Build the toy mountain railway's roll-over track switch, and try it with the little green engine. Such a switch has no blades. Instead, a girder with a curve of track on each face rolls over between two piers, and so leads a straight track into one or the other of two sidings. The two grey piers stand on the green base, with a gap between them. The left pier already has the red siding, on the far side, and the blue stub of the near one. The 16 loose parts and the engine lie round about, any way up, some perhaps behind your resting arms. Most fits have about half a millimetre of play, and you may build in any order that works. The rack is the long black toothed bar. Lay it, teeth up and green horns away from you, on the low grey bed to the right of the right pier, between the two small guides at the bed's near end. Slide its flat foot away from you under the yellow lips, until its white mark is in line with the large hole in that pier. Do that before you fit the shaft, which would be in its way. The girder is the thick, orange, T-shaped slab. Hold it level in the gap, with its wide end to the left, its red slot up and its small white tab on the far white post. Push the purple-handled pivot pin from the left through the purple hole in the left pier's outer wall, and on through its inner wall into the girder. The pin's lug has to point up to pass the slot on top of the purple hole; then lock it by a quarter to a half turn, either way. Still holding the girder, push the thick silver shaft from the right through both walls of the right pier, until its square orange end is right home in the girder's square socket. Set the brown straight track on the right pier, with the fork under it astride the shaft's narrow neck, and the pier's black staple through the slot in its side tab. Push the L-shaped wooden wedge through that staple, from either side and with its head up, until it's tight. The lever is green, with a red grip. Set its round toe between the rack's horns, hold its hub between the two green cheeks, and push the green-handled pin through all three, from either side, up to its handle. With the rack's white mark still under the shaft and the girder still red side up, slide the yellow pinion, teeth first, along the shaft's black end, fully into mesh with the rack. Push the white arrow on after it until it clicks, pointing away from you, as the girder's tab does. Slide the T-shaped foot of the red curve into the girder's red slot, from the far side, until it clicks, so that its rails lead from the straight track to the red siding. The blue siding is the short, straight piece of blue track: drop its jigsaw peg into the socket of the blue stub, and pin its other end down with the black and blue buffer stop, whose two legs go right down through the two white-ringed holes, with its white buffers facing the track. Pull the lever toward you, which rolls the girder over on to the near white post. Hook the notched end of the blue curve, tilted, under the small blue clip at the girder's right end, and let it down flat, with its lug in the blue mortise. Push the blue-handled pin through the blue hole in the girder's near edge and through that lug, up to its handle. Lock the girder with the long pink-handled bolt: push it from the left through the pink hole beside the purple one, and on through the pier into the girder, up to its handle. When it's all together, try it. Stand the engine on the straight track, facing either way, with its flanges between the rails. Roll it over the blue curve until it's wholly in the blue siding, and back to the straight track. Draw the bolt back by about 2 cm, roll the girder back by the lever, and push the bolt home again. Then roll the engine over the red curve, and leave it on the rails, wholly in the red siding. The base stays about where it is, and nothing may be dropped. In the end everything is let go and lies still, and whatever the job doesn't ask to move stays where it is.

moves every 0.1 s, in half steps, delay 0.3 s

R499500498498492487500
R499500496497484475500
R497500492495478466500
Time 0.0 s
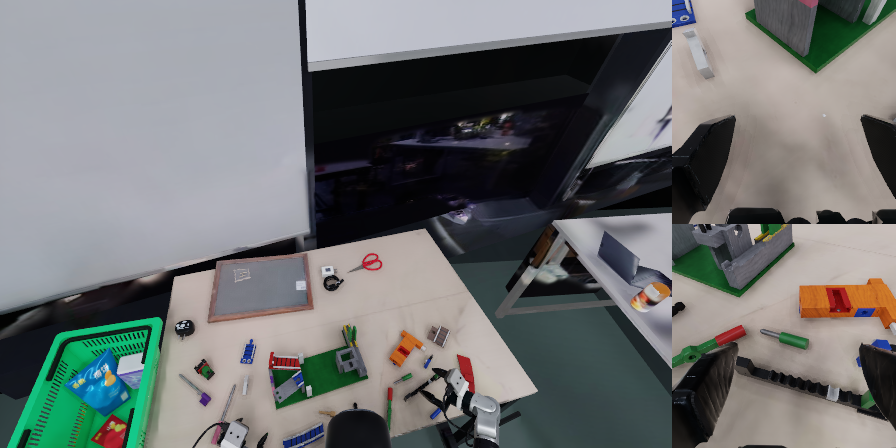C545 R578760343429541557565509575082e591735275 L451769313537554576591496458082e458731240

R495500494494476465500
R496502491494476465500
R497502492494476465500
R499502491494476465460
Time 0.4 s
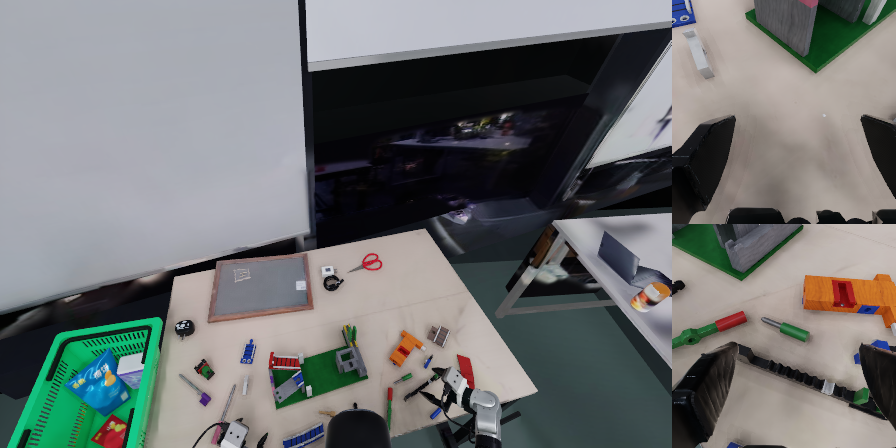C545 R578760342430550551560502580082e593733276 L451769313537554576591496458082e458731240

R499500491494474465460e518462514
R500500490494474465464e516460515
R497502490494474467483
R495500494497474468494
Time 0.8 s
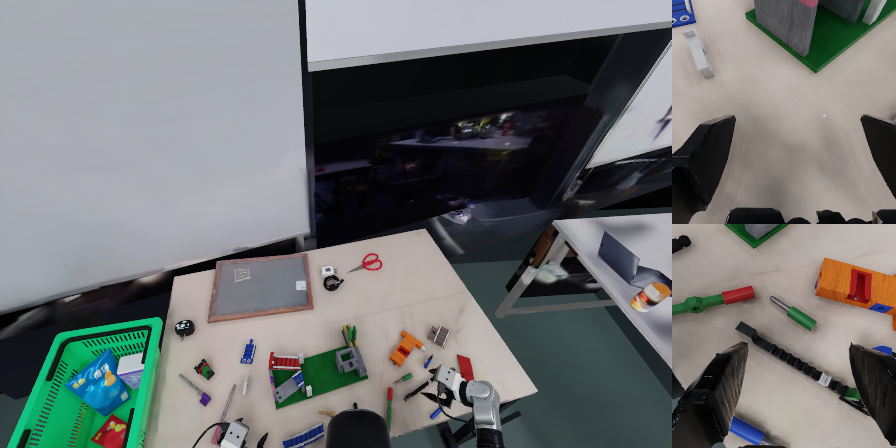C545 R577760340437568538545493589059e596728278 L451769313537554576591496458082e458731240

R500500493497474468500
R500500493497472468500
R499500491495472469500
R497500492495470469500e505464521
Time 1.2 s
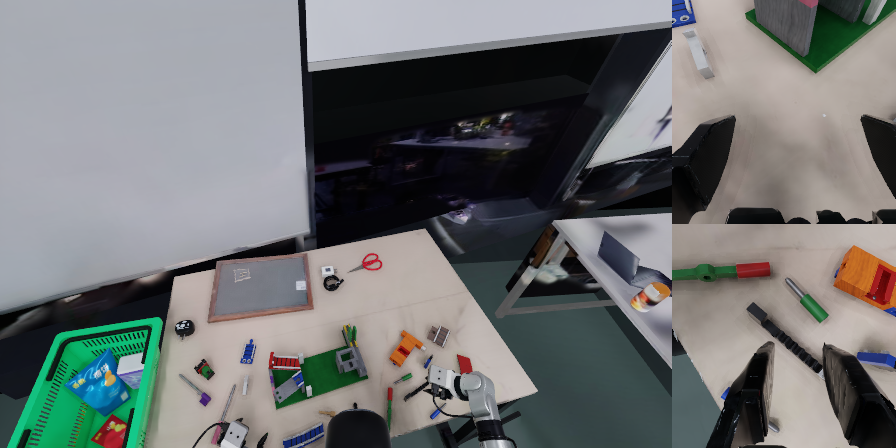C545 R576760339445579527531489595033e598722280 L451769313537554576591496458082e458731240

R497498492495470469500e504462522
R490500490494468472500
R481504491495466476500
R484504492497466475500
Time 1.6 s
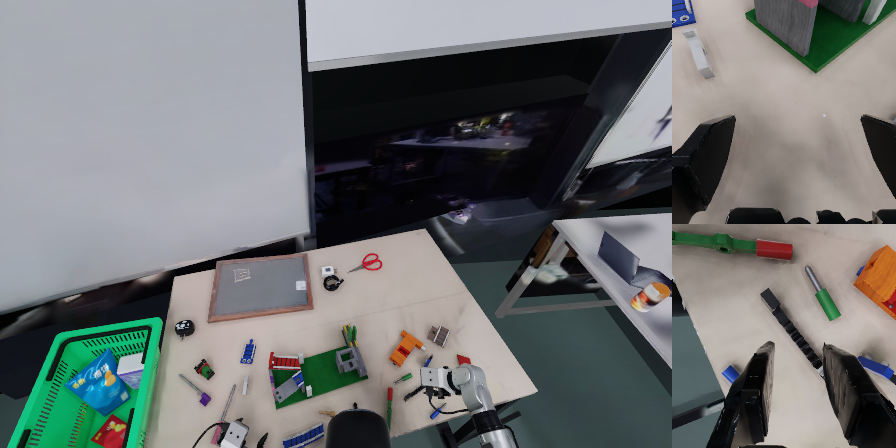C545 R576760337459590514508488599033e599718284 L451769313537554576591496458082e458731240

R484502495496466474500
R481504494496466474500e494482529
R482504496498468474500e492478530
R489510491497470472500
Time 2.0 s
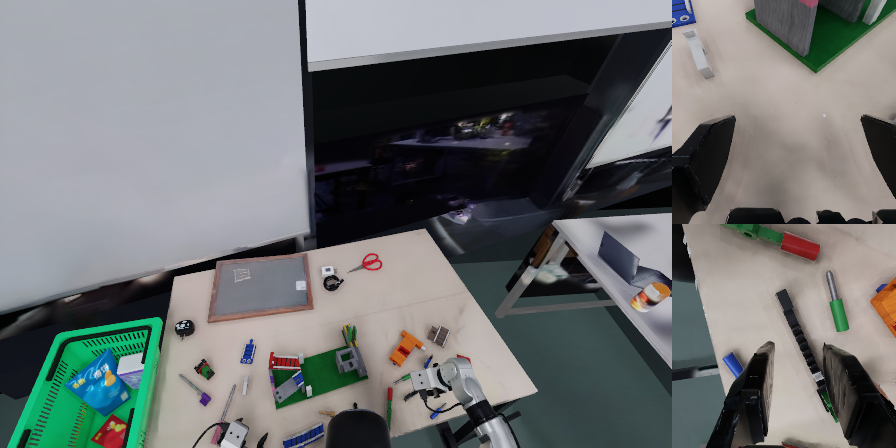C545 R572760336470595505485490598033e598714289 L451769313537554576591496458082e458731240

R486516491497470472500
R489518495500472473500
R492520499502474476500e490492524
R497514502504484485500e495484516
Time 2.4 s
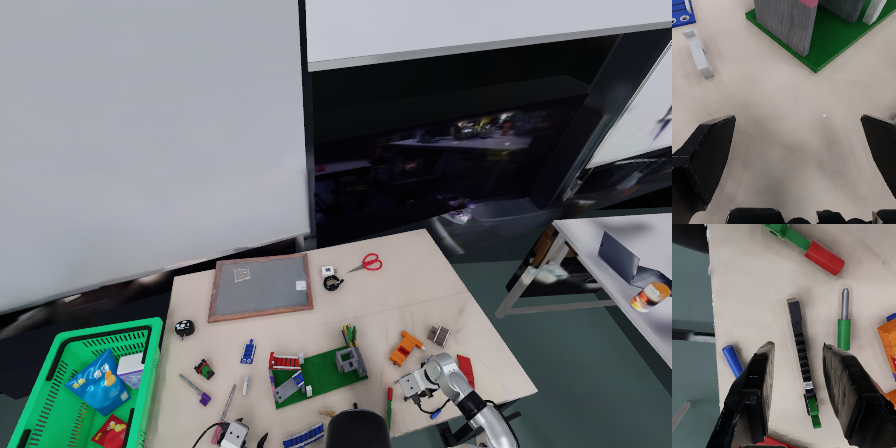C545 R569760335482598499466494594033e597712294 L451769313537554576591496458082e458731240

R500516500500492490500
R500518500501498494500
R500514507504496495500
R499512508505496496500
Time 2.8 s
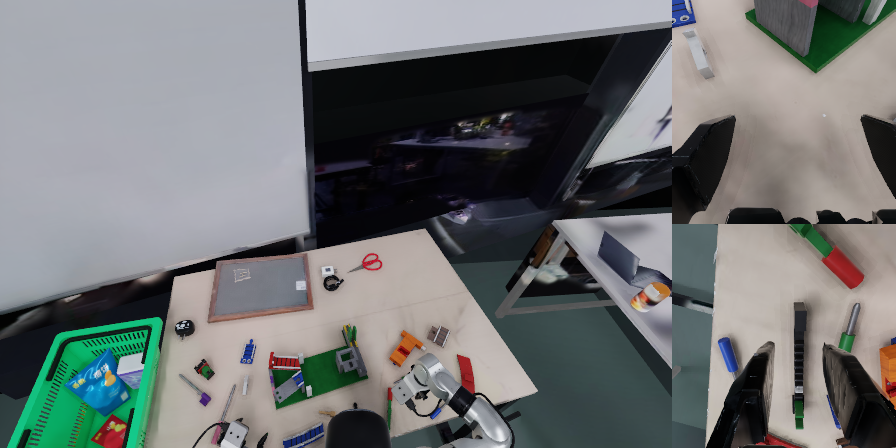C545 R566763334496600498450500587033e595711298 L451769313537554576591496458082e458731240

R500514507505496496500e496492508
R500512507e499488508
R502506506
hold
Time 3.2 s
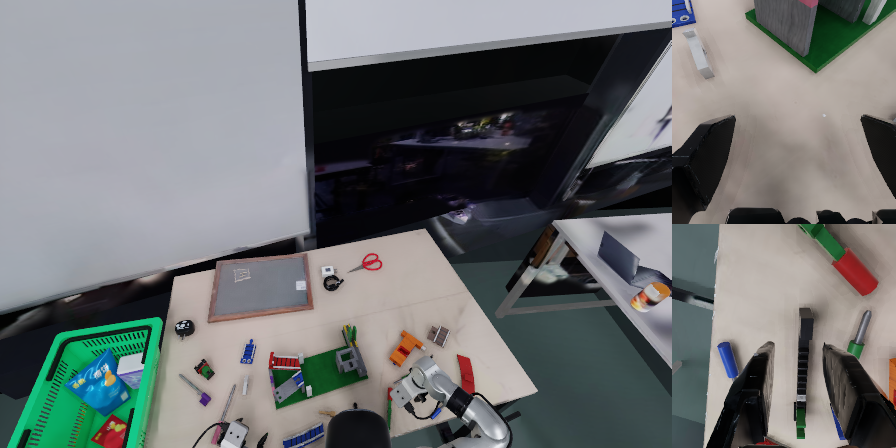C545 R566766333499600497448502585033e595712298 L451769313537554576591496458082e458731240

R501496504
R500494507
R500494507
R499496506
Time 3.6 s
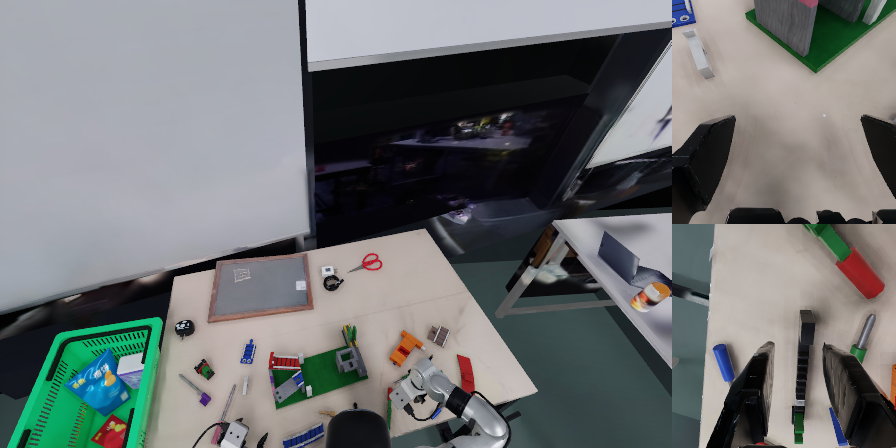C545 R566768333500600498447502585033e595711299 L451769313537554576591496458082e458731240

R501498504
hold
hold
hold
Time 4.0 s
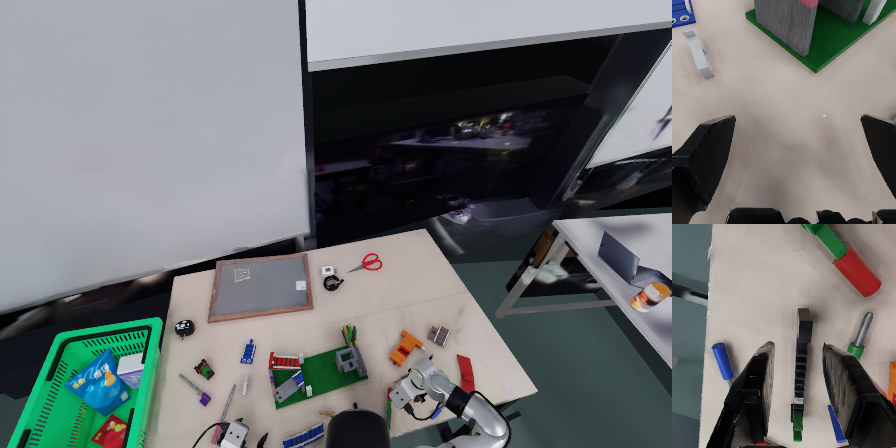C545 R566767333500600499447501585033e595711299 L451769313537554576591496458082e458731240

hold
R499514506
R499528508
R497532507502500499500
R501530502
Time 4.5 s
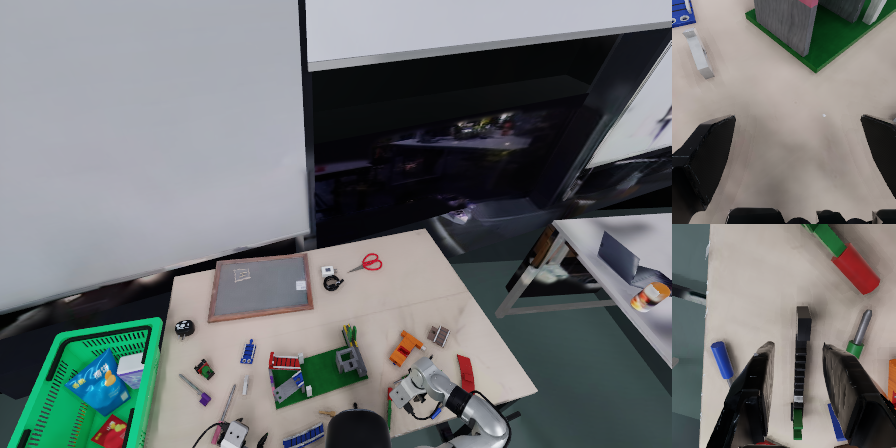C545 R567767334500600499448501585033e595711299 L451769313537554576591496458082e458731240

R503526500
R502524499
R500522497
R500520497
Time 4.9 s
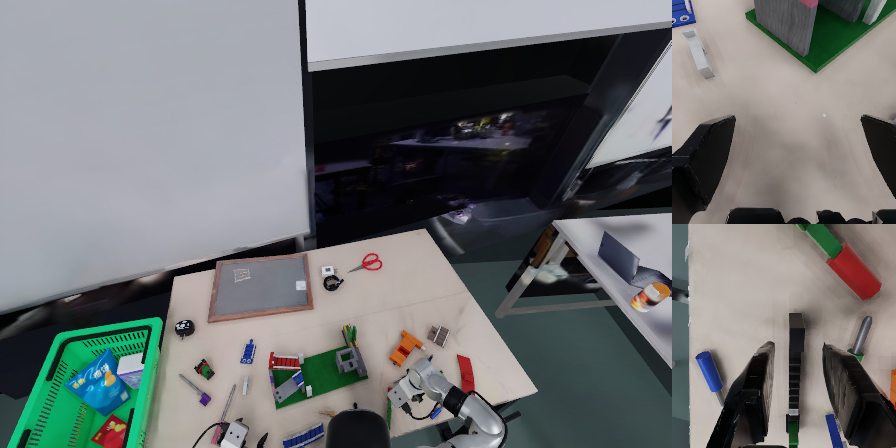C545 R566772335500600500448500585033e594713300 L451769313537554576591496458082e458731240

R500520497
R500520497
R500516497
R500510497499498498467
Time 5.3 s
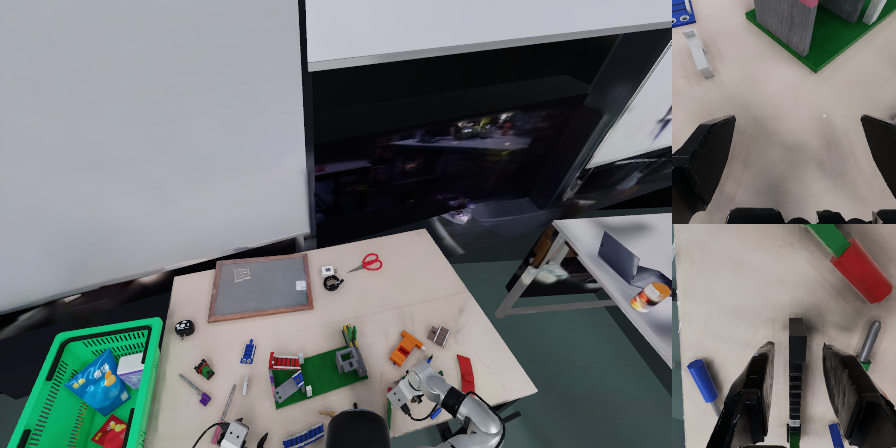C545 R566775335500600500449500586033e593715300 L451769313537554576591496458082e458731240

R500506497499498498467
R499506496500498500482
R499504496500498500491
R499504496500498500491
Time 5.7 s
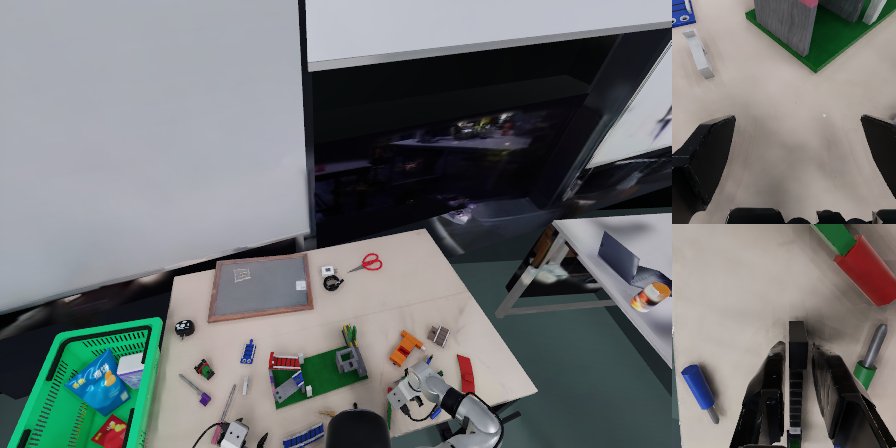C545 R566776335500600500449500586019e593716301 L451769313537554576591496458082e458731240

R499504496499498498491
R499504496
R500504497
R500504497
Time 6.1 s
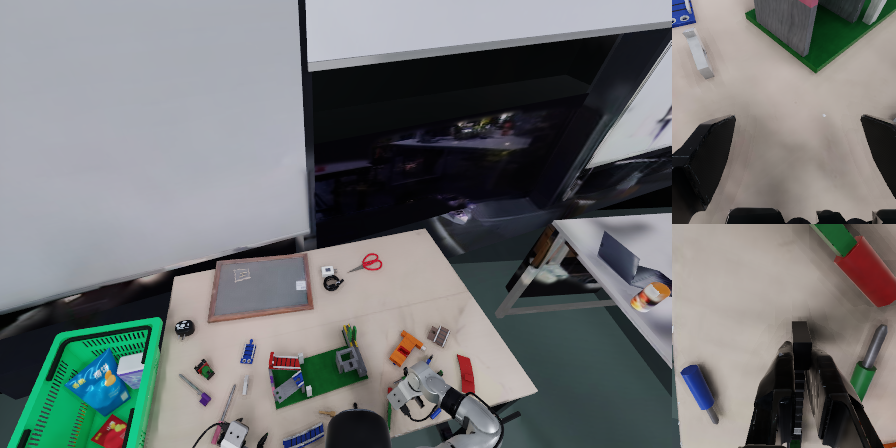C545 R566776335500600500448500586010e593716301 L451769313537554576591496458082e458731240

R500504497
R500504497
R499504496
R499504496
R500504497
R499504496
R499504496
R499504496
R499504496
R500504497
R500482497
R500458497
R487430499498488501491
R473412507501476502491
R465430503503462500491
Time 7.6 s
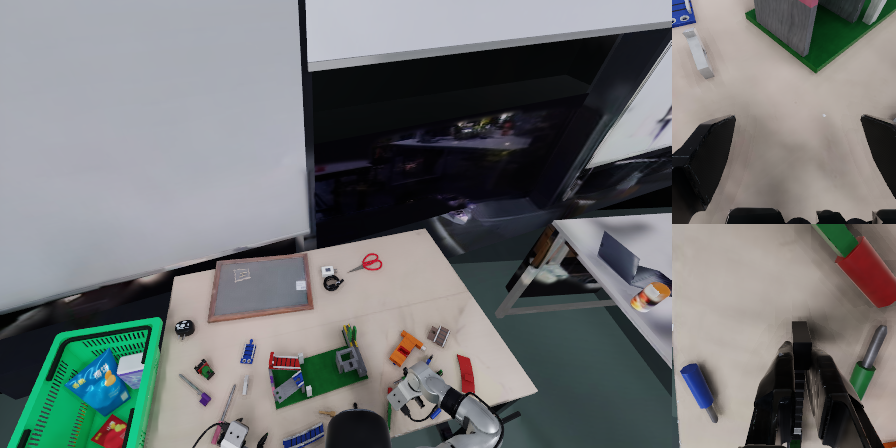C545 R566775335501600500447500585010e593715301 L451769313537554576591496458082e458731240

R466452497500458497491
R468470496499456496491
R467476499501456494491e488476524
R470484499501456494491e485474523
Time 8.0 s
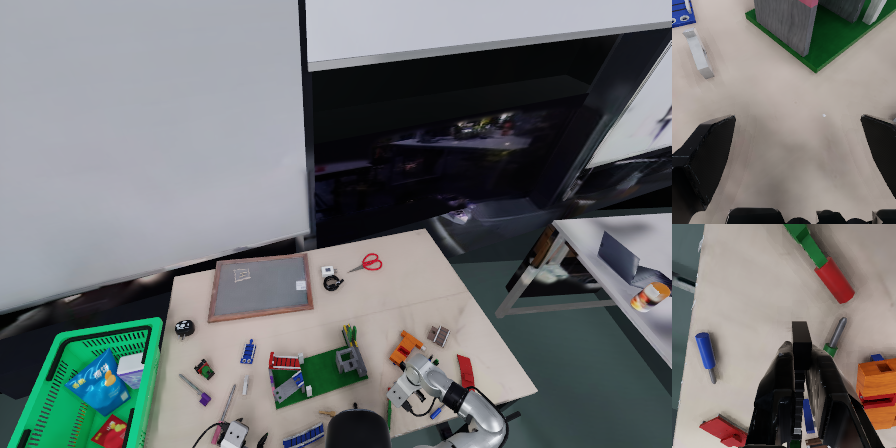C545 R563764335501600501435500576010e593710302 L451769313537554576591496458082e458731240

R475490496500456493491
R474496492494458492491
R475492496496456491491
R477490502499458491491
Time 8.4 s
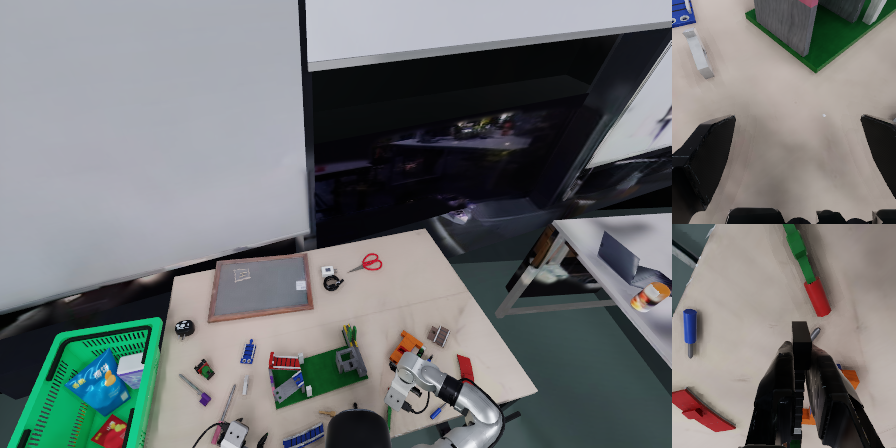C545 R557760335505600503417502556010e591707306 L451769313537554576591496458082e458731240

R479490505499458491491e476476528
R473490507500458493491e472472530
R471496504496458495491
R465502496493458500491
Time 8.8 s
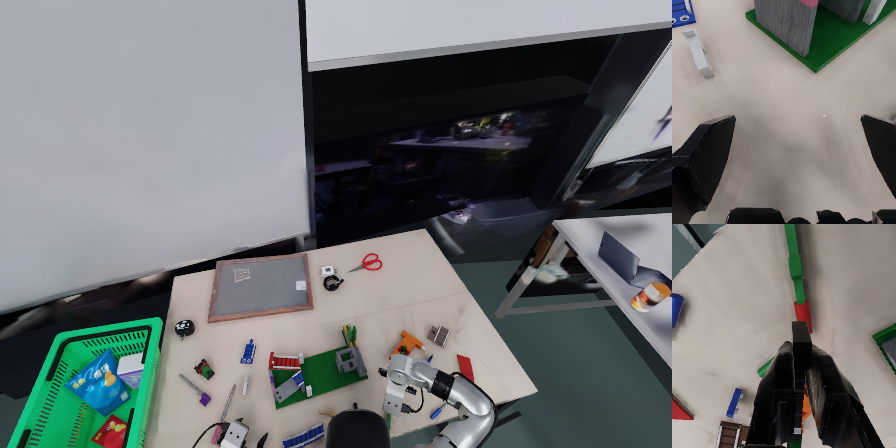C545 R552760334507600502405506531010e587707310 L451769313537554576591496458082e458731240

R462496503495458504491
R460494502496458505491e471480521
R458494500497458507491e471478521
R477496499498474504491
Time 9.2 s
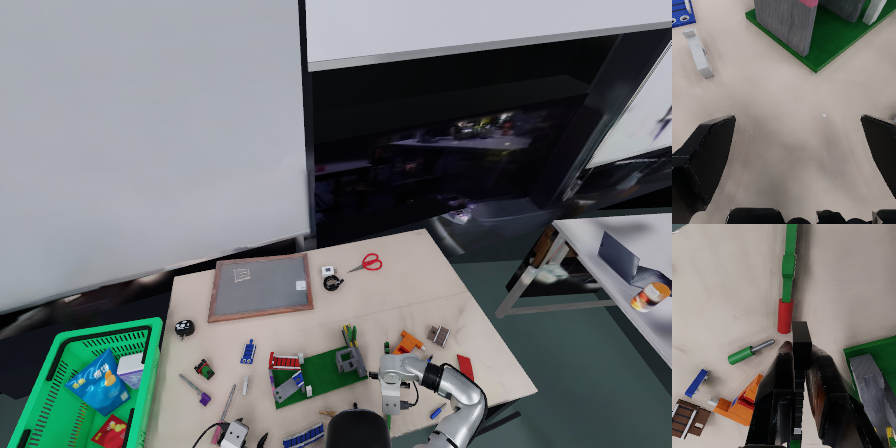C545 R547759335509600503401509505010e582704315 L451769313537554576591496458082e458731240

R479504495495478506491
R479502498497478507491
R480502500499478506491
R486506501500486503491
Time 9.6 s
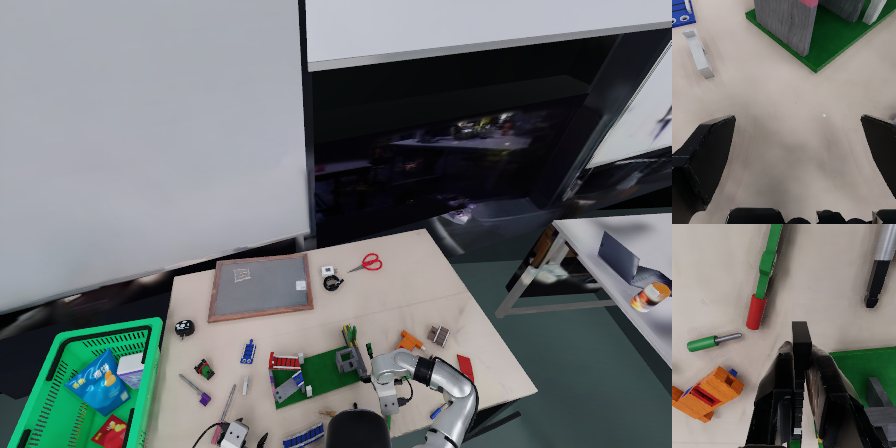C545 R541759334505600502401505484010e578703318 L451769313537554576591496458082e458731240

R490508503500492503491e489494505
R491510501500494503491e491496504
R495510504501494502491
R492508503501494502491
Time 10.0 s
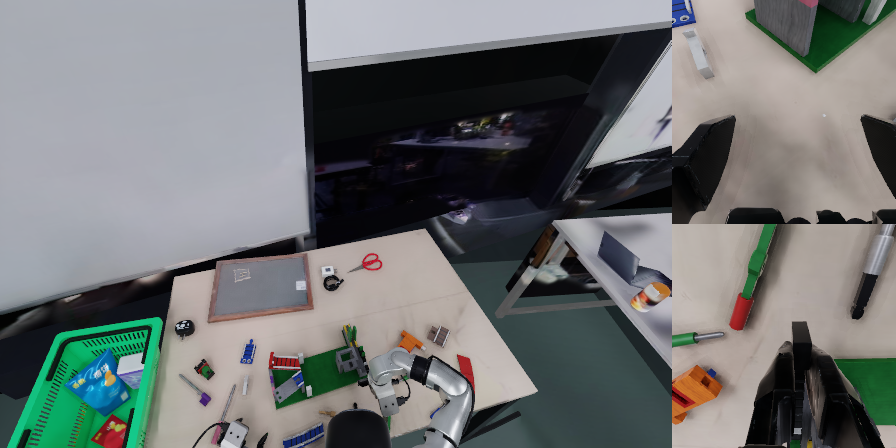C545 R538761333502600499404501472010e576704319 L451769313537554576591496458082e458731240

R495504504
R496498505
R496496505
R496496505
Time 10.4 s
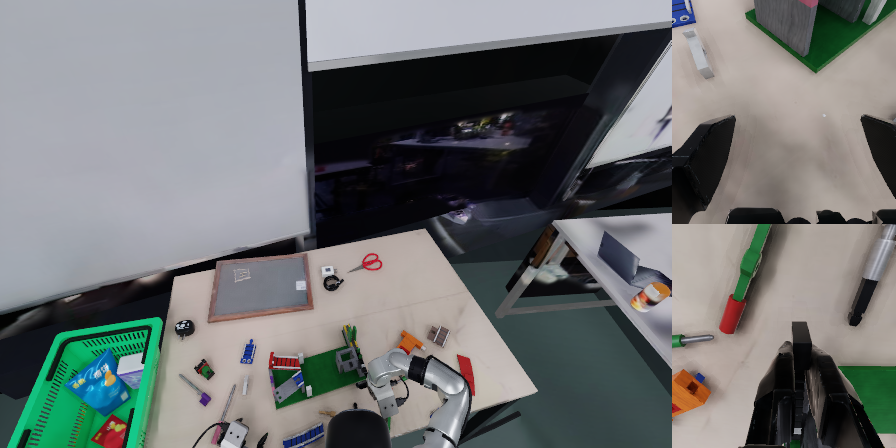C545 R537764333501600499405500469010e576704320 L451769313537554576591496458082e458731240

R498494504
R498494504
R498494504
R498496504
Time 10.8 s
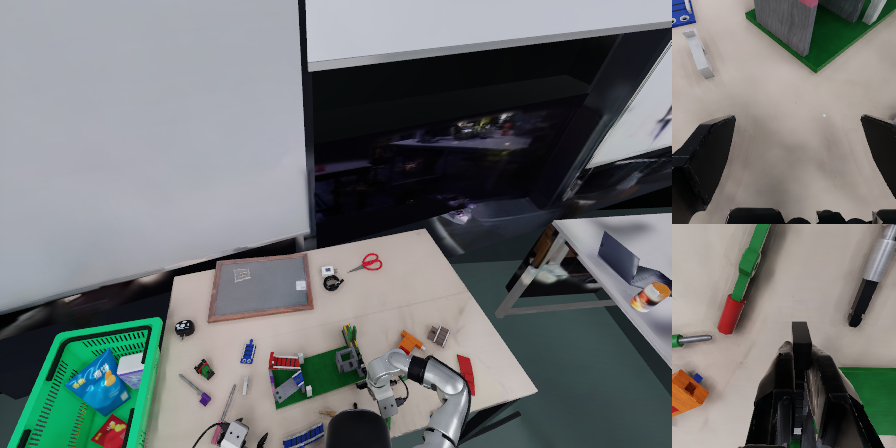C545 R537764333501600499405500468010e575704320 L451769313537554576591496458082e458731240

R498498501
hold
hold
hold
R497500502
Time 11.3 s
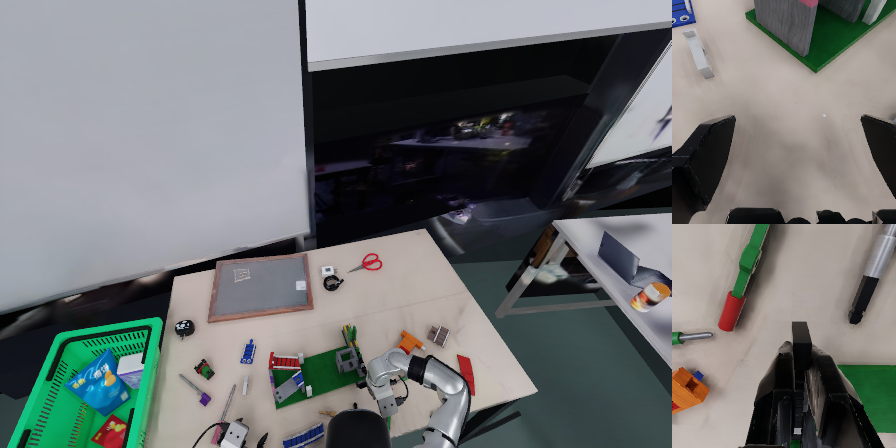C545 R537764333501600500405501468010e575704320 L451769313537554576591496458082e458731240

R496502505501502502491
R496508505
R498512504
R501514502
R501512502
R499508506
R498506511
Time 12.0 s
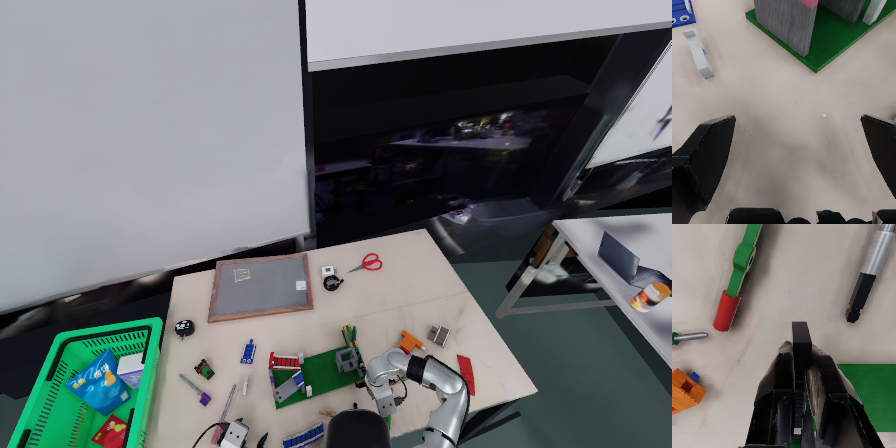C545 R536765334500600500405500469010e575705320 L451769313537554576591496458082e458731240

R498504514
R498504514
R497502517
R495502521
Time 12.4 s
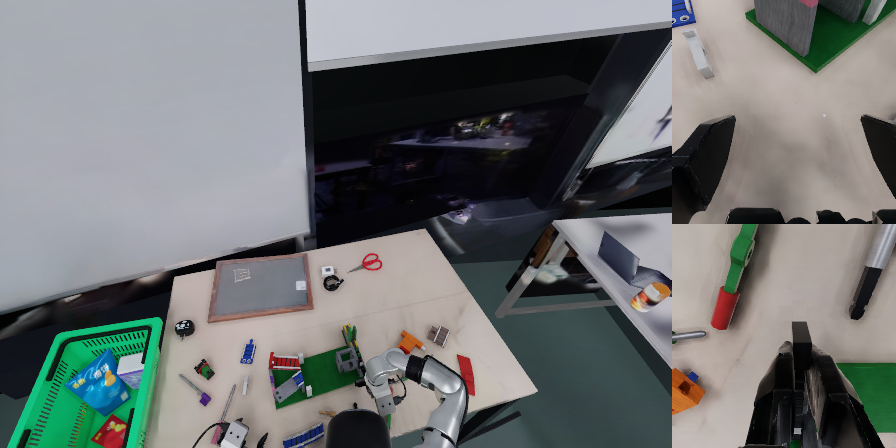C545 R536766335500600500405500470010e574706320 L451769313537554576591496458082e458731240

R494500522
R495500521
R497500517
R497500517
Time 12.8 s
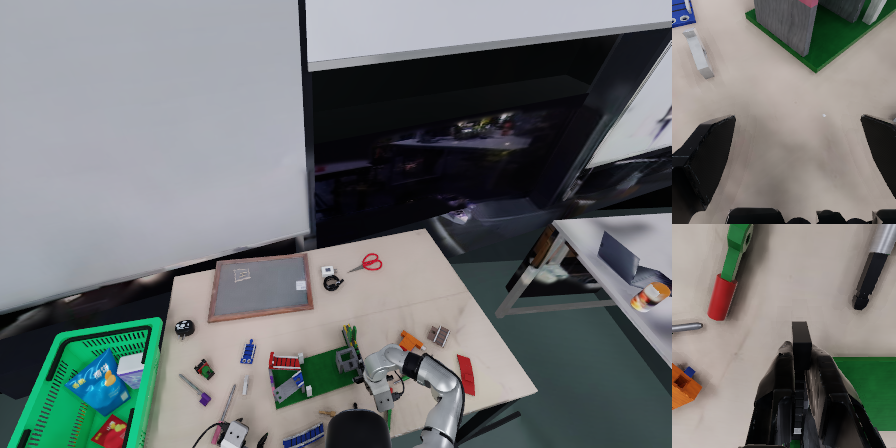C545 R535766338500600500405500470010e572706321 L451769313537554576591496458082e458731240

R496500518
R496500518
R498500511
R500500507
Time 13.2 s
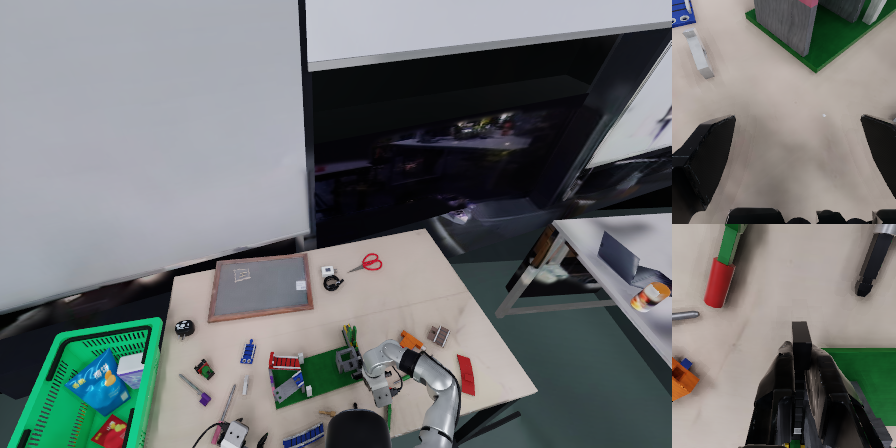C545 R534766340500600500405500470010e570706322 L451769313537554576591496458082e458731240

R501500504
R501500504
hold
hold
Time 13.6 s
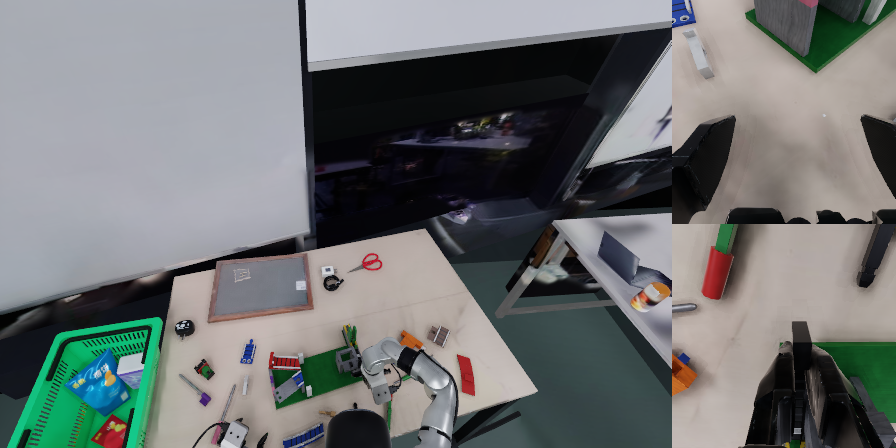C545 R534766342500600499405500470010e568706323 L451769313537554576591496458082e458731240

hold
hold
R500500503
R498500504
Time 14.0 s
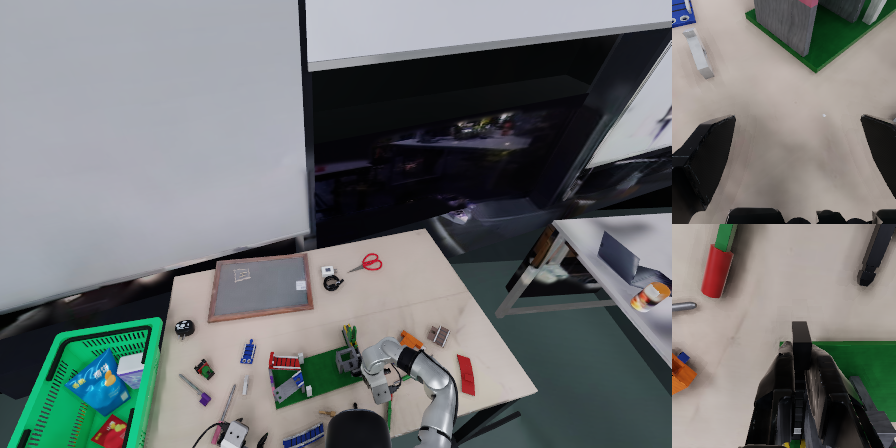C545 R534766342500600500405500469010e568706323 L451769313537554576591496458082e458731240

R500498503
R500498503
R501498502
hold
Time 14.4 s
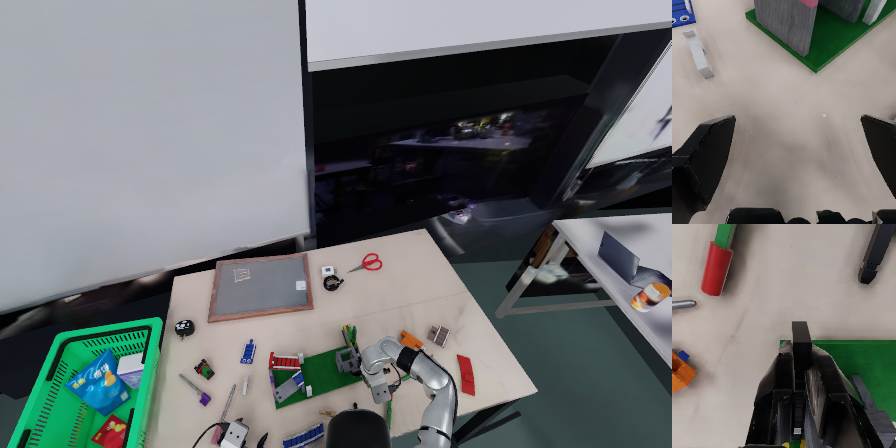C545 R534766342500600500405500469010e568706323 L451769313537554576591496458082e458731240

hold
hold
R500500500502500499516
R500500500502500499516
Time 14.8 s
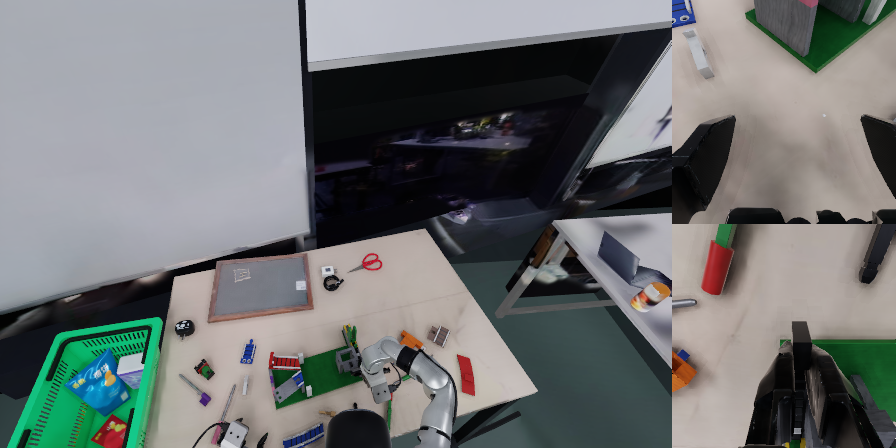C545 R534766342500600500405500469010e567706323 L451769313537554576591496458082e458731240

R500500500500500500513
hold
hold
hold
hold
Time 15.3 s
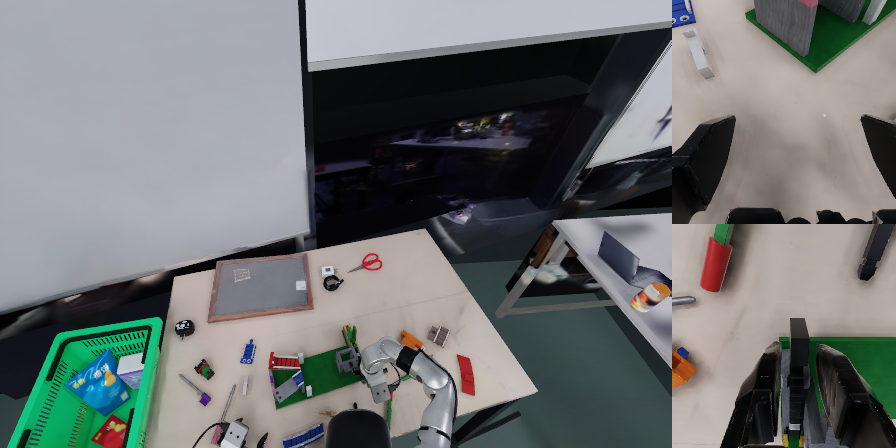C545 R533766343500600501405500469025e567706323 L451769313537554576591496458082e458731240

R502480499 L488488514498486494500
R502458499 L476476528497472490500
R505434504501508502500 L472472533495464486500
R509426509501516502500 L472476530495464486500
R510442507501518502500 L481484521495474489500
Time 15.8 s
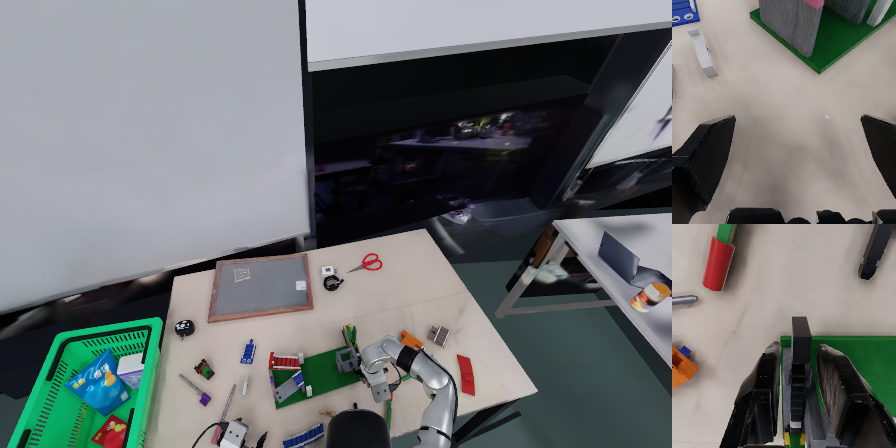C545 R534764343500600501405500469025e568704323 L450768314534554577593495462082e457732240

R517468513500526503500 L480488520490472490500
R528488522502534503500 L475492520487468489500
R536498529507542503540 L470496519483464490467
R538506532508544501540 L467500516481462491467
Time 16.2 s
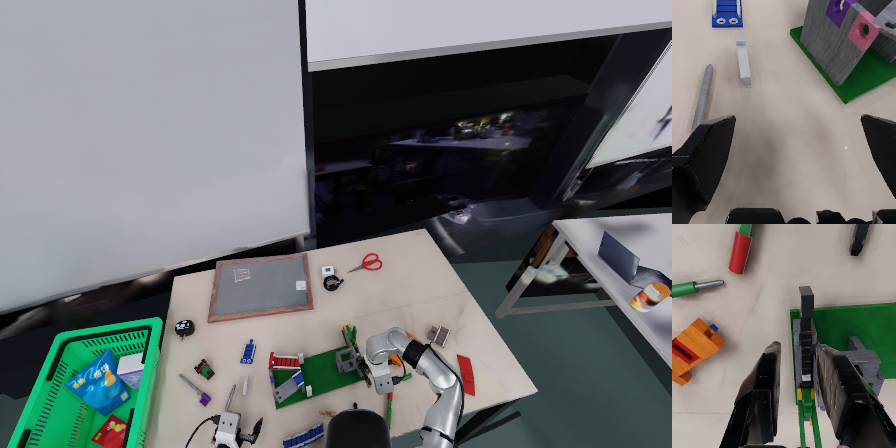C545 R536753345500600503403500477025e570698322 L445765319523554581597487482082e456732242

R539510531508544501527 L463502514481462494480
R542512534507542500508 L461504511479460495500
R543510536509544499500 L454502508479460498500
R541510537509544499500 L450502506480460500500
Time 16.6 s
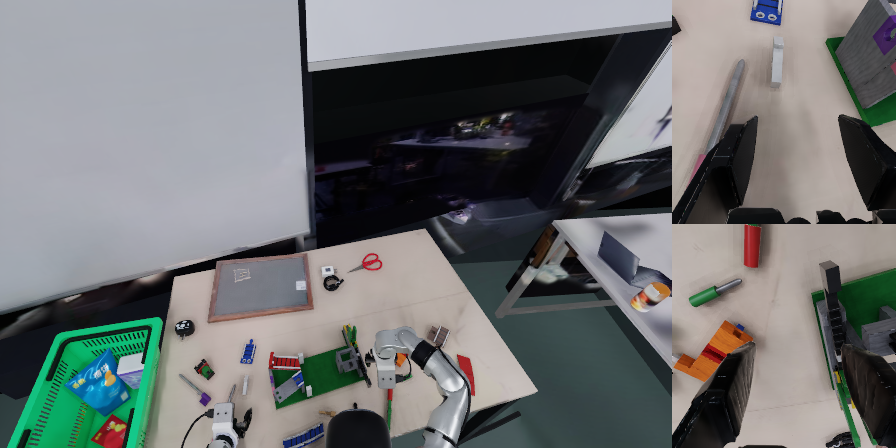C545 R542752350500600507400500501061e574697320 L440764323508560579598481505051e453735247

R543510536508544497500 L447500506483462500500
R545510534506544498500 L447498506486464501500
R546514533506544498500 L447496506486464501500e480496541
R548516532506546498500 L447494506486462501500e477486536
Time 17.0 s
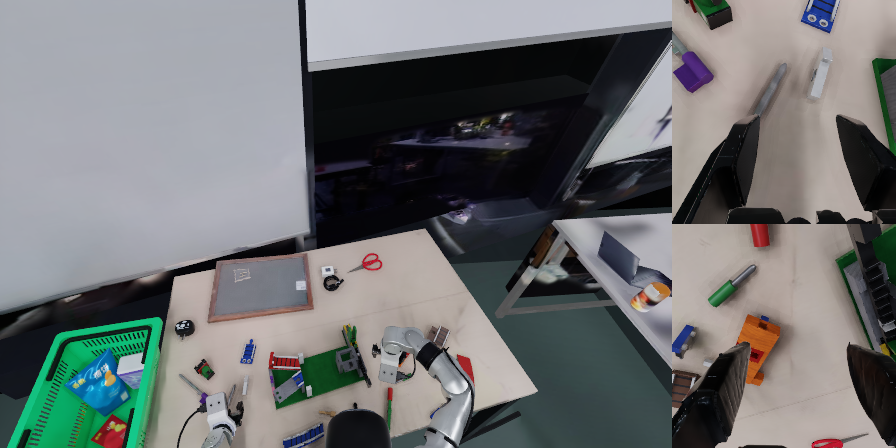C545 R549754356503599511404500526066e576699319 L432764326490568573594482530049e451738256

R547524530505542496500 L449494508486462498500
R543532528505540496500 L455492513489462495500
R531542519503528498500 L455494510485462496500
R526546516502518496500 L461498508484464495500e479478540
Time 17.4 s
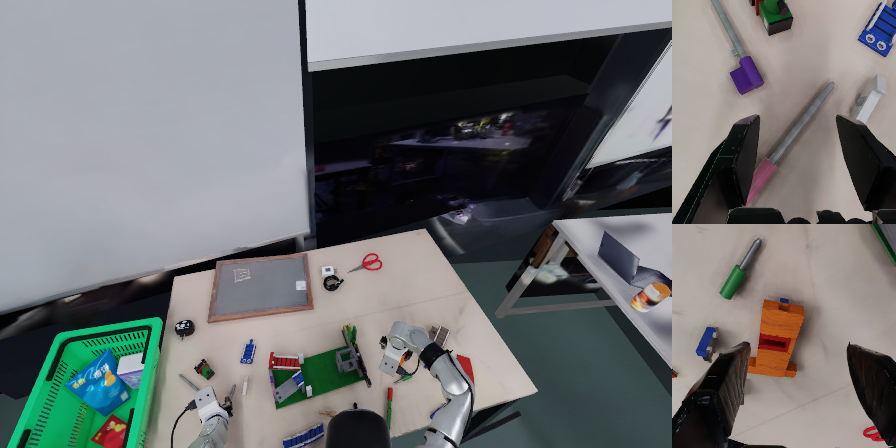C545 R556756361508599513414500550066e577700319 L422763327473574562584487552049e448739264

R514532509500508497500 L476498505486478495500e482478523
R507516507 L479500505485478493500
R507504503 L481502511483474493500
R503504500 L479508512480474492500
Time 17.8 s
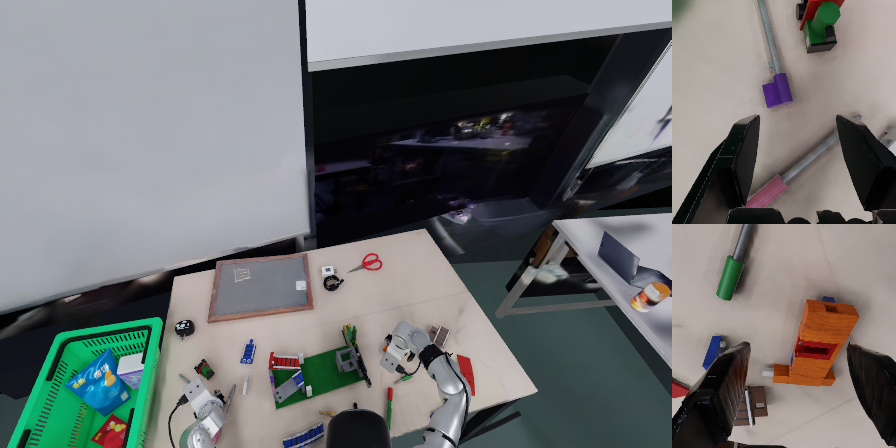C545 R561763364511599513422500563066e576704320 L415762328462579548570490571049e445737272

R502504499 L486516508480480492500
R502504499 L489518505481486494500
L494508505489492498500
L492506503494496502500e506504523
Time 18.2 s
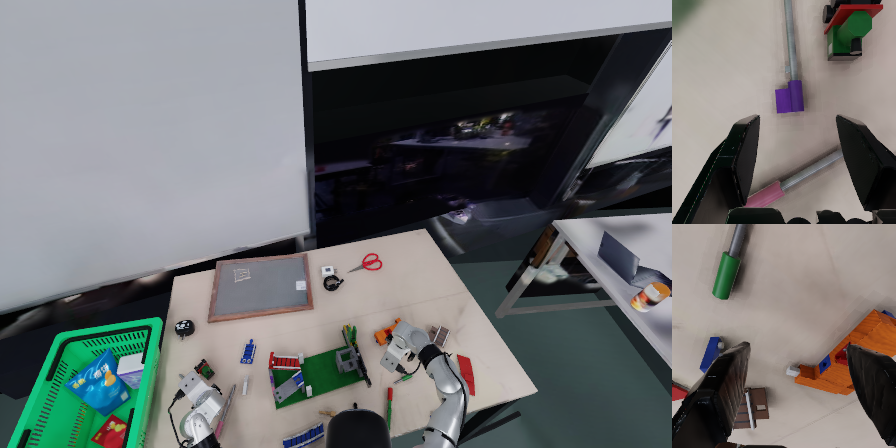C545 R561764365511599513423500564066e575705320 L412764329460585534559496581049e443734278

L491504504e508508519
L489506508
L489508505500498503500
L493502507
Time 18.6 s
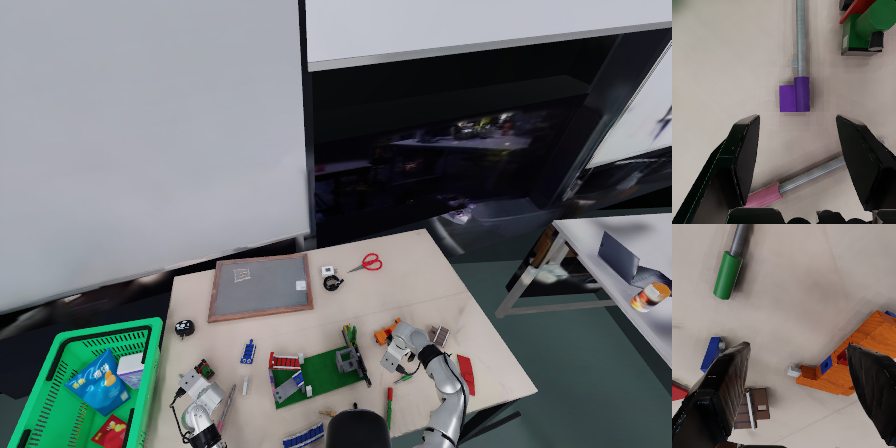C545 R561764365512598513423501564066e575705320 L411767330461589526555499584049e443733282

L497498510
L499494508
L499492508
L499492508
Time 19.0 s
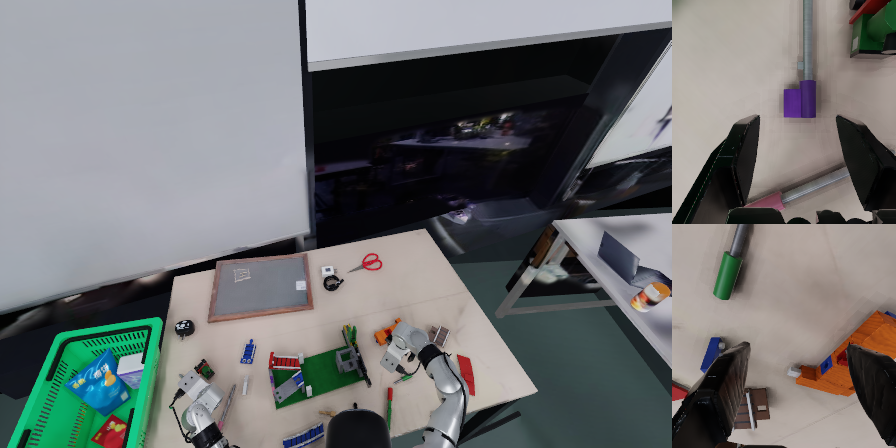C545 R561764365512598513423501564066e575705320 L410769329461589524554500584049e444734283

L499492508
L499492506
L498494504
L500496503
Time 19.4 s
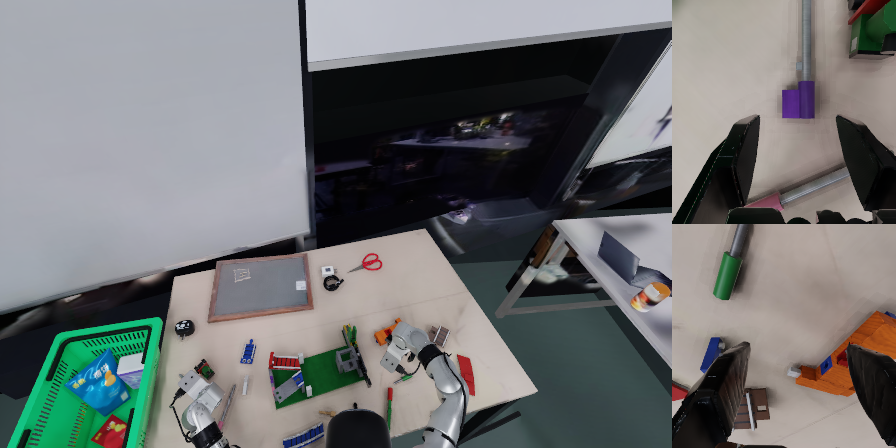C545 R561764364512599513423501564066e575705320 L410769330461589525554500584049e444734283

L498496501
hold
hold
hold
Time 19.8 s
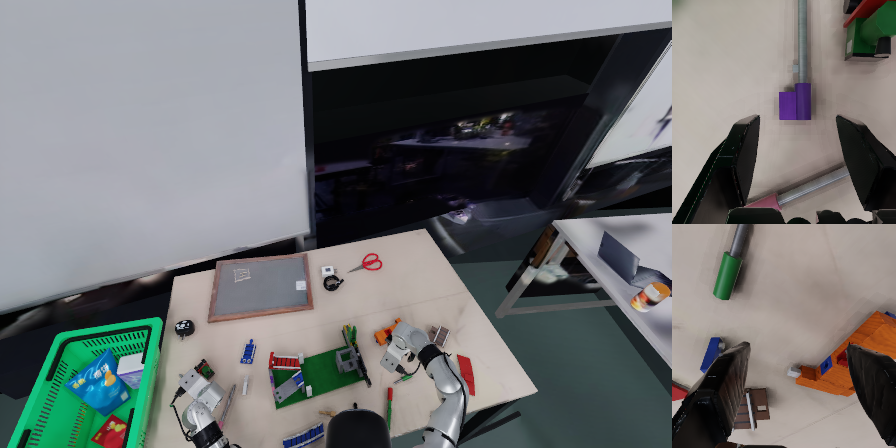C545 R561764364512599513423501564066e575705320 L410768330460588525554500584049e444734284

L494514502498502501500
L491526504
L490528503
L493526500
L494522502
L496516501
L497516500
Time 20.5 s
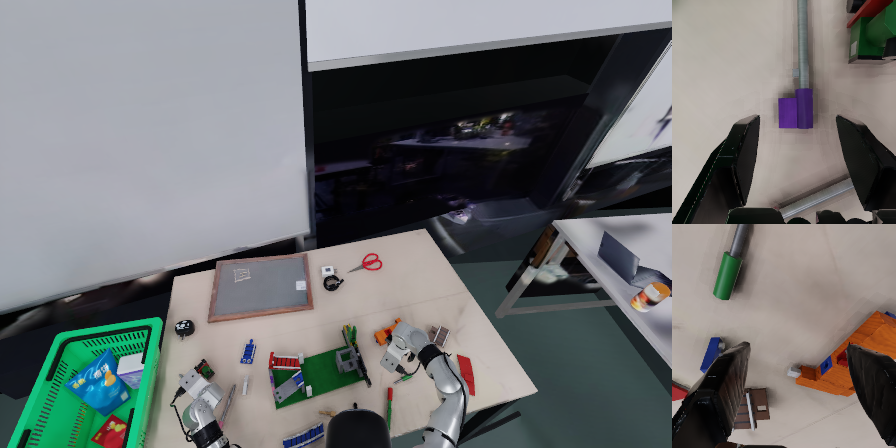C545 R561764364512599513423501564066e575705320 L409771331460588525555501584049e444734284

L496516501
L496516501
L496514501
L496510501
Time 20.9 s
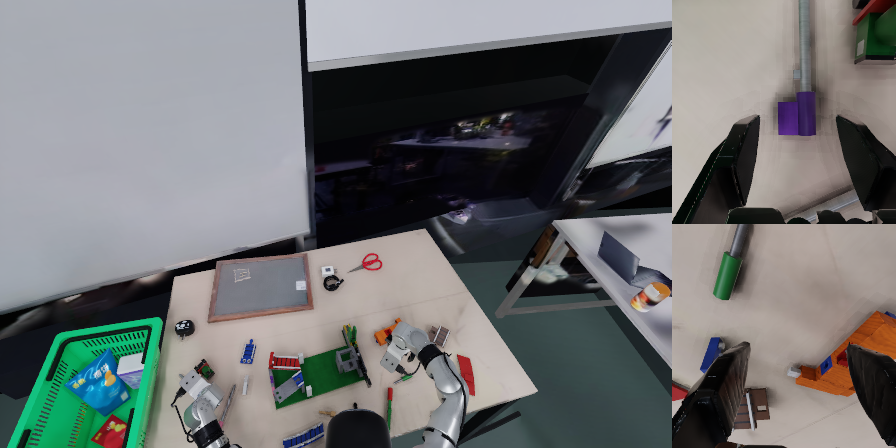C545 R561764364512598513423501564066e575705320 L408774332460588525555501584049e444734284

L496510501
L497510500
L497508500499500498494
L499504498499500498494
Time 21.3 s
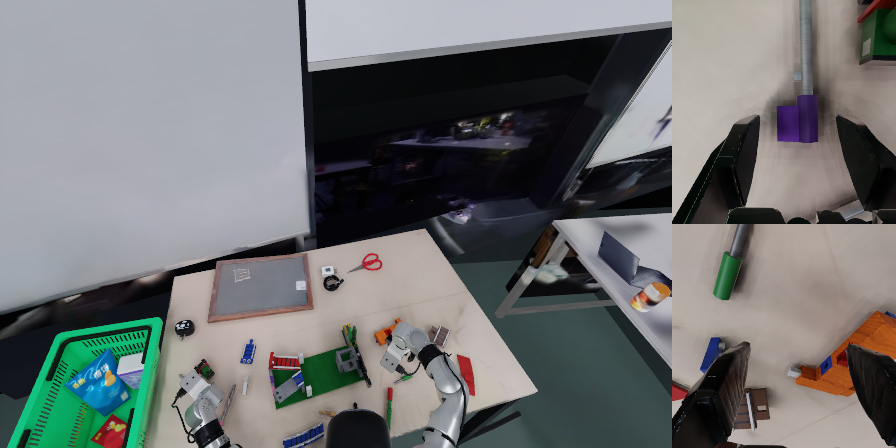C545 R561764364512598513423501564066e575705320 L407776332460588525555501584049e444734284

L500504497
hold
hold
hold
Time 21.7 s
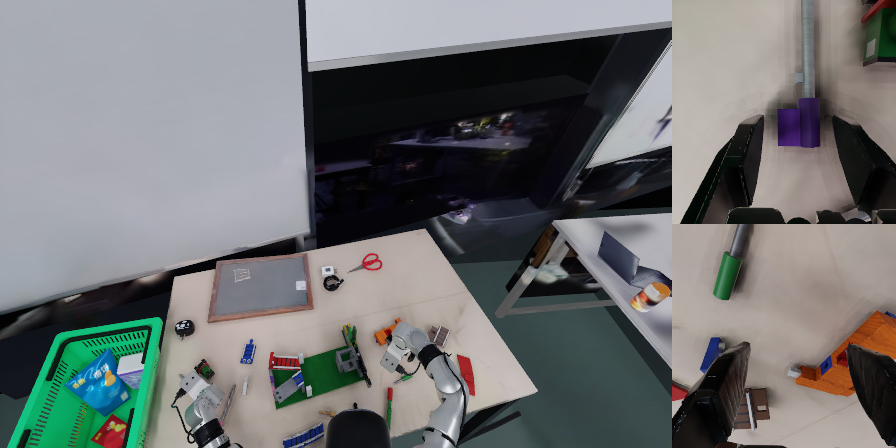C545 R561764364512598513423501564066e575705320 L407777332460588525555501584044e444733285

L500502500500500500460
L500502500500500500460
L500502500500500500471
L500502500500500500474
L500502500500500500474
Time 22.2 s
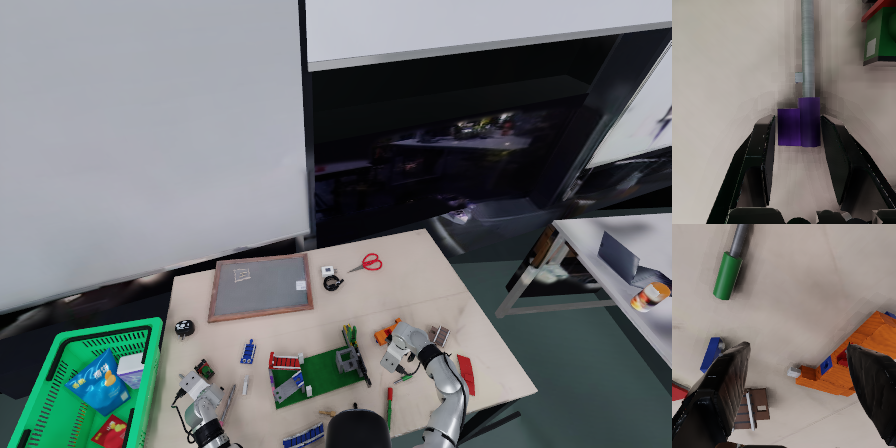C545 R561764364512598513423501564066e575705320 L407777332460588525555501584028e444733285

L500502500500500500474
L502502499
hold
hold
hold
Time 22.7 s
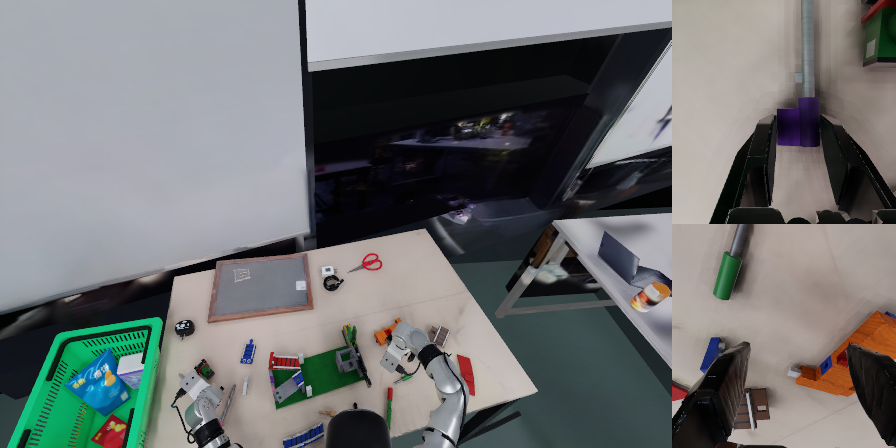C545 R561764364512598513423501564066e575705320 L407777332460588525555501583027e444733285

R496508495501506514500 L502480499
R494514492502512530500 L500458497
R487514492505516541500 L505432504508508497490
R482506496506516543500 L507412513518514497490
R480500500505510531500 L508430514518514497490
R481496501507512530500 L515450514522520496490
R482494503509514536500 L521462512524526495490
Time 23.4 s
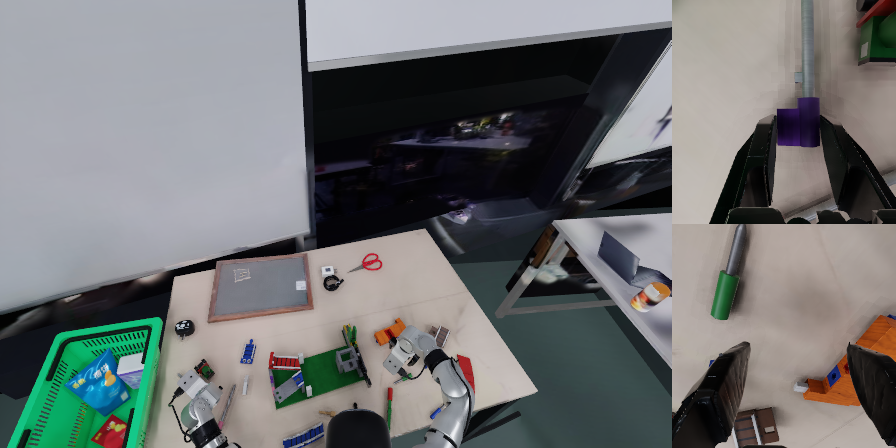C545 R562767363501599513428491568066e578707318 L407773331461589524556502583027e444732285

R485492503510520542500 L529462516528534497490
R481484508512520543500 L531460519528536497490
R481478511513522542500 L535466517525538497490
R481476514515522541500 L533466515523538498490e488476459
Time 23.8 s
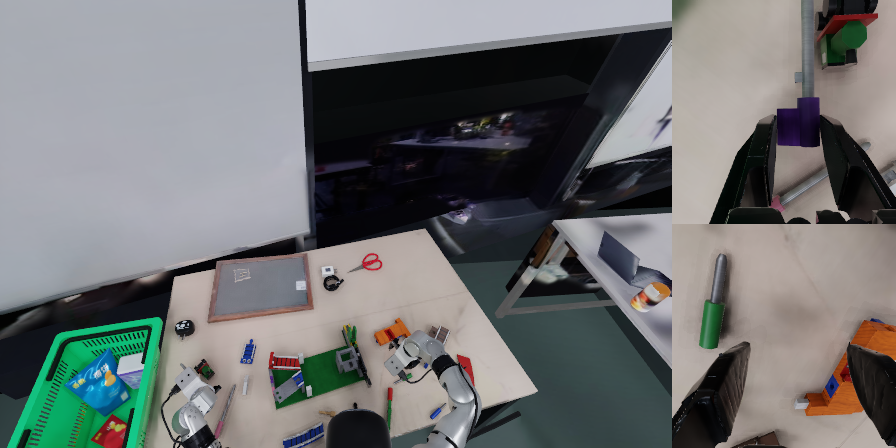C545 R559769362481597518438474574066e583708314 L410764333468586540566490574027e442730281

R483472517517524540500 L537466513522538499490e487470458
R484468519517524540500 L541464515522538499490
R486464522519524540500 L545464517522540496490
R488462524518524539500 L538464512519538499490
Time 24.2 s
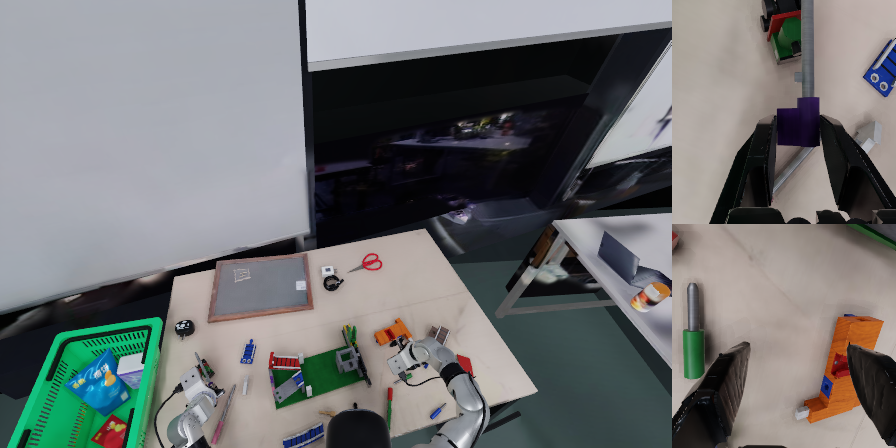C545 R557767363462588528456457579066e587710310 L416759334482580557580479556027e440729274

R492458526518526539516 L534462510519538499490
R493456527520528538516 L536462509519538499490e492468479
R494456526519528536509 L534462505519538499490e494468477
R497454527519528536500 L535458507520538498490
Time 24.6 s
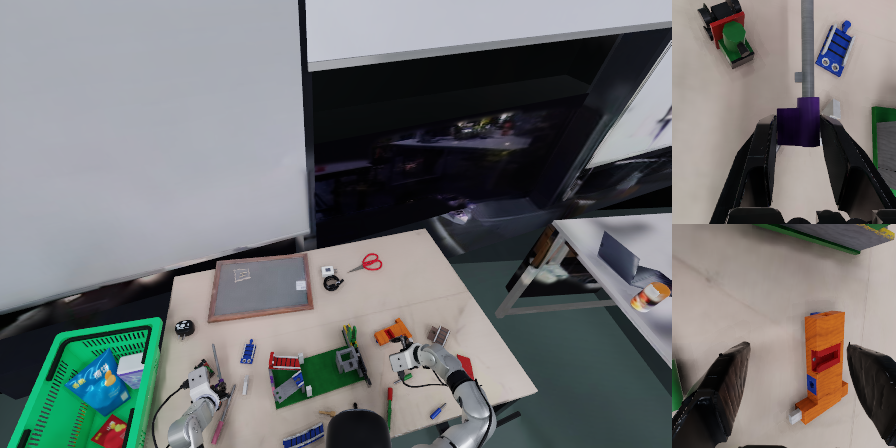C545 R555764366451577540475444579066e590711307 L423756336497575566589473535027e439725269

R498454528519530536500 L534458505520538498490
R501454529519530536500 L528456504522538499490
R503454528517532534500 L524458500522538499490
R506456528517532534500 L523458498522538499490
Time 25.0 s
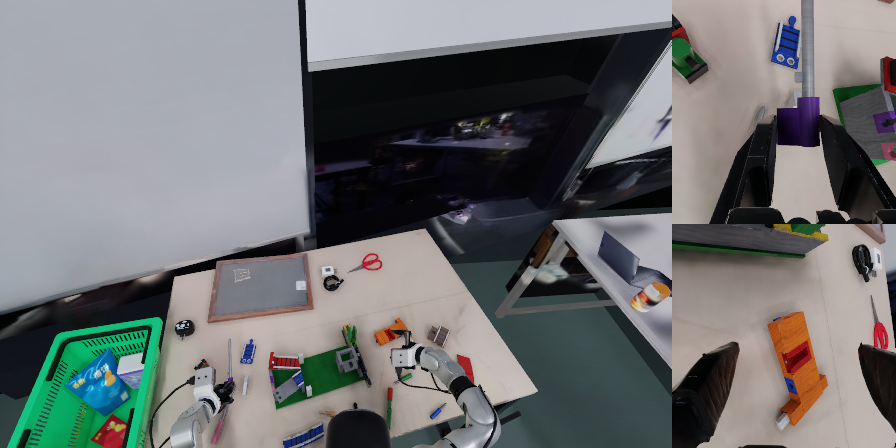C545 R554758370444560557503432574081e592712304 L432751336518568571594467507027e438720265

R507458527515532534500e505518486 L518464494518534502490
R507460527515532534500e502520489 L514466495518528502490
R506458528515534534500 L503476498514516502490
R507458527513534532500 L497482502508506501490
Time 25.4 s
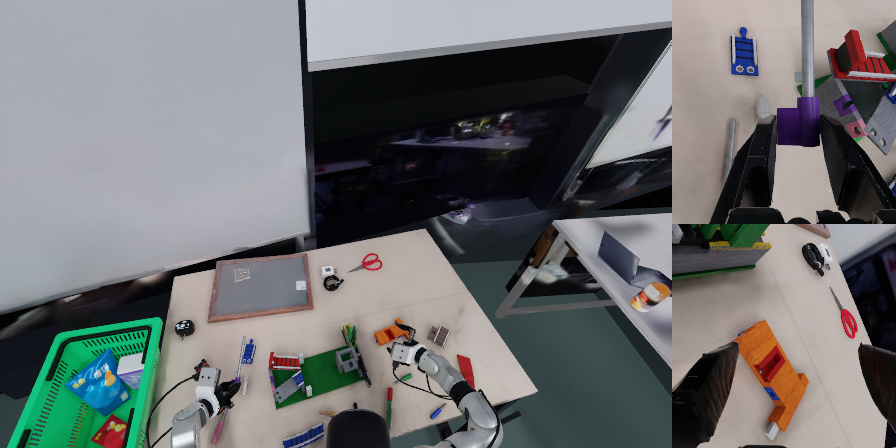C545 R554753374446545571526429565081e593713302 L437747335535561571592465485027e438718263

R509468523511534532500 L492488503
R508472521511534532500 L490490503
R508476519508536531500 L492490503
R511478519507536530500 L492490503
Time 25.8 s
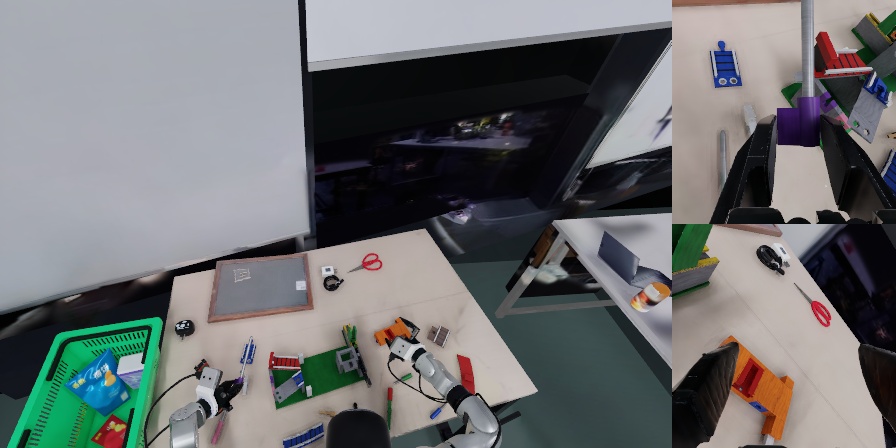C545 R555747379456529585553433551081e593717301 L440744334544556570589467470027e438716263

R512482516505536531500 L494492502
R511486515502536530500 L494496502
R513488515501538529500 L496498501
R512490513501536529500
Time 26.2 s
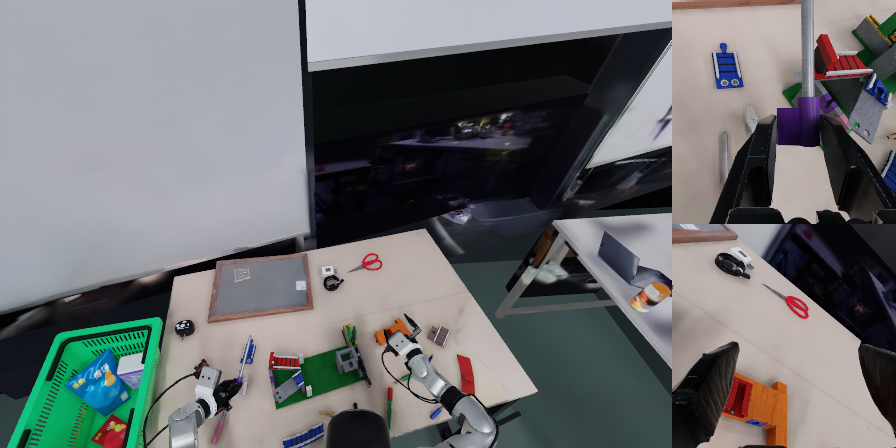C545 R556745382471519594573442535081e591720302 L439743334544556570590467470027e438716263

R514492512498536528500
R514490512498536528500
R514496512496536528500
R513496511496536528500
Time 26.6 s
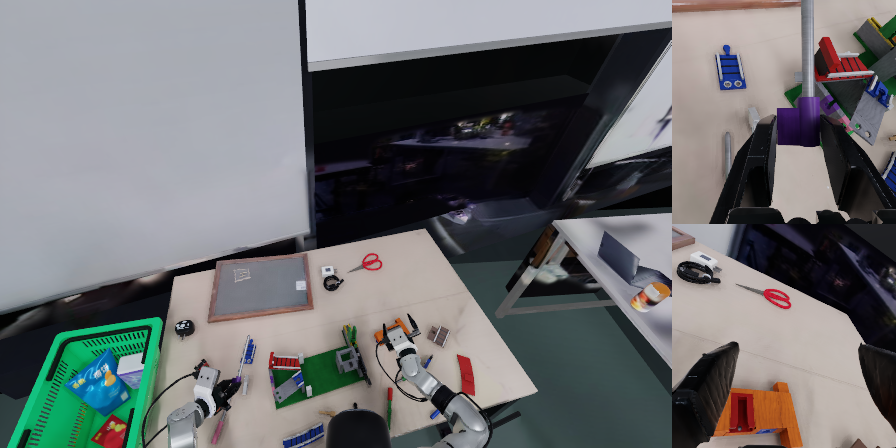C545 R558744385489516598588455517081e588724304 L438743334543556571590467471027e438716263

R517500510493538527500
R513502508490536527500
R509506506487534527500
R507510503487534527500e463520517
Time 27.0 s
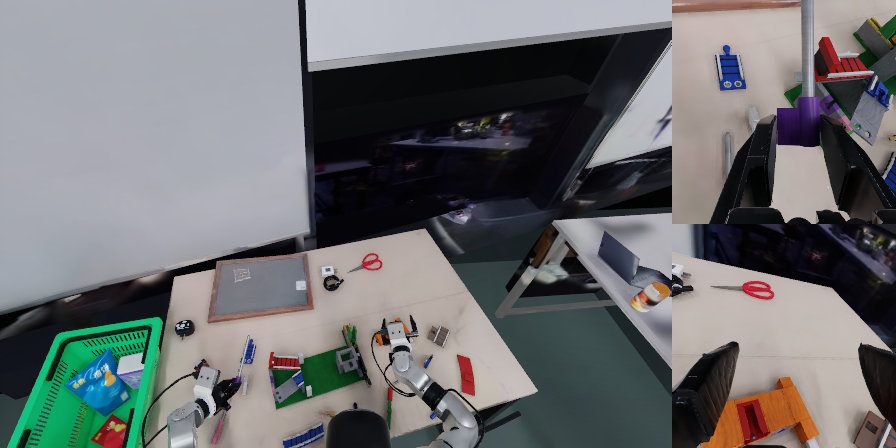C545 R559745386505518598595468501081e584727306 L438743334543556571590467471027e438716263

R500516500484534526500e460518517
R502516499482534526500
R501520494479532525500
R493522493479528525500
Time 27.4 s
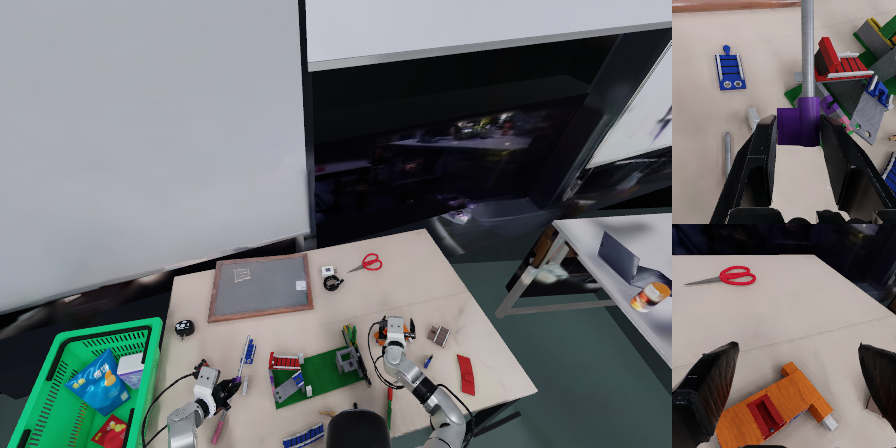C545 R560748387524530592597484480081e578730310 L438743334543556571590467471027e438716263

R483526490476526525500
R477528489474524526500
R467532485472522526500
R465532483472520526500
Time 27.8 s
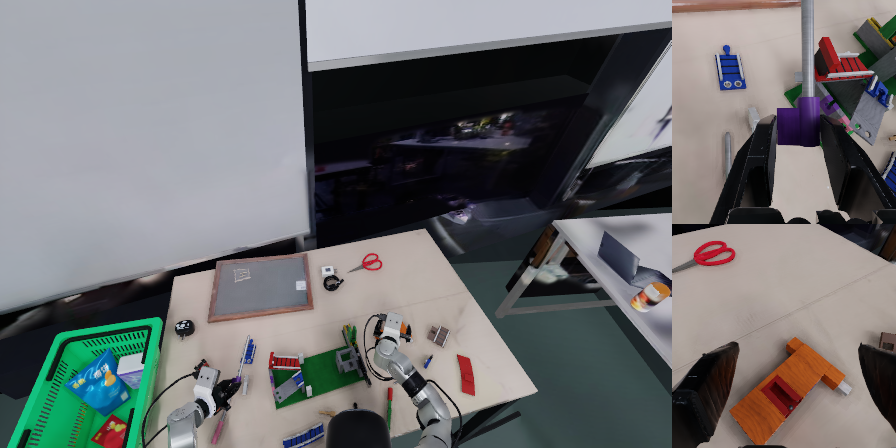C545 R559753386535546581593494463081e570731313 L438743334543556571590467471027e438716263

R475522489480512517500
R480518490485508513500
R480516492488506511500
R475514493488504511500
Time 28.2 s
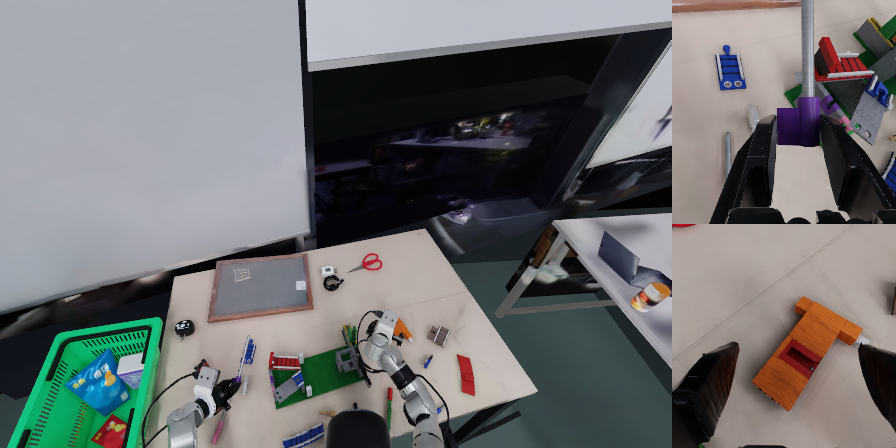C545 R554759384538564567587500451081e563731316 L438743334543556571590467471027e438716263

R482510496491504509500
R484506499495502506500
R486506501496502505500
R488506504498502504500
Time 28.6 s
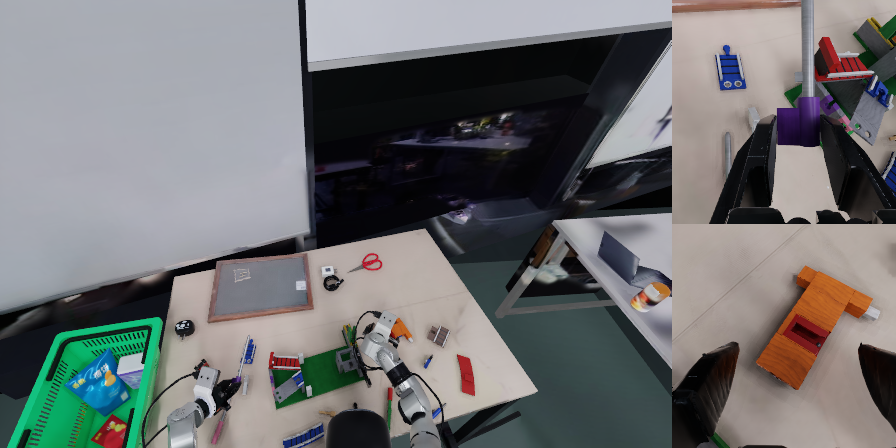C545 R551763382537572559585500447081e560730317 L438743334543556571590467471027e438716263

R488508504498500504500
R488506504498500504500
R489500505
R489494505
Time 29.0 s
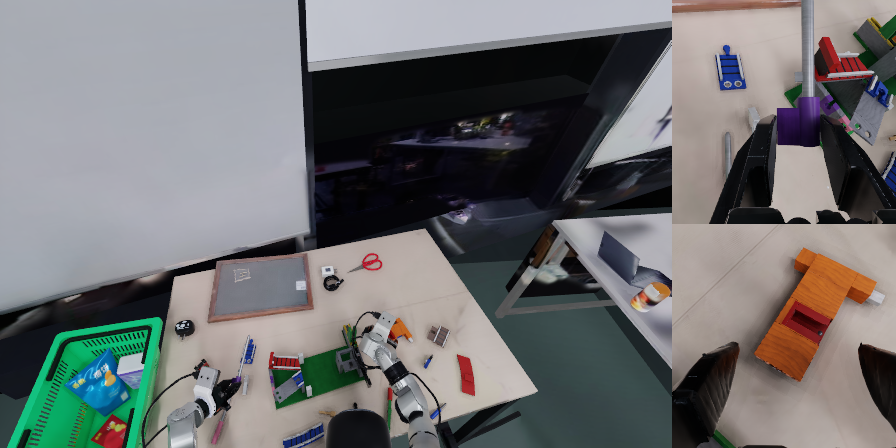C545 R551765381537575554583499444081e558730318 L438743334543556571590467471027e438716263

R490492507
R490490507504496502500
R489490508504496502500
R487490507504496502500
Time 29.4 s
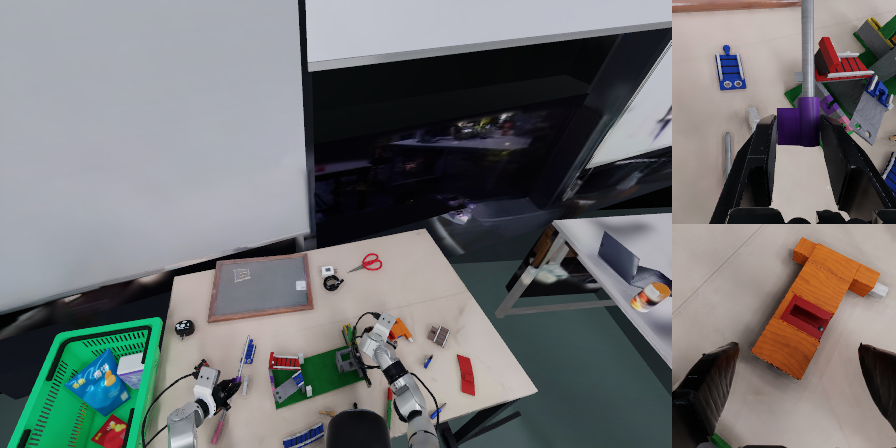C545 R551767381537577552582498443081e557729318 L438743334543556571590467471027e438716263

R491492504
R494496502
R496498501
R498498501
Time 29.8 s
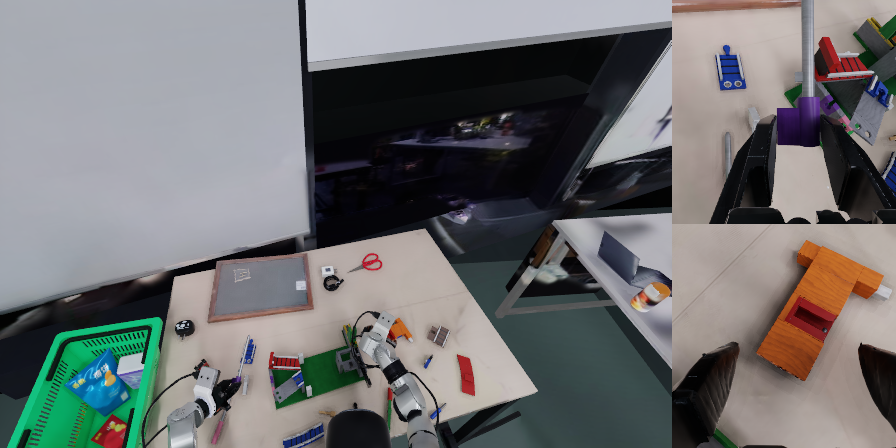C545 R550767381536577553583500444081e557729318 L438743334543556571590467471027e438716263

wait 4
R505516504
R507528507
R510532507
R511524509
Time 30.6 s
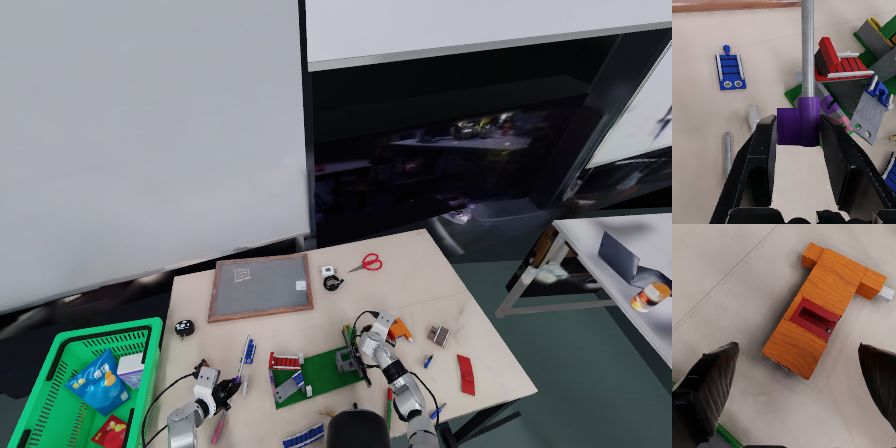C545 R549766382535577553583501445081e556729318 L438743334543556571590467471027e438716263

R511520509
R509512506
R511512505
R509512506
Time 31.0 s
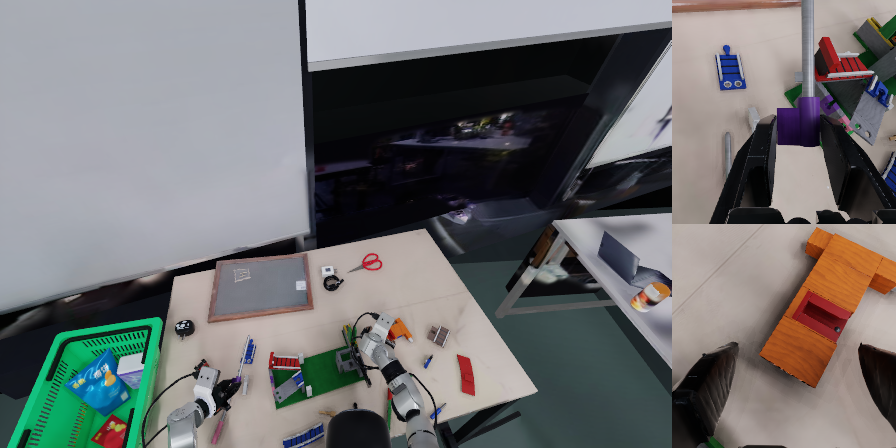C545 R549771383534578553583501445081e555729319 L438743334543556571590467471027e438716263

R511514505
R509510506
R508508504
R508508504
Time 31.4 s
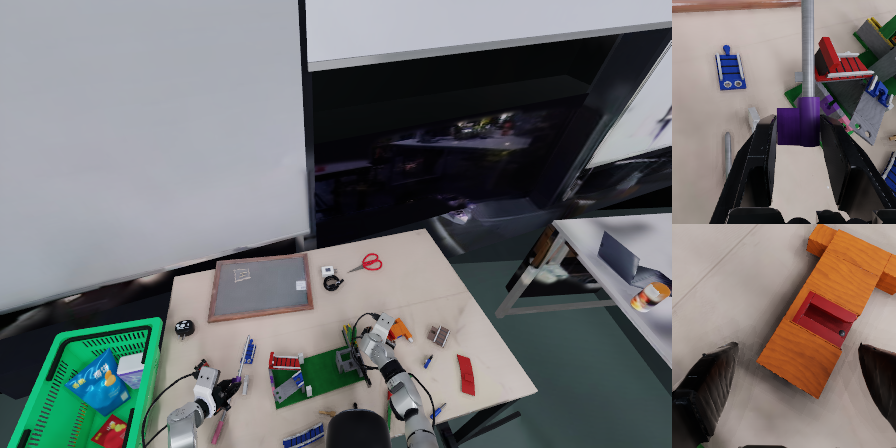C545 R550773383534578553583501445081e554728319 L438743334543556571590467471027e438716263

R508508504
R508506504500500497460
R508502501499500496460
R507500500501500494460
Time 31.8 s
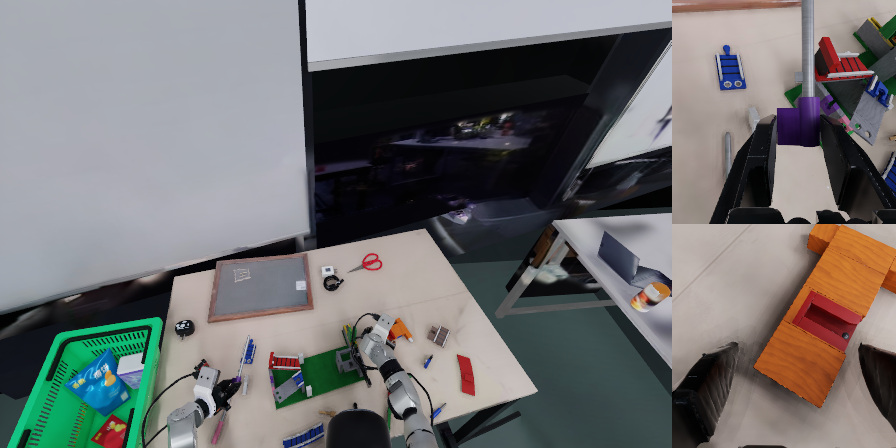C545 R551775384534578553583502444081e553727319 L438743334543556571590467471027e438716263

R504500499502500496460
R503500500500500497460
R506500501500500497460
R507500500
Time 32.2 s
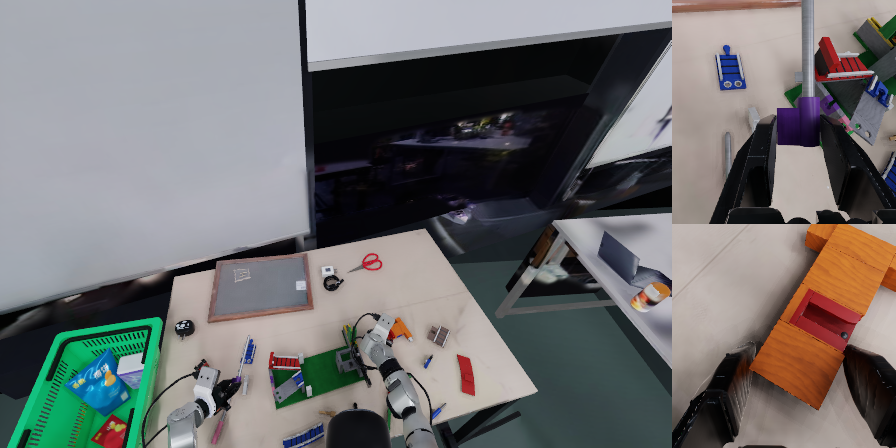C545 R551776385534578553583501444059e552727320 L438743334543556571590467471027e438716263

R504500499
hold
hold
hold
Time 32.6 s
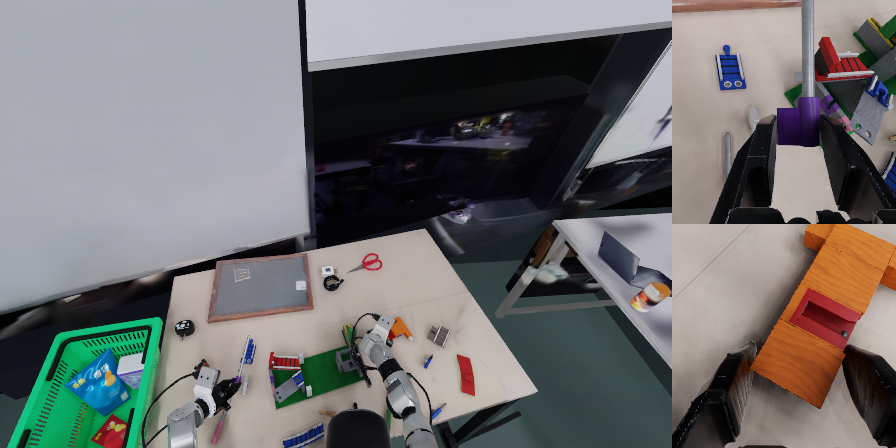C545 R551776385535577553583501445058e552727320 L438743334543556571590467471027e438716263

hold
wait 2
R500500500500500500525
R500500500500500500525
R500500500500500500520
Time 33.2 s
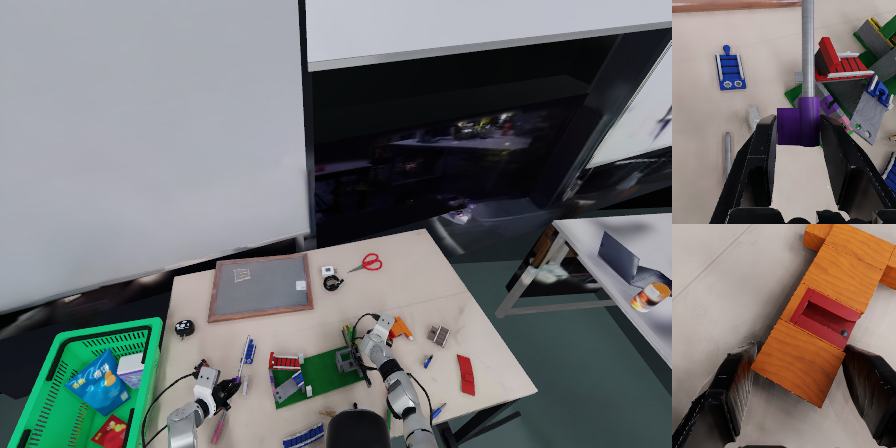C545 R551776385535577554583501445058e552727320 L438743334543556571590467471027e438716263

hold
hold
hold
hold
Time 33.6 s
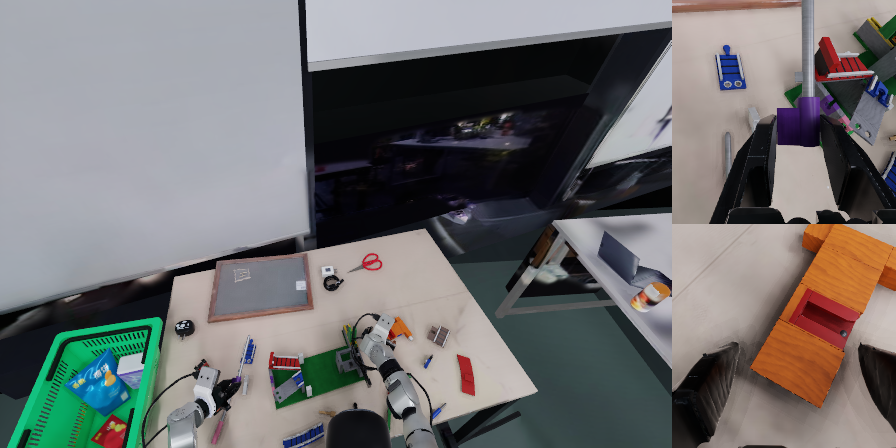C545 R551776385535577554583501445081e552727320 L438743334543556571590467471027e438716263

R498492497
R495484494
R489458488
R479436481
R513424483498494504500
R544426486496488505500
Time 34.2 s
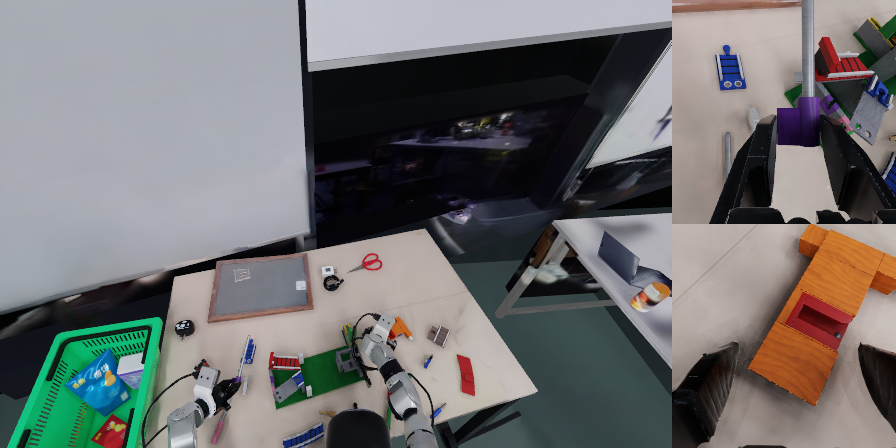C545 R552774384536576554583500445081e554728319 L438743334543556571590467471027e438716263

R565456485494484505500
R565484480490482507500
R550500481490482510500
R497512485493492510500
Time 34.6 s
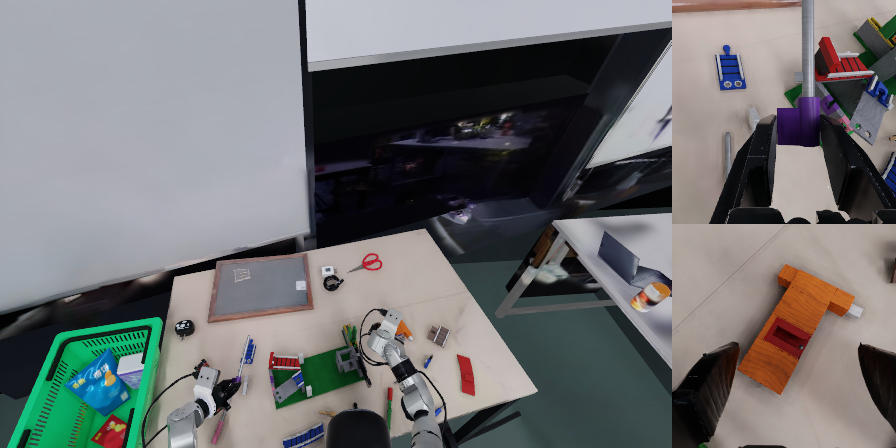C545 R556763382536576554584499446081e562728318 L438743334543556571590467471027e438716263

R450522489495504511500
R434526491497508510500
R447512499502512503500e452520505
R460500507506512498500e455512506
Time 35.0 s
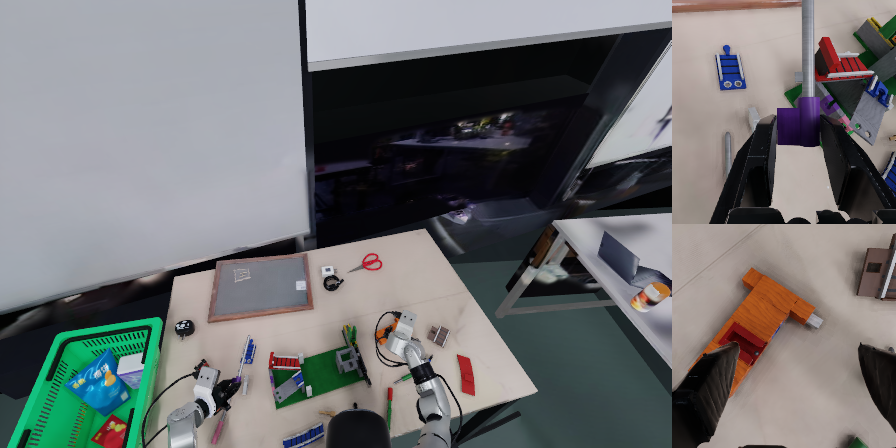C545 R564762379530580552588498453081e570728315 L438743334543556571590467471027e438716263

R467494509506512498500
R481490511508512497500
R480494510506508498500
R485496506504506499500
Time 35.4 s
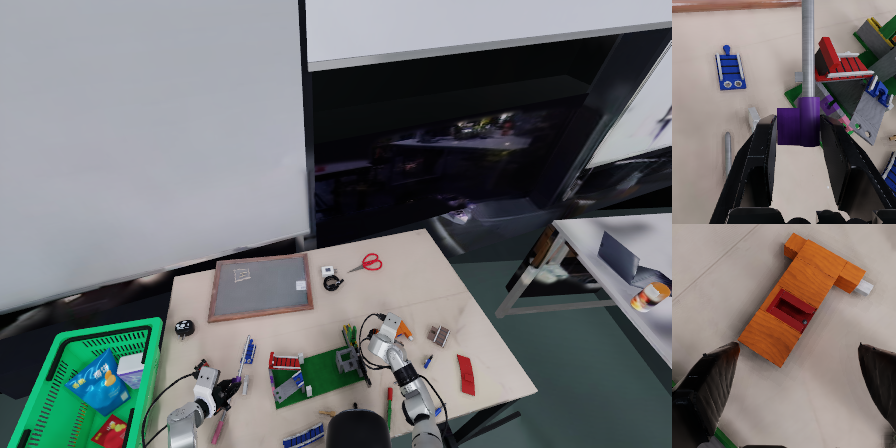C545 R553765378530580552586500450081e562731316 L438743334543556571590467471027e438716263

R492502506
R496508508
R494512509503502500500
R493512510
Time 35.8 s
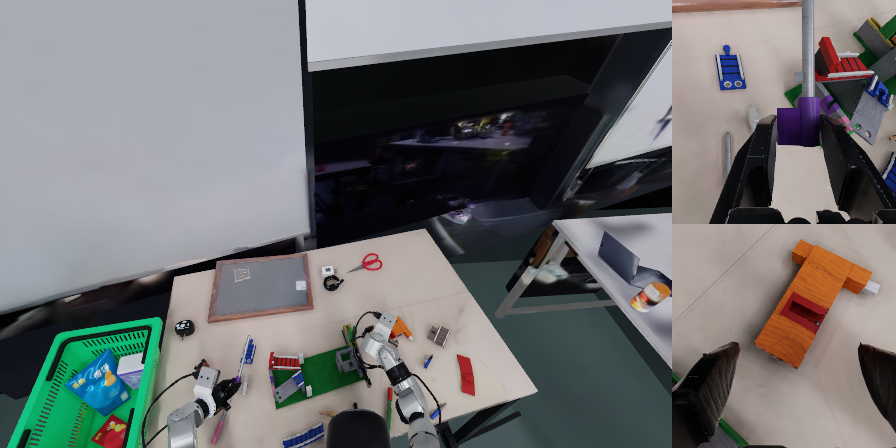C545 R550764380534578553584500446081e559731317 L438743334543556571590467471027e438716263

R494510509
R495506506
R495502504
R494498502
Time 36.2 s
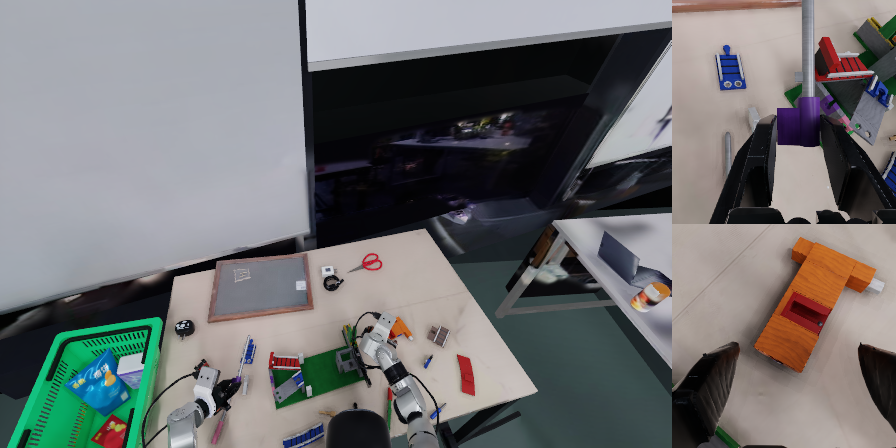C545 R550766381536577553583500444081e557731317 L438743334543556571590467471027e438716263

R494496502
R494496502
R494496502
R495498504
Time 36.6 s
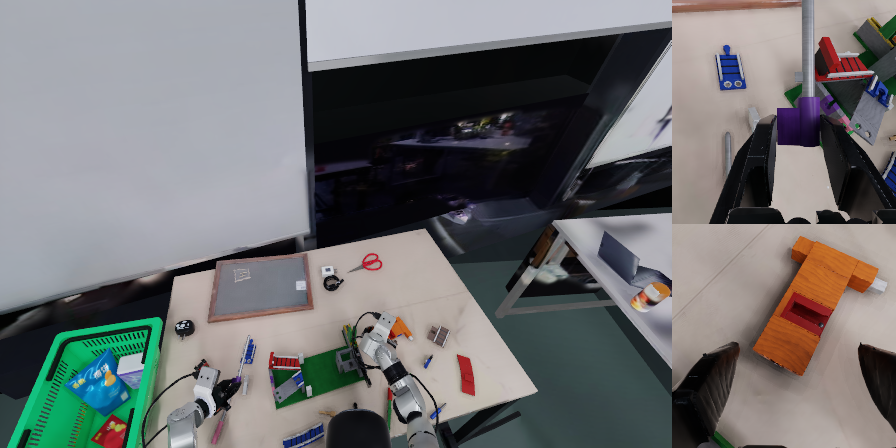C545 R550767381536577553583500444081e557730318 L438743334543556571590467471027e438716263

R497498502
hold
hold
hold
R505516506500496500500
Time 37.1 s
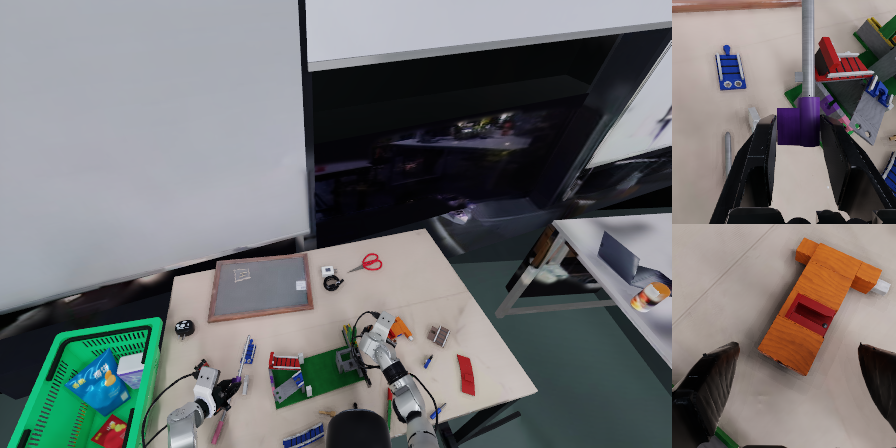C545 R550767381535577553583501444081e556730318 L438743334543556571590467471027e438716263

R509528513500494497500
R512532516500494497500
R508520511
R507518507
R506516508
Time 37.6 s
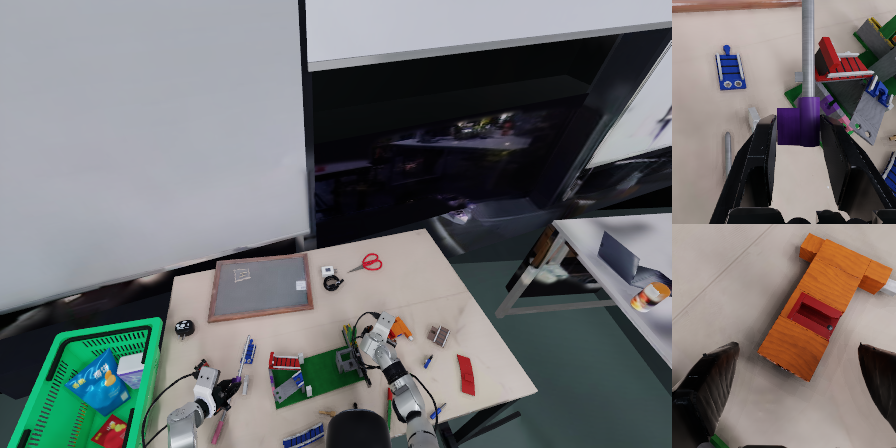C545 R550769383534577554584501446081e556730318 L438743334543556571590467471027e438716263

R505512506
R506514505
R505514504
R506514505
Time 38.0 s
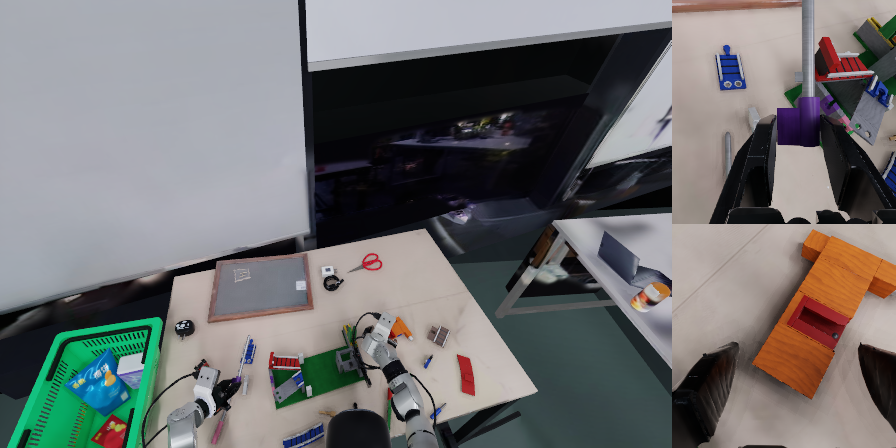C545 R551772384533577555585501447081e555729319 L438743334543556571590467471027e438716263

R505510504
R504508505
R505508504
R505508504
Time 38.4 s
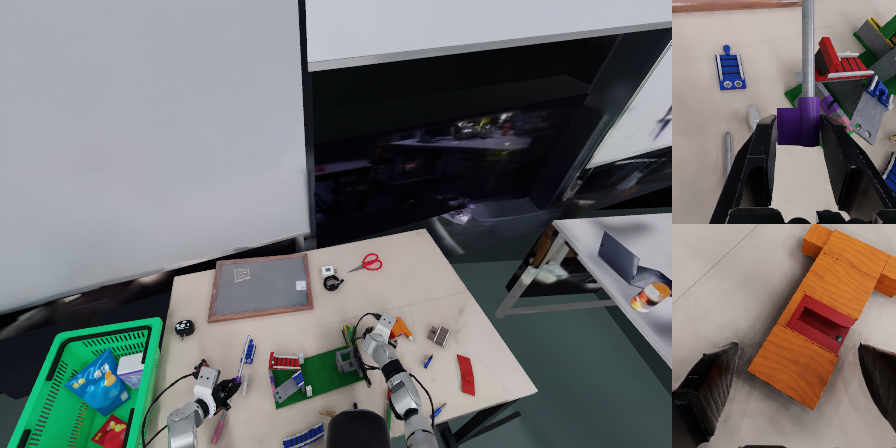C545 R552775385533577555585501447081e554728319 L438743334543556571590467471027e438716263

R506506501500500497460
R503502500500500497460
R501498502500500497460
R501500502500500497460
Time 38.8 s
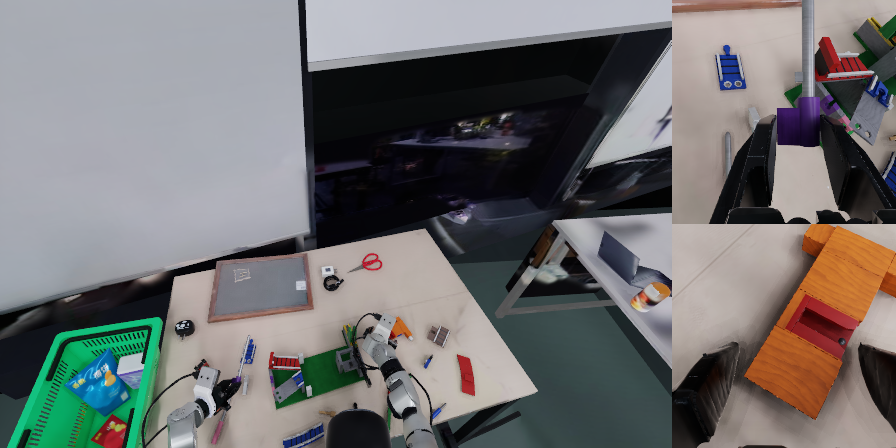C545 R552776385533577554585501447081e552727320 L438743334543556571590467471027e438716263

R503500500500500497460
R503500500500498497460
hold
hold
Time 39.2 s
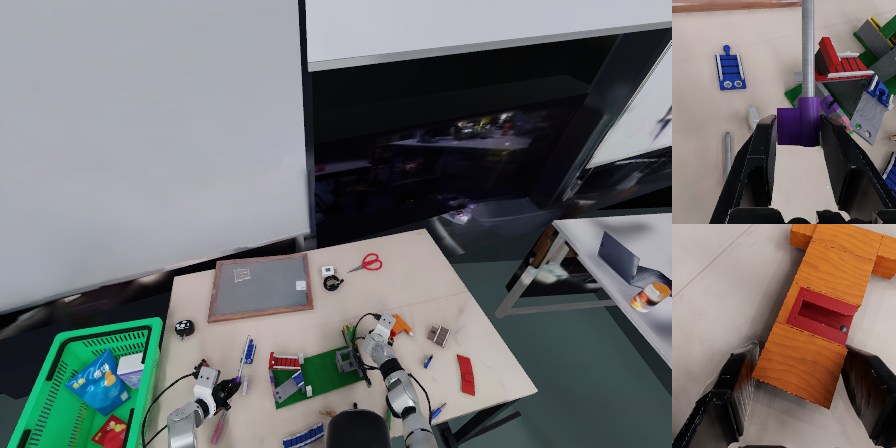C545 R552776385534577554584501446055e552727320 L438743334543556571590467471027e438716263

R504500499
hold
hold
hold
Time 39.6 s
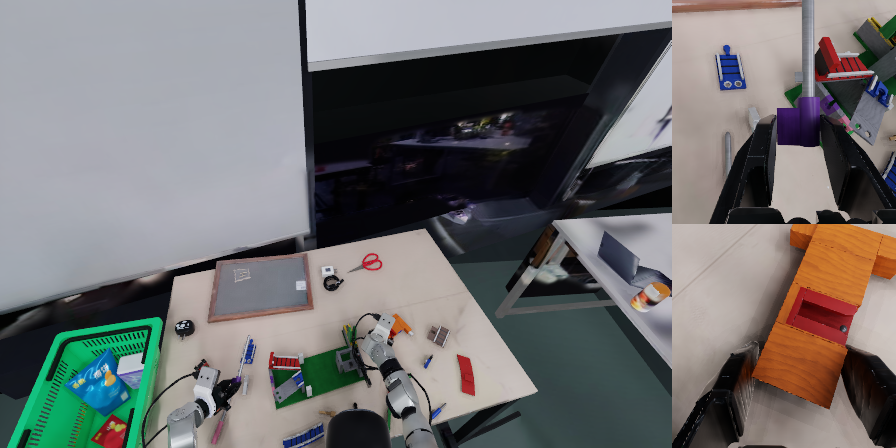C545 R552776386534576555585500447055e552727320 L438743334543556571590467471027e438716263

hold
R501500492500494500490
R503498483500488500490
R499498468498478501490
R492498459498472504490
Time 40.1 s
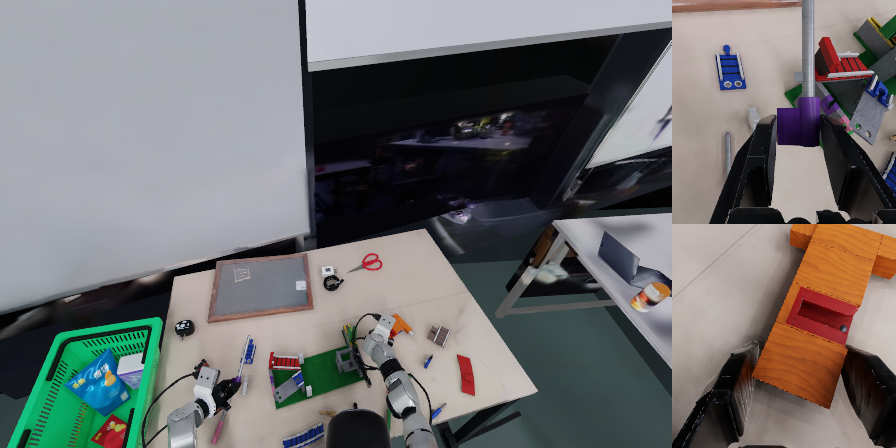C545 R552776386533576555585500448055e553728319 L438743334543556571590467471027e438716263

R492494451501466504490
R492496451498466504490
R484496465498472504490
R489496471499478506490
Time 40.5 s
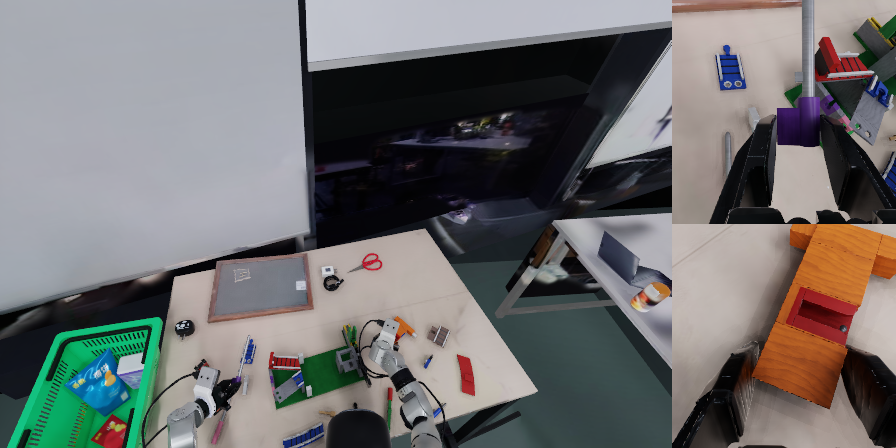C545 R555776380528576559591499458055e563734314 L438743334543556571590467471027e438716263

R491496474499480506490
R497496475501482504490
R492498479499484506490
R496498488499492506490
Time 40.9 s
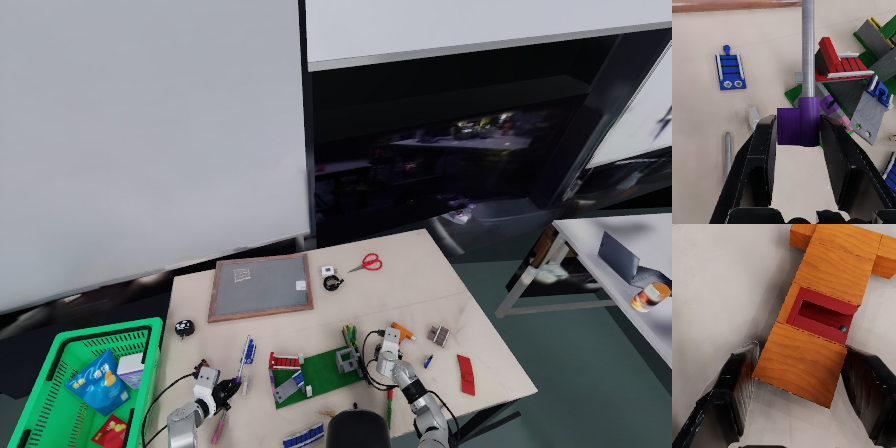C545 R555776373518576562596498473055e571737308 L438743334543556571590467471027e438716263

R497496490499494506490
R499498486499494506490
R501498484501492504490
R498498484501490504490
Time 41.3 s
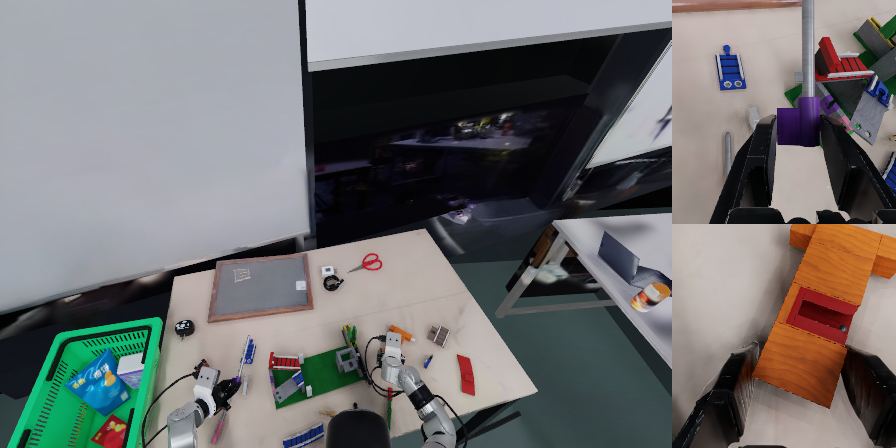C545 R555776370513576563598498481055e575737305 L438743334543556571590467471027e438716263

R500498490501494504490
R501498494
hold
hold
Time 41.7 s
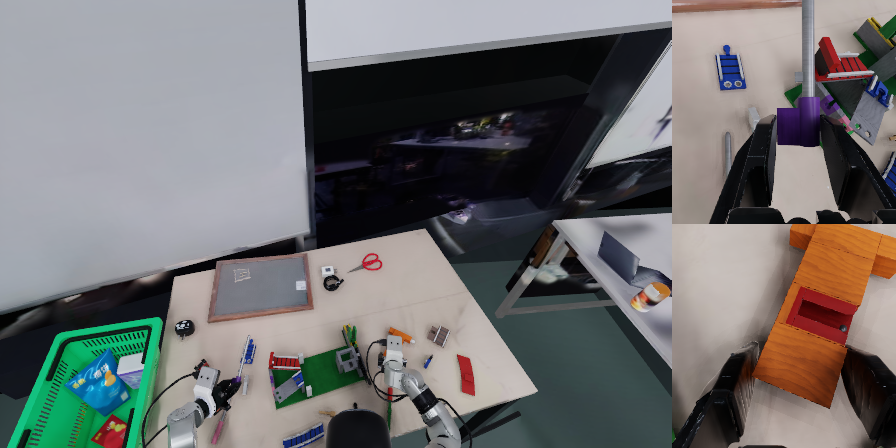C545 R555776368509576564599499488055e577737303 L438743334543556571590467471027e438716263

hold
R503500500498502504517
R501498502498502504517
R503498500500502503514
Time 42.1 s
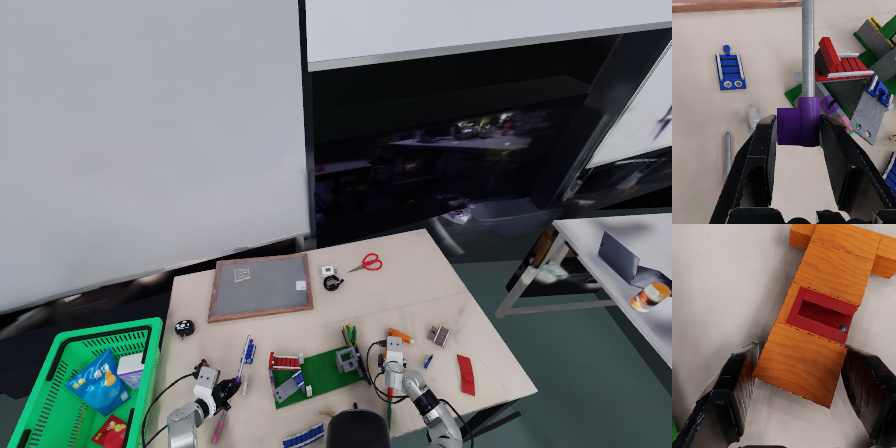C545 R555776367508576565599499489055e578737303 L438743334543556571590467471027e438716263

hold
hold
hold
hold
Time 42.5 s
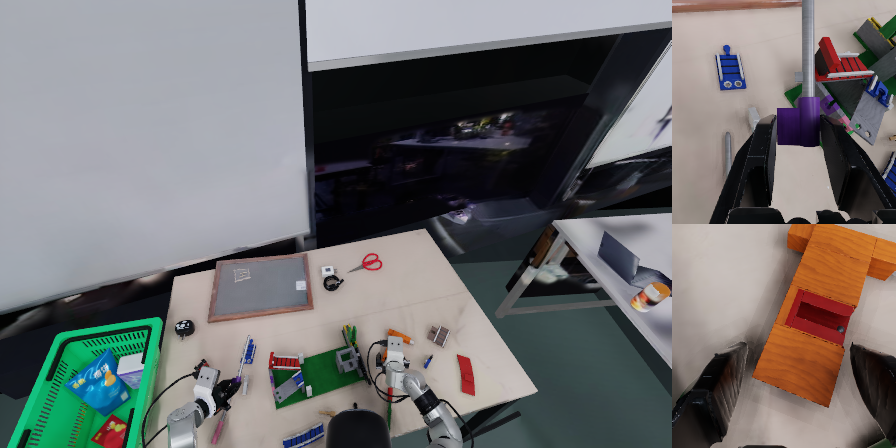C545 R555776367507577564599500488070e578737303 L438743334543556571590467471027e438716263

R497480490
R496460481
R487434485505488496500
R478420494510478493500
R472428506513468488500
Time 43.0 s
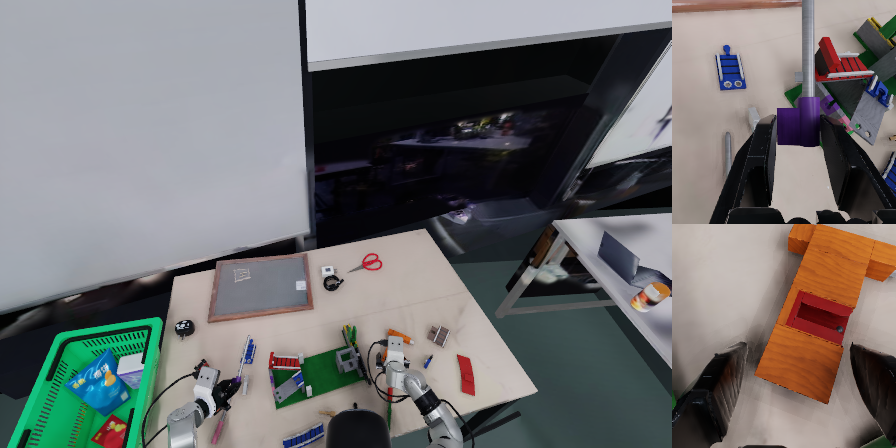C545 R555775367507576564599501488070e578737302 L438743334543556571590467471027e438716263

R469444512514462485500
R473464514513460483500
R476474515512460482500
R482480516511462477500
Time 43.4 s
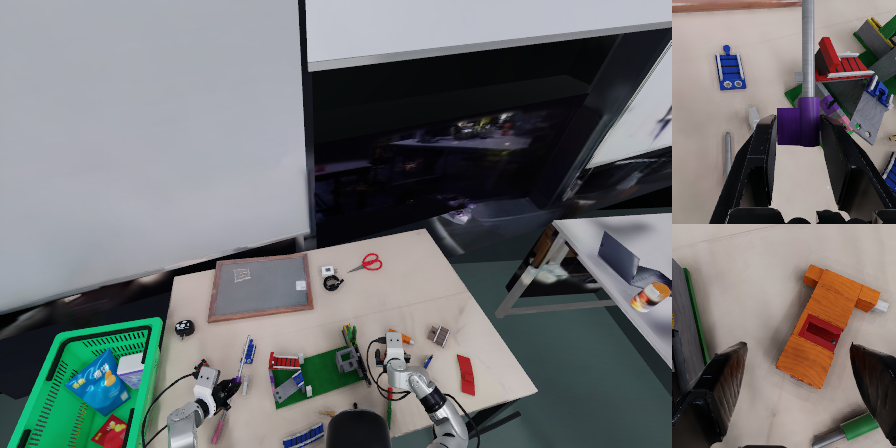C545 R552761366501572570600497501070e581733304 L438743334543556571590467471027e438716263

R483482515511460477500
R489490513507460475500
R494492512505462476500
R498496511504462475500
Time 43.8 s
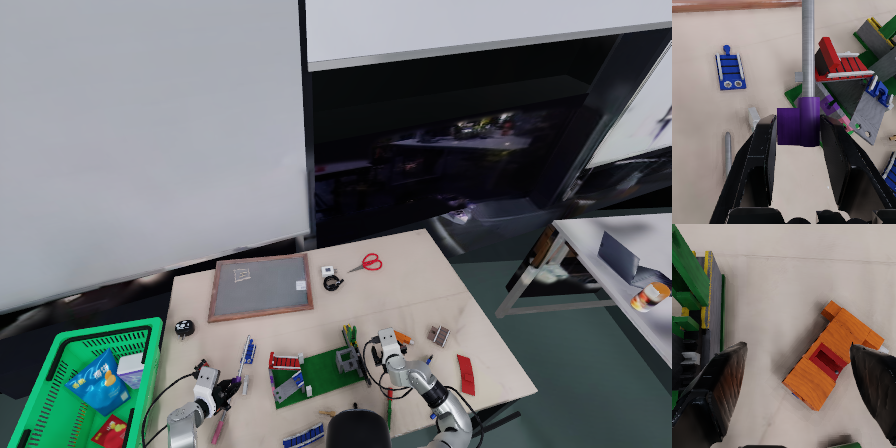C545 R548756368492568573597488522070e582729307 L438743334543556571590467471027e438716263

R504500509502464472500
R511502509499464471500
R513502508497466472500
R521502509499468471500
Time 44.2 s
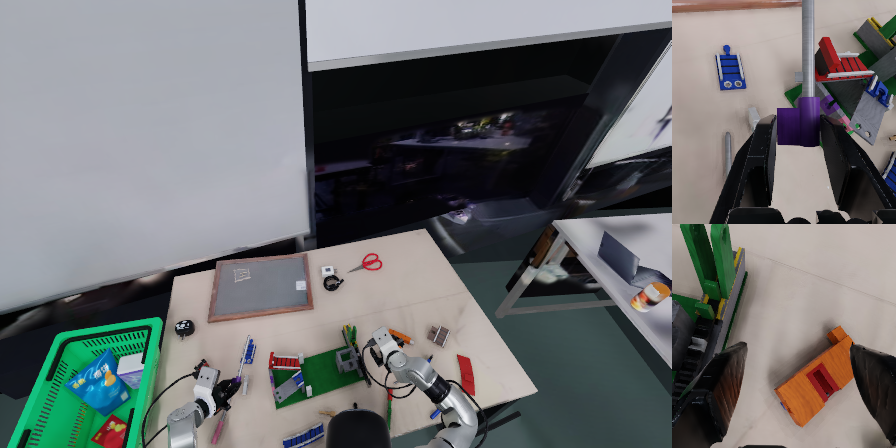C545 R545754370480567572584474547070e584722309 L438743334543556571590467471027e438716263

R519502509498466474500
R519500509498464474500
R519498509498464474500
R517496507498464474500
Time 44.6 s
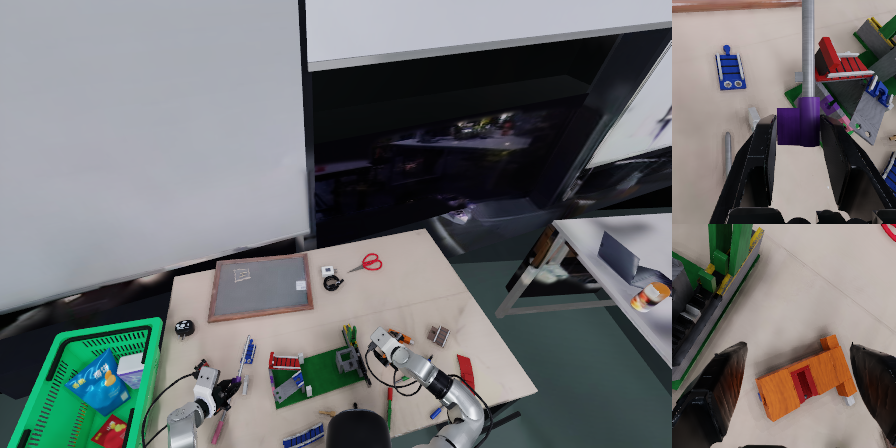C545 R546755370475572565567464565070e586716310 L438743334543556571590467471027e438716263

R515496507498464474500
R514498505498464474500
R511498505500464473500
R512498503500466473500
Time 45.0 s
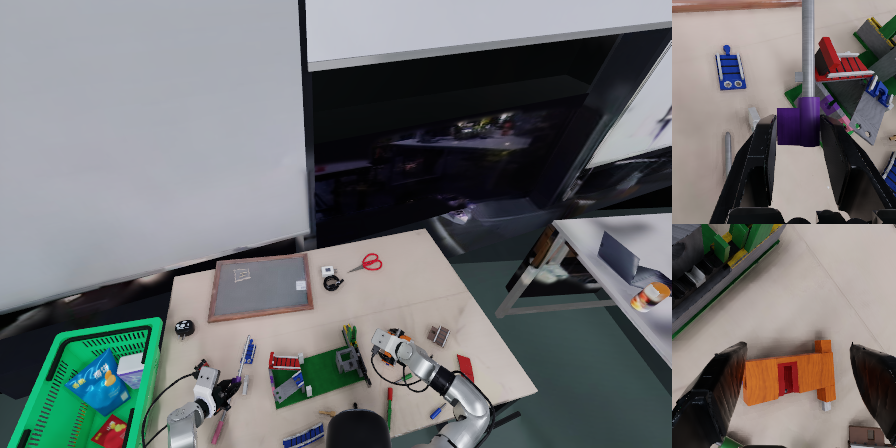C545 R547754370471577557544458579070e587710310 L438743334543556571590467471027e438716263

R512496503498466474500
R510498503498466474500
R510498503498466474500
R510500503498464474500
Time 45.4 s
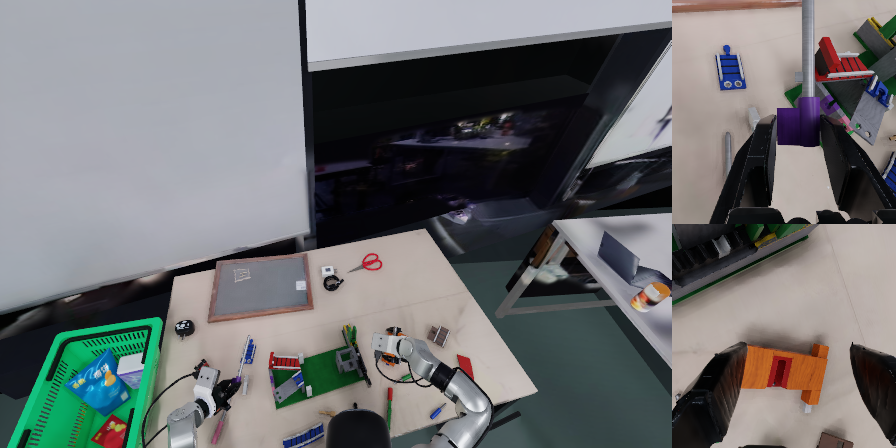C545 R547755369469582549521456587070e587707311 L438743334543556571590467471027e438716263

R507500503498464474500
R507500503500464473500
R507500503500464473500
R510500503500466473500
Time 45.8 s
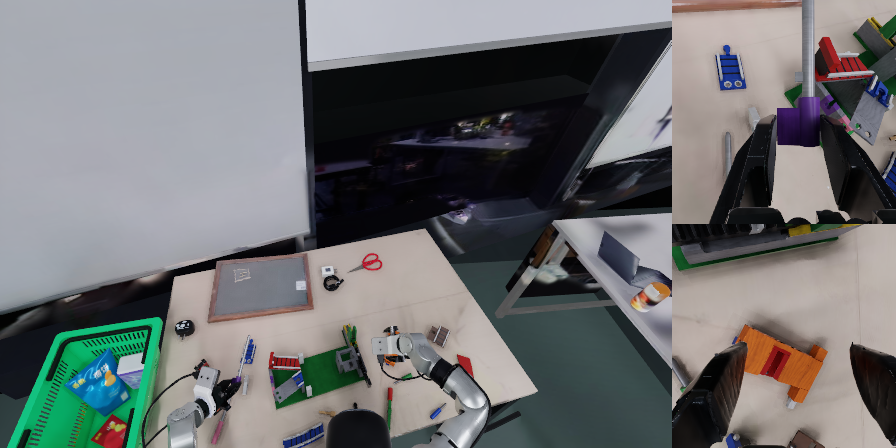C545 R548755368471588539491458590070e585704312 L438743334543556571590467471027e438716263

R511500505498466474500
R511500505497466472500e485504513
R512500506497466472500
R513498508499466471500
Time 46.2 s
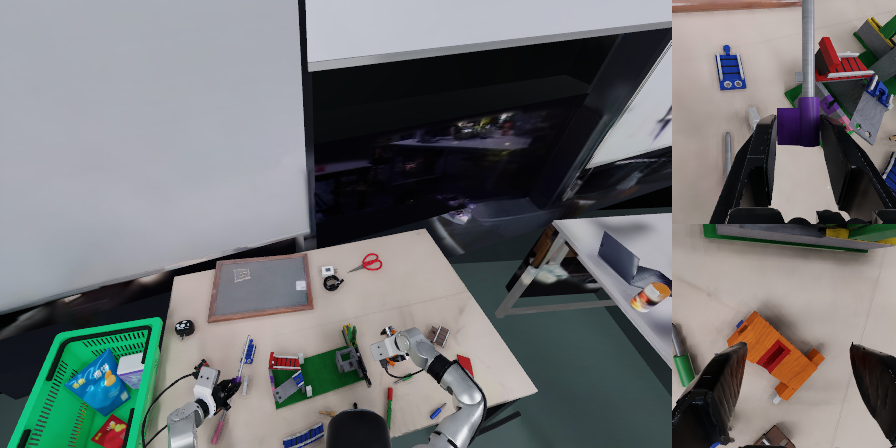C545 R549756366477592531465463586070e583703314 L438743334543556571590467471027e438716263

R517498507499468471500
R517500507499468471500
R519504506496468471500
R522506506496468471500
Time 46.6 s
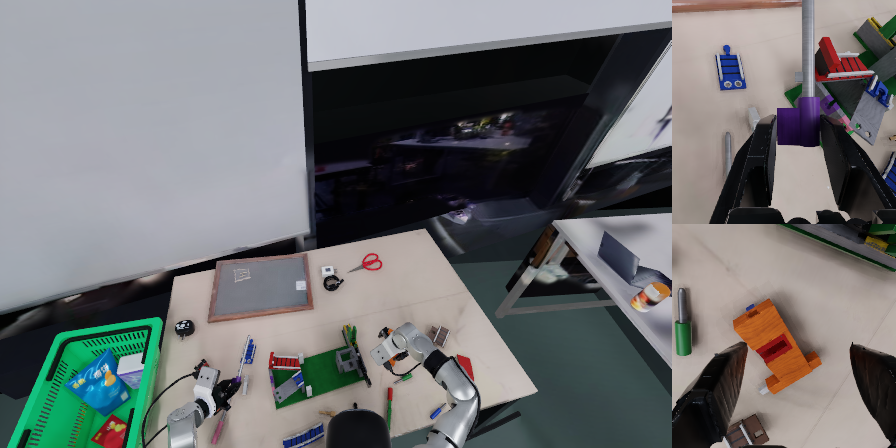C545 R550757366485596523442473576070e580703317 L438743334543556571590467471027e438716263

R522510506496468471500
R524514505497470472500
R522514506497474475500
R519508506497484482500
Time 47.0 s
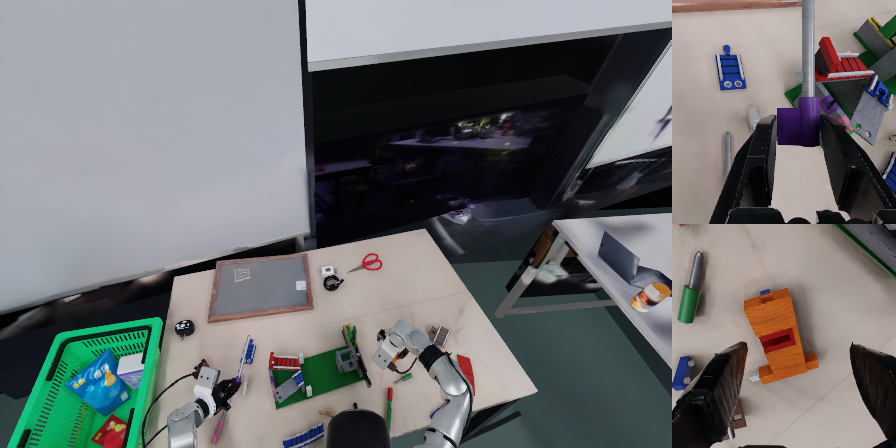C545 R551759365496598518423485562070e576703319 L438743334543556571590467471027e438716263

R515506507499492488500
R511506509501498492500
R509510509501498494500
R509512509501498494500
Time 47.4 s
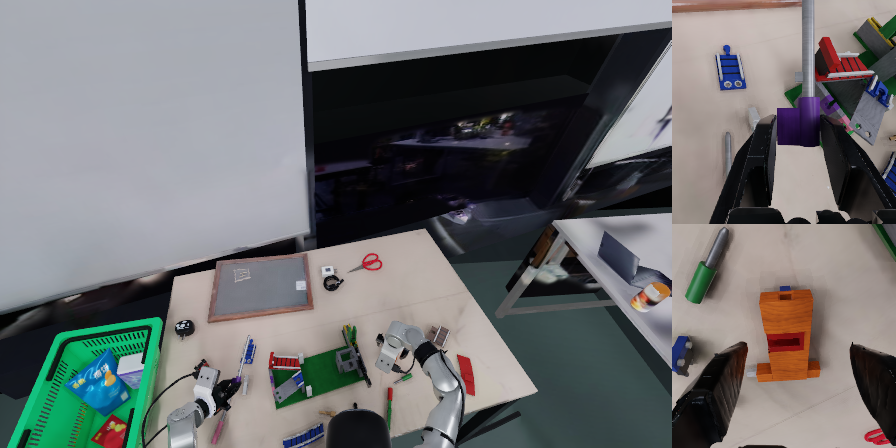C545 R553762365504599515413496550070e573704321 L438743334543556571590467471027e438716263

R510514507501498494500
R509508506
R510502507
R507498507
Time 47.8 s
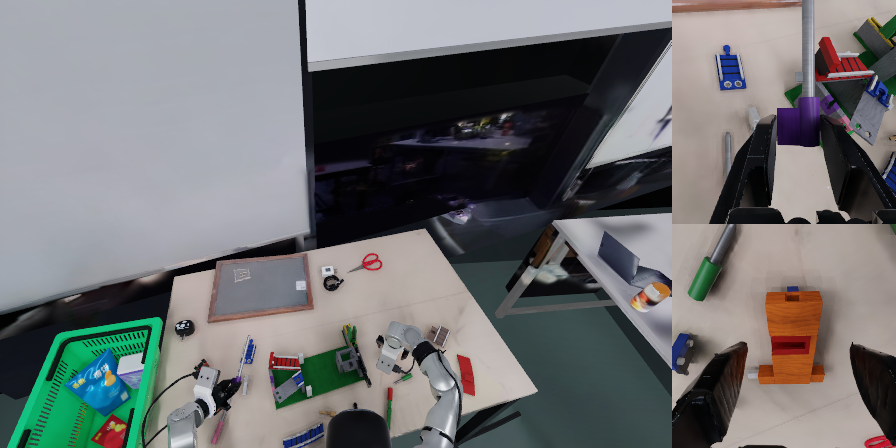C545 R554764365507599514412499547070e571705322 L438743334543556571590468471027e438716263

R507498507
R506498508
R507498507
R505498506
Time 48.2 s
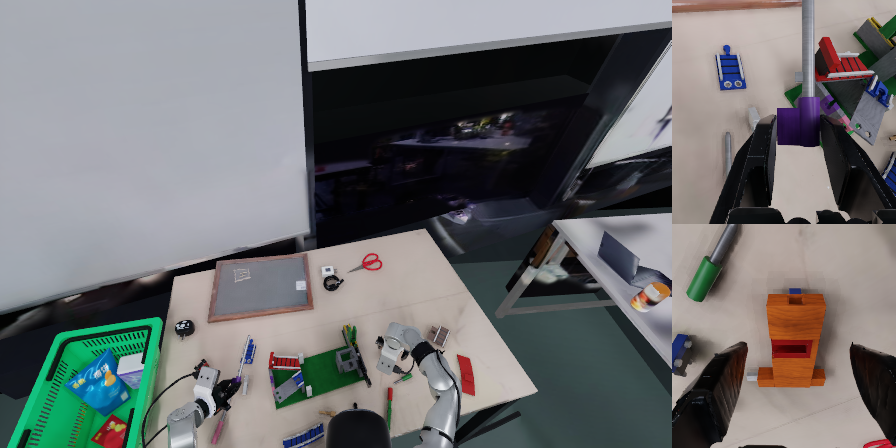C545 R554765365508599514411500546070e571706322 L438743334543556571590468471027e438716263

R502496503
R502496503
hold
hold
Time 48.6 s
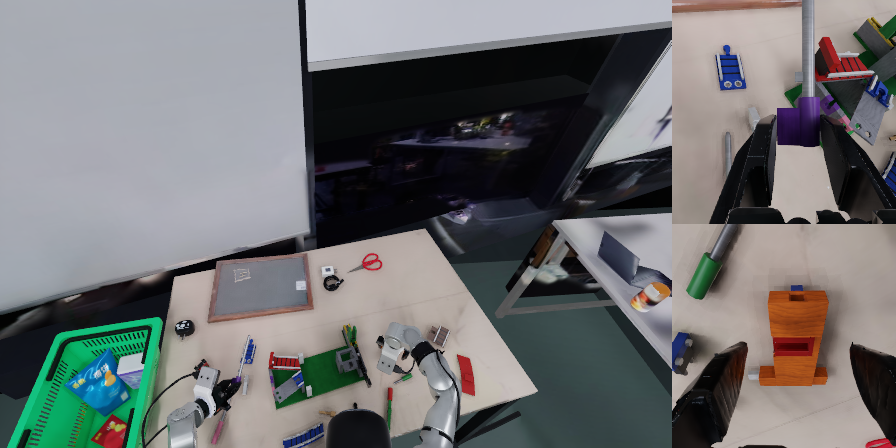C545 R555765365508599514412501547070e571706322 L438743334543556571590468471027e438716263

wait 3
R501516502
R501528502
R503532500
R502530499
R502526499
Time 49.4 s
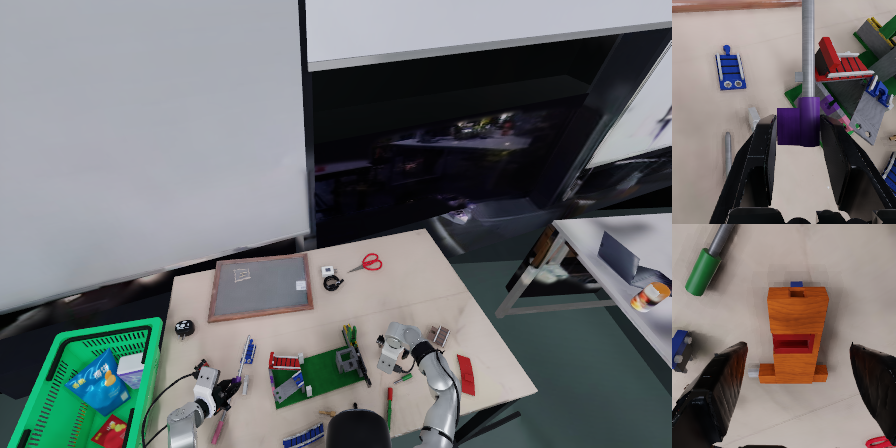C545 R555766366509598515412501547070e570706322 L438743334543556571590468471027e438716263

R500520500
R502518499
R500520497
R503520498
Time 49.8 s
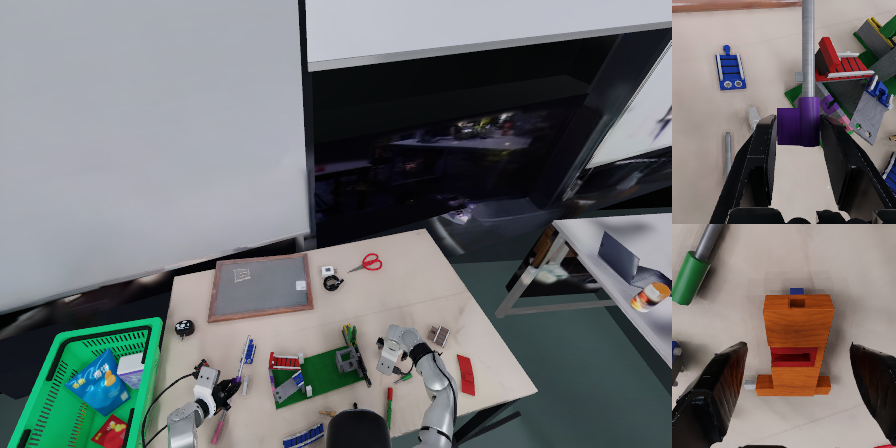C545 R555770366509598515412500547070e569708322 L438743334543556571590468471027e438716263

R502516499
R500514497
R500514497
R500516497
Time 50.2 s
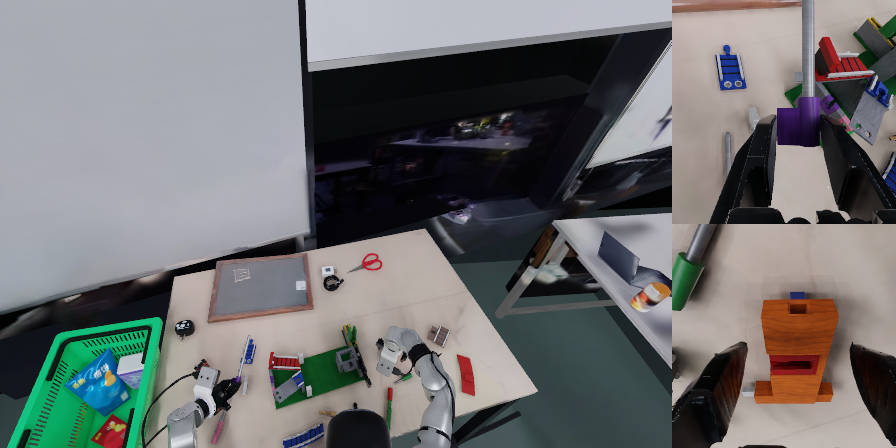C545 R555772367508598515412500547070e568710323 L438743334543556571590468471027e438716263

R500512497497498500460
R502510496497498500460
R501508494497498500460
R501506494500500500460
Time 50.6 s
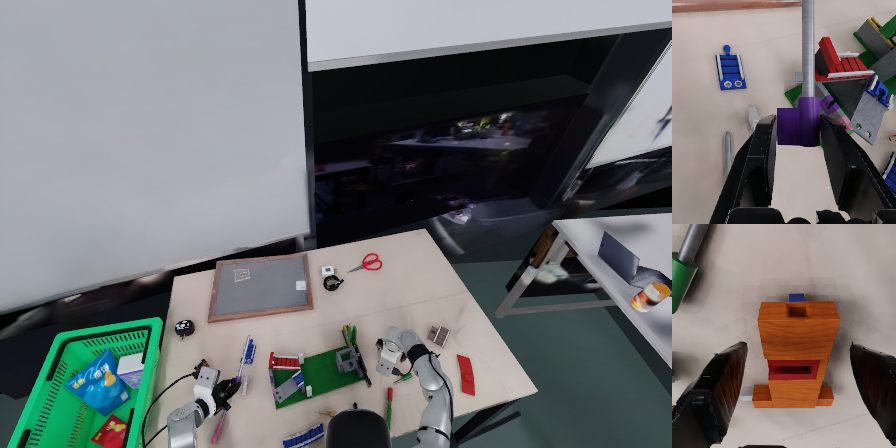C545 R555773367508598515412500547063e567710323 L438743334543556571590468471027e438716263

R499506496500500500460
R499506496498500501460
R502506496
R499506496
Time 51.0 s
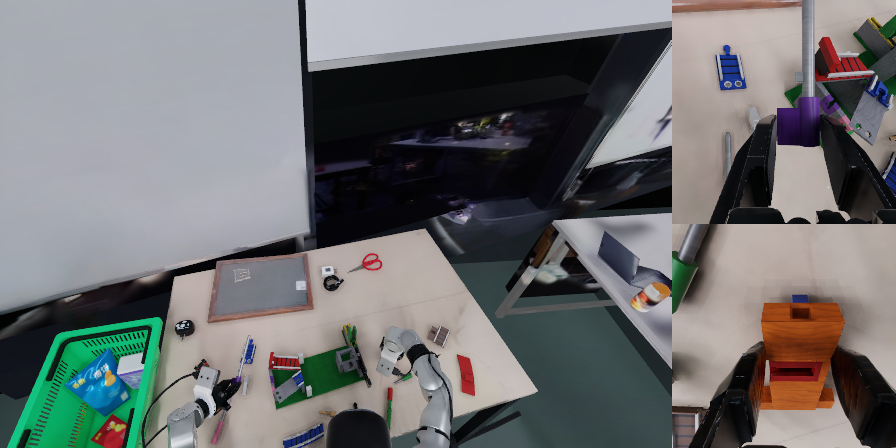C545 R555774367508598515412500547044e567711323 L438743334543556571590468471027e438716263

R500506497
R500506497
R500506497
R500506497
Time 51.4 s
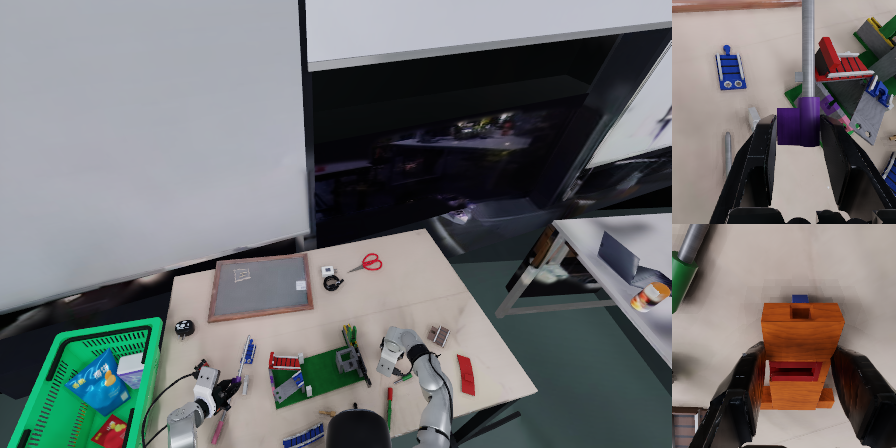C545 R555774367508598515411500546044e567711323 L438743334543556571590468471027e438716263

R500506497
R500504497
R499506496
R500506497
R500506497
R500506497
R500506497
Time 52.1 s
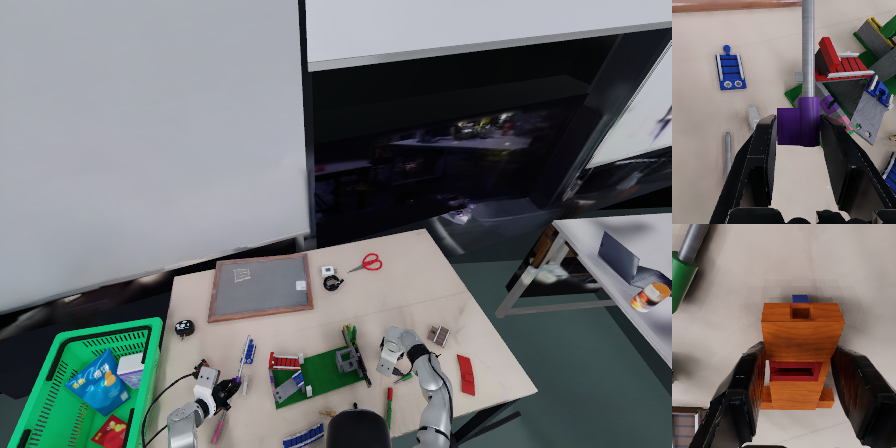C545 R555774367508598515411500546044e567711323 L438743334543556571590468471027e438716263

R500482497 L493510500505504514490
R500460497 L484520499508506529490
R486436505504490502490 L483526500511510536490
R474416522514480505490 L483526500513510535490
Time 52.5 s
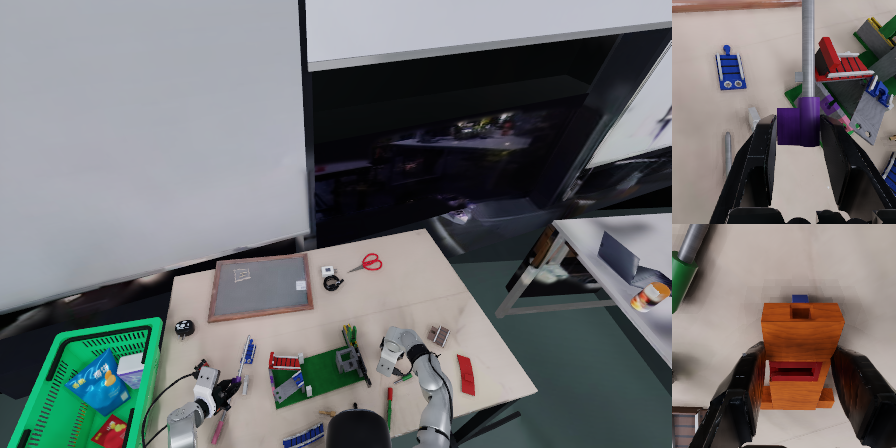C545 R555774367508598515411500546044e567711323 L438743334543556571590468471027e438716263

R470428519514478505490 L487518502510508527490
R467438519515472504490 L486520501511510529490
R462440520518468504490 L486522501512512533490
R459438522521462505490 L484524502515514538490
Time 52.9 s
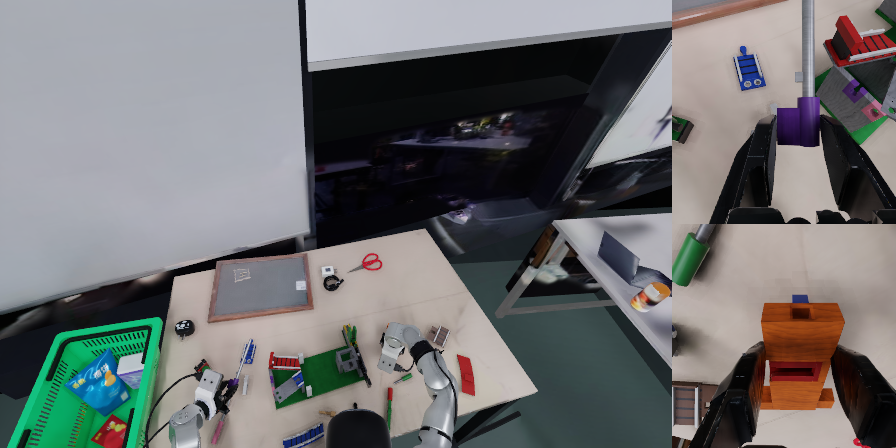C545 R554765368506598519409498540044e569705322 L435747334536559573593488465027e438718260

R456442517519460506490 L485522503515514541490
R455448513516458505490 L484522505517514540490
R455450510516458505490 L482524503517514540490
R458456503515458504490 L481522504517512540490
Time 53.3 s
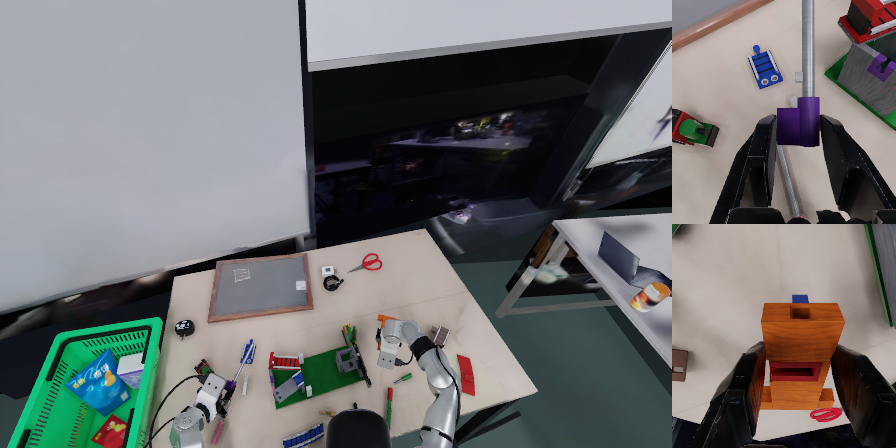C545 R549757370502596526403495525044e569701322 L433750334530560574591505459027e439720259

R454458498514456505490 L480520507518512539490
R455460493511456505490 L481518508518512539490
R456462490511456505490 L480518507520512538490
R457468484509456506490 L482516506518512539490
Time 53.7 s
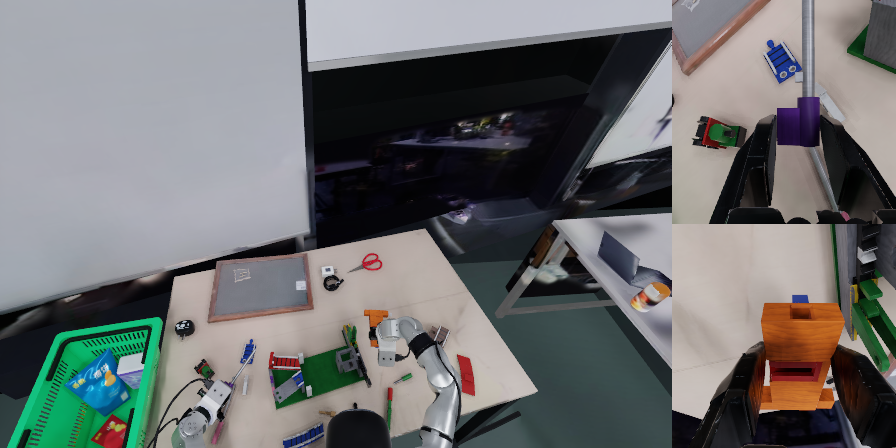C545 R541750371490594534401491496044e568697322 L429754335520559579582534454027e441723257

R455470483506454505490 L482514506520512538490
R460472482506456505490 L484510505520514538490
R460474482505456506490 L485510503520514538490
R458480483505456506490 L491508501520516535490
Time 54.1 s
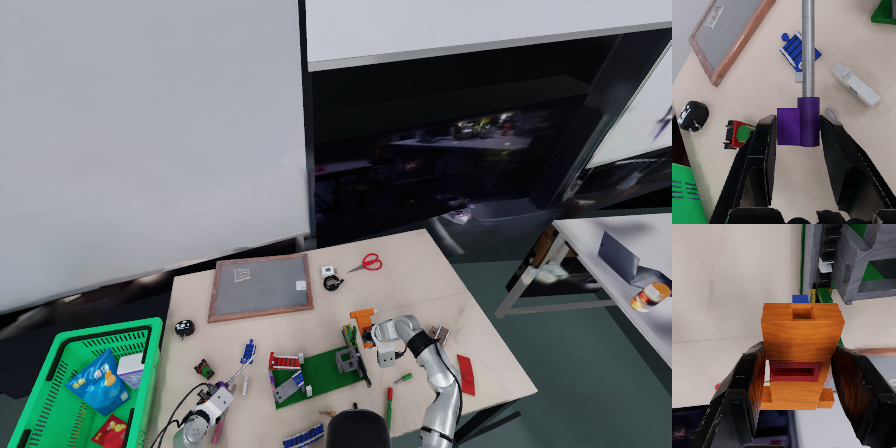C545 R534746369478592533405488470044e568694322 L425757336512554584569556454027e442726257

R459480485506456505490 L496506501520518535490
R458482486507456507490 L500504497519522533490
R459484490507456507490 L505506494519524533490
R456484494509456509490 L511504487518526529490
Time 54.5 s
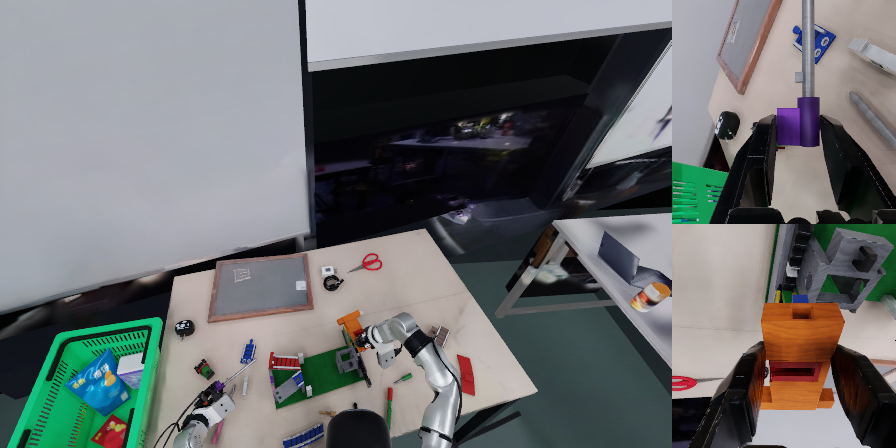C545 R527744365467591526417485447044e566693322 L422758336508546589550575457027e443729259

R458486496510456507490 L514502482517528527490
R463488497512456506490 L518500480515528524490
R464488499512456506490 L519500479512528521490
R466488500514456505490 L527502486509520513490
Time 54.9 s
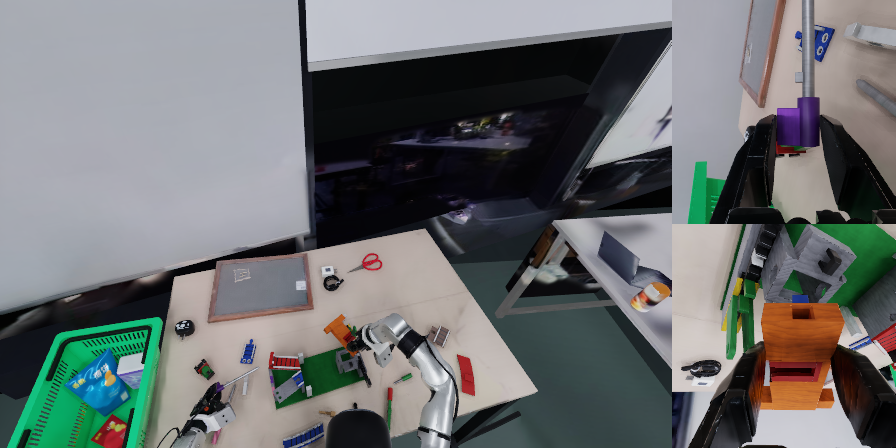C545 R520744362457588517434482427044e563692323 L422759335512537592528588461027e443730261

R466488500515456504490 L529502492506514508490
R468488501515458504490 L522498499504508502490
R470488502517458503490 L511496502
R470490499516458501490 L504496502
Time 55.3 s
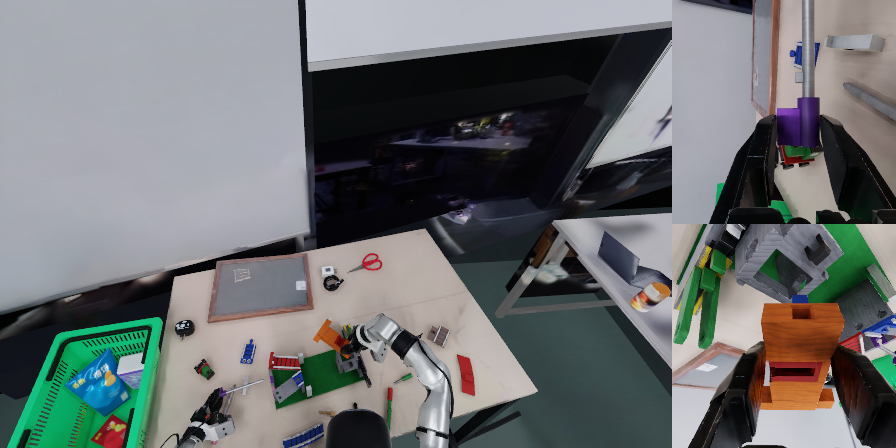C545 R515744360450586509454483413044e561692323 L424759332520534592513592464027e442729264

R473490497514456499490 L504496502
R479492498516458498490 L502496503
R480496497516458498490e472490498 L502496503
R482500496515458497490e469490498 L501496502
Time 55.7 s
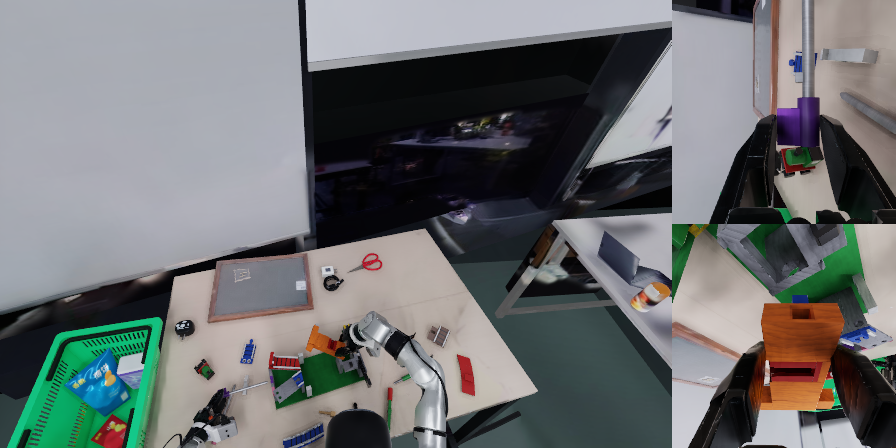C545 R509745359447585499482488402044e557693324 L427759332522533592510593464027e442730262

R484504492512458496490
R488508494510464497490
R493506497510470497490
R497506502509478496490
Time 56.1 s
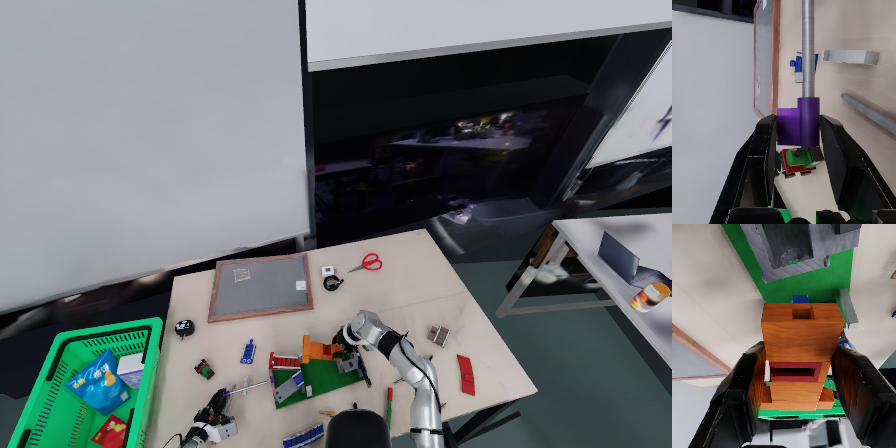C545 R505746356450586491508494400044e552693324 L427759332523532592510593465027e442730262

R497506502508486497490
R499506506507492500490e483494497
R499508506506494501490e486492498
R496504505506494501490
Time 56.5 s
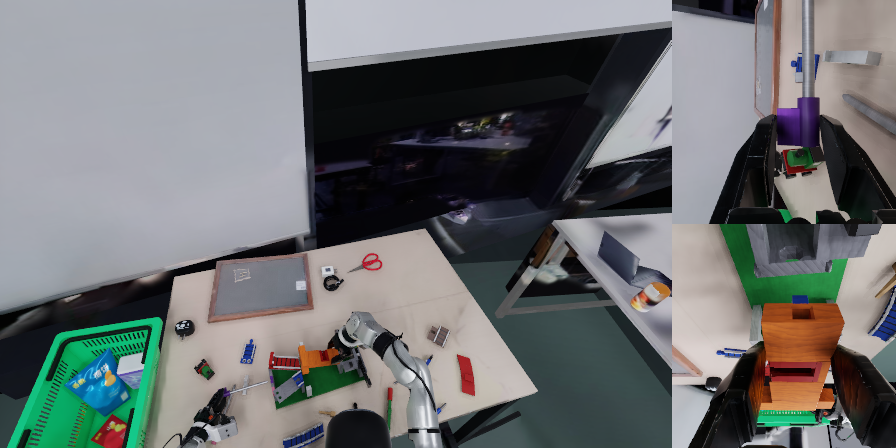C545 R504749354454588485526497403044e549695325 L427759332523532592510593465027e442729262

R496500508506496501490
R498494511
R498492511
R498490511
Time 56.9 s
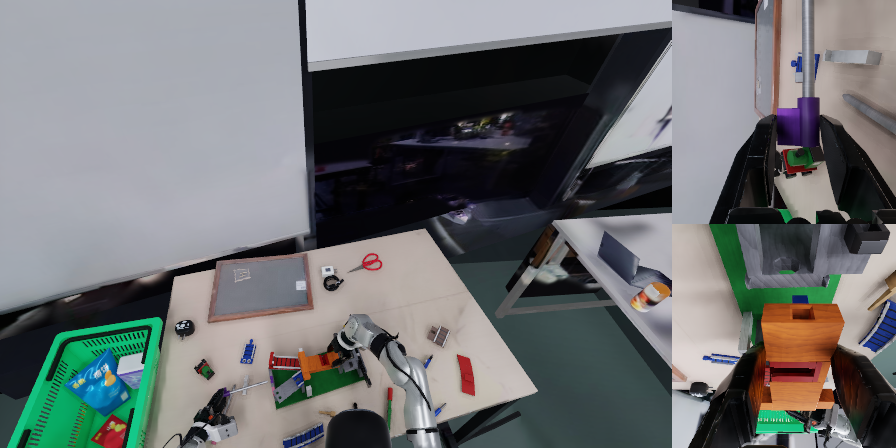C545 R504752353456588483531497405044e547695324 L427759332523532592510593465027e442729262

R498490511
R497490510
R497492510
R497492507
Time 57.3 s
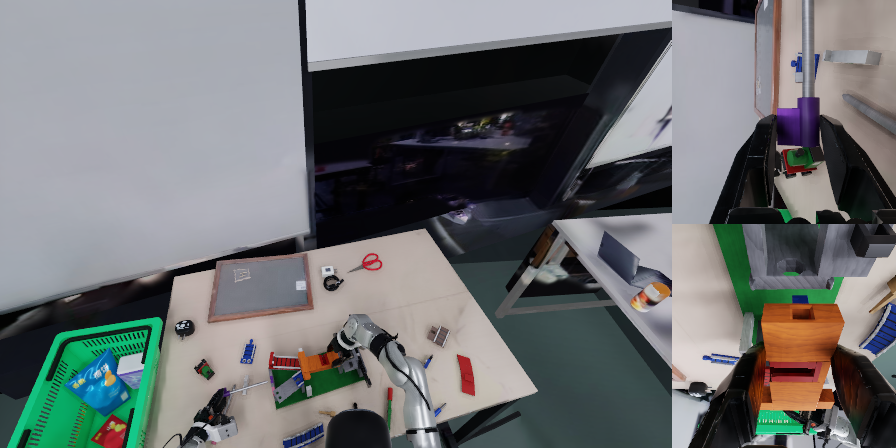C545 R504752353457589483532498405044e547696324 L427759332523532592510593465027e442729262

R499492506
R500494503
hold
hold
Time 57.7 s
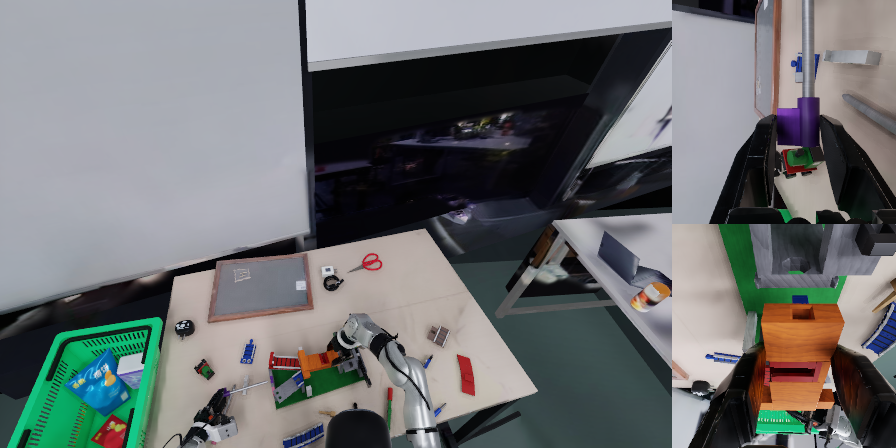C545 R504752354456589484532499405044e547696324 L427759332523532592510593465027e442729262

hold
R502512503
R504524505502502499490
R504524505502500496490
R504520502504500495490
R506514501503498493490
R508516501501498494490e486498498
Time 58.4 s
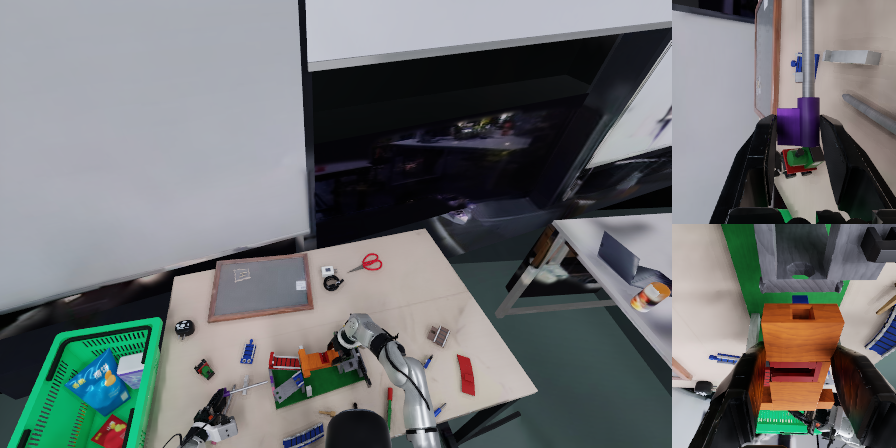C545 R504753355456589485531499405044e547696324 L427759332523532592510593465027e442729262

R507514500503500490490e480496497
R504508502503502488490
R506508501504502485490
R507508503505502484490
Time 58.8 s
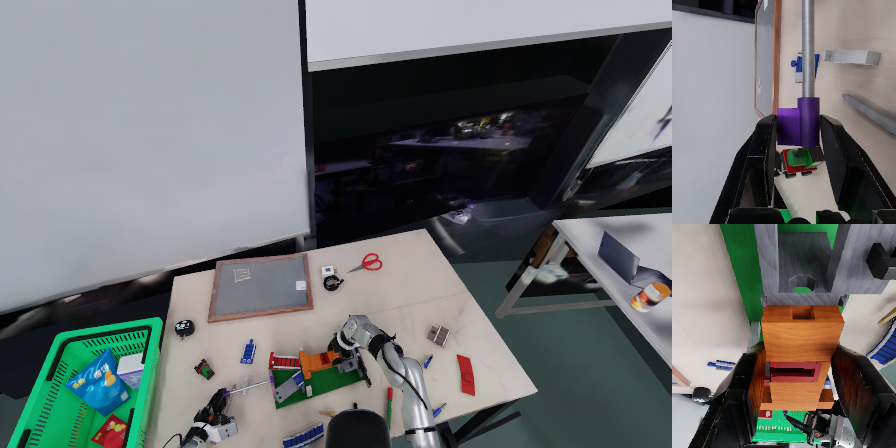C545 R504755355459590486532500405044e545697324 L427759332523532592510593465027e442729262

R506506505505502484490
R507508503504500482490
R506510505504500485490
R508508504505500486490
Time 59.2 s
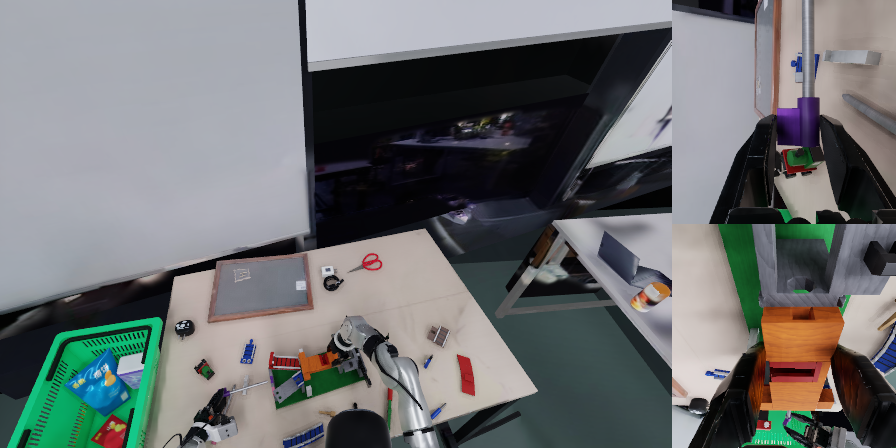C545 R504756355465593488531500405044e542696323 L427759332523532592510593465027e442729262

R505510504505500489490
R507512503505500489490
R507512503504500492490
R505512504503500493490
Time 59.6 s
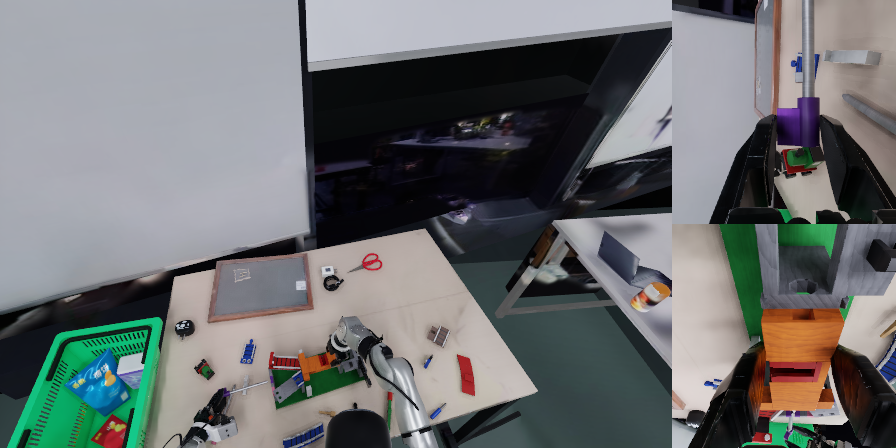C545 R504756355470595490531500405044e539696323 L427759332523532592510593465027e442729262

R505512504504500495490
R504512505
R503512500
R501512502
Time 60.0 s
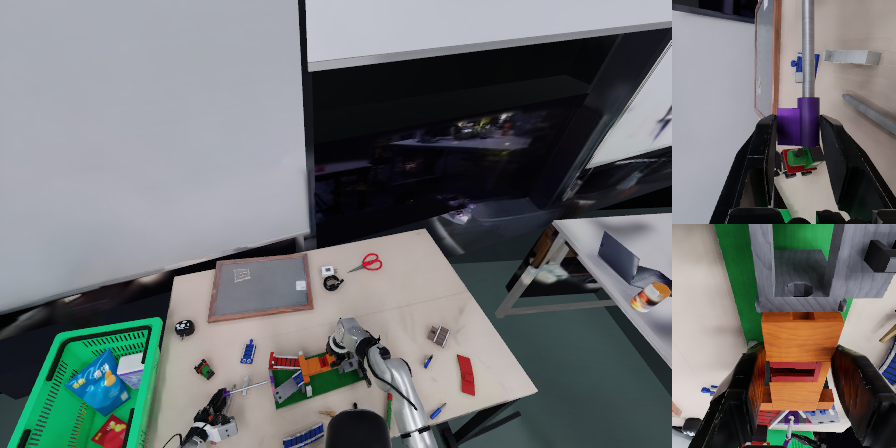C545 R504758355474596491531499405044e538696322 L427759332523532592510593465027e442729262

R503510500
R503508500
R502508499
R503508500
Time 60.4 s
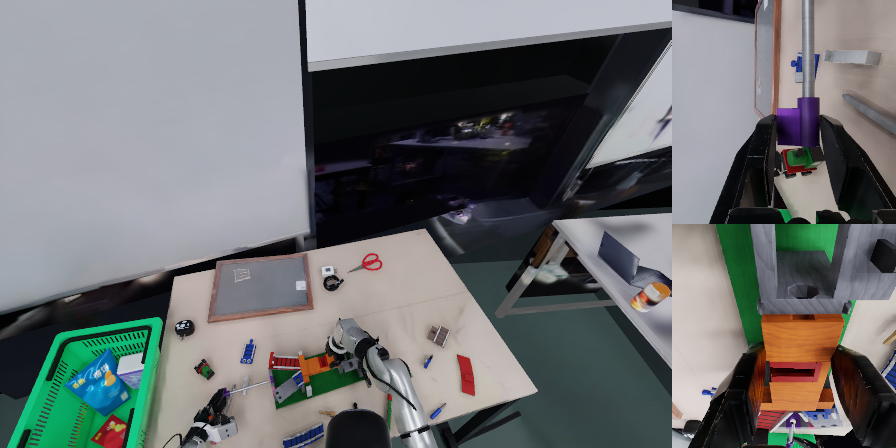C545 R503759355474596492530500405044e538697322 L427759332523532592510593465027e442729262

R503508500
R502504499
R503502500
hold
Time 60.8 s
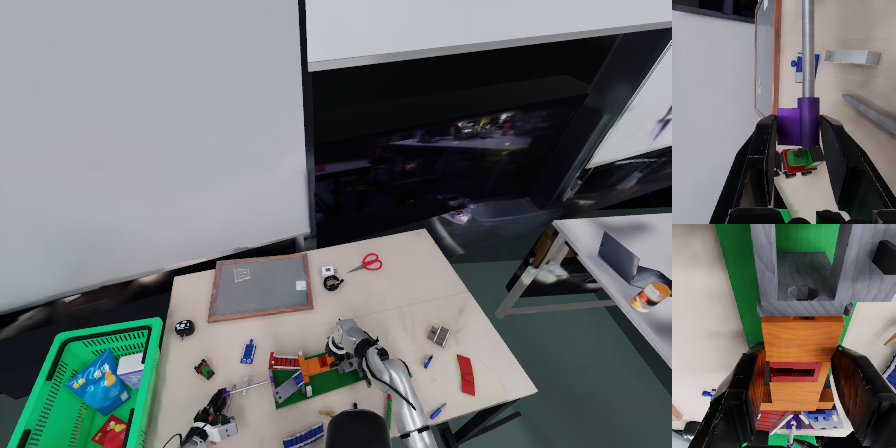C545 R503759355475596492530500405044e537697322 L427759332523532592510593465027e442729262

hold
hold
hold
hold
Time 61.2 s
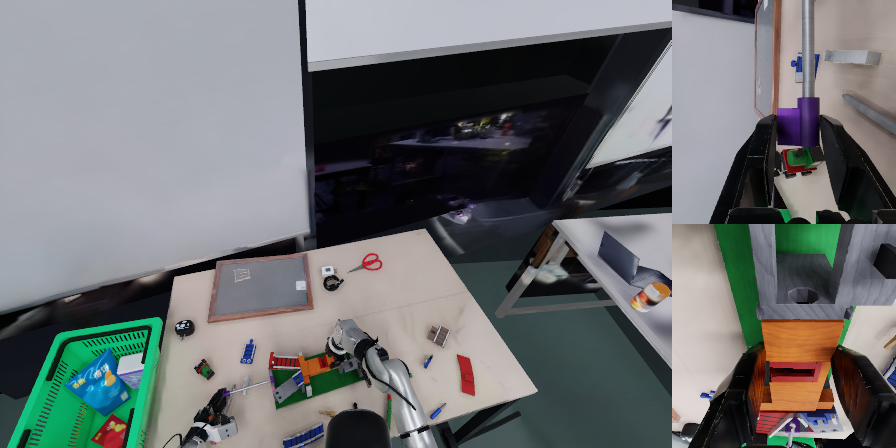C545 R504759355475597492531500405044e537697322 L427759332523532592510593465027e442729262

L503500500
L506500501498500497490
L507500500
L507500500496500495490
L511500502
L515500504
L516498505
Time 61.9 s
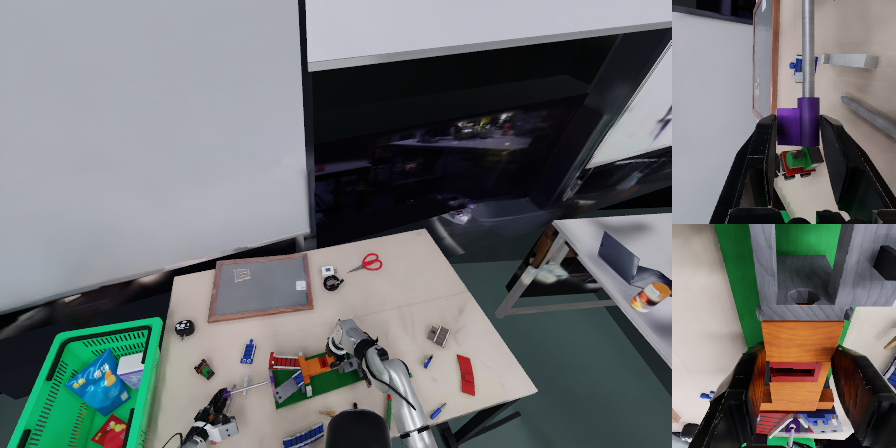C545 R504760355476597492531500405044e537697322 L428759332523533591511592463027e442729262

L515498507
L517498507
L516500505
L511500502
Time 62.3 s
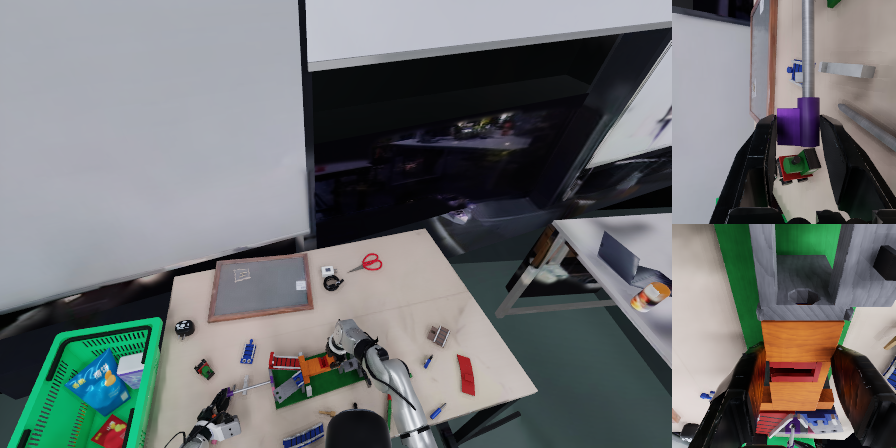C545 R504760355476597492531500405044e537697322 L430759332524534591511592462027e443730260

L506498501
hold
hold
hold
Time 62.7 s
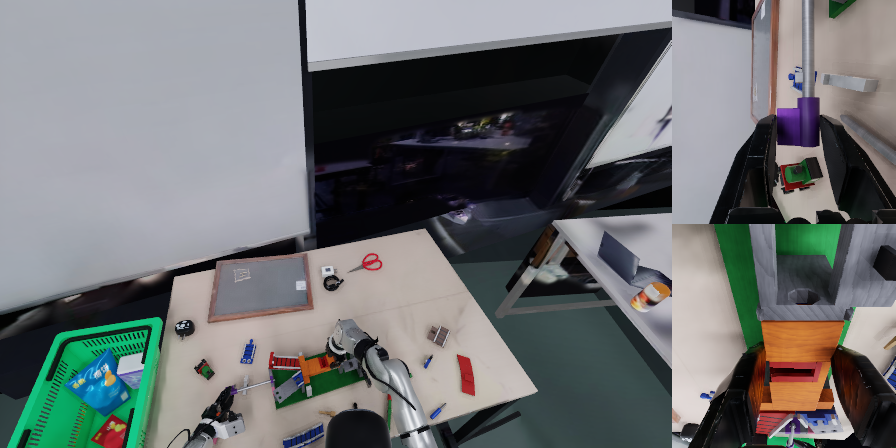C545 R504760355476597492531500405044e537697322 L432759334524534591511592463027e444731259

hold
hold
hold
L517500507
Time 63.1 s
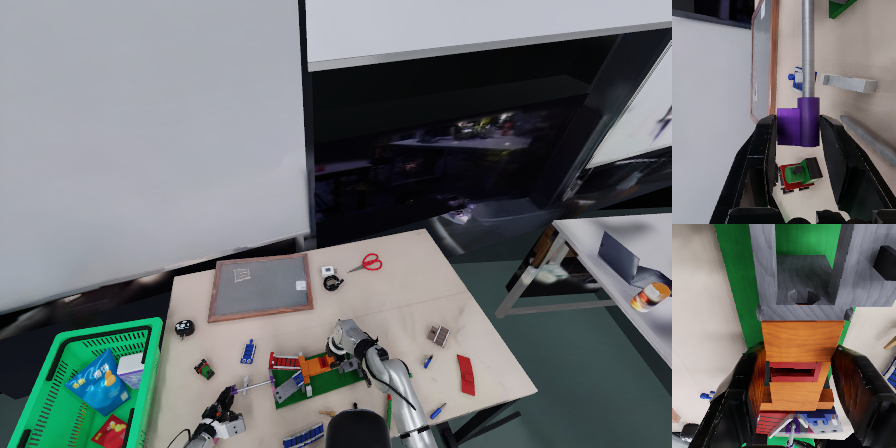C545 R504760355476597492531500405044e537697322 L432759333524534591511592463027e444731259

L534500513503500498490
L546500516
L546500516
L534498513501500502490
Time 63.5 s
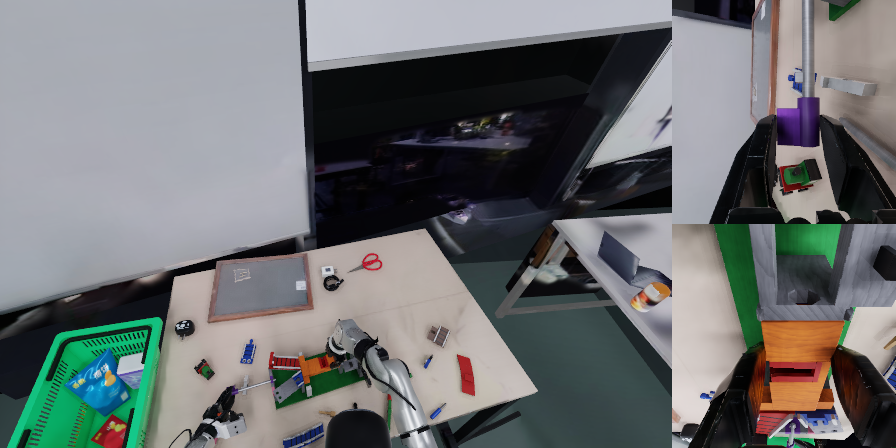C545 R504760355476597492531500405044e537697322 L434759334524534591512592463027e444731258

L523498508512500506490
L519500506521500509490
L520498508528502512490
L521496509528502512490
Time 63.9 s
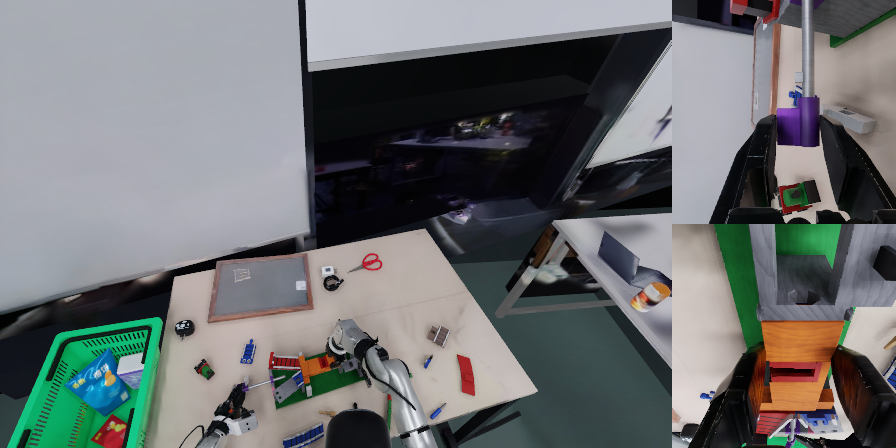C545 R504760355476597492531500405044e537697322 L440759336523532592513593464027e448735255

L515498507519502509490
L514500505517502507490
L516498505520502510490
L516500505517502507490
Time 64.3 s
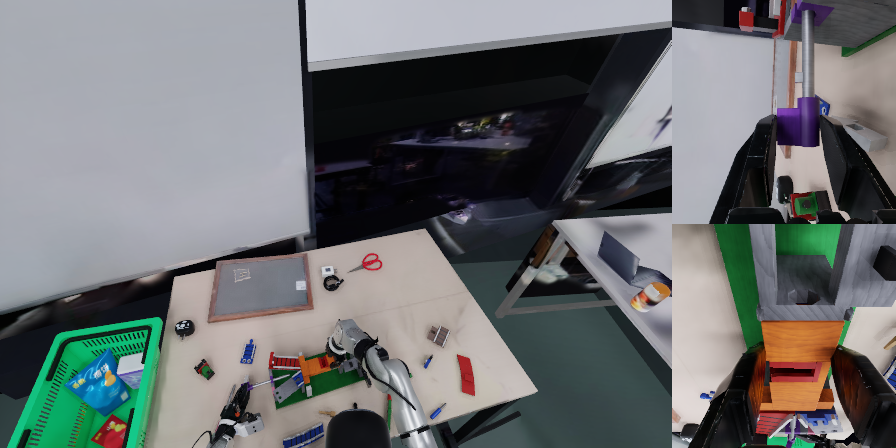C545 R504760355476597492531500405044e537697322 L443759336522520595510597477027e451738255

L519500506520502508490
L520498508521502509490
L517498507520502508490
L514500505511502505490
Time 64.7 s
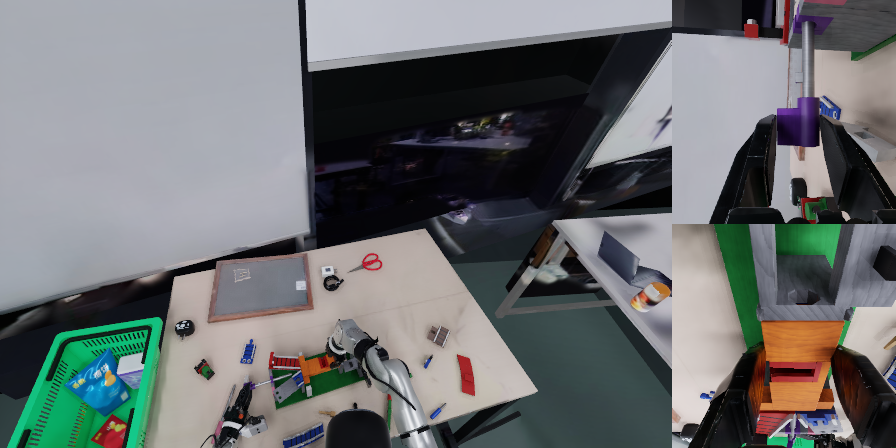C545 R504760355476597492531500405044e537697322 L445759337521510597505599489027e453741255

L508500504
L508500504
L508500504
L508500504
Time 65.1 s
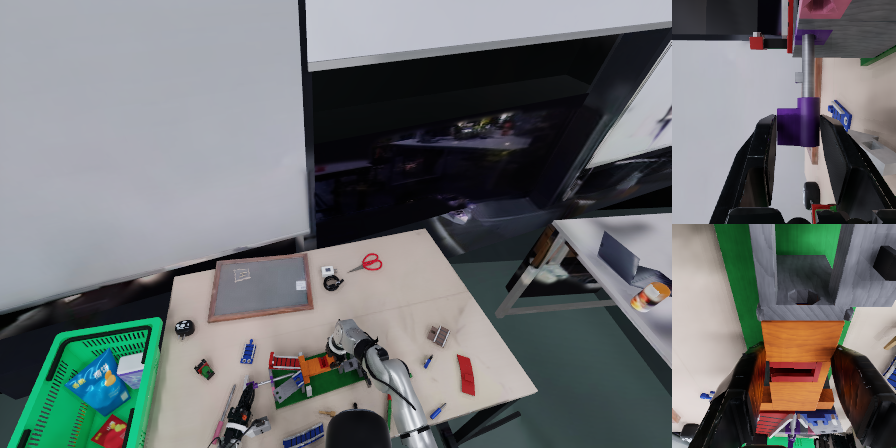C545 R504760355476597492531500405044e537697322 L447758337521502598502600497027e455742256

L507500503
L504500502
hold
hold
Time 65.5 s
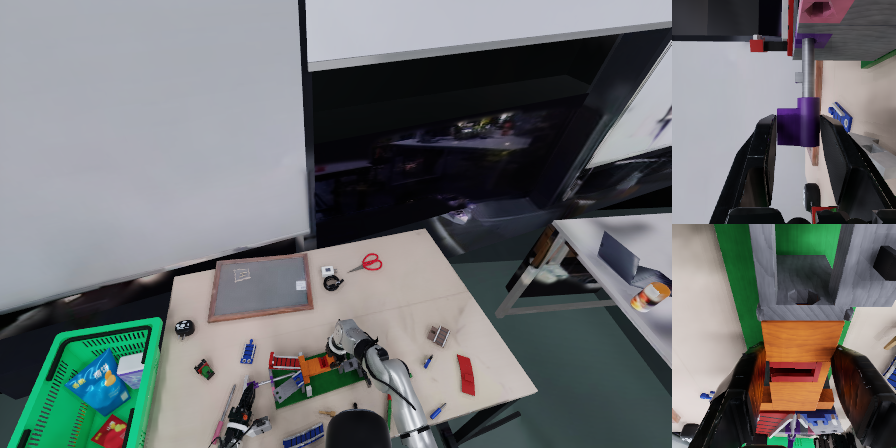C545 R504760355476597492531500405044e537697322 L447758337521502598502600498027e455743256

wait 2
R496500498 L501500502504502502490
R493502497 L501498502510502503490
R493502497 L504498502515500504490
R495500496 L505498504519500506490
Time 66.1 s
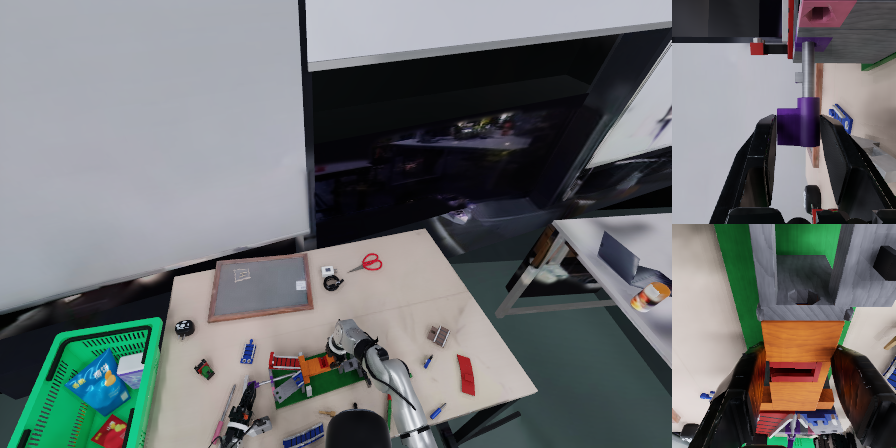C545 R504760355476597492531500405044e537697322 L448758338522501598502600498027e455743256

R495500496 L510498503520500508490
R496502495 L510498503520500508490
R496500498 L510498503514500505490
R496500498 L508498504507500503490
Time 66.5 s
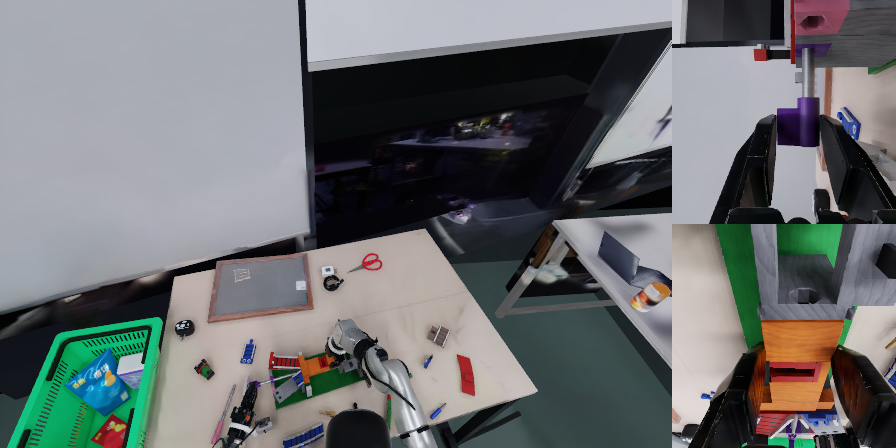C545 R504760355476597492531500405044e537698322 L449758338523493597499600507027e456744257

L508498504
L511498505
L512498506
L514498505
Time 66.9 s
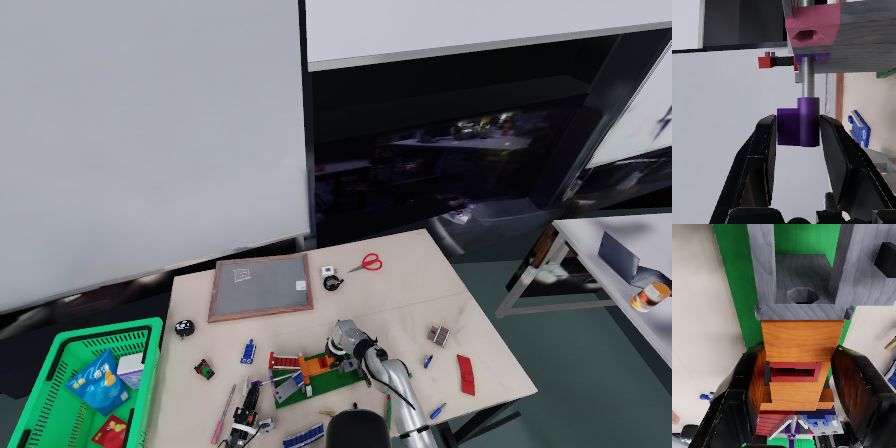C545 R503760355476597492531500405044e537698322 L450758338522487597497599514027e457745258

L512498503
L510498503
L508498504
L507498503
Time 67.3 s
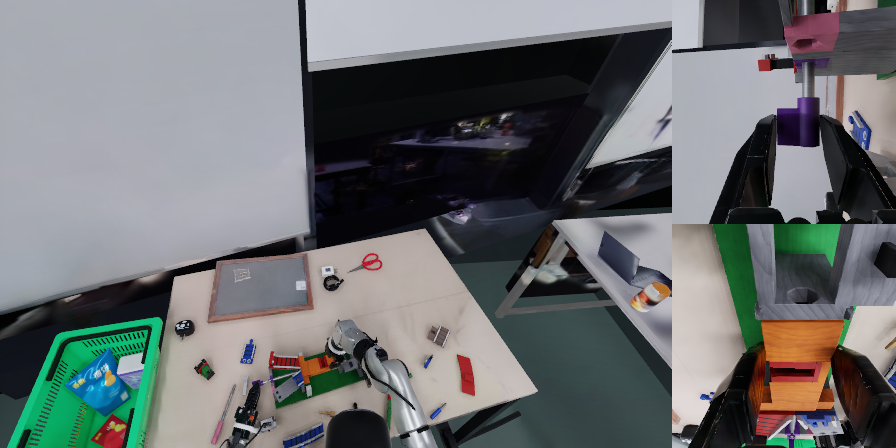C545 R503760355476597492531500405044e537698322 L451758339521487597496599514027e458746258

L507498503
L507498503
L507498503
L504498502
L504498502
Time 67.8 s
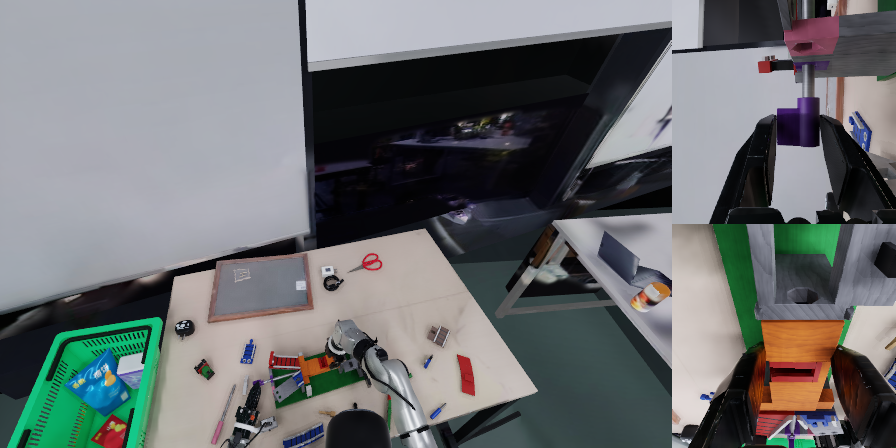C545 R503760355476597492531500405044e537698322 L451758339522487597496599514027e458746258

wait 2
L506500501503510500490
L508500501502520503490
L510500500504528505490
L514502499501532504490
L514500499501532504490
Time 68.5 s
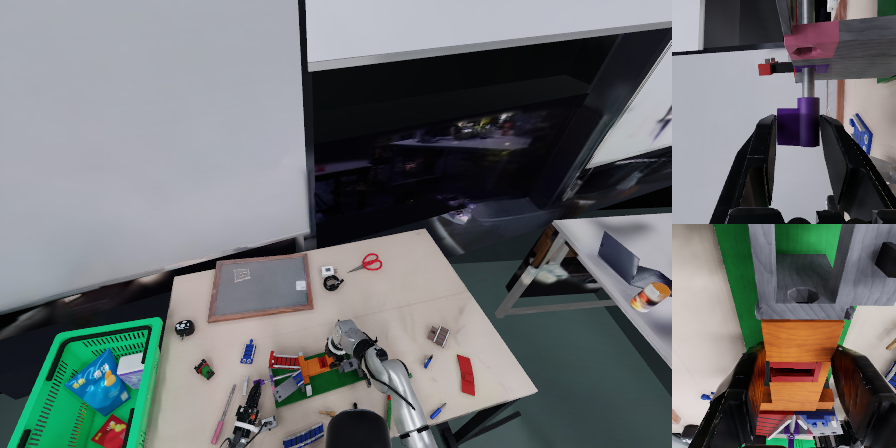C545 R503760355476597493530501405044e537698322 L452758339524487596495599515027e457745259

L509500499501530504490
L509504496501530504490
L510500497504530505490
L506504495501518502490
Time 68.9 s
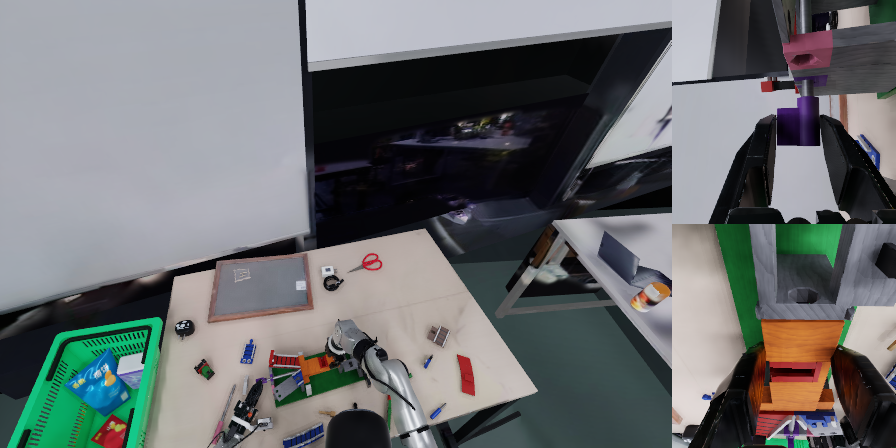C545 R503760355476597493530501405044e537698322 L453758340539487591494598516027e451742264

L497502492500508500490
L495500494
L494500492
L493500493
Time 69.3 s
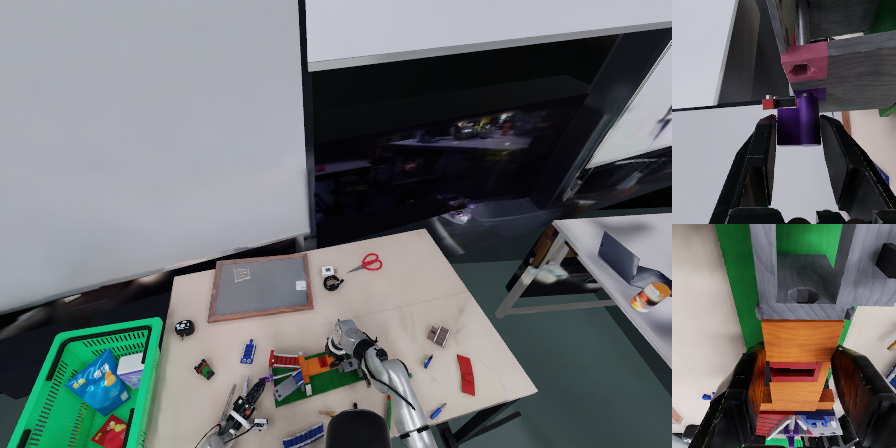C545 R503760355476597493530501405044e537698322 L456758341554487583494598519027e447739272

L494500495
L494500495
L495500496
L495500496
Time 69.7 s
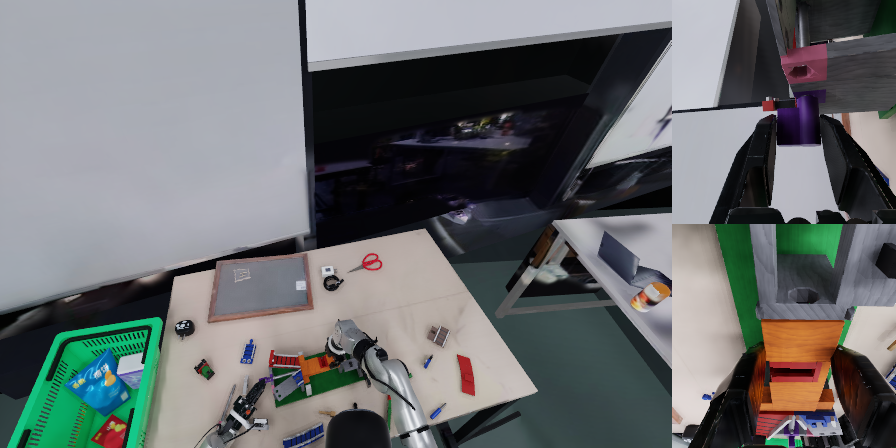C545 R503760355476597493530501405044e537698322 L456758341555487582494598519027e447739272

L496500498
L496500498
hold
hold
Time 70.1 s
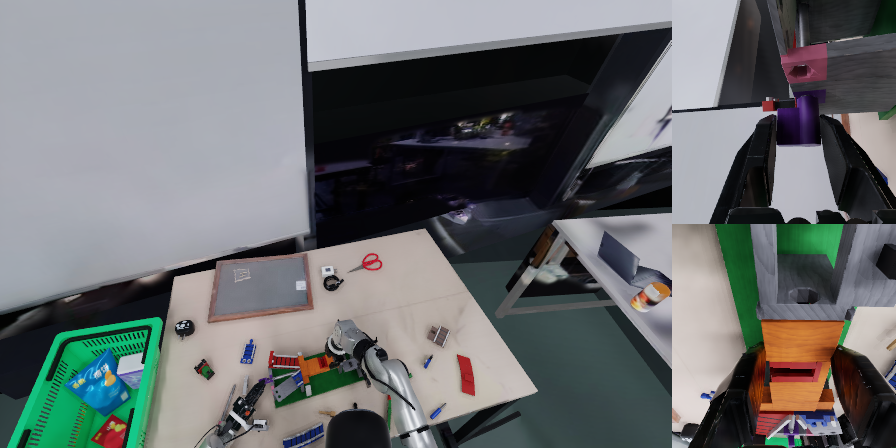C545 R503760355476597493531501405044e537698322 L456758340555487582495598519027e447739272

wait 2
R500500500 L501500502
R497500500 L504498502
L507498503
L511498505
L509498506
L509498506
L509498506
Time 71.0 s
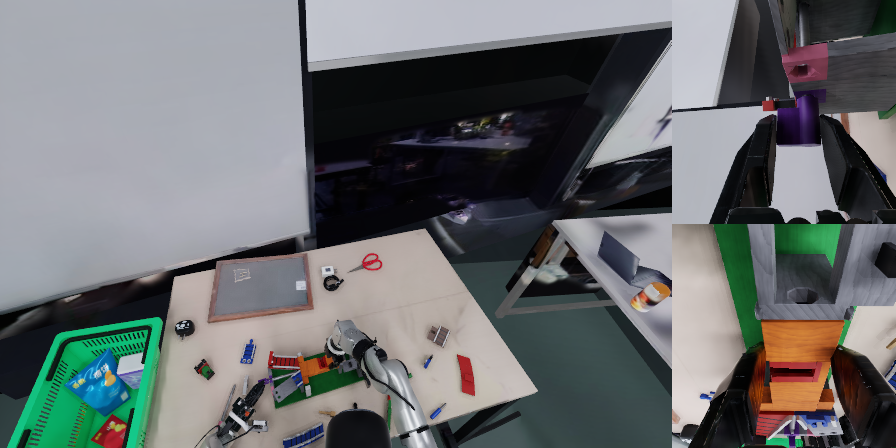C545 R503760355476597493531501405044e537698322 L455758340555488583494598518027e447739271

L509498506
L509498506
L508498504
L505498504
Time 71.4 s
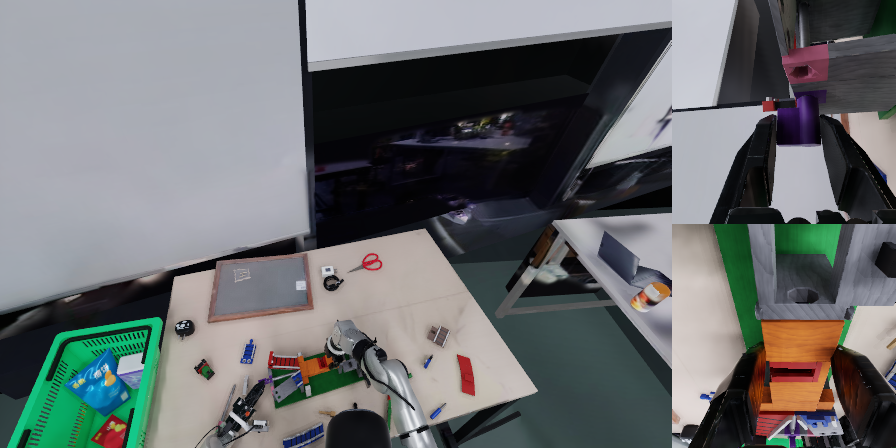C545 R503760355476597493531500405044e537698322 L456758340555488583494598518027e447739271

L505498504
L505498504
L505498504
L505498504
L505498504
L505498504
L505498504
L505498504
L505498504
L504500502
L501500502
L501500502486500495490
L502500503471500491490
L502500503459500488490
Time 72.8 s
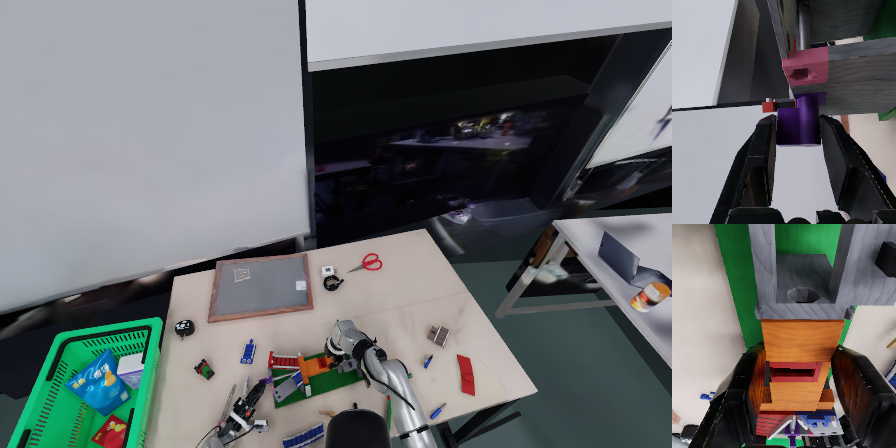C545 R503760355476597493531500405044e536698322 L456758340554488583495598518027e447739271

L502498503457502489490
L502498503456502487490
L502500503456502487490
L502498503459502488490
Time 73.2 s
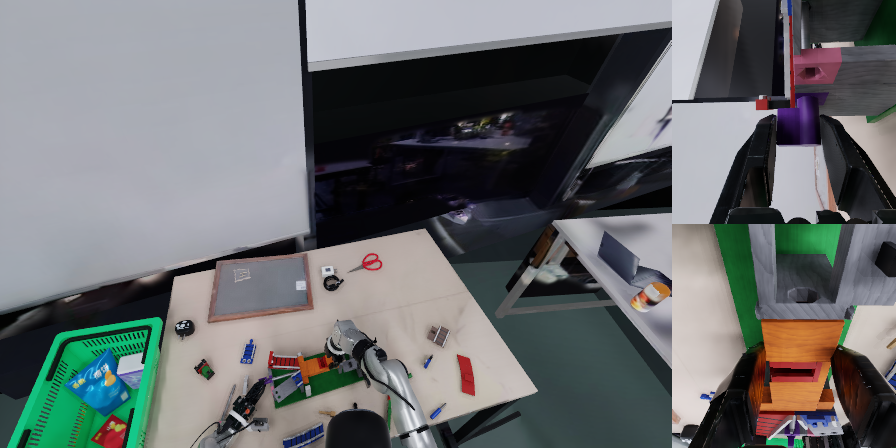C545 R503760355476597493531500405044e536698322 L456758340553496584499600505027e446738269

L501500502459500488490
L501500502458500486490
L501500502458500486490
L501502502456500487490
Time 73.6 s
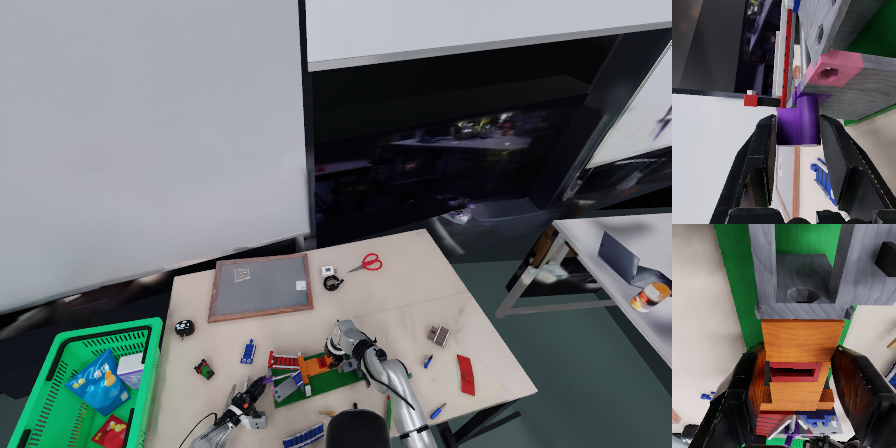C545 R503760355476597493530501405044e536698322 L456758341554516583507597476027e444735269

L500502500456500487490
L500500503458500486490
L500502500458500486490
L500502500458500486490
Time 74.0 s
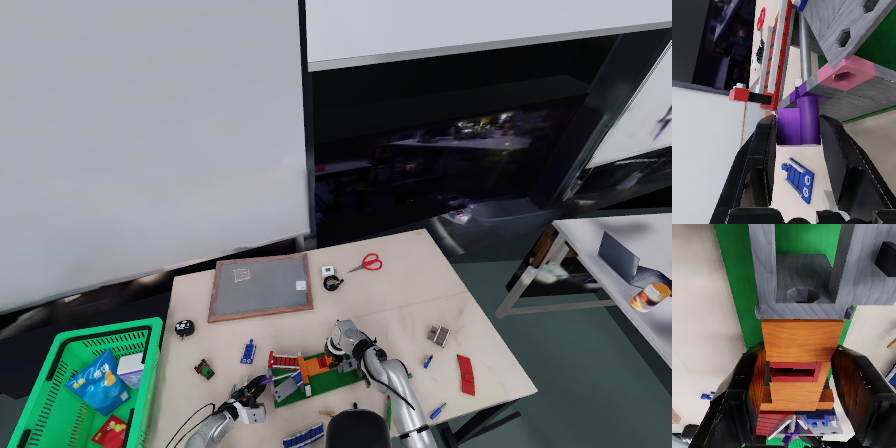C545 R503760355476597493530501405044e536698322 L455759341556532576514587453027e441730269

L500502500456500487490
L500502500456500487490
L500502500456500487490
L500502500458500486490
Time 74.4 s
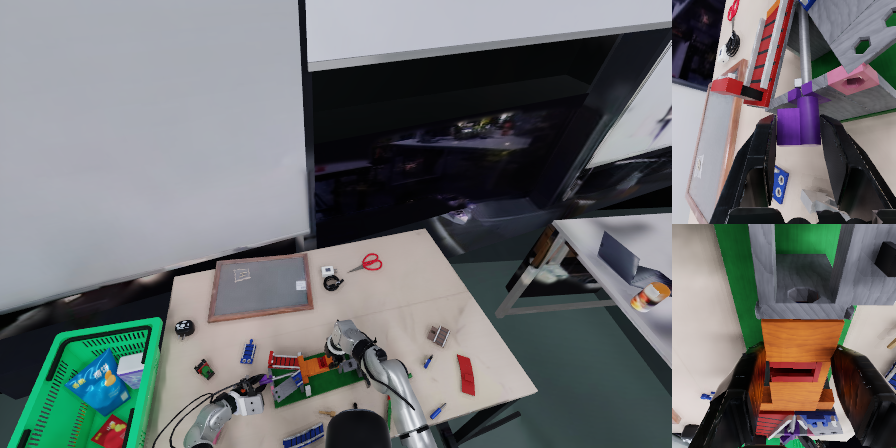C545 R503760355476597493530501405044e536698322 L455759341558545568520573435027e439724271

L500504500458500486490
L500502500459500488490
L500502500459500488490
L502502499459500488490
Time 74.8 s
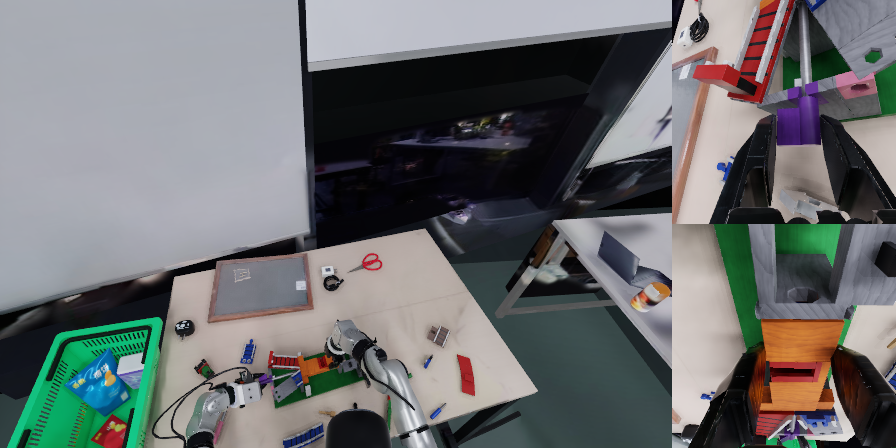C545 R503760355476597493530501405044e536698322 L455760342563557553526549417027e438721276

L502502499456500487490
L502504499456500487490
L502502499458500486490
L502502499473500490490
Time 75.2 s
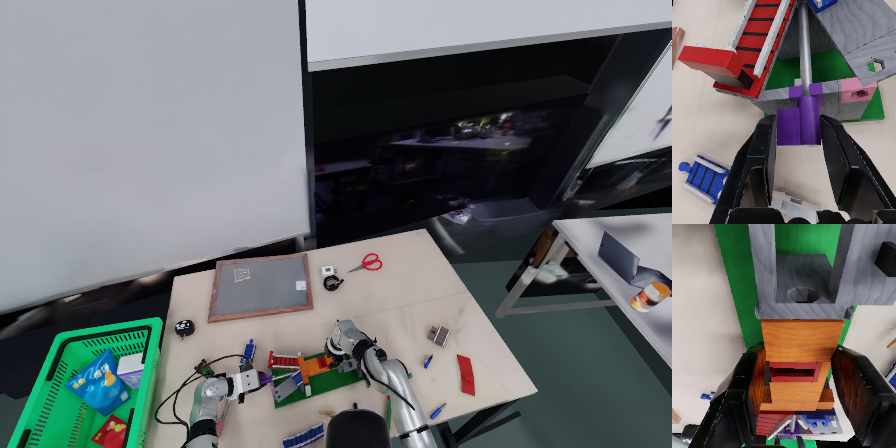C545 R503760355476597493530501405044e536698322 L455760342567564537528524407027e438721282

L502502499488500494490
hold
hold
hold
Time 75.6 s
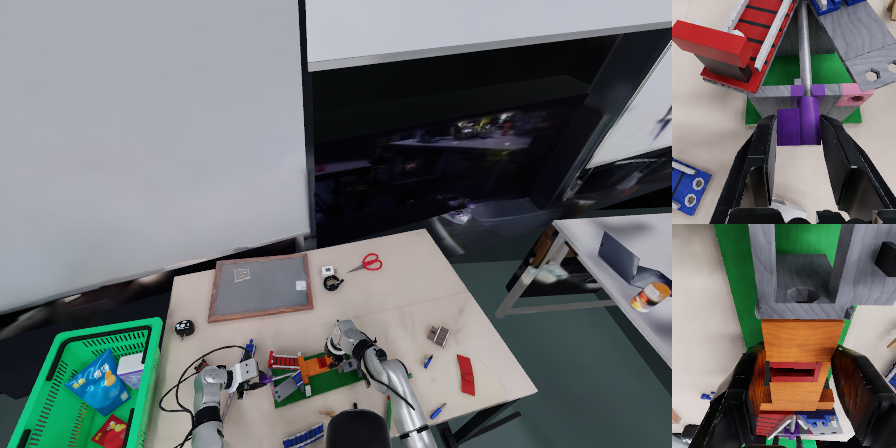C545 R503760355476597493530501405044e536698322 L455760342571566524530503405027e440721288

L503498500499500498516
L503498500499502498516
L501500502499502498513
L487500499
L489502498
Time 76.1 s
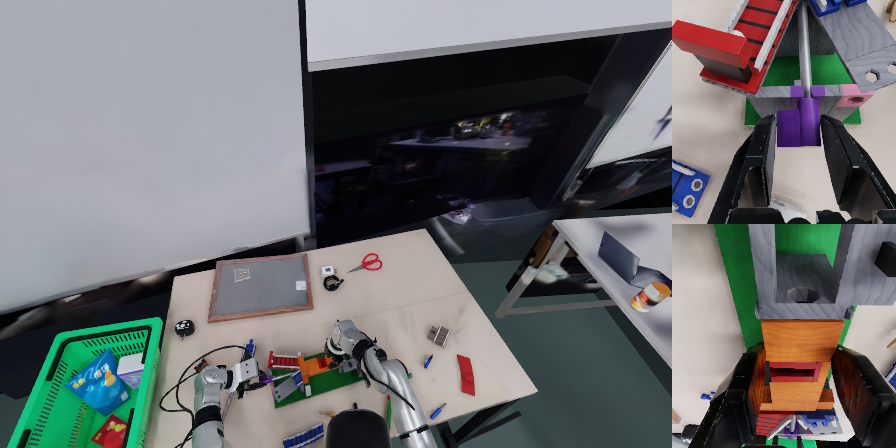C545 R503760355476597493530501405044e536698322 L457760342572565523529502404034e440721289

L492500499
L493500497
L484484495
L477466492
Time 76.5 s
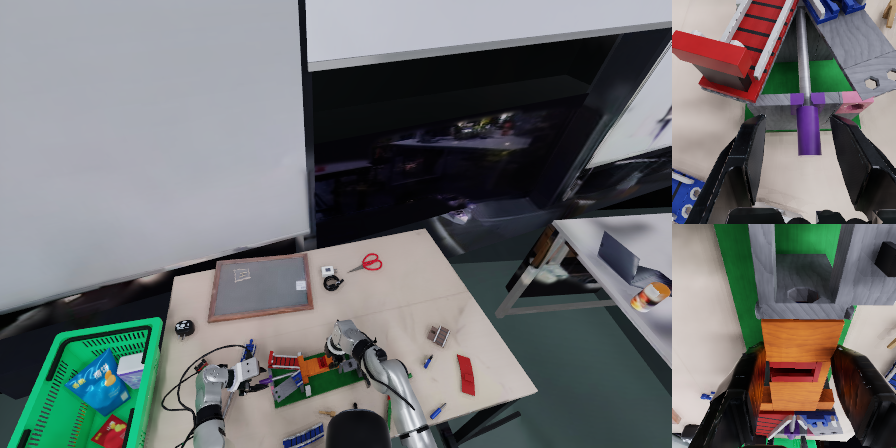C545 R503760355476597493530501405044e536698322 L457760342573564523528502404042e440722289

L485434493
L502410499500504497500
L538424505499510496522
L566450509496512495522
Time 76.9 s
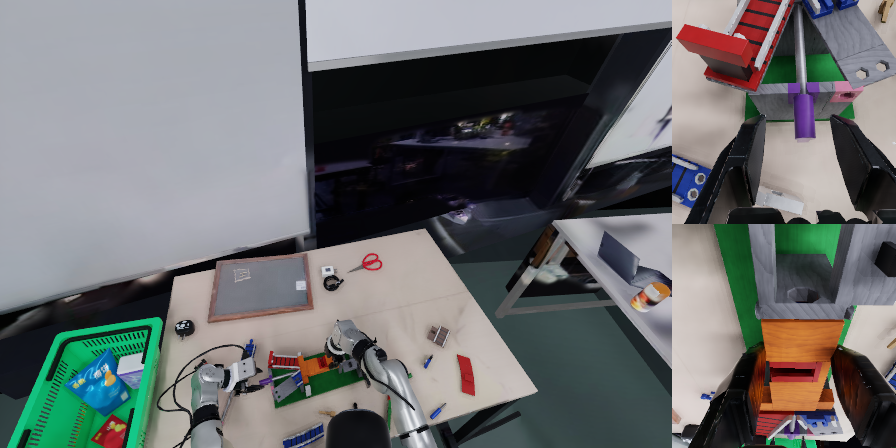C545 R503760355476597493530501405044e536698322 L454758341572566522528502404042e440720289

L570472508496510498512e499472506
L573482512498508501500e500474507
L578494513
L577502511497504500500
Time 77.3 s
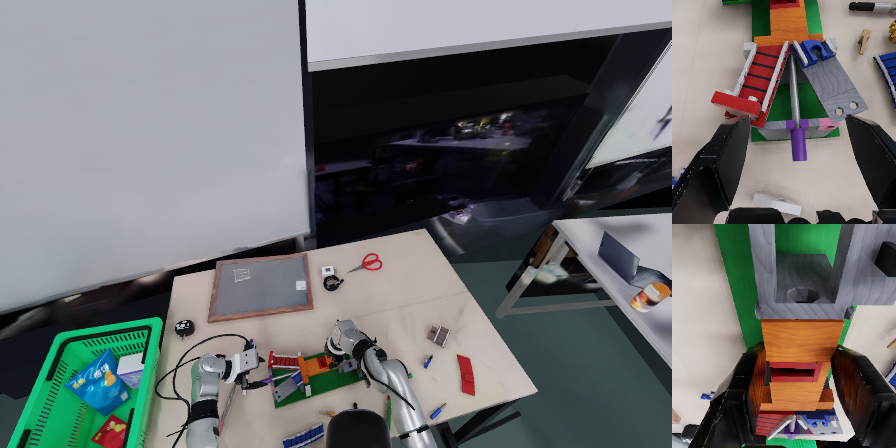C545 R503760355476597493530501405044e536698322 L459745342573566518523501403063e438714288

L575502518497498502500
L574504523498494504500
L562506521498492504500
L550514518498492504500
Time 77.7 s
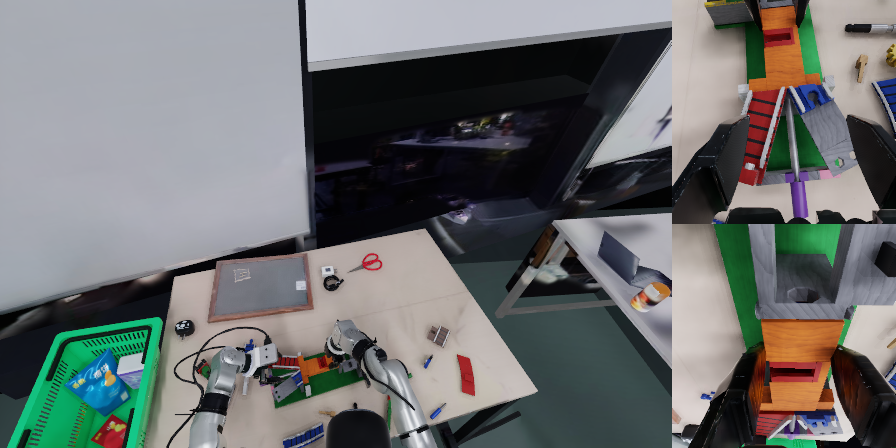C545 R503760355476597493530501405044e536698322 L472743344572567516520501402063e439711290

L540518518498490504500
L536518519499492506500
L529516516501492504500
L521510512
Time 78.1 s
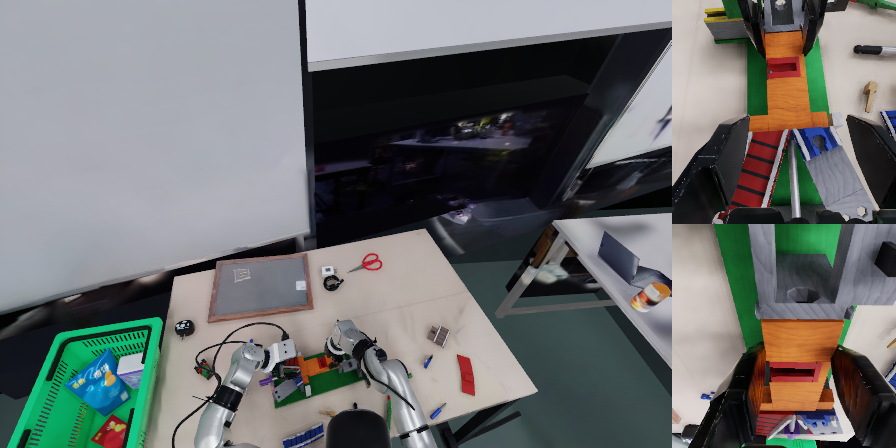C545 R503760355476597493530501405044e536698322 L482745347570569518525500403063e440712294

L516510508
L513508508
L515510507
L513510508
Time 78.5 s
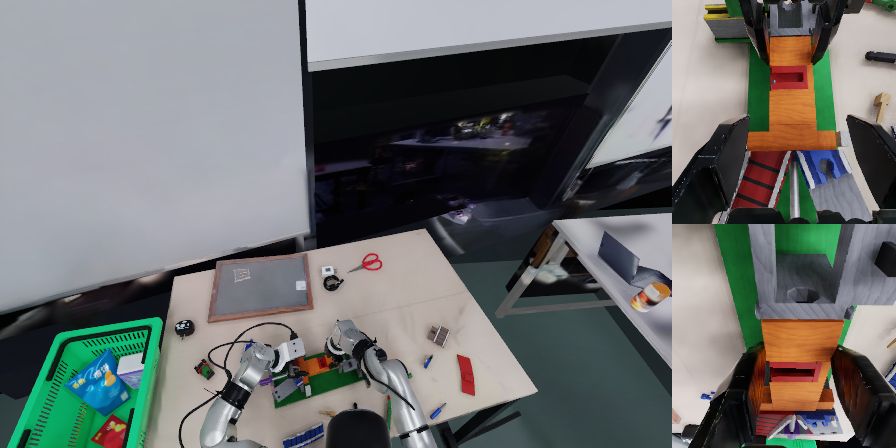C545 R503760355476597493530501405044e536698322 L486748349568571520529500404063e442714297

L513512508500500500500
L512512506
L506506505
L506498505
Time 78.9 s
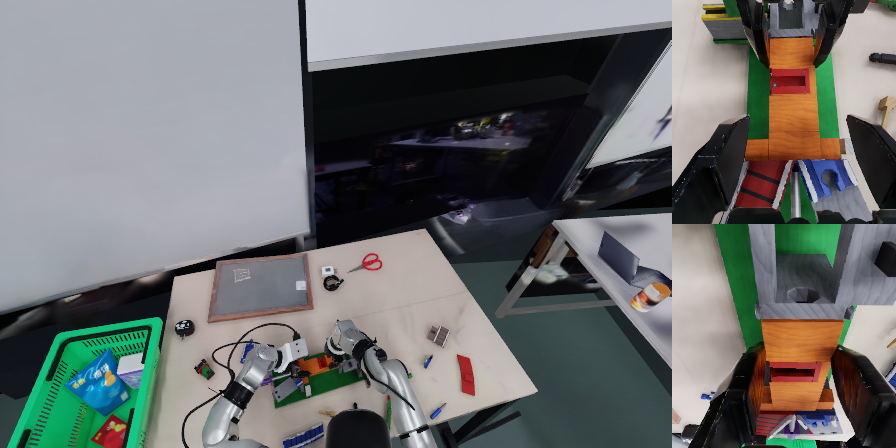C545 R503760355476597493530501405044e536698322 L488750350568571520529500404063e442716298

L505496504
L505496504
L505496504
L505496504
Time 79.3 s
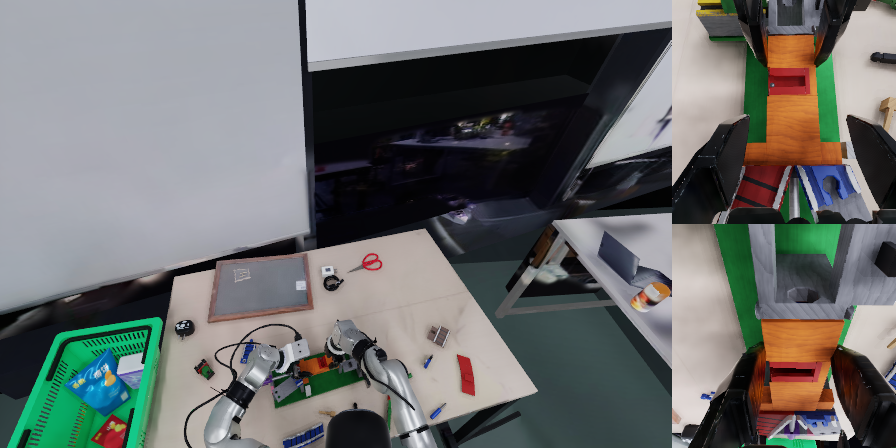C545 R503760355476597493530501405044e536698322 L489751350567571520529499404063e443716298

L504496505
L502498503
hold
hold
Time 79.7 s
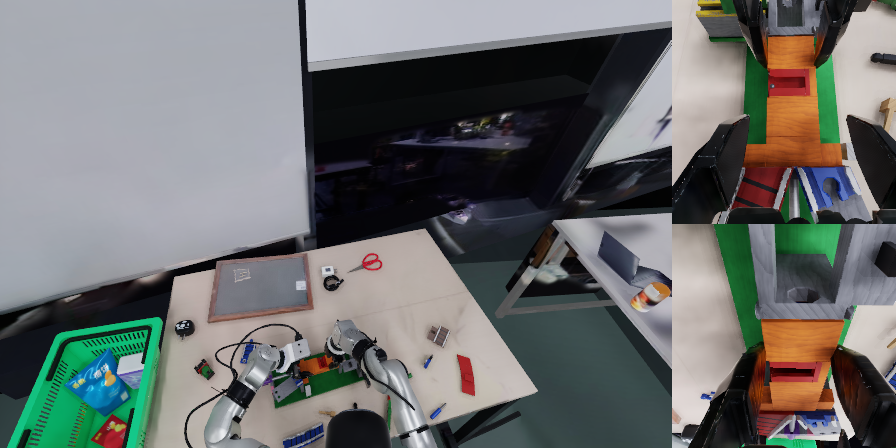C545 R503760355476597493530501405044e536698322 L489751350568571520529499404063e443716299

hold
L506514505
L512526506503498500500
L512530506
L508528501
L508524501
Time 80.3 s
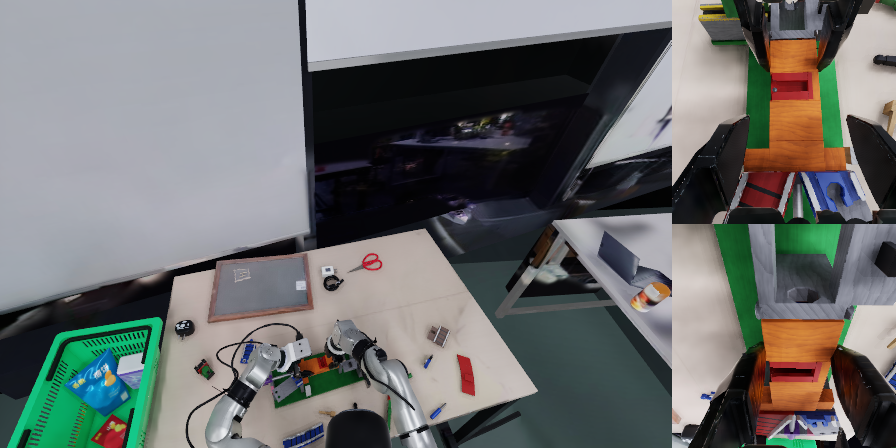C545 R503760355476597493530501405044e536698322 L490751351568571520529500404063e443717299

L507524500
L506522498
L506520498
L506520498
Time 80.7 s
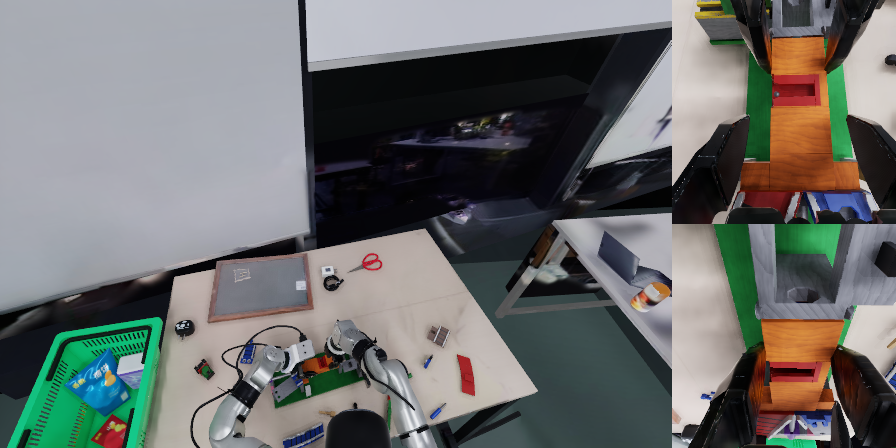C545 R503760355476597493530501405044e536698322 L492756352567570522530502404063e445720300

L506520498
L503516498497500500460
L500510497497500500460
L499506496497500500460
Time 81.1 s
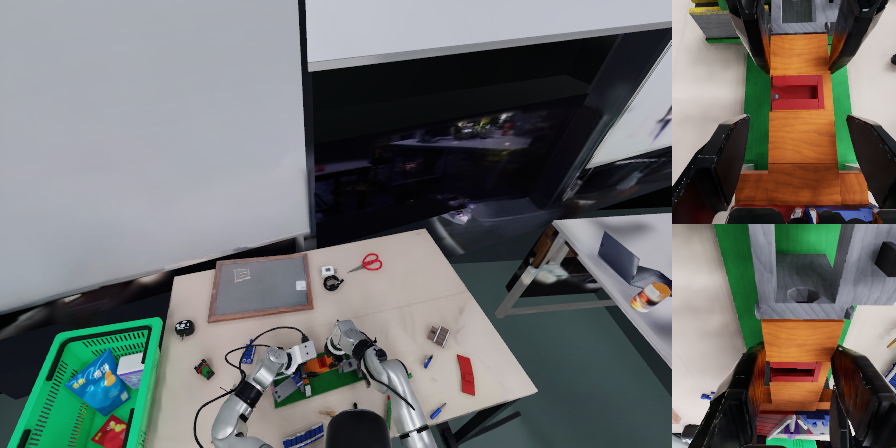C545 R503760355476597493530501405044e536698322 L494758353567570522530502405063e445721301

L499506498498500501460
L499506498498500501460
L499506498498500501460
L499506498
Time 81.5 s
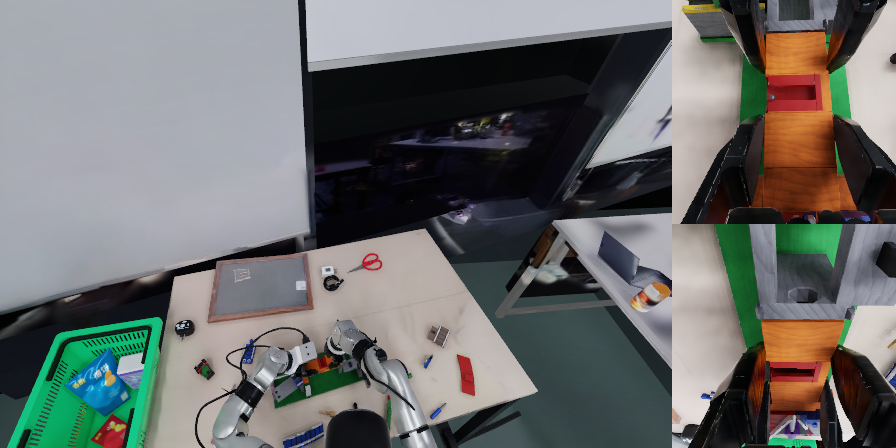C545 R503760355476597493530501405044e536698322 L494759352568570521529501404044e446722301

L499506498
L499506498
L499506498
L499506498
L499506498
L499506498
L499506498
L499506498
L499506498
L499506498
L499506498
L499506498
R500500500499500498516 L497506500
R500500500499500498516 L499506498
R500498500500502500514 L497506500
R519500513501510494500 L497504500
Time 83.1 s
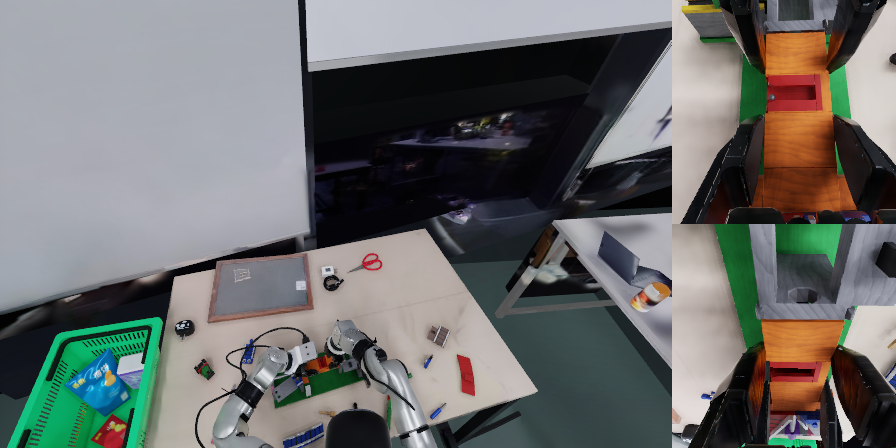C545 R503760355476597493530501405044e536698322 L494759352568570521529500404044e446722301

R517502510501508494500 L497504500
R510500510 L497504500
R507502503 L497504500
R508480501 L497504500
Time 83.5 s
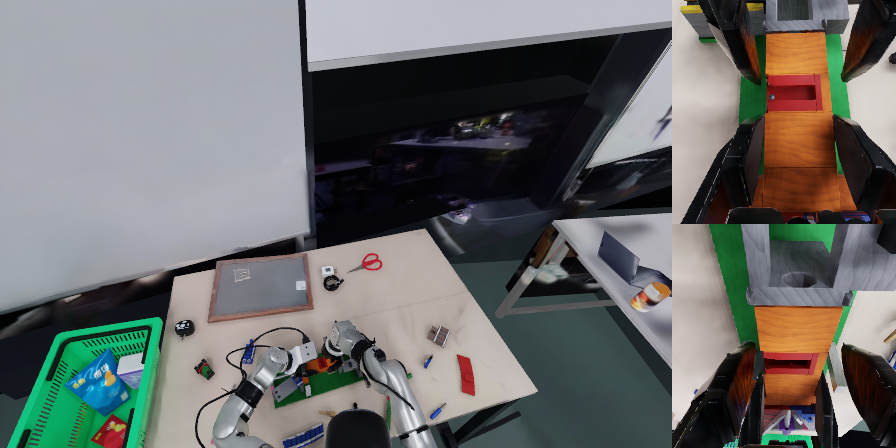C545 R501760354475596492532500405058e536698322 L494759352568570520528500404044e446722301

R508458501 L497504500
R506434501499510506500 L497504500
R497426500499520513500 L497504500
R494446495497532517500 L497504500
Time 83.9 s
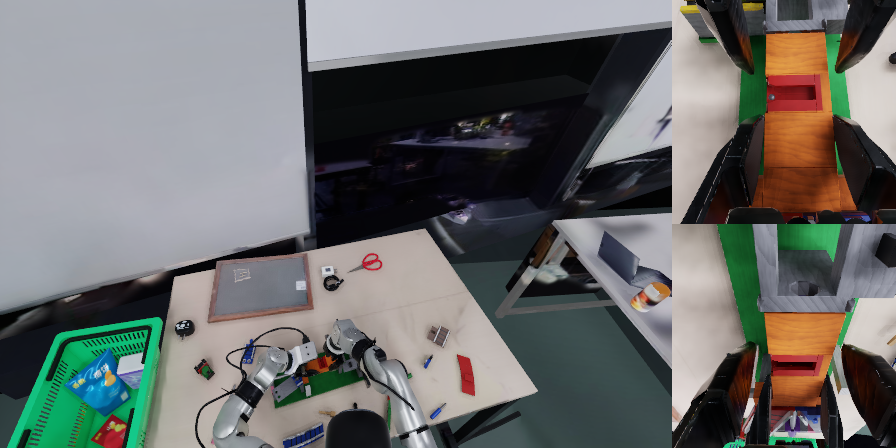C545 R502759355476597493530501405058e536697322 L494759352568570520528500404044e446722301

R489472491497536520500 L497504500
R490496483496538518500 L497504500
R494502482495538516500
R501508477495540511473 L497504500
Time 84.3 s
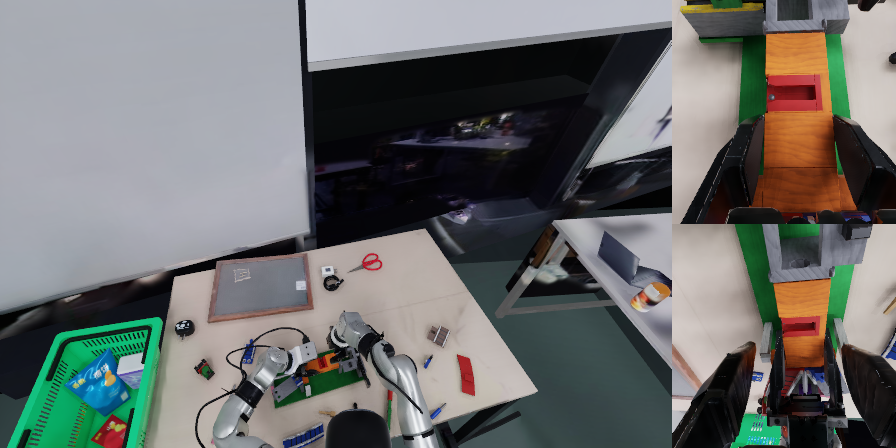C545 R504747356471596497520503402058e540688321 L494759352568570520528500404044e446722301

R504512472494542509473 L497504500
R511516465494542505485 L497504500
R515520459492542503500 L497504500
R516522451493540500500 L497504500
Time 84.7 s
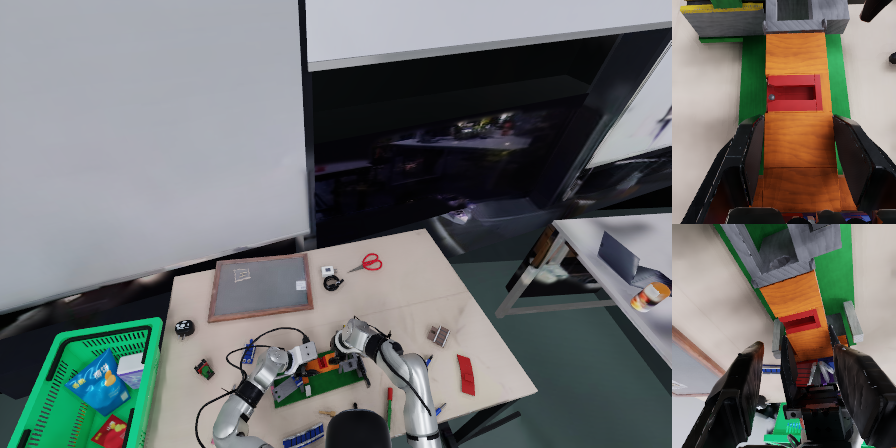C545 R504747354463593505492502400041e545683320 L494759352568570520528500404044e446722301

R518520450494540502500 L497504500
R517520445492540503500
R517520445492540503500 L497504500
R513520446492540506500
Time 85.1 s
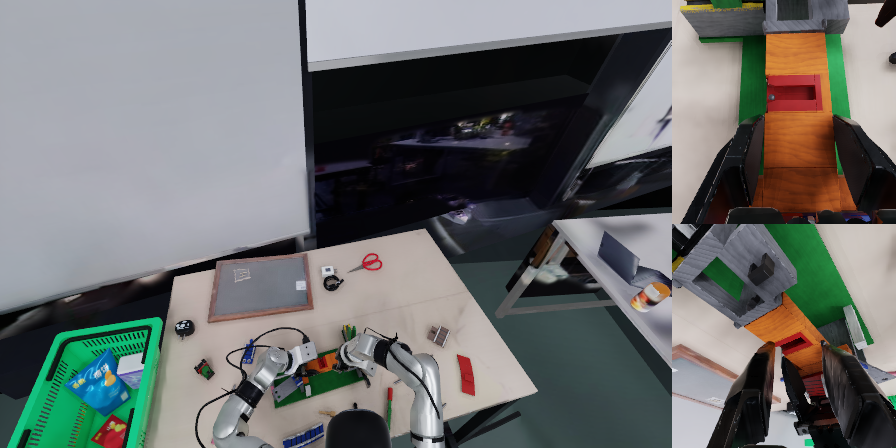C545 R508750349464593512468500405033e550680320 L494759352568570520528500404044e446722301

R511522447493540507500e538516505
R508522453493540507500e536522506 L497504500
R506520456493540507500
R503516460493540507500 L497504500
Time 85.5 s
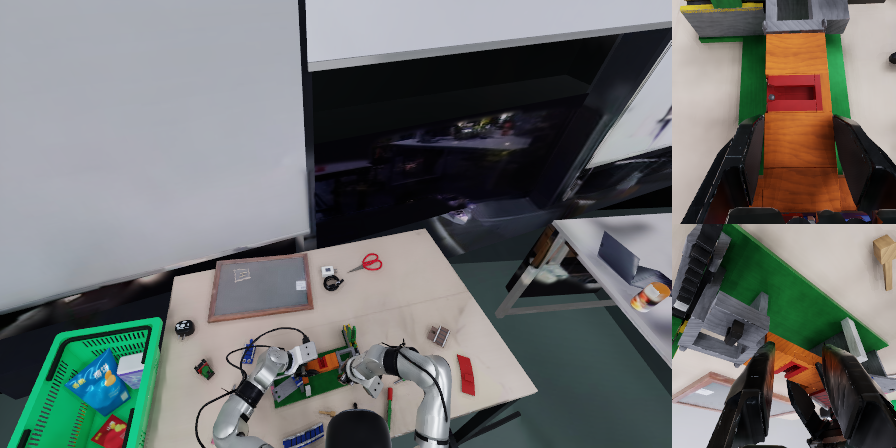C545 R513753342468593519445498416033e556679319 L494759352568570520528500404044e446722301

R507516463491540509500
R512516462490540507500 L497504500
R515516462489540505500
R519516462488540504500
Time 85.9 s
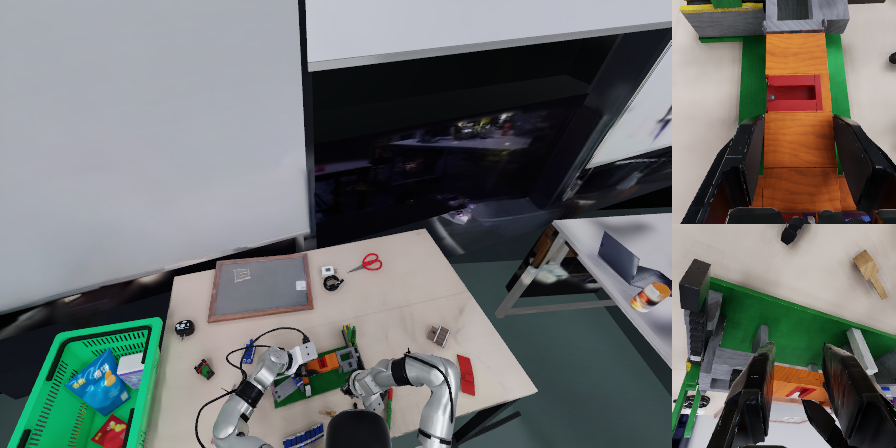C545 R517758335472593525423494436033e563683320 L494759352568570520528500404044e446722301

R519518462487538502500 L497504500
R511510470490524503500
R507510473491518501500 L497504500
R507510475491516501500
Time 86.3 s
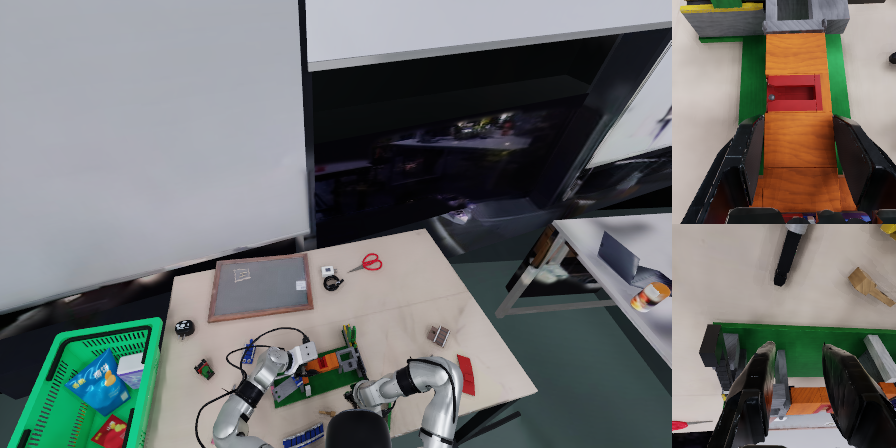C545 R520761331476593527411490455033e565687320 L494759352568570520528500404044e446722301

R507514473491516501500e514528505 L497504500
R504508478493512500500e512524503
R497506482495506504500
R493506487498502504500
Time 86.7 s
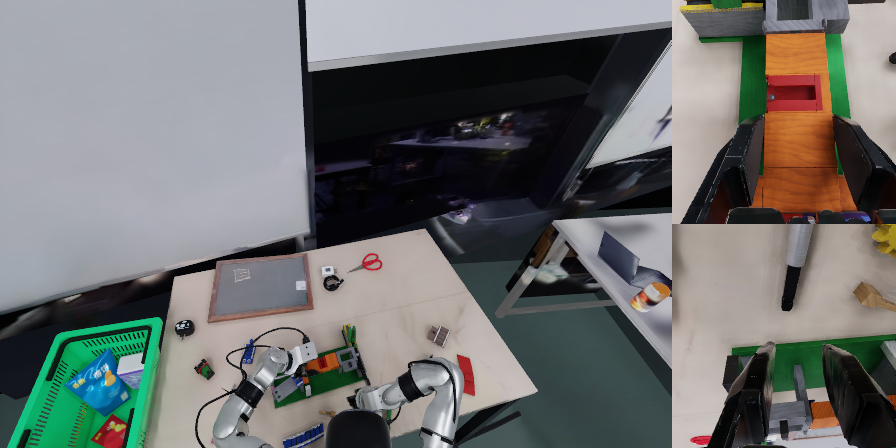C545 R524764327482595526405489472033e567690321 L494759352568570520528500404044e446722301

R497510485495502504500
R498512484497502502500
R497512482496502501500
R494506485
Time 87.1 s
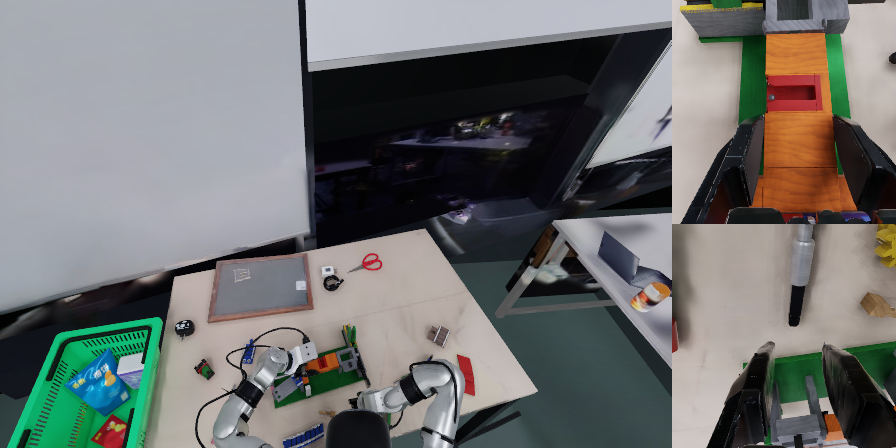C545 R526766326484596524403489479033e569693321 L494759352568570520528500404044e446722301

R491500487
R492500486
R492500486497496502500
R492500486498496504500
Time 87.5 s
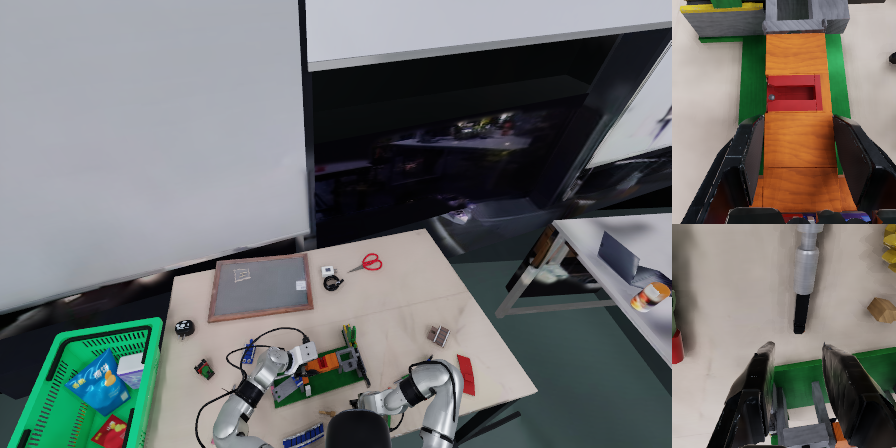C545 R526767325485596524402489482033e569695322 L494759352568570520528500404044e446722301

R493498490
R492498496
R496498498
hold
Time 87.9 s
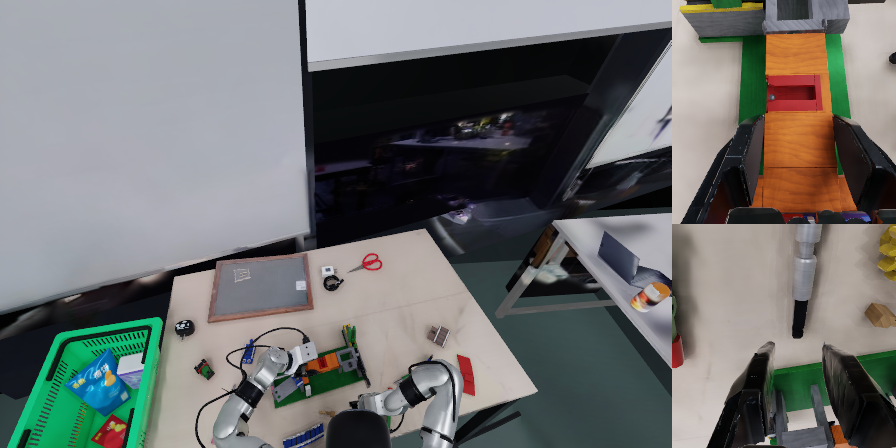C545 R526768324484596523402489482033e569695322 L494759352568570520528500404044e446722301

hold
hold
hold
hold
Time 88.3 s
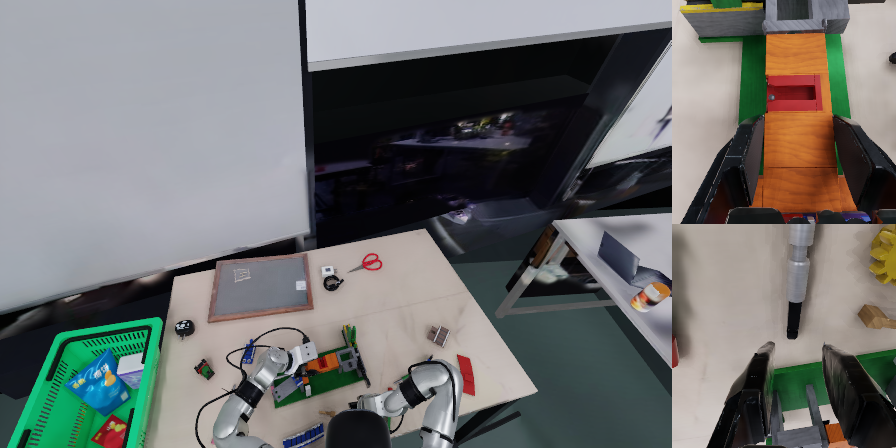C545 R525767324483596523403487481033e569696322 L494759352568570520528500404044e446722301

R501516504498506501500
R500528507498510501500
R500530510500510503500
R500524510501506502500
R499522508
R497520507
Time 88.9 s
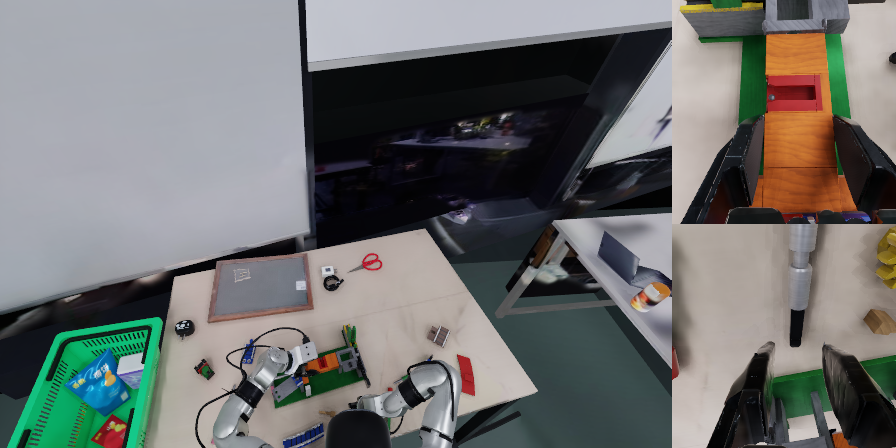C545 R526770324484596522402487484033e568698322 L494759352568570520528500404044e446722301

R499518506
R498516504
R498516504
R498516504
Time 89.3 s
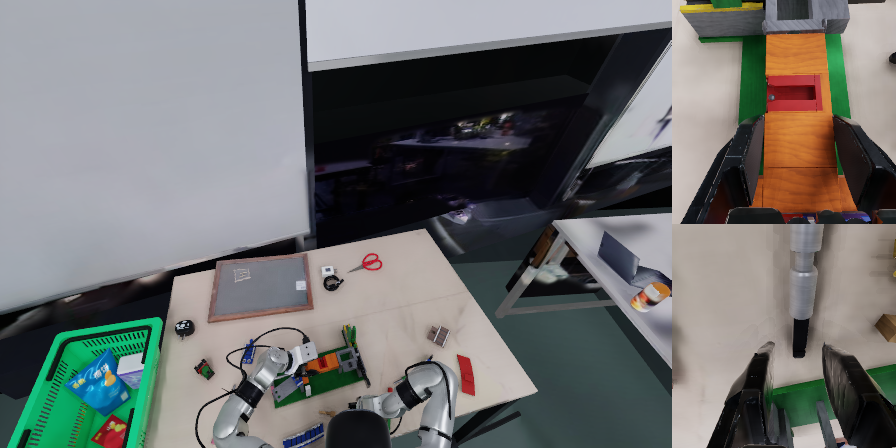C545 R525774325484596523402487486033e567701323 L494759352568570520528500404044e446722301

R498510504
R500506503502500499468
R501502502502500499468
R500502500500500500482
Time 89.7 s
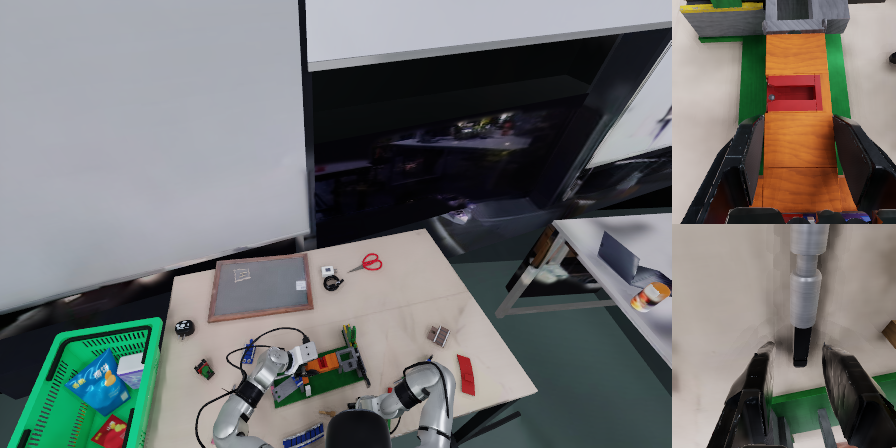C545 R525776325484596523402487486033e566703323 L494759352568570520528500404044e446722301

R502502499500500500492
R502502499500500500492
R502502499499500498492
hold
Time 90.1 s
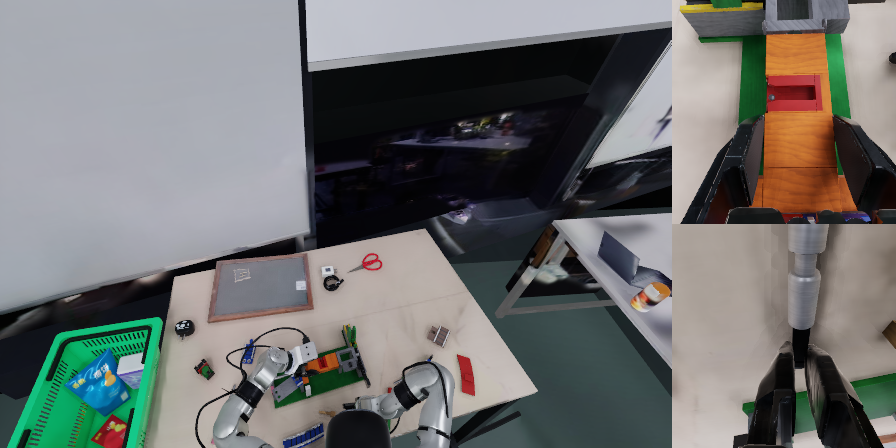C545 R525777325484596523402486486010e566703323 L494759352568570520528500404044e446722301

hold
hold
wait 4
R500480500
R501458502
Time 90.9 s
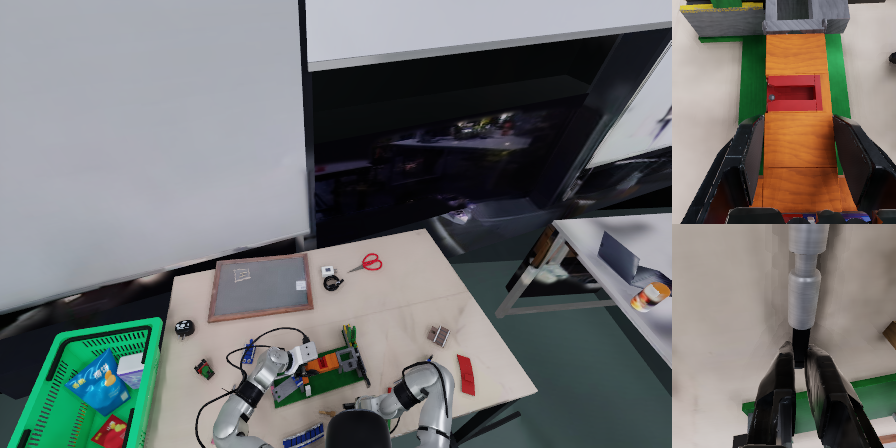C545 R525777325484596523402487486010e566703324 L494759352568570520528500404044e446722301

R506424518502510499492
R511406532503522498492
R519414543502532496492
R521430546500538497492
R525446548499540498492
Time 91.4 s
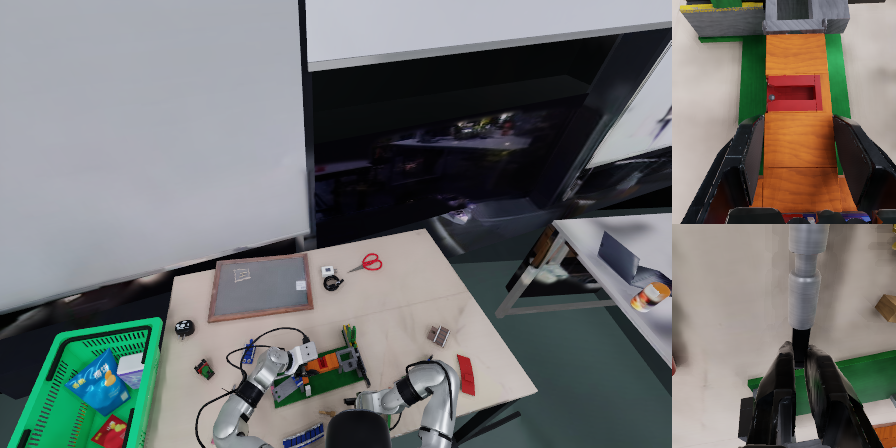C545 R526769328486596525401488490010e568697322 L494759352568570520528500404044e446722301

R526450553500542500492
R527456552500544500492
R527458552500544500492e511496492
R527462552498544501492e509500496
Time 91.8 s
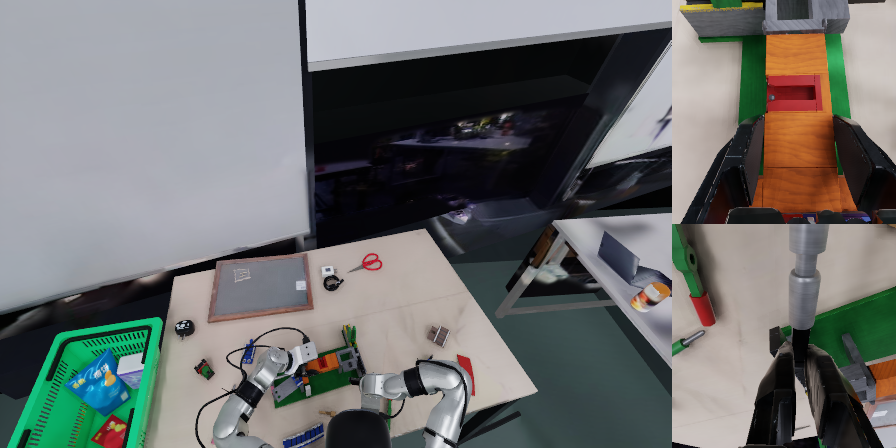C545 R530758335494596527401491508010e571689319 L494759352568570520528500404044e446722301

R527464554500544503492
R525470556500544503492
R528476556500544503492
R525484558500544503492
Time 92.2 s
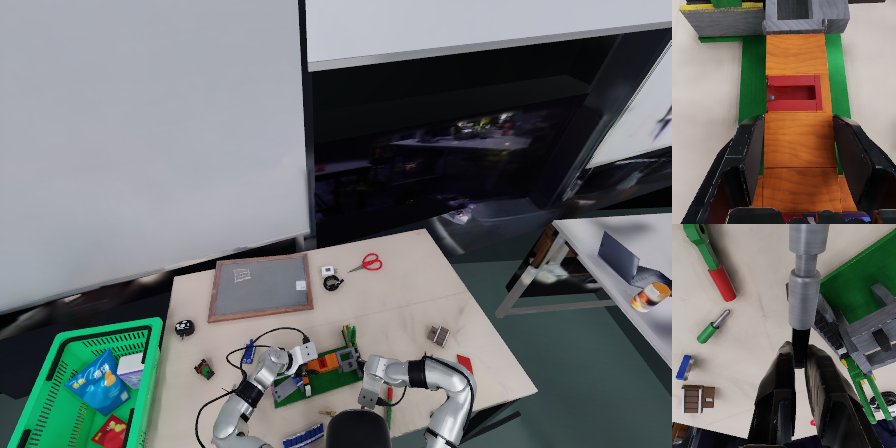C545 R536752344504597526407494536010e573688318 L494759352568570520528500404044e446722301

R525490558500544503492
R526496560501544502492
R528498563501546502492
R532504561503546500492
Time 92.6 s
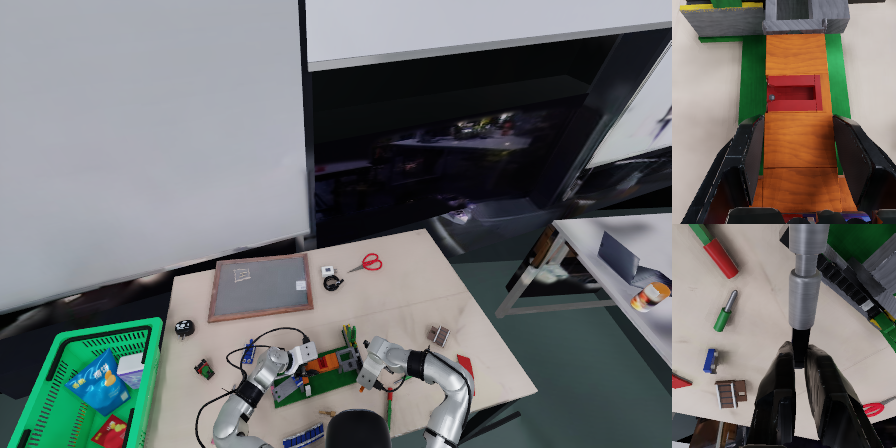C545 R540750351510597522417496556010e572689318 L494759352568570520528500404044e446722301

R535508561502546499492
R525502541503532500492
R523502538503530500492
R525504531503530500492
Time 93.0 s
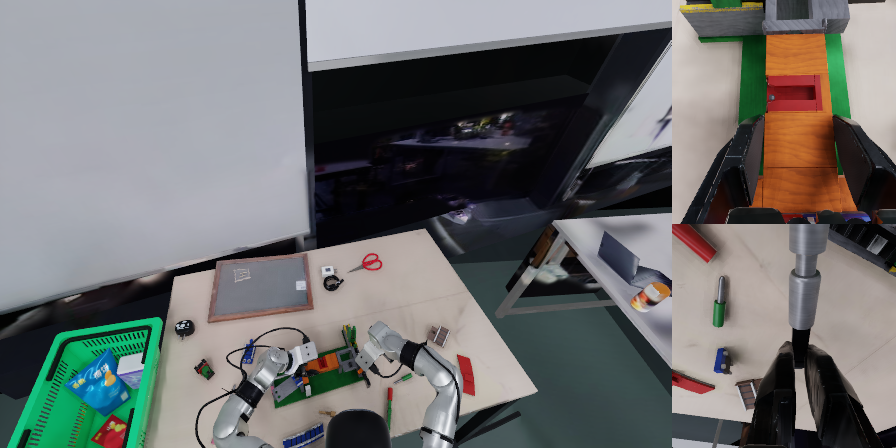C545 R545752361516597517434498575010e568692322 L494759352568570520528500404044e446722301

R522508531503528500492
R522504526504528499492
R518504522504524499492
R516502518503522498492
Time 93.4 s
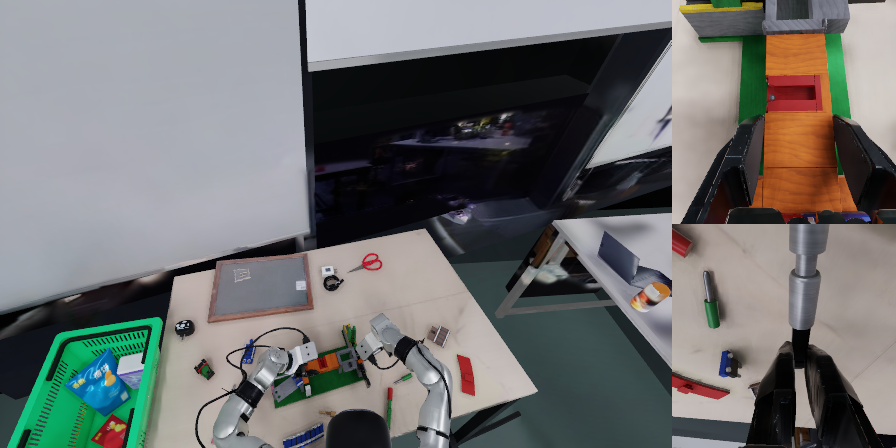C545 R549756367521597512450500587010e563698324 L494759352568570520528500404044e446722301

R517498517503520498492
R507500513503516500492
R504500509503516500492
R497502507504514499492
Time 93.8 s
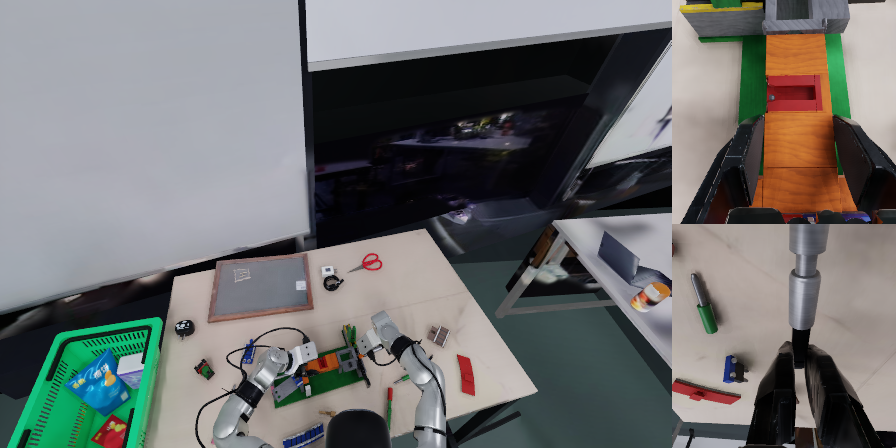C545 R551759369523597510461500592010e559701325 L494759352568570520528500404044e446722301

R500496507504512499492
R503492508504508499492
R506490508503506500492
R505490506
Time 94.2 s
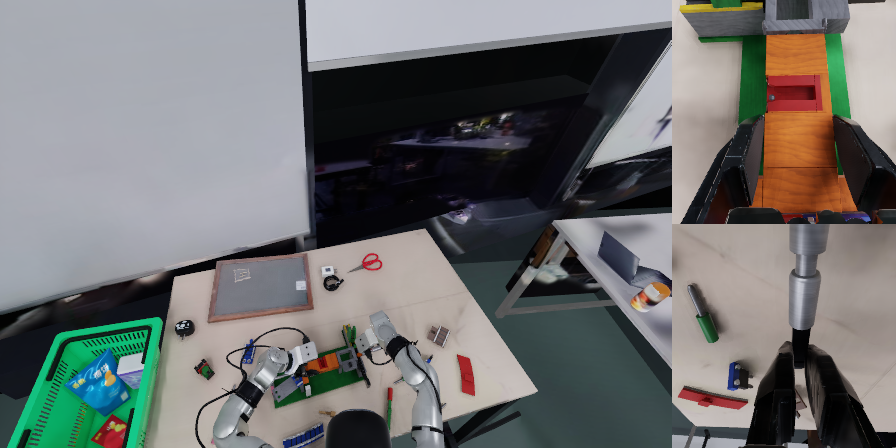C545 R550761369525597508467501594010e556704325 L494759352568570520528500404044e446722301

R505490506
R502490506
R502490506
R502490506
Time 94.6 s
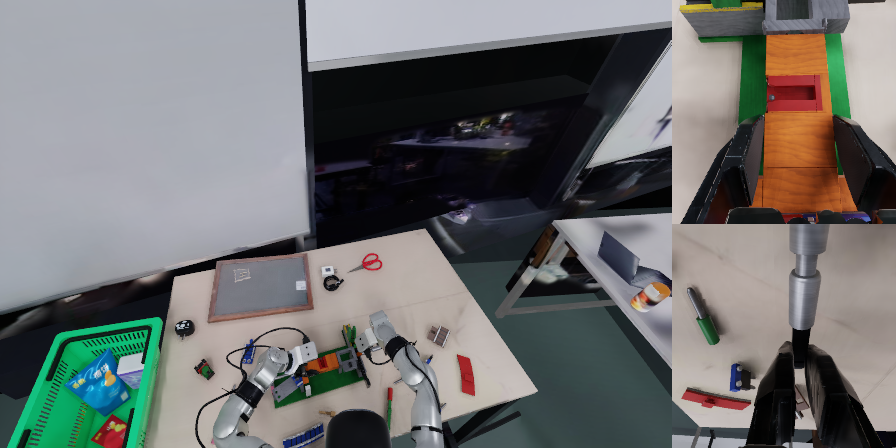C545 R550761370525597507469501595010e556704325 L494759352568570520528500404044e446722301

R501494504
R501496502
hold
hold
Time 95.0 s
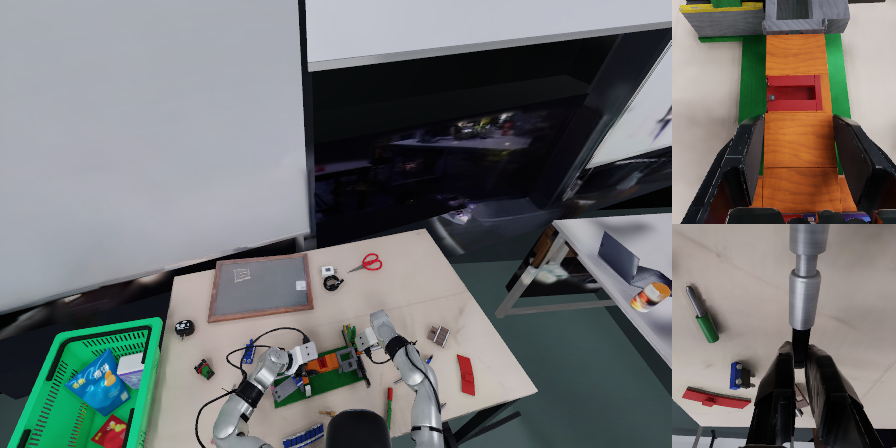C545 R551761370525597508470500595010e556704325 L494759352568570520528500404044e446722301

hold
hold
R497500500 L500498500500498497490
R493500497503498500491 L500494500500500493490
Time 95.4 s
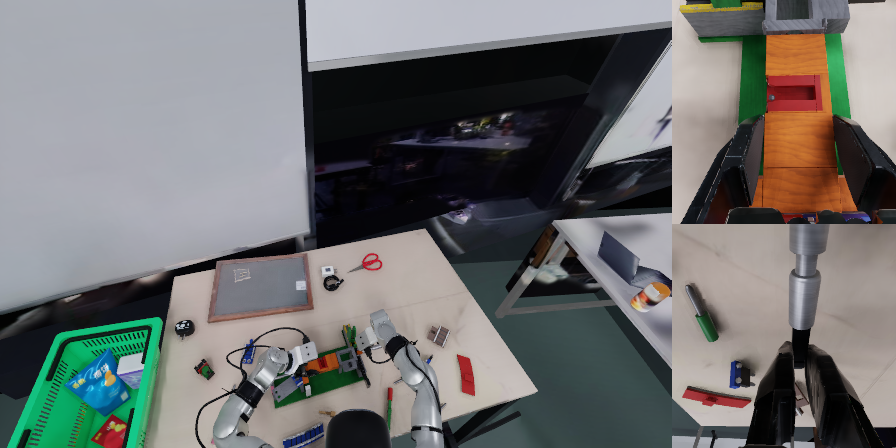C545 R551760370525597508470500595010e556704325 L494759352568570520528500404044e446722301

R490500497 L500496500500500493490
R485502493 L502496499
R485502496 L502496499
R481502494
R480502497
R479502495
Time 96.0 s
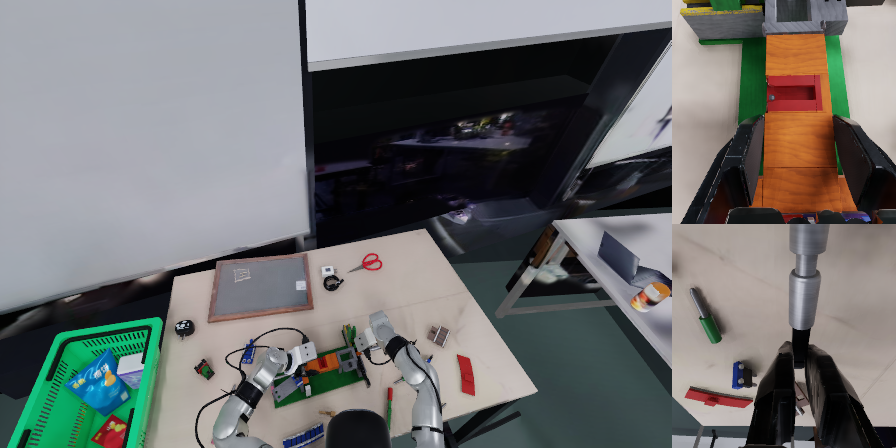C545 R550760369525596508470500595010e556703325 L494759352569569520528500404044e446722301

R479502495
R484500495
R484500495
R484502495
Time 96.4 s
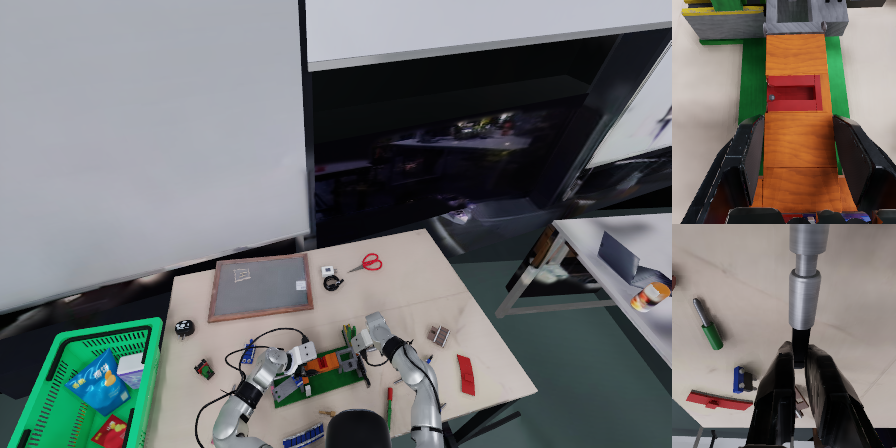C545 R547760369525596508470499595010e555703325 L494759352570569521528500404044e446722300

R482502496
R483502497
R488500497
R492500499
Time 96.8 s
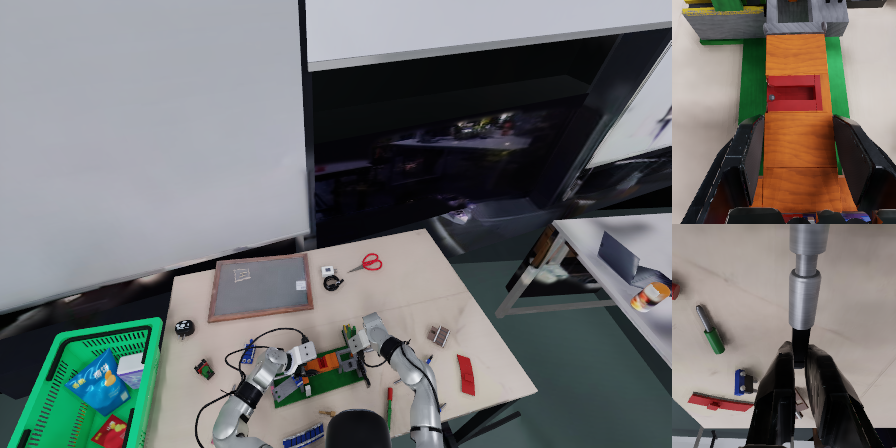C545 R545760368525596509470499595010e554703325 L494759352570568521529500404044e446722300

R496500498
hold
hold
hold
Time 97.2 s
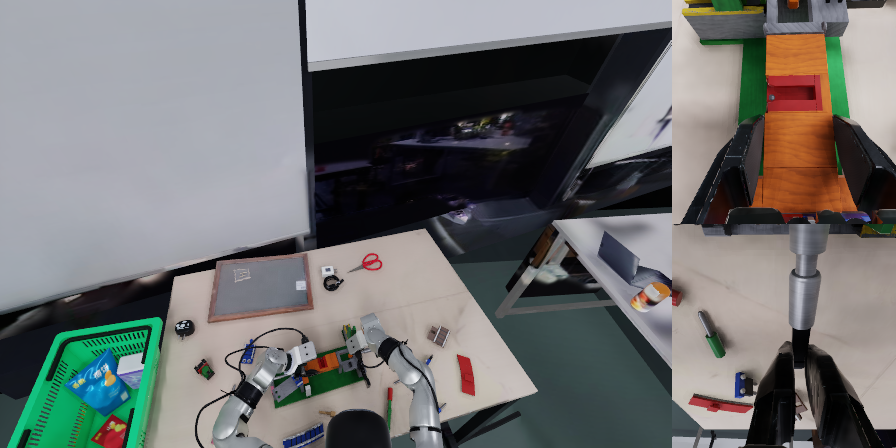C545 R544760368525596509470499595010e553703325 L494759352570568521529500404044e446722300

hold
R482500496 L503498500
R467500492 L506498501
R470500492 L506498501
R475500493498502501491 L506498501
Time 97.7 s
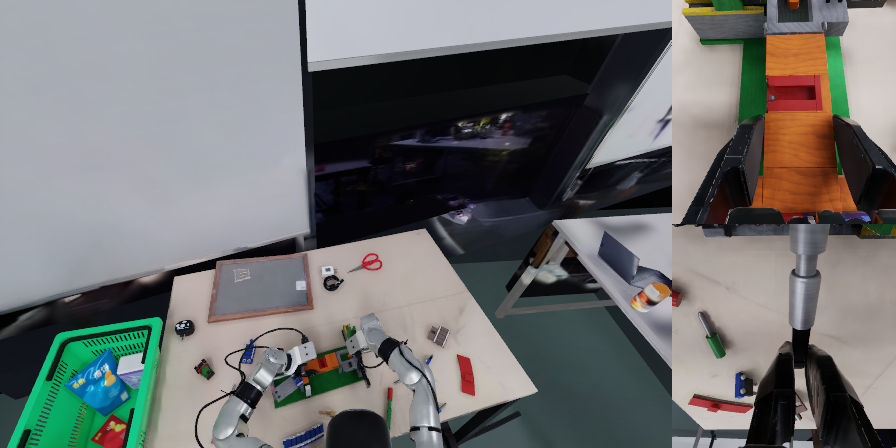C545 R543760368525596509469499595010e553703325 L494759352570568521529500404044e446722300

R477500492 L506498501
R474500492 L506498501
R484500495 L506498501
R489500498 L506498501
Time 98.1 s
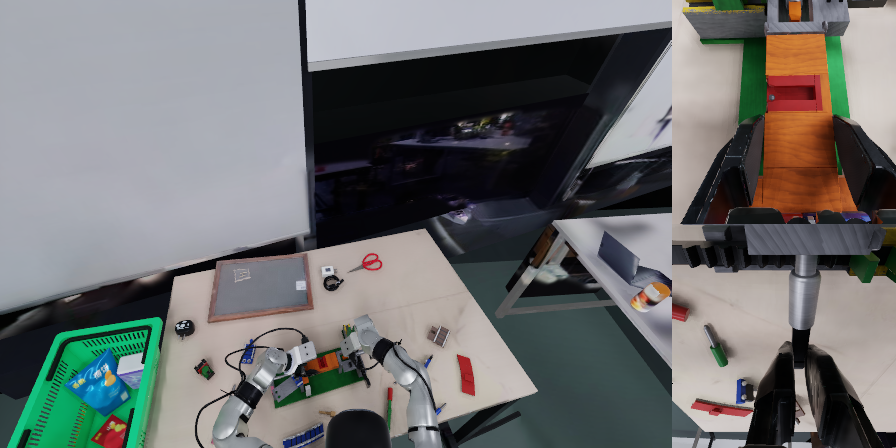C545 R538760366524597509469499595010e550703325 L494759352570569521529500404044e446722300

R490500497 L503498500
R492500499
R493500497
R492500499
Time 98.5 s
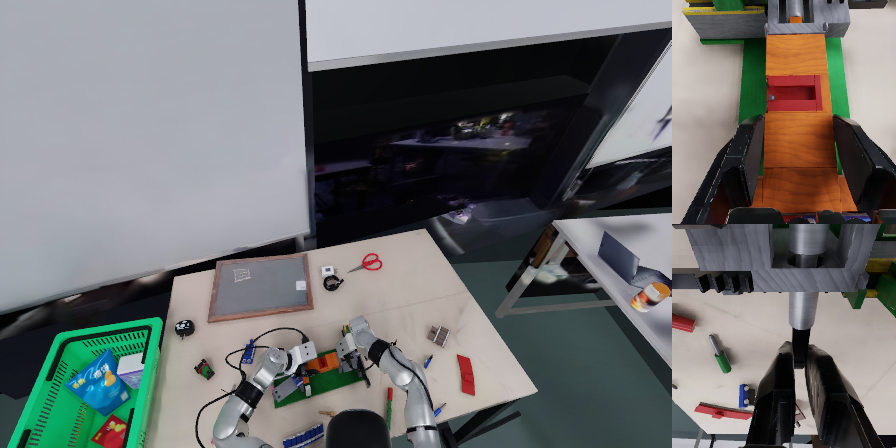C545 R535760365524597508469500595010e548703325 L495759352570569521529499404044e446722301

R492500499
R489500498
R489500498
R488500497
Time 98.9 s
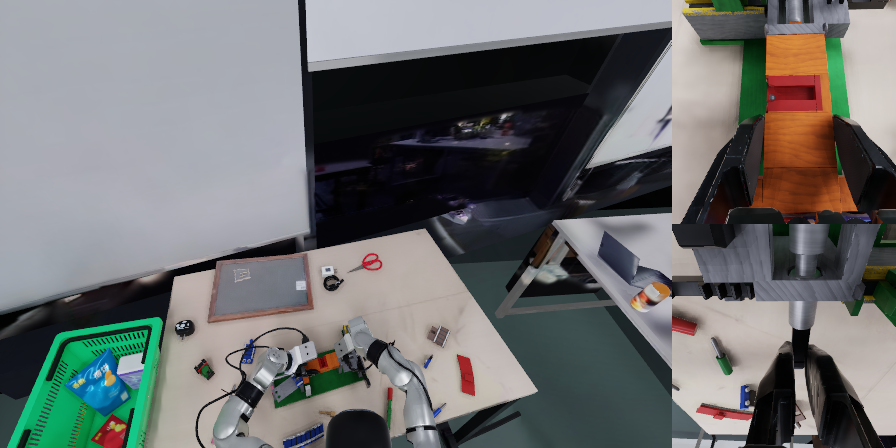C545 R534761365524597508470500595010e547703325 L495759352570569521529499404044e446722301

R485500496e486490498
R488500497e488490497
R496500498
R496502498
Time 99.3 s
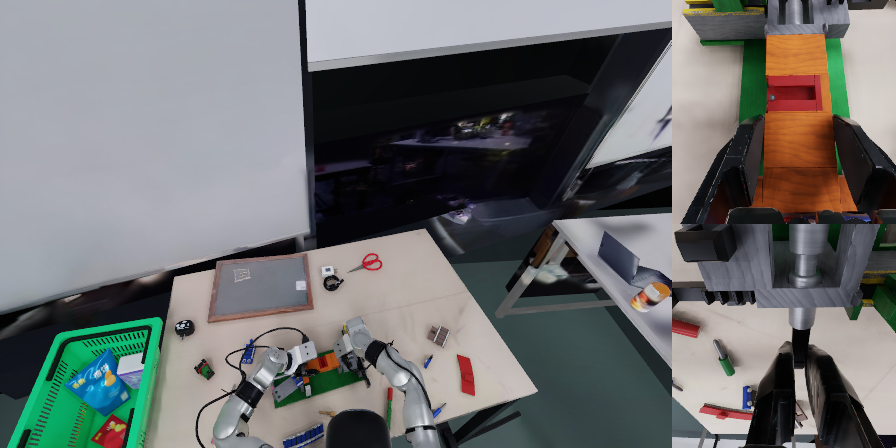C545 R533760364525597508471500596010e546703325 L495759353570569521529499404044e446722301

hold
hold
hold
hold
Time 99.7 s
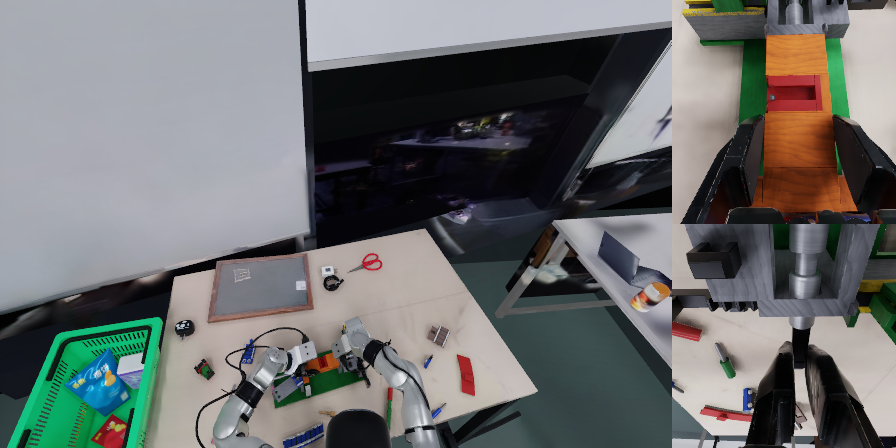C545 R532760364524597508471500596010e545702325 L495759352570569521529499404044e446722301

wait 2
R496500498
R490500497
R486500495
R484500495
R484500495
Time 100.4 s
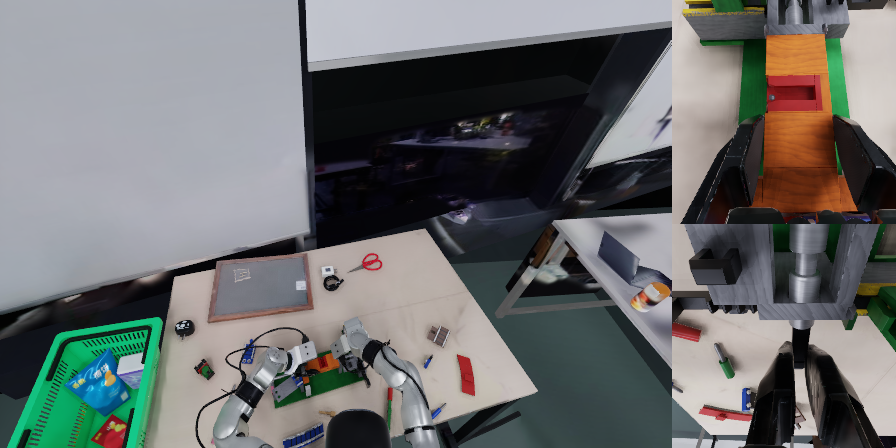C545 R531760364525597508470500595010e545702325 L495759352570569521529499404044e446722301

R485500496
R485500496
R488500497
R488500497
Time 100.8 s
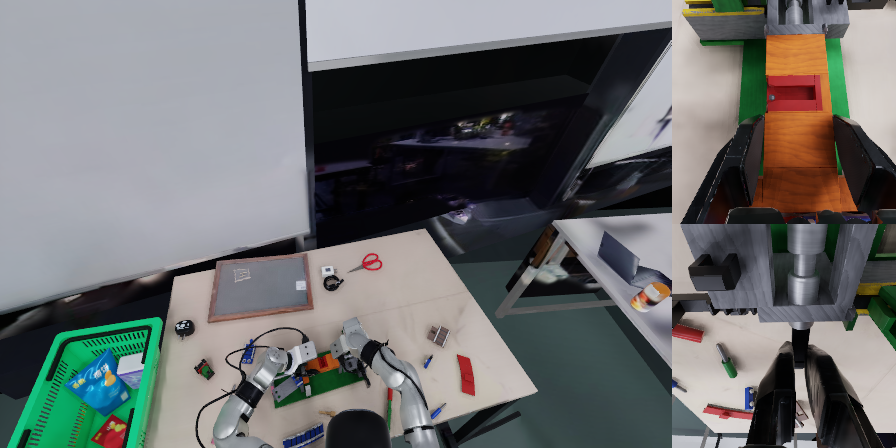C545 R531760364526596508472500596010e544702324 L495759352570569521529499404044e446722301

R485500496498496504492
R485500496498496504492
R490500497
R493500497
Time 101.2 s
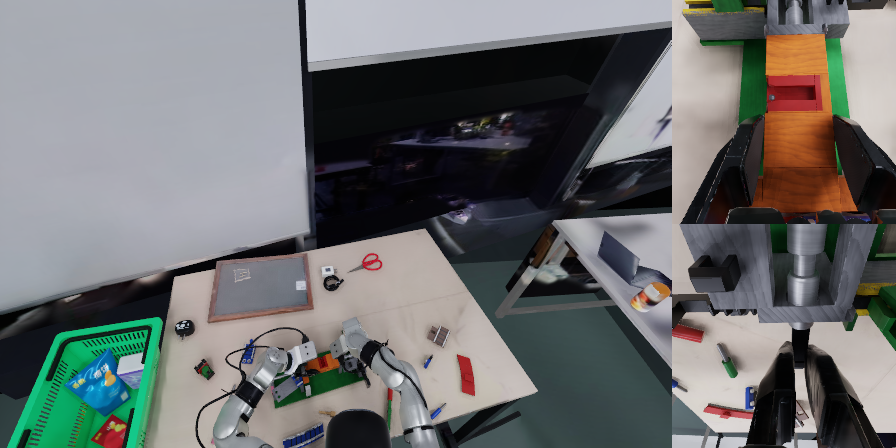C545 R531760363526596508472500596010e543702324 L495759352570569521529499404044e446722301

R493500497
R493500497
R493500497
R493500497
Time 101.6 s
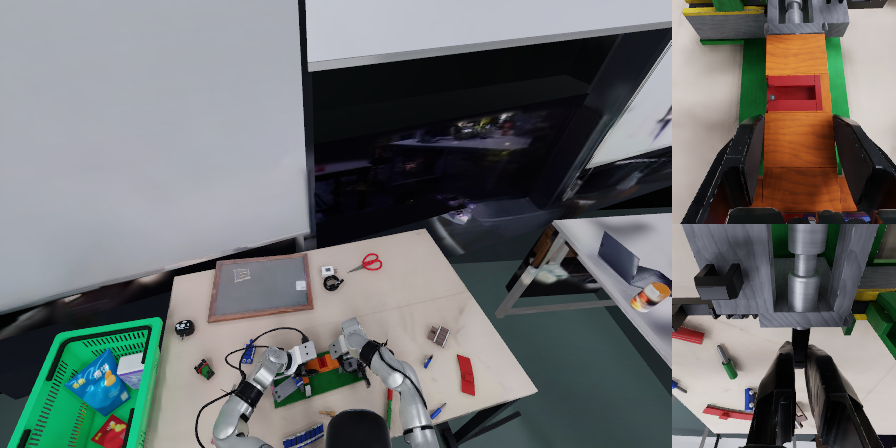C545 R530760363525596507471500596010e543702324 L494759352570569521529499404044e446722301

R493500497
R493500497
R494500499
R493500497
R493500497
R497500500498500501516 L503500500499500498516
R500500500500500500516 L503500500499500498516
R500478500502500499512 L490482497500500500515
R511454505502506496500 L471464494
R520448493494500499500 L466440490499496498500
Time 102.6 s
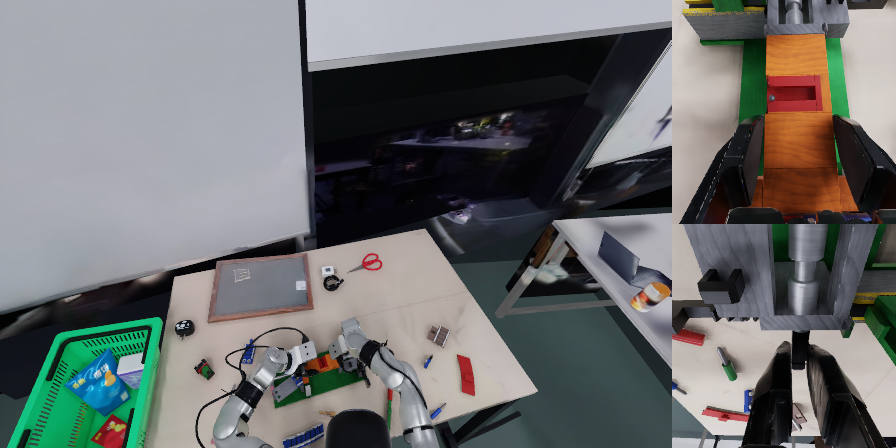C545 R530760363525597507471500596012e543702324 L495759352570569521529499404044e446722301

R526458478486494505500 L470426489496496495500
R531470475486492505500 L473434490496494495500
R527498458481480508500 L492472496497490490500
R531518451479474512500 L504508499495484484500
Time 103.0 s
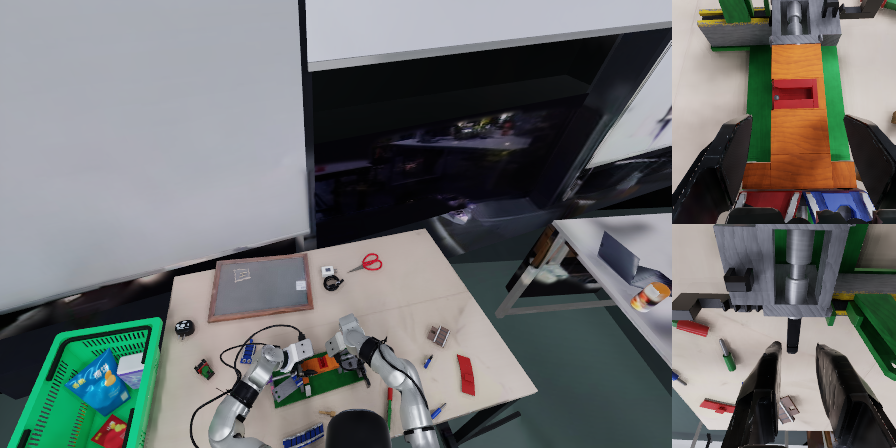C545 R528753363522597508467500594024e544698324 L492752352570568522529501404060e444719299

R536524444483470517506 L506516501495486486500
R529528437485466521506e578484485 L502504499497494492500
R524524434488462518500e572486480
R528522433490462517500 L496502498
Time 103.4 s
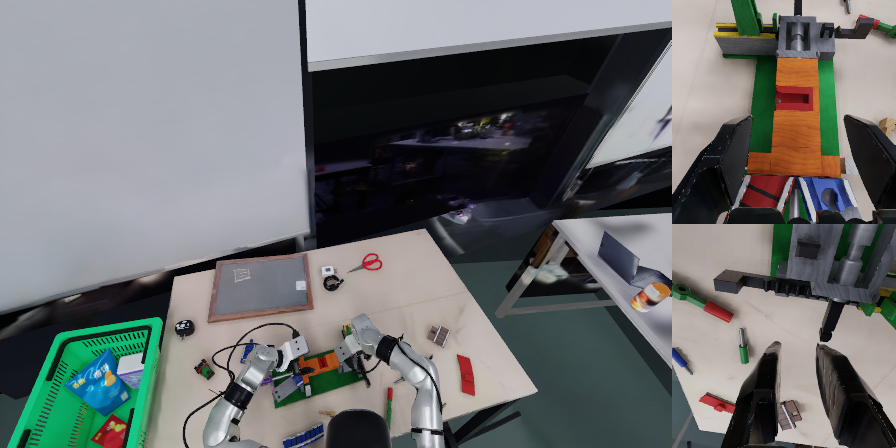C545 R532751357517599500458507590024e554693324 L490747351572565525534498406060e442717297

R526520434492458513500 L494502499
R529518437494456509500 L494502499
R531518441496456505500 L494502499
R530520439498454504500 L496502498
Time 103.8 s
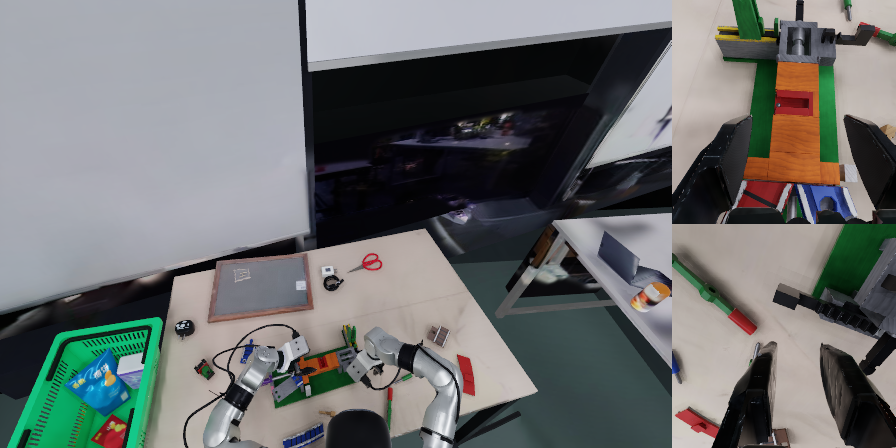C545 R537754345503600495436505576030e568690321 L491748352574562526536497407060e442718297

R531522441498454501500 L496502498
R534524441498456501500
R534528441499456498500
R532528442499458498500
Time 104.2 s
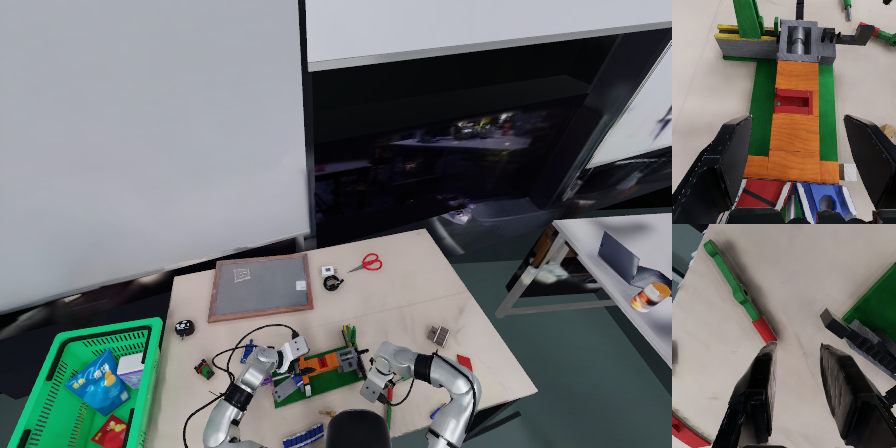C545 R541755335499600495417502556030e576689316 L491748352574562526536496407060e442718297

R524522458499472498500
R521524465499478498500
R521528468498480497500
R524530468498482497500
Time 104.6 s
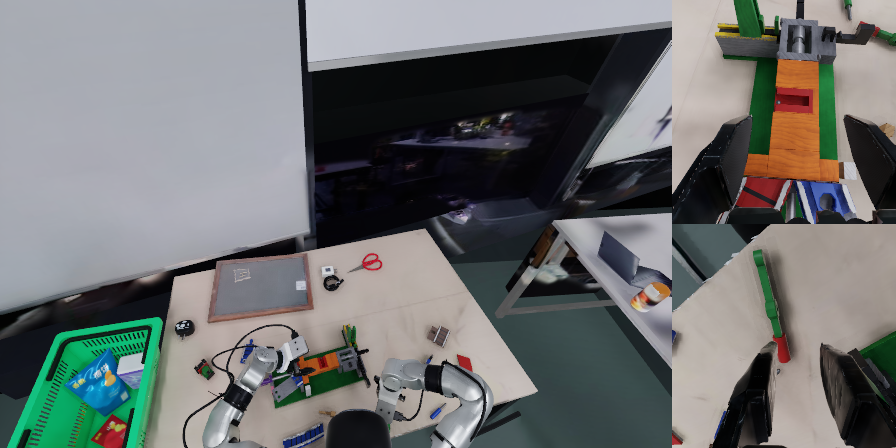C545 R545758326499600495405501533030e582689312 L491748352574562526536496407060e442718297

R520524476499488498500e516518491
R516524481499494498500
R511522487
R509520491499498498500
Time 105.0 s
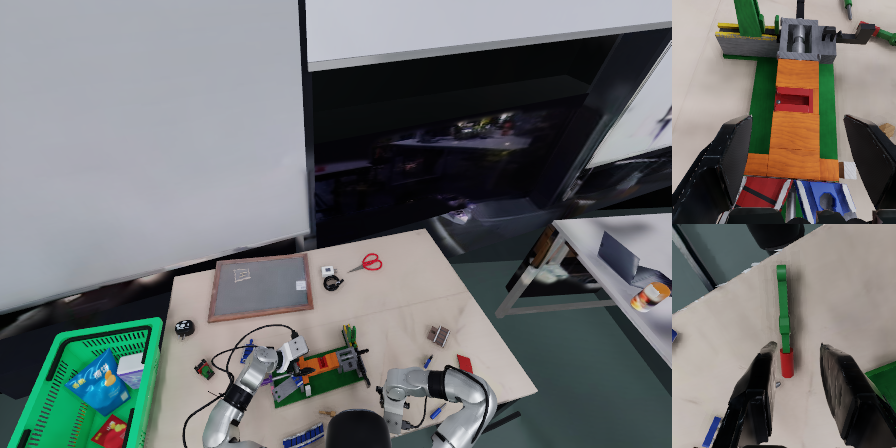C545 R547761323500600496402501521030e583690311 L491748351574563526536496407060e442718297

R509522489499498498500
R509524486498498497500
R511524485498498497500
R511520487
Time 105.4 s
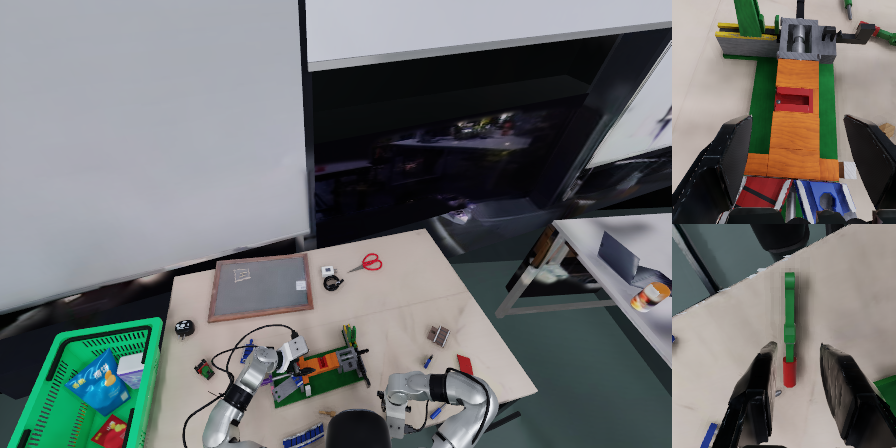C545 R548763321500600496401500517030e585692311 L491748351574563526536496407060e442718297

R510514490
R509510491
R507510490
R509510491
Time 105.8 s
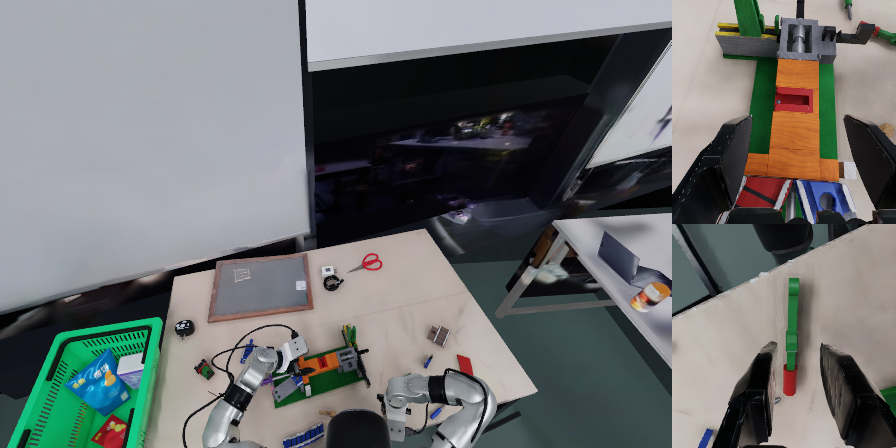C545 R548766320500600497401501514030e584693311 L491748351574563526536496407060e442718297

R509510491
R507506493
R504502495
hold
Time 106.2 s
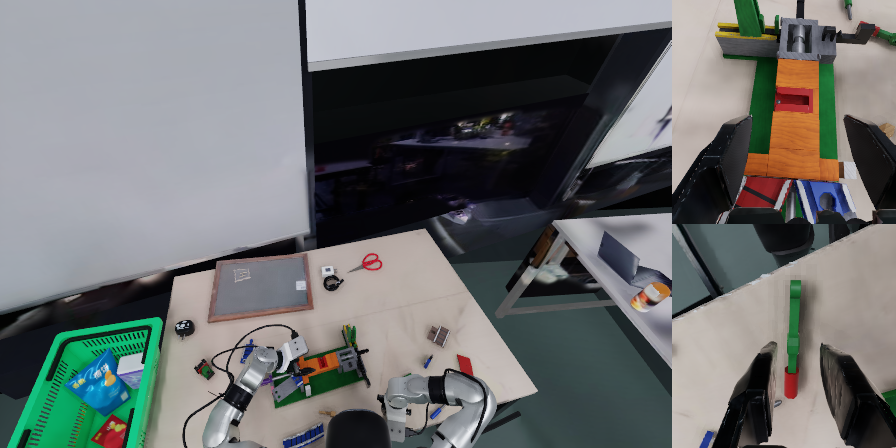C545 R549767320501600496401501514030e585694311 L491748351574563526536496407060e442718297

hold
hold
hold
R500516500
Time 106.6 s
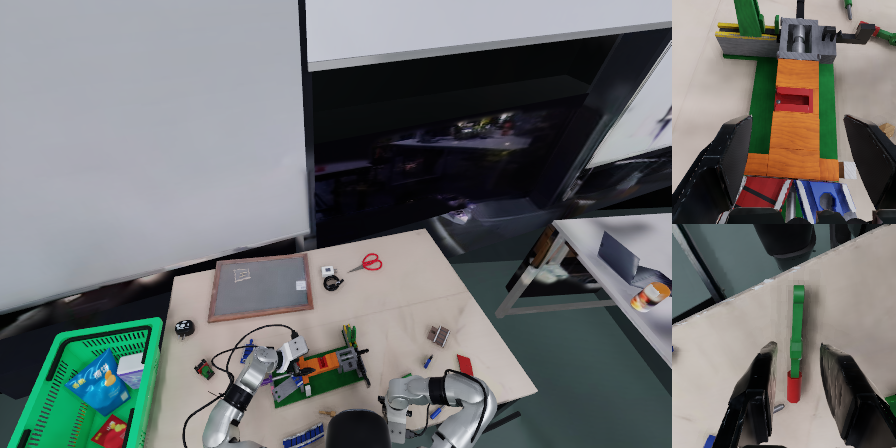C545 R549767319501600496401501515030e585694311 L491748351574563526536496407060e442718297

R500528500498502501500
R498530501
R501524504
R500522503
R500514503
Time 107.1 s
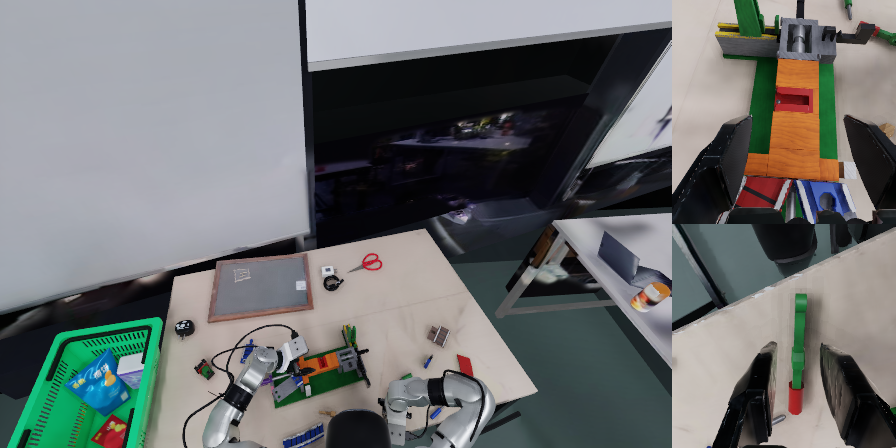C545 R549770318501600494401502516030e585696312 L491748351574563526536496407060e442718297

R498512504
R498514504
R498514501
R498514501
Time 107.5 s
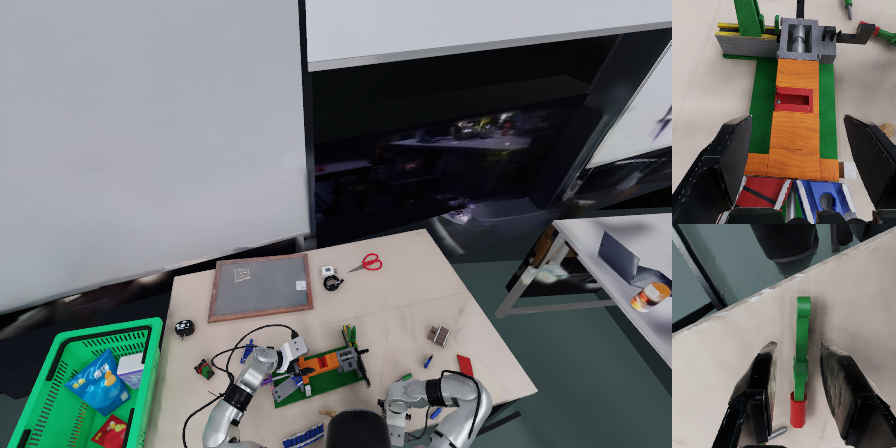C545 R549774318501600494401501516030e584698313 L491748351574563526536496407060e442718297

R498516501
R498512501502500499471
R500506503502500499471
R500500503500500500484
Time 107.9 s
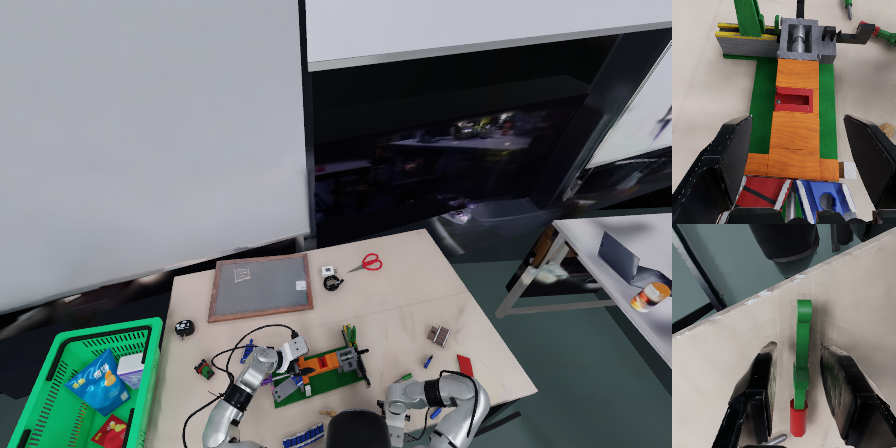C545 R549776318500600494401501516030e583700314 L491748351574563526536496407060e442718297

R499500498500498500494
R499500498500498500494
R499500498500500500494
hold
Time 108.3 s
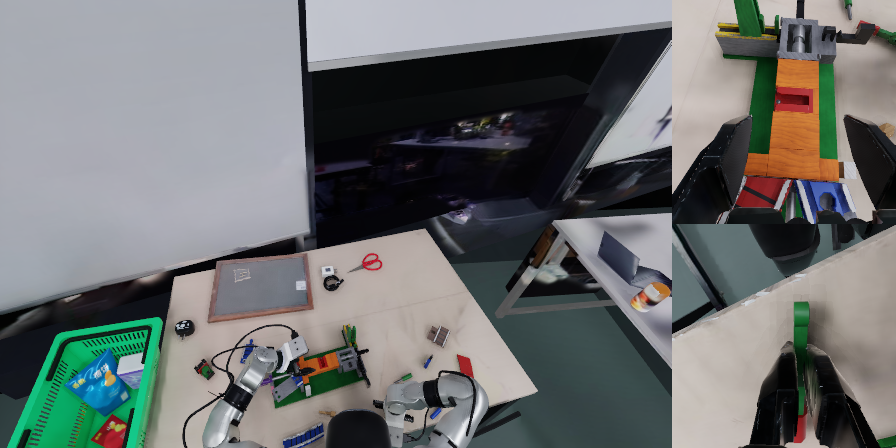C545 R549777318501600495401502517008e583700314 L491748351574563526536496407060e442718297

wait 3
R498484501 L526486508494498495500
R498470501 L552472514485496489500
R498460501 L567466518479494485500
R493432515507502500494 L574462513472494486473
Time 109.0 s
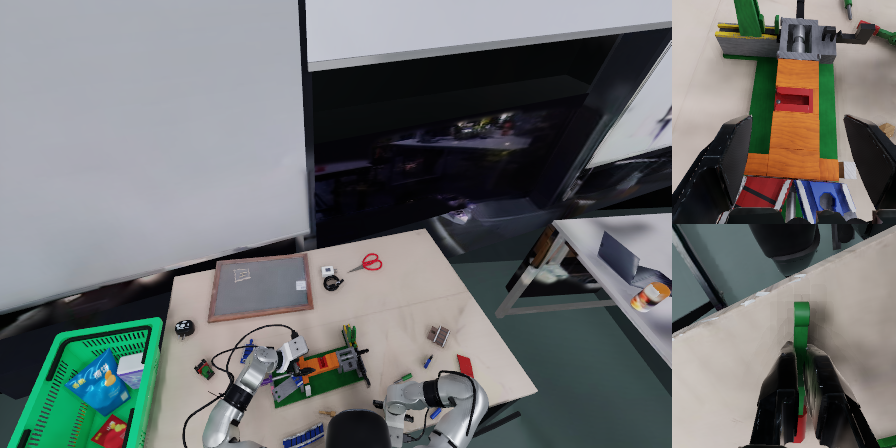C545 R549777319501600495401501516008e583700314 L491748352574562526536495407060e443718298

R488406528515502497494 L585452512467494485473
R480400544528504494494 L594436506462494485485
R475412550534504493494 L586432507460492489500
R469422557539506496494 L575428505459490490500
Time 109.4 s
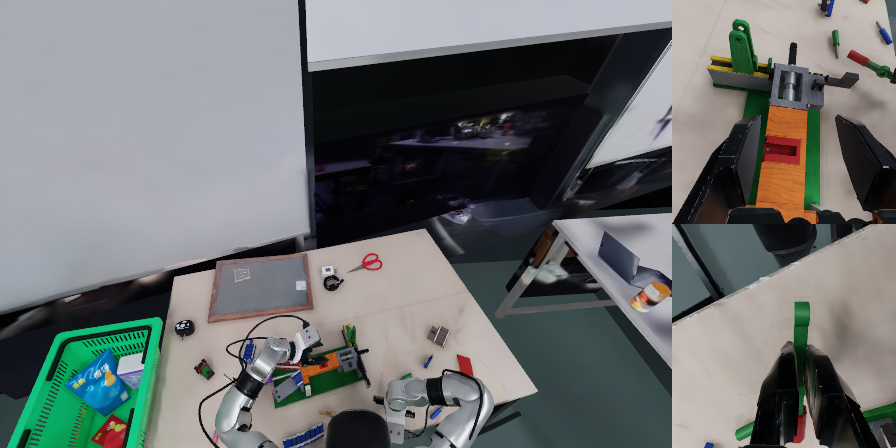C545 R549768321501600499401501517008e584695312 L503740355579558521538482409042e449717306

R466424559540506498494e484480505 L565424508459486490500
R461420558541506502494e484482505 L555432505457482492500
R455414557544506506494 L545440504458482493500
R461422548540506508494 L538458502466484495500
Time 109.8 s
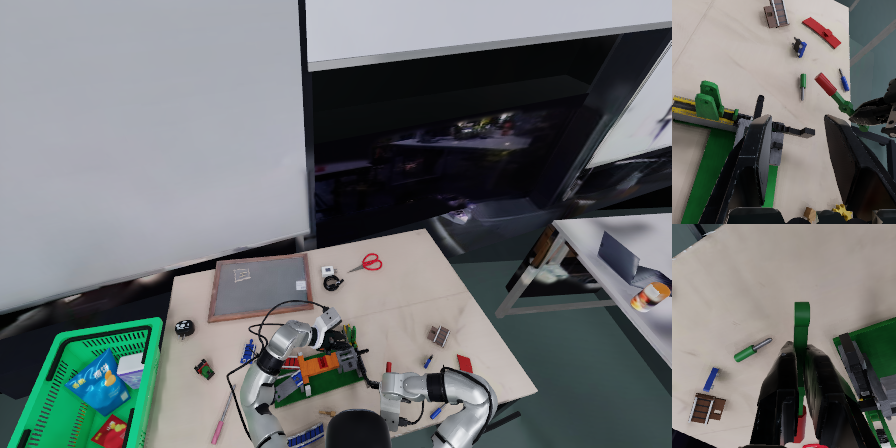C545 R545753330505598519402502518008e582687311 L519727357582555513540460417034e461710318

R469438535530506508494 L533476498475490496500
R477454529522506506494 L526486498483494497500e521472502
R479460525517504507494 L523486498489496498500e514470499
R485470521514504505494 L520490498493498500500
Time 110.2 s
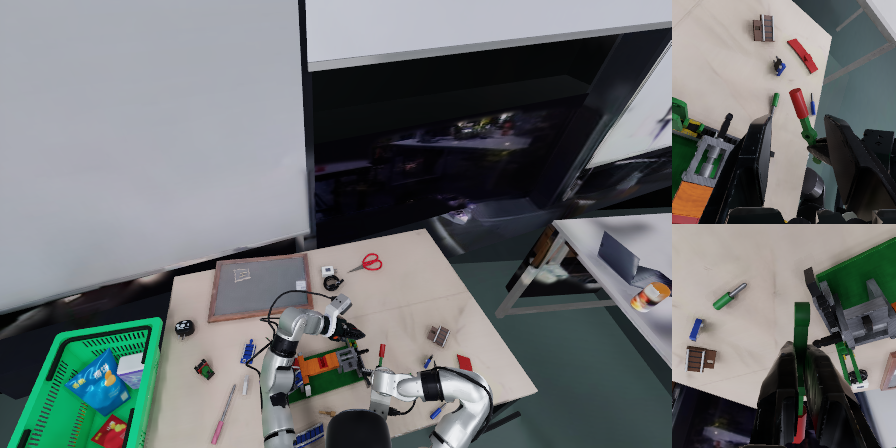C545 R538742337505592538402497519008e579684312 L526717358583554510545443431034e472702322

R487474517512504506494 L520500498
R489476515509504506493 L522502496498502501500
R487476517509504506493 L525502497
R486476515509504506493 L523502498500500503500
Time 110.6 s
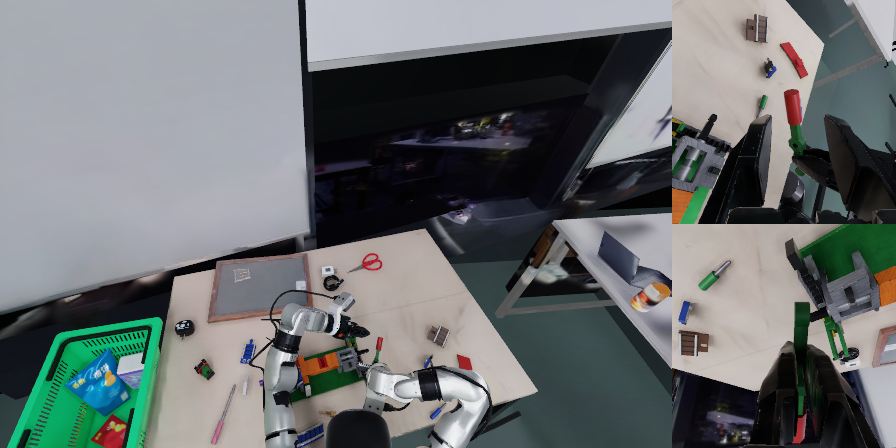C545 R535736340503588547402493520008e577682312 L529715358585553509547435440034e474698322

R488476514509506506493 L523502498
R489476513509506506493 L524500495498502501500
R491482511505504504493 L516498495
R494488509505504504493 L514496495
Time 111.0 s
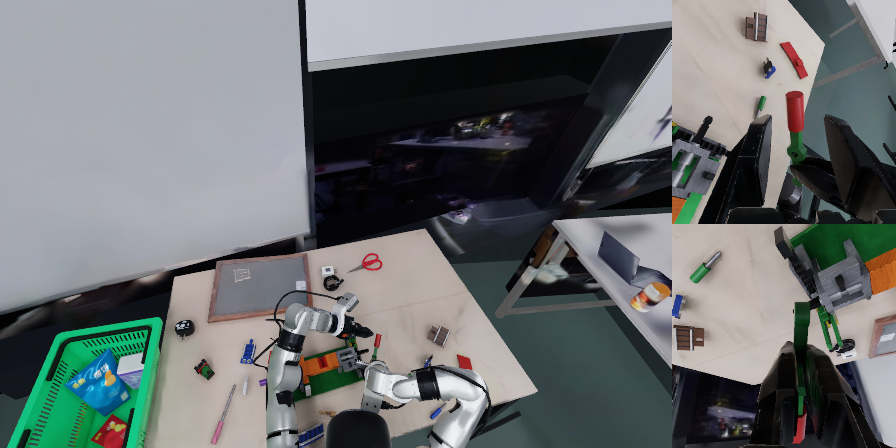C545 R533734341502587550403490521008e576681312 L532716359584553508547434441034e476698323

R496490508 L509494496
R497490507 L509494496
R497490507 L509494496
R497490507 L509494496
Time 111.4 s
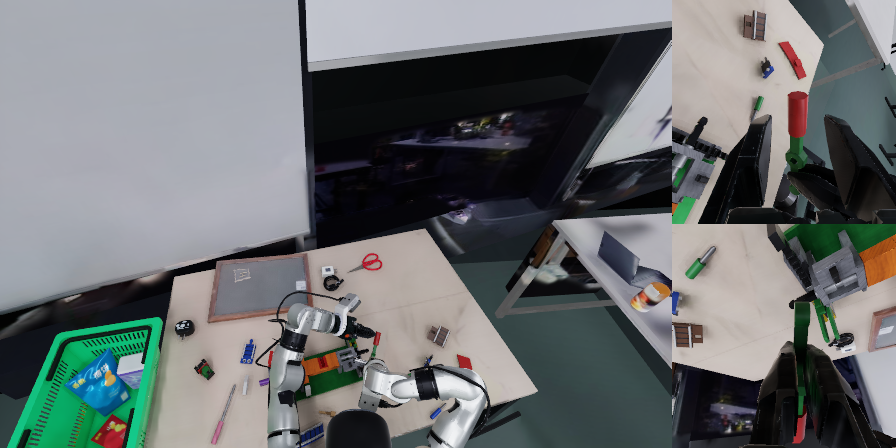C545 R532732342502585552403489523008e575680313 L533717359584553508548433443034e478699323

R497492507 L508496497
R498496504 L503498498
R500496503 Le493494497
hold
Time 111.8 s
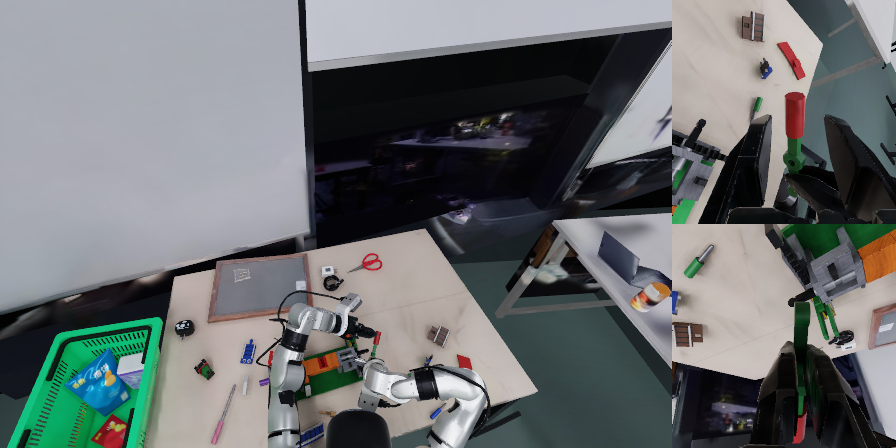C545 R532732342502585553403488523008e575680313 L534717358584553507547433442034e478698323

hold
hold
hold
hold
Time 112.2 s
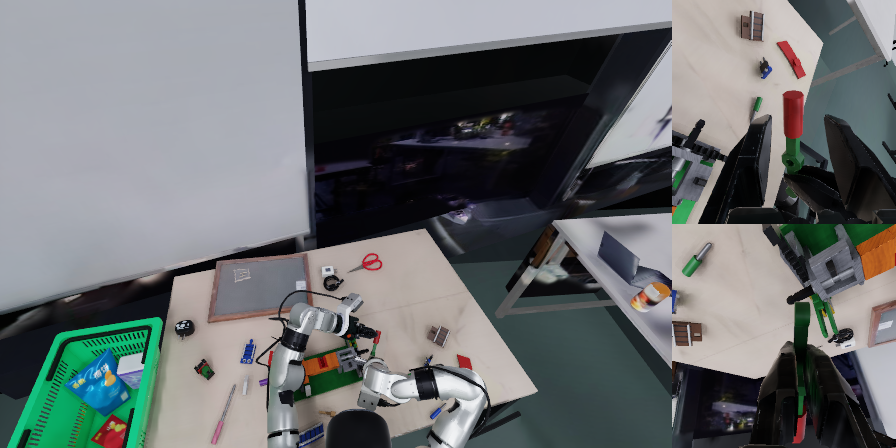C545 R532731343502585553404487523008e575680313 L534716358584554507547434441034e478697323

hold
hold
hold
L511506505
L517512507
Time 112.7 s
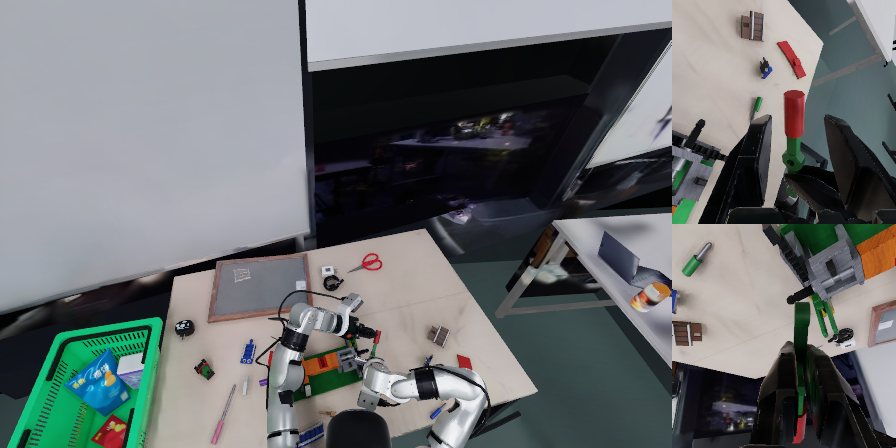C545 R532731343502585553404487523008e575680313 L534716358584554507547434441034e478697323

L516514508
L515516507
L514514505
L515514504
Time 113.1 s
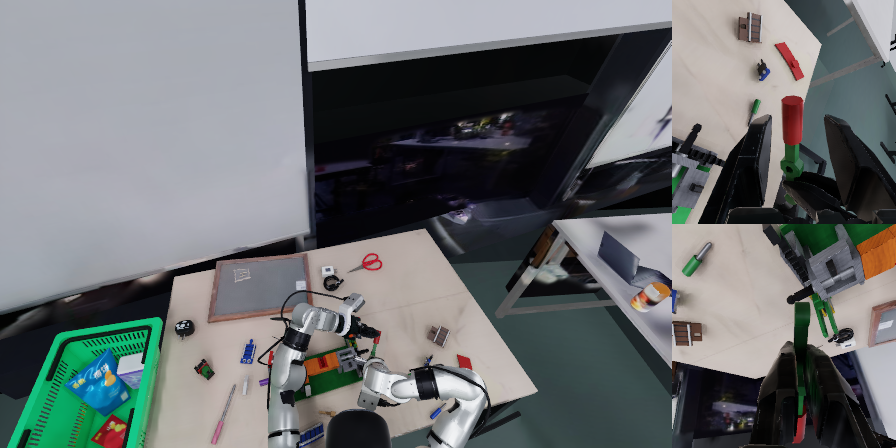C545 R532731343502585553404487523008e575680312 L536717359585553507546434441034e479697323

L512516503
L508512501
L508512501
L510512500
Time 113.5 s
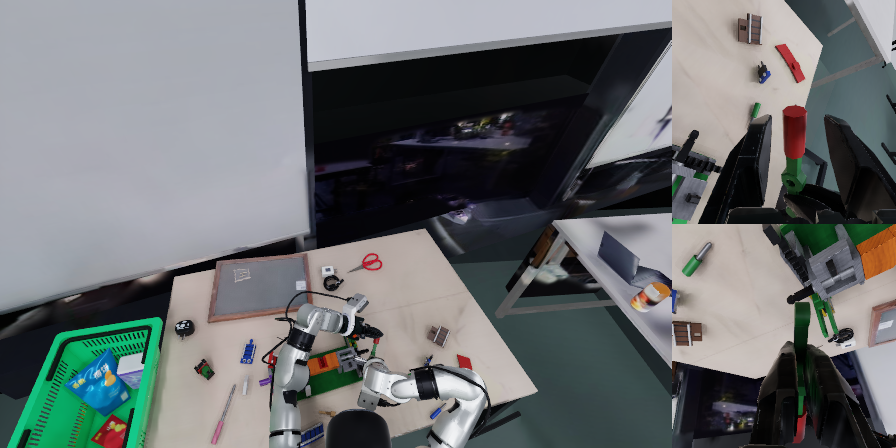C545 R532731343502585553404487523008e575680312 L539718359584553507546434441034e481698323

L510510500497500500466
L506508501497500500466
L500508500498500501481
L502506499500500500486
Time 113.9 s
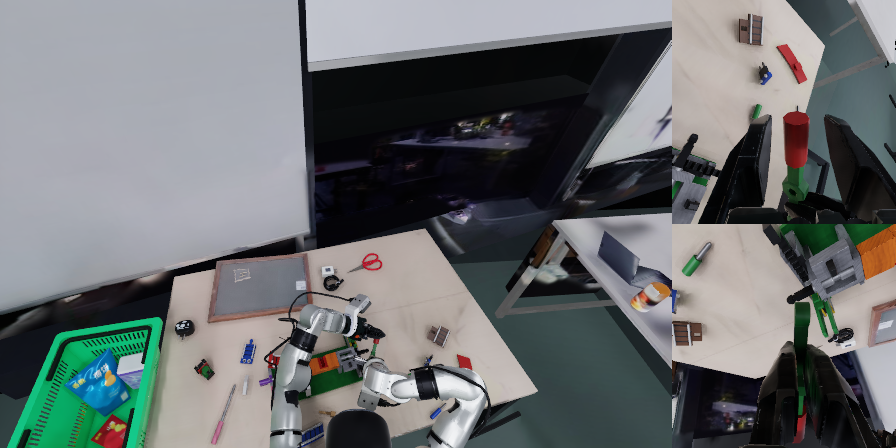C545 R532731343502585553404487523008e575680312 L540720359584554507547434441026e482698323

L502506499500500500486
L502506499500500500486
L499506498
L499504498
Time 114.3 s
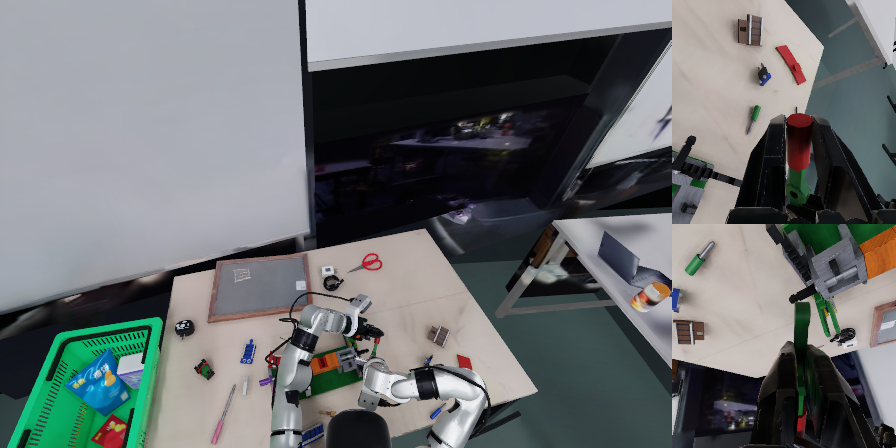C545 R533731343503585553404488524008e575680312 L541720360584553508547434441015e483698323

L499504498
hold
hold
R498500501500498500516 L500502500
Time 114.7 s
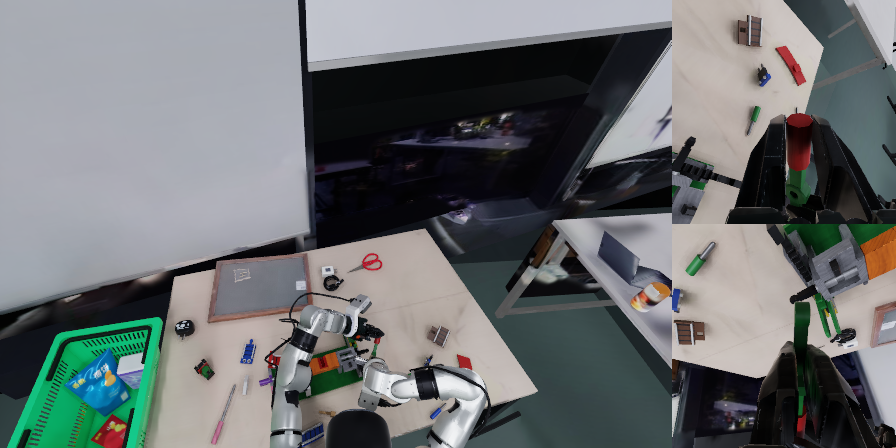C545 R533731343503585553404488524008e575680312 L541720360585553508546434441015e482699323

R498500501500500500516 L500500500
R499482488500500500512 L487506527511490495490
R502464476 L473510554522480489490
R511450465491500501538 L466508569529472486490
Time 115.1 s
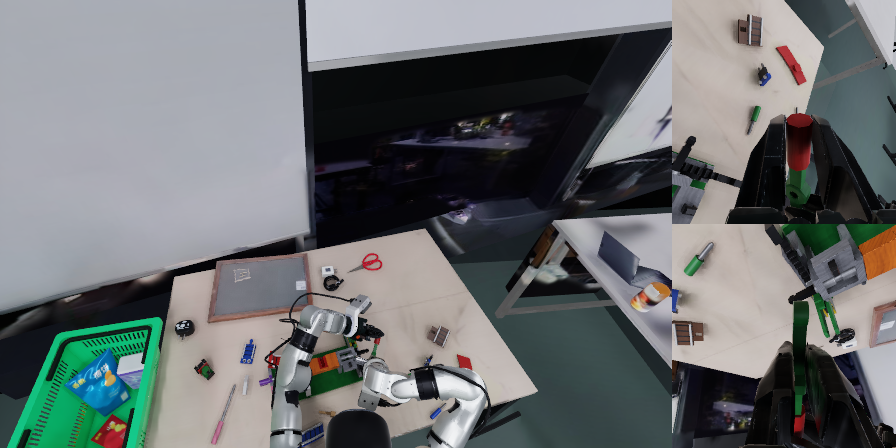C545 R532731343502585553404488524010e575680312 L541720360585553508547434441015e482699323

R521446460484500502538 L469494569532470487490
R539480465475498510524e555502446 L467488571533468488490
R549520469471494518506e568524441 L467490571532466489490
R559530479485494511500 L461492573531464492490
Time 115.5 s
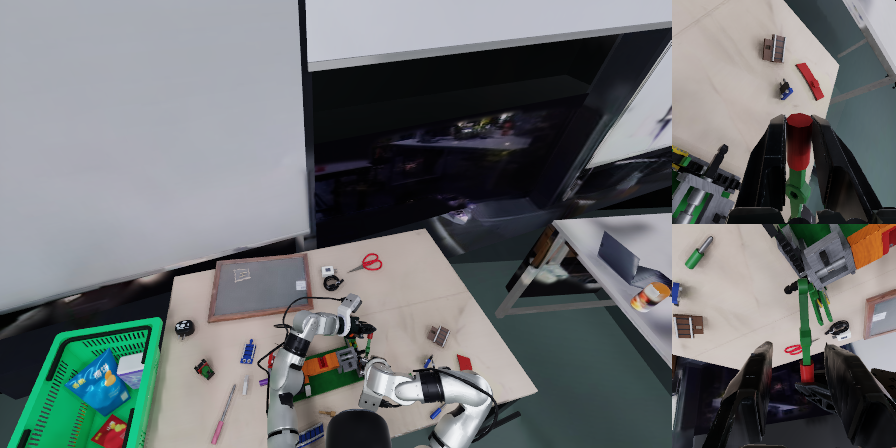C545 R533723340500584554404485524045e578678308 L535725368584549522552438442015e477706323

R551520485499494496500 L462490567530468493490
R533510491507492490500 L471484548525476494490
R519514506509498486500 L474488539521480495490
R510518517508502484500 L475490533518482494490
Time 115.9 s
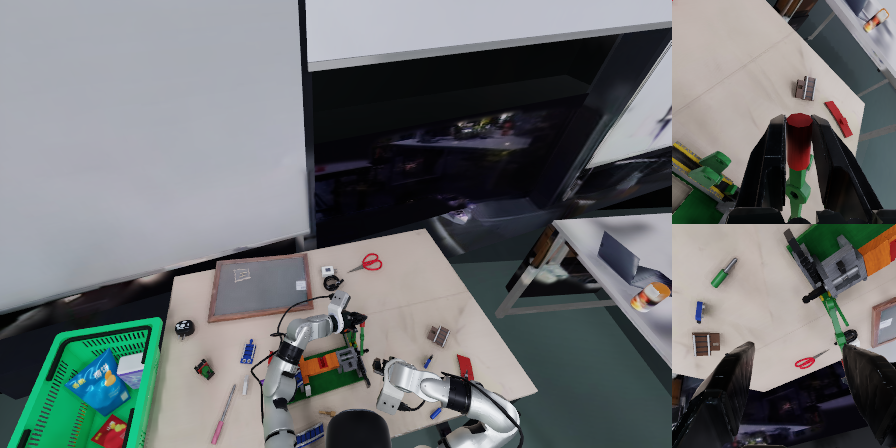C545 R541723337493589545406479526060e587680299 L530727377580541543559443443015e472713322

R506520523507504485500 L475492533518484497490
R508516519505506489500 L480488527515488497490
R507512510500504493500 L486492518513492498490
R507510503 L489500513510494497490
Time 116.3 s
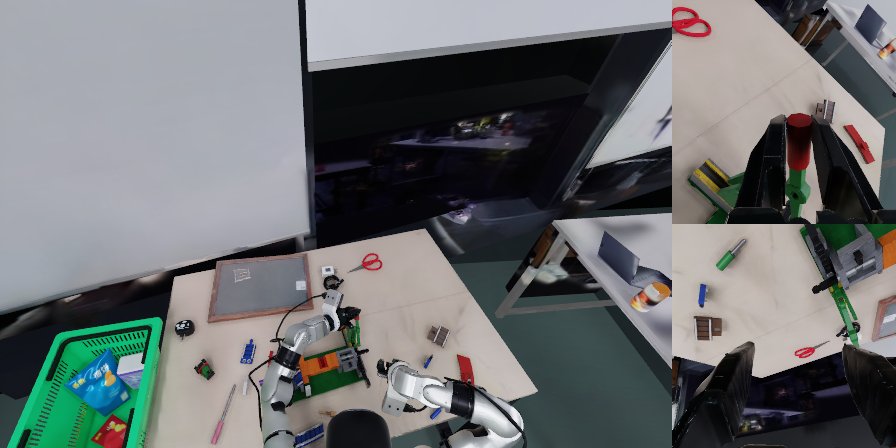C545 R545724337497586552404483522060e589681297 L526729384575535556565447446015e470718321

R506510498 L493502510509494499490
R503508498 L493500510509496499490
R503508498 L496502508509496499490
R505508496 L497502507507498500490
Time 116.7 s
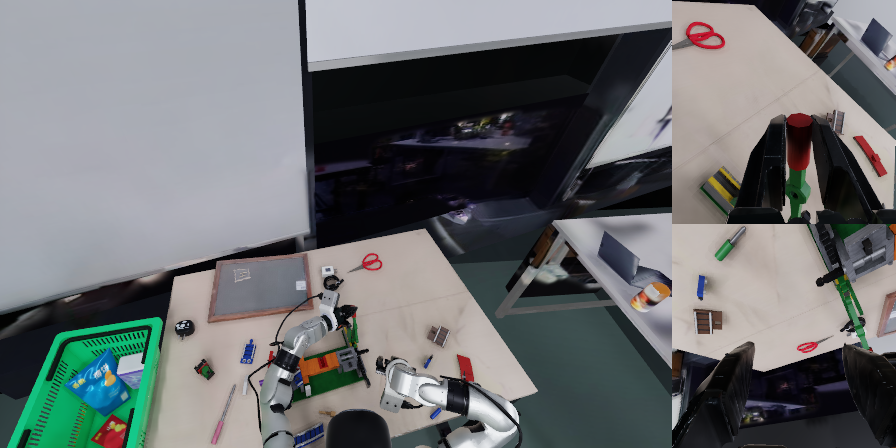C545 R545725340501584554404486523060e588681300 L523730387572530563568449447015e470720320

R503506498 L499496506507498500490
R502504499 L502490503
L502490503
L501490502
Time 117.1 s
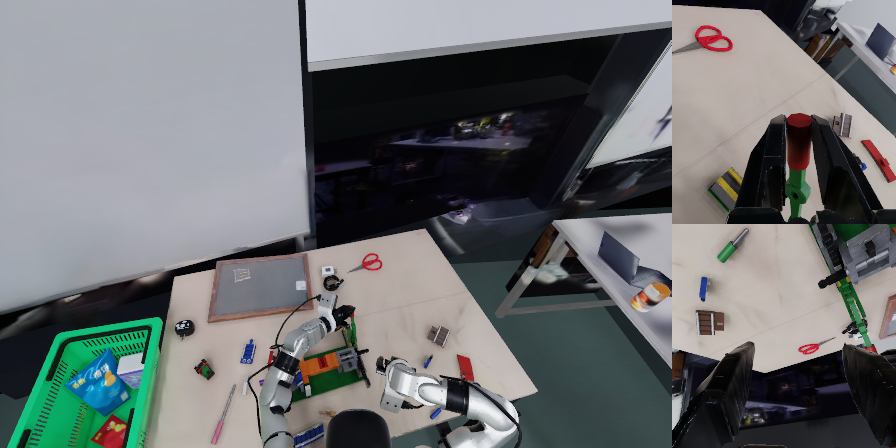C545 R545725340502584553404487524060e588681300 L522732388570529565569450448015e469722319

L501490502
L501490502
L500492503
L500494503
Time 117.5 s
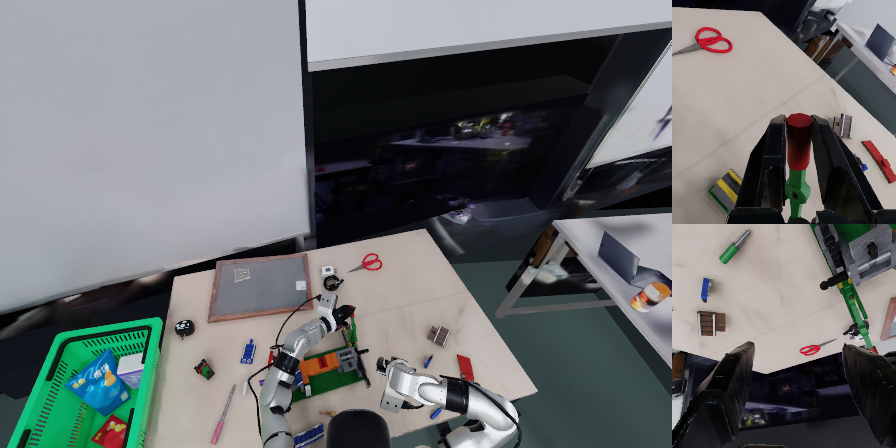C545 R545726340502585553404487524060e588681300 L522732388570528565569450447015e469722319

L500494503
L500494500
L500496500
hold
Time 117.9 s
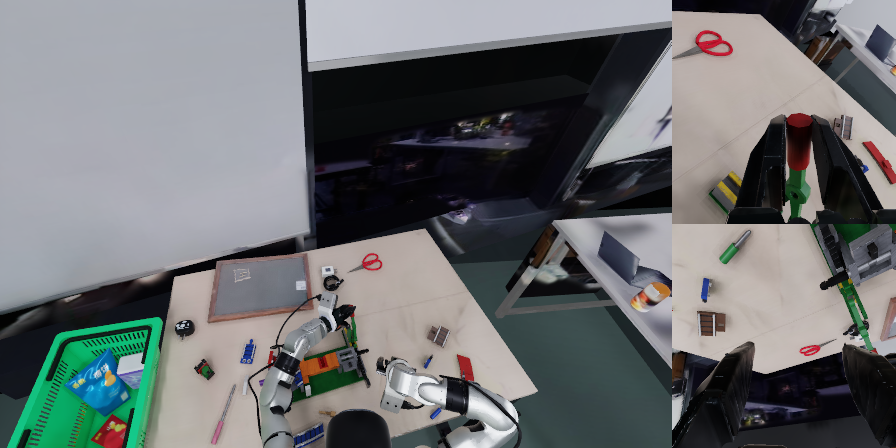C545 R545726340502585553404487524060e588681300 L522732389570528566569451447015e469722319

hold
hold
L497504502
L495510504498500501490
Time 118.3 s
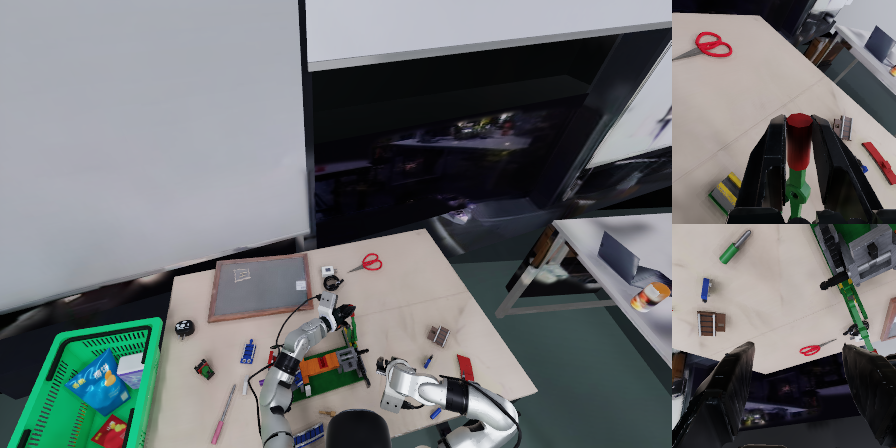C545 R545726340502585553404487524060e588681300 L522731389570527566569451447015e469722319

L495516504
L497524502
L500516500
L499518498
L499518498
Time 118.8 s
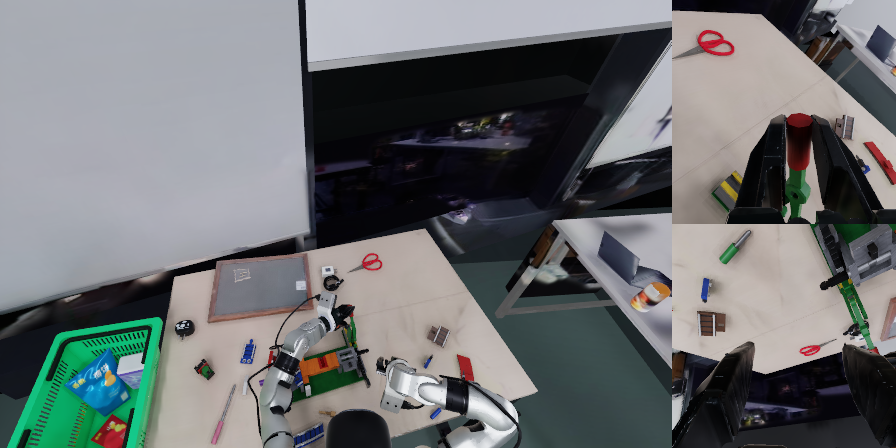C545 R545726340502585553404487524060e588681300 L521732389570527566569451447015e469722319

L502516499
L504516499
L502516499
L498516497
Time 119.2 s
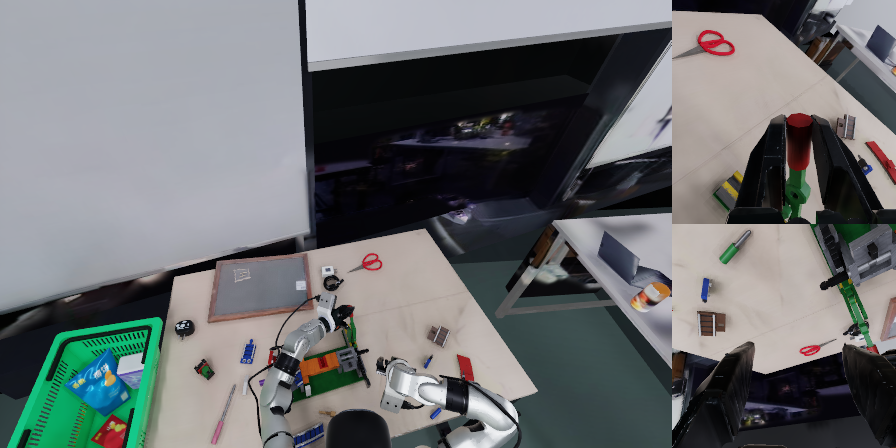C545 R545726340502585553404487524060e588681300 L521734389570527566569451446015e470723319

L500514497
L503514498
L503514498
L502516499
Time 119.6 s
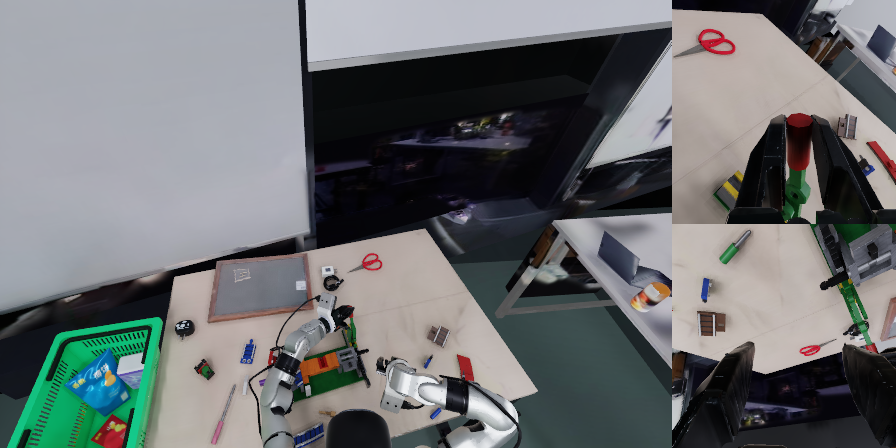C545 R545726340502585553404487524060e588681300 L521735389570527566569451447015e470723319

L500516497
L500516497
L502518496
L502516496
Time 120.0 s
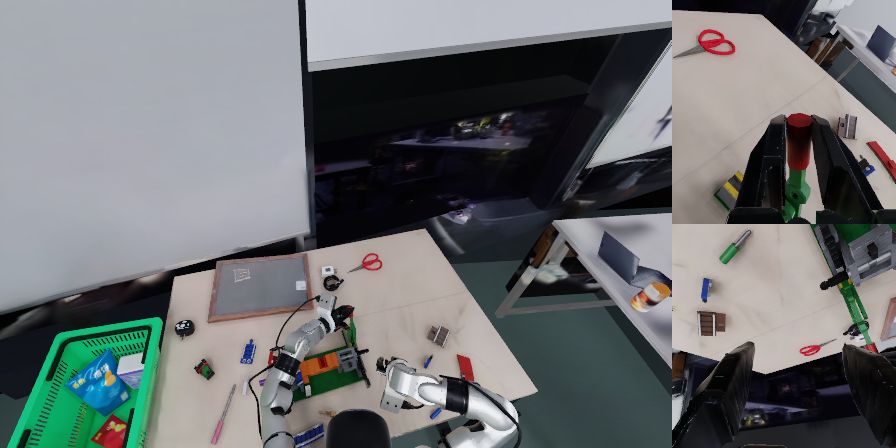C545 R545726340502585553404487524060e588681300 L521735389570527566569451446015e470723318

L502516496
L502516496
L502516496
L502514496
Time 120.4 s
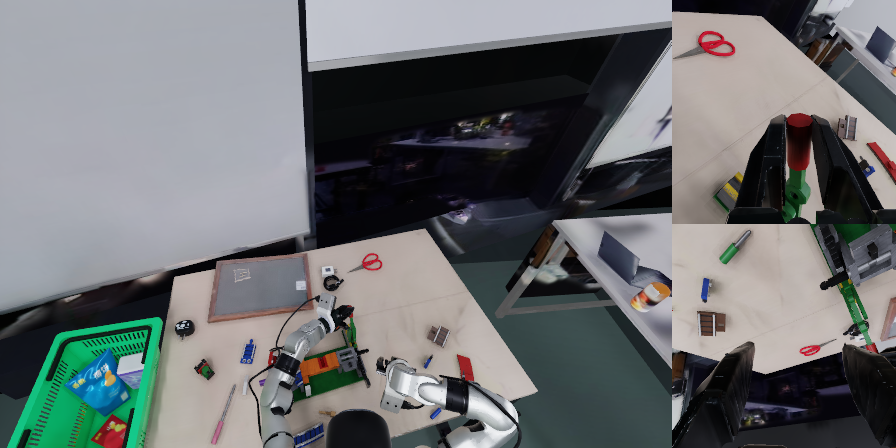C545 R545726340502585553404487524060e588681300 L521735390570526566569451446015e470724318

L502514496
L502512496
L500512497
L500512497
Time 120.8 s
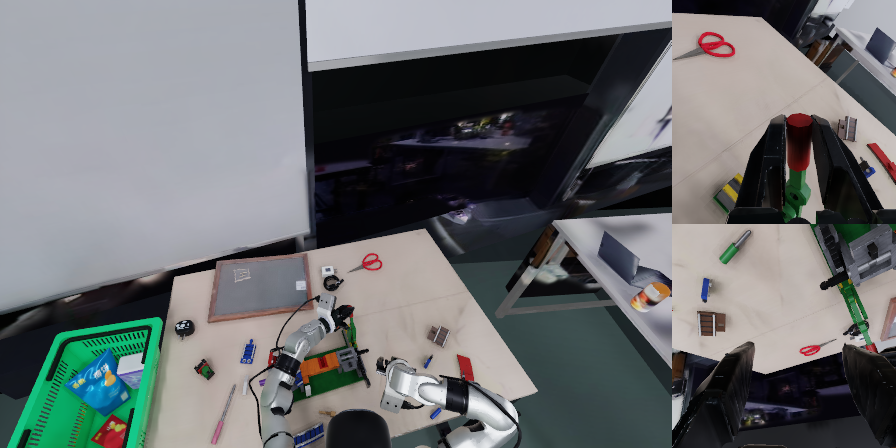C545 R545726340502585553404487524060e588681300 L521735390570525566569451446015e470724318

L500512497
L499512496
L499512496
L502512496
L500512497
L500512497
L500512497
L500510497
L500510497
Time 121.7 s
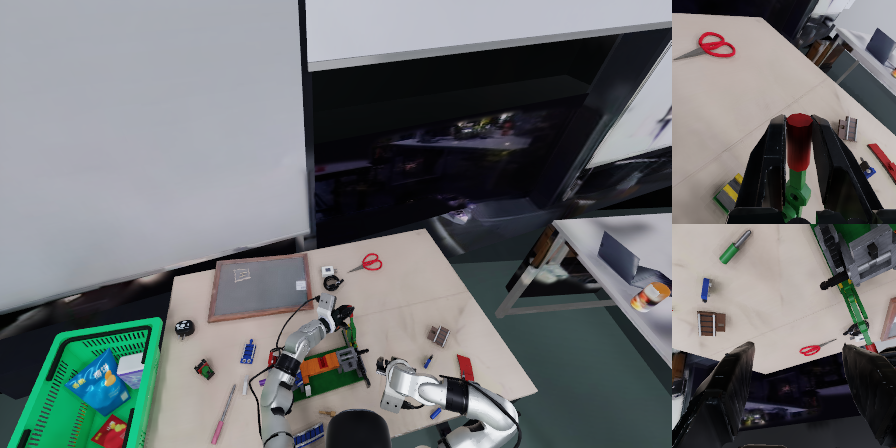C545 R545726340502585553404487524060e588681300 L521735390570525567569451446015e470724318

L499510496
L500510497
L502510496
L500510497
L500510497
L500510497
L500510497
L501506494
L501500494500500500490
L501496492
L501492492500498497490
L500488497
L498484501504498495490
L498486501503500493490
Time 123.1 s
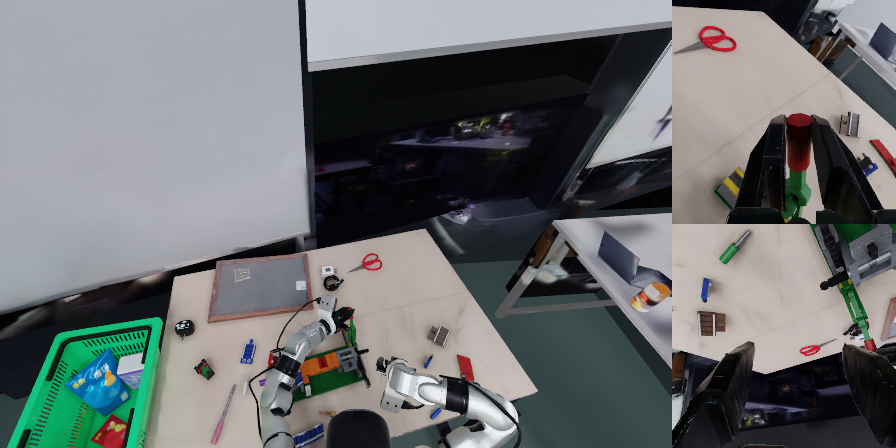C545 R545726340502585553404487524060e588681300 L521736389570528566570452447015e470724318

L498488501504500495490
L500490503504502495490
L498488504504500495490
L497490507506500495490
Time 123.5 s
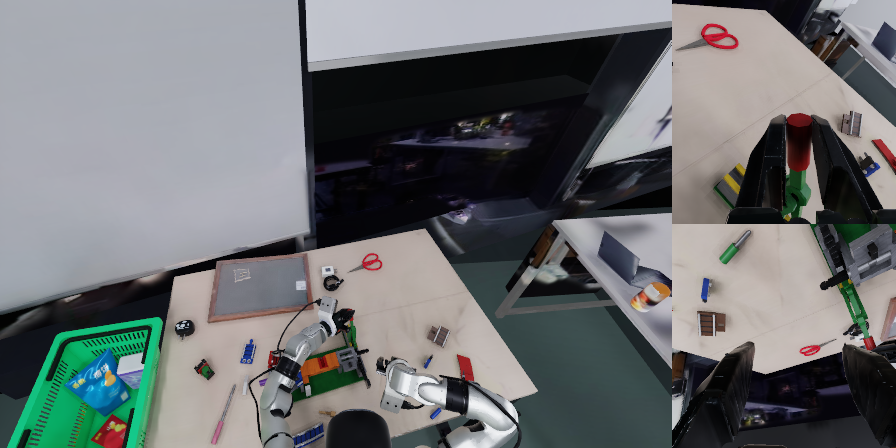C545 R545726340502585553404487524060e588681300 L522738388569528567570452448015e469726317

L497486507506498495490
L496482508506498495490
L497478507506498495490
L497476507506498495490
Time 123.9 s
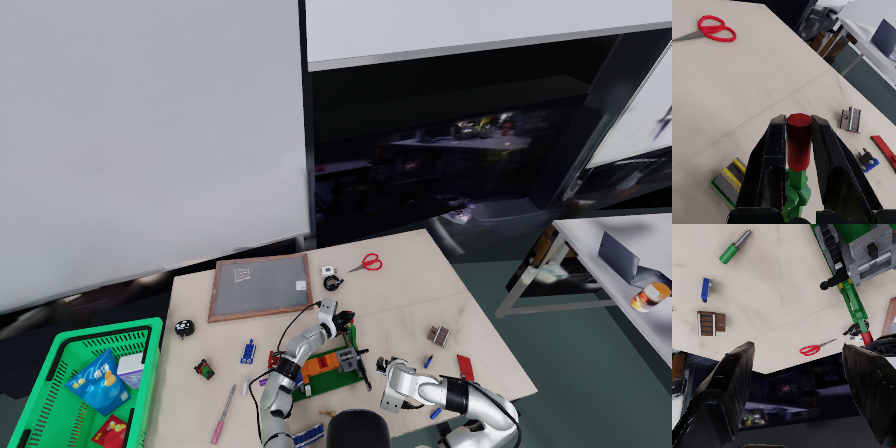C545 R545726340502585553404487524060e588681300 L522740387570529566570451448015e469726317

L497476507506498495490
L497476507506500495490
L497478507506500495490
L497480507505500496490
L497484507
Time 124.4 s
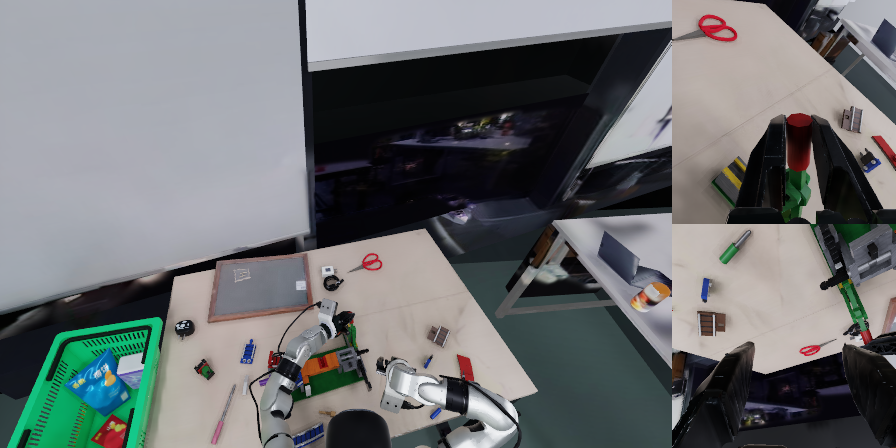C545 R545726340502585553404487524060e588681300 L522740388569528566570451448015e470727317

L500488503
L501494502
L503496500
hold
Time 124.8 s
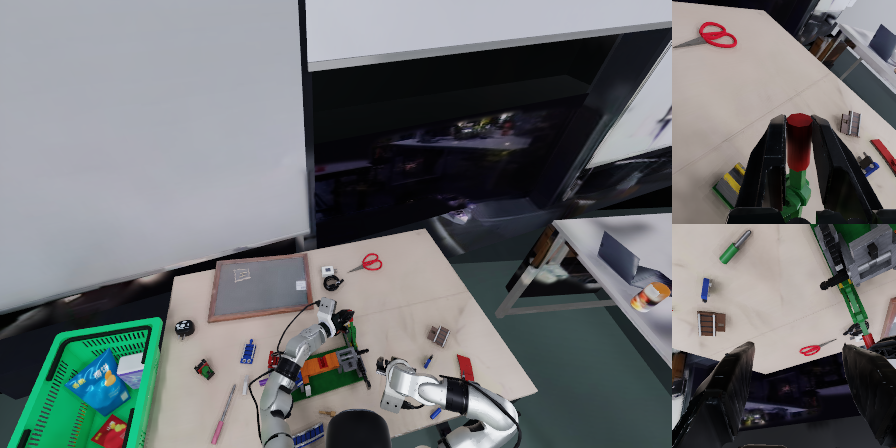C545 R545726340502585553404487524060e588681300 L521739388570527567569451447015e469726317

hold
L501500502
L500502503503500500490
L500504503
L501508502
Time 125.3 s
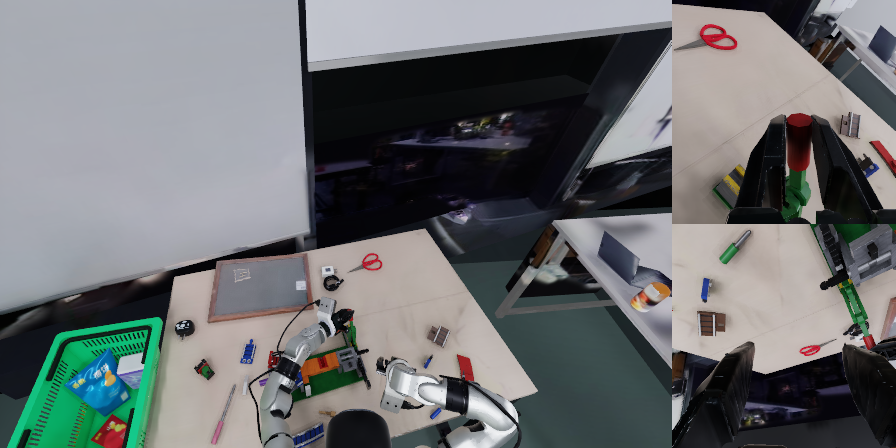C545 R545726340502585553404487524060e588681300 L521738389570526567569451447015e469726317

L502512499
L502514496
L502514496
L502514496
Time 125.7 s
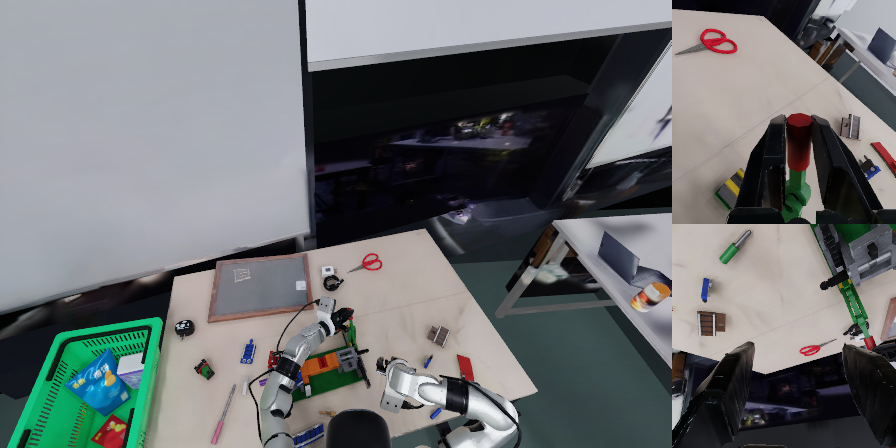C545 R545726340502585553404487524060e588681300 L521738389570525567569451446015e470726317

L502514496
L502514496
L502514496
L502514496
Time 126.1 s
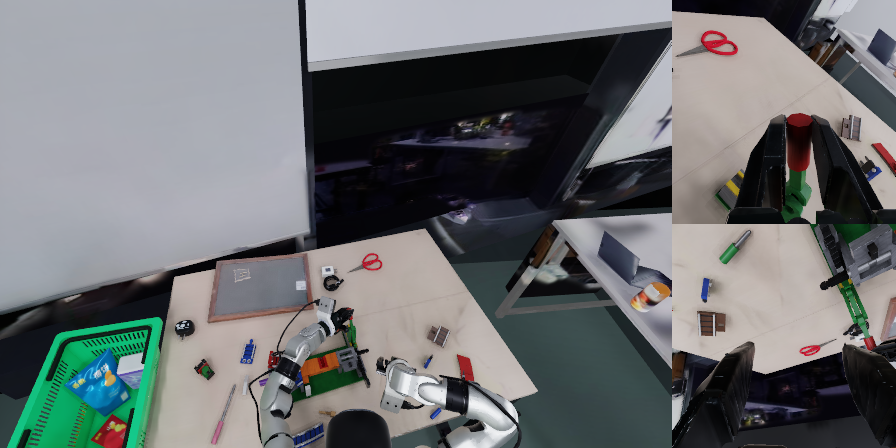C545 R545726340502585553404487524060e588681300 L521738389569524568569452446015e470726317

L502512496
L502508496
L502506499
L502504499
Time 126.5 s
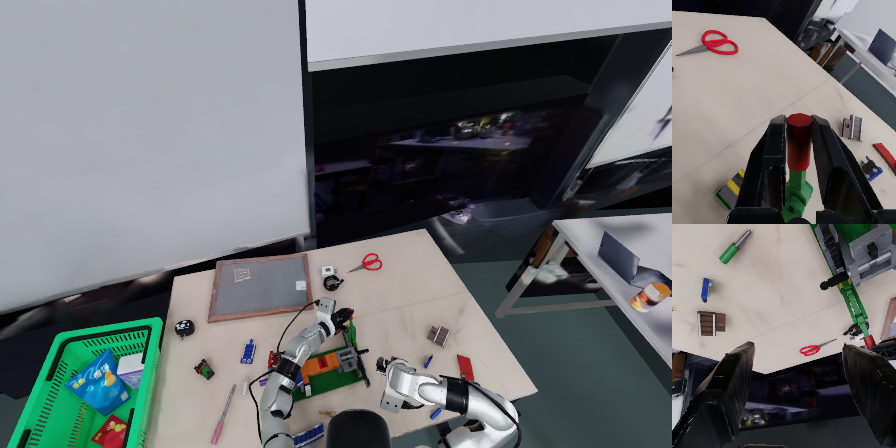C545 R545726340502585553404487524060e588681300 L521738389569524568569452446015e470727317

hold
hold
hold
hold
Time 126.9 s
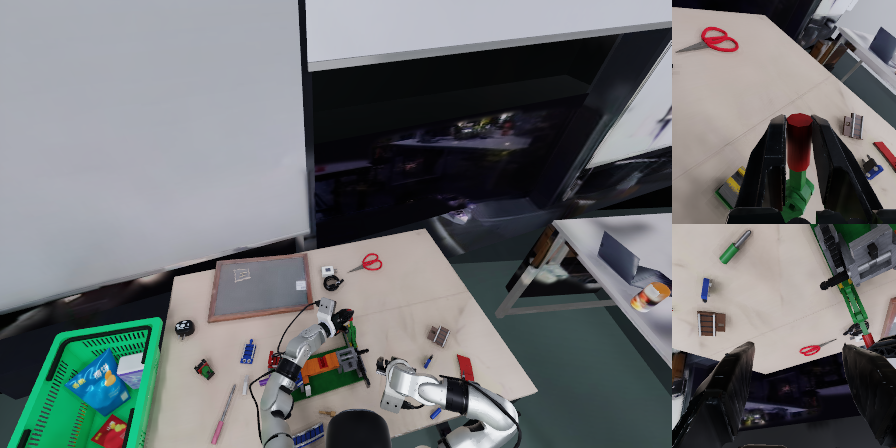C545 R545726340502585553404487524060e588681300 L521739389569525568569452447015e470727317

hold
R514520509494512509500
R528542519487522517500
R538556525484532519500
R538554525483534517500
R535554524482534516475
R532554521482534516475
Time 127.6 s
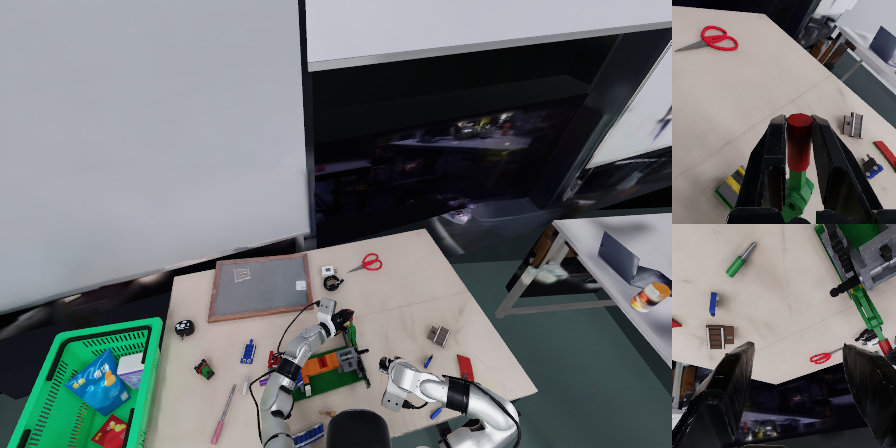C545 R549731341502588547407485533060e589683300 L521739389569525567569452447015e470727317

R528552519482536516486
R526550516481536514500
R526546516481538514500
R525544514481538514500
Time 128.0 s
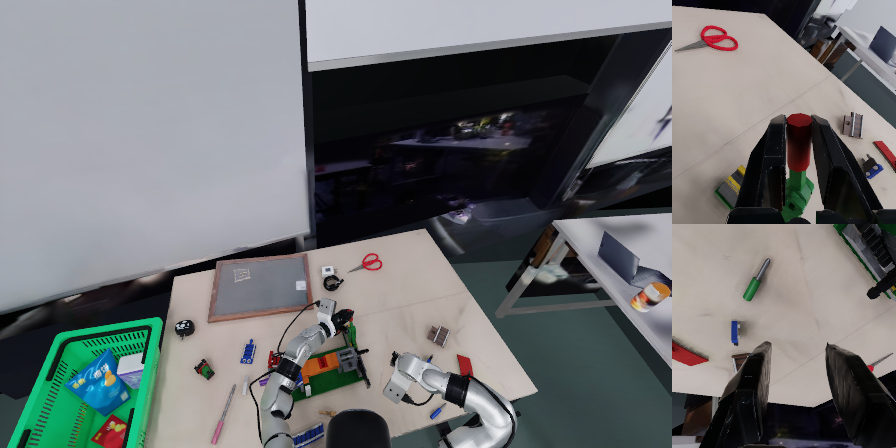C545 R555741345503593536417482553037e590687302 L521739389569525567569451447015e470727317

R527540513482538513500
R524536512482538513500
R525536511482538513500
R525536511485540513500
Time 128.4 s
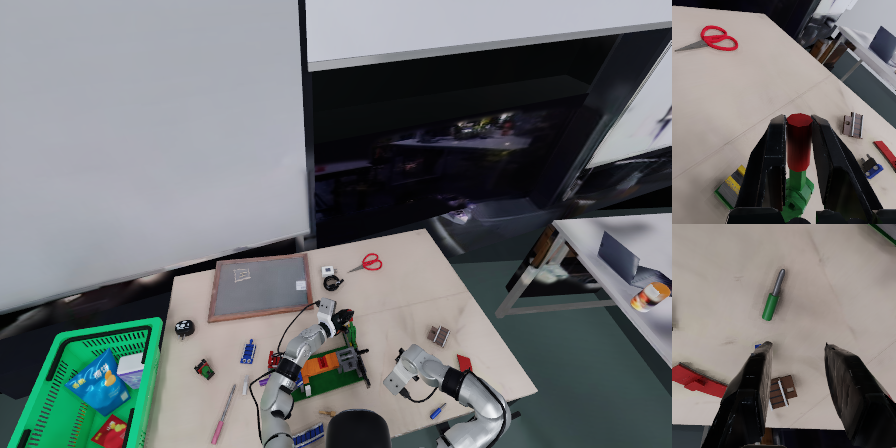C545 R559749347503597525430485570036e589690305 L521739389569525567569451447015e470727317

R521536509487534512500
R515530507490528510500
R510524507493522507500
R505514506496514505500e502518503
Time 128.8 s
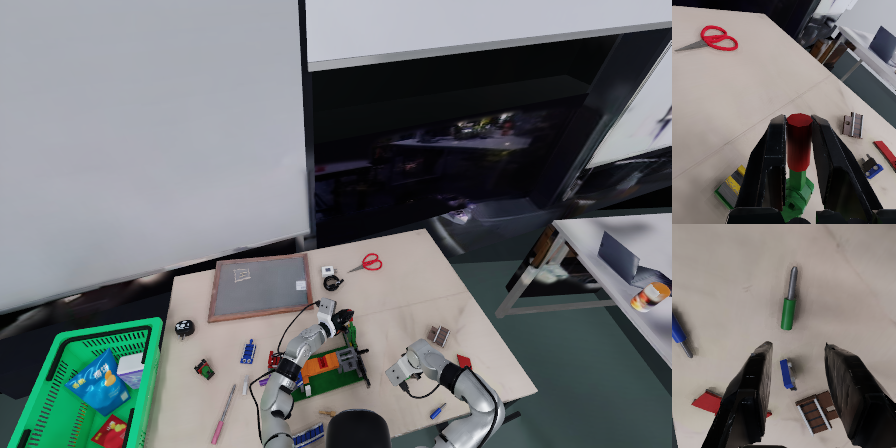C545 R565757348502599512449490586036e588693308 L521739389569525567569451447015e470727317

R501512504499508506500e503516500
R496506508
R495504511504502502500
R496508508
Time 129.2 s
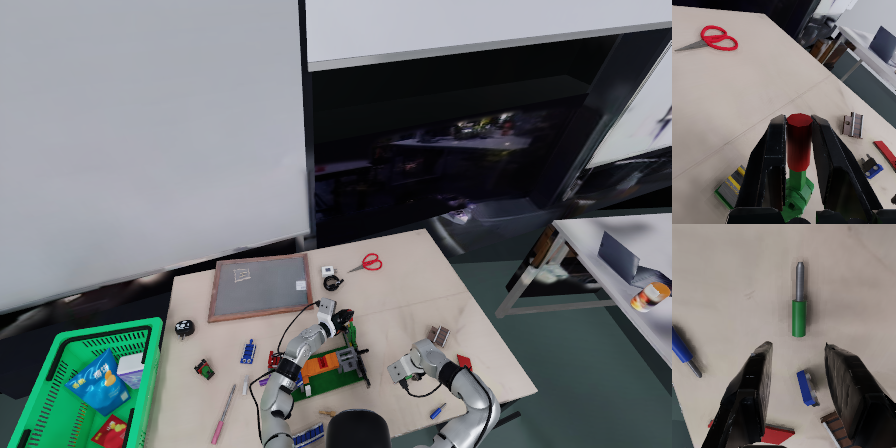C545 R567764348500600505462495592036e587697309 L521739389569525567569451447015e470727317

R499508508501502502500
R500510507501504502500
R499504506
R498500504
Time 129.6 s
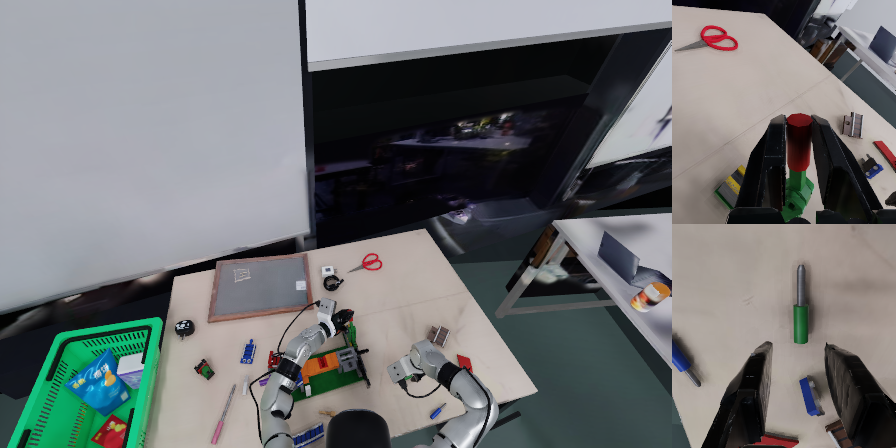C545 R567766348499600504465496593036e587699310 L521739389569525567569451447015e470727317

R498496504
R498496504
R497496502
R497496502
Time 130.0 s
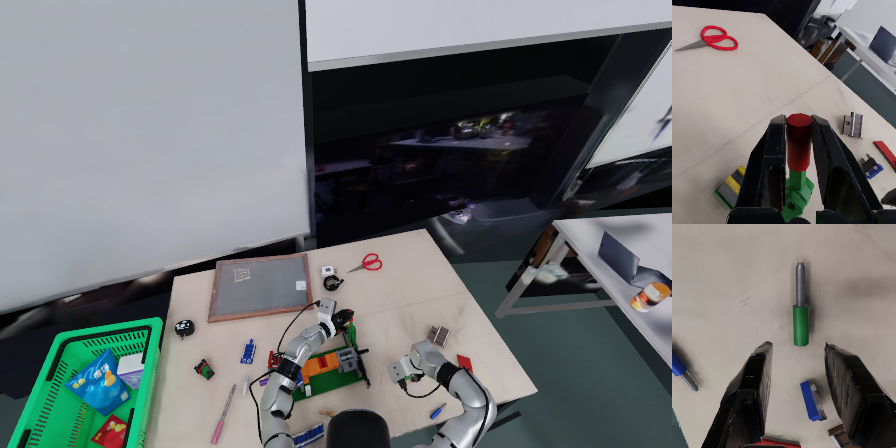C545 R568768349499600504466496594036e587700310 L521739389569525567569451447015e470727317

R497496502
R497496502
R498496504
R498496504
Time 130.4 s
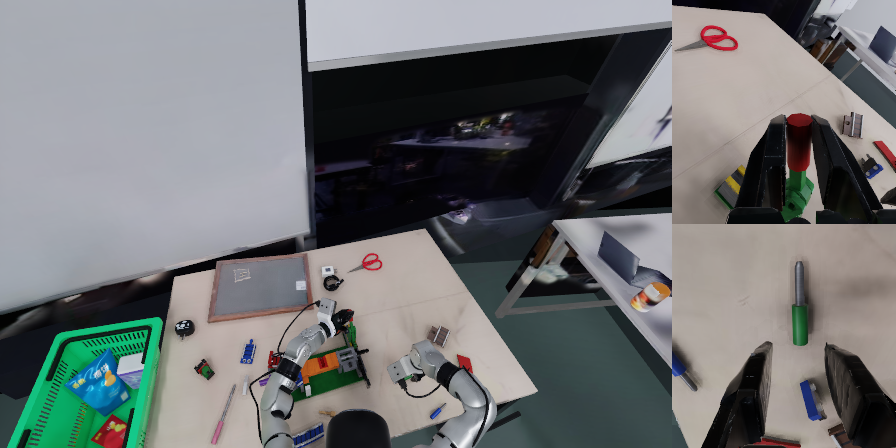C545 R568768349499600504466496594036e587700310 L521739389569525567569451447015e470727317

R498496501
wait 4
R500516503502494499500
R499530506500492497500
R501534504502490496500
R507532503501494494500
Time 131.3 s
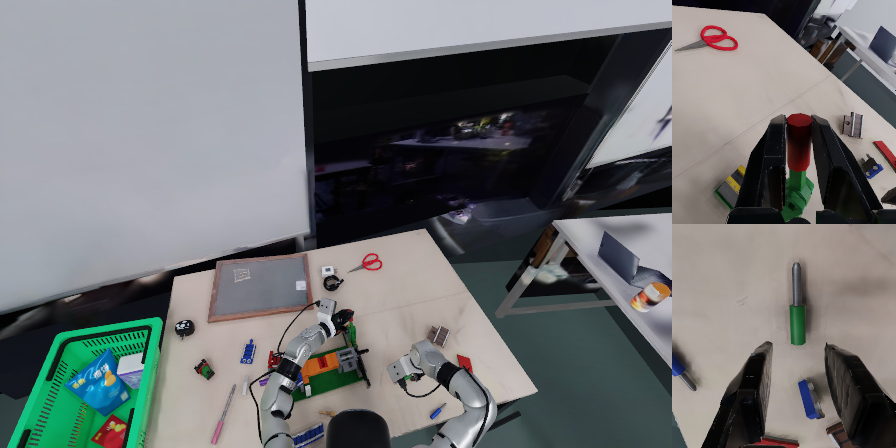C545 R567768349498600505466495594036e587700311 L521739389569525567569451447015e470727317

R506528501
R503526500
R504524499
R504520499
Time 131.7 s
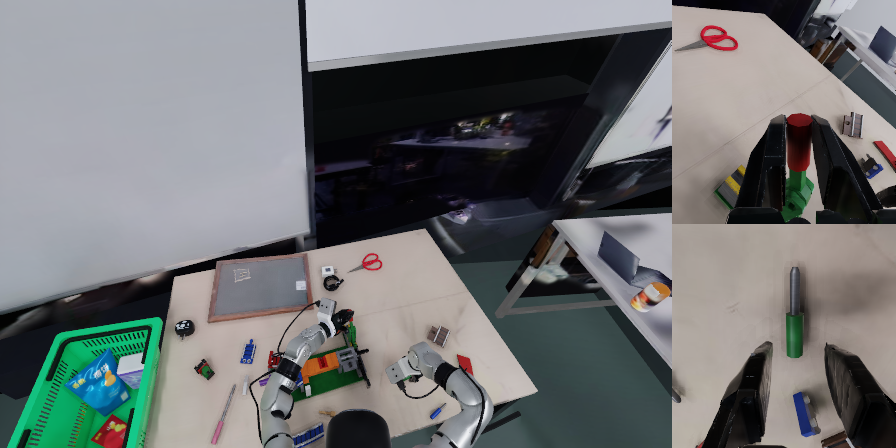C545 R567772350499600506462494592036e586703312 L521739389569525567569451447015e470727317

R504520499
R504522499
R505518496
R505512496499498498494
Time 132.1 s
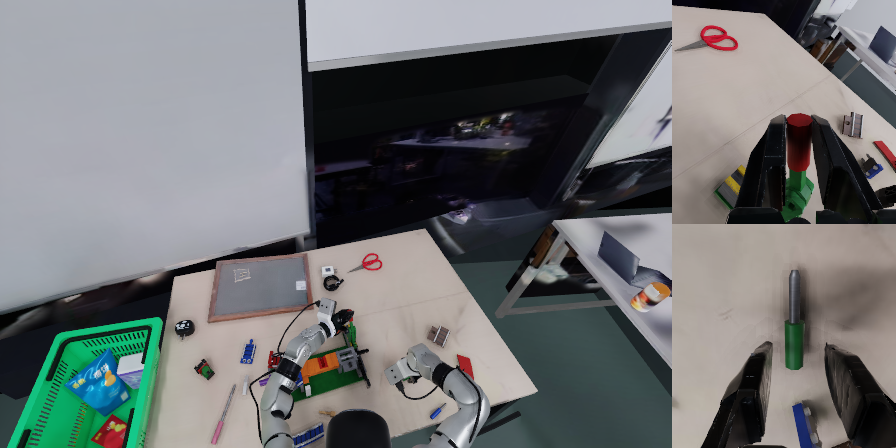C545 R567775350499600506462494592036e585704313 L521739389569525567569451447015e470727317

R505506496499498498494
R505506496
R504506495
R505506496
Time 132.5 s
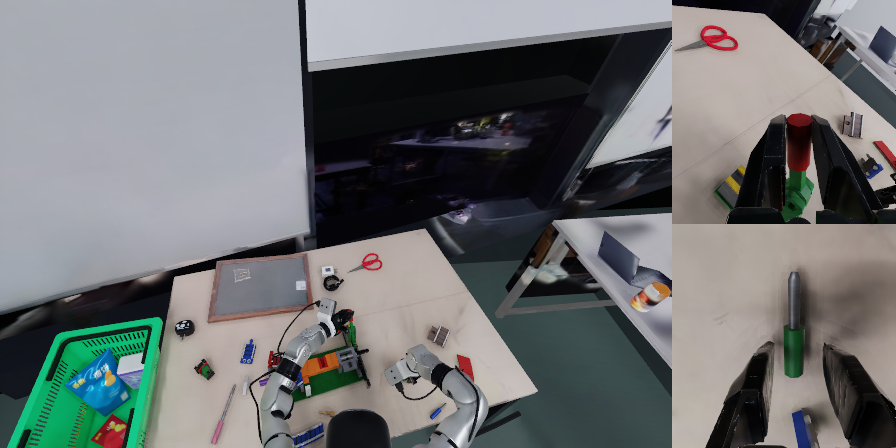C545 R567777351499600506462494592032e585705313 L521739389569525567569451447015e470727317

R503504498
R502504499499498498470
R499502498500498500470
R499502498500500500484
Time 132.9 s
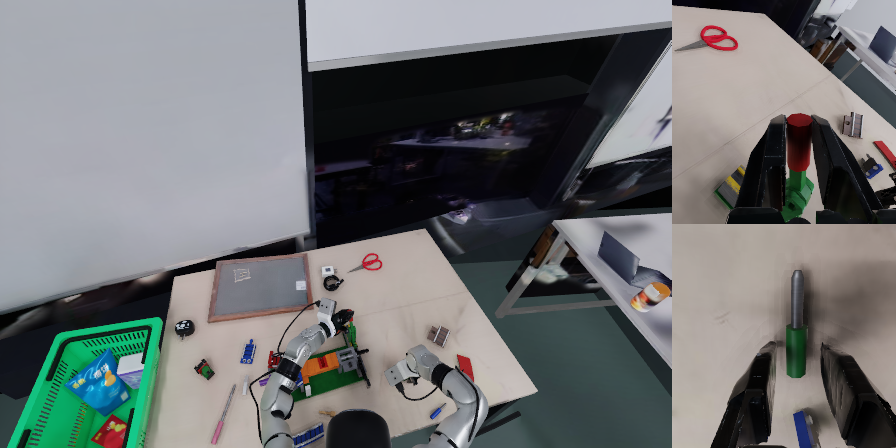C545 R567777350499600506462494592030e585706313 L521739389569525567569451447015e470727317

R499502498500500500489
R502500499500500500489
R500500500500500500489
hold
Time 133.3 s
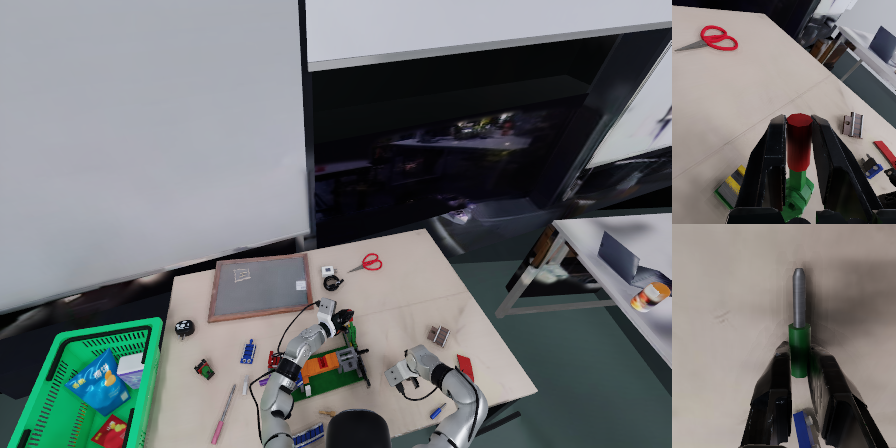C545 R567777350499600506461494592013e585705313 L521739389569525567569451447015e470727317

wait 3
R500480500
R500460500
R494428502500506500490
R486408508501512502490
R471440508501524504490
R463482507497532507490
R466514505497536507490
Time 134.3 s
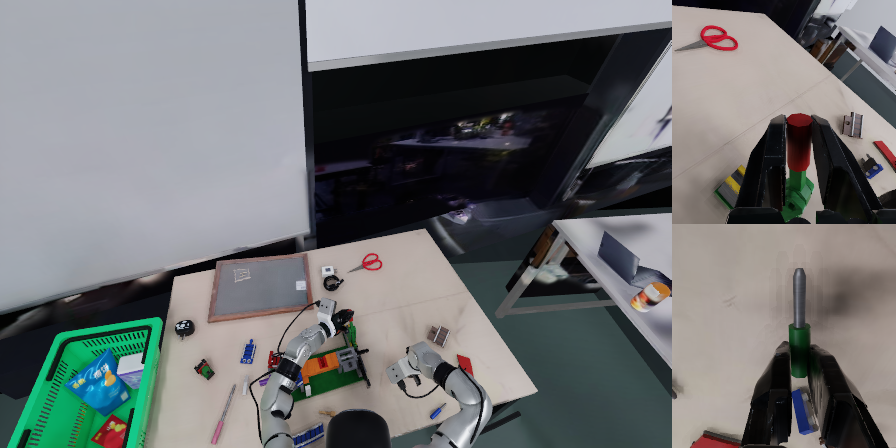C545 R568772351501600507461494592013e586702312 L521739389569525567569451447015e470727317

R470518507499530506490
R481518508501526504490
R489514508502516503490
R493512507502508503490
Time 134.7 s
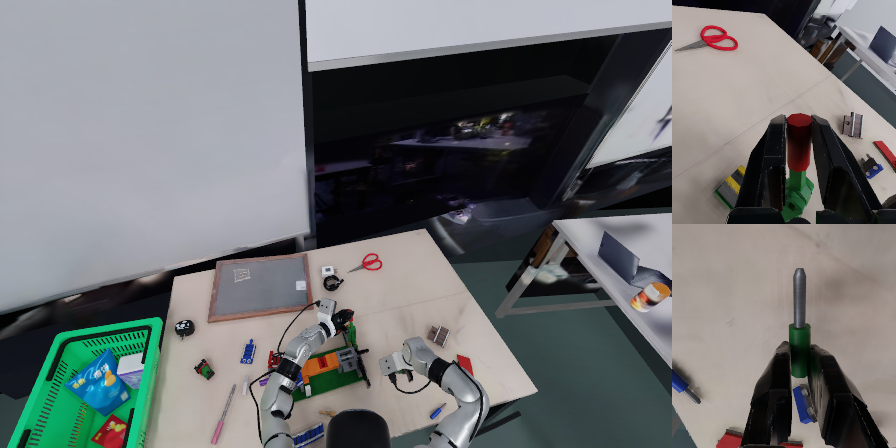C545 R562767351500600505478495597013e583701314 L521739389569525567569451447015e470727317

R495510506
R492510506502502503490
R494510505
R494510505
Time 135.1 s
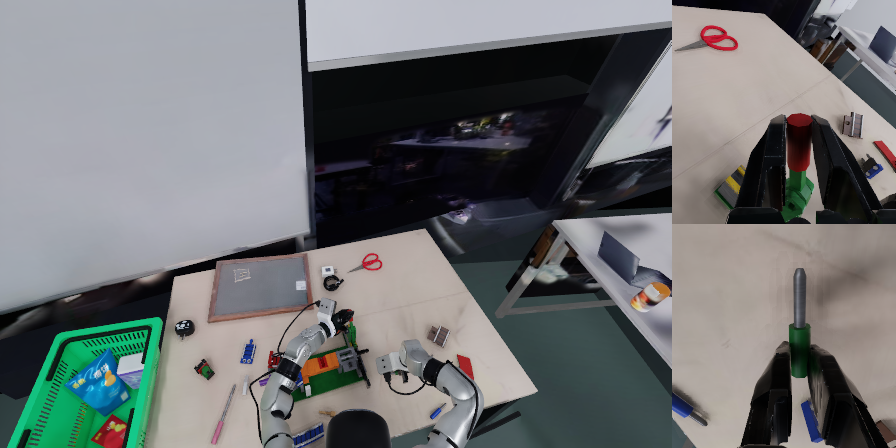C545 R561771351500600505487495599013e582703315 L521739389569525567569451447015e470727317

R494504505
R494500505
R494496505
R495496504
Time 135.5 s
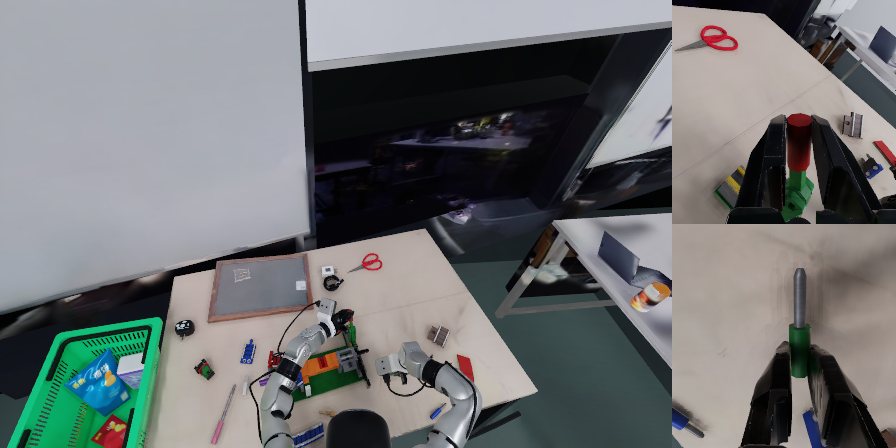C545 R561774351499600506487494599013e581705316 L521739389569525567569451447015e470727317

R495496504
R496494505
R495496504
R497496502
R497496502
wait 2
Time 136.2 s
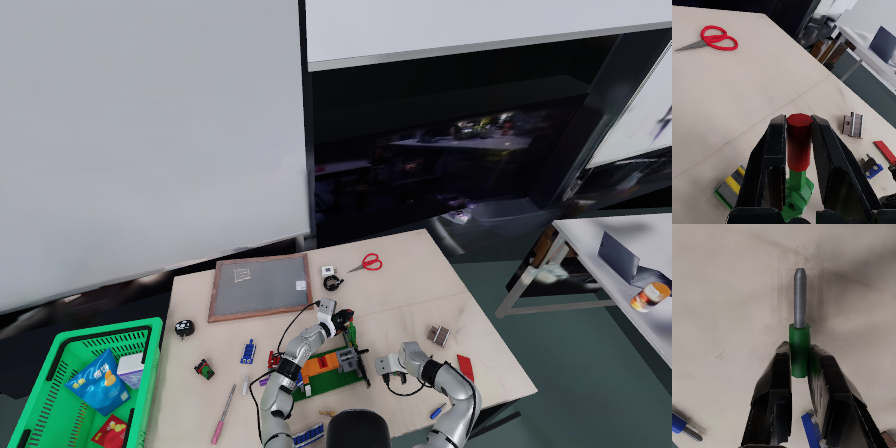C545 R560774352499600506488494599013e581705316 L521739389569525567569451447015e470727317

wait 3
R500508500498500504490
R500514500497500507490
R500512500497500507490
R500514497497500507490
R500516497499500508490
R500514497497500507490
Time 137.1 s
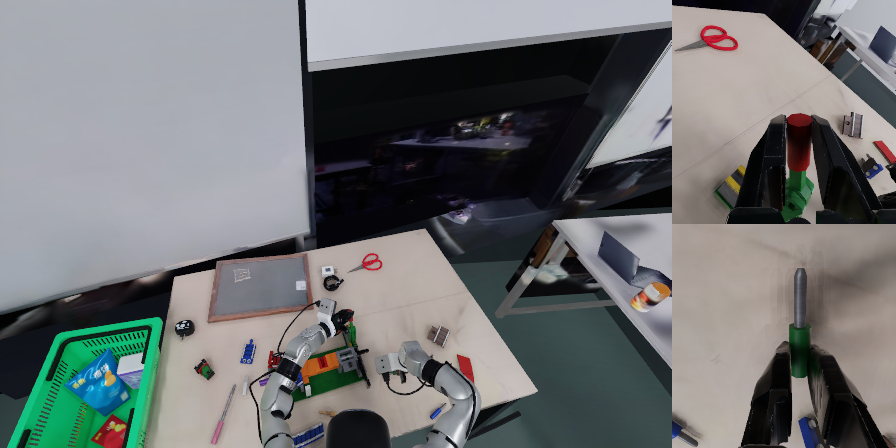C545 R560774353496600506488494599013e581706316 L521739389569525567569451447015e470727317

R500512500
R500512500
R502512496
R503506498
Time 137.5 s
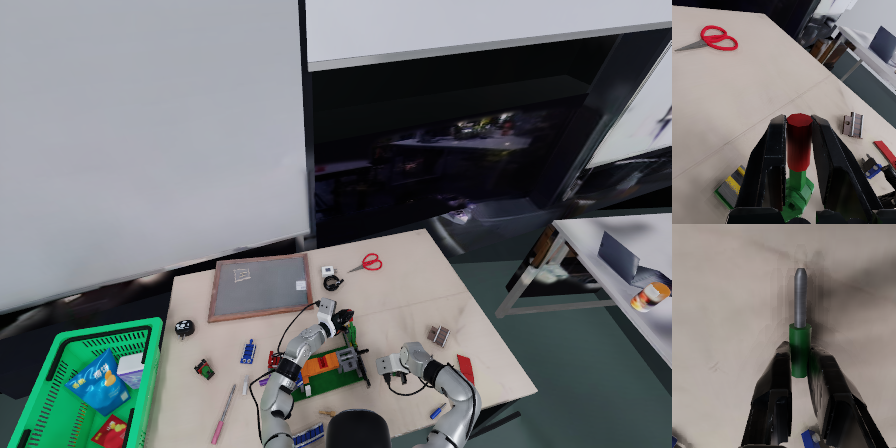C545 R560776352492600505488494599013e582707315 L521739389569525567569451447015e470727317

R503504498
R503504498
R503504498
R503504498
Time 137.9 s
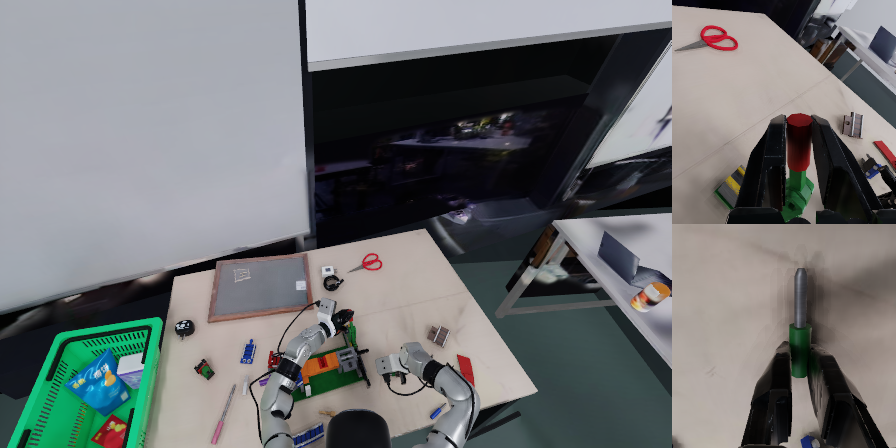C545 R559777352492600504487495599013e581708316 L521739389569525567569451447015e470727317

hold
hold
hold
hold
R502500499500500500516
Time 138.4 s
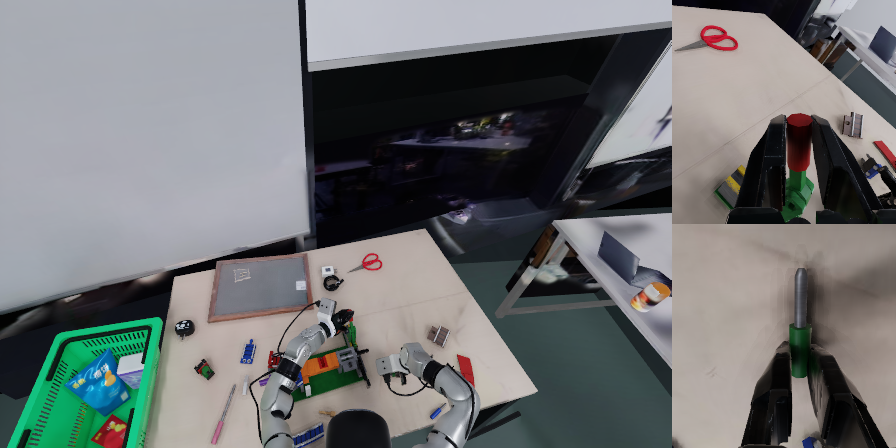C545 R559778352492600504488495599012e581708316 L521739389569525567569451447015e470727317

R502500499500500500516
R500500500500500500513
hold
hold
hold
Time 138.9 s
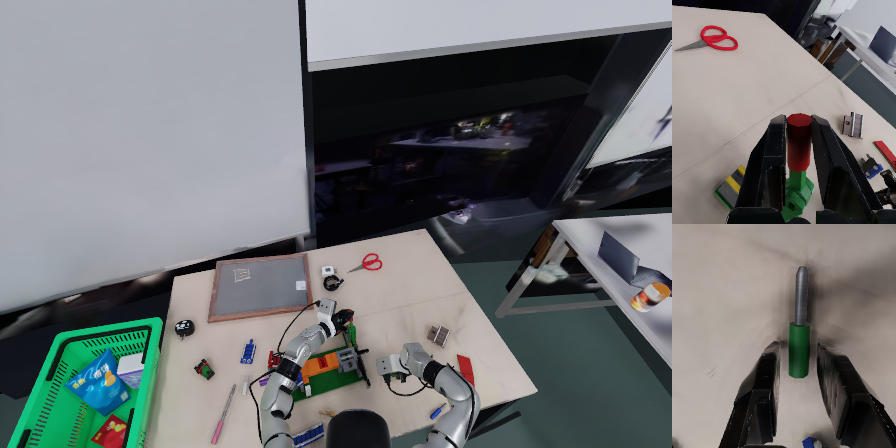C545 R560778352492600504488495599025e581708315 L521739389569525567569451447015e470727317

hold
R502480499
R502462499
R500430497501500502508
R495410496499500506508
R499420496497496517500
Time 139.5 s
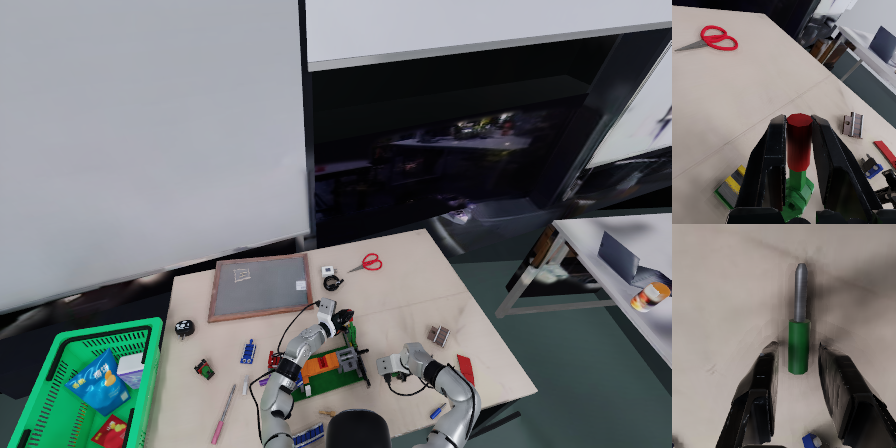C545 R560776353492600505488494599027e582707315 L521739389569525567569451447015e470727317

R503444493494492526500
R502482496496492528500
R501504502498496524500
R498514501498498518500
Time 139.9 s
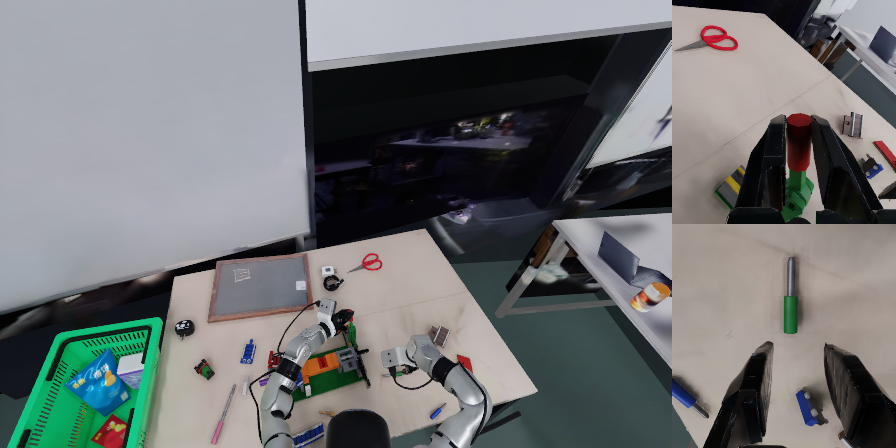C545 R561764353490599506488493599035e585700312 L521739389569525567569451447015e470727317

R496510505501498512500
R491510504502498506500
R491512504
R492514503
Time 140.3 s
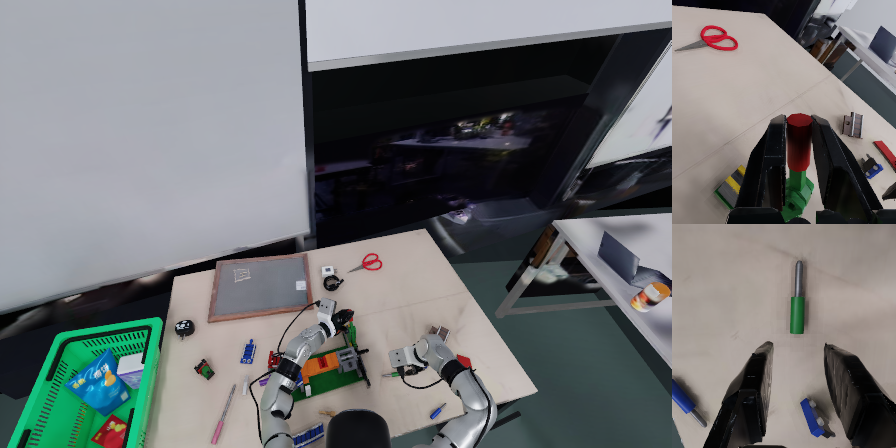C545 R563764351476597502486495599035e587702310 L521739389569525567569451447015e470727317

R494514502
R495512504
R497506502
R497502502
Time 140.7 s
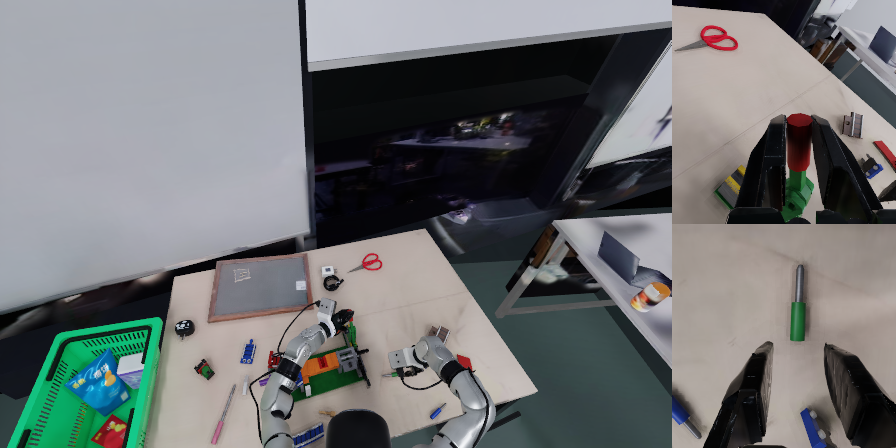C545 R562766351474597502486494599035e587703310 L521739389569525567569451447015e470727317

hold
hold
R494518502500502500500
R492530503500506500500
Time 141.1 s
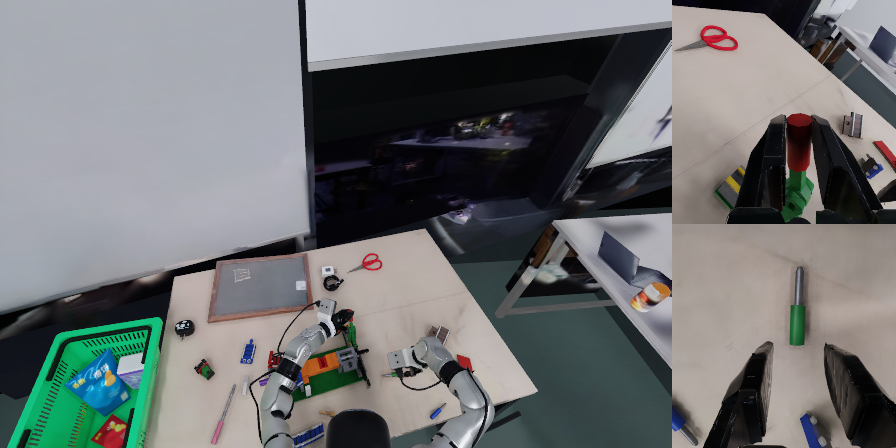C545 R561767352474596502486494599035e587704311 L521739389569525567569451447015e470727317

R492534503499508498500
R495528504
R498524504
R500520503
R500518503
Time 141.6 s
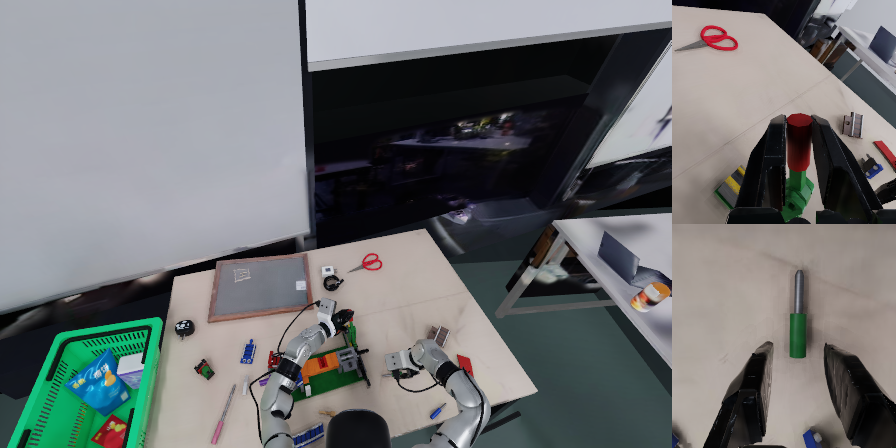C545 R560772352474596502488495599035e586706312 L521739389569525567569451447015e470727317

R498514501
R498516501
R498516501
R498510501500498500494
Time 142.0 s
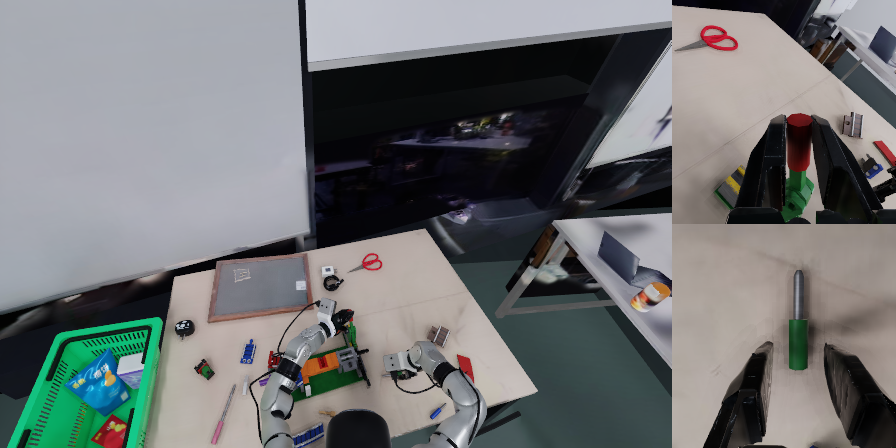C545 R559775352474596502490495599035e585709313 L521739389569525567569451447015e470727317

R501504502500498500494
hold
hold
hold
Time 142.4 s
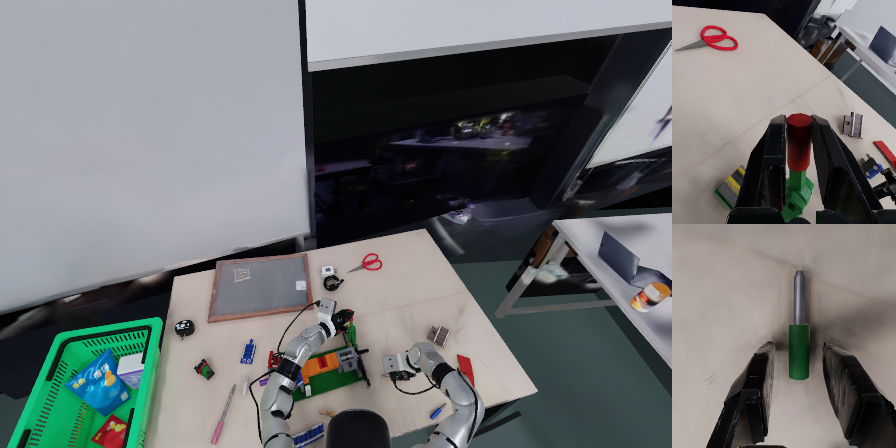C545 R559777352474596502489495599032e584710313 L521739389569525567569451447015e470727317

hold
R499502498500500500471
R499500498500500500471
R499500498500500500485
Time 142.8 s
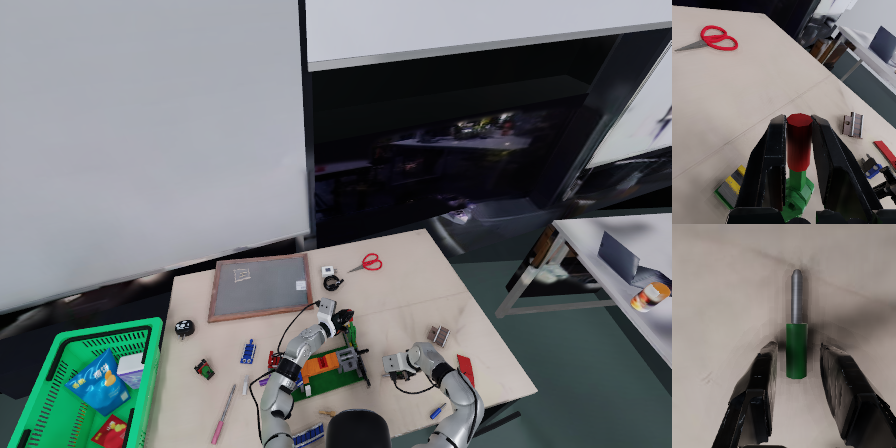C545 R559778353474596503489494599030e584710313 L521739389569525567569451447015e470727317

R500500500500500500488
R500500500500500500488
R500500500500500500488
hold
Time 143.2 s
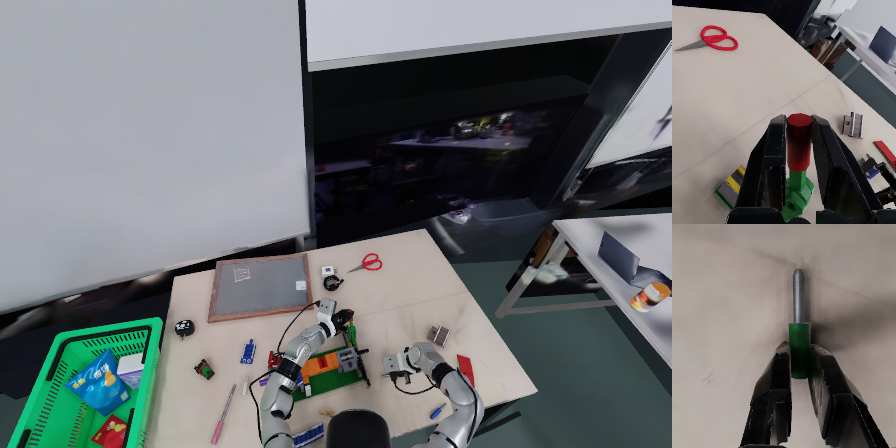C545 R559778352474596502489495599013e584710313 L521739389569525567569451447015e470727317

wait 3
R500478500
R500458500
R491430514511496502490
R482414526521492505490
R474426536530490508490
R472450543536488509490
R471466548539486509490
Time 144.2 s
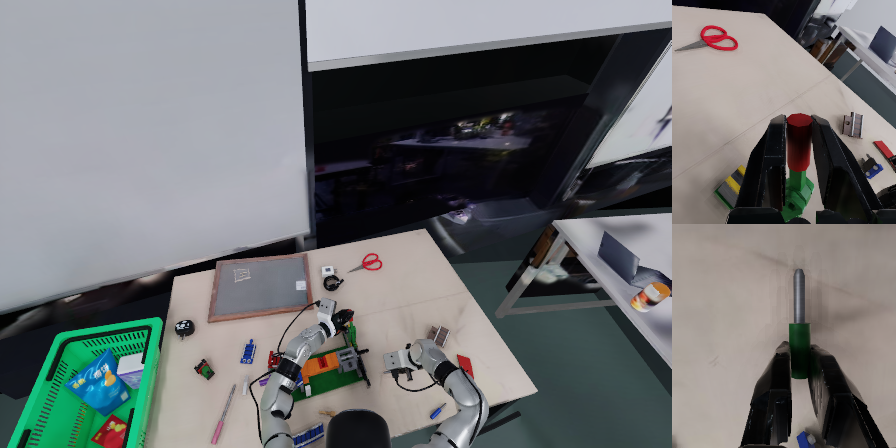C545 R559770354475597506487491599013e585706312 L521739389569525567569451447015e470727317

R470468554543486508490
R471470553543488508490
R471472553543490511490
R471470553543490511490
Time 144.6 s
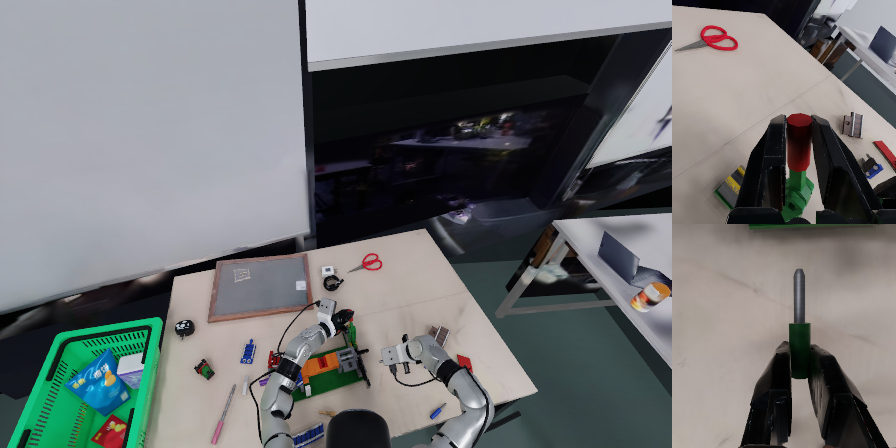C545 R555763359470593519482475595013e587703311 L521739389569525567569451447015e470727317

R470468554544492513490
R468466555544492513490
R468466555544494513490
R469466557544496513490
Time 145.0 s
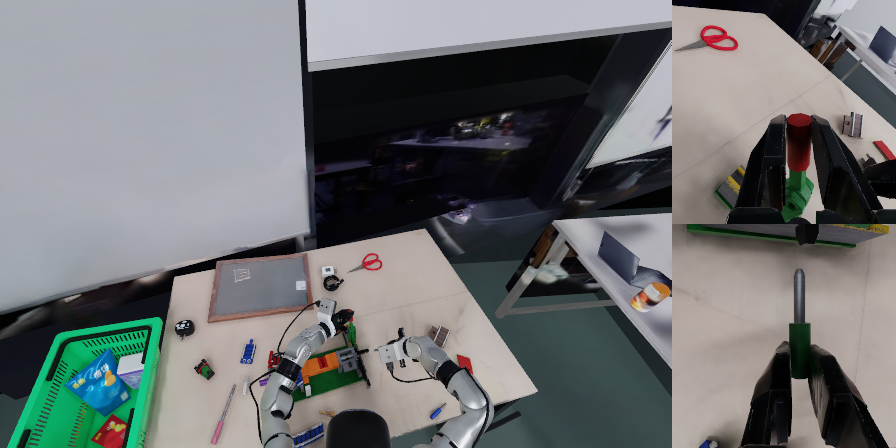C545 R550759369463583541478449583013e587704311 L521739389569525567569451447015e470727317

R473466554541496515490e490528507
R482472540530498511490e494524505
R480470534527500510490
R479472530526500508490
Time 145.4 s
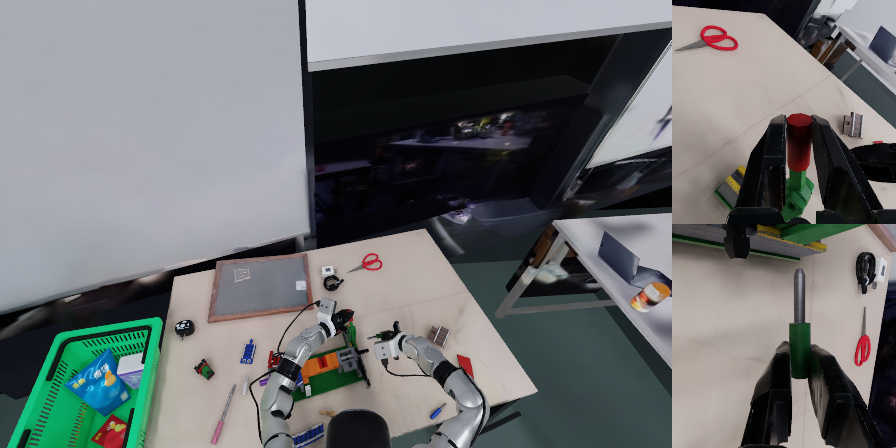C545 R546756376456570556479431570013e586706312 L521739389569525567569451447015e470727317

R480480527523500511490
R490484520516502508490
R487486512512500506490
R484486509510500503490
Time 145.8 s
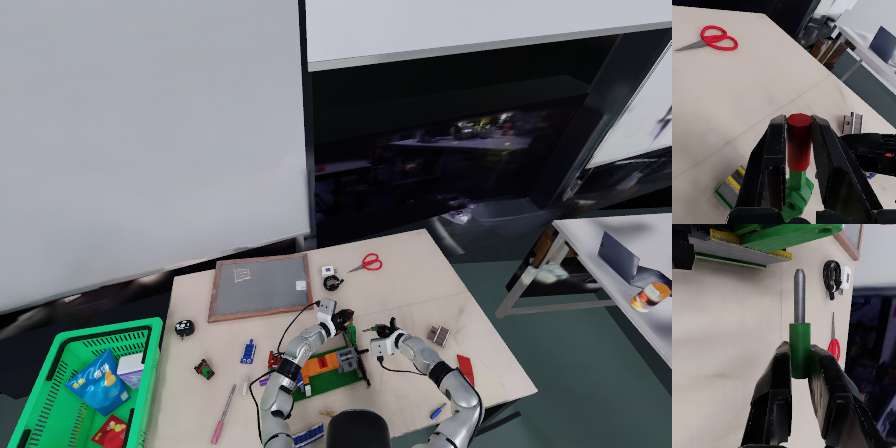C545 R542754382452557566483420557013e584711313 L521739389569525567569451447015e470727317

R480490507508500504490
R479490505508500504490
R479490505508500504490
R484490505506500505490
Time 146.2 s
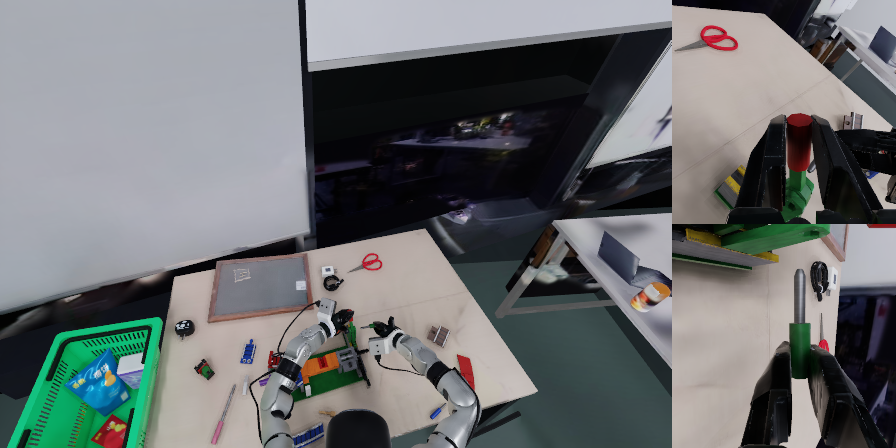C545 R540753384451553569485416553013e583712314 L521739389569525567569451447015e470727317

R490490503505500504490
R495490504
R495490504
R498490504
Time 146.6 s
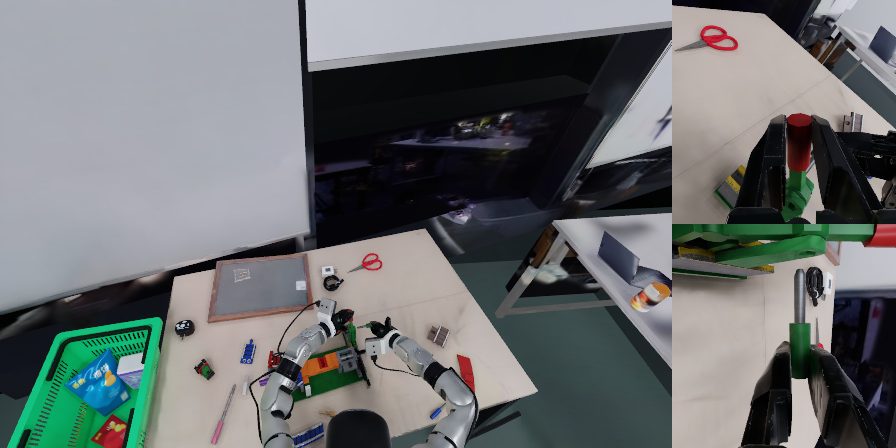C545 R537753384450550571486415550013e582713314 L521739389569525567569451447015e470727317

R496490505
R497492502
R497494502
R498496501
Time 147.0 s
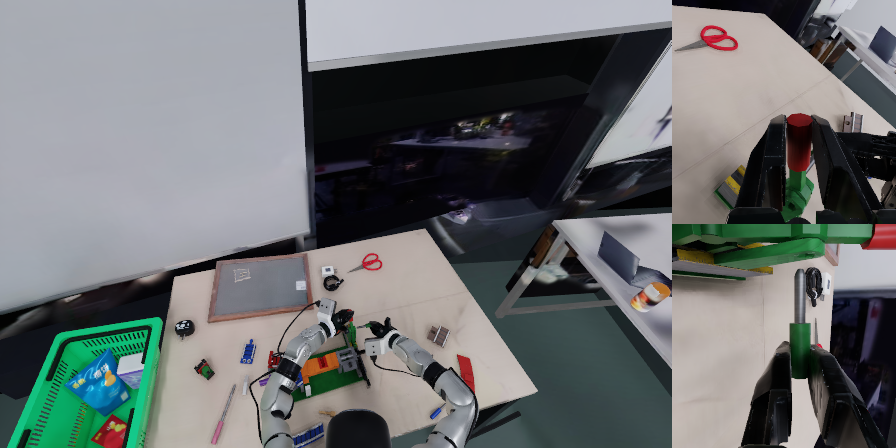C545 R537753384450549571486414550013e582713314 L521739389569525567569451447015e470727317

hold
hold
R497498500500502500490 L500500500500498500490
R493500497500502497490 L500502500500496500490
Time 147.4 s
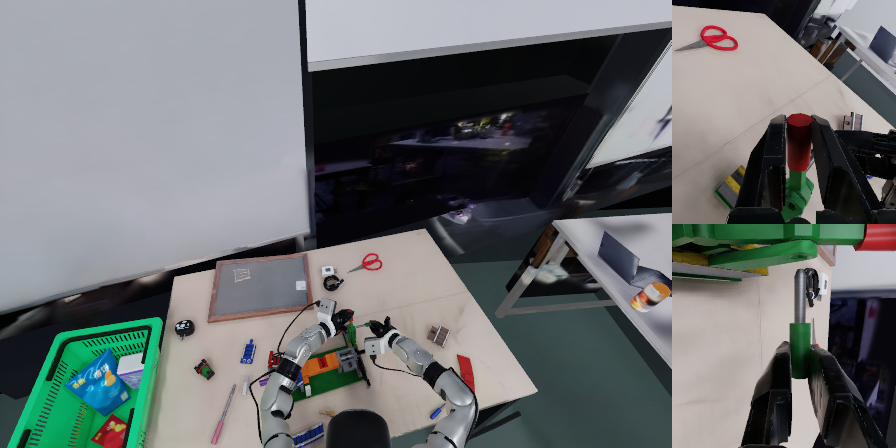C545 R537752384450549572487414549013e582713314 L521739389569525567569451447015e470727317

R490500497
R490498497
R489500495
R488500497
R486500495
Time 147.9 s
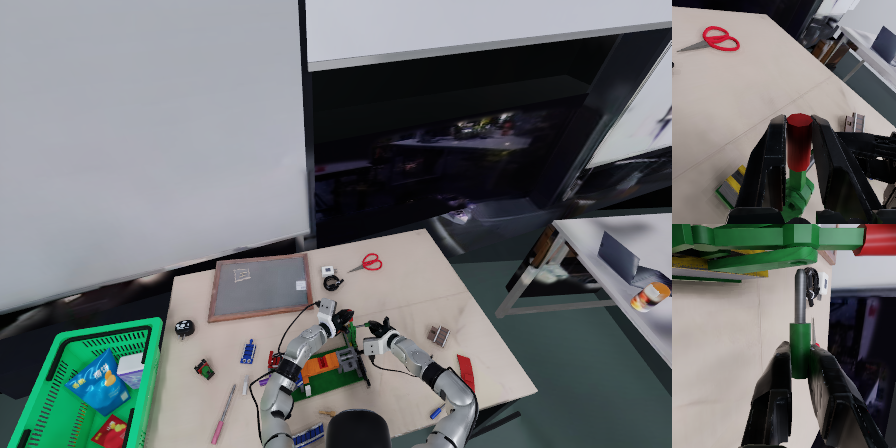C545 R536752384451549572487414549013e582713314 L521739389569525568570452447015e470727317

R484500495
R480500492
R477500492
R477500492
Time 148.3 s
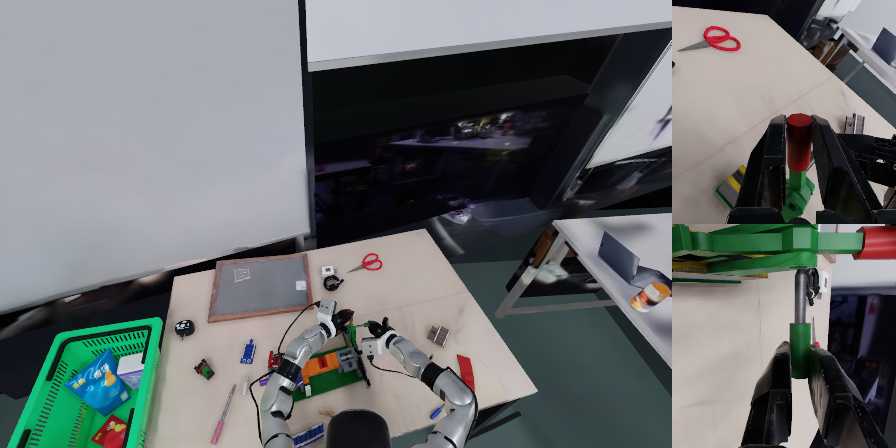C545 R536752384453549573487414549013e582713315 L521739389568525569570452448015e470727317

R479500491500494503490
R479498491500494503490
R479498491500492503490
R479500491500492503490
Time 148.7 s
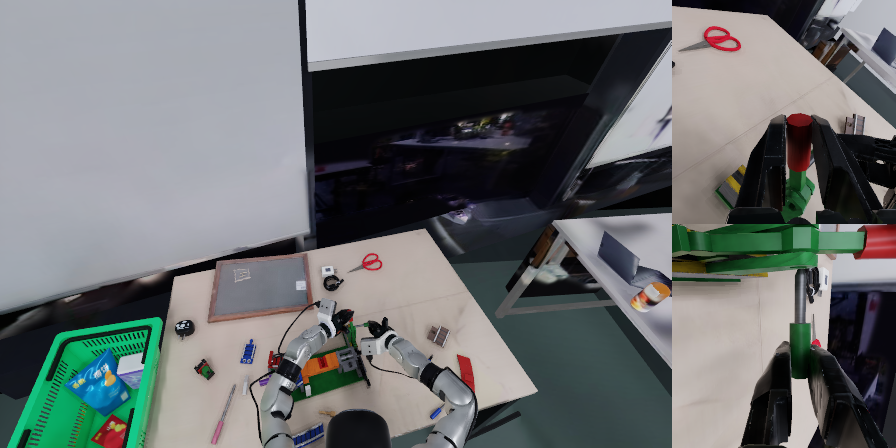C545 R536752384455549574487414549013e582713315 L521739389568525569570452448015e470728317

R480500492500492503490
R483498493498494501490
R483498493498494501490
R484498495
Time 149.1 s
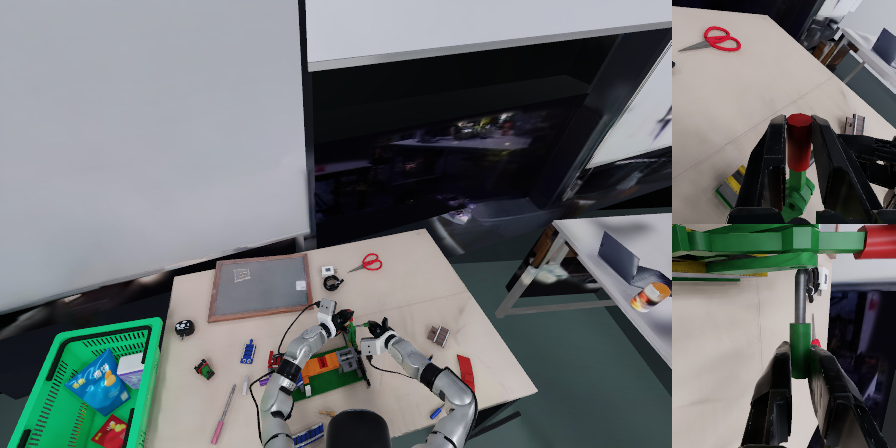C545 R536752384455549574487414549013e581713315 L521739389568525569570452448015e470728317

R485500493
R485500493500494503490
R485500493500494503490
R484498495
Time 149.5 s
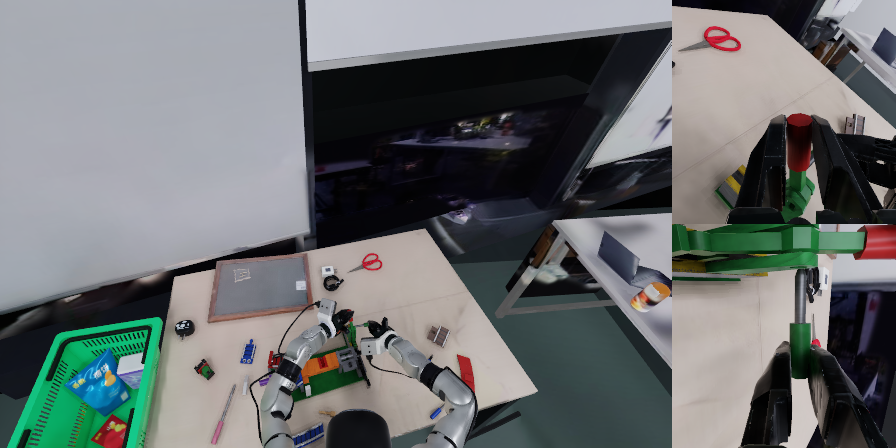C545 R536752384455549574487414549013e581713315 L521740389568525569570452448015e470728317

R484498495
R485500493
R485500493
R491500494
R495500496
R500500497500494503490
R506500498
R502500496
R498500497
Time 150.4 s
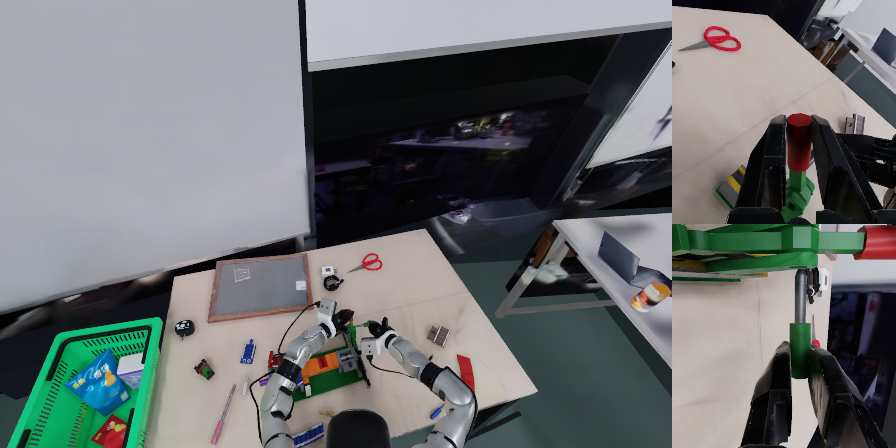C545 R536752384454549574486414549013e581713315 L521740389568525569570452448015e470728317

R495500496
R494500495
R492500496
R491500494
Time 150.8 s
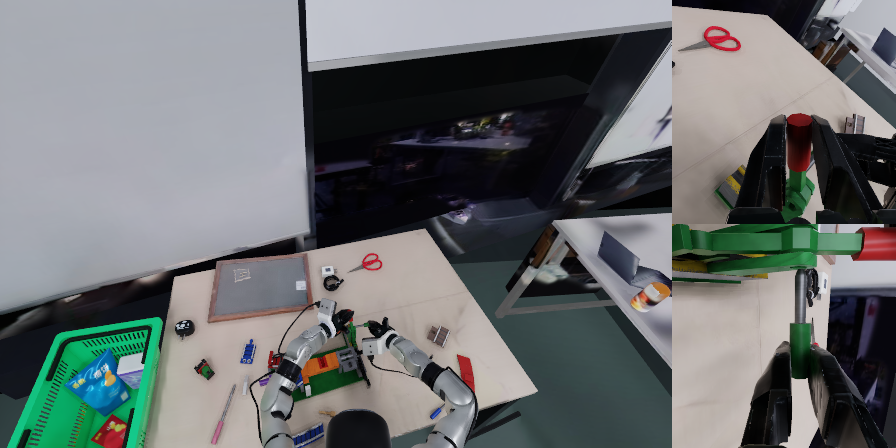C545 R536752384452549573486414549013e582713315 L521740389568525569570452448015e470728317

R488500494
R485500493
R485502493
R485500493
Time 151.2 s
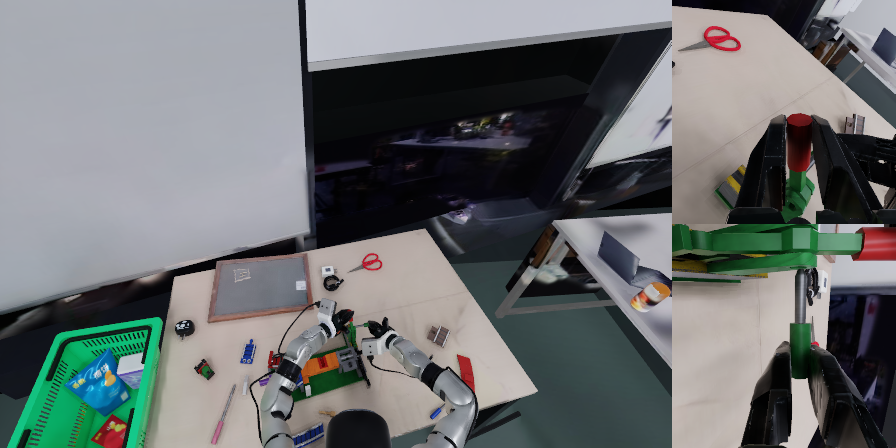C545 R536752384453549574486414549013e582713315 L521740389568525569570452448015e470728317

R485500493
R485502493
R485500493
R486500495
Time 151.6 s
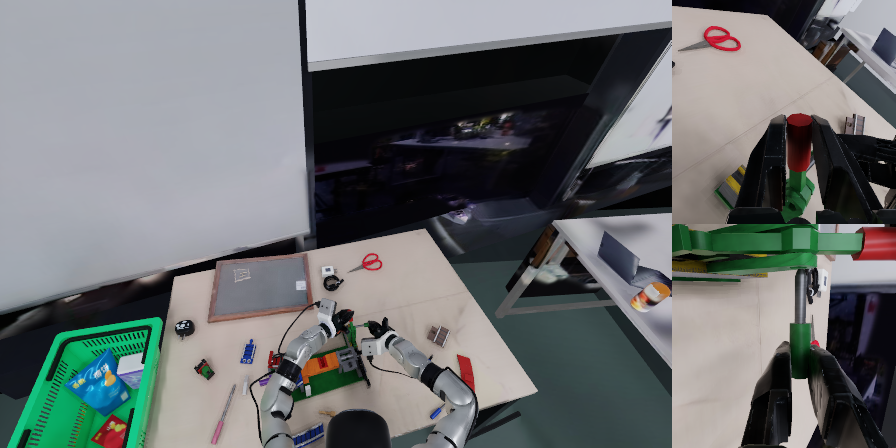C545 R536752384454549574486414549013e582713315 L521740389568525569570452448015e470728317

R485502493
R485502493
R485500493
R485500493
R485502493
R486500495
R485500493
R492502496
R499500498
R503500500
R508500501
R508502501
R510502497
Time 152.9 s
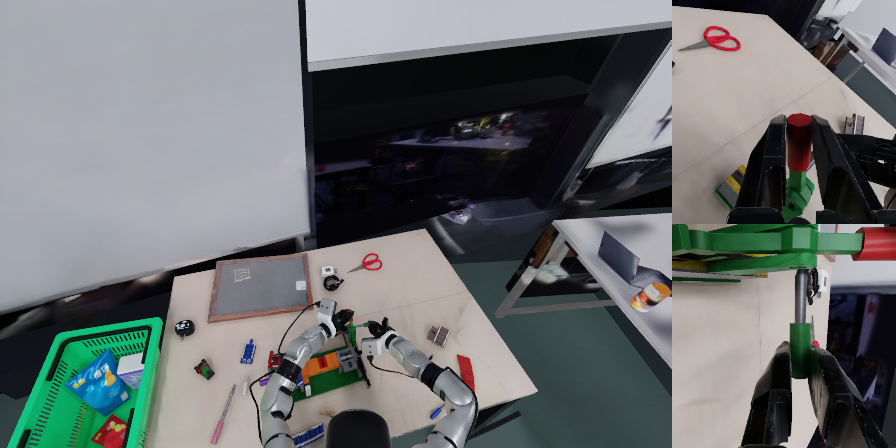C545 R536752384453549574486414549013e582713315 L521740389568525569570452448015e470728317

R515502497
R515502497
R513502498
R513502501
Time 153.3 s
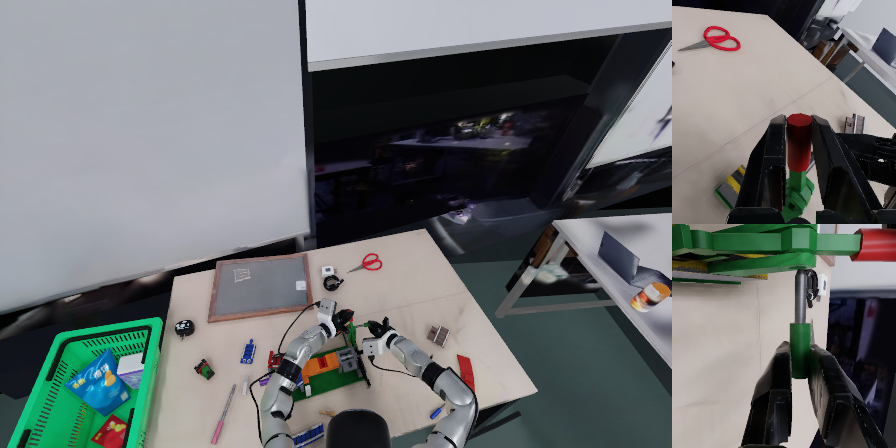C545 R536752384451549572486414549012e582713314 L521740389568525569570452448015e470728317

R516502505499506498490
R521502509500508497490
R521502509500508497490
R521502509500508497490
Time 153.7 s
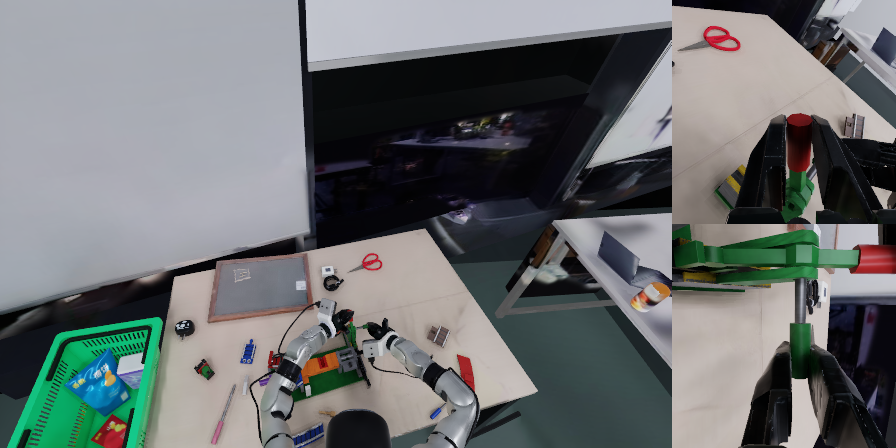C545 R535752382448548571486414549012e582713314 L521740389568525569570452448015e470728317

R520502508500508497490
R517502507500506497490
R514502505
R508502501
R504502499
hold
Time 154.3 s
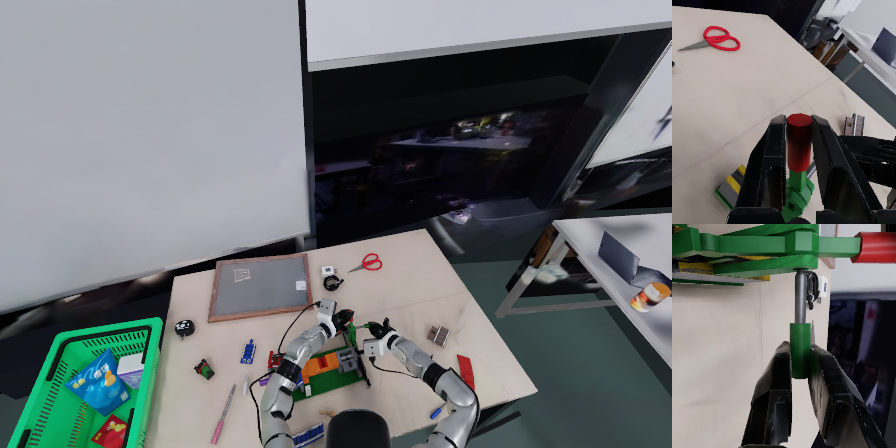C545 R536752383450549572486414549012e583713314 L521740389568525569570452448015e470728317

hold
hold
R498500501500498500490
R497500502500494503490
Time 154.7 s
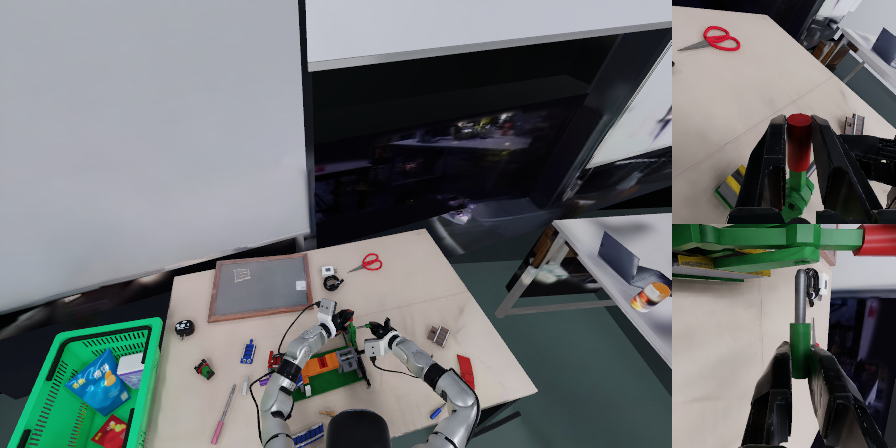C545 R537752383451549572486414549012e583713314 L521740389568525569570452448015e470728317

R495500504500492503490
R491500501501490504490
R487500499500492503490
R486500498
R485500496
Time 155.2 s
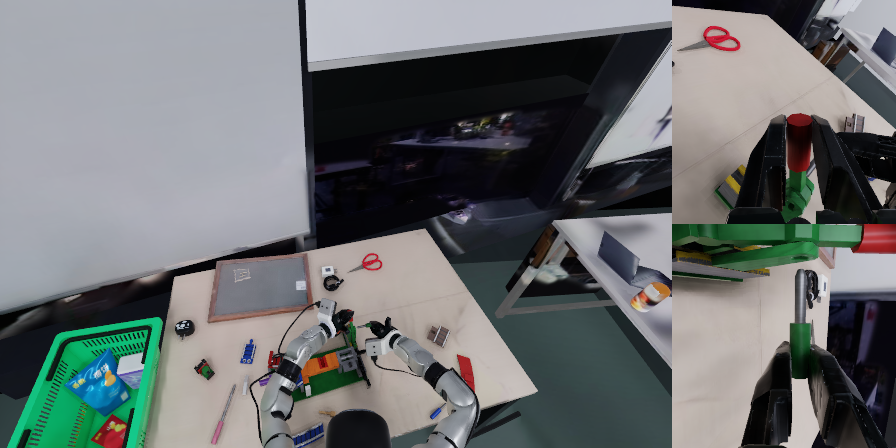C545 R537752384449548571486414548012e583713314 L521740389568525569570452448015e470728317

R485498496
R482498496
R482498496
R480498497
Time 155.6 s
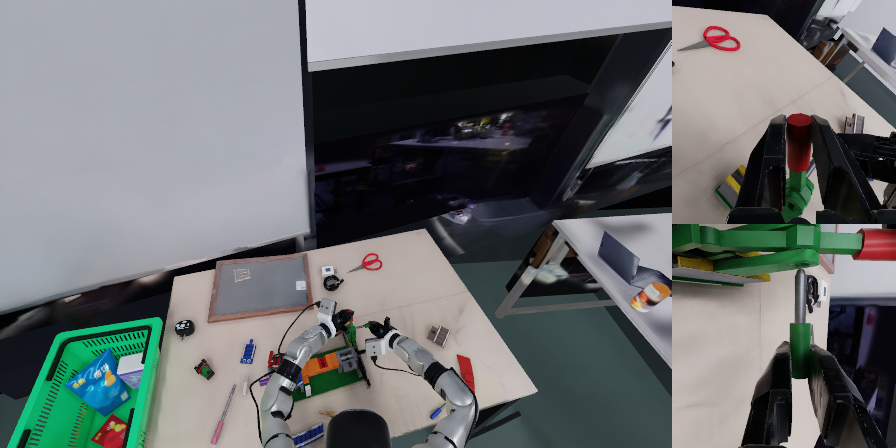C545 R536752384447548570485414548012e582713314 L521740389568525569570452448015e470728317

R476498495
R478498494
R478498494
R478498494500494503490
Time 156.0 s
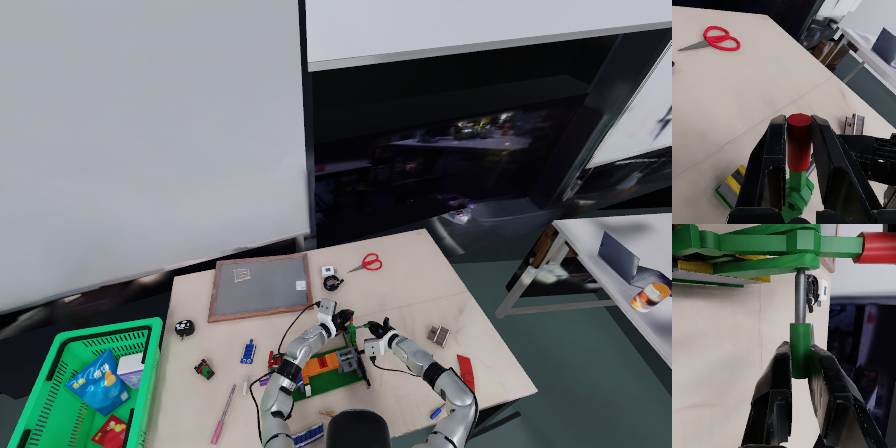C545 R536752384448548570485414548012e582713314 L521740389568525569570452448015e470728317

R478496494500494503490
R478496494500494503490
R478496494500494503490
R478496494501492504490
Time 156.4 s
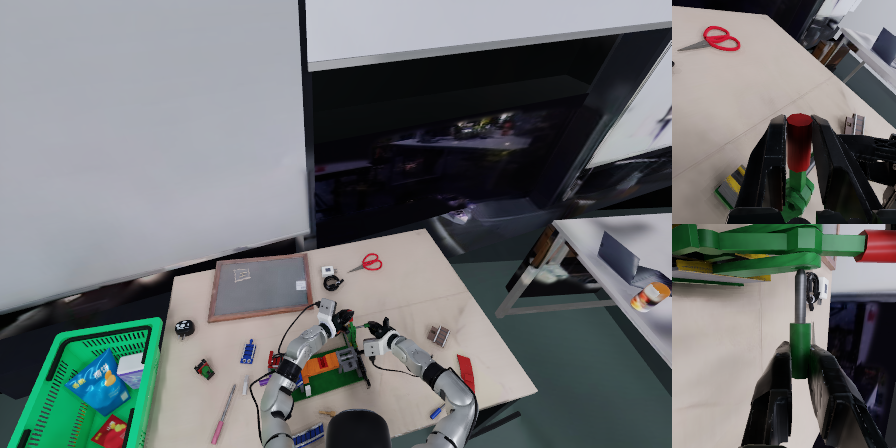C545 R536752384449549571485414549012e582713314 L521740389568525569570452448015e470728317

R480498492501494504490
R483496493500494503490
R484496495500494503490
R485498493500494503490
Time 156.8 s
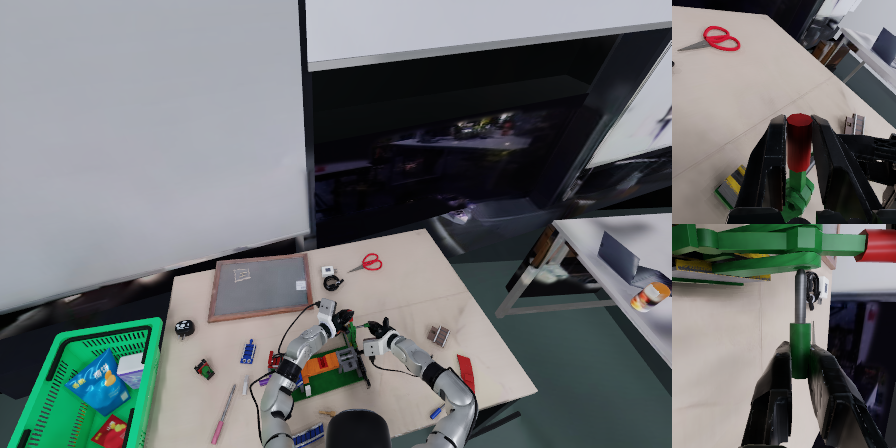C545 R536752384450549571485414549012e582713314 L521740389568525569570452448015e470728317

R485498493
R485498493
R485498493
R486498495
R486498495
R486496495
R486498495
R486498495
R486498495
R492496496
R499496498
R500498497
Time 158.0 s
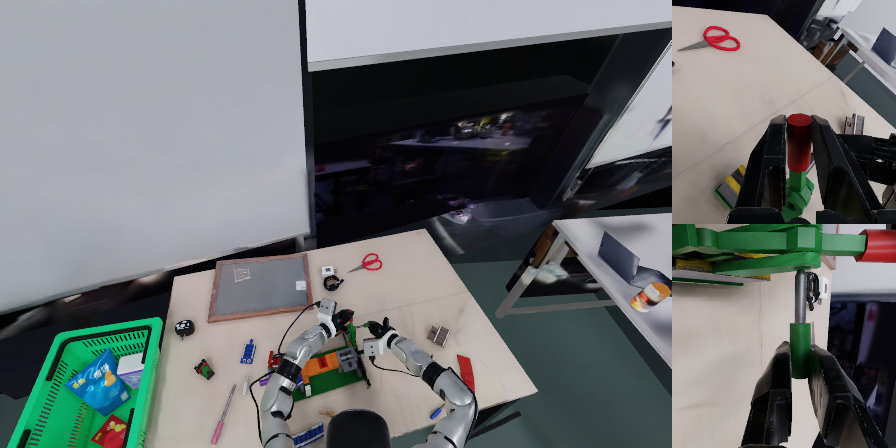C545 R536752384449549571485414548013e582713314 L521740389568525569570452448015e470728317

R499496496
R500496493
R497496492
R497496492
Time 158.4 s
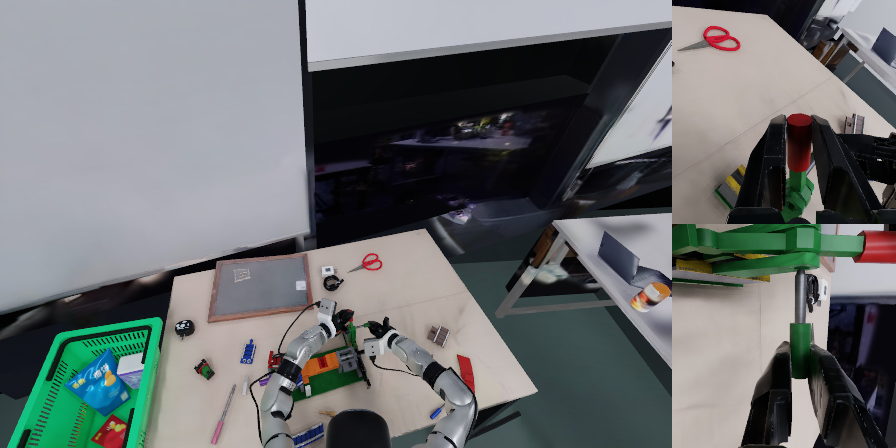C545 R536752384448548571485414548013e582713314 L521740389568525569570452448015e470728317

R514498502
R514498502
R511498502
R510498503
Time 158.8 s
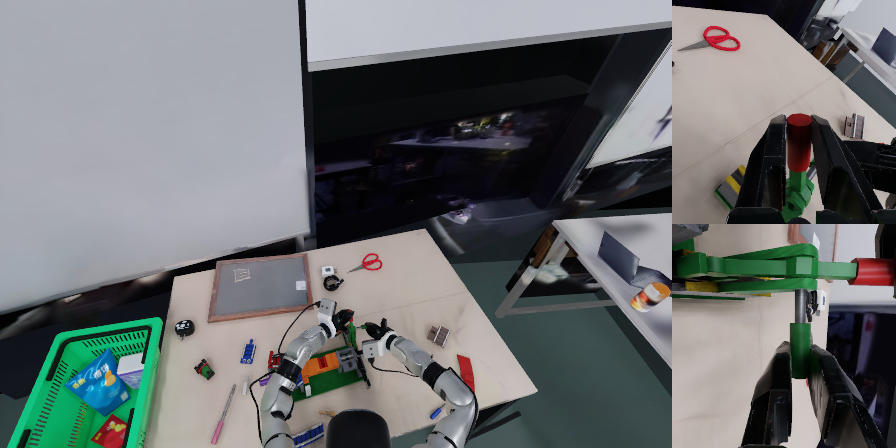C545 R533752382445548568485414548012e582713314 L521740389568525569570452448015e470728317

R507498503
R504498502
R505498504
R507500503
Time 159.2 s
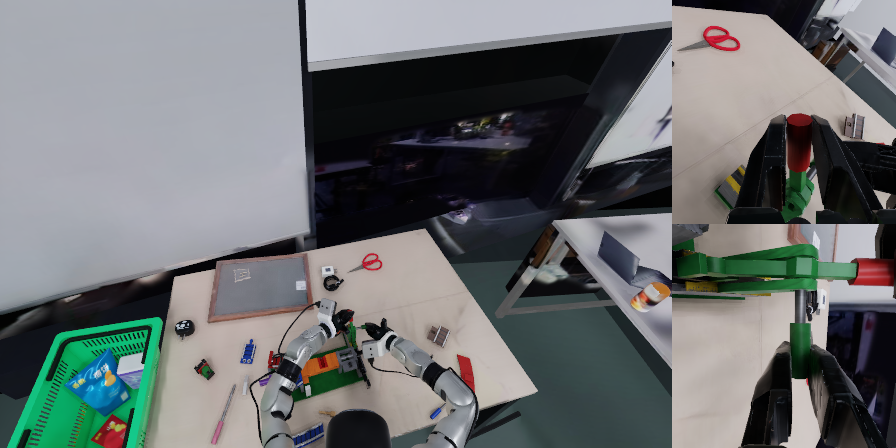C545 R533752382446548569485414548012e582713314 L521740389568525569570452448015e470728317

R507500503
R508498504
R508498504
R508498504
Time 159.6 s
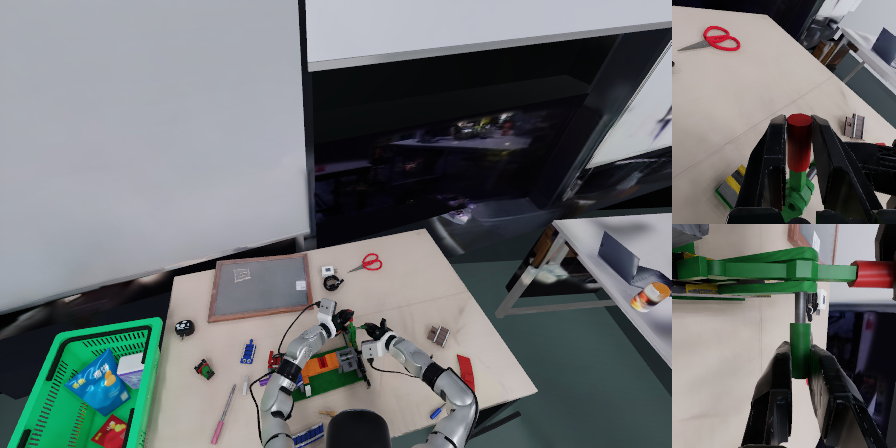C545 R533752382446548569485414548012e582713314 L521740389568525569570452448015e470728317

R507498503
R507498503
R507500503
R507498503
R507498503
R507500503
R505500504
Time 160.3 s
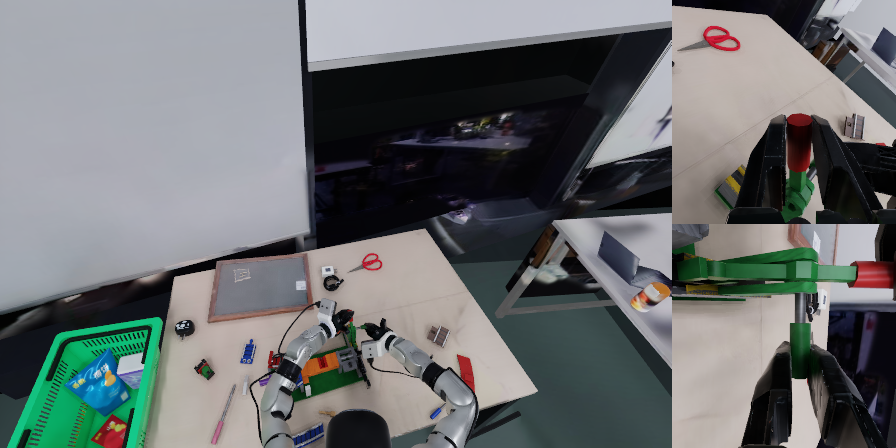C545 R533752382446548569485414548012e582713314 L521740389568525569570451448015e470728317

R504500502
R505500504
R504500502
R504500502
R504500502
R504500502
R504500502
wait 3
R497500500 L498500501500496500490
R492500499
R485500496
R482500496
R482500496
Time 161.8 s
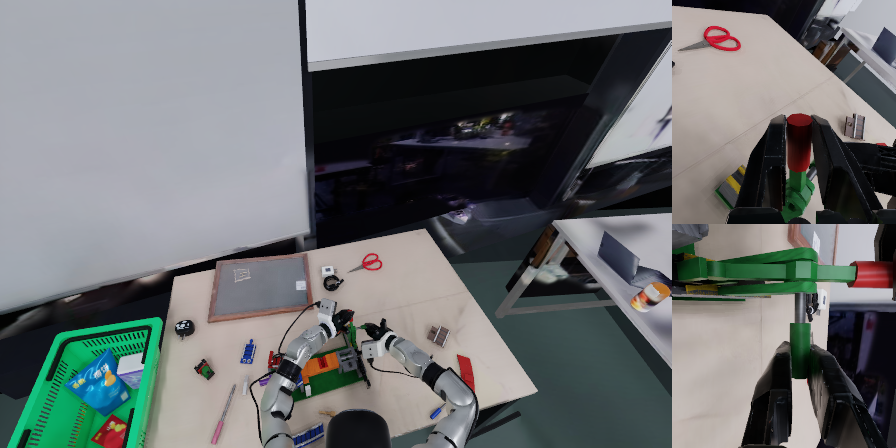C545 R533752382446548569485414548012e582713314 L521740389568525569571452448015e470728317

R476500495
R474500494
R475500493
R470500492
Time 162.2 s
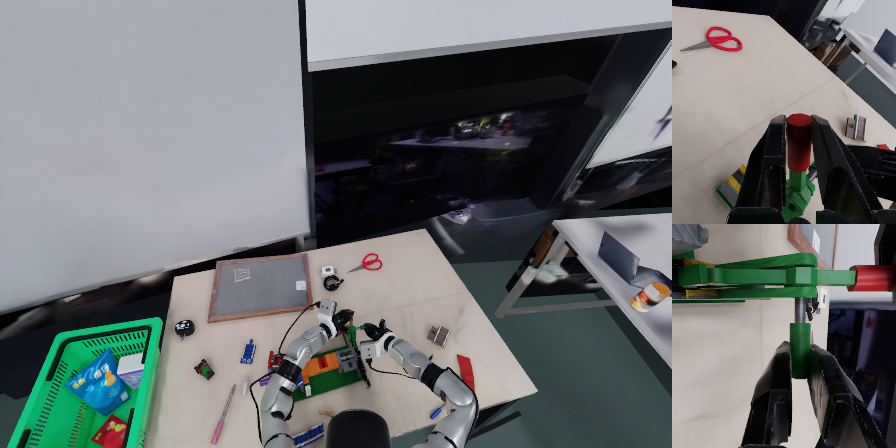C545 R532752381447548570485414548012e582713314 L521740389567525569571452449015e470728316

R466500490500494503490
R469500491500494503490
R470500489500492503490
R469500491500492503490
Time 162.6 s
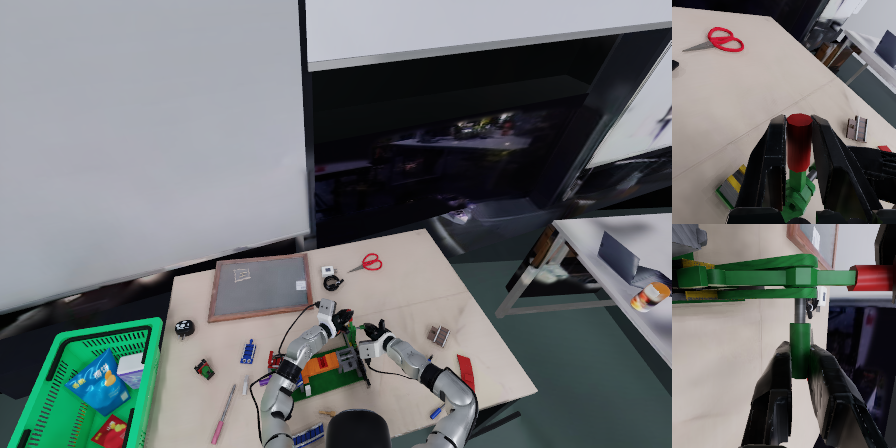C545 R532752382449548571486414548013e582713315 L521740389567525570571452449015e470728316

R470500489500492503490
R470500489500492503490
R470500489498492504490
R470500489498492504490
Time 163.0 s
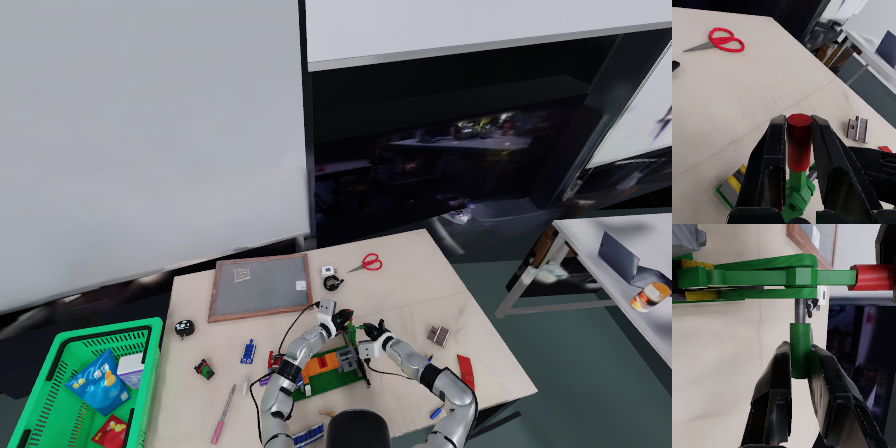C545 R532752382450548572486414548013e582713315 L521740389567525570572452450015e470728316

R470500489498492504490
R470500489500492503490
R470500489500490503490
R473498490500490503490
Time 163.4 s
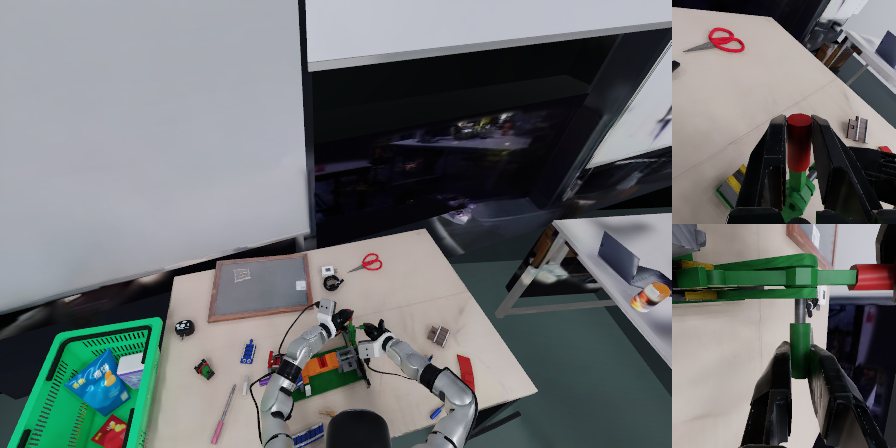C545 R532752382450548572486414548013e582713315 L521740389566525570572452450015e470728316

R473500490498490501490
R473500490498490501490
R473500490498492501490
R473498490500492503490
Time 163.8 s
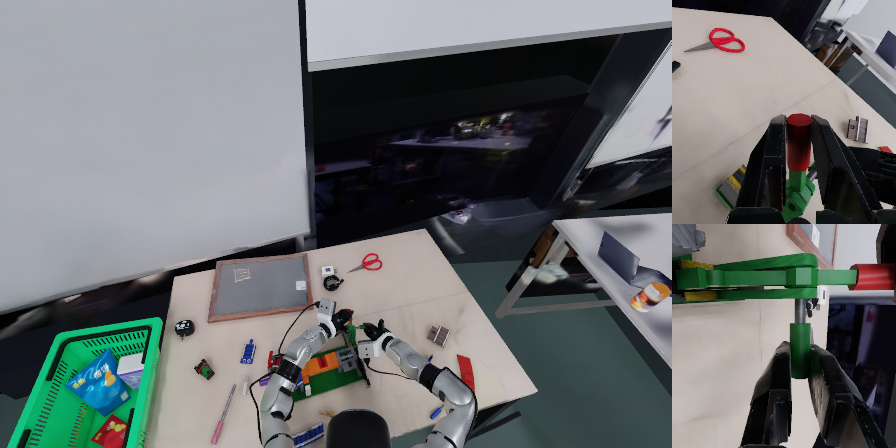C545 R532752382450548572486414548013e581713315 L521740389566525570572452450015e470728316

R473498490500492503490
R473500490500492503490
R473498490500492503490
R473498490500492503490
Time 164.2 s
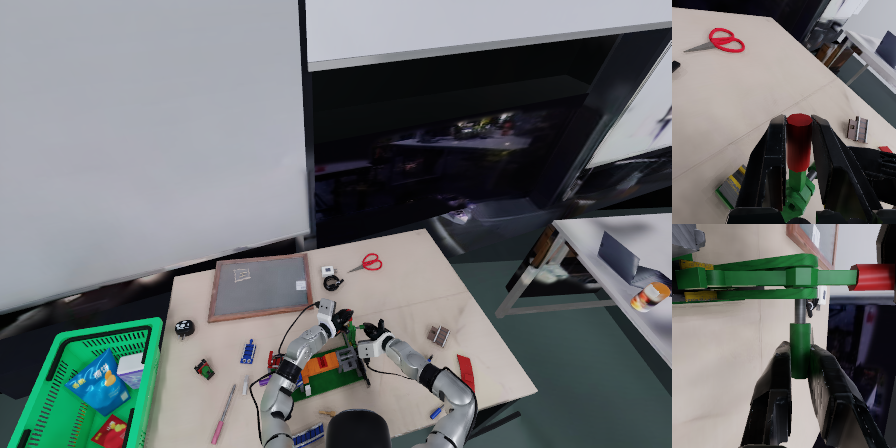C545 R532752382450548572486414549013e581713315 L521740389567525570572452450015e470728316

R480498492500490503490
R484496495500490503490
R489496498498488504490
R492494499500488503490
R498492501500490503490
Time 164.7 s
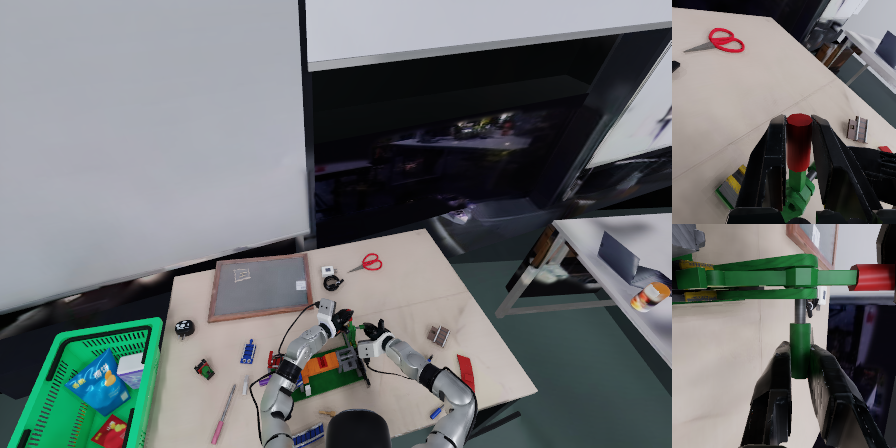C545 R532752382449548571486414549013e581713315 L521740389567525570572452450015e470728316

R502492503500492503490
R502492503
R498492501 L497500502
R496492501 L495500504
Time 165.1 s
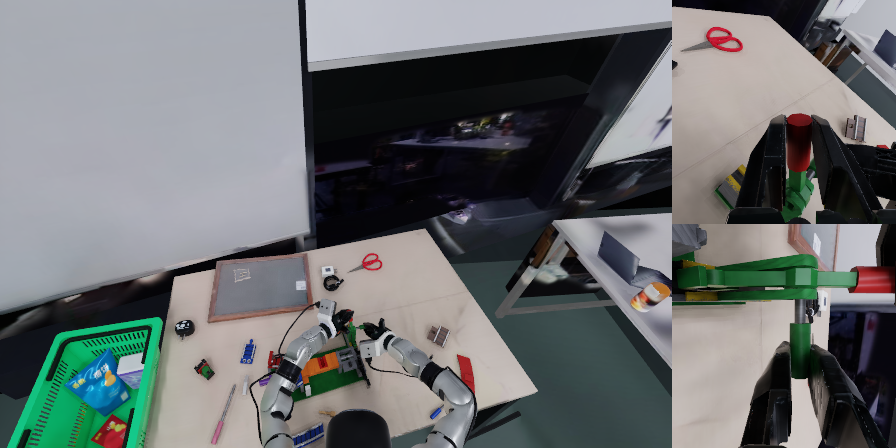C545 R531752382446548569485414549013e581713315 L521739389567525570571452449015e470728316

R493492500 L495500504
R491492501 L497500502
R488492501 L497500502
R487492499
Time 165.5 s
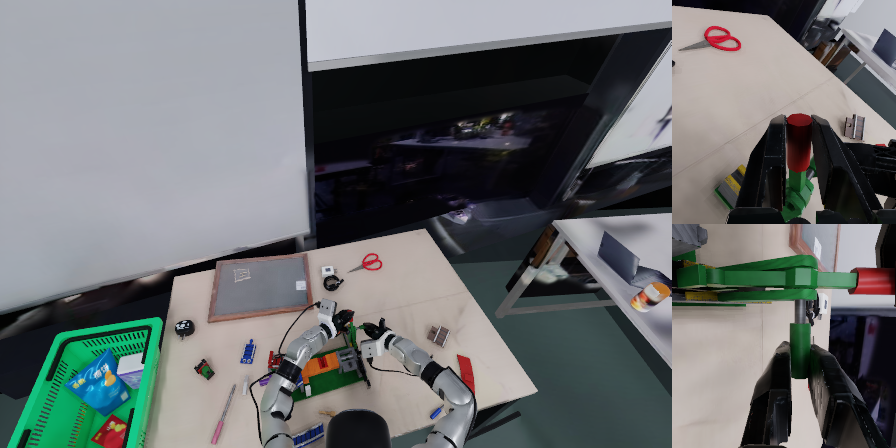C545 R532752382444549567484414549013e581713315 L521739389568525569571451449015e470728316

R486492498
R486492498
R487492499
R487492499
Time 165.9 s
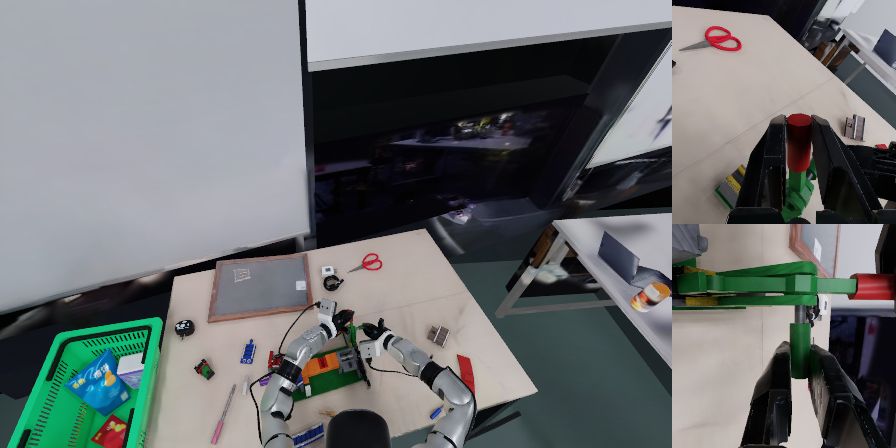C545 R531752382444549567484414549013e581713315 L521739389567525569571451449015e470728316

R487492499
R487492499
R487492499
R487492499
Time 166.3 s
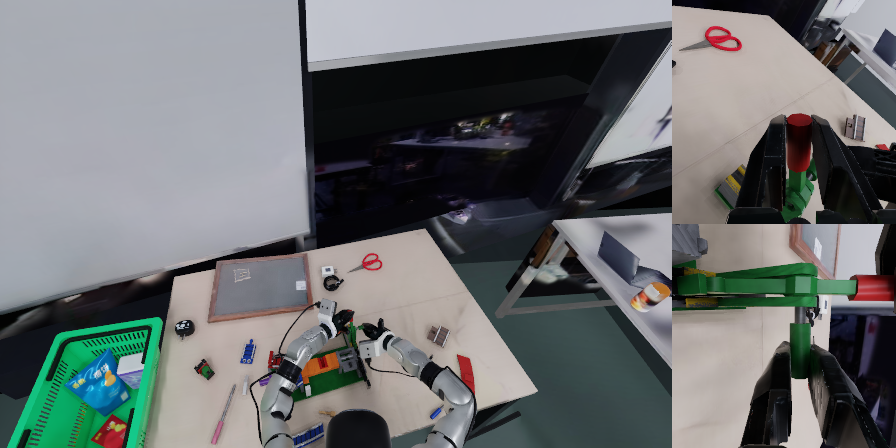C545 R531752382445549568484414549013e581713315 L521740389567525569571451449015e470728316

R489492498
R489492498
R490492500
R492494499
R492492499
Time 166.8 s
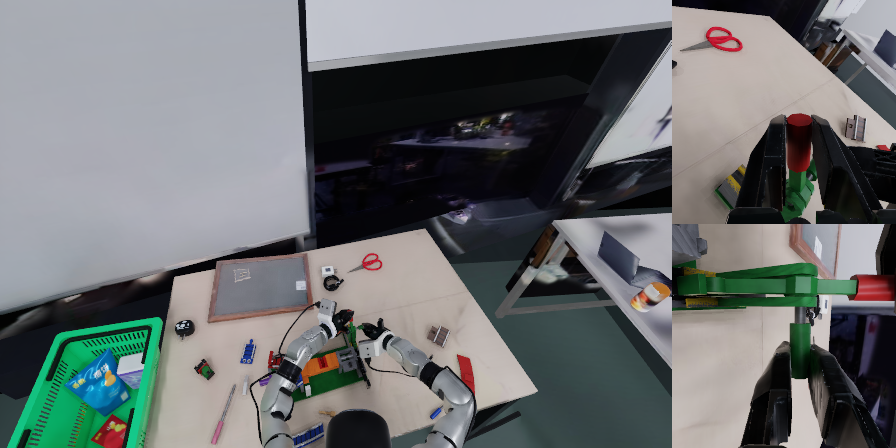C545 R531752382445549568484414549013e581713315 L521739389567525570571451449015e470728316

R493494500
R494494499
R494494499
R494494499
R494494499
R494496499
R494496499
R497496500
R497496500
R497496500
R497496500
R497496500
R497496500
R497496500
R497498500
R497498500
R497496500
hold
R498500501502502499490
R500502500502504499490
R494502499
R489502498
R489502498
R490502497
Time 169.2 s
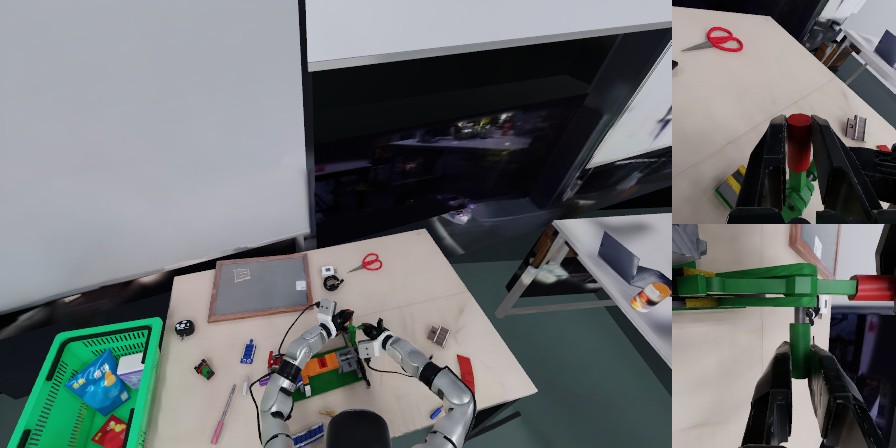C545 R530752382446549568484414549012e581713315 L521740389567525570571452449015e470728316

R490500497
R492500496
R492502496
R490502497
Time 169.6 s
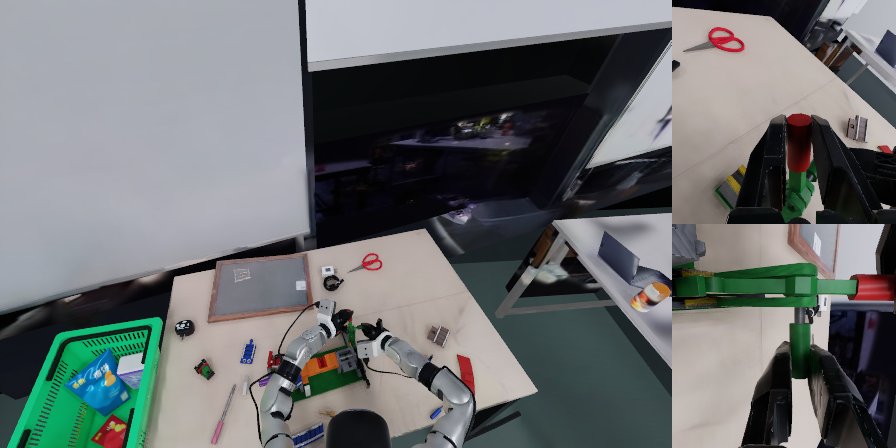C545 R530752382447549570485414549012e581713315 L521740389567525570572452449015e470728316

R492500496
R492502496
R492502496
R492500496
R492500496
R492502496
R492502496
R492500496
R496500498
R500500500500496503490
R504498502
R508498504500496503490
R504498502
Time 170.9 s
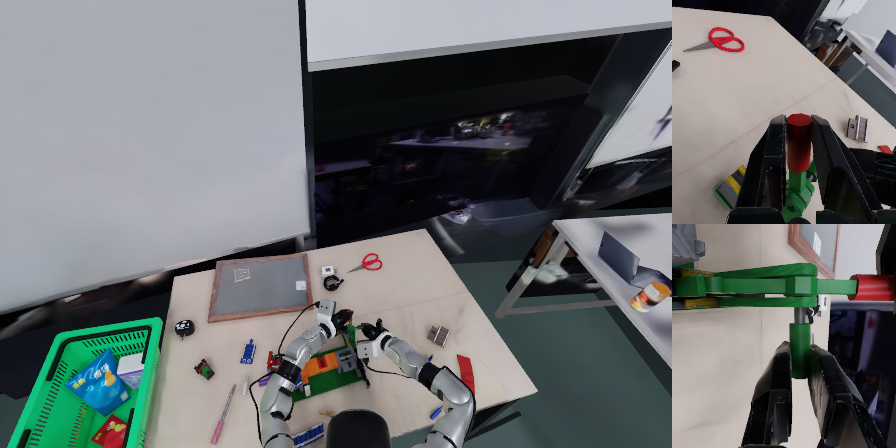C545 R530752382447549570485414549012e581713315 L521740389567525570572452449015e470728316

R500498500
R498498501
R494498499
R494498499
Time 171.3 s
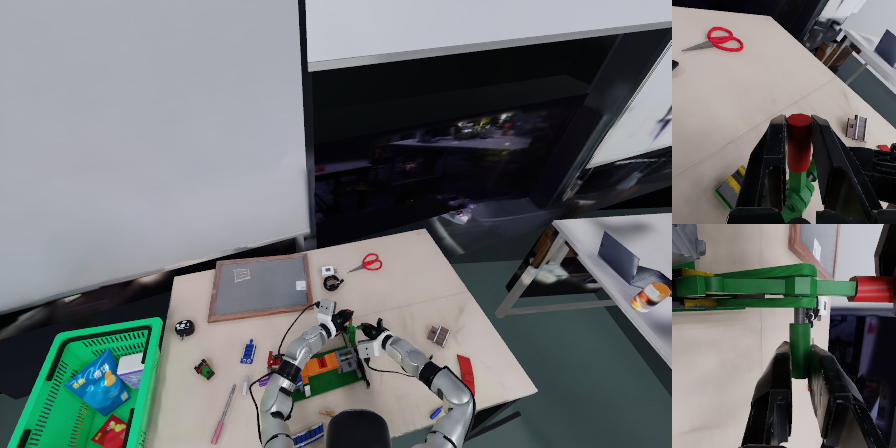C545 R530752382445549568485414549012e581713315 L521740389567525570571452449015e470728316

R492498499
R489498498
R488498497
R488498497
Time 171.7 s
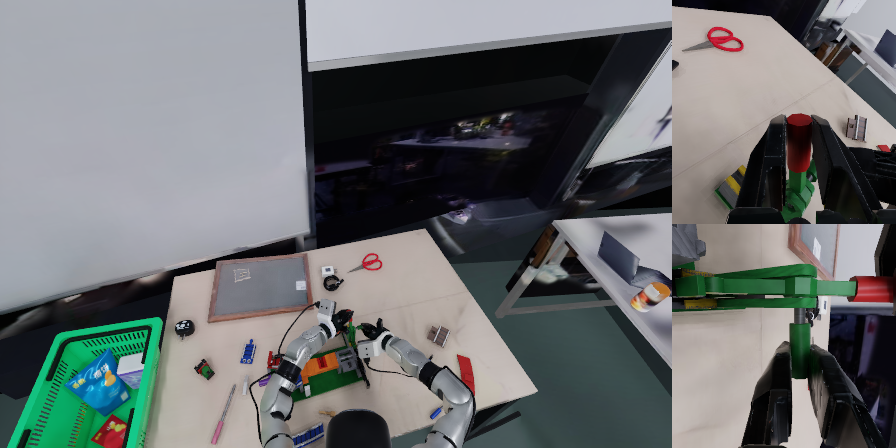C545 R530752382445549568485414549012e581713315 L521740389567525570571452449015e470728316

R488498497
R488498497
R488498497
R488498497
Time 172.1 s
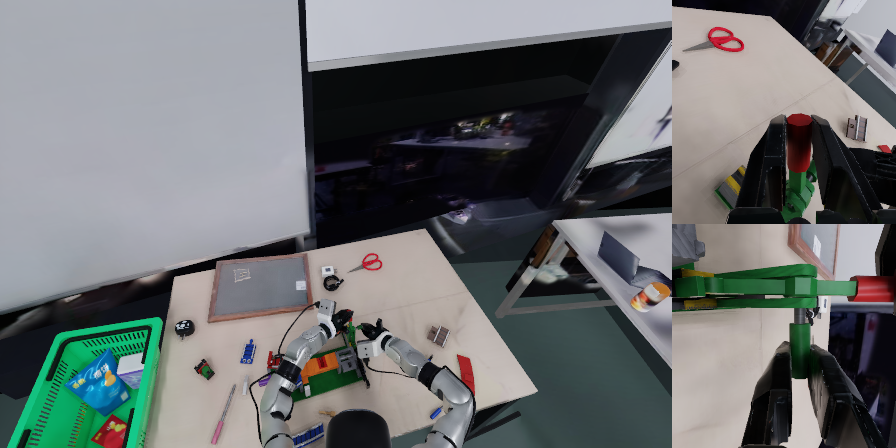C545 R530752382446549569485414549012e581713315 L521740389567525570571452449015e470728316

R488498497
R488498497
R489498498
R488498497
R488498497
R488498497
R488498497
R488498497
R493498500
R498500501
R502502503
R506502505
R505502504
R504502502
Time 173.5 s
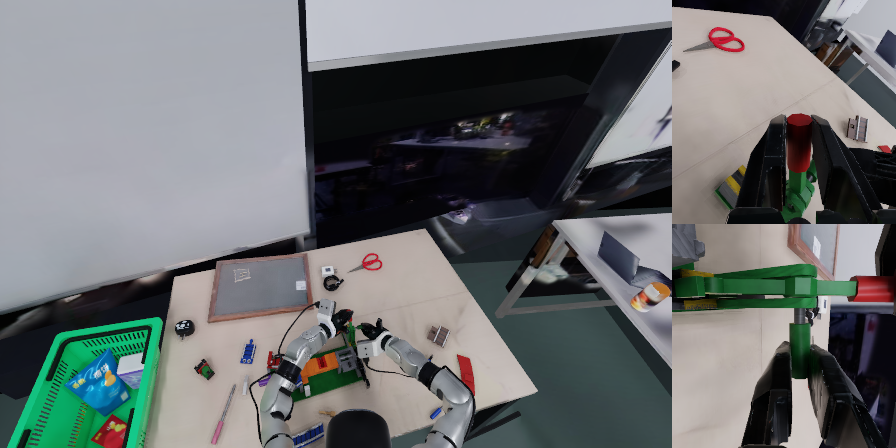C545 R530752382446549569485414549012e580713315 L521740389567526570572452449015e470728316

R501502502
R498502501
R498502501
R498502501
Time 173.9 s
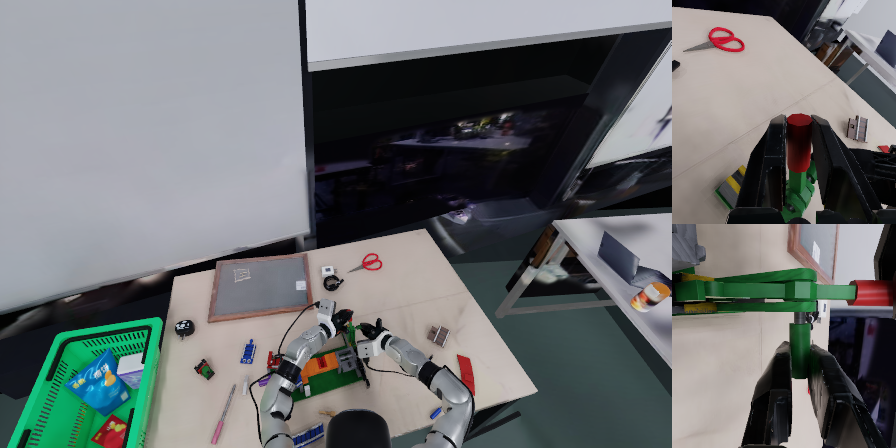C545 R529752382444548567485414549012e580714316 L521740389567526570572452449015e470728316

R498502501
R500502500
hold
R504502502
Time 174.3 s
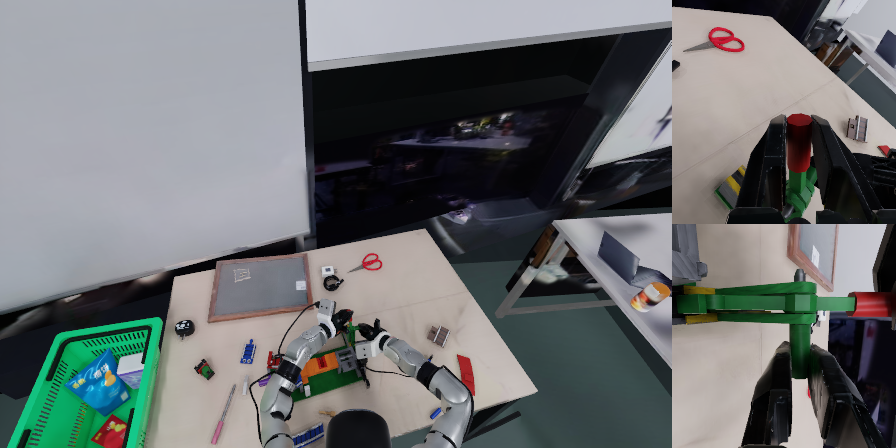C545 R527752381443548567485414549012e580714316 L521740389567525570572452449015e470728316

R504502502
R504502502
R504502502
R504502502
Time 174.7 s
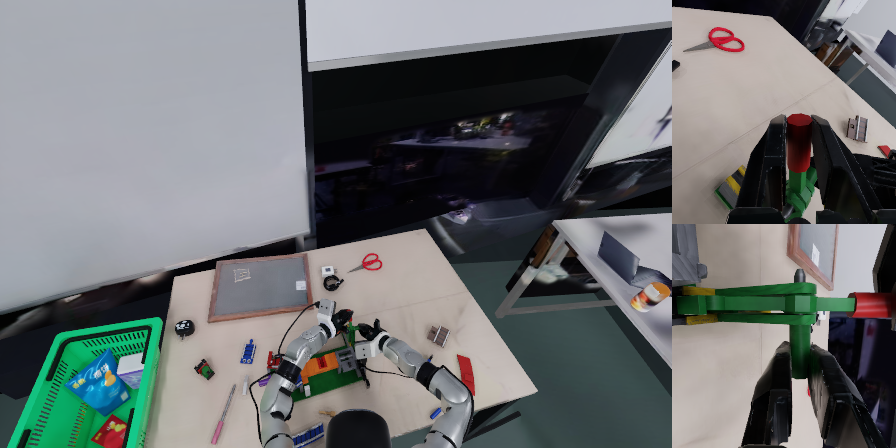C545 R527752381444548568486414549012e580714316 L521740389567525570572452449015e470728316

R504500502
R504502502
R504502502
R504502502
hold
R504502502
R504502502
R501500502500502500516 L500500500500498500516
R498498501500500500516 L500500500500498500516
R509492489500500500512 L484488492500498500512
R532498479496506495500 L459484488500494503500
R554480476494516502500 L433462472501498504500
R569484470485526503500 L420448461504502505500
R589508487481538504500 L412460457507506510531
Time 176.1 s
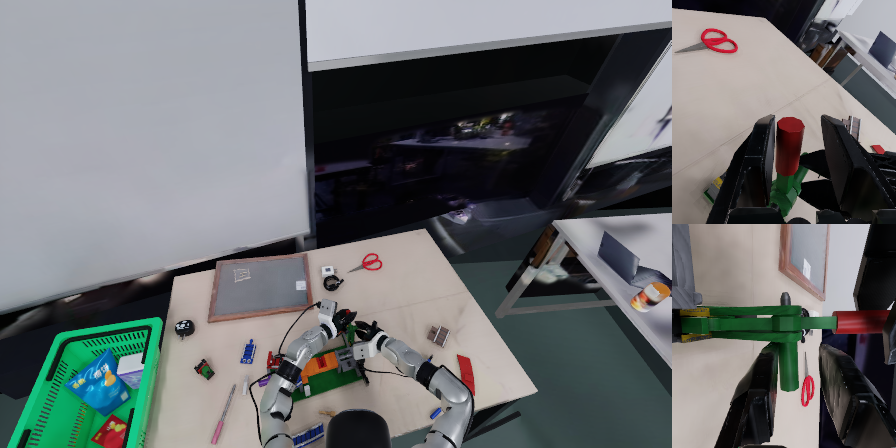C545 R524747380439543567488412545028e581713315 L521738387568524569570451448029e468728316

R574526493477538506500 L429484453505514511531
R571536506476538505500 L430500457507512513518
R577540511478540504500 L426508460507512513500
R578546513477540502500 L425512461508512514500
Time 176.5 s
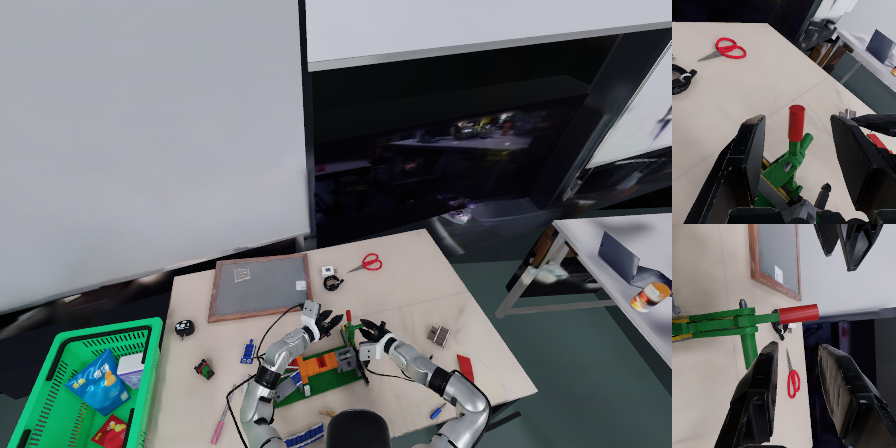C545 R527736375439535571500410544028e587708311 L508731381570525567570455444050e457726310

R578550513475538503500 L426514462507512517500
R580550511475538503500 L423514462508510519500
R581554510475538503500 L420514461510510517500
R580558509474538502500 L420514461510510517500
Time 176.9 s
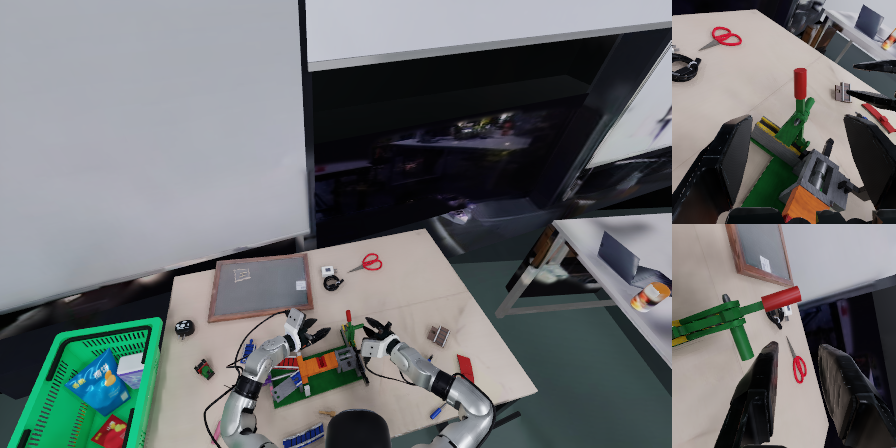C545 R531734376445532577517414547028e588709309 L497732372575527560565461435060e448723303

R586560507471542504540 L426512460508512519500
R592562508470546507540 L424512456508512521500
R581562503473536500540 L442508475506506515500
R580564501471536501521 L464502494504500509500
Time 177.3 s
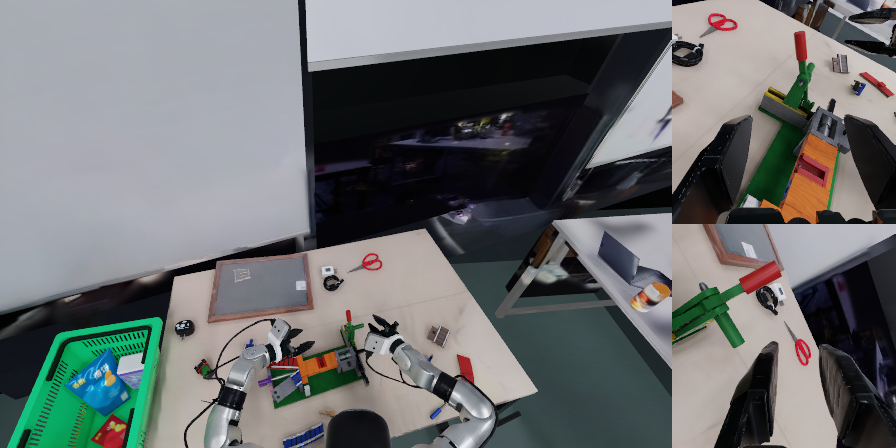C545 R535733378452530582531418548028e589709308 L488735365579531554562467428060e442720296

R586568500471540504509 L477500506504494505500
R598572499467546509500 L479500508502492506500
R596572497465546510500 L481500508502492506500
R594572494465546510500e508524484 L481502508501492504500
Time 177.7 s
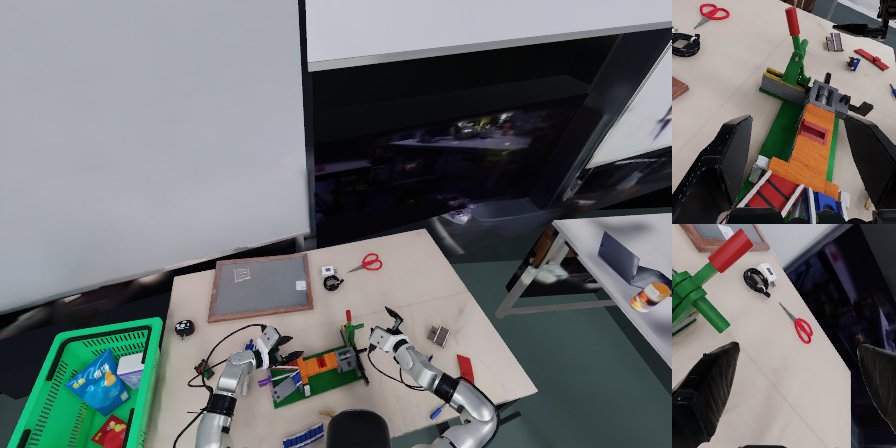C545 R543734380464531588549426546081e590710307 L480737358581535548557474422060e440717291

R595572491465546510500e508526484 L483502507501494504500
R592574488467544512500 L488502504
R591568489469542512500 L494502502
R587570484468540513500
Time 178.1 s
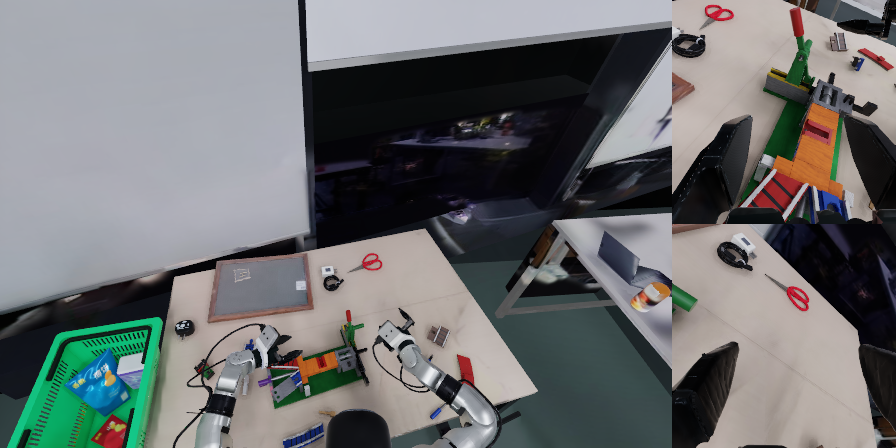C545 R552737381479535591569439539081e590712306 L479736359579535549559475423060e440717291

R584570483466540515500
R582572480467540516500
R578574478468540518500
R578572478470538517500
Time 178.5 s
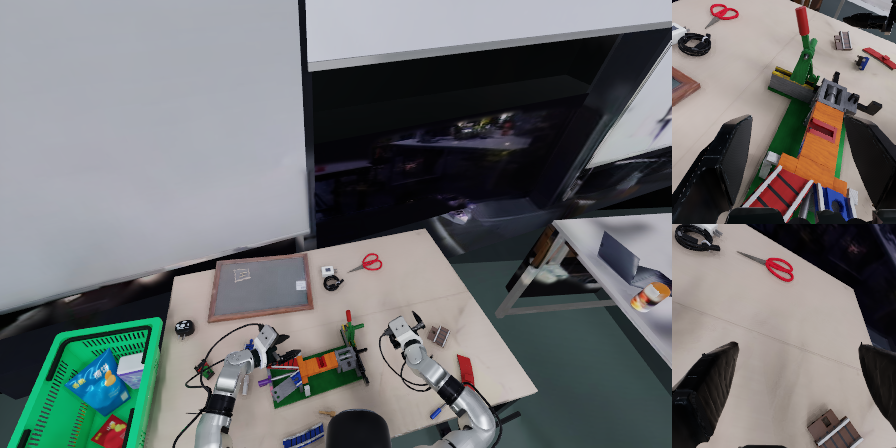C545 R562739383494539592584452526081e590715305 L478736359579536550560476424060e439717291

R575568478471538518500
R577568477473536517500
R574568476474536519500
R571568476476536518500
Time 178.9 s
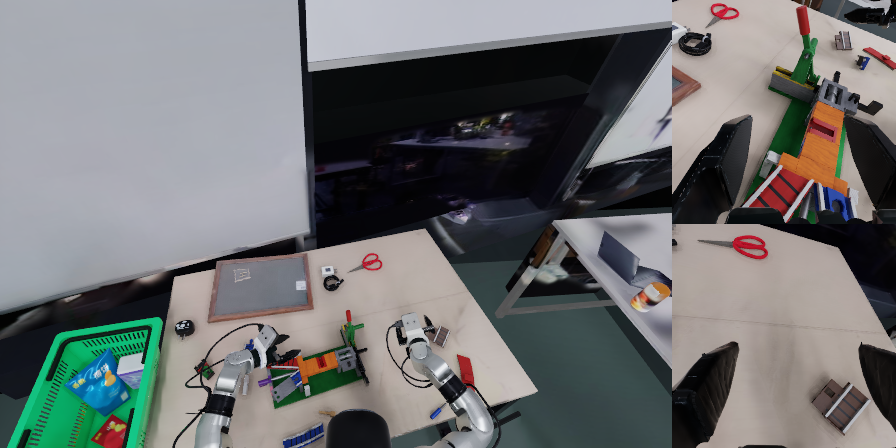C545 R571742383508544589594468508081e590718305 L478737359578536550560476424060e439717291

R570566474477536519500
R569568472477536519500
R566570472477534519500
R563578472477534519500
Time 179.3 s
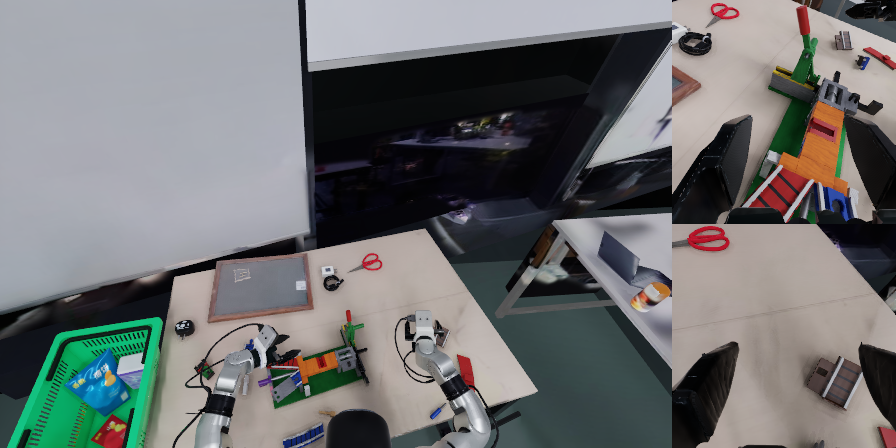C545 R580745384520549585598483487082e589720305 L478737359578536550560476424060e439717291

R562582470476532518500
R543572471478520511500
R537570473477514506500
R531568475479510505500
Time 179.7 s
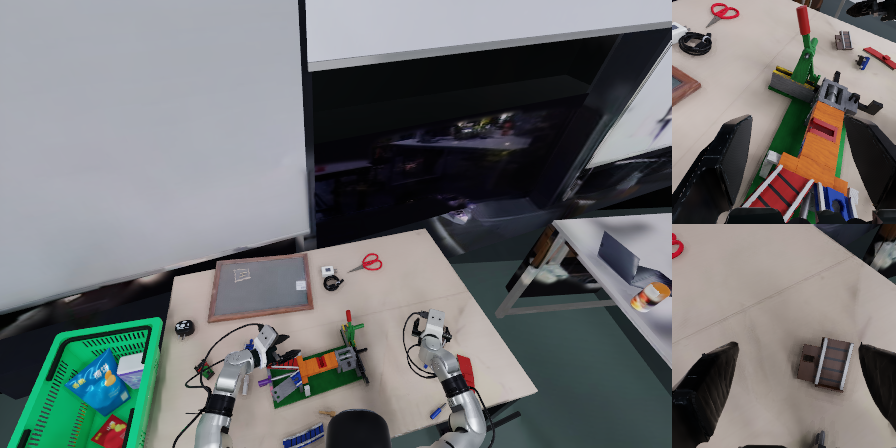C545 R588748384530555578594496467082e588722305 L478737359578536550560476424060e439717291

R531572475478510504500
R528564477481506504500
R524558478483500500500
R522556479483498497500
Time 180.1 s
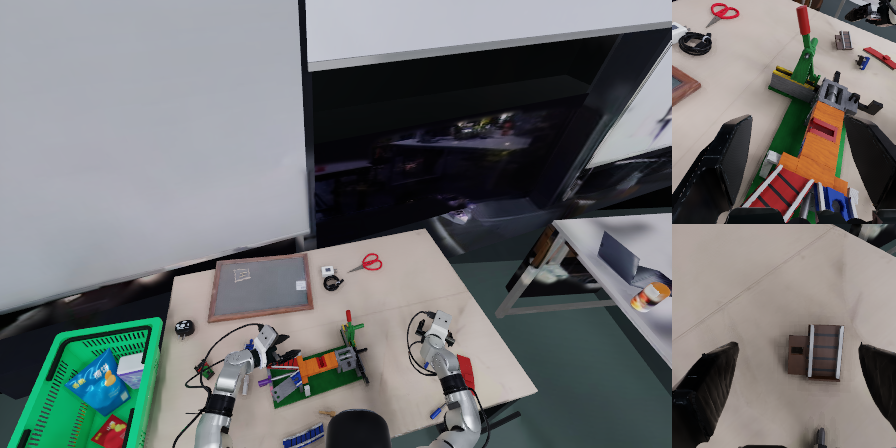C545 R593754383536561571588504452082e586723307 L478737359578536550560476424060e439717291

R516556481482494496500
R518556480483494493500
R519556479483494493500
R514552478483492493500
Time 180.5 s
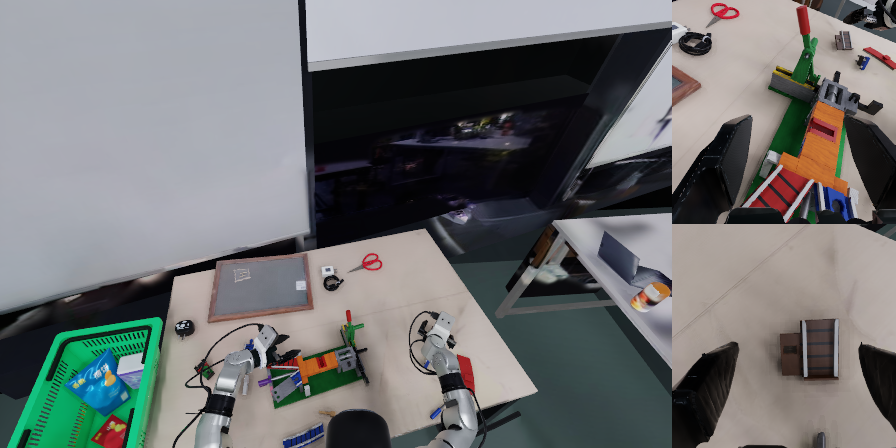C545 R595757383537563568585507447082e585724308 L478737359578536550560476424060e439717291

R514546475483492493500
R511542475483490493500
R510542476483490493500
R510542476483490493500
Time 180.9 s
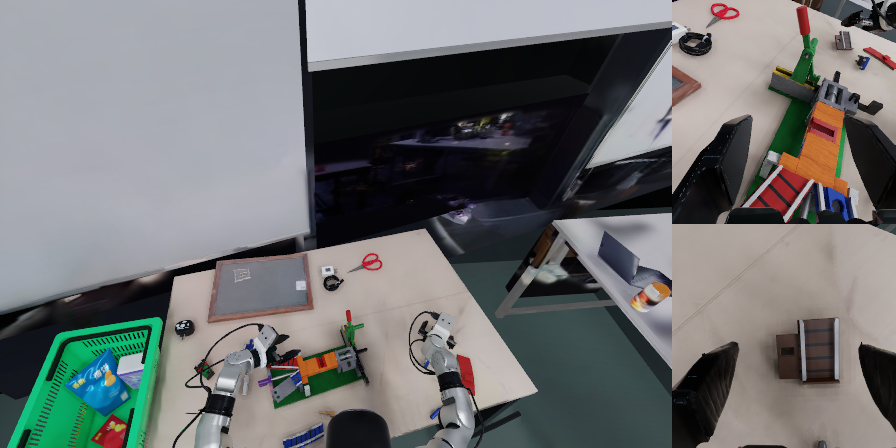C545 R597760384538563567584507446082e583725309 L478737359578536550560476424060e439717291

R511540475483492493500
R506534478486494495500
R508522484490496497500
R504510492
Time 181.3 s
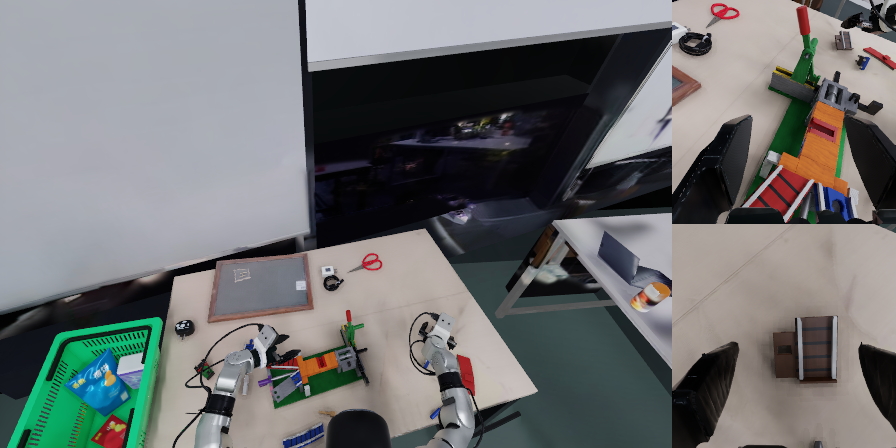C545 R597762383538564566585505447082e583725308 L478737359578536550560476424060e439717291

R502504496
hold
hold
hold
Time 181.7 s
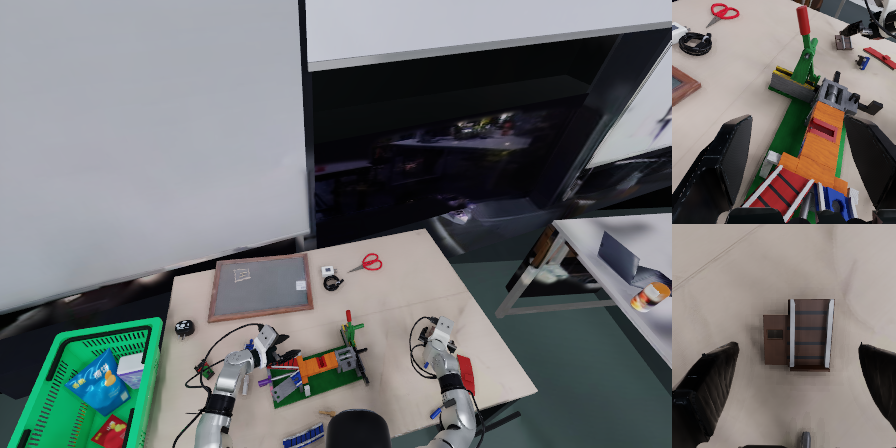C545 R597765381537567564586501449082e584725308 L478737359578536550560476424060e439717291

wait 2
R503512508
R506524515500502500500
R512526516
R509522513
R509518509
R501512509
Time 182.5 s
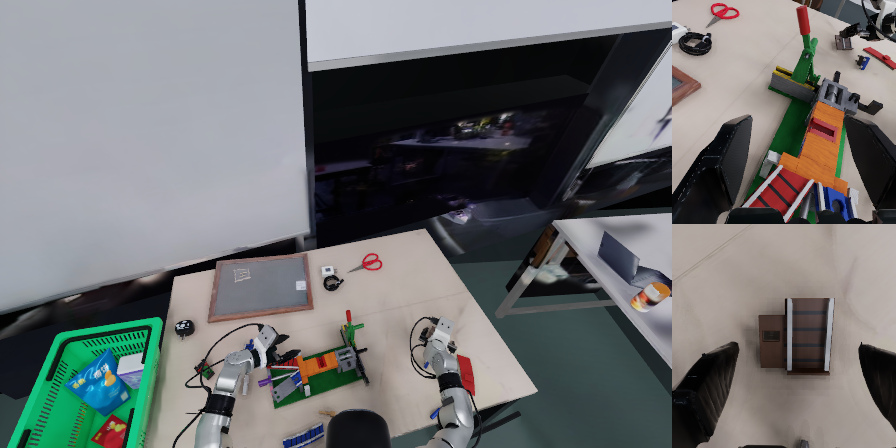C545 R598768382537568564586501449082e582725309 L478737359578536550560476424060e439717291

R501512509
R500512510
R500512510
R500508507
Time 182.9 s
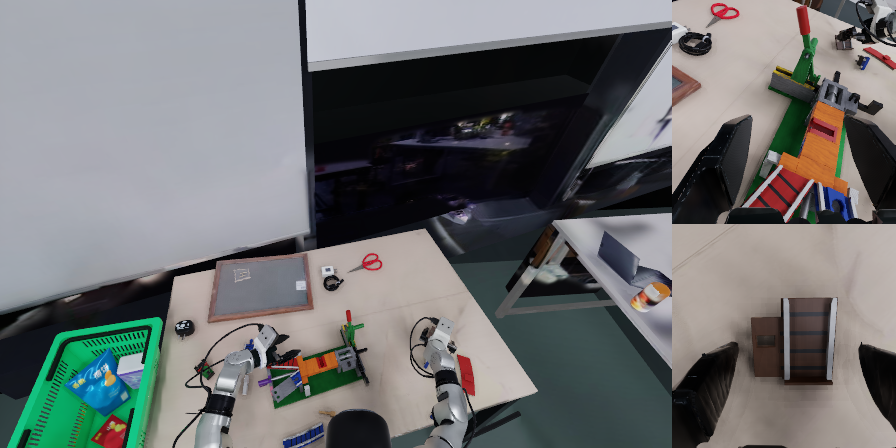C545 R600771383538568563585501448082e580725312 L478737359578536550560476424060e439717291

R500506507
R497506507
R497506507
R497504507500500497460
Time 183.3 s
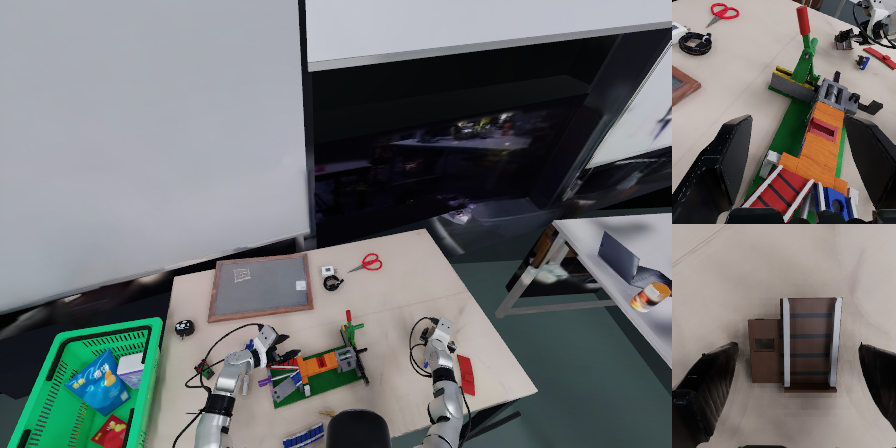C545 R601773384538568563585501448082e577725313 L478737359578536550560476424060e439717291

R496500505500500497460
R495500504500498497460
R495498504500498500460
R497498502499498498460
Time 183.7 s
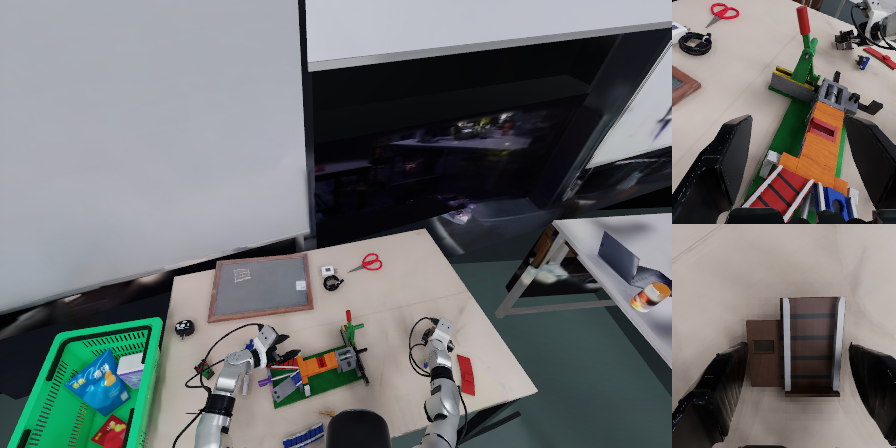C545 R601774385538568563585501447068e575725315 L478737359578536550560476424060e439717291

R498500501499500498460
R495498504
R497500502
hold
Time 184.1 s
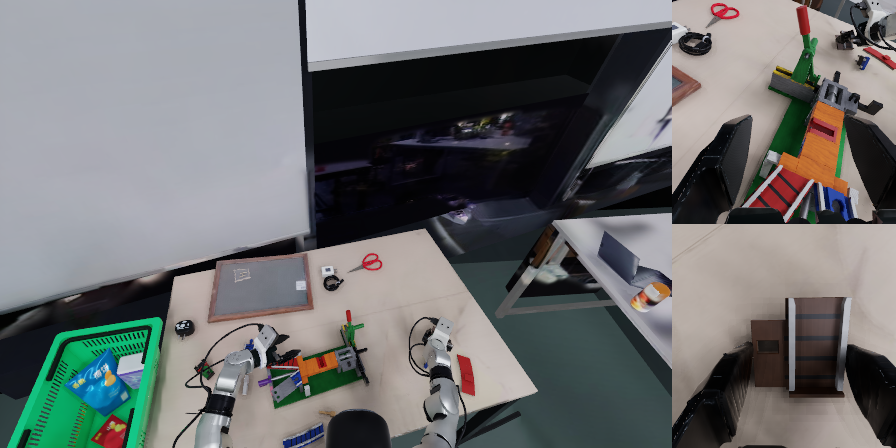C545 R601774385539567563585500447061e575724315 L478737359578536550560476424060e439717291

hold
hold
hold
R498486501
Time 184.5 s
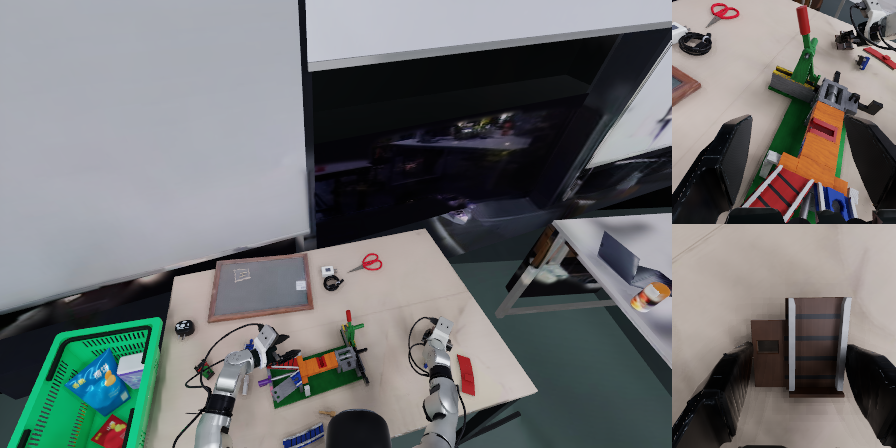C545 R601774385539567563585500447061e575724315 L478737359578536550560476424060e439717291

R500472500
R480440507501488502490
R471416508500482500490
R449420512499468498490
R435440510496460498490
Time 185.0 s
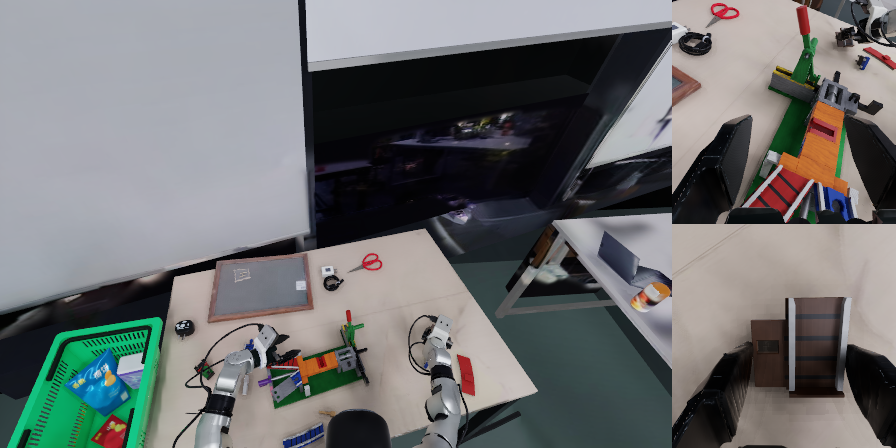C545 R600771386539567564586499449061e576724315 L478737359578536550560476424060e439717291

R435456505496458495490
R432468502494456492490
R433476496493456493490
R435480492493456493490
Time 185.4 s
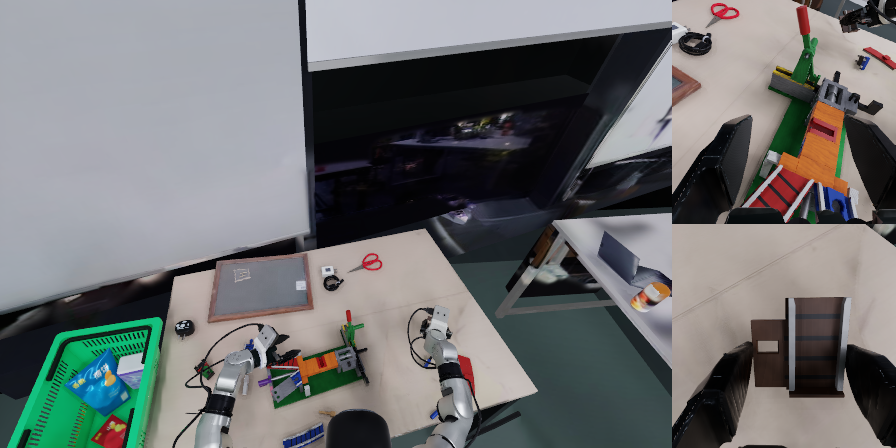C545 R593757388529566569594495465061e582719312 L478737359578536550560476424060e439717291

R439486487491456491490
R441488486491458491490
R443492482490458490490
R442496478490458490490
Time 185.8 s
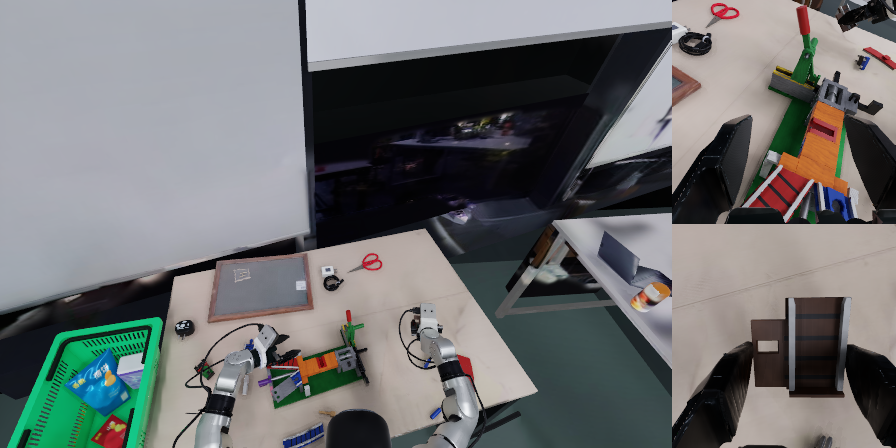C545 R581754387512568572599490492061e584716312 L478737359578536550560476424060e439717291

R445496475491458491490
R445496475490460493490
R445494475490460493490
R450494475490460490490
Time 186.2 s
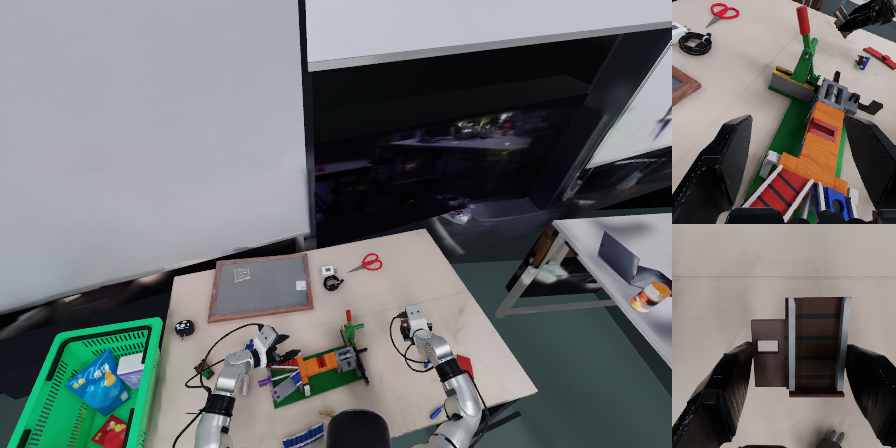C545 R570753384497572569597485520061e584713312 L478737359578536550560476424060e439717291

R451496474491460491490
R451496474491460491490
R451492476490460493490
R451490476490458493490
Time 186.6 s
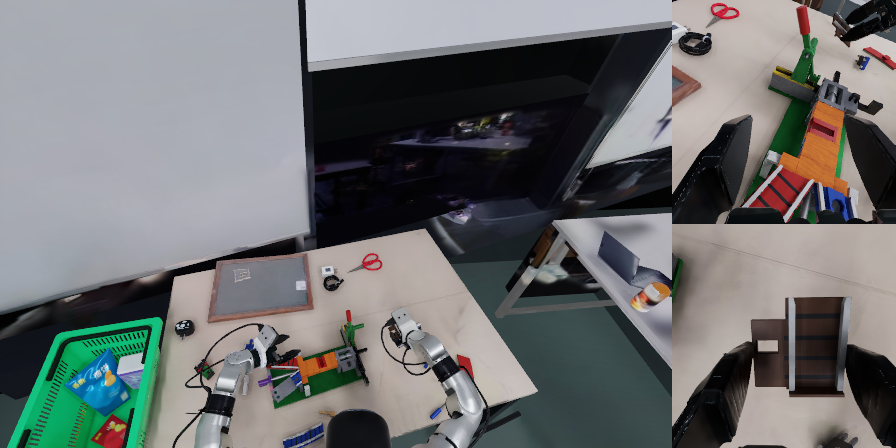C545 R561753380485577562589483543061e584711313 L478737359578536550560476424060e439717291

R450490479490458493490
R446492477491458494490
R443488479492458496490
R444486481494458495490
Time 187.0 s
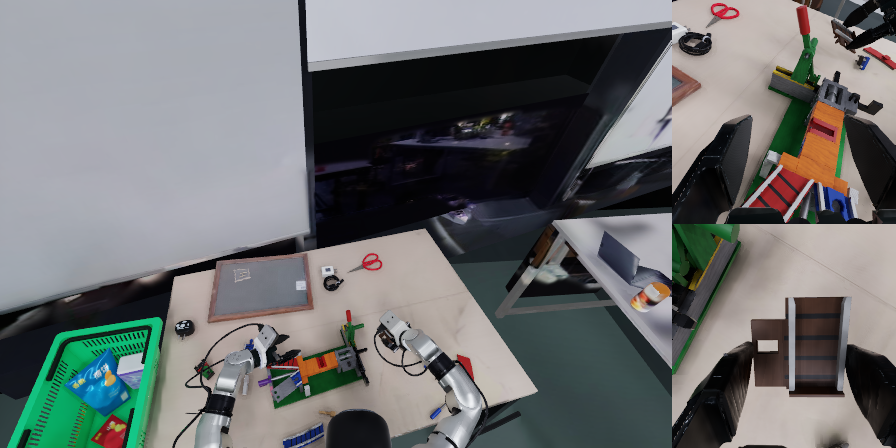C545 R551752375473582550571482568061e582707315 L478737359578536550560476424060e439717291

R443486482494458495490
R444486484492458496490
R447486484492460496490
R449486485493460493490
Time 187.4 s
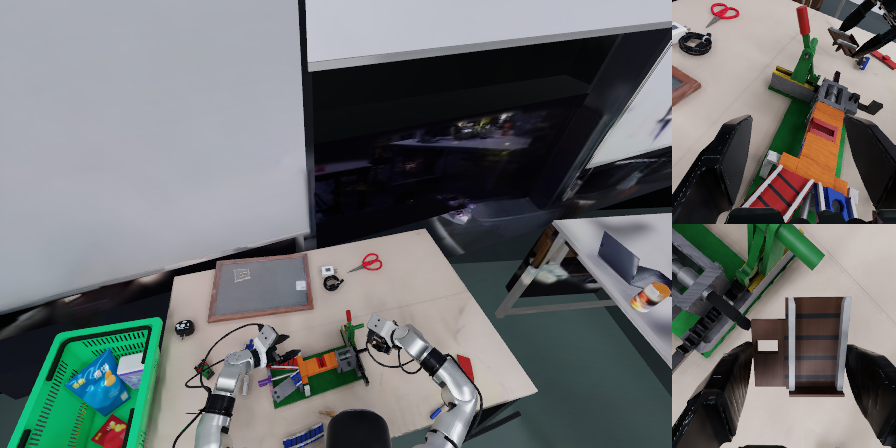C545 R540750370465586537549483585061e579704318 L478737359578536550560476424060e439717291

R450488482493460493490
R454488484493460493490
R457490482491462491490
R459490480492462489490
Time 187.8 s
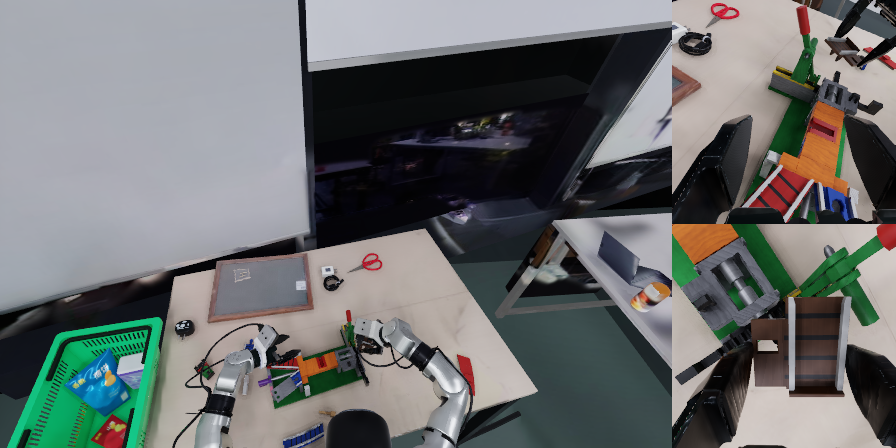C545 R530749366461589522524487596061e573701321 L478737359578536550560476424060e439717291

R467492482492464486490
R472496481492464486490
R482498488496476491490
R489500491497482492490
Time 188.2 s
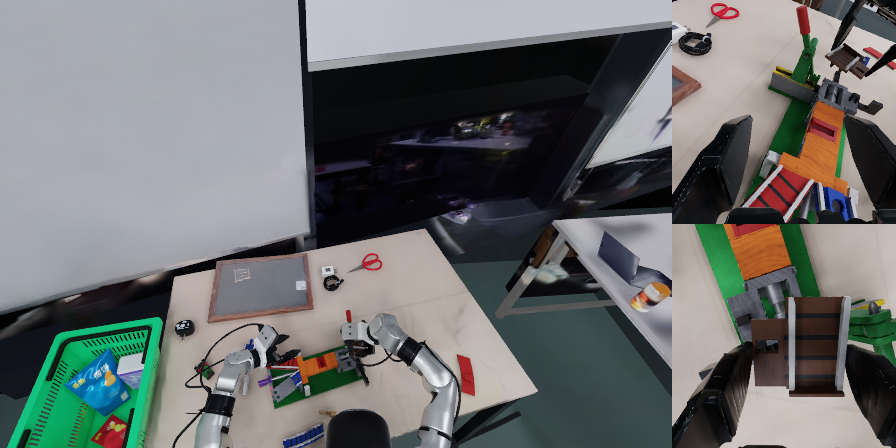C545 R523748362463592508501491600061e566699323 L478737359578536550560476424060e439717291

R490500493497484492490
R486500491495482494490
R489504495496488495490
R494506499498494497490
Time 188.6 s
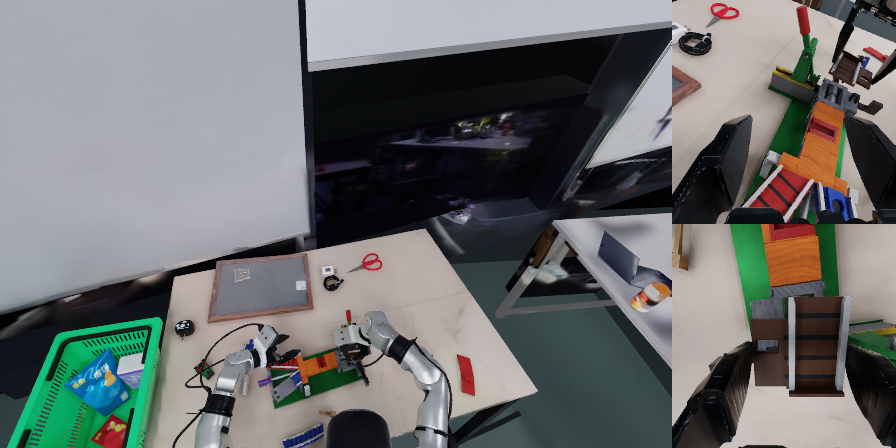C545 R520749359471596497480497598061e560698324 L478737359578536550560476424060e439717291

R493508500499494498490
R493508500499496498490
R496506501
hold
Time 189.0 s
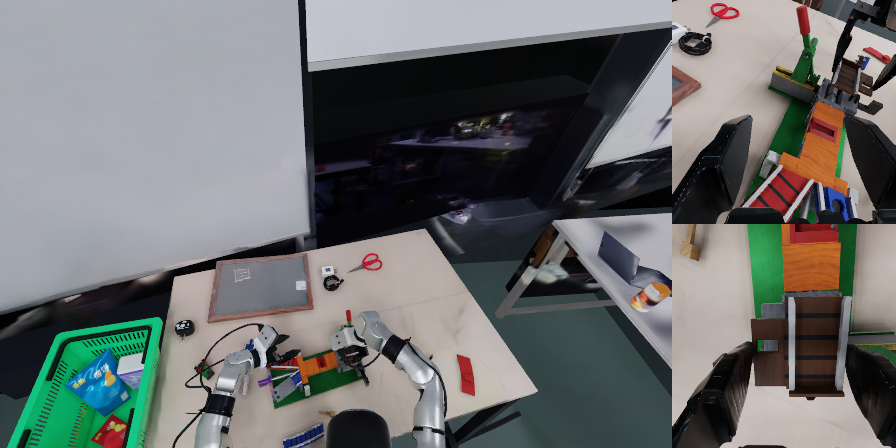C545 R518750357476597493472500596061e557699325 L478737359578536550560476424060e439717291

hold
R498498504
R497498502
R498496504
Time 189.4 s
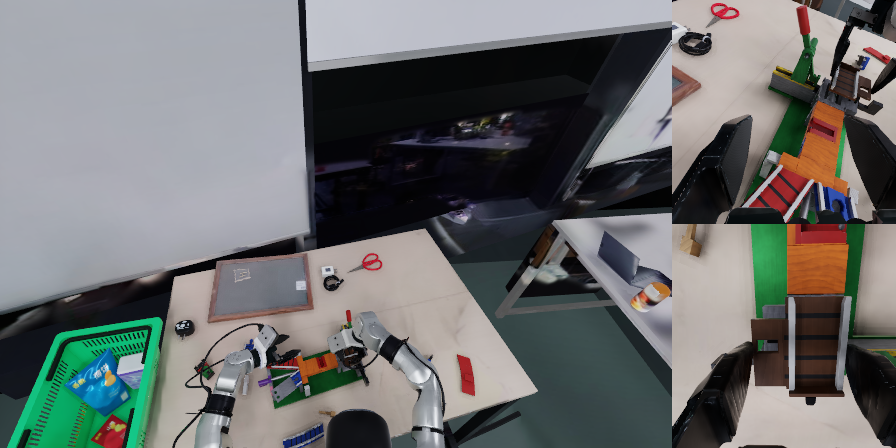C545 R518752356478597492469501595061e556699325 L478737359578536550560476424060e439717291

R496496501
hold
hold
hold
hold
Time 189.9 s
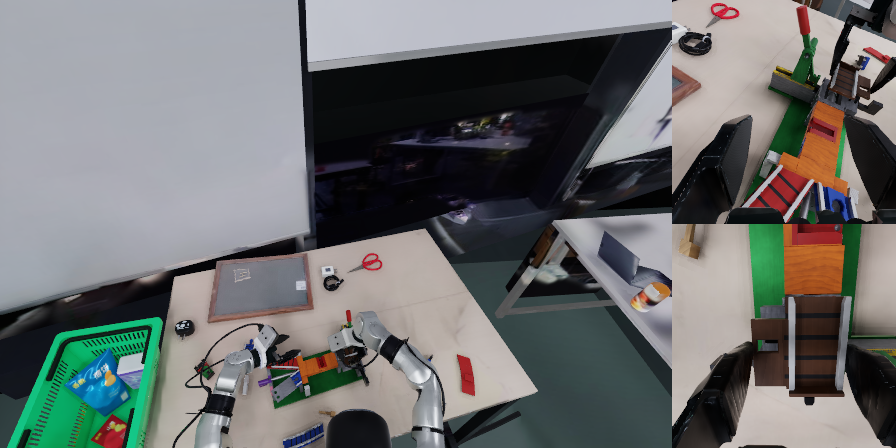C545 R518751357477597492470501596061e556699325 L478737359578536550560476424060e439717291

R498504501
R498508501
R498510501
R500510503
R501510502
R501510502
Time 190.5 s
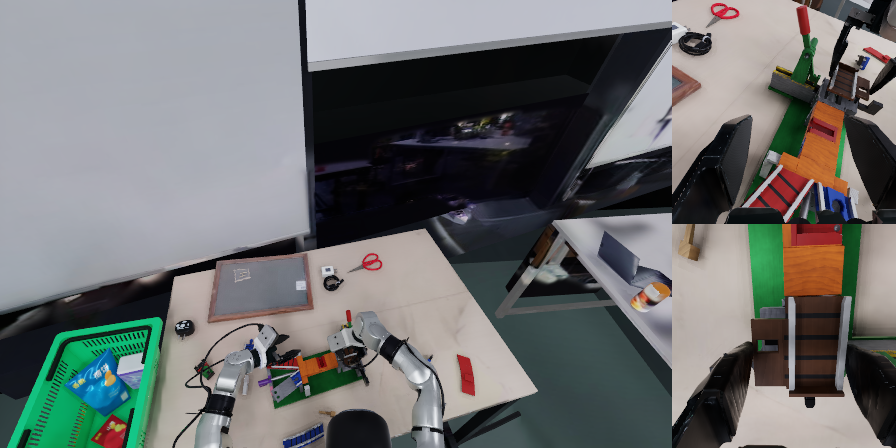C545 R518752357476597491471501596061e556700325 L478737359578536550560476424060e439717291

R501510502
R501510502
R501510502
R501510502
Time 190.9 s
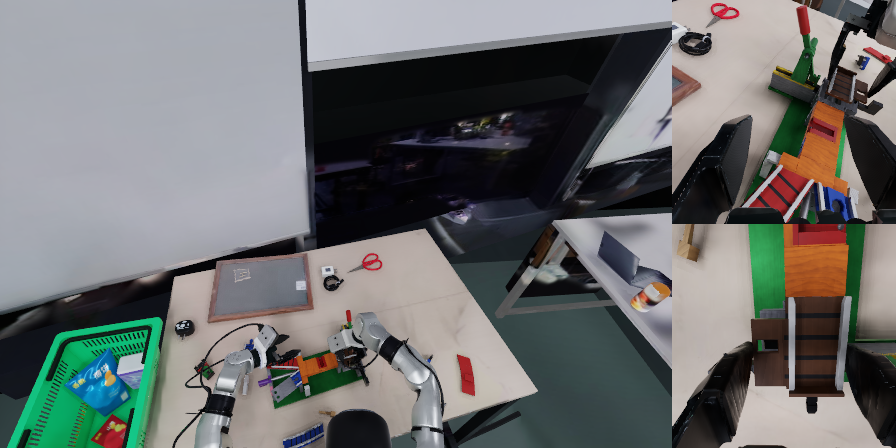C545 R517753357476597491471502596061e556701325 L478737359578536550560476424060e439717291

R501512502
R500514500
R500514497
R499514498
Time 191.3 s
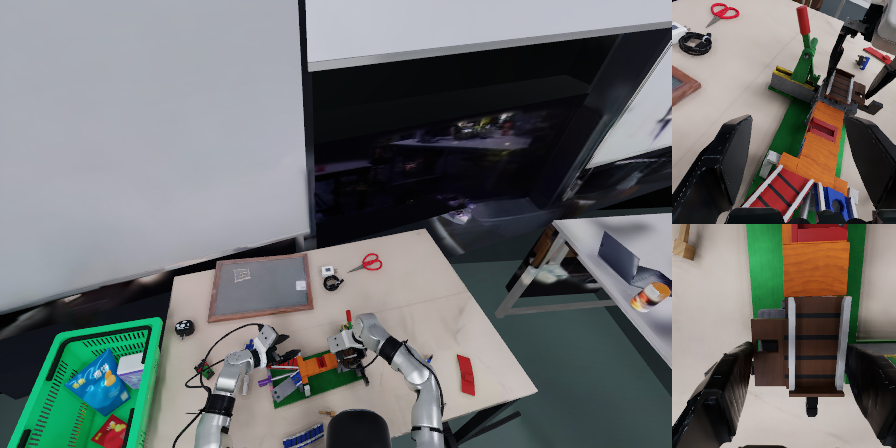C545 R517754357476597491471502596061e555701325 L478737359578536550560476424060e439717291

R498514497
R498514497
R499510498
R499506498
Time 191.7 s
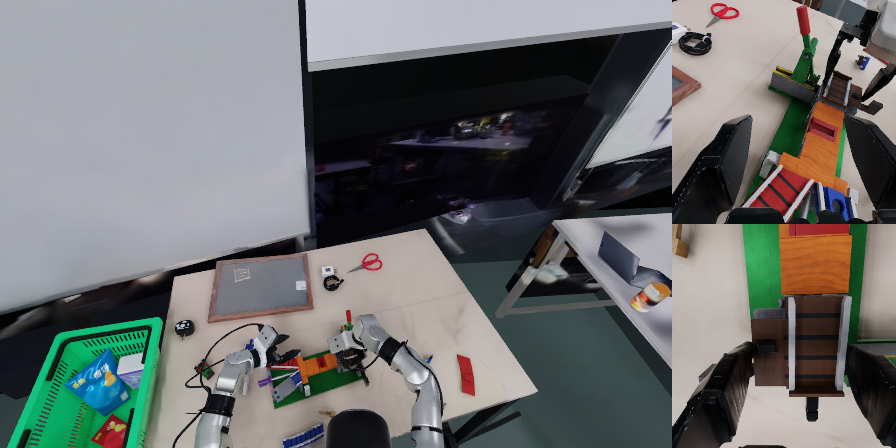C545 R518757357476597492472501596061e555703325 L478737359578536550560476424060e439717291

R499504498
R499504496
R499504496
R499504498
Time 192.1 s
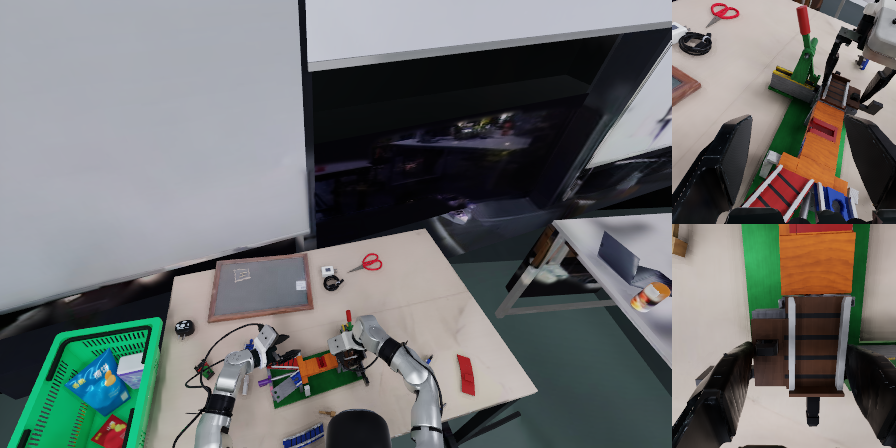C545 R518758357476597491471502596061e555703325 L478737359578536550560476424060e439717291

hold
hold
hold
hold
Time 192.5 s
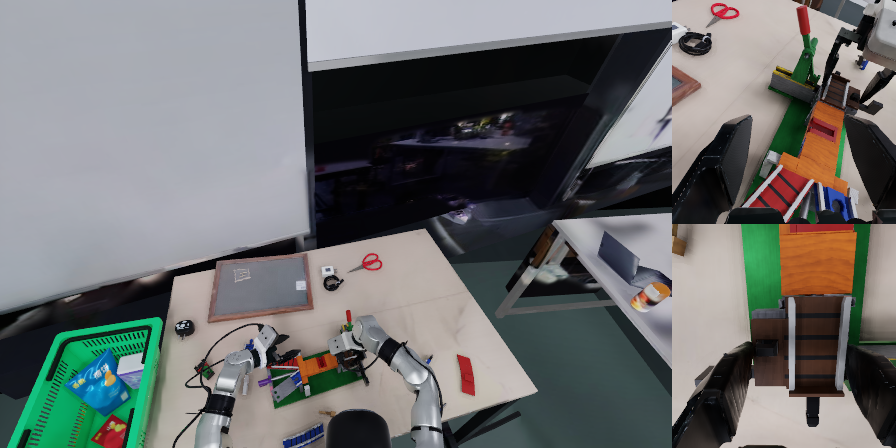C545 R518758357476597492471501596061e555703325 L478737359578536550560476424060e439717291

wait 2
R500500500500500500516
R500500500500500500516
R504476502500500500514 L500500500498502504500
R509450506 L500502500493504507500
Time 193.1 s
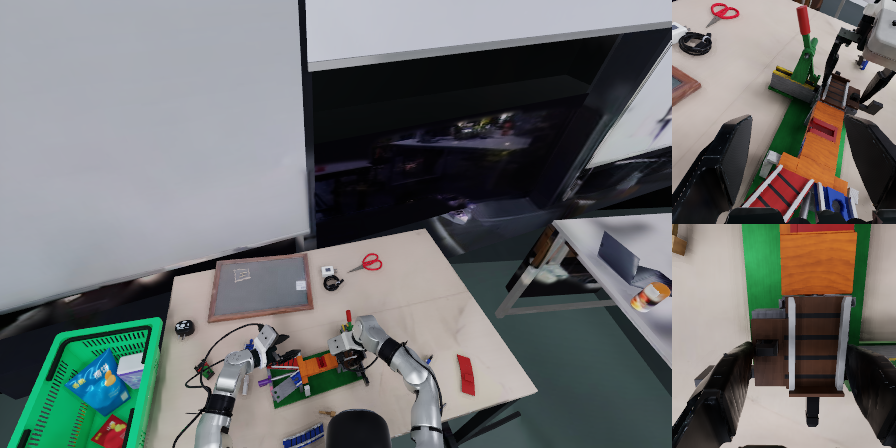C545 R518758357477597491471501596062e555703325 L478737359578536550560476424060e439717291

R498434504502510513500 L499504498493502507500
R484430499503518525500 L496510498494500505500
R473450493503524535500 L498506497
R465470489505524538500 L499504498
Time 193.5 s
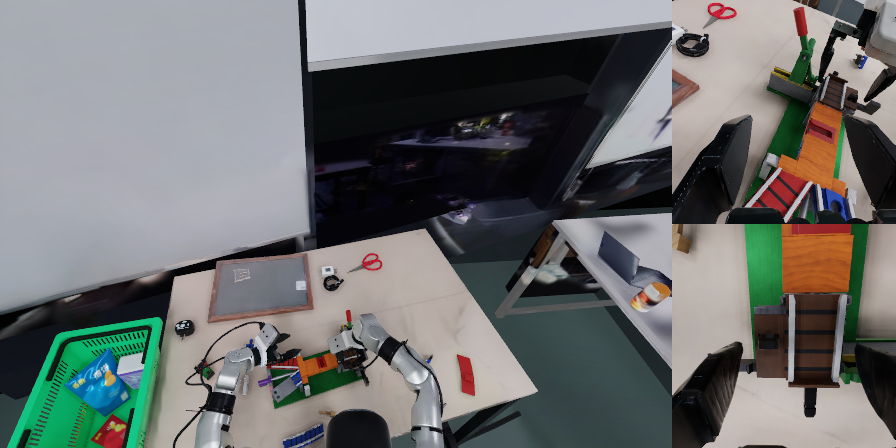C545 R518754357477597492470501595076e556702325 L478736360579538549559476423060e440716292

R469486485507528537500
R477490485507532534500
R487492482509534530460
R494492482513534528460
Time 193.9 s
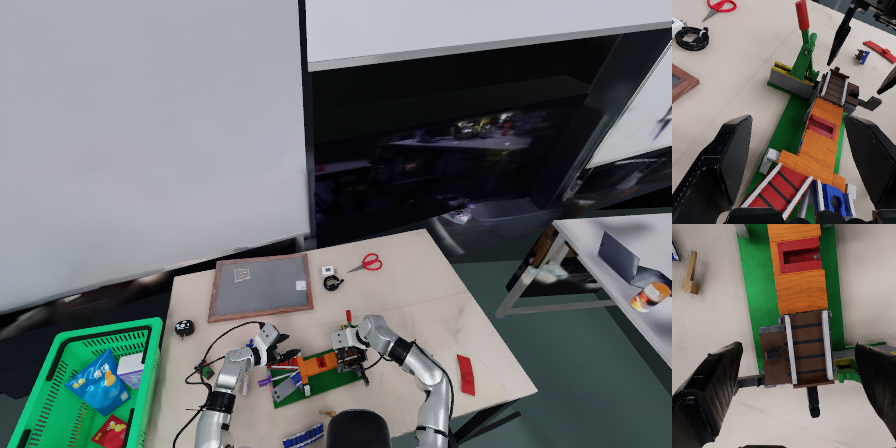C545 R515749356459591498484495599076e563700324 L478736359578540548560476423060e440716292

R503492480515534524468
R510490483518534522487
R518488487518536519500
R517484485520534520500
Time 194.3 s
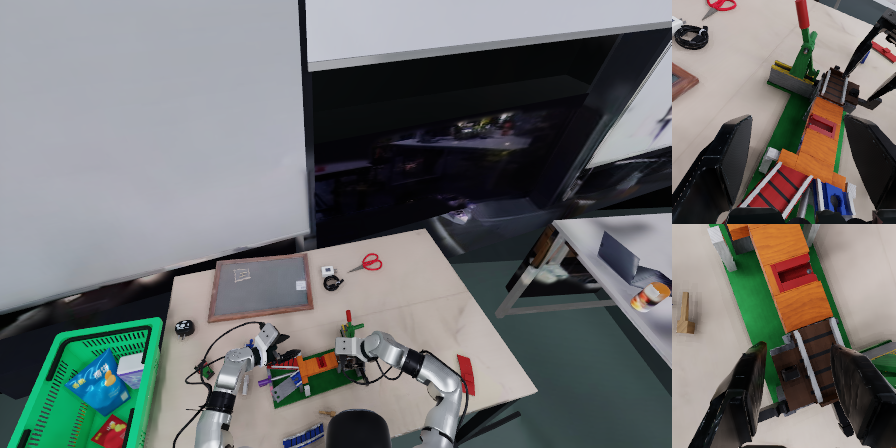C545 R513751353447584510503491599044e571705322 L478737359578540548560475424060e440716292

R519486486518536519500
R521486488518536519500
R519486489517536520500
R523488491517538520500
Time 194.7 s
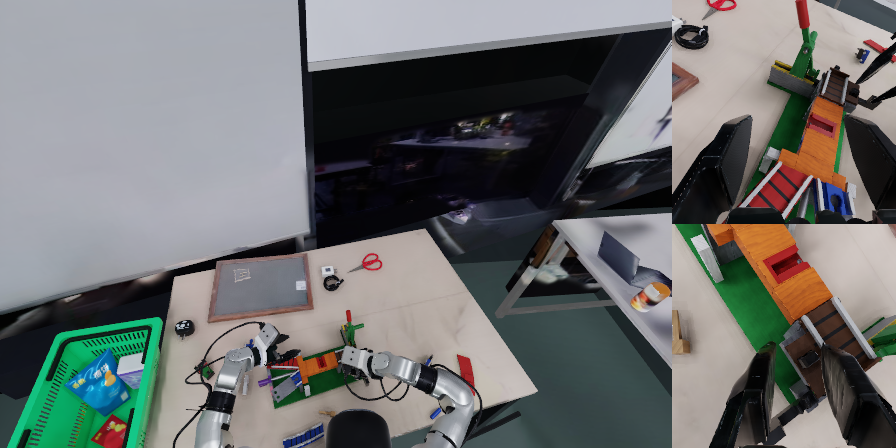C545 R517752349443576531529483594031e580712316 L478737359578540548560475424060e440716292

R516490488514538522500e519548462
R516492488511540522500e513550461
R517492490511540522500
R519494489511538522500
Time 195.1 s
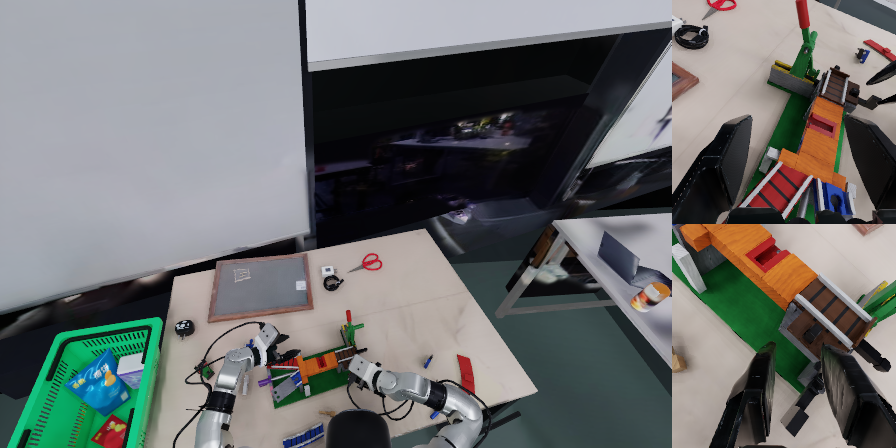C545 R521753346445567550552481583031e586719309 L478737359578540548560475424060e440716292

R519496486506538523500
R521496488506538523500
R526498491507540520500
R529500489506540518500
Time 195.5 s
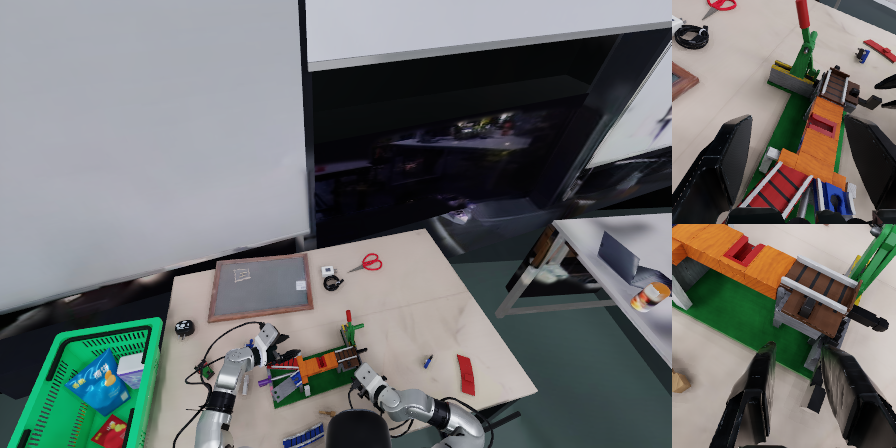C545 R524755343451559564573487567031e587728301 L478737359578540548560475424060e440716292

R518496494505526511500
R516498495504520509500
R515504494503518508500
R517508490501518509500
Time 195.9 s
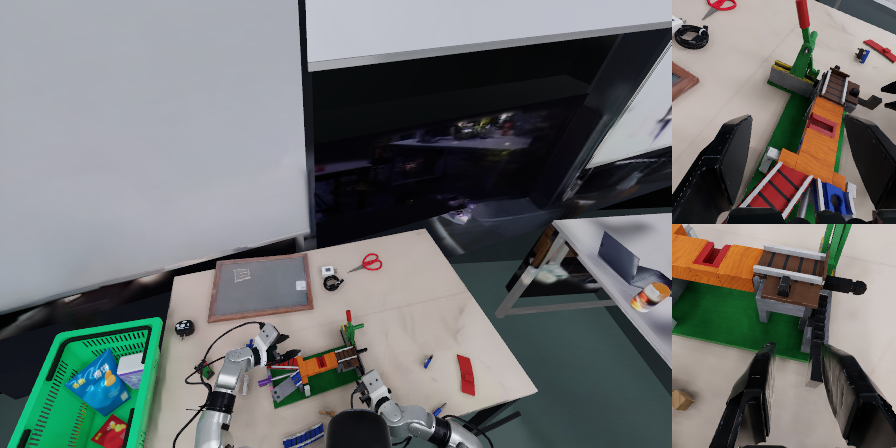C545 R528756342462554575588495547031e588734293 L478737359578540548560475424060e440716292

R510500493502510506500
R507502493502506503500
R504506492502504503500
R504510492502506503500
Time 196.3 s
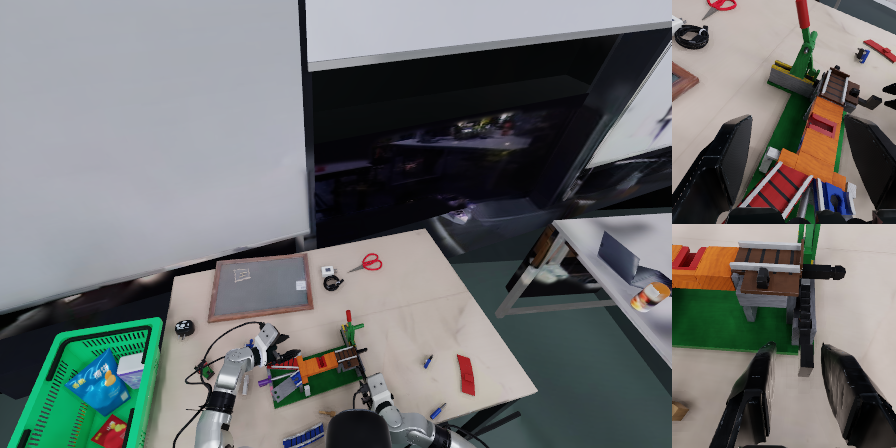C545 R531758341469552580593500537031e587737289 L478737359578540548560475424060e440716292

R505510494501506502500
R503508493
R503504493
R500500493
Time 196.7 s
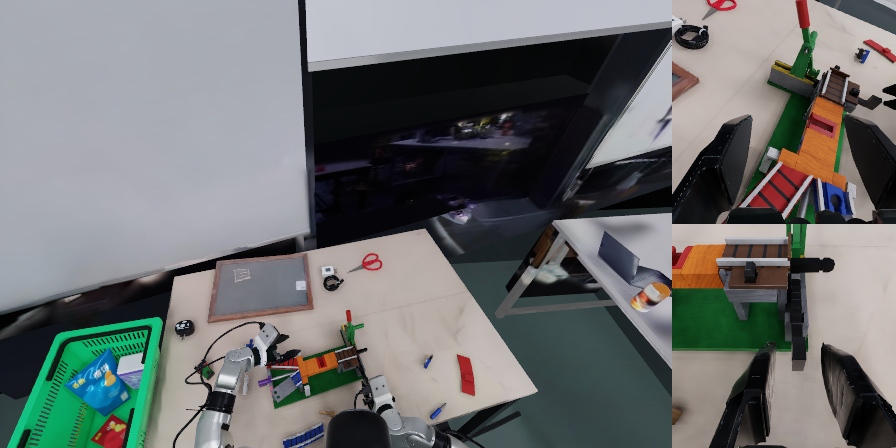C545 R533759341472551581595501532031e587738286 L478737359578540548560475424060e440716292

R498498494
R498498494
R498500494
R498498494
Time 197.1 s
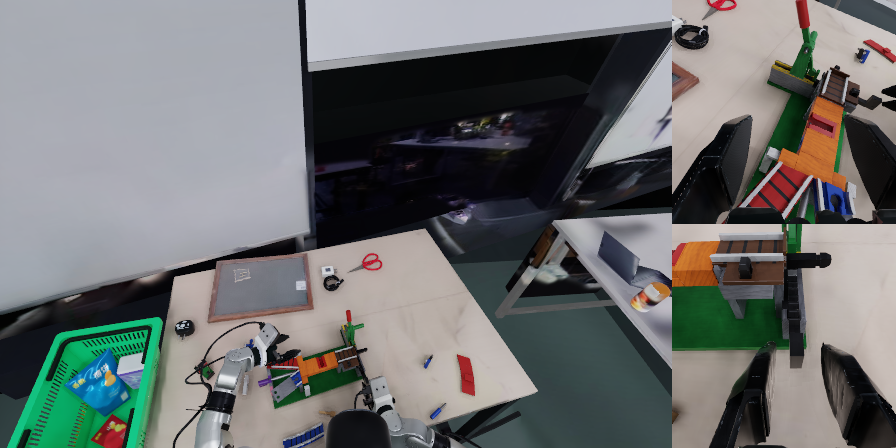C545 R533760341473551582595501530031e587739285 L478737359578540548560475424060e440716292

hold
hold
hold
hold
R499514508
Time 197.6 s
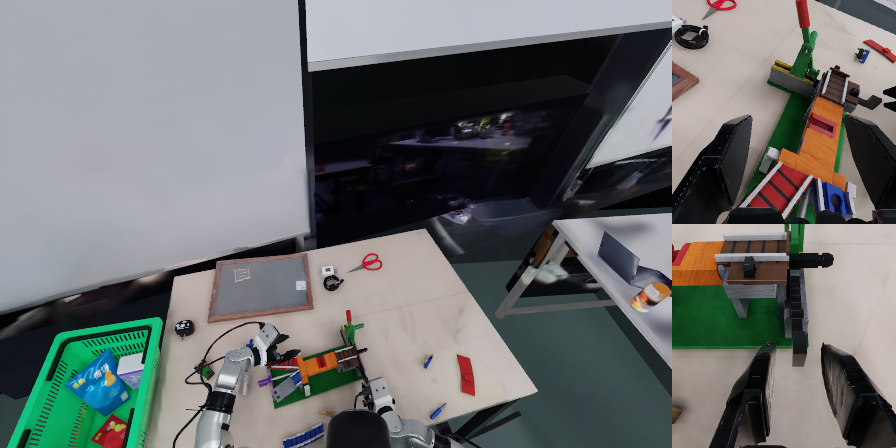C545 R533760340473551582595501531031e587739285 L478737359578540548560475424060e440716292

R497526517
R497530520
R496524518
R495518516
R495514516
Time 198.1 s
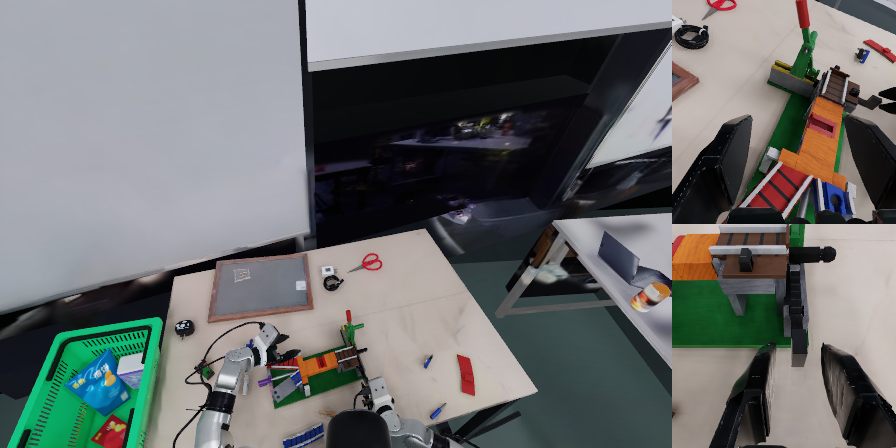C545 R533762341473551582595500531031e586739285 L478737359578540548560475424060e440716292

R496512515
R495510514
R494510512
R494510512
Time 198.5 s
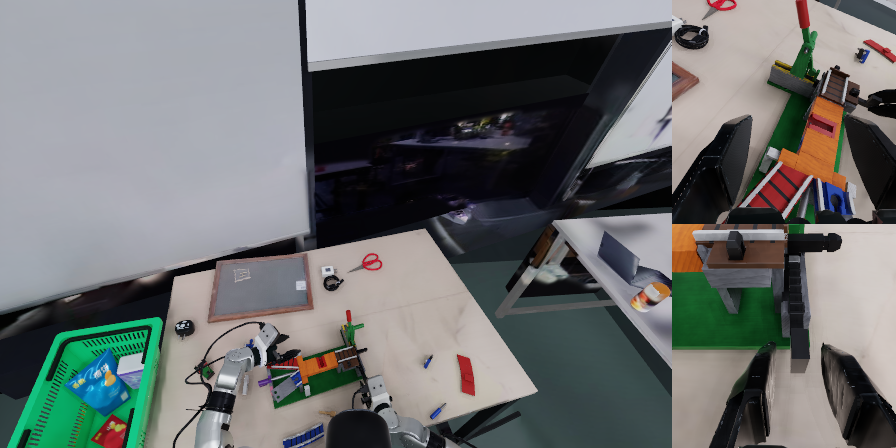C545 R532766343473551581595500531031e585741285 L478737359578540548560475424060e440716292

R495506511503500500469
R497500507503500500469
R496496505502500503483
R498496504501500502491
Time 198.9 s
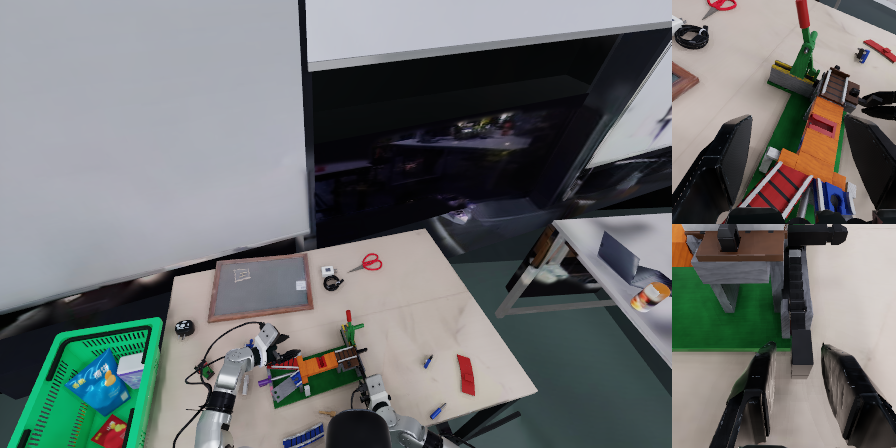C545 R532768345473552581595500531024e584741286 L478737359578540548560475424060e440716292

R498496504501500502491
R498496504501500502491
R498496504
R498496504
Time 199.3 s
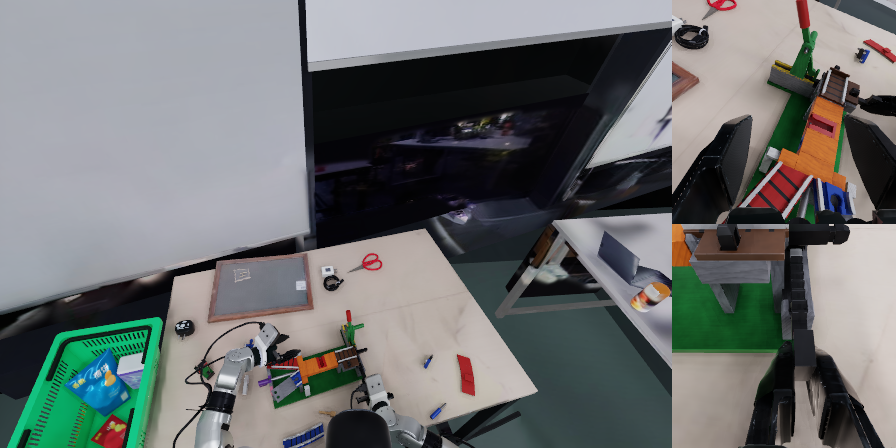C545 R531769345473551582595500531010e584741286 L478737359578540548560475424060e440716292

R500496503
hold
hold
hold
R502498496
R503498490
R503498490
R501498494
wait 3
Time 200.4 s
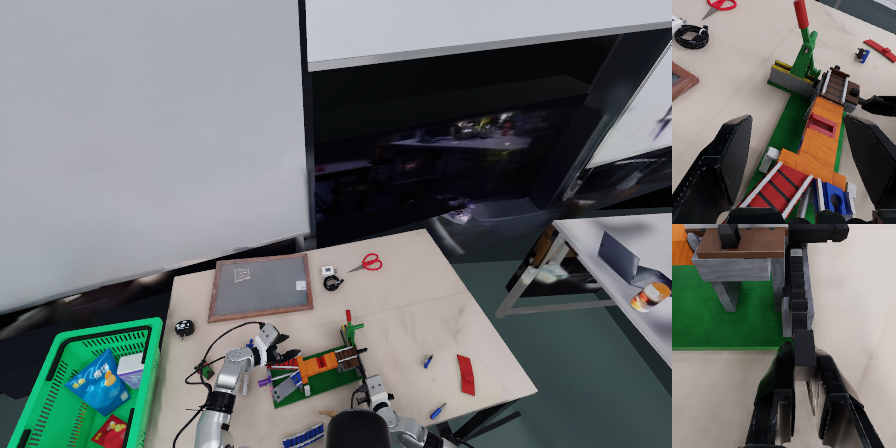C545 R532769345473551581595501531010e584741285 L478737359578540548560475424060e440716292

R500498497
R501498494
R502498496
hold
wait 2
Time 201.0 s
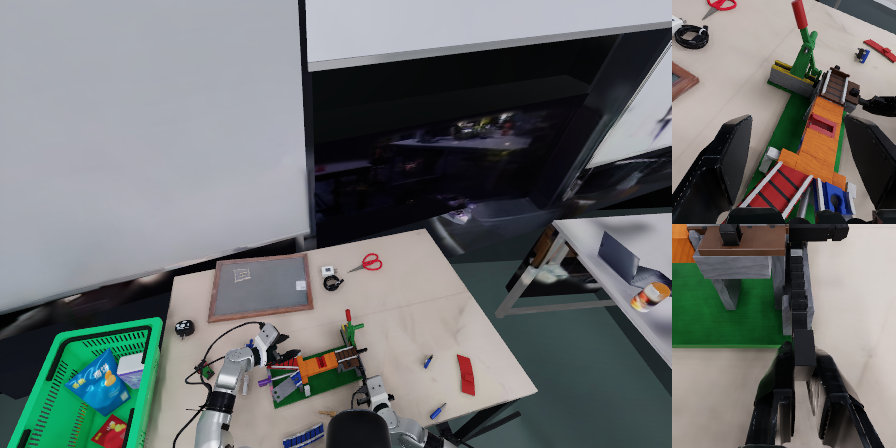C545 R532769344473551582595501531010e584741285 L478737359578540548560475424060e440716292

R500498503
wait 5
R498500504
R498500504
R498500504
hold
hold
hold
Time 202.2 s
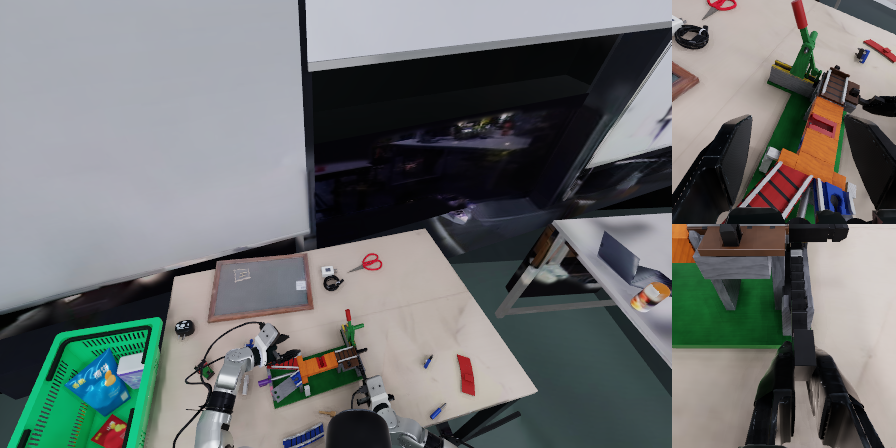C545 R532769344473551582595500531010e584741285 L478737359578540548560475424060e440716292

hold
R500500500500500500516
R500500500500500500516
R502504499499500498512
R503510493
R503510493
R503508493
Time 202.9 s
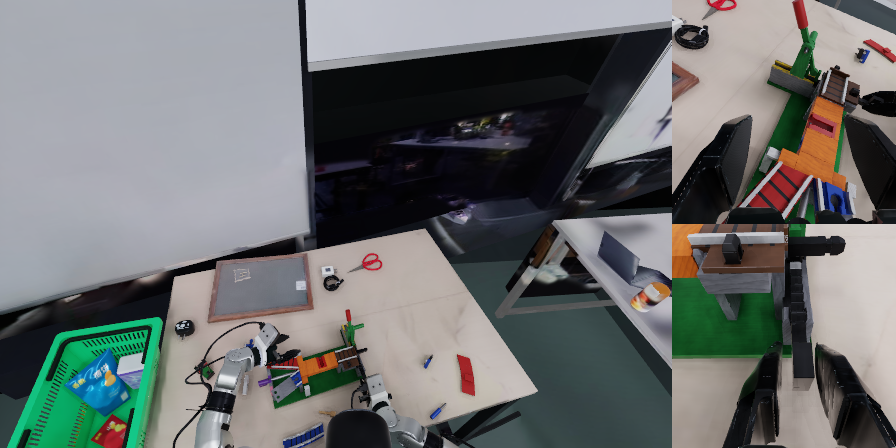C545 R531767345472549583595501531024e584741286 L478737359578540548560475424060e440716292

R502506496
R504488485
R508470474
R505446469499488498500
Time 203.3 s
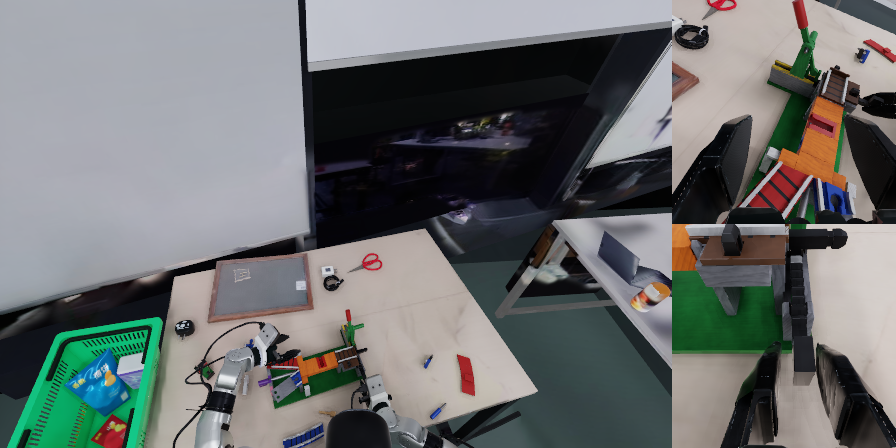C545 R532768345473550582595501531024e584741285 L478737359578540548560475424060e440716292

R498432474500476497500
R489444481499466496500
R483462487498460494500
R483480490494458492500
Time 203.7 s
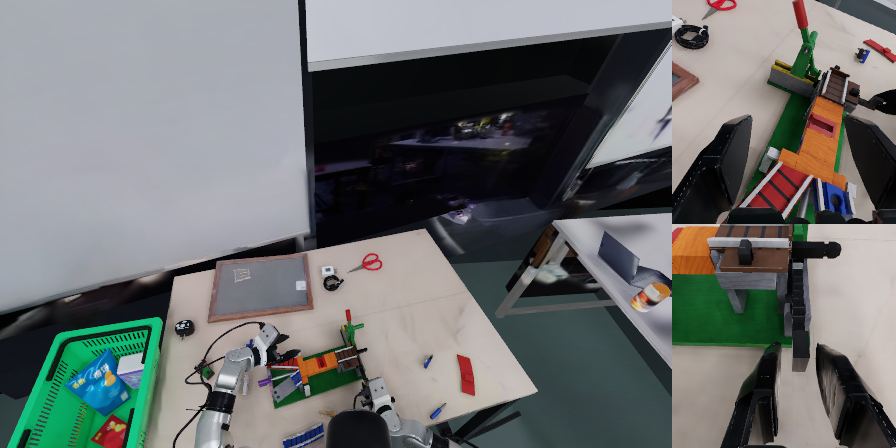C545 R533762341470550581594499535024e587738285 L478737359578540548560475424060e440716292

R488486494495458489500
R490492493492460489500
R494492495490460490500
R497494492486462491500
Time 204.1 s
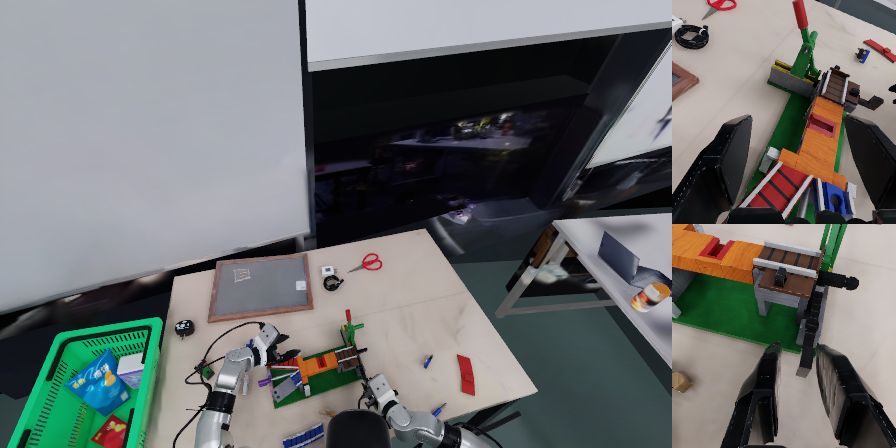C545 R531755339454552572582494556024e593729289 L478737359578540548560475424060e440716292

R496492491483464490500
R482496481481464491500
R473502473481464494500
R455514466482462496500
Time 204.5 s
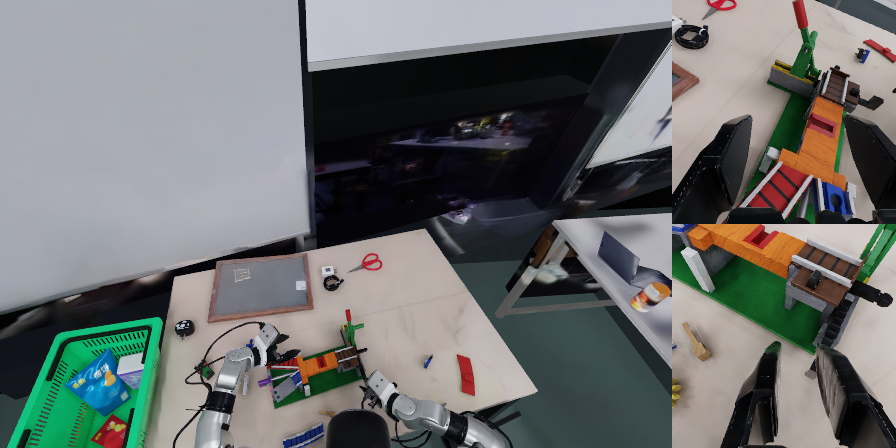C545 R528754337441559555564493576024e595721293 L478737359578540548560475424060e440716292

R443522462485462496500
R440526465491462494500
R448530469494464492500
R467524482497476492500
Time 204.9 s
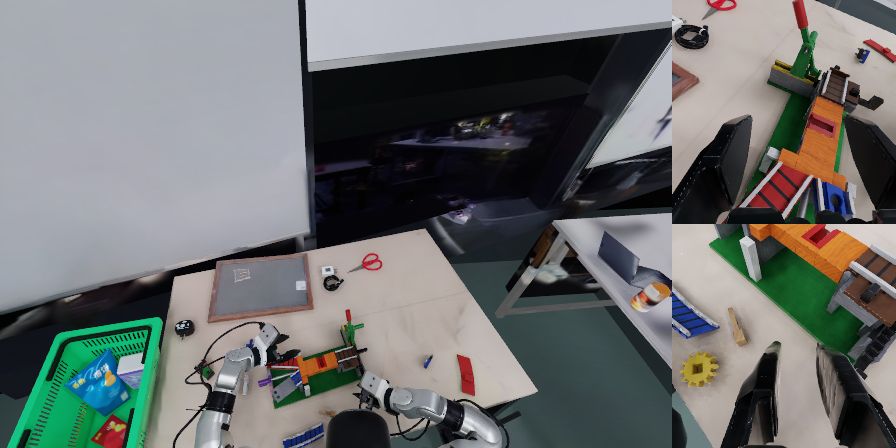C545 R521754331432565533543500590024e593719299 L478737359578540548560475424060e440716292

R477524489500482493500
R478522494501486494500
R475522493501484494500
R482518498501488494500
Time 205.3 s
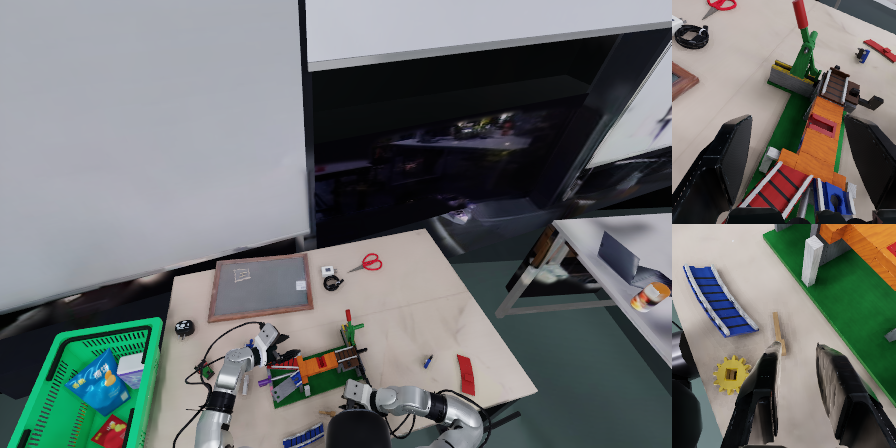C545 R512758325428568516523502597024e586723307 L478737359578540548560475424060e440716292

R487518502502494496500
R491516504503496498500
R492514506
R491512504
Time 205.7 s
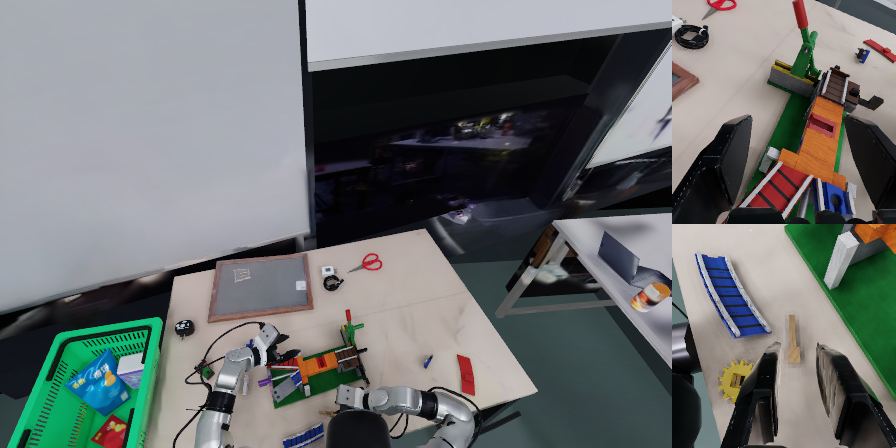C545 R508761322429570508514502599024e582725309 L478737359578540548560475424060e440716292

R489510505500498500500
R489510505
R493508507
R496502508
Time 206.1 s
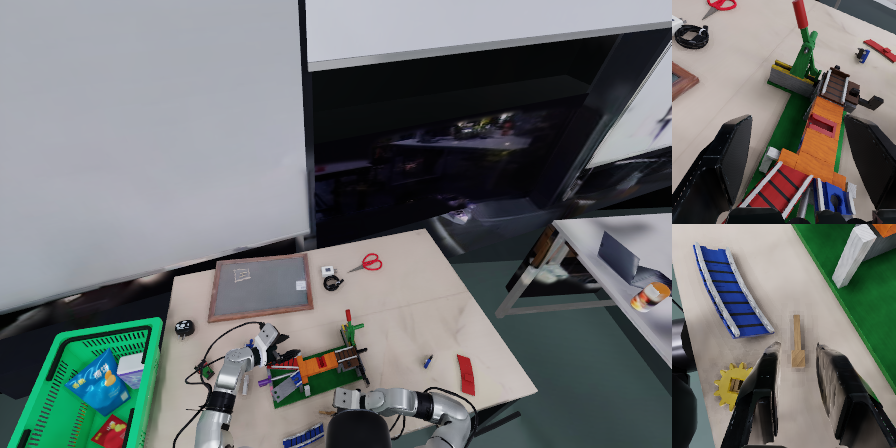C545 R506764321429571507511501599024e580727310 L478737359578540548560475424060e440716292

R499498508
R497496507
R497496507
R497496507
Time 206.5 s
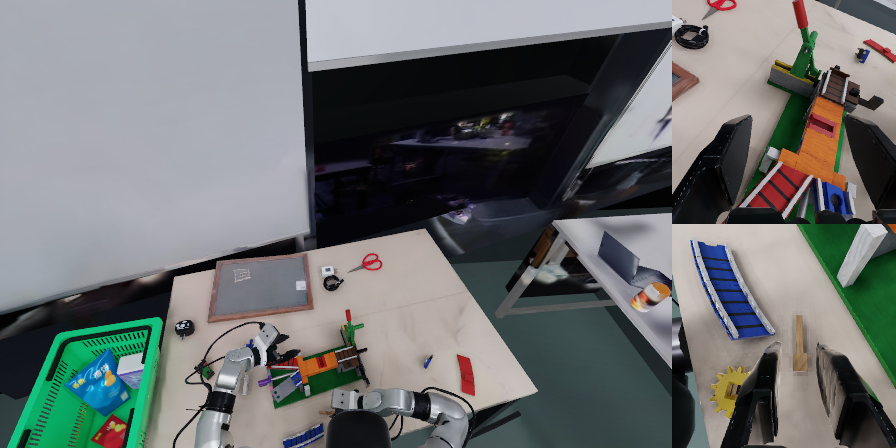C545 R505766321430571506510501599024e579728310 L478737359578540548560475424060e440716292

R499496506
R499496506
R498496504
R500498503
hold
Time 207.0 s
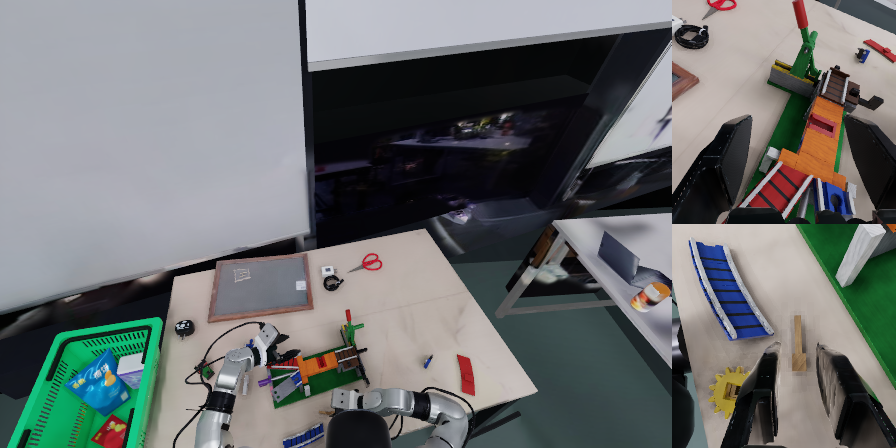C545 R505766322430571507511501599024e579728310 L478737359578540548560475424060e440716292

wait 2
R493514500502498499500
R486524501
R486530501
R490528500
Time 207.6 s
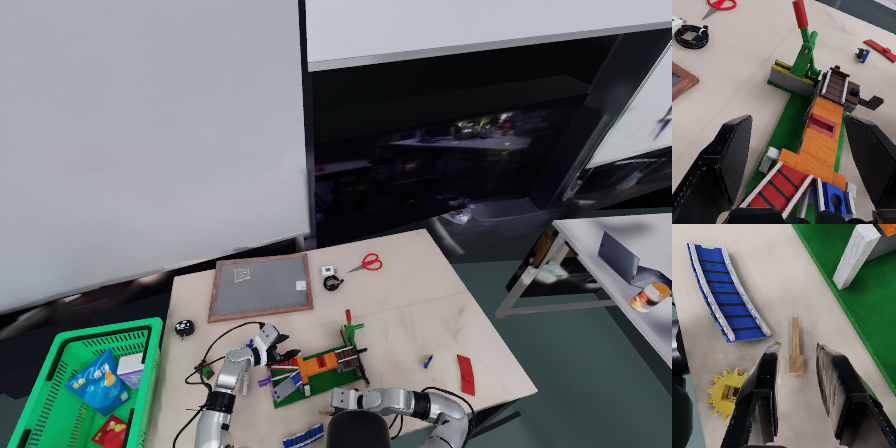C545 R505766322430571507511501599024e579728310 L478737359578540548560475424060e440716292

R492526499
R493524497
R493522497
R493518497
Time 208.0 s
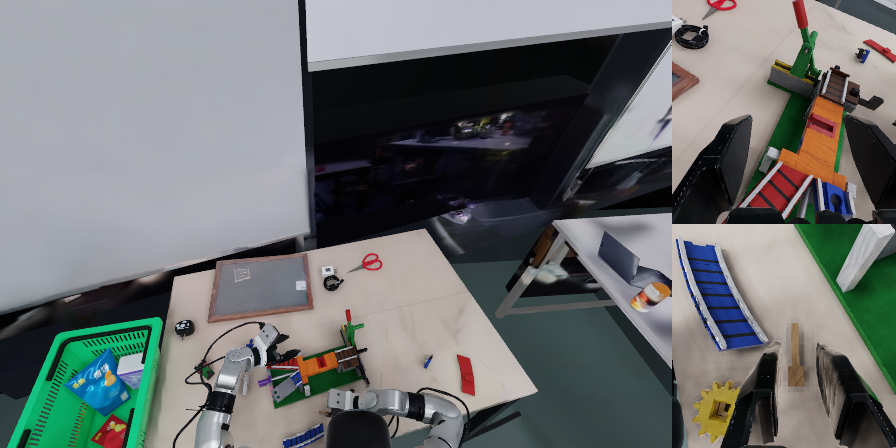C545 R502769323430571507510500599024e576730311 L478737359578540548560475424060e440716292

R492518496
R495518496
R496514495499498498476
R498508494499498498476
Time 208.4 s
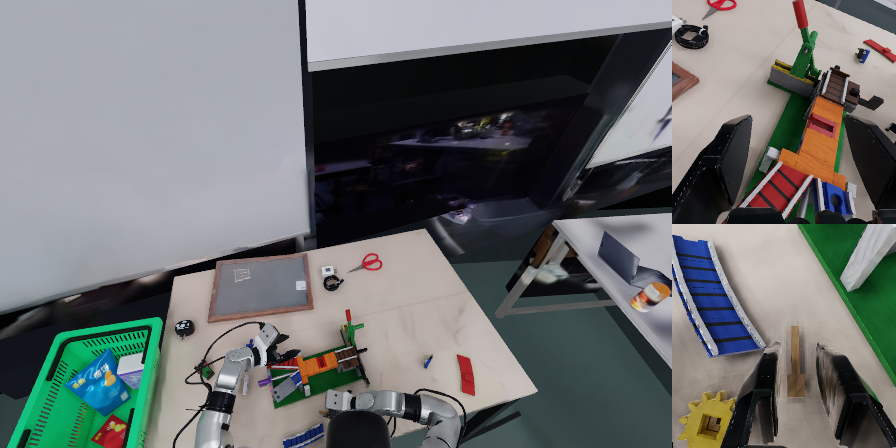C545 R501772323430571508511500599024e575731310 L478737359578540548560475424060e440716292

R498506494497498500489
R500504493
R501504494
R501504494
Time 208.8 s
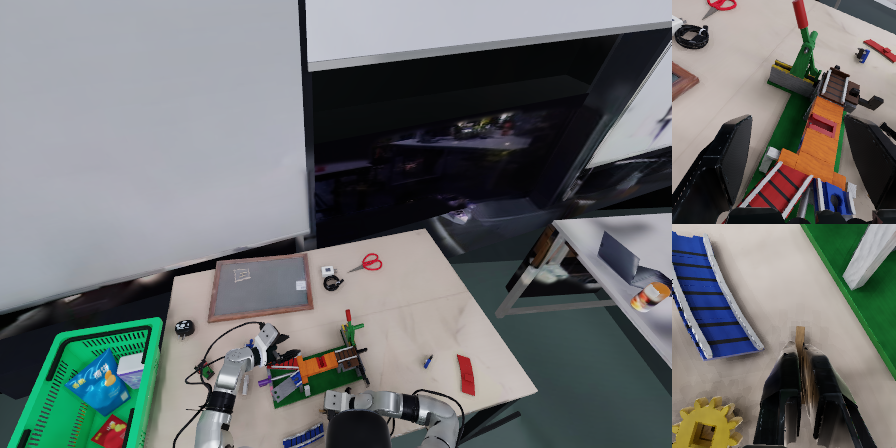C545 R500774323430571507511500599005e574732310 L478737359578540548560475424060e440716292

R501504494
R501504494
R501504494
R502504496
R502504496
R500504497
R500504497
R500504497
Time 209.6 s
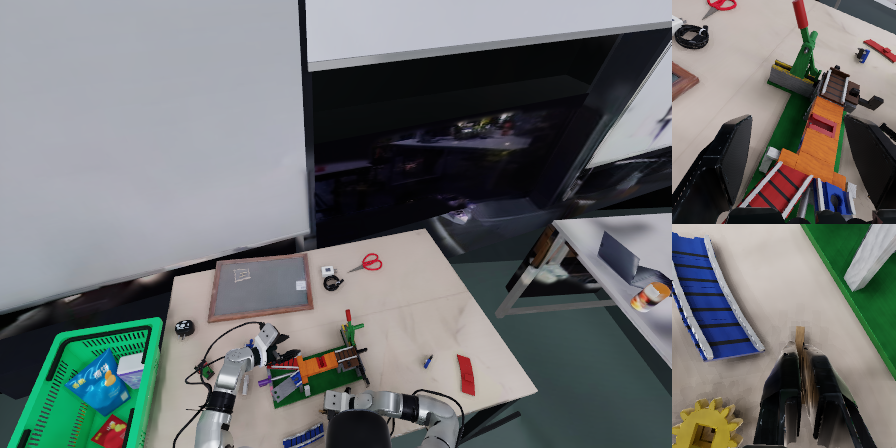C545 R500774323429570507510500599005e574732310 L478737359578540548560475424060e440716292

R503502498
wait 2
R502484499 L518488477497502490500
R500466500 L536474457495504476500
R500458503 L542468450494506472500
R506438508497508512496 L551468448494508467500
R517428507488514518496 L557474446493510466500
R514432505487514519496 L550478454493510470500
R514440502483516525496 L549480455492510469500
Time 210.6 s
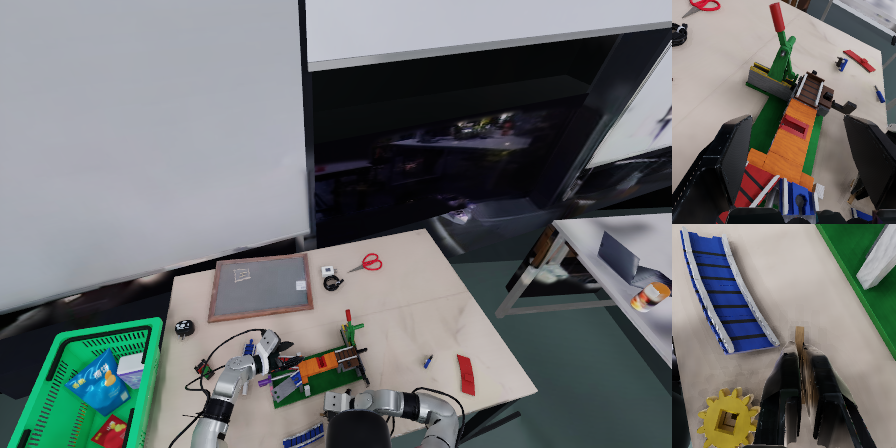C545 R501772320432573503508504600005e574731311 L481735353582535546556467424060e438715288

R519446499481518528496 L551490448487508465500
R524446502480522534496 L555494446484508457470
R517440503482520540496 L552490450484508455470
R512434513489522543496 L544486458486504453482
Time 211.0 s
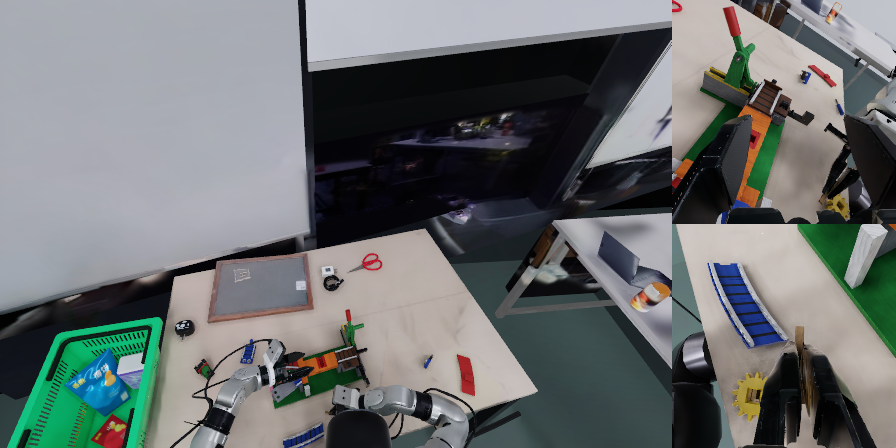C545 R505764320427568501515514598005e580729309 L490733345589523540546454424060e437716283

R512428521493522545496 L539490462484502455500
R509424530498522546496 L532490469486500456500e522560472
R510420537504524546496 L528490474487498455500e526564471
R509418543508524546496 L524492478488496457500
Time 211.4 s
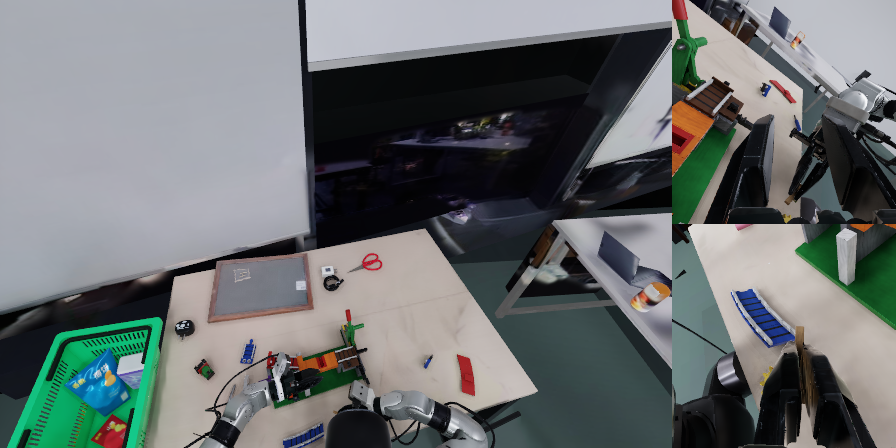C545 R511758318415552503524535591005e589728298 L499732335594501535527436428030e439723278

R511418546512524543496 L519494482490494458500
R512416548514524544496 L514494485494492455500
R516418550514526544496e497518472 L511496487497490455500
R516418550514524544496e492524476 L507504490504488458500
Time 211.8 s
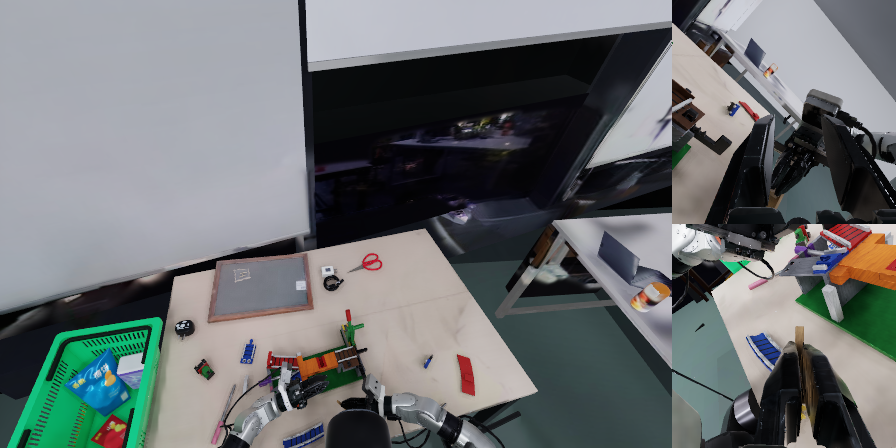C545 R512747322406530513526543586005e593728290 L503730332590478538510426434030e443734273

R517420547514524544496 L506508491508486460500
R520426542513524542496 L516512488515488467500
R521434536510522542496 L524512485520490476500e564544486
R517452527508516529496 L524510485515494487500
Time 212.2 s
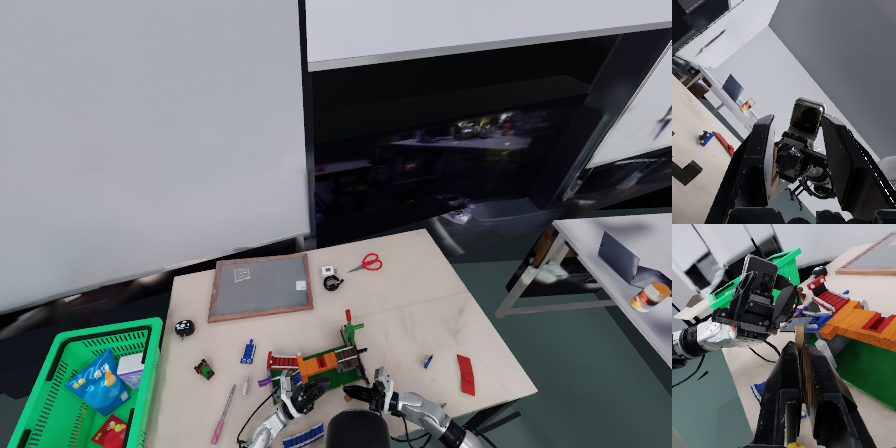C545 R514736329404506527526546585005e592732285 L504729331577455544495426433030e450742269

R515458524507514527496 L529500489511498495500
R514462519504512526496 L533492494509502499500
R513464518503512528496 L536486496508502497500
R512472513504510519496 L528490494
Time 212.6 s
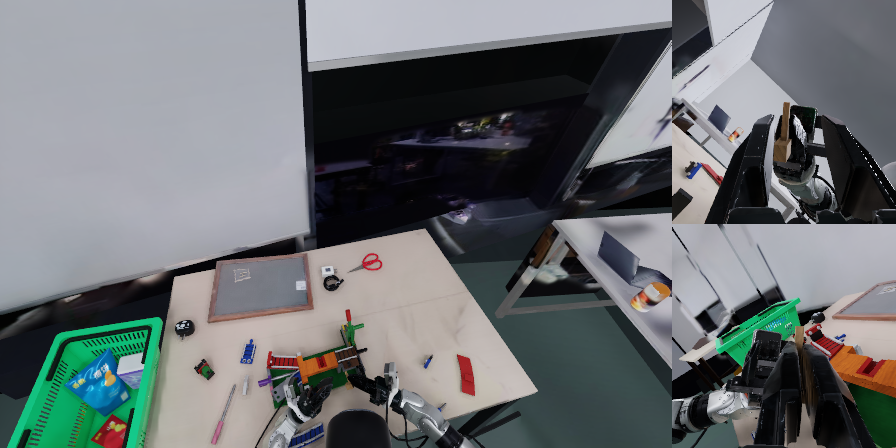C545 R516728333408485536525549584005e590736282 L506730331567440544491434425030e459749268

R509472513502510523496 L520496490
R509472513498512528496 L516496488500506497500
R508474511498510528496 L513494488499506496500
R506478508497508530496 L513496488499506496500
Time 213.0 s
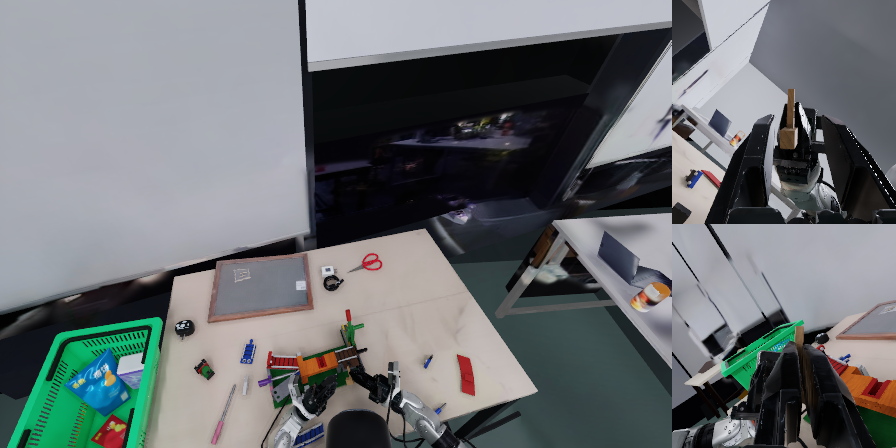C545 R517725335412473540522552582005e587739281 L509729332566439543493437423030e462750269

R502478506493506532496 L513496488499506496500
R498480504492506530496 L510498490
R497482502493504525496 L505500494
R500488503498502514496 L502500496
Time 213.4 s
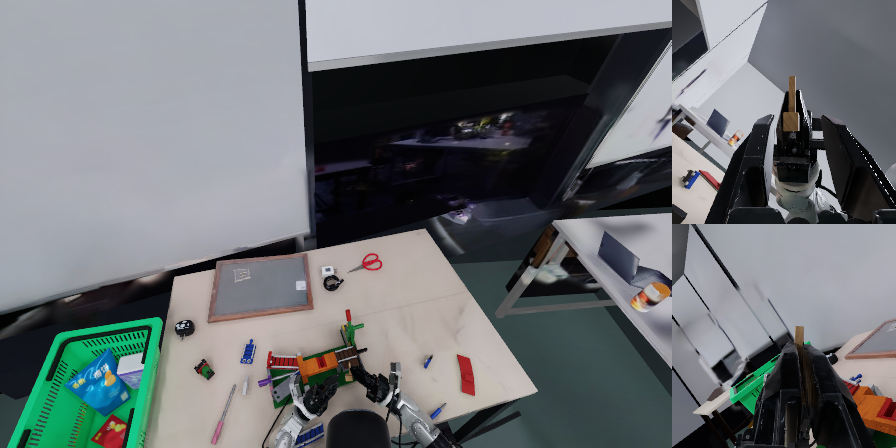C545 R517722336420461545516558580005e583743280 L510728331567438542491438422030e462751269

R505492504500502507496
R505494504
R505490504
R504490502
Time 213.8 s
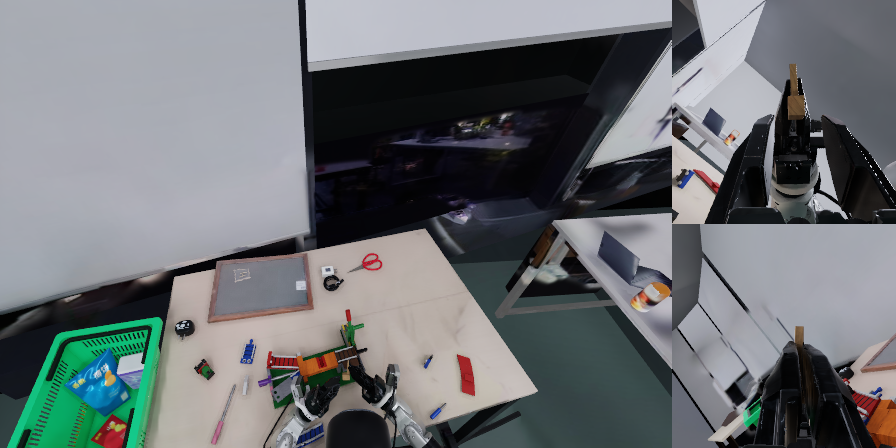C545 R516720336425453547509563577005e579746278 L511728330567438541490437423030e462751269

R504490502
R503490500
R503494500
hold
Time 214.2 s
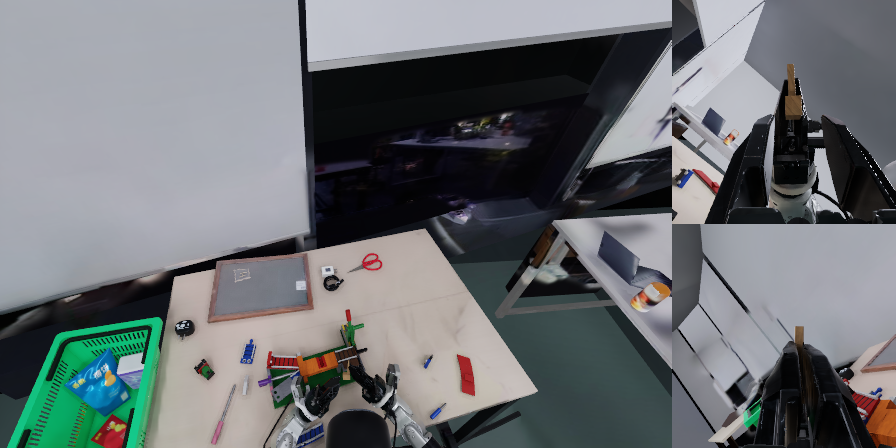C545 R517720336425453547509563577005e579746278 L511728330567438541489437423030e462751269

hold
hold
hold
L505492506498498501500
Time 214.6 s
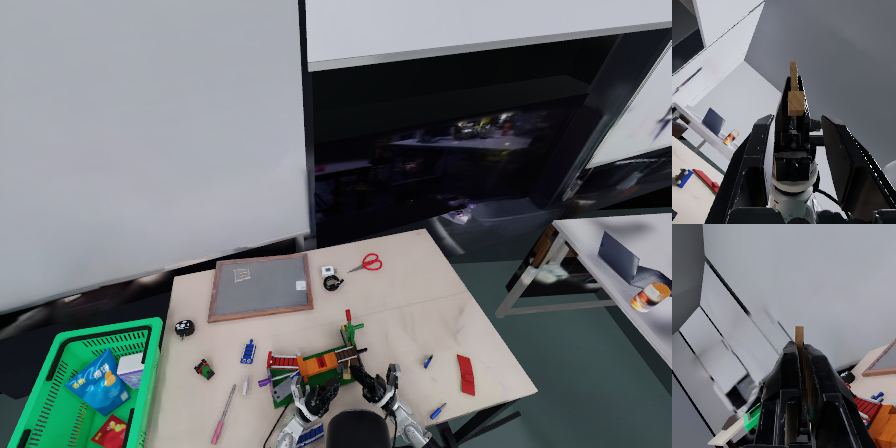C545 R517719337426452547509562578005e579746279 L511728330567438541489437423030e462751269

L508484514
L516478518
L520476518
L517480513
L513486511
L507492507500498500470
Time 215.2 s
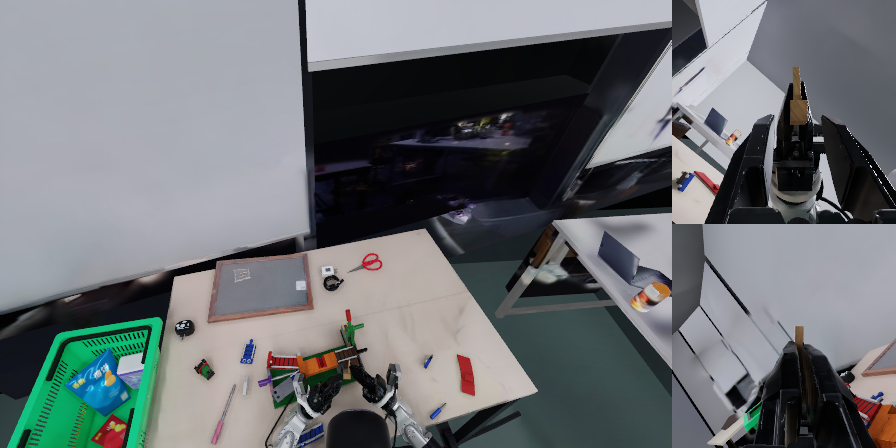C545 R517719337426452547509562578005e579746279 L513726332567439542491437423030e463751270

L504494505500498500470
L501496502500498500485
L500498503500500500490
L498498501500500500490
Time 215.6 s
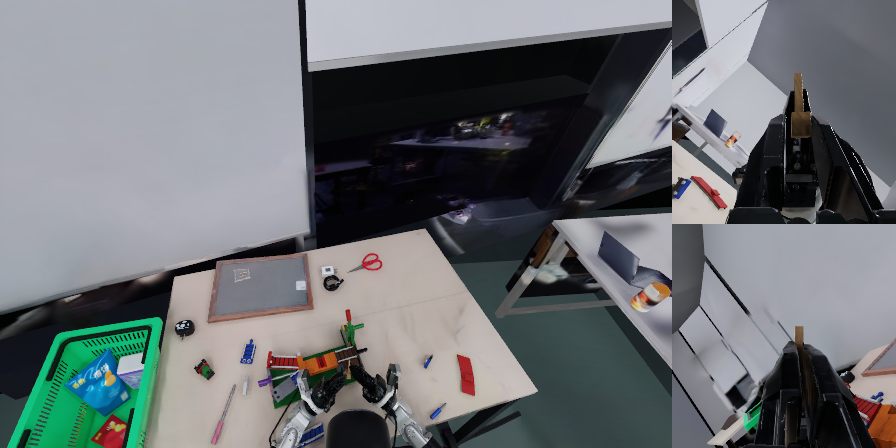C545 R517719337426452547509562578005e579746279 L515724334567439543491437423013e464752272

L498498501500500500490
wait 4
R500500500500500500516
R500500500500500500516
R500500500500500500512
hold
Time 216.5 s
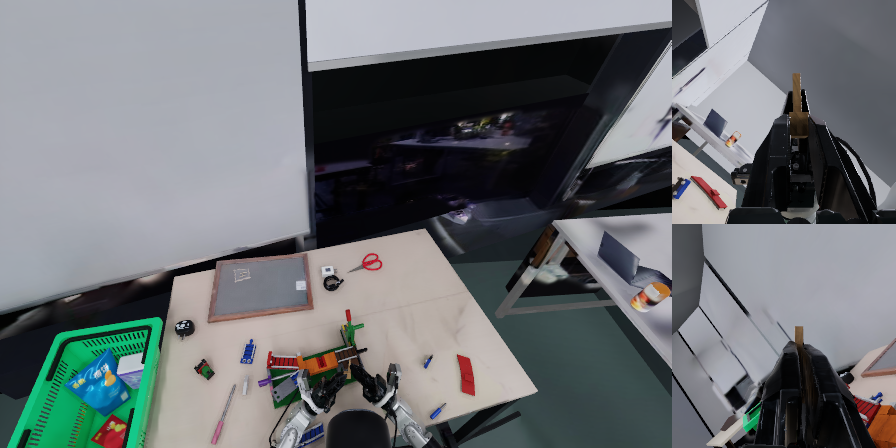C545 R517719337426452547509562578007e579746279 L515724334567439543491436423011e464752272

hold
hold
hold
R516512491 L501504502505504514490
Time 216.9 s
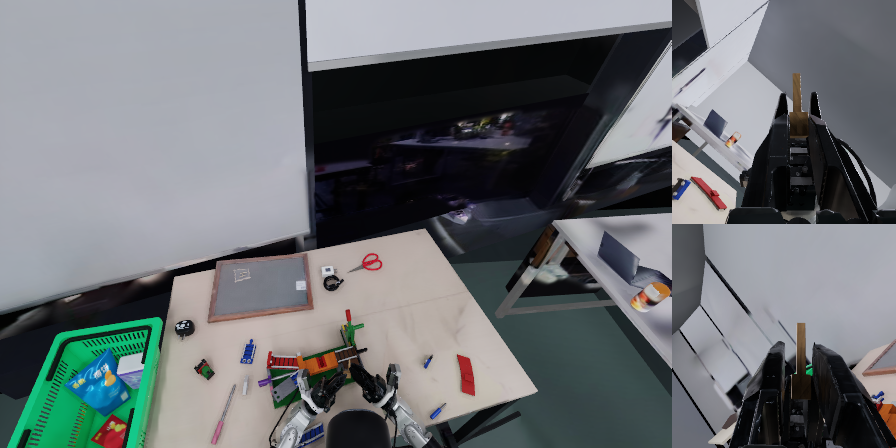C545 R517719336426452547509562578020e580746278 L515724334567439543491436423011e463751273

R530522481 L502506503509508530490
R554528476501500492540 L505510504510510537490
R567526476505500486540 L505512504507510537490
R564518483505500486526 L502510503506506528490
R560516498506500481507 L499512506506506533490
R564520513508500470500 L499514508509506536490
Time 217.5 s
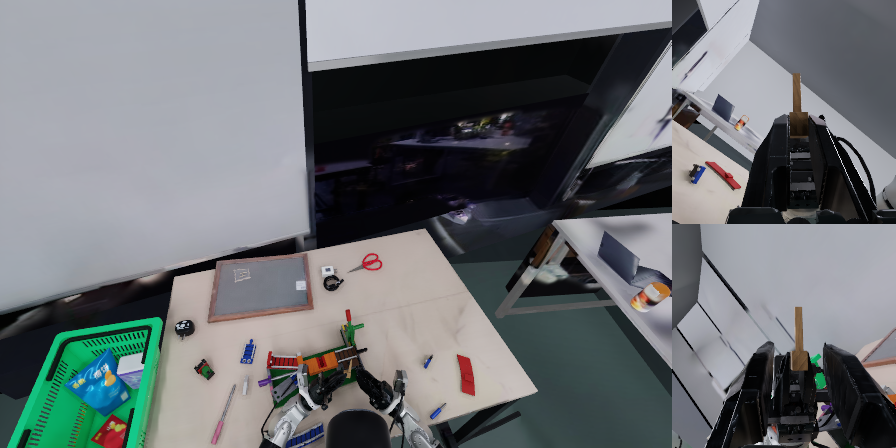C545 R523724333424455547511562577043e584743273 L515724334577448536497439421011e459749276

R572522524504496465500 L497516510509506540490
R578520530502494469500 L497516510509506536490
R572514532501496474500 L497514510507504530490
R569508534502498476500 L495518514507502534490
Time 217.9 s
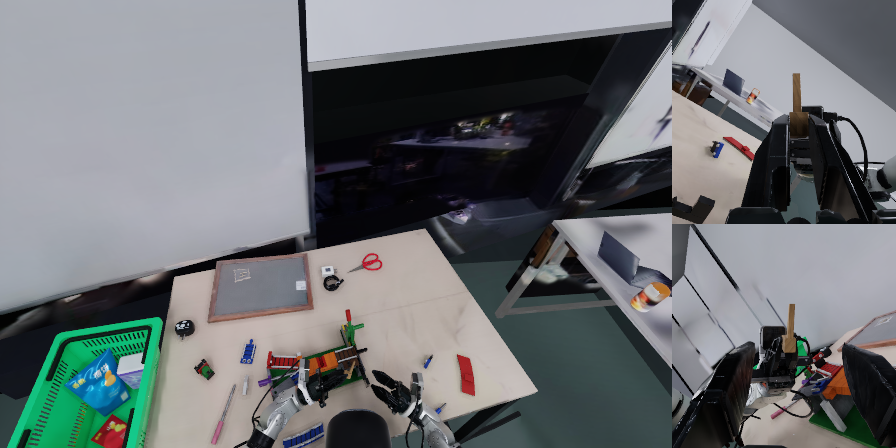C545 R534728332417465544519557580059e591735271 L516726335588464530505444418011e453745280

R568506532502500476500 L492522516508502539490
R549500524503502483500 L488526518510502545490
R528498514501502492500 L490528520510502545490
R510494507 L486536522510502545490
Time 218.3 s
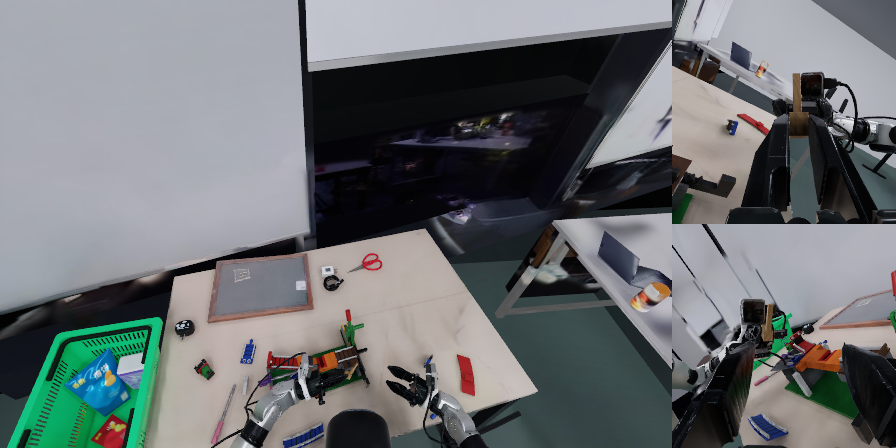C545 R545731336411480540524552582059e596727275 L516729335595481524511449415011e449740285

R509494506 L486538525510502545490
R509494506 L483540527508500546490
R509494506 L482540526508500546490
R506496505 L480542527508500546490
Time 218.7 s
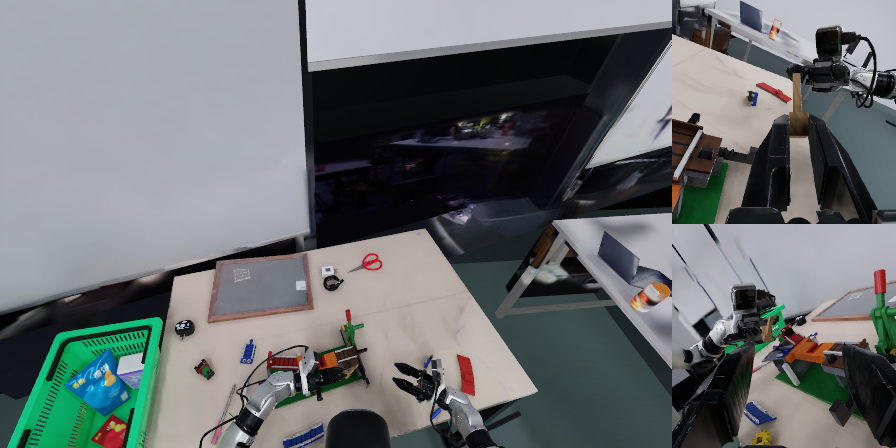C545 R548732338409484539527551582059e597725276 L515732337598502520519458411011e446734289

R505496504 L478544528510500545490
R502498503 L474546529510498547490
L471542528511498546490
L468542531511498546490
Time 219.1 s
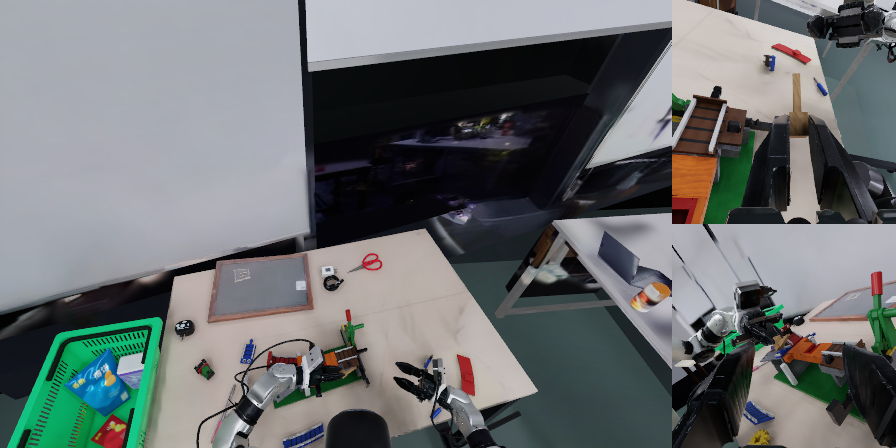C545 R549731338410485540528550582059e597724277 L514740340594529517525471408011e445728295

L469536532510498542490
L473526527508496531490
L477520526509496526490
L480514527509496523490
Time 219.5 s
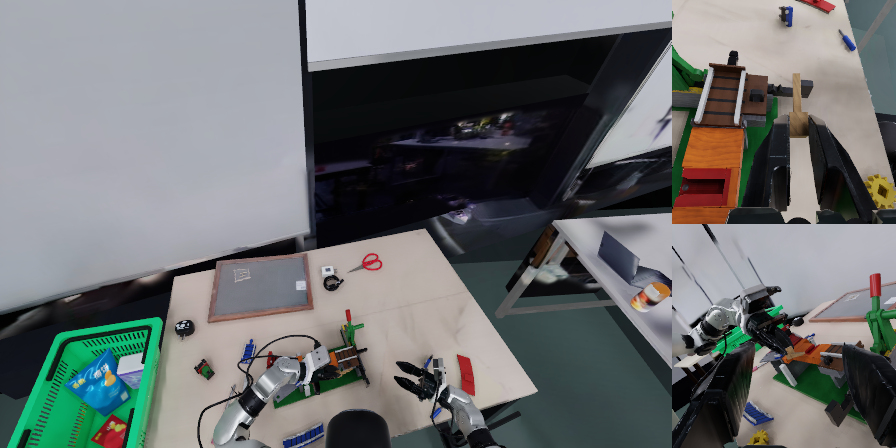C545 R549731339410485540528550582059e597724277 L511747342584552516528484405011e446724299

L483512527509496523490
L486506525506496515490
L493504525505494511490
L497504527507494510490
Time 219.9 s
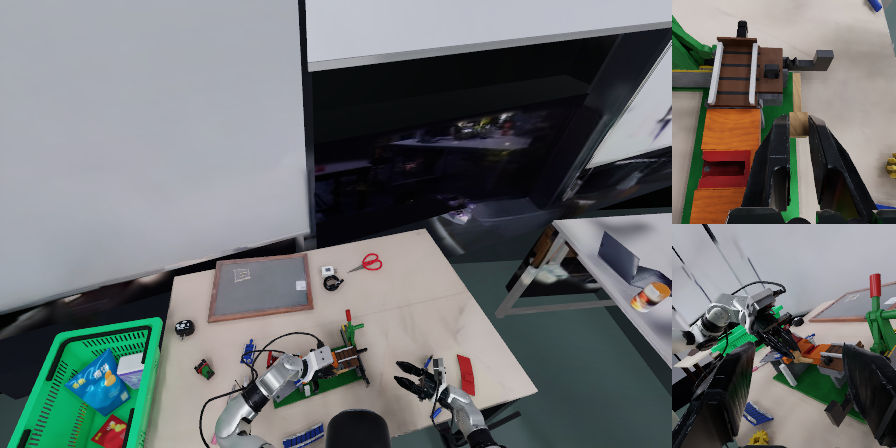C545 R549731339410485540528550582059e597724277 L509751344576563517529491405011e447722302

L500502527507496510490
L497502527507494510490
L495498524506494505490
L492494520507494503490
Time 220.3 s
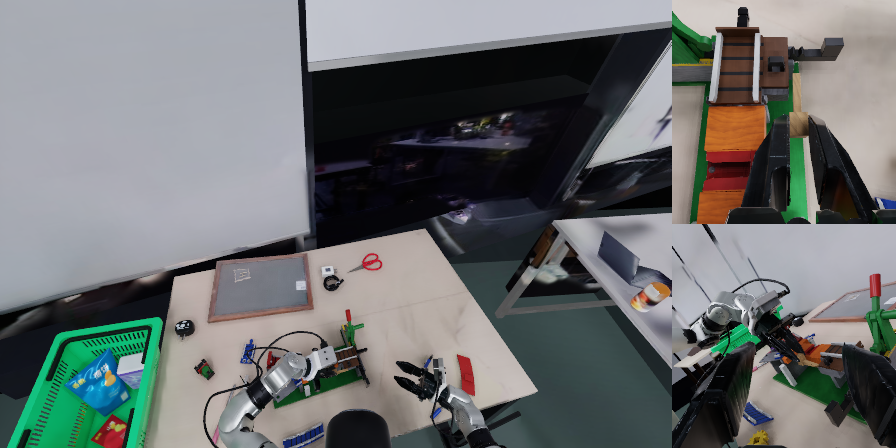C545 R549731339410485540528550582059e597724277 L509754346571569517528495404011e448722304

L492490520506494501490
L492490520506494501490
L492490520506494501490
L492490520506494501490
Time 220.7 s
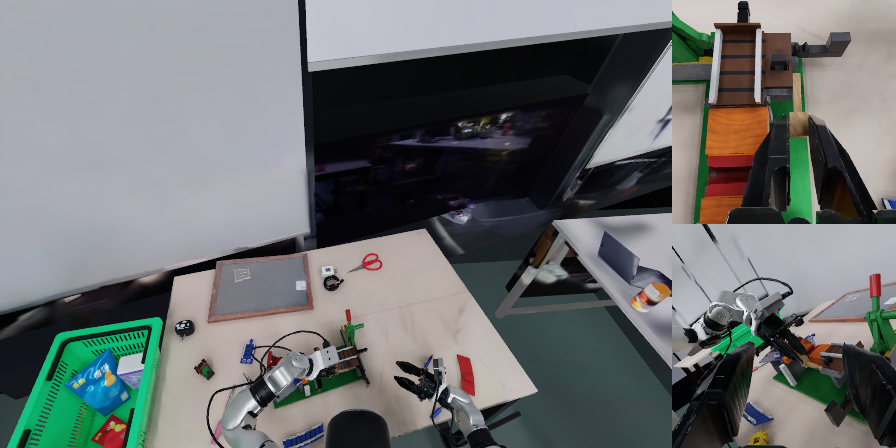C545 R549731339410485540528550582059e597724277 L510755346568571518528496404011e450722306

L493490517506494501490
L493492517506494501490
L495492516507496500490
L493492515507496500490
L495494514506496501490
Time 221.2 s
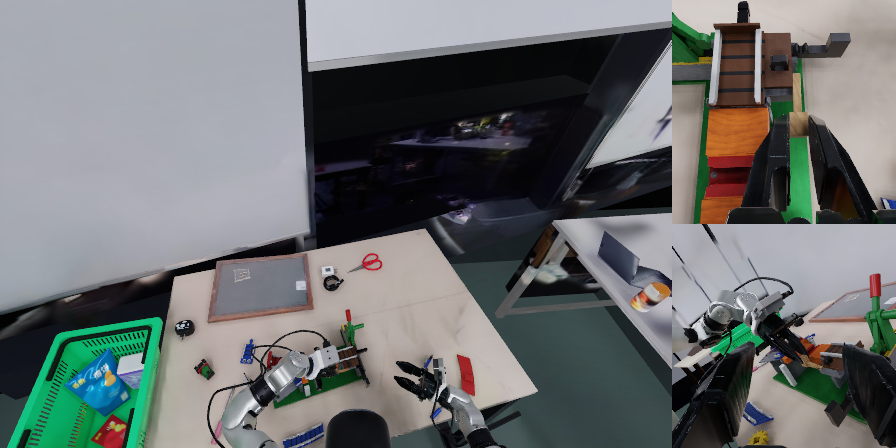C545 R549731339410485540528550582059e597724277 L510755346569571517528496404011e450722306

L494494512506496501490
L495496511506496501490
L494496509
L496498508
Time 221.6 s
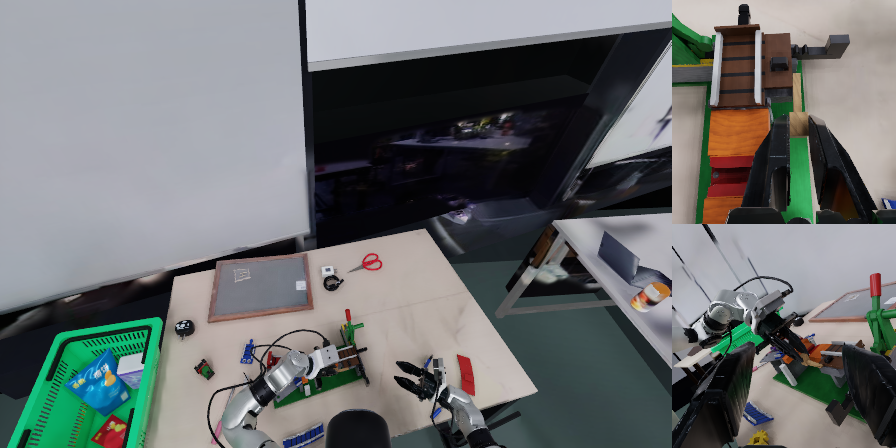C545 R549731339410485540528550582059e597724277 L510755347569570518528496404011e450722306

L496498505
L496498505
L497500502
hold
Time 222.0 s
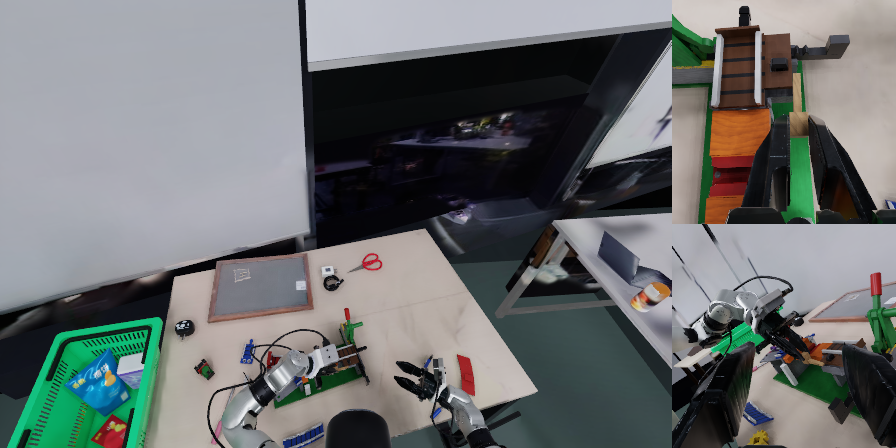C545 R549731339410485540528550582059e597724277 L509754348569570519529498404011e450722306

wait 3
L494500505500498503490
L489500508500496503490
L489500508
L490500507
L492500506
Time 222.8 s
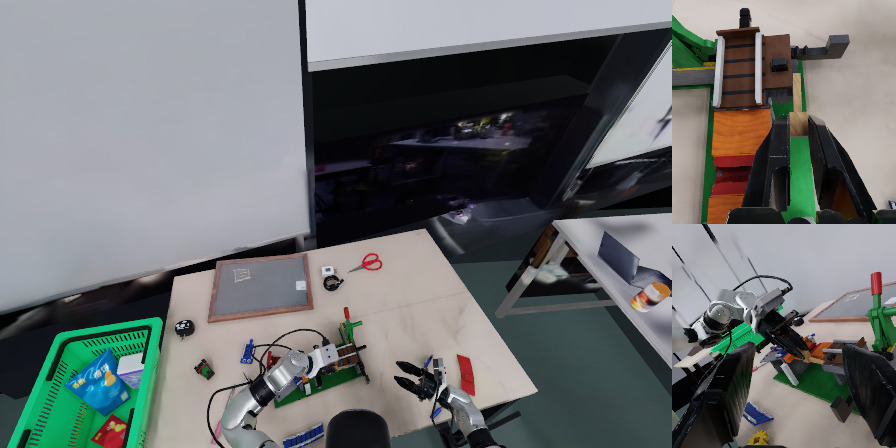C545 R549731339410485540528550582059e597724277 L509754348568570520530499404011e450722306

L494500505
L494502502
L494502502
L496502501
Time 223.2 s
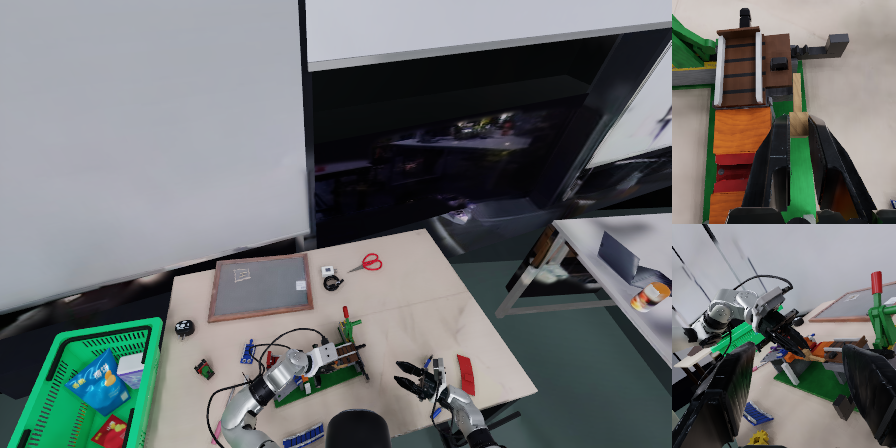C545 R549731339410485540528550582059e597724277 L509754349568570521530499405011e450721306

L496502501
L496502501
L496502501
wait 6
L497502507498496504490
L497502512498492504490
L497502517500488503490
L517508483489502495490
L524508475488508494490
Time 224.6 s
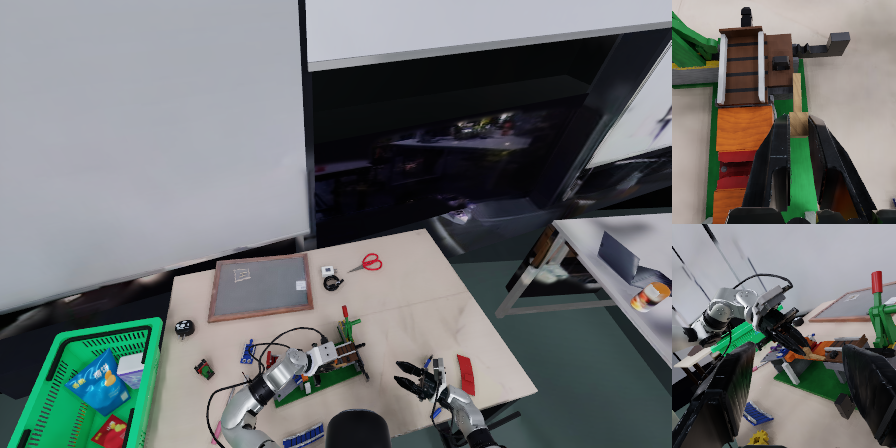C545 R549731339410485540528550582059e597724277 L506753352565571526535503406011e450721306

L528510470487512492490
L529508469487514492490
L529508469487514492490
L528508467488514494490
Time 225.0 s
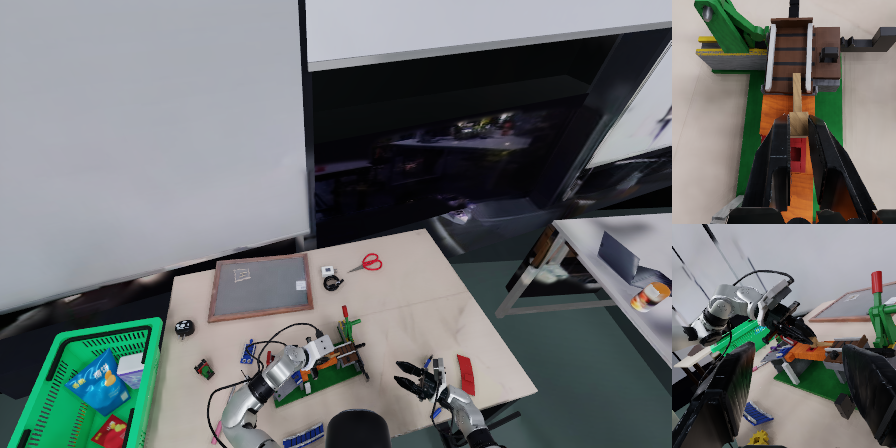C545 R549731339410485540528550582059e597724277 L503753356560572534542507410011e450720307

L523506474489510495490
L518506477490510497490
L505506489494504499490
hold
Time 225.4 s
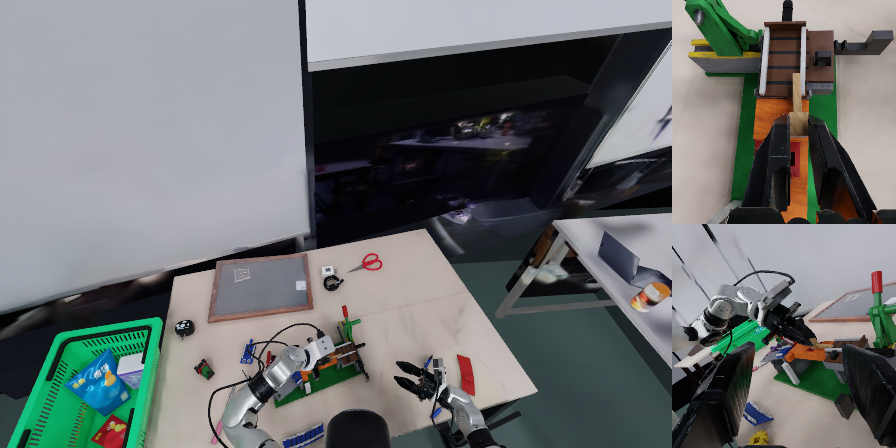C545 R549731339410485540528550582059e597724277 L505753355563572530540504408011e450721307

hold
hold
hold
L501500502
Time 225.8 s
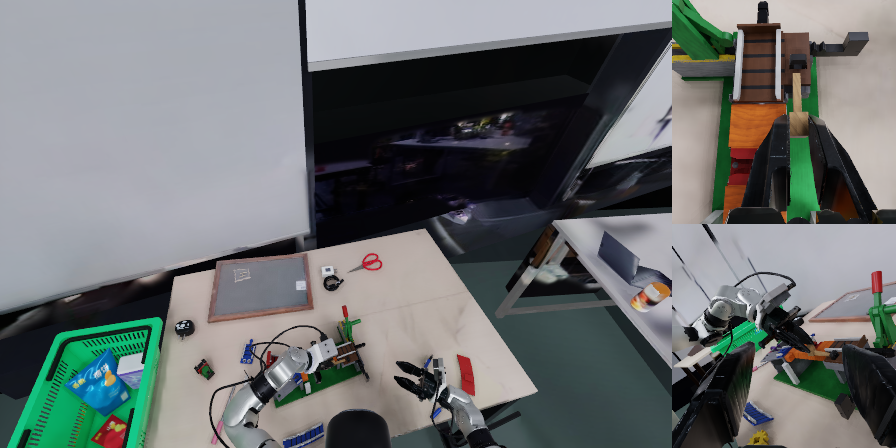C545 R549731339410485540528550582059e597724277 L507754352565572525536500407011e451721307

L506500501
L507500500
L510500497498502501490
L512498499
L513498501
L511502502
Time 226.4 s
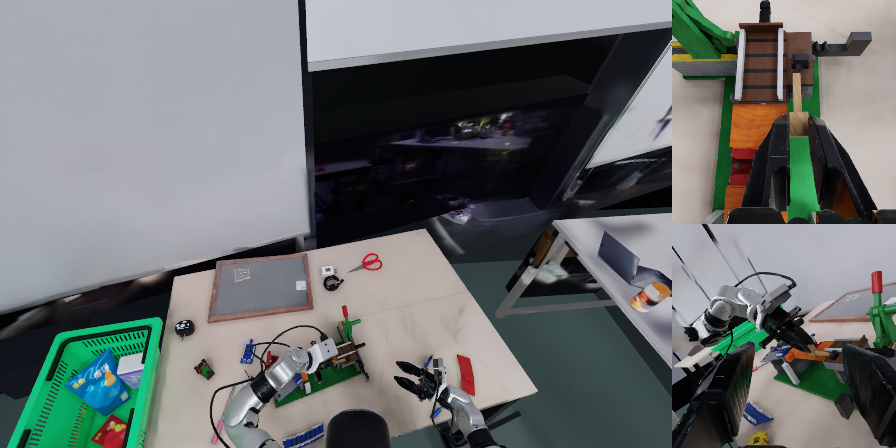C545 R549731339410485540528550582059e597724277 L507754352564572526537500407011e451721307

L511502502
L514502502
L517500503
L514500502
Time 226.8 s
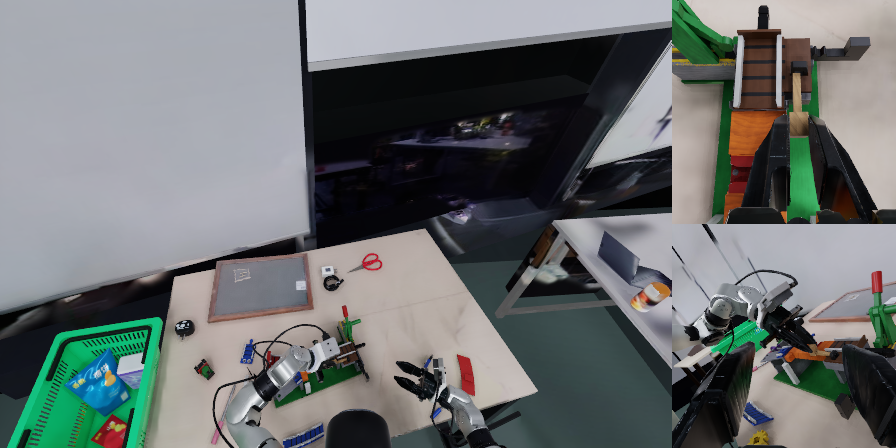C545 R549731339410485540528550582059e597724277 L509754353564573525537500407011e452721309

L514500502
L513500501
L513500501
L513500501
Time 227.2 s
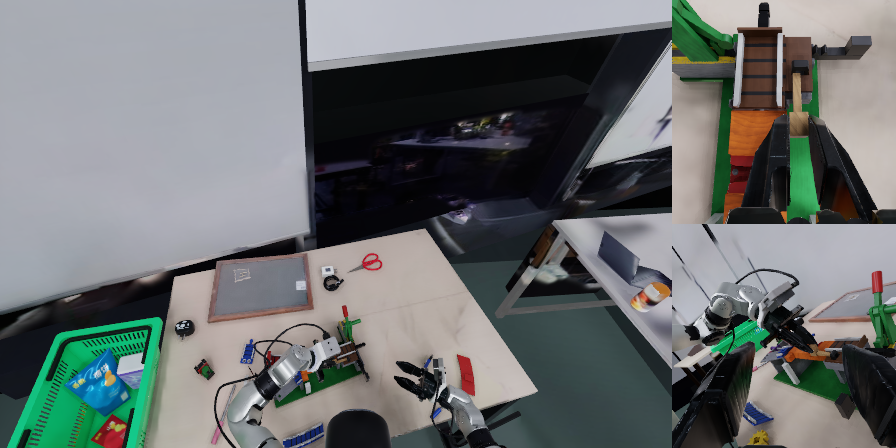C545 R549731339410485540528550582059e597724277 L509754353563574525537499407011e452721309

L513500501
L513500501
L513500501
L513500501
L513500501
L513500501
L513500501
L513500501
L509500499
L505500496
L503498493
L500498490502504496490
L501498492
L505500496
L510500497
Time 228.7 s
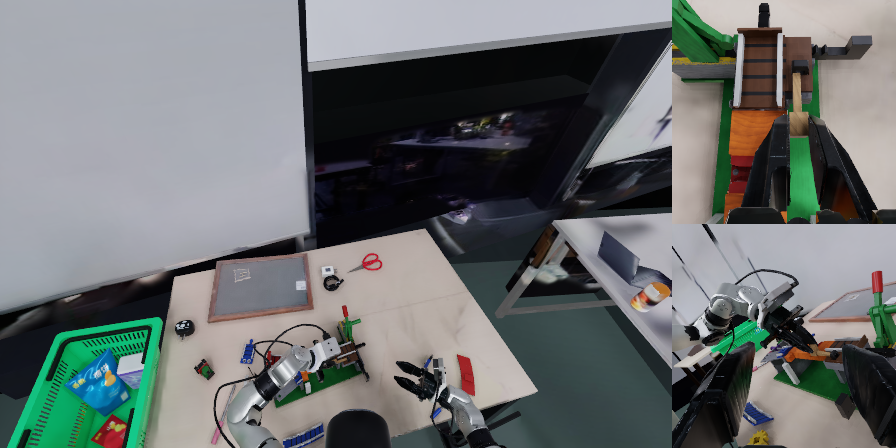C545 R549731339410485540528550582059e597724277 L509754353563573525537500407011e452721309

L512500499
L511500502
L511500502
L513500501
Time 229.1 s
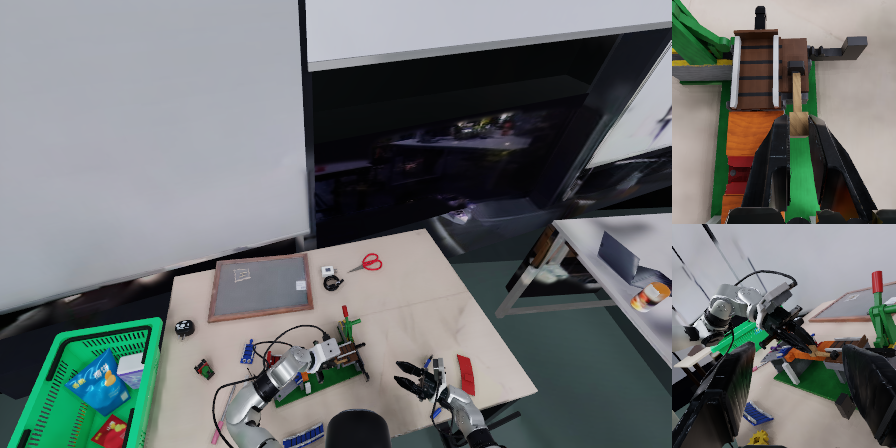C545 R549731339410485540528550582059e597724277 L509754352564572525536500407011e452721308

L511500502
L510500500
L506502498
L503502498
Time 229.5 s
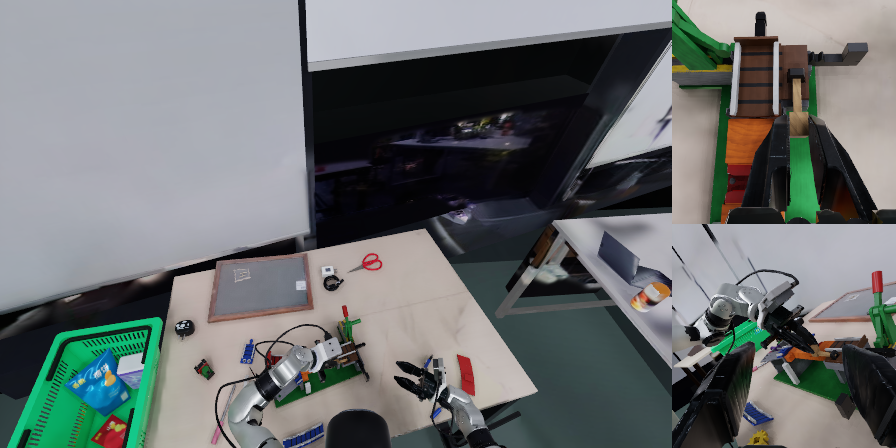C545 R549731339410485540528550582059e597724277 L510754353565572525536500407011e453722309

L503500498
L503500498
L503502498
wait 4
L506500501
L507502503
L511502505
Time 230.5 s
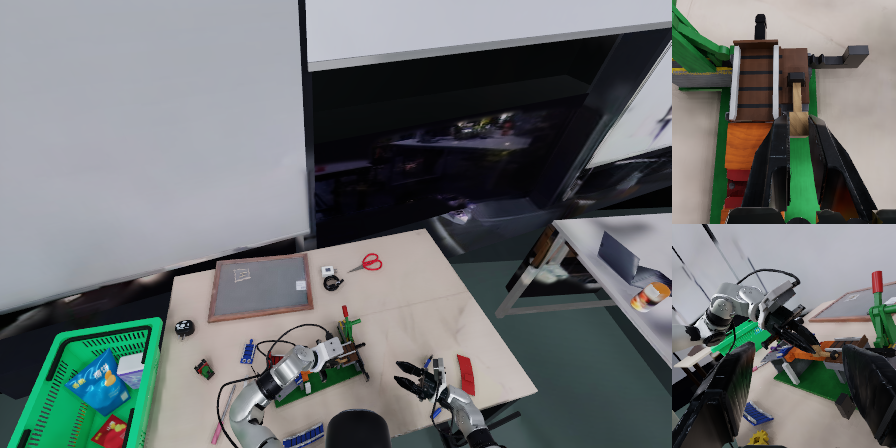C545 R549731339410485540528550582059e597724277 L511754353564572525536500407011e454722310

L514502505
L515500507
L515500507
L515500507
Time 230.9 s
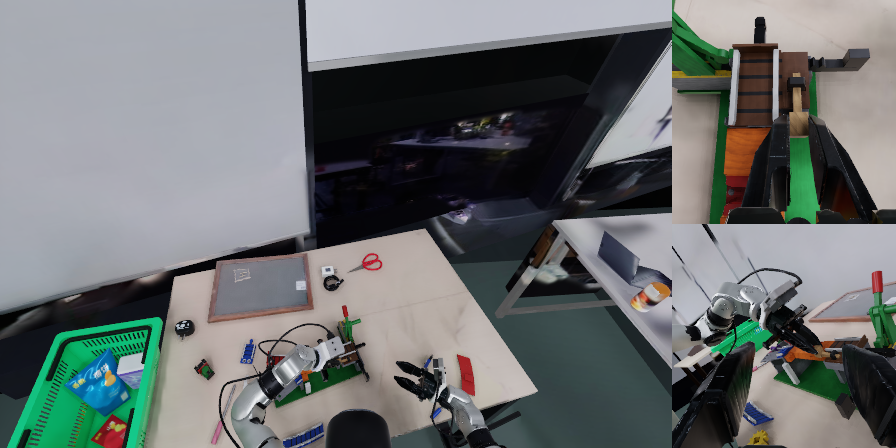C545 R549731339410485540528550582059e597724277 L512754354564572525536500407011e454722310

L515500507
L511500505
L508500504
L508500504
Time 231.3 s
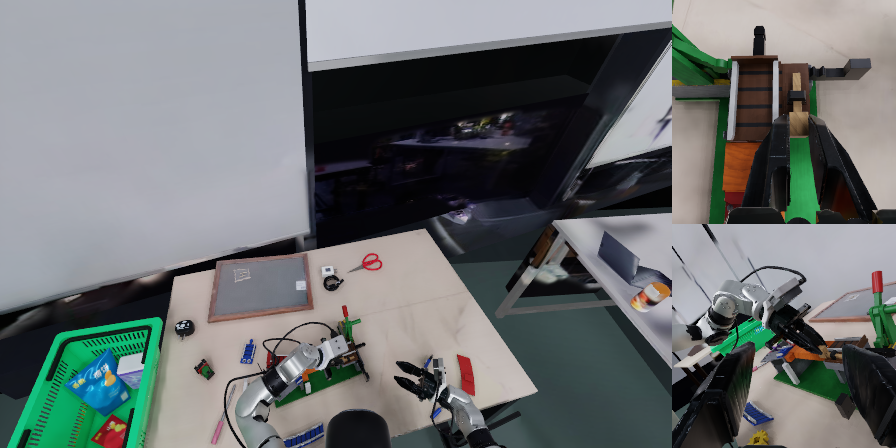C545 R549731339410485540528550582059e597724277 L514754355564573524536499407011e457722312

L508500504
L507500503
L507500503
L507500503
L507500503
L507500503
L507500503
L507500503
L507500503
L507500503
L503500500502500499516
L500500500500500500516
R491488501 L492480496500500500512
R482478503 L478464494
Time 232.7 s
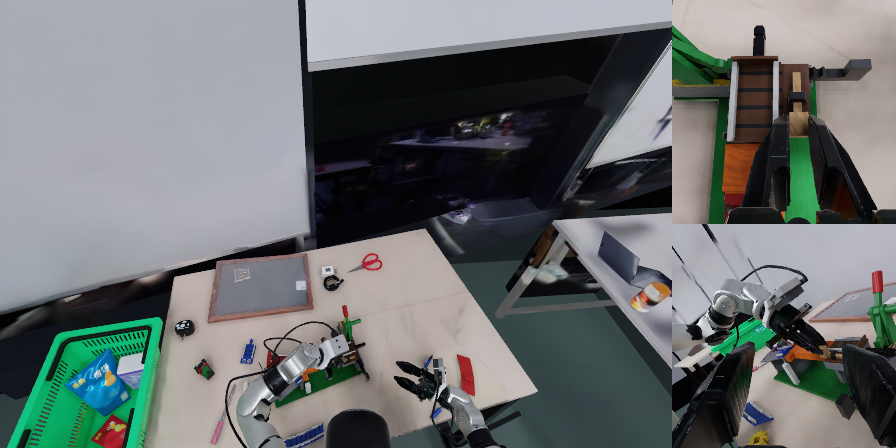C545 R549731339410485540528550582059e597724277 L515754355564573524536499407012e457722313

R484480502 L466446477502502496500
R492486503 L463442463503508490500
R500494503 L467452465503506490500
R501496502 L484484450503512488535
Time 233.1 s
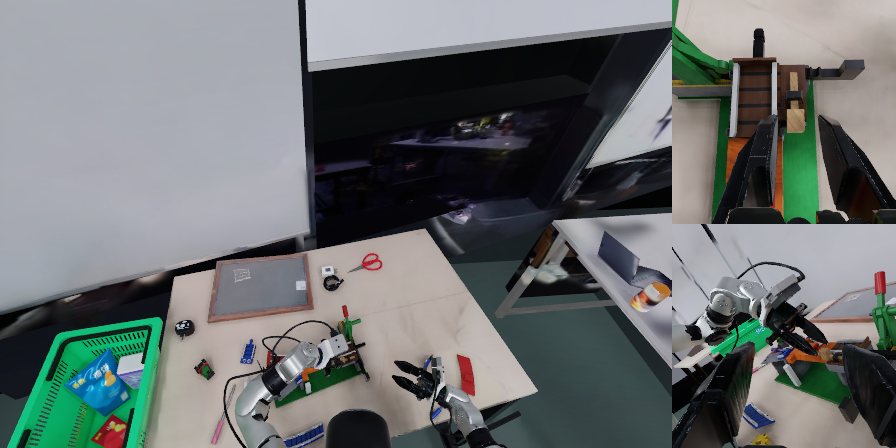C545 R548730339410485540528550582059e597724277 L514752354564573524536499407026e456720313

L487512438504516485535
L485520442505514486521
L492516441508516484500
L495518439508518484500
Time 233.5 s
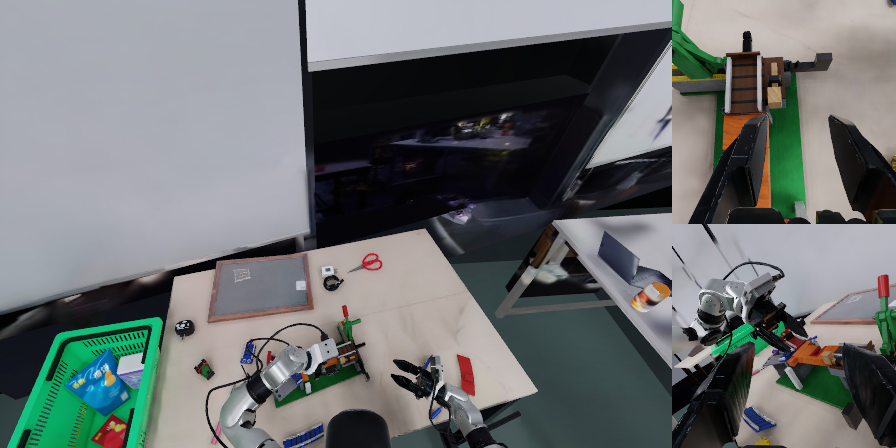C545 R547729339410485540528550582059e597724277 L508746346569570521531498405048e448718306

L494516447509516489500
L494516447509516489500
L494520440509518486500
L492518451507514490500
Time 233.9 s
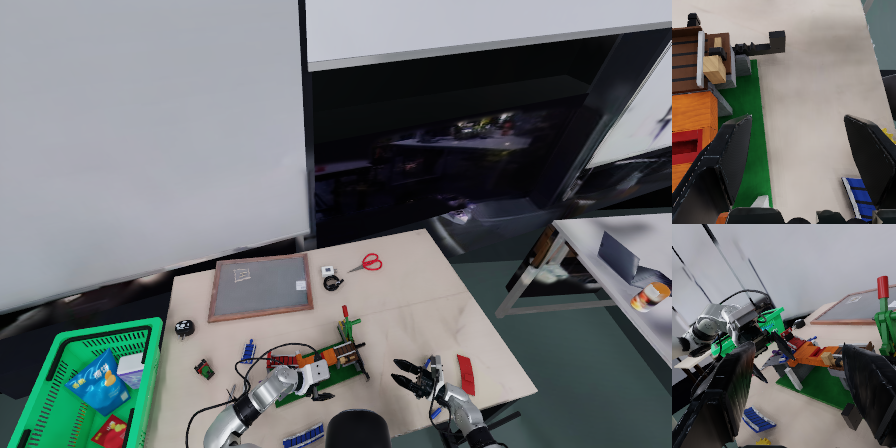C545 R547729339410485540528550582059e598724277 L506751334576563514521496402060e442721294

L495516452510514490500
L493522443507516490500
L493522446506514491500
L498520457505514494500
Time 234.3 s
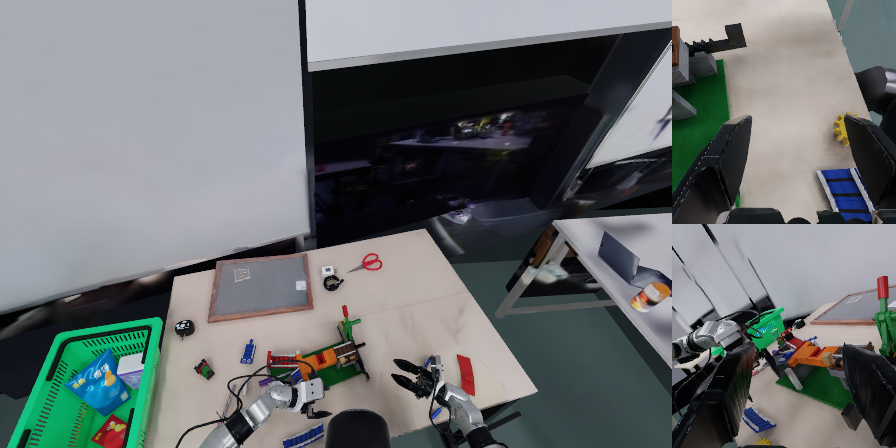C545 R547729339410485540528550582059e598724277 L505755324582557509512498401060e439722285

L500522463504512495500e502516472
L502526459499510496500e503518473
L501524464499508496500
L500518476
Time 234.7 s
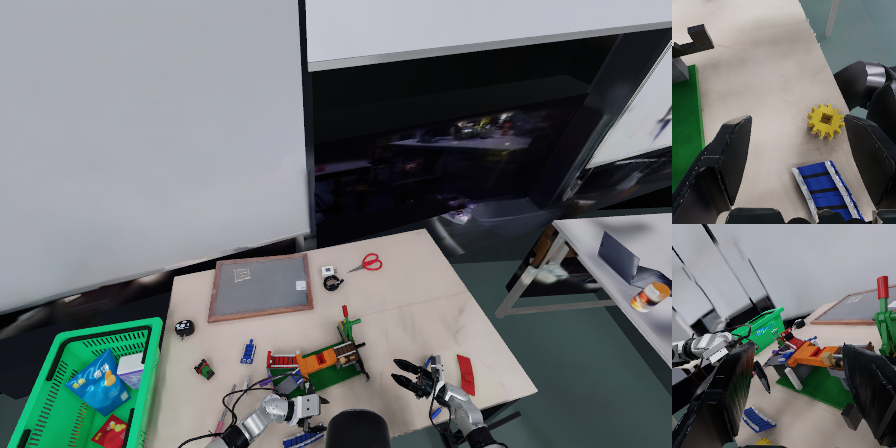C545 R547729339410485540528550582059e598724277 L505758317585552504505500400060e438721279

L503518480
L506518481
L509520481496502498500
L510520483
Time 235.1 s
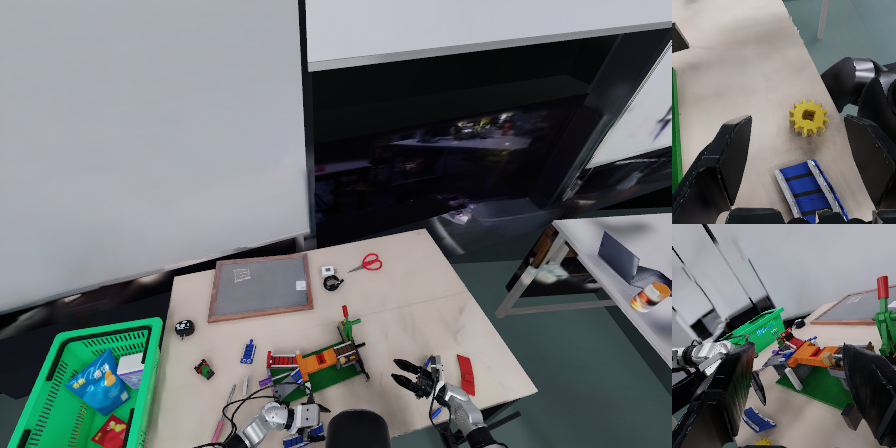C545 R547729339410485540528550582059e598724277 L505761311587550500499502400060e439725275

L508520484
L507520483
L505514486
L502510489
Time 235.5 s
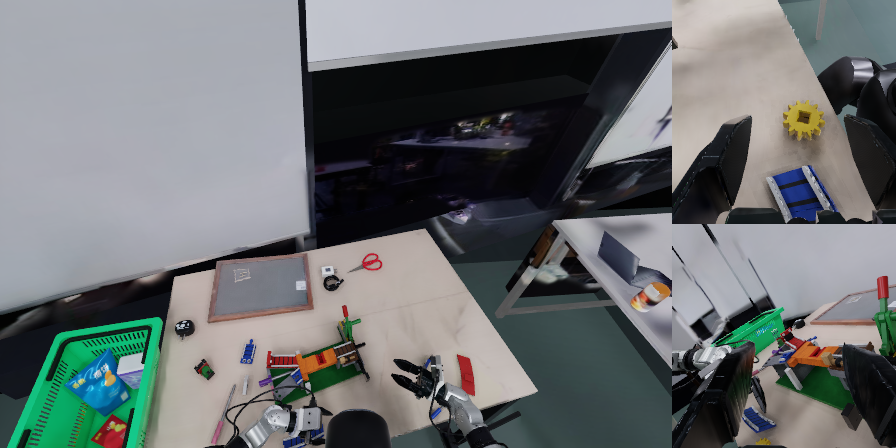C545 R547729339410485540528550582059e598724277 L507763310587549500498503400060e440727275

L500506490
L500506490
L500504490
L500504490
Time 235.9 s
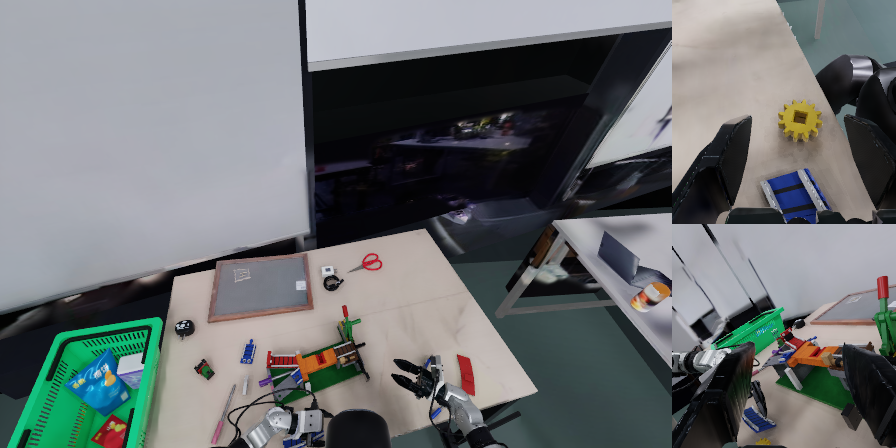C545 R547729339410485540528550582059e598724277 L508765309587549499498503400060e440728275

L500504490
L500502493
L499500496
hold
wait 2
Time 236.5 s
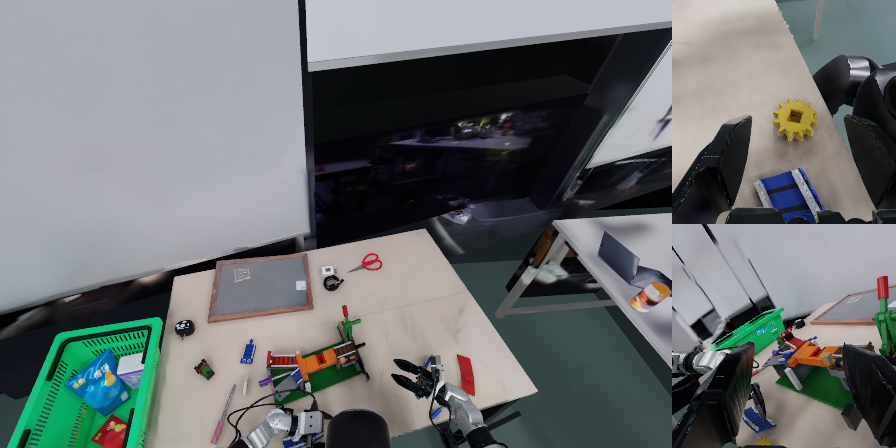C545 R547729339410485540528550582059e598724277 L508766308587549499498501400060e440728274

hold
L510514500
L517524503500500503500
L517528503
L512526503
L511522502
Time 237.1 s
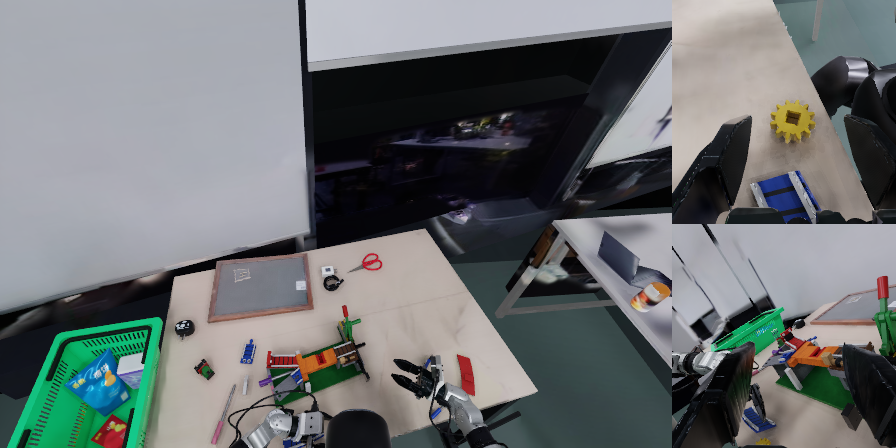C545 R547729339410485540528550582059e598724277 L508766308587548498498500400060e440728274

L511520502
L510518503
L510516503
L510516503
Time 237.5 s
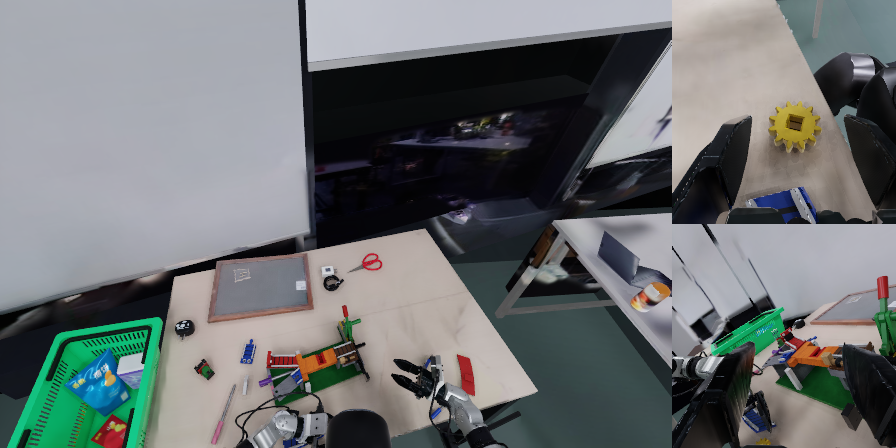C545 R547729339410485540528550582059e598724277 L511770308587549498498500400060e442732275

L510516503
L507510503501500502460
L504506502501500502460
L501504502501500502460
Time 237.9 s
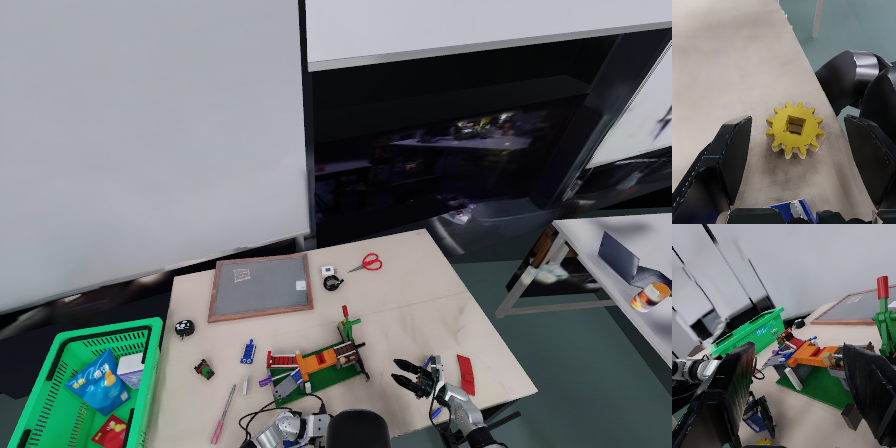C545 R547729339410485540528550582059e598724277 L513772308587550498498500400060e444734276

L501502502502500499462
L501502502500500500462
L501502502500500500462
hold
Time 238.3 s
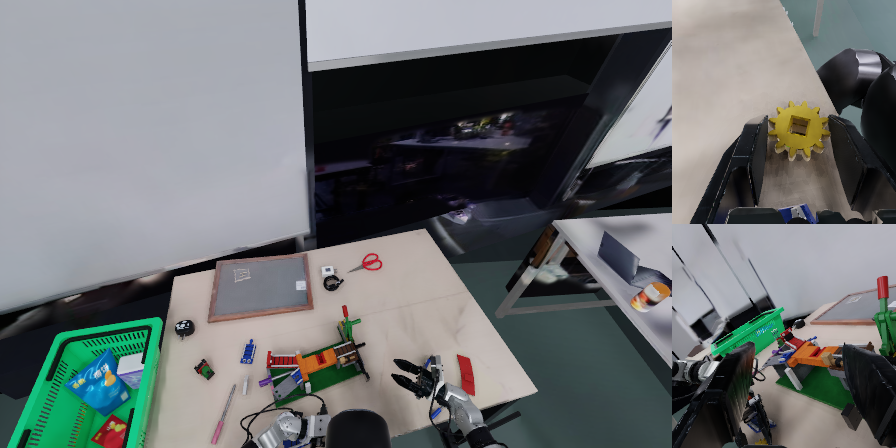C545 R547729339410485540528550582059e598724277 L513773308587550498498500400038e444735276

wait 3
R492494499514494495500 L500480500
R482488498527488490500 L500460500
R479490498532486487500 L503432510506502498490
R479496495528486487500 L506416523513502493490
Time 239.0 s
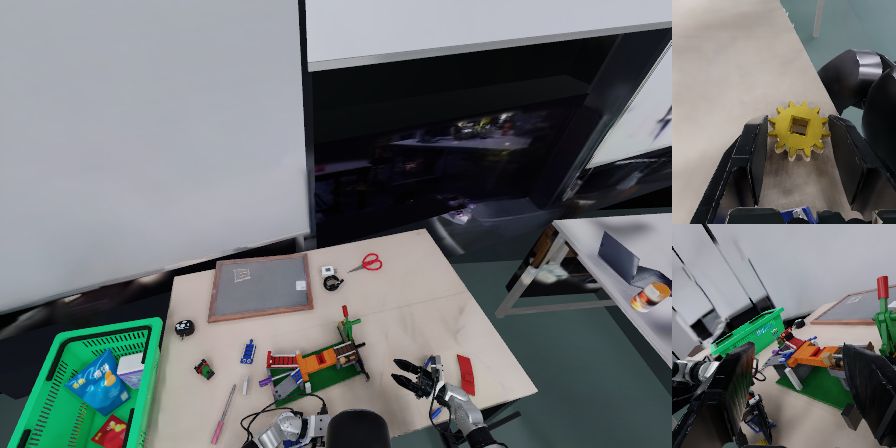C545 R547729339410485540528550582059e598724277 L514773308587549498498501400038e444735276

R484500495523488488500 L504416526514502492490
R481498494526486488500 L506416528519504492490
R479498495526486488500 L505416531523508491490
R482498496523486488500 L506426528524510492490
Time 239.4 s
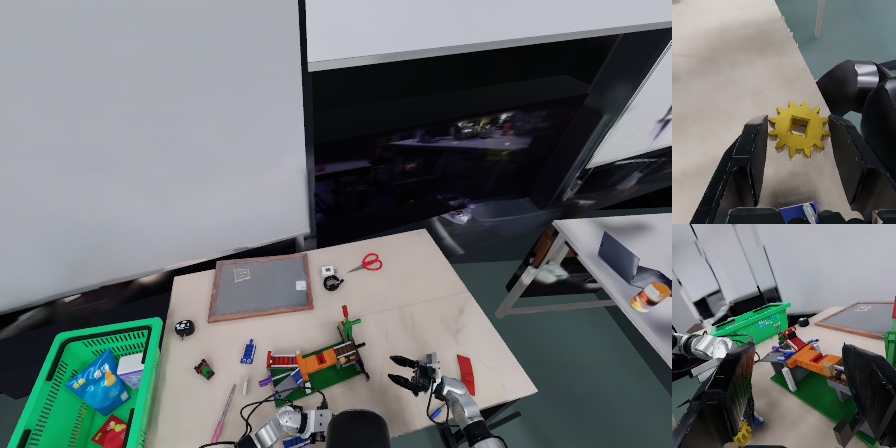C545 R544726339406485530524532592059e597725281 L513764310586550499497504400038e442731278

R481498494525486487481 L504426529527510490490
R478498494529484486481 L505422531530512491490
R481500494523488491489 L503438525526510491490
R481500494523486488500 L502438523526512491490
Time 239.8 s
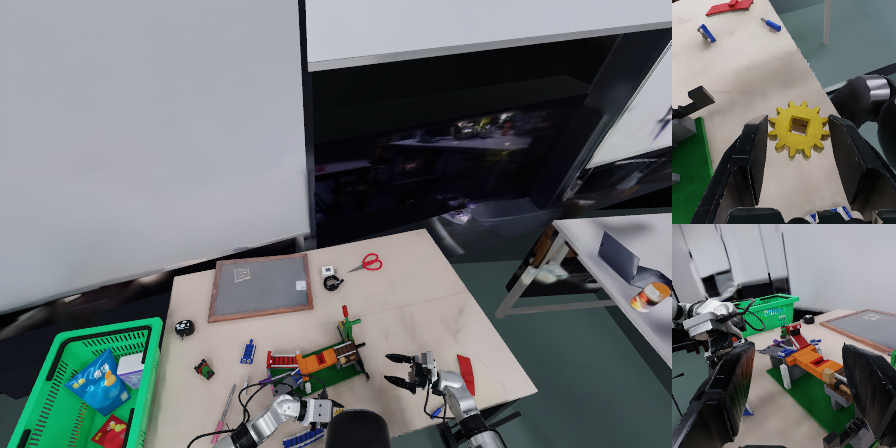C545 R541725339403488520518516597056e596726285 L514751316588547502493517402038e441727282

R480498492528484487500 L500432527529514489490
R475494493535480484500 L501422532535516484490
R474498492535480484500 L499424530536518481490
R473496493536480481500 L498432528536516481490
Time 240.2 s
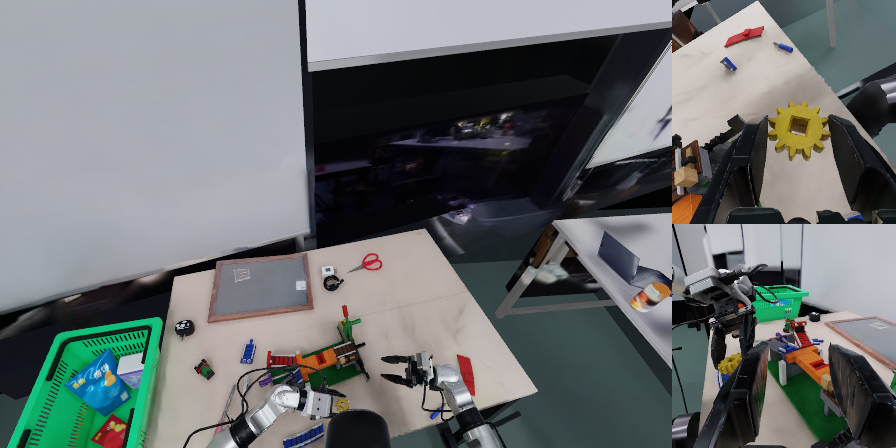C545 R538724338401492510510500600041e595726288 L515740320590543502487533406038e441726286

R473498493534480483500 L495438531538516480490
R473498493534480483500 L493448527537512483490
R475500493535480484500 L492454526535510484490
R473500493537480483500 L492464520530506491490
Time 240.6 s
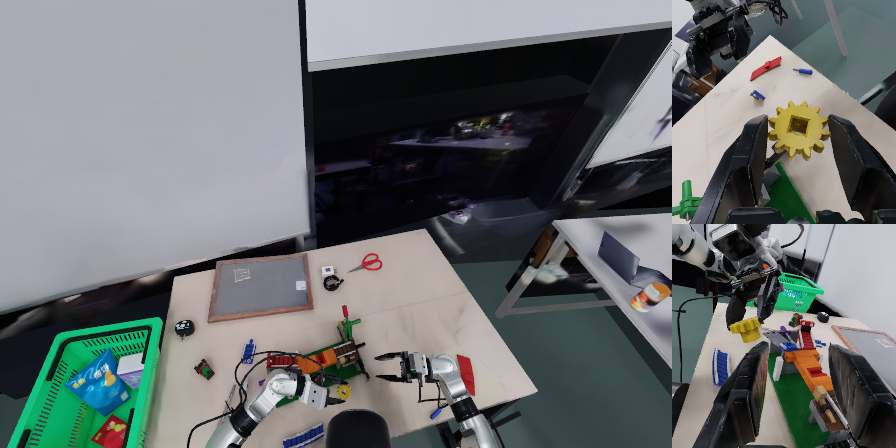C545 R534722337400500499499481598041e593726293 L516730323594535500481549415038e442726290

R470500492536480481500 L493468517526504491490
R465504493532482482500 L495478511518502494490
R464506491527486486500 L496484508511502495490
R470506492520488490500 L496488505506500498490
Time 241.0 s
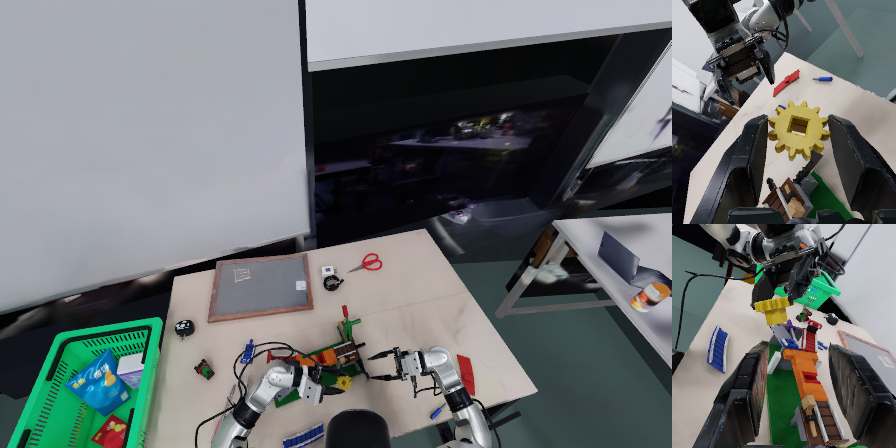C545 R529721335402513486482459589041e590725299 L515723327596526498481566428038e445729293

R474504494514492495500 L496488505
R476504495508494497500 L498488504
R476504495506496498500e499490508 L498488504
R476502495506496498500e499490508 L497490502
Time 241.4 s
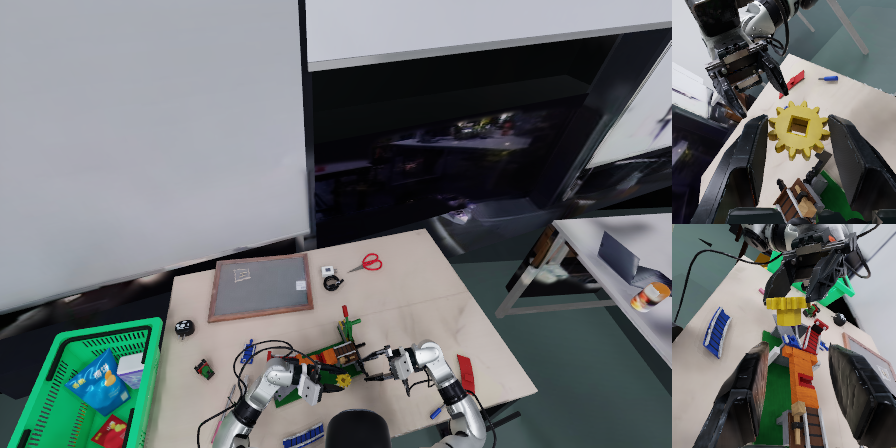C545 R525722334404523482472449581041e588724303 L515722328597525498481570431038e445729294

R478502494504496499500 L498494501
R478500494506496501500 L498496501
R484500495
R489500495
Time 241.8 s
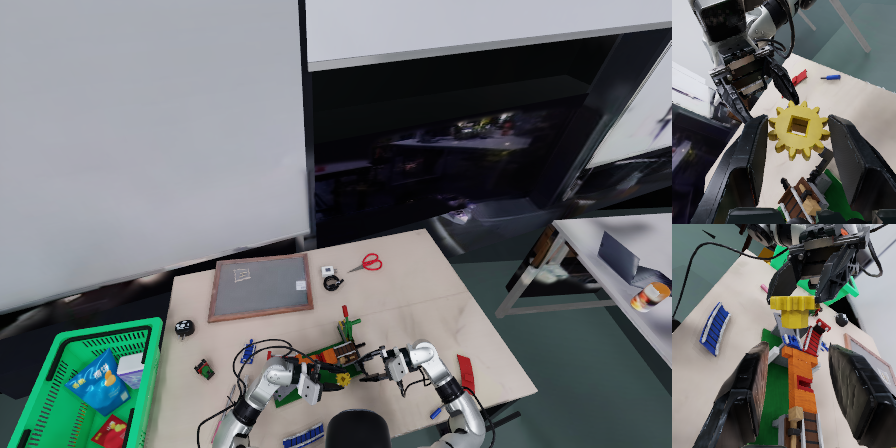C545 R522723334405526481470446579041e588723305 L515721328597525499481571432038e445729294

R493498497
R493498497
R494498499
R494498499
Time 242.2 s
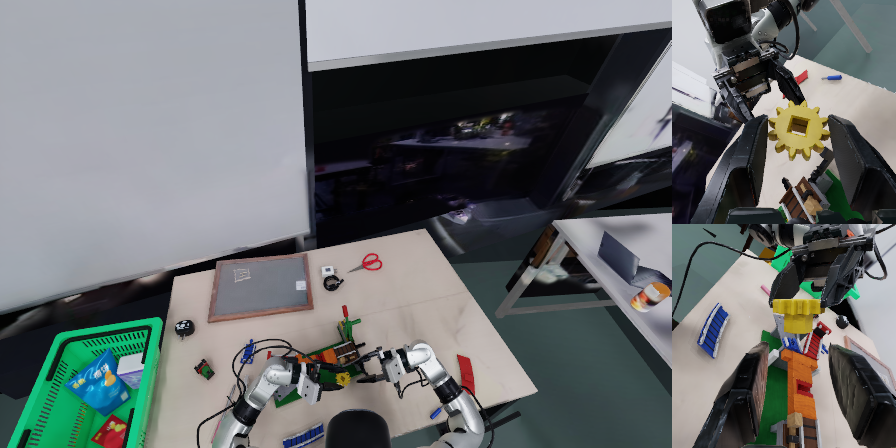C545 R520723333405526481469445577041e587723305 L514721329597525499481571432038e445729294

R494496499
R497498500
hold
hold
hold
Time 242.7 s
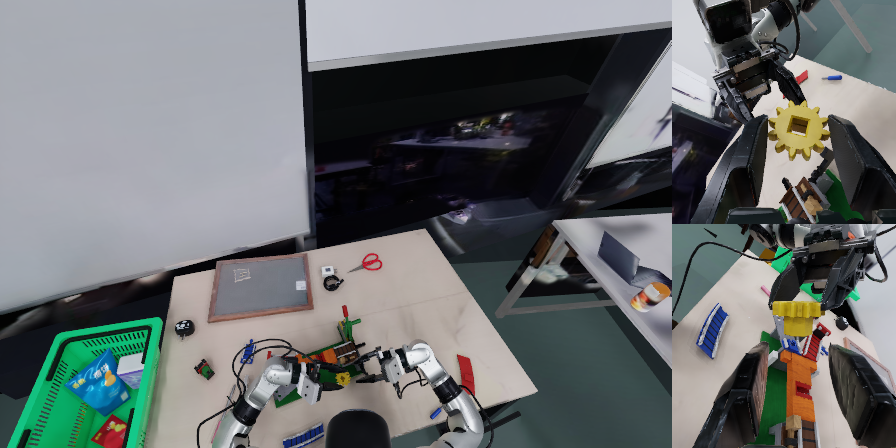C545 R519723333406526480468444577041e587723305 L514721329597525499481571432038e445729294

R488502497499502498500
R479506495
R482506496
R483506497
R484504499
R483506497
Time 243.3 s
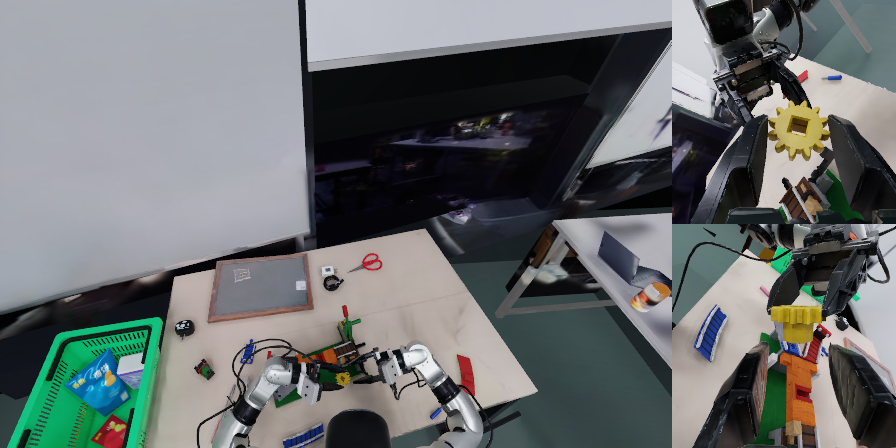C545 R517723332406526481469444577041e587723306 L514721329597525499481571432038e445729294

R485506496
R489504498
R489504498
R489502498
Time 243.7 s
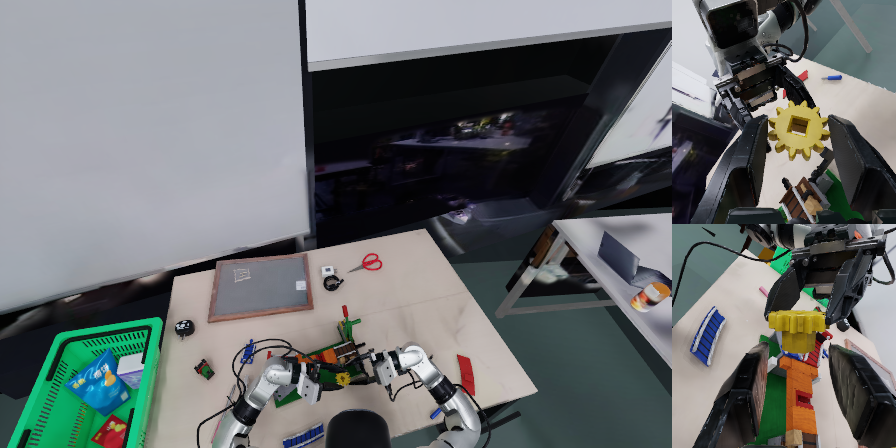C545 R514724332405526481469445577041e586724306 L514721329597525499481571432038e445729294

R492502499500500500460
R497502500500500500460
R500502500500502500474
R500500500500502500479
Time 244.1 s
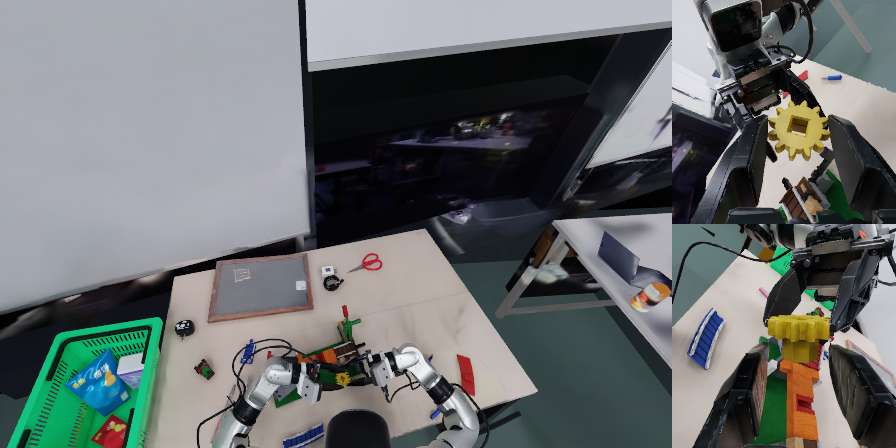C545 R512725332406527481469445577034e585724307 L514721329597525499481571432038e445729294

R500500500500500500480
R501502502500500500480
hold
hold
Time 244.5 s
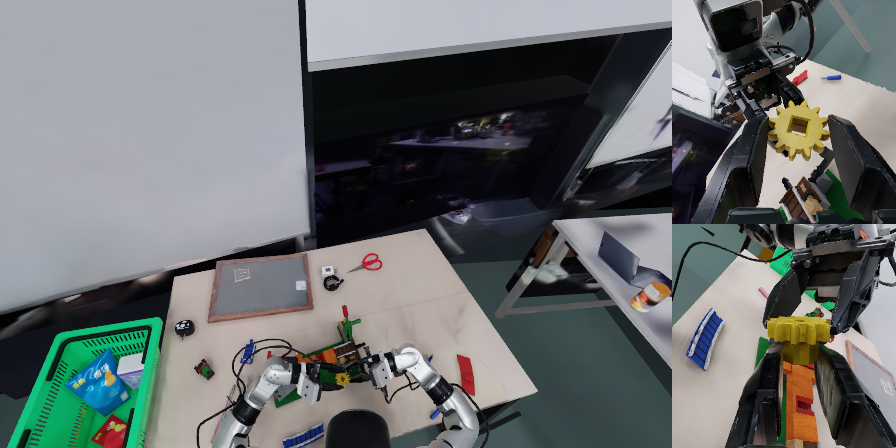C545 R512725331405526481469444577022e585724307 L514721328597525499481571432038e445729294

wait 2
L502500499500500500516
L502500499500500500516
L502500499500500500514
hold
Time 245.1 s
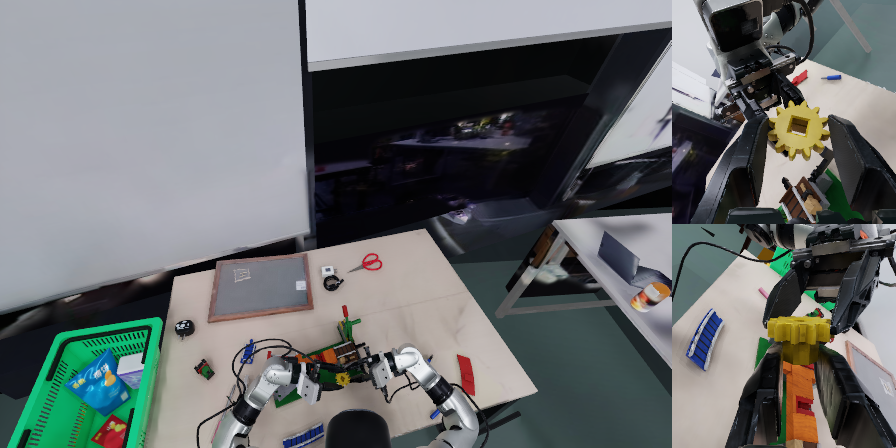C545 R512725331405526481469444577022e585725307 L514721329597525499481571432038e445729294

hold
hold
hold
R510508520502508489490 L478496501500500500507
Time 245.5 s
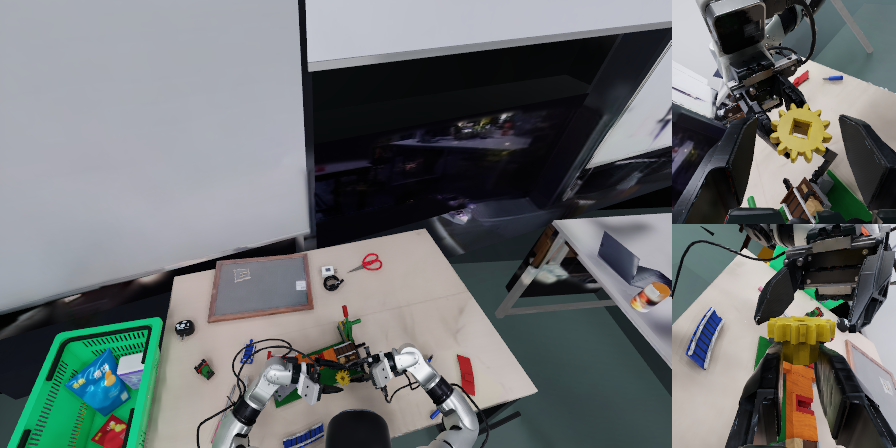C545 R512725332405526481469444577022e585725307 L515721329597524499482571432053e445729294

R519518540505516476490 L457490499500500500507
R526522553508520470490 L434478501496498498500
R526524550507520473490 L426468499493496497500
R526522546508518477490 L426466499492496499500
R532522551510520476490 L438482500485488493500
R538522559514524472490 L448498503476480488500
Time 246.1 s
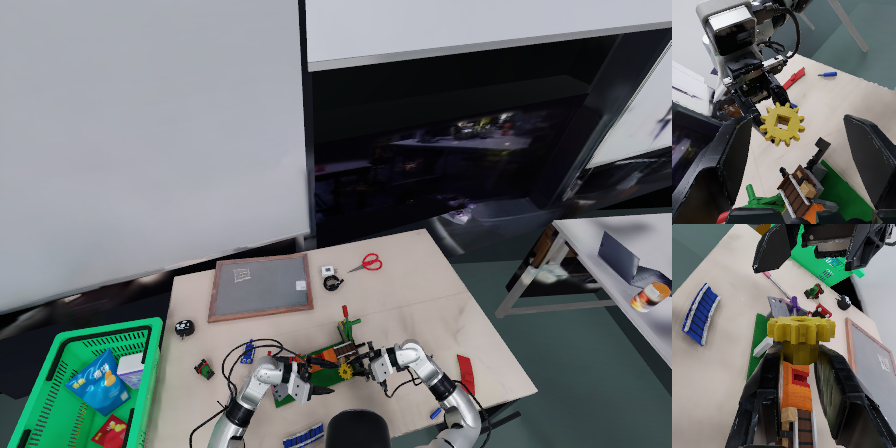C545 R515727338408538490469446578022e586721308 L507719328597526499481570431059e443727291

R546526563519526472490 L465506506476476488500
R547528565520528473490 L480502510479476488500
R549530568523528474490 L490498507488486494500
R550532570526526474490 L495496504495494496500
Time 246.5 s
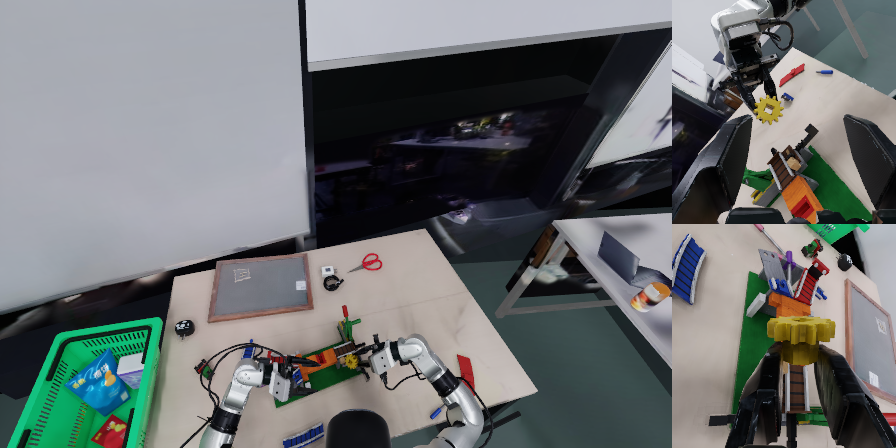C545 R520731346414551503470445578022e586718309 L497718328597523504489561422059e440724285

R552538569526526474490 L497496502
R550542565524524475490 L497496502e495488496
R538532549519518482490 L497496502e495486496
R536540546515516484490
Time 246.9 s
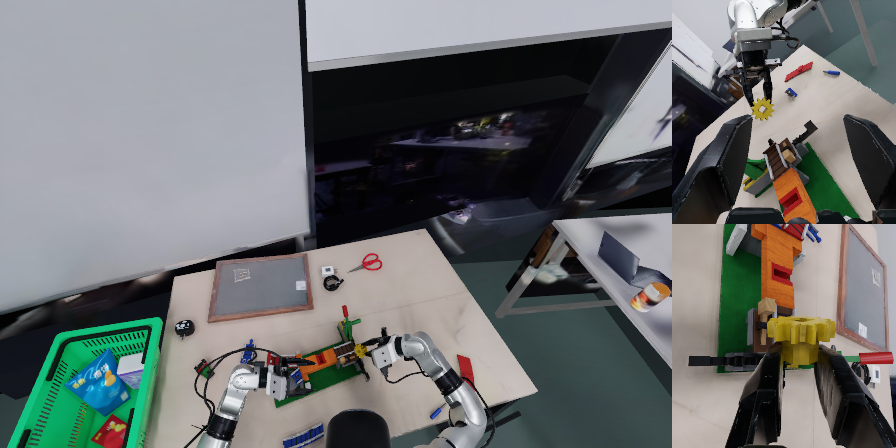C545 R528738357425562522473440575022e587717308 L495719329597520510497556417059e439723282

R533548545517516485490
R531550547515516484490
R525550538514516485490
R517544530512512486490
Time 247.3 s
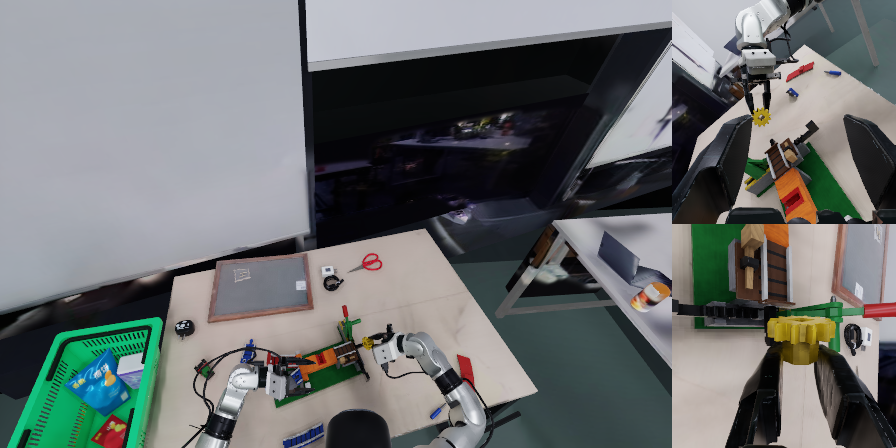C545 R535745365435567537474435572022e587718308 L495718329597520510497556417059e438722282

R515538524510510490490
R512530521509508491490
R509524516507506493490
R501518512505504494490
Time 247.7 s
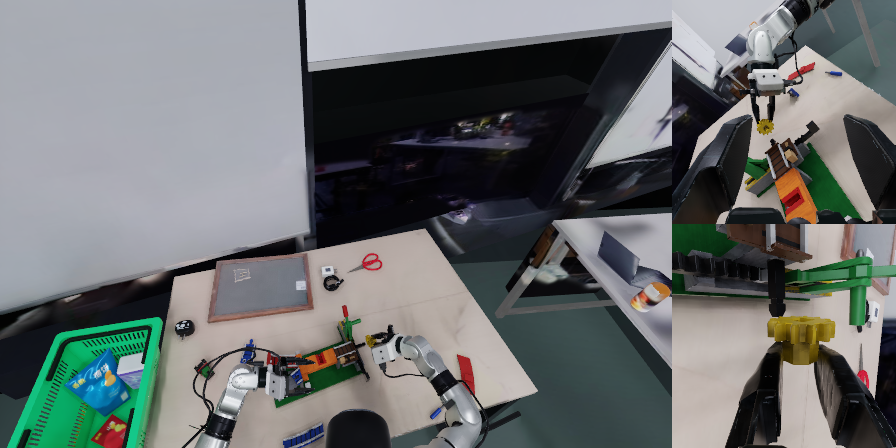C545 R538754371444569546475432569022e585721309 L495718329598519510498556417059e438722282

R497516507504504495490
R494514505505502496490
R492512503505502496490
R490510503505502496490
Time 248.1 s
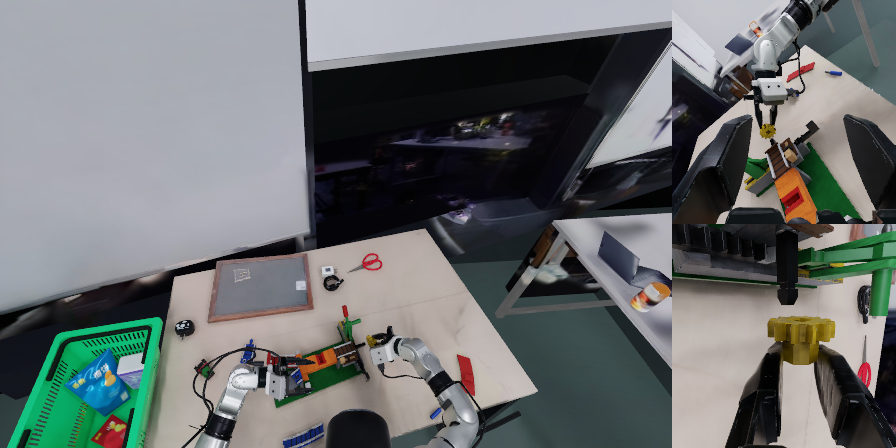C545 R539758373448569550474431568022e584723309 L495718329598520510498556417059e438722282

R492508503
R495504504
R498500504
hold
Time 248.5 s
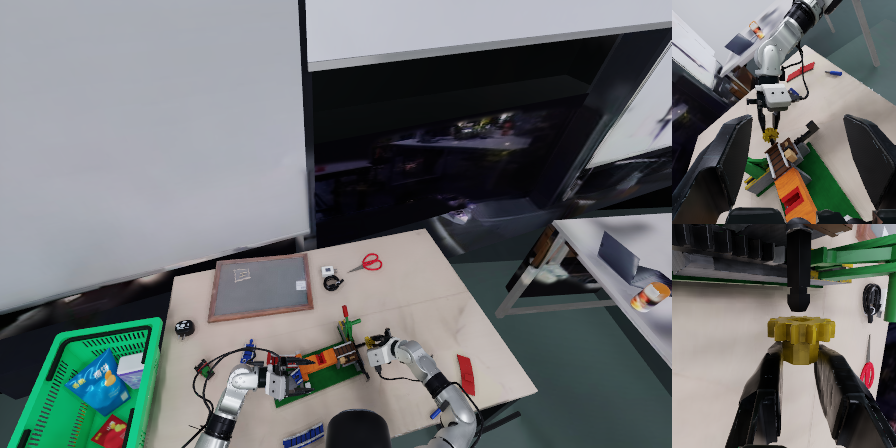C545 R538761373450569551474431568022e583724309 L495718329598520510498556417059e438722282

R500498503
hold
R500496503
hold
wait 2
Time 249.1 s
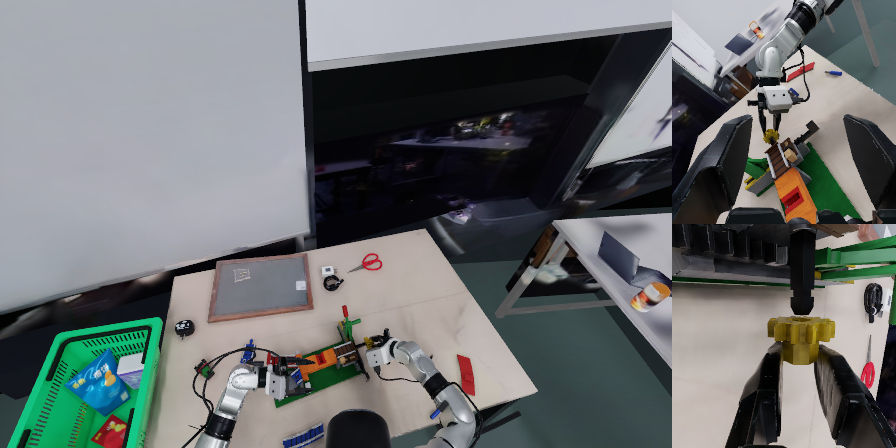C545 R538762373450569552474431568022e583724309 L495718329598520510498556417059e438722282

R496498501
R494496499
R492496499
R490498497
R490500497
R489500495
R489500495
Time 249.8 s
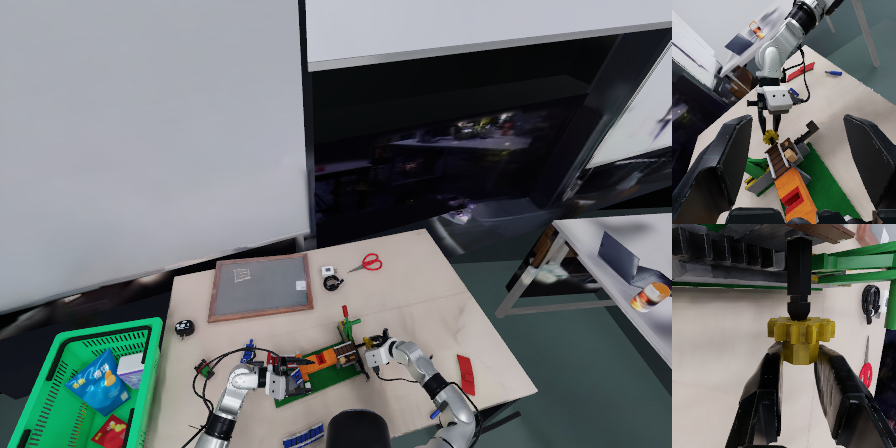C545 R537761373450569553474430567022e583725309 L495718329598520510498556417059e438722282

R488500494
R488500494
R489500495
R490498497
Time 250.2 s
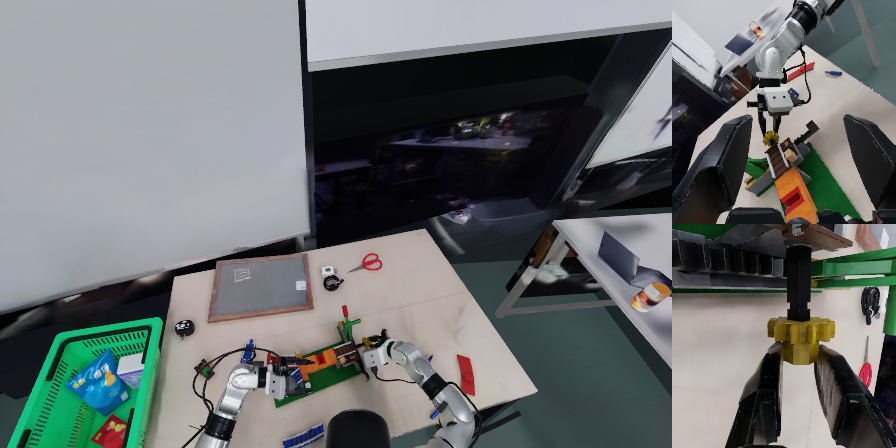C545 R536761373451569553474431567022e583725309 L495718329598520510498556417059e438722282

R492498496
R492498496
R492498496
R497500500
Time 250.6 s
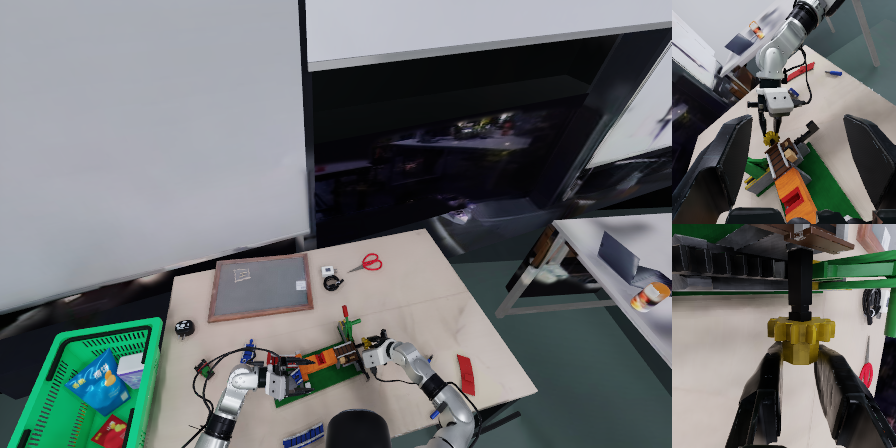C545 R536761373452570553474431568022e582725309 L495718329598520510498556417059e438722282

hold
hold
hold
hold
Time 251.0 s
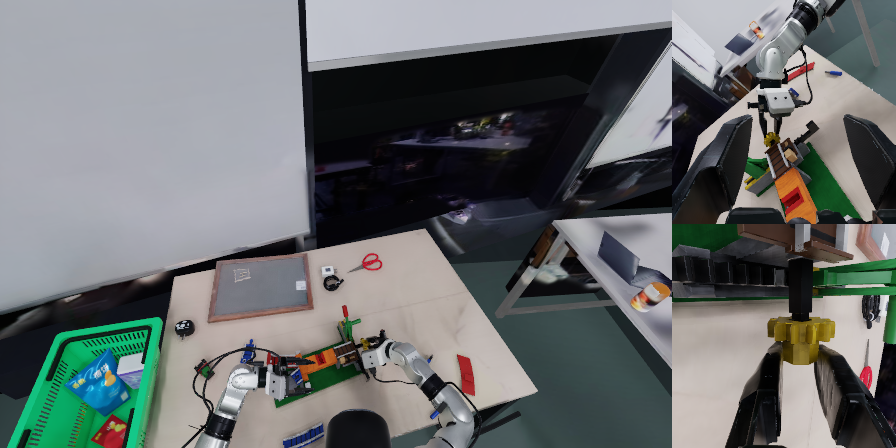C545 R535761372451569552474431567022e582725309 L495718329598520510498556417059e438722282

R494500499
R486500495500498500490
R480500492
R476500490
R480500492
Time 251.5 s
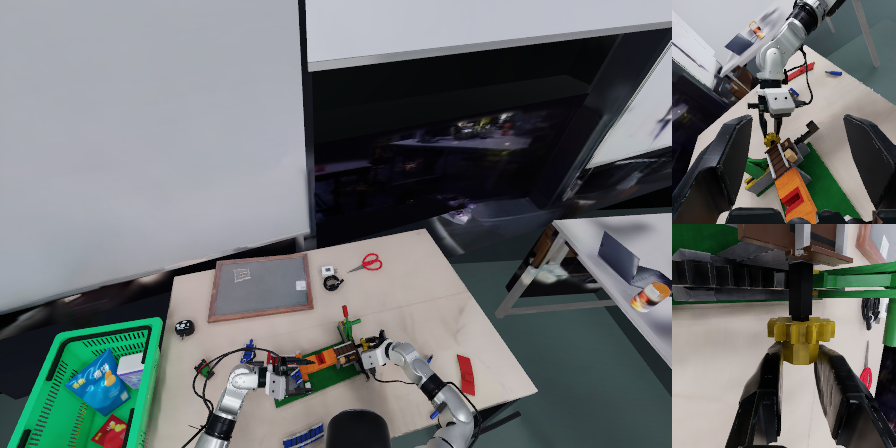C545 R534761372450569552474431567022e582725309 L495718329598520510498556417060e438722282

R485500493
R485500493
R485500493
R483500493
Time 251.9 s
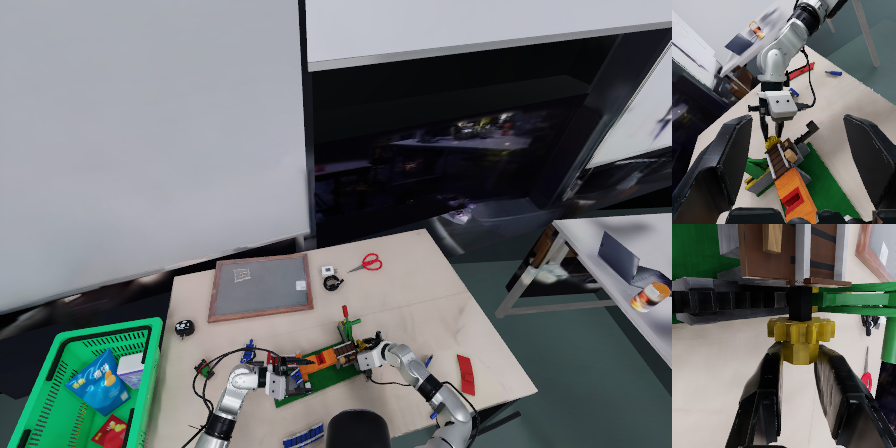C545 R531761371450569552474431567022e581726310 L495718329598520510498556417060e438722282

R479500491
R479500491
R480500492
R485500493
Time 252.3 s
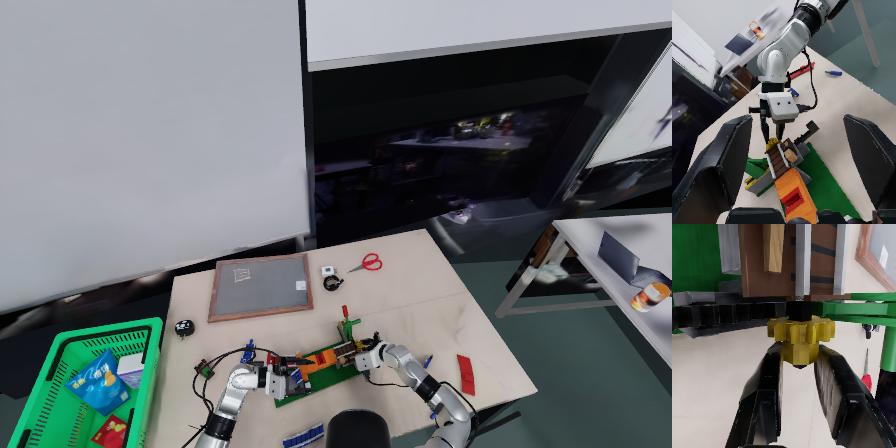C545 R529761370450569552474431567022e581727310 L495718329598520510498556417060e438722282

R490498497
R496498498
R496500498
R496498498
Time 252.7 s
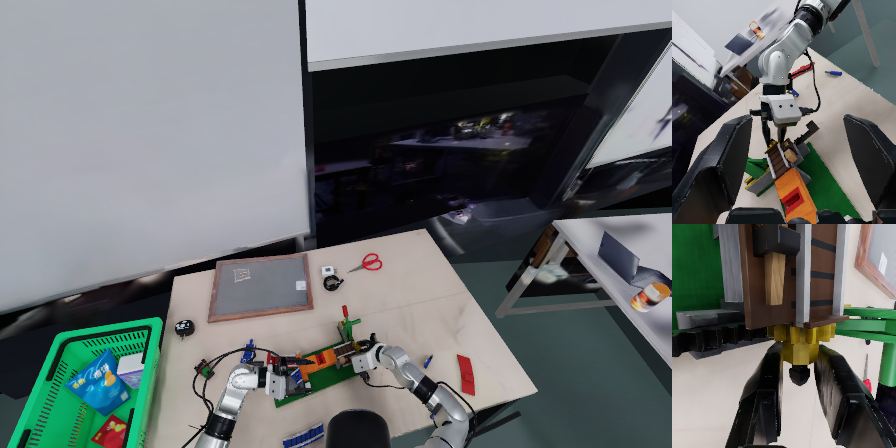C545 R527761369450569552474431567022e580727310 L495718329598520510498556417060e438722282

R496498498
R496500498
R496500498
R496498498
R496500498
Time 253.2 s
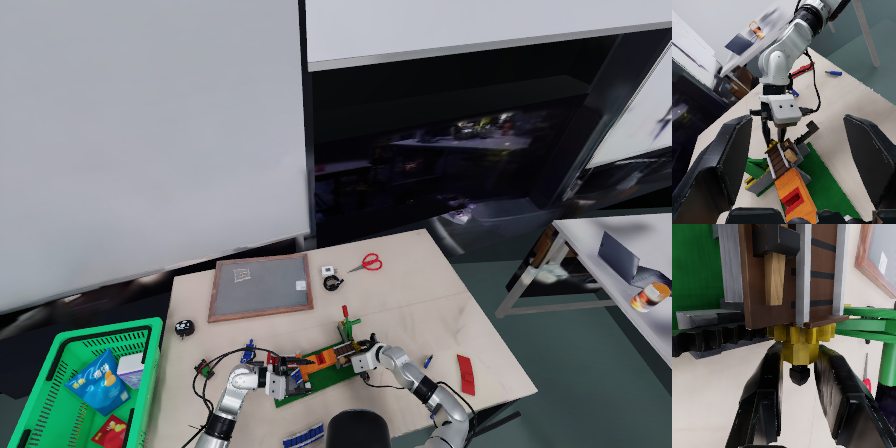C545 R527761369450569552474431567022e580727310 L495718329598520510498556417060e438722282

R496500498
R496500498
R496500498
R500500493500500500490
R501500487500502500490
R502500482500504500490
R505500479500504500490
R504500482
R505500484498504501490
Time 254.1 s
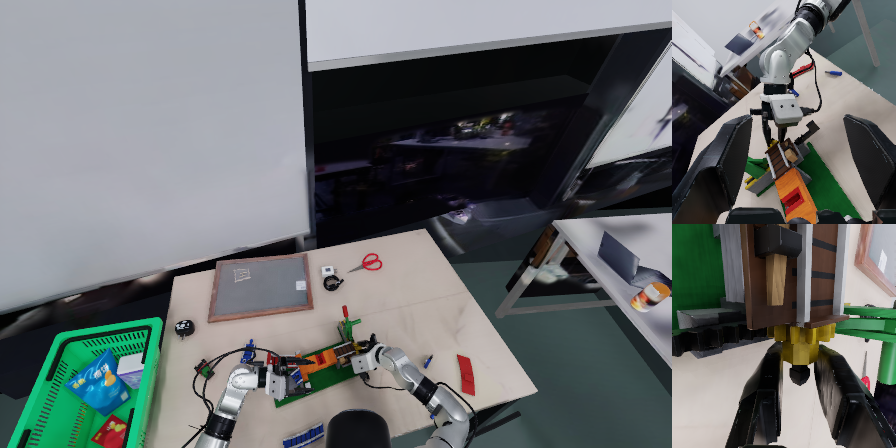C545 R527761368452569553474430567022e580727310 L495718329598520510498556417060e438722282

R505500484
R507500485500504500490
R504500492
R505500496
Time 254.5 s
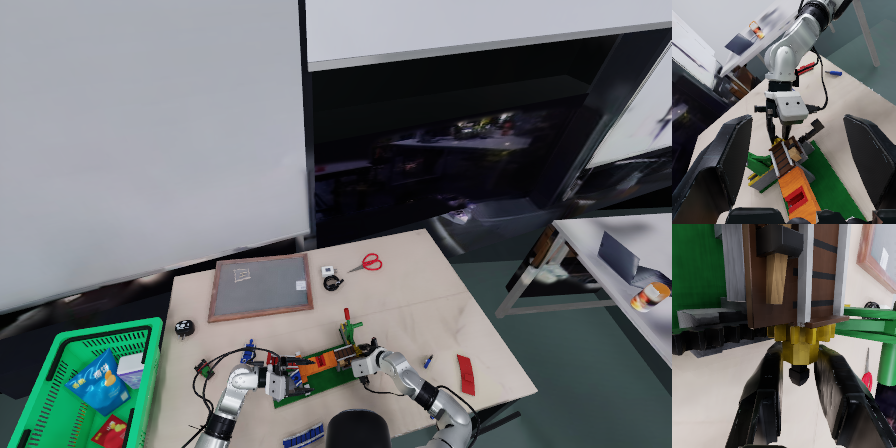C545 R528761366453569554476430568022e581728308 L495718329598520510498556417060e438722282

hold
hold
hold
hold
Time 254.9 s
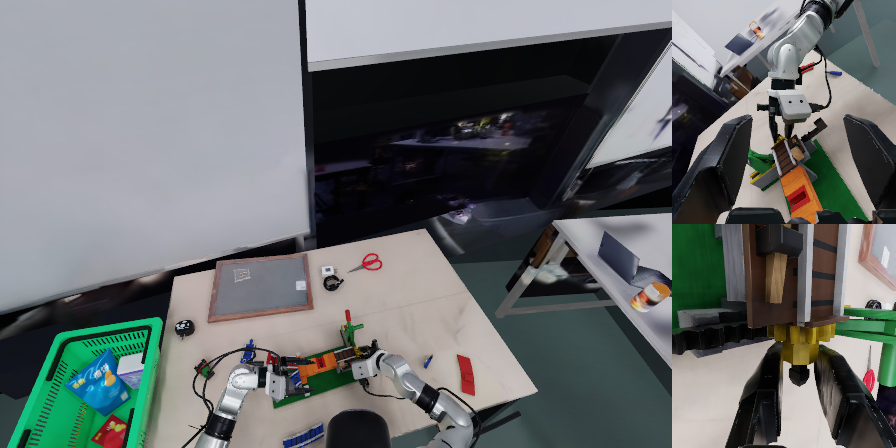C545 R528761364453569555477431568022e582729307 L495718329598520510498556417060e438722282

hold
hold
hold
L508520511489494505500
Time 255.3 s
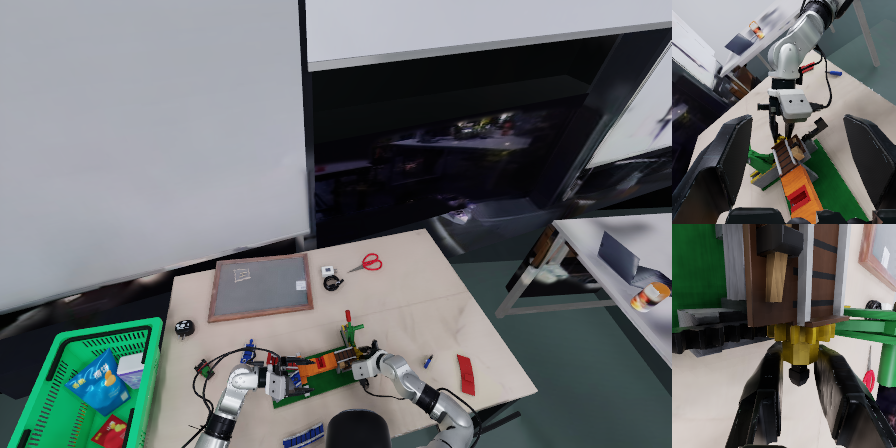C545 R528761364453569555477431568022e582729307 L495718329598520510498556417060e438722282

L515538524475488510500
L521556532466484515460
L523564535465482516460
L524568537466478515460
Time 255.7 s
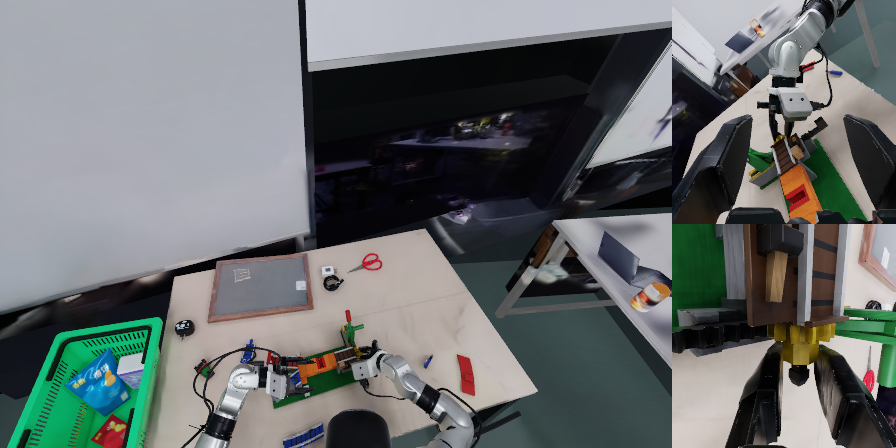C545 R528761364453569555477431568022e582729307 L495720331597521512499553415060e438722282

L525572538466476515479
L525574538467474512494
L524570540468474511500
L520570538468476511500
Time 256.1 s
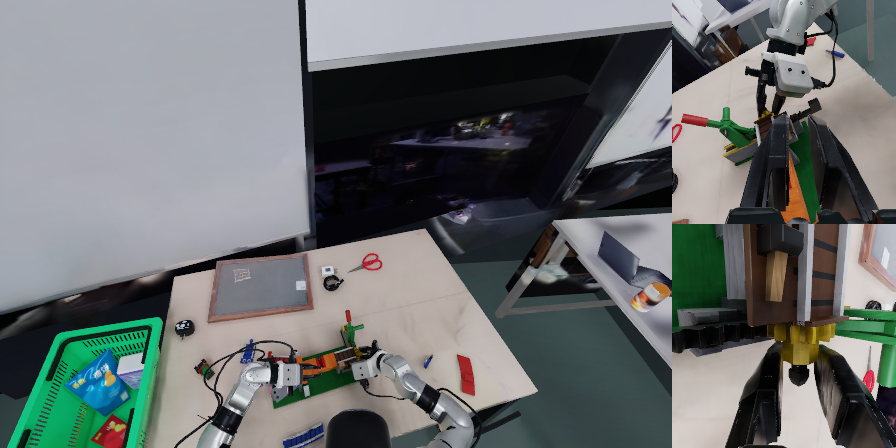C545 R528761364453569555477431568022e582729307 L499730337593532517506535406007e439721286

L517566534470478509500
L510546525480484507500
L510540517482488506500
L512532516486490505500
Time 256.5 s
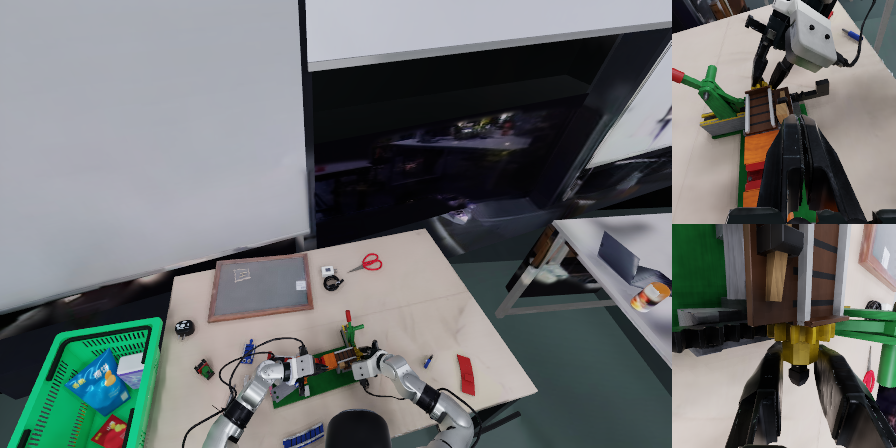C545 R528761364453569555477431568022e582729307 L503740343589539523517519403001e441724290

L515530517488490504500
L512524513491492504500
L513518511495496504500
L514512509498498504500
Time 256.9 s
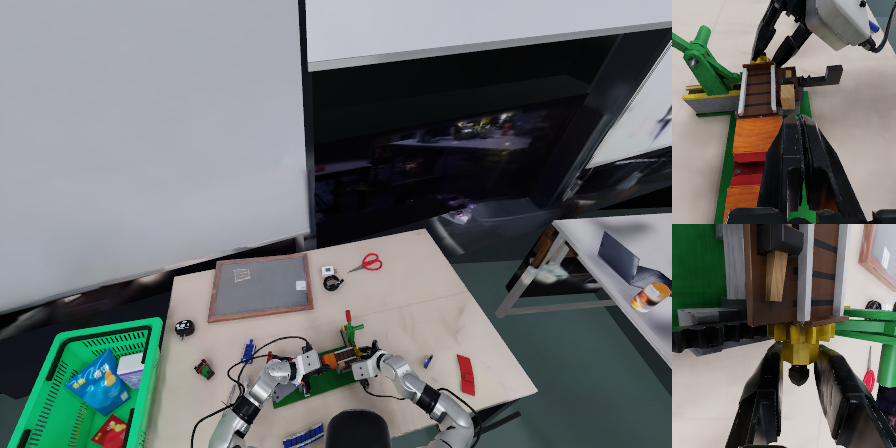C545 R528761364453569555477431568022e582729307 L505749346585546525526505404001e444727294

L515510507
L515510507500500503500
L515508507
L516508508500500500500
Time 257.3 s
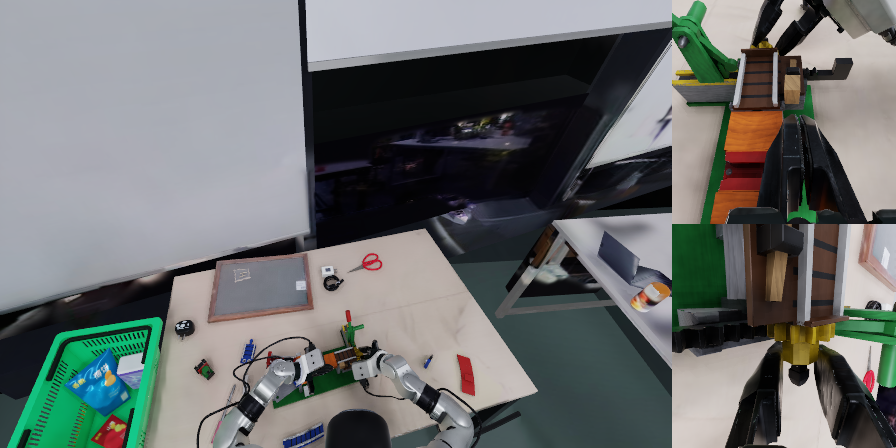C545 R528761364453569555477431568022e582729307 L507753347584548526529500404001e446728296

L510502507
L508498504
L505494504
L505492504
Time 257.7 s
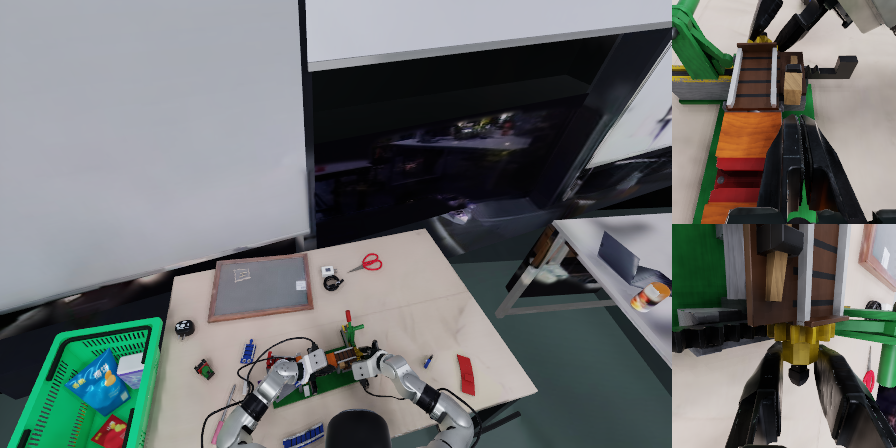C545 R528761364453569555477431568022e582729307 L508755348583549525530499405001e447730297

L507494503
L507494503
L506494501
L503496500
L503496500
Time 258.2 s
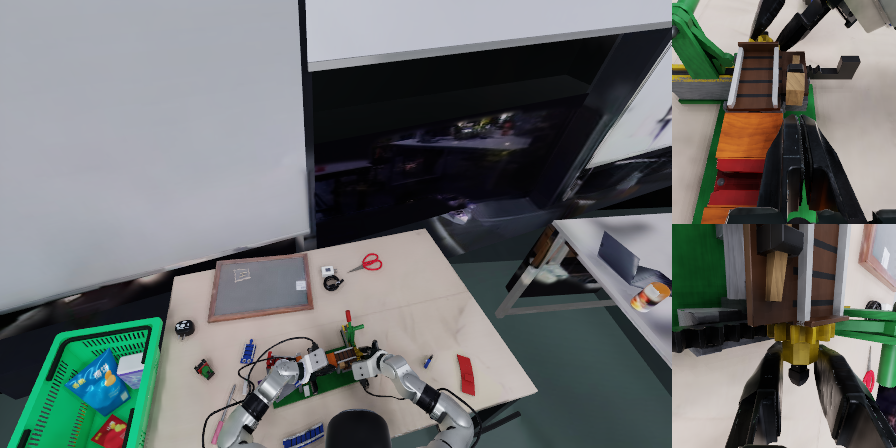C545 R528761364453569555477431568022e582729307 L509756349583549526530498405001e447730297

hold
hold
hold
hold
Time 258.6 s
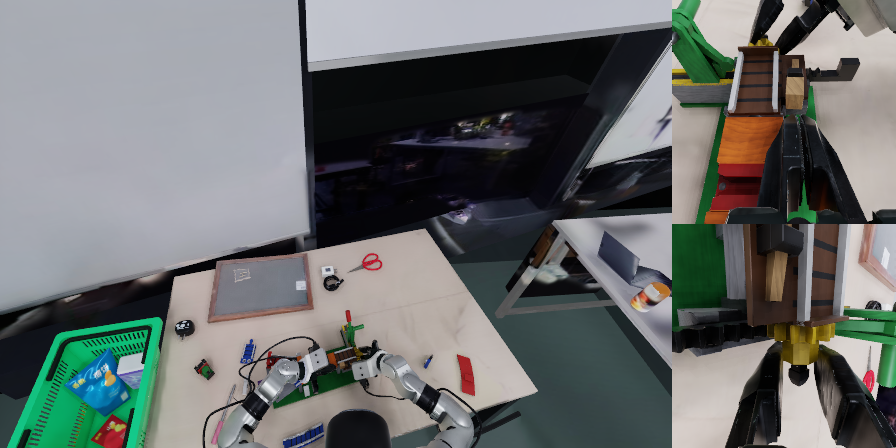C545 R528761364453569555477431568022e582729307 L509755349583549526530500404001e448730297

L508500504500500500496
L515498507
L515500507
L509506506
L508506504
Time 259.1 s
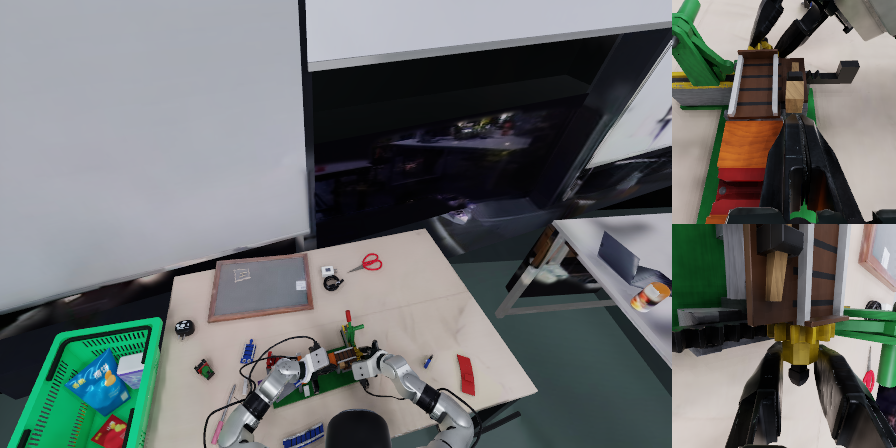C545 R528761364453569555477431568022e582729307 L510754349584549525529500404000e448730298

L511502505
L515500504
L518500504
L521500505
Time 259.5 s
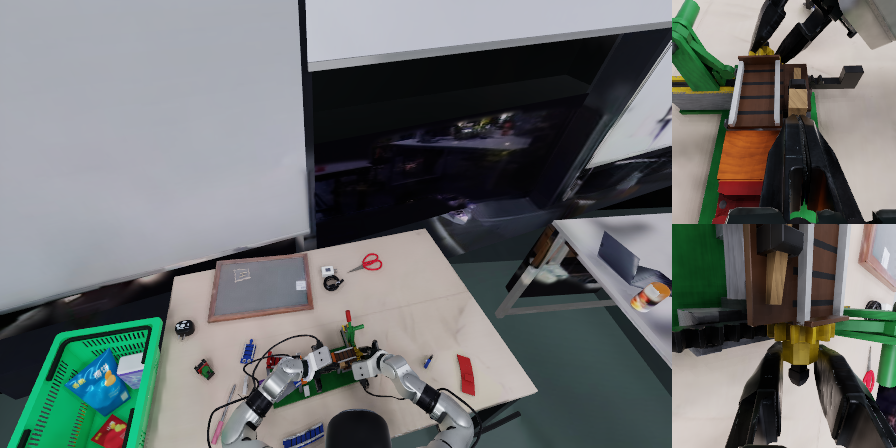C545 R528761364453569555477431568022e582728307 L512755350583550525530500404000e449730300

R496500498 L517500503
R493500497 L514500502
R492500496 L510498500
R492500496 L512498499
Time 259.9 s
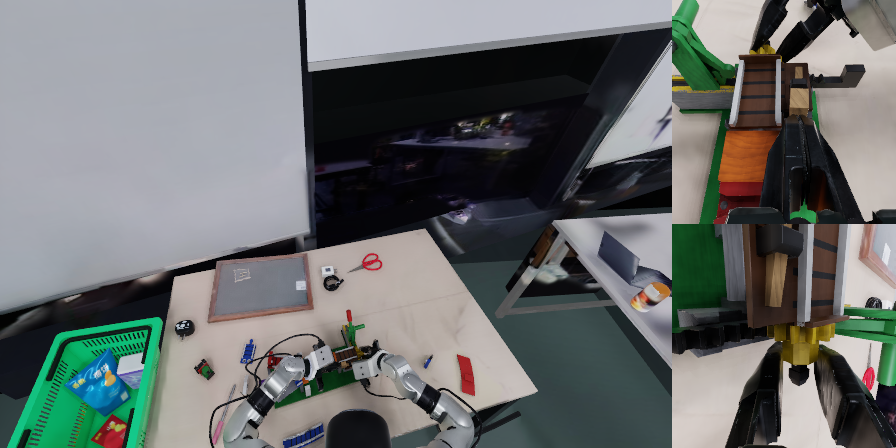C545 R529761364454570555477431568022e583728307 L513755350582551526530500405000e450730300

R492500496 L512498499
R493500497 L512498499
R493500497 L512498499
R493500497 L510498500
R496500498 L512498499
R496500498 L512498499
R496500498 L512498499
R496500498 L512498499
L512498499
L512498499
L512498499
L512498499
L512498499
R494500499 L513498501
R493500497 L517498503
R490500497 L520498503
R489500495 L521498502
R489498495 L521496502
R489498495 L520496500
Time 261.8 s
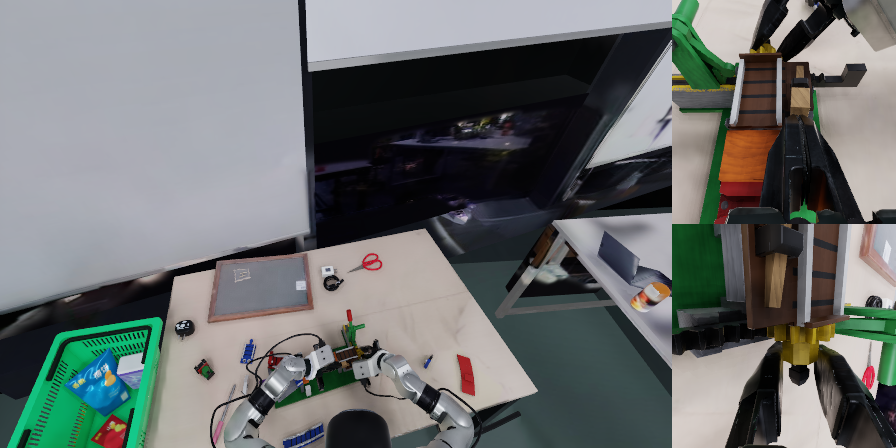C545 R529761365455570556477431568022e582728307 L513755351582551526530499405000e450730301

R488498494 L520496500
R488498494 L520496500
R488498494 L520496500
R488498494 L520494498
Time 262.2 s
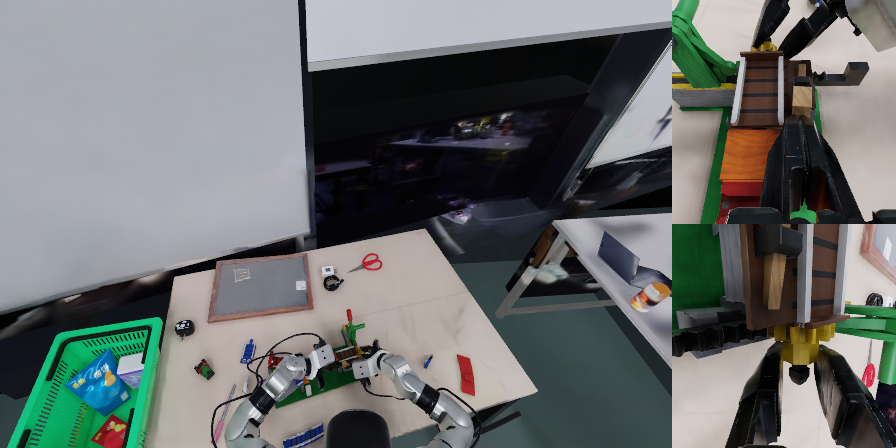C545 R529761365456570556478431568022e582729307 L513756351581552526531499405000e451730301

R488498494 L520494498504502495500
R488498494 L520494498504502495500
R488498494 L520494498504504495500
R488498494 L520494498504504495500
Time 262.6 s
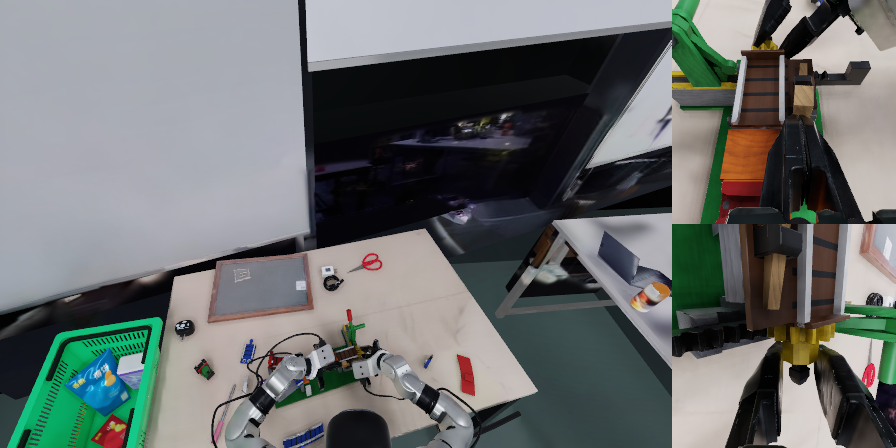C545 R529761365456570556478431568022e582729307 L513756351581553526531499405000e451730301

R488498494 L520494498504504495500
R488498494 L520492498503504493500
R488498494 L520492498503504493500
R493498497500498500516 L510496497500502497500
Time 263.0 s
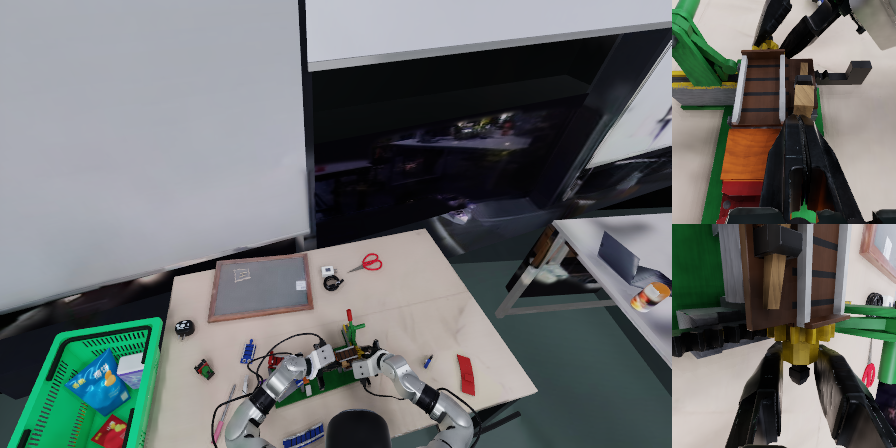C545 R529761365456570556478431568022e582729307 L513756351581553527531500405000e451730301

R500500500500500500516 L500500500500500500500
R512486489500500500536 L484486495
R527474476499502498526 L470470489
R533454467496506501514 L457460492494496502500
R546440474494516502500 L450460496487488507500
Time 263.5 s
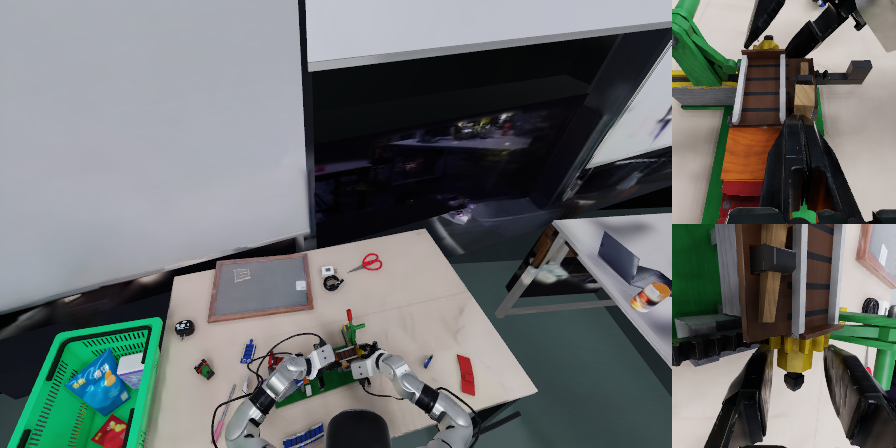C545 R528760365454569556477430567040e582728307 L513756351581553527531500405000e450730301

R544430476494518505500 L448462500483486510500
R537454486494516502500 L464472501489490505500
R529464492486522508500 L464482501483486507500
R528468497477532512500 L454486501476478515500
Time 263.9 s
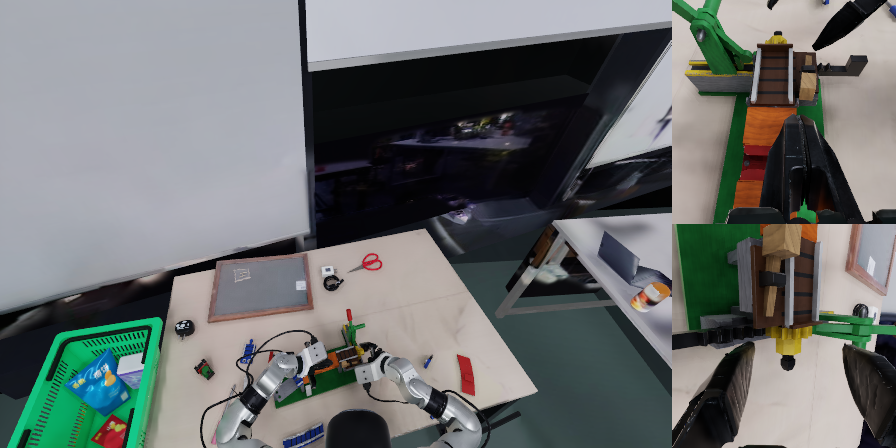C545 R529752358452569554477430568060e586725305 L505750351578557528535498406000e447725300

R526464498476534515500 L441486501471474521500
R524472495476534515500 L439492497468472521500
R526488501483526507500 L437500489466470522532
R525498504490518503500 L438502483465472523532
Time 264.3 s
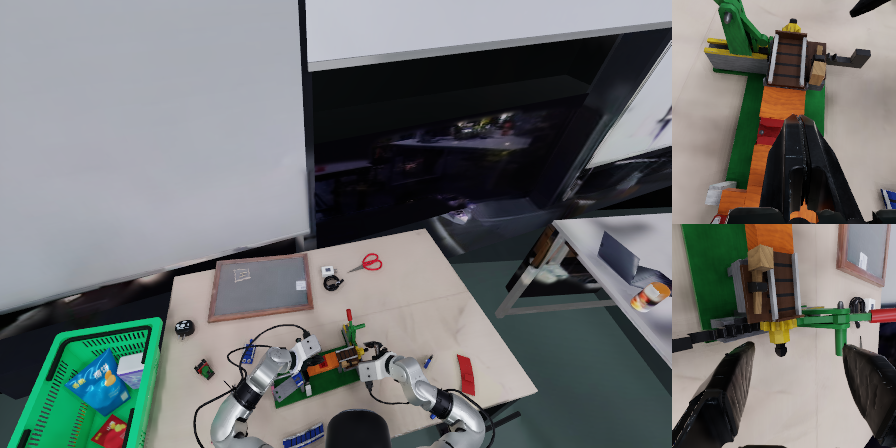C545 R531745355451570553485434573060e587723305 L499746351572563528541493409000e445720301

R526504508494512499500 L437502481465472523522
R524504510496512498500 L436502480466470522500
R524506510498512497500 L432508475466470522500
R524508510498512497500 L431506476466470522500
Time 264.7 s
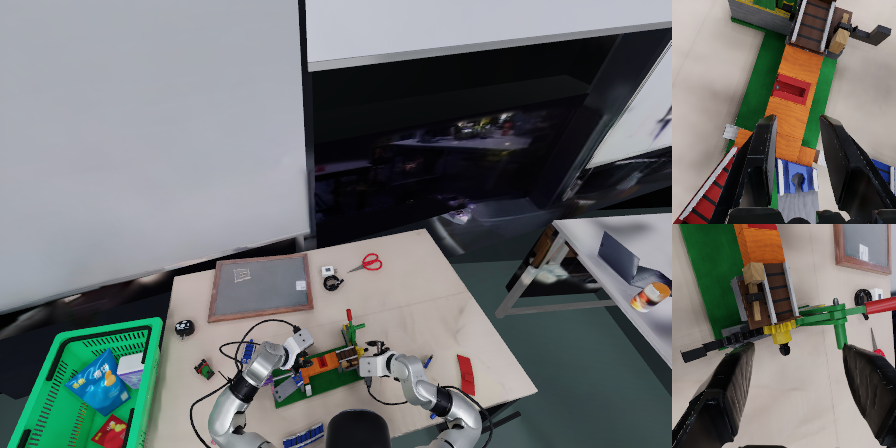C545 R531740353451571550496441580060e586722307 L489744350556578526557485419029e445712303

R517504507498508497500 L429506480468468521500
R512502506499506498500 L422510485469464522500
R508502504 L417516488471462521500
R504500502 L414520490474460522500
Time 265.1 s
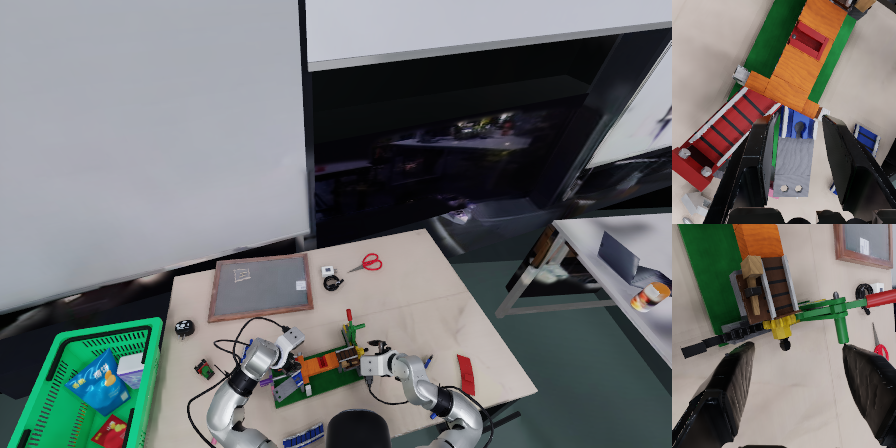C545 R532741354453572551498441581060e586722307 L479743346542589518570480432031e445706304

L412522497477458519500
L408524500477456519500
L406530504481456521500
L410530508484458522500
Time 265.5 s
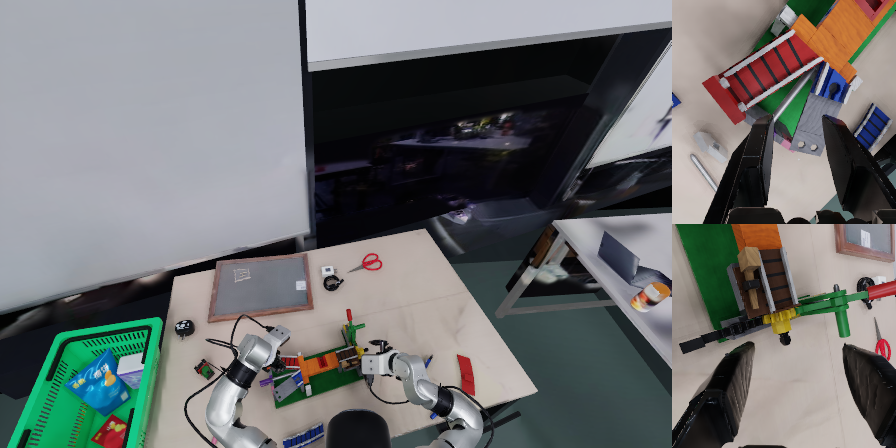C545 R533741354454573551499442581060e587722307 L466744345528595511585481450031e446700305

L410536506484458522500
L411536503485460523500
L433528499490470517500
L445530493492476516500
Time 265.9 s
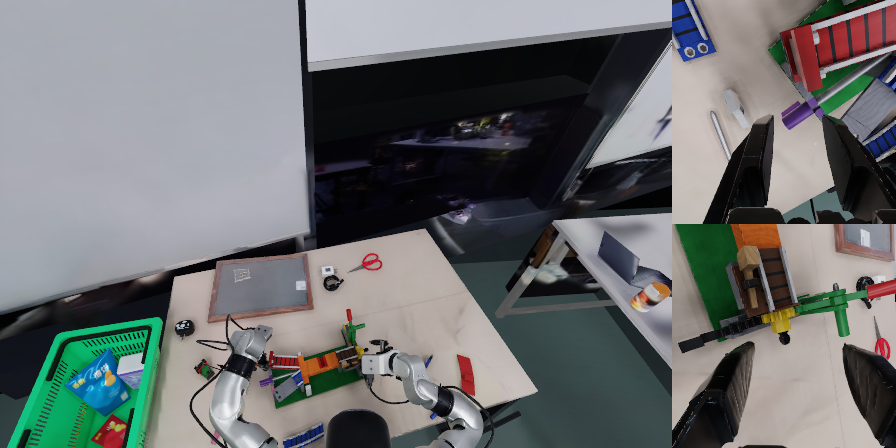C545 R533741354454573552500442581060e587722307 L453749346516599505595486473031e449699307

L455534488489480513500
L457536489489482513500e515512514
L460528489492484513500
L473518490496488508500
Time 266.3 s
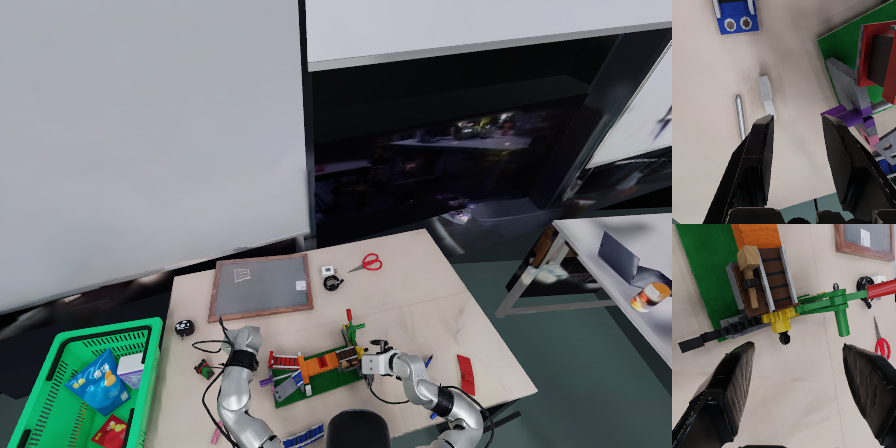C545 R533741354454573552499442581060e587722307 L445753347508600502599493488031e451701311

L480514492496492505500
L483518490495492504500
L482520488496492505500
L482520488496494505500
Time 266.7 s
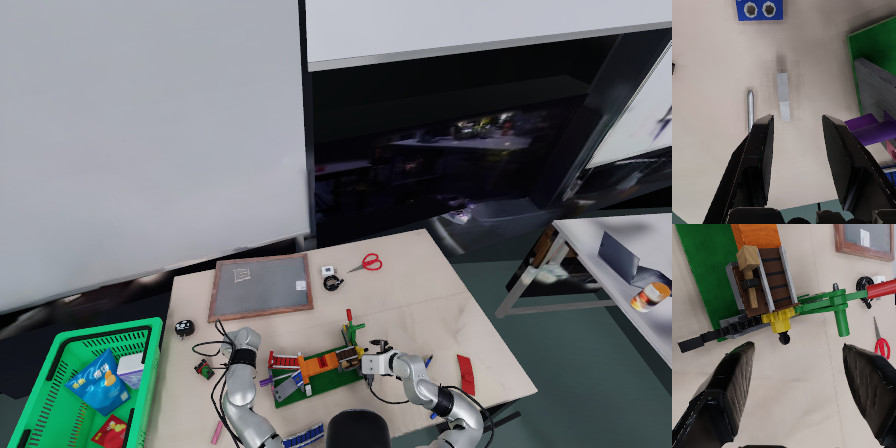C545 R533741354454573552499442581060e587722307 L440758346503600498600497495031e454703313

L486518491498494504500
L484516492496494505500
L488514494498494504500
L485508493498494504500
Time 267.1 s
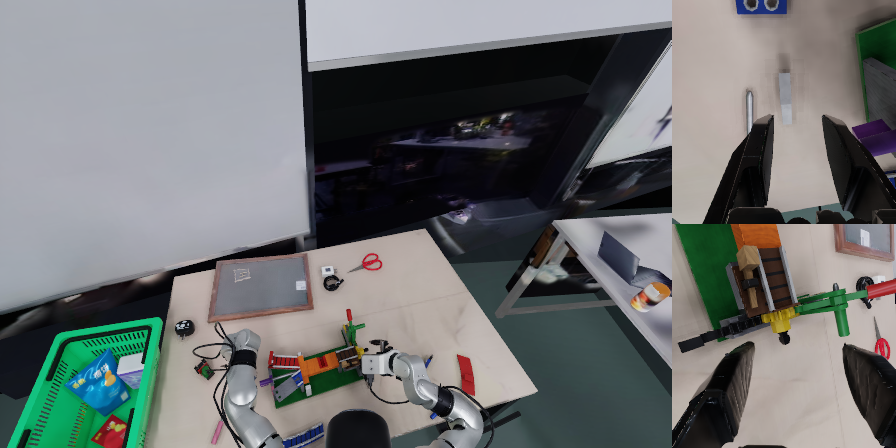C545 R533741354454573552499442581060e587722307 L439762345502600497600498497031e454705313

L487504492
L487502492
L487502492
L487502492
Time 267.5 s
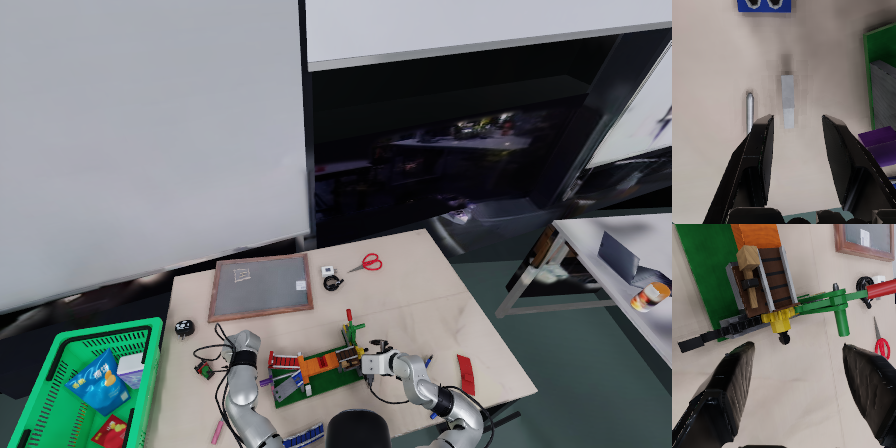C545 R533741354454573552500442581060e587722307 L439763345502600497600498498031e454706314

L488502494
L492502496
L495500496
hold
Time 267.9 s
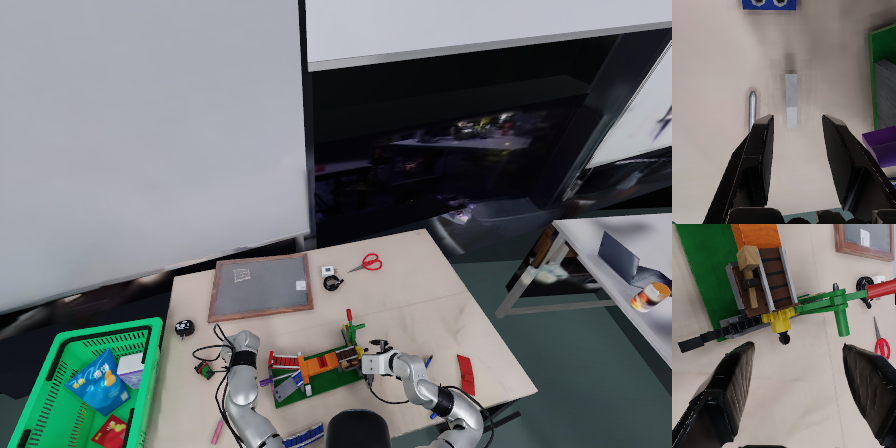C545 R533741354454573552500442581060e587722307 L438764345501600496600499499031e454706314

hold
hold
L500516500
L500528500
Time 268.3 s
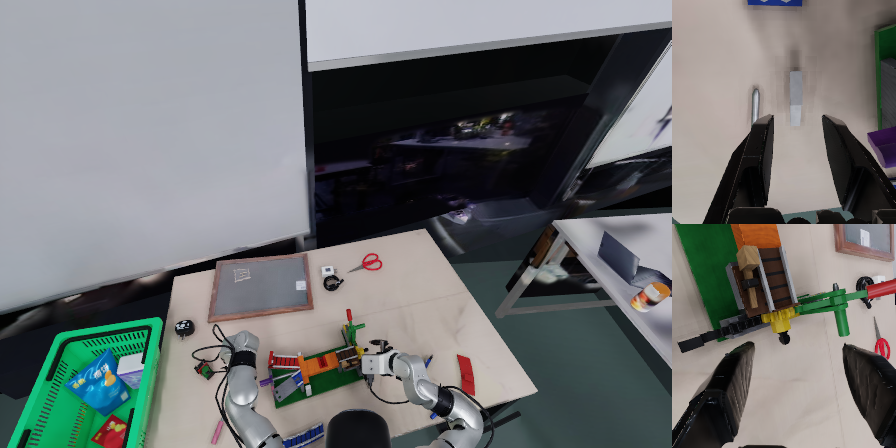C545 R533741354454573552500442581060e587722307 L438764344500600496600500500031e454707314

L502530503500498500500
L505524506
L504520505
L501520502
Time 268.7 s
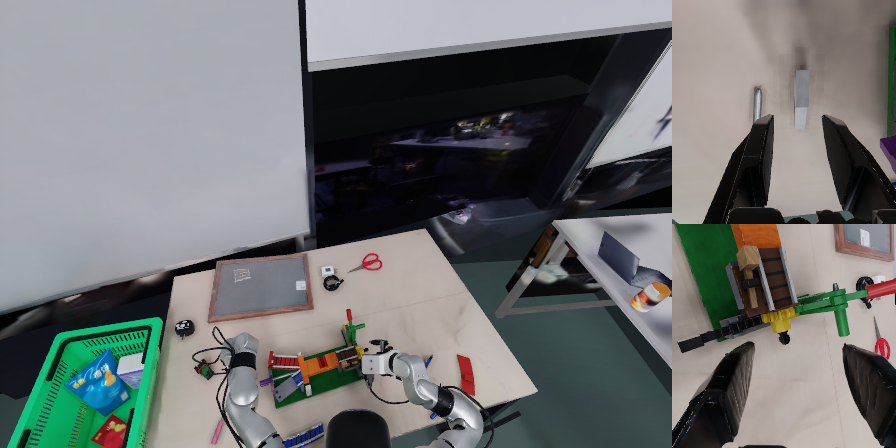C545 R533741354454573552500442581060e587722307 L437767343500600495600501500031e454708314

L505518504
L505516504
L505516504
L504516502
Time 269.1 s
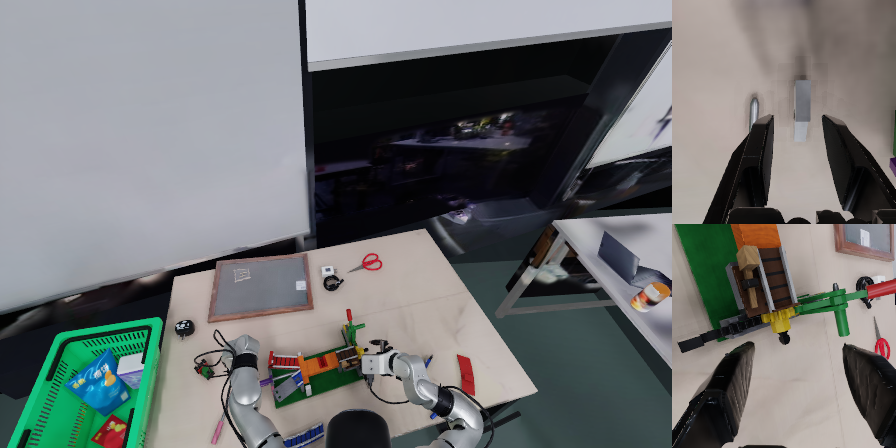C545 R533741354454573552500442581060e587722307 L437770343499600495600501501031e456711314

L504510502502500499469
L505504504502500499469
L505502504502500499483
L504502502502500499491
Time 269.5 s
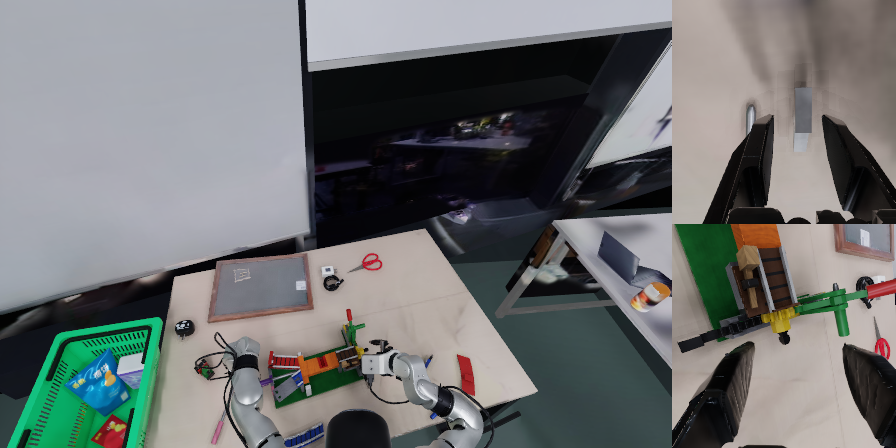C545 R533741354454573552500442581060e587722307 L437773343500600495600500501031e456712315

L504502502500500497491
L504502502500500497491
L504502502
L504502502
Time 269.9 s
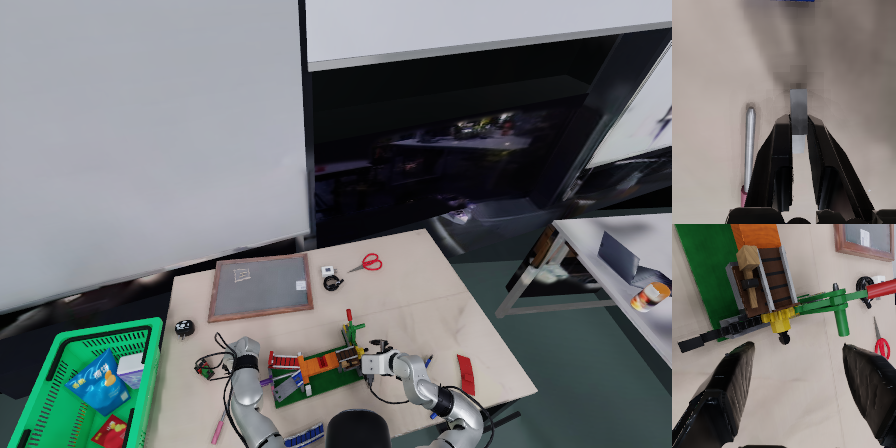C545 R533741354454573552500442581060e587722307 L437773344499600495600501501009e456712315

L504502502
hold
hold
hold
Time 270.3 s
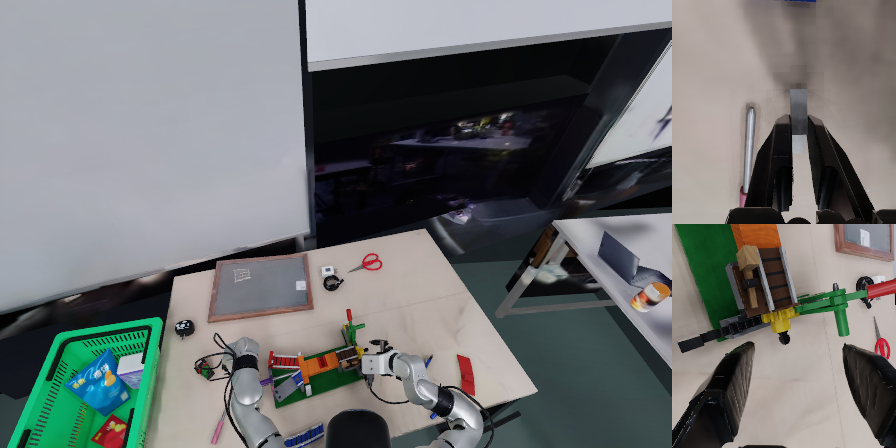C545 R533741354454573552500442581060e587722307 L437773344500600496600500502009e456712315

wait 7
R505498496487504507500 L503480500
R510496493473508514500 L503458500
R511496487466508517500 L510432507504502495491
R505492486468506518500 L511418512508502494491
R499490486471504518500 L510418510508502494491
R497488482472502520500 L523424511511506487491
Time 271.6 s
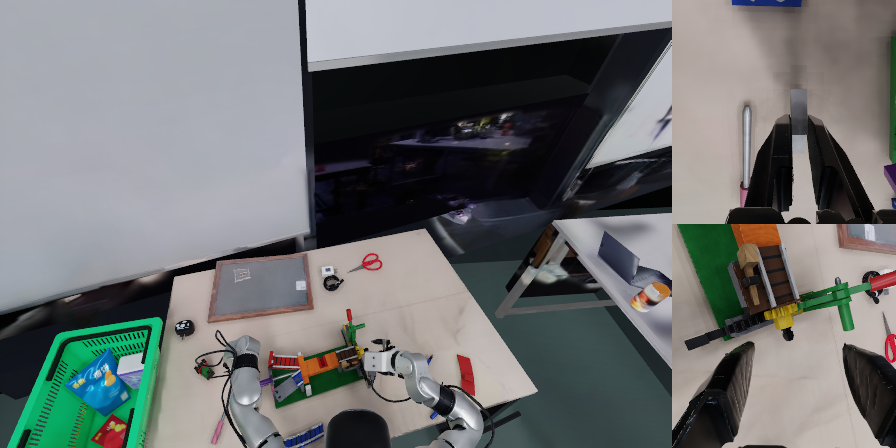C545 R535741354454574549503446584060e587721307 L438771344501600496600499500009e456711314

R496488481472502523500 L530426511514508482491
R494488482475500520500 L530436508514506482491
R495486479472500523500 L546440509514510475491
R493482473467500526500 L557438508517512468491
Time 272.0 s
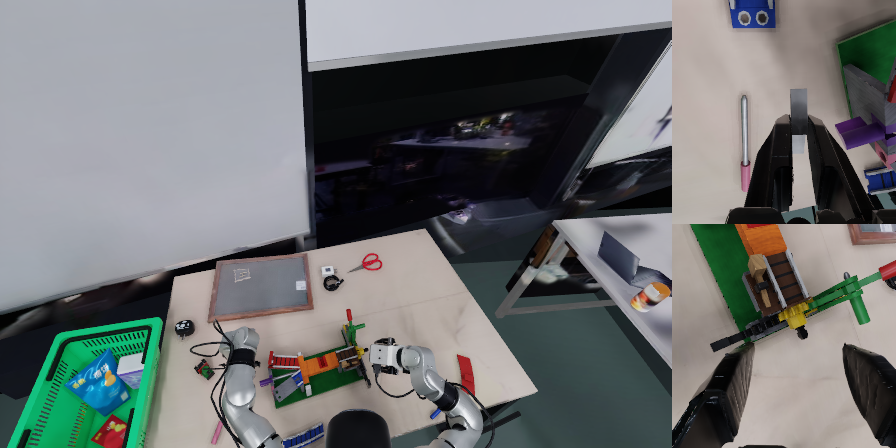C545 R536739353448577538512462592060e587721307 L441757347507600501600493496009e453703313

R492486479475500520500 L542454507515510477491
R489484478474498522500 L545460504514512475491
R488480474472498526500 L556454506518514470491
R488474469465496530500 L565446505521518465491
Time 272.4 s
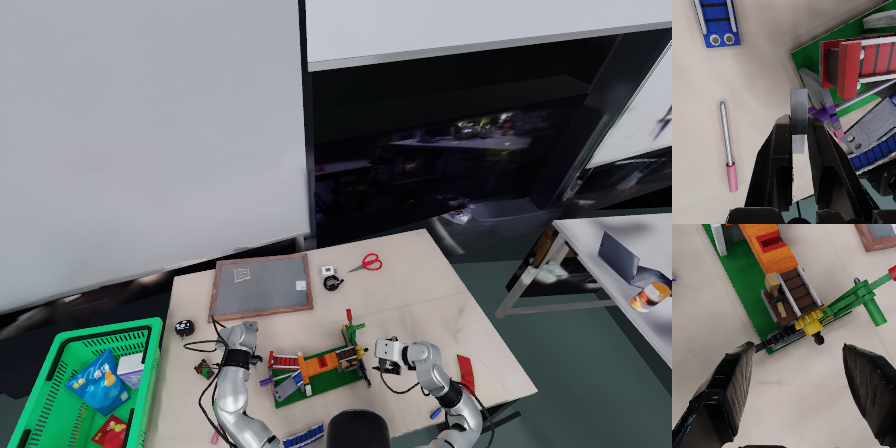C545 R536737350439575528517478596060e587721307 L448747348520598508598481489009e451697309

R487472468465496533500e506490498 L572446504523520464491
R488474469465496533478e508490497 L571448503523520464491e486484473
R487470468465494533478 L567450501523520464491e487488475
R488470469466494535488 L569450500523520461491
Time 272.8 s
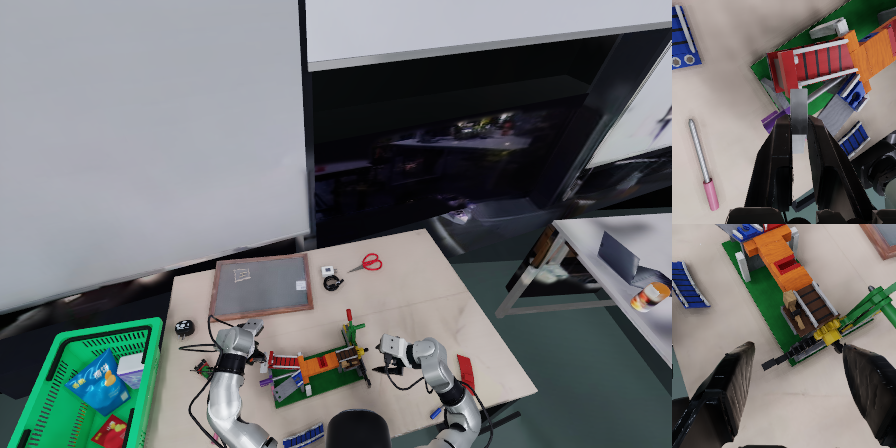C545 R536733347430569518520496598060e586721308 L456741348535593514593468480009e448695306

R489472471465494533500 L568456498522520462491
R488474469466492535500 L567452501525520462491
R491476470465494533500e505500494 L567448501527520463491
R491478470463492534500e507500490 L567448504530520463491
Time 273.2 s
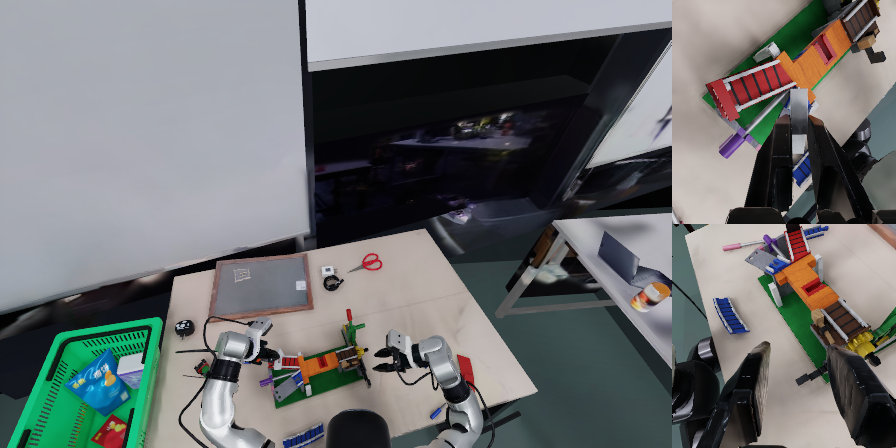C545 R534729342417555503518522596039e587720307 L468733348557580519580452464009e445694301

R492480471463492534500 L567450504530520463491
R491484474465492533500 L568452505530520463491
R491484474465492533500 L568450505530520463491
R492484476466492535500 L565456505529520462491
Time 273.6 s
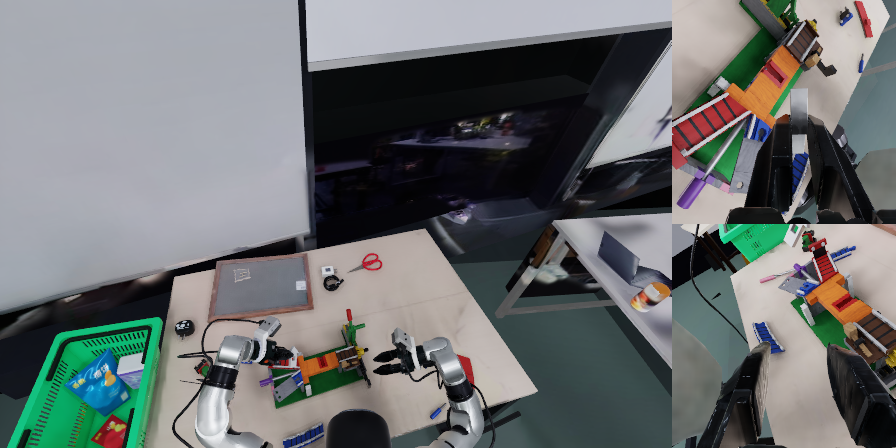C545 R533725338408538492510543590039e588721306 L479728348574565520564443449009e443695299

R494486477464492536500e501512492 L562458504529520462491
R495488479466492535500e503510490 L562464504526520461491
R493490480466490535500 L563462502527520458491
R492494481466490535500 L557466501527516458491
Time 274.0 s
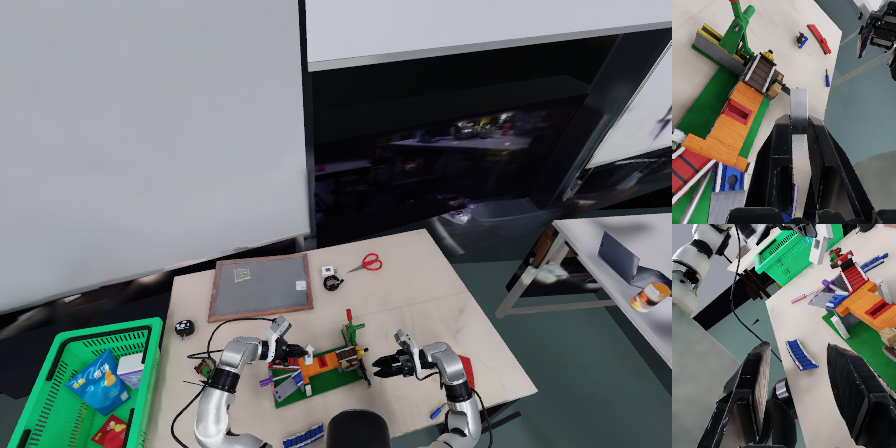C545 R533724335403518485499561579039e587725305 L489724348587546518546440434009e443698298

R493494483466492535500 L554468496526516457491
R495496484466492535500 L551468492526516457491
R495496484464492536500 L547470490526516457491e508556511
R497498485467492536500 L542472487526514457491e509560509
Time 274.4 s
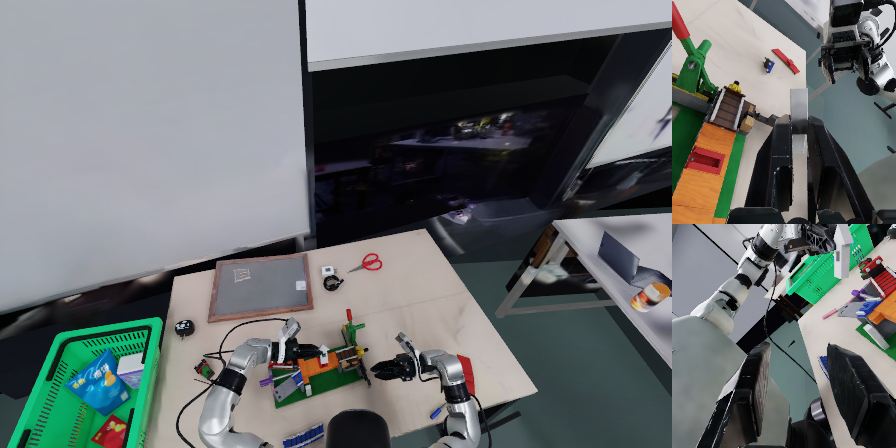C545 R532724333402497481485574565039e586728303 L500724348596525512525440424009e443704300

R495500486467494536500e493520487 L535470487530512459491
R496500488467494536500e492520486 L530470481531510461491
R496500488468496538500 L530478473528512460491
R496504491468496538500 L528480467528512460491
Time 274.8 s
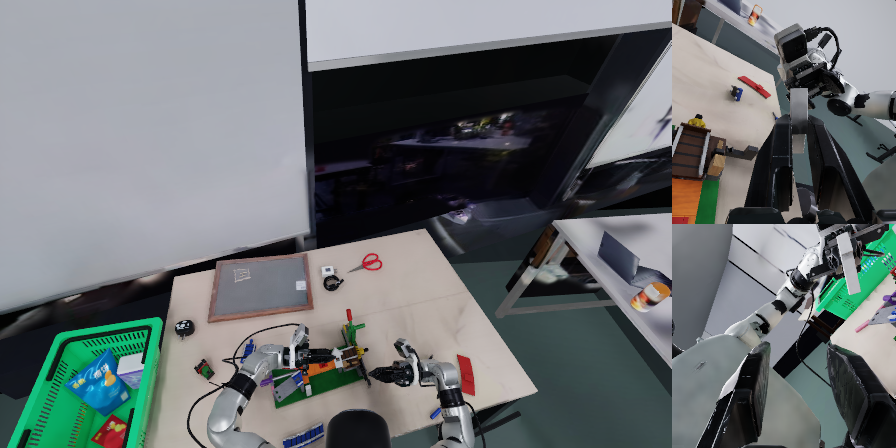C545 R532725332404478482472581551039e584732301 L508724345600503504505443418009e444713302

R496504491468496538500 L526480464528512460491
R496506491468498538500 L522482462527508463491
R496506491470498537500 L517484465527508468491
R497500492480498527500 L508482477519504479491
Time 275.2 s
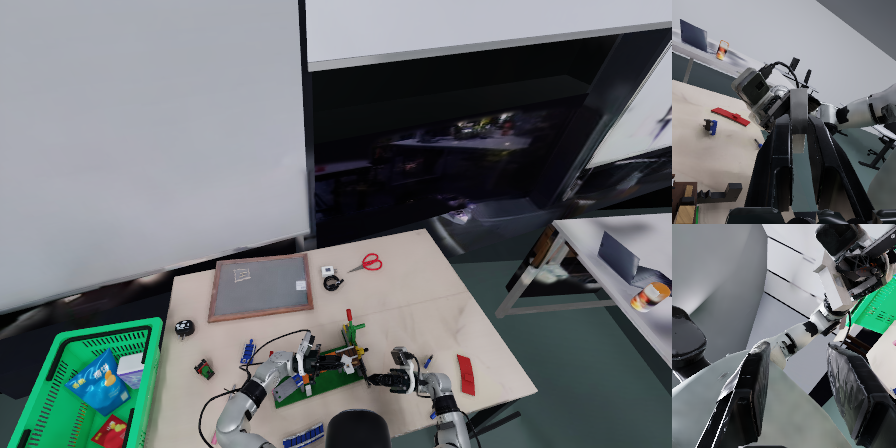C545 R531727331412455489454582533039e582737298 L515723340597477494485456411009e448723303

R495502494479498530500 L504484482515502484491e511526492
R494506492476498532500 L503486483514502485491
R494504492480498527500 L502486486513502488491
R493500493483498525500 L498484494510500493491
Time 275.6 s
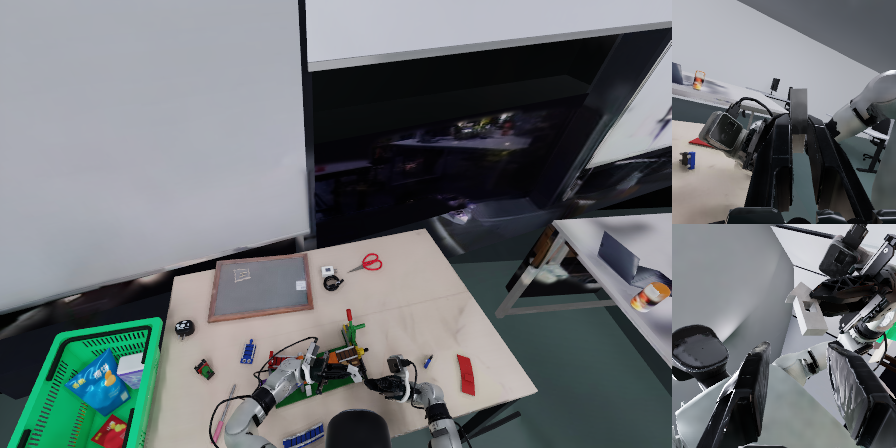C545 R531730330420440498441578521039e578742295 L519723334592463487474469408009e451730302

R490498493483498525500e487510492 L496488501505498496491
R490498493485496523500e488508494 L496488501
R489496495490496520500 L496486501
R485492496491496519500 L496486501
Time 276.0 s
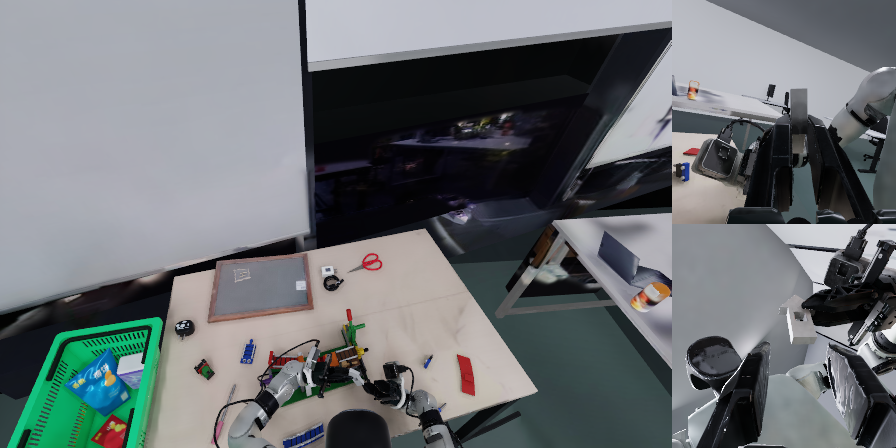C545 R530731329429430507431571514039e575745293 L520723332590459484472474408009e452733301

R485488496493494517500 L496490501
R490488497495496514500 L497494502
R495492496497496510500 L498498501
R496492495497496507500
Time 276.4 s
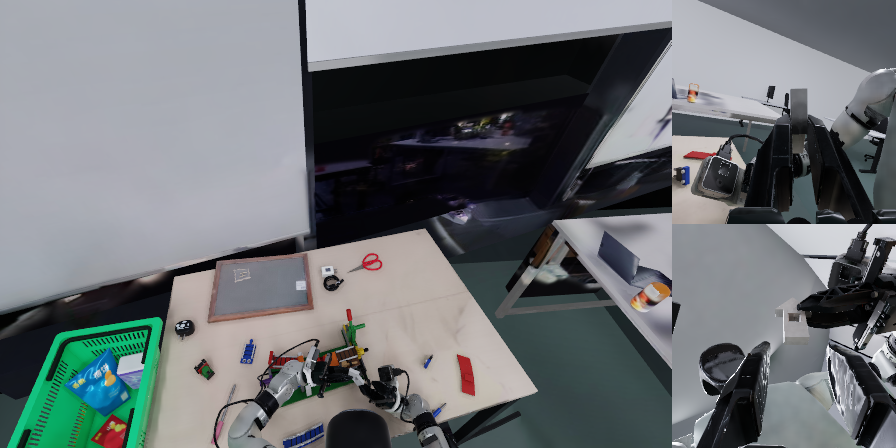C545 R528731329435424510425566509039e573747292 L519722332589459483472476407009e452733301

R496494495497496507500
R496492495497496507500
R498492494497496507500
R498494494499496506500
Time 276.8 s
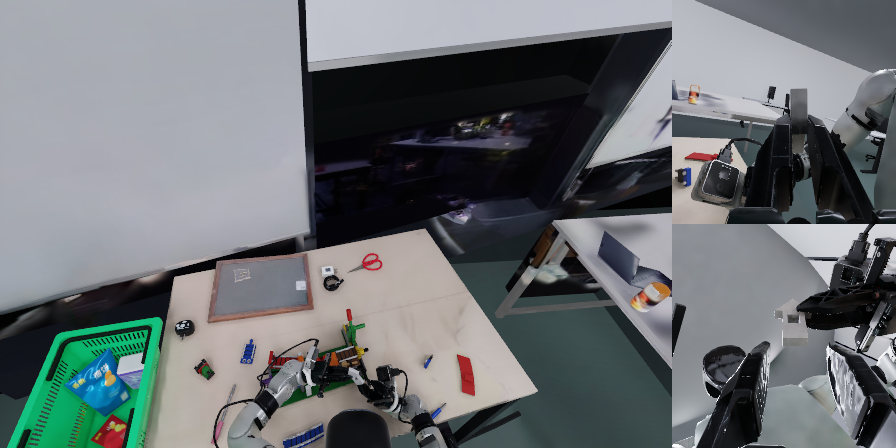C545 R527731330437423511424564509039e572747292 L519721332589458484472476407009e452733301

R498498497
hold
hold
hold
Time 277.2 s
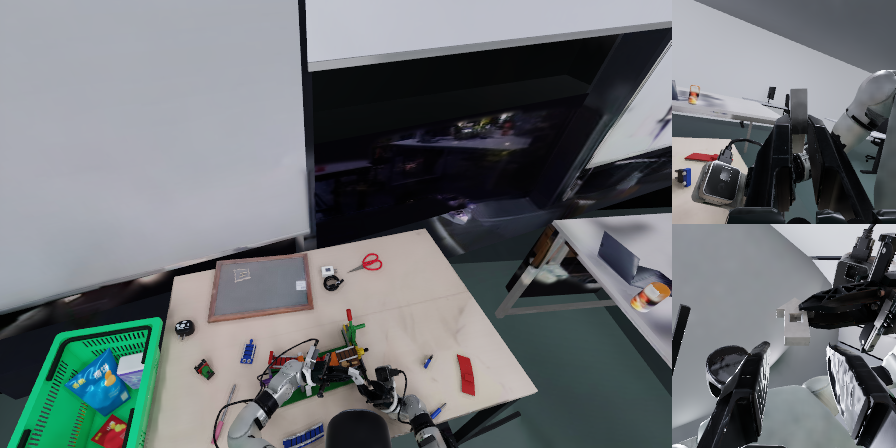C545 R527730329438422511422563507039e572747292 L519721332589458484472476407009e452733301

hold
R493490500
R487482502499500496500
R482472503
R482470503
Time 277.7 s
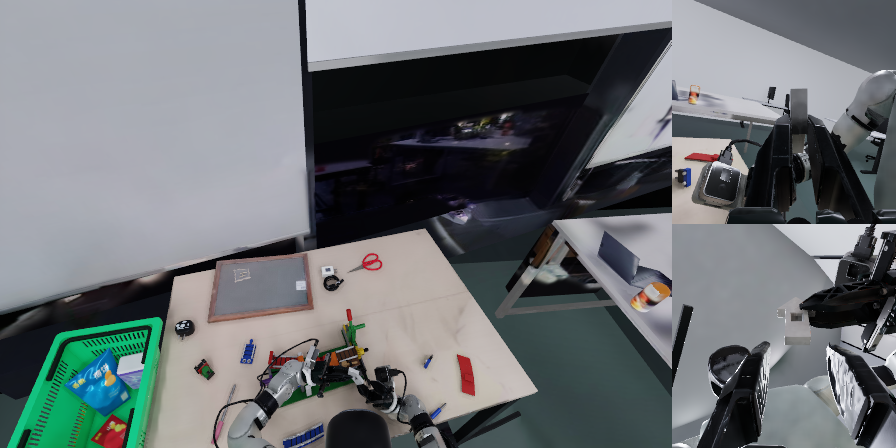C545 R526730329439422511422562506039e571747292 L519721332589458484472476407009e452733301

R487474502
R492482503
R497490502500502503462
R498494501500500503462e490506497
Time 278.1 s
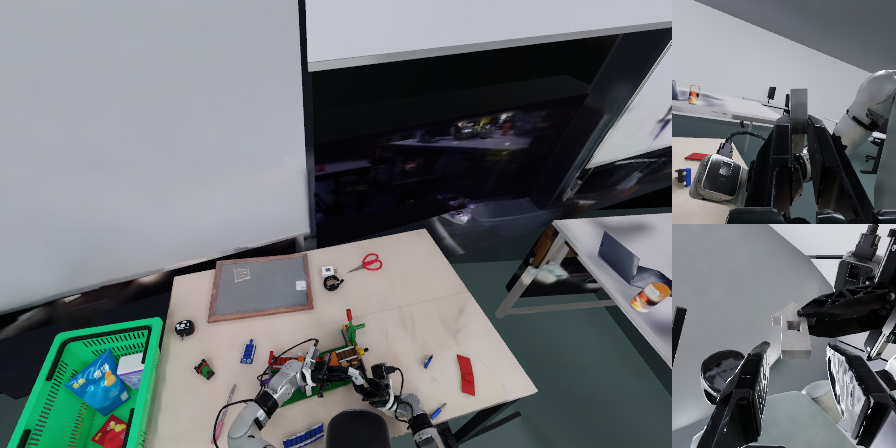C545 R523726329437423511423564506039e570748291 L519721332589458484472476407009e452733301

R500496500501500502476
R502500499500500500481
R502500499500502500481
R502500499500500500481
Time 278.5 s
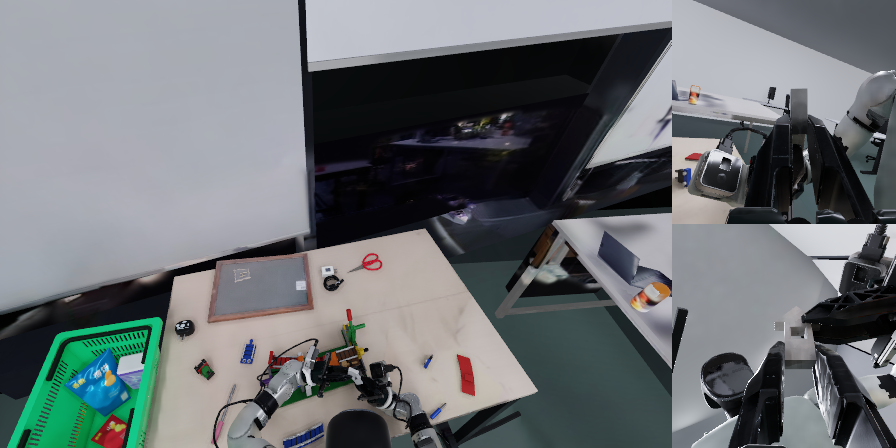C545 R522725330438422511422563506020e569748291 L519721332589458484472476407009e452733301

hold
hold
hold
hold
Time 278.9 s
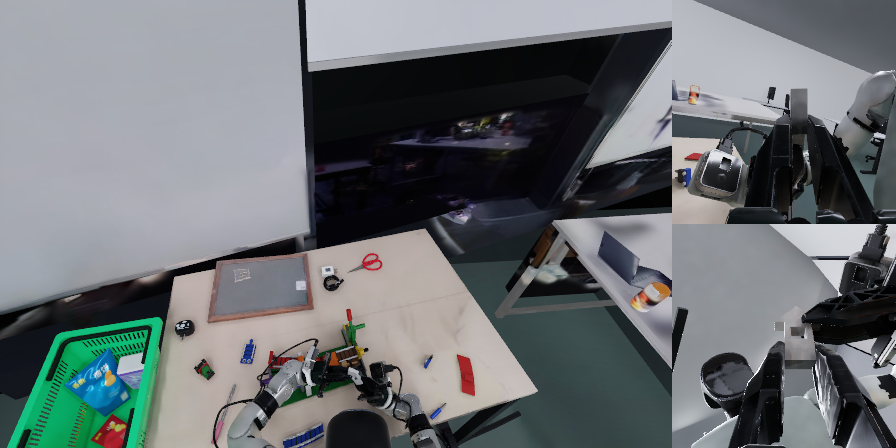C545 R522725330438422511422563506020e569749291 L519721332589458484472476407009e452733301

L500500500500500500516
L500500500500500500516
L500500500500500500512
hold
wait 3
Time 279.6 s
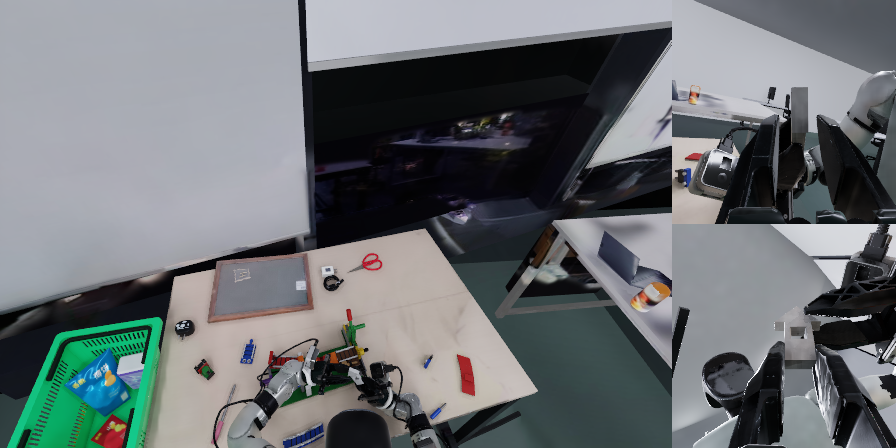C545 R522724330438422511422562506020e569749291 L519721332589458484472476407024e452733301

L482508503500500500536
L465516506500500500536
R501500519502510486490 L444512511502498506522
R506498535504520475490 L432498515505498511500
R515498548502528472490 L459494508501492519500
R521500549502530472490 L491496501496486522500
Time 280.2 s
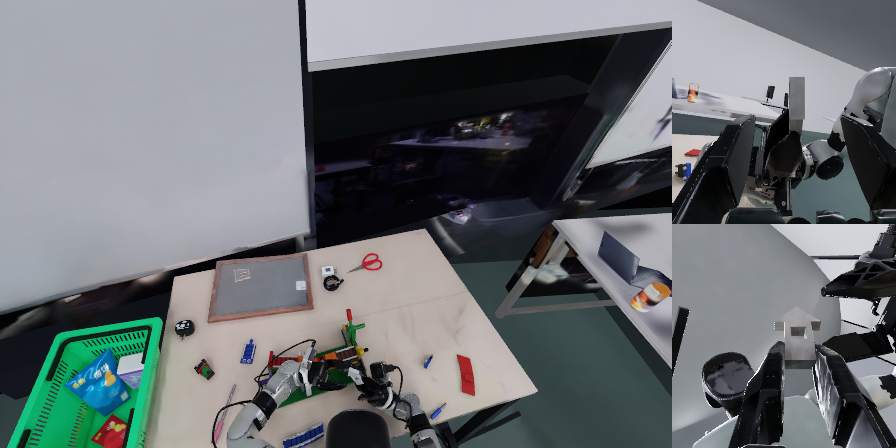C545 R522725330437423511423564506020e569748291 L516723332590459483472476407057e451732300

R526508550498532474490e501502492 L507490500493482517500
R531514549496534474490e496506488 L505488504491480511500
R535522549491534474490 L501486504495486504500
R535530549489532471490 L498490504498492501500
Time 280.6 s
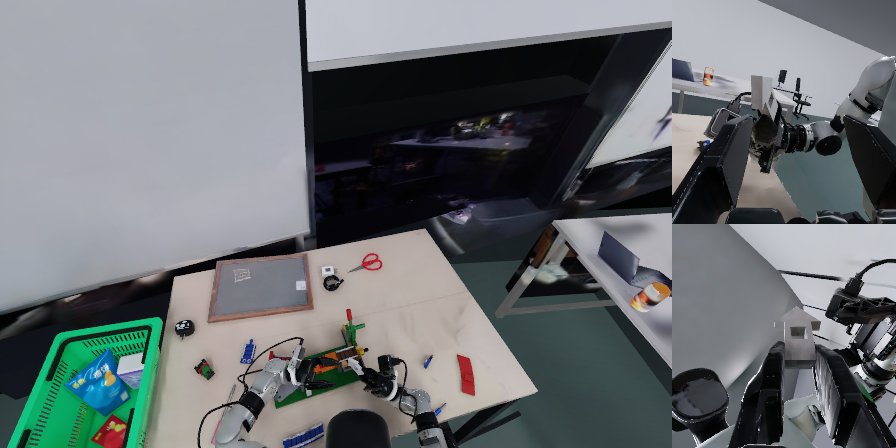C545 R524726337426436521439577518020e572747291 L510724333595470489481473406059e446727297

R538530549488534477490 L498492504
R541532550486534478490e491508487 L496494505
R542538548483536480490e483510487 L496496505
R541544547480534480490 L497496502
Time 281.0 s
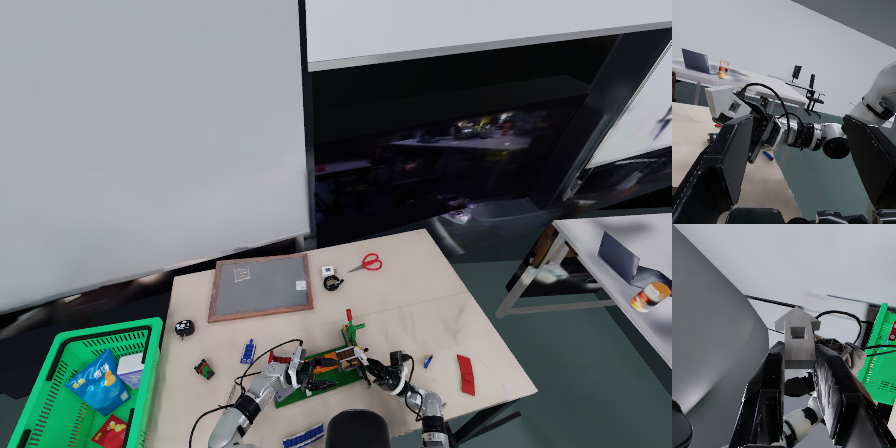C545 R529731346421452538457587523020e572748289 L510723333597474496488470405059e444725295

R540554545478534479490 L497496502
R537556545478534479490
R533562543476534480490
R527562537477530482490e472510496
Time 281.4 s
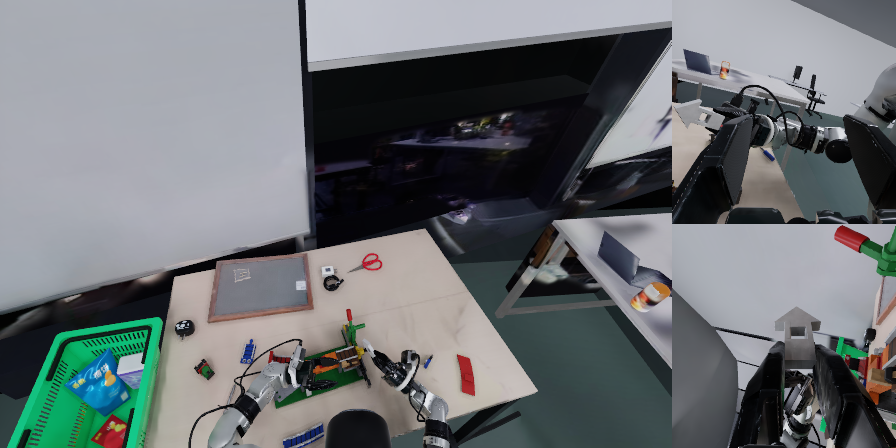C545 R536738354426467559474595520020e571749287 L510722334597474497489470405059e444725295

R518544524483520487490e471510501
R510540517486516488490
R505538514488512487490
R498536511489512488490
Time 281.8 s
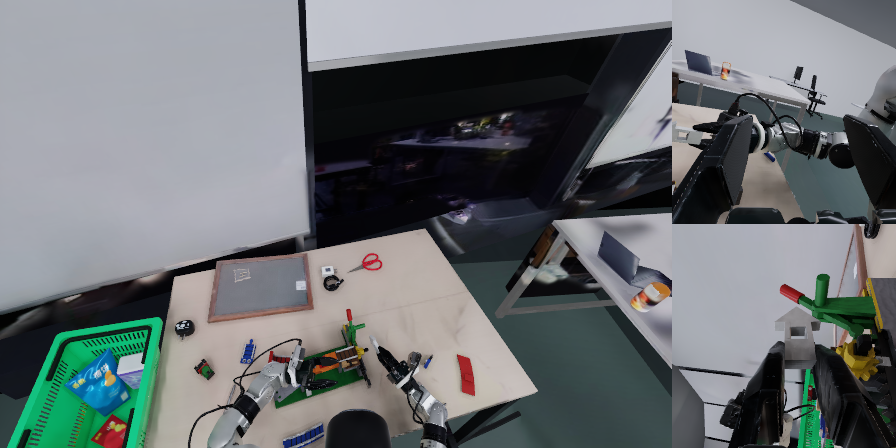C545 R541749362436484575488599510020e568750286 L510722334596474497489470405059e444725295

R499532508491510491490
R490524503494506495490
R484518499496502495490
R482516496
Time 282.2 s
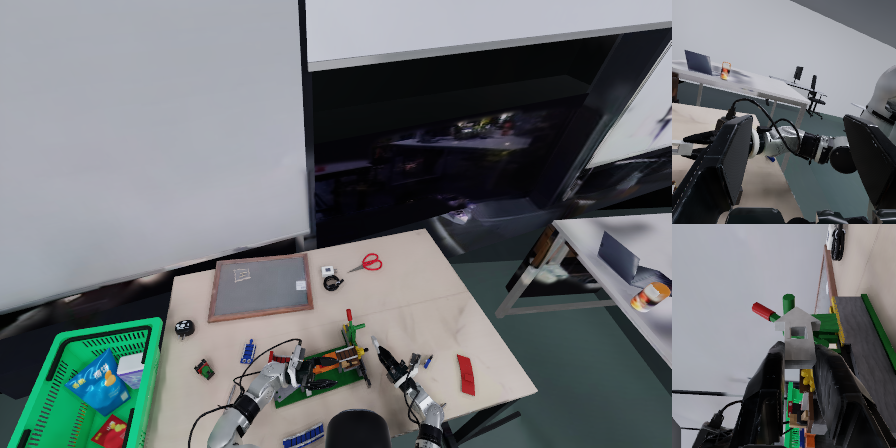C545 R542755364442494581495600504020e565751285 L510722334596474497489470405059e444725295

R482512496498500497490
R482512496
R482510496498502497490
R485508496
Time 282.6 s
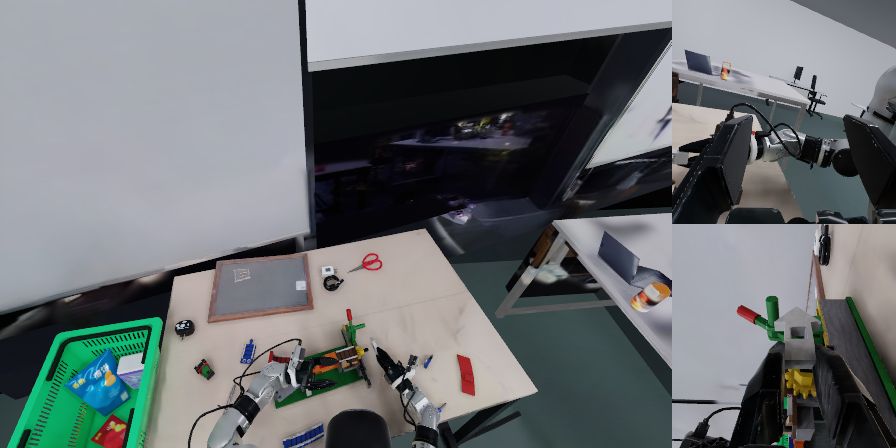C545 R541758365444498583498600501020e563752285 L510722334596474497489470405059e444725295

R488502497
R490502497
R492502496
R492502496
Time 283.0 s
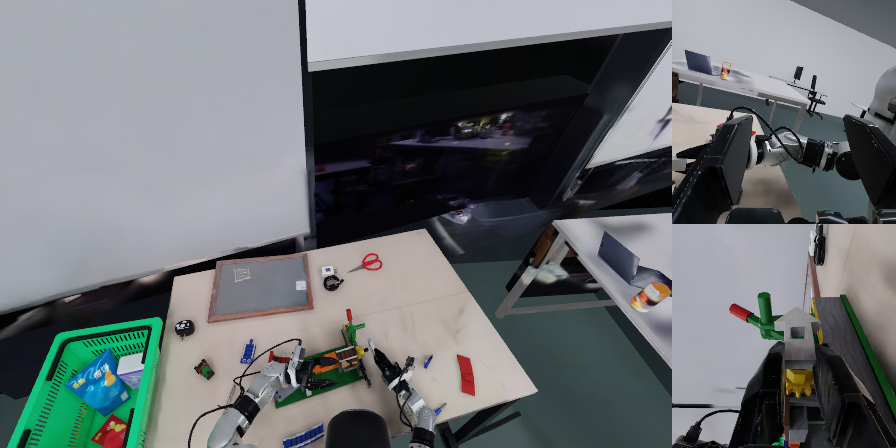C545 R540760364445499584499600500020e561753284 L510722334596474497489470405059e444725295

R492500496
R493498497
R496498498
hold
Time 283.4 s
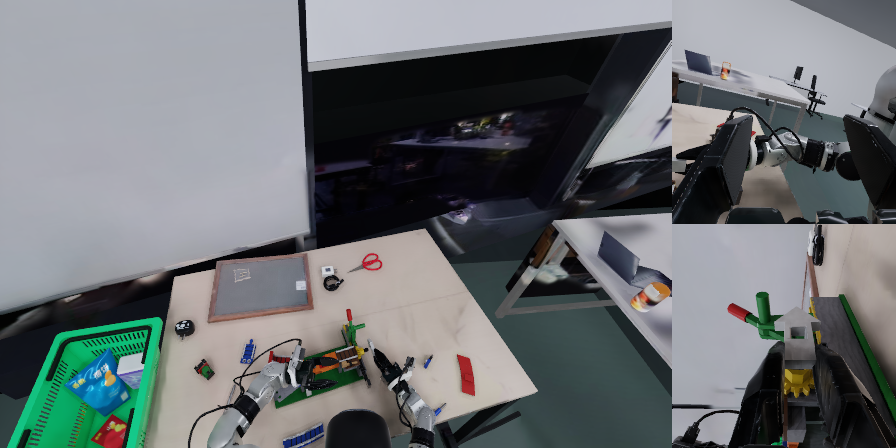C545 R539760364445500584500600500020e561753284 L510722334596474497489470405059e444725295

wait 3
R497500500
R496500498
R496500498
R496502498
R494502499
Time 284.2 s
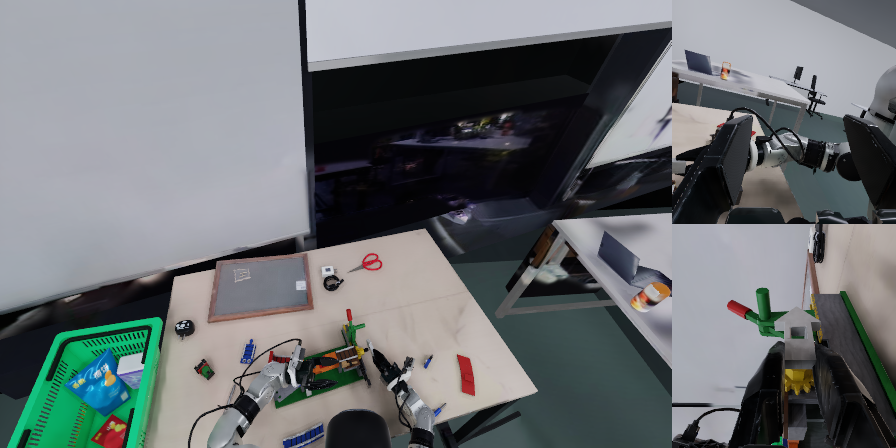C545 R538760364445500583500600500020e561753283 L510722334596474497489470405059e444725295

R492502499
R490502497
R490502497
R488502497
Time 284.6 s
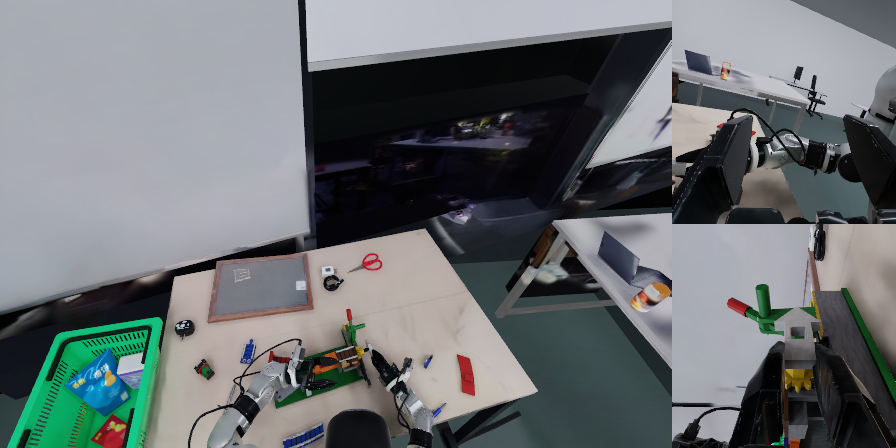C545 R537760363445499583499600500020e560753283 L510722334596474497489470405059e444725295

R488500497
R492500499
R494500499
hold
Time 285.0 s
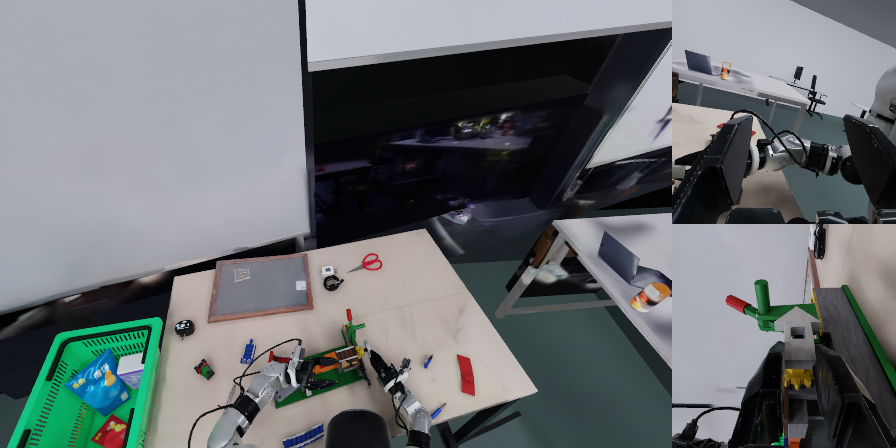C545 R536760363445499584499600500020e559753282 L510722334596474497489470405059e444725295

hold
R494500499
R490500497
R488500497
R485500496
R484500495
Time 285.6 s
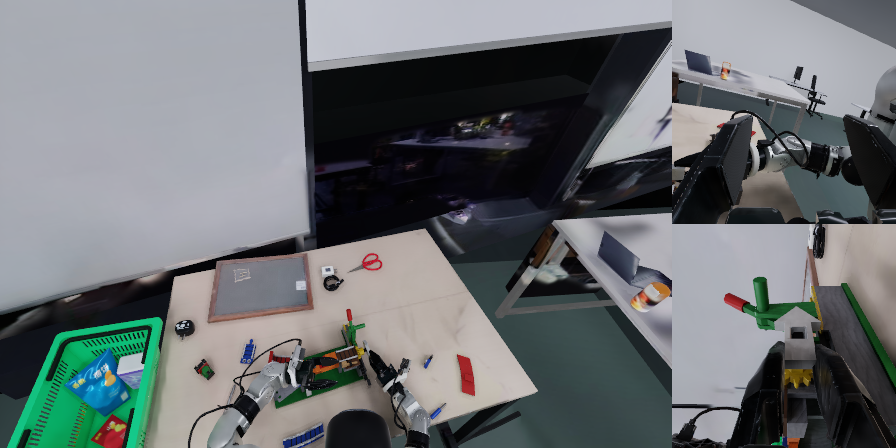C545 R535760363445500584500600500020e558753282 L510722334596474497489470405059e444725295

R486500495
R490500497
R493500497
hold
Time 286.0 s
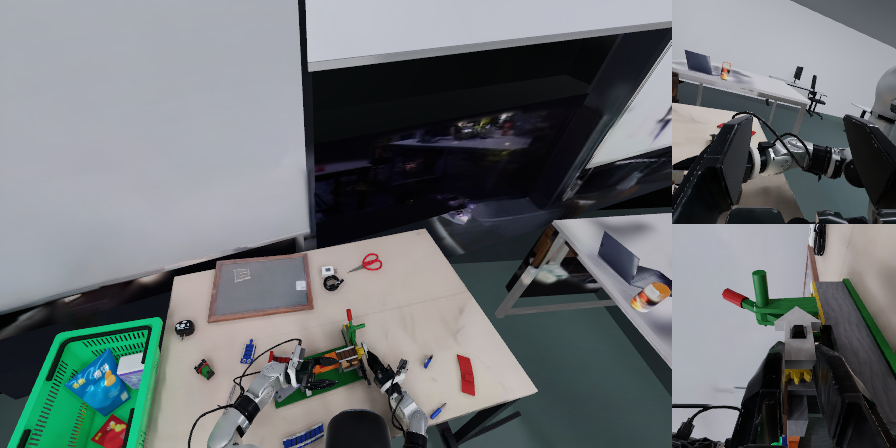C545 R534760362445500584500600500020e557753281 L510722334596474497489470405059e444725295

hold
R496500498
hold
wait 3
R494500499
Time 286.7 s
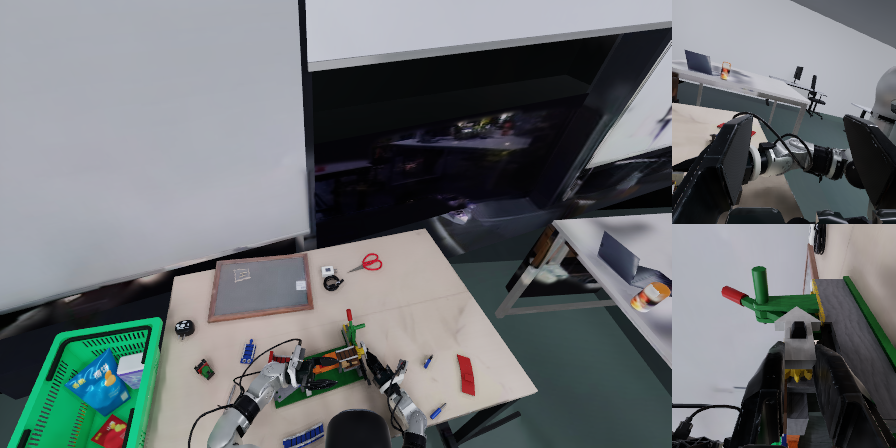C545 R533760362446500584500600500020e556753281 L510722334596474497489470405059e444725295

R490500497
R492500499
R493500497
R493500497
R493500497
R493500497
R493500497
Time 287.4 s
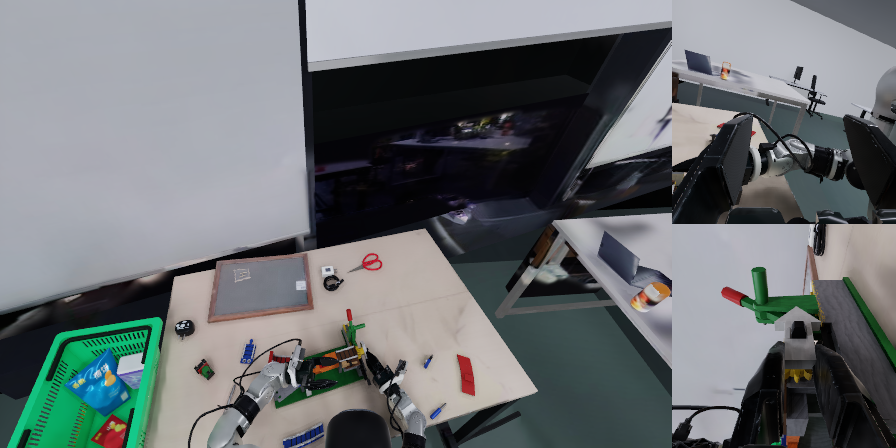C545 R533760362446500584500600500020e556753280 L510722334596474497489470405059e444725295

R493500497
R493500497
R493500497
R494500499
R494500499
R494500499
R494500499
R494500499
R494500499
R494500499
R494500499
R497500500500498500516
R500500500500500500516
R514500482500502500513
R539508469497508500500
R563506457495506489500
R580500460495506479500
R582494470496508478500
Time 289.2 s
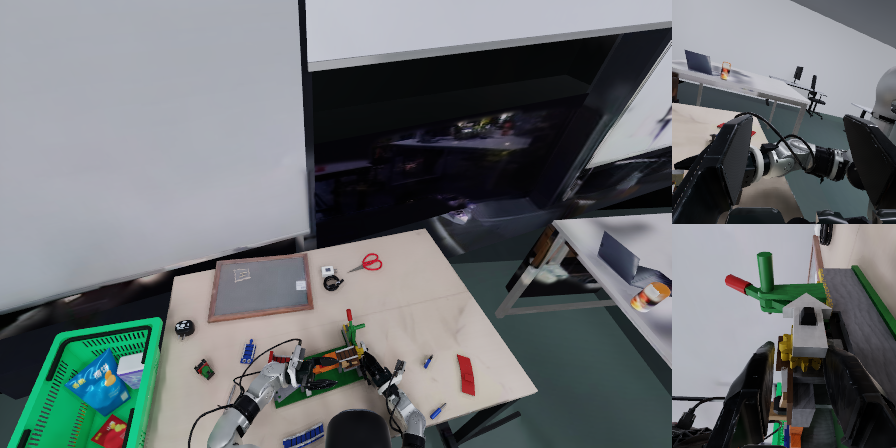C545 R531759360443498582499600502034e556753279 L510722334596474497489470405059e444725295

R584490483498508474500
R587498491498508467500
R594502496495508459500
R594504501495508459500
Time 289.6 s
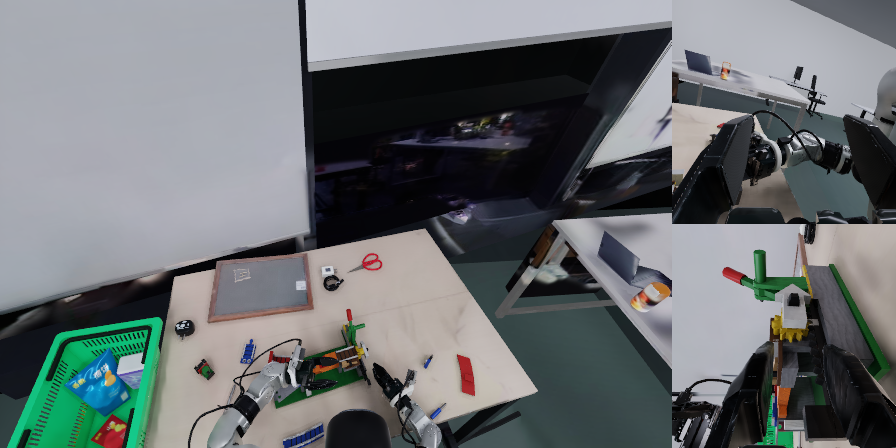C545 R539760351441507580510599498034e562753273 L510722334596474497489470405059e444725295

R594502504497508458528
R595500508497510458528
R599498510498512457516
R601496511498512457500
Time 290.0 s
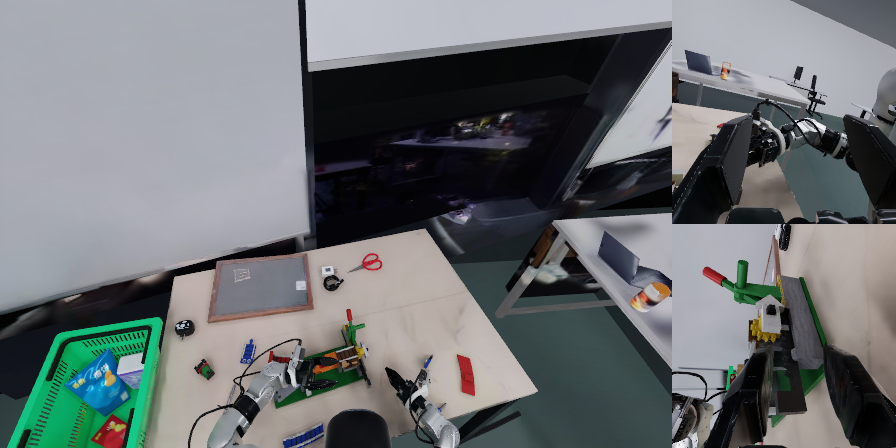C545 R549762349442522578530595496034e570751272 L510722334596474497489470405059e444725295

R604496511500512456500
R608494513500512456500
R612492515502514454500
R612488515502514454500
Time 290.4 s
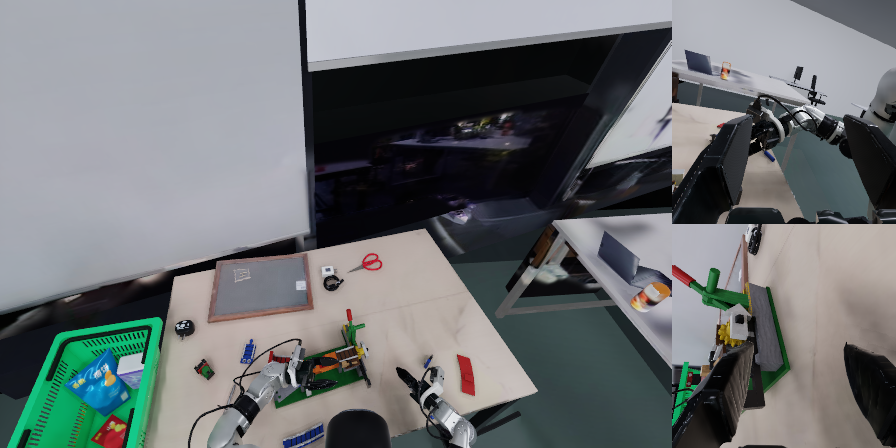C545 R561763349449540576556583494062e579746273 L510722334596474497489470405059e444725295

R615486516502514454500
R618482516502514454500
R619482515503512453500
R618482513504512455500
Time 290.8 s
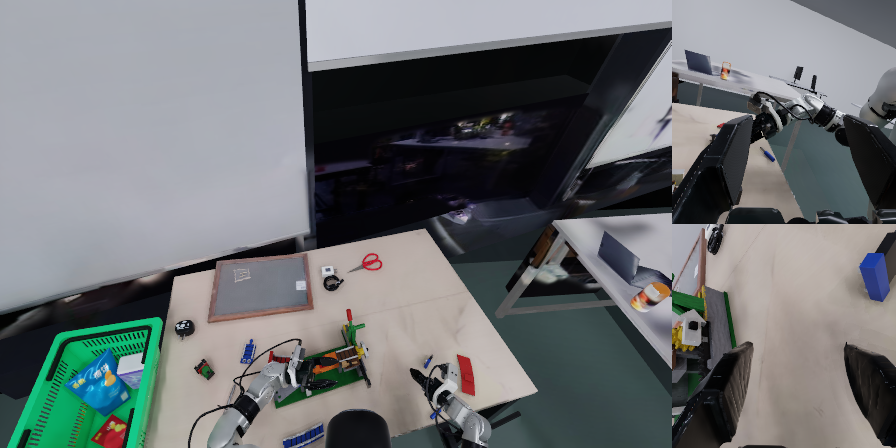C545 R573765349459553574573568492062e585742275 L510722334596474497489470405059e444725295

R619478515506510454500
R621474514506510451500
R617474512505508452500
R611470514507506455500
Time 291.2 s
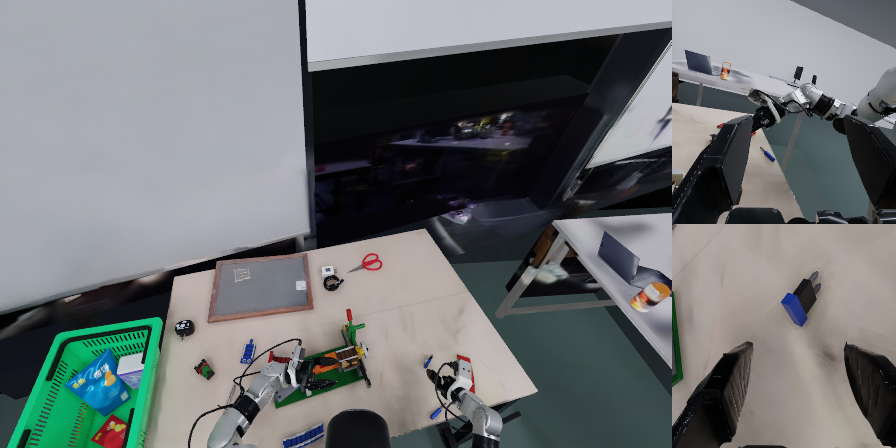C545 R590766349476566572589544489062e592735276 L510722334596474497489470405059e444725295

R590472512507506465500
R579472514511504470500
R569472514510504473500
R569472514510504473500
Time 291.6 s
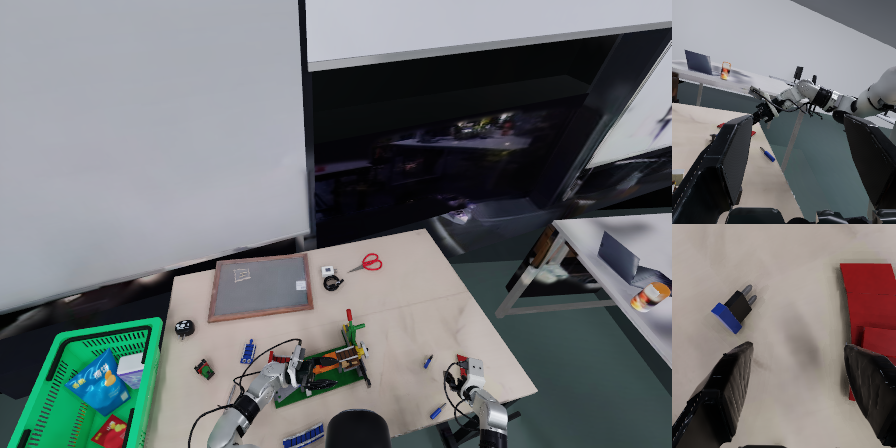C545 R604767349491572569597522489062e595729278 L510722334596474497489470405059e444725295

R563468516511504477500
R551466515512504482500
R545470517511504485500
R538472519512504486500
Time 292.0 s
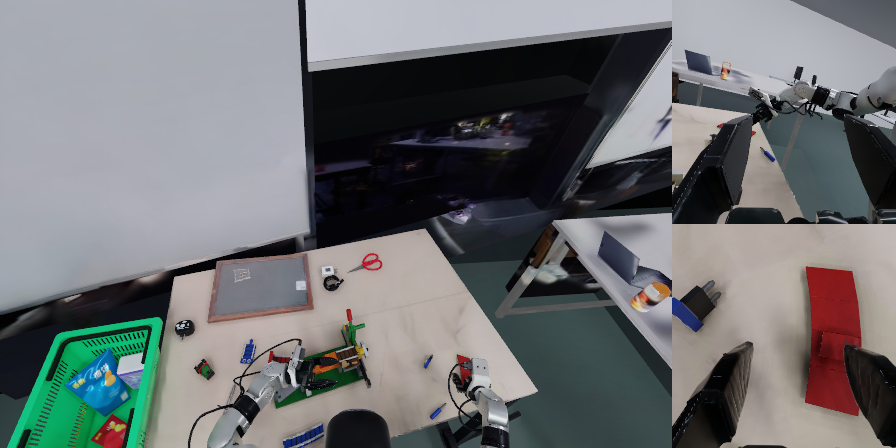C545 R610769349498574568599512490062e596727278 L510722334596474497489470405059e444725295

R540474521512504486500
R540474521512504486500
R538478519512504489500
R536476519512504489500
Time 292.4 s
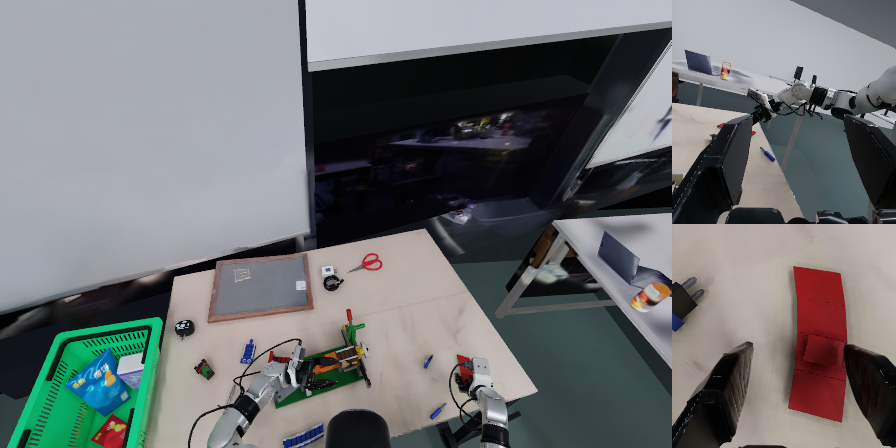C545 R613771350501574567599507492062e596727280 L510722334596474497489470405059e444725295

R533472515511506492500
R529468513511506492500
R529464513513506493500
R528464514513506493500
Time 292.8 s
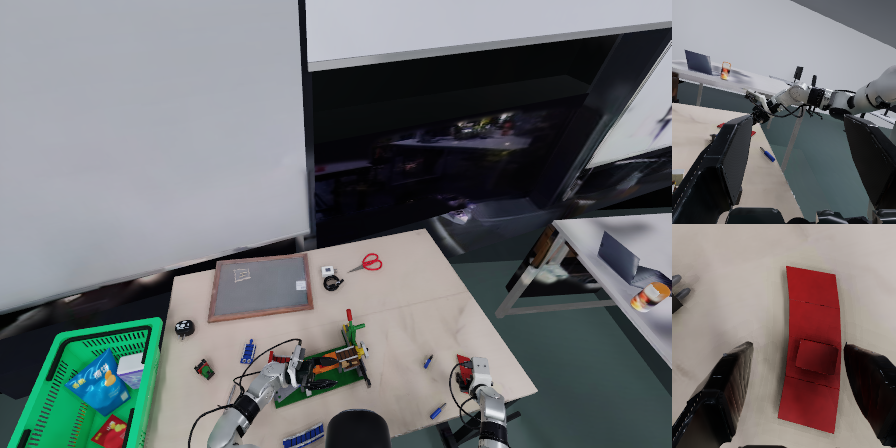C545 R614772351502575566600504492062e596727282 L510722334596474497489470405059e444725295

R528464514513506493500
R525468511513504493500
R516478508508502494500
R510488503
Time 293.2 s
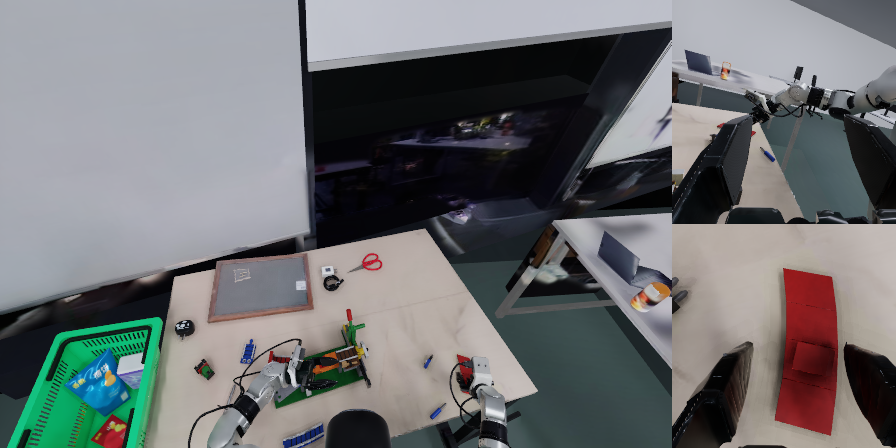C545 R615772351503575567600504492062e596727282 L510722334596474497489470405059e444725295

R504496499
hold
hold
hold
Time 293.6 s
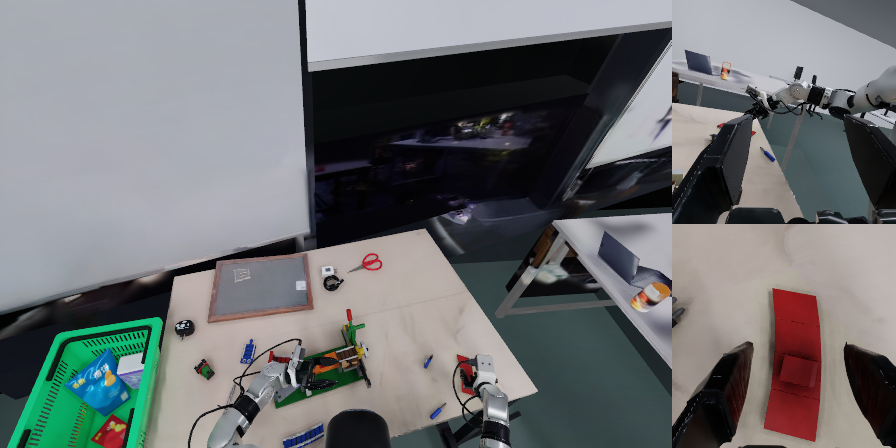C545 R618768353506571570600502491062e596726282 L510722334596474497489470405059e444725295

hold
R501514509
R502524516
R502528516
R499532508
R497528507
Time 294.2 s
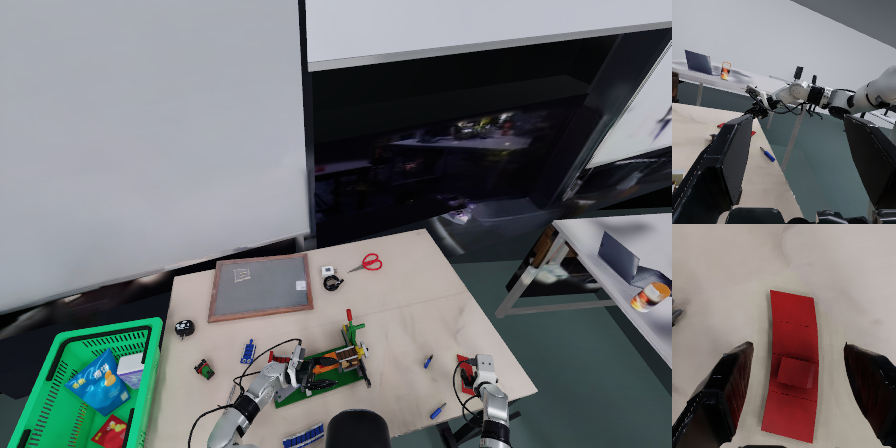C545 R618769354507570571600501490062e596727282 L510722334596474497489470405059e444725295

R496520505
R495520504
R495518506
R494518509
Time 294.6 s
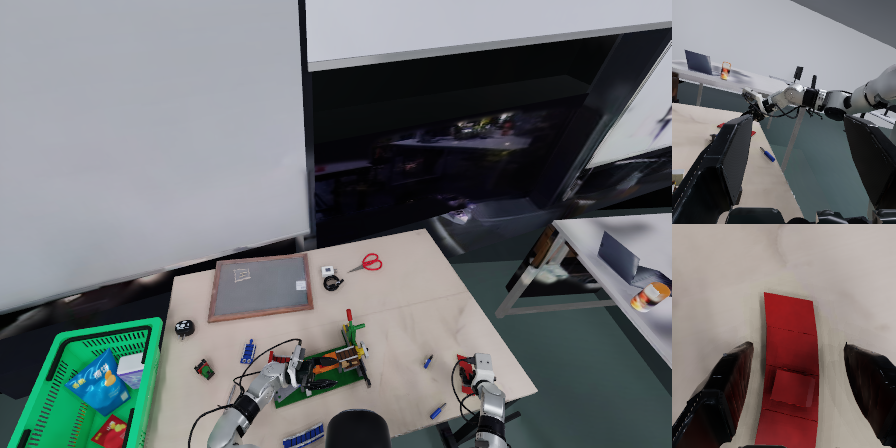C545 R619772356507570571599500490062e595728286 L510722334596474497489470405059e444725295

R495518506
R494516505
R494516505
R492514506
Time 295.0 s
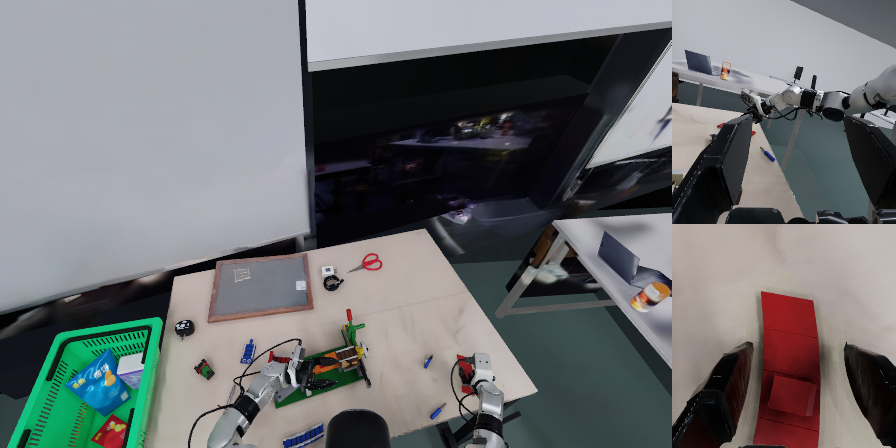C545 R619774357507570571599500489062e594729287 L510722334596474497489470405059e444725295

R492512503497498500460
R491510501497498500460
R491508501498498501460
R490506503498498501461
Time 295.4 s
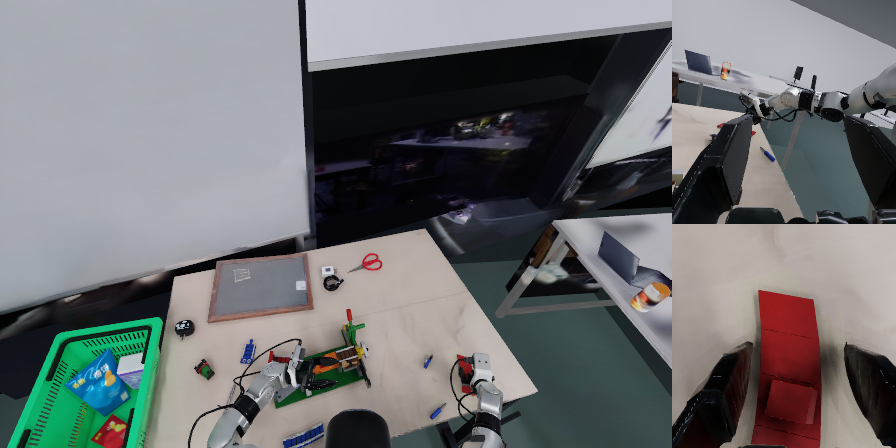C545 R620776357508571570599500489055e593729289 L510722334596474497489470405059e444725295

R490506503500498503461
R491506501498498501461
R493506500
R496506498
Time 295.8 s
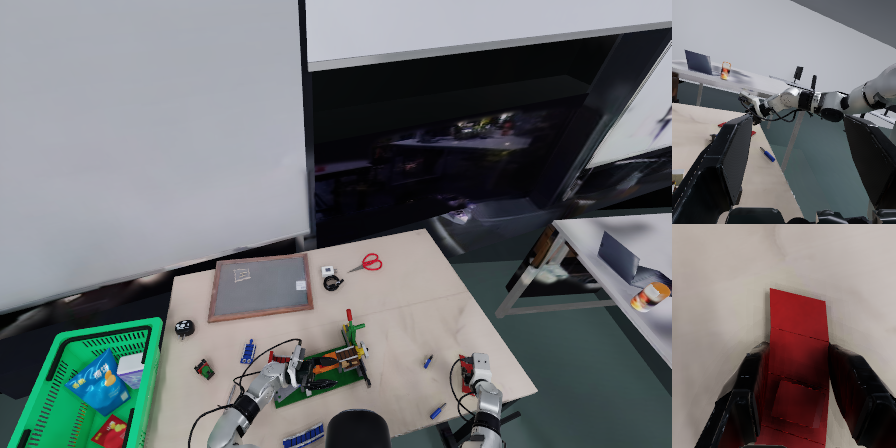C545 R619776357508571570599500490040e593729289 L510722334596474497489470405059e444725295

R498506497
R498506497
R499504498
R499504498
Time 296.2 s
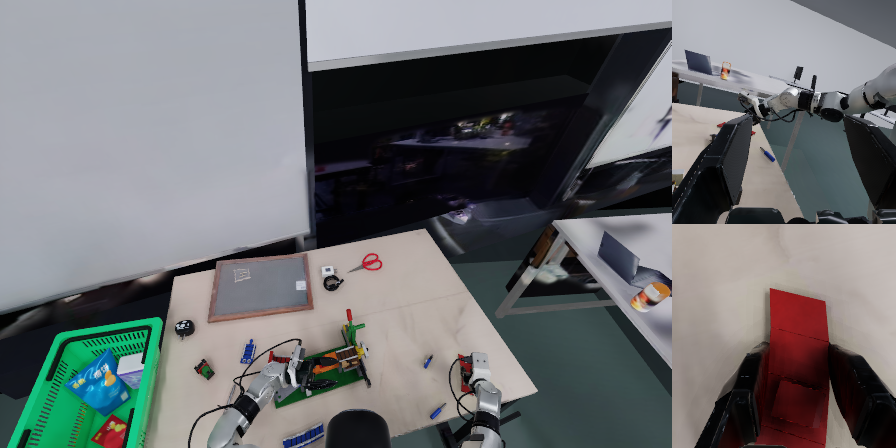C545 R619776358507571571600500491040e593729289 L510722334596474497489470405059e444725295

R499504498
R500504497
R500504497
R500504497
R500504497
R500504497
R500504497
R499502498500500500524
R500500500500500500524
R500488493500500500520
R503468490
R505432476
R505396476509502499500
R498408484510504500500
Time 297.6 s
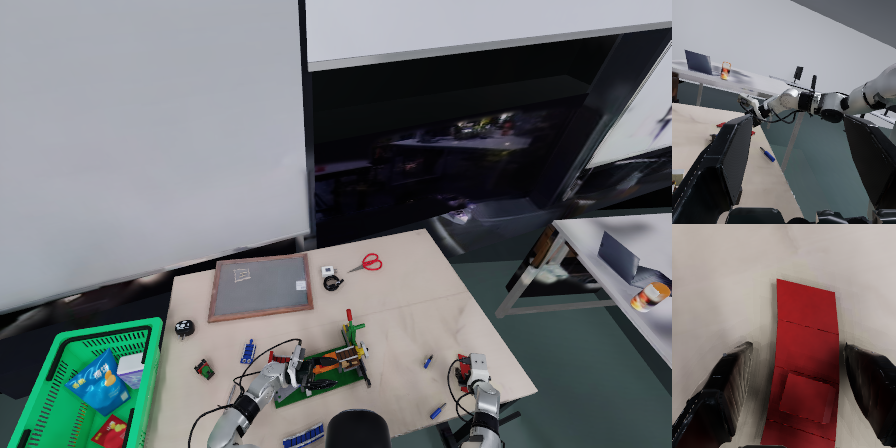C545 R617777356505572569600501492062e593729288 L510722334596474497489470405059e444725295

R494432499512506503500
R498466511511506502500
R503482515509502499500
R504490519508500497500
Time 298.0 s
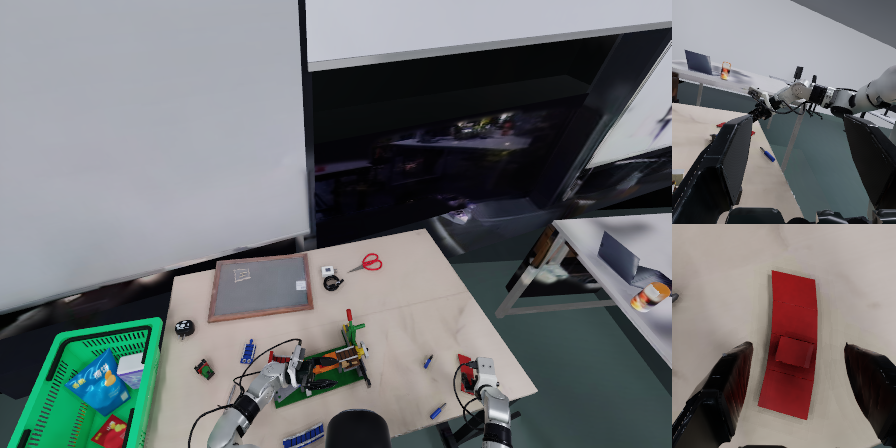C545 R618769350507574567599500490062e597726280 L510722334596474497489470405059e444725295

R507492520506500495500
R508496519506500495500
R510496517506500495500
R511492515506500495500
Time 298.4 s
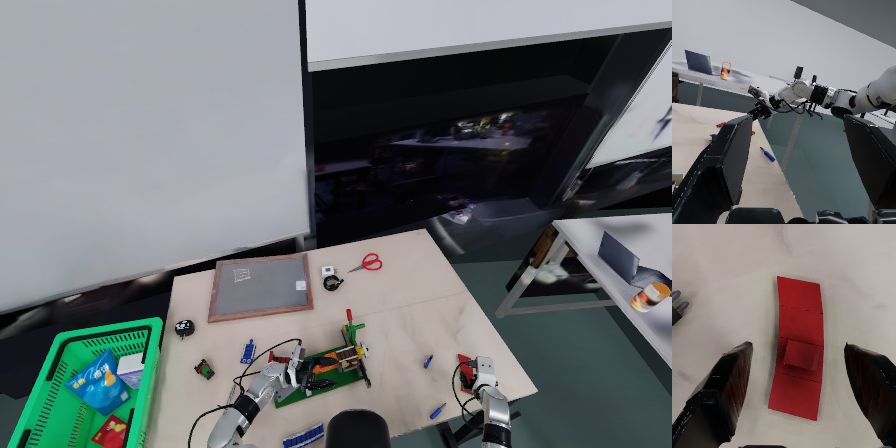C545 R617768350507573568599503487062e596726280 L510722334596474497489470405059e444725295

R508486511505500496500
R507480510505500496500
R505480511508500497500
R505480511508500497500
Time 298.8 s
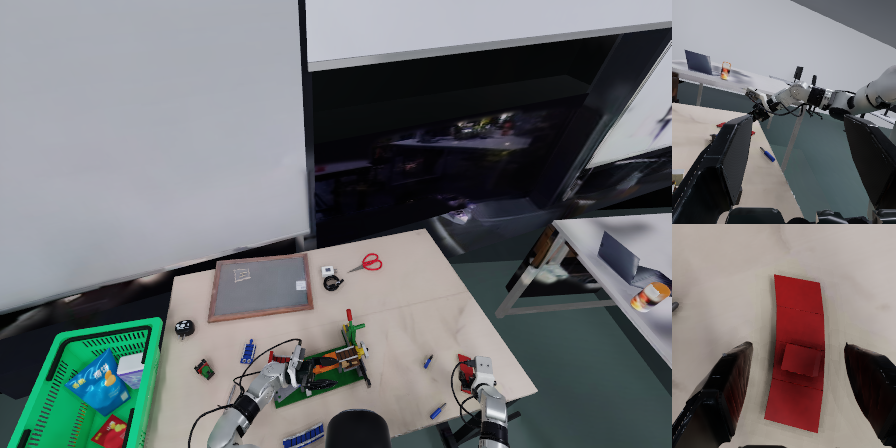C545 R617771352508573568599502487062e596727281 L510722334596474497489470405059e444725295

R507478513508500497500
R507482510505500496500
R505486506
R504490505
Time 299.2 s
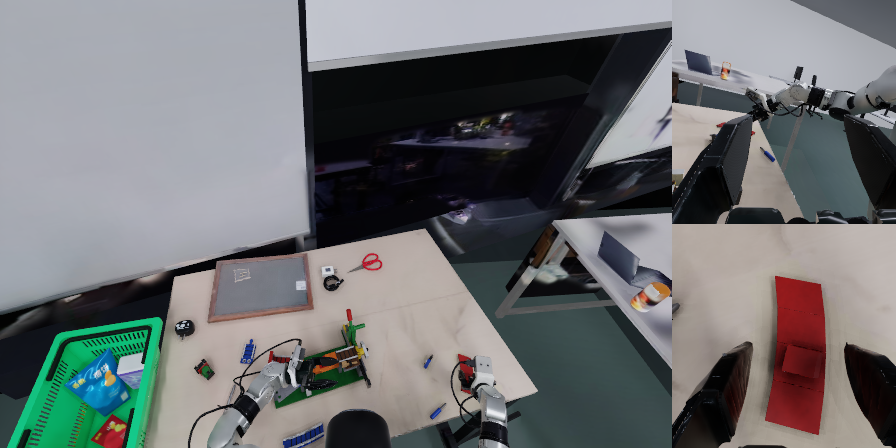C545 R617770352508573568599502487062e596727282 L510722334596474497489470405059e444725295

R502494503
hold
hold
hold
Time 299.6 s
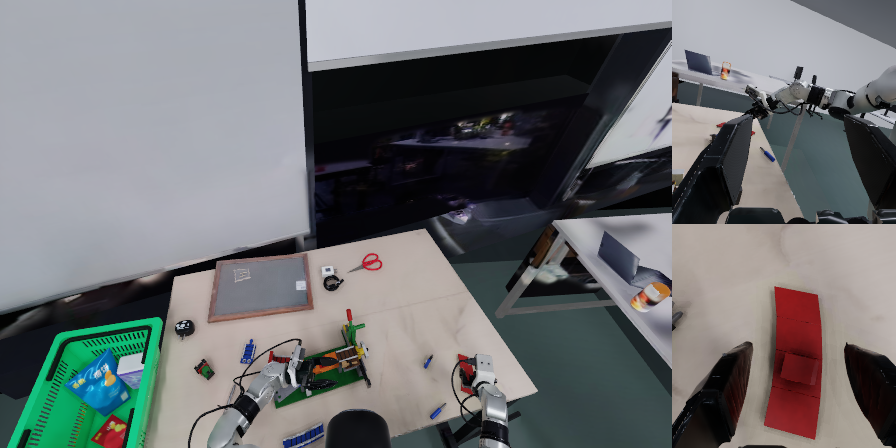C545 R617769353508571570599501487062e596727282 L510722334596474497489470405059e444725295

hold
R503514508
R503526515500502500500
R505532514
R500534507
R499530506
R498522504
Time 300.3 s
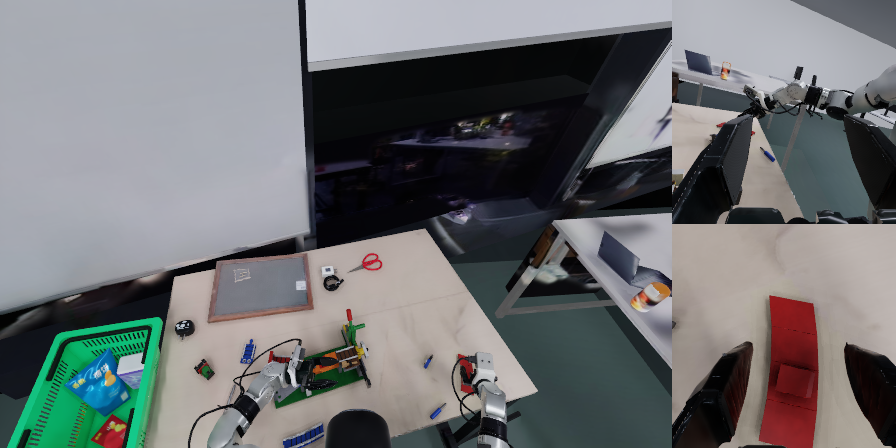C545 R619769355509570571599501486062e595727284 L510722334596474497489470405059e444725295

R495520504
R496520505
R495520506
R495520504
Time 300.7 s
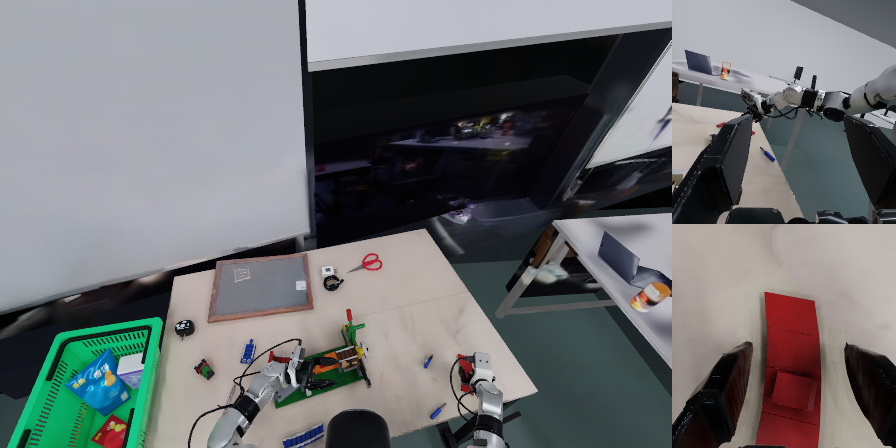C545 R619773357510570570599501485062e594729287 L510722334596474497489470405059e444725295

R494518502
R494516502
R494514502
R494512502499498498460
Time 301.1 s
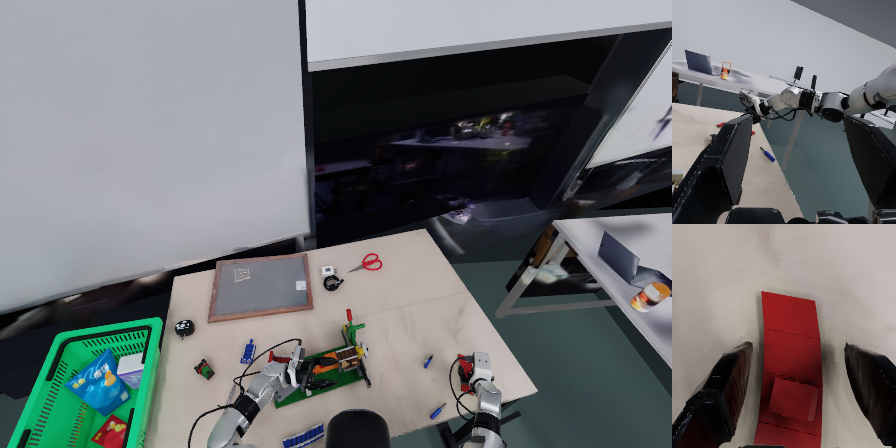C545 R620775358510570570599500485062e593729288 L510722334596474497489470405059e444725295

R492510503500498500460
R493508500500498500460
R493508500498498501461
R493508500498498501461
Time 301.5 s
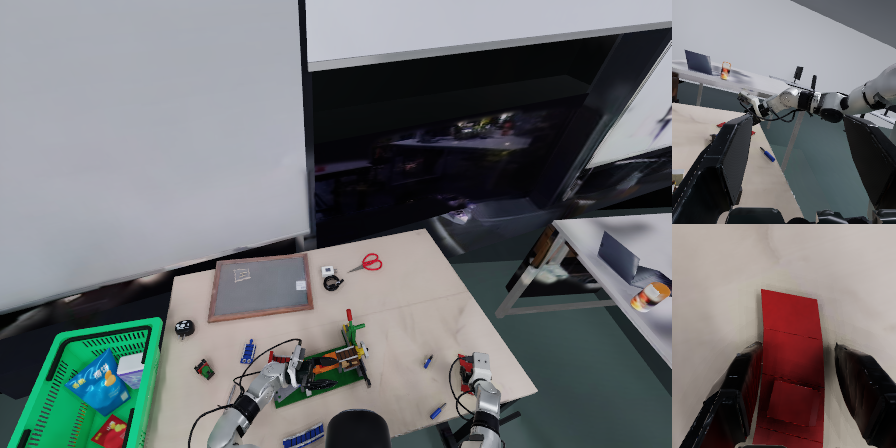C545 R620776358510570570599500485044e593730289 L510722334596474497489470405059e444725295

R492508499498500501461
R493508497
R493506497
R496506498
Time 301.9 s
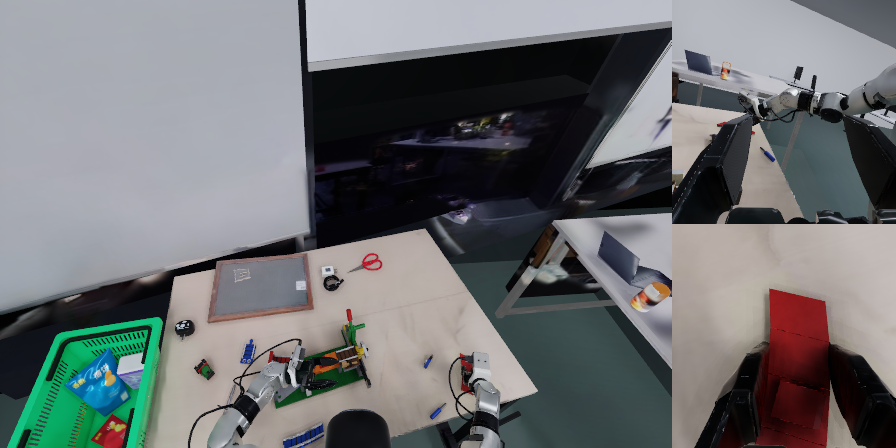C545 R620776358511570571599500485040e593730289 L510722334596474497489470405059e444725295

R496506498
R498506497
R498506497
R498506497
R498506497
R498504497
R498504497
R499504498
R500504497
R500504497
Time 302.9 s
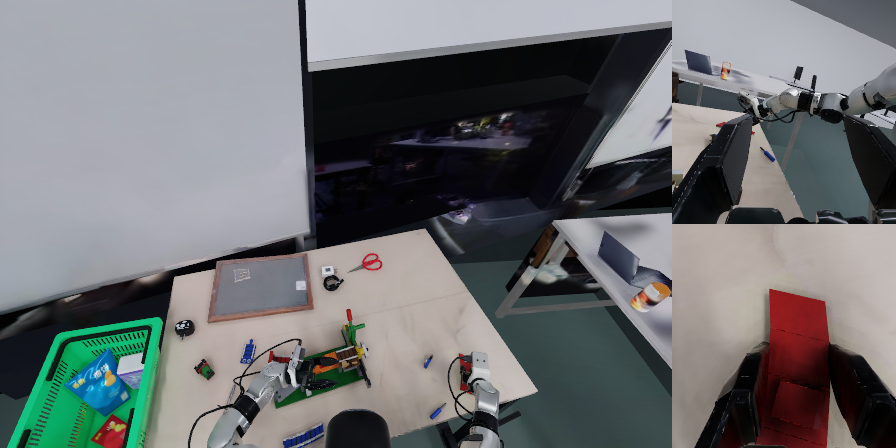C545 R619776359510570571599500486040e592730289 L510722334596474497489470405059e444725295

R500504497
R500504497
hold
R500504497
R500504497
R500480497 L514466509512504503500
R500458497 L530432521527506507500
R479428498497494512490 L532422517537508510500
R459406505498490524490 L524436505539506509500
R439406507501486532490 L513456498537504510500
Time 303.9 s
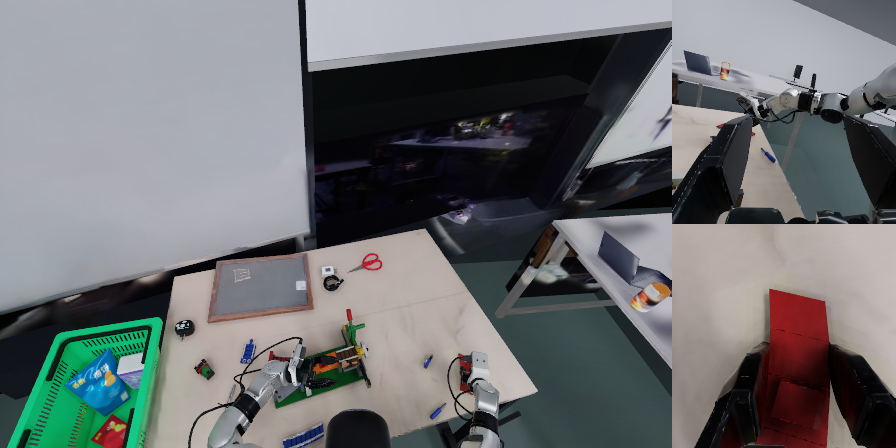C545 R618776358510571570599501486040e593729289 L511719335597475495488474404059e444724296

R425426505501484536490 L508462494539504509500
R447446509503486525490 L505474494529504506500
R449450508503486525490 L503480493529504506500
R442446505504484526490 L500482493535504507500
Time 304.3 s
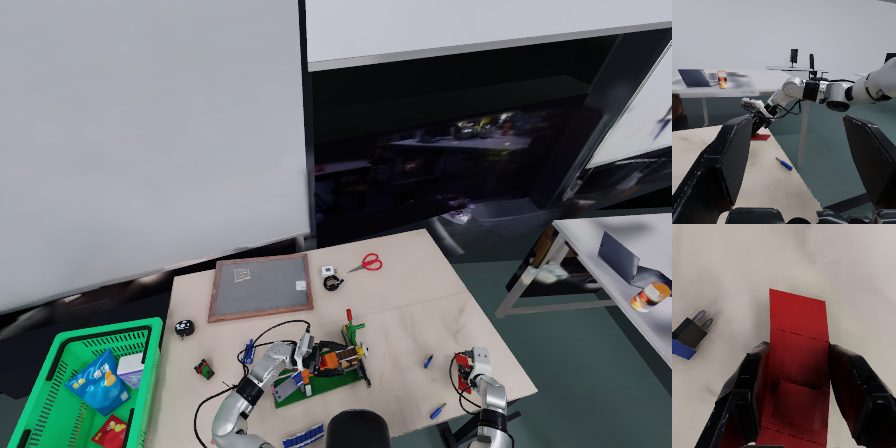C545 R613768356499576565599512488040e596725288 L515708336597482487485493401059e446719302

R451454504504486522490 L499484496529502506500
R447448506505484521490 L498488494531502505500
R442446505505482524490 L498490494534502505500
R451452504507484520490 L498490494531502505500
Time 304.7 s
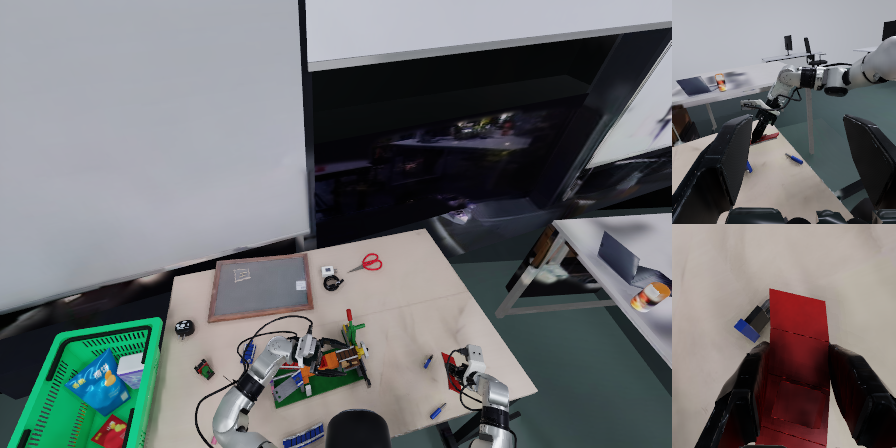C545 R599763354476576560595532497040e596722288 L516705334598490480482512402059e446717304

R447452501505484521490 L496492495532502507500
R438448500506482525490 L495496494535502507500
R450450502505484521490 L496496495529502506500
R447448501506484523490 L496498495532502507500
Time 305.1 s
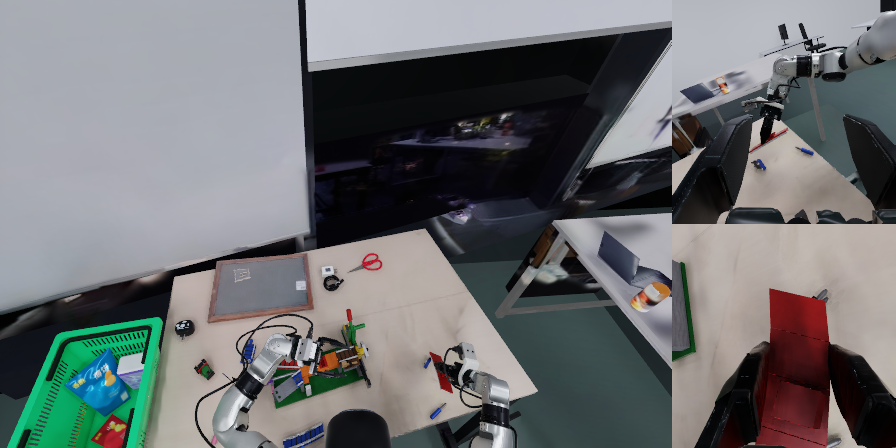C545 R589758352460573555589546504040e596721289 L515704332597497477479527406059e446715304

R439446497506480525490 L496500495535504507500
R447452499508482521490e504480502 L496500495529502506500e504504505
R444450498508482524490e506478501 L496502495532502507500
R438448496507480527490 L496506495535504507500
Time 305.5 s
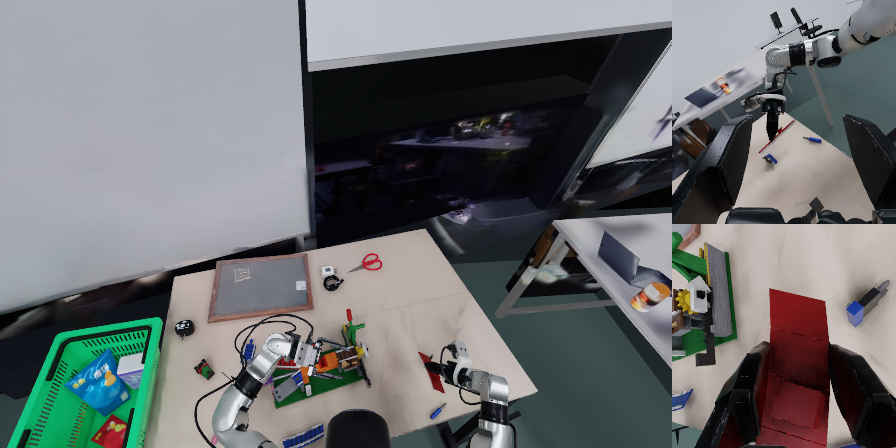C545 R581754351447568550582556510040e596721290 L515704331597503476476540411059e446715304

R450454499508484521490 L498508497529504506500
R448452496508482524490 L498508497529504506500
R435448492508478529490 L498510497535502507500
R449454498508482524490e502484506 L498508497528502504500
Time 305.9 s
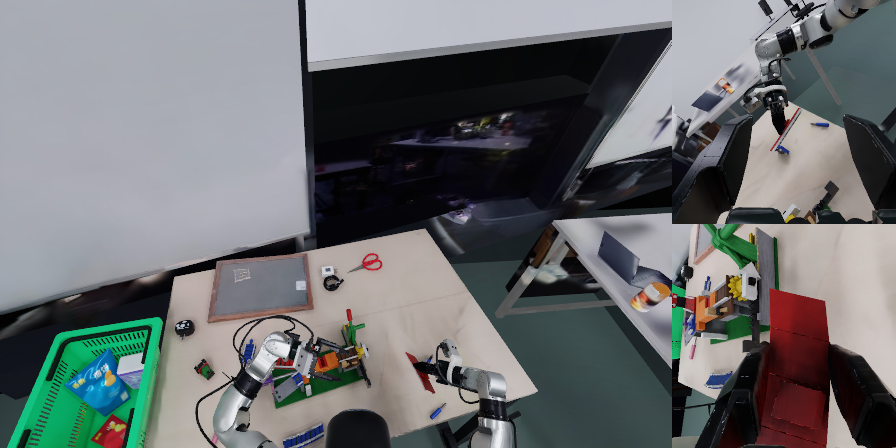C545 R569748348430558541569570519040e596719291 L514705330596514475472556422059e446715305

R449454495509482526490e502484506 L499510496531504505500
R444452494507482530490 L496514495535506507500
R428446493508478539490 L498520494540506508500
R427444491508476541490 L497524492543508508500
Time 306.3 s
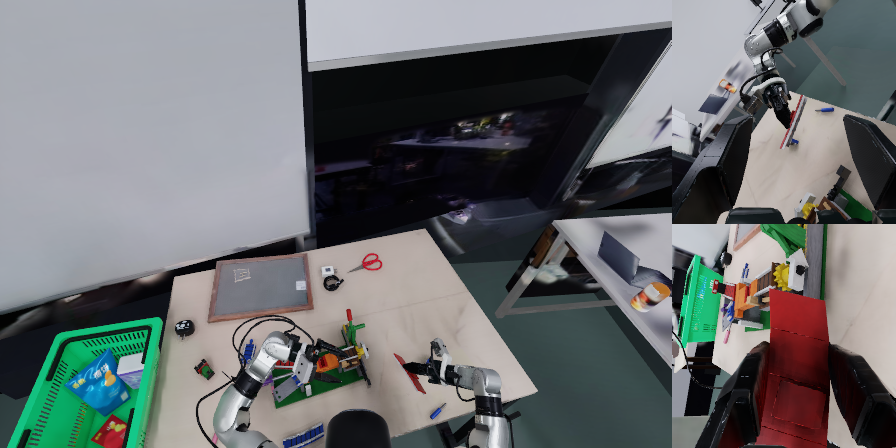C545 R560744346419549533557578525040e596719293 L514706329595520476469567432059e447715305

R433448489507478540490 L499526491543510508500
R437448491505480541490 L499526491543510508500
R440450492506480543490 L500530490543512508500
R443452492504482544490e482514520 L502532489543512508500
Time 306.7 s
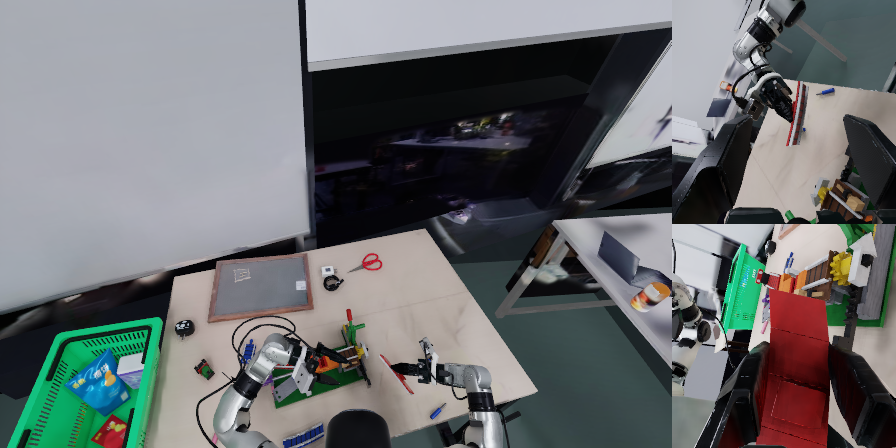C545 R547738343406529520534589531040e594721296 L513710328593531479463579452059e447716304

R446454494503484542490e481516518 L502534486543514508500e499502498
R448454496504486544490 L504536485540514508500e499502498
R448454496503486545490 L507540483536516509500
R452458495503488545490 L511542485533516508500
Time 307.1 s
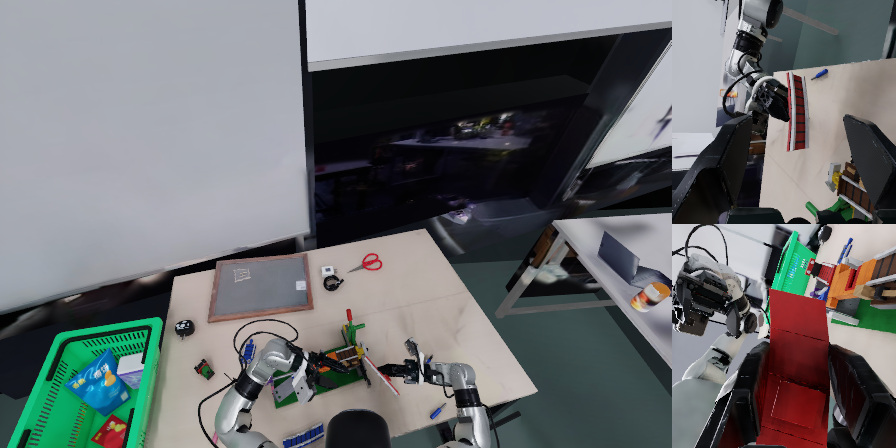C545 R536733339400506507508595531040e590726299 L513715326590541482456587476059e447718304

R455458496502488543490 L519538486526514506500
R456460494502488543490 L525532487520510503500
R458466493500490542490 L519520492510506500500
R464470494501492536490 L509510499
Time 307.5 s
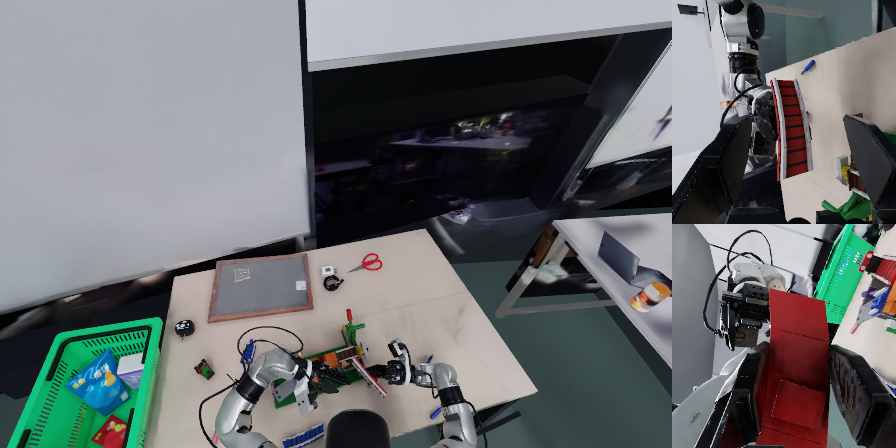C545 R527729337401483498483595528040e585731302 L514721323586548484451587497059e447719304

R475474496503496528490
R480478497502498523490
R484478499504498522490
R486482501504498519490
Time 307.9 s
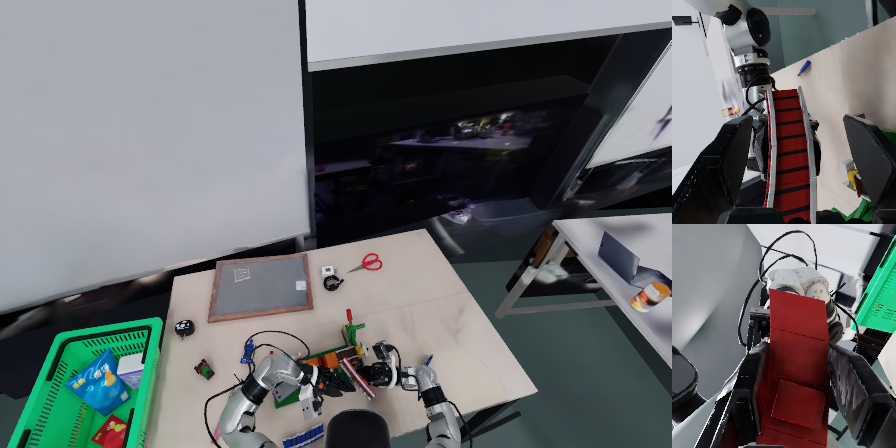C545 R519724334410458491457588522040e578737303 L517725321585551484450586507059e448721305

R488484501503500515490
R493484500505500511490
R493482500505500511490
R492482499505500514490e480510502
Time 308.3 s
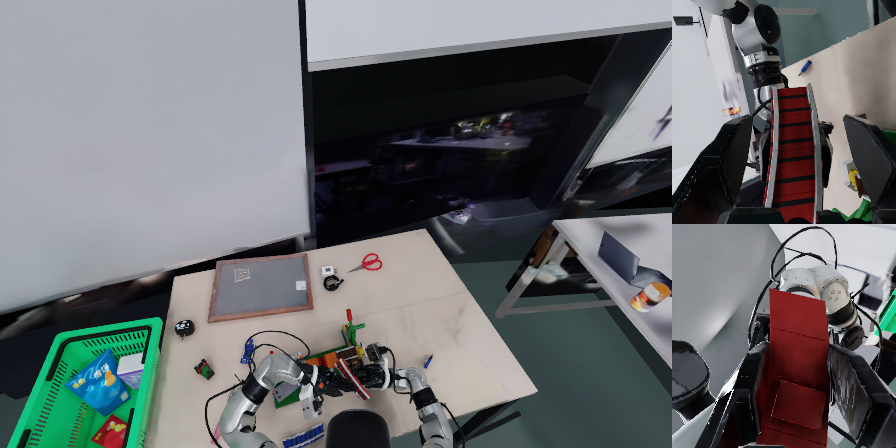C545 R515723333416446489445582518040e573740304 L517725322585550484450586507059e449722305

R489484498503500515490e477510502
R496486501504500509490
R502488506505502504490
R502490506507504503490
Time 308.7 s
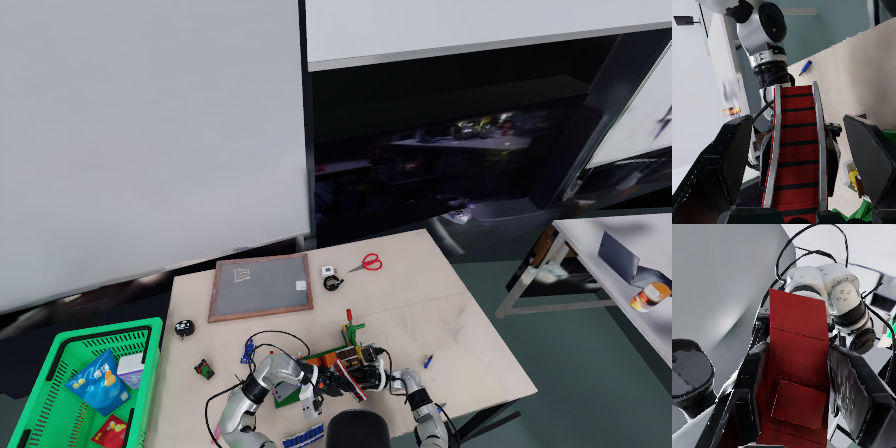C545 R512722332420441488440578516040e571741304 L517725322585550484450586507059e449722305

R502488503507502503490
R502488503507502503490
R502488503507502503490
R502490503504502502490
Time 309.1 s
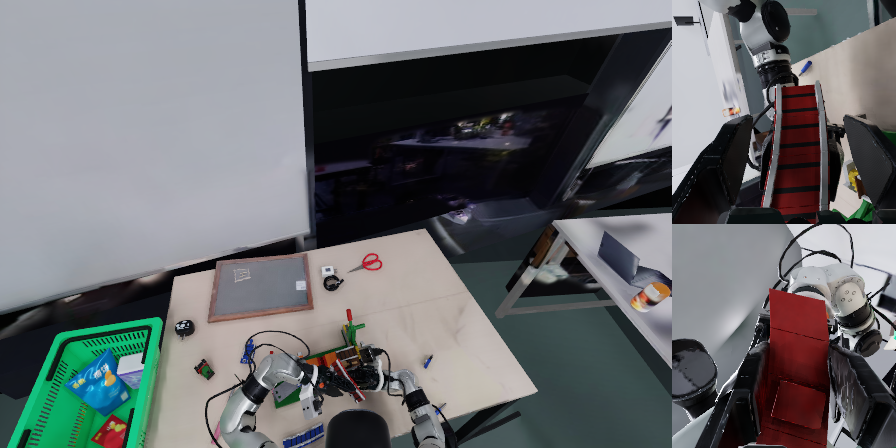C545 R512722332421439488438577515040e569742304 L517725322585550484450586507059e449722305

R501494502
R501496502
R501496502
hold
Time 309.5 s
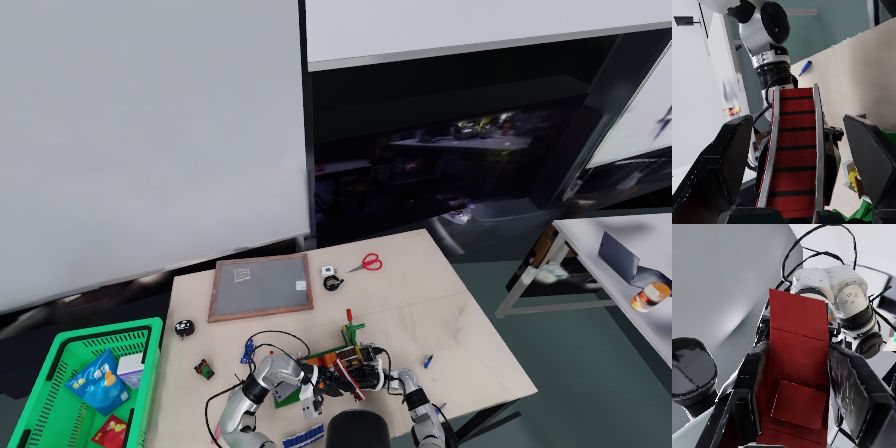C545 R512721332422439487438576517040e569742304 L517725322585550484450586507059e449722305

hold
hold
hold
L509504496
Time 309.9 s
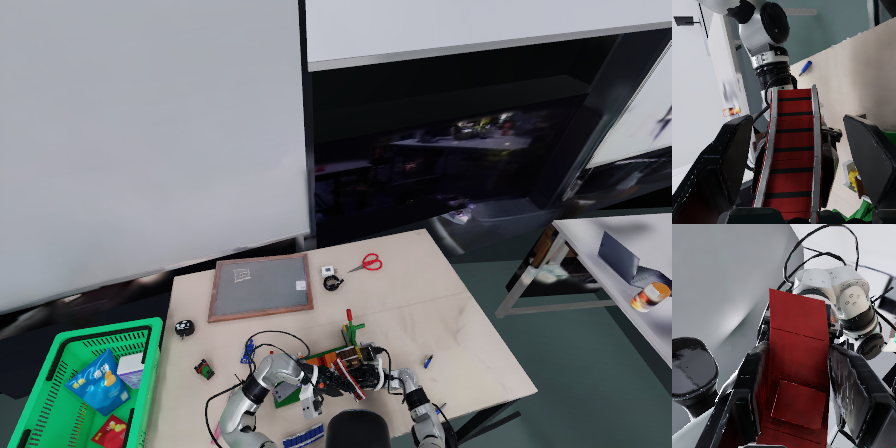C545 R512720332422439487437576518040e569741304 L517725322585550484450586507059e449722305

L518508494500498500500
L517508493
L515510497
L513510498
L515512497
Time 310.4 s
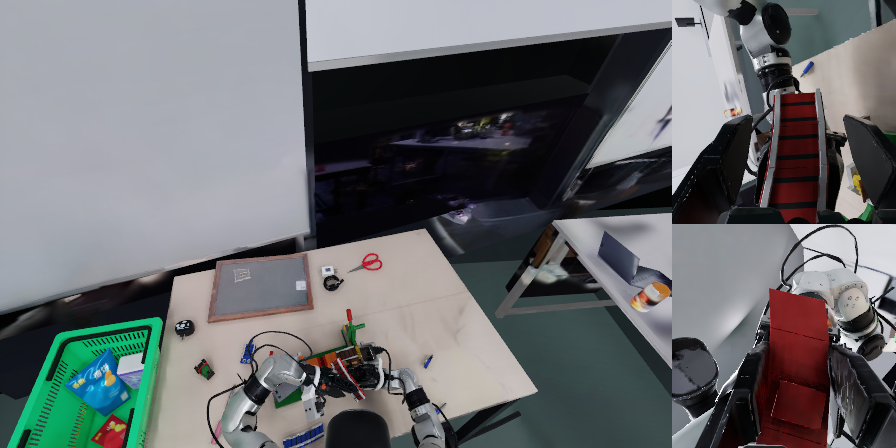C545 R512720332422439487437576518040e569741304 L519726321585550484451587508059e449722305

L513512498
L510510497
L508510497
L508510497
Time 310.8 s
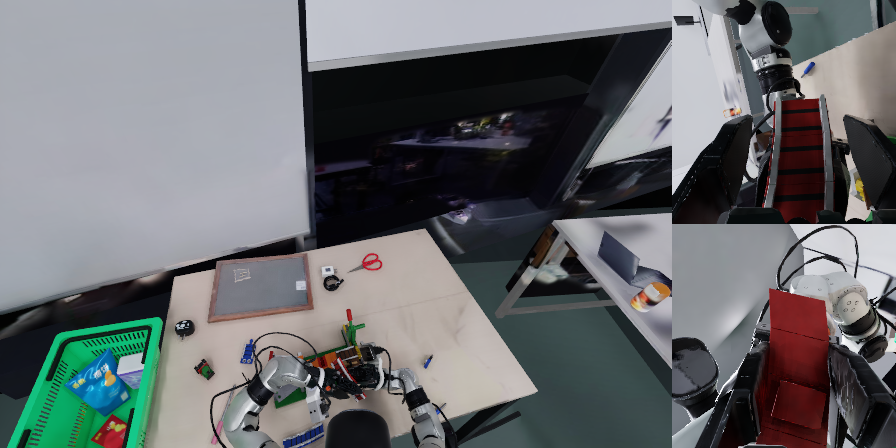C545 R512720332422439487437576518040e569741304 L521727321585550485451587508059e450723306

L506508498498498501460
L503506498498498501460
L502504499497500500460
L502500499497500500463
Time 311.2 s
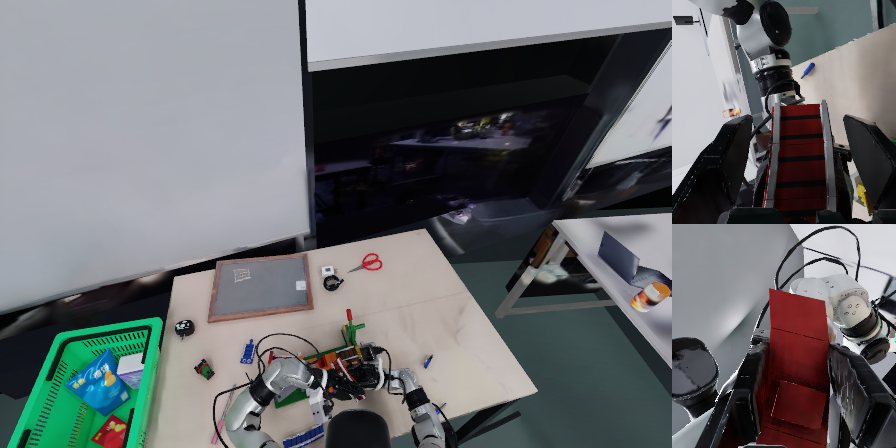C545 R512720332422439487437576518040e569741304 L523728320585550485450587507052e451724306

L500502497497500500463
L500500497497500500463
hold
hold
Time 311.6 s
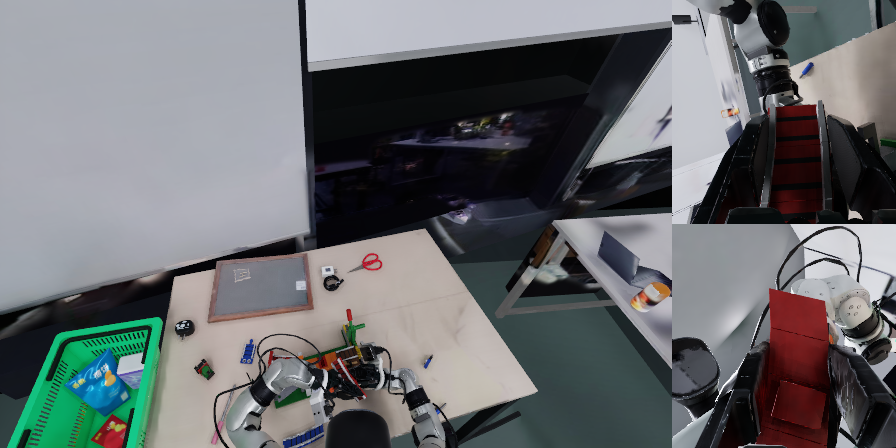C545 R513720332422438487437576518040e569741304 L523728320585551485450586507037e451725306

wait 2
R500500500500500500516
R502500499500500500516
R511508502500500500513
R523514501
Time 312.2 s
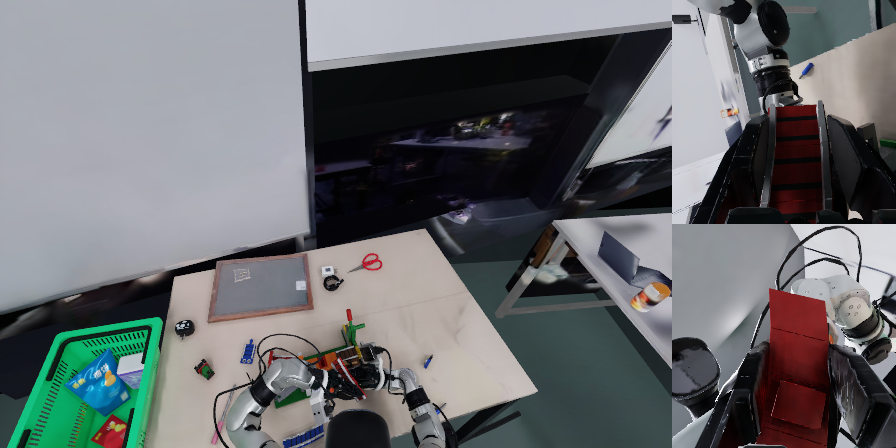C545 R513720332422438487437576517040e569741304 L523728320585551485450586507037e451725306

R545528504500498500506 L492498516492488503490
R565532508500500500506 L484496529480478507490
R557524508506504488500 L477494539471470508490
R544510506512510479500 L473494542470468509490
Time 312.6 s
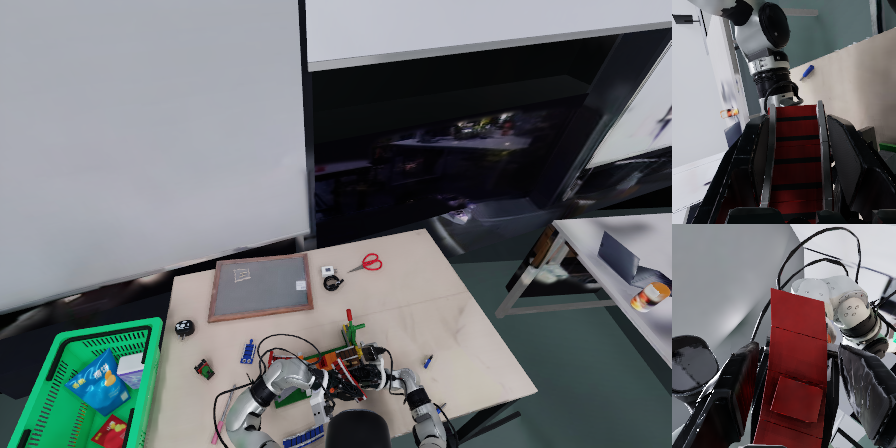C545 R515721332422438487437575518055e571741304 L523728320585550484450586505037e451724306

R527496503518512474500 L475496540470470509490
R517490500521514475500 L475498540467470509490
R513488501516514478500 L475498540469468508490
R513488501514512482500 L473500542469468508490
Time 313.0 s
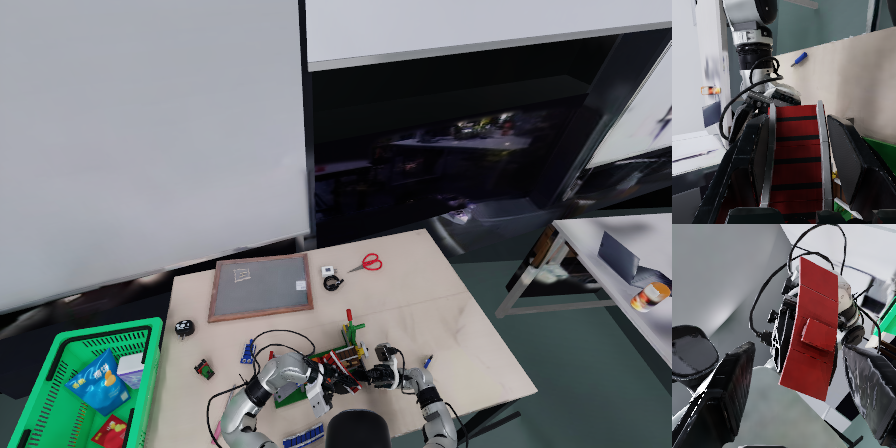C545 R523725334418444487443579523059e576738304 L520728325585552489447584486037e449722305

R510488500507506490500 L474502543467468506490
R510492500 L476502545469468505490
R507494500 L474504546468466503490
R508494501 L474506546470466502490
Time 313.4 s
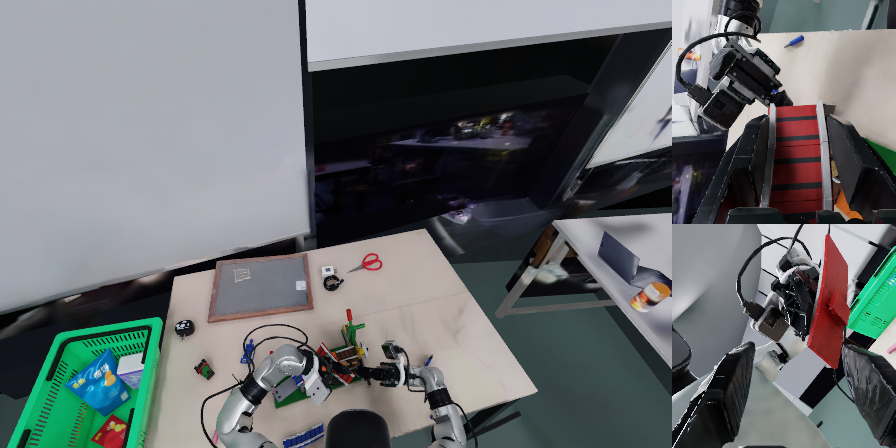C545 R524725334409461488459583538059e580736302 L516728332584554494449574457037e447720304

R508494501 L477508546470466502490
R507496500 L478508548471468501490
R507496500 L479510550470466499490
R504496499 L482512550470466497490
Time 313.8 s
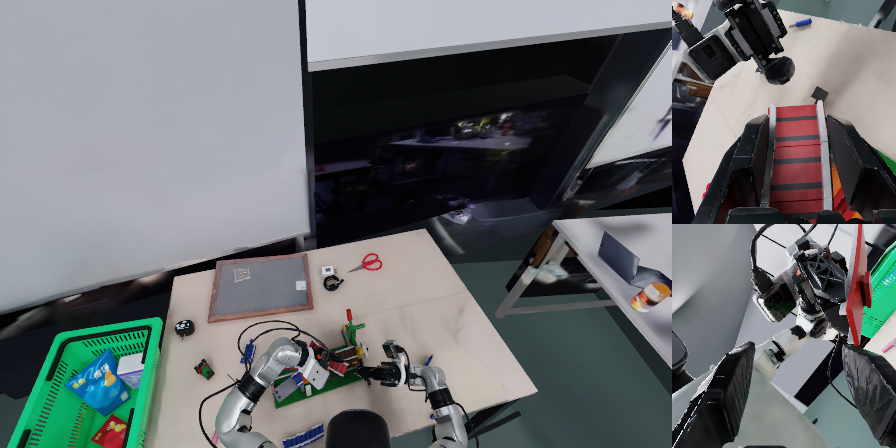C545 R524724334408462488461583539059e581735302 L512730339584555499458562434037e447719304

L484514549471468494490
L485512551473468493490
L486514549473466493490
L486516549473466493490
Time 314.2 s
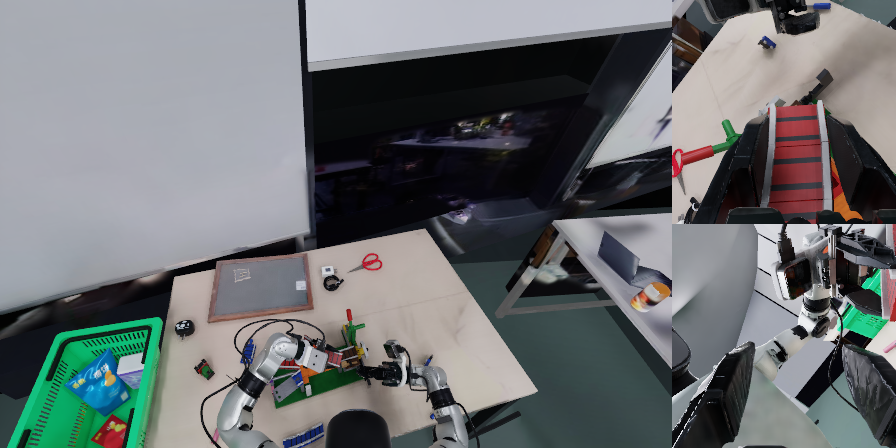C545 R525724334408461489460583538059e581735302 L509733347584555504473547416037e448718305

L487522547471468491490
L487522547471468491490
L487528547471468491490
L487530544473468493490
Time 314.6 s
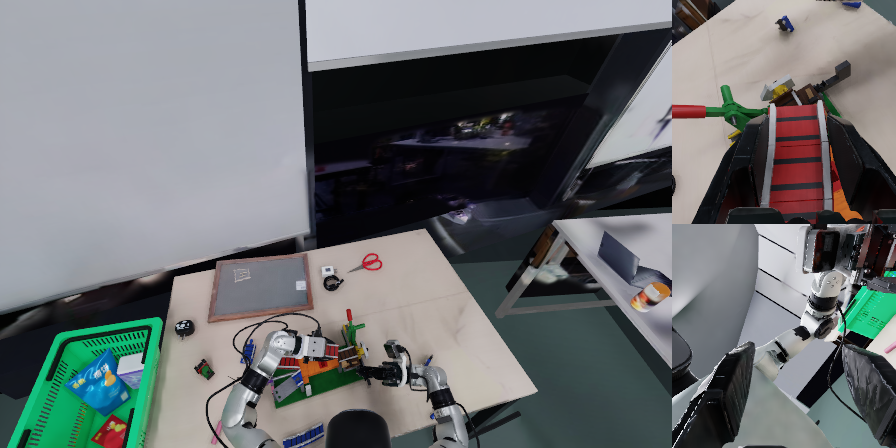C545 R525724334409461489460583538059e581735302 L507738355585552510492531405037e450720307

L492518530484480495490
L492516523488484497490
L494518522490486497490
L495520521489486498490
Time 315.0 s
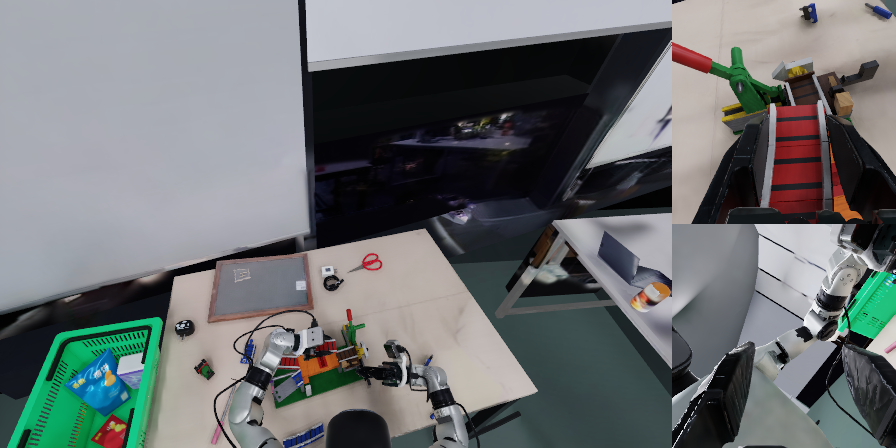C545 R525724334409461489460583538059e581735301 L506744361585550516511512401037e453722309

L493514515492488499490
L494512509494492499490
L497510507
L499512506500496500490
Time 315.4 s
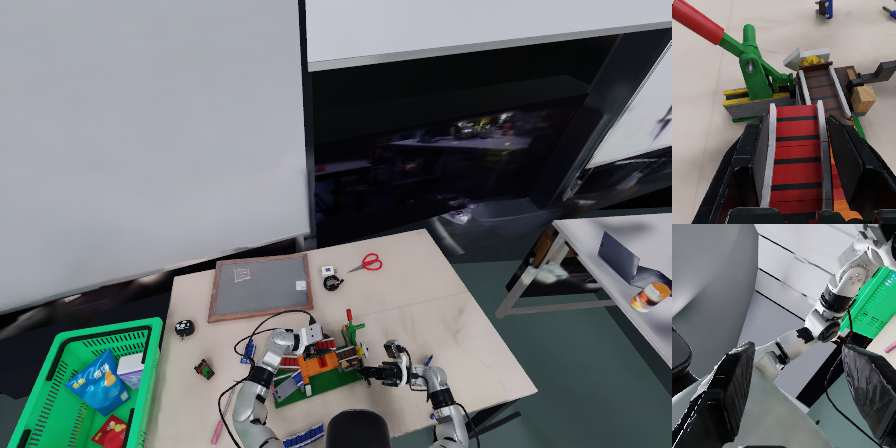C545 R525724334408461489460583538059e581735301 L505748364585550519519505402037e455724310

L499510506500498500490
L499510506500498500490
L497510507500498500490
L496506505
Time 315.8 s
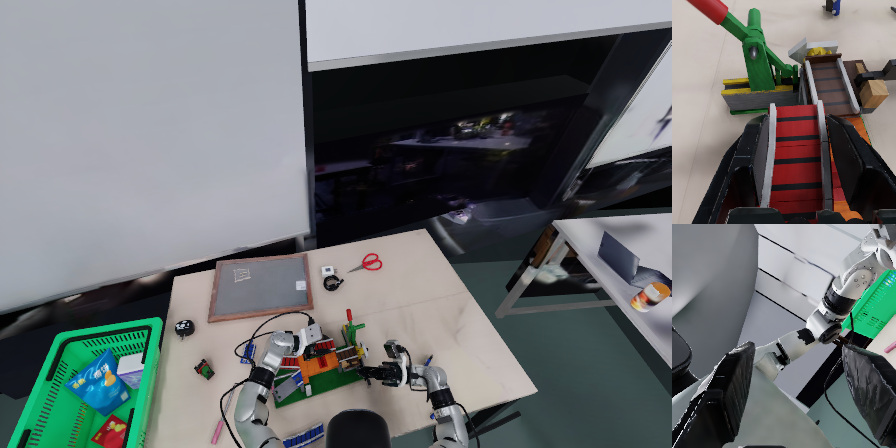C545 R525724334408461489460583538060e581735301 L505751365584550521523501403037e456725310

L498500504
L500498503
L500496503
L500496503
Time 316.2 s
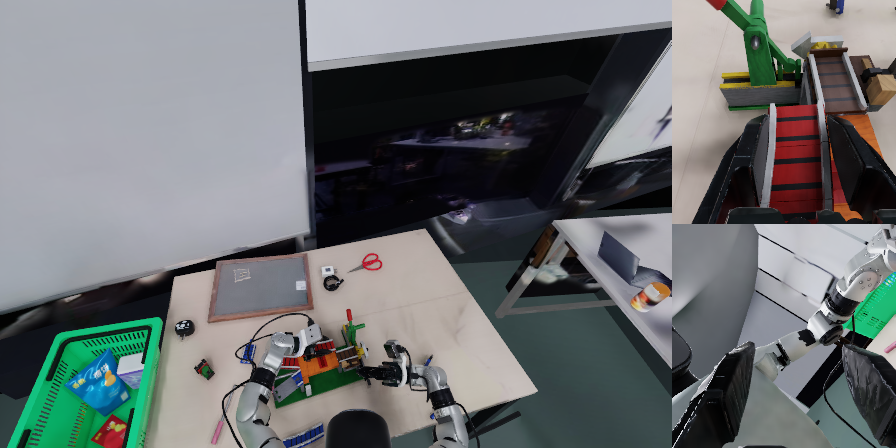C545 R525724334408461489460583538060e581735301 L504754366584549521525498403037e456726310

L500496503
L500494503
L500494503
L500494503
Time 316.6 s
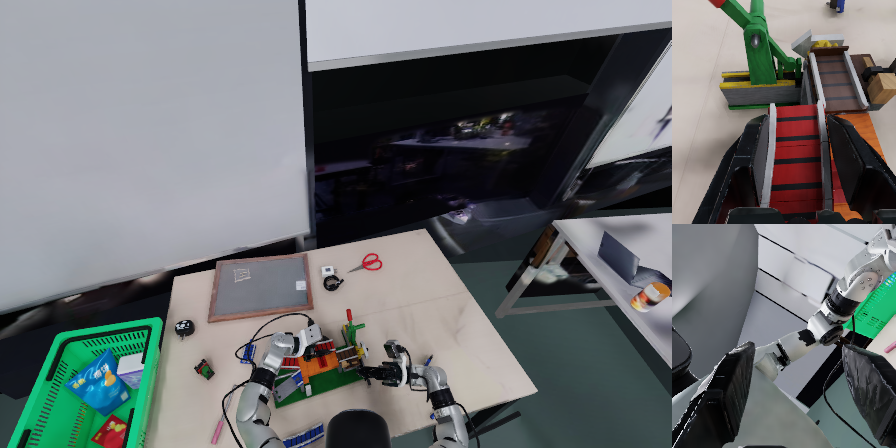C545 R525724334408461489460583538060e581735301 L504754366584549521525499403037e457726310

L501496502
hold
hold
hold
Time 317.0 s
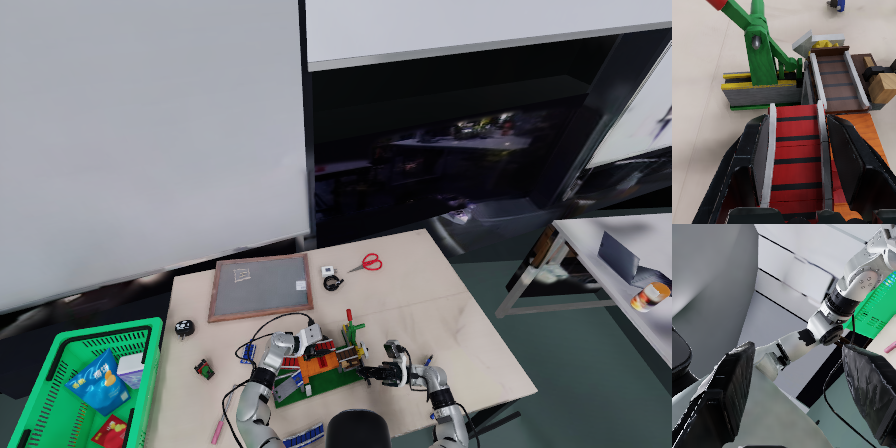C545 R525724334408461489460583538060e581735301 L504754366584550522525500403037e457726310

L497502500
L497506500500500503490
L497508500
L497512500
L499512498
L500512500
L500514497
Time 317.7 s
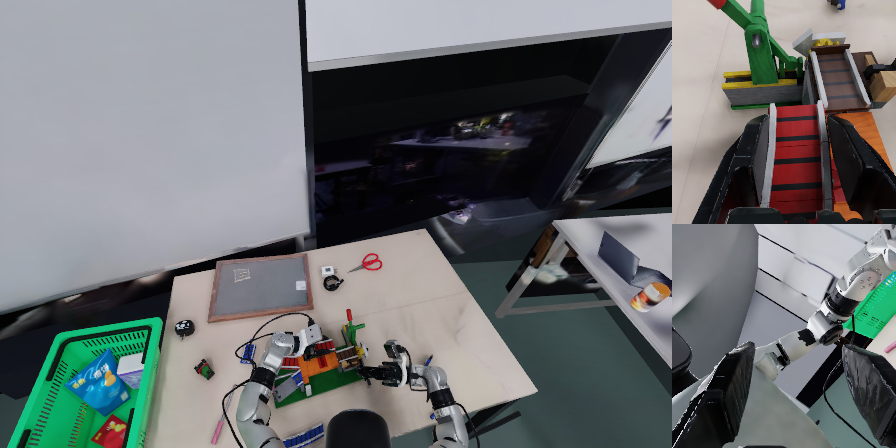C545 R525724334408461489460583538060e581735301 L504754366584550522525501403037e457726310

L500516497
L500512497
L499512496
L499510496
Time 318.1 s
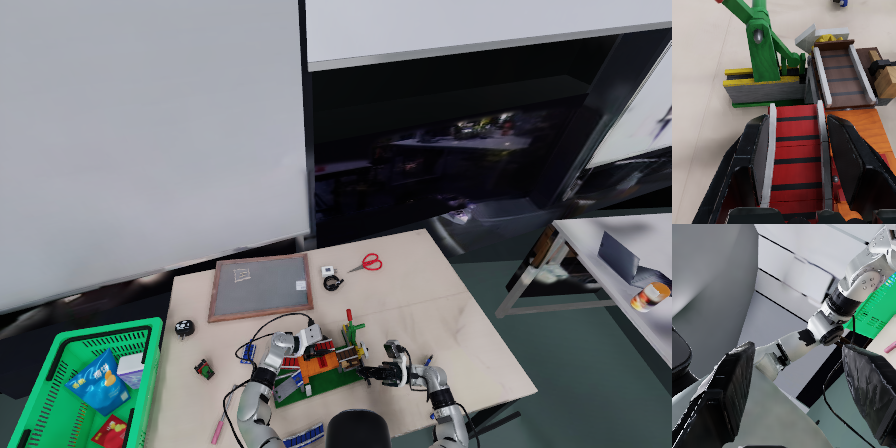C545 R525724334408461489460583538060e581735301 L504755366583551522525501403037e457726311

L499510496
L499510496
L500508497
L500504497
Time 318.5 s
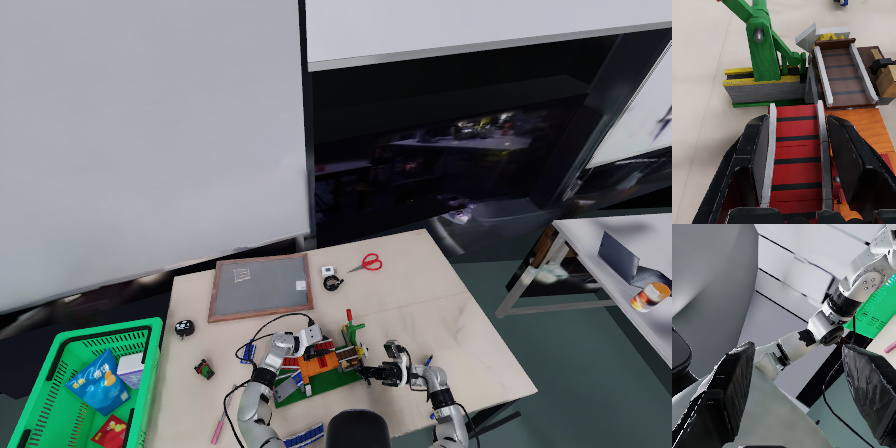C545 R525724334408461489460583538060e581735301 L504755366583551522525501403037e457726311

hold
hold
hold
hold
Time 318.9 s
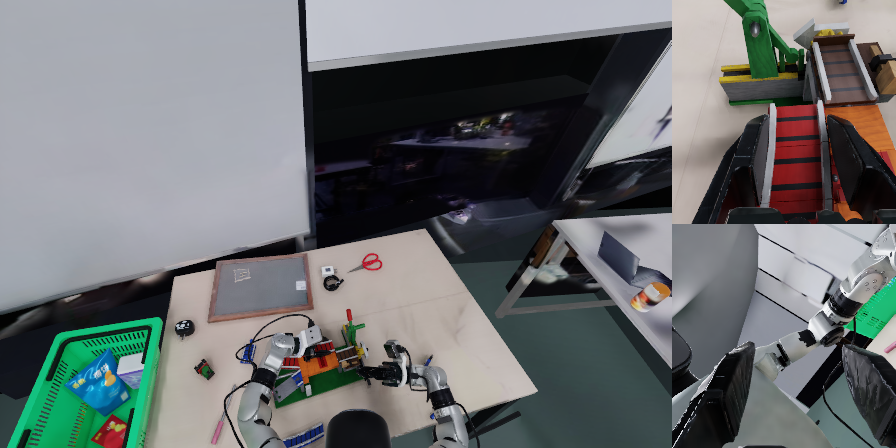C545 R525724334408461489460583538060e581735301 L504756366583551522525500403037e457727310

hold
L500502500
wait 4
L500500497
L503500493
L503500490
L503500488
L502500489
L502500489
L502500489
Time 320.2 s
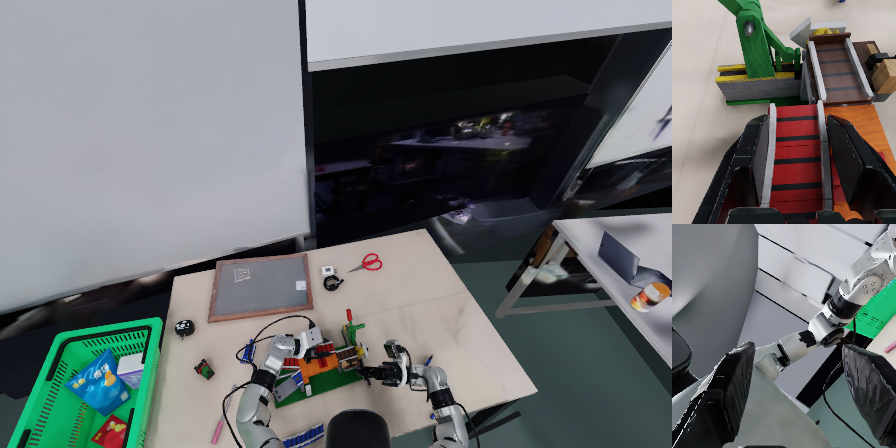C545 R525724334408461489460583538060e581735301 L505756365583551522525501403037e456727310

L503500488
L501500492
L502500496
hold
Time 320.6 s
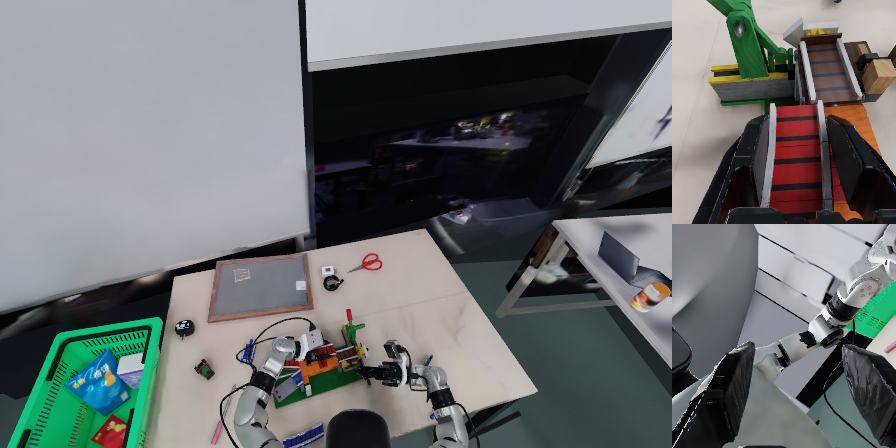C545 R525724334408461489460583538060e581735301 L505756363583551522525501403037e455727308

hold
hold
hold
hold
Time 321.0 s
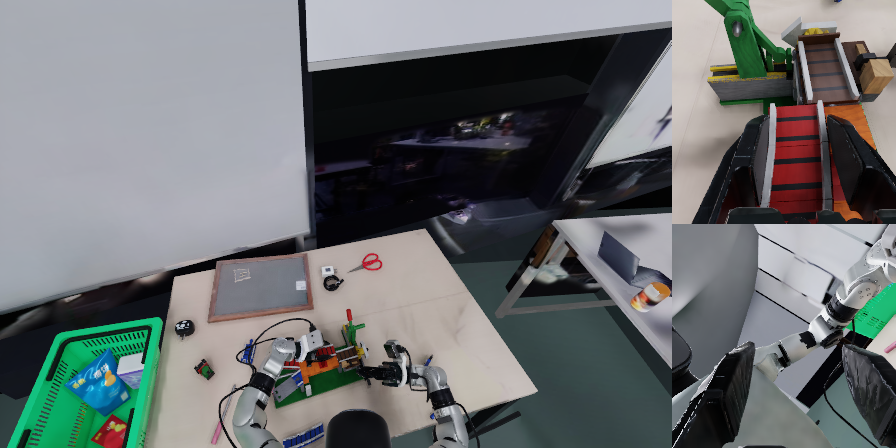C545 R525724334408461489460583538060e581735301 L505756363583551522525502403037e455727308

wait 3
L503500493
L505500486
L508500480
L506500481
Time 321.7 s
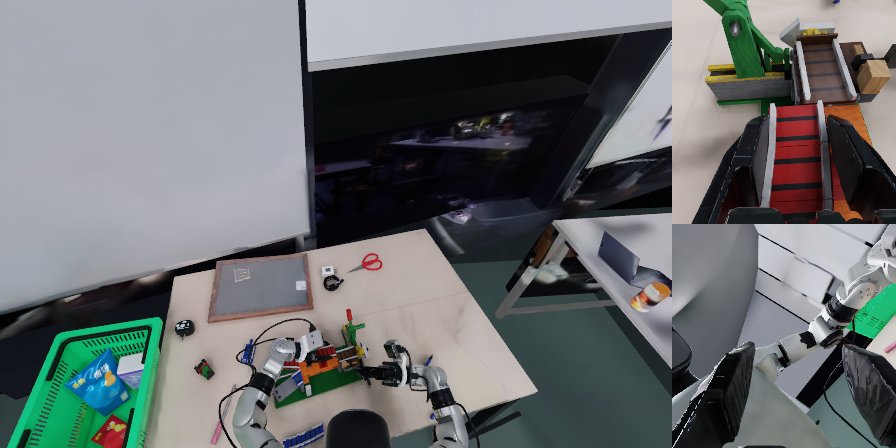C545 R525724334408461489460583538060e581735301 L505756362583551522525500403037e454727308

L506500481
L504500482
L504500485
L503500488
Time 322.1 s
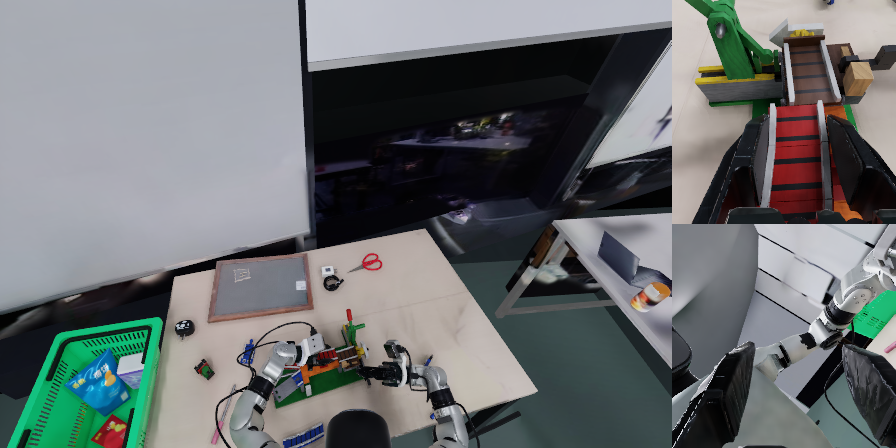C545 R525724334408461489460583538060e581735301 L506756360584550522525501403037e453728306

L504500485
L503500488
L501498492
L501500494
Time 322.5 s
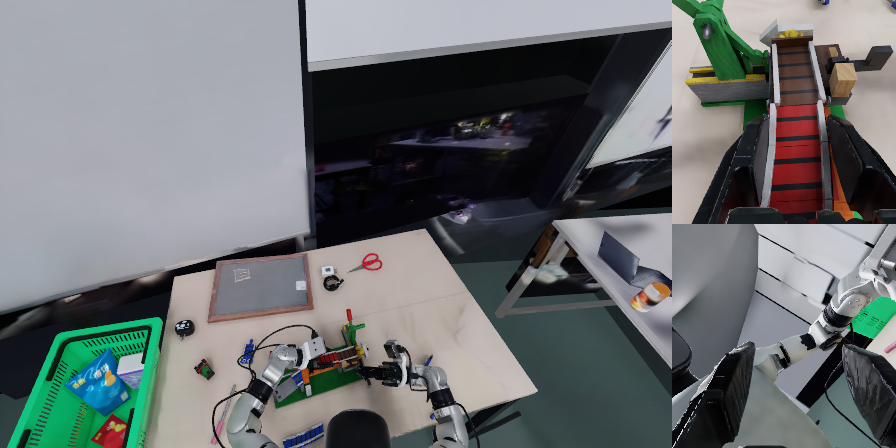C545 R525724334408461489460583538060e581735301 L507756357583551522525501403037e452728304

L501500494
L501500494
L501500494
L501500494
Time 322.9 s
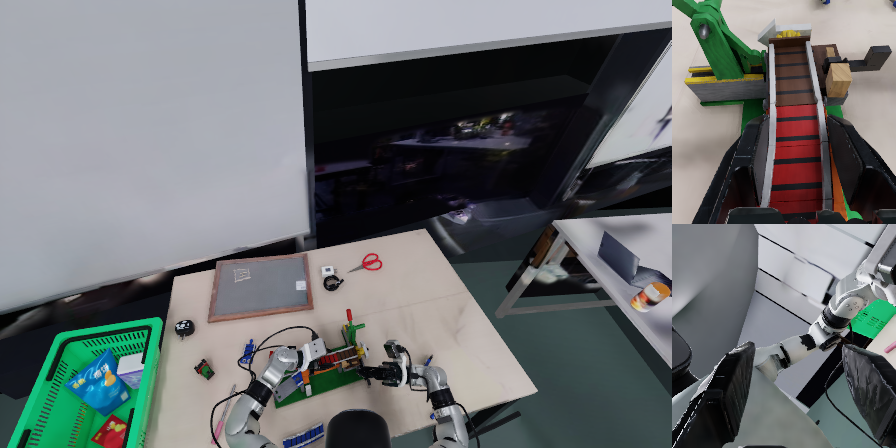C545 R525724334408461489460583538060e581735301 L507756357583551523526501404037e451728303

L501500494
L501500494
L501500494
L502500496
L502500496
hold
L502500496
L500500497500500500516
L500500500500500500516
L488484497500500500514
L471466504504496502500
L446436504503486498500
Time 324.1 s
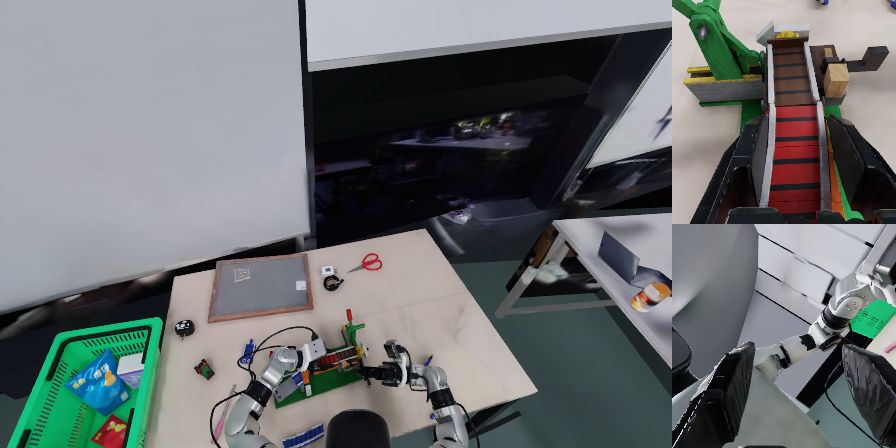C545 R525724334408461489460583538060e581735301 L507756355584551522525500403044e450728303

L427416508503474493500
L423422506500468490500
L426438504500466490500
L437454508503468493500
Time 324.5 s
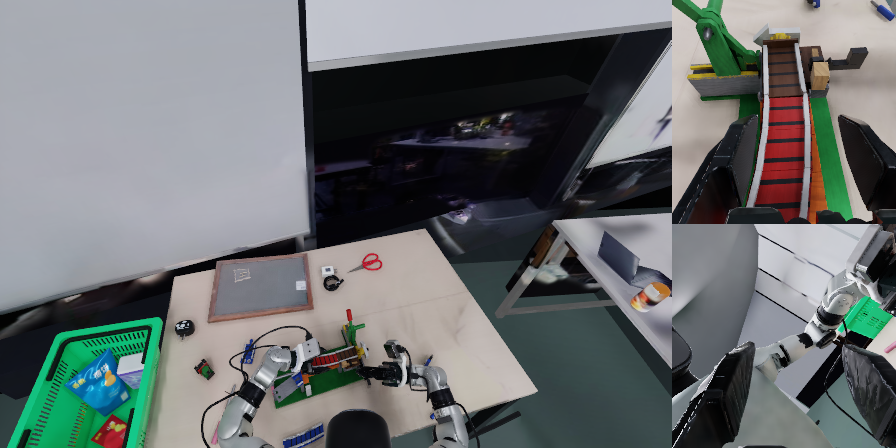C545 R525724334408461489460583538060e581735301 L503752353583551521525499403052e448725301

L435462505502466496500
L427468501502464499500
L431474500501466502500
L436474500504470505484
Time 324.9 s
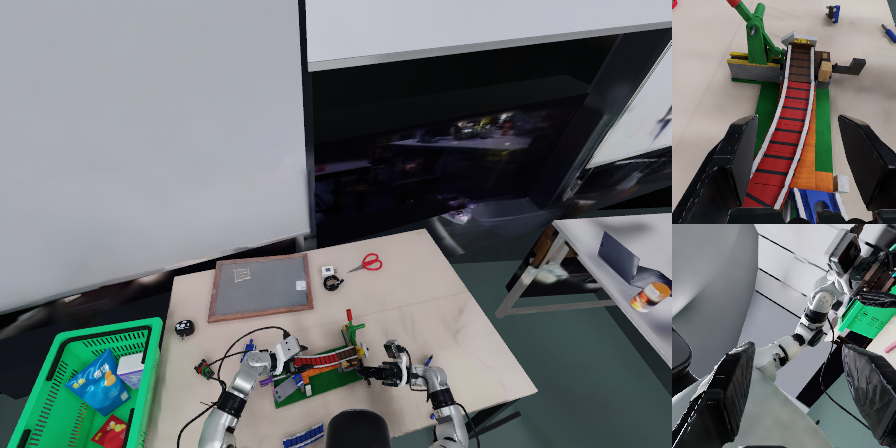C545 R525724334408461489460583538060e581735301 L489742352581548534542493410052e440718292

L430476496504468509484e490462453
L430482496505470514491e494462455
L443482499507476513500
L450476506509480513500
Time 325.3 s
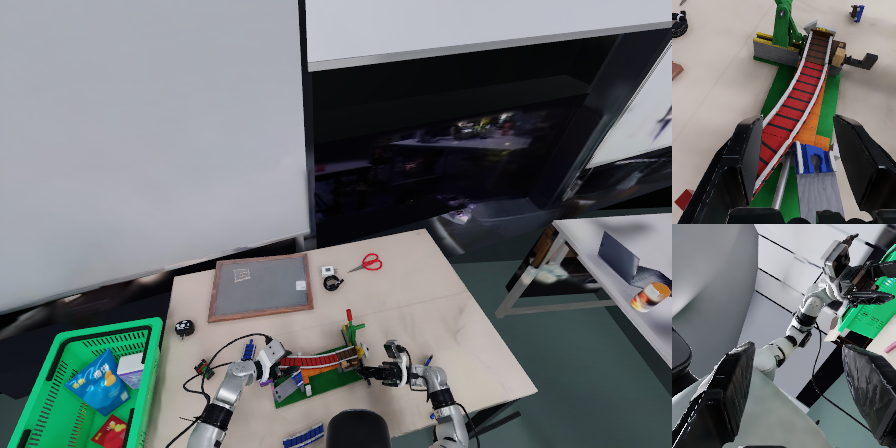C545 R525724334408461489460583538060e581735301 L479740349575550543555489417046e437712284

L452480505509482513500
L439490495505478516500
L425496488501474522500
L438498496501478519500
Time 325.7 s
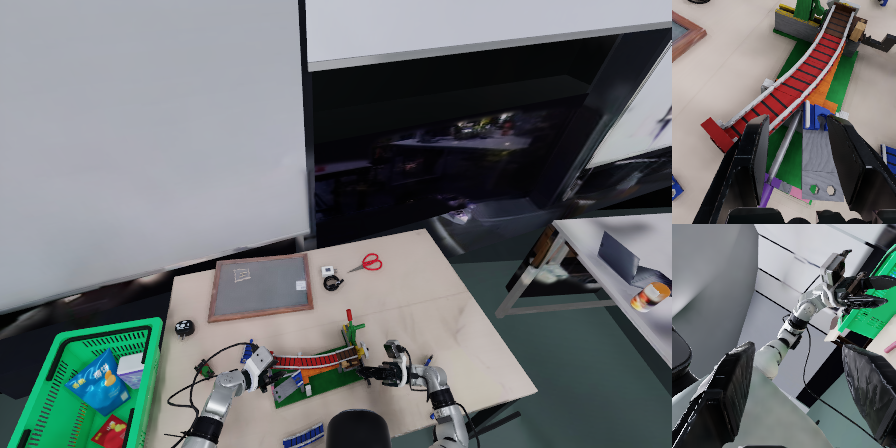C545 R525724334408461489460583538060e581735301 L469742344565557550566489426037e436707276

L435500495501478519500
L428512486494474519500
L421522476491472519500
L421520476491472519500
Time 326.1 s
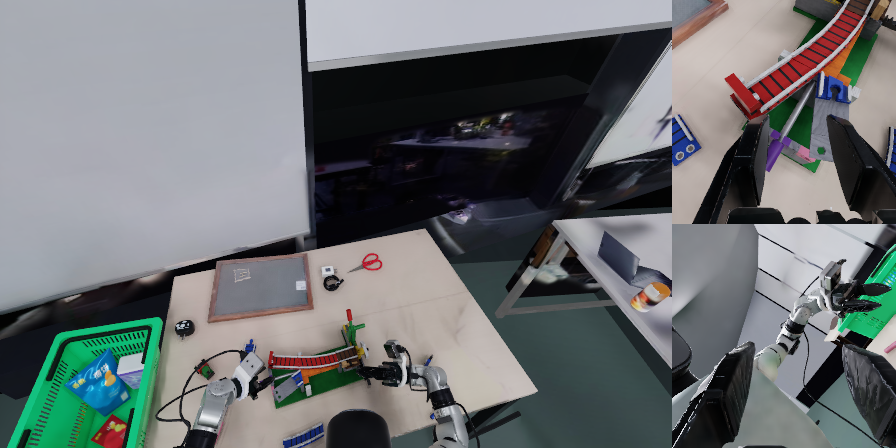C545 R525724334408461489460583538060e581735301 L461742340556562554574491433037e436708270

L418524473490470517500
L420526471487470517500
L421528469488470514500
L419530463486470515500
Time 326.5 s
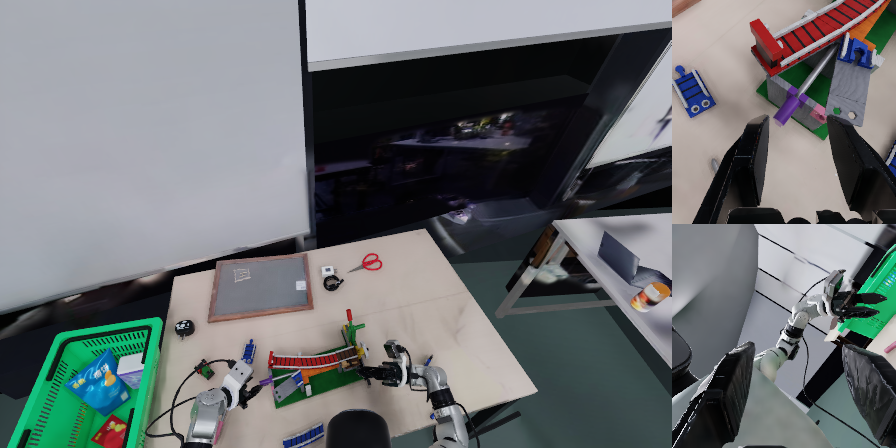C545 R525724334408461489460583538060e581735301 L451746334546570555582491443037e437709265

L420530461488470514500
L421532459486470515500
L420534454485468513500
L422534453485470513500
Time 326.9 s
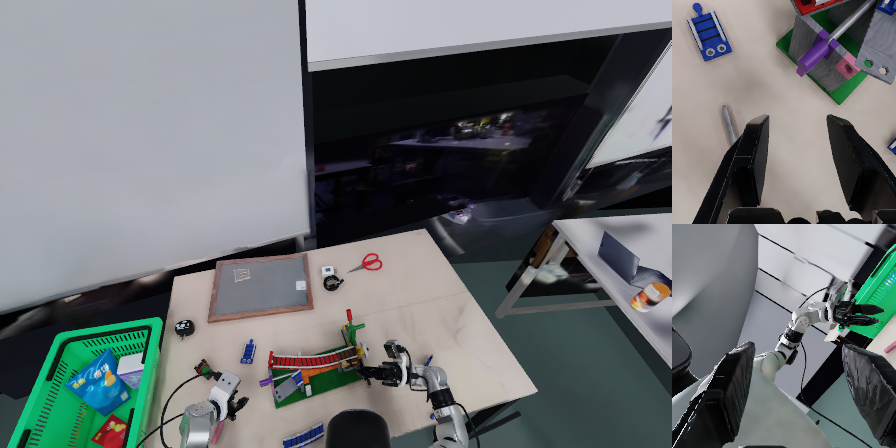C545 R525724334408461489460583538060e581735301 L442752327536577553589489456037e437710260

L431534456488472514500
L437532461488476514500
L447528467489480513500
L452526471489482513500
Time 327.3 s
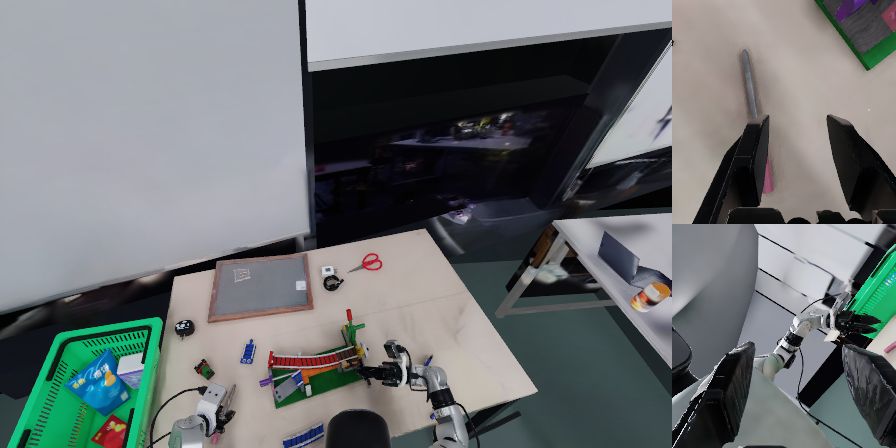C545 R525724334408461489460583538060e581735301 L432757319526582550595488470037e438711257

L458522476494486512500
L463522480494488512500
L467522485495490511500
L471522487495490511500
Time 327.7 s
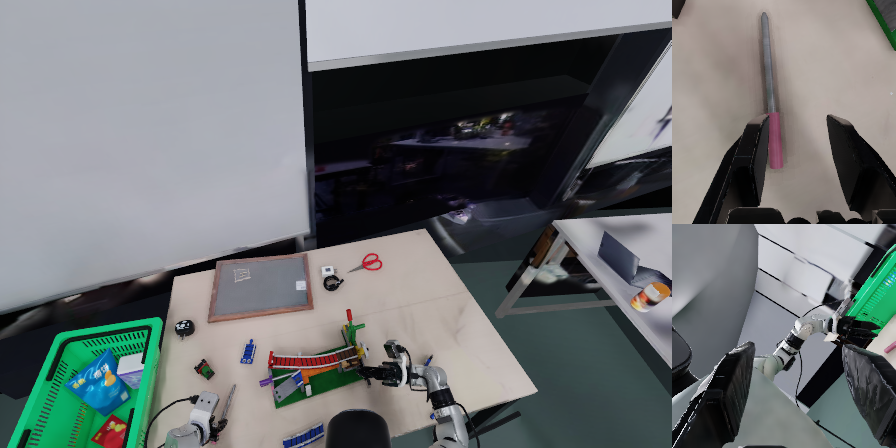C545 R525724334408461489460583538060e581735301 L428761315521585548597489478037e439711255

L471522487495490511500
L472520488495492511500
L470520489495492511500
L473514493497492510500
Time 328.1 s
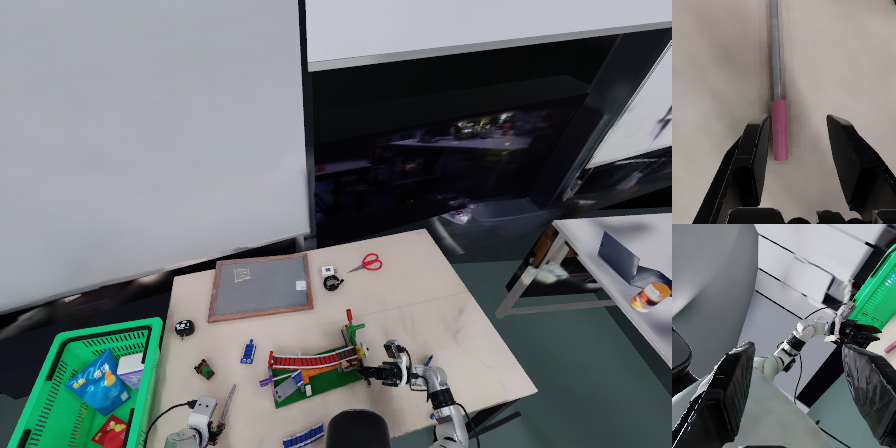C545 R525724334408461489460583538060e581735301 L426764313519586547598489481037e439712255

L475510493497494510500
L477506492497494510500
L477506492497494510500
L475504493498494511500
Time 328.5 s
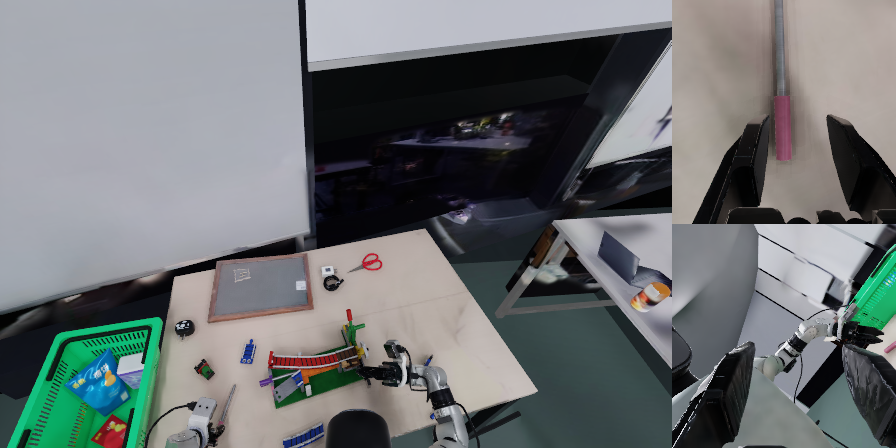C545 R525724334408461489460583538060e581735301 L425767312518587546598489482037e439713255

L476504495498494511500
L481504494499496508500
L488502497
L493500497
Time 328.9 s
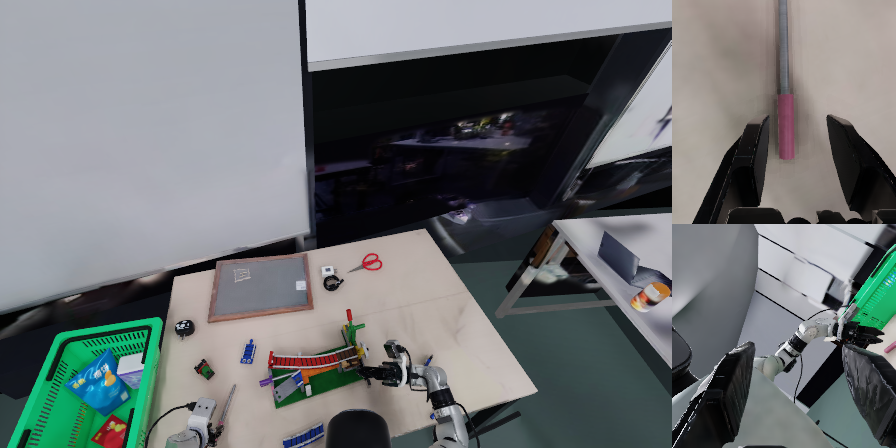C545 R525724334408461489460583538060e581735301 L424767312516587546598491483037e439713255

hold
hold
hold
hold
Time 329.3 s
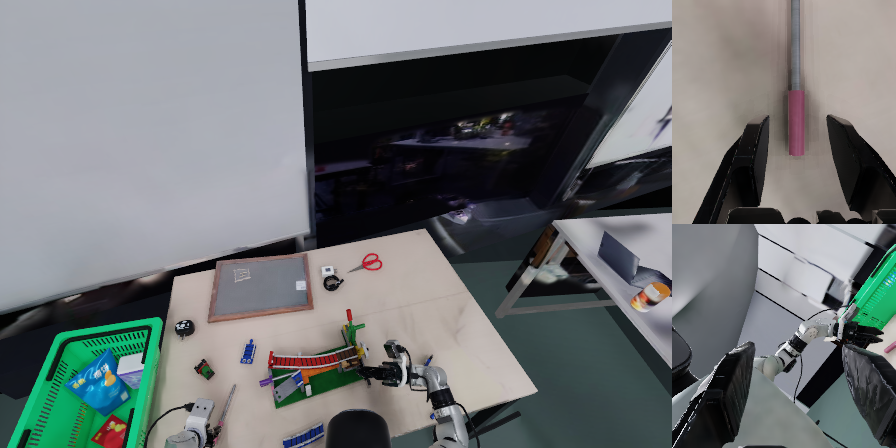C545 R525724334408461489460583538060e581735301 L423767312513588546599493485037e439713255

L504516505
L504528509
L506534508496502498500
L504534502
L503528500
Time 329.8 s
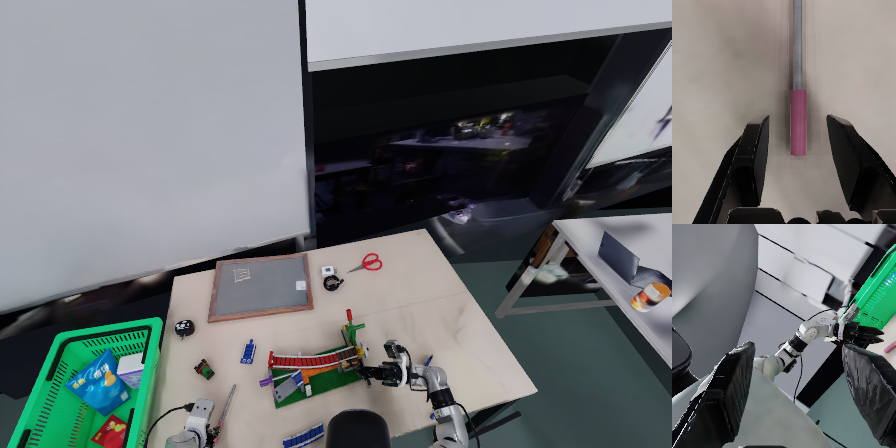C545 R525724334408461489460583538060e581735301 L423768312513588546599494485037e439714255

L504522505
L504520505
L502518503
L502518503
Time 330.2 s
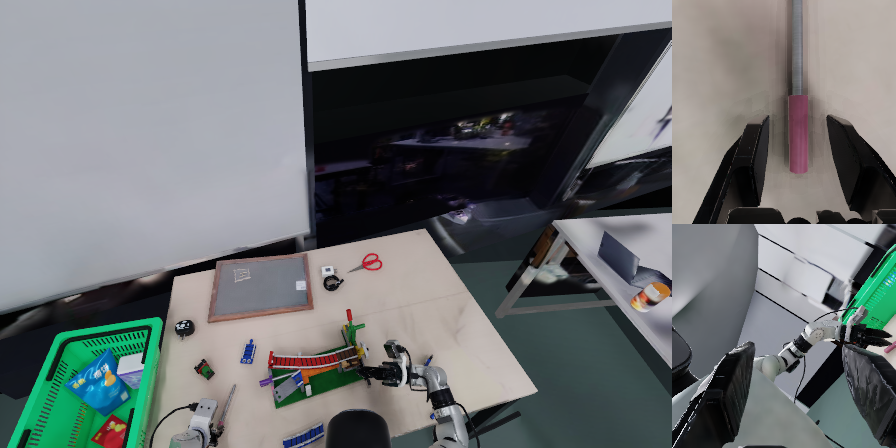C545 R525724334408461489460583538060e581735301 L423773313513588545599493484037e439716257

L502516503
L502512503500500500493
L501506502500500500493
hold
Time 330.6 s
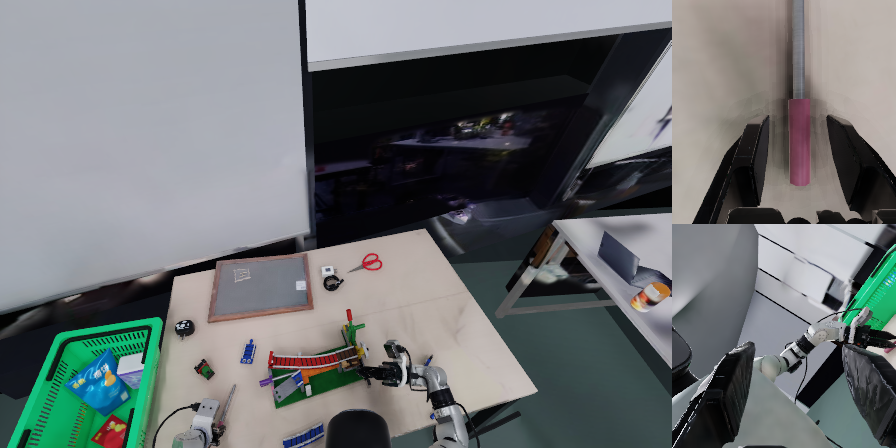C545 R525724334408461489460583538060e581735301 L424776314513588545599493484037e439717258

hold
hold
hold
L501500502500500500470
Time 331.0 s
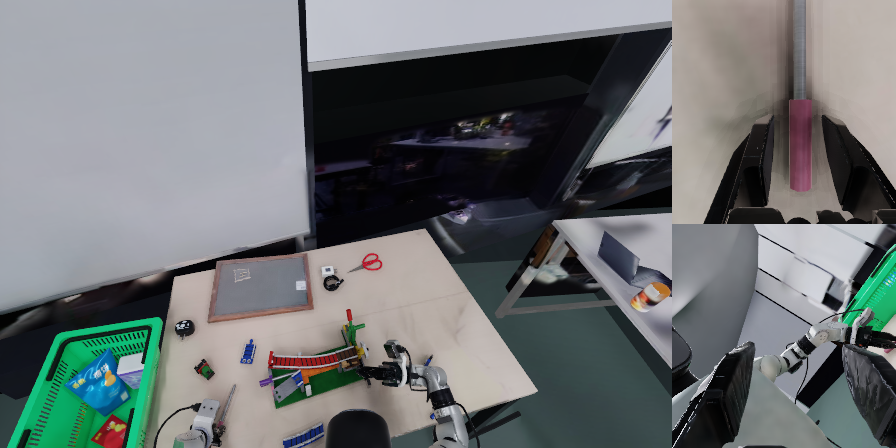C545 R525724334408461489460583538060e581735301 L424777314513588545599493485030e439718259

L500500500500500500470
L500500500500500500484
L502500499500500500487
L500500500500500500487
L501500502500500500487
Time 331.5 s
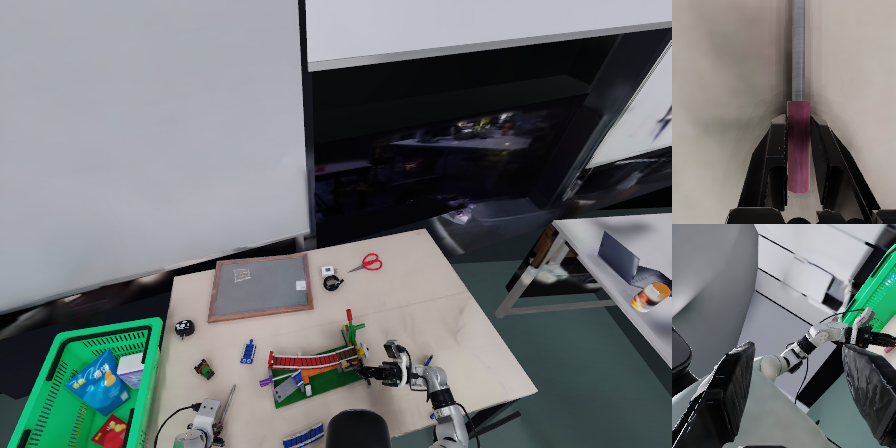C545 R525724334408461489460583538060e581735301 L424777314513588545599493485013e439718259

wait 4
L502478499
L502458499
L500424507506510501490
L502400516510520503490
L502414520511530505490
L505434524514536505490
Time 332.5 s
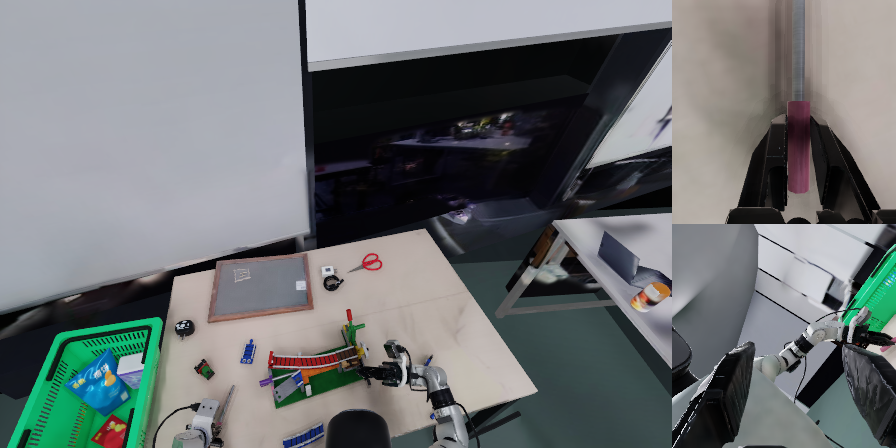C545 R525724334408461489460583538060e581735301 L423774313513589543599494484013e439715258

L502458520513540508490
L501470514510542510490
L502480513508542511490
L503482515510542510490
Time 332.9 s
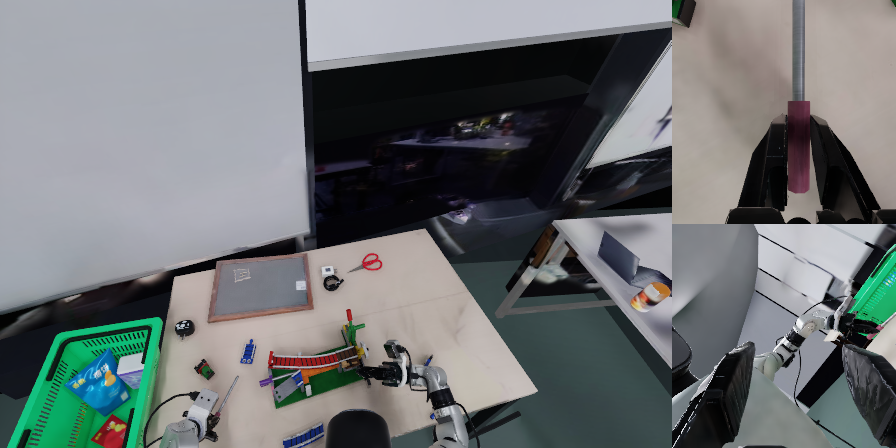C545 R525724334408461489460583538060e581735301 L425760316520587546594496466013e438709258

L505488516510540507490
L506490518510540507490
L508496519509540506490
L511502515509542506490
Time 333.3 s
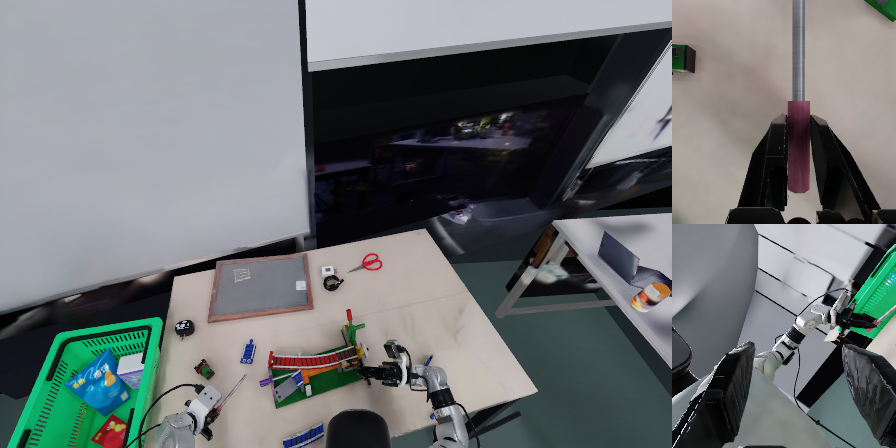C545 R525724334408461489460583538060e581735301 L425757318525586545585503447013e438708259

L511510512510542503490
L510514507510542503490
L506520501506540505490
L504524495503540508490
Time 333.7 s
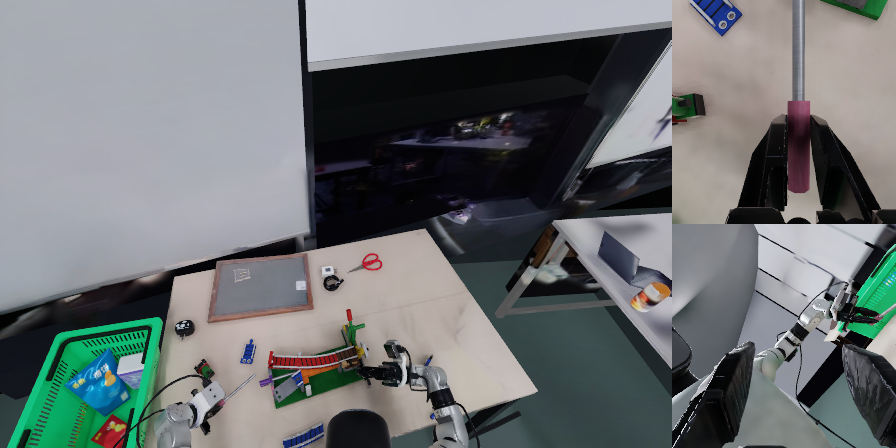C545 R525724334408461489460583538060e581735301 L428756323534583543566511426013e437709264

L500522490499526506490
L499518488499524508490
L501518487498524511490
L506512495503522510490
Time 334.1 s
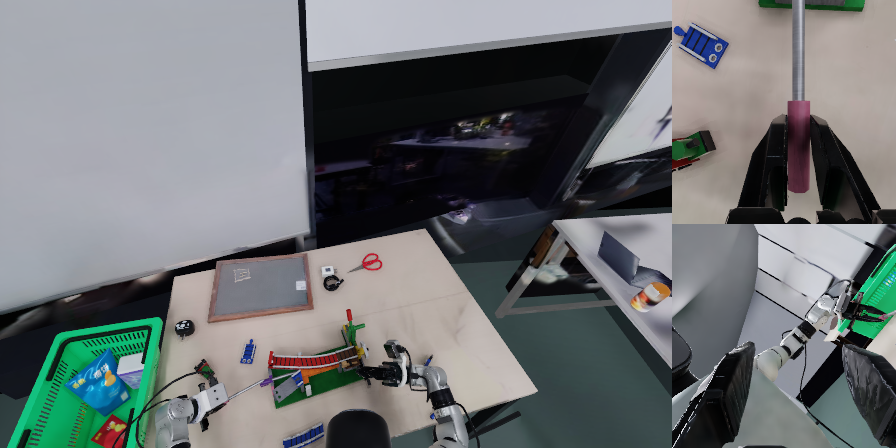C545 R525724334408461489460583538060e581735301 L429758325542582539546518413013e436713270

L511512495500514507490
L514508499500508503490e499482498
L513504501e498482501
L510500500
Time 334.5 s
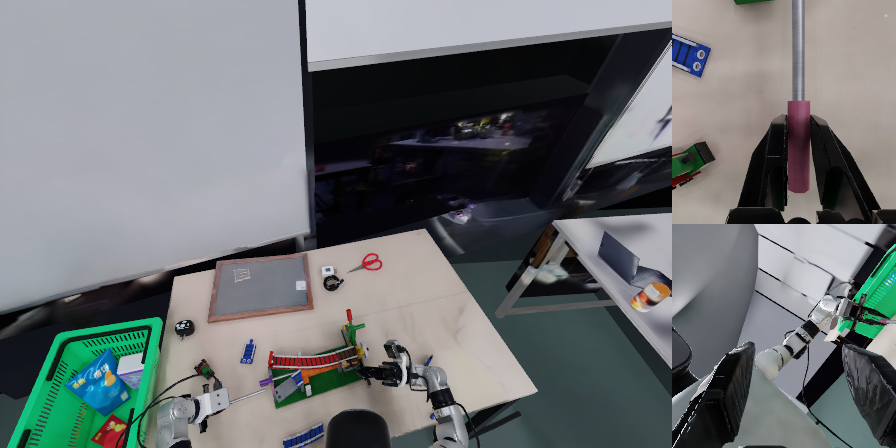C545 R525724334408461489460583538060e581735301 L430760324542584534534520408013e436714272

L507498503
L501496504
L501496504
L501494504
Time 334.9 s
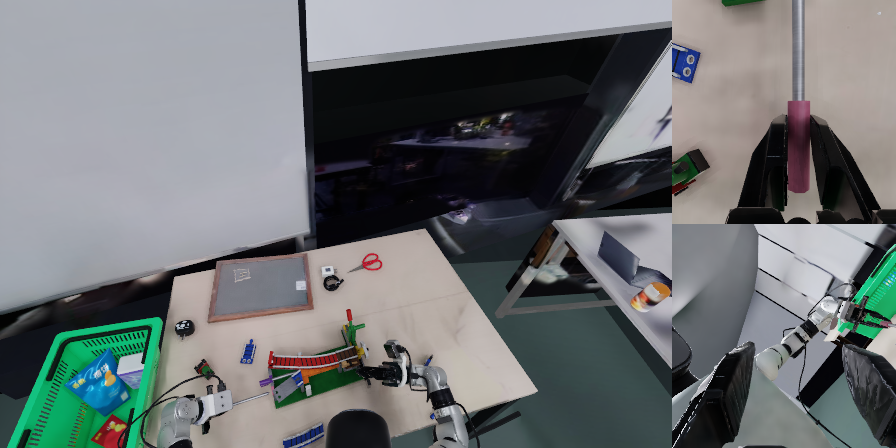C545 R525724334408461489460583538060e581735301 L431762323542585532531520407013e436712272

hold
hold
hold
hold
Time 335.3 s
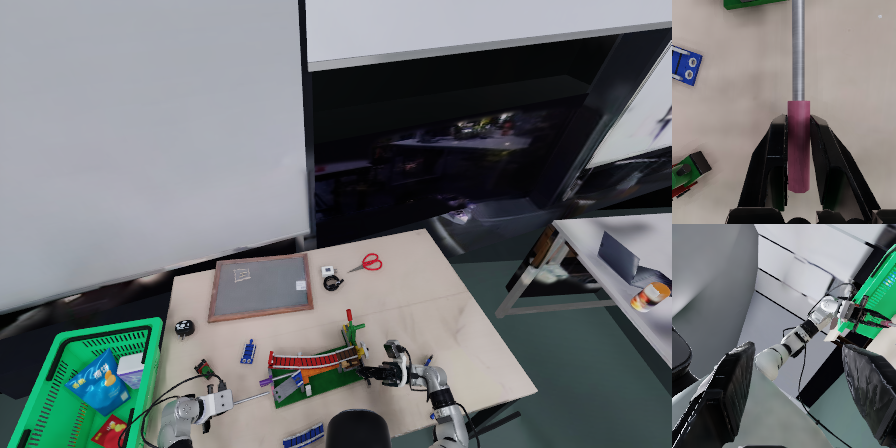C545 R525724334408461489460583538060e581735302 L432761324542585532531520407013e436712272

R497498512505504486500
R493496525507510473500
R492494533509512464500
R492492533507512463500
R495494534509512461500
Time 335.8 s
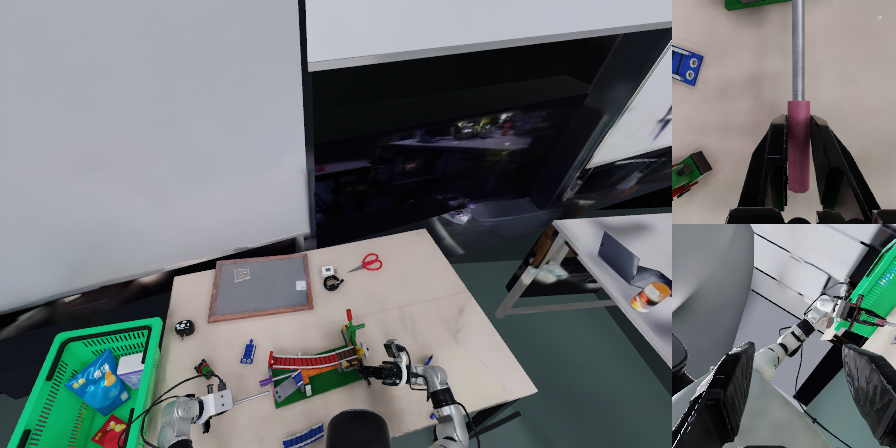C545 R525724335406466490465585540060e582734302 L432761324542585532531520407013e436712272

R497494534510514463500
R500496534509516464500
R502496533509516464500
R504496536510516466477
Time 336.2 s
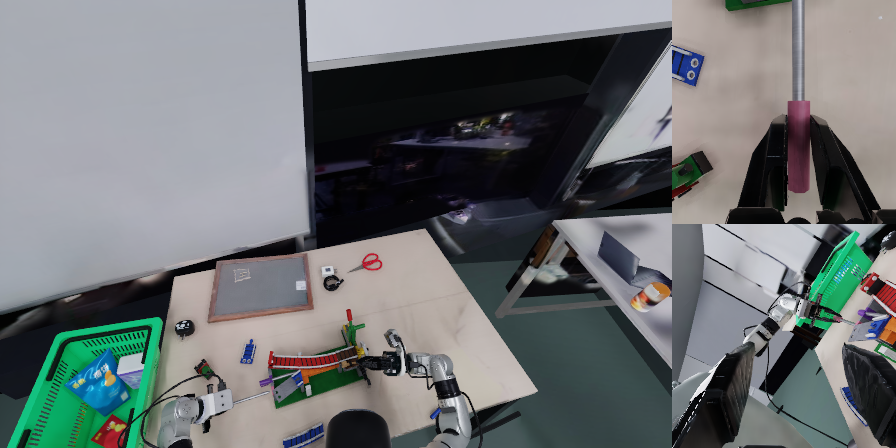C545 R523724341401490495489588547060e583729306 L432761324542585532531520407013e436712272

R505496538511516465477
R505500541510518466487
R505502538509518464500
R504506539509520464500
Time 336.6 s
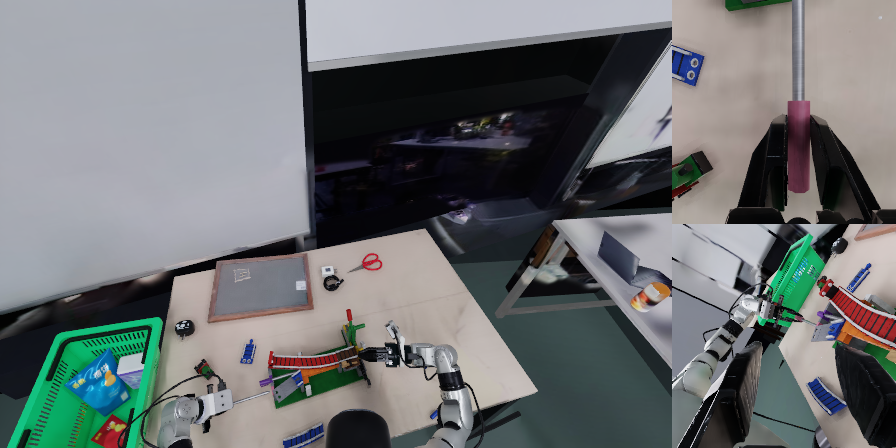C545 R523723347401513505514584553044e583723310 L432761324542585532531520407013e436712272

R503506542509520464500
R500510544509520464500
R500510547507520465500
R495514548507520465500
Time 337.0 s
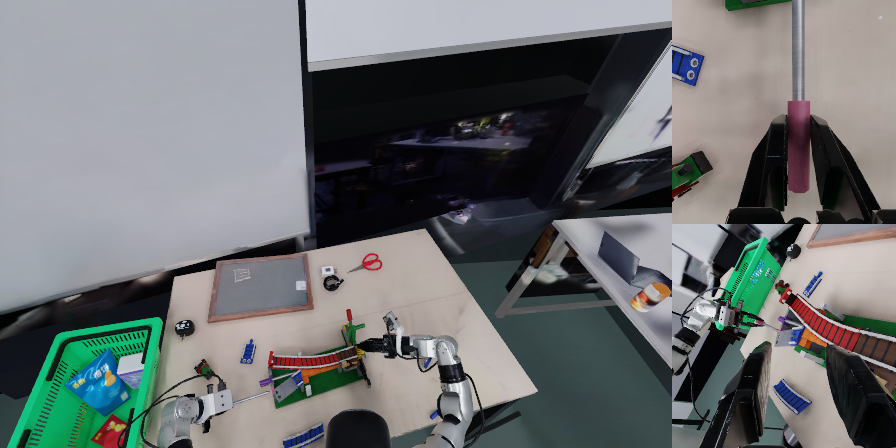C545 R524724353407532515535576555037e582718313 L432761324542585532531520407013e436712272

R491518546507520465500
R493518545510522466500
R492514543510522466500
R493510542513522466500
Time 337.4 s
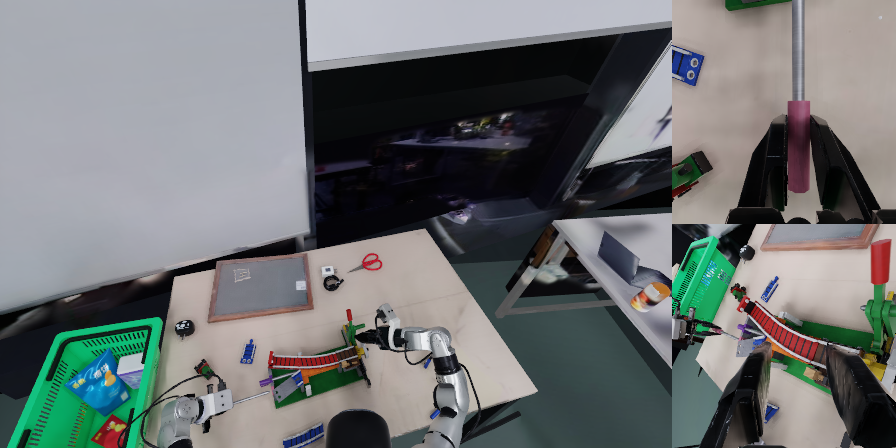C545 R524727362421553529560560553037e579713317 L432761324542585532531520407013e436712272

R493506542513522466500
R497506540514522465500
R497502540515522467500
R497500537517522468500e453502517
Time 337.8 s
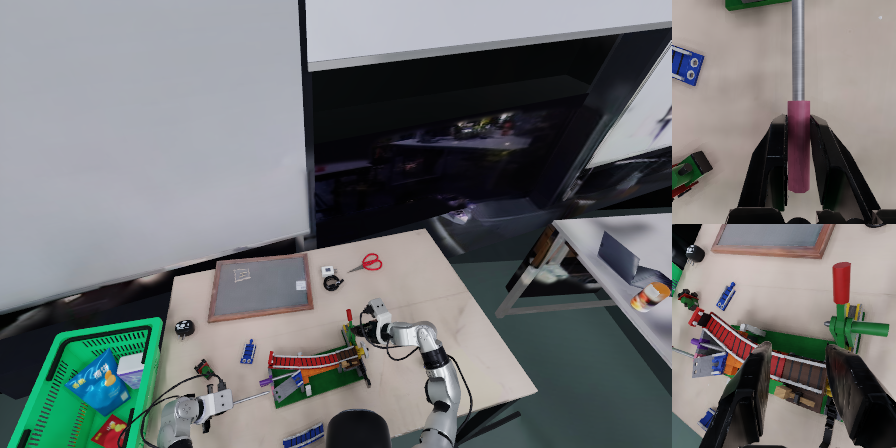C545 R523730369438566542577541548037e574711320 L432761324542585532531520407013e436712272

R498498538518524467500e447506516
R503498538518522470500
R507496537518520474500
R504496529516516481500
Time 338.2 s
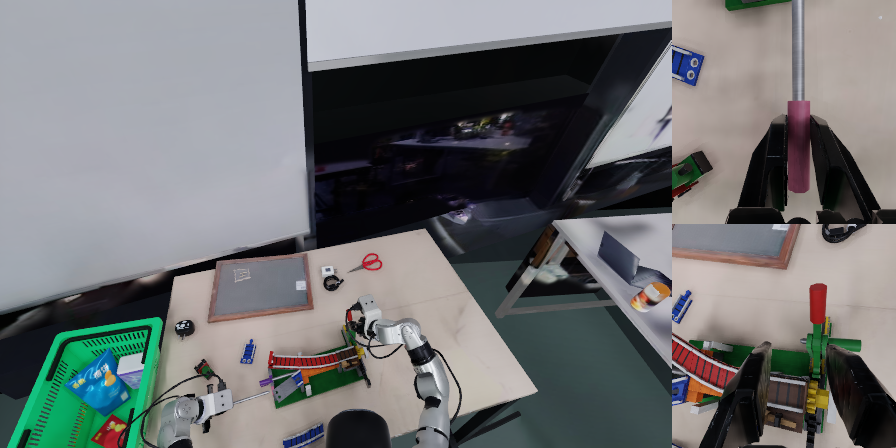C545 R520732374457573553588522542037e567710323 L432761324542585532531520407013e436712272

R499502523511510487500
R500502520509506491500
R498504518507504493500e480506502
R495504516508502494500e480506502
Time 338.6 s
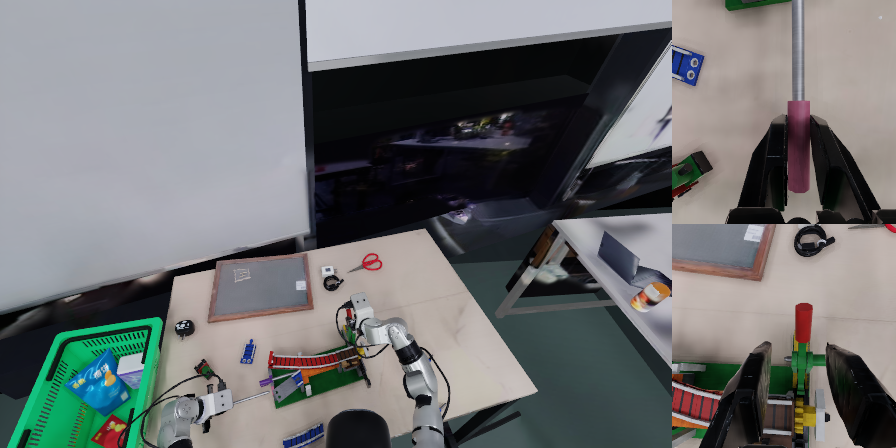C545 R520732379471573562593508535037e561711324 L432761324542585532531520407013e436712272

R494502512505502496500
R505498511505504496500
R499496506
R495494504
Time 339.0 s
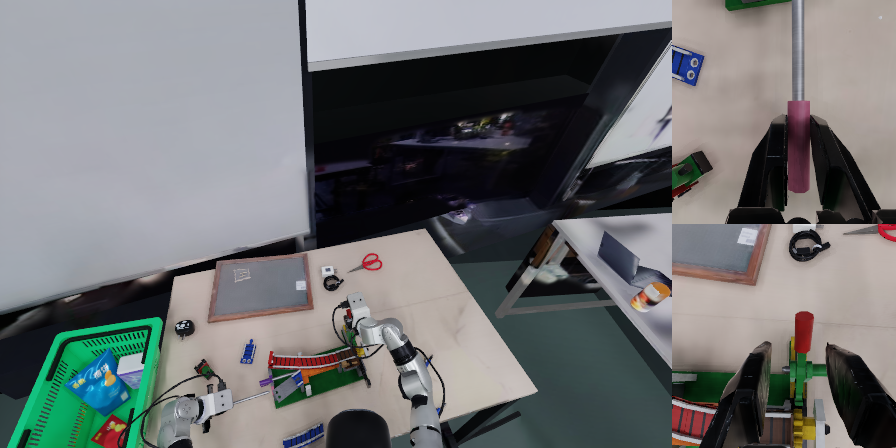C545 R520734381475572565594503533037e558712325 L432761324542585532531520407013e436712272

R497494502
R497494502
R497494502
R500494503
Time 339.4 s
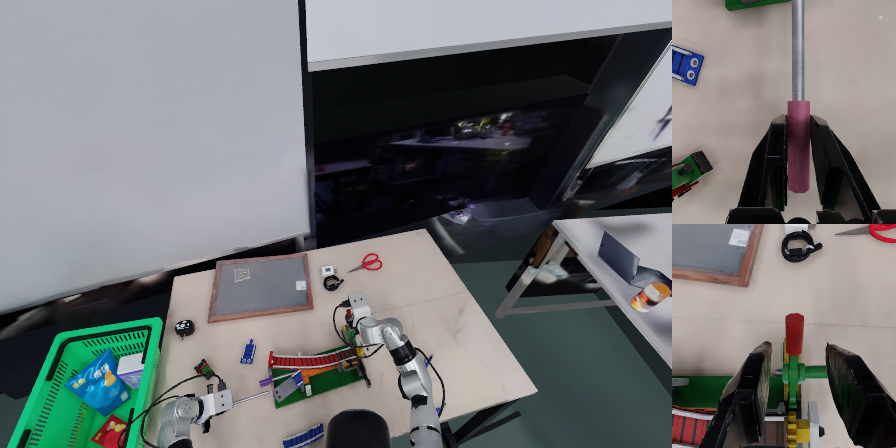C545 R521734382477572566595501531037e558712325 L432761324542585532531520407013e436712272

R498496501
R498498501
hold
hold
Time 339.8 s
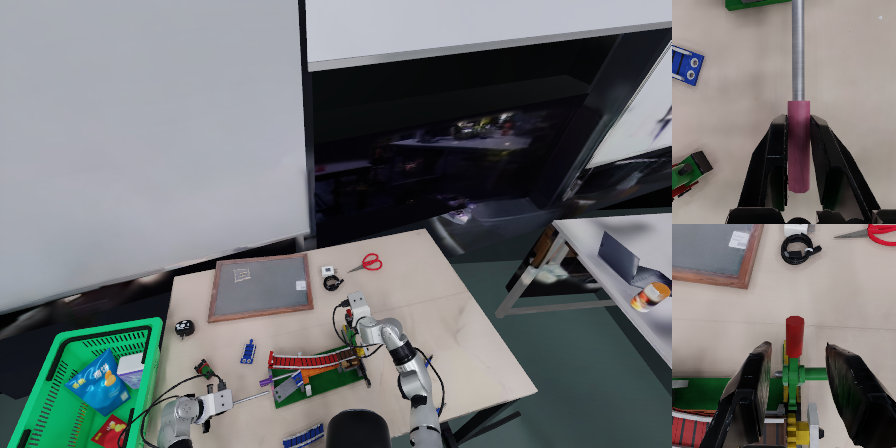C545 R520734382478571567595501531037e558712325 L432761324542585532531520407013e436712272

hold
hold
R497514510
R493522517
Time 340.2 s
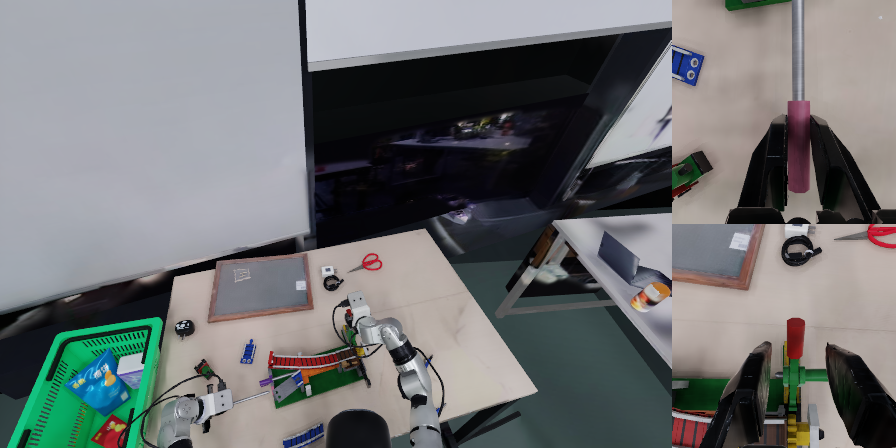C545 R520734382477571567595501531037e558712325 L432761324542585532531520407013e436712272

R495526521
R497522517
R499520516
R499516513
R498514511
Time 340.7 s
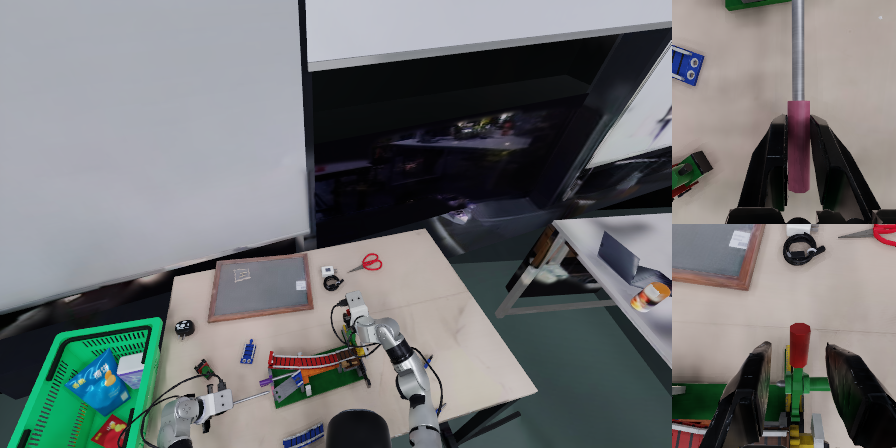C545 R519737385477571566595501532037e556711325 L432761324542585532531520407014e436712272

R499512508
R497512510
R500512510
R500508507
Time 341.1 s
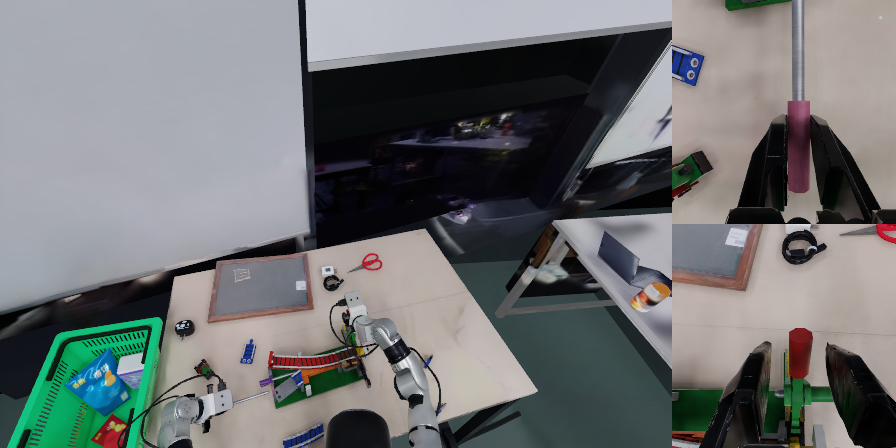C545 R518740387477571566595501531037e555712325 L432761324542585532531520407014e436712272

R501504504499500498463
R501500502499500498463
R501500502499500498478
R503502500500500500487
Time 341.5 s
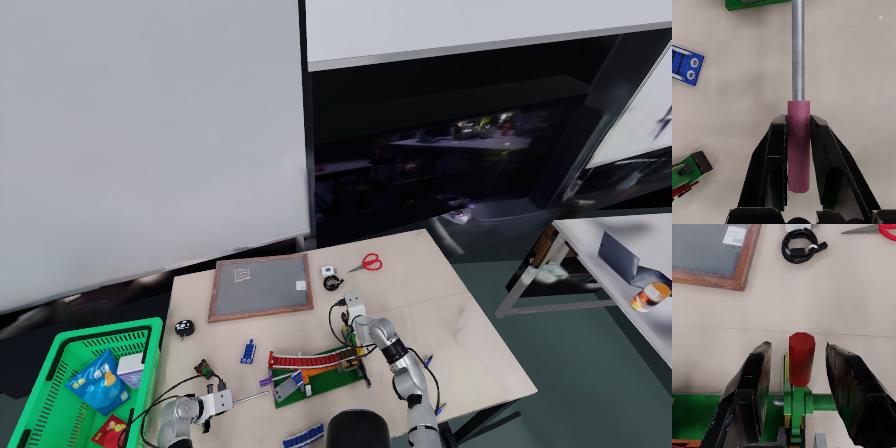C545 R518742388477571566595501531030e554711325 L432761324542585532531520407014e436712272

R503502500500500500487
R502500499502500499487
hold
hold
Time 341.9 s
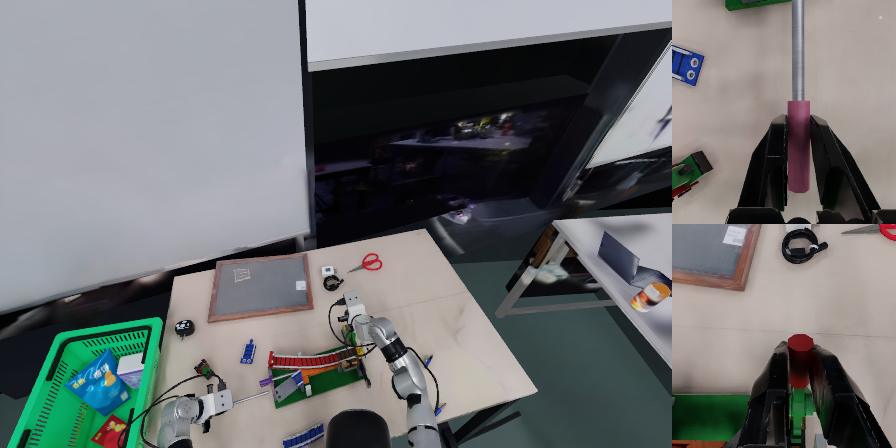C545 R518742388477572566595501531015e554711325 L432761324542585532531520407014e436712272

hold
hold
hold
hold
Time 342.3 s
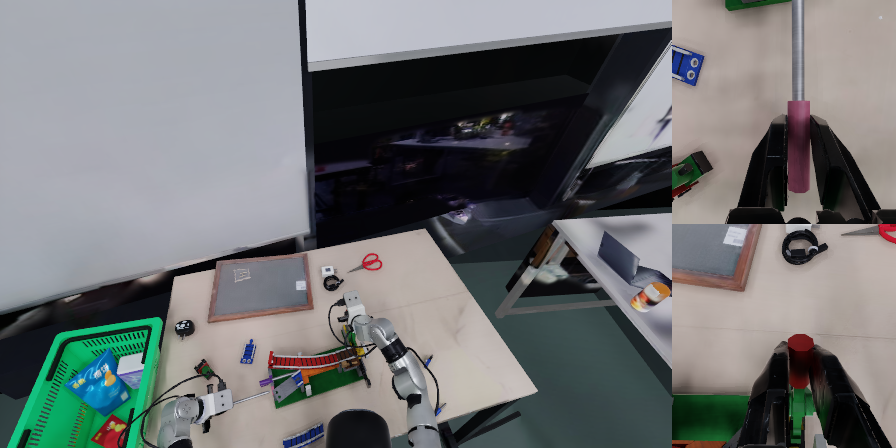C545 R518742388478571567595500532015e555712325 L432761324542585532531520407014e436712272

hold
R504496495508500504490
R506490488519500506490
R505486484526500508490
R503482480530500508490
R505488479529498509490
R502486479530498508490
R499486478530498508490
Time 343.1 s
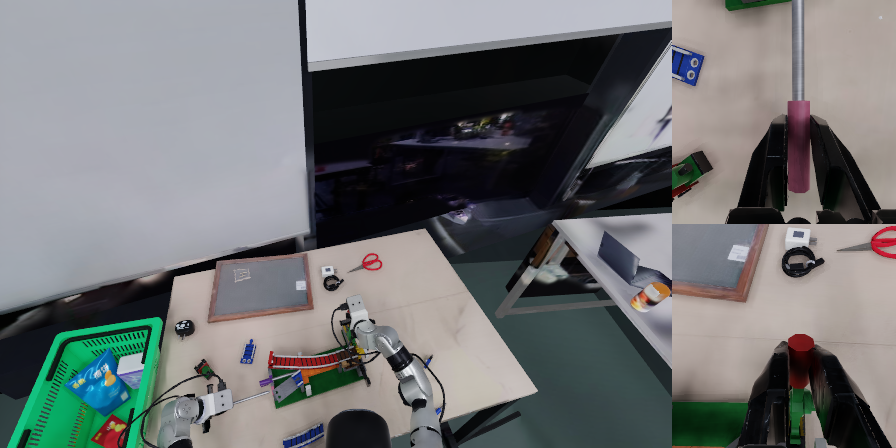C545 R519741387475562574595501531015e560718323 L432761324542585532531520407014e436712272

R499488478530498508490
R499492478530496508490
R499494478530496508490
R499496478530498508490
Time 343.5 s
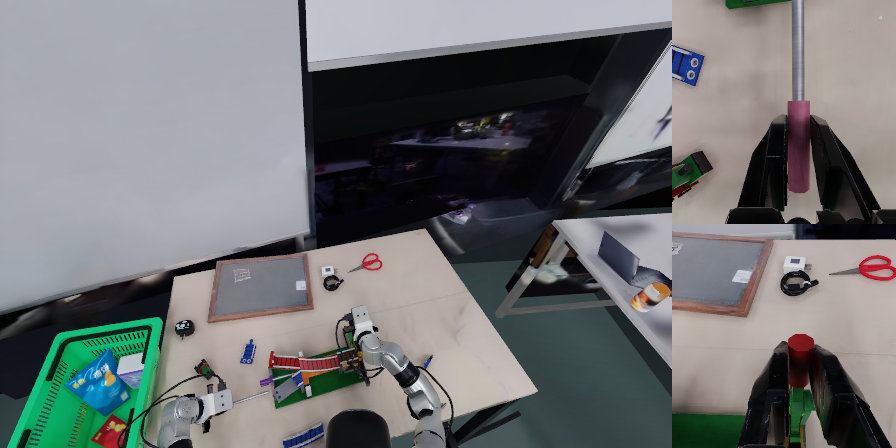C545 R521739383472547584595501531015e566727318 L432761324542585532531520407014e436712272

R499496478531498509490
R501500477530498508490
R501504477530498508490
R499506478527498507490
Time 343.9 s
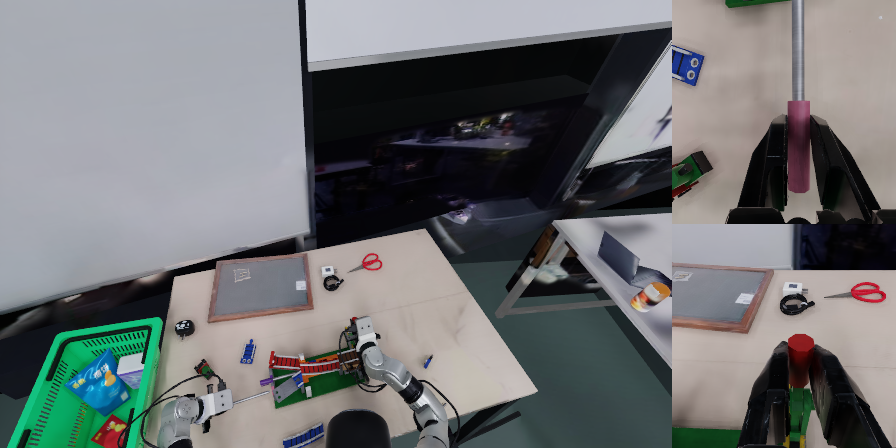C545 R522738380471532590595501530015e570733312 L432761324542585532531520407014e436712272

R499508478526498506490
R497512482520498503490
R497514482518498504490
R497516482518498504490
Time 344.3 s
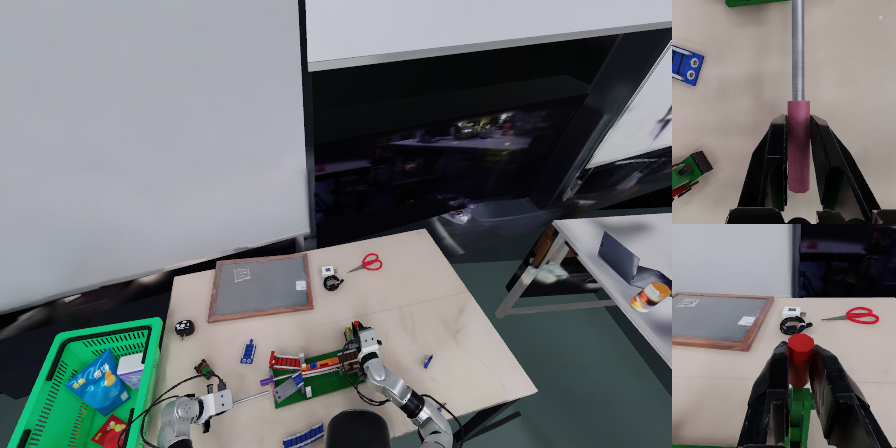C545 R523738377470511595595501530015e572739305 L432761324542585532531520407014e436712272

R497516482516496505490
R496516488508498501490
R494516492
R495516494
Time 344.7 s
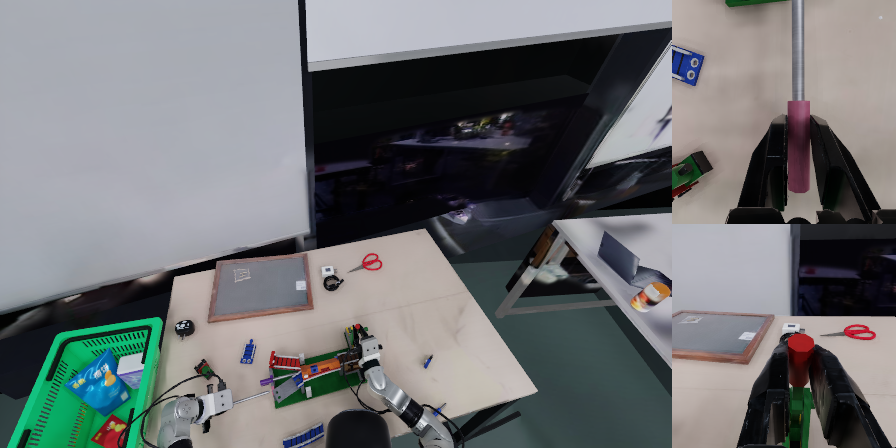C545 R524738375470498595595501530015e572742301 L432761324542585532531520407014e436712272

R495516494
R495516494
R494516495
R494514495
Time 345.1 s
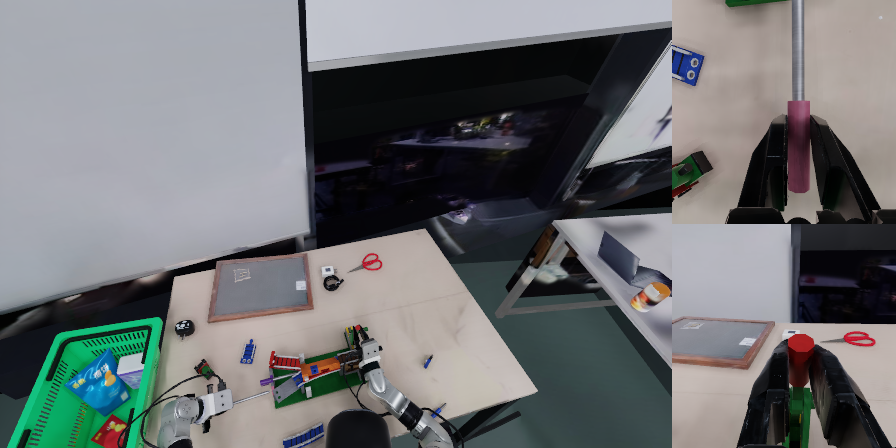C545 R524738374470493595595500530015e572743300 L432761324542585532531520407014e436712272

R496514495
R498512497
R496510498
R496510498
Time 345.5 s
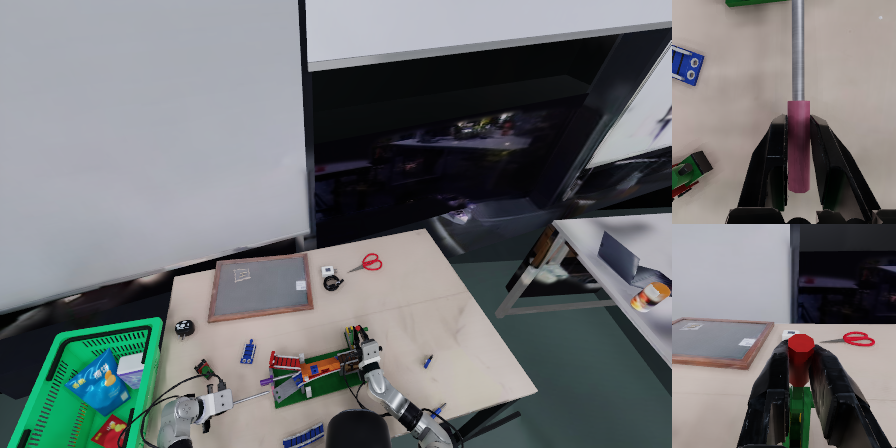C545 R524738374470492595595501530015e572743299 L432761324542585532531520407014e436712272

R496510498
R498510497
R498510497
R496508498
R496508498
R496508498
R496508498
R496508498
R500506497490500497509
R504504495485502496500
R502504496486502498500
R500502500492500499500
hold
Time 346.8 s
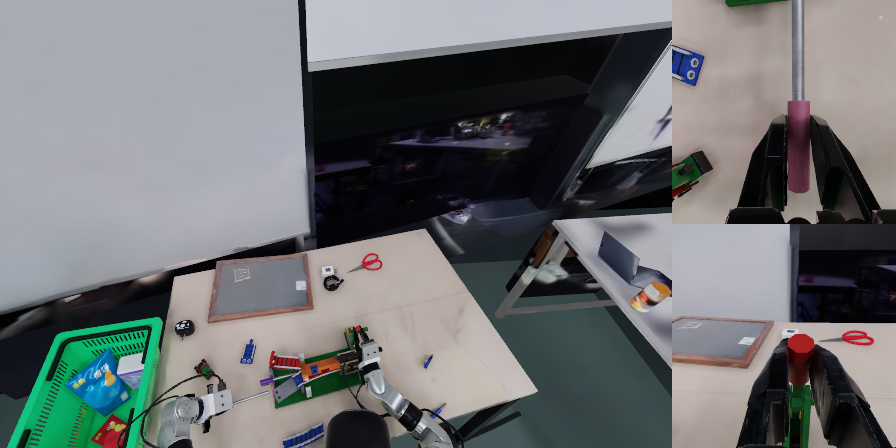C545 R524738374471495595596500530015e572743299 L432761324542585532531520407014e436712272

hold
R503498500492504499500
R506496498486506495500
R508498494494504499500
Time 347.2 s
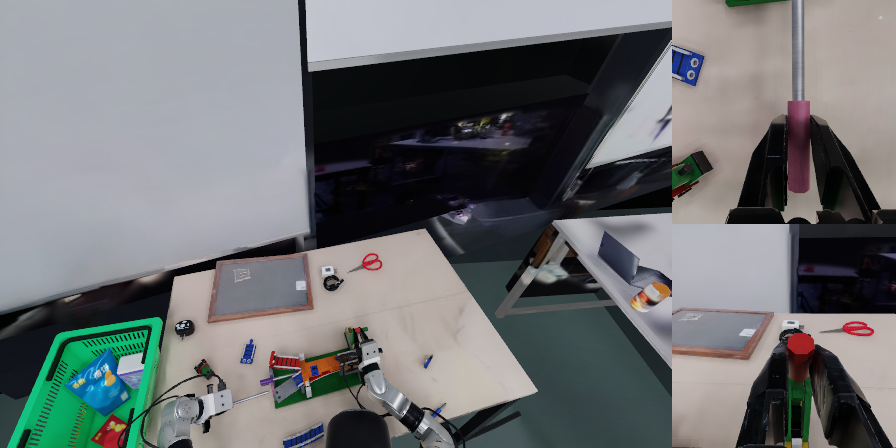C545 R524739373471499596596501529015e573743300 L432761324542585532531520407014e436712272

R506500491507502503500
R507496493519502506500
R504496492524500505500
R505494496517500503500
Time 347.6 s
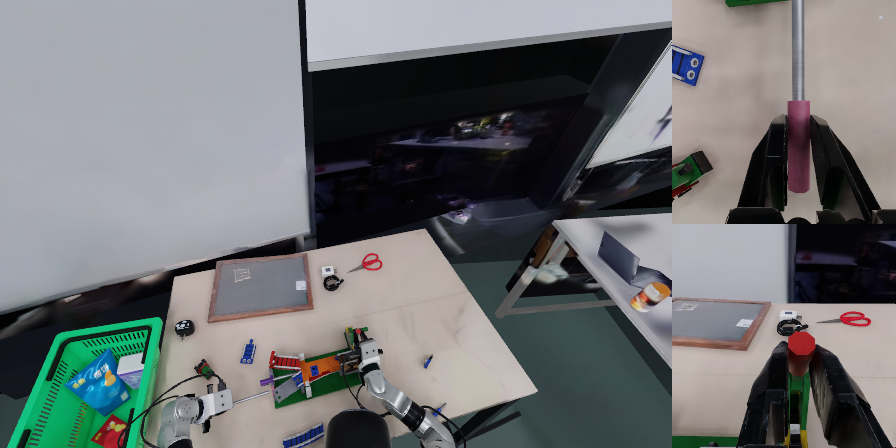C545 R524740372472505596596501528015e573742300 L432761324542585532531520407014e436712272

R503492500510502503500
R502492503
R504492502
R504492502
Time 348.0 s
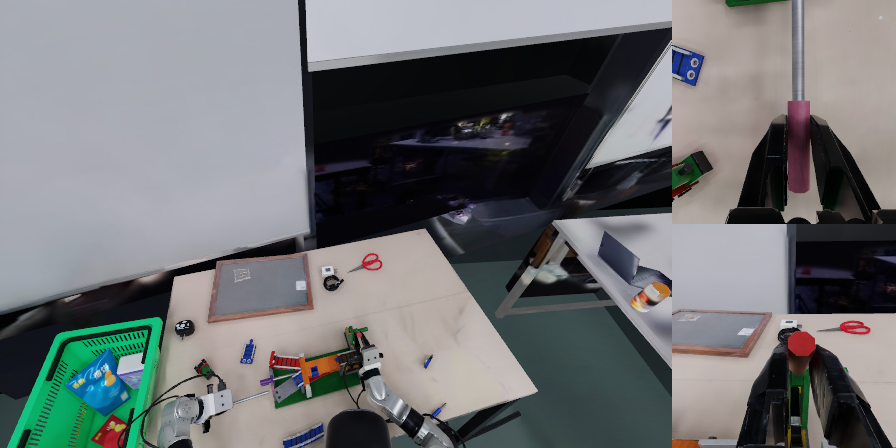C545 R525741370472496596596501528015e573744297 L432761324542585532531520407014e436712272

R502492503
R502492503
R504492502
R501492502
R501492502
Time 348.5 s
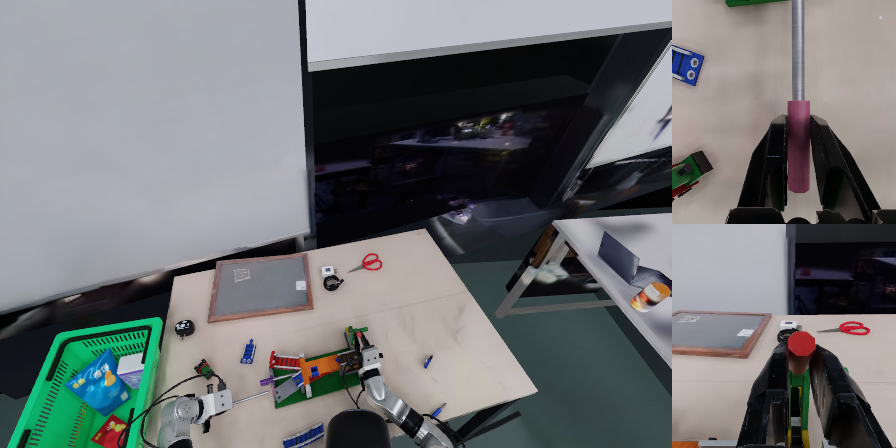C545 R525741371473496596596501527015e573744297 L432761324542585532531520407014e436712272

R501494502
R501494502
R501494502
R501494502
R501494502
R501494502
R500496500
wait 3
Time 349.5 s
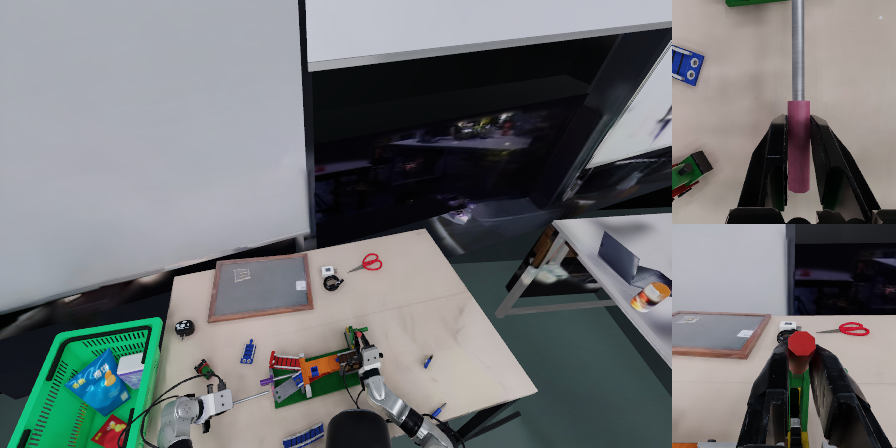C545 R525740371473495596596501527015e573744297 L432761324542585532531520407014e436712272

R500496500502500499490
hold
hold
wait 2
R500500497507498503490
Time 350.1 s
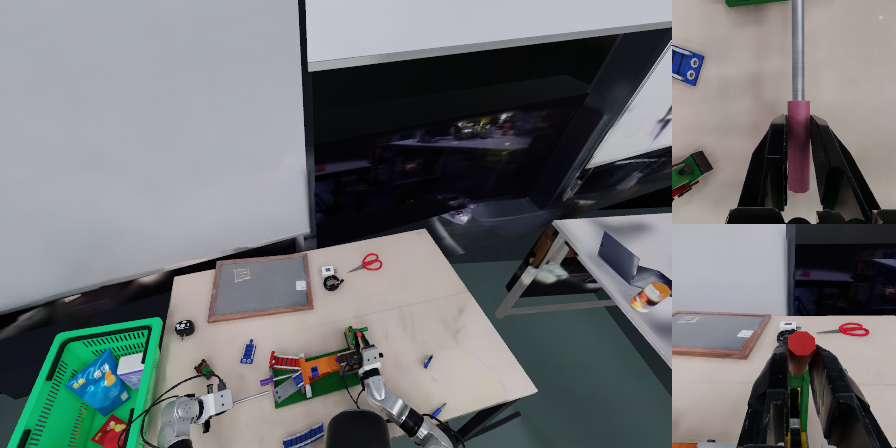C545 R525740371473495596596501527015e573744297 L432761324542585532531520407014e436712272

R501500494512498503490
R502500496511500505490
R500500497505500504490
hold
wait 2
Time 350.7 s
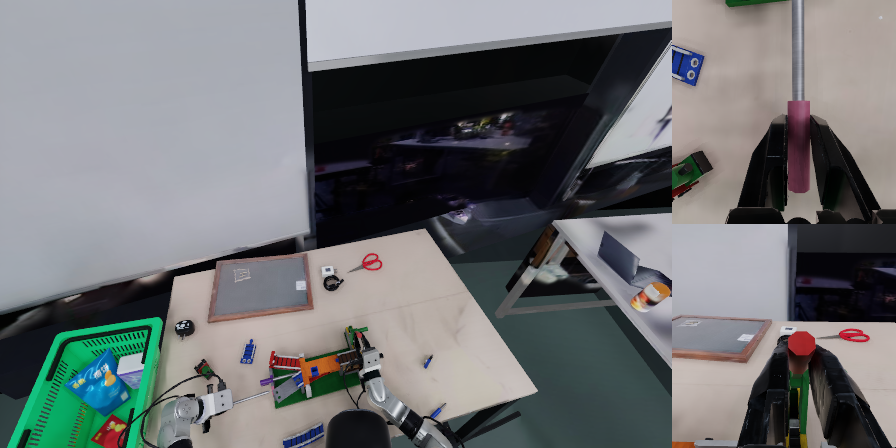C545 R525741370472491595596499528015e573745296 L432761324542585532531520407014e436712272

R500500497505500504490
R501502494511500505490
R499500496510500503490
hold
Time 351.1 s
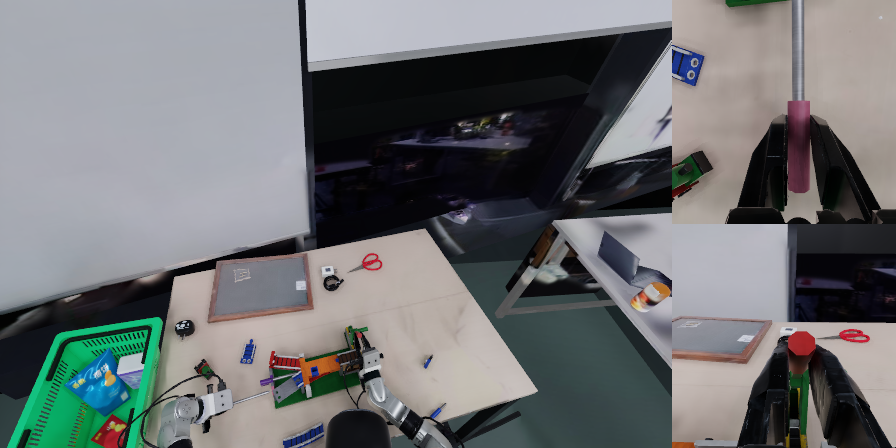C545 R525741370472490595596500528015e573745296 L432761324542585532531520407014e436712272

hold
hold
hold
L500502503501504502490
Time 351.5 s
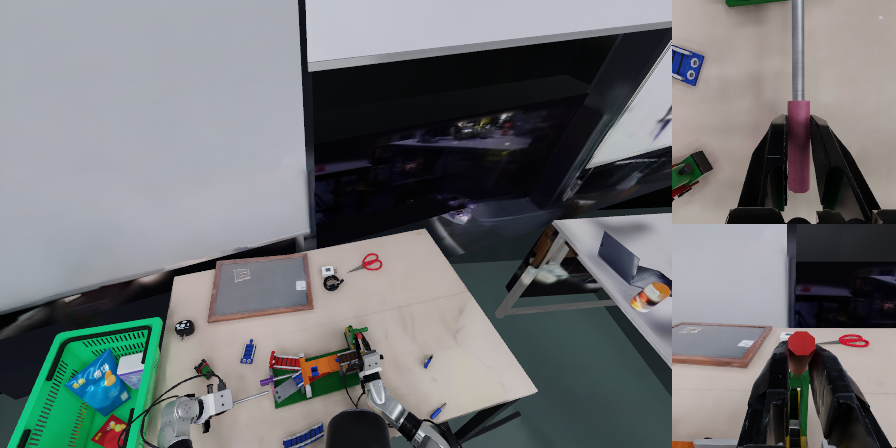C545 R525741370472486595596500528015e572746295 L432761324542585532531520407014e436712272

L502502506502506499490
L502502506502508499490
L503508500497506500490
L507508500
L513506501
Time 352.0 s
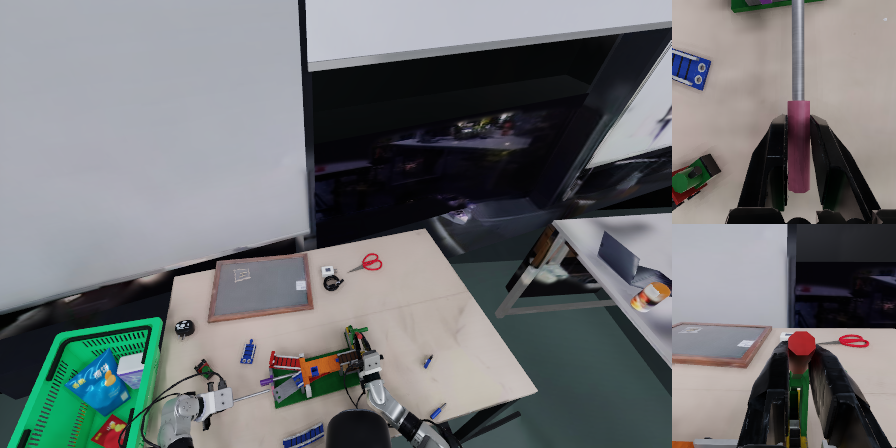C545 R525741370472486595596500528015e572746295 L432760325543584533529522407014e436713273

L517504503
L517502503
L517498507
L517498507e498482501
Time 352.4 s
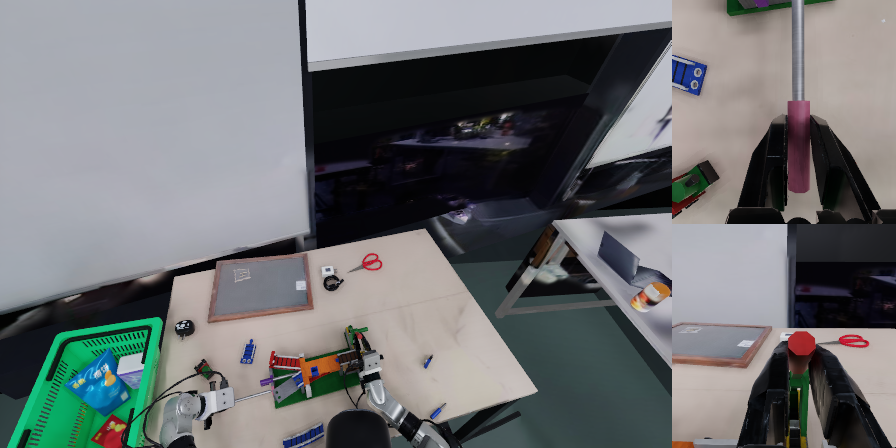C545 R525741370472486595596500528015e572746295 L433761326544584532527521406014e436714274

L514498505e500486503
L508500501
L506500501
hold
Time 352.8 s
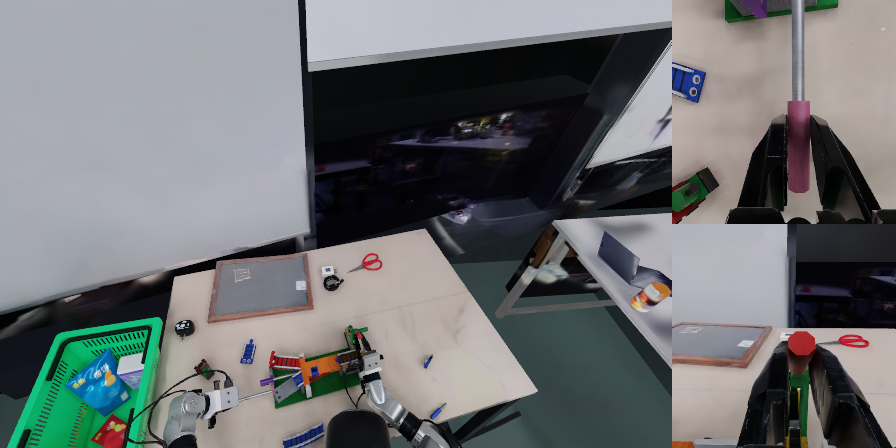C545 R525741370472486595596500528015e572746295 L435761326543585531527521406014e436711273

hold
hold
L514500505
L526500508
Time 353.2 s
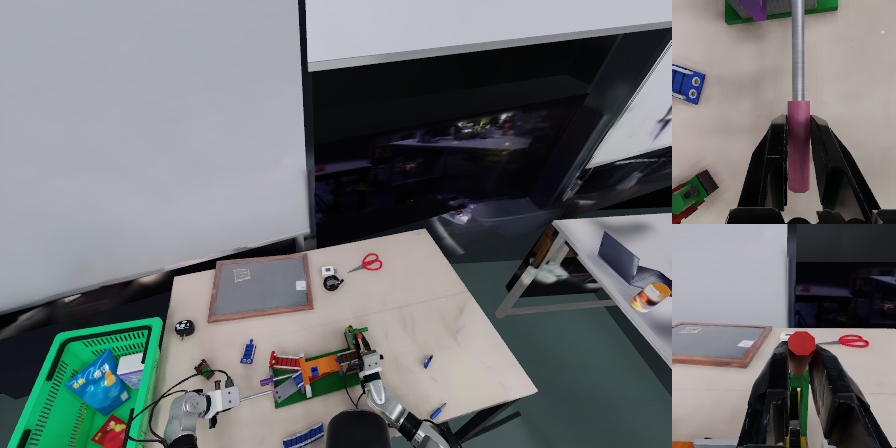C545 R525741370472486595596500528015e572746295 L436761326543585531527521406014e436710273

L534500510
L534498510
L535498511
L535498511
L534498510
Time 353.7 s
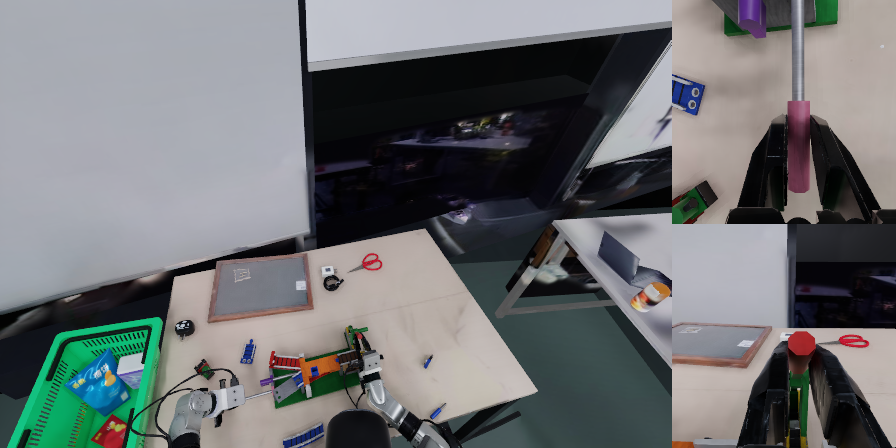C545 R525741370472486595596500528015e572746295 L440762327543585531527521406014e436708273

L529498509
L526500508
L516500505
L514500505
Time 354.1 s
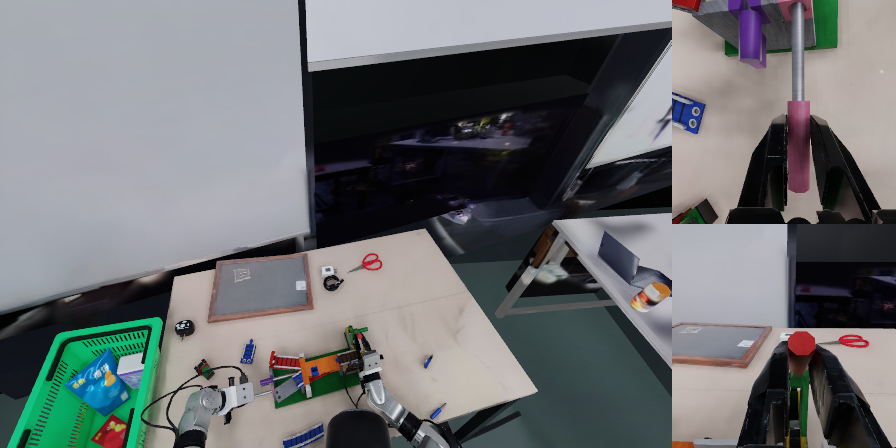C545 R525741370472486595596500528015e572746295 L445761329543585531527521406014e436706273

L514500505
L516500505
L516500505
L515498504
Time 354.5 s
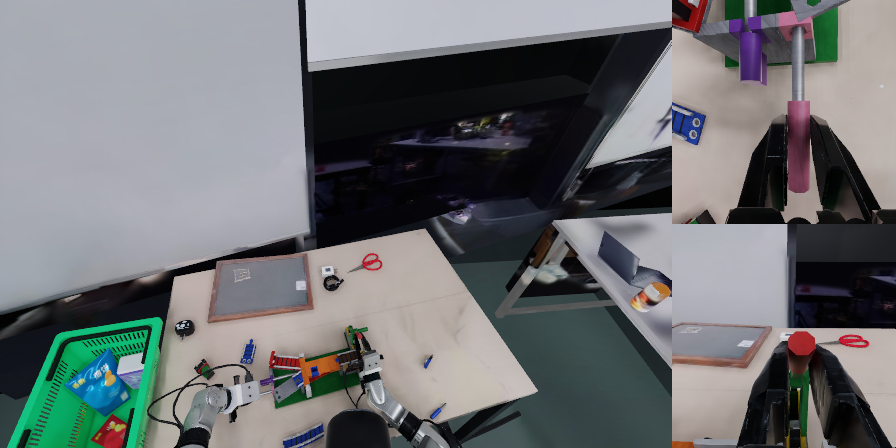C545 R525741370472486595596500528015e572746295 L448761330543585531527521406014e436705273

L510500503
L506500501
L501500502
hold
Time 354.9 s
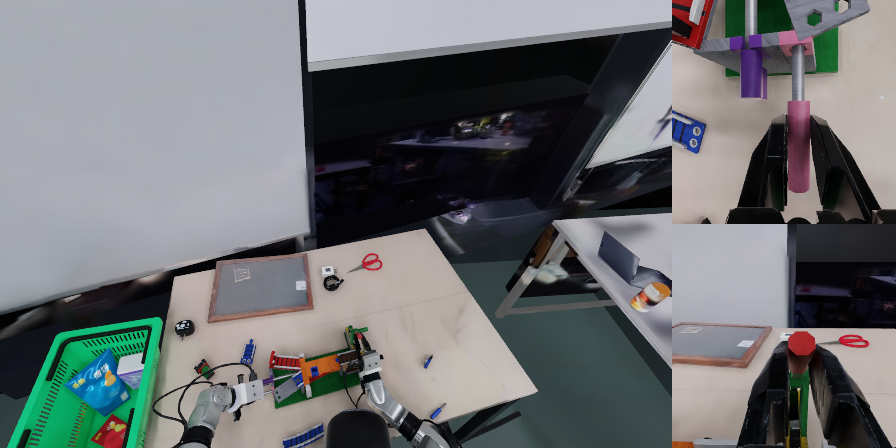C545 R525741370472486595596500528015e572746295 L451761330543585531527521406014e436704273

hold
L503500500
L504500502500502503490
L507500503
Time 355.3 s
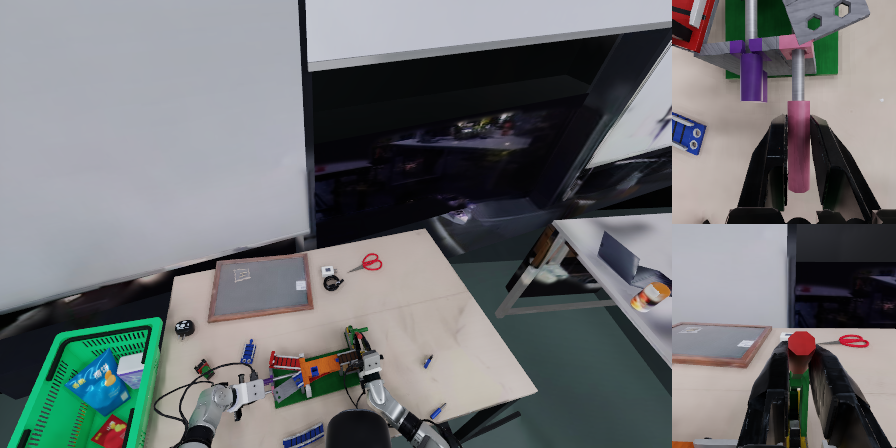C545 R525741370472486595596500528015e572746295 L451761331543585531527521406014e436704274

L507500503
L507500503
L510500503
L512500503
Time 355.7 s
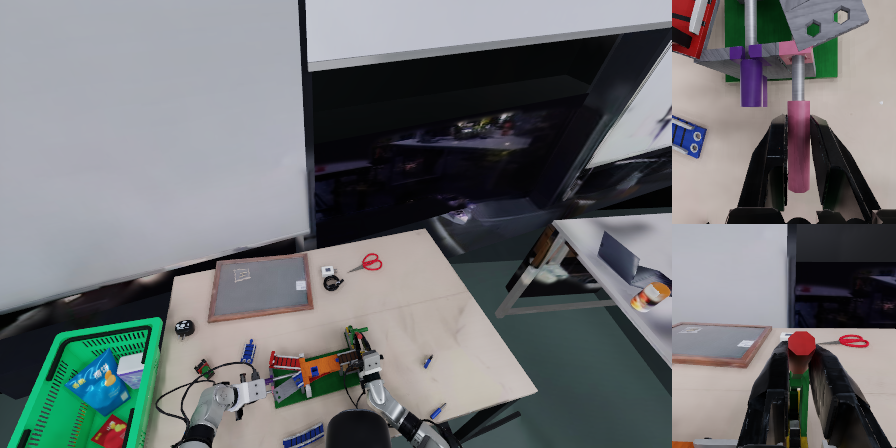C545 R525741370472486595596500528015e572746295 L452761331543585531526521406014e436704274

L512502503
L507502503
hold
hold
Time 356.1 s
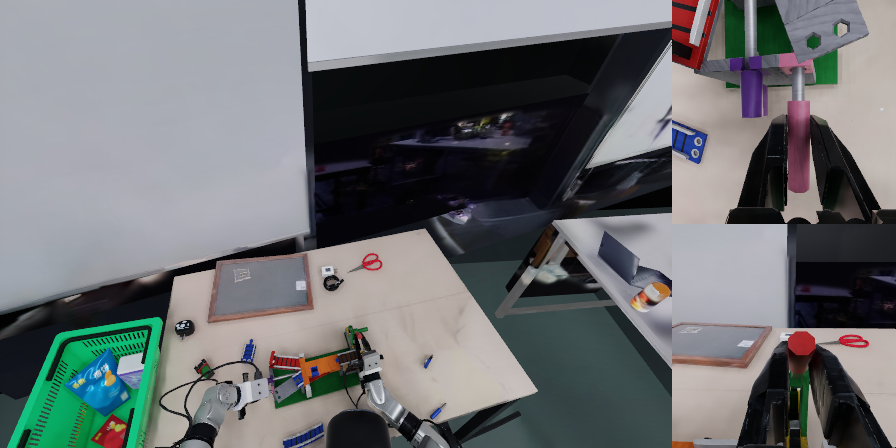C545 R525741370472486595596500528015e572746295 L454761331543585531526521406014e436704274

hold
L503500500
L507502503
L508502501
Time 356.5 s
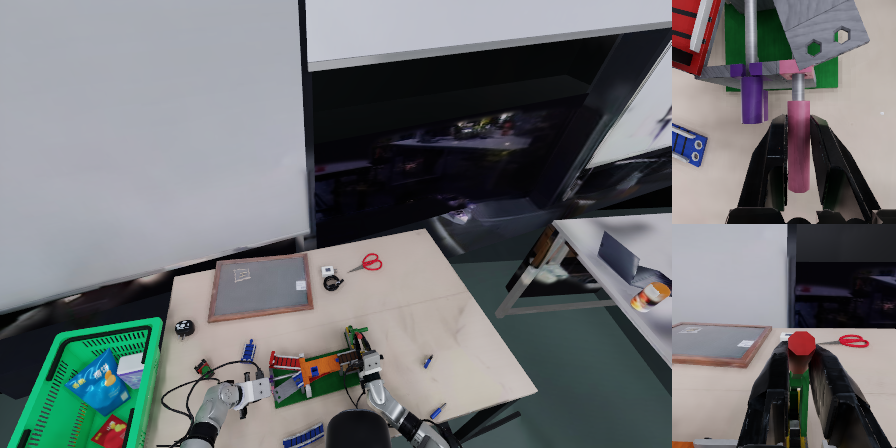C545 R525741370472486595596500528015e572746295 L455761332542585530526521406014e436703275

L510502503
L511502502
L511502502500498500490
L515502504
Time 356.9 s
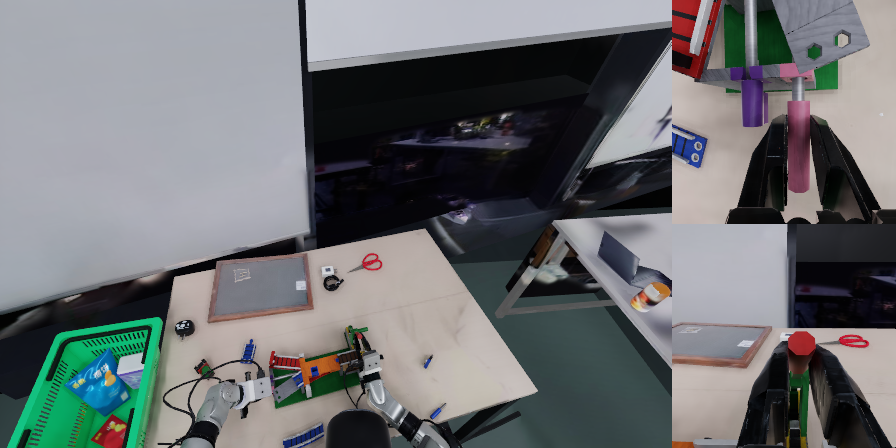C545 R525741370472486595596500528015e572746295 L455761332542586530526520406014e436703275

L516502505
L516502505
L515502504
L510502503
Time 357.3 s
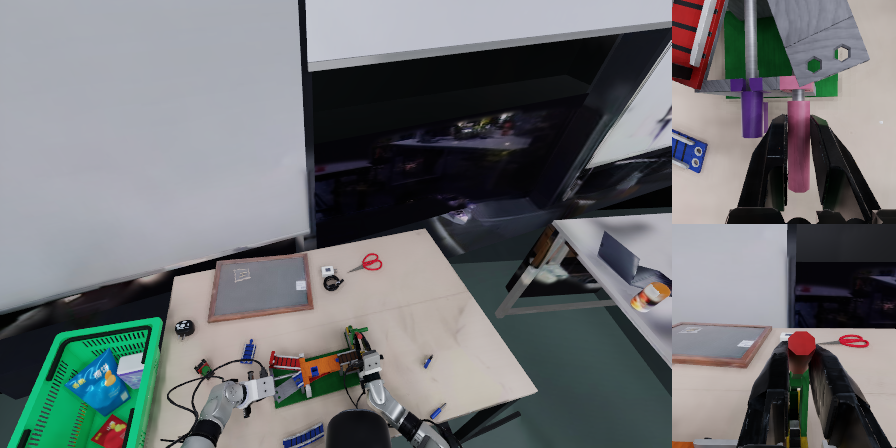C545 R525741370472486595596500528015e572746295 L457761332541586530526520406014e436703276

L508502501
L508502501
L508502501
L508502501
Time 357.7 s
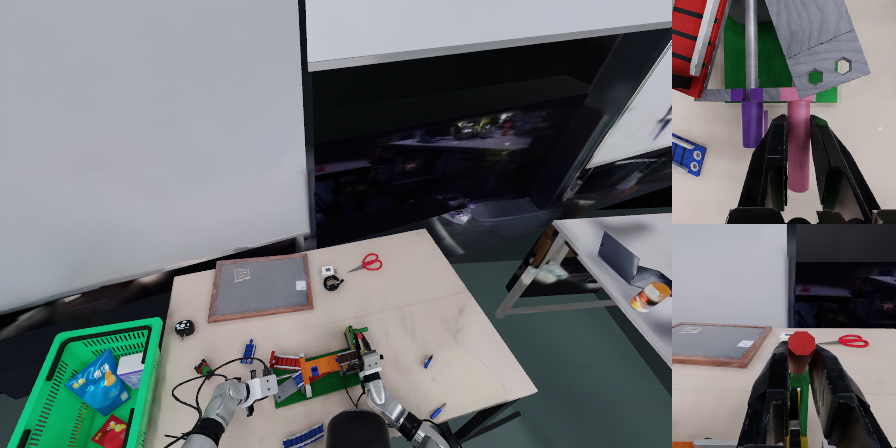C545 R525741370472486595596500528015e572746295 L459761333540587529527519406013e436703276

L508502501
L508502501
L508502501
L508502501
L508502501
L508502501
L508502501
L508502501
R500500500500500500519 L503500500502500499516
R500500500500500500519 L500500500500500500516
R507504483499502498514 L499492498500500500512
R514514465495502496500 L496484498
R513502446491494491500 L497478500503500500532
R505492439488484487500 L499474506504500499532
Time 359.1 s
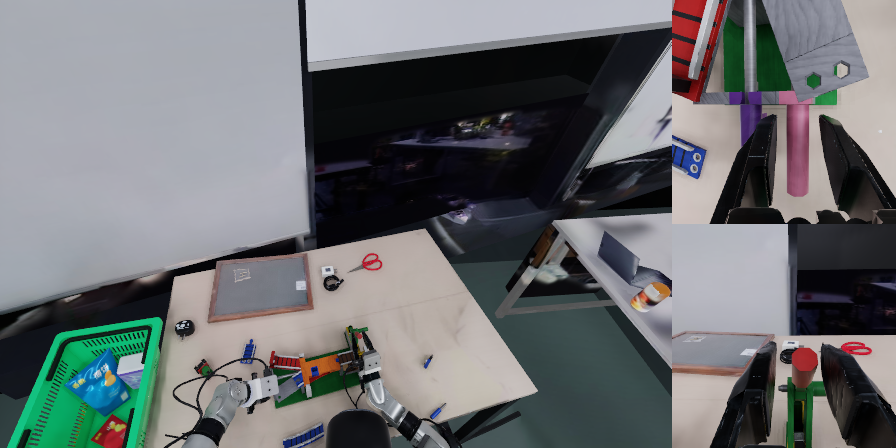C545 R525738369472482594596501529031e572746295 L459761333541586530527520406027e436703276

R489498447482474486500 L498452511509502499519
R475512459477468485500 L495440504507504500500
R471524469477466485500 L492428499
R468530473477466485500 L495412504506502505500
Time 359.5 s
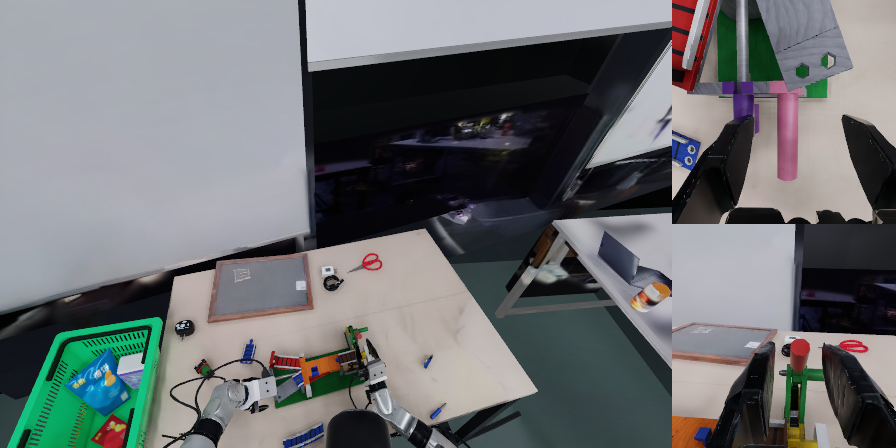C545 R527737362468484594595497532033e578744290 L458760331540588527527517405057e437700276

R479526481482478488500 L496434501
R478530479481476487500 L516444508
R474532474479472485500 L536448516
R472536468475466483518 L531464512
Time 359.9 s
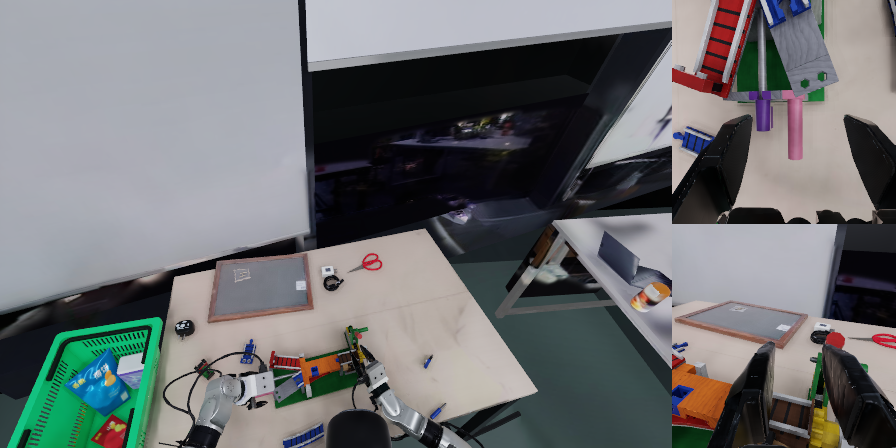C545 R522737355448497586586494551033e585739291 L459747330542586528526519405060e436703272

R470538465474464484518 L515482507
R470540462472464486510 L500494503
R469538461473464487500 L498496504
R470540458472466486500 L498494504
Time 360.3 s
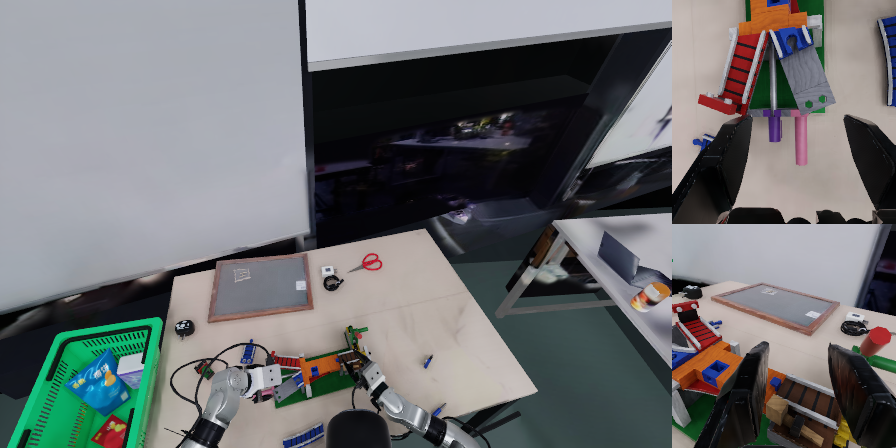C545 R517739352436506576576493565040e587736293 L463740332541587528524519405060e437700274

R470538458473466487500 L496496505
R471542457471466487500e493498515 L497496502
R474540457472466488500 L497498502
R475538462470466489500
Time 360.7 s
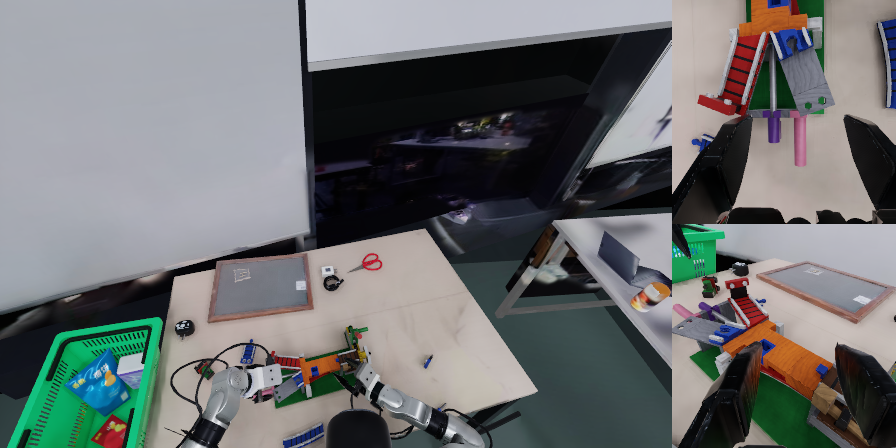C545 R509743344419520556556497583050e587732297 L464740332541587528526519405060e437700274

R474534464473466490500
R473538463470466489500
R472540461470466489500
R473538463470466489500
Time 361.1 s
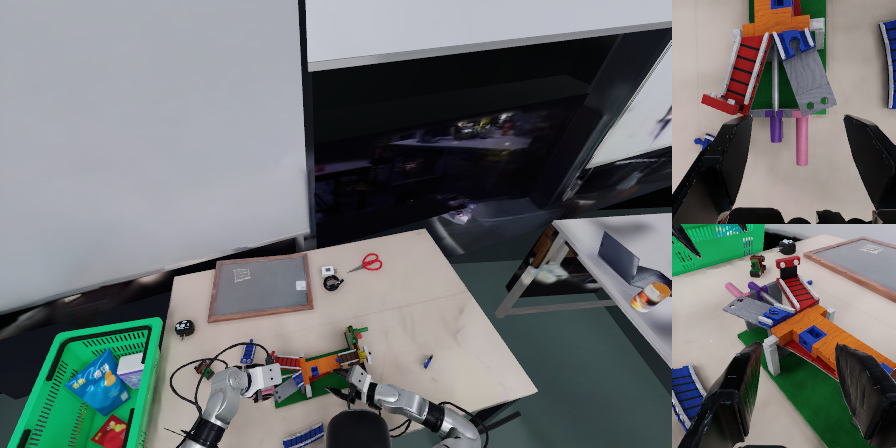C545 R504746337411529536539505592050e586731300 L463740332541586529526520405060e437700273

R477540465472468488500
R480540465472468488500
R480536465472466488500
R481536467471466487500
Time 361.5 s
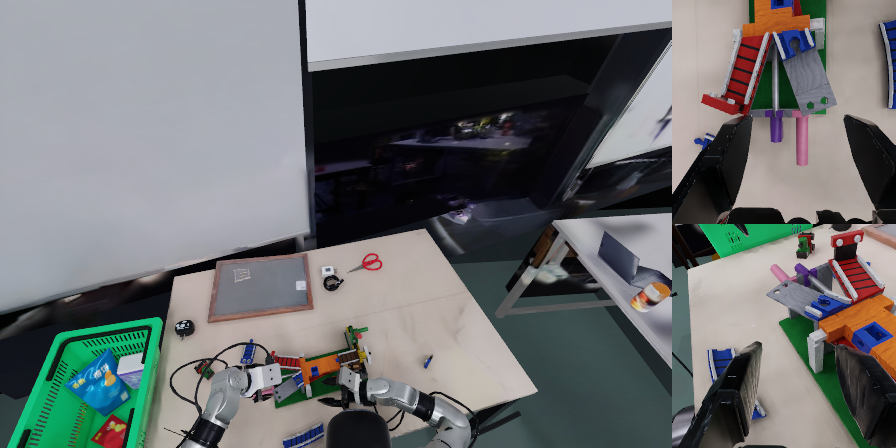C545 R497750330407536510517516597050e581731306 L463740332541586529526520405060e437700273

R485540469472468486500
R485542466474470484500
R488542467475470483500
R492542471478474484500
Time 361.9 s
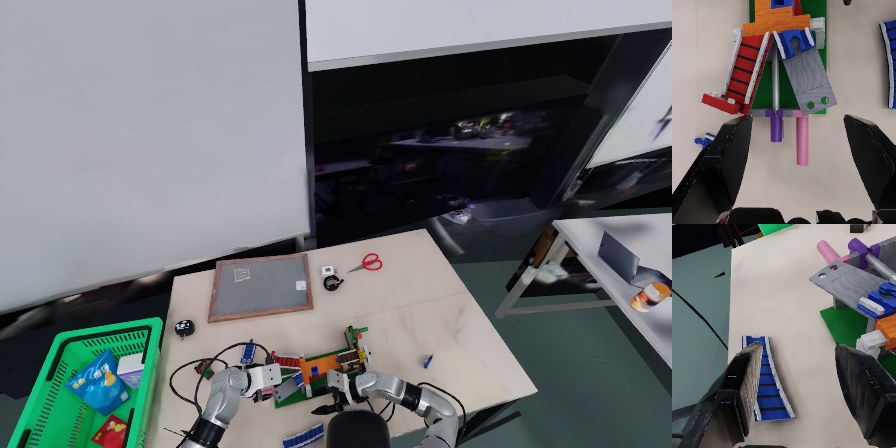C545 R491755322411540480492530595050e573730313 L463740332541586529526520405060e437700273

R495538476481480484500
R497532482485486486500
R499522491490494490500
R501518494493498493500
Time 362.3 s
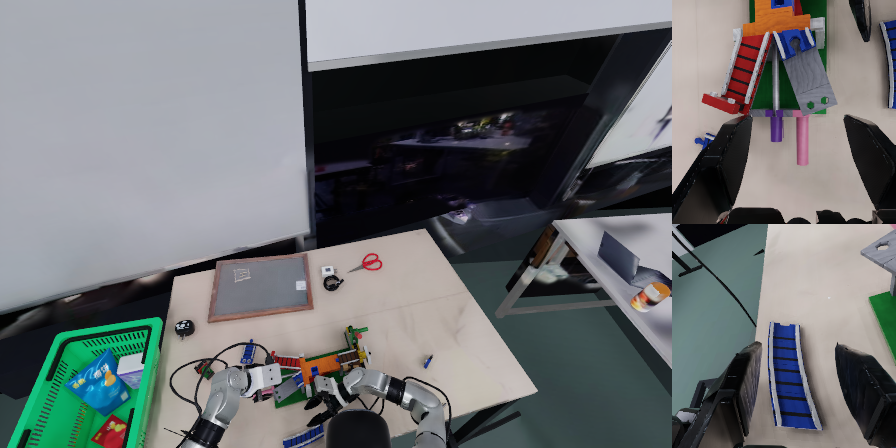C545 R488760315420543458476542588050e565730316 L463740332541586529526520405060e437700273

R499516496494500495500
R497516492494500495500
R495514494495500496500
R496514495495500496500
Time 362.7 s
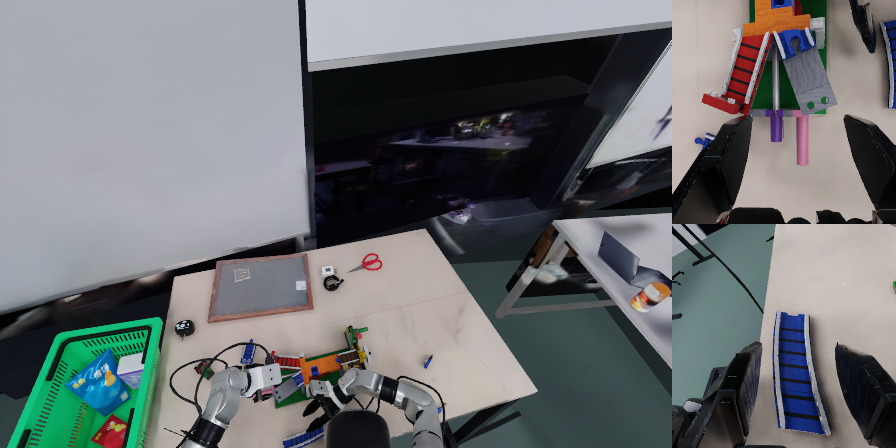C545 R487764312425545452473546585050e561730317 L463740332541586529526520405060e437700273

R495516494495500496500
R500512497495502496500
R502508499495502496500
R501504502495504496500
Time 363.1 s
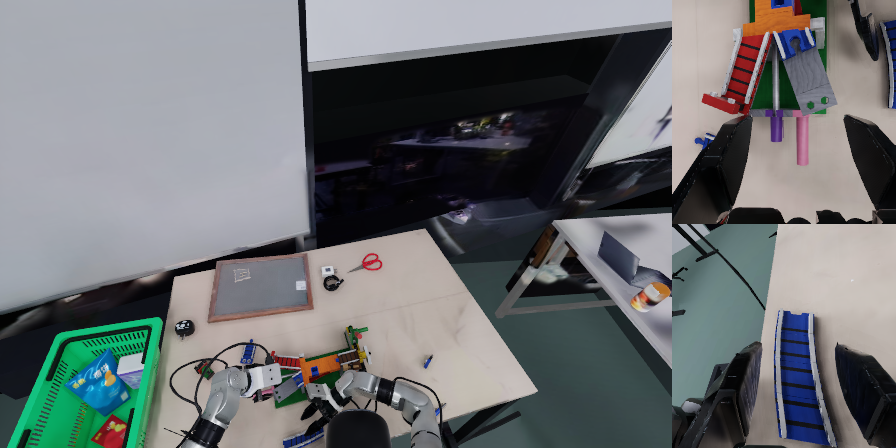C545 R486765311426545450472546584050e559731317 L463740332541586529526520405060e437700273

R502504503495504496500
R504504505496504498500
R502504503494504499500
hold
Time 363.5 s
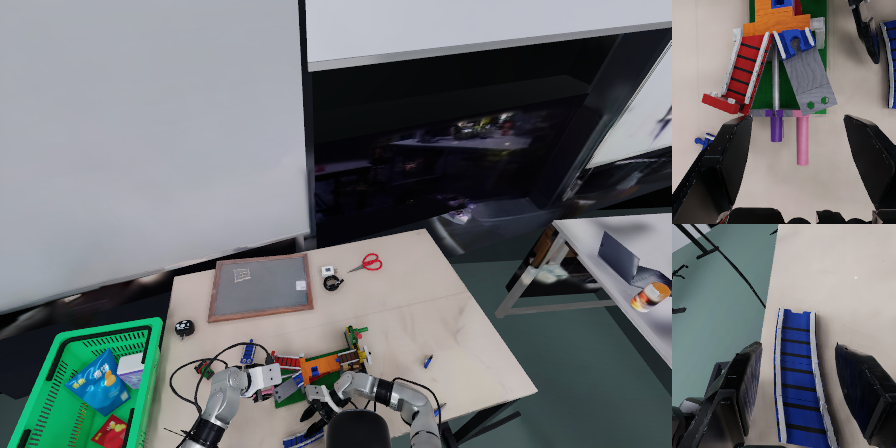C545 R485766310427546449471547584050e558731317 L463740332541586529526520405060e437700273

hold
hold
hold
hold
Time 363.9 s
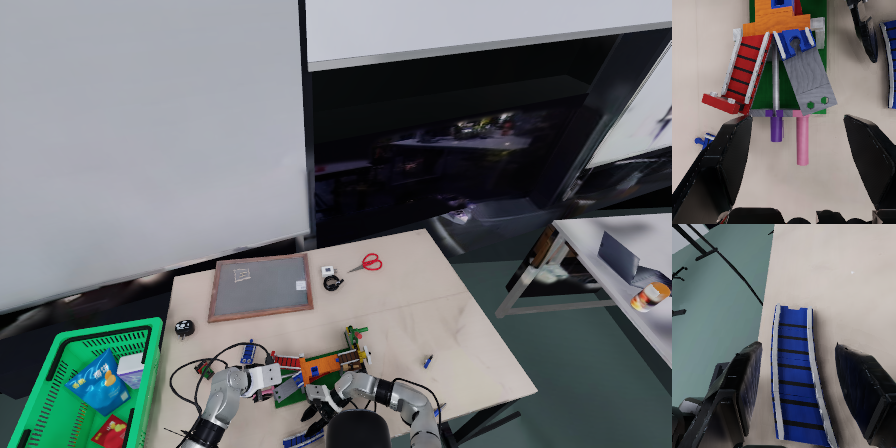C545 R486767310427546450473548583050e558732317 L463740332541586529526520405060e437700273

hold
R493510490
R487518482499498498500
R486520481
R491524487
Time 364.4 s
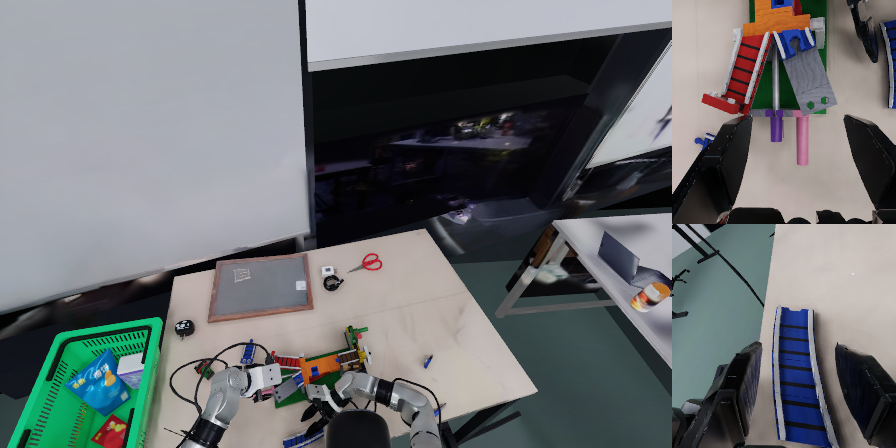C545 R485767310426545449473549583050e558732316 L463740332541586529526520405060e437700273

R492522489
R495516494
R495514494
R494514492
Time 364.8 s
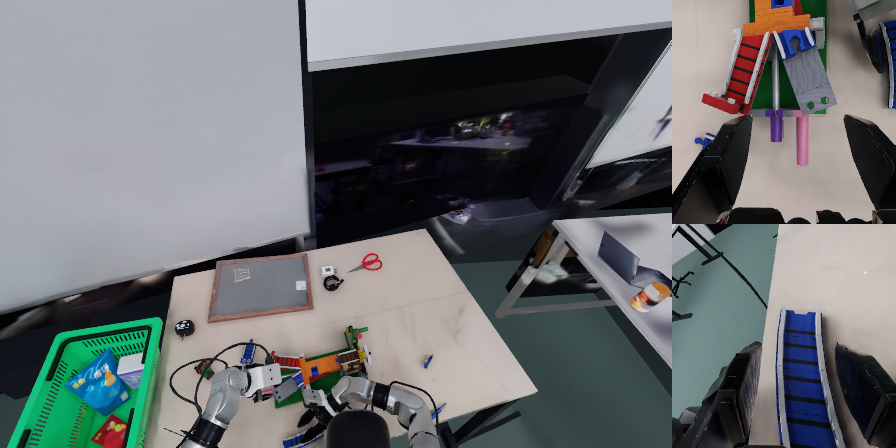C545 R483769307427544448472551582050e556734315 L463740332541586529526520405060e437700273

R494516492
R495514494
R498514494
R498512494
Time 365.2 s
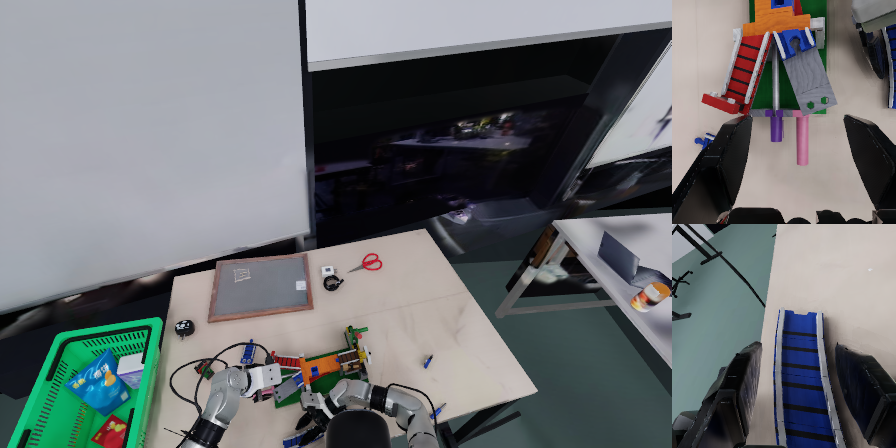C545 R482771306427544448473550582050e555735315 L463740332541586529526520405060e437700273

R498512494
R496510495504498499460
R499508496504498499460
R500506497503498498464
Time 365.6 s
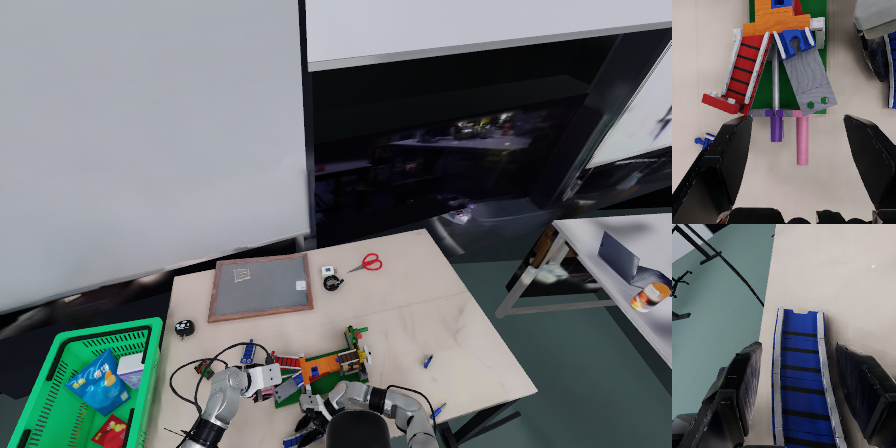C545 R481772305427544448473550582050e554735314 L463740332541586529526520405060e437700273

R500506497502498499483
R500504497
R500504497
R500502497
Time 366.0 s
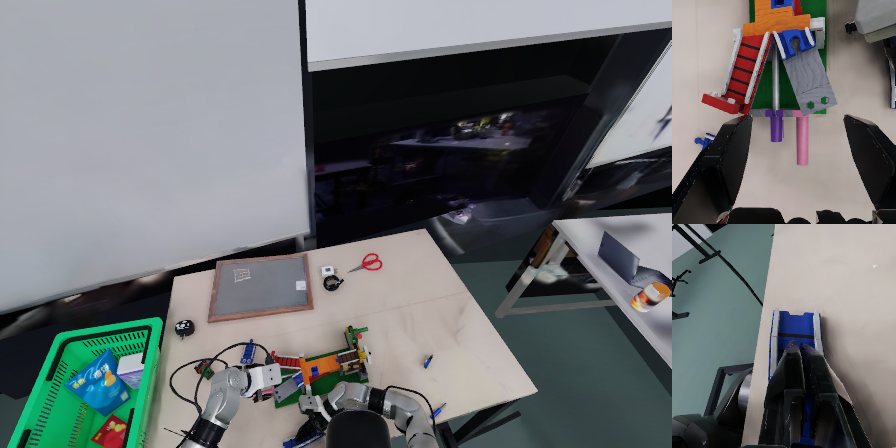C545 R481773305427545449473550582001e554736314 L463740332541586529526520405060e437700273

hold
hold
hold
hold
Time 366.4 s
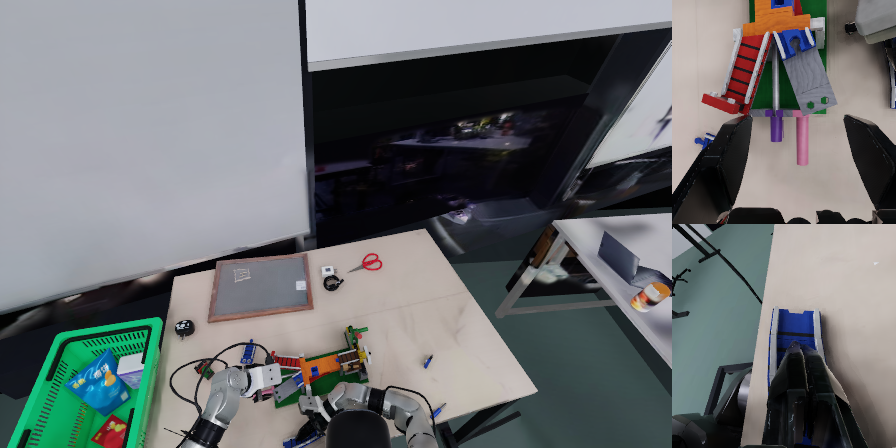C545 R481773305427545448473550582000e554736314 L463740332541586529526520405060e437700273

hold
R500500500500500500540
R500500500500500500540
R501502502502502499540
R505508506502504496521
R504506502500502497507
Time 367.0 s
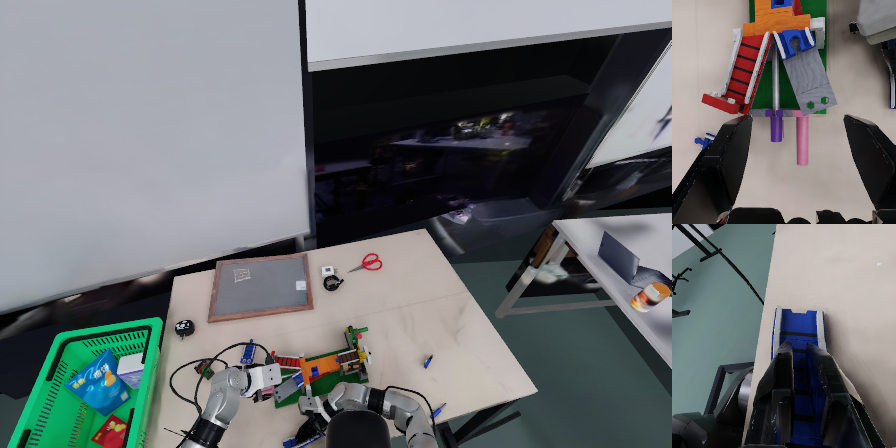C545 R481773304427544447470550582020e554736314 L463740332541586529526520405060e437700273

hold
hold
hold
R509486509
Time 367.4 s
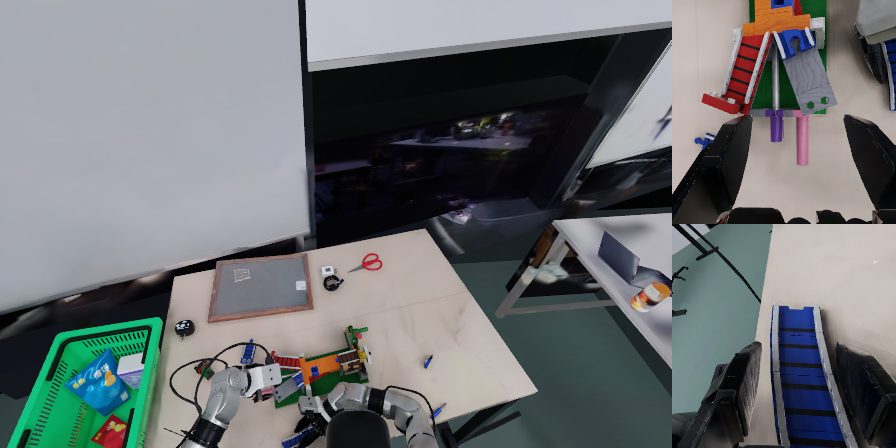C545 R481774305427546449473549583050e554736314 L463740332541586529526520405060e437700273

R517472520
R526444523501494504500
R528420522500490507500
R515432494508484514500
R501456470513480518500
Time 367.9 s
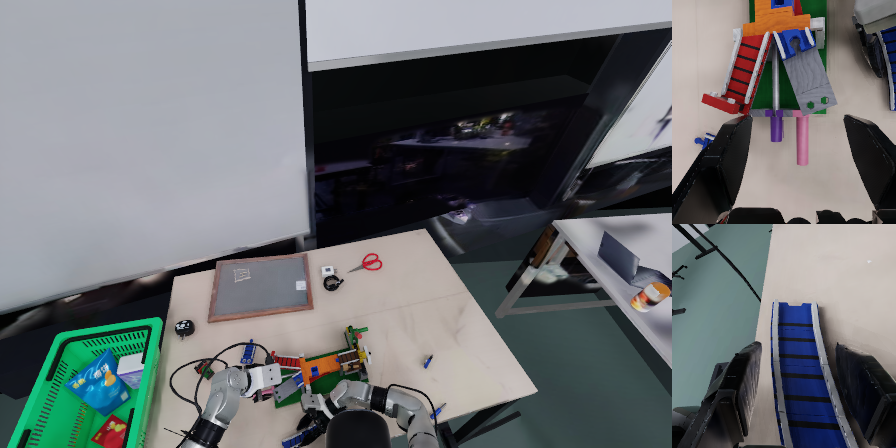C545 R483771307428546449472548583050e556734315 L463740332541586529526520405060e437700273

R503480493511494512500
R512496526508508501500
R516500543503516498500
R508498531502512499500
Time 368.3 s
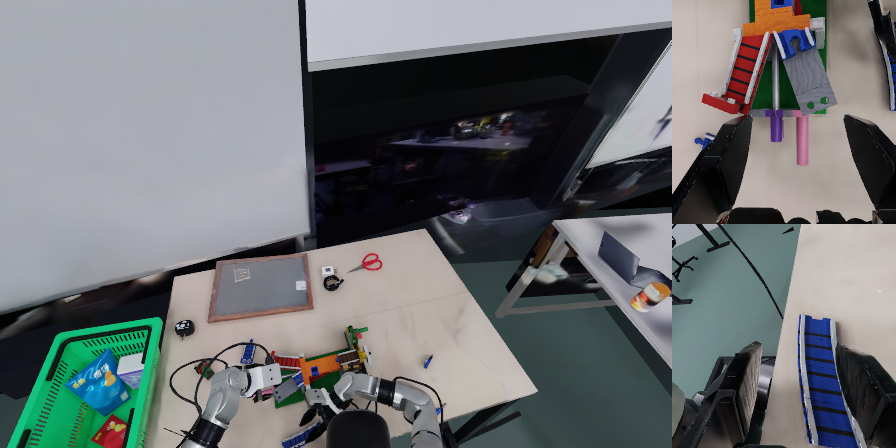C545 R486762306429544445462542582050e560730317 L463740332541586529526520405060e437700273

R504506522491510494500
R502514516483508490500
R502512513483508490500
R496508505491504494500
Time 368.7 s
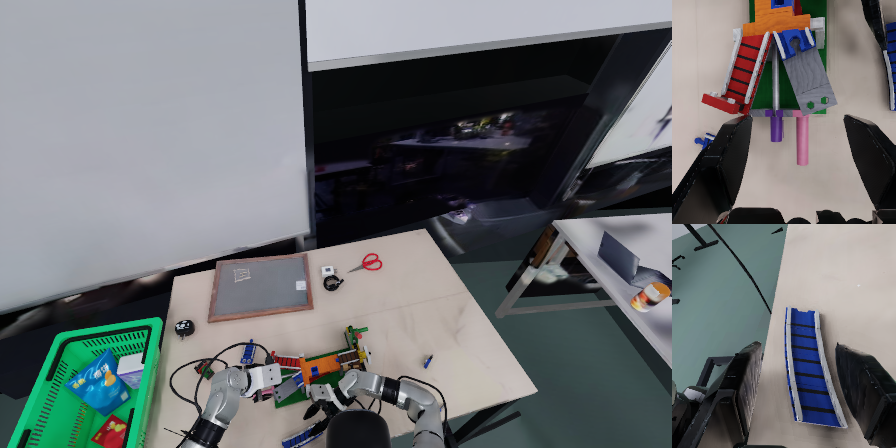C545 R488762310427546450467540585050e562730317 L463740332541586529526520405060e437700273

R493506497
R491508494
R491510494
R491512494497502500500
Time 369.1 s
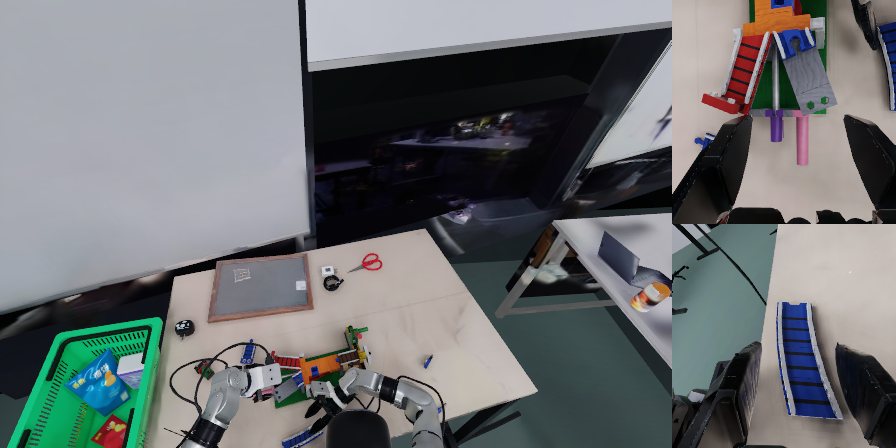C545 R488765312427546449472548583050e561730317 L463740332541586529526520405060e437700273

R492510496
R494506499
hold
hold
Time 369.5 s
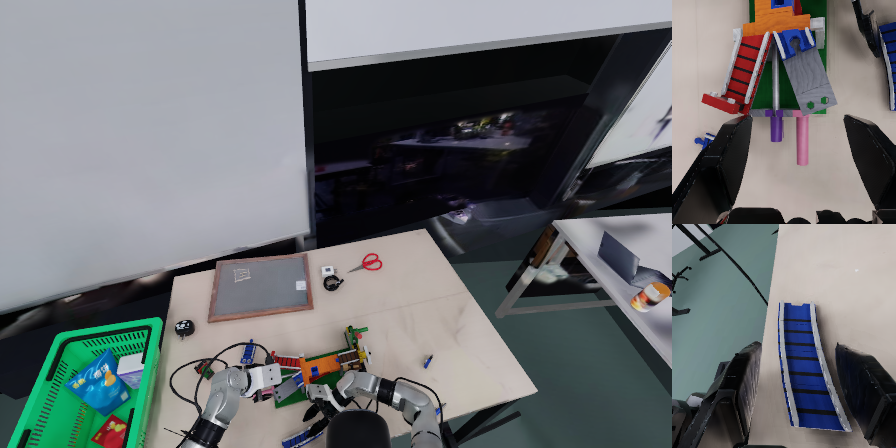C545 R487766310427545448472549582050e560731317 L463740332541586529526520405060e437700273

hold
hold
hold
R491510494500492500500
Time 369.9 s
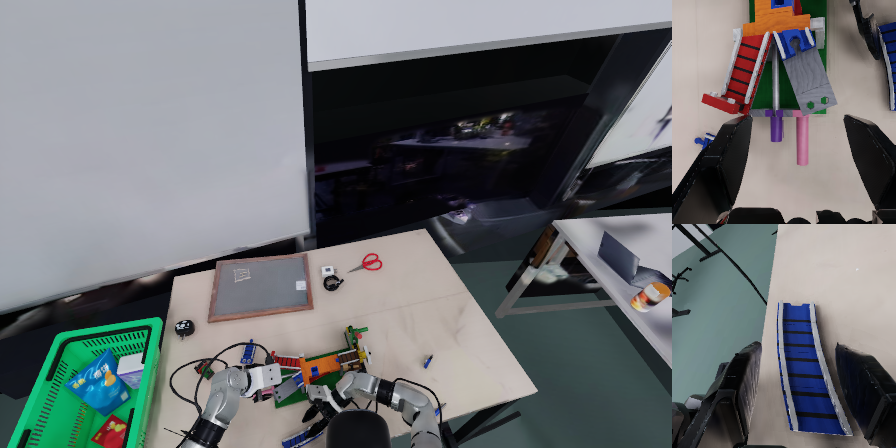C545 R487767310427545448472549582050e559732316 L463740332541586529526520405060e437700273

R482520488499486498500
R479524485499484498500
R489522491500490497500
R494520492
R498512494
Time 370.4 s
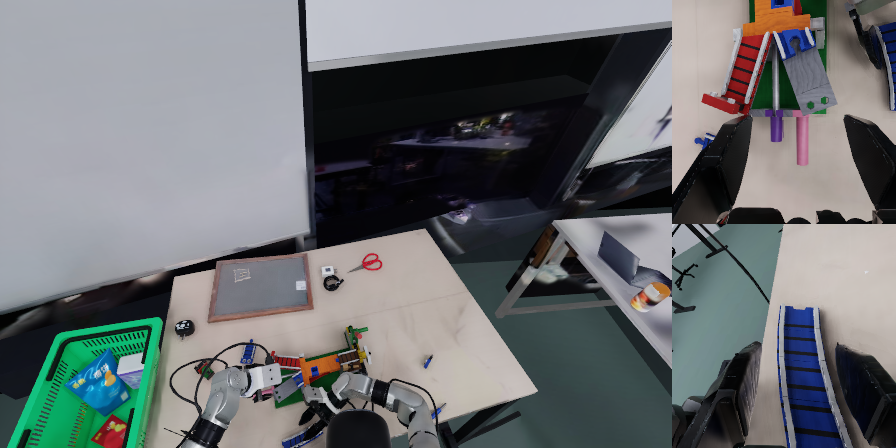C545 R484769308430544444468550580050e555732316 L463740332541586529526520405060e437700273

R497510492
R496510491
R495510489
R497510492
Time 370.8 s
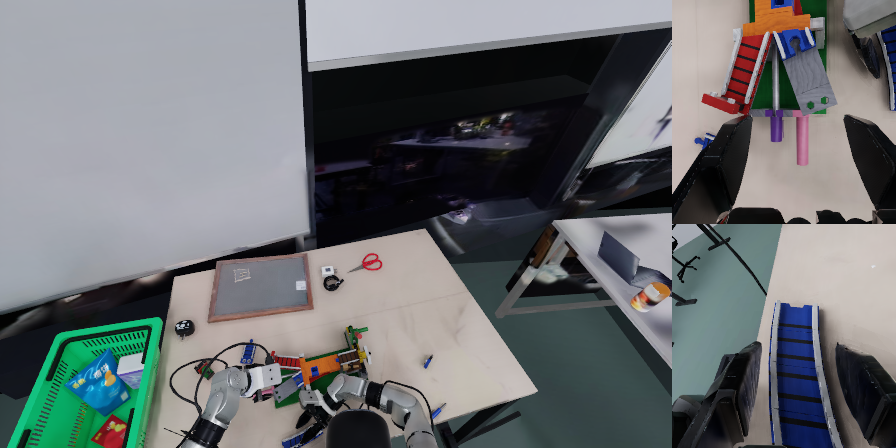C545 R482772307432545443466550580050e552733316 L463740332541586529526520405060e437700273

R498508494
R497508492
R495506494
R498506494500500500460
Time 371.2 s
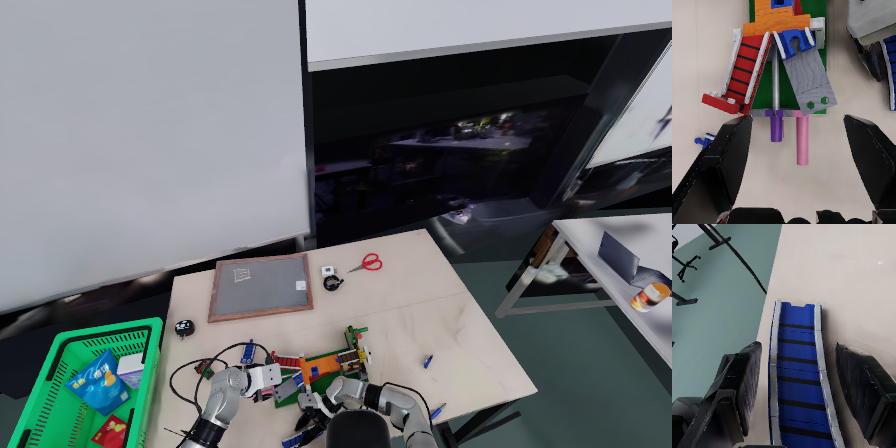C545 R482773306432545442466550580050e551734315 L463740332541586529526520405060e437700273

R500504497500500500460
R500502497500500500464
R502504499500500497465
R502504499500500497465
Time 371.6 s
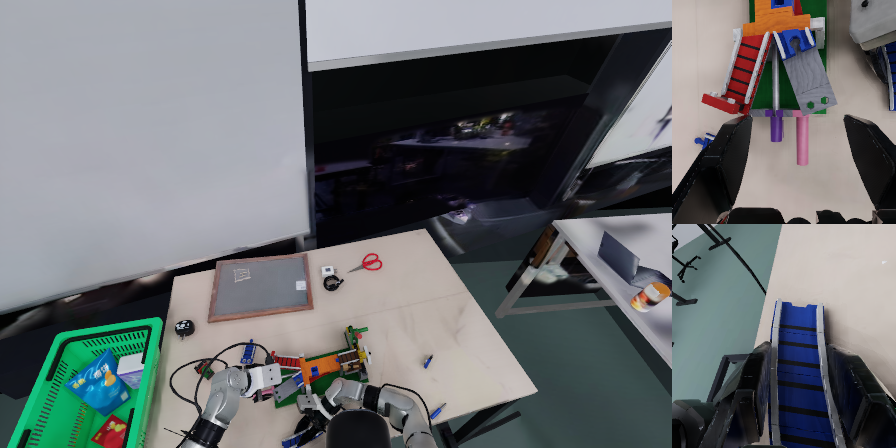C545 R481774305432545442465550580037e550734315 L463740332541586529526520405060e437700273

R503504498500500497465
R503504498
hold
R503504500
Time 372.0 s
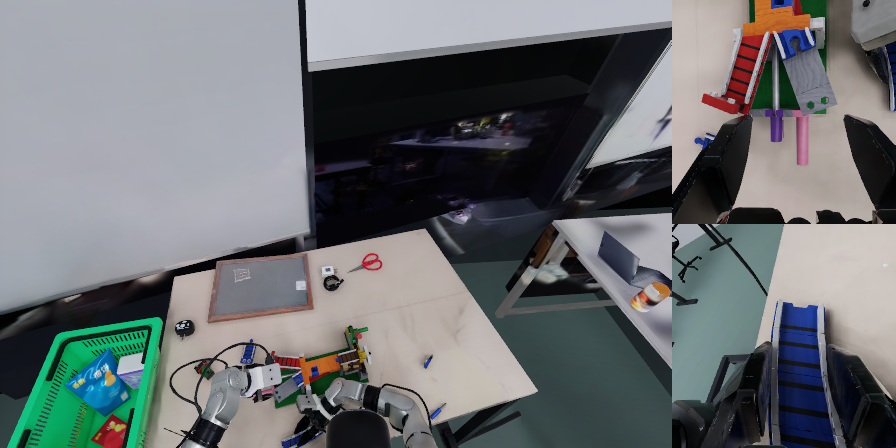C545 R481774305432545442465549580036e550734315 L463740332541586529526520405060e437700273

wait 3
R501480502
R500458500
R511426505506496505490
R512398506513490515490
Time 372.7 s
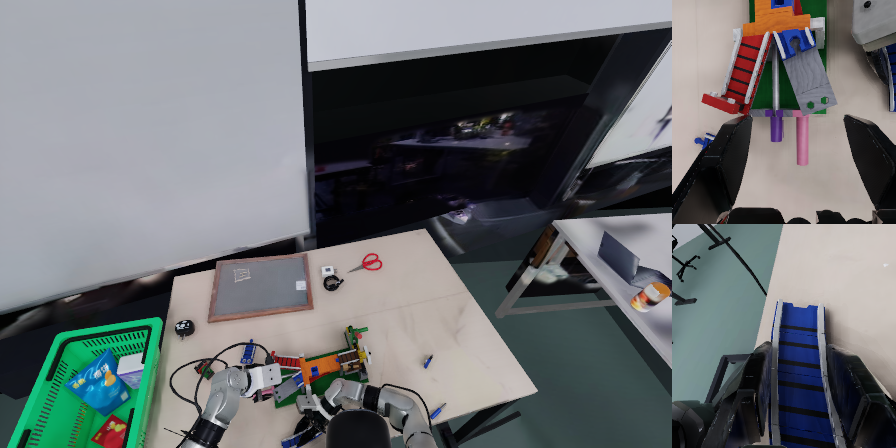C545 R481774305432545443465549580036e551734315 L463740332541586529526520405060e437700273

R521416505522480521490
R531454505528474519490
R539482509534472520490
R541492510537470520490
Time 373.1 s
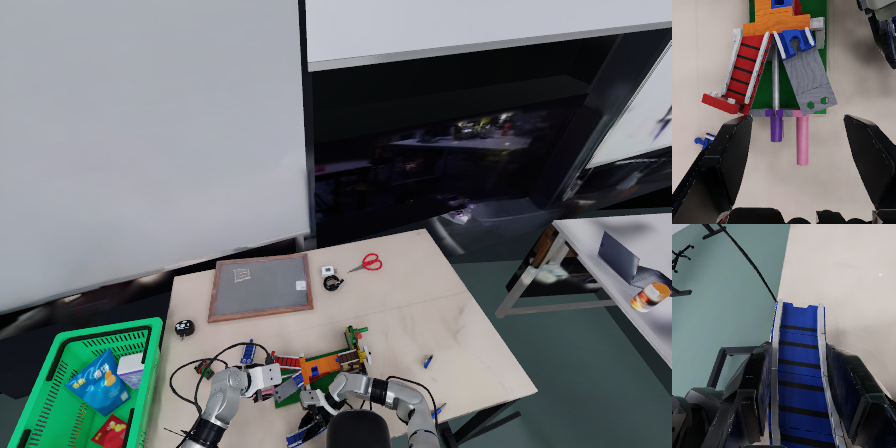C545 R485765306434550444464545582036e556730318 L463740332541586529526520405060e437700273

R543494508537470520490
R544498510536470519490
R540504508532472517490
R529506506527476513490
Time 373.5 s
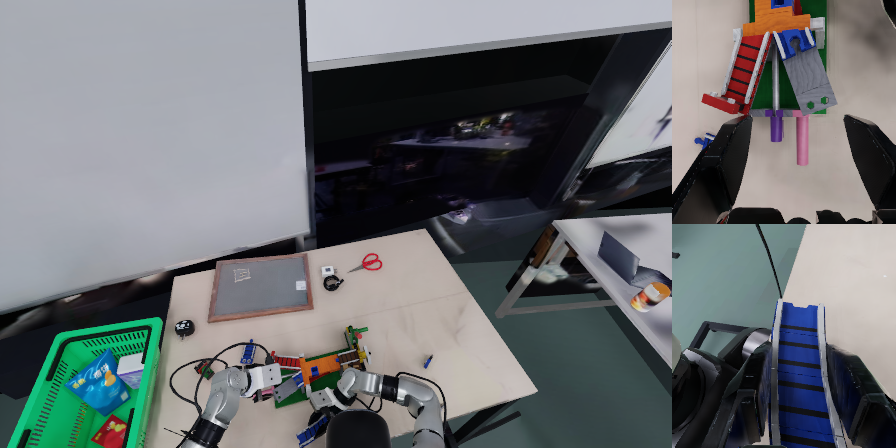C545 R493763308438555444449527582036e563726319 L463740332541586529526520405060e437700273

R521508505521480512490
R510500503514488509490
R505502504507492507490
R502504503506496505490
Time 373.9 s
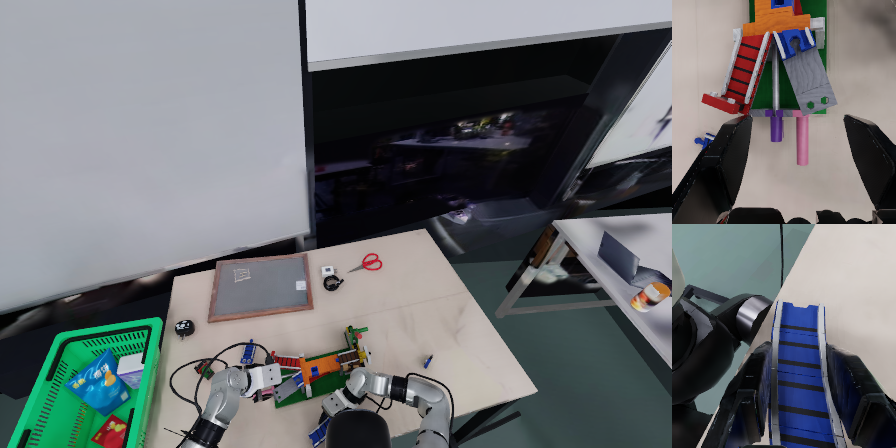C545 R501766309443561445437510577036e568725318 L463740332541586529526520405060e437700273

R500506503505496506490
R500506503505496506490
R499506506506496505490
R497506502506494505490
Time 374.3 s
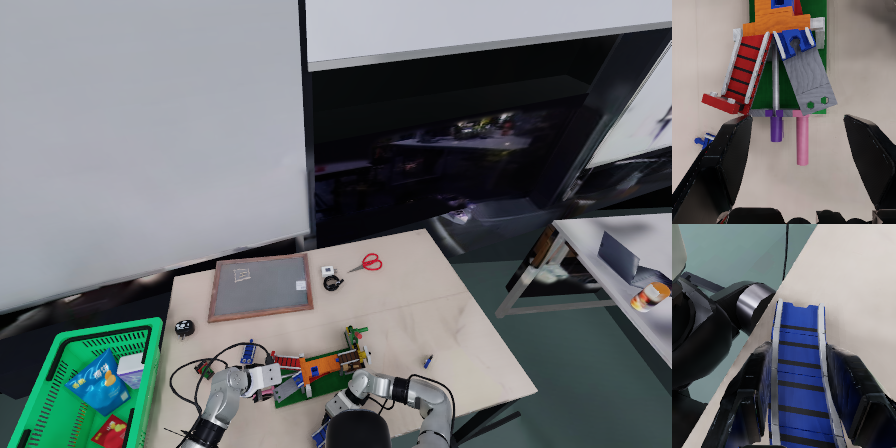C545 R503769309444563445434506575036e569726317 L463740332541586529526520405060e437700273

R497502502504496505490
R495496504502496506490
R494490502502498506490
R494490502
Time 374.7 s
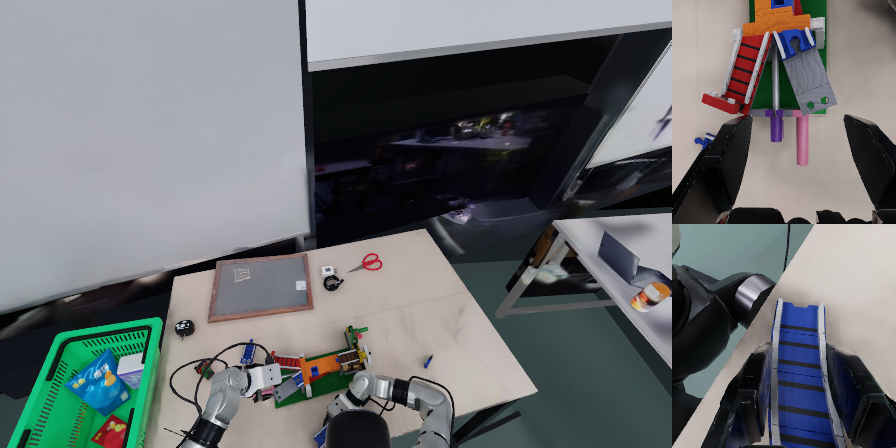C545 R503771309445564446433504574036e569727317 L463740332541586529526520405060e437700273

R493490500
R494490502
R494490502
R495492504
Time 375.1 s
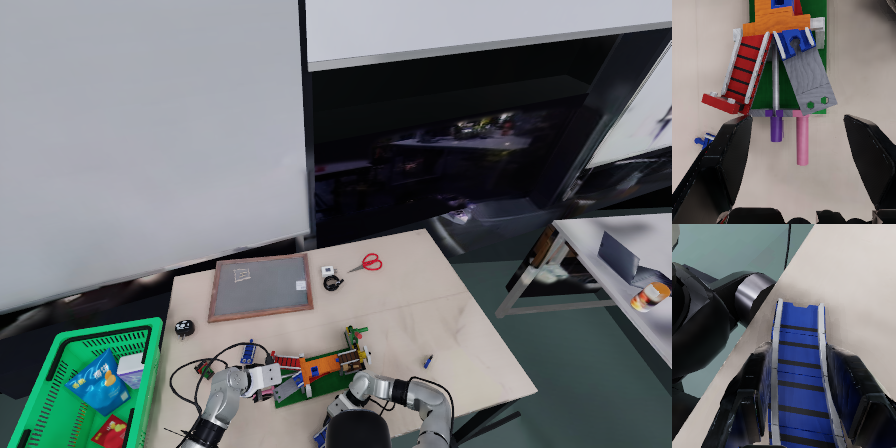C545 R503772309445563446432504574036e569727316 L463740332541586529526520405060e437700273

R497494502
hold
hold
hold
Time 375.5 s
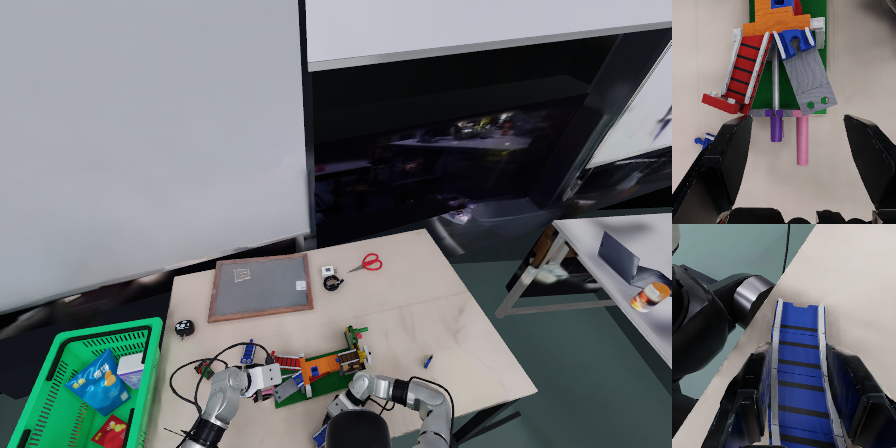C545 R503771309444563446432502573036e569727316 L463740332541586529526520405060e437700273

R500506500
R500512500
R500518500502498499490
R502520499
R503520498
R505518496
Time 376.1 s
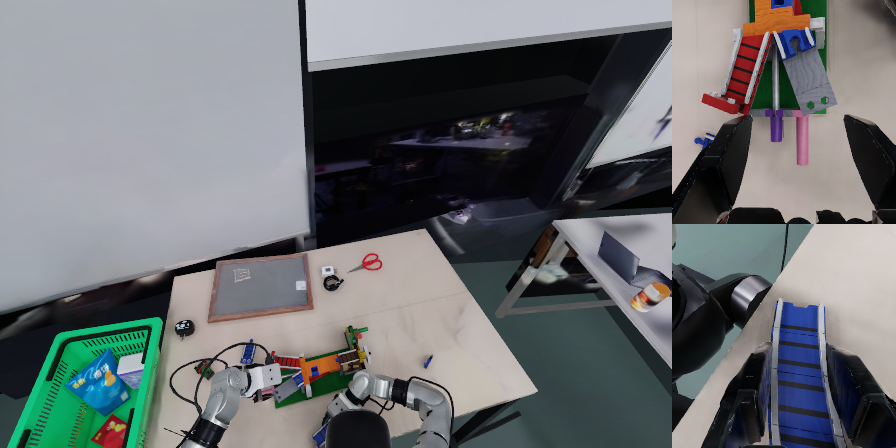C545 R503771310444563446432501573036e568728316 L463740332541586529526520405060e437700273

R504512495
R502508496
R501506494
R501506494
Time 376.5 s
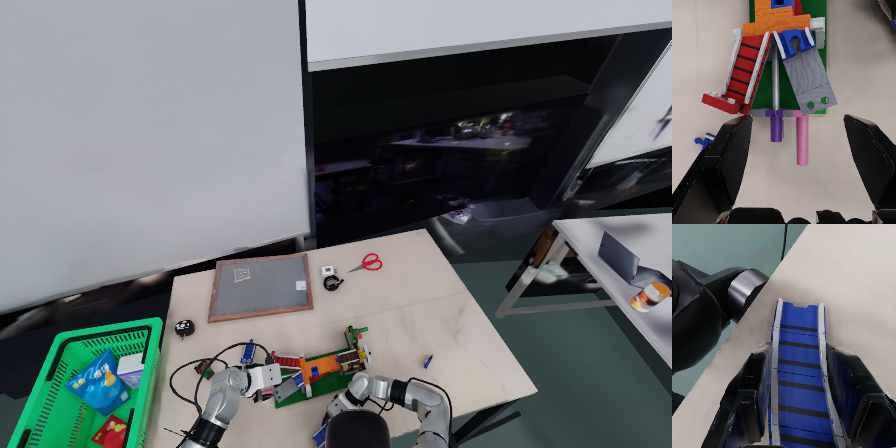C545 R503774310444563447432501573036e568729316 L463740332541586529526520405060e437700273

R501506494
R502504496
hold
hold
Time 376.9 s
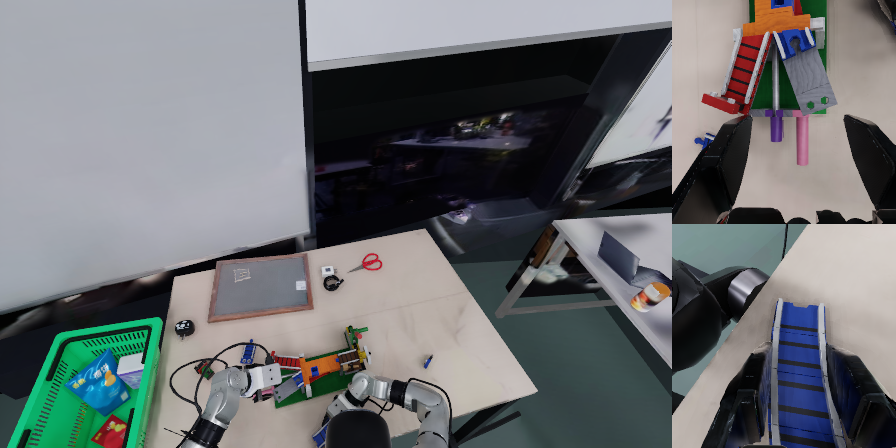C545 R503774310444563446432501573036e568729316 L463740332541586529526520405060e437700273

hold
hold
R500500500500500500521
R500500500500500500521
R501500502500500500518
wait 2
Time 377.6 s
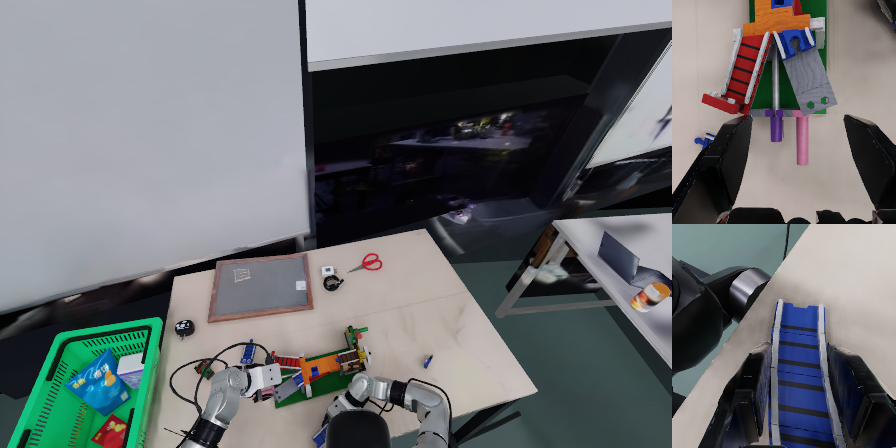C545 R503774310444563446431502573038e567729316 L463740332541586529526520405060e437700273

hold
hold
R509482509 L513500493503510490500
R516464515 L525500490506522481500
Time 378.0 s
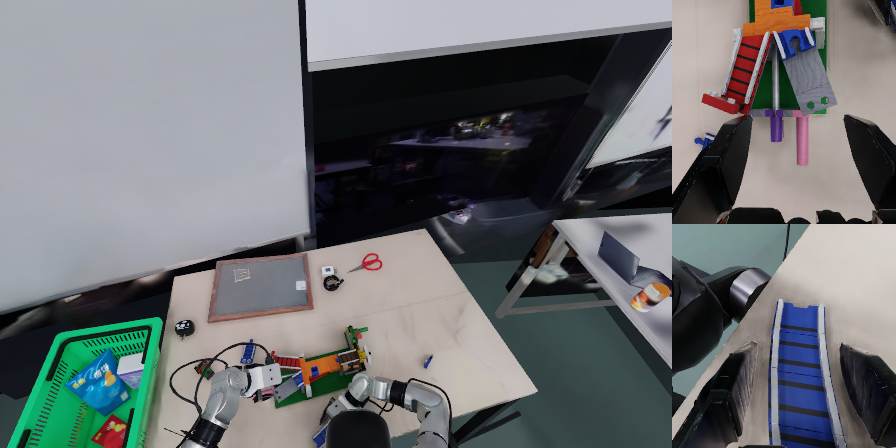C545 R503774310444563446431501573056e568729316 L463740332541586529526520405060e437701273

R523450528496508498500 L534500485510532476500
R522444534492516499500 L538500487513538473500
R524484527482522498500 L539502486514540475500
R526522518476526500500 L539504486515540477500
R541516520479524508500 L538508487514534482500
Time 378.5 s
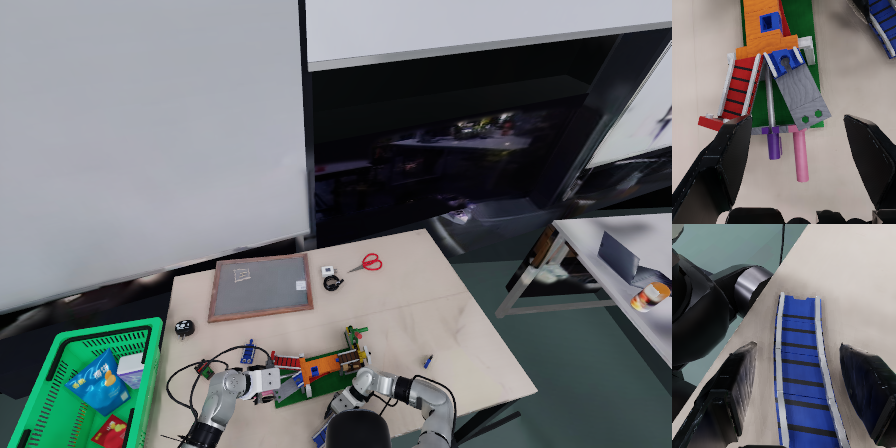C545 R507770313444564447433503574056e571726316 L467740331552581527516522404060e436702272

R557488528485520513500 L536506491514530485500
R559470531490516517500 L530506493511526487500
R552460531495518516500 L524508492507522490500
R556454533498524514500 L521508492507520493500
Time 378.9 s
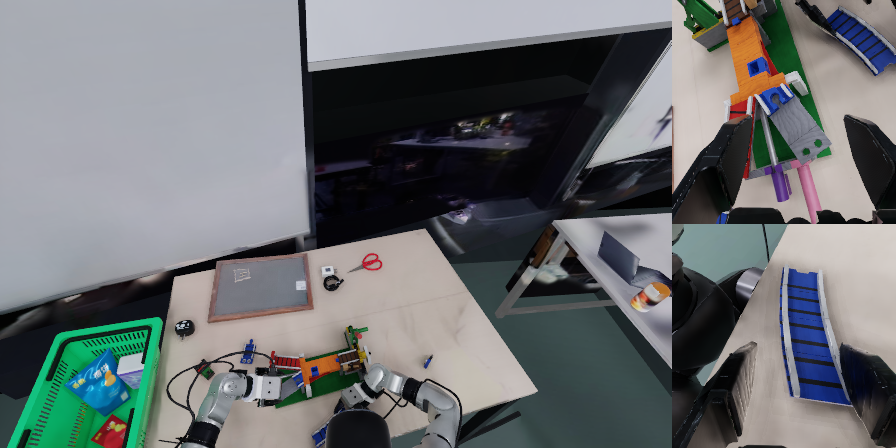C545 R514772317437558448444513582056e575727313 L473740329567571522498531405060e436703273

R552452531499524513500 L520512490504516492500
R549446526502524513500 L523516491505520494500
R550444528504526512500 L525522490506524495500
R550446528504526509500 L525524490506526498500
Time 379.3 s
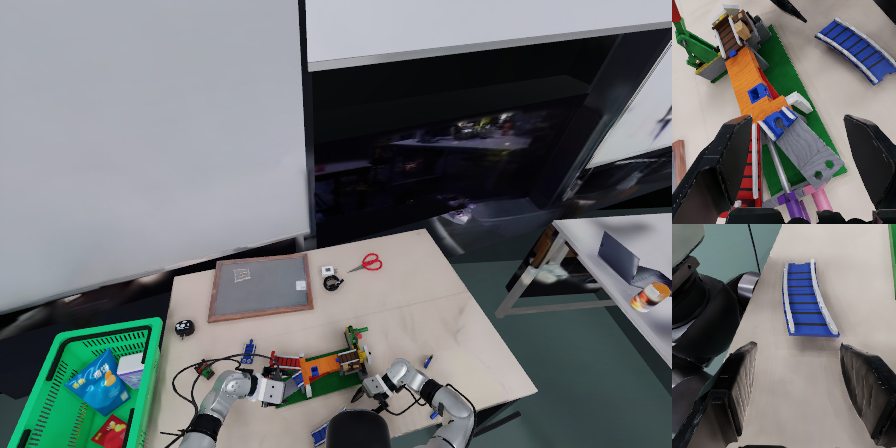C545 R525766322427552455454513588056e583724309 L478740329573567517486539409060e437702277

R542444524504526512500 L529524489510530500500
R544442523504528509500 L535524490514536502500
R529458516503518508500 L540524491517540503500
R507476510502508506500 L540526491516542505500
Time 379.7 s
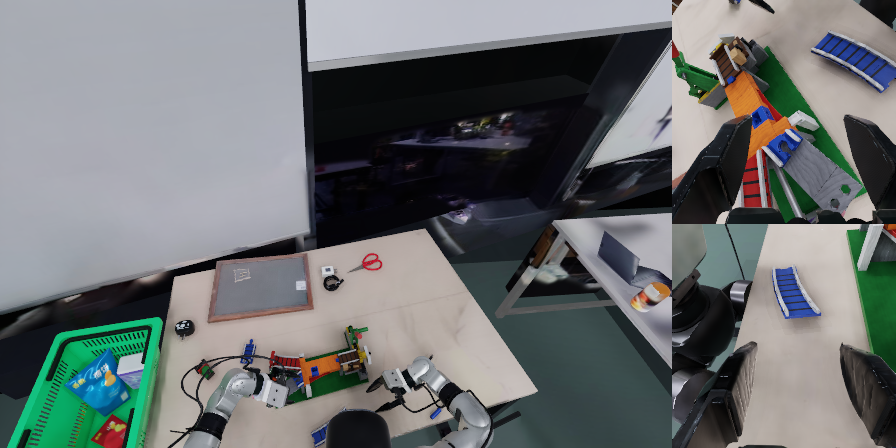C545 R534759326420549466466510594056e590719304 L482742329577563512477545414060e436710279

R497490507 L541526488517542507500
R499494506 L541524488519542509500
R499494506 L537524486517542510500
R499494506 L538524485517542510500
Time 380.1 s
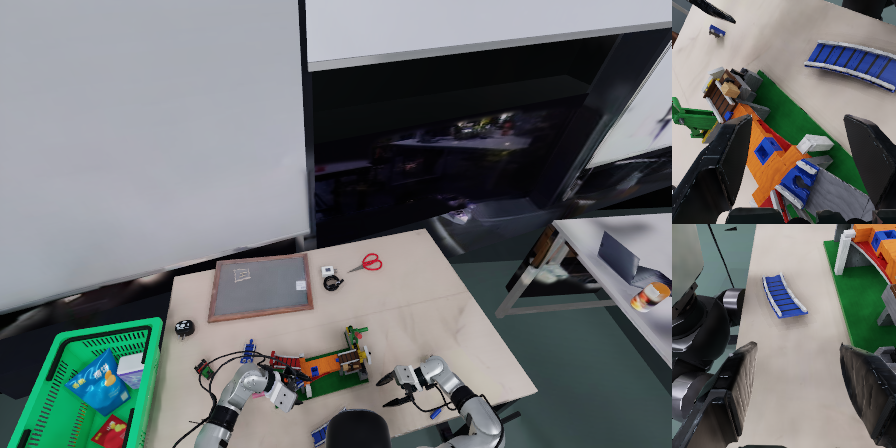C545 R540753328416548475476508597056e594715300 L490746328578562500456555429060e439720286

R501496504 L535522484517542513500e518498542
L534520485517542513500e517490544
L530522481513542515500
L531524478512542513500
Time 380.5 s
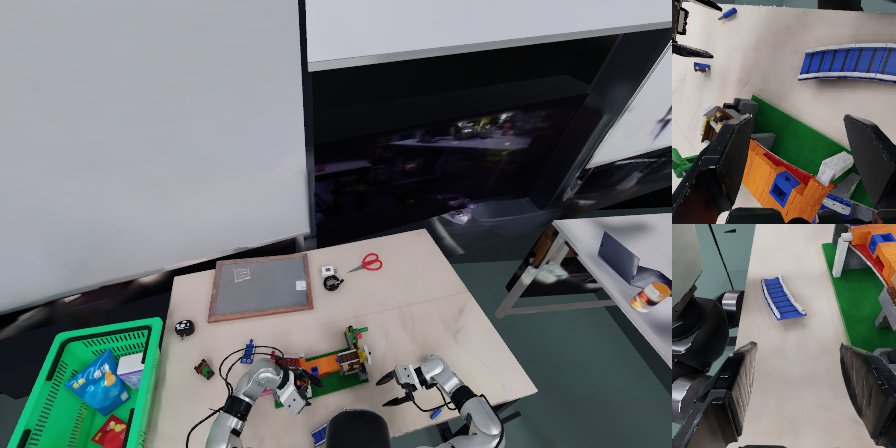C545 R540753329415547476477508597056e594715300 L496749327574566490440559446060e443725292

L528518480515542517500
L524514482516542515500e523486538
L523512481516542515500e521478539
L521516478515542517500
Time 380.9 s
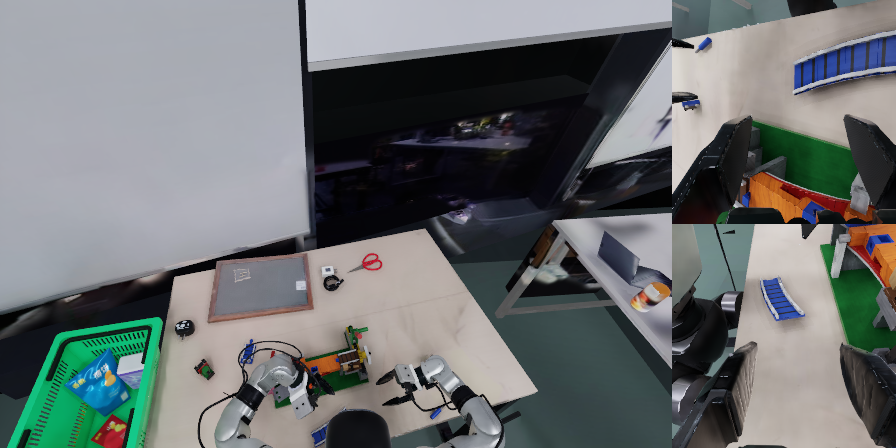C545 R540752329415547476477508597056e594715300 L503753325563574479423557472060e447724301

L520516476513542518500
L518512477516542518500
L513508481516542518500e526474533
L512508482517540520500e526468533
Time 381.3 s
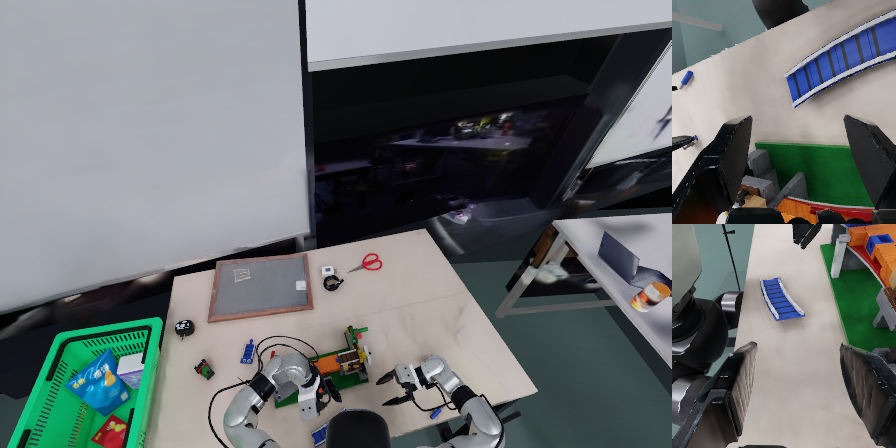C545 R540752329415547476477508597056e594715300 L506755322550582473414551497060e451722307

L509510481515540521500
L508512477514540522500
L504510482516538523500
L503510483518538522500e530468525
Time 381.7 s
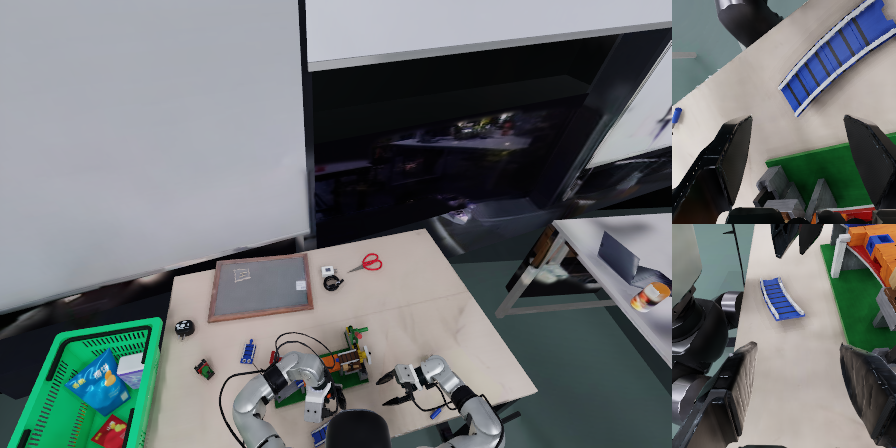C545 R540752329415547476477508597056e594715300 L508756321536589473411541520060e456719313

L499512488519536523500e530464525
L496516488518536524500
L497522485515534524500
L494520492517530520500
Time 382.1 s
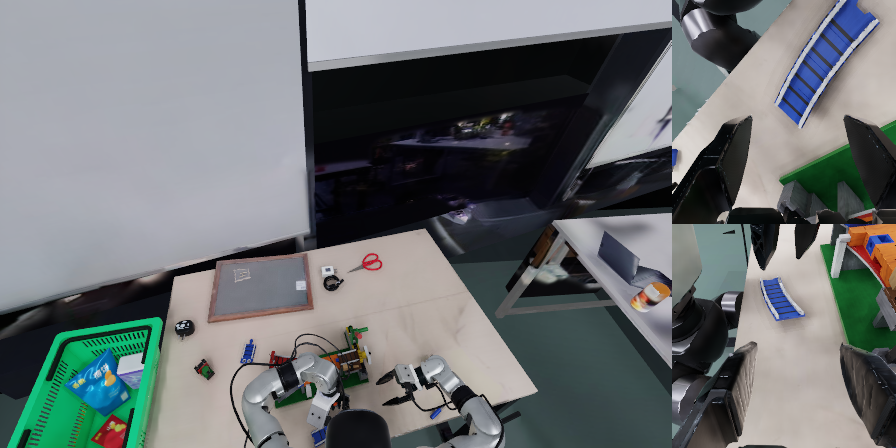C545 R540752329415547476477508597056e594715300 L510758318516596478415525546060e462716317

L495512496512520513500e520474510
L496510498509512509500e513470508
L496514495505508506500
L496520491502506506500
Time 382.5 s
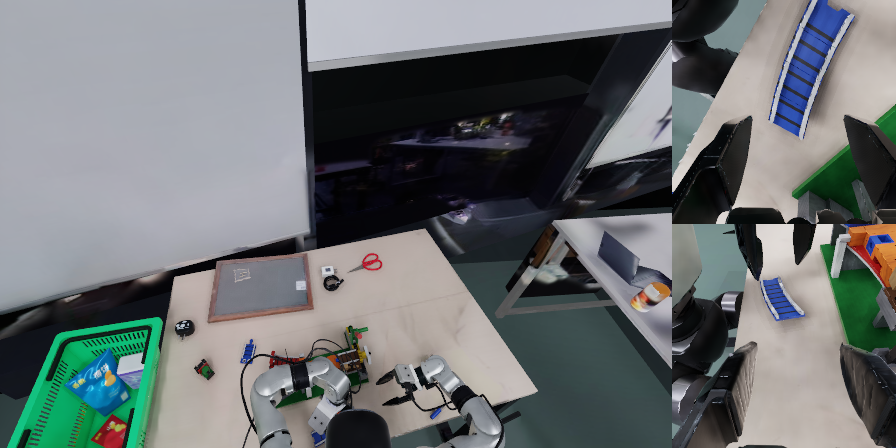C545 R540752329415547476477508597056e594715300 L509761316501599485423510563060e467713320

L500518493502508503500
L500516493502508503500e511482505
Re500490503 L501508494e509478506
Re500490503 L498504497
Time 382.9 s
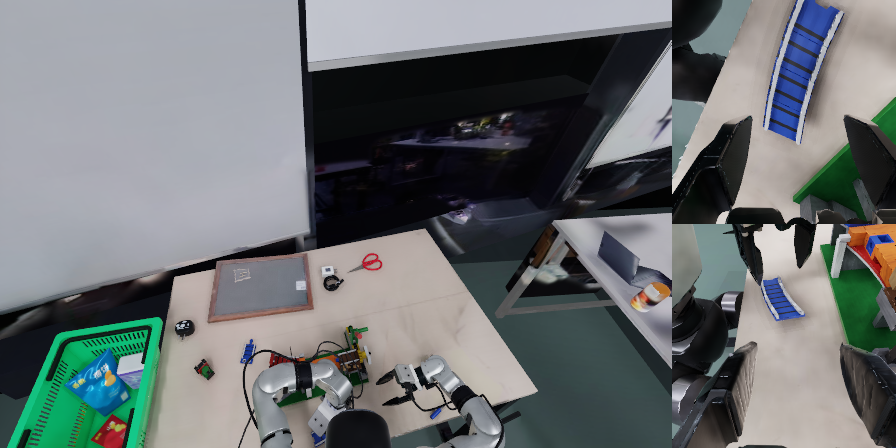C545 R540752329415547476477508597056e594715300 L509763316497599489425505566060e468710321

R500504497 L500504493
R499504498 L501500494
L502500496
hold
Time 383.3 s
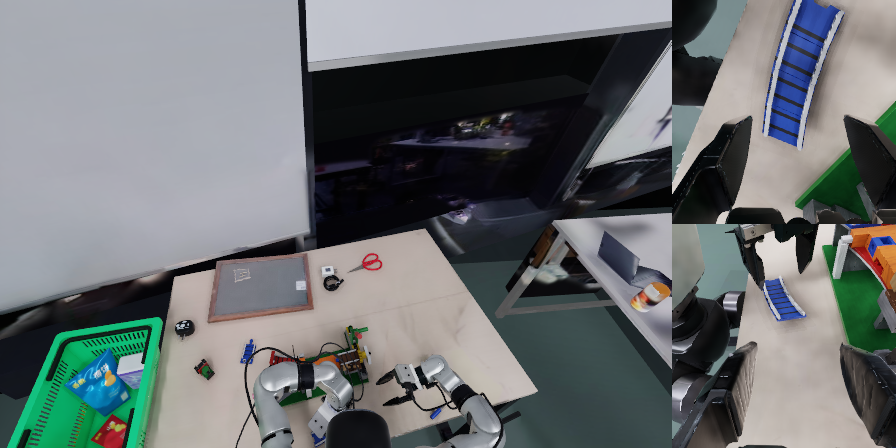C545 R540752329415547475476508597056e594714300 L509765316495599491427503568060e469709322

hold
hold
hold
L500508497500512500500
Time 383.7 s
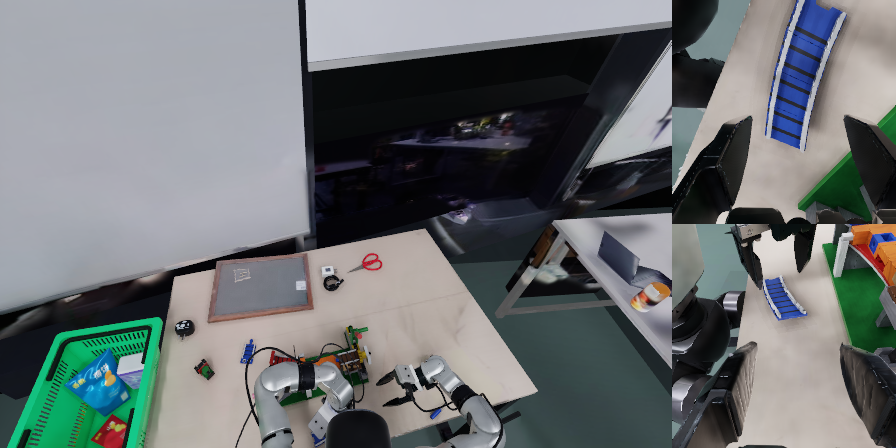C545 R540753329415547476477508597056e594714300 L509765316495599490427503569060e470709322

L499516496500524500500
L499524496501534502500
L496526495501536502500
L496528498500524500500
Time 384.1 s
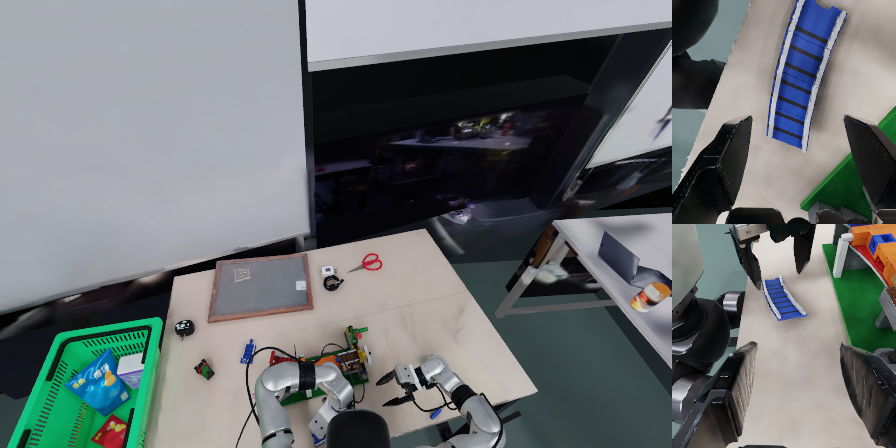C545 R540752329415547476477508597056e594714300 L509765315495599491430503571060e471709322

L494526499500512500500
L497522500
L500518500
L500516500
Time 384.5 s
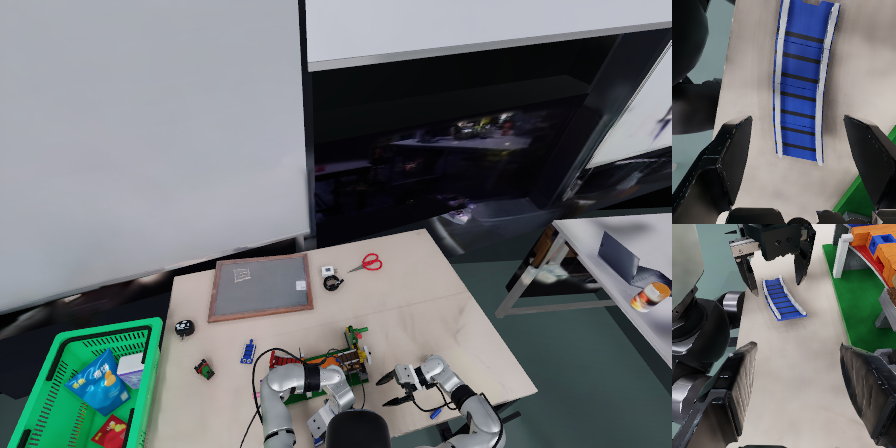C545 R540752329415547476477508597056e594714300 L509770314493599491443503582060e473712322

L500516500
L500518500
L500512500
L500506500500500500460
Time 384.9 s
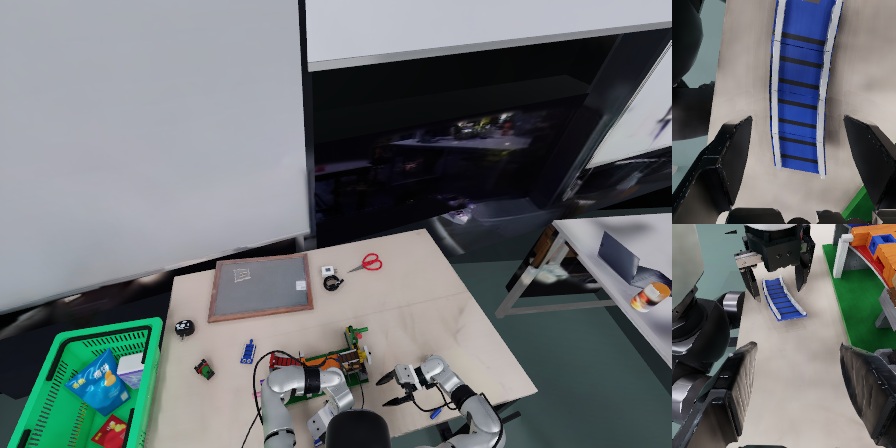C545 R540752329415547476477508597056e594714300 L509773314493599492444503583060e473715322

L502502499500500500460
L499502498500500500460
L499502498500500500464
L500502497500500500464
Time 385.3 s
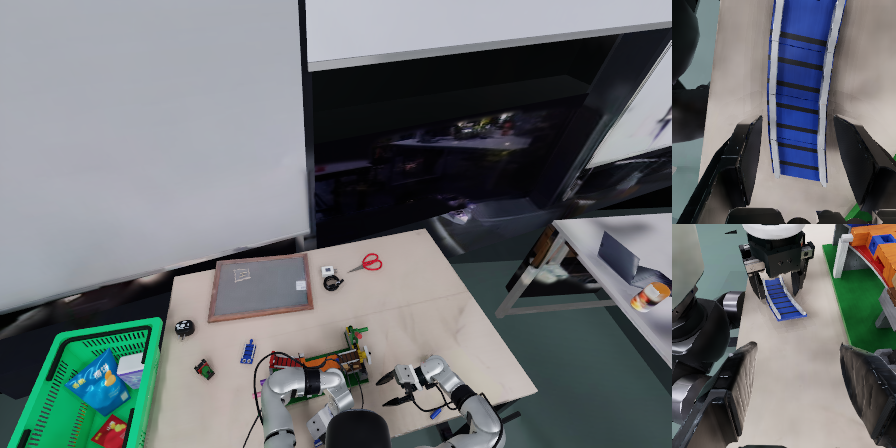C545 R540752329415547476477508597056e594714300 L509774314493599492444503583042e473716322

L499502498500500500464
hold
hold
hold
hold
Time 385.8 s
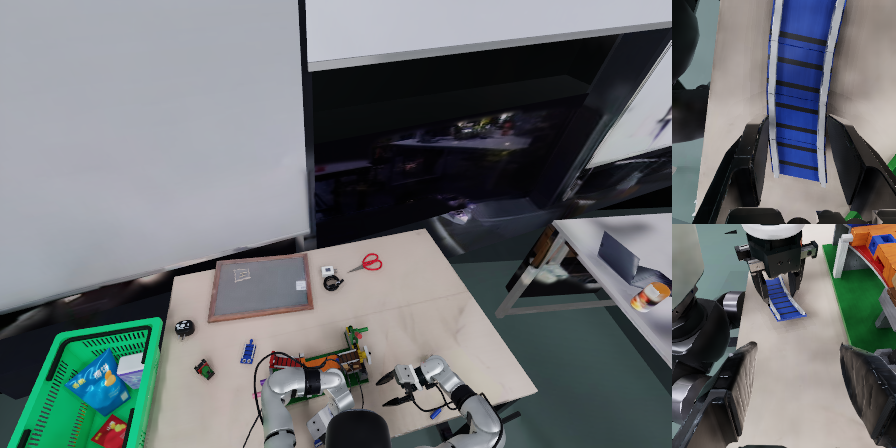C545 R540752329415547476477508597056e594714300 L509774314493599492444502583037e473716322

L500478500
L500456500
L499434513504484499490
L499426523509470499490
L497436527510460497490
L499446526510458497490
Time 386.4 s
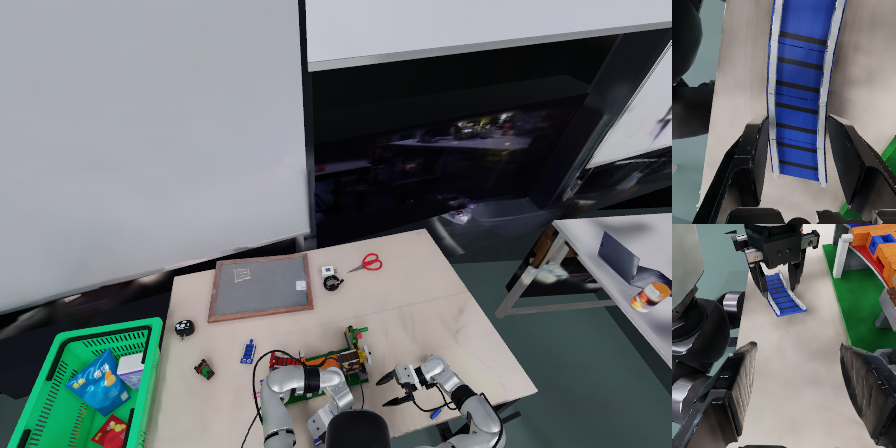C545 R540752329415547476477508597056e594714300 L509771315493599492444502583037e473714322

L498456528510456497490e483446490
L498456531512456496490e485444489
L494462529510456497490
L490468524508454497490
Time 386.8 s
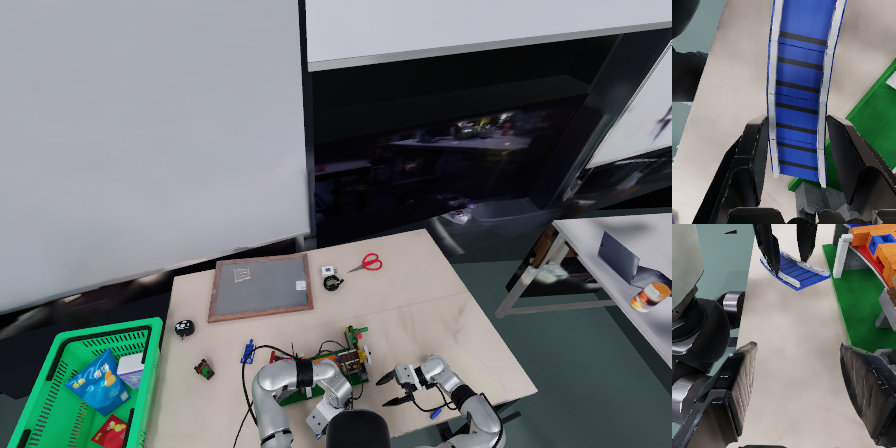C545 R540752329415547476477508597056e594714300 L507761319494600497429498570037e469705321

L492466526509454496490
L488464528510454497490
L489464525510456497490e487462482
L489466525509456496490e489462481
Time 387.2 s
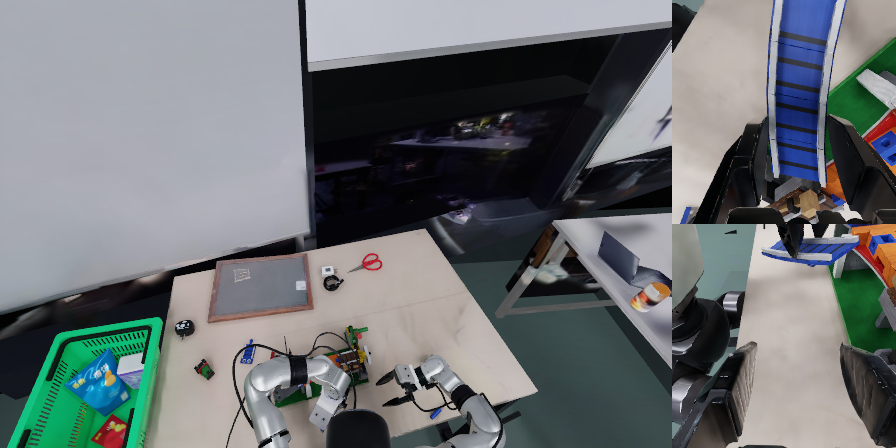C545 R540752329415547476477508597056e594714300 L506755324496600503413495549037e466697320

L485468523508454497490
L484472519506454495490
L484470522506454495490
L482470520506452495490
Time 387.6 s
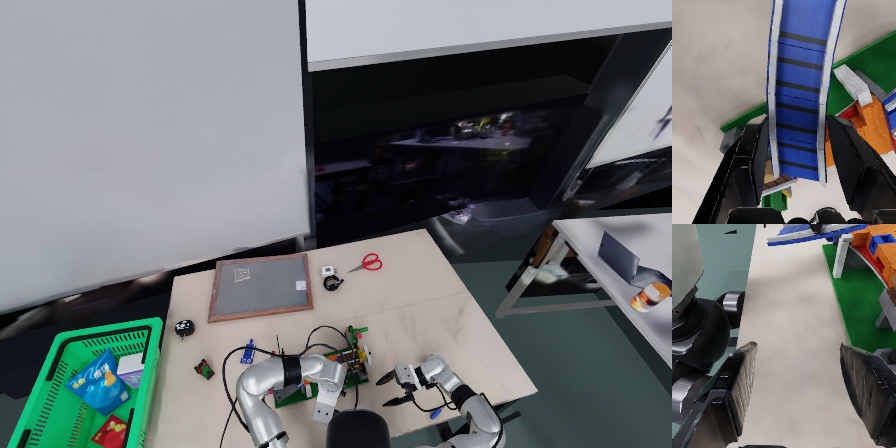C545 R540752329415547476477508597056e594714300 L504749329496600508402494521037e462692316

L484470519505454494490
L483470517505454494490e490472480
L483472517505454494490e493470480
L482474516504452495490
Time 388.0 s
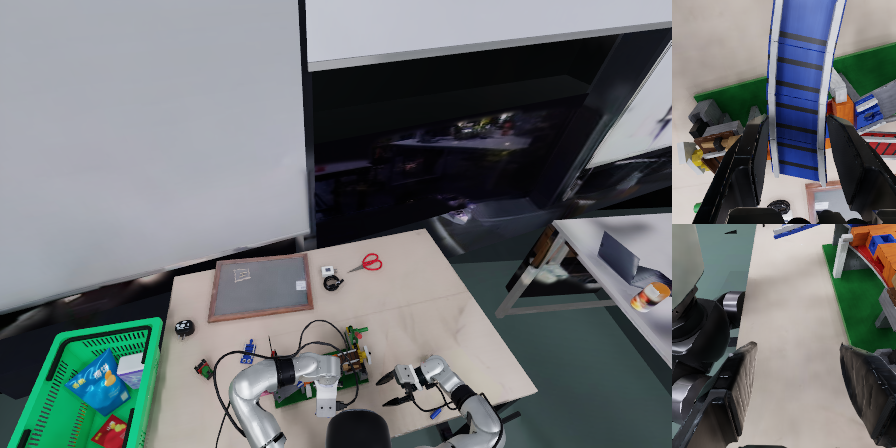C545 R540752329415547476477508597056e594714300 L500745332495599510400496493037e460689314

L481480511501452494490
L484478512503452493490
L484478512504454492490
L485478511504454492490
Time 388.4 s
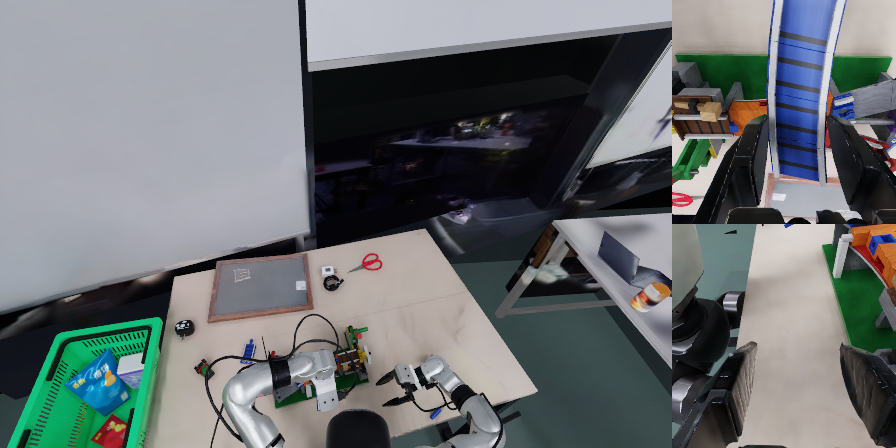C545 R540752329415547476477508597056e594714300 L497741334495599510406499467037e458685310

L487478512501454492490
L488480511501452492490
L489480513503452490490
L489482513503452490490
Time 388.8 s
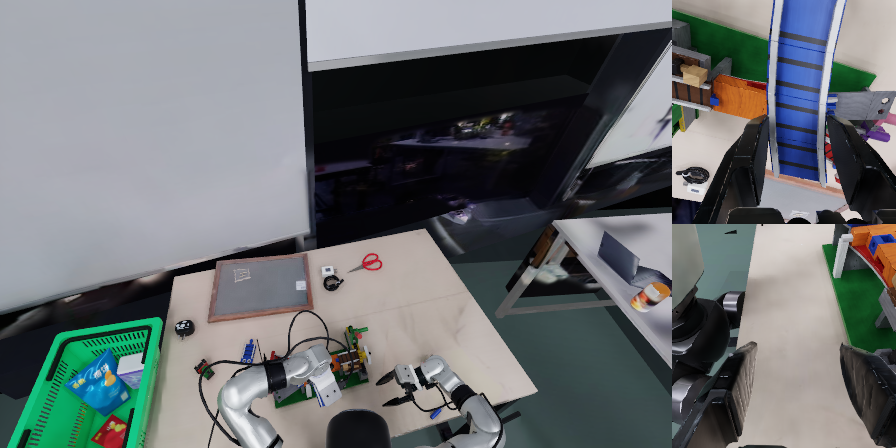C545 R540752329415547476477508597056e594714300 L494739335497599510418503443037e456684308

L491484514503454490490e504482492
L493484515504454492490e507482493
L492488516504452492490
L492494516503452493490
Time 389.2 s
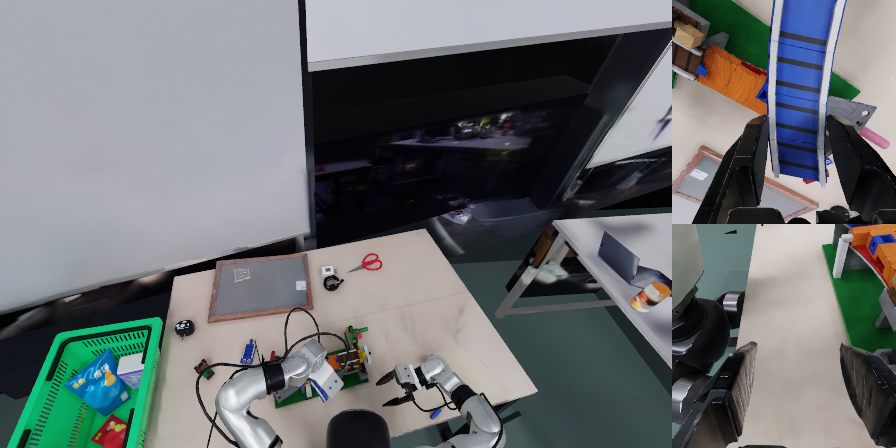C545 R540752329415547476477508597056e594714300 L492737336498600508435505424037e456683307

L494494522505452494490
L495494524506452495490
L496496525506452495490
L493500525505452496490
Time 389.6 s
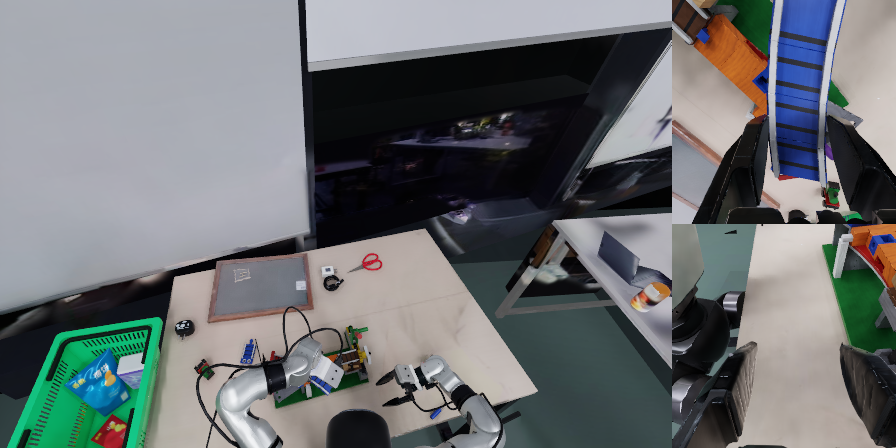C545 R540752329415547476477508597056e594714300 L490737338499600508461507408037e457681307

L496502528505452496490
L496504528505452496490
L498506528504452495490
L500508527505452494490
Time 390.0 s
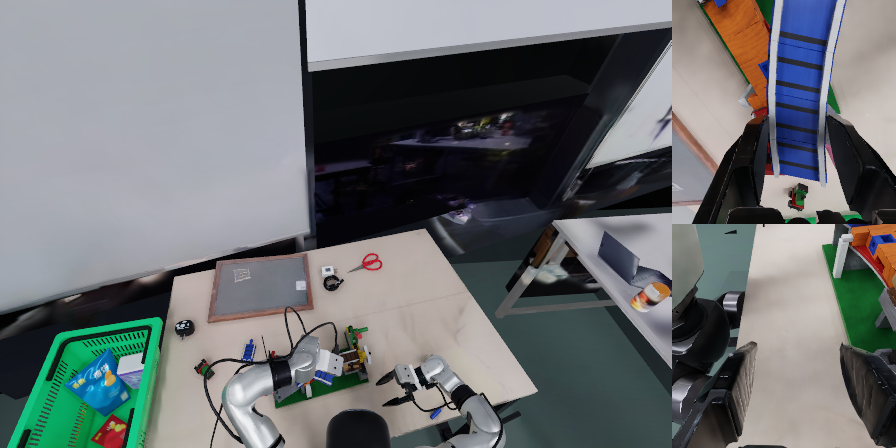C545 R540752329415547476477508597056e594714300 L489738341498600509487509401037e459682310

L506514528504452492490
L509518526501454492490
L514520522500460490490
L512518521502466489490
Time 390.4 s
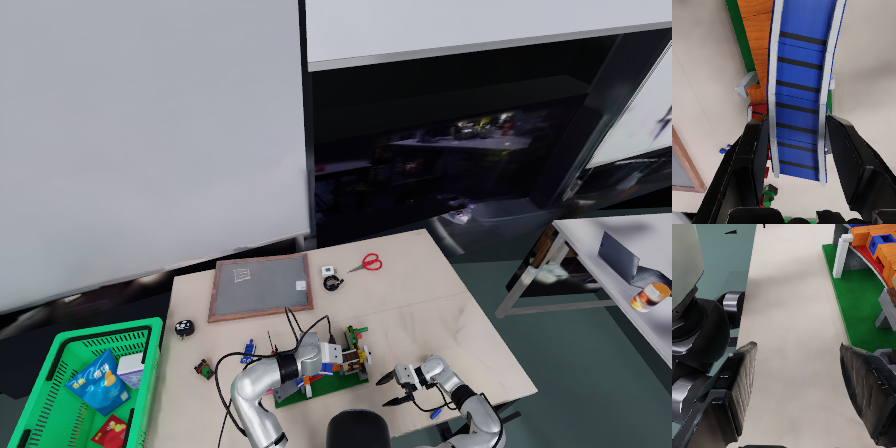C545 R540752329415547476477508597056e594714300 L489741344497600509515509402037e462685314

L512514516501474492490
L511502515504484495490
L508500511504490495490
L507502510504494495490e504490499
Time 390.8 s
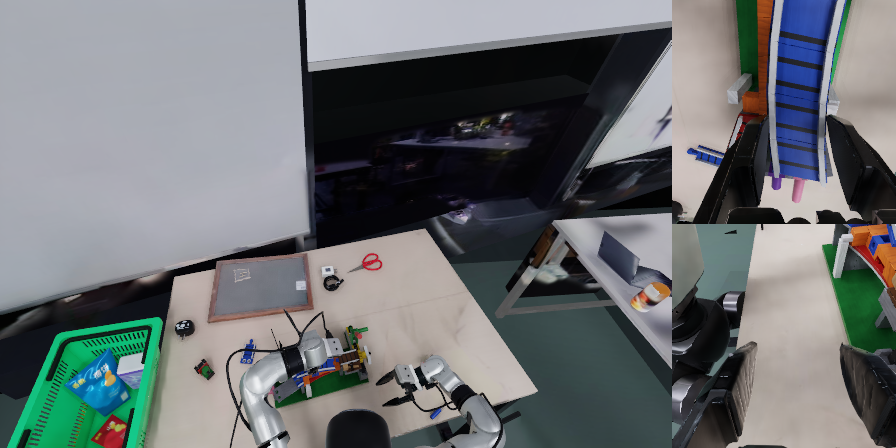C545 R540752329415547476477508597056e594714300 L490747346499600505537505407037e465691318

L507506510504494495490e504488499
L506506508502494496490
L506508508503494498490
L507506510503496498490
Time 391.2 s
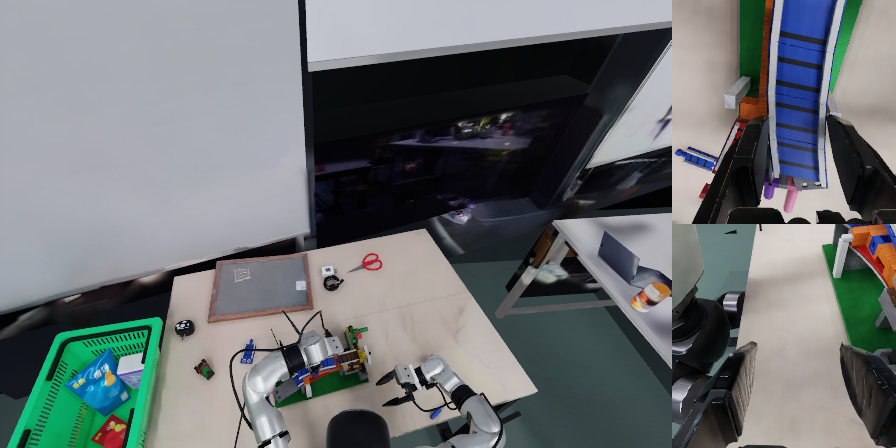C545 R540752329415547476477508597056e594714300 L491750347500600505542505410037e466693319

L506500508
L504492509
L504490509
L504490509
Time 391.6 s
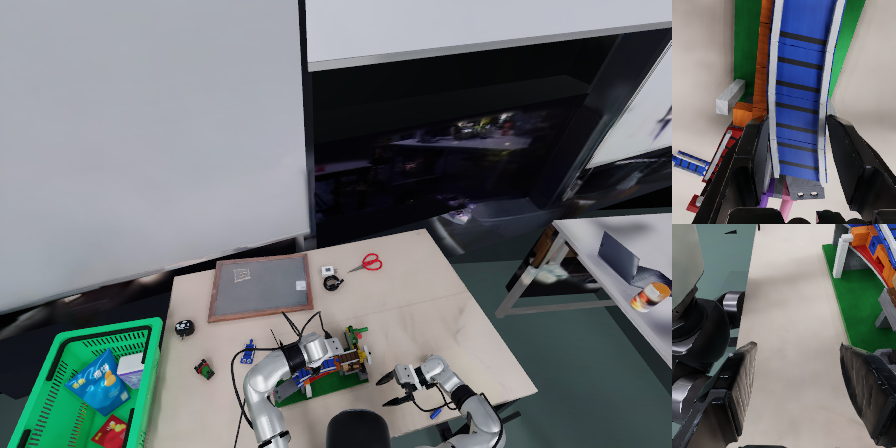C545 R540752329415547476477508597056e594714300 L491752347501600505545504411037e466694319

L504490509
L504490509
L503492508
L503492508
L504494505
L500496503
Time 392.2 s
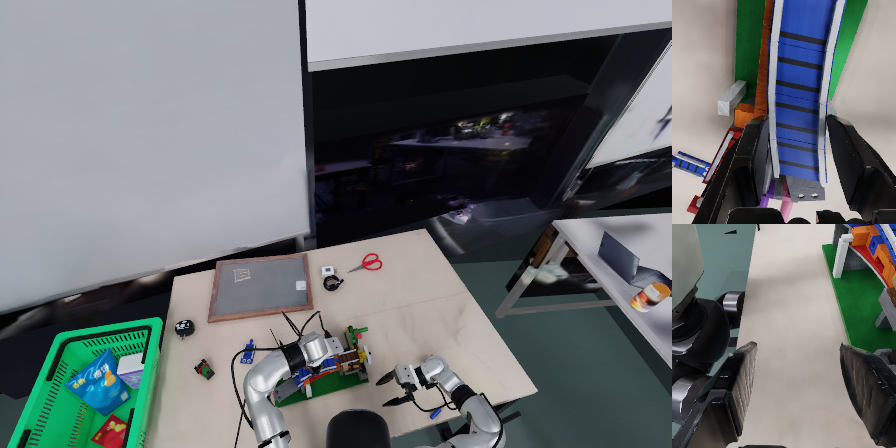C545 R540752329415547476477508597056e594714300 L492752347501600505545504411037e466694319

hold
hold
L500504500
L500506500
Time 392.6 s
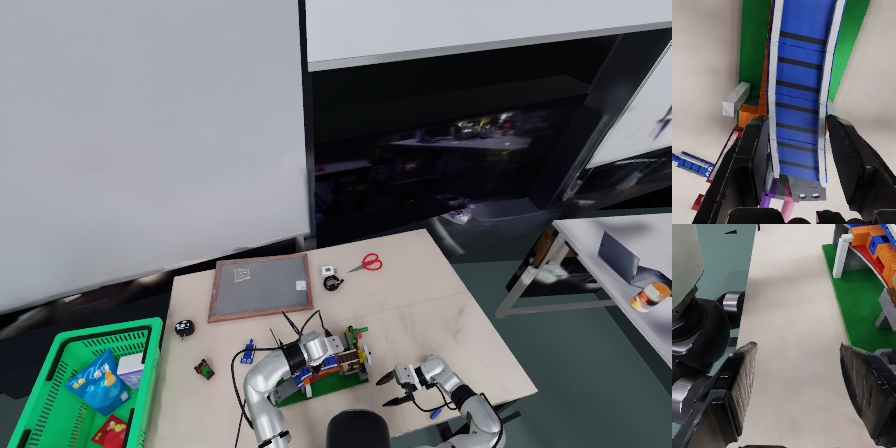C545 R540752329415547476477508597056e594714300 L492751348502600506545505411037e466693319

L500510500503500500490
L500514497
L501512494e503494500
L499506496e504490499
L500504497
L498506497
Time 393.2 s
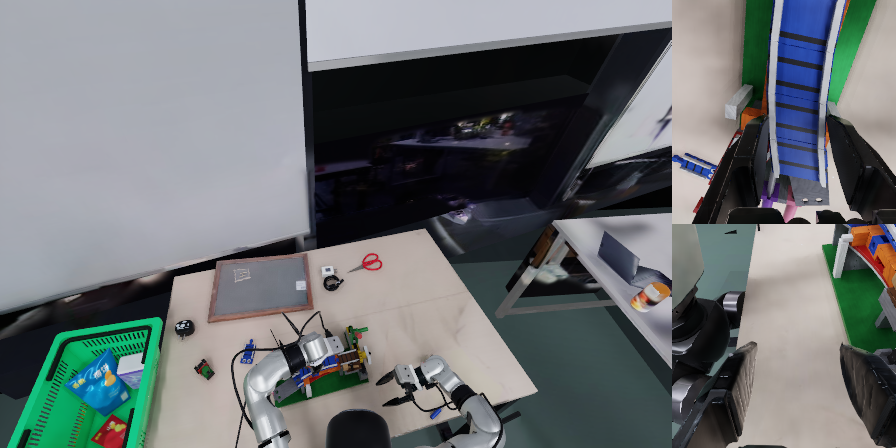C545 R540752329415547476477508597056e594714300 L492752348502600508545507411037e466694319

L498504497
L498504497
L498504497
hold
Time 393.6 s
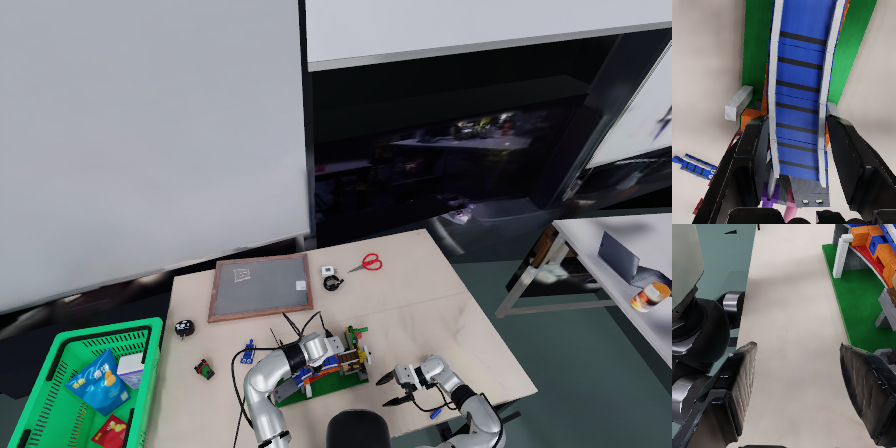C545 R540752329415547476477508597056e594714300 L492753348502600509545507411037e467693319

hold
hold
hold
hold
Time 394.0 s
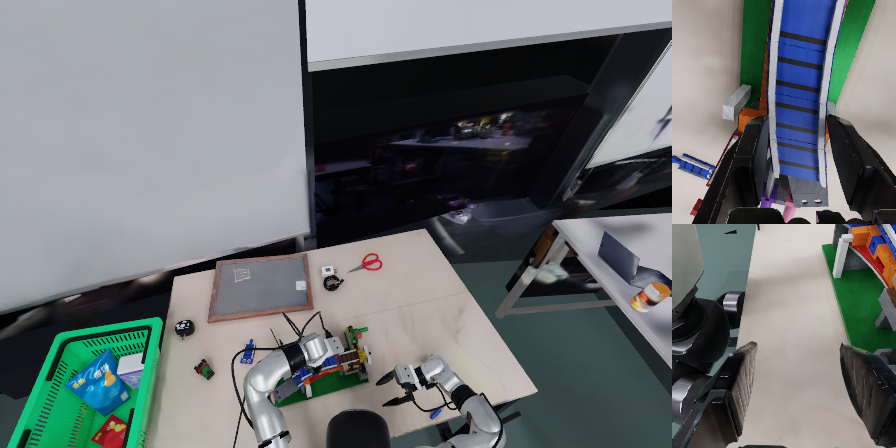C545 R540752329415547476477508597056e594714300 L492753348502600508545506411037e467693319

L503500500
L506500501
L508500501
L511502502500500497490
L511502502
L511500502e509486499
L510502500503502493490e500486497
L507506500503502490490
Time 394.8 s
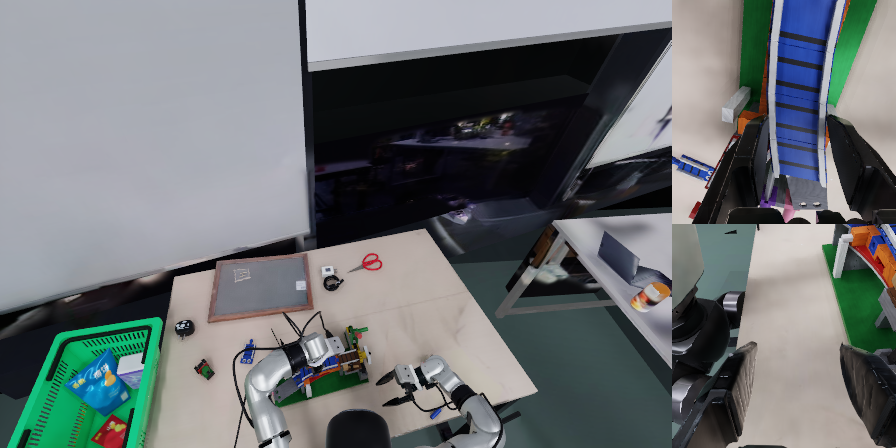C545 R540752329415547476477508597056e594714300 L493753348502600508546506411037e467693319

L504508499503500488490
L504508499503500488490
L504506499503502488490
L504508499503502488490
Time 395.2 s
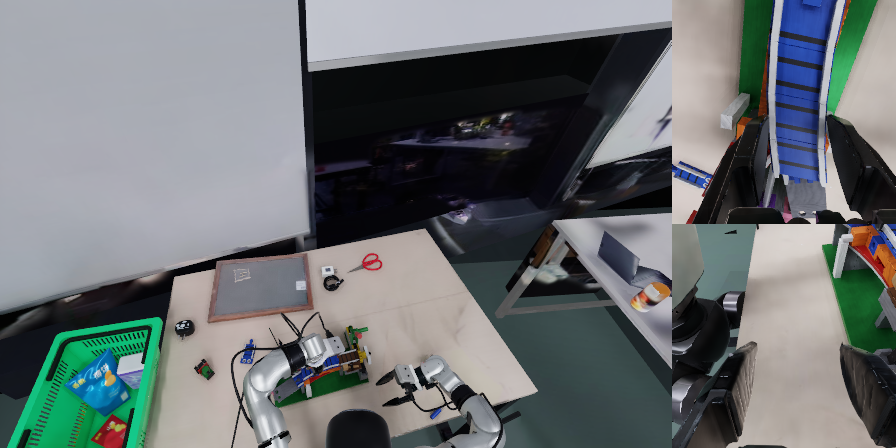C545 R540752329415547476477508597056e594714300 L494754349506599509546506412037e466692318

L503508500505502486490
L504508499505502486490
L502508499505502489490
L503508498505502489490
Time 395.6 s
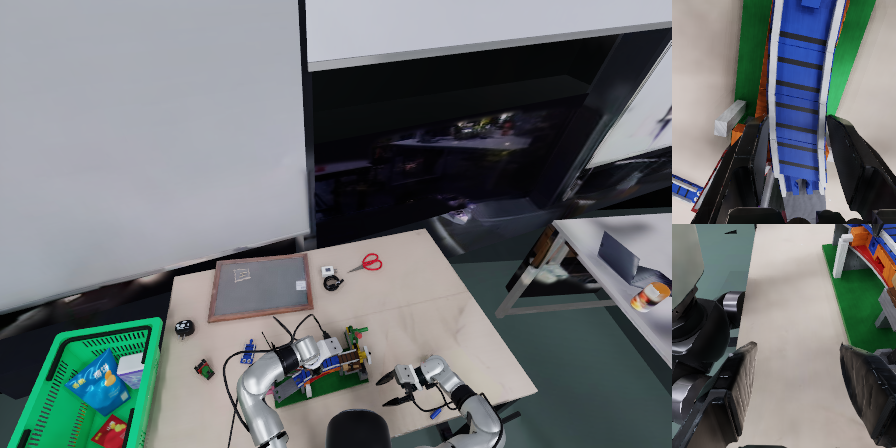C545 R540752329415547476477508597056e594714300 L494756348514598511547503412037e462694317

L504506499504504492490
hold
hold
hold
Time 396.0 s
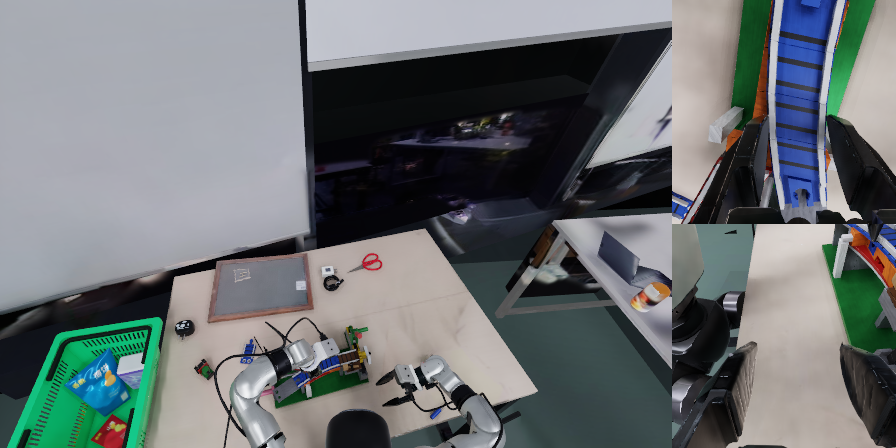C545 R540752329415547476477508597056e594714300 L494757348520597513548502412037e459695315

hold
L502502499500500500516
L502502499500500500516
L502500499500500500513
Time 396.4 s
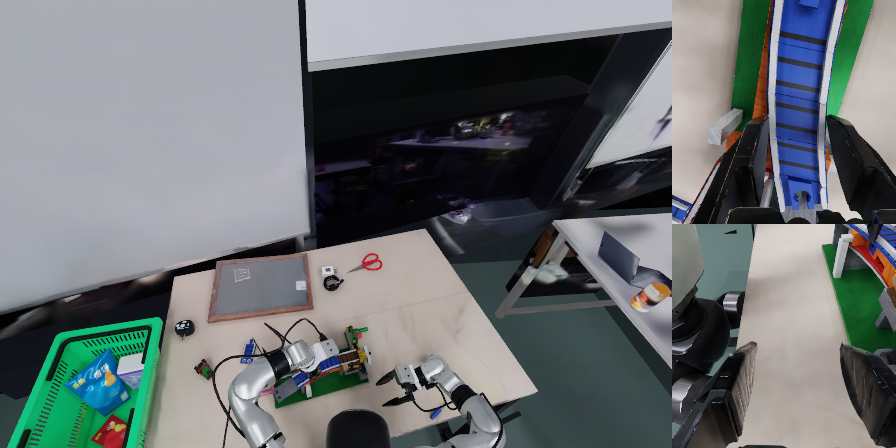C545 R540752329415547476477508597056e594714300 L494757348522597514547502412037e458696315

L503496500
L503496500
L501496502
L501496502
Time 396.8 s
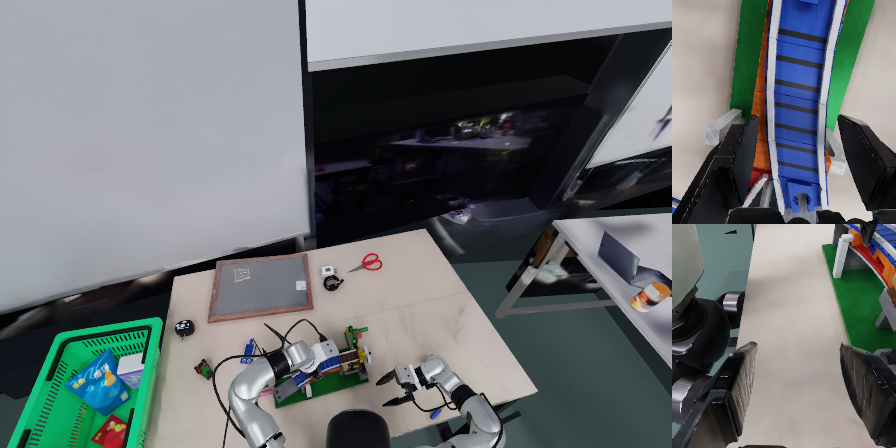C545 R540752329415547476477508597056e594713300 L494758348522597514547502412051e458696315

R517502493508496487500 L497478500500500500508
R533504488514492472500 L494462499500500500508
R539508486517488465500 L491440494500500497505
R537512486514488465500 L487430492
R527510490510490473500 L489440491
R533510491512492469500 L477468489502496489500
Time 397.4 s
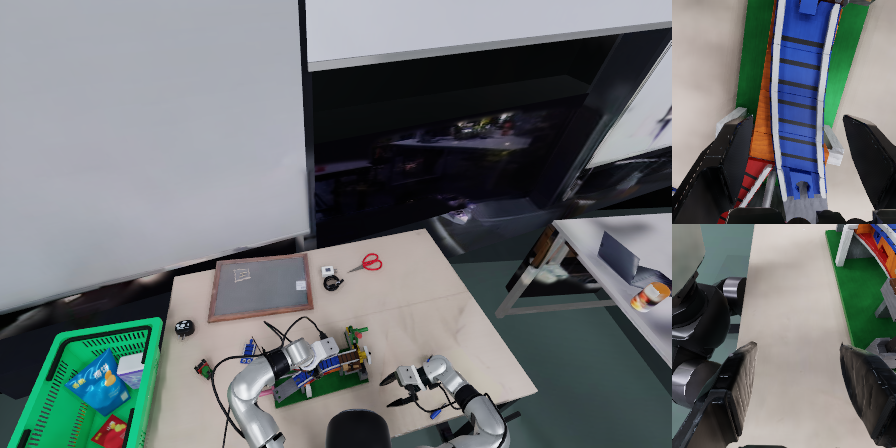C545 R543752328420556477475505597056e595710299 L494753348522596515546503411059e458693314

R539512492514492465500 L462490488506492478500
R544512493518490460478 L463502490508492474500
R543514494518488460478 L470512489510498476500
R545516494518488460488 L486510495507500485500
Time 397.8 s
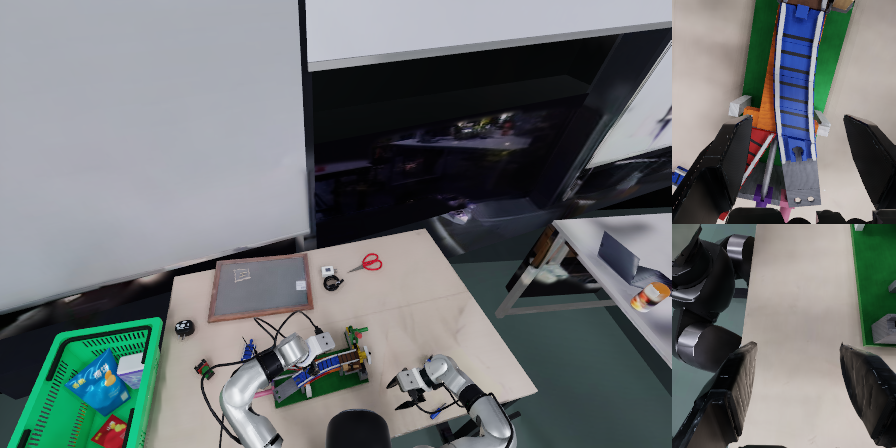C545 R549753326433571478470502595056e596705297 L490744347526595516549501413059e454689309

R546516496517490458500 L494506499504502492500
R549516496518490457500 L503504500
R551516495518490457500 L500504500
R553518494516490457500 L497506500
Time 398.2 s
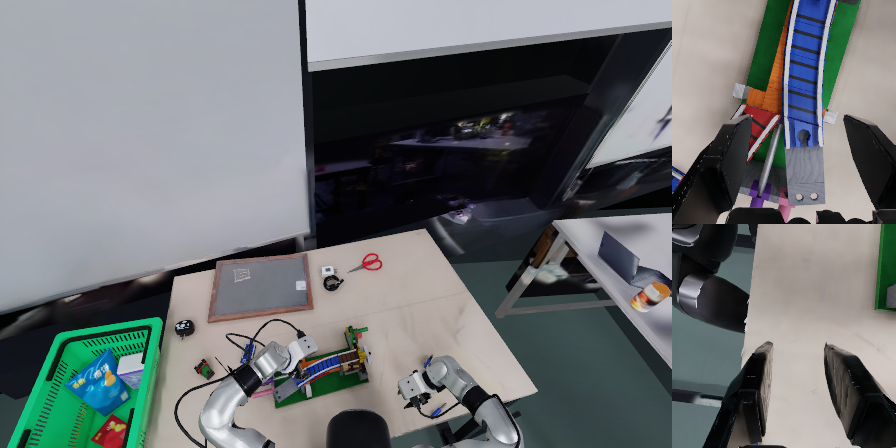C545 R557755325453587483463499593035e597700294 L485744346537590522552499415059e446692301

R553518494516490457500 L497506500
R557518493514492455500 L497504500
R561518493514492455500
R561518493514492455500
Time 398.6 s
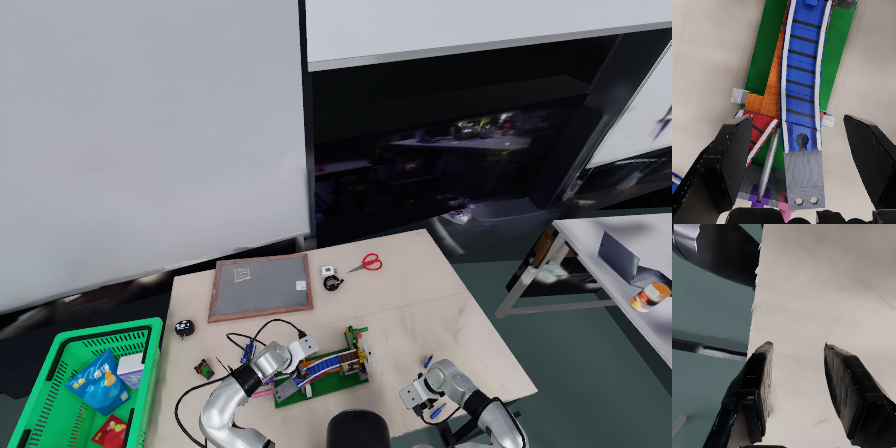C545 R565757325477597490457499590035e597697291 L486744346538590521551498414059e446692301

R561518493513492456500
R543514494508494470500
R538516495507494475500
R537520493508496477500
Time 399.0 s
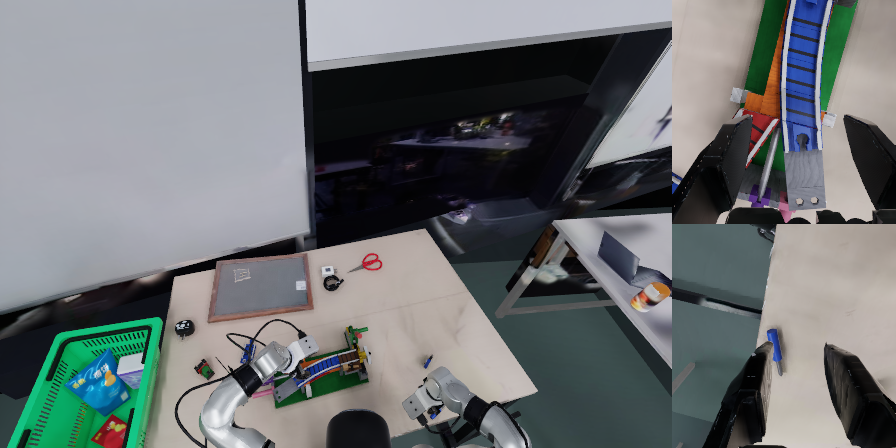C545 R573759324499600498453502588035e598696289 L485745346538590521551498414059e446692301

R536520491507496475500
R524514495505496484500
R518514497503498490500
R512518496501498494500
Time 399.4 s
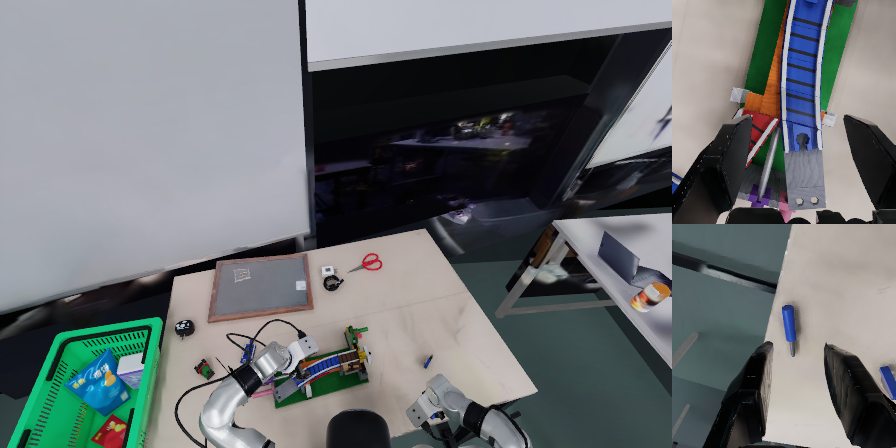C545 R580762322517599504450505586035e598696288 L485745346538590521551498414059e446692301

R512520496500498493500
R510520497500498493500
R510522497501498494500
R512522496
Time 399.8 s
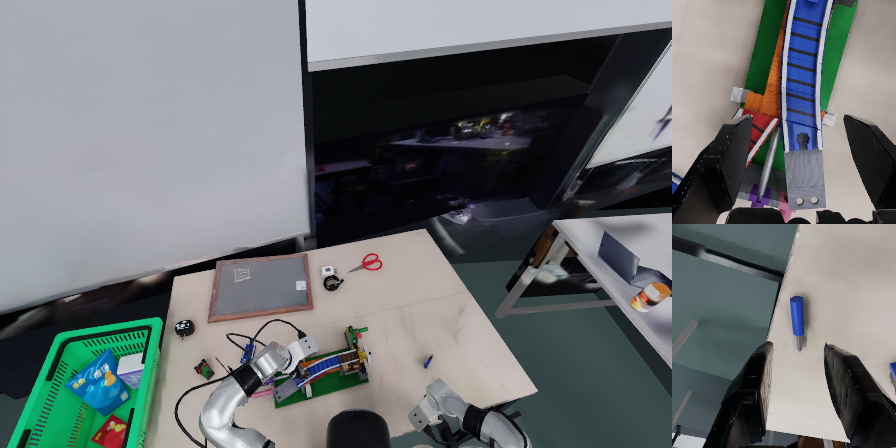C545 R583764322522597506449506586035e598697288 L485745346538590521551498414059e446692301

R510516497
R506510498
R503506498
R503506498
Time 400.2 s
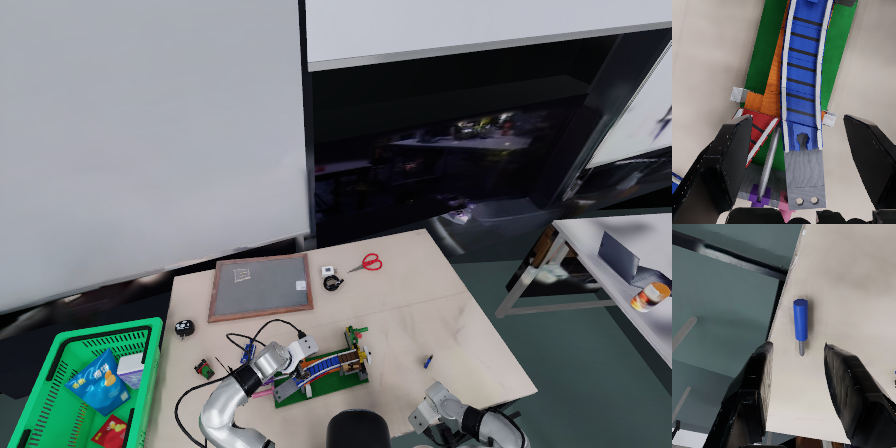C545 R583766322524597507448507585035e598698289 L485745346538590521551498414059e446692301

R505506496
R505506496
R502504496
hold
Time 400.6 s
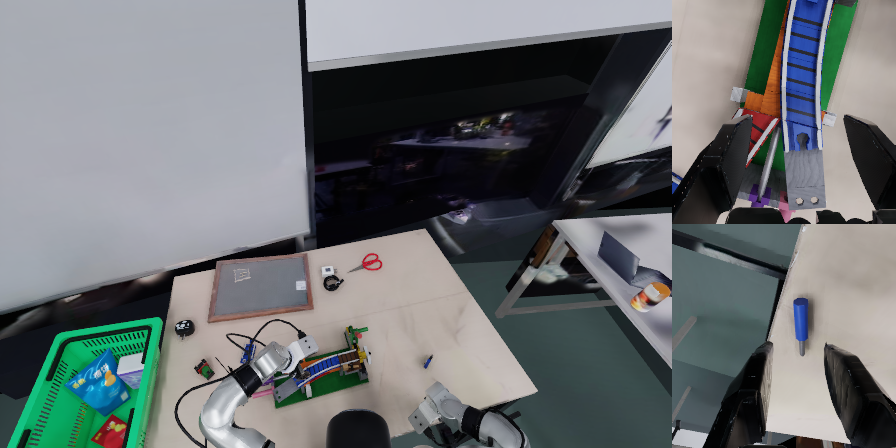C545 R584767322524597507448506585035e598698289 L485745346538590521551498414059e446692301

hold
hold
hold
R499516506500492497500
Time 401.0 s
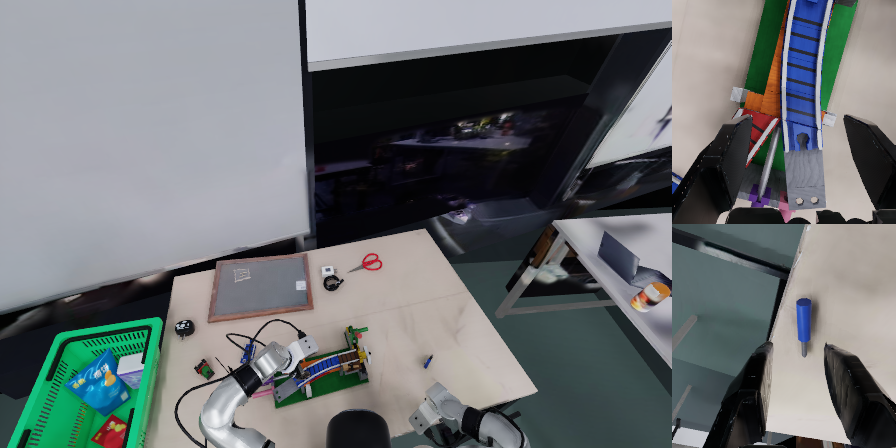C545 R584767322524597507448507585035e598699289 L485745346538590521551498414059e446692301

R499530508500486497500
R498534511500484497500
R503528508500490497500
R506522505
R507518503
R504516502
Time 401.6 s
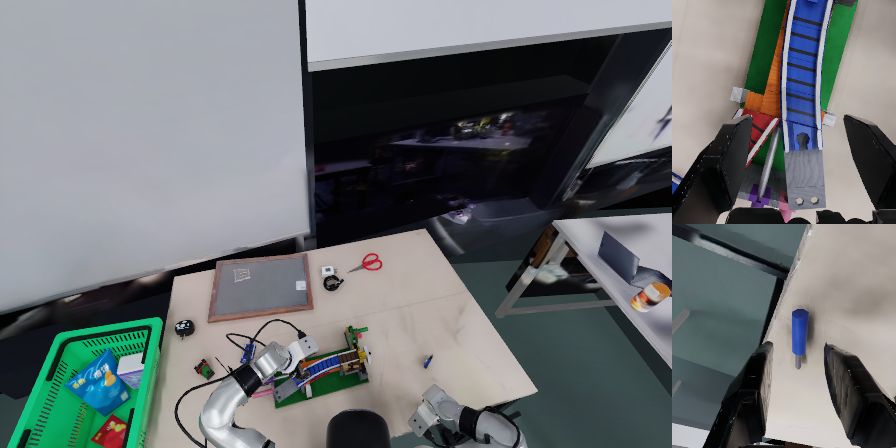C545 R584772323525596508442508581035e598702291 L485745346538590521551498414059e446692301

R501514502
R503514500
R504514502
R503510500
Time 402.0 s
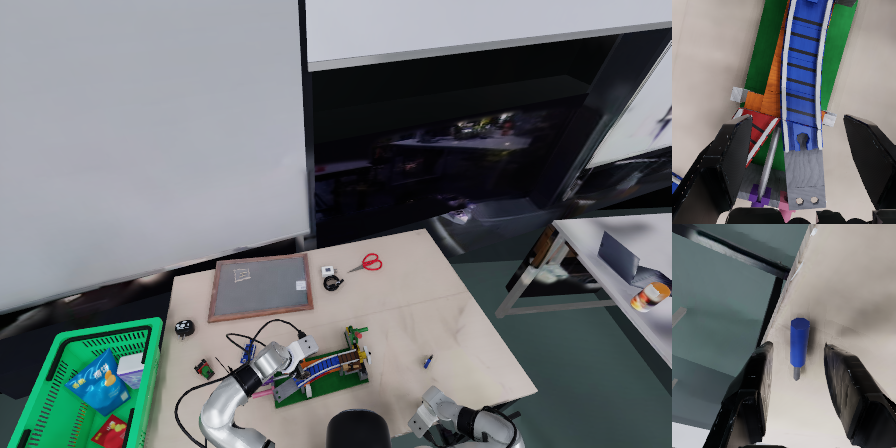C545 R585776323525596509441508581035e598704292 L485745346538590521551498414059e446692301

R501504502501500502493
R500500500501500502493
hold
hold
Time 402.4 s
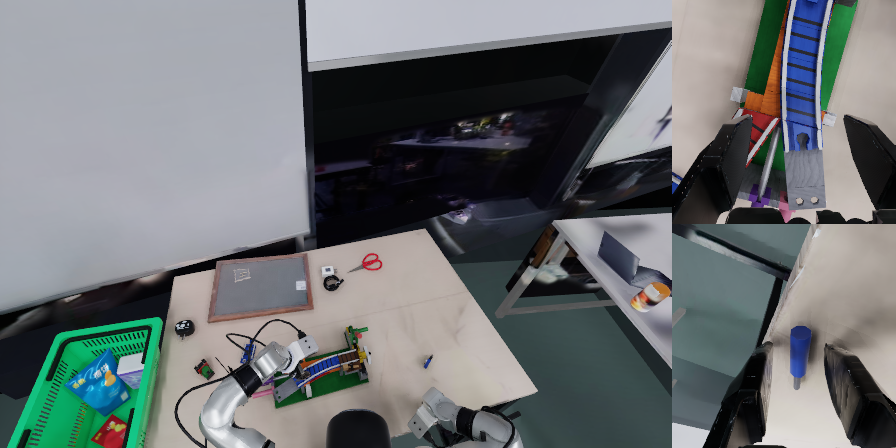C545 R585778323525596509441508581035e598705292 L485745346538590521551498414059e446692301

hold
hold
R500500500500500500472
R500500500500500500472
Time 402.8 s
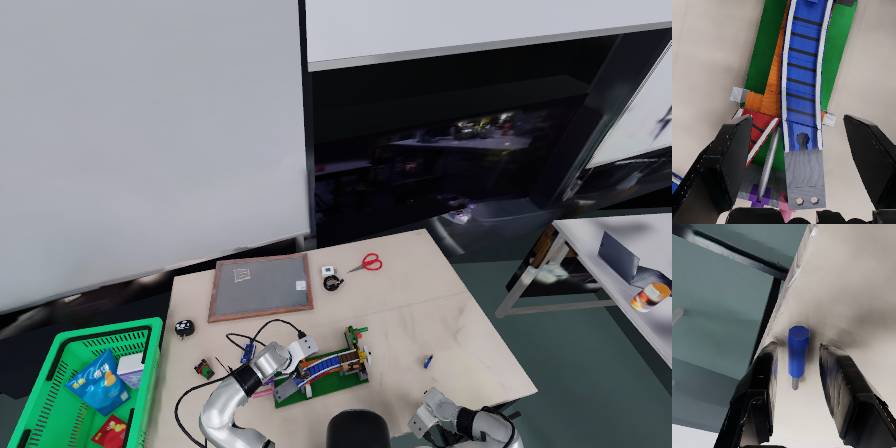C545 R585778323525596510441507581029e598705292 L485745346538590521551498414059e446692301

R500500500500500500486
R500500500500500500490
R500500500500500500490
R500500500500500500490
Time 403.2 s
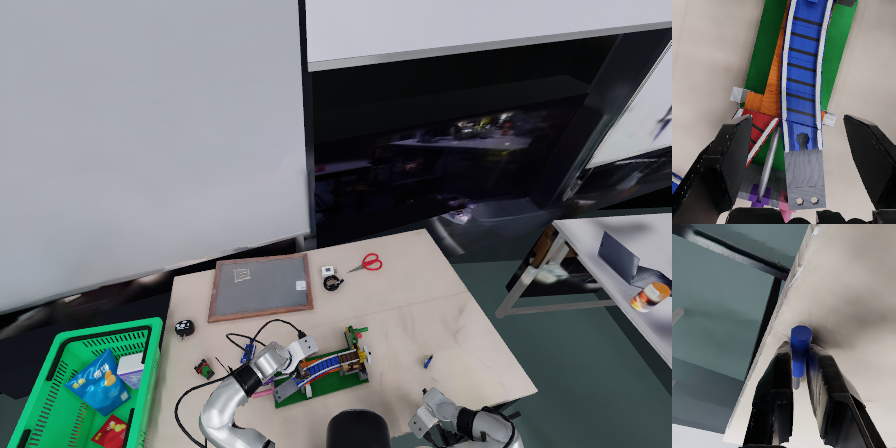C545 R585778323525596510441507581011e598705292 L485745346538590521551498414059e446692301

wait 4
R500480500 L479486485499502496500
R500460500 L456472470500504490500
R497462502 L461474474501504492500
R473458507500492503490 L467474472502506496500
R455450510501484504490 L461474469501504502500
R451446511502482506490 L455472468
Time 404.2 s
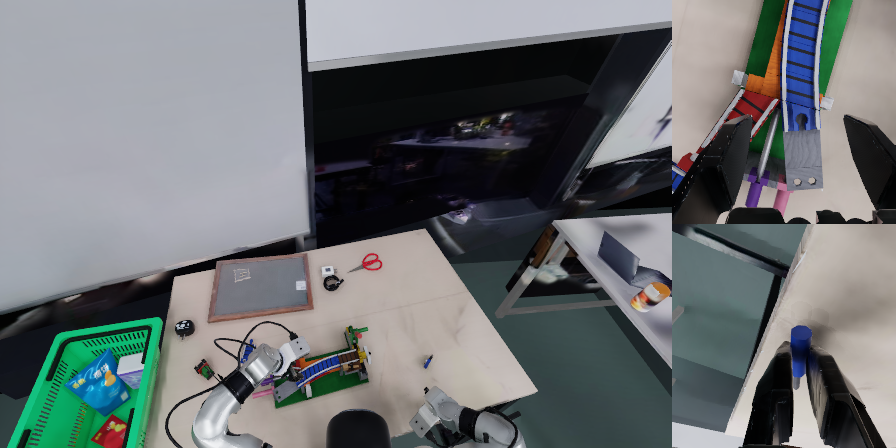C545 R586774323525596510441507581011e598703291 L480742343541588521553496415059e443692295

R440462509502478506490 L458478469500502507500
R427474511503472508490 L461478469498502511500
R435484512504474505490 L467482475498500511500
R436486514506474505490 L483492487500502507500
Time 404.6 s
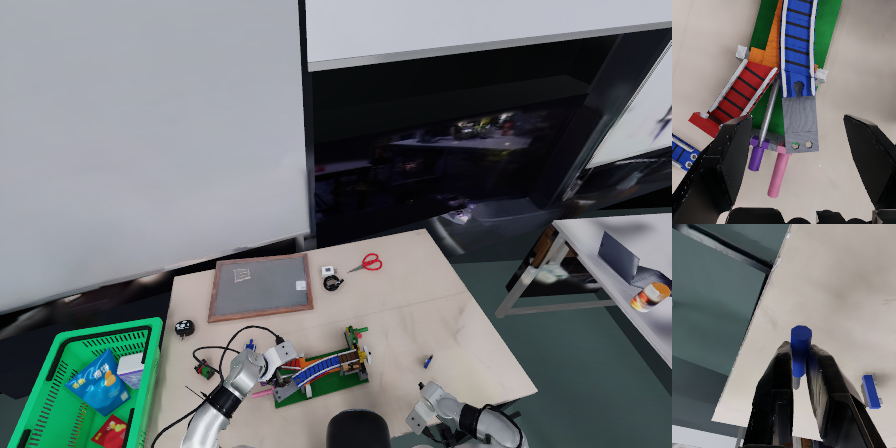C545 R580767325523597513436505576011e598700291 L473738338542588522552496415059e440691288

R427488516507470507490 L495498496
R438490513507474507490
R438490513507474507490
R429490512507472507490
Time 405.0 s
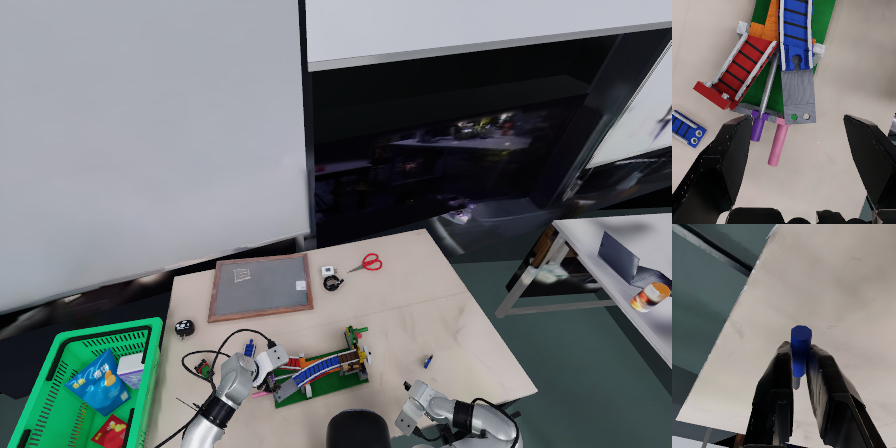C545 R569764326517597515425502566011e597702295 L467735334538590521552498415059e439692283

R437490511507474507490
R438490510509474506490
R431490510509472509490
R437492508507474507490
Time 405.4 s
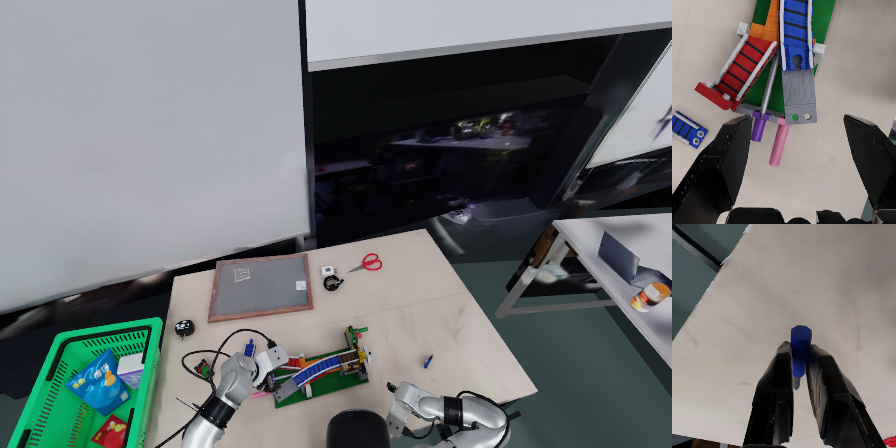C545 R555763327507598521413496550011e593706302 L467734334538590522552499414059e439692282

R439492507506474508490
R430492509506472508490
R436494507506474508490
R435494510507476507490
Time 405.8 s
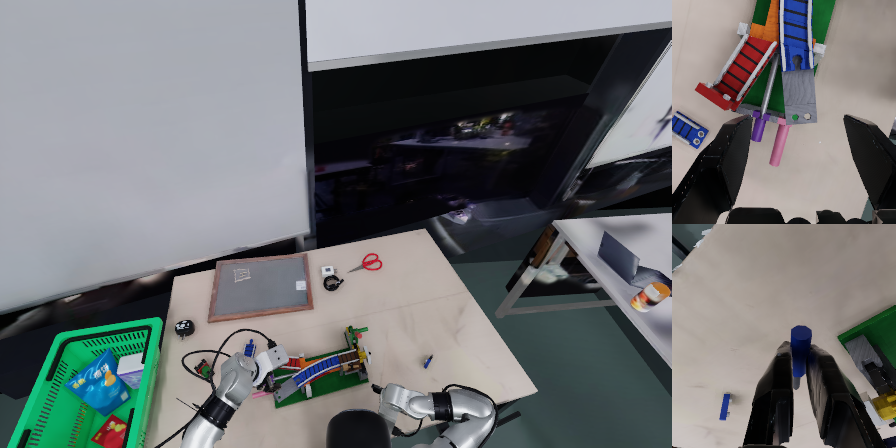C545 R544761328499597524407490535011e589709308 L467734334538590522551499414059e439692282

R428494510507472507490e455496537
R433494509506474508490e456492534
R435498505504474505490
R428500500502472506490
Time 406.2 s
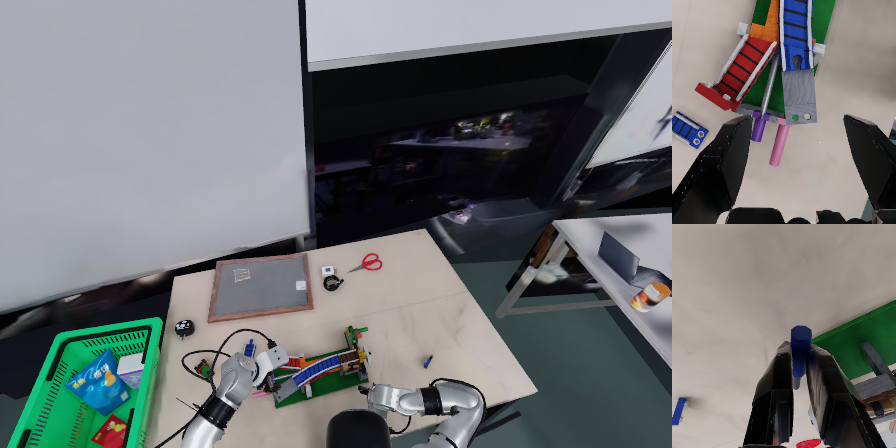C545 R533761328490596525403485520011e583712314 L467734334538590522551499414059e439692282

R428496503503474508490
R430496506502476506490
R426494504502474506490
R425494502502472506490
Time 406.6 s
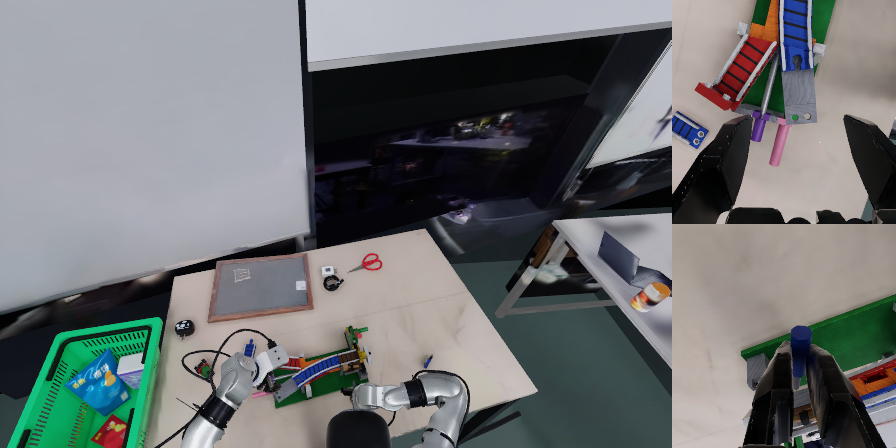C545 R522761329483595526402481504011e575711319 L467734334538590522551499414059e439692282

R436496504502478506490
R446496504502482503490
R455496506502486503490
R462494505502488503490
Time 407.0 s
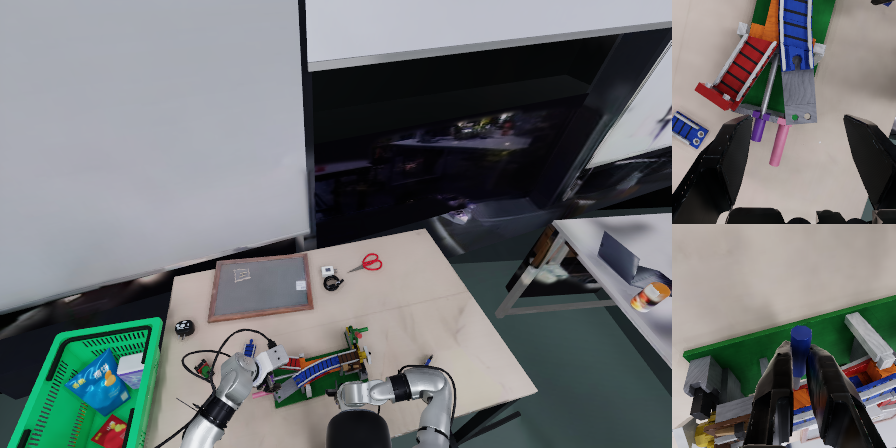C545 R509761329475594523403478487011e566712323 L467734334538590522551499414059e439692282

R468494503501490504490
R474492502501492504490
R476494505500494503490
R477494506501494502490
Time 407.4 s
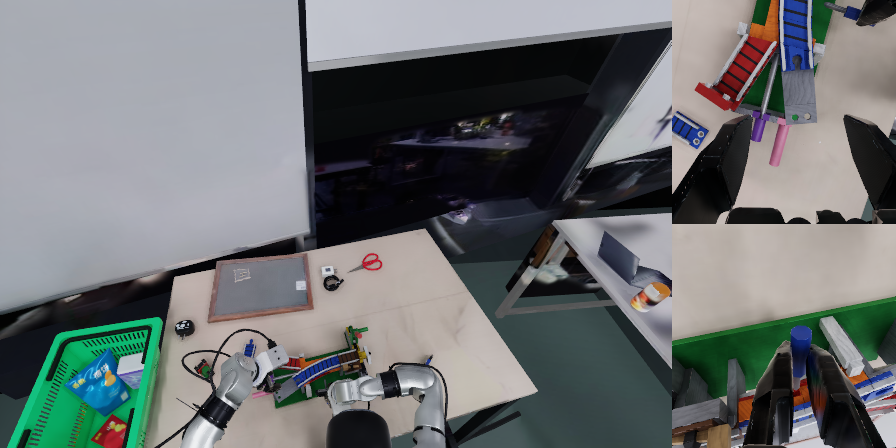C545 R502761329473594521405477480011e561712324 L467734334538590522551499414059e439692282

R477494509501494502490
R478494511501494504490
R481494508
R486492505
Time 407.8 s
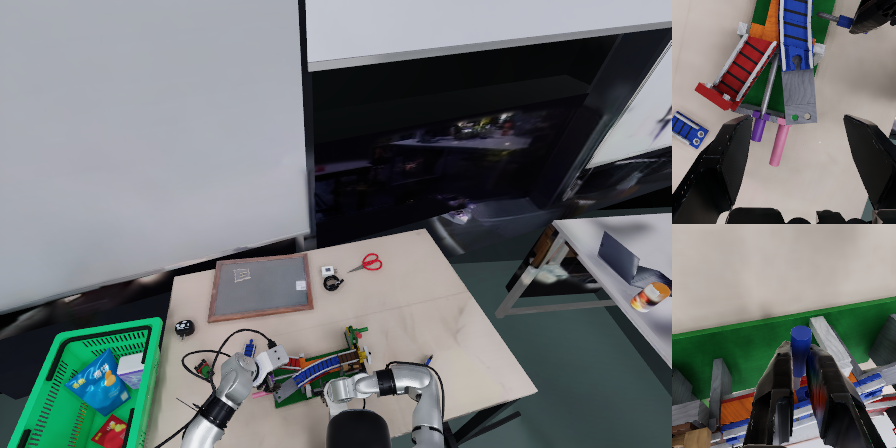C545 R499762330472594520406476476011e558711325 L467734334538590522551499414060e439692282

R488490501
R489490498
R489490498
R489490498
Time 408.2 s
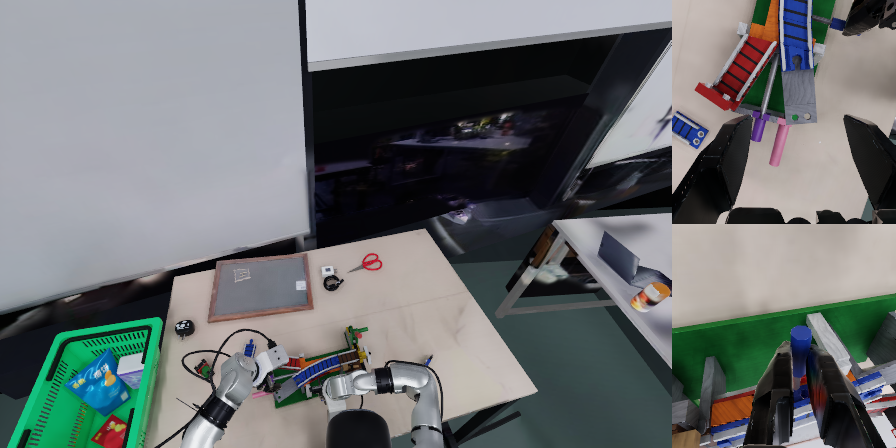C545 R498762332471594519406476475011e557711325 L467734334538590522551499414060e439692282

R490492500
R494494502
R497496502
hold
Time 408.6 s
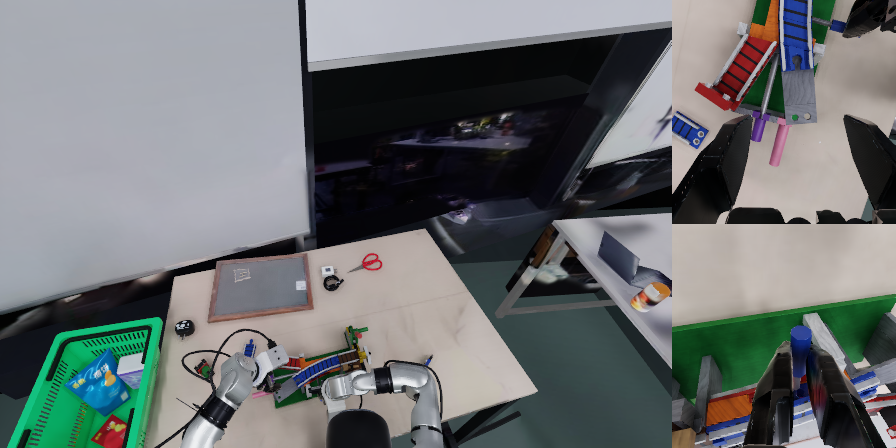C545 R497761331470594519407475474011e557711325 L467734334538590522551499414060e439692282

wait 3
R498500501
R498502504
R496502508
R497500510
R497500510
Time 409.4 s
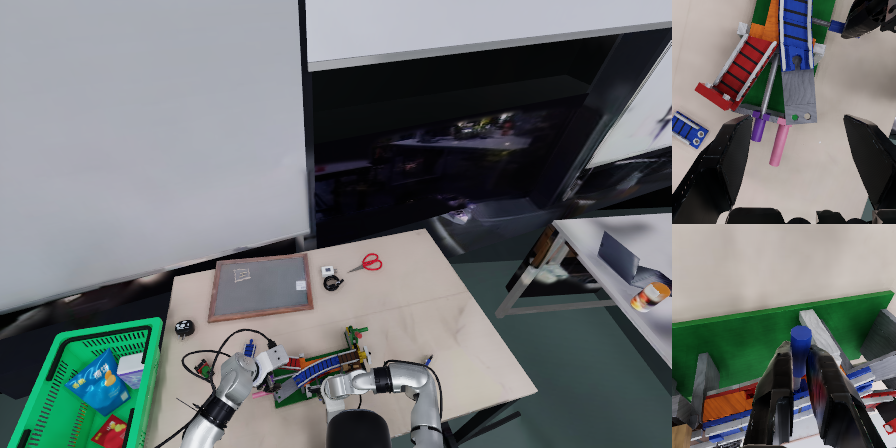C545 R497761332469593519407475474011e556711325 L467734334538590522551499414060e439692282

R497500510
R495502511
R497500512
R499500508
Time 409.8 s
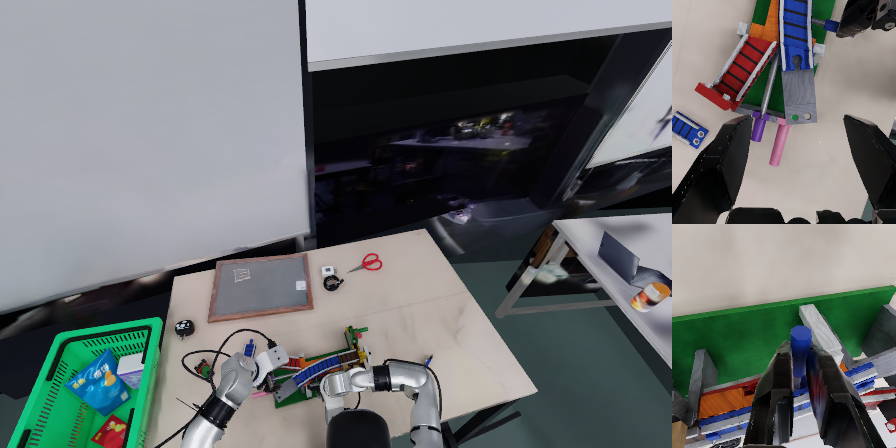C545 R496761333469593519407475474011e556710325 L467734334538590522551499414060e439692282

hold
hold
hold
R499500506
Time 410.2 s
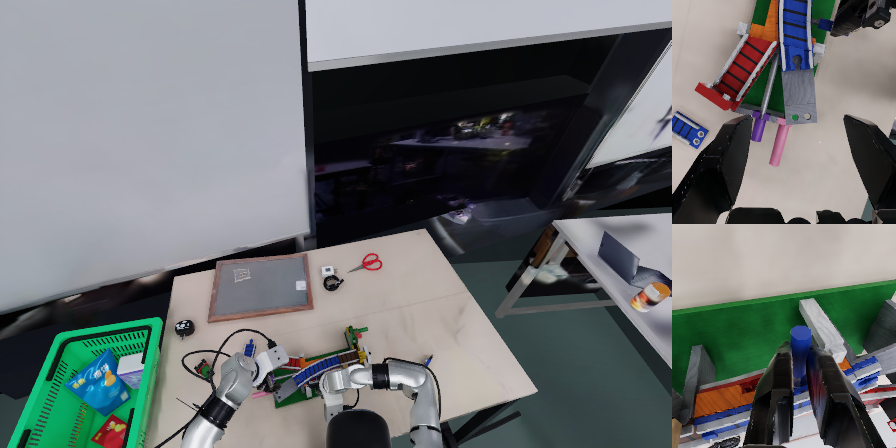C545 R495761335469593519407475474011e555710325 L467734334538590522551499414060e439692282

R497500512
R496500515
R495500516
R497500517
R495500516
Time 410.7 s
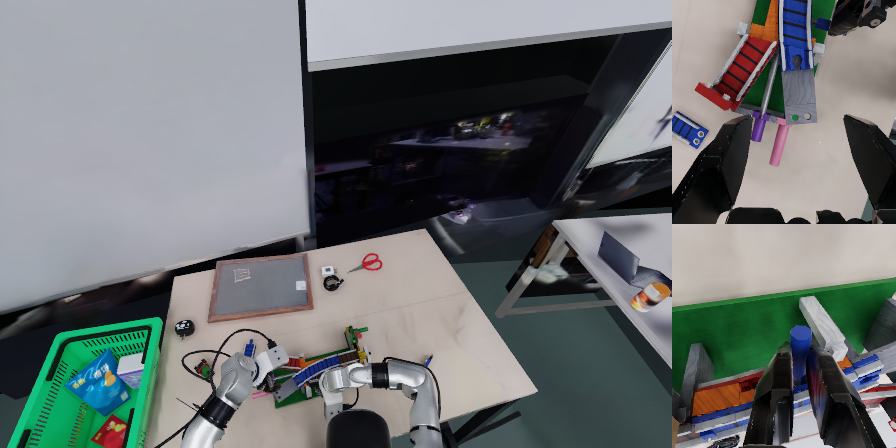C545 R495761336469593519407475474011e554710325 L467734334538590522551499414060e439692282

R497500517
R496500518
R498500511
R500500507
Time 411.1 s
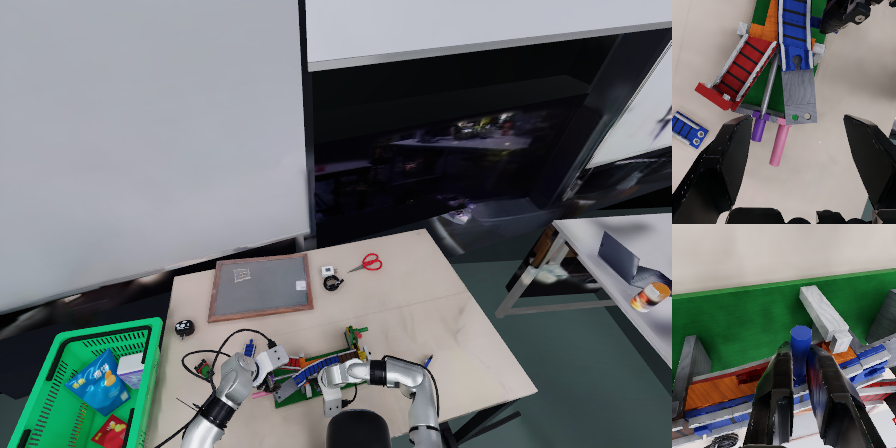C545 R494761338469593519407475474011e553709325 L467734334538590522551499414060e439692282

R499500506
R500500507
R497500507
R499500506
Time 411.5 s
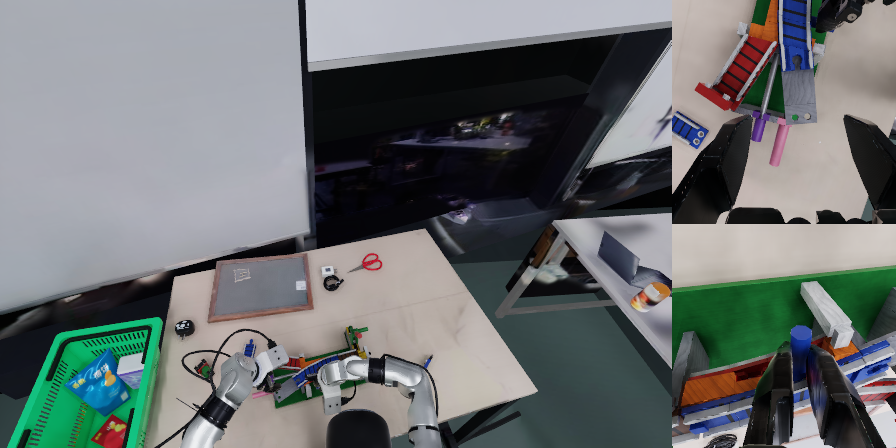C545 R494761339470594518407475473011e552709325 L467734334538590522551499414060e439692282

R499500506
R499500506
R499500506
R499500506
R499500506
R499500506
R499500506
R500500503500502500516
R501500502500500500516
R506484498500500500540 L491512514498484494500
R511470492500496497536 L478524528497470490500
R511442492500498500523 L470532534497460485500
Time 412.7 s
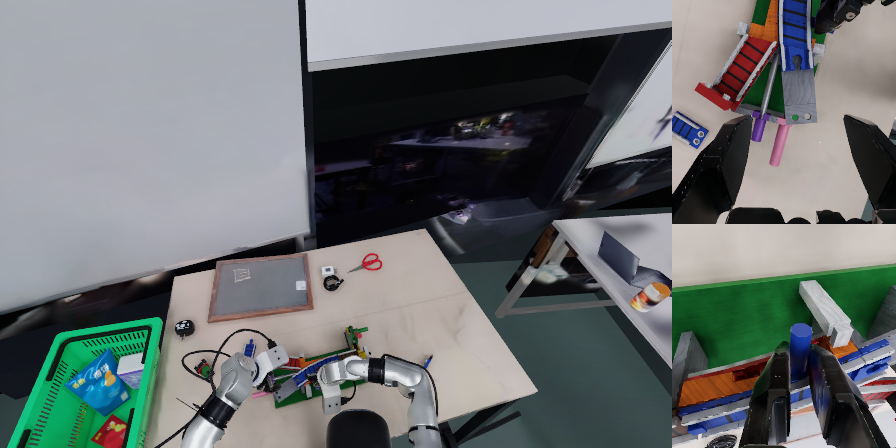C545 R494761340469593518407474474019e552708325 L467734334538590522551499414060e439692283

R505422486498498504506 L469534532499460486500
R511442485 L478524524500472490500
R508474487 L470526524503470490500
R503498490496496498500 L459530529506464491500
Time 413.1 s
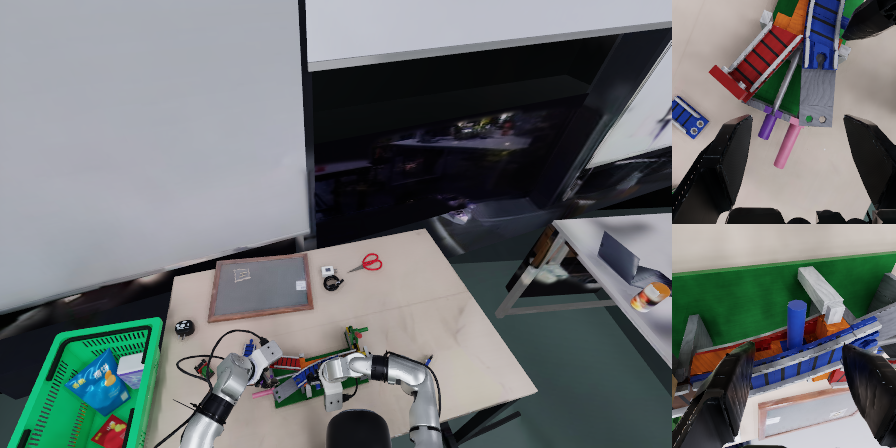C545 R495754341469593520407474473060e554705325 L463739338538588527565496424060e439692283

R504502495 L450534536513460493500
R504502495 L440530541519458496500
R503502493 L440524551526462498500
R504502495 L441522558530464501500
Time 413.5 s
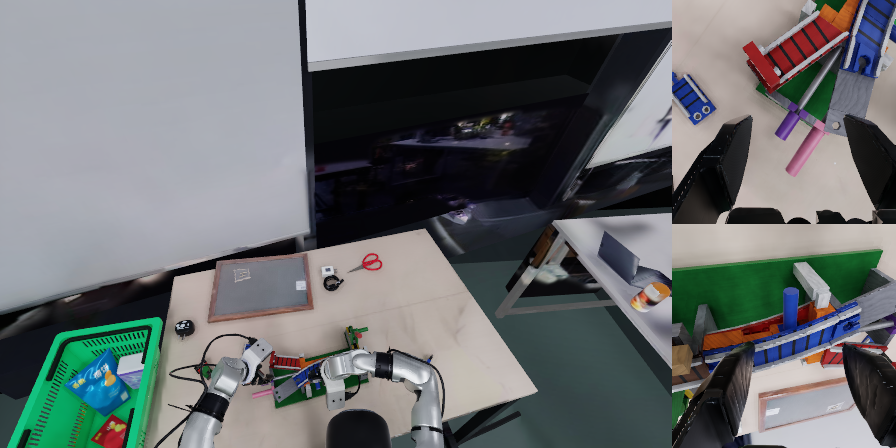C545 R496749340469593519407474473060e556702325 L457744343535586536579494438060e439693284

R502502496 L455520567537470500500
R502502496 L470522571540474498500
R502502496 L475522568541474492500
L473522562541472488500
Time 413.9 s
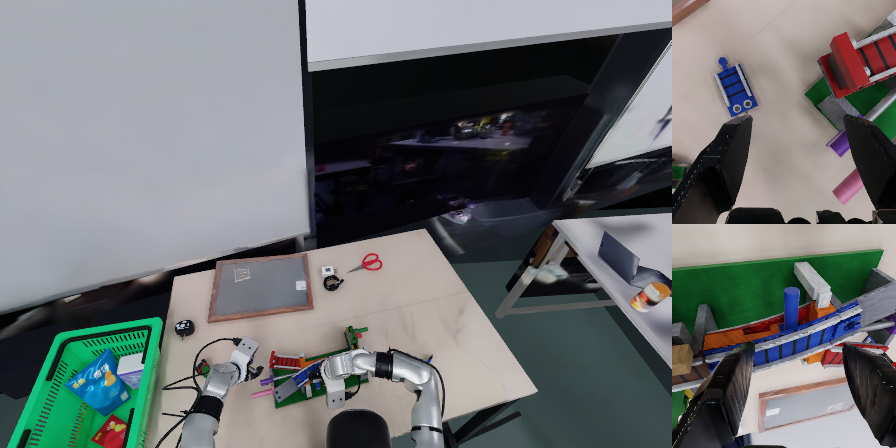C545 R496749340469593519407474473060e556702325 L446750351525580555590502457060e439695285

L466522549539470486500
L459522539537468486500
L465510523525476490500
L465508516518478494500
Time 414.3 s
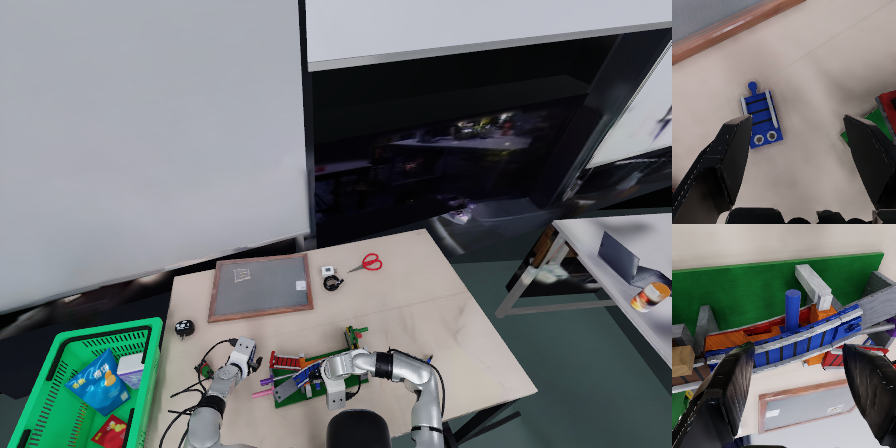C545 R497749339469593518407475473060e556702325 L443757361519566573595506471060e439700289

L467514509514478495500
L467524506511480495500e499536498
L469514505509482496500e498532494
L477502512509488499500
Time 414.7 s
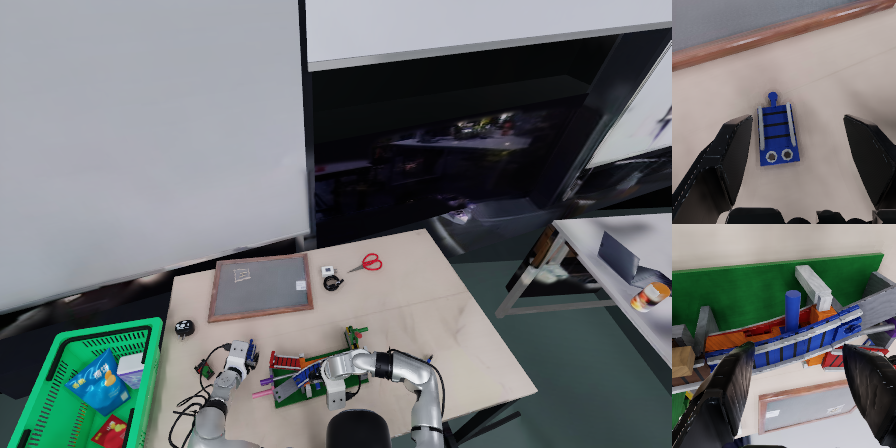C545 R497749339469593518407475473060e556702325 L439761364513555583598503483060e439705292

L490492520507494500500
L489504513504494502500
L487508507503494500500
L489512505503494500500
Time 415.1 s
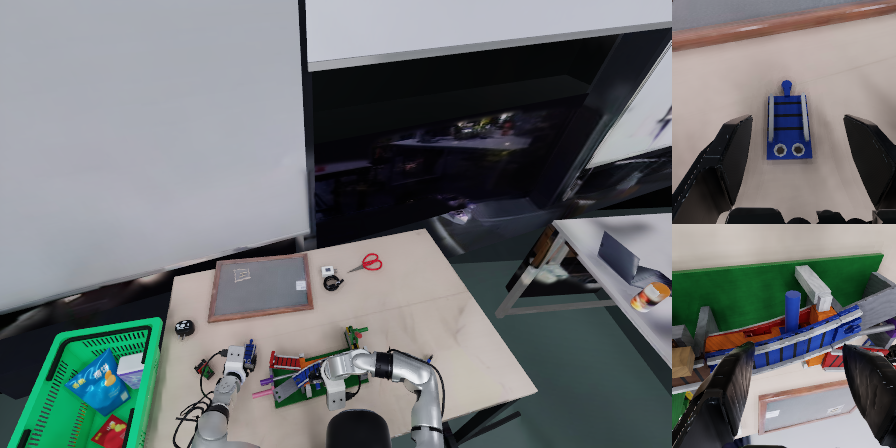C545 R497750339469593518407475473060e556702325 L436766365507551586600500493060e439711292

L485508506503494500500
L486502505503494500500
L487498502e498508494
L490496500e497506492
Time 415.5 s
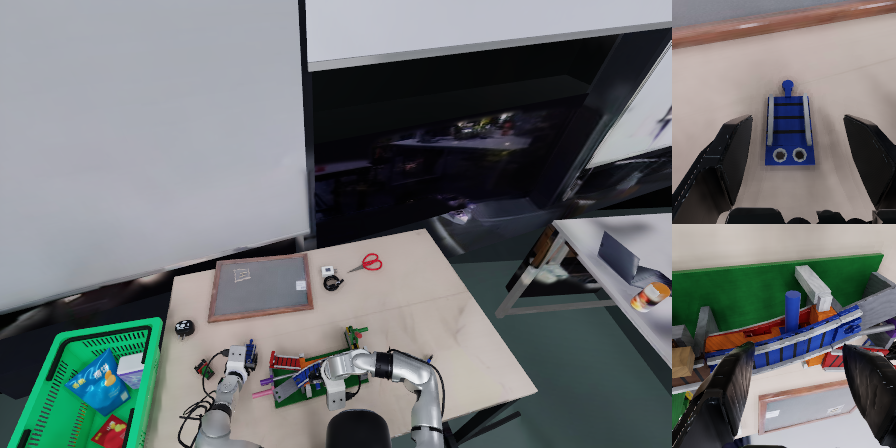C545 R497750339469593518407475473060e556702325 L436769366505551586600500494060e440714293

L494492505
L496490505
L493496500
L494496499
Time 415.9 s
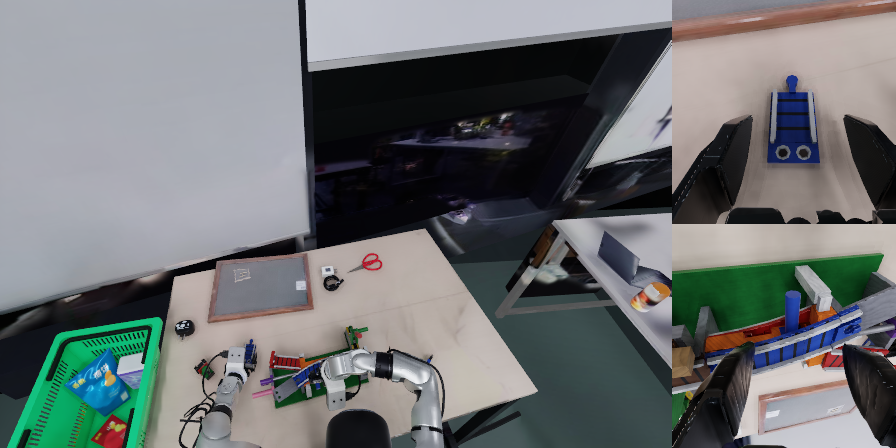C545 R497750339469593518407475473060e556702325 L435770366504550586600499496060e440716293

L496496501
L496496501
hold
hold
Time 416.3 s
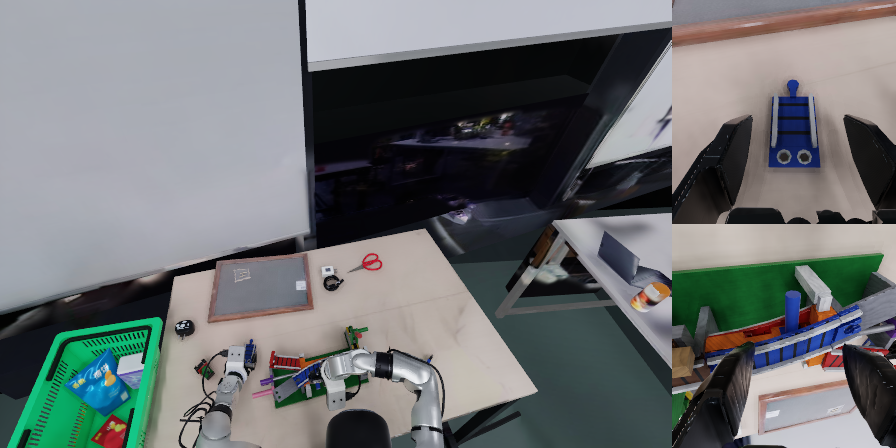C545 R497750339469593518407475473060e556702325 L434769367504550587600500496060e440716293

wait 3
L500512510
L500522520500502500500
L498524521
L497522517
L501518514
L499516513
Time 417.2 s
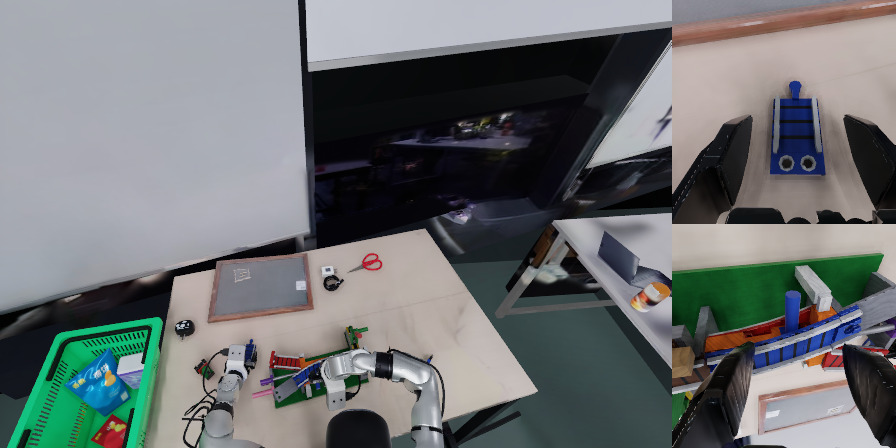C545 R497750339469593518407475473060e556702325 L434771368504550587600500496060e441717295

L501516512
L503514510e512526503
L500512510e511526502
L499514508
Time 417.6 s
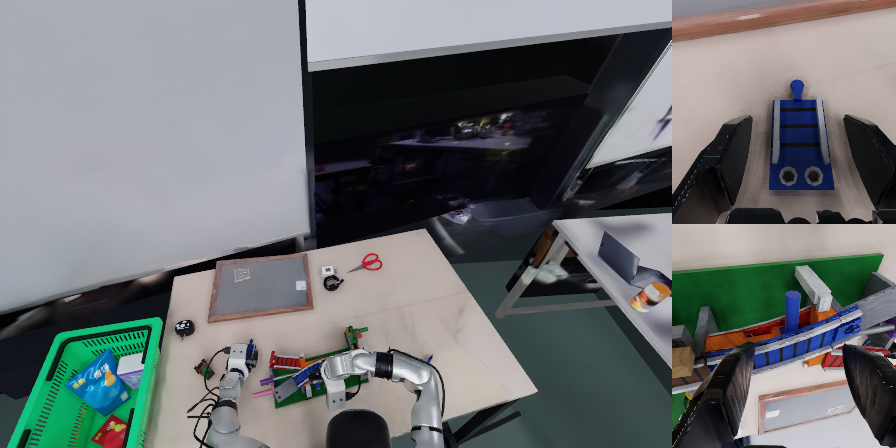C545 R497750339469593518407475473060e556702325 L434774371504550587600501495060e444722298

L505510506500502500460
L500508500498502501460
L503506498497502500460
L503508498497502500465
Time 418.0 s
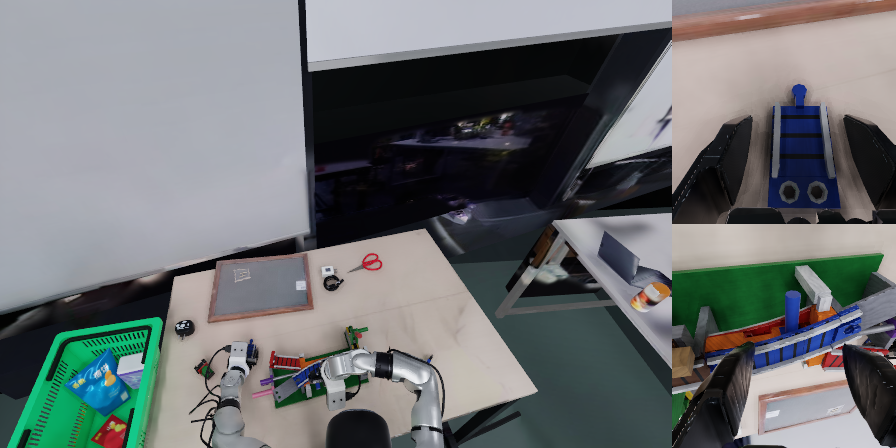C545 R496750339469593518407475473060e556702325 L434776373504549587600500496060e446725298

L506508498499502498466
L506508498499502498466
L508508497
L506508498
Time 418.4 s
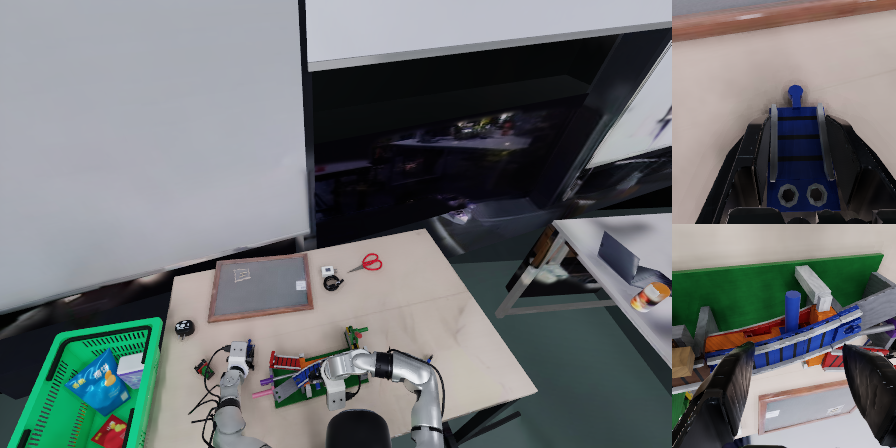C545 R496750339469593518407475473060e556702325 L433776373504549587600500495035e446726299

L506506498
L503506498
L503506498
L503506498
L503506498
L503506498
L503504498
L502504496
L503504498
L500504497
L499504498
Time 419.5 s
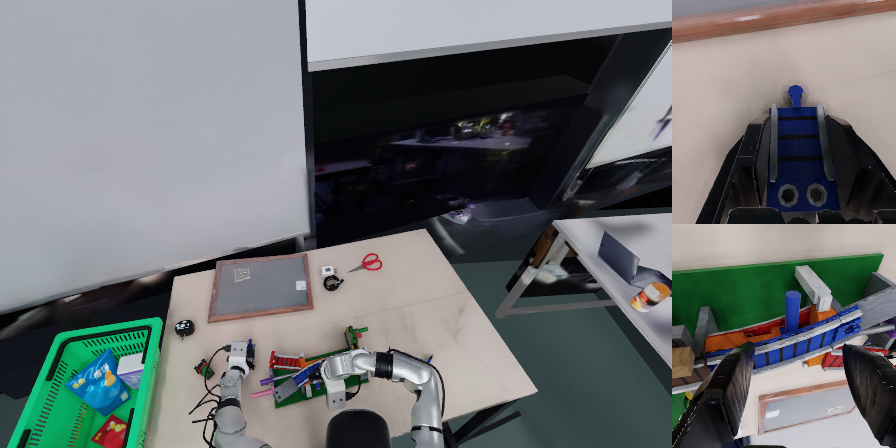C545 R496750339469593518407475473060e556702325 L434776374504549587600500495035e447726299

L499504498
L500504497
hold
hold
L499500498500500500528
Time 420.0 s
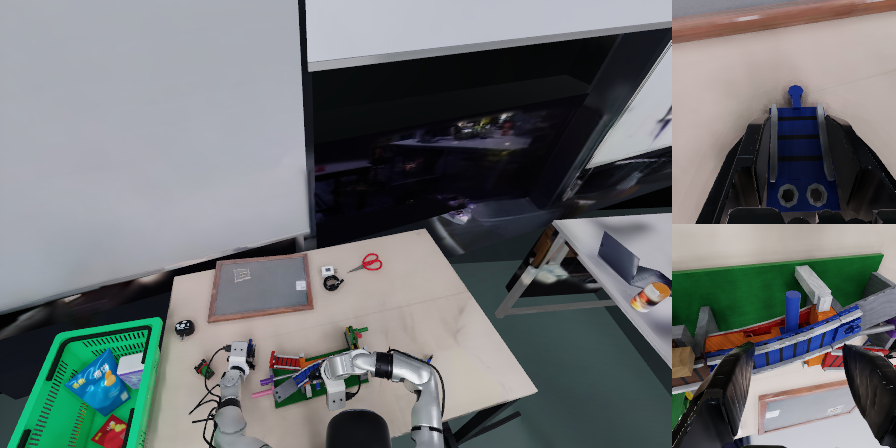C545 R496750339469593518407475473060e556702325 L434776374505549587600500495035e447726299

L497498500500500500528
L497492492500500500524
L490478490502496503505
L493452480
L494430475506498501500
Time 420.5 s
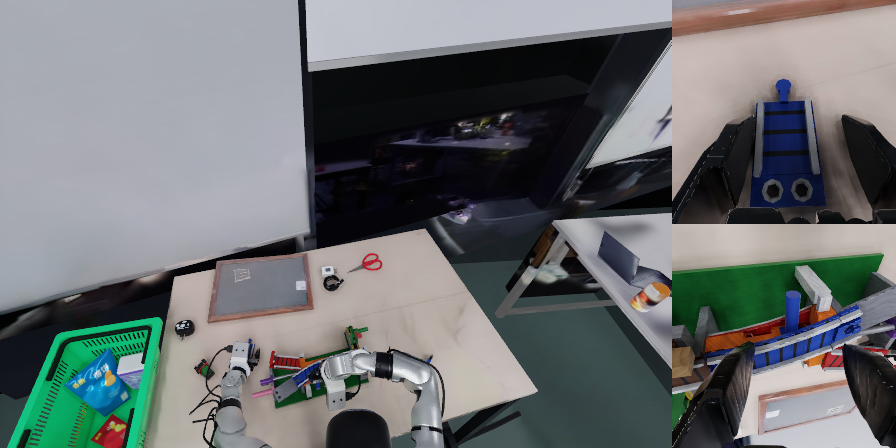C545 R496750339469593518407475473060e556702325 L435777373507550586600499493059e446725298

L493408470500498500500
L519412472490504493500
L528412484486502491500
L523406501488500494500
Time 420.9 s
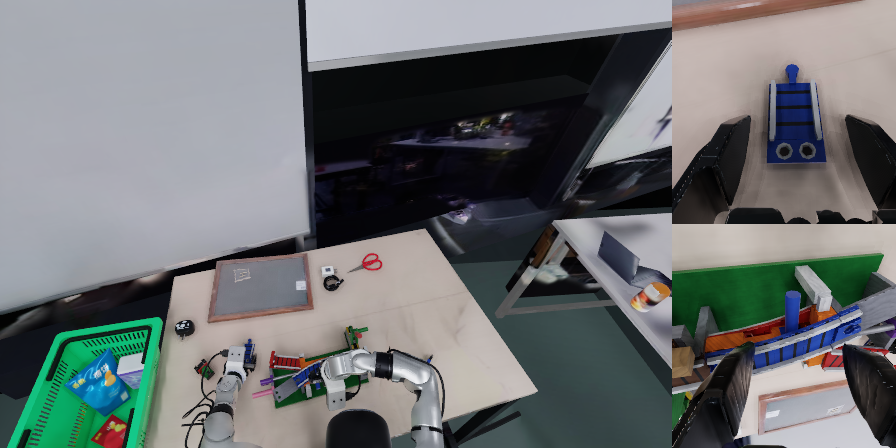C545 R496750339469593518407475473060e556702325 L433773366505554584600500494062e441718293

L523442511506502495500
L510474510524502500500
L492498513534500503500
L482496516531498505500e499534491
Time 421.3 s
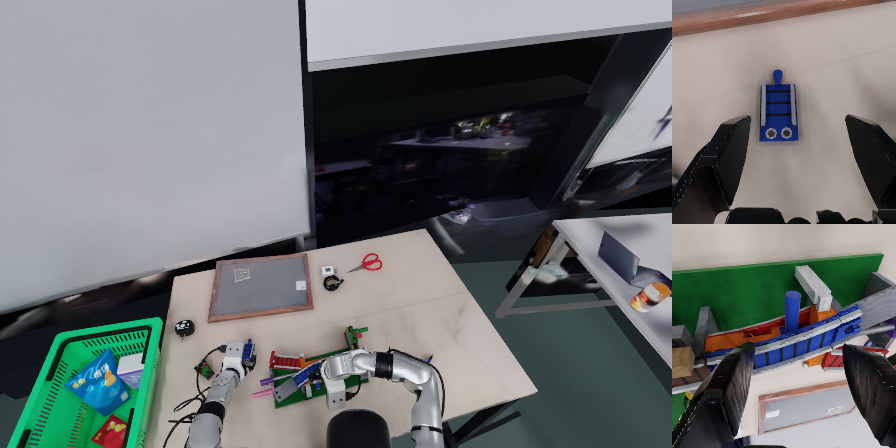C545 R496750339469593518407475473060e556702325 L436762362507563577600497493062e438707288

L472492516526494508500e499532491
L470484517523494508500
L481462531526496506500
L483470527519498506500
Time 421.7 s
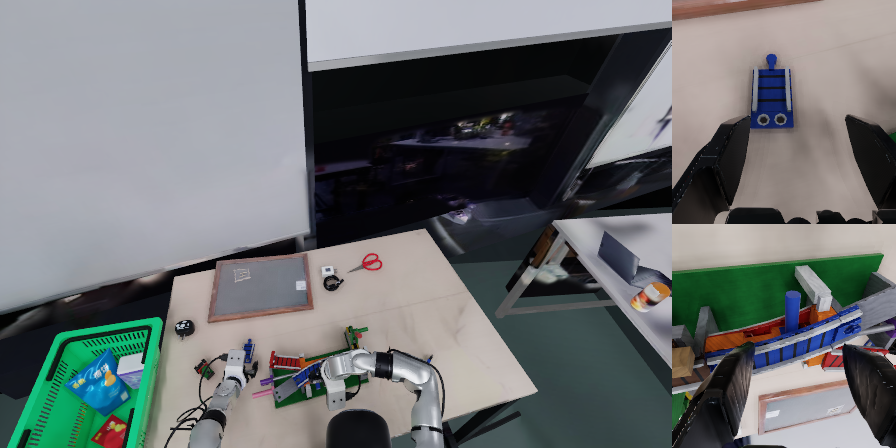C545 R496750339469593518407475473060e556702325 L437768358508559580600496493062e438710287

L489478525515498504500
L490482524512500503500
L490482524514498505500
L488480524514498505500
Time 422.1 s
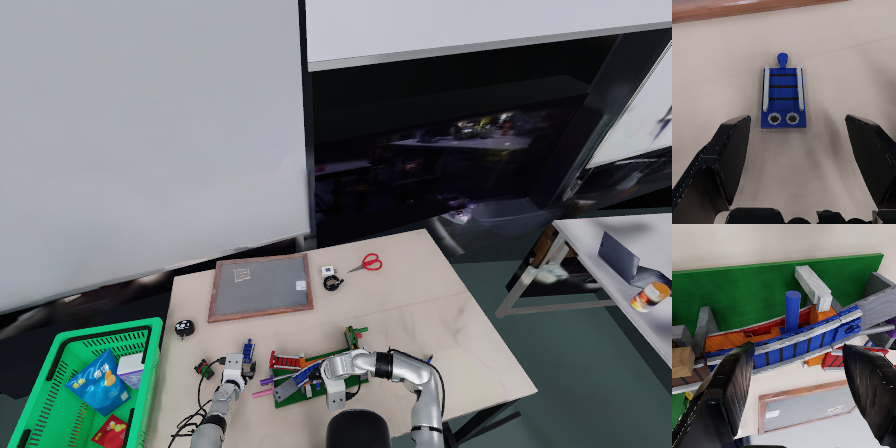C545 R496750339469593518407475473060e556702325 L435769359506555583600497495062e438714286

L489480525514498505500
L486476522512498503500
L488470521512500503500
L490466520512500503500
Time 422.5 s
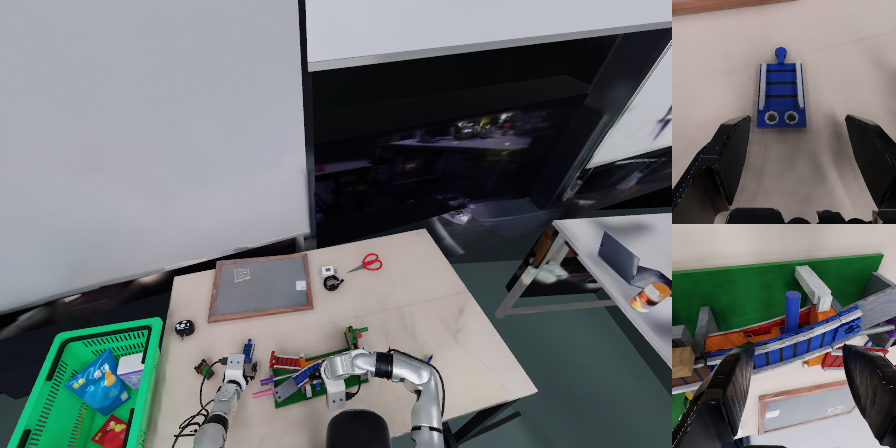C545 R496750339469593518407475473060e556702325 L435772360506555584600498495062e438717287

L492466520512500503500
L492468520512498503500
L491468519512498503500
L492472516512498503500
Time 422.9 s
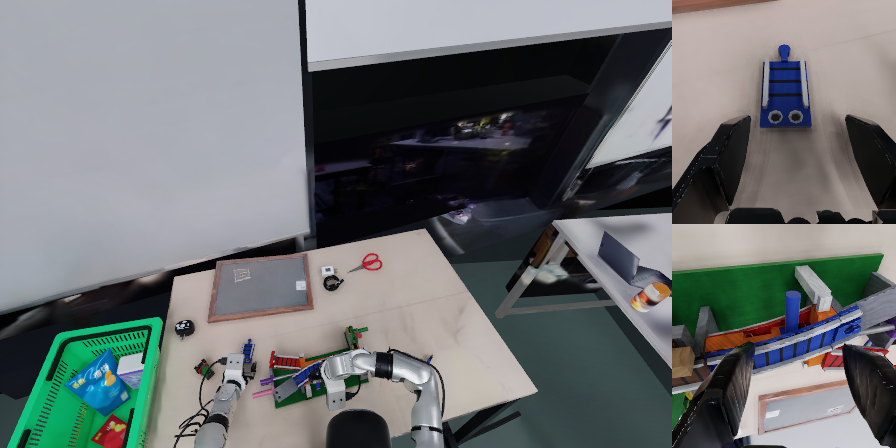C545 R496750339469593518407475473060e556702325 L435773360506555584600498495062e439717288

L495480511508500501500
L497488507
L497494502
hold
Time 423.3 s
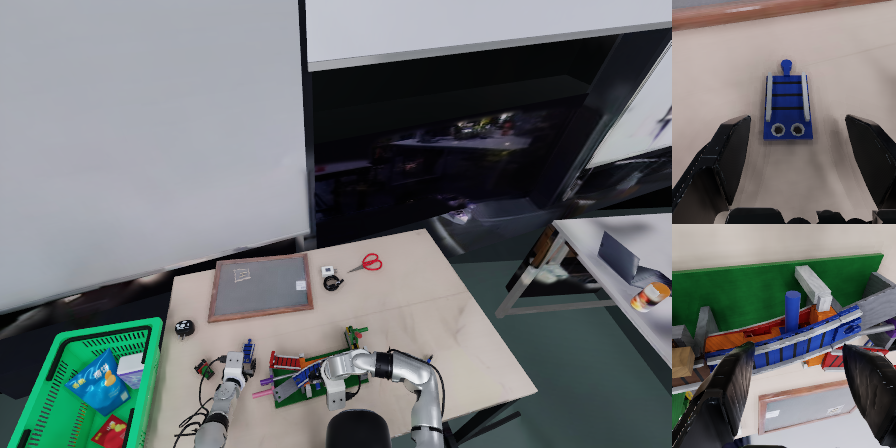C545 R496750339469593518407475473060e556702325 L434770362505551586600499495062e439717288

hold
hold
hold
L495514511
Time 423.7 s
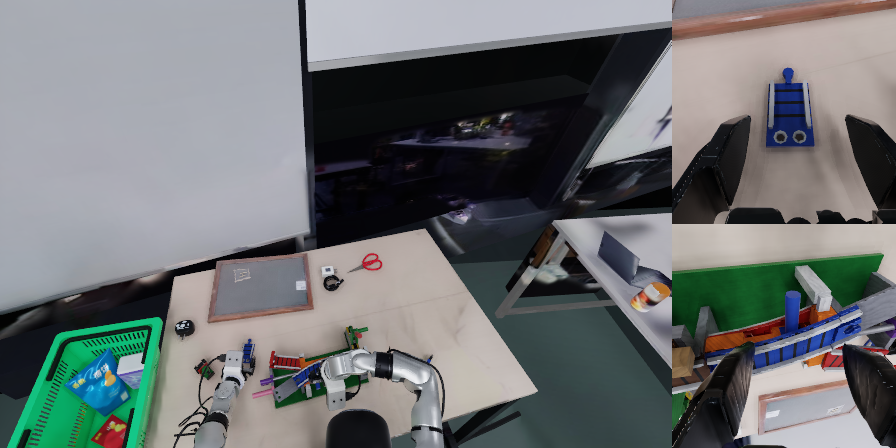C545 R496750339469593518407475473060e556702325 L434769363505550586600499495062e439717288

L491524519500498500500
L488528521
L494524509
L496520508
L501522509
L504524509
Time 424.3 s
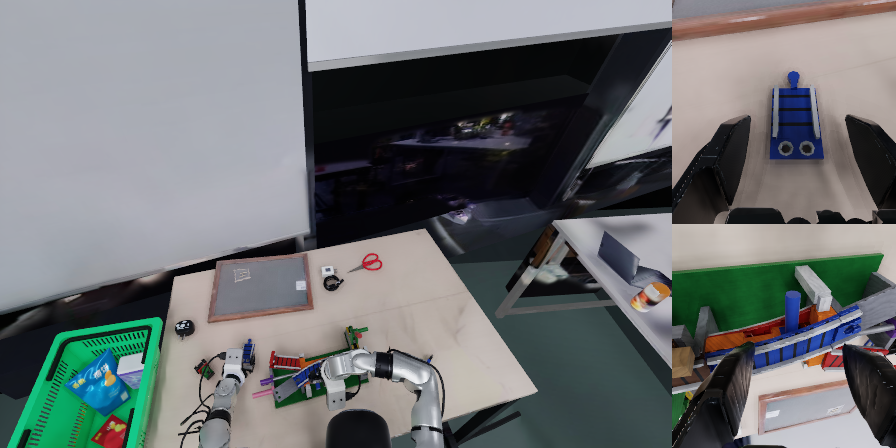C545 R496750339469593518407475473060e556702325 L433772366504549587600499496062e440721290

L502524506
L502518506
L502518506
L505520506
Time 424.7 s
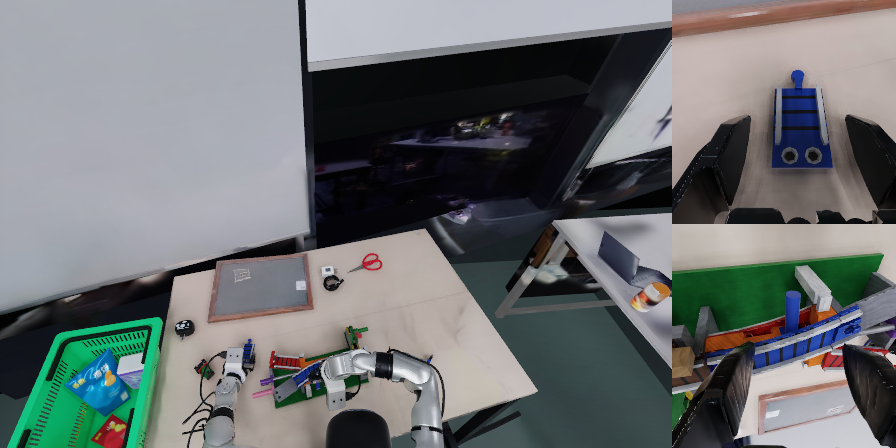C545 R496750339469593518407475473060e556702325 L432774368504549587600499496062e442724293

L507518503497500502460
L503512500497500502460
L504508499498502501460
L505508496497502500466
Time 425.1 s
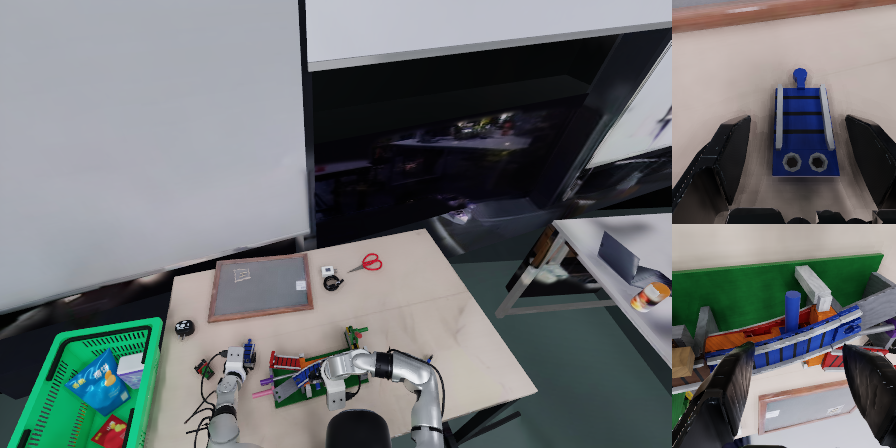C545 R496750339469593518407475473060e556702325 L432776370504549587600500496055e444726295

L509508499497502500466
L510510497497502500466
L506508498
L505508496
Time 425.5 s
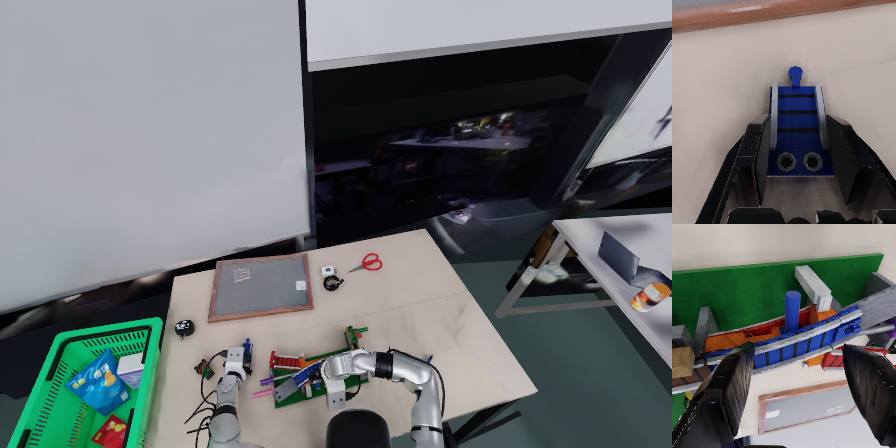C545 R496750339469593518407475473060e556702325 L432776370503549587600501496035e444726295

L503508498
L503508498
L503508498
L502506496
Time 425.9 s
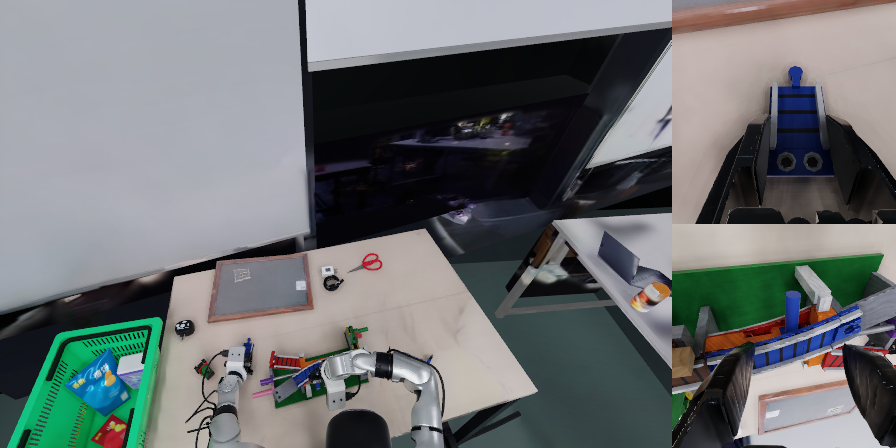C545 R496750339469593518407475473060e556702325 L432776370503549587600501496035e444726295

L502506496
L503506498
L500506497
L500506497
L502504496
L500504497
L500504497
L500504497
L500504497
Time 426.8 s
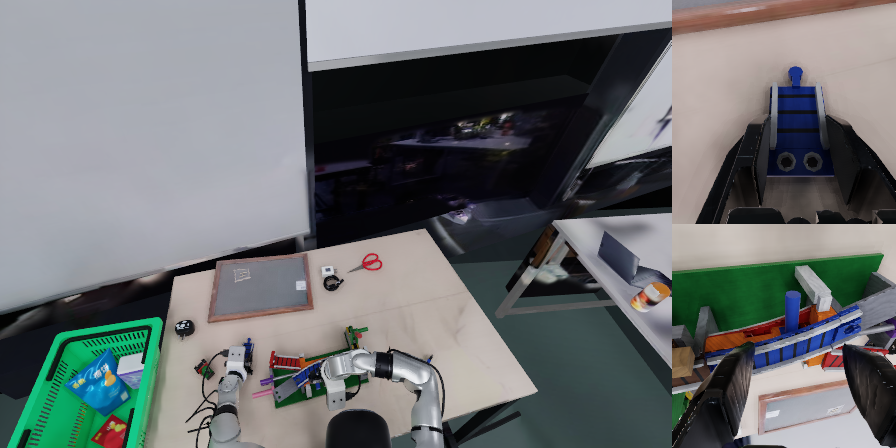C545 R496750339469593518407475473060e556702325 L432776370503548587600501496035e444726295

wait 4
R506504501489502508500 L502484499
R508508501476504518500 L502468499
R507506500469506522500 L507442493499500491490
R506502501472506523500 L504416492502500486490
R506500498476504522500 L500392497506498481490
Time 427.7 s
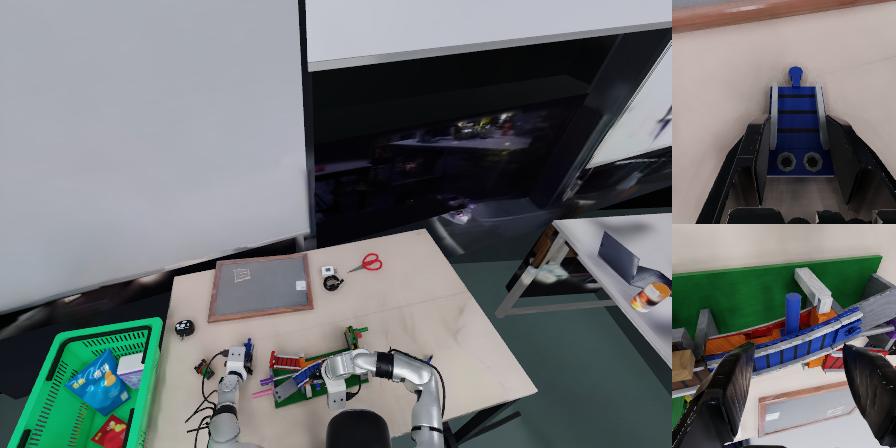C545 R497750339467593515408472474060e557703325 L433776369504550586600501495035e444725294

R507498500479504522500 L524394500509506479490
R507496500479506522500 L539396496510514476490
R507496500479506522500 L539392496514516478490
R507494500479508525500 L547402493513522481490
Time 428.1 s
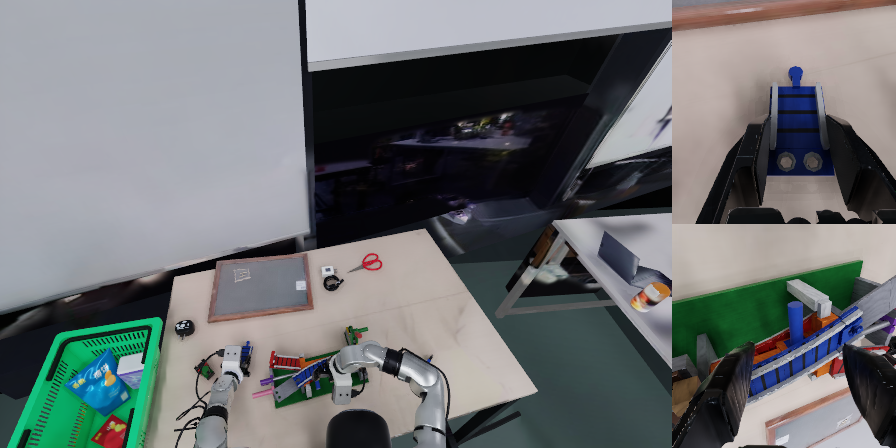C545 R499752339456590501411457484060e561707325 L433768364508556582600494494035e439715289

R509492499479508525500 L551402492515526487490
R507490500480508524500 L548408495515526489490
R509488499480508527500 L549410489516530495490
R511488502478510531500 L551410485518534502490
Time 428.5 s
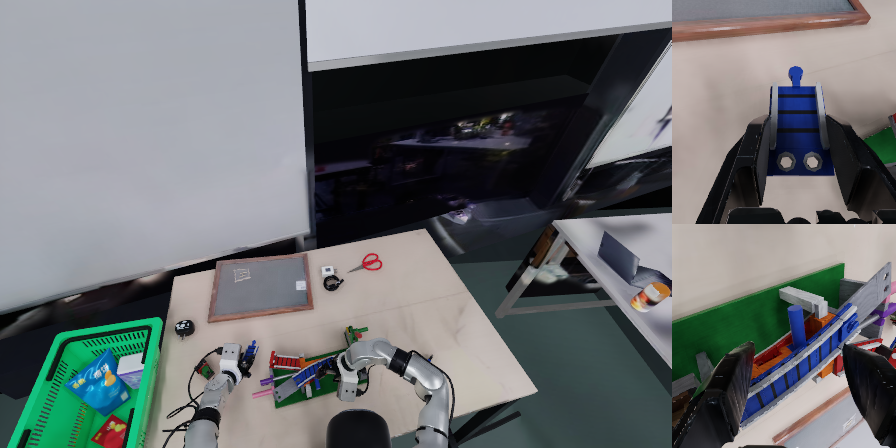C545 R500752339445583493417444494060e565710323 L441757360525555580597481483035e437706285

R508488501483508525500 L539426492518528504490
R510484503483510527500 L538438487521530509490
R514482502481512531500 L540446481524534512490
R520482503477516536500 L547460469523540515490
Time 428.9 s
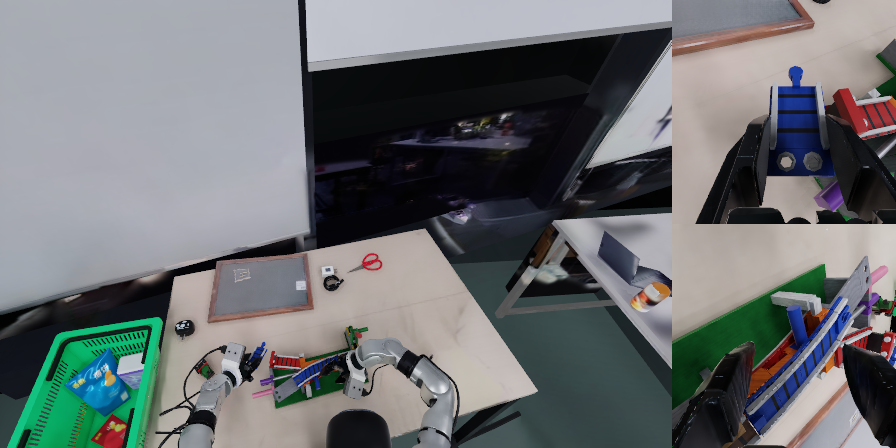C545 R502752339434574488425434505060e569713322 L448748355539553575592478468035e437700281

R521478505478516538500 L552478463521542515490
R522476506481518538500 L555492460521542515490
R521476509483518537500 L557500459521542512490
R515480507487514527500 L543494474519530509490
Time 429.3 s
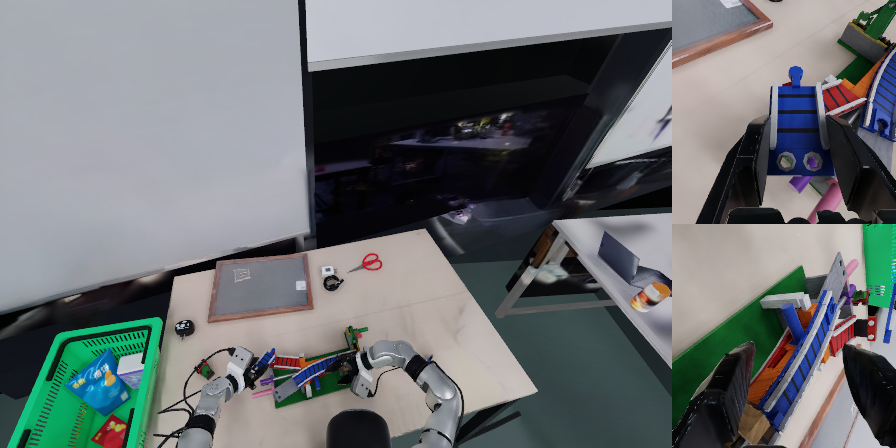C545 R506751340420558485440423521060e573717319 L456744348553552567583485446035e438695278

R517478507487514527472 L540498476519528506490
R523478508487518529472 L543508471518530504490
R517484507490514524484 L533502481517522503490
R519480509490516527500 L527506490514516499490
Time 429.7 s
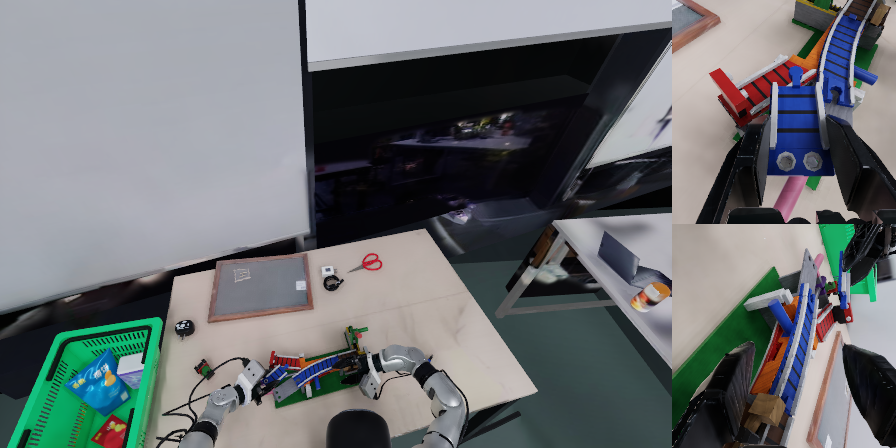C545 R509749341410542489457416534054e577721315 L465748339564553556570492429035e438695277

R525480511488520531500 L524512495514514499490
R533480511483524535500 L516506501513510501490
R536476516486526535500 L503490508513504501490
R536476519486528535500e517526465 L499488508507500500490
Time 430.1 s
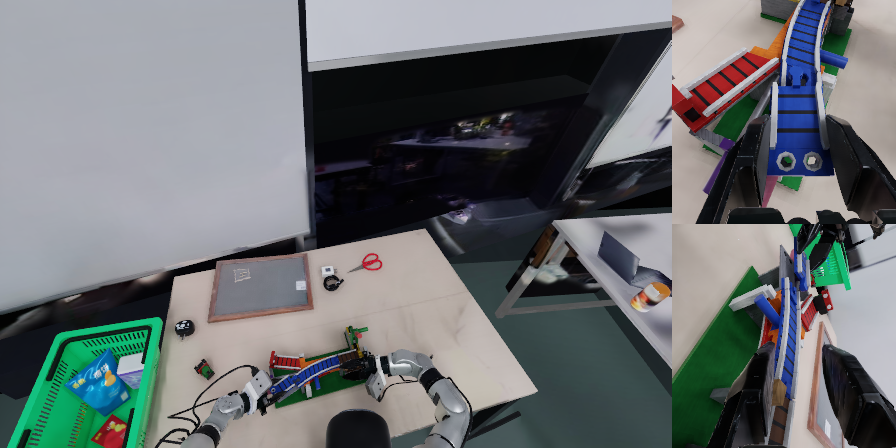C545 R512747342405530495471414542033e579723313 L470752334569552550561495421035e438696278

R537478517486530535500e516528464 L499488508507500500490
R537476520489532535500 L499488508507500500490
R536478519487530534500 L499488508507500500490
R538480522488530531500 L499488508506498501490
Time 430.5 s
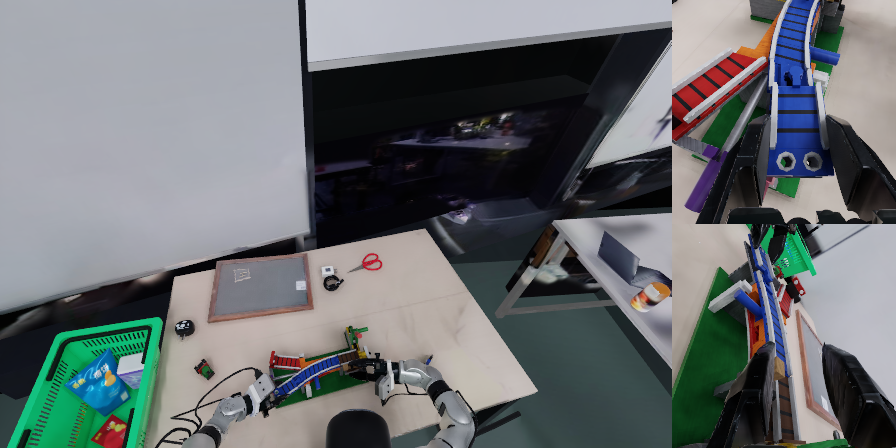C545 R519745345401510511498416555033e583728307 L472754333572550549557497418035e437699279

R540484521486530532500 L500488507
R541486520488532531500 L500490507
R540488521485534531500 L501492504
R538490519487532529500 L501494504
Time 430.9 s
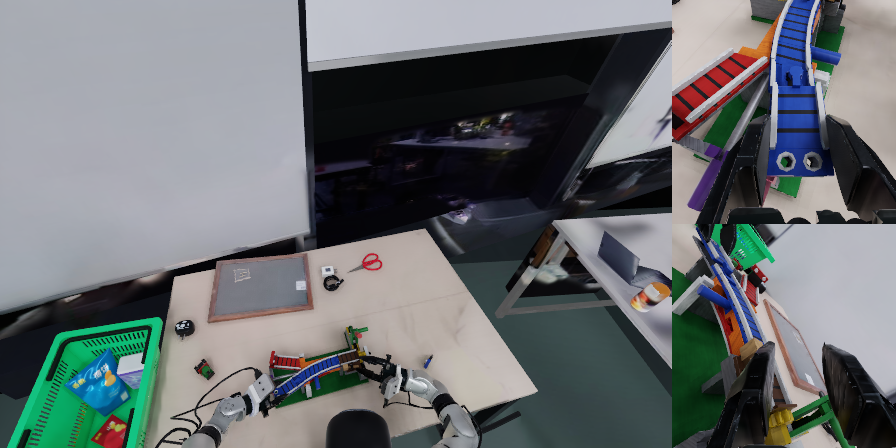C545 R525743348405493529524423559033e585732301 L472754333571550549558498418035e437699279

R541492522487532529500 L500496503
R541496522486534528500 L500496503
R538498519484534529500
R538500519486534528500
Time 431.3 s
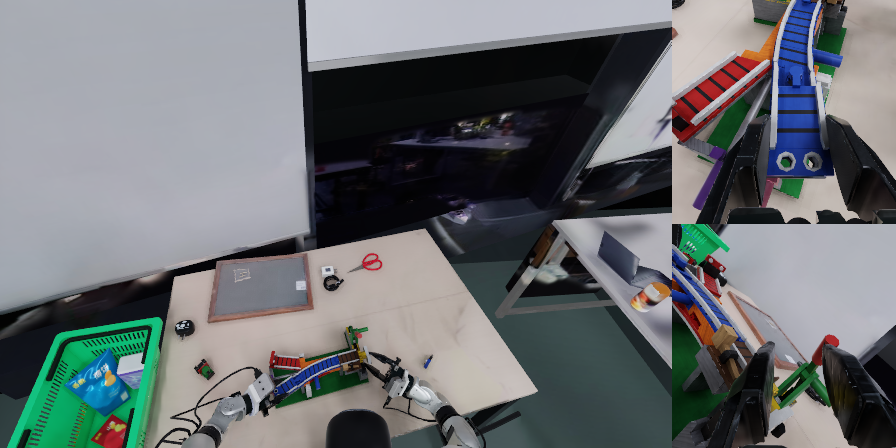C545 R531742351413482547545433558033e586735296 L472753334571550550558499418035e437699279

R540500521486534528500
R538504519486534528500
R539506516484534526500
R541510515486534525500
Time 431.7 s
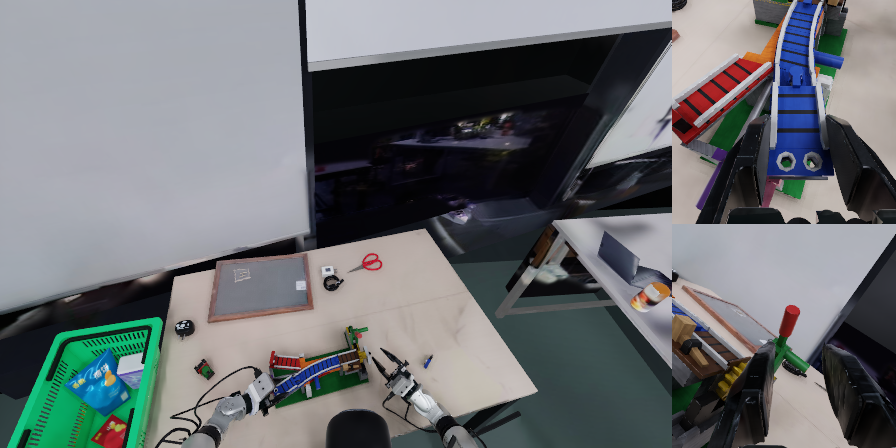C545 R540742356431474568569448550033e587737290 L472753334571549550558499418035e437698279

R541510515485536523500
R541512512485536523500
R541514510485536523500e490518473
R540516508485534523500e486518473
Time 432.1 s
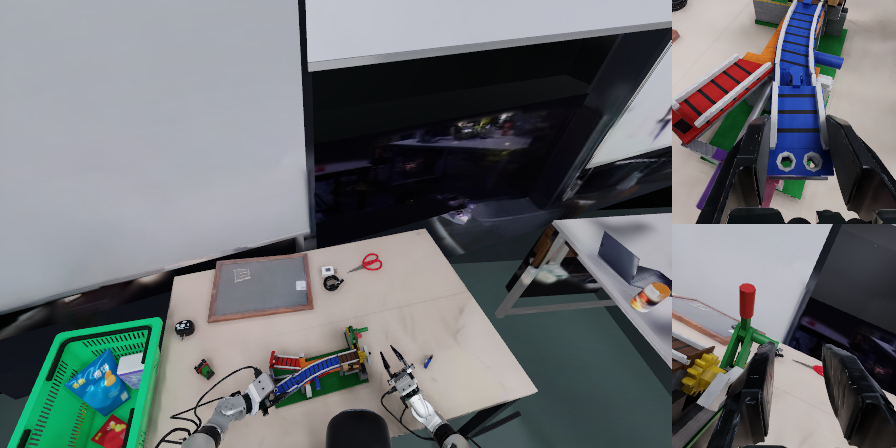C545 R547744360452472583585463537033e586739286 L472753334571549550558499418035e437698279

R543516508485536523500
R542516504485536521500
R540520501484536522500
R538522495484534522500
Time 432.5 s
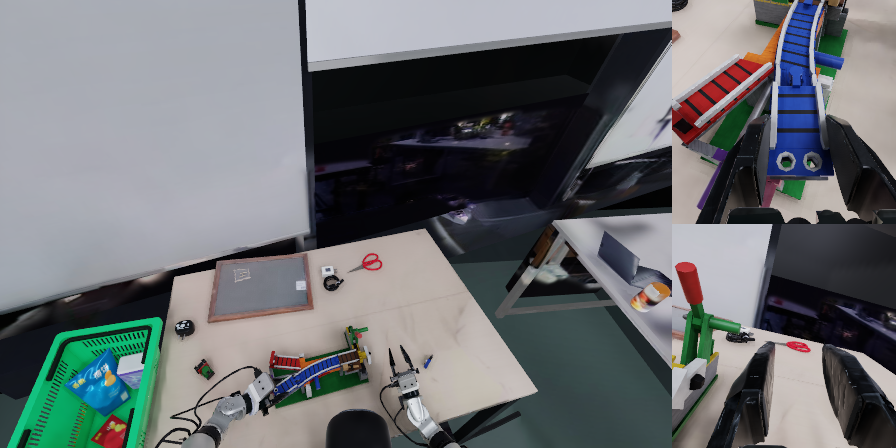C545 R555746362476475594596477518033e584742282 L472753334571549550558499419035e437698279

R537524493484534522500
R535526490482534520500
R532528487481536518500
R530530483480536517500
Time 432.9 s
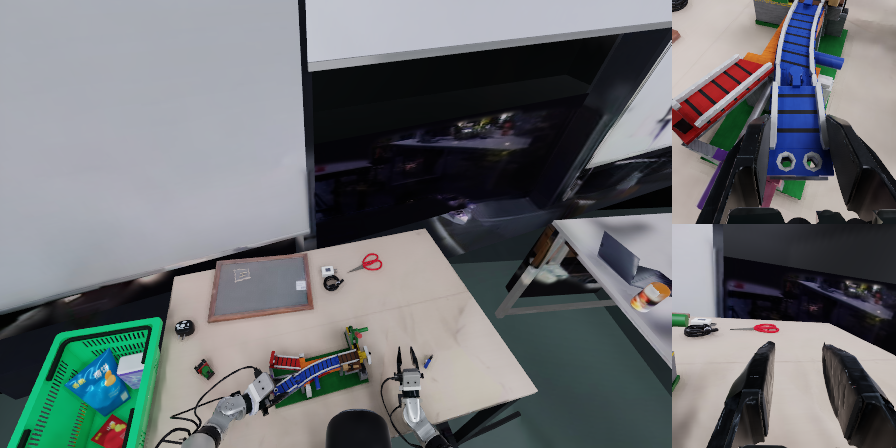C545 R564749363501482598599490497033e582744280 L472753334571549550558499419035e437698279

R529530479480534517500
R527532476479534515500
R523532474479534515500
R519532472479534515500
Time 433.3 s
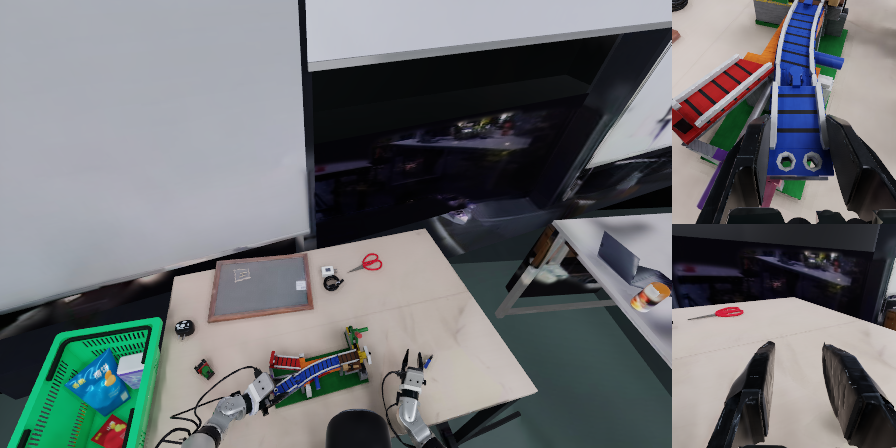C545 R571754362526494596597499474033e580746278 L472753334571549550558499419035e437698279

R516530471478532514500
R506522478484520509500
R503518483486516508500
R501516484487514507500
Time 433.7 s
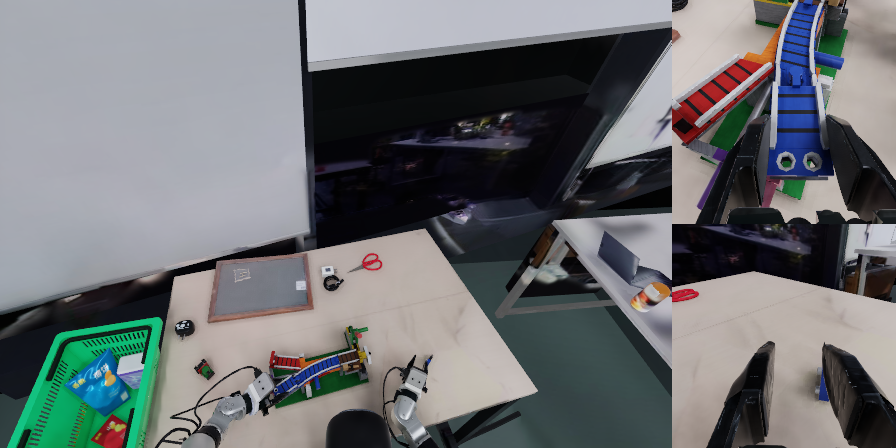C545 R577759358547509588588503453033e577747278 L472753334571549550558499419035e437698279

R499516486487512507500
R496510488494506505500e486508495
R494510495495504504500e486506495
R496510498
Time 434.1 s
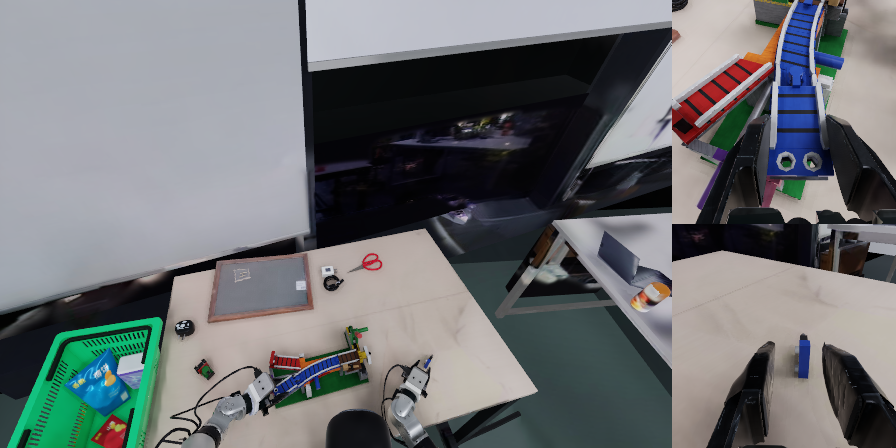C545 R580763355557519580581501441033e575748278 L472753334571549550558499419035e437698279

R500510500497502500500
R501512502497502500500
R494508502
R493504500
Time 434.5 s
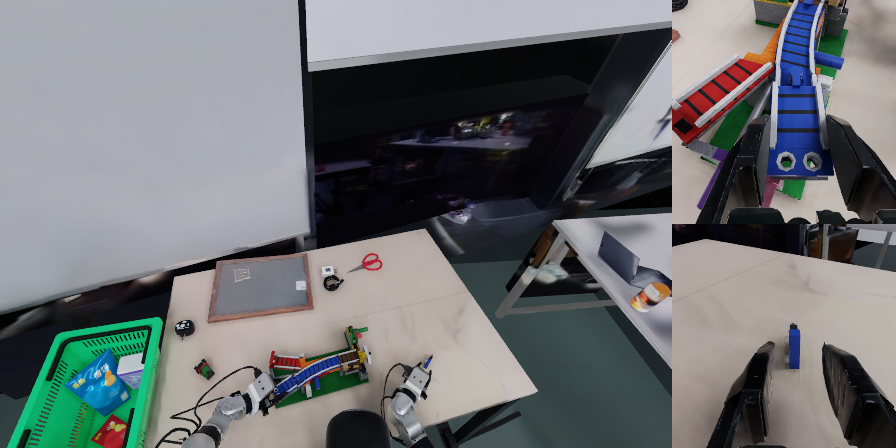C545 R581765354561523576578501437033e574749278 L472753334571549550558499419035e437698279

R487500499
R487498499
R487498499
R487498499
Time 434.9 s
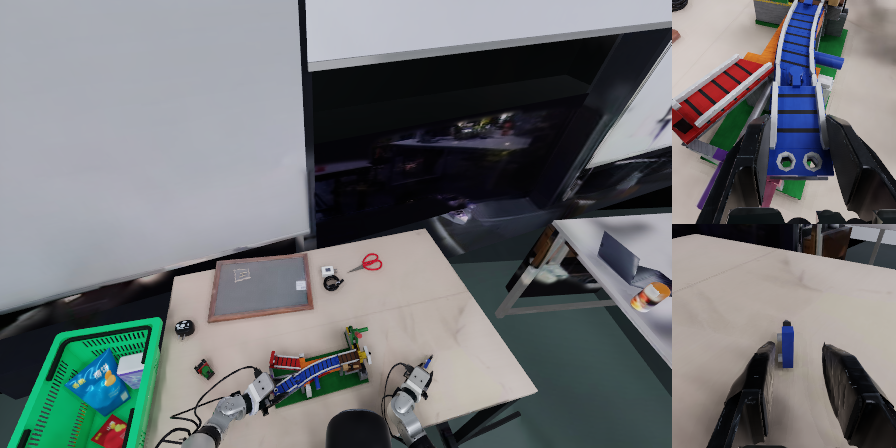C545 R583767354563524574576500435033e573749279 L472753334571549550558499419035e437698279

R487498499
R492500499
R496500498
hold
hold
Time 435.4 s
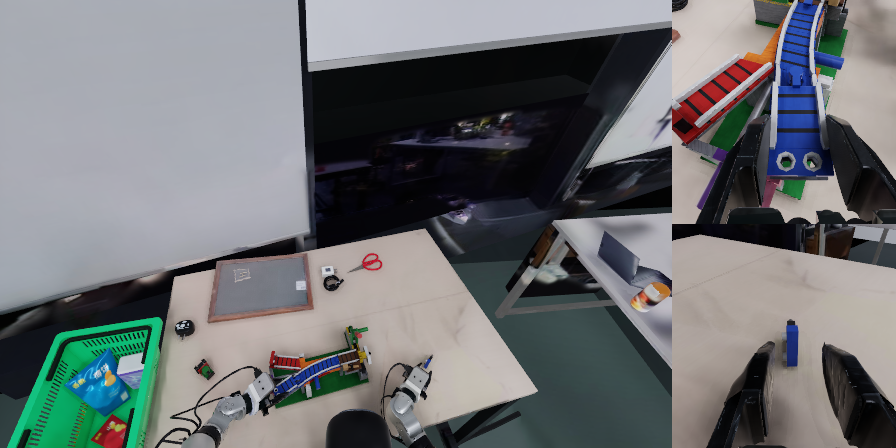C545 R582767354562524575577500436033e573749279 L472753334571549550558499419035e437698279

hold
hold
L502504499
L502506499
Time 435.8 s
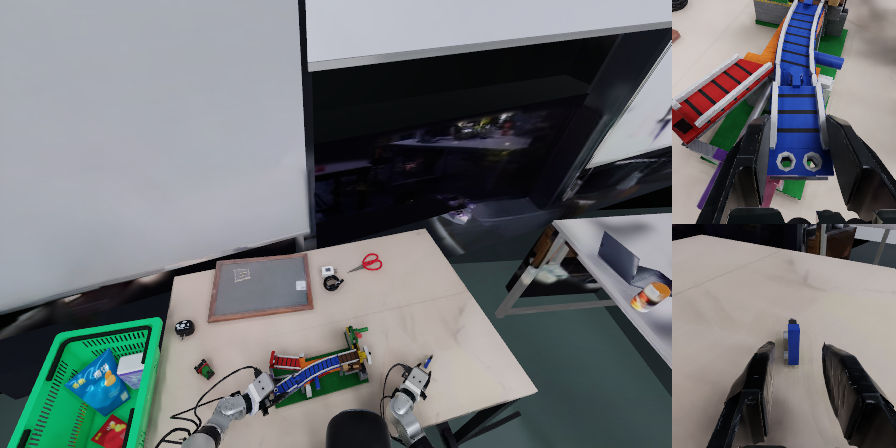C545 R581766354562524575577500436033e573749279 L472753334571549550558499419035e437699279

L502510499
L502512499
L502512496
L500514497
L502514496
L501514494
L499516496
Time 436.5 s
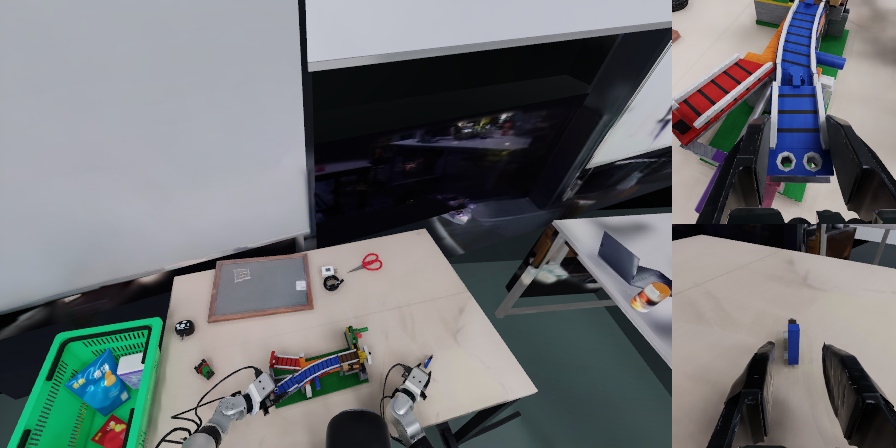C545 R581766354562524575577500436033e573749279 L472753335571549551558499419035e437699279

L498518494
L498518494
L497516492494500502490
L497516492492500503490
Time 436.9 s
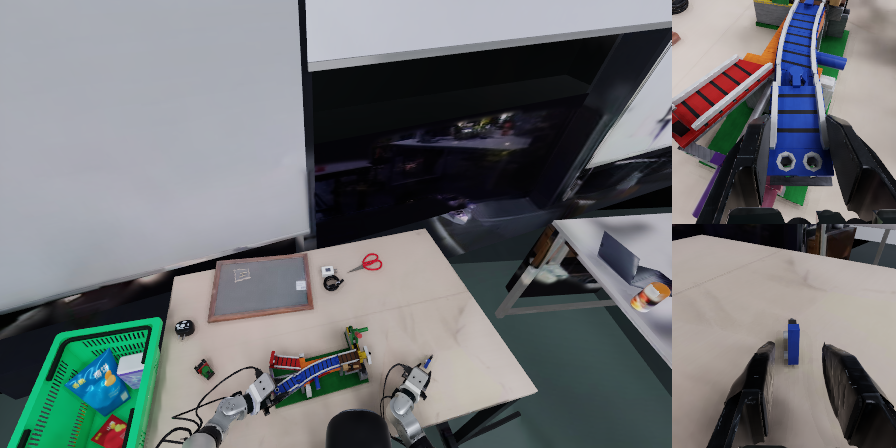C545 R581766354562524575577500436033e573749279 L473754335572547551558500418035e437700279

L497516492492500503490
L497516492492500503490
L497514492494500502490
L497514492494500502490
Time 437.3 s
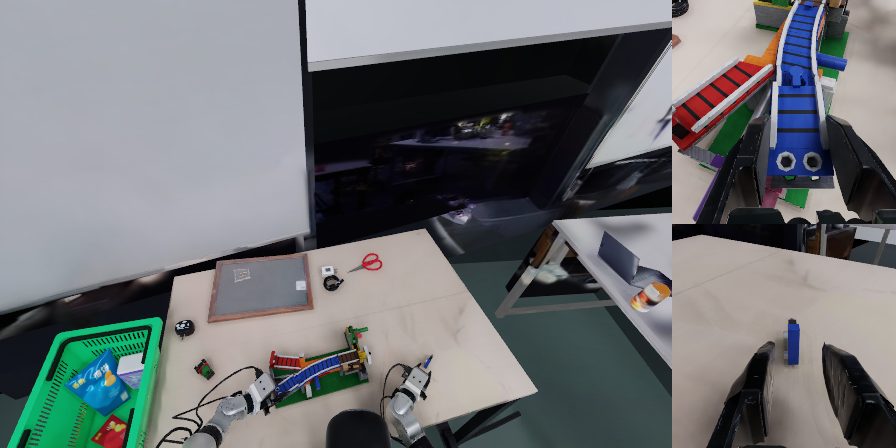C545 R581766354562524575577500436033e573749279 L473754335572547551558501418035e437701279

L497514492
L497514492
L497512492
L497512492494498502490
L497512492494498502490
L497514492494498502490
L497514492495500504490
L497512492495500504490
L496506491495500504490
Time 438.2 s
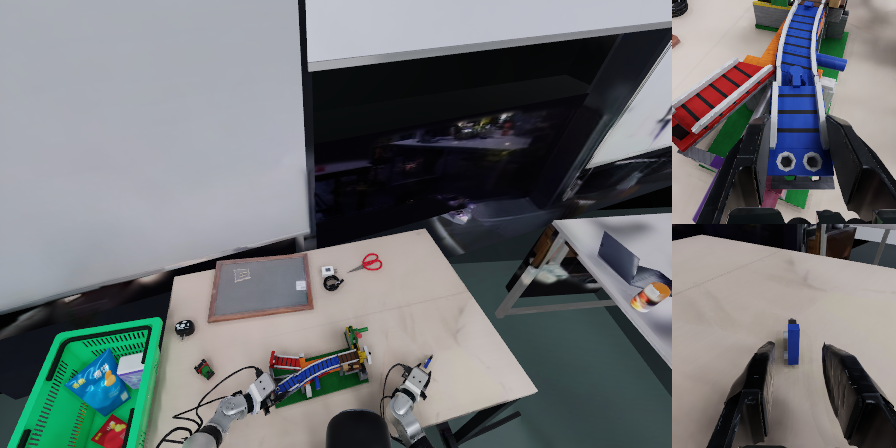C545 R581766354562524575577500436033e573749279 L473754335572547551557500418035e437701279

L495502489492498503490
L492496489492498503490
L492492489494498502490
L495496494
L498496497
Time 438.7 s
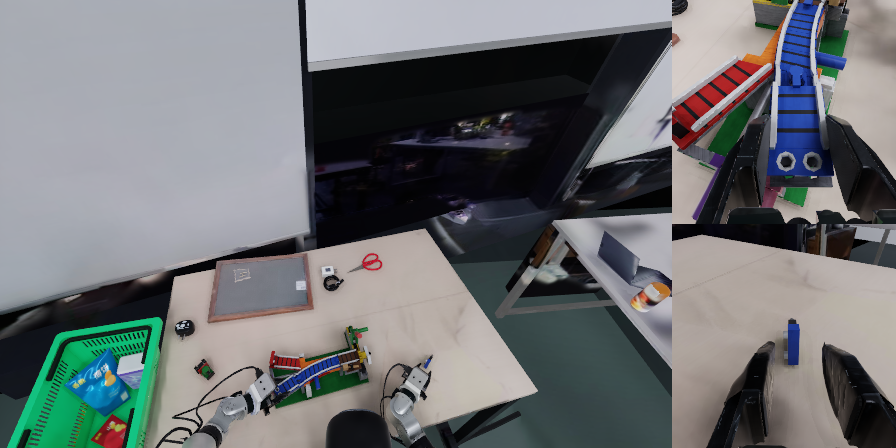C545 R581766354562524575577500436033e573749279 L473754335572548551558501418035e437700279

L499500498
L502502499
L502506499
L502508499
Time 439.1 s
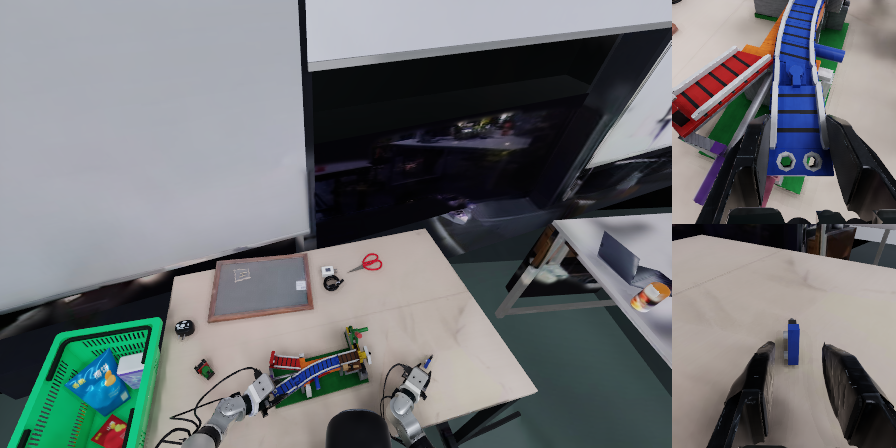C545 R581766354562524575577500436033e573749279 L471754334570551550558499419035e437699279

L499510498
L498512497
L498510497
L496506495
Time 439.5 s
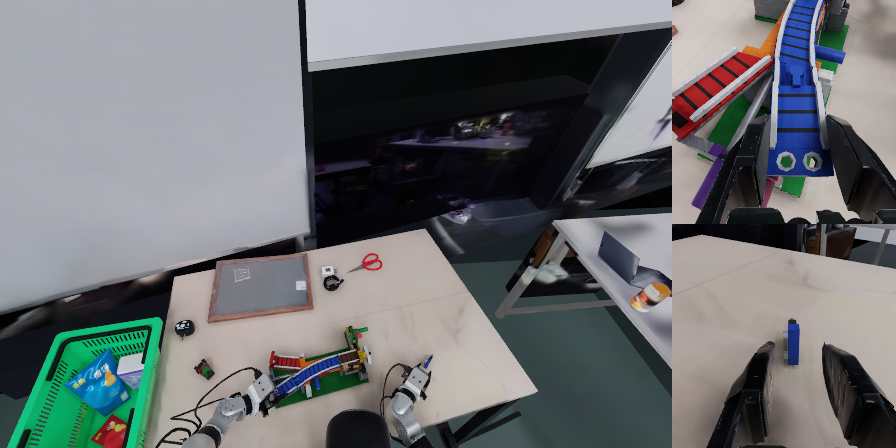C545 R581766354562524575577500436033e573749279 L472754334571550550558499419035e437699279

L496504495
L496502495
L496504495
L496502495
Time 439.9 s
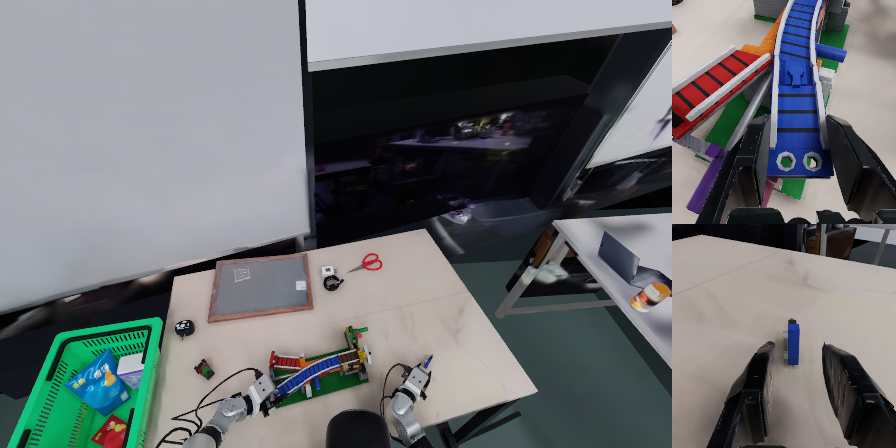C545 R581766354562524575577500436033e573749279 L472755334571549550558499419035e437700279

L496502495
L498502497
L498502497
L498502497
L498502497
L498502497
L498502497
L498502497
L498502497
L499502498
L500500500
L500506500
L500510500
L500510500
L500508500
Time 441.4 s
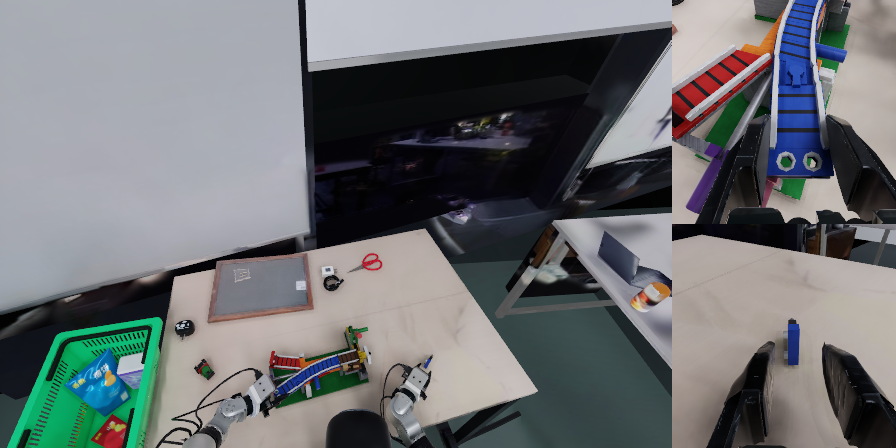C545 R581766354562524575577500436033e573749279 L472755334571549551559499419035e437700279

L499506498
L499506498
L500506500
L499506498
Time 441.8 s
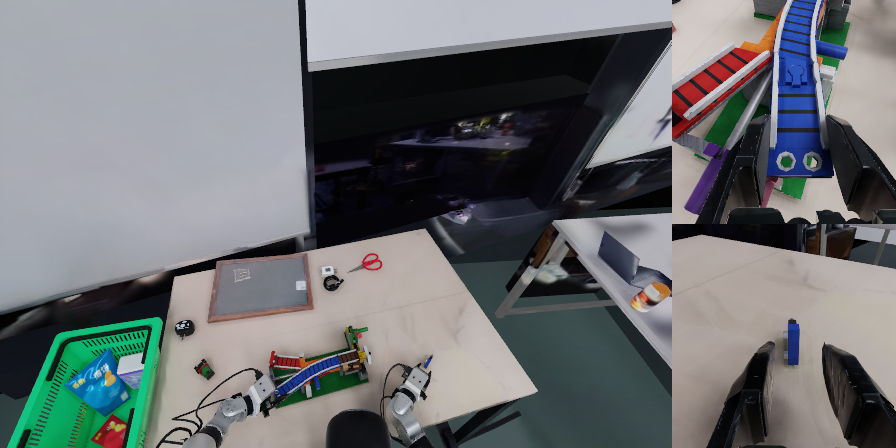C545 R581766354562524575577500436033e573749279 L472756334571550550558499419035e437701279

L499506498
L500504500
L500504500
L500504500
L500504500
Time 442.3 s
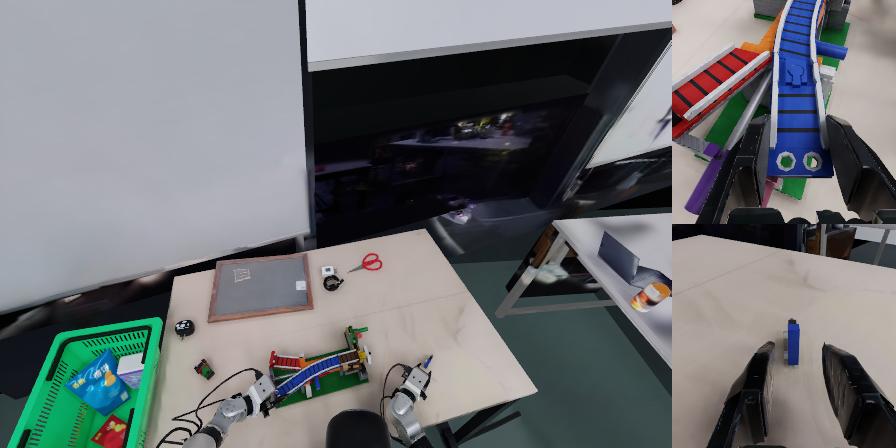C545 R581766354562524575577500436033e573749279 L472756334571549550558499419035e437701279

L500504500
L500504500
R507512513 L500504500
R510520520500496500500 L500504500
R514524522 L500504500
R513520518 L500504500
R513516515 L500504500
R512516513 L500504500
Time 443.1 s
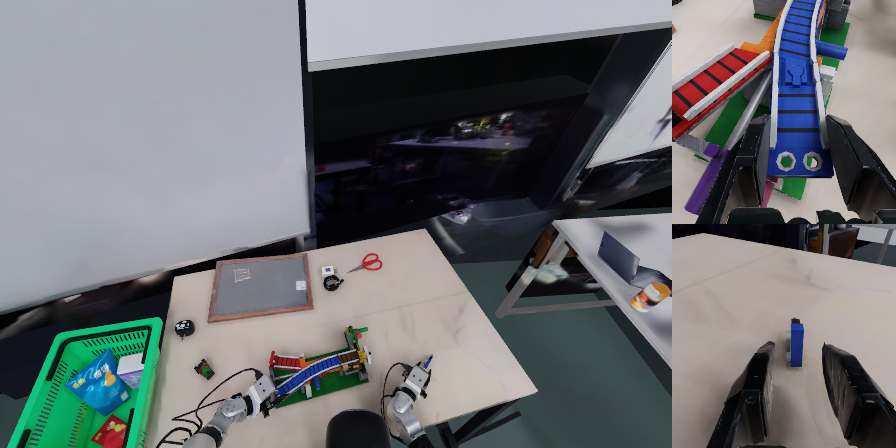C545 R582768356561523576578500438033e573749280 L472756334571549550558499419035e437701279

R511514512 L500504500
R508512511 L500504500
R507510510 L500504500
R507512510 L500504500
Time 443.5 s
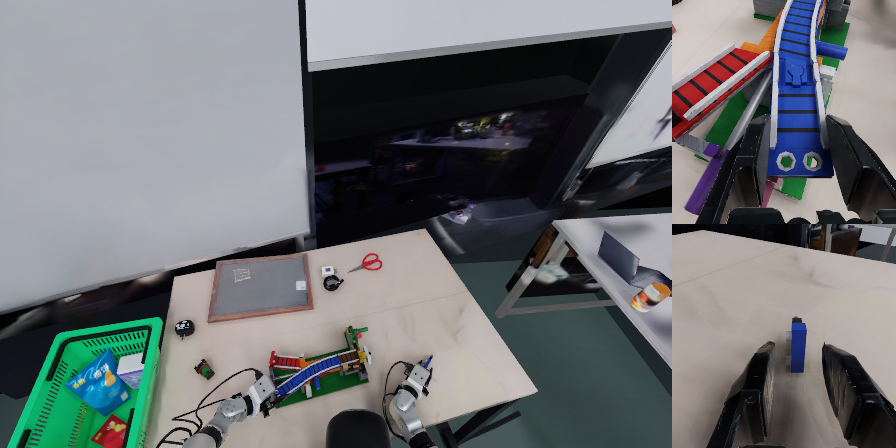C545 R584771358560523576579499438033e572749281 L472756334571549550558499419035e437701279

R506508508 L500504500
R502506506501502502468 L500504500
R500502503501500502468
R500500503501500502482 L500504500
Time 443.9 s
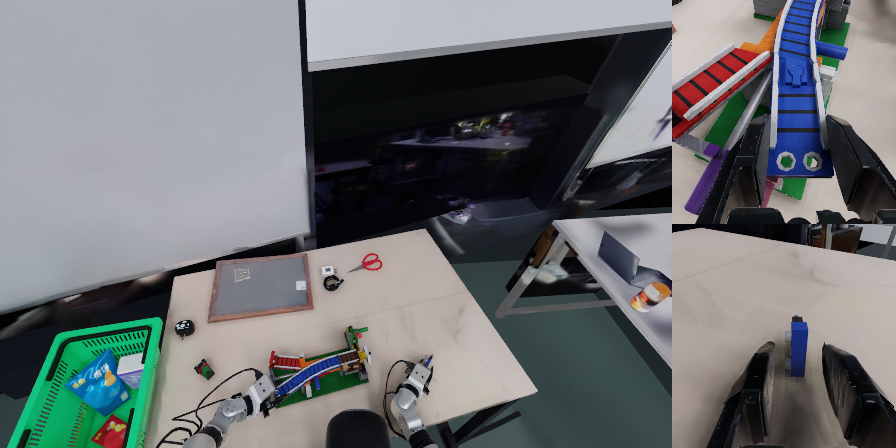C545 R585773360560523576579499438033e572749283 L472756334571549550558499419035e437701279

R500498503500500500492 L500504500
R501498502500500500492 L500504500
R501498502500500500492 L500504500
L500504500
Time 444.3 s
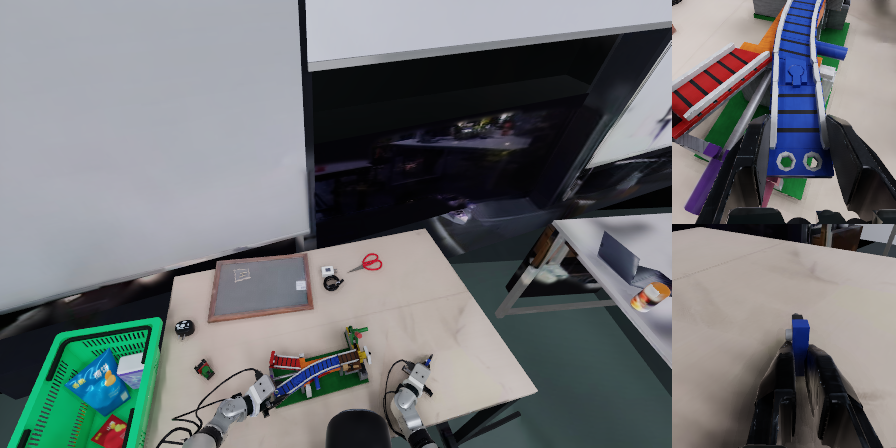C545 R586774360560523576579500438009e571750283 L472756334571549550558499418035e437701279

L500504500
L500504500
L500504500
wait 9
L500502500498500501516
L500500500500500500516
R500484500 L490482493500500500513
R499466498 L485458486
R490440503500492493492 L494420492508510497500
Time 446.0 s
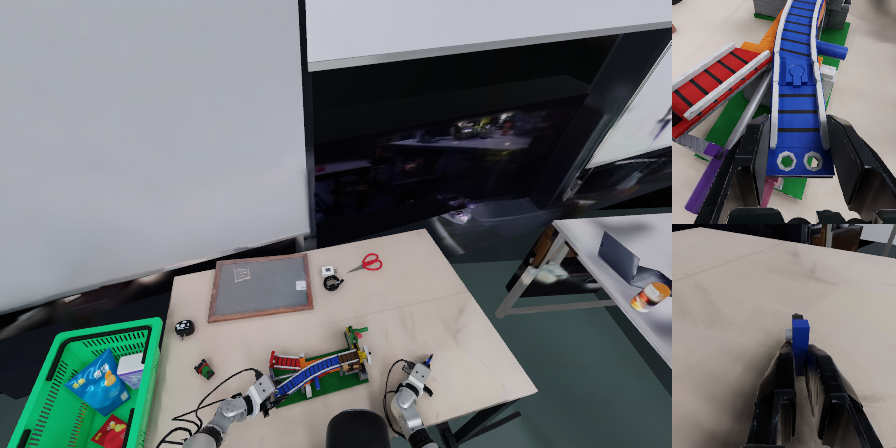C545 R586773360560523576579500438009e572749283 L472757334570550550558499419042e437700279

R484426502498484487492 L511390502512520496500
R473432500496474478492 L539394516514532499506
R462450498494468475492 L562414524516538501506
R463466497494470475492 L574430531518538502500
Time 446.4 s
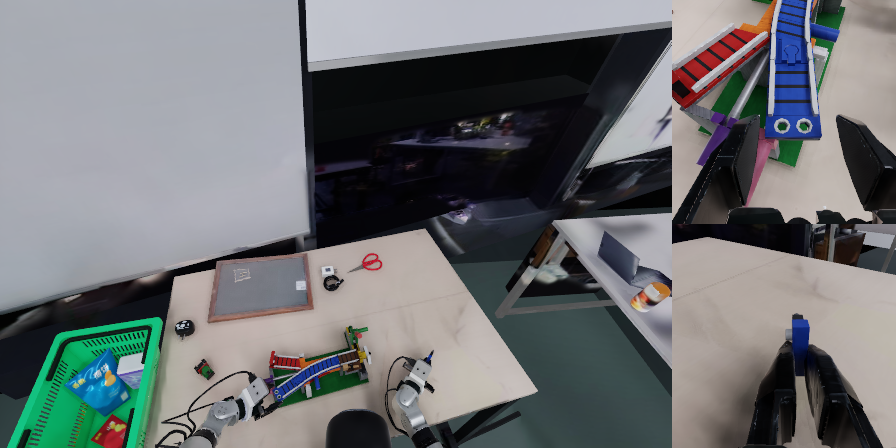C545 R585768361559522578580499440009e574748283 L467755330569555547558497418049e438696277

R466472497497472475492 L577434531521536505500
R475478496498478480492 L567440528520530503500
R475482493498478480492 L568436522521528502500
R475482493496478478492 L573434516523530501500
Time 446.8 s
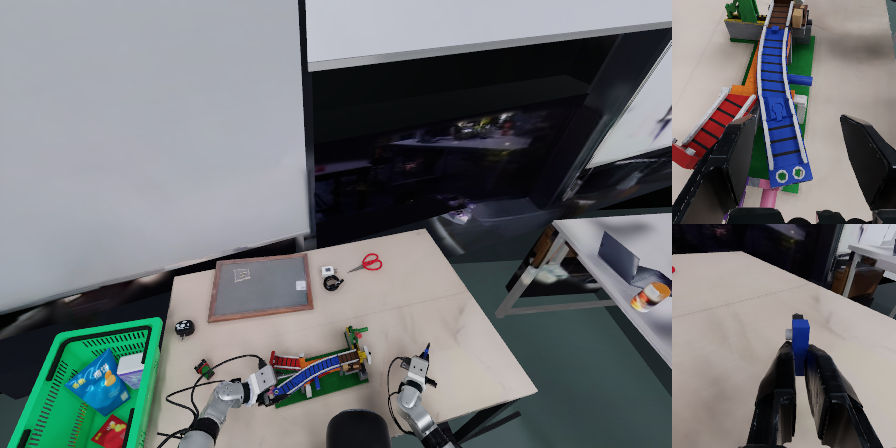C545 R580756361547515587588485455009e582744282 L476740333576555534539503408055e439692277

R478484494498480480492 L573434512524528500500
R474482492498476477492 L571434503524532502500
R471482491498472474492 L572430497525536504500
R478488494499480478492 L555444497521528502500
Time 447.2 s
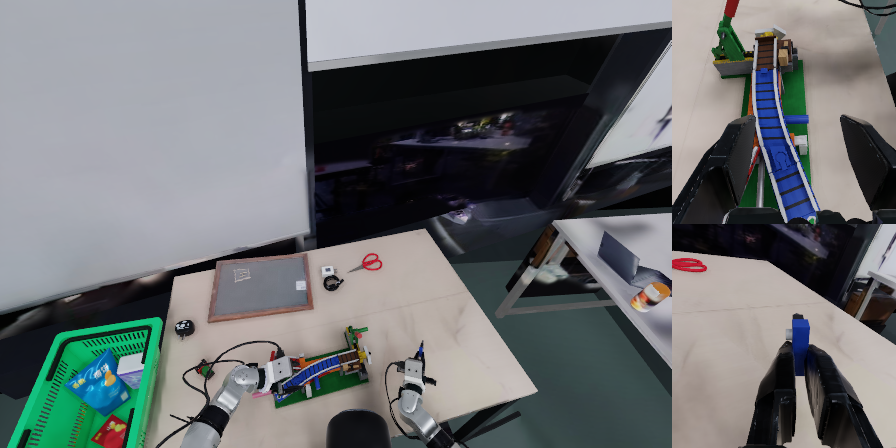C545 R575753361535512593591473469009e586741281 L486733336579555525524510403055e438696280

R477488492499480478492 L550444491522528506500
R473486490497476475492 L554438486524532510500
R468482486498470470492 L569428482530534511500
R467484485497470468492 L567438484528530512500
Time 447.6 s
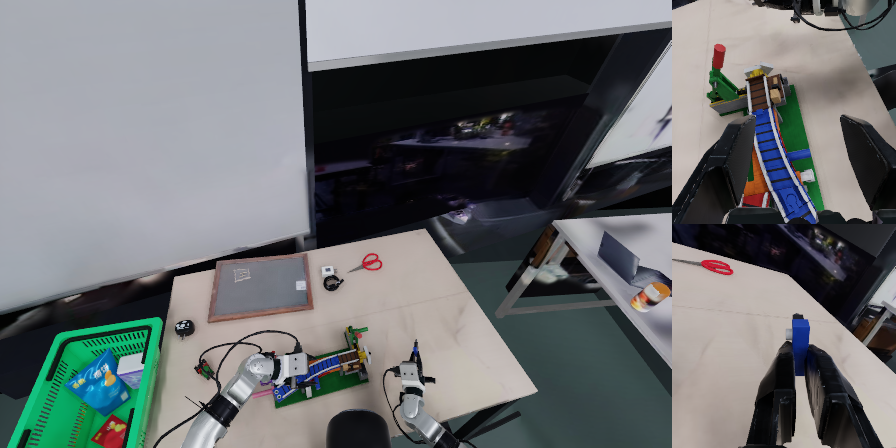C545 R571750360522509597590461483009e590737281 L496726335581556517508518402055e438699286

R467486485497470468492 L564460486523522508500
R467484485497470468492 L562480490520516503500
R468482486499468468492 L538490495513508501500e514510529
R468482486499468468492 L522486496512506499500e507508517
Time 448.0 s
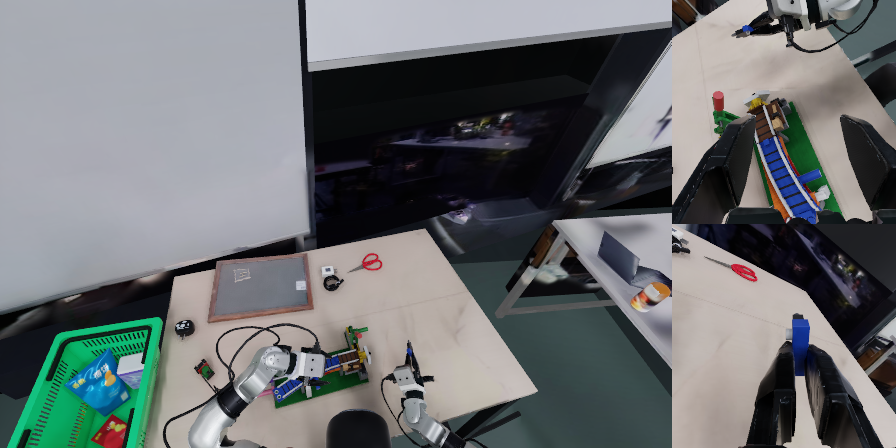C545 R565747358506509599584445499009e593731281 L506718333579561509489529405055e441700294

R468482486499468468492e513466498 L512478499512506496500
R466480487501468470492 L510476497512506496500
R469478488502470469492 L512476496511508495500
R470478489504470468492 L512478496511508495500
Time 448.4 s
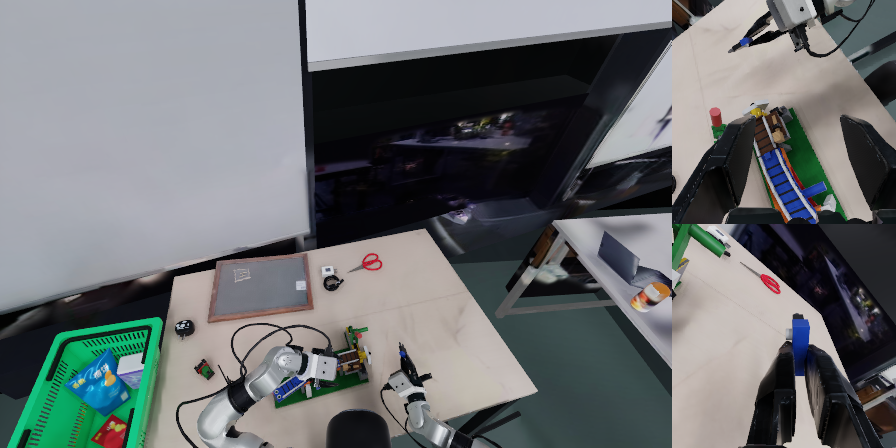C545 R559745355488511599570431516009e597724281 L511719332577563509486531406055e443701300

R465480489504468468492 L511480495509506496500
R463484487502468469492 L508486497506504498500
R461484487501468470492 L503492498
R461484487501468470492
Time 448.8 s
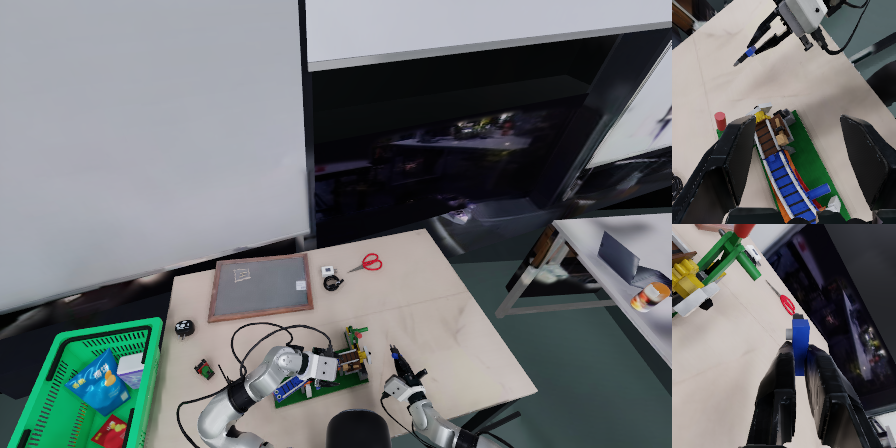C545 R553741352471515595552419528009e599718282 L512717332578562510485533407055e443701300

R462486488502468469492
R462488488502468469492
R461488487502466472492
R461488487502466472492
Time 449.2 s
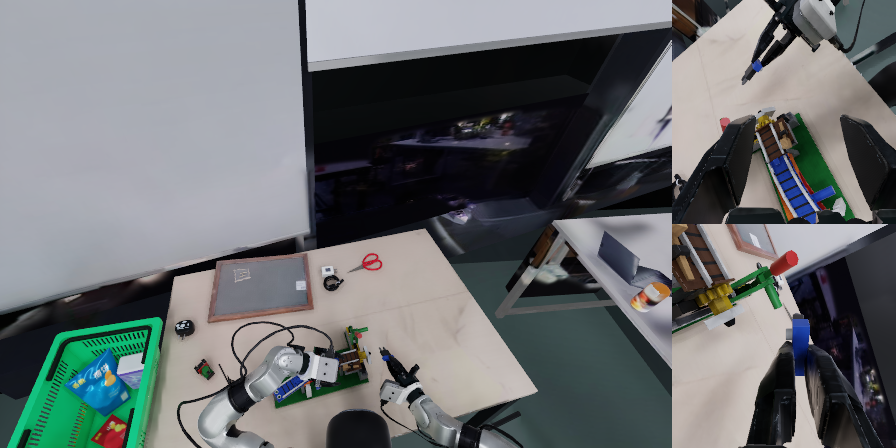C545 R546738350455521587530412537009e600711284 L512716332578561510484536408055e443701300

R462488485503468470492
R463488487502468469492
R465488486504468468492
R466488487504468468492
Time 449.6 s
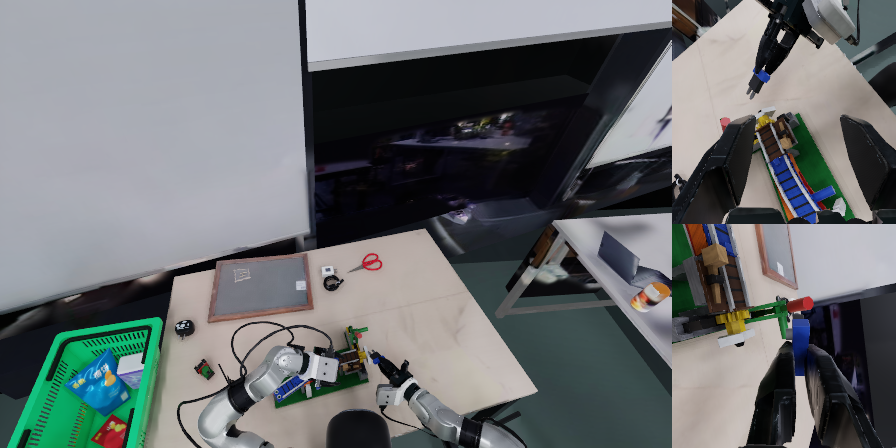C545 R538735347442529576506408540009e599707286 L512716332578561510484536408055e443701300

R469488488505470469492
R470486489505470469492
R473484490507472468492
R475484489508472470492
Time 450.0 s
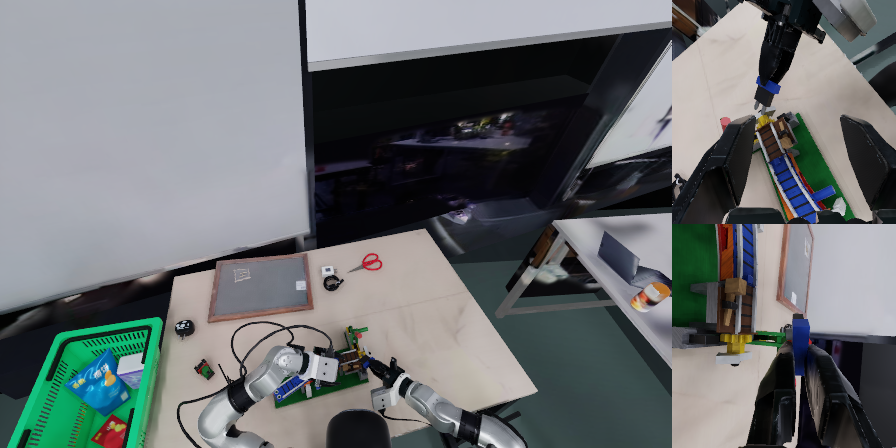C545 R530732344433539563481409536009e599705290 L512716332578561510484536408055e443701300

R477482489508474470492
R479482491508474470492
R480480490509474469492
R482480488511476467492
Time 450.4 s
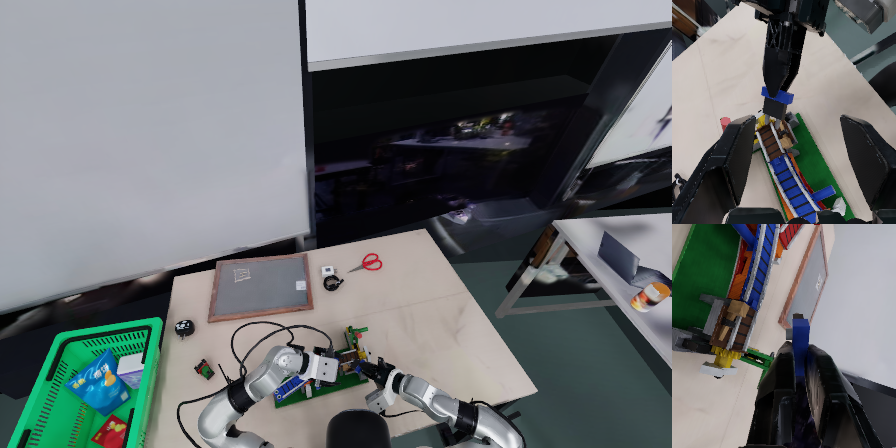C545 R525729340429548552460412527009e597704294 L512716332578561510484536408055e443701300

R486480491512480469492
R490482493511482475492
R494486499508488480492
R496486501505490484492
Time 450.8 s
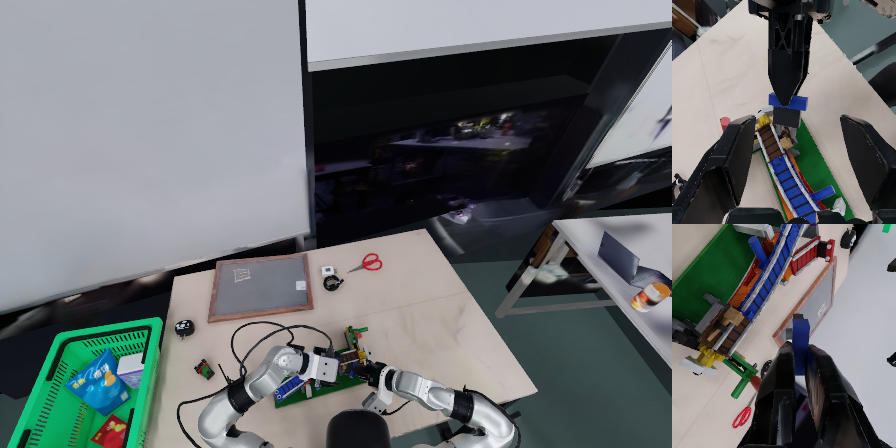C545 R520726336431559542440421512009e595703300 L512716332578561510484536408055e443701300

R497486502505494486492
R496486501505494486492
R497488502503496490492e487502517
R497488502504496492492e487502517
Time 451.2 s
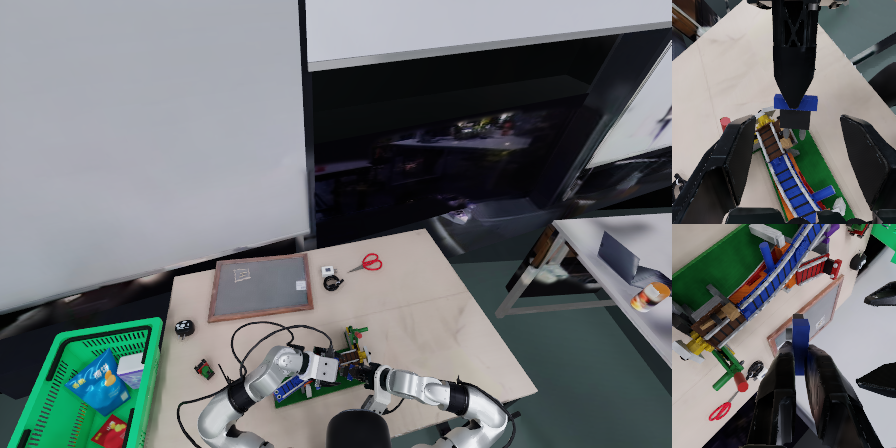C545 R518723333436567538427432497009e591700305 L512716332578561510484536408055e443701300

R497484502506494491492
R497484507505498494492
R499488508
R500494510
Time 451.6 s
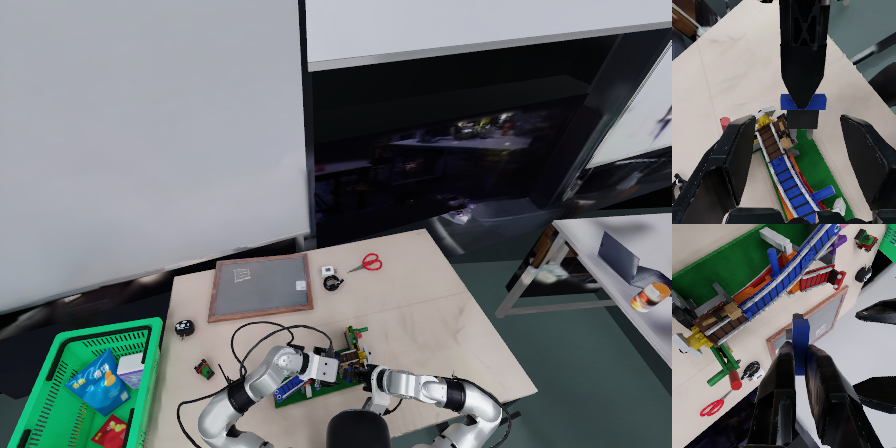C545 R517722332440571537422438491009e589700308 L512716332578561510484536408055e443701300

R500492510
R500492510
R500492510
R499492508
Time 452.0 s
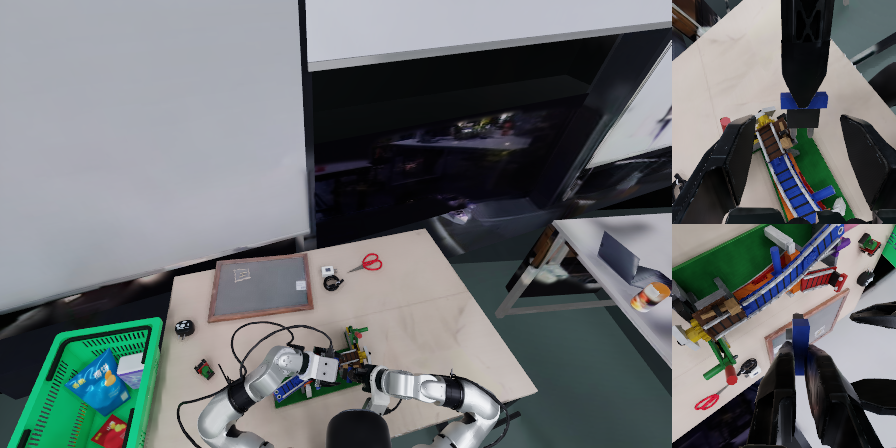C545 R517721331441572537420441488009e588699309 L512716332578561510484536408055e443701300

R499494506
R500496503
hold
hold
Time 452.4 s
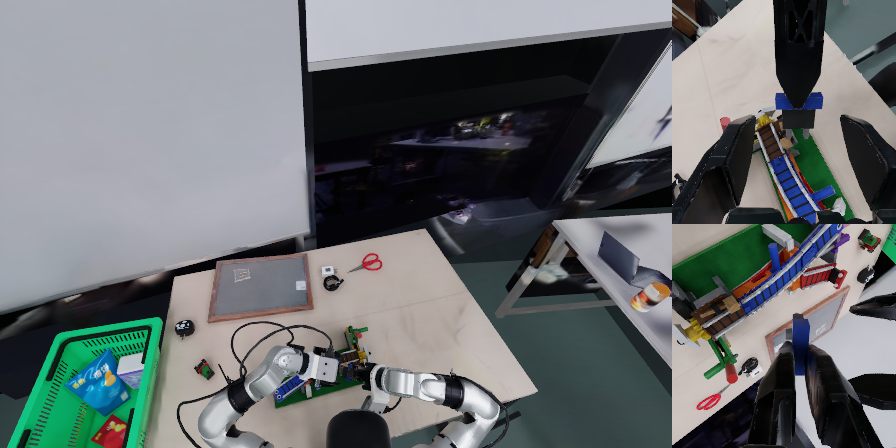C545 R517721332441572537421440490009e588699309 L512716332578561510484536408055e443701300

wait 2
L511508502499502498500
L518514502
L518514504
L512516503
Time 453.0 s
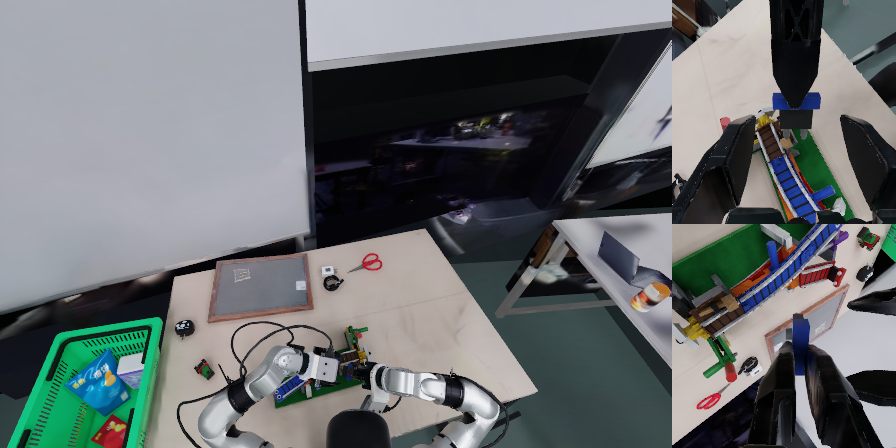C545 R517720333441571538421440490009e588699309 L512716332578561510484536408055e443701300

L512516503
L514516502
L514516502
L510510503
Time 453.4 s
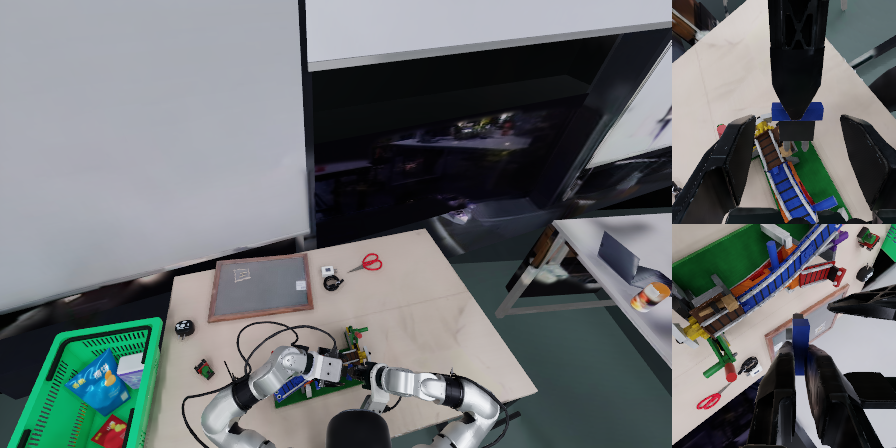C545 R517720333441571538421440490009e588699309 L515717332579560508483535408055e444702302

L510510503
L510510503
L507508503503500500460
L504506502503500500460
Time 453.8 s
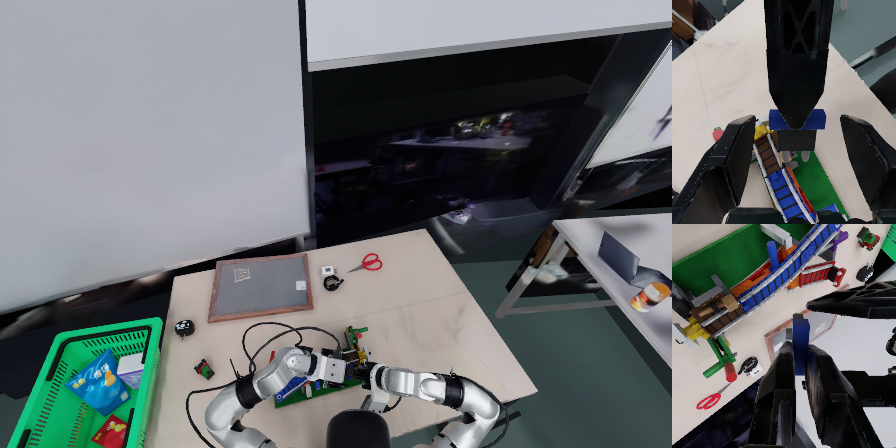C545 R517720333441571538421440490009e588699309 L517719332579560508483535408055e445703304

L501504502503500500460
L501504502501500502464
L501504502500500500464
L501504502500500500464
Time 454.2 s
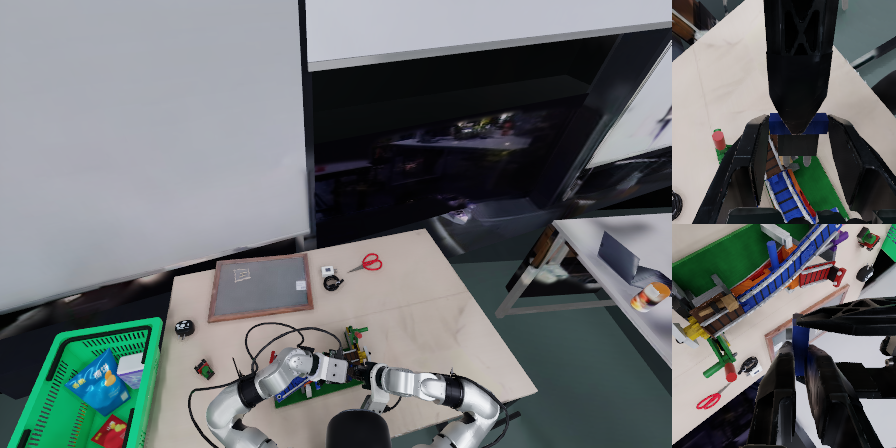C545 R517720333441571538421440490009e588699309 L518720332579560509483535408037e446703304

hold
hold
hold
hold
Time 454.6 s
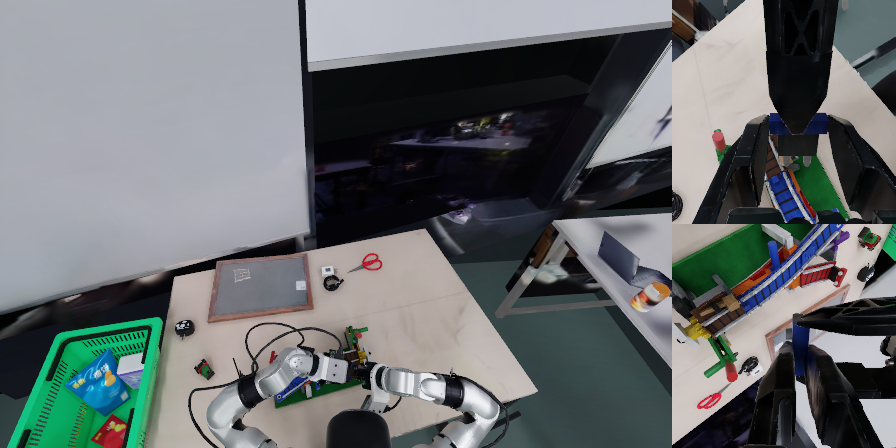C545 R517721333441571538421440490009e588699309 L518720332579560509483535408037e446704304

R499500498501498502516
R499500498501498502516
R500500500500500500512
R504504502
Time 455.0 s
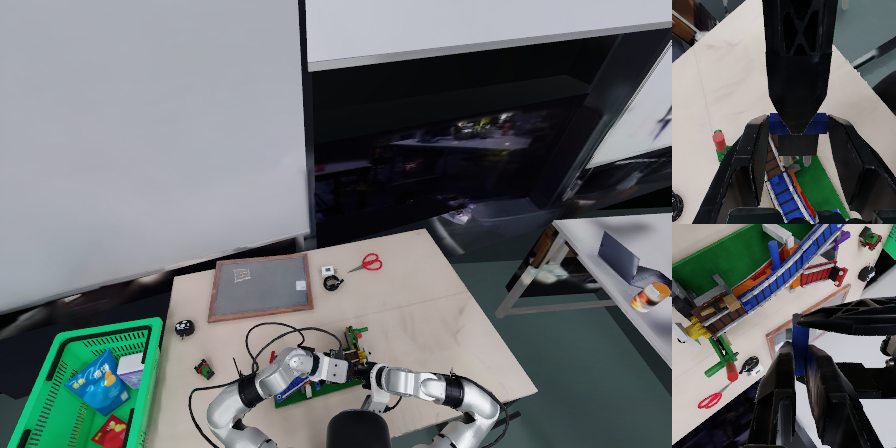C545 R517721333441572538421440490010e588699309 L518720333579560509483535408037e446704305

R504504502
hold
hold
R511488492 L491500501495498486490
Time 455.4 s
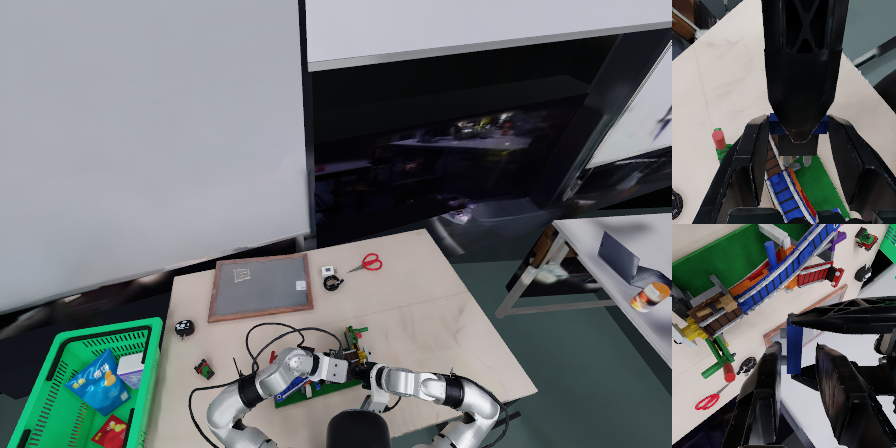C545 R516720333440571538421439490024e588699309 L518721333579561509484535408037e446704304

R521476485 L481504504488494474490
R539458482497498500536 L470502507486490463490
R546452482493498497536 L467494512489488461490
R540490503492496499523 L459492512495484462490
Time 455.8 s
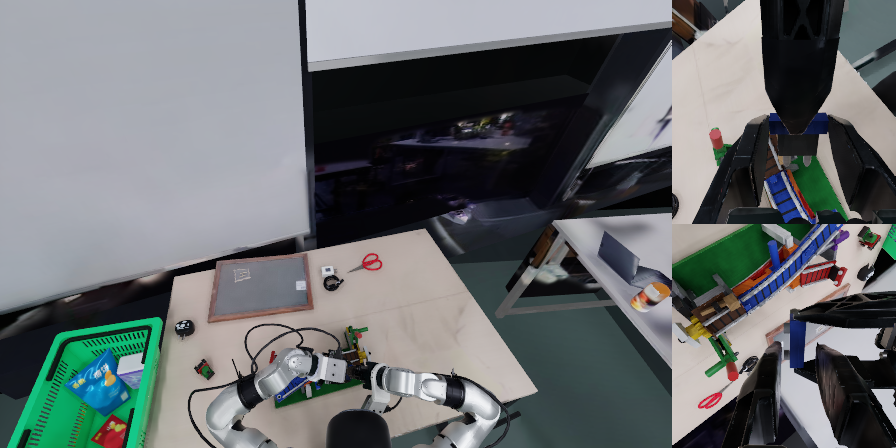C545 R517720333441571538421440490024e588699308 L518721333580560508484534407037e445705304

R526534518490494500505 L455494513497482465490
R515546524493494500500 L465488510501488474490
R508502519508492504500 L460492509501486474490
R504460509517490510500 L444500511500480473490
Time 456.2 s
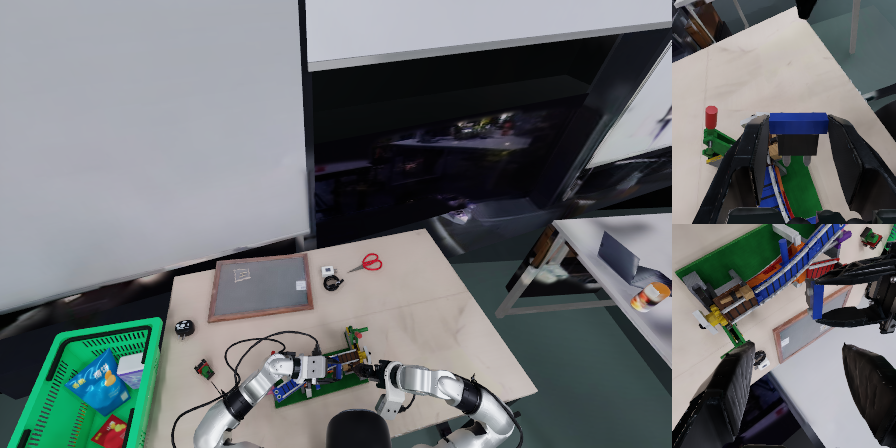C545 R525714331443573537420441492059e593695302 L511724335590543511500525403037e440710294

R503448500514498505500 L427512508500474473490
R501454492504508499500 L427504508506474474490
R498472487496510498500 L449494508508482480490
R499490491494506499500 L446498504504482482490e497502472
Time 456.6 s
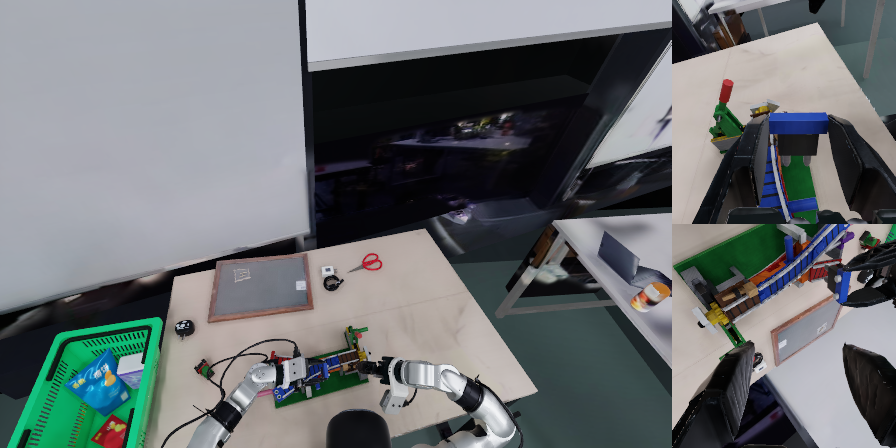C545 R527716334439571535421440487060e594697301 L500728337593528522518518403037e437710285

L440508499502480482490
L440510499502480482490
L442506495503480480490
L438514486499480478490
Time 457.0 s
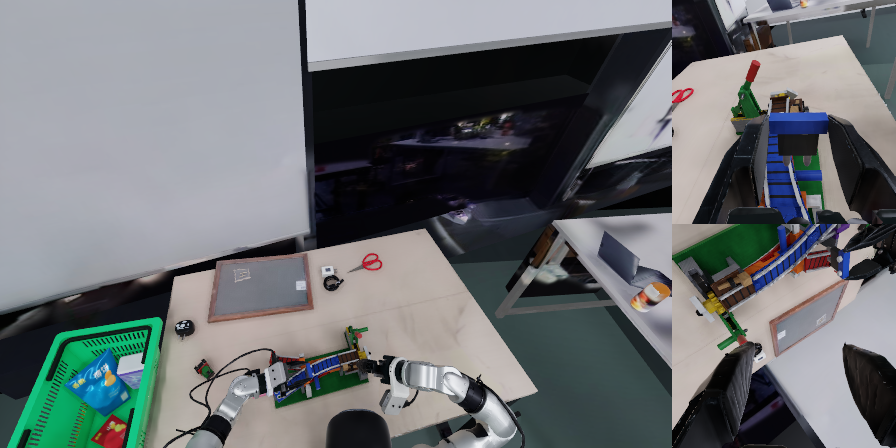C545 R527711333442572538420441489060e593695300 L489732337592518535533514407037e436709279

L441518483499480481490
L449514485500484483490
L457516484499486486490
L464518484499488488490
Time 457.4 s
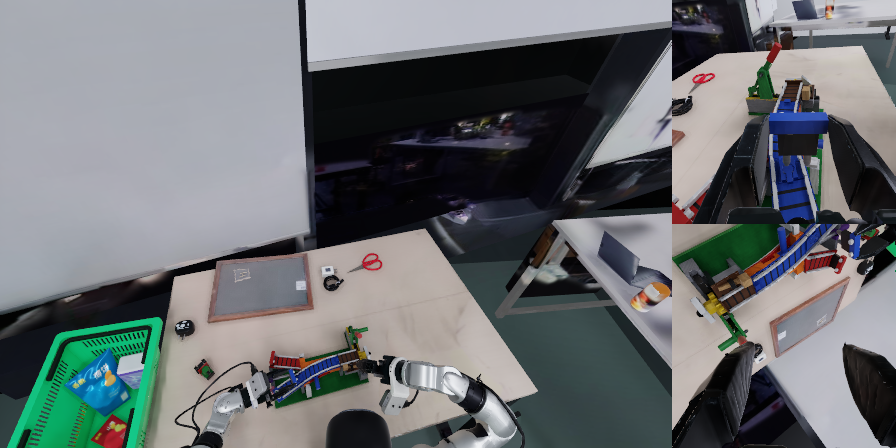C545 R527711333442572538420441490060e593695300 L478736335588509547547508412037e436712274

L471516487499490491490
L480512490498494494490
L486514491496496495490
L491514491
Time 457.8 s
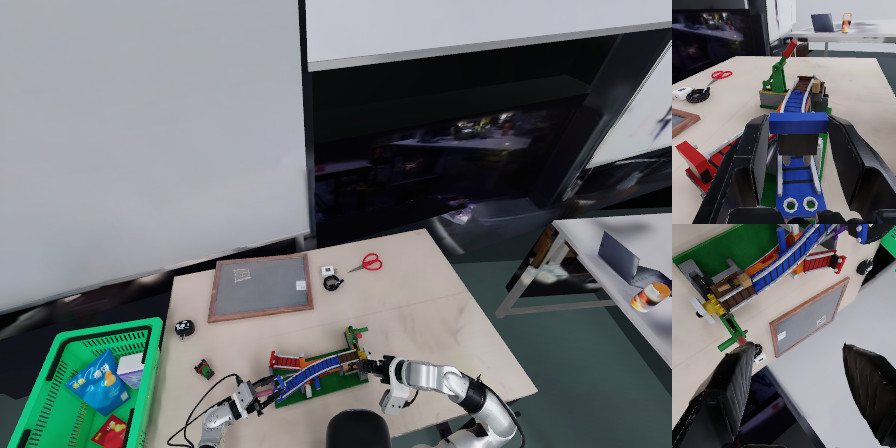C545 R527711333441572538420440490060e593695301 L471739333584503554554504416037e437715270

L494518492
L495516494498498497490
L495516494
L497518492
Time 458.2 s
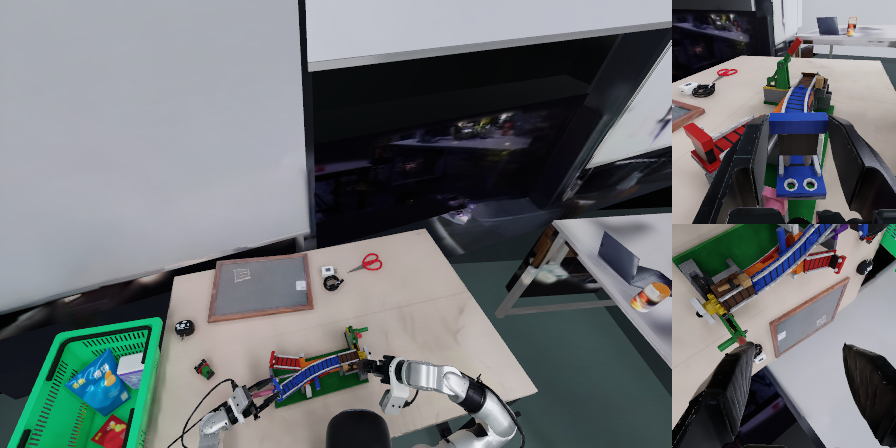C545 R527711333441572538420440490060e593695301 L468742332582501557557501418037e437718269

L500512493
L501508494
L504502495
L504502495
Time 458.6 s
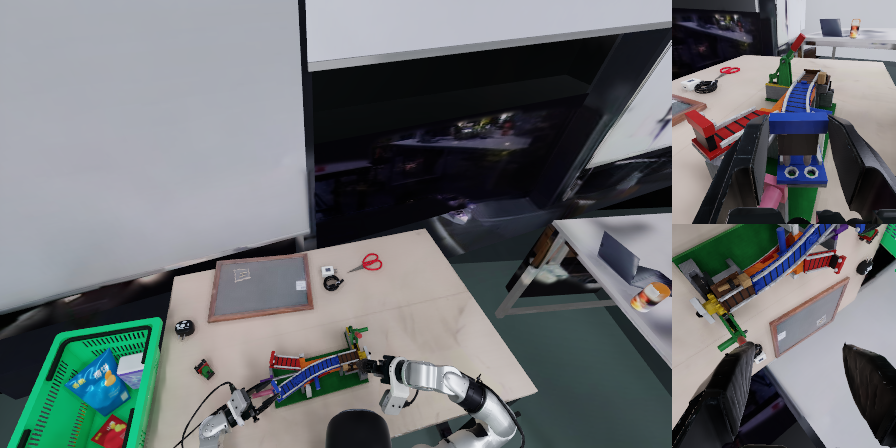C545 R527711333441572538420440490060e593695301 L466744331581500558558500419037e438720269

L504502495
L504502495
L502502496
hold
hold
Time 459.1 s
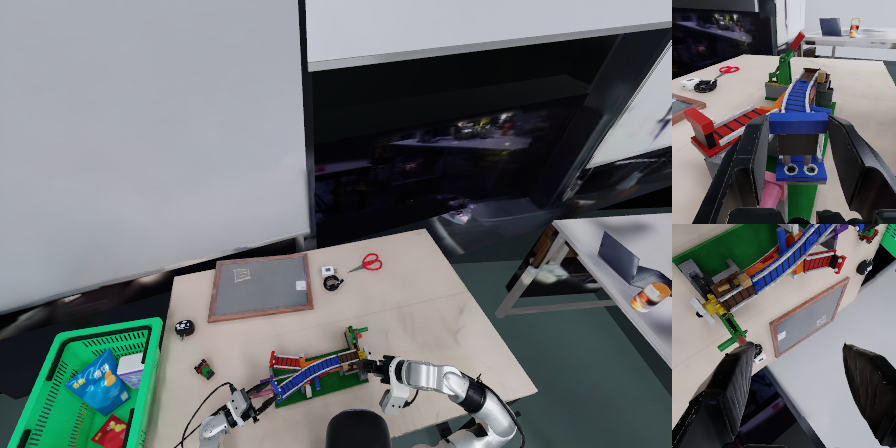C545 R527711333441572538420440490060e593695301 L466745331581500558558500419037e438721268

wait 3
L500504500
L502506499500500497490
L500508500
L500508500
L500508500
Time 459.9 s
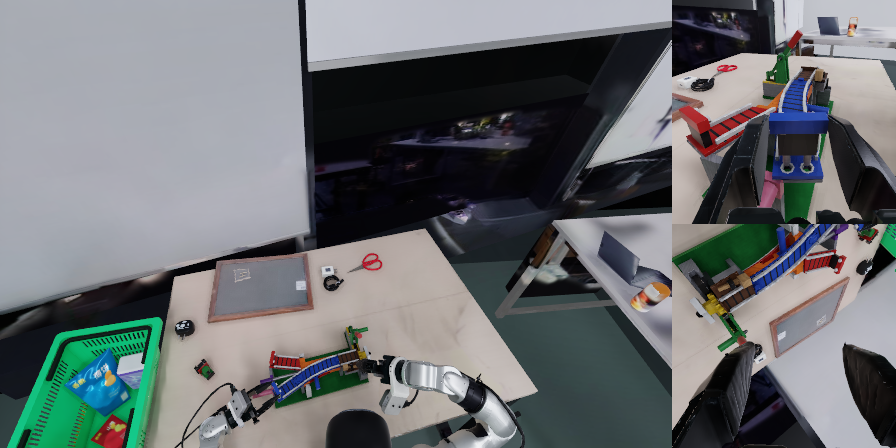C545 R527711333441572538420440490060e593695301 L467745331582500557557500418037e438721268

L501508502
L501506502
L501508502
L500510500
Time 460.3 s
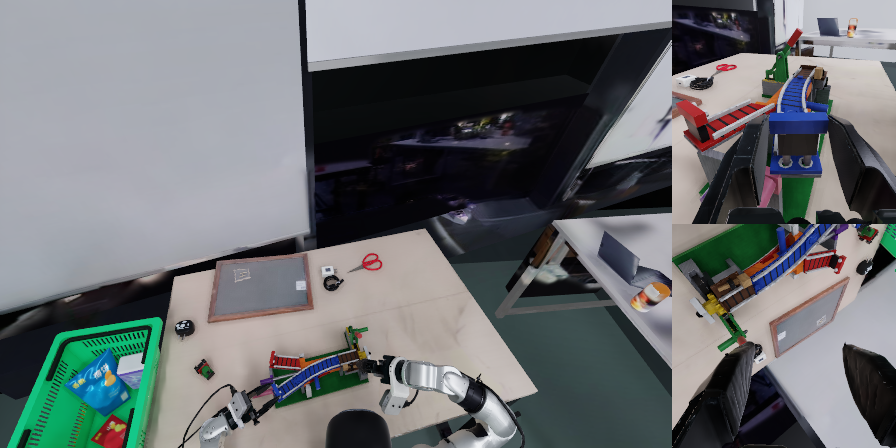C545 R527711333441572538420440490060e593695301 L467747330582500557557499418037e438722268

L498512501
L498512501
L500512500
L500512500
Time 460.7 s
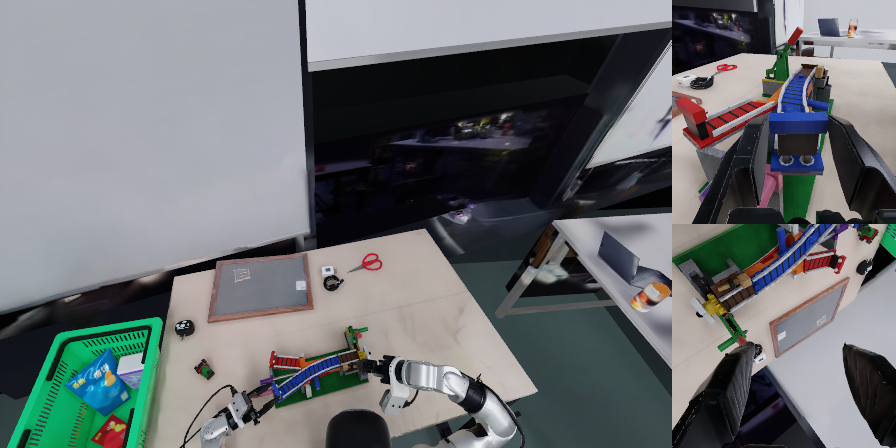C545 R527711333441572538420440490060e593695301 L467748330582499557557499418037e439724269

L500514500
L500510500
L500506500
L500506500
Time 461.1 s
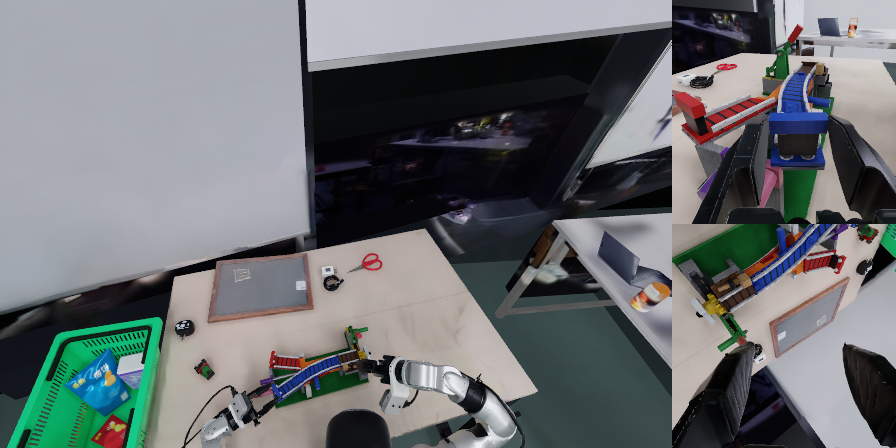C545 R527711333441572538420440490060e593695301 L467749330582499557557500418037e439725269

L501504502
L501504502
L502506499
L500504500
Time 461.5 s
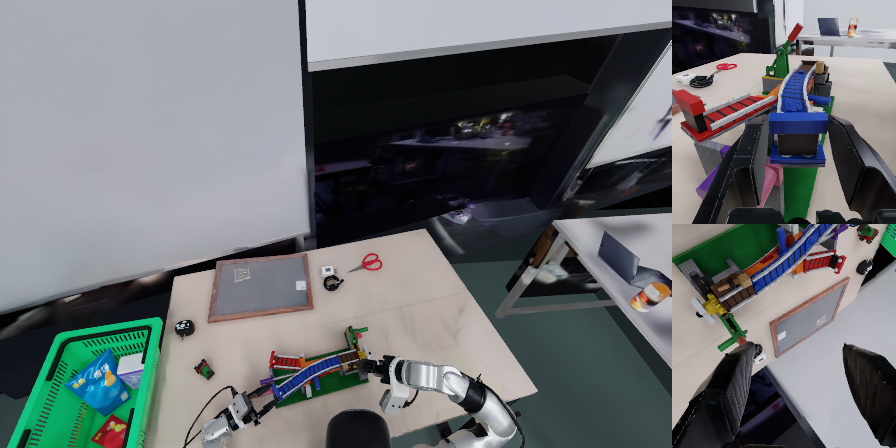C545 R527711333441572538420440490060e593695301 L467750330582499557557500418037e439726269

L500504500
L502504499
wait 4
L500504500498500501516
L500504500498500501516
L500504500498500501513
L498490501
L498490501
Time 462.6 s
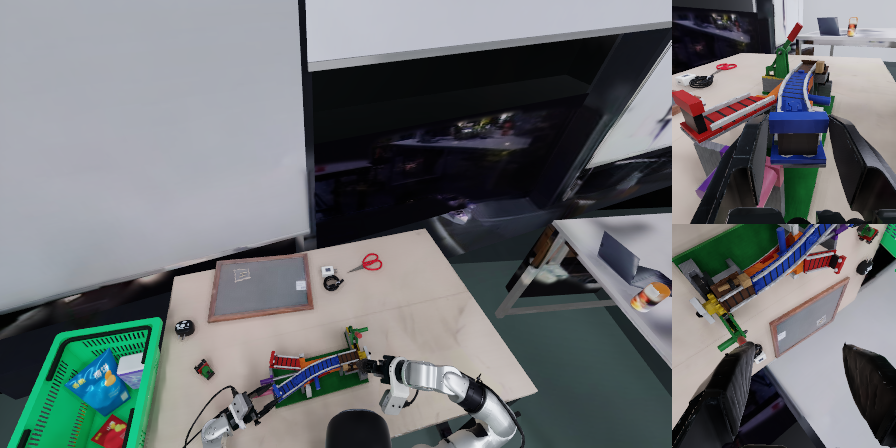C545 R527711333441572538420440490060e593695301 L467751330582500557557499418044e439726269

L498492501
L498494504
L483484493
L468474479
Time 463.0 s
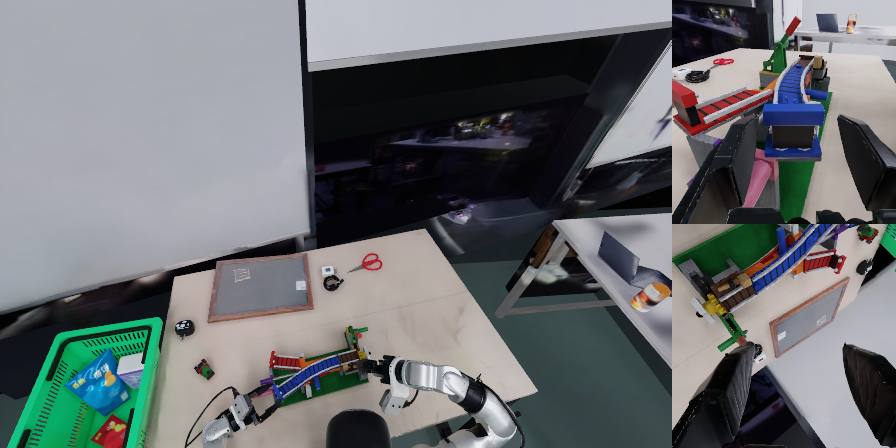C545 R527711333441572538420440490060e593695301 L467751330582500557557499418051e439726269

L460466475497506510500
L460462479498514518500
L471474491497520530500
L479494498493520532500
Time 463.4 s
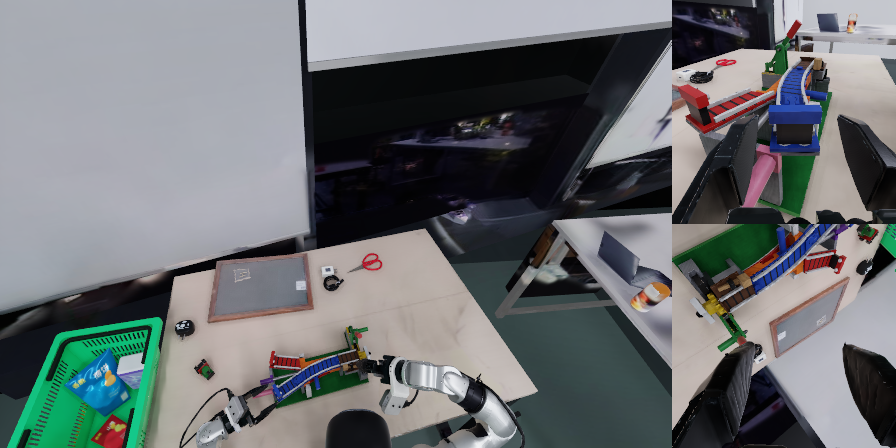C545 R527711333441572538420440490060e593695301 L464749328582501557557500418051e439724268

L484508505493520535500
L484516505493518537500
L479524505490516541500
L476524505489514543500
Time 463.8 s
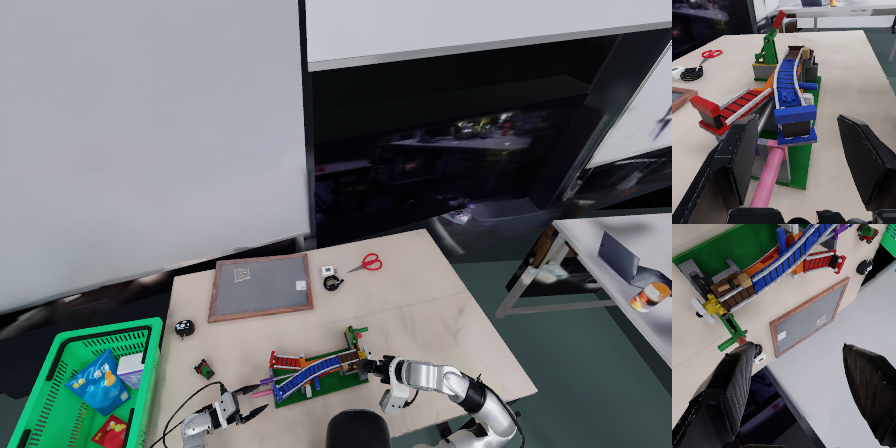C545 R527711333441572538420440490060e593695301 L459744326587516547546507412051e437715270

L470524509492512543500
L466524507492510543500
L461522511496508545500
L461522511494508546500
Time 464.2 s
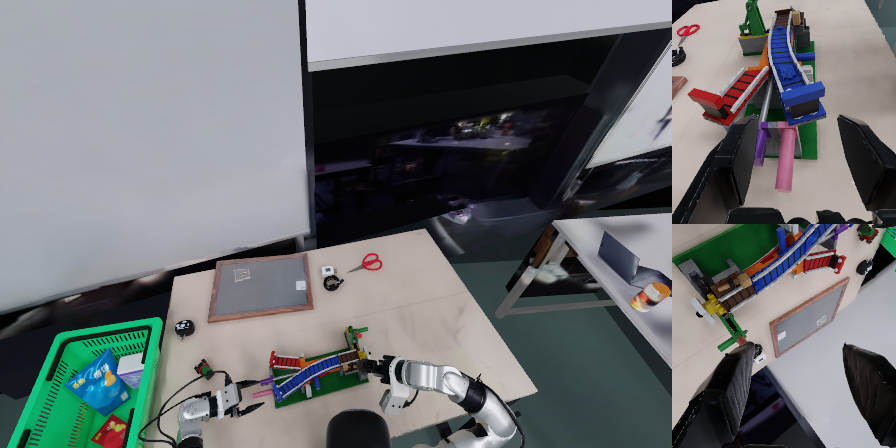C545 R527711333441572538420440490060e593695301 L457746328585537537534514407051e436712275

L459520515498506546500
L457520516498506546500
L455520516498506546500
L454518518501506546500
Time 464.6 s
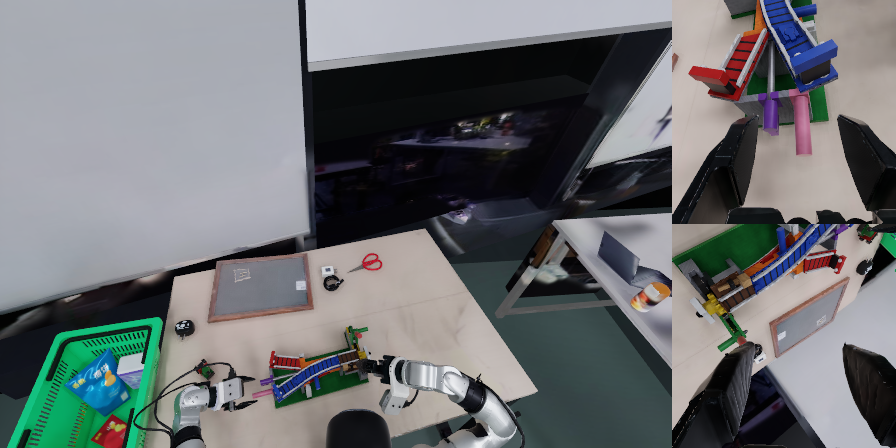C545 R527711333441572538420440490060e593695301 L452749331575558531523521405051e436711278

L455520516500506544500
L457522516500508544500
L458520518500508544500
L459522515500508544500
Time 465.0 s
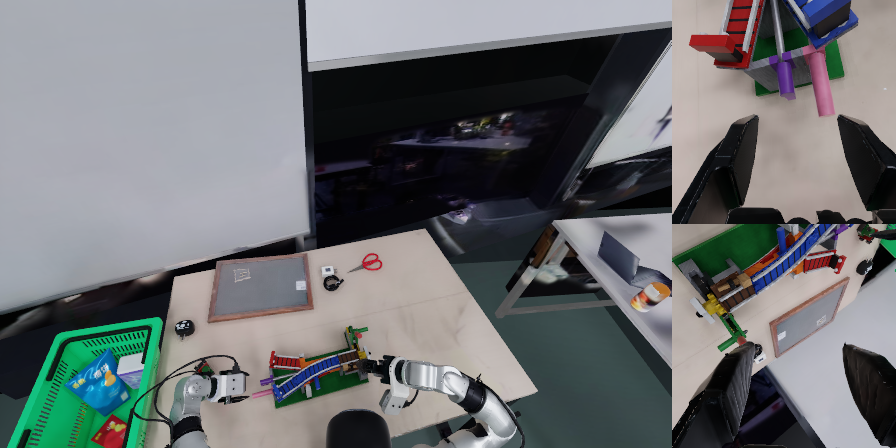C545 R527711333441572538420440490060e593695301 L445751334559576528511527404051e437709281

L458524513499510543500
L459524512499510543500
L458522513499512543500
L455520510496510545500
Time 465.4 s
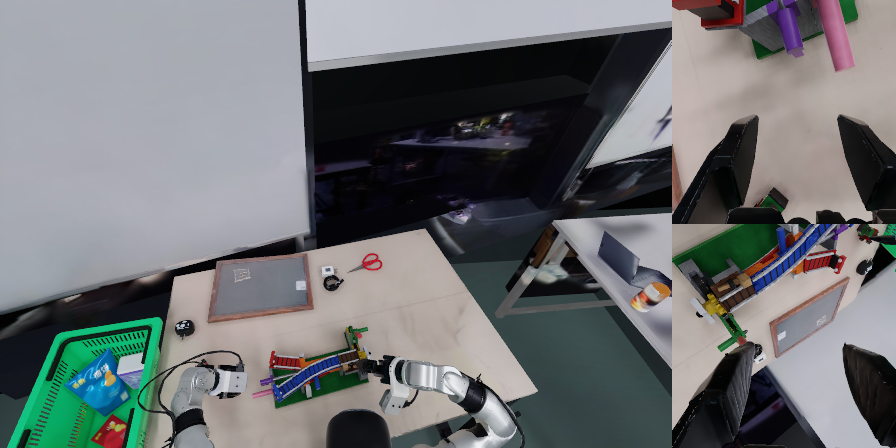C545 R527711333441572538420440490060e593695301 L439754337539588526498529404051e437709284

L455516513498510546500
L453520507497510544500
L454518508497512544500
L454514511499512543500
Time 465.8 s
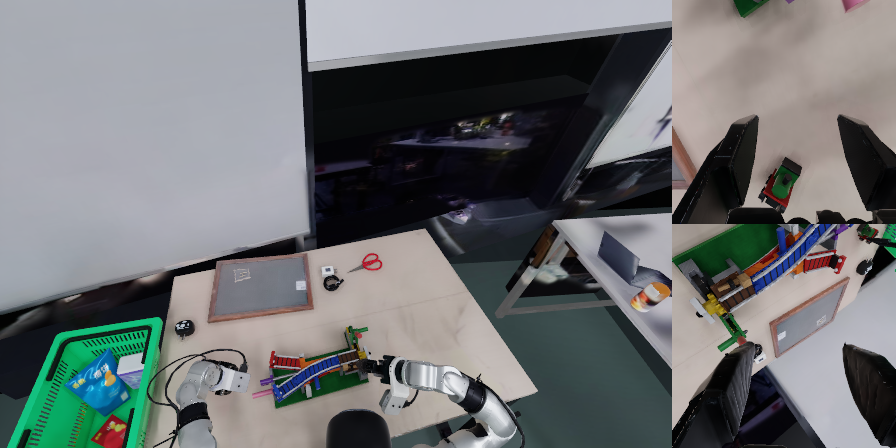C545 R527711333441572538420440490060e593695301 L432758339518596523483526405051e437710287

L454512511500514544500
L452510512500514544500
L453506514502516543500
L453502517503516542500
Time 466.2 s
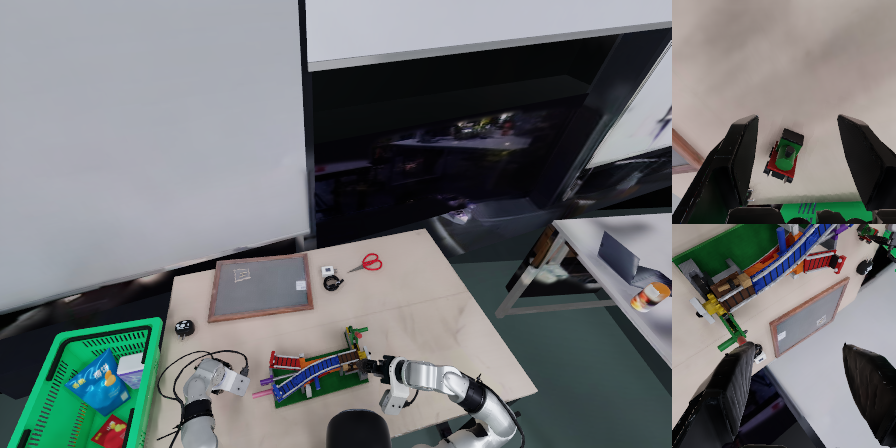C545 R527711333441572538420440490060e593695301 L426761340498598521472520406051e438710288

L455502520503518542500
L456502524506518543500
L470500519504512529500
L474500519505512524500
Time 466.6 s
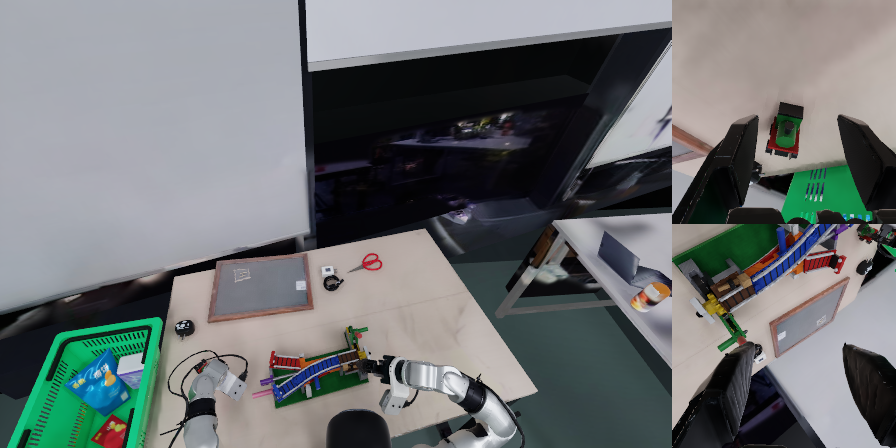C545 R527711333441572538420440490060e593695301 L418763342474594523457510410051e438710288

L478504518504512522500
L478502518505512521500
L482502516505508516500
L485506513503506510500
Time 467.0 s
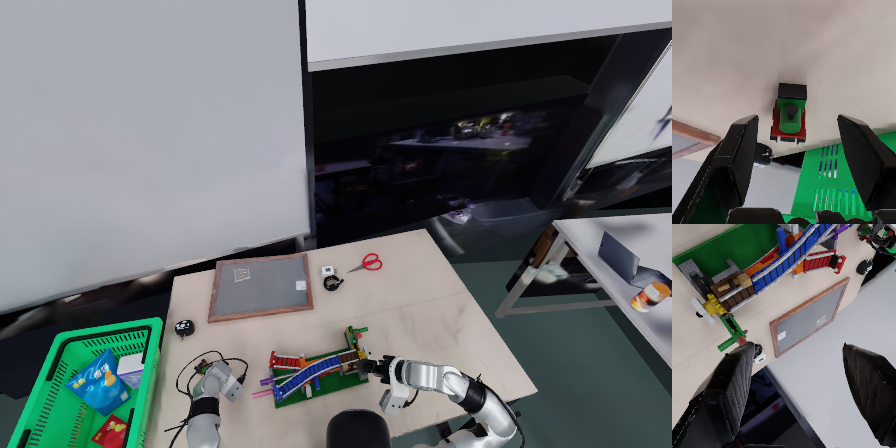C545 R527711333441572538420440490060e593695301 L413765345462588528448504415051e438711289

L487510512501504509500
L487508512501504509500
L488506511501504509500
L489500508503502508500
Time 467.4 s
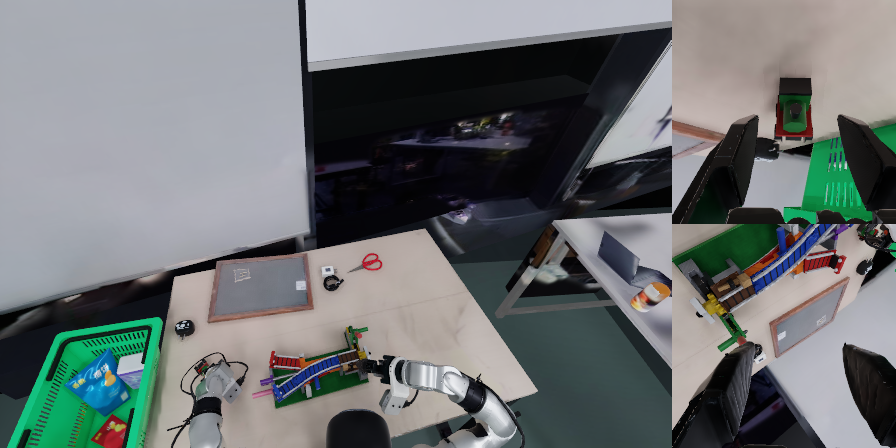C545 R527711333441572538420440490060e593695301 L411767347457585531443501418051e439713290

L493496507
L495494506
L495496504
L495496504
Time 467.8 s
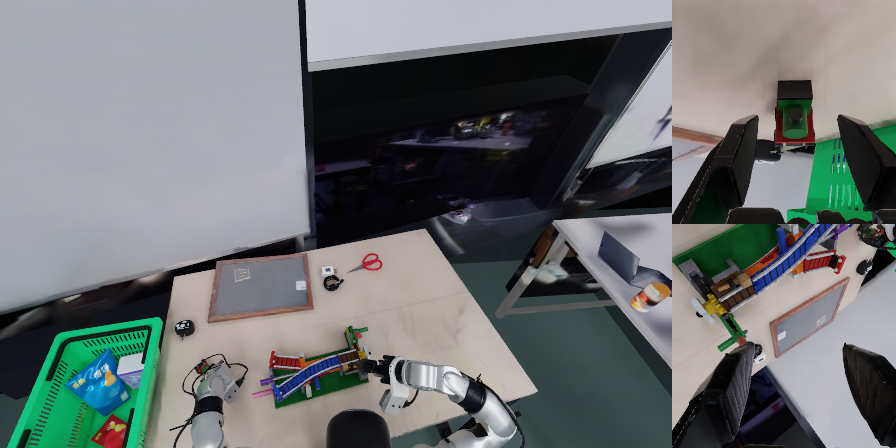C545 R527711333441572538420440490060e593695301 L410768347456584532441500419051e439714291

L495496504
L495496504
L497498502
L500498503
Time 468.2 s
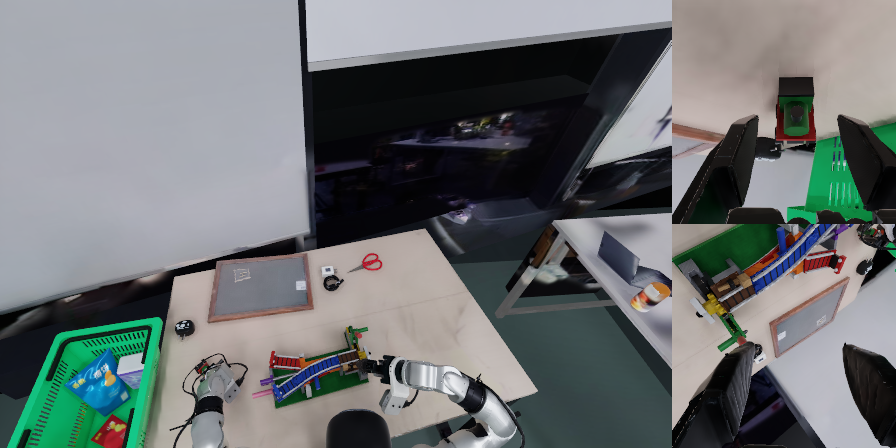C545 R527711333441572538420440490060e593695301 L410768348455583533441500419051e439714291

hold
hold
L493512507
L487522512
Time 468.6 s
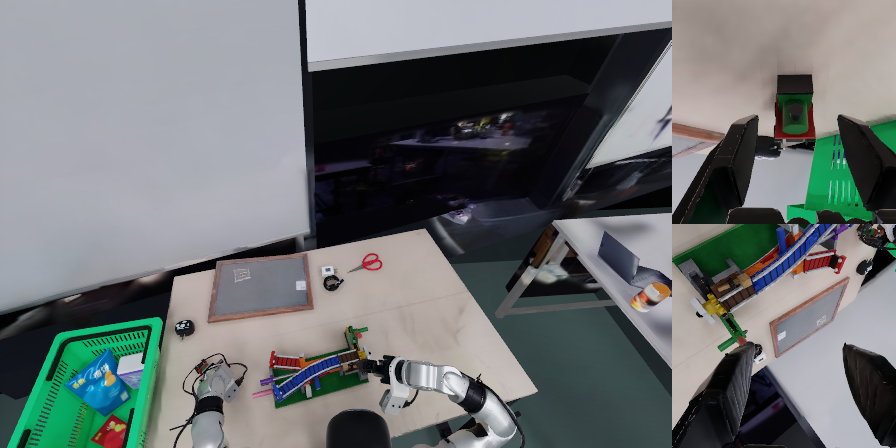C545 R527711333441572538420440490060e593695301 L409768348454583533441499419051e439714291

L487526509
L483522500
L487520499
L492514499
L493512500
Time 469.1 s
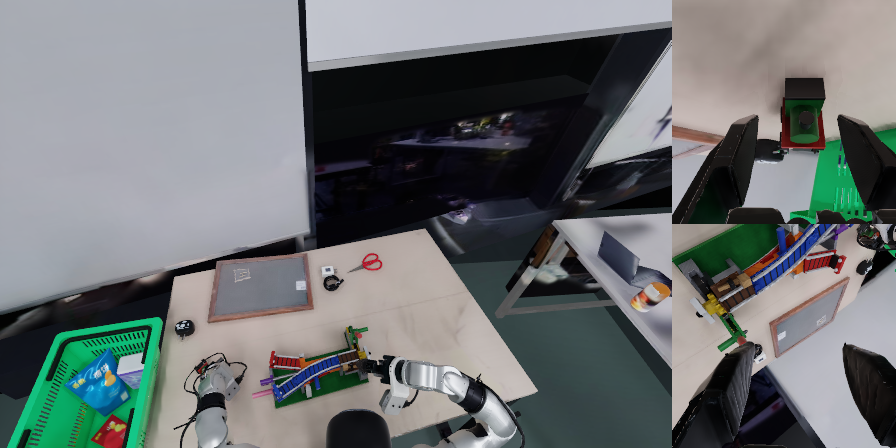C545 R527711333441572538420440490060e593695301 L408771350454582534441501419051e441716294

L494514499
L494516499
L494512499
L497510500
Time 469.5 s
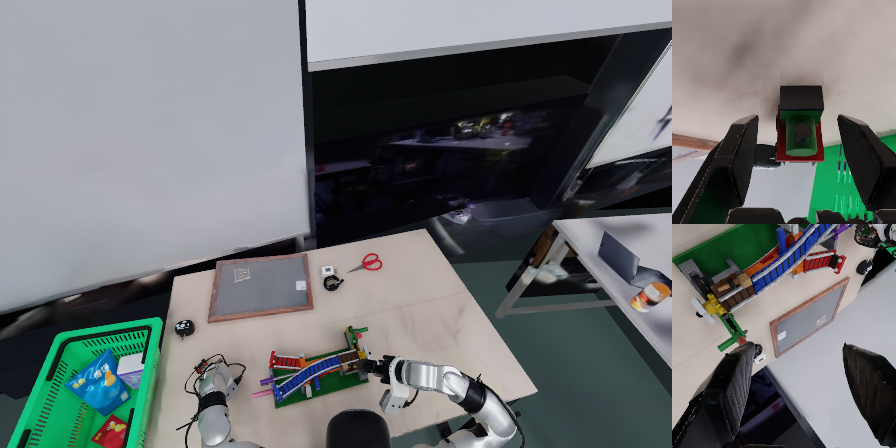C545 R527711333441572538420440490060e593695301 L407773351454582533442500419051e442718296

L496510498
L496510498
L497508500497500500460
L499504498497500500460
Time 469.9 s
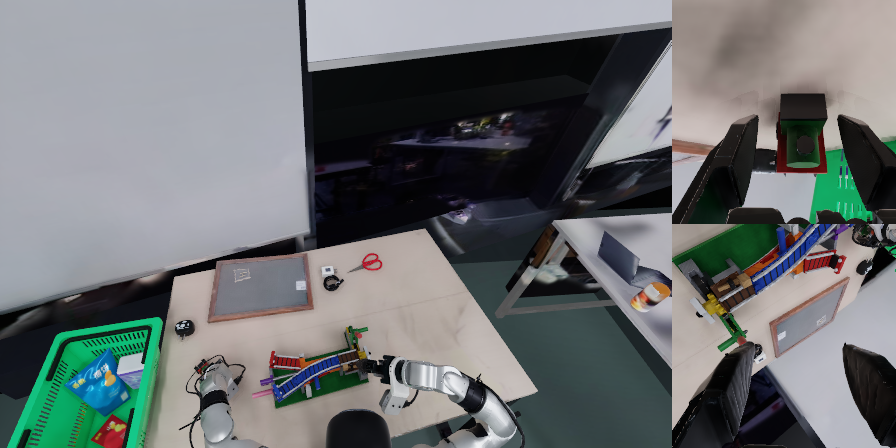C545 R527711333441572538420440490060e593695301 L406775351454582533442500419051e443719297

L499504496497500500462
L500504497497500500473
L500502497497500500473
L500502497497500500473
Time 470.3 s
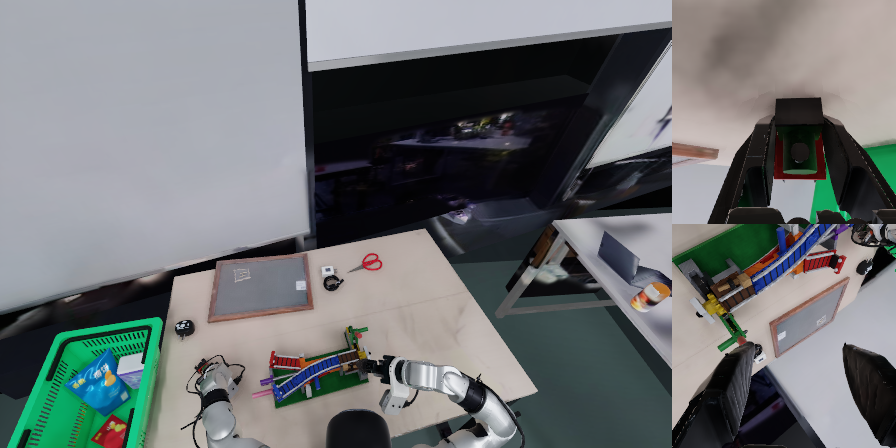C545 R527711333441572538420440490060e593695301 L406776351454583533442500419028e444719299

L502502496
L500502497
hold
hold
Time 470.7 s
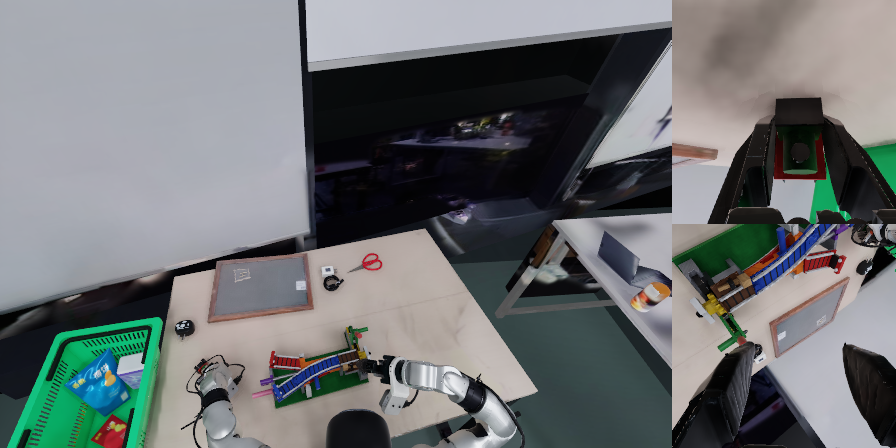C545 R527711333441572538420440490060e593695301 L406776351454583533442500418028e444719299

hold
hold
L502480499
L502458499
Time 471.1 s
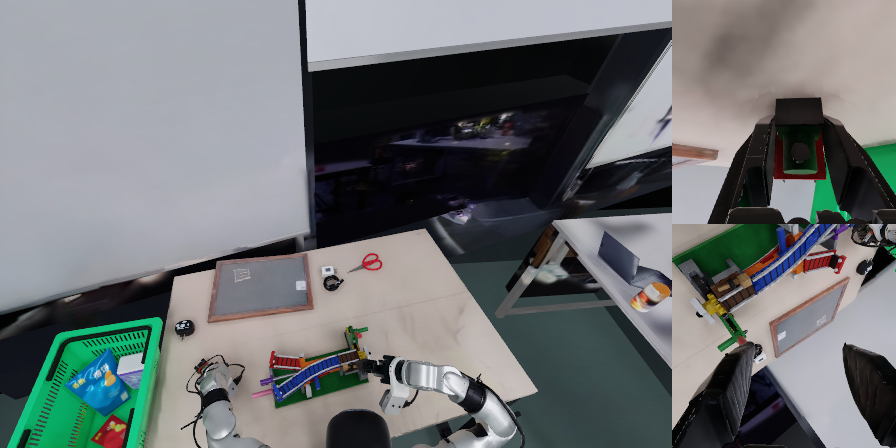C545 R527711333441572538420440490060e593695301 L406776351454583533442500419028e444719299

L522424516507494490490
L540400535517486483490
L562400544522480472490
L576416544519478464490
L578432533513478461490
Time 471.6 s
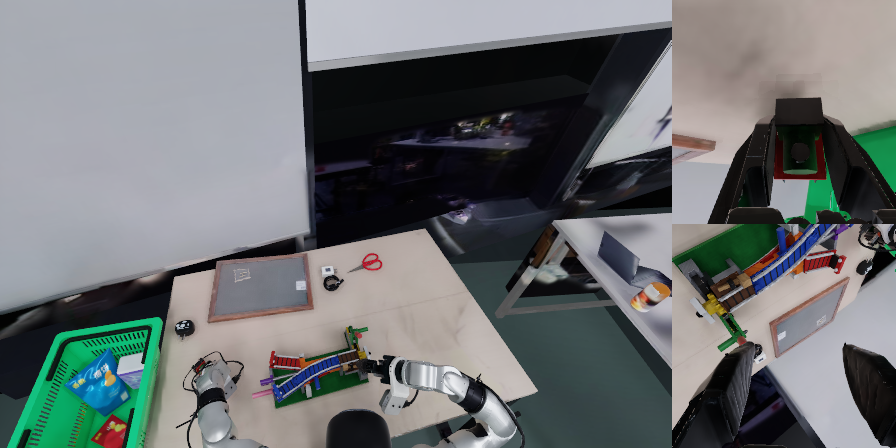C545 R527711333441572538420440490060e593695301 L406769351454584530444499417028e442716297

L578440530513478461490
L561460520511486470490
L564460520508488470490
L572458517504488465490
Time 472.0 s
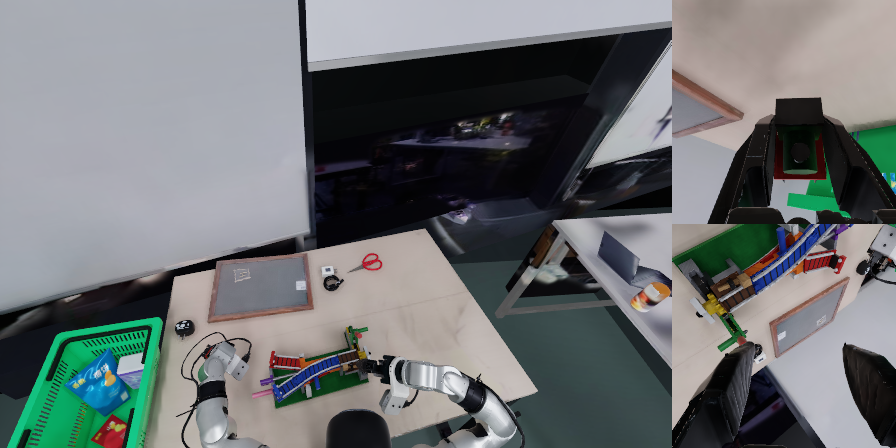C545 R527711333441572538420440490060e593695301 L416756356464588531455512412028e442712298

L559464517505490469490
L564466513504492468490
L571464510501490464490
L567466511502492469490
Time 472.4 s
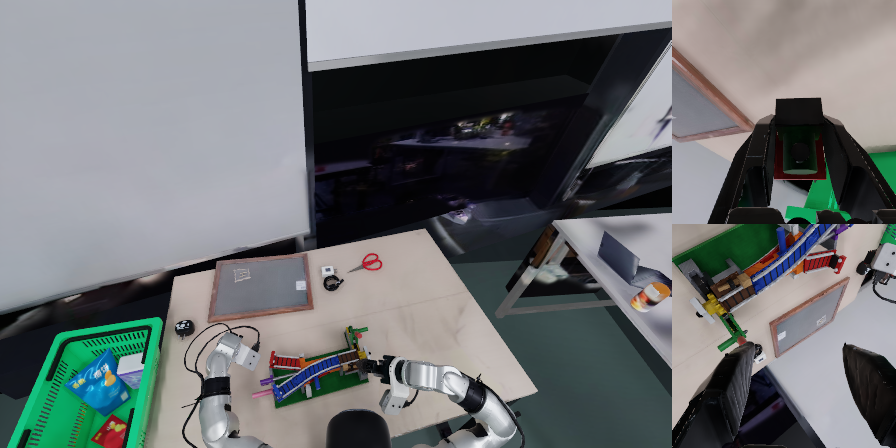C545 R527711333441572538420440490060e593695301 L428751358479594528467520408028e443711300

L569464510502494469490
L575460508500494466490
L573462509501496467490e504480509
L575462508499496468490e504478509
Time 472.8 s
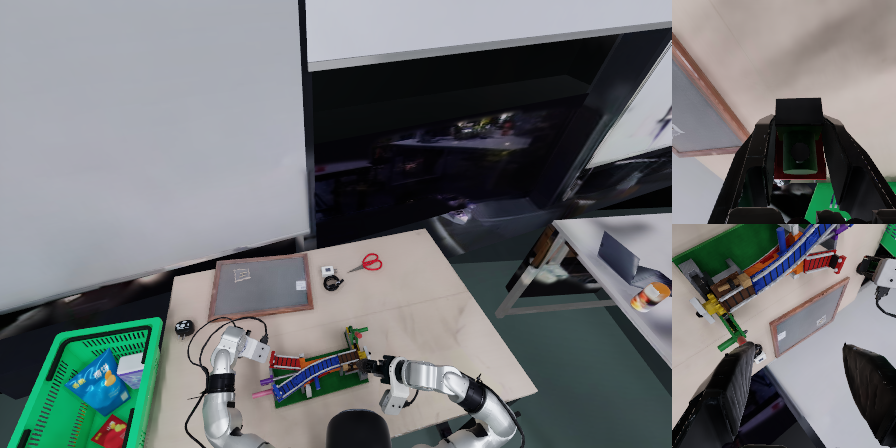C545 R527711333441572538420440490060e593695301 L438747358493597525475522406028e444711301

L580468504497496468490
L578470505497496468490
L585472508498498467490
L587472508500498466490
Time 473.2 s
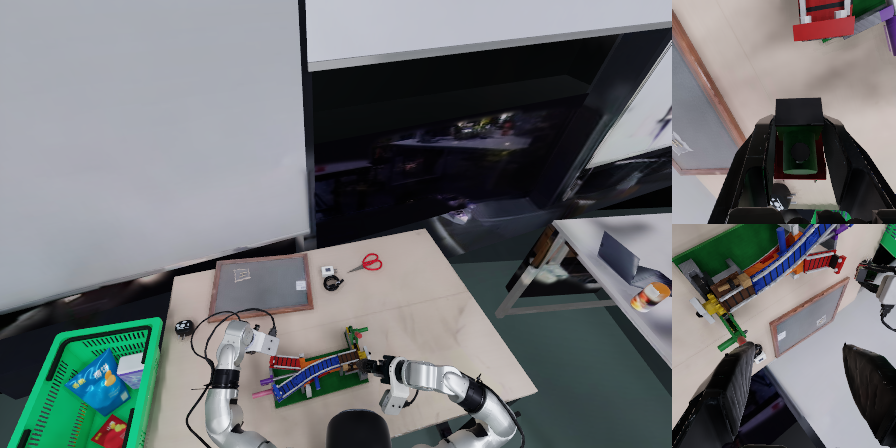C545 R527711333441572538420440490060e593695301 L448742359506597524481524405028e444709303

L587470511500498466490
L588468513503498466490
L589468514504498465490e509486513
L587470514505498466490e507486510
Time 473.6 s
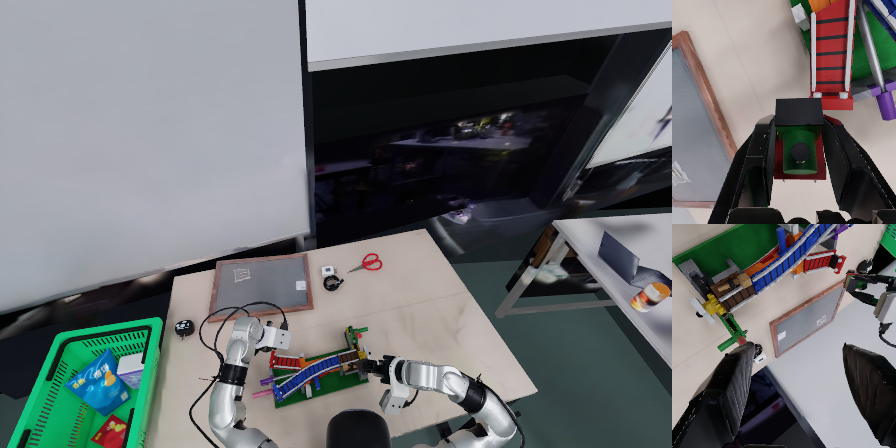C545 R527711333441572538420440490060e593695301 L463739359525595520489523403028e446707305

L587478511503496466490
L591486510501496464490
L584482511503496466490
L585484508501496464490
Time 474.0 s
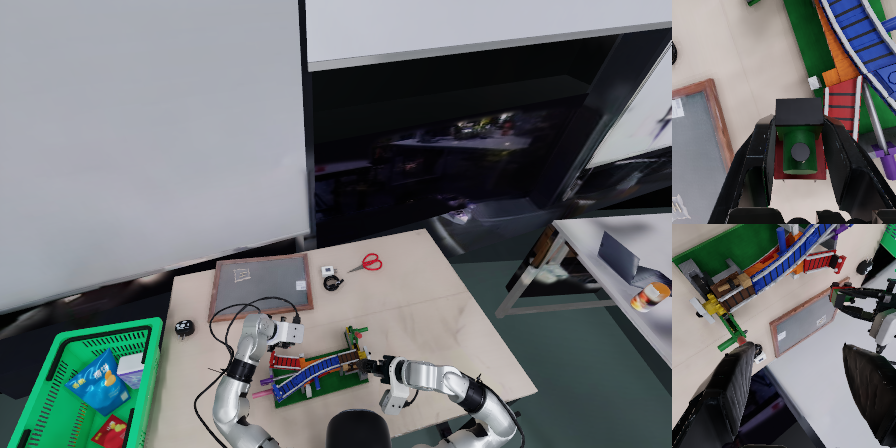C545 R527711333441572538420440490060e593695301 L476736361541589521495525403028e448707308

L586484507502494462490
L578486505501496467490
L574488503500492466490
L580490501497490462490
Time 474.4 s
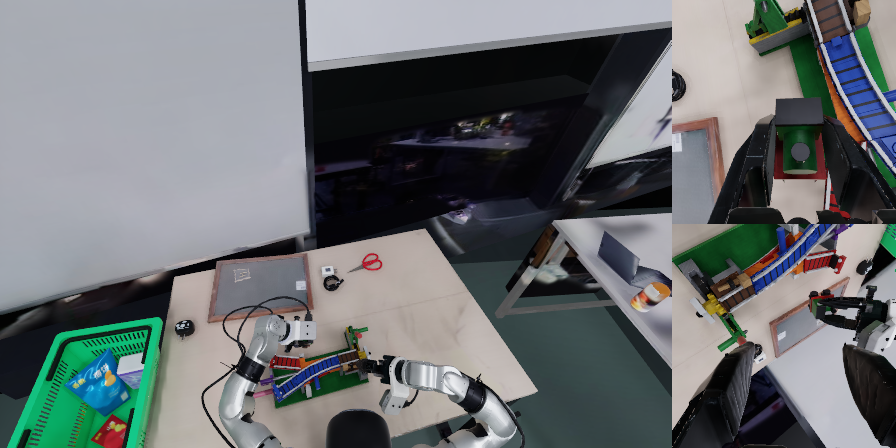C545 R527711333441572538420440490060e593695301 L490736362556580521502524403028e450709310

L568490498497492468490e510518507
L568488495495490469490e512520506
L567496494492490469490
L560496491492492471490
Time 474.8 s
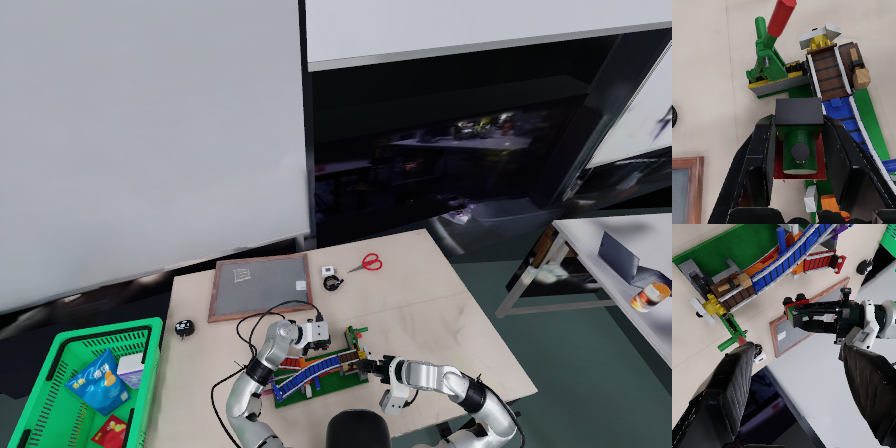C545 R527711333441572538420440490060e593695301 L503738362569569522511520403028e453715312

L549496492494492475490
L541494492495492479490
L539496492494492482490
L534492495497494485490
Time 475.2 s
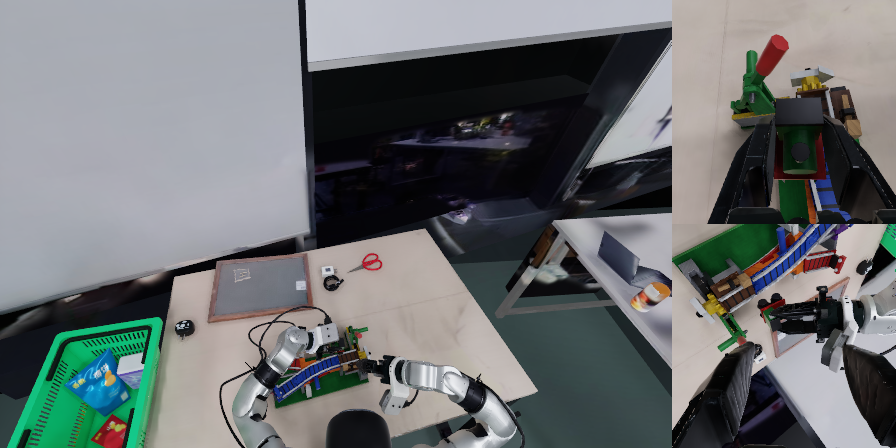C545 R527711333441572538420440490060e593695301 L513740361577560522519511402028e455719312

L525494497498496487490
L519496496499498488490
L515496497500498490490
L516494498501498492490
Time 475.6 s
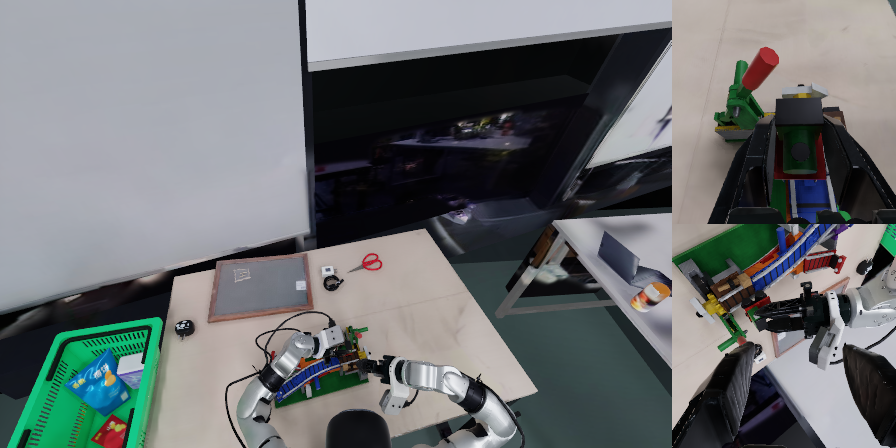C545 R527711333441572538420440490060e593695301 L518742359581554523524505403028e457723312

L518492497503498490490
L518492497503500490490
L513488498503500493490
L510484500503502493490
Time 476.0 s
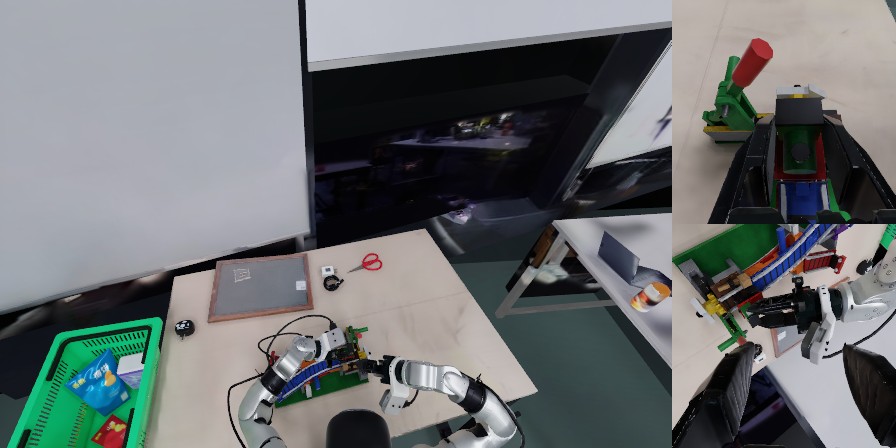C545 R527711333441572538420440490060e593695301 L520745359581553523526502404028e458725311

L508484501504500495490
L507484500504500495490
L507484500
L507484500
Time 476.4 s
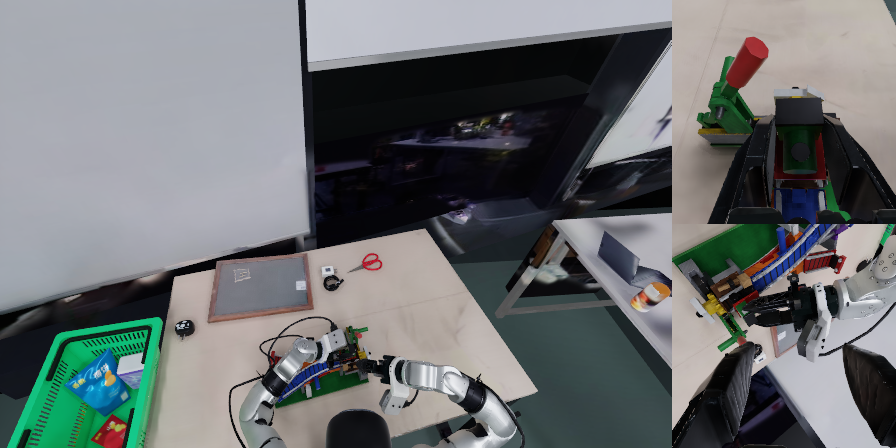C545 R527711333441572538420440490060e593695301 L521746359582552524527501404028e458727311

L506486501
L504490499
L503494500
L501496502
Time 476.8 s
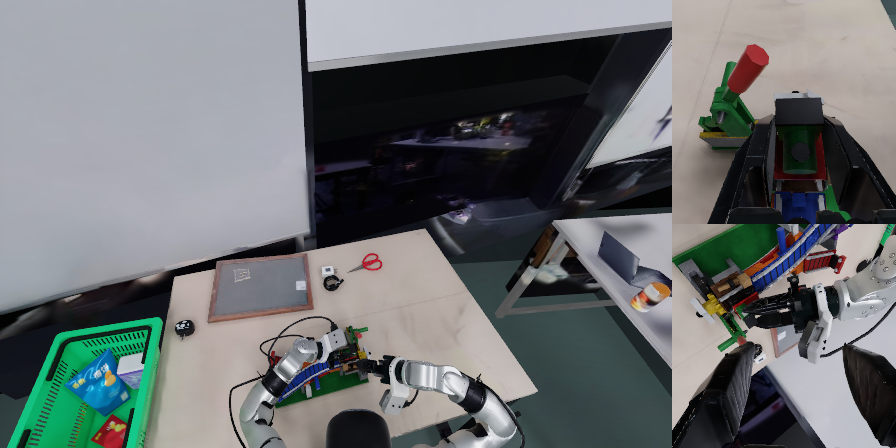C545 R527711333441572538420440490060e593695301 L521745359583550524527502404028e458727311

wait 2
L500502500
L500504500503502498490
L500506500
L498512501
L497516500
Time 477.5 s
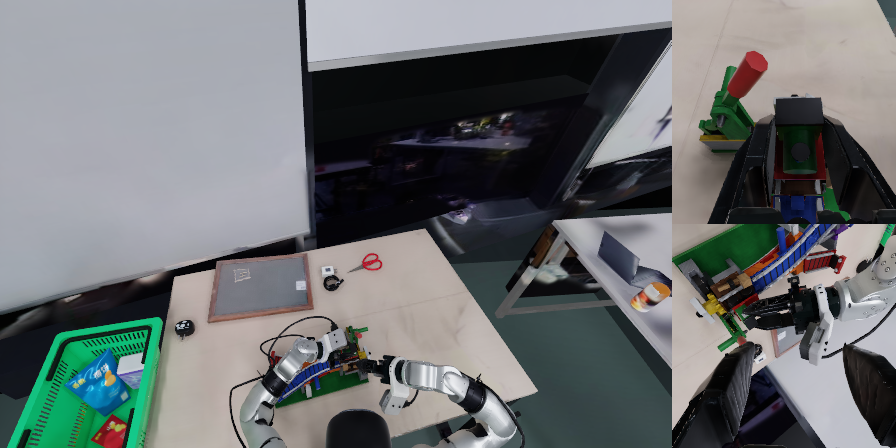C545 R527711333441572538420440490060e593695301 L522744358584549524527502404028e458727311

L497516500
L499514498
L499510498
L499510498
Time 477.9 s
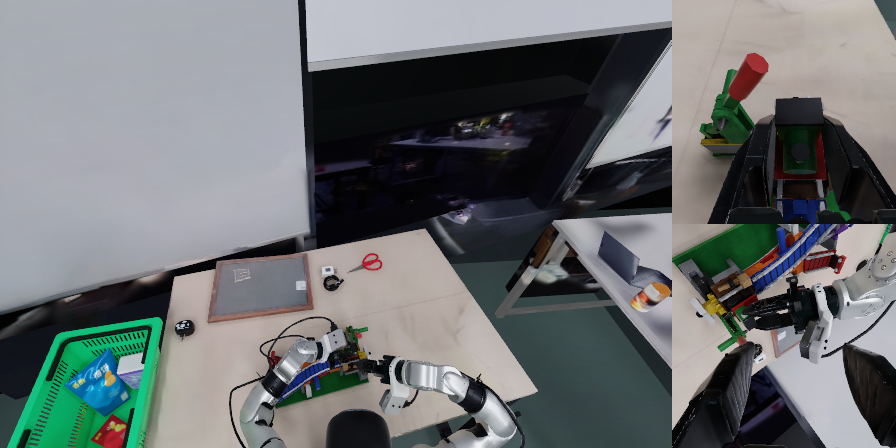C545 R527711333441572538420440490060e593695301 L522745359585547525527503404028e458728310

L499510498
L499510498
L499506498
L499504498
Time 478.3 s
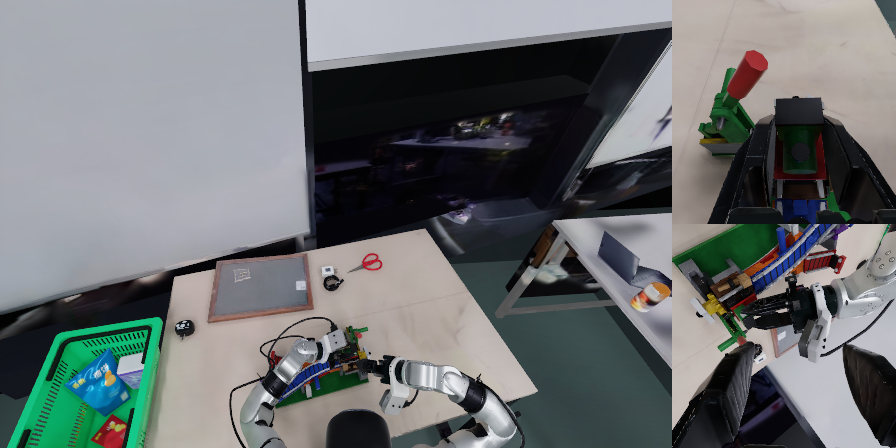C545 R527711333441572538420440490060e593695301 L522745359585547525527503404028e458728310

hold
hold
hold
hold
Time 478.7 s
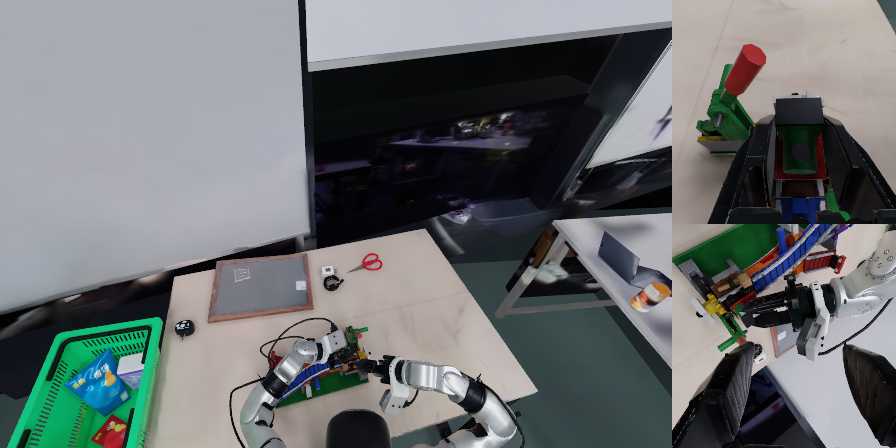C545 R527711333441572538420440490060e593695301 L522746359584548524526503404028e458728310

L471502491
L444504484
L422504480498488501490
L422502477497482500490
L421500473497474500490
L422502470497472500490
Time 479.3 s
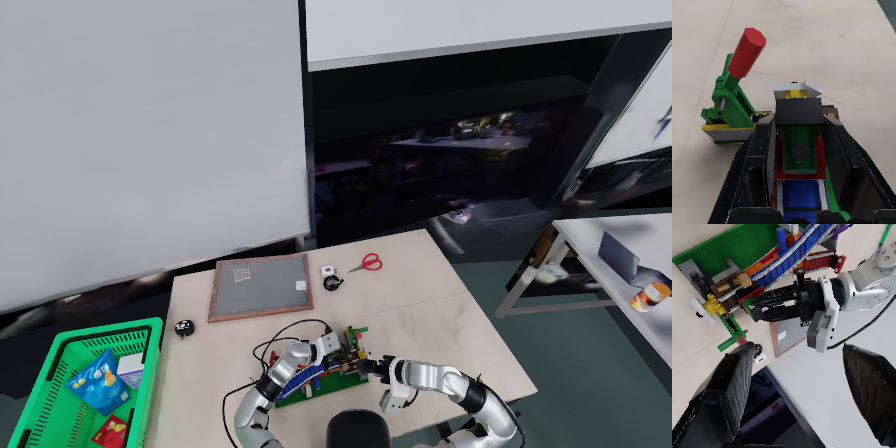C545 R527711333441572538420440490060e593695301 L516746357584548525526504404028e454728306

L424504466496472501490
L424502466496472501490
L452502475497482500490
L452504471497482500490
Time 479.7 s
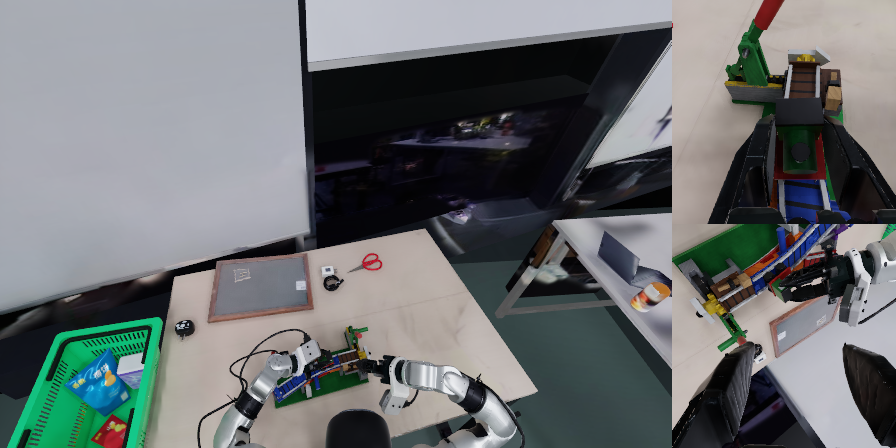C545 R527711333441572538420440490060e593695301 L503746353580547536539505408028e446727297

L444504467497480500490
L453504470496484501490
L460504472494490499490
L458504473496494501490e495494459
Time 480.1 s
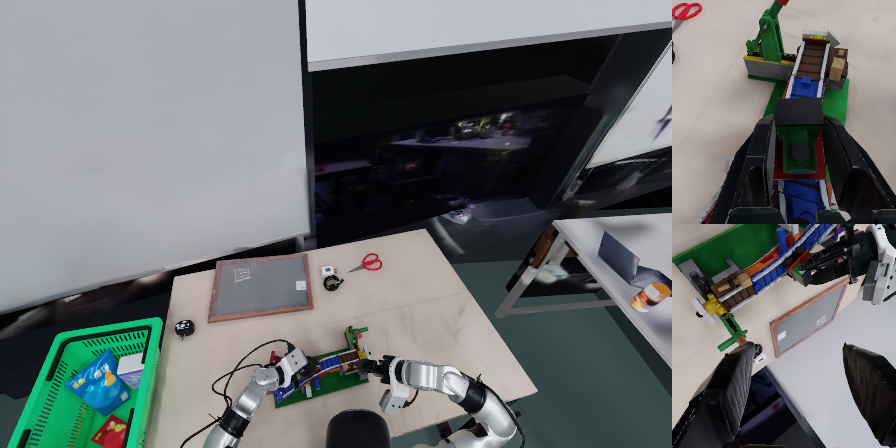C545 R527711333441572538420440490060e593695301 L492746348574547548552505415028e440725284

L456506470494496502490e497494458
L470502479
L475504483
L477504485
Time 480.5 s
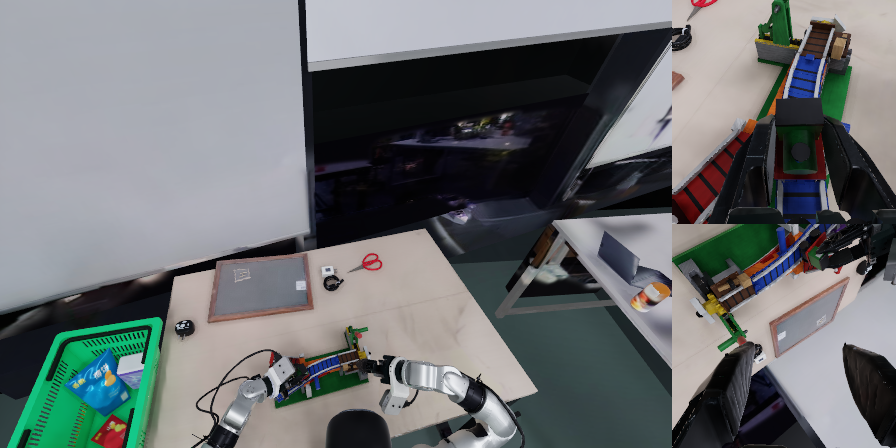C545 R527711333441572538420440490060e593695301 L484746343571547552557504418028e438722275

L477504485
L479504488
L480504490
L480504490
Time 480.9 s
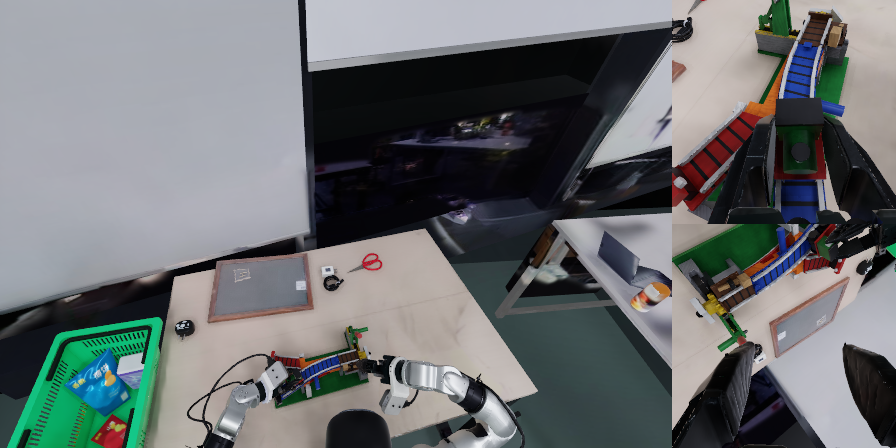C545 R527711333441572538420440490060e593695301 L480746340571547552557503418028e438722271

L480504490
L481504491
L486504495
L490504497
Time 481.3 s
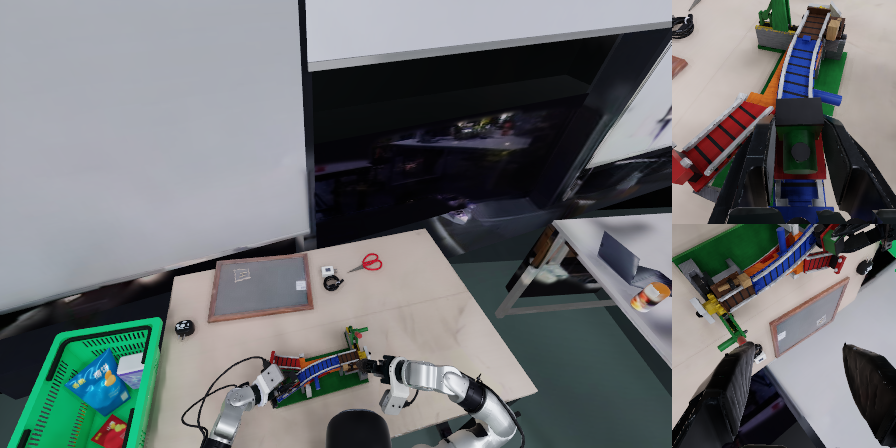C545 R527711333441572538420440490060e593695301 L478746338571548552557503418028e438721269

L494504499
L494504499
L494504499
L494504499
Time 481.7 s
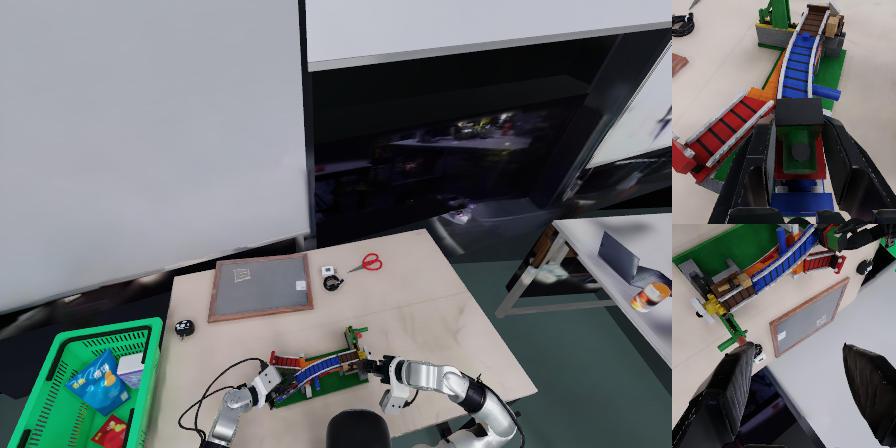C545 R527711333441572538420440490060e593695301 L477746337571548552557503418028e438721268

L494504499
L494504499
L497504500
L497504500
L497504500
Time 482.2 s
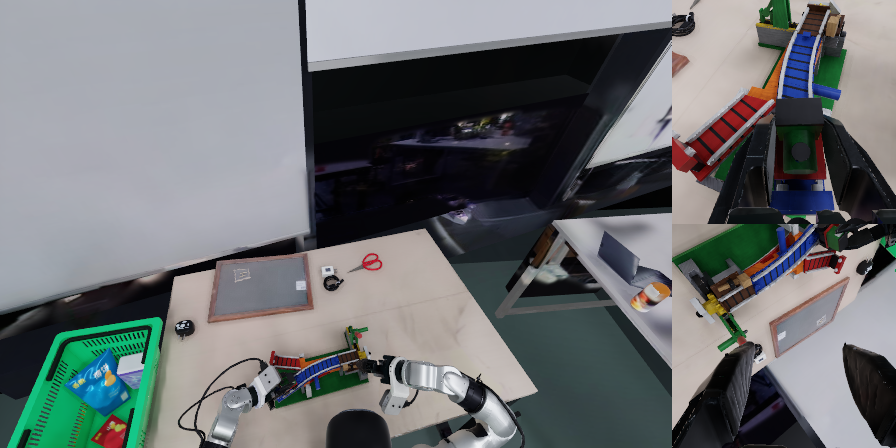C545 R527711333441572538420440490060e593695301 L476746337571548552557503418028e438721268

L497504500
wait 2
L499504498
L499504498
hold
L521504515
L541504530
L559504541
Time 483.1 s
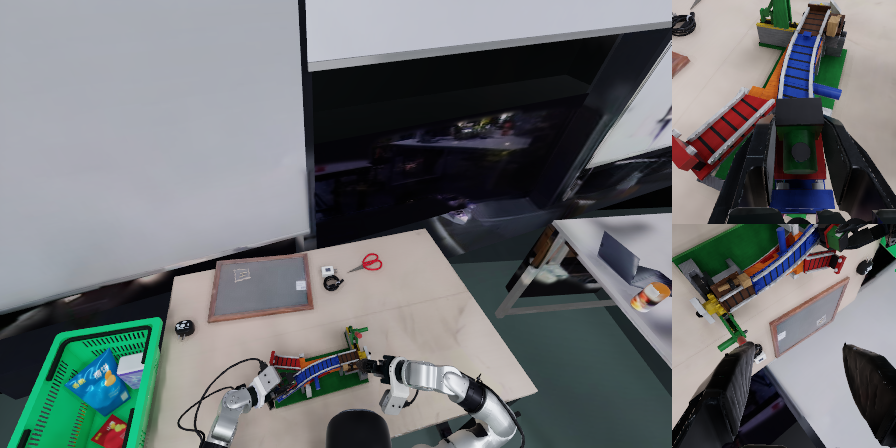C545 R527711333441572538420440490060e593695301 L476746337571548552558503418028e438721268

L563504543498500501490
L566506541497510502490
L571506540498518501490
L549502526500516500490
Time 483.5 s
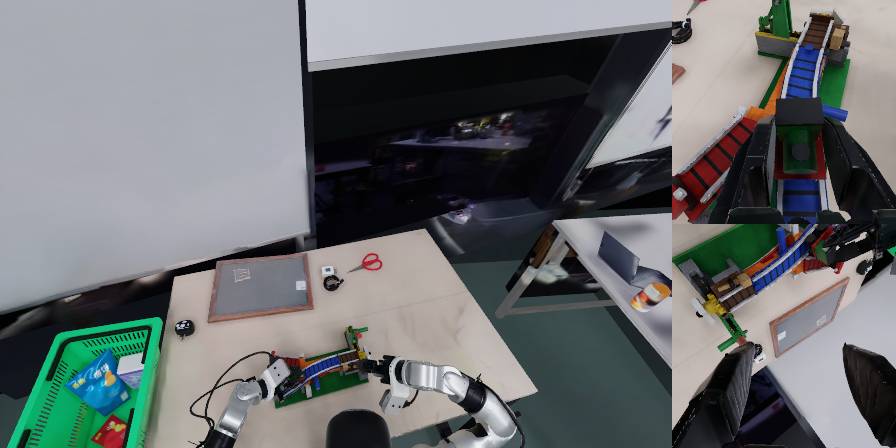C545 R527711333441572538420440490060e593695301 L483746343571548551557503418028e438723275

L552502524501518502490
L560502525501522502490
L548500522501518502490
L550502518500520500490
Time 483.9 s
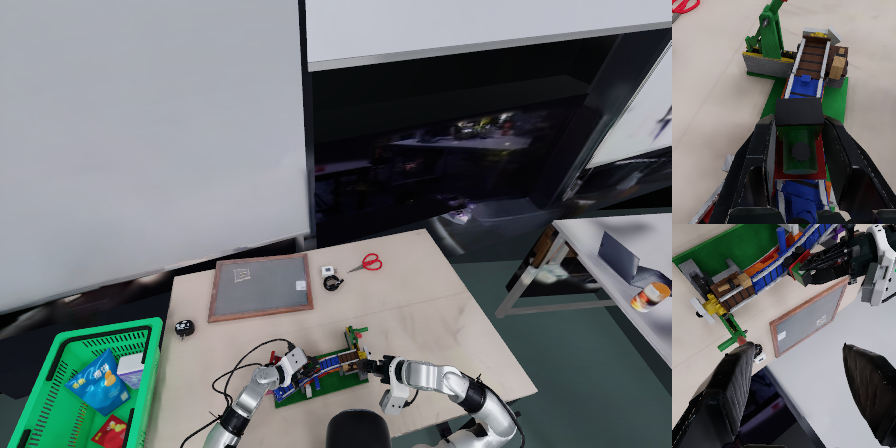C545 R527711333441572538420440490060e593695301 L494746349575548545550503414028e441725288

L560502521501524502490
L550504518500518503490
L547504513500516503490
L545502512501514502490
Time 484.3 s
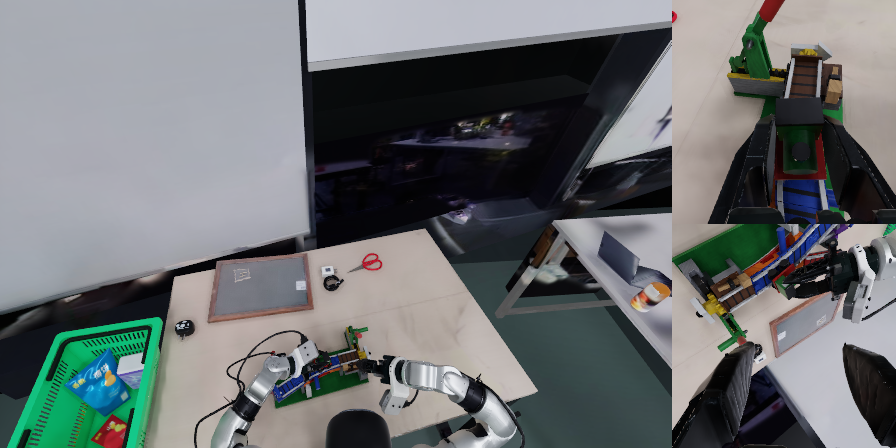C545 R527711333441572538420440490060e593695301 L503746353580548536540503408028e445727296

L548502512501516502490
L530500508501512502490
L526502506500506503490
L526502506
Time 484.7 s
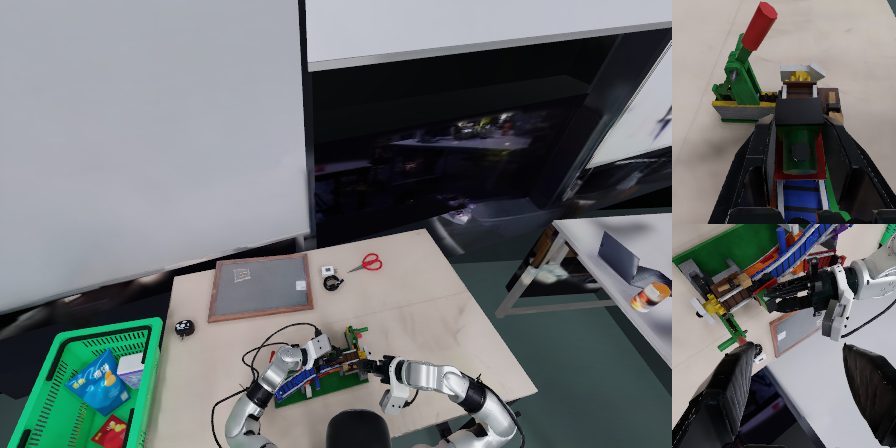C545 R527711333441572538420440490060e593695301 L511746356583548529532502405028e451728303

L527500507
L524500505
L521500505
L522500504
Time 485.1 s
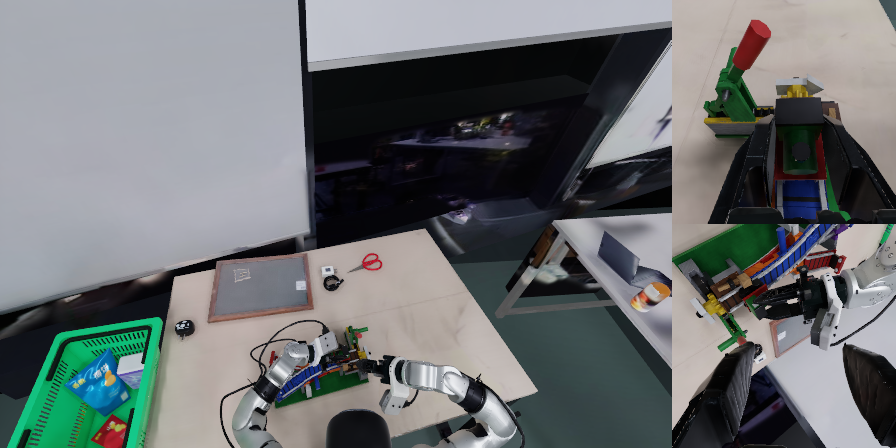C545 R527711333441572538420440490060e593695301 L516746357584548526528502404028e454728307

L521500505
L520500503
L513500501
L507498500
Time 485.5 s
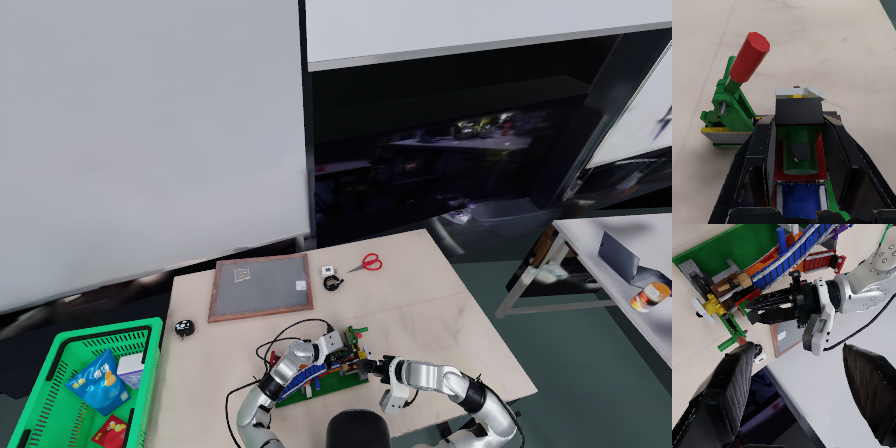C545 R527711333441572538420440490060e593695301 L520746358584548526528502404028e457728309

L504498499
L504500499
L506498498
L504498499
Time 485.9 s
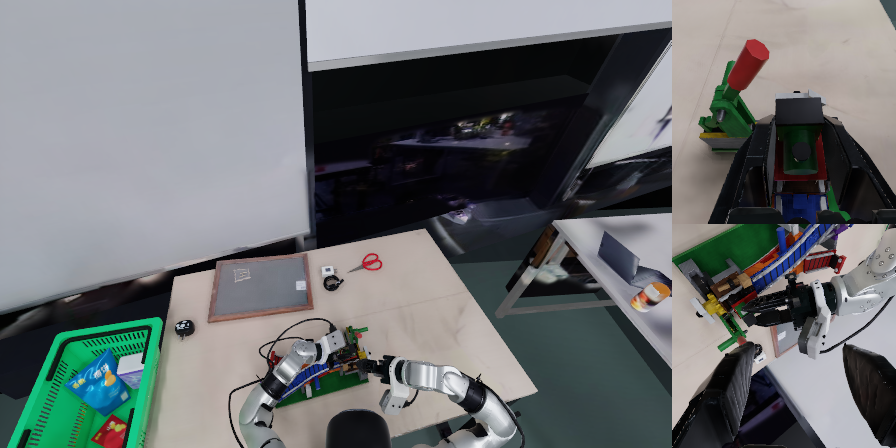C545 R527711333441572538420440490060e593695301 L521746359584548526528503404028e458729310

L504498499
L506498498
L504498499
L504498499
L504498499
L506498498
L506498498
L504498499
L504498499
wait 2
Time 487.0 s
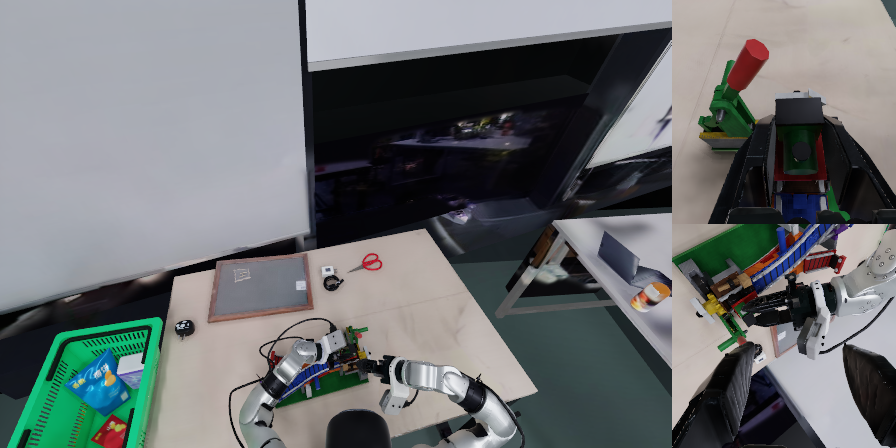C545 R527711333441572538420440490060e593695301 L521746359584548526528503404028e458728310

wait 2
L500500500502500499516
L496500501499498498516
R495508506488502511500 L485484496499498498514
R491518514475502520500 L476450495504500495500
R489522515472504526500 L462430488506502491500
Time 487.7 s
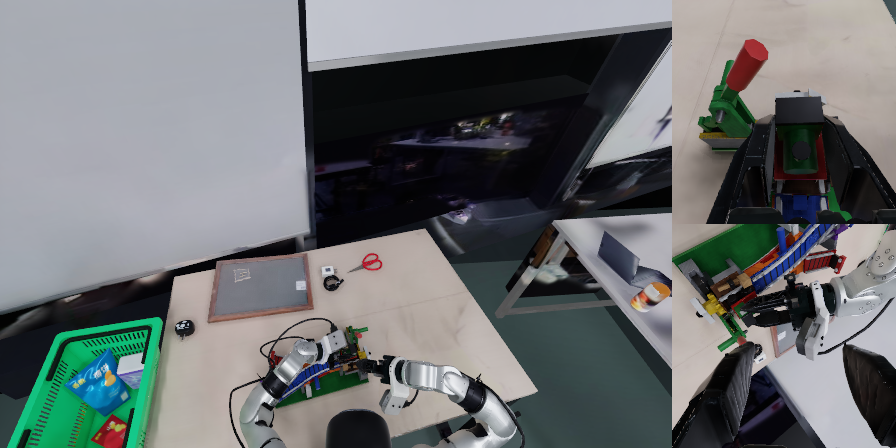C545 R527711333441572538420440490060e593695301 L521748358583550525528502404035e458728310

R489520513473502524500 L456424480506504488500
R490516510478502521500 L456426480508504487500
R490514510478502521500 L450446472508504487491
R490514510478504521500 L443460465509504486491
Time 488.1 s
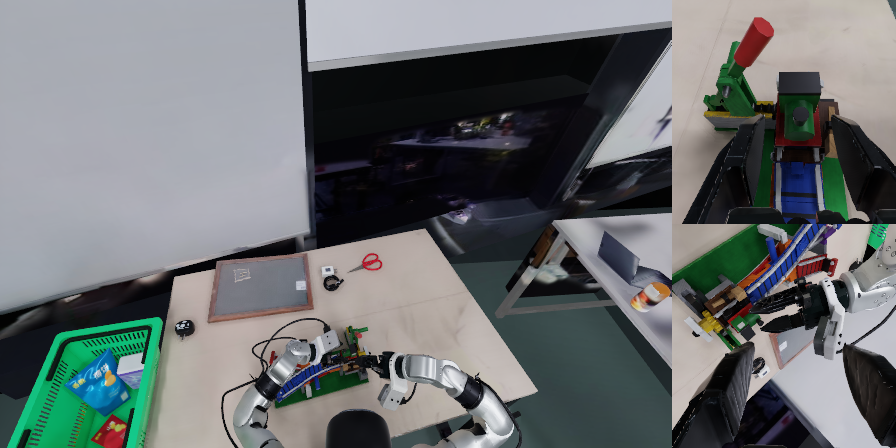C545 R525714335435569530427432499060e593698302 L515744357582552526530500405043e454726308

R490516510478504521500 L440464465512506486495
R490516510481504521500 L443466465516506491500
R490514510479504522500 L441472466519506496500
R491512509481506521500 L443476465520506498500
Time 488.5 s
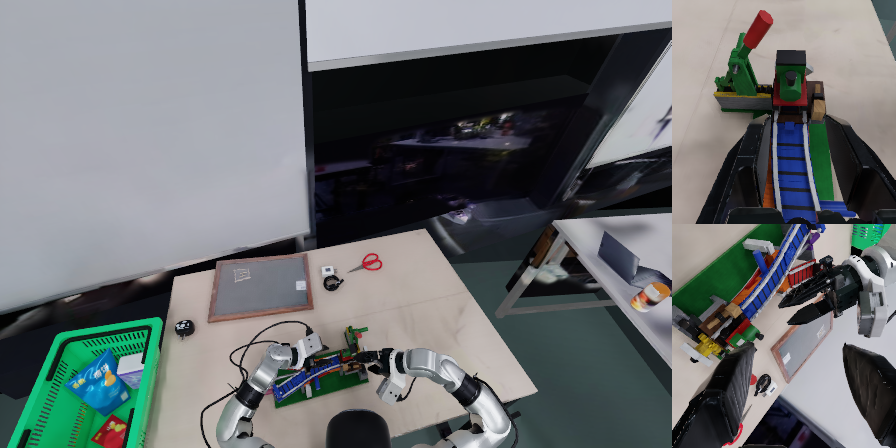C545 R524717337428565524435425509060e593701302 L505740353583550526530498405035e447724301

R490512507479506522500 L439478470521506502500
R490514507479506522500 L436480472522506506500
R490512507482506523500 L436480477523504508500
R490510507482508523500 L432486480521502512500
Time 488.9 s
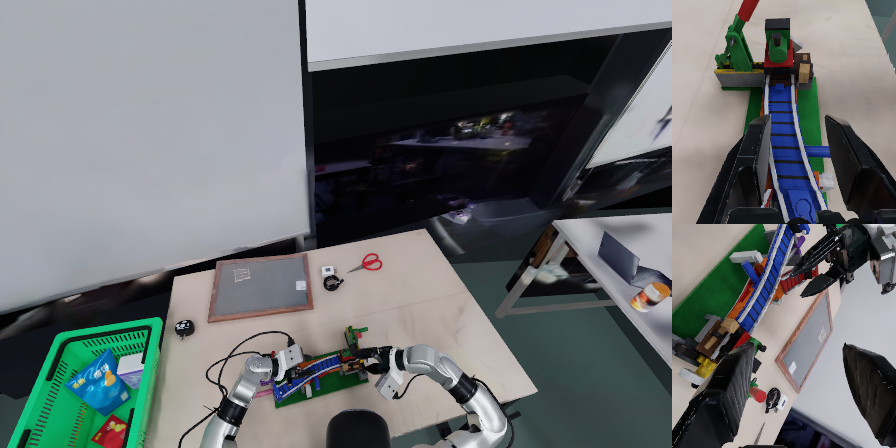C545 R523721339421558519446419523060e593706303 L492741344584548526529502404035e440722289

R490510507482508523500 L428486483523500515500
R490508507482508523500 L429490484522500516500
R491508509482508523470 L430492482520500518500e497494462
R490506507482510523470 L427494481520500520500
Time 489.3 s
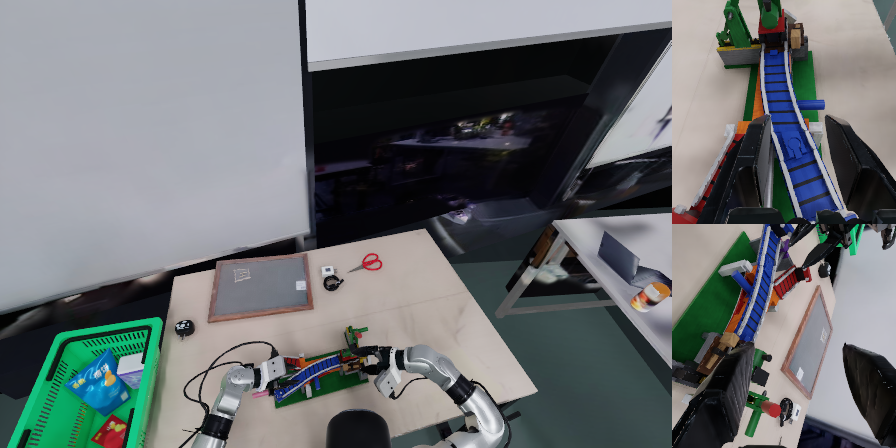C545 R521724341415550517458416536060e593710303 L480743339581552528528508404035e437719279

R490506507484510522482 L427496481518500522500
R490506507483512525500 L430506479514500522500
R490506510480514527500 L432514478513500525500
R491502509484510522500 L450512482510500520500
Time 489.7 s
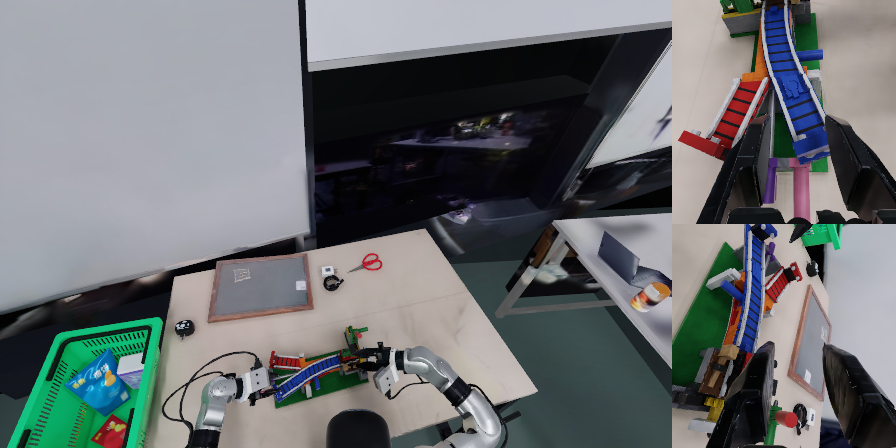C545 R520727343411541518471417548032e592714303 L467745334574559532528516405035e437718272

R491500509483512525500 L471516494509502516500e499488491
R491502511481516528500 L488524504508502511500e498490501
R491504514478520531500 L495520504506502505500
R491500514478520531500 L500504503507504503500
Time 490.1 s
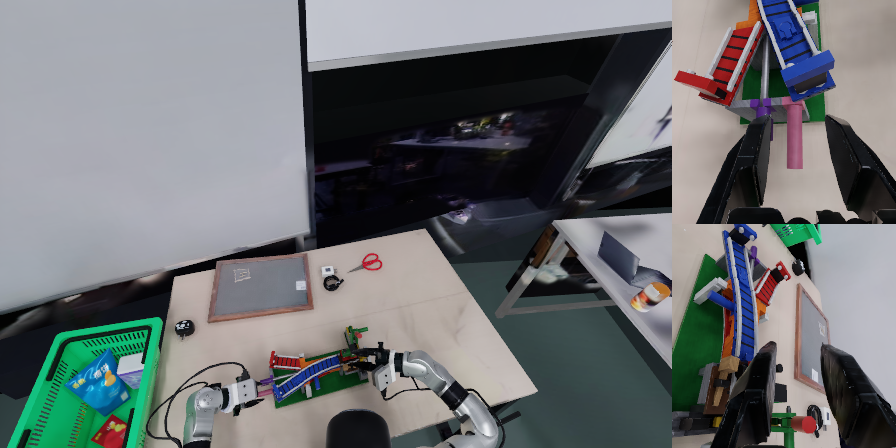C545 R519729345407531522487420558031e592718302 L456750329566567535527522406035e437718268

R492496516478522531500e492536489 L501492504506504501500
R491494514479522532500e491536487 L501490504506502501500
R492488516481524531500 L501490504
R495484516482524530500 L501488504
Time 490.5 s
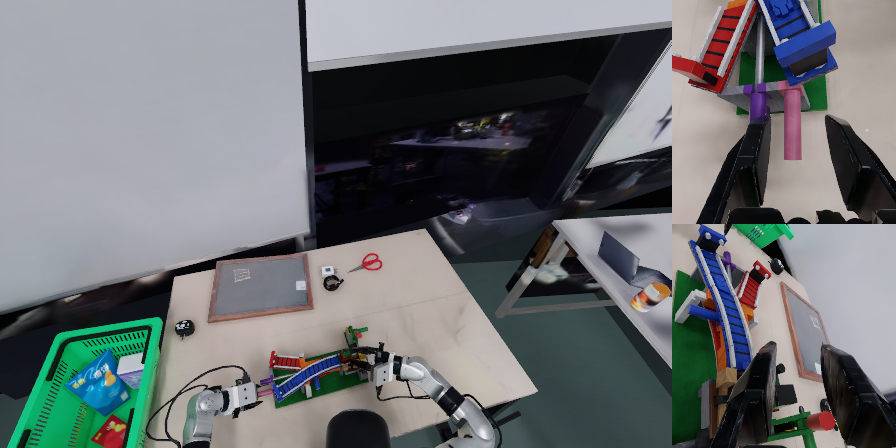C545 R518731349407519530508428569031e591723300 L455754329563569535526524406035e437717268

R493484515479524530500 L502488503
R495484516479524530500 L501492502
R496484515479524530500 L501494502e497486502
R496484515478524528500 Le498484504
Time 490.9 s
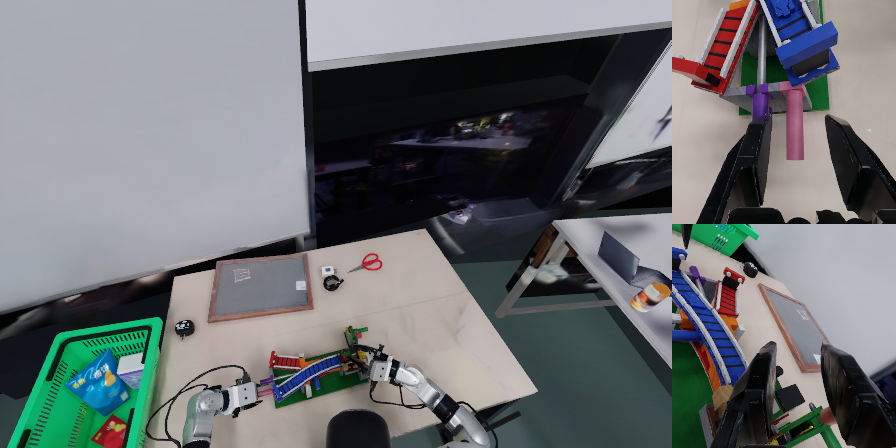C545 R518732352410508543531441575031e589728298 L455753330563569536526525407035e437717268

R498482514478526528500
R498484514477526526500
R501486512478526524500
R502488513476526522500
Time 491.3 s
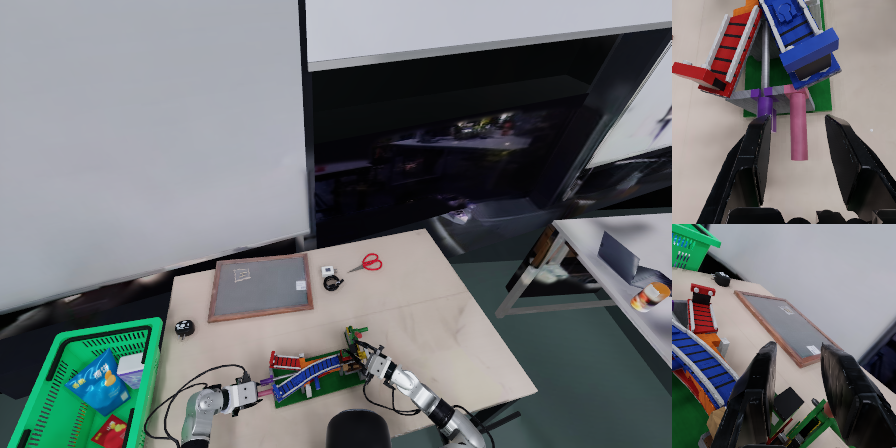C545 R518731356418502557551458575031e588731297 L455752330563569536525526407035e437715268

R505490511474528519500
R505492511474528519500
R507492507473526514500
R507494507473526514500
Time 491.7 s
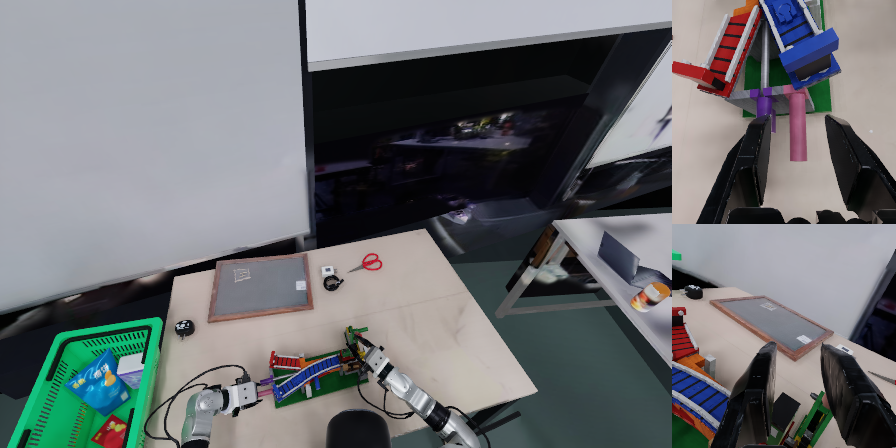C545 R519730360430501571569477569031e586734297 L455752330563568536525526407035e437715268

R511498505473528510500
R511502502471528508500
R512504496471526501500
R514506492470526499500
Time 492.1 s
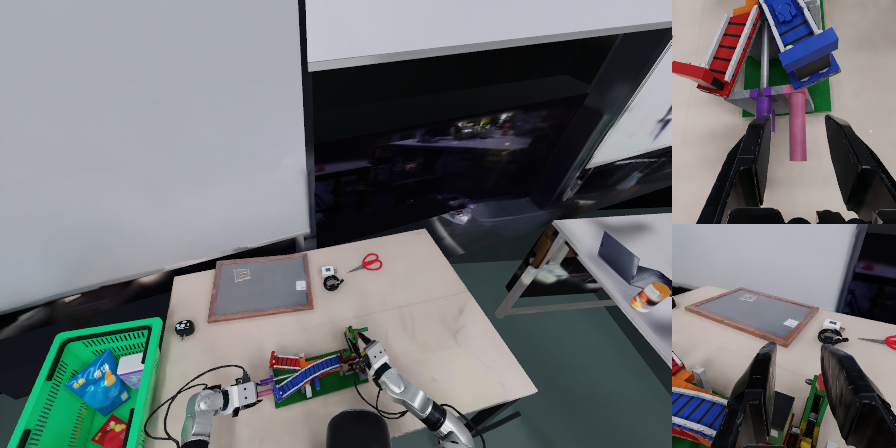C545 R521731363444510582582495557031e583735299 L455752330563568536525526407035e437715268

R512506486468524493500e469500529
R513504483469522491500
R505500484480510492500
R511502487482508488500
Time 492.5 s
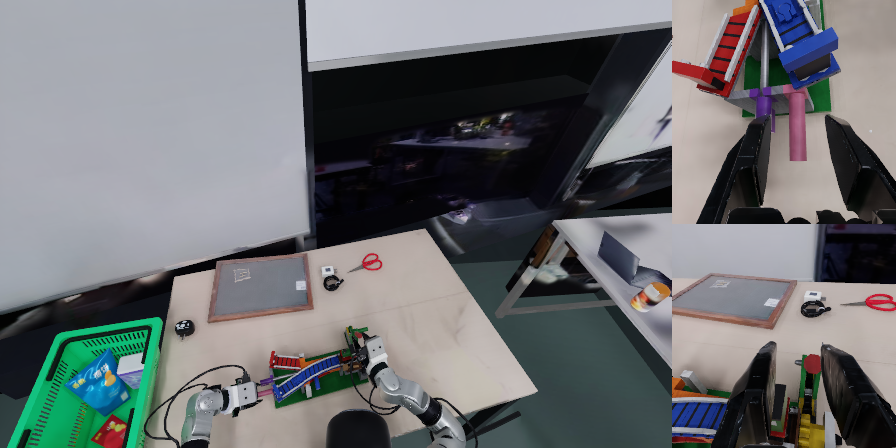C545 R524733364460526588591505540031e579736303 L455752330563568536525526407035e437715268

R511500487481510487500
R504500495483506487500
R497506500486502491500
R496510505490500493500
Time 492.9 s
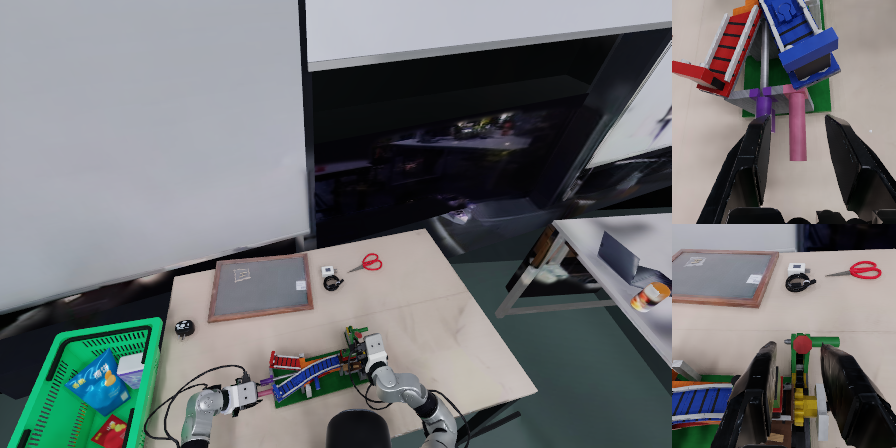C545 R527733362471541587595504530031e575734308 L455752330563568536525526407035e437715268

R494506502494498495500
R494500499
R492496496
R492494496
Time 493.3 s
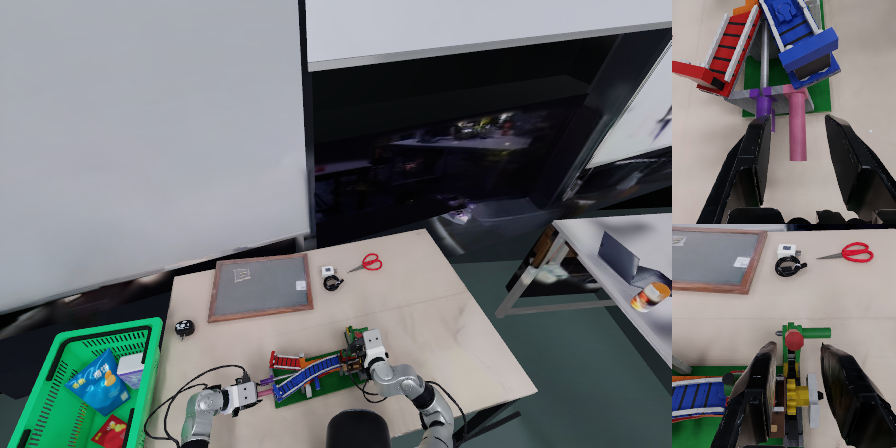C545 R528735363477550584596501526031e574731312 L455752330563568536525526407035e437715268

R492494496
R492494496
R493494497
R496494498
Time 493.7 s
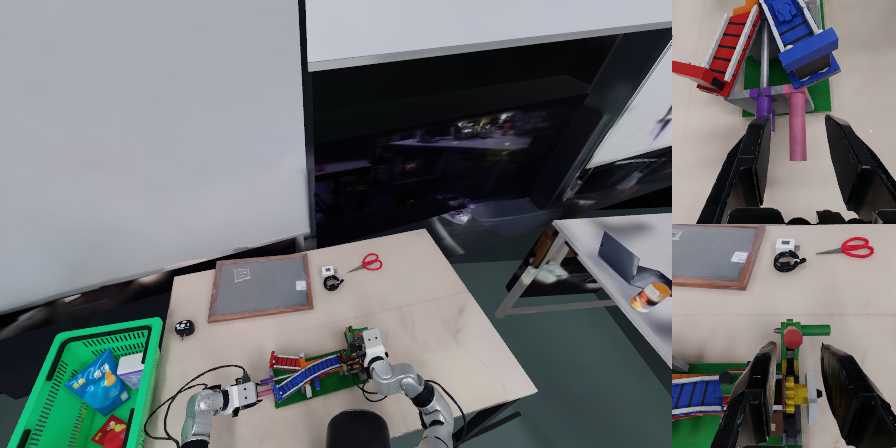C545 R528735363477551583597501526031e573731312 L455752330563568536525526407035e437715268

hold
hold
hold
hold
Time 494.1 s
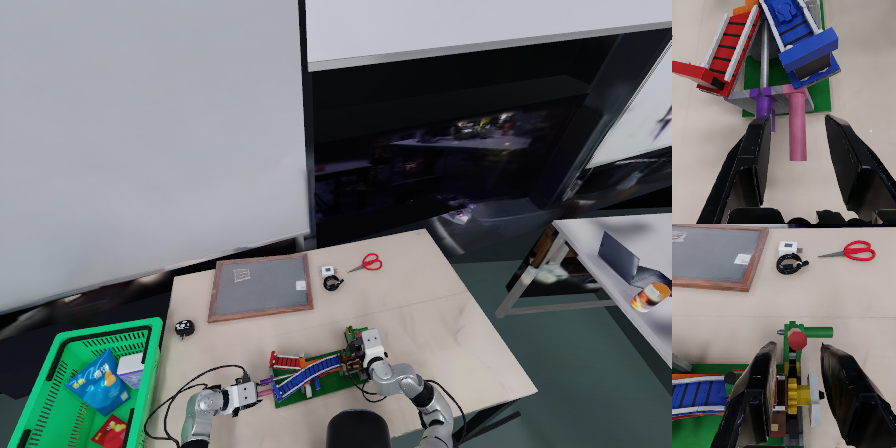C545 R527735363476550583596500527031e573731312 L455752330563568536525526407035e437715268

R498510511
R495520521497500500500
R497522527
R499522523
R500516520
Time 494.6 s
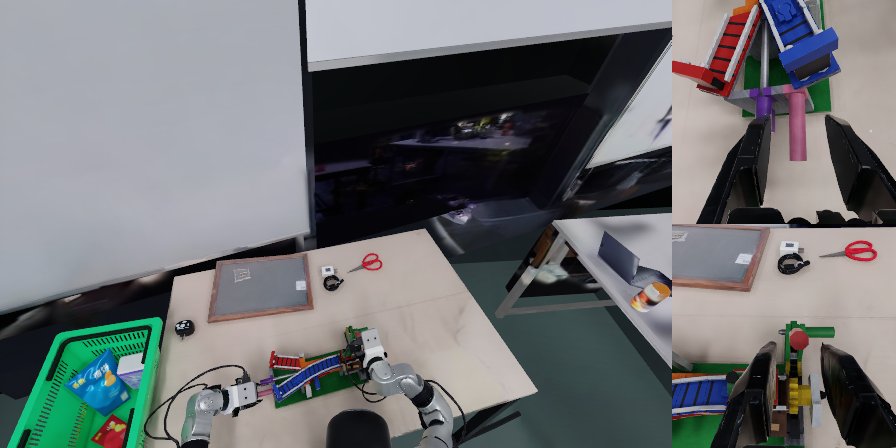C545 R527735364476550583596501528031e573731312 L455752330563568536525526407035e437715268

R500514517
R499512516
R499510513
R499512513
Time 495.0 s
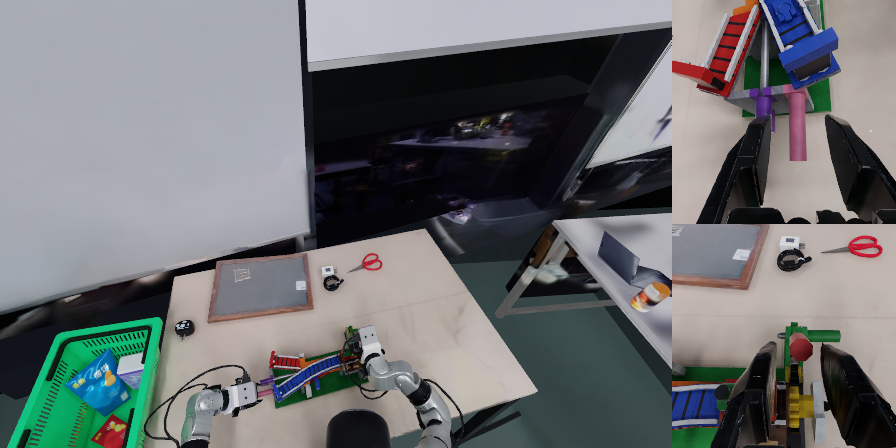C545 R526739367476552582596500528031e572731312 L455752330563568536525526407035e437715268

R499510516
R501508512500502500470
R502504506500502500470
R501498504503502500484
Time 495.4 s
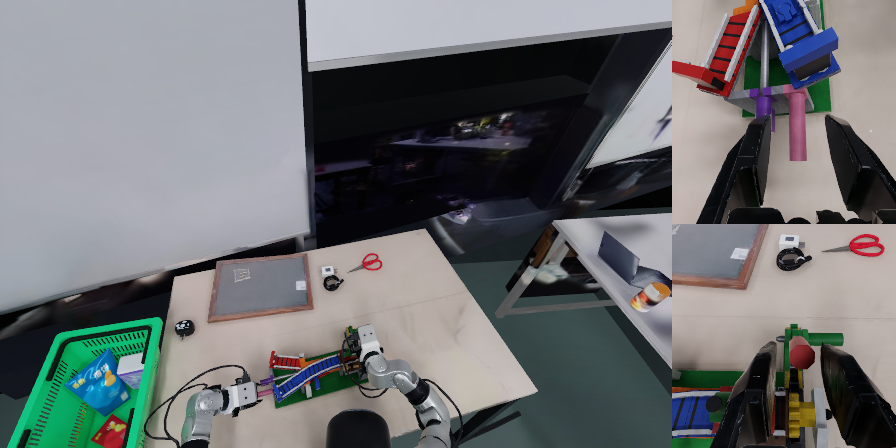C545 R525740369476552582596500528031e571732312 L455752330563568536525526407035e437715268

R501498504503502500487
R502498503501502502487
R502498503501502502487
hold
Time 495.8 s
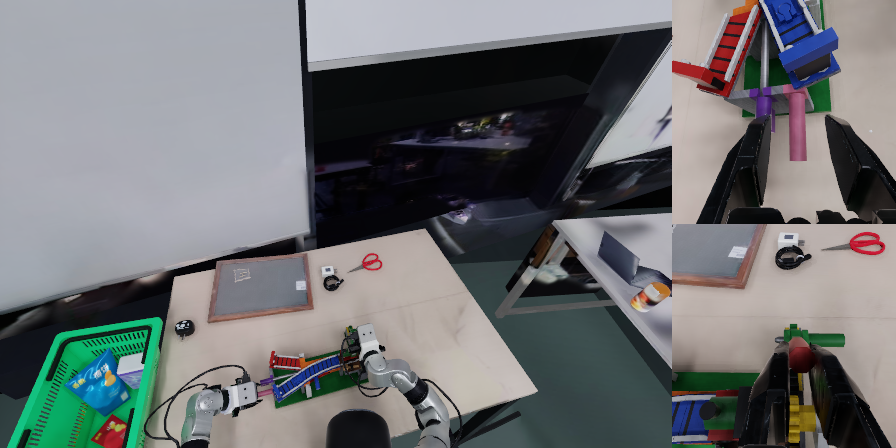C545 R525741370477552582596500527015e571732313 L455752330563568536525526407035e437715268

hold
hold
hold
L506514505
L511526509
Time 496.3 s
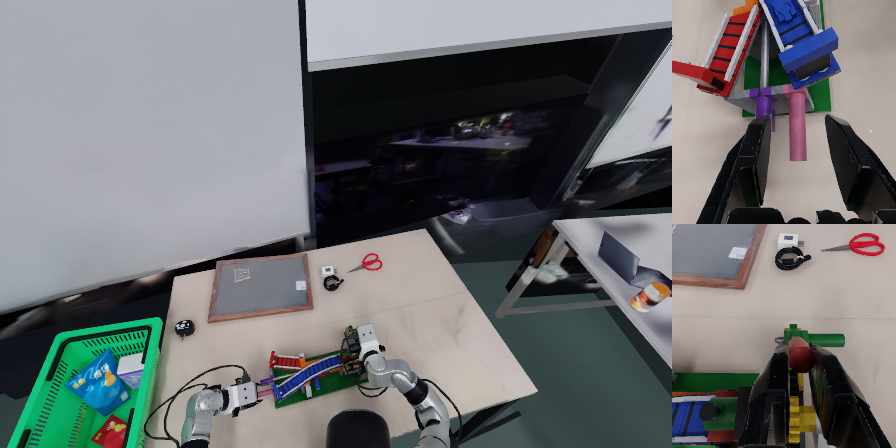C545 R525741370477552582596500527015e571732312 L455752330563568536525526407035e437715268

L511528509
L511528505
L509524506
L509520506
L506520505
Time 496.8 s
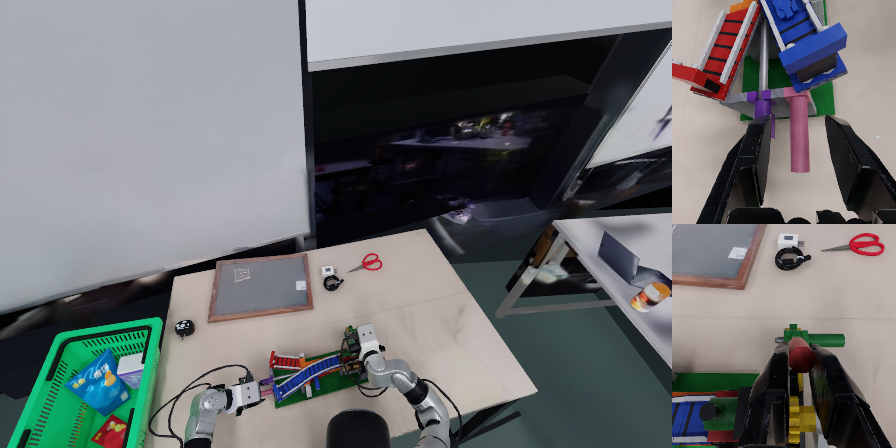C545 R525741370477552582596500527015e571732312 L457755331564568536525526407035e437717270

L505518504
L506516505
L506516505
L505512504500500500465
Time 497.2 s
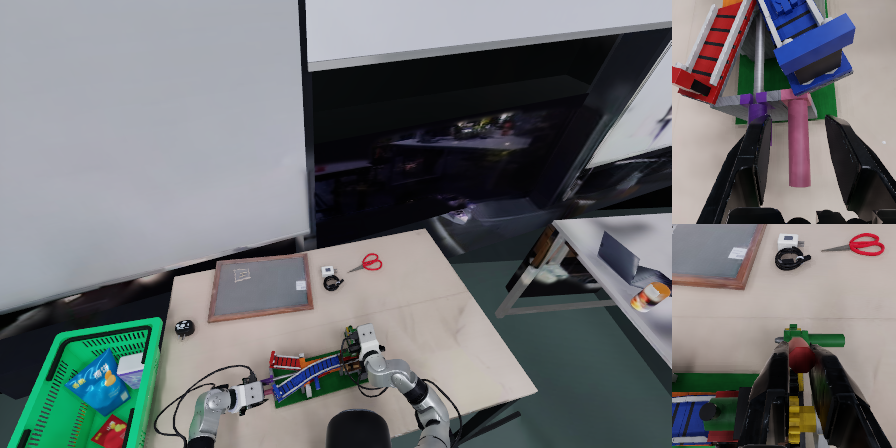C545 R525741370477552582596500527015e571732312 L458759332564568536525526407035e437718271

L504508502500500500465
L501502502500500500480
L501502502500500500487
L501502502500500500487
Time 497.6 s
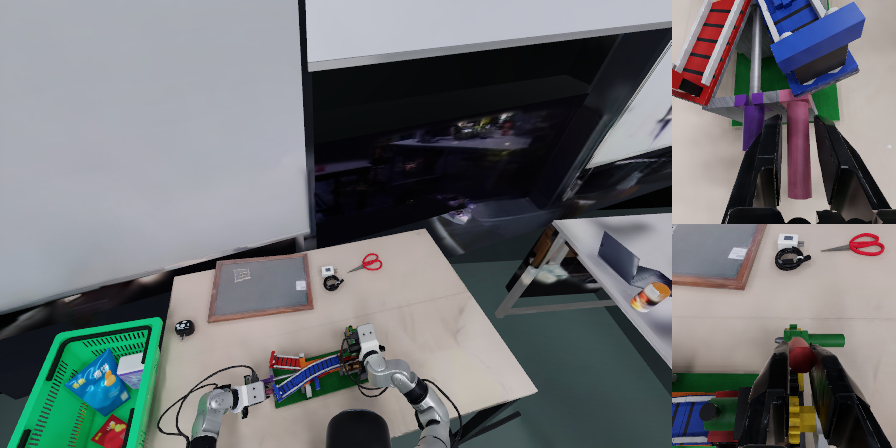C545 R525741370477552582596500527015e571732312 L459761333564568536525526407017e437720271

L501502502500500500487
hold
hold
hold
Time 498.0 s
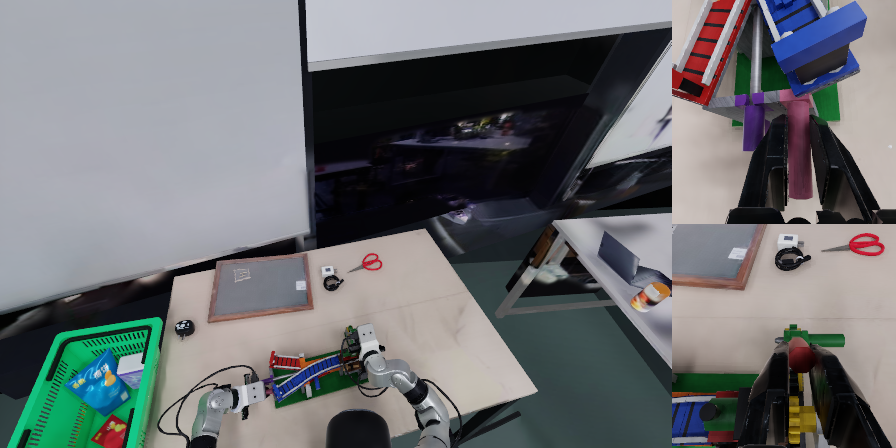C545 R525741370477552582596500527015e571732312 L459761333564568536525526407013e437720271

hold
L494500499
L488500497
L488502497
L485500496
L482500496
L482500496
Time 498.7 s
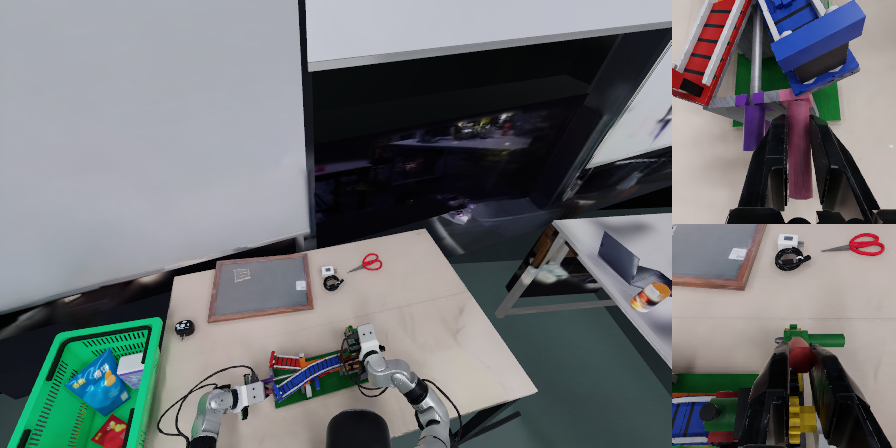C545 R525741370477551582596501527015e571732312 L459761333564568536525526407013e437720271

L482500496
L482500496
L485500496
L488500497
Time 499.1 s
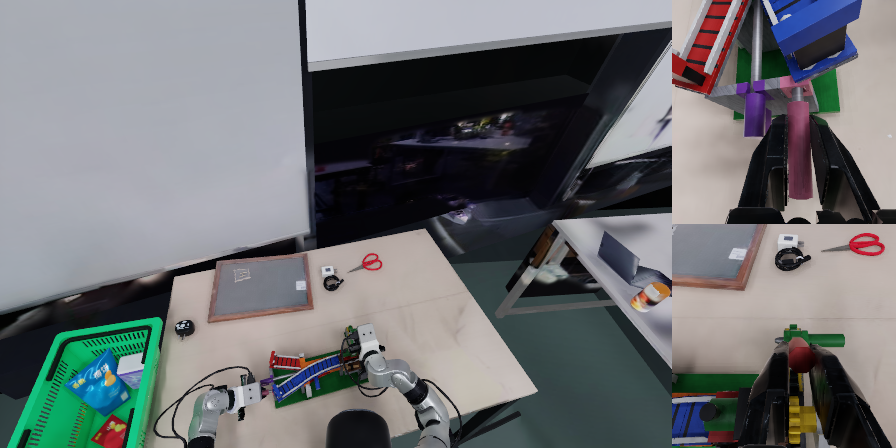C545 R525741370477551582596501527015e571732312 L457761332564568536525526407013e437721272

L493500497
L494500499
hold
hold
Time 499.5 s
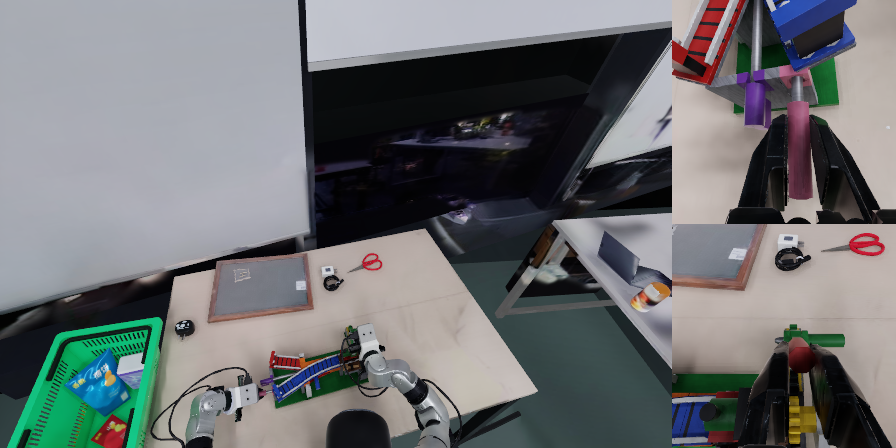C545 R525741370476551582596501527015e571732312 L455761332564568536524526407013e438721272

hold
hold
hold
R500500500500500500509
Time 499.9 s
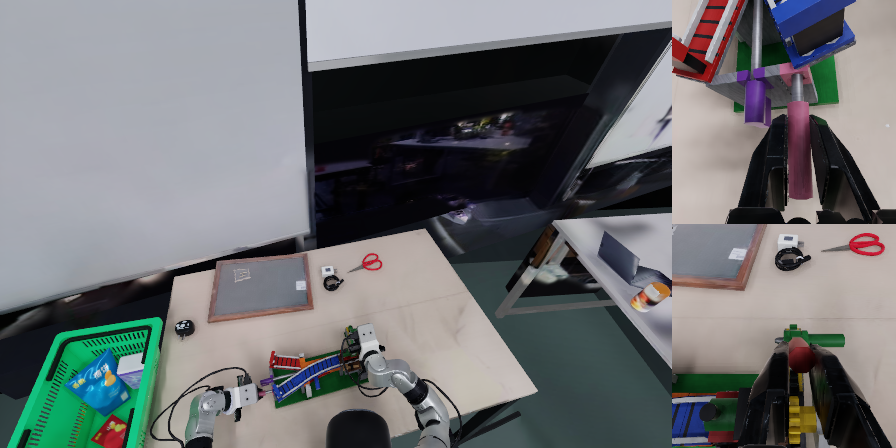C545 R525741370476551582596501527015e571732312 L455761332564568536525526407013e438721272

hold
hold
hold
hold
R496496505496498498500
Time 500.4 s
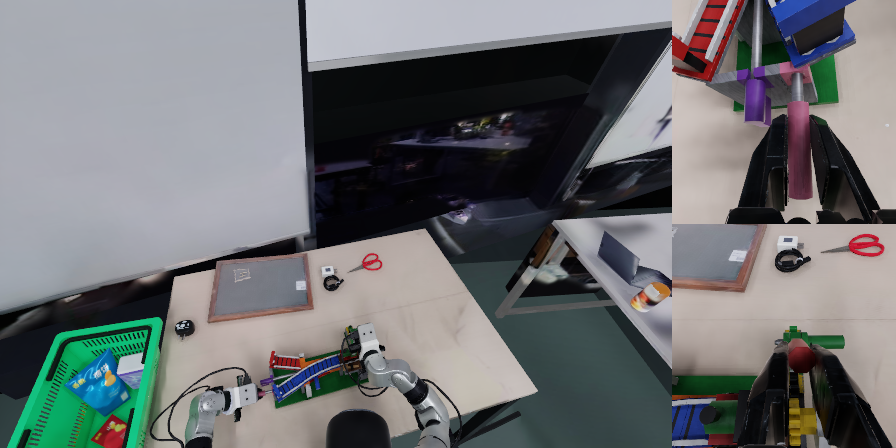C545 R525741370476551583596501527015e571732312 L454761332564568536525526407013e438721272

R492492513493498497500
R491490519490498497500
R492492520488498497500
R492494520486498498500
R492496520486500498500
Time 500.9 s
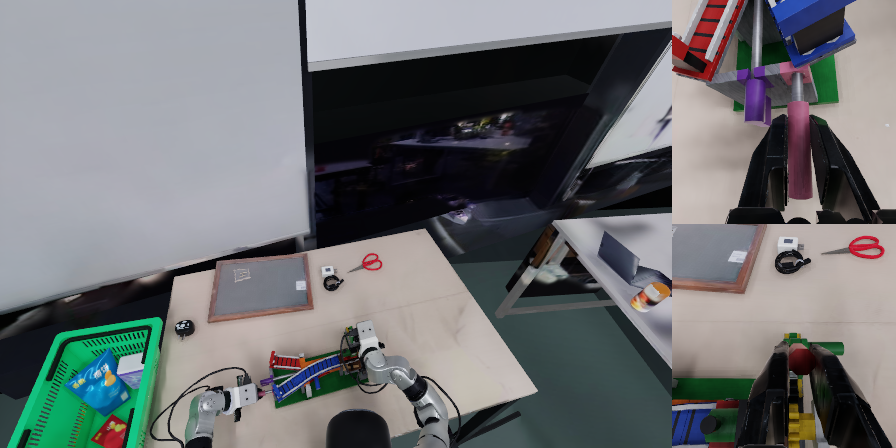C545 R525740372477552582596500527015e570730314 L454761332564568536525526407013e438721272

R494498522486500498500
R494502522485500496500
R494504522485500496500
R494506522485500496500
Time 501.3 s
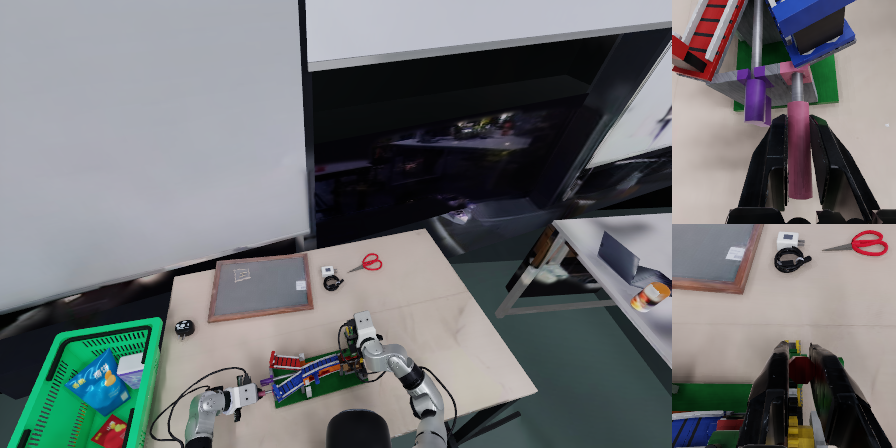C545 R524738376478558578596500527015e567725318 L454761332564568536525526407013e438721272

R494510522485498496500
R494512522485498496500e471474514
R497514512489500495500e479488508
R498514511489500495500
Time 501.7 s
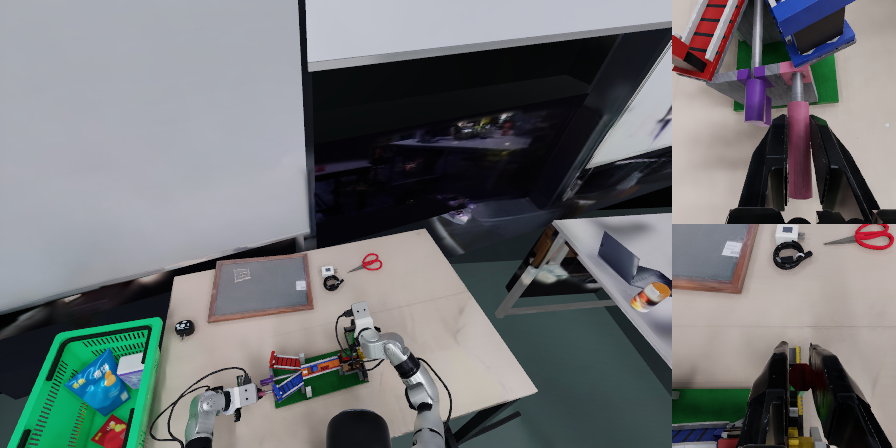C545 R522738380479564574596501527015e563720322 L454761332564568536525526407013e438721272

R497514510489498495500
R497516510489498495500
R497516510491498494500
R496516508491498494500
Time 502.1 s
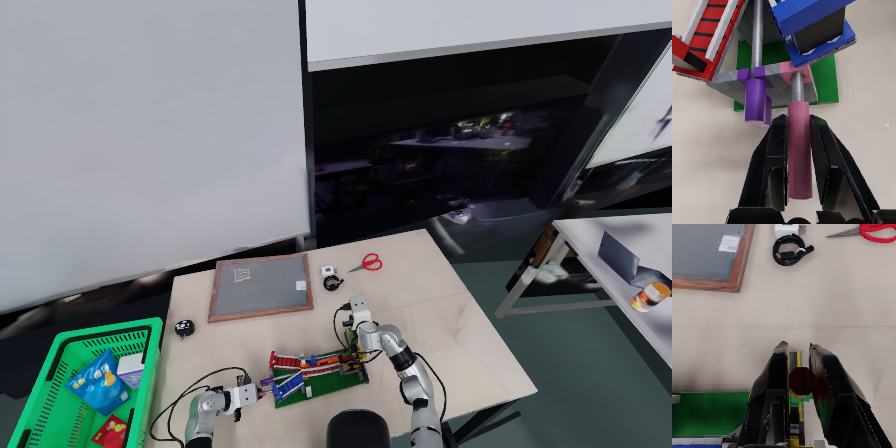C545 R522738384480569570596501526015e559716323 L454761332564568536525526407013e438721272

R497518510491498494500
R499516506492498496500
R500514500495498496500
R500512497
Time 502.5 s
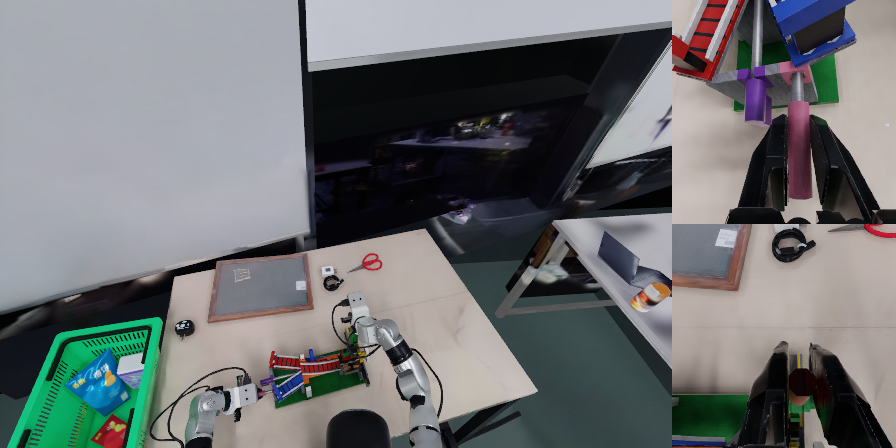C545 R521739386481572567596501526015e557712325 L454761332564568536525526407013e438721272

R501510494
R501510494
R501510494
R501510494
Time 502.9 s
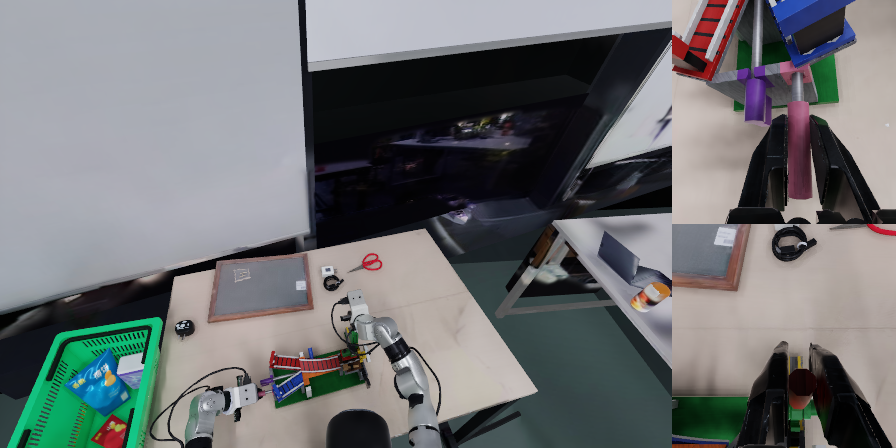C545 R521740387481573566596502526015e555711325 L454761332564568536525526407013e438721272

R501510494
R501508494
R502508496
R500508497
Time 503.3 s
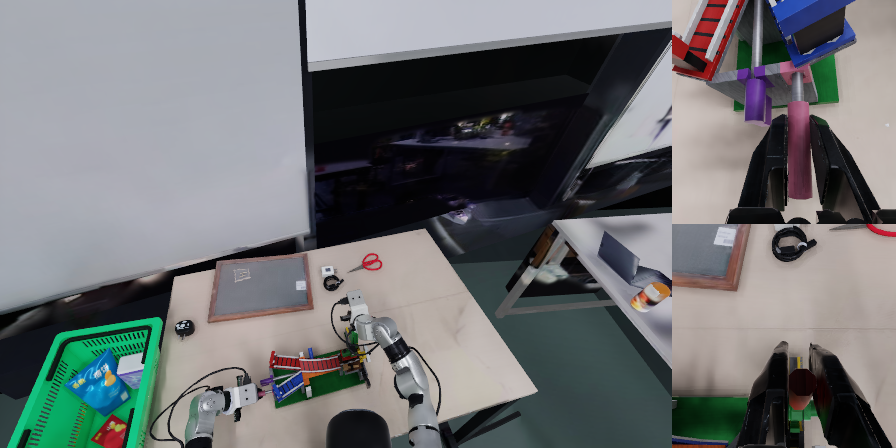C545 R520740387481573566596501527015e555711325 L454761332564568536525526407013e438721272

R500508497
R502506496
R502506496
R502506496
R500506497
R500506497
R500506497
R500506497
R500510503494500499500
R499512508
R500510507
R499512508
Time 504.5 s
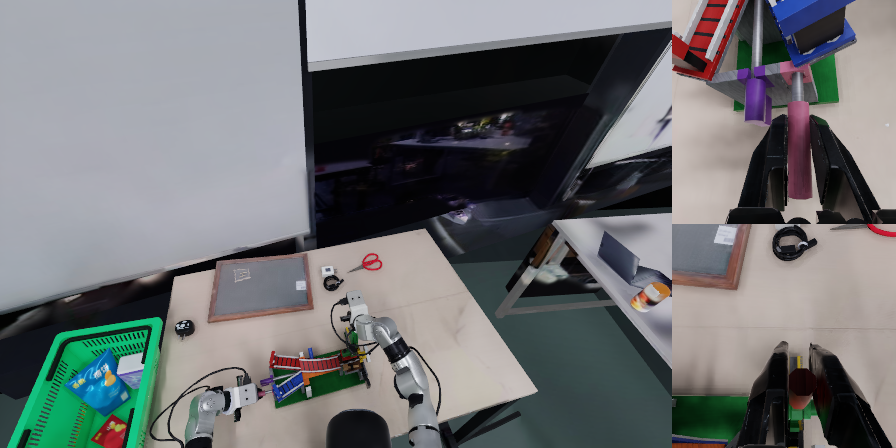C545 R520740387481573566596500527015e555710325 L454761332564568536525526407013e438721272

R498508511497502500500
R498508514
R498504514
R498504511500500500500
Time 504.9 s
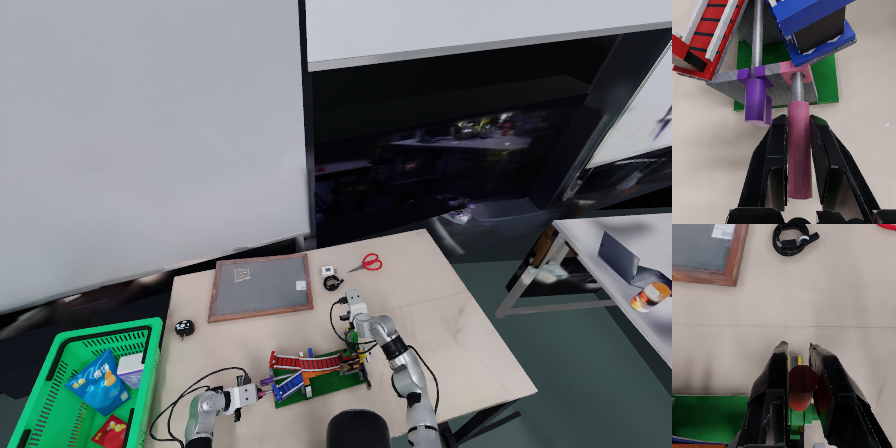C545 R520742388481575563596501527015e553708325 L454761332564568536525526407013e438721272

R498496511
R499494508
R499492508
R497490507
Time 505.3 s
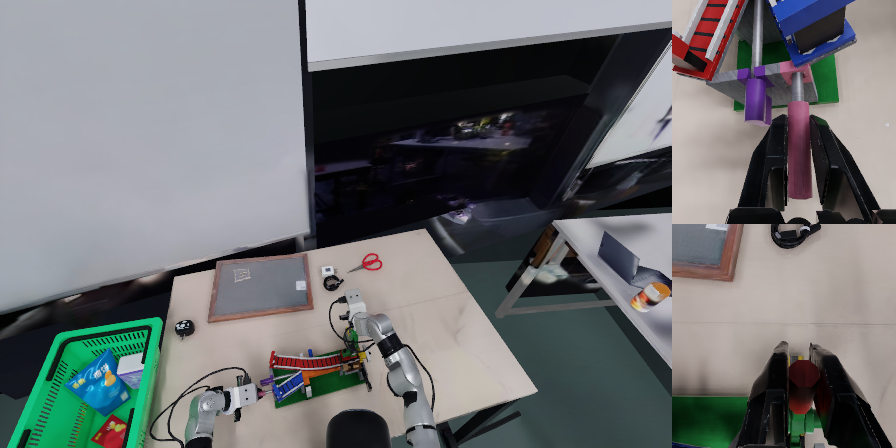C545 R520744389482577561596501527015e550707325 L454761332564568536525526407013e438721272

R497490507
R499490506
R499492506
R499492506
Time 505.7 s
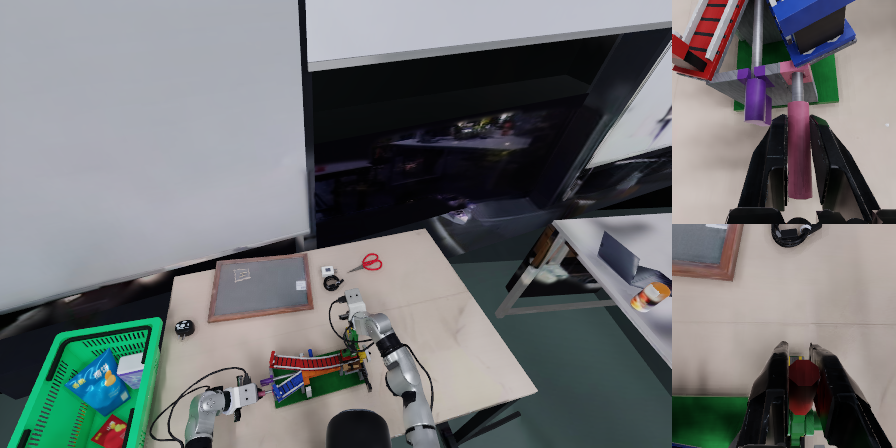C545 R520745389482578561596501527015e549706325 L454761332564568536525526407013e438721272

R499492506
R499492506
R501494504
R500494503
R500494503
R498494501
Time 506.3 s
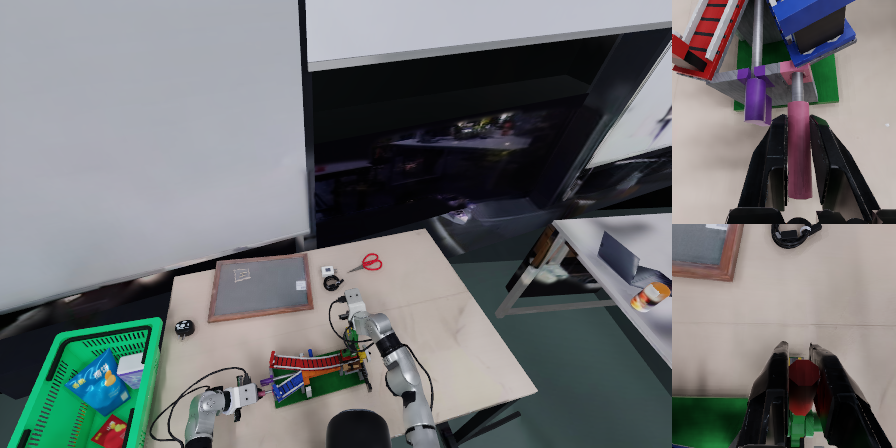C545 R520745389482577561596501528015e549706325 L454761332564568536525526407013e438721272

R498496501
R498496501
R498496501
R498496501
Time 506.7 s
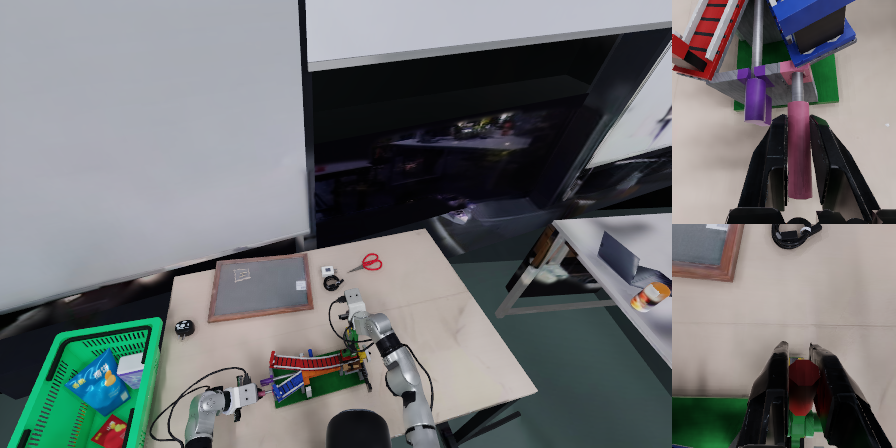C545 R520745389482577561596501528015e549706325 L454761332564568536525526407013e438721272

R500496503
R500496503
hold
hold
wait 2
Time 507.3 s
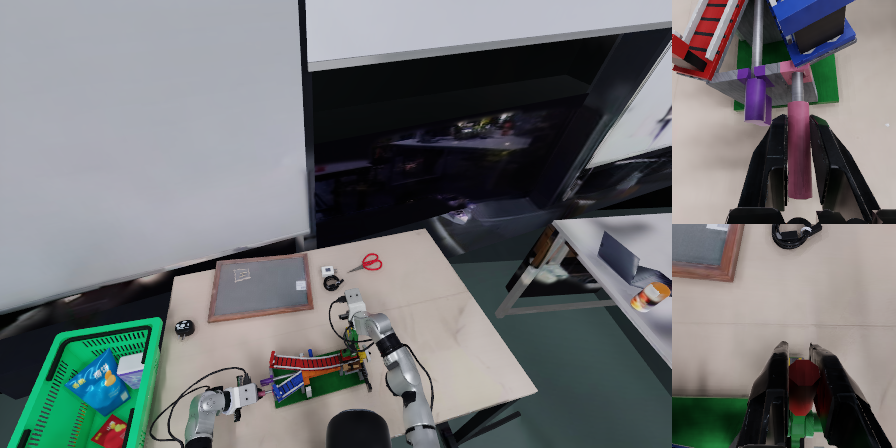C545 R520745389482577561596501528015e549706325 L454761332564568536525526407013e438721272

L506500501
L507500503
L510502503
L512502503
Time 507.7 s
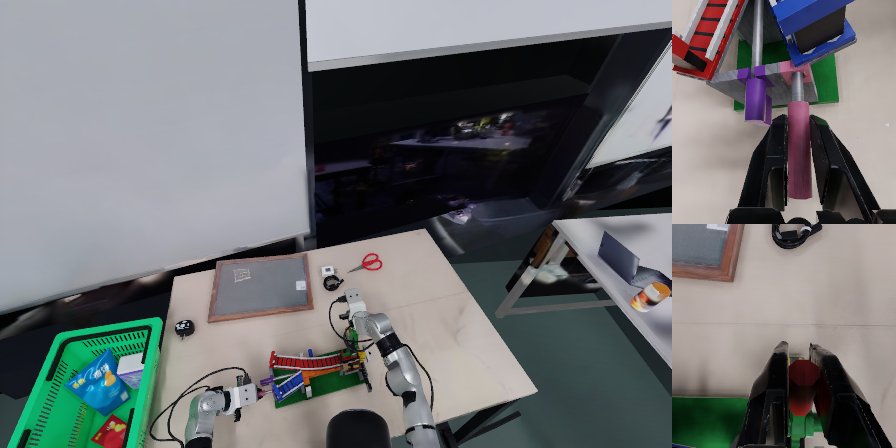C545 R520745389482577561596501528015e549706325 L454761332564568536525526407013e438721272

L514502505
L514502505
L514502505502500499490
L518502504
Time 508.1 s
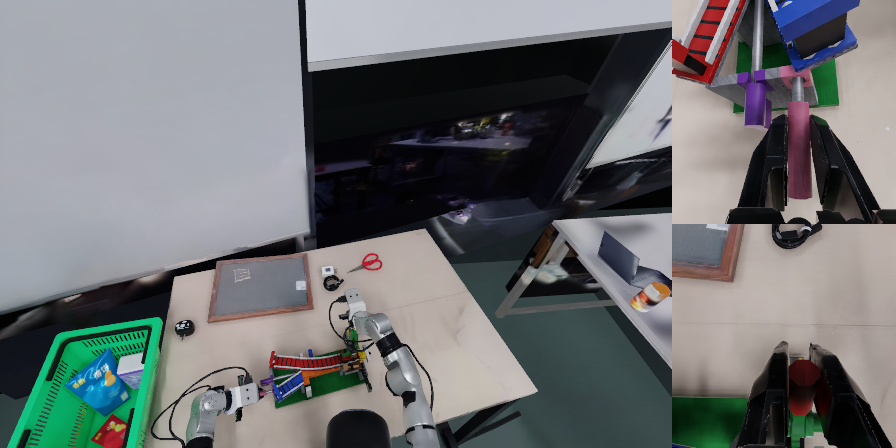C545 R520745389482577561596501528015e549706325 L455761332564568536525525407013e437721272

L519502506
L522502506
L522502506
L524502505
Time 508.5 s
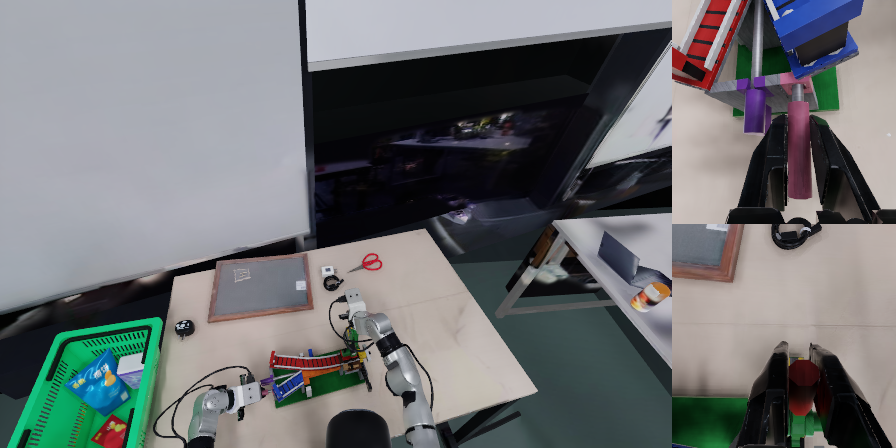C545 R520745389482577561596501528015e549706325 L457761332563568536526525407013e437720272

L520502503
L514502502
L510502503
L508502501
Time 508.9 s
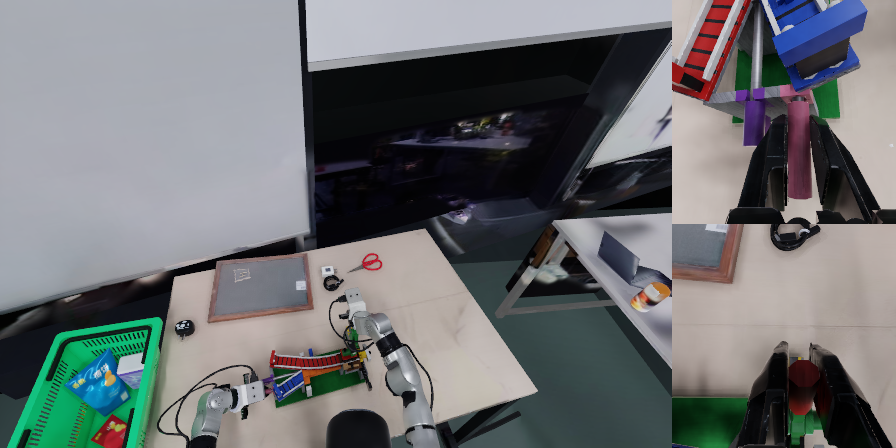C545 R520744390482577561596500527015e549705325 L459761333563568536526525407013e437720272

L508502501
L508502501
L507502500
L508502501
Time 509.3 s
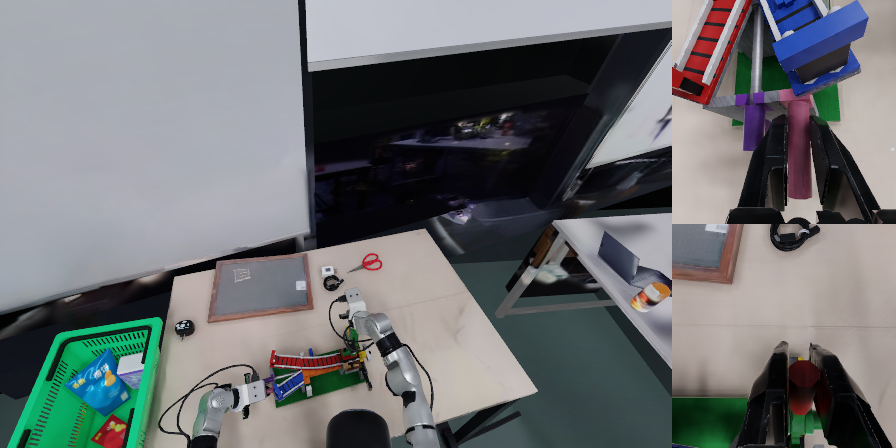C545 R520744390482577561596500527015e549705325 L459761333563568537526525407013e437720272

L508502501
L508502501
L508502501
L507502500
L508502501
R499502498500500500519 L503502500500500500516
R499502498500500500519 L500500500500500500516
R507500485495500496511 L493482493500502500512
R514496478492502496500 L485462483
R519472469494500505500 L502424496496502495500
R530456463495498511500 L522396516496504491500
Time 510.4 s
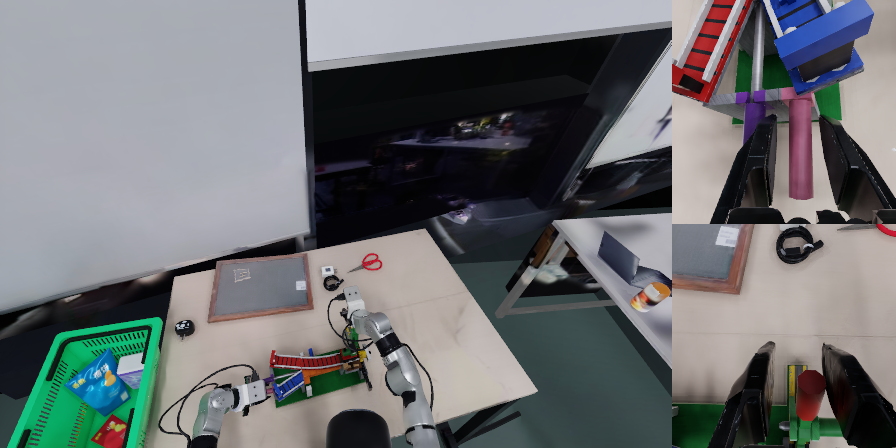C545 R519742391481574564596501528033e549705325 L459761333563569537527525407027e437719272

R535478470498490521527 L547400530492504489500
R539508479500486527527 L557424528486502488500
R536526489502486526515 L556450519486500491500
R537528486506484528500 L549466509483498493500
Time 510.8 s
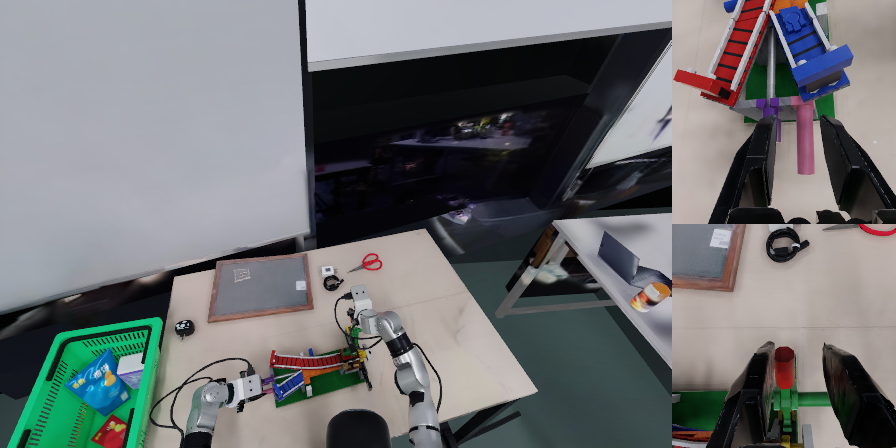C545 R524736387480574564596503526039e557707325 L459749334563570534527522406028e436712272

R540534481507480530500 L545472507481498494500
R545530467511478532500 L543472508480498497520
R540516459513474532500 L540480503479498498520
R541502451515472531500 L539488499476496500511
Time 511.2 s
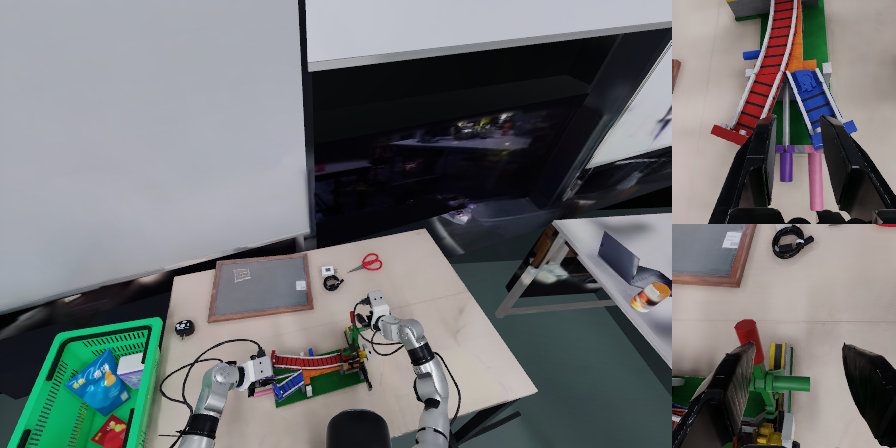C545 R533740385464569563593518533059e570713321 L467738338566569530527515405028e436705278

R546490447517472527500 L540492498475496503500
R553482447520476520500 L540496501477496506500
R555482443518476514500 L540496503479498508500
R540486454513480511500 L530498503485500506500
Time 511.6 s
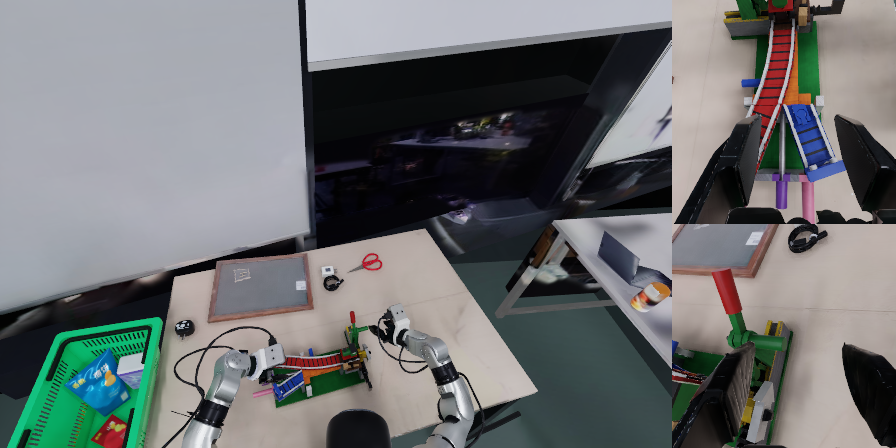C545 R542743378444557561583531547059e584719311 L476732340567570524528505404047e437705285

R542488452510480503500 L533498508486502508500
R547490446510480497500 L538498512487502509500
R552494445508482494500 L543492516490504510500
R539494447508480494500 L547500520487504517500
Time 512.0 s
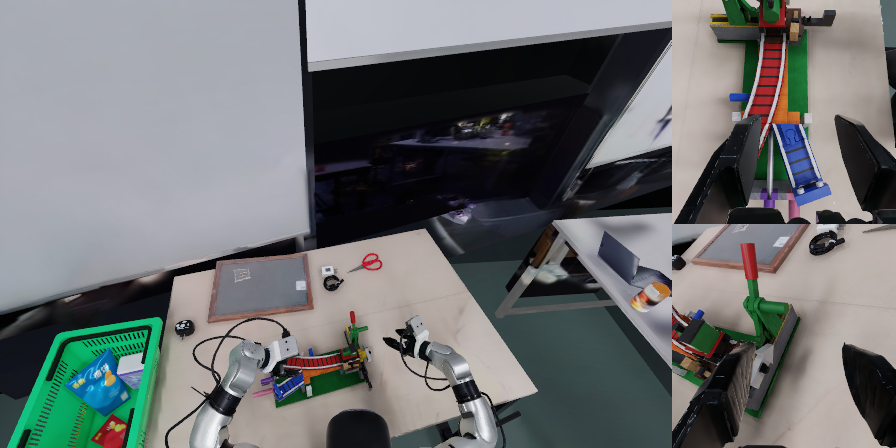C545 R551741369432547557573532561059e593718300 L483731341565574516529496404048e440706294

R535496450505480494500 L559498527488508521500
R530498463503486493500 L551500522491508519500
R519498482502494496500 L547506528492504523500
R511500492 L555506532494504526500e569456551
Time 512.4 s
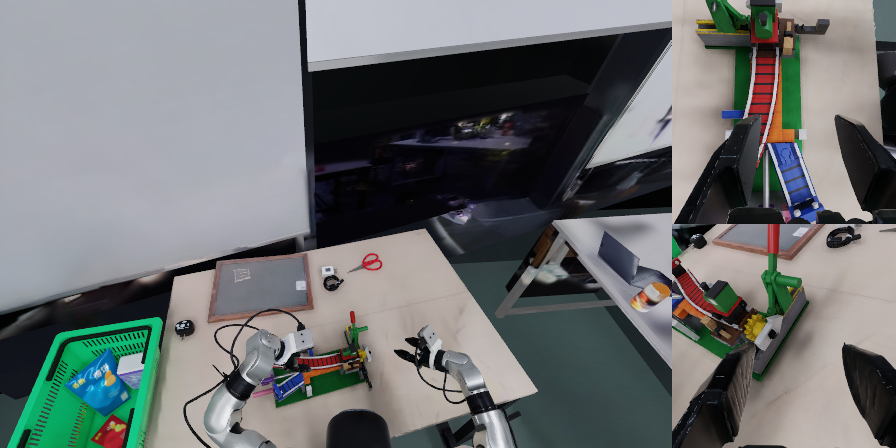C545 R557740360427546551566527570059e597715293 L490729343562578510526491404048e444705303

R512504496 L561500537498504528500e581448550
R513504498 L557508538499500530500
R513506498 L560516538498498531500
R512506499 L551508537503498528500
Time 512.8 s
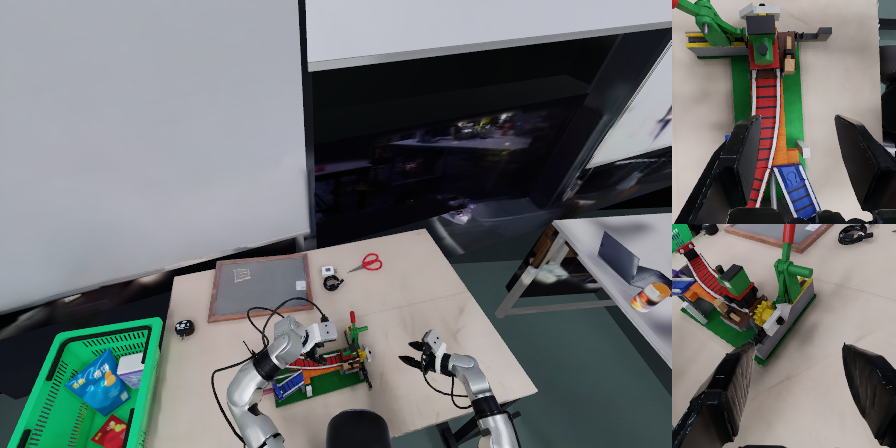C545 R559739356425547546561523576059e598713290 L502729348550587502522490403048e457700315

R510504500 L534510537508494524500
R507502500 L528510532511496519500
R504502499 L530508528512498516500
L524502527512498513500e547482500
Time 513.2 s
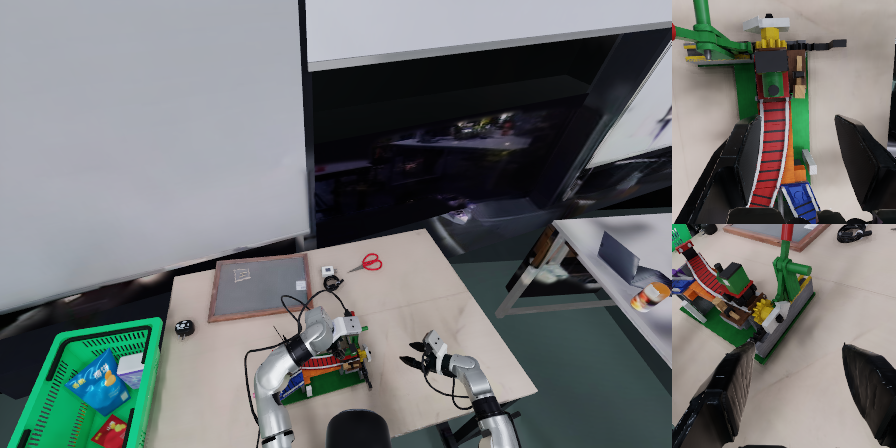C545 R560739356425547546561523575059e598713290 L513733353536593499524490403048e473695321

L517496520510500510500e535480497
L511498512507500507500
L510504507506502505500
L512504506506504505500
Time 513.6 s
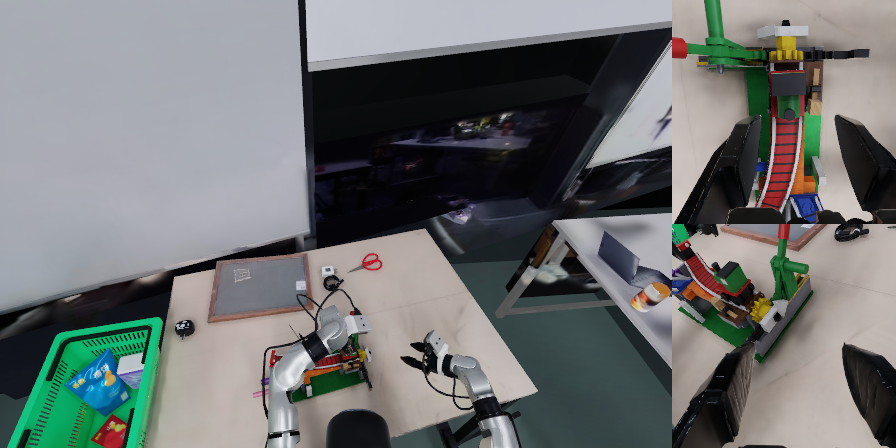C545 R561740356425547547562524575059e598713289 L517736357528596503527495404048e481695322

L512508506505502504500
L512508506505504504500
L512508506506504505500
L511500505505504504500
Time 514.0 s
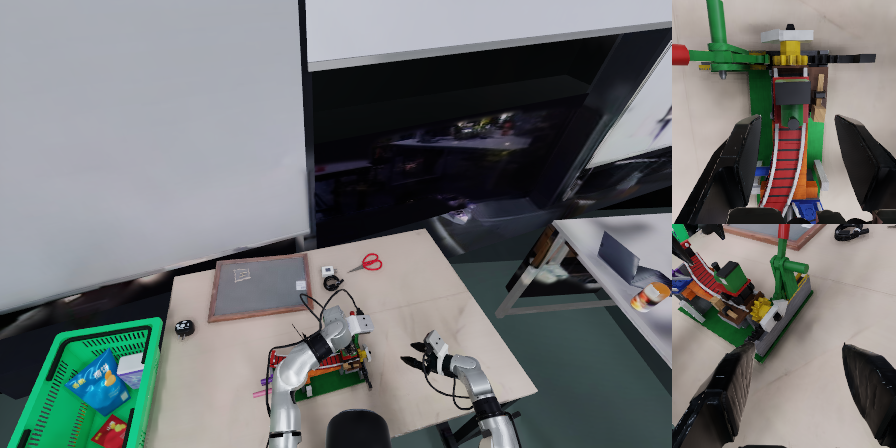C545 R561740356425547547562524575059e598713289 L518738358526596504528496404048e483694323

L508496504505502504500
L504492505507502503500
L505492504507504503500
L505490504505504504500
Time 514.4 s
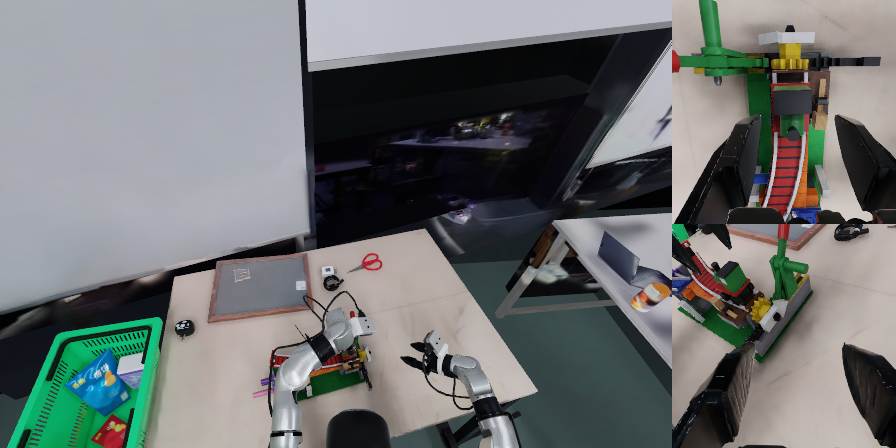C545 R561740356426548547562524575059e598713289 L520740358526597504528497404048e485696323

L505490504505504504500
L502490506505502504500
L502492503
L501496502
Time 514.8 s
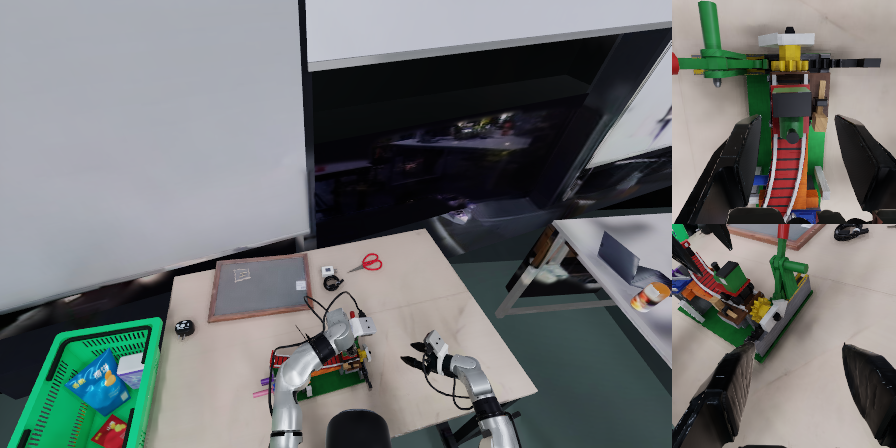C545 R561740356426548547562524575059e598713289 L520740358525597504528497404048e485696323

hold
hold
hold
L504516502
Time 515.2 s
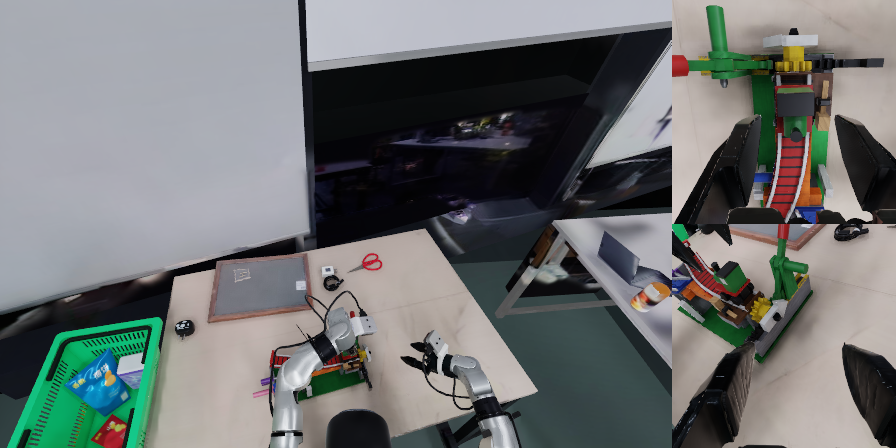C545 R561740356426548547562524575059e598713289 L520739359524597506527499404048e485695323

L505528504502498499500
L505532504
L504528502
L506524501
L504524499
L504522499
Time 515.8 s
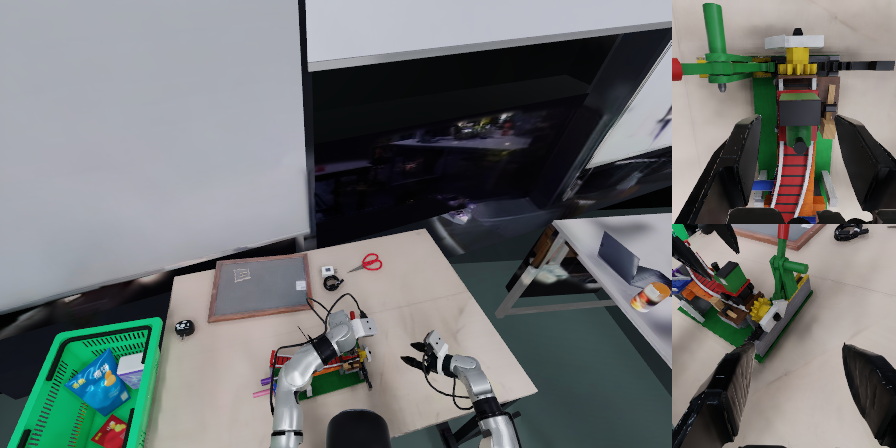C545 R561740356426548547562524575059e598713289 L521743359524597507528501404048e486697323

L503518500
L504518499
L503518500
L502514499
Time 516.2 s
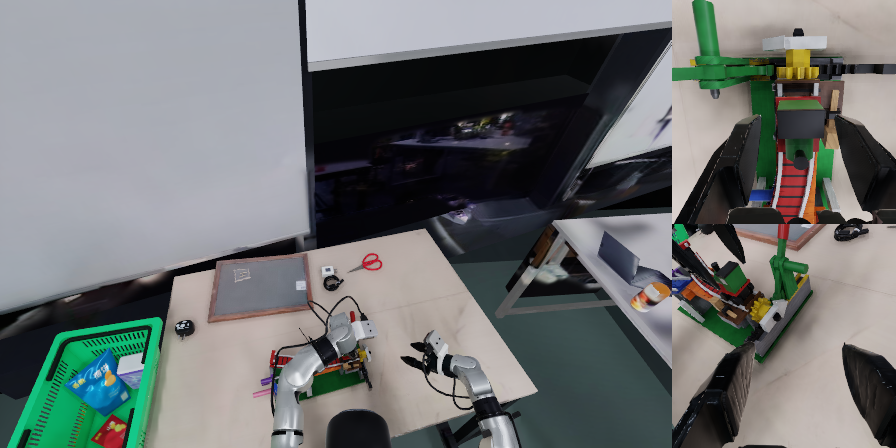C545 R561740356426548547562524575059e598713289 L521746360524597508528501404048e486700323

L502508499499500498460
L502506499499500498460
L502506499499500498466
L500506497499498498473
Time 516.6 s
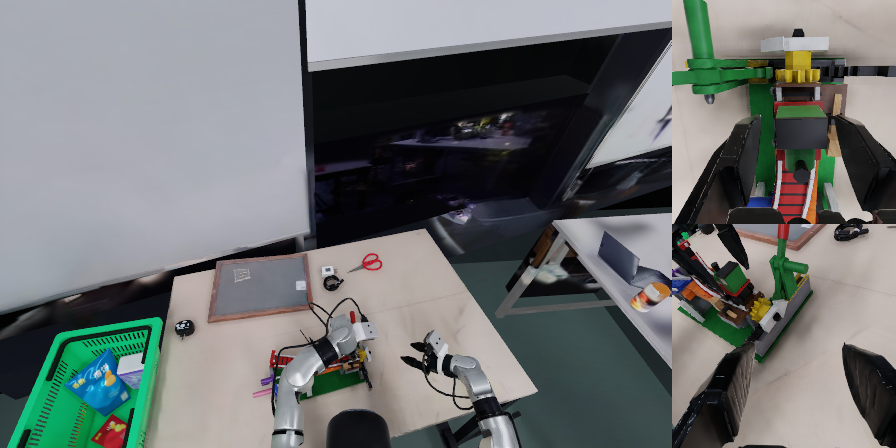C545 R561740356426548547562524575059e598713289 L522748360524597508528501404041e486701324

L500506497497498500473
L499506498497498500473
L497506500
L499504498
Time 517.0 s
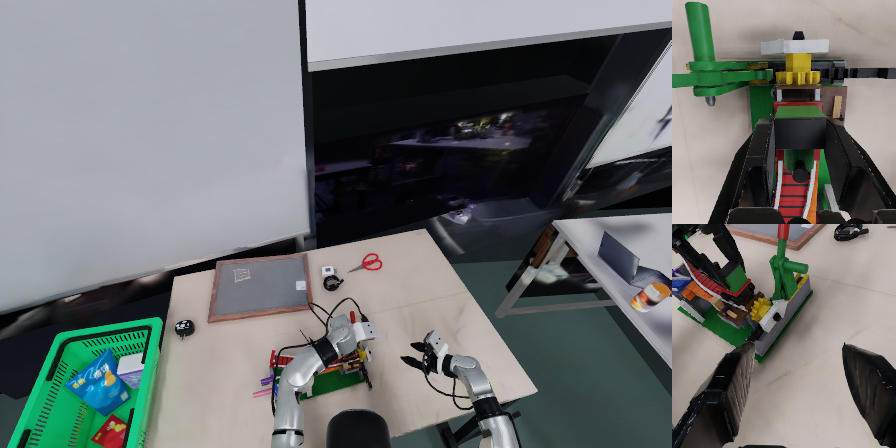C545 R561740356426548547562524575059e598713289 L522748360525597508527501404028e486701324

L499504498
L498506497
L499504498
L499504498
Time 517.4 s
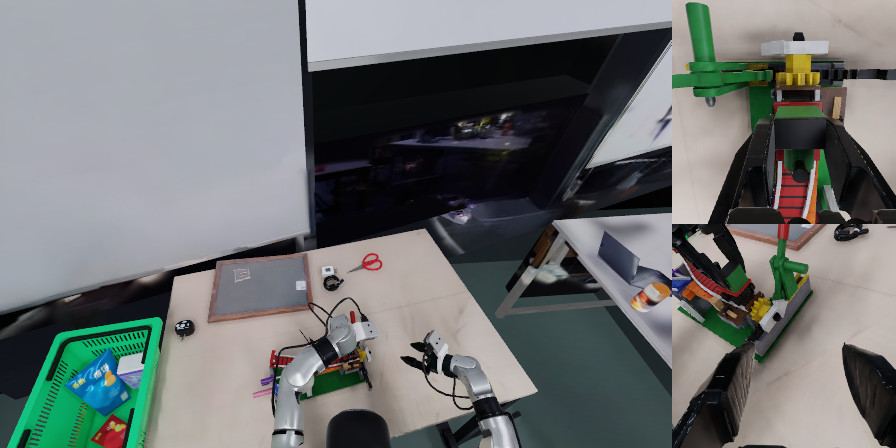C545 R561740356426548547562524575059e598713289 L522748360525596508528500404028e486701324

L499504498
L499504498
L499504498
L499504498
L499504498
L499504498
L499504498
L472502488500504500490
L444502481500506500490
L430504472500516500490
L424502476501518502490
L420502479501524502490
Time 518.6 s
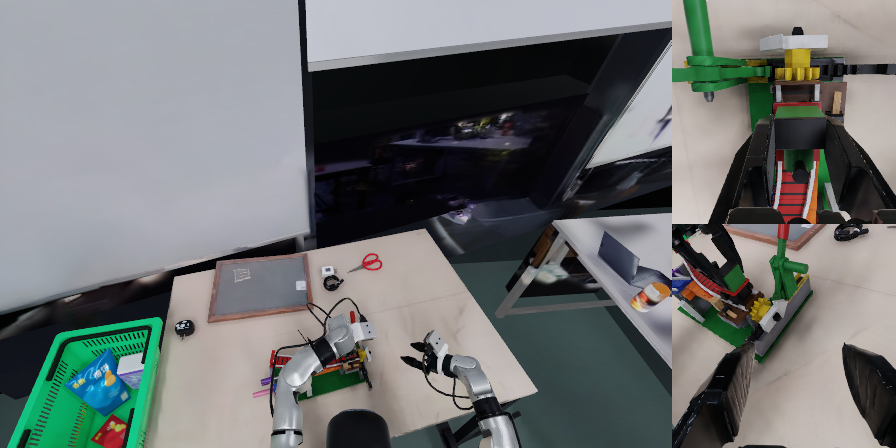C545 R561740356426548547562524575059e598713289 L519748359526596507526500404028e483701323

L422502480500528500490
L457504484500524500490
L451504491501522502490
L440502492501524502490
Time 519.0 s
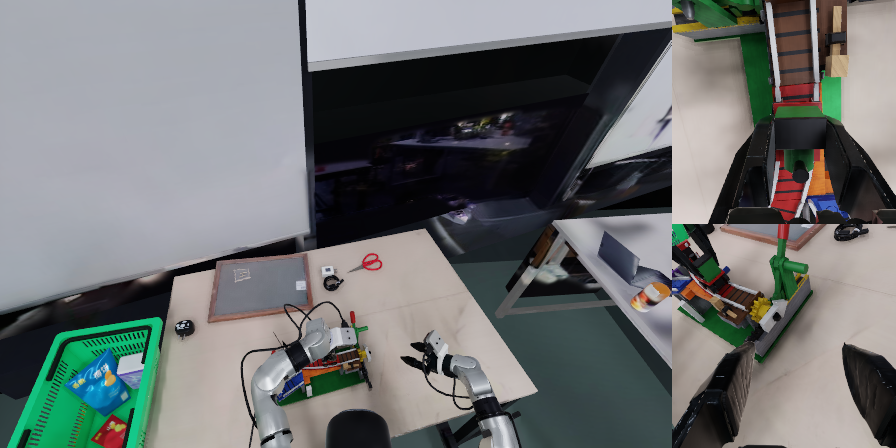C545 R561740356426548547562524575059e598713289 L507748356526597505519500402028e469701321

L448502493500518500490
L445502495500520500490
L440502496500522500490
L449504498500518500490
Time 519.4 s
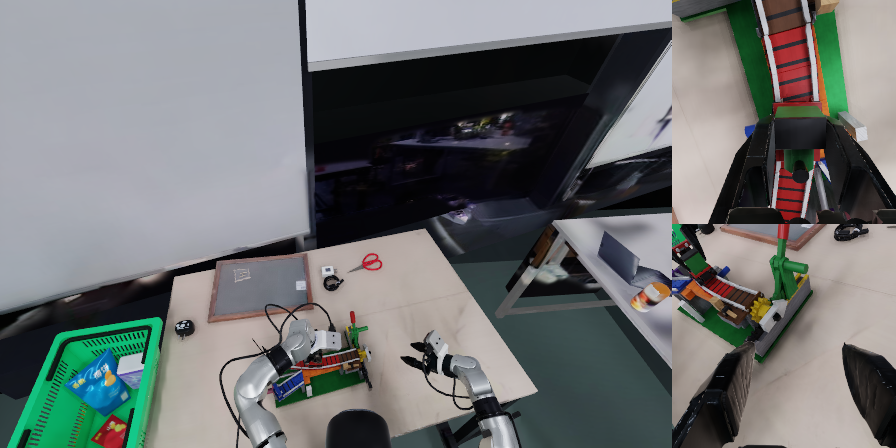C545 R561740356426548547562524575059e598713289 L495748354526596501504500400028e459700316

L451502501500510500490
L455504503500506500490
L450504502
L467504502
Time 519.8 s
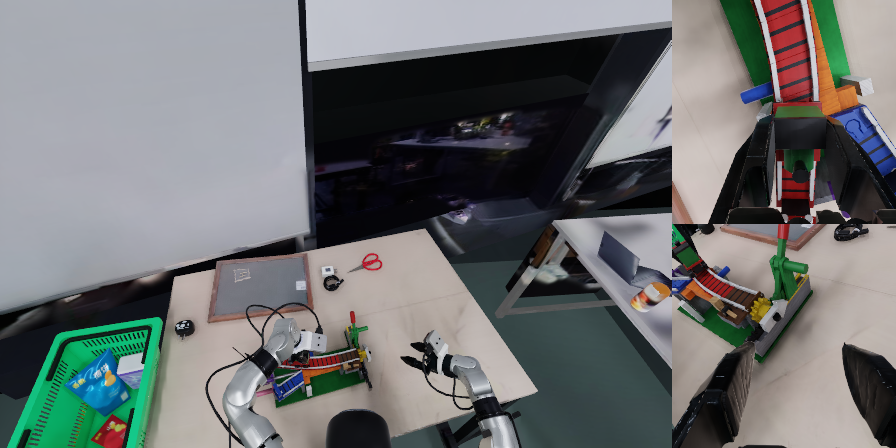C545 R561740356426548547562524575059e598713289 L486748353526596499493500400028e454700313

L473504500
L476504500
L474504502e496490495
L477504502e498488497
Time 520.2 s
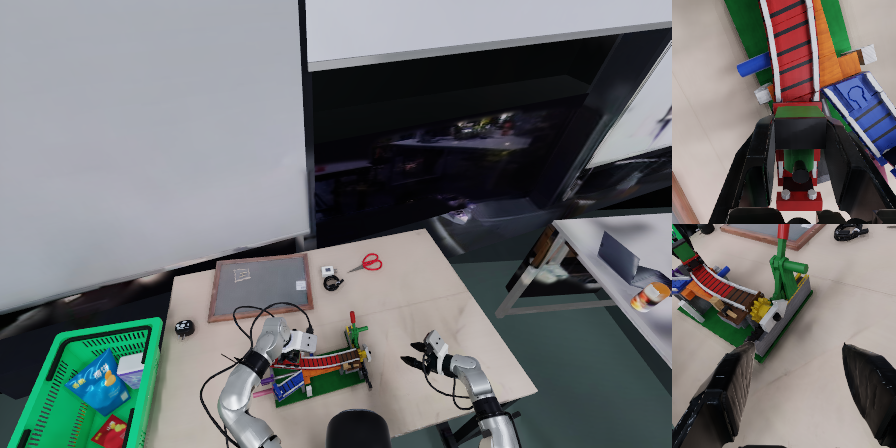C545 R561740356426548547562524575059e598713289 L479748353527596498491500400028e451701311

L478504501
L483504500
L481504501
L486504501
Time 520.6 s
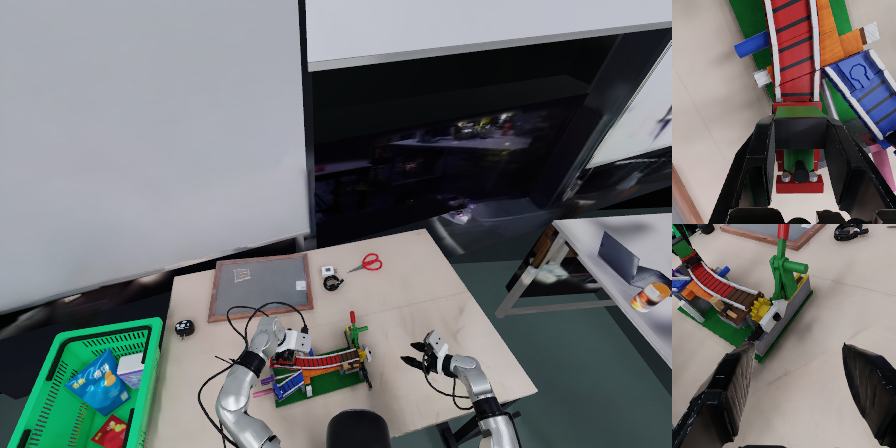C545 R561740356426548547562524575059e598713289 L475748354526597498491500400028e451699310

L490504500
L494504499
L497504500
L497504500
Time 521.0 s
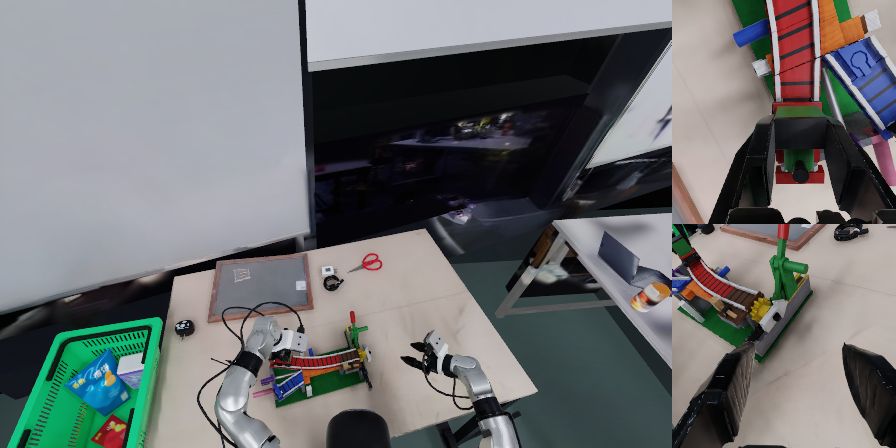C545 R561740356426548547562524575059e598713289 L473748354526596498491500400028e451699310

L497504500
L497504500
L497504500
L497504500
L497504500
L497504500
L497504500
L497504500
L497504500
L497504500
L497502500
L497504500
L496504498
L496504498
L497504500
hold
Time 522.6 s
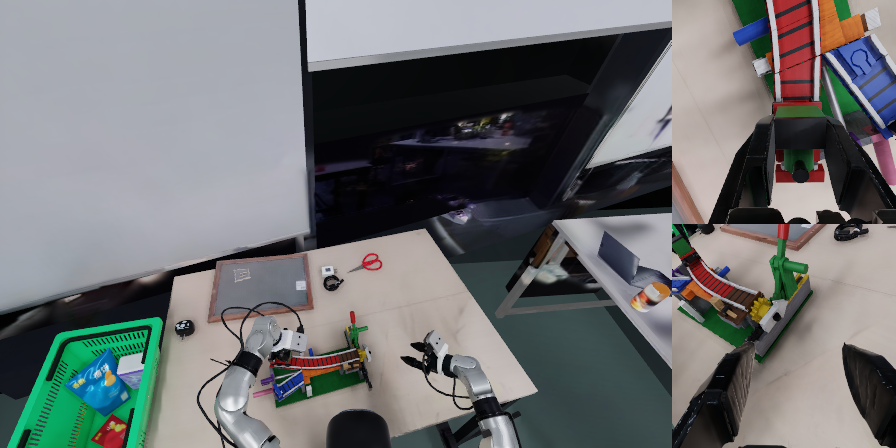C545 R561740356426548547562523575059e598713289 L472748354526596498491501400028e450699309

hold
hold
hold
hold
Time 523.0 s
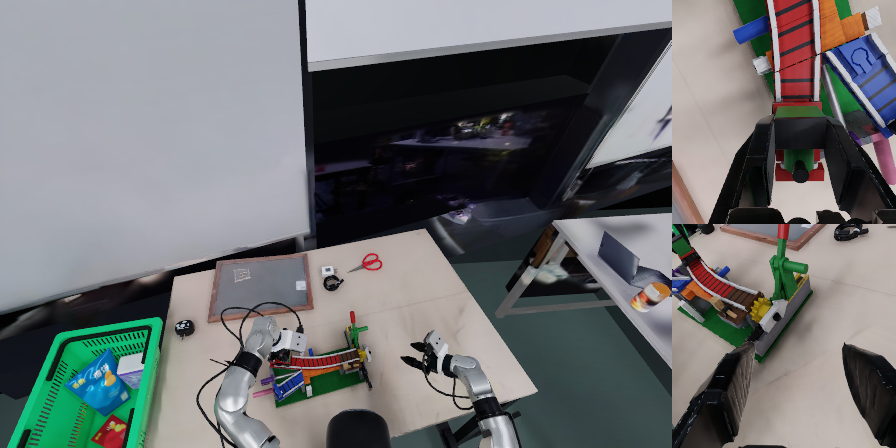C545 R561740356426548547562523575059e598713289 L472748354526597498491501400028e450699309

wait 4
L500502500499500498516
L500500500500500500516
L500482500500500500513
L499454506
L497422507505500496518
L494402509505498494518
L501422509508488484509
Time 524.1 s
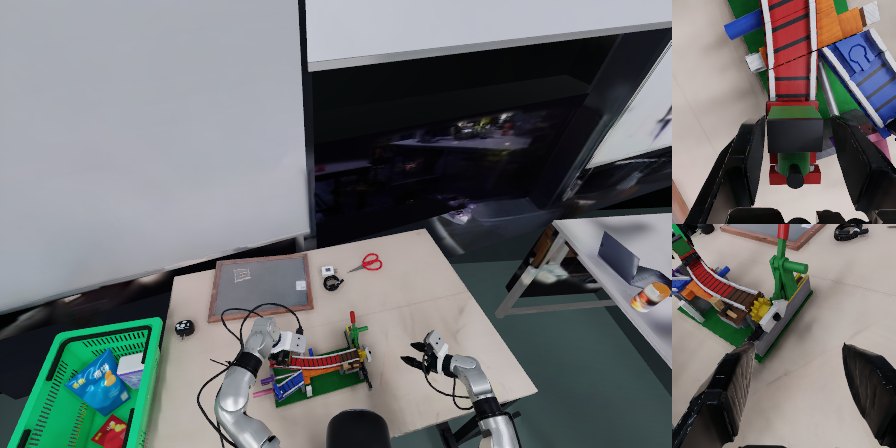C545 R561740356426548547562523575059e598713289 L472749353525597496491498400042e450699309

L507452507508480477500
L512476503508476474500e486484478
L512488503508478474500e486486478
L507492503508482480500
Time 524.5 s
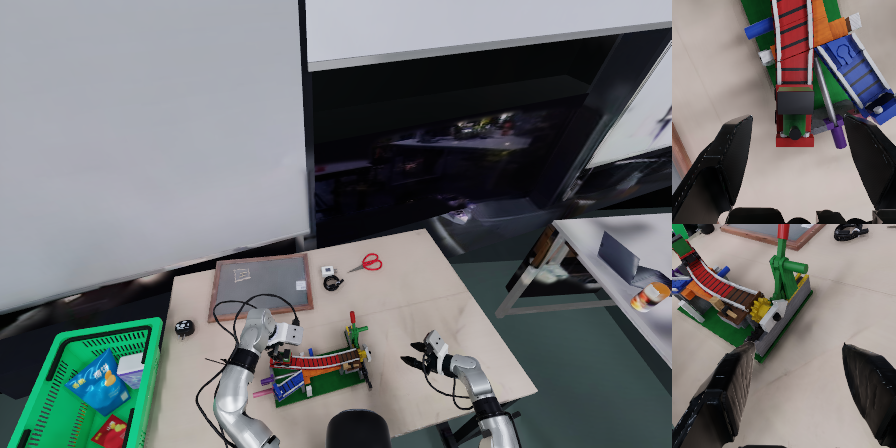C545 R561740356426548547562523575059e598713289 L470739354526596498494499400059e451696309

L508494501505486484500
L508488504506490491500
L507488503503496493500
L505488504
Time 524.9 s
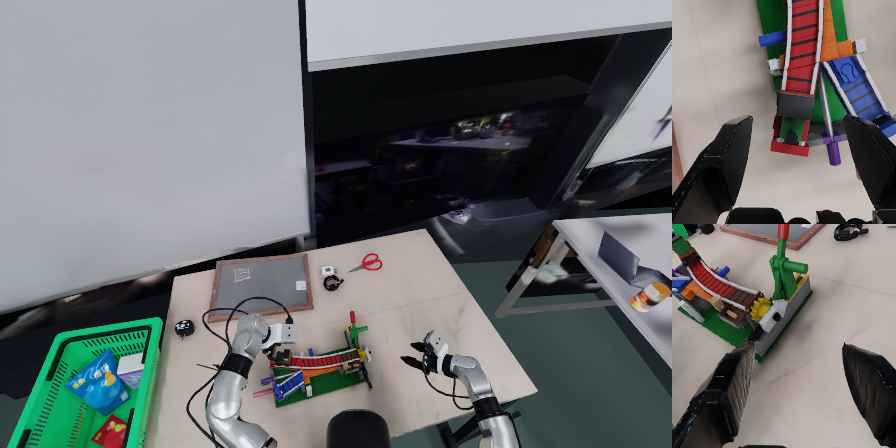C545 R561740356426548547562523575059e598713289 L470738354538592506509502400059e448694305

L505486504504500495500
L508486504505502496500
L508488504505502496500
L505488504
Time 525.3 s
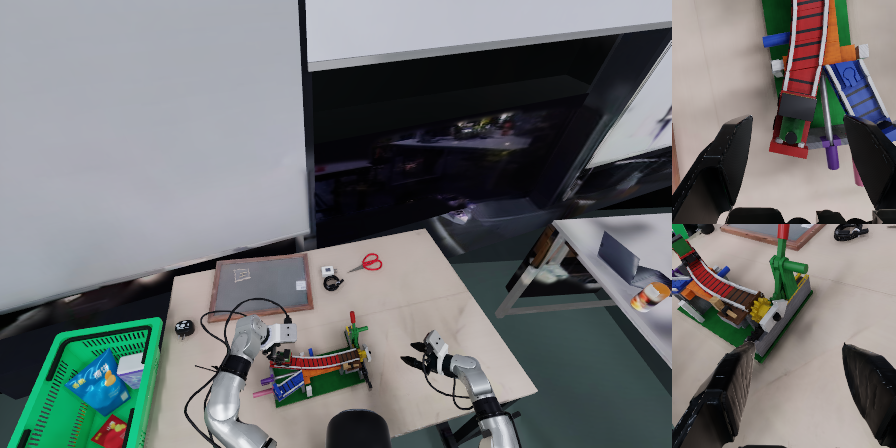C545 R561740356426548547562523575059e598713289 L470738354540592507513502401059e447694304

L505488504
L502492503
L501494502
hold
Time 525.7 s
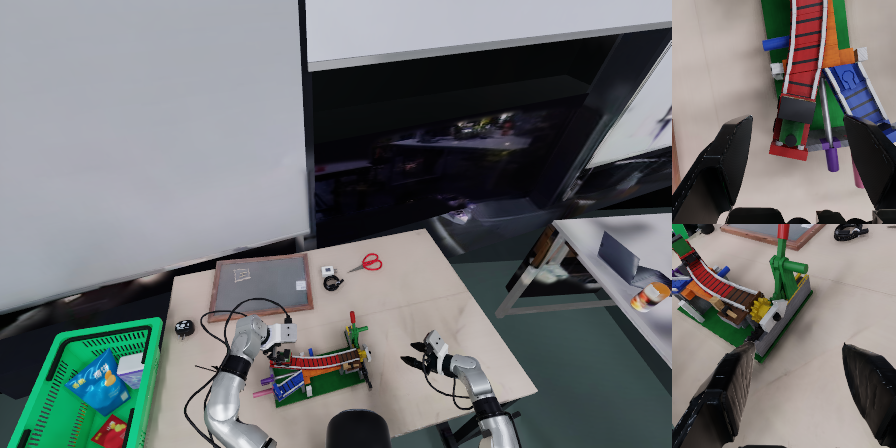C545 R561740356426548547562523575059e598713289 L471737354541591508512503401059e447694304

hold
hold
hold
hold
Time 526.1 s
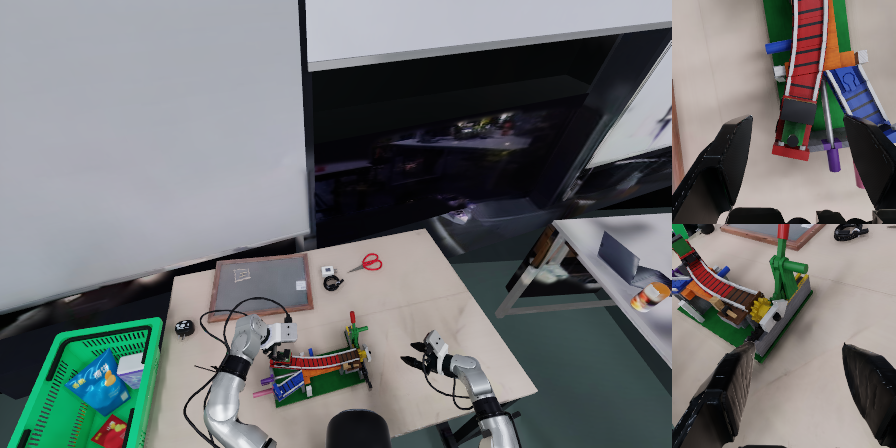C545 R561740356426548547562523575059e598713289 L471736354541591509512504401059e447694304

hold
hold
hold
hold
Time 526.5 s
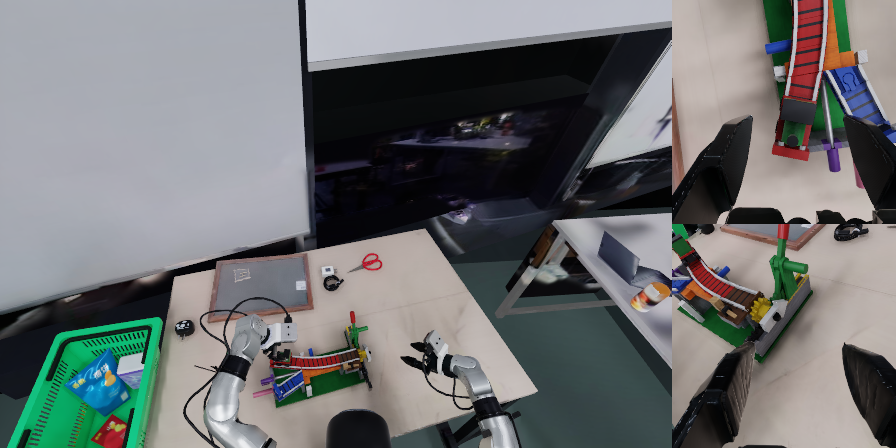C545 R561740356426548547562523575059e598713289 L471736354541591509512504401059e447694304

hold
hold
hold
hold
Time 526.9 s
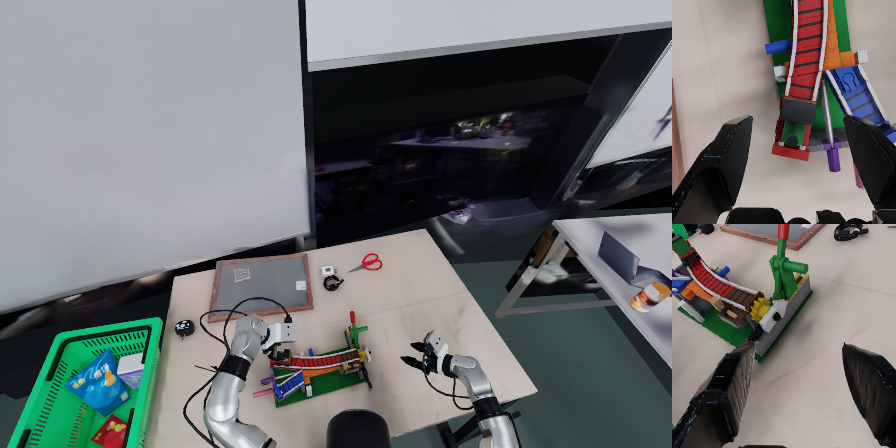C545 R561740356426548547562523575059e598713289 L471736354541591509512504401059e447694304

hold
hold
hold
hold
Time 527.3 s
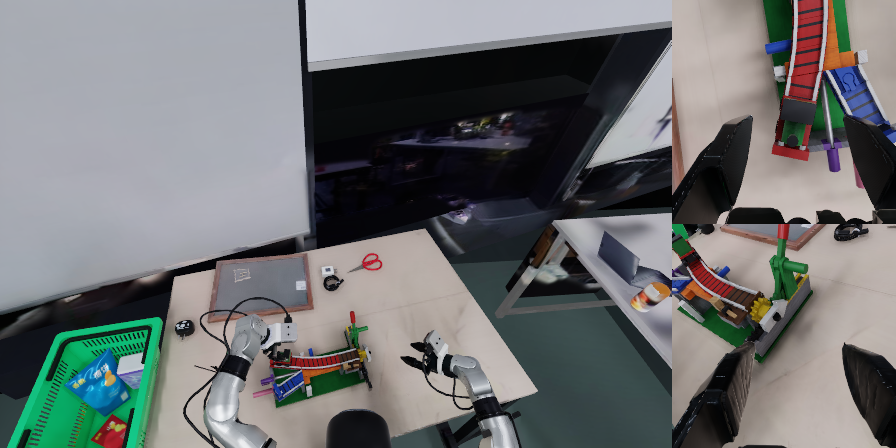C545 R561740356426548547562523575059e598713289 L471736354541591509512504401059e447694304

done
